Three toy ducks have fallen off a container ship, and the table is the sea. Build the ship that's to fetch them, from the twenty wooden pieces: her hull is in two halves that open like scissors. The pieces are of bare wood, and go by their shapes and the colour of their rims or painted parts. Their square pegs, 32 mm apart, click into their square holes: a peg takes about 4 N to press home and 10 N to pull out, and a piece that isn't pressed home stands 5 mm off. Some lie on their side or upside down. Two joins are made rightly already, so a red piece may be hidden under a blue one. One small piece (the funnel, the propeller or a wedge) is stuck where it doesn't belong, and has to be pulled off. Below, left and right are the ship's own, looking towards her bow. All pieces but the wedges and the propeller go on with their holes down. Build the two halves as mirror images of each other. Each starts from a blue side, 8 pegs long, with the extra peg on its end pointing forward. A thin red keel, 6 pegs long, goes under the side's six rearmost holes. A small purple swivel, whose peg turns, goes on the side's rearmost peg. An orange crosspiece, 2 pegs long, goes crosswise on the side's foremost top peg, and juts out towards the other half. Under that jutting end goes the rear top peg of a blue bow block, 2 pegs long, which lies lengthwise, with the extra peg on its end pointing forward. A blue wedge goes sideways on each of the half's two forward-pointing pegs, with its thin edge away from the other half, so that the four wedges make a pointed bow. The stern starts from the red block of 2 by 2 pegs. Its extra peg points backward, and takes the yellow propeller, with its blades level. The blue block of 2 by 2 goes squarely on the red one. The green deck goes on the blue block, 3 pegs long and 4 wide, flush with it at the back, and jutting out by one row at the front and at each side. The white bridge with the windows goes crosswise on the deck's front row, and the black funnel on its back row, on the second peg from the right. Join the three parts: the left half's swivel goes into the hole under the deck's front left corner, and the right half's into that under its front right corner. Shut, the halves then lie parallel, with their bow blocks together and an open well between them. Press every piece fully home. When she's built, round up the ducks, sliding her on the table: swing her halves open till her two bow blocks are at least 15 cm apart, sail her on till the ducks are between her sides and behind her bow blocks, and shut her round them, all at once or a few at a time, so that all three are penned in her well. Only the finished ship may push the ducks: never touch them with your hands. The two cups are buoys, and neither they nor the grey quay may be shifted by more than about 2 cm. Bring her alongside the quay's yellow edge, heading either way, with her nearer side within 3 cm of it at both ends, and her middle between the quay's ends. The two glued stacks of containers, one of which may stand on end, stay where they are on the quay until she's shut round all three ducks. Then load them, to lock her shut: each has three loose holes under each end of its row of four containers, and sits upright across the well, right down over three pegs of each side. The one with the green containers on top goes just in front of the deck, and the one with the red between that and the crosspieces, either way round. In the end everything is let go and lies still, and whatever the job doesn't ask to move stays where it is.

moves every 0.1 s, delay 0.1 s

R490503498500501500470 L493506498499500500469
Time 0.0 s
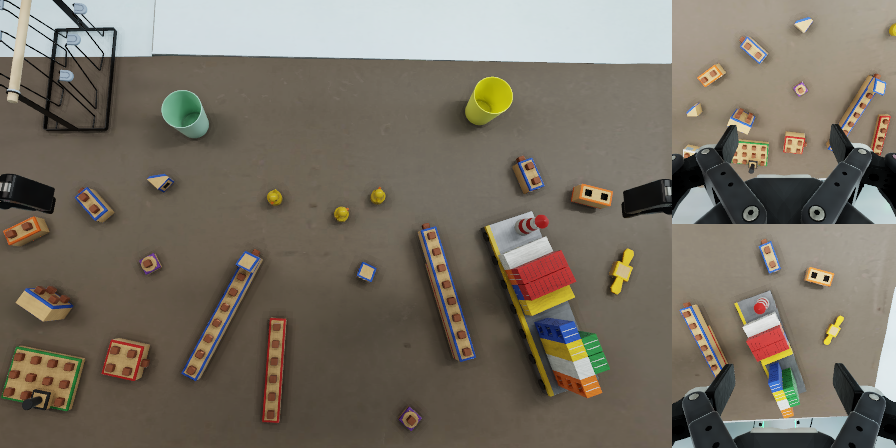C582 R607641275504600498600496499087e604583157 L402638274498600498600501491088e401584157

R481506496501502500470 L485513496499500500469
R467511493502503500470 L475522493498500500470
R457514490503504499485 L467528491497500500485
R461513489503504499500 L470526491
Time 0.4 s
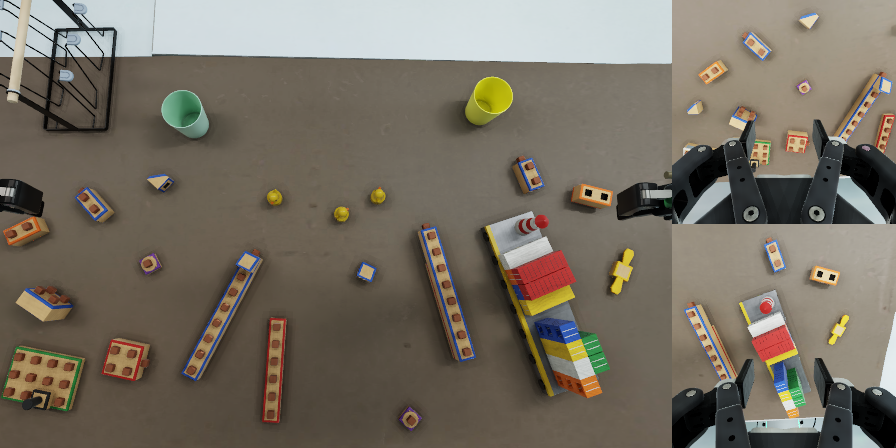C582 R602642274504600498600496499057e603583157 L398642273498600496600501492058e401584157

R461512485504504499500 L469527490498500500500
R462511484504504499500 L469527490
R460512483505505499500 L467529489498501500500
R471508485504504499500 L475521490
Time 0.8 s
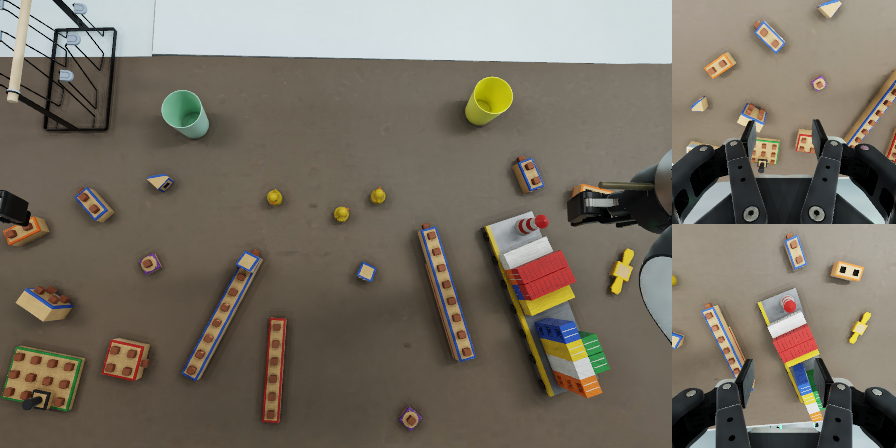C582 R587647272505600499600495495057e601582155 L387651271499600492600501494057e399584157

R470509485504504499500 L474522489
R469510486504504499500 L472523490499501501500
R463512486505505499500 L467527488498501501500
R471509488504504499500 L474521490
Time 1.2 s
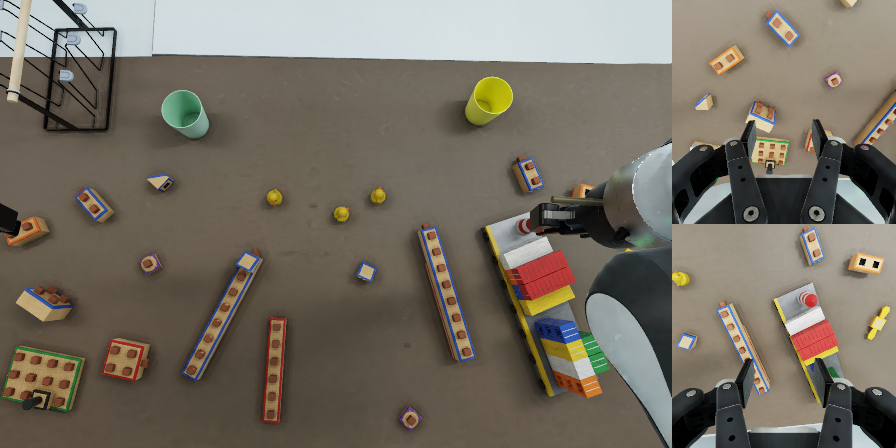C582 R578650269505600500600495493057e600582152 L381657268500600490600500494057e398584157

R470510487504504499500 L472523491
R469510486504504499500 L470525492498501501500
R463511486505505499500 L465529490
R472508488505504499500 L472523493
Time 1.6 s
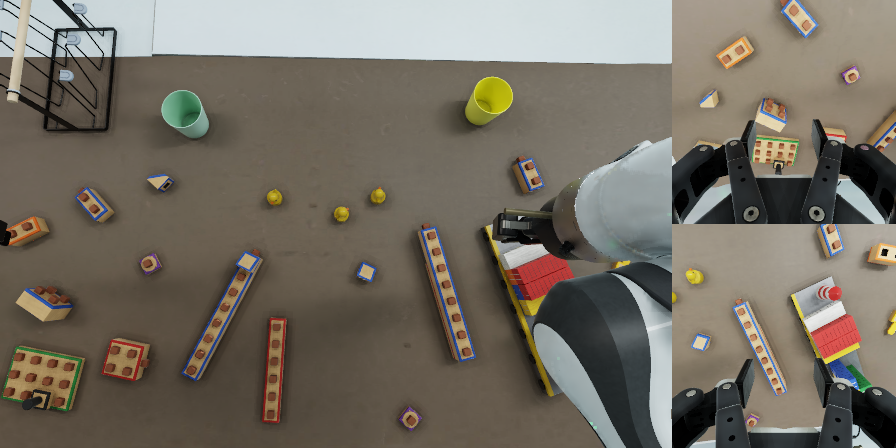C582 R566654266505600502599495489057e599582151 L372664265500599487600499495057e397584157

R471508487505504499500 L471525493498501502500
R470509487505504498500 L469526493498501502500
R465511487505505498500 L465529492497501502500
R474508489505504498500 L472523494498502502500
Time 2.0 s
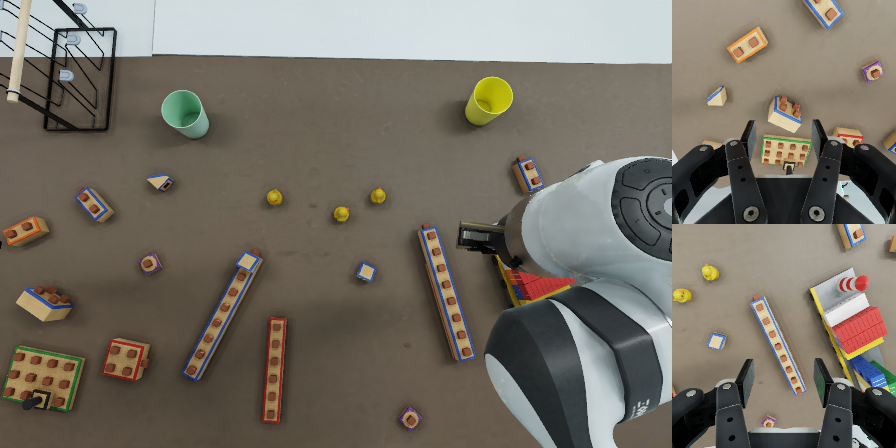C582 R555658263505600504599495486057e597582150 L364671262500599485600499496057e395585158

R473509490505504498500 L470525494498502501500
R471510491505504498500 L469526494498502502500
R465512491505504498500 L464530492497501502500
R473510493504503498500 L472524494
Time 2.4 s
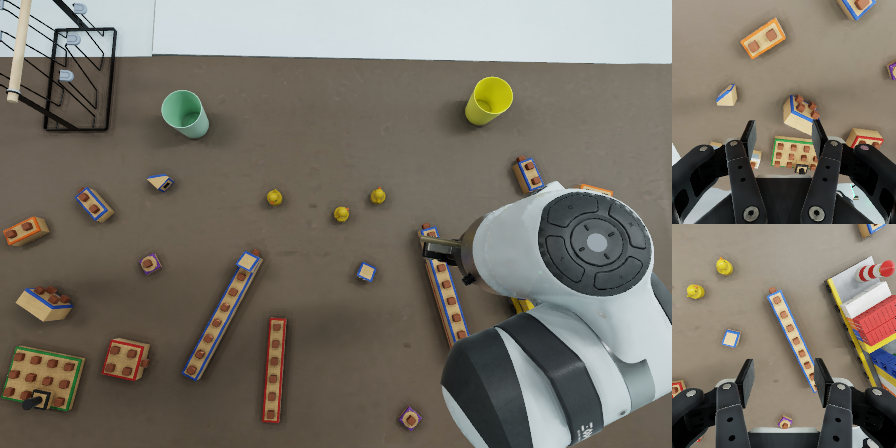C582 R545660260506600506598495483057e596582150 L356678260500598482600499496057e393586161

R471512494504504498500 L471525494
R468513495504504499500 L469527493498502501500
R462515495505505499500 L465530491497502501500
R471512497504503499500 L471524493498502501500
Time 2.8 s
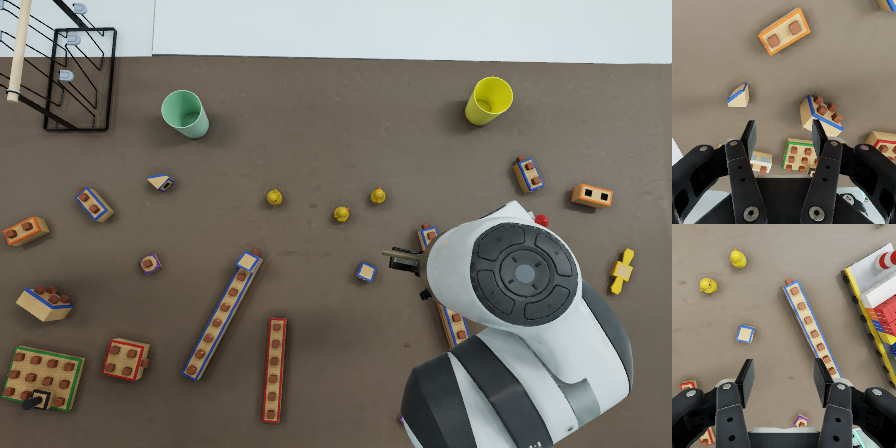C582 R535664257506600507598495479057e594582151 L348685257501598480600499497057e391587164

R469512496504503498500 L471525494498501502500
R467512497504504499500 L471526494498501502500
R460513496505505499500 L467529493497502502500
R468510498504504499500 L474523494498502502500
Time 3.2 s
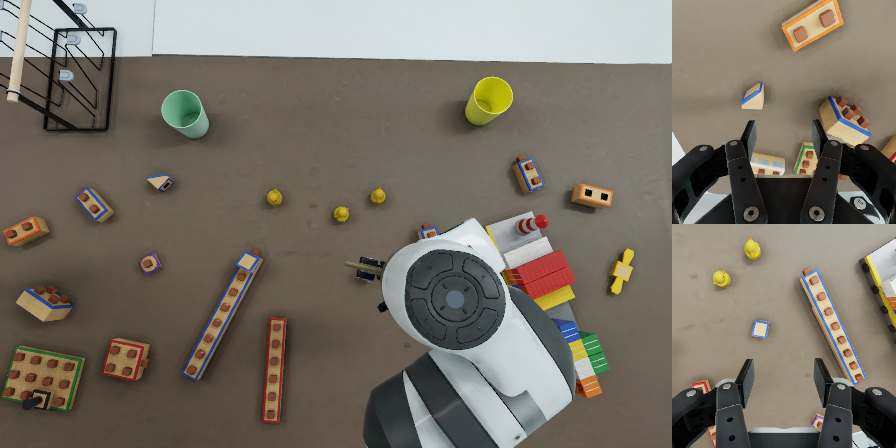C582 R525668253507599509597495476057e592583153 L340692255501597477600499497057e389589168

R466510499504503499500 L475523495498502502500
R464510499504504499500 L477523495498502502500
R458511499505504500500 L475524495498502501500
R466509500504503500500 L479519496
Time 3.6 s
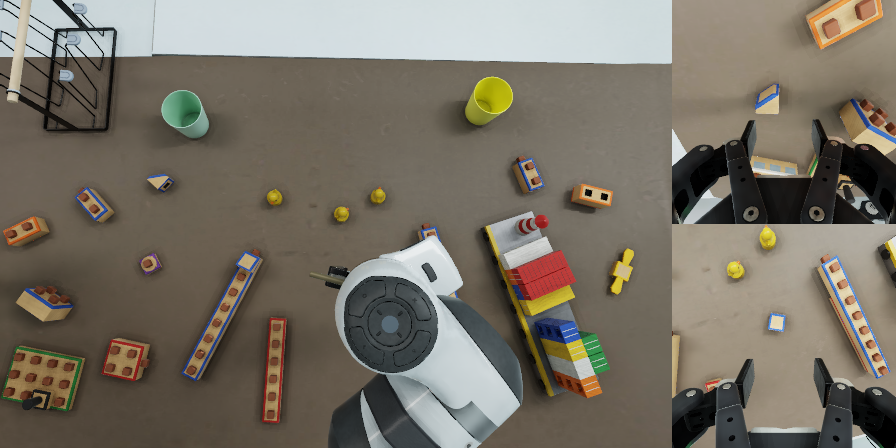C582 R517671251508599511596495474057e590584155 L335698254500597476600499498057e387590170

R464509500504503500500 L484519498
R463510500504504500500 L489519500
R456511498505505500500 L492521501
R465509500504504500500 L494517500
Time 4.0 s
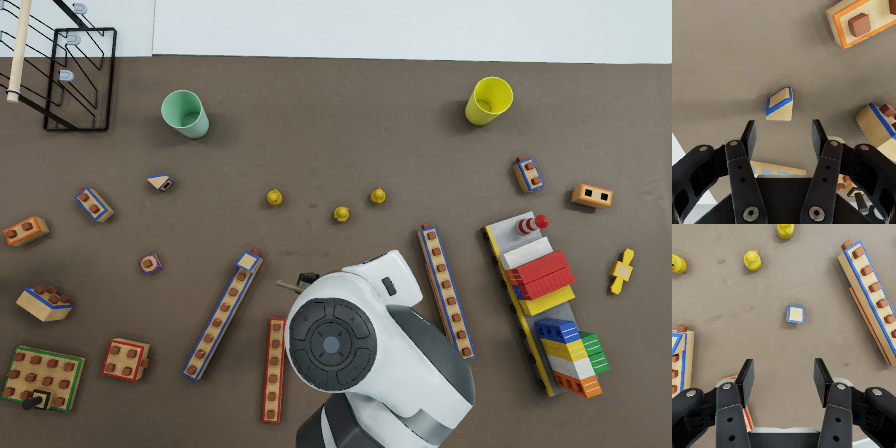C582 R506674249509599513596495471057e586586159 L331703253500597475600499498057e386592173

R463510499504504500500 L494515499
R461510500504504500500 L495513497
R456511498504504500500 L495512497
R464509499504503500500 L496510497
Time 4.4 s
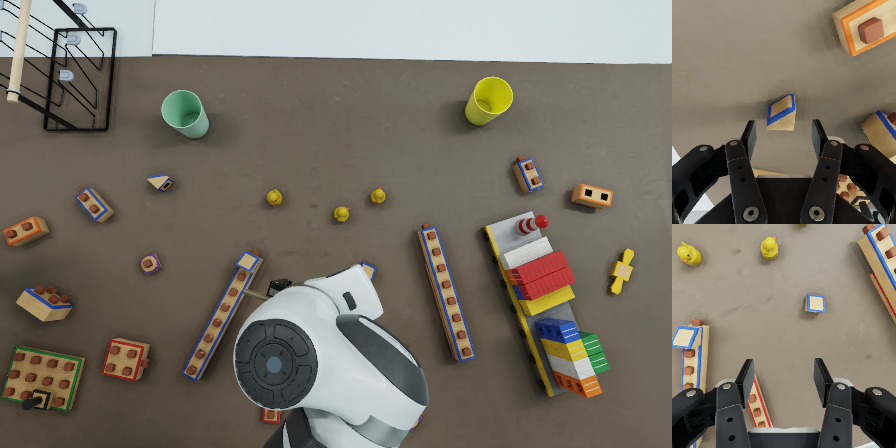C582 R495678246510598515595496468057e581589164 L331708252500597474600499497057e385593175

R463510499503503500500 L496507498
R462510499504504500500 L496505499
R456511497504505500500 L496504499
R465508498503504500500 L496504499
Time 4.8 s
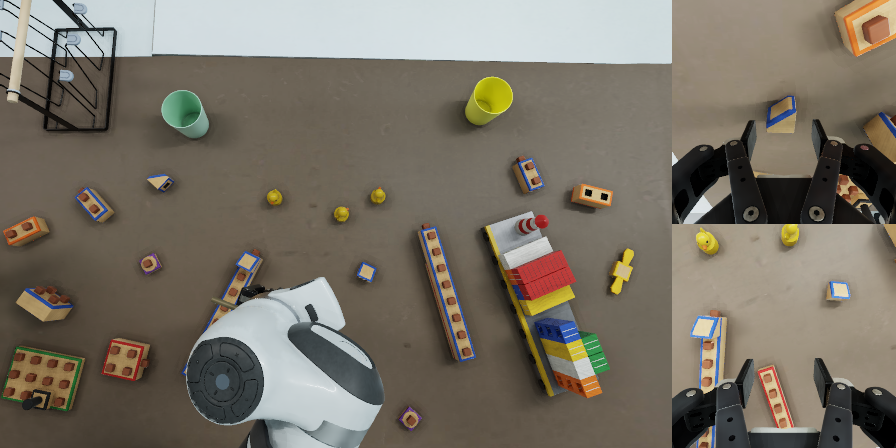C582 R484682244509598517594497465057e576592168 L331708252500597474600499497057e385593175

R464509497503504500500 L496504499
R463510498503504499500 L496504499
R458511497504505499500 L496504499
R467509498503504499500 L496503499
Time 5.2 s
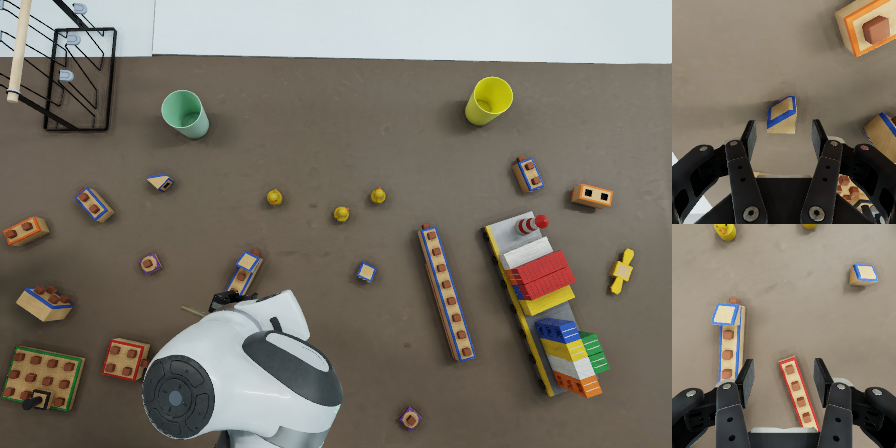C582 R475685242509598519593498463057e571596171 L331709252500597474600499497057e385593175

R464511498503504499500 L497502499
R463511499503504499500
R459512498504505500500
R457514497504505500500
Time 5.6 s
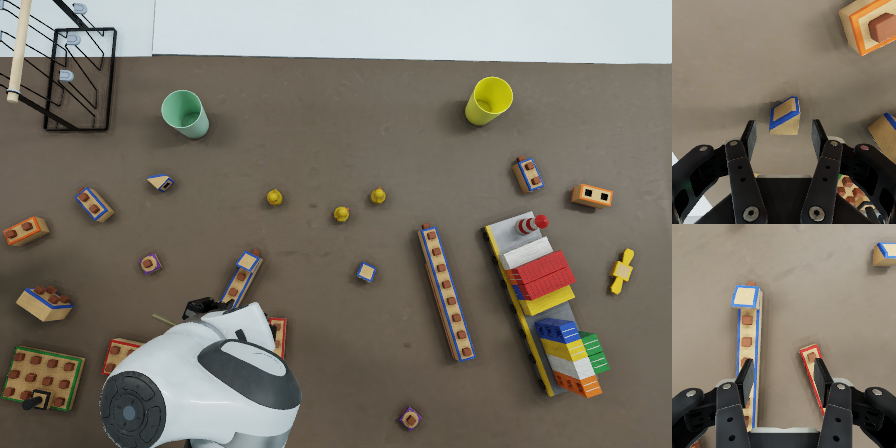C582 R463689238510597520592499460057e563602174 L330709252500597475600499496057e385593175

R460515498504505499500
R466514500504504499500
R476509504503504499500
R484510506503503499500
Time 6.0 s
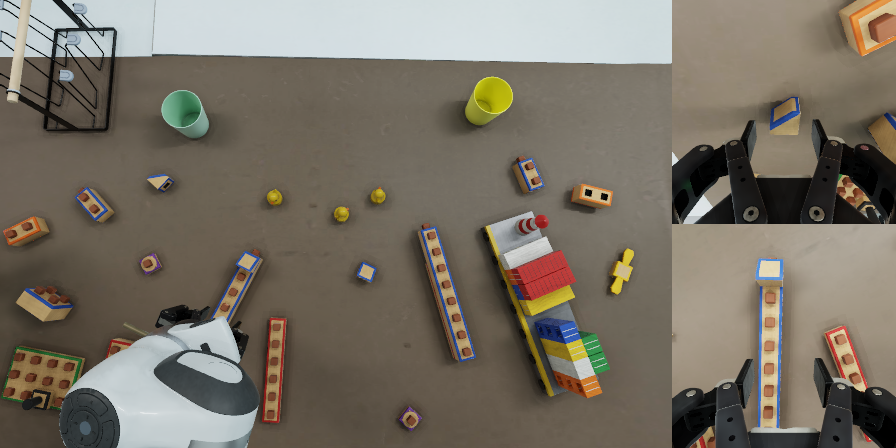C582 R452694235511597521591499458057e556609175 L330709252500597475600499496057e385593175

R491510507503503499500
R495511507503502499500
R496510506503502500500
R496508506503502500500
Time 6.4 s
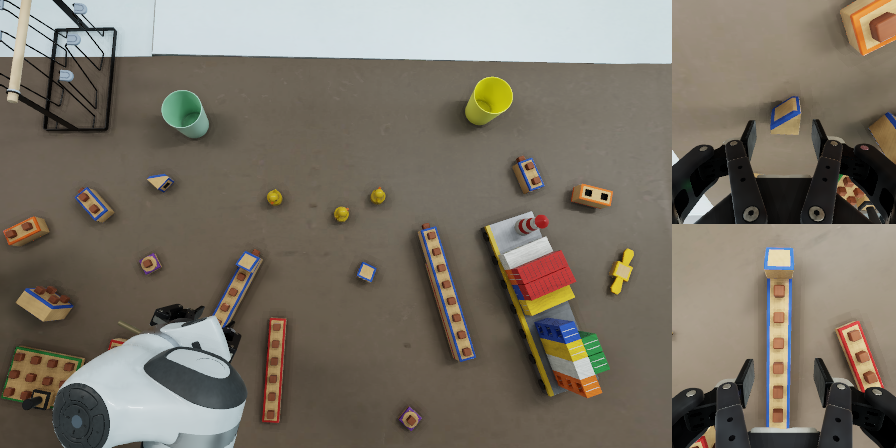C582 R451698236512597521590498457057e553613176 L330709252499597475600500496057e385593175

R496506506503502500500
R496507507504501501500
R496507507504501501500
R496507507504501501500
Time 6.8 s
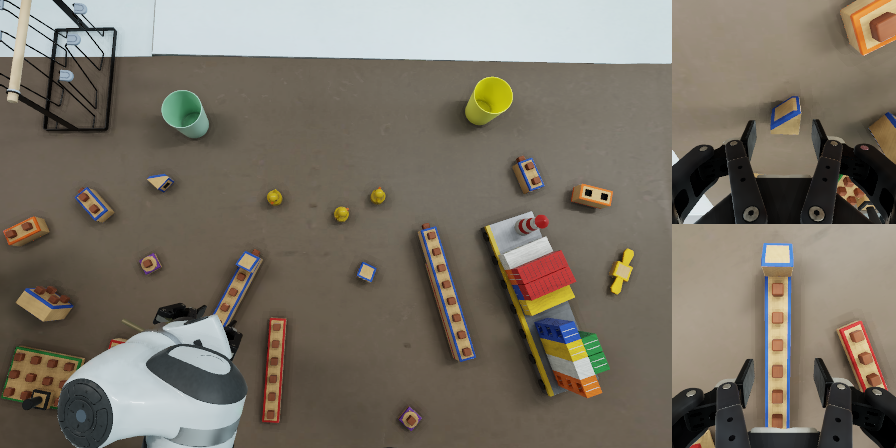C582 R451700236512597521590498457057e552614177 L330709252499597475600500496057e385593175

R497505506503501500500
R497503505503501500500
R497501505504501501500
R497499505504501501500
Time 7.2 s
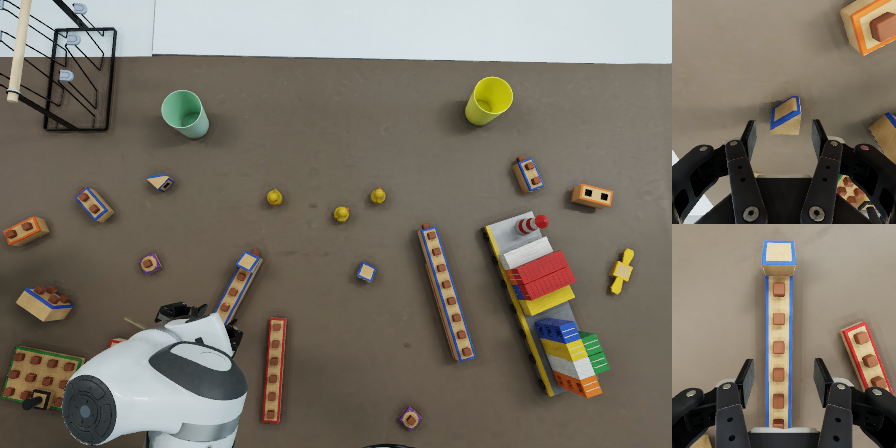C582 R451702236512597520590498456057e552614177 L330709252499597475600500496057e385593175

R497499505504501501500
R498499505503501500500
R498499505503501500500
R498499505503501500500
R498499505503501500500
R498499505503501500500
R497499504503501501500
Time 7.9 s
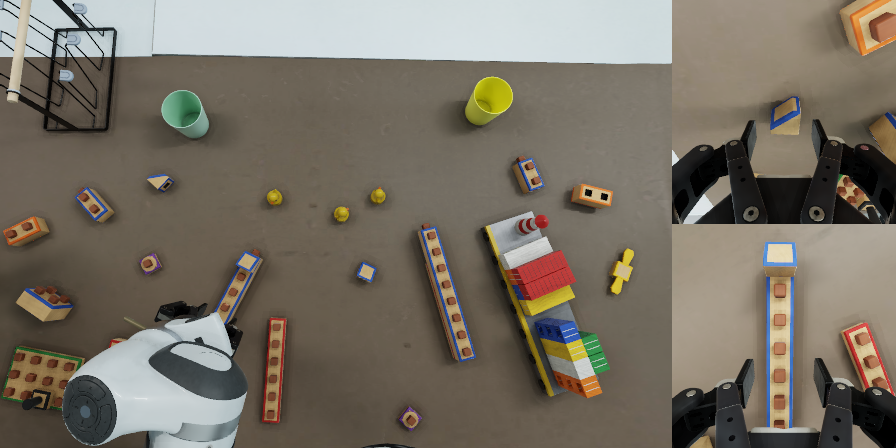C582 R451702237512597521590498456057e552614177 L330709252499597475600500496057e385593175

R497500503
R498500502
hold
hold
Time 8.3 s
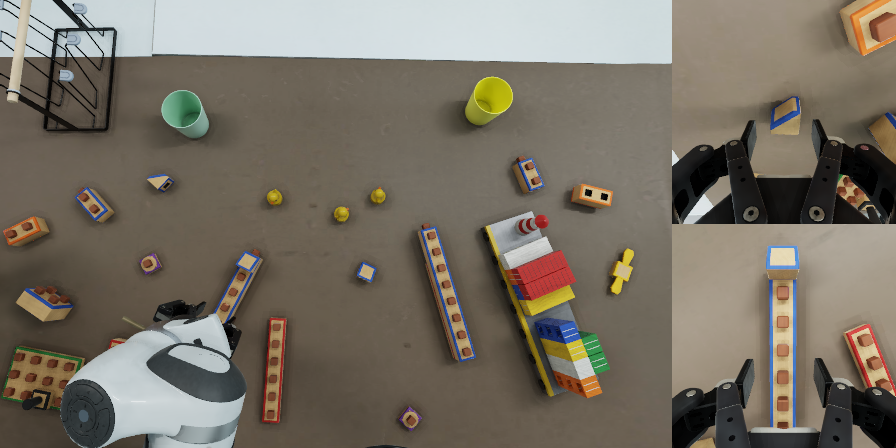C582 R450702237512597523590500456057e551614177 L330709252499597475600500496057e385593175

hold
hold
hold
hold
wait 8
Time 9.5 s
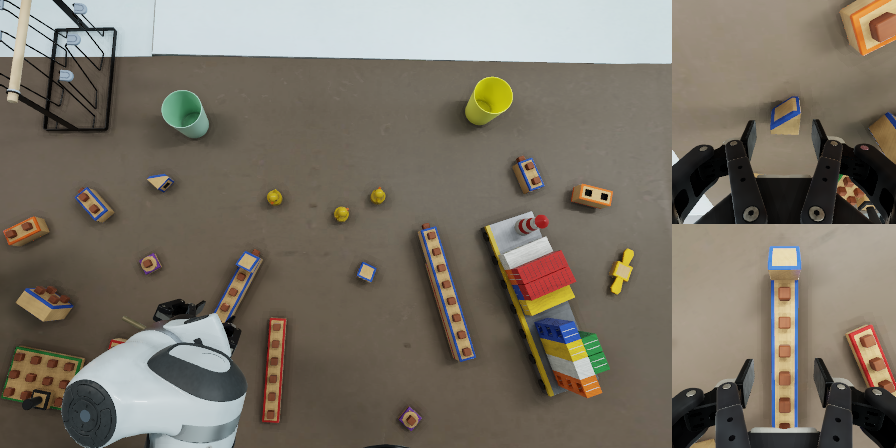C582 R450702238511597523590500456057e551614177 L330709252499597475600500496057e385593175

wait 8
R501506501 L501508498
R502512503 L501515496
R503521505 L501519494
R503525505 L501519494
R502523505 L500514495
R500522504 L500507497
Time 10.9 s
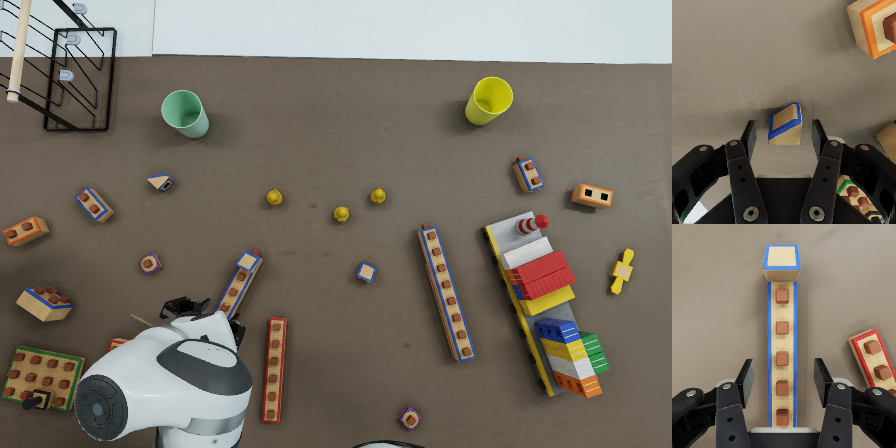C582 R451706239511596524590500456057e551615177 L330714251499597474600500496057e385594176

R499519504 L500503498
R499516504
R499515504
R498512503
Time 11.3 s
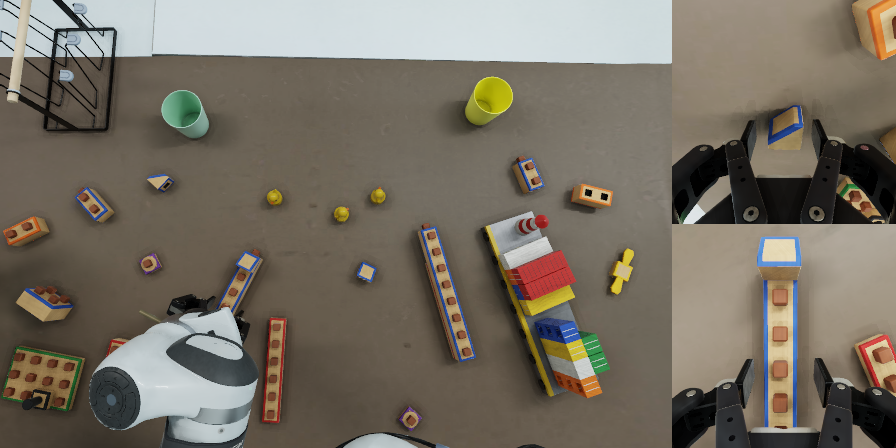C582 R452711240512596524590500456057e551616178 L330716250499597474600500496057e384594177

R498512503
R498512503
R498513503
R498511503
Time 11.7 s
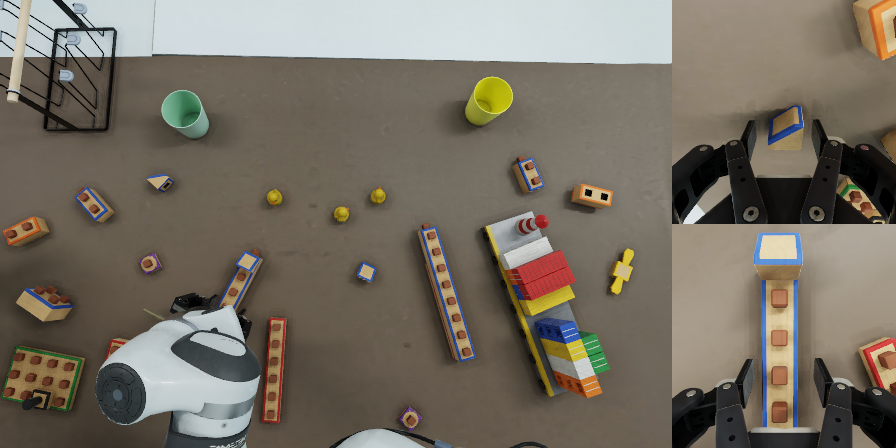C582 R452714240511596524590500456057e551617179 L330716250499597474600500496057e384594177

R497508502
R497506502 L501498500
R497504502 L501498500
R497504502 L501498500
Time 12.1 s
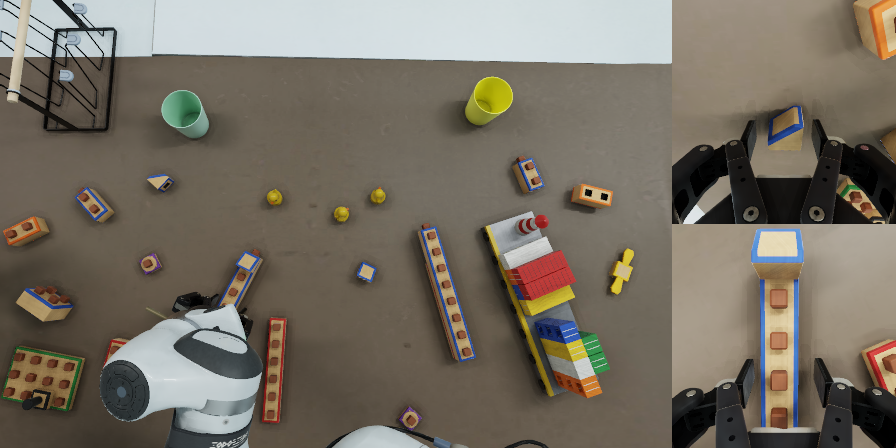C582 R452715241511596524590500456057e551617179 L330716250499597474600500496057e384594177

R497504502 L501498500
R497504502 L501498500
R497504501 L501498500
R497503501 L501498500
R497501501 L501498500
R497500501 L501498500
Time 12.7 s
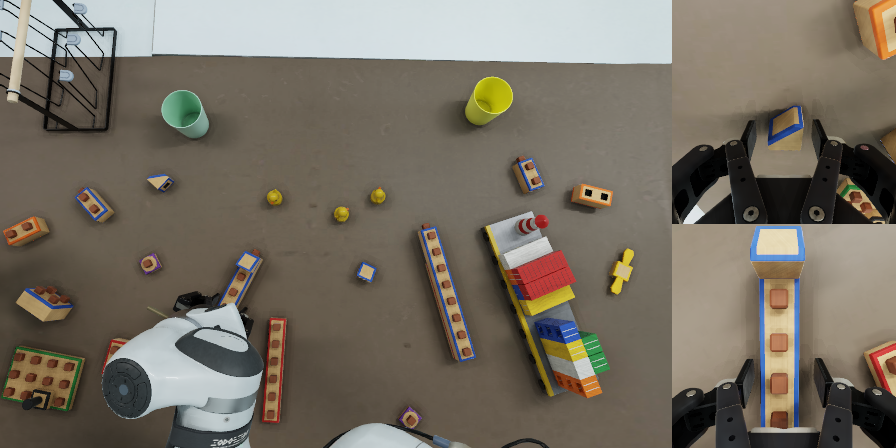C582 R452716241511597523590500456057e551618180 L330716250499597474600500496057e384594177

R497499501 L501498500
R497499501 L501498500
R497500500
R498500499
hold
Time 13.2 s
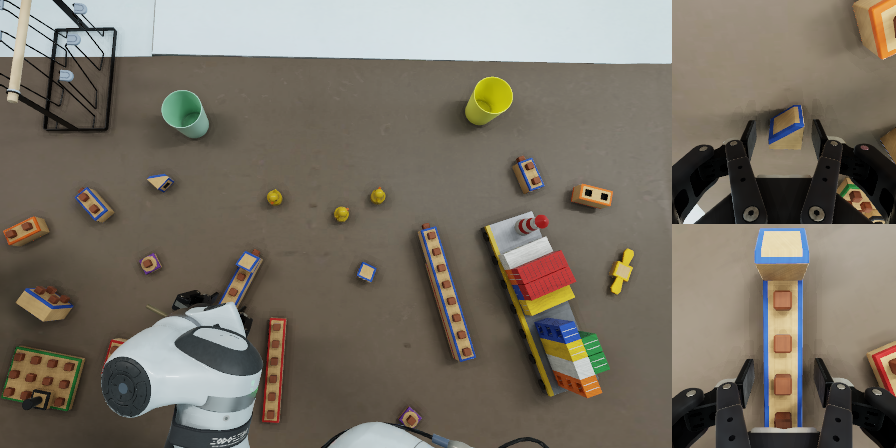C582 R452716241511597524589501455057e550618180 L329716250499597475600500496057e384594176

hold
R500499498 L502501499
R500499498 L502501499
L502501499
hold
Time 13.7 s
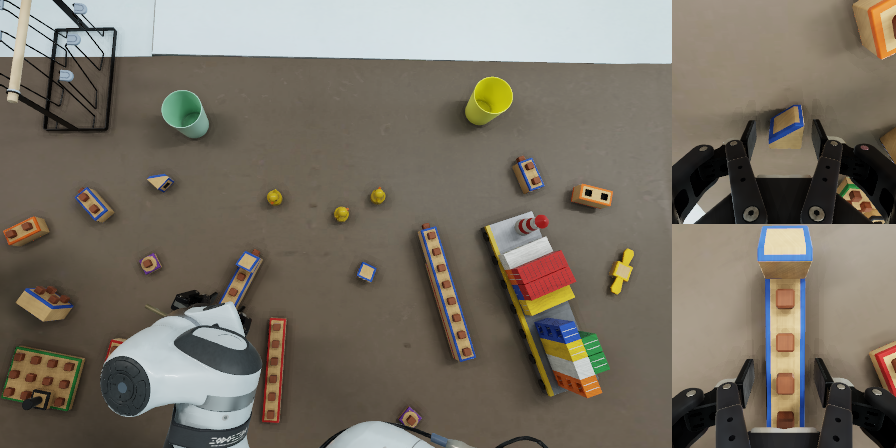C582 R451716241511597523590501455057e550618180 L330716250499597475600500496057e384594176

hold
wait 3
R501500499500500499460 L500499500500500500460
R501500500500500499460 L500499500500500500460
R500500500500500500460 L500499500500500500460
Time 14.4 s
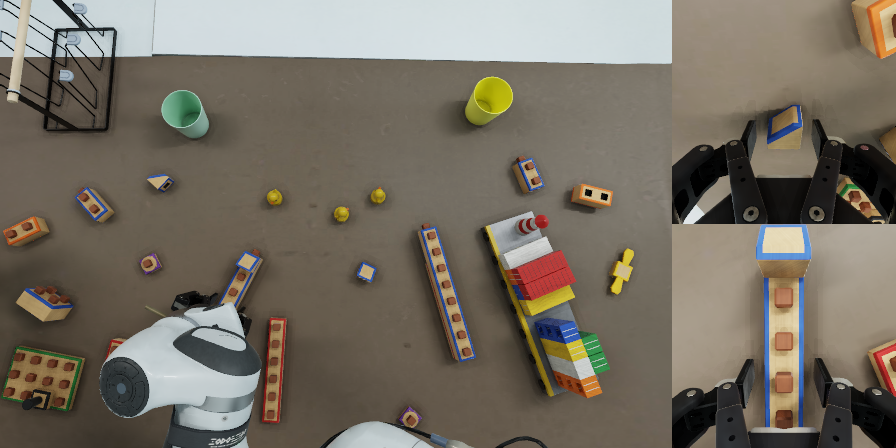C582 R452716241511597523590500455041e550618180 L330716250499597475600500496043e384594176

R500500500500500500460 L500500500500500500460
R500500500500500500467 L500500500500500500469
R500500500500500500467 L500500500500500500469
R500500500500500500467 L500500500500500500469
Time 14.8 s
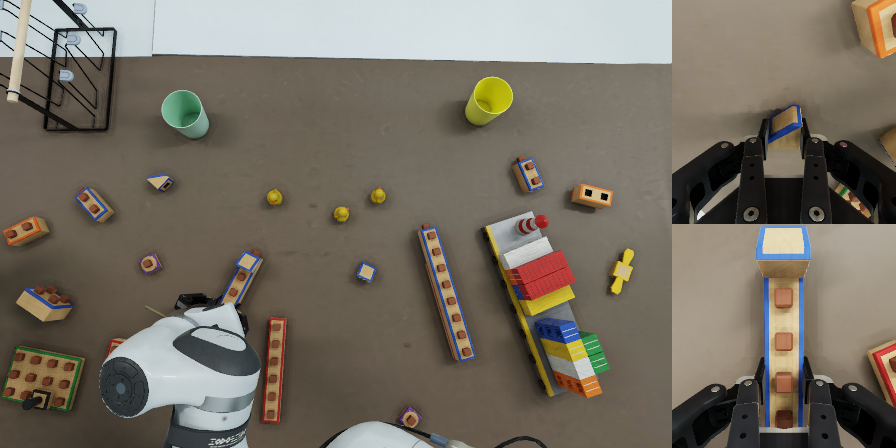C582 R452716241511597523590500455032e550618180 L330716250499597475600500496032e385594176

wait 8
R500489500 L500489500
R500478500 L500478500
R507465500499494500490 L502460500
R515456498498489500490 L504445500
R523460497497484500490 L514445503499498501490
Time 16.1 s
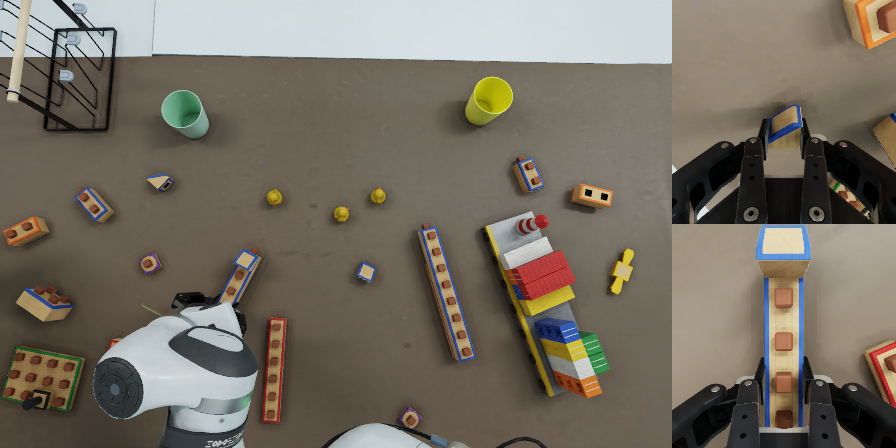C582 R451711242511596524591501458032e552616179 L331708250500597475600499496032e386592172

R530469495497482500490 L524452505499497501490
R534479492496481500490 L532461507499495502490
R527489490496485500490 L524477506499497502490
R527494489496485501490 L528485507499496502490
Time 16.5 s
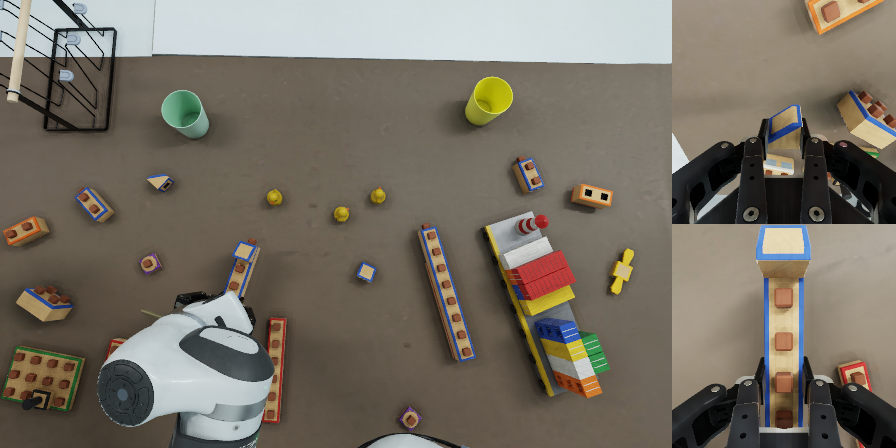C582 R456703244508597525596499471032e557611179 L338695251501597476600499500032e388588167

R526496489496484502490 L532491506499495501490
R527496489496482502490 L540492506499493501490
R525495490497486502490 L534494504499495500490
R526494490497486502490 L537495504500494500490
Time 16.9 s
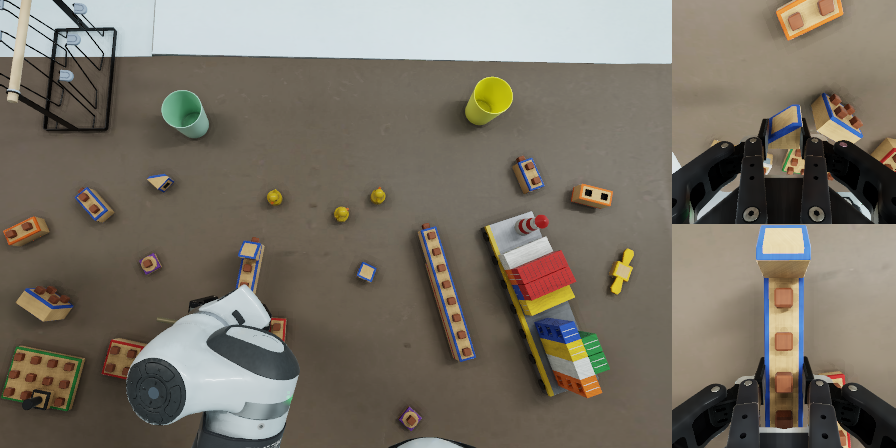C582 R462704243505597524599498486032e562606178 L347692253501597476600501506032e391587165

R527494490497484502490 L541496503500493499490
R528495490497482502490 L547497504500492499490
R525495491498486502490 L538498502500494498490
R526495491498486502490 L540499503500493499490
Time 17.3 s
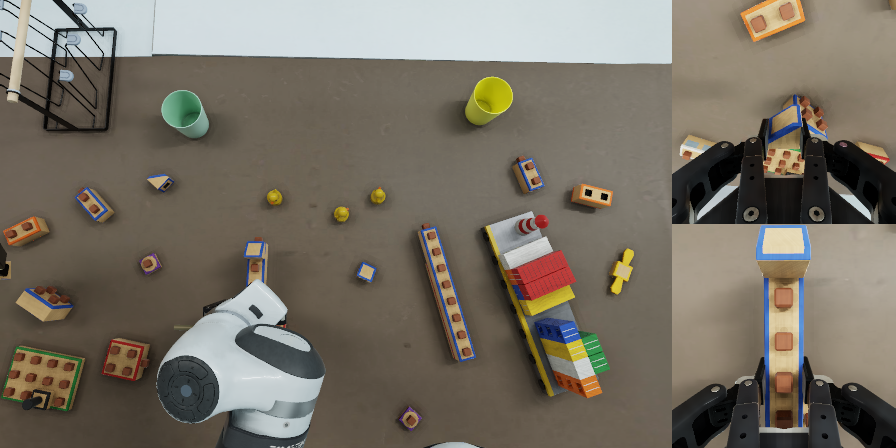C582 R467704243502597523600498500032e567602177 L358691255501597476599502512032e393586163

R526496490498485502490 L541500503501492498490
R528496490498483502490 L547500504501492498490
R525495491498487502490 L538500503501494499490
R526495492499486503490 L539500504501494499490
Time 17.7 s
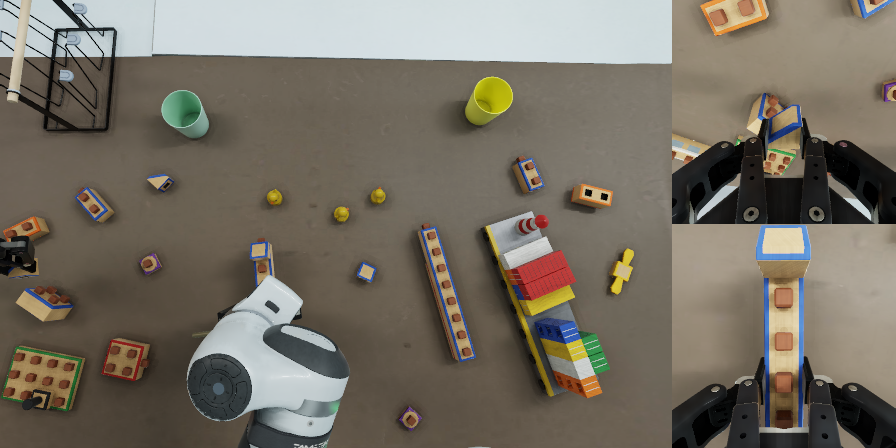C582 R472704243499598522599498514032e572598176 L370691256504597476598501519032e395586162

R527495492499485503490 L542501506501493499490
R529495491499483503490 L547501507501492499490
R526495492500487502490 L538502506501494499490
R526494492500486502490 L539502507501493499490
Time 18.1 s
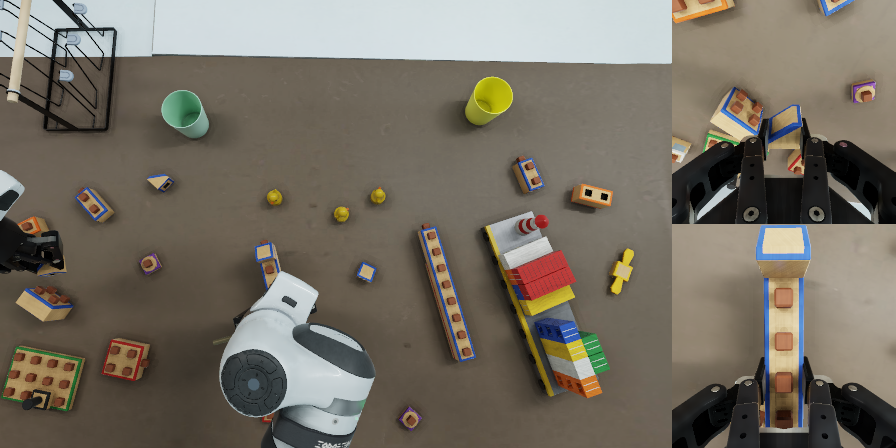C582 R478705243495598521596499529032e576595174 L382691257505597476597502526032e397586161

R526495492500485502490 L541502507501492498490
R528495492500483503490 L546502508502491498490
R525495493500487503490 L537502507502494499490
R527496493501487502490 L538502507502494499490
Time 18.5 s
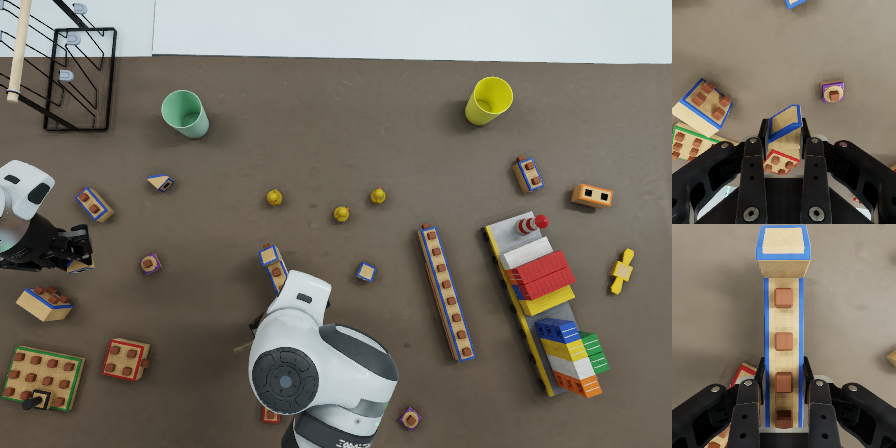C582 R484706242491598519590500544032e580592172 L395691259507597477594501534032e399586161

R527496493502486502490 L541501508501493499490
R528497493502485503490 L546501508501492498490
R525496494502488503490 L538501508501493498490
R525497494502489502490 L539502509501493498490
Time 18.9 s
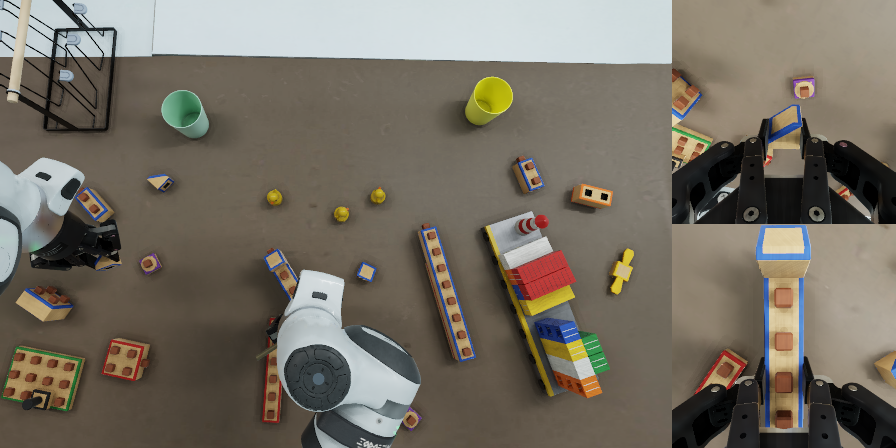C582 R489707242487597519583500556032e583590169 L407691260508597478592501540032e401586161

R524498494502489502490 L541502510501493498490
R524499494502488502490 L547503511501492498490
R520498495502491502490 L538503511500494499490
R519500496502493502490 L540504512500493499490
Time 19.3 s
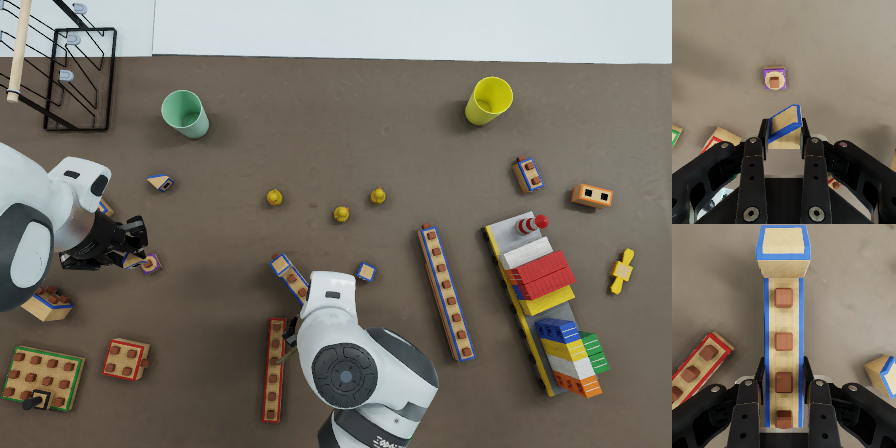C582 R493708242485597518577500564032e585589168 L417691261510597479589501545032e402586161

R517502496502493502490 L542504514500493498490
R517505496502493502490 L548505517500492498490
R516503497502495502490 L540505516500494498490
R513503497502497502490 L542506518499493498490
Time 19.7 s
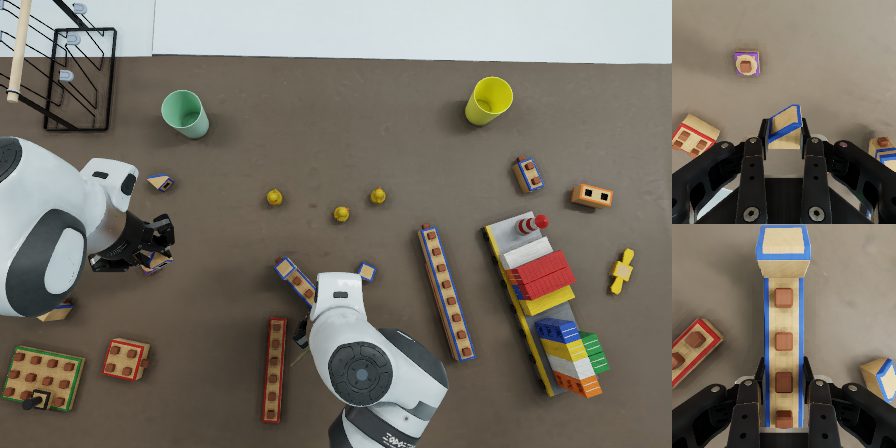C582 R496711241484597518571499570032e586589168 L429690261511598481585501552032e404586162

R510502498501498502490 L545507520499493498490
R508503498 L550508521499492498490
R507502499 L542508520499494498490
R506501500 L544510520498493497490
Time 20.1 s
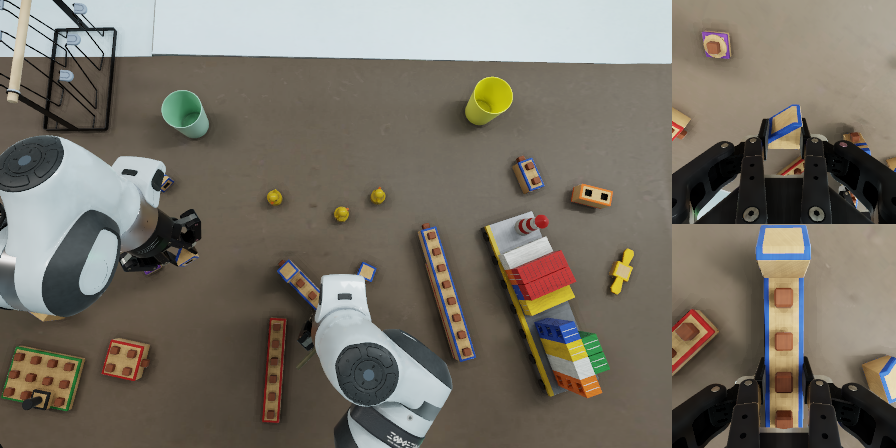C582 R497713240484597517571499571032e586589168 L441691263512598482581501558032e406587164

R506500501 L546511520498493497490
R506499502 L551511521498492497490
R506499502 L543511519499494498490
R506498502 L544514519499494498490
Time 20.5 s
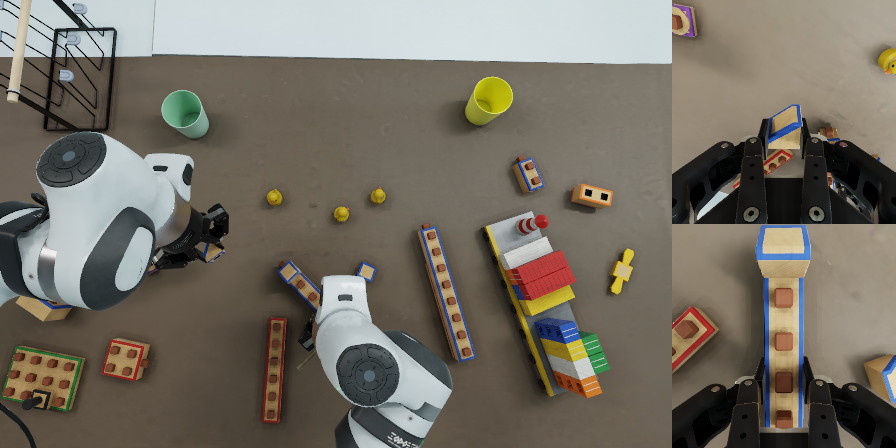C582 R497713240483597517571499571032e586589168 L450692264514597482578500563032e408588167

R506498502 L545518519499493498490
R506498502 L550521519498492497490
R506498502 L540518517498494497490
R506498502 L532527517498496498490
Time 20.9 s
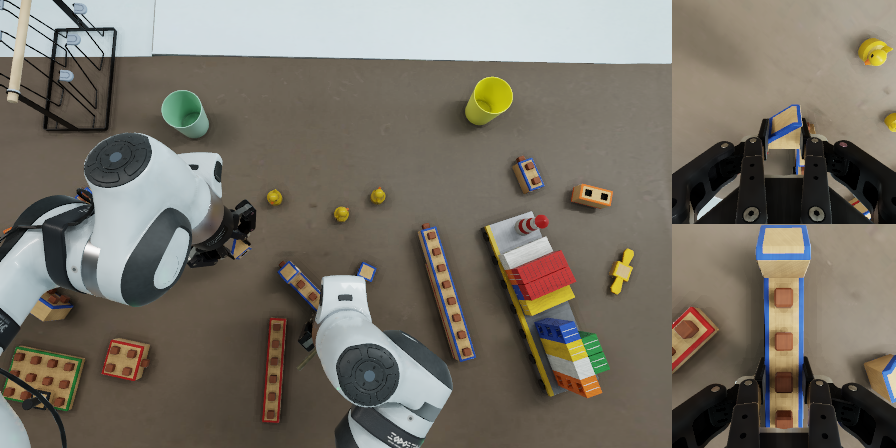C582 R497713240483597517570499571032e586589168 L463695266516597483573500569032e411590171

R506498502 L523533516499497498490
R505498500 L519536515499498498490
R503497499 L516530513499498498490
R502496499 L514527510
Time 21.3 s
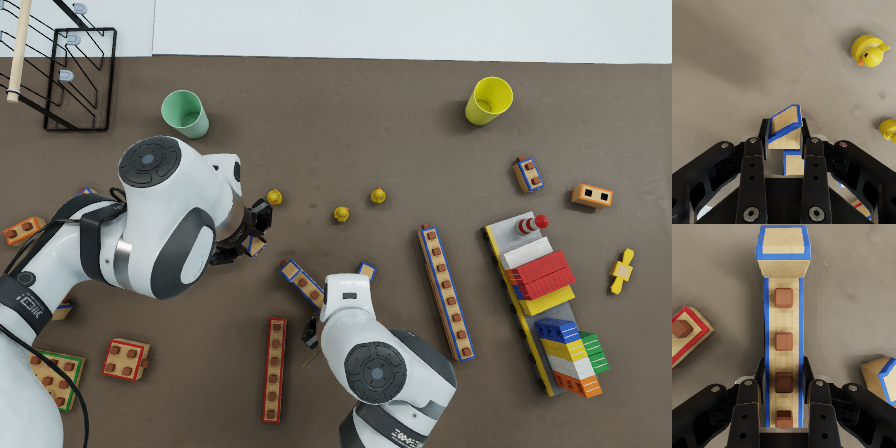C582 R498714241482597518570500571032e586589168 L467703268516597483571500570032e413593175

R502496499 L512523509
R502496499 L512522507
R502496499 L511521506
R502496499 L511520505
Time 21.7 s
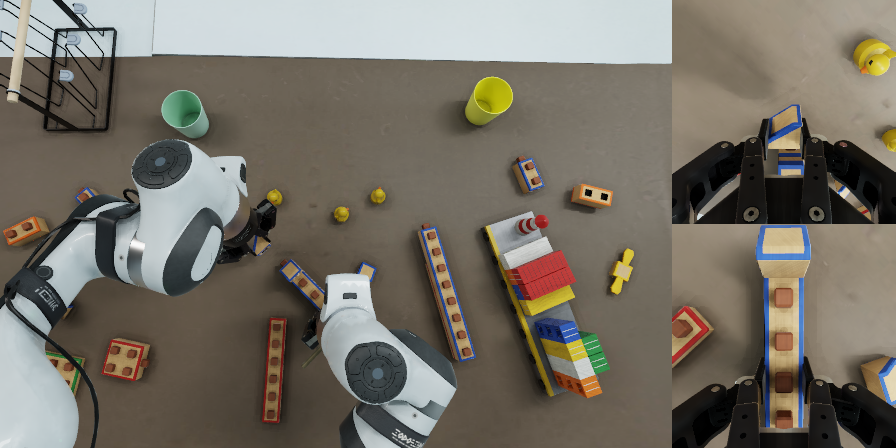C582 R498714241482597518570500571032e586589168 L467706268516597483571500570032e414594177

R502496499 L510517505
R502496499 L511516503
R502498499 L512515502
R501499499 L513515500
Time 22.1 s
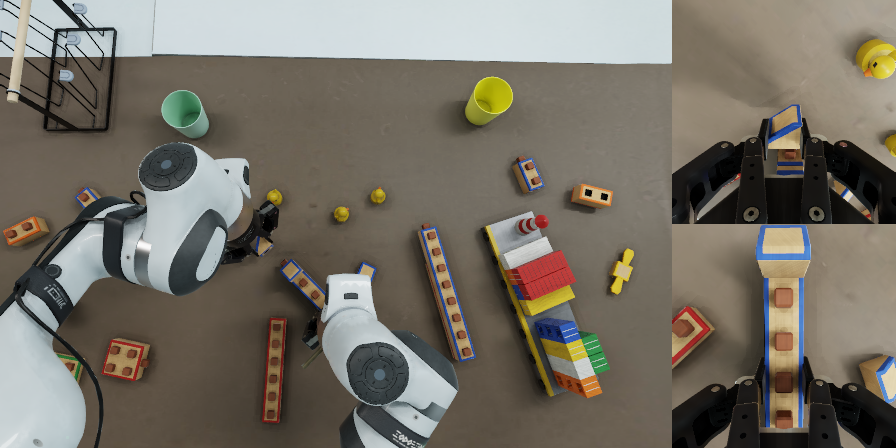C582 R498713241482597518570500571032e586588167 L468709268517597483571500570032e414595178

L512514500
L511513502
L509511504
L508510505
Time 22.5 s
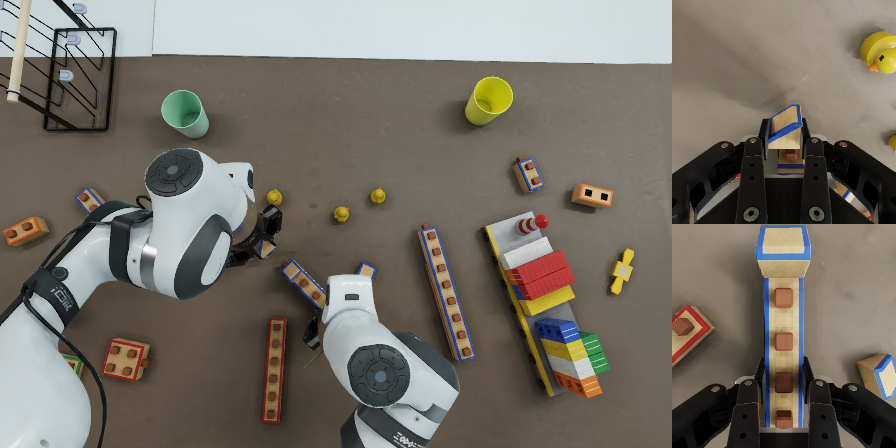C582 R499713241482597518570500571032e587588167 L469710267517597483571500570032e415595179

L508510505
L508510505
L508510505
L507509505
L505507505
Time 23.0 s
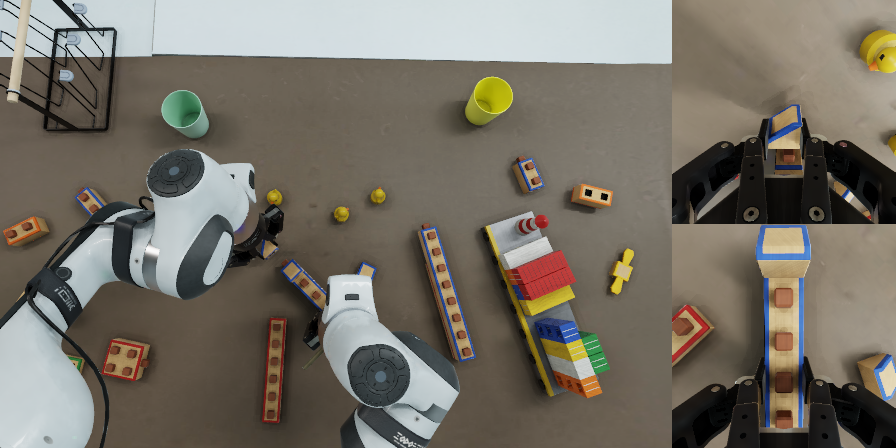C582 R498713241482597518570500571032e587588167 L471712267518597483570500571032e415596179

L503503505
L501499505
L501497505
L501497505
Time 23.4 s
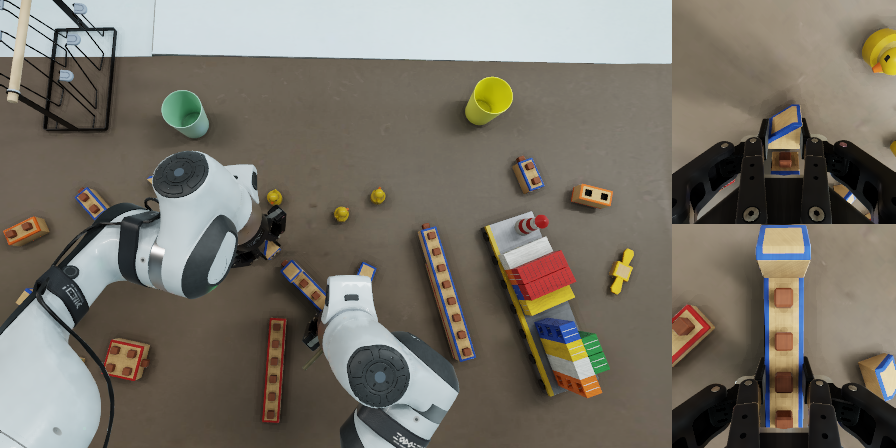C582 R498713241482597518570500571032e586588167 L471713267518597483570500571032e415596180

L501498504
L500498503
L500499503
L500499503
L500499503
L501499503
L501499503
L501499502
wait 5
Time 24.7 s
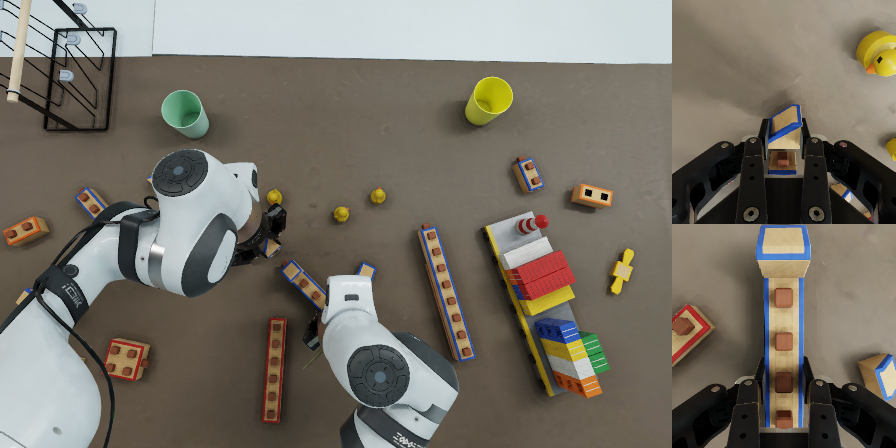C582 R498713241482597518570500571032e586588167 L471713268518597483570499571032e416596180

hold
hold
hold
R500502500 L500500498
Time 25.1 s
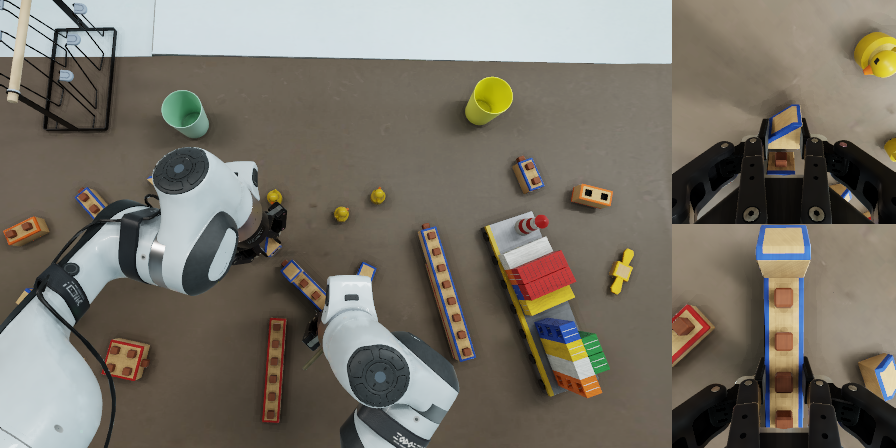C582 R498713241482597518570500571032e586588167 L472713268518597483570500571032e416597181

R500503500 L501500498
R500505500 L502501497
R500506500 L502502496
R500508500 L502502496
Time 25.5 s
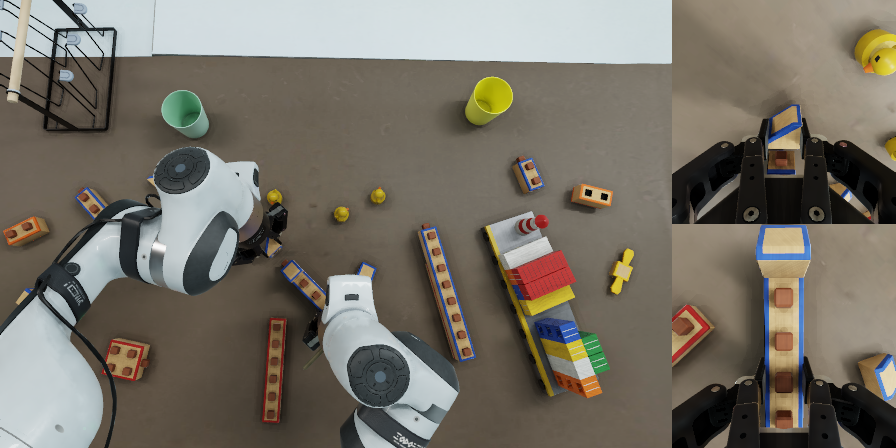C582 R499713241482597518570500571032e586588167 L472713268518597483570500571032e416597181

R499509499 L502502496
R499511500 L502503496
R499511500 L502503495
R498510501 L501502496
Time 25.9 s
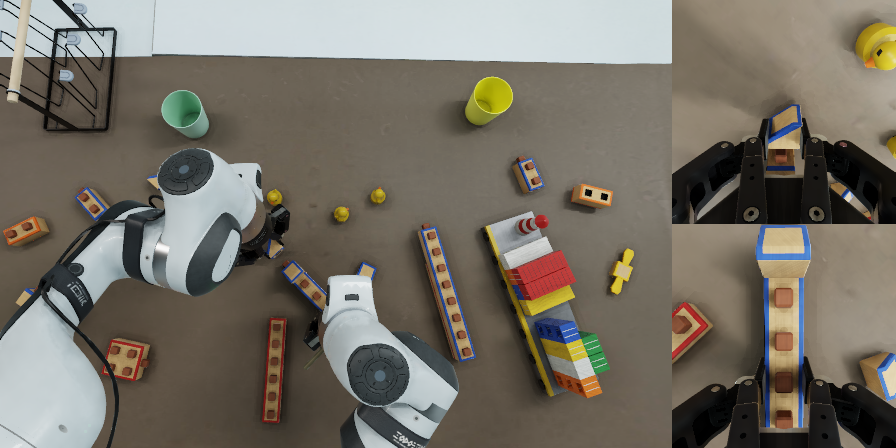C582 R499714240482597518570500571032e586588167 L473713267518597482571500571032e416597181

R498510501 L500502497
R498510501 L500501497
R499510500 L499501498
R500510500 L499501498
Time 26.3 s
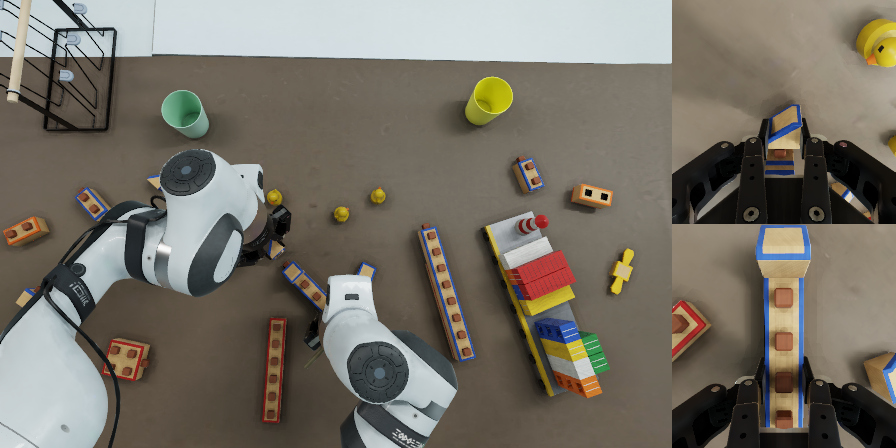C582 R499715240482597517570501571032e586589168 L473714267518597482571500570032e416597181

R500511500 L499501498
R501511500501500500490 L499501498
R501513499 L499501498
R501512498 L499501498
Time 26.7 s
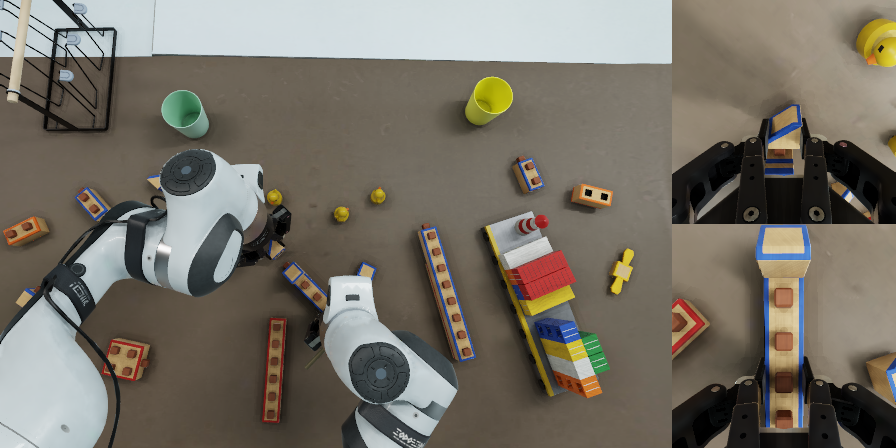C582 R499716240481597517570501571032e586589168 L473714267518597482571500570032e416597181

R501512498 L499501498
R501512498 L499501498
R501512498 L499501498
R501512498 L499500498
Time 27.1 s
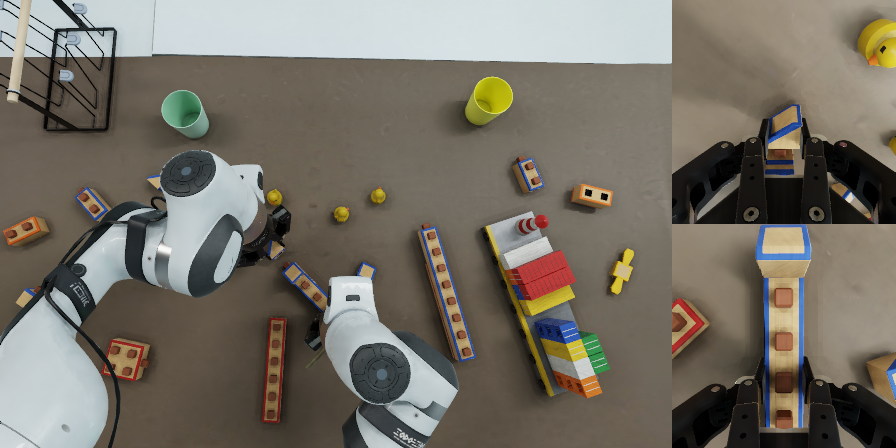C582 R499716240482597518570500571032e586589168 L473714267518597482571500571032e416597181

R501512498 L500499498
R501512498 L500498498
R501512498 L500497499
R501512498 L500497499
R501512498 L500497499
R501512498 L500497499
R501512498 L500497499
R501512498 L500497499
R501512498 L500497498
R501512498 L500497498
R501512498 L500497498
R501512498 L499497498
R501512498 L499497498
R501512498 L499498498
R501512498 L499498498
R501512498 L499498498
R501512498 L499498498
R501512498 L499498499
R501512498 L499498499
R501512498 L499498499
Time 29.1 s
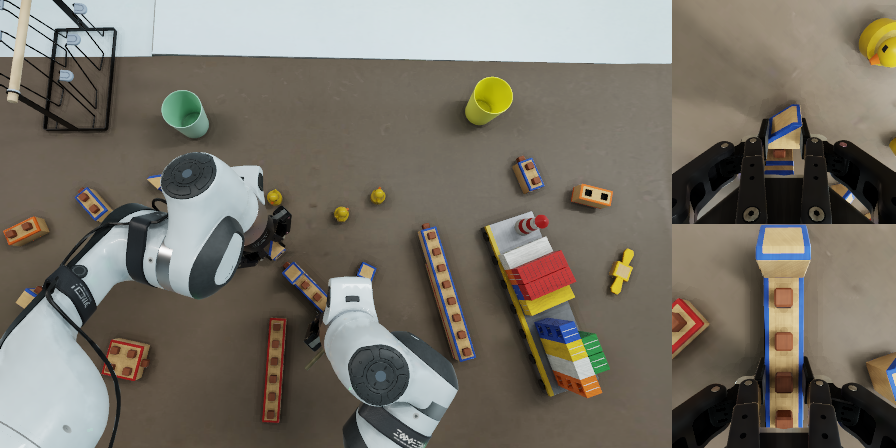C582 R499716240482597518570500571032e586589168 L473714266518597483571500571032e416597180

R501512498 L499499498
R501512498 L499499498
R501512498 L498499499
R501512498 L499499499
R501512498
R501512498
R501512498
R501512498
R501512498
R501512498
R501512498
R501512498
R501512498
R501512498
R501512498
R501512498
R501512498 L501501499
R501512498 L502502497
R501512498 L503502495
R501512498 L504503494
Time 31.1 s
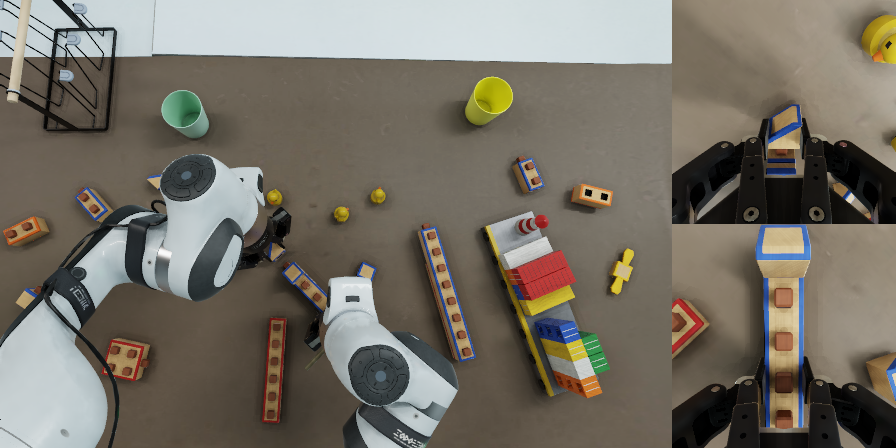C582 R499716240482597518570500571032e586589168 L474714266518597482571500571032e416596180

R501512498 L504502494
R501512498 L504502494
R501512498 L504502494
R501512498 L504502494
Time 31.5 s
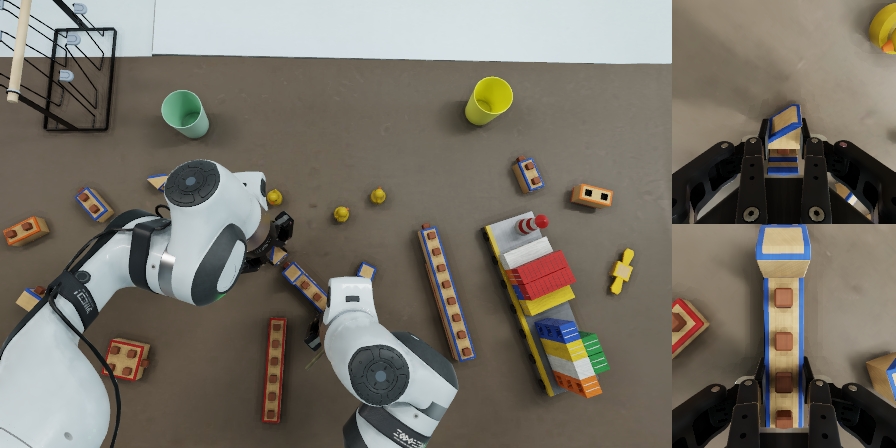C582 R499716240482597518570500571032e586589168 L475715264518597482571500571032e416596179

R501512498 L504501496
R501512498 L503500497
R501512498 L502500499
R501512498 L502500499
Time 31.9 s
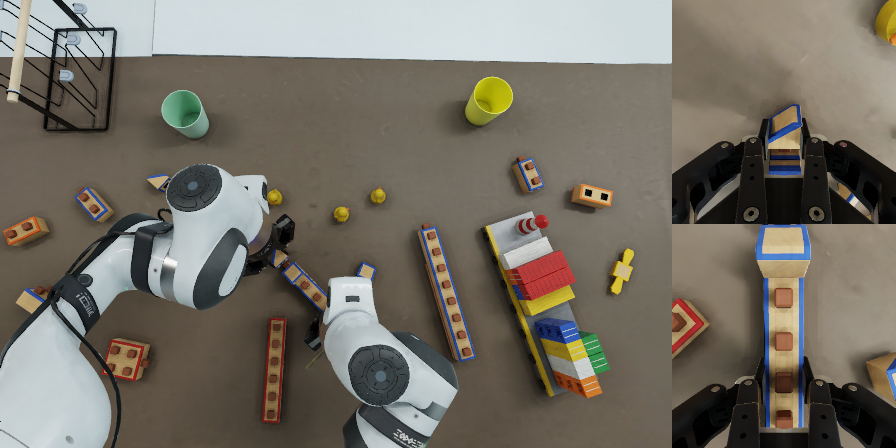C582 R499716240482597518570500571032e586589168 L475715263518597482570500571032e416596179

R501512498 L502500499
R501512498 L502500500
R501512498 L502500500
R501512498 L502500500
R501512498 L502500500
R501512498 L502500500
R501512498 L502500500
R501512498 L502500499
R501512498
R501512498
R501512498
R501512498
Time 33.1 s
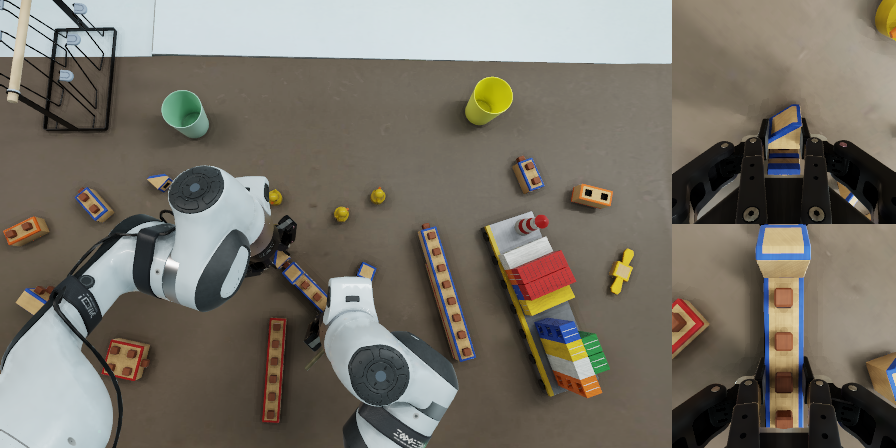C582 R499716240482597518570500571032e586589168 L476715263518597482571499571032e417596179

R501512498 L500501501
R501512498 L501502500
R501512498 L501502500
R501512498 L501502500
R501512498 L501503499
R501512498 L501503499
R501512498 L502503498
R501512498 L503503497
R501512498 L503503497
R501512498 L503504496
R501512498 L504503496
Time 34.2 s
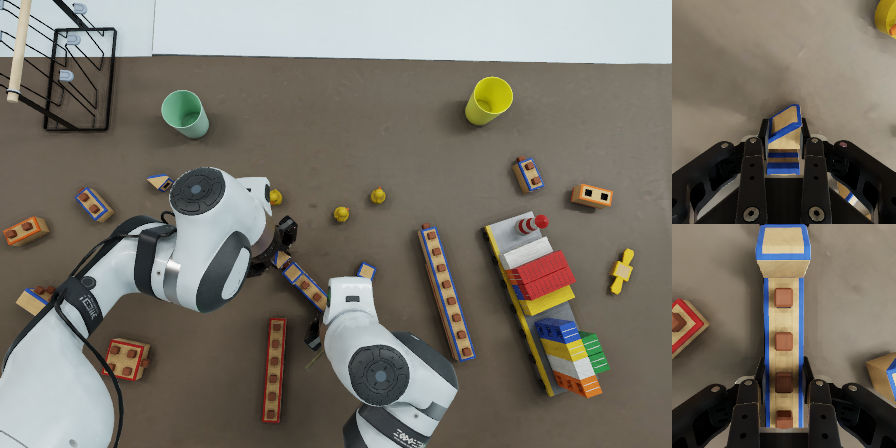C582 R499716240482597518570500571032e586589168 L476715262518597483570499571032e417596179

R501512498 L504504495
R501512498 L506503494
R501512498 L507503492498500500490
R501512498 L508503491
R501512498 L510503489
R501512498 L510503490
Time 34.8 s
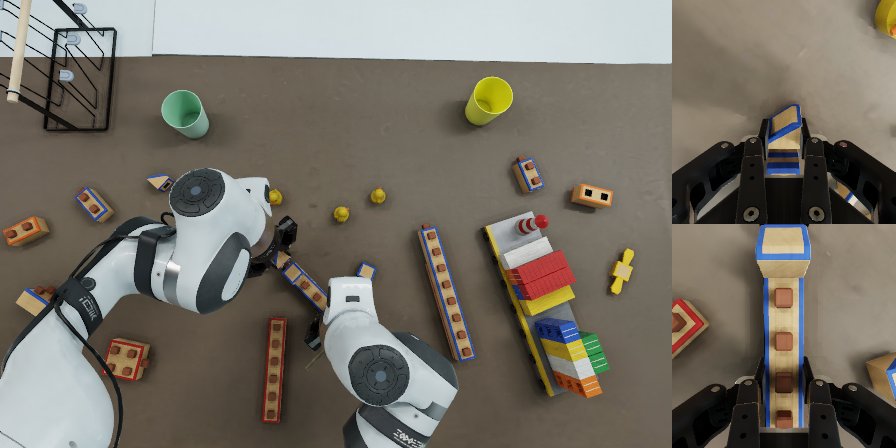C582 R499716240482597518570500571032e586589168 L476715262518597483570499571032e417595178

R501512498 L510503490
R501511498 L500500500500500500490
R501512498 L500500500
R501512498
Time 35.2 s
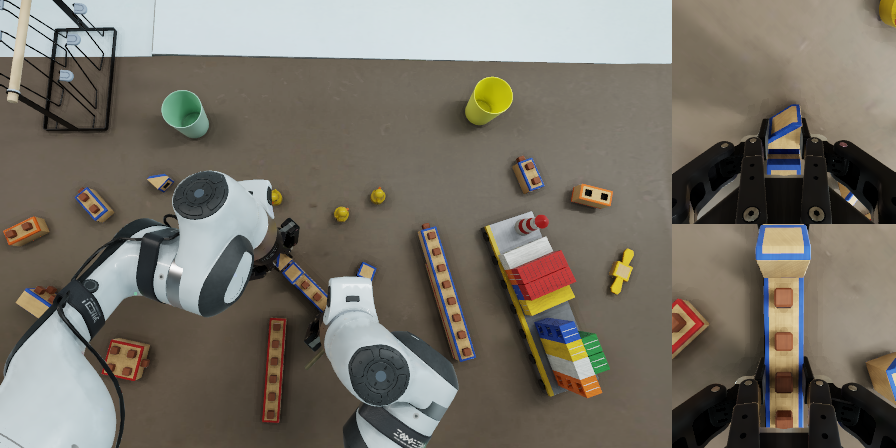C582 R499716240482597518570500571032e586589168 L477715262518597483570499572032e417595178

R501512498
R499511499 L504500496
R498510501 L506500493498501500490
R497510501 L508500492
R495509503 L510500490
R493508504500500501490 L511500488
R491507506 L513500487497501499490
R489507507 L513500486497501499490
R488506509501500502490 L514500484496501499490
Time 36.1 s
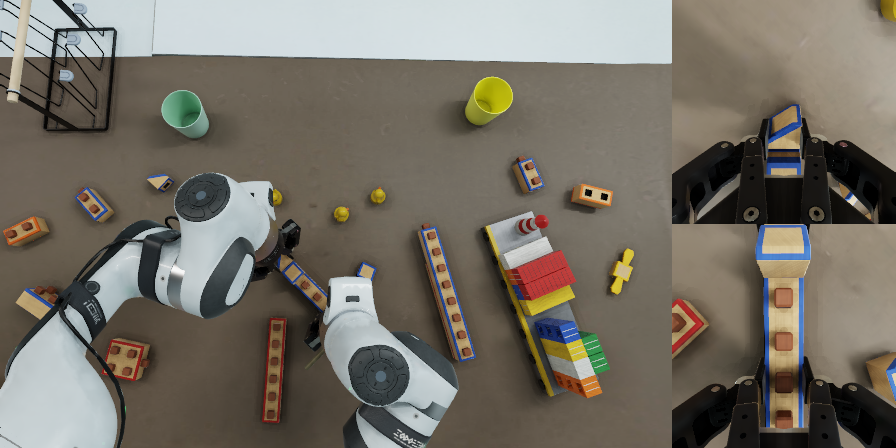C582 R499716240482597518570500571032e586589168 L478715261518597483570499571032e417595178

R486505510 L516500483496501499490
R484504512501500503490 L518500481496501498490
R482504513501500504490 L519500480496501498490
R480503515501500504490 L520499478495501498490
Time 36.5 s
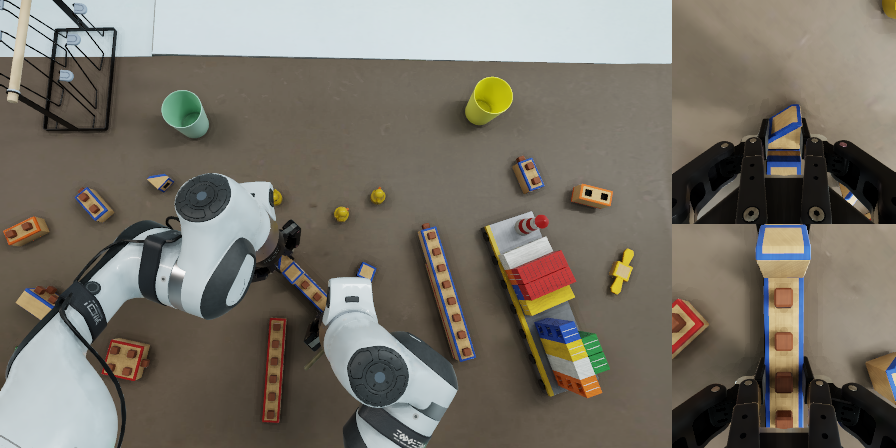C582 R499716240482597518570500571032e586589168 L478715261518597483570499572032e417595178

R478502516501500505490 L522499476495501498490
R476501518502500505490 L524499474495501498490
R474500519502500505490 L526499472494501498490
R473500521502500506490 L527499470494502497490
R500500500500500500490 L500500500500500500490
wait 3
L500500500500500500522
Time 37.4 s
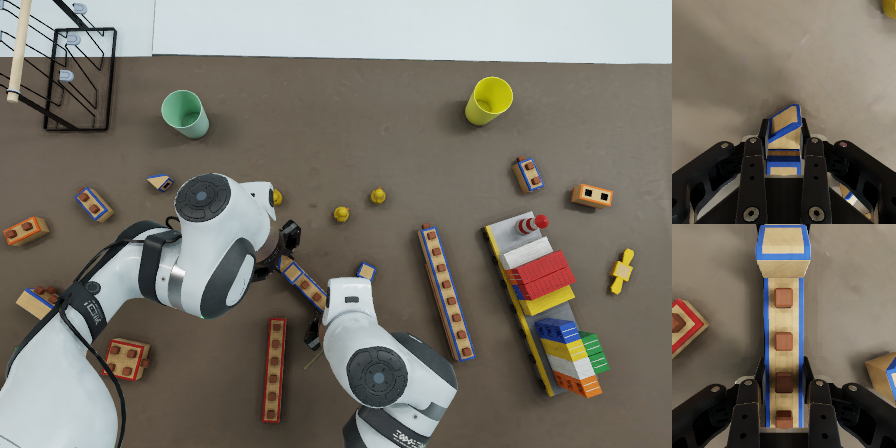C582 R499716240482597519570499571032e586589168 L478715261518597483570499572032e417595178

L500500500500500500522
L500500500500500500522
L500500500500500500517
L500500500500500500505
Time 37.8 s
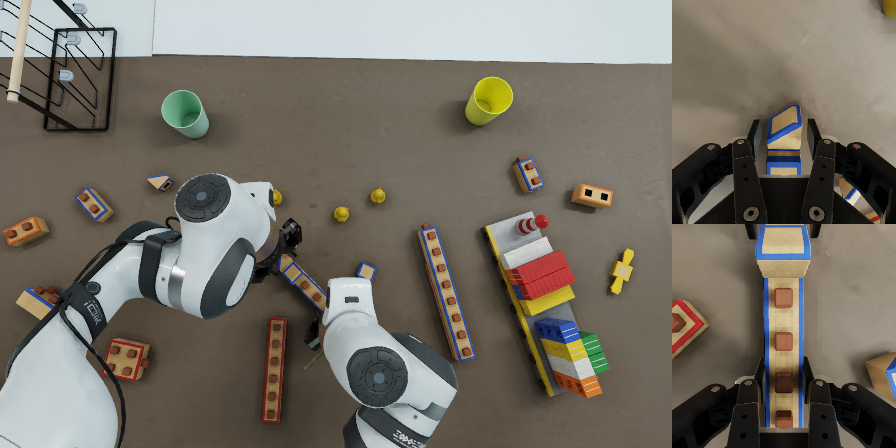C582 R499716240482597518570499571032e586589168 L478715260518597483570499572054e417595178

hold
hold
hold
hold
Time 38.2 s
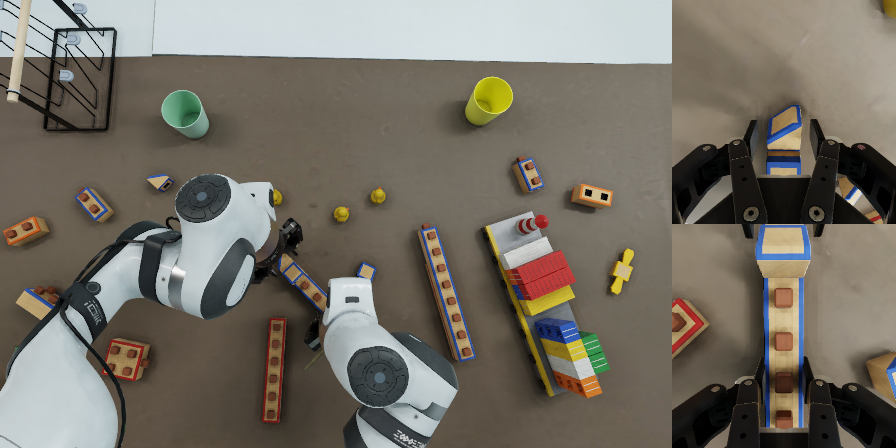C582 R499716240482597518570499571032e586589168 L478715260518597483570499572054e417595177

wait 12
L499491501
L497482503
L495467504
L494455505
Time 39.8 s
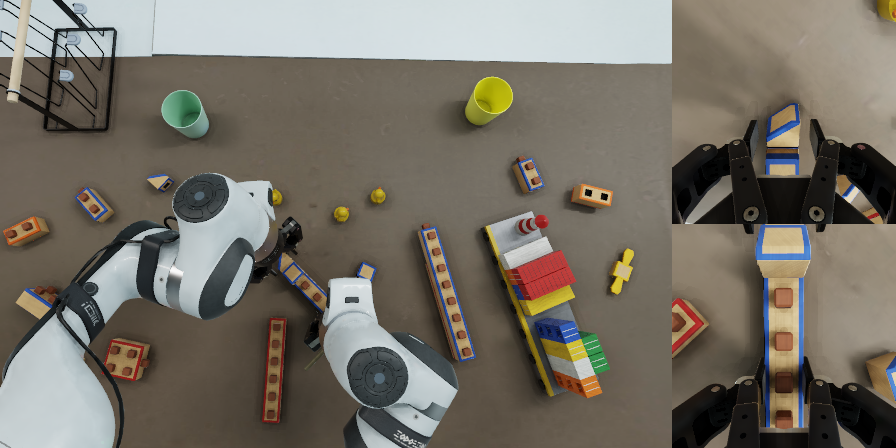C582 R499716240482597519570499571032e586589168 L478713261519597484570499572054e417594176

L496444503497501499500
L499437502496501497500
L503454499491501493500
L508473496487500489500
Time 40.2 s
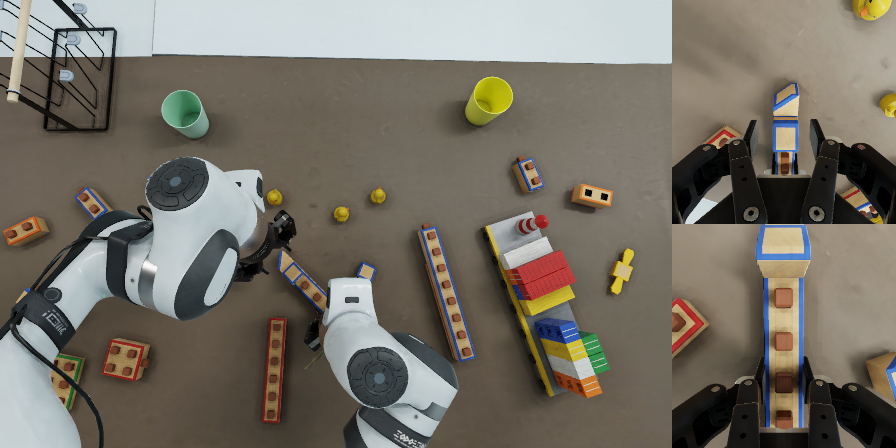C582 R499716240482597519570499571032e586589168 L476696261521596482569499572054e414591172

L509494496485501487500
L510507498485503486500
L511515502489503489500
L512518505492503491500
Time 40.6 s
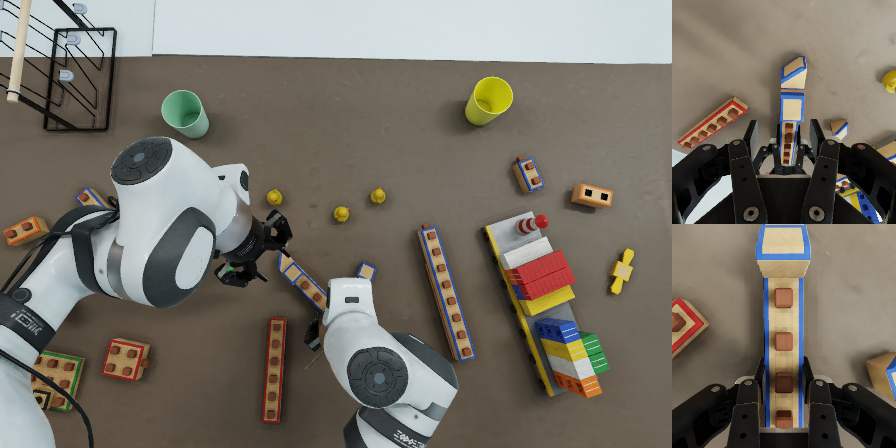C582 R499716240482597519570499571032e586589168 L476694257531590471568500573054e413591172

L512517506494503494500
L512513506495503495500
L511511506497503495500
L511510506498503496500
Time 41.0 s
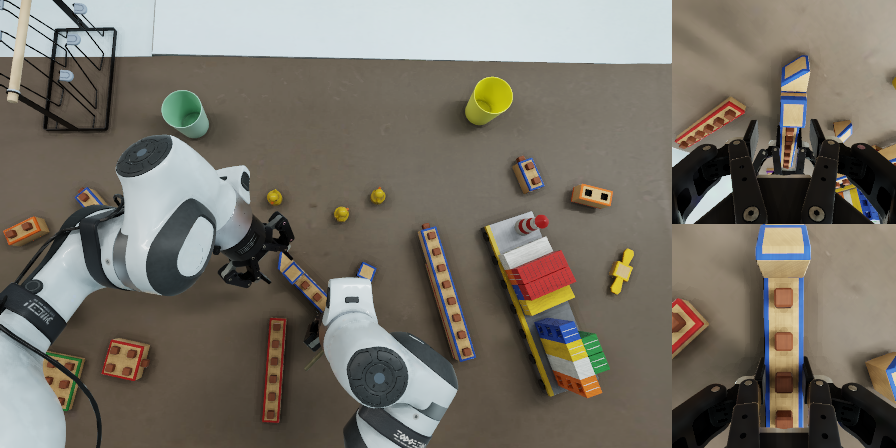C582 R499716240482597519570499571032e586589168 L478697257533588468568501573054e413593175

L510511506498503496500
L509509506498503496500
L508508507499503496500
L507507508499502497500
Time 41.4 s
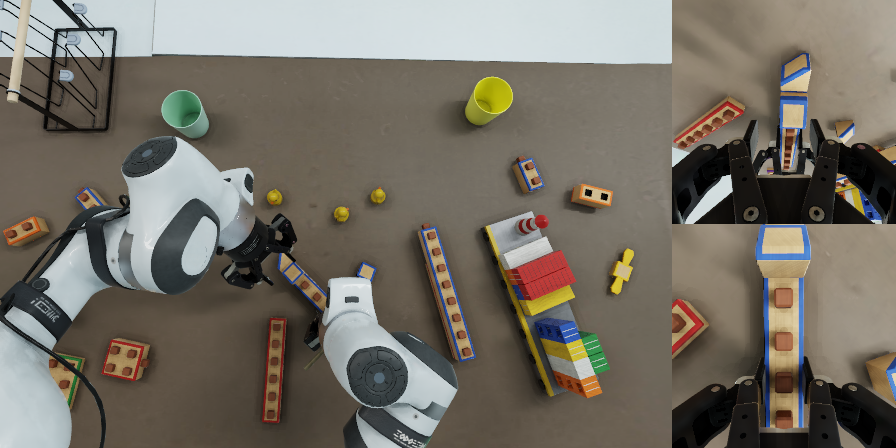C582 R499716240482597519570499571032e586589168 L479699256534588466569501573054e413593176

L507506508499502497500
L507505508499502497500
L507505508499502497500
L507505508499502497500
L507505508499502497500
L507505509499502497500
L507505508499502497500
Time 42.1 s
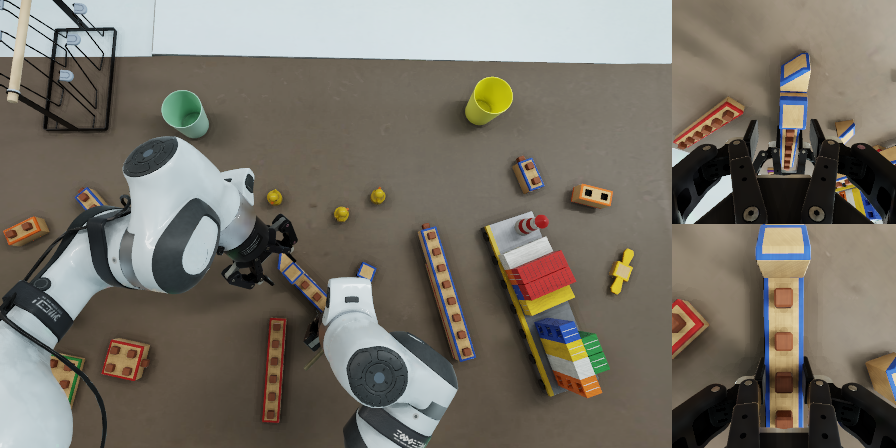C582 R499716240482597519570499571032e586589168 L479699256534588466569501572054e413594177

L505504507
L504502505
L503500504
L502499503
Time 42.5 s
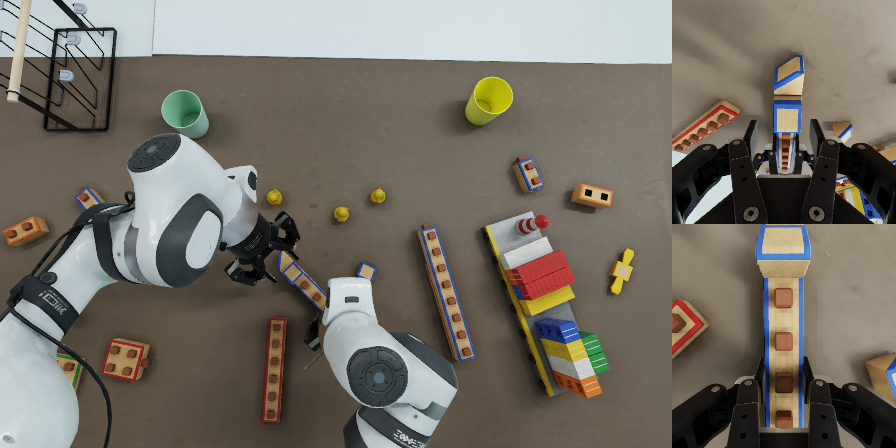C582 R499716240482597519570499571032e586589168 L480701257535587465570500572054e414595178

L502500502
hold
hold
hold
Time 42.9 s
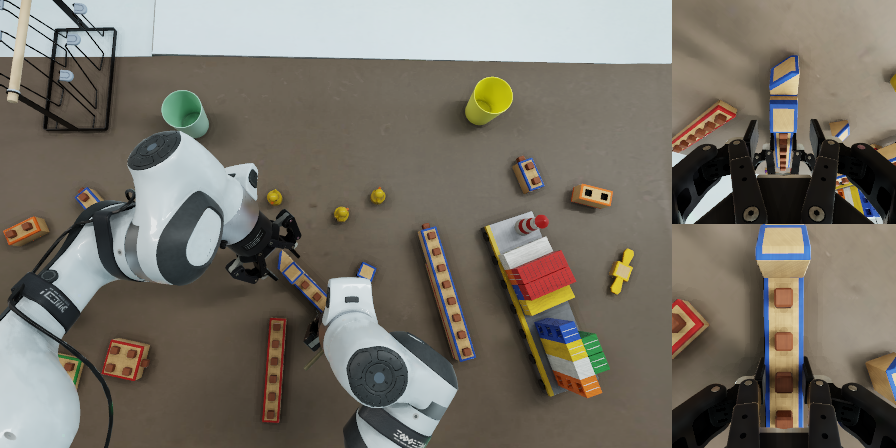C582 R499716240482597519570499571032e586589168 L480701258536587465570500572054e414595179

hold
hold
hold
hold
hold
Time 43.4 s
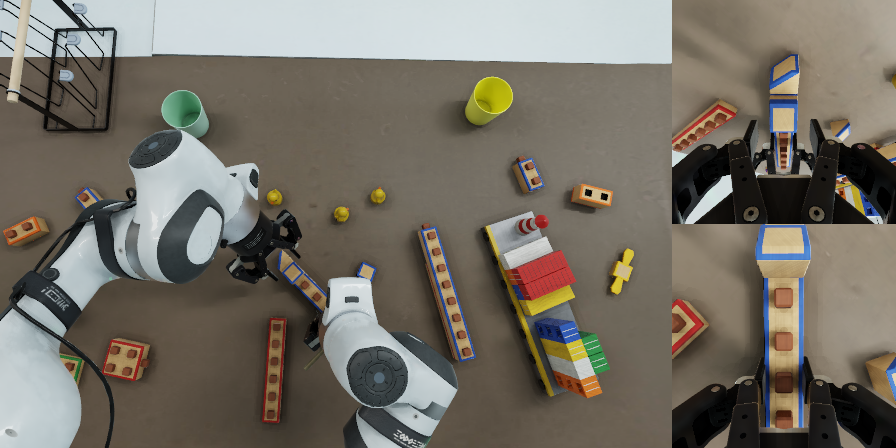C582 R499716240482597519570499571032e586589168 L481700258536586465570500571054e414595179

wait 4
L501506498
L503512496
L503512496
L505514495
L506515494
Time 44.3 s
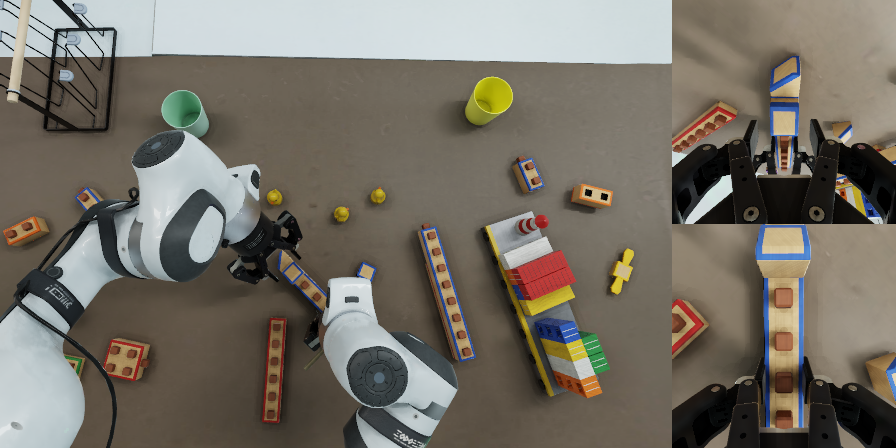C582 R499716240482597519570499571032e586589168 L481703257536586463570501571054e414596180

L507515494
L507514493
L506513493
L506512493
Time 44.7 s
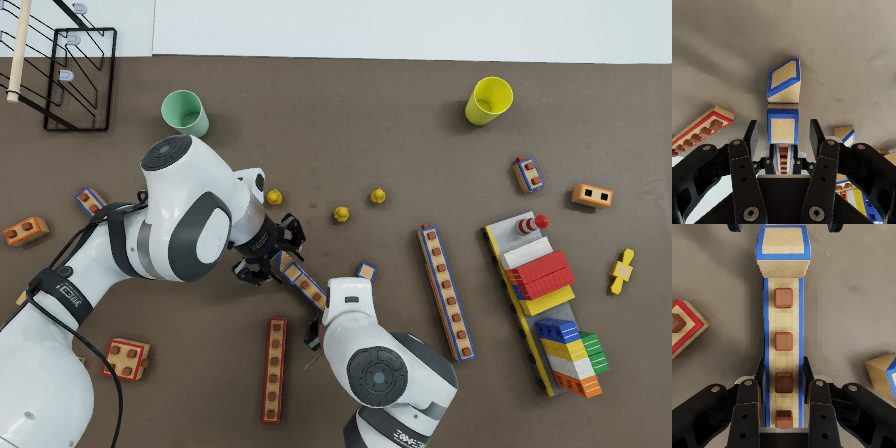C582 R499716240482597519570499571032e586589168 L482705257536586463571501571054e415597181

L505512493
L505512493
L504510494
L503507495
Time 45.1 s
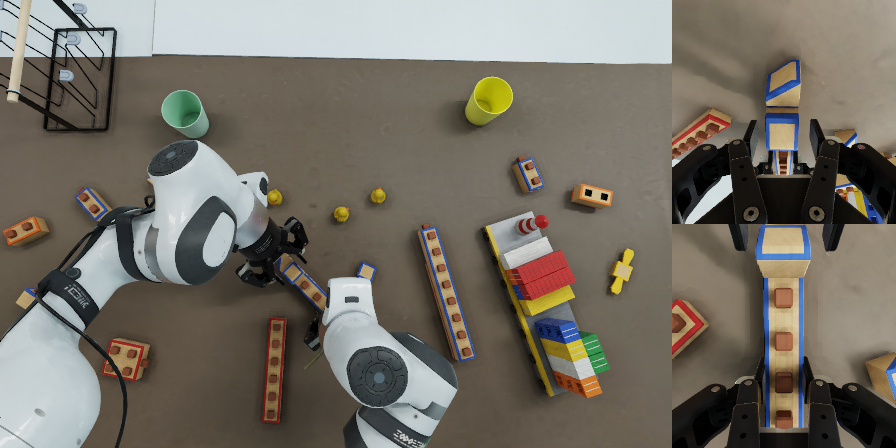C582 R499716240482597519570499571032e586589168 L483708256536586463571501571054e415597182

L502505496
L502504496
L502504496
L502504496
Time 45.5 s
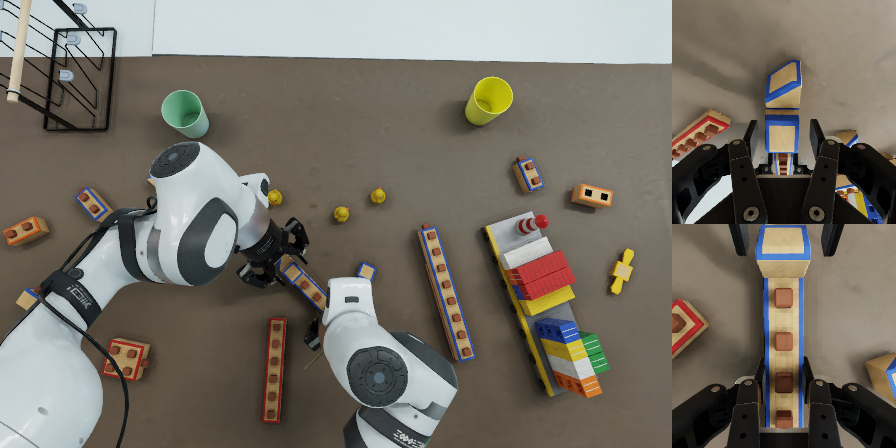C582 R499716240482597519570499571032e586589168 L484709256536586463570501571054e415598182

L501503496
L500501496
L499498497
L498497498
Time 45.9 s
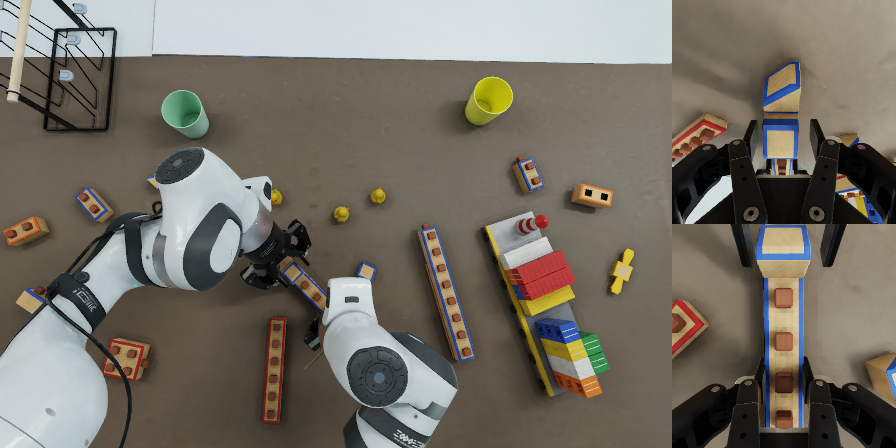C582 R499716240482597519570499571032e586589168 L484710255536586464570501571054e416597182

L498496498
L498496498
L498496498
L498496498
L498496498
L498497498
L498497498
L499499499
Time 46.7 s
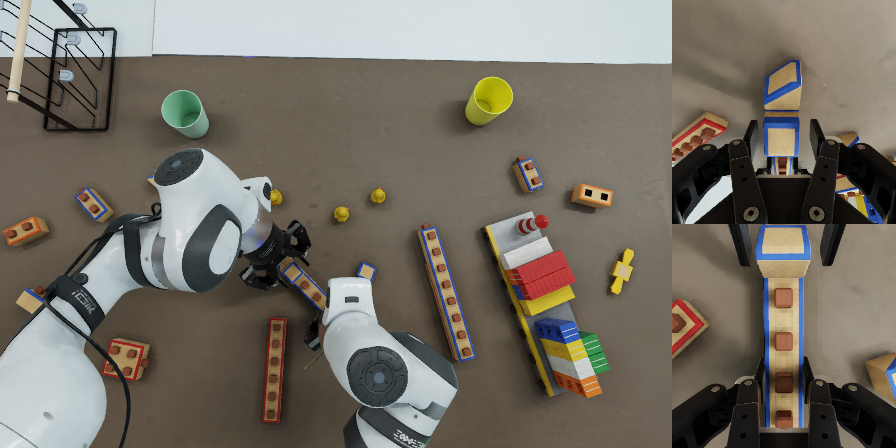C582 R499716240482597519570499571032e586589168 L484710255536586465570500571054e416597181

hold
hold
L499501500500500500460
L499500500500500500460
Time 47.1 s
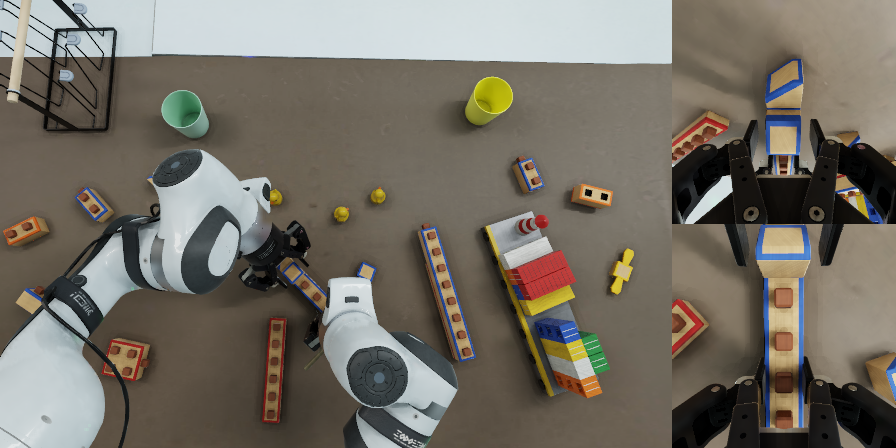C582 R499716240482597519570499571032e586589168 L484709254536586465570500571053e415597181

L499500500500500500460
L500500500500500500462
L500500500500500500469
L500500500500500500469
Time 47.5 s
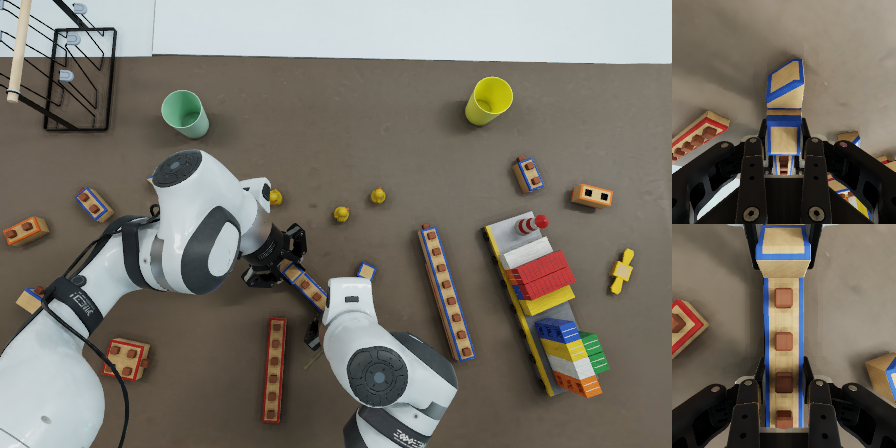C582 R499716240482597519570499571032e586589168 L484709254536587465570500571032e415597181

L500500500500500500469
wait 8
R501503498 L500499500
R502506497499500499490 L500497500
R503509496 L501495500
R504513494498500499490 L502493500
R505516493497500498490 L502491500
R506519492497500498490 L503489500
R507523490496500498490 L503487500500500499490
R508526489496500497490 L504485500
R509530487495500497490 L504483500
R509531487495500497490 L505482500
R509531487495500497490 L506478500500500498490
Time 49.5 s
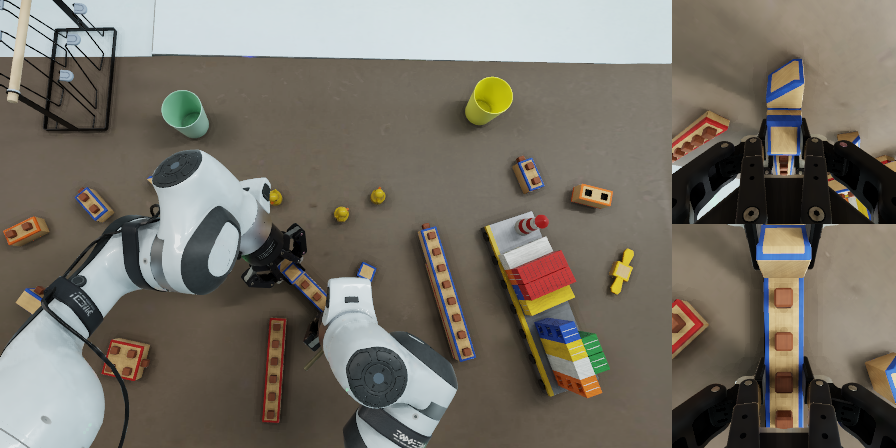C582 R499716240482597519570499571032e586589168 L484709254536587465570500571032e415597181

R509531487495500497490 L507474500
R509531487495500497490 L507475500
R509531487495500497490 L508472500499500497490
R509531487495500497490 L508469500499500497490
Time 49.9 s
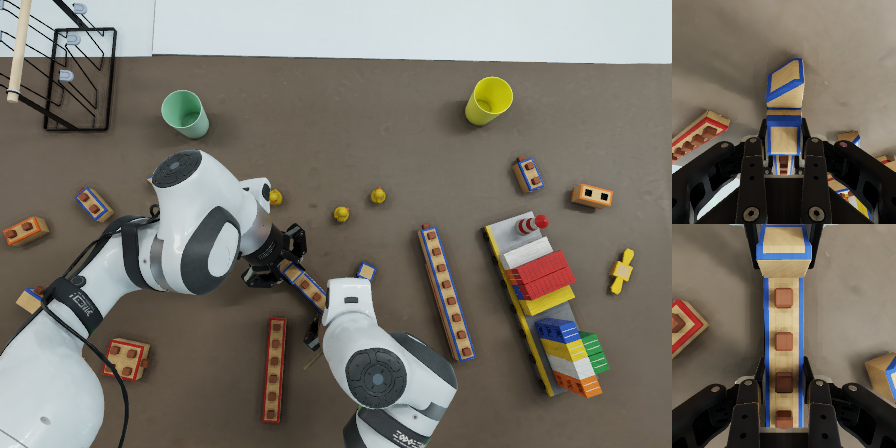C582 R499716240482597519570499571032e586589168 L484709254536587465570500571032e415596180

R509531487494500497490 L509468500499500497490
R509531487494500497490 L510469500499499497490
R509531486494500497490 L509477500
R509531486494500497490 L506486500
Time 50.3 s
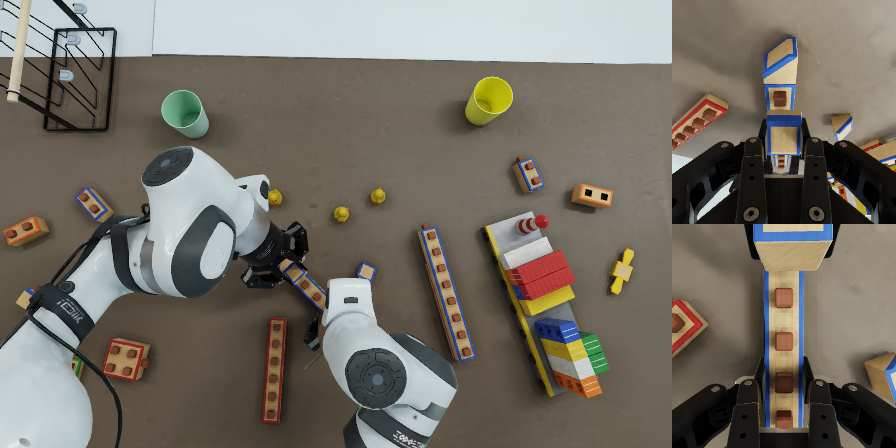C582 R499716240483597519570498571032e586589168 L486701254539586466570497571032e415594177

R509531486494500497490 L503493501
R509531486494500497490 L503496501
R509531486494500497490 L502497501
R509531486494500497490 L502497501
R509531486494500497490 L502497501
R509531486494500497490 L502497501
R509531486494500497490 L502497501
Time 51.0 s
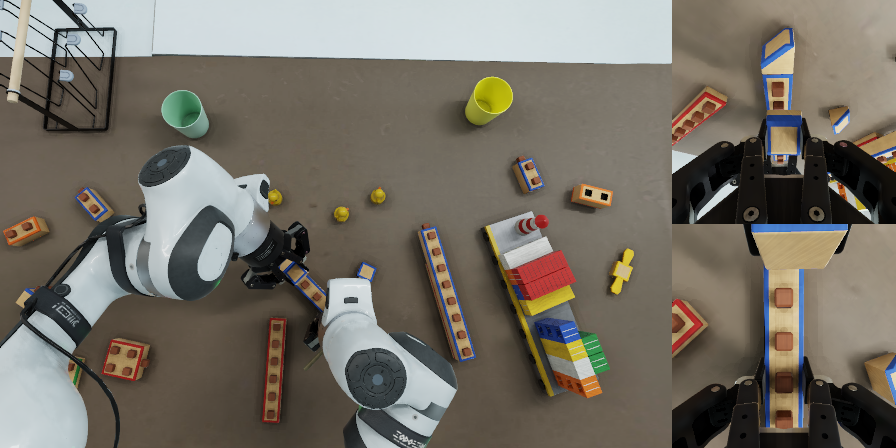C582 R499716240483597519570498571032e586589168 L486700254539586466570497571032e414594177

R509531486494500497490 L502497502
R509531486494500497490 L502498503
R509531486494500497490 L502500504
R509531486494500497490 L501502503
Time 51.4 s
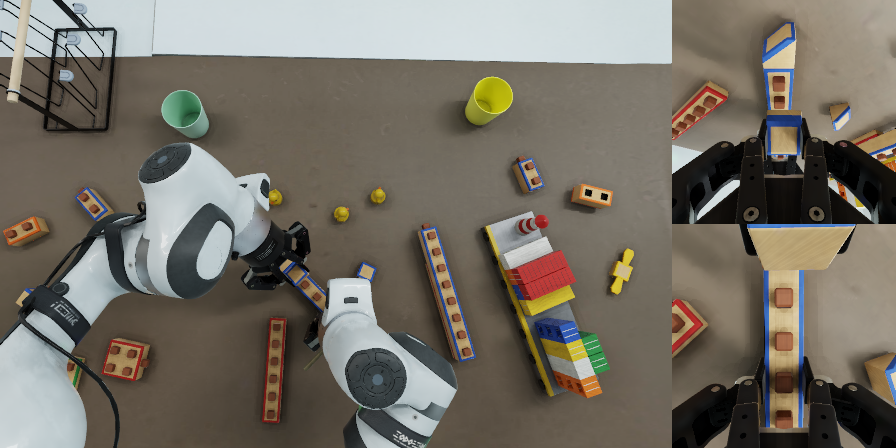C582 R499716240483597519570498571032e586589168 L487698254539585465570498572032e414594177

R509531486494500497490 L501504503
R509531486494500497490 L500505503
R509531486494500497490 L500505503
R509531486494500497490 L500505503
R509531486494500497490 L500505503
R509531486494500497490 L500505503
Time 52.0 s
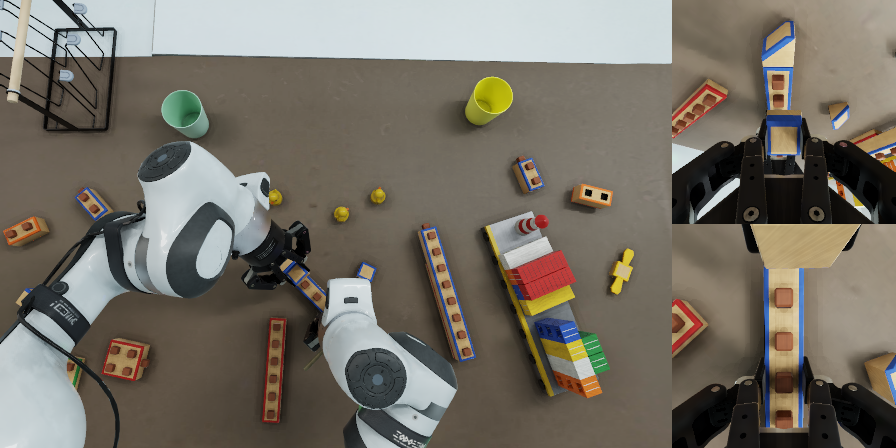C582 R499716240483597519570498571032e586589168 L487698254539585465569498572032e415594177

R509531486494500497490 L500504503
R509531486494500497490 L500502502
R509531486494500497490
R509531486494500497490
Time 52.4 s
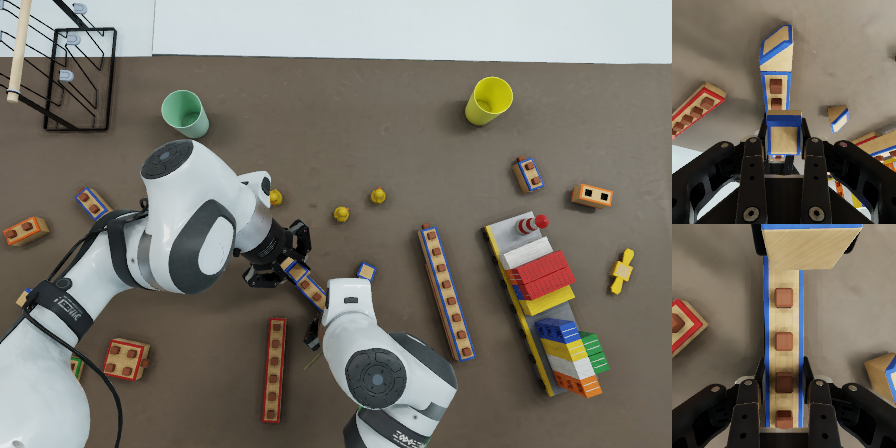C582 R499716240483597519570498571032e586589168 L487699255539585464569498572032e415595178

R509531486494500497490
R509531486494500497490
R509531486494500497490
R509531486494500497490
R509531486494500497490
R509531486494500497490
R509531486494500497490 L498500499
R509531486494500497490 L498500499
R509531486494500497490 L498500499
R508527488495500498490 L493498498502504500490
R507523490495500498490 L488497497503507501490
R506519491496500499490 L478497496505513502490
R504515493497500499490 L470498495506517502490
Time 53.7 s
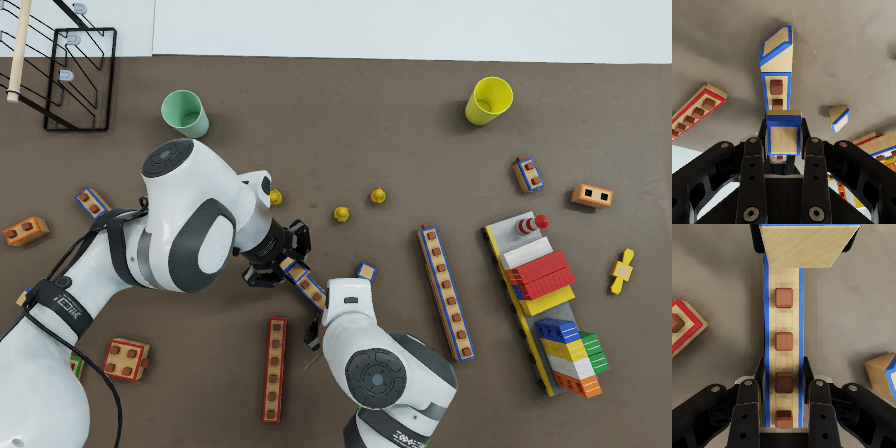C582 R499716240483597519570498571032e586589168 L486699254538585464571498570032e414595178

R503511495 L462498494507522502490
R502507496498500500490 L457499492508524502490
R501504498 L454500491508526503490
R500500499499500501490 L453501489507527503490
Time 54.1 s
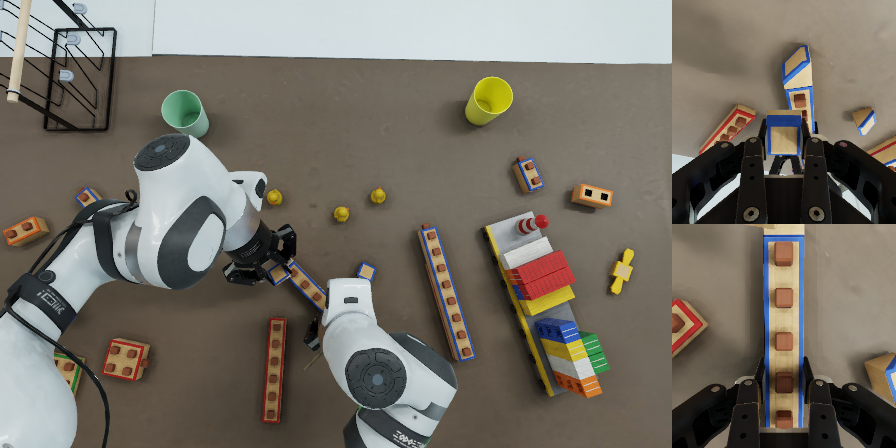C582 R499716240483597519570498571032e586589168 L475700254527588461585497552032e413594178

L453502487506528503490
L452503486505528503490
L451503486504528502490
L451503486504528502490
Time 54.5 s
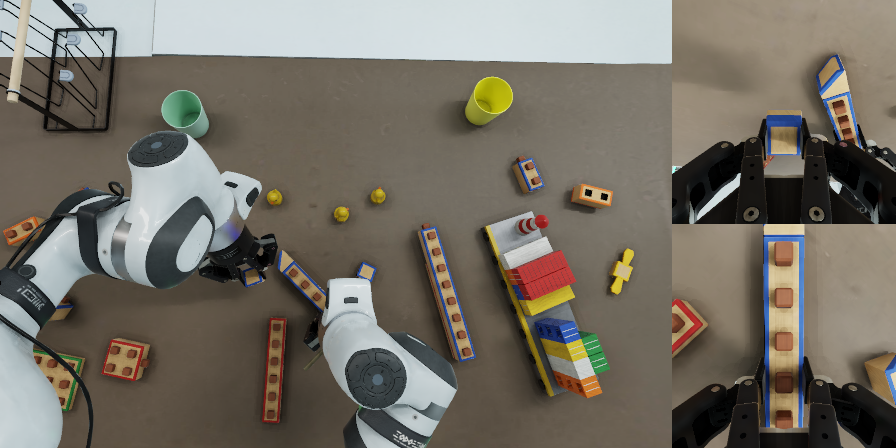C582 R499716240483597519570498571032e586589168 L465701252516590460595498531032e412594177

L450503486503528502490
L451503485502528502490
L451502485501529502490
L451502485500529502490
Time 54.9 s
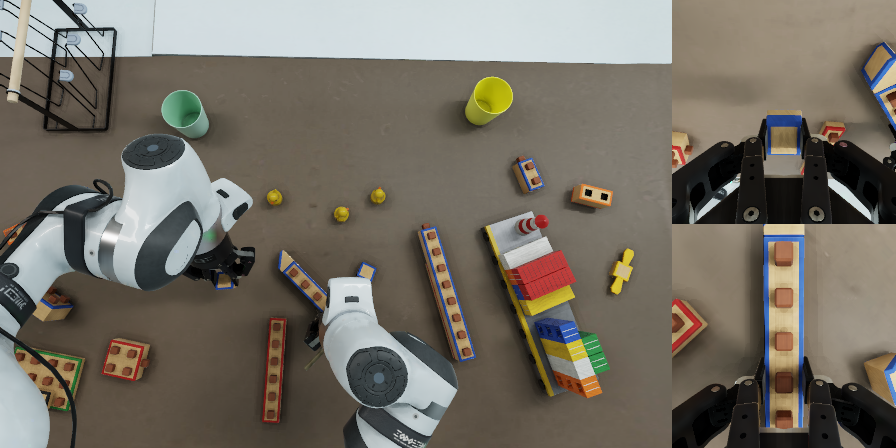C582 R499716240482597519570499571032e586589168 L450703250501591458600500502032e411593176

L451503485499529502490
L451505485498528502490
L453508485497528501490
L454510485496527501490
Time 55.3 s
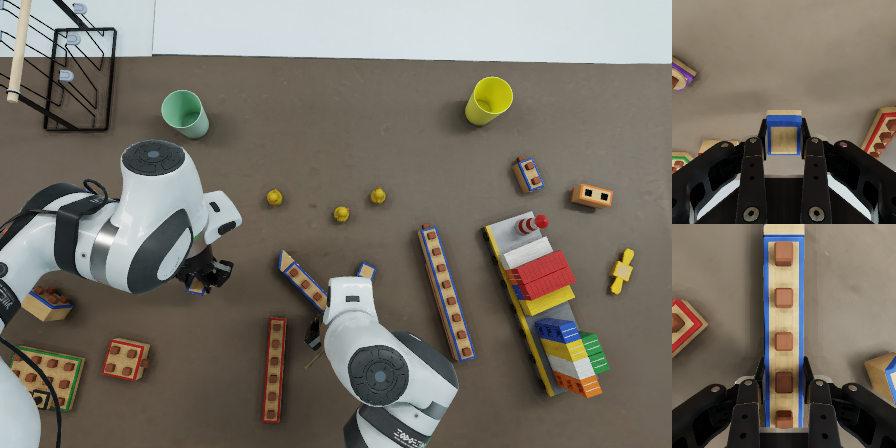C582 R499716240482597518570500571032e586589168 L439704248489590457598501478032e410592175

L459514486496524501490
L465515487496520501490
L472515489497516501490
L481516492499512500490
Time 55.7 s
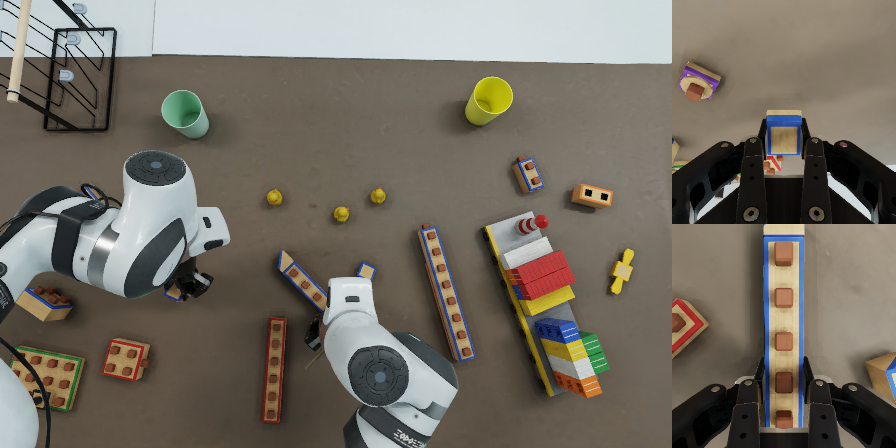C582 R499716240482597518570500571032e586589168 L427709245478587456590501457032e409592175

L487517495500509499490
L490518497500507499490
L491517499500506499490
L492517500501506500490
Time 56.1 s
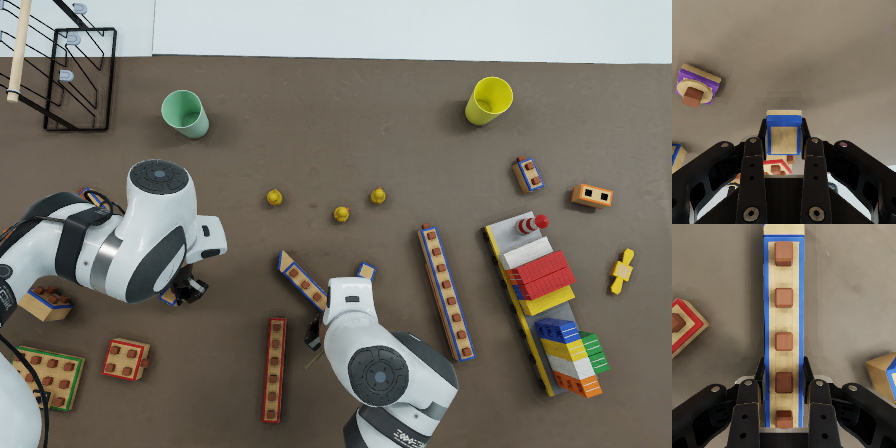C582 R499716240482597518570500571032e586589168 L425712243476586455589500453032e409592175

L493517501501505500490
L494517501501505499490
L495517500501504499490
L495514500501504499490
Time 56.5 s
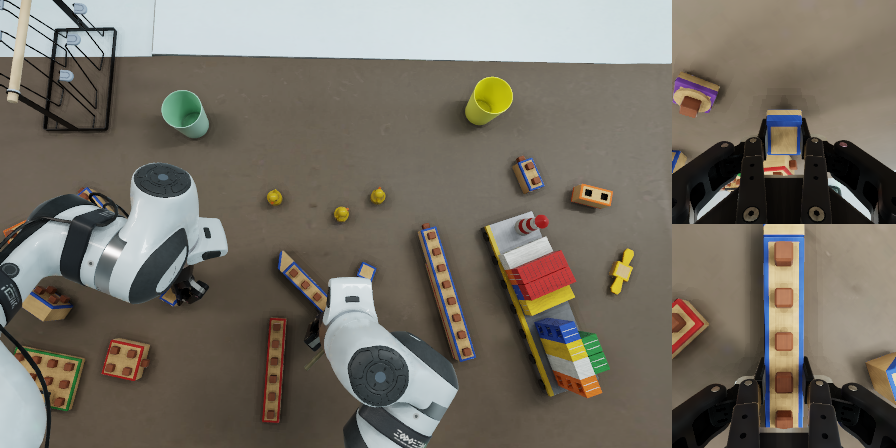C582 R499716240482597518570500571032e586589168 L425714243476586456588500453032e409593176

L494511500501504500490
L494508501501504500490
L494507501501504500490
L495507501501504499490
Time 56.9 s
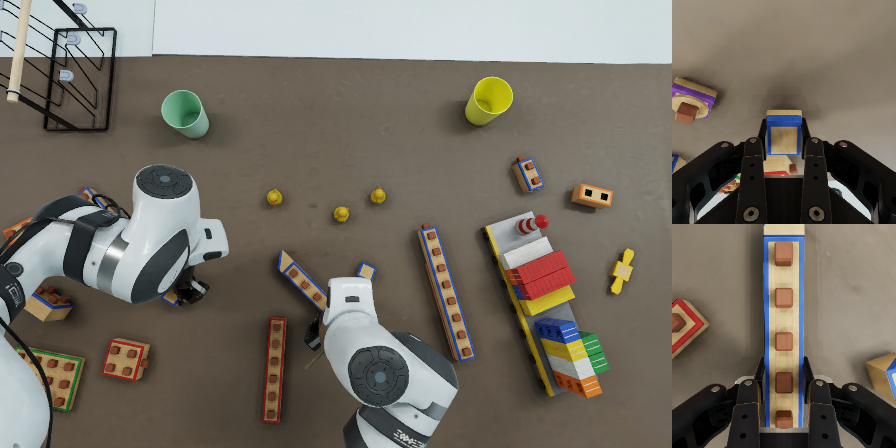C582 R499716240482597518570500571032e586589168 L425715243476586456588500452032e409593177

L495507501501504499490
L495507501501504499490
L495507501501504499490
L495507501501504499490
L495506500501503500490
L497504499
L499502499
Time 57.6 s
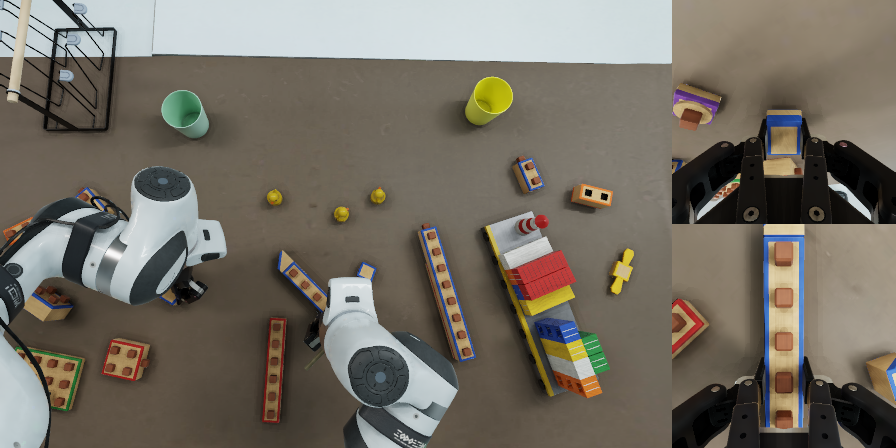C582 R499716240482597518570500571032e586589168 L424717244476587457587500450032e409593177

hold
hold
hold
hold
hold
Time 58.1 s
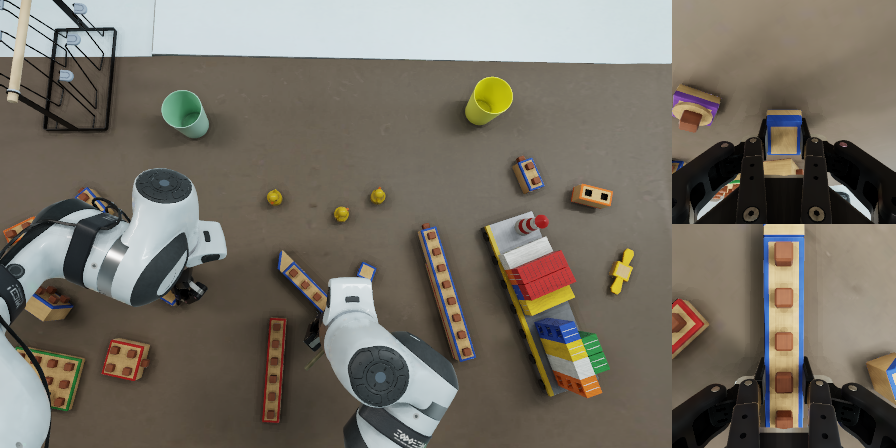C582 R499716240482597518570500571032e586589168 L423717244475587457586500450032e409593177

hold
hold
hold
R500500500500500499525 L501499499500500500526
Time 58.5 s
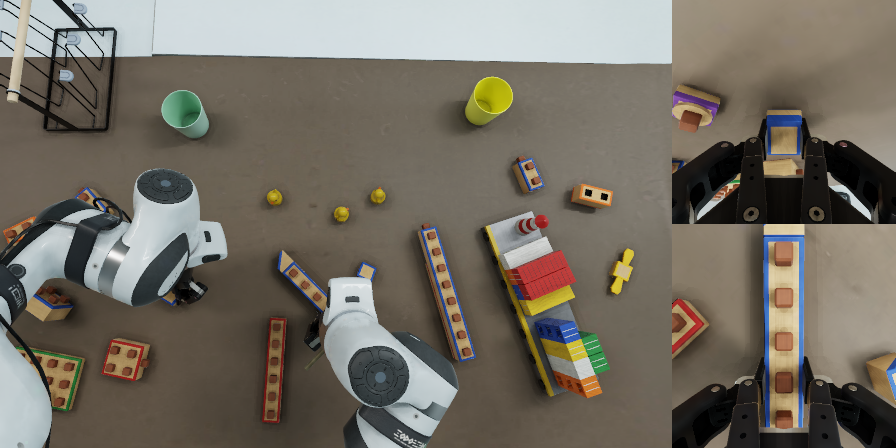C582 R499716240482597518570500571032e586589168 L423717244474587457586501450032e409593177

R500500500500500499525 L501499499500500500526
R500500500500500499525 L501499499500500500526
R500499500500500499519 L501499499500500500519
R501498502500500500506 L500499499500500500508
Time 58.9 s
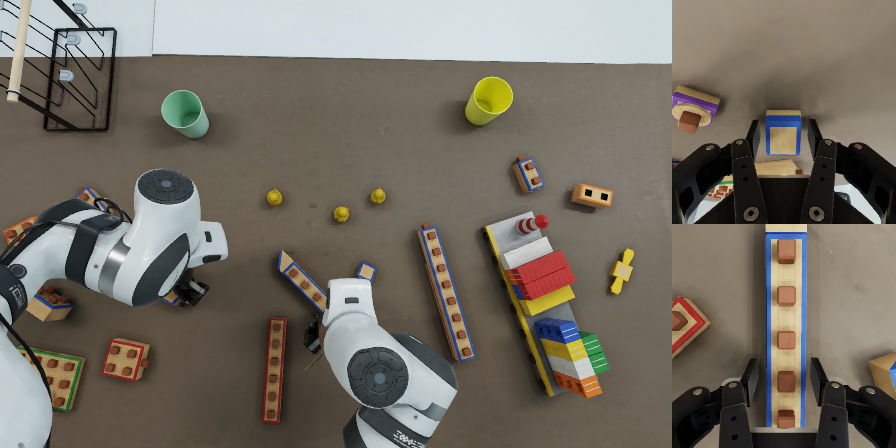C582 R499717239482597518570500572057e586589168 L424718244474587458586501449058e409593177

R501498503
R501498503
R501498503
R501498503
R501498503
R501498503
R501498503
R501498503
R501498503
R501498503
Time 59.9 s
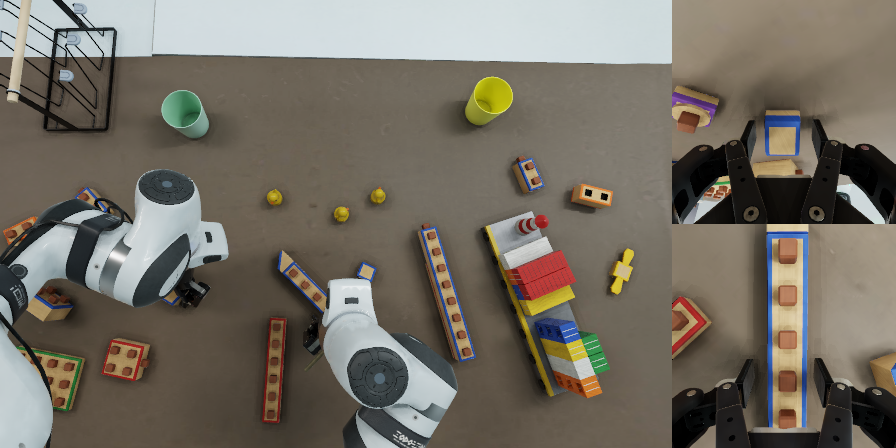C582 R499716240482597518570500571057e586589168 L424718244474587458586501449058e409593177

R501499502
R502489499 L502489504
R504479496 L505479509
R505461495 L505465513501497500500
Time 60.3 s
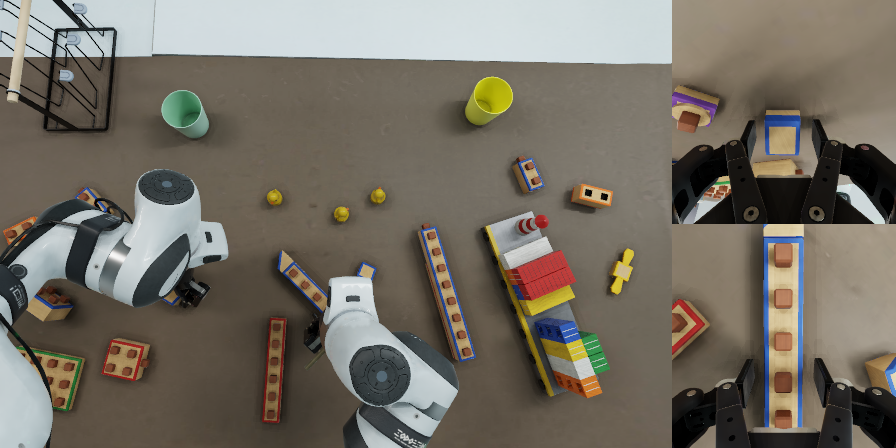C582 R499715240481596518570501571057e586588166 L424717244474587458586501449058e409593176

R507448493 L505454515501495500500
R507442493 L502461514503491500500
R506443494 L500473512505486500500
R505447495 L498485509505482499500
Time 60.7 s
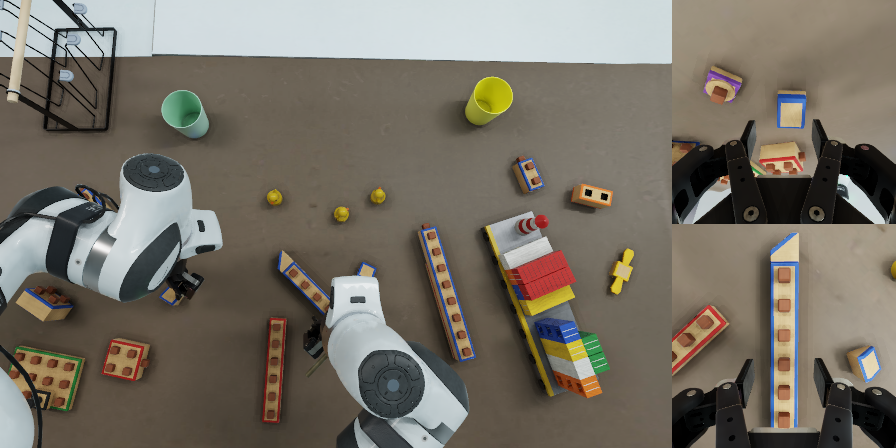C582 R499701240480596518570501572057e588585158 L423707248474588461587504451058e409591174

R504464496 L500493504503484498500
R511468500 L501497505503483498500
R517469504500499500500 L502499506505482498500
R523465507500498501500 L502499508506480497500
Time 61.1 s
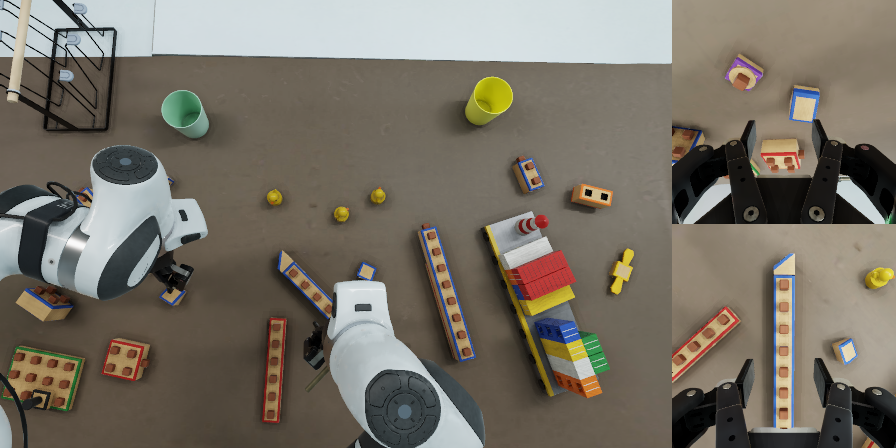C582 R501687239480596518569500572057e590582147 L420704251479590462593507465058e407590172

R520473507 L503499505504484497500
R528478508501498501500 L502499503504483497500
R534484509501497501500 L501499503504482497500
R543486511500496502500 L501500504505480497500
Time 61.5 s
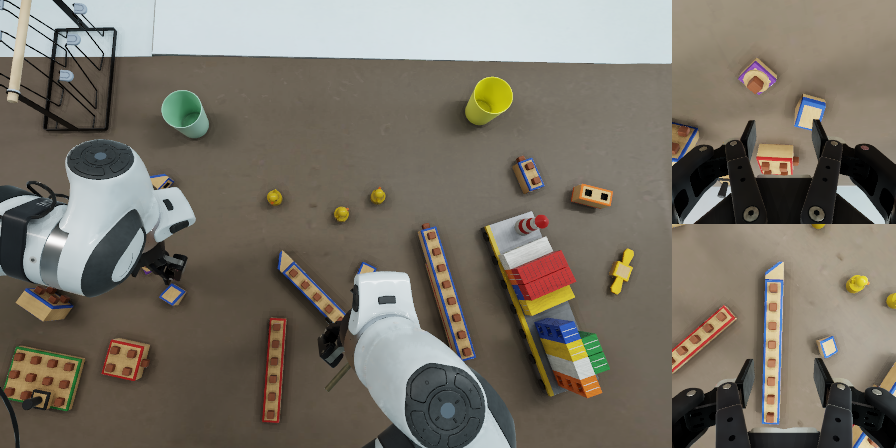C582 R507679242477596519567501574057e592582141 L418704253484592464597509478058e406590171

R537491508 L502500502504484497500
R539495507500498501500 L501500502504483497500
R540498507501497502500 L501500503504482497500
R545499508501496503500 L501499504505480496500
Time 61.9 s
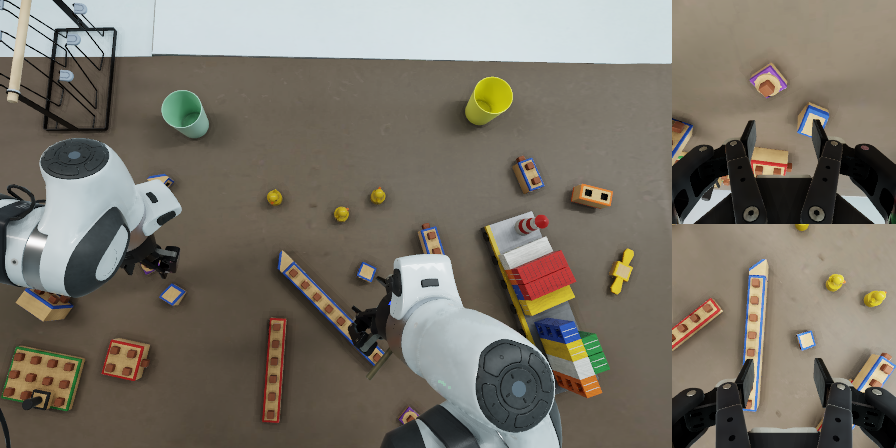C582 R518675247474595518564503577057e595581137 L416704255489594467599509492058e405589171

R538500506501497502500 L502499503503483496500
R539501506501497502500 L501499503503483496500
R539503506501497502500 L501499504503481496500
R544504508501496503500 L501500505504479496500
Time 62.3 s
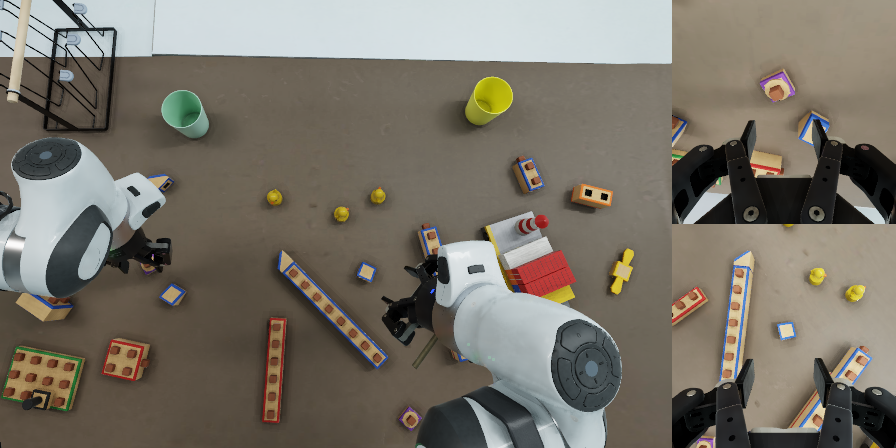C582 R528675250470594519561504579057e597581135 L414704257494595469600508504058e404589170

R535504506500497502500 L502500503503483497500
R537504506500497502500 L501500503502483496500
R537504506500497503500 L502500504502482496500
R543504508501496503500 L501500506502480496500
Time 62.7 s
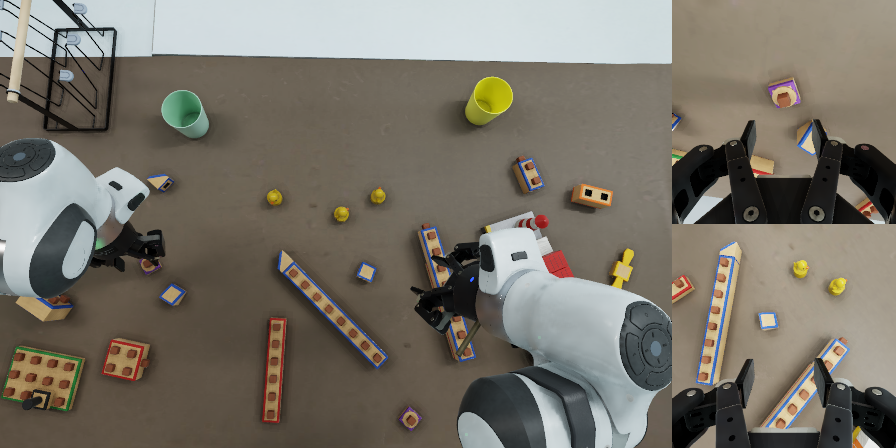C582 R539675255466592519558504582057e599581135 L412704259499596472598507519058e403589169

R535504505500497502500 L502500504502483496500
R536504505500497502500 L502500504502484496500
R537504505500496503500 L503501504502484495500
R542504507500496504500 L502501504501483495500
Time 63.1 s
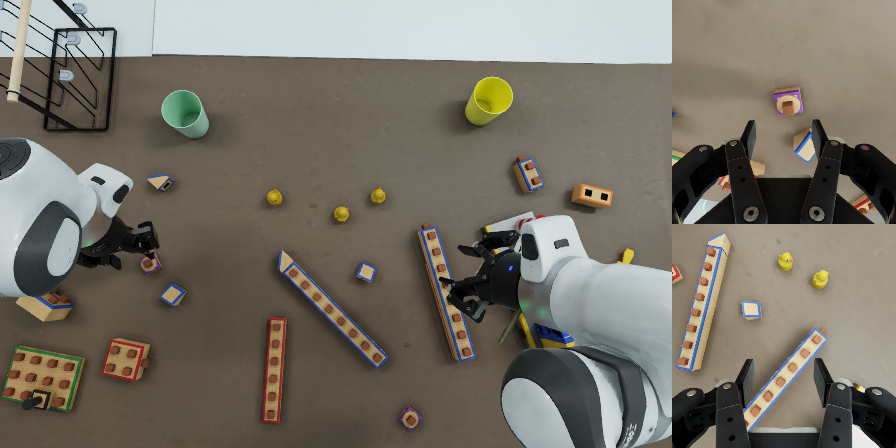C582 R551675259462590520554504584057e601581136 L410704261504597475594505533058e402589169

R535505505500497503500 L503500503501486496500
R535505506500497503500 L504503502501488496500
R535506508500496503500 L506507502501489496500
R540507510499496503500 L506510501500489496500
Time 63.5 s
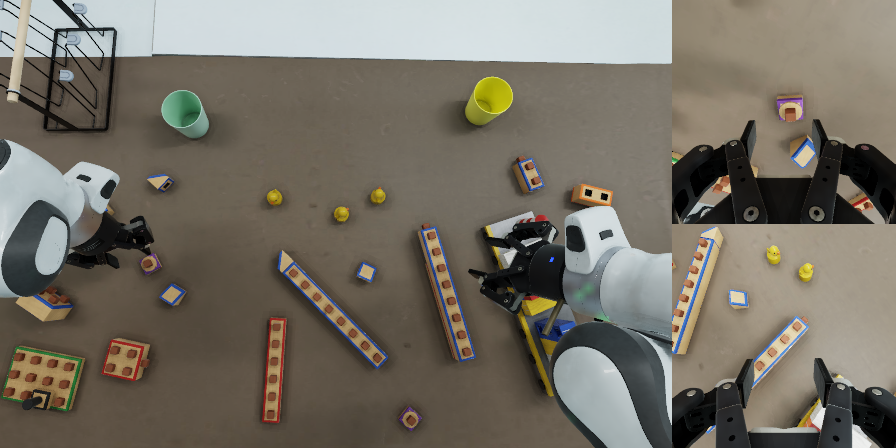C582 R561675262458589520551504586057e603581136 L409705262507597477591503541058e401589169

R533507509499497502500 L506509500500491497500
R534508512499497503500 L507509500500493497500
R534508515499496503500 L509510500500494497500
R539509518499495504500 L509512500499495497500
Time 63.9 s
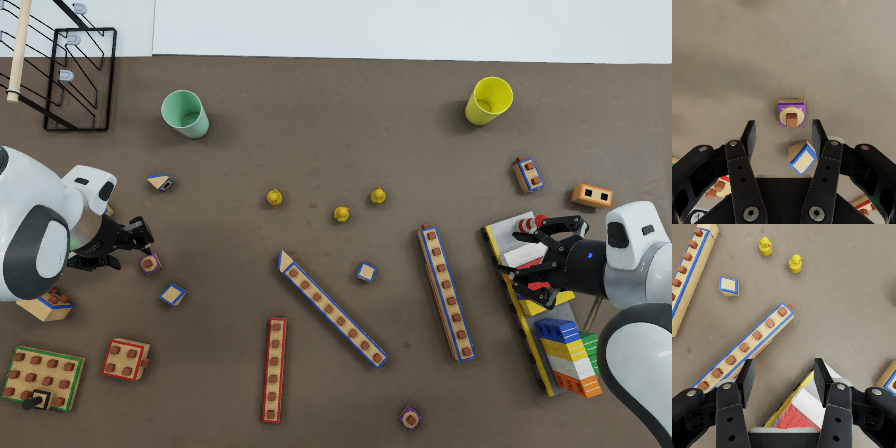C582 R572675264455587521548504588057e605581137 L408707262509597478589502545058e401589169

R532509516498496503500 L509510500499495497500
R534509518498497503500 L510508502499495497500
R535510519499496503500 L510506503499495497500
R540510520499496504500 L510505504499495497500
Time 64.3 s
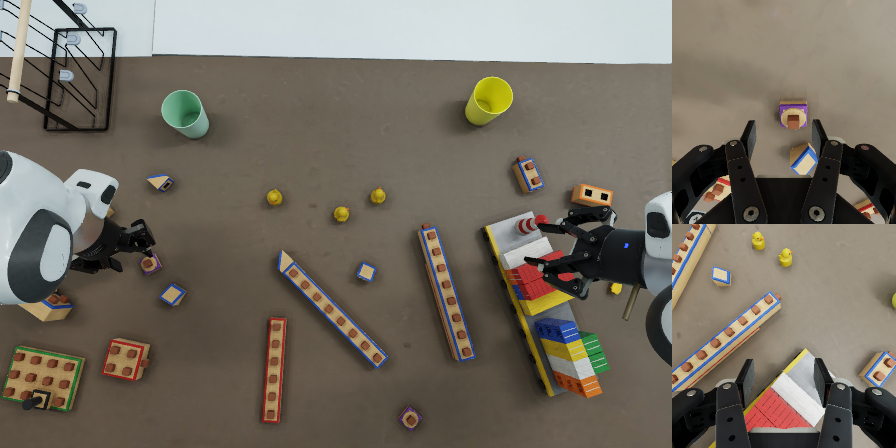C582 R583675268451585521544504590057e606581141 L408709261509597478589502545058e401589169

R533510516499497503500 L510505504499495497500
R535510517499497503500 L510505504499495497500
R537510518499496503500 L510505504499495497500
R542510519499495503500 L510505504499496497500
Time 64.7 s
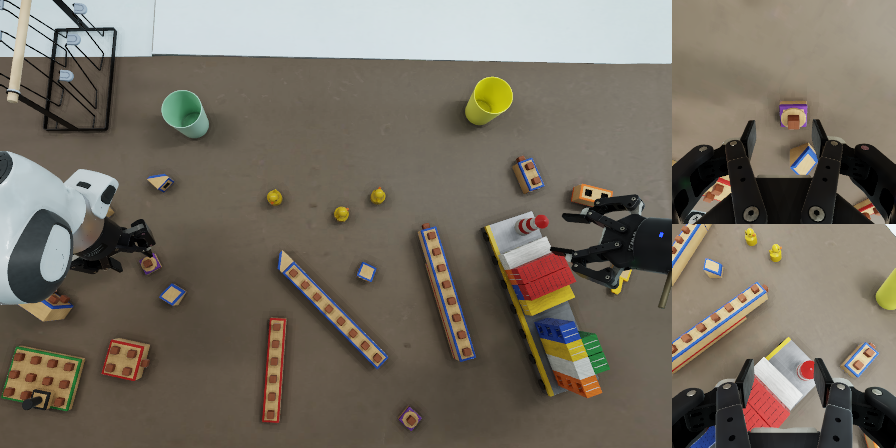C582 R595675272446582521540503592057e608581148 L409709261509597478589502546058e401589169

R534510516498496502500 L508505504499497497500
R536511518498497503500 L505505504
R537512519499496503500 L504504504
R543512520499496503500 L504503504
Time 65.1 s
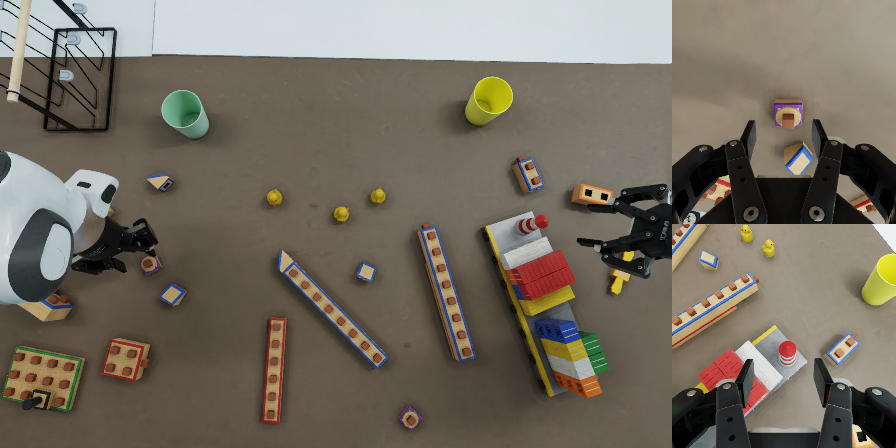C582 R604675276443580521536502593057e609582153 L410710261511597478588501548058e401589169

R536513516498497502500 L504503504
R537514517498497503500 L503503504
R538514518499496503500 L503503504
R543515519499496503500 L503503504
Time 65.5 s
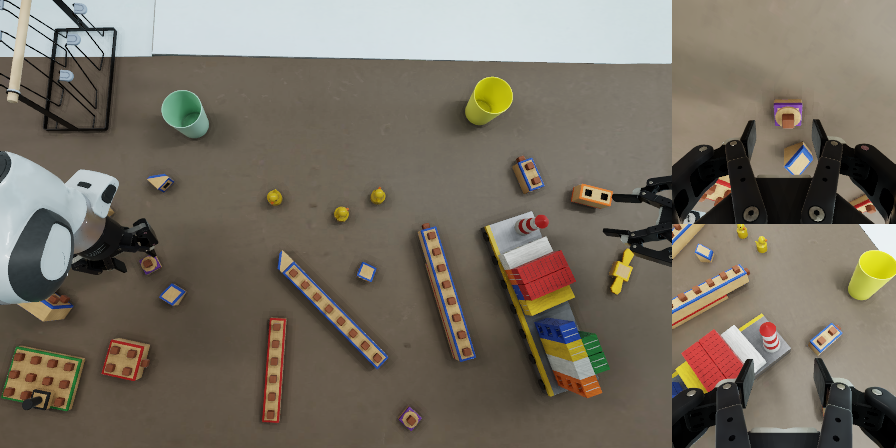C582 R616675281439577521533500595057e612585162 L410710261511597478588501548058e401589170

R536515515498497502500 L503503504
R538518516498497503500 L503503504
R538520517498496503500 L503503504
R543522518499495503500 L502502504
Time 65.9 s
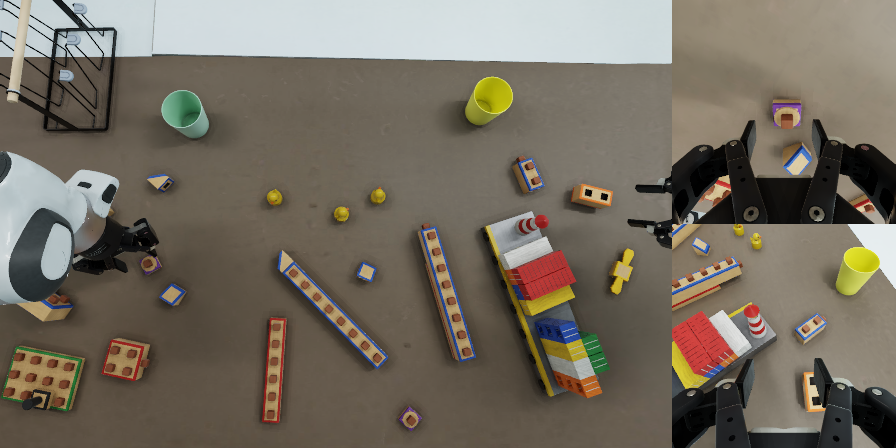C582 R627676285436574521530499596057e615589170 L410710261512597477588500548058e401589170

R536522515498496502500 L501500504
R535530514497497502500 L500499504
R533536514497497502500 L500498503
R534541514498497503500 L500498501
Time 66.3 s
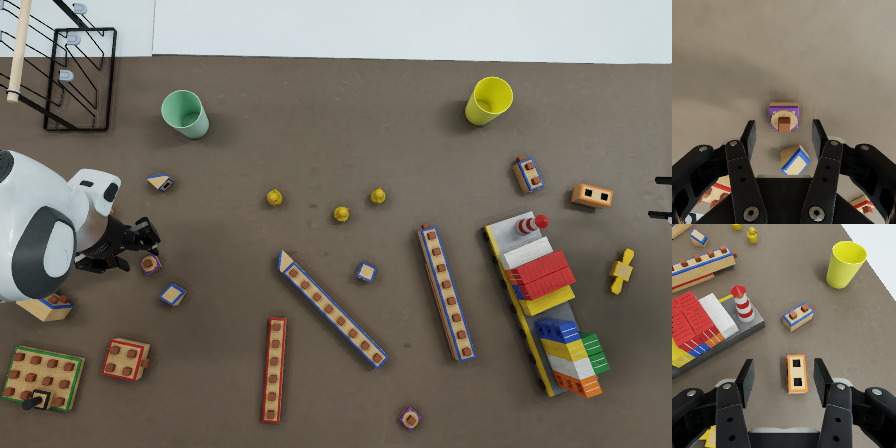C582 R636679288434572521527497596057e619593178 L411711262513597477587500549058e401589171

R526549511497497502500 L500498500
R517553507496498501500
R508551504496499501500
R502539502496499500500
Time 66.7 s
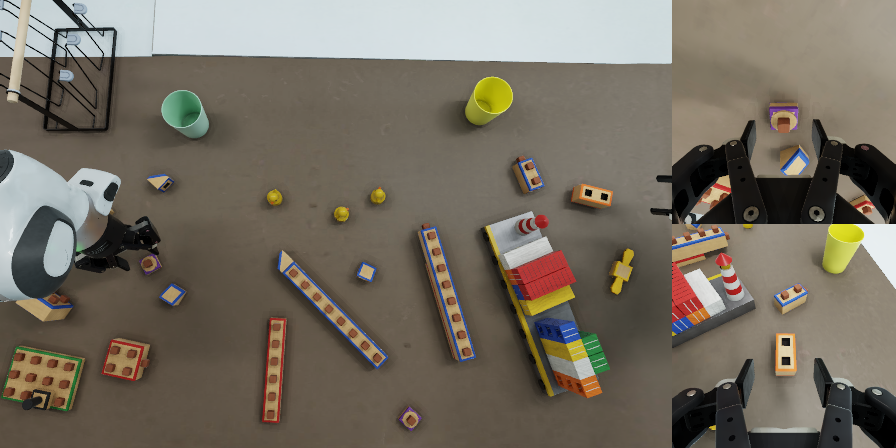C582 R643689291432570520525496597057e623599186 L411711262513597477587500549058e401589171

R501533502496500500500
R502529502496500499500
R502528502497501499500
R502529502497501499500
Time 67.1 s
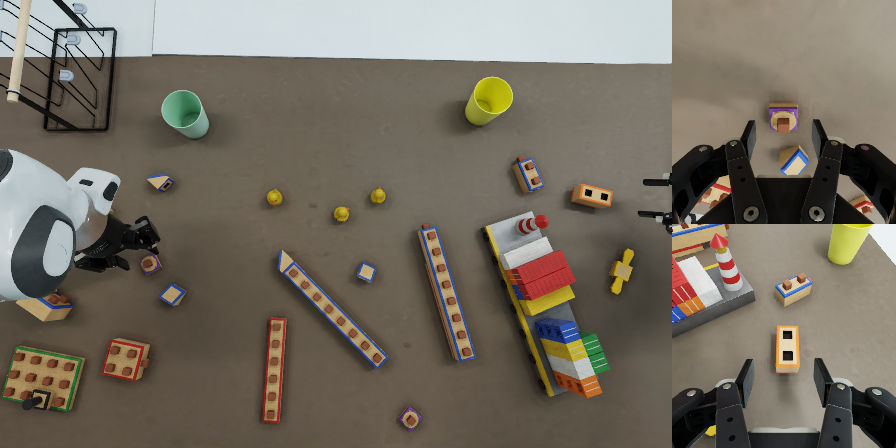C582 R643695291431570519524497597057e624602189 L411711262513597478587500549058e401589171

R501529502497501499500
R501525500496501499500
R500524500496501499500
R499523500497501499500
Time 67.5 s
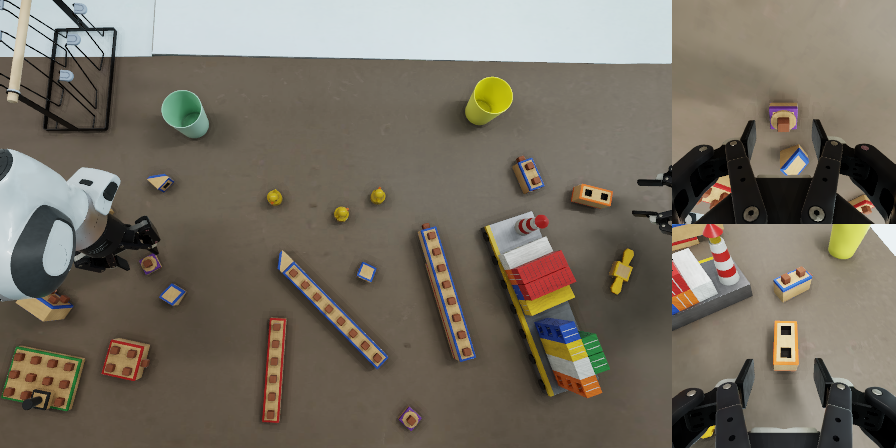C582 R643698292431570519524497597057e624603190 L411710262513597477587500549058e401589171

R497524501497501499500
R497524500497501500500
R497523499496501500500
R499521498496501499500
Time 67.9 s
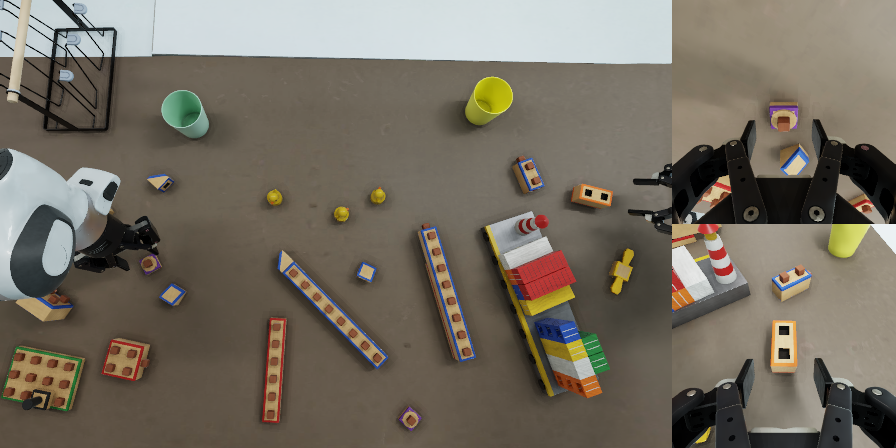C582 R642700293431570519524497597057e624604191 L411710262513597477587500548058e401589171

R500519497497501499500
R500517498497501499500
R500517497497501499500
R500517497496501499500
R500517497496501499500
R500517497496501499500
R500517497496501499500
R500517497496501499500
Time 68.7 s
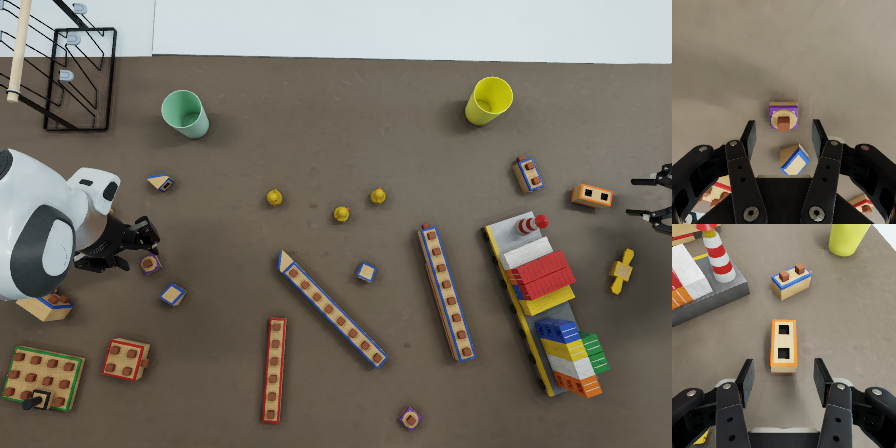C582 R642701293431570519524497597057e624604191 L411710262513597477587500548058e401589171

R500515497497501499500
R500511497497501499500
R500506498
R501501498
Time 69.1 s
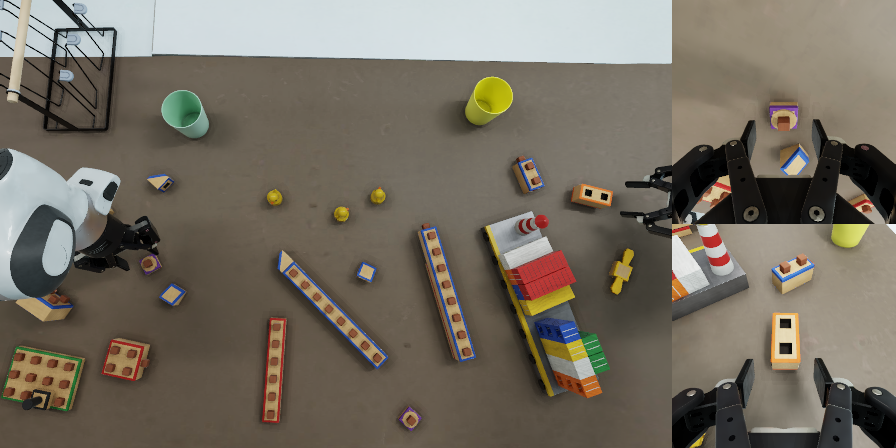C582 R642705292431570518524498597057e624605192 L411710262513597477587500548058e401589171

hold
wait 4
R500499498
R500499498
R500499498
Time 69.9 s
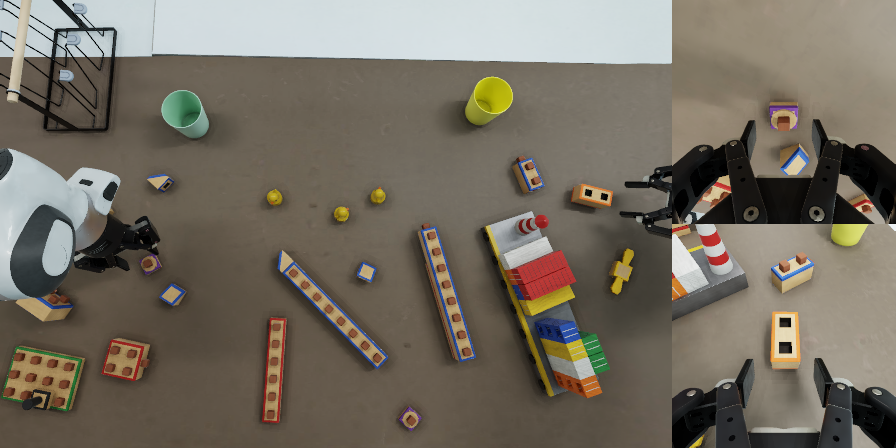C582 R642705292431570518525499597057e625605192 L411710262513597477587500549058e401589171

R500499498
R500499498
R500499498
hold
hold
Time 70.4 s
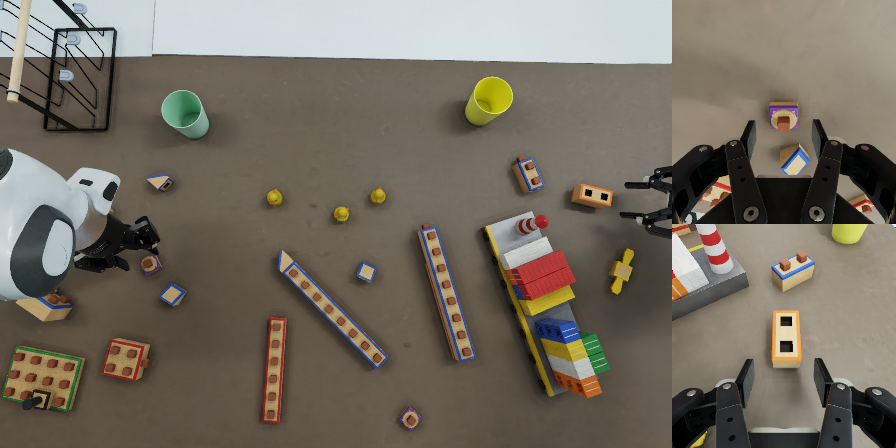C582 R642705292432571518525500597057e624605192 L411710262513597477587500549058e401589171

hold
hold
hold
hold
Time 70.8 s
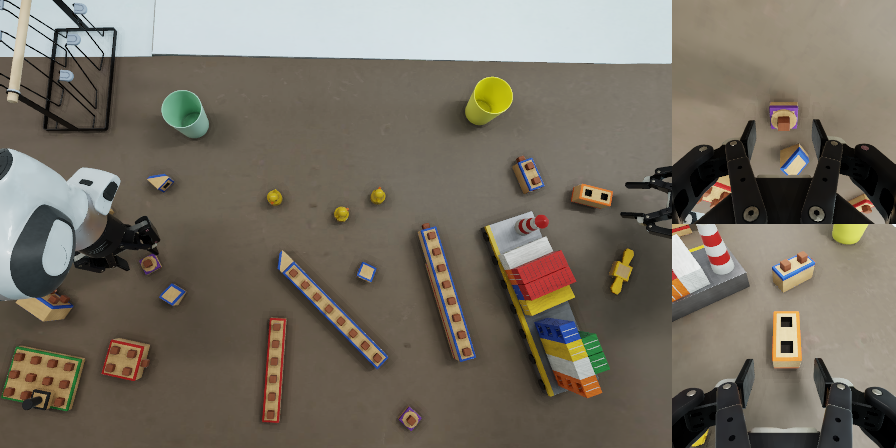C582 R642705292432571518525500597057e624605192 L411710262513597477587500549058e401589171

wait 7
R495506502 L501505499
R490511504 L502509498
R491510504 L502510498
R490512505 L502513497
R491511505 L502516497
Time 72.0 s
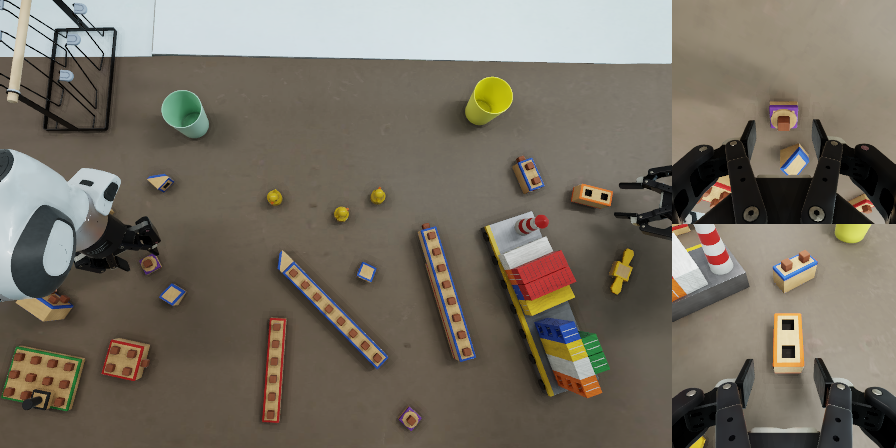C582 R639707292432571517524500597057e624605192 L411711261513596477587500548058e401589171

R491512506 L502517498
R492511506 L502517499
R493510506 L502516500
R494510507 L502516500
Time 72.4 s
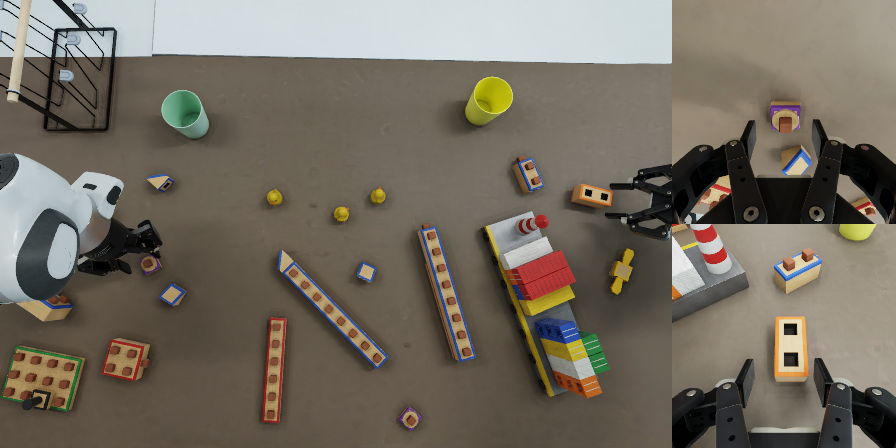C582 R637709292432572516524500597057e623605192 L411713260513596476588501548058e401589171

R495510507 L502516501
R494510508 L503516501
R495509508 L503515501
R497507508 L503513501
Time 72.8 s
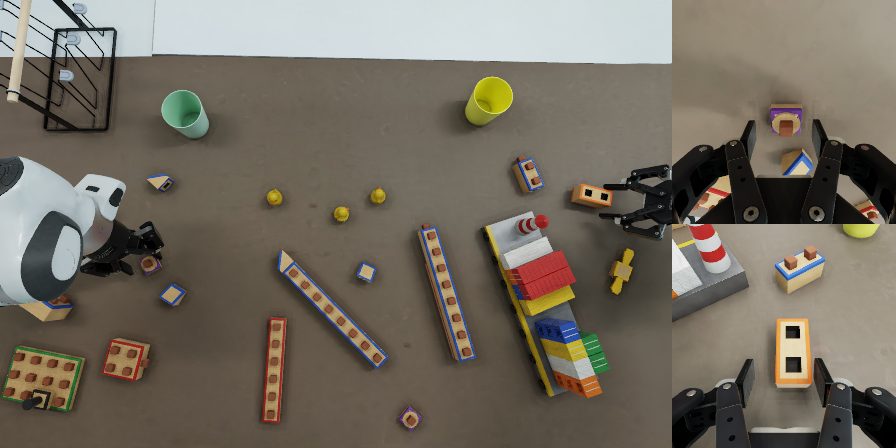C582 R635711292433572516524501597057e622605193 L411715260512596476588501548058e401590172

R499505508502501502500 L502512502
R500504507502501502500 L502510502
R500503507502501502500 L502510502
R500503507502501502500 L502510502
R500503507502501502500 L502510502
R500503507502501502500 L502510502
R500503507502501502500 L502510502
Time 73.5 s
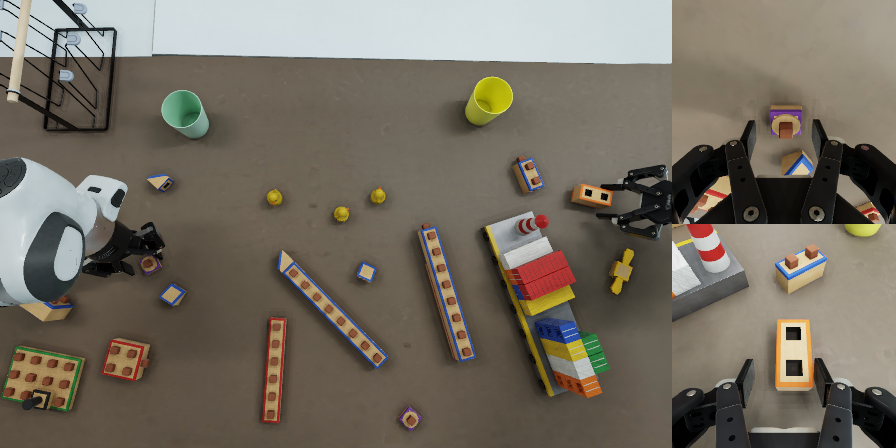C582 R634712293433572516524501597057e622606193 L411715260512596477587501548058e401590172

R501503507502501502500 L502509501
R501503506 L502506501
R502502505 L502503501
R503500504
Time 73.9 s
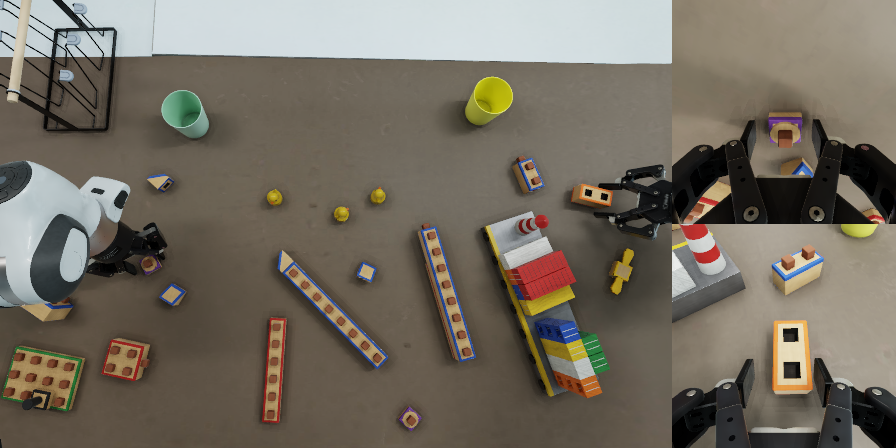C582 R634713293432571517525501597057e622606194 L411718260512597477587501549058e401590173

R503499504 L502498500
R503499504 L502498500
R503499504 L501498500
R503499504 L501498500
R503499504 L501498500
R503500503 L501498500
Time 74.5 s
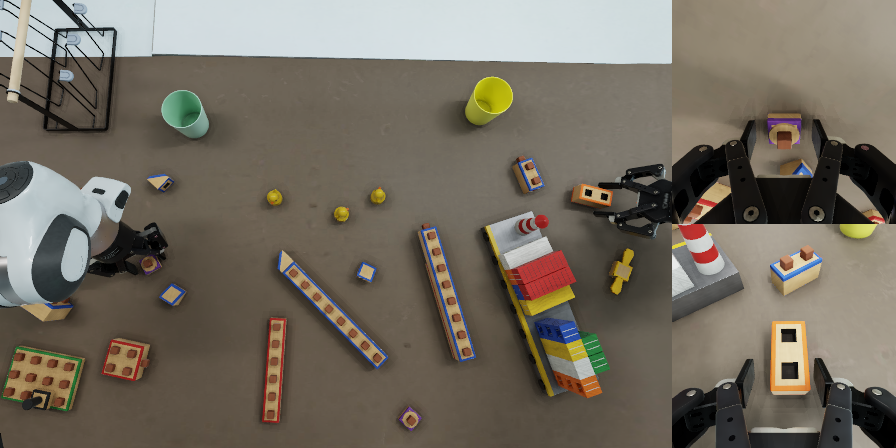C582 R634713294432571518525500597057e622606194 L411718260512597477587500549058e401591173

R502500501 L501498500
L500498500
L500498500
L499498500
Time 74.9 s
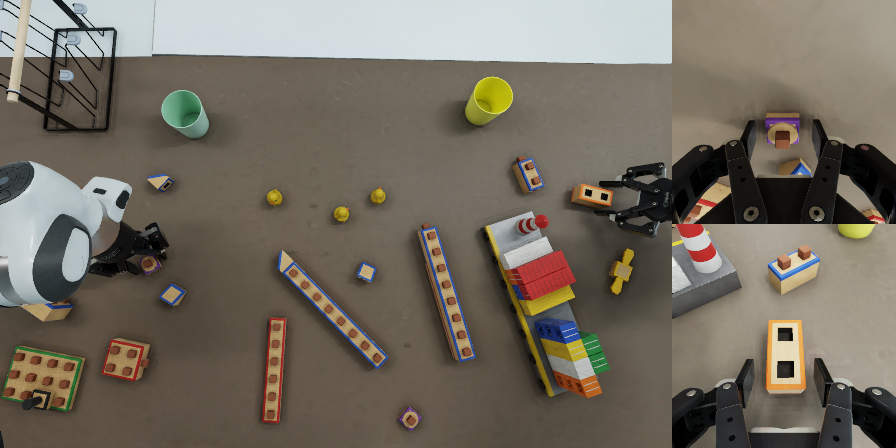C582 R634713294432571518525500597057e623607194 L412718260513597477587500549058e401591173

L499498500
L499498500
L499498500
L499498500
L499498500
L499498500
L500498500
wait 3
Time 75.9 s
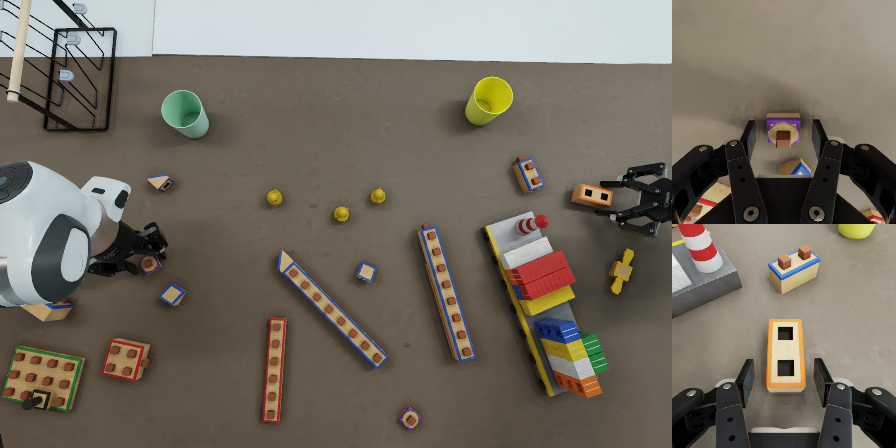C582 R634713294432571518525500597057e623607194 L412718260512597477587500549058e401590173

hold
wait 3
R500500500500500500460 L500500499500500500460
R500500500500500500460 L500500499500500500460
R500500500500500500460 L500500499500500500460
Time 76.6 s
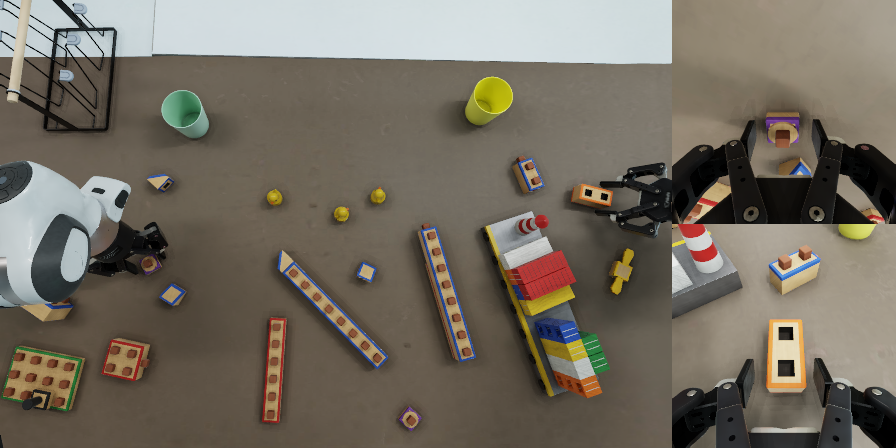C582 R634713294431571518525500597041e623607194 L412717260512597477587500549043e401590173

R500500500500500500460 L500500499500500500460
R500501500500500500468 L500500499500500500470
R500501500500500500468 L500500499500500500470
R500501500500500500468 L500500499500500500470
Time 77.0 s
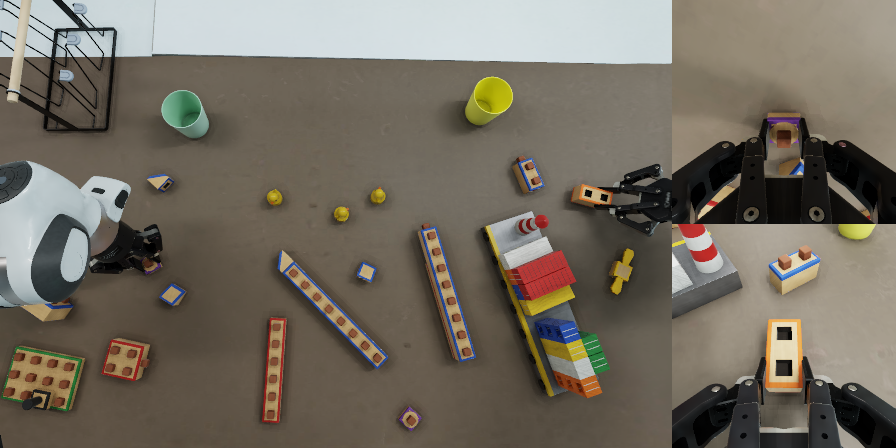C582 R634713294431571518525500597032e623607194 L412717260512597478587500549031e401590172

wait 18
R500490500 L500489501
R500479500 L500478501
R501467498497501496490 L504461499
R502455496493502492490 L507447497
R502457491490503488490 L518447494
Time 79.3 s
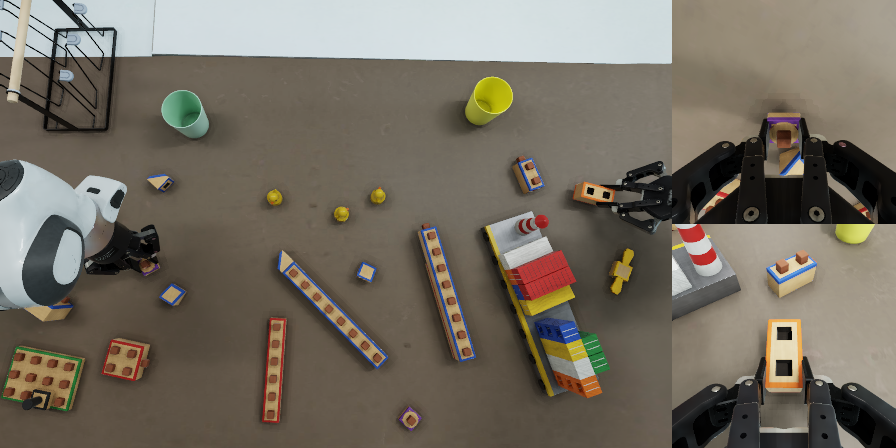C582 R635709296433572518524499597032e622606193 L412710259513597478588499548031e402588168

R501463488488503486490 L527454491500497501490
R501472486488504485490 L534463488499496501490
R502482487490504488490 L527478491499496501490
R505488488491504487490 L529487489499495502490
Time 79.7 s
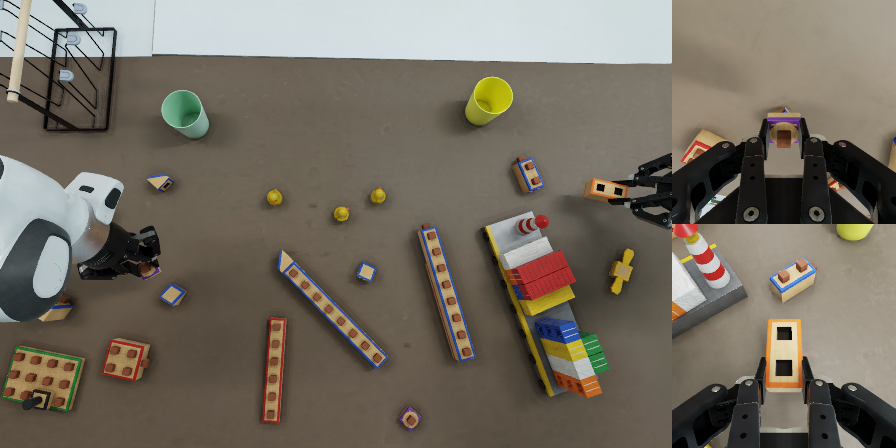C582 R634701294442581511526505597032e618602191 L421696257514597479588498548031e403585161

R507491487490504486490 L532492486498494502490
R508491487489505485490 L539494482498494502490
R506489490492505487490 L531494485498495501490
R506489491492505487490 L532495484499495501490
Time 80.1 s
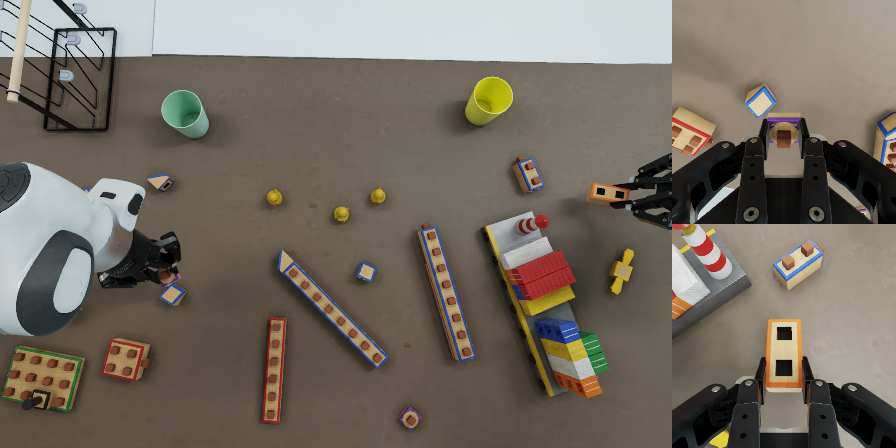C582 R635702293451587504528511595032e615601190 L432694253514597478586499551031e404584157

R507489490492505485490 L533496483499494501490
R508490489491506484490 L538498482500494502490
R507489491493505487490 L531499486500495502490
R506489491493505486490 L533500486501495502490
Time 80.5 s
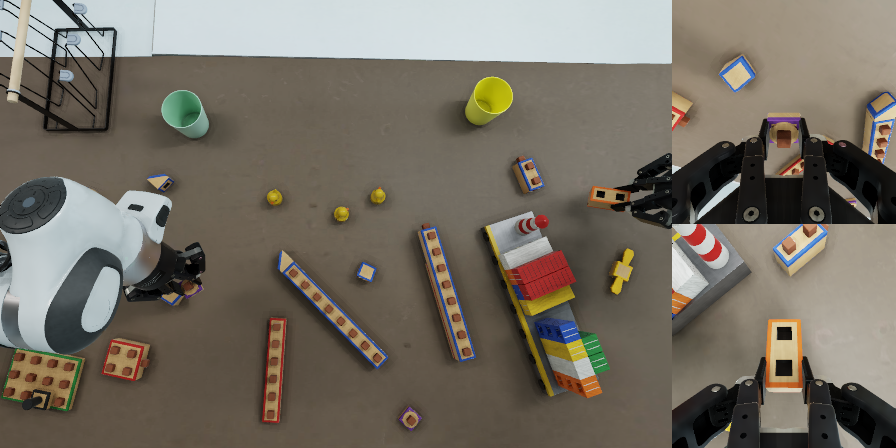C582 R636702291462592499532515594032e612600190 L442693248515596478585499553031e406584155

R509490490493505485490 L535501486501494502490
R510490490492506483490 L539502485501494502490
R507489492494505486490 L531502488501494501490
R507489493495505486490 L533502488501494501490
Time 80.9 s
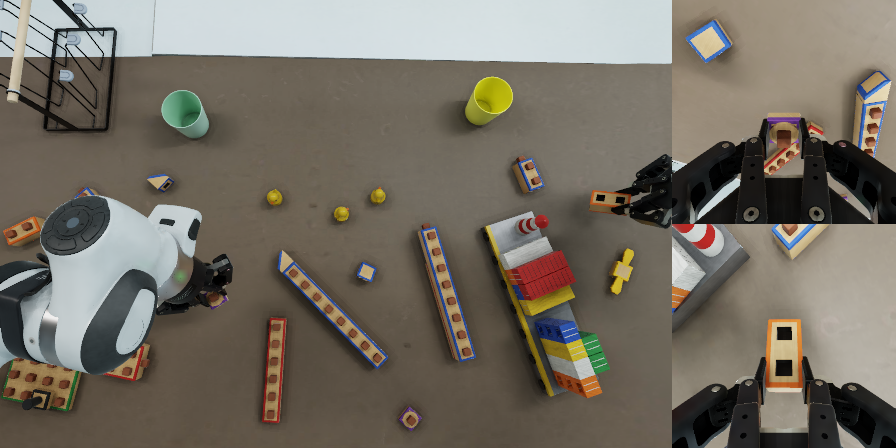C582 R637702289472596493535517592032e610600190 L452694244515596478584499555031e407583153

R509489492494506485490 L534502487501494501490
R511490491493506483490 L540502485500494501490
R509489493495505486490 L532501488500495501490
R508490493495505485490 L534501488501495501490
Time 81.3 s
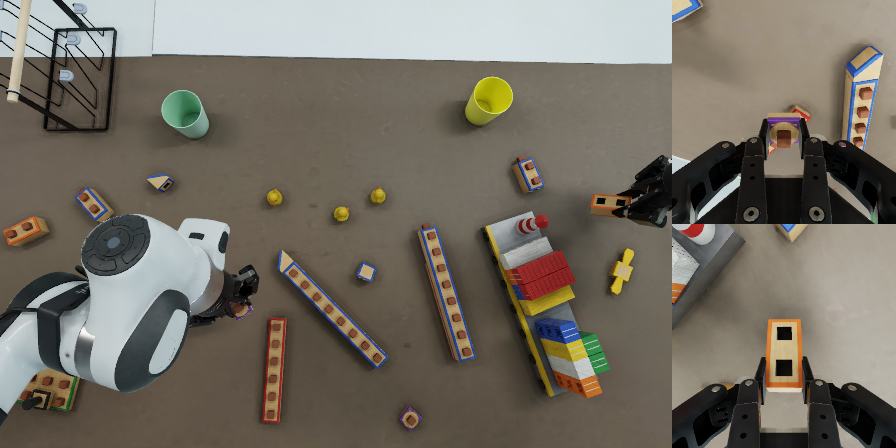C582 R638702288484598487540519590032e607600190 L464694239516596478582500557031e409583152

R509490492494505484490 L535502489501494501490
R511491491493506483490 L541503486501494501490
R509491493495505486490 L533502489500495501490
R510492493495505485490 L535503489500495501490
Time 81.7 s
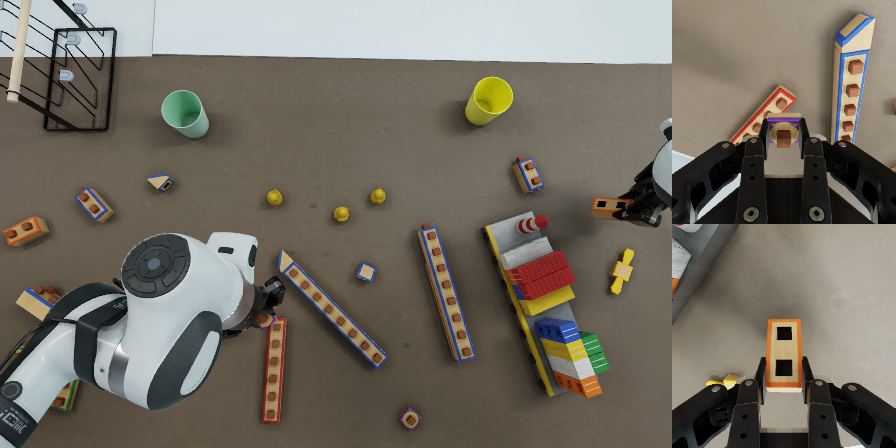C582 R638702286496598482545518588032e604600190 L475694234516596479580499560031e410583151

R511492493494505484490 L537504489500494501490
R512492492493506482490 L543504488500494501490
R510492495494505485490 L537505491500495501490
R510492495495505484490 L539506491500495501490
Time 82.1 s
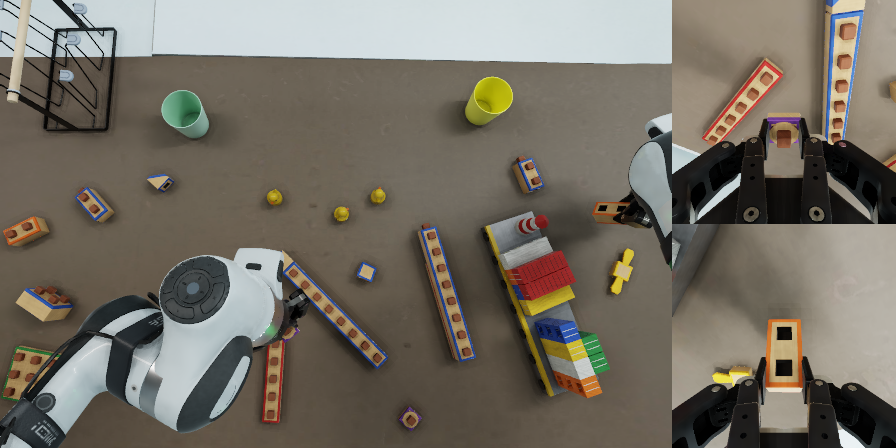C582 R639702285506597477549518586032e602601191 L483694230516597480579499562031e411583150

R512492495494505483490 L542508492499494500490
R513491494494505481490 L548509491499494500490
R511491496495504484490 L541509495498495500490
R511491496496504484490 L544509495498495500490
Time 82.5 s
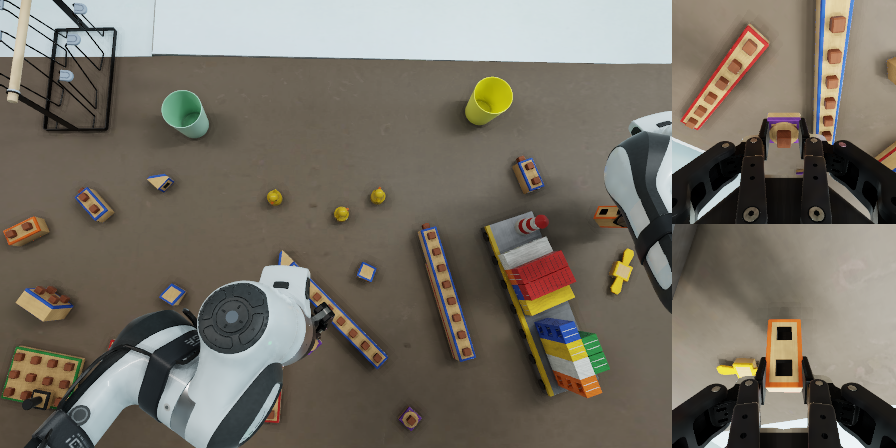C582 R640703283517594471553516583032e599602192 L493694225517597482577499564031e413584150

R513491495495505483490 L547508496498495500490
R514491494495505481490 L553508494498495500490
R512491496496504484490 L544508497498496500490
R511492497496504482490 L545509497499496500490
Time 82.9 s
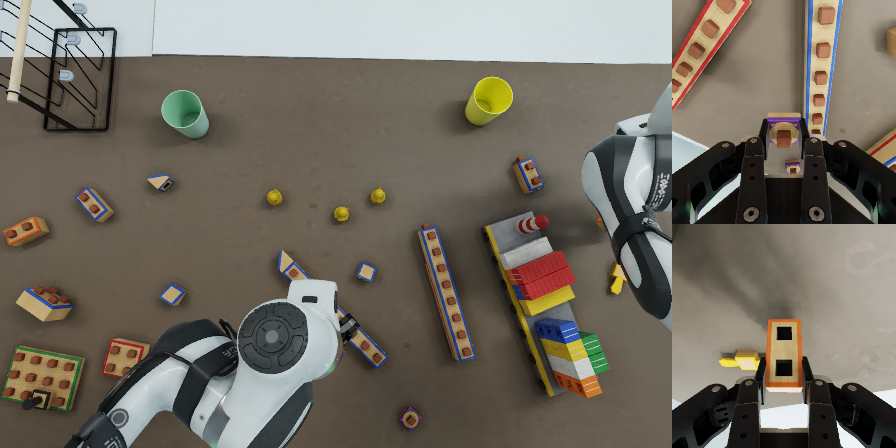C582 R641703282528590465556514581032e596605194 L503695220518597482575499567031e416584152

R512492496496504480490 L544511498499495501490
R513492496496504481490 L542511499499496501490
R512493497497504481490 L540513500499496501490
R512494498497503482490 L535514503500497502490
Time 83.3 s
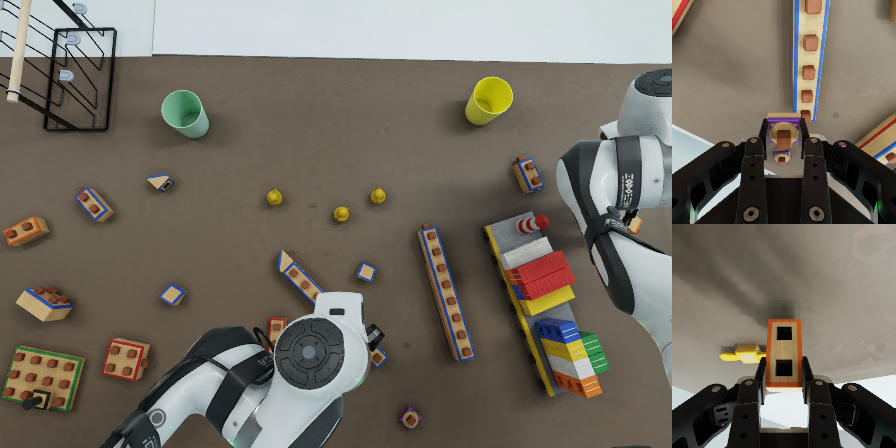C582 R641705280540582459560510579032e592608197 L515697215520596481572499569031e419586155

R513493498498503483490 L530515505500497502490
R511492499499503486490 L525513507501498502490
R511494499499503487490 L519513509
R511495499500502488490 L515514510
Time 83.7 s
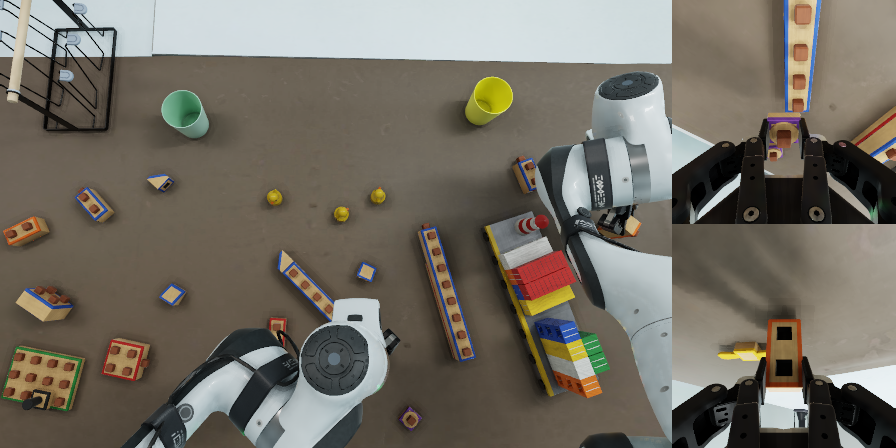C582 R642707279547576456562506578032e589611199 L520700214520596481571499570031e421587158

R511496500500502488490 L512514511
R510495500500502490490 L511513511
R509495501500501491490 L511511510
R509495501501501493490 L510509510
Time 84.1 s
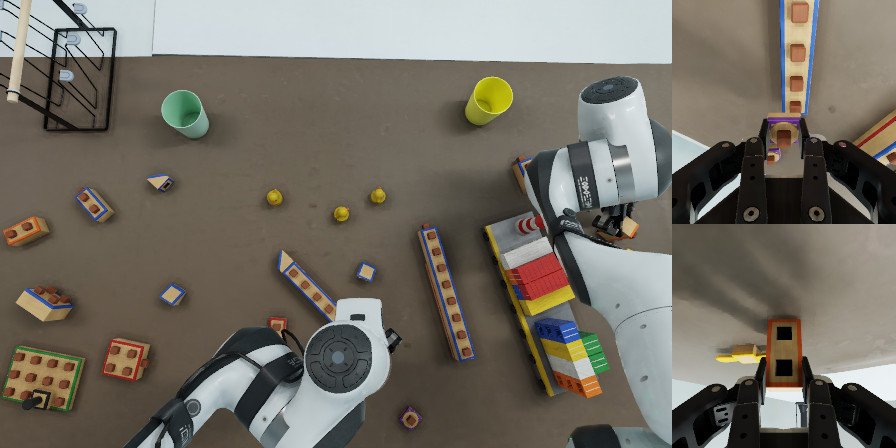C582 R643709279551573454563505577032e588613200 L520702214520596481571499570031e422588159

R510498501501501494490 L510507509
R510498501502501494490 L510506509
R510498501502501494490 L510506509
R510498501502501494490 L510506510
R510498501502501494490 L510506510
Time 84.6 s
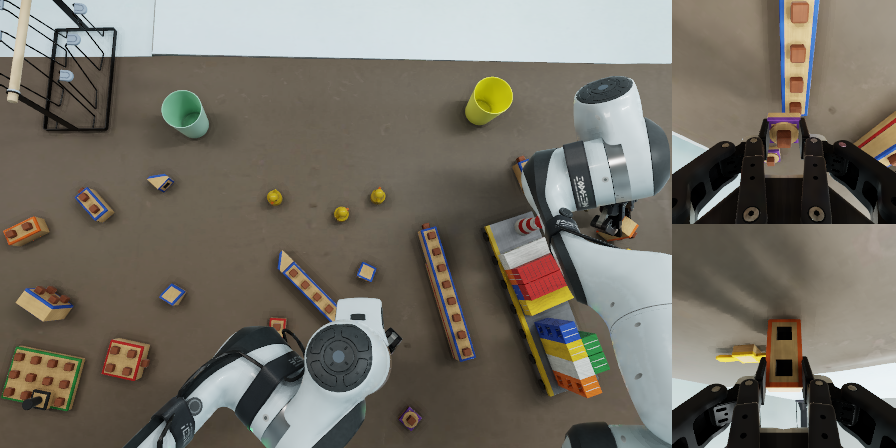C582 R642709279551573454563504577032e587614201 L520702214519596481571499570031e422588160

R510498501502501494490 L510505508
R510498501502501494490 L508505508
R510498501502501495490 L507504507
R510498501502501495490 L507504507
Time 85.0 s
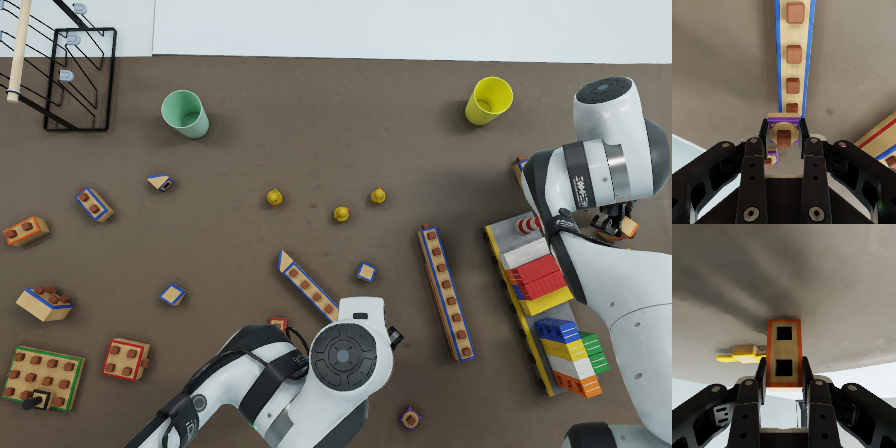C582 R642709279551573454563504577032e587614201 L521703215519596481571499570031e423588160

R510498501502501495490 L507504507
R510498501502501495490 L507504507
R510498501502501495490 L507504507
R509497501501500495490 L507504507
R506497501501500497490 L507503506
R503497501 L505503505
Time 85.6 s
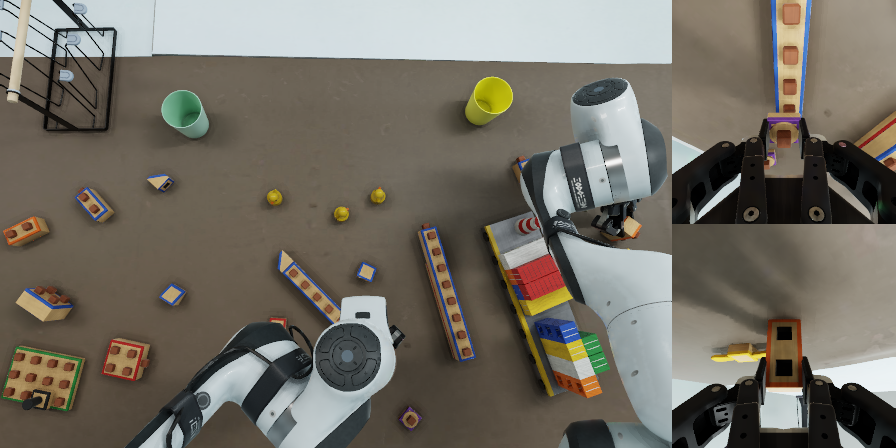C582 R644709279554571454564501577032e587615201 L522703215519597482571499571031e423589161

R502497501 L502501503
R502497501
R502497501 L499499501
R501497501 L498498501
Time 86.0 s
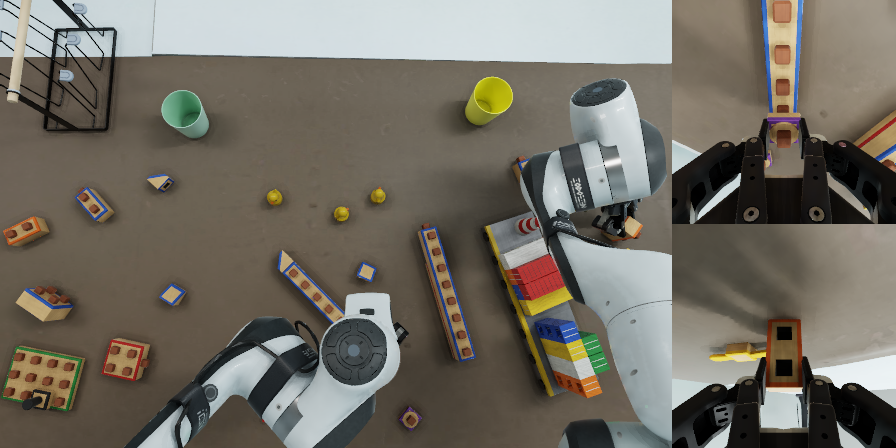C582 R645709279554570454564501577032e587615201 L523704216519597482571500571031e424590163

R500497501 L498499501
R499497501 L498499501
R498498500 L498499501
R498498500 L498499501
R498498500 L498499501
R498498500 L498499501
R498498500 L498499501
R498498500 L498499500
R498498500
R498498500
R498498500
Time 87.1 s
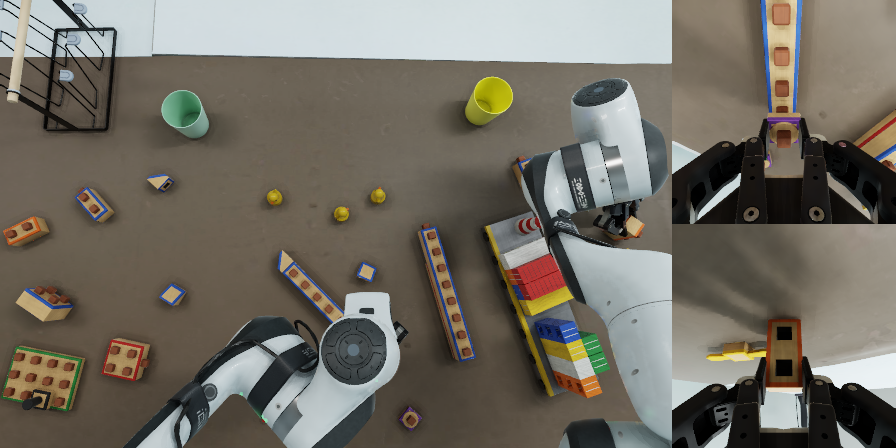C582 R645708279555570455564500577032e587615201 L523704217518597482570500571031e424590163

R498498500
R498499499
hold
hold
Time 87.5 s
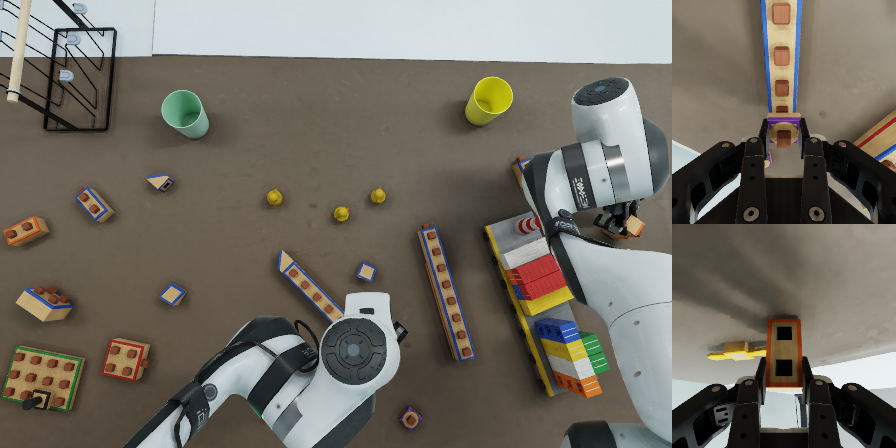C582 R645708279554571455564500577032e588614201 L523704217519597482571500571031e424590163

hold
hold
hold
hold
R500500498
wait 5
L499501499
L499502499
L499504499
L499506499
L499507499
L500508500
L500507500
L501506501
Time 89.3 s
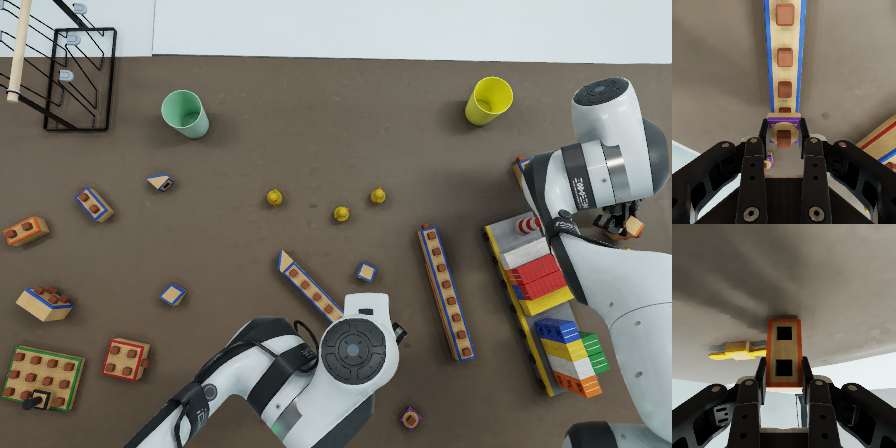C582 R645708279554571455564500577032e588614201 L522704216518597482571500571031e424590163

L502506501
L502506501
L502505502
L502505502
L502505502
L502505502
L502505502
L502505502
L502505502
L502504501
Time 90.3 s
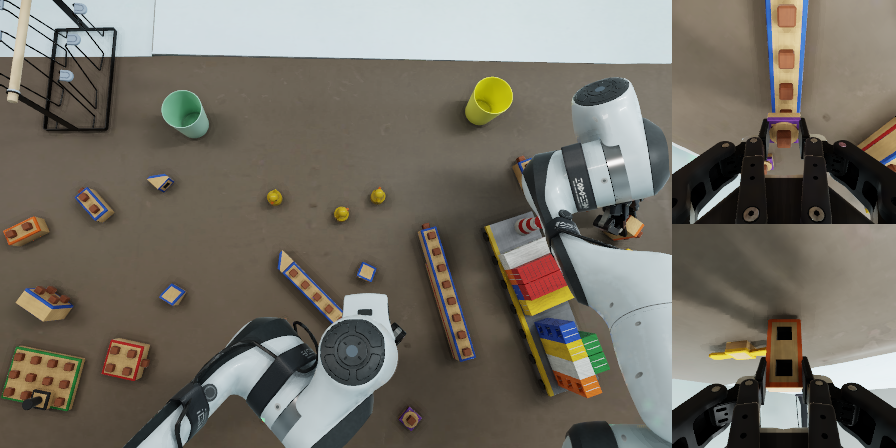C582 R645708279554571455564500577032e588614201 L522705216518597482570500571031e424590163

L502503501
L502501501
hold
hold
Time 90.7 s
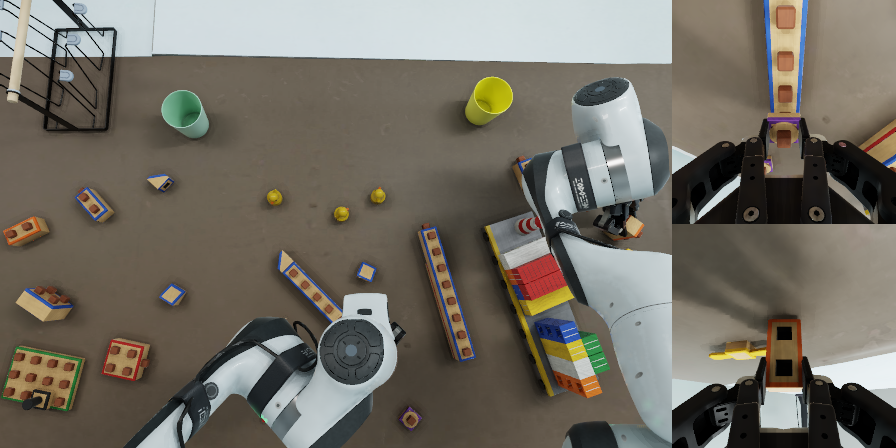C582 R645708279554571455564500577032e588614201 L523706217519597482570499571031e424590164

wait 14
L500502499
L500502499
L500503499
L500503499
L500503499
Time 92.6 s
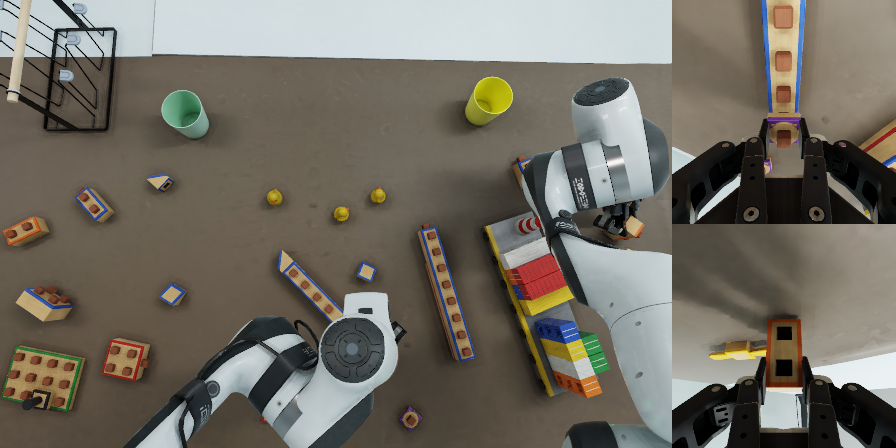C582 R645708279554571455564500577032e588614201 L523706216518597482570500571031e424590164

L500503500
L500503500
L501503500
L501503500
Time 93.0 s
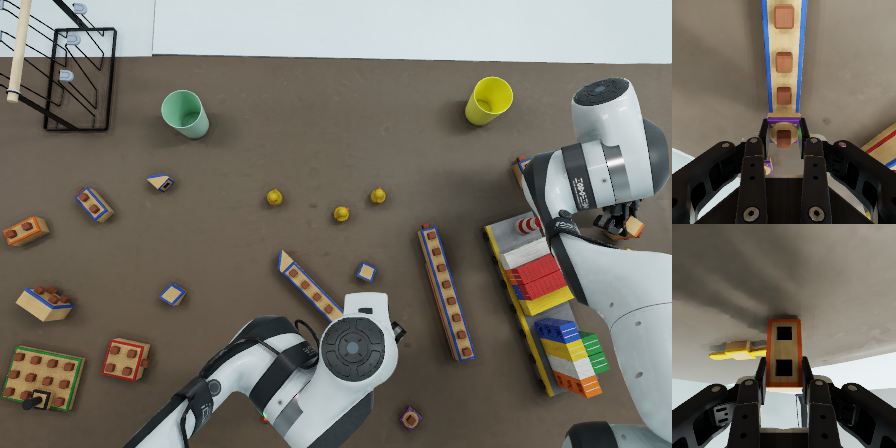C582 R645708279554571455564500577032e588614201 L523707216518597482571500571031e425590164

L500504500
L500504500
L500504500
L499504499
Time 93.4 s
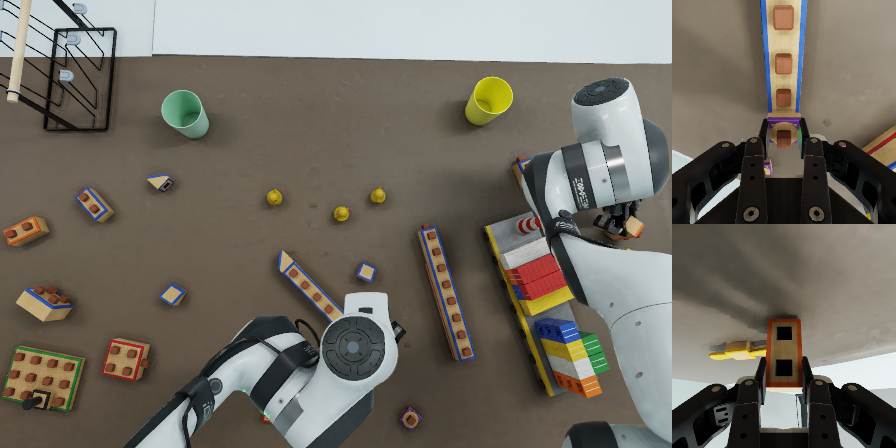C582 R645708279554571455564500577032e588614201 L523708216518597482571500571031e425591165

L499506499
L499506499
L499506499
L499505499
L499505499
L499505499
L499505499
L499505499
L498505499
L498507499
L498509499499500501490
L497511498
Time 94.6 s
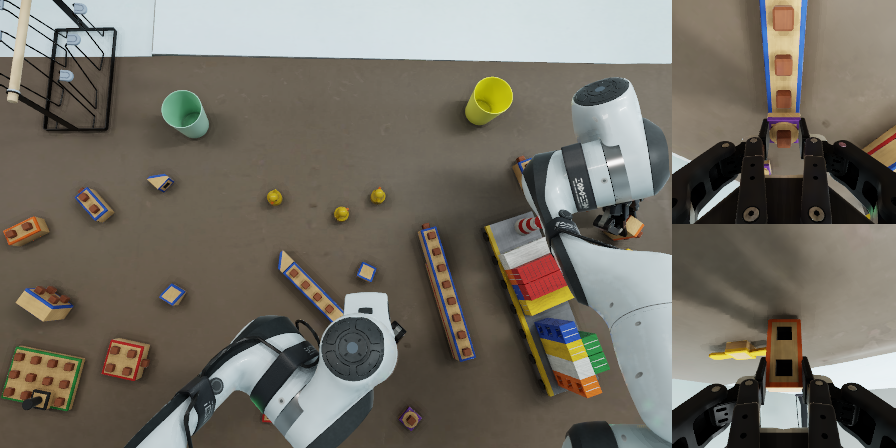C582 R645708279554571455564500577032e588614201 L523709216518597482570500571031e425591165

L496512498
L495514498
L495516497
L494519497499501502490
L493522496
L492524496499501503490
L491527495498501503490
L490530495498501503490
L489532495498501503490
L488535494498501504490
L487538494498501504490
L500500500500500500490
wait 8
R500500500500500500525 L500500500500500500528
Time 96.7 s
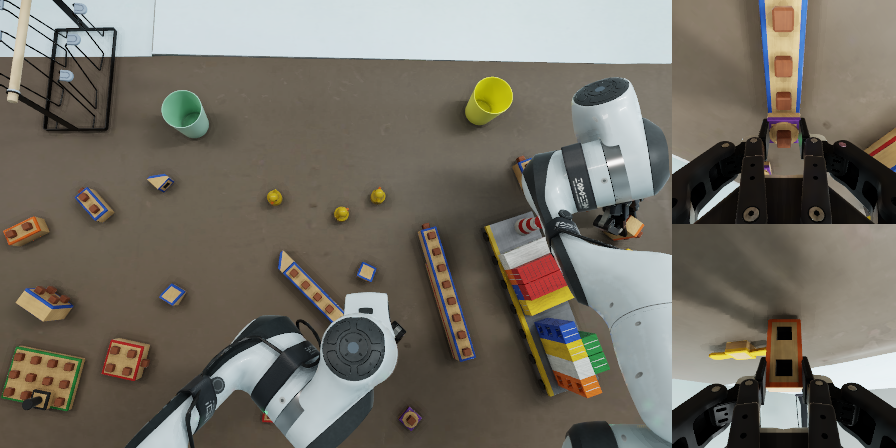C582 R645708279554571455564500577032e588614201 L523709216518597482571500571031e425591165

R500500500500500500525 L500500500500500500528
R501500500500500500525 L500500500500500500528
R500500500500500500519 L500500500500500500521
R500500500500500500506 L499498500500500500509
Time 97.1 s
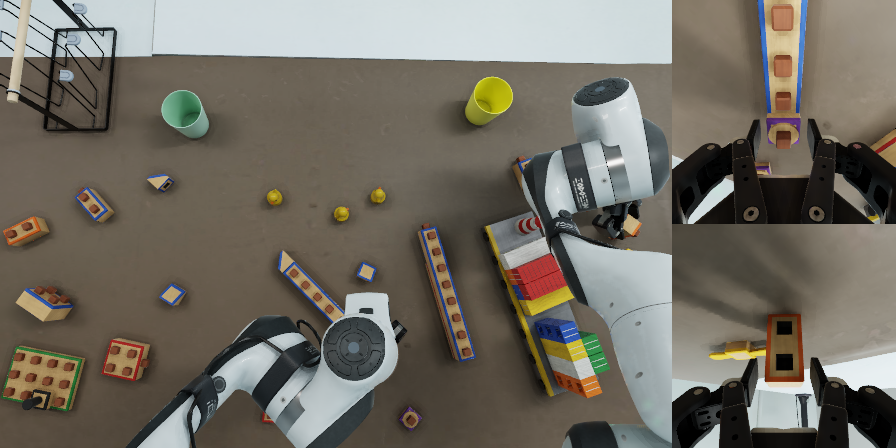C582 R645708279554571455564500577057e588614201 L523710216518597482571500571059e425591165

R500500500 L499497501
L499496501
L499496501
R501500500 L499496500
R500500500 L499496500
R500500500 L499496500
R501500500 L499496500
R500500500 L499496500
R500500500 L499496500
L499496500
L499496500
R495493505 L497486501
R490485510 L495476503
R486471512501500501500 L499464493
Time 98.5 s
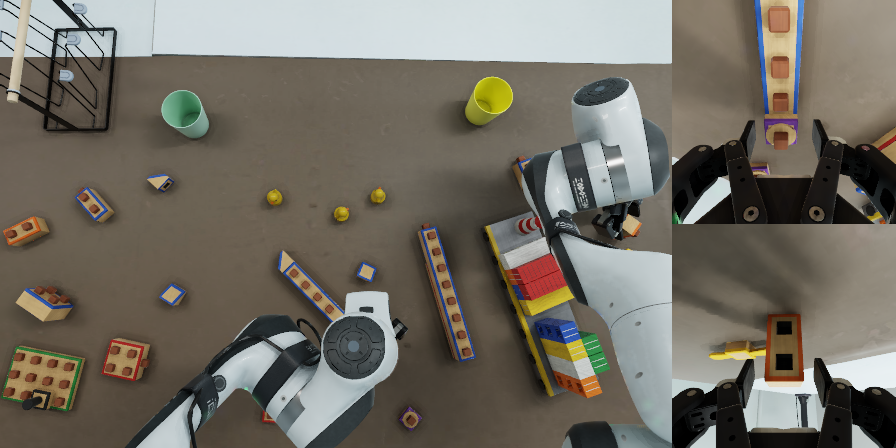C582 R644707280554571455564500577057e588614201 L523708217519597482570499571058e425591165

R484460513502500503500 L502456483499499501500
R490466507505500507500 L509462469
R496476501507500511500 L516472458498496500500
R500486495508500514500 L520483450498495500500
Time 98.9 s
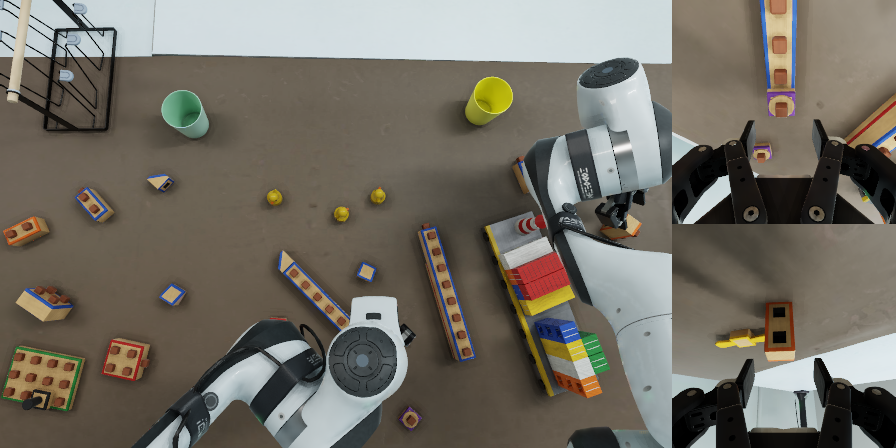C582 R641697284553574459564497577057e588611199 L526697213518597484571498570058e424589160

R501496493507499513500 L514492459497495500500
R501502491507499515500 L512498458497495500500
R499505491508499517500 L512501459497494500500
R498505492510499519500 L515502454498494499500
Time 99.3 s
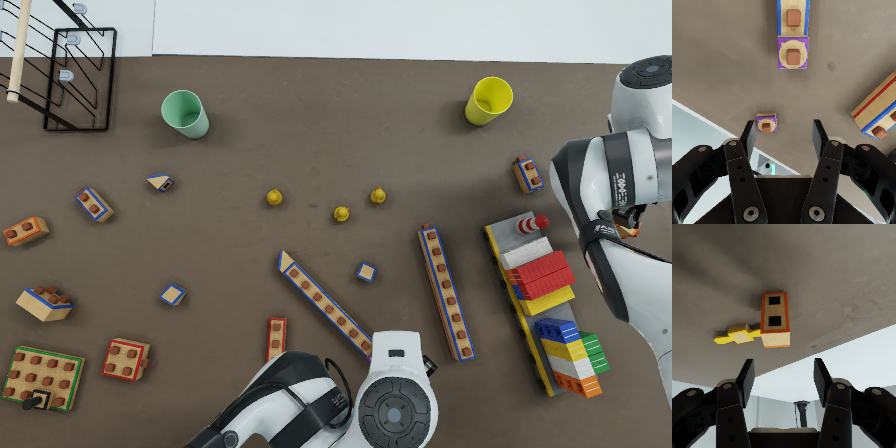C582 R643695283547581465564496576057e592605194 L532695202518597483570499571058e424588156

R497503493508499516500 L511501463498495499500
R498502491510498518500 L509513466499495499500
R497502491512498520500 L506524471499494499500
R497503492511498518500 L503524477499495499500
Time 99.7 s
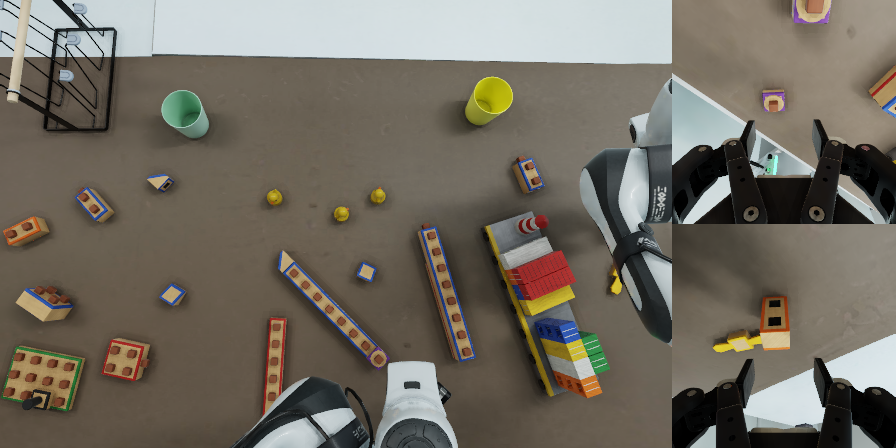C582 R645695282536589473565497576057e596599188 L537697193519597484569499572058e425588155

R498501490512499520500 L501531483498496500500
R498501490514498522500 L501535490498496500500
R499501491517498524500 L503535494498496500500
R501500490518498525500 L504534494498497500500
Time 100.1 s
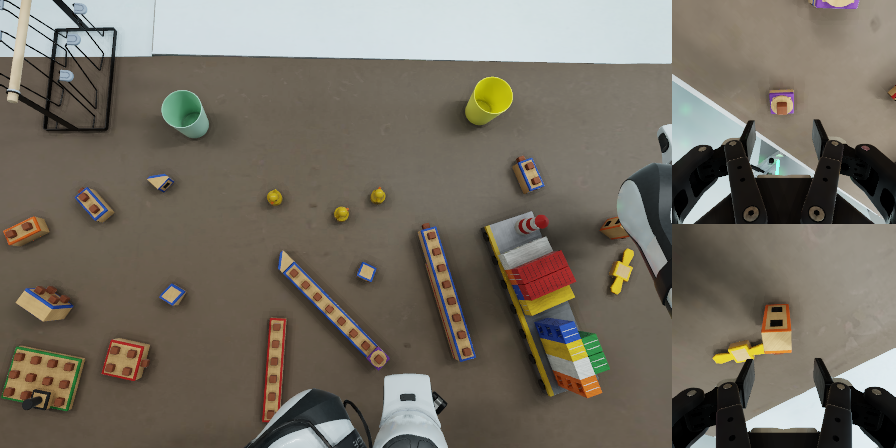C582 R646696280521597485565498576057e601593181 L537704189519597484568498573058e427588156

R502498489519498525500 L504525495498497500500
R501497489519499524500 L504517496
R501497490520499523500 L502510497
R501497491520499523500 L502507498
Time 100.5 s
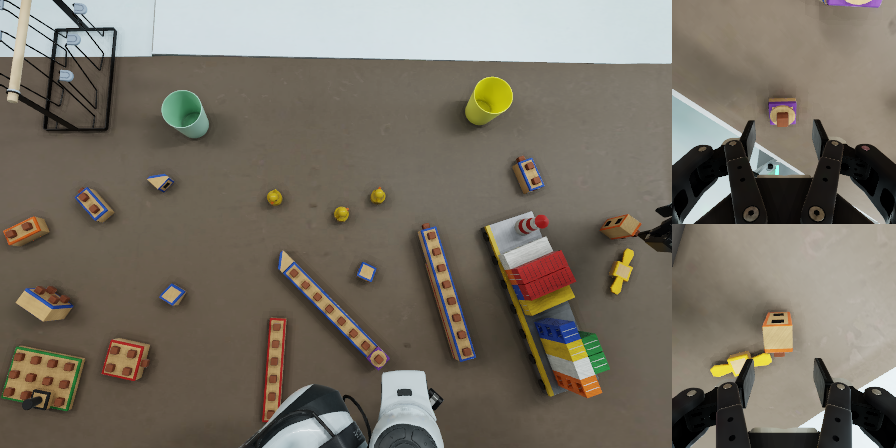C582 R649697278498600502565500576057e607589173 L538709189520597483567499574058e429590158

R502496491520498523500 L502506498
R503495492520498522500 L502506498
R505494494520499521500 L502506498
R505494495521500521500 L501506497
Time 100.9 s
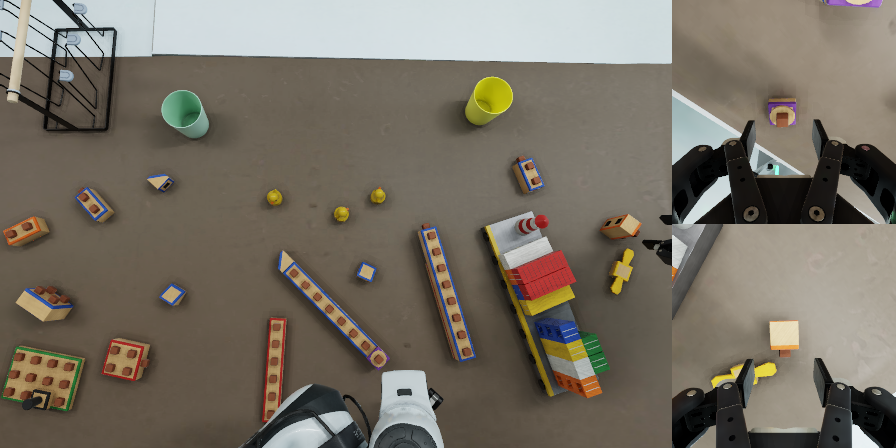C582 R650697275475595518564502577057e611587167 L538709189520597483567499574058e429590158

R506494496521500520500 L501506497
R506494495520499520500 L501505498
R505493495519499519500 L500505498
R506493497518499518500 L500504498
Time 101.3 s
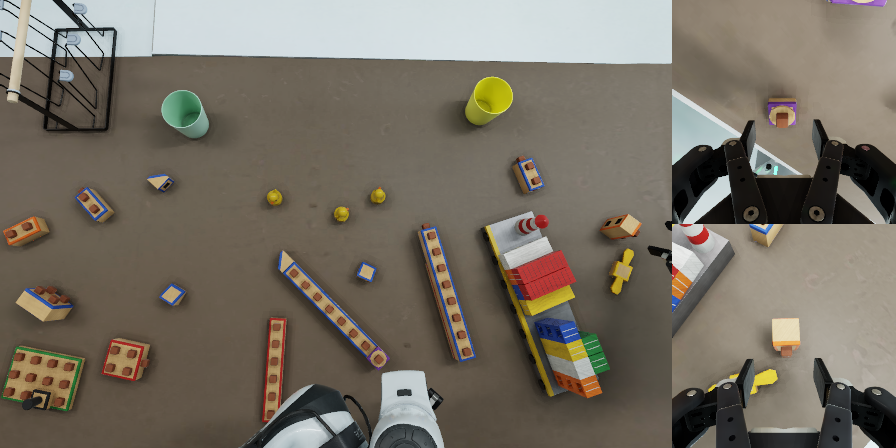C582 R651697273459585533564502576057e614586166 L538709188520596483566500575058e429590158

R506498500515500514500 L500504498
R506503503512500510500 L500504498
R505506506509500507500 L500504498
R503506509507500504500 L500503499
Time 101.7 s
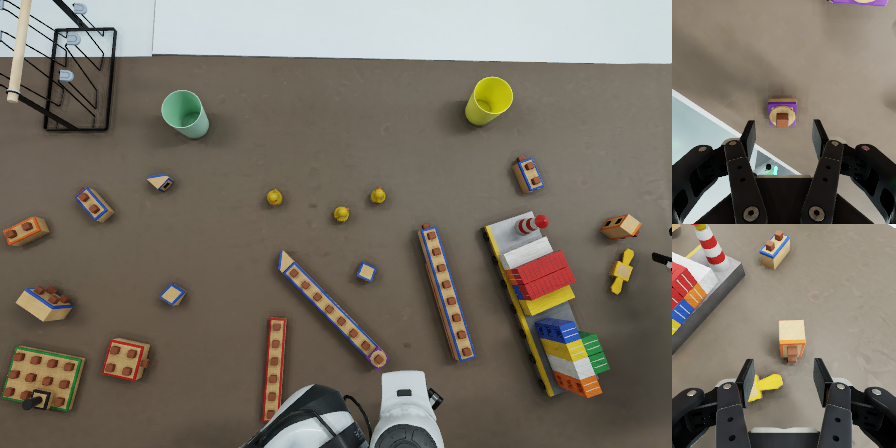C582 R652698270447574542564502577057e617587166 L538710188520597483566500575058e429590158

R502506511505500502500 L500502500
R501505512505500501500
R501503512505500501500
R502501512505500501500
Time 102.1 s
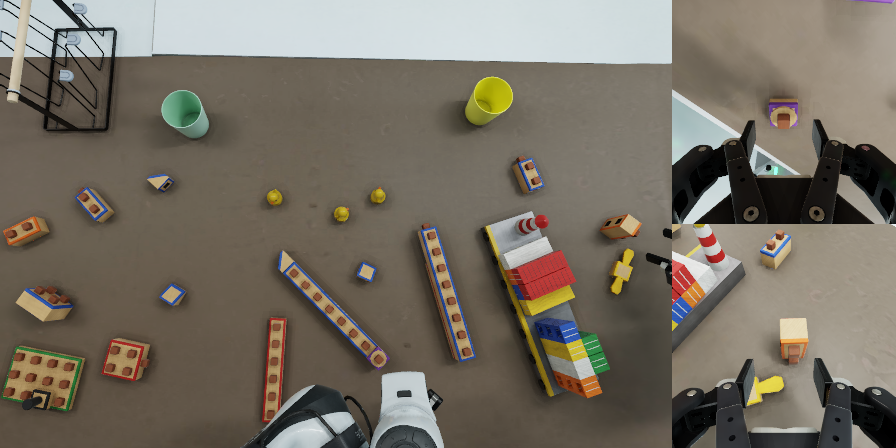C582 R651700270446573542564503577057e617588168 L538710188520597483566500575058e429590159

R504500511505500501500
R505498511505500500500
R505498510505500500500
R505497510505501500500
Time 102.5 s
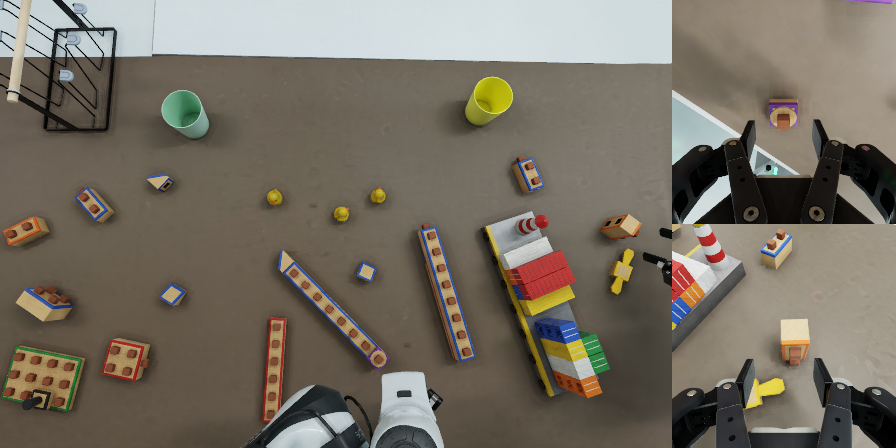C582 R650701271446573542564503577057e617588169 L538710188520597483566500575058e429590159

R505497510505501500500
R505497510505501500500
R505497510505501500500
R505497510505501500500
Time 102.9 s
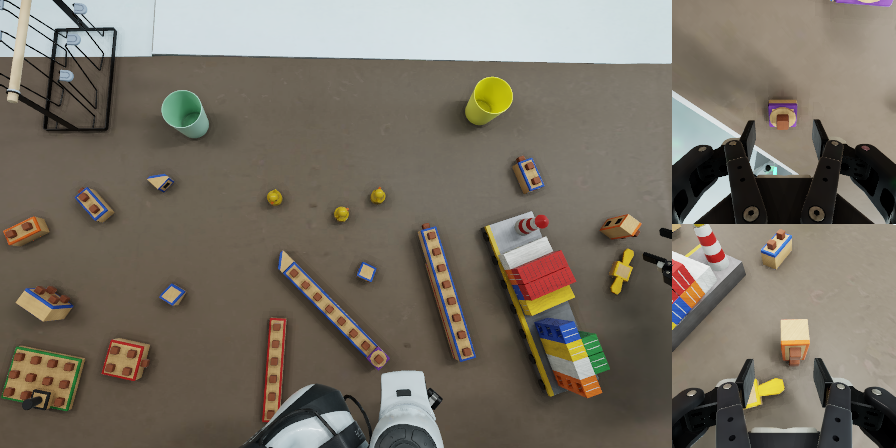C582 R650700271446573543564502577057e617588169 L538710188520597483566500575058e429590159

R505499508504500500500
R505500506
R505501504
R505500503
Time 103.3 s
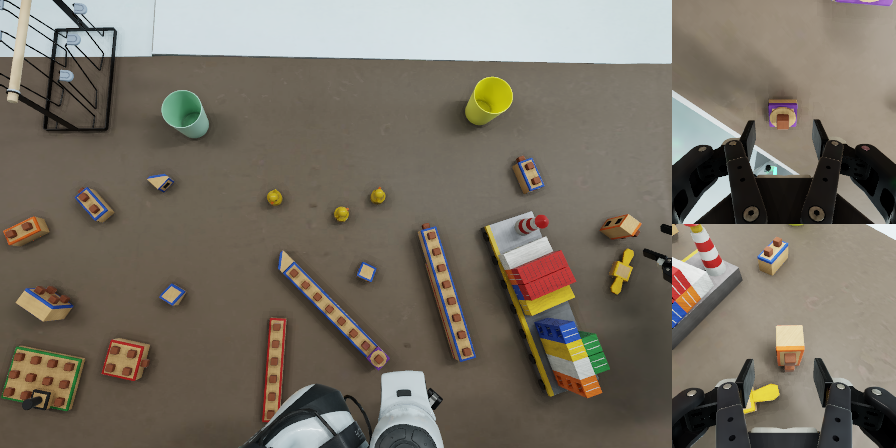C582 R650700273446571545564500577057e617588169 L538710188520597483566500575058e429590159

R505500503
R505500503
R505500503
R505500502
R505500502
R504499502
R504499502
R504499502
R504499502
R504499502
R504500502
R503500502
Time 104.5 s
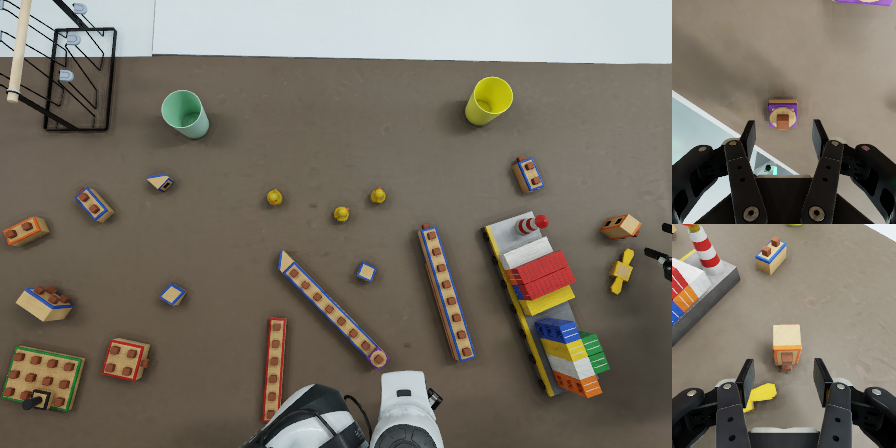C582 R651700273446571545564499577057e617588169 L538710188520597483566500575058e429590159

R501501501
hold
hold
hold
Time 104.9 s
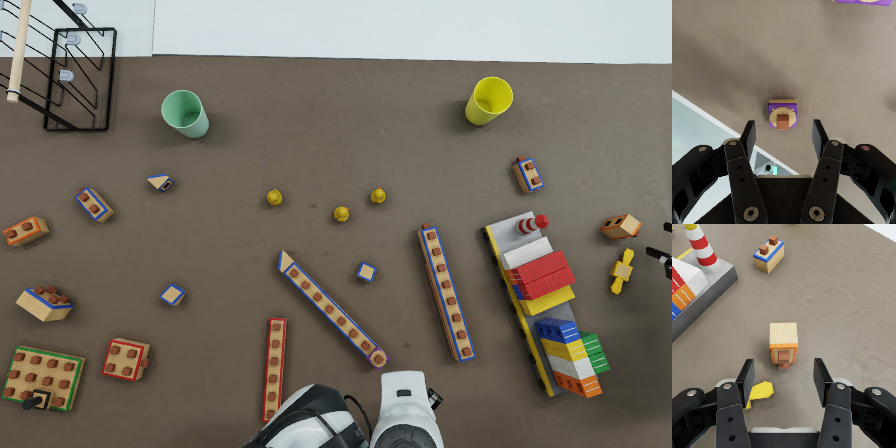C582 R652700273446571546564499577057e617589170 L538710188520597483566500575058e429590159

hold
hold
hold
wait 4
R496503503 L501505499
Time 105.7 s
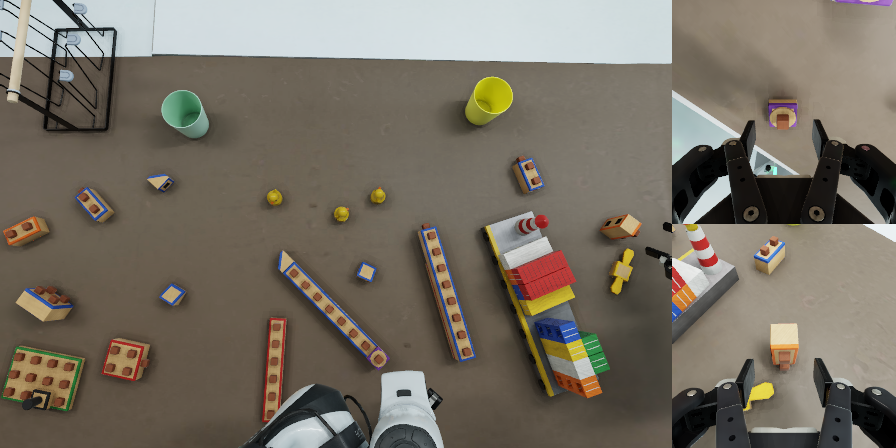C582 R652700274446571546564499577057e617589170 L538710188520597483566500575058e429590159

R493507505 L502510498
R489513508500499500500 L503515497
R487516510 L505518496
R490515509 L506516496
R492514509 L506513496
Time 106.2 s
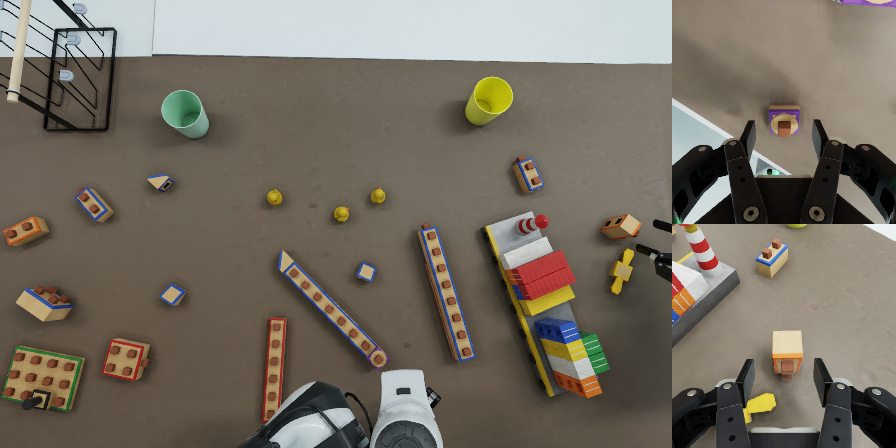C582 R647703276444569545563500578057e617590172 L538714188519597482567501575058e431591161

R495512508 L506510497
R496510507 L505507498
R496509507 L505505498
R497507506 L504504499
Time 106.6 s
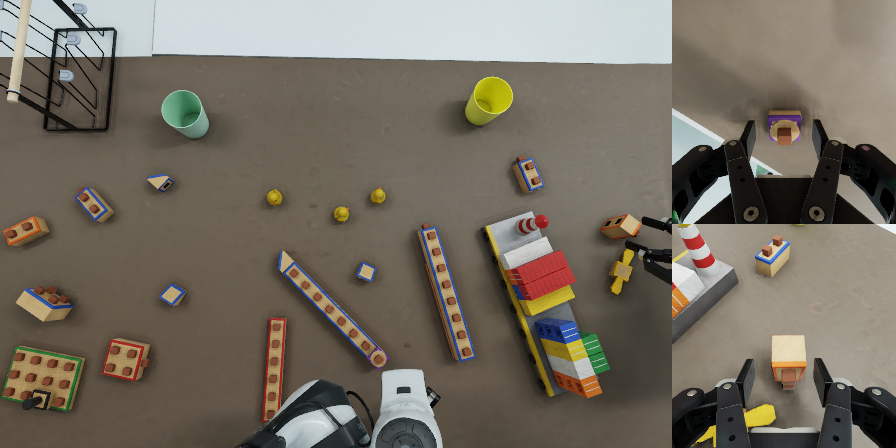C582 R646706277443569545563501578057e617591175 L539717187519597482567501574058e432592162

R497507506 L504503499
R496508506 L504502499
R497508505 L504502499
R498506504 L504502499
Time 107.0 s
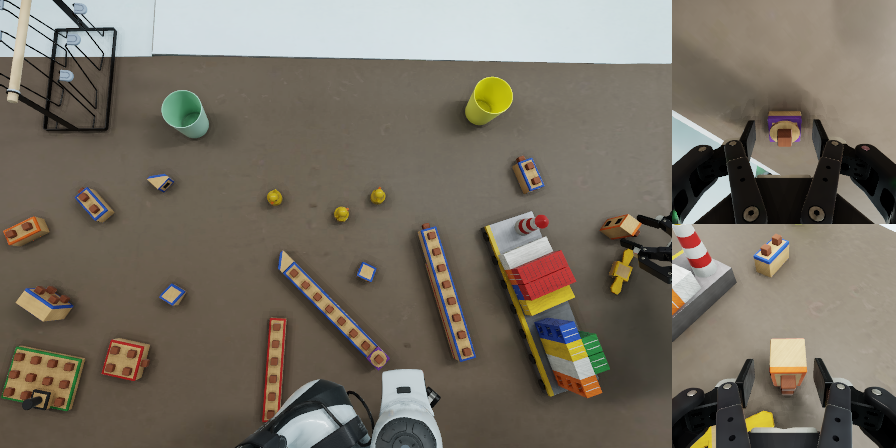C582 R645707278443569545563501578057e617591176 L539717187519597482567501575058e432593162

R499505503 L503502499
R500503503
R500502503
R500502503 L499500502
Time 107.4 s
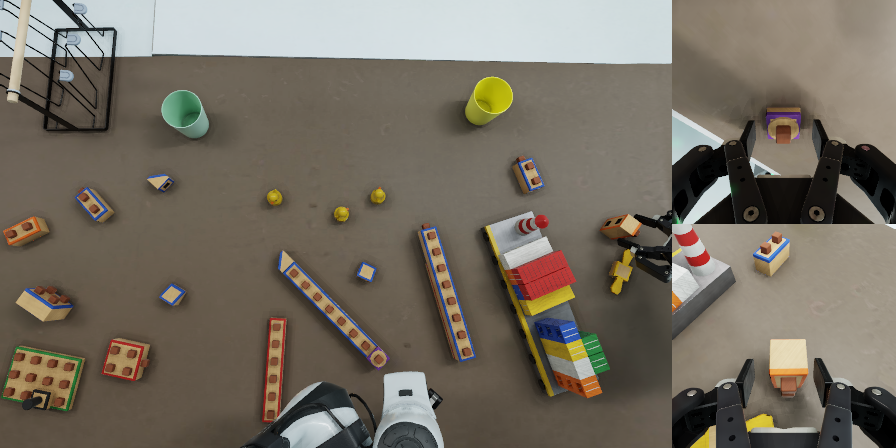C582 R644708278443569545563501578057e617592177 L540718186520596483566500575058e433593162

R500502502 L499499502
R500502502 L499499501
R499502502
R499502501
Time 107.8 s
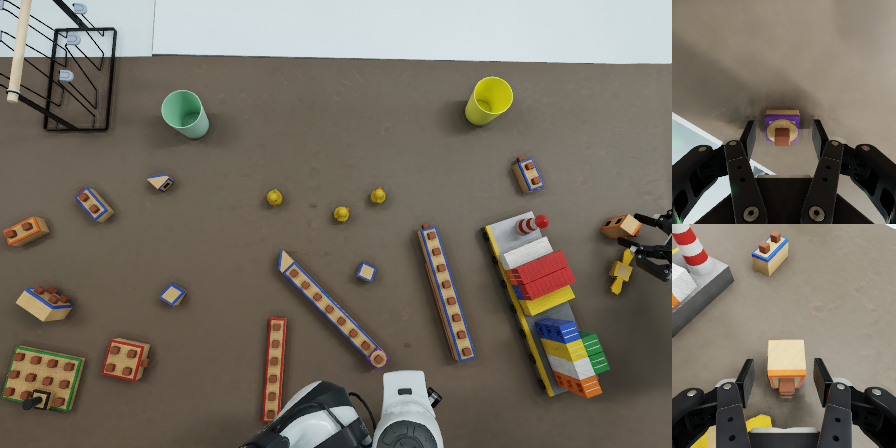C582 R644708279444570545563500578057e617592177 L540718187520597483566500575058e433593162

hold
hold
hold
hold
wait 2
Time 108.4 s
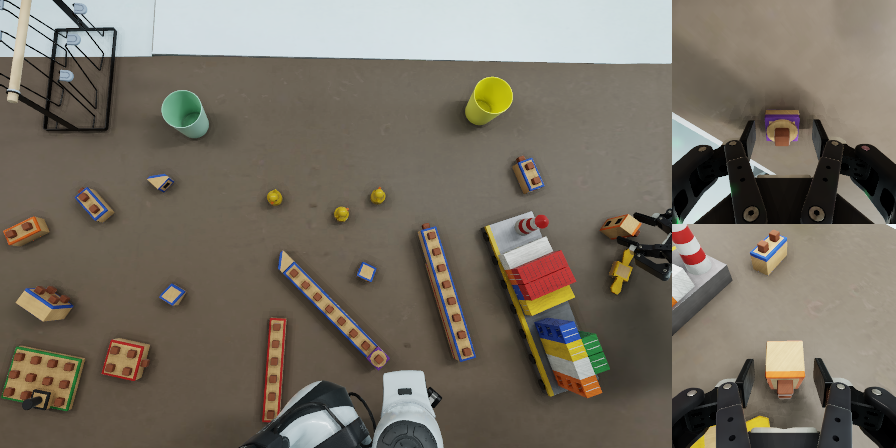C582 R644709279445570545563499578057e616592177 L540718187520597483566500575058e433593162

hold
R500500497499500500460 L499499500500501500460
R501500497499500500460 L499499500500501500460
R501499498499500500460 L499499500500501500460
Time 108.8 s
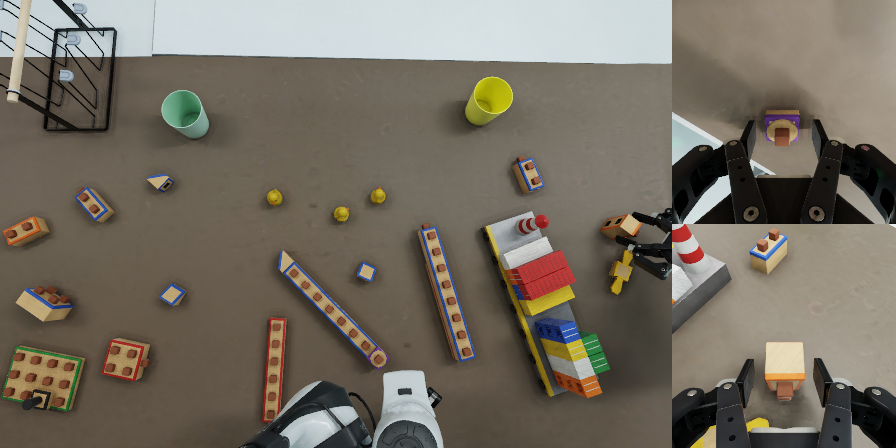C582 R644709280445571545563499578041e616592177 L540718187520597483566500575043e433593162

R501499498499500500460 L499499500500501500460
R500499498499500500468 L499499500500501500470
R500499498499500500468 L499499500500501500470
R500499498499500500468 L499499500500501500470
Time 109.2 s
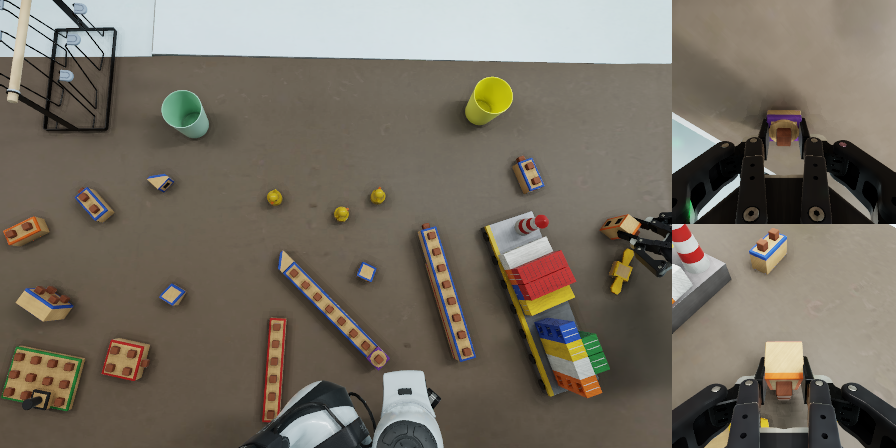C582 R644709280445571545563499578032e616592177 L540718187520597483566500575031e433593162

R500499498
R500499498
R500499498
R500499498
R500499498
R500499498
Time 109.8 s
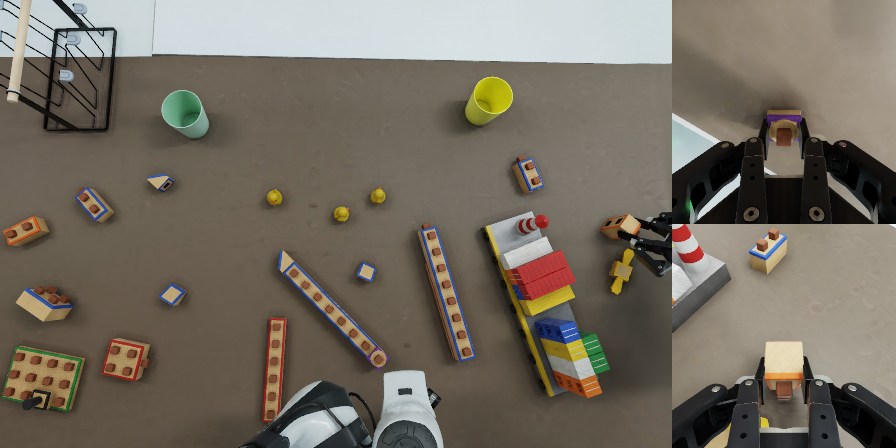C582 R644709280446571545563499578032e616592177 L540718187520597483566500575031e433593162

R500499498
R499500498
R499500498
R499500498
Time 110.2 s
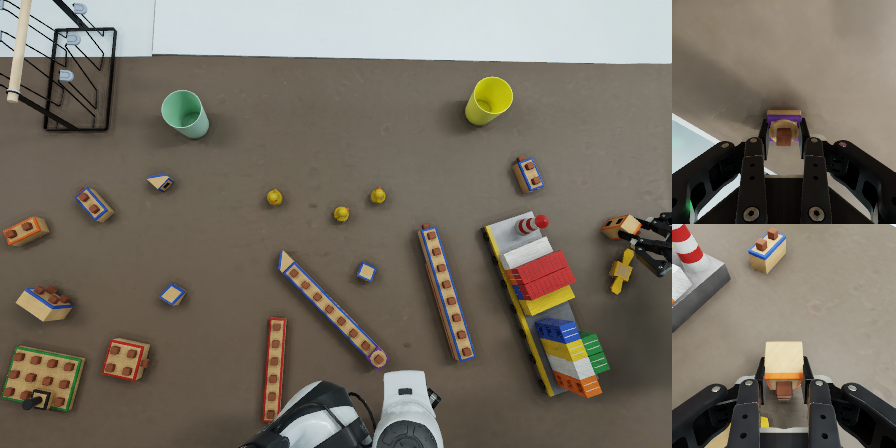C582 R644709280446571545563499577032e616592177 L540718187520597483566500575031e433593162

R499499498
R499499498
R499499498
R499499498
R499499498
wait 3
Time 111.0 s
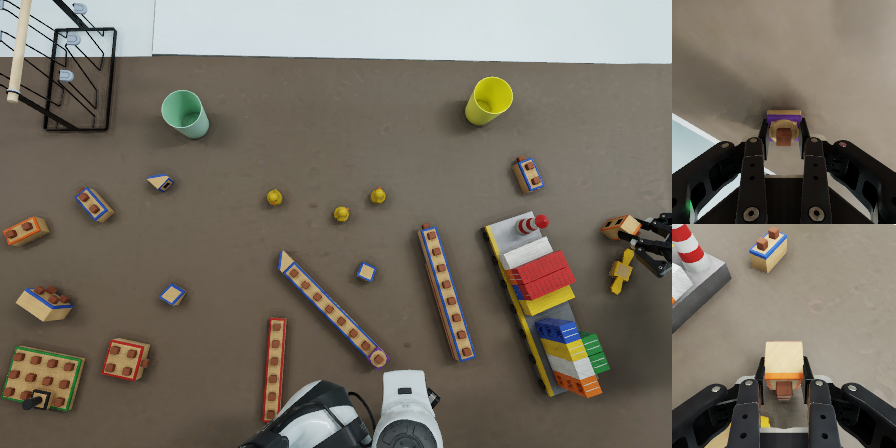C582 R644709279446571545563500578032e616592177 L539718187519597483566500575031e433593162

hold
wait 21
L502490501
L503480503500501500490
L512468514500507501490
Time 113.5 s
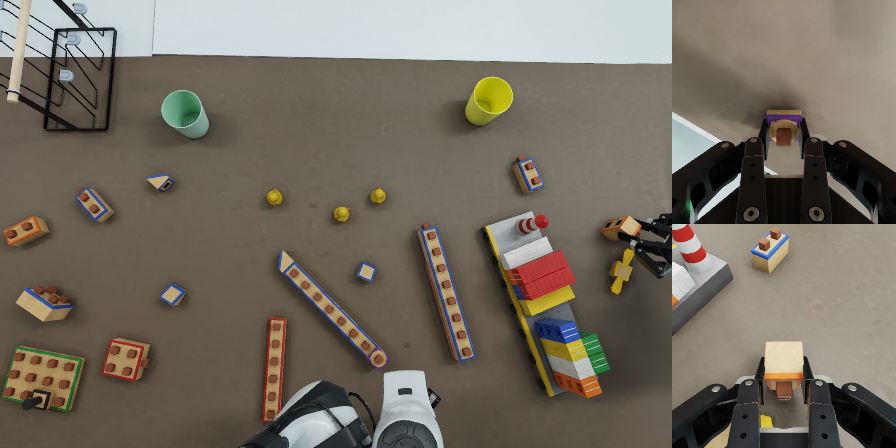C582 R644709279445571544563500578032e616592176 L540716187520597483567500575031e432592162

L520459525501513501490
L527461534501517500490
L530468539501518500490
L532479541501519501490
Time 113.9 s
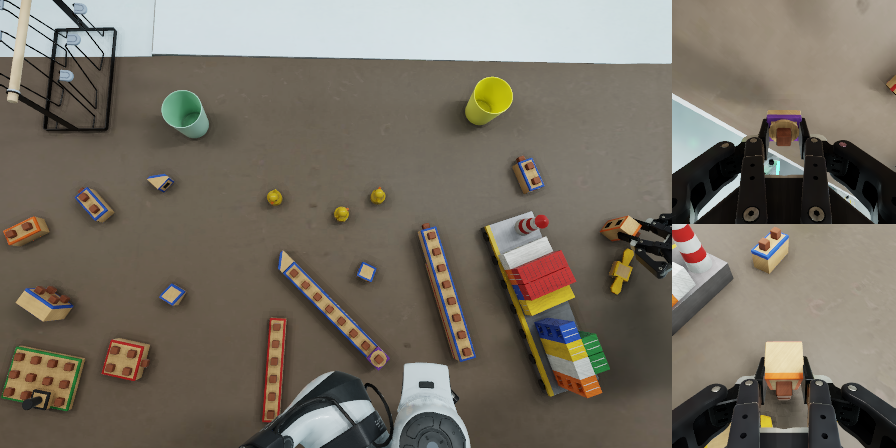C582 R644709279445571544563500578032e616592176 L543704192518597481575499566031e432592162

L527494533500514501490
L531500534500514501490
L532502537500515501490
L534498540500516501490
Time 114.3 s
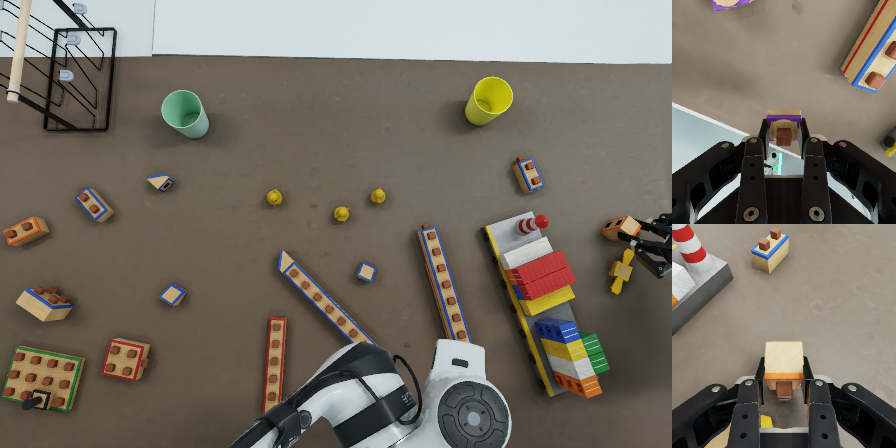C582 R644709279445571544563500578032e616592176 L549696200515597479584499554031e435596167

L535497541500517501490
L534499539500515501490
L532503534500514501490
L527508527501510501490
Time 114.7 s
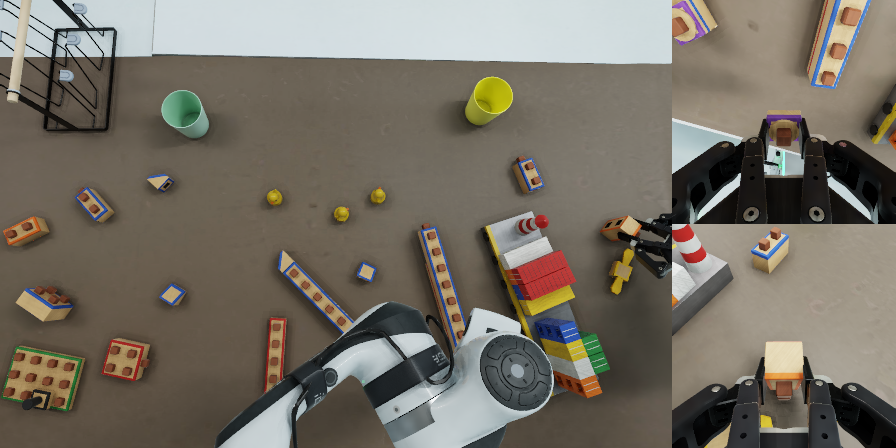C582 R644709279445571544563500578032e616592176 L556691210511596475593499538031e441604175

L524512524501508501490
L520514522502507502490
L518515522502506502490
L516515521502505502490
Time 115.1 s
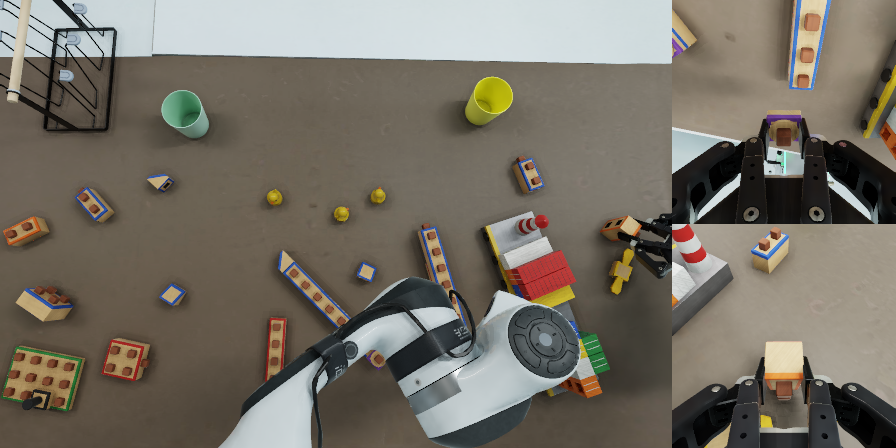C582 R644709279445571544563500578032e616592176 L560690214510596474595499531031e446611179

L514515519502504501490
L511518516502503502490
L509520514503502502490
L507522512503501502490
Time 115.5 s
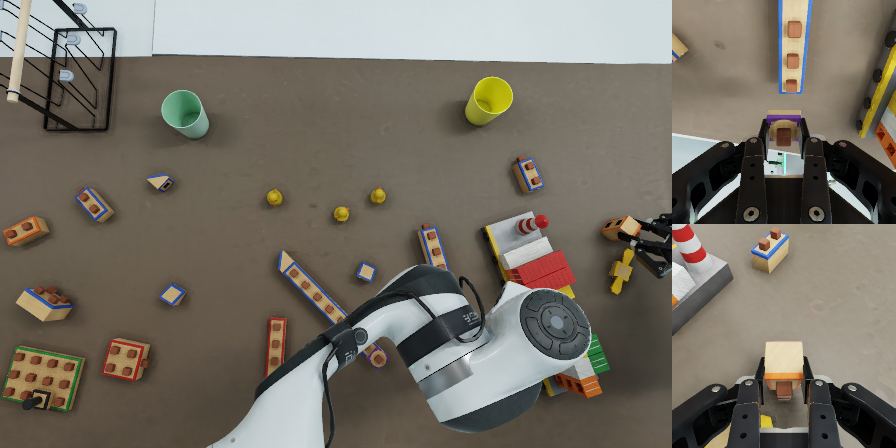C582 R644709279445571544563500578032e616592176 L562691216509596472596499527031e449615181

L506522511503501502490
L505519511503501502490
L506517512504501502490
L506515511504500502490
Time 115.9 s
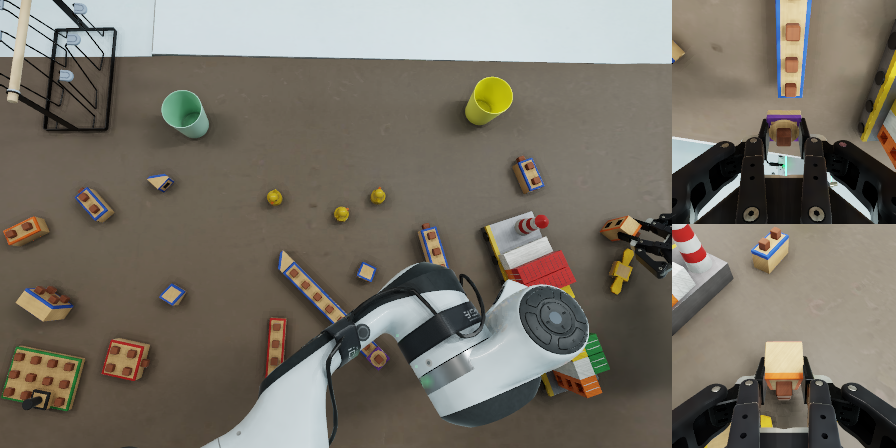C582 R644709279445571544563500578032e616592176 L563693216508596472596499527031e450617181

L506514511504500502490
L505514511504500502490
L505515511504500502490
L504515511503500502490
L504515511503500502490
L505515511503500502490
L505515510503500502490
L505515510503500502490
L505515510503500502490
L505514510503500502490
L505514510503500502490
L504514510503500502490
L504515510503500502490
L504515509503500502490
L504515509503500502490
L504515509503500502490
L504515509503500502490
L504515509503500502490
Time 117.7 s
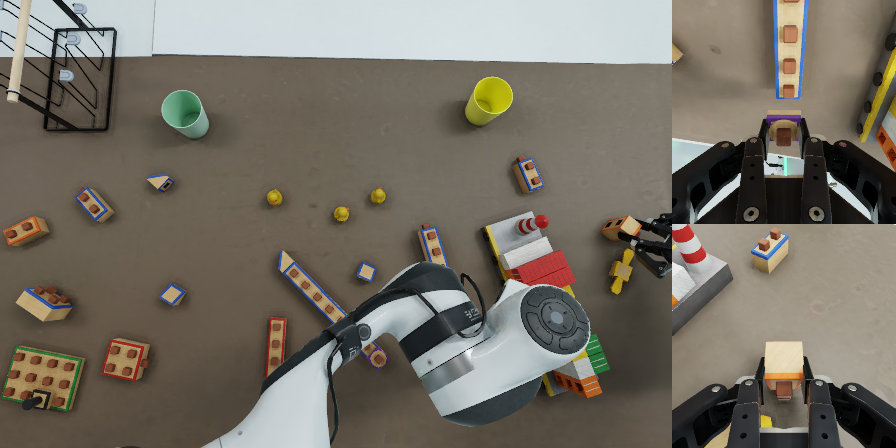C582 R644709279445571544563500578032e616592176 L563693217508596473596499526031e451618181

L505513508503500501490
L505509506
L504504504
L503500504
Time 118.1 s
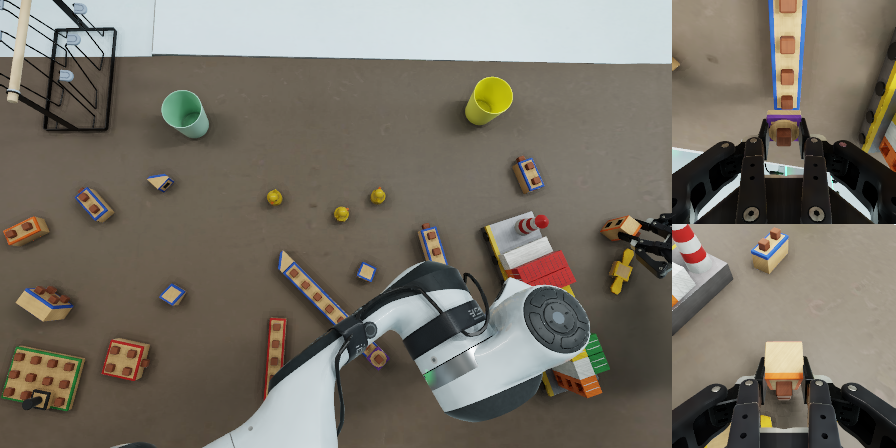C582 R644709279445571544563500578032e616592176 L563697218507596474597500526031e452619181

L502499504
L501499503
L501500502
hold
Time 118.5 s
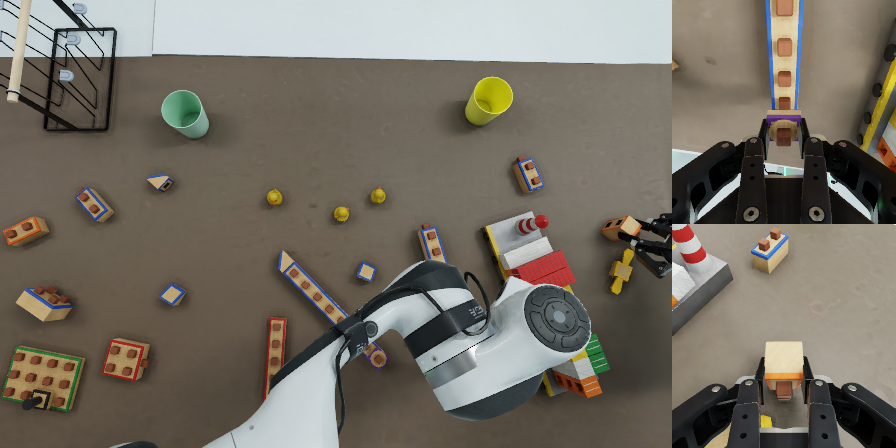C582 R644709279445571544563500578032e616592176 L564697219507597475597500526031e452620181

hold
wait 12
L500503499
L500505499
L500507499
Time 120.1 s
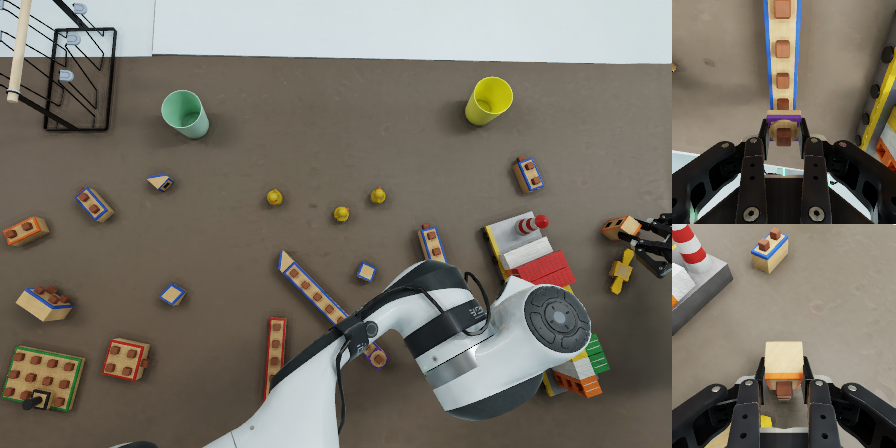C582 R644709279445571544563500578032e616592176 L564697219507597475597499526031e452620182

L499508499
L499509498
L498509498
L498509498
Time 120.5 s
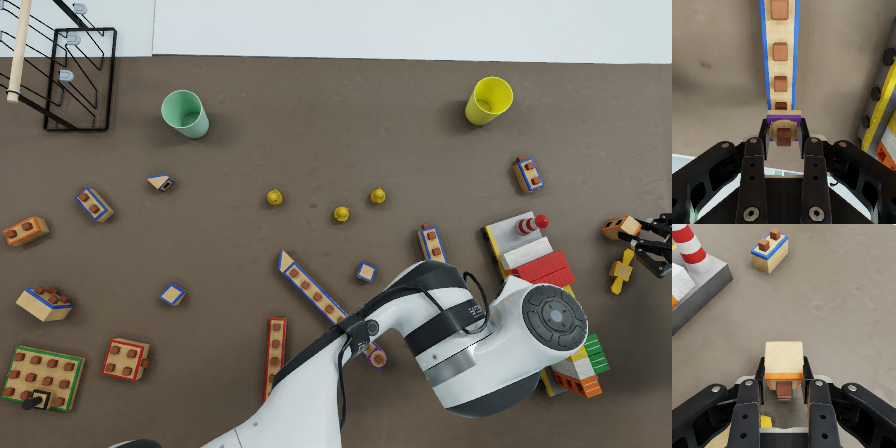C582 R644709279445571544563500578032e616592176 L565699219508597475596499526031e453621182

L497509498
L497509497
L496508497
L496506497
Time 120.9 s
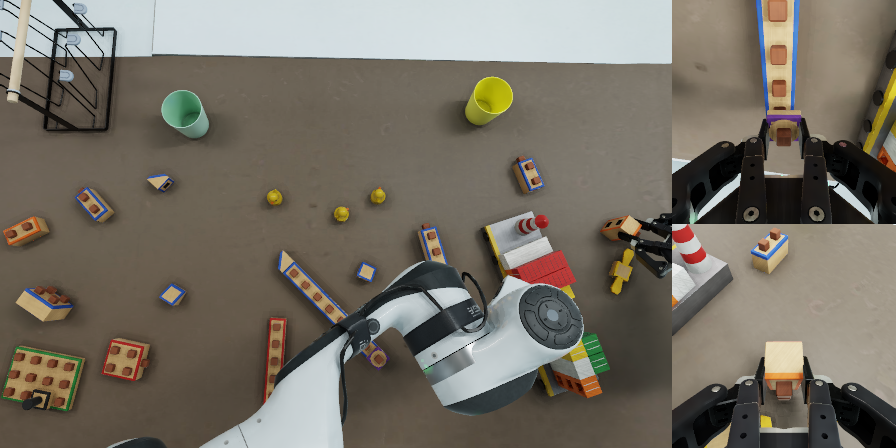C582 R644709279445571544563500578032e616592176 L565702219508597475596499526031e453621182

L496504498
L496502498
L496501498
L496501498
L496501498
L496501498
L496501498
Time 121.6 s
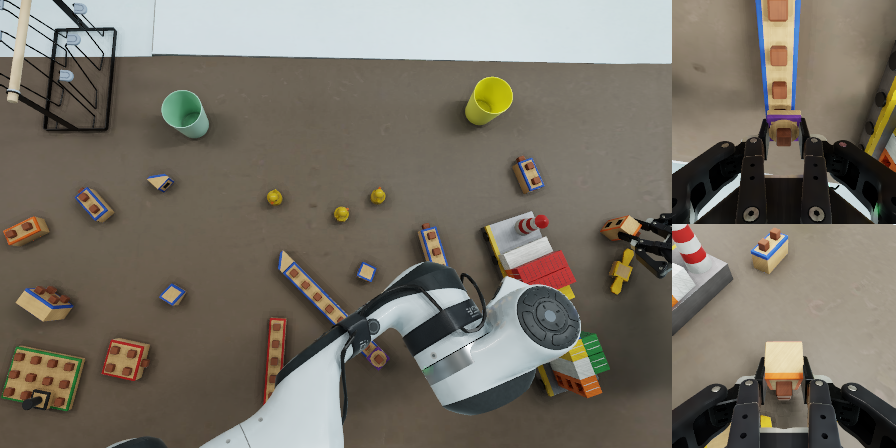C582 R644709279445571544563500578032e616592176 L565702219508597475596499526031e453621182

L496500499
L496498500
L496498500
L496498500
L496498500
L496498500
L496498500
L496498500
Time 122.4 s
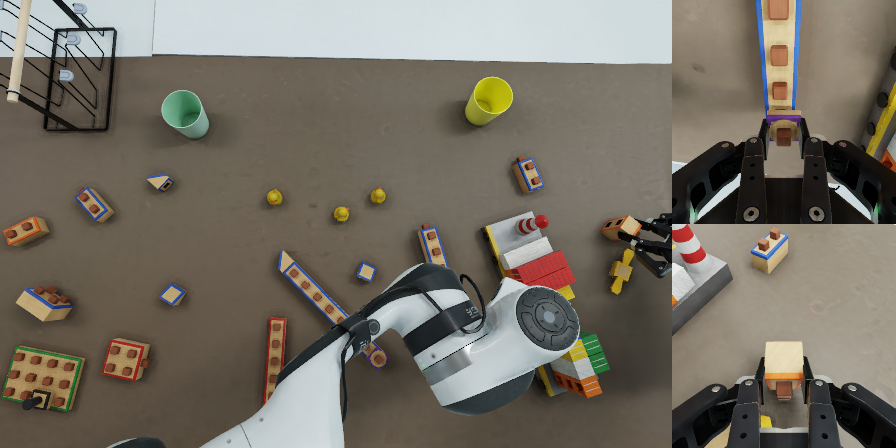C582 R644709279445571544563500578032e616592177 L565703219508597475596499526031e453621182

L497498500
L498498500
hold
hold
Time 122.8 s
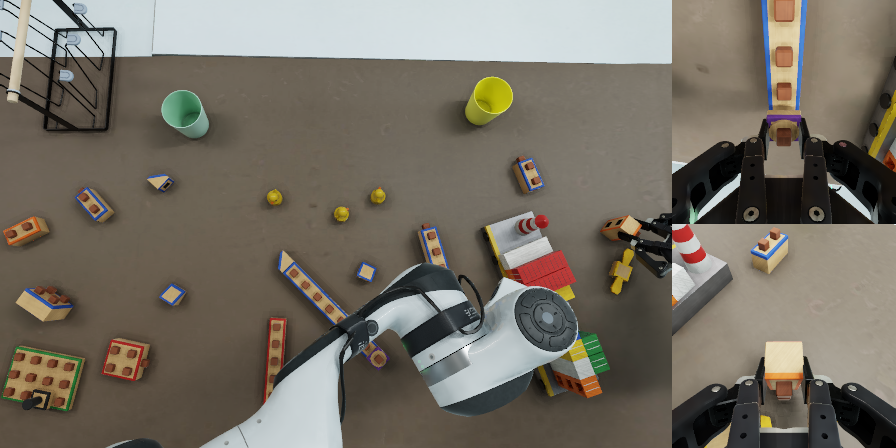C582 R644709279445571544563500578032e616592177 L564703219507597475596500526031e452620182

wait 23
L501501500
L501502500
L501503500
L501504500
L501505500
L501506500
L501507500
L501508500
L500509500
L500509500
L500510500
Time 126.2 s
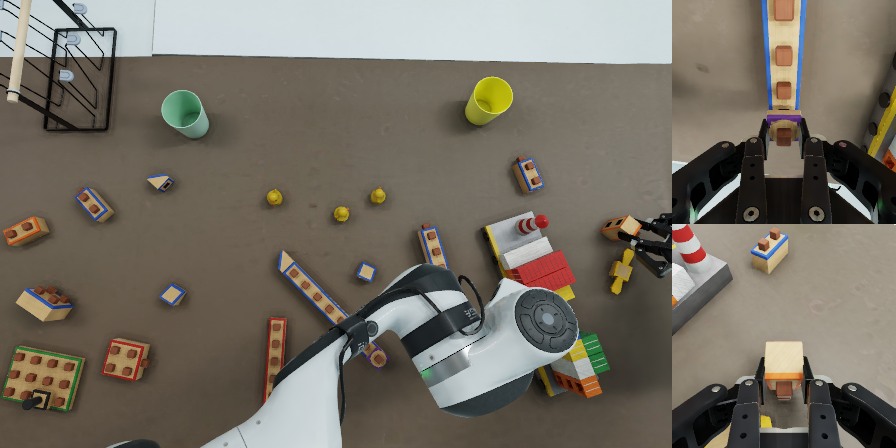C582 R644709279445571544563500578032e616592177 L564703219507597475596499526031e452620182

L500511500
L499511500
L499512501499501501490
L499511501
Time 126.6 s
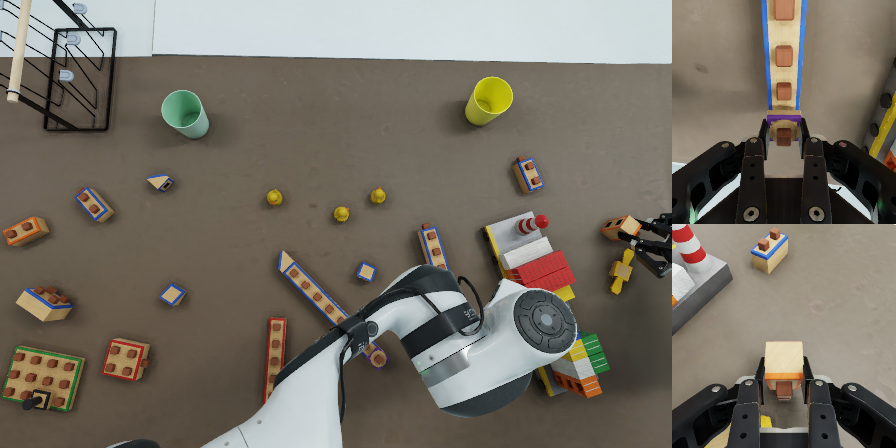C582 R644709279445571544563500578032e616592177 L564703218507597475596499526031e452620182

L499510501
L500508501
L500507502
L500507502
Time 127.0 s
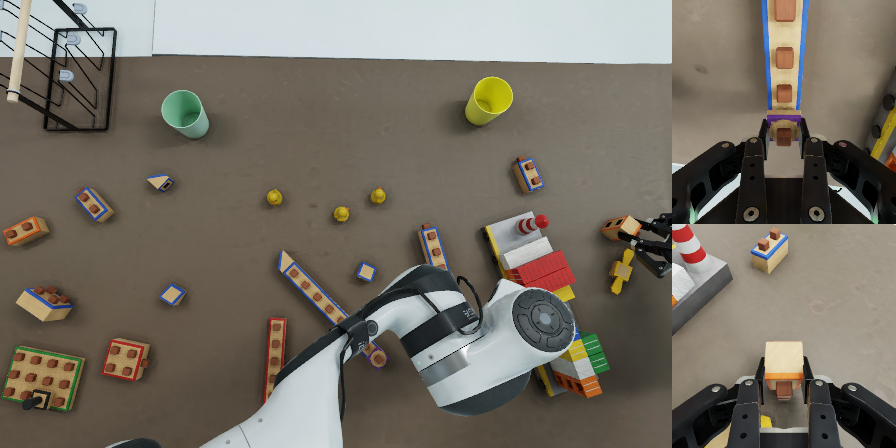C582 R644709279445571544563500578032e616592177 L564704218507597475596500526031e452621182

L500507502
L500507502
L500507502
L500506502
L500506502
L500505502
L500505501
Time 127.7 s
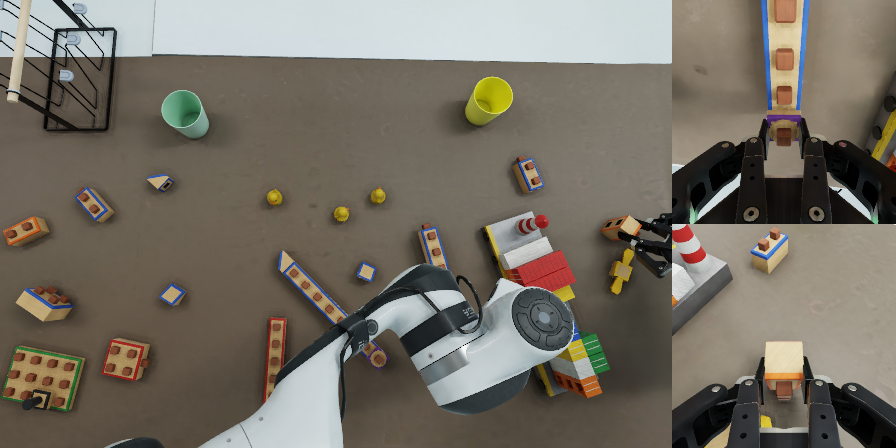C582 R644709279445571544563500578032e616592177 L564705218507597475596500526031e453621182

L500504501
L500504501
L500503501
L500503501
L500503501
L500503501
L500503501
L500503501
L500502501
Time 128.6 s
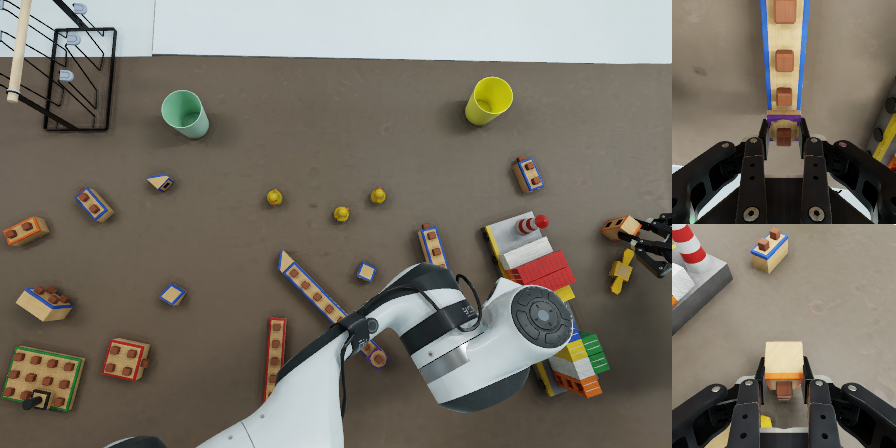C582 R644709279445571544563500578032e616592177 L564706218507596474597500526031e453622182

hold
L500503501
L499505501
L498508501
L498510501
L497513501
L496516502501500501490
L496518502
L495521502
L495523502
L494526503501500502490
L494529503
L493531503
L492534503502500503490
L492536504502500503490
L491539504502500503490
L491541504502500503490
L490544504502500504490
L490547505502500504490
L500500500500500500490
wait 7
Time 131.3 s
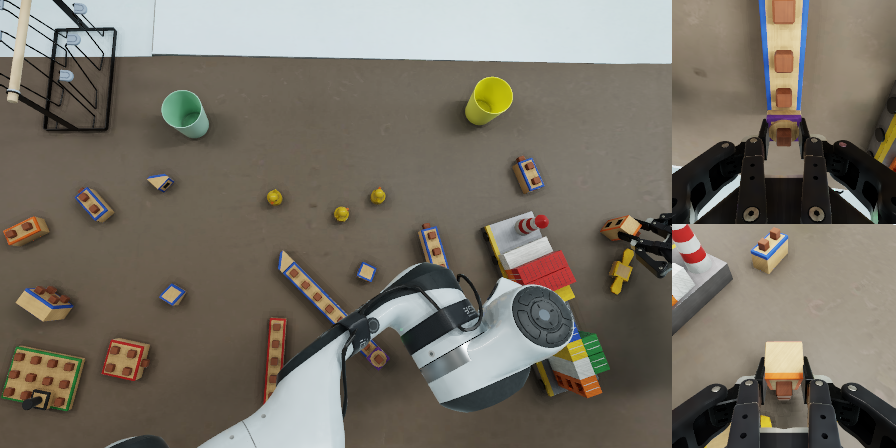C582 R644709279445571544563500578032e616592177 L564706218506596474597501525031e453622182

hold
R499491501499501501490 L500501500500500500523
R498481501497502502490 L500501500500500500523
R494477503492505505490 L500501500500500500523
R489473504487508507490 L500500500500500500517
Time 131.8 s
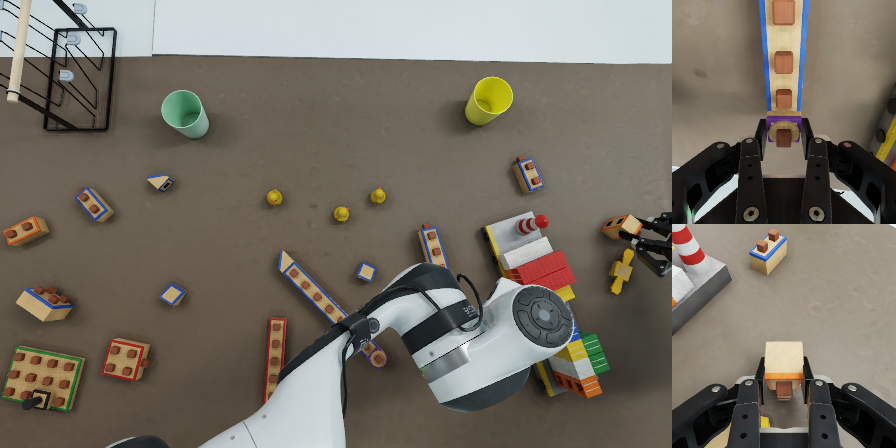C582 R644707280445571545564501577032e616591176 L563707219505597474597501525049e453622182

R484475503482510509490 L502496498499499499505
R480478504479512510490 L503492498
R479483503477513511490 L503481500
R480487503476514510490 L502471503
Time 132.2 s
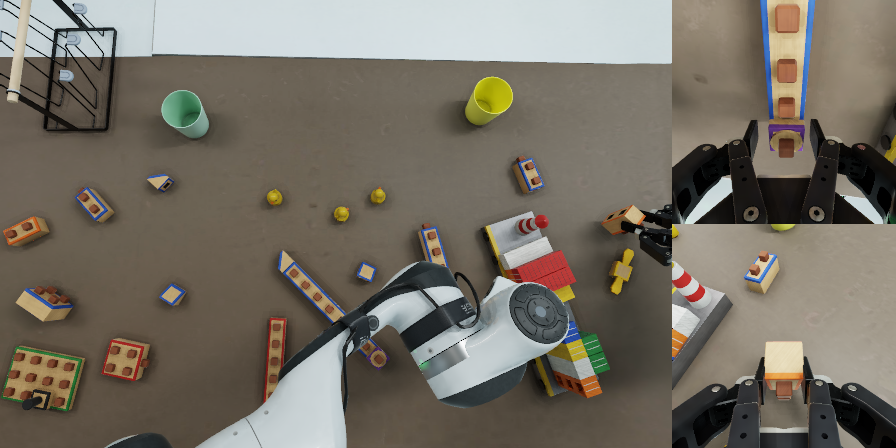C582 R640701283443572540572520567032e615591176 L563708219505596474597502525054e454623183

R482490502476514510490 L493460503500498499500
R483493503475514509490 L485452503
R489497501481510506490 L485459499
R492499501482508504490 L471466498500496501500
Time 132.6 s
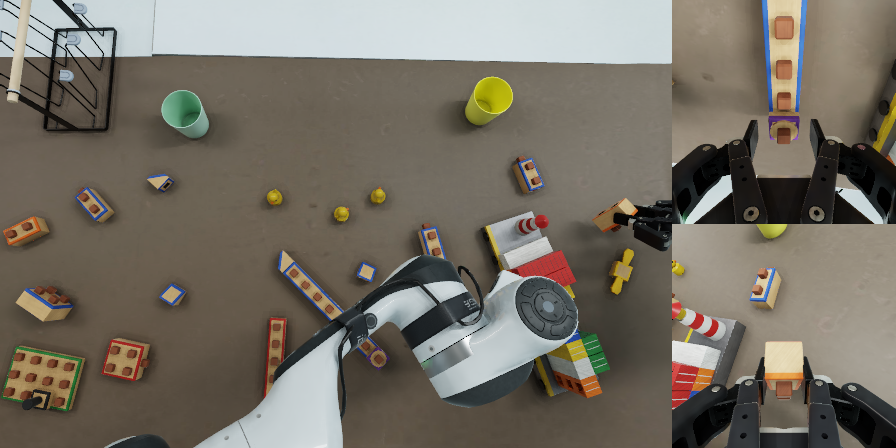C582 R635698285441573534577537552032e614591176 L562701222506597475597501526054e453621182

R493501501483508504490 L460474496501495501500
R492500501481509504490 L448479494501493502500
R491499502481509504490 L440482493501491502500
R490499502481509504490 L436483492501491502500
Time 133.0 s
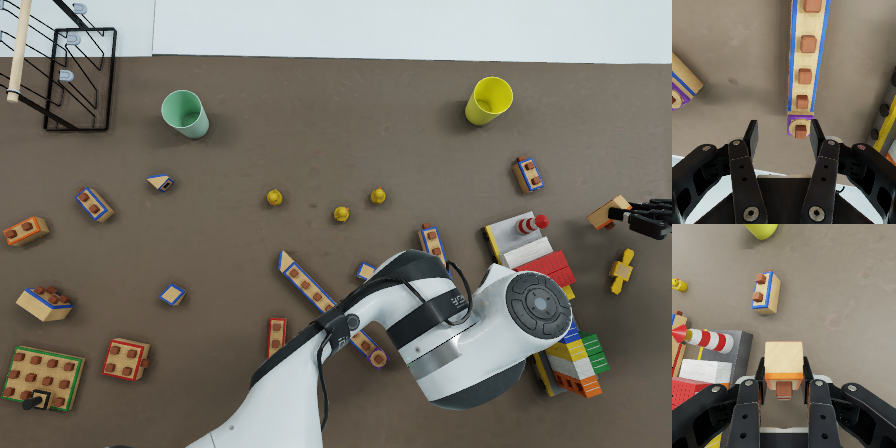C582 R632698286440574529578548540032e613592178 L555696225505597477596502528054e448615181

R490499502481509504490 L434484491502490502500
R494500500484507502490 L449487488502492501500
R494500500484507501490 L450489488502492501500
R494500500483507501490 L449490487502492501500
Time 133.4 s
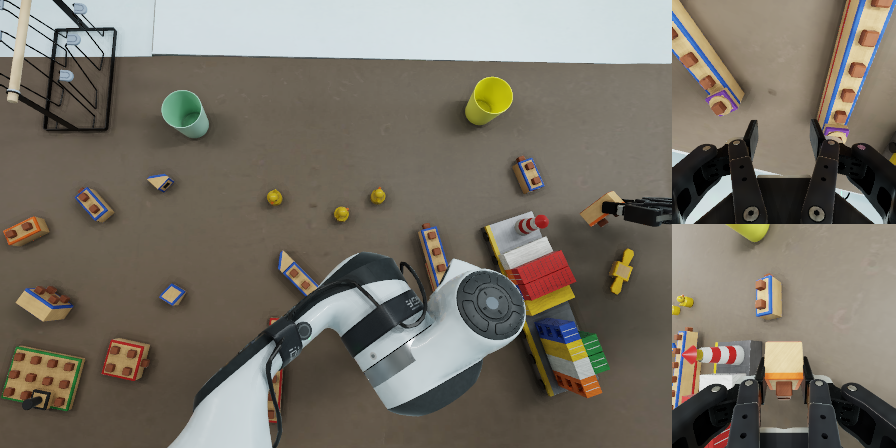C582 R629697288438575525579556526032e613594181 L541693226504598479594504534054e438604178

R492499501482508502490 L444491489502491501500
R495499500485506501490 L454492489501492500500
R495500500485507501490 L451491489502492500500
R494500500483508501490 L449491489502492500500
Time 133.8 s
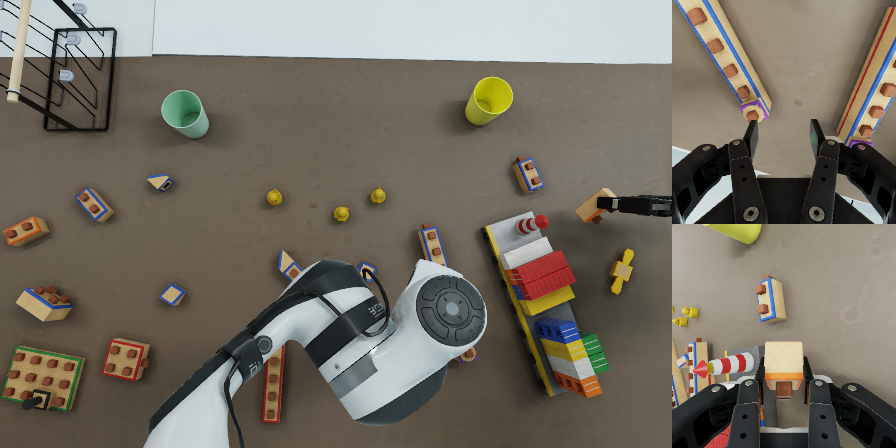C582 R626697289437575521578561513032e612595183 L530692227502598481592505539054e432598173

R493499500481509501490 L444491490503492500500
R495499499485506500490 L455492489502493499500
R495499500484506500490 L452492489502493499500
R495500500483507500490 L450492488503493499500
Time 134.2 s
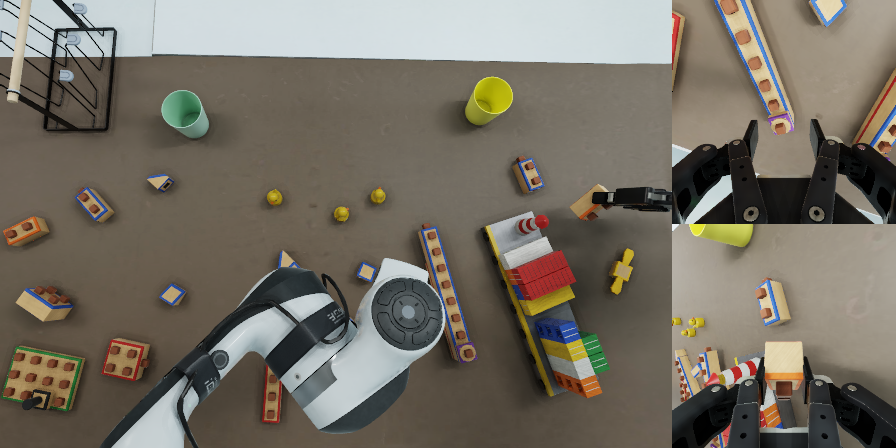C582 R623696291436575516576565499032e612597185 L517691228502599483589506544054e425592167

R493499500481509500490 L445493489503492499500
R496500499485506499490 L455494488502493499500
R495500499484506499490 L453493488503493499500
R495500499483507499490 L451494488503492499500
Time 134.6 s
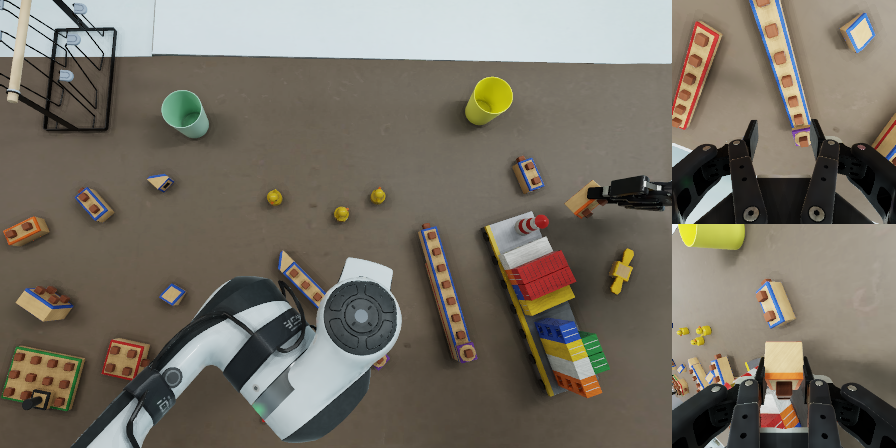C582 R621696292435575513574566486032e611598187 L507690229501599485587506548054e421588161

R494499500481509499490 L446494489503492499500
R497500499485507498490 L455495488502493499500
R496500500484507498490 L453495488503493499500
R495500499483507498490 L452495488503493499500
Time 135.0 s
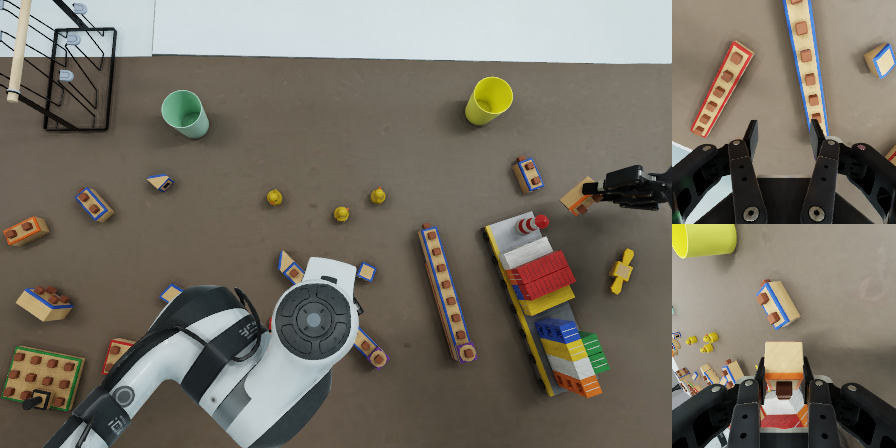C582 R618695294435575508571565472032e611600190 L494688230500599488584507553054e416585154

R494499500481508499490 L447495489504492499500
R497500499484506498490 L457496488503493498500
R497500500484506498490 L455496488503493498500
R496500500483507497490 L453496487504492498500
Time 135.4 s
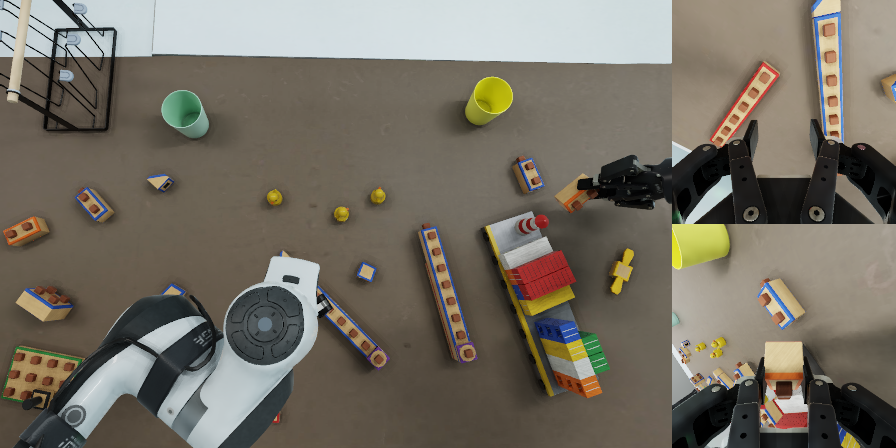C582 R615694295433575504567562459032e610602192 L483687231499599490582506557054e412583148

R494499500481509497490 L448497488504492498500
R497500499484506497490 L458497487503493498500
R496500499484506497490 L456497487503493498500
R496500499483507497490 L455497487504492498500
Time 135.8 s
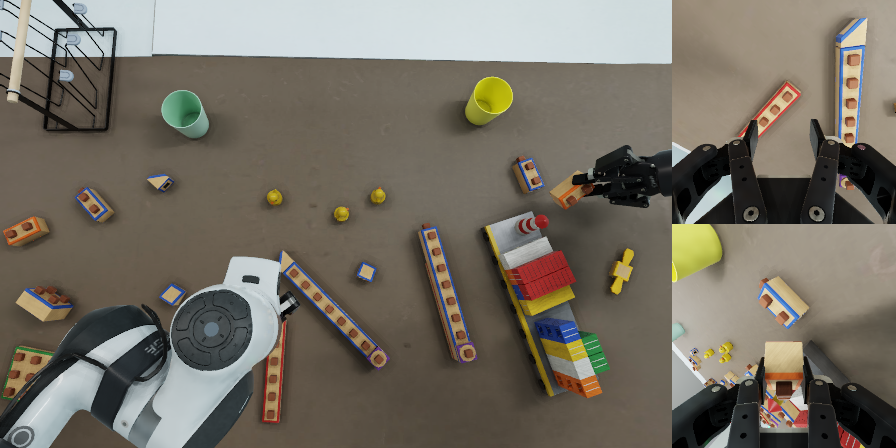C582 R613694296433574500563557447032e610605195 L471686232499600492578506562054e408582142

R495499500481509497490 L449497489504492498500
R497500499484507496490 L459498488504493498500
R496499500483507496490 L457498487504493498500
R494499501482508496490 L455498487505493499500
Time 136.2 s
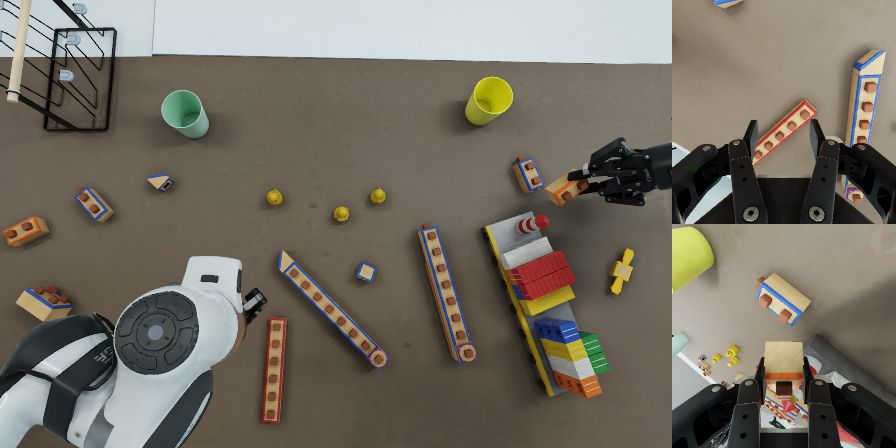C582 R611693297432574495558549435032e610607197 L460685233499600494575505566054e406581137

R494499501481508496490 L455499488505493499500
R492499503479510496490 L450499489505492499500
R491500503477511496490 L450499489505493500500
R493500503481509496490 L460500488505494500500
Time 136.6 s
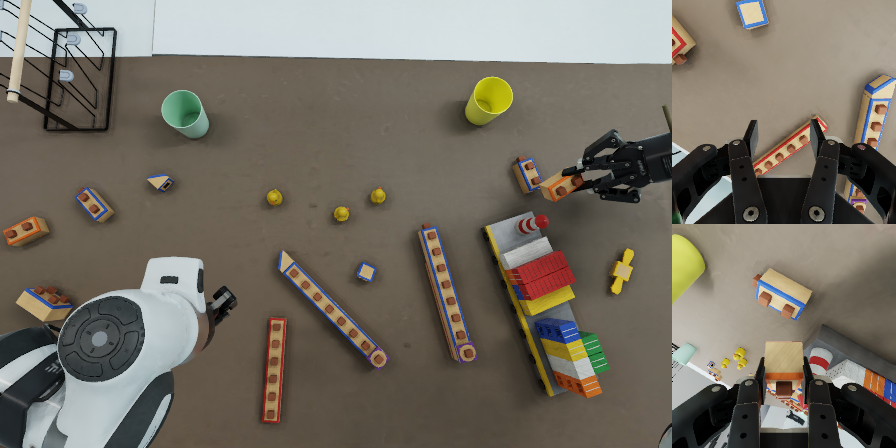C582 R607692298432573490552537423032e610610200 L449684234500600495571503571054e403581132

R493501504480510496490 L464500488505495500500
R492501505479511496490 L467501488505495501500
R494500503482509497490 L472501488504496501500
R494501505482509497490 L478502488504497501500
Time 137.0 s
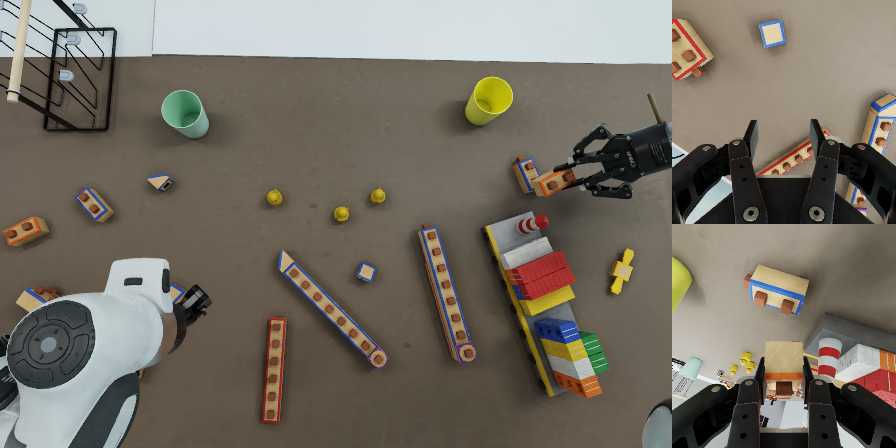C582 R604693300433572483545522414032e610615203 L441684234501600497568502573054e402582128

R494501505482510497490 L484502488504498501500
R494503505482509497490 L487503488504499501500
R495505505485508497490 L488503488504499501500
R496506504487507498490 L488503488503499502500
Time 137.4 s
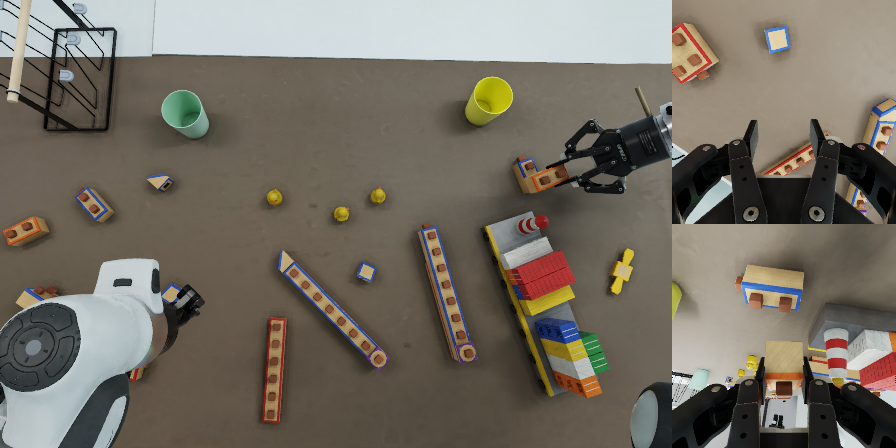C582 R602694301433571479540510409032e610619206 L440683234501600497568501574054e402582127

R498506503491505498490 L489502488503499502500
R500506501493504499490 L489502488503499502500
R501505500494503499490 L489502488503499502500
R501504499495503499490 L489502488503499502500
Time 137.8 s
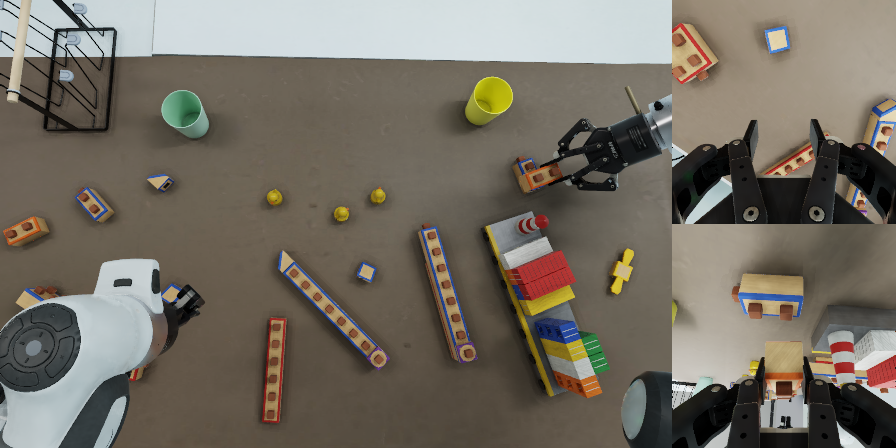C582 R601697302433571477537504407032e611623208 L440684234501600497568501574054e402582126

R500501499495502499490 L489502488503499502500
R500499500496502499490 L489502489503499501500
R500497500496502499490 L491501490503499501500
R500497499496502499490 L494501493
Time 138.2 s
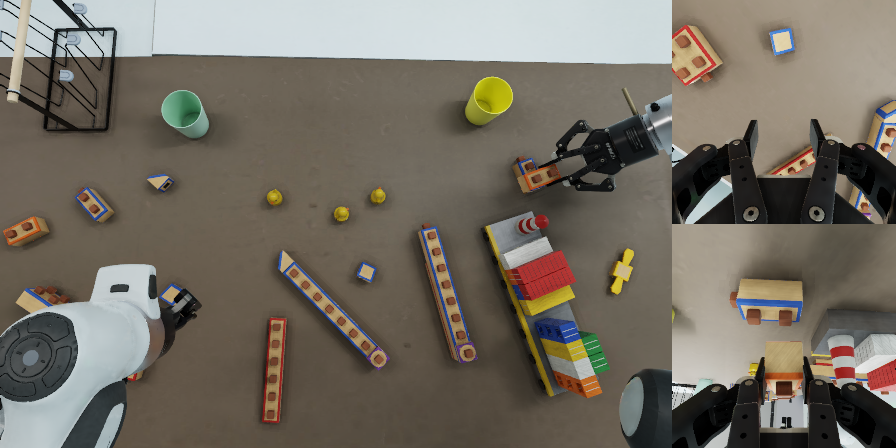C582 R601698302433571476537504407032e611624209 L439684232500600499568501574054e401582125

R500497499496503499490 L497501495
R500497499496503499490 L498501497
R500497499496503499490 L498501498
R500497499496502499490 L498501499
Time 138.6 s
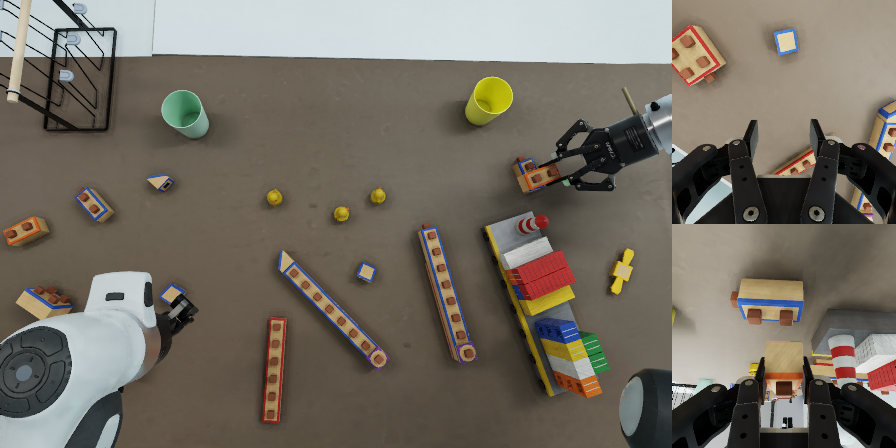C582 R601698302433571476537504407032e611624209 L438684231500600500567500574054e401582122

R500497499496502499490 L498501499
R500497499497502500490 L498501499
R501498498497501500490 L499501499
R501498498497501500490 L499501498
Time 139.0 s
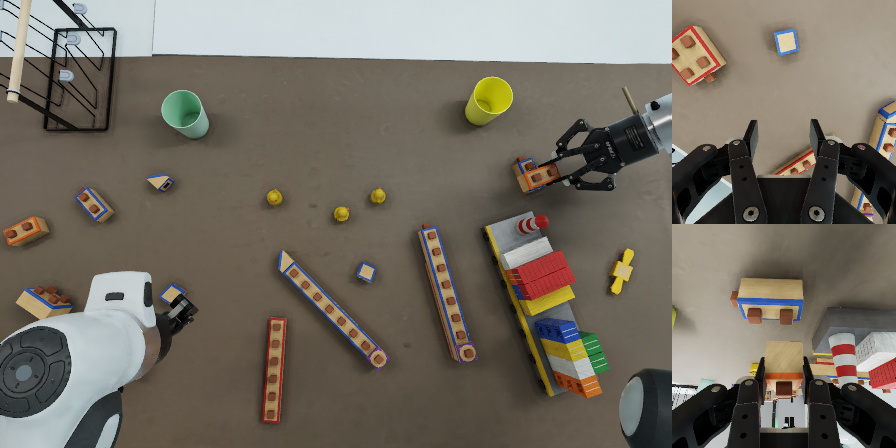C582 R601698302433571476536503407032e611624209 L438684231500600500568500574054e401582122

R501498498497501500490 L499501498
R500499499497501500490 L499501498
R500499499497501499490 L499501499
R500499499497501499490
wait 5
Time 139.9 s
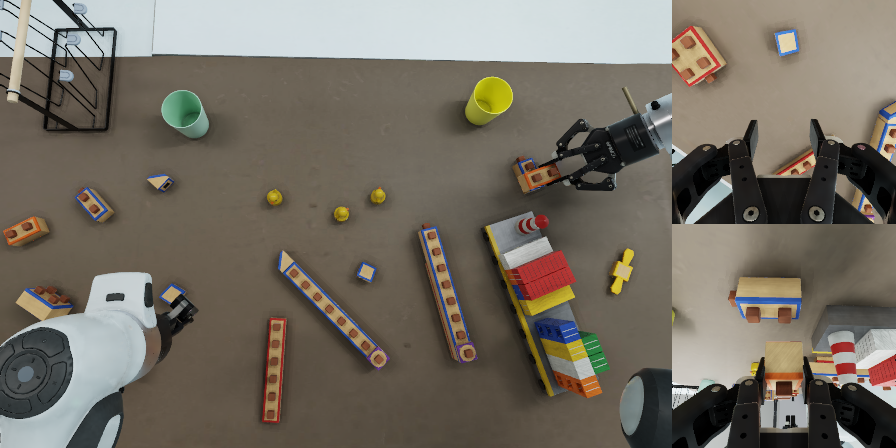C582 R601698302433570476535501406032e611624209 L438684231500600500567500574054e401582122

hold
hold
hold
hold
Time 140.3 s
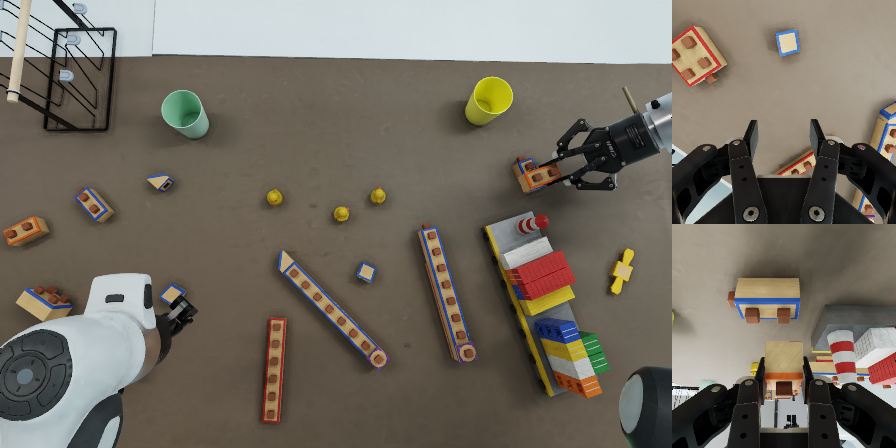C582 R601698302433570475535500406032e612625209 L438684231500600500567500574054e401582122

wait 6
R501502499
R501504499
R501507500
R501509500
R501511500
R502511500
R502511501
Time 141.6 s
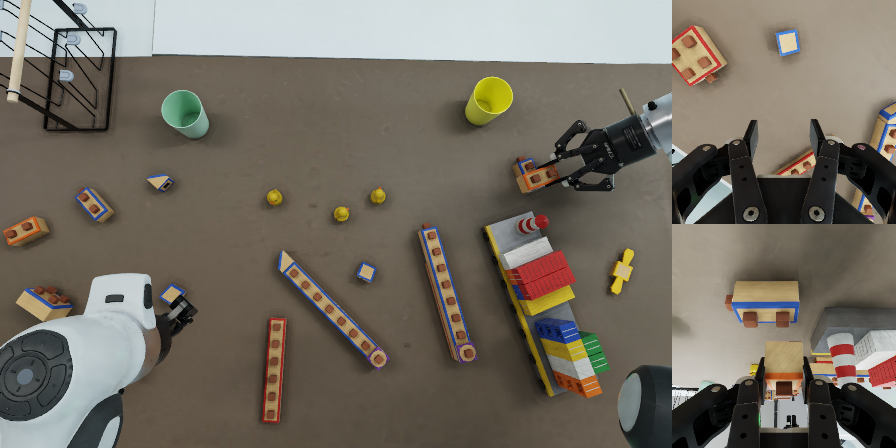C582 R601700301433570474535499406032e612625210 L438684231500600500567500574054e401582122

R502511502
R502511502
R503512503
R503510503
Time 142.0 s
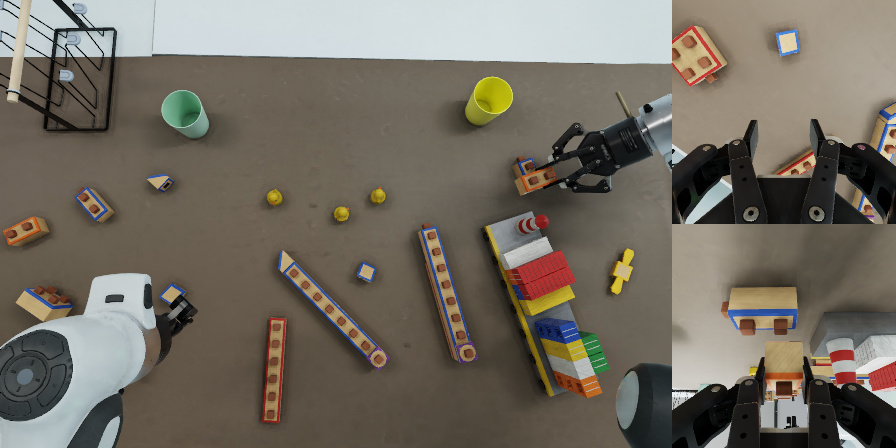C582 R601702301433570474535498406032e612626210 L438684231500600500567500574054e401582122

R502508503503499499490
R502506503503499500490
R502504503503499500490
R502504503503499500490
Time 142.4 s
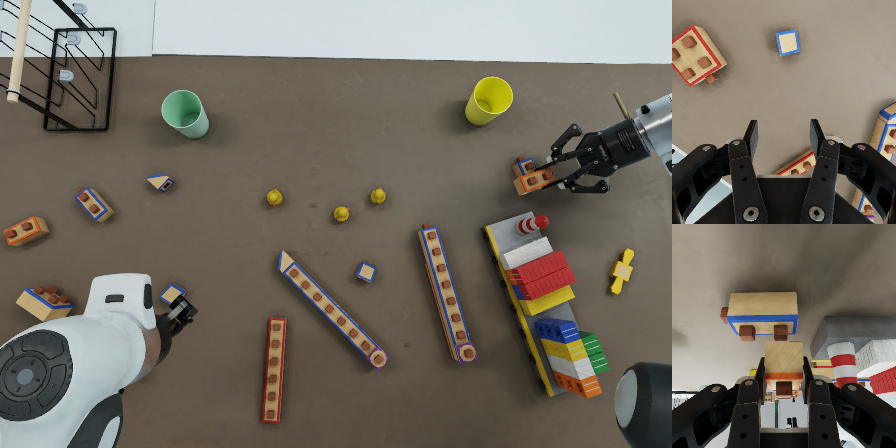C582 R601703301433569474534498406032e612627210 L438684231500600500567500574054e401582122

R502504503503499499490
R502504503503499499490
R502504503503499499490
R502504503503499499490
R502504502503499499490
R502504501503498500490
R501503500
R501503499
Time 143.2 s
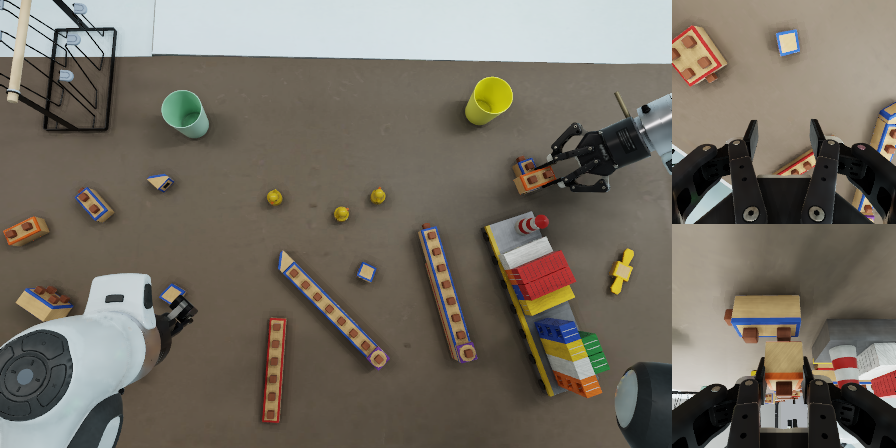C582 R601703302433570475535499406032e612627210 L438684231500600500567500574054e401582122

R501502499
R501502500
R501502500
R501502500
R501502500
R501502500
R501502500
R501502499
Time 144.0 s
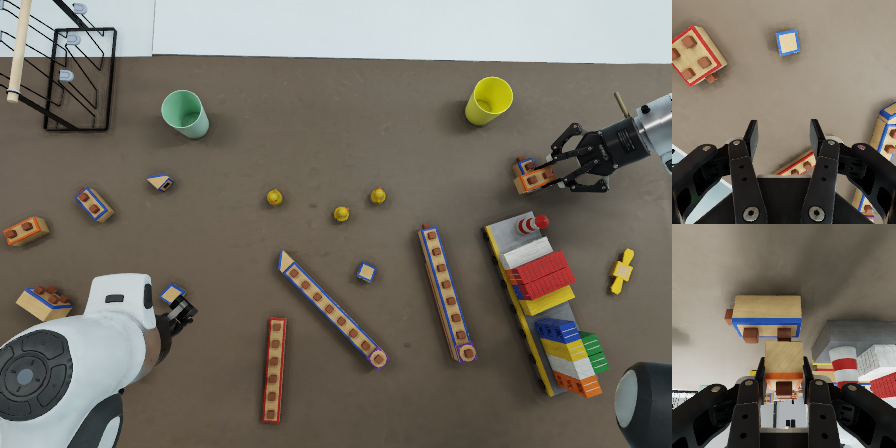C582 R601703302433570475536500407032e612627210 L438684231500600500567500574054e401582122

hold
hold
hold
hold
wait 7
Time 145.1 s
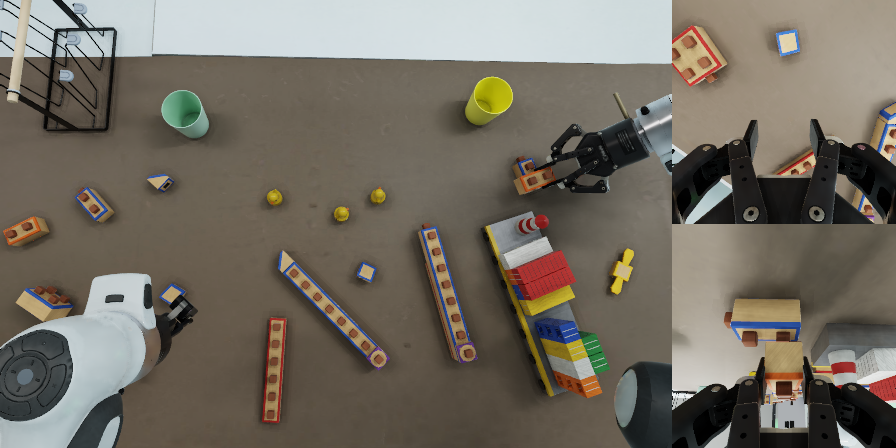C582 R601704302434570475536501407032e612627210 L438684231500600500567500574054e401582122

hold
R499499500
R499500500
R499501500
R499502500
R500502500
R500503500
R500503500
R500504500
R500504500
R500505500
R500506500
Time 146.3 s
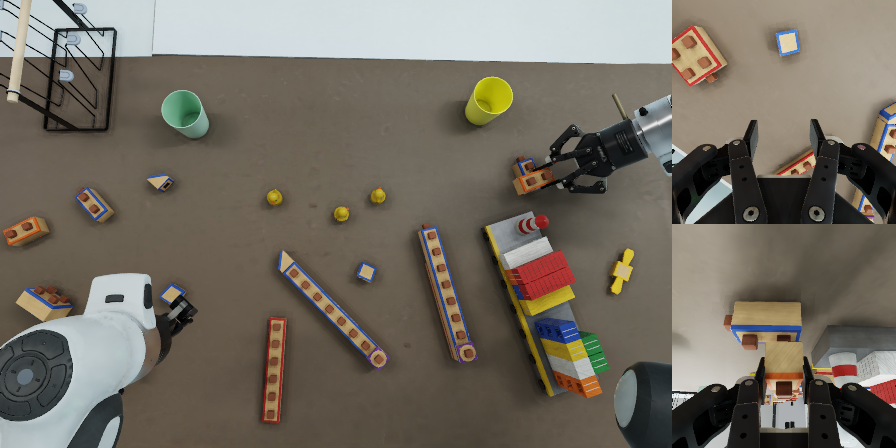C582 R601705302433570475536501407032e612627210 L438684231500600500567500574054e401582122

R501506500
R501507501500500499490
R502507501
R502506501
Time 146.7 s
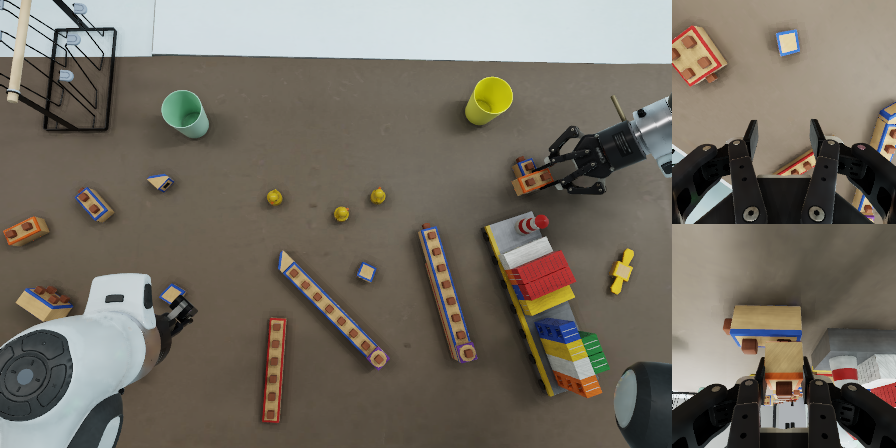C582 R601706302433570475536501407032e612627210 L438684231500600500567500574054e401582122

R502506501
R502506501
R502506501
R502506501
R501505501
R501505501
R501504501
R501504501
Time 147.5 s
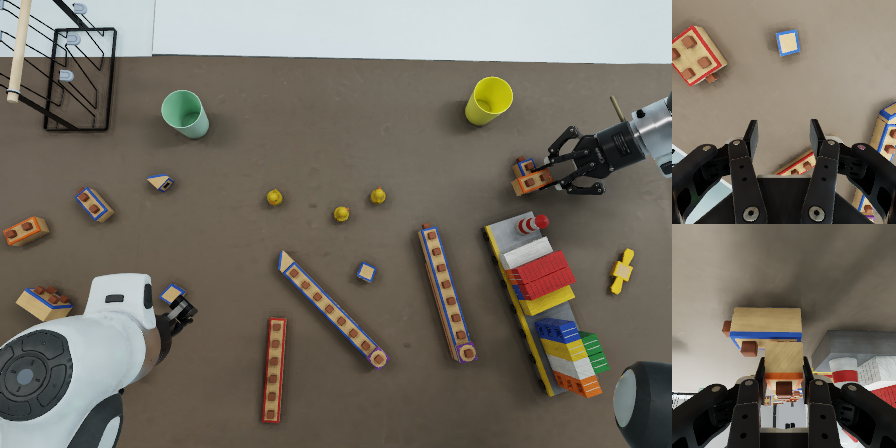C582 R601707302433570475536501407032e612627211 L438684231500600500567500574054e401582122

R502505501
R502507500
R502509500
R503510500500500498490
R503512501
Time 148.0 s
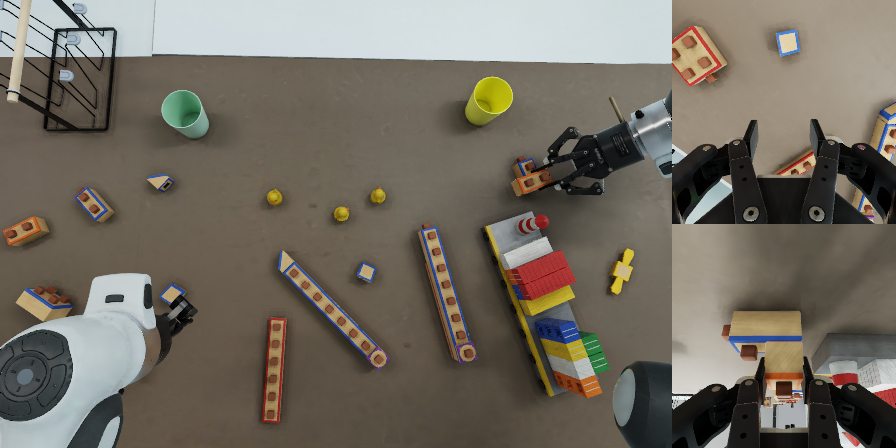C582 R602707302434571475536501407032e612627211 L438684231500600500567500574054e401582122

R504515501
R505518501500500497490
R506521501500500496490
R507524501500500496490
R508527501500500496490
R509529502500500495490
R510532502500500495490
R510535502500500494490
R511538502500500494490
R512541502500500493490
R513544502500500493490
R514547502500500492490
R515549503500500492490
R516552503500500491490
R517555503500500491490
R500500500500500500490
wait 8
R500490500
R500479500
R496461498
R491443497500499500490
R477439492
R466442486498498501490
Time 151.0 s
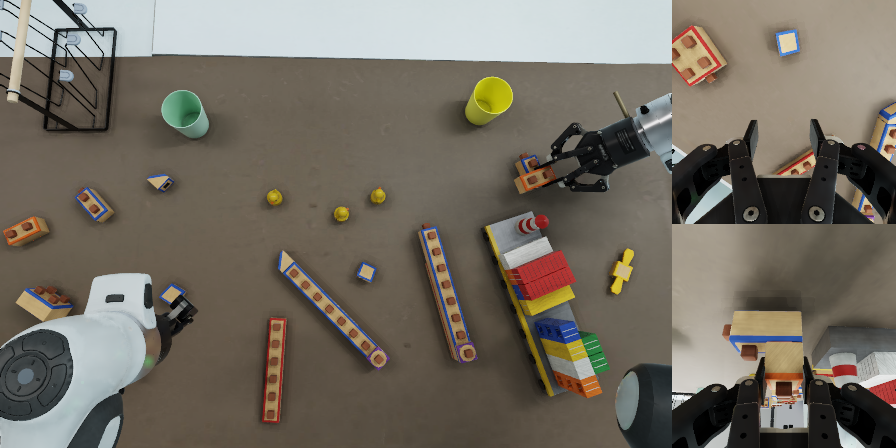C582 R601700303435572476538503407032e611625209 L438684231500600500567500574054e401582122

R457451482497497501490
R464466482496498501490
R461475479496498501490
R460480478496499501490
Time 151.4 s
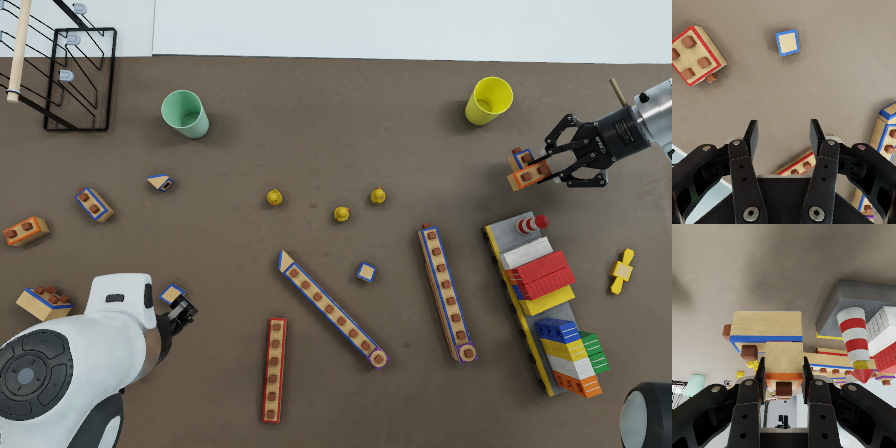C582 R591691300437573473542503409032e607619206 L438684231500600500567500574054e401582122

R455480477497498501490
R463481481
R461482480498500500490
R459484479498500500490
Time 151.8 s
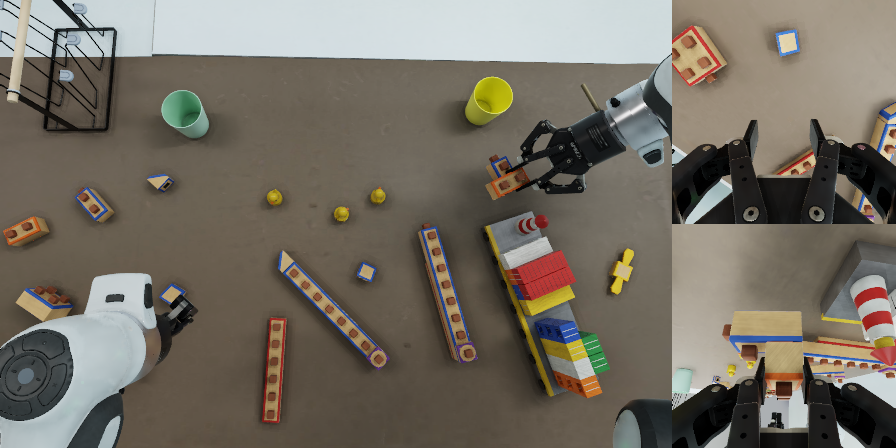C582 R581690297438572470546503411032e603615204 L438684231500600500567500574054e401582122

R454485477497499500490
R463486480
R462487481497500500490
R461488481498499500490
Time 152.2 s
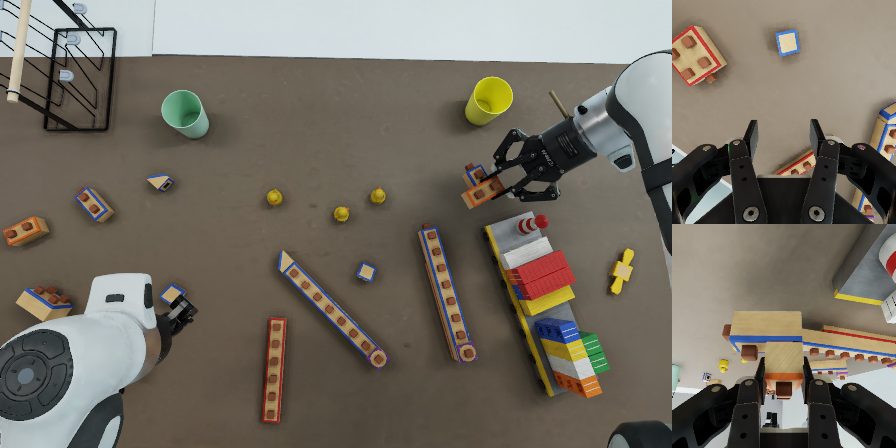C582 R569690293440573467550502413032e598612201 L438684231500600500567500574054e401582122

R457488479498499501490
R465487482
R464487481498500500490
R462487480498499500490
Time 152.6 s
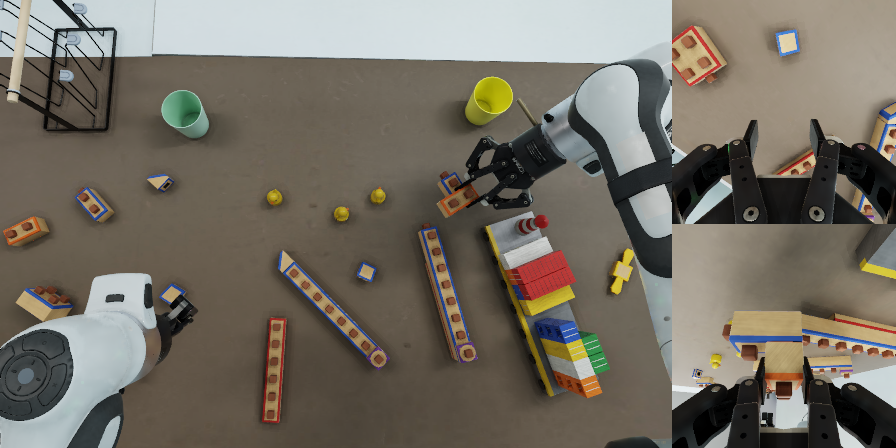C582 R557691289441573464554503416032e594610199 L438684231500600500567500574054e401582122

R457488478498499500490
R465488482
R464488481497500499490
R463488481497499499490
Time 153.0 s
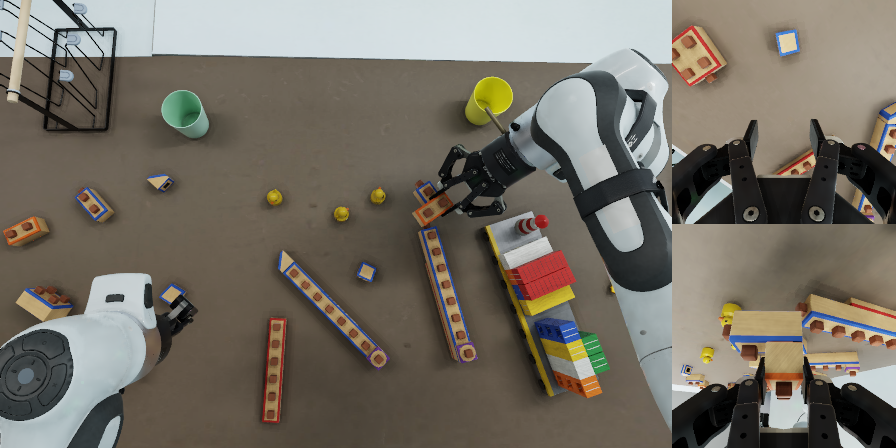C582 R547692285443573462557503418032e591608197 L438684231500600500567500574054e401582122

R458488480497499500490
R467488483
R466488483498500500490
R464488482498500500490
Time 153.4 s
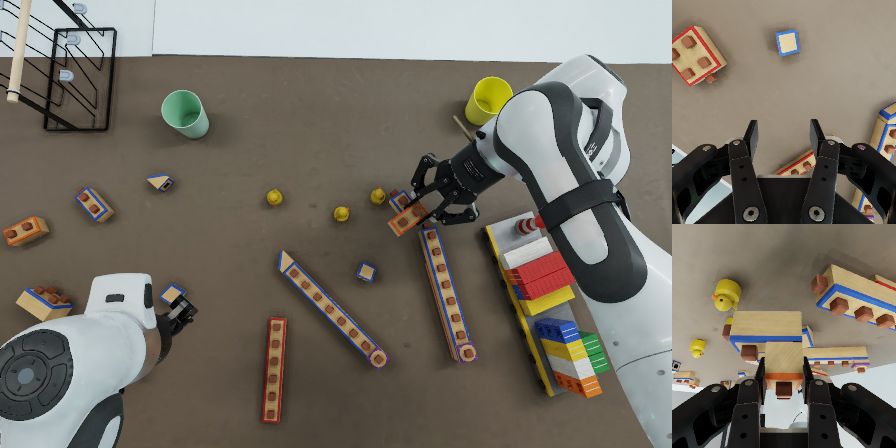C582 R536693281444572459561502421032e587608196 L438684231500600500567500574054e401582122

R459488480498499500490
R467487483
R465488483497500499490
R464488482497500499490
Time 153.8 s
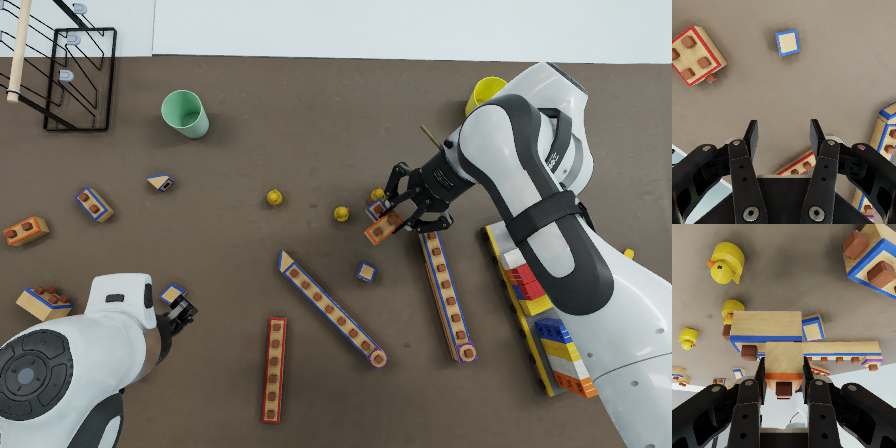C582 R525693277446572457564503423032e584608195 L438684231500600500567500574054e401582122

R459489481497499500490
R467490485
R465491486498499499490
R464493486498499499490
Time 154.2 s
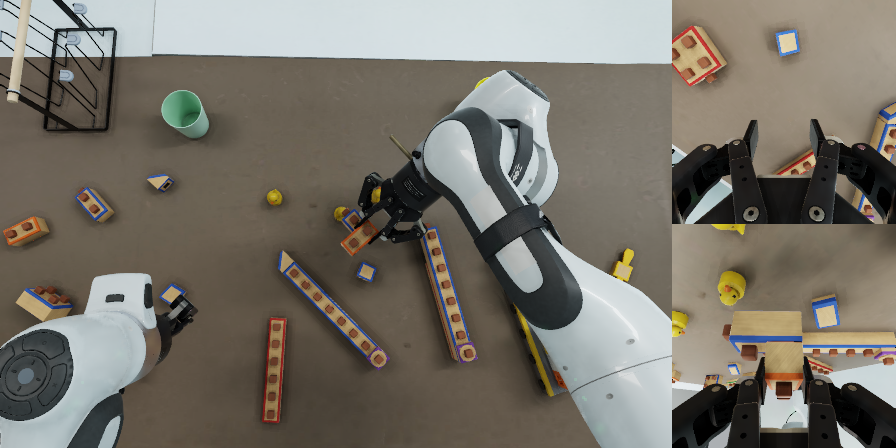C582 R513693272447572455568503426032e580608193 L438684231500600500567500574054e401582122

R458495485497499499490
R468495490
R468497491497500499490
R469497493497500499490
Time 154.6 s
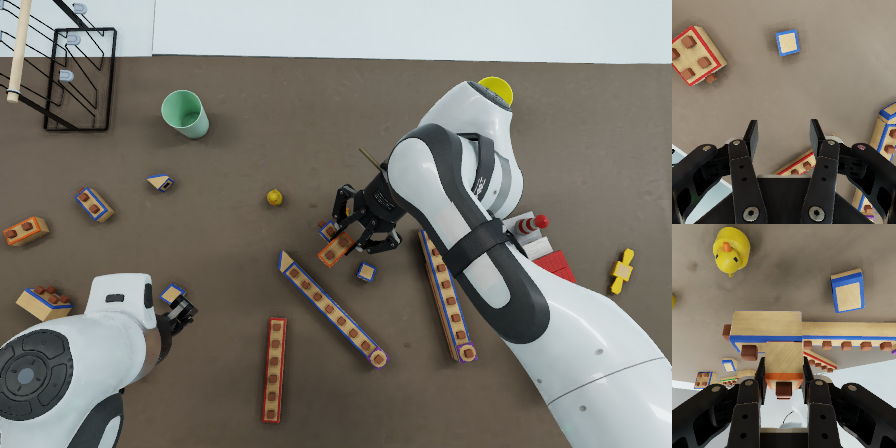C582 R503695267449572452570503429032e577609193 L438684231500600500567500574054e401582122

R469496494497500500490
R475494496
R478495497
R481495498498502499490
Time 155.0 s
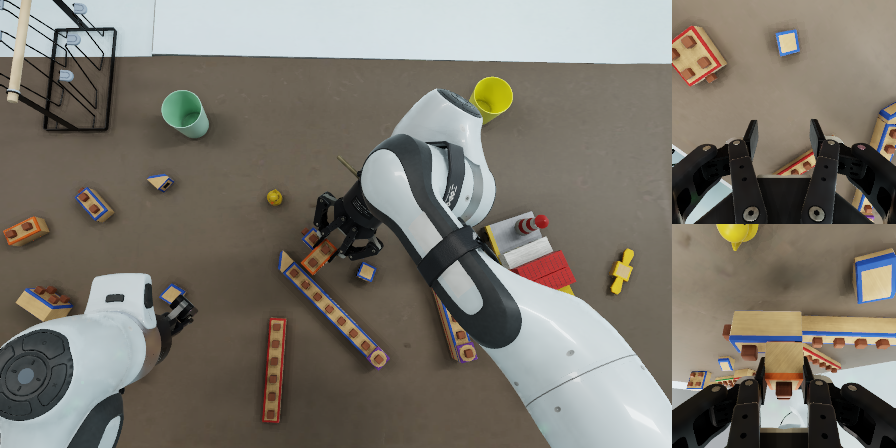C582 R496697264450572451572503431032e574611193 L438684231500600500567500574054e401582122

R482495498498502499490
R482495498497502500490
R484495498497502500490
R487496499497502500490
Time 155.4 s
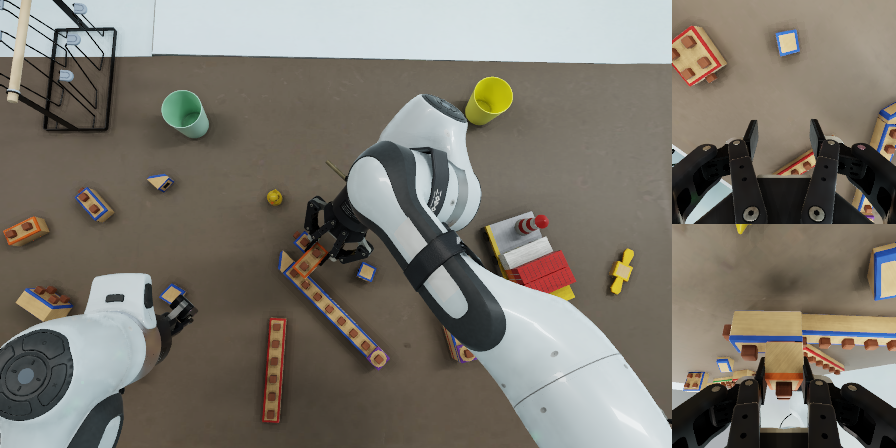C582 R493698263451572450573503432032e573612193 L438684231500600500567500574054e401582122

R489497500497503499490
R490497500497503499490
R491496500498503500490
R492494501498503500490
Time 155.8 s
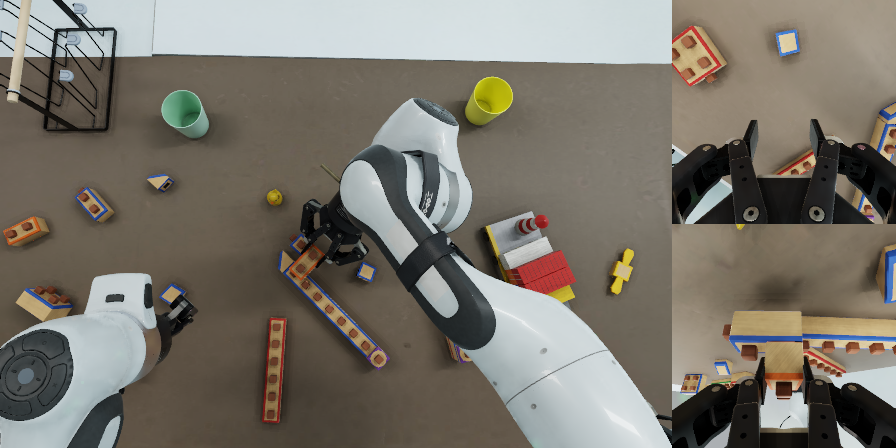C582 R491701262452572450574502432032e572613194 L438684231500600500567500574054e401582122

R493491501498503500490
R494490501497503500490
R494489501497503500490
R494489501497503500490
R494489501497503500490
R494489501497503500490
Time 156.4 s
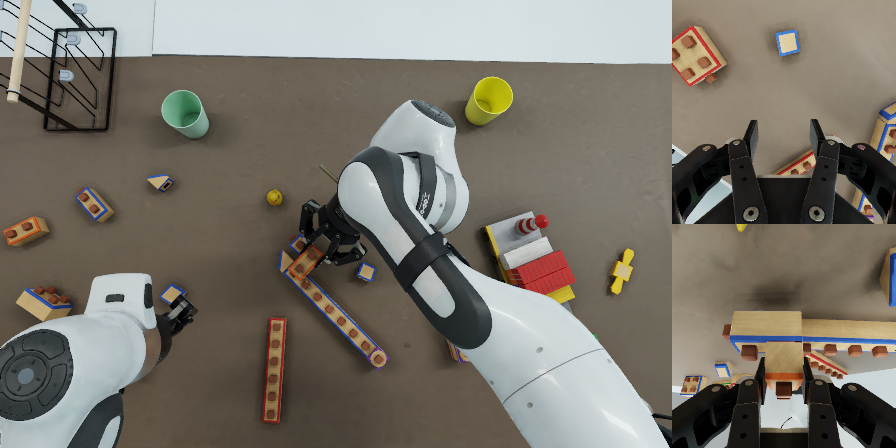C582 R491701262452572450573502432032e572613194 L438684231500600500567500574054e401582122

R494490500498503500490
R495492499
R497494498
R498495497
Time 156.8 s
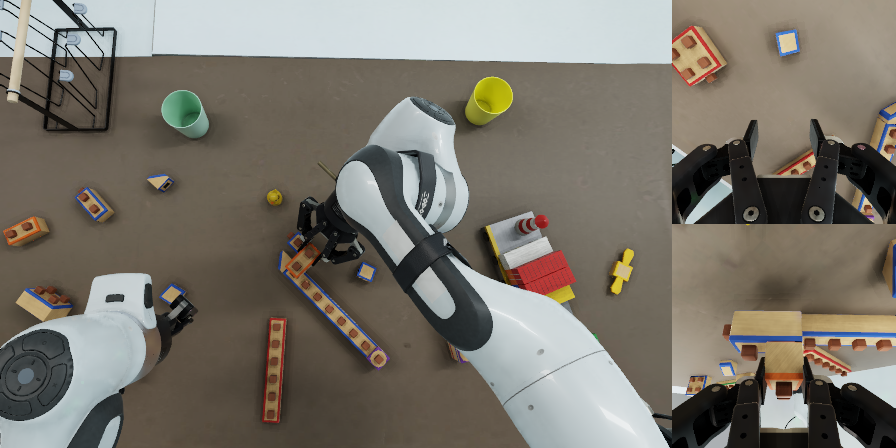C582 R490700263451572451572501431032e572613194 L438684231500600500567500574054e401582122

R499496497
R499496497
R499496497
R499496497
R499496497
R499496497
R499496498
R500497498
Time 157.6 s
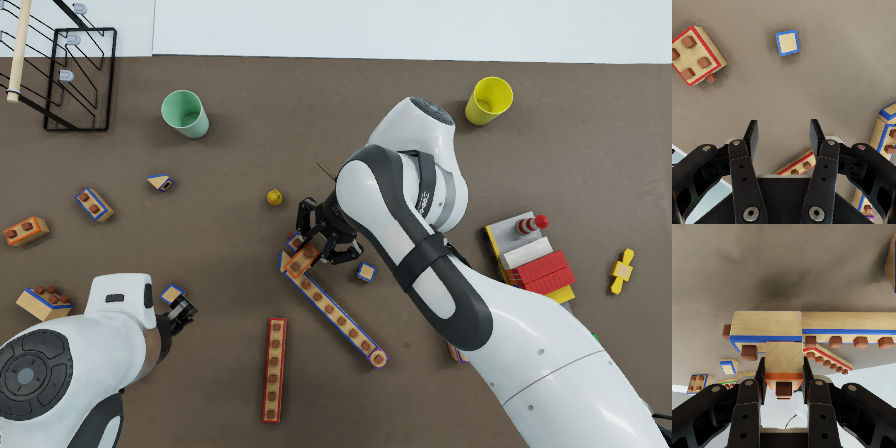C582 R489699263451571450572501430032e572613194 L438684231500600500567500574054e401582122

R501498499
R501498499
R501498499
R501498499
R501498499
R502499500
R502499500
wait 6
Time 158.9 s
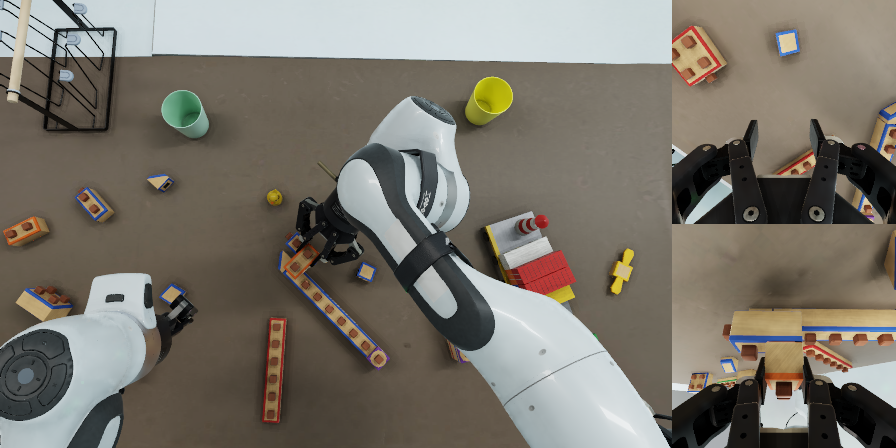C582 R489699263450571450571501430032e572613194 L438684231500600500567500574054e401582122

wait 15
R499503500
R498505499
R498507498
R497508499
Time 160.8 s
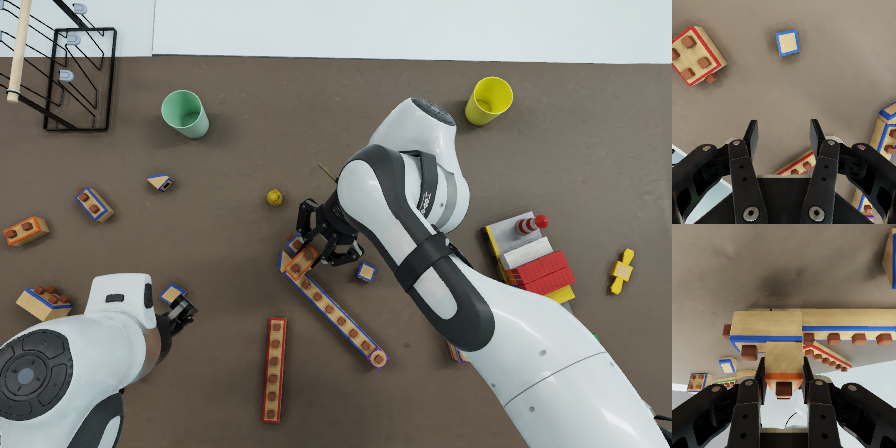C582 R489699262451571450572500430032e572613194 L438684231500600500567500574054e401582122

R497509500
R496510500
R496511501
R496511501
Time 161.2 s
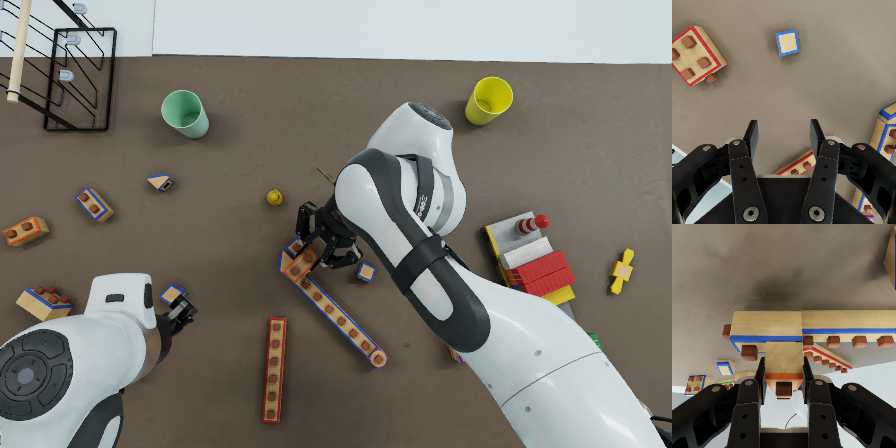C582 R489701261451571449571500430032e571613193 L438684231500600500567500574054e401582122

R496511501
R496512501
R496510502
R496508503
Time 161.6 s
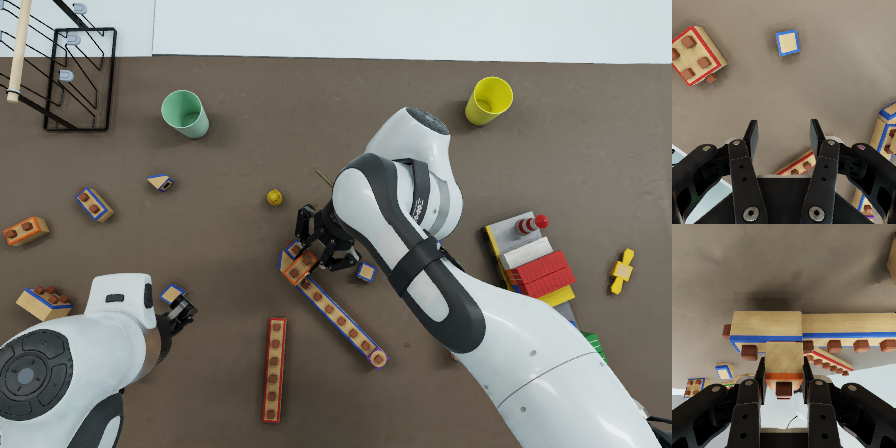C582 R489703260451571450571499429032e571613193 L438684231500600500567500574054e401582122

R497506504
R497505504
R497505504
R497505504
R497505504
R497505504
R497505503
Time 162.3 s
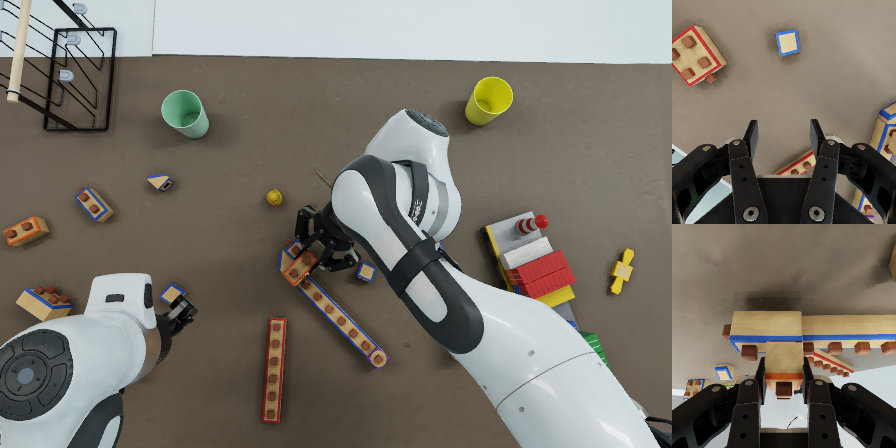C582 R488703260451571450571500430032e571613193 L438684231500600500567500574054e401582122

R497504503
R497503502
R498502502
R498501502
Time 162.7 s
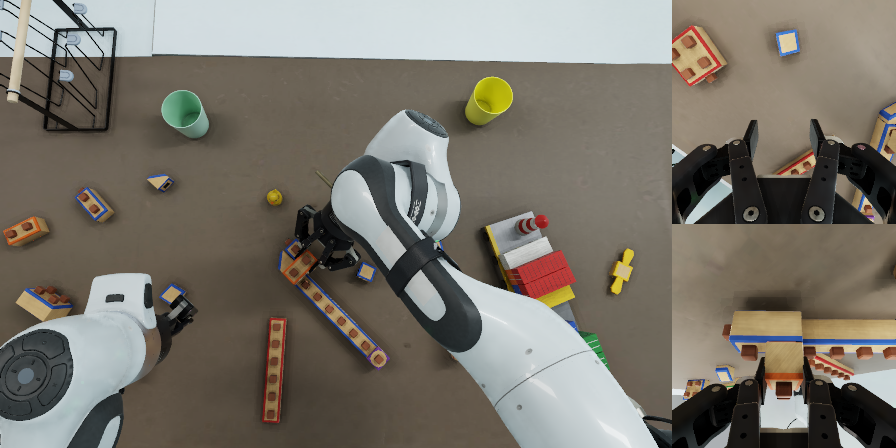C582 R488704260450571450571501430032e571613193 L438684231500600500567500574054e401582122

R498501502
R498500501
R498500501
R498500501
R498500501
R498500501
R498500502
R499500502
R499500502
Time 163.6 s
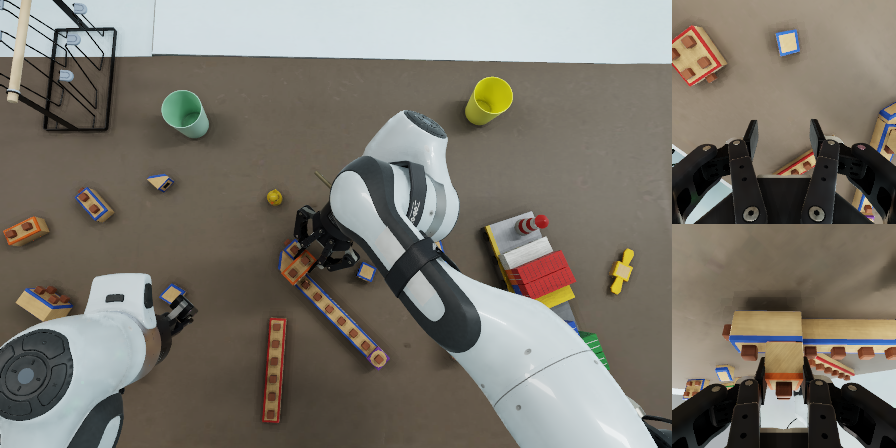C582 R488704260450571450571501430032e571613193 L438684231500600500567500574054e401582122

R500500502
R500500502
R500500502
R500500502
R500500502
R500499502
R500499502
R500499502
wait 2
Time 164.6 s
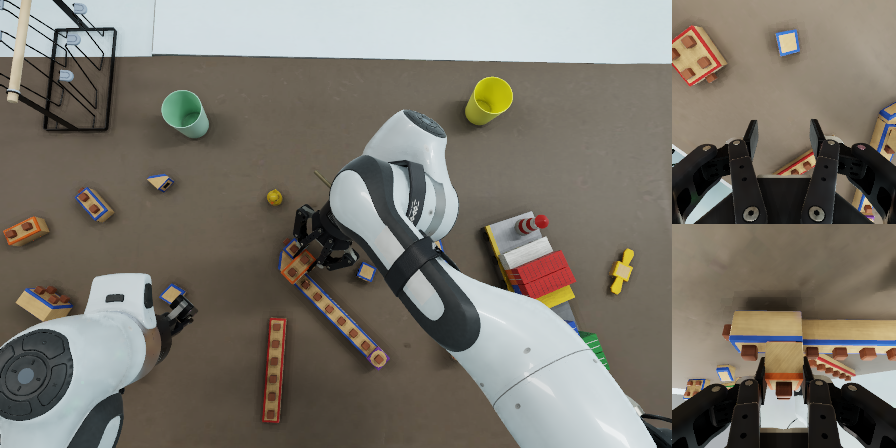C582 R488704261450571451571501430032e571614194 L438684231500600500567500574054e401582122

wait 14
R500501500
R500502499
R499503499
R499504499
R499504500
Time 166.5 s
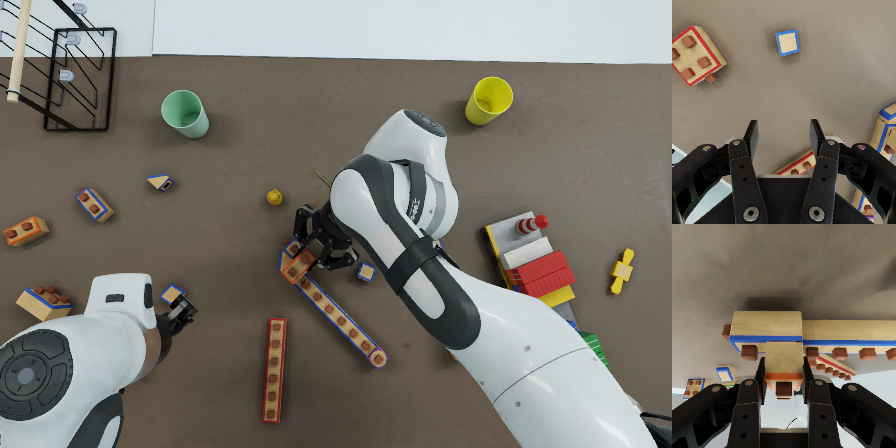C582 R488705260450571450572501430032e571614194 L438684231500600500567500574054e401582122

R500504500
R500504500
R500505500
R500505500
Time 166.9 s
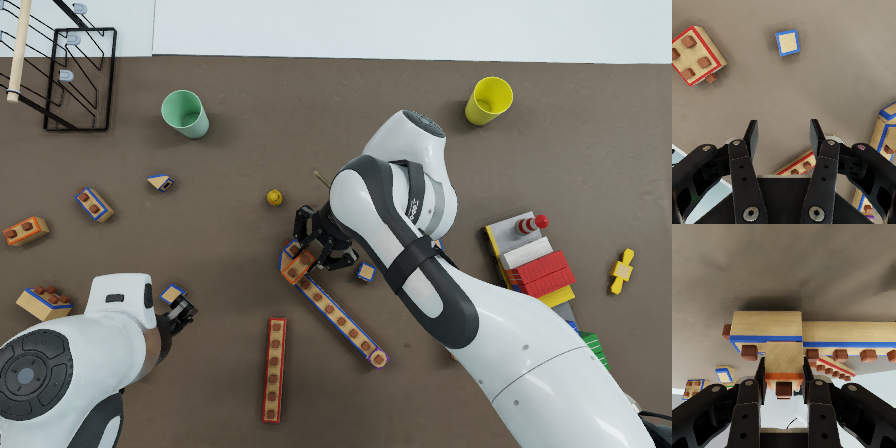C582 R488705260450571450572501430032e570614194 L438684231500600500567500574054e401582122

R500505501
R500506501
R500507502
R501508502
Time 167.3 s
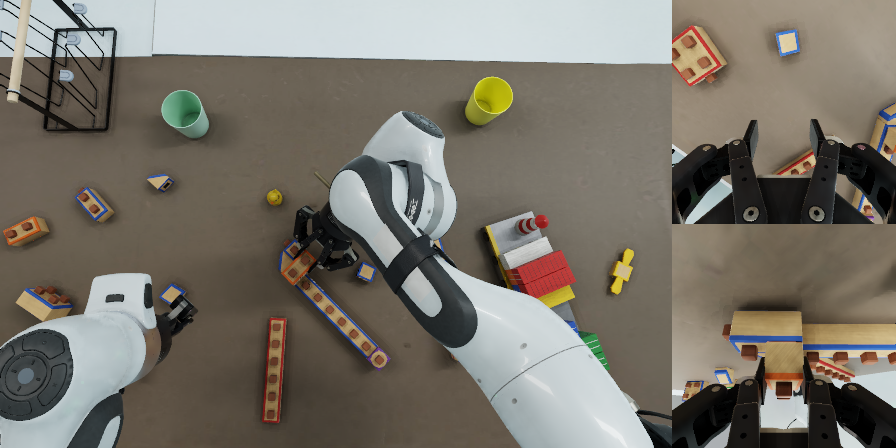C582 R488706260450571449572500430032e570615194 L438684231500600500567500574054e401582122

R501509502
R501509502
R501509502
R501509502
R501509502
R501508502
R501507502
R501506502
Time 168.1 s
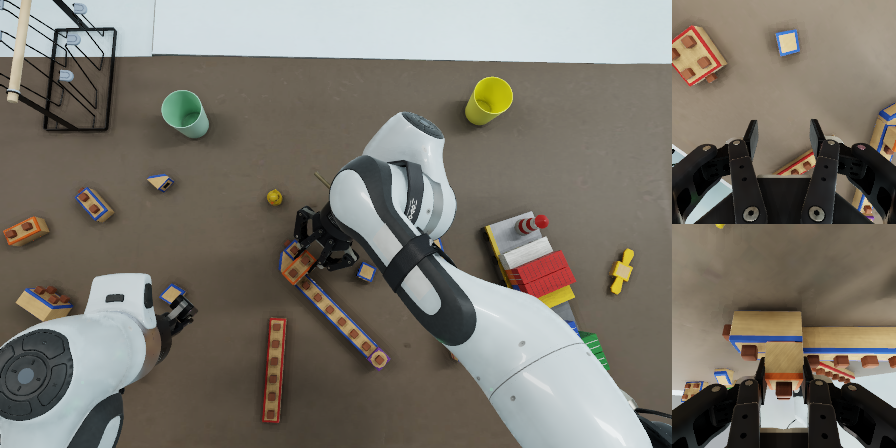C582 R488707260450570449572501430032e570615195 L438684231500600500567500574054e401582122

R501504502
R500500500500500500490
hold
hold
hold
R501503500
R502507501501501499490
R503510501
R504513502
R504516502502501498490
R505519503502501497490
R506522503502501497490
R507525504503501496490
R508528505503501496490
R509531505503500496490
R510535506504500495490
R510538506504500495490
R511541507504500494490
R512544507504500494490
R513547508505500493490
R514550508505500493490
R515553509505500492490
R516556509505500492490
R517559510506500492490
R500500500500500500490
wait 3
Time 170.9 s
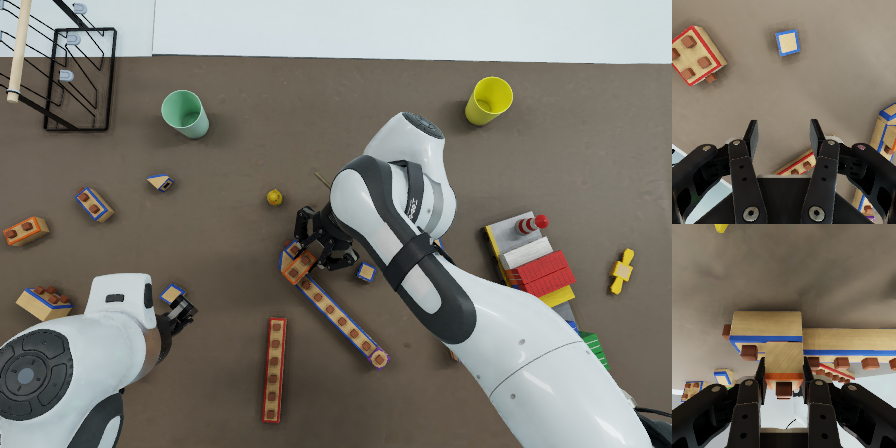C582 R488707260450570449572501430032e570615195 L438684231500600500567500574054e401582122

hold
hold
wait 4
R500501500500500499521
R500501500500500499521
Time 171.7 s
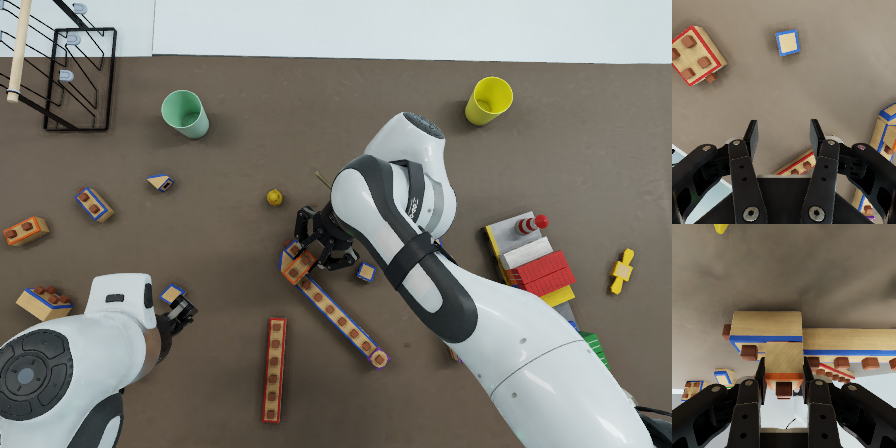C582 R488707260450570449572501430032e571615195 L438684231500600500567500574054e401582122

R500501500500500499521
R500500499500500499517
hold
hold
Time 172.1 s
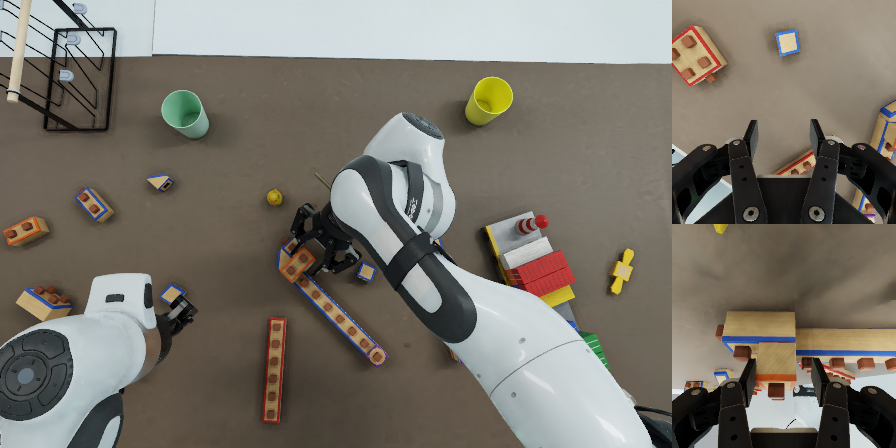C582 R488708260450570449572501430053e571616195 L438684231500600500567500574054e401582122

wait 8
L510501504498498497500
L520502507497497494500
R505494504 L534504513495496491500
R509488508 L542507518493495489500
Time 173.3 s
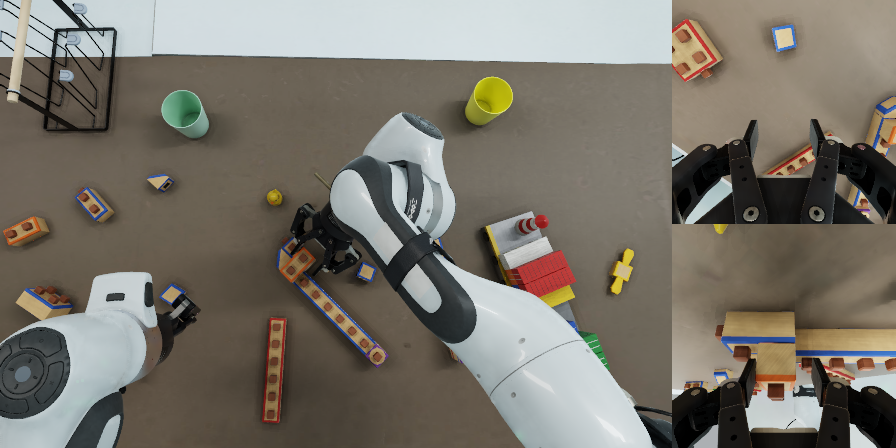C582 R488708260450570449572501431053e571616195 L441683231504600499566498575054e401582124

R511485510 L541509519493495490500
R513475511 L543510522492495489500
R513467510 L545511523492494489500
R514460507 L548510524492494488500
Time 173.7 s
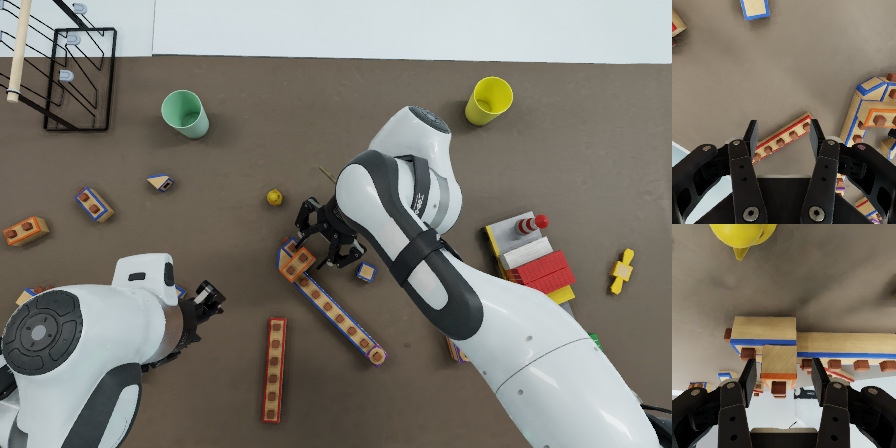C582 R490706264450571451572502430053e572615196 L452684235514599494563496578054e403581132

R512464503 L537508520494495491500
R521468494502500496500 L537508521494495491500
R530472485505499492500 L540507521494494490500
R538472477507500489500 L545507523493494488500
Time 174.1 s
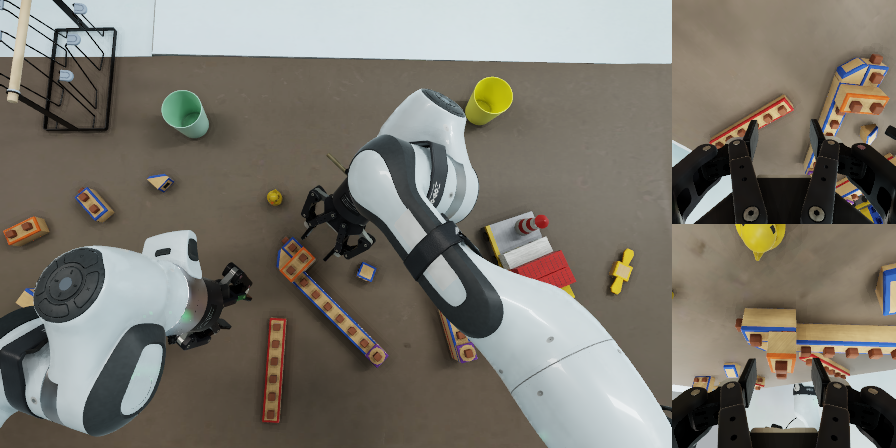C582 R494700267451573452572503431053e574614195 L463686239525596488559495580054e405582142

R532475477506501492500 L536507520494495491500
R534477473507501491500 L537508521494495491500
R539480471508501491500 L540508522493495490500
R544482470509501489500 L545508523492495489500
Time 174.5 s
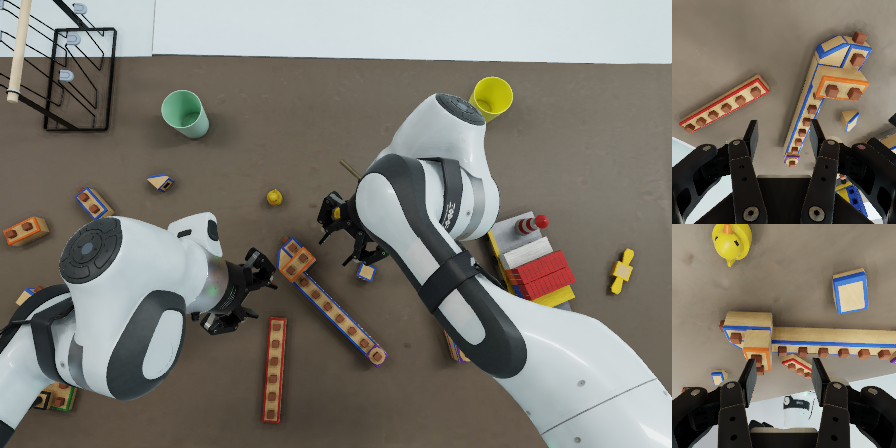C582 R503696264459581458574502433053e577605188 L474687244535592483555494584054e408583151

R535484473507502492500 L536508519494496491500
R536483472507502492500 L537509519493496491500
R539484471508502491500 L540509520492496490500
R543484470509502490500 L546508521491496489500
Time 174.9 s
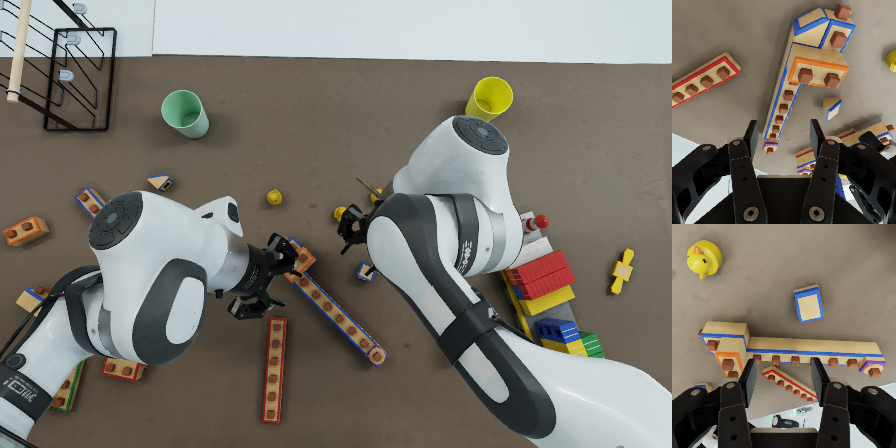C582 R513693260468588466575502434053e581596178 L485689249544587480550495586054e411586160

R534485473507503493500 L537508518493497491500
R536484471507503493500 L538511519493497491500
R540485471508503492500 L541512520492497490500
R545485470509503490500 L545512521491496488500
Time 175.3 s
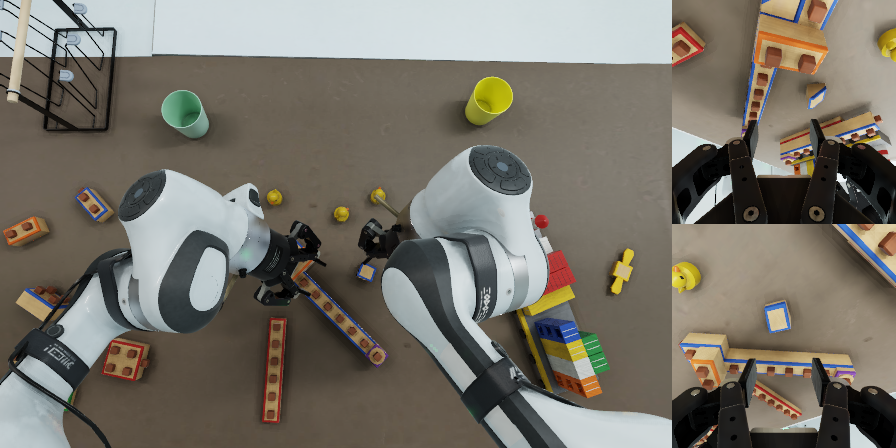C582 R523691256477594475576502435053e586589169 L495691253553581475547497588054e414590169

R534486473507503493500 L535510518493497491500
R535486471507503493500 L531518517494498492500
R538487472508503493500 L527522515494498493500
R539488473508503492500 L526523514495498493500
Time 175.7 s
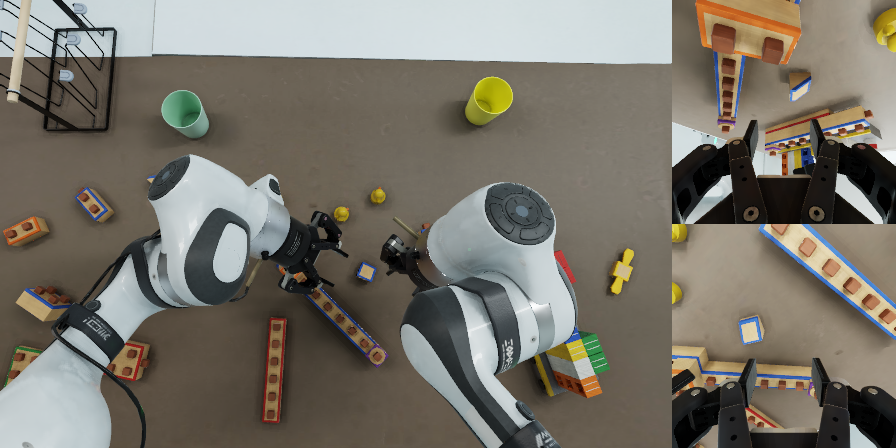C582 R534689251488598486577500436053e593584159 L506696257560575471543500590054e418596178

R536488473507503493500 L520524511497499494500
R531488474506503495500 L514523509499499496500
R526489476505504496500 L509520508500499497500
R522491478505504497500 L507517507501499497500
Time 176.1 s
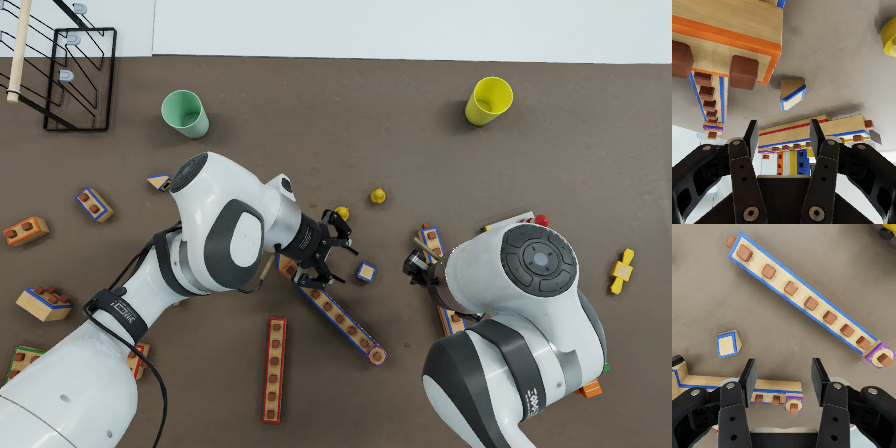C582 R543687248495600493577500436053e598582152 L509702258562572468543502590054e419600183

R516493481503504498500 L506512507502499497500
R514494483502503498500 L507509507502499497500
R514494485502504498500 L507508506502499498500
R514494486502504498500 L508507505
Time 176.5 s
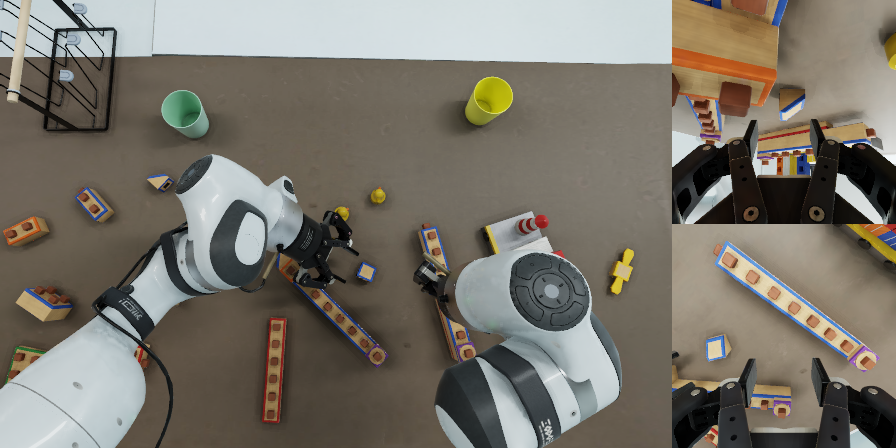C582 R547686245499600498578500437053e602581147 L510705258562571468544502590054e420601185

R514494486502504499500 L508508505
R515493486502504499500 L508508505
R514493486502504499500 L507508506501498498500
R512493488501504500500 L506506506501498498500
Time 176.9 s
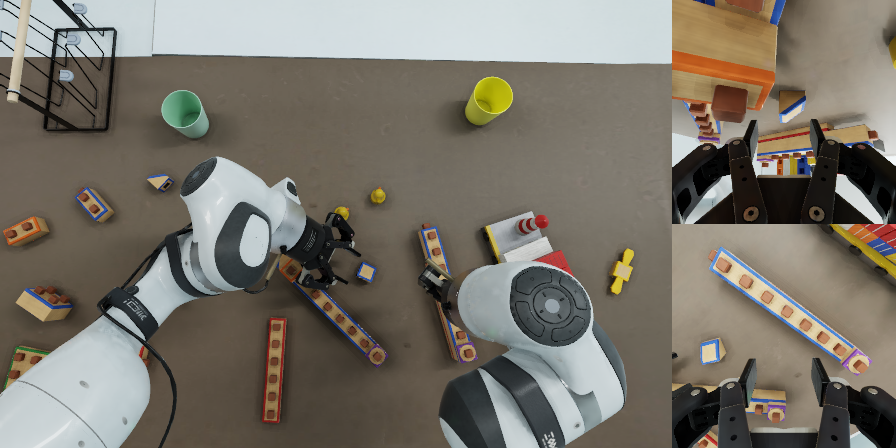C582 R549686244501600500578499437053e603581145 L511707257562572468544502590054e421602185

R510494489500504500500 L505505507501498498500
R509495490500504501500 L505504507502499498500
R508495491500504500500 L505503507502499498500
R508495491500504501500 L505503507502499498500
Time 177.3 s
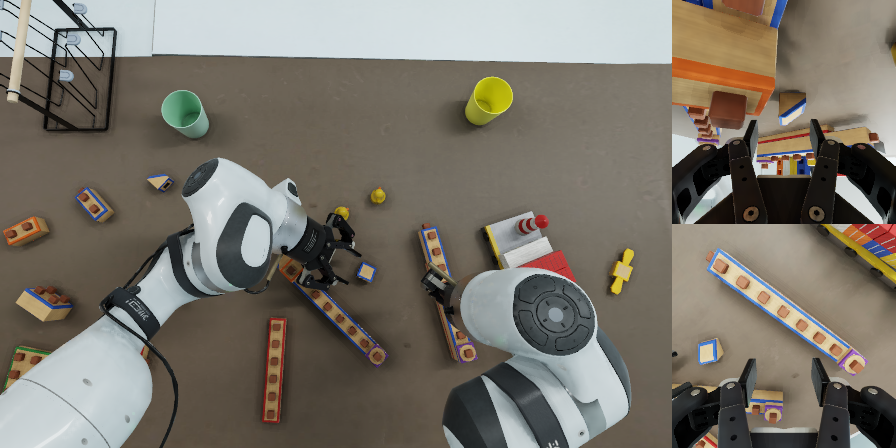C582 R549686244501600501578500437053e604581144 L511707257562571468544502590054e421602186

R508495491500504501500 L505503507501499498500
R508495491500505501500 L505503507501498498500
R508495491500505501500 L505503507501498498500
R508495491500504501500 L504503506501498498500
R508494491499504501500 L504503506501498498500
R508494491499504500500 L504503506501499498500
R508494491499504500500 L504503506501499498500
R508494491499504500500 L504503506501499498500
R508494491499504500500 L504503506501499498500
R508494491499504500500 L504503506501499498500
R508495490499504500500 L504503506501499498500
R506496491 L503502505
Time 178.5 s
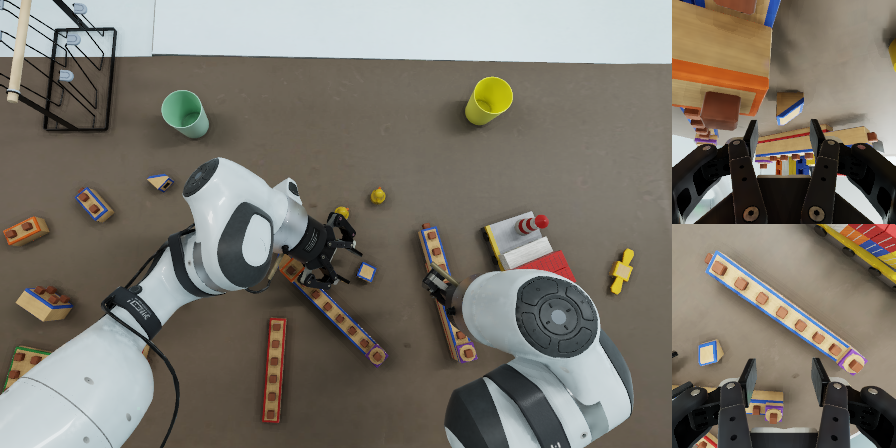C582 R550685243501600501576500435053e605581143 L512707258563571469543501590054e421602186

R504498494 L501501504
R502499496 L500500502
R502500497 L499499501
R501500498 L499498501
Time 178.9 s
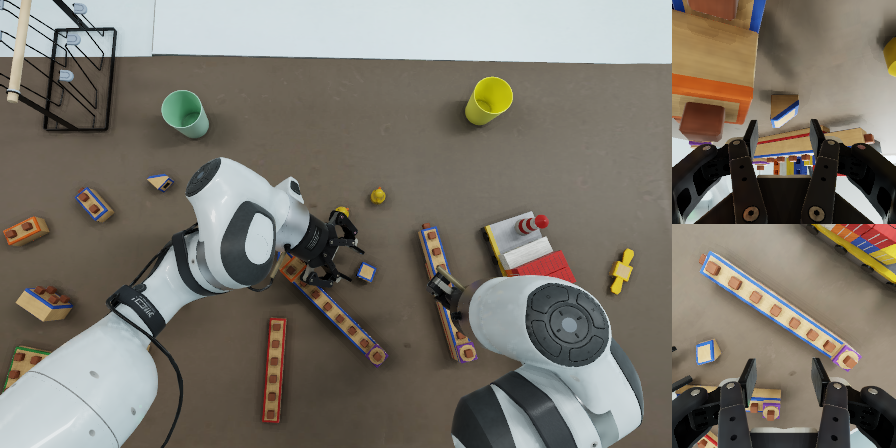C582 R551684242501600501575500434053e606581141 L513708259563571469543501590054e421603187

R501500498 L498498501
R501500498 L498498500
R501500498 L498498500
R501500498 L498498500
L498498500
L498498500
L498498500
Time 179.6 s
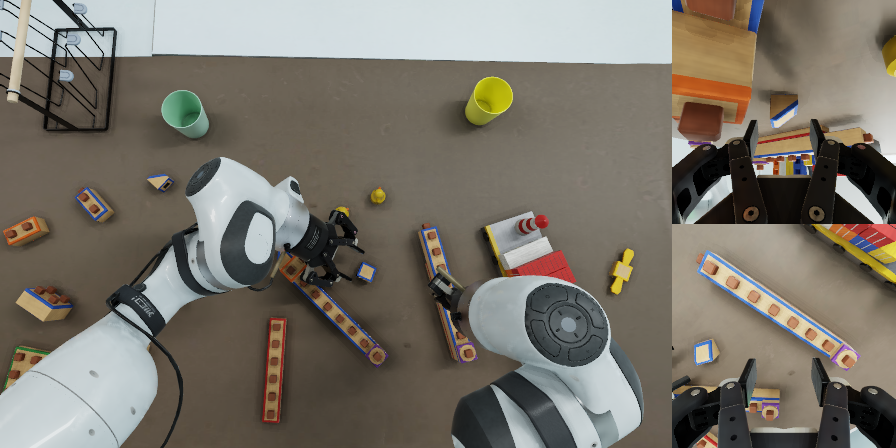C582 R551685241501600500575499434053e606581141 L513708259564571469543501590054e421603187

hold
hold
hold
L500499498
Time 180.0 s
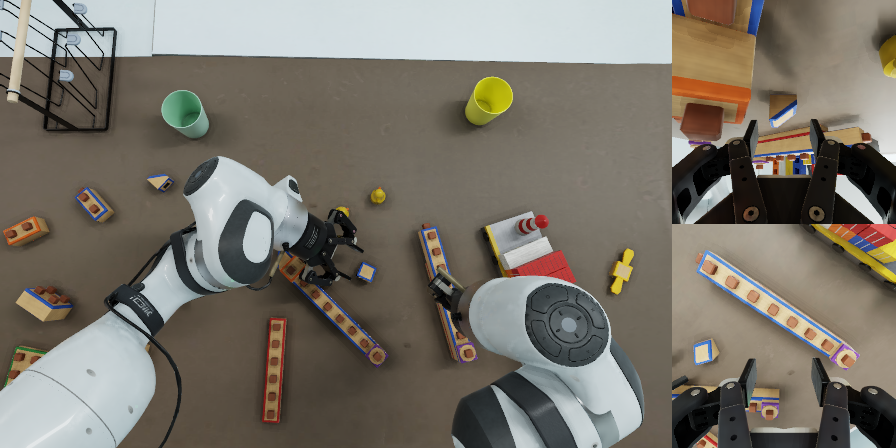C582 R551685241501600500575499434053e606581141 L513708259564570469543501590054e421603187

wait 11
L504505496
L509511494
L509511494
L512515494
L513517495
L513518496
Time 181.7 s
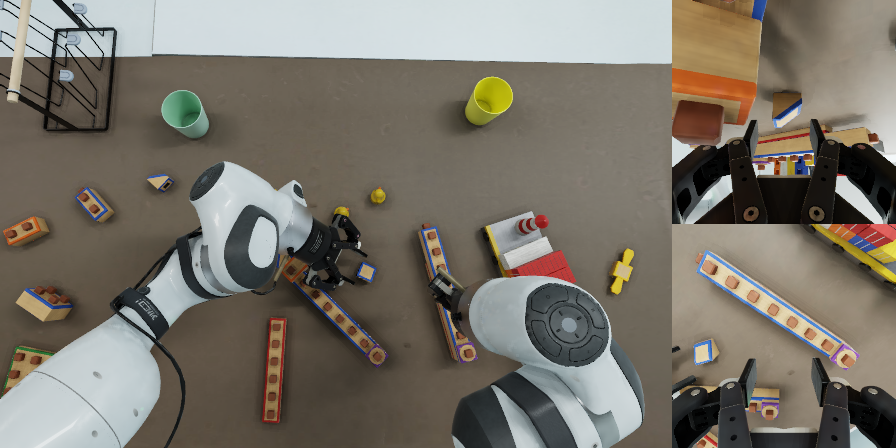C582 R551684241501600500575499434053e606581141 L515709257564570469543501590054e422603187

L513518498
L511517499
L510516500
L510515500
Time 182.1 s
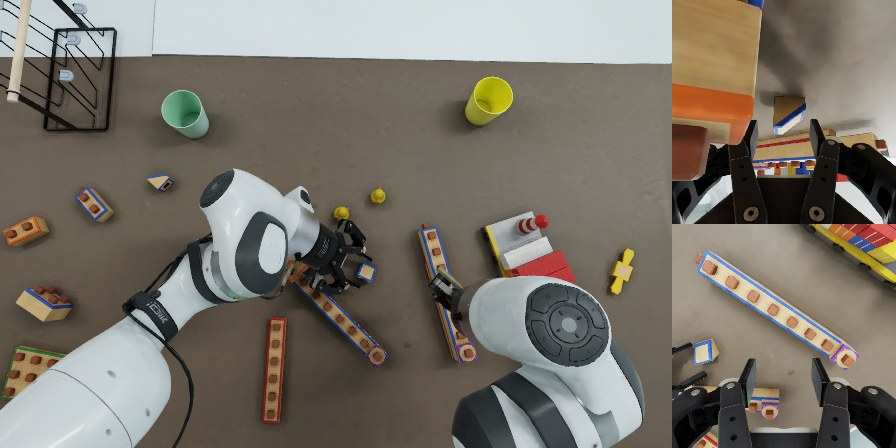C582 R551684241501600500575499434053e606581141 L517712255564570469543501590054e423604187

L511515500
L510514500
L509512501
L507510502
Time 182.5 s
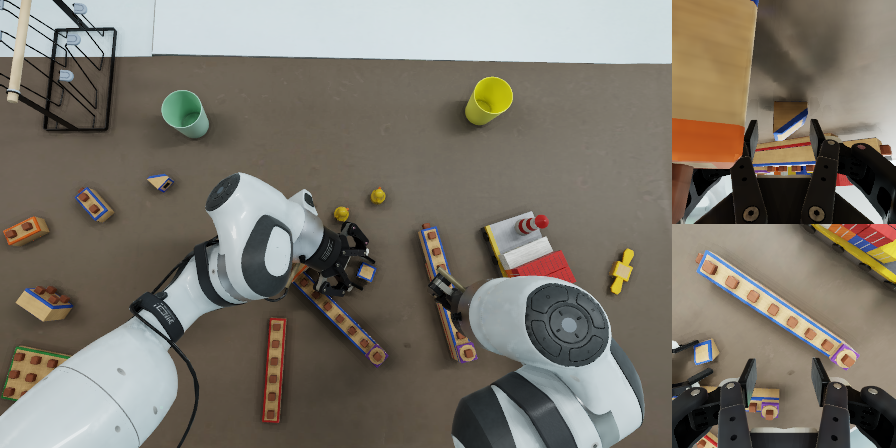C582 R551684241501600500575499434053e606581141 L519714254564570469543501590054e424605188

L506509503
L505508504
L505508504
L505508504
L505508504
L505508504
L505507503
L505505503
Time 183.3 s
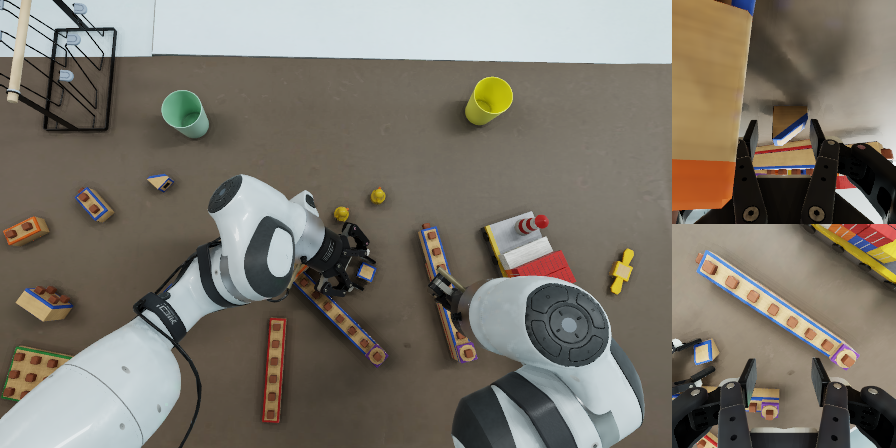C582 R551684241501600500575499434053e606581141 L519715254564571469543501590054e424605188

L505501503
L504499504
L503498504
L503498504
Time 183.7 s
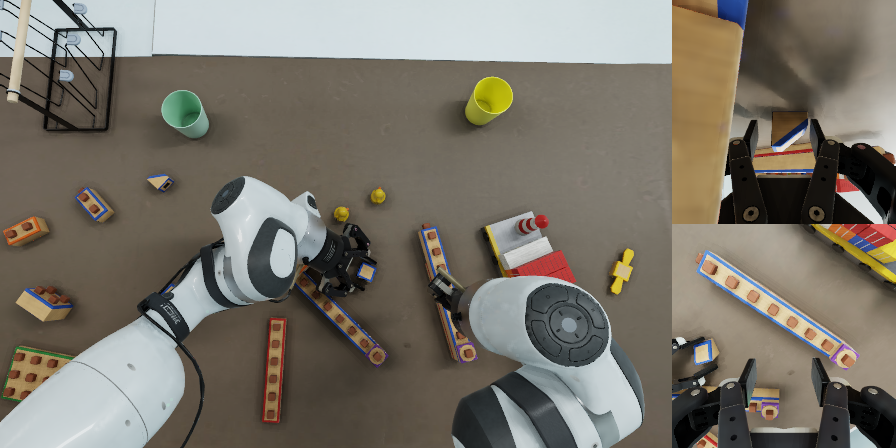C582 R551684241501600500575499434053e606581141 L520716254564571469543501590054e425606189

L503499503
L503499503
L502499503
L503499503
L502499503
L502499503
L503499503
L502499503
L502499503
L502499503
L502499503
L502499503
L502499503
L502499502
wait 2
L500500499500500500460
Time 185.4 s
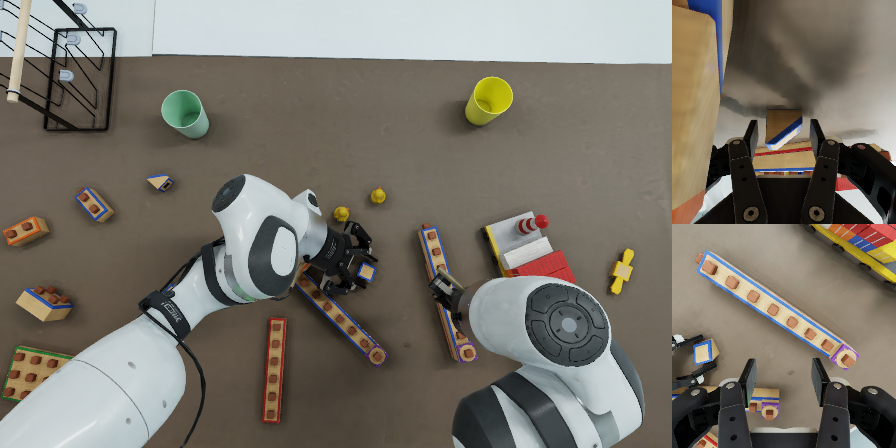C582 R551684241501600500575499434053e606581141 L520716255564571470543500590054e425606189

L500500499500500500460
L499500499500500500460
L499500499500500500462
L499500500500500500469
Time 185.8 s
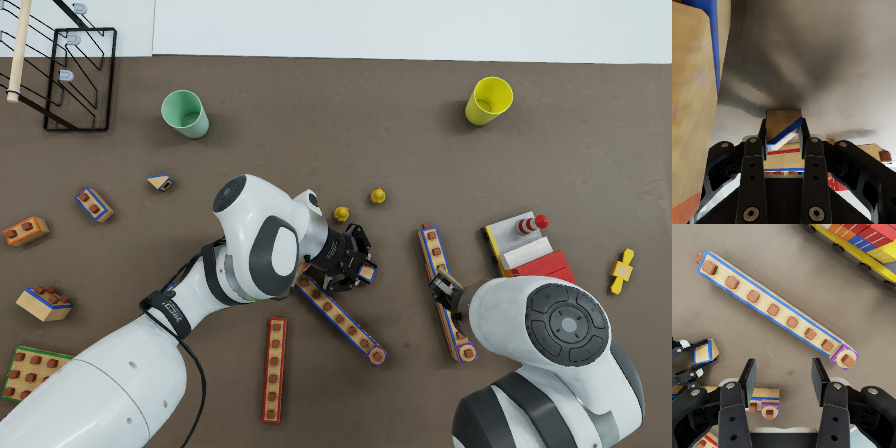C582 R551684241501600500575499434053e606581141 L520716255564571469543500590032e425607189

L499500500500500500469
L499500500500500500469
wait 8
R497501500501496501500 L499489500
R493502499501492501500 L499477499
R489503498502488502500 L499463499
R485504498502484502500 L498451497
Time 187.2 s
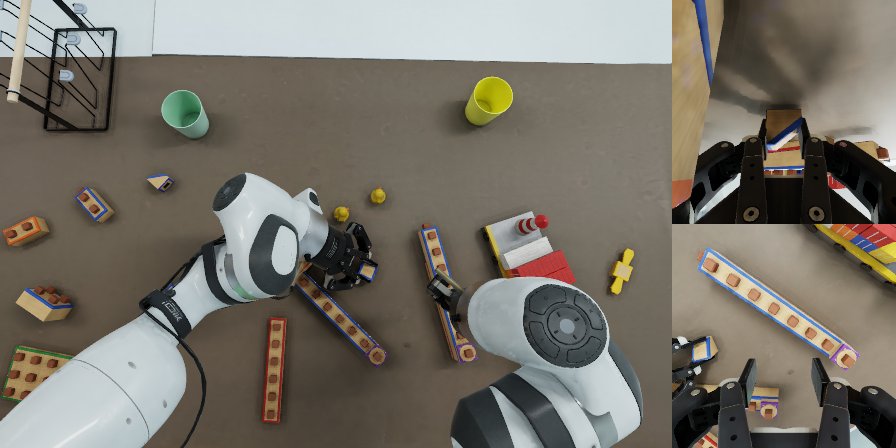C582 R550685241501600500578499437053e606581141 L521714256565570470543499590032e425606188

R485504498503485503500 L495449495
R482504497503483503500 L490446495501502501490
R480505497503482503500 L485447495504504501490
R479505496503481503500 L482448495505506500490
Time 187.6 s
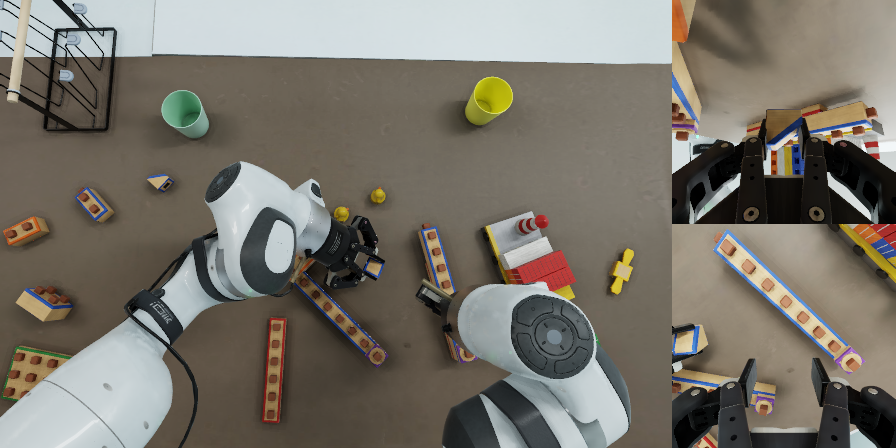C582 R546686240500600503586502449053e605581141 L523699257566569470545496589032e423602185

R476505496503478504500 L476456496509511499490
R474506495504475504500 L471464497514516498490
R471506495504474504500 L468478499517519497490
R470507494504473504500 L467488499518521497490
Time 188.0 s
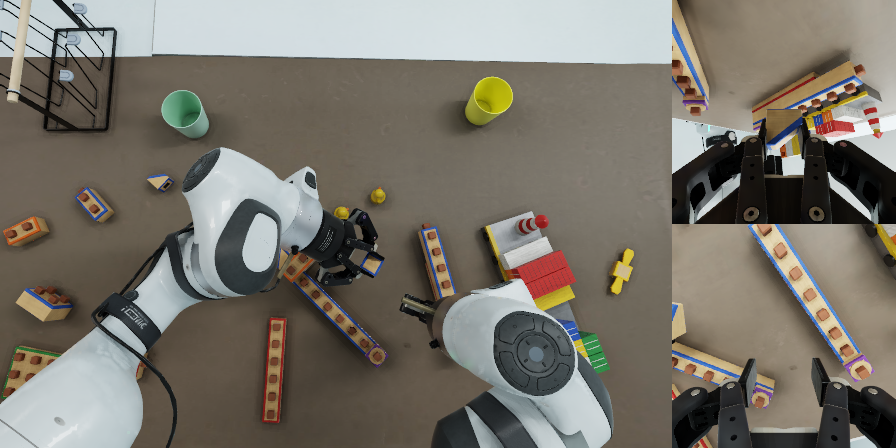C582 R540687239497600506595505470053e605581141 L519687258567568470554482582032e420598181

R469507493504473503500 L467496498518521497490
R469508494504472503500 L467500497518521497490
R468508494505472503500 L468501497518521496490
R468509495505472503500 L467502496518521496490
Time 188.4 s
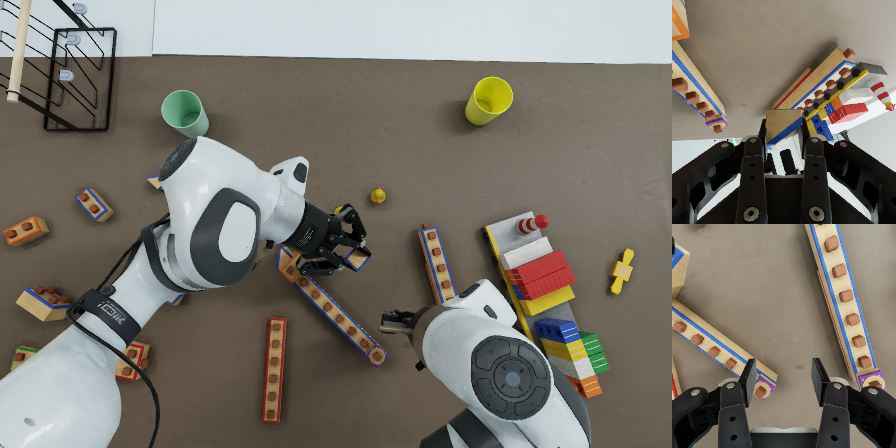C582 R533688236494599510600507497053e605581141 L513686261567568470566463565032e417597181

R468510496505473503500 L467502495518521497490
R469510496505473502500 L467503494518521497490
R469510496505473502500 L467503493518521497490
R468510496505473501500 L467503493518521497490
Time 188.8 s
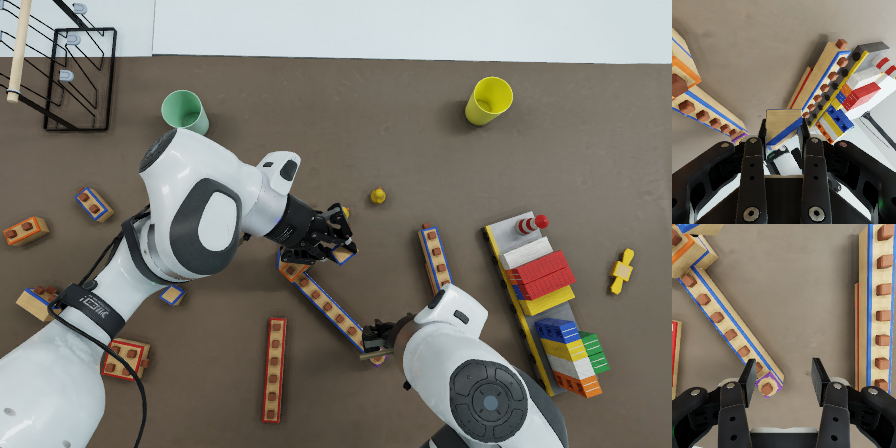C582 R526689235490599513598507520053e604581142 L507687263567568470572448546032e416597182

R468510496506473501500 L467503493518521497490
R468511496506473501500 L467503492518522497490
R469512496506473500500 L467503492518522497490
R470513496507473500500 L468503492518521497490
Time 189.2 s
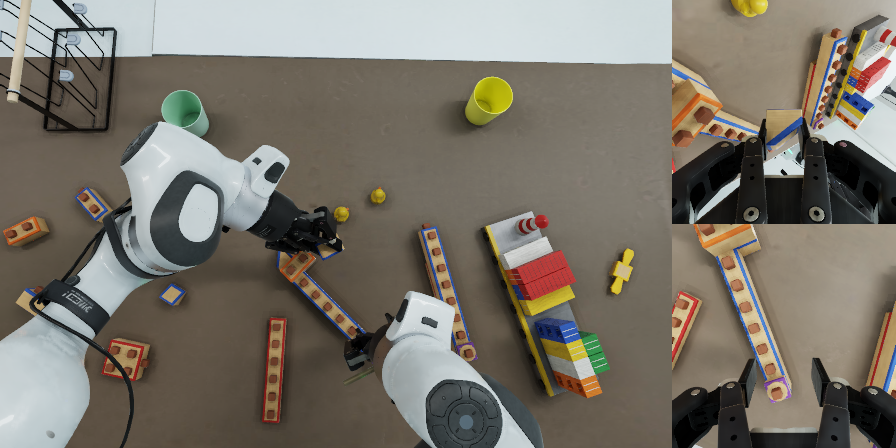C582 R517691232486598516587505549053e601581143 L500688265567568470574435517032e413597182

R472514497506475500500 L468503492518521496490
R475515498506477500500 L468504492518521496490
R481522500505483499500 L467504492518521497490
R485528501504488500500 L467504492518521497490
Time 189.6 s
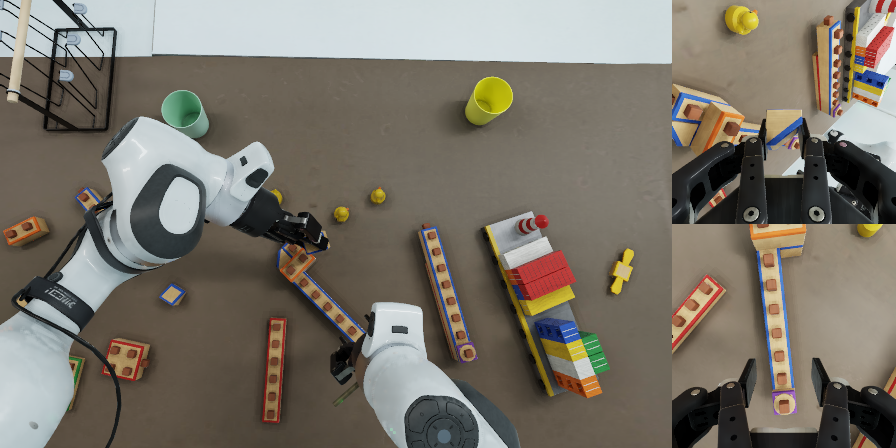C582 R510694231482597518574501567053e598581145 L494688267567568470568428489032e411597183

R489530503502492500500 L468503492518522497490
R492528504501495500500 L469503491518522497490
R493519505501497500500 L469503492518522497490
R494511504 L469503492518521496490
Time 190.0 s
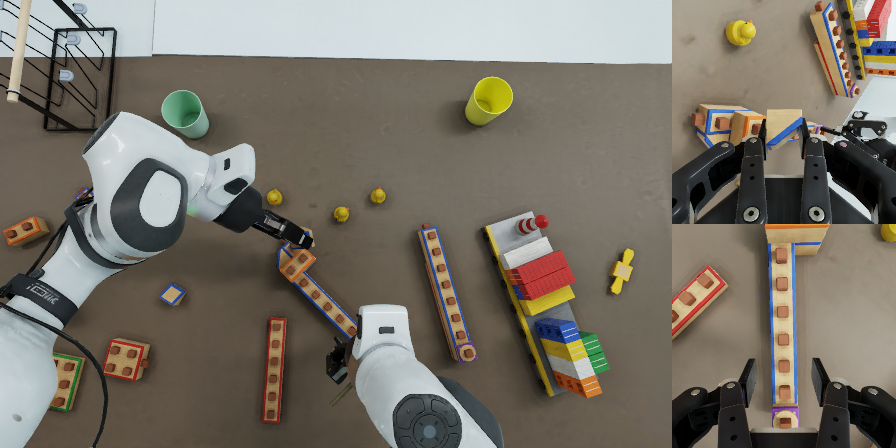C582 R509702231482597519571500570053e595582148 L488689268567568470557427462032e409597183

R495505503 L469503493517521496490
R495502503 L468504493517521497490
R495502503 L469505493517521497490
R495502503 L470505493517522497490
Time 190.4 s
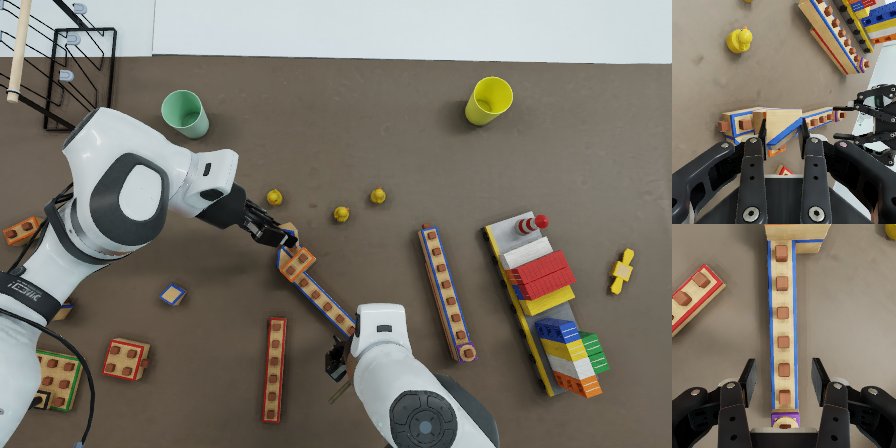C582 R509702231482597519571500570053e594582149 L481690270567568470541432439031e407597184

R495502503 L470505493517522496490
R495502503 L471505494517522496490
R495502503 L471505495517522496490
R496502502 L471506496517522496490
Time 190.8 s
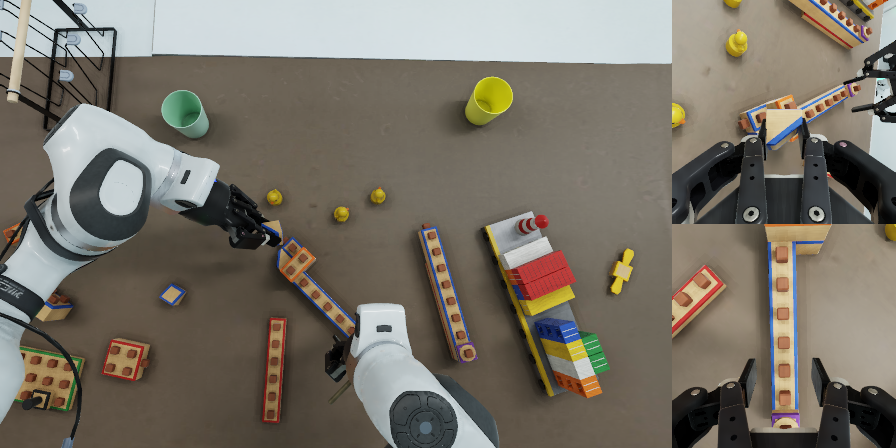C582 R508702231481596519571500571053e594582149 L475690271566568469522443420031e405597184

R497503502 L471506497517522496490
R498502503 L472506497517521496490
R499501503 L472507498517521496490
R500501503 L472507498517522495490
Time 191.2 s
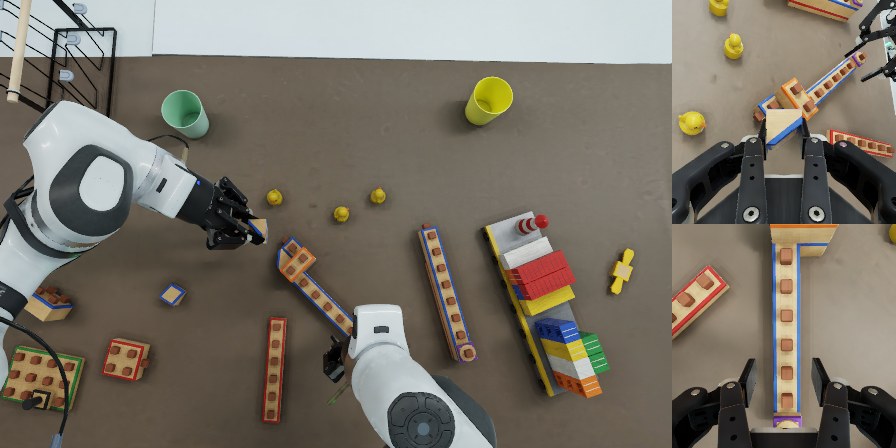C582 R508703231481596519570500571053e593582149 L469690272566569470503457410031e403597184

R500500503 L472508498516522495490
R500500503 L472508499516522495490
R500500503 L473509500516522496490
R500500503 L473510501516522496490
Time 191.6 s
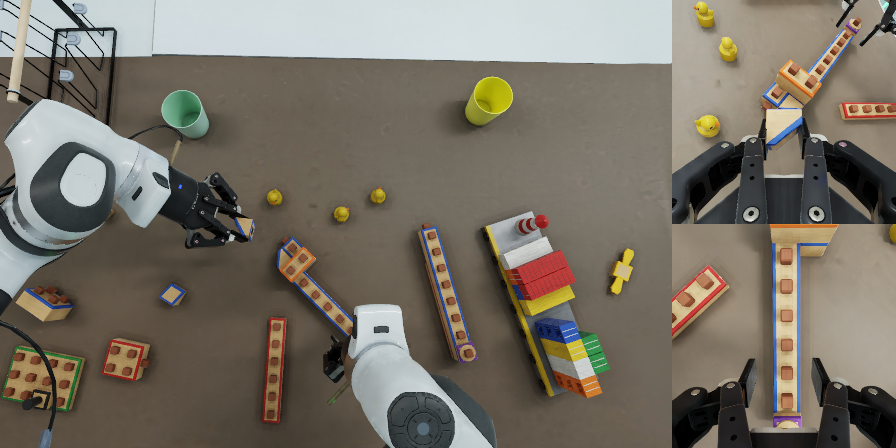C582 R508703231481596519570499571053e593582149 L463692273566569470482476405031e400598184

R500501503 L475513501516522496490
R499500503 L475516502515521496490
R499501502 L480521501511517497490
R498500502 L484524500507512499490
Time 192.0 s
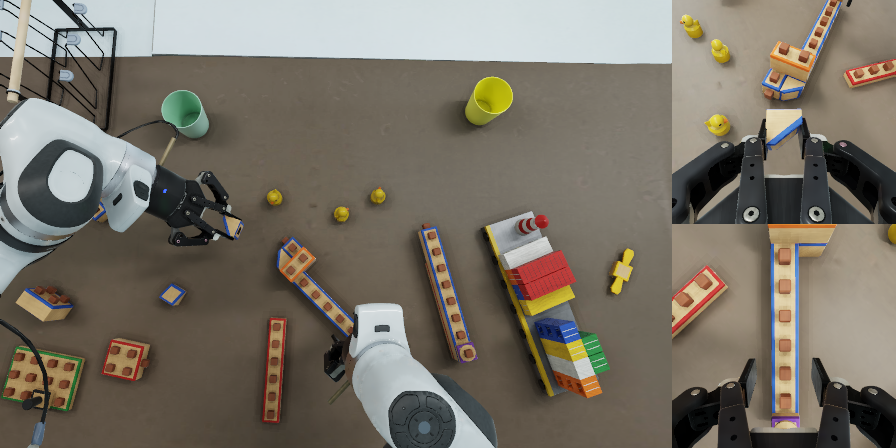C582 R508703231481596519570499571053e593582149 L456695274565569470461497408031e398599186

R499500501 L488524499504509501490
R499500501 L490522499503507502490
L492516500502505503490
L492513500502504503490
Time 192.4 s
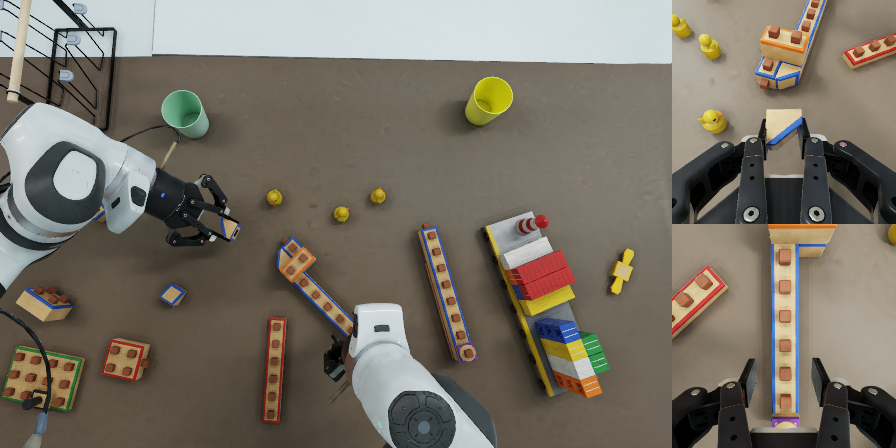C582 R508703231481596519570499572053e593582149 L455701274566568468456500410031e397601189

L492512500501503504490
L492512499501502504490
L492513499501502504490
L492514499501502504490
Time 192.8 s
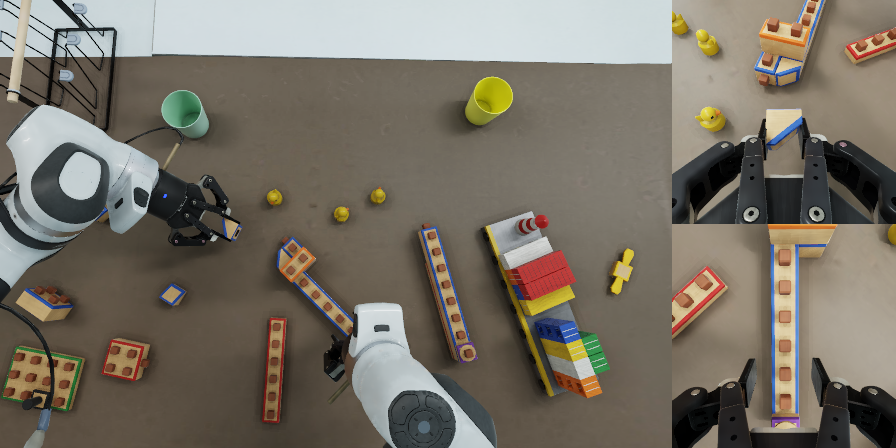C582 R508703232481596519570499572053e593582149 L455703275566568468456501410031e397602190

L493513498501502504490
L493511497501503504490
L493508497500503504490
L493506497500503504490
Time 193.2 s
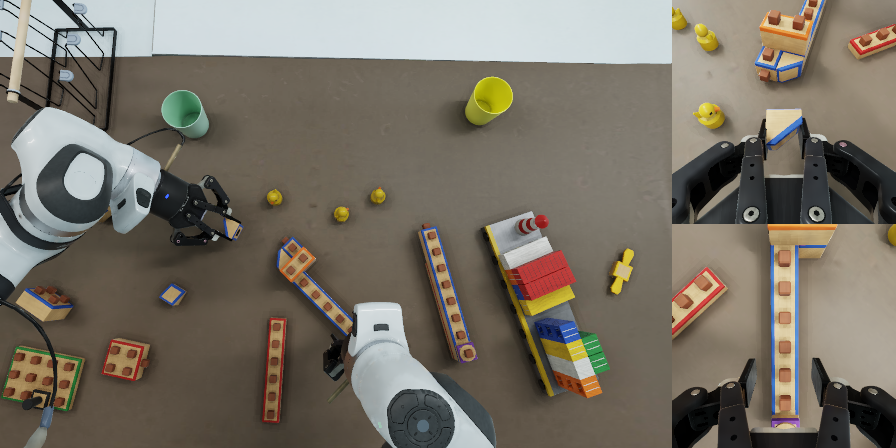C582 R508703232481596519570499572053e593582150 L455705275566568468455501410031e397603191

L492505497501502504490
L492504497501502504490
L492504497501502504490
L492504497500502504490
L492504497500502504490
L492504497500502504490
L492504497500502504490
L492504497500502504490
L494503497500502503490
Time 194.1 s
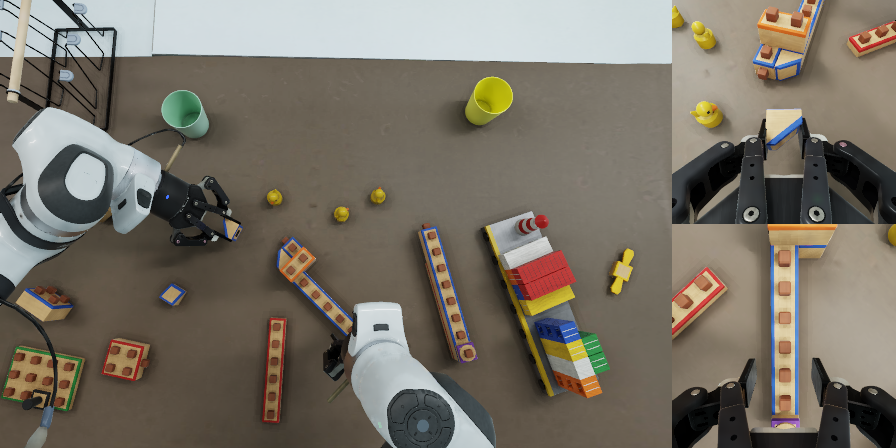C582 R508703232481596519570499572053e593582150 L454706275564569468454501411031e396603191

L496502498
L499501499
hold
hold
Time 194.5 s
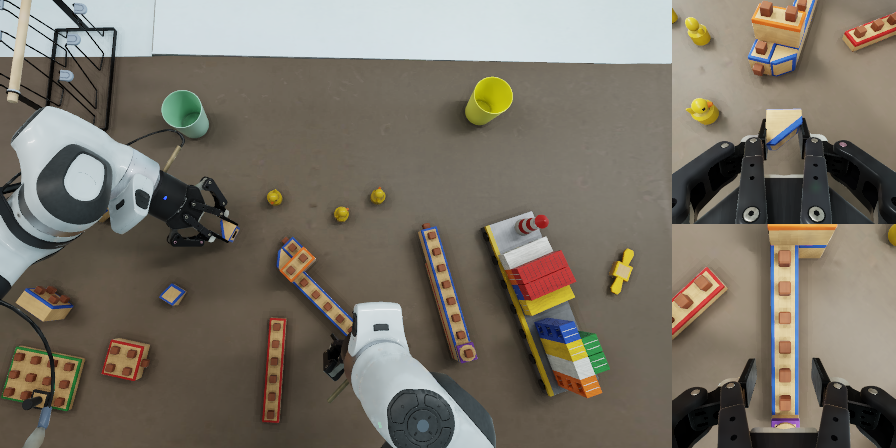C582 R508703232481596519570499572053e593582150 L453706274563570467453501412031e396603191

hold
hold
hold
hold
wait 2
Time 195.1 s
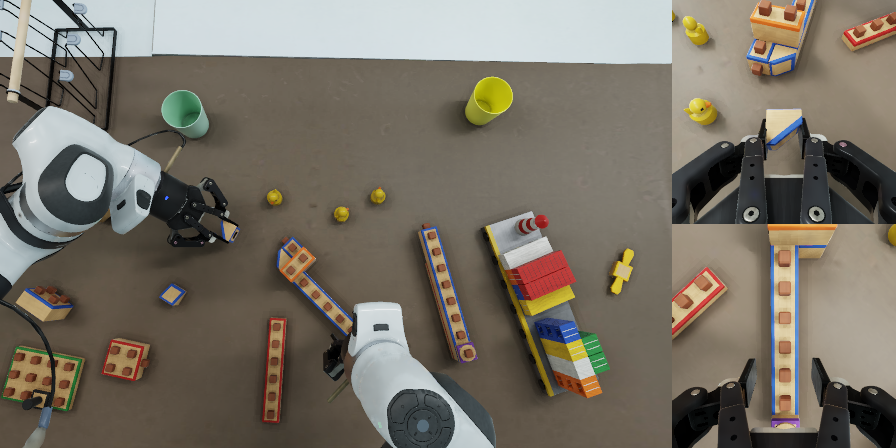C582 R508703232481596519570499572053e593582150 L453707274563570467453501412031e396603191

hold
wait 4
R498507503
R496513505
R493521508
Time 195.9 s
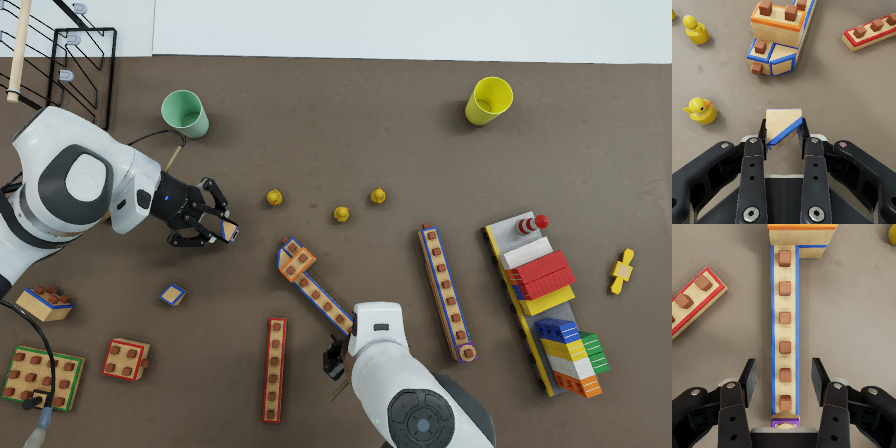C582 R508703232481596519570500571053e593582150 L453707274563570467453500412031e396603191

R491526511
R490524511
R491523511
R492519509
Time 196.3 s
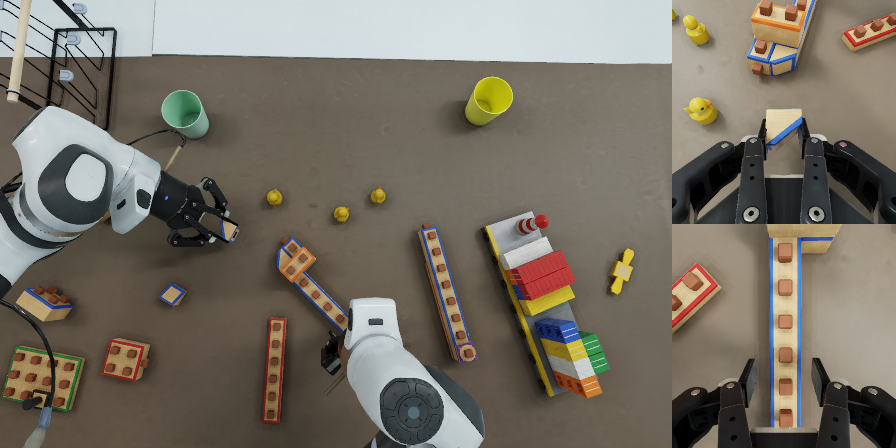C582 R506710233482597518570500571053e588584153 L453707274563570467453500412031e396603191

R493516508
R494513507
R495511506
R495510506
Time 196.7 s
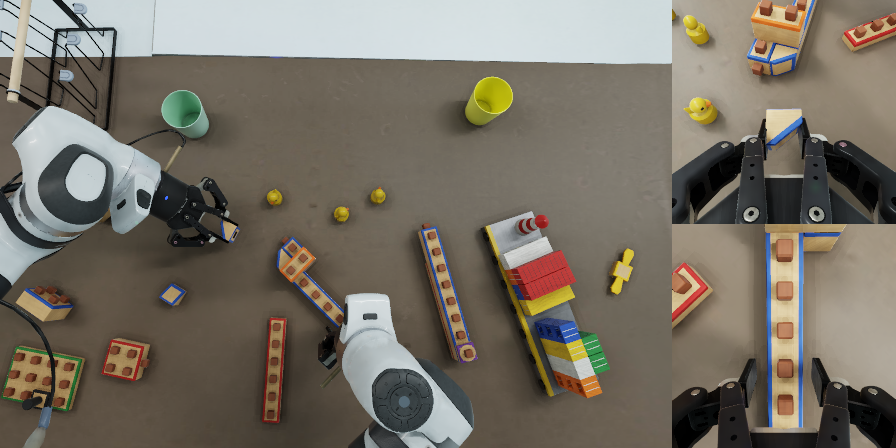C582 R505714234482597518570500571053e585585156 L453707274563570467453500411031e396603191

R495510506
R495511506
R495509505
R496507505
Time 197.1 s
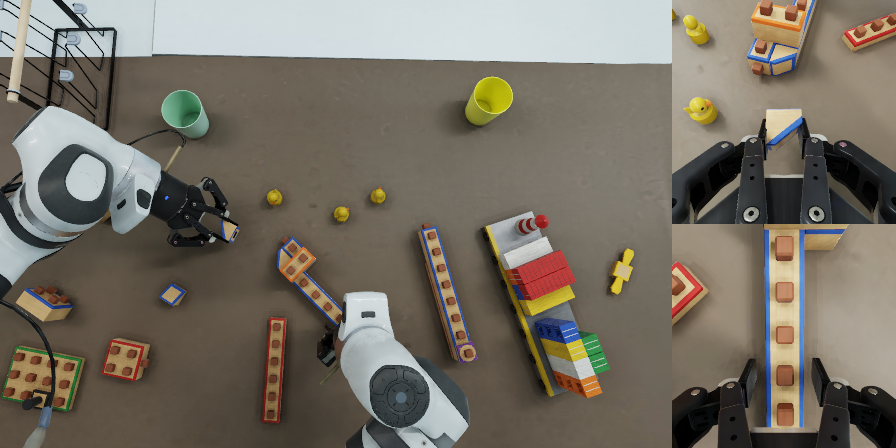C582 R505716235482597518570500571053e583586157 L453707274563570467453500411031e396603191

R496505504
R496503504
R497502504
R497502503
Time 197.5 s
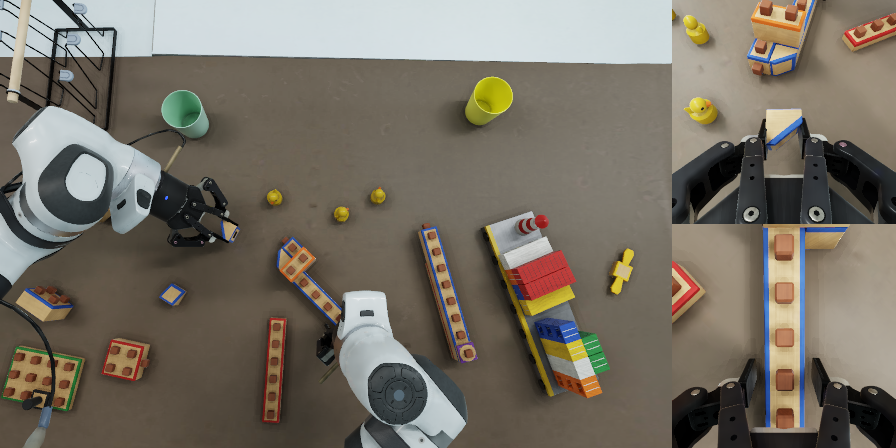C582 R505717235482597518570500571053e583586158 L453707274563570467453500411031e396603191

R497502503
R497502503
R497502503
R497502503
R498502503
R498502502
R499502501
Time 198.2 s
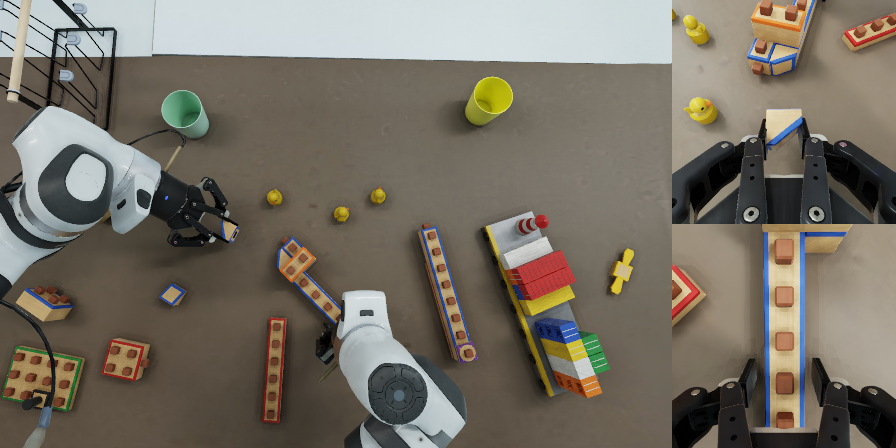C582 R504717236481596519570499571053e582586158 L453707274563570467453500411031e396603191

hold
hold
R499500501500499500460
R499500501500499500460
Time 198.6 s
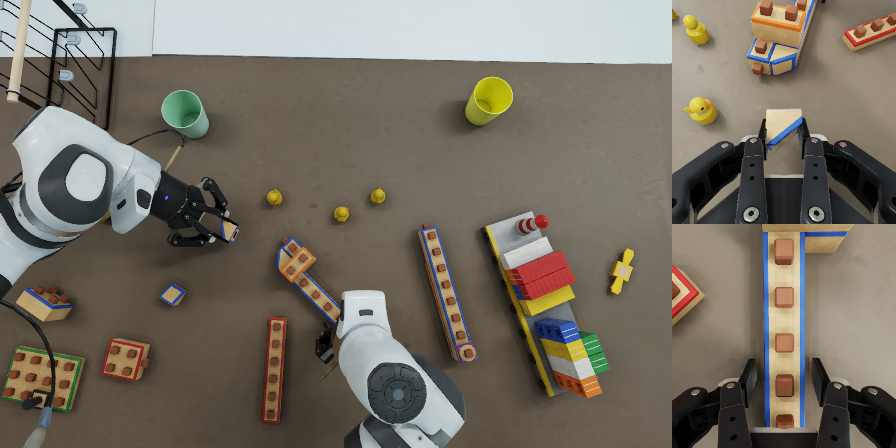C582 R504717236481596519570499572053e582587158 L453707274563570467453500411031e396603191

R500500500500500500460
R500500500499500500462
R500500500499500500467
R500500500499500500467
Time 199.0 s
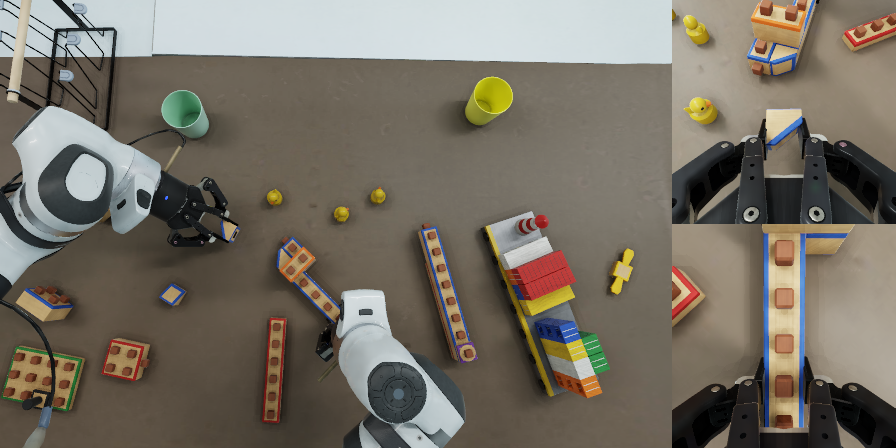C582 R504717236481596519570500572032e582587158 L453707274563570467453500411031e396603191

R500500500500500500467
hold
hold
hold
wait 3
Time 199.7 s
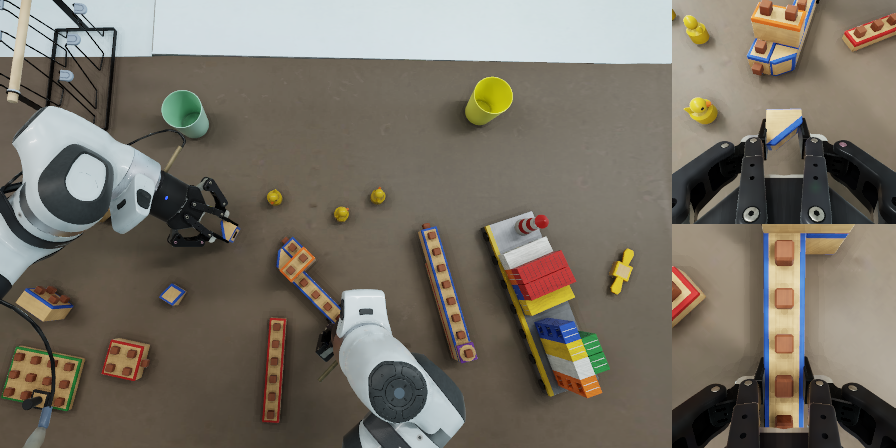C582 R504717236481596519570500572032e582587158 L453707274563570467453500411031e396603191

hold
hold
R501490500
R501480500500498500490
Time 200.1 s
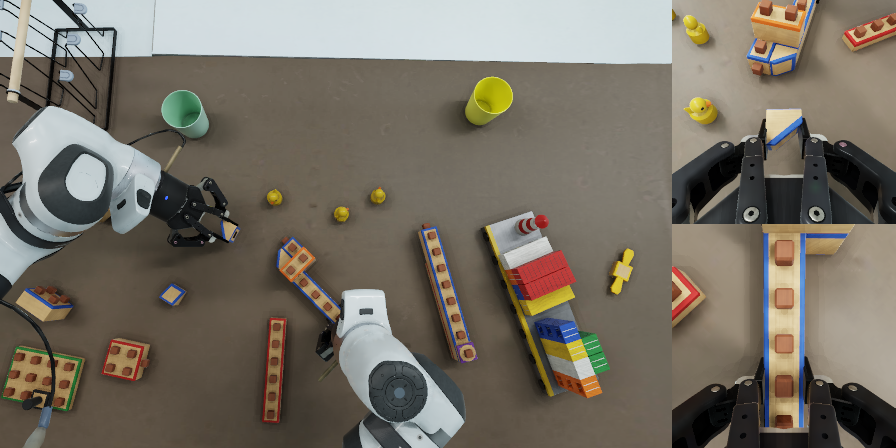C582 R504717236481596519570500572032e582587158 L453707274563570467453500411031e396603191

R503474501500492500490
R507469502500486500490
R510473501500483500490
R511479500500482500490
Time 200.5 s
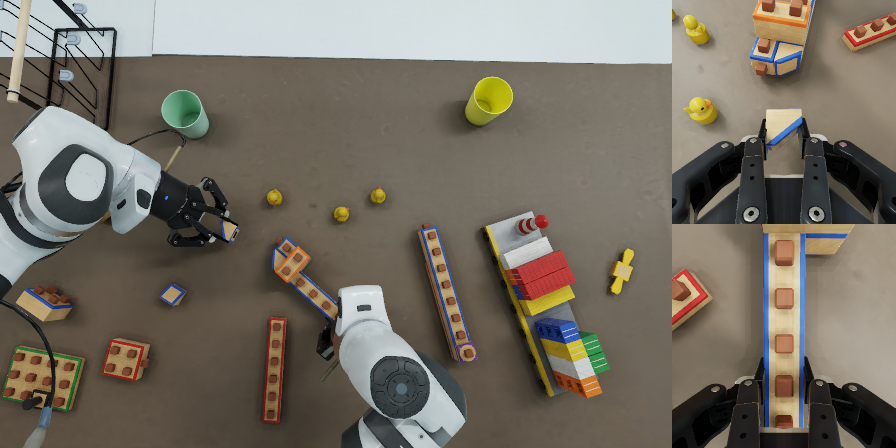C582 R504714237480596518563499578032e583586158 L453707274563570467453500411031e396603191

R510489498499484501490
R508497497499486501490
R506503496499490501490 L506503496
R504508495499494500490 L512506493
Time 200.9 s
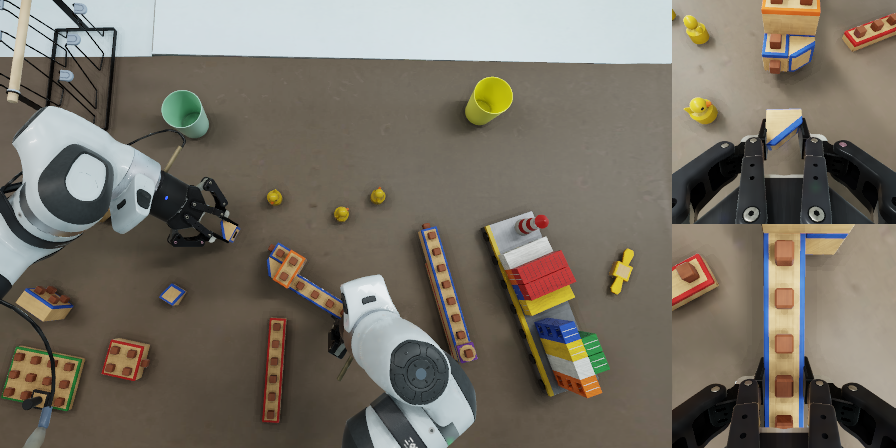C582 R506712239476596514548499588032e585586158 L453707274563570467453500412031e396603191

R503506495 L518510489
R501503496 L519513487
R501499497 L518513486500499501490
R500496499 L513509488
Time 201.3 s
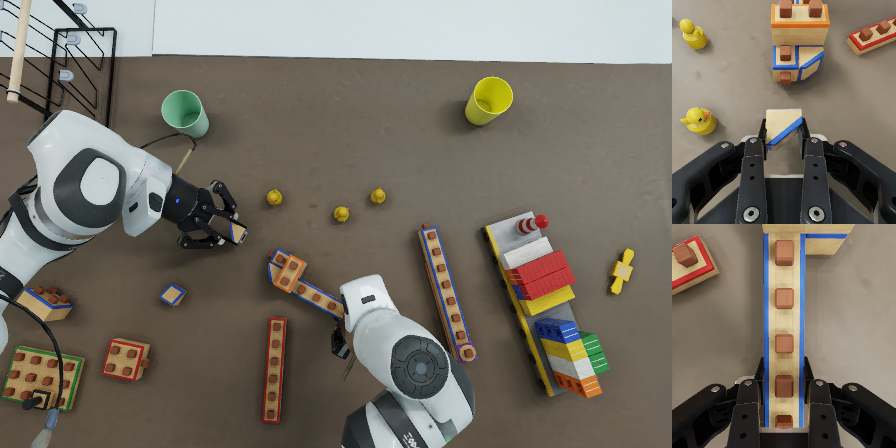C582 R507715238477597512546499589032e584586158 L458709273562571467453500412031e397604191

R500495499 L509508490
R500495499 L506508491
R500495499 L505508492
R500495499 L506509492
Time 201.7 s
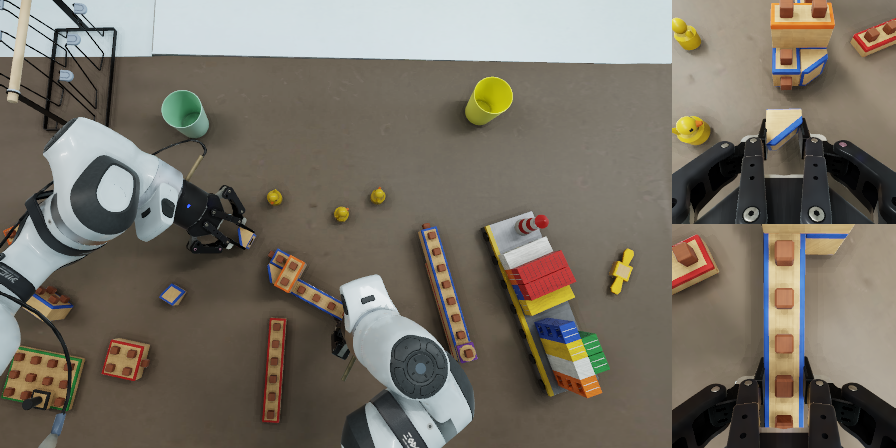C582 R507715238477597512546499589032e584586158 L460712271562571467453500412031e398604192

R500495499 L506507493
R501495499 L507506492
R501496499 L509505492
R501496498 L508504492
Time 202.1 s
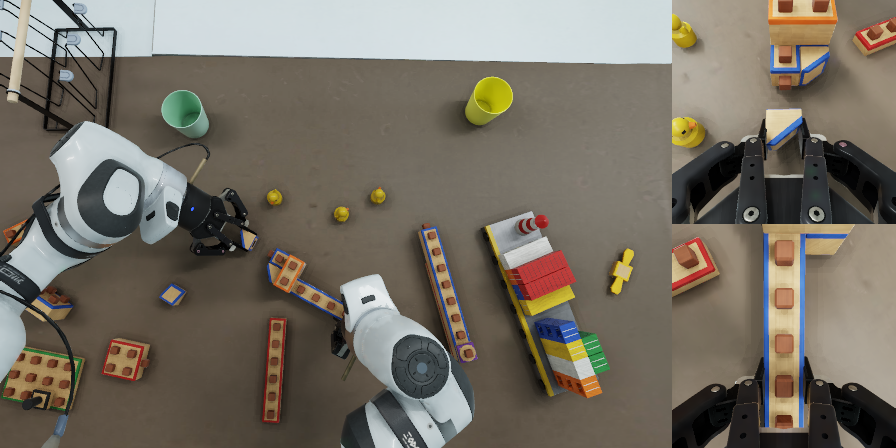C582 R506715238477596512546500589032e584586158 L461713271561572467453500412031e398604192

R502496498 L507502493
R502496498 L505501494
R502496498 L504500495
R502496498 L503500495
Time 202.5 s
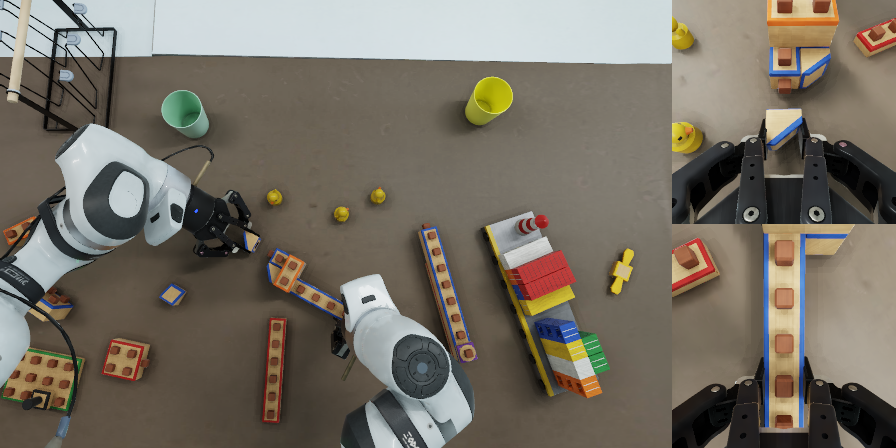C582 R506715238477596512546500589032e584586158 L462714270561572466452500412031e399604192

R502496498 L503500495
R502496498 L503500495
R502497498 L503498496
R502498498 L501497497
R502499498 L500496498
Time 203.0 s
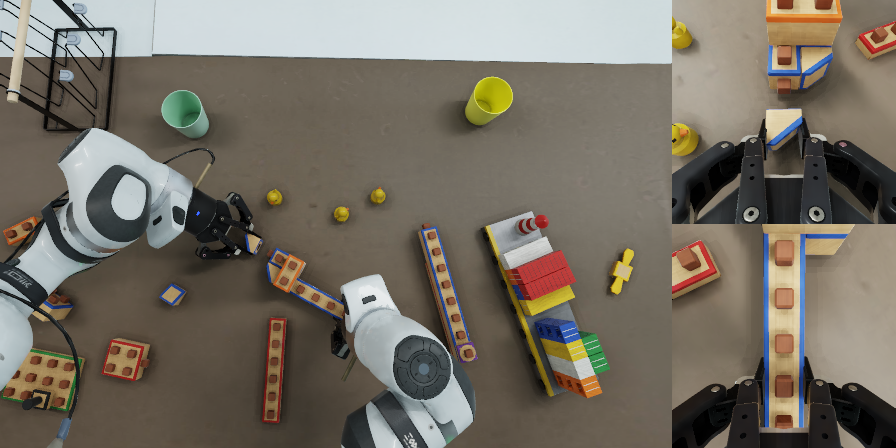C582 R506714238476596513546500589032e584586158 L463715269562571467453499411031e399604192

R502500499 L500496499
L500496499
L499496498
L499496498
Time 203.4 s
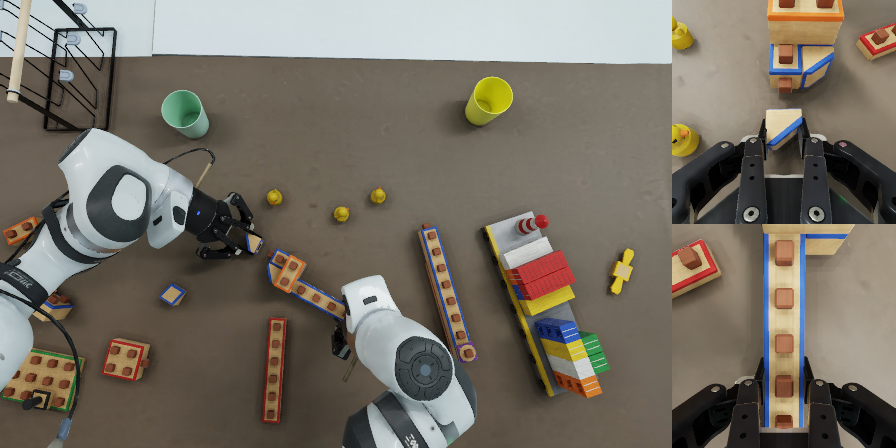C582 R507714238476596513546500589032e585586158 L463715269563571467454499411031e399604192

L499496498
L499496498
L499496498
R500501499 L499497497
R500503499 L500498497
R500504500 L501500496
R499505500 L502501497
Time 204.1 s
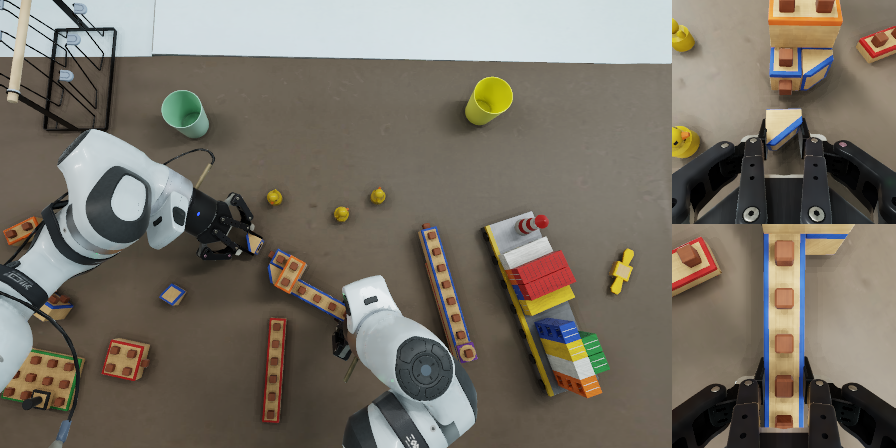C582 R507714237476596512546500589032e585586158 L464715269563571467454499411031e399604191

R499506501 L502501497
R498507501 L502501497
R498508501 L502501497
R498509502 L502501497
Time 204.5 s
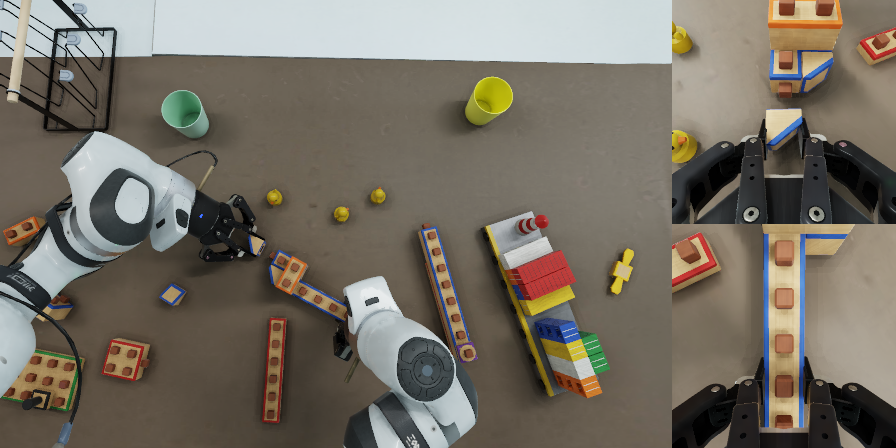C582 R507715237476596512546500589032e585586158 L465715268563571467454499411031e399603191

R497509502 L501500498
R496510503
R496511502
R497512502
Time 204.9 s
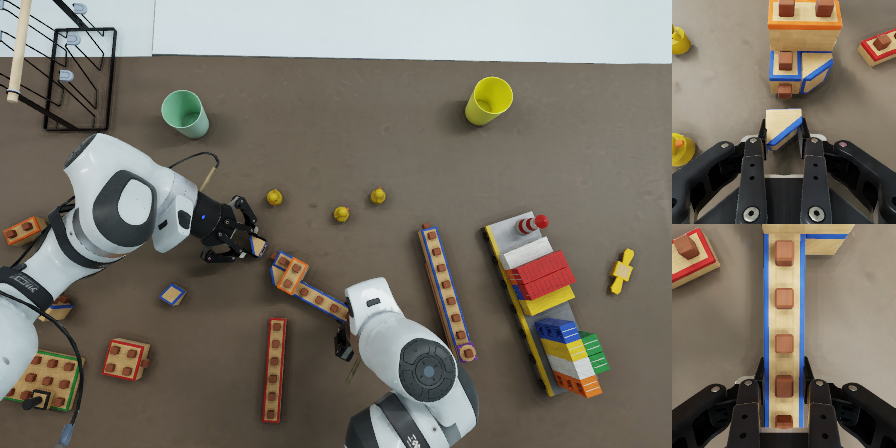C582 R508716237476596512546500589032e585586158 L465715268563571467454499411031e400603191

R497513502
R497514502
R497514502499500499490
R497514502
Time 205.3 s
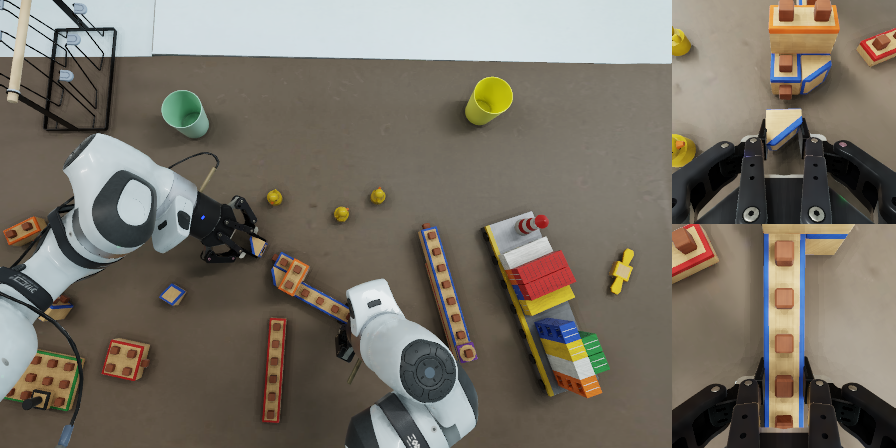C582 R508717236476596512546500589032e584586158 L465715268563571467454500411031e400603191

R497513502
R497513502
R497513502
R497513502
R498512502
R498512502
R498512502
R498512502
R498512502
R498512502
R498512502
R498512502
R498512502
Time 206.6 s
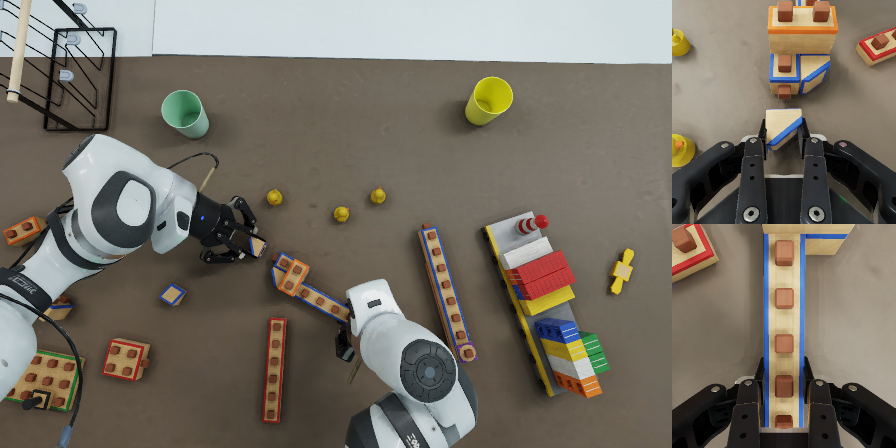C582 R508717236476596512546500589032e584586158 L465715267563571467454500411031e400603191

R498512502 L503501499
R498512502 L505502497
R498512502 L506503496
R498512502 L507503495
R498512502 L507503495
R498512502 L507503495
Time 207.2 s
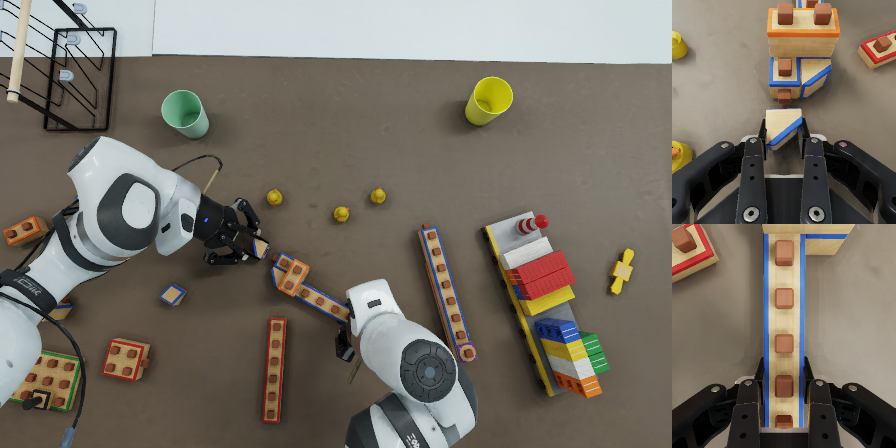C582 R508717236476596512546500589032e584586158 L467716266563571467454500411031e400603191

R498512502 L507502495
R498512502 L507502495500501500490
R498512502 L506501496
R498512502 L504500497
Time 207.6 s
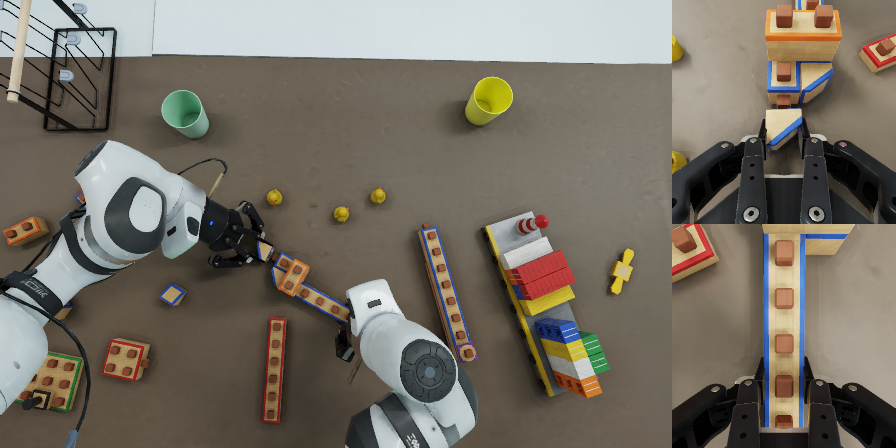C582 R508717236476596512546500589032e584586158 L469717265562571467453500412031e401603191

R498512502 L502499499
R498512502
R498512502
R498512502
R498512502
R498512502
R498512502
R498512502
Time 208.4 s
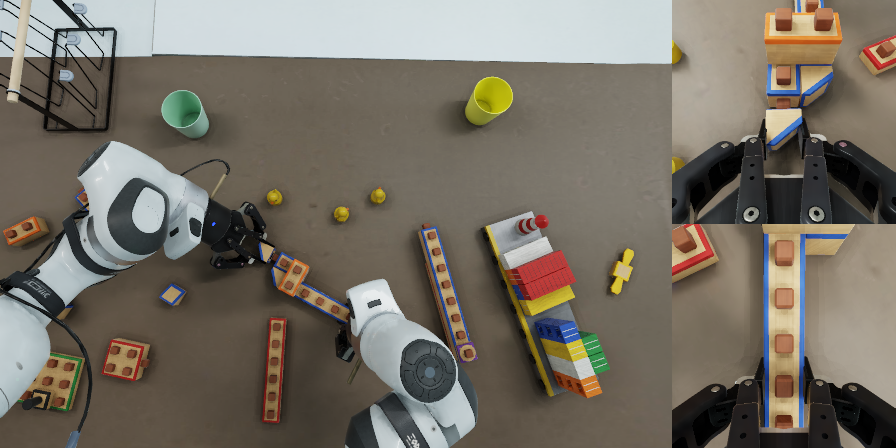C582 R508717236476596512546500589032e584586158 L470717265562571467453500412031e401603191

R498512502
R498512502
R498512502
R498512502
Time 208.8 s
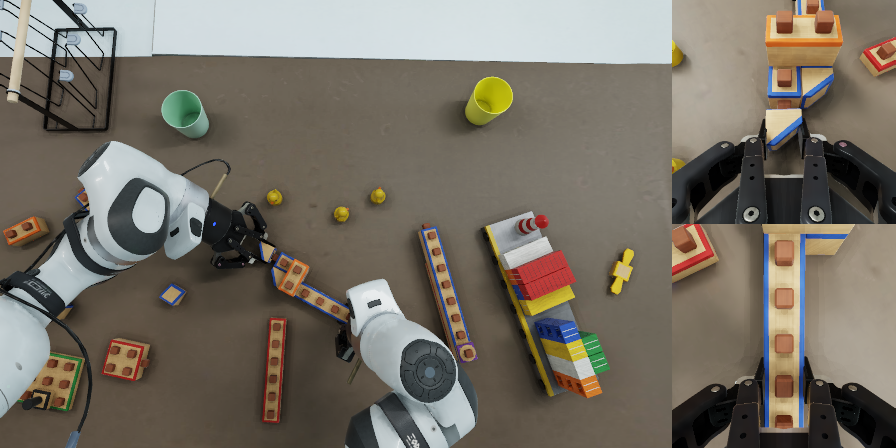C582 R508717236476596512546500589032e584586158 L470717265563571467453500412031e401603191

R498512502
R498512502
R498512502
R498512502
R498512502
R498512502 L500502499
R498512502 L501503498
R498512502 L501503498
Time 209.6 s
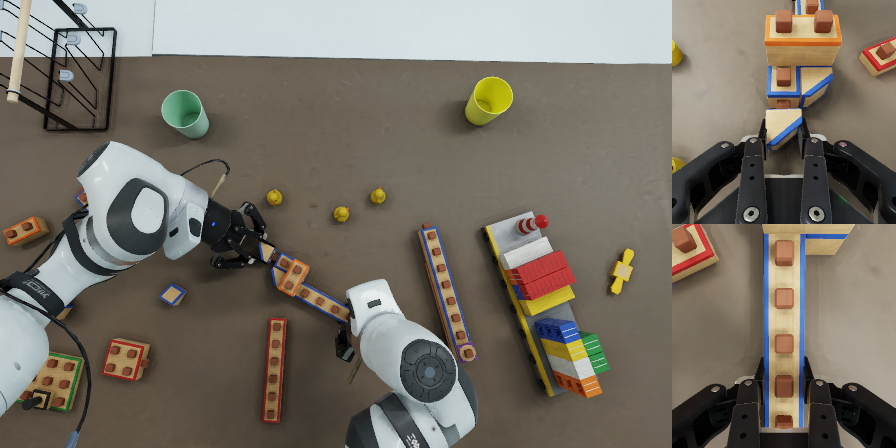C582 R508717236476596512546500589032e584586158 L470717265563571467453500412031e401603191

R498512502 L501502499
R498512502 L501502500
R498512502 L502502500
R498512502 L503502499
R498512502 L503502499
R498512502 L503502499
R498512502 L504502498
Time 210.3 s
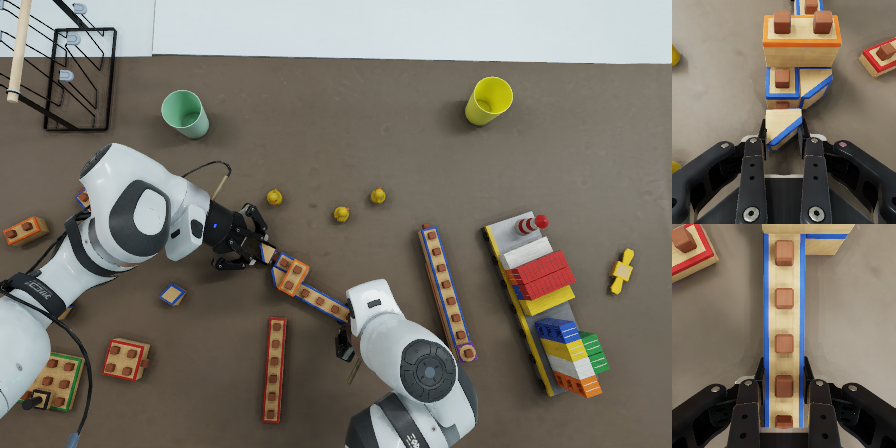C582 R508717236476596512546500589032e584586158 L470717264562571467453500412031e401603191

R498512502 L505502498
R498512502 L505502497
R498512502 L507502496
R498512502 L507502495
R498512502 L506501496
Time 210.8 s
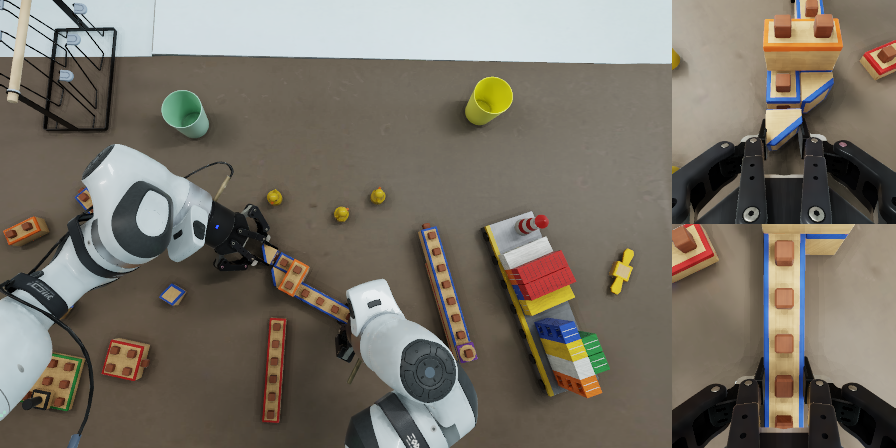C582 R508717236476596512546500589032e584586158 L471717264562571467453501412031e401603191

R498512502 L506501495499500499490
R498512502 L506501495
R498512502 L506501495
R498512502 L506501495
R498512502 L506501495
R498512502 L506501495
R498512502 L505501496
R498512502 L505501496
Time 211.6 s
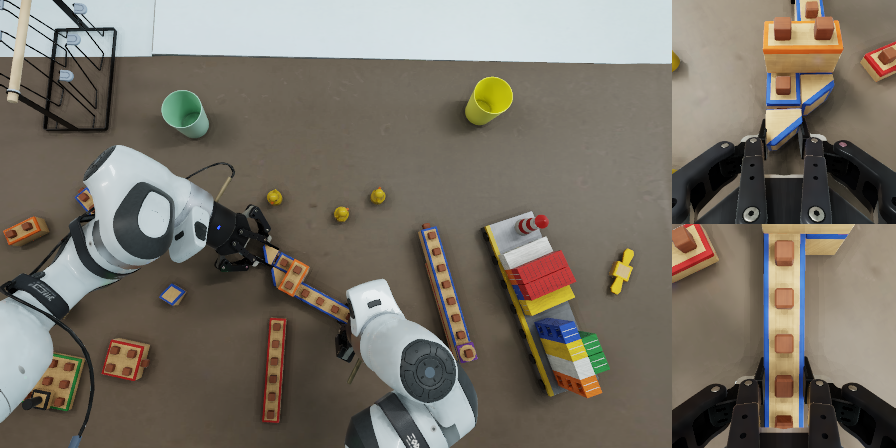C582 R508717236476596512546500589032e584586158 L472717264563571467453501412031e401603190

R498512502 L505501496
R498512502 L504501496
R495511504 L505500496
R493511505 L506499496
R491510506500500499490 L508499495
R489509508 L510498493
R487508509501500500490 L512498492
R485507511 L514497491
R482507512 L516497489498501499490
R480506514502500501490 L518496488497501498490
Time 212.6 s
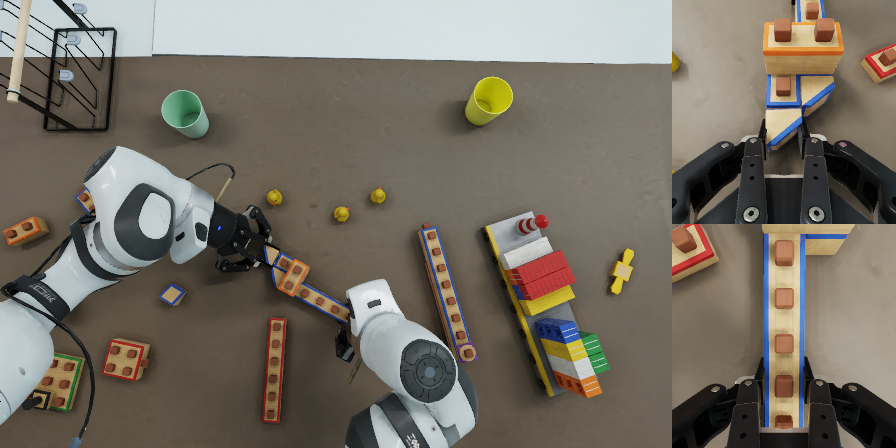C582 R508717236476596512546500589032e584586158 L472717264562571468453501412031e402602190

R478505515 L520496487497501498490
R476504517503500501490 L522495485497501497490
R474503518503500502490 L524495484496501497490
R472502520504499502490 L526494483496502497490
R470502521504499502490 L528494481496502497490
R467501522504499502490 L530493480496502496490
R465500524505499503490 L531493479495502496490
R463499525505499503490 L533492478495502496490
R461498526505499503490 L535492477495502496490
R459498528506499504490 L537491476494502495490
R500500500500500500490 L500500500500500500490
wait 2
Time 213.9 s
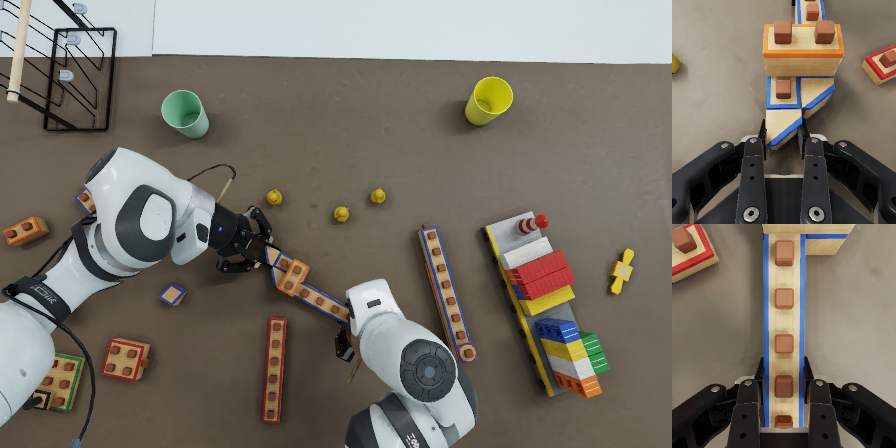C582 R508717236476596512546500589032e584586158 L472717263563571468453501412031e402602190

hold
L500500500500500500523
L500500500500500500523
L500500500500500500523
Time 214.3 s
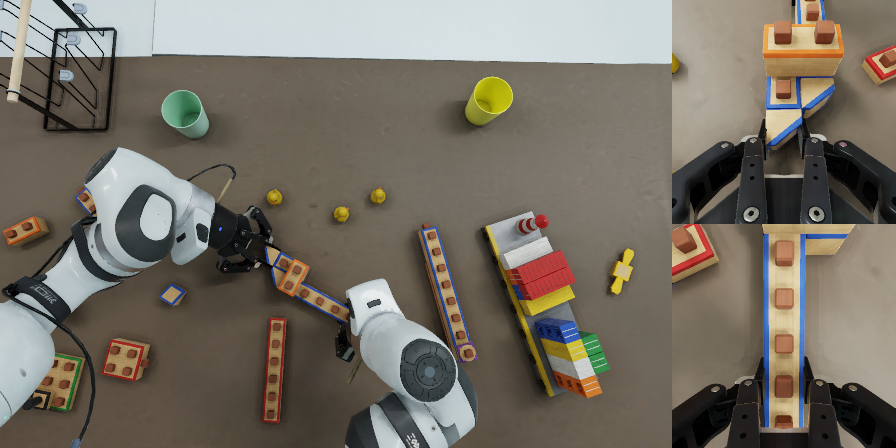C582 R508717236476596512546500589032e584586158 L472717263563571468453501412034e402602190

L500500501500500500517
L498498505501499500505
L497497507
L496497507
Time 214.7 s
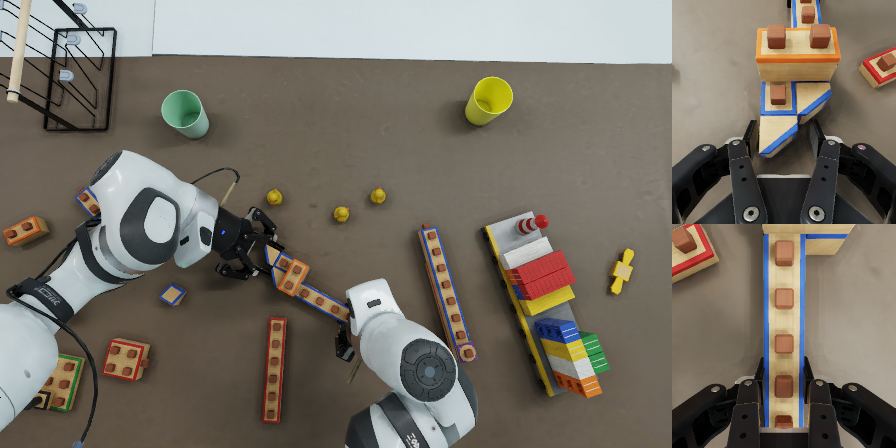C582 R508717236476596512546500589032e584586158 L473718262562571467453500412054e402602190

L496497507
L496497507
L496497506
L497498505
L498498504
L498499503
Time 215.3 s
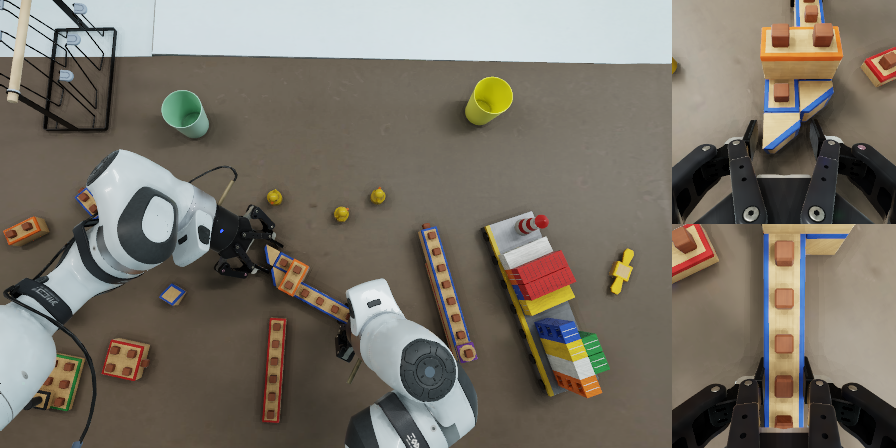C582 R508717236476596512546500589032e584586158 L473717263562571468453501412054e402602190

L499500502
L499500502
L499500502
L499500502
L499500502
L499500502
L499500502
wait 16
R499490499500502500490 L494493503
R497481498500503500490 L488486507
R491475495499509499490 L482473509
R485471491498514499490 L478463509
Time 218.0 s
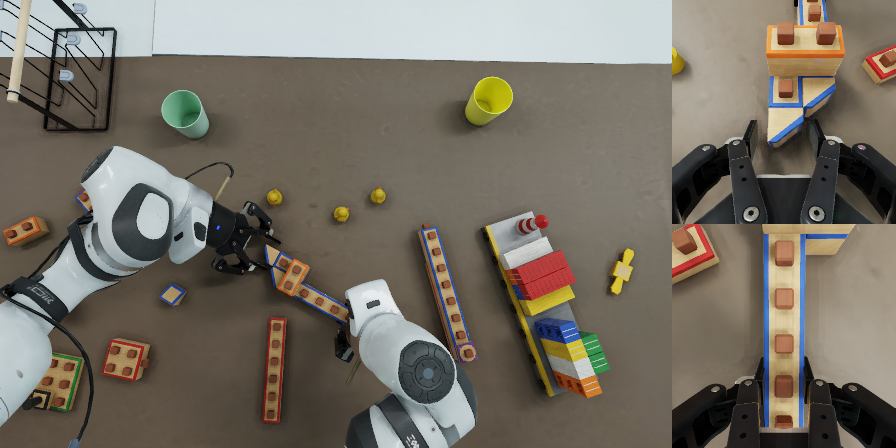C582 R508717236476596513547500588032e584586158 L471715265563571469454502411054e401602189

R485473491498513499490 L481466505
R481475488498517499490 L475468496499497509500
R479477487498520499490 L469472488498493516500
R484481490498517499490 L473481485498494516500
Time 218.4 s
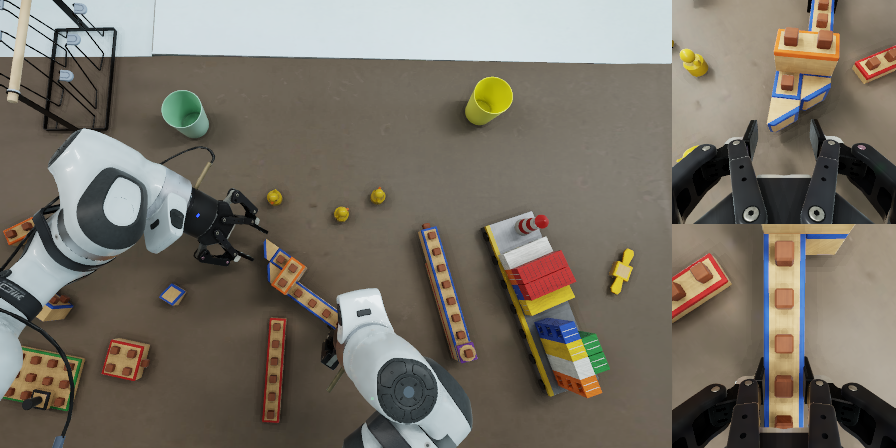C582 R502712233480597515561500579032e585585156 L465704269564571470456502410054e400598185

R481482490499519499490 L466483479498492520500
R480482490499521499490 L460486475498490523500
R476482488499525499490 L454487473499487526500
R473483486499527499490 L452486473500485527500
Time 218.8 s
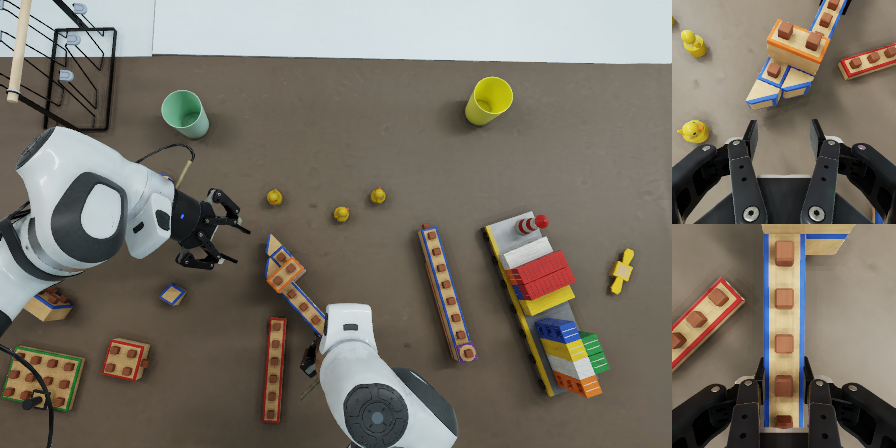C582 R497709229484597518576501565032e584585154 L457699266555579474465493407054e401593177

R472484486500527499490 L451486473502484527500
R471486488500528499490 L451486473503483527500
R470488490501528499490 L451487474503483527500
R470490491501528499490 L451487474504483526500
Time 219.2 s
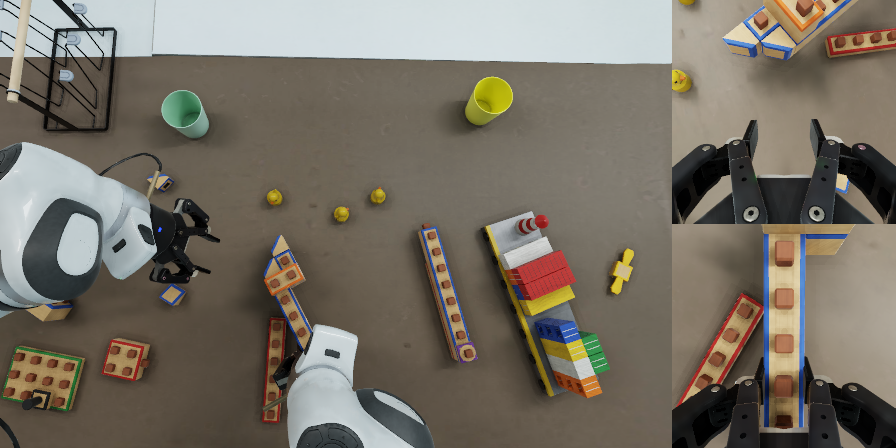C582 R489705222490597521591501542032e582585153 L445693261539590481482487403054e403587164

R469492492502527500490 L451487475505482525500
R470493493502526500490 L452487477506482525500
R478494497502519499490 L463492481505486519500
R481496499502517499490 L466492482506488517500
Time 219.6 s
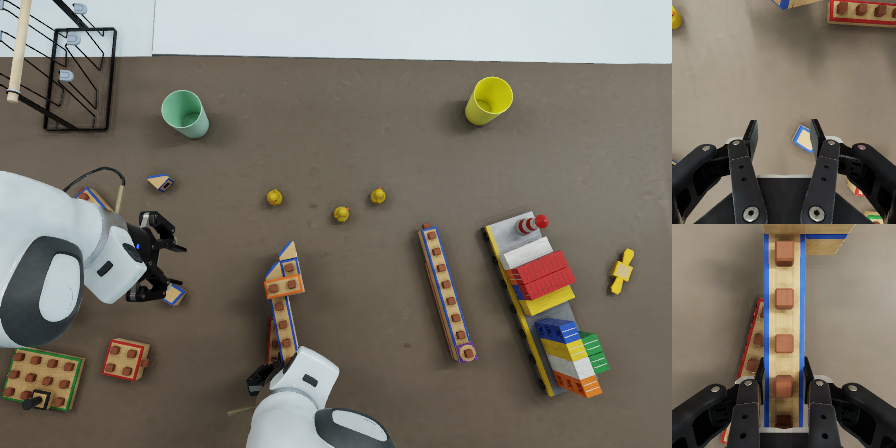C582 R482704218494597524598501521032e579586154 L435689256525596487498488401054e404583153

R484496500502515499490 L467494484506488516500
R486496500502514499490 L468495486505489515500
R487498500502512499490 L470495487505490514500
R489499501502510499490 L473495488505491513500
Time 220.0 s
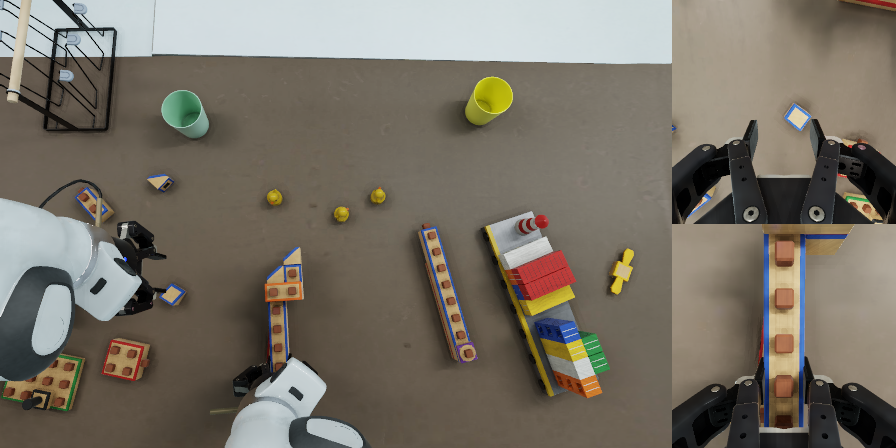C582 R477705216497597525600501506032e575588154 L428686253515599493510491401054e406582145

R491500502502509499490 L475496489505492512500
R492500502502508499490 L477496490505493511500
R494498503502506499490 L480498492504494510500
R495499503502504498490 L481498492504495510500
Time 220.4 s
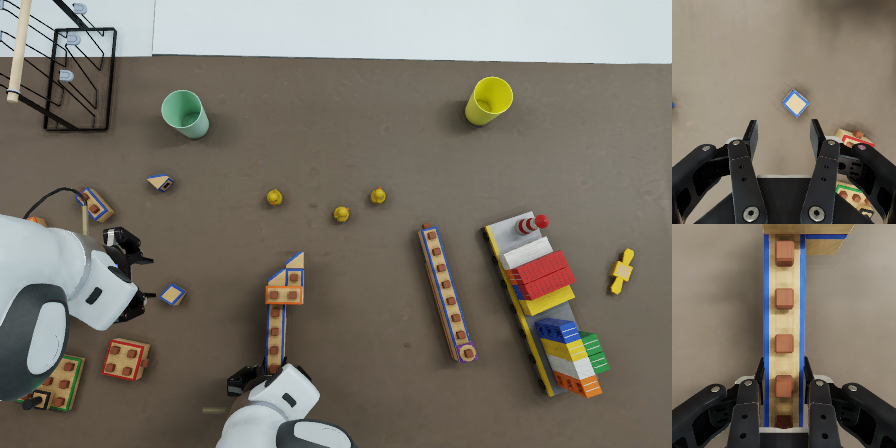C582 R476706215498597526600502500032e573589155 L424685252510599495515494401054e406582141

R496501504502503498490 L481498493504495510500
R497503504502503498490 L480497493504494510500
R497502505501503499490 L482497493504495509500
R497500505501503499490 L484498493504496508500
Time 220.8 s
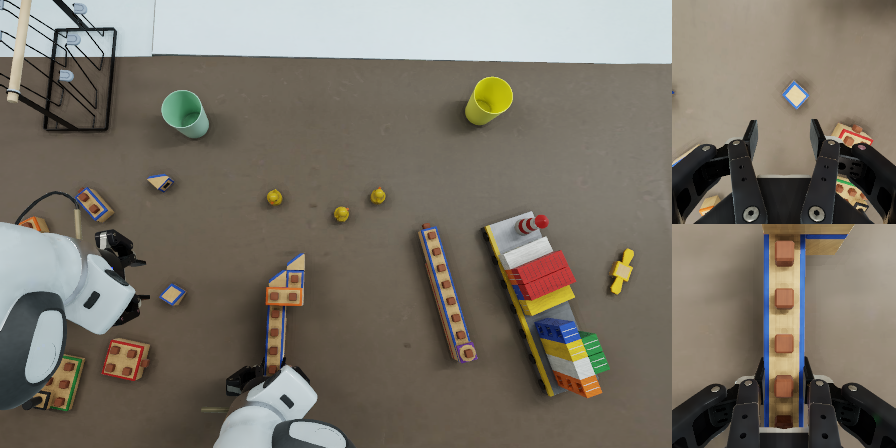C582 R475708215500597526600501498032e572589155 L422684251507600497519496402054e407582139

R496497505 L487499494504497507500
R496495506 L488500494503497507500
R497495505 L489500495503497507500
R497495505 L489501495503498507500
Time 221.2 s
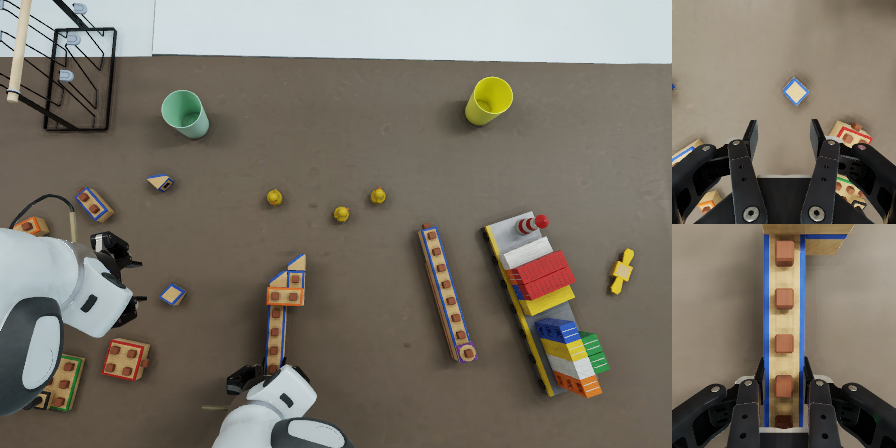C582 R475709215500597526600501497032e571590156 L421684250506600498520496402054e407582138

R497495505 L489500496503498507500
R497495505 L489500496503498507500
R497495505 L489500496503498507500
R497495505 L489500496503498507500
R497495505 L489500495503498507500
R498496505 L492500495502498505500
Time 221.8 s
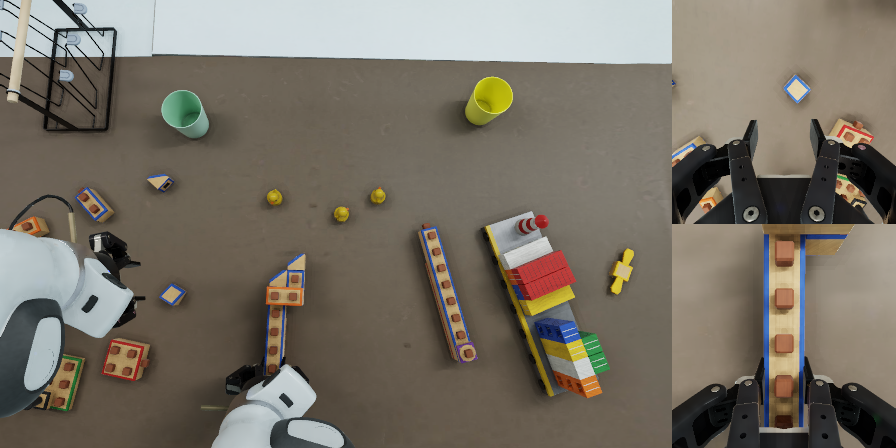C582 R475708215500597526600501497032e571590156 L420684250503600499521498402054e407582137

R499498504 L495499496501499503500
R500499502 L495499498
L495500499
L496500499
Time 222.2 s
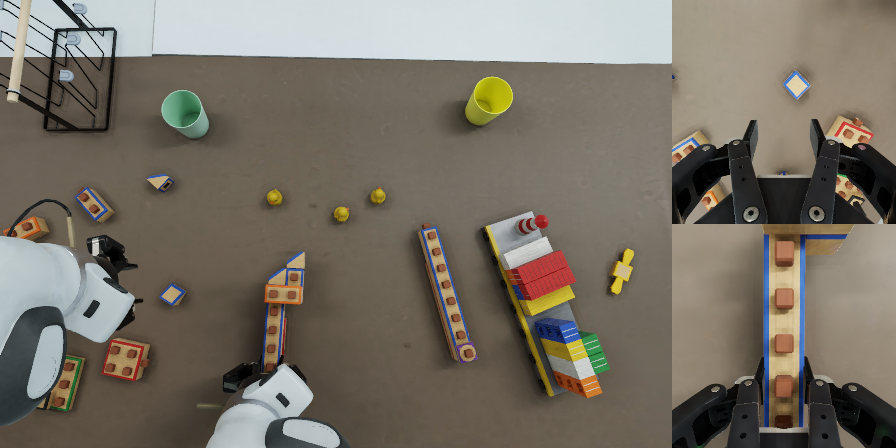C582 R474707216500596527600501496032e571590156 L419684249502600499521499402054e407582136

L496500499
R502500501 L496500499
L496500499
L496500499
L497500499
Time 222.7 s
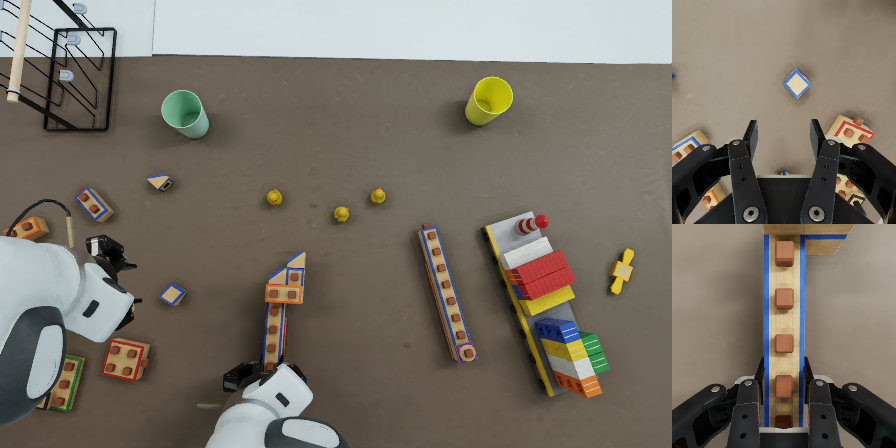C582 R474708216501596527600500495032e571590156 L419684250501600499521499402054e407582136

hold
hold
hold
hold
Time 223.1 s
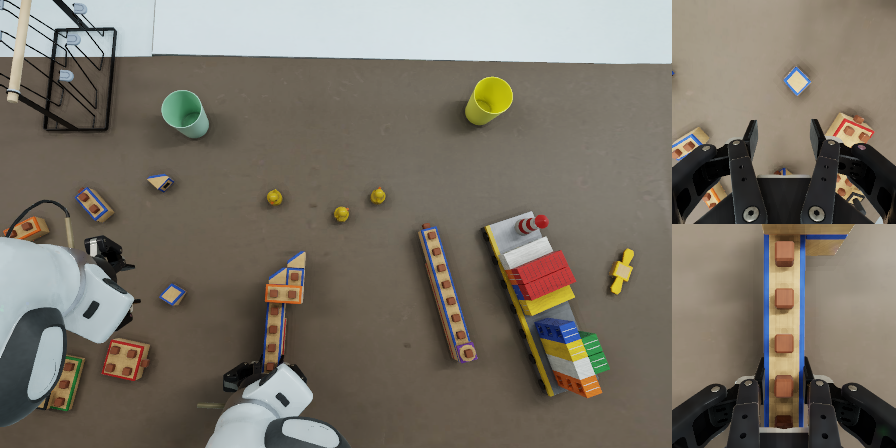C582 R474708216501596527600500496032e570590156 L418684249500600500522499402054e408582135

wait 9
R501501500
R500503500
R500505500
R500506500
R500507500501500500490
R499508500
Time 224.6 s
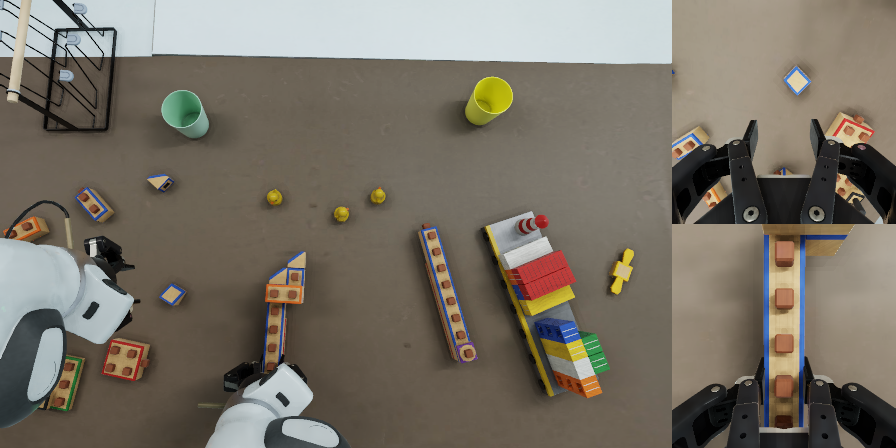C582 R475708216501596527600500496032e570590156 L418684249500600500522500402054e408582135

R499506500
R498505500
R498503500
R498502501
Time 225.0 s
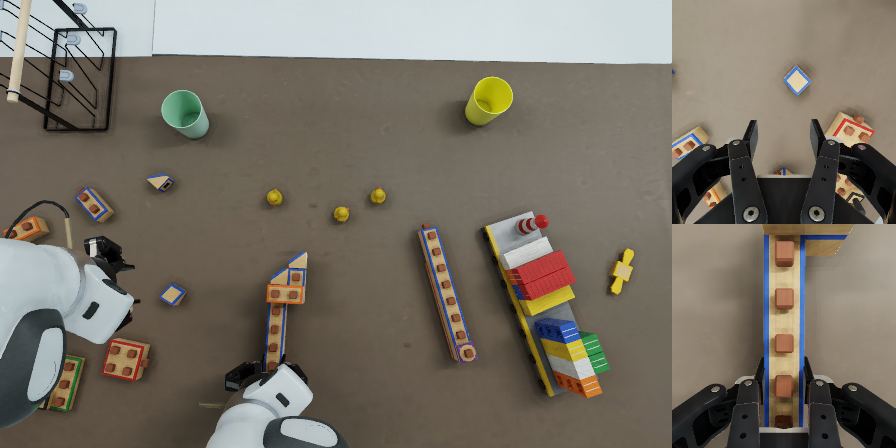C582 R475709216502596528600499495032e570591156 L418684249500600500522500402054e408582135

R497502500
R497502500
R497502500
R497502500
R498502501
R498502501
R498502501
R499502500
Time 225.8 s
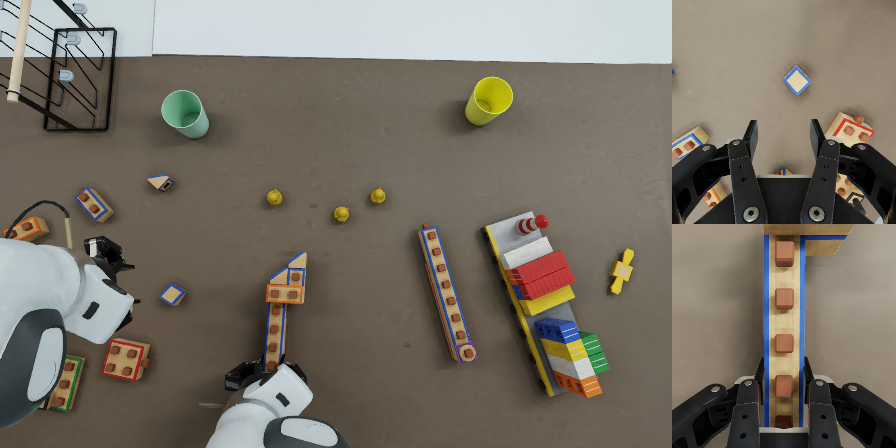C582 R475710216502596528600500495032e570591156 L418684249500600500522500402054e408582135

R499502500
hold
hold
hold
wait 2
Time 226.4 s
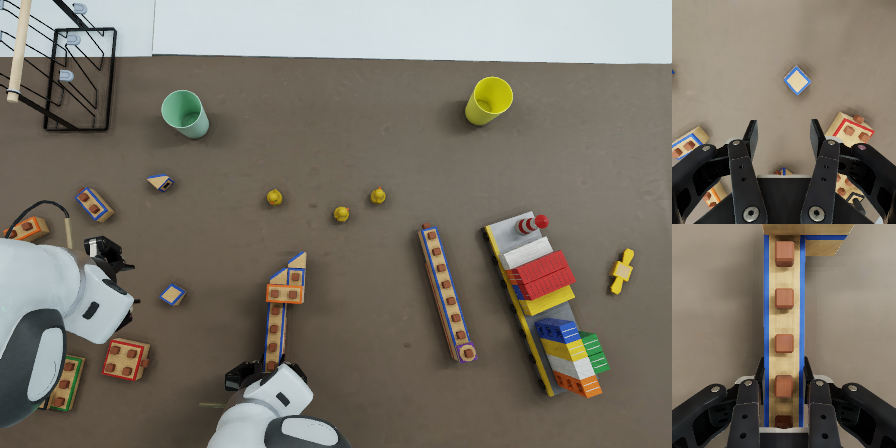C582 R474710216501596528600500496032e570591156 L418684249500600500522500402054e408582135

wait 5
R499501500
R499502500
R499503500
R500504500
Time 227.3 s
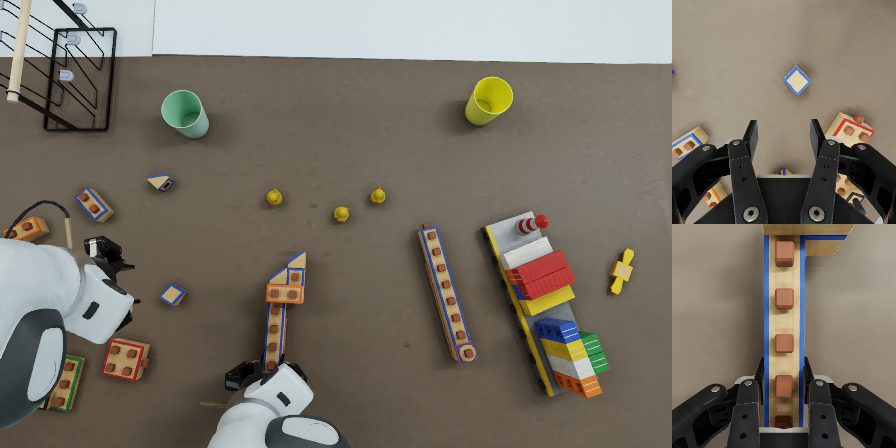C582 R474710216501596528600500496032e569591156 L418684249500600500522500402054e408582135

R500504500
R500504500
R500503500
R500503500
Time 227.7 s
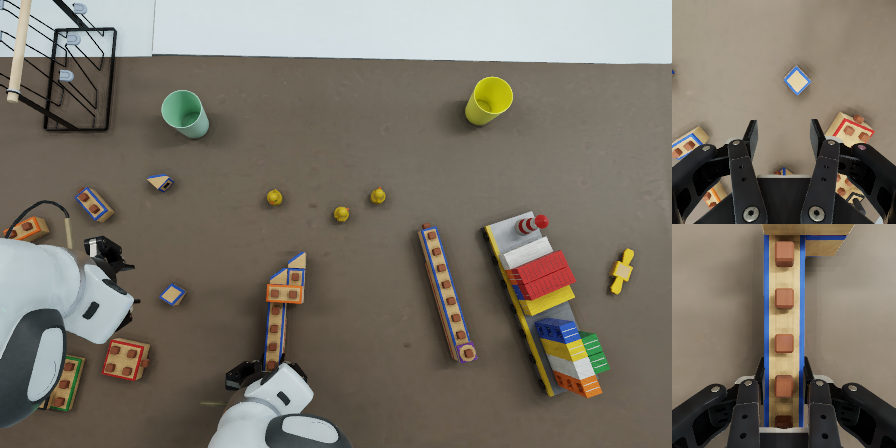C582 R474711216501596528600500496032e569591156 L418684249500600500522500402054e408582135

R500503500
R500503500
R501504500
R501505499
R501506499
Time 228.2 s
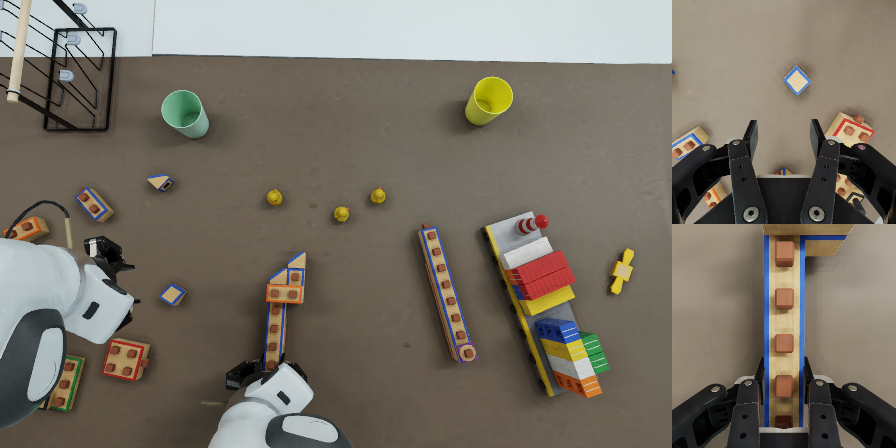C582 R474712216501596528600501496032e569591157 L418684249500600500522500402054e408582135

R501506499
R501506499
R501506499
R501506499
R501506499
R501506499
R500500500
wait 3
R501504500
R501508499
R501511499
R502514498499500499490
R503517497
R504520497498500498490
R504522496498500498490
R505525495497500498490
R506528495497500497490
R507531494497500497490
R507534493497500497490
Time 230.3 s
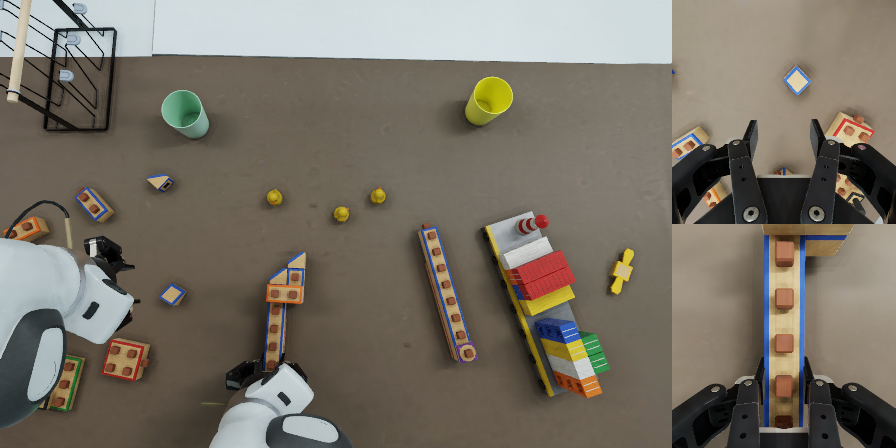C582 R474712216500596528600501496032e569591157 L418684249500600500522500402054e408582135

R508537493496500497490
R509539492496501496490
R510542491496501496490
R510544491496501495490
R511547490495501495490
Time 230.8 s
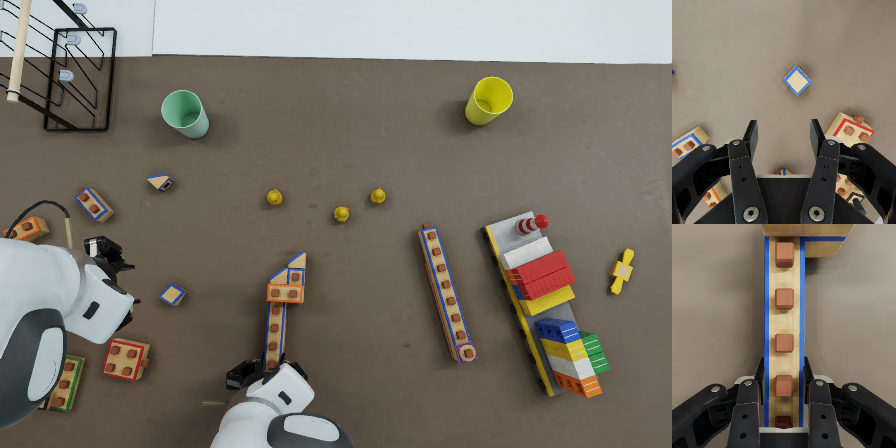C582 R474713217500596528600501496032e569591157 L418684249500600500522500402054e408582135

R512549489495501495490
R512551488495501495490
R513554488494501494490
R514557487494501494490
R515560486494501494490
R515563486494501493490
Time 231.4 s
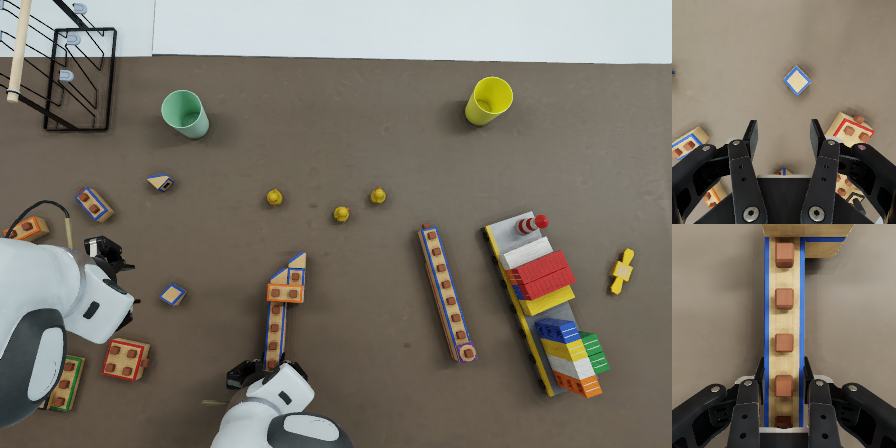C582 R474713216500596529600501496033e569591157 L418684249500600500522500402054e408582135

R516564485494501493490
R500500500500500500490
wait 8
R503492503
R505484507500499500490
R510482516500497500490
R513481522500496500490
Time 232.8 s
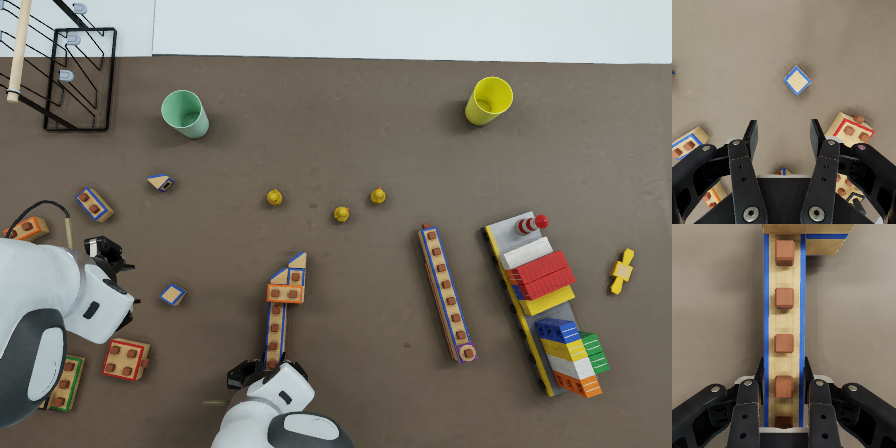C582 R475714217500596529600501496032e569592157 L418684249500600500522500402054e408582135

R514480524500495500490
R511481518500495500490
R509486512499495500490
R507491508499496500490
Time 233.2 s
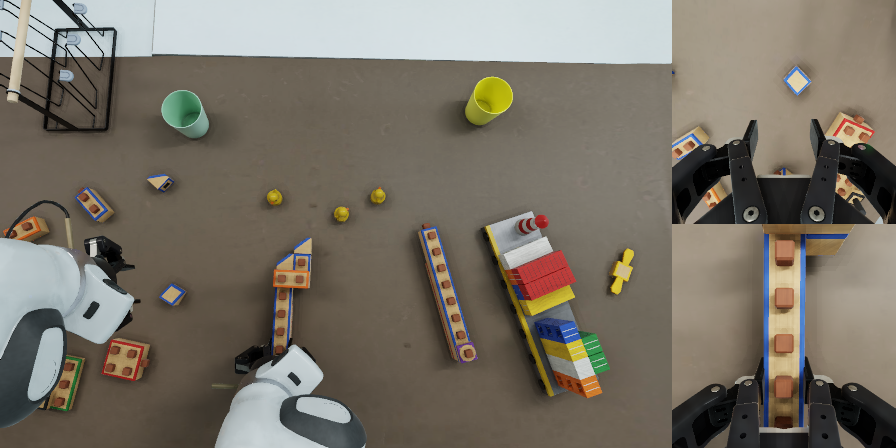C582 R478712224500596529600500498032e570591158 L418684249500600500522500402054e408582135

R506493506499496501490
R505495505499496501490
R504496505499496501490
R503497504499497500490
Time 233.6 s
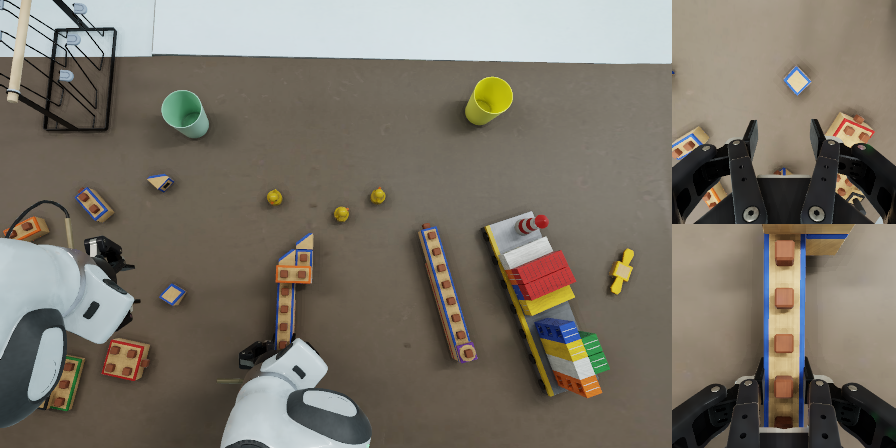C582 R479713225499596529600501499032e570591159 L418684249500600500522500402054e408582135

R502498503499497500490
R501499503
R501499503
R501499503
R501499503
R501499503
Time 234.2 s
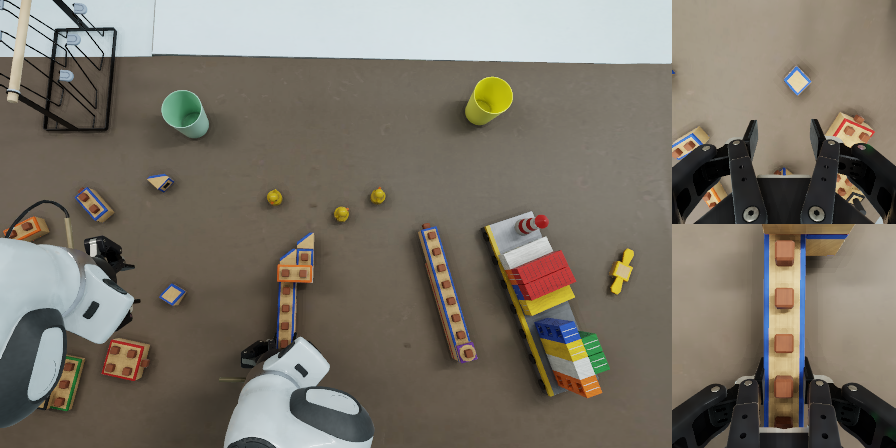C582 R480714226499596529600501500032e570591159 L418684249500600500522500402054e408582135

R501499502
hold
hold
hold
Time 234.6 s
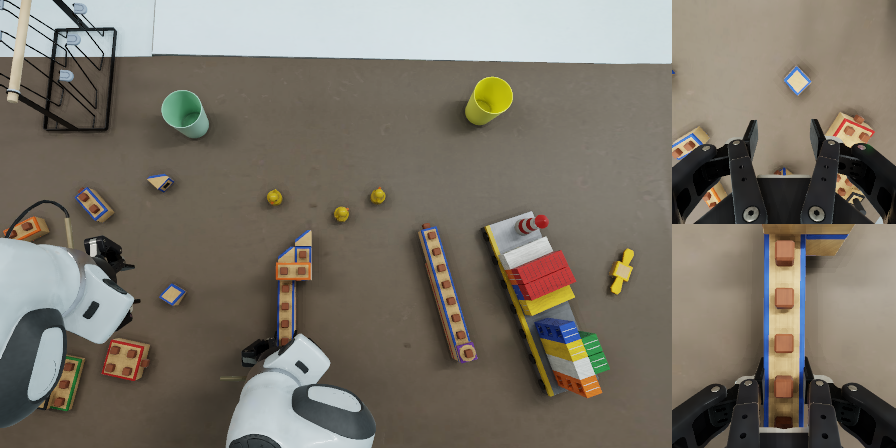C582 R480714226499596529600501502032e570591159 L418684249500600500522500402054e408582135

hold
hold
hold
hold
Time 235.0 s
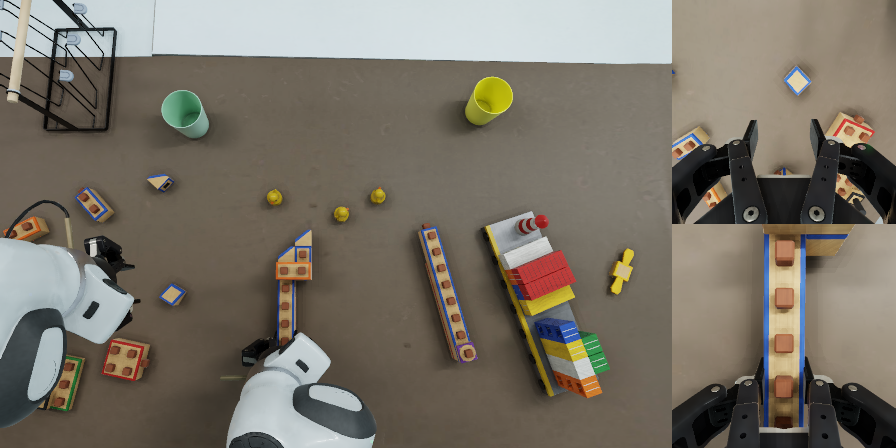C582 R480714227498596529600501502032e570591159 L418684249500600500522500402054e408582135

hold
hold
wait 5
R500499499500500500525
R500499499500500500525
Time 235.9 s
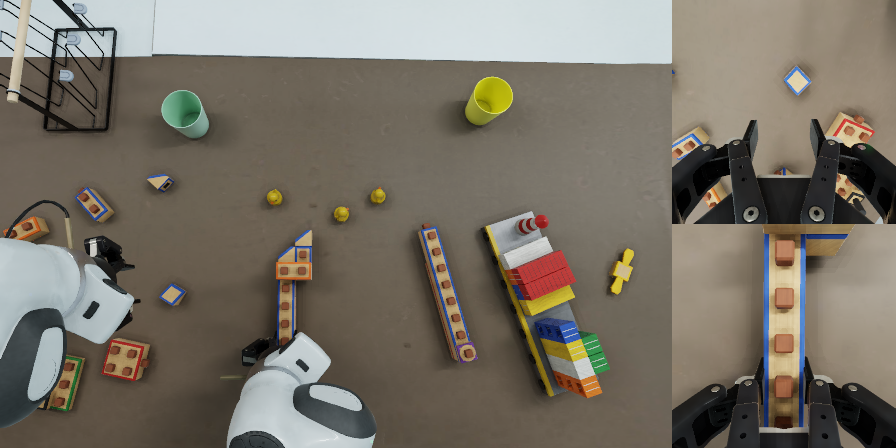C582 R480714226498596528600501502032e570591159 L418684249500600500522500402054e408582135

R500499499500500500525
R500499499500500500519
R500499499501500500506
hold
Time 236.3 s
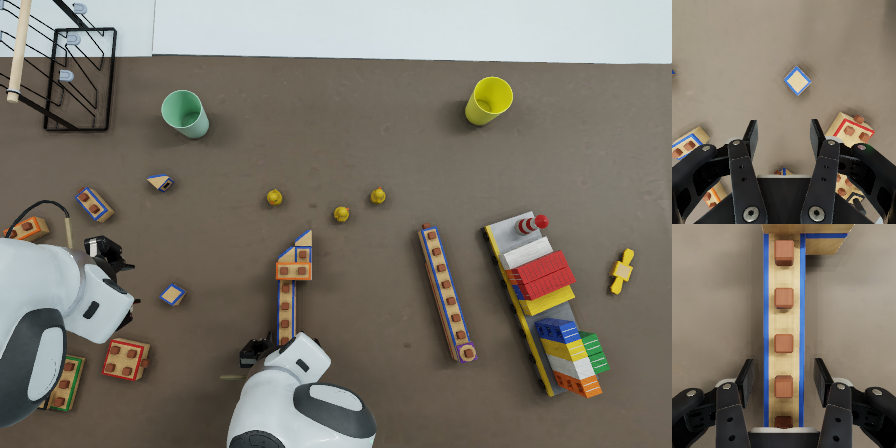C582 R480714226498596528600501501057e570591159 L418684249500600500522500402054e408582135

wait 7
R502499501
R502499501 L502502499502502502500
R502499501 L504504498503505505500
R502490498 L506507496505509508500
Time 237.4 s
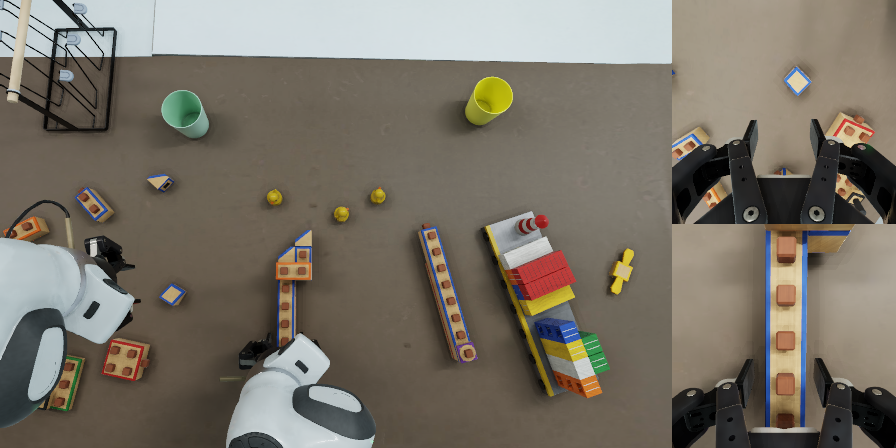C582 R479714226498596528600501502057e571591159 L419684249500600500521500402054e408582135

R502480496 L505510493507512512500
R502466493 L505513490508514515500
R503456491 L504514488508515516500
R503461491 L501509487507511514500
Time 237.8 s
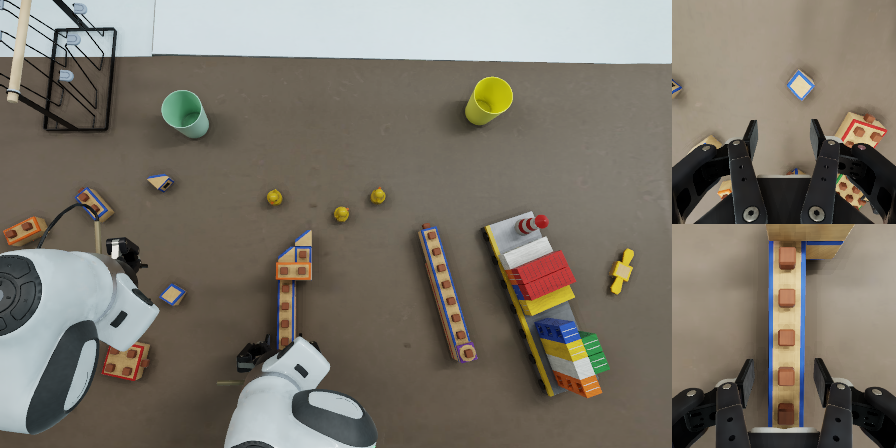C582 R479708225498596529600502502057e573590158 L422687250492600505508505400054e409582135

R517471496499499499500 L499506487507510514500
R530483501498497499500 L496504487508510514500
R541491504497496499500 L496504487508510514500
R549495507496495500500 L497504486508510515500
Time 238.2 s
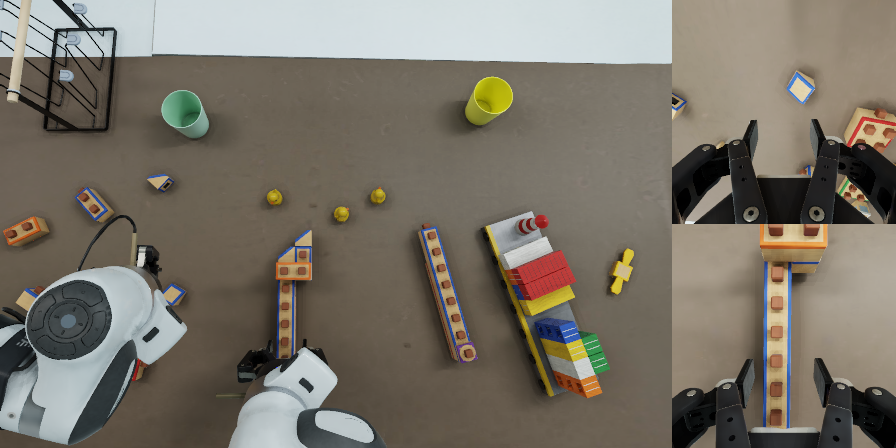C582 R483699225499595531600501502057e579586154 L425690249481598510494509401054e410582134

R551495508496495500500 L497503485508510516500
R549495508497495501500 L497503486508510516500
R548496507498494502500 L497503486507509516500
R547497507498494503500 L496503486507509516500
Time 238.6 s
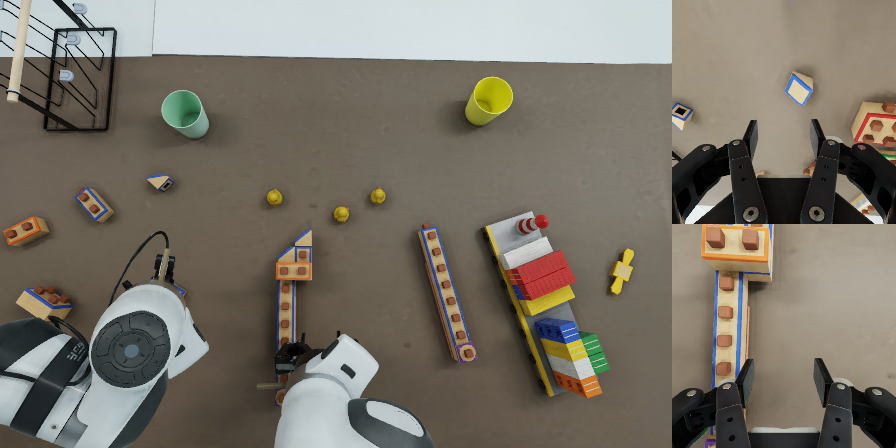C582 R500697229500596529600498507057e589583150 L428693247469594517480511403054e412582133

R547497507497494503500 L496503487507509516500
R548497507497494502500 L495503488506510516500
R547496508498494502500 L495504489506510516500
R546496508498495503500 L494505490506509516500
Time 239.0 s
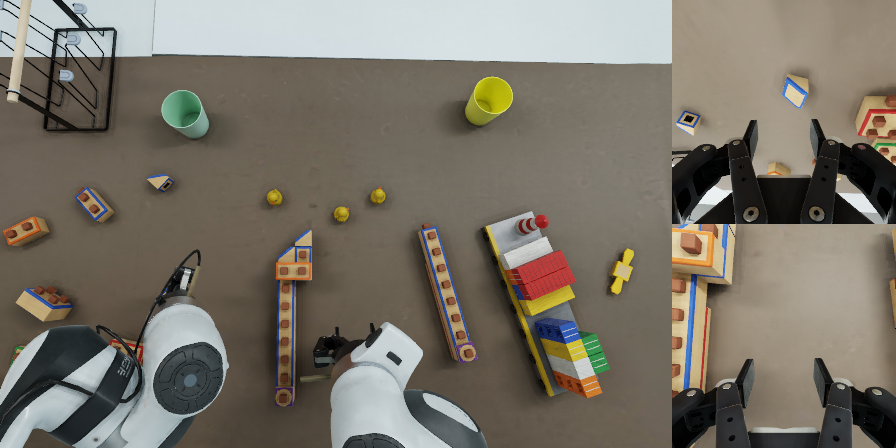C582 R515697232499596528599497511057e597581146 L431695244459588524467510406054e414582132

R545497507498495503500 L494506491505508516500
R546497508498494503500 L493508491504508517500
R545496508499494503500 L494509492503508517500
R545496509499494503500 L495512493502507515500
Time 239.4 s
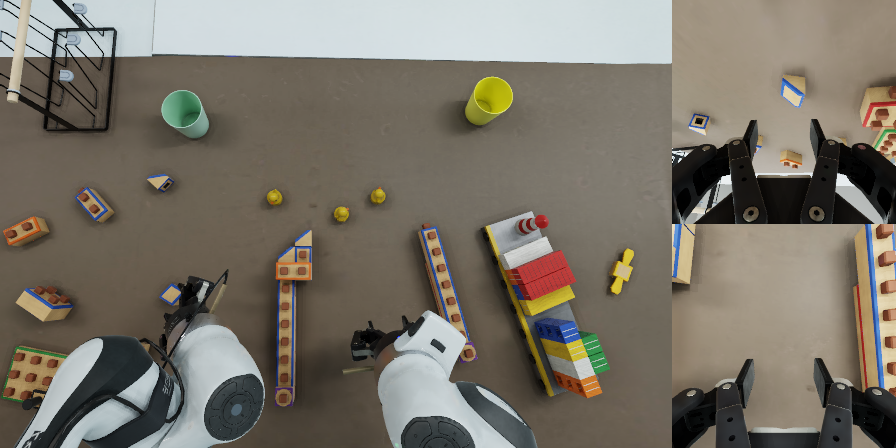C582 R527697234499596527599497515057e603581143 L432697243451582530457508410054e415583132

R546496509499494503500 L496514494502506514500
R543496509499495503500 L495514496501505513500
R540496508499495503500 L493519498501503510500
R535496508499495503500 L492520500501502507500
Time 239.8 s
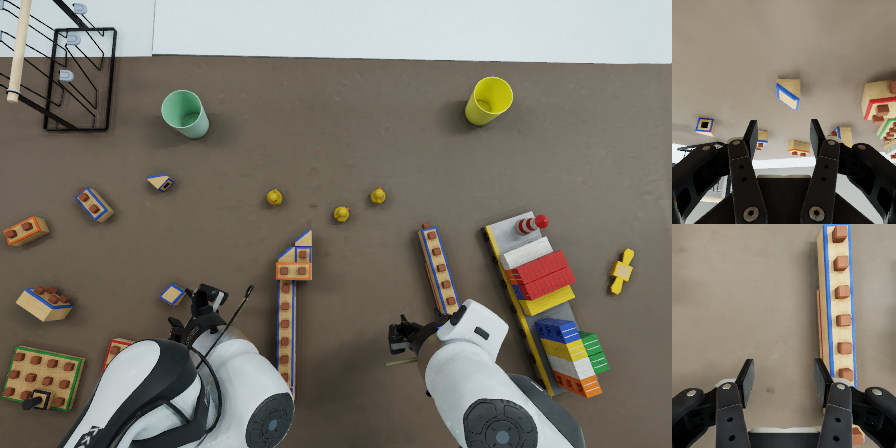C582 R542698237498597526598497519057e609581139 L433700241443575535449502414054e416583136

R530496507500496503500 L492520502501500505500
R520496506500497503500 L491516502501499504500
R517497506500497503500 L491512503502499503500
R514497506500497503500 L491508504502499502500
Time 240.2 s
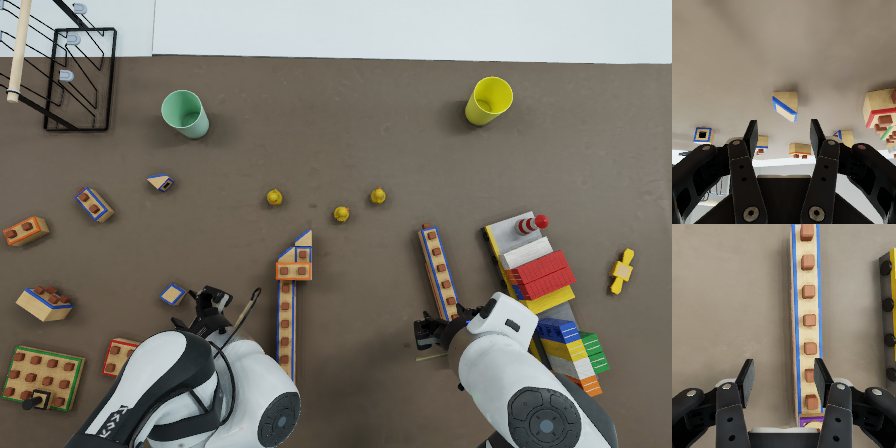C582 R551698239497597525597497522057e613581137 L433706240441573535448499415054e416583142

R514497506500497503500 L491505505502499502500
R513497506500497503500 L491504505503499502500
R512497506500498503500 L492504505503499502500
R508496505500498503500 L493504504503500502500
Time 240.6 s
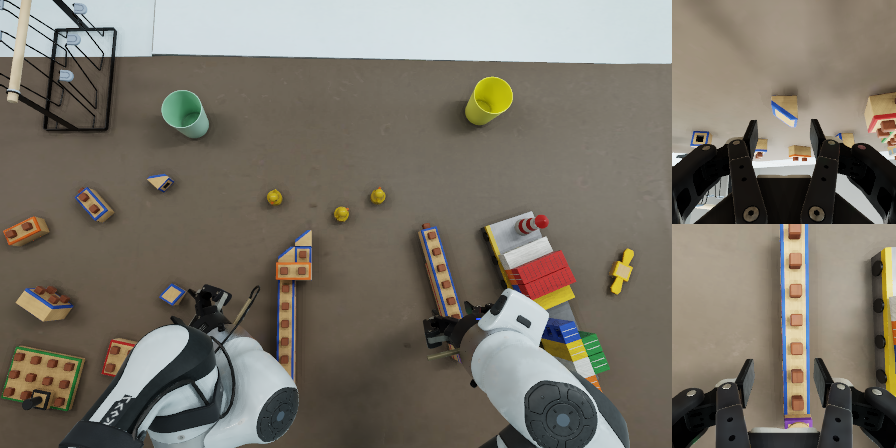C582 R555698240497597525597497524057e614581136 L432707241441573535448499414054e415583144

R507498505501498503500 L494503503
R506499506501498503500 L494502502
R507501506501498503500 L494501502
R506500506500498503500 L494500502
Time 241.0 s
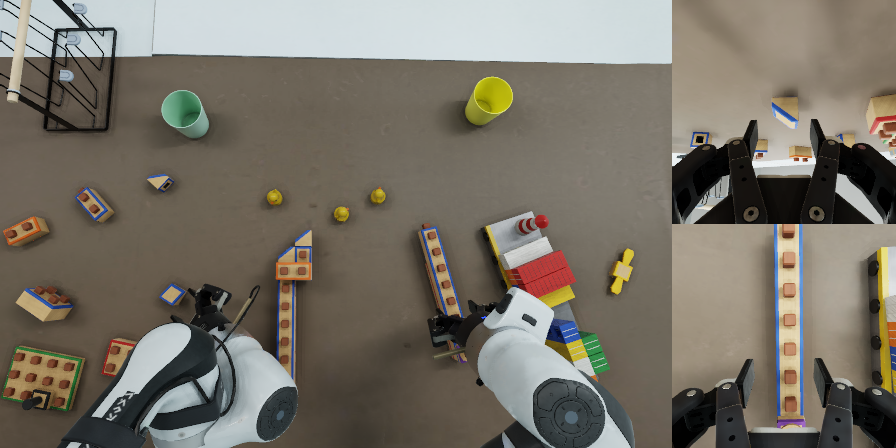C582 R556699240496597525597498524057e615581136 L432708241441572535448499415054e415583145

R504498506 L494500502
R503497506 L494500502
R501496506 L494500502
R501496505 L494500502
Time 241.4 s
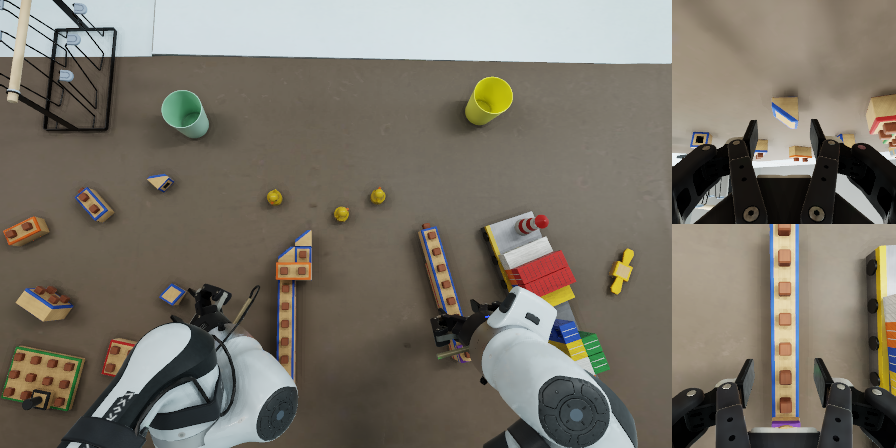C582 R557700240496597525597498525057e615581136 L431708241441572536448500415054e415583145

R500496505 L495501501
R500496505 L496502499
R500496505 L496502498
R500496505 L497501498
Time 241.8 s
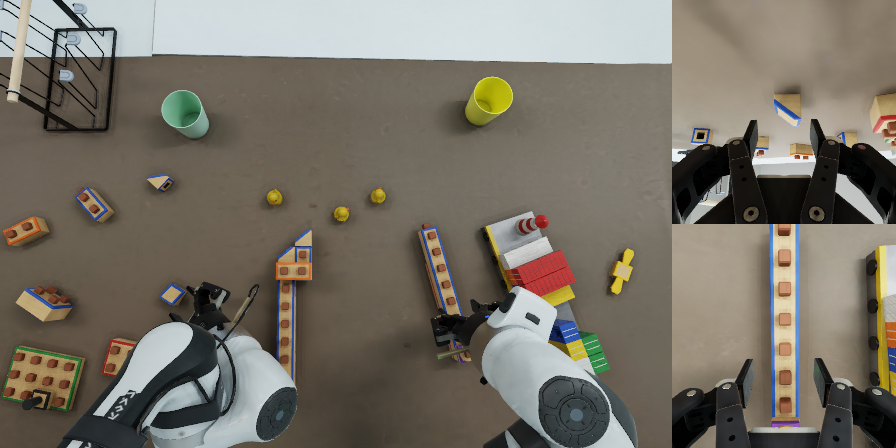C582 R557700240496597525597498525057e615581136 L431708242440571537448501415054e415583145

R500496505 L497501498
R501497505 L497501498
R502497504 L497501498
R501498503 L497501498
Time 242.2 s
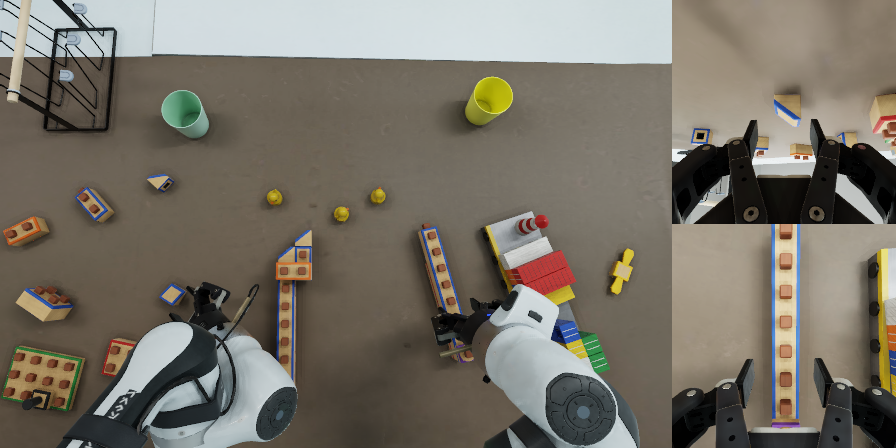C582 R558699241493597525597500526057e615581136 L431708242440571537448501415054e415583146

R500498502 L497501498
R500498502 L497501498
R500498502 L498501498
R500498502 L498501498
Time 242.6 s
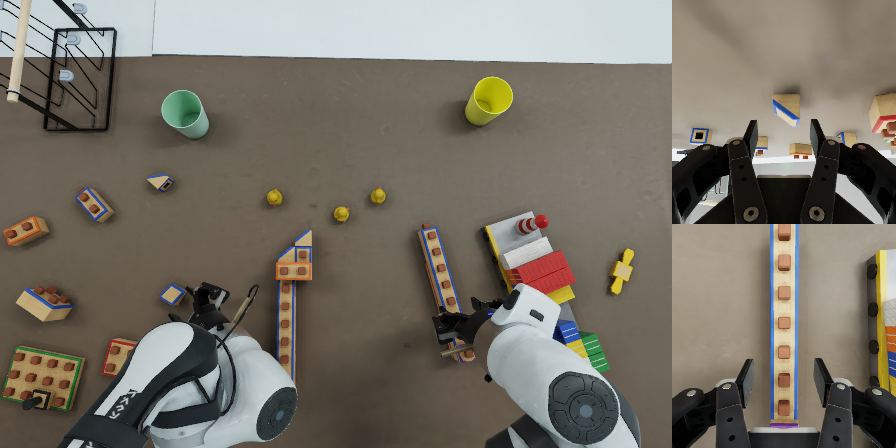C582 R558699241493597525597500526057e615581136 L430708242440571537448501415054e415583146

R500498502
R500498502
R500498501
R500498501
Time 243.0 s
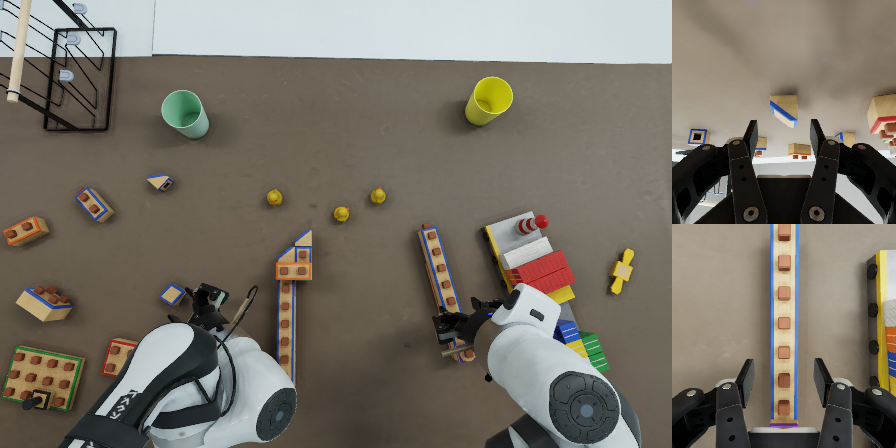C582 R558699241493597525597500526057e615581136 L430708241440571537448500414054e415583146

hold
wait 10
R500507501 L497503503
R499513503 L493506505
R499521505 L489512507
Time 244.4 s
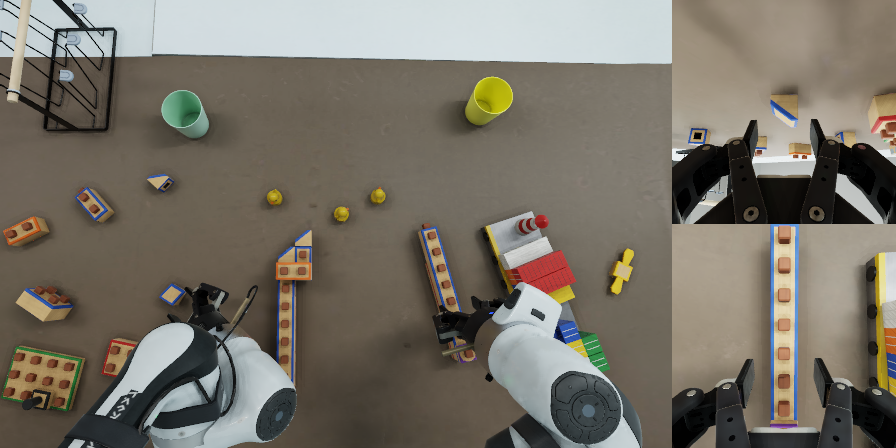C582 R558699241493597525597500526057e615581137 L429708242439570538448501415054e415583146

R498528507 L488517507
R498529507 L492519506
R498529508 L494519506497499498500
R498526507 L496518506497499497500
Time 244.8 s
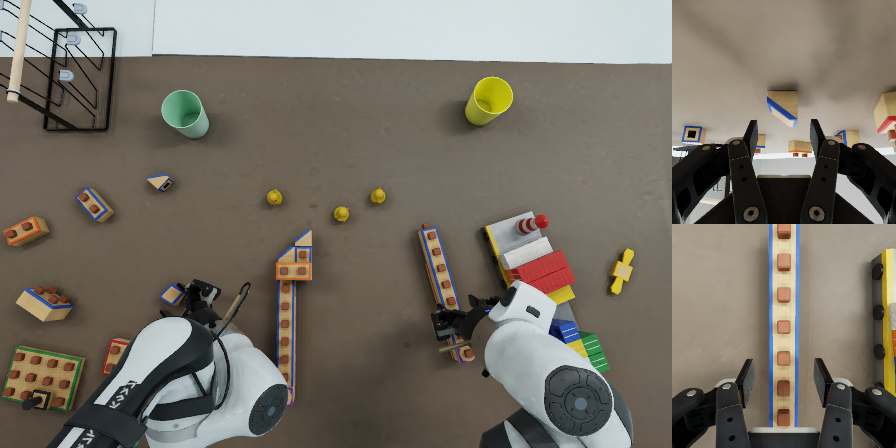C582 R557703242493597525597501526057e613581139 L425710244438569538448501415054e414583148

R498523507 L497515506498500497500
R498520506 L498513507498500497500
R498517506 L499511506
R497516506 L499511505
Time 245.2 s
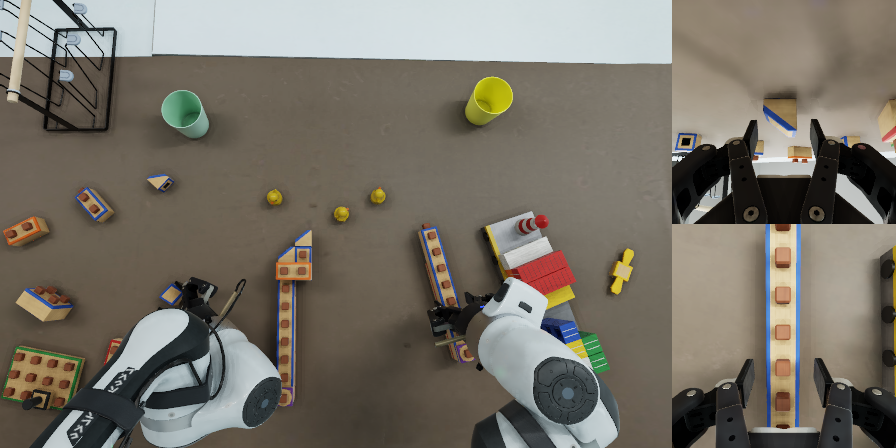C582 R557708243493597525597500526057e609581143 L423713245438569537448500415054e413584152

R497516506 L500511505
R497517506 L500511506
R498515505 L501510505
R498513505 L502509504
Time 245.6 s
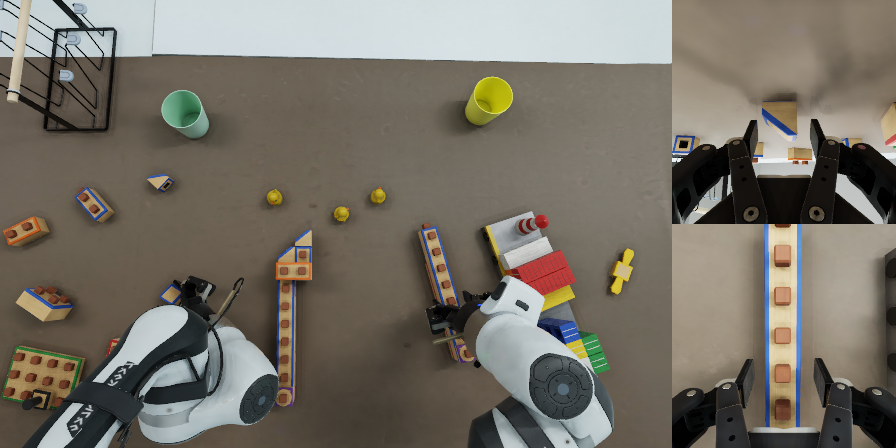C582 R557710244493597525597501526057e608581145 L422715245438569538448500415054e412584153

R498510504 L503507504
R497508504 L503506504
R497507504 L503505504
R497507504 L503505504
R497507504 L503505504
R497507504 L503505504
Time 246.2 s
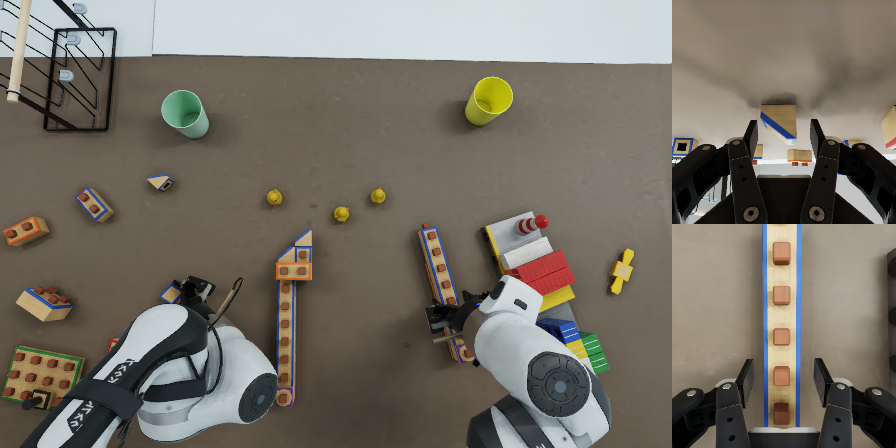C582 R557711244493597525597501526057e607581145 L422715245439570537448500415054e412584154

R497507503 L503505504
R498506503 L503505504
R498504502 L503504504
R498502502 L503502503
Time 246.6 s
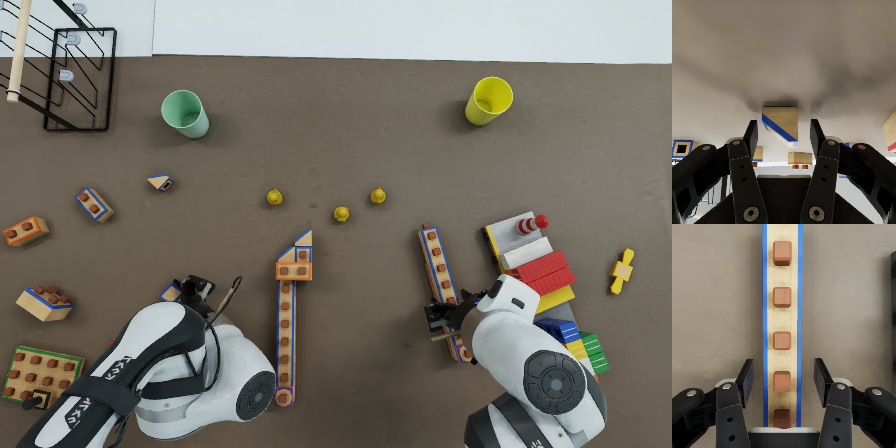C582 R557712245493597525597500526057e606581147 L422716245439571537448500414054e411584155

R498500501 L503501502
R498500500 L502500502
L502499501
L502499501
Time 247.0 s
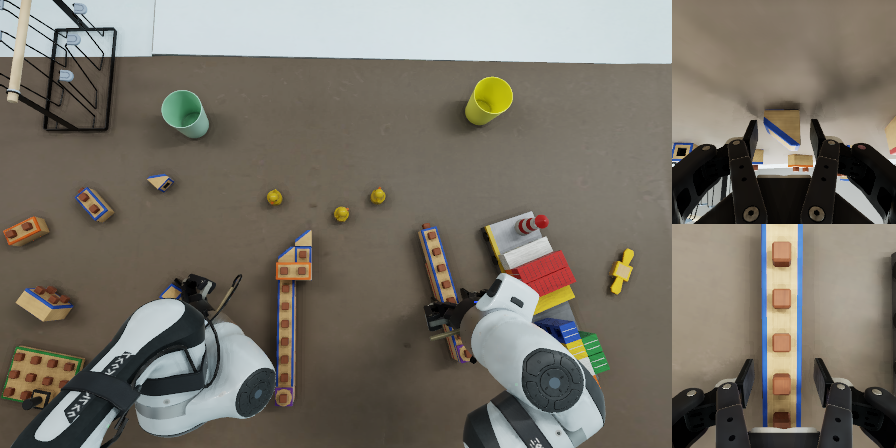C582 R557713245493597525597500526057e605581147 L422717246440571536448500414054e411585156

L502499501
L502499501
L502499501
L502499501
L502499501
R499500501500500500460 L502500500500500501460
R500500501500501500460 L501500500500500501460
R500500501500501500460 L501500500500500501460
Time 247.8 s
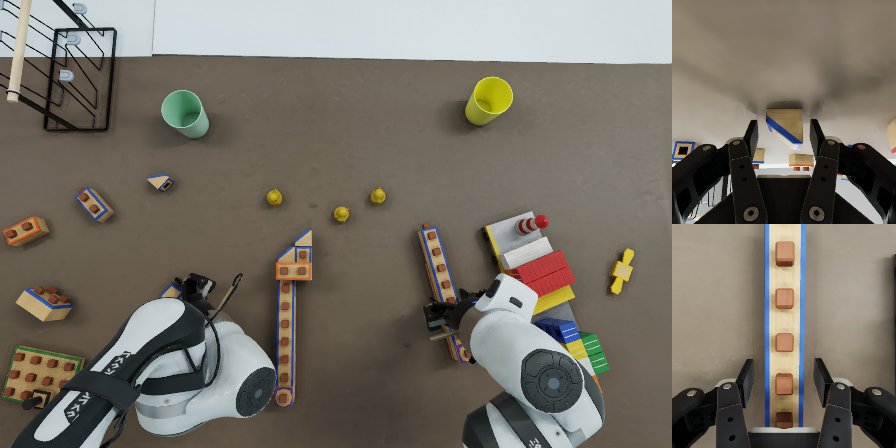C582 R557713245493597525596500526041e605581147 L422716246440571537448500414039e411585156

R500500500500501500460 L501500499500500501462
R500500500500501500467 L500500499500500501469
R500500500500501500467 L500500499500500501469
R500500500500501500467 L500500499500500501469
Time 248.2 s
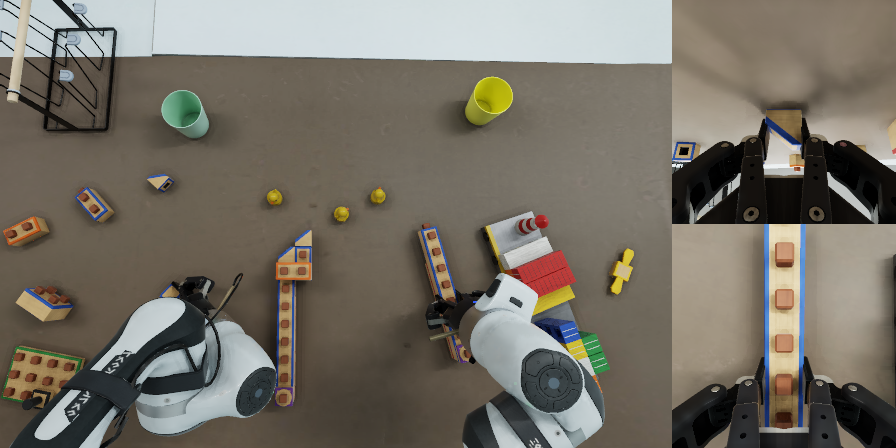C582 R557713245493597525596500526032e605581147 L423716246440571537448500414032e411585156

hold
hold
hold
hold
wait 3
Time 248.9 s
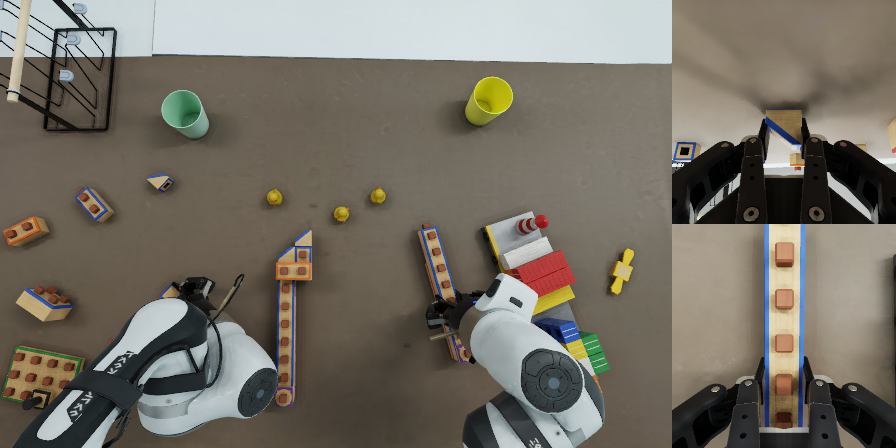C582 R557713245493597525597500526032e605581147 L423716246440571537448500415031e411585156

hold
hold
R499491499500499499490 L499489500
R499482499 L500478500
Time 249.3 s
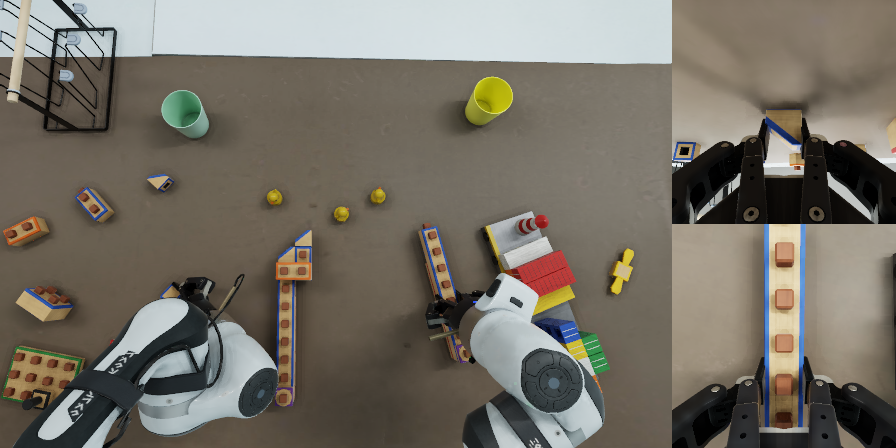C582 R557713245493597525597500525032e605581147 L423716246440571537448500415031e411585156

R492477493500494499490 L500463500
R486473487500490499490 L499449498
R484473482500488500490 L497443497
R483477479500486500490 L499437496501502500490
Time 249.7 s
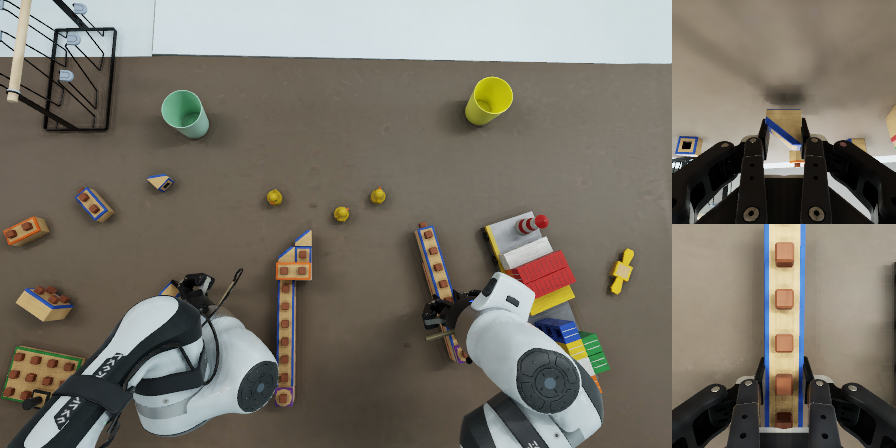C582 R553709244493597524596500529032e606581146 L423710248440572534450499414031e412584151

R484482477500485500490 L502437495500502499490
R483486475500484500490 L504437495499502498490
R488490477500486500490 L503450495
R488492477499487501490 L511456497495502496490
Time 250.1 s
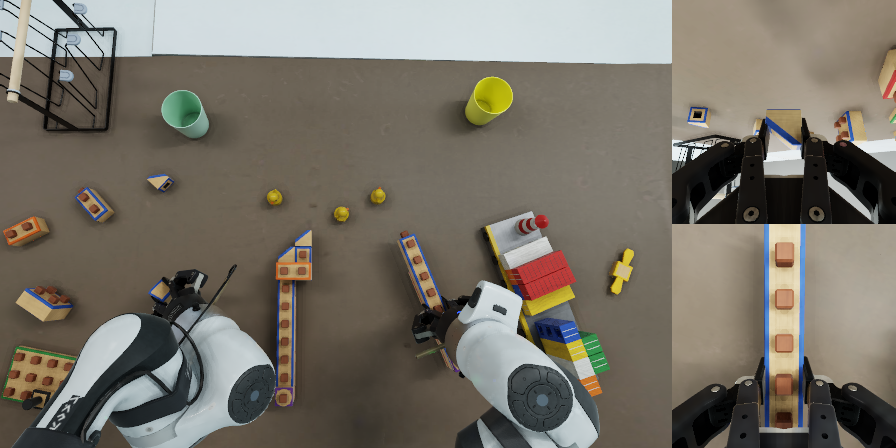C582 R547706240491597524592499540032e608581144 L425694249441573535449499414031e415583139

R489493477499486501490 L521462498490503493490
R488493477499486501490 L527464501488503491490
R488496477500486501490 L535469505485504488490
R488499478500487502490 L542477506483504485490
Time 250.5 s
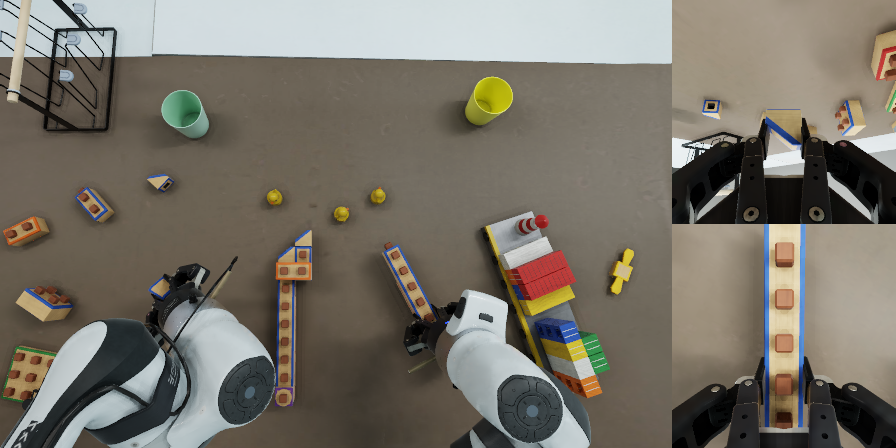C582 R543707236489597522587498549032e608581143 L431685250446579529447495415031e414582136

R491499481500489502490 L537487505485504487490
R494501486500492502490 L542496508483504485490
R498502490501494502490 L547503509481505484490
R499502493501495502490 L542504508483505485490
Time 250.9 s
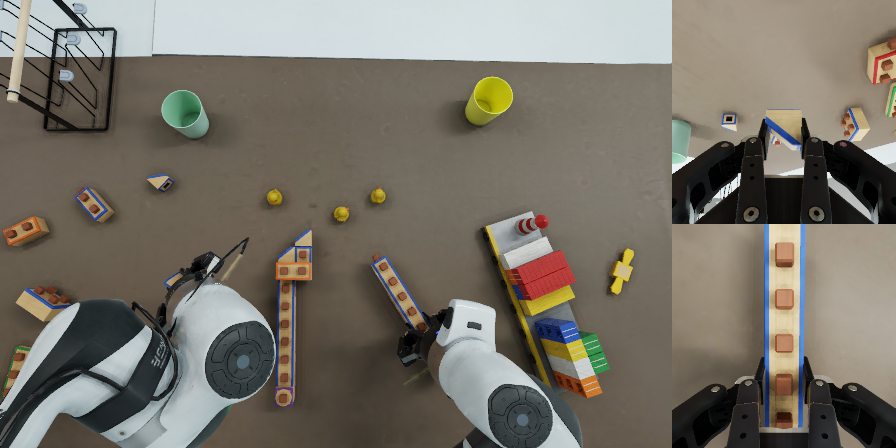C582 R541709233488597521584499554032e608581143 L441681252457588518444490418031e413583142

R500500494501496502490 L546503510483505484490
R500499495501496501490 L549502511482505483490
R500498496501496501490 L543499508485505485490
R500497497501496501490 L547498510484505483490
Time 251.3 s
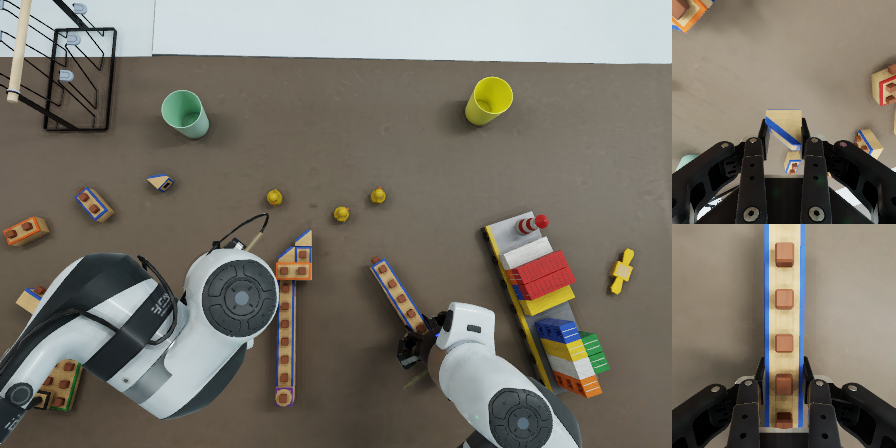C582 R541710232487597521584499554032e608581143 L451684255468595505441484421031e412584154

R500497497501496501490 L551498510483506481490
R500497497501496501490 L545496509486506483490
R500497497501496501490 L548496511486506482490
R500497497501496501490 L552495511485506480490
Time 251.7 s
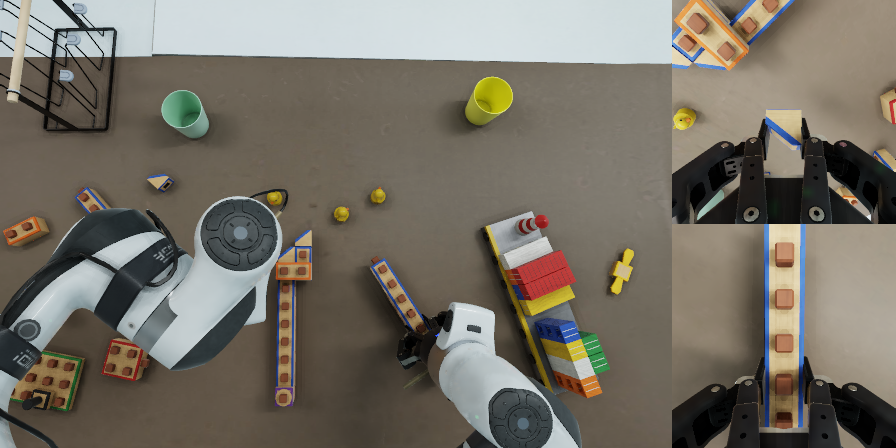C582 R541710232487597521584499555032e608581143 L462685258480598493436482425031e411588166

R500497497500497501490 L546493509487505482490
R501497497 L549492511486506481490
R501497497 L553491512485506479490
R501497497 L548490510488506481490
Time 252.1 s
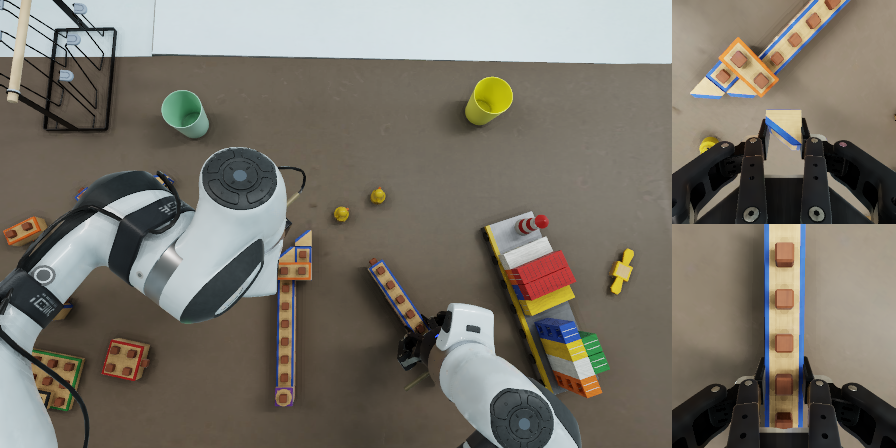C582 R541710232487597521582499557032e608581143 L471687260491598482432481429031e411593176

R501497497 L551489512487506479490
R501496498 L555488513486506477490
R501496498 L549485511488505479490
R501496498 L552485513488505478490
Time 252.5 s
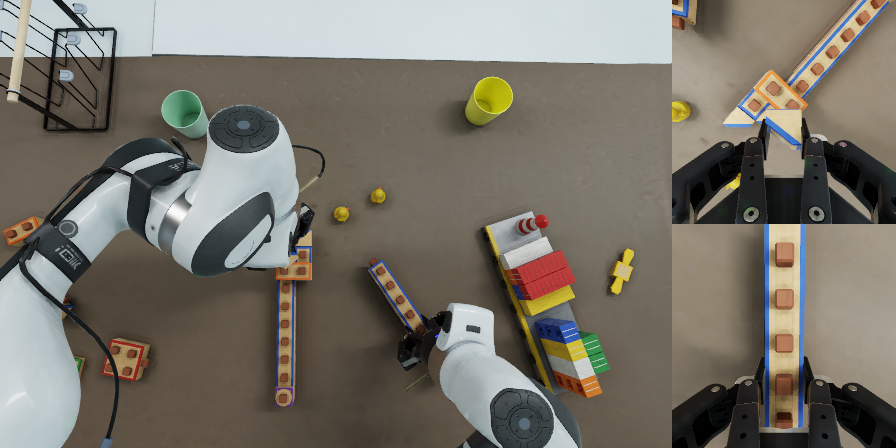C582 R541710232486597521582499557032e608581143 L483689263505594468427481434031e412602188

R501496498 L555485514487505476490
R501496498 L549483513490505478490
R501496498 L551485515489504476490
R501497498 L554486516488504474490
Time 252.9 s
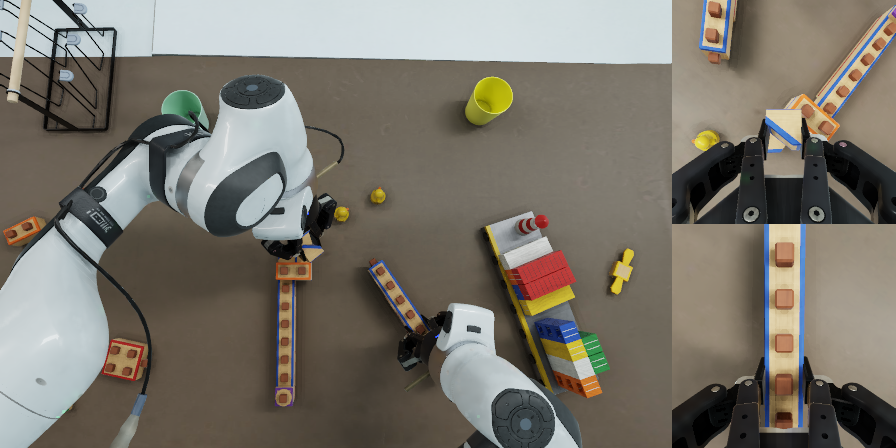C582 R541709232486597521582499557032e609581143 L494692265517589457423484438031e414613198

R501499498 L548483514490504476490
L547490516490503476490
L547496517491503476490
L545496517491502476490
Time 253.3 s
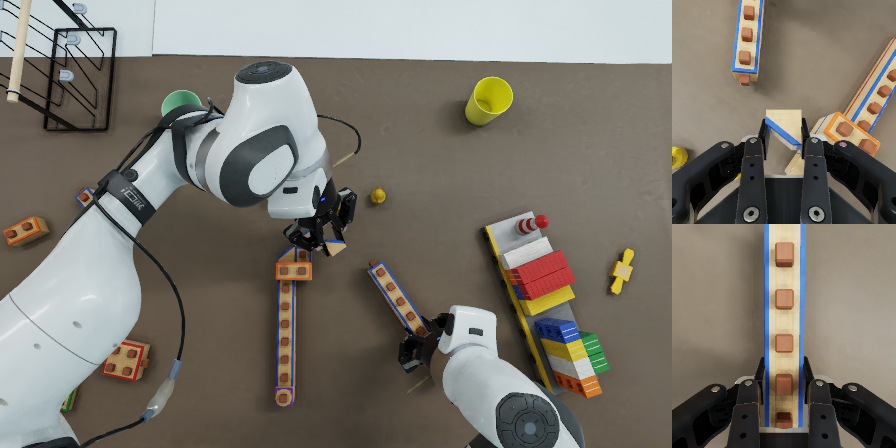C582 R541709231485597521582500557032e610581142 L503696267526581448420488441031e418625205

L537503515494502479490
L528505514497501482490
L520503513499500485490
L515491512500500486490
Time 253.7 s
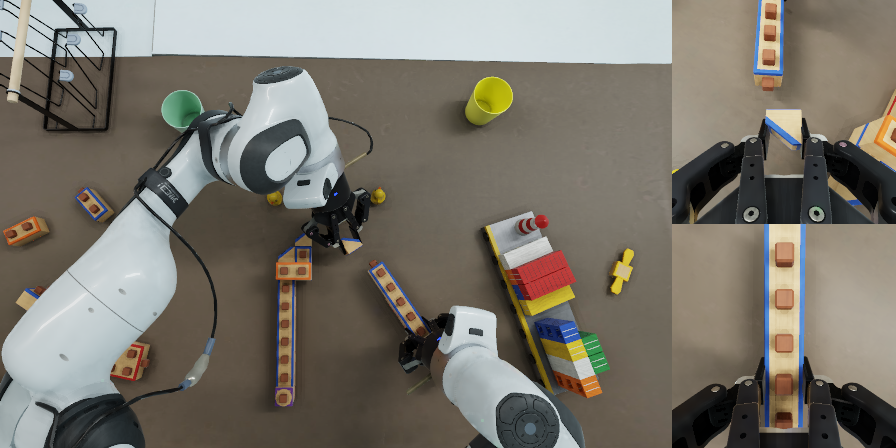C582 R541709231485597521582500557032e610581142 L510708268532573440418490444031e423640210

L513486512502499487490
L514483512503499488490
L514483511503499489490
L513484510503499489490
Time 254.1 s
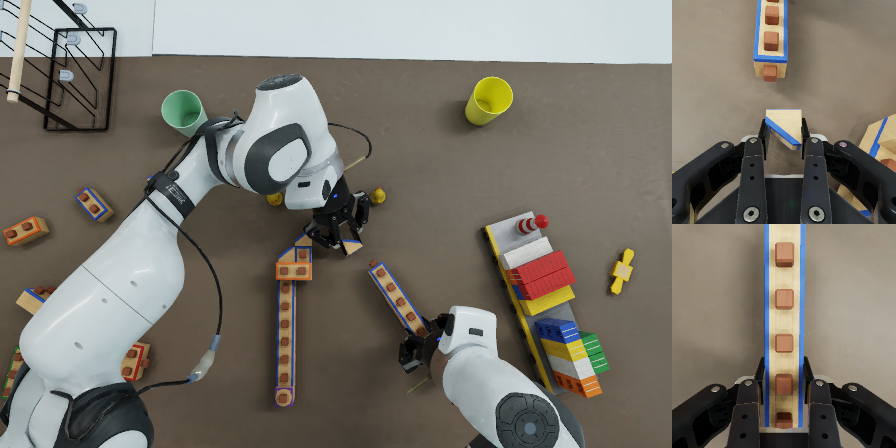C582 R541709231485597521582500557032e610581142 L511712268533572439418491444031e424643211

L513485510503499489490
L512482510504499489490
L512481508504499490490
L513480505504499490490
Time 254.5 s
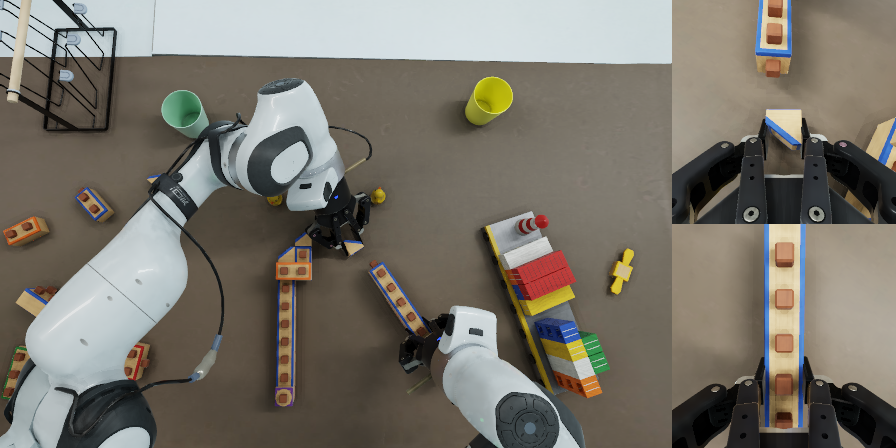C582 R541709231486597521582500557032e610581142 L512715268534572440418491443031e424644211

L513480503503500490490
L512478503503500490490
L510475505503500490490
L510474506503499490490
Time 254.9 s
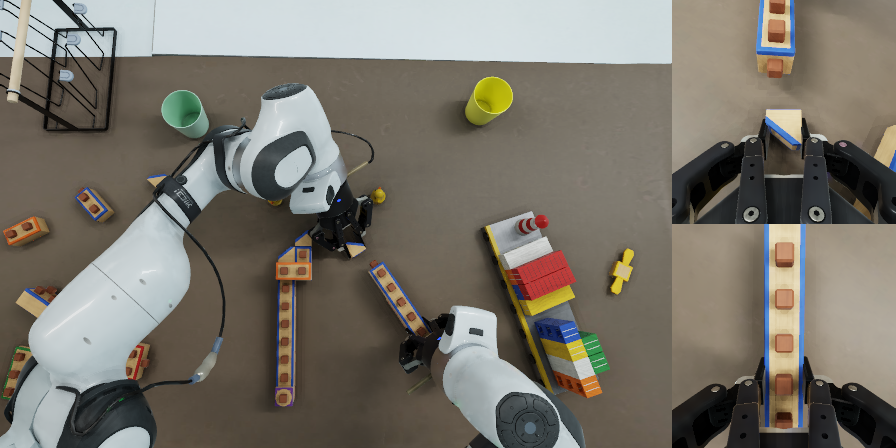C582 R541709231486597521582500557032e610581142 L513716267534572439418492444031e424644211

L510474506503499490490
L510474506503499490490
L510474506503499490490
L510474506503499490490
L505476504503500492490
L500481501502501496490
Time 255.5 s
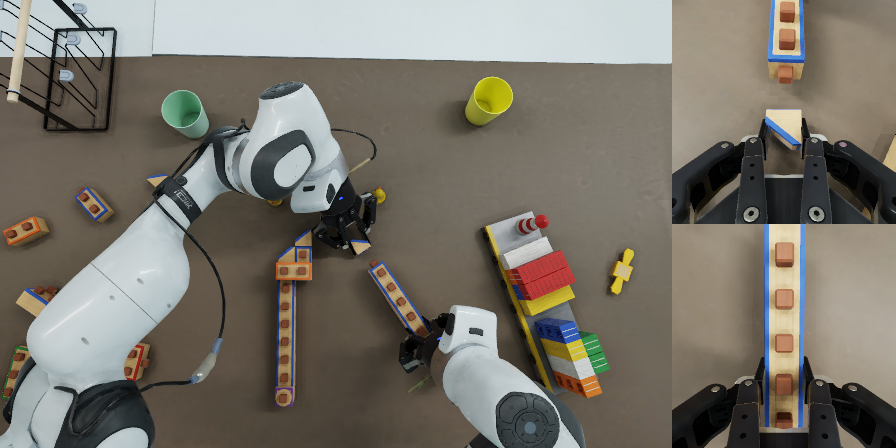C582 R541709231486597521582500557032e610581142 L516713269540571442418499443031e423643211

L497488499
L499494497
L500497497
L500498497
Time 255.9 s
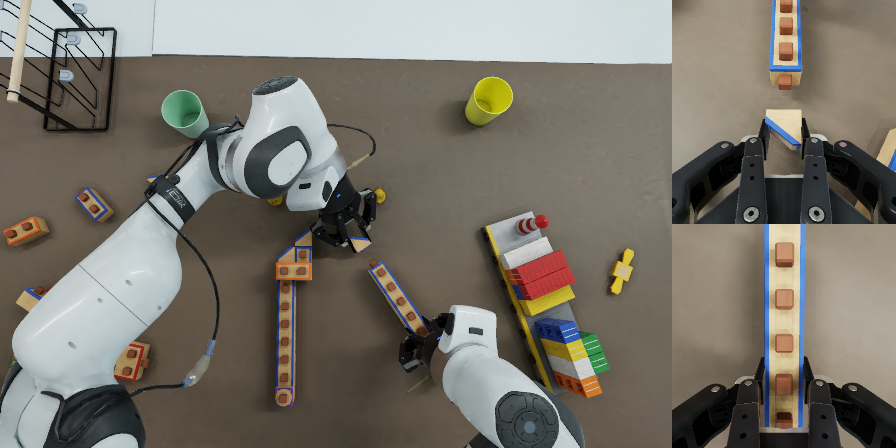C582 R541709231486597521582500557032e609581142 L515711269540571442418500443031e422641211

L500497498
L500497499
L500497500
L500497500
R500501500 L501497499
R500503500 L502498498
R500504500 L502498497
R500505500 L503498496
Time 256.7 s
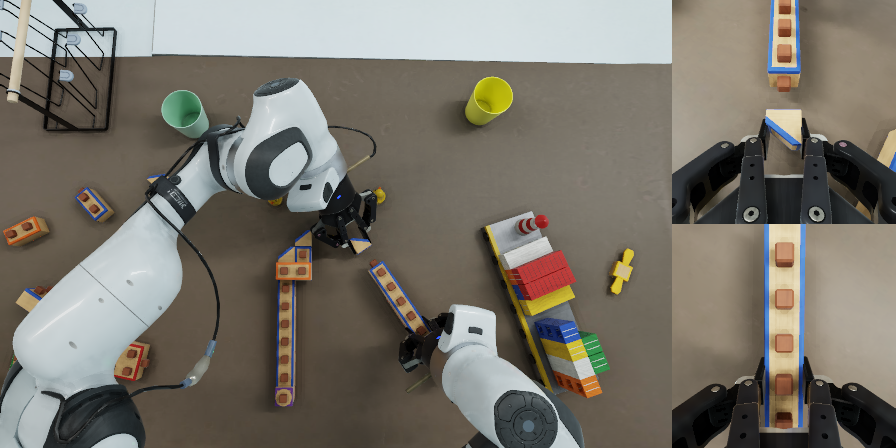C582 R541709231486597521582500557032e609581143 L515711268540571442418499443031e422641211

R499506500 L503498495
R499506501 L503498495
R499506501 L503497495
R498506501 L502497495
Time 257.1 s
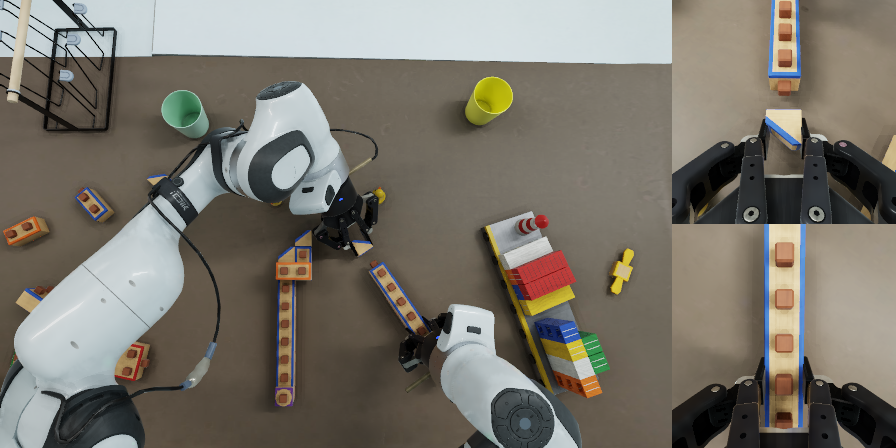C582 R542711231487597520582499557032e608581143 L516712268540571442418499443031e422641211

R498506501 L501496496
R498506501 L501496497
R499506500 L500495498
R499506499 L500495499
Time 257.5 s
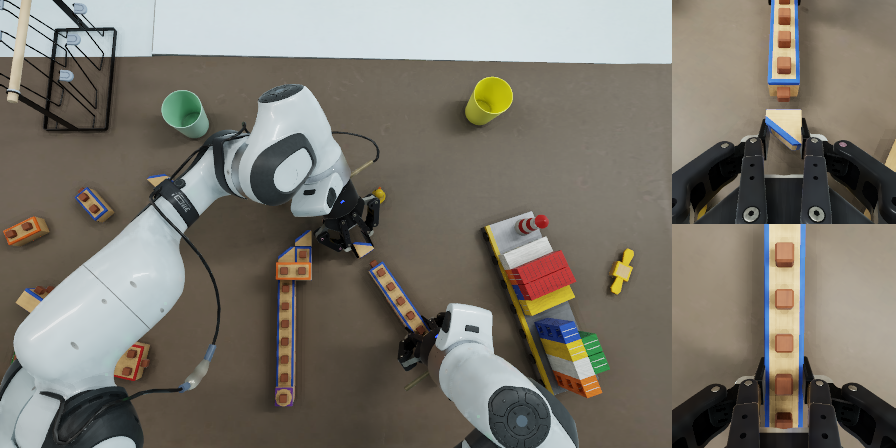C582 R541712231487597520582499557032e607581144 L517712267539571442418499443031e422640211

R500507498 L500495499
R501508497500500501490 L500495499
R502510495 L501495499
R503512494499500500490 L501495498
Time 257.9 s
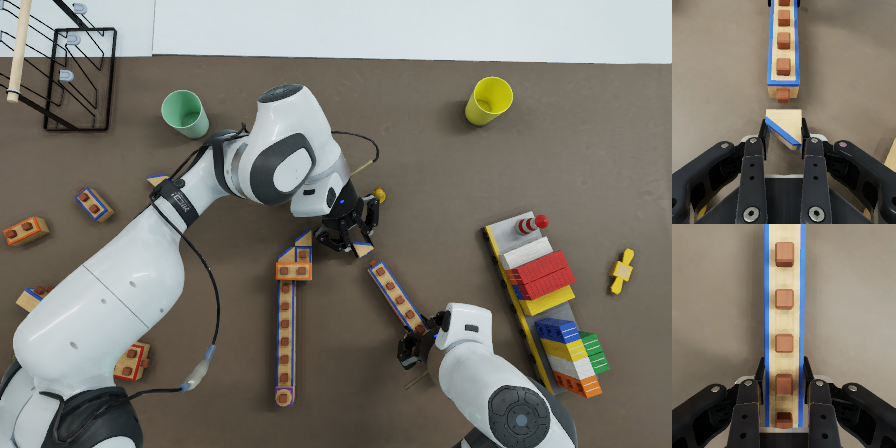C582 R541712232487597521582499557032e607581145 L517712267539571442418499443031e422640211

R503511494 L501495498
R503511494 L501495498
R503511494 L500495499
R503511494 L500495499
R503511494 L500496499
R503511494 L500497499
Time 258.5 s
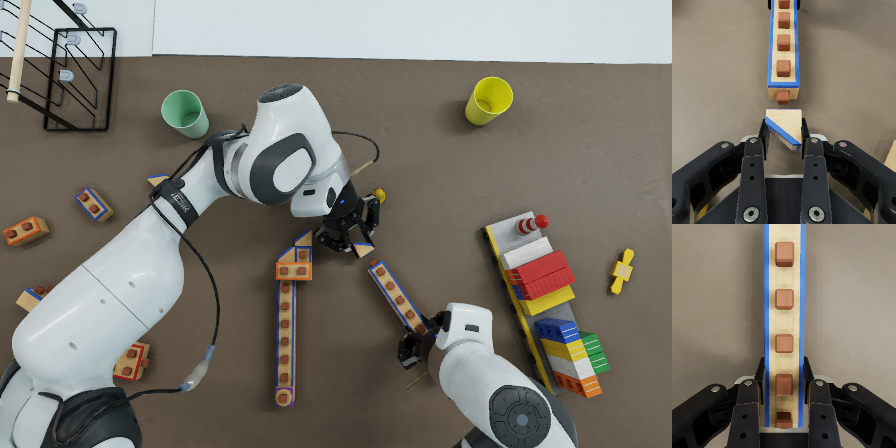C582 R541713232486597521582499557032e607581145 L517712267540571442418500443031e422640211

R503511494 L500498499
R503511494 L500498499
R503511494 L500498500
R503511494 L500498500
R503511494 L500498500
R503511494 L500498500
R503511494 L500498500
R503511494 L500498500
R503511494 L500498500
R503511494
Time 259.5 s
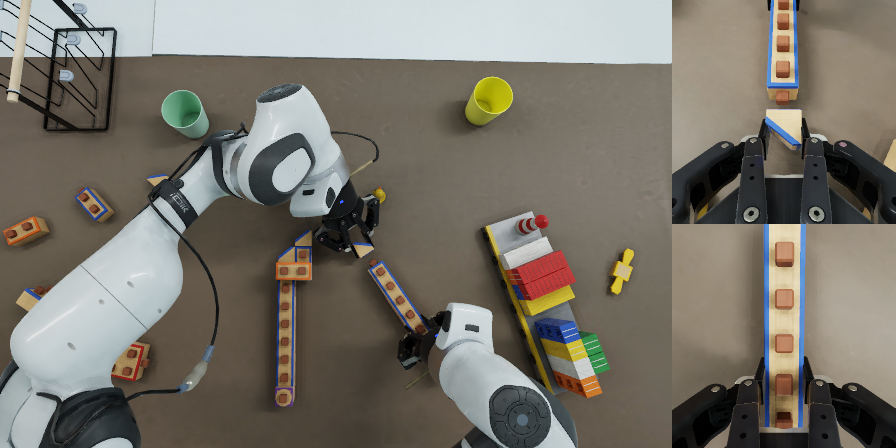C582 R541713232486597521582499557032e607581145 L517711267540571442418500443031e421639211

R503511494
R503511494
R503511494
R503511494
R503511494
R503511494
R503511494
R503511494 L501501498
R503511494 L503502496
R503511494 L504503495
R503511494 L505503495
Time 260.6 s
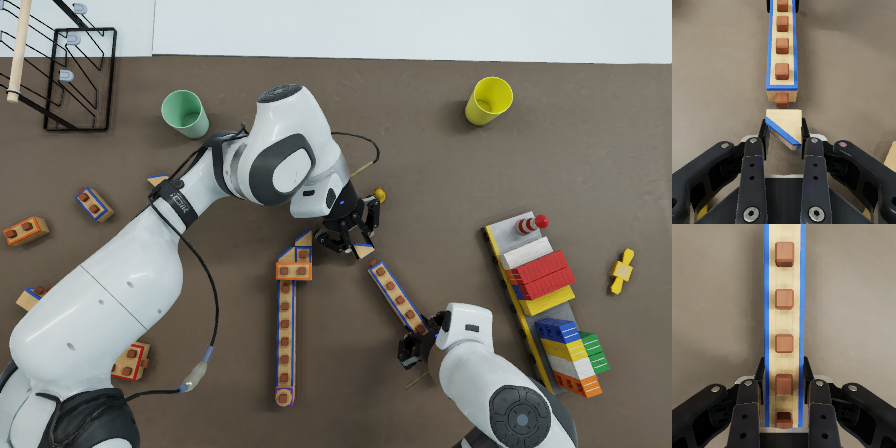C582 R541713232486597521582499557032e607581145 L517711266540571442417500444031e421639211

R503511494 L505503495
R503511494 L505503496
R503511494 L504502497
R503511494 L502501499
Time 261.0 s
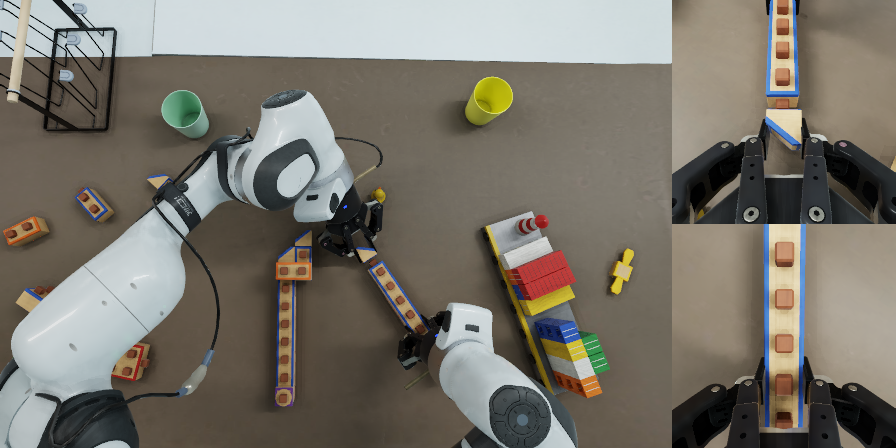C582 R541713232486597521582499557032e607581145 L518712264540571441417500444031e421638210

R503511494
R503511494
R503511494
R503511494
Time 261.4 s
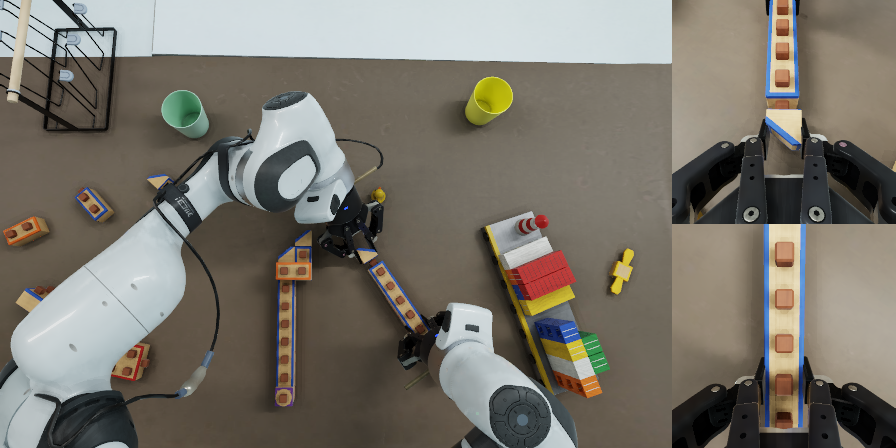C582 R541713232486597521582499557032e607581145 L518713264540571442417500444031e421638210

R503511494
R503511494
R503511494 L501500499
R503511494 L501500499
R503511494 L502500498
R503511494 L502501498
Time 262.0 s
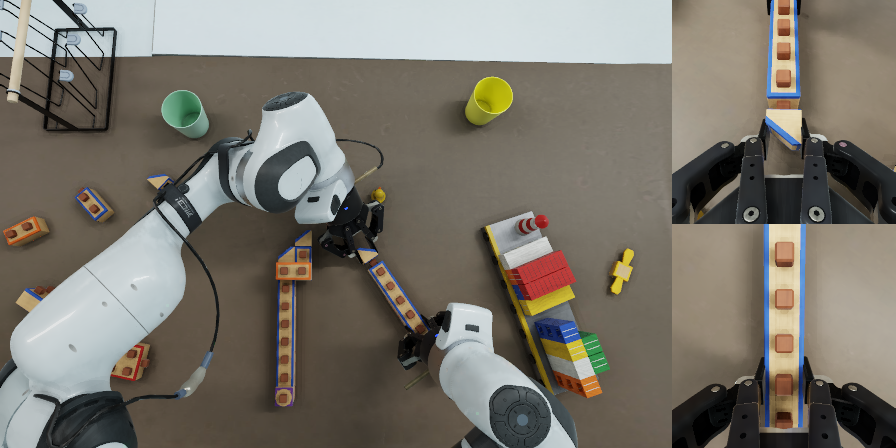C582 R541713232486597521582500557032e607581145 L519713264540571442417500444031e421638210

R503511494 L502501497
R503511494 L502500497
R503511494 L502500497
R503511494 L502500497
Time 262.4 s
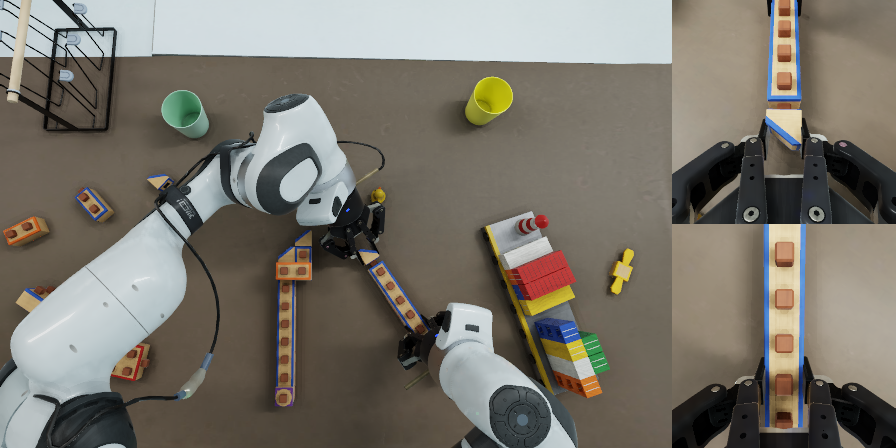C582 R541713232486597521582500557032e607581145 L520713263540571442417501444031e421637210

R503511494 L502500497
R503511494 L501500497
R503511494 L502499497
R503511494 L503499496499500500490
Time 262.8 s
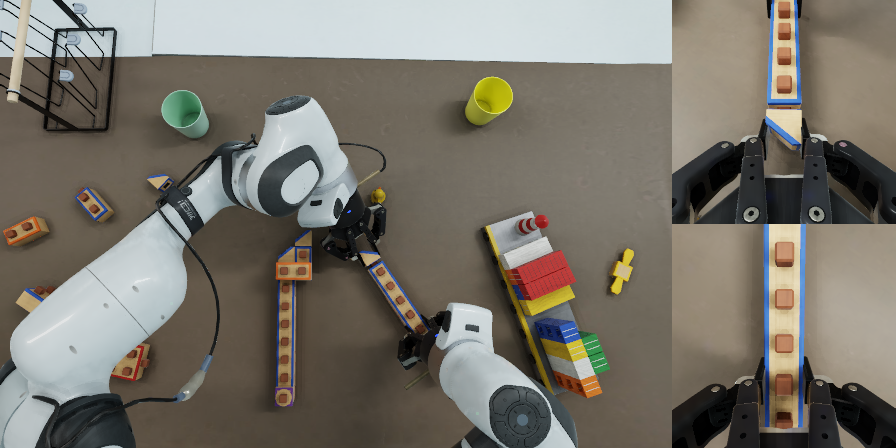C582 R541713232486597521582500557032e607581145 L520713263540571442417501444031e421637210

R503511494 L504498494
R503511494 L505498493
R503511494 L505498493
R503511494 L504498493
R503511494 L504498493
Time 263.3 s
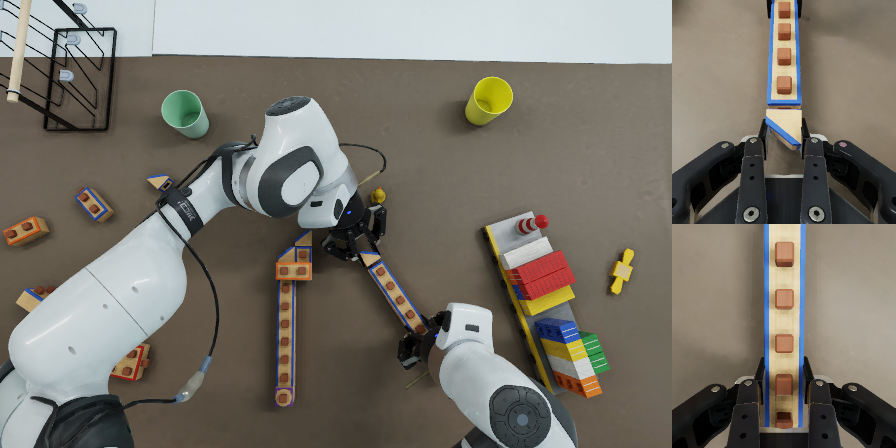C582 R541713232486597521582500557032e607581145 L520713263540571442418501443031e421636210

R503511494 L504498493
R503511494 L504498493
R503511494 L504498493
R503511494 L504498494
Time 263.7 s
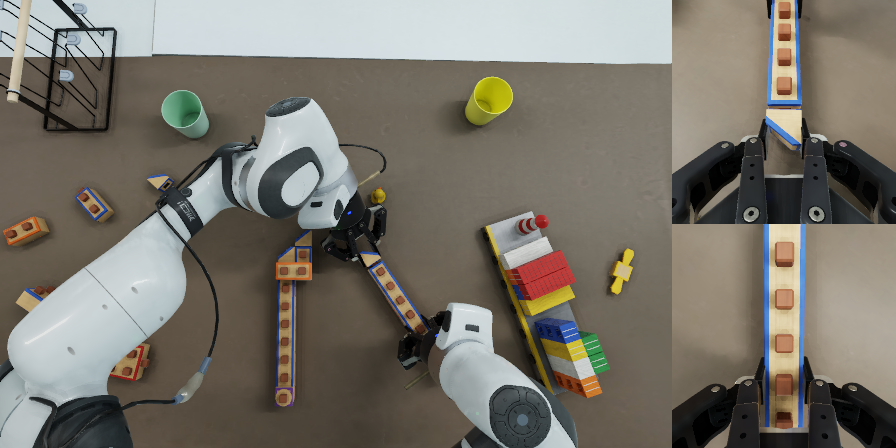C582 R541713232486597521582500557032e607581145 L520713262540571442418501443031e421636210

R503511494 L504498494
R503511494 L504498494
R501510497 L504498494
R500509499500500500490 L505499493
R498508501 L507498491
R497507503501500500490 L508497489498501499490
R495506506 L510497487497501499490
R494505508502500501490 L511496485497501499490
R492504510 L512496483496501499490
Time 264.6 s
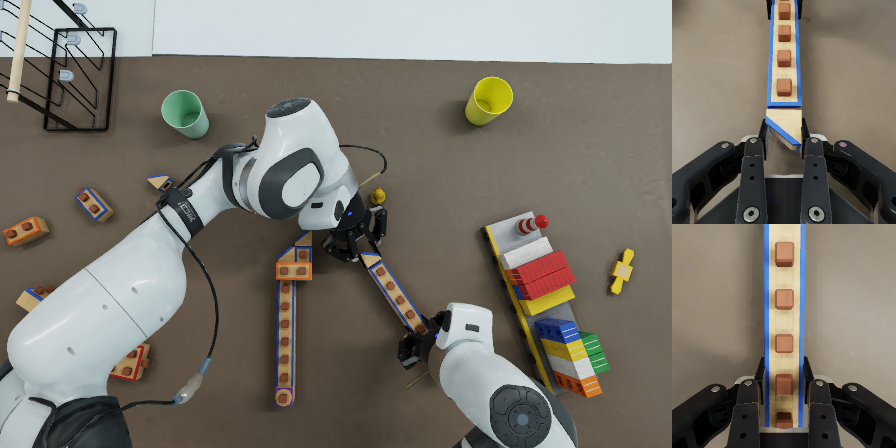C582 R541713232486597521582500557032e607581145 L520713262540571442418501443031e421636210

R491503513503500502490 L514495481496501499490
R489502515503500502490 L515494480495501498490
R488501517504500502490 L516494478495501498490
R486500519504500502490 L517493476495501498490
R485499521505500502490 L518492474495502498490
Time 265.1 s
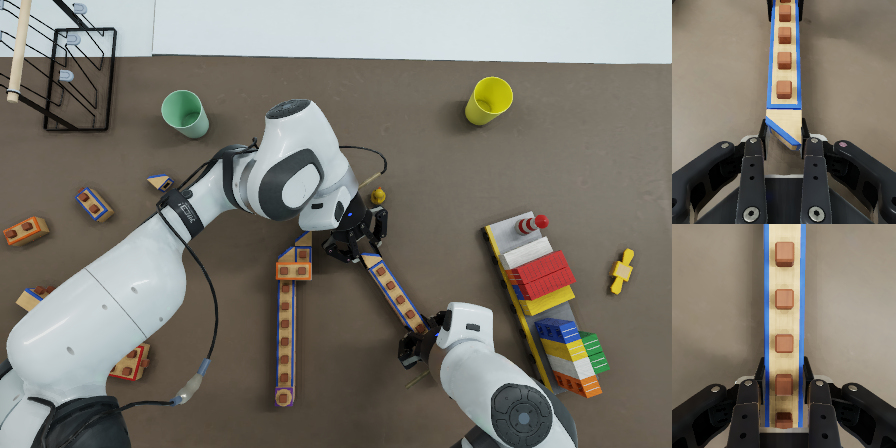C582 R541713232486597520582500557032e606581145 L521713262541571442418501443031e420636210

R483498523505500502490 L520492472494502498490
R482497526506500503490 L521491470494503498490
R481496528506500503490 L523491468493503498490
R479495530507500503490 L524490466493503498490
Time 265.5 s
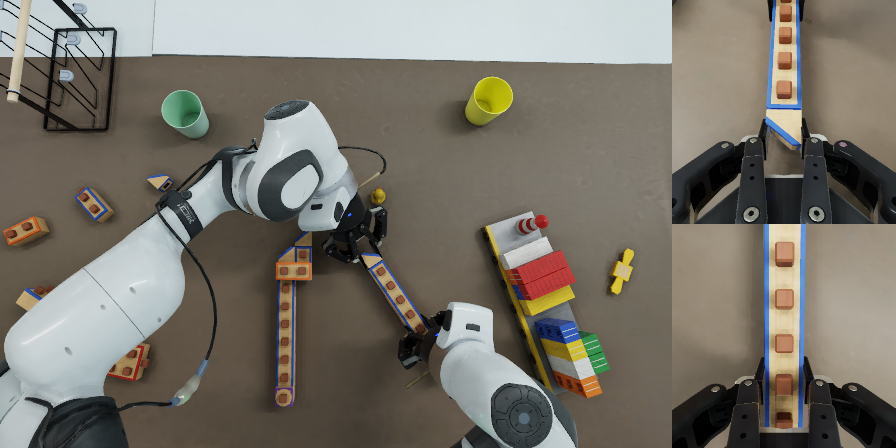C582 R541713232486597520582500557032e606581145 L521713262542571443418502442031e420635210

R478494533507500503490 L525489464493503498490
R476493535508500504490 L527489462492503497490
R500500500500500500490 L500500500500500500490
hold
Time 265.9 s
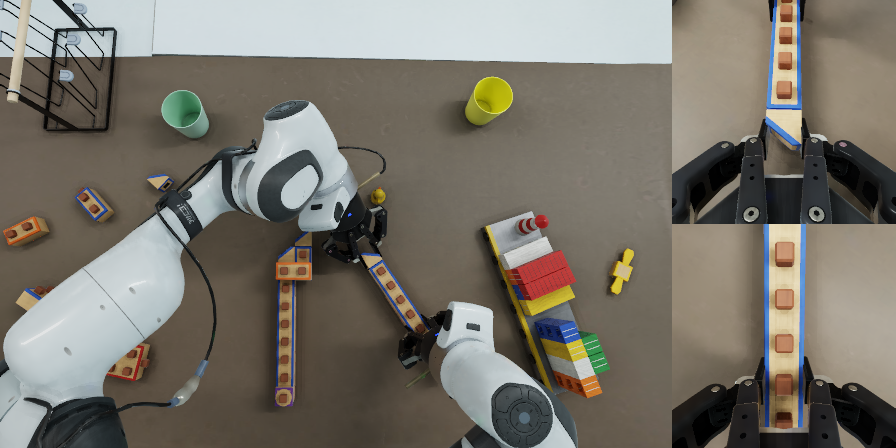C582 R541713232486597520582500557032e606581145 L521713262542571443419502442031e420635210

hold
hold
L500500500500500500523
L500500500500500500523
L500500500500500500523
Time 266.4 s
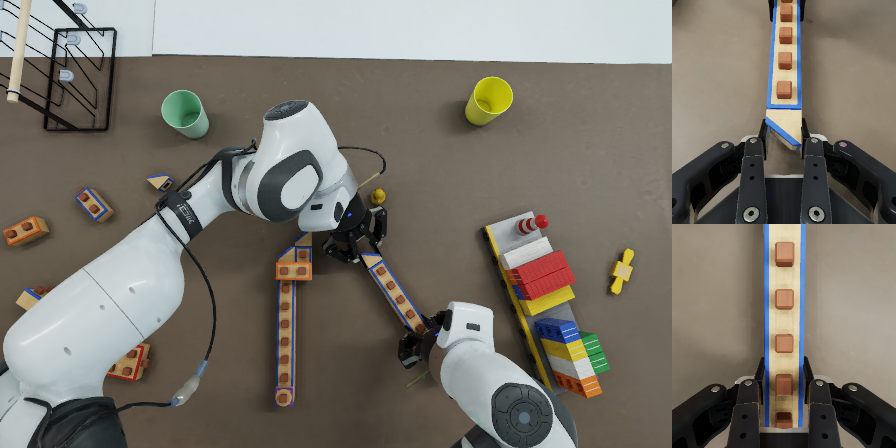C582 R541713232486597520582500557032e606581145 L521713262542571443419502442034e420635210

L499500501500500500517
L497501504501500501505
L497501506
L496501506
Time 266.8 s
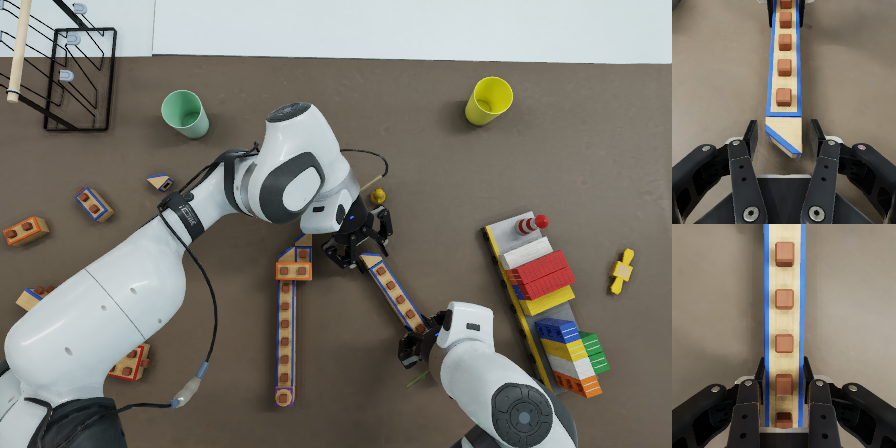C582 R541713232486597520582500557032e606581145 L522712260542570442418502442054e420635210

L496501506
L496501506
L496501506
L496501506
L497501506
L497501505
L497501505
L498502504
L498502504
L498502504
L499502503
L499502503
L499501503
L499501503
L499501503
L499501503
L499501503
L499501503
L500501502
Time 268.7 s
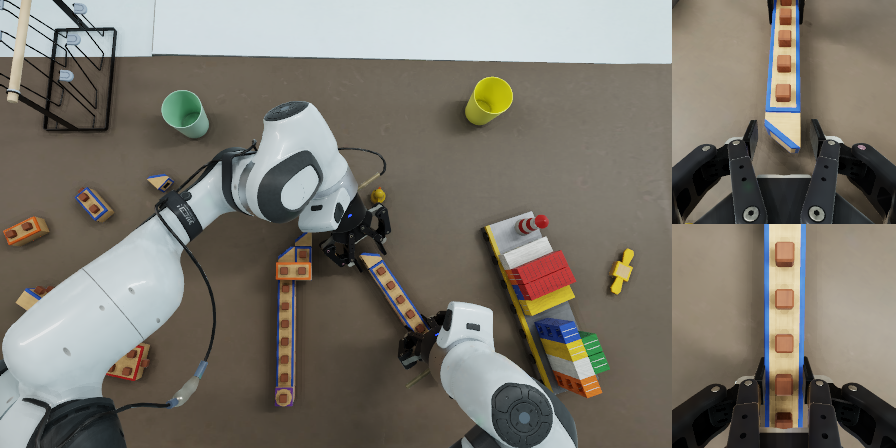C582 R541713232486597520582500557032e606581145 L521713261542570443419501442054e420635210

hold
hold
hold
hold
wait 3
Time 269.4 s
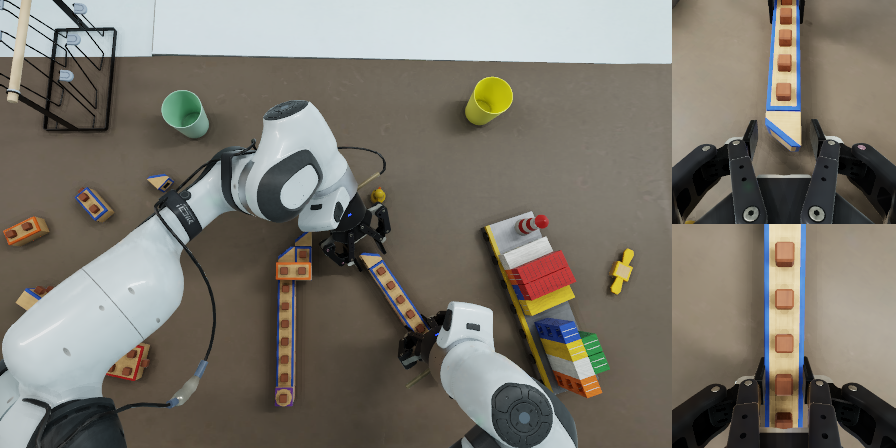C582 R541713232486597520582500557032e606581145 L521712261542570443419501442054e420635210

hold
hold
L499501501
hold
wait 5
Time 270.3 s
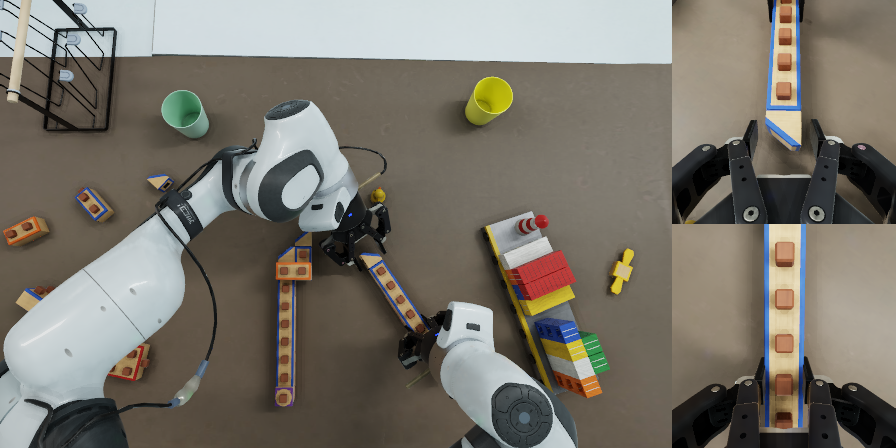C582 R541713232486597520582500557032e606581145 L521713262541571443418501442054e420635210

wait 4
L496493506500500499534
L492485513500500499534
L489467517500499499533
L487454520500499499522
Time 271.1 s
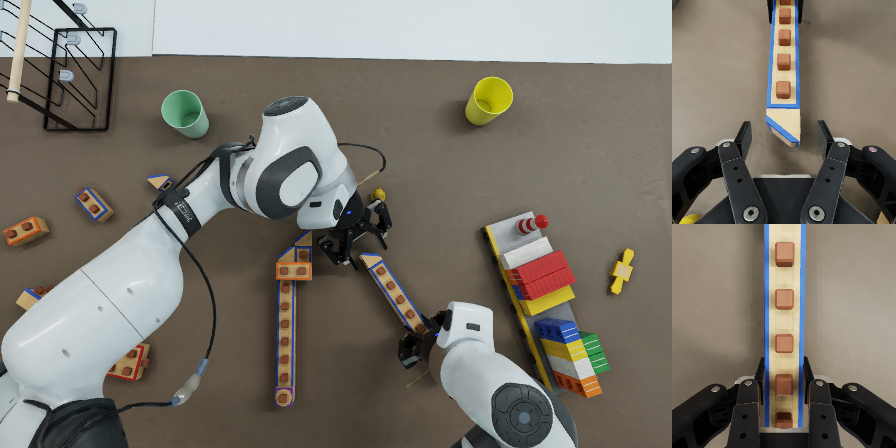C582 R541713232486597520582500557032e606581145 L520710263541571443418501443072e420635209

L475448516501499500510
L464446510502500501500
L456459504502500502500
L450471500503500503500
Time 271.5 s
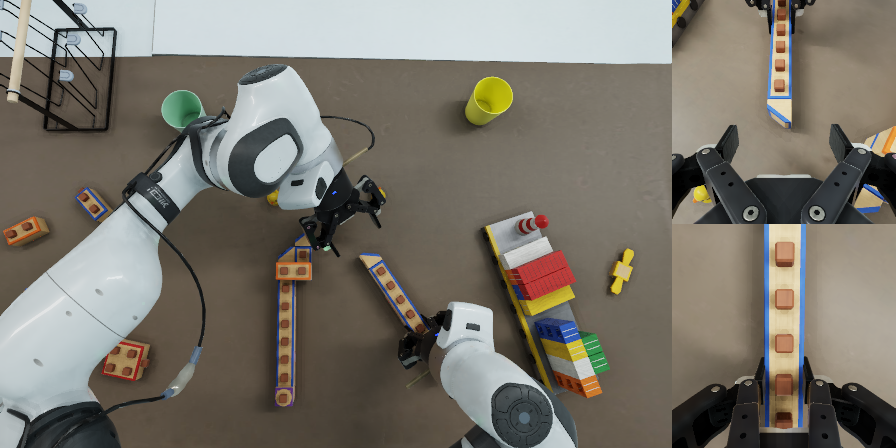C582 R541713232486597520582500557032e606581145 L511695270541572444418503443088e417631209

L448484496503501503500
L460494491503501502500
L460498489503502502500
L458499489503502502500
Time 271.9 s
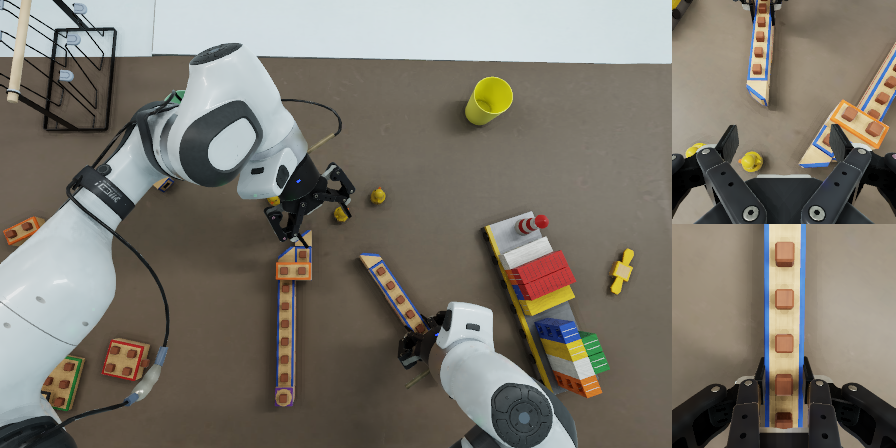C582 R541713232486597520582500557032e606581145 L498691271540574446418502442088e410624207

L454499491504502502500
L462499492504502502500
L459500493505502502500
L457501493506502503500
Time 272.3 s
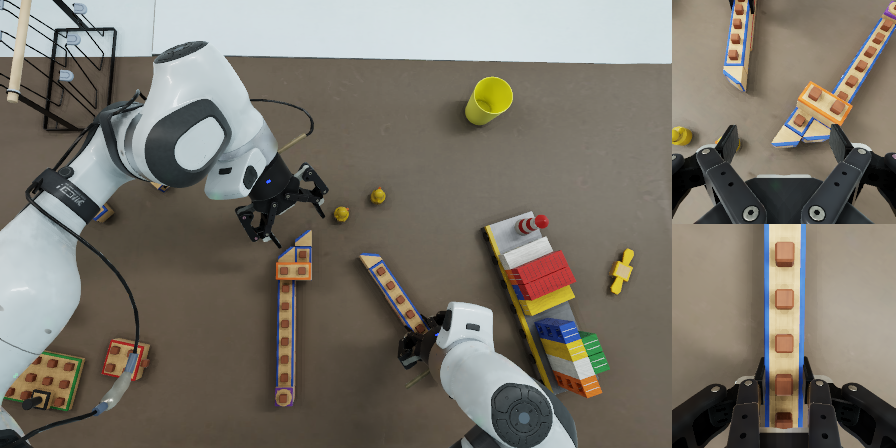C582 R541713232486597520582500557032e606581145 L486690272538576447418502443088e404619204

L452502493506502503500
L461502493505501502500
L459503493505501503500
L457504494506501503500
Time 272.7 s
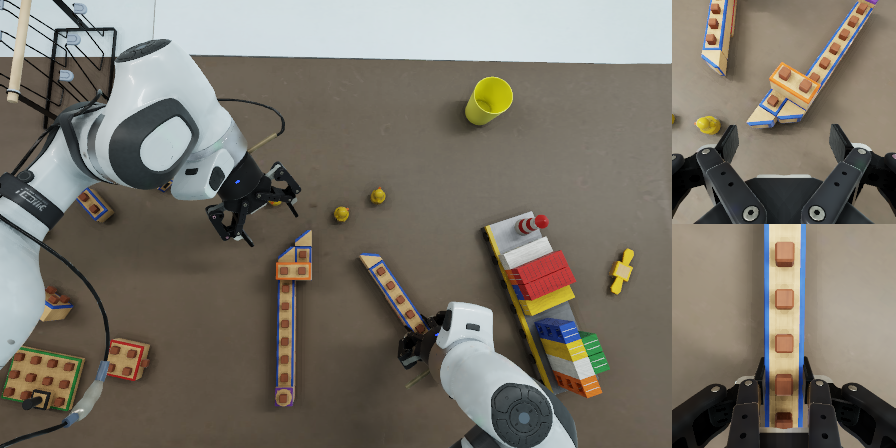C582 R541713232486597520582500557032e606581145 L474689272536578449417502444088e399614201

L452505494506502503500
L460504494506502503500
L458504494506502503500
L456504494506501503500
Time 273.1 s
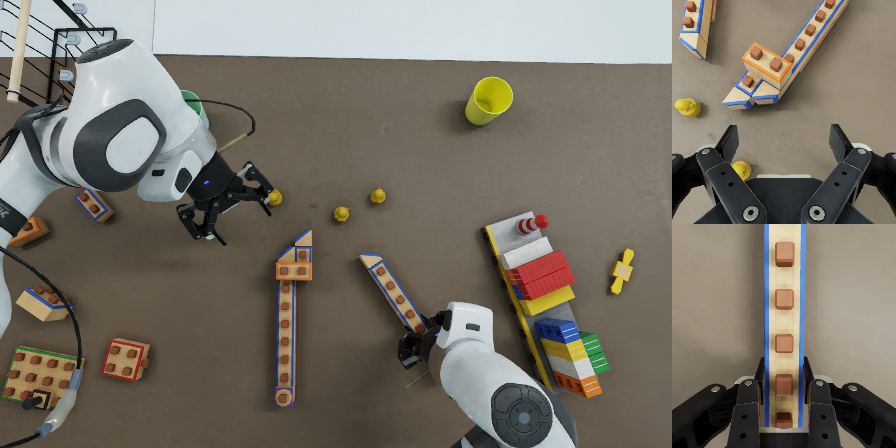C582 R541713232486597520582500557032e606581145 L463690273534580451417502445088e395610198

L451504494506502503500
L460504494505501503500
L458504494505501503500
L457504494505502504500
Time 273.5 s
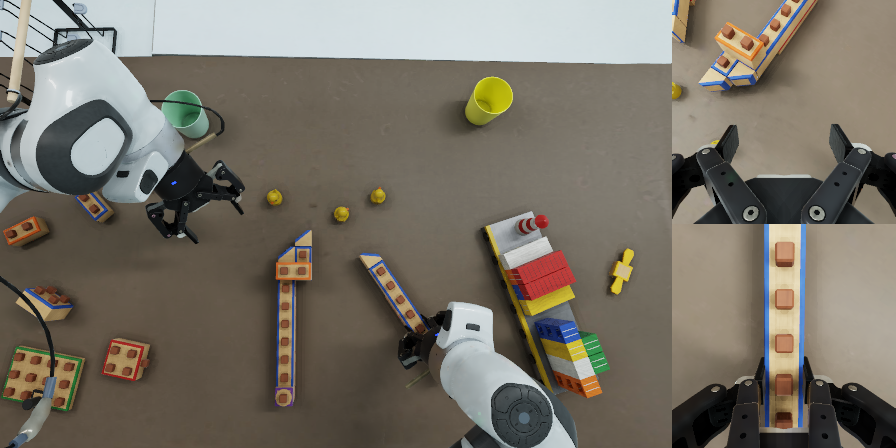C582 R541713232486597520582500557032e606581145 L452690274533582454416503445088e392607195

L452504494506502504500
L461504493505502503500
L459503493505501503500
L456504493505502503500
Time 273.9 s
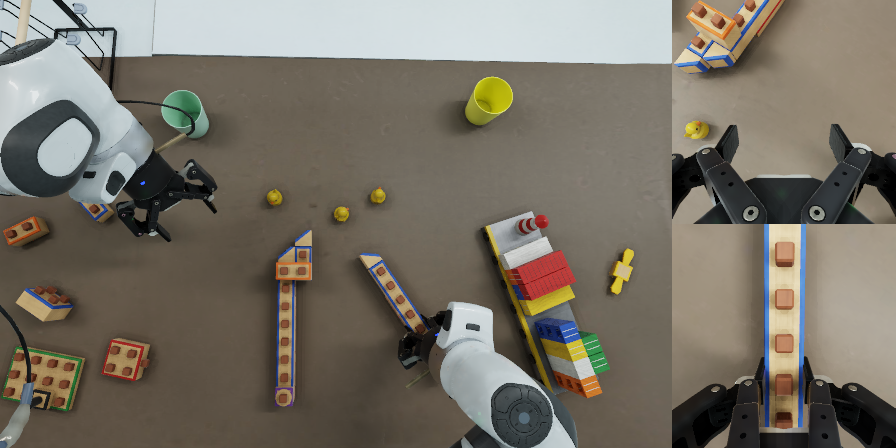C582 R541713232486597520582500557032e606581145 L439690274530585456416502446088e389605192

L451504494506502504500
L460504493505502503500
L460503493505501503500
L458504493505502503500
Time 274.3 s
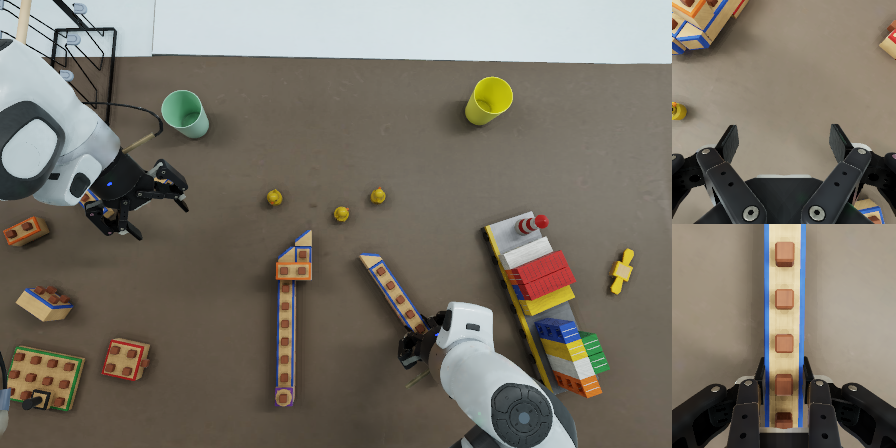C582 R541713232486597520582500557032e606581145 L427690275528587459415502447088e387603189

L453504494506502504500
L461504493505502503500
L460503493505501503500
L458503493505502503500
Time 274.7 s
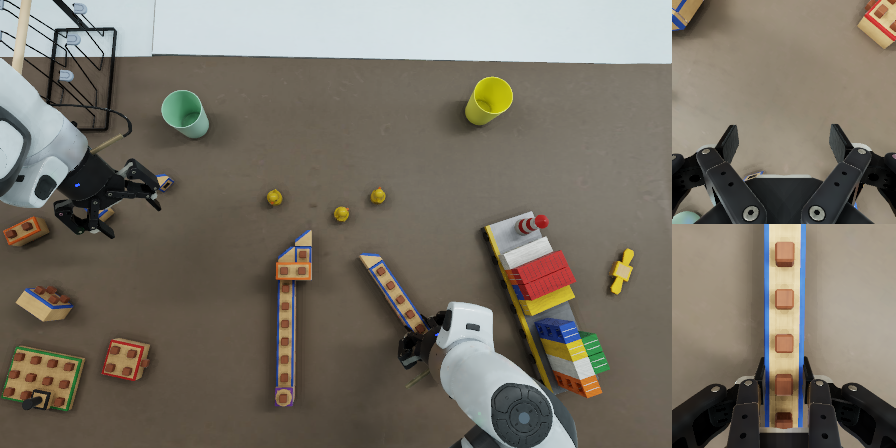C582 R541713232486597520582500557032e606581145 L415690276526588461415502448088e385601187

L453503494506502503500
L462503493505502503500
L461503493505502503500
L459504493505502504500
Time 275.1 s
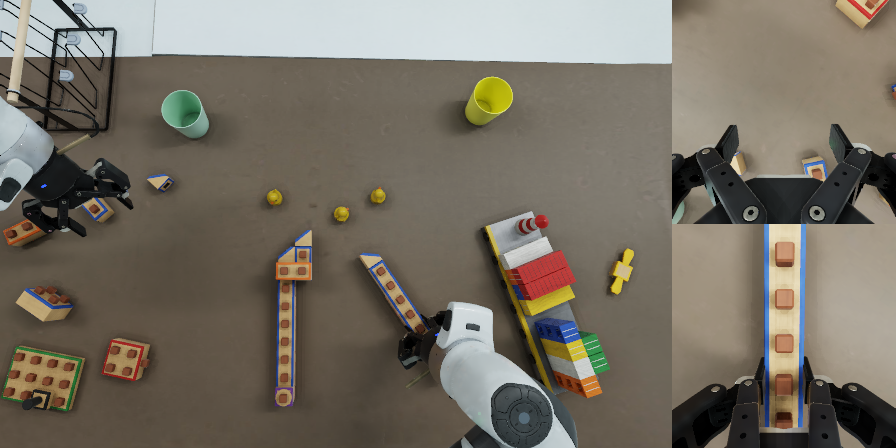C582 R541713232486597520582500557032e606581145 L402690277524590464414502448088e383600185

L454504493505502504500
L463503493504502503500e492491485
L461503493504502503500e491492485
L460503494505502503500
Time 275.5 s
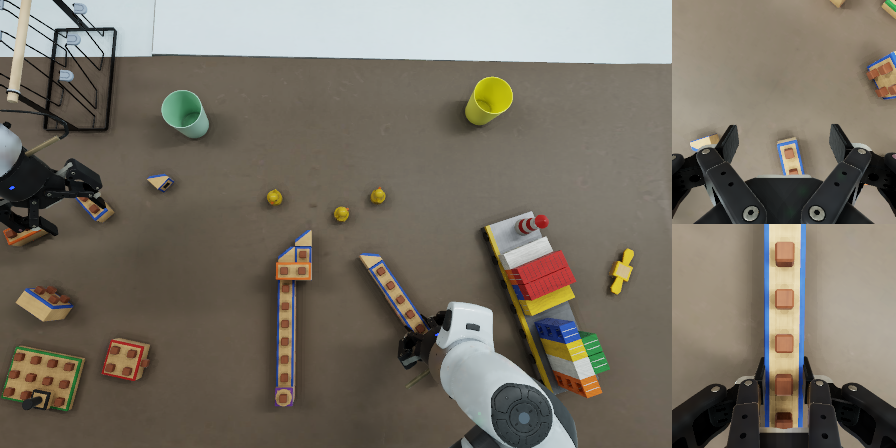C582 R541713232486597520582500557032e606581145 L390690277521592467414501449088e380600183

L456504495505502502500
L466504494504502502500
L465505495504502502500
L462505496504503503500
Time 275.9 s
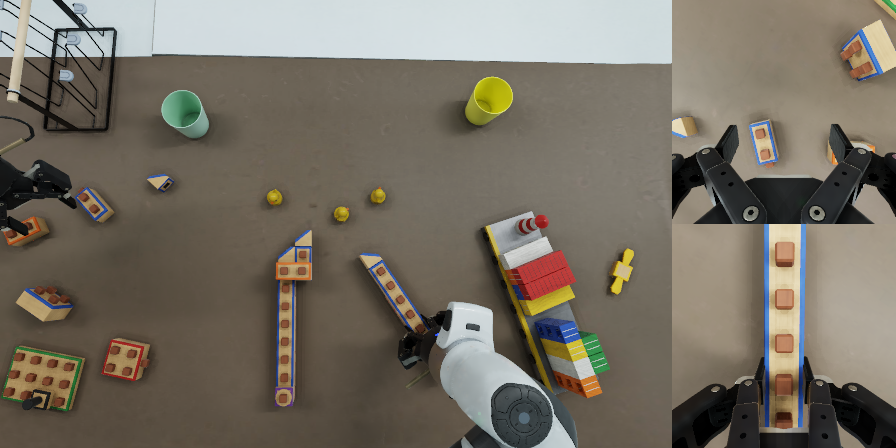C582 R541713232486597520582500557032e606581145 L378690277519593470414501450088e377600181

L457506497505503503500e486498490
L465505497504502502500e485499490
L464507498504502501500
L464512500504502501500
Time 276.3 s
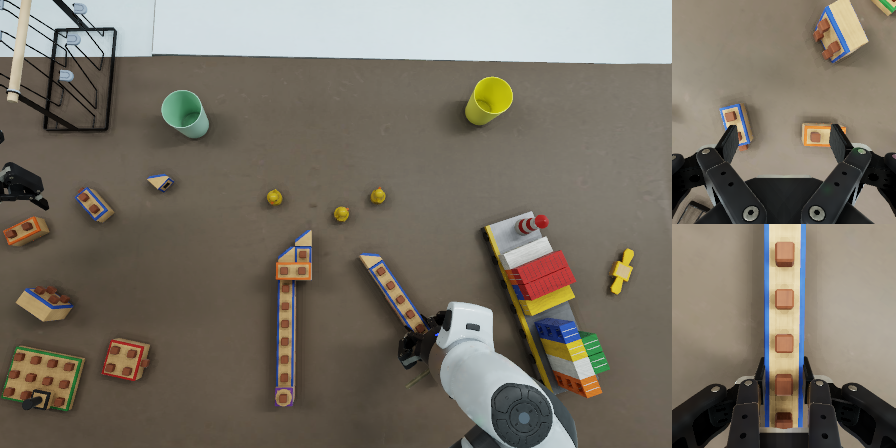C582 R541713232486597520582500557032e606581145 L366690276515595473413499451088e374600180

L460517502504503501500
L471516502503503500500
L475523503503502500500e478510499
L478528504503502500500e476513500
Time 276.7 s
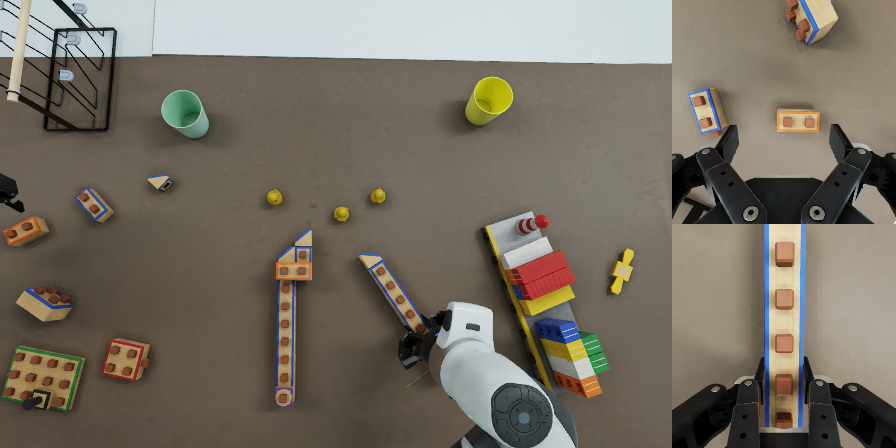C582 R541713232486597520582500557032e606581145 L356692276512596475413498452088e370601179

L482530505503502499500
L490532503502501498500
L497530502
L502526501e482510498
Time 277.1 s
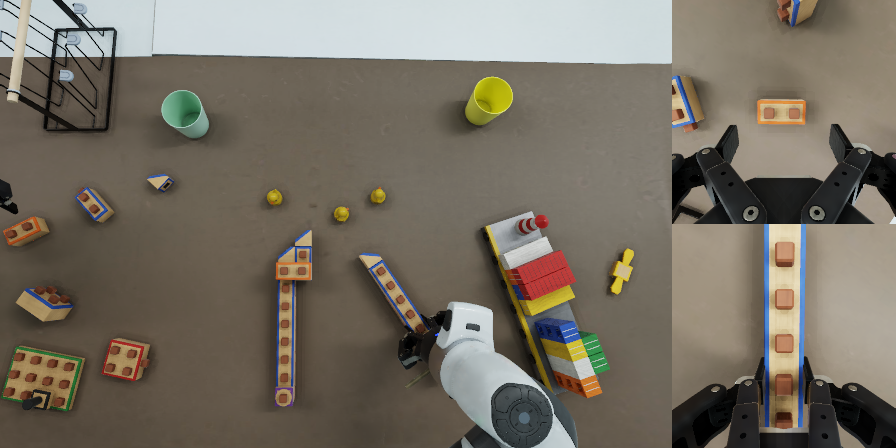C582 R541713232486597520582500557032e606581145 L349699277511596476412498452088e365604179

L504522500e482509496
L505519500
L505518499
L505517498
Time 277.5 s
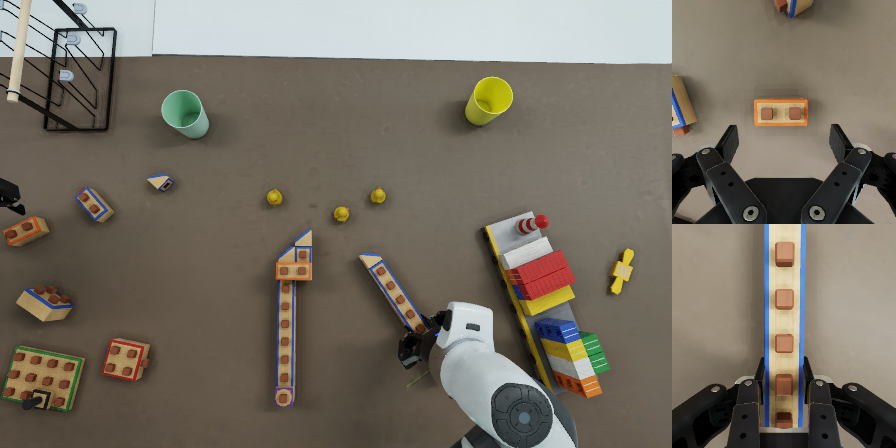C582 R541713232486597520582500557032e606581145 L349704277511596476411499454088e361607180

L506517497e485505493
L506516496e484506492
L507513497
L506511497502498498500
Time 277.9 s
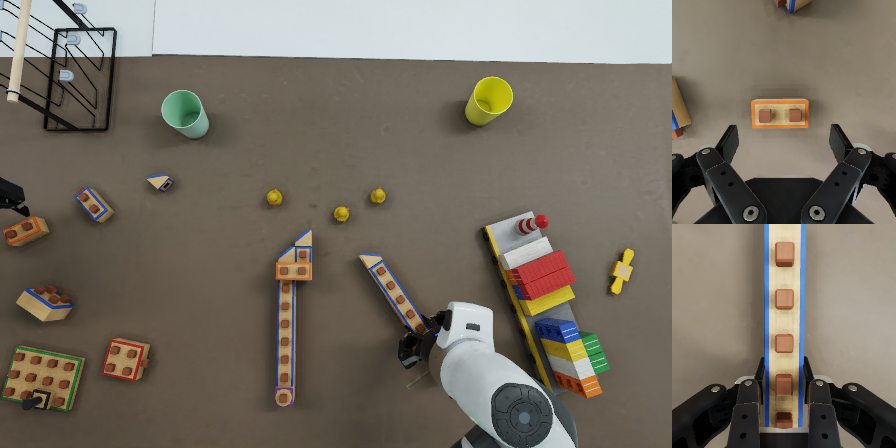C582 R541713232486597520582500557032e606581145 L349707277511596476411498454088e358608179

L505509498
L506507498
L506507498
L507507498
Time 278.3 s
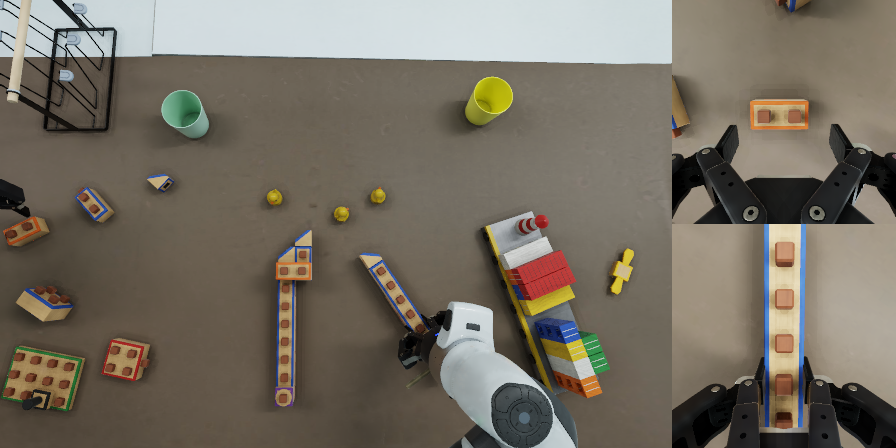C582 R541713232486597520582500557032e606581145 L349707277512596476411500454088e357609178

L506507498
L506507498
L506507498
L506507498
L506507498
L505506497
L503505498
L501502498
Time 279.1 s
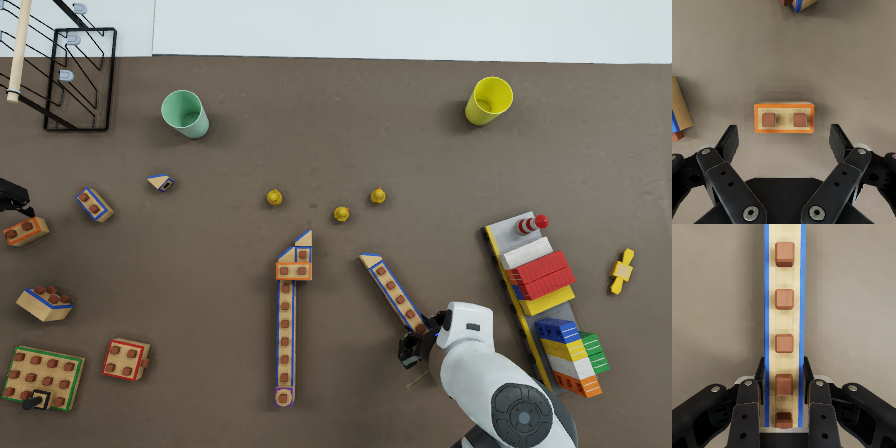C582 R541713232486597520582500557032e606581145 L350708277512597477412500453088e357609178

hold
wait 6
L500506499
L501512498
L501511498
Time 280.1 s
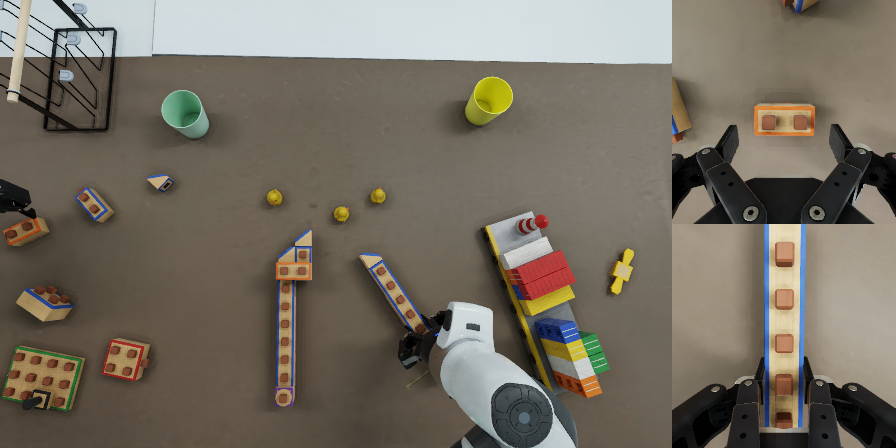C582 R541713232486597520582500557032e606581145 L350710276512597478412500453088e356609177

L502513497
L501513497e487510499
L501513498e485512498
L502513499
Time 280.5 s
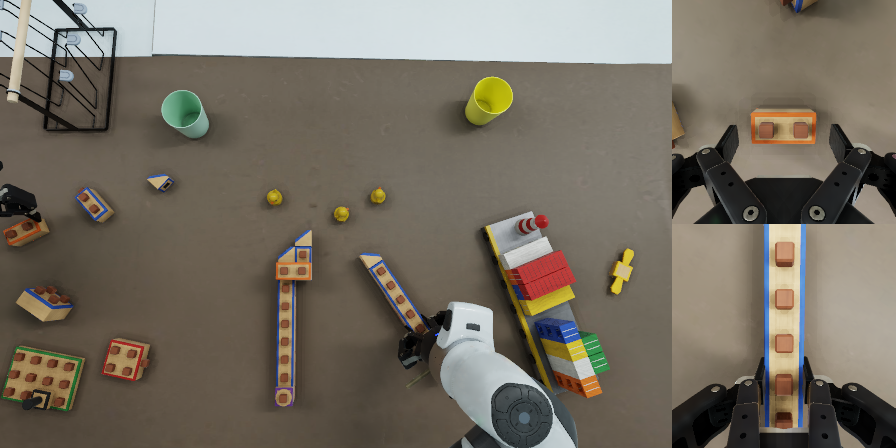C582 R541713232486597520582500557032e606581145 L351713275511597477412499453088e355610177

L502511500
L502511500
L502510500
L502509499e489511500
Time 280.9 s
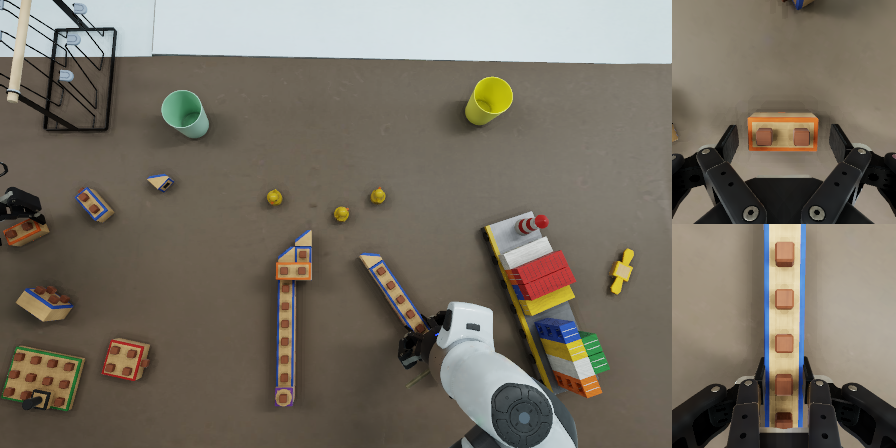C582 R541713232486597520582500557032e606581145 L351716275512597478412500453088e352611176

L502507499e490510499
L502505500
L501504500
L500503500
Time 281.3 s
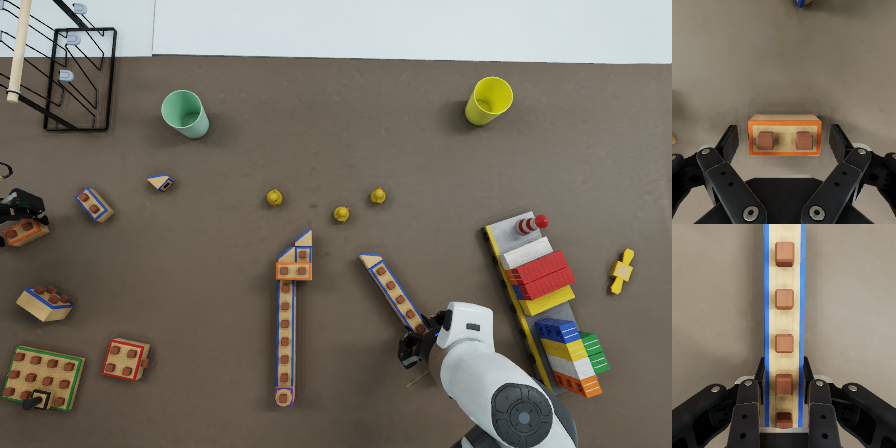C582 R541713232486597520582500557032e606581145 L351717274511597478412500453088e350613176

L501502500
L501502500
L501502500
L500502500
L500502500499500499460
L500502500499500499460
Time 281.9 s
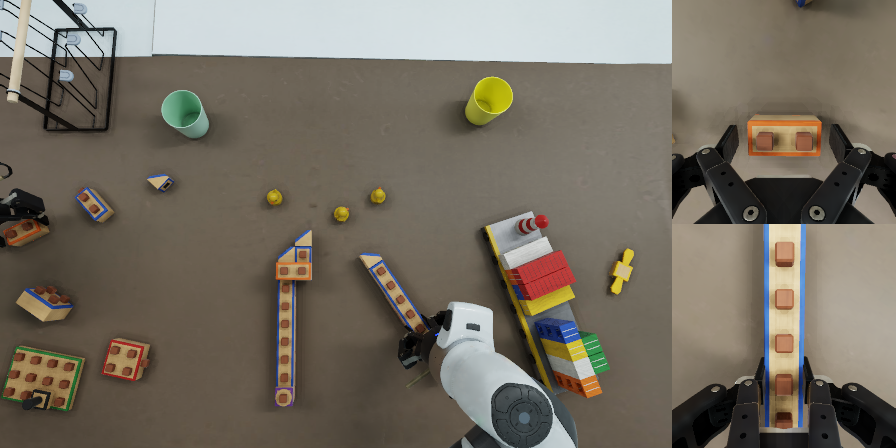C582 R541713232486597520582500557032e606581145 L351717274512597478412500453088e350613176

L500502500499500499460
L500501500499500499460
L500502500499500499460
L500501500499500499460
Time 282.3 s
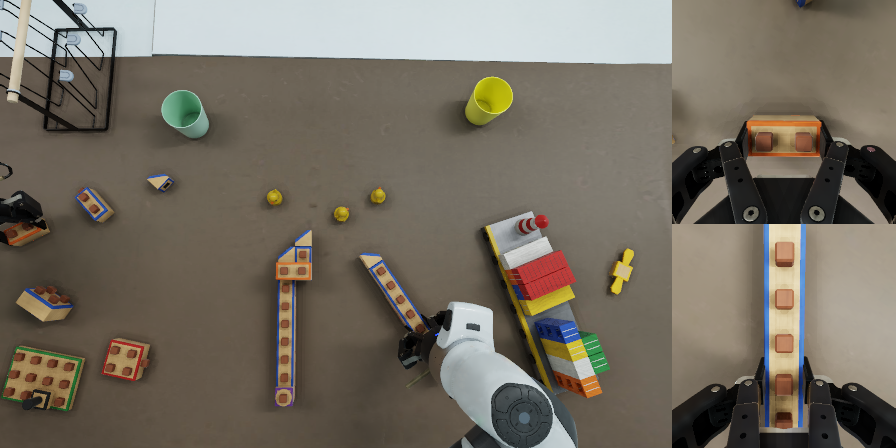C582 R541713232486597520582500557032e606581145 L351717274512597478412500453064e350613176

L500501500499500499460
hold
hold
hold
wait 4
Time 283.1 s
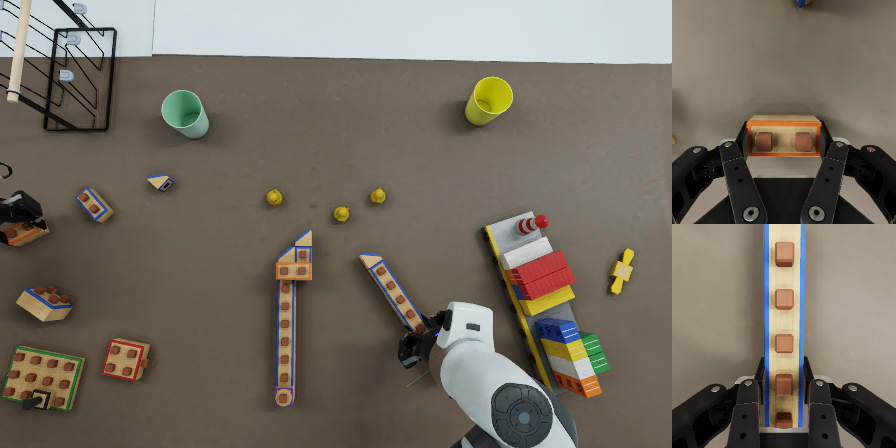C582 R541713232486597520582500557032e606581145 L351717274512597478412500453064e350613176

hold
hold
hold
hold
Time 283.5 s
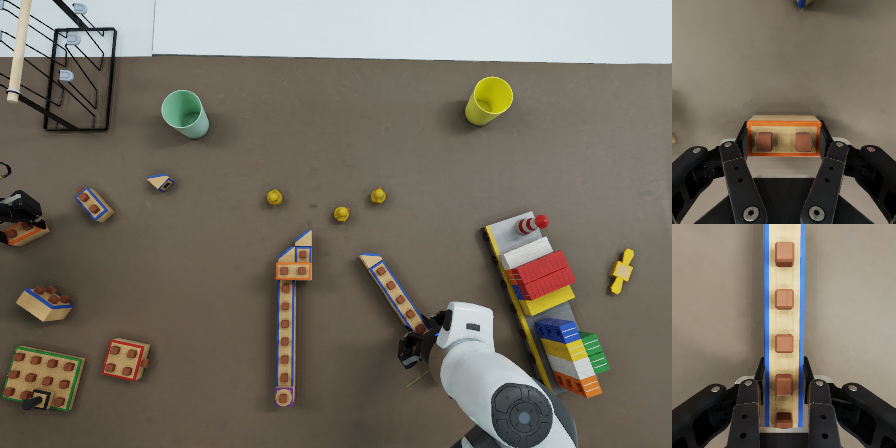C582 R541713232486597520582500557032e606581145 L351717274513597477412501453064e349614176

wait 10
L500491500
L500480500
L509465503500499501490
L518450507500497501490
L530449511501494501490e515484497
L539454512501491501490e517484500
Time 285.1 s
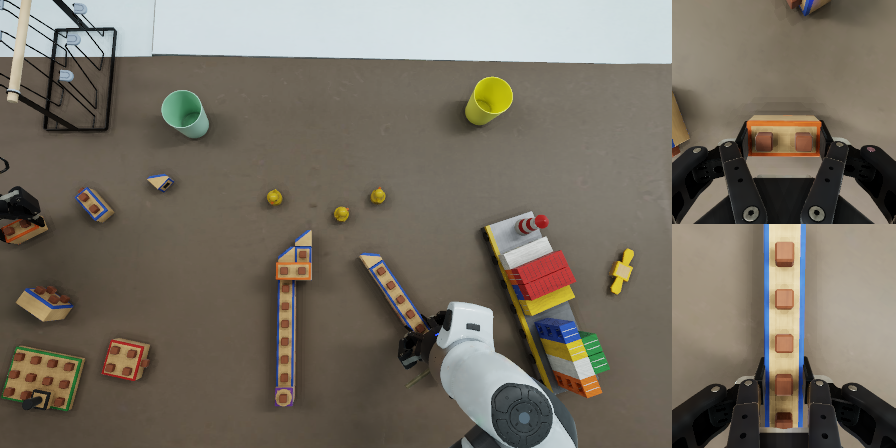C582 R541713232486597520582500557032e606581145 L354712276513596477412500453064e350613176

L544461512500490500490
L534471507500492500490
L536476507500492500490
L539478509500491500490
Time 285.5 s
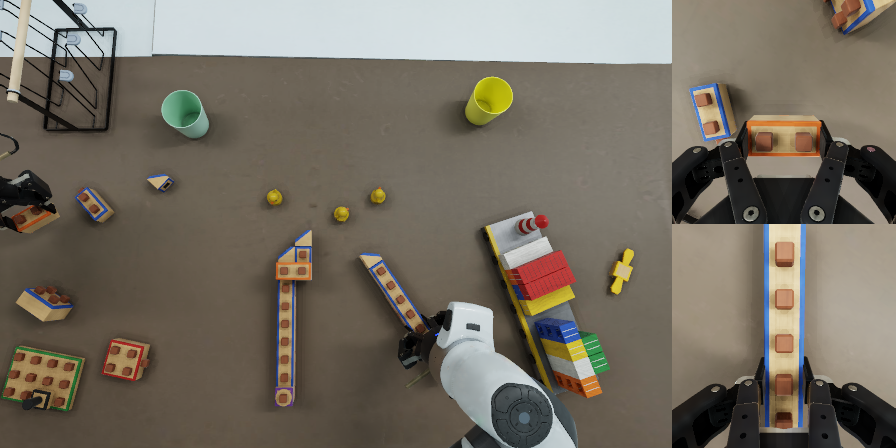C582 R541713232486597520582500557032e606581145 L364705280514597478415500447064e352613178

L545477511500489500490
L547479513500489500490
L545480513501490500490
L539482512501491500490
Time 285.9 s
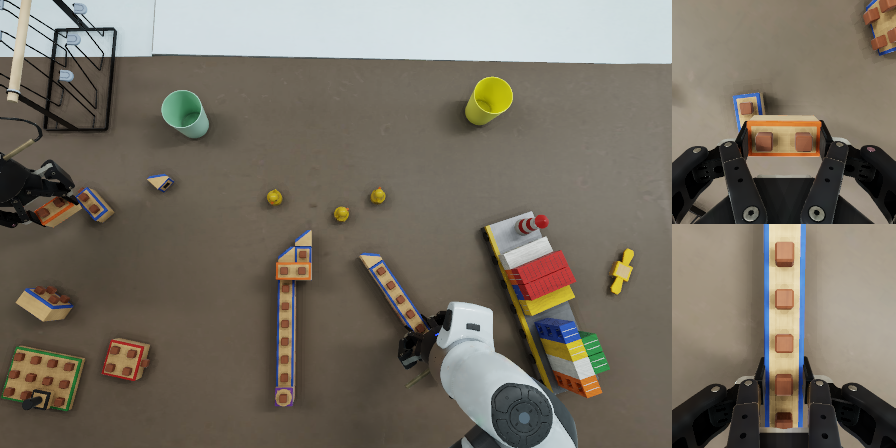C582 R541713232486597520582500557032e606581145 L376703283515596478420499440064e355613181

L527484509501493500490
L521487507501493499490
L517490507501494499490
L516492507502494499490
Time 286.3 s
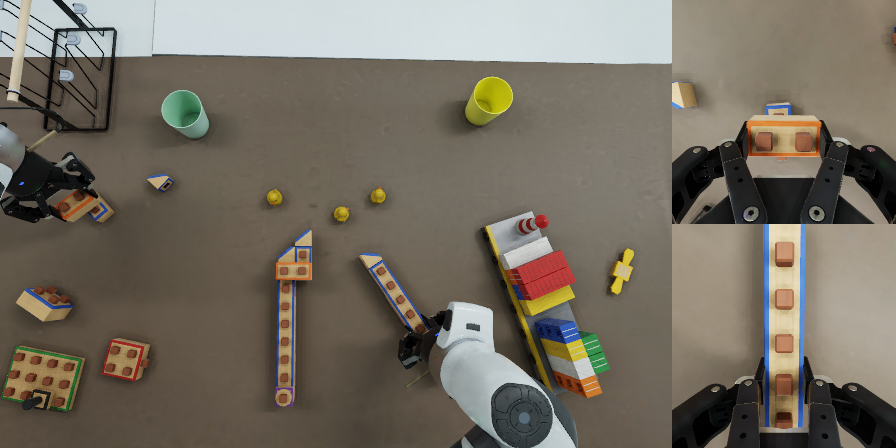C582 R541713232486597520582500557032e606581145 L384702286516596479423498436064e358613184

L516493507502495499490
L516492506502495498490
L514494504501496498490
L511496503501496498490
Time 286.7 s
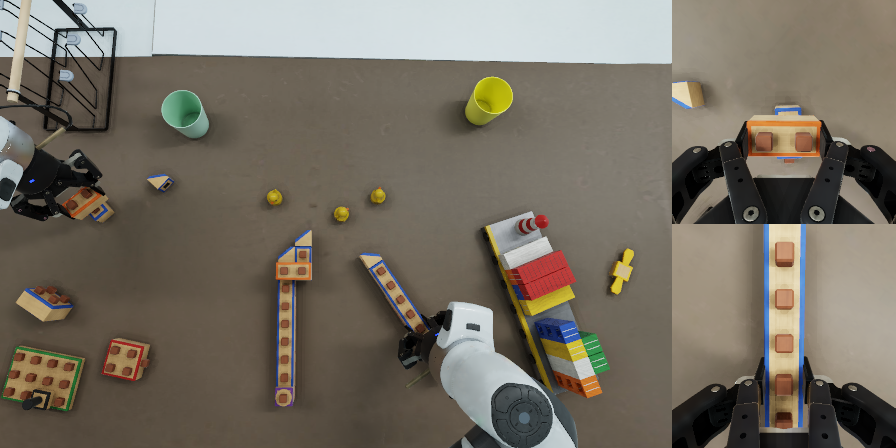C582 R541713232486597520582500557032e606581145 L387703287515597479425498434064e359613185

L509499503501497498490
L508499503501497498490
L508497503502497497490
L509494503502497497490
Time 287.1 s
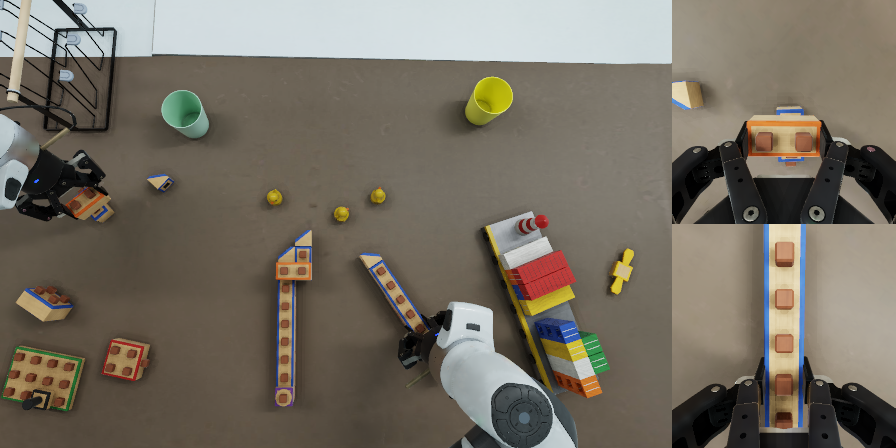C582 R541713232486597520582500557032e606581145 L387705287515597479425497433064e359613185

L508493502502497498490e508490496
L508492501501497498490
L508492501501498498490
L508491501501498498490
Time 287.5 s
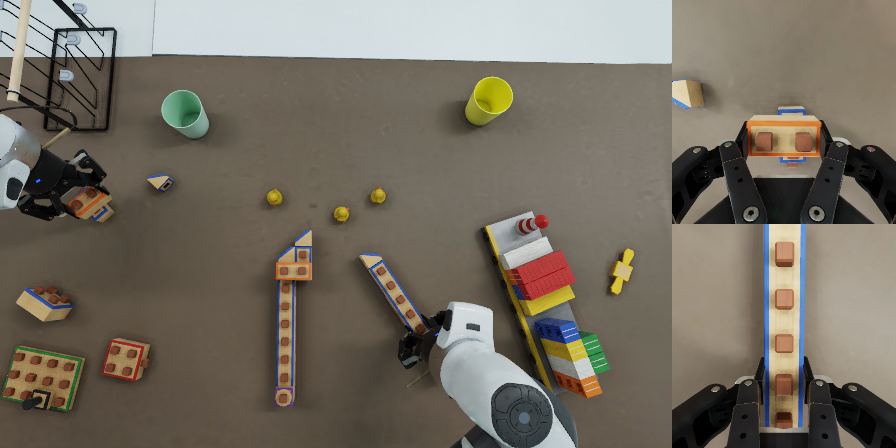C582 R541713232486597520582500557032e606581145 L388706288516597479426498433064e359614186

L508489501502498498490
L507489501502498498490
L507489501502498498490
L507489501502498498490
L507489501502498498490
L504490499
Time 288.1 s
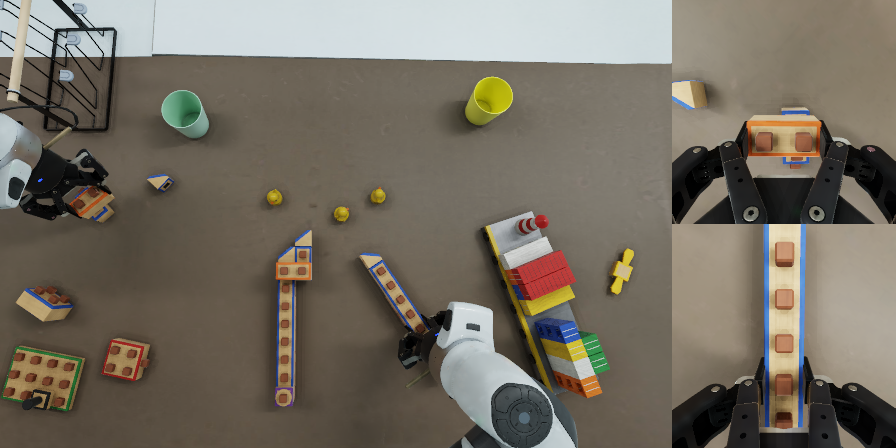C582 R541713232486597520582500557032e606581145 L389706288517596480426499433064e359614186

L503490498
L503490498
L502490498
L502490498
L502490498
L502490498
L502490498
L500491497
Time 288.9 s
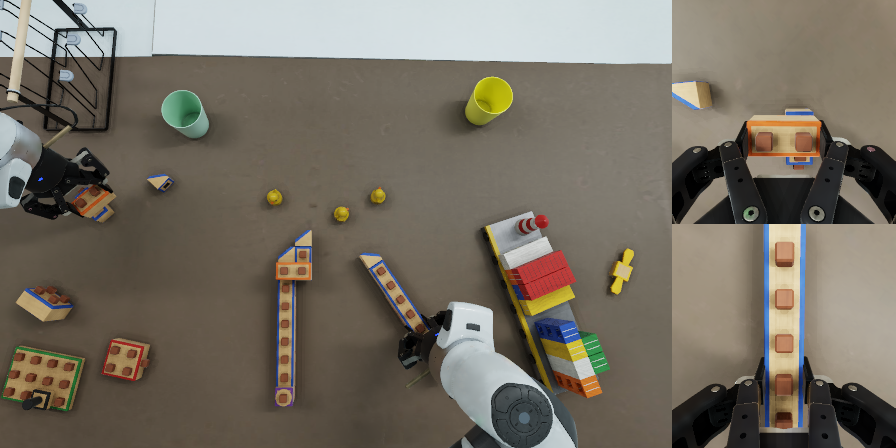C582 R541713232486597520582500557032e606581145 L390705289519596481427501432064e360613186

L499493497
L498496496
L499499496
L500501496
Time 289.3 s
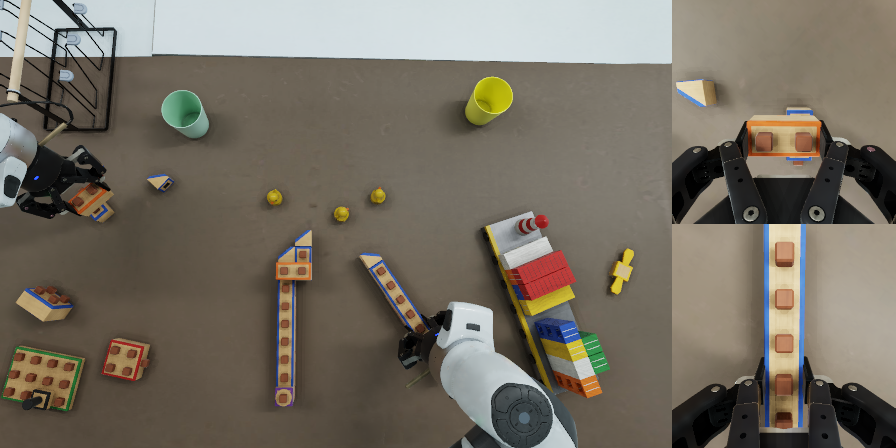C582 R541713232486597520582500557032e606581145 L389703289519597481428501431064e361612185

L500502497
L500502497
L500501497
L500500498
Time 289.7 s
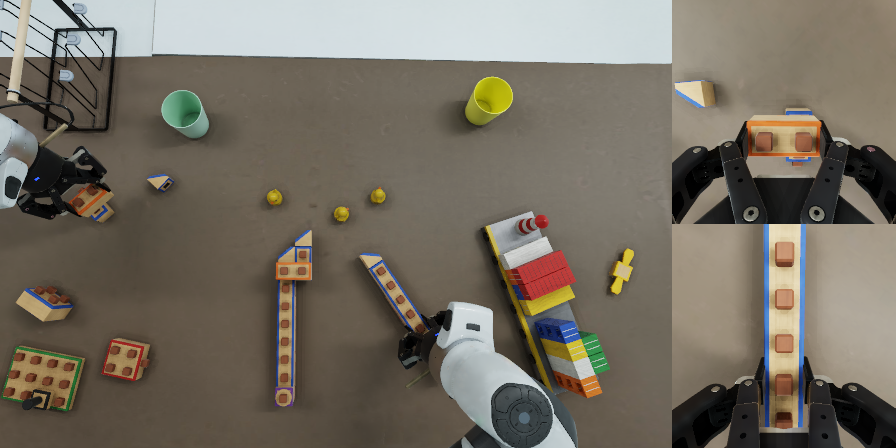C582 R541713232486597520582500557032e606581145 L390703288518596481428500431064e361611185

hold
hold
hold
hold
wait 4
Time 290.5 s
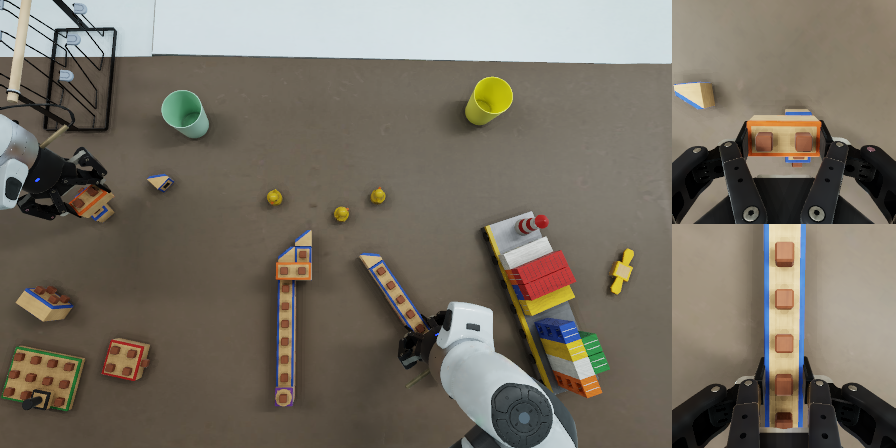C582 R541713232486597520582500557032e606581145 L390703288518597481427500432064e361611185

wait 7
L500502500
L500504500
L500505500
L500506500
L500507500
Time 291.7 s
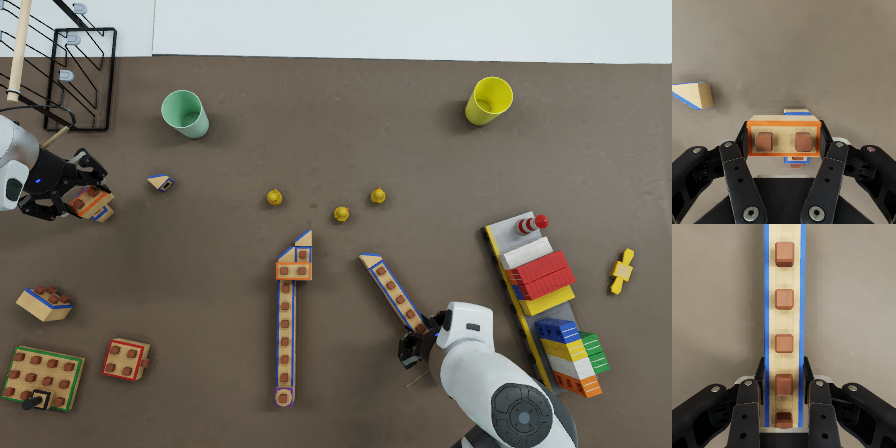C582 R541713232486597520582500557032e606581145 L389704288518597481427500432064e361611184

L500507500
L500505501
L500504501
L501502502
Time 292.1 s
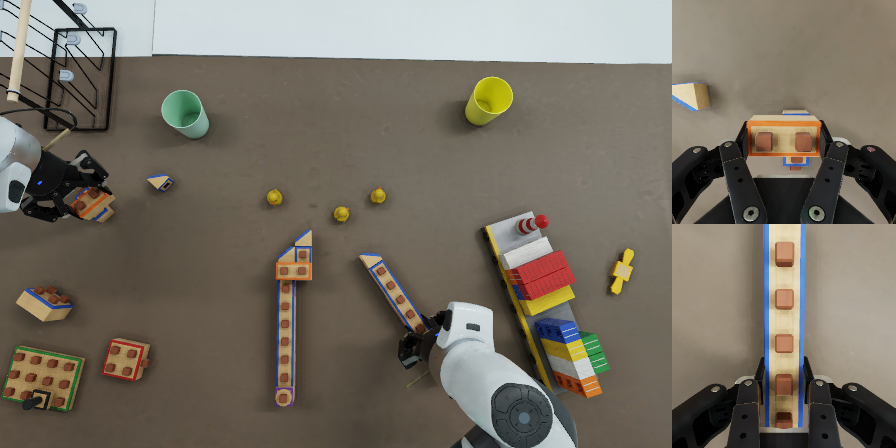C582 R541713232486597520582500557032e606581145 L389705287518597481427500432064e361611184

L501502502
L501502502
L501502502
L501502502
L501502502
L501502502
L501502502
L501502502
L501502502
L501502502
L501502502
L501502502
L500501502
L500501502
hold
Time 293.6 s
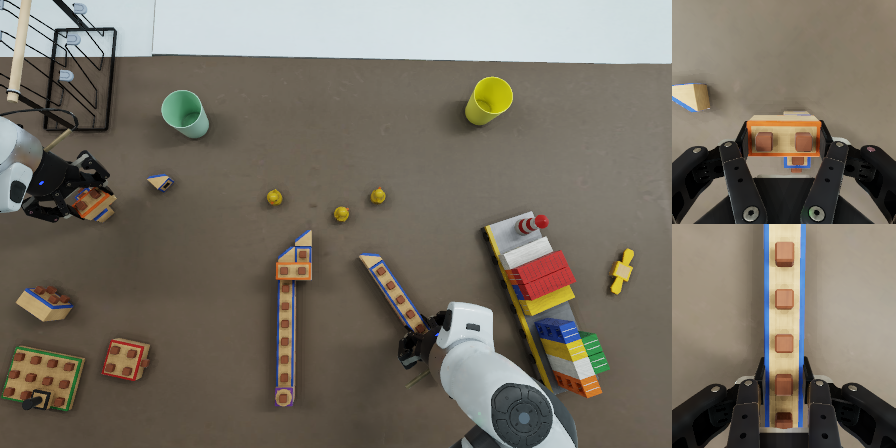C582 R541713232486597520582500557032e606581145 L390706287518596481427501432064e361611185

L499499502
L499499501
L499498501
L499498501
L499498501
L499499501
L498499501
L498499501
L498499501
L498499501
L498499501
L499499501
L499499501
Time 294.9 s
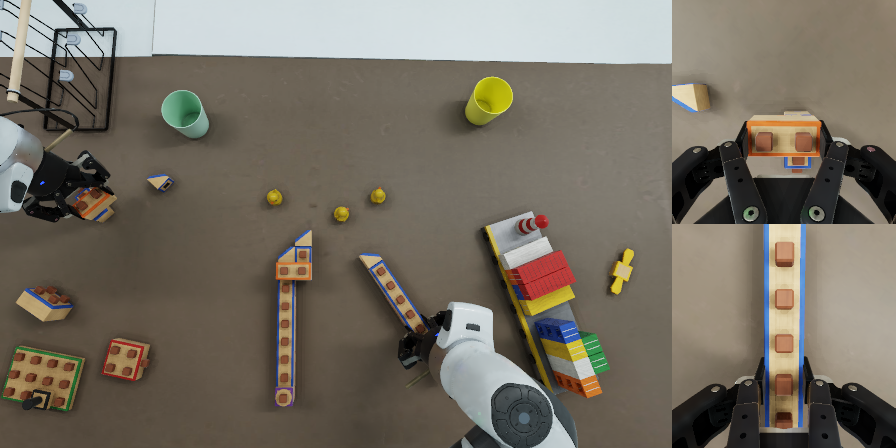C582 R541713232486597520582500557032e606581145 L390706287518597481427501432064e361612185

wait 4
L499501500
L500502500
L500503500
L500504500
L500505500
L500505500
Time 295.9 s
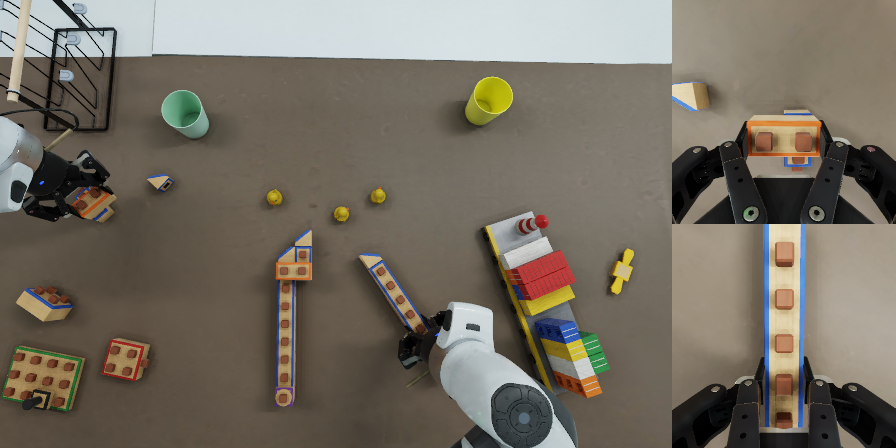C582 R541713232486597520582500557032e606581145 L389707288518597481427500432064e361612185

L500505500
L500505500
L500505501
L500505500499499500490
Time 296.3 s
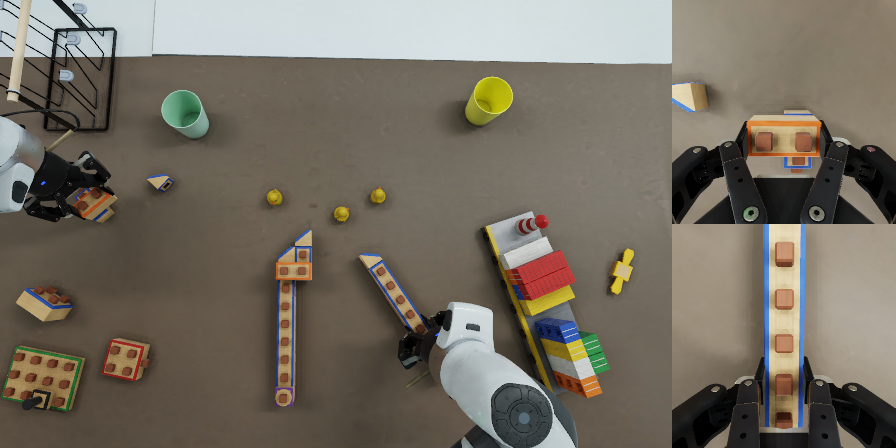C582 R541713232486597520582500557032e606581145 L389707288518597481427500432064e360612185

L500505500
L500505500
L500505500
L500505500
L500505500
L500505500
L500505500
L500505500
L500505500
L500505500
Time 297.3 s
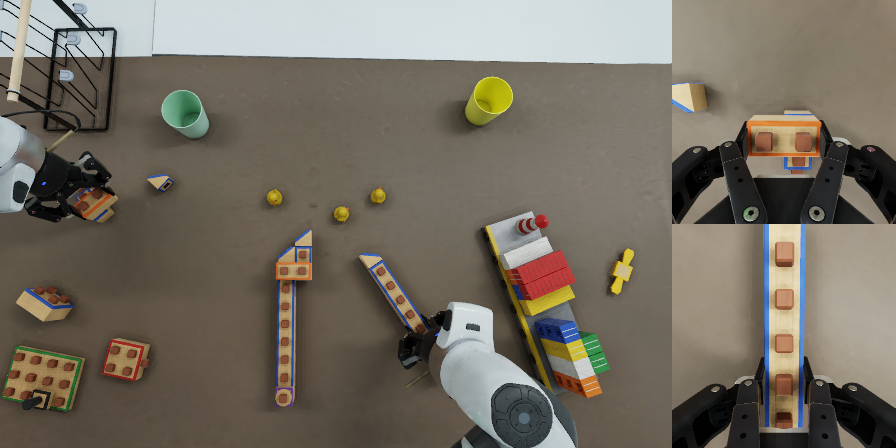C582 R541713232486597520582500557032e606581145 L389708288518596481427501432064e360613185

L500504500
L500503500
hold
hold
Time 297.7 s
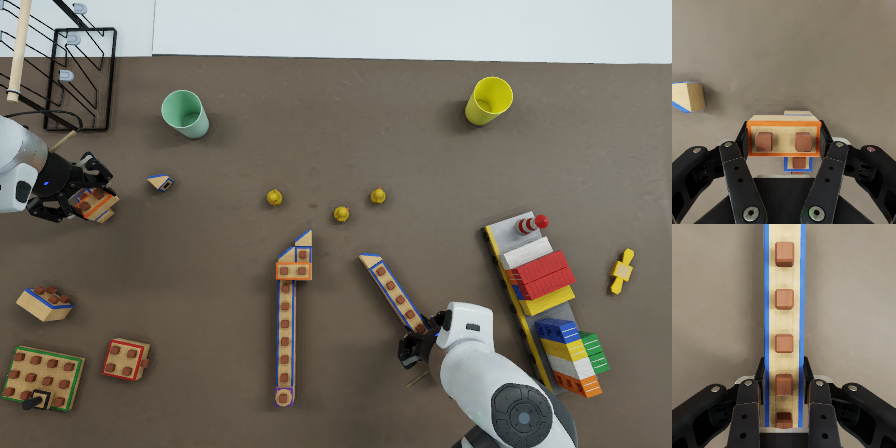C582 R541713232486597520582500557032e606581145 L389709288518596480427500432064e360613186

hold
hold
hold
hold
hold
L500503500
L500506499
L500508499
L499511499
L499514498
L499516498
L499519498
L499522497
L499524497
L499527497
L499529497
L499532496
L499535496500501500490
L499537496
L498540495
L500500500500500500490
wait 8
R501503499 L500489500
R502507497499500499490 L500478500
R503510496 L500464500
R505513495498500498490 L501450498
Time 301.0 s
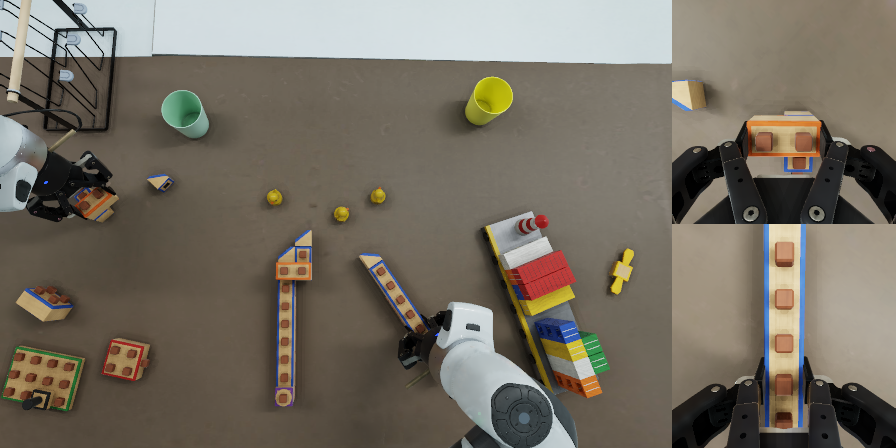C582 R541713232486597520582500557032e606581145 L389708288518596481428500431064e361613186

R505514494 L502446496
R506517493497500498490 L503441494
R507519492497500497490 L503438491
R508522491497500497490 L504434489
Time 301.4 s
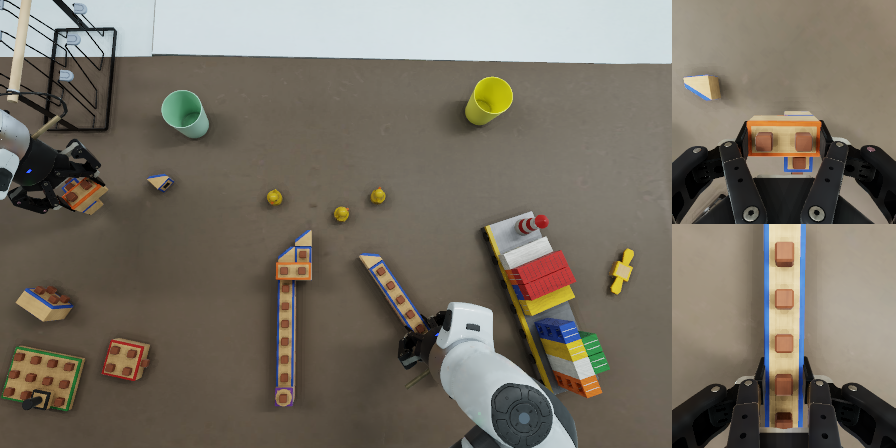C582 R541713232486597520582500557032e606581145 L389698290518597481427500431064e362612186

R508522491497500497490 L505445488
R508522491497500497490 L510445486
R508522491497500497490 L516445484
R508522491497500497490 L521442483
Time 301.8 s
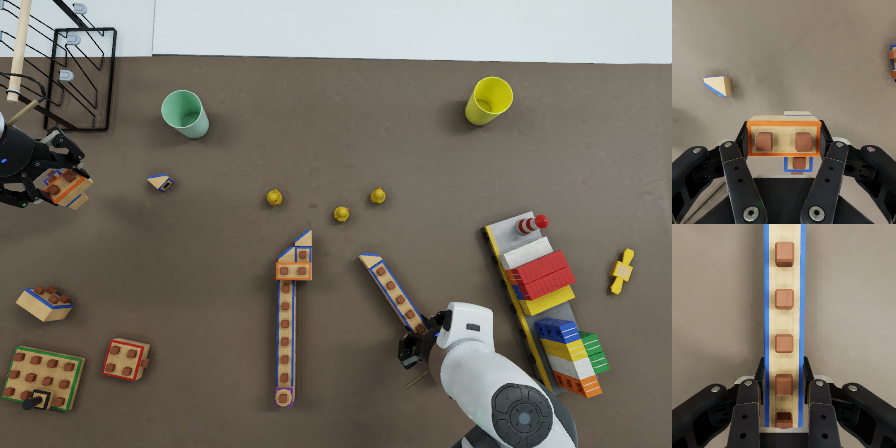C582 R541713232486597520582500557032e606581145 L389685290517597481428500431064e364609184

R508522491497500497490 L518451484
R508522491497500497490 L525455482499501500490
R508522491496500497490 L534459479
R508522491496500497490 L543460477498502499490
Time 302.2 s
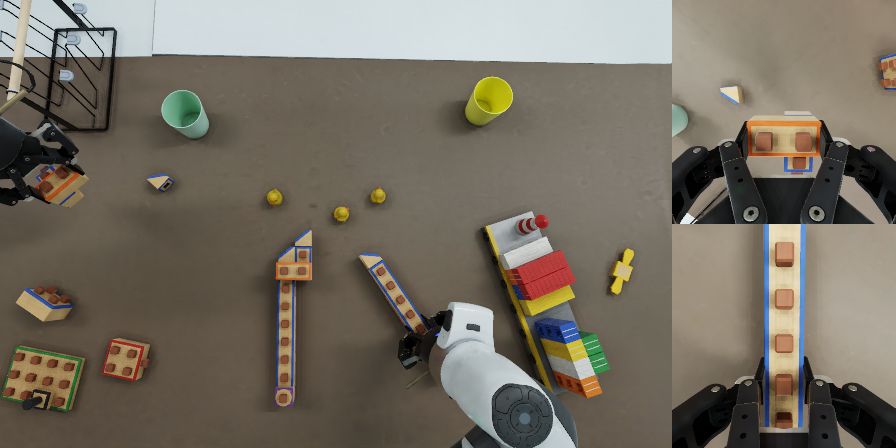C582 R541713232486597520582500557032e607581145 L393675289518597481427500431064e367606183

R508522491496500497490 L535467478
R508522491497500497490 L538474477e524476484
R508522491497500497490 L541479475499502501490e525476482
R508522491497500497490 L547483472
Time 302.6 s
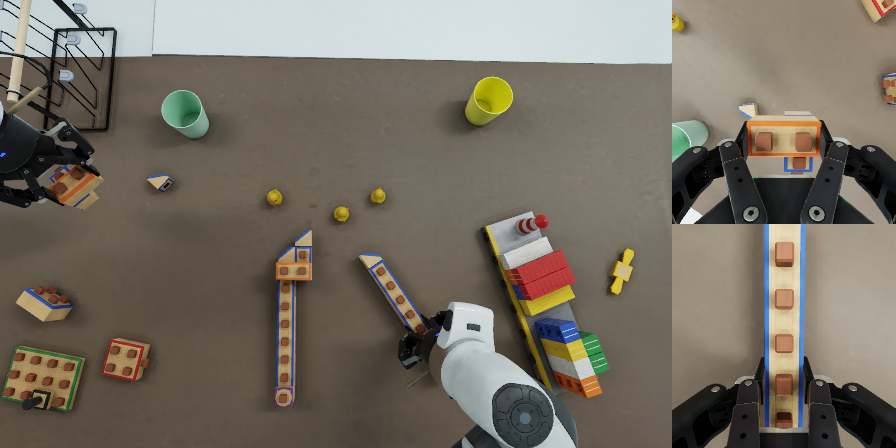C582 R541713232485597520582501557032e607581145 L404669287519596481426501433064e370603182

R508522491497500497490 L538486474
R508522491497500497490 L539491474
R508522491497500497490 L541495474500501501490
R508522491496500497490 L547498473
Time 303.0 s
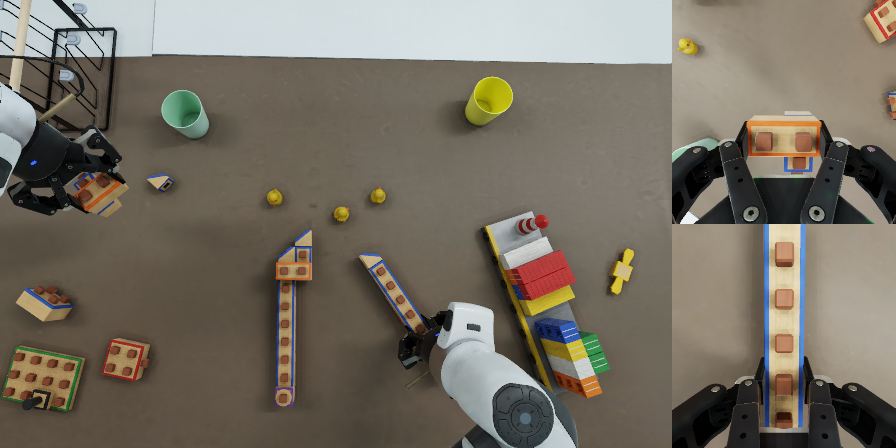C582 R541713232485597520582501557032e607581145 L416666283518596480425501434064e374600181

R508522491496500497490 L538498476
R508522491496500497490 L539500475499501502490
R508522491497500496490 L541500475
R508522491497500496490 L547500473499501501490
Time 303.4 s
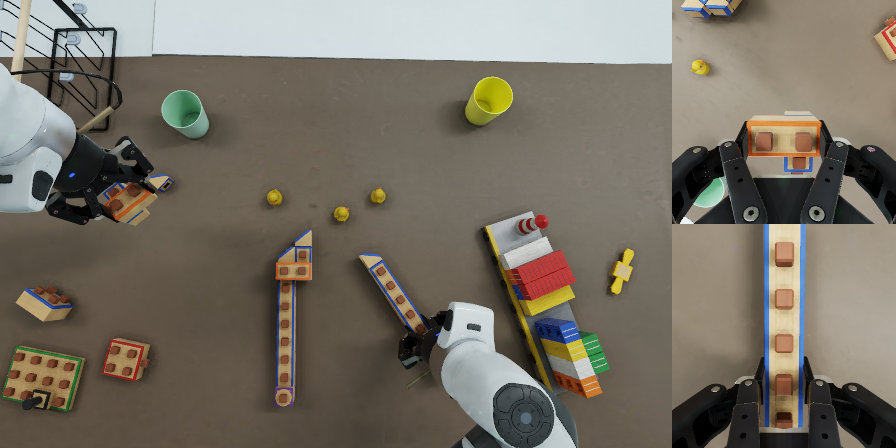C582 R541713232485597520582501557032e607581145 L427668280518596480424501435064e377599180

R508522491497500496490 L538499476
R508522491497500496490 L538499475500501502490
R508522491497500496490 L539500475
R508522491497500496490 L545501474
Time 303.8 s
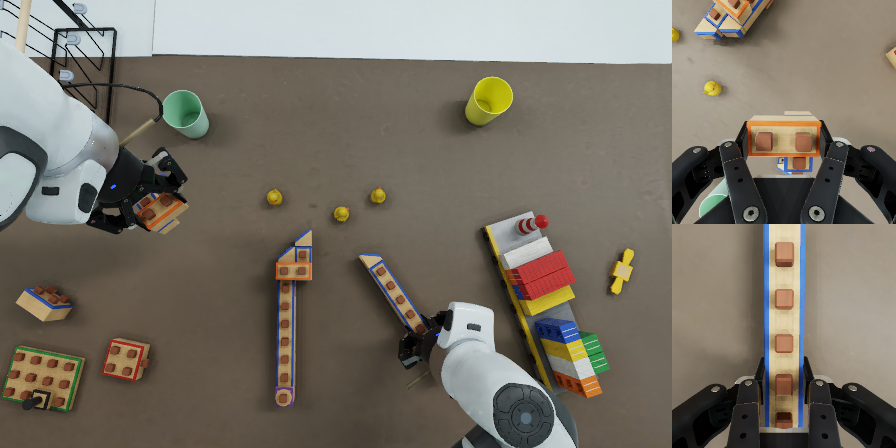C582 R541713232485597520582501557032e607581145 L438669277518596479423501436064e379598180

R508522491497500496490 L536500476500501502490
R508522491497500496490 L537500475
R508522491497500496490 L539500475
R508522491497500496490 L544501474500501501490
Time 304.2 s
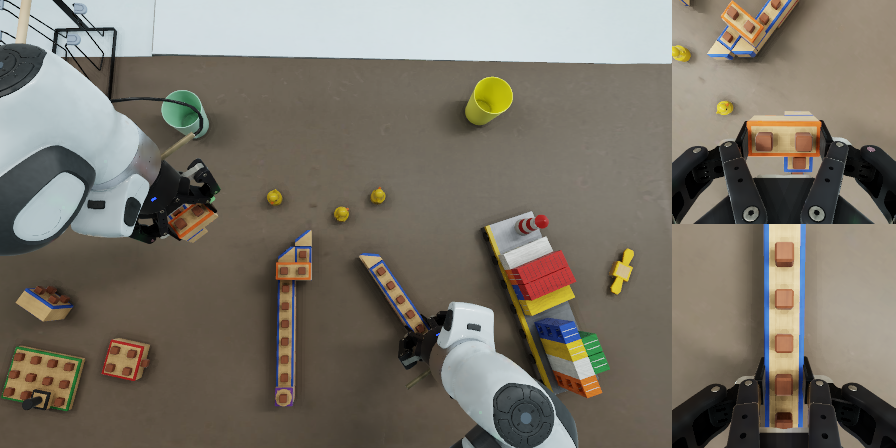C582 R541713232485597520582501557032e607581145 L449670273518596479422501437064e382598181

R508522491497500496490 L536500476
R508522491497500496490 L537501476e523487488
R508522491497500496490 L538501476
R508522491497500496490 L542502475500500502490
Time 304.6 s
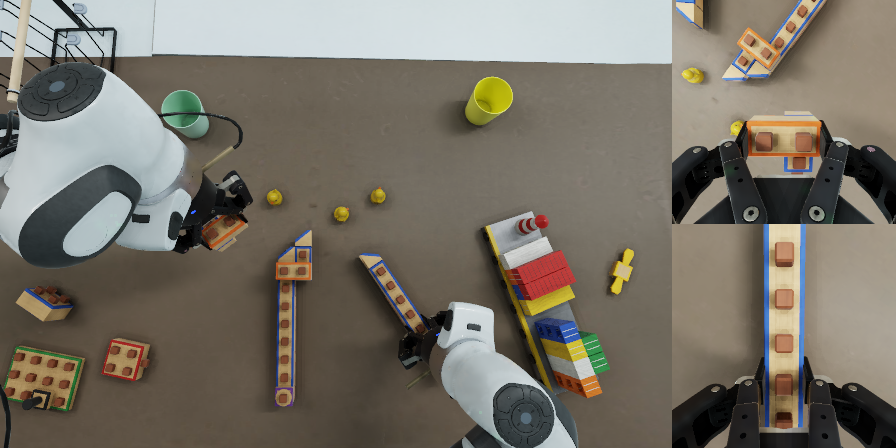C582 R541713232485597520582501557032e607581145 L462672269518596479421501439064e386598183

R508522491497500496490 L532501478
R508522491497500496490 L534501478500501502490
R508522491497500496490 L535501479
R508522491497500496490 L540502478
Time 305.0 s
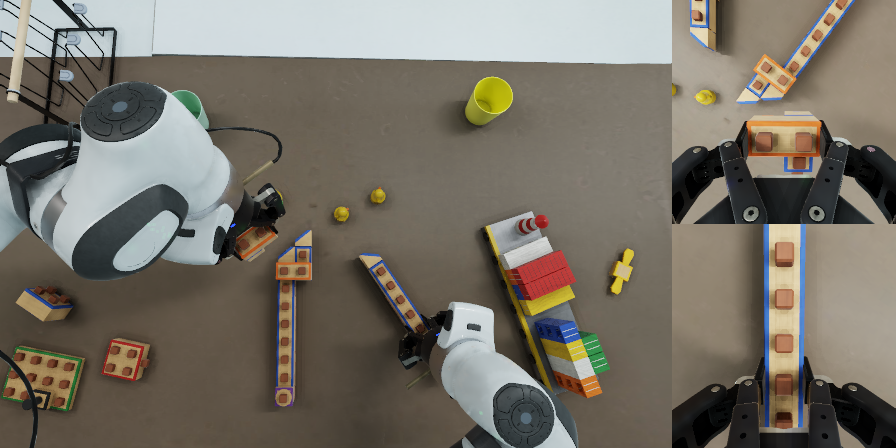C582 R541713232485597520582501557032e607581145 L474674265517596478420500440064e391598184

R508522491497500496490 L532500481
R508522491497500496490 L534500481500501501490
R508522491497500496490 L536501482
R508522491497500496490 L541501482
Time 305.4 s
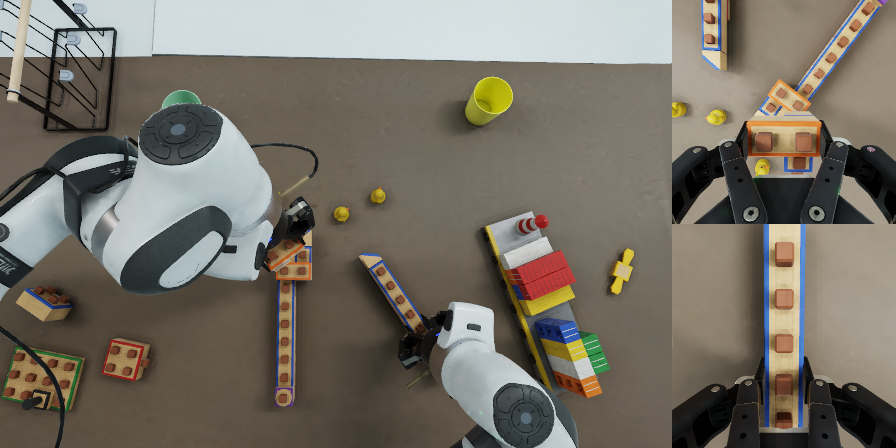C582 R541713232485597520582501557032e607581145 L484675261516596478420500440064e395599185

R508522491497500496490 L534500486
R508522491497500496490 L537500486500502500490
R508522491497500496490 L539502488
R508522491497500496490 L544503487
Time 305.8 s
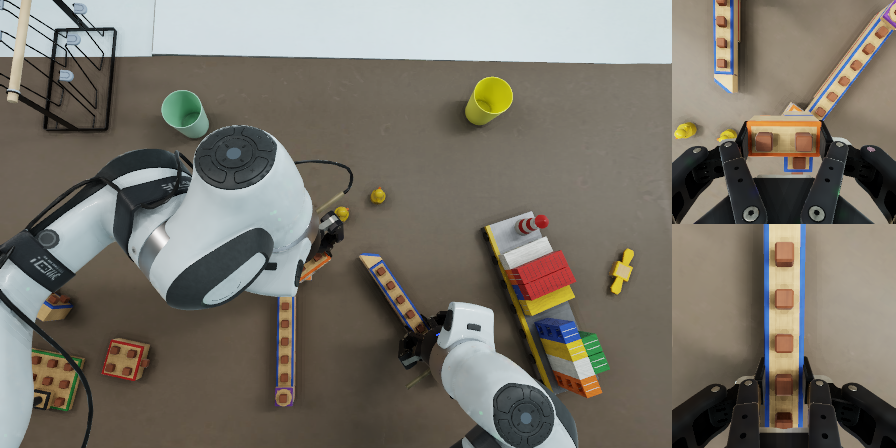C582 R541713232485597520582501557032e607581145 L495677256515596478419499441064e400600187

R508522491497500496490 L536502490
R508522491497500496490 L537504490500502499490
R508522491497500496490 L538506490
R508522491497500496490 L542507489500502499490
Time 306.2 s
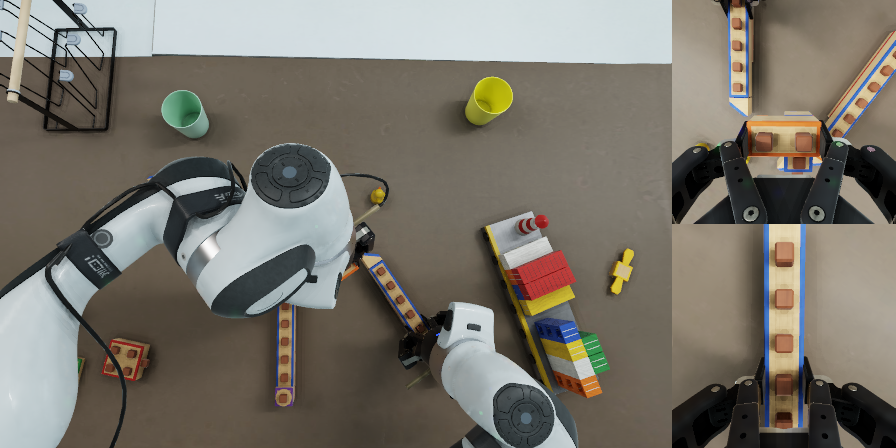C582 R541713232485597520582501557032e607581145 L506680253515596478419499442064e405603190

R508522491497500496490 L533504491
R508522491497500496490 L526511493
R508522491497500496490 L519516497
R508522491497500496490 L514519499
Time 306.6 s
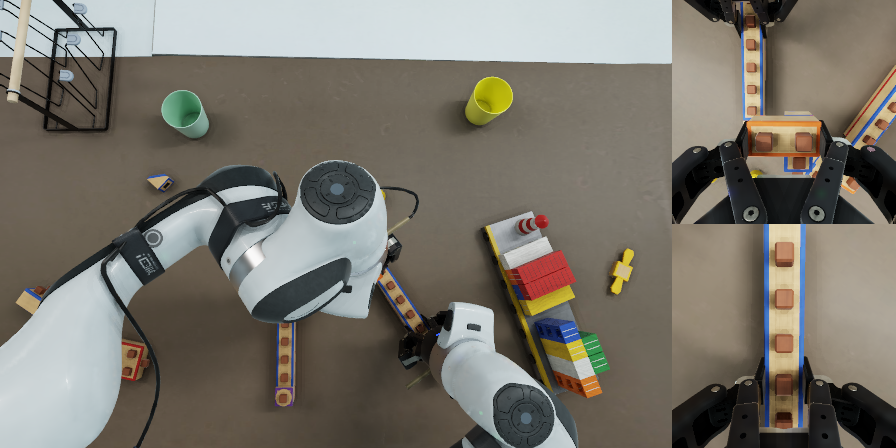C582 R541713232485597520582501557032e607581145 L515685251514596477418499443064e410607194

R508522491497500496490 L510512499
R508522491497500496490 L508510500
R508522491497500496490 L506508500
R508522491497500496490 L505507501
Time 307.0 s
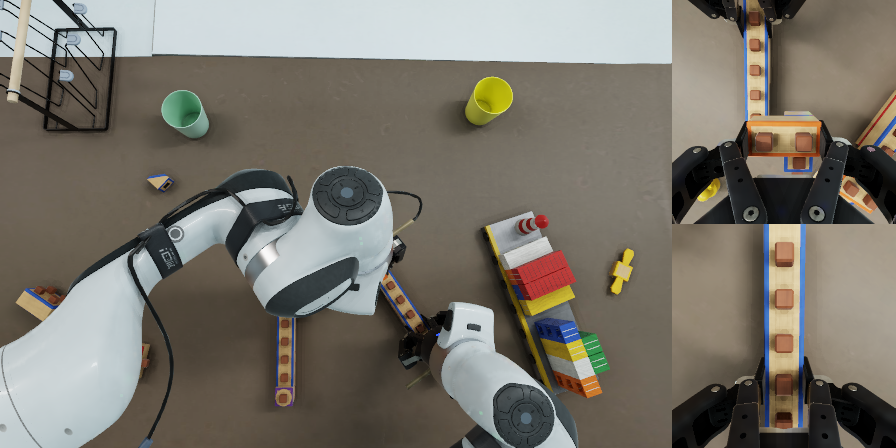C582 R541713232485597520582501557032e607581145 L517692251515596477418499443064e411610196

R508522491497500496490 L505505501
R508522491497500496490 L505504500
R508522491497500496490 L504500500
R508522491497500496490 L504499500
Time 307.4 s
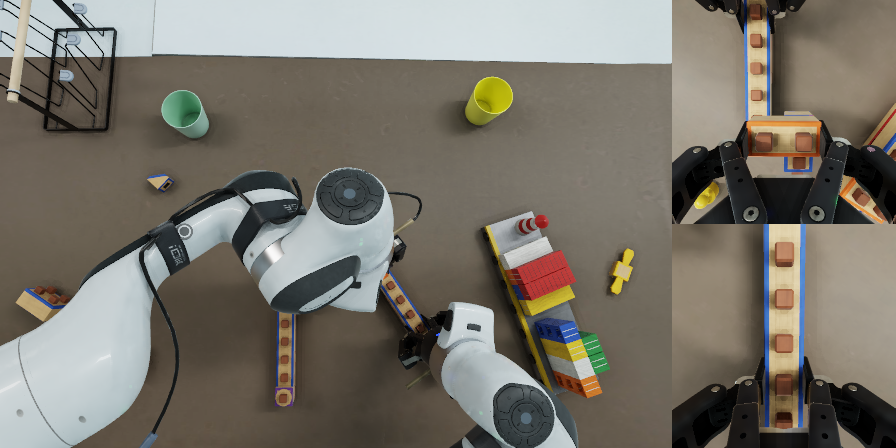C582 R541713232485597520582501557032e607581145 L518696251515596476418499443064e412611198

R508522491497500496490 L504499501
R508522491497500496490 L505500501
R508522491497500496490 L505499501
R508522491497500496490 L504497501
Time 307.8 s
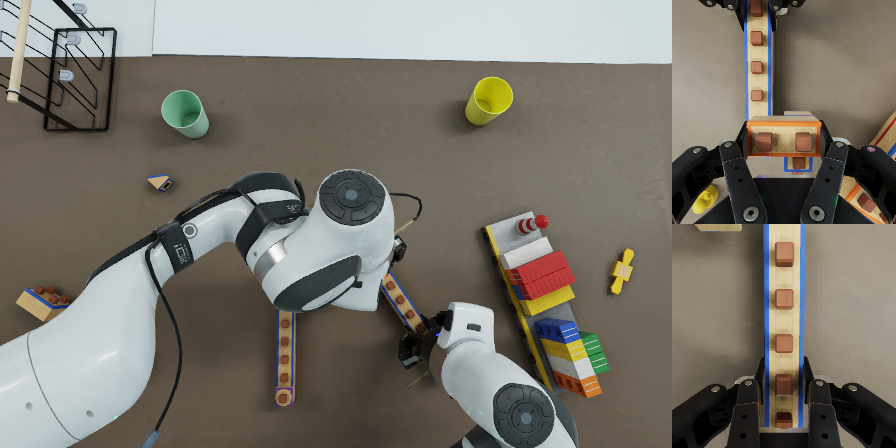C582 R541713232485597520582501557032e607581145 L518698252515596477418499443064e412612198

R508522491497500496490 L504494501
R508522491497500496490 L503492501
R508522491497500496490 L503491501
R508522491497500496490 L503491501
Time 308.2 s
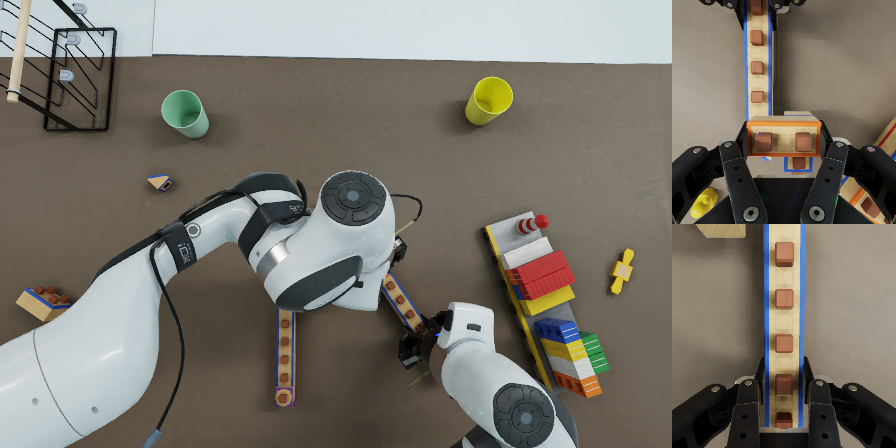C582 R541713232485597520582501557032e607581145 L519698252515596477418499443064e413613199

R508522491497500496490 L503491501
R508522491497500496490 L503491501
R508522491497500496490 L502491500
R508522491497500496490 L501493500
R508522491497500496490 L499494499
R508522491497500496490 L498496499
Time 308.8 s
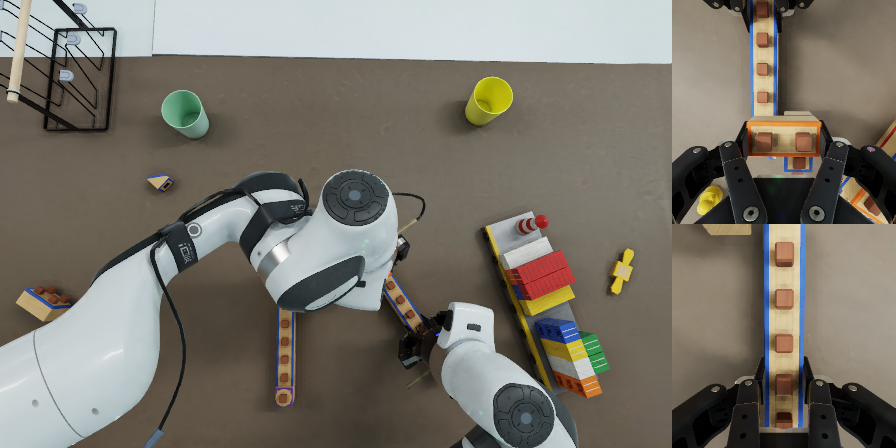C582 R541713232485597520582501557032e607581145 L520697252516596477418500443064e413613198

R508522491497500496490 L498496498
R508522491497500496490 L498496498
R508522491497500496490 L498496498
R508522491497500496490 L498496498
R508522491497500496490 L498496498
R508522491497500496490 L497496499
R508522491497500496490 L497497499
R508522491496500496490 L496498500
R508522491496500496490 L496498500
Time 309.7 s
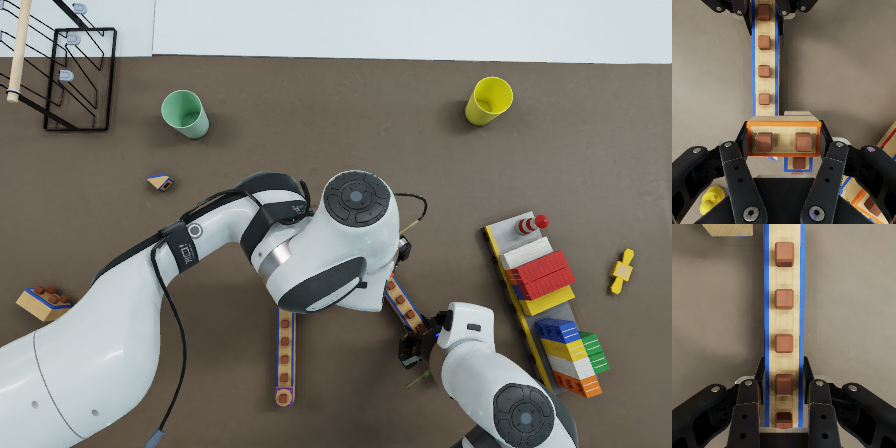C582 R541713232485597520582501557032e607581145 L520697252516596478418500443064e413613198

R508522491496500496490 L496498500
R508522491496500496490 L496498500
R508522491496500496490 L496498500
R508522491496500496490 L496498499
R508522491496500496490 L496498499
R508522491496500496490 L496498499
R508522491496500496490 L496501500
R508522491496500496490 L497503500
R508522491496500496490 L498505501
R508522491496500496490 L499507501
R508522491496500496490 L500510501
R508522491496500496490 L501512501
R508522491496500496490 L503514501
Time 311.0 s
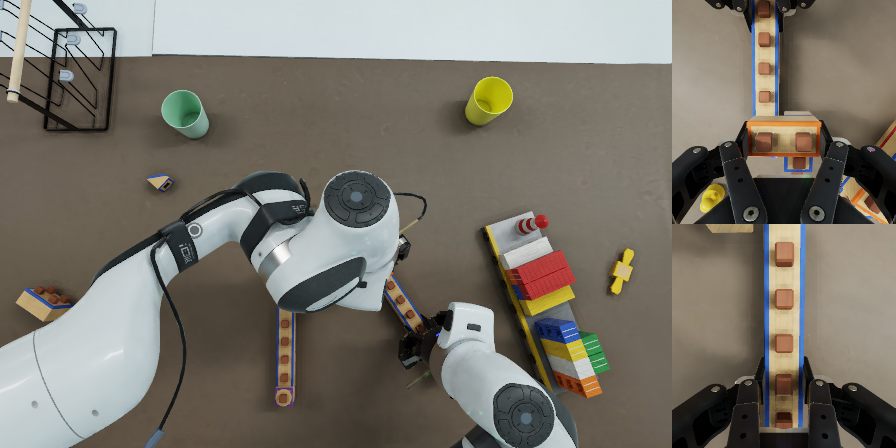C582 R541713232485597520582501557032e607581145 L520697253515596478418500443064e413613198

R508522491496500496490 L504515501
R508522491496500496490 L506515501
R508522491496500496490 L507516501
R508522491497500496490 L508514501
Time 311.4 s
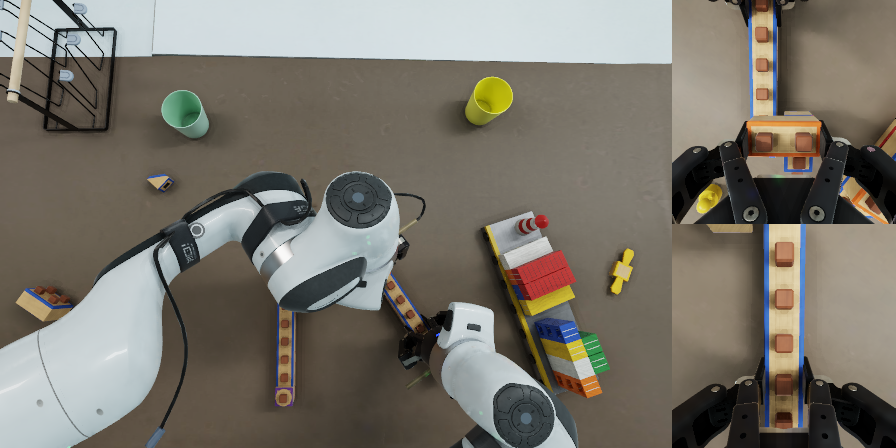C582 R541713232485597520582501557032e607581145 L519699253514597479418499443064e414613199

R508522491497500496490 L508512501
R508522491497500496490 L508511501
R508522491496500496490 L507509502
R508522491496500496490 L507509502
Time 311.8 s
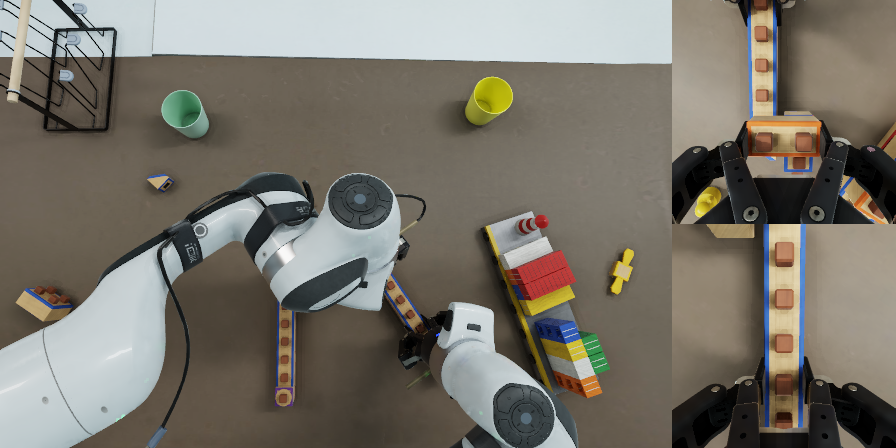C582 R541713232485597520582501557032e607581145 L520700253514597478418499443064e414613199

R508522491496500496490 L507509502
R508522491496500496490 L507509502
R508522491496500496490 L507509502
R508522491496500496490 L506508501
R508522491496500496490 L505505501
R508522491496500496490 L503502501
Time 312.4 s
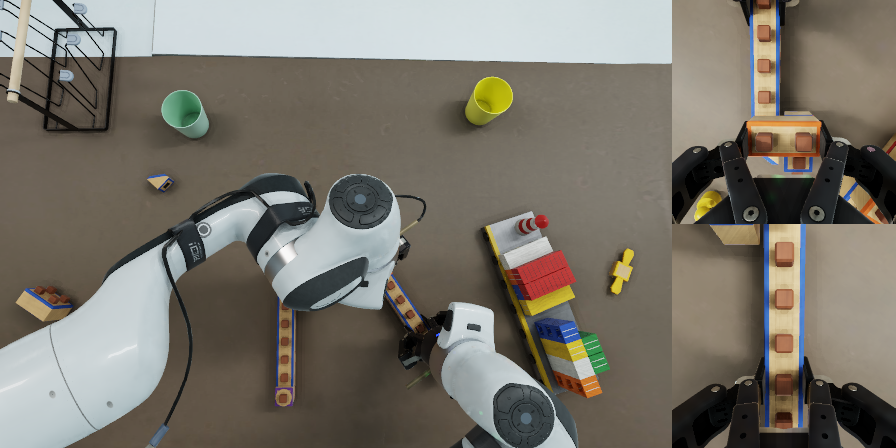C582 R541713232485597520582501557032e607581145 L521702253515596478418500443064e414614200

R508522491496500496490 L502499501
R508522491496500496490
R508522491496500496490
R508522491496500496490
R508522491496500496490
R508522491496500496490
R508522491496500496490
R508522491496500496490
R508522491496500496490
R508522491496500496490
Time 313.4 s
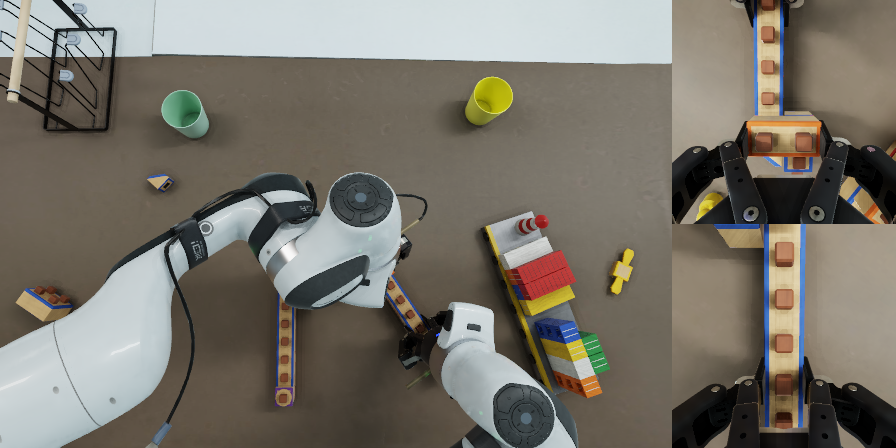C582 R541713232485597520582501557032e607581145 L522702253515596478418500443064e415615200

R508522491496500496490
R508522491496500496490
R508522491496500496490
R508522491496500496490 L499501500
R508522491496500496490 L499502500
R508522491496500496490 L500503500
R508522491496500496490 L500503500
R508522491496500496490 L500504500
R508522491496500496490 L499504501
R508522491496500496490 L499505501
R508522491496500496490 L499505501
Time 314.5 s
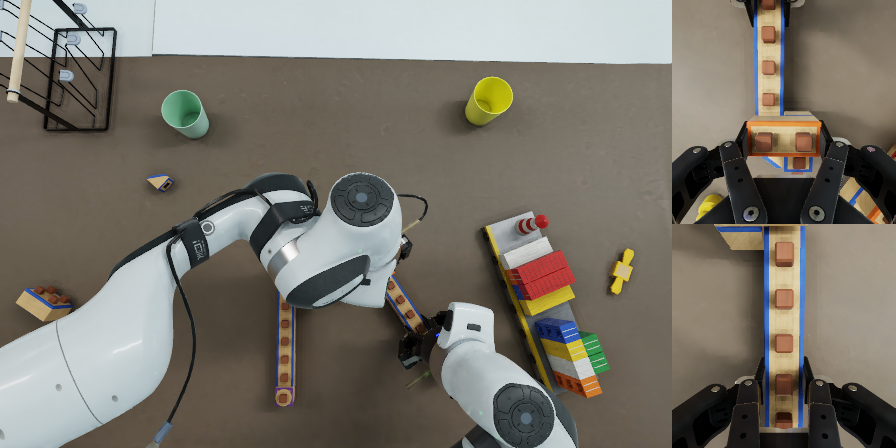C582 R541713232485597520582501557032e607581145 L522703253515596478418500443064e415616200

R508522491496500496490 L499505501
R508522491496500496490 L499504501
R508522491496500496490 L499504501500501500490
R508522491496500496490 L498505500
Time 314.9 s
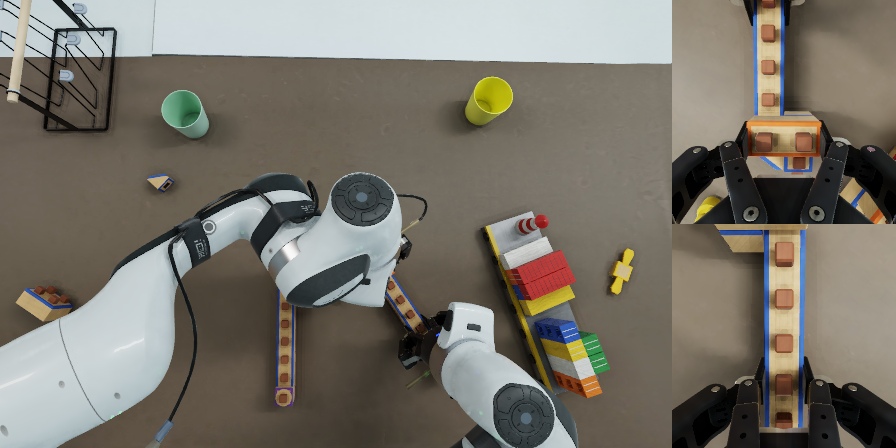C582 R541713232485597520582501557032e607581145 L522704253515596477418500443064e415616201

R508522491496500496490 L498506500
R508522491496500496490 L497507500
R508522491496500496490 L497507500
R508522491497500496490 L497507500
R508522491497500496490 L497507500
R508522491496500496490 L497507500
R508522491496500496490 L497506500
R508522491496500496490 L497506500
R508522491496500496490 L497505500
R508522491496500496490 L497503500
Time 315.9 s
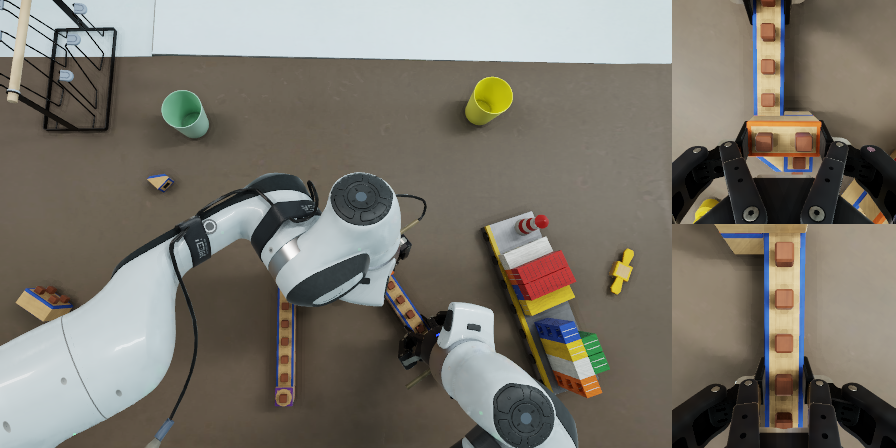C582 R541713232485597520582501557032e607581145 L522705253515596477418499443064e415617201

R508522491496500496490 L497502500
R508522491497500496490 L497502501
R508522491497500496490 L497504500
R508522491497500496490 L497507499
R508522491497500496490 L496509499500501501490
R508522491496500496490 L495512499
R508522491496500496490 L494515499500501502490
R508522491496500496490 L493518499
R508522491496500496490 L492520498
R508522491497500496490 L491523498500501503490
R508522491497500496490 L490526498500501503490
R508522491497500496490 L490528498500501504490
R508522491497500496490 L489531498500501504490
R508522491496500496490 L488534498500501504490
R508522491496500496490 L487536497500501505490
R508522491496500496490 L486539497500501505490
R508522491496500496490 L485542497500502505490
R508522491496500496490 L484545497499502506490
R508522491496500496490 L483547496499502506490
R508522491496500496490 L482550496499502506490
R508522491496500496490 L500500500500500500490
R508522491496500496490
R508522491496500496490
R508522491496500496490
R508522491496500496490 L500501500500500500522
R508522491496500496490 L500501500500500500522
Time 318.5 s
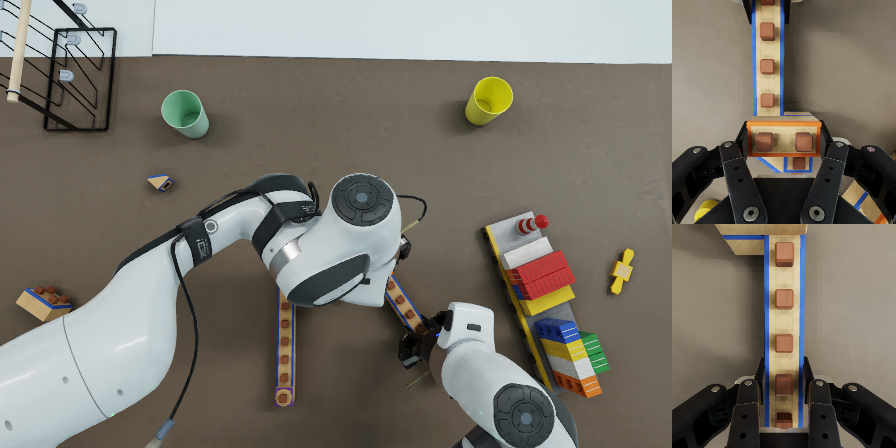C582 R541713232485597520582501557032e607581145 L522705253515596477418499443064e415617201

R508522491496500496490 L500501500500500500522
R508522491496500496490 L500500500500500500517
R508522491496500496490 L502497499500500499505
R508522491496500496490 L503495499
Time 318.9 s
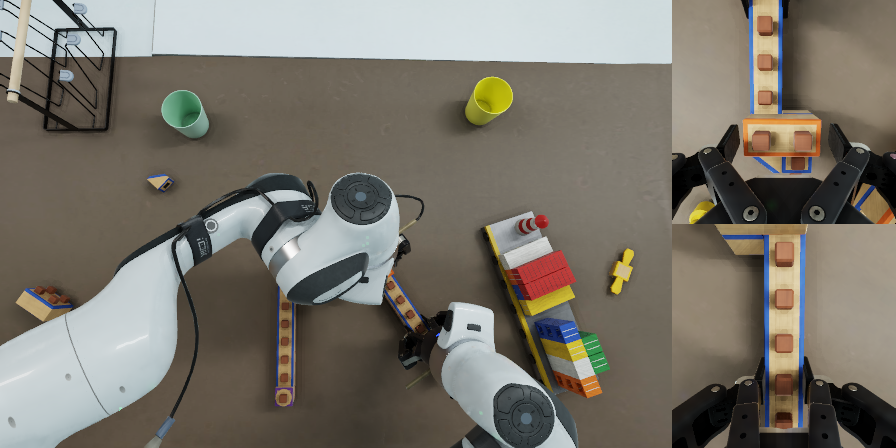C582 R541713232485597520582501557032e607581145 L521707253514596477418498443086e415617201

R508522491496500496490 L502494499
R508522491496500496490 L502494499
R508522491496500496490 L502494499
R508522491496500496490 L502494499
R508522491496500496490 L502494499
R508522491496500496490 L502494499
R508522491496500496490 L502494499
R508522491496500496490 L501494498
R508522491496500496490 L500495498
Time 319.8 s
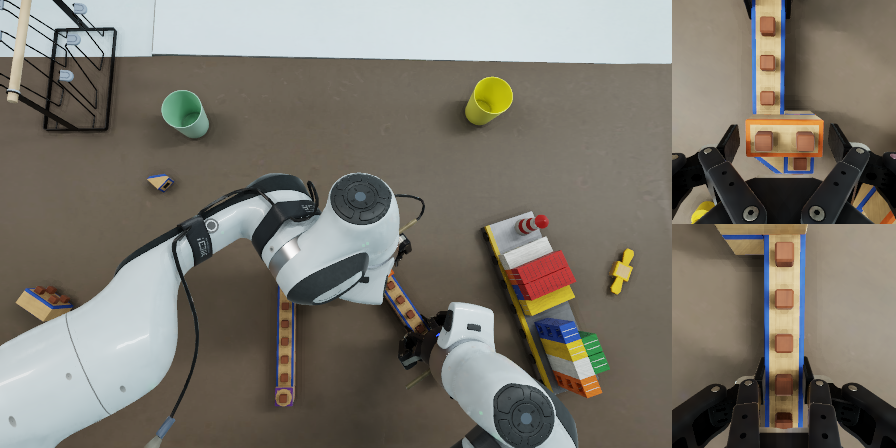C582 R541713232485597520582501557032e607581145 L522706253515596477418499443086e415617201

R508522491496500496490 L500495498
R508522491496500496490 L500495499
R508522491496500496490 L500496499
R508522491496500496490 L500496499
R508522491496500496490 L500496499
R508522491496500496490 L500496499
R508522491496500496490 L500496499
R508522491496500496490 L499496499
R508522491496500496490 L499496499
R508522491496500496490 L499496499
R508522491496500496490 L498497500
R508522491496500496490 L498497500
R508522491496500496490 L498497500
R508522491496500496490 L498497500
R508522491496500496490 L498497500
R508522491496500496490 L497497500
R508522491496500496490 L497498500
R508522491496500496490 L497498500
R508522491496500496490 L497499499
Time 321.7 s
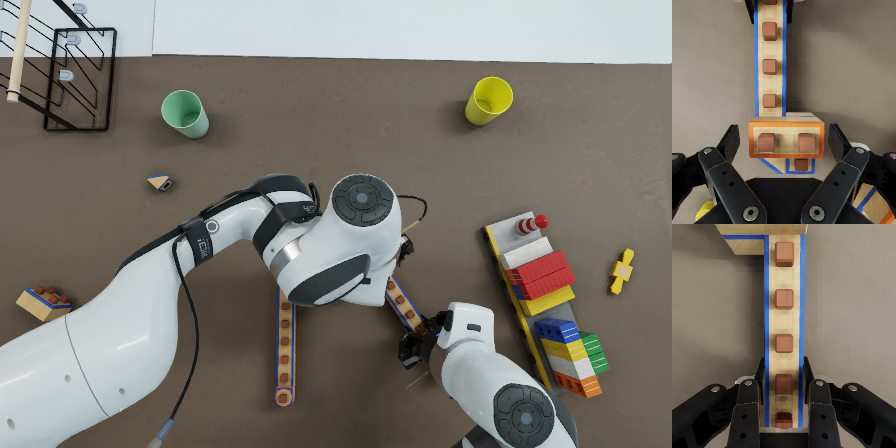C582 R541713232485597520582501557032e607581145 L522705253515596477418500443086e415617201

R508522491496500496490 L497499499
R508522491496500496490 L497499499
R508522491496500496490 L497499499
R508522491496500496490 L497499499
R508522491496500496490 L498500499
R508522491496500496490 L498500499
R508522491496500496490 L498500498
R508522491496500496490 L498500498
R508522491496500496490 L498500498
R508522491496500496490 L499500498
R508522491496500496490 L499500498
R508522491496500496490 L499500497
R508522491496500496490 L499500497
R508522491496500496490 L499500497
R508522491496500496490 L499500497
R508522491496500496490 L499500497
R508522491496500496490 L499500497
R508522491496500496490 L497490500
R508522491496500496490 L496479502
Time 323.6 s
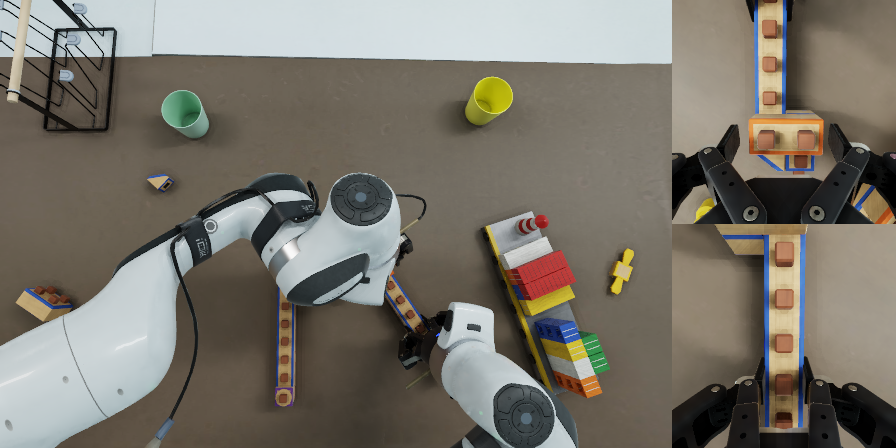C582 R541713232485597520582501557032e607581145 L522705253515596477418500443086e415616201

R508522491496500496490 L489466507
R508522491496500496490 L483456512
R508522491496500496490 L472463518500499500500
R508522491496500496490 L464474521500498500500
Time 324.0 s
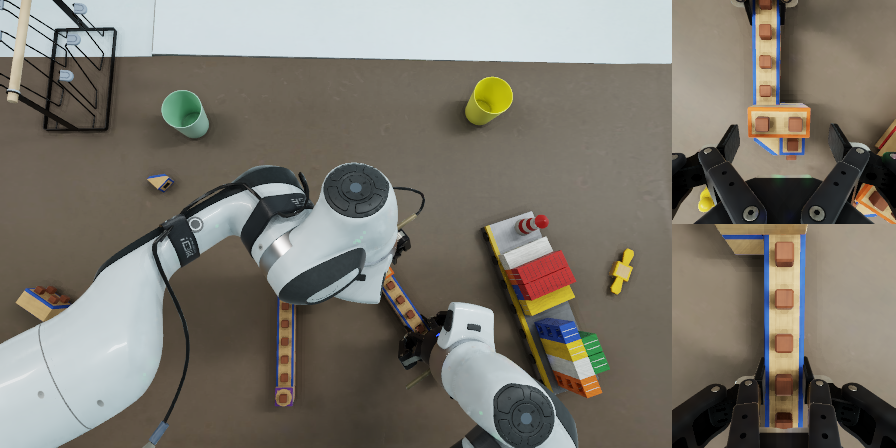C582 R541713232485597520582501557032e607581145 L517695255515596477418499443086e412613199

R508522491496500496490 L459485522500497500500
R508522491496500496490 L470494515
R508522491497500496490 L469498513
R508522491496500496490 L467499512500498499500
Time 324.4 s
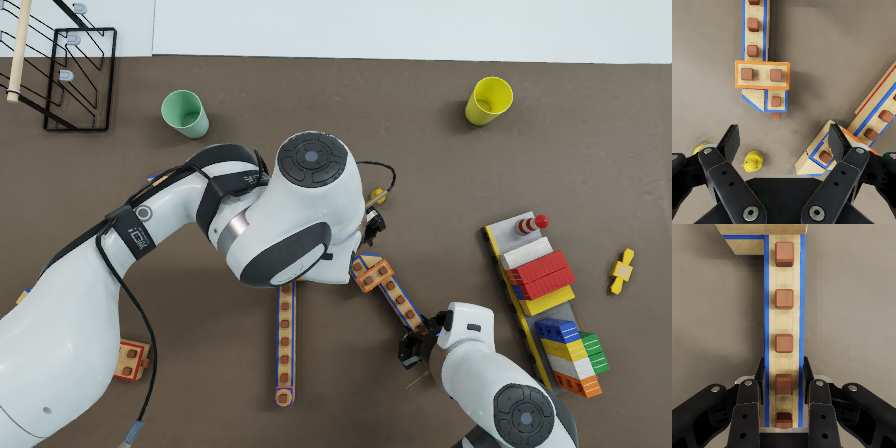C582 R541713232485597520582501557032e607581145 L507690262515596478420499441086e408610197

R508522491496500496490 L462498514
R508522491496500496490 L469497511
R508522491496500496490 L467497512500498500500
R508522491496500496490 L466497513500497500500
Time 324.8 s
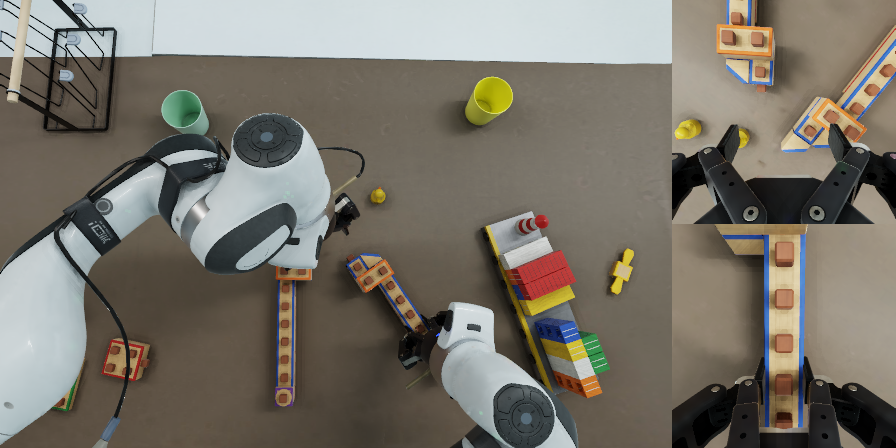C582 R541713232485597520582501557032e607581145 L497690266516596478421499439086e402609196

R508522491496500496490 L461497515
R508522491496500496490 L469497512
R508522491496500496490 L467497512500498500500
R508522491497500496490 L466497513e489492491
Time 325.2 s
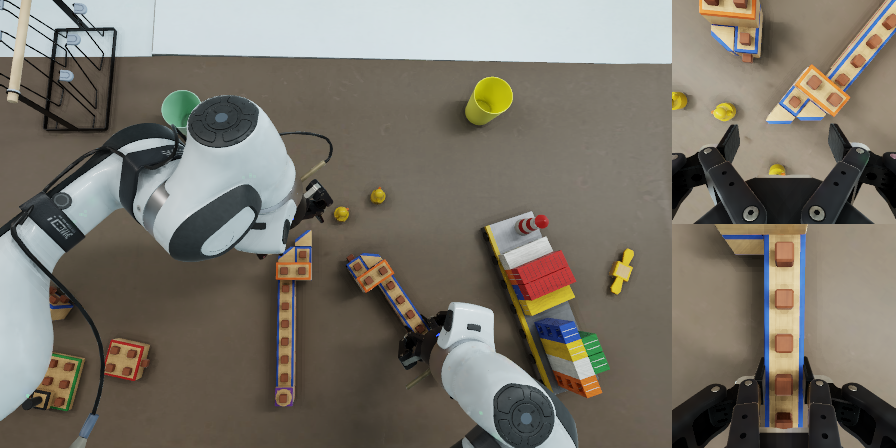C582 R541713232485597520582501557032e607581145 L485689271516596479423499437086e397607195

R508522491496500496490 L461497515501498500500
R508522491496500496490 L469498512
R508522491496500496490 L466498513501498501500
R508522491496500496490 L464498514501498501500
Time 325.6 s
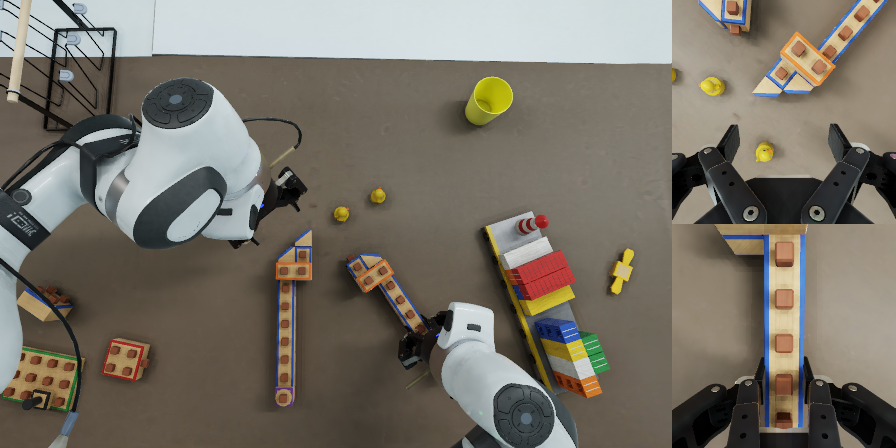C582 R541713232485597520582501557032e607581145 L475688276517596479424500435086e394606193

R508522491496500496490 L459498517501497500500
R508522491496500496490 L467498514
R508522491496500496490 L465498515
R508522491496500496490 L464498515500498500500
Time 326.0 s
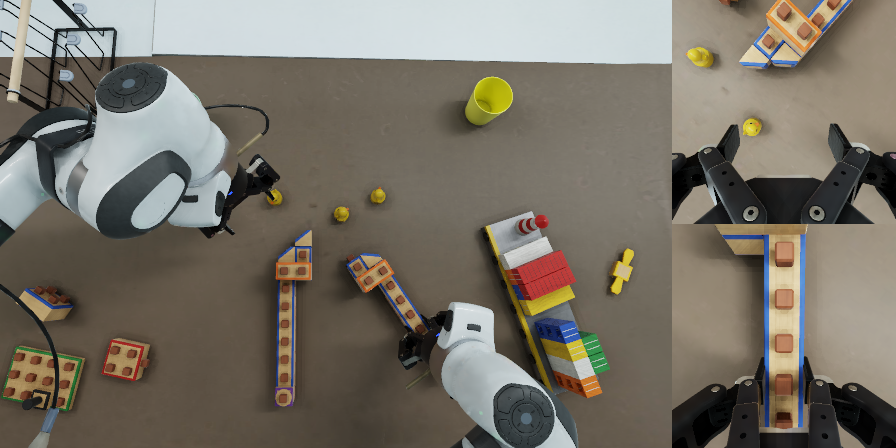C582 R541713232485597520582501557032e607581145 L465687280518596480426500433086e391605192

R508522491496500496490 L461497518
R508522491496500496490 L469496515500498500500
R508522491496500496490 L468495518
R508522491496500496490 L467494519500498500500
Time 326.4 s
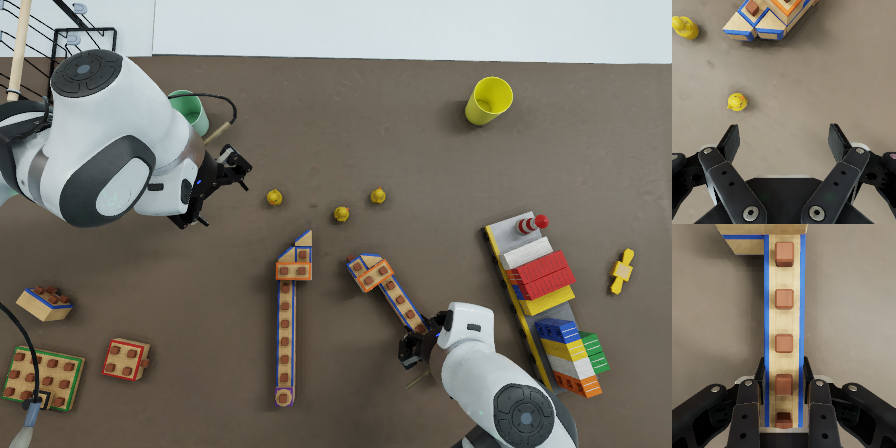C582 R541713232485597520582501557032e607581145 L453687284518596480427499431086e387605191

R508522491496500496490 L462494522500497500500
R508522491496500496490 L470495519
R508522491496500496490 L468497520
R508522491496500496490 L466499522500498499500
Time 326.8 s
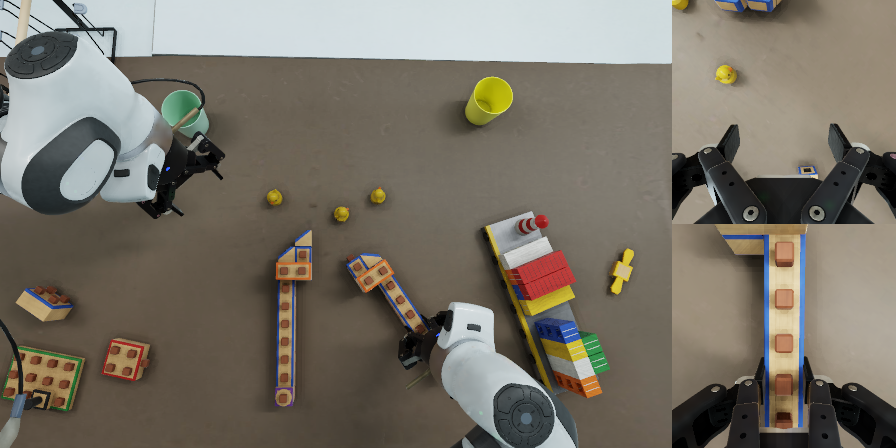C582 R541713232485597520582501557032e607581145 L443685288517597481429499429086e385605191

R508522491496500496490 L462500524
R508522491496500496490 L470501521500498498500
R508522491497500496490 L469504523500498498500
R508522491497500496490 L468508525500498498500
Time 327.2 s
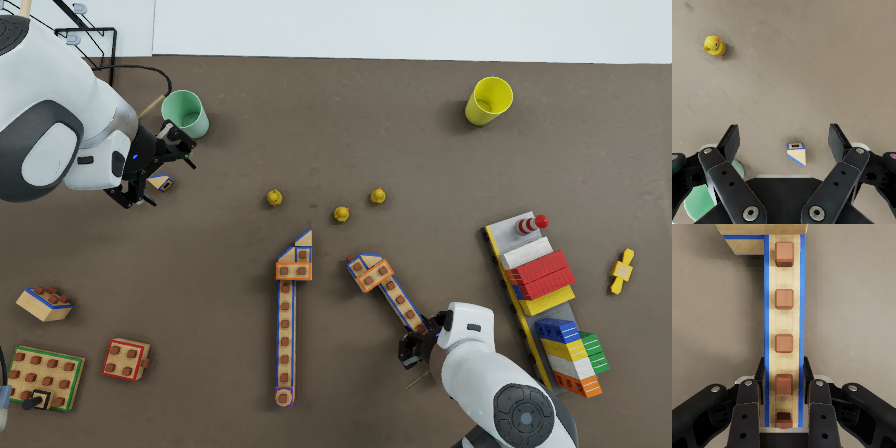C582 R541713232485597520582501557032e607581145 L431684292517597482431499428086e383606191

R508522491496500496490 L464511528499497498500
R508522491496500496490 L472511524499498498500
R508522491496500496490 L472519525499498498500
R508522491496500496490 L470526526
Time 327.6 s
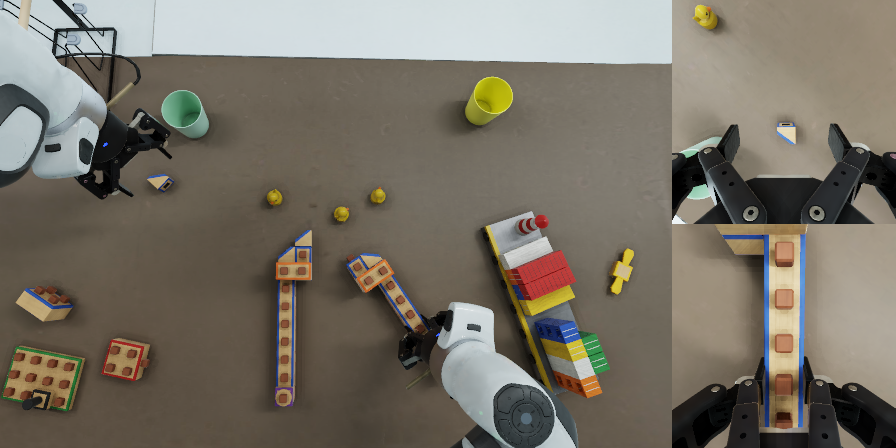C582 R541713232485597520582501557032e607581145 L423684296518597482433499426086e381608192

R508522491496500496490 L466531527500498499500
R508522491496500496490 L473541524
R508522491496500496490 L483546520
R508522491496500496490 L492546517
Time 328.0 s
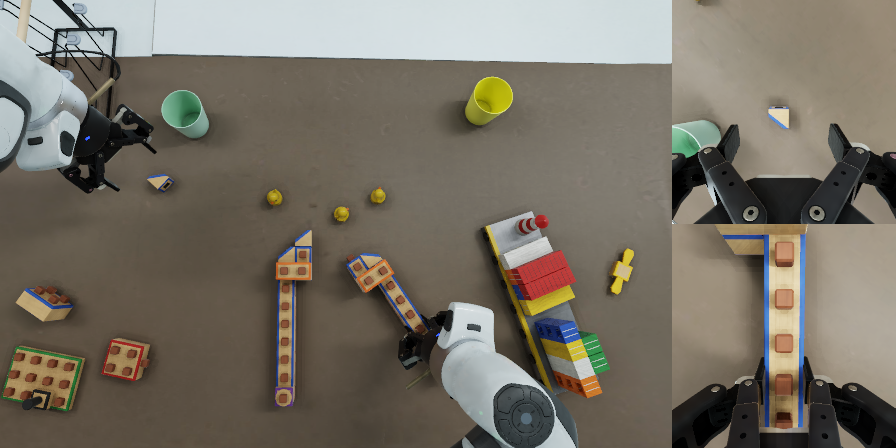C582 R541713232485597520582501557032e607581145 L414690299520596482434499425086e378612195

R508522491496500496490 L497537515
R508522491496500496490 L498533512
R508522491496500496490 L498530510
R508522491496500496490 L498529509502501502500
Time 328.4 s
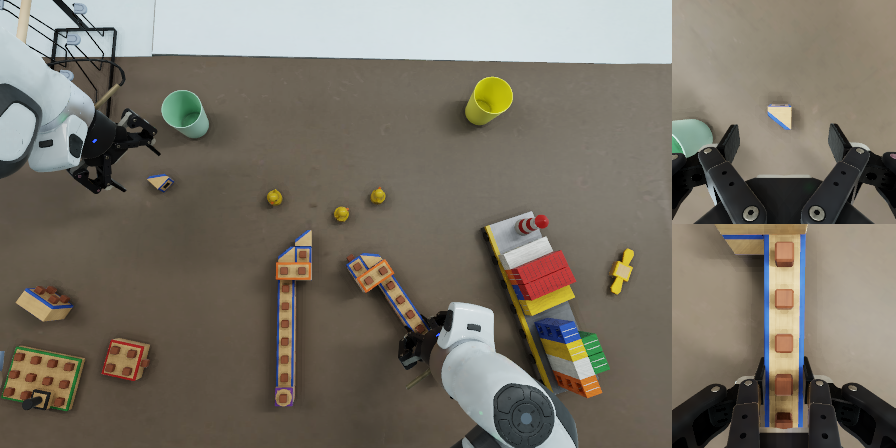C582 R541713232485597520582501557032e607581145 L414698301522596481435500424086e376615197

R508522491496500496490 L498528509502501502500
R508522491496500496490 L498527509502501502500
R508522491496500496490 L498526509502501502500
R508522491496500496490 L499526509502501502500
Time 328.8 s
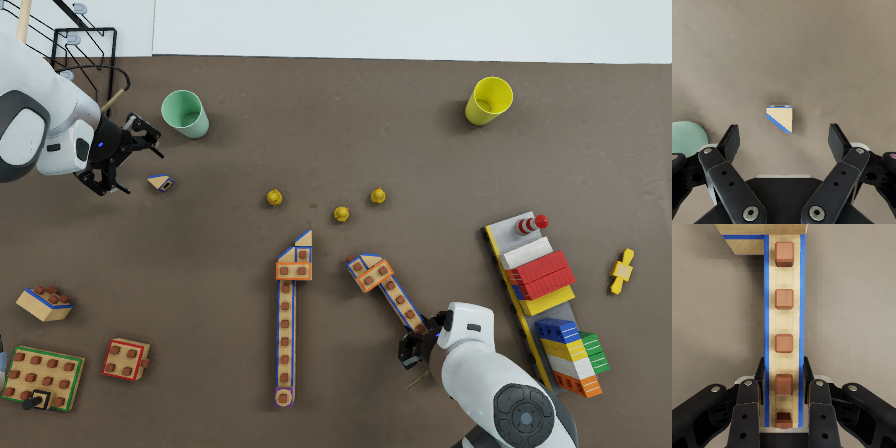C582 R541713232485597520582501557032e607581145 L414703301522596481435500424086e376616198

R508522491496500496490 L499525508502501502500
R508522491496500496490 L499524508502501502500e502509507
R508522491496500496490 L499521508502501502500
R508522491496500496490 L499518508502501502500
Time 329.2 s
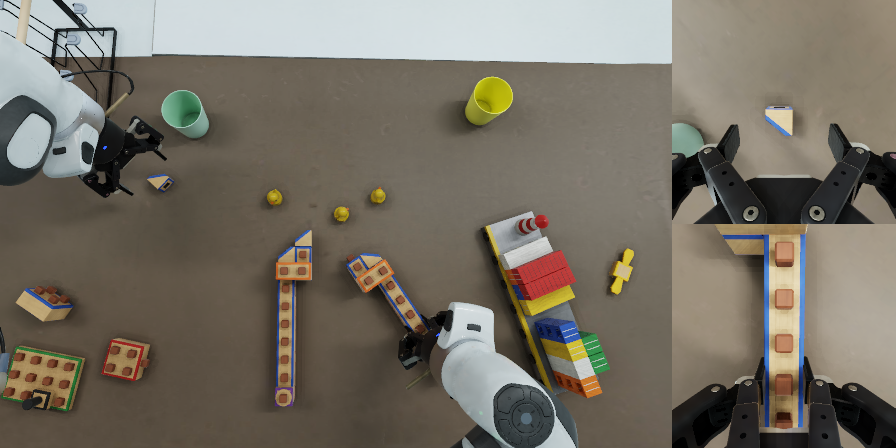C582 R541713232485597520582501557032e607581145 L413706301521596482435500424086e376617198

R508522491497500496490 L500515508
R508522491496500496490 L501513508
R508522491496500496490 L500512507
R508522491496500496490 L500512507
R508522491496500496490 L500512507
R508522491496500496490 L500512507
R508522491496500496490 L500512507
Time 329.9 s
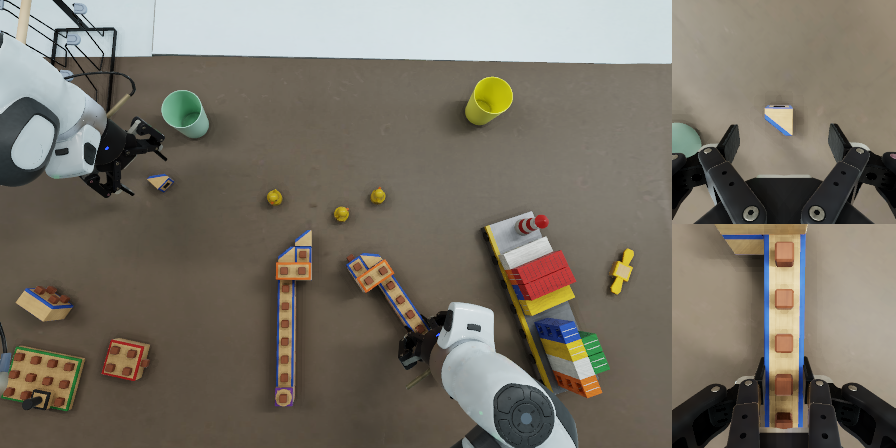C582 R541713232485597520582501557032e607581145 L413707301521596482435500424086e376617198

R508522491496500496490 L500512506
R508522491496500496490 L500510505
R508522491496500496490 L500507504
R508522491496500496490 L499504504
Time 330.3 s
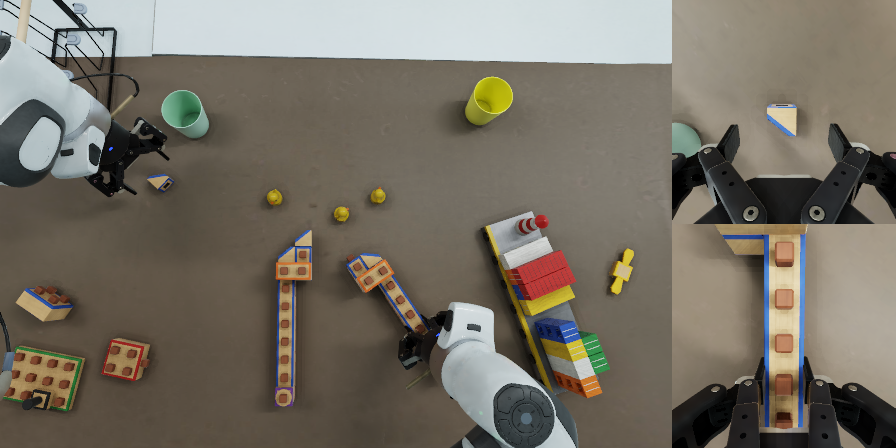C582 R541713232485597520582501557032e607581145 L414709302520596482434500424086e376618199

R508522491496500496490 L499502504
R508522491496500496490 L499501503
R508522491496500496490 L500501503
R508522491496500496490 L500501503
R508522491496500496490 L500501503
R508522491496500496490 L500501503
R508522491497500496490 L500501503
R508522491496500496490 L500501503
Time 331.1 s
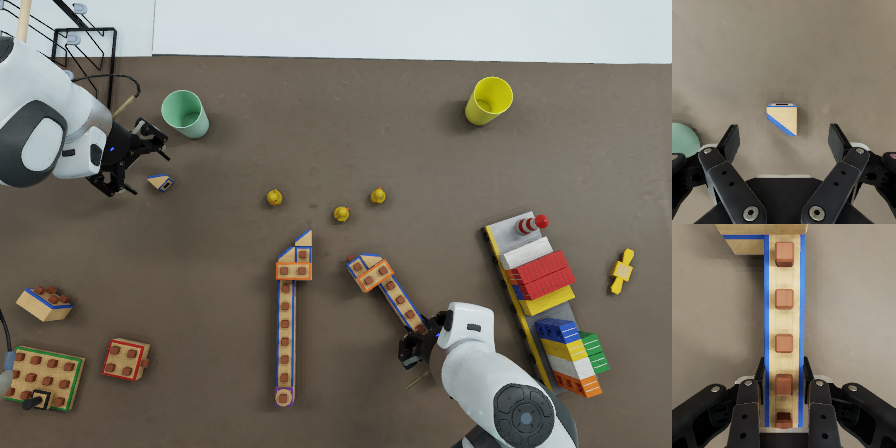C582 R541713232485597520582501557032e607581145 L413709302519597483434500425086e376618199

R508522491496500496490 L500500503
R508522491496500496490 L500500502
R508522491496500496490 L501499502
R508522491496500496490 L501498502
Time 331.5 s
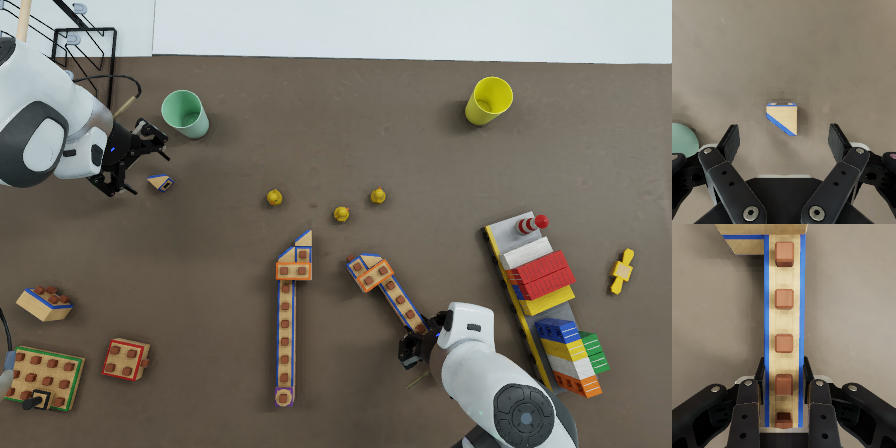C582 R541713232485597520582501557032e607581145 L413710303519597483434500425086e376618199

R508522491496500496490 L501498502
R508522491496500496490 L501498502
R508522491496500496490 L501498502
R508522491496500496490 L501498502
R508522491496500496490
R508522491496500496490
R508522491496500496490
R508522491496500496490
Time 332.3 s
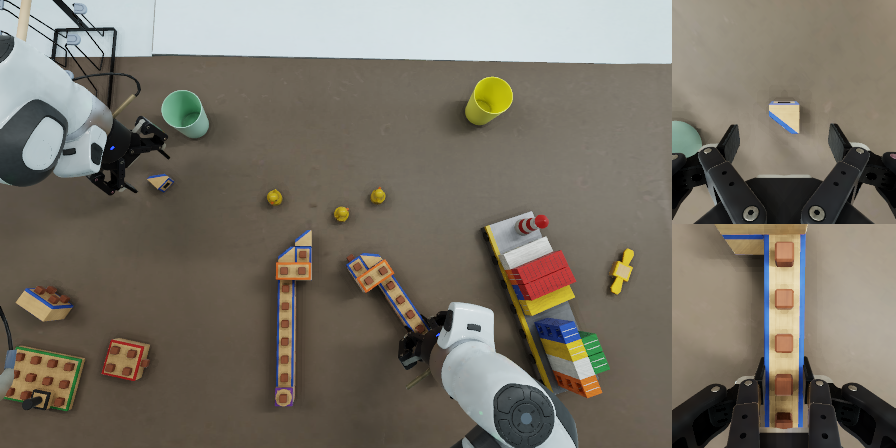C582 R541713232485597520582501557032e607581145 L414710303520597483434500425086e376618199

R508522491496500496490
R508522491497500496490
R508522491497500496490
R508522491496500496490
R508522491496500496490
R508522491496500496490
R508522491496500496490
R508522491496500496490
R508522491496500496490
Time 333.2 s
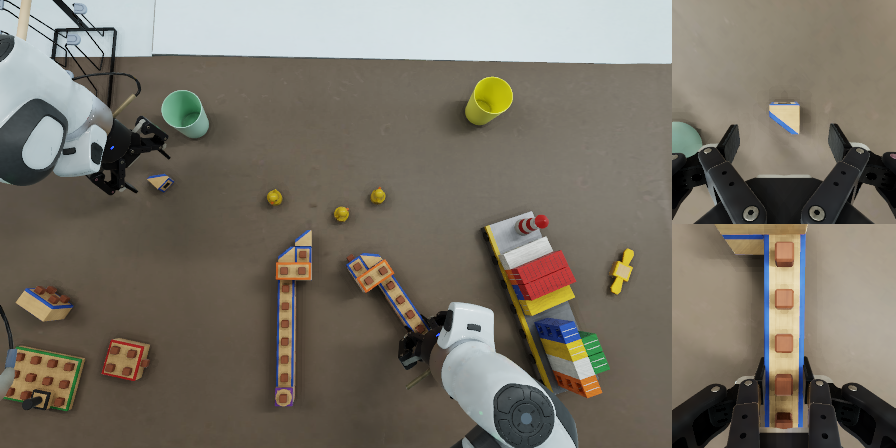C582 R541713232485597520582501557032e607581145 L414709303520597483434500425086e376619200

R508522491496500496490
R508522491496500496490
R508522491496500496490
R508522491496500496490
R508522491496500496490
R508522491496500496490 L499500500500500500472
R508522491496500496490 L499500500500500500472
R508522491496500496490 L499500500500500500472
R508522491496500496490 L500500500500500500487
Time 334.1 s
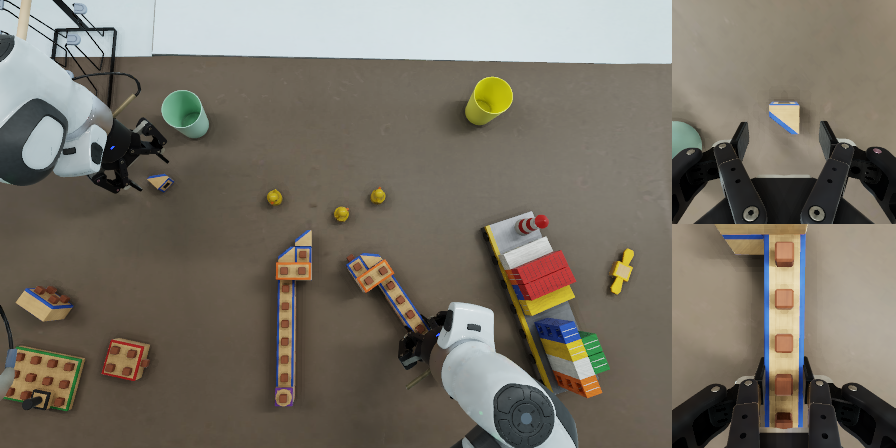C582 R541713232485597520582501557032e607581145 L414709303519597483434500425057e376619200

R508522491496500496490 L500500500
R508522491496500496490
R508522491497500496490
R508522491496500496490
R508522491496500496490
R508522491496500496490
R508522491496500496490
R508522491496500496490 L501506499
R508522491496500496490 L502511498
R508522491496500496490 L502511498
R508522491496500496490 L503513497
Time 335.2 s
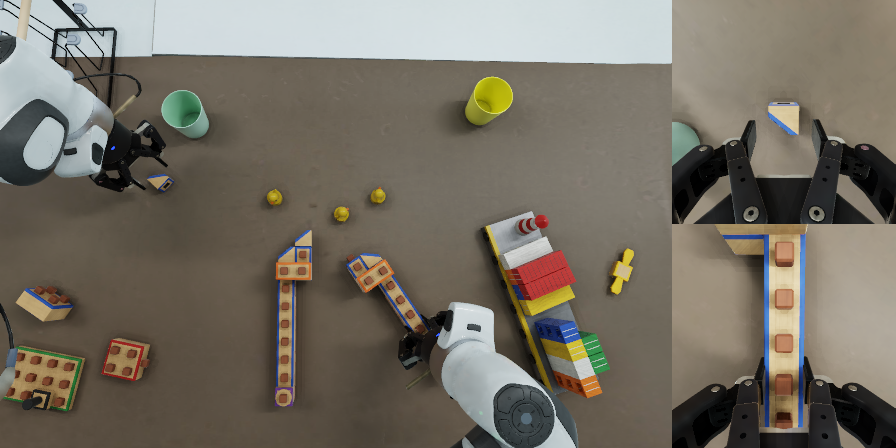C582 R541713232485597520582501557032e607581145 L414711303520596482434499425057e376619200

R508522491496500496490 L503513498
R508522491496500496490 L504513498
R508522491496500496490 L504513498
R508522491496500496490 L504511497
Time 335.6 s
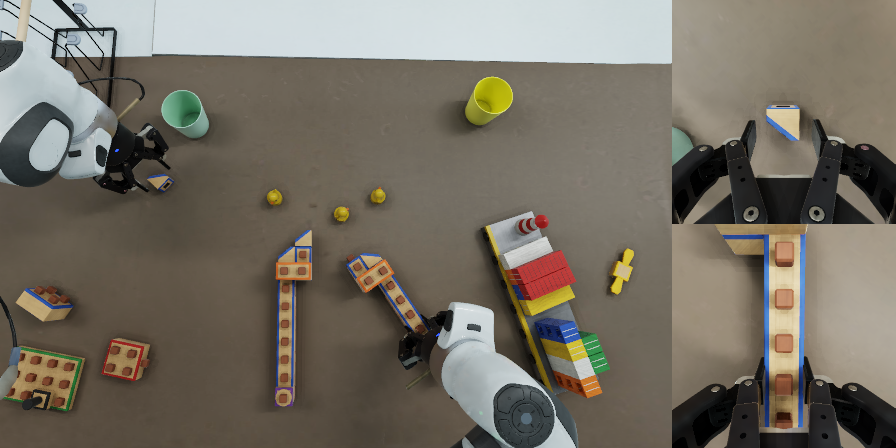C582 R541713232485597520582501557032e607581145 L414714302520596481434499425057e376620201

R508522491496500496490 L503511497
R508522491496500496490 L503511497
R508522491496500496490 L502510497
R508522491496500496490 L502509497
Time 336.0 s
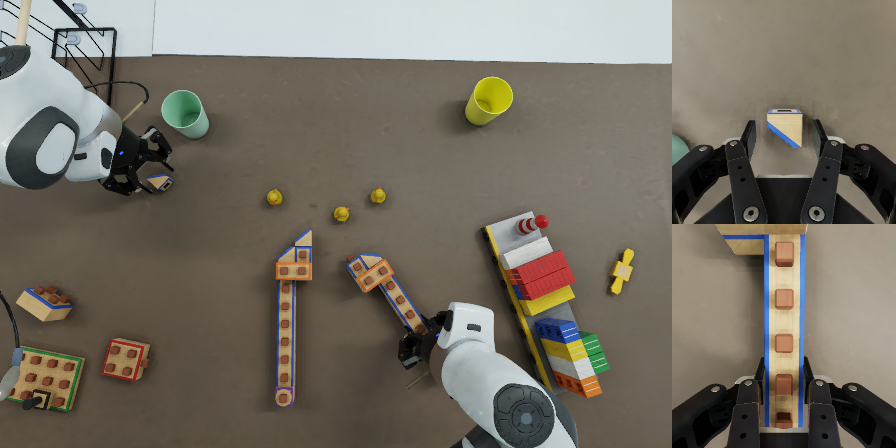C582 R541713232485597520582501557032e607581145 L415716302520596481434499425057e375621201

R508522491496500496490 L501507498
R508522491496500496490 L500505498
R508522491496500496490 L500504498
R508522491497500496490 L500504498
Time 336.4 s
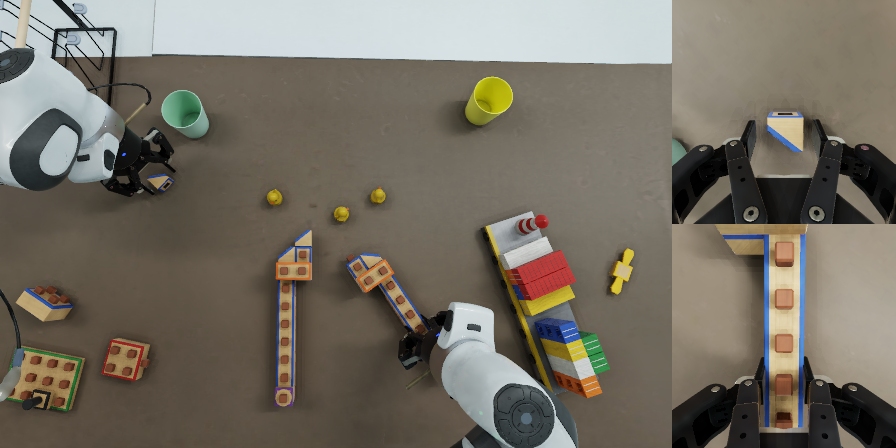C582 R541713232485597520582501557032e607581145 L415717302520596481434499425057e375621201

R508522491497500496490 L500504498
R508522491496500496490 L500504498
R508522491496500496490 L500504498
R508522491496500496490 L499503498
R508522491496500496490 L497501497
R508522491496500496490 L496499498
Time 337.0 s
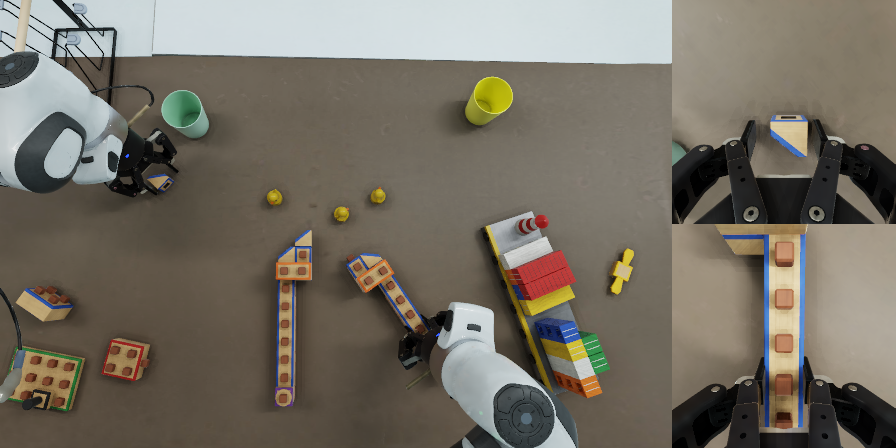C582 R541713232485597520582501557032e607581145 L416718302521596482434500425057e375621201

R508522491496500496490 L495498498
R508522491496500496490 L495497498
R508522491496500496490 L495497498
R508522491496500496490 L496497498
R508522491496500496490 L496497498
R508522491496500496490 L496497498
R508522491496500496490 L496497498
R508522491496500496490 L496497498
R508522491496500496490 L496497498
R508522491496500496490 L497497497
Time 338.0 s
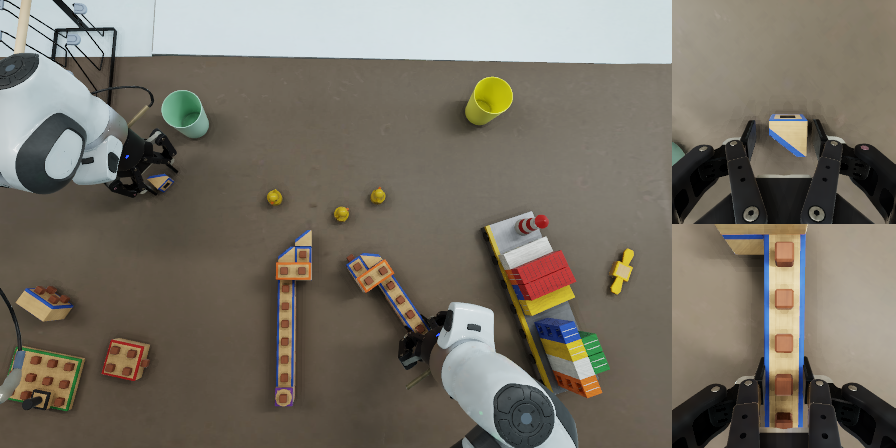C582 R541713232485597520582501557032e607581145 L416718302520596483434500425057e375621201

R508522491496500496490 L498497498
R508522491496500496490 L500498498
R508522491497500496490
R508522491497500496490
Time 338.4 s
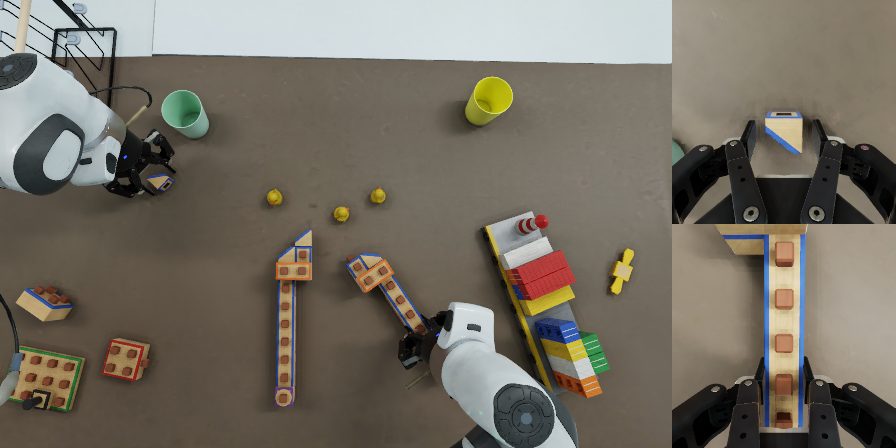C582 R541713232485597520582501557032e607581145 L415718302519597483434500425057e375620200

R508522491496500496490
R508522491496500496490
R508522491496500496490 L500500500500500499460
R508522491496500496490 L500499500500500499460
R508522491496500496490 L501499500500500499460
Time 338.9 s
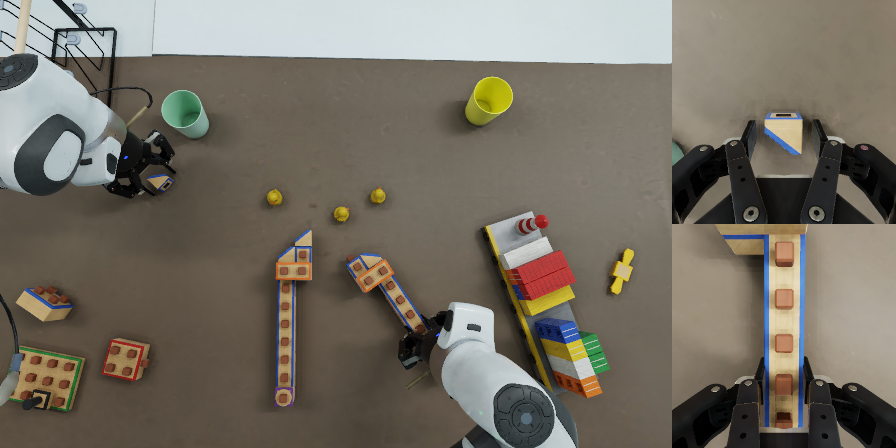C582 R541713232485597520582501557032e607581145 L415718302519597483434500425042e375620200

R508522491496500496490 L501499499500500499460
R508522491496500496490 L502499499500500499469
R508522491496500496490 L502499499500500499469
R508522491496500496490 L502499499500500499469
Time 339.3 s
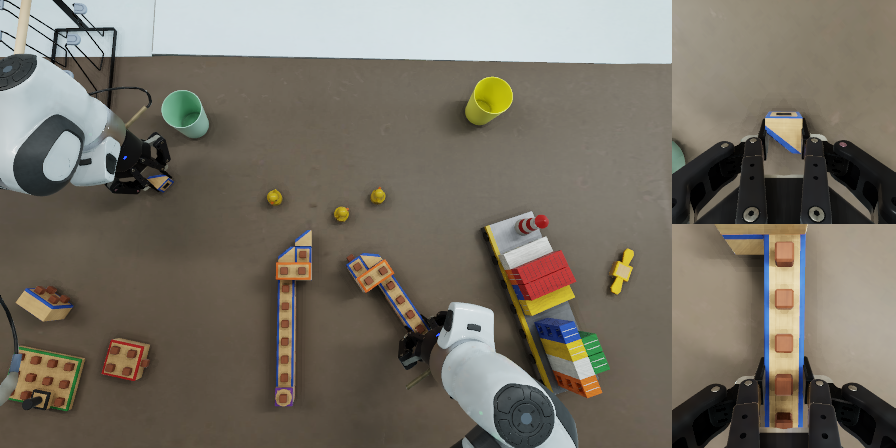C582 R541713232485597520582501557032e607581145 L415718302519597483434500425032e375620200

R508522491496500496490
R508522491496500496490
R508522491496500496490
R508522491496500496490
R508522491496500496490
R508522491496500496490
R508522491496500496490
R508522491496500496490
R508522491496500496490
R508522491496500496490
R508522491496500496490
R508522491496500496490
R507520492497500496490 L501489500
R507519492497500496490 L501479500
R506517493497500497490 L500465500
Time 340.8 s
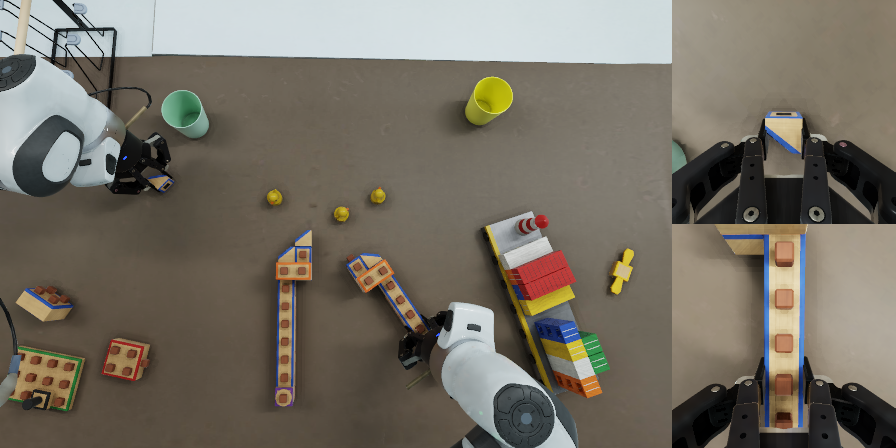C582 R541713232485597520582501557032e607581145 L415716302520597484435501424032e375619199

R506516494497500497490 L499455499
R506515494497500497490 L498459499
R505514495498500497490 L508460497499502501490
R505512495498500497490 L518464495499503501490
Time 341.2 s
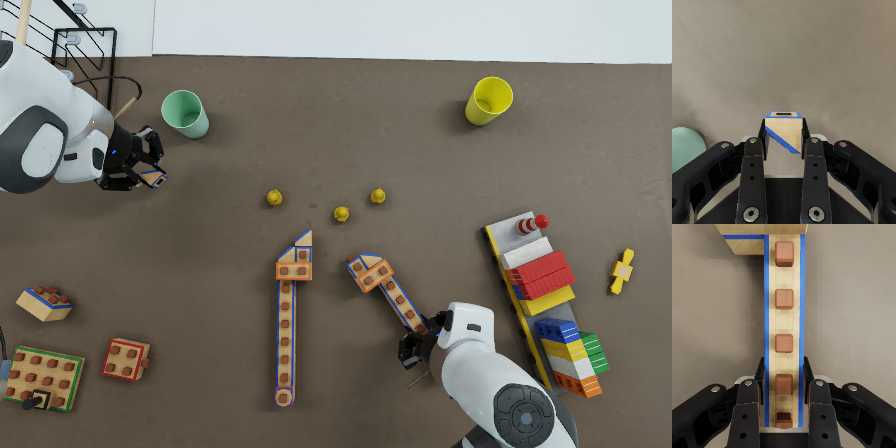C582 R541713232485597520582501557032e607581145 L416705301520597484435501424032e377615197

R504511496498500498490 L524469494498503500490
R504511496498500498490 L532478492498503500490
R504511496498500497490 L538486490498503500490
R504511496498500498490 L543492489499503501490
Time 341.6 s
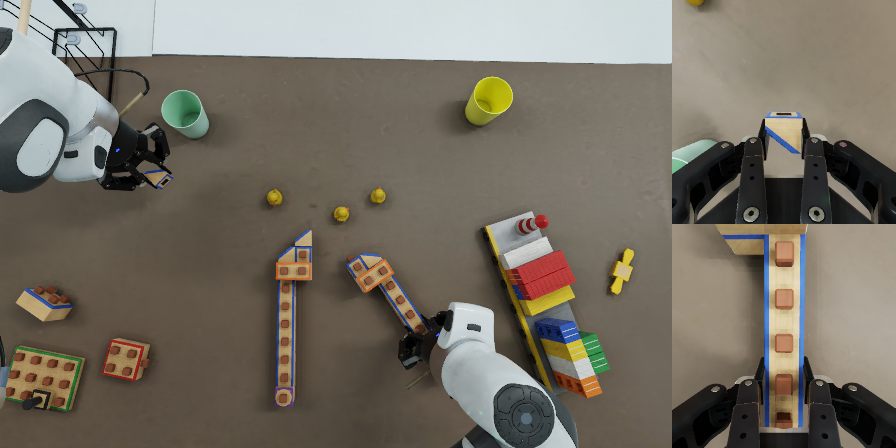C582 R541713232485597520582501557032e607581145 L425697298520597484431502427032e380612195

R504511496498500498490 L545497487499503501490
R504511496498500497490 L545500485499503501490
R504511496498500497490 L544501486
R504511496498500497490 L544502487500502501490
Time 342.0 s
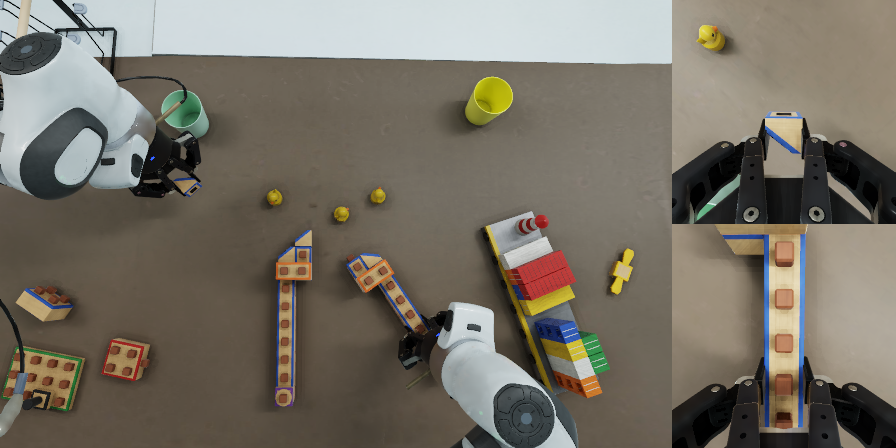C582 R541713232485597520582501557032e607581145 L439697294519596481428501431032e384611196

R504511496498500497490 L544502488500502501490
R504511496498500497490 L544502489501503501490
R504511496498500498490 L545502489501503501490
R504511496498500498490 L545502489501503502490
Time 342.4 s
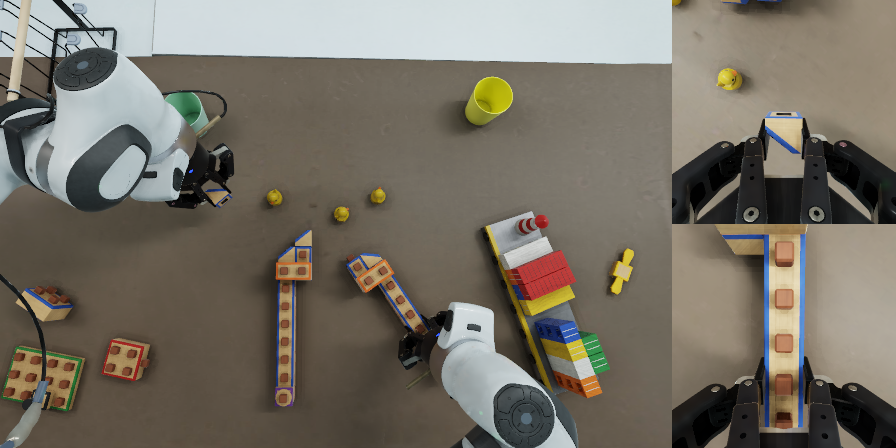C582 R541713232485597520582501557032e607581145 L453698289518596480425501433031e388610196

R504511496498500497490 L544502490501503502490
R504511496498500497490 L544502491501503502490
R504511496498500497490 L544503492501503502490
R504511496498500497490 L544504493502503502490
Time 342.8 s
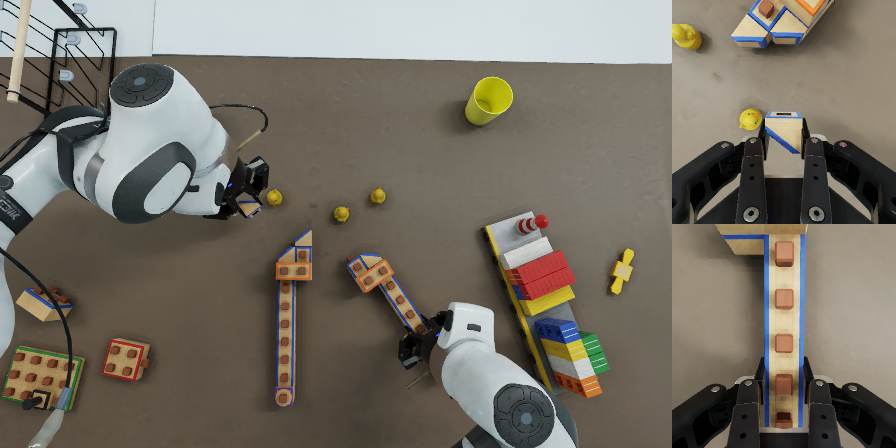C582 R541713232485597520582501557032e607581145 L467698283517596479423500437031e393610197

R504511496498500497490 L545506494502503501490e524507507
R504511496498500498490 L545507495502503501490
R504511496498500498490 L545509496501502501490
R504511496498500498490 L546509496501502501490
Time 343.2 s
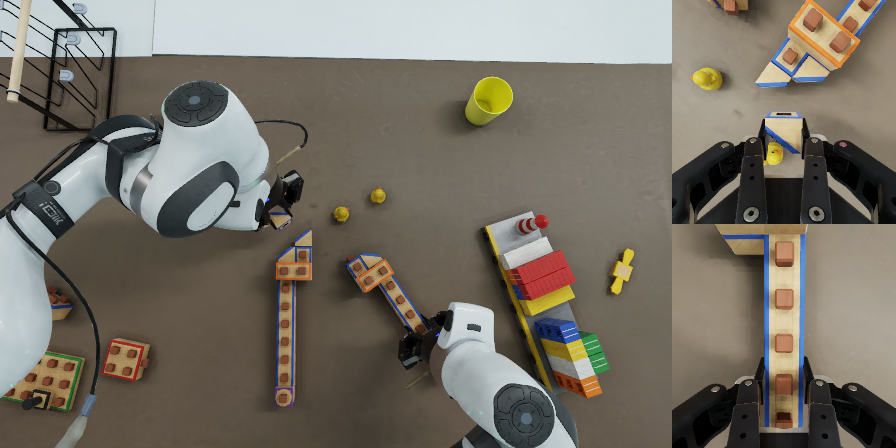C582 R541713232485597520582501557032e607581145 L481699278516597479420500440031e399610198

R504511496498500498490 L547510498501502501490
R504511496498500498490 L546510500501502501490
R504511496498500498490 L543515503501502500490
R504511496498500498490 L539519506501502500490
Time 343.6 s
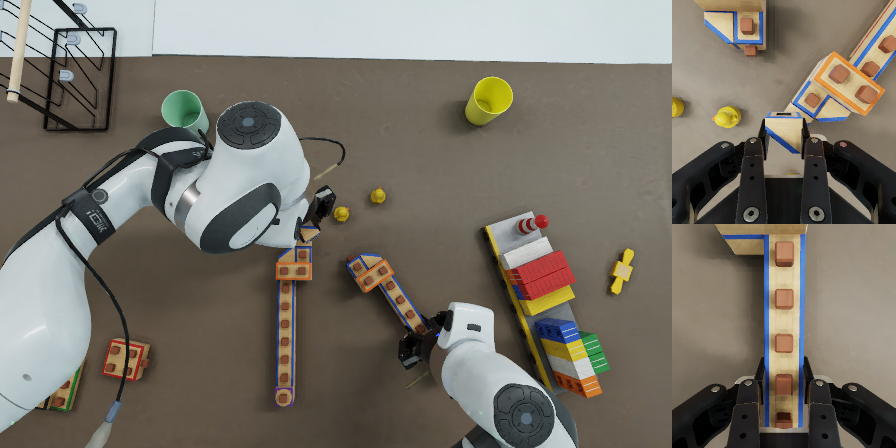C582 R541713232485597520582501557032e607581145 L492699273515597479418500443031e405611198

R504511496498500498490 L533522509
R504511496498500498490 L524519513
R504511496498500498490 L516521515
R504511496498500498490 L510521516
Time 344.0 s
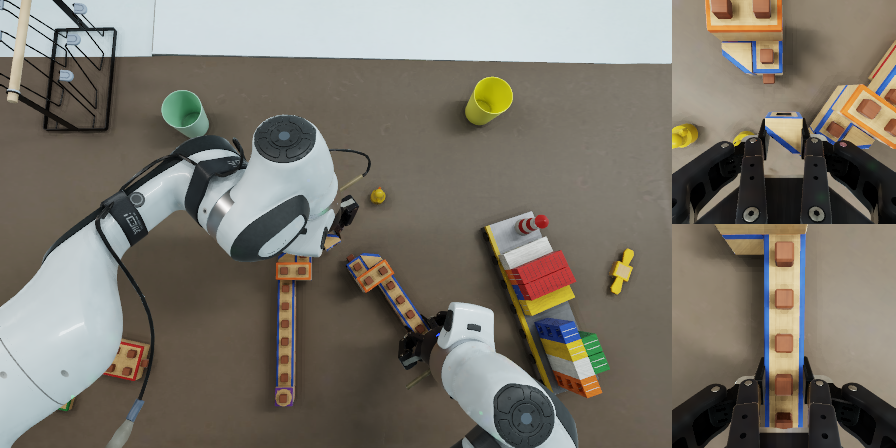C582 R541713232485597520582501557032e607581145 L501703270515596478417500444031e409614200

R504511496498500498490 L507522515
R504511496498500498490 L507521514
R504511496498500497490 L507520513
R504511496498500498490 L508517510
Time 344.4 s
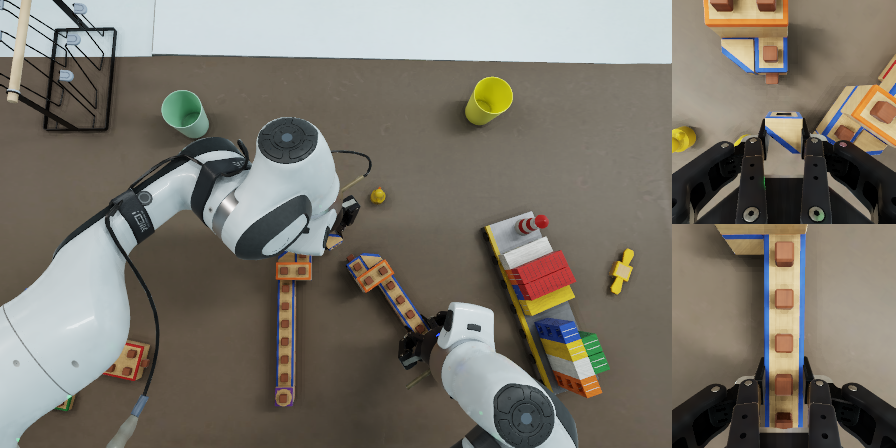C582 R541713232485597520582501557032e607581145 L501706271515596478417500444031e409616201

R504511496498500498490 L509516508
R504511496498500498490 L509515506
R504511496498500498490 L508514506
R504511496498500498490 L507513507
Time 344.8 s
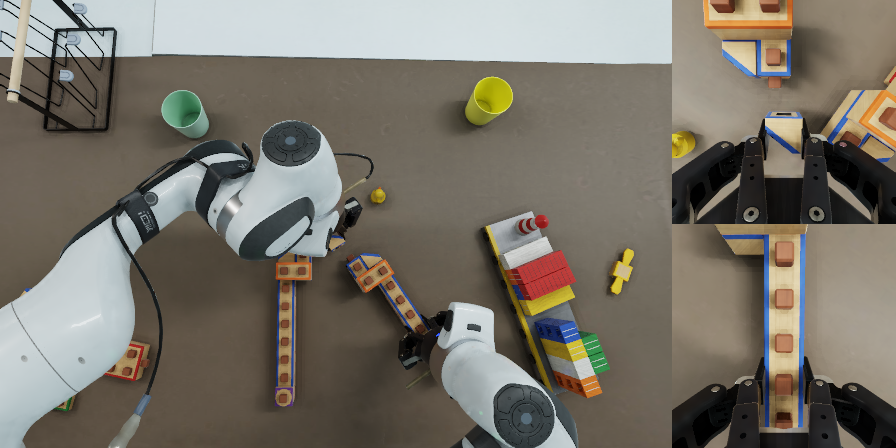C582 R541713232485597520582501557032e607581145 L503708270516596478417501444031e409617202

R504511496498500498490 L505511509
R504511496498500498490 L504510510
R504511496498500498490 L504510510
R504511496498500498490 L504510510
R504511496498500498490 L504510510
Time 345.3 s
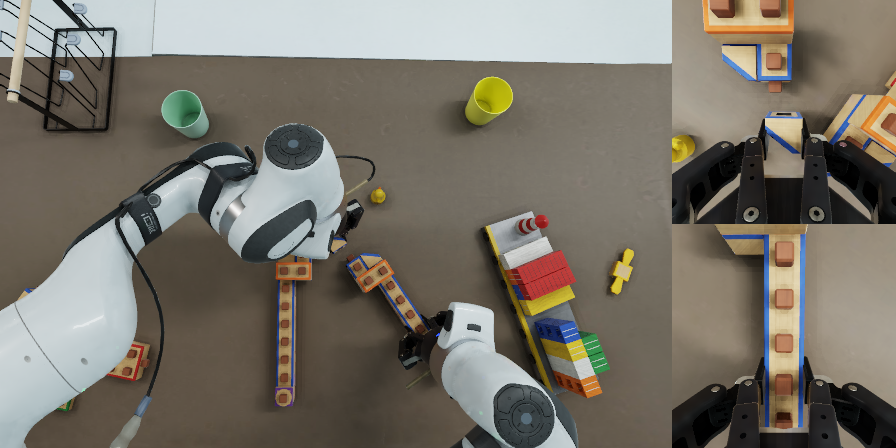C582 R541713232485597520582501557032e607581145 L503709270515596478417500444031e410617202

R504511496498500497490 L504509509
R504511496498500498490 L504506508
R504511496498500498490 L504503507
R504511496498500498490 L502500507
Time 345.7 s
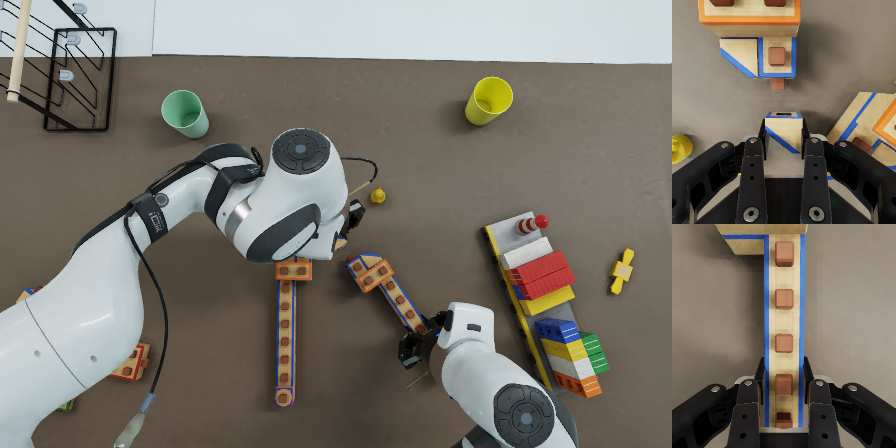C582 R541713232485597520582501557032e607581145 L503711271514597479417500444031e410618203

R504511496498500498490 L502499506
R504511496498500498490 L501498506
R504511496498500498490 L501498505
R504511496498500498490 L501498505
R504511496498500498490 L501498505
R504511496498500497490 L501498505
R504511496498500498490 L501498505
R504511496498500497490 L501499504
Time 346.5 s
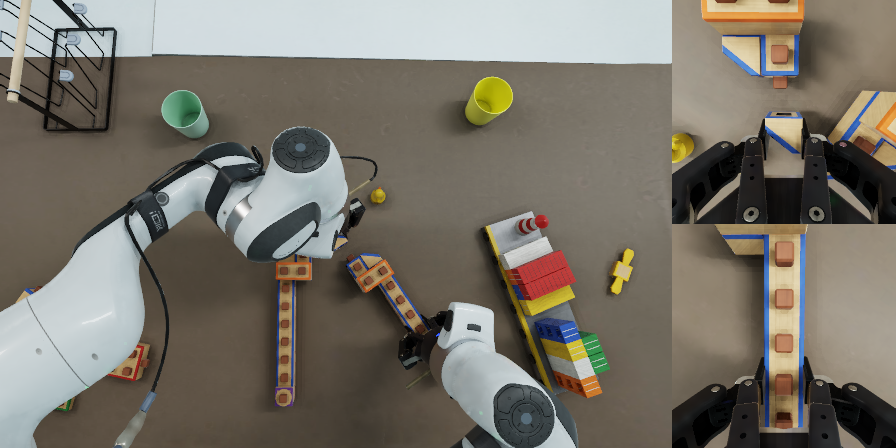C582 R541713232485597520582501557032e607581145 L503711272514597480417501444031e411619203

R504511496498500498490 L501500502
R504511496498500497490
R504511496498500498490
R504511496498500498490
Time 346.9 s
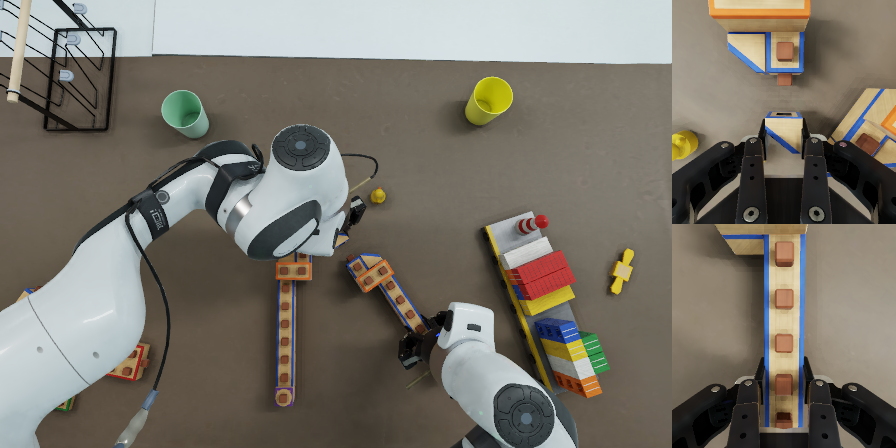C582 R541713232485597520582501557032e607581145 L504711272515597480417501444031e411619203

R504511496498500497490
R504511496498500498490
R504511496498500498490
R504511496498500497490
R504511496498500498490
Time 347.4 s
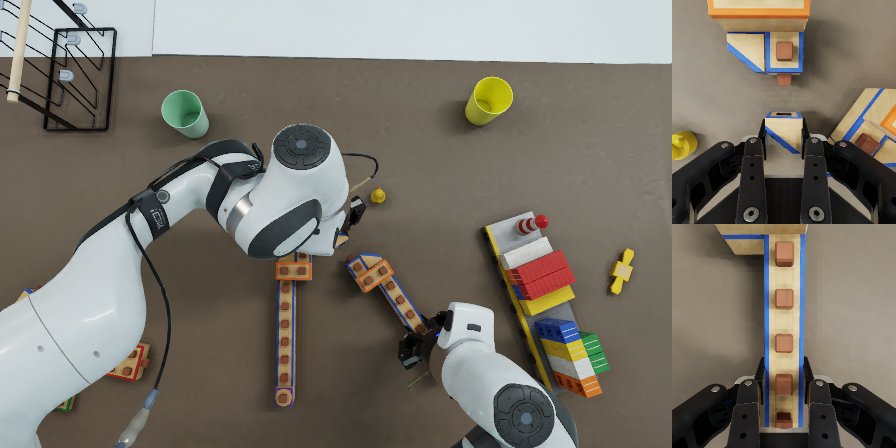C582 R541713232485597520582501557032e607581145 L504711272514597480417500444031e411619204

R504511496498500498490
R504511496498500497490
R504511496498500497490
R504511496498500498490
R504511496498500498490
R504511496498500497490
R504511496498500498490
R504511496498500497490 L501501498
R504511496498500498490 L503502497
R504511496498500498490 L504503495
R504511496498500497490 L504504493
R504511496498500498490 L504504493500501500490
R504511496498500497490 L504505492
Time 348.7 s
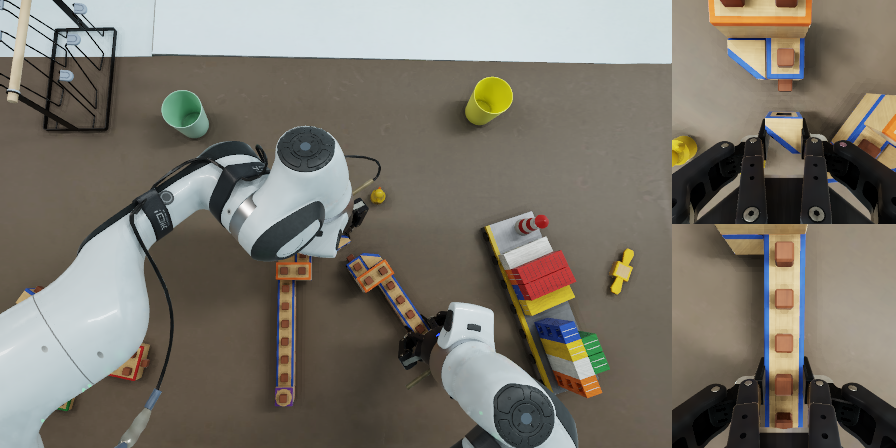C582 R541713232485597520582501557032e607581145 L505711271514597479417500444031e412619204

R504511496498500498490 L504505492
R504511496498500498490 L503505492
R504511496498500497490 L503505491
R504511496498500498490 L503505491
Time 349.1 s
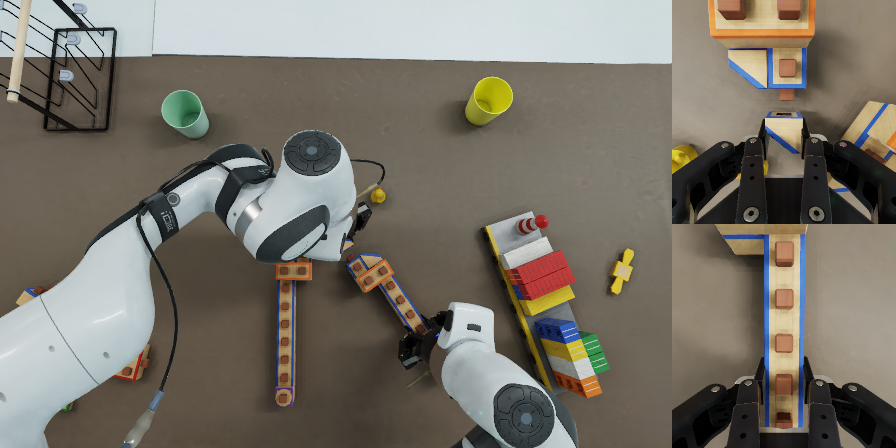C582 R541713232485597520582501557032e607581145 L507712270514597478417499444031e412620204

R504511496498500498490 L502504492
R504511496498500497490 L501503494
R504511496498500497490 L500503496
R504511496498500497490 L499502497
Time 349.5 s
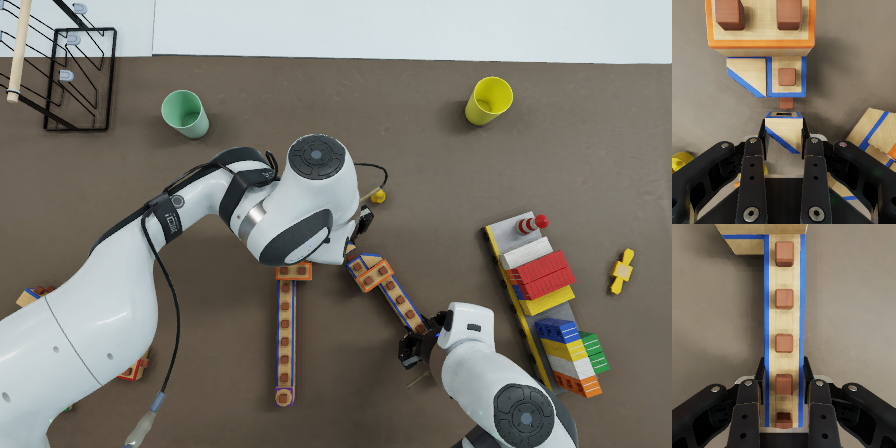C582 R541713232485597520582501557032e607581145 L507713268513597478417499444031e413620204

R504511496498500498490 L499502497
R504511496498500498490 L499502497
R504511496498500497490 L499502497
R504511496498500497490 L498502497
R504511496498500498490 L497500498
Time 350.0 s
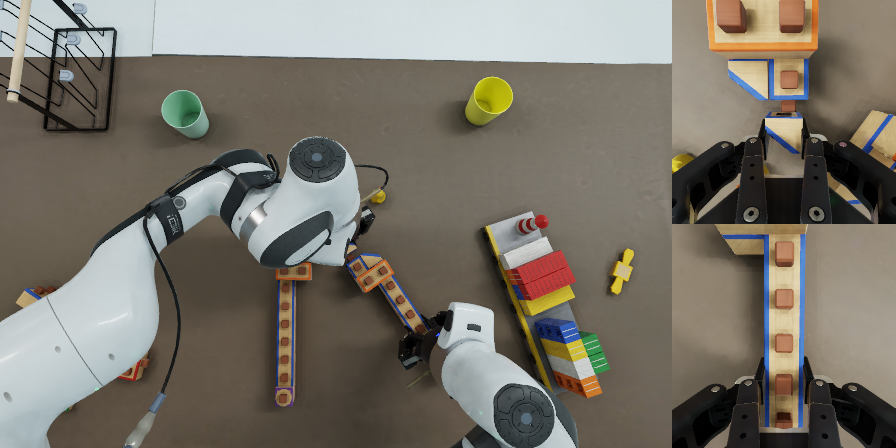C582 R541713232485597520582501557032e607581145 L508714268514597479417500444031e412620204

R504511496498500497490 L496498499
R504511496498500498490 L496496499
R504511496498500497490 L497495499
R504511496498500497490 L497495499
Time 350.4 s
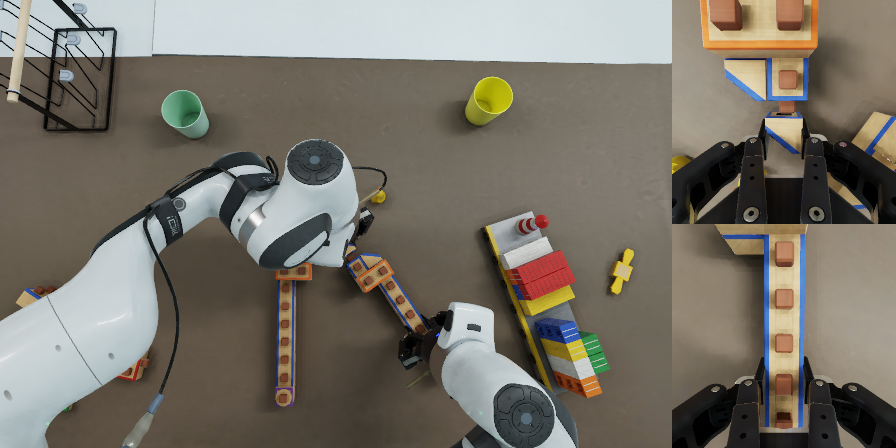C582 R541713232485597520582501557032e607581145 L508715268514597479417500444031e412620204

R504511496498500497490 L498495499
R504511496498500498490 L498495499
R504511496498500498490 L498495499
R504511496498500497490 L498495499
R504511496498500497490 L498495499
R504511496498500498490 L497495499
R504511496498500497490 L497496499
R504511496498500498490 L497497499
R504511496498500498490 L497498498
R504511496498500498490 L498499498
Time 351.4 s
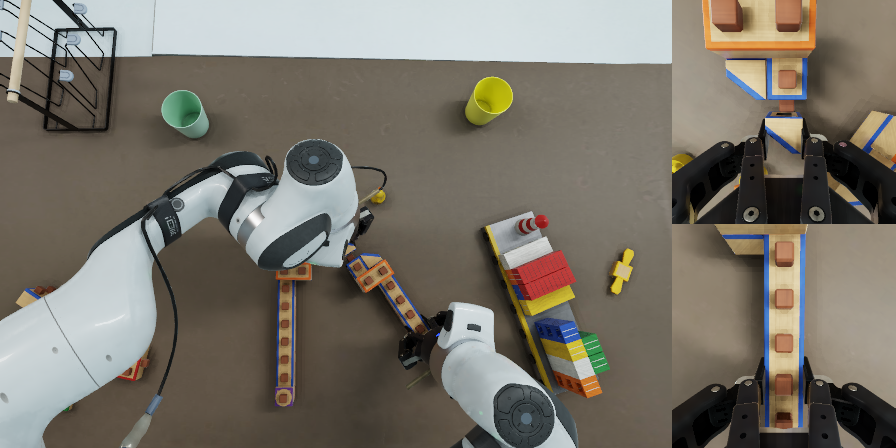C582 R541713232485597520582501557032e607581145 L507714268514597479417500444031e412619203

R504511496498500498490 L498499499
R504511496498500498490
R504511496498500497490
R504511496498500497490
R504511496498500498490
R504511496498500497490
R504511496498500497490
R504511496498500498490
R504511496498500498490
R504511496498500497490
R504511496498500497490
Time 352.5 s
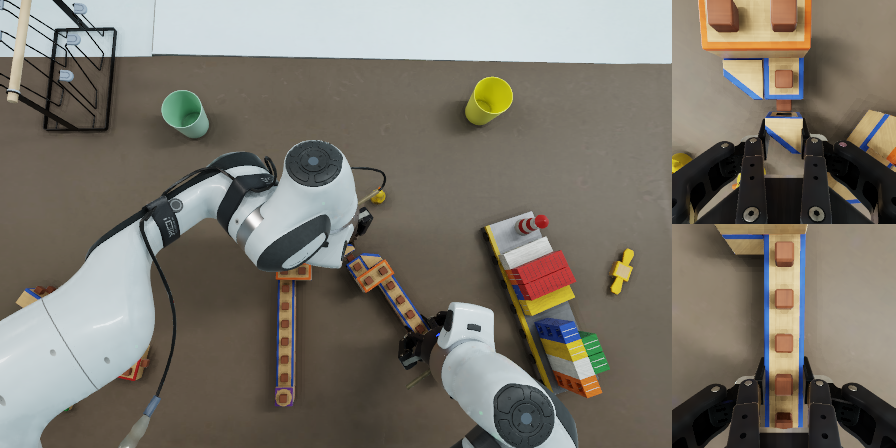C582 R541713232485597520582501557032e607581145 L507713268514597480417500444031e412619203

R504511496498500497490
R504511496498500497490
R504511496498500498490
R504511496498500497490
R504511496498500497490
R504511496498500498490
R504511496498500498490
R504511496498500498490
R504511496498500497490
R504511496498500498490
R504511496498500498490
R504511496498500497490
R504511496498500497490
R504511496498500498490 L501499499
R504511496498500497490 L501498499
R504511496498500497490 L501498499
R504511496498500497490 L501498499
R504511496498500497490 L501498499
R504511496498500497490 L501498499
R504511496498500497490 L501499499
R504511496498500497490
R504511496498500497490
R504511496498500497490
R504511496498500497490
R504511496498500497490
R504511496498500498490 L501501498
R504511496498500497490 L501502498
R504511496498500497490 L501502497
R504511496498500497490 L502502497
R504511496498500498490 L503502496
R504511496498500497490 L503501496
R504511496498500497490 L503501497
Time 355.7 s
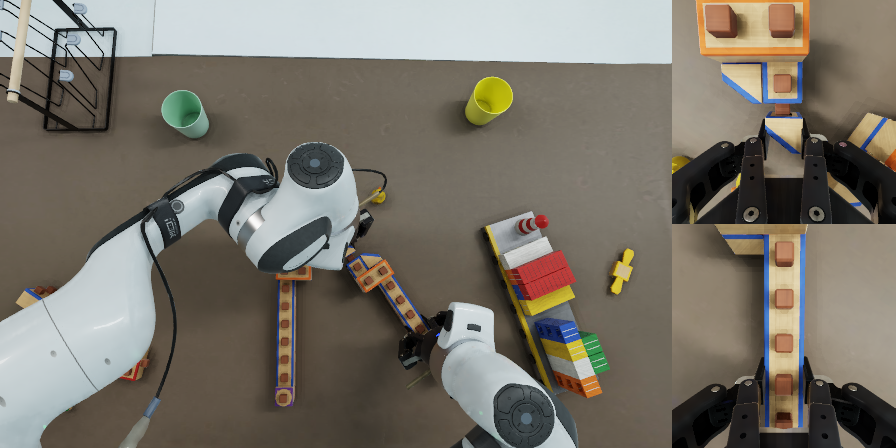C582 R541713232485597520582501557032e607581145 L507714267514597479417500444031e412619203

R504511496498500498490 L504501496
R504511496498500497490 L504501496
R504511496498500498490 L504501495
R504511496498500498490 L506501493499500499490
R504511496498500497490 L507500491
R504511496498500498490 L509500489
R504511496498500498490 L510500488
R504511496498500498490 L508501489
R504511496498500498490 L506501492
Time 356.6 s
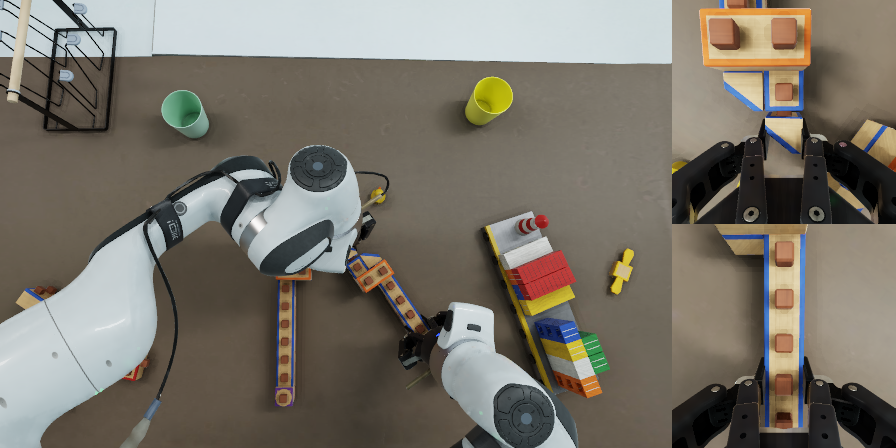C582 R541713232485597520582501557032e607581145 L508714266514597479417500444031e412618203

R504511496498500498490 L506501492
R504511496498500498490 L506501492
R504511496498500498490 L506501492
R504511496498500498490 L500500500500500500490
R504511496498500498490
R504511496498500498490
R504511496498500498490
R503511497 L502500497
R503510499 L505500493
R502510499 L506500492499500499490
R501509501499500498490 L507500490
R500508503 L509500489
R499508505500501499490 L510500487
R498507506 L512500485498501498490
R497506508 L513499483497501498490
R496505510 L514499481497501498490
R495505512501501499490 L516499479497501498490
R494504513 L517499477496501497490
R493503515502501500490 L519499475496501497490
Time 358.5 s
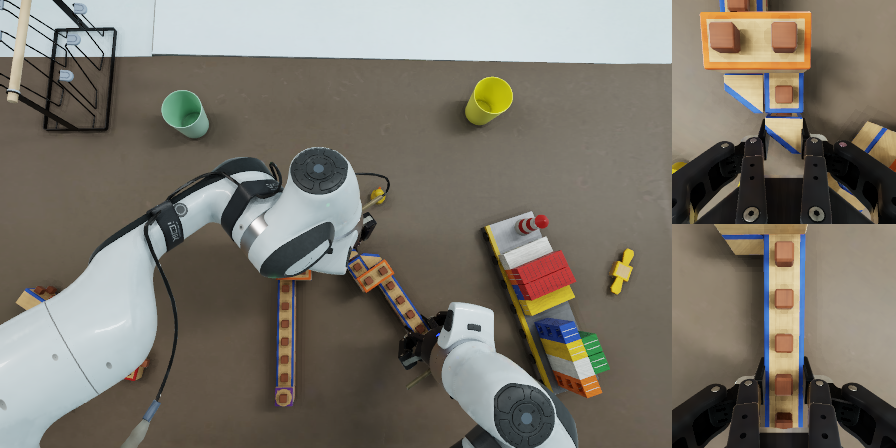C582 R541713232485597520582501557032e607581145 L508714265514597479417500444031e412618203

R492503517 L520499474495501497490
R491502519 L521499472495501497490
R489501520503501500490 L522499472495501497490
R488500522503502501490 L523499470494501497490
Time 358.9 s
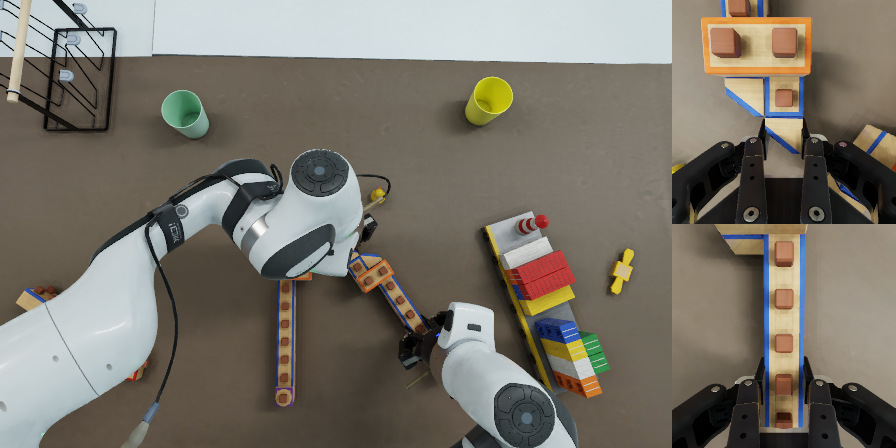C582 R541713232485597520582501557032e607581145 L509714265514597479417500444031e412618202

R487500524503502501490 L525499468494501496490
R486499526504502501490 L526499466494502496490
R485498528504502501490 L528499464493502496490
R484497529504502501490 L529499462493502496490
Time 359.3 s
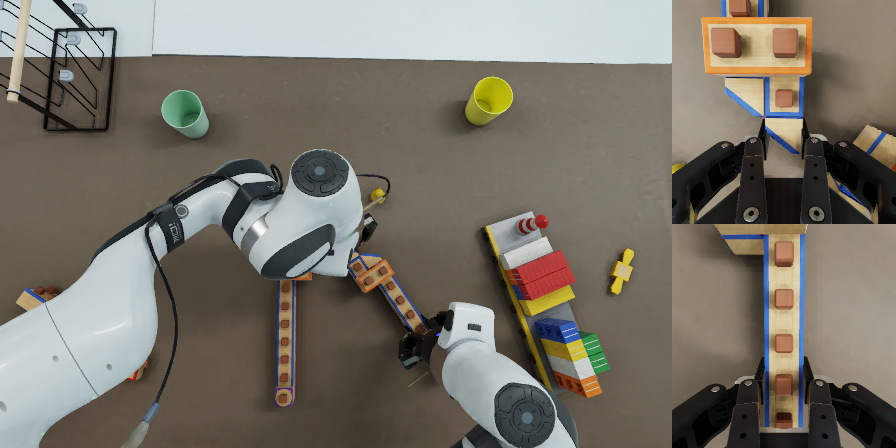C582 R541713232485597520582501557032e607581145 L509714265514597479418500443031e412618202

R483497531505502502490 L531499460493502495490
R482496533505502502490 L533498458493502495490
R481495535505502502490 L534498456492503495490
R500500500500500500490 L500500500500500500490
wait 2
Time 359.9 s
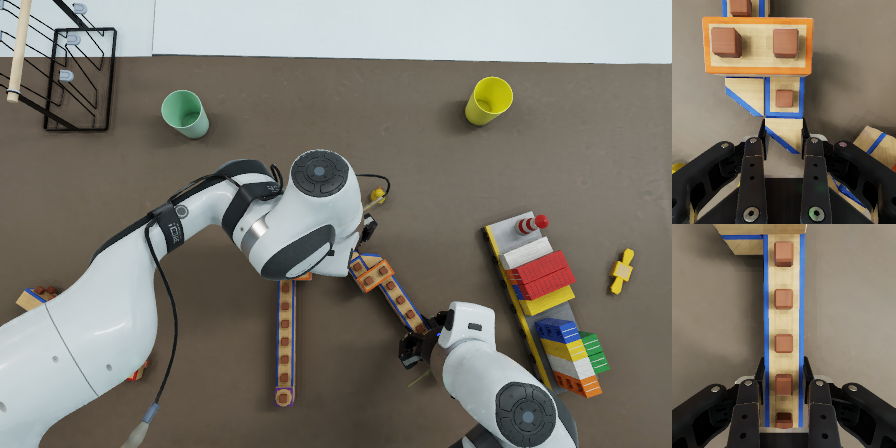C582 R541713232484597520583502556032e607581145 L509714265514597480418500443031e412618202

hold
L500500500500500500523
L500500500500500500523
L500500500500500500523
L500500500500500500517
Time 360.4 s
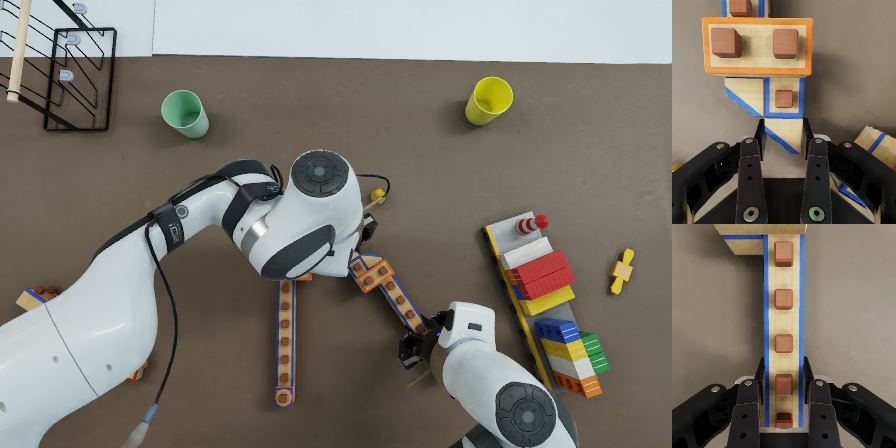C582 R541713232484597520583502556032e607581145 L509714264514597479418500443049e412618202

L501499501500500500505
hold
hold
hold
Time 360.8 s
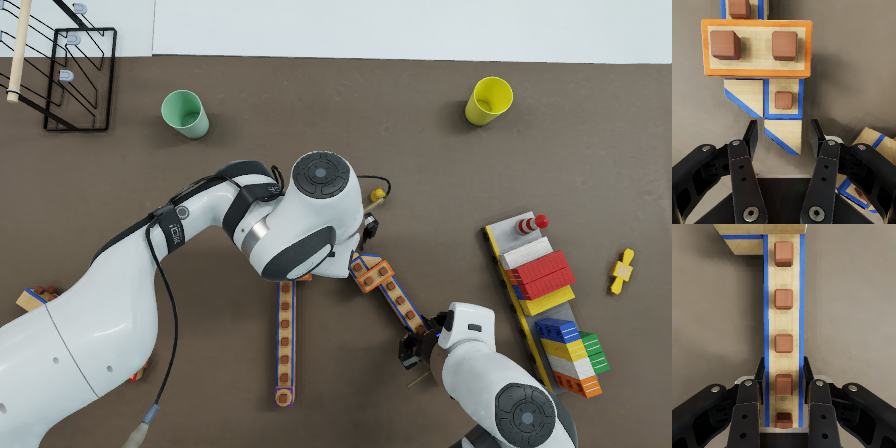C582 R541713231485597520583502556032e606581144 L509713264514597480418500443054e412617202

hold
hold
L500500502
L500500502
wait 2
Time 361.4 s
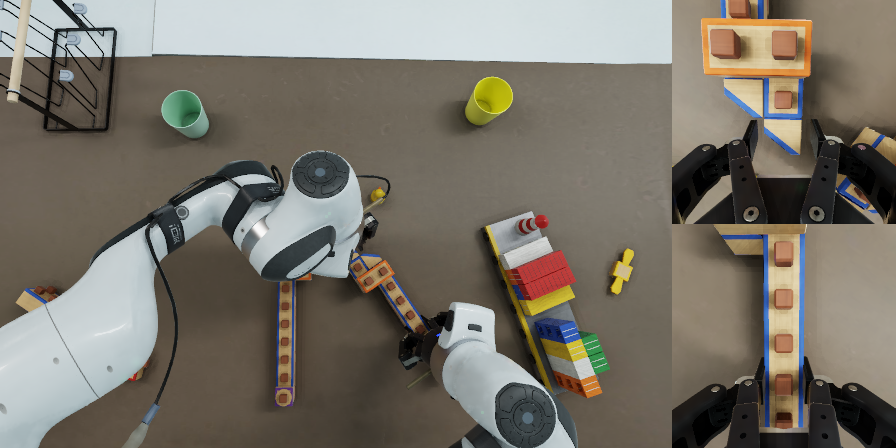C582 R541713231485597520583502556032e606581144 L509714264514597479418499443054e412617202

hold
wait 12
R497490500500502500490 L499490502
R494479500500503500490 L497480504
R483475498499509500490 L496466506
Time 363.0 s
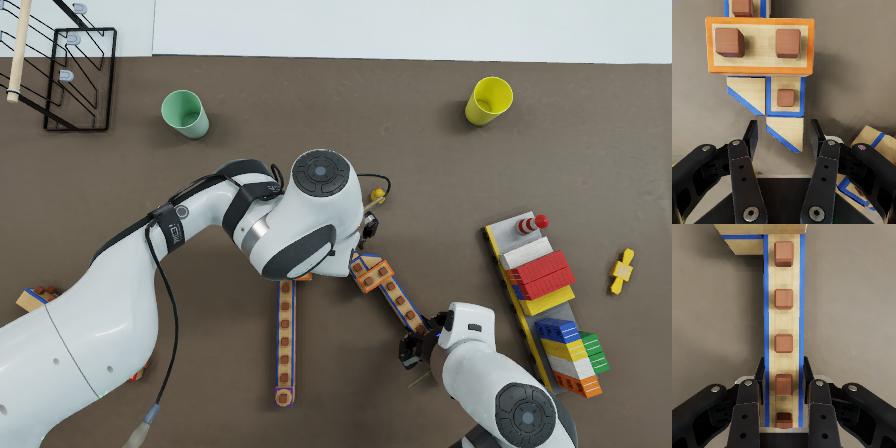C582 R541713231485597520582502557032e606581144 L509713265514597479418499442054e412617202

R473470497500515500490 L496455505
R470470498501516500490 L496456503
R467472499501518500490 L486458500501497501500
R467476501502520499490 L476461496501494502500
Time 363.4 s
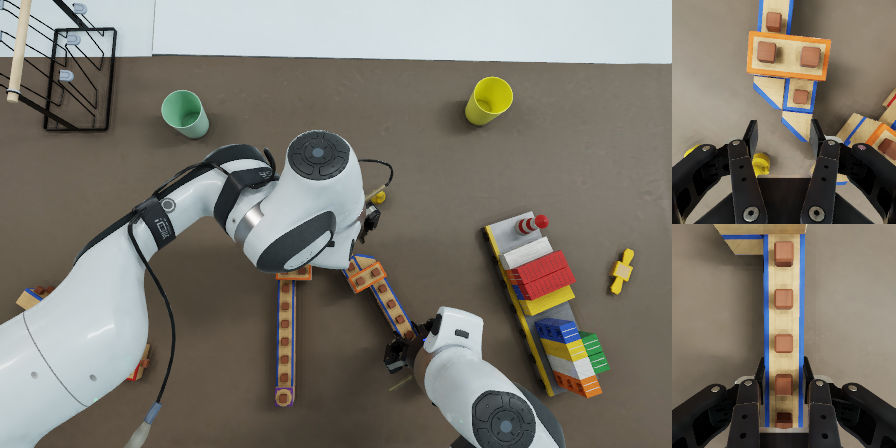C582 R533708228487597519589503546032e605581143 L509700267514597479419499442054e412614200

R469479503502520499490 L469466494501491503500
R467483505503520498490 L458475491501487505500
R466487506503520498490 L450484487501484506500
R465490507503521498490 L446492484501482507500
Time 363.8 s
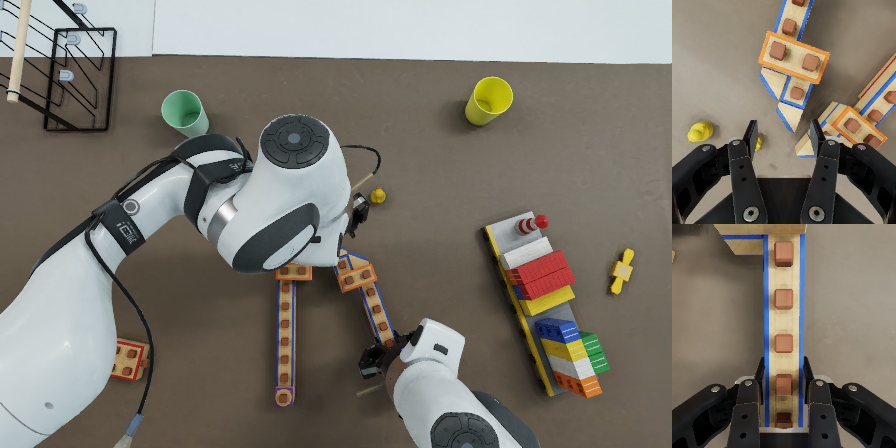C582 R525705226490597520595503532032e602581142 L502691267515597480423499436054e409608195

R465492508503520498490 L443497483502481508500
R466493509503519498490 L443499483503480508500
R468493509504517499490 L446501483504480508500
R471496510504515499490 L445502482504480508500
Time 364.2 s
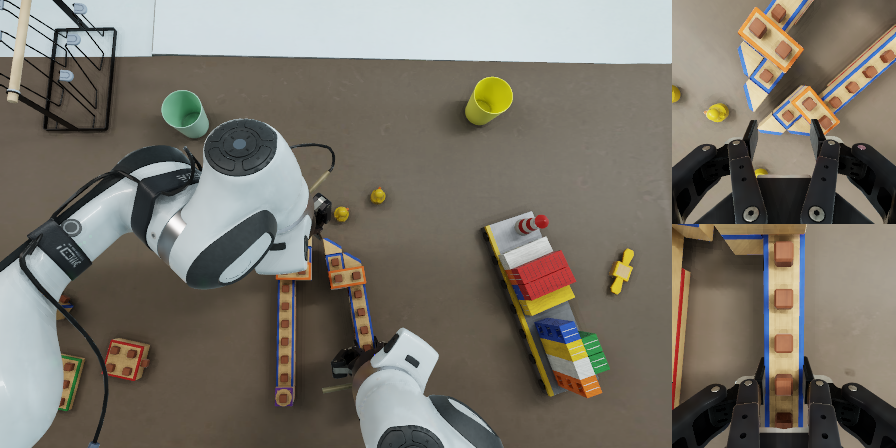C582 R514705224495598521599502513032e595582146 L486687264513597482437494423054e403599185

R474498510504513499490 L444503482505480508500
R476499510504512499490 L445504483505480508500
R481500510504509499490 L443505483505480509500
R485501510504507499490 L442505483505479509500
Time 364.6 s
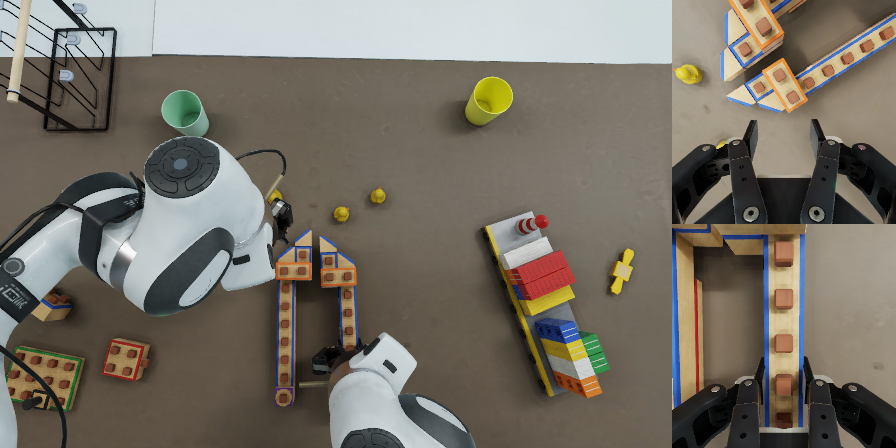C582 R508708223497598522600502503032e591583149 L473685261512598485452493413054e402591173

R489501510504505499490 L444506484505480509500
R492497511504504499490 L443506484505479509500
R492493511504503499490 L442506484505479509500
R493490510504503500490 L442507485505480509500
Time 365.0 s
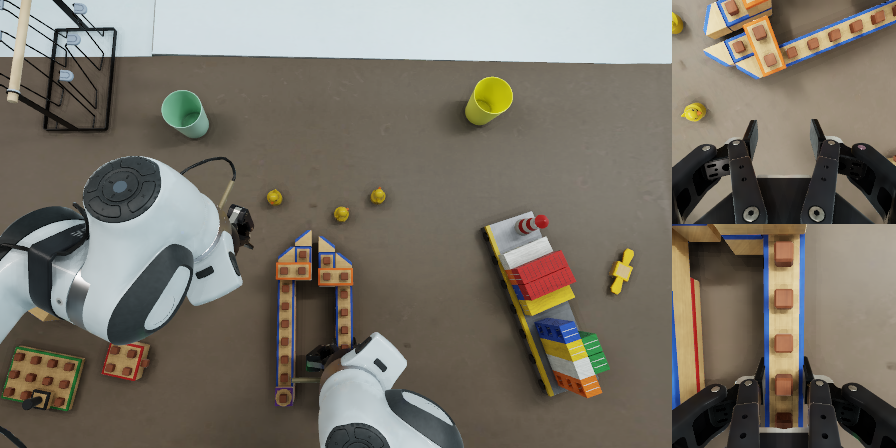C582 R507711224499598521600501501032e588583151 L460684258511599488469492405054e406586161

R493489510505503500490 L440507486506480510500
R494489509505503500490 L439507486506480509500
R494489509505503500490 L441507485505480509500
R494489509504503500490 L440507485505480509500e524498457
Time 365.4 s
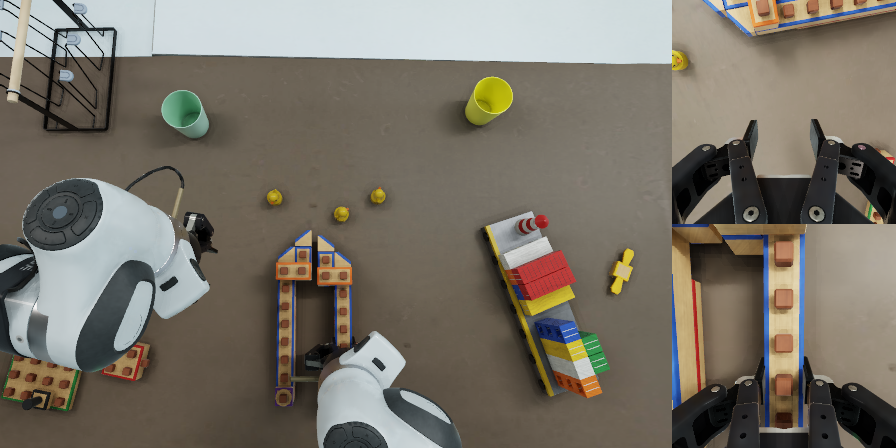C582 R507711224499598522600501501032e588584152 L446683256509599492487493401054e412583149

R495489509504503500490 L441507485505480508500e521500461
R495489509504503500490 L447507485505481507500
R495489509504503500490 L456508485504483506500
R495489509504503500490 L463509485503486506500
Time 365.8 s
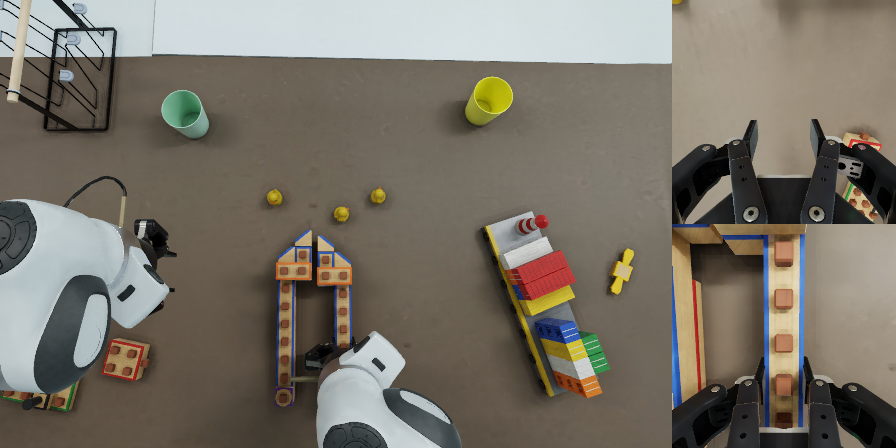C582 R507711224499598522600501501032e588584152 L431682254506600496504496400054e416583142

R495489509504503500490 L469509486503488506500
R496491507504502500490 L473509487503489505500
R498494504502502500490 L478510489502491505500
R500497502 L480510489502492505500
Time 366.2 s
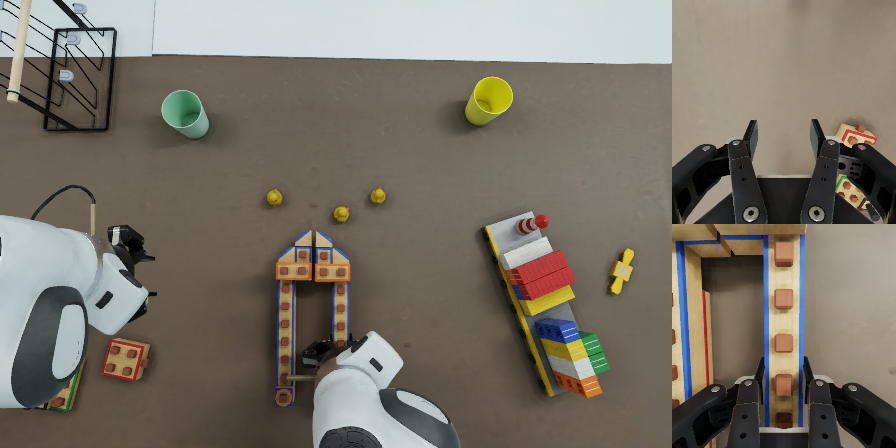C582 R505709226499597525600501500032e588584151 L426682252505600498511497401054e418583138

R501498501 L481510490502492505500
R501499501 L480510490502492504500
L479510490501492504500
L479510490501493504500
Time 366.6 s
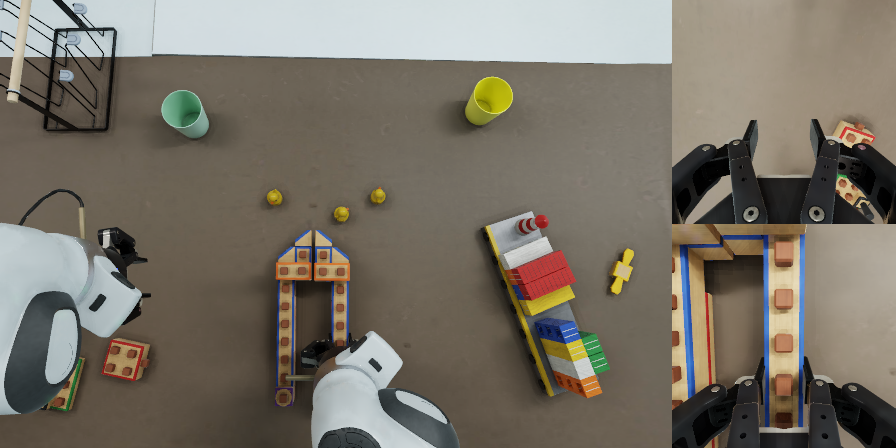C582 R505708226499597525600501500032e588584151 L423681252504600499516498401054e419583136

L481510490501493504500
L484510490501495504500
L487511491501495504500
L488511491501496505500
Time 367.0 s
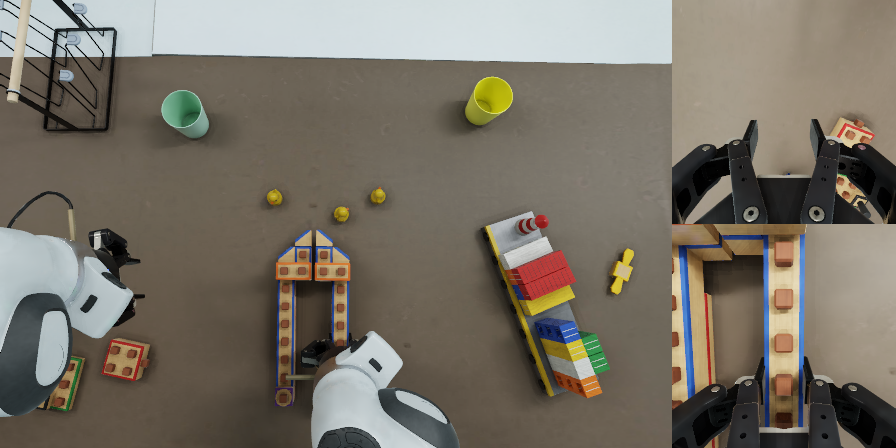C582 R505708226499597525600501499032e588584151 L421681251504600499518499402054e419583136

L488511491501496504500
L489511491501496504500
L489511492501496504500
L489510492501496504500
L489510492501496504500
L489510492501496504500
L489511492501497504500
L489511492501497504500
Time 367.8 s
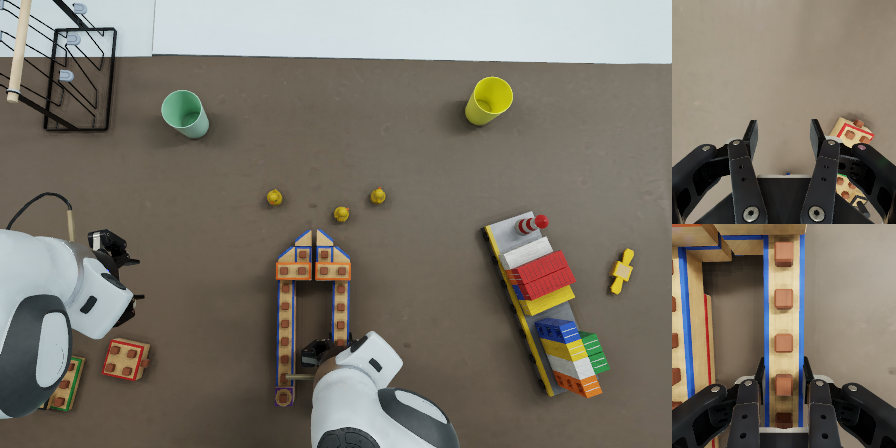C582 R505708226499597525600501499032e588584151 L421682251504600500519499402054e419583135

L490510492500497504500
L491507494500497504500
L492506495500498503500
L493506495500498503500
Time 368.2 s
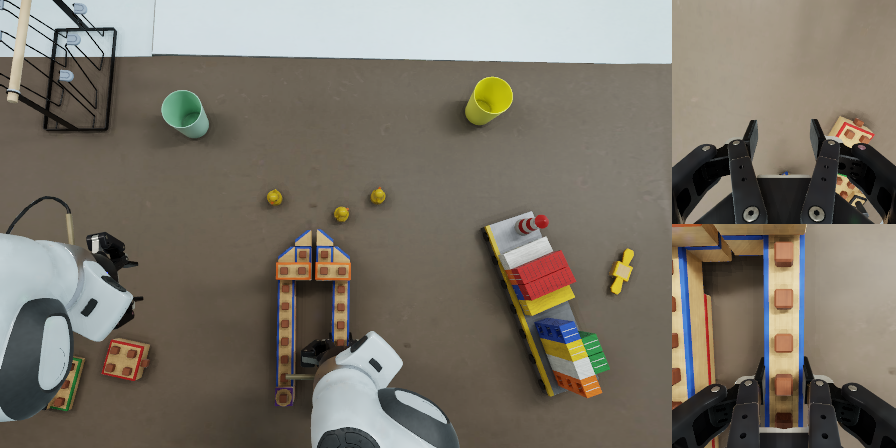C582 R505708226499597525600501499032e588584151 L420682250503600500520499402054e420584135

L493507495500498503500
L493507495500498503500
L493507495500498503500
L493507495500498503500
L493507495500498503500
L494506496501499503500
L496504497
L497501498
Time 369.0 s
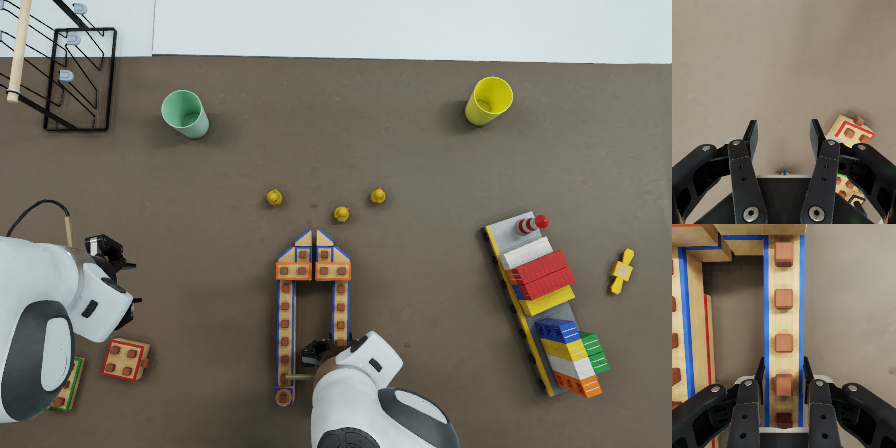C582 R505708226499597525600501499032e588584151 L419684249502600500521500402054e420584134

hold
hold
hold
hold
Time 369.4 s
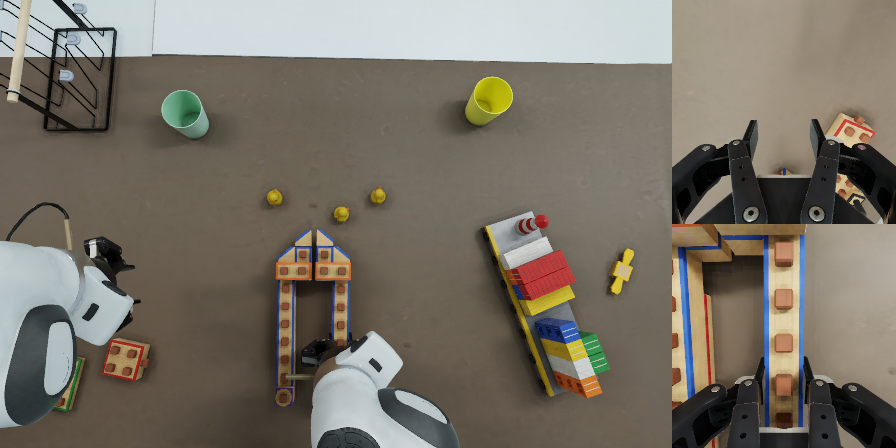C582 R505708226499597525600501499032e587584152 L418684249501600501522500402054e421584133

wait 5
R500501500
R499503500
R498505500501500500490
R497507501
R497509500
R497510500
R497510501
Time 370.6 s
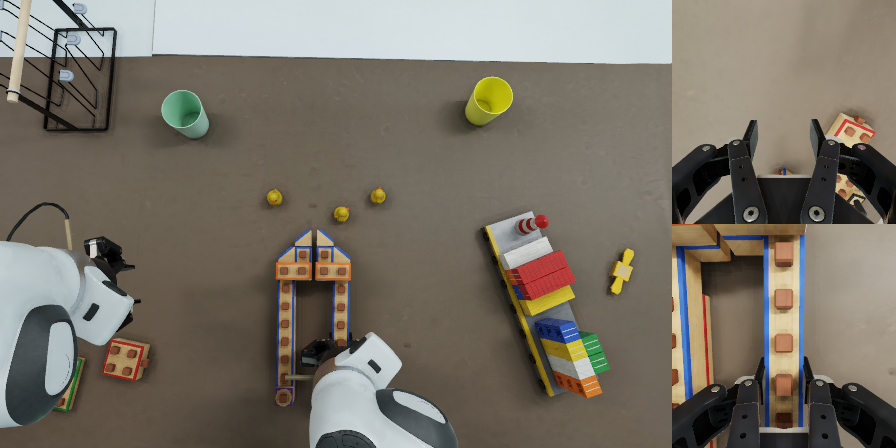C582 R505709226500597526600500499032e587584152 L418684249501600501522501402054e421584133

R496509501
R496509501
R496508501
R496507501
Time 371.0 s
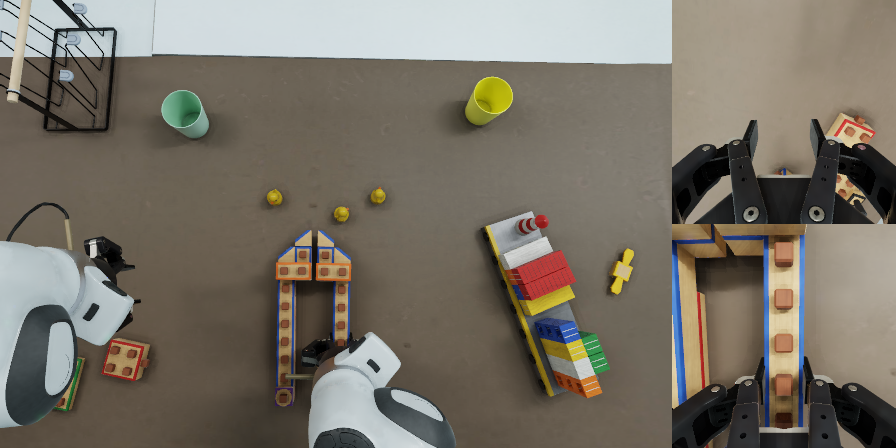C582 R506711226501597526600499499032e586584153 L418684249501600501522501402054e421584133

R496506501
R496505502
R496505502
R497504501
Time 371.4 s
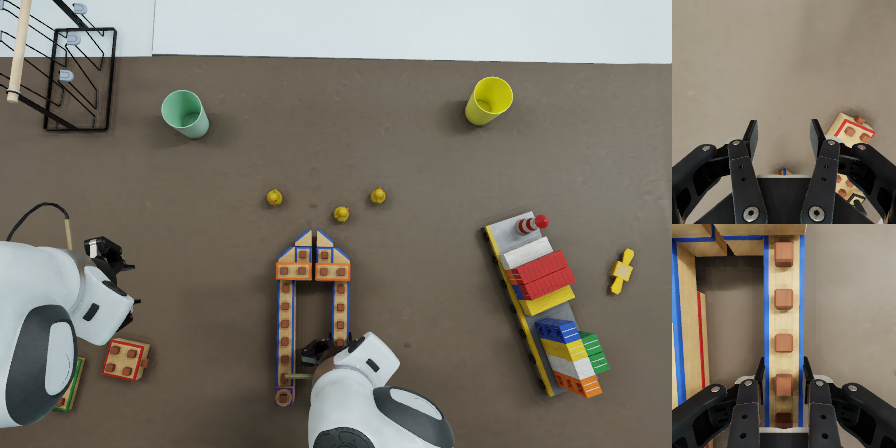C582 R505711226500597526600500499032e586584153 L418684249501600501522501402054e421584133

R498503501
R498502501
R498502501
R498502501
R499502501
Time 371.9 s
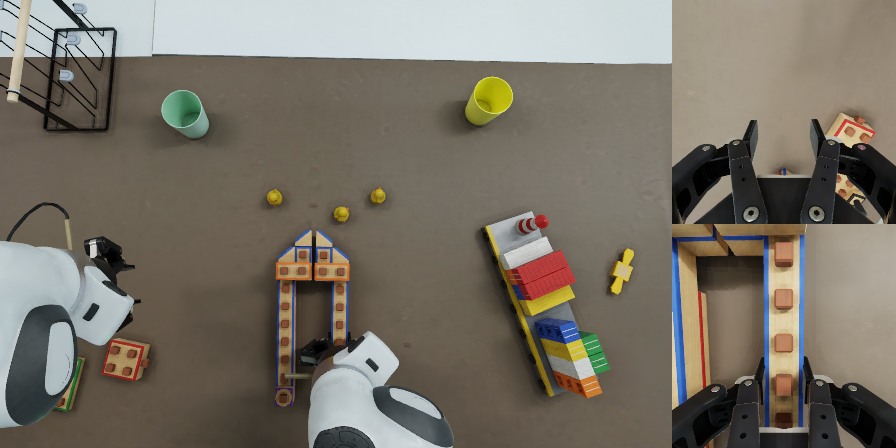C582 R505712226500597526600501499032e586584153 L418684249501600501522501402054e421584133

R500502501
hold
hold
hold
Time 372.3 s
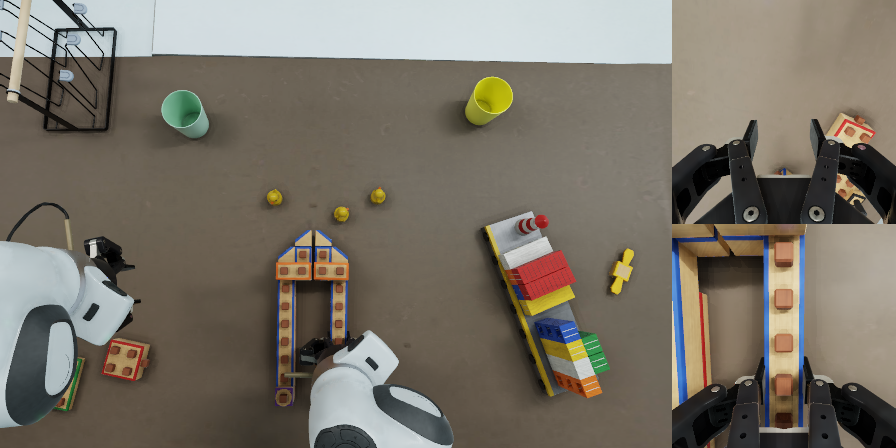C582 R504712226499597526600501499032e585584154 L418684249501600501522501402054e421584133

hold
hold
R500500499500500500521
R500500499500500500521
R500500499500500500521
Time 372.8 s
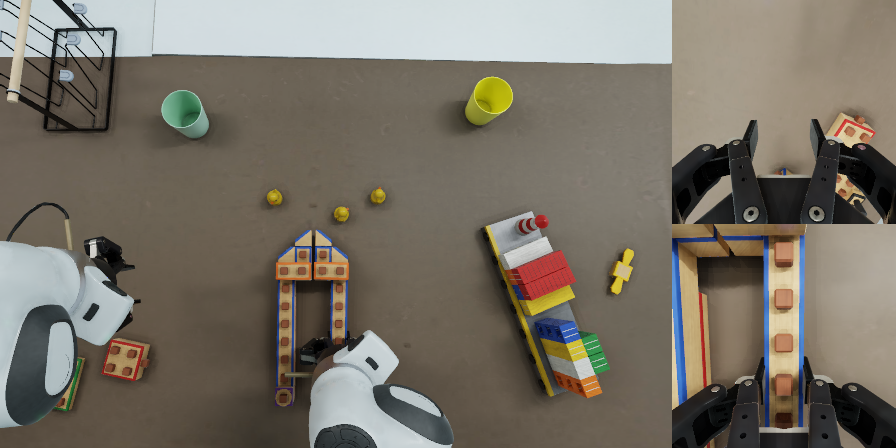C582 R504712226499597526600501499037e585585154 L418684249500600501521501402054e421584133

R501500499500500500517
R502501499
R502501499
R502501499
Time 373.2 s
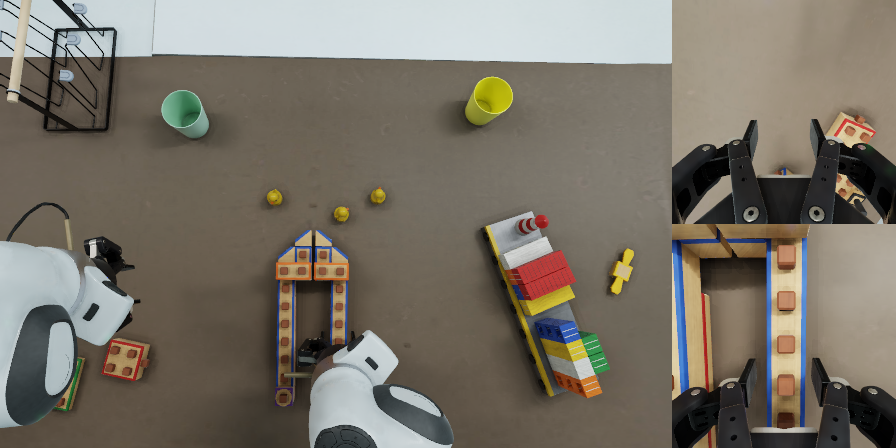C582 R504712226499597526600502499053e585585154 L418684249500600501521501402054e421584133

R502501499
R502501499
R502501499
R502501499
R502501499
R502501499
R502501499
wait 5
L500499500499499500500e497499503
L499497500497497499500e490497508
L497495501493493499500e479495516
L493494502489488499500e466493528
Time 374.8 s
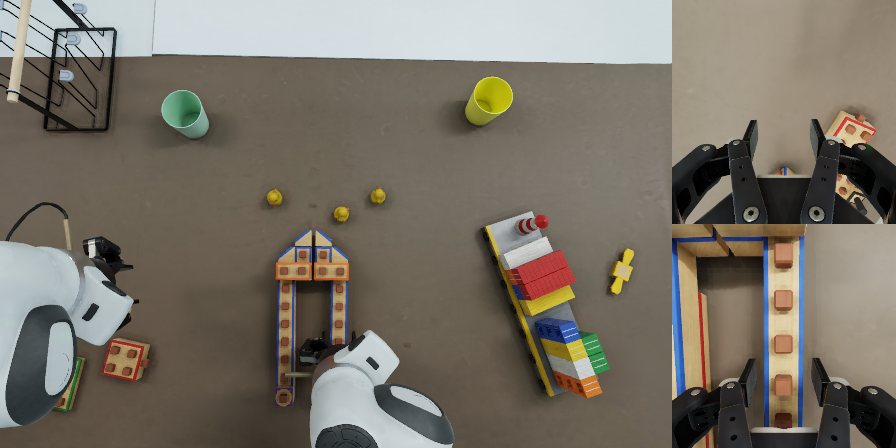C582 R505712226499597526600501499053e585585154 L417684249499600500522500402054e420584134

L489497505484483499500e454493544
L481506510480479500500e444495563
L470519514476476504500e442501581
L458532517474473510500e446509595
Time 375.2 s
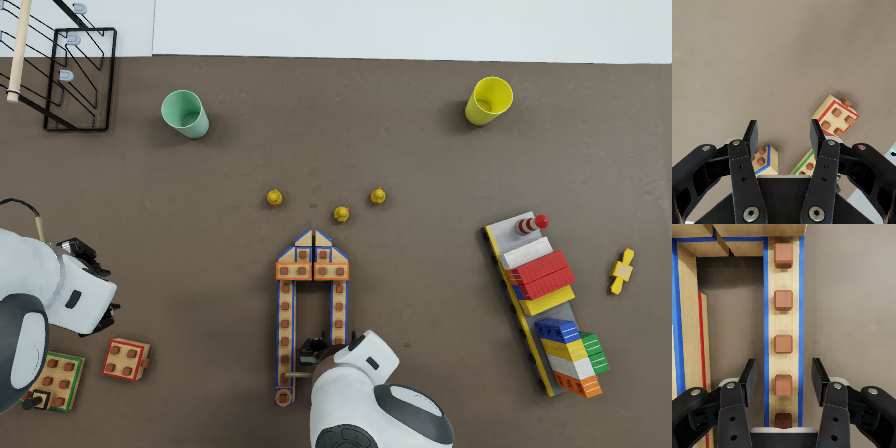C582 R505712226499597526600501499053e585585154 L408680246494599487541490409054e412583141

L449542517473472517500e456518603
L443546516473472524500e469527603
L441544514476473529500e482534598
L442538513479475532500e493537589
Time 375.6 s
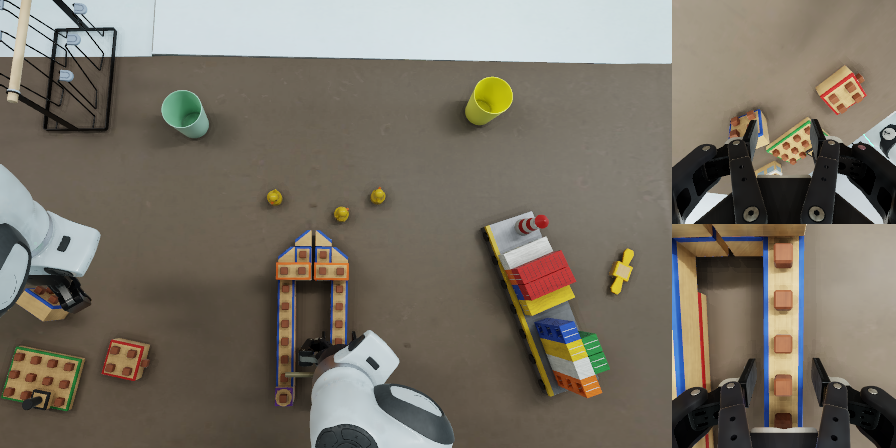C582 R505713226499597526600501499053e585585154 L389689247482590461567482428054e401586160

L448529512483479533500e502537576
L458520511487484530500e507534562
L472513510490489523500e508528546
L486508508494493514500e507520532
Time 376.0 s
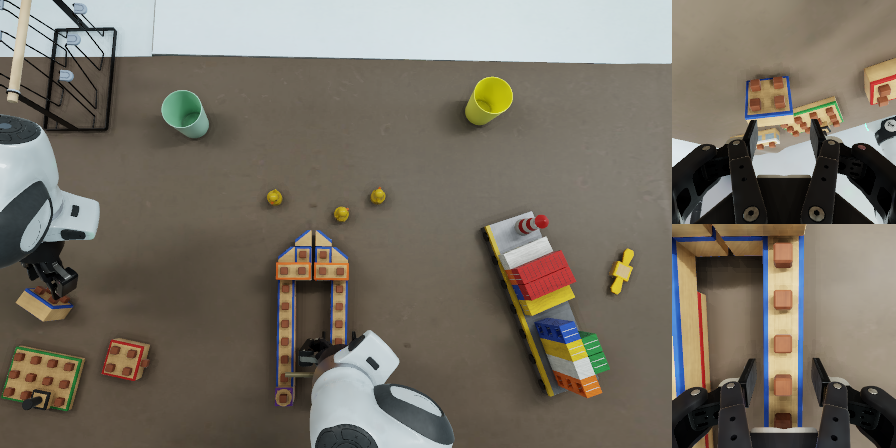C582 R505713226499597526600501499053e585585154 L375696249466577446581495442054e400592176

L494506506496495508500
L497505504497497505500
L498505503496498505500
L499506502496498504500
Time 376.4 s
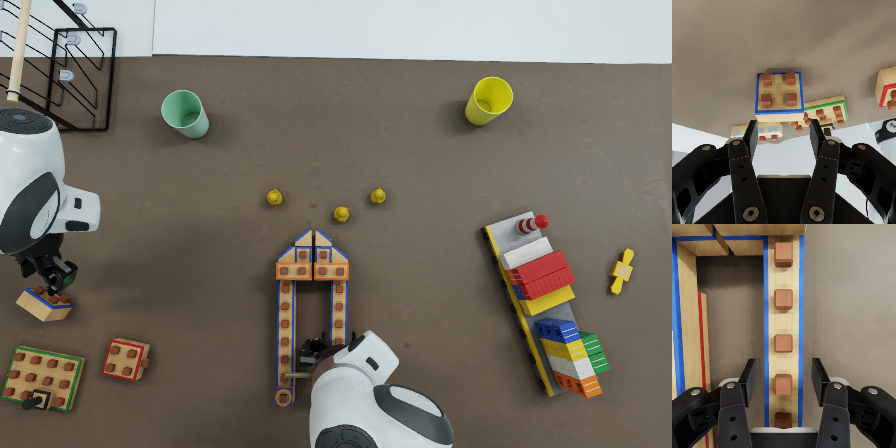C582 R505713226499597526600501499053e585584154 L373695249464575444583498444054e400594179

L499507502496498504500
L499508503496498504500
L499508503497498504500
L500508503497498504500
L500508503497498504500
L500508503496498504500
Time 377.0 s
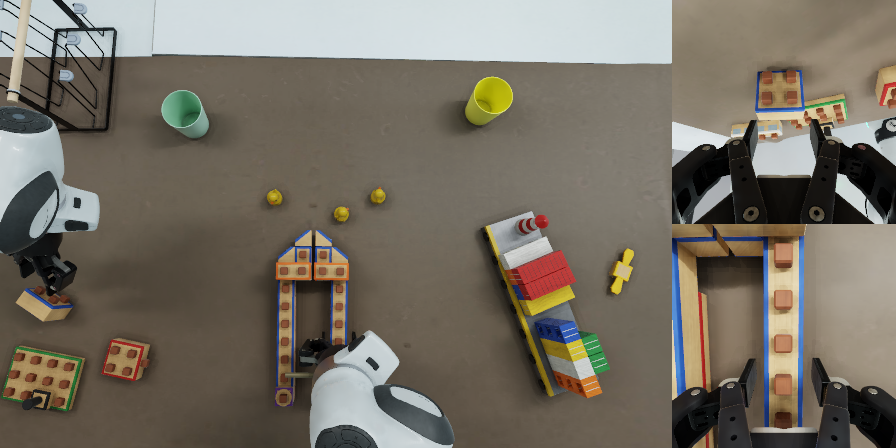C582 R505712226499597526600501499053e585584154 L373695249464575444583498444054e400594179

L499508503496498504500
L499508503496498504500
L499509503496499503500
L499509503496499503500
L500509503497499503500
L500509503497499503500
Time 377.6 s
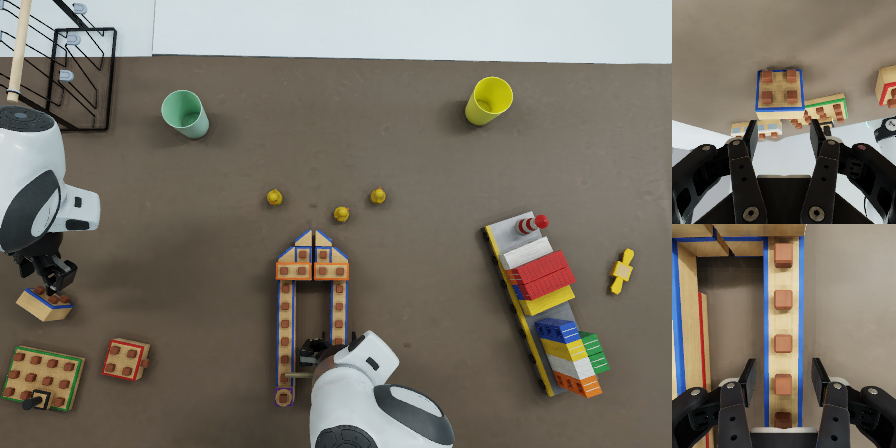C582 R505712226499597526600501499053e585584154 L373695249464574443583498444054e401595180

L499508502497499503500
L499507502497499503500
L499507502497499502500
L499507502497499502500
L500508502497499502500
L500508502497499502500
L500508502497499502500
L500508502497499502500
L500508502497499502500
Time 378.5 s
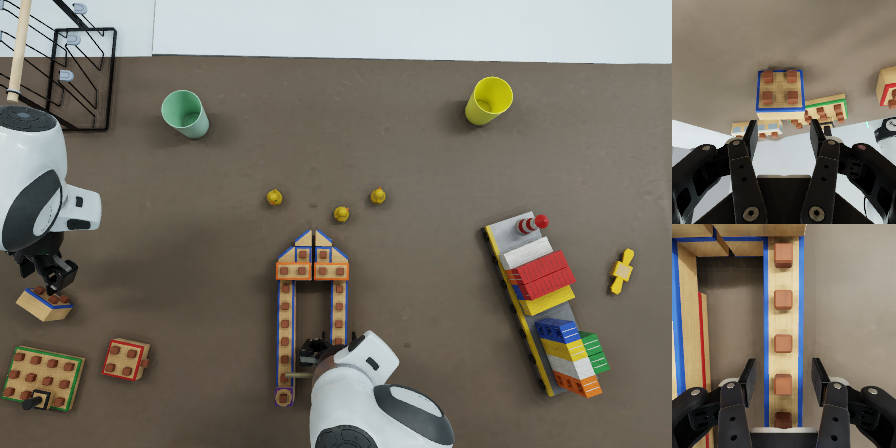C582 R505712226499597526600501499053e586584153 L373695249463574443583498445054e401595181

R500490497 L500507503498499502534
R500481495 L500506502499499502534
R500466492 L497511501499499502534
R499455491 L495516499499499502522
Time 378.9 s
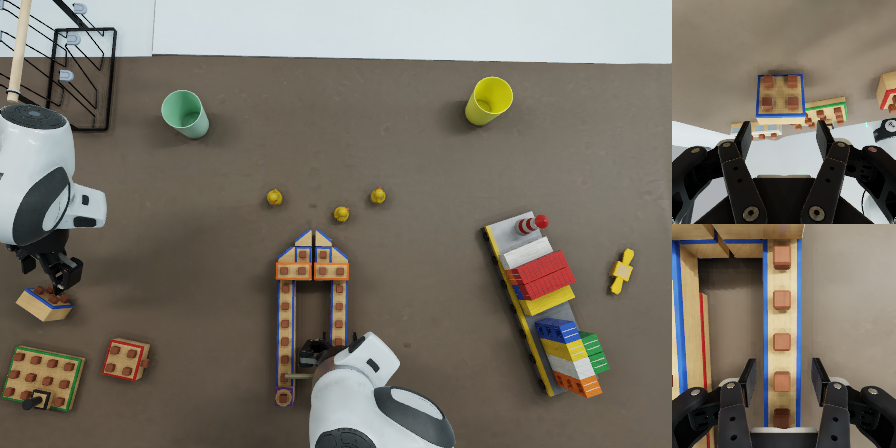C582 R505710226500596526600501499053e587584152 L373697250463572441584499445072e401597183

R499460491 L494516498499499502510
R512468496498503501500 L495515498
R525478501496507502500 L495514498
R535485505495510503500 L495512497
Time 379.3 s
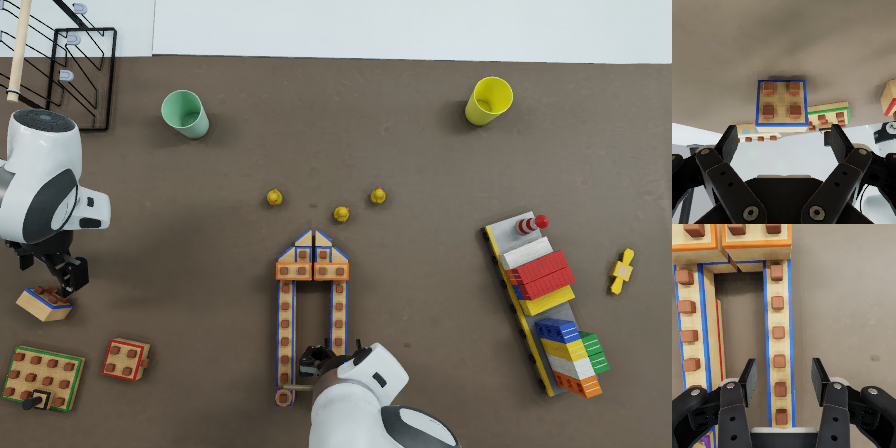C582 R507697225501596526600501493053e594582146 L372702249462570439584499446088e401598185

R543489509495512504500 L496508497
R548490510495512505500 L497505497
R548490509495512505500 L498504497
R549490508495513505500 L499503497
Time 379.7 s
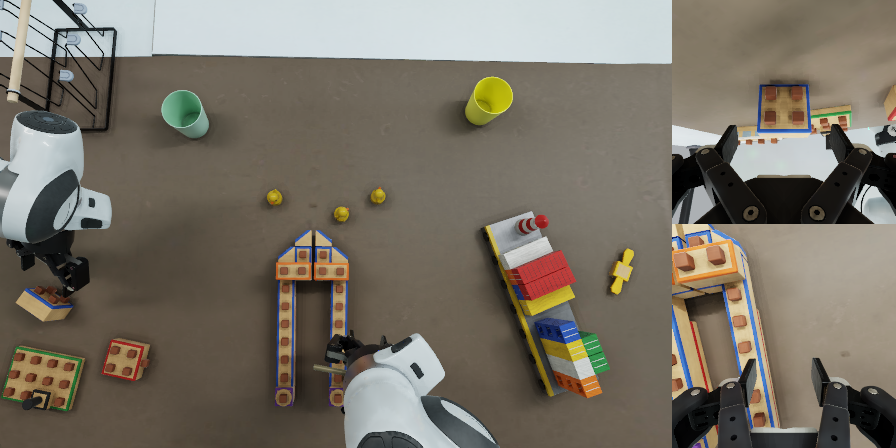C582 R520694229501598522597504478053e599581142 L371703249462569439585499447088e401599186

R548490507495513504500 L499503497
R547491507495513504500 L499503497
R547492507495513504500 L499503497
R547492507495513504500 L499503497
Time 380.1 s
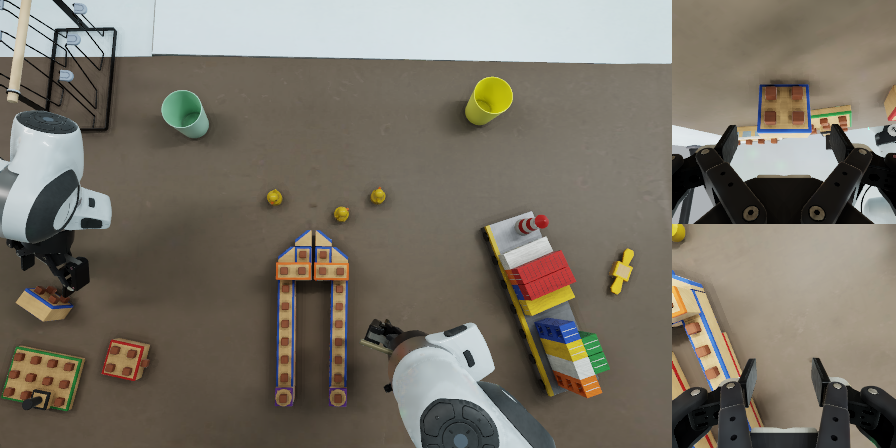C582 R534691232502599517592505462053e605581138 L371703249462570439584499446088e401599186

R546492508496513504500 L499503496
R546492508496514504500 L499501496
R546492508496514504500 L499499496
R545492508496515504500 L499497497
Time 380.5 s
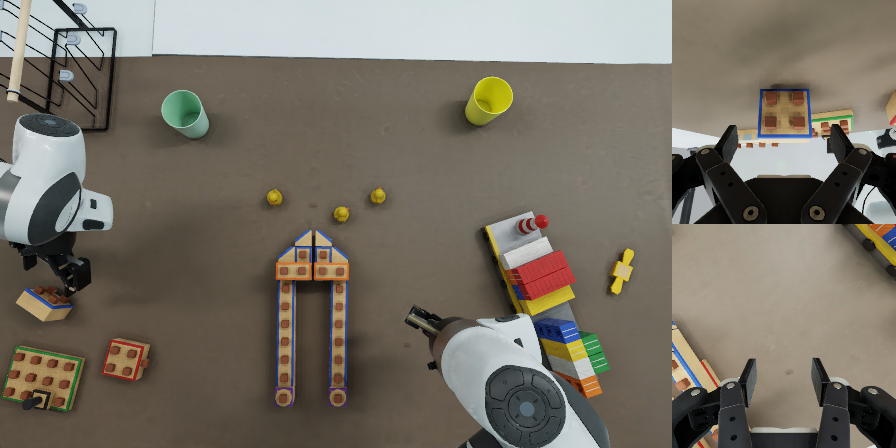C582 R547689235502599513586505450053e609581135 L371705249462570440584500446088e401599186

R545492508496515504500 L499497497
R545492508496515504500 L499497497
R544492509496516504500 L500497497
R543491510496516503500 L500497497
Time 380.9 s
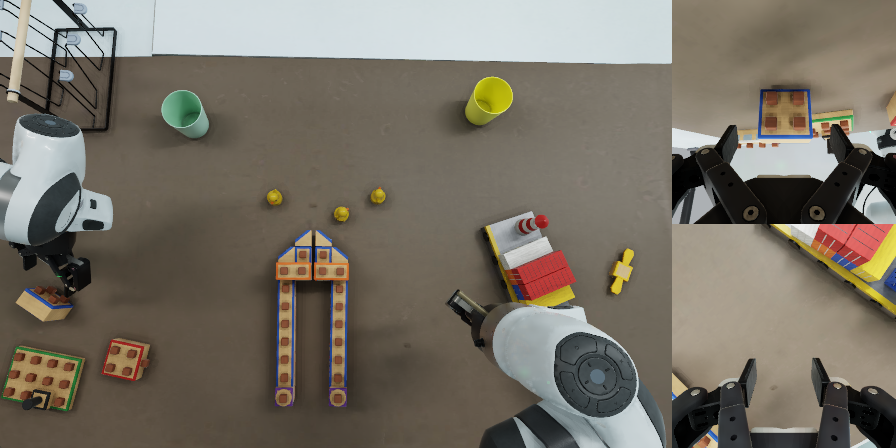C582 R563687238502600508576504435053e612581132 L371705249462570440584500446088e401599186

R542490510496516503500 L500497497
R536490510497515502500 L500496497
R530490510497513502500 L500497497
R524492509498511502500 L500498498
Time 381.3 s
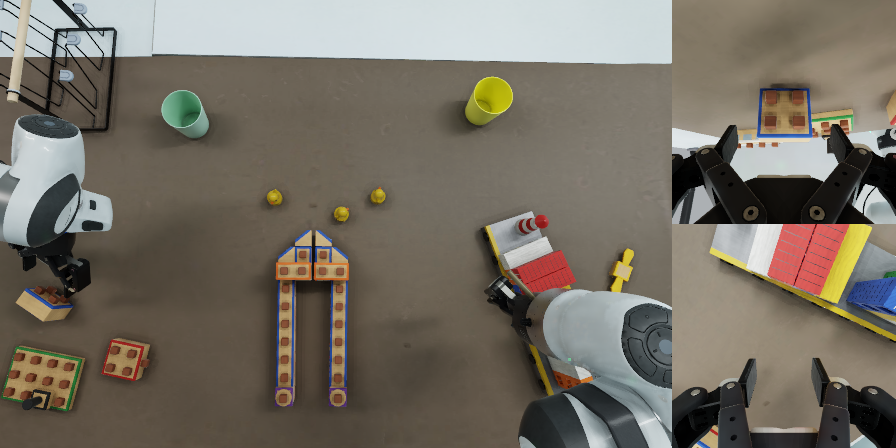C582 R576686241502600504566502425053e613581131 L371704249462570440584500446088e401599186

R519493508498509502500
R516494508498508502500
R511495507499506502500
R509496507499506501500
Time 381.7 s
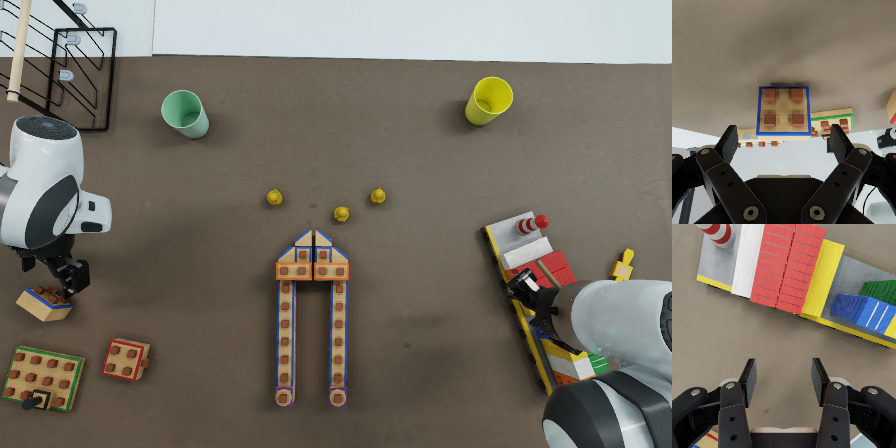C582 R582684242501600502560501420053e613581131 L371704248462571440584500446088e401598185

R507497507499505501500
R508497507499505501500
R509497508499505501500
R509497509499505501500
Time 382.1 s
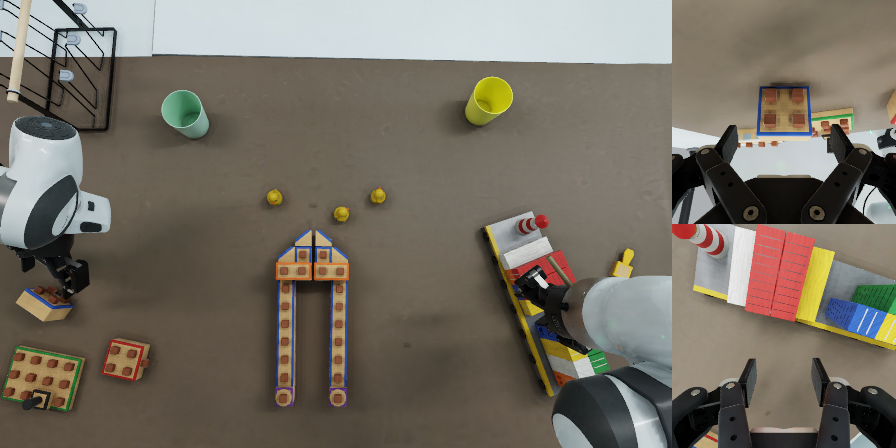C582 R584684242501600501558500418053e613581131 L371704248462571440584500446088e401598185

R507498508499504501500
R504498508499503501500
R502499507
R500500507
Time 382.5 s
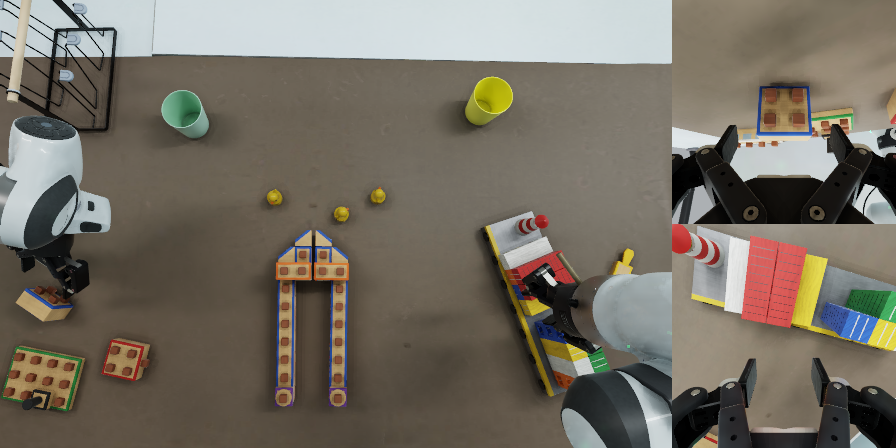C582 R586683243501600500556500417053e613581131 L371704248462571440584500446088e401598185

R500500507
R500500507
R500500507
R500500507
R500500507
R500501507
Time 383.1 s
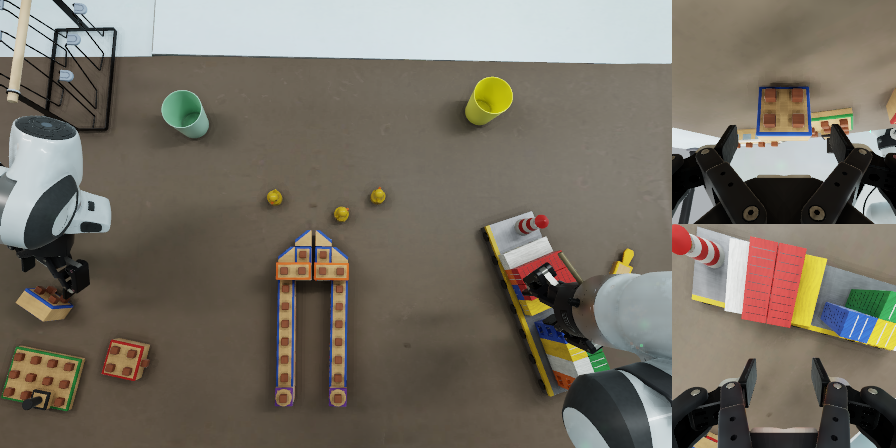C582 R586683243500600500555500416053e613581131 L371704248462571440584500446088e401598185

R499502505
R499502504
R498501502
R498500501
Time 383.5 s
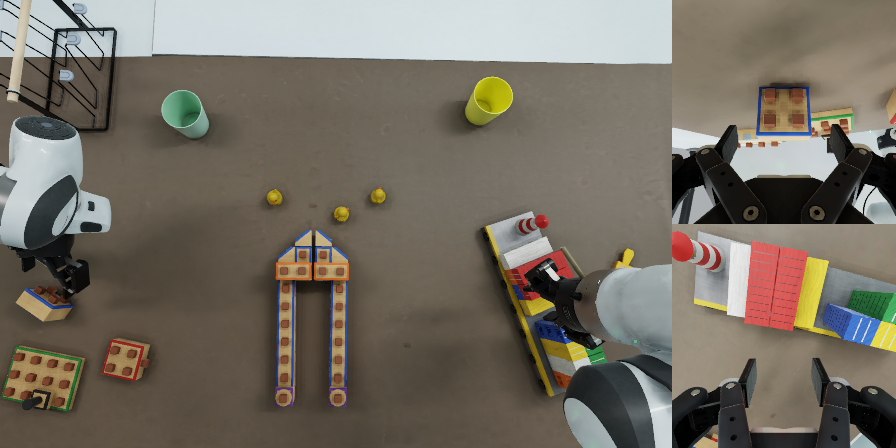C582 R587683244500600500553500415053e612581132 L371704248462571440584500446088e401598185

hold
hold
hold
hold
hold
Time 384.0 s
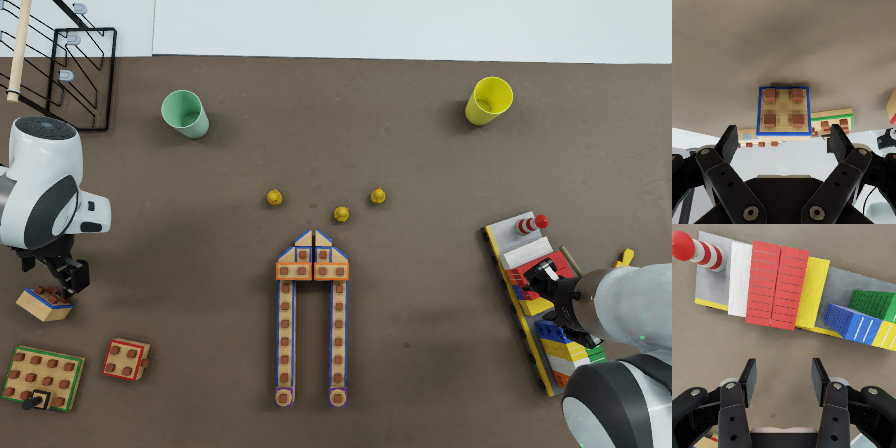C582 R586683244500600500554500416053e612581133 L371704248462571440584500446088e401598185

hold
hold
hold
hold
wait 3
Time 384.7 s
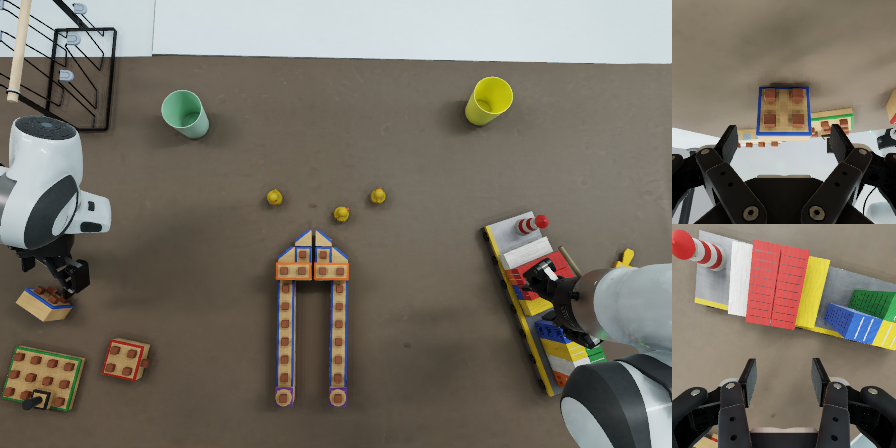C582 R586683244500600500554500416053e612581133 L371704248462571440584500446088e401598185

hold
L497504495
L495509491
L491515486
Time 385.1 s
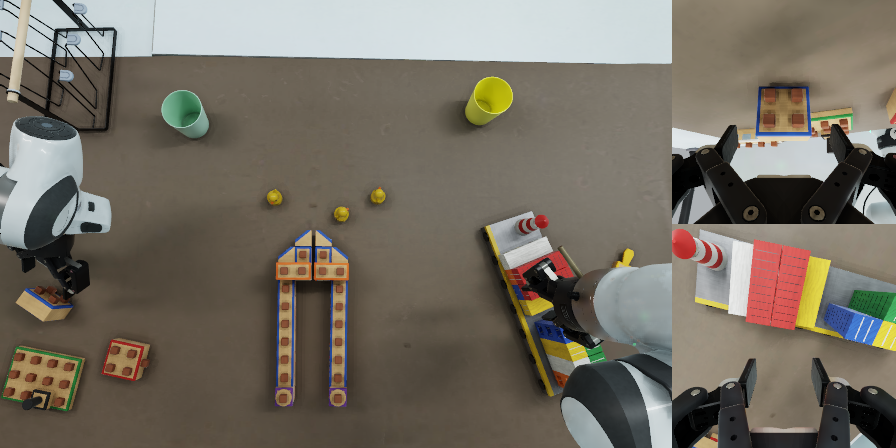C582 R586683244500600500554500416053e612581133 L371704248462570440584500446088e401598185

L489518485
L490515487
L491513489
L492510491
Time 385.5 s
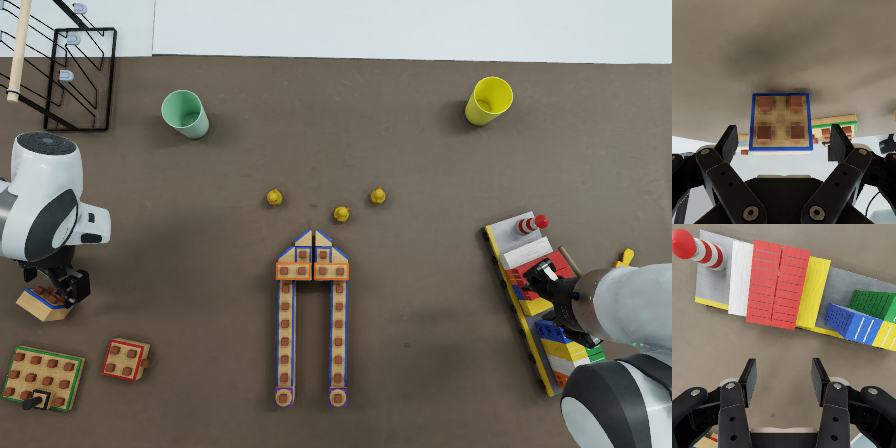C582 R586683244500600500554500416053e612581133 L369710243463570439585499447088e400597184

L492508493
L492507494
L492506496
L492506496
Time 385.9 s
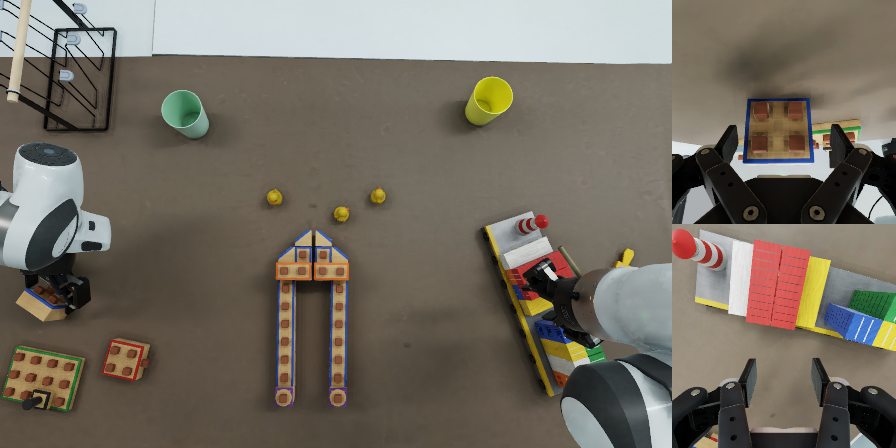C582 R586683244500600500554500416053e612581133 L368712241463570440584499447088e399597183

L492506496
L492506496
L493504497
L494502499
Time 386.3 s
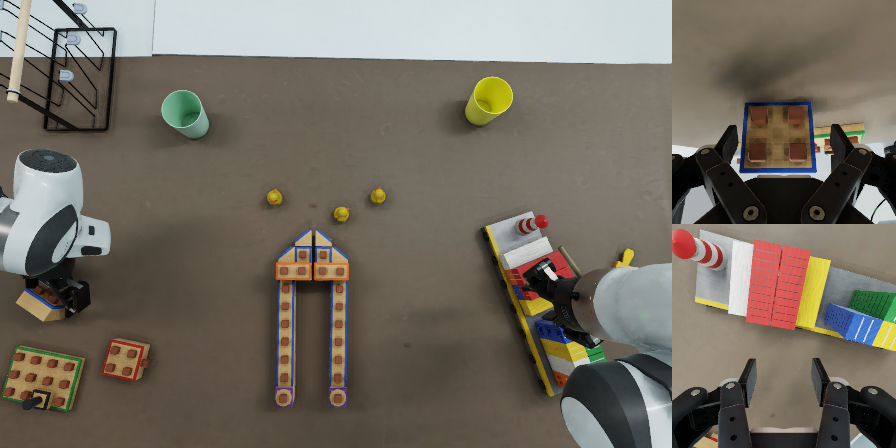C582 R586683244500600500554500416053e612581133 L367714239463570440584499447088e399597183

L495500501
L496499502
L496499502
L496499502
L496500502
L496500502
L496500502
L496500502
L496500502
L496500502
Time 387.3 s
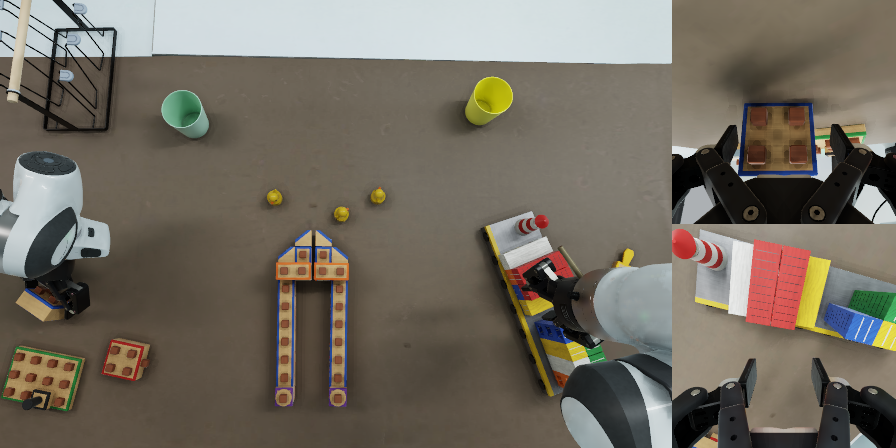C582 R586683244500600500554500416053e612581133 L366715239462571440584499446088e399597183

L497499501
hold
hold
L501499501500500500460
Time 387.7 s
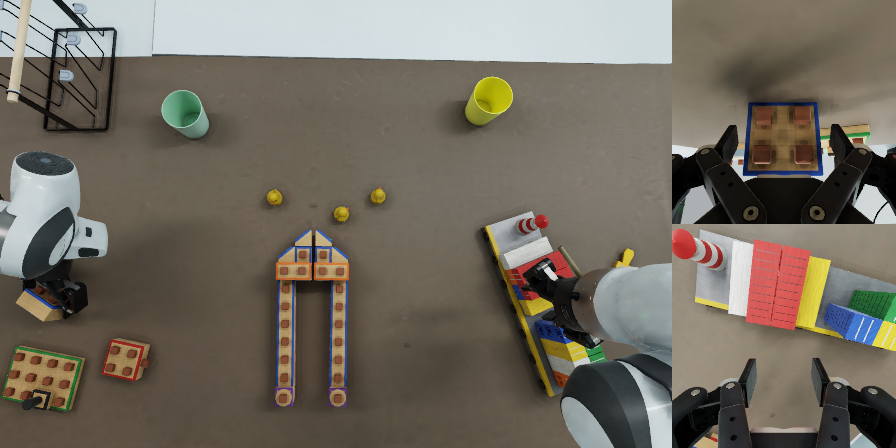C582 R586683244500600500554500416053e612581133 L365715239462571440584500447088e399596183

L501500501500500500460
L501500501500500500460
L501500500500500500460
L501500500500500500460
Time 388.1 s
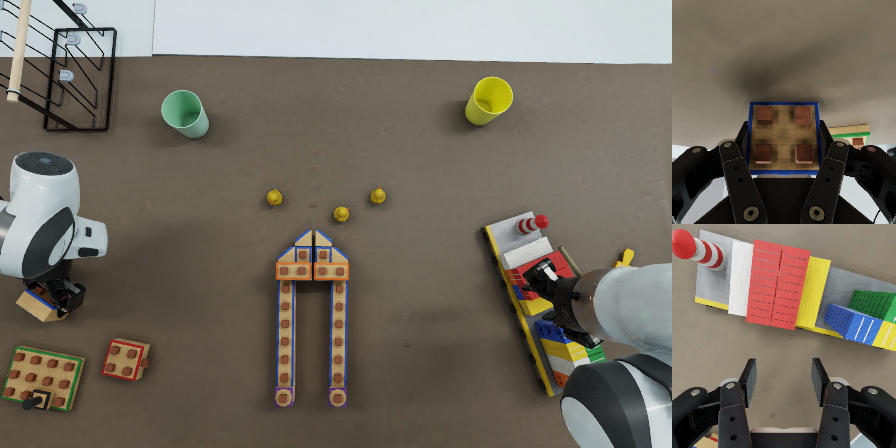C582 R586683244500600500554500416053e612581133 L365714239462571440584500447065e399596183

L501500500500500500460
L501500500500500500460
hold
hold
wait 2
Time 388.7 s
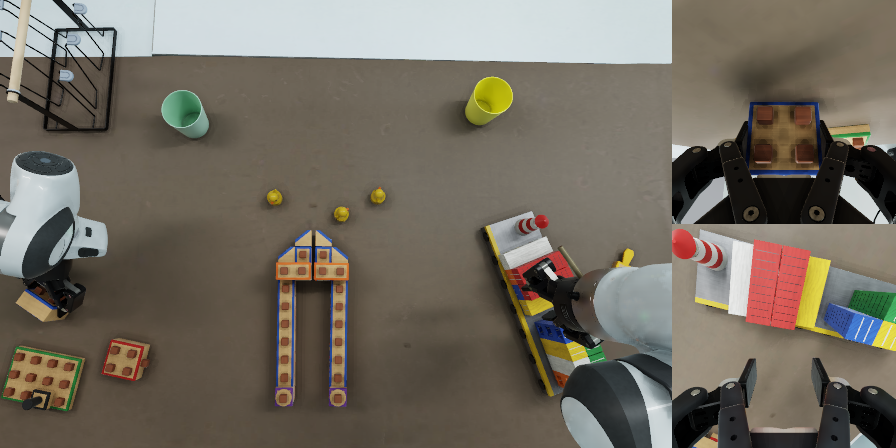C582 R586683244500600500554500416053e612581133 L365714239462571440584500446065e399596183

hold
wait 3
L501489500
L501479500
L504466497500501495490
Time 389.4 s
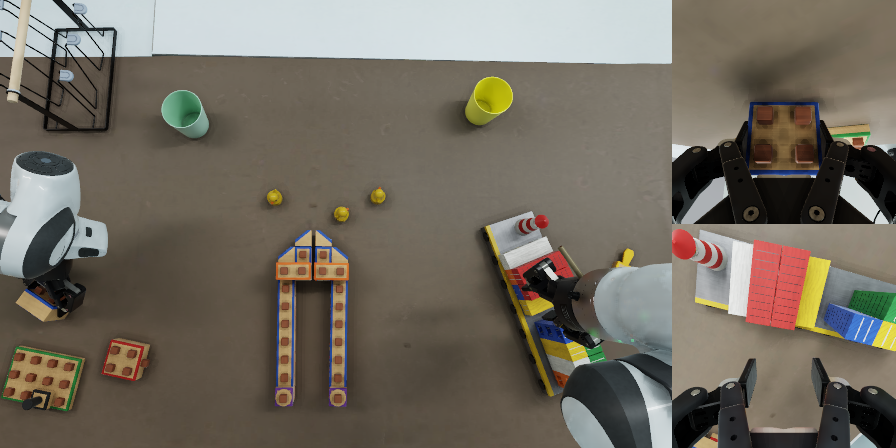C582 R586683244500600500554500416053e612581133 L366713239462571441584500446065e399595181

L508455494500503490490
L514458490500506482490
L520465485500507476490
L522477482500508473490
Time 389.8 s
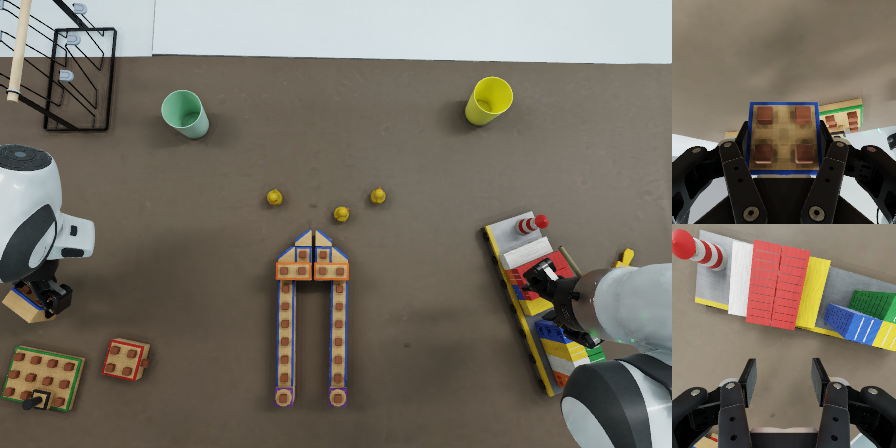C582 R586683244500600500554500416053e612581133 L367703239465575443582495443065e399592175

L522485480501509472490
L522492481502509471490
L523496484503510471490
L523497485504510472490
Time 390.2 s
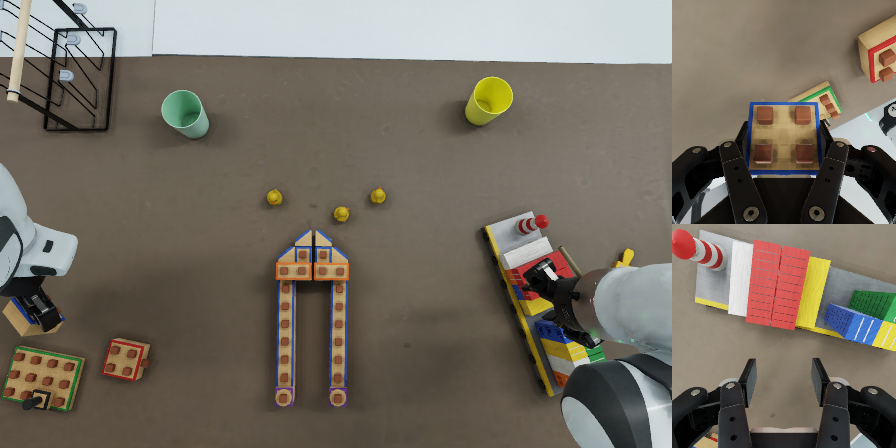C582 R586683244500600500554500416053e612581133 L374698234482583447571474435065e398587164

L523497486505511472490
L523497487507511472490
L523496487508511472490
L523495487509511473490
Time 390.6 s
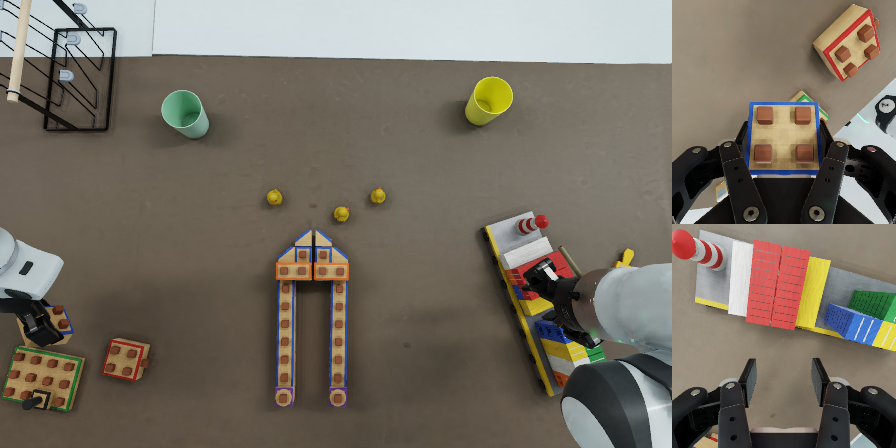C582 R586683244500600500554500416053e612581133 L380698230498588453555461426065e398584156

L523494487509511473490
L523494488510511474490
L523494489511511474490
L523494490512511474490
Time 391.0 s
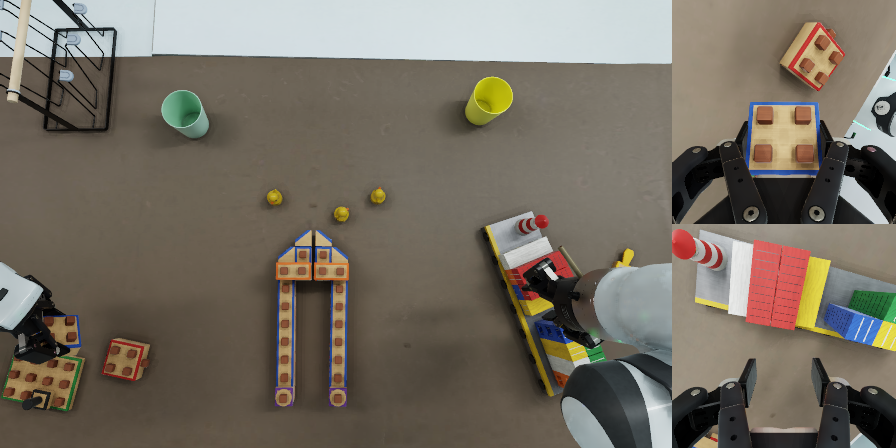C582 R586683244500600500554500416053e612581133 L386697226515590459536456417065e397582149

L523493490512511474490
L523493490513511475490
L523492491514511475490
L523492491515511476490
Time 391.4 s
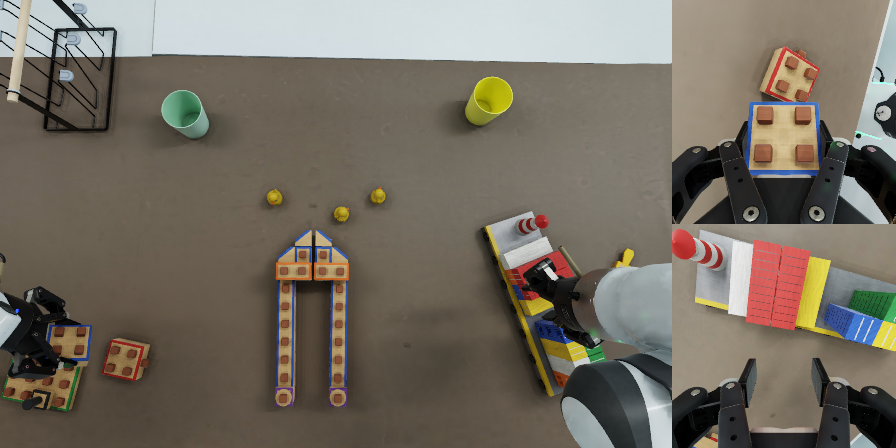C582 R586683244500600500554500416053e612581133 L391697222530589464518458411065e397582143

L523491491516510476490
L523491492517510476490
L523491493518510477490
L523492493518509477490
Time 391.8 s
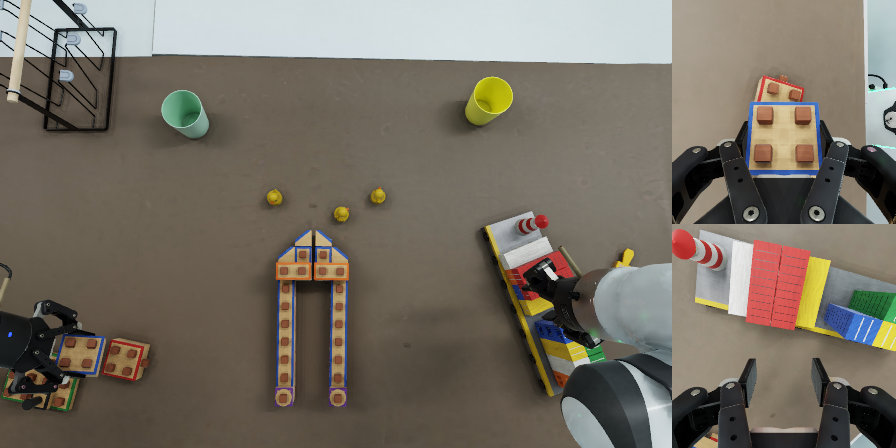C582 R586683244500600500554500416053e612581133 L397696218546584471499468405065e396581137

L523493494519509478490
L522494495518508480490
L521495497517507481490
L516494501513504487490
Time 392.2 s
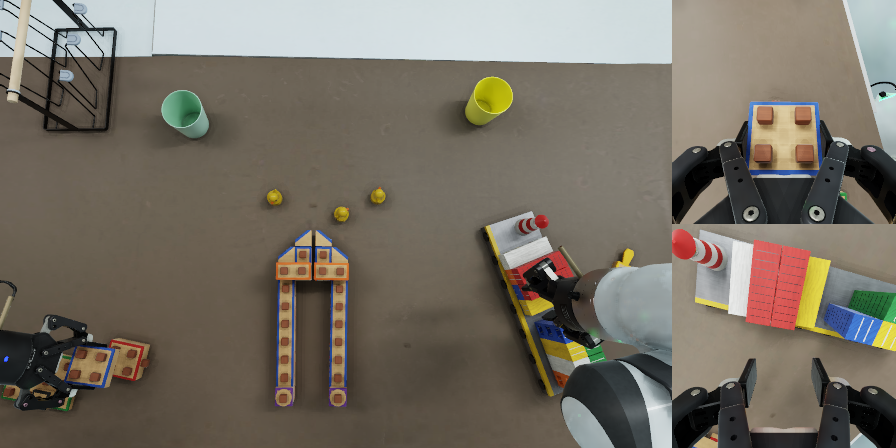C582 R586683244500600500554500416053e612581133 L403697214560577478485484402065e396581132

L513496504511503489490
L511497506510502491490
L511498507510502492490
L508500508508501493490
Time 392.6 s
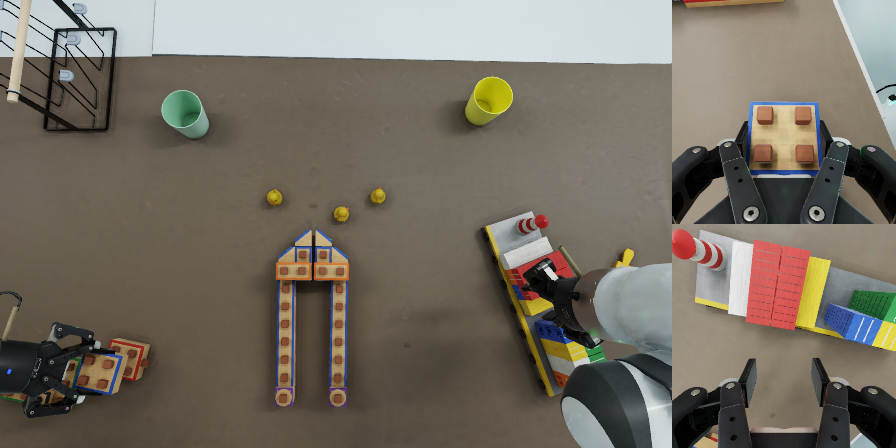C582 R586683244500600500554500416053e612581133 L406698212566573481480493402065e395582131

L506501509507500495490
L505502510505499496490
L504501511505499497490
L503499511504500497490
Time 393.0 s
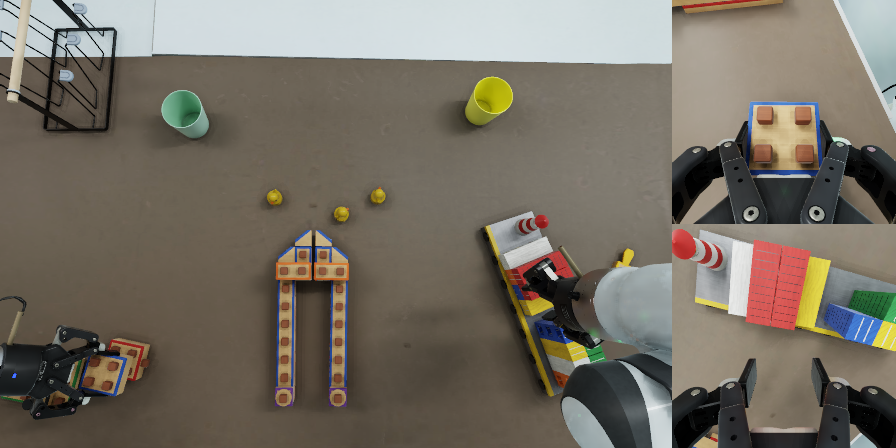C582 R586683244500600500554500416053e612581133 L407700211567572483479496402065e395582131

L503497512504500497490
L502495512504500497490
L502495512504499497490
L502495512504499497490
L502495512504499497490
L502495512504499497490
L503495512504499497490
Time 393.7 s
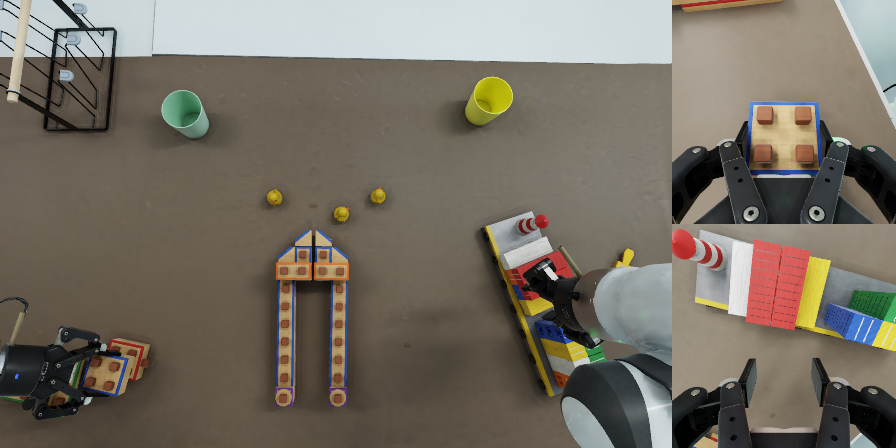C582 R586683244500600500554500416053e612581133 L407700211568572484479497402065e395582131

L502496510503500497490
L500497508
L499497506
L499498506
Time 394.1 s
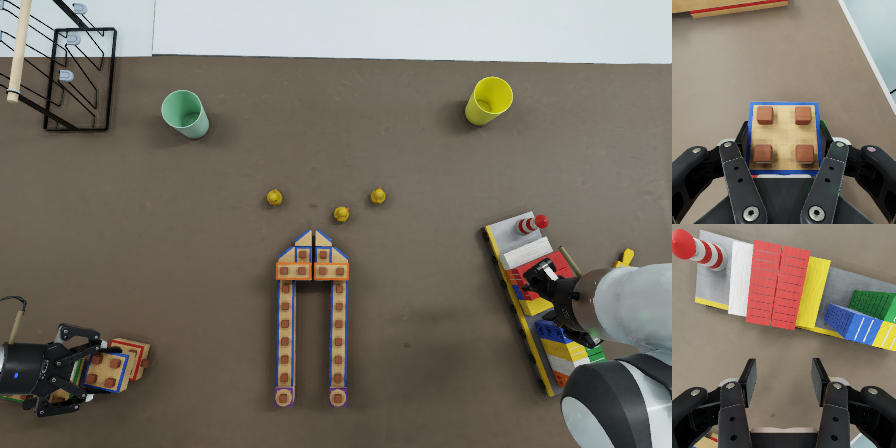C582 R586683244500600500554500416053e612581133 L407700212569571486480500402065e395582131

L500498506
L500498506
L500498506
L500498506
L500498506
L499498505
L499499505
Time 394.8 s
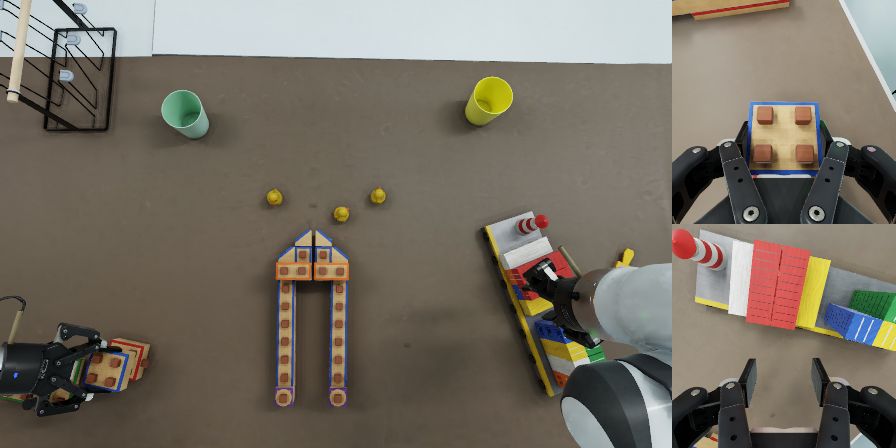C582 R586683244500600500554500416053e612581133 L408699213569571486480501402065e395582131

L499499504
L499500503
L499500502
L499500502
L499500502
L499500502
L499500502
hold
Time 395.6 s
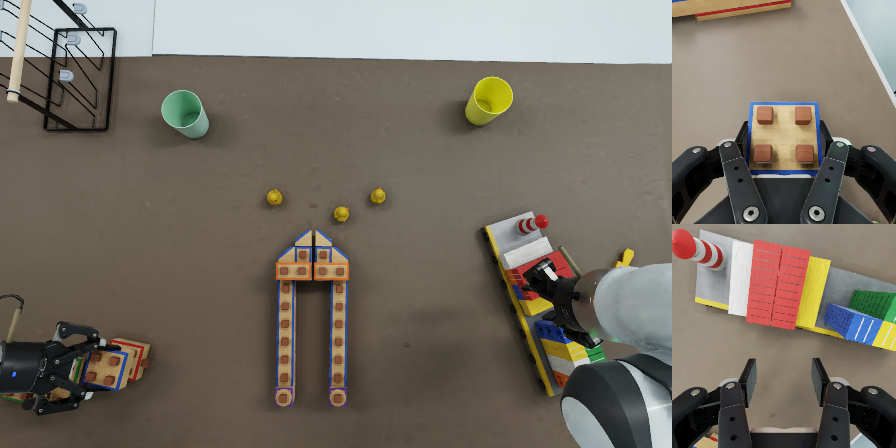C582 R586683244500600500554500416053e612581133 L407699214569571487480501402065e395582131

hold
hold
hold
hold
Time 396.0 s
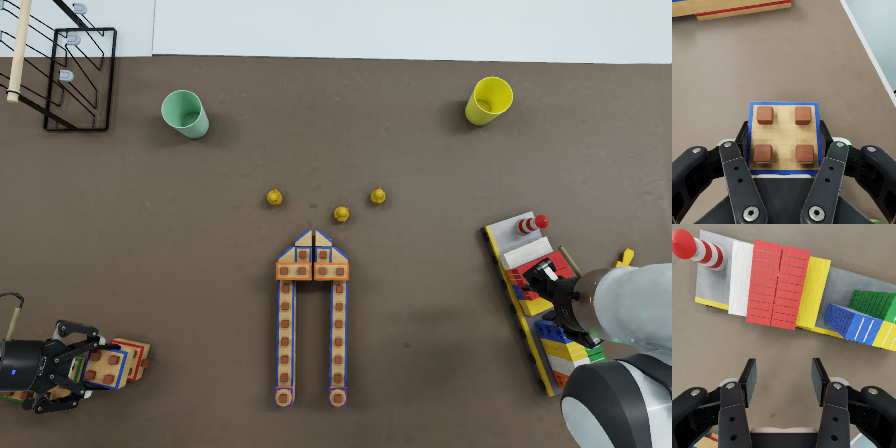C582 R586683244500600500554500416053e612581133 L407699214569571486480501402065e395582132

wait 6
L501502499
L500504499
L500507499
L500509499
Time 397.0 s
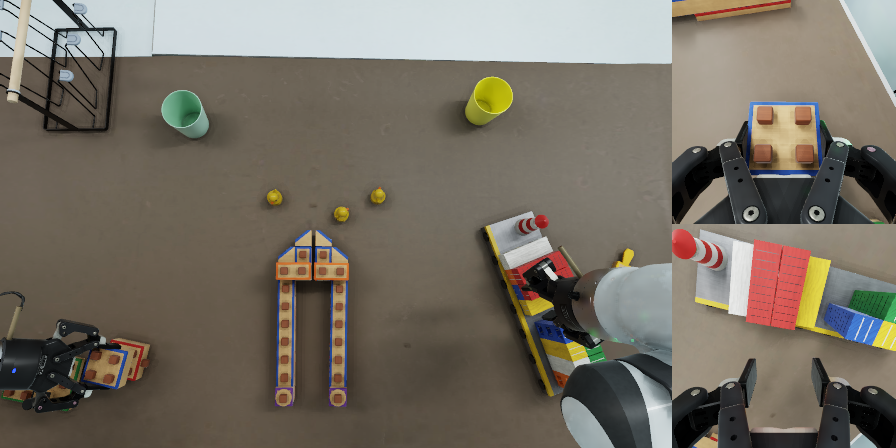C582 R586683244500600500554500416053e612581133 L407699214570570486479500402065e394582133

L500511499
L499513499
L499514500
L499514500
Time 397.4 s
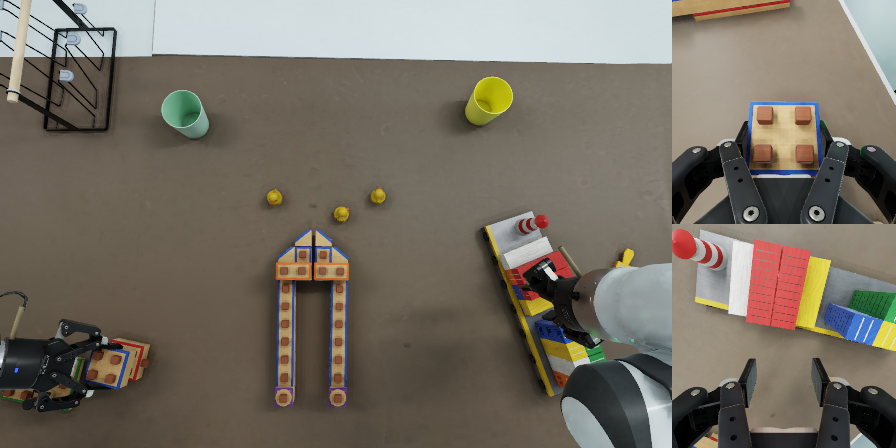C582 R586683244500600500554500416053e612581133 L407701214570570485479500402065e394582134

L499514500
L499514500
L499512499
L499510499
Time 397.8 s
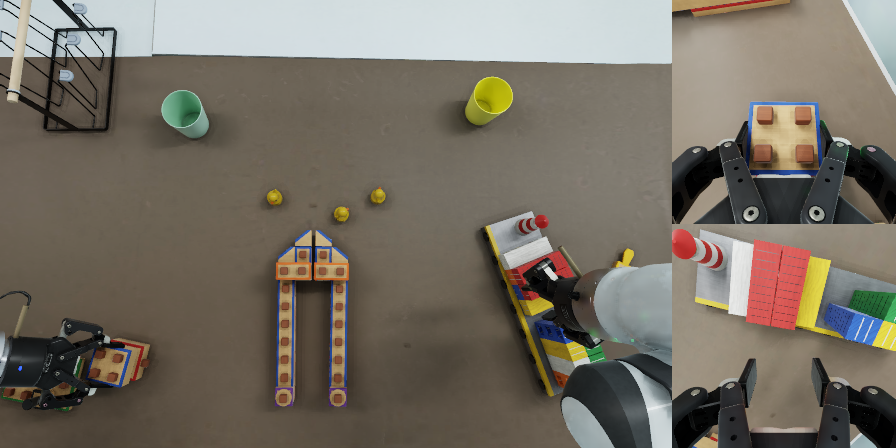C582 R586683244500600500554500416053e612581133 L407703214570570485479500402065e394582136

L499508499
L500507499
L500506499
L500506499
L500506499
L499506499
L499506499
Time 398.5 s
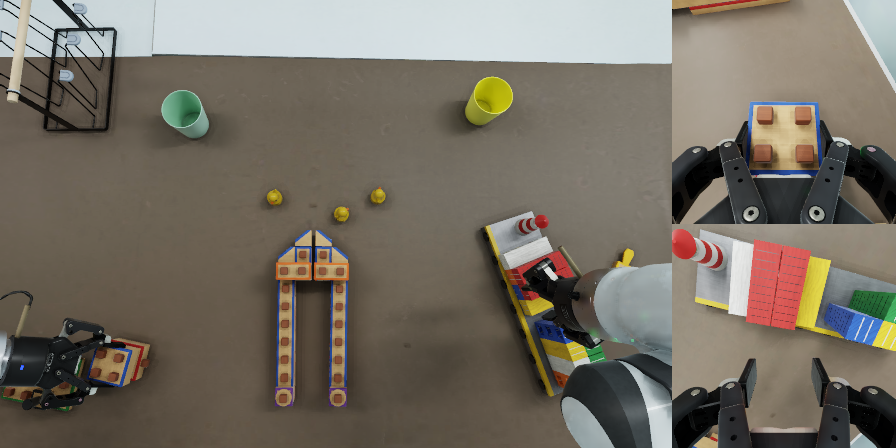C582 R586683244500600500554500416053e612581133 L407704214570570485479500402065e394582137

L500506499
L500506498
L500505498
L500505498
L500505498
L500505498
L500505498
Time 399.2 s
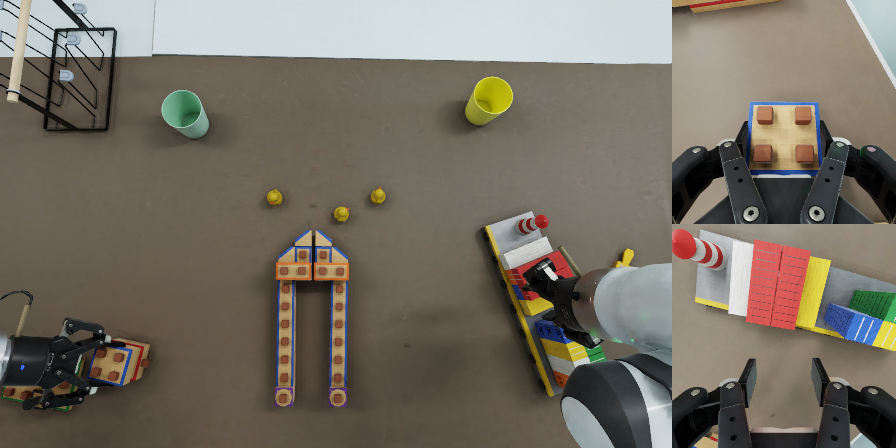C582 R586683244500600500554500416053e612581133 L407704214570570485479500402065e394582137

L500504498
L500502499
hold
L500500500
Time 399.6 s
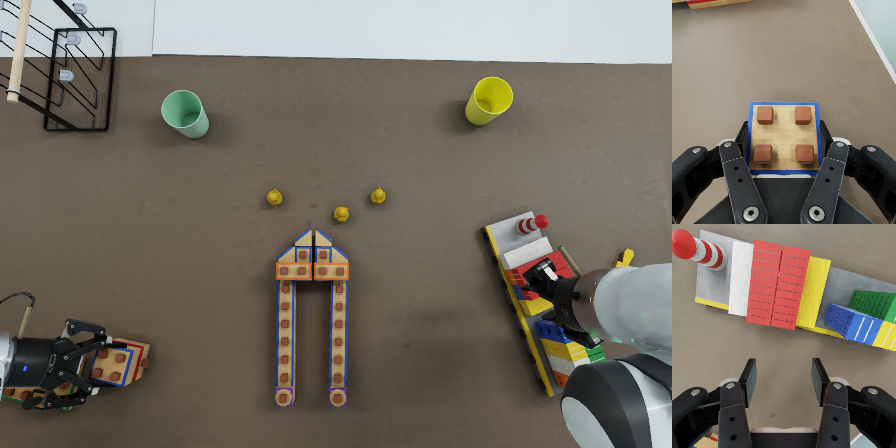C582 R586683244500600500554500416053e612581133 L407705214570570485479500402065e394582137

L500501501
L500502500
L500503500
L500503500
L500503501
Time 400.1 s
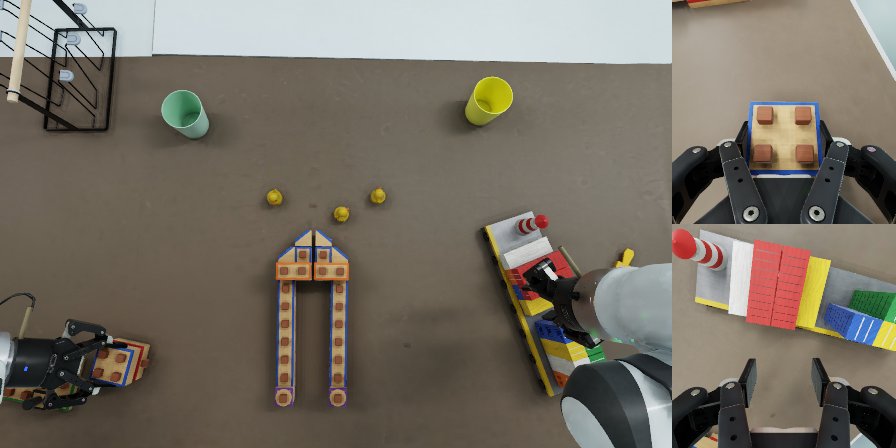C582 R586683244500600500554500416053e612581133 L407706214570570486479501402065e394582137

L500504500
L500504500
L500504500
L500503501
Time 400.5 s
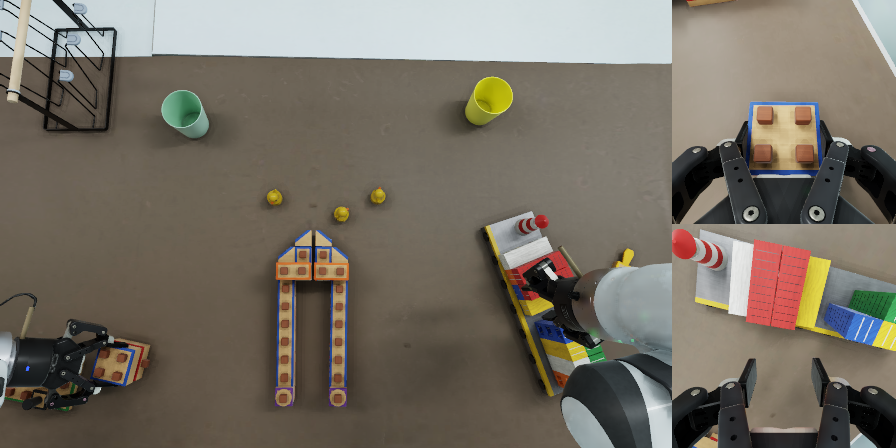C582 R586683244500600500554500416053e612581133 L407707214570570486480501402065e394582138

L499503500500499500490
L499504500
L499505500500500501490
L498507500
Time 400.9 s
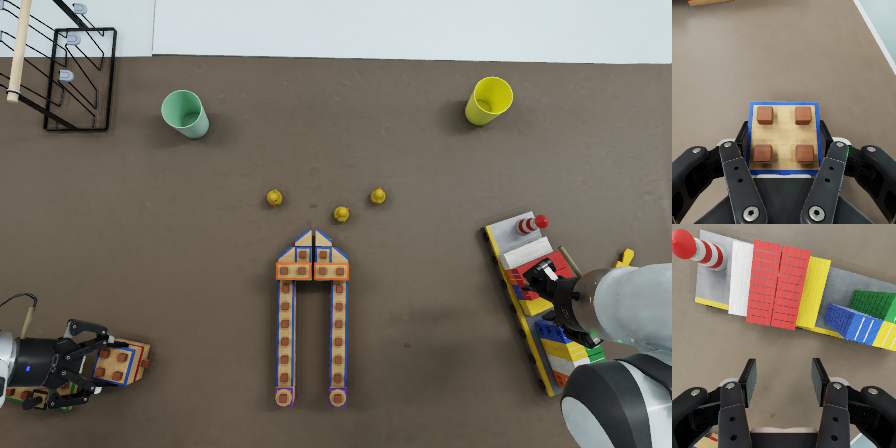C582 R586683244500600500554500416053e612581133 L407707214570570486480501402065e394582138

L498507500
L498506500
L498506500
L498506500
L498506500
L498506500
L498506500
L498506500
L498509499
L498511499
L498514499
L497517498499500503490
L496520498499500503490
L495522497498500504490
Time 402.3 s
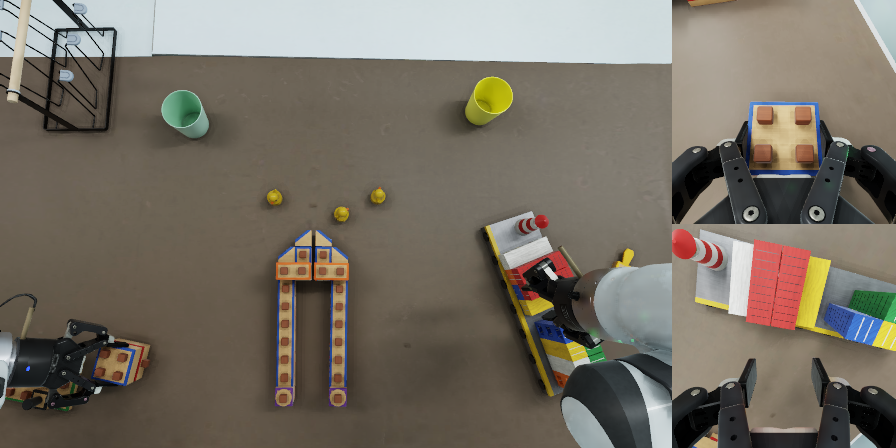C582 R586683244500600500554500416053e612581133 L407707214570570487480501402065e394582138

L494525497498500504490
L493528496498501505490
L493530496498501505490
L492532495498501505490
L491533495498501506490
L500500500500500500490
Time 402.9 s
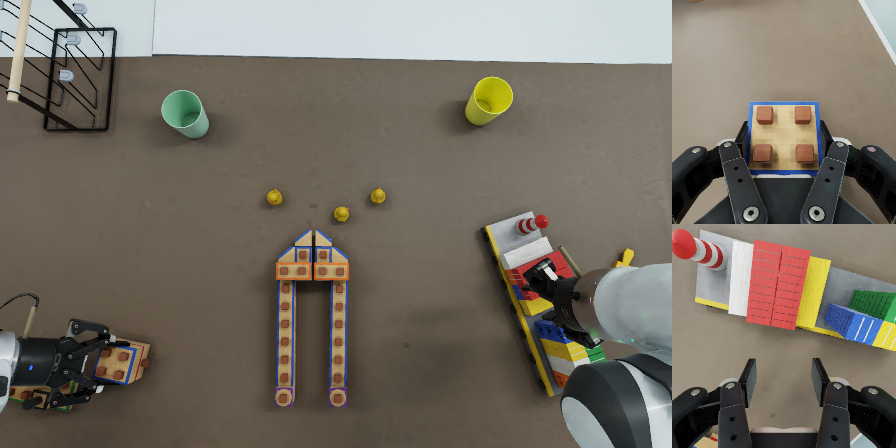C582 R586683244500600500554500416053e612581133 L407709214570571487480501402065e394582139

hold
L500499500
L500498500
L500497499
L500496499
L500496499
L500496499
L500496499
L500496499
L500496499
L500496499
R510501503498498501500 L500496499500500500524
R520501505496495502500 L500496499500500500524
R533502508493491504500 L500496499500500500524
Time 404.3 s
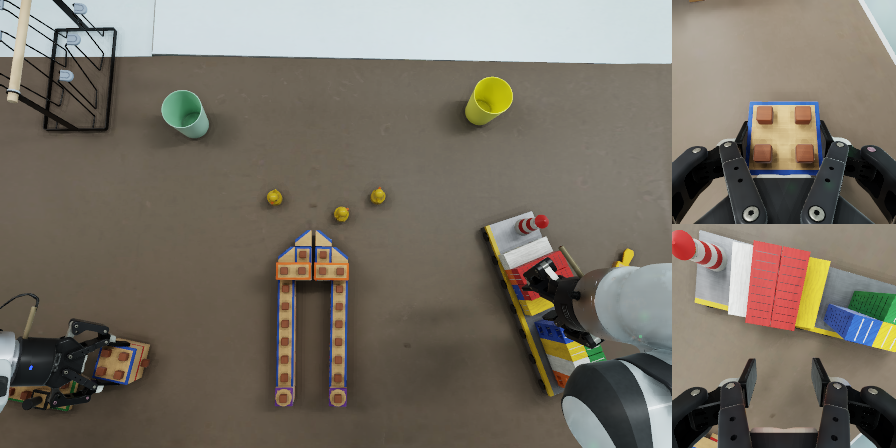C582 R588683245500600499555500417053e612581134 L407709214570571487480501402069e394582139

R541501510491489505500 L500496499500500500519
R535500509491491505500 L500496499500500500506
R535500511490490506500 L500496499
R535500511490489507500 L500496499
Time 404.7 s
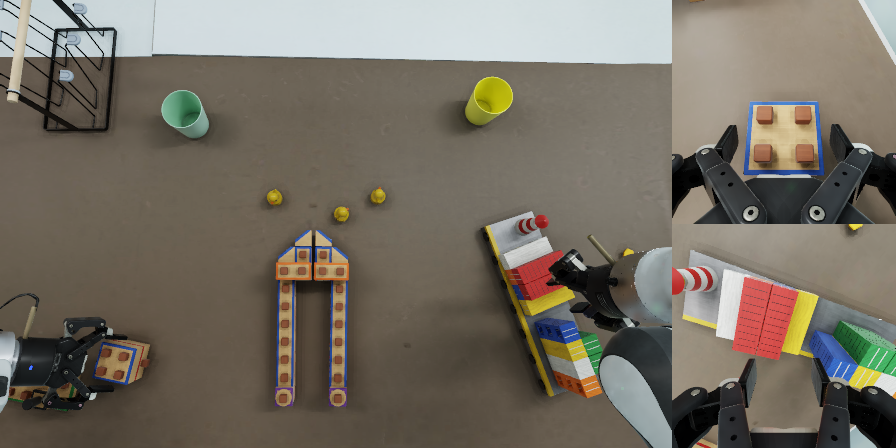C582 R599684247497600493562496422053e612581138 L407709214570571487480501402088e394582139

R539500512489488507500 L500496499
R543501513489488508500 L495491500
R544501514489488509500 L490486501
R543502514489488509500 L485482502
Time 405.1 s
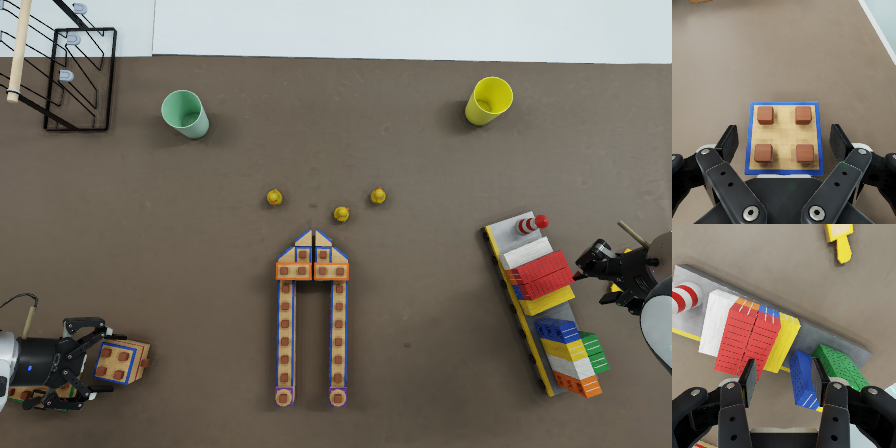C582 R613685251492598482573493432053e610582149 L407707214570570488481502402088e394582138

R543503515489488510500 L482475502
R543504515489487510500 L480470501499500503500
R543505516489488510500 L480467501499500504500
R542508516490488510500 L486473499500500509500
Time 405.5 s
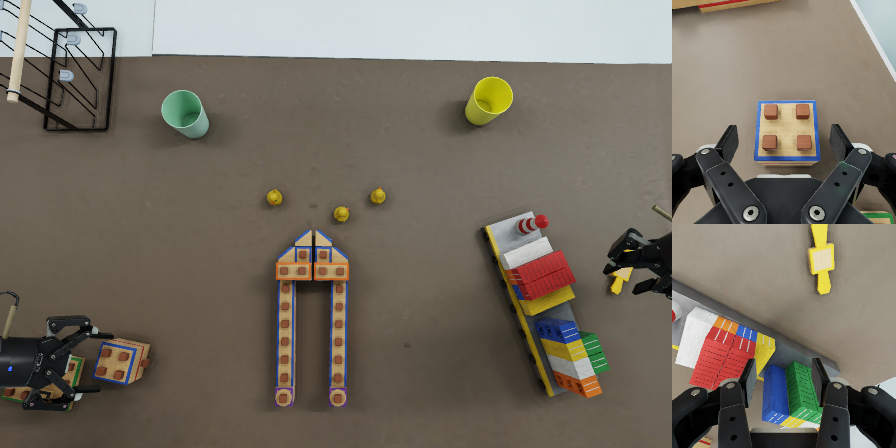C582 R626686253488595473580493441053e608584161 L403701216570570488481503402088e394582135

R542511516490488511500 L492481497500500514500
R541512516490488512500 L497488495501500517500
R537520515491490511500 L501494496502500520500
R534527515492491511500 L502500495503499522500
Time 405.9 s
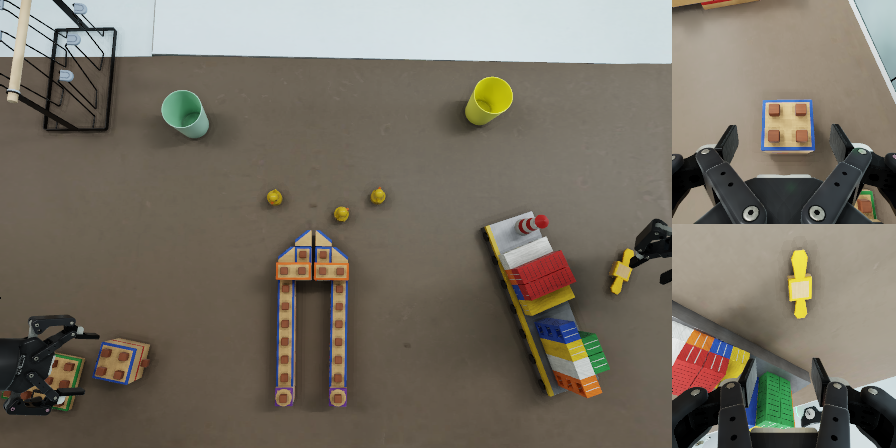C582 R641690257484591461588495452053e607592179 L402694216561578489480502402088e395582125

R528529513493492510500 L501503493504499521500
R516535509495495508500 L501504493504499523500
R505540506497497507500 L500504493505499524500
R497531504499499506500 L498503494504499520500
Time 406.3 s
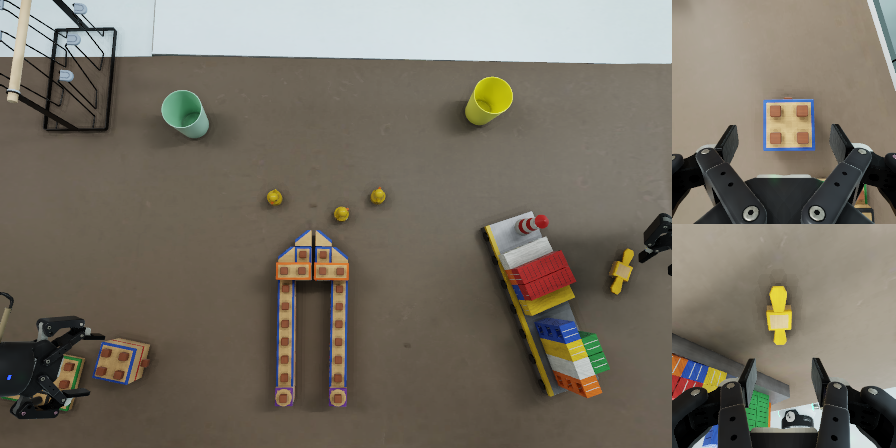C582 R649700260483587455591496458053e609601191 L404694216544589491479501402088e399584116

R494528502500499505500 L498503494505499522500
R494527501501500504500 L497504494505498524500
R494524499502500504500 L497504494506498527500
R493522496502500505500 L498504494506499529500
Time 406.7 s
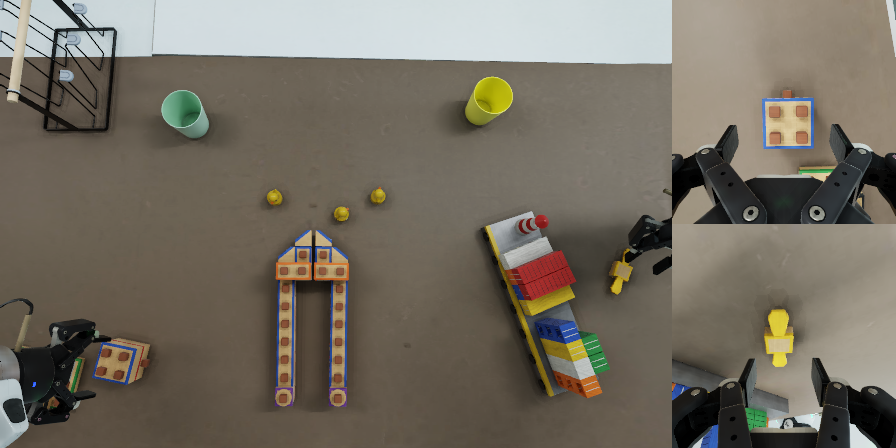C582 R649709260483587453591495459053e609604195 L405694216525597495479500402088e403586108

R493515496502501505500 L497503495507499530500
R493508497502501505500 L496503495507499530500
R493504498502501505500 L496502496507499530500
R493502499502501505500 L495502497507499530500
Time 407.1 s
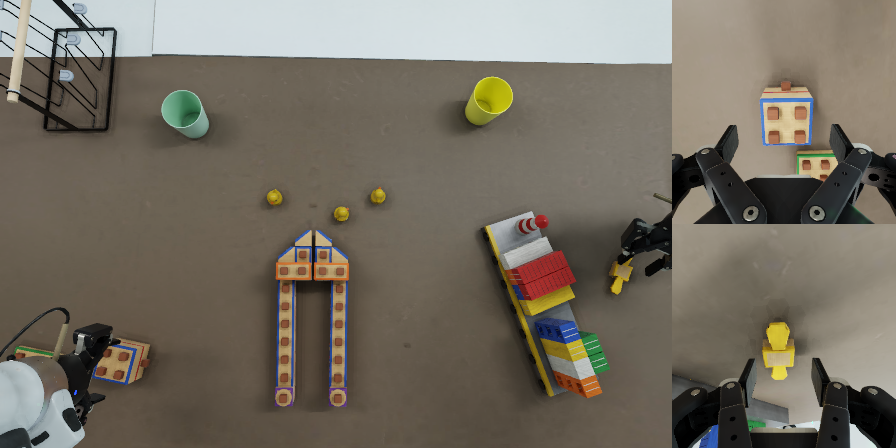C582 R649712260483587453591496459053e608605195 L408694215501600499479500402088e408589102

R493502499502501505500 L495502498508499529500
R493502499502501505500 L495502499508499529500
R494502499502501505500 L494502499507500527500
R494502499501501505500 L494502500506500525500
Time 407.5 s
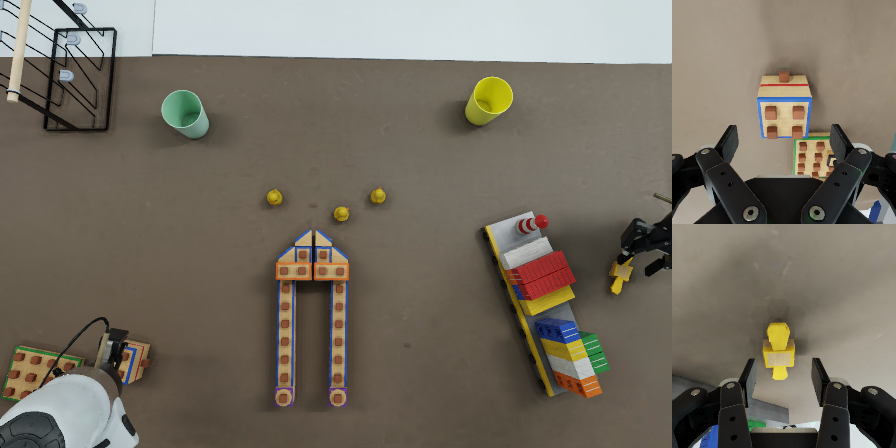C582 R648712260482587454591496459053e609605195 L409695214471595506480500402088e414592098

R495501498501500504500 L493504501505500521500
R495501498501500504500 L492507501504500517500
R495500498501500504500 L492506501503500512500
R495500498501500503500 L491508502502500508500
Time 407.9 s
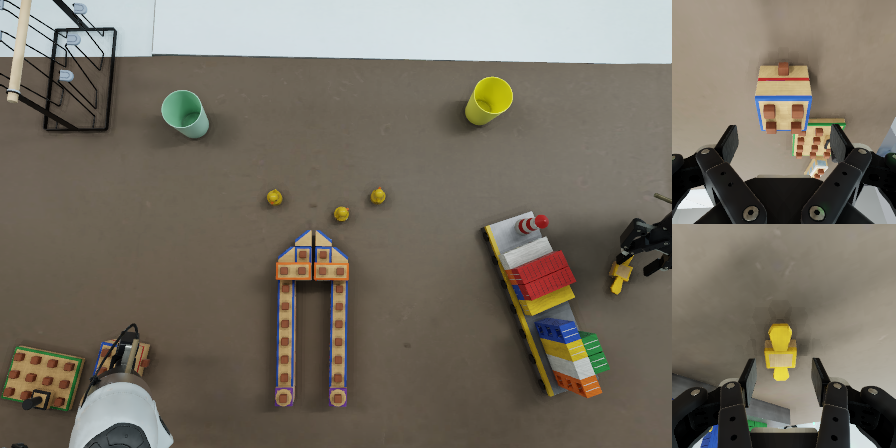C582 R648713260482587454591497459053e609605195 L409695213456590509480500402088e418593097

R495500498501500503500 L491509503501500505500
R495500498501500503500 L490511504501501504500
R495500498501500503500 L491512504500501504500
R496500498501500503500 L493510504500501503500
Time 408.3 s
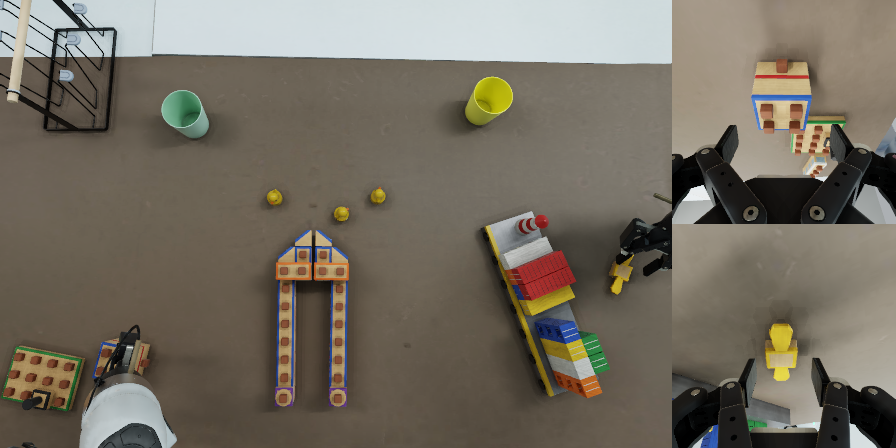C582 R648713260482587454591497459053e609605195 L407697213454588510480501402088e419593097

R496500498501501503500 L496508503500501503500
R497499498 L497507504
R498498499 L498506504500501503500
R498498499 L498506503500501503500
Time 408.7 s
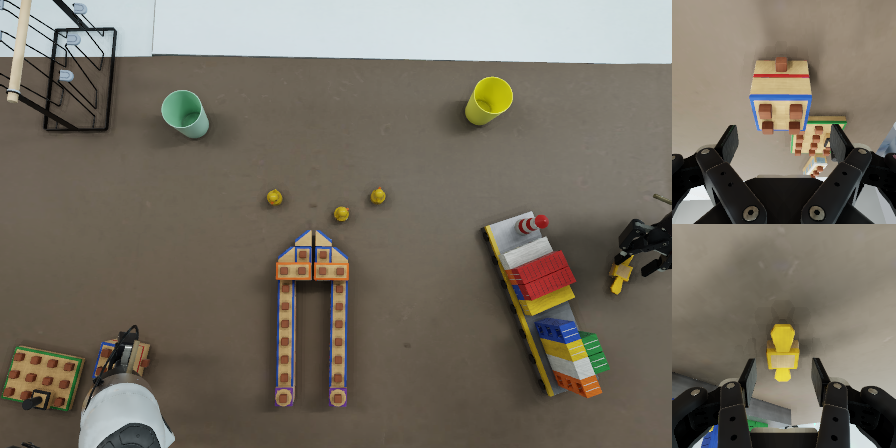C582 R648713260480587454591499459053e609605195 L407697213453588510480501402088e419593097

R497498499 L498506503
R497498499 L498506503
R497498499 L498506503
R497498499 L498506503
R497498499 L498506503
R498498499 L499505502
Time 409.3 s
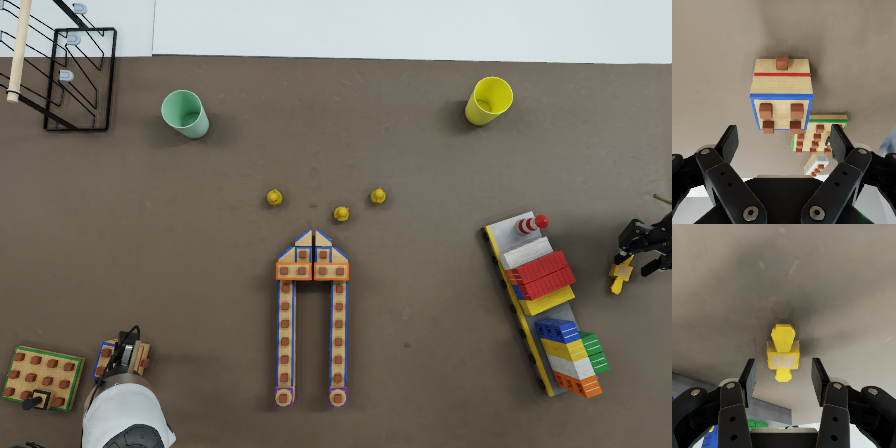C582 R647713260480587454591499458053e610605195 L406698213452587511479501402088e420593097

R499498499 L501504502
R499498499 L501503502
L502503502
L502503501
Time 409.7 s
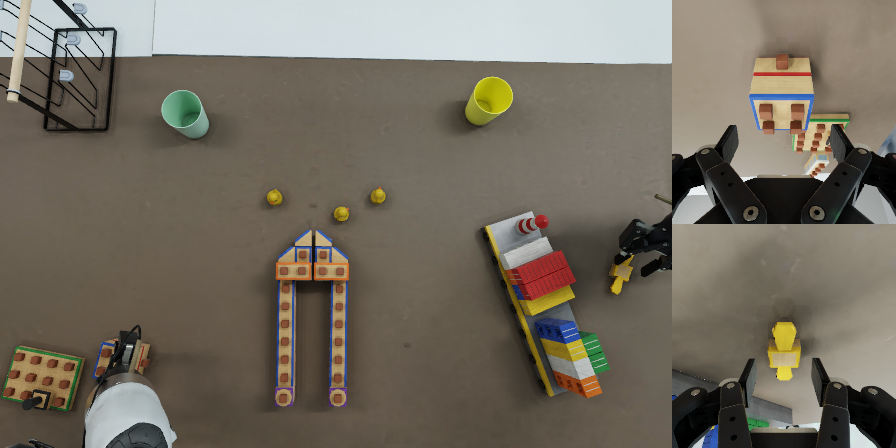C582 R647713260479587455591500458053e610605195 L406698214451586511479501402088e420593098

L502503501
L502502501
L502502501
L502502501
L502502501
L502502501
L502502501
L502502502
L502501502
L501499502
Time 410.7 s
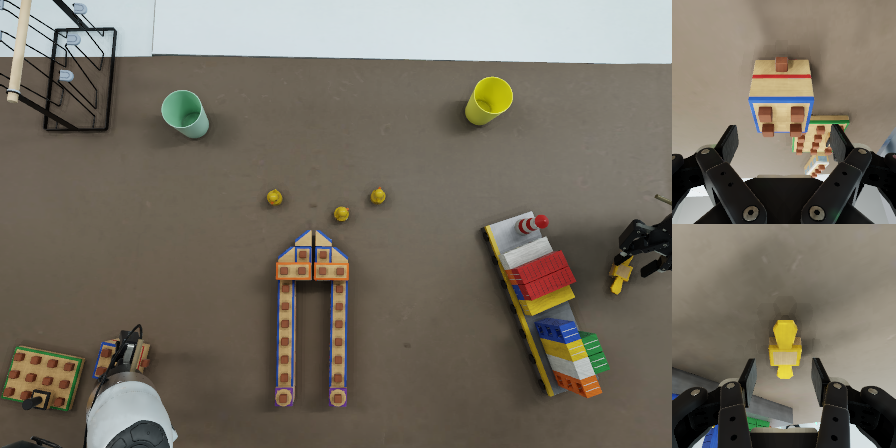C582 R647713259479587455591500458053e610604195 L406699214451587511479500402088e420593099

L501498502
L501497502
L501497502
L501497502
L501497502
L501497502
L500498501
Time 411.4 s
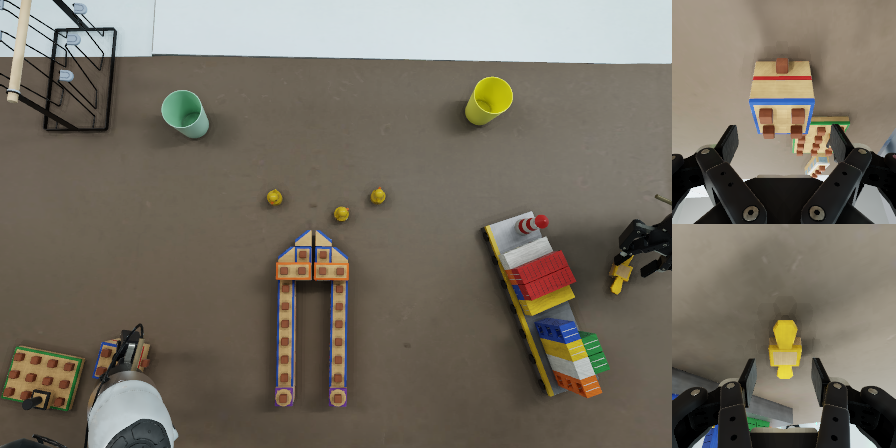C582 R647713259479587455591500458053e610604195 L406699214451587511479501402088e420592099

hold
hold
hold
hold
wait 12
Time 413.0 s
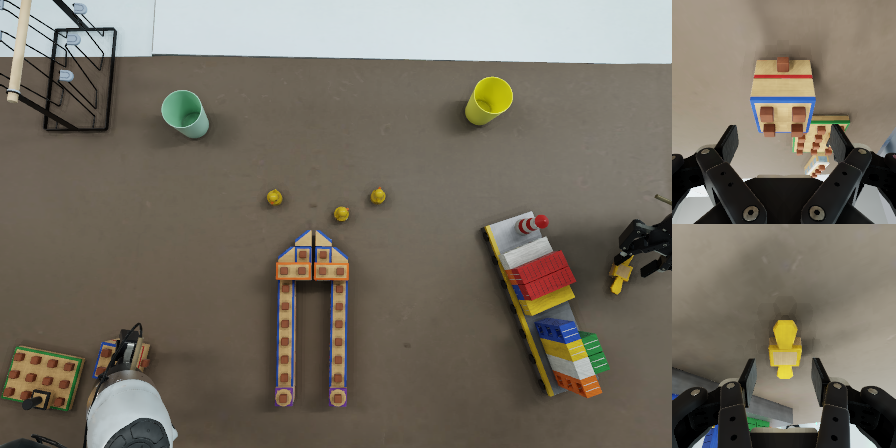C582 R647713259479587455591500458053e610604195 L406699214451587510480500402088e420592100

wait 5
R499506497 L497506501
R498511494 L494513502
R497511494 L494513502
R497509494 L493517503
R497506495 L492519502
R497505497 L491519502
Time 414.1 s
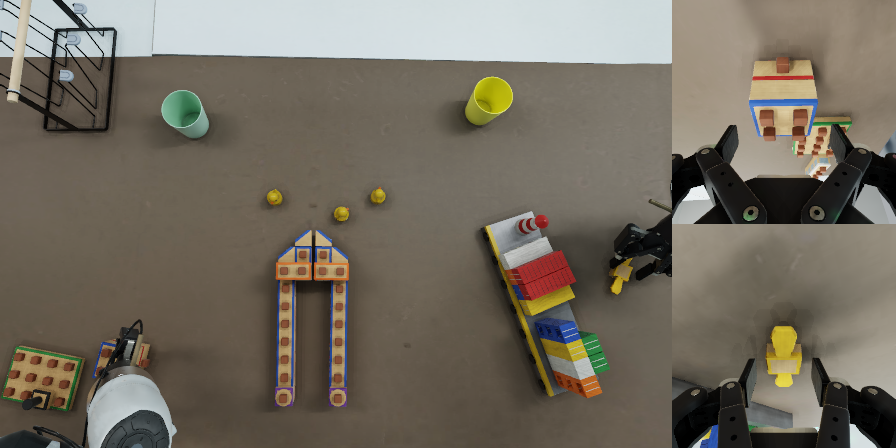C582 R647716258479587455591500458053e610604195 L405701214451587509479499402088e420591102

R497504497 L492517501
R497503498 L493515500
R498501498 L494513500
R498499499 L494513500
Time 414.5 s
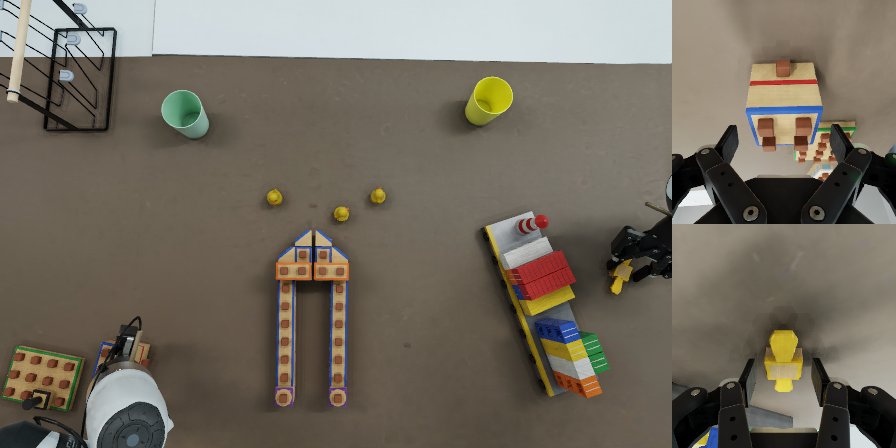C582 R646718257479587455591500458053e610604195 L403705215452587508479498402088e421589106

R499498499 L493513501
R499498500 L494512500
R499498500 L496510500
R499498500 L497508500
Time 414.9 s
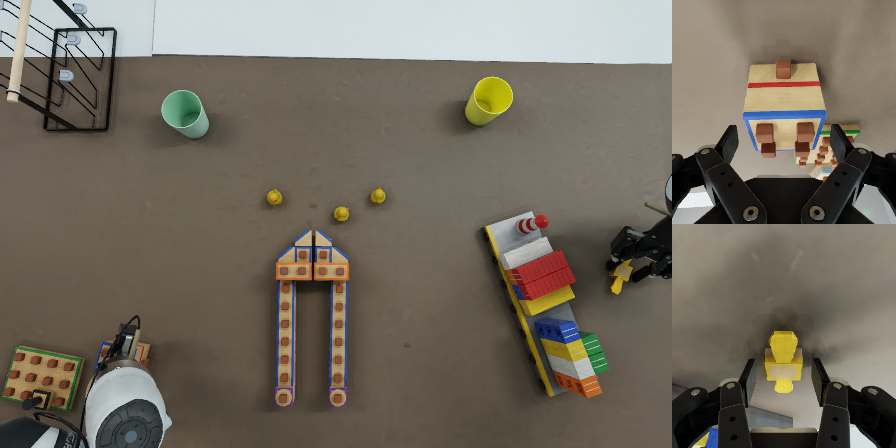C582 R646718257479587455591500458053e610604195 L402707215452587508479498402088e421589108

R499498499 L498506500
R499498499 L498505499
R499498499 L498504499
R499498499 L498504499
R499499499 L498504499
R499499499 L498504499
L498504499
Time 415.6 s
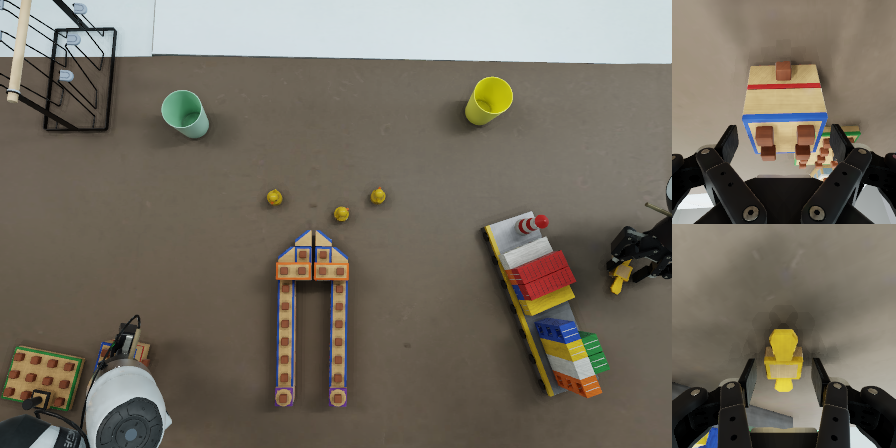C582 R646717257479587455591500458053e610604194 L402708215452587509479498402088e421589108

L498504499
L497502499
L497500500
L498498501
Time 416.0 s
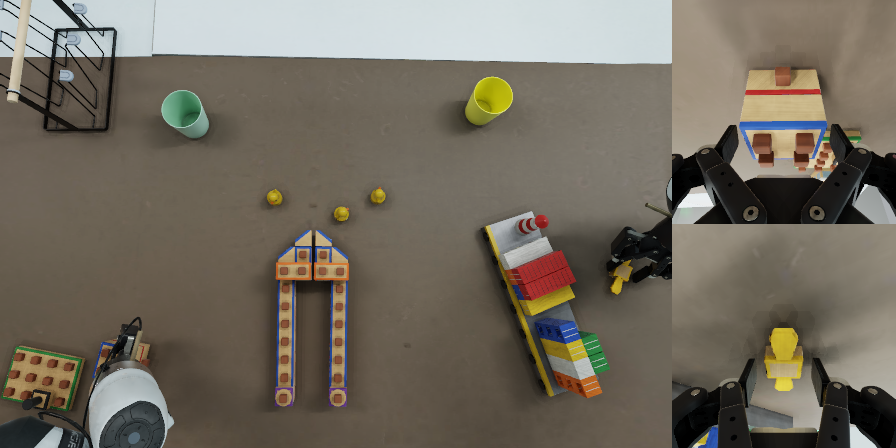C582 R646717257479587455591500458053e610604194 L402709215452587510479499402088e422589108

L498498501
L499498501
L499498501
L499498500
L498498500
L498498500
L498498500
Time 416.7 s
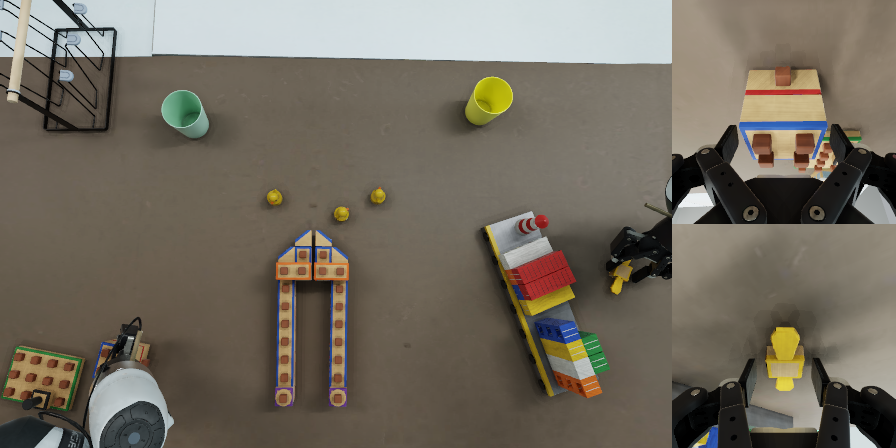C582 R646717257479587455591500458053e609604194 L402709215452587510479499402088e422589108

L498498501
L498498501
L498498500
L499498500
L499498500
R500500500500499500460 L499498500500500500460
R500500500500499500460 L499498500500500500460
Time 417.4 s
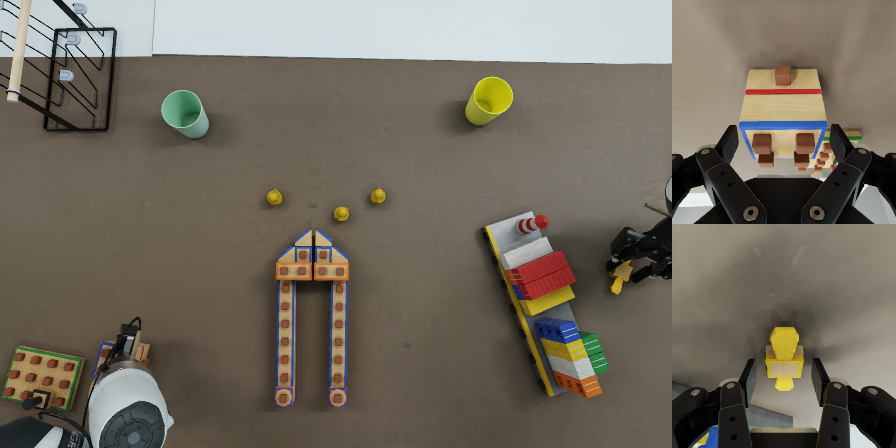C582 R646717257479587455591500458053e609604194 L401709215452587510479500402088e422589108

R500500500500499500460 L499498500500500500460
R500500500500500500462 L499498500500500500460
R500500500500500500468 L499498500500500500460
R501500500500500500468 L499498500500500500460
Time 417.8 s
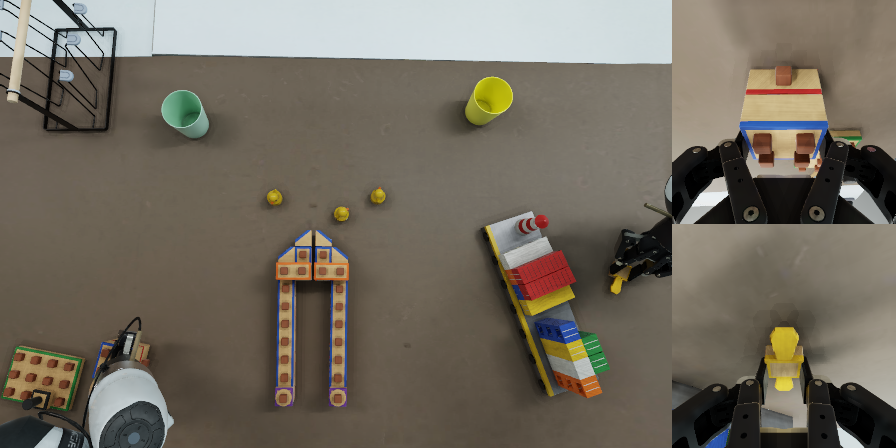C582 R646717257479587455591500459031e609604194 L401709215452587510479500402065e422589109

R501500500500500500468 L499498500500500500460
L499498500
L499498500
L499498500
L499498500
L499498500
L499498500
L499498500
L499498500
L499498500
L499498500
L499498500
L499498500
L500498500
L500498500
R500489500 L502489500499501499490
R500478500 L503479501499501497490
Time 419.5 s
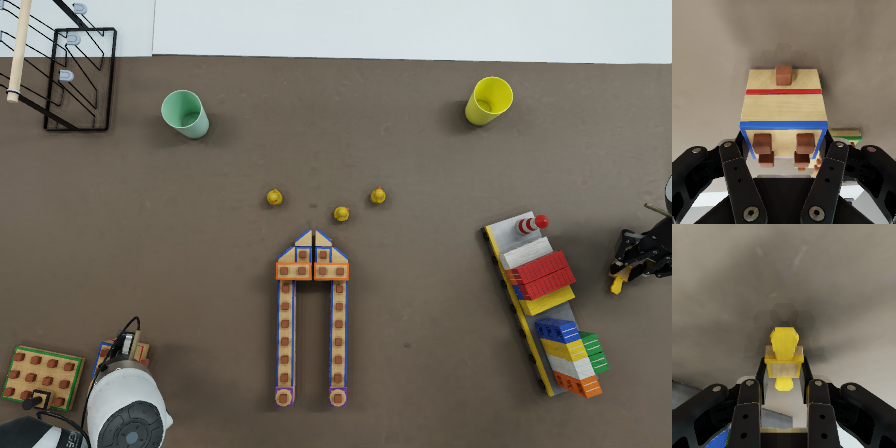C582 R646717257479587455591500459031e609604194 L401709215452587510480500402065e421589108

R500463500 L509477502496502493490
R500451499 L517477502495502489490
R500450498 L521483501494502487490
R499449497498498498490 L524489500493502485490
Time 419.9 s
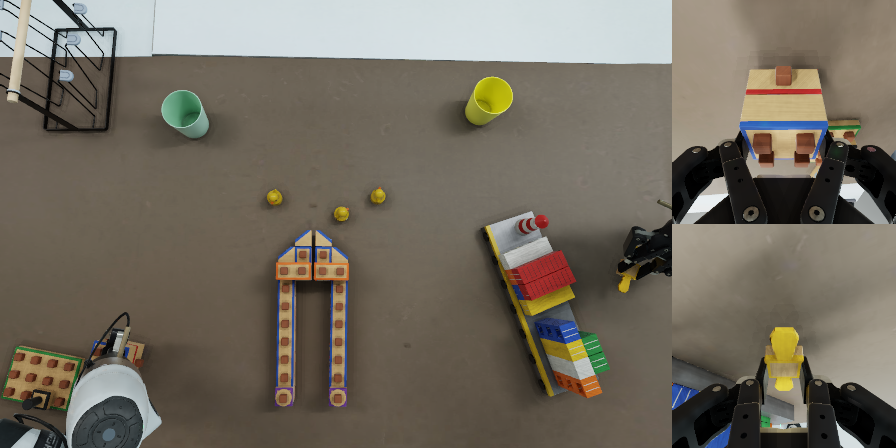C582 R645707258477587457591503458031e610601190 L401704216458590507479497402065e418589107

R496450496498497498490 L525493500493502484490
R494450495499497498490 L527495500492502482490
R494462496498497498490 L524498500493502486490
R486465494500494498490 L526500501492502485490
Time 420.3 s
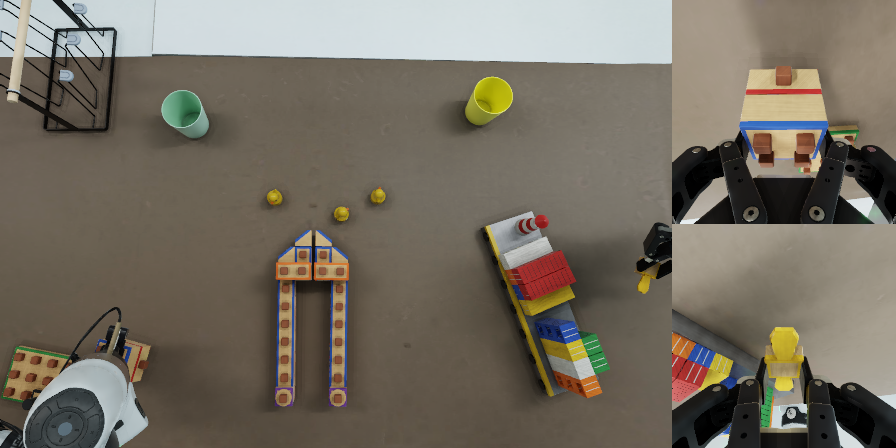C582 R644695257477588458592505461031e610597186 L404701217469595503477496403065e415588106

R478467492502491499490 L529502502491502483490
R471466491503487500490 L532503503490503481490
R462471487505484502490 L533504505489503479490
R457476484507482503490 L535505506488503477490
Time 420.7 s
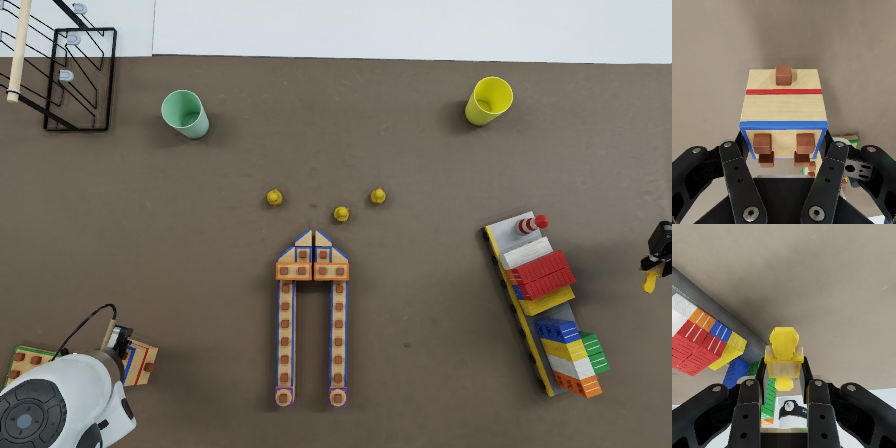C582 R636685258479589460595509471031e608592178 L409700217484599499473494404065e411587108

R462484484506483502490 L532506506488503479490
R462491484508482501490 L533506507488503479490
R460497485509481501490 L534506508488503478490
R466500487508484501490 L532505508489502480490
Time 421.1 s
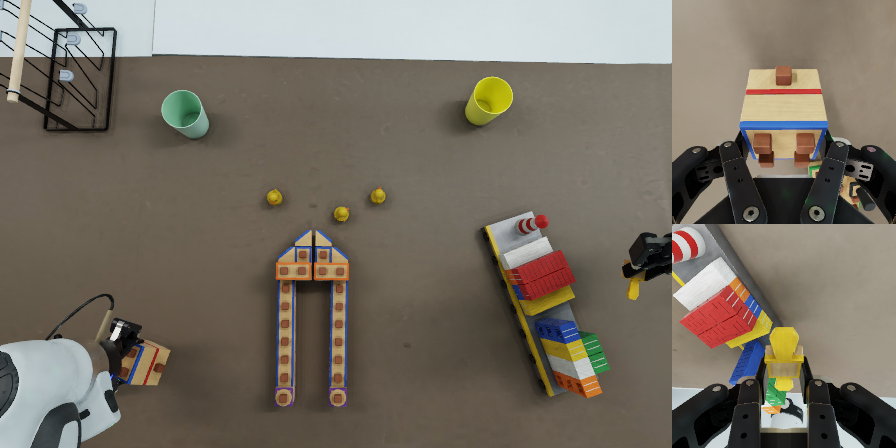C582 R625680255481591464598515486031e607587170 L414700217500600492469492405065e407585114

R463501486508483501490 L532504509489502479490
R462501486508481500490 L533504509489502478490
R468500488507483500490 L531503508491502481490
R465500488508482499490 L531503509491503480490
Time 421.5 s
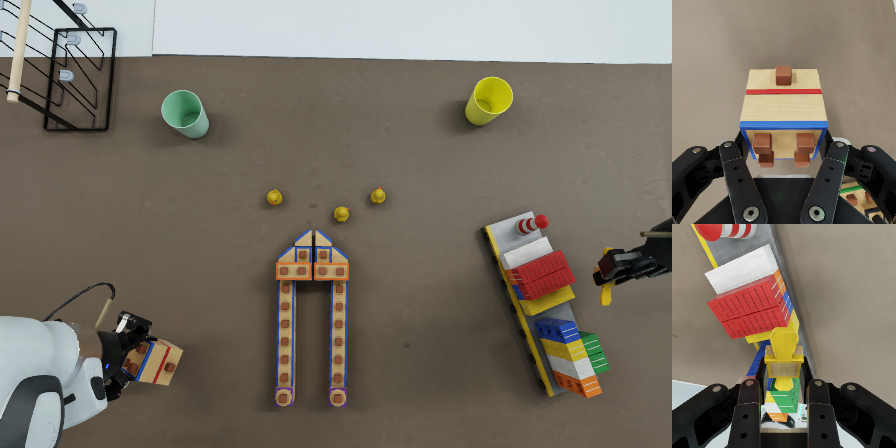C582 R611681252484594469598519507031e606584160 L420700218520597483465491407065e404583122

R463499488509481499490 L533503509490503478490
R469499489508483499490 L530503509491502480490
R466499488508482499490 L530503511491502479490
R464499489509481499490 L531503511490502478490
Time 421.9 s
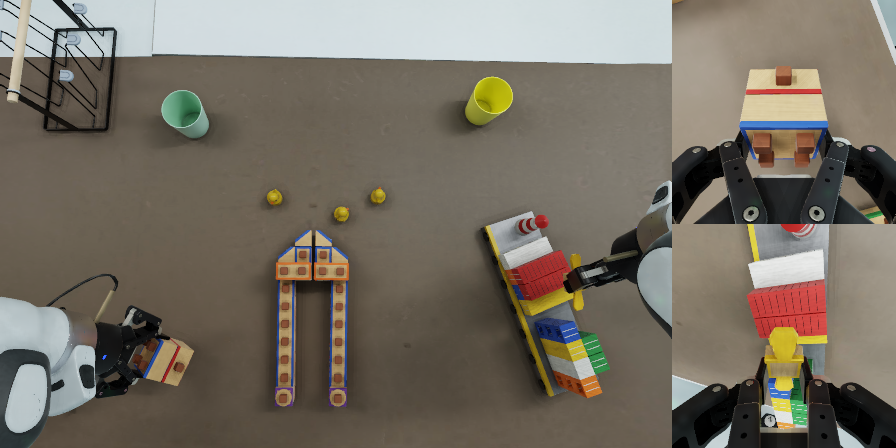C582 R600682250487596474595520525031e606582153 L426700219535591477461492408065e402582129

R470499491508484499490 L529503511491502480490
R467499490508482498490 L529504512491502480490
R465499490508481498490 L531504513491502478490
R470499491507483498490 L529504512492502480490
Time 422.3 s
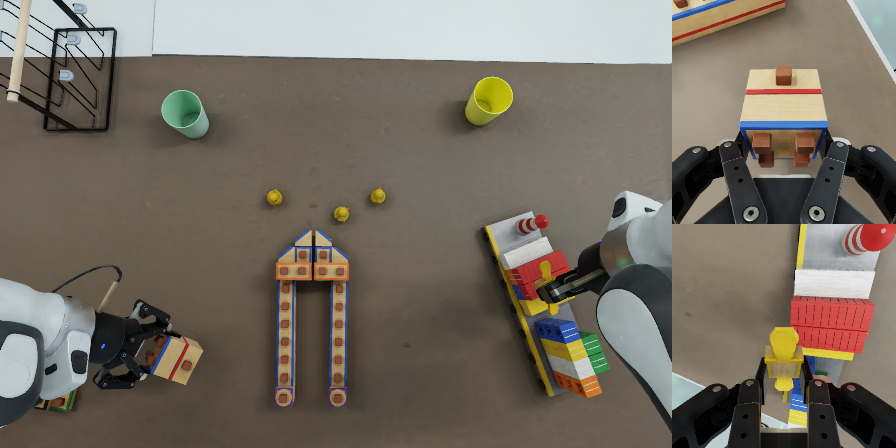C582 R588682248489597479588519543031e606581148 L432700220551581470457493410065e401581138

R467499491508482498490 L528506512492501480490
R465499491508481498490 L529507513492501479490
R470499492508483497490 L527507512492501481490
R467499492508482497490 L525510512493501481490
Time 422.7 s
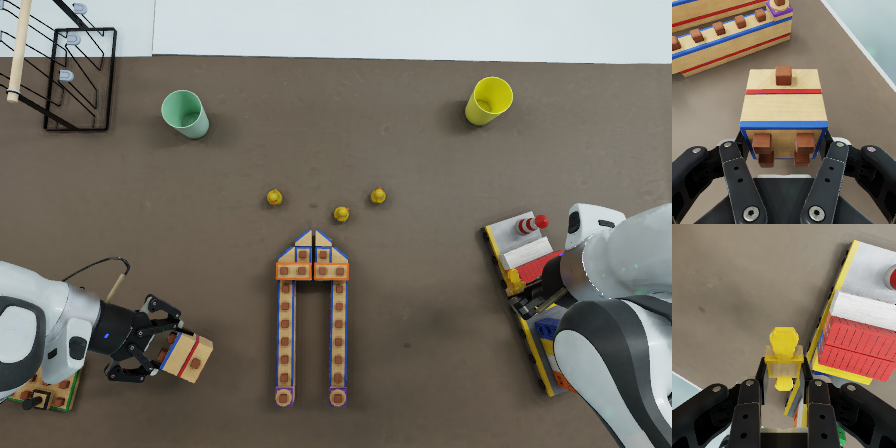C582 R578683246491598483580517557031e606581145 L437700220562571465455496411065e400582146

R465499492508481497490 L525511513493501481490
R470498493507483497490 L523511512494500483490
R467498493507482496490 L520516512494500485490
R465498493508481496490 L518520512494499487490
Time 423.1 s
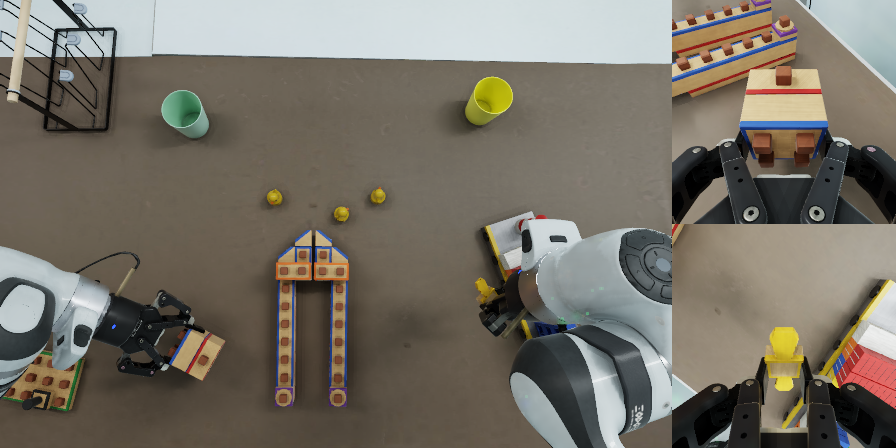C582 R565683243495599489567512573031e605581142 L441702221572558461453499412065e400584157

R470498494507483496490 L516519511495499489490
R467498494507482496490 L513518510496499491490
R465498494508480496490 L511517509497499493490
R469498495507483496490 L510514509497498495490
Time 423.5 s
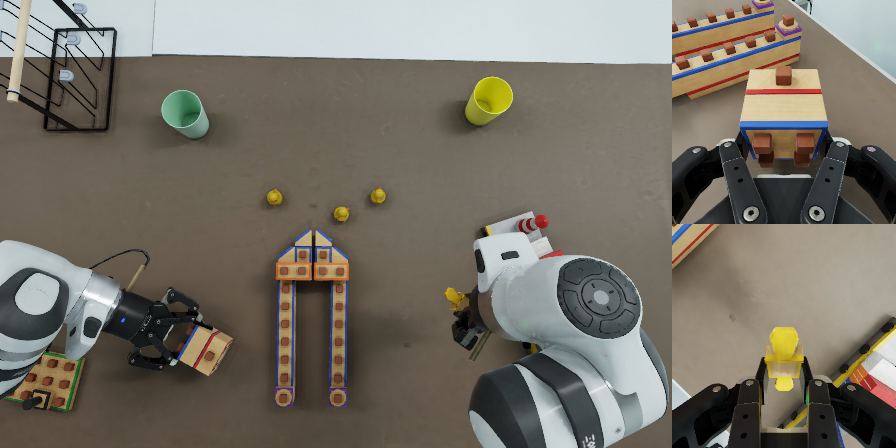C582 R553683241498600495553506585031e604581141 L443707222574553459452500412065e400587164

R466498495507482496490 L509509508498498495490
R464499495507480495490 L509507508498498496490
R469499497506483495490 L509505508498498496490
R465500497506482495490 L509505508498498496490
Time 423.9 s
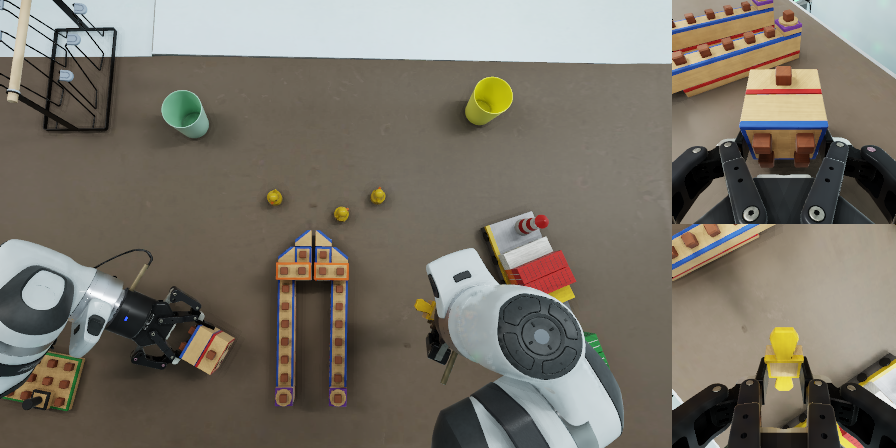C582 R542683238501600501536499593031e603581141 L443709222575552459452500412065e400587166

R462502498506481494490 L509505508498498496490
R466502501506483494490 L509505508498498496490
R461503501506482494490 L509505508498498496490
R457502503506481493490 L509505508498498496490
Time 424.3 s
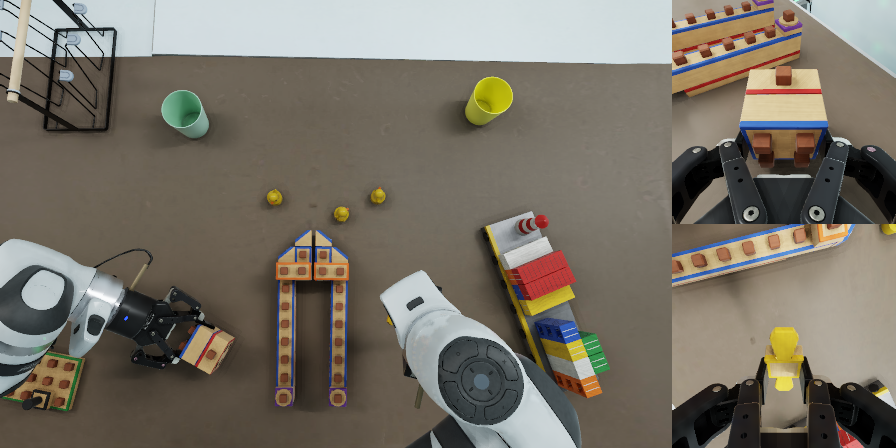C582 R533683235503600506521494598031e601581141 L443709222575552459452500412065e400588167

R462501504505483494490 L508505506498499497490
R458501504505482493490 L506504504
R455501505505481493490 L504502502
R460501505504483493490 L503500501
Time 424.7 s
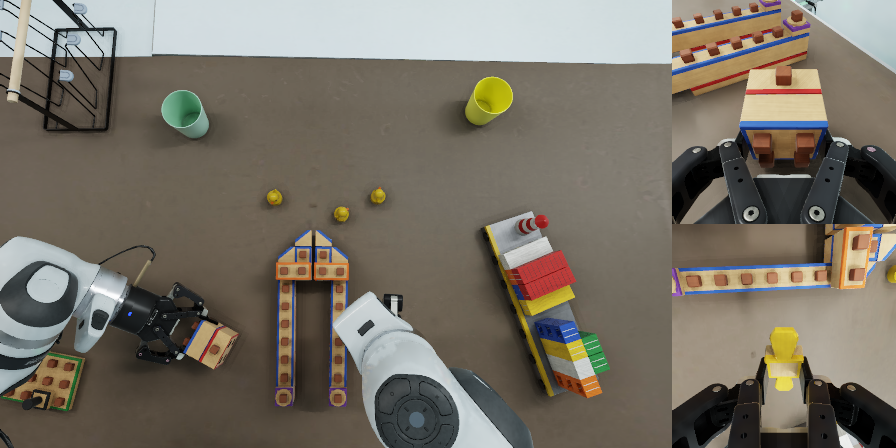C582 R521684232506599513500487599031e597581143 L445710224577550459453500412065e400589170

R456501504504482493490 L503498500
R454502504505481492490 L503498499
R459501505504484492490 L503498499
R456501503504483492490 L503499499
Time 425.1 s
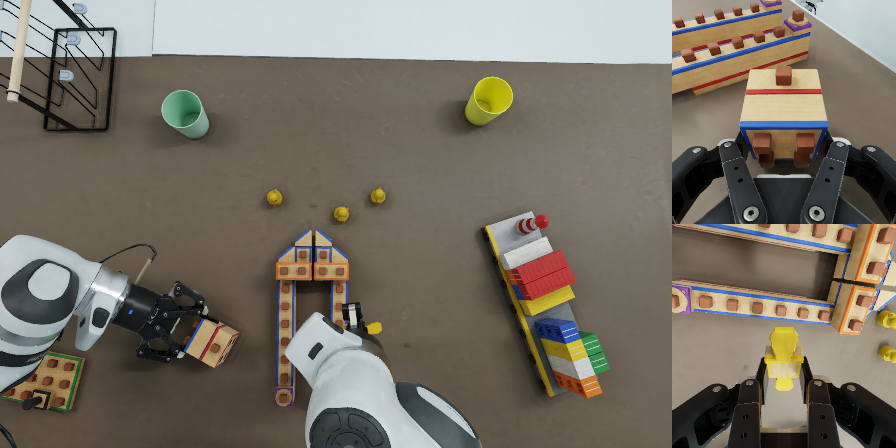C582 R511684231508598517483484597031e593582146 L445710224577549459453500412065e400589170

R455501503504482491490 L502499499
R461501503503484491490 L502499499
R458501502503484490490 L502499499
R455501502504483489490 L502499499
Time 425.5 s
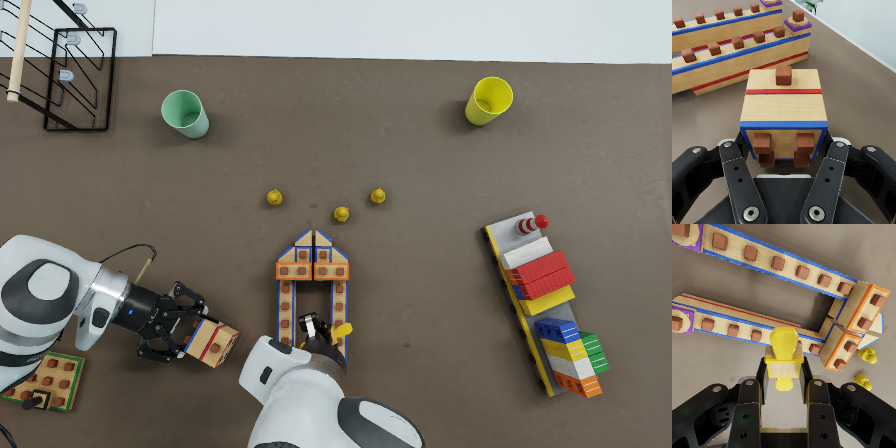C582 R498685229511597523463482591031e586584151 L445710225577549459453500412065e400589170

R460500503503485490490 L502499499
R456501502503484490490 L502499499
R454501502503483489490 L502499499
R460500504503485490490 L501499499
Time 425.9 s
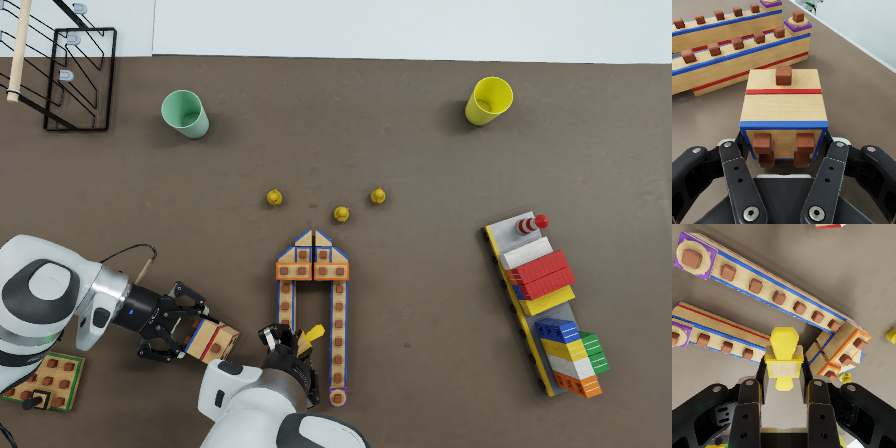C582 R487685227513595528448483584031e580586154 L445710224577549459453500412065e400589170

R457501502503484489490
R454501503504483488490
R459501503503486489490
R455502502503486489490
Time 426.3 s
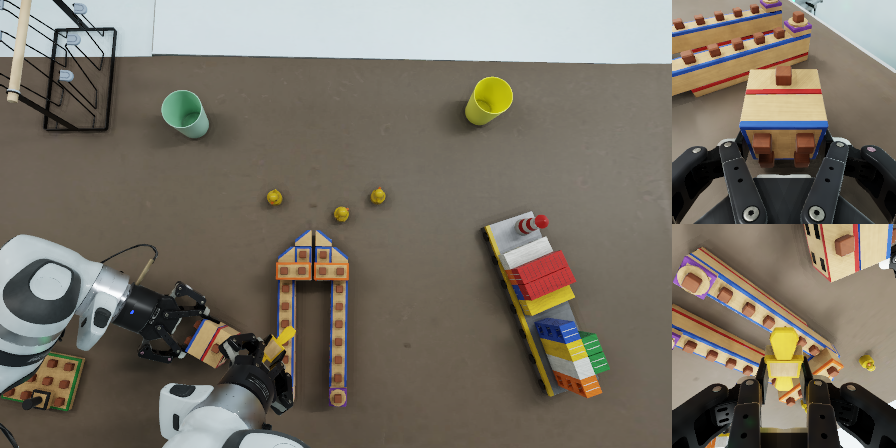C582 R476685225516593533432486572031e572590158 L445710224577549459453500412065e400589170

R453503503503484488490
R459503504503487490490
R460505504503488490490
R463505505503489490490
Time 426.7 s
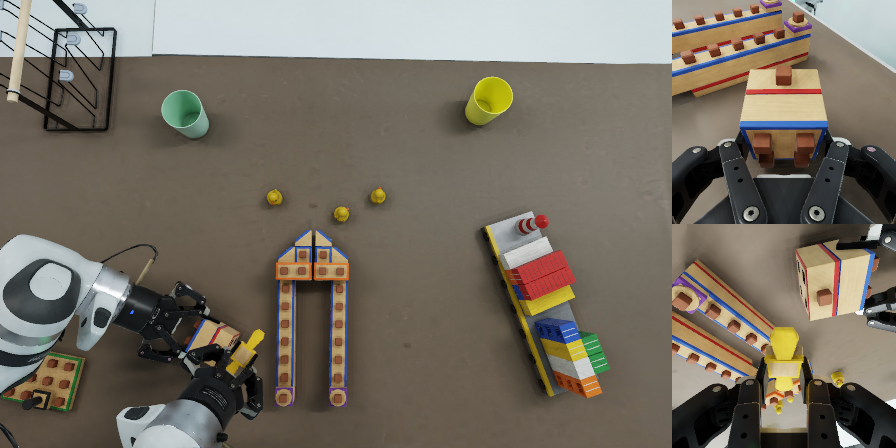C582 R465686223519591538421491560031e563596161 L445710224577549459453500412065e400589170

R467504505502490491490
R471506505502492492490
R476507506502494493490
R481507507502496494490
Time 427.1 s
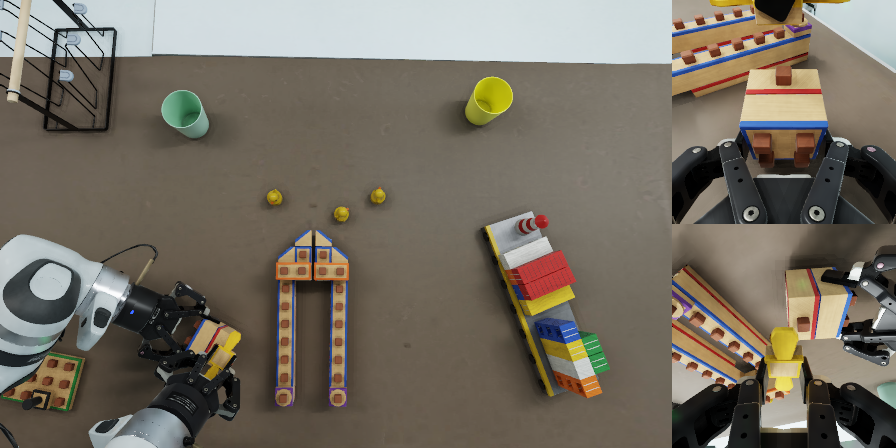C582 R456688221521589541414497550031e556602163 L445710224577549459453500412065e400589170

R484506507502497495490
R488504507502498496490
R492505507502499497490 Le495499498
R495506507502500498490 Le494499498
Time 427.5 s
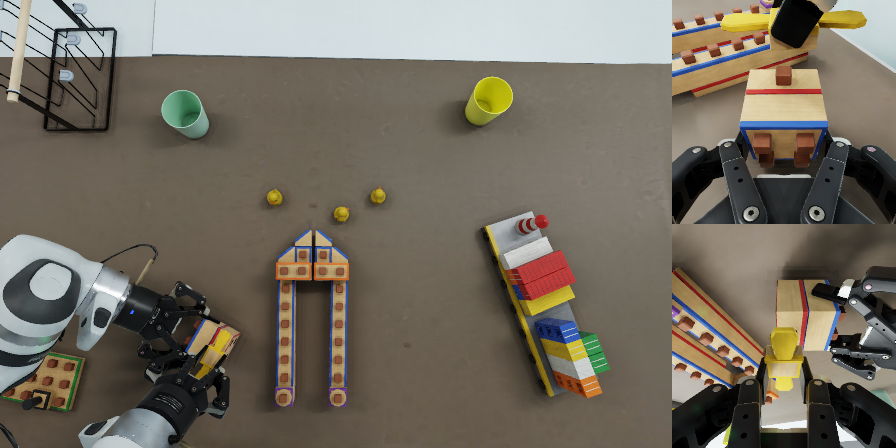C582 R452690221521588542411499546031e552606163 L446710224577549459453500412065e400589170

R497508507503501498490
R497508507503501498490 L497501500
R497506507503501498490 L497502499
R497504506 L498502499
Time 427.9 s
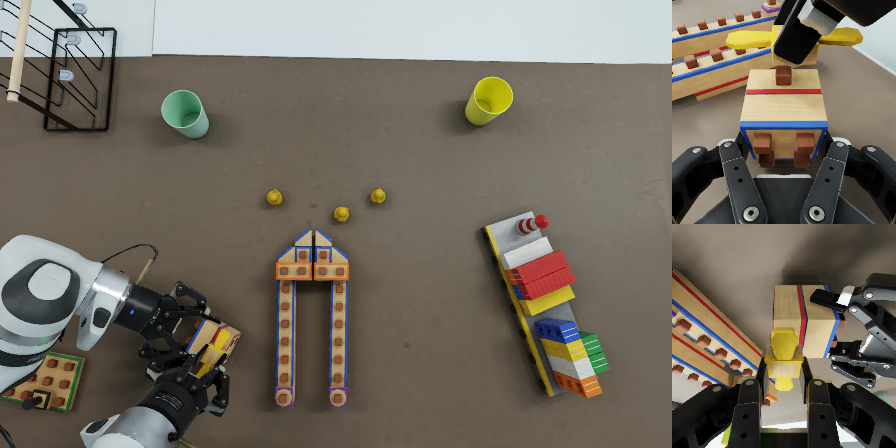C582 R452692221522588542411500546031e551607164 L446709225578548459453501412065e399589170

R497502506 L498502499
R496501506 L497502499
R497500507 L497502499
R497500507 L497502499
R497501507 L497502498
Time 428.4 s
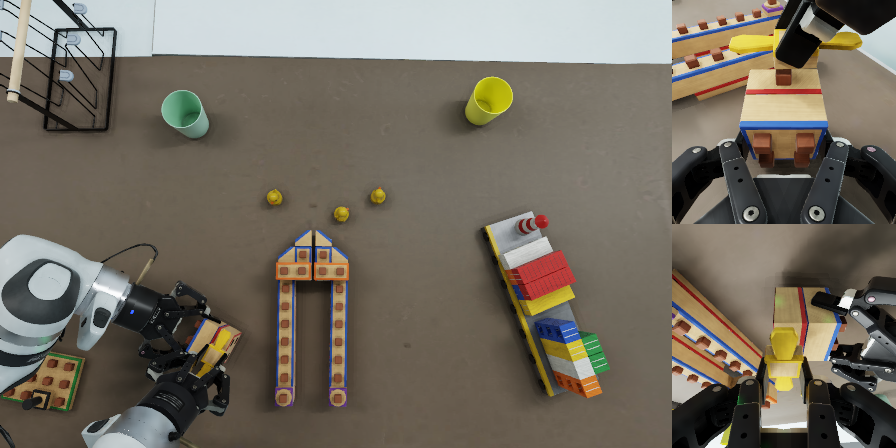C582 R452692221522588543411501545031e551607164 L446709225578548459453501412065e398589170

R497501507 L498502497
R497501507 L498501497
R497501507 L498501497
R497501507 L498501497
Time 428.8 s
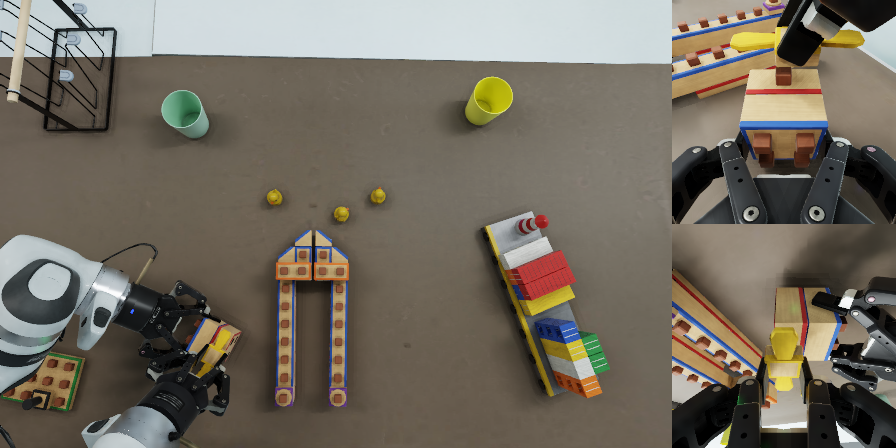C582 R452692222522588543411501545031e550607164 L446710225578548460454501411065e398589170

R497501505 L498501497
R498501503 L498501497
L498501497
L498500497
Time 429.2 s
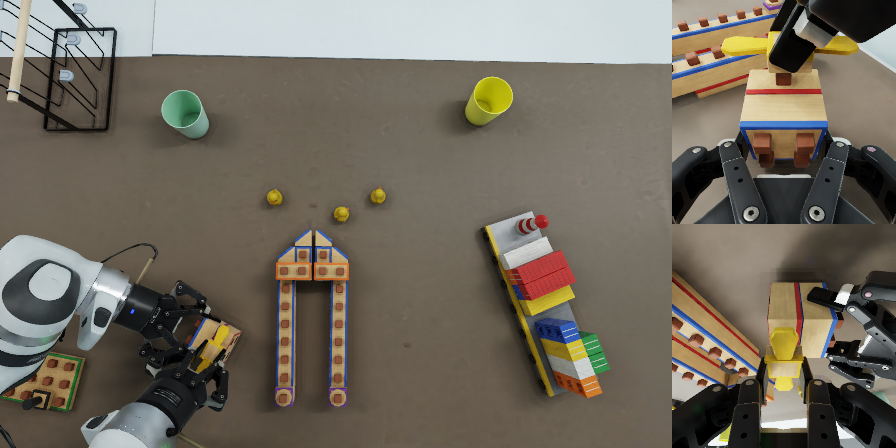C582 R451693223523587544411501545031e549608164 L446710225578549460454500411065e398589170

L498500497
R500498499 L498499498
hold
hold
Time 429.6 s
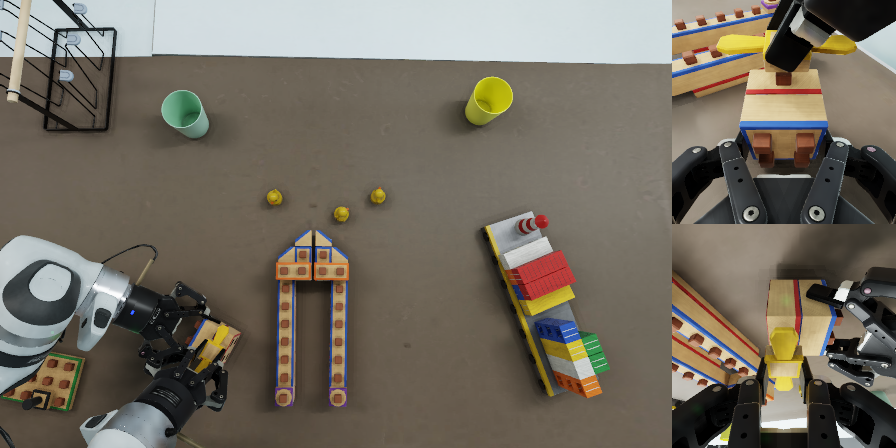C582 R451692223523587544411501546031e549608164 L446710224577549459453500412065e398589170

hold
R500502500 L499501499
R500503499 L500503499
R500504499 L500504500
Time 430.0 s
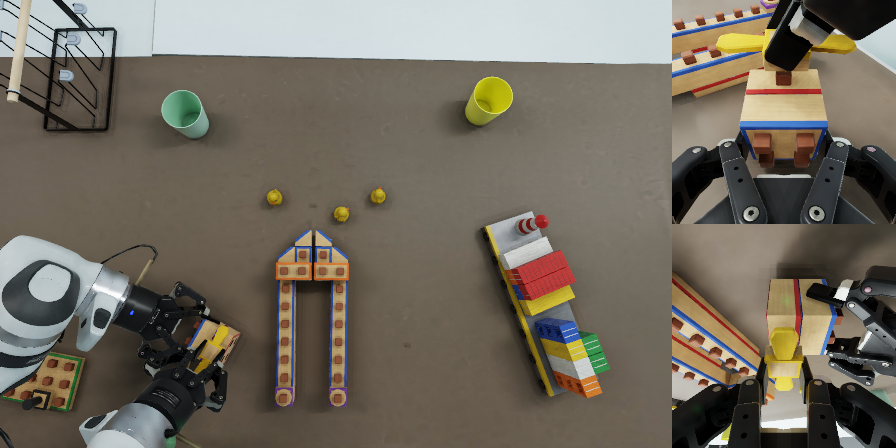C582 R451693223524586544411500547031e549609164 L445710224577549459453500412065e398589170

R500504500 L500506500
R500505500 L500506500
R500505500 L500507500
R500505500 L500508501
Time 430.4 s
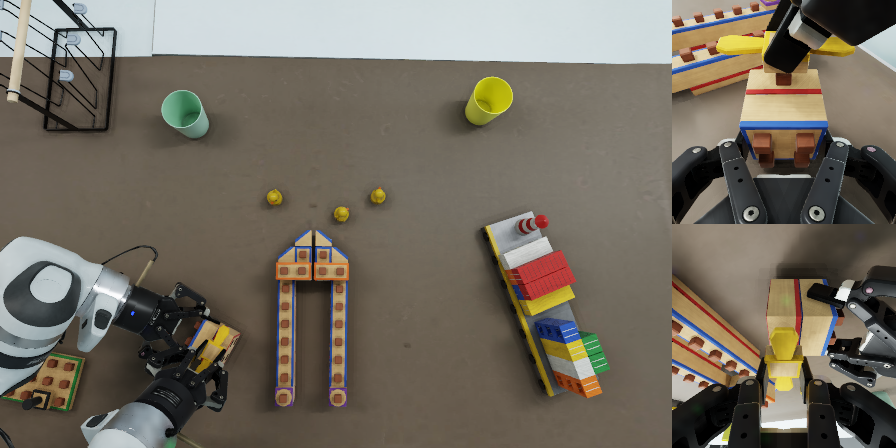C582 R451694223524586544412501547031e549609165 L445711224577550459453500412065e398589170

R500504500 L500509501
R499503500 L501509501
R499502500 L501509501
L501509502
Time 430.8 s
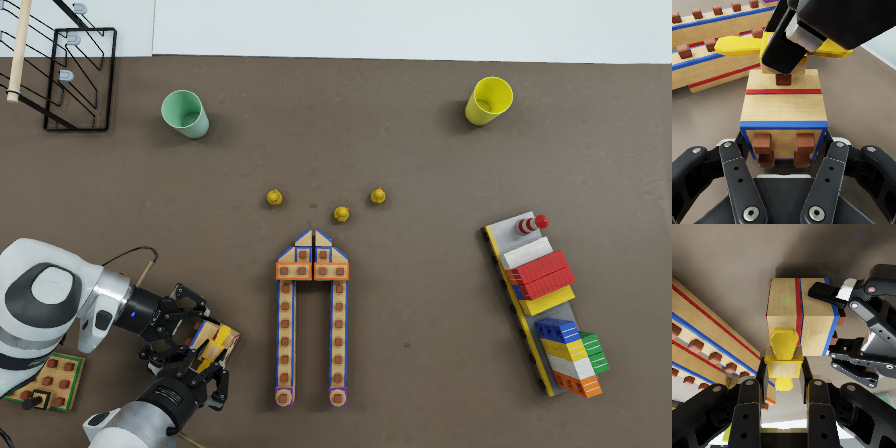C582 R451695223524586544412501547031e548609165 L445712224577550460454499411065e398589170

L500510502
L500511503
L500512502
L500513503
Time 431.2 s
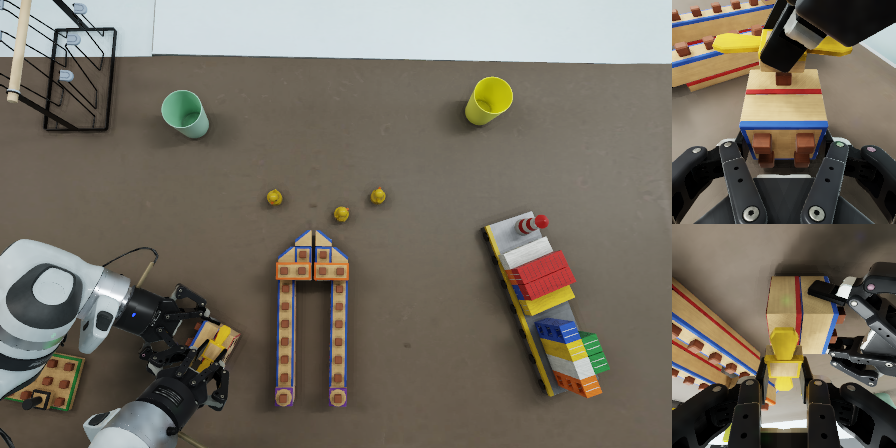C582 R451695223524586544412501547031e548609165 L445712224576551460454499411065e398589170

L500513503500501499490
L500513503
L500511503
L501510503
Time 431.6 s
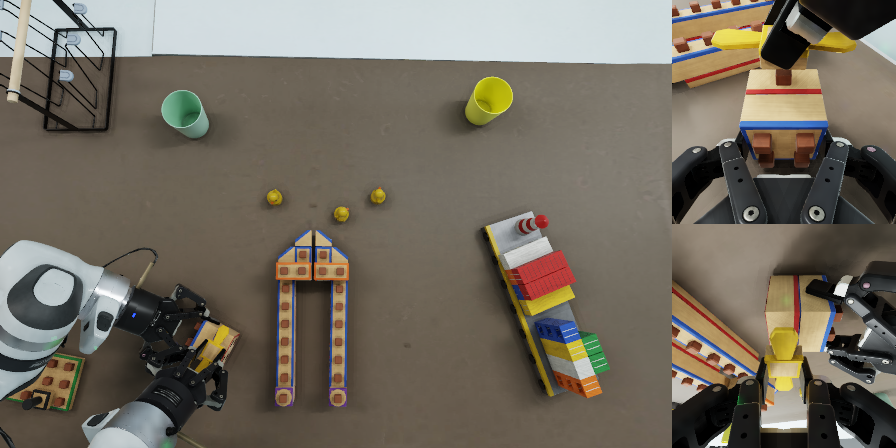C582 R451695223524587544412500547031e548609165 L445713224576551460454499411065e398589170

L501510503
L501510503
L501510503
L501510503
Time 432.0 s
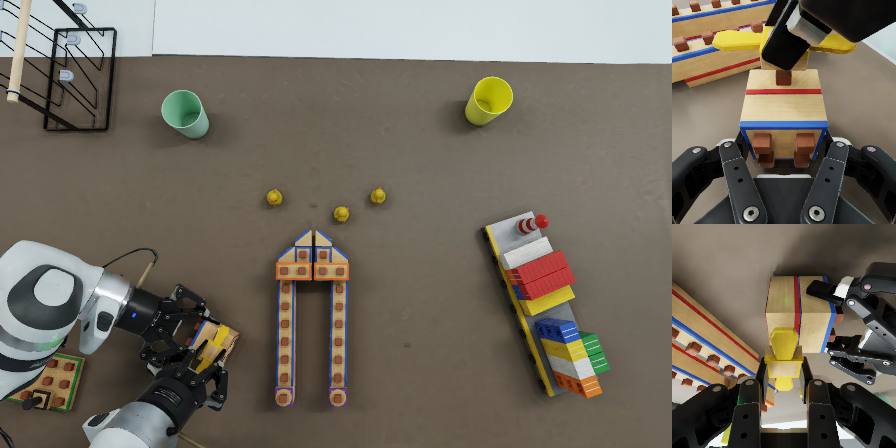C582 R451695223524586544412500547031e548609165 L445713224576551460454499411065e398589170

R502499501 L501510503
R501499501 L501510503
R501499501 L501510503
R501499501 L501510503
R501499501 L501510503
R501499501 L501510503
R501499501 L501509503
R501499501 L501509503
R501499501 L501509503
L501509503
L501509503
L501509503
L501509502
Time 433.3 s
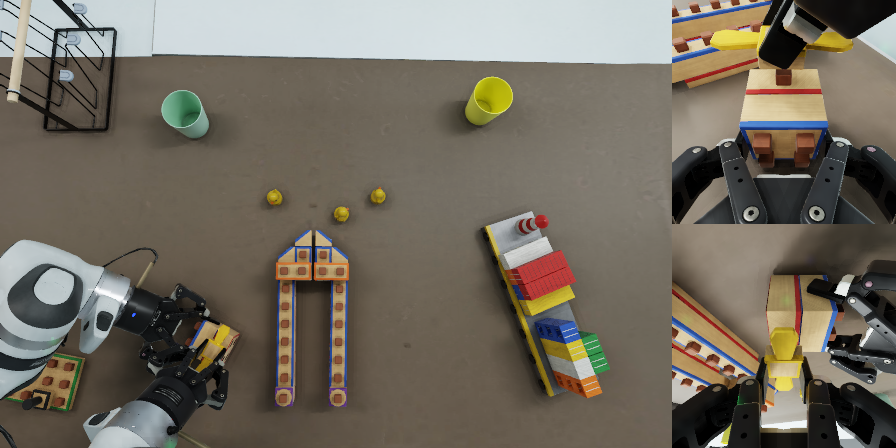C582 R451695223524586544412500547031e548609165 L445713224576550460454500411065e398589171

L502509502
L502508502
L502508502
L502508502
L502508502
L502508502
L502508502
L502508502
L502508502
L502508502
R500502499 L502508502
R499504499 L502508502
R498506499 L502508502
R498507499 L502508502
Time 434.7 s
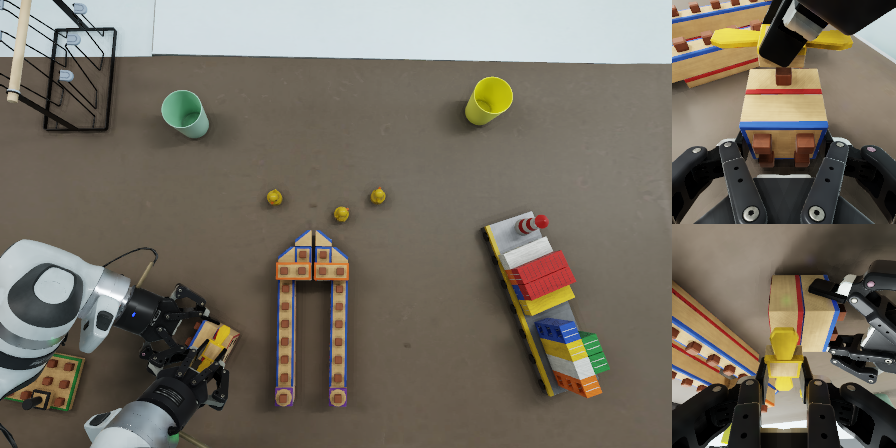C582 R451696223524586544411500546031e549609165 L445713224577550460454500411065e398590171

R497508499 L502508502
R496509500 L502508502
R496507500 L502508502
R496506500 L502508502
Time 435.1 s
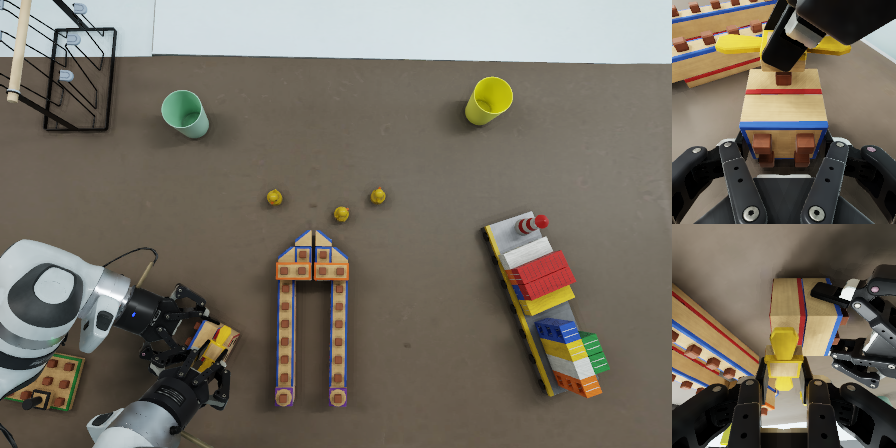C582 R451697223524587544411501546031e549609165 L445713224577550460454500411065e398590171

R495505500 L502508502
R495505500 L502508502
R495505500 L502508502
R495505500 L502508502
R495505500 L502508502
R496504501 L502508502
R496503501 L502508502
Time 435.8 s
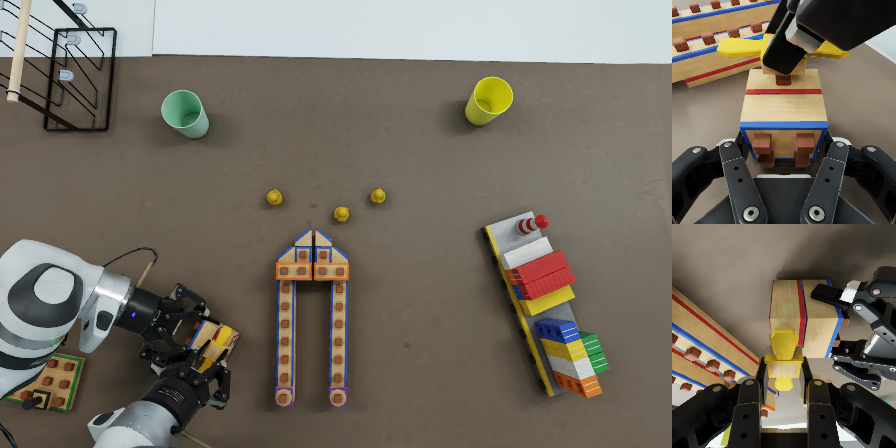C582 R451698223524587544411500546031e548610165 L445713224577550460454500411065e398590171

R496501501 L502508502
R496500501 L502508502
R496499501 L502508502
R496499501 L502508502
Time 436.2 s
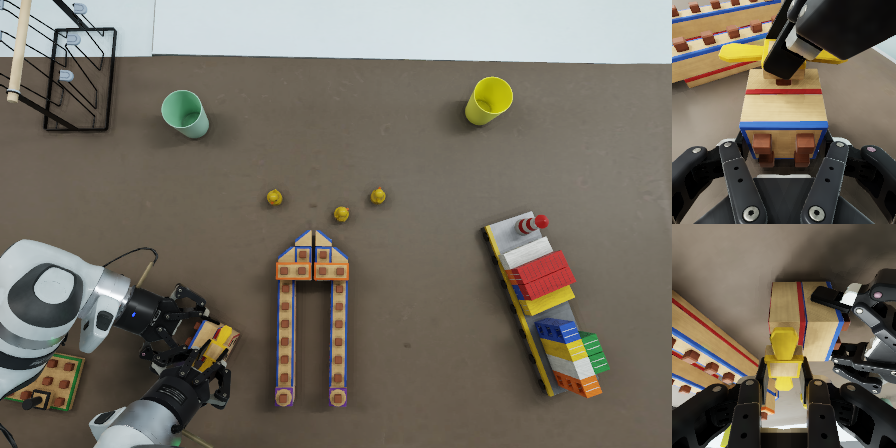C582 R451698223523586544411500547031e548610165 L445713224577550460454500411065e398590171

R497500500 L502508502
L502508502
L502508502
L502508502
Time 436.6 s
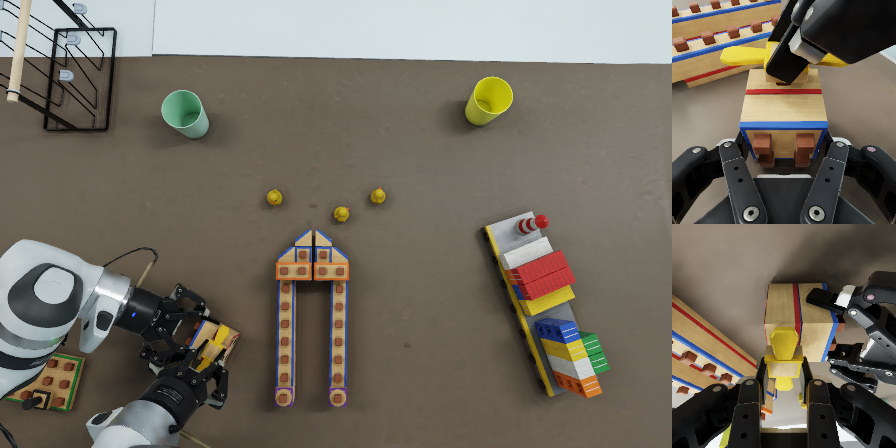C582 R450698223523587544411500546031e548610165 L445713224577550460454500411065e398590171

L502508502
L502508502
L502508502
L502508502
L502508502
L502508502
L502508502
L502508502
L502508502
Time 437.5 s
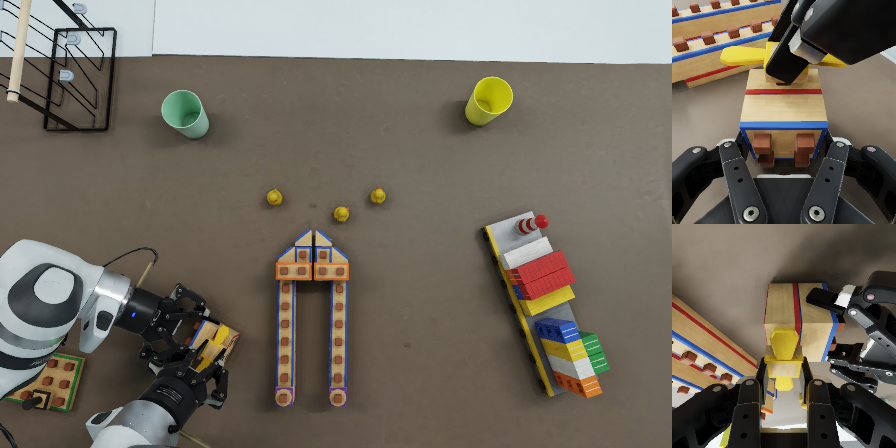C582 R450698223524586544412500547031e547611165 L445713224577550460454500411065e398590171

R500501500 L502508502
R500502500 L502508502
R500503500 L502508502
R500504500 L502508502
R500504500 L502508502
R500505500 L502508502
R500506500 L502508502
R500507500 L502508502
R500508500 L502508502
R499509499 L502508502
R499510498 L502508502
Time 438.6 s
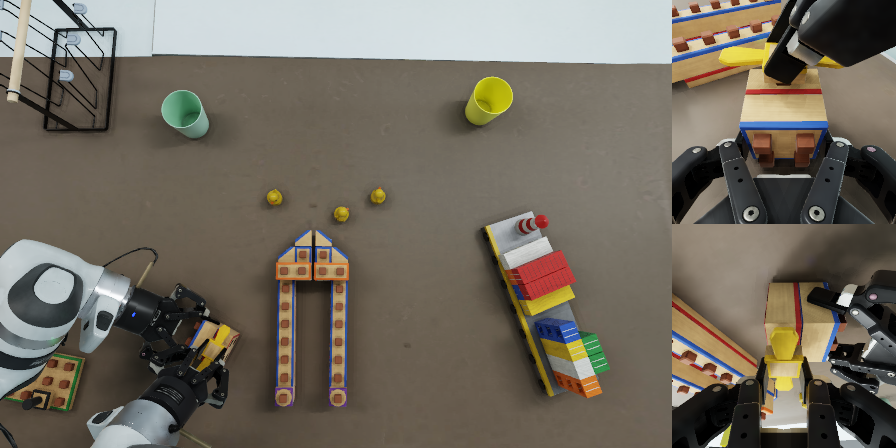C582 R451699223524586545412501547031e547611165 L444714224577550460454500411065e398590171

R498511498499499501490 L502508502
R498509497 L502508502
R498507497 L502508502
R498507497 L502508502
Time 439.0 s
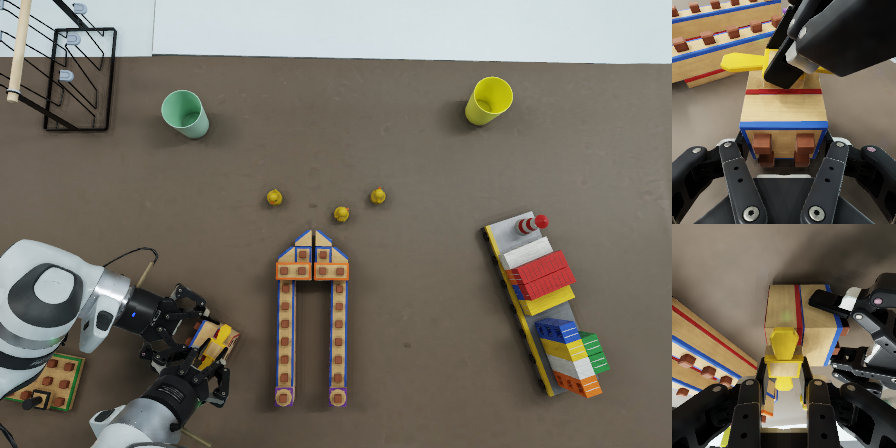C582 R451700223524586545412501547031e547611165 L445714224577550460454500411065e398590171

R498507497 L502508502
R498507497 L502508502
R498507497 L502508502
R498507497 L502508502
R498506498 L502508502
R498504498 L502508502
R499502498 L502508502
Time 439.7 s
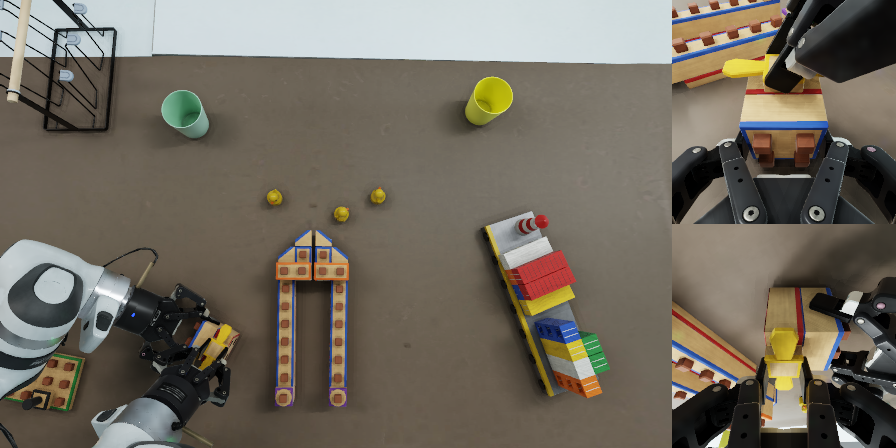C582 R450701223524586545411501546031e547611165 L444714224577550460453501412065e398590171

R499504498 L502508502
R500506498499501500490 L502508502
R500509497 L502508502
R500512496 L502508502
R500514496498501500490 L502508502
R500517495 L502508502
R500520494 L502508502
R499523493497501500490 L502508502
R499525492496501500490 L502508502
R499528491496501500490 L502508502
R499531491496501500490 L502508502
R499534490495501501490 L502508502
R499536489495501501490 L502508502
R499539488495501501490 L502508502
R499542487494501501490 L502508502
R498545486494501501490 L502508502
R498547485493501501490 L502508502
R498550485493501501490 L502508502
R498553484493501501490 L502508502
R498556483492501501490 L502508502
R500500500500500500490 L502508502
L502508502
L502508502
L502508502
R500501500500500500522 L502508502
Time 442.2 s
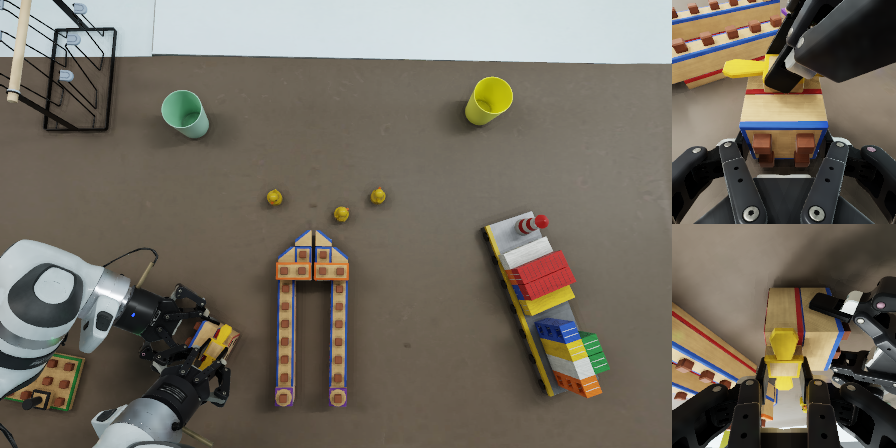C582 R450701223524586545412500547031e547612165 L444714224577550460453501412065e398590171

R500501500500500500522 L502508502
R500501500500500500522 L502508502
R501500500500500500517 L502508502
R502497501 L502508502
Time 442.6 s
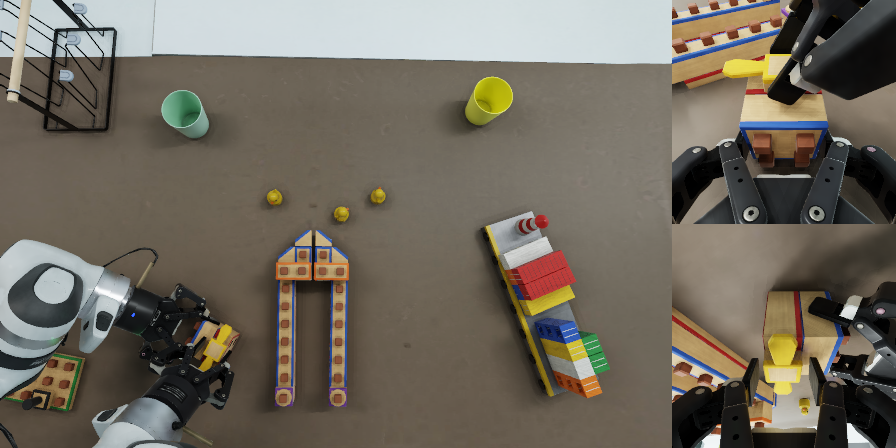C582 R450703222524586545411500546053e547612165 L444714224577550460453501412065e398590171

R502494501 L502508502
R502494501 L502508502
R502494501 L502508502
R502494501 L502508502
R502494501 L502508502
R502494501 L502508502
R502494501 L502508502
R502495501 L502508502
R502496501 L502508502
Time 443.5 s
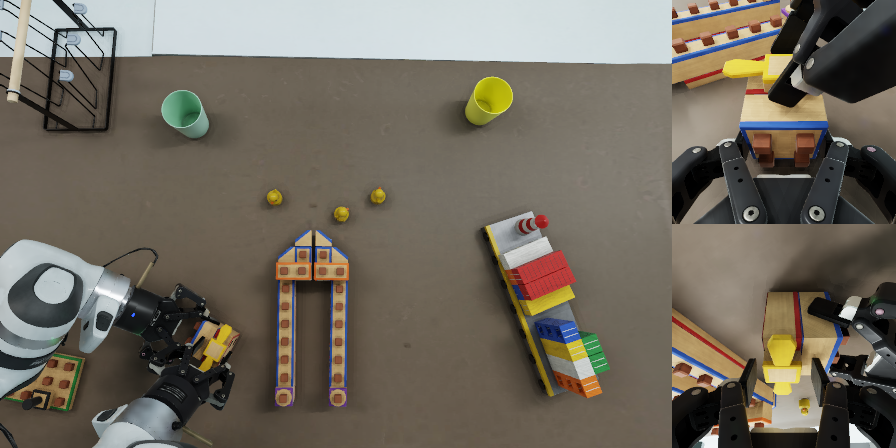C582 R450702223523586545411500546053e547612165 L444714224577550460453501412065e398590171

R503498500 L502508502
R503500500 L502508502
R503501500 L502508502
R503501500 L502508502
R503501500 L502508502
R503501500 L502508502
R503501500 L502508502
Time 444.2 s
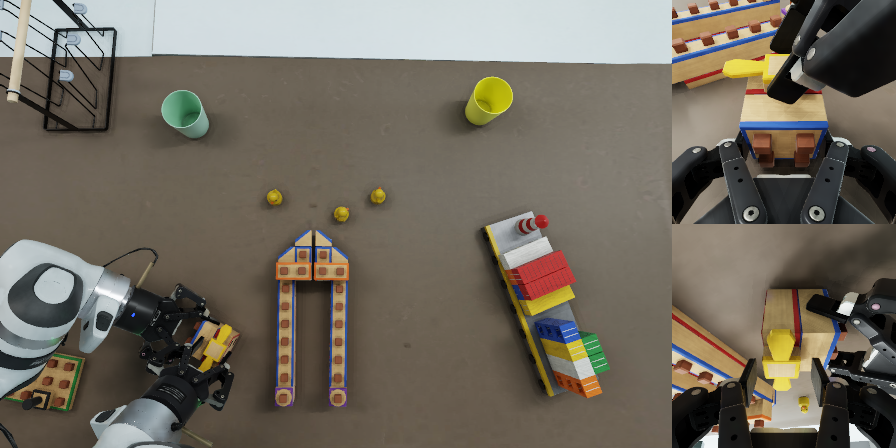C582 R450701223523586545411500546053e547611165 L444714224577550460453501412065e398590171

R502501500 L502508502
L502508502
L502508502
L502508502
L502508502
L502508502
L502508502
L502508502
L502508502
L502508502
L502508502
L502508502
L502508502
L502508502
L502508502
L502508502
R498490497 L502508502
R496481493 L502508502
R507472495499503502500 L502508502
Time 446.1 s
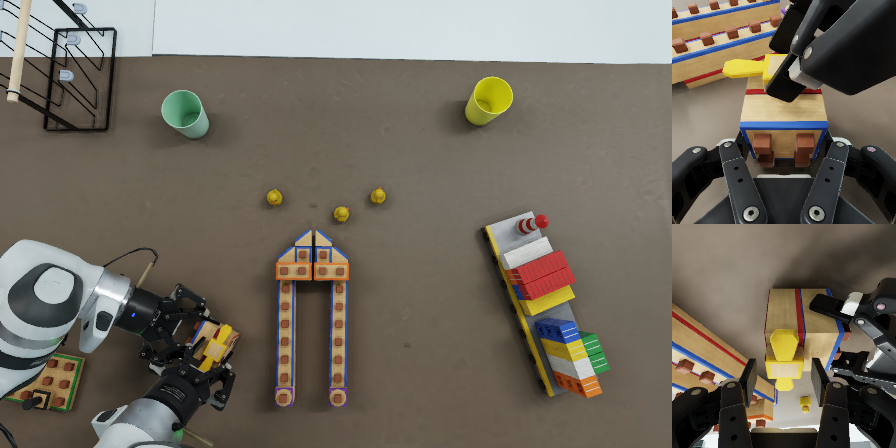C582 R450701222524586545411500547053e548610165 L444714224577550460453501412065e398590171

R519466499498505504500 L502508502
R533472503497509506500 L502508502
R546482504495512508500 L502508502
R551490503495513510500 L502508502
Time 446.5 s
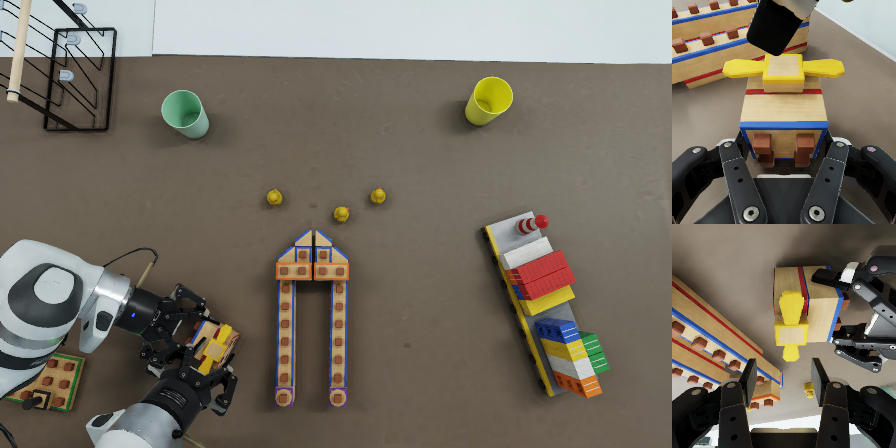C582 R456691224523587544414497552053e554605164 L444714224577550460453501412065e398590171

R552495501494513511500 L502508502
R553497499494513511500 L502508502
R552497498494513511500 L502508502
R551496499494513511500 L502508502
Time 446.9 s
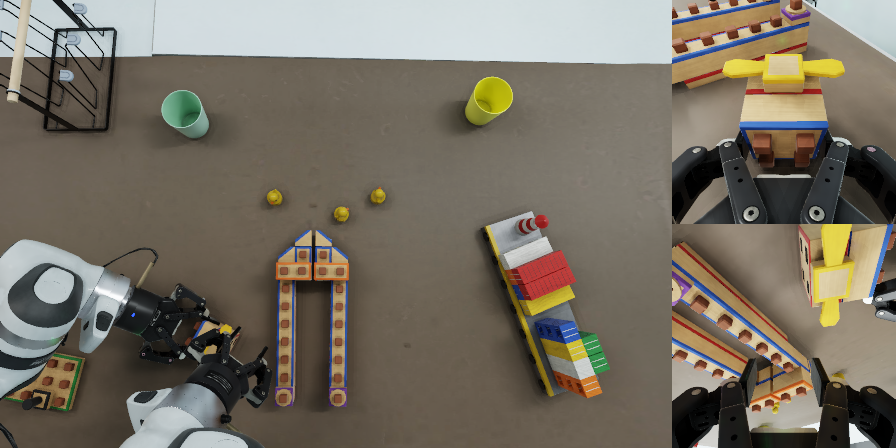C582 R469690227521590538421493561053e564596163 L444714224577550460453501412065e398590171

R550496500494513511500 L502508502
R550495501494514511500 L502508502
R549495502495514511500 L502501502
R548494503495514511500 L502494502
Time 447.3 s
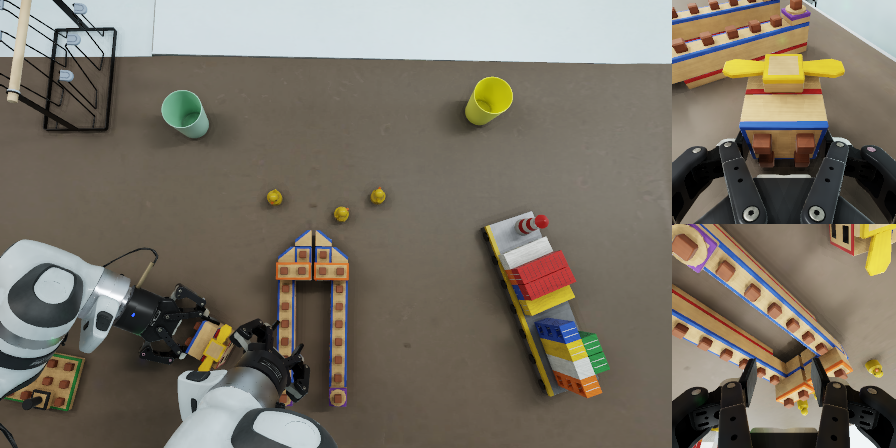C582 R487690230518593531431490571053e576589159 L444714224577550460453501412065e398590171

R547494503495514511500 L502487502
R546493503494515511500 L502474503500500501490
R545493504494514511500 L501462504
R544492505494514511500 L501451503502500501490
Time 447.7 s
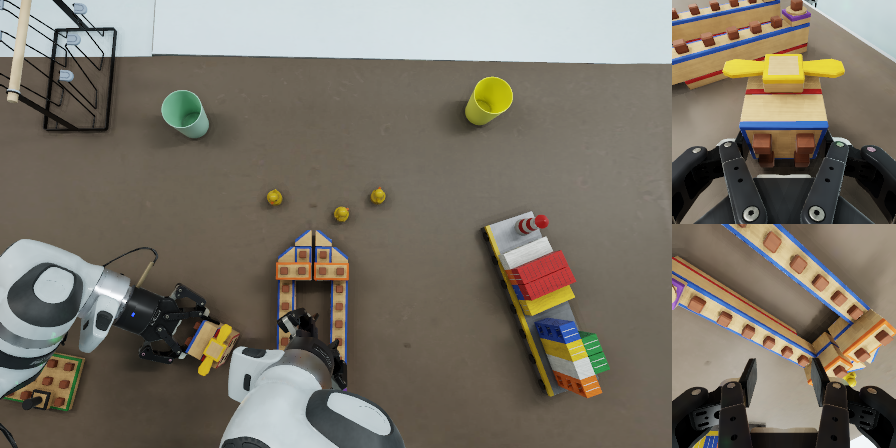C582 R500689232517595525441489580053e584585154 L445713224577550460453501412065e398589170

R544492505494513511500 L498448505507501503490
R543491505494512511500 L495449506511502505490
R543490506494511511500 L493451507514502506490
R542490506494511510500 L493459506515503507490
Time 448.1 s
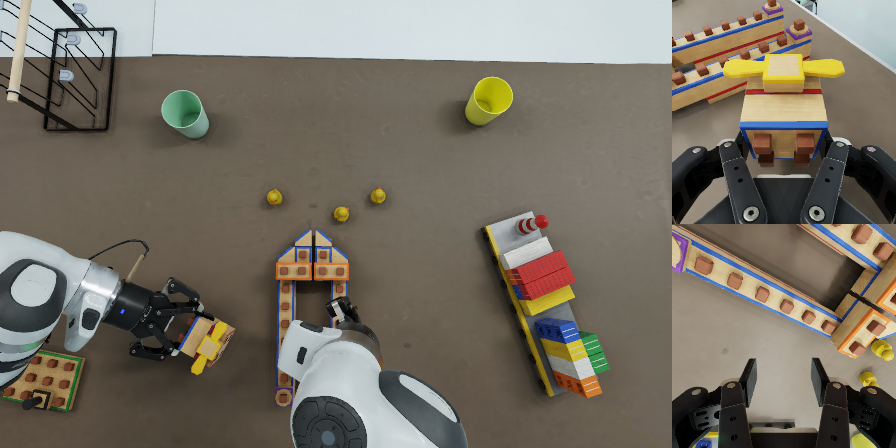C582 R517689235513598517456491589053e591582148 L444701228574556463451507413065e399586162

R542490507495511510500 L494469506516503507490
R540490507495512510500 L494478506516503508490
R540490507494512511500 L494486506517503508490
R540489507494512511500 L494490506519504508490
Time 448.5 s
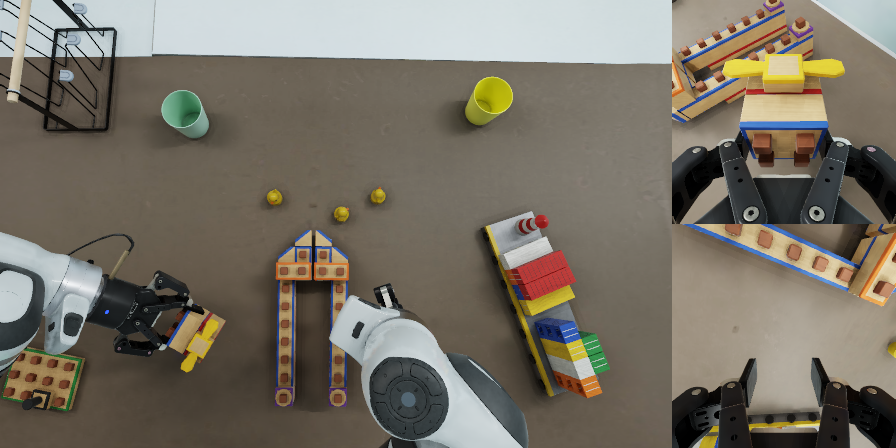C582 R532688237511599510470493595053e597581144 L441695232569566469447516417065e401583153

R534489507495510510500 L495492504518504507490
R534489506495510509500 L494493504520506508490
R533489505494510509500 L493494506522507510490
R530489504494509508500 L491494508524508511490
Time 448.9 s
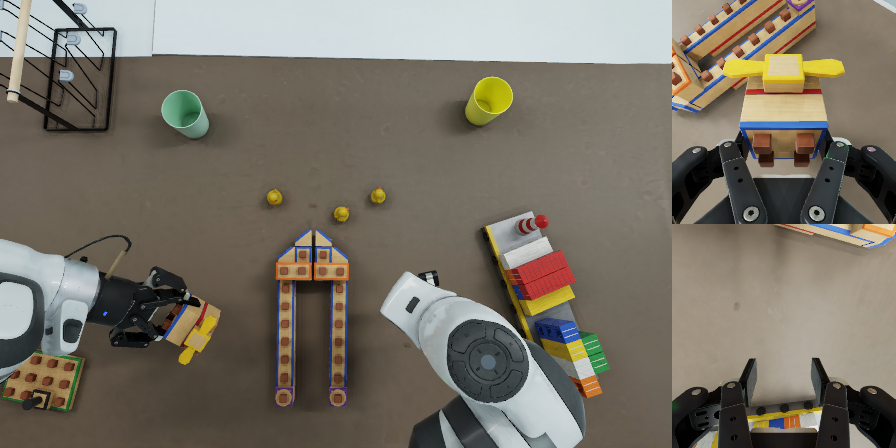C582 R545687240507600505482496598053e601581141 L439696236561576478441525423065e402582148

R526489504495508508500 L491494509525508512490
R513490502497505507500 L491494508525509512490
R502491500498502507500 L490494508524509513490
R495491499498500506500 L490494508524510513490
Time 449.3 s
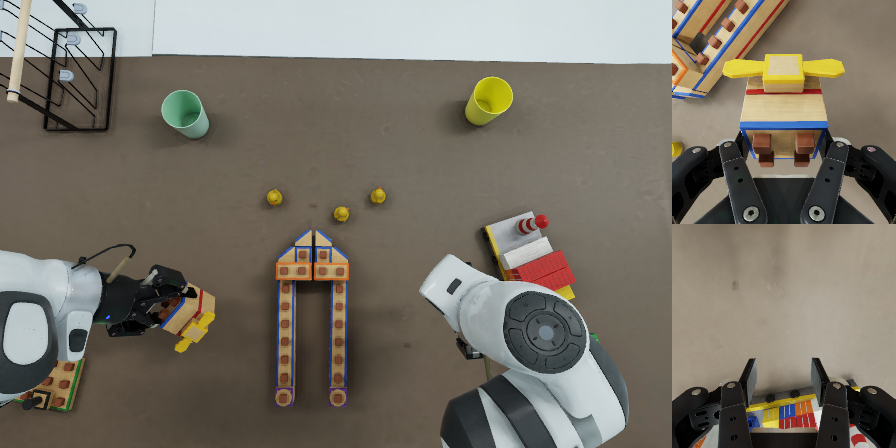C582 R553687242505600501490499599053e602581140 L436697241549587492431533436065e403582142

R493491499499499506500 L490494509523510514490
R493491499499499505500 L489494509523510514490
R493491500499499505500 L489494509522510514490e493500470
R493491500499499505500 L490494509522511515490
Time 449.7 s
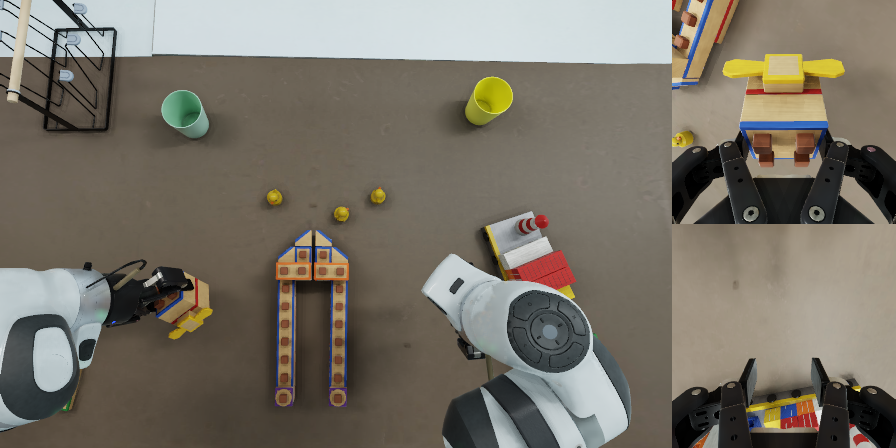C582 R553687241505600501490499599053e602581140 L432699247535593507419534451065e404581138

R493491500499499505500 L490493509521511515490
R493491500499499505500 L489493509521511515490
R493491500499499505500 L488492509520510515490
R494491500499499505500 L488493510520510516490e492500484
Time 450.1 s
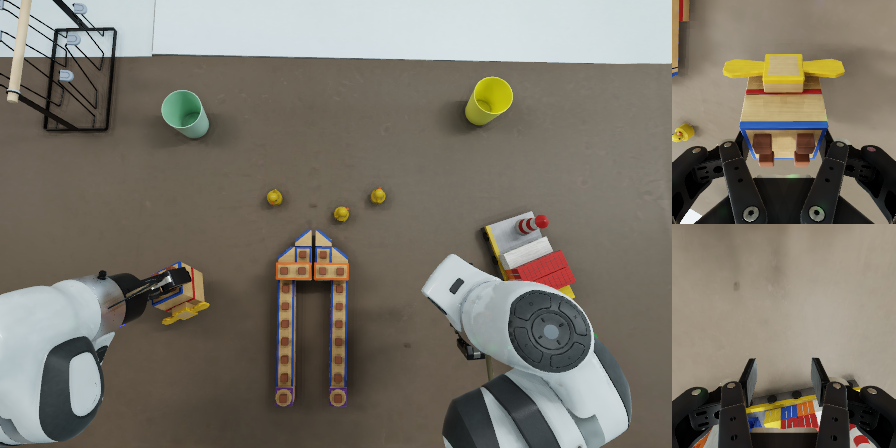C582 R552686241504600501490500599053e603581140 L430700251522595520410528465065e404581136

R496493501499499504500 L489493510519510516490e494500487
R498495501 L491495510518509515490
R498498501 L492497510517508515490
R497499501 L492502510515507514490
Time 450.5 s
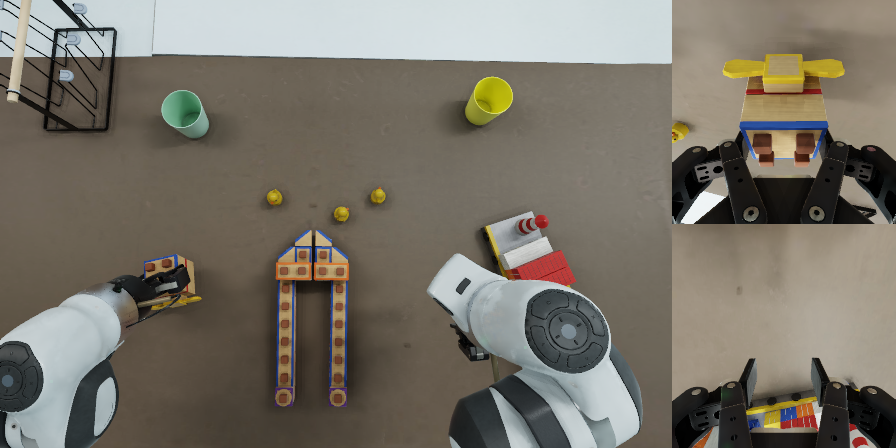C582 R552685241500600500489500599053e603581139 L426701256506593537402513484065e405581136

R497499501 L491506511514505513490
R497499501 L493510509510503509490
R497499501 L494511508507501505490
R497499501 L496510507505500502490
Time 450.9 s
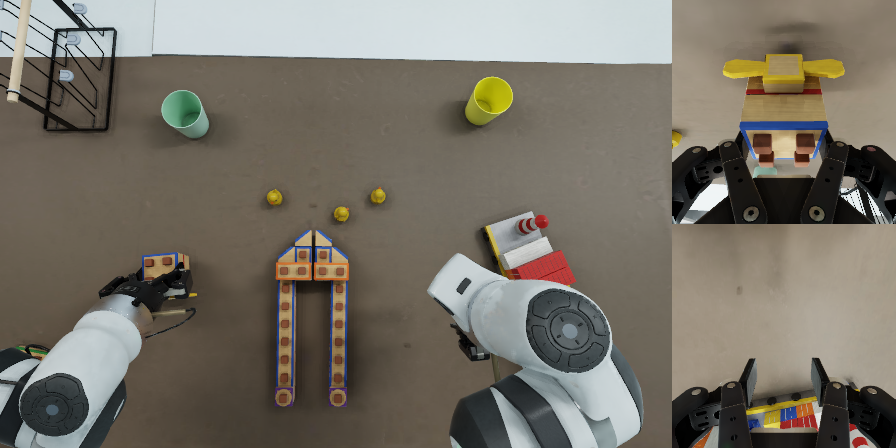C582 R552685241500600500489500599053e603581139 L424704258497588547400501491065e409582138

R497499501 L497508506504499501490
R497500501 L498505505503499500490e501501511
R498500501 L499504504502498499490e499501510
L500503505502498498490
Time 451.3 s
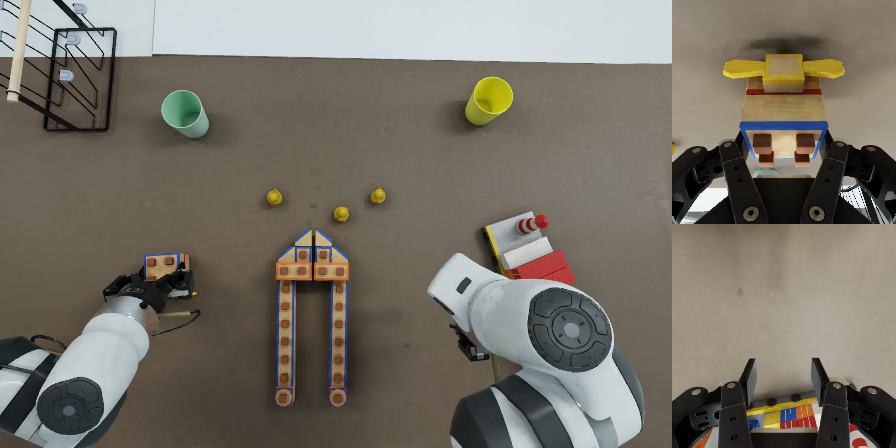C582 R551684241500600500489500599053e604581139 L423708258495587549400498493065e411582142

L500504506502498498490
L500502507502498498490
R499502501 L500500508502497498490
R499502501 L501498507501497498490
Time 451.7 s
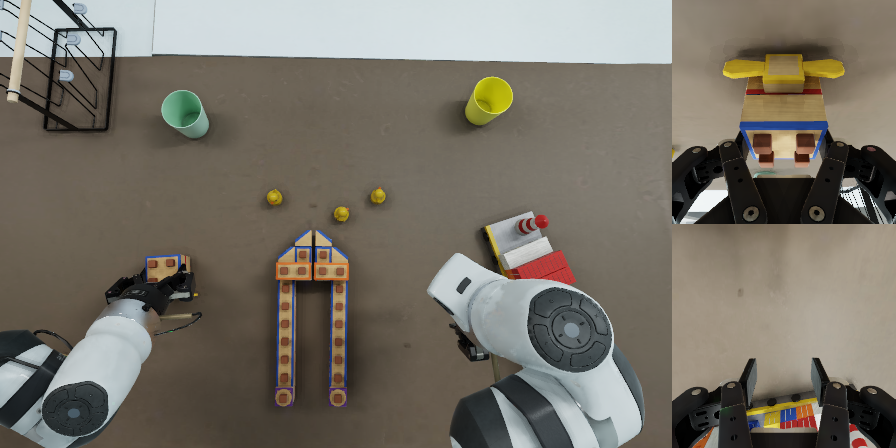C582 R551684241500600500489500599053e604581139 L423709258495587550400498493065e412582143

R499502501 L501498507501498498490
R499502501 L501498506
R500502501 L501498506
R500502501 L501498506500498498490
R500502501 L501498506500498498490
R500502501 L501498506
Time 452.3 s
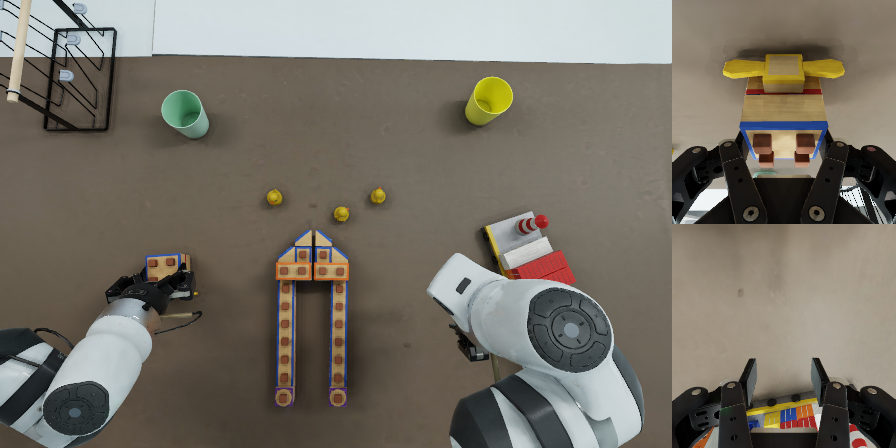C582 R551684241500600500489500599053e604581139 L423709258495586550400498493065e412582144

L500498505
L500498504
L500498504
L500498504
L500498504
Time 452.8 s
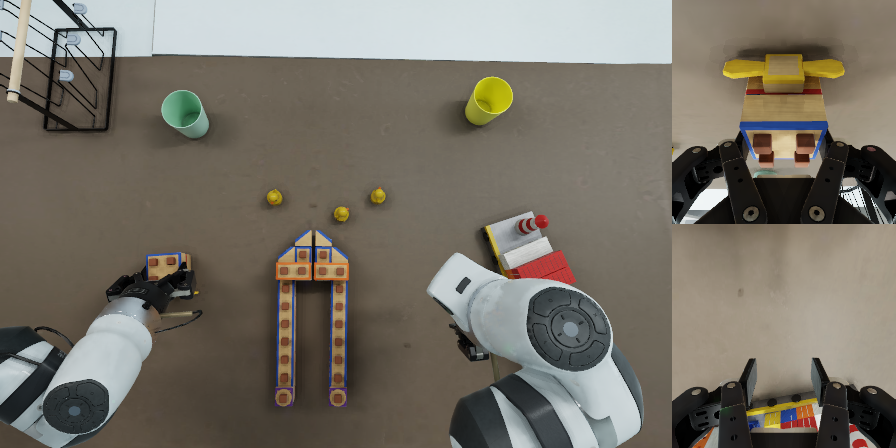C582 R551684241500600500489500599053e603581139 L423709259495587550400499493065e411582144

L500498504
L500498504
R499499501 L500498504
L501498503
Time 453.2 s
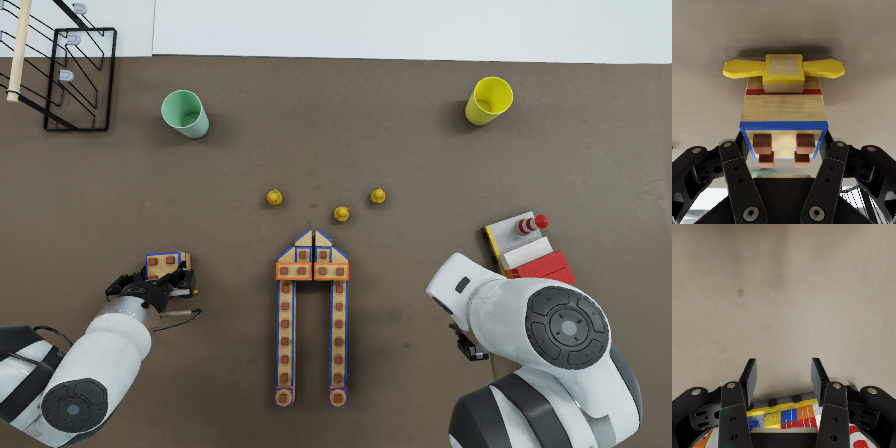C582 R551685241500600499489501599053e603581139 L423709259495587550400499492065e411582144

L501499501
hold
hold
hold
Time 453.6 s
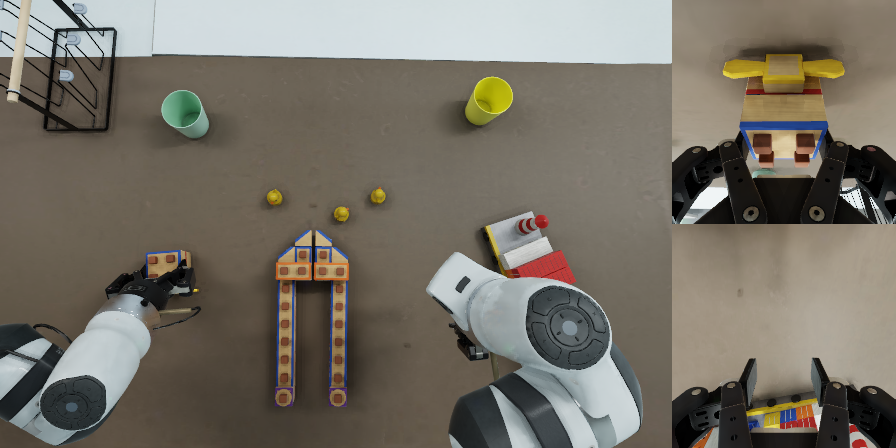C582 R551684241500600500489500599053e603581139 L423709260496587550400500492065e411582145

hold
L500498500501499501524
L499498500501499501524
L499498500501500501524
L497498500500500501519
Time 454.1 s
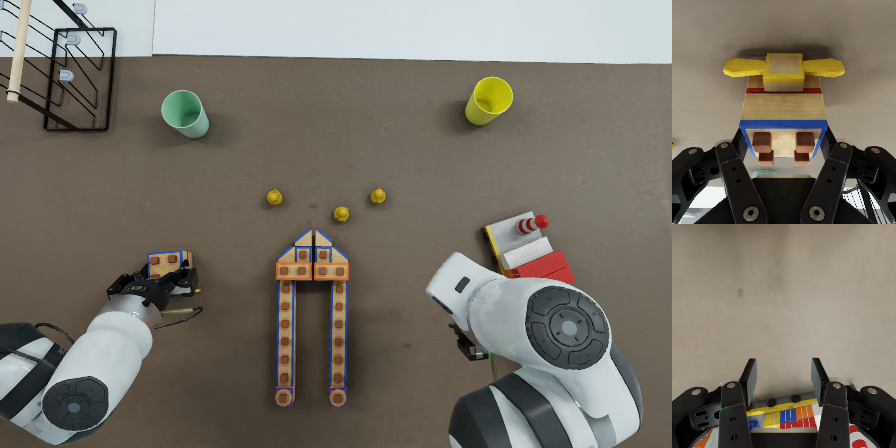C582 R551684241500600500489500599053e603581140 L424709260496586550400501491081e411582145

L496499499500500501507
L496500498
L497501498
L498501498
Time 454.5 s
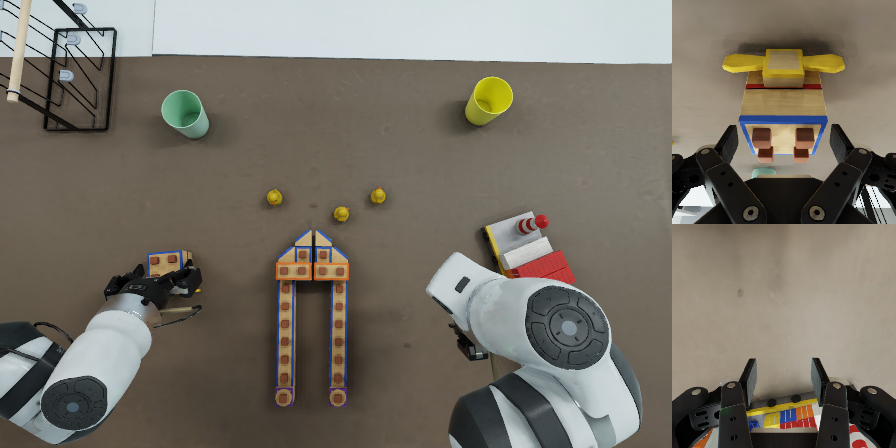C582 R551684241500600500489500599053e603581140 L424709260496586550400501491088e410582145

L498501498
L498501498
L498501498
L498501498
L498501498
L498501498
L498500498
L498500498
L498491494
L498482489
L497467483500499500500
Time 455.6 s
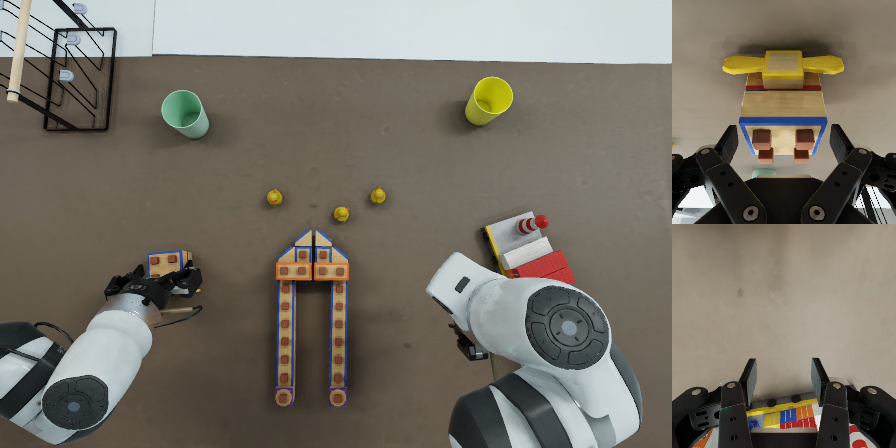C582 R551684241500600500489500599053e603581140 L423708260496587550400500491088e410582144

L496454477500498499500
L484456469499492496500
L473463462497486493500
L475476466498488493500
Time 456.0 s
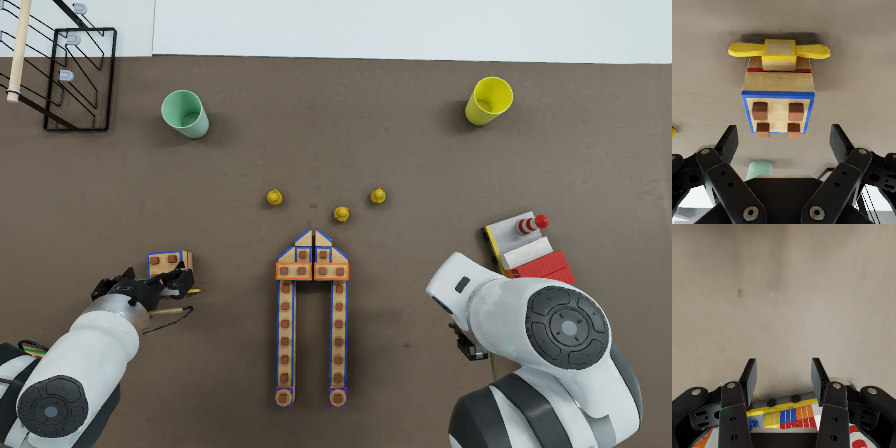C582 R551684241500600500489500599053e603581140 L421700257495588546401502486088e407582135

L472486464497487492500
L471493464495485490500
L478496470496488491500e482506465
L477495469495487491500e482508463
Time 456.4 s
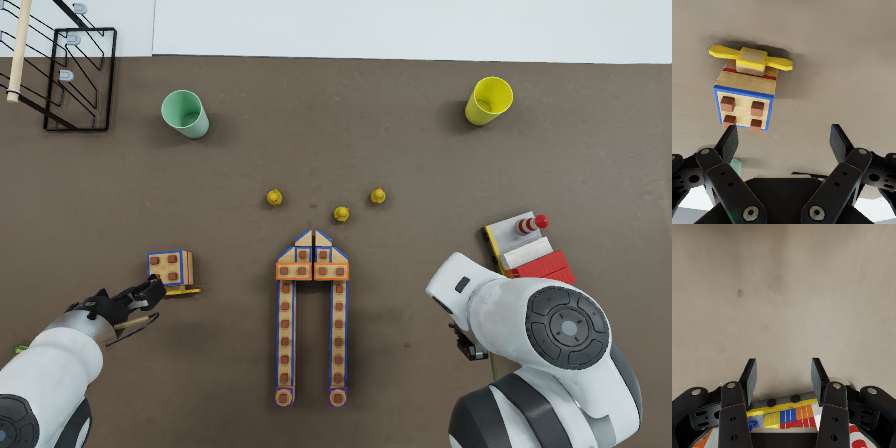C582 R551684241500600500489500599053e603581140 L410696249493591540405507469088e403582122

L475495466495484489500
L483496471496486491500
L481495469496484490500
L479496466496482489500
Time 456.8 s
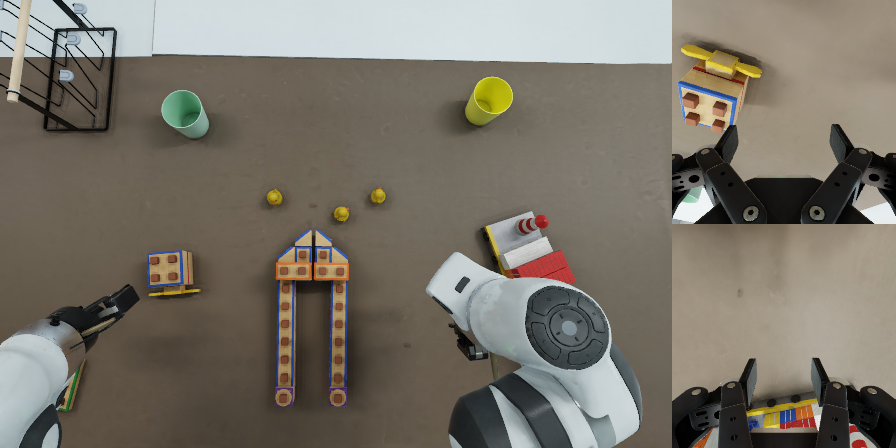C582 R551684241500600500489500599053e603581140 L403696243494594534410509458088e400583117

L483496472497485491500
L478495470497483491500
L475496467496481491500
L481496472497484492500
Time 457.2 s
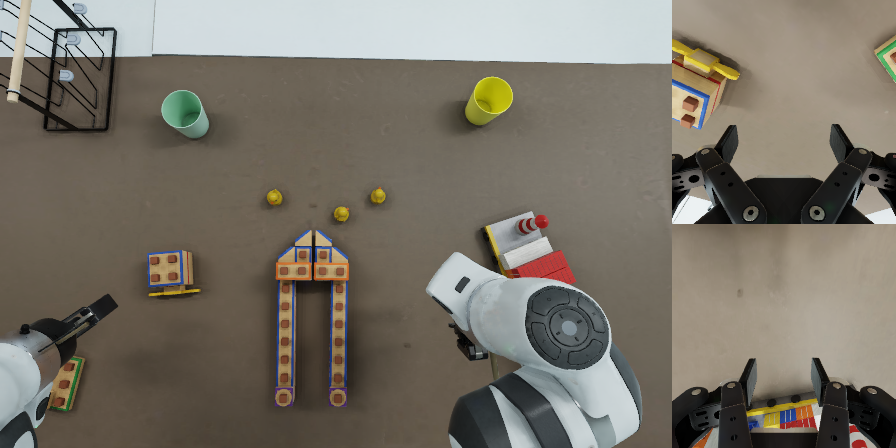C582 R551684241500600500489500599053e603581140 L394696236494596526419511442088e400585111

L478496471497483491500
L476497469496480491500
L483497474497484492500
L480497473497482492500
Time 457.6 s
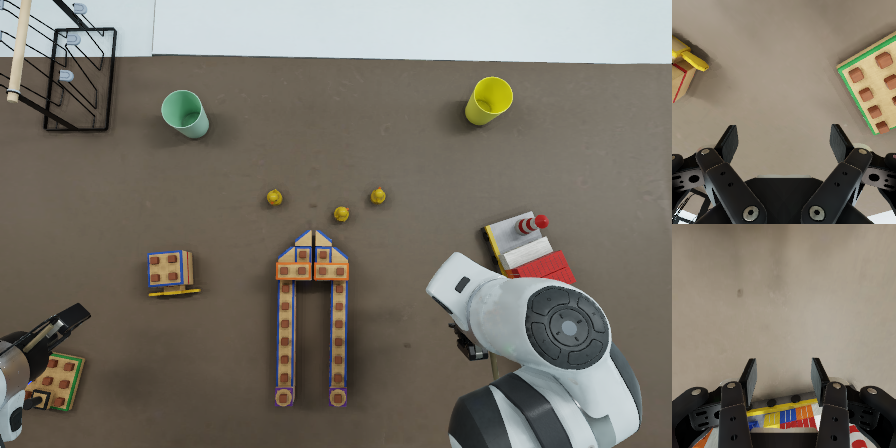C582 R551684241500600500489500599053e603581140 L386696230495598520429511430088e401586107

L478496471497480492500
L485496476498484493500e502509478
L481496475498483493500e503509480
L479496474496481493500
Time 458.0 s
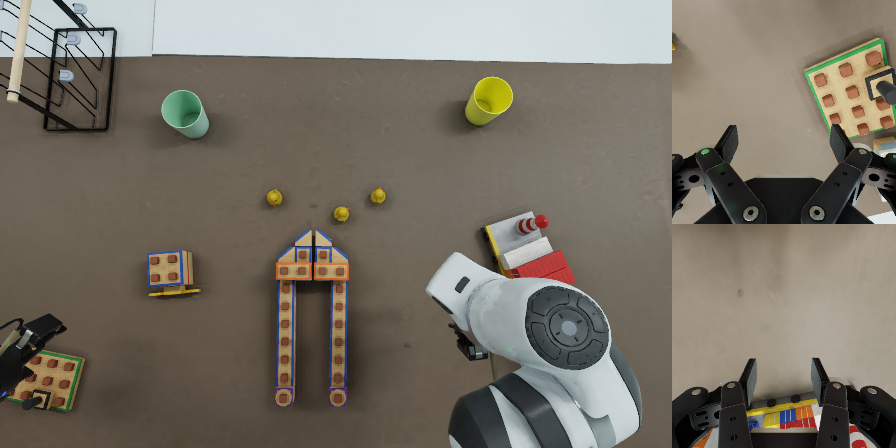C582 R551684241500600500489500599053e603581140 L378696222496599513444509418088e403587105

L483496479497484495500
L479497478497483496500
L476498477496481497500
L481497481497485497500
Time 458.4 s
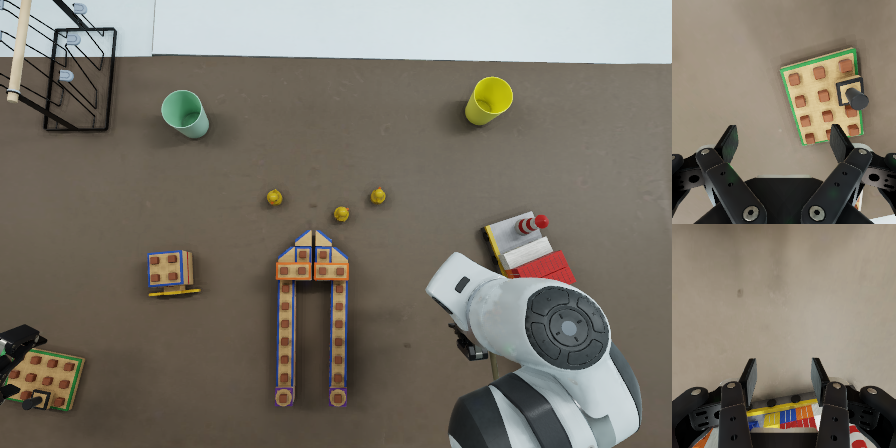C582 R551684241500600500489500599053e603581140 L371697216498600507457506410088e404588104

L480499482497485498500
L482501484497486498500
L484502485497488499500
L485506488498490499500
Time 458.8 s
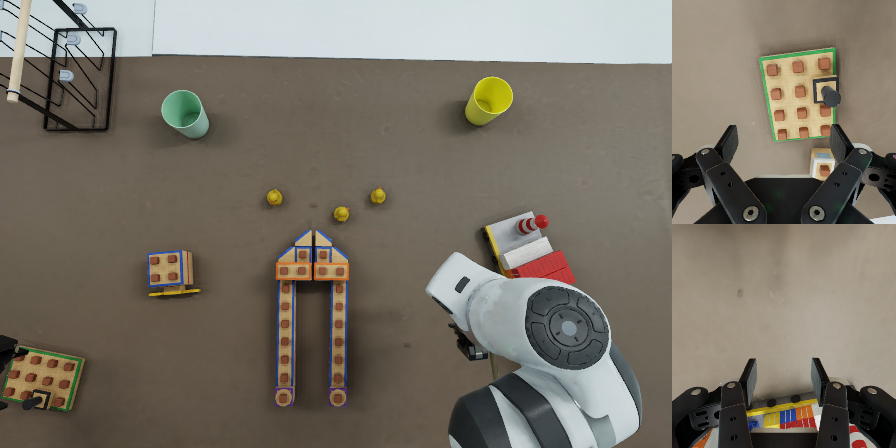C582 R551684241500600500489500599053e603581140 L366698210500600503470503405088e406588104

L487508491498492500500
L490511493498493500500
L492513493498494500500
L494512495498495499500
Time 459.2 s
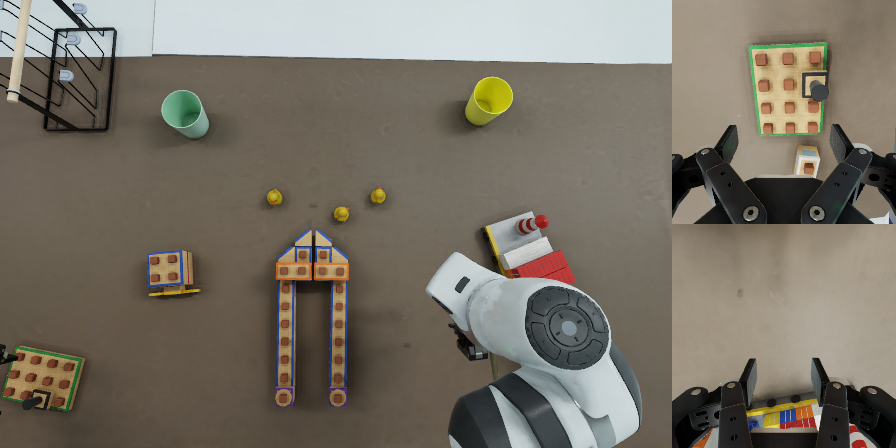C582 R551684241500600500489500599053e603581140 L362698208500600501477501403088e407587105

L495513497499497500500
L497514498
L497515500
L498515500
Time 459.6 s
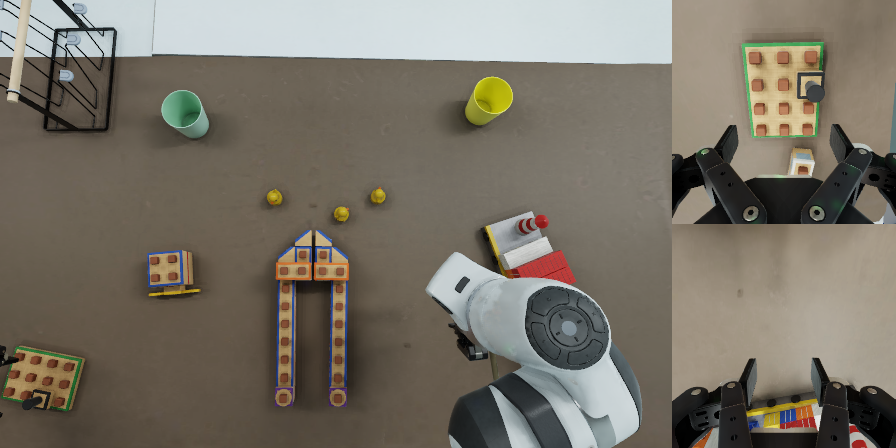C582 R551684241500600500489500599053e603581140 L361701206500600499479500402088e407587107

L498512500
L498509500
L498507500e493499501
L497506500e493500500
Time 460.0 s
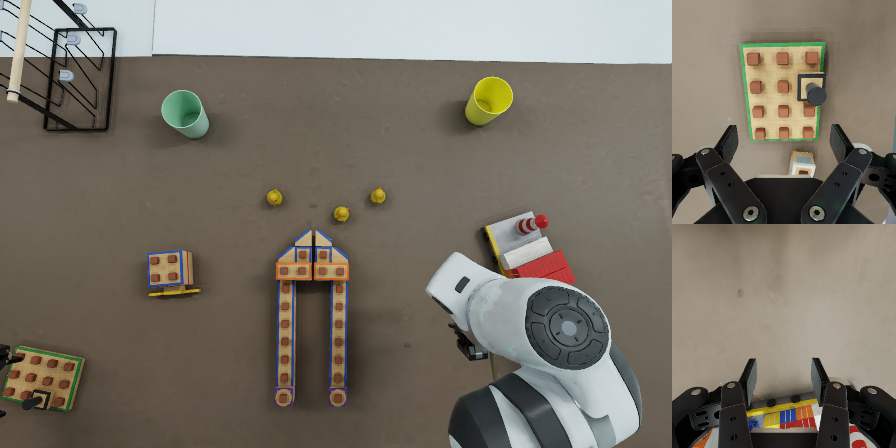C582 R551684241500600500489500599053e603581140 L361702206500600499479499402088e406586108

L498506501
L501506502
L502506503
L503506503
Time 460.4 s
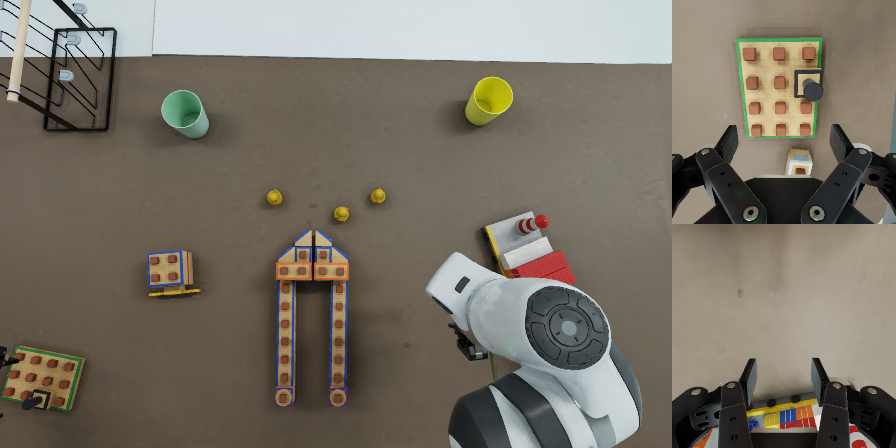C582 R551684241500600500489500599053e603581140 L360703206500600499480499402088e406586108

L503506503
L503506503
L503506503
L503506503
L503505502
L502504501
L501502501
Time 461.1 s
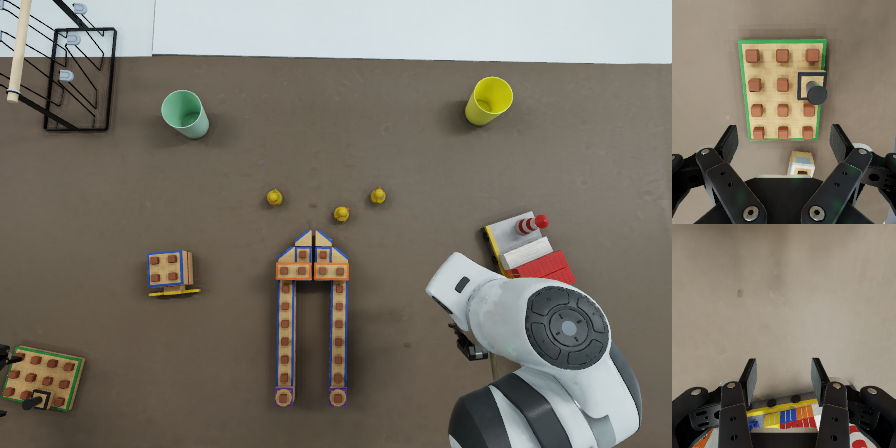C582 R551684241500600500489500599053e603581140 L361704206500600500480500402088e405586108

hold
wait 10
L499505500
L499511500
L500519500
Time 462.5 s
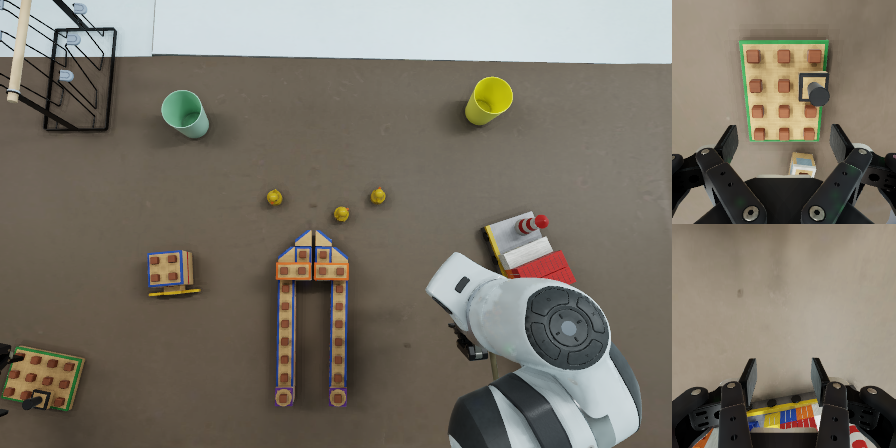C582 R551685241500600500489500599053e603581140 L361704207500600500481500402088e405586108

L500524499
L501521499
L500519499
L500515500
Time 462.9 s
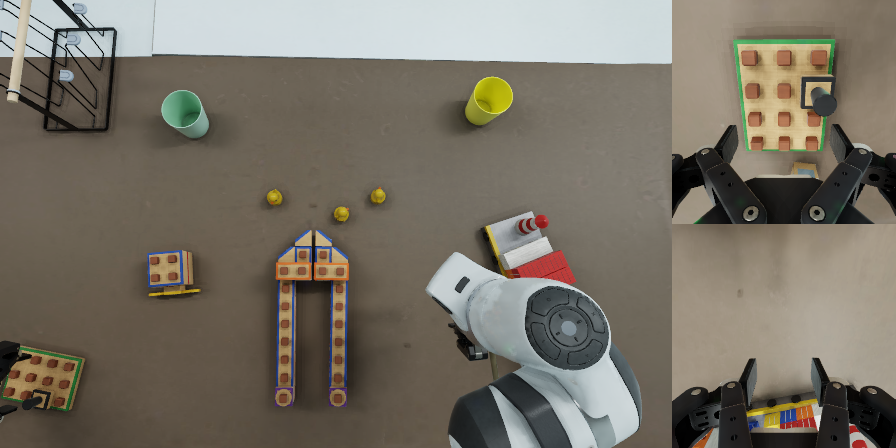C582 R551685241500600500489500599053e603581140 L361710206500600501481500402088e403585112

L500513500
L500511499
L500508499
L500508499
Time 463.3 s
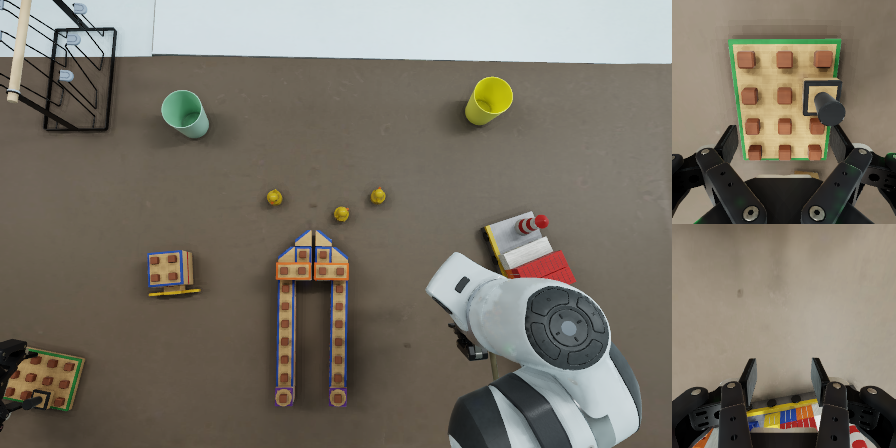C582 R551685241500600500489500599053e603581140 L361714207500600500481500402088e402584116

L500509499
L500509499
L500507499
L500504499
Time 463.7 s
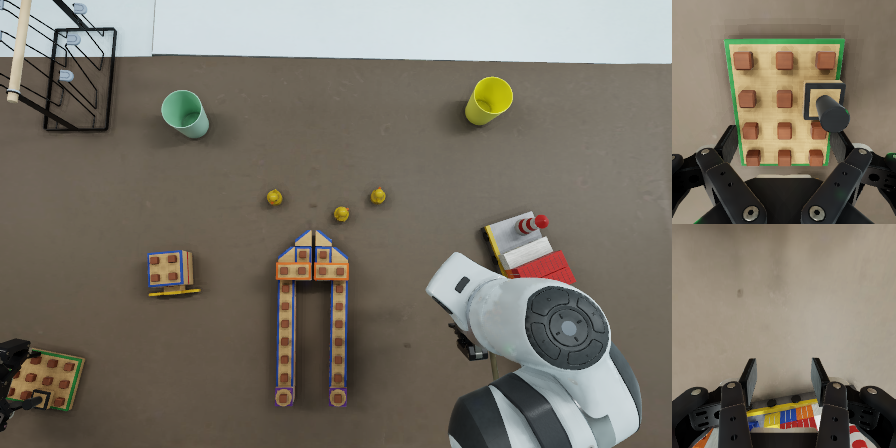C582 R551685241500600500489500599053e603581140 L361717207500600500481500402088e401583118

hold
hold
hold
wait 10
L500499500500500500460
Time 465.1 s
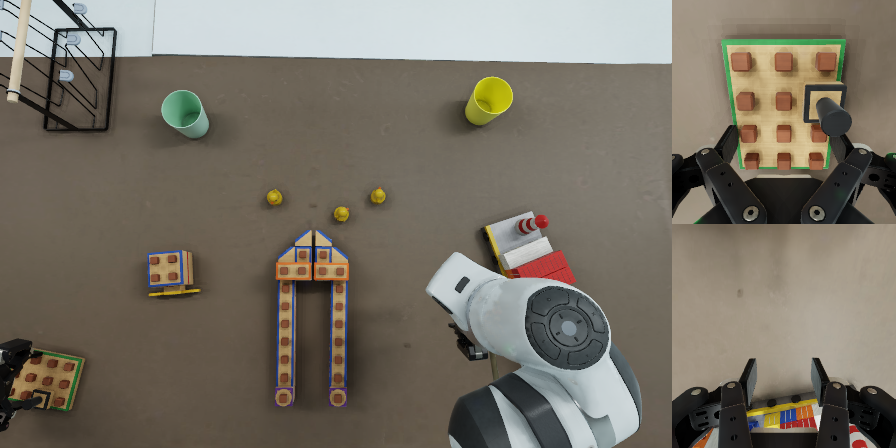C582 R551685241500600500489500599053e603581140 L361717206500600500481500402088e401583119

L500499500500500500460
L500499500500500500460
L500500500500500500460
L500500500500500500460
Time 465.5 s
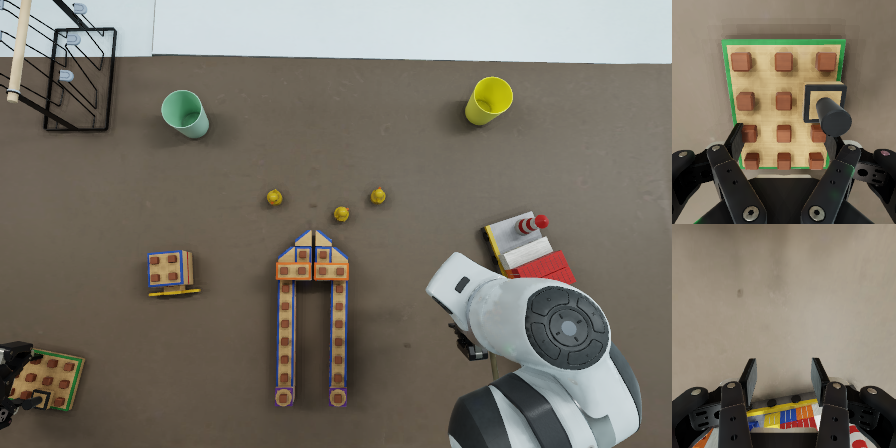C582 R551685241500600500489500599053e603581140 L361717206500600500481500402078e401583119

L500500500500500500460
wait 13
L500489500
L500478500
L502460502
L505443504500499500490
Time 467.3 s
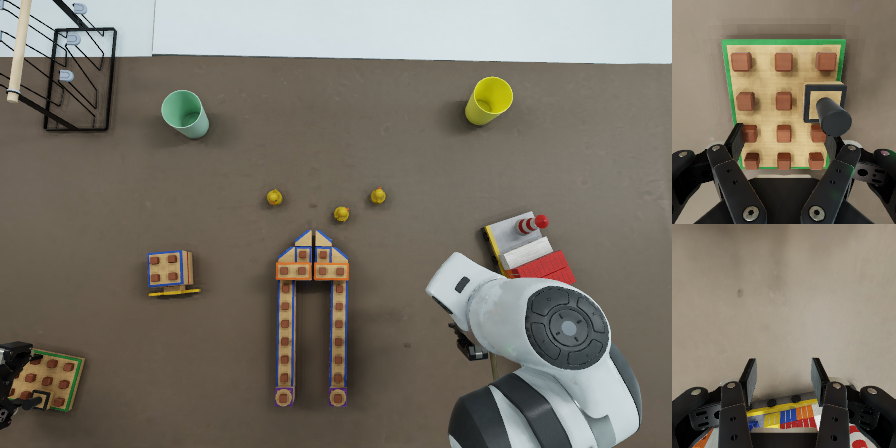C582 R551685241500600500489500599053e603581140 L361716206500600499481499402078e402584117

L518433516501497500490
L532431526502495500490
L542444532502494499490
L547458533502494498490
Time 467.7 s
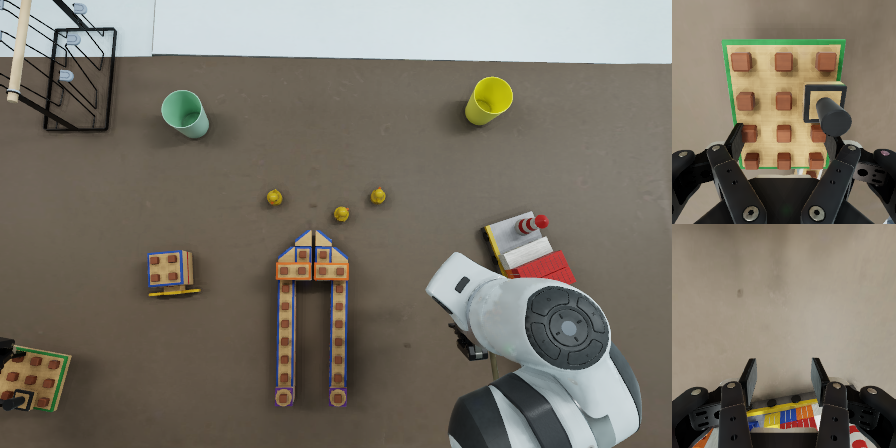C582 R551685241500600500489500599053e603581140 L363701211498600499482499402078e404585111

L547470532501493497490
L535480523500494496490
L534484524499494496490
L536487527499494496490
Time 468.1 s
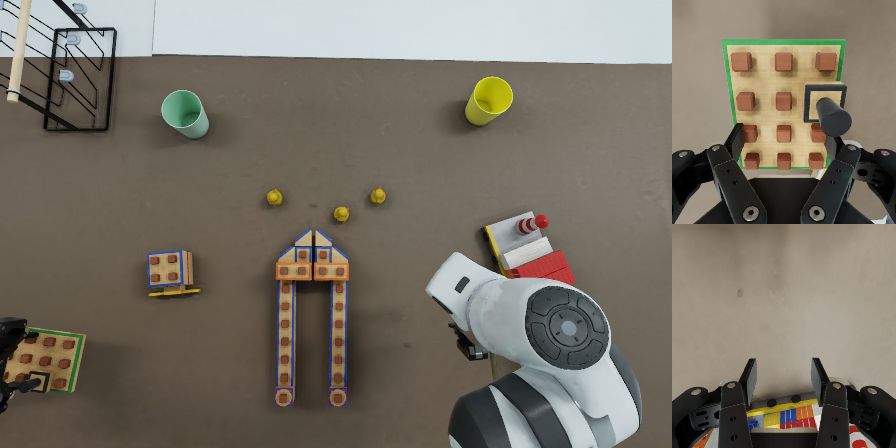C582 R551685241500600500489500599053e603581140 L374693220497600502487501401078e404585110

L541488533498493496490
L535491528498495496490
L536493530497495496490
L537494531497494496490
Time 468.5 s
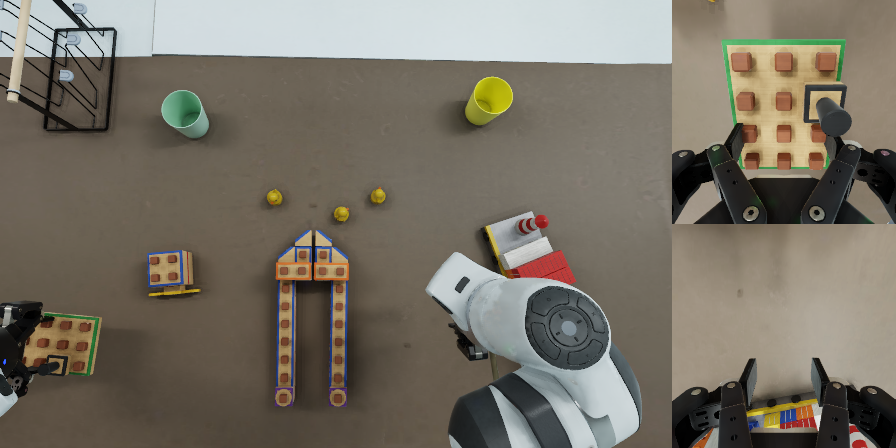C582 R551685241500600500489500599053e603581140 L383691227497600502491502400078e404584115

L542493535498493496490
L536494529498494496490
L537494530498494496490
L539495532498494496490
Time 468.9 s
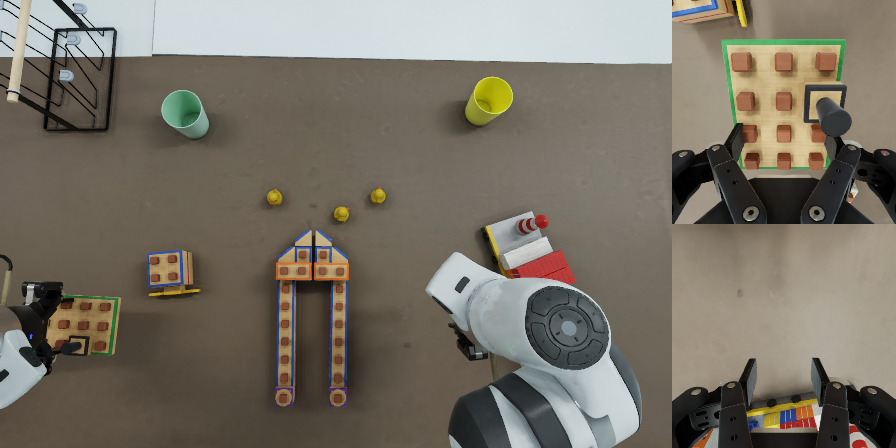C582 R551685241500600500489500599053e603581140 L390691234497600502495501400078e404583121

L543494536498494496490
L537495529499495496490
L538496531498494496490
L539497532498494496490
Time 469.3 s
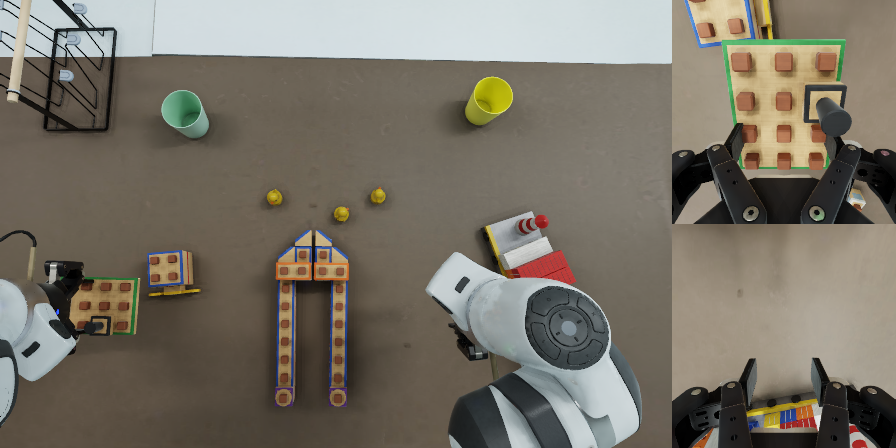C582 R551685241500600500489500599053e603581140 L399691242497600501499501400078e404582130

L543496536499493496490
L546497537499493496490
L544499535499494496490
L539500531498494496490
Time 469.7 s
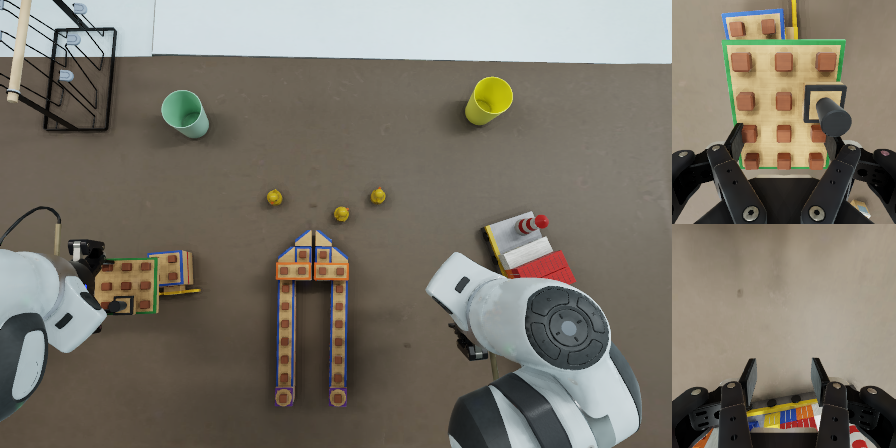C582 R551685241500600500489500599053e603581140 L409691251496600501504501400078e404581138

L530499524498495496490
L525500521499496496490
L522500517499496497490
L521500515499497497490
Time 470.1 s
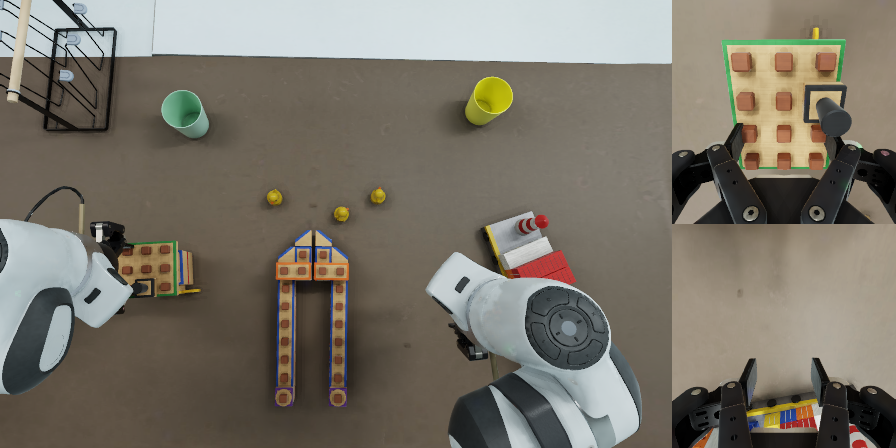C582 R551685241500600500489500599053e603581140 L414692256497600501507501400078e404582145

L520499514499497497490
L519499513500497497490
L515501511500497497490
L513503509500498498490
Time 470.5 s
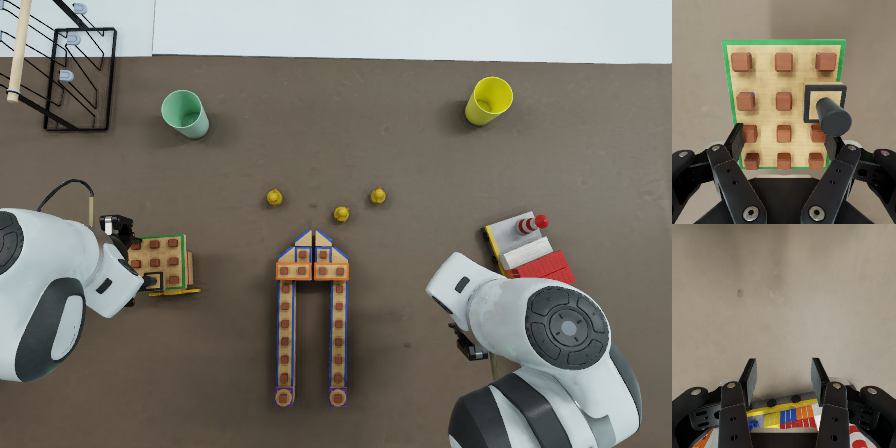C582 R551685241500600500489500599053e603581140 L417693258498600501508501400078e404582148

L511504507
L511503506
L510501505
L509499504
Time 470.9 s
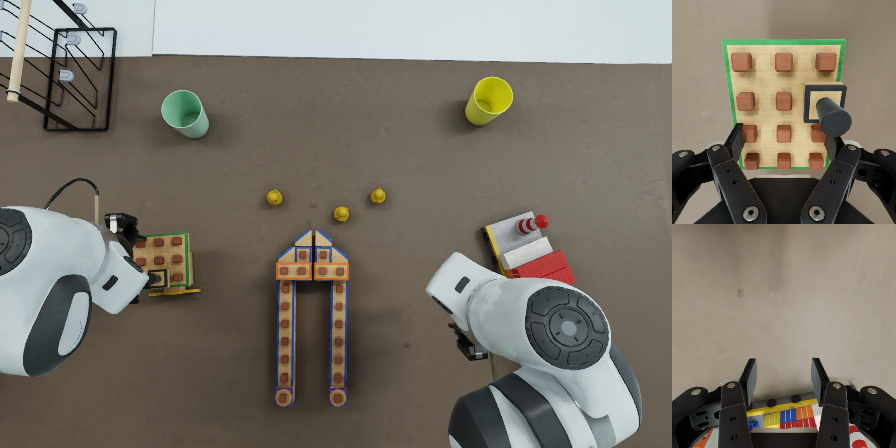C582 R551685241500600500489500599053e603581140 L417696259498600500508501400078e404583150

L509497504
L509496504
L509496504
L509496504
L508496504
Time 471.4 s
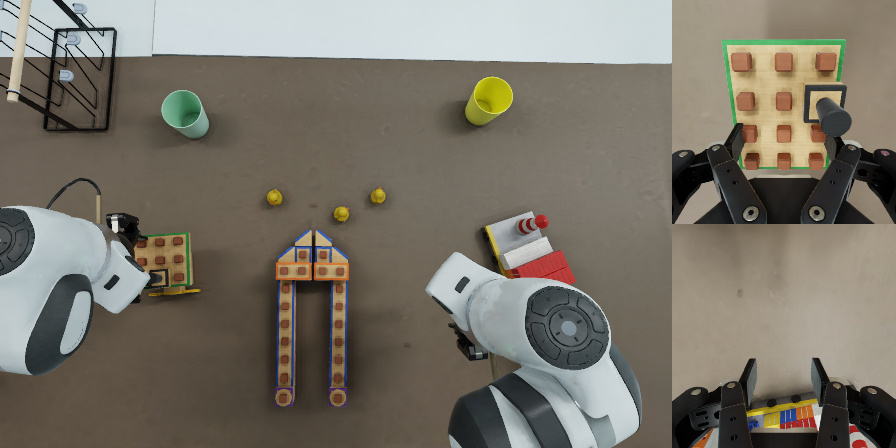C582 R551685241500600500489500599053e603581140 L418696259499600500508501400078e404583150

L508496504
L506497503
L504498502
L503499502
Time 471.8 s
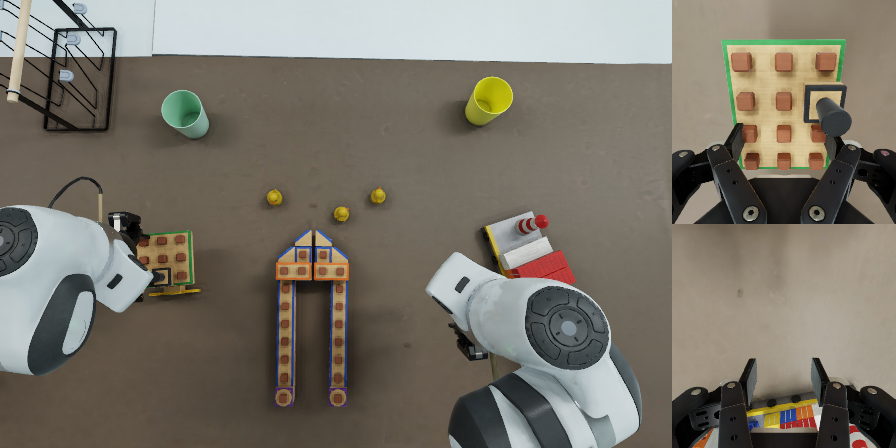C582 R551685241500600500489500599053e603581140 L419695260499600501509501400078e404583150

L503499502
L503499501
L503499501
L503499501
L503499501
L503499500
L503499500
L503499500
L503499500
L503499500
L503499499
L502499499
L501499498
L501499498
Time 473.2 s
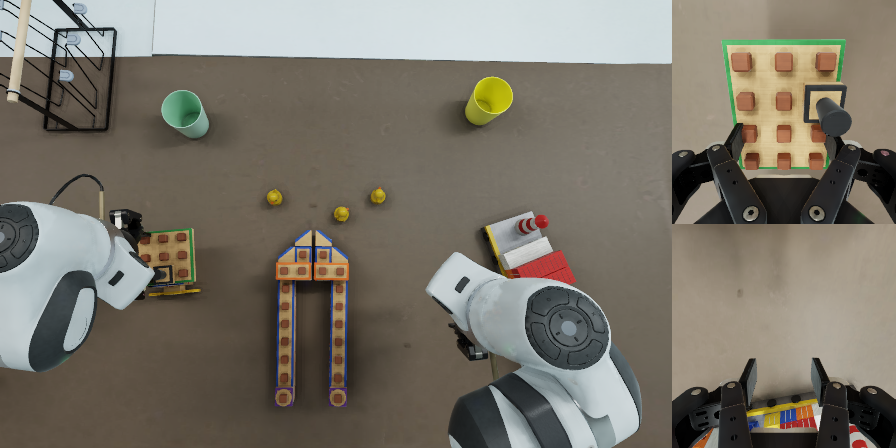C582 R551685241500600500489500599053e603581140 L419695261499600501509501400078e404583151

L501499498
L501499498
L501499498
hold
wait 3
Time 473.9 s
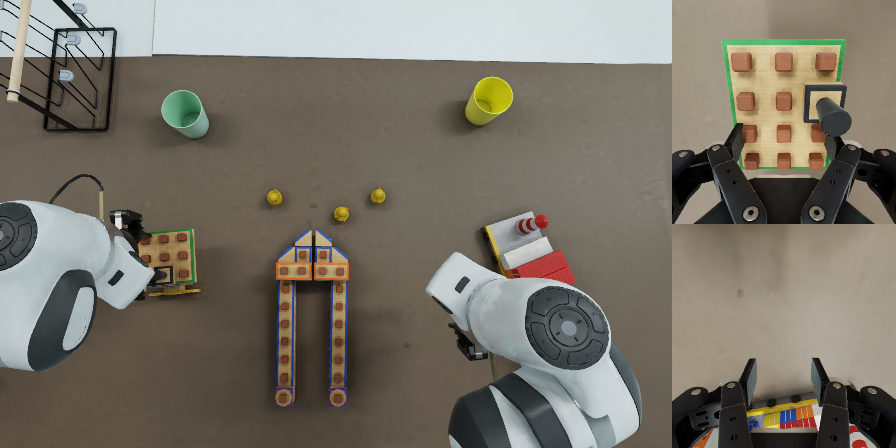C582 R551685241500600500489500599053e603581140 L420695261500600500510500400078e404583151

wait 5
L499502500
L499503500
L499505500
L499507500500499500490
L499509500
L498510500
L498509500
L498507500
L498505501
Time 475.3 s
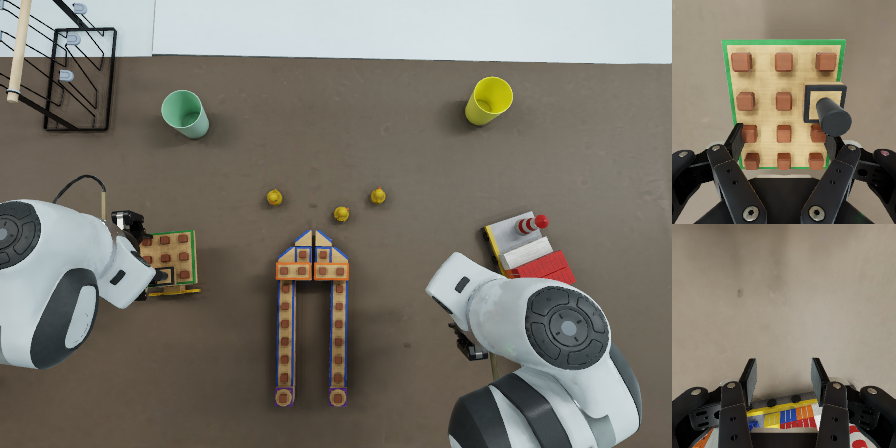C582 R551685241500600500489500599053e603581140 L420696260500600499510499400078e404583152

L498504501
L498504501
L498504501
L498504501
L498504501
L498504500
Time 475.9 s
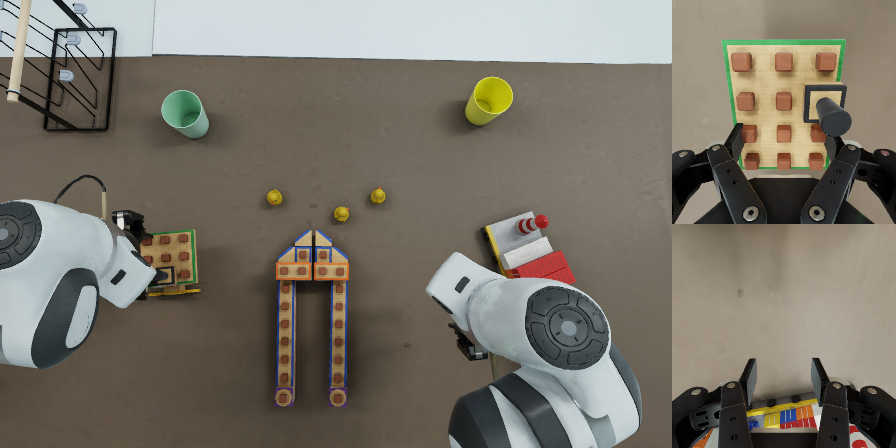C582 R551685241500600500489500599053e603581140 L420697261500600500510500401078e404583152

L498503500
L498502500
hold
hold
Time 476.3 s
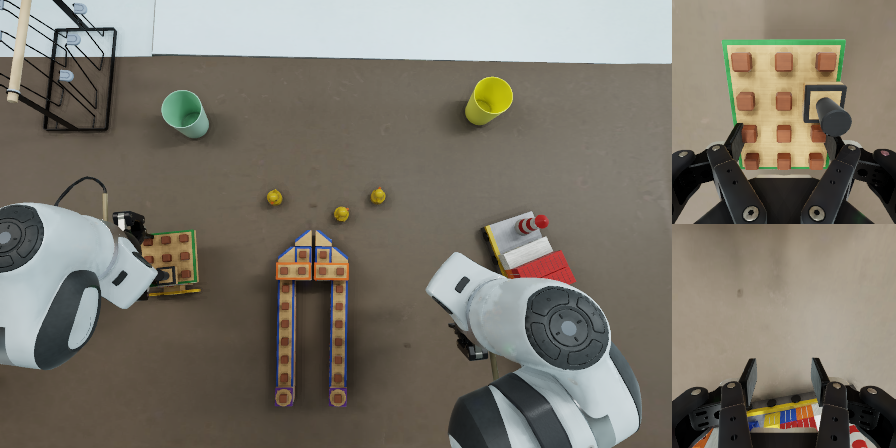C582 R551685241500600500489500599053e603581140 L420698260500600500511500401078e404583152

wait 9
L499501500
L499502500
L500503500
L500504500
L500504500
L500505500
L500505500
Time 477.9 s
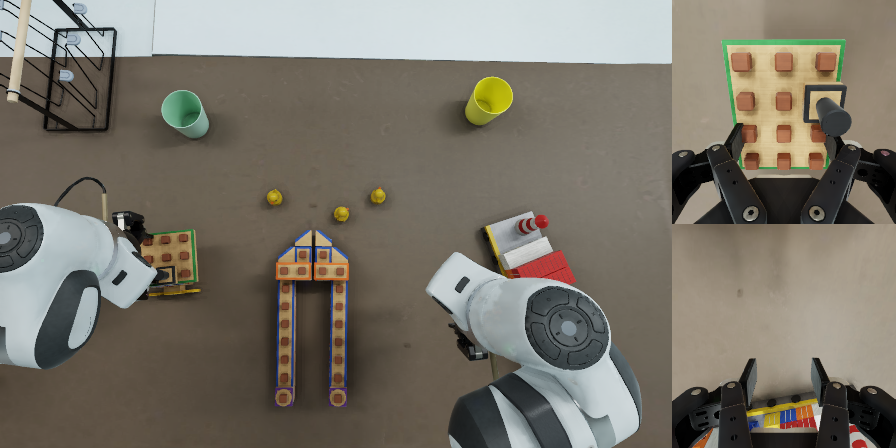C582 R551685241500600500489500599053e603581140 L419698261500600500511500401078e404583152

L500505500
L500505500
L499504499
L499504499
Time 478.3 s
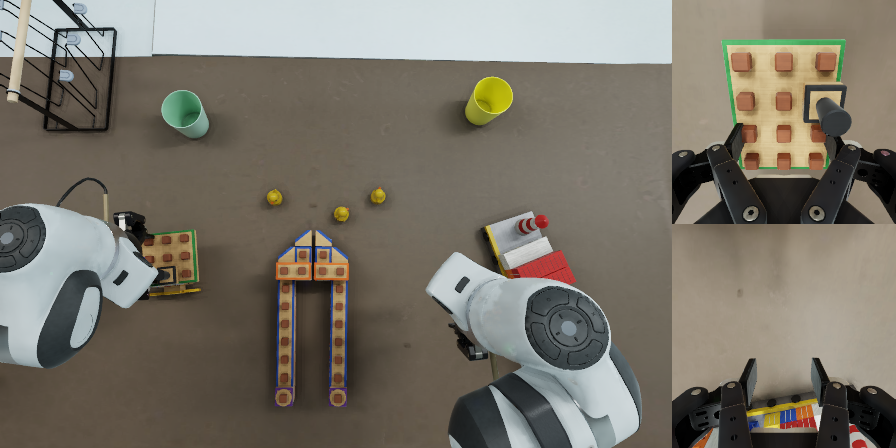C582 R551685241500600500489500599053e603581140 L419699261500600500511500401078e404583153

L499504499
L499505498
L499505498
L499505498
L499505498
L499505498
L499504498
L499504498
L499504498
L499504498
L499507498499501500490
L500510498
L499513497
L499516496498500501490
L499518495
L499521494
L499524493497501501490
L499526493497501501490
L499529492496501501490
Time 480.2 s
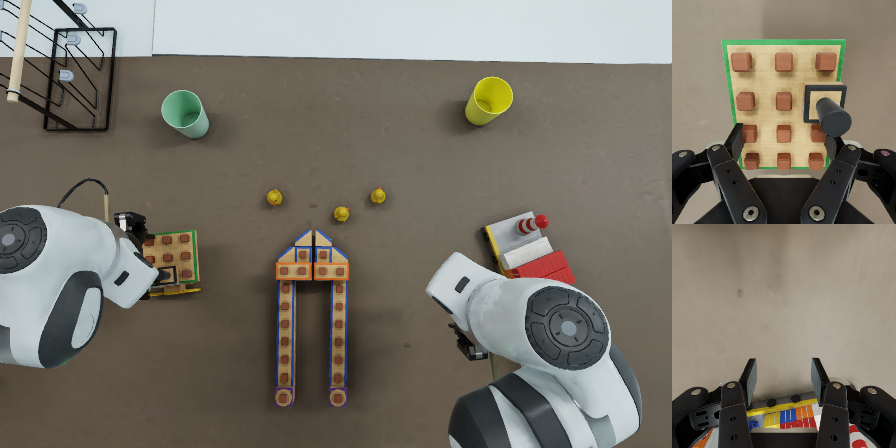C582 R551685241500600500489500599053e603581140 L419700261500600501511501401078e404583153

L498531491496501501490
L498534490496501501490
L498536489495501501490
L498538488495501501490
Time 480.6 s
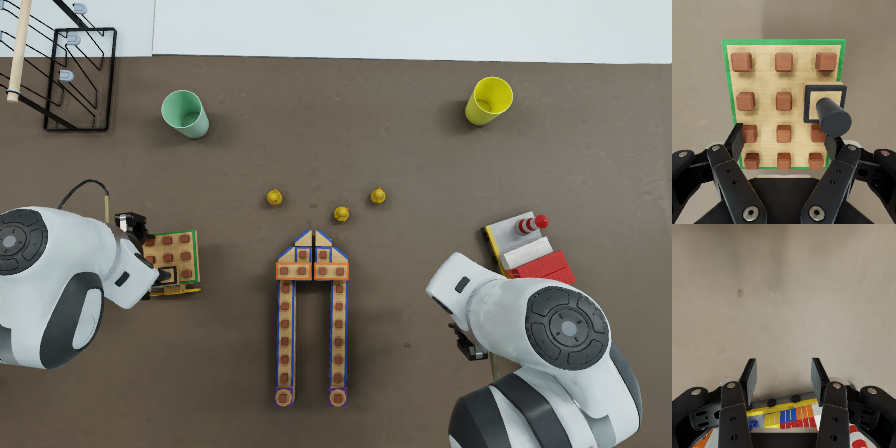C582 R551684241500600500489500599053e603581139 L419701261500600501511501401078e404583153

L498537488494501501490
L500500500500500500490
hold
L500499500
L500498500
L500497499
L500496499
L500496499
L500496499
L500496499
L500496499
L500496499
L500496499
L500486499
L500475499
L500456499
L500437498
L502418496
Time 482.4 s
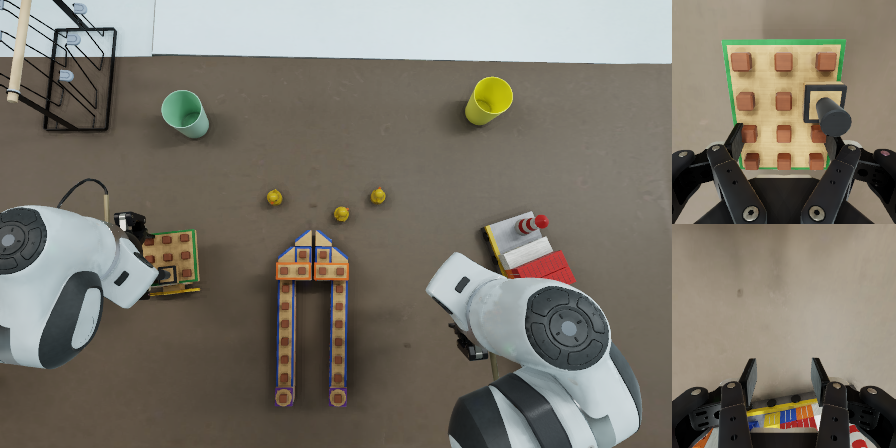C582 R551684241500600500489500599053e603581139 L419698261500600501511501401078e404583152

L504408492
L505427491
L516435480
L526441469499501498490
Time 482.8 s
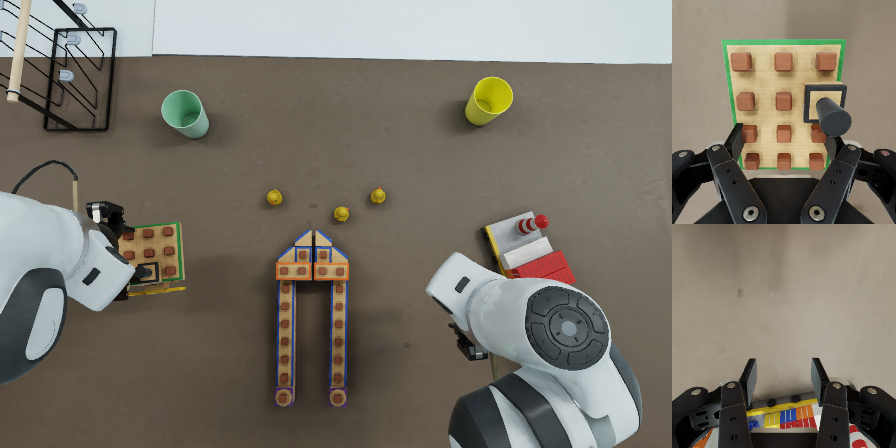C582 R551684241500600500489500599053e603581139 L419676260499600502511502401078e405582143

L535452461499502498490
L540459457
L540467455
L529476463500501499490
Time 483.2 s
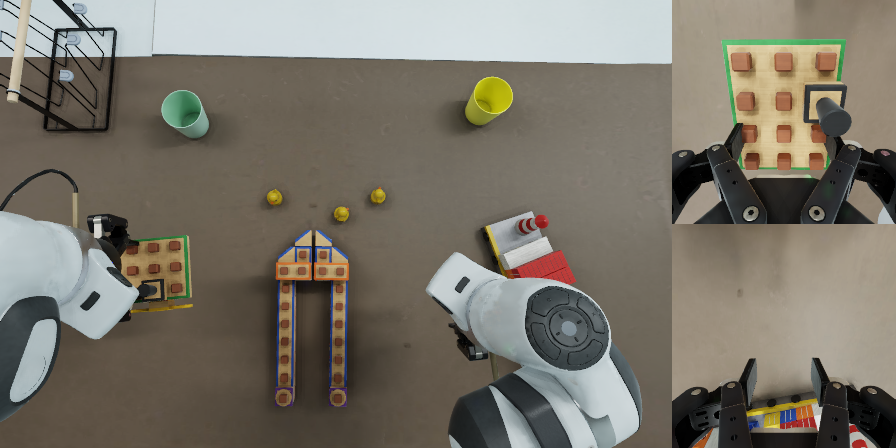C582 R551684241500600500489500599053e603581139 L428668253499600501509501400078e406581136

L527485461
L527490459500501498490
L532492454
L526491460
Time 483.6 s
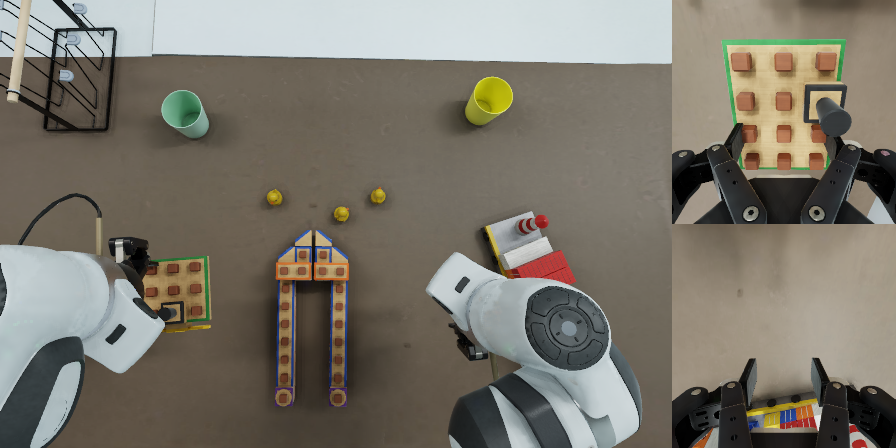C582 R551684241500600500489500599053e603581139 L436666246499600501508501400078e406582130

L526491459500501499490
L527492457
L531494454
L525493460
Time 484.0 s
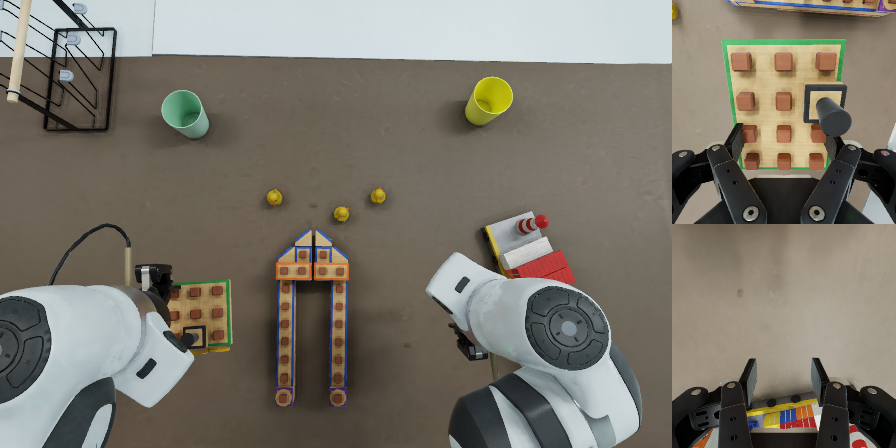C582 R551684241500600500489500599053e603581139 L446667236500600500506500400078e407582123

L525493459501501499490
L526493458
L530494454
L524494461
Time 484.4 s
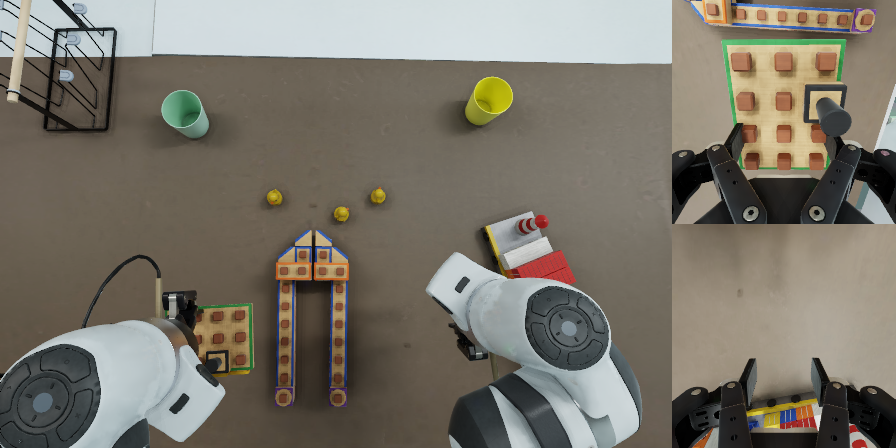C582 R551684241500600500489500599053e603581139 L453668228500600500505500400078e407583119

L525494460501501499490
L526494459
L530495456501501499490
L523494462e490507476
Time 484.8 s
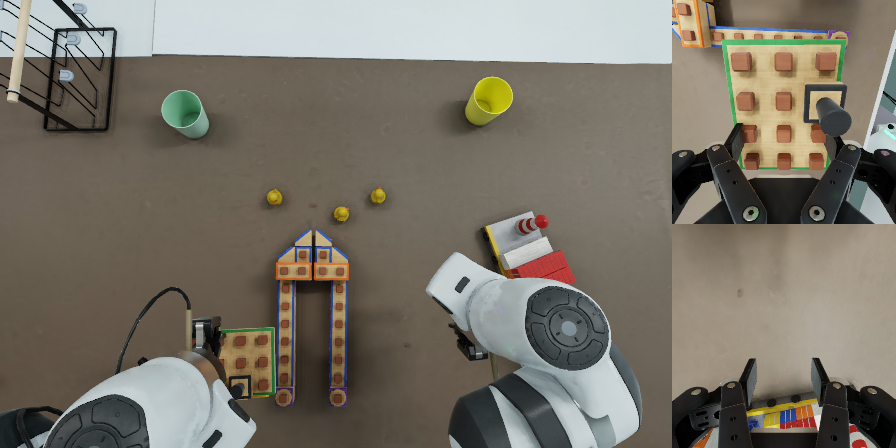C582 R551684241500600500489500599053e603581139 L461669219499600500504500400078e406584114

L523495461e489507476
L525495460501501498490
L529497457
L523495464
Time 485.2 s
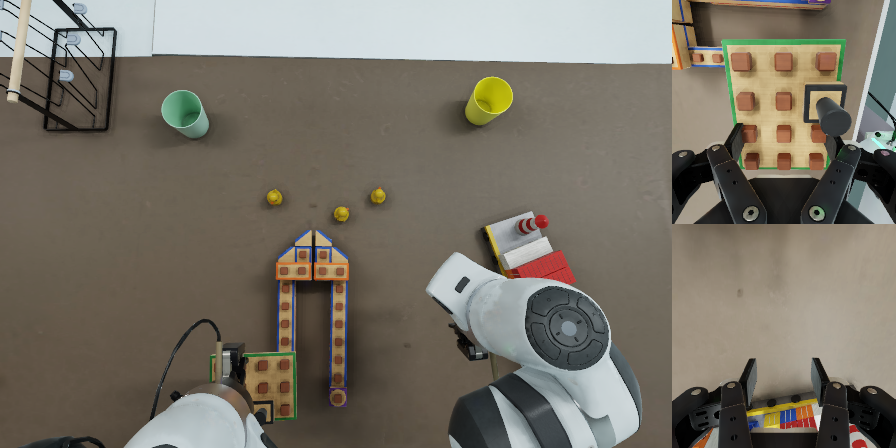C582 R551684241500600500489500599053e603581139 L469670210499600500503500400078e405585111

L523497464501501499490
L524499463
L528501460501501498490
L523499466
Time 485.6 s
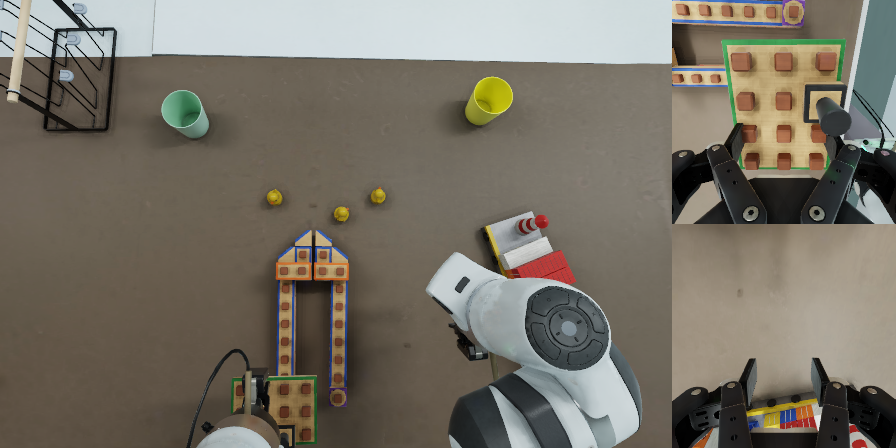C582 R551684241500600500489500599053e603581139 L477672202499600499501499400078e404586109

L522504467
L522510467502501498490
L524515465
L518524472
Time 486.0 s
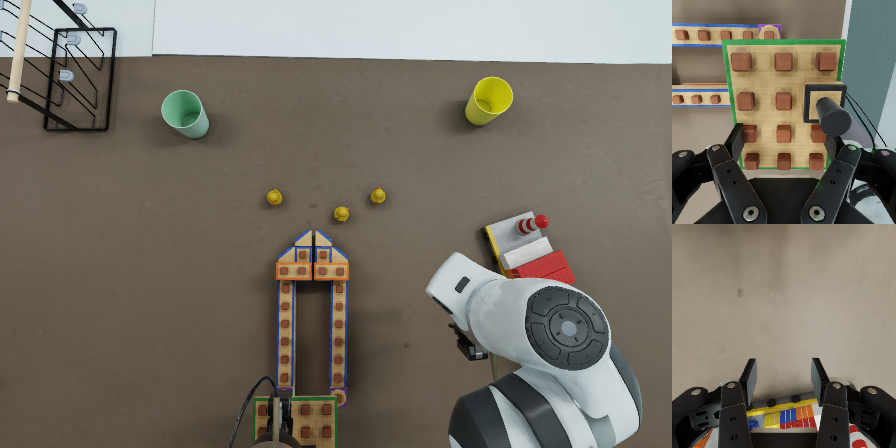C582 R551684241500600500489500599053e603581139 L485677193499600500500500400078e404586108

L511527481
L505527489
L503519493
L505516495
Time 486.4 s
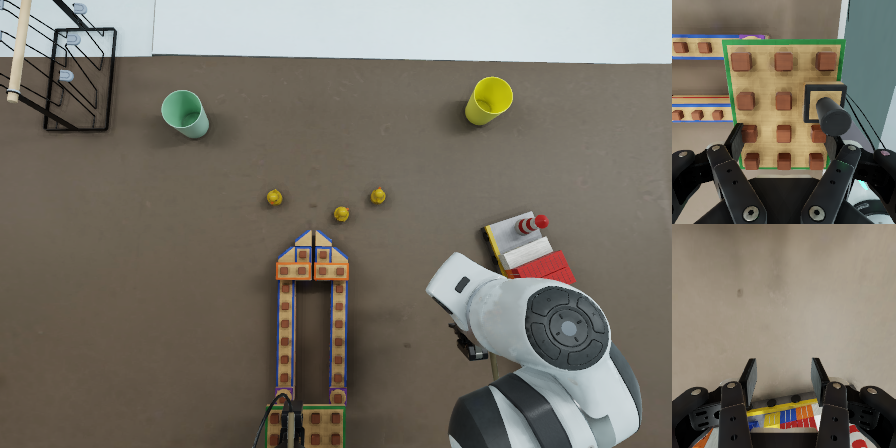C582 R551684241500600500489500599053e603581139 L486686190499600502499502400078e405586107

L507513496
L508512497
L508511497
L508509497
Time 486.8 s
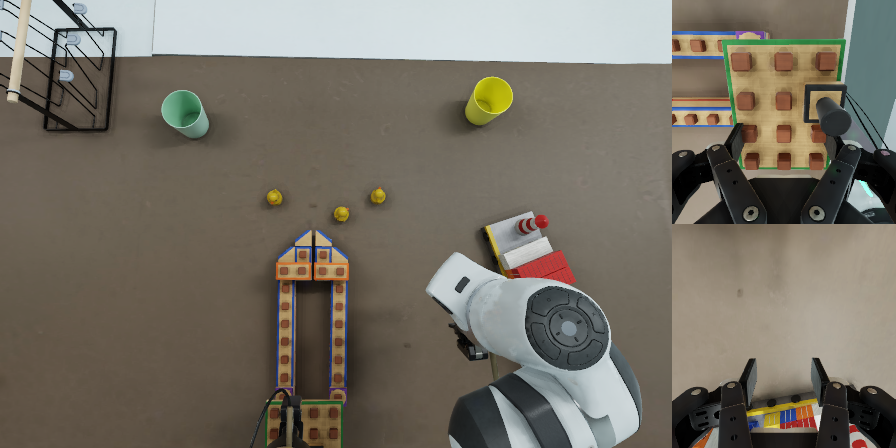C582 R551684241500600500489500599053e603581139 L486690190499600502499502400078e405586109

L508508497
L507507498
L507507499
L506505500
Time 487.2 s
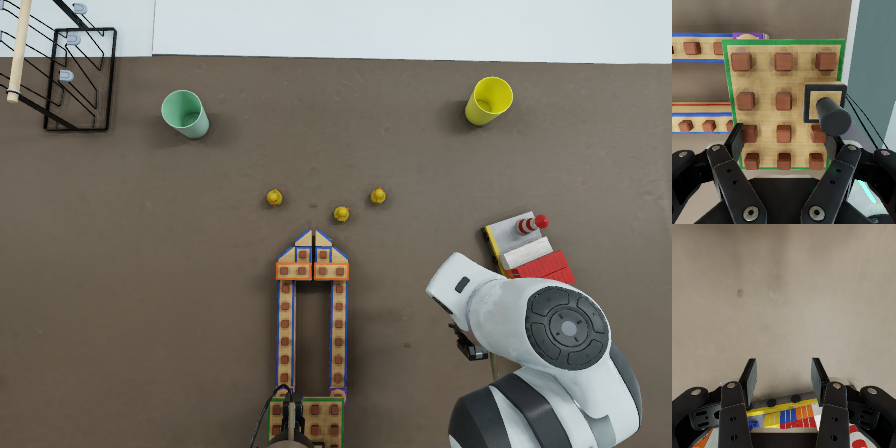C582 R551684241500600500489500599053e603581139 L486694191500600502499502400078e406585111

L506502499
L506499498
L506498497
L506497497
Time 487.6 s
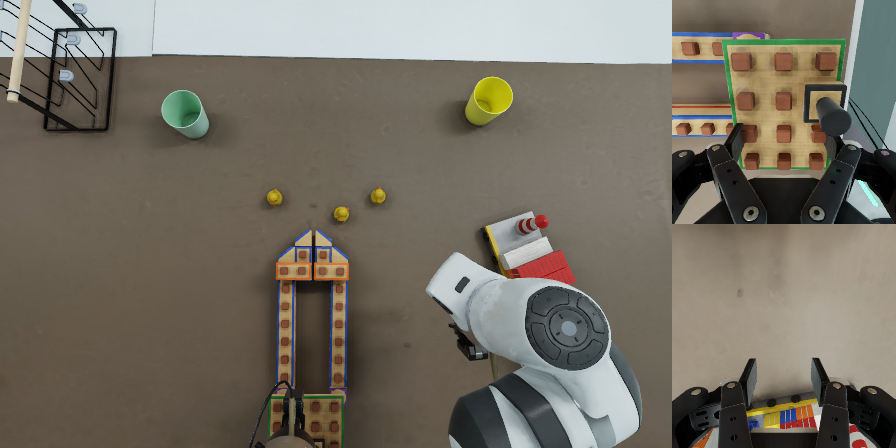C582 R551684241500600500489500599053e603581139 L486695191500600501499501400078e407585112

L506497498
L505497498
L505496498
L505496498
L505496498
L505496498
L505496498
L505496498
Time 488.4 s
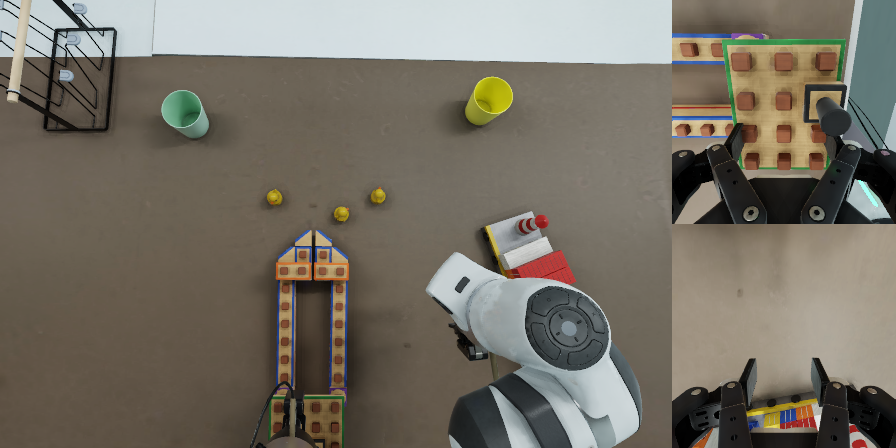C582 R551684241500600500489500599052e603581139 L487695191500600501499501400078e407585112

L504496499
L503497499
L501498500
hold
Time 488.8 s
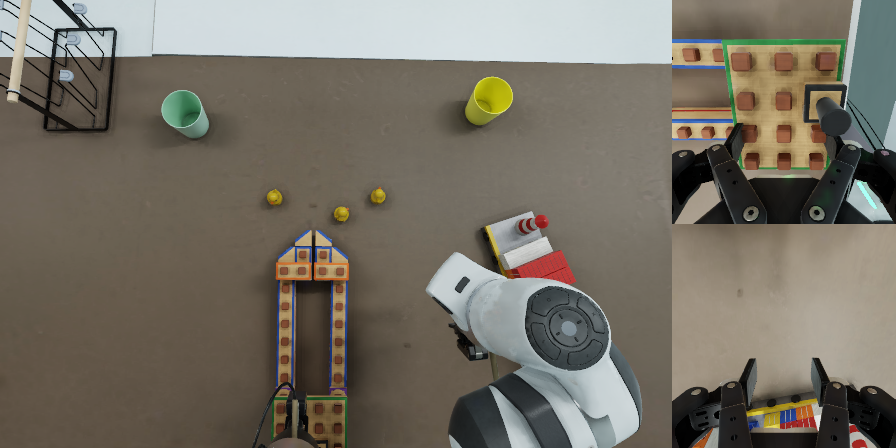C582 R551684241500600500489500599052e603581139 L488695191501600501500501400078e407585112

hold
hold
hold
hold
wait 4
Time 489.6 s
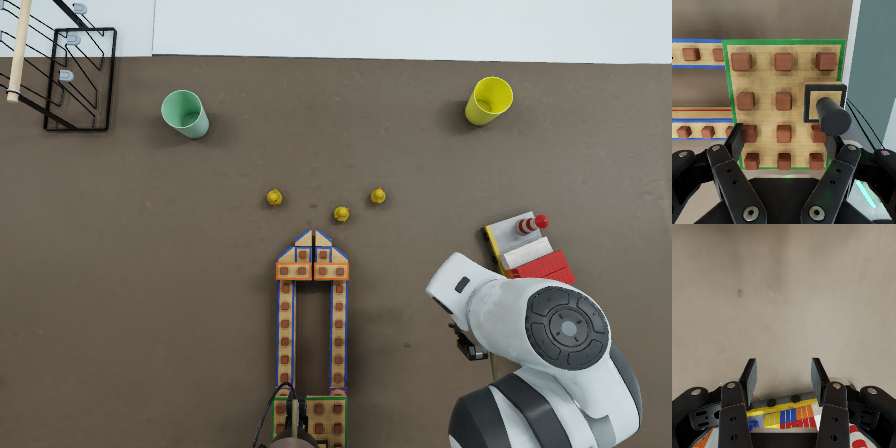C582 R551684241500600500489500599052e603581139 L488695190500600501500501400078e407585112

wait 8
L500502500
L500504501
L500506501
L500507502
L500508503
L501509504
L501507504
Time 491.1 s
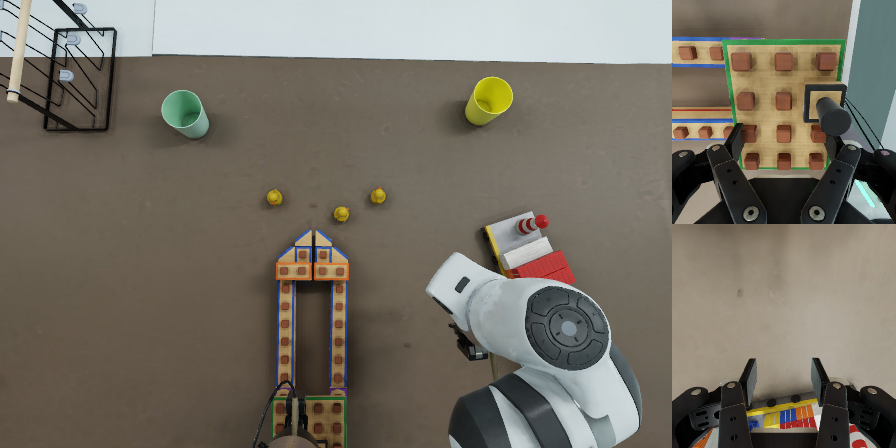C582 R551684241500600500489500599052e603581139 L487696190500600500500500400078e408585113

L501506503
L501504503
L501503503
L501503503
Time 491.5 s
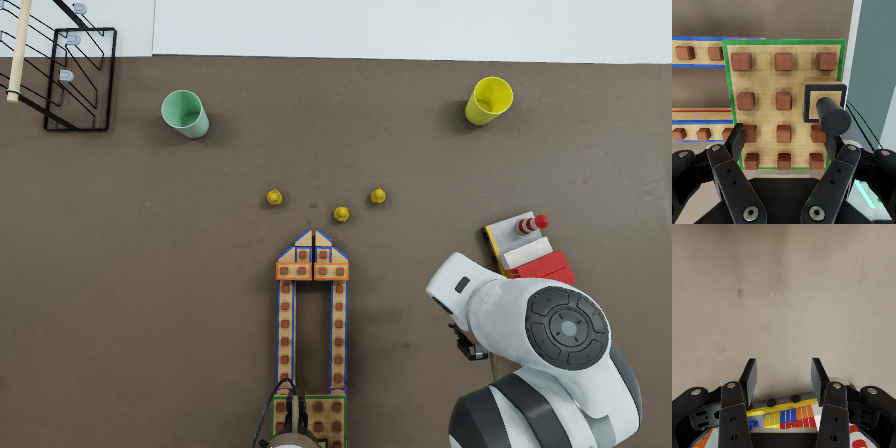C582 R551684241500600500489500599052e603581139 L488696190500600499500499400078e408585114

L501503503
L501503503
L500503503
L499503502
L498503501
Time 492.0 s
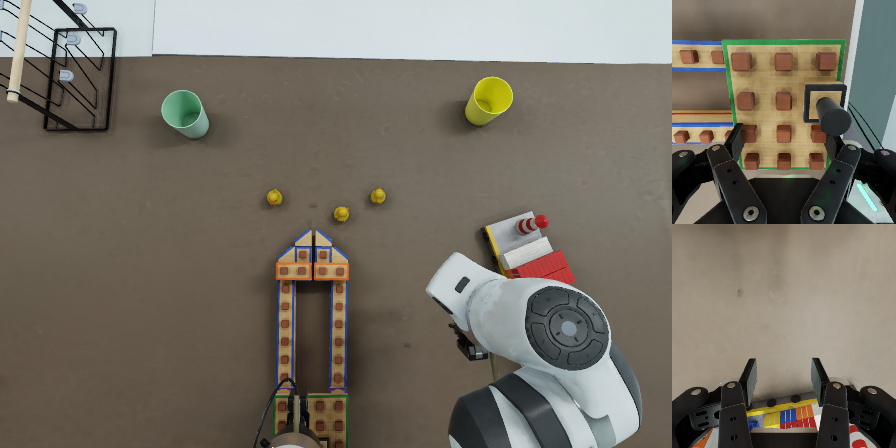C582 R551684241500600500489500599052e603581139 L488697191501600500500500400078e408584114

L497503501
L497502500
L498500500
hold
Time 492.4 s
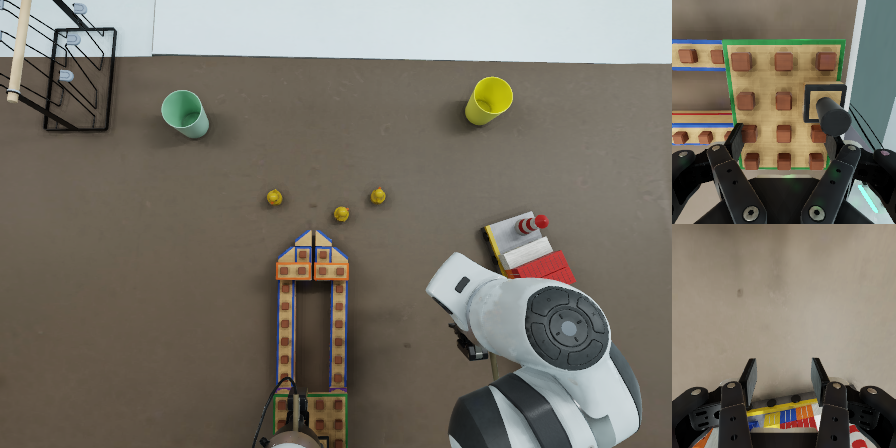C582 R551684241500600500489500599052e603581139 L488697191501600500500500400078e408584114

hold
hold
hold
hold
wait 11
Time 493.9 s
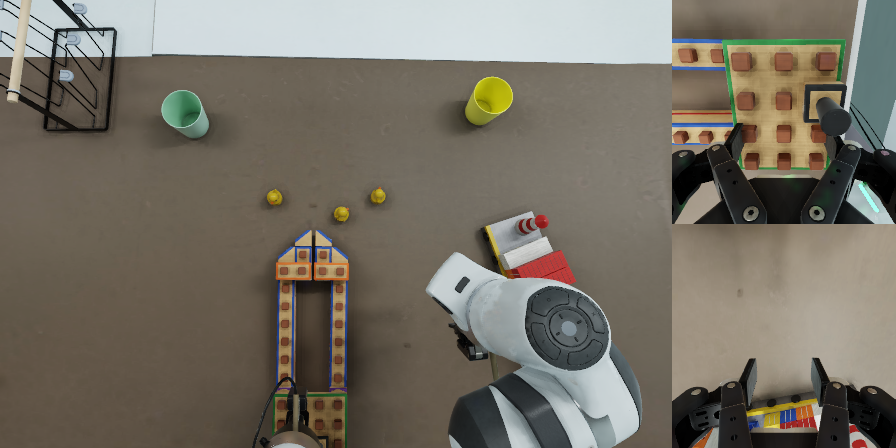C582 R551684241500600500489500599052e603581139 L488698191500600501499501400078e408584114

hold
L500500500
L500501501
L500502501
L500503501
L500504501
L500505501
L500506501
L499507501
L499508501
L499508501
L499508500499500500490
L499509500
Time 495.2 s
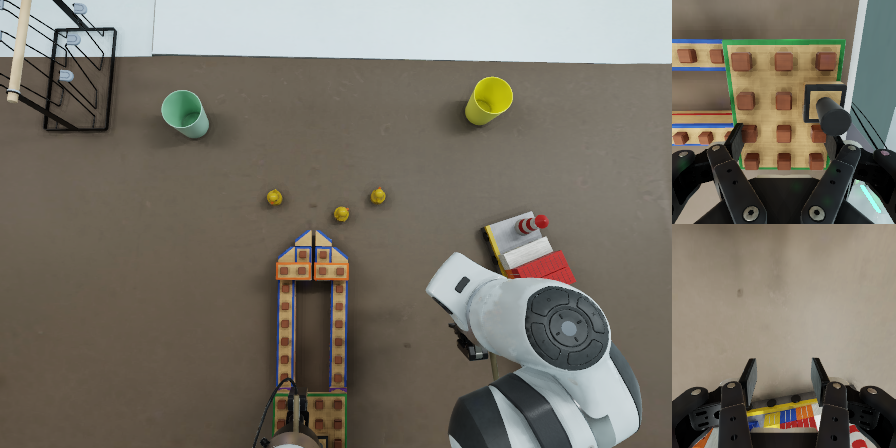C582 R551684241500600500489500599052e603581139 L488698191500600501499501400078e408584114

L499509500
L499510499
L499510499
L499510499
L498509499
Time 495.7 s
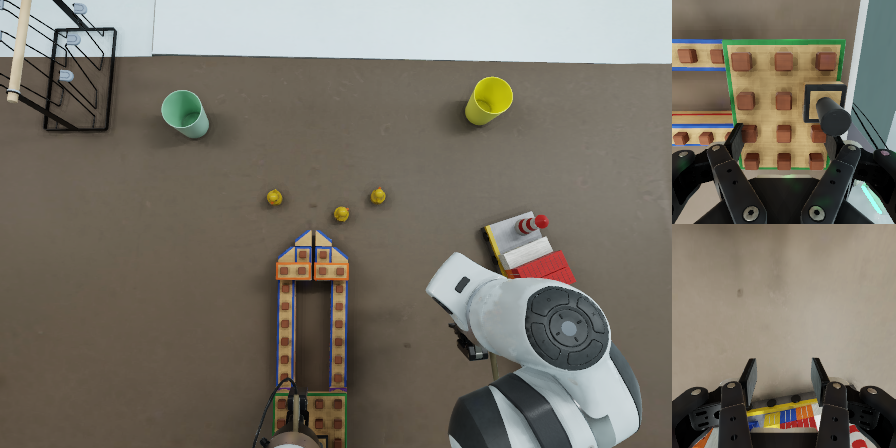C582 R551684241500600500489500599052e603581139 L488698191501600502499502400078e408584114

L498509499
L498509498
L498509498
L498509498
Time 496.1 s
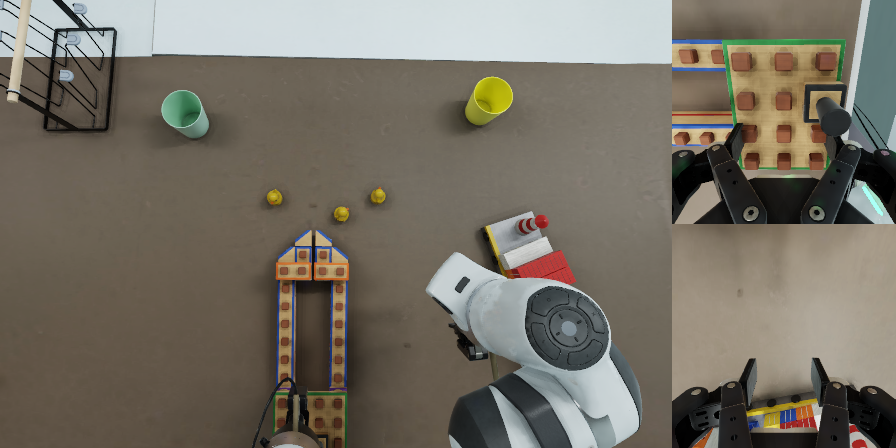C582 R551684241500600500489500599052e603581139 L488698192501600502499502400078e408584114

L498508497
L500506497
L501503498
L501503498
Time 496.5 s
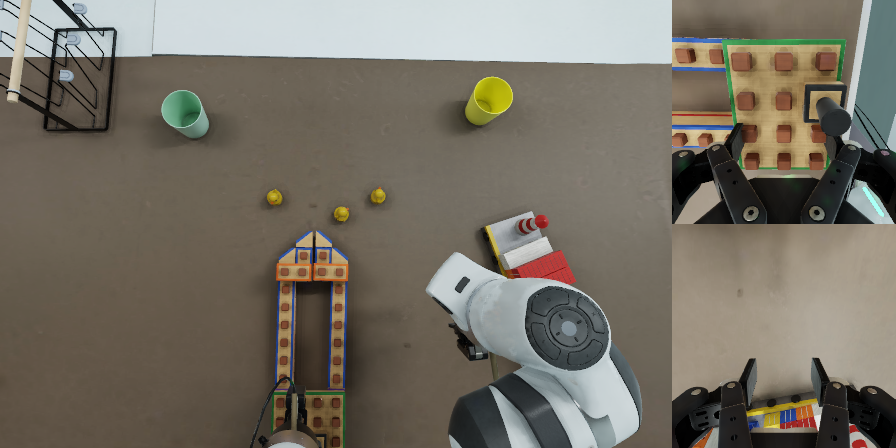C582 R551684241500600500489500599052e603581139 L487700191501600502499502400078e409584115

L500506498
L499509497
L498512496498501501490
L497514495497501502490
L496516494496500502490
L495518493496500502490
L493520491496500503490
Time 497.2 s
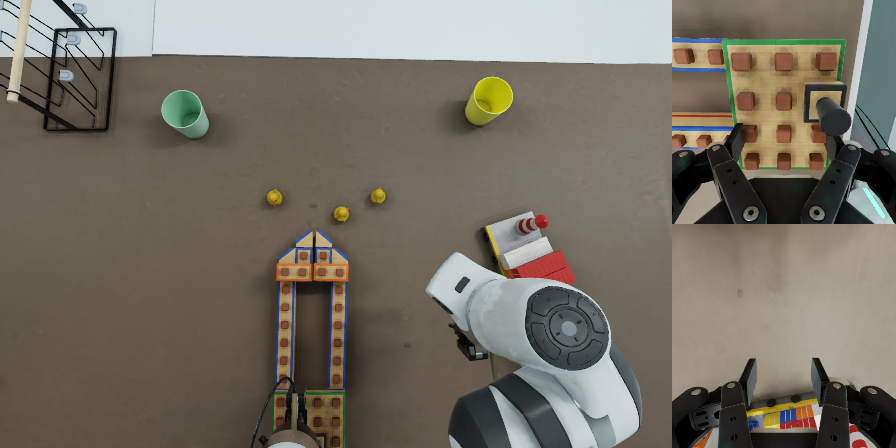C582 R551684241500600500489500599052e603581139 L487701191500600502499502400078e409584115

L493522490496500503490
L492525489495500503490
L491528488495500504490
L489531487494500504490
L488534486494500504490
L487536484493500505490
L486539483493500505490
L485542482492500505490
L500500500500500500490
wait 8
L500500500500500500514
L500500500500500500511
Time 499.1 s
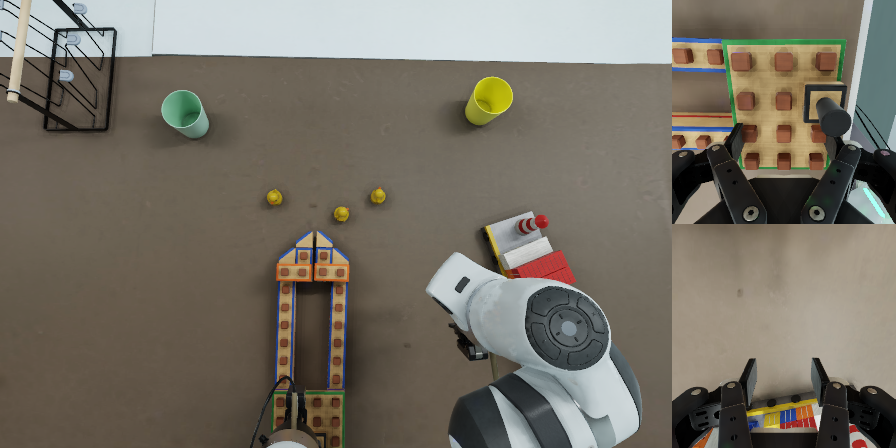C582 R551684241500600500489500599052e603581139 L487701191500600502499502400078e409584115

L500500500500500500511
L500500500500500500509
hold
L501498501
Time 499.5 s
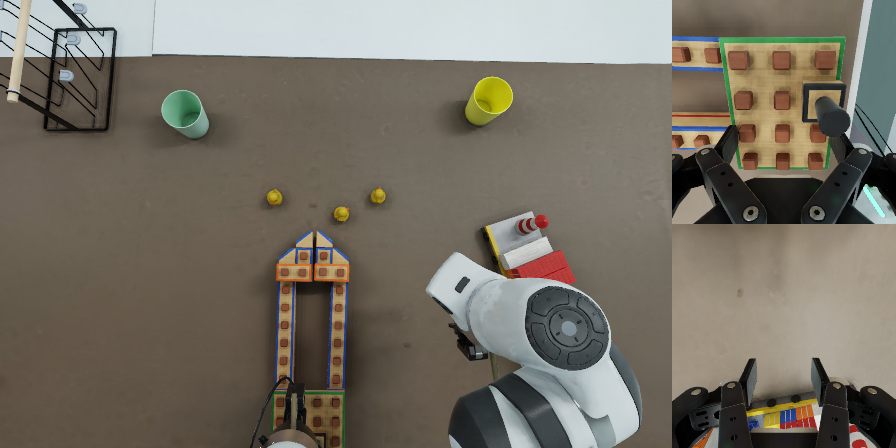C582 R551684241500600500489500599052e603581139 L487701191500600502499502400088e409584115

L501498501
L501498501
L501498501
L501498501
L501498501
L501498501
L501498501
L501498501
L501498501
L499488501500499499500
L496478501500498499500
L482473502499491498500
L467470502498485498500
L470476499499487498500
L464483497499483497500
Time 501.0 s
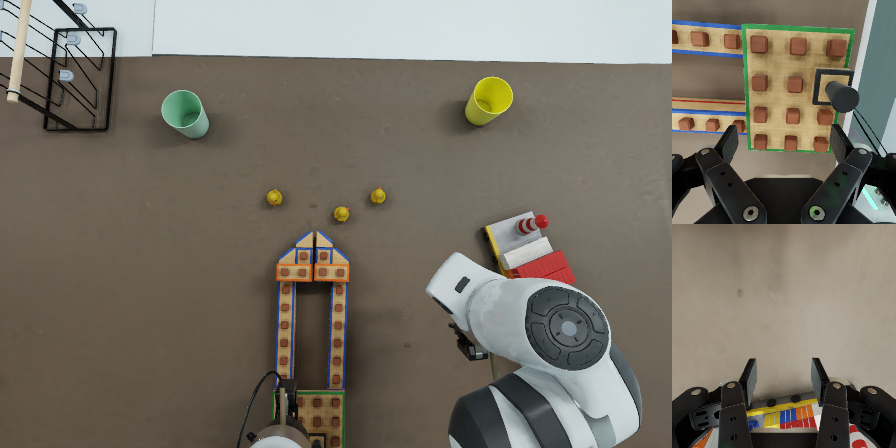C582 R551684241500600500489500599052e603581139 L483696194501600500505500400088e407585112

L458490495499480496500
L460495494499481496500
L455496496499479496500
L453497496498476496500
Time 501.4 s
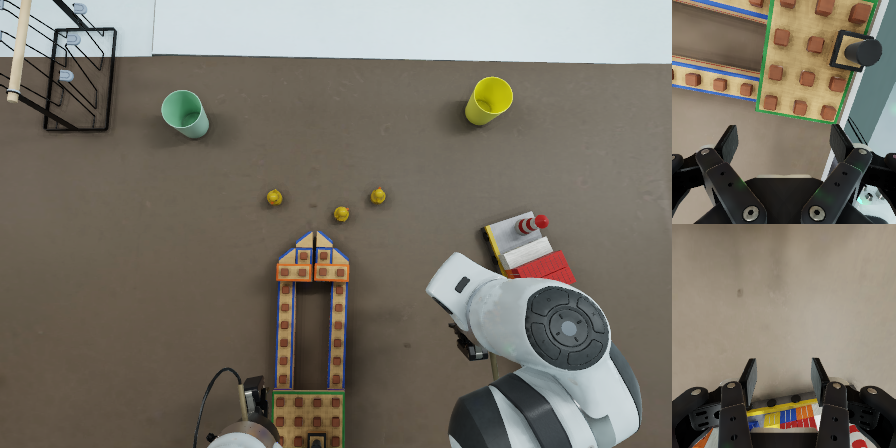C582 R551684241500600500489500599052e603581139 L472693195504600499522498403088e403588104

L460497495498479496500
L458498495498478496500
L456499495498477496500
L462499495498480496500
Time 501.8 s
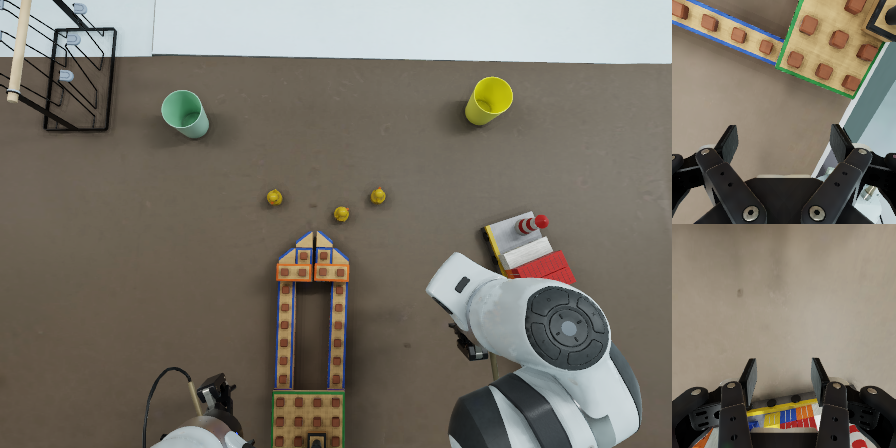C582 R551684241500600500489500599052e603581139 L462693196507600498538496408088e401590098

L459499495497478496500
L457500495497477495500
L464500494497480496500
L462500495497479495500
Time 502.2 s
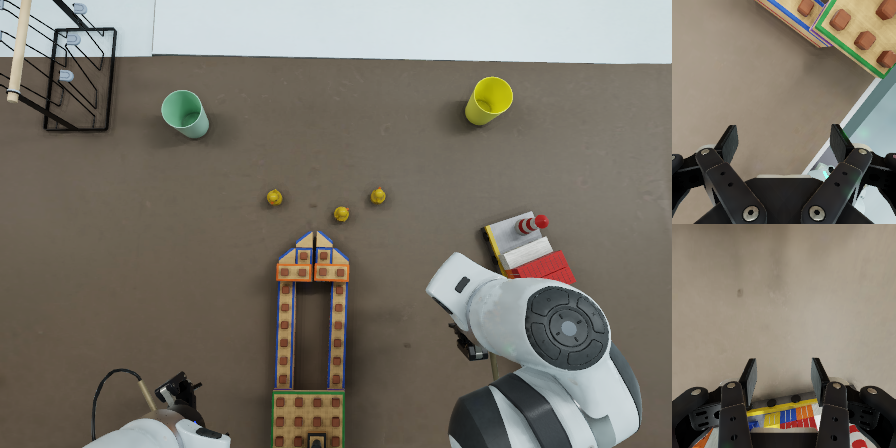C582 R551685241500600500489500599052e603581139 L448693198510599497557492418088e401594092

L460500495496477495500
L466499495497479496500
L463500495496478496500
L460500495496477497500
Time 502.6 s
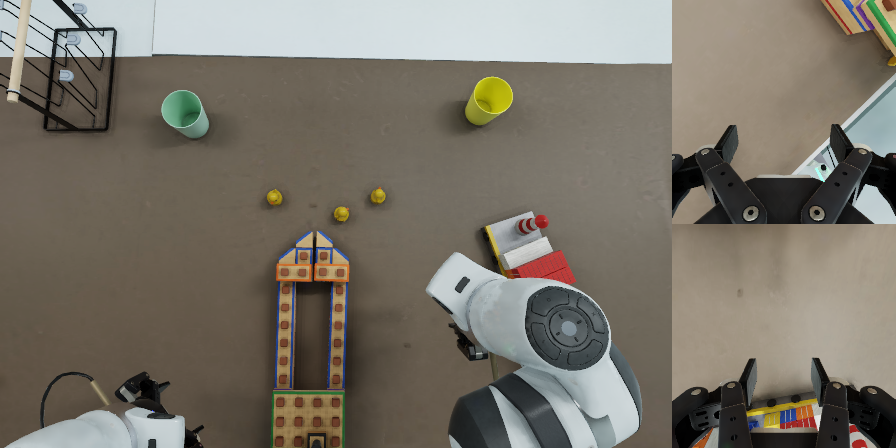C582 R551685241500600500489500599052e603581139 L439693199514599495569487429088e403596089

L465500495497480497500
L461500495496480498500
L457500496495478498500
L463500495496481499500
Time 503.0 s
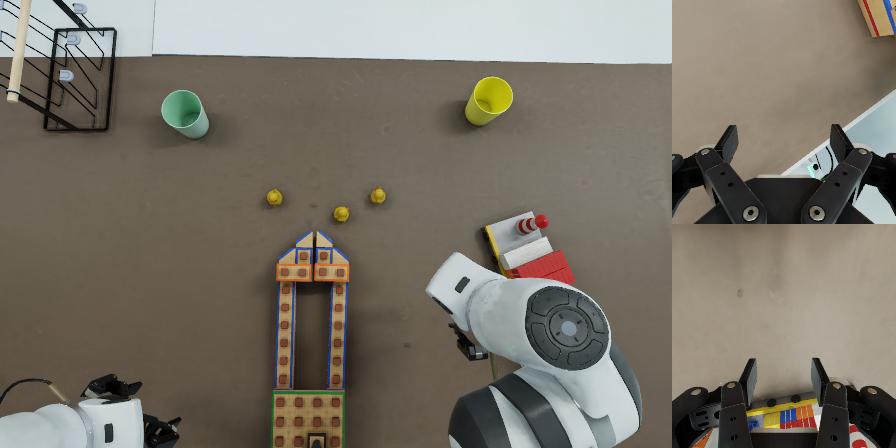C582 R551685241500600500489500599052e603581139 L428693200519598495581482444088e407597088

L459501496495480499500
L457501495494479500500
L463501495494482500500
L461502496493480500500
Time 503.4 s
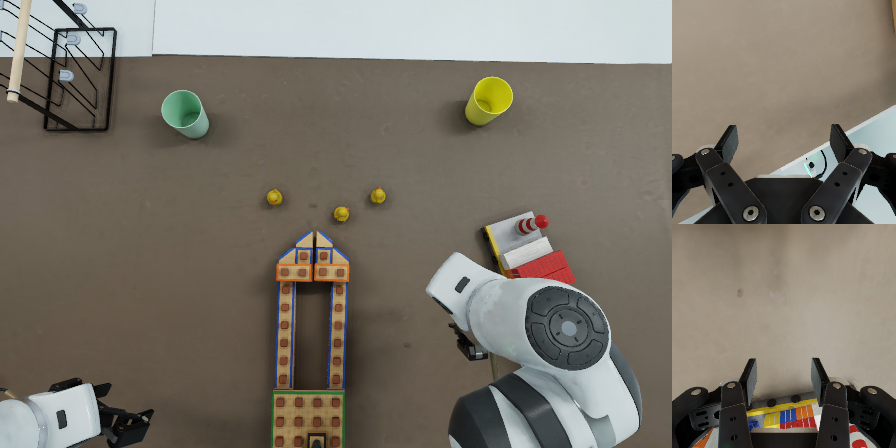C582 R551685241500600500489500599052e603581139 L415693201522597495590477463088e412596089

L459503497492479499500
L465503497492482499500
L462504498491481499500
L460504500489479498500
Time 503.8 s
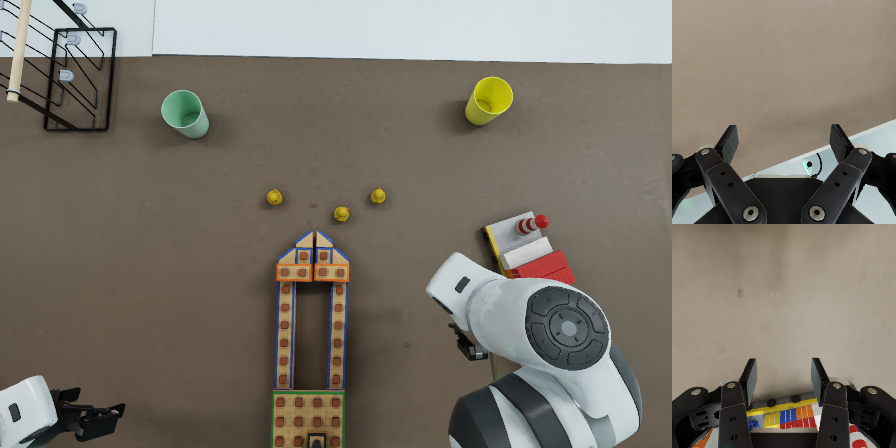C582 R551685241500600500489500599052e603581139 L404694201524597496595475481088e416595092

L466502501490482498500
L462501503489481498500
L459501504488480498500
L465501504488483498500
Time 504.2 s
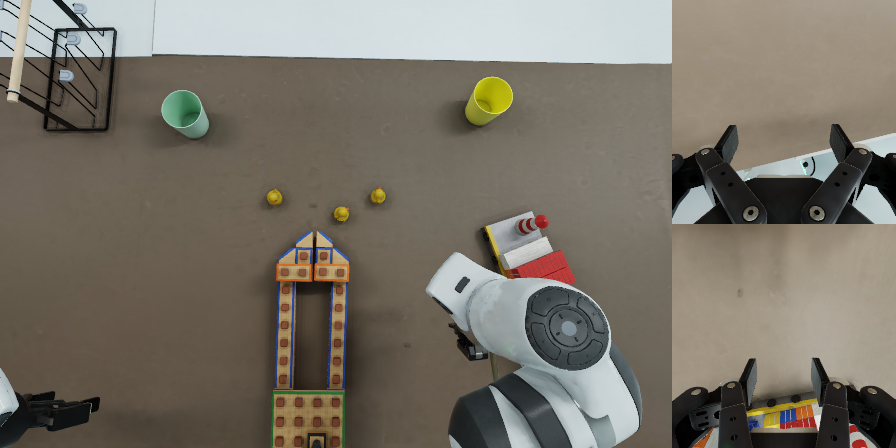C582 R551685241500600500489500599052e603581139 L394694202527596496596473498088e418592098

L462502504488482498500
L458502504487480497500
L464502503488483498500
L461502503487482497500
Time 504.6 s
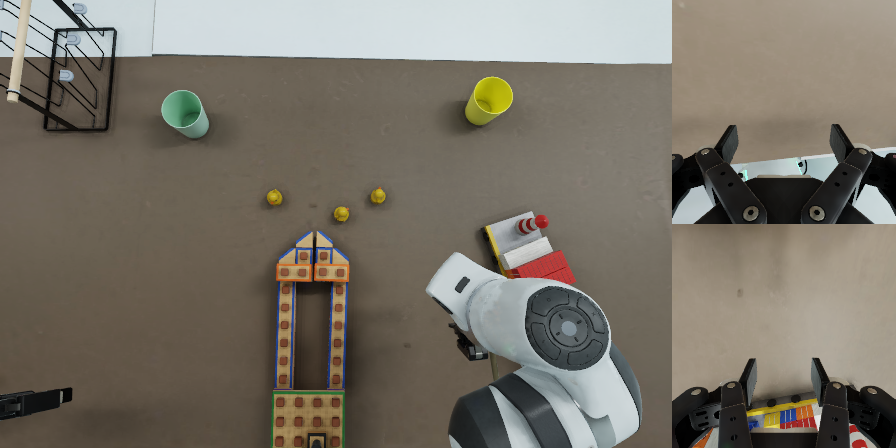C582 R551685241500600500489500599052e603581139 L382695203530595494594472519088e416587109

L458502504486480497500
L464502503488483498500
L460502504487482498500
L458503504486481498500
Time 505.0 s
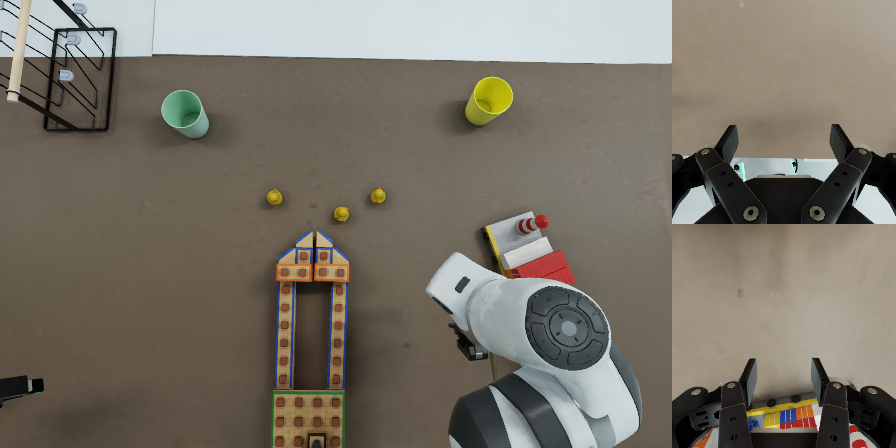C582 R551685241500600500489500599052e603581139 L372695205532594493589472535088e413584118

L464502502488483498500
L460502503487482497500
L457503503486481497500
L463502502487484498500
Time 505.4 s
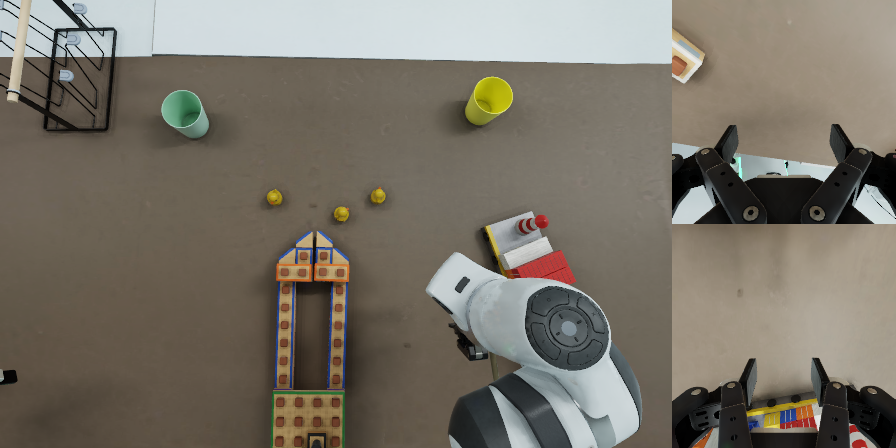C582 R551685241500600500489500599052e603581139 L361695206535593492581474552088e407582127

L459503503486483498500
L457504504486481498500
L463503503487484498500
L459504503486483498500
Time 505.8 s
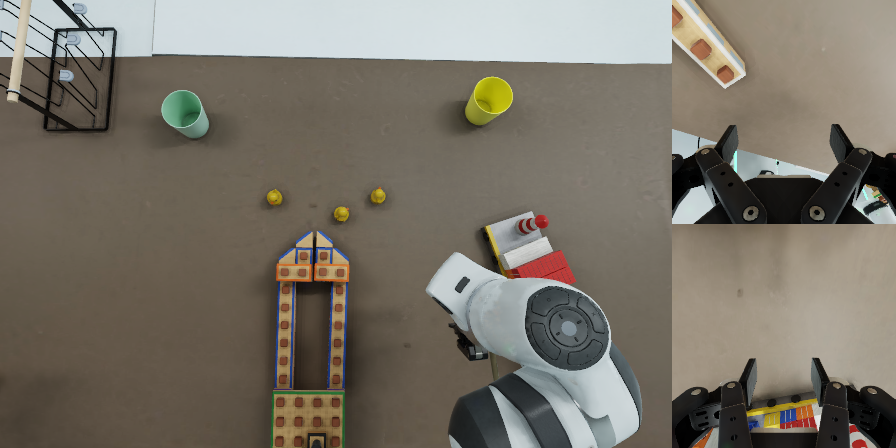C582 R551685241500600500489500599052e603581139 L350695207538592490570478567088e400581136

L457504503485481498500
L463503502486484498500
L459505503486483498500
L456506503485482498500
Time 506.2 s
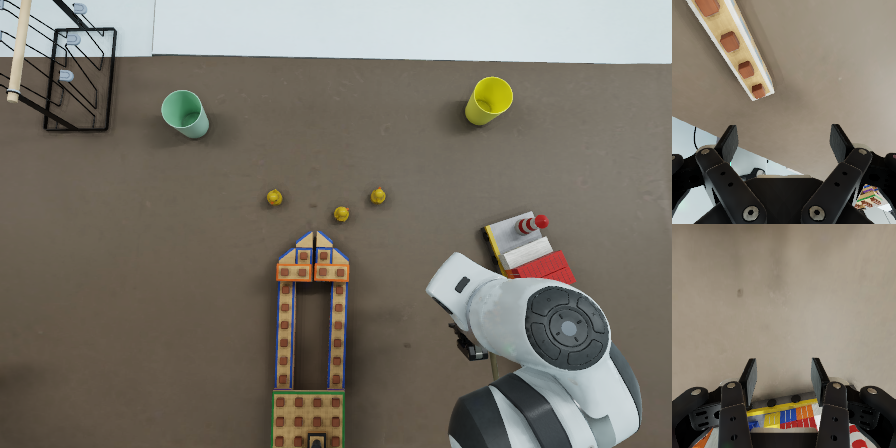C582 R551685241500600500489500599052e603581139 L338696209541590489556484581088e391583145

L463505502486485498500
L463507502486485498500
L466508502487486498500
L469507501488488499500
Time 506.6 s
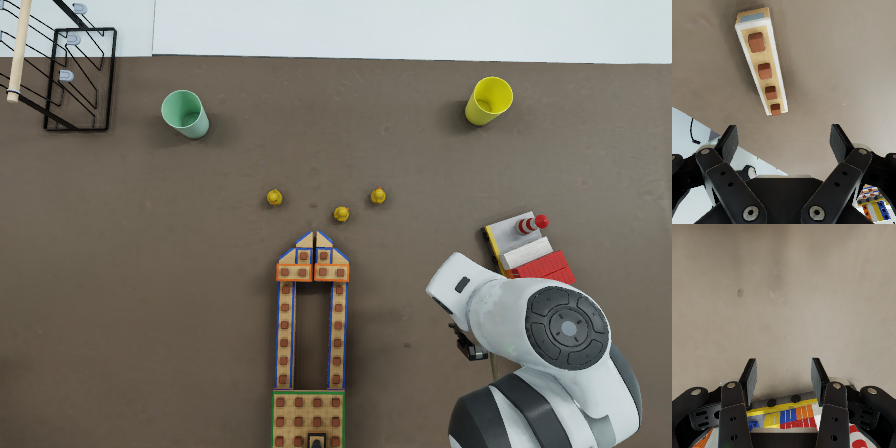C582 R551685241500600500489500599052e603581139 L327697210544589488543491590088e383585151

L477511500490491499500
L484514499491493499500
L491515498492495499500
L494514497493496499500
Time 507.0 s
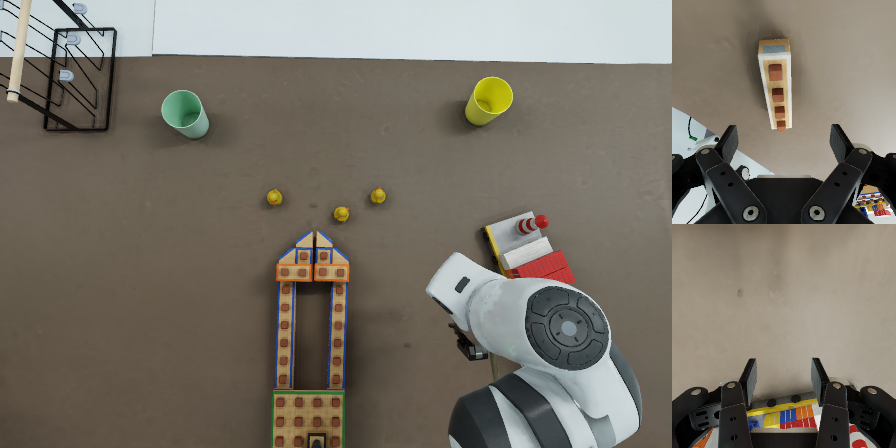C582 R551685241500600500489500599052e603581139 L322700211546588486537495593088e378587156

L494511497495497499500
L496510497495497500500
L497510497496497500500
L498511497496498500500
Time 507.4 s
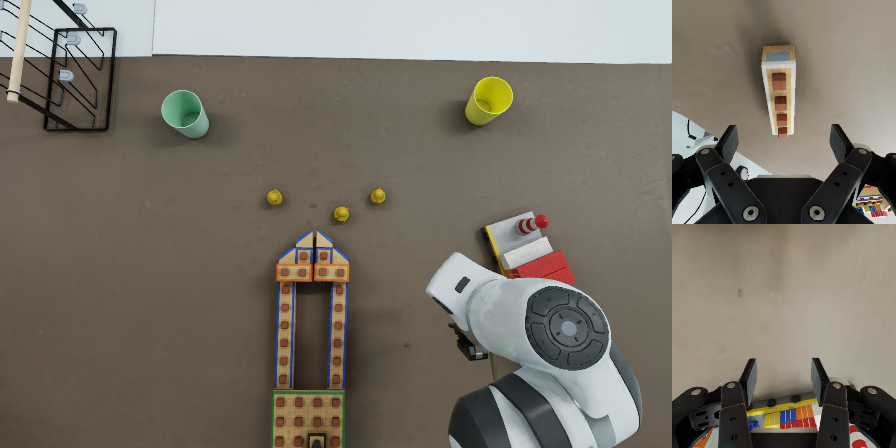C582 R551685241500600500489500599052e603581139 L322703210547587485535497594088e376588158

L499512497497498500500
L500511497497498500500
L500509497497498500500
L500507497497498500500
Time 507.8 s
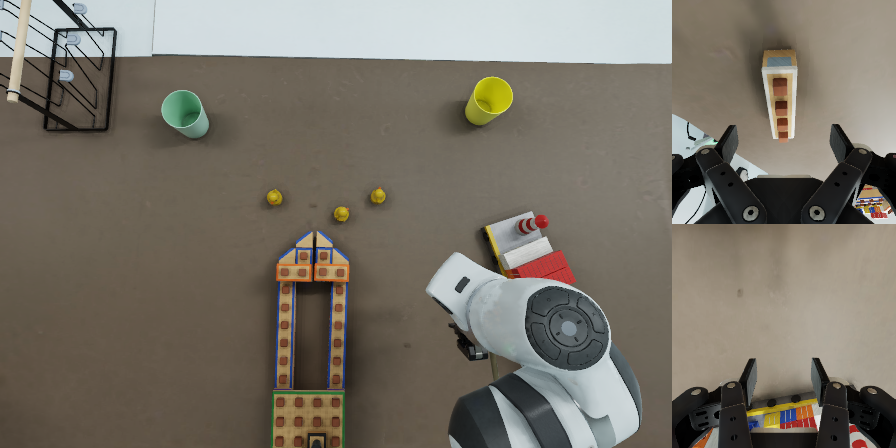C582 R551685241500600500489500599052e603581139 L322704210547587485535498594088e376589158

L500506497497498500500
L500505498497498500500
L500505498497498500500
L500505498497498500500
L500505498497498500500
L500505498497498500500
L500505498497498500500
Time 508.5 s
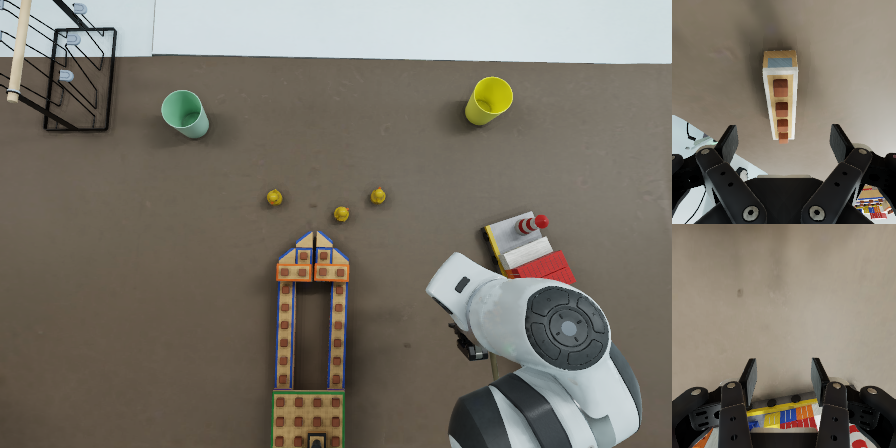C582 R551685241500600500489500599052e603581139 L322705210547587484534498594088e375589159

L500504498
L499502499
hold
hold
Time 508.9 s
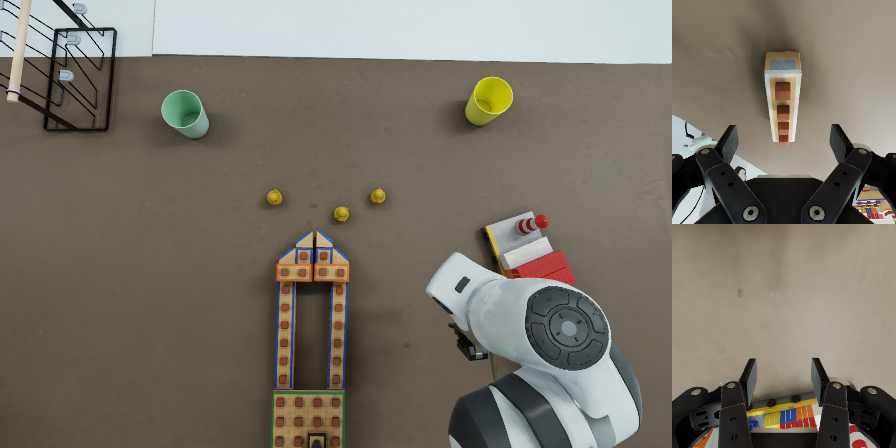C582 R551685241500600500489500599052e603581139 L322706210548586484533499594088e375589159

hold
hold
hold
hold
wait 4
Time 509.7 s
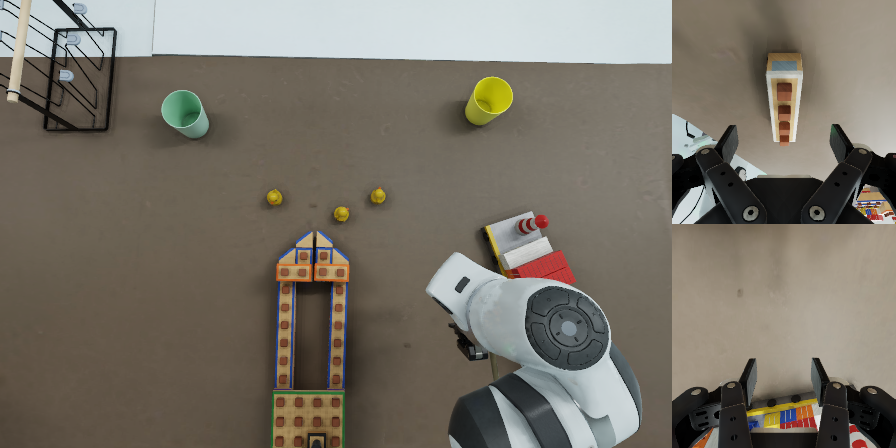C582 R551685241500600500489500599052e603581139 L322706210547587483533500594088e375589159

hold
hold
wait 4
L501500499500500500470
L501500499500500500470
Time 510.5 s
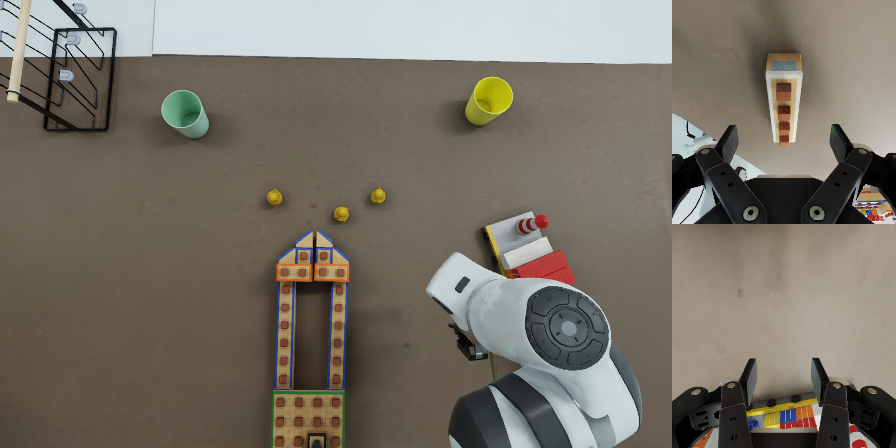C582 R551685241500600500489500599052e603581139 L322706210547587483533500594088e375589159

L501500499500500500470
L501500499500500500485
hold
hold
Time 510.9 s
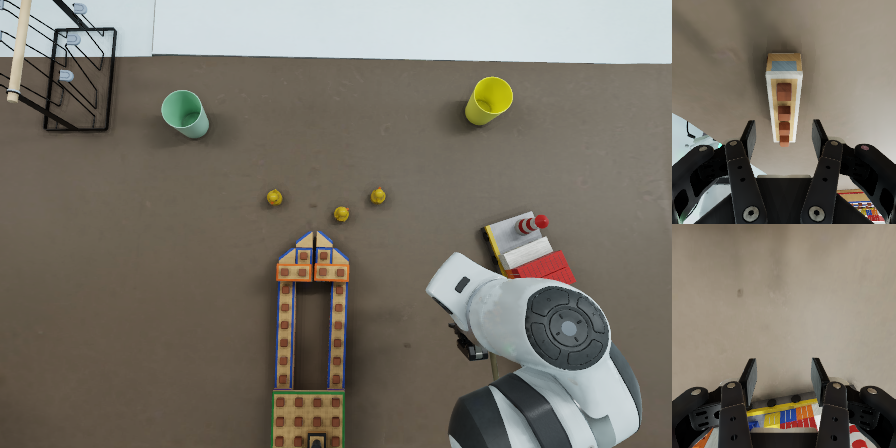C582 R551685241500600500489500599052e603581139 L322706210547587483533500594058e375589159

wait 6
L504507498
L508514497
L508514497
L509517498
L509516499
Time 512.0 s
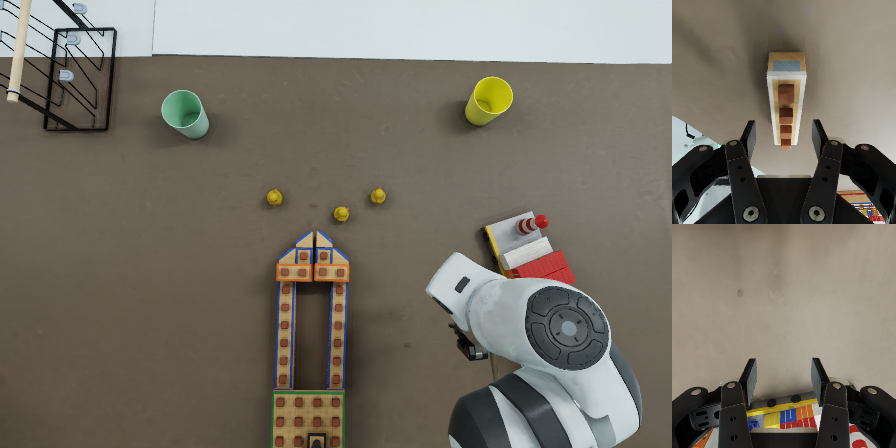C582 R551685241500600500489500599052e603581139 L323708209548586482533501594058e375589159

L508516499
L508514500
L506512500
L506511501
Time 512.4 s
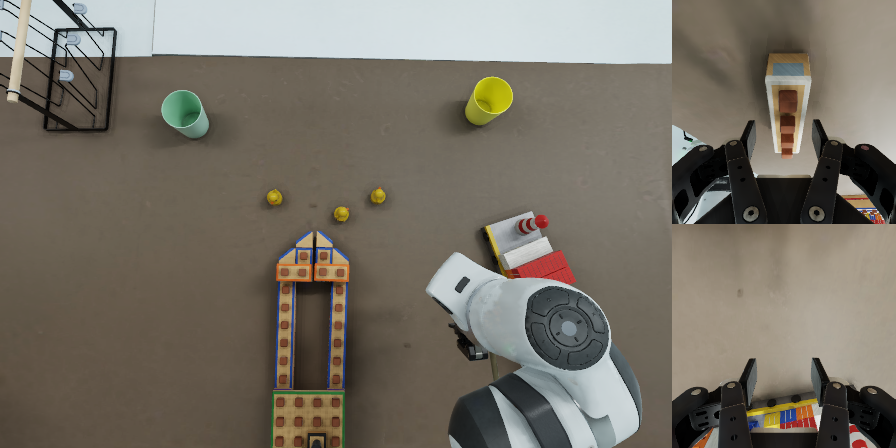C582 R551685241500600500489500599052e603581139 L325712208547586482533501594058e375589160

L506511501
L506511502
L506511502
L505508503
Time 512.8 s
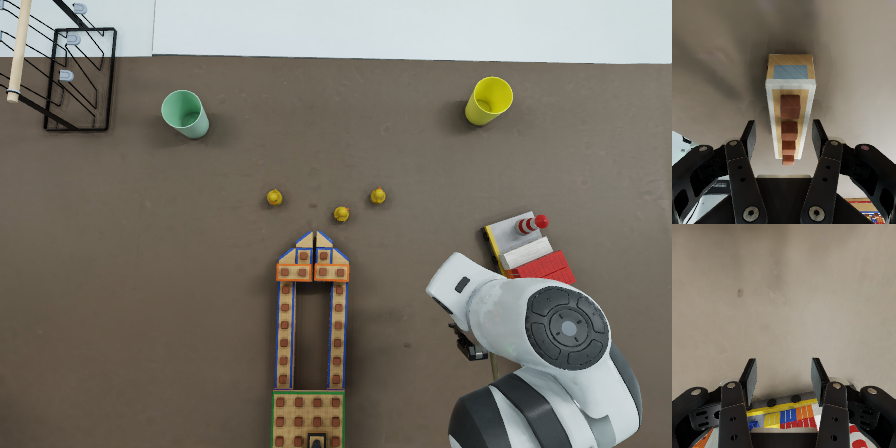C582 R551685241500600500489500599052e603581139 L327715207547586482534502594058e375589160

L504506504
L503504504
L502503504
L502503504
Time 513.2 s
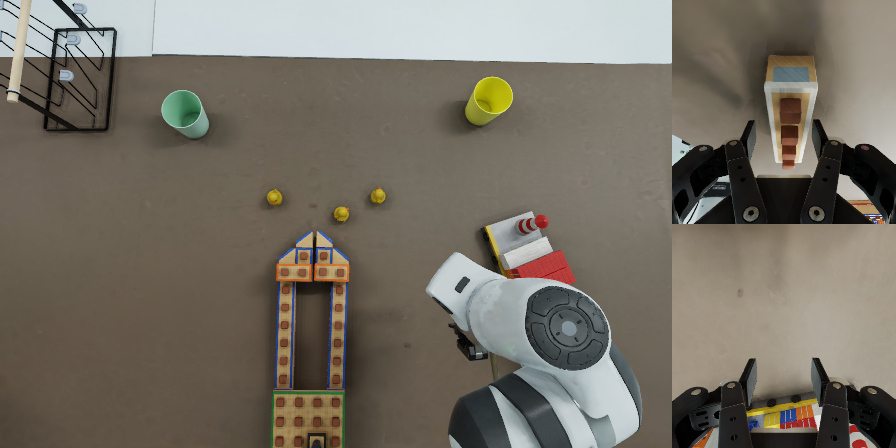C582 R551685241500600500489500599052e603581139 L327716207547586481534502594058e375589160

L502502504
L502502504
L502502504
L502502504
L503502504
L503501504
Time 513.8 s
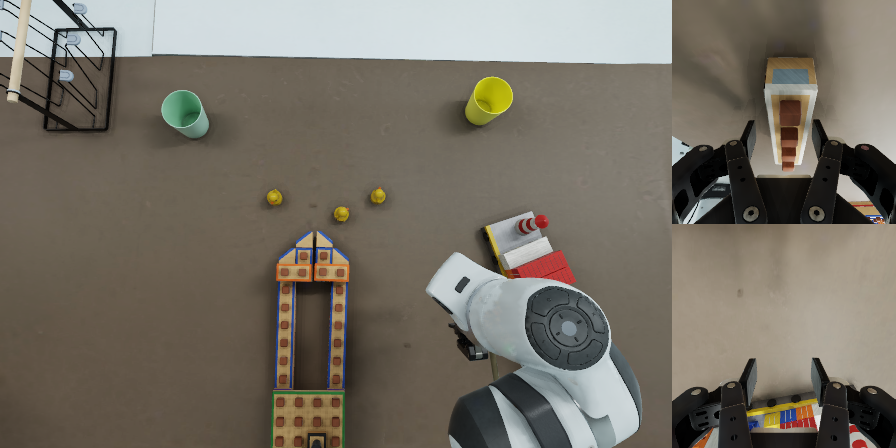C582 R551685241500600500489500599052e603581139 L327716207546587482534502594058e375589160

L502500503
L502500503
L501500503
L501500503
L502500503
L502500503
L502500503
L502500503
L501500503
L501499502
hold
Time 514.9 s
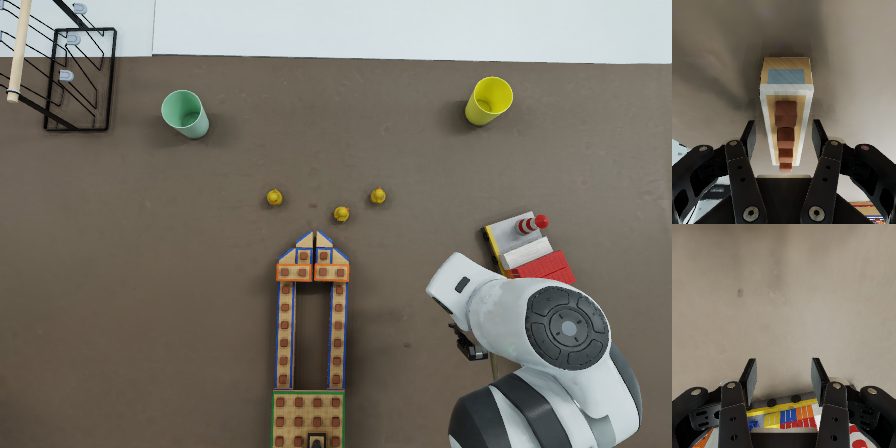C582 R551685241500600500489500599052e603581139 L327716207547587482533501594058e375589160

hold
hold
hold
hold
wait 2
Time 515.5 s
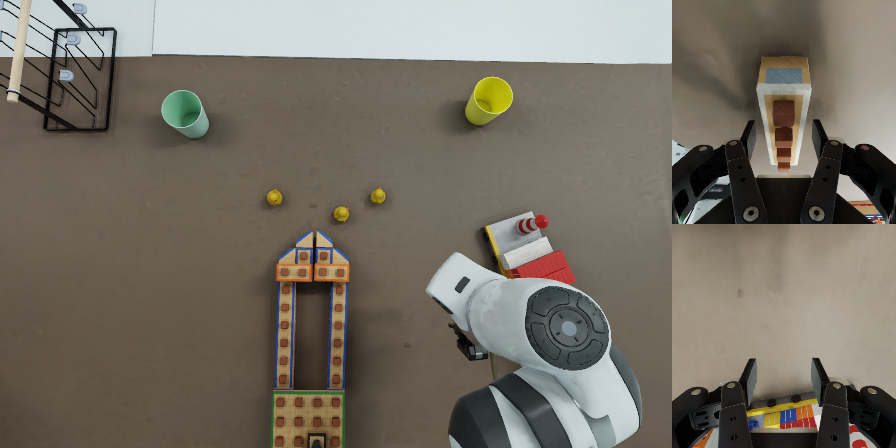C582 R551685241500600500489500599052e603581139 L328716208547587483533501594058e375589160

hold
hold
hold
hold
hold
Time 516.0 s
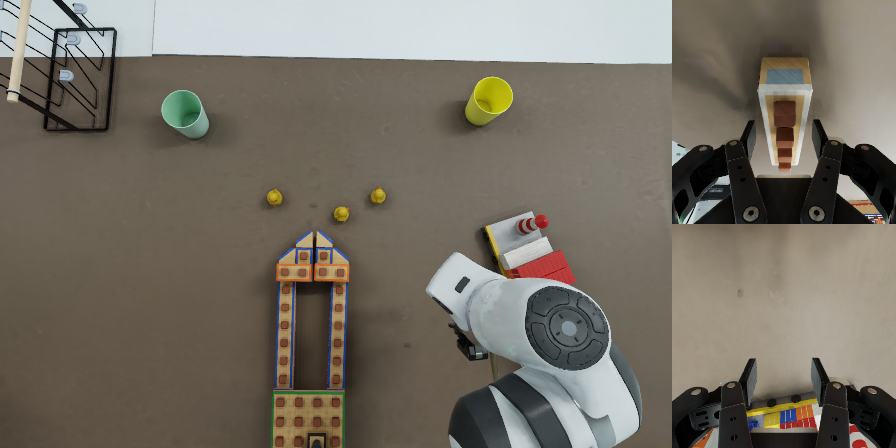C582 R551685241500600500489500599052e603581139 L327716207547587483533500594058e375589160

hold
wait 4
L501500500500500500460
L500500500500500500460
L500500500500500500460
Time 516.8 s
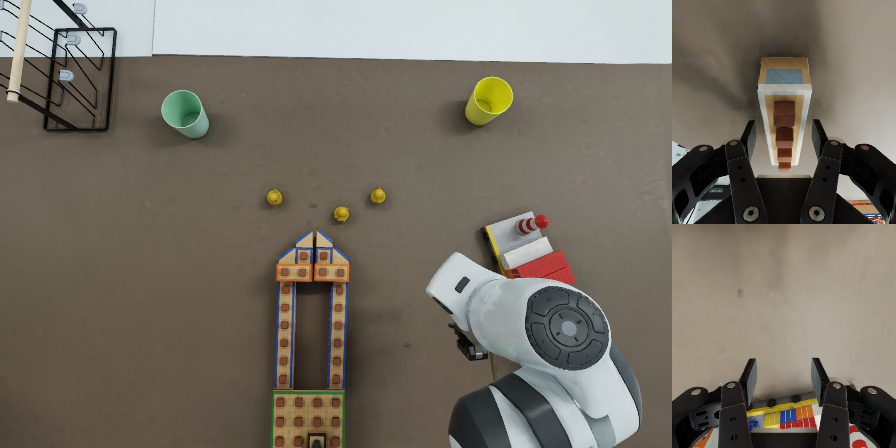C582 R551685241500600500489500599052e603581139 L328716208547587483533500594043e375589160

L500500500500500500460
L500500500500500500468
L500500500500500500468
L500500500500500500468
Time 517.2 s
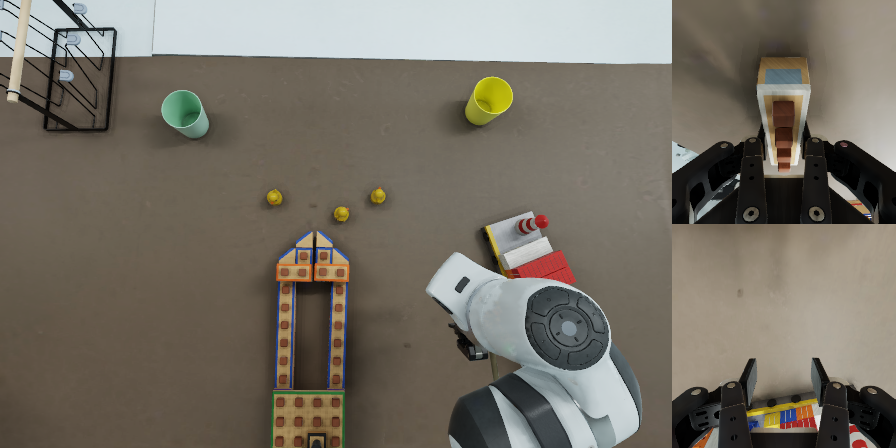C582 R551684241500600500489500599052e603581139 L328716208547587483533500594032e375589160

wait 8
L500489500
L500479500
L512465499500499500490
L523453498
L535454497500497501490
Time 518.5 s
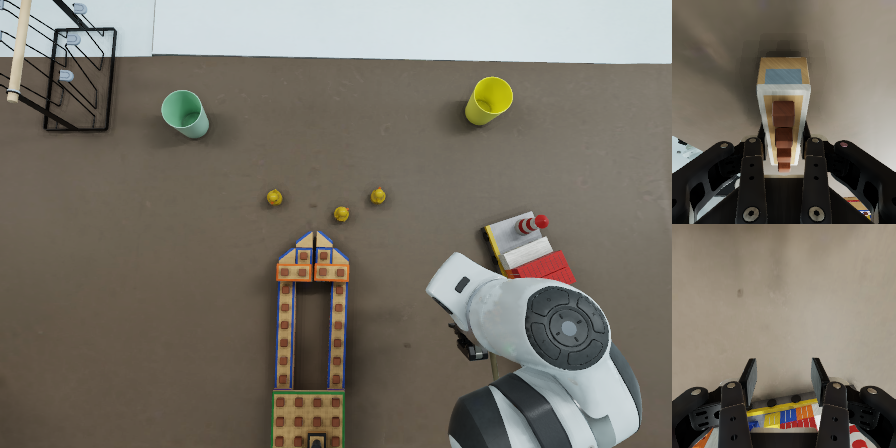C582 R551684241500600500489500599052e603581139 L329712208548586483534499594032e378588157

L545460496500496502490
L552469493499495502490
L543480492499496502490
L544485492499496501490
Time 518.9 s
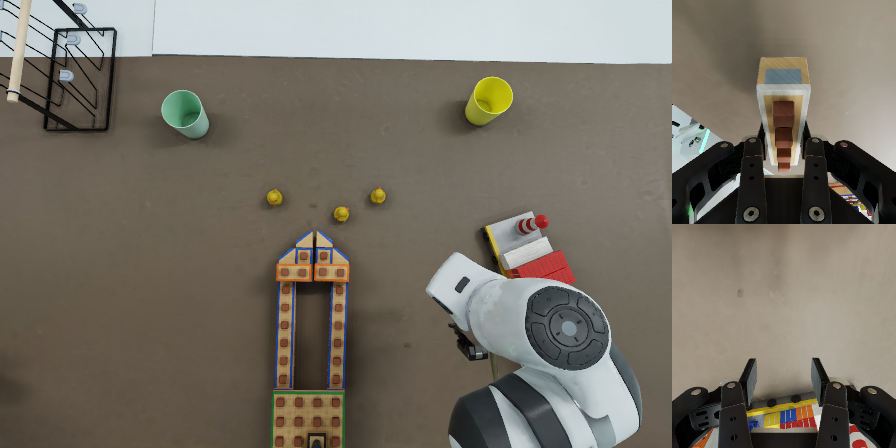C582 R551684241500600500489500599052e603581139 L340702208548586485532499595032e385584150

L545487493499495501490
L550488493499495501490
L540489494499496502490
L541489494499496503490
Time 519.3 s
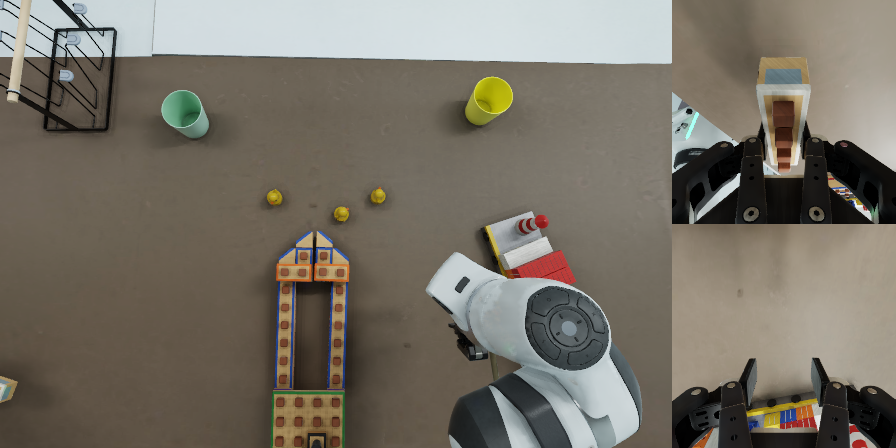C582 R551684241500600500489500599052e603581139 L352700207549586485530499595032e392582144

L543490495500495503490
L549490495500495503490
L539492495500495503490
L540492494500495503490
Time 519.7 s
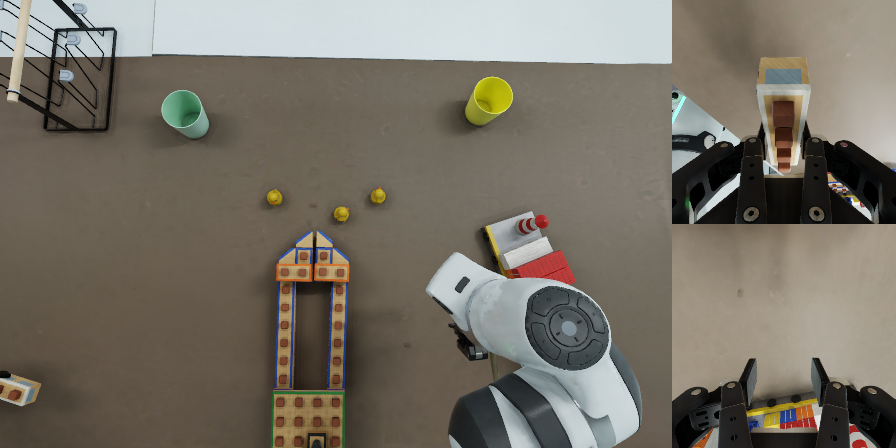C582 R551684241500600500489500599052e603581139 L362698207550585486529499596032e398581138

L542492495500495503490
L548492495500495503490
L538494496500496504490
L540493495501496504490
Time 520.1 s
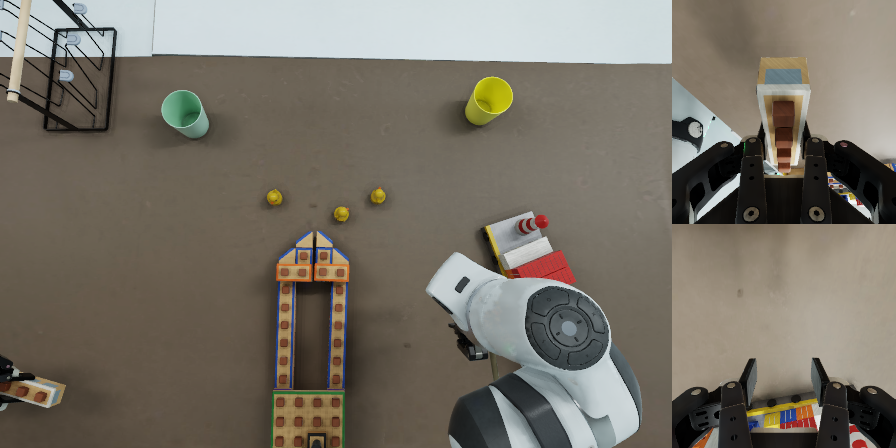C582 R551684241500600500489500599052e603581139 L373697206550585486526500596032e404581132

L542492494501495503490
L548492494501494503490
L537493495501495503490
L539493494501495504490
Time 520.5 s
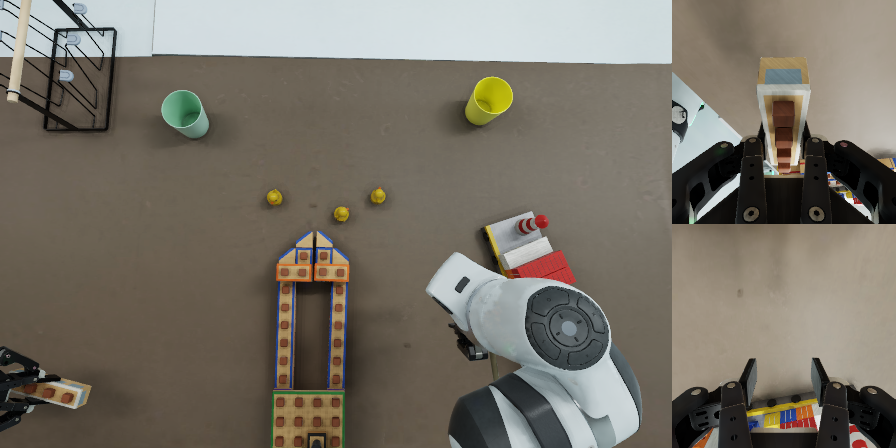C582 R551684241500600500489500599052e603581139 L385696205550585488524500597032e410582125

L541493494501495503490
L548493494501495503490
L537494495501496503490
L538494494501496503490
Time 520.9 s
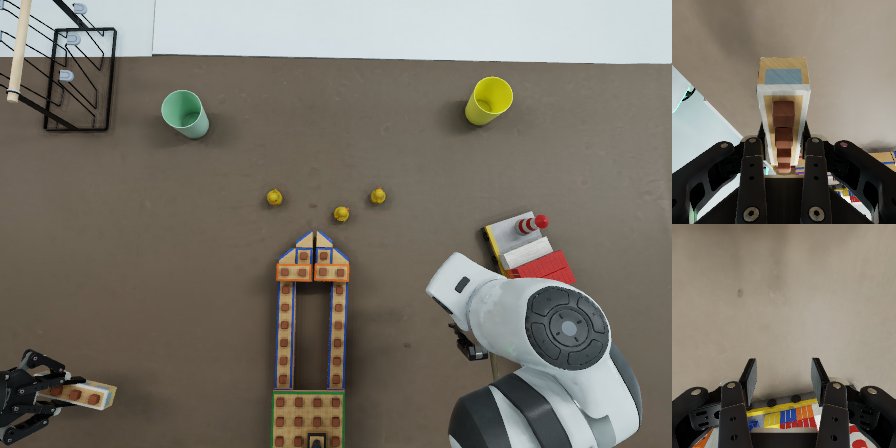C582 R551684241500600500489500599052e603581139 L398694205550586489522500598032e415585117

L541493494501495503490
L547493494501495503490
L537494494501496503490
L538494493501496503490
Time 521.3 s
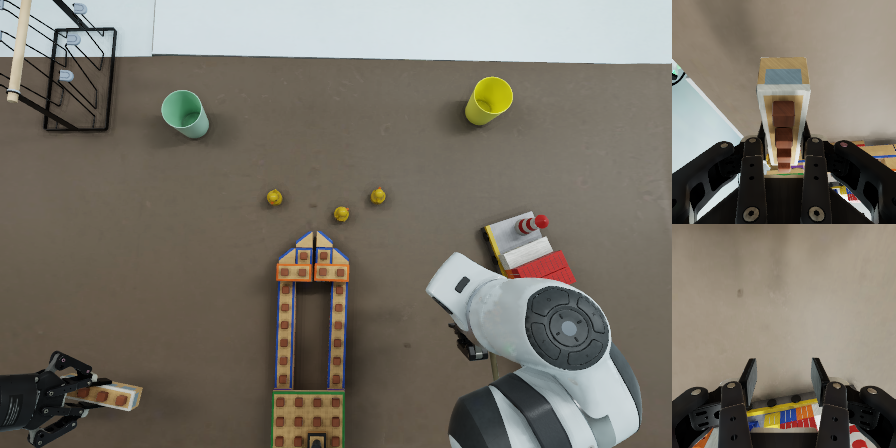C582 R551684241500600500489500599052e603581139 L408693205551586490520500598032e418587111

L540493494501495503490
L547493494501495502490
L536494494501496503490
L537494493502496503490
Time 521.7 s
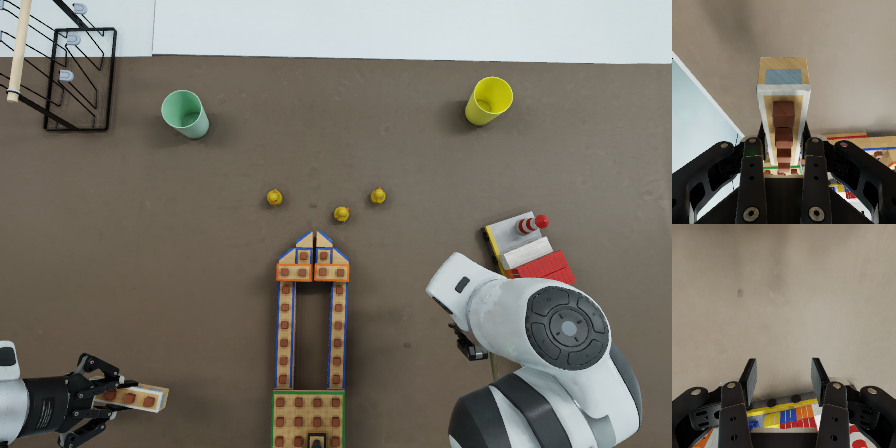C582 R551684241500600500489500599052e603581139 L421692204550586490517501598032e421590104

L539493493502495502490
L546493493502495502490
L535495493501495503490
L536494493501495503490
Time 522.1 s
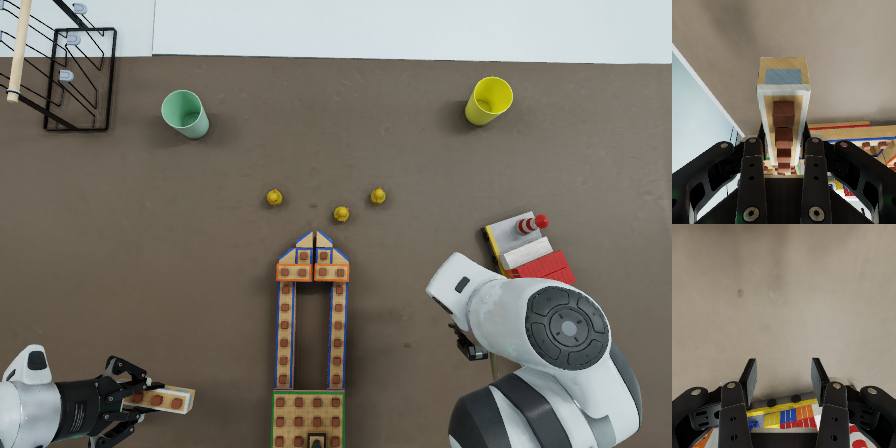C582 R551684241500600500489500599052e603581139 L433691203550586491515501599032e421593098

L539493493502495502490
L546493493502495501490
L535494493502496502490
L536494492502496502490
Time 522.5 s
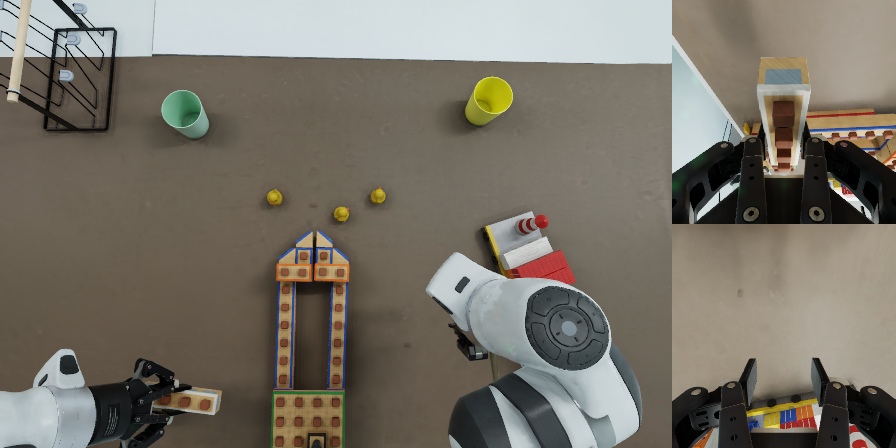C582 R551684241500600500489500599052e603581139 L443690203550586493513501599032e421596094

L538493493502495501490
L545492493501495501490
L535493493501496501490e499514480
L537491494501496501490e499513482
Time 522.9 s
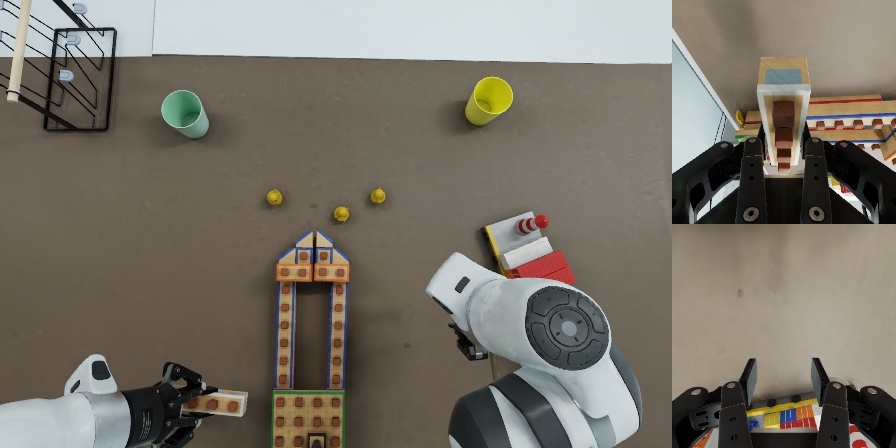C582 R551684241500600500489500599052e603581139 L455690202550586494510501600032e421598091

L540489495502496501490
L547488496502496501490
L538488495501497501490
L540489494501496501490
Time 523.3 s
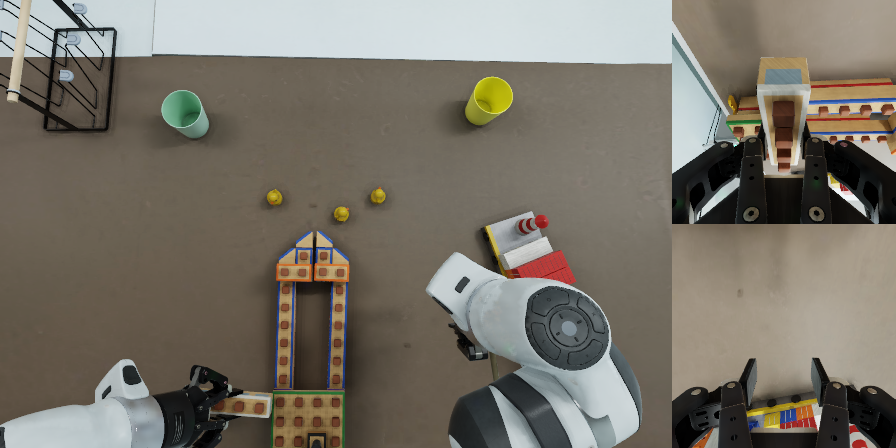C582 R551684241500600500489500599052e603581139 L464689201550586495508501600032e422599089

L543489495501496500490
L549490495501496500490
L551491494500496500490
L549492494500496500490
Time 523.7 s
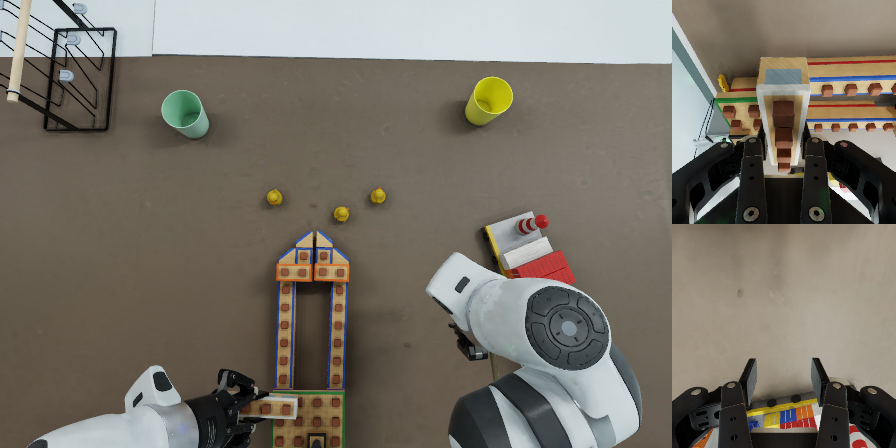C582 R551684241500600500489500599052e603581139 L477688201550587498504499600032e422600088

L544493495499497500490
L534494495
L530496496
L527498497498498498490
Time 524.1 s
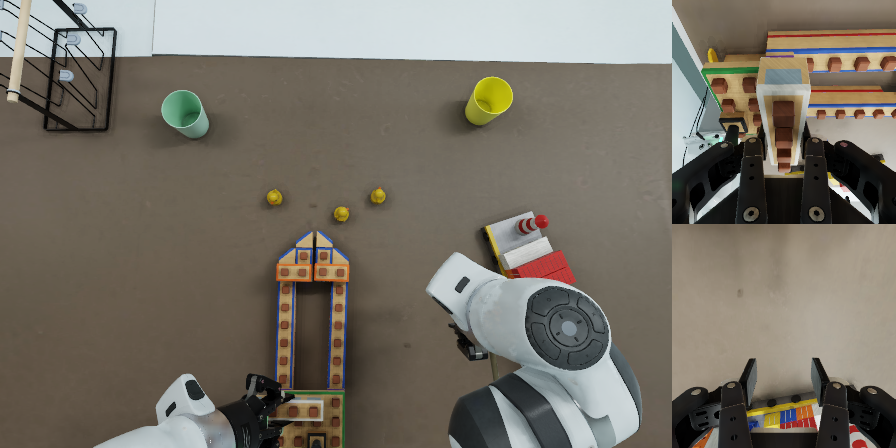C582 R551684241500600500489500599052e603581139 L485688200548588501503498600032e423601087

L526500497498498497490
L525500497497498498490
L523499496497499498490
L519500497497499498490
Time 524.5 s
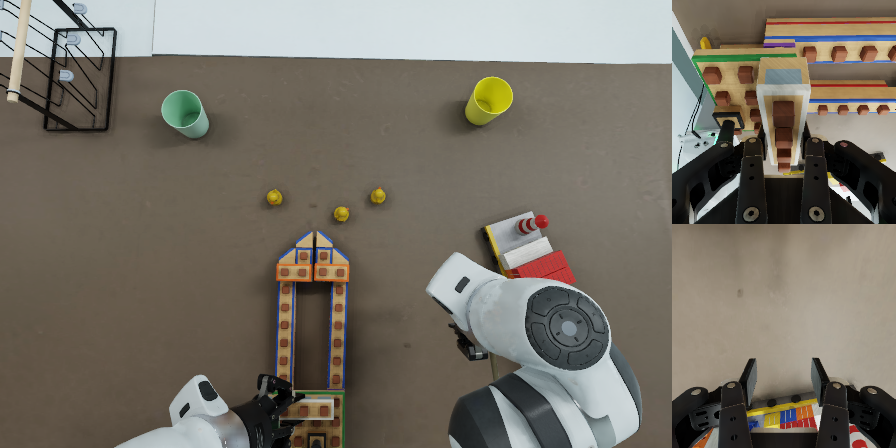C582 R551684241500600500489500599052e603581139 L489689200548588501501498600032e424600088

L516502497498499498490
L514504498498499498490
L513503497
L511501497
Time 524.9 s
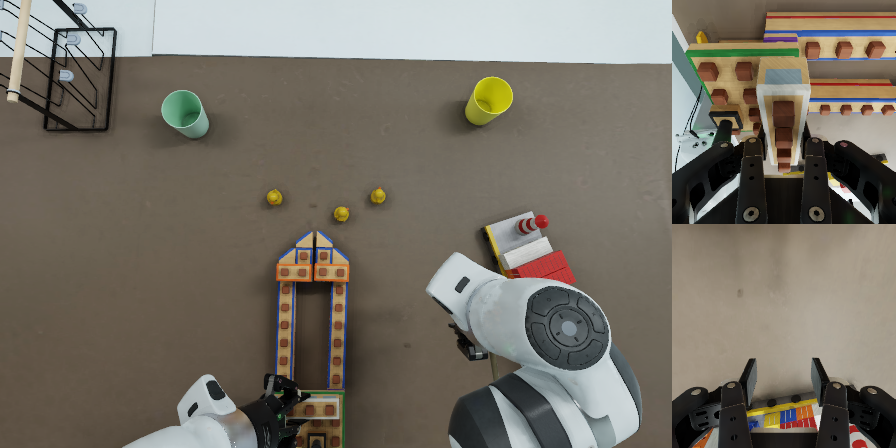C582 R551684241500600500489500599052e603581139 L491691200549587501501498600032e424600089

L510499498
L509497498
L509497498
L509497498
L509497498
L509497498
L509497498
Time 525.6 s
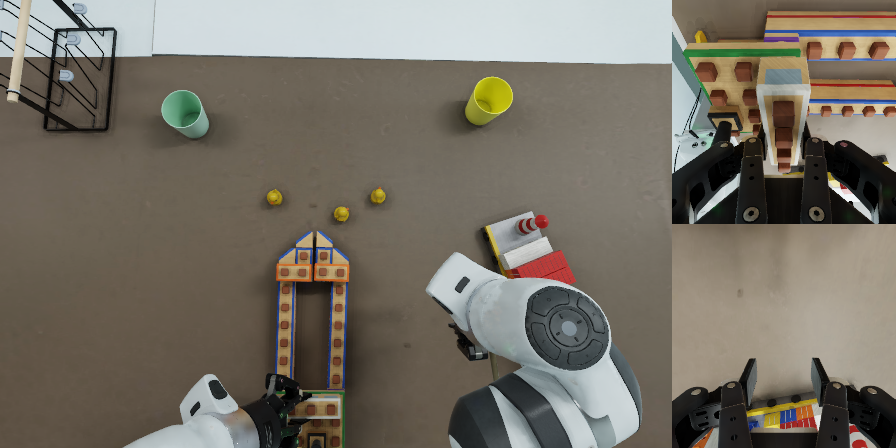C582 R551684241500600500489500599052e603581139 L491691200549587501501498600032e424599090

L508497498
L506497498
L504498498
L501499498
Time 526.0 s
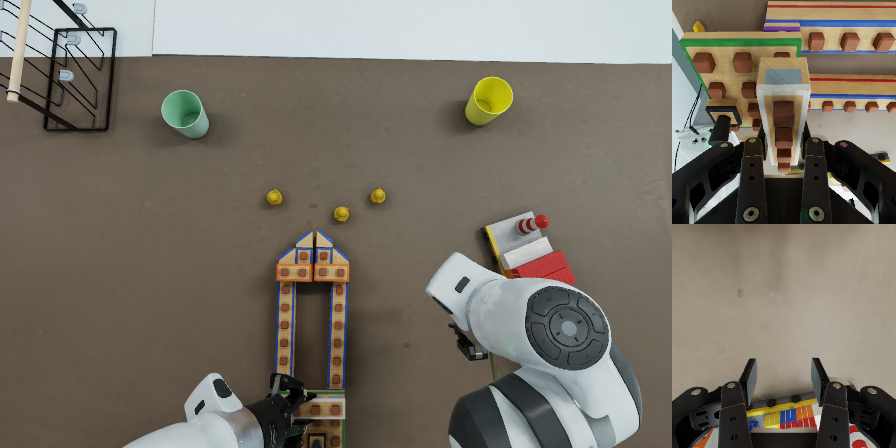C582 R551684241500600500489500599052e603581139 L493691200550587500501499600032e423598092

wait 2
L498499499
L498499499
L498499499
L498499499
L498499499
L498499500
L498499500
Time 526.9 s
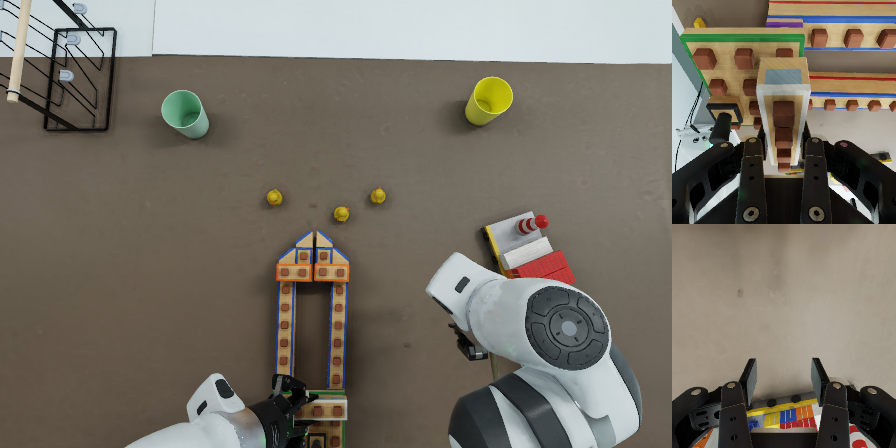C582 R551684241500600500489500599052e603581139 L494691199550586500501500600032e423597092

L498499500
L498499500
L498499500
L497499500
L497500500
L497500500
L498501499
L498501499
L498501499
L497501499
L497501500
L497501500
L497501500
L497501500
L497501500
L497501500
L497501500
L497501500
L498501500
L498500500
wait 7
L499501500
L499503500
L499505500
L499506500
L499507500
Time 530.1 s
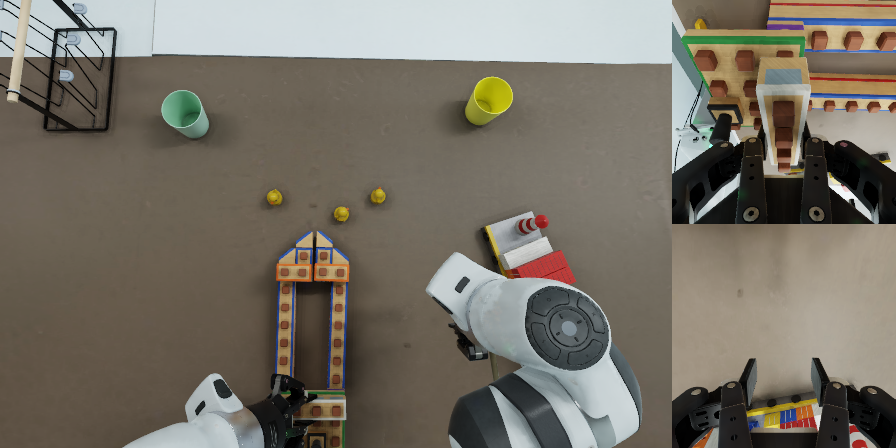C582 R551684241500600500489500599052e603581139 L493691199550586500500500600032e423597092

L500508500501499500490
L501507500
L503505499
L504503499
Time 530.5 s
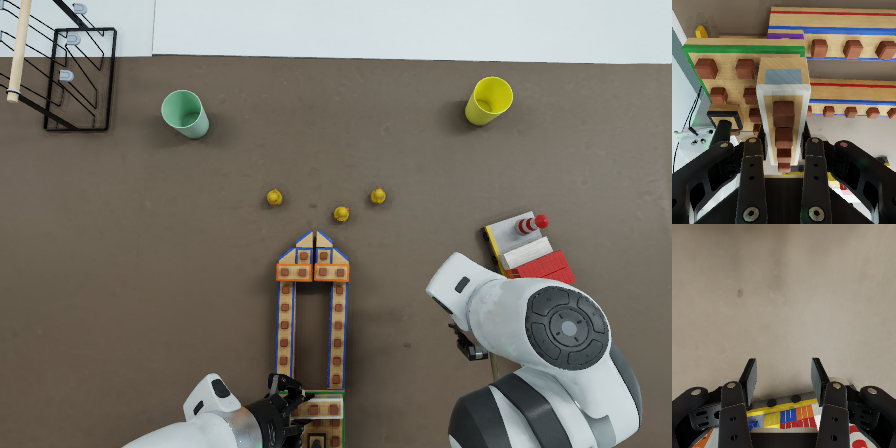C582 R551684241500600500489500599052e603581139 L492692199549587500499500600032e423598092

L505502499
L505502499
L505502499
L505502499
L503501500
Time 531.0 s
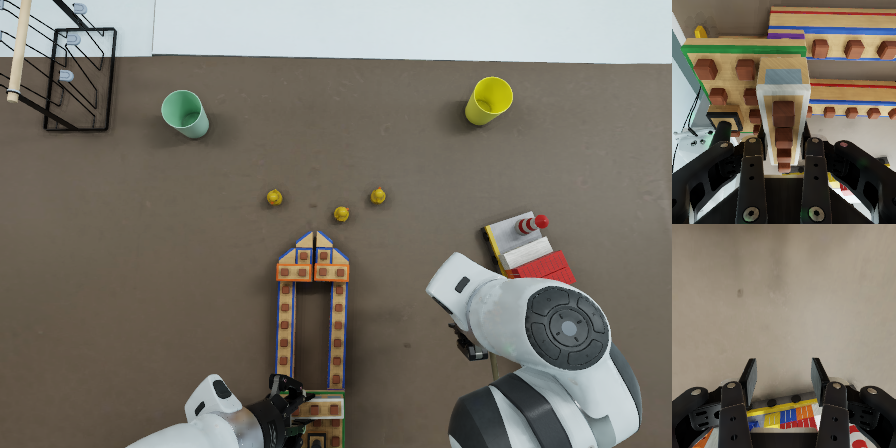C582 R551684241500600500489500599052e603581139 L493693199550587501499500600032e423598092

hold
hold
hold
hold
hold
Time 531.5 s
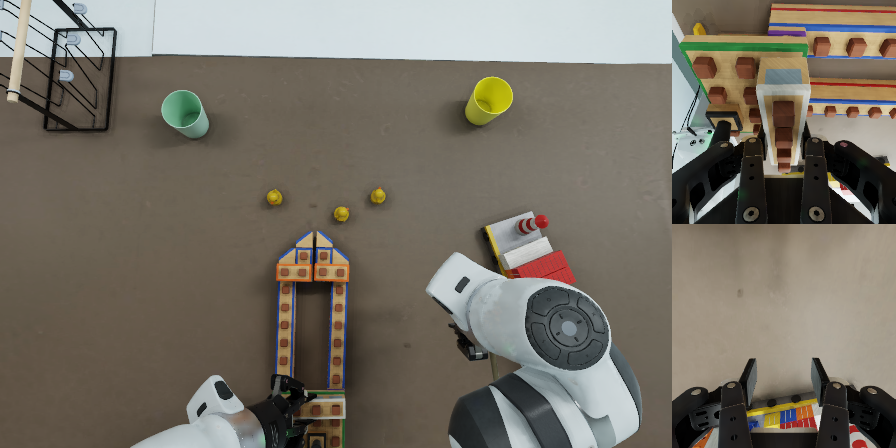C582 R551684241500600500489500599052e603581139 L493693199550587501499500600032e423598092

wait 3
L500501500
L500502500
L500503500
L500504500
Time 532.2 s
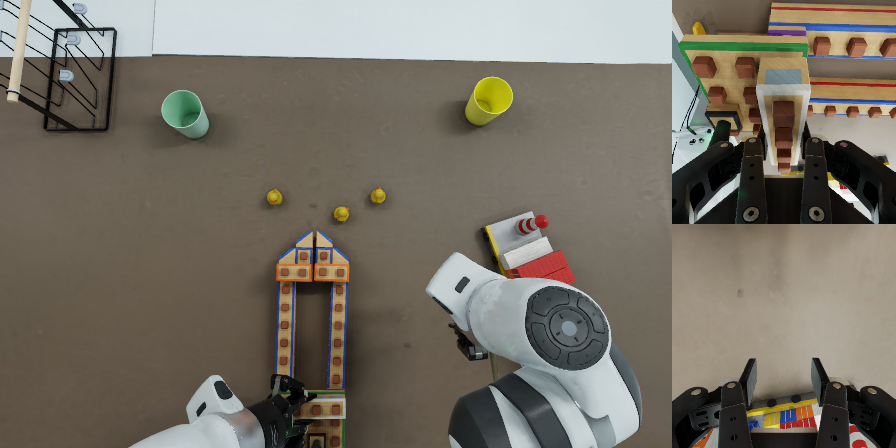C582 R551684241500600500489500599052e603581139 L493693199550586501499500600032e423598092

L500504500
L500504500
L500505500
L500506500
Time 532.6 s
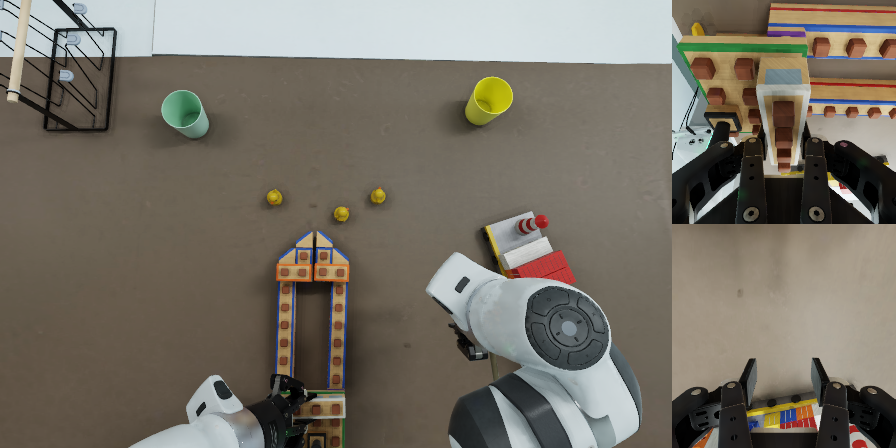C582 R551684241500600500489500599052e603581139 L493693199551586501499499600032e423598092

L500507500
L500508499
L499509498
L498510498498501502490
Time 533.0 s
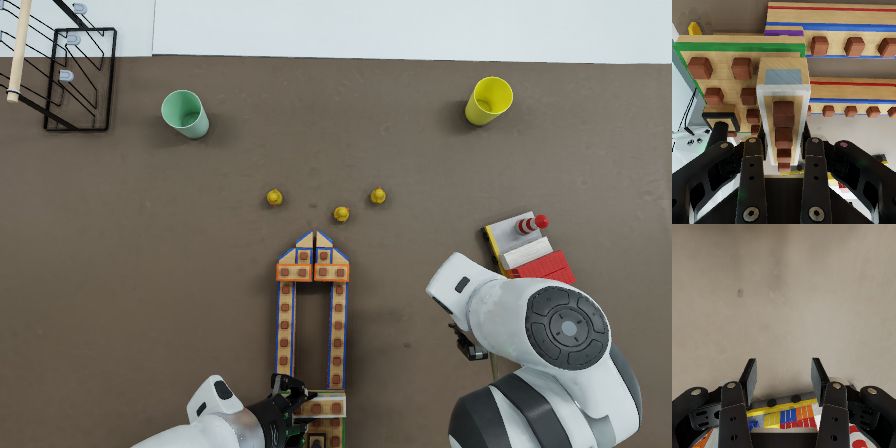C582 R551684241500600500489500599052e603581139 L494693200551586502499498600032e423598092

L500500500500500500490
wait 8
L500501499499501501490
L499502499498502501490
L499502498498502501490
L499502498498502501490
L498502497
L498502497
L498502497
L497502496
L497502496
L497502495
L497502495
L497502495
L497502496
L498503497
L499503498
L499504499
L499505499
L499506499
L499506499
L499507499
L499508499
L498510498498501502490
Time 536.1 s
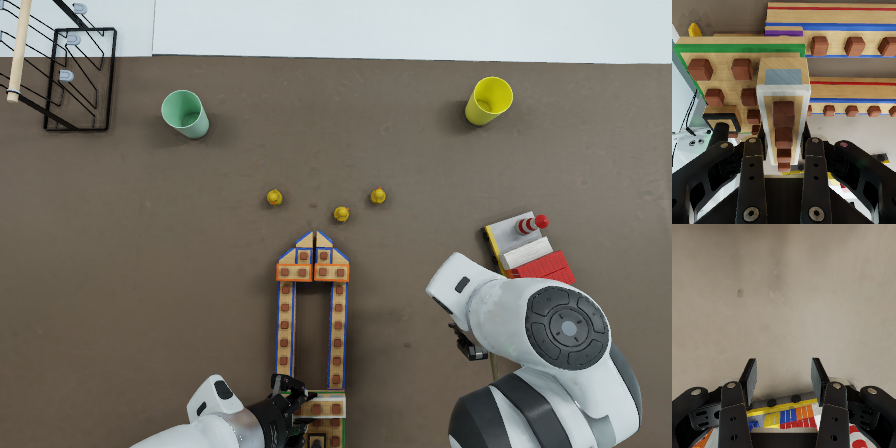C582 R551684241500600500489500599052e603581139 L494693199551586502500498600032e423598092

L498511498497501502490
L497512498497501502490
L497512498497501502490
L498511498497501502490
L499509499
L499508499
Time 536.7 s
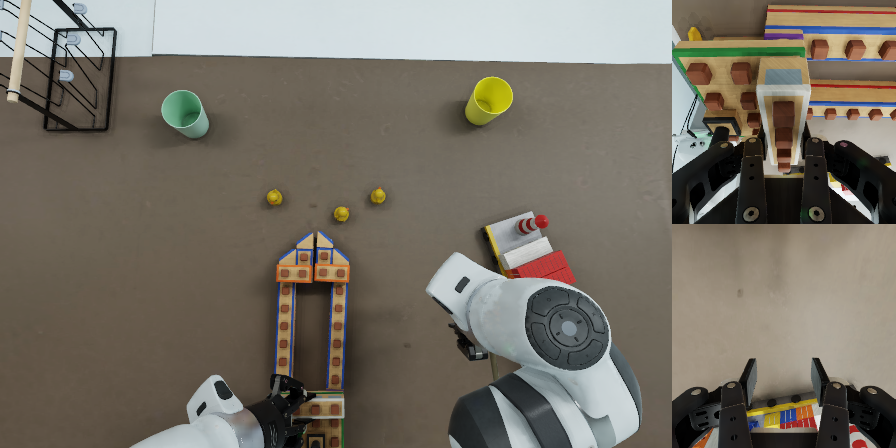C582 R551684241500600500489500599052e603581139 L493695199550587501500498600032e424598092

L499508499
L500508499
L500508499
L500508499
L500508499
L500508499
L498509499
L497511498
L496514497
L494517496498501502490
L493520496498501503490
L492523495497501503490
L490526494497501504490
L489529493497501504490
L488532492496501505490
L486535491496501505490
L485537491496501506490
L483538490496501506490
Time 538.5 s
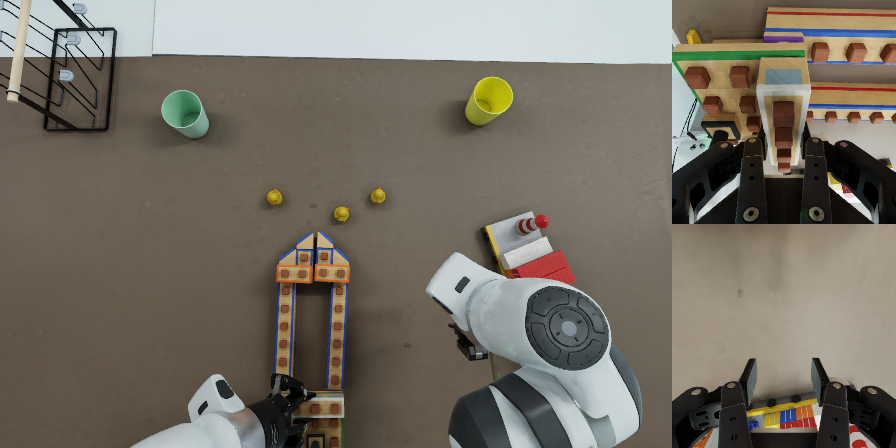C582 R551684241500600500489500599052e603581139 L493696199550587501500499600033e424598092

L500500500500500500490
hold
L500499500
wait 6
R490501499501501499532 L500499500500500500540
R480501497501502499532 L500499500500500500540
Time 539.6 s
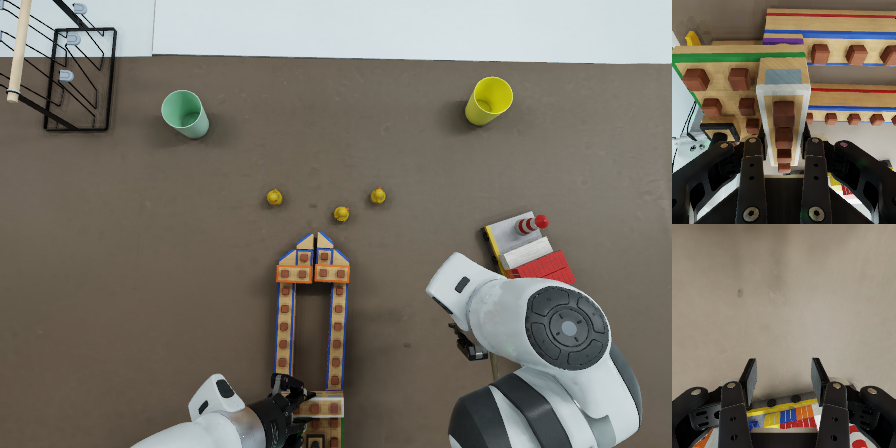C582 R551684241500600500489500599053e603581140 L493696199549587501500499600032e424598092

R466502494501504499532 L500499500500500500540
R455504493500505499519 L500499500500500500540
R458506495500505500506 L501498500500500500533
R456508496500506500500 L501498500500500500522
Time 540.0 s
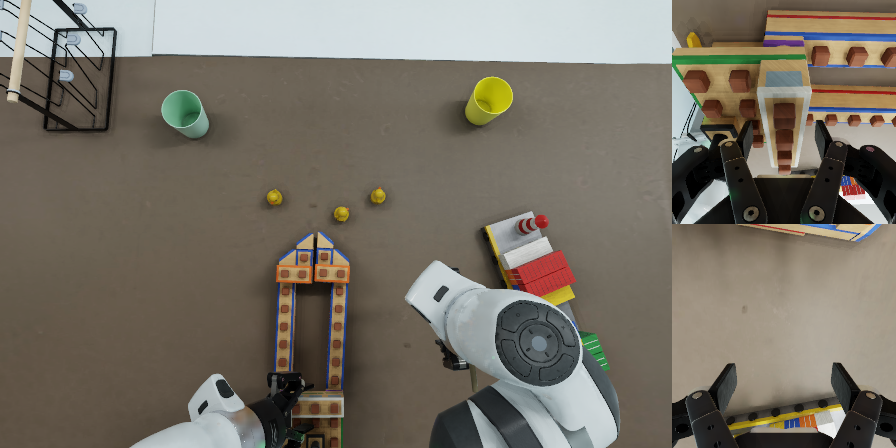C582 R543684238500600501490499600085e602581140 L493696199549587501500499600069e424598092

R455509497500506500500 L501498500500500500510
R450509496500507500500 L501498500
R461507498500505500500 L501498500
R460508498500506500500 L498492500
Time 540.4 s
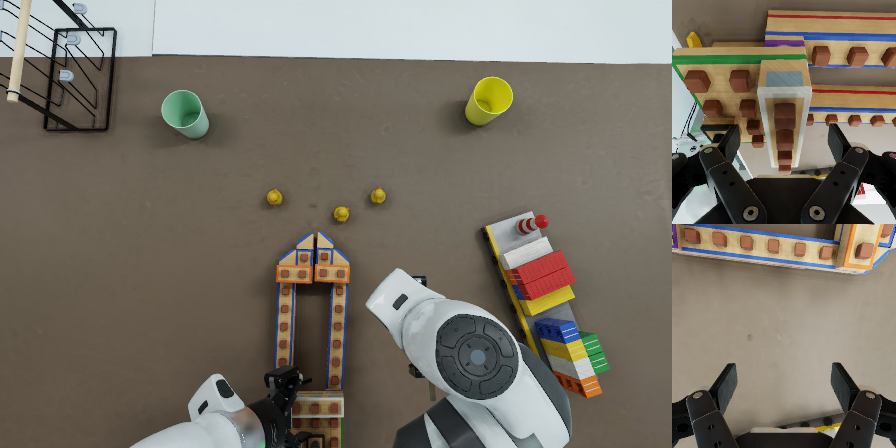C582 R529685235501600501494499600084e598581144 L493696199549587501500499600085e424598092

R459510498500506500500 L494486500
R454511497500507500500 L491481501
R450514496500506500500 L487468502
R448517496500506500500 L484458503
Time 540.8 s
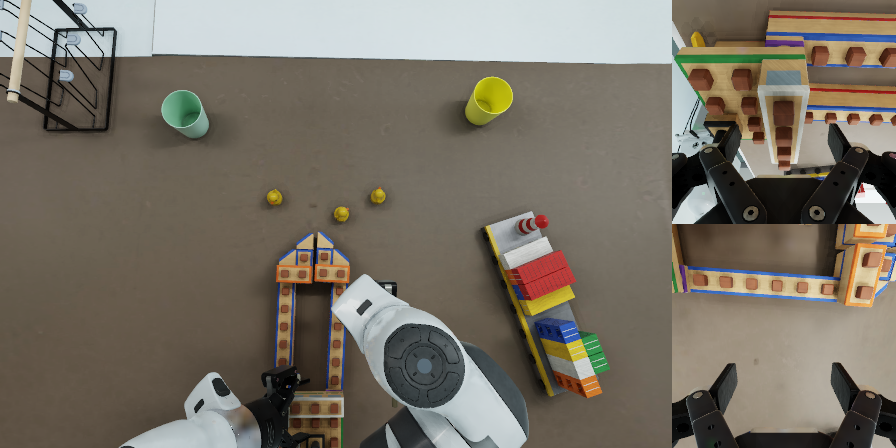C582 R520687233501600501498500600084e594582147 L491694199550586499501501600085e423597092

R459515499500505500500 L486460502
R468517501500505500500 L485467513503499502500
R476518502500504500500 L483476524502498502500
R479519502501504500500 L480481534
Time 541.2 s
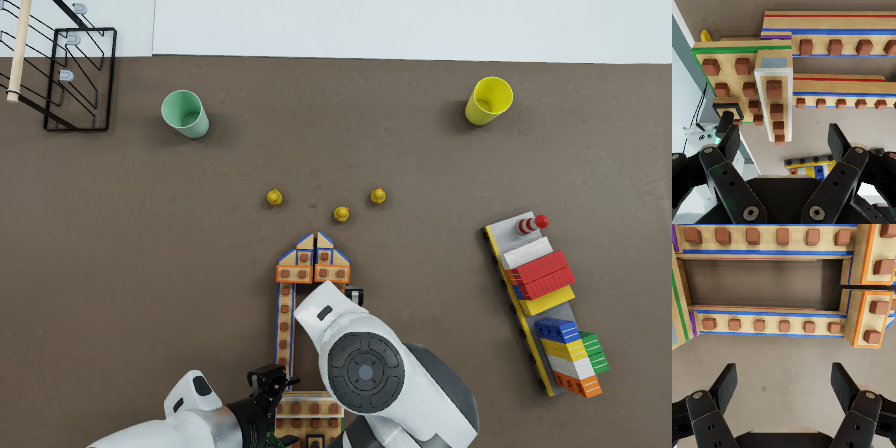C582 R509691231501600500502500600084e589583152 L487685201551586499502500600085e422598091

R484518502501503500500 L478485542
R488517502 L479488547499501501500
R492516502 L481491548
R494512502 L483495549497503499500
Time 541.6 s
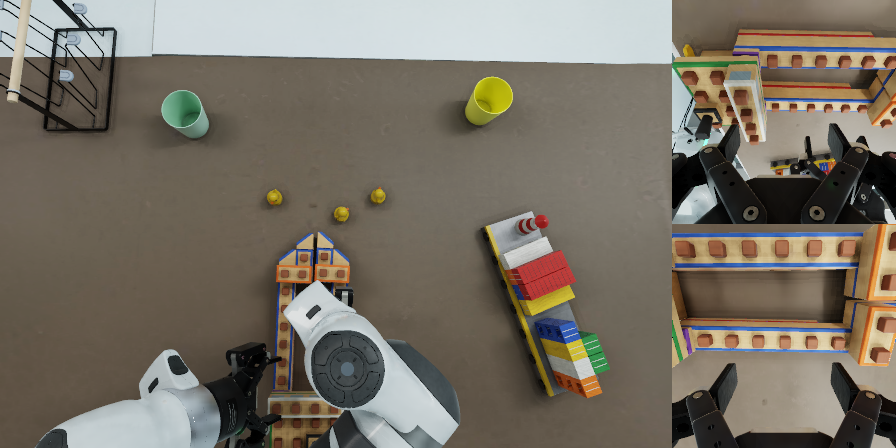C582 R505695231501600500503500600084e587585155 L479682213549587503500497600085e425595097

R495508502 L483498550497503498500
R495506501 L485501547497503498500
R496504501 L489511540498502499500
R496504501 L493518532
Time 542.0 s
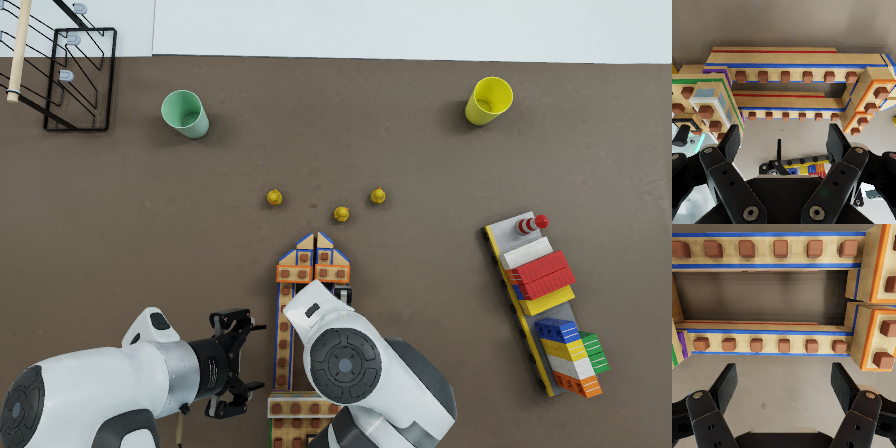C582 R505696231501600500503500600084e586585156 L473682225550587500501500600085e426590110

R496504501 L497523524
R496504501 L500523517
R496504501 L502519512
R496504501 L502515510
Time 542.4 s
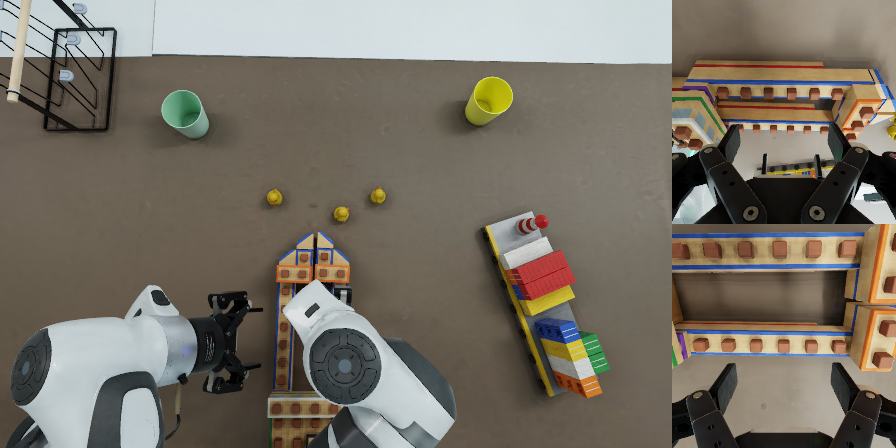C582 R505696231501600500504500600084e586585156 L472689229550586498502501600085e424586120

R497504501 L502512509e493495519
R499503501 L501511508e493495517
L502511507
L503511506
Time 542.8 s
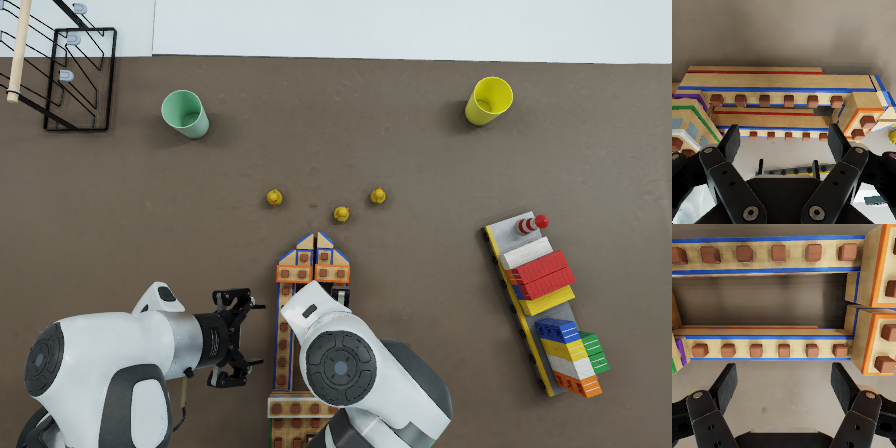C582 R504697231501600501504499600084e586585157 L473692230550586498502501600085e423585123

L504512504
L504510504
L503508504
L502505504
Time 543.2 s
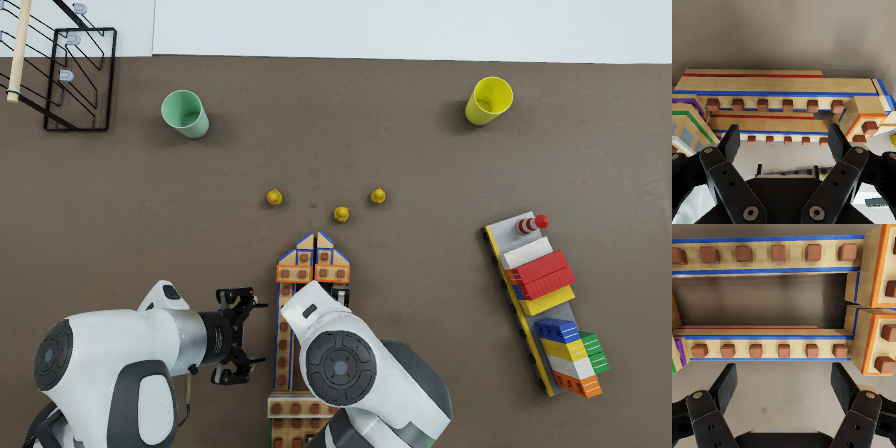C582 R504697231501600501504499600084e586585157 L473694230550587498502501600085e422585125

L502504504
L501503504
L501503504
L501503504
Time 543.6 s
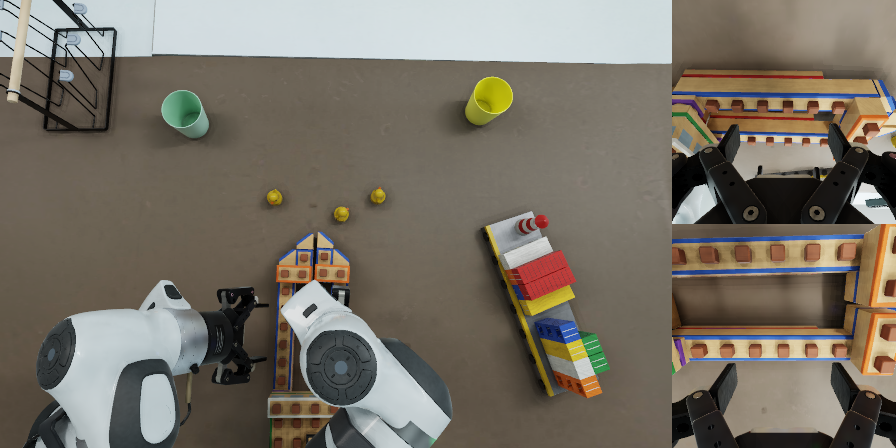C582 R504698231501600501505499600084e586585157 L474695230550587498502501600085e422585126

L501503504
L501503504
L501502503
L501502502
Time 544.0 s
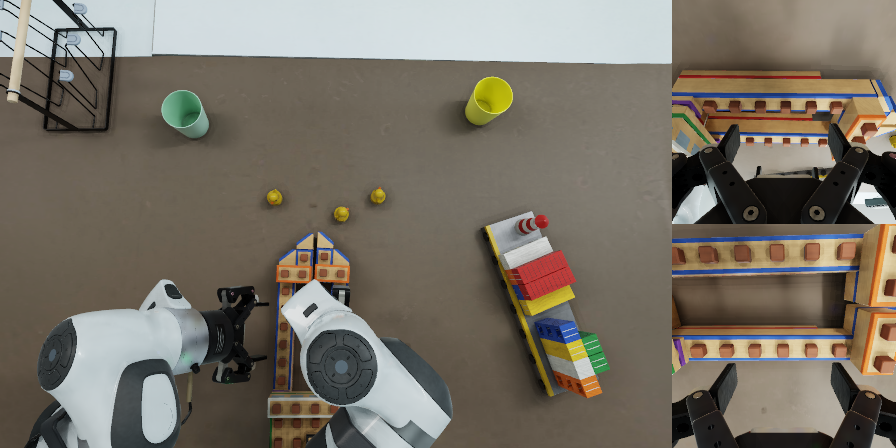C582 R504698231501600501505499600084e586585157 L474695230550587499502500600085e422585126

hold
hold
hold
hold
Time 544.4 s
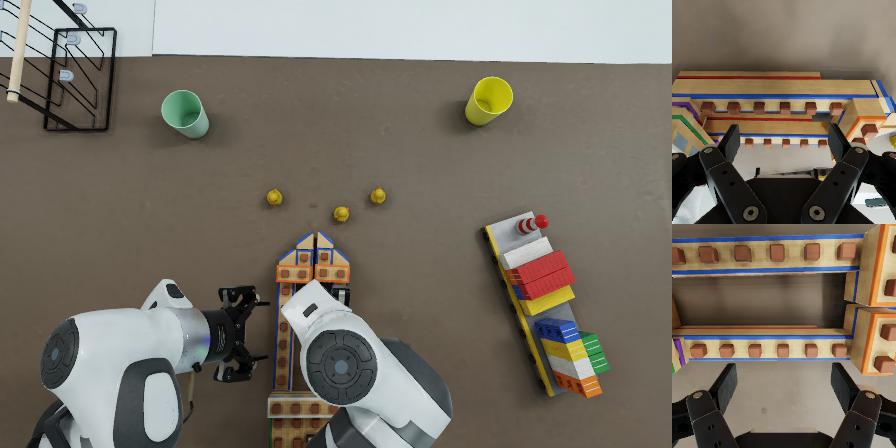C582 R504698231501600501505499600084e586585157 L474696231550587499502500600085e421584127

hold
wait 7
R500508500 L504504501
R500516500 L507510500
R500524500 L511516500
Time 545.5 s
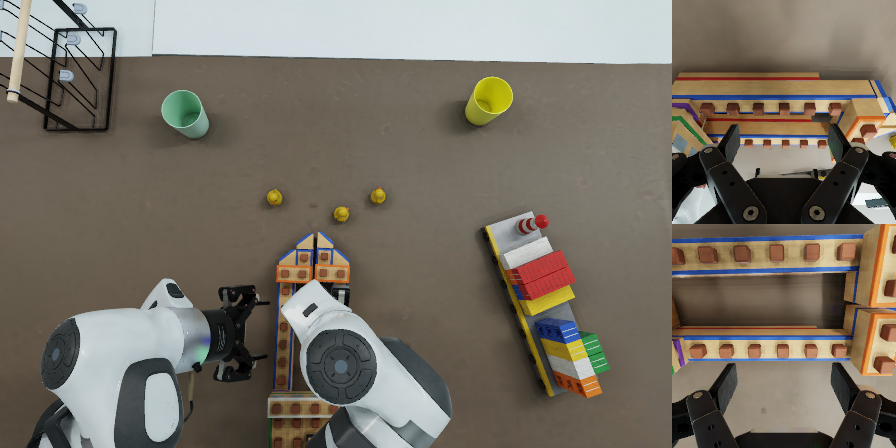C582 R504698232501600501504499600084e585586158 L474696231549587499503499600085e421584128

R501528499 L513520499
R502526498 L512519499
R503521497 L511517500
R503514497 L509514500
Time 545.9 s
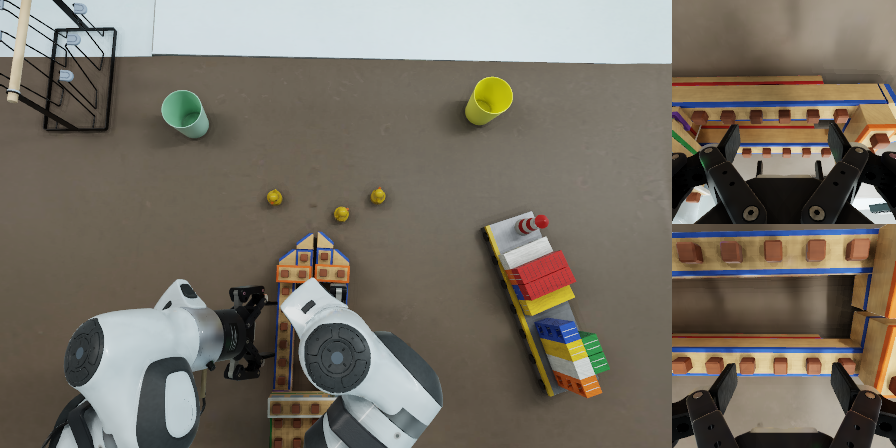C582 R503705232501600500504500600084e583587160 L477701231548588499503499600085e420584132

R504509497 L509511501
R504507497 L508509501
R504506497 L507507501
R504504497 L507507501
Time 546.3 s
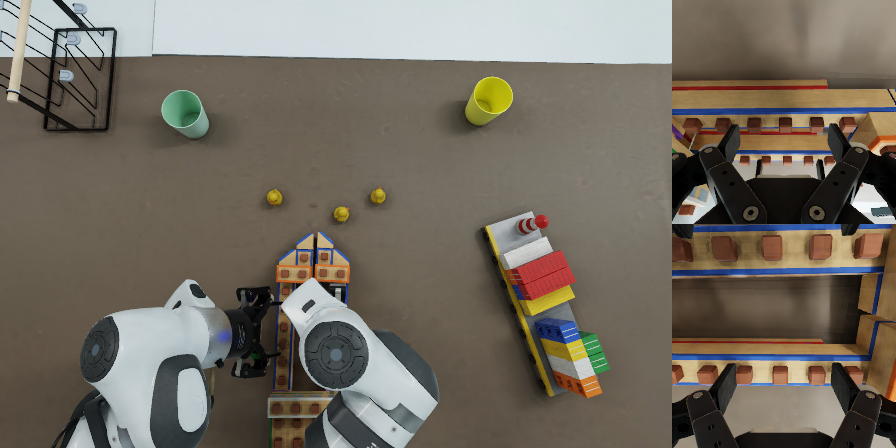C582 R503709232501600500504500600084e582588162 L479705230548588499504500600085e419583136

R504503497 L507507501
R504502498 L507507501
R504502498 L505504502
R504502498 L504502502
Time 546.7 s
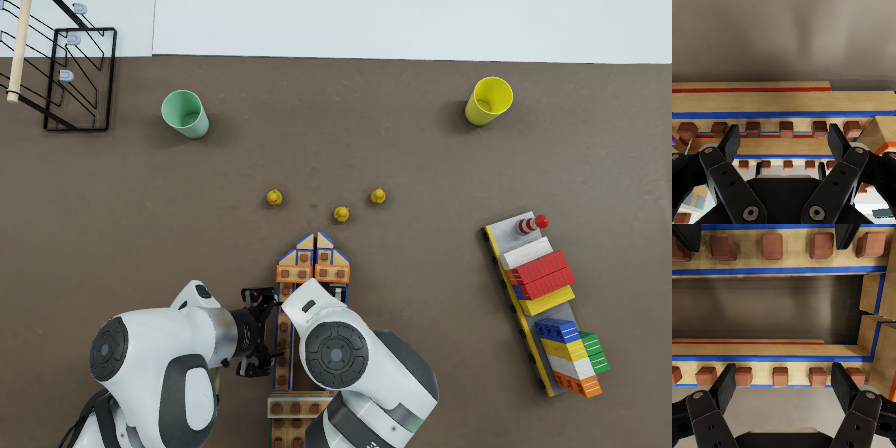C582 R503709232501600500504500600084e582588162 L480707230548588499504500600085e418583138

R504502497 L502500502
R504502497 L502500502
R503501498 L501500502
R503500498 L501500502
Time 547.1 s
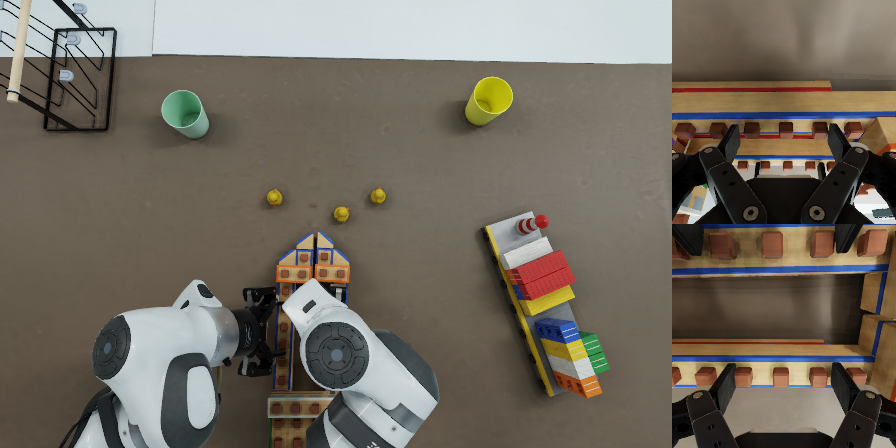C582 R503709232501600500504500600084e582588162 L480707230549587499504500600085e418583139

R503500498
R503500498
R503500498
R503500498
R503500498
R503500498
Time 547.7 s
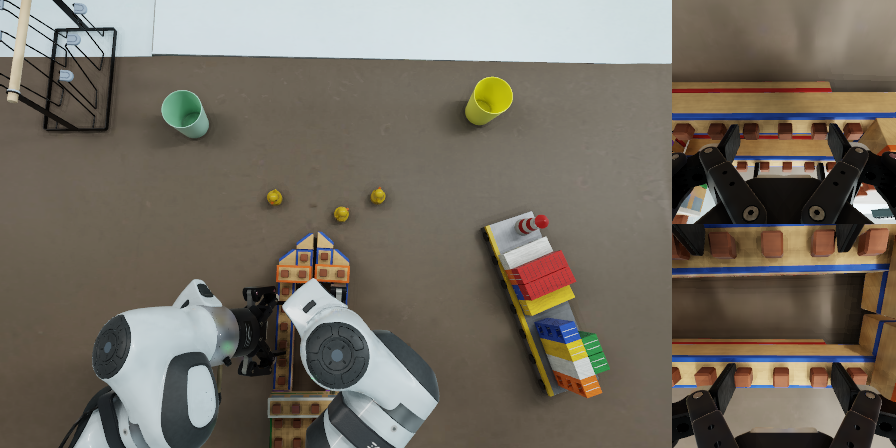C582 R504710232501600500504500600084e582588162 L480708231549587499503500600085e418583140

R503499498
R502498499
R502497499
R502497499
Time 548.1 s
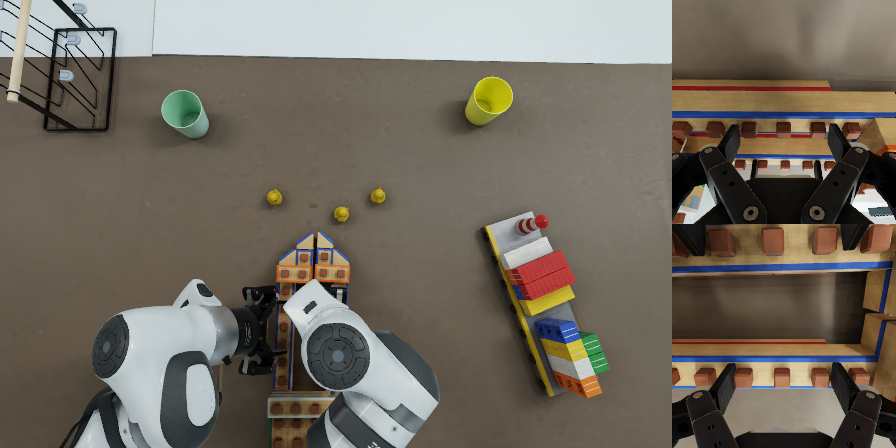C582 R504710232501600500504500600084e582588162 L481707231550587499502500600085e418583140

R502497499
R502497499
R502497499
R502497499
R502498499
R501498499
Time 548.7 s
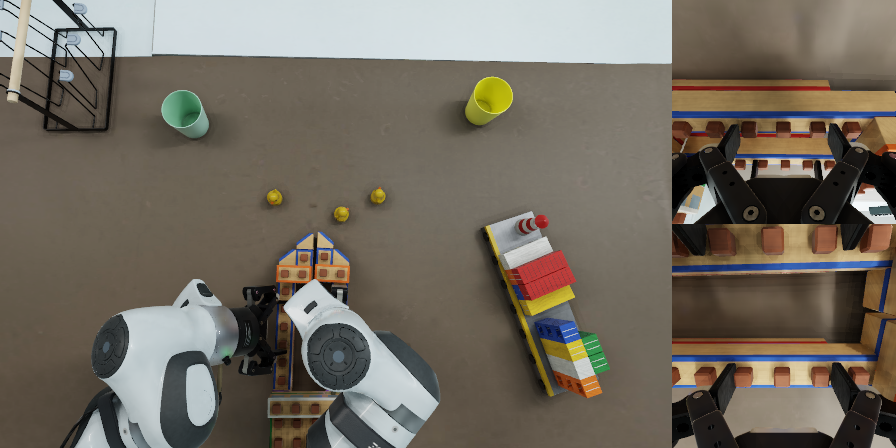C582 R504710232501600500505500600084e582588162 L481707231550587499502500600085e418583140

hold
hold
hold
R500500500500500500460 L499499499500500500460
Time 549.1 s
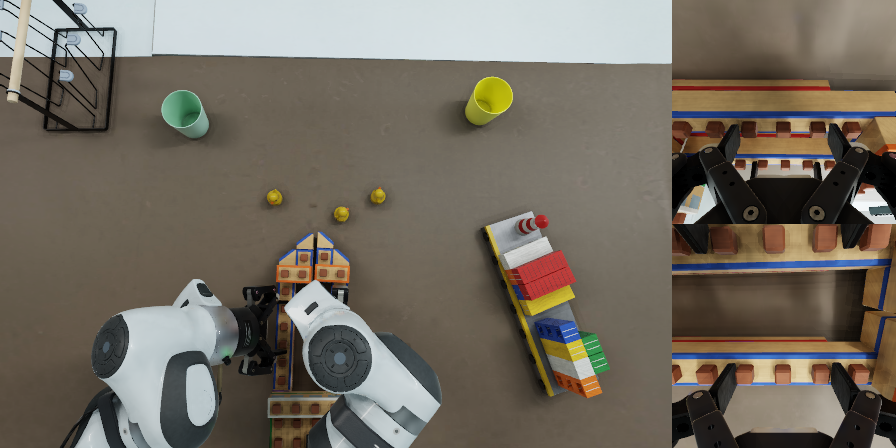C582 R504709231501600501505499600084e582587161 L481707231550587499502500600085e418583140

R500500500500500500460 L499499499500500500460
R500500500500500500460 L499500499500500500460
R500500500500500500460 L499500499500500500460
R500500500500500500460 L499500499500500500460
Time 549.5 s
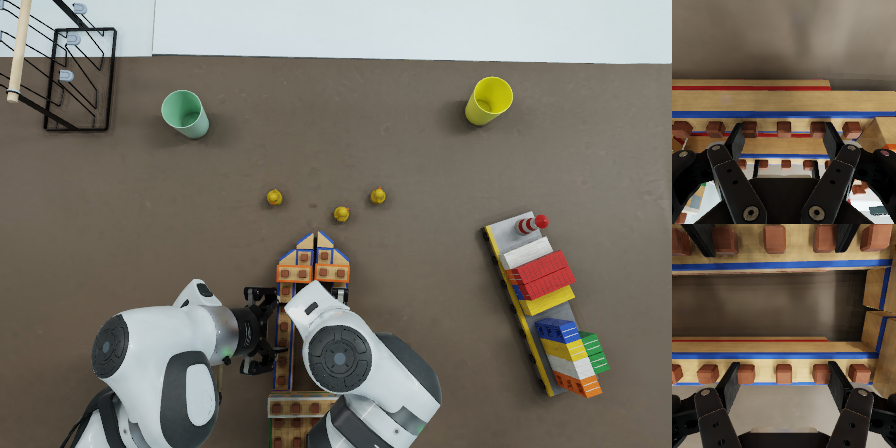C582 R504709231501600501505499600078e582587161 L481707231550587499502500600078e418583140

R500500500500500500460 L499500499500500500460
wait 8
R505500500500502500490 L496500500500498500490
R510502499500503500490 L492499501500496500490
R516502499500505499490 L487498501500493501490
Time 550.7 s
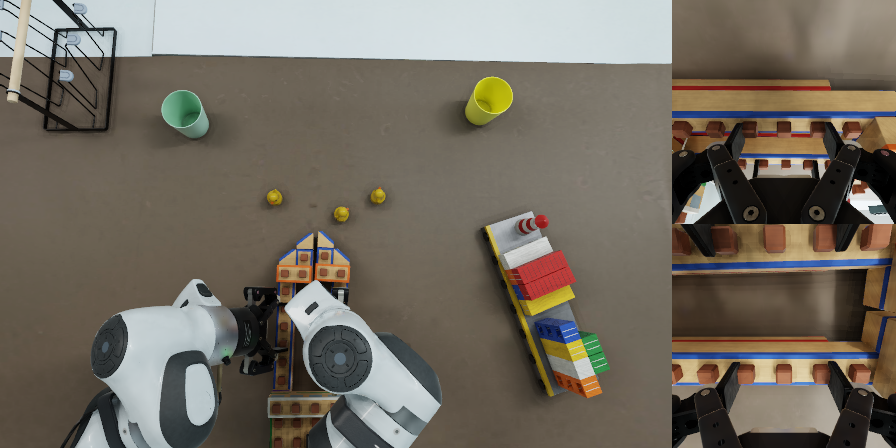C582 R504709231501600501505499600078e583587161 L481707231551586499502500600078e418583140

R520503498499507499490 L483498501500491502490
R524505498499508499490 L479500500501488503490
R528507497499509499490 L476502499501485504490
R530506497499510500490 L474501497501482505490
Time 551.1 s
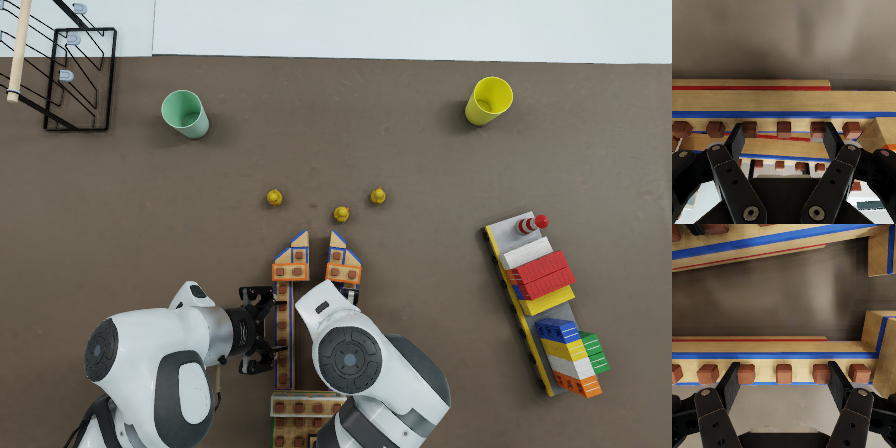C582 R509709231502600501514499599078e584586159 L480707232553585503494501600078e418583138

R531505496499510500490 L474503494500481505490
R531505495499510500490 L474504491500480506490
R531504495498511499490 L475505489500480506490
R531504494498511499490 L475504487500480506490
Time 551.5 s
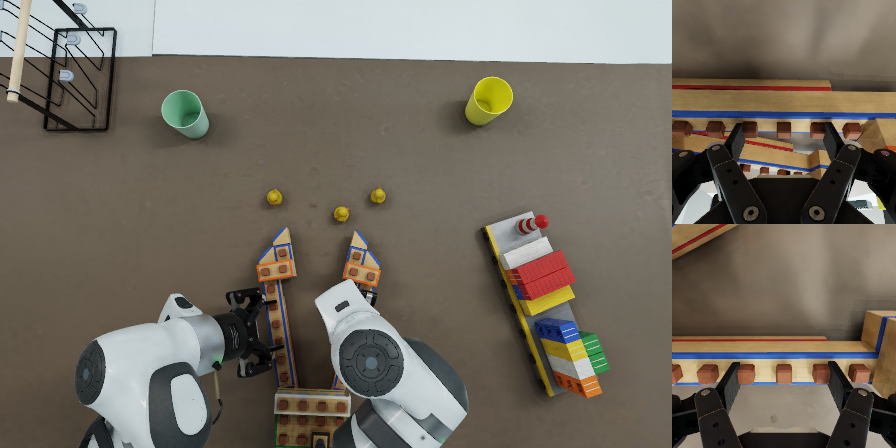C582 R514709231501600501525498597078e587585157 L477707232552585510480501598078e420584134

R530506493498511500490 L476505485499480505490
R530507492498511500490 L478506483499480505490
R529507492498511500490 L479508482499480505490
R529508492498511500490 L480509481499481505490
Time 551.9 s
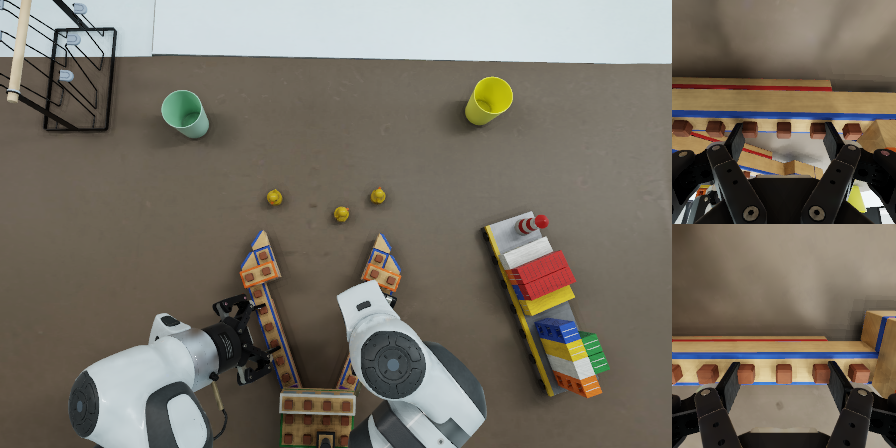C582 R520709230502600501538498593078e589584154 L474707231550585519462501593078e422585127

R528507492498511500490 L480507480499481505490
R527505494498511500490 L478506480499481505490
R527504496499511500490 L476506482499480505490
R525503501499510500490 L475506486500482505490
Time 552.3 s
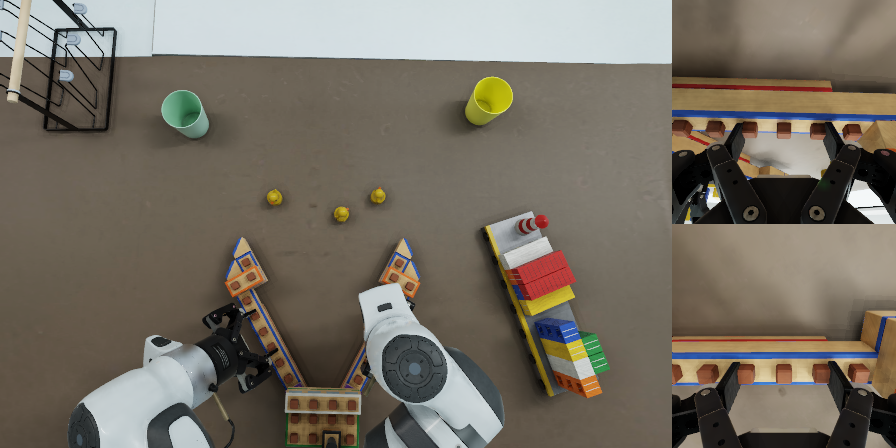C582 R526709229502600501548498588078e592583151 L471708229545585526447502585078e424586120

R523503505499510500490 L474505491501483505490
R519503509500508501490 L477507497501486505490
R517504512500507501490 L479506501502488505490
R514506513500506501490 L480506504502489505490
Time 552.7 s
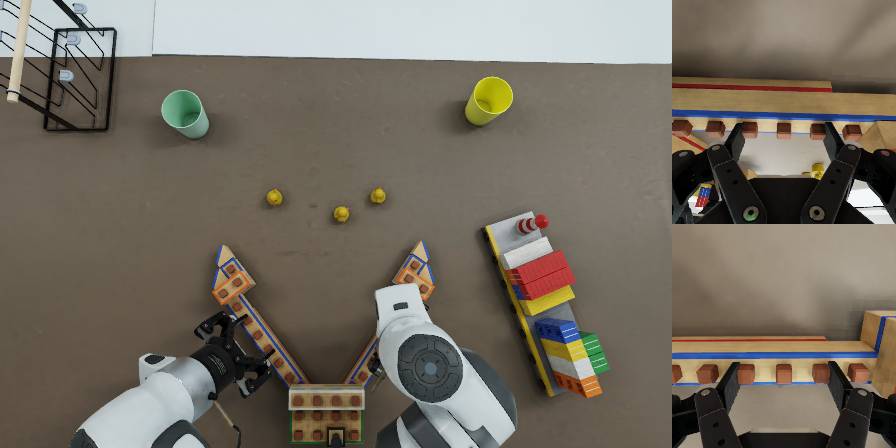C582 R530709229502600501557498582078e593582150 L468708228541585533435502576078e425588115

R512507515500506501490 L480504505502489505490
R511506517500506501490 L481503507501489505490
R509506519500506501490 L483502509501489504490
R507508520500505501490 L484501509501490504490
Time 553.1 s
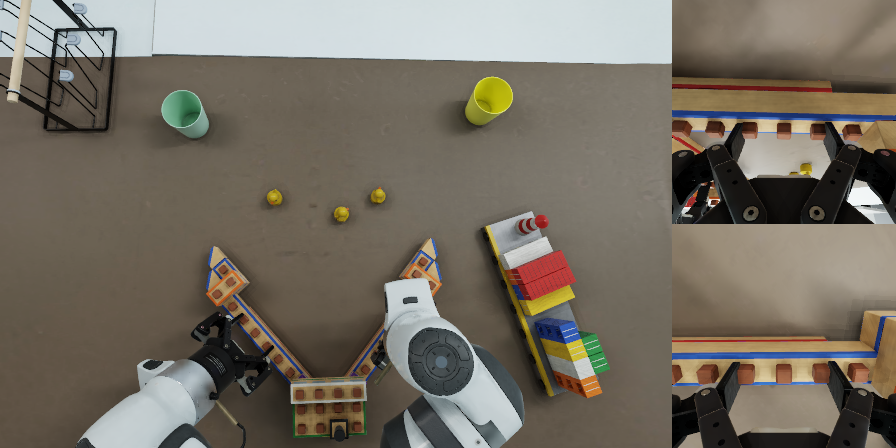C582 R532709232501600502561498579078e594582150 L467708229538585536430501571078e425588115

R506507522500505501490 L484498510501492504490
R504509523499504500490 L486499512501493504490
R504509525499504500490 L487499514501493504490
R503508526499503500490 L489499515501494504490
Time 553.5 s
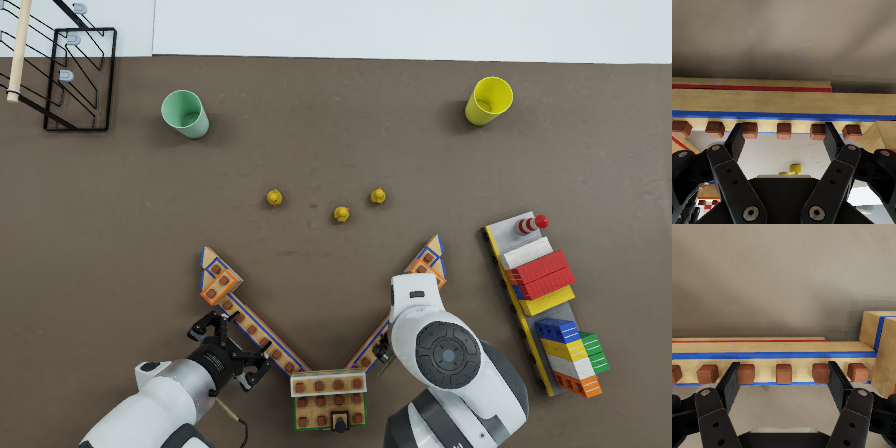C582 R533709235500600503565498576078e593583151 L465708231535585538425501566078e427588115

R503508527 L491500517501494503490
R503506526 L492498518501495503490
R503506526499501499490 L493497518501496503490
R503504526 L494498519501497503490
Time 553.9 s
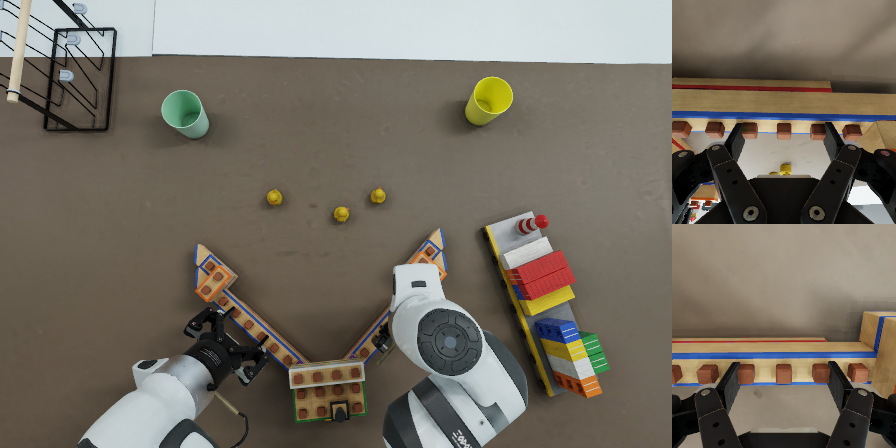C582 R532709238499600503567498574078e593583153 L464708233534585540422501563078e428588117

R503504526499501499490 L496500521500497503490
R504505523 L498501519500498503490
R504507522 L499501518500498503490
R503509521 L498500518500499503490
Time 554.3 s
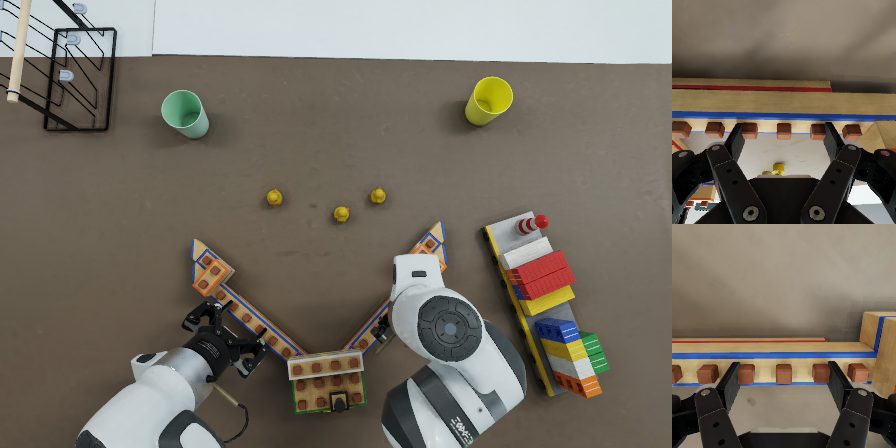C582 R532709242499600504568498573078e592584155 L463708236533585541421501562078e428588119

R503509520 L498500516
R502508521 L498499515
R502508522 L497497515
R502508521 L497496514e494495516
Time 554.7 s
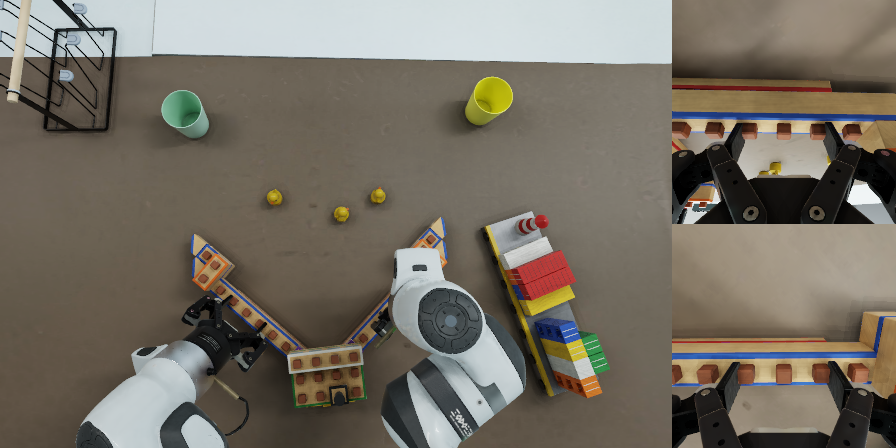C582 R532709244499600504568498573078e591584157 L463708239532586541421500562078e428587123

R503508519e493507519 L497496512
R503508519 L497496511
R503510517 L498496511
R503511514 L498496510
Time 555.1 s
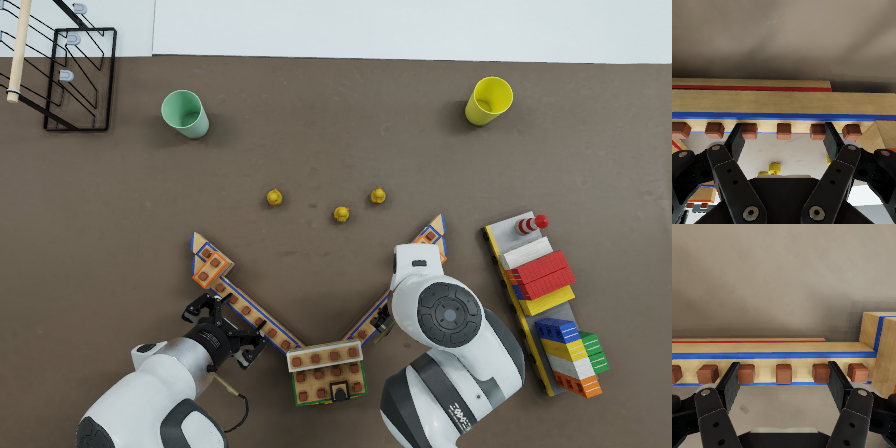C582 R532709246499600504569498573078e591584158 L463708239532586540422500562078e428587124

R500500500500500500490 L500500500500500500490
hold
hold
hold
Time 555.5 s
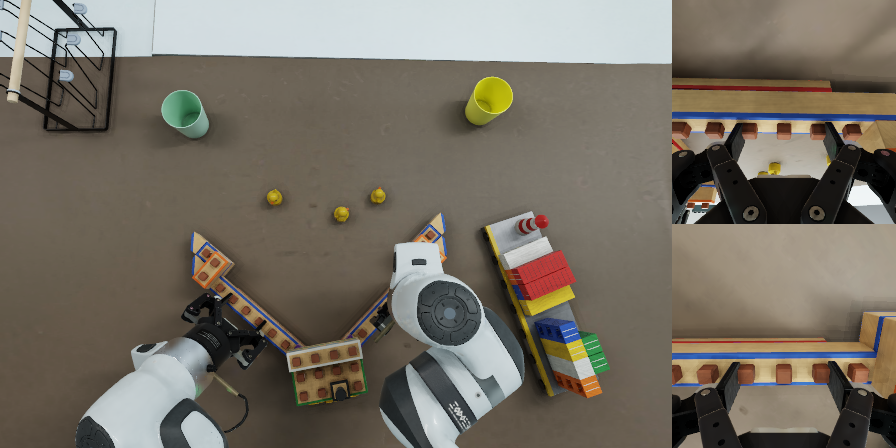C582 R532709246499600504569498573078e591584158 L463708239532586540422500562078e427587124

hold
Le502501499
Le504502498
hold
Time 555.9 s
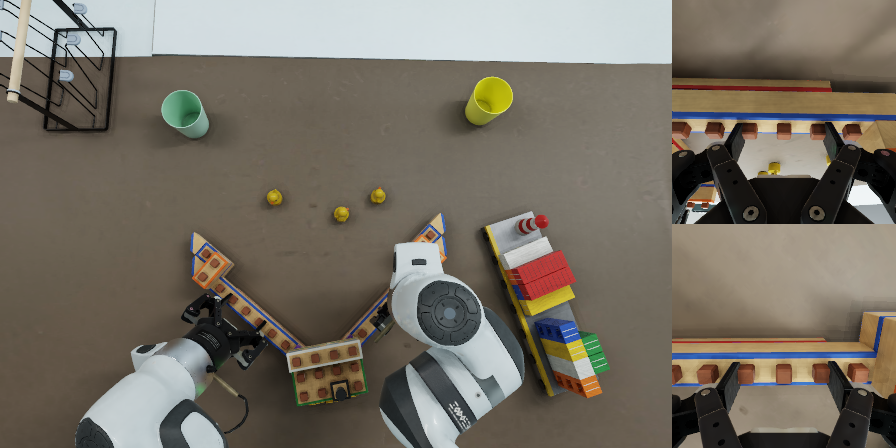C582 R532709246499600504569498573078e591584158 L463708239532586540421500562078e427586124

R502500510499499500490 L499500512500499501490
R503501519498499499490 L497501523501498502490
R502502523 L497500526
R501504526 L497502528
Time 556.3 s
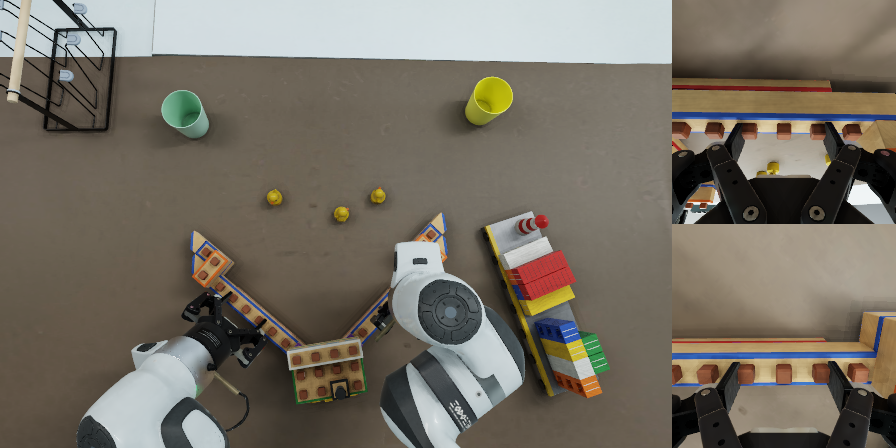C582 R532709247499600504569498572078e591585159 L463708241532586541421500561078e427586126

R500505525498498499490 L497500525
R499507523498497499490 L497498521
R499506523498497499490 L497498519
R500506523498496499490 L498499520
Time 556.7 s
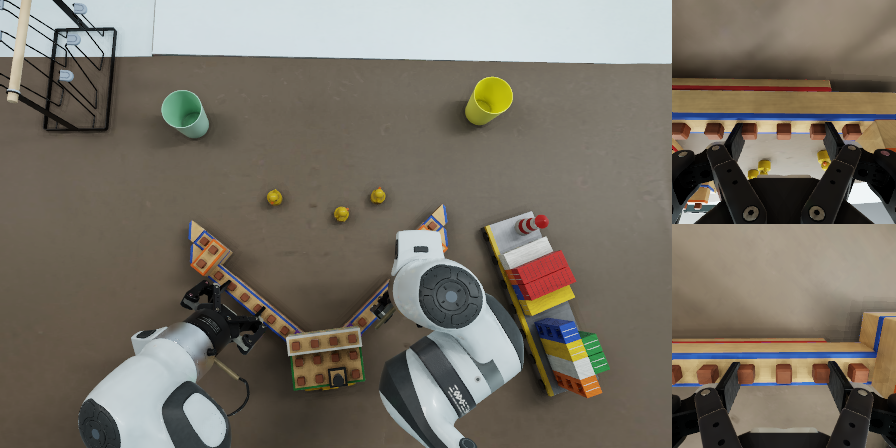C582 R532709251498600504570498571078e590586162 L462708246531586541420499560078e426586132

R501508523498496498490 L499499520
R501509524498496498490 L500501522
R502511524498496498490 L499499521
R502512525498497498490 L499499520
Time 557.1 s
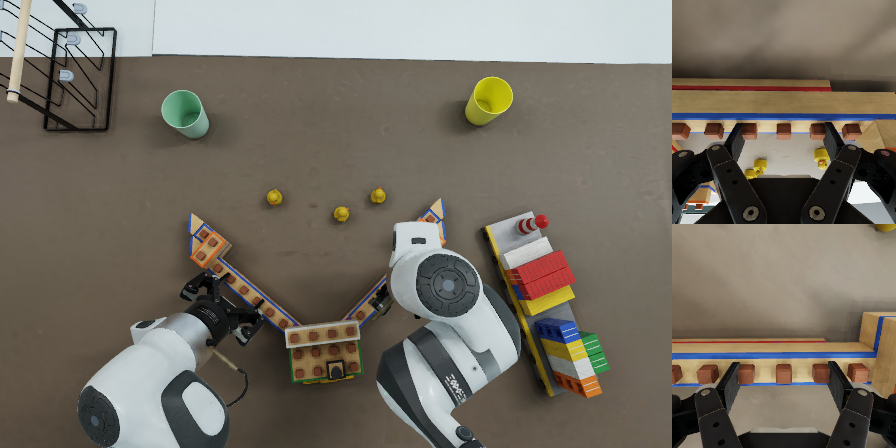C582 R531709254498600504570498572078e589587164 L461708250531586541421499561078e425585136

R502510525498497499490 L498497519
R502508525497497499490 L498496518
R503508525497497498490 L498496518
R503507525497497498490 L499496519
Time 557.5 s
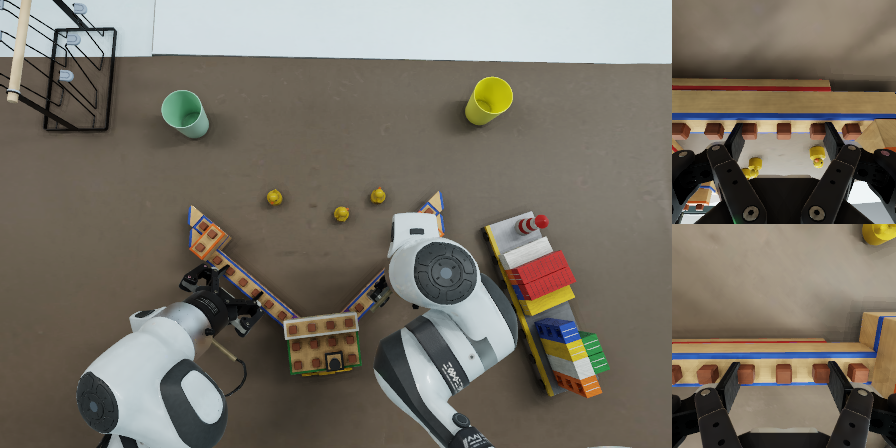C582 R531709258498600504570498571078e588588166 L460708253531586541421499561078e423585140

R504509525498496498490 L500497521
R504507525498496498490 L501498522
R504509525498496498490 L502500523
R504510525498497498490 L501499522
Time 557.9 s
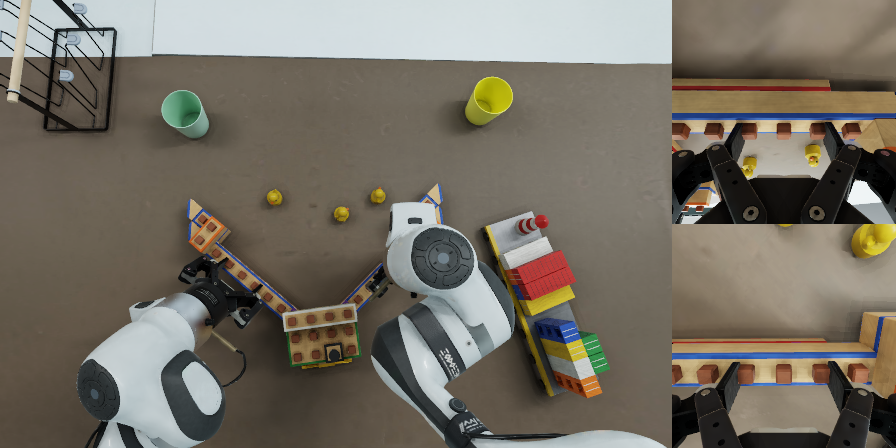C582 R530709261498600504570498571078e587589169 L460708256530586541421498561078e421584144

R503512525498497499490 L500498520
R503510525498497499490 L498496517
R502508524498496499490 L499498516e470500525
R503510525498496498490 L499498519
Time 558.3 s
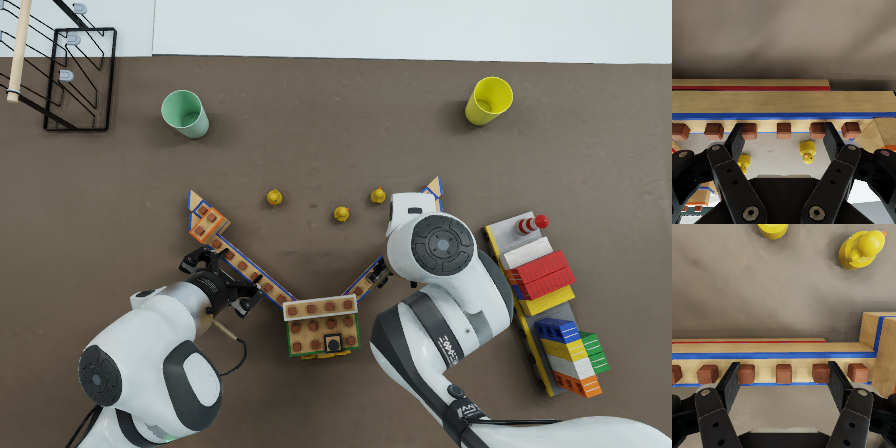C582 R530709265498600504570498571078e586590171 L460707260529586541421497561078e417584150

R503511525498496498490 L499498519
R504513525498496498490 L502501518500499497490
R505515525497496498490 L504502517
R507514525497496498490 L505500517
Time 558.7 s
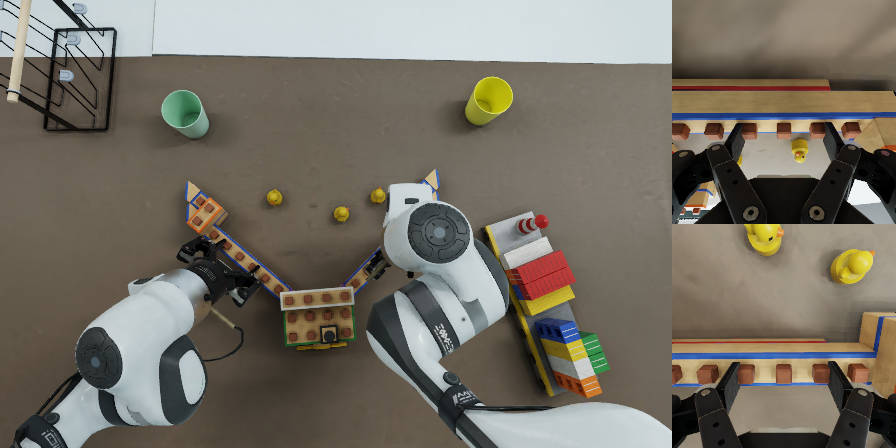C582 R529709269498600505570498571078e586592174 L459707265528587541421497561078e409584156

R506514525498496498490 L504497514
R506512525498496498490 L503496515e489503513
R506510526498496498490e493516522 L503495518
R505511530498496498490 L503497520
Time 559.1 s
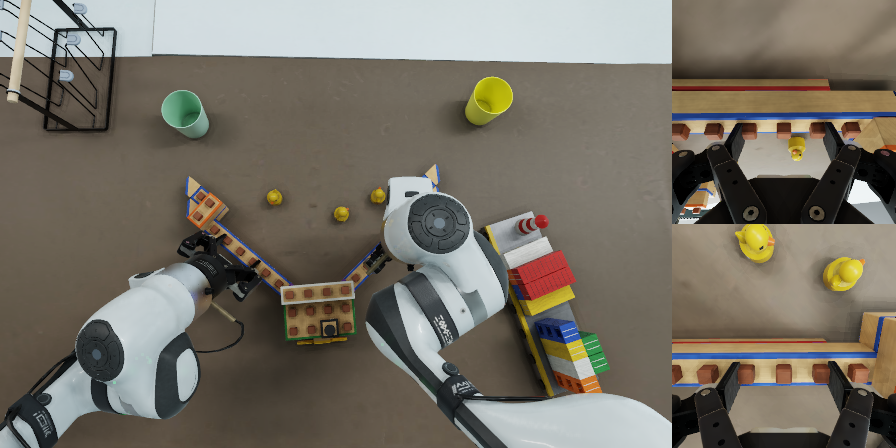C582 R529709272498600505570498571078e585593176 L459707268528587541421497561078e406585160

R505511529498496498490 L504498521
R505510527498496498490 L505499521
R505507524498496498490 L504498519
R505509523498496498490 L504498517
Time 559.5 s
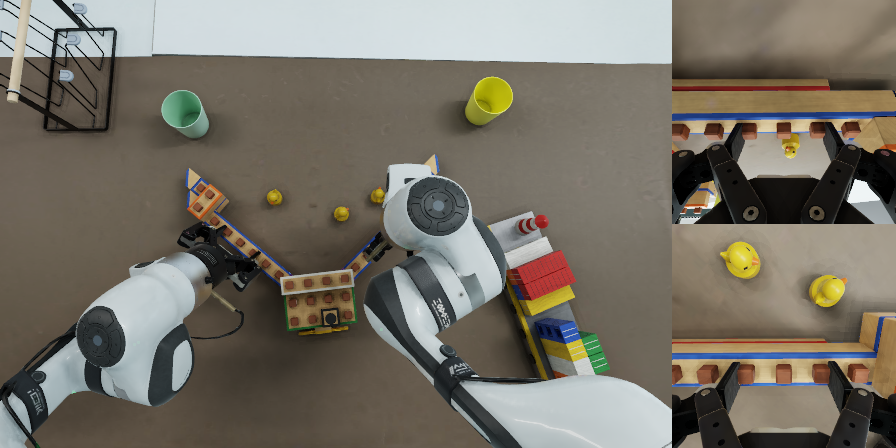C582 R529709277498600505570498571078e584595179 L459707272529586542421497561078e404586163

R504509520498496498490 L502495513
R504510520498496498490 L501493514e500501504
R504512520498496498490 L501491516
R505514519498496498490 L501491515
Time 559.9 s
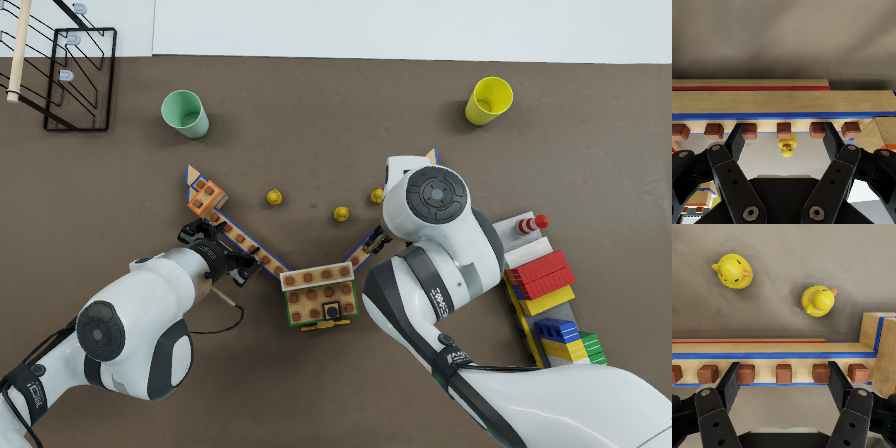C582 R529709279498600504570498571078e584596181 L458707273529586542420497560078e404587164

R506513517498496498490 L502491513
R506512514498496498490 L503491511
R507509513498496498490 L504493510
R507507512498496498490 L504493510
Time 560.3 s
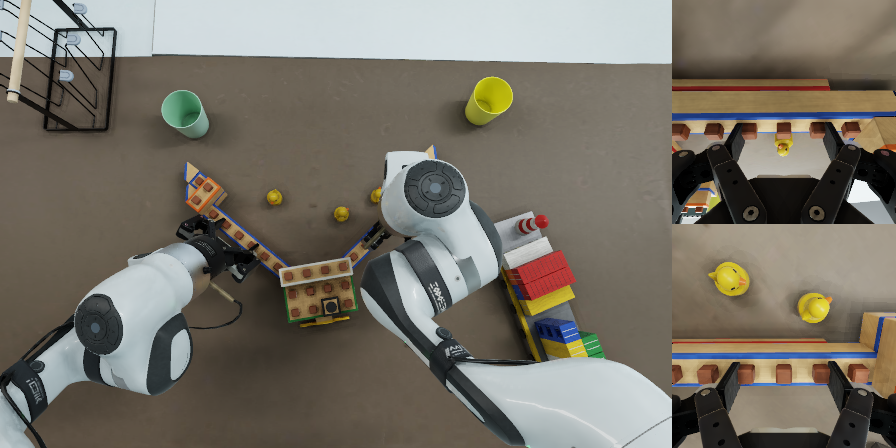C582 R528709281498600504570498571078e583597182 L458707275529586542420498560078e404587165

R500500500500500500490 L500500500500500500490
hold
hold
hold
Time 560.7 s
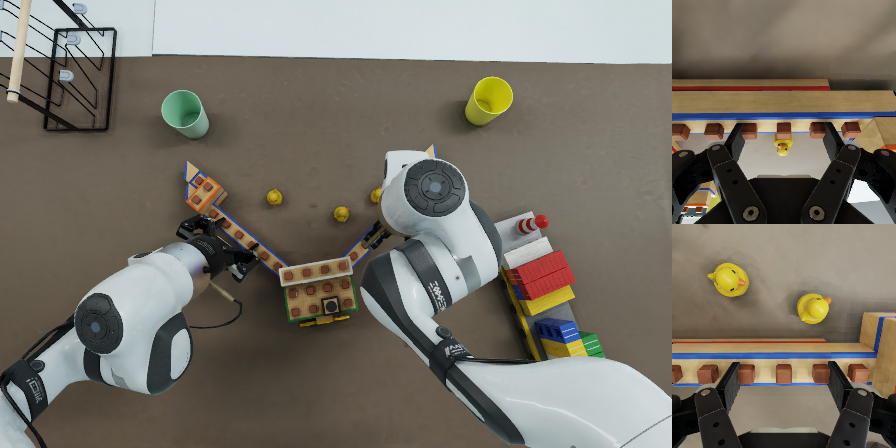C582 R528709281498600504570498571078e583597182 L458707275529586542420497561078e404587165

hold
hold
hold
hold
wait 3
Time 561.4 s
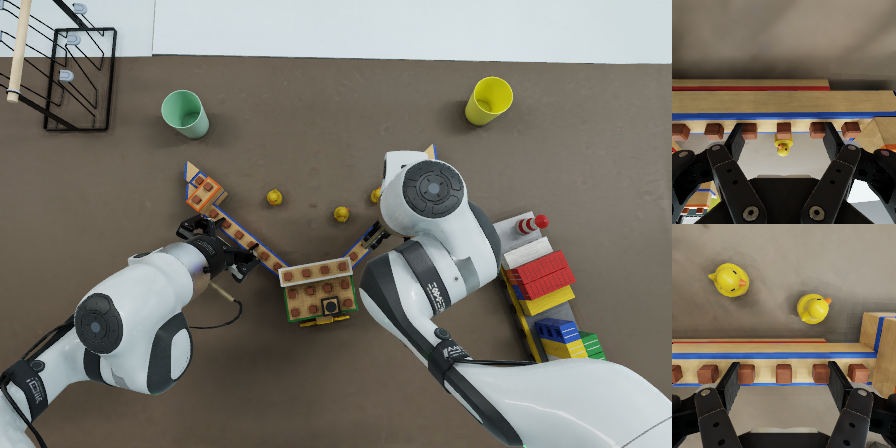C582 R528709281498600505570498571078e583597181 L458707275529586542421497561078e404587165

hold
hold
hold
hold
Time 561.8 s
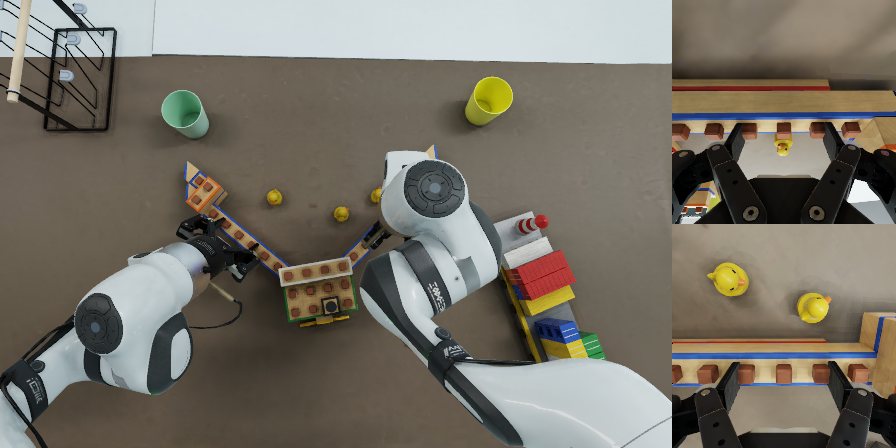C582 R528709281498600504571498571078e583597181 L458707275529586542420497560078e404587165

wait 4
R497500502499498500490 L503500505500503500490
R494500504499497500490 L505499509500506499490
R491500506498494499490 L509498514500509499490
R488502509498492499490 L512497519499511498490
R484504512498489499490 L515497524499513498490
R480505514497487499490 L518496526499514497490
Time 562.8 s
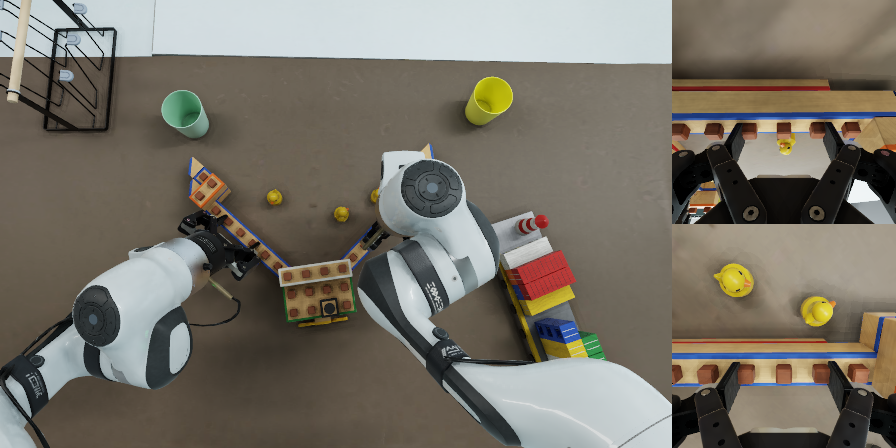C582 R527709281498600504567498574078e582598182 L459707276531586540424497565078e402588167

R479505514497485498490 L521498527499516497490
R477507515497484498490 L522495525499517497490
R476508514498484498490 L523493522500518498490
R474507515498483499490 L523492520500518498490
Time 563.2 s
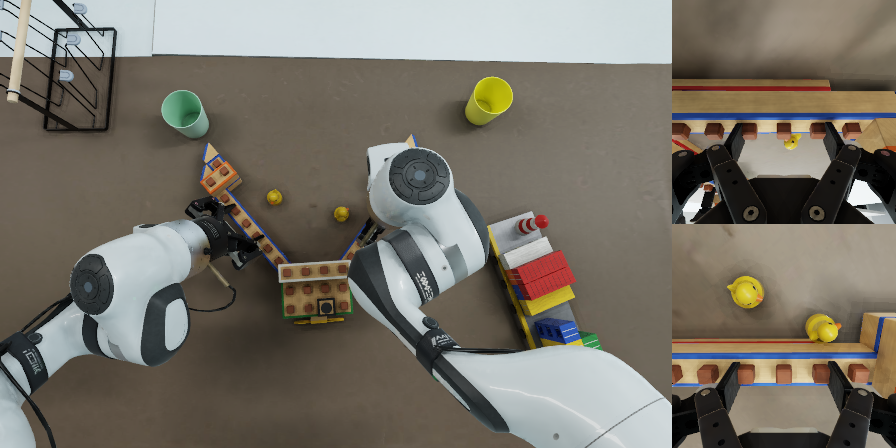C582 R523709284498600503555499583078e580601185 L462708281538587533435499576078e398591173

R473509515499483499490 L524491518500518498490
R473510514499483499490 L525490518500518498490
R473510513499483499490 L527492518500518498490
R473512512499483498490 L528493519501518498490
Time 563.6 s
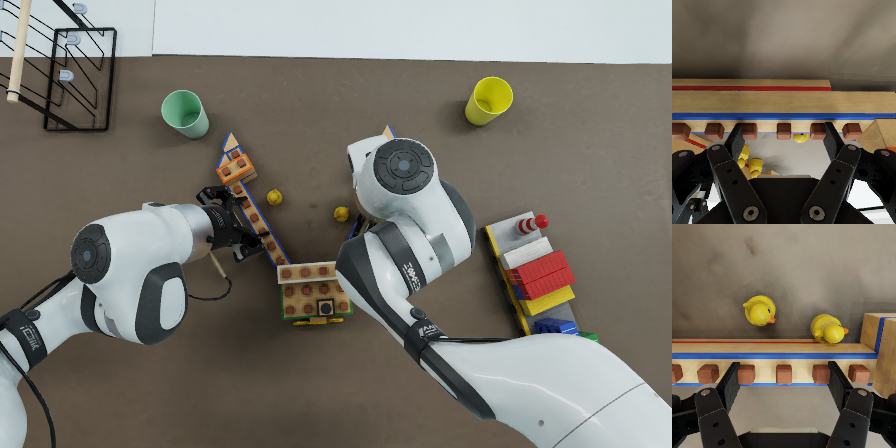C582 R518709286497600502540499592078e578604188 L467708283543587525449500586078e394594178

R473513511499484498490 L528492519501517498490e492518526
R473515510499484498490 L530494518501517498490e495520526
R473514508499484498490 L530493517501517499490
R473513508499484498490 L531494516501517499490
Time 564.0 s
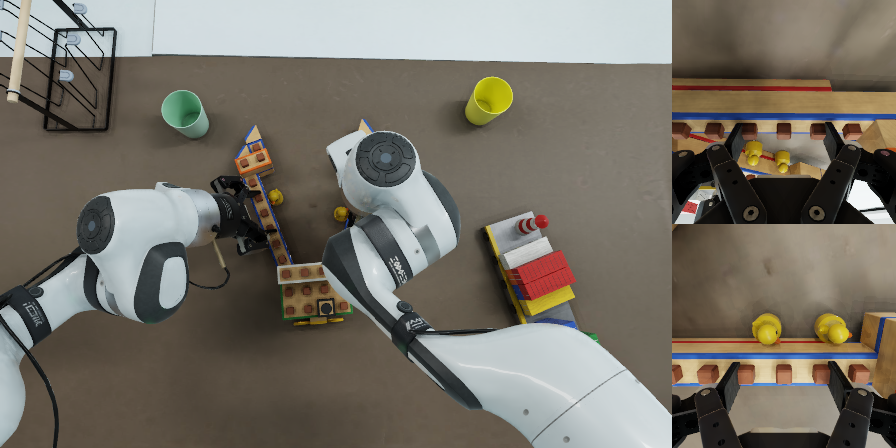C582 R513709288497600502525499597078e577607190 L472708285547586518465500594078e391598183

R472512507499484498490 L532496516501517499490
R471510506499484498490 L531494516501517499490
R472510505499485499490 L530495515501515500490
R473512504499488499490 L527495514500512500490
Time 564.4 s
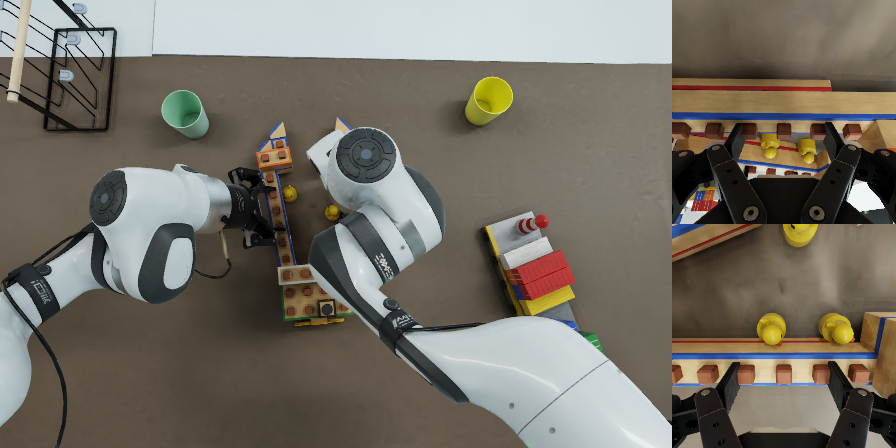C582 R508709289498600502508499600078e575610192 L478708286550586509481501598078e391601188

R475510504499491499490 L523492513501509500490
R477510503499494500490 L520492512501507500490
R477511503499495500490 L519491511501505500490
R476509502499495500490 L519491511501505500490
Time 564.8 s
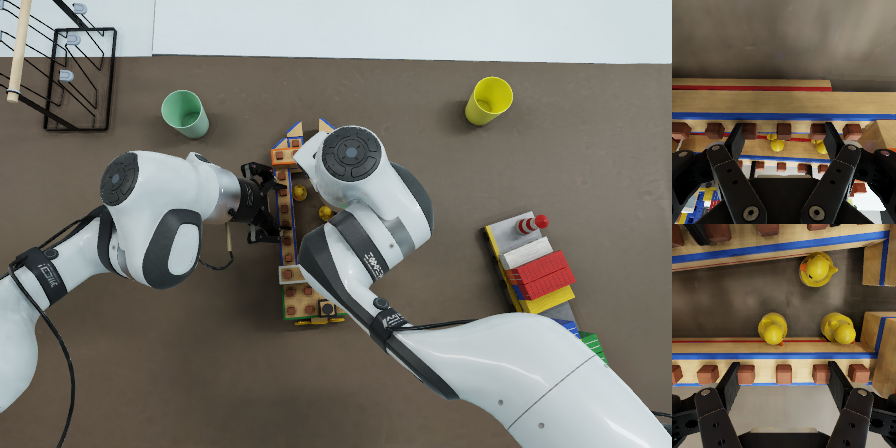C582 R505709289499600501499498600078e573612193 L481708286551586505490501599078e390604191

R475508501499495500490 L520490511501505500490
R476507501499497500490 L519490511501504500490
R479507501 L517490512
R480506501 L516490512
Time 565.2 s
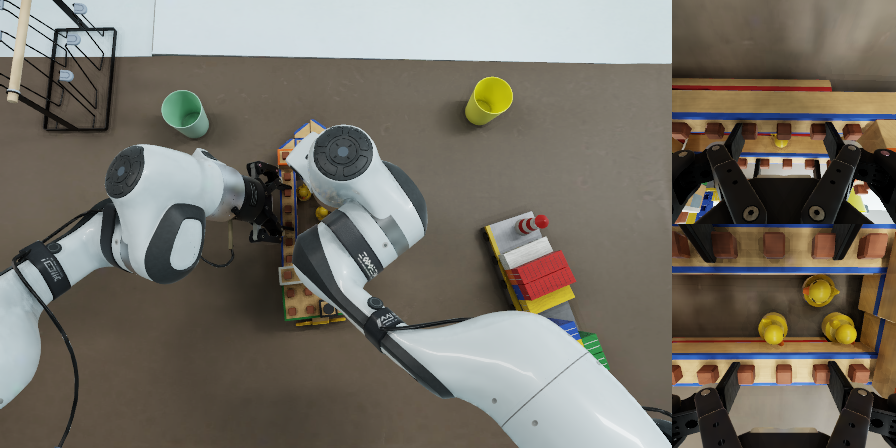C582 R504709289500600501495499600078e573613194 L482708286551586502494501600078e391605192

R480505500 L516490512
R480505500 L516490512
R500500500500500500490 L500500500500500500490
hold
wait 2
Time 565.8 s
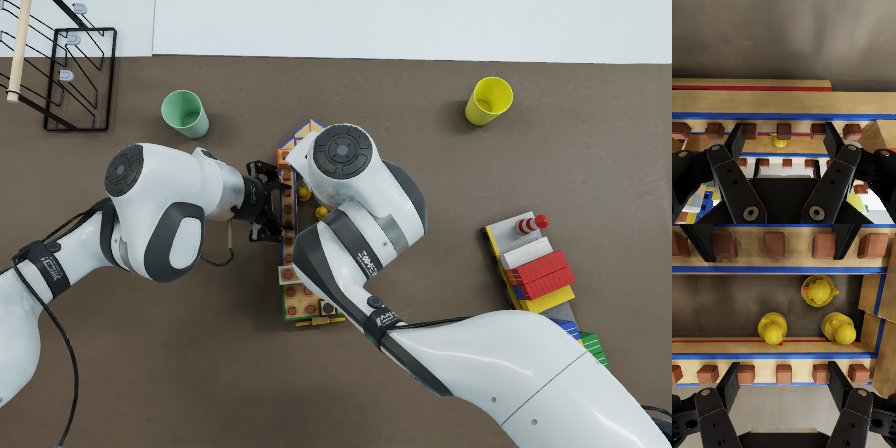C582 R504709289500600501495499600078e573613194 L482707286551586502494501600078e390605192

hold
Le501499500
Le502499499
hold
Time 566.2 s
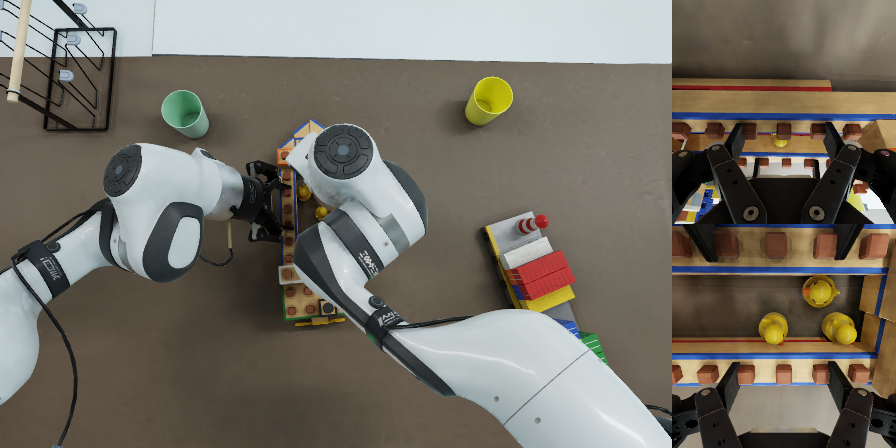C582 R504709289499600501494499600078e573613194 L482707286552585502494502600078e390606193

hold
hold
hold
hold
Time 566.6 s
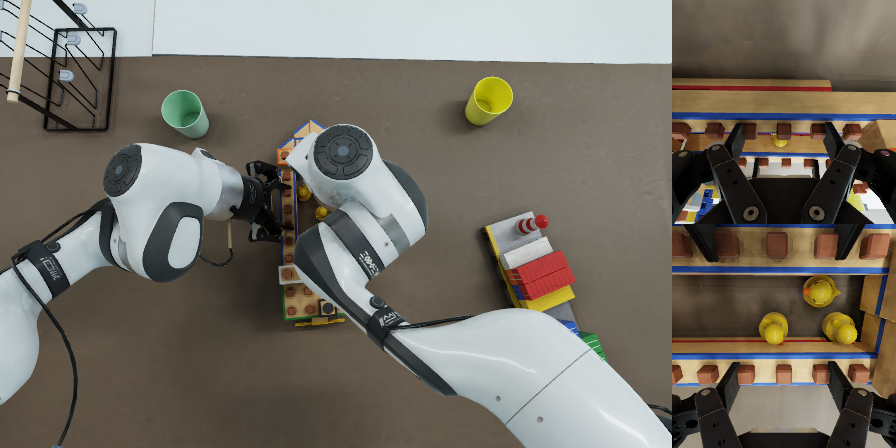C582 R504709289499600501494499600078e573613195 L482707286552585502494502600078e390606193

hold
R504500498 L506500497
R508502496499499499490 L512500495
R514502492499498498490 L519499491500499502490
R518501488498497498490 L524498488500498502490
R522501484498496498490 L529497483500497503490
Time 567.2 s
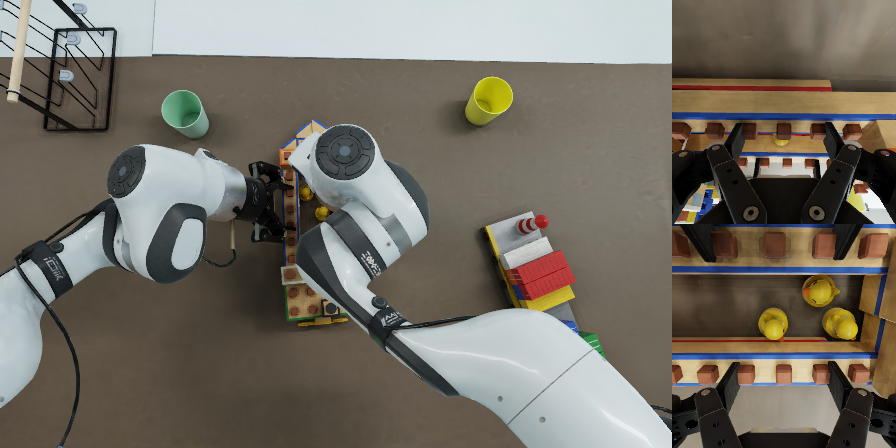C582 R506709289501600501494499600078e574612194 L484708286552585502493501600078e391606193

R524501480497495499490 L532495480500496503490
R526501479498493499490 L533492477500494503490e523486487
R530501478498492499490 L538494474500493503490
R527502477498492500490 L535496475500494503490
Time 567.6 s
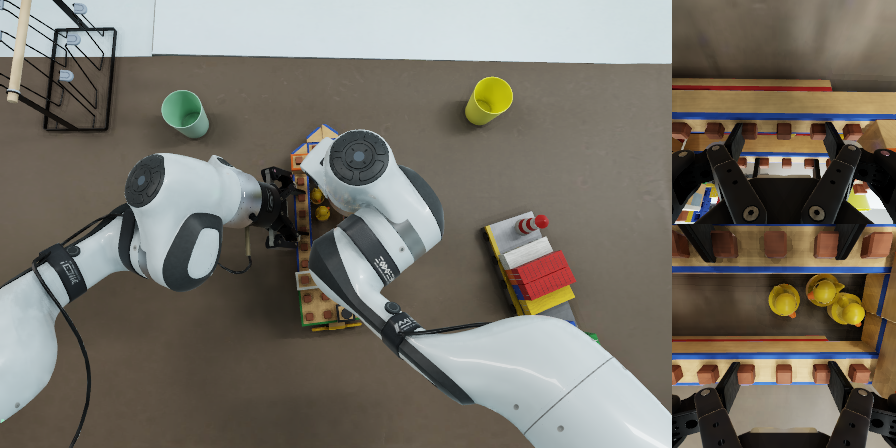C582 R512709286503600500492500600078e577608192 L490707283552586503491502600078e394605192

R522502477499493501490 L531497477501494503490
R519501477499493502490 L526494479501494502490
R518503477499493502490 L524492479500494502490
R518503476498493502490 L524492479500494501490
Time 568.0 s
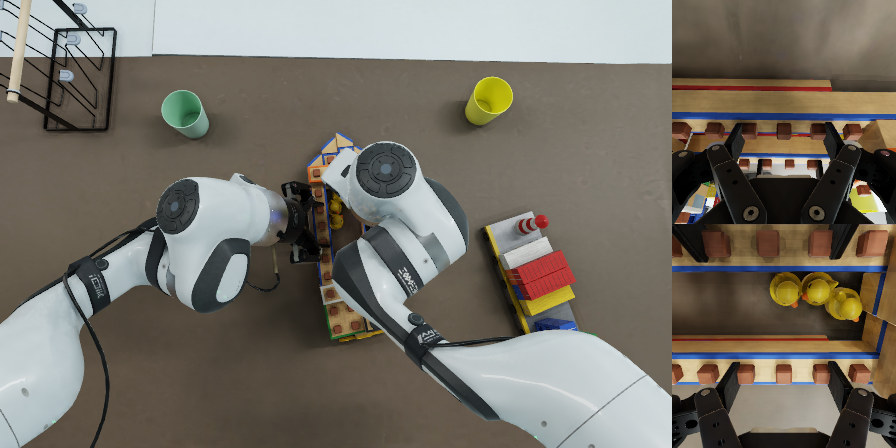C582 R521709283504600501487500599078e581603188 L499707277550586506486501599078e399603191

R518504477498493502490 L525493480500494501490
R519506477498492503490 L526495481501494501490
R519507477498492503490 L527495482501494501490
R519507476498493503490 L526493481501494501490
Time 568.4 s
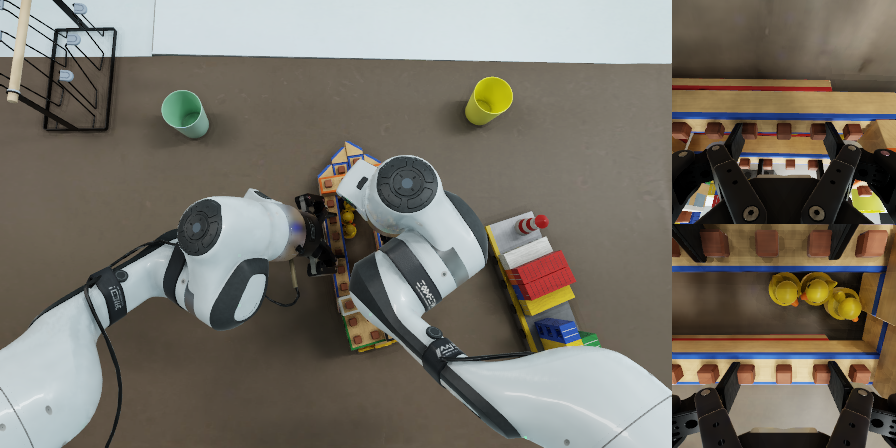C582 R528709279504600501482500598078e585598184 L507707272550586508481502598078e403601189

R519509476497493503490 L525492481501494501490
R519507475497493503490 L524490480501494501490
R519507475497493503490 L522487481501494501490
R523506475497492503490 L526486478501493501490e521487479
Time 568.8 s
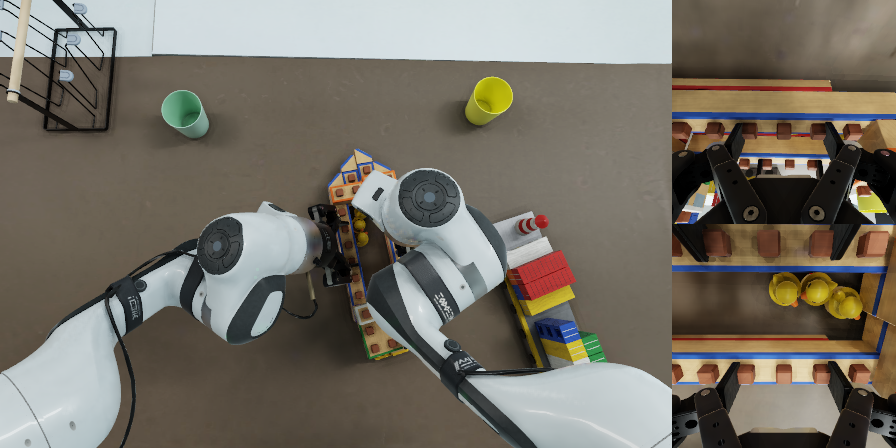C582 R533709275504600502479499598078e587595180 L511707269550586509479502598078e407600187

R527506474497492502490 L530485475501493501490
R526506474497494502490 L530487477502494502490
R524505474497494503490 L527488481502495501490
R522506475497495503490 L526489485502495501490
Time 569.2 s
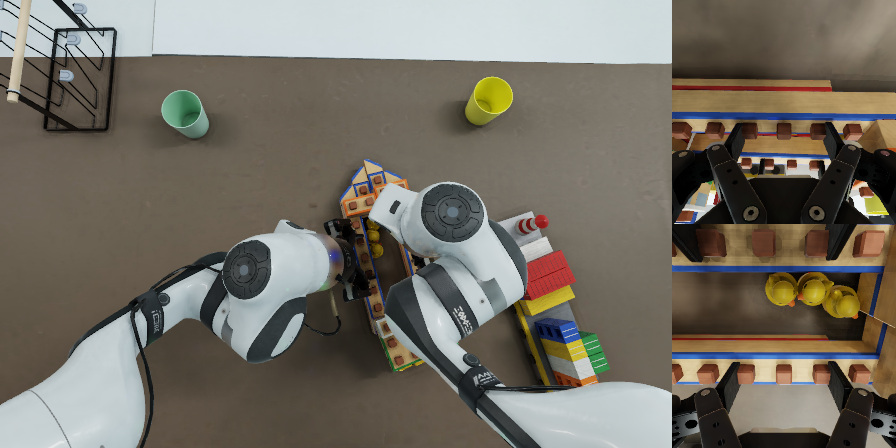C582 R541709271505600501474500596078e590592176 L520707262548587511473503596078e413599185

R522507476497495504490 L526491487503495500490
R523506474497495504490e509488480 L526491487502496500490
R527508469497495505490 L529488485502496500490
R527507469497496503490 L529488485502496500490
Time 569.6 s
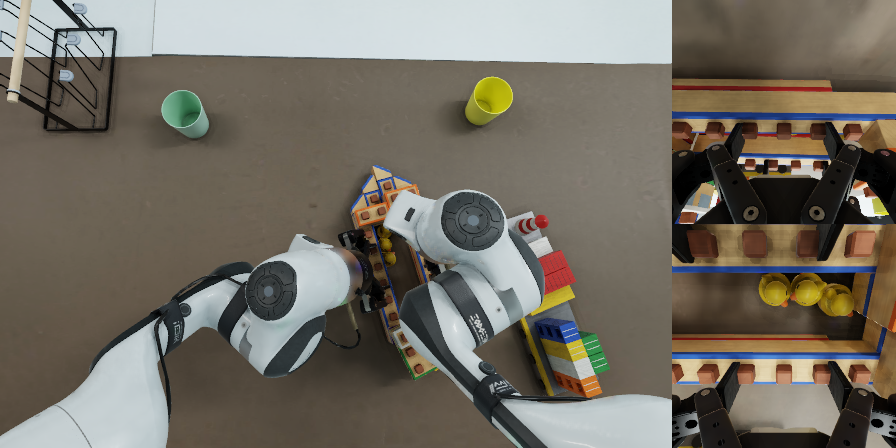C582 R546709269505600501471500596078e592590173 L526707258548587512471502596078e417599183

R526506470497496503490 L528490488502497500490
R525504472497496503490 L526488490502497500490
R525501473497497504490e508490476 L526486491502497500490e520496484
R529501470497497504490 L529486490e522497484
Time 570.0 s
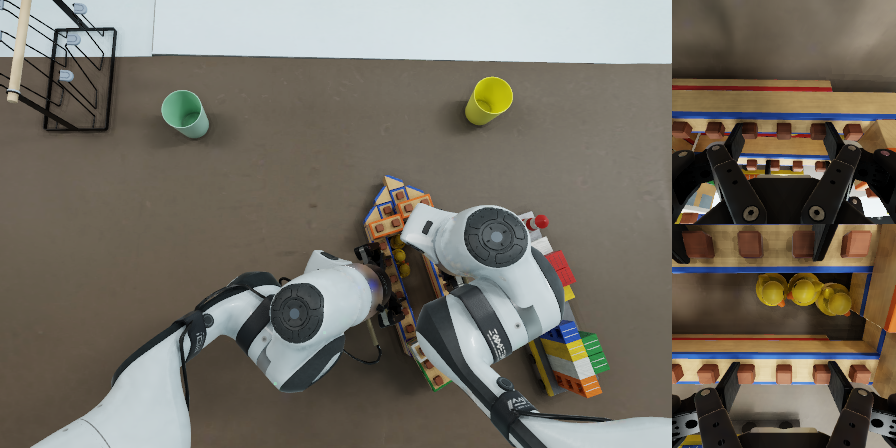C582 R552709265505600501469500595078e594587168 L533707253547587513469502595078e421599181

R530499469497498504490e508488470 L531488489
R534497465497498504490 L533485486
R532495466497498503490 L532487488
R531492467497498504490e508488463 L530487492
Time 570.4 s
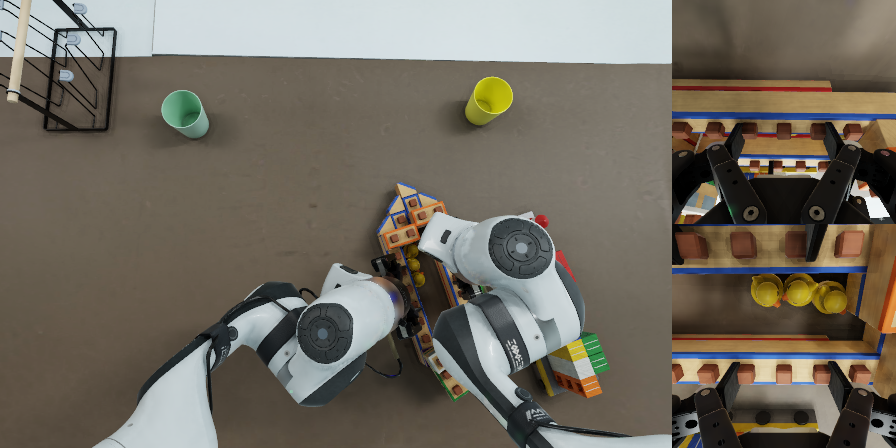C582 R559709262505600501468500595078e596585163 L540708248545588514468501595078e428599178

R535494463497498504490 L532485492e521501486
R534496466498499502490 L532488493e523503486
R530497472 L531492494
R527499475499499503490 L529491493
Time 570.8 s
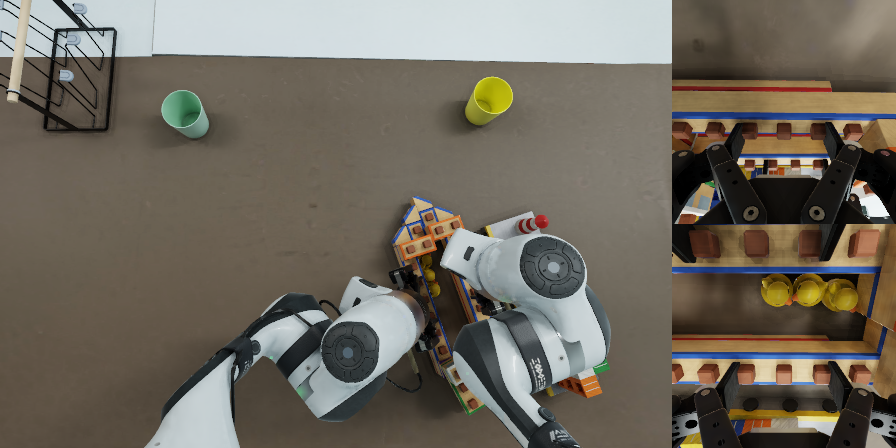C582 R567709254505600500468502595078e597583157 L547707243546588515468501595078e432599176

R525498477499499504490 L528491494
R524499475499499504490 L528493493e520505488
R522498475499499504490 L527494492e521504486
R518500478499499503490 L522493495
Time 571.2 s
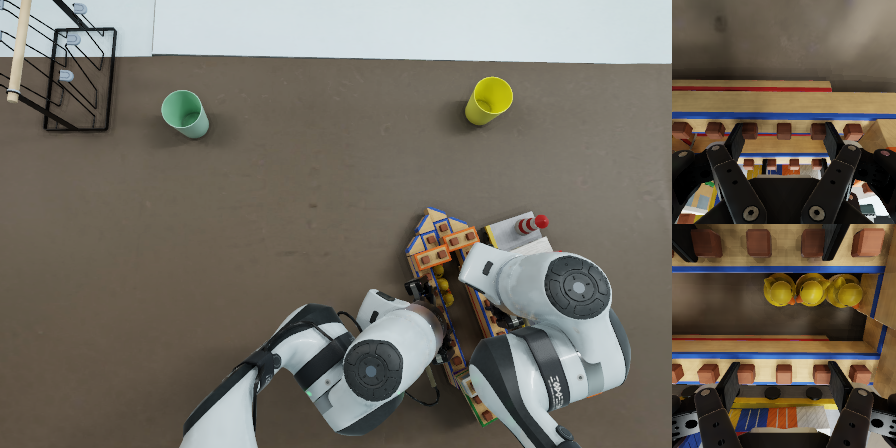C582 R574709249504600500467501594078e598582151 L554707238546588515467500595078e437600172

R514499478498500503490 L519492494
R511501479498500503490 L516494496
R509501480498499504490 L513494498
R508502481498499504490 L513494498e512502488
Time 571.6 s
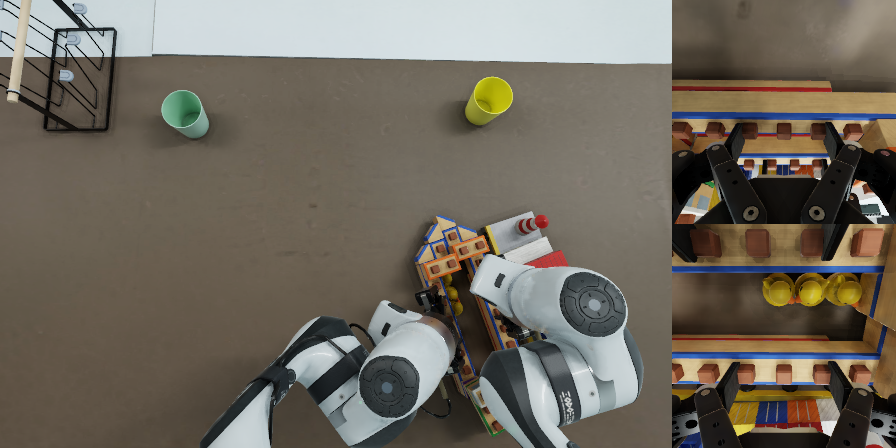C582 R577709245505600501468501595078e599581147 L557707234545588515468500595078e441600169

R506504483498499504490 L511494500e512502487
R507504483498499504490 L512493499
R506502483497500504490 L512492497
R507502482497500504490 L512491496
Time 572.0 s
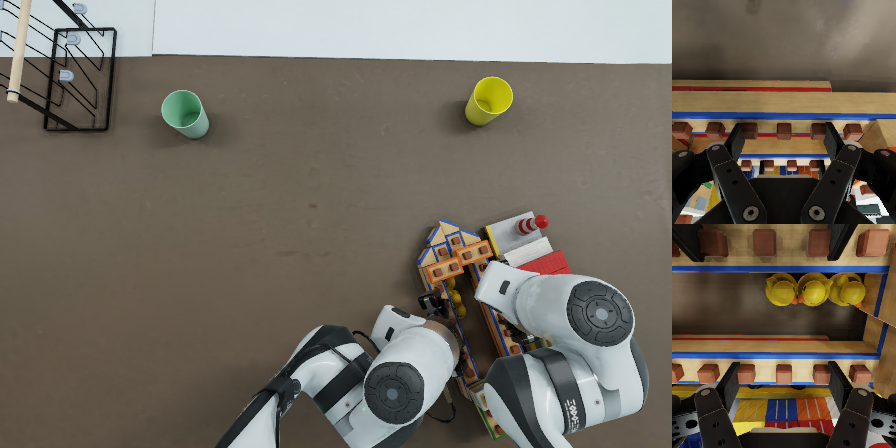C582 R579709243505600501467501594078e599581144 L559707233545588516467500595078e443600166

R506501483497500504490 L511491497
R505501485497500504490 L509491499e506500491
R503503487497500504490 L509493501e506500492
R502502488497500504490 L508493502
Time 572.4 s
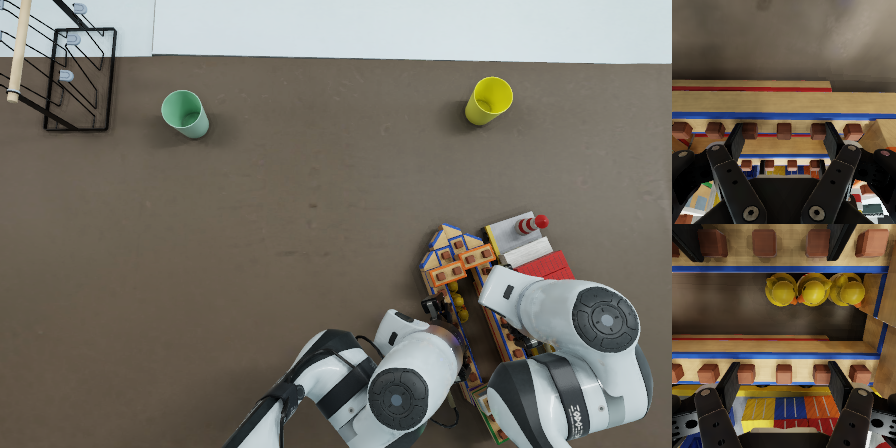C582 R580709242504600501467501594078e599581143 L560707231546588516467500595078e444600165

R502503489497500504490 L507492503
R500500500500500500490 L500500500500500500490
hold
hold
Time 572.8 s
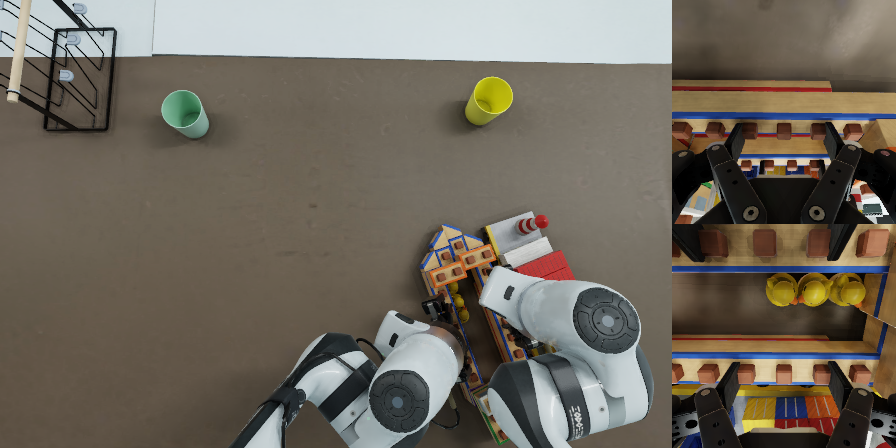C582 R580709242505600501467501594078e599581143 L560707231545588516467500594078e445600164

hold
hold
hold
hold
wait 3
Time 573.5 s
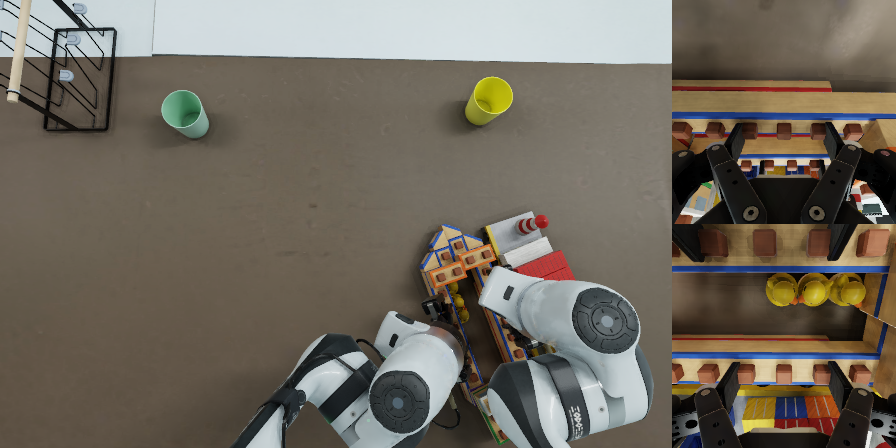C582 R580709242505600501466501594078e599581143 L560707231545588516467500594078e445600164

hold
hold
hold
hold
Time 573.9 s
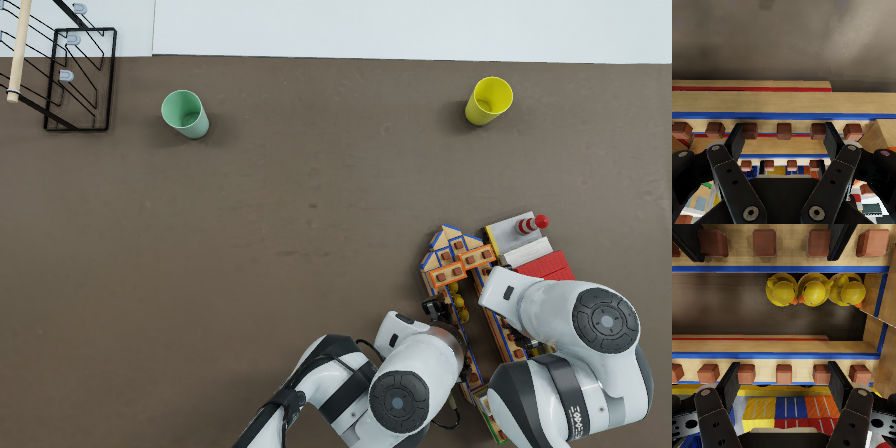C582 R580709242505600501466501594078e599581143 L560707231545588516467500594078e445600163

hold
R501500494 L501500499
R501500488499500502490 L503500498
R501500488 L503500498
R502500484 L504500497499500499490
R502500481498500503490 L505500496
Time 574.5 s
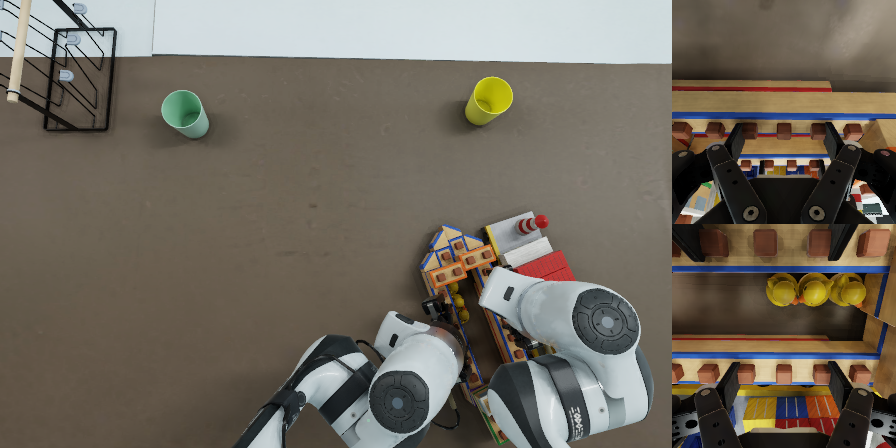C582 R580709242505600501467501594078e599581142 L560707231545588516467500594078e445600163

R502500479498500503490 L505500496e506501493
R501500480498500503490 L505500496e506501492
R500500480497500504490 L505500496
R500500480497499504490 L506499497499499499490
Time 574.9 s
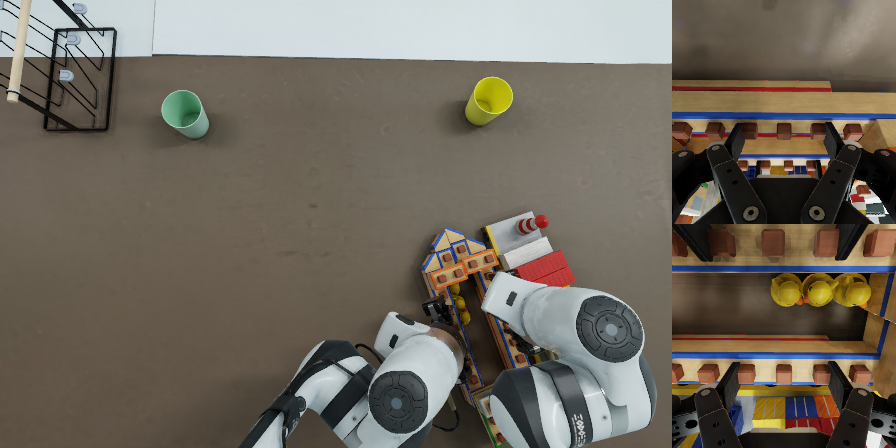C582 R581709239505600501468501595078e599581140 L560707230546587515468500595078e446600162

R499500479497499504490 L506499499
R499500478497499504490 L506498500
R499500480497499504490 L505498502
R498500482497499504490 L505498502
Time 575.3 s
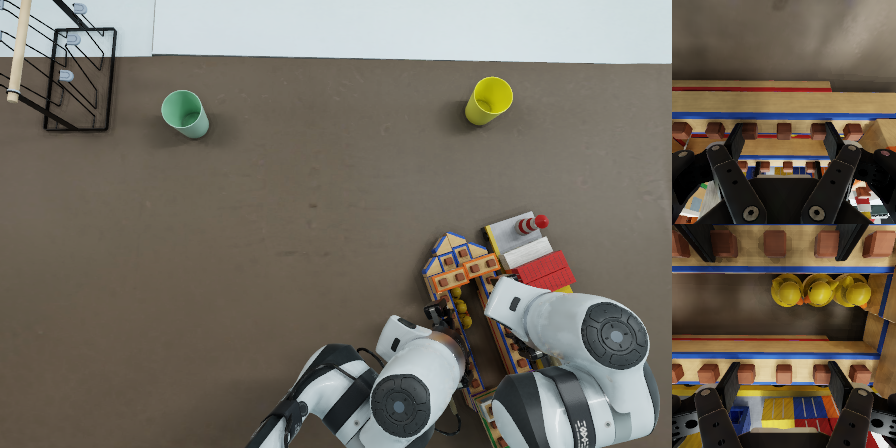C582 R582709237504600501468501595078e599581138 L561708229546588515468501595078e446600161

R497500484497499504490 L505498503
R497500486497499504490 L505498503
R496500487497499504490 L505498503
R496500487497499504490 L505498503
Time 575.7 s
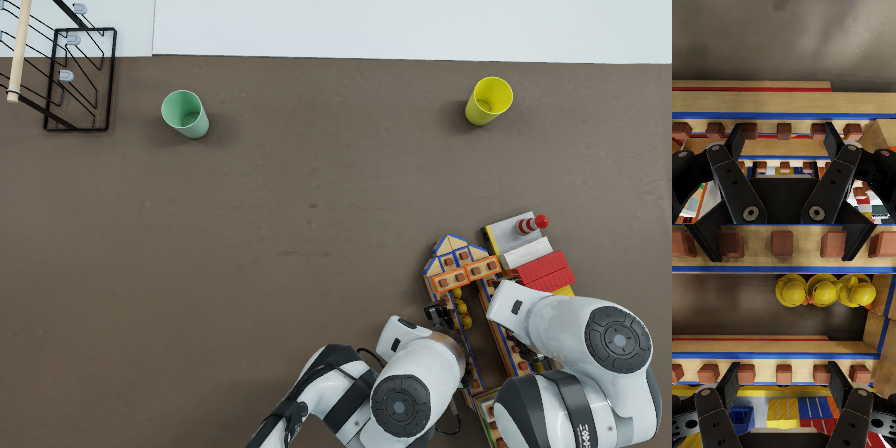C582 R582709237503600501468501595078e600581137 L561708229546588515468501595078e446600161

R496500487497499504490 L505498503
R496500487497499504490 L505498503
R496500487497499503490 L505498503
R496500488497499502490 L505498503
R496500488497499502490 L504498503
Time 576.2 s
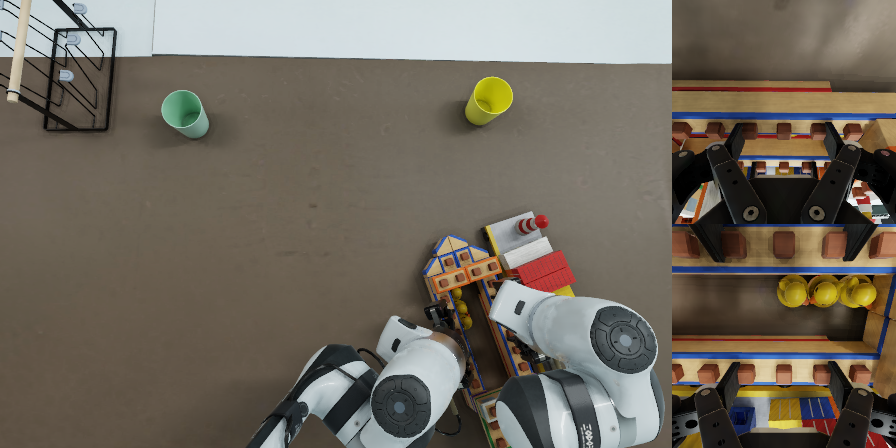C582 R582709236502600500468501595078e600581137 L561708229546588515468501595078e446600161

R496500489497499502490 L504498503
R496500489497499502490 L504498503
R496500489497499502490 L504498503
R496500489497499502490 L504498503
R496500489497499502490 L504498503
R495500489498499502490 L504498503
R495500489 L504498503
R495500490 L504498503
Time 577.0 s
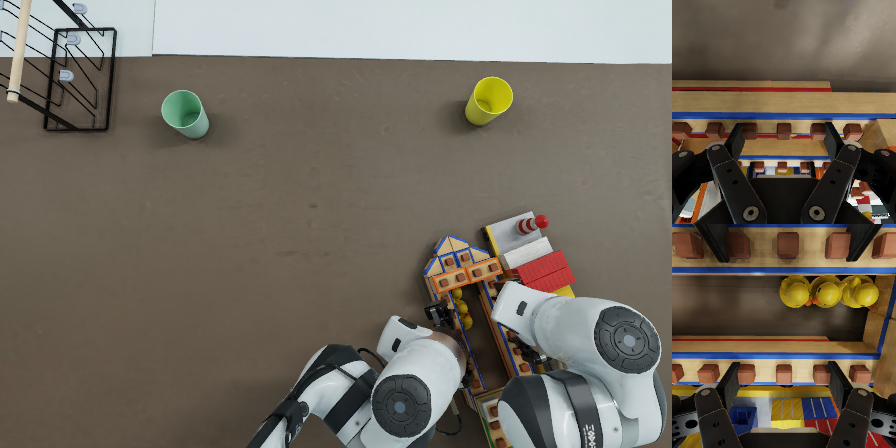C582 R583709235501600500468501595078e600581136 L561708229546588515468501595078e446600161

R494500492 L504498503
R494500493 L504498503
R493500494 L503498503
R493500494 L503498503
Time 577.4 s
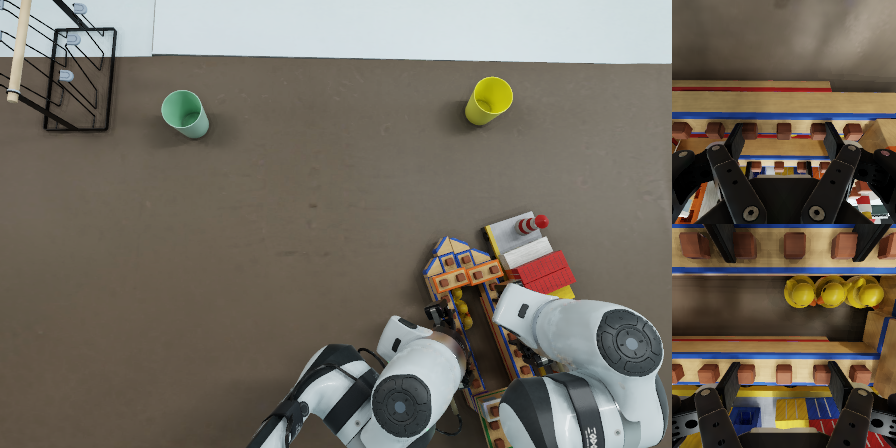C582 R583709235501600499468501595078e600581136 L561708229546588515468501595078e447600161

R495500497 L502498502
R496500500499500500490 L501499501
R497500503500500500490 L500499501500500500490
R498500506 L499499500
R498500506
R498500506
R498500506
R498500506
R498500506
R498499506
R498499506
R498500506
R498500506
R498500506
R498500506501500499514 L499499500500500500514
R498500506501500499509 L499499500500500500510
R498500506501500499509 L499499500500501500510
R498499506501500499508 L499499500500501500509
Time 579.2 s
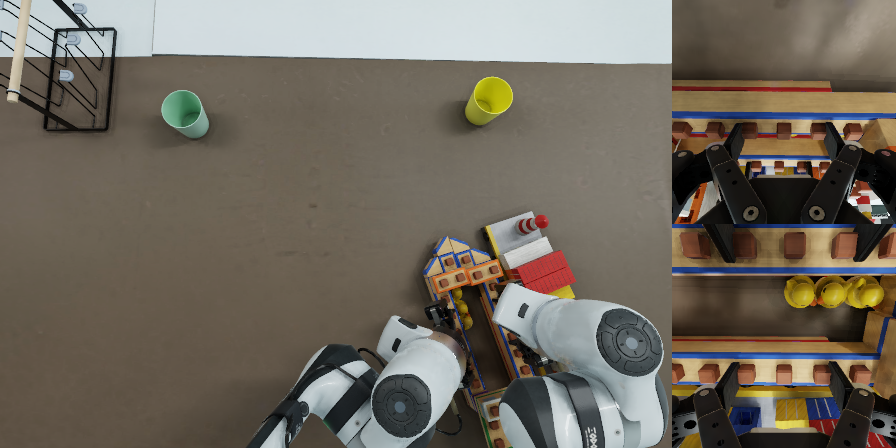C582 R582710235501600499467501595087e600581136 L562707229547587515468501595088e446600161

R500499506 L497502499
R501499505 L495505498
R502499504 L494506498
R502499504 L494506498
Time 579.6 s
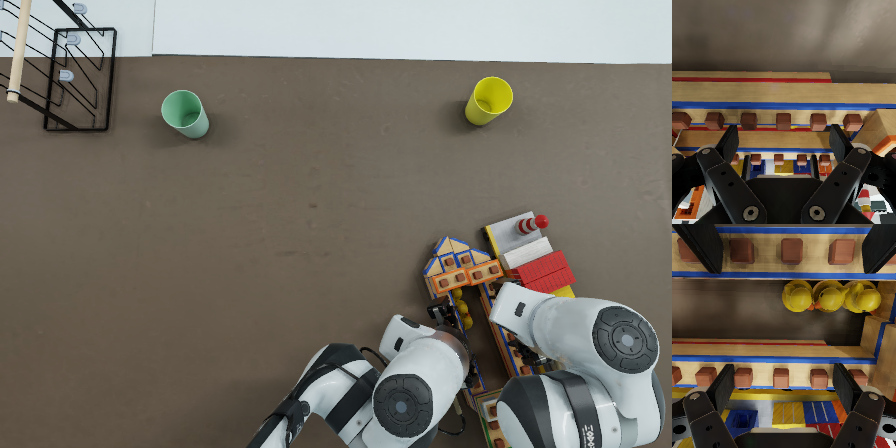C582 R582710235501600499467501594087e600581137 L562706229547587515468501595088e446600161

R502499504 L494506498
R502499504 L494506497
R502499504 L495506497
R502499504 L495505497
R502499504 L495504498
R502499504 L495504498
R501499503 L495504498
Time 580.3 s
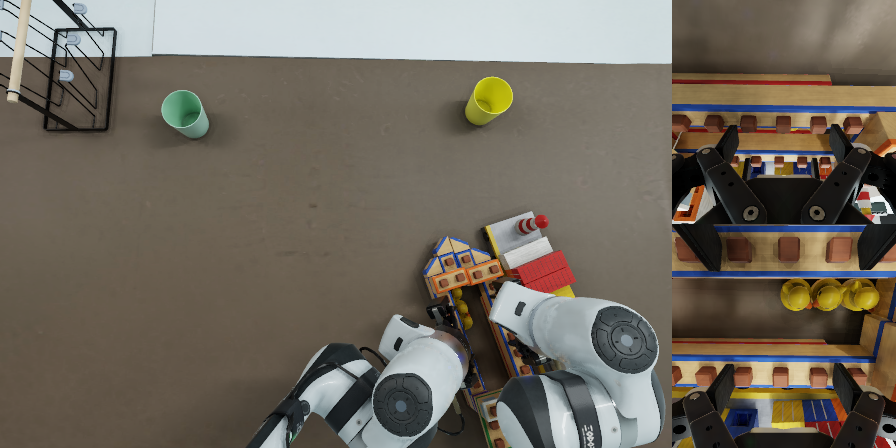C582 R582709235502600499468501595087e600581137 L562707229547587515468501595088e446601161

R501500503 L495504498
R501500502 L495503498
L495503498
L496503498
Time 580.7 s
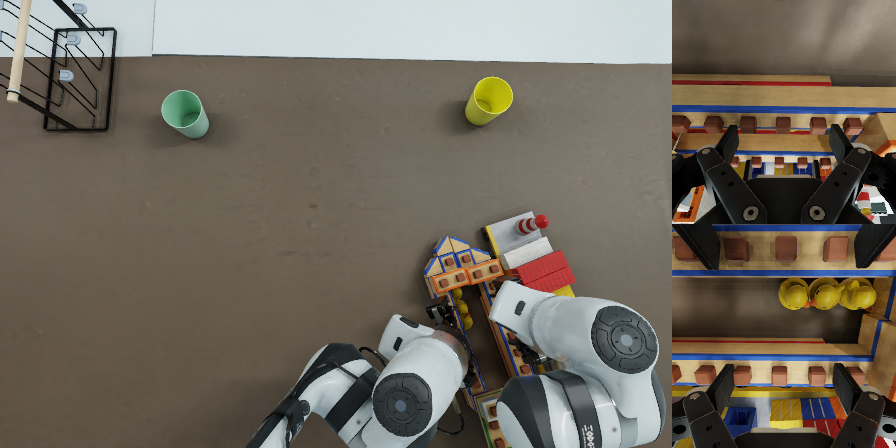C582 R582709236502600500468501595087e600581137 L562707229547587515468501595088e446601161

L496502498
L496502498
L496502498
L496502498
L496502498
L497502498
L497500499
L498499499
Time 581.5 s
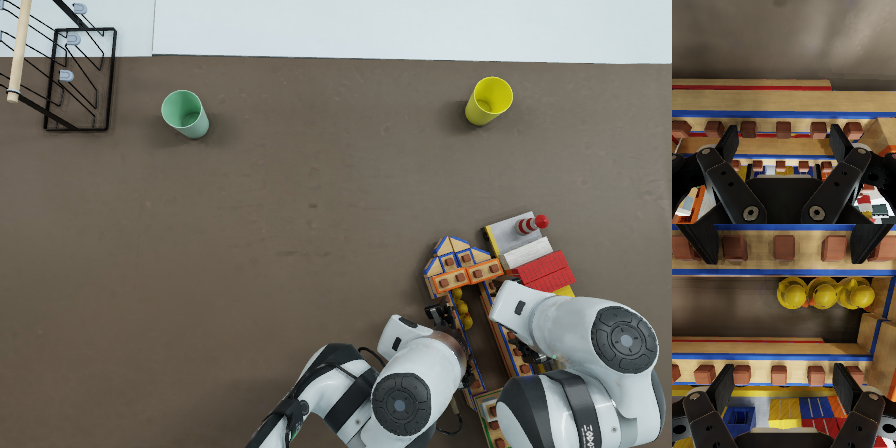C582 R582709236502600500468501595087e600581137 L561708229546587514469501595088e446601161

hold
hold
hold
hold
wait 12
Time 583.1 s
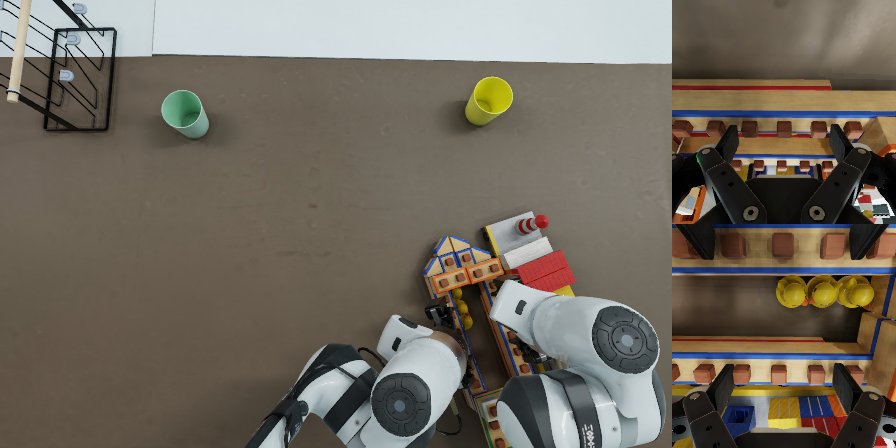C582 R582709236502600500468500595087e600581137 L561707229546587514469501595088e446600161

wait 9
R500490499 L495491499
R500479499 L490481498
R501459499 L483465496
R502441498500500501500 L477453493500501501500
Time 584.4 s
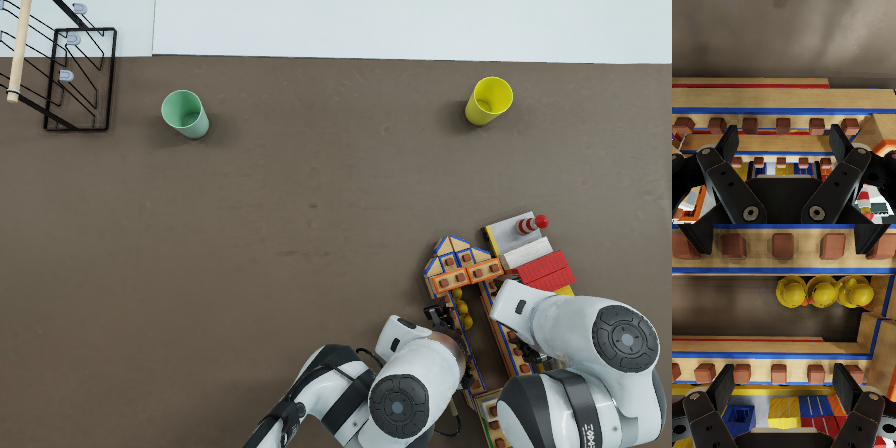C582 R582708236502600499468501595087e600581136 L560705229547587514469501595088e444599160

R508432496500500504500 L466459491502505504500
R514432493499500508500 L456471490503508506500
R517436489499500511500 L450483489504510508500
R510453489499499511500 L461494491503508506500
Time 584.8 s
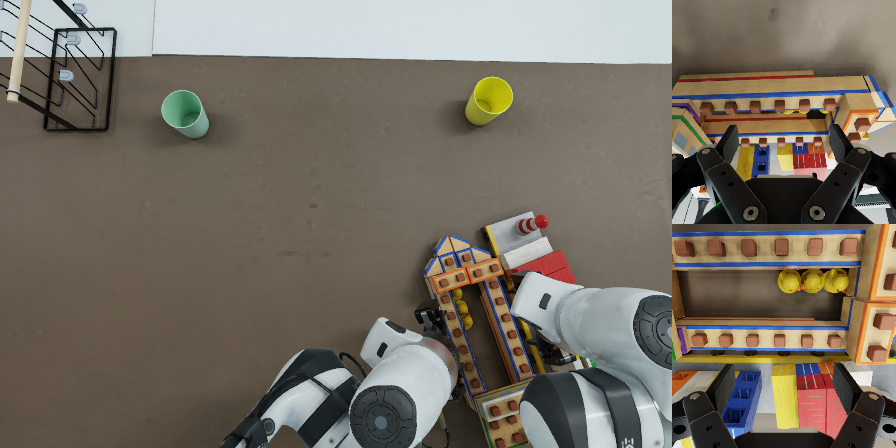C582 R586693237501600498469503595087e601581130 L552693227545588513474499597088e435592156

R512464488498499513500 L461497492503509506500
R514473486497499516500 L459498493504510507500
R520475485496499519500 L454497494505512508500
R515478488497499517500 L463495495504509506500
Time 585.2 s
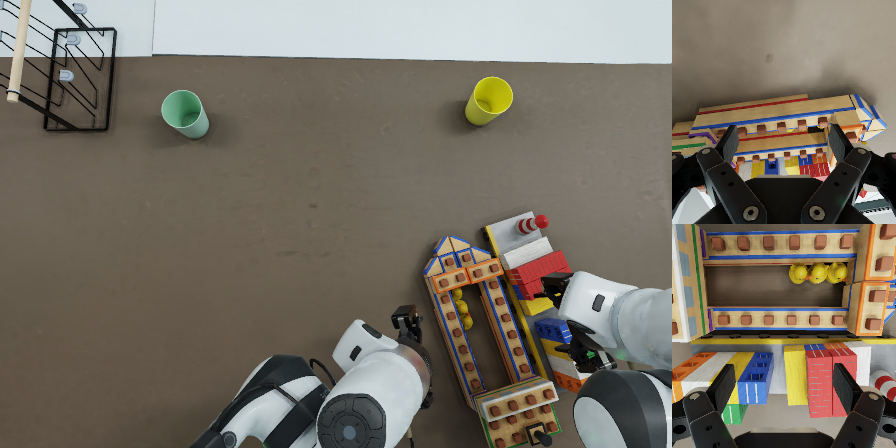C582 R592685236492600494469503595087e604581125 L540692225540591512484495599088e427588153

R515481488498499518500 L461493494503509505500
R513484488498499519500 L459494494503511506500
R516486487497499520500 L453494494504512507500
R511487491498499517500 L463495496503509505500
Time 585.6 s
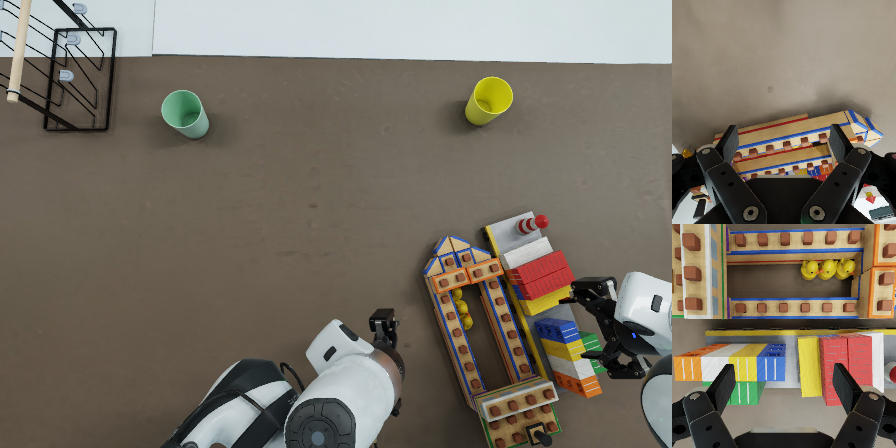C582 R602683232477597489469503595087e606581125 L526691223534593510497491600088e419585150

R512490493498499518500 L462494495503510505500
R513493494497499519500 L460494494503511506500
R517495494496499521500 L454494494504512507500
R513494497497499518500 L464494496503509505500
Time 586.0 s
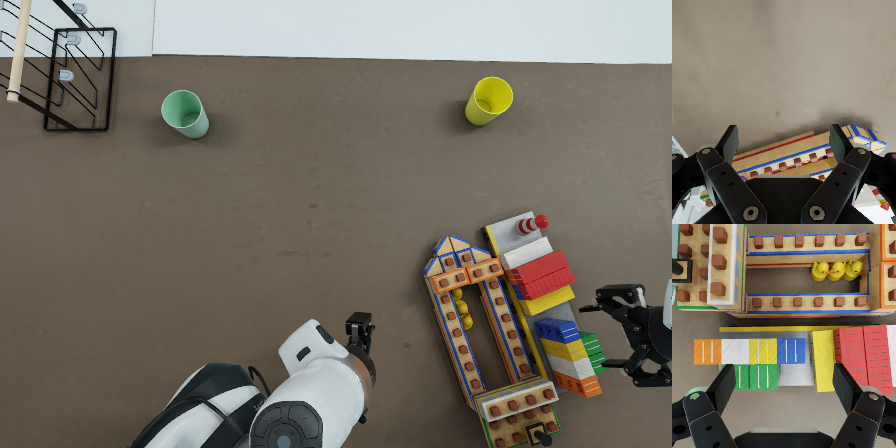C582 R609683229464592485469503595087e609581128 L514691221529595508508489599088e411583146

R514495499498499518500 L462493496503510504500
R514495499498499519500 L460493496503511505500
R517495498497499520500 L454493496503513506500
R513494500499499517500 L464493497503510504500
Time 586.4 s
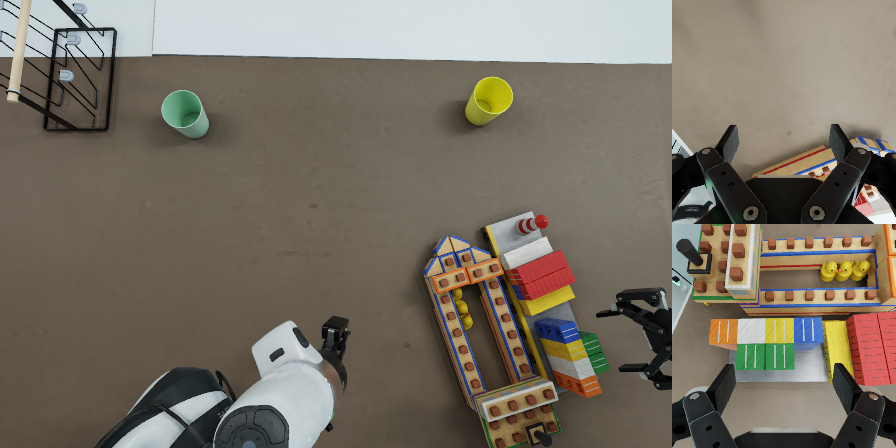C582 R616685227452585481469504595087e611581135 L502690219525597506520489597088e404582143

R512495501499499516500 L463491497503510504500
R510495502499499517500 L460492496503511505500
R511496501499499518500 L455492496503512506500
R509494503500500515500 L465492498503509504500
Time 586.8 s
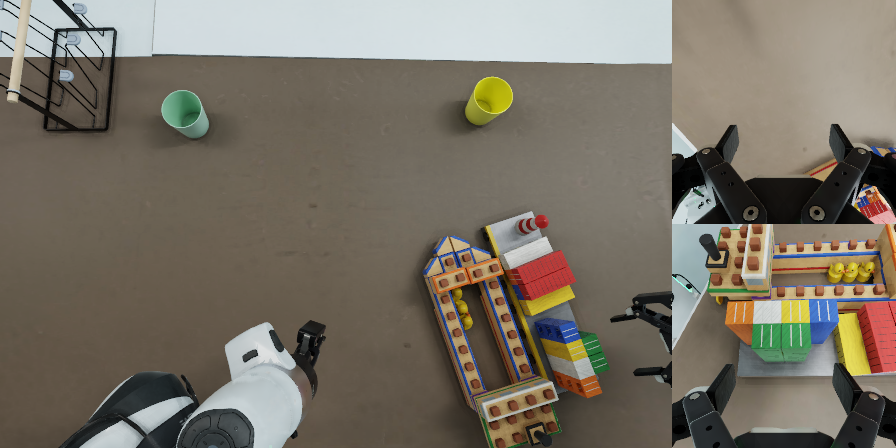C582 R622687225443579477468505595087e613581143 L492689218521598505530489595088e397581139

R505499505501500512500 L463491498502510504500
R499502506502500510500 L460491497502511504500
R494505506503500509500 L455491497502513505500
R493501506503500508500 L465492499503510504500
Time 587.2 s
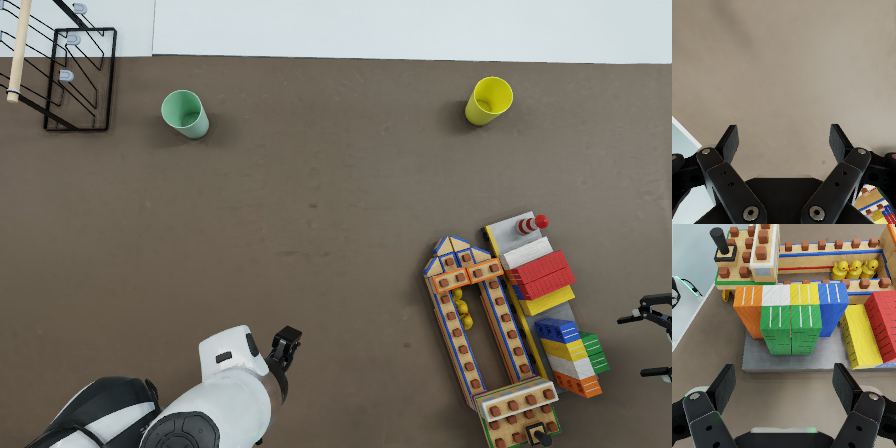C582 R626692224437574474468505595087e614582151 L479688216515599503542491590088e390582134

R491498506504500507500 L464491498503510504500
R489496506505500506500 L461491498502511504500
R487496506505501506500 L455491498502512505500
R487495506505501505500 L464491500502509503500
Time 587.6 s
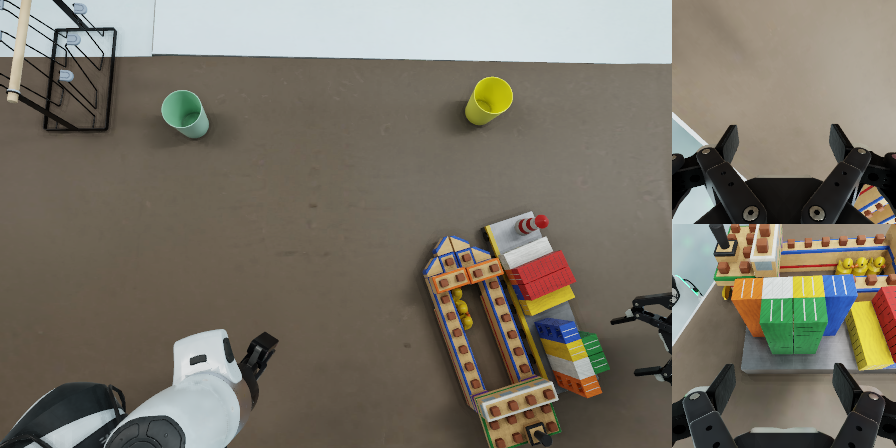C582 R626694223436572473467506594087e615583154 L467688214510600501553494585088e383583130

R488494506505501505500 L463490499502510503500
R489493507506501505500 L460490498502511503500
R489492507506501505500 L458491499502512504500
R489492507506501505500 L469491501502508502500
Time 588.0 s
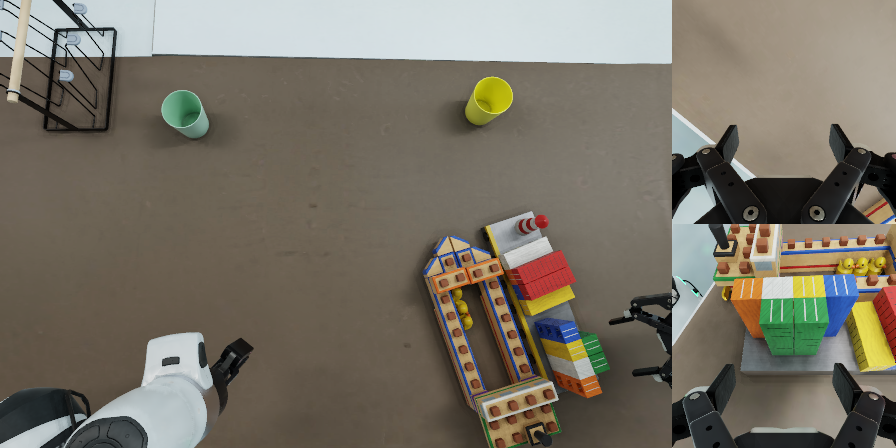C582 R625695223436572473467506594087e615583155 L457687212506600500561497579088e378585126

R489492507506501504500 L473491501502507502500
R489492507506501504500 L476492501502507502500
R489492507506501504500 L476492502502507503500
R489492506505501505500 L478492503503506502500e491506485
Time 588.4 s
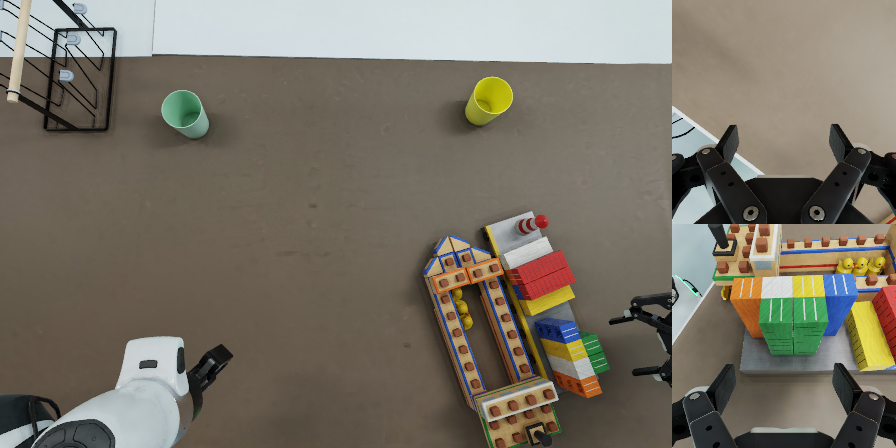C582 R625695223436572473467506594087e615583155 L448686210503600498569500573088e373587122

R489492506505501505500 L483492504503504501500e493505487
R490493504504501504500 L485493505503503501500
R491493504504501503500 L486493504503503501500
R492493503504501503500 L487493504503503502500
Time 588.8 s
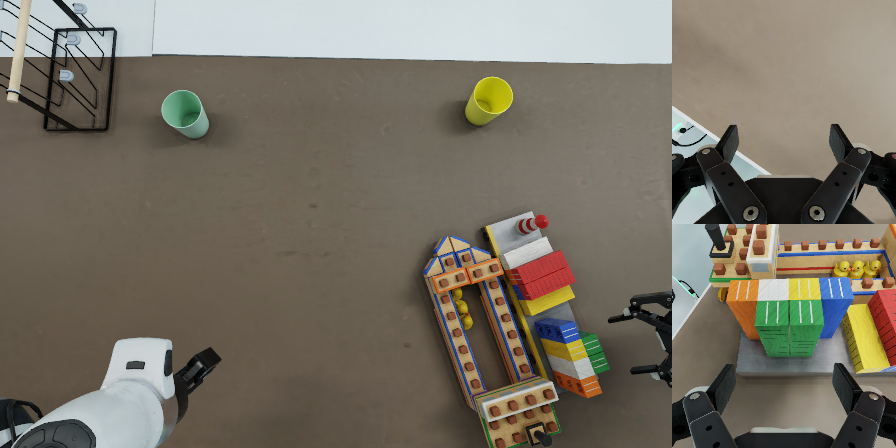C582 R625695224435571474467504594087e615583155 L444686210502600498571500570088e371588120

R492493504504500503500 L488492504503502502500
R492493504504500503500 L488492505503502501500
R492493504504501503500 L488492505503502501500
R492493504504501503500 L490492506503502501500
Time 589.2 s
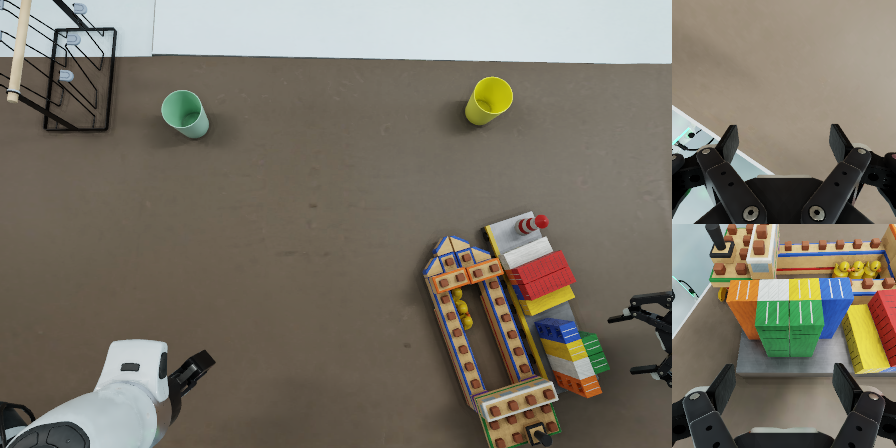C582 R624695224435571474467504594087e615583155 L441686209500600497574502568088e371589118

R492493504504501503500 L493493506
R492493503504501503500 L495493506
R492493503504501503500 L496493506
R492493503504501503500 L496493506
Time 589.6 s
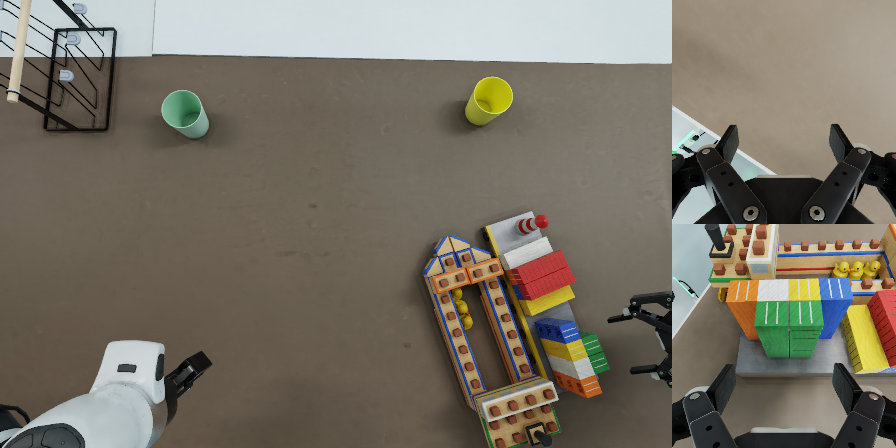C582 R624695224435571474467504594087e615583155 L440686209499600497574502567088e370589118

R493493503504501503500 L496493507
R493493503504501503500 L496493507
R494493502503500502500 L497493507
R495494502503500502500 L497493507
R495494502503500502500 L497493507
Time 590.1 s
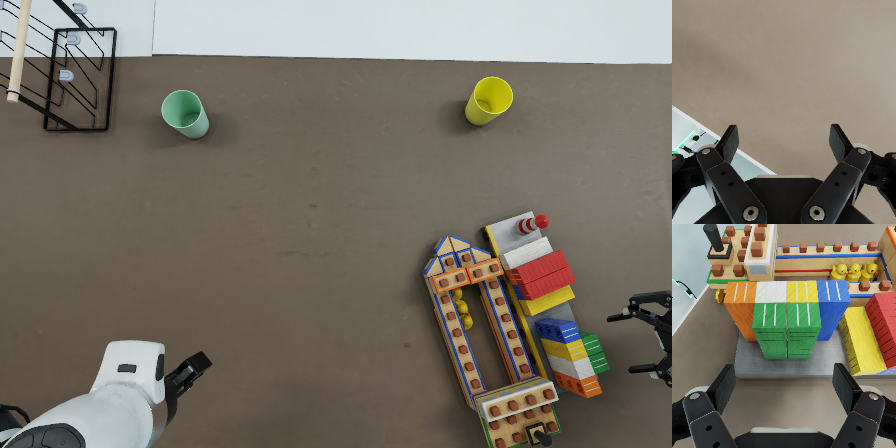C582 R624694225434571475467503594087e615583155 L440686209499600497574502567088e370589118

R495494502503501502500 L497493507
R495494502 L497493507
R495494501 L497493506
R495494501 L498494505
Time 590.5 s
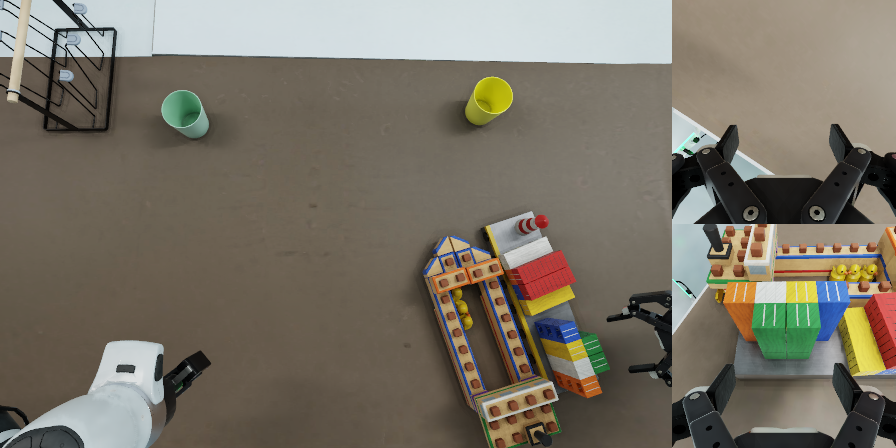C582 R624694225434571475467502594087e615583155 L439685210499600499575502566088e370589117

R495494501 L499496503
R495494501 L500498502
R495494501 L500499502
R496494500
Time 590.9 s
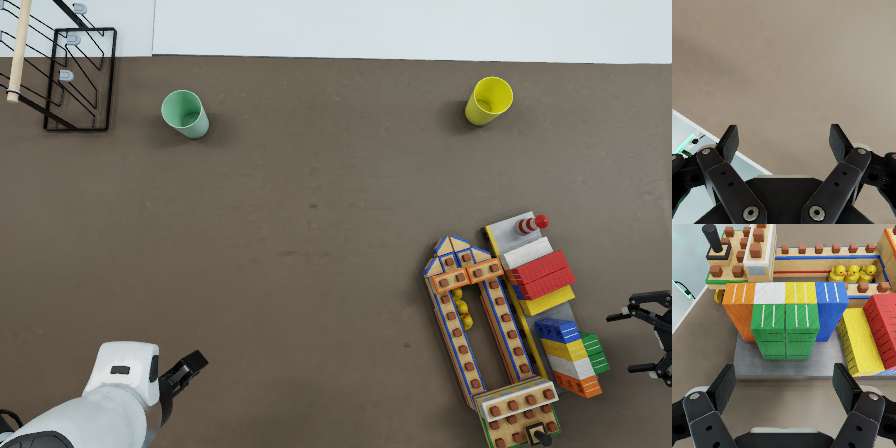C582 R623694225433570476468502595087e615583154 L439684210500600500575500567088e369590116

R497495500
R498496500
R499498500
hold
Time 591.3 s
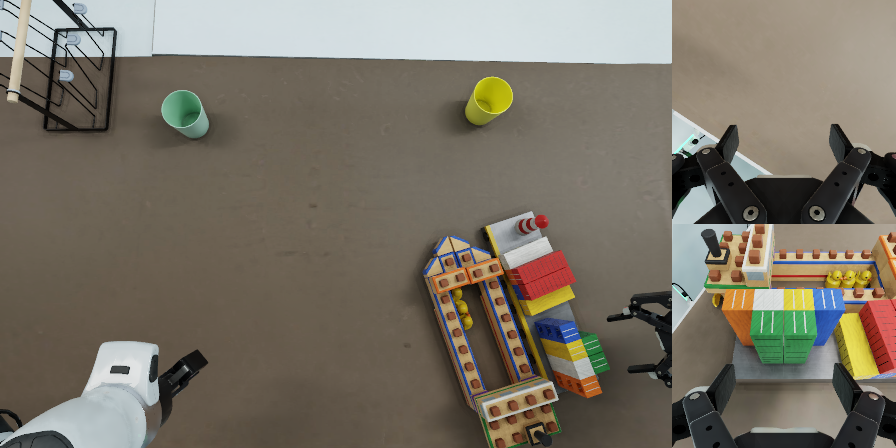C582 R623693225433570478468500595087e614583153 L439684210500600500575500567088e369590116

hold
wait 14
R496505499
R491510497
R485517495
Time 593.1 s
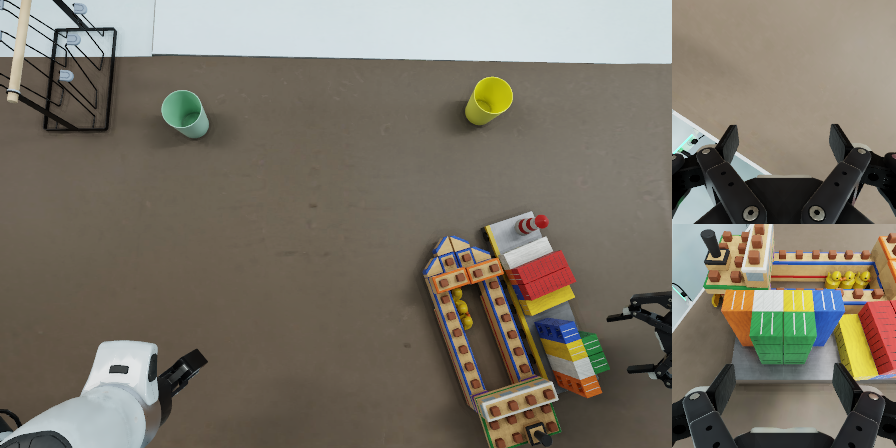C582 R622693225433570478468499595087e614583152 L439684211500600500574500567088e369590116

R482519493
R484516494
R486514494
R487511496
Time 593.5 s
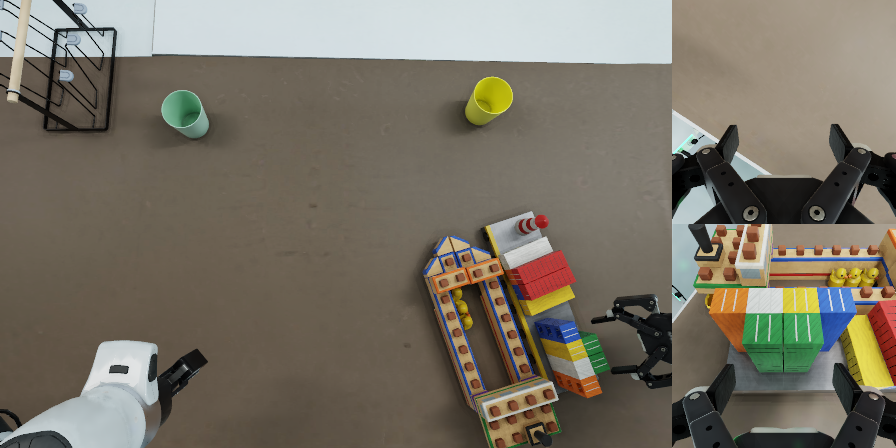C582 R618699223432570477469500595087e614583153 L439684211500600500574500567088e369590116

R488509496
R489508497
R491506497
R491505497
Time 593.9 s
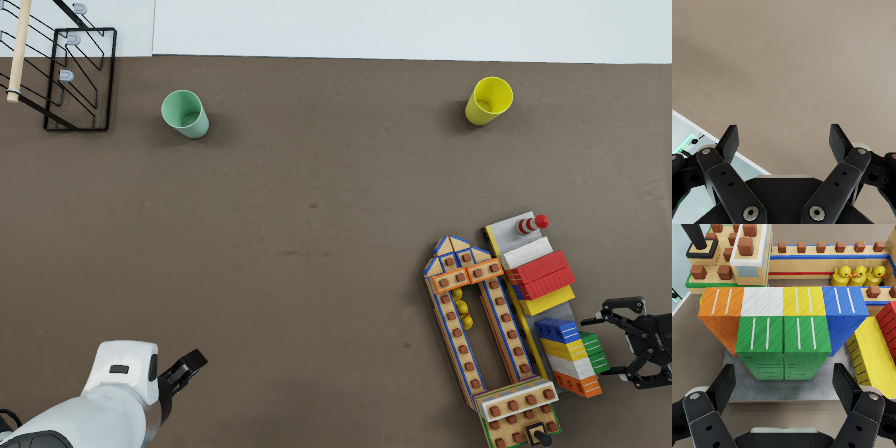C582 R615702222432570477469500595087e614583153 L439684211500600500574500567088e369590117

R491505497
R490506497
R492504498
R494502499
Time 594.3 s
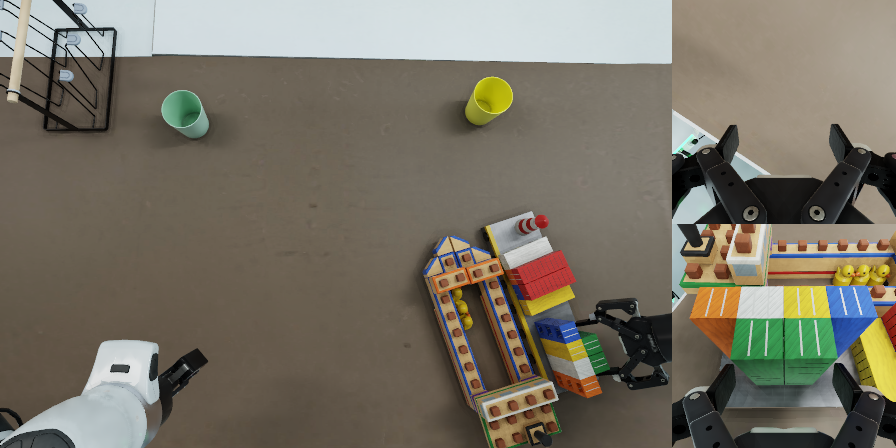C582 R614704222432570477469501595087e613583153 L439684211499600500574500567088e369590117

R496500499
R496499500
R496499500
R496499500
R497499500
R497499499
R497499499
R498499499
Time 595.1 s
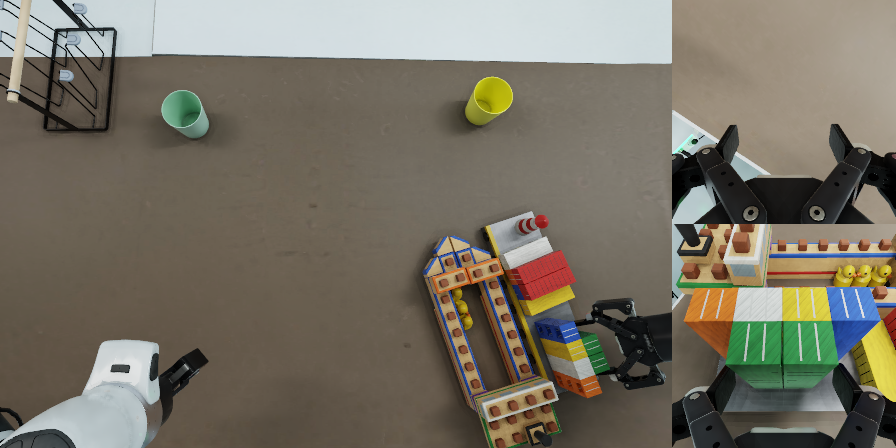C582 R613704222433570477468500595087e613583153 L439684211499600500574500567088e369590117

R498499499
R498499499
R498499499
R498499499
R499498499
R499498499
R500498499
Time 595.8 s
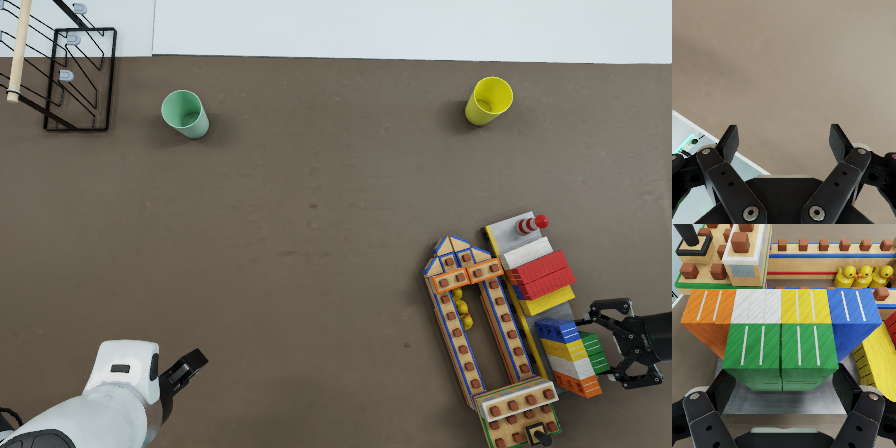C582 R612704222433570477468500595087e613583153 L439684211499600500574500567088e369590117

R501498499
R501498499
R501497499
R501498499
R500498499
hold
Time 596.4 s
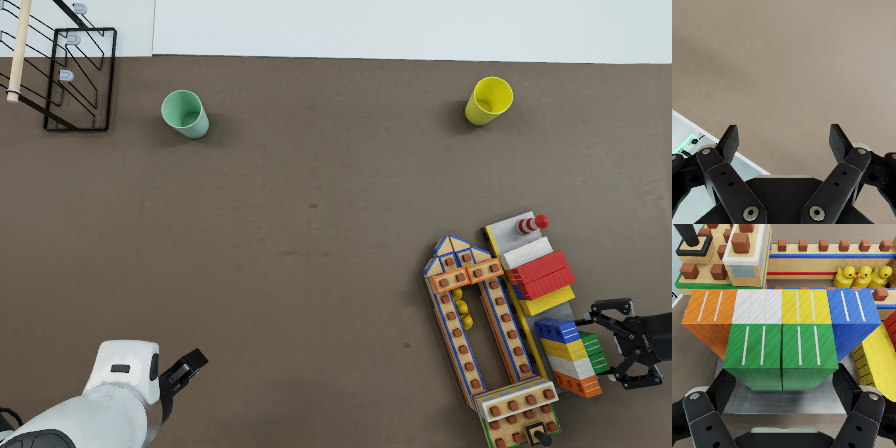C582 R612704222433570478468500595087e613583153 L439684211499600500574500567088e369590117

hold
hold
hold
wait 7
R500500500499500499460
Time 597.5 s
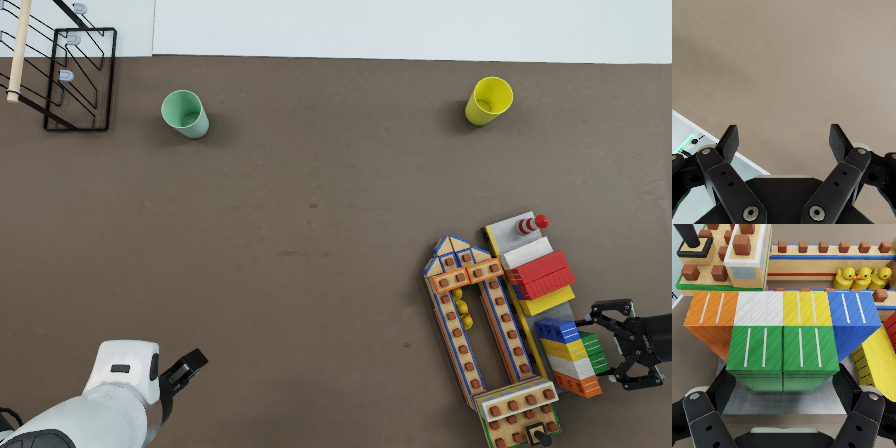C582 R612704222433570478468500595087e613582152 L439684211499600500574500567088e369590117

R500500500499500499460
R501500500499500499460
R501500500499500499460
R501500500499500499460
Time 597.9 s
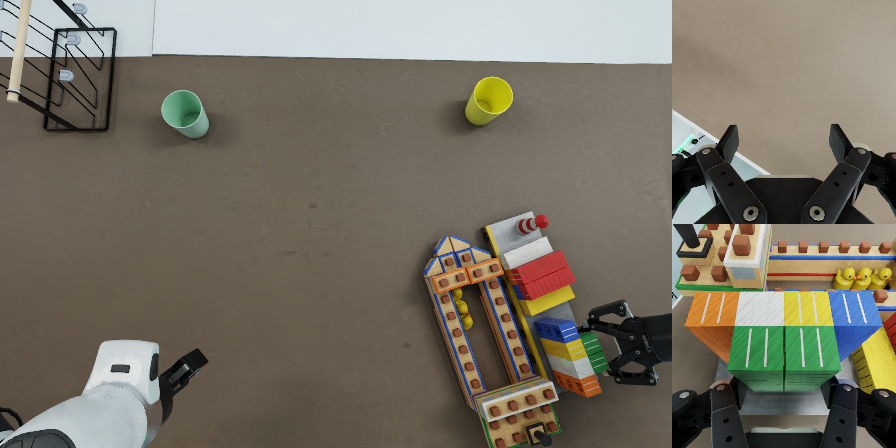C582 R612704222433570478468500595063e613582152 L439684211499600500574500567088e369590117

R501500500499500499460
R501500500499500499460
hold
hold
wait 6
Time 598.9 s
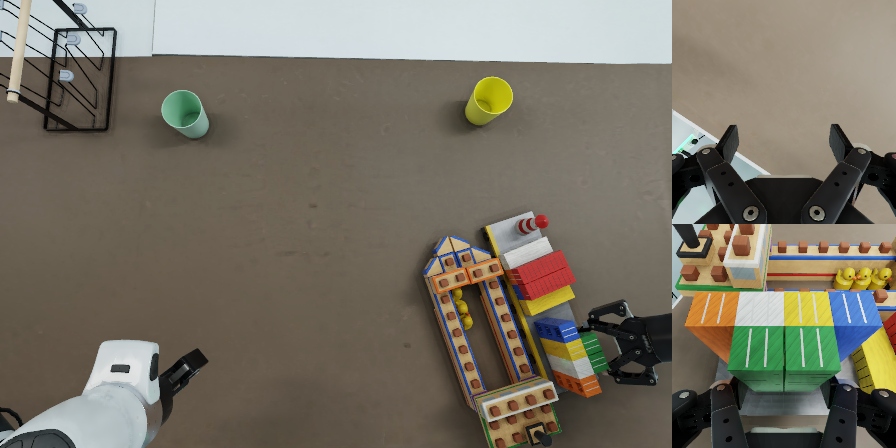C582 R612703222433570478468500595063e613582152 L439684211499600500574500567088e369590117

hold
hold
hold
hold
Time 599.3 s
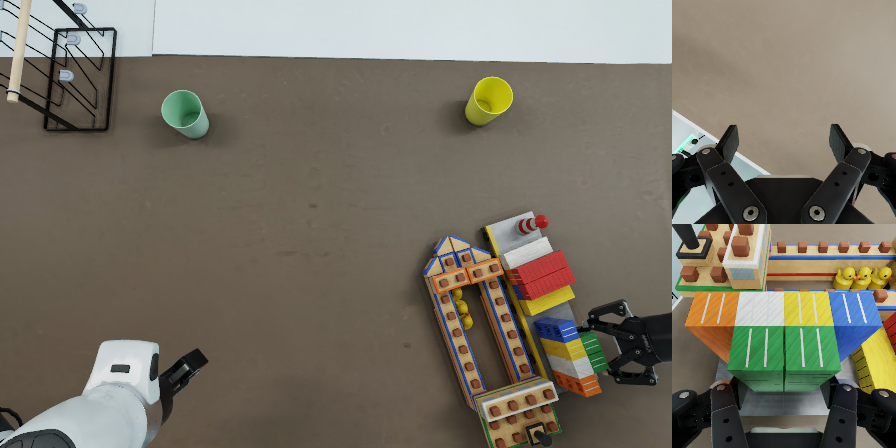C582 R612703222433571477468500595063e613582152 L439684211499600500574500567088e369590117

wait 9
R501490499
R501479499
R500459499
R497441499
R493424499500501502490
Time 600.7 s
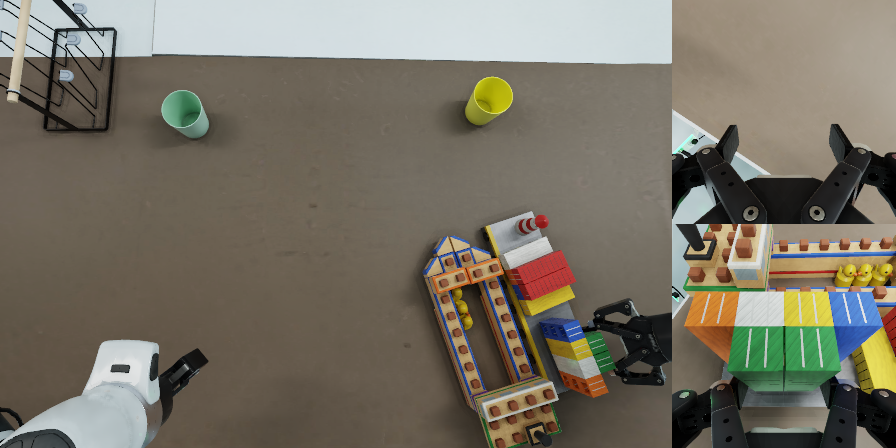C582 R614698222435572476468503595063e613582148 L439684211499600500574500567088e369590117

R491414498499502501490
R485421497494505496490
R481431496489507491490
R477453496486509488490
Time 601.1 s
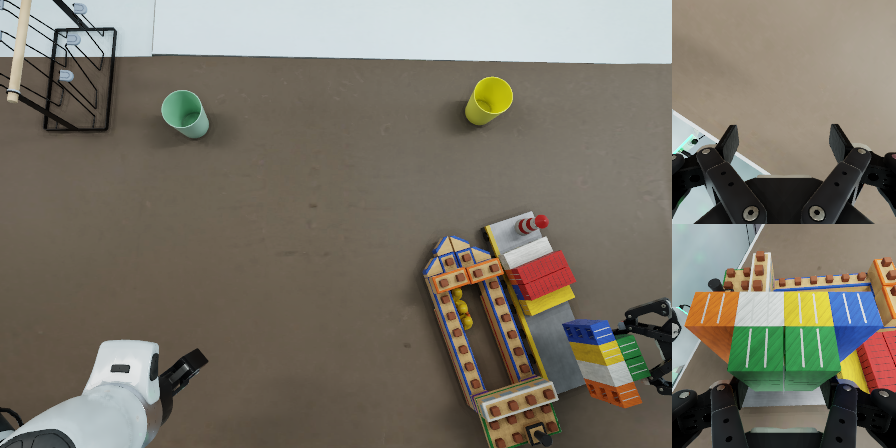C582 R613676222438575475474511596063e612581138 L439684211499600500574500567088e369590117

R476469497485509487490
R476485497484510486490
R477493497484510486490
R477498497484511486490
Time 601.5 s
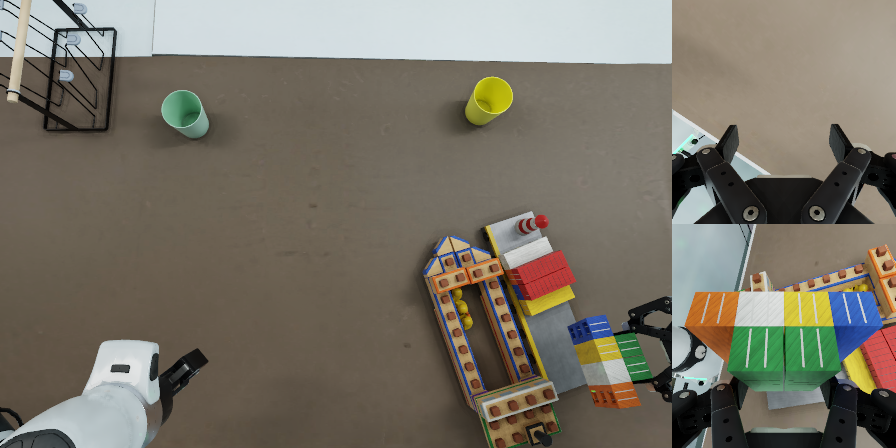C582 R608670222448580470488527595063e610581134 L439684211499600500574500567088e369590117

R477499498484511486490
R478500499485511485490
R478501500485511484490
R478502501486511484490
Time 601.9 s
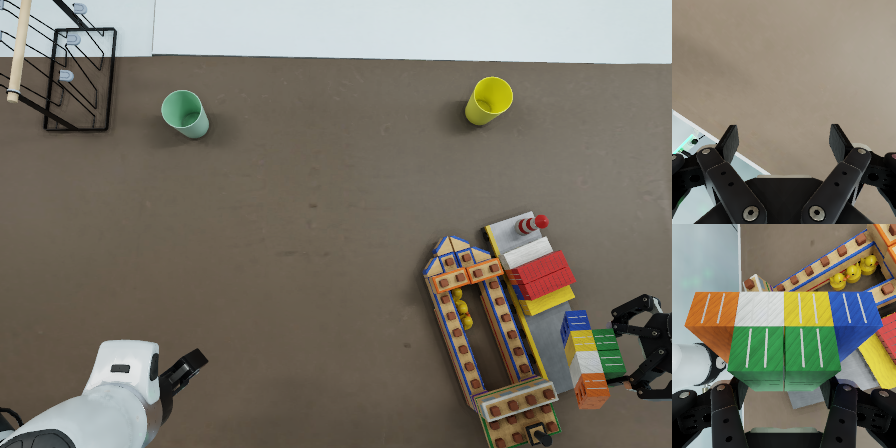C582 R602671221460584463510544589063e607581134 L439684211499600500574500567088e369590117

R478503501486511484490
R478504502486511484490
R478504502486511484490
R478504502487511483490
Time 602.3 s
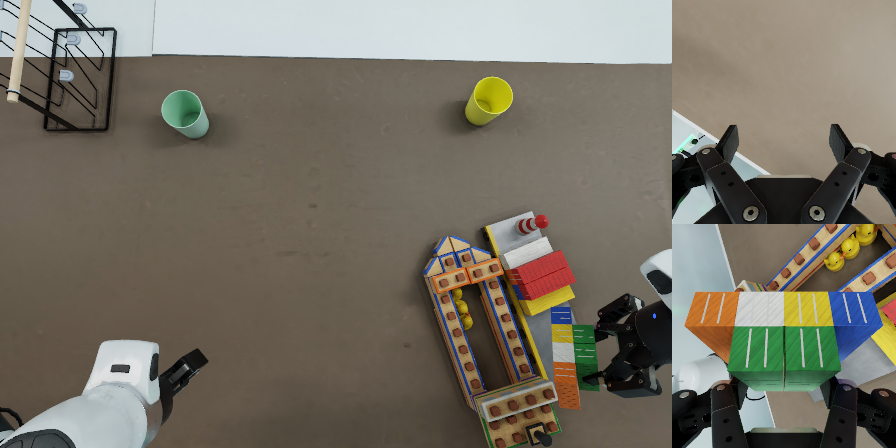C582 R597673221472586458533550580063e605581137 L439684211499600500574500567088e369590117

R478504501487511483490
R478503501487511483490
R478503500487511483490
R479502500487511483490
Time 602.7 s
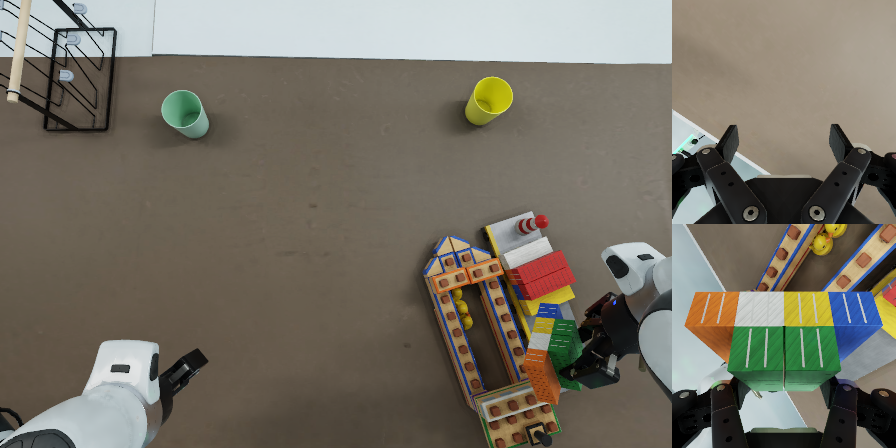C582 R592675222483587453552548570063e604581141 L439684211499600500574500567088e369590117

R479503500487511482490
R478503500488511482490
R478503500488511481490
R478503500489511481490
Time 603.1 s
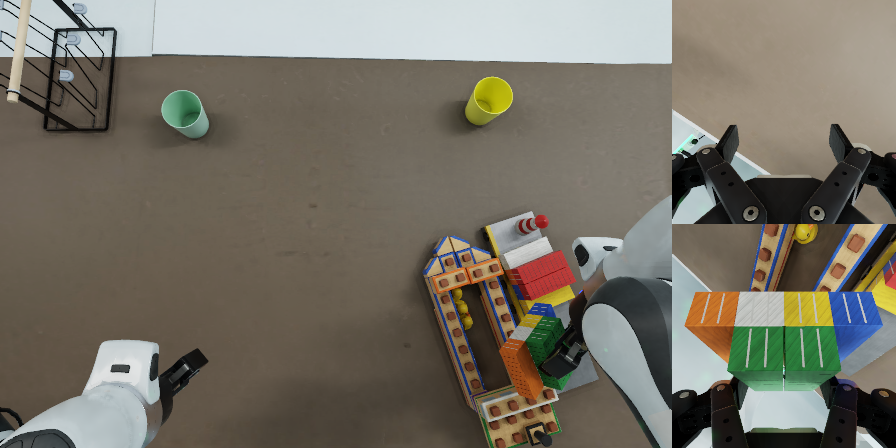C582 R587677222497584446574538556063e602581147 L439684211499600500574500567088e369590117

R478503500489510481490
R478503500490510480490
R478504500490510480490
R478504500490510480490
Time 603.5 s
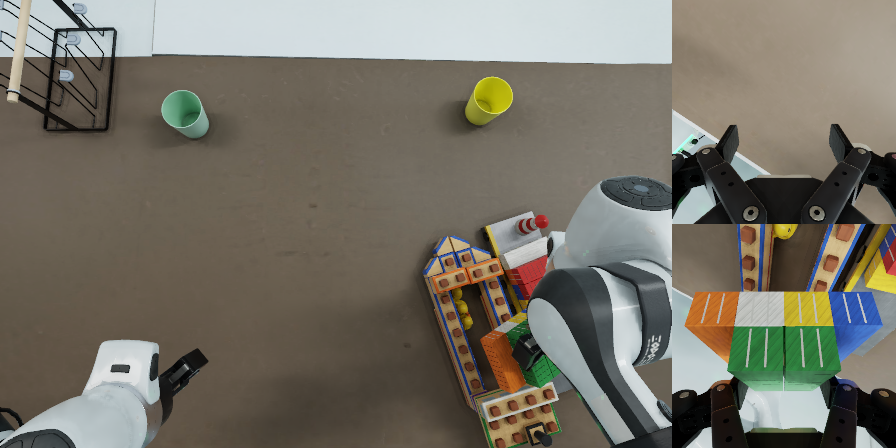C582 R582679222509580441588521543063e599583155 L439684211499600500574500567088e369590117

R478504499491510480490
R480505499491509482490
R481506499492508483490
R487510496493504490490
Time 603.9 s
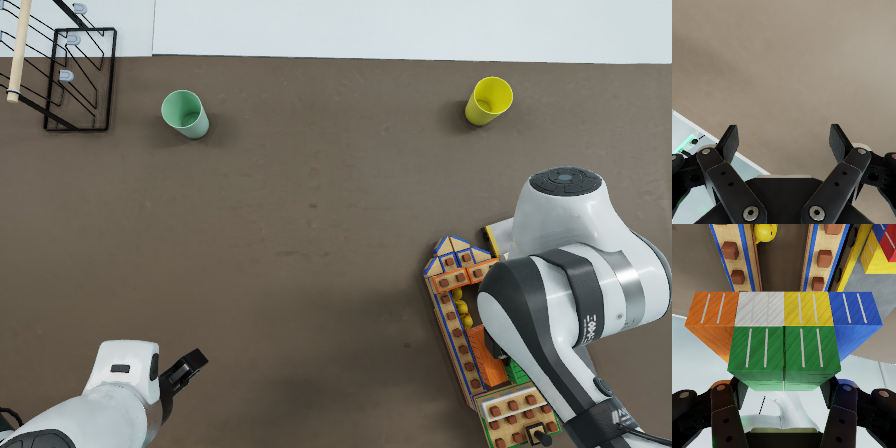C582 R578681222518576437595504532063e597585161 L439684211499600500574500567088e369590117

R492512493494501496490
R496512490494500500490
R498510489495499502490
R498509489496499502490
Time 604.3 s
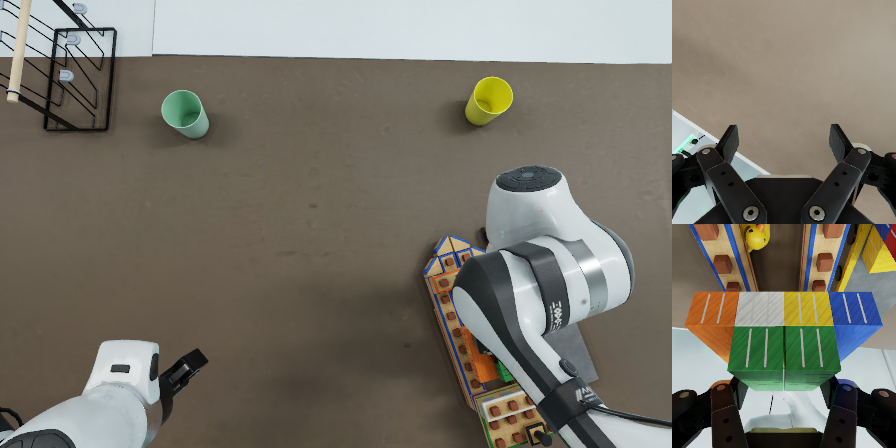C582 R576685222522572434596497529063e596586166 L439684211499600500574500567088e369590117

R498507490496499503490
R498508490497499503490
R498509490497499503490
R498510489497499503490
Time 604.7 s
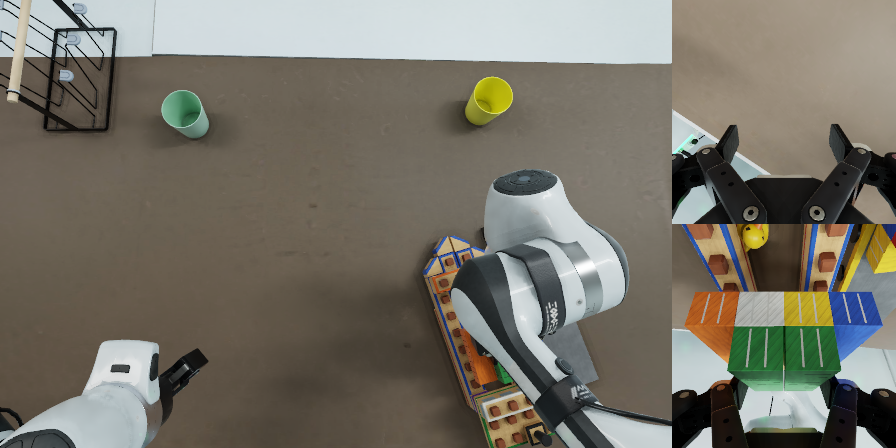C582 R576686221522572434596496529063e596586166 L439684211499600500574500567088e369590117

R498509488497499503490
R498506489497499503490
R498504491497499503490
R497502492497499503490
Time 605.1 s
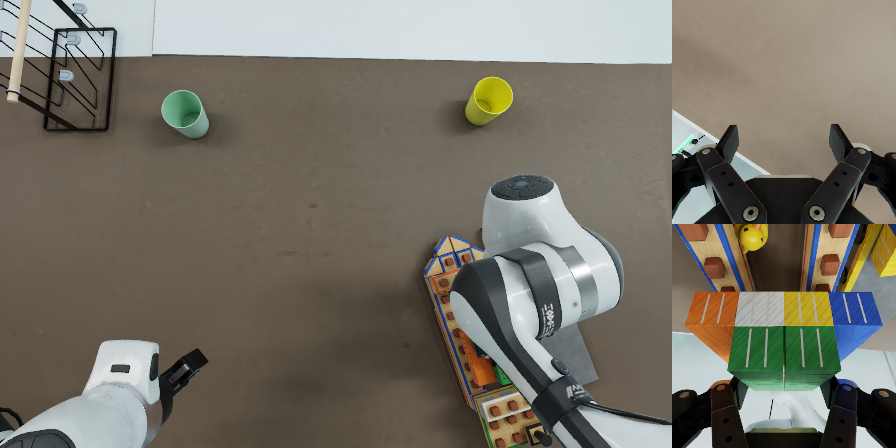C582 R577689220522572434596496529063e596586166 L439684211499600500574500567088e369590117

R497501493497499503490
R497501493497499503490
R497501493497499503490
R497501493497499503490
R497501493497499503490
R497501493497499503490
R497500494498499504490
R496500495498499504490
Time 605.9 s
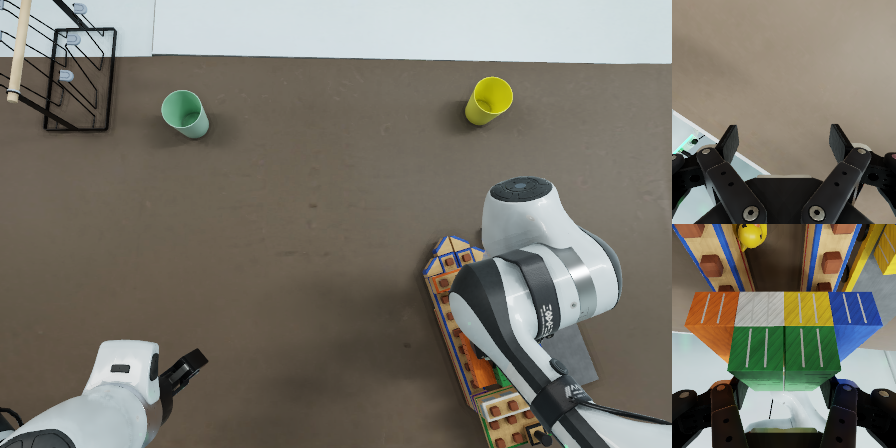C582 R577689219523571433596497529063e596586166 L439684211499600500574500567088e369590117

R496499497499499503490
R496498497499499503490
R496498498499500503490
R496498498499500503490
R496498498499500503490
R496498498499500503490
R496498498499500503490
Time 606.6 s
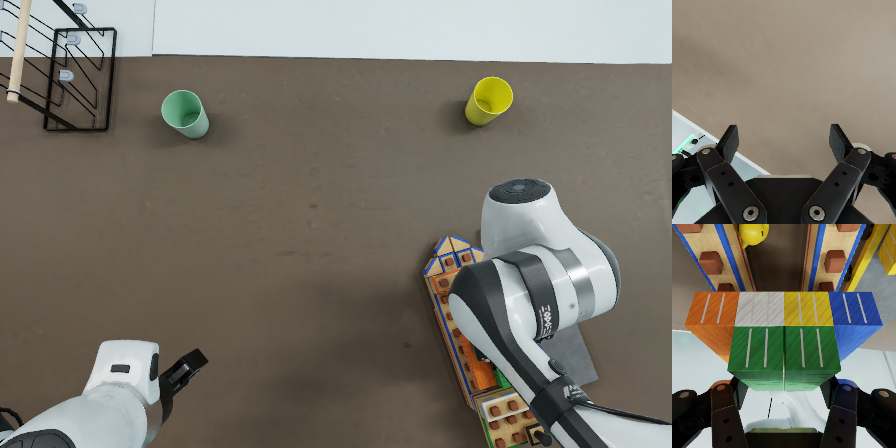C582 R577689219523571433595497530063e596586166 L439684211499600500574500567088e369590117

R496498498
R497498498
R498498499
hold
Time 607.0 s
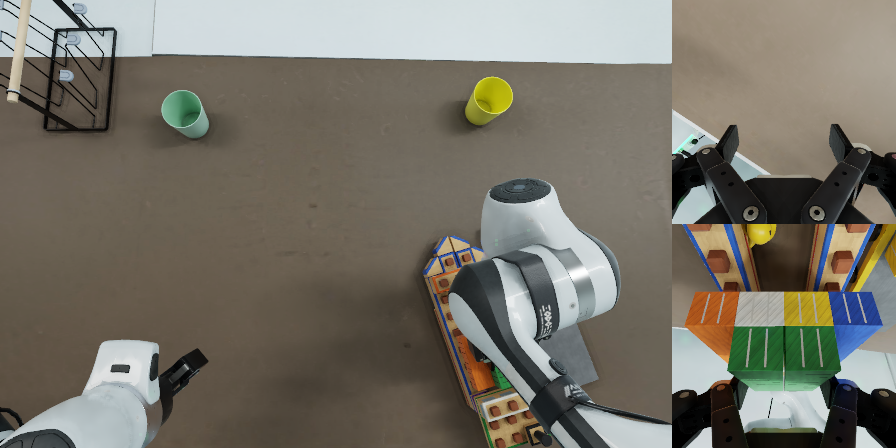C582 R576689218521571433595499530063e596586166 L439684211499600500574500567088e369590117

hold
hold
hold
hold
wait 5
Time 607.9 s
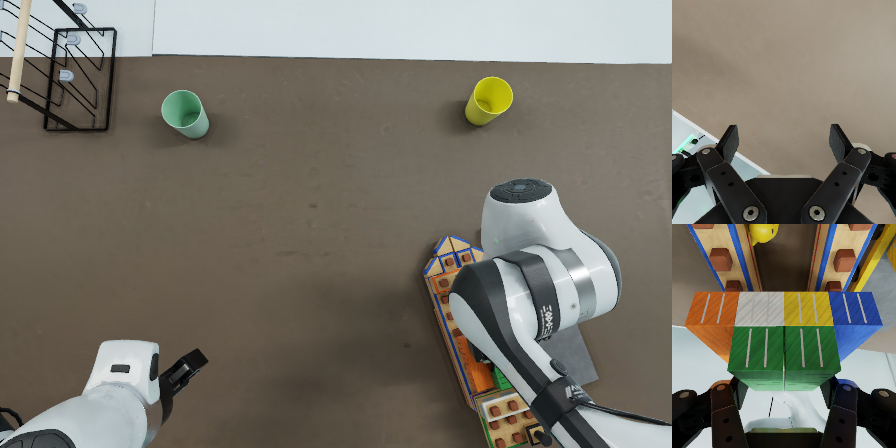C582 R576689218521571432596500530063e596586166 L439684211499600500574500567088e369590117

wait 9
R501503499
R501505497
R502507496
R502510494
R503511494
R502512494
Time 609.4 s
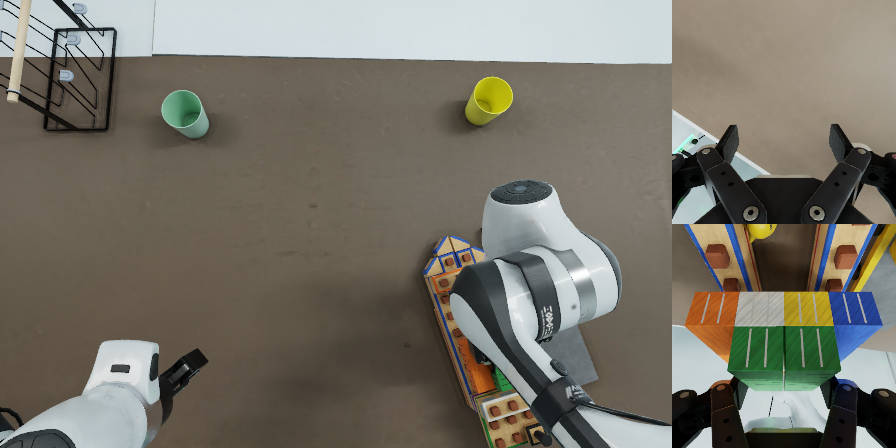C582 R576689217521570432596500529063e596586166 L439684211499600500574500567088e369590117

R502513495
R502513496501499500490
R502513496
R502513496
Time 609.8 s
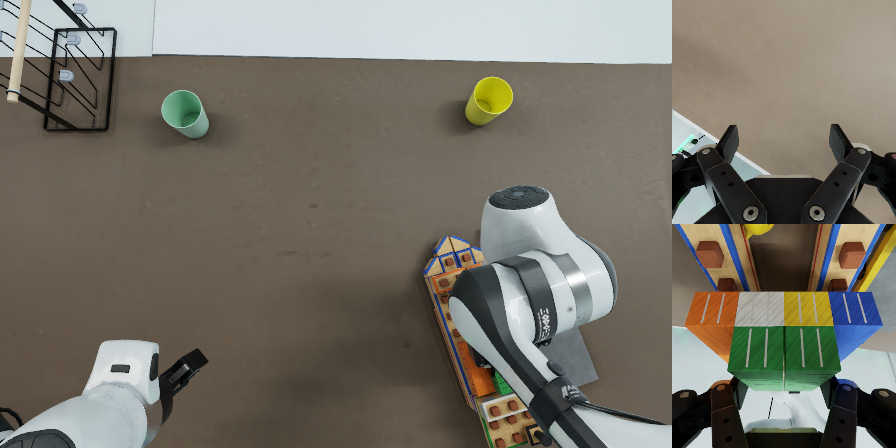C582 R577691215521569431596500529063e596586166 L439684211499600500574500567088e369590117

R502512497
R501509499
R501507500
R501506501
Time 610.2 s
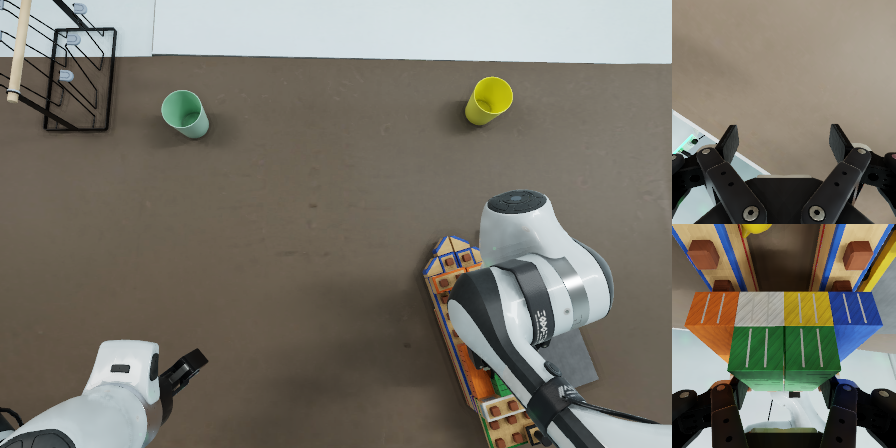C582 R577693214521569431596500529063e596586166 L439684211499600500574500567088e369590117

R501506501
R501506501
R501506501
R501505500
R501503500
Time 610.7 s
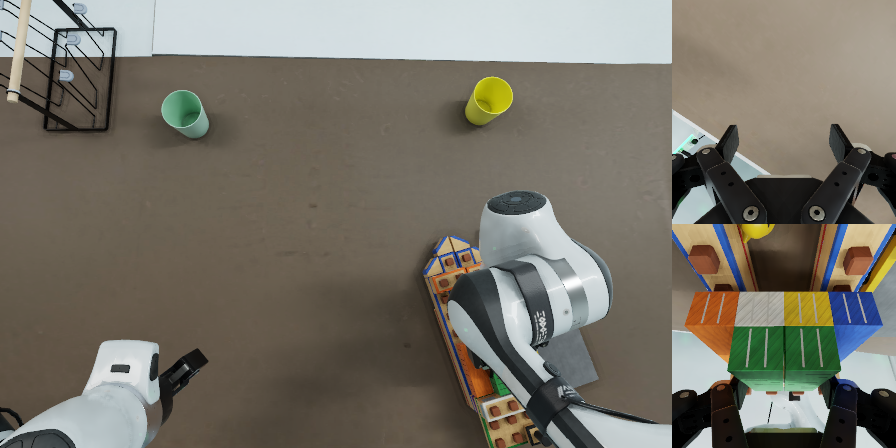C582 R577694215521570432596500530063e596586166 L439684211499600500574500567088e369590117

hold
hold
hold
hold
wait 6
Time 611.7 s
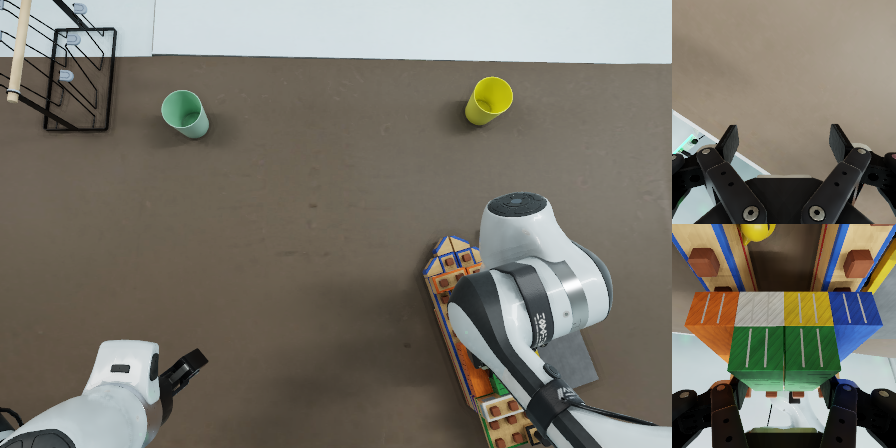C582 R577695214521570432595500530063e596586165 L439684211499600500574500567088e369590117

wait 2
R501501499
R502502499
R502503499
R502503499
R501503499
R501503500
R501503500
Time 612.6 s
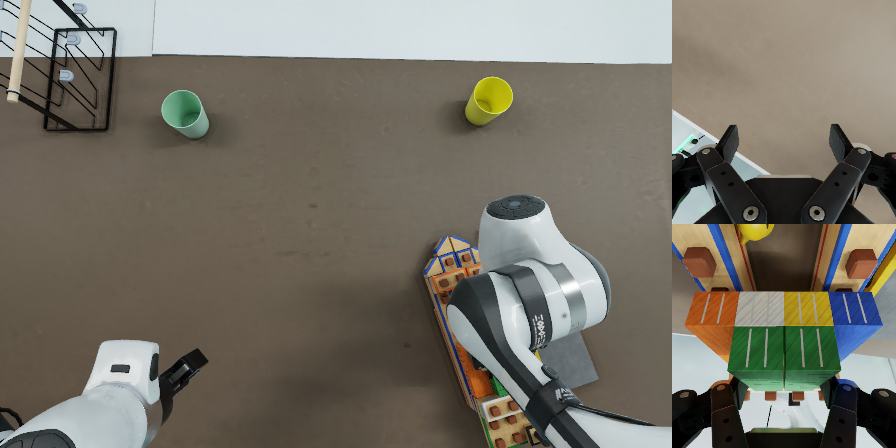C582 R577696214521570432595500530063e596586165 L439684211499600500574500567088e369590117

R501504501
R501504501
R501504501
R501506501
R501507501
R501506500
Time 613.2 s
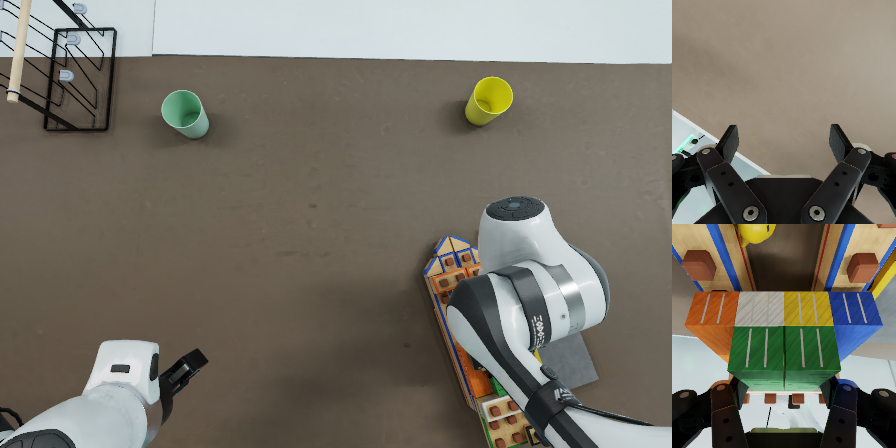C582 R577697214521571432595500530063e596586165 L439684211499600500574500567088e369590117

R501505501
R501504501
R501504501
R500504501
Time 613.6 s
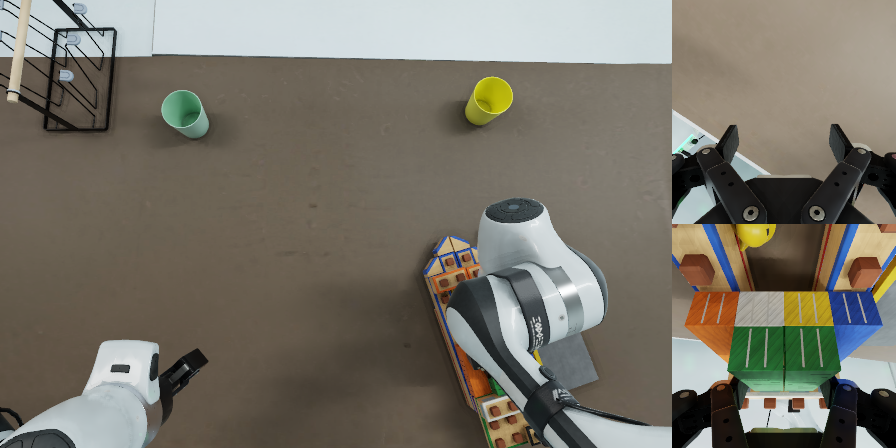C582 R577697214521571433595500530063e596586165 L439684211499600500574500567088e369590117

R500503501
R500503501
R500502501
R500502501
R500502501
R500502501
R500502501
R500502501
R500502501
R500502501
R500502501
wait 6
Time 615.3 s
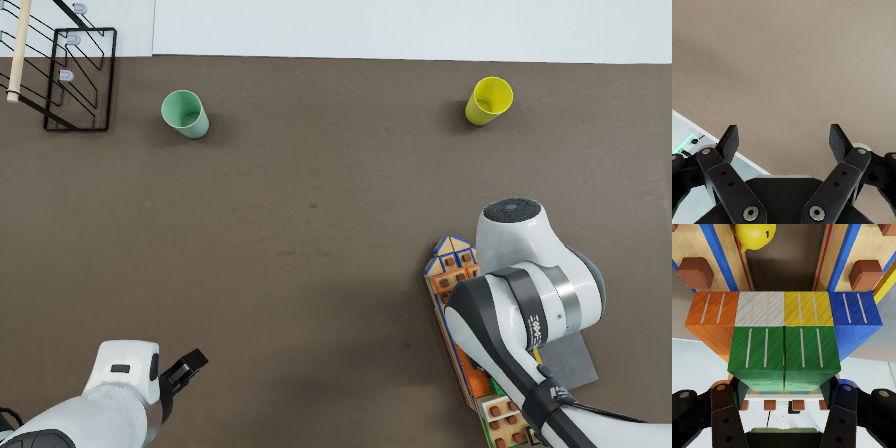C582 R577698214522570432595500530063e596586166 L439684211499600500574500567088e369590117

hold
hold
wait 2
R501502501
R501502501500500500520
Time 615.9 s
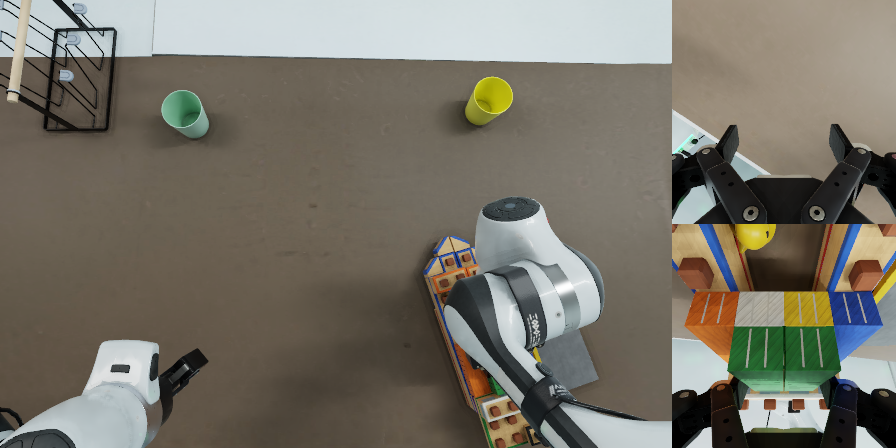C582 R577698214522570432595500531063e596586167 L439684211499600500574500567088e369590117

R501502501500500500520
R501502501500500500520
R500501501500501500516
R498499501
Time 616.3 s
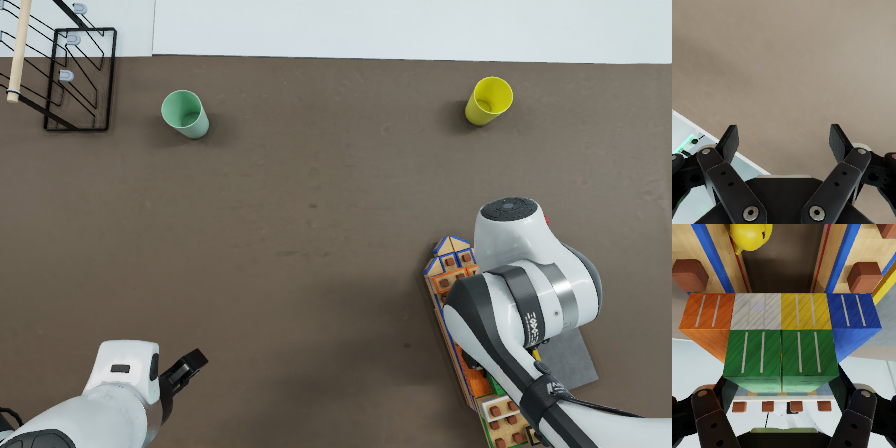C582 R578699214523569431595499531082e596587167 L439684211499600500574500567088e369590117

R498497502
R498496502
R498496501
R499497500
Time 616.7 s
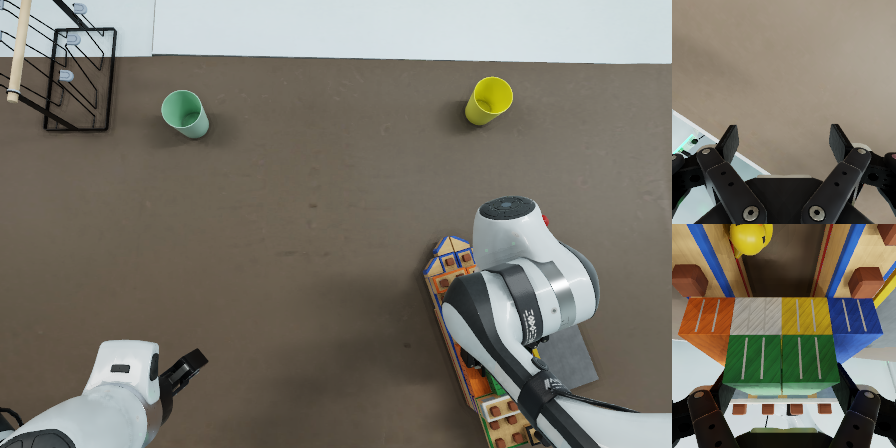C582 R578699214523569431595499531083e596587168 L439684211499600500574500567088e369590117

R499497499
R499497499
R499497499
R499497499
R499498498
R499498498
R499498498
R497489505
R495481512
R496465516502502500500
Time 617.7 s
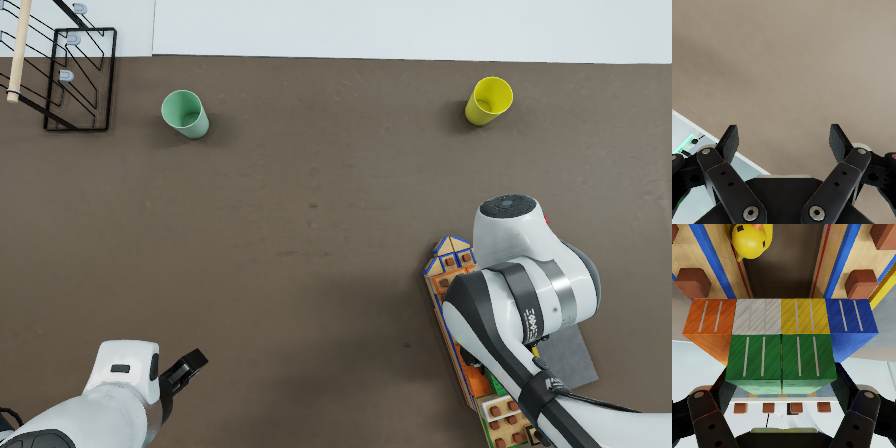C582 R577698215523570432595499531083e596587168 L439684211499600500574500567088e369590117

R497453517503504499500
R503459518507510497500
R509468518512515495500
R513481516514519494500
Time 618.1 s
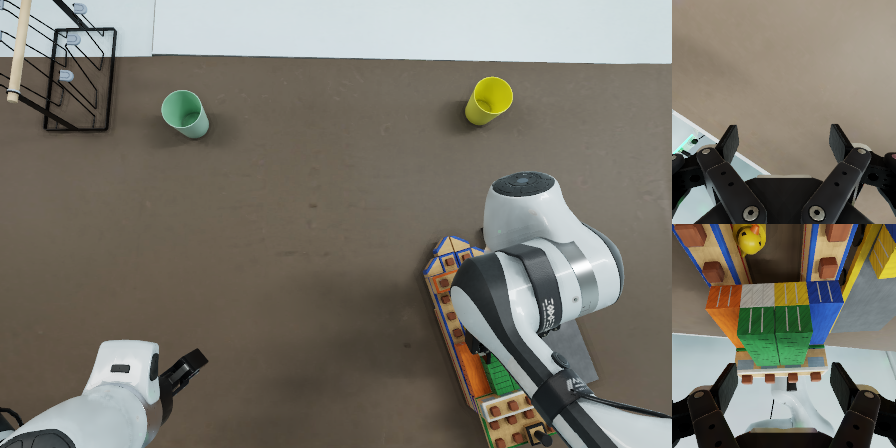C582 R577687223521573435597494524083e597586166 L439684211499600500574500567088e369590117

R515488515515521494500
R514495516516522494500
R513499515516523495500
R512501514515524496500
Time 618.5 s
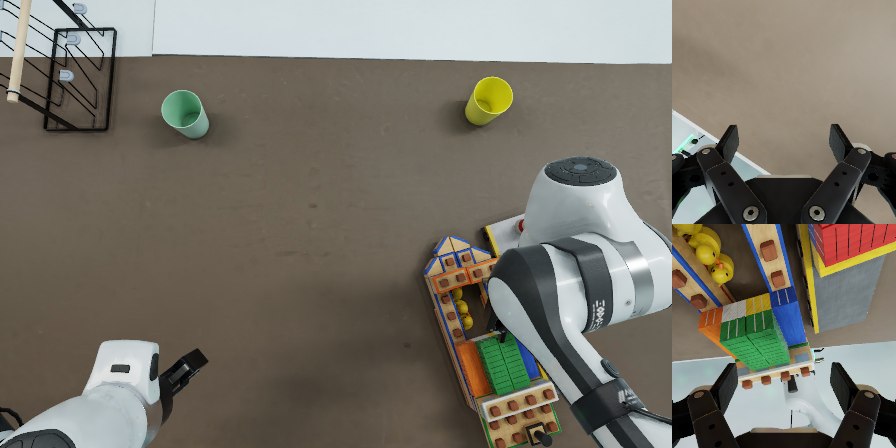C582 R583683230515581443599483501083e599585162 L439684211499600500574500567088e369590117

R511501513515525497500
R510501513514526498500
R510500513514526499500
R510500513513526499500
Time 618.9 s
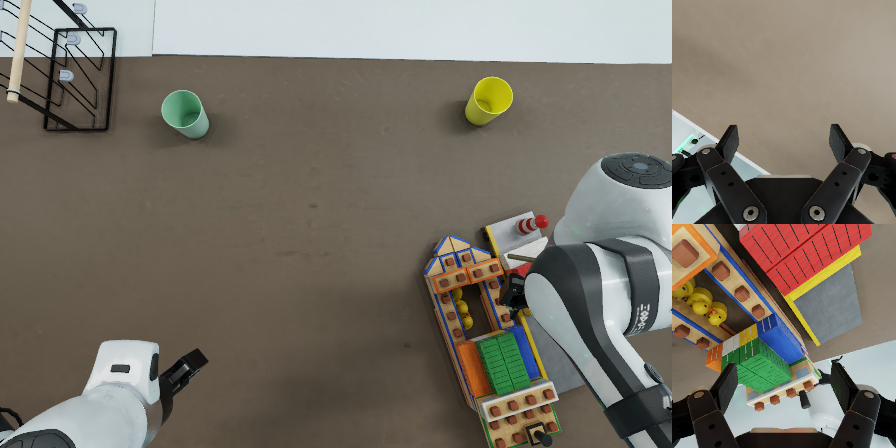C582 R587684236508587452595479478083e600584159 L439684211499600500574500567088e369590117

R510500513513527500500
R509500513513527501500
R509500513512527501500
R509500513512527502500
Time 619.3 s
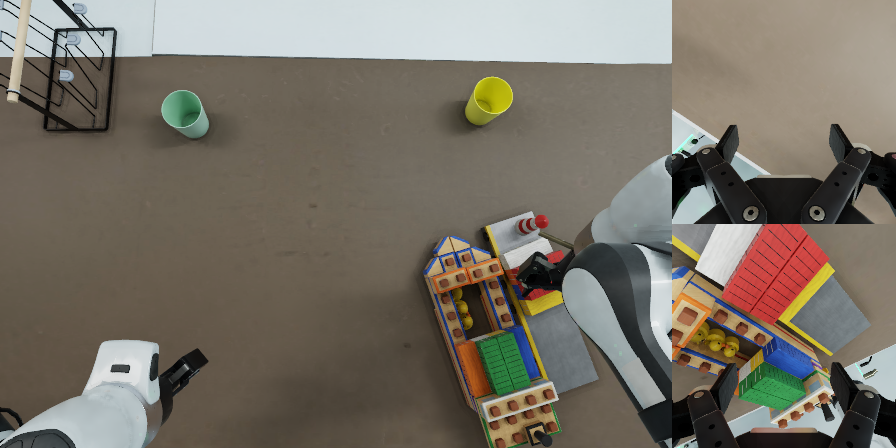C582 R593684243498593463584481449083e602583155 L439684211499600500574500567088e369590117

R509499514511528503500
R509500514511528504500
R510500515510528504500
R510502515509528505500
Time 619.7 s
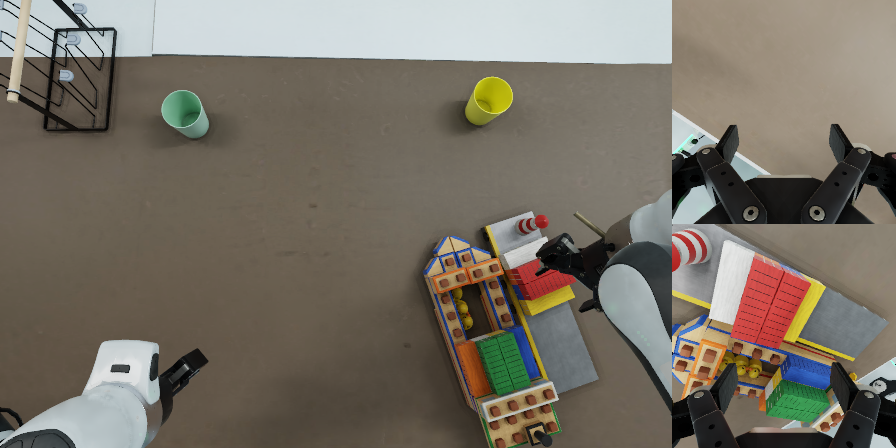C582 R596684249490596473569487429083e603582153 L439684211499600500574500567088e369590117

R510503515509528505500
R509510513508526506500
R507515512507524506500
R503513505505516505500
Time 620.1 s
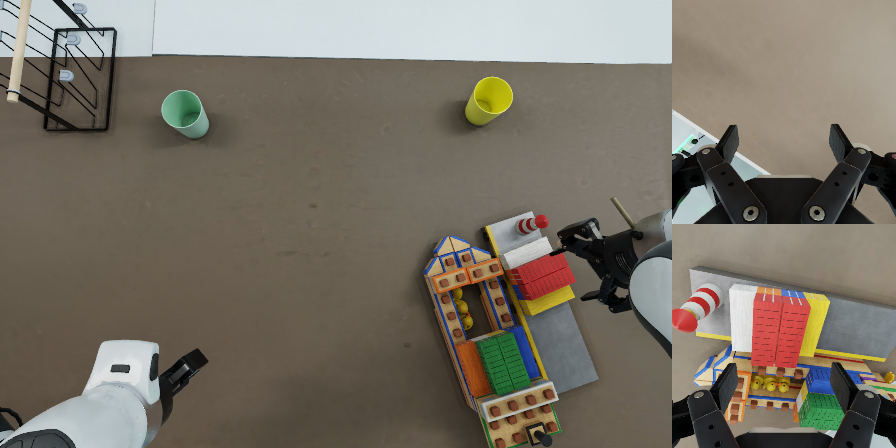C582 R601687256480597486546496411083e605582153 L439684211499600500574500567088e369590117

R499515501503510503500
R496515499502505503500
R494516499502504502500
R494516499502503502500
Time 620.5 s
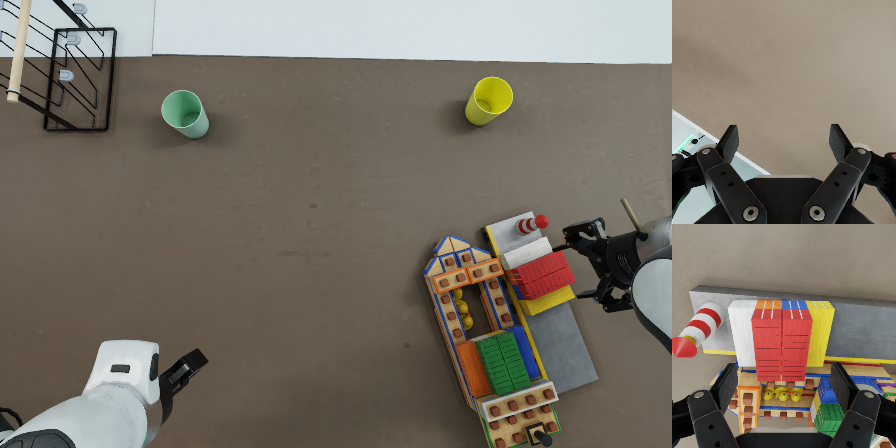C582 R602691256479597489540498408083e605582153 L439684211499600500574500567088e369590117

R494516500501502502500
R493511500501502503500
R493510501501502503500
R492510501502501503500
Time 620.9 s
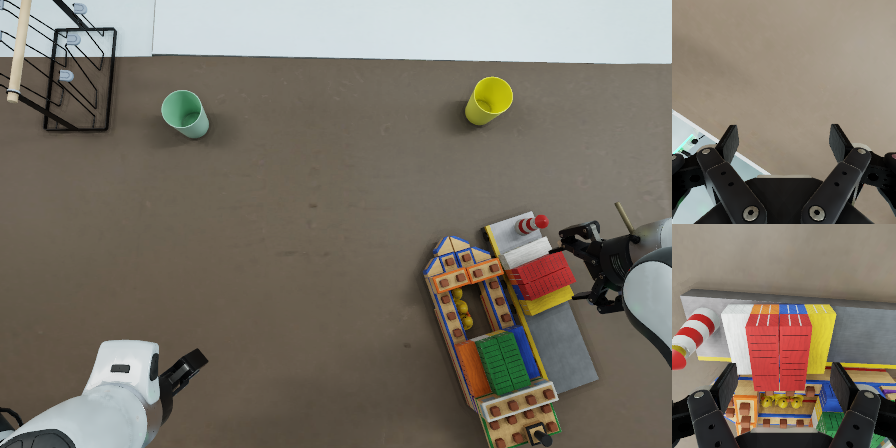C582 R602694256478597488539498408083e605582153 L439684211499600500574500567088e369590117

R492511501502501502500
R492512500
R492510501
R492507501
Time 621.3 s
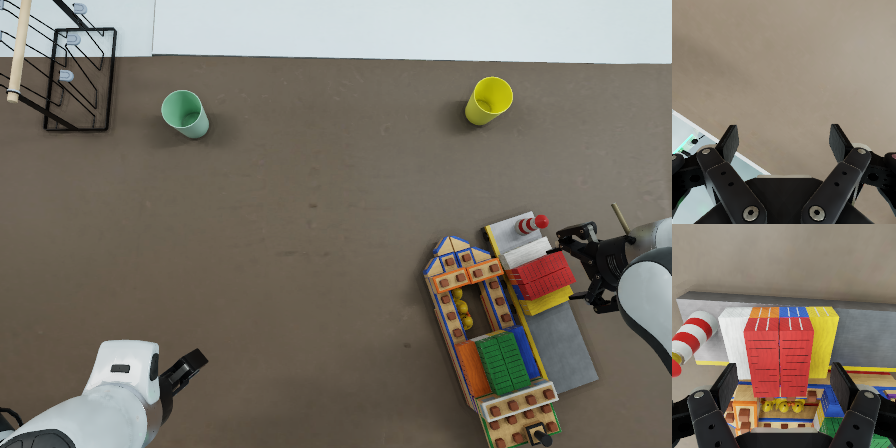C582 R602696256479597489538498408083e605582154 L439684211499600500574500567088e369590117

R492504501
R492503501502500503500
R492503501502500503500
R492503501502500502500
R492503501
R492503501
R492503501
R493503501
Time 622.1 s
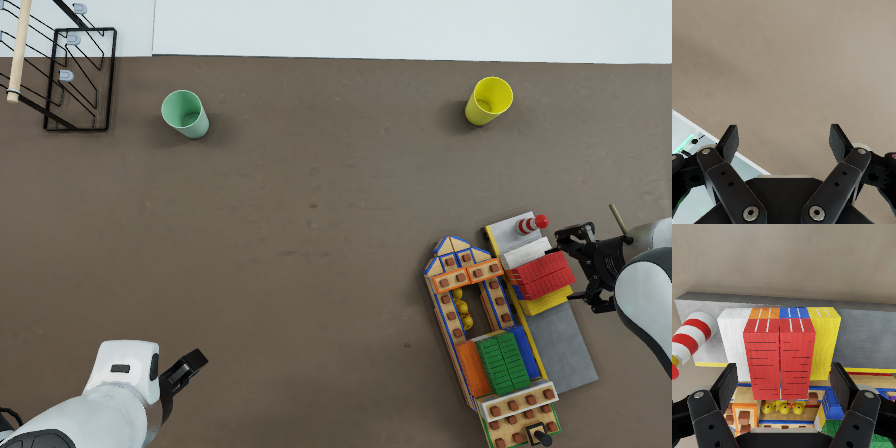C582 R602697256478597489538498408083e605582154 L439684211499600500574500567088e369590117

R494502500
R496501500
R498500499
hold
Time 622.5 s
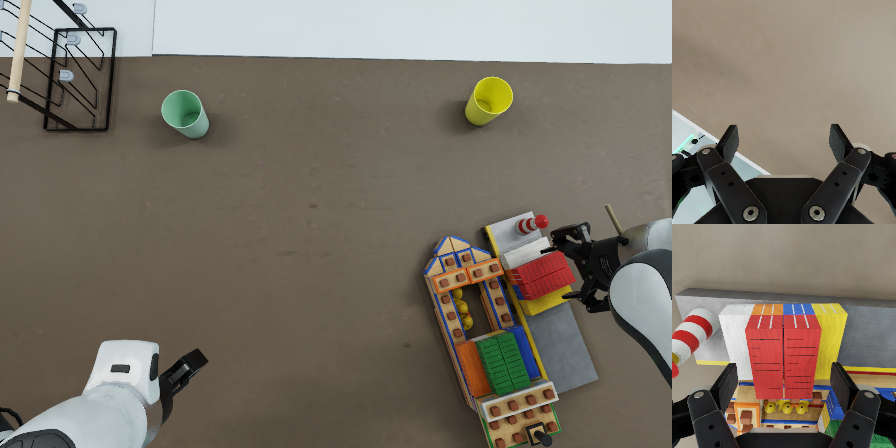C582 R601698256477597490538499407083e605582154 L439684211499600500574500567088e369590117

hold
hold
hold
hold
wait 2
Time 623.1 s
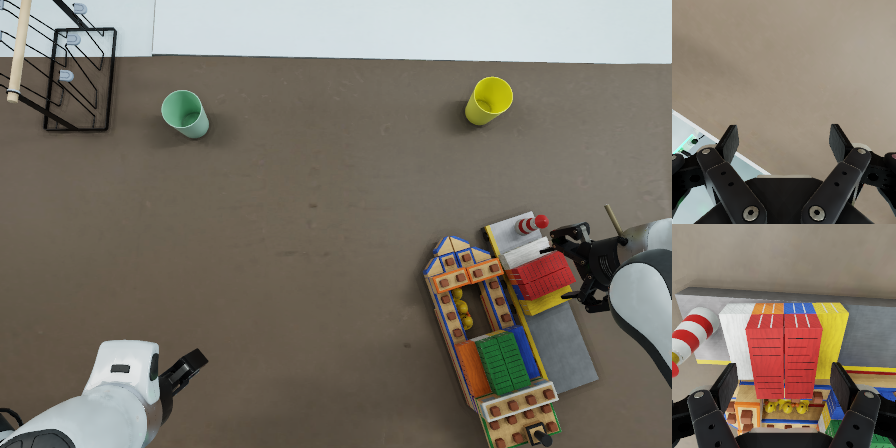C582 R600698256477597490538500407083e605582154 L439684211499600500574500567088e369590117

hold
hold
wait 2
R499504499500501500494
R498508498500501500494
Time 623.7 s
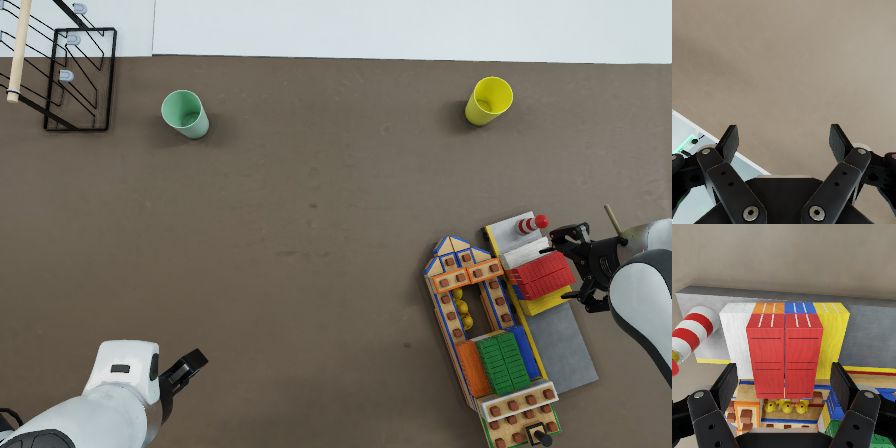C582 R600698256477597490538500408083e605582154 L439684211499600500574500567088e369590117

R498508498500501500494
R497510498
R497510499
R497510500
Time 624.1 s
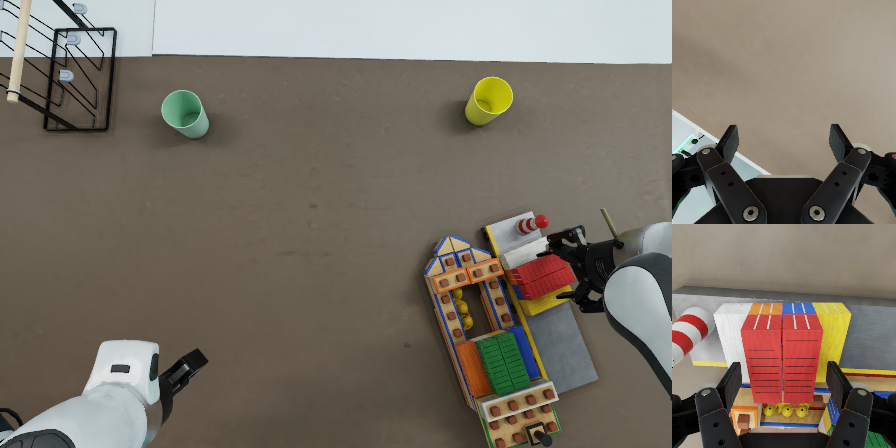C582 R600700255477597491538500407077e605582154 L439684211499600500574500567088e369590117

R497511501
R497511501
R497512502
R497511502
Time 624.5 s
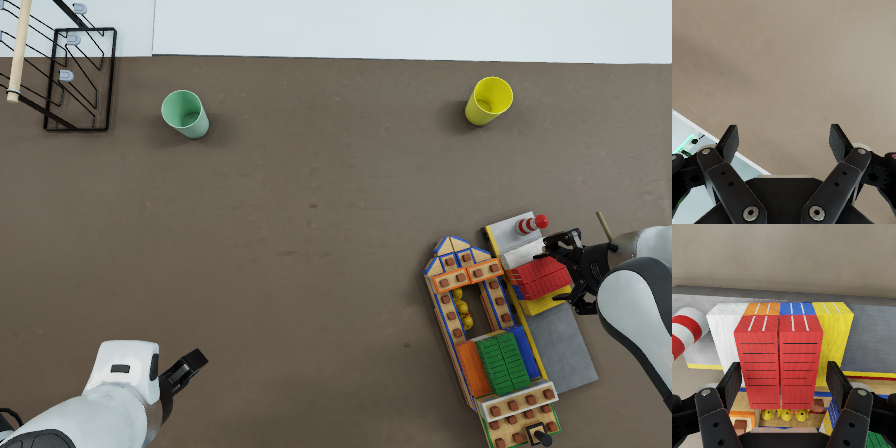C582 R599702254477597491537501407078e605582154 L439684211499600500574500567088e369590117

R498509503
R498507504
R499506505
R499505505
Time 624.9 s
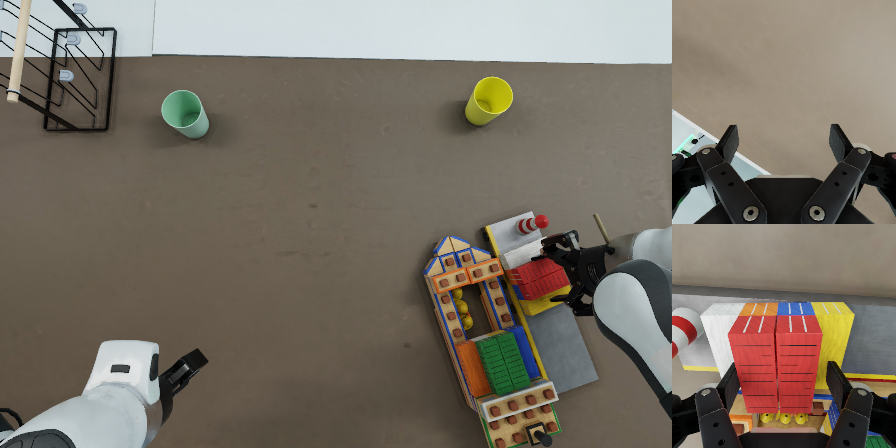C582 R599703254477597491537501407077e605582154 L439684211499600500574500567088e369590117

R499505505
R499504505
R499503505
R499503505
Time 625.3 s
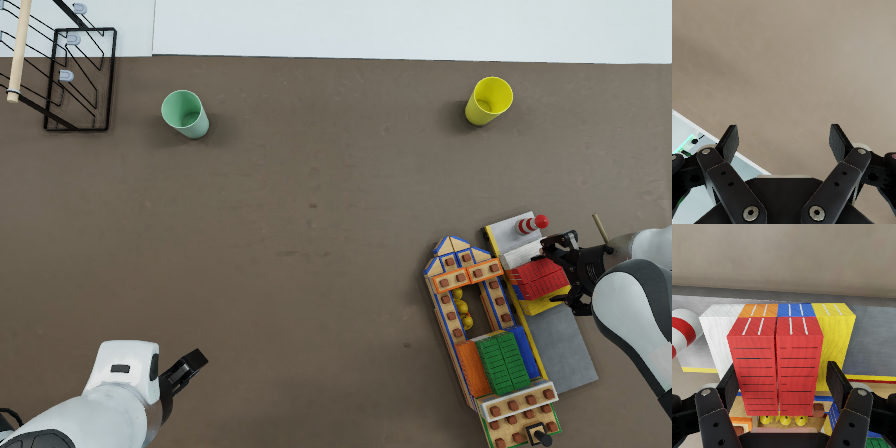C582 R599704254477597491537501407078e605583155 L439684211499600500574500567088e369590117

R499502505
R499502504
R499501503
R499500502
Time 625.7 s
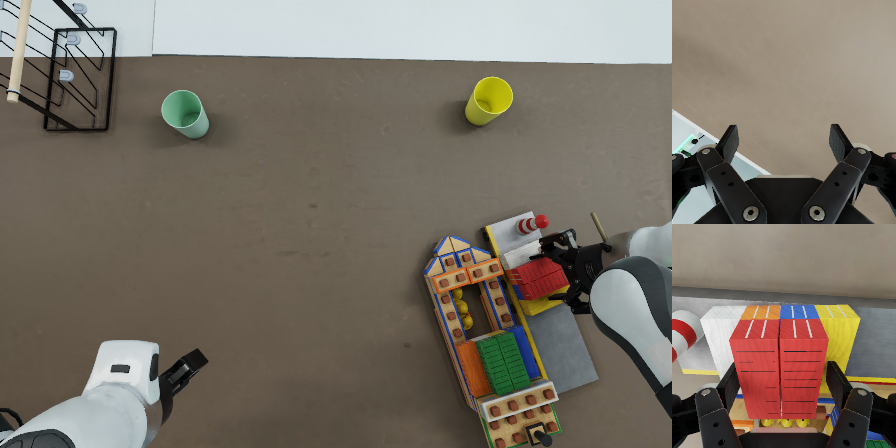C582 R599705255477597491537500407078e605583156 L439684211499600500574500567088e369590117

R499499502
R499498502
hold
hold
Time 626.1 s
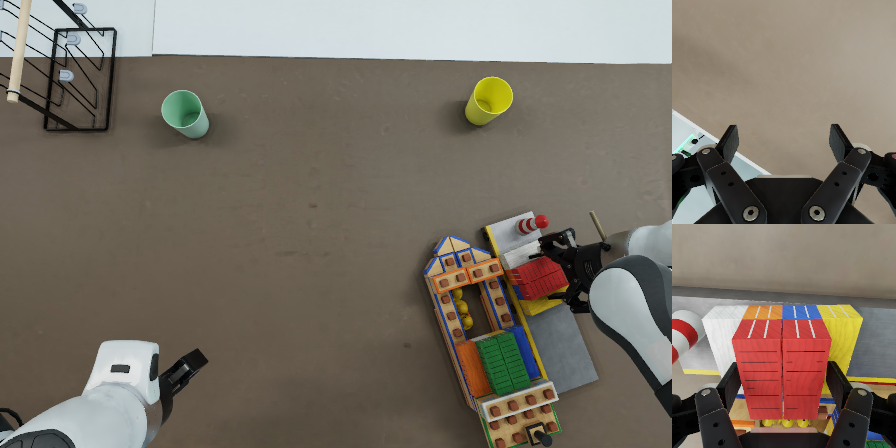C582 R598705255477597491538500407078e605583156 L439684211499600500574500567088e369590117

R500500500499500500460
R500500500499500500460
R500500500499500500460
R500500500499500500460
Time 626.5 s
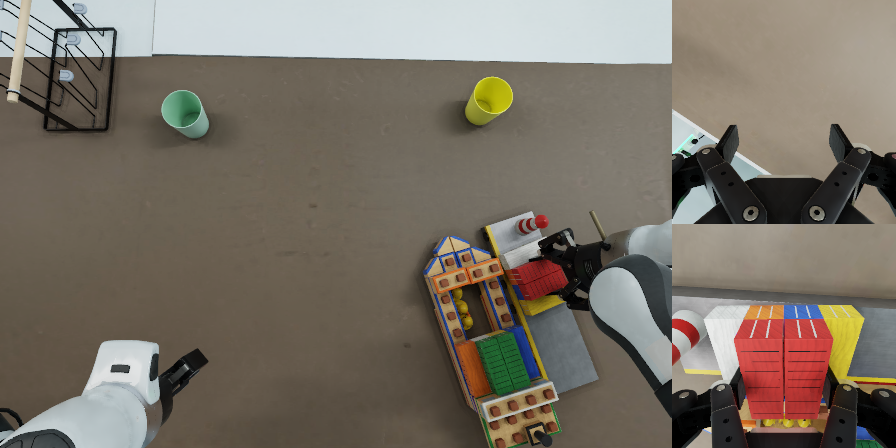C582 R598704255477597491538500407063e605583156 L439684211499600500574500567088e369590117

R500500500499500500460
R500500500499500500460
hold
hold
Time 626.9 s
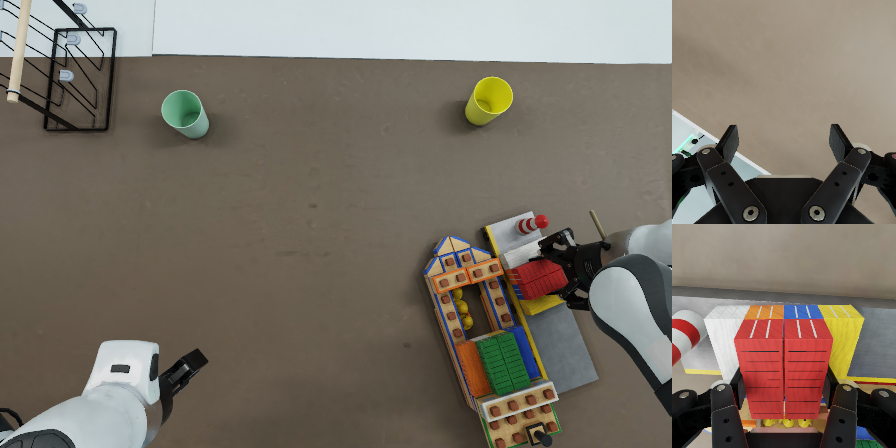C582 R598704255477597491538500407063e605583157 L439684211499600500574500567088e369590117

hold
hold
hold
hold
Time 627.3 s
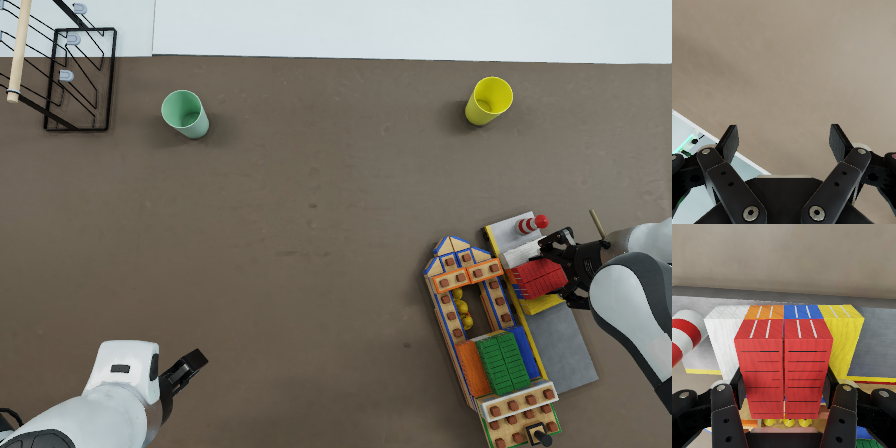C582 R598704255477597490538500407063e605583157 L439684211499600500574500567088e369590117

R501500498
R501500498
R501500498
R501500498
R501500498
R501500498
R501500498
R501500498
R501500498
R501500498
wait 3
R501489498
R501478498
R501459500
R501442503
R500424503504498498490
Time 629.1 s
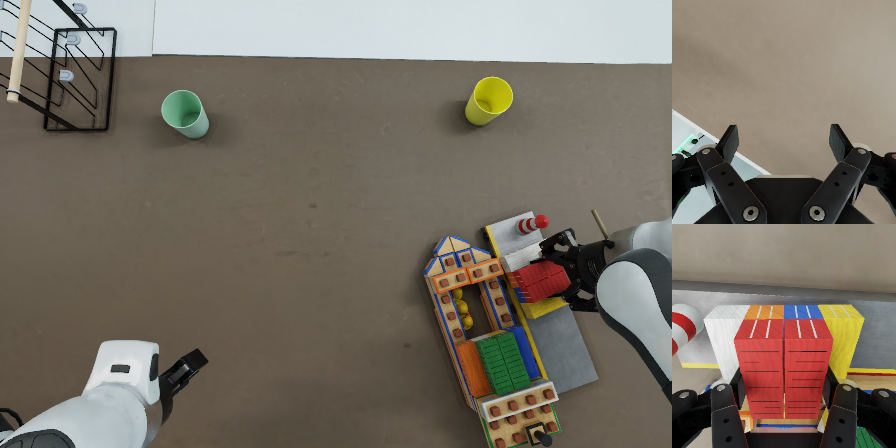C582 R598699254475596487538497408063e605583155 L439684211499600500574500567088e369590117

R500414502505496498490
R495419498506489497490
R491429495506483496490
R486452494506477495490
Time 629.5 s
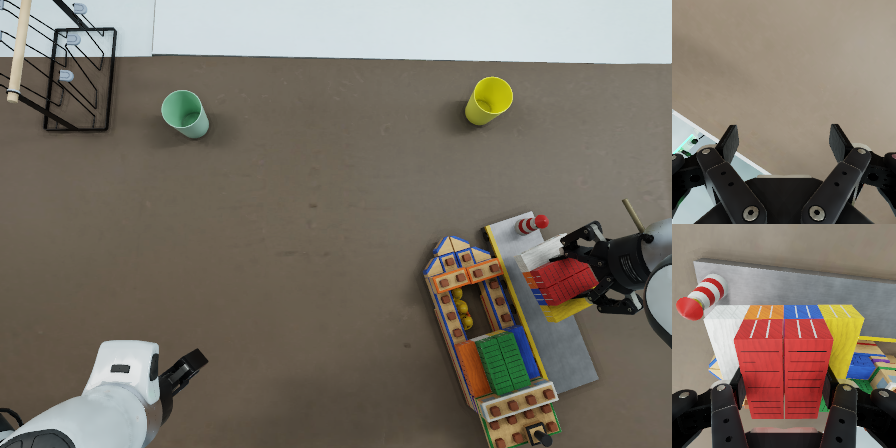C582 R596677253476596486546498411063e604581148 L439684211499600500574500567088e369590117

R483471494506473496490
R482488495506471496490
R483496495506471496490
R484500494506471497490
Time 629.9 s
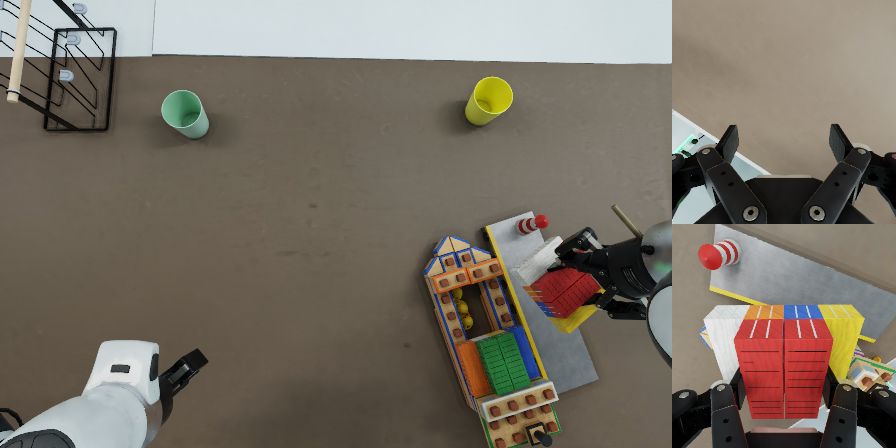C582 R591672250483597484567499426063e603581144 L439684211499600500574500567088e369590117

R483502493505470497490
R483503492504470497490
R483503492504470497490
R483503492504470498490
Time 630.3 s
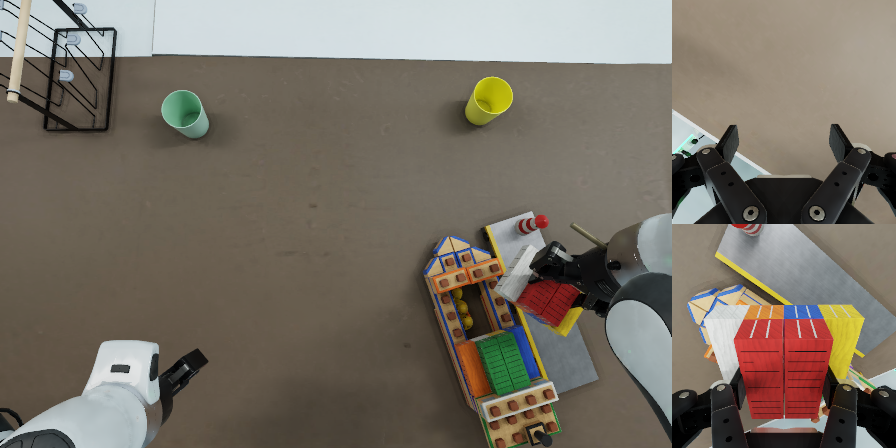C582 R586674248488597481583499444063e602581144 L439684211499600500574500567088e369590117

R483504493503470498490
R484504493503470499490
R484504493502470499490
R483505494502470499490
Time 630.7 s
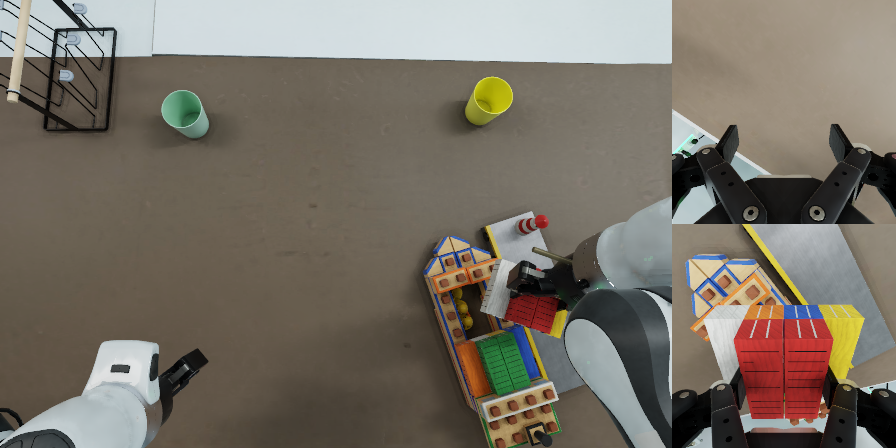C582 R579677244495597478596499473063e601581144 L439684211499600500574500567088e369590117

R483505495501470499490
R482506495501470499490
R482507496500470500490
R484508496500472500490
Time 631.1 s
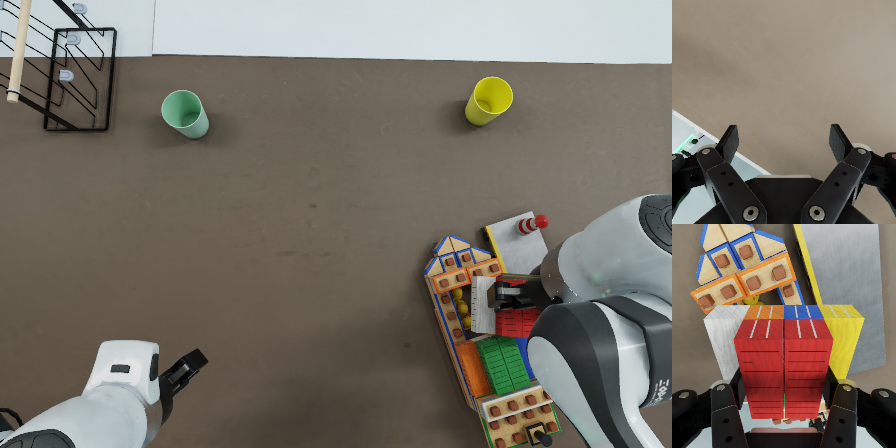C582 R574679241501597476600499501063e600581145 L439684211499600500574500567088e369590117

R486509497500474500490
R491506500501482500490
R494506502501486500490
R496506503502488500490
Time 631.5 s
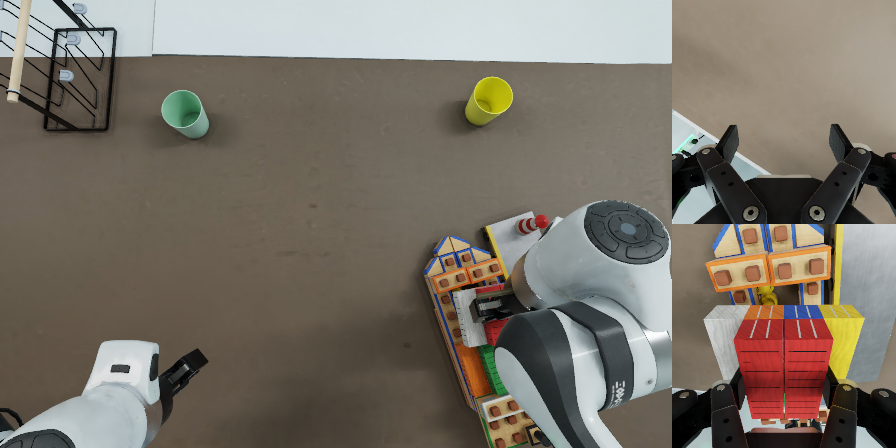C582 R570683238505596473598500520063e599581147 L439684211499600500574500567088e369590117

R496507504502489500490
R496506504503490500490
R496506506503493500490
R497507507504494500490
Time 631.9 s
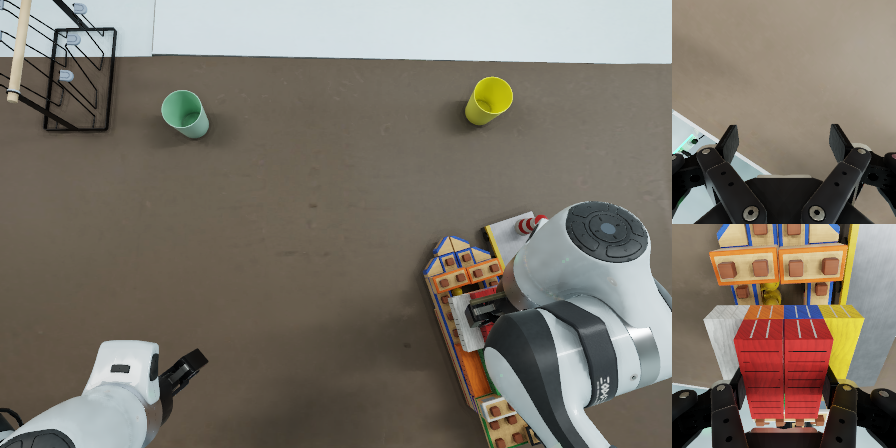C582 R570685237506596472597501525063e599581148 L439684211499600500574500567088e369590117

R498508508504495500490
R499507509505496500490
R499504509505496500490
R499504508505496500490
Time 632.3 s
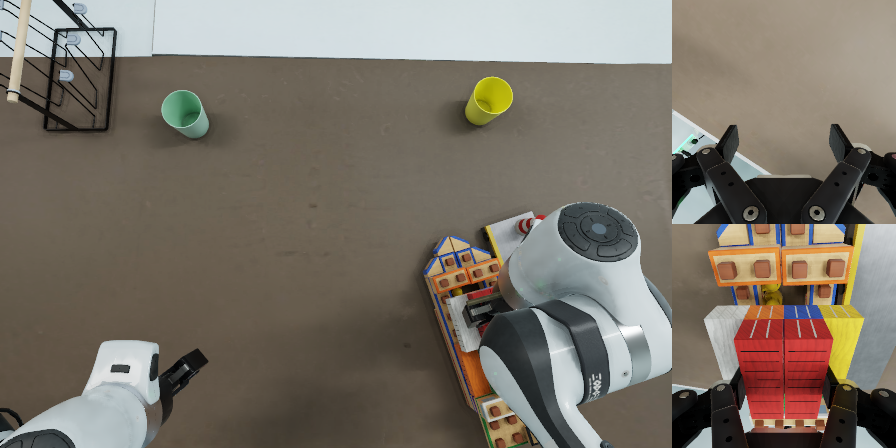C582 R569686237507596472596501526063e599582149 L439684211499600500574500567088e369590117

R499504508505496500490
R499504508505496500490
R499504508505496500490
R499504508505496500490
R499503508504496500490
R500502506503497500490
R501501504
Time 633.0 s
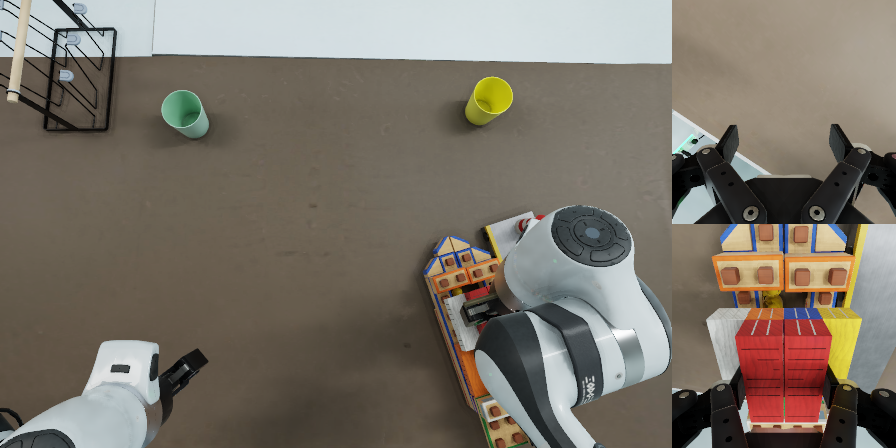C582 R569687238508596474595500530063e599582149 L439684211499600500574500567088e369590117

R502500503
R502500503
R502499503
R502499502
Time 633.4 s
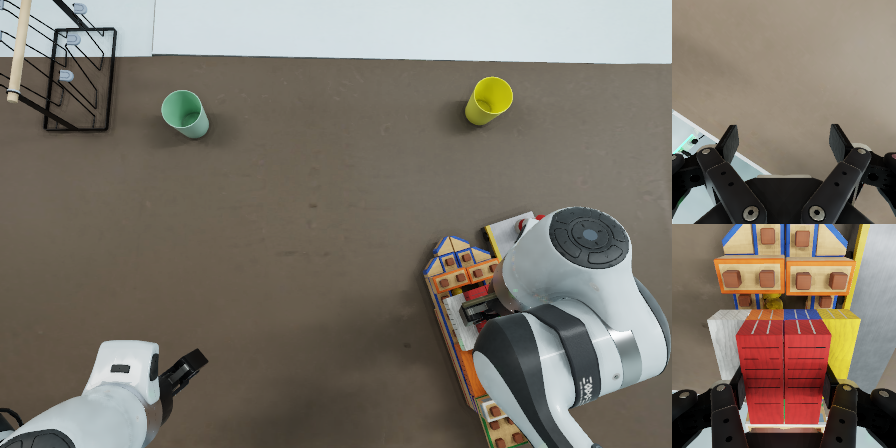C582 R569688239508596475595500531063e599582149 L439684211499600500574500567088e369590117

R502499501
R502499501
R502499501
R502499501
R502499501
R502499501
R502499501
R502499501
hold
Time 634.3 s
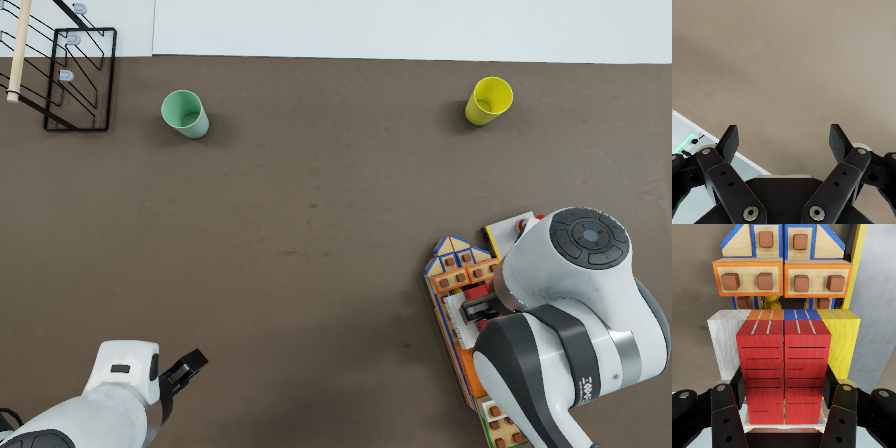C582 R569688240508597476595499530063e598582149 L439684211499600500574500567088e369590117

R499497498
R498496498
R498496498
R498496498
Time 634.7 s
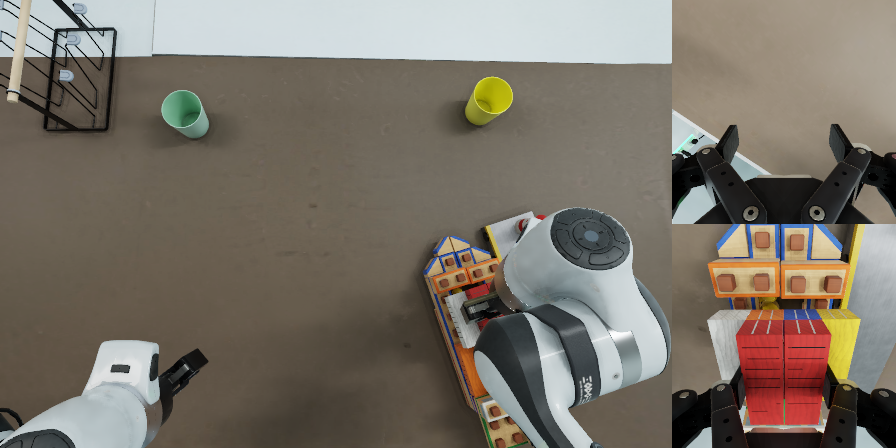C582 R569688240508597476595499530063e598582149 L439684211499600500574500567088e369590117

R499496498
R499496499
R499497498
R499497499
R499498498
R499498498
R499498498
R499498498
R499498499
R499498499
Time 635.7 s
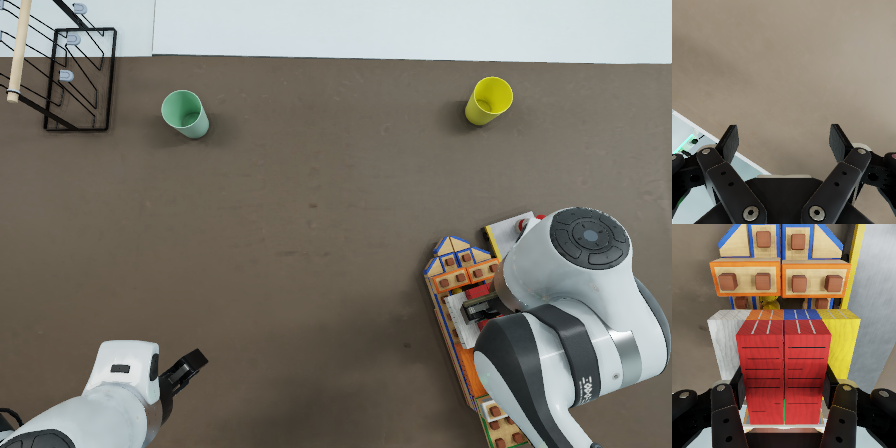C582 R569688239509597476595499531063e598582149 L439684211499600500574500567088e369590117

R499498499
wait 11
R499503500
R499506500501501501490
R499508500
R499511500
R499513501
R498515501
R498518501502502501490
R498520501502502501490
R498523501503502501490
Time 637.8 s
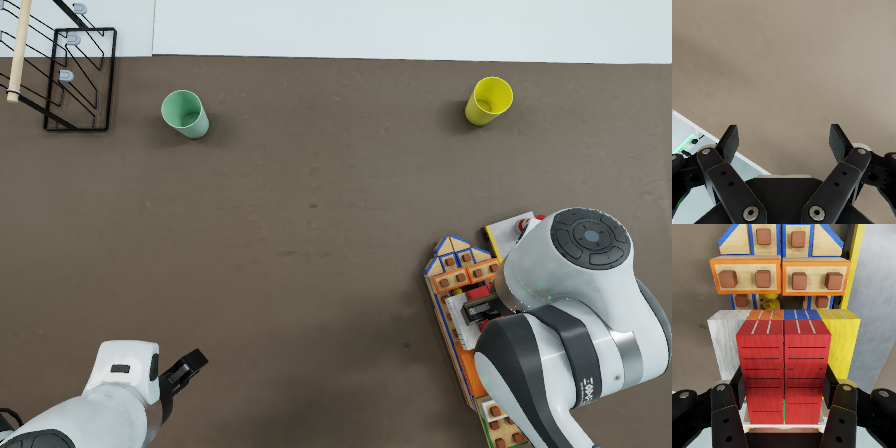C582 R569688239509597476595499531063e598582148 L439684211499600500574500567088e369590117

R500500500500500500490
R500500500
hold
hold
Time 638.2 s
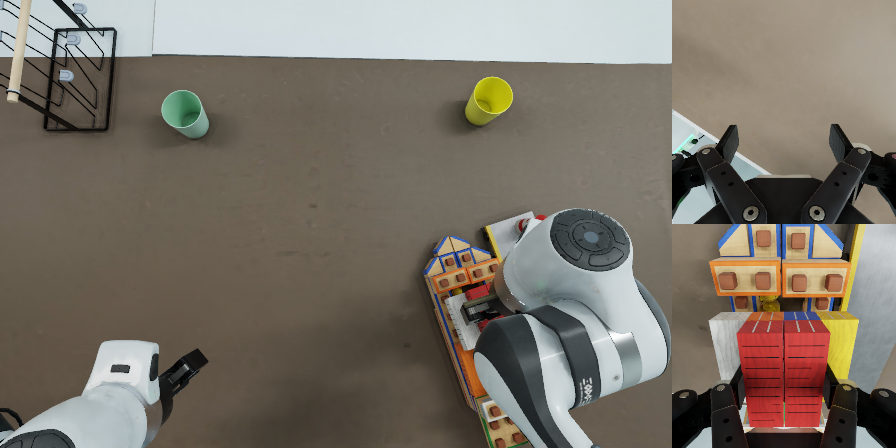C582 R569688239509597476595499531063e598582148 L439684211499600500574500567088e369590117

hold
R500504501
R499507501501500500490
R499510501
R499513501
R498516501502501501490
R498518502
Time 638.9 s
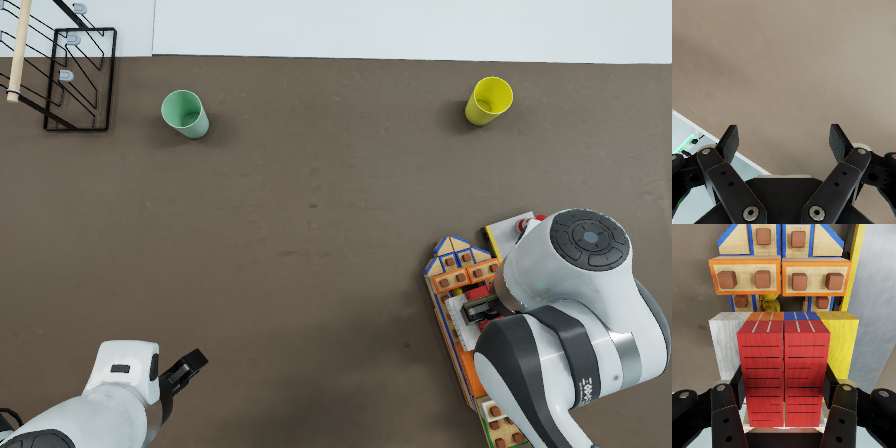C582 R569688239509597476595499531063e598582148 L439684211499600500574500567088e369590117

R498520502
R497523502503501501490
R500500500500500500490
R500500500
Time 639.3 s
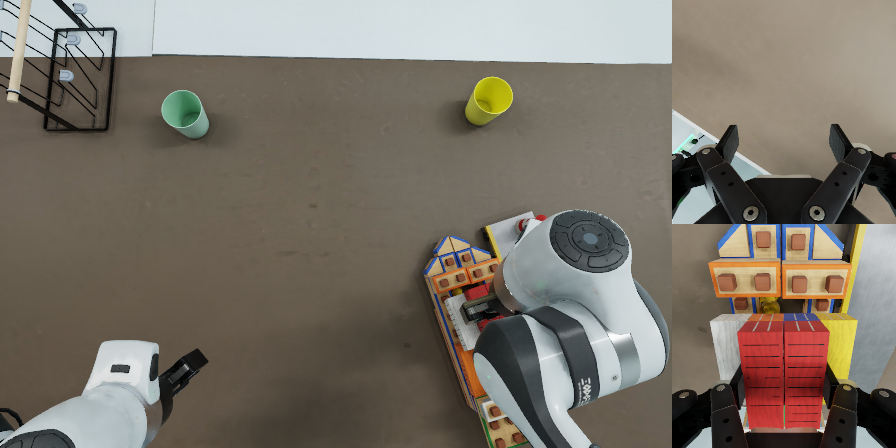C582 R569689239508597477595499531063e598582148 L439684211499600500574500567088e369590117

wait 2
R500498501501500500490
R499495501
R499492500502501501490
R499490500
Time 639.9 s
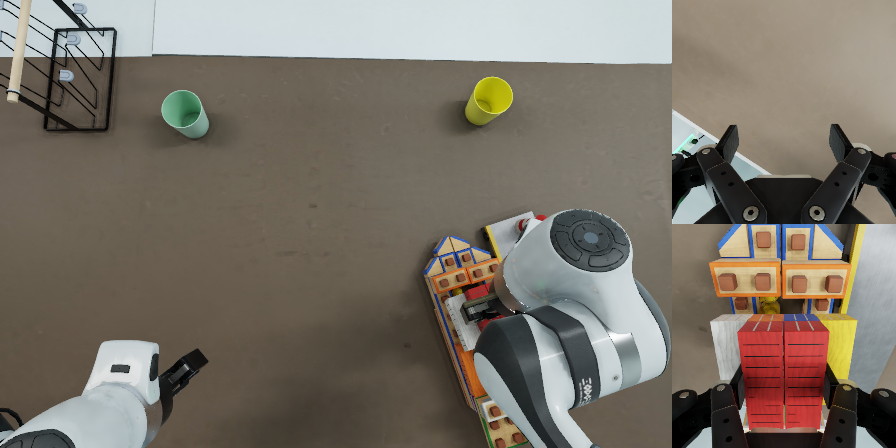C582 R569688240508597477595499531063e599582148 L439684211499600500574500567088e369590117

R499489499
R499489498502502501490
R499494499
R499500499
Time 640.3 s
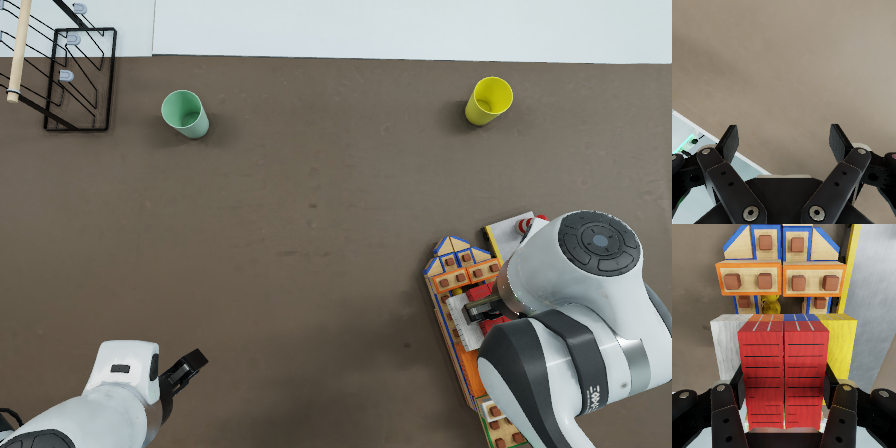C582 R569685240508597478595499530063e599581147 L439684211499600500574500567088e369590117

R500505498
R500508498
R500510498
R500511499
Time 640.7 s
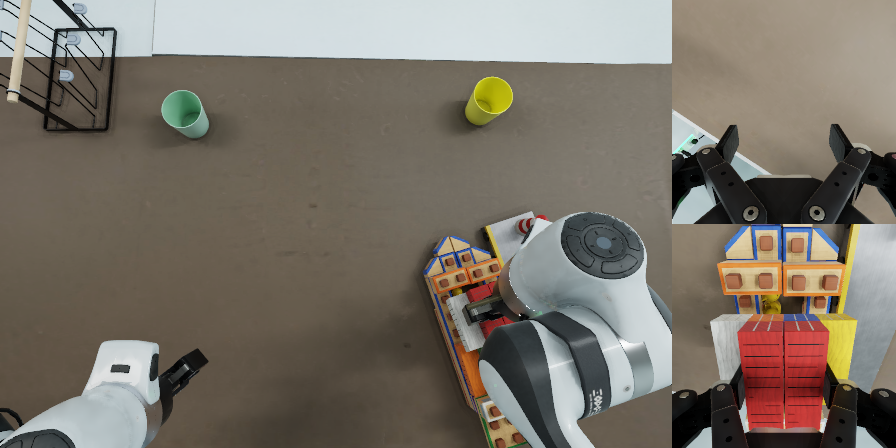C582 R569685239508597478595499530063e599581146 L439684211499600500574500567088e369590117

R499510500
R499509501
R499508502
R498508503
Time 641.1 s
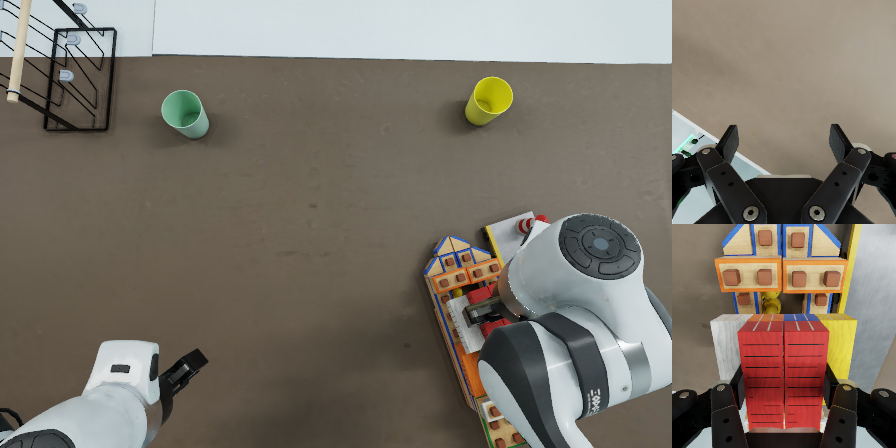C582 R569686239508597478595499530063e599581146 L439684211499600500574500567088e369590117

R498507503
R498507503
R498507503
R498507503
R498507503
R499507502
R500505501
R500503501
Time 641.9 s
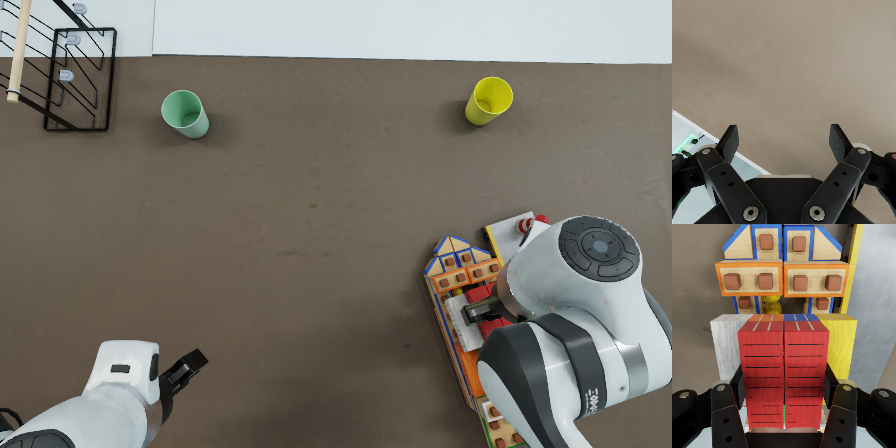C582 R569687239507597479595500530063e599581146 L439684211499600500574500567088e369590117

hold
hold
hold
hold
hold
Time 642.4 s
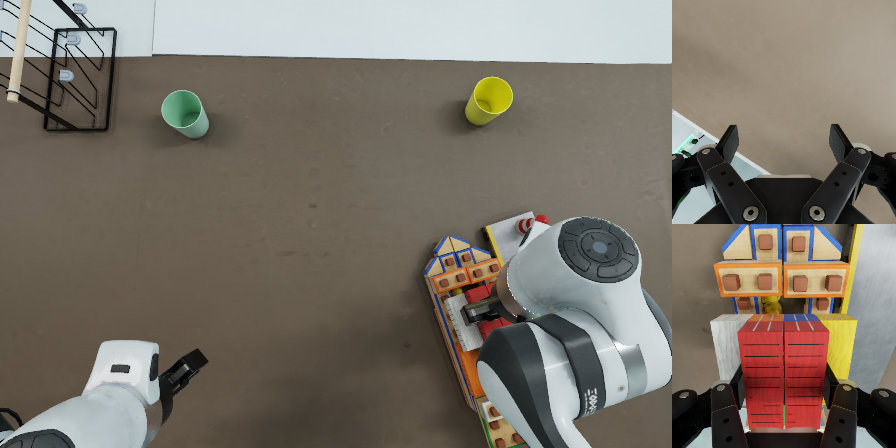C582 R569687239507598479596500529063e599581146 L439684211499600500574500567088e369590117

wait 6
R500502500
R500505500
R500507501501500500490
R500510500
R500510499502500501490
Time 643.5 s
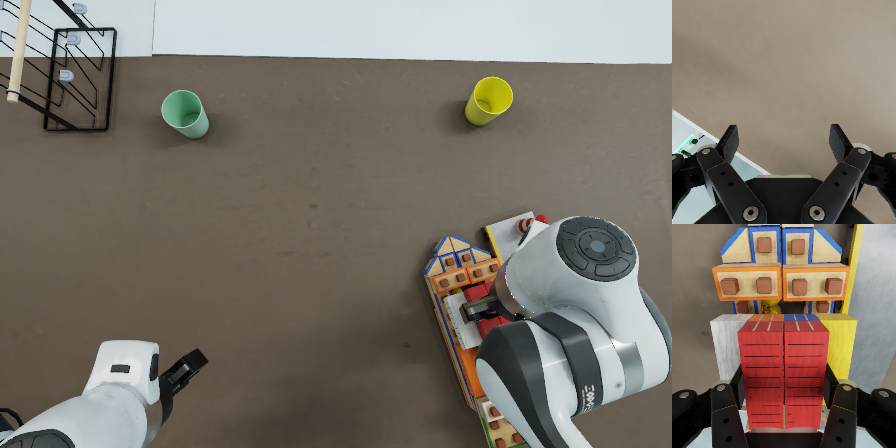C582 R569689240507598479596500529063e599581147 L439684211499600500574500567088e369590117

R501511499
R501513498
R501511498501499500490
R501510498
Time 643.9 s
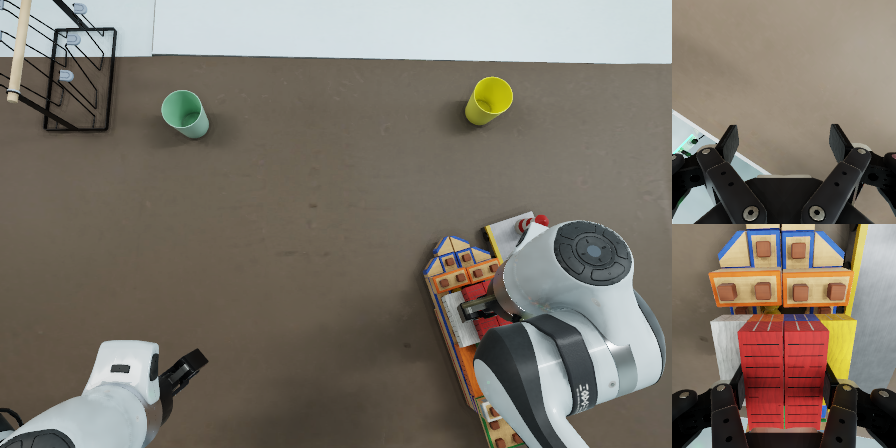C582 R569692240506598481596500528063e599581147 L439684211499600500574500567088e369590117

R501509499502499500490
R501509499
R501509498
R501510498502500500490
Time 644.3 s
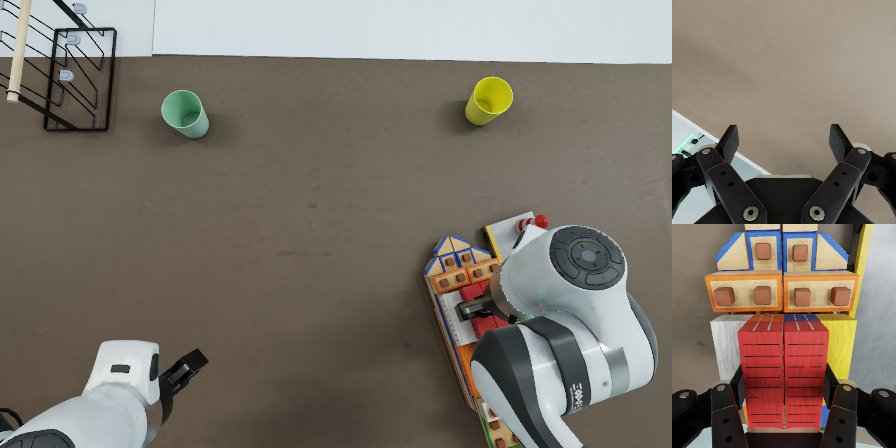C582 R568694240505598482596500529063e599581147 L439684211499600500574500567088e369590117

R501510499
R501507499
R502504498
R502502498
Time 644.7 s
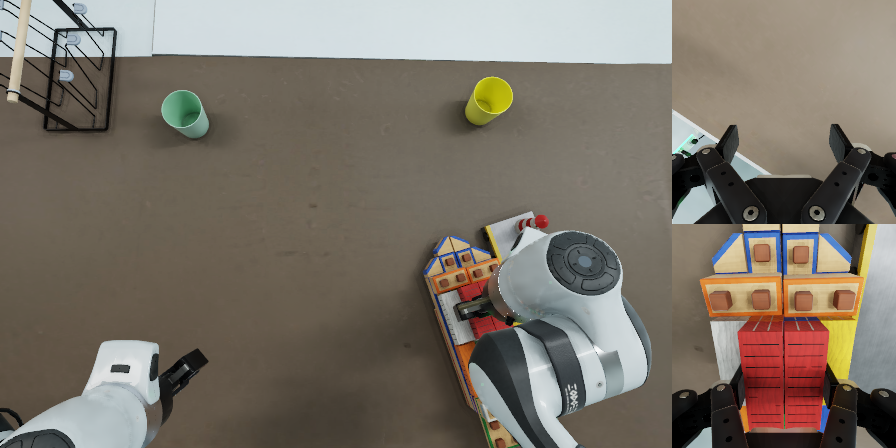C582 R568696241505599484596500528063e599581147 L439684211499600500574500567088e369590117

R502502498
R501502497
R501502497
R501502497
R501501497
R501501497
R502501497
R502501497
R502501497
R502501497
R502501497
R502501497
R501501497
R502501497
R502501497
R502501497
R502501497
R502501497
R502501497
R502501497
R502501497
R502501497
R502501497
R501500497
R501500497
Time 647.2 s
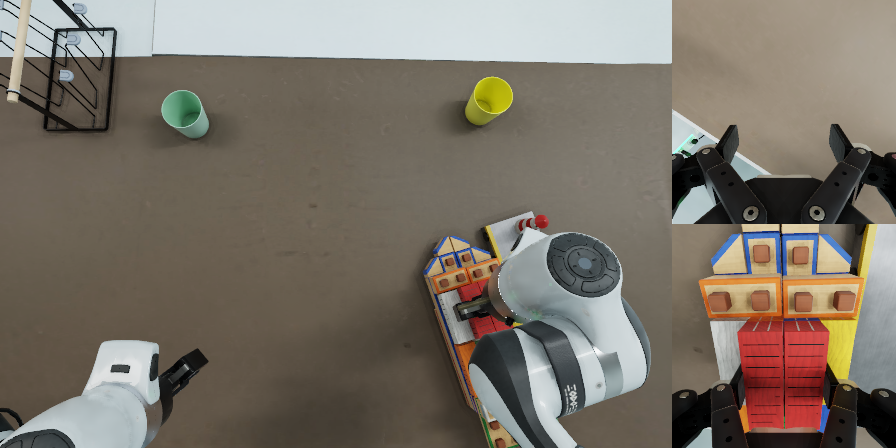C582 R568697241505599484596500528063e599581147 L439684211499600500574500567088e369590117

R501500498
R501500498
R501500498
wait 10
R501500500
R501501500
R501502500
R501503500
R501504500
R501504501
R501505501
R500506501
R500507501
R500507501
R500508502
R500509502
R500510502
R500510503
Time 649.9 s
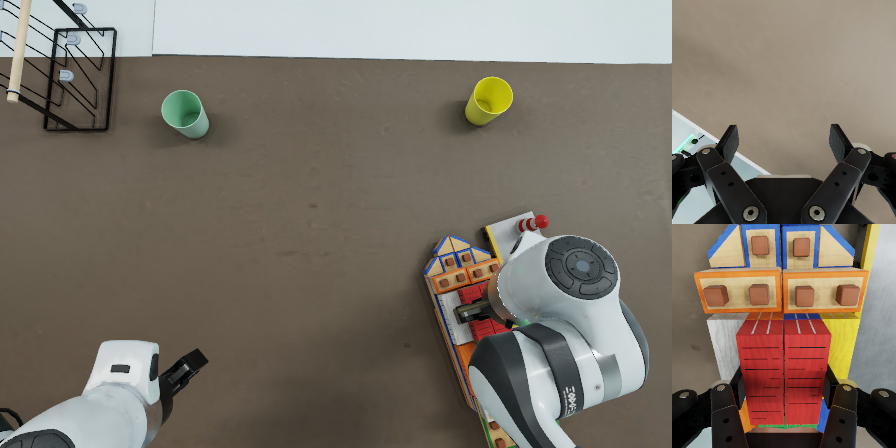C582 R569698239505598483596500528063e599581147 L439684211499600500574500567088e369590117

R500510503
R500510504
R500510504
R500510504
R500510504
R500510504
R500510504
R500510504
R500510504
R500510504
R500500504
R500489504
R500478504
R500467504
R499459505
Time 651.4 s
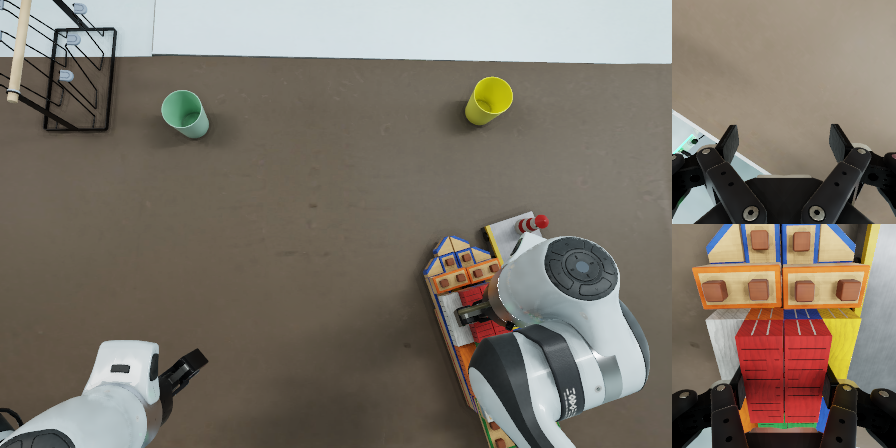C582 R569697238506598482596499528063e599581146 L439684211499600500574500567088e369590117

R498454508
R498465508
R497479509
R497491510
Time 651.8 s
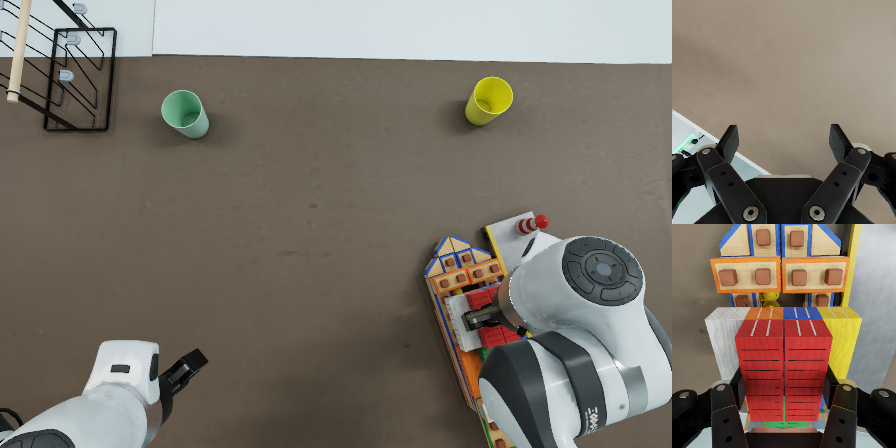C582 R569687237507598483596498528063e599581142 L439684211499600500574500567088e369590117

R497497510
R497500510
R497502510
R497502510
R497502510
R497502510
R497502510
R497502510
R497500509
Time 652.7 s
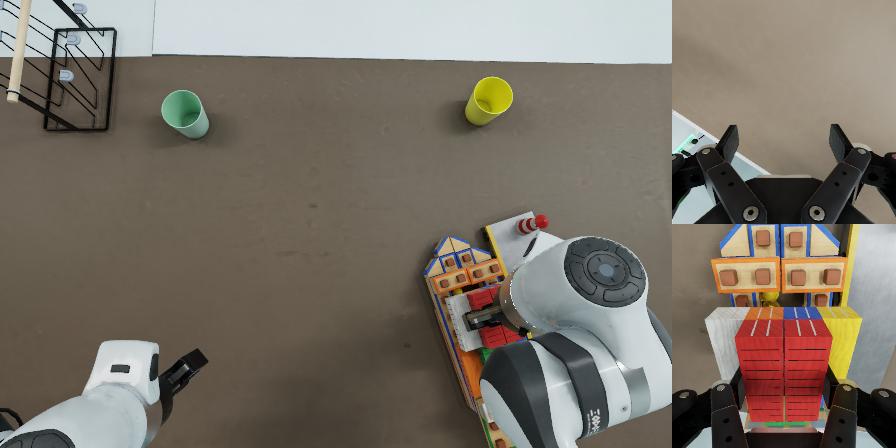C582 R570688238507598483596498528063e599581142 L439684211499600500574500567088e369590117

R496498509
R496496509
R496496509
R496495509
R496495509
R496495509
R496495509
R496495509
R496496508
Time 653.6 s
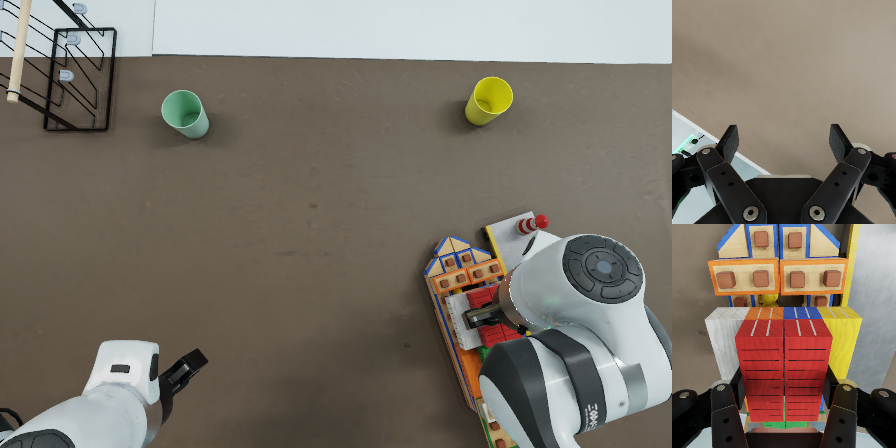C582 R570688238506598483596499528063e599581143 L439684211499600500574500567088e369590117

R497497506
R497498504
R498500502
R498500502
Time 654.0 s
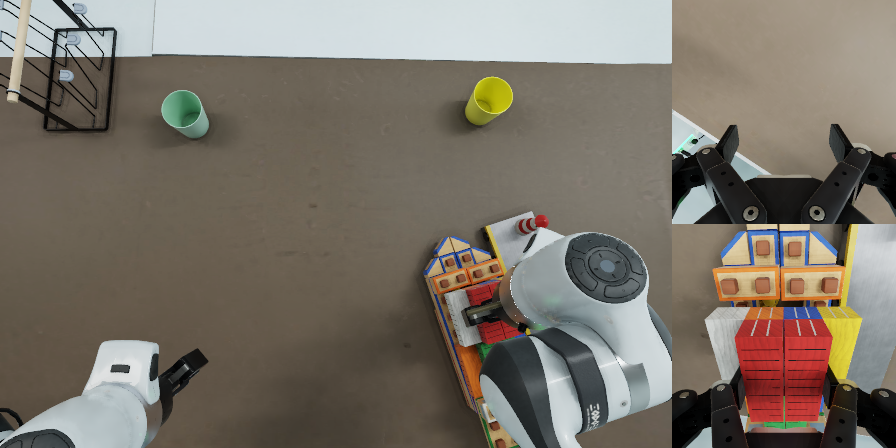C582 R569688240506599484596499528063e599581143 L439684211499600500574500567088e369590117

R498500502
R498500502
R498500502
R498500502
R498500502
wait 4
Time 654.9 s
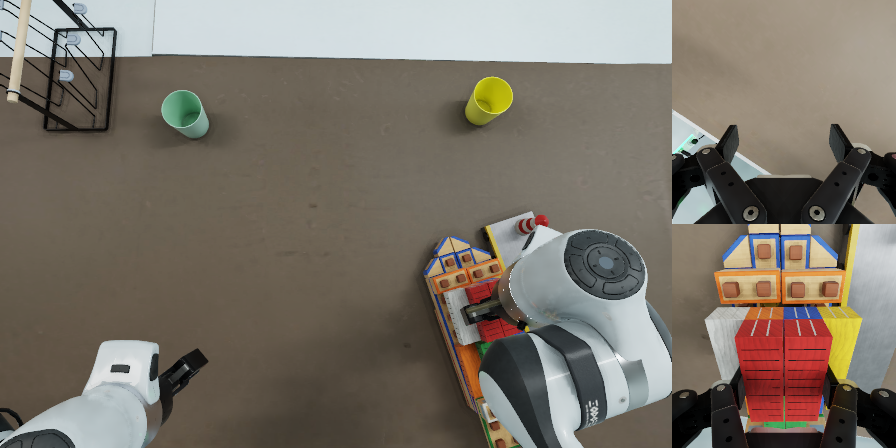C582 R569688240506599484596499529063e599581144 L439684211499600500574500567088e369590117

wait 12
R501501498
R502503497500499500490
R502505497
R503507496499498500490
R503508496
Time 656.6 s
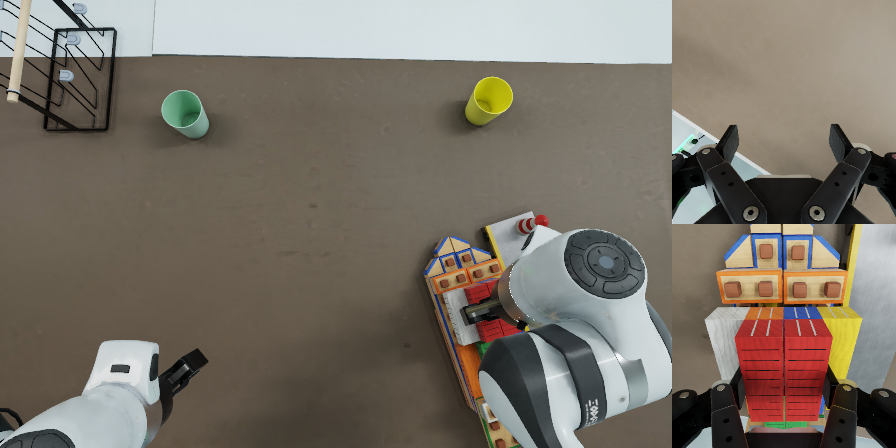C582 R569688240506598483596500530063e599581144 L439684211499600500574500567088e369590117

R502509497
R502509498
R501508499
R501507500
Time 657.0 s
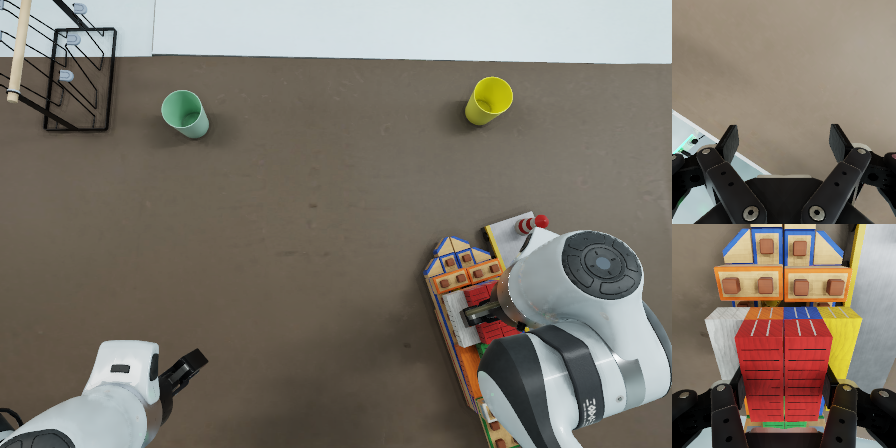C582 R569689239506598483595500530063e599581144 L439684211499600500574500567088e369590117

R501506500
R501505500
R501504499
R501504499
R501503499
R501503499
R501503500
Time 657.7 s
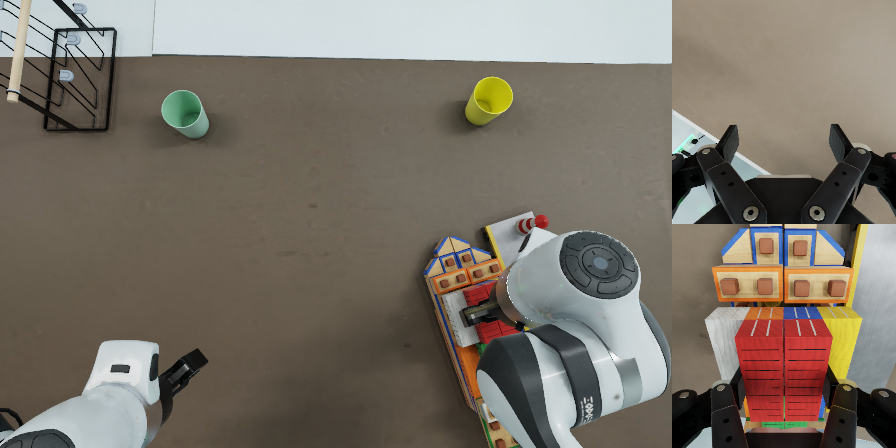C582 R569691239506598483595500530063e599581144 L439684211499600500574500567088e369590117

R501503500
R501503500
R501503499
R501502499
R501502499
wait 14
R501502500
R501505500
R501508500
R501509500
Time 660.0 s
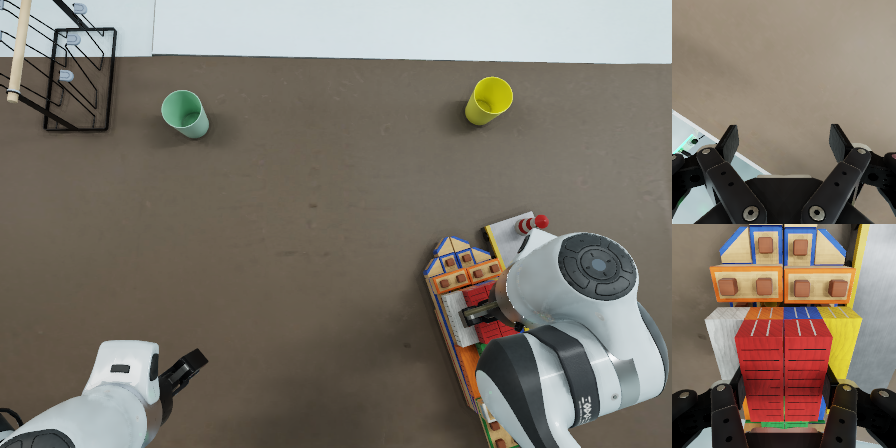C582 R569692239506598483595500530063e599581144 L439684211499600500574500567088e369590117

R501510501
R501511501
R501511502
R501511501
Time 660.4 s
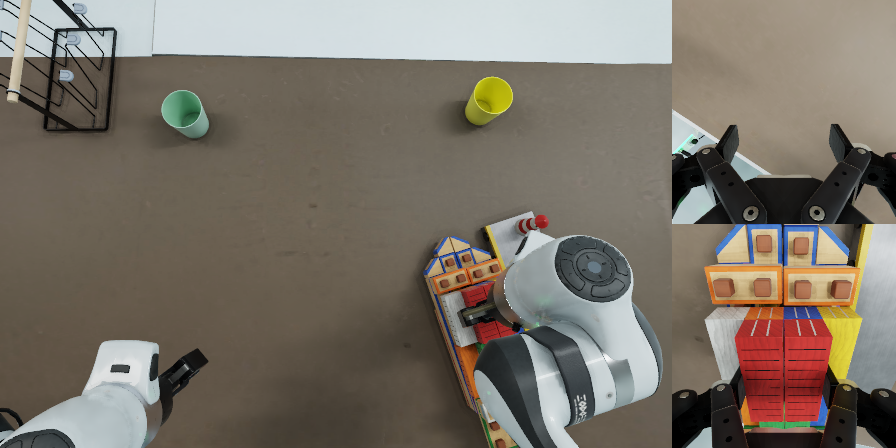C582 R569694239505598483595500530063e599581145 L439684211499600500574500567088e369590117

R501508501
R501505501
R501503501
R501501502
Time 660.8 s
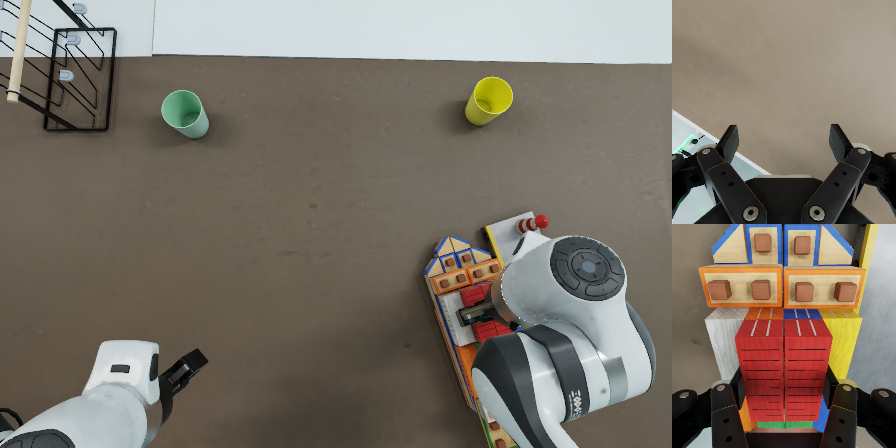C582 R569696239505598483595500530063e599581146 L439684211499600500574500567088e369590117

R501501502
R501501501
R501501501
R501501501
R501501501
R501501501
R501501501
R501501501
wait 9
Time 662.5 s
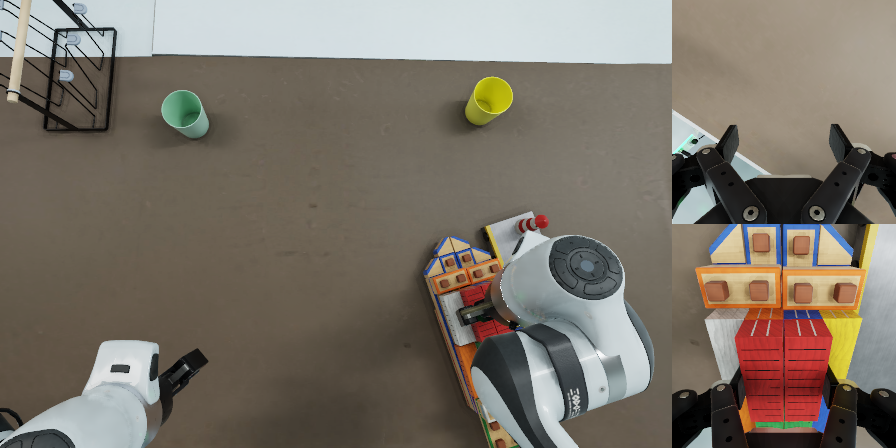C582 R569696239506598483595500531063e599581146 L439684211499600500574500567088e369590117

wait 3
R499500501
R499501501
R499502501
R499504501
R499504501
R499505500
R499505500
R499505500
R499505500
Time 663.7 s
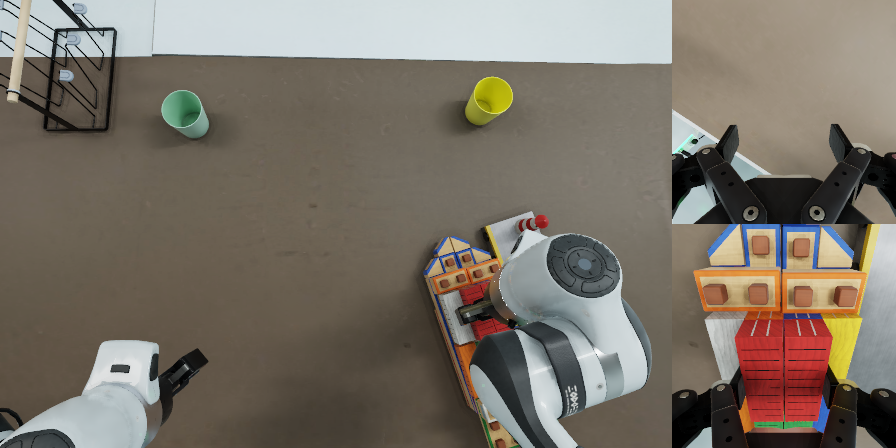C582 R569697239506598483595500531063e599581147 L439684211499600500574500567088e369590117

R499506500
R499507500
R499508500
R499509500
R499510500
R499511500
R499511500
R499511500
R499511500
R499511500
R499510500
R500500500
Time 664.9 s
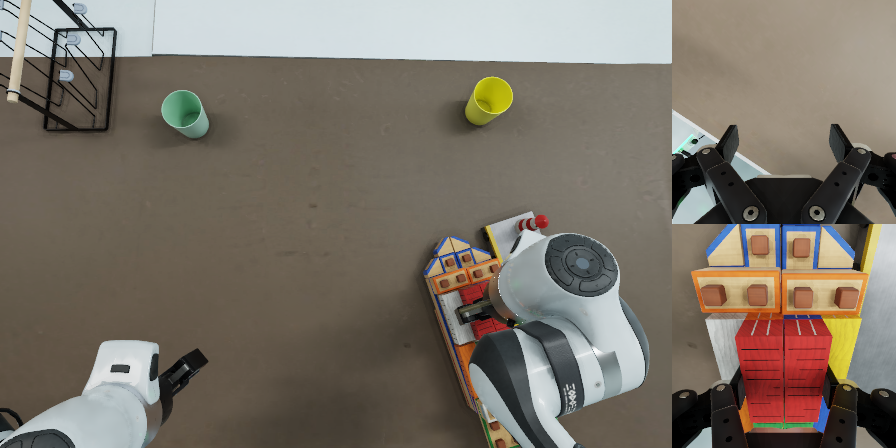C582 R569698239506598483595500531063e599581148 L439684211499600500574500567088e369590117

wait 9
R499500500
R498500500
R497500500
R496500500
R496501499
R496501499
R496502499
R496502499
R496503499
R497503499
R497504499
R497505499
R498506499
R498507499
R498508499
R498508499
R499509499
R499509499
R499509499
R499509499
R499509499
R499509499
R499509499
R499509499
R499509499
R499509499
R499509499
R499509499
R499509499
R499509499
R499512498499501501490
R500514498499501502490
R501514498499501503490
R501514498498501504490
R501514498498501504490
R501514498498502505490
R501514498498502505490
R501514498498502504490
R501514498499502503490
R500514498499502502490
R500514498499501500490
R499514497500500498490
R499514497500499497490
R499514497501499496490
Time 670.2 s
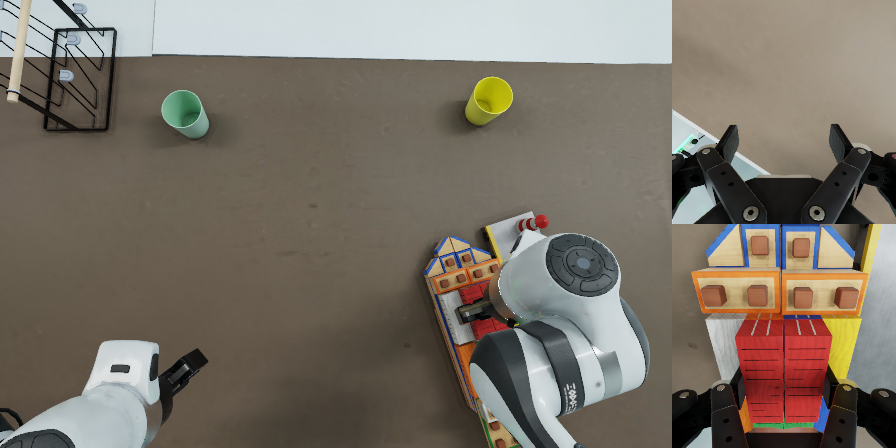C582 R569698239506598483595499531063e598581148 L439684211499600500574500567088e369590117

R499514497500500497490
R500513497
R500513498
R501512498499501501490
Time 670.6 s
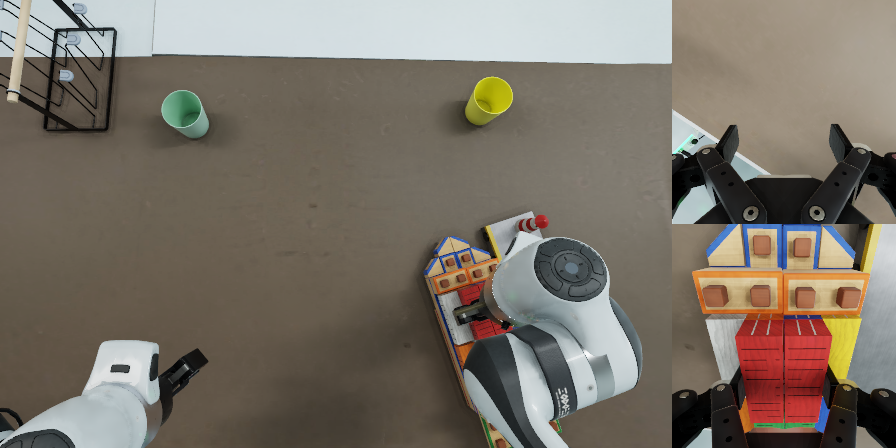C582 R569698239508598484595497531063e598581147 L439684211499600500574500567088e369590117

R501512498
R501512498498501503490
R501512498498501503490
R501512498498501503490
R501512498498501503490
R501512498498501503490
R501512498498501503490
R501512498498501503490
R501512498498501503490
R501512498498501503490
R501512498498501503490
R501512498498501503490
R501512498498501503490
R501512498498501503490
R501512498498501503490
R501512498498501503490
R501512498498501503490
R501512497498502503490
R500512496498502504490
R500512495498502504490
R500512494498503505490
R500512493497503505490
R500512493497503506490
R500512493497503505490
R500513493497503505490
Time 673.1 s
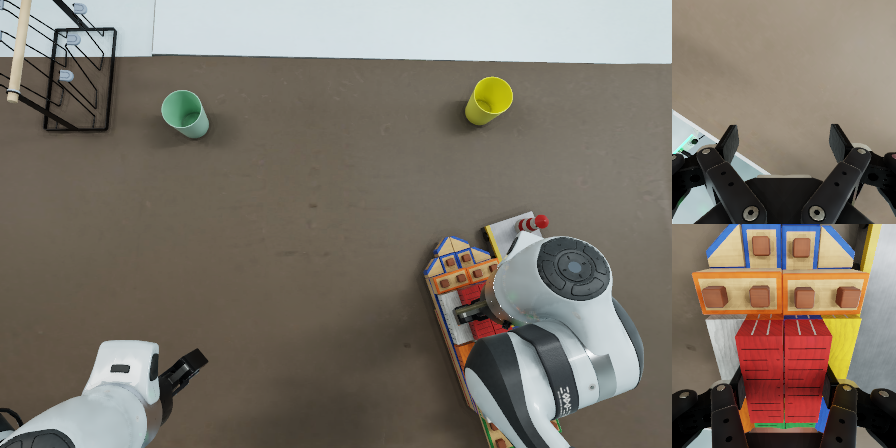C582 R569698239507598484595498530063e598581147 L439684211499600500574500567088e369590117

R500513492498502504490
R500513492498502504490
R500513493498501503490
R500513494498500502490
R500513495
R500513496499499501490
R500513496
R500513496
R500513496
R500513496
R500513496
R500513496
R500513496
R500513496
R500513496
R500513496
R500513496
R500513496
R500513496
R500513496
R500513496
R500511495498499501490
R501510493
R501508491497499501490
R501507489497499501490
R501505488496499501490
R501504486496499501490
R501504486496499501490
R501504486496499501490
R501504486496499501490
R501504486496499501490
R501504487496499501490
R501505487496499501490
R501506487496499501490
R501506488496499501490
R501506488496499501490
R501506488496499501490
R501506488496499501490
R501506488496499501490
R501506488496499501490
R501506488496499501490
R501506488496499501490
R501506488496499501490
R501506488496499501490
R501506488496499501490
R501506488496499501490
R501506488496499501490
R501506488496499501490
R501505490497500501514
R501503493498500500514
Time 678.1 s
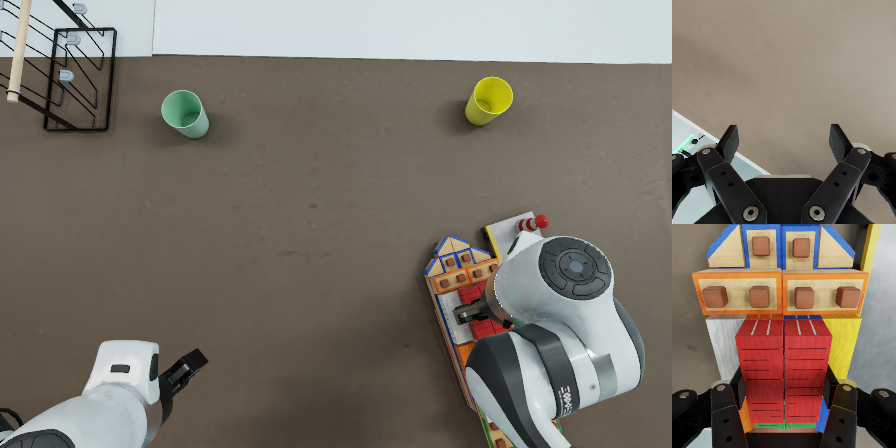C582 R569698239507598484595498530063e598581147 L439684211499600500574500567088e369590117

R500502496499500500514
R500500499500500500511
R500498500
R500497499
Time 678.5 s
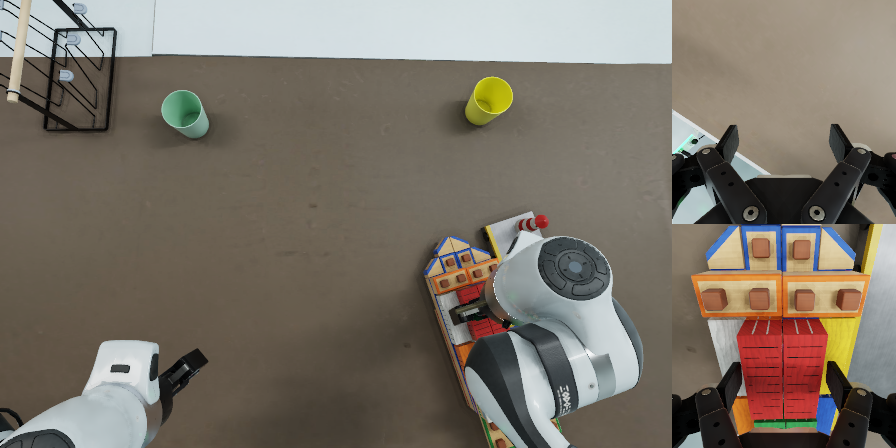C582 R569699240507599484595498530077e598581148 L439684211499600500574500567088e369590117

R501497498
R501498497
R501498497
R501498497
R501498497
R501498497
R501498497
R501498497
R501498497
R501498497
R501497498
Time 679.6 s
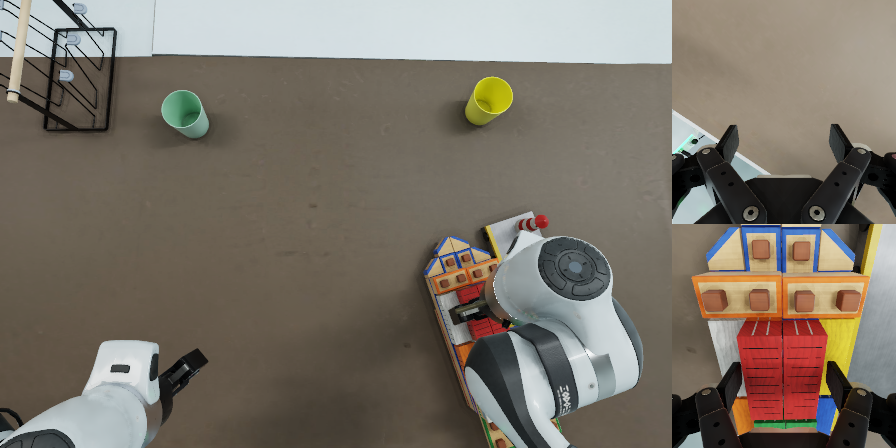C582 R569699240507598484595498530077e598581148 L439684211499600500574500567088e369590117

R500497499
R500498500
hold
hold
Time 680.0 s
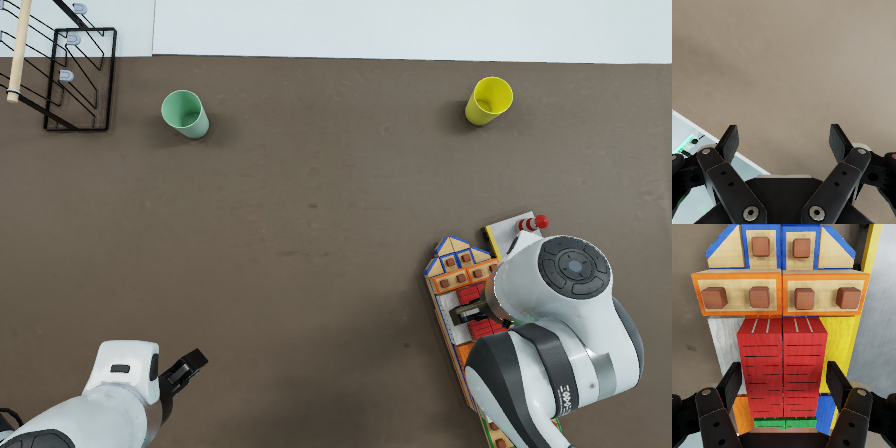C582 R569698240507598483595498530077e598581148 L439684211499600500574500567088e369590117

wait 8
R499489501
R498478503
R503463504501501500500
R508453505502502500500
R523459504505506501500
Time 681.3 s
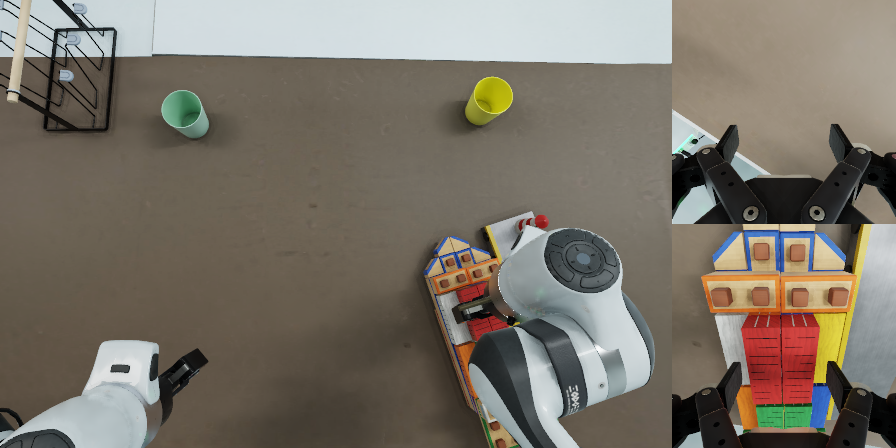C582 R569691241507598483596498529077e599581146 L439684211499600500574500567088e369590117

R535469504507509501500
R545480503507511501500
R536491499505508501500
R536496498505509501500
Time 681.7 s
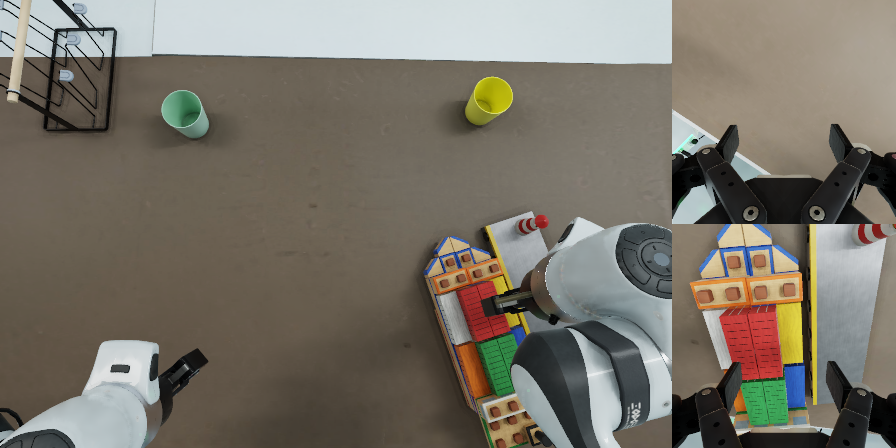C582 R580681244505599488598498520077e601581140 L439684211499600500574500567088e369590117

R537497499506509501500
R539497501508509501500
R539497502508509501500
R533497501508508501500
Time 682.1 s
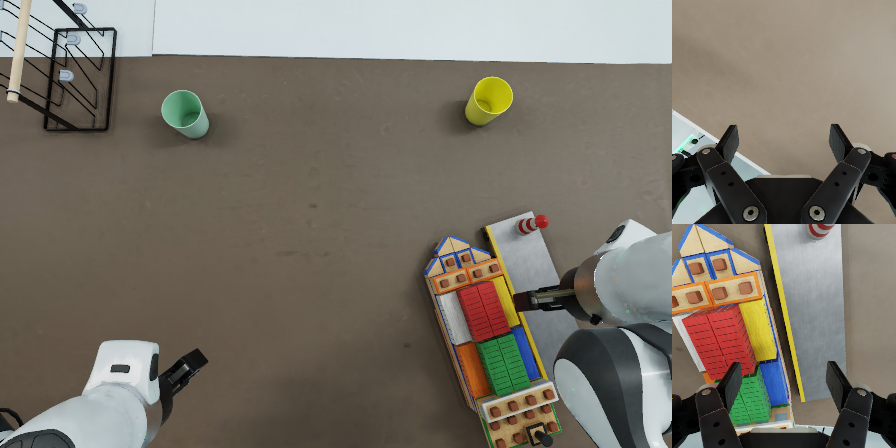C582 R591680245503600491599498510077e602581136 L439684211499600500574500567088e369590117

R527498500507506501500
R521499500506505501500
R515501499505503501500
R512501499505502501500
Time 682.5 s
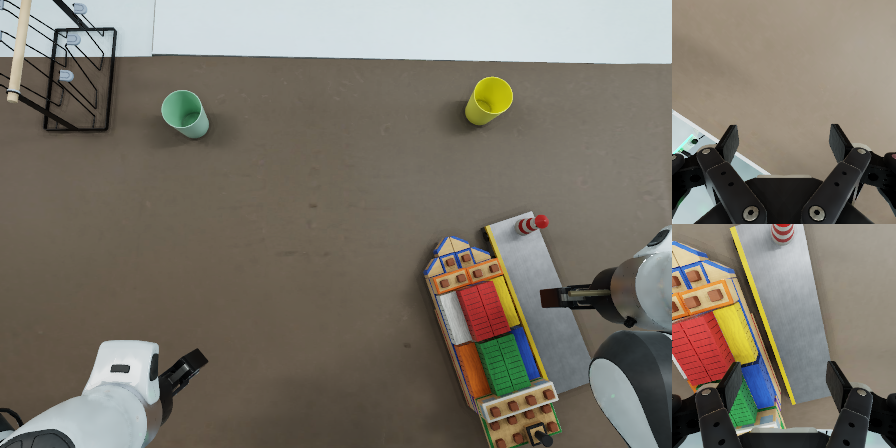C582 R598678246502600495600498503077e603581133 L439684211499600500574500567088e369590117

R511502500504502501500
R511501500504502501500
R511501500504502501500
R511501500504502501500
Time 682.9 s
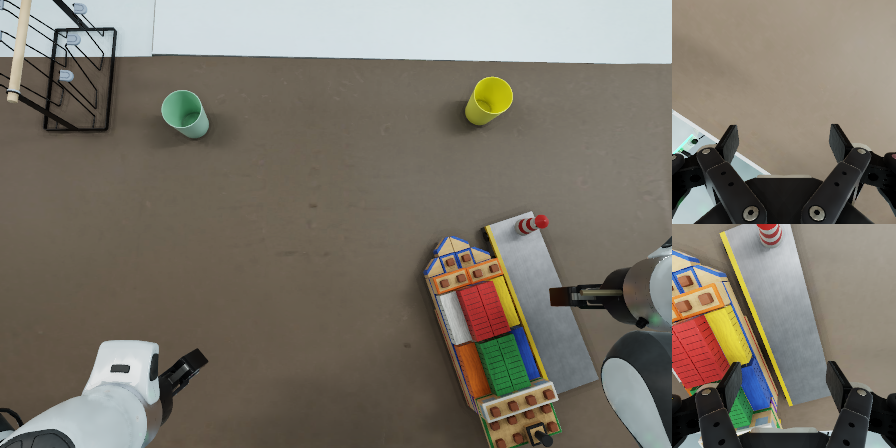C582 R601678246501600496600499501077e603581133 L439684211499600500574500567088e369590117

R510501500504502501500
R507501499504501500500
R504501499504500500500
R502502498504499500500
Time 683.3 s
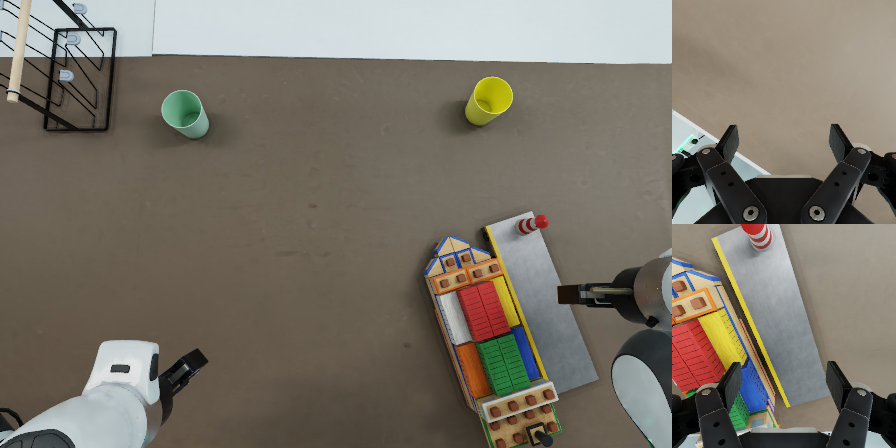C582 R603678246501600497600499499077e603581132 L439684211499600500574500567088e369590117

R502502498503499500500
R502502498503499500500
R502502498503499500500
R502502498503499500500
R502502498503499500500
R502502498503499500500
R502502498503499500500
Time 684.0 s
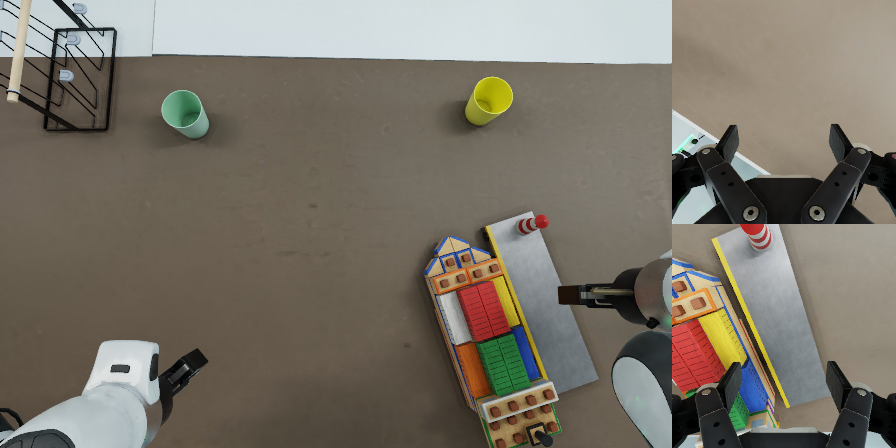C582 R603678246501600498600499498077e603581132 L439684211499600500574500567088e369590117

R502502498
R501501498
hold
hold
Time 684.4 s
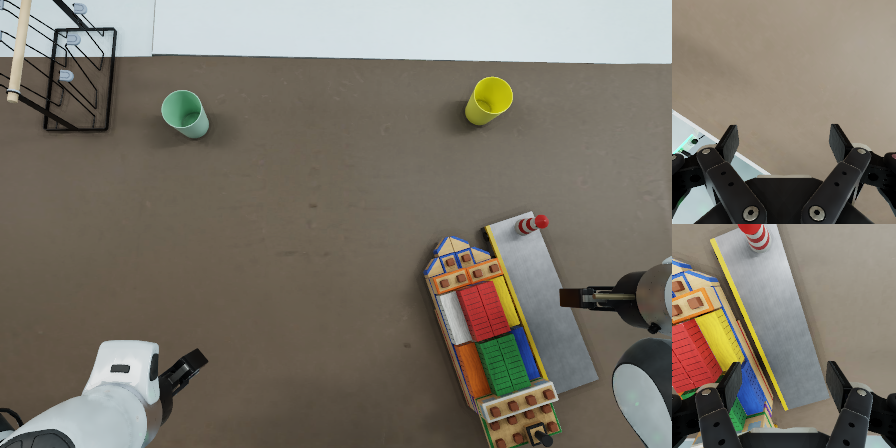C582 R604678246501600500600499499077e603581130 L439684211499600500574500567088e369590117

R498500501
R498500501
R498500501
hold
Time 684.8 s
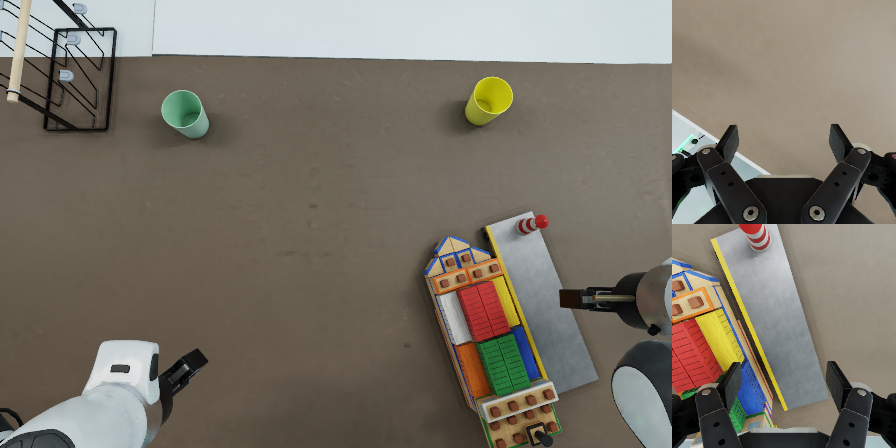C582 R604678246501600500600499499077e603581130 L439684211499600500574500567088e369590117

hold
hold
hold
hold
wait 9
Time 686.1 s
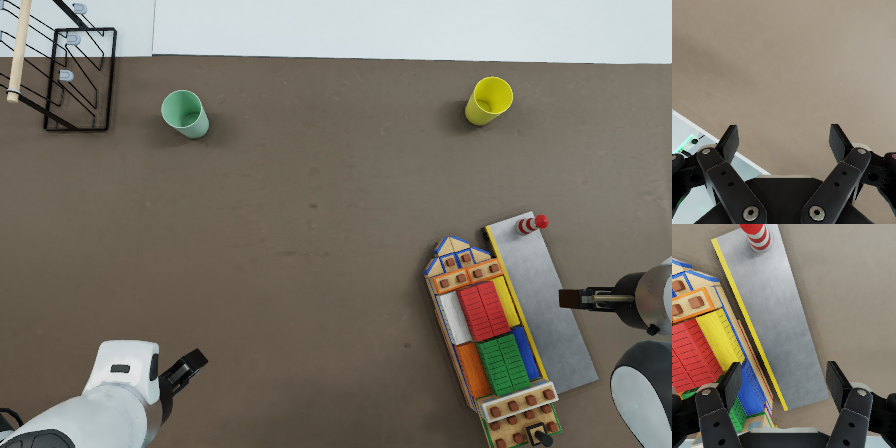C582 R604678246501600500600499499077e603581130 L439684211499600500574500567088e369590117

hold
hold
hold
hold
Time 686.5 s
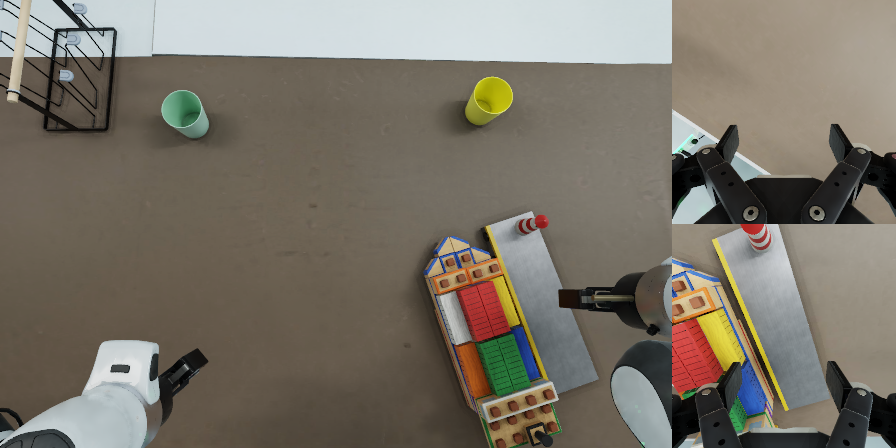C582 R604678246501600500600499499077e603581130 L439684211499600500574500567088e369590117

done
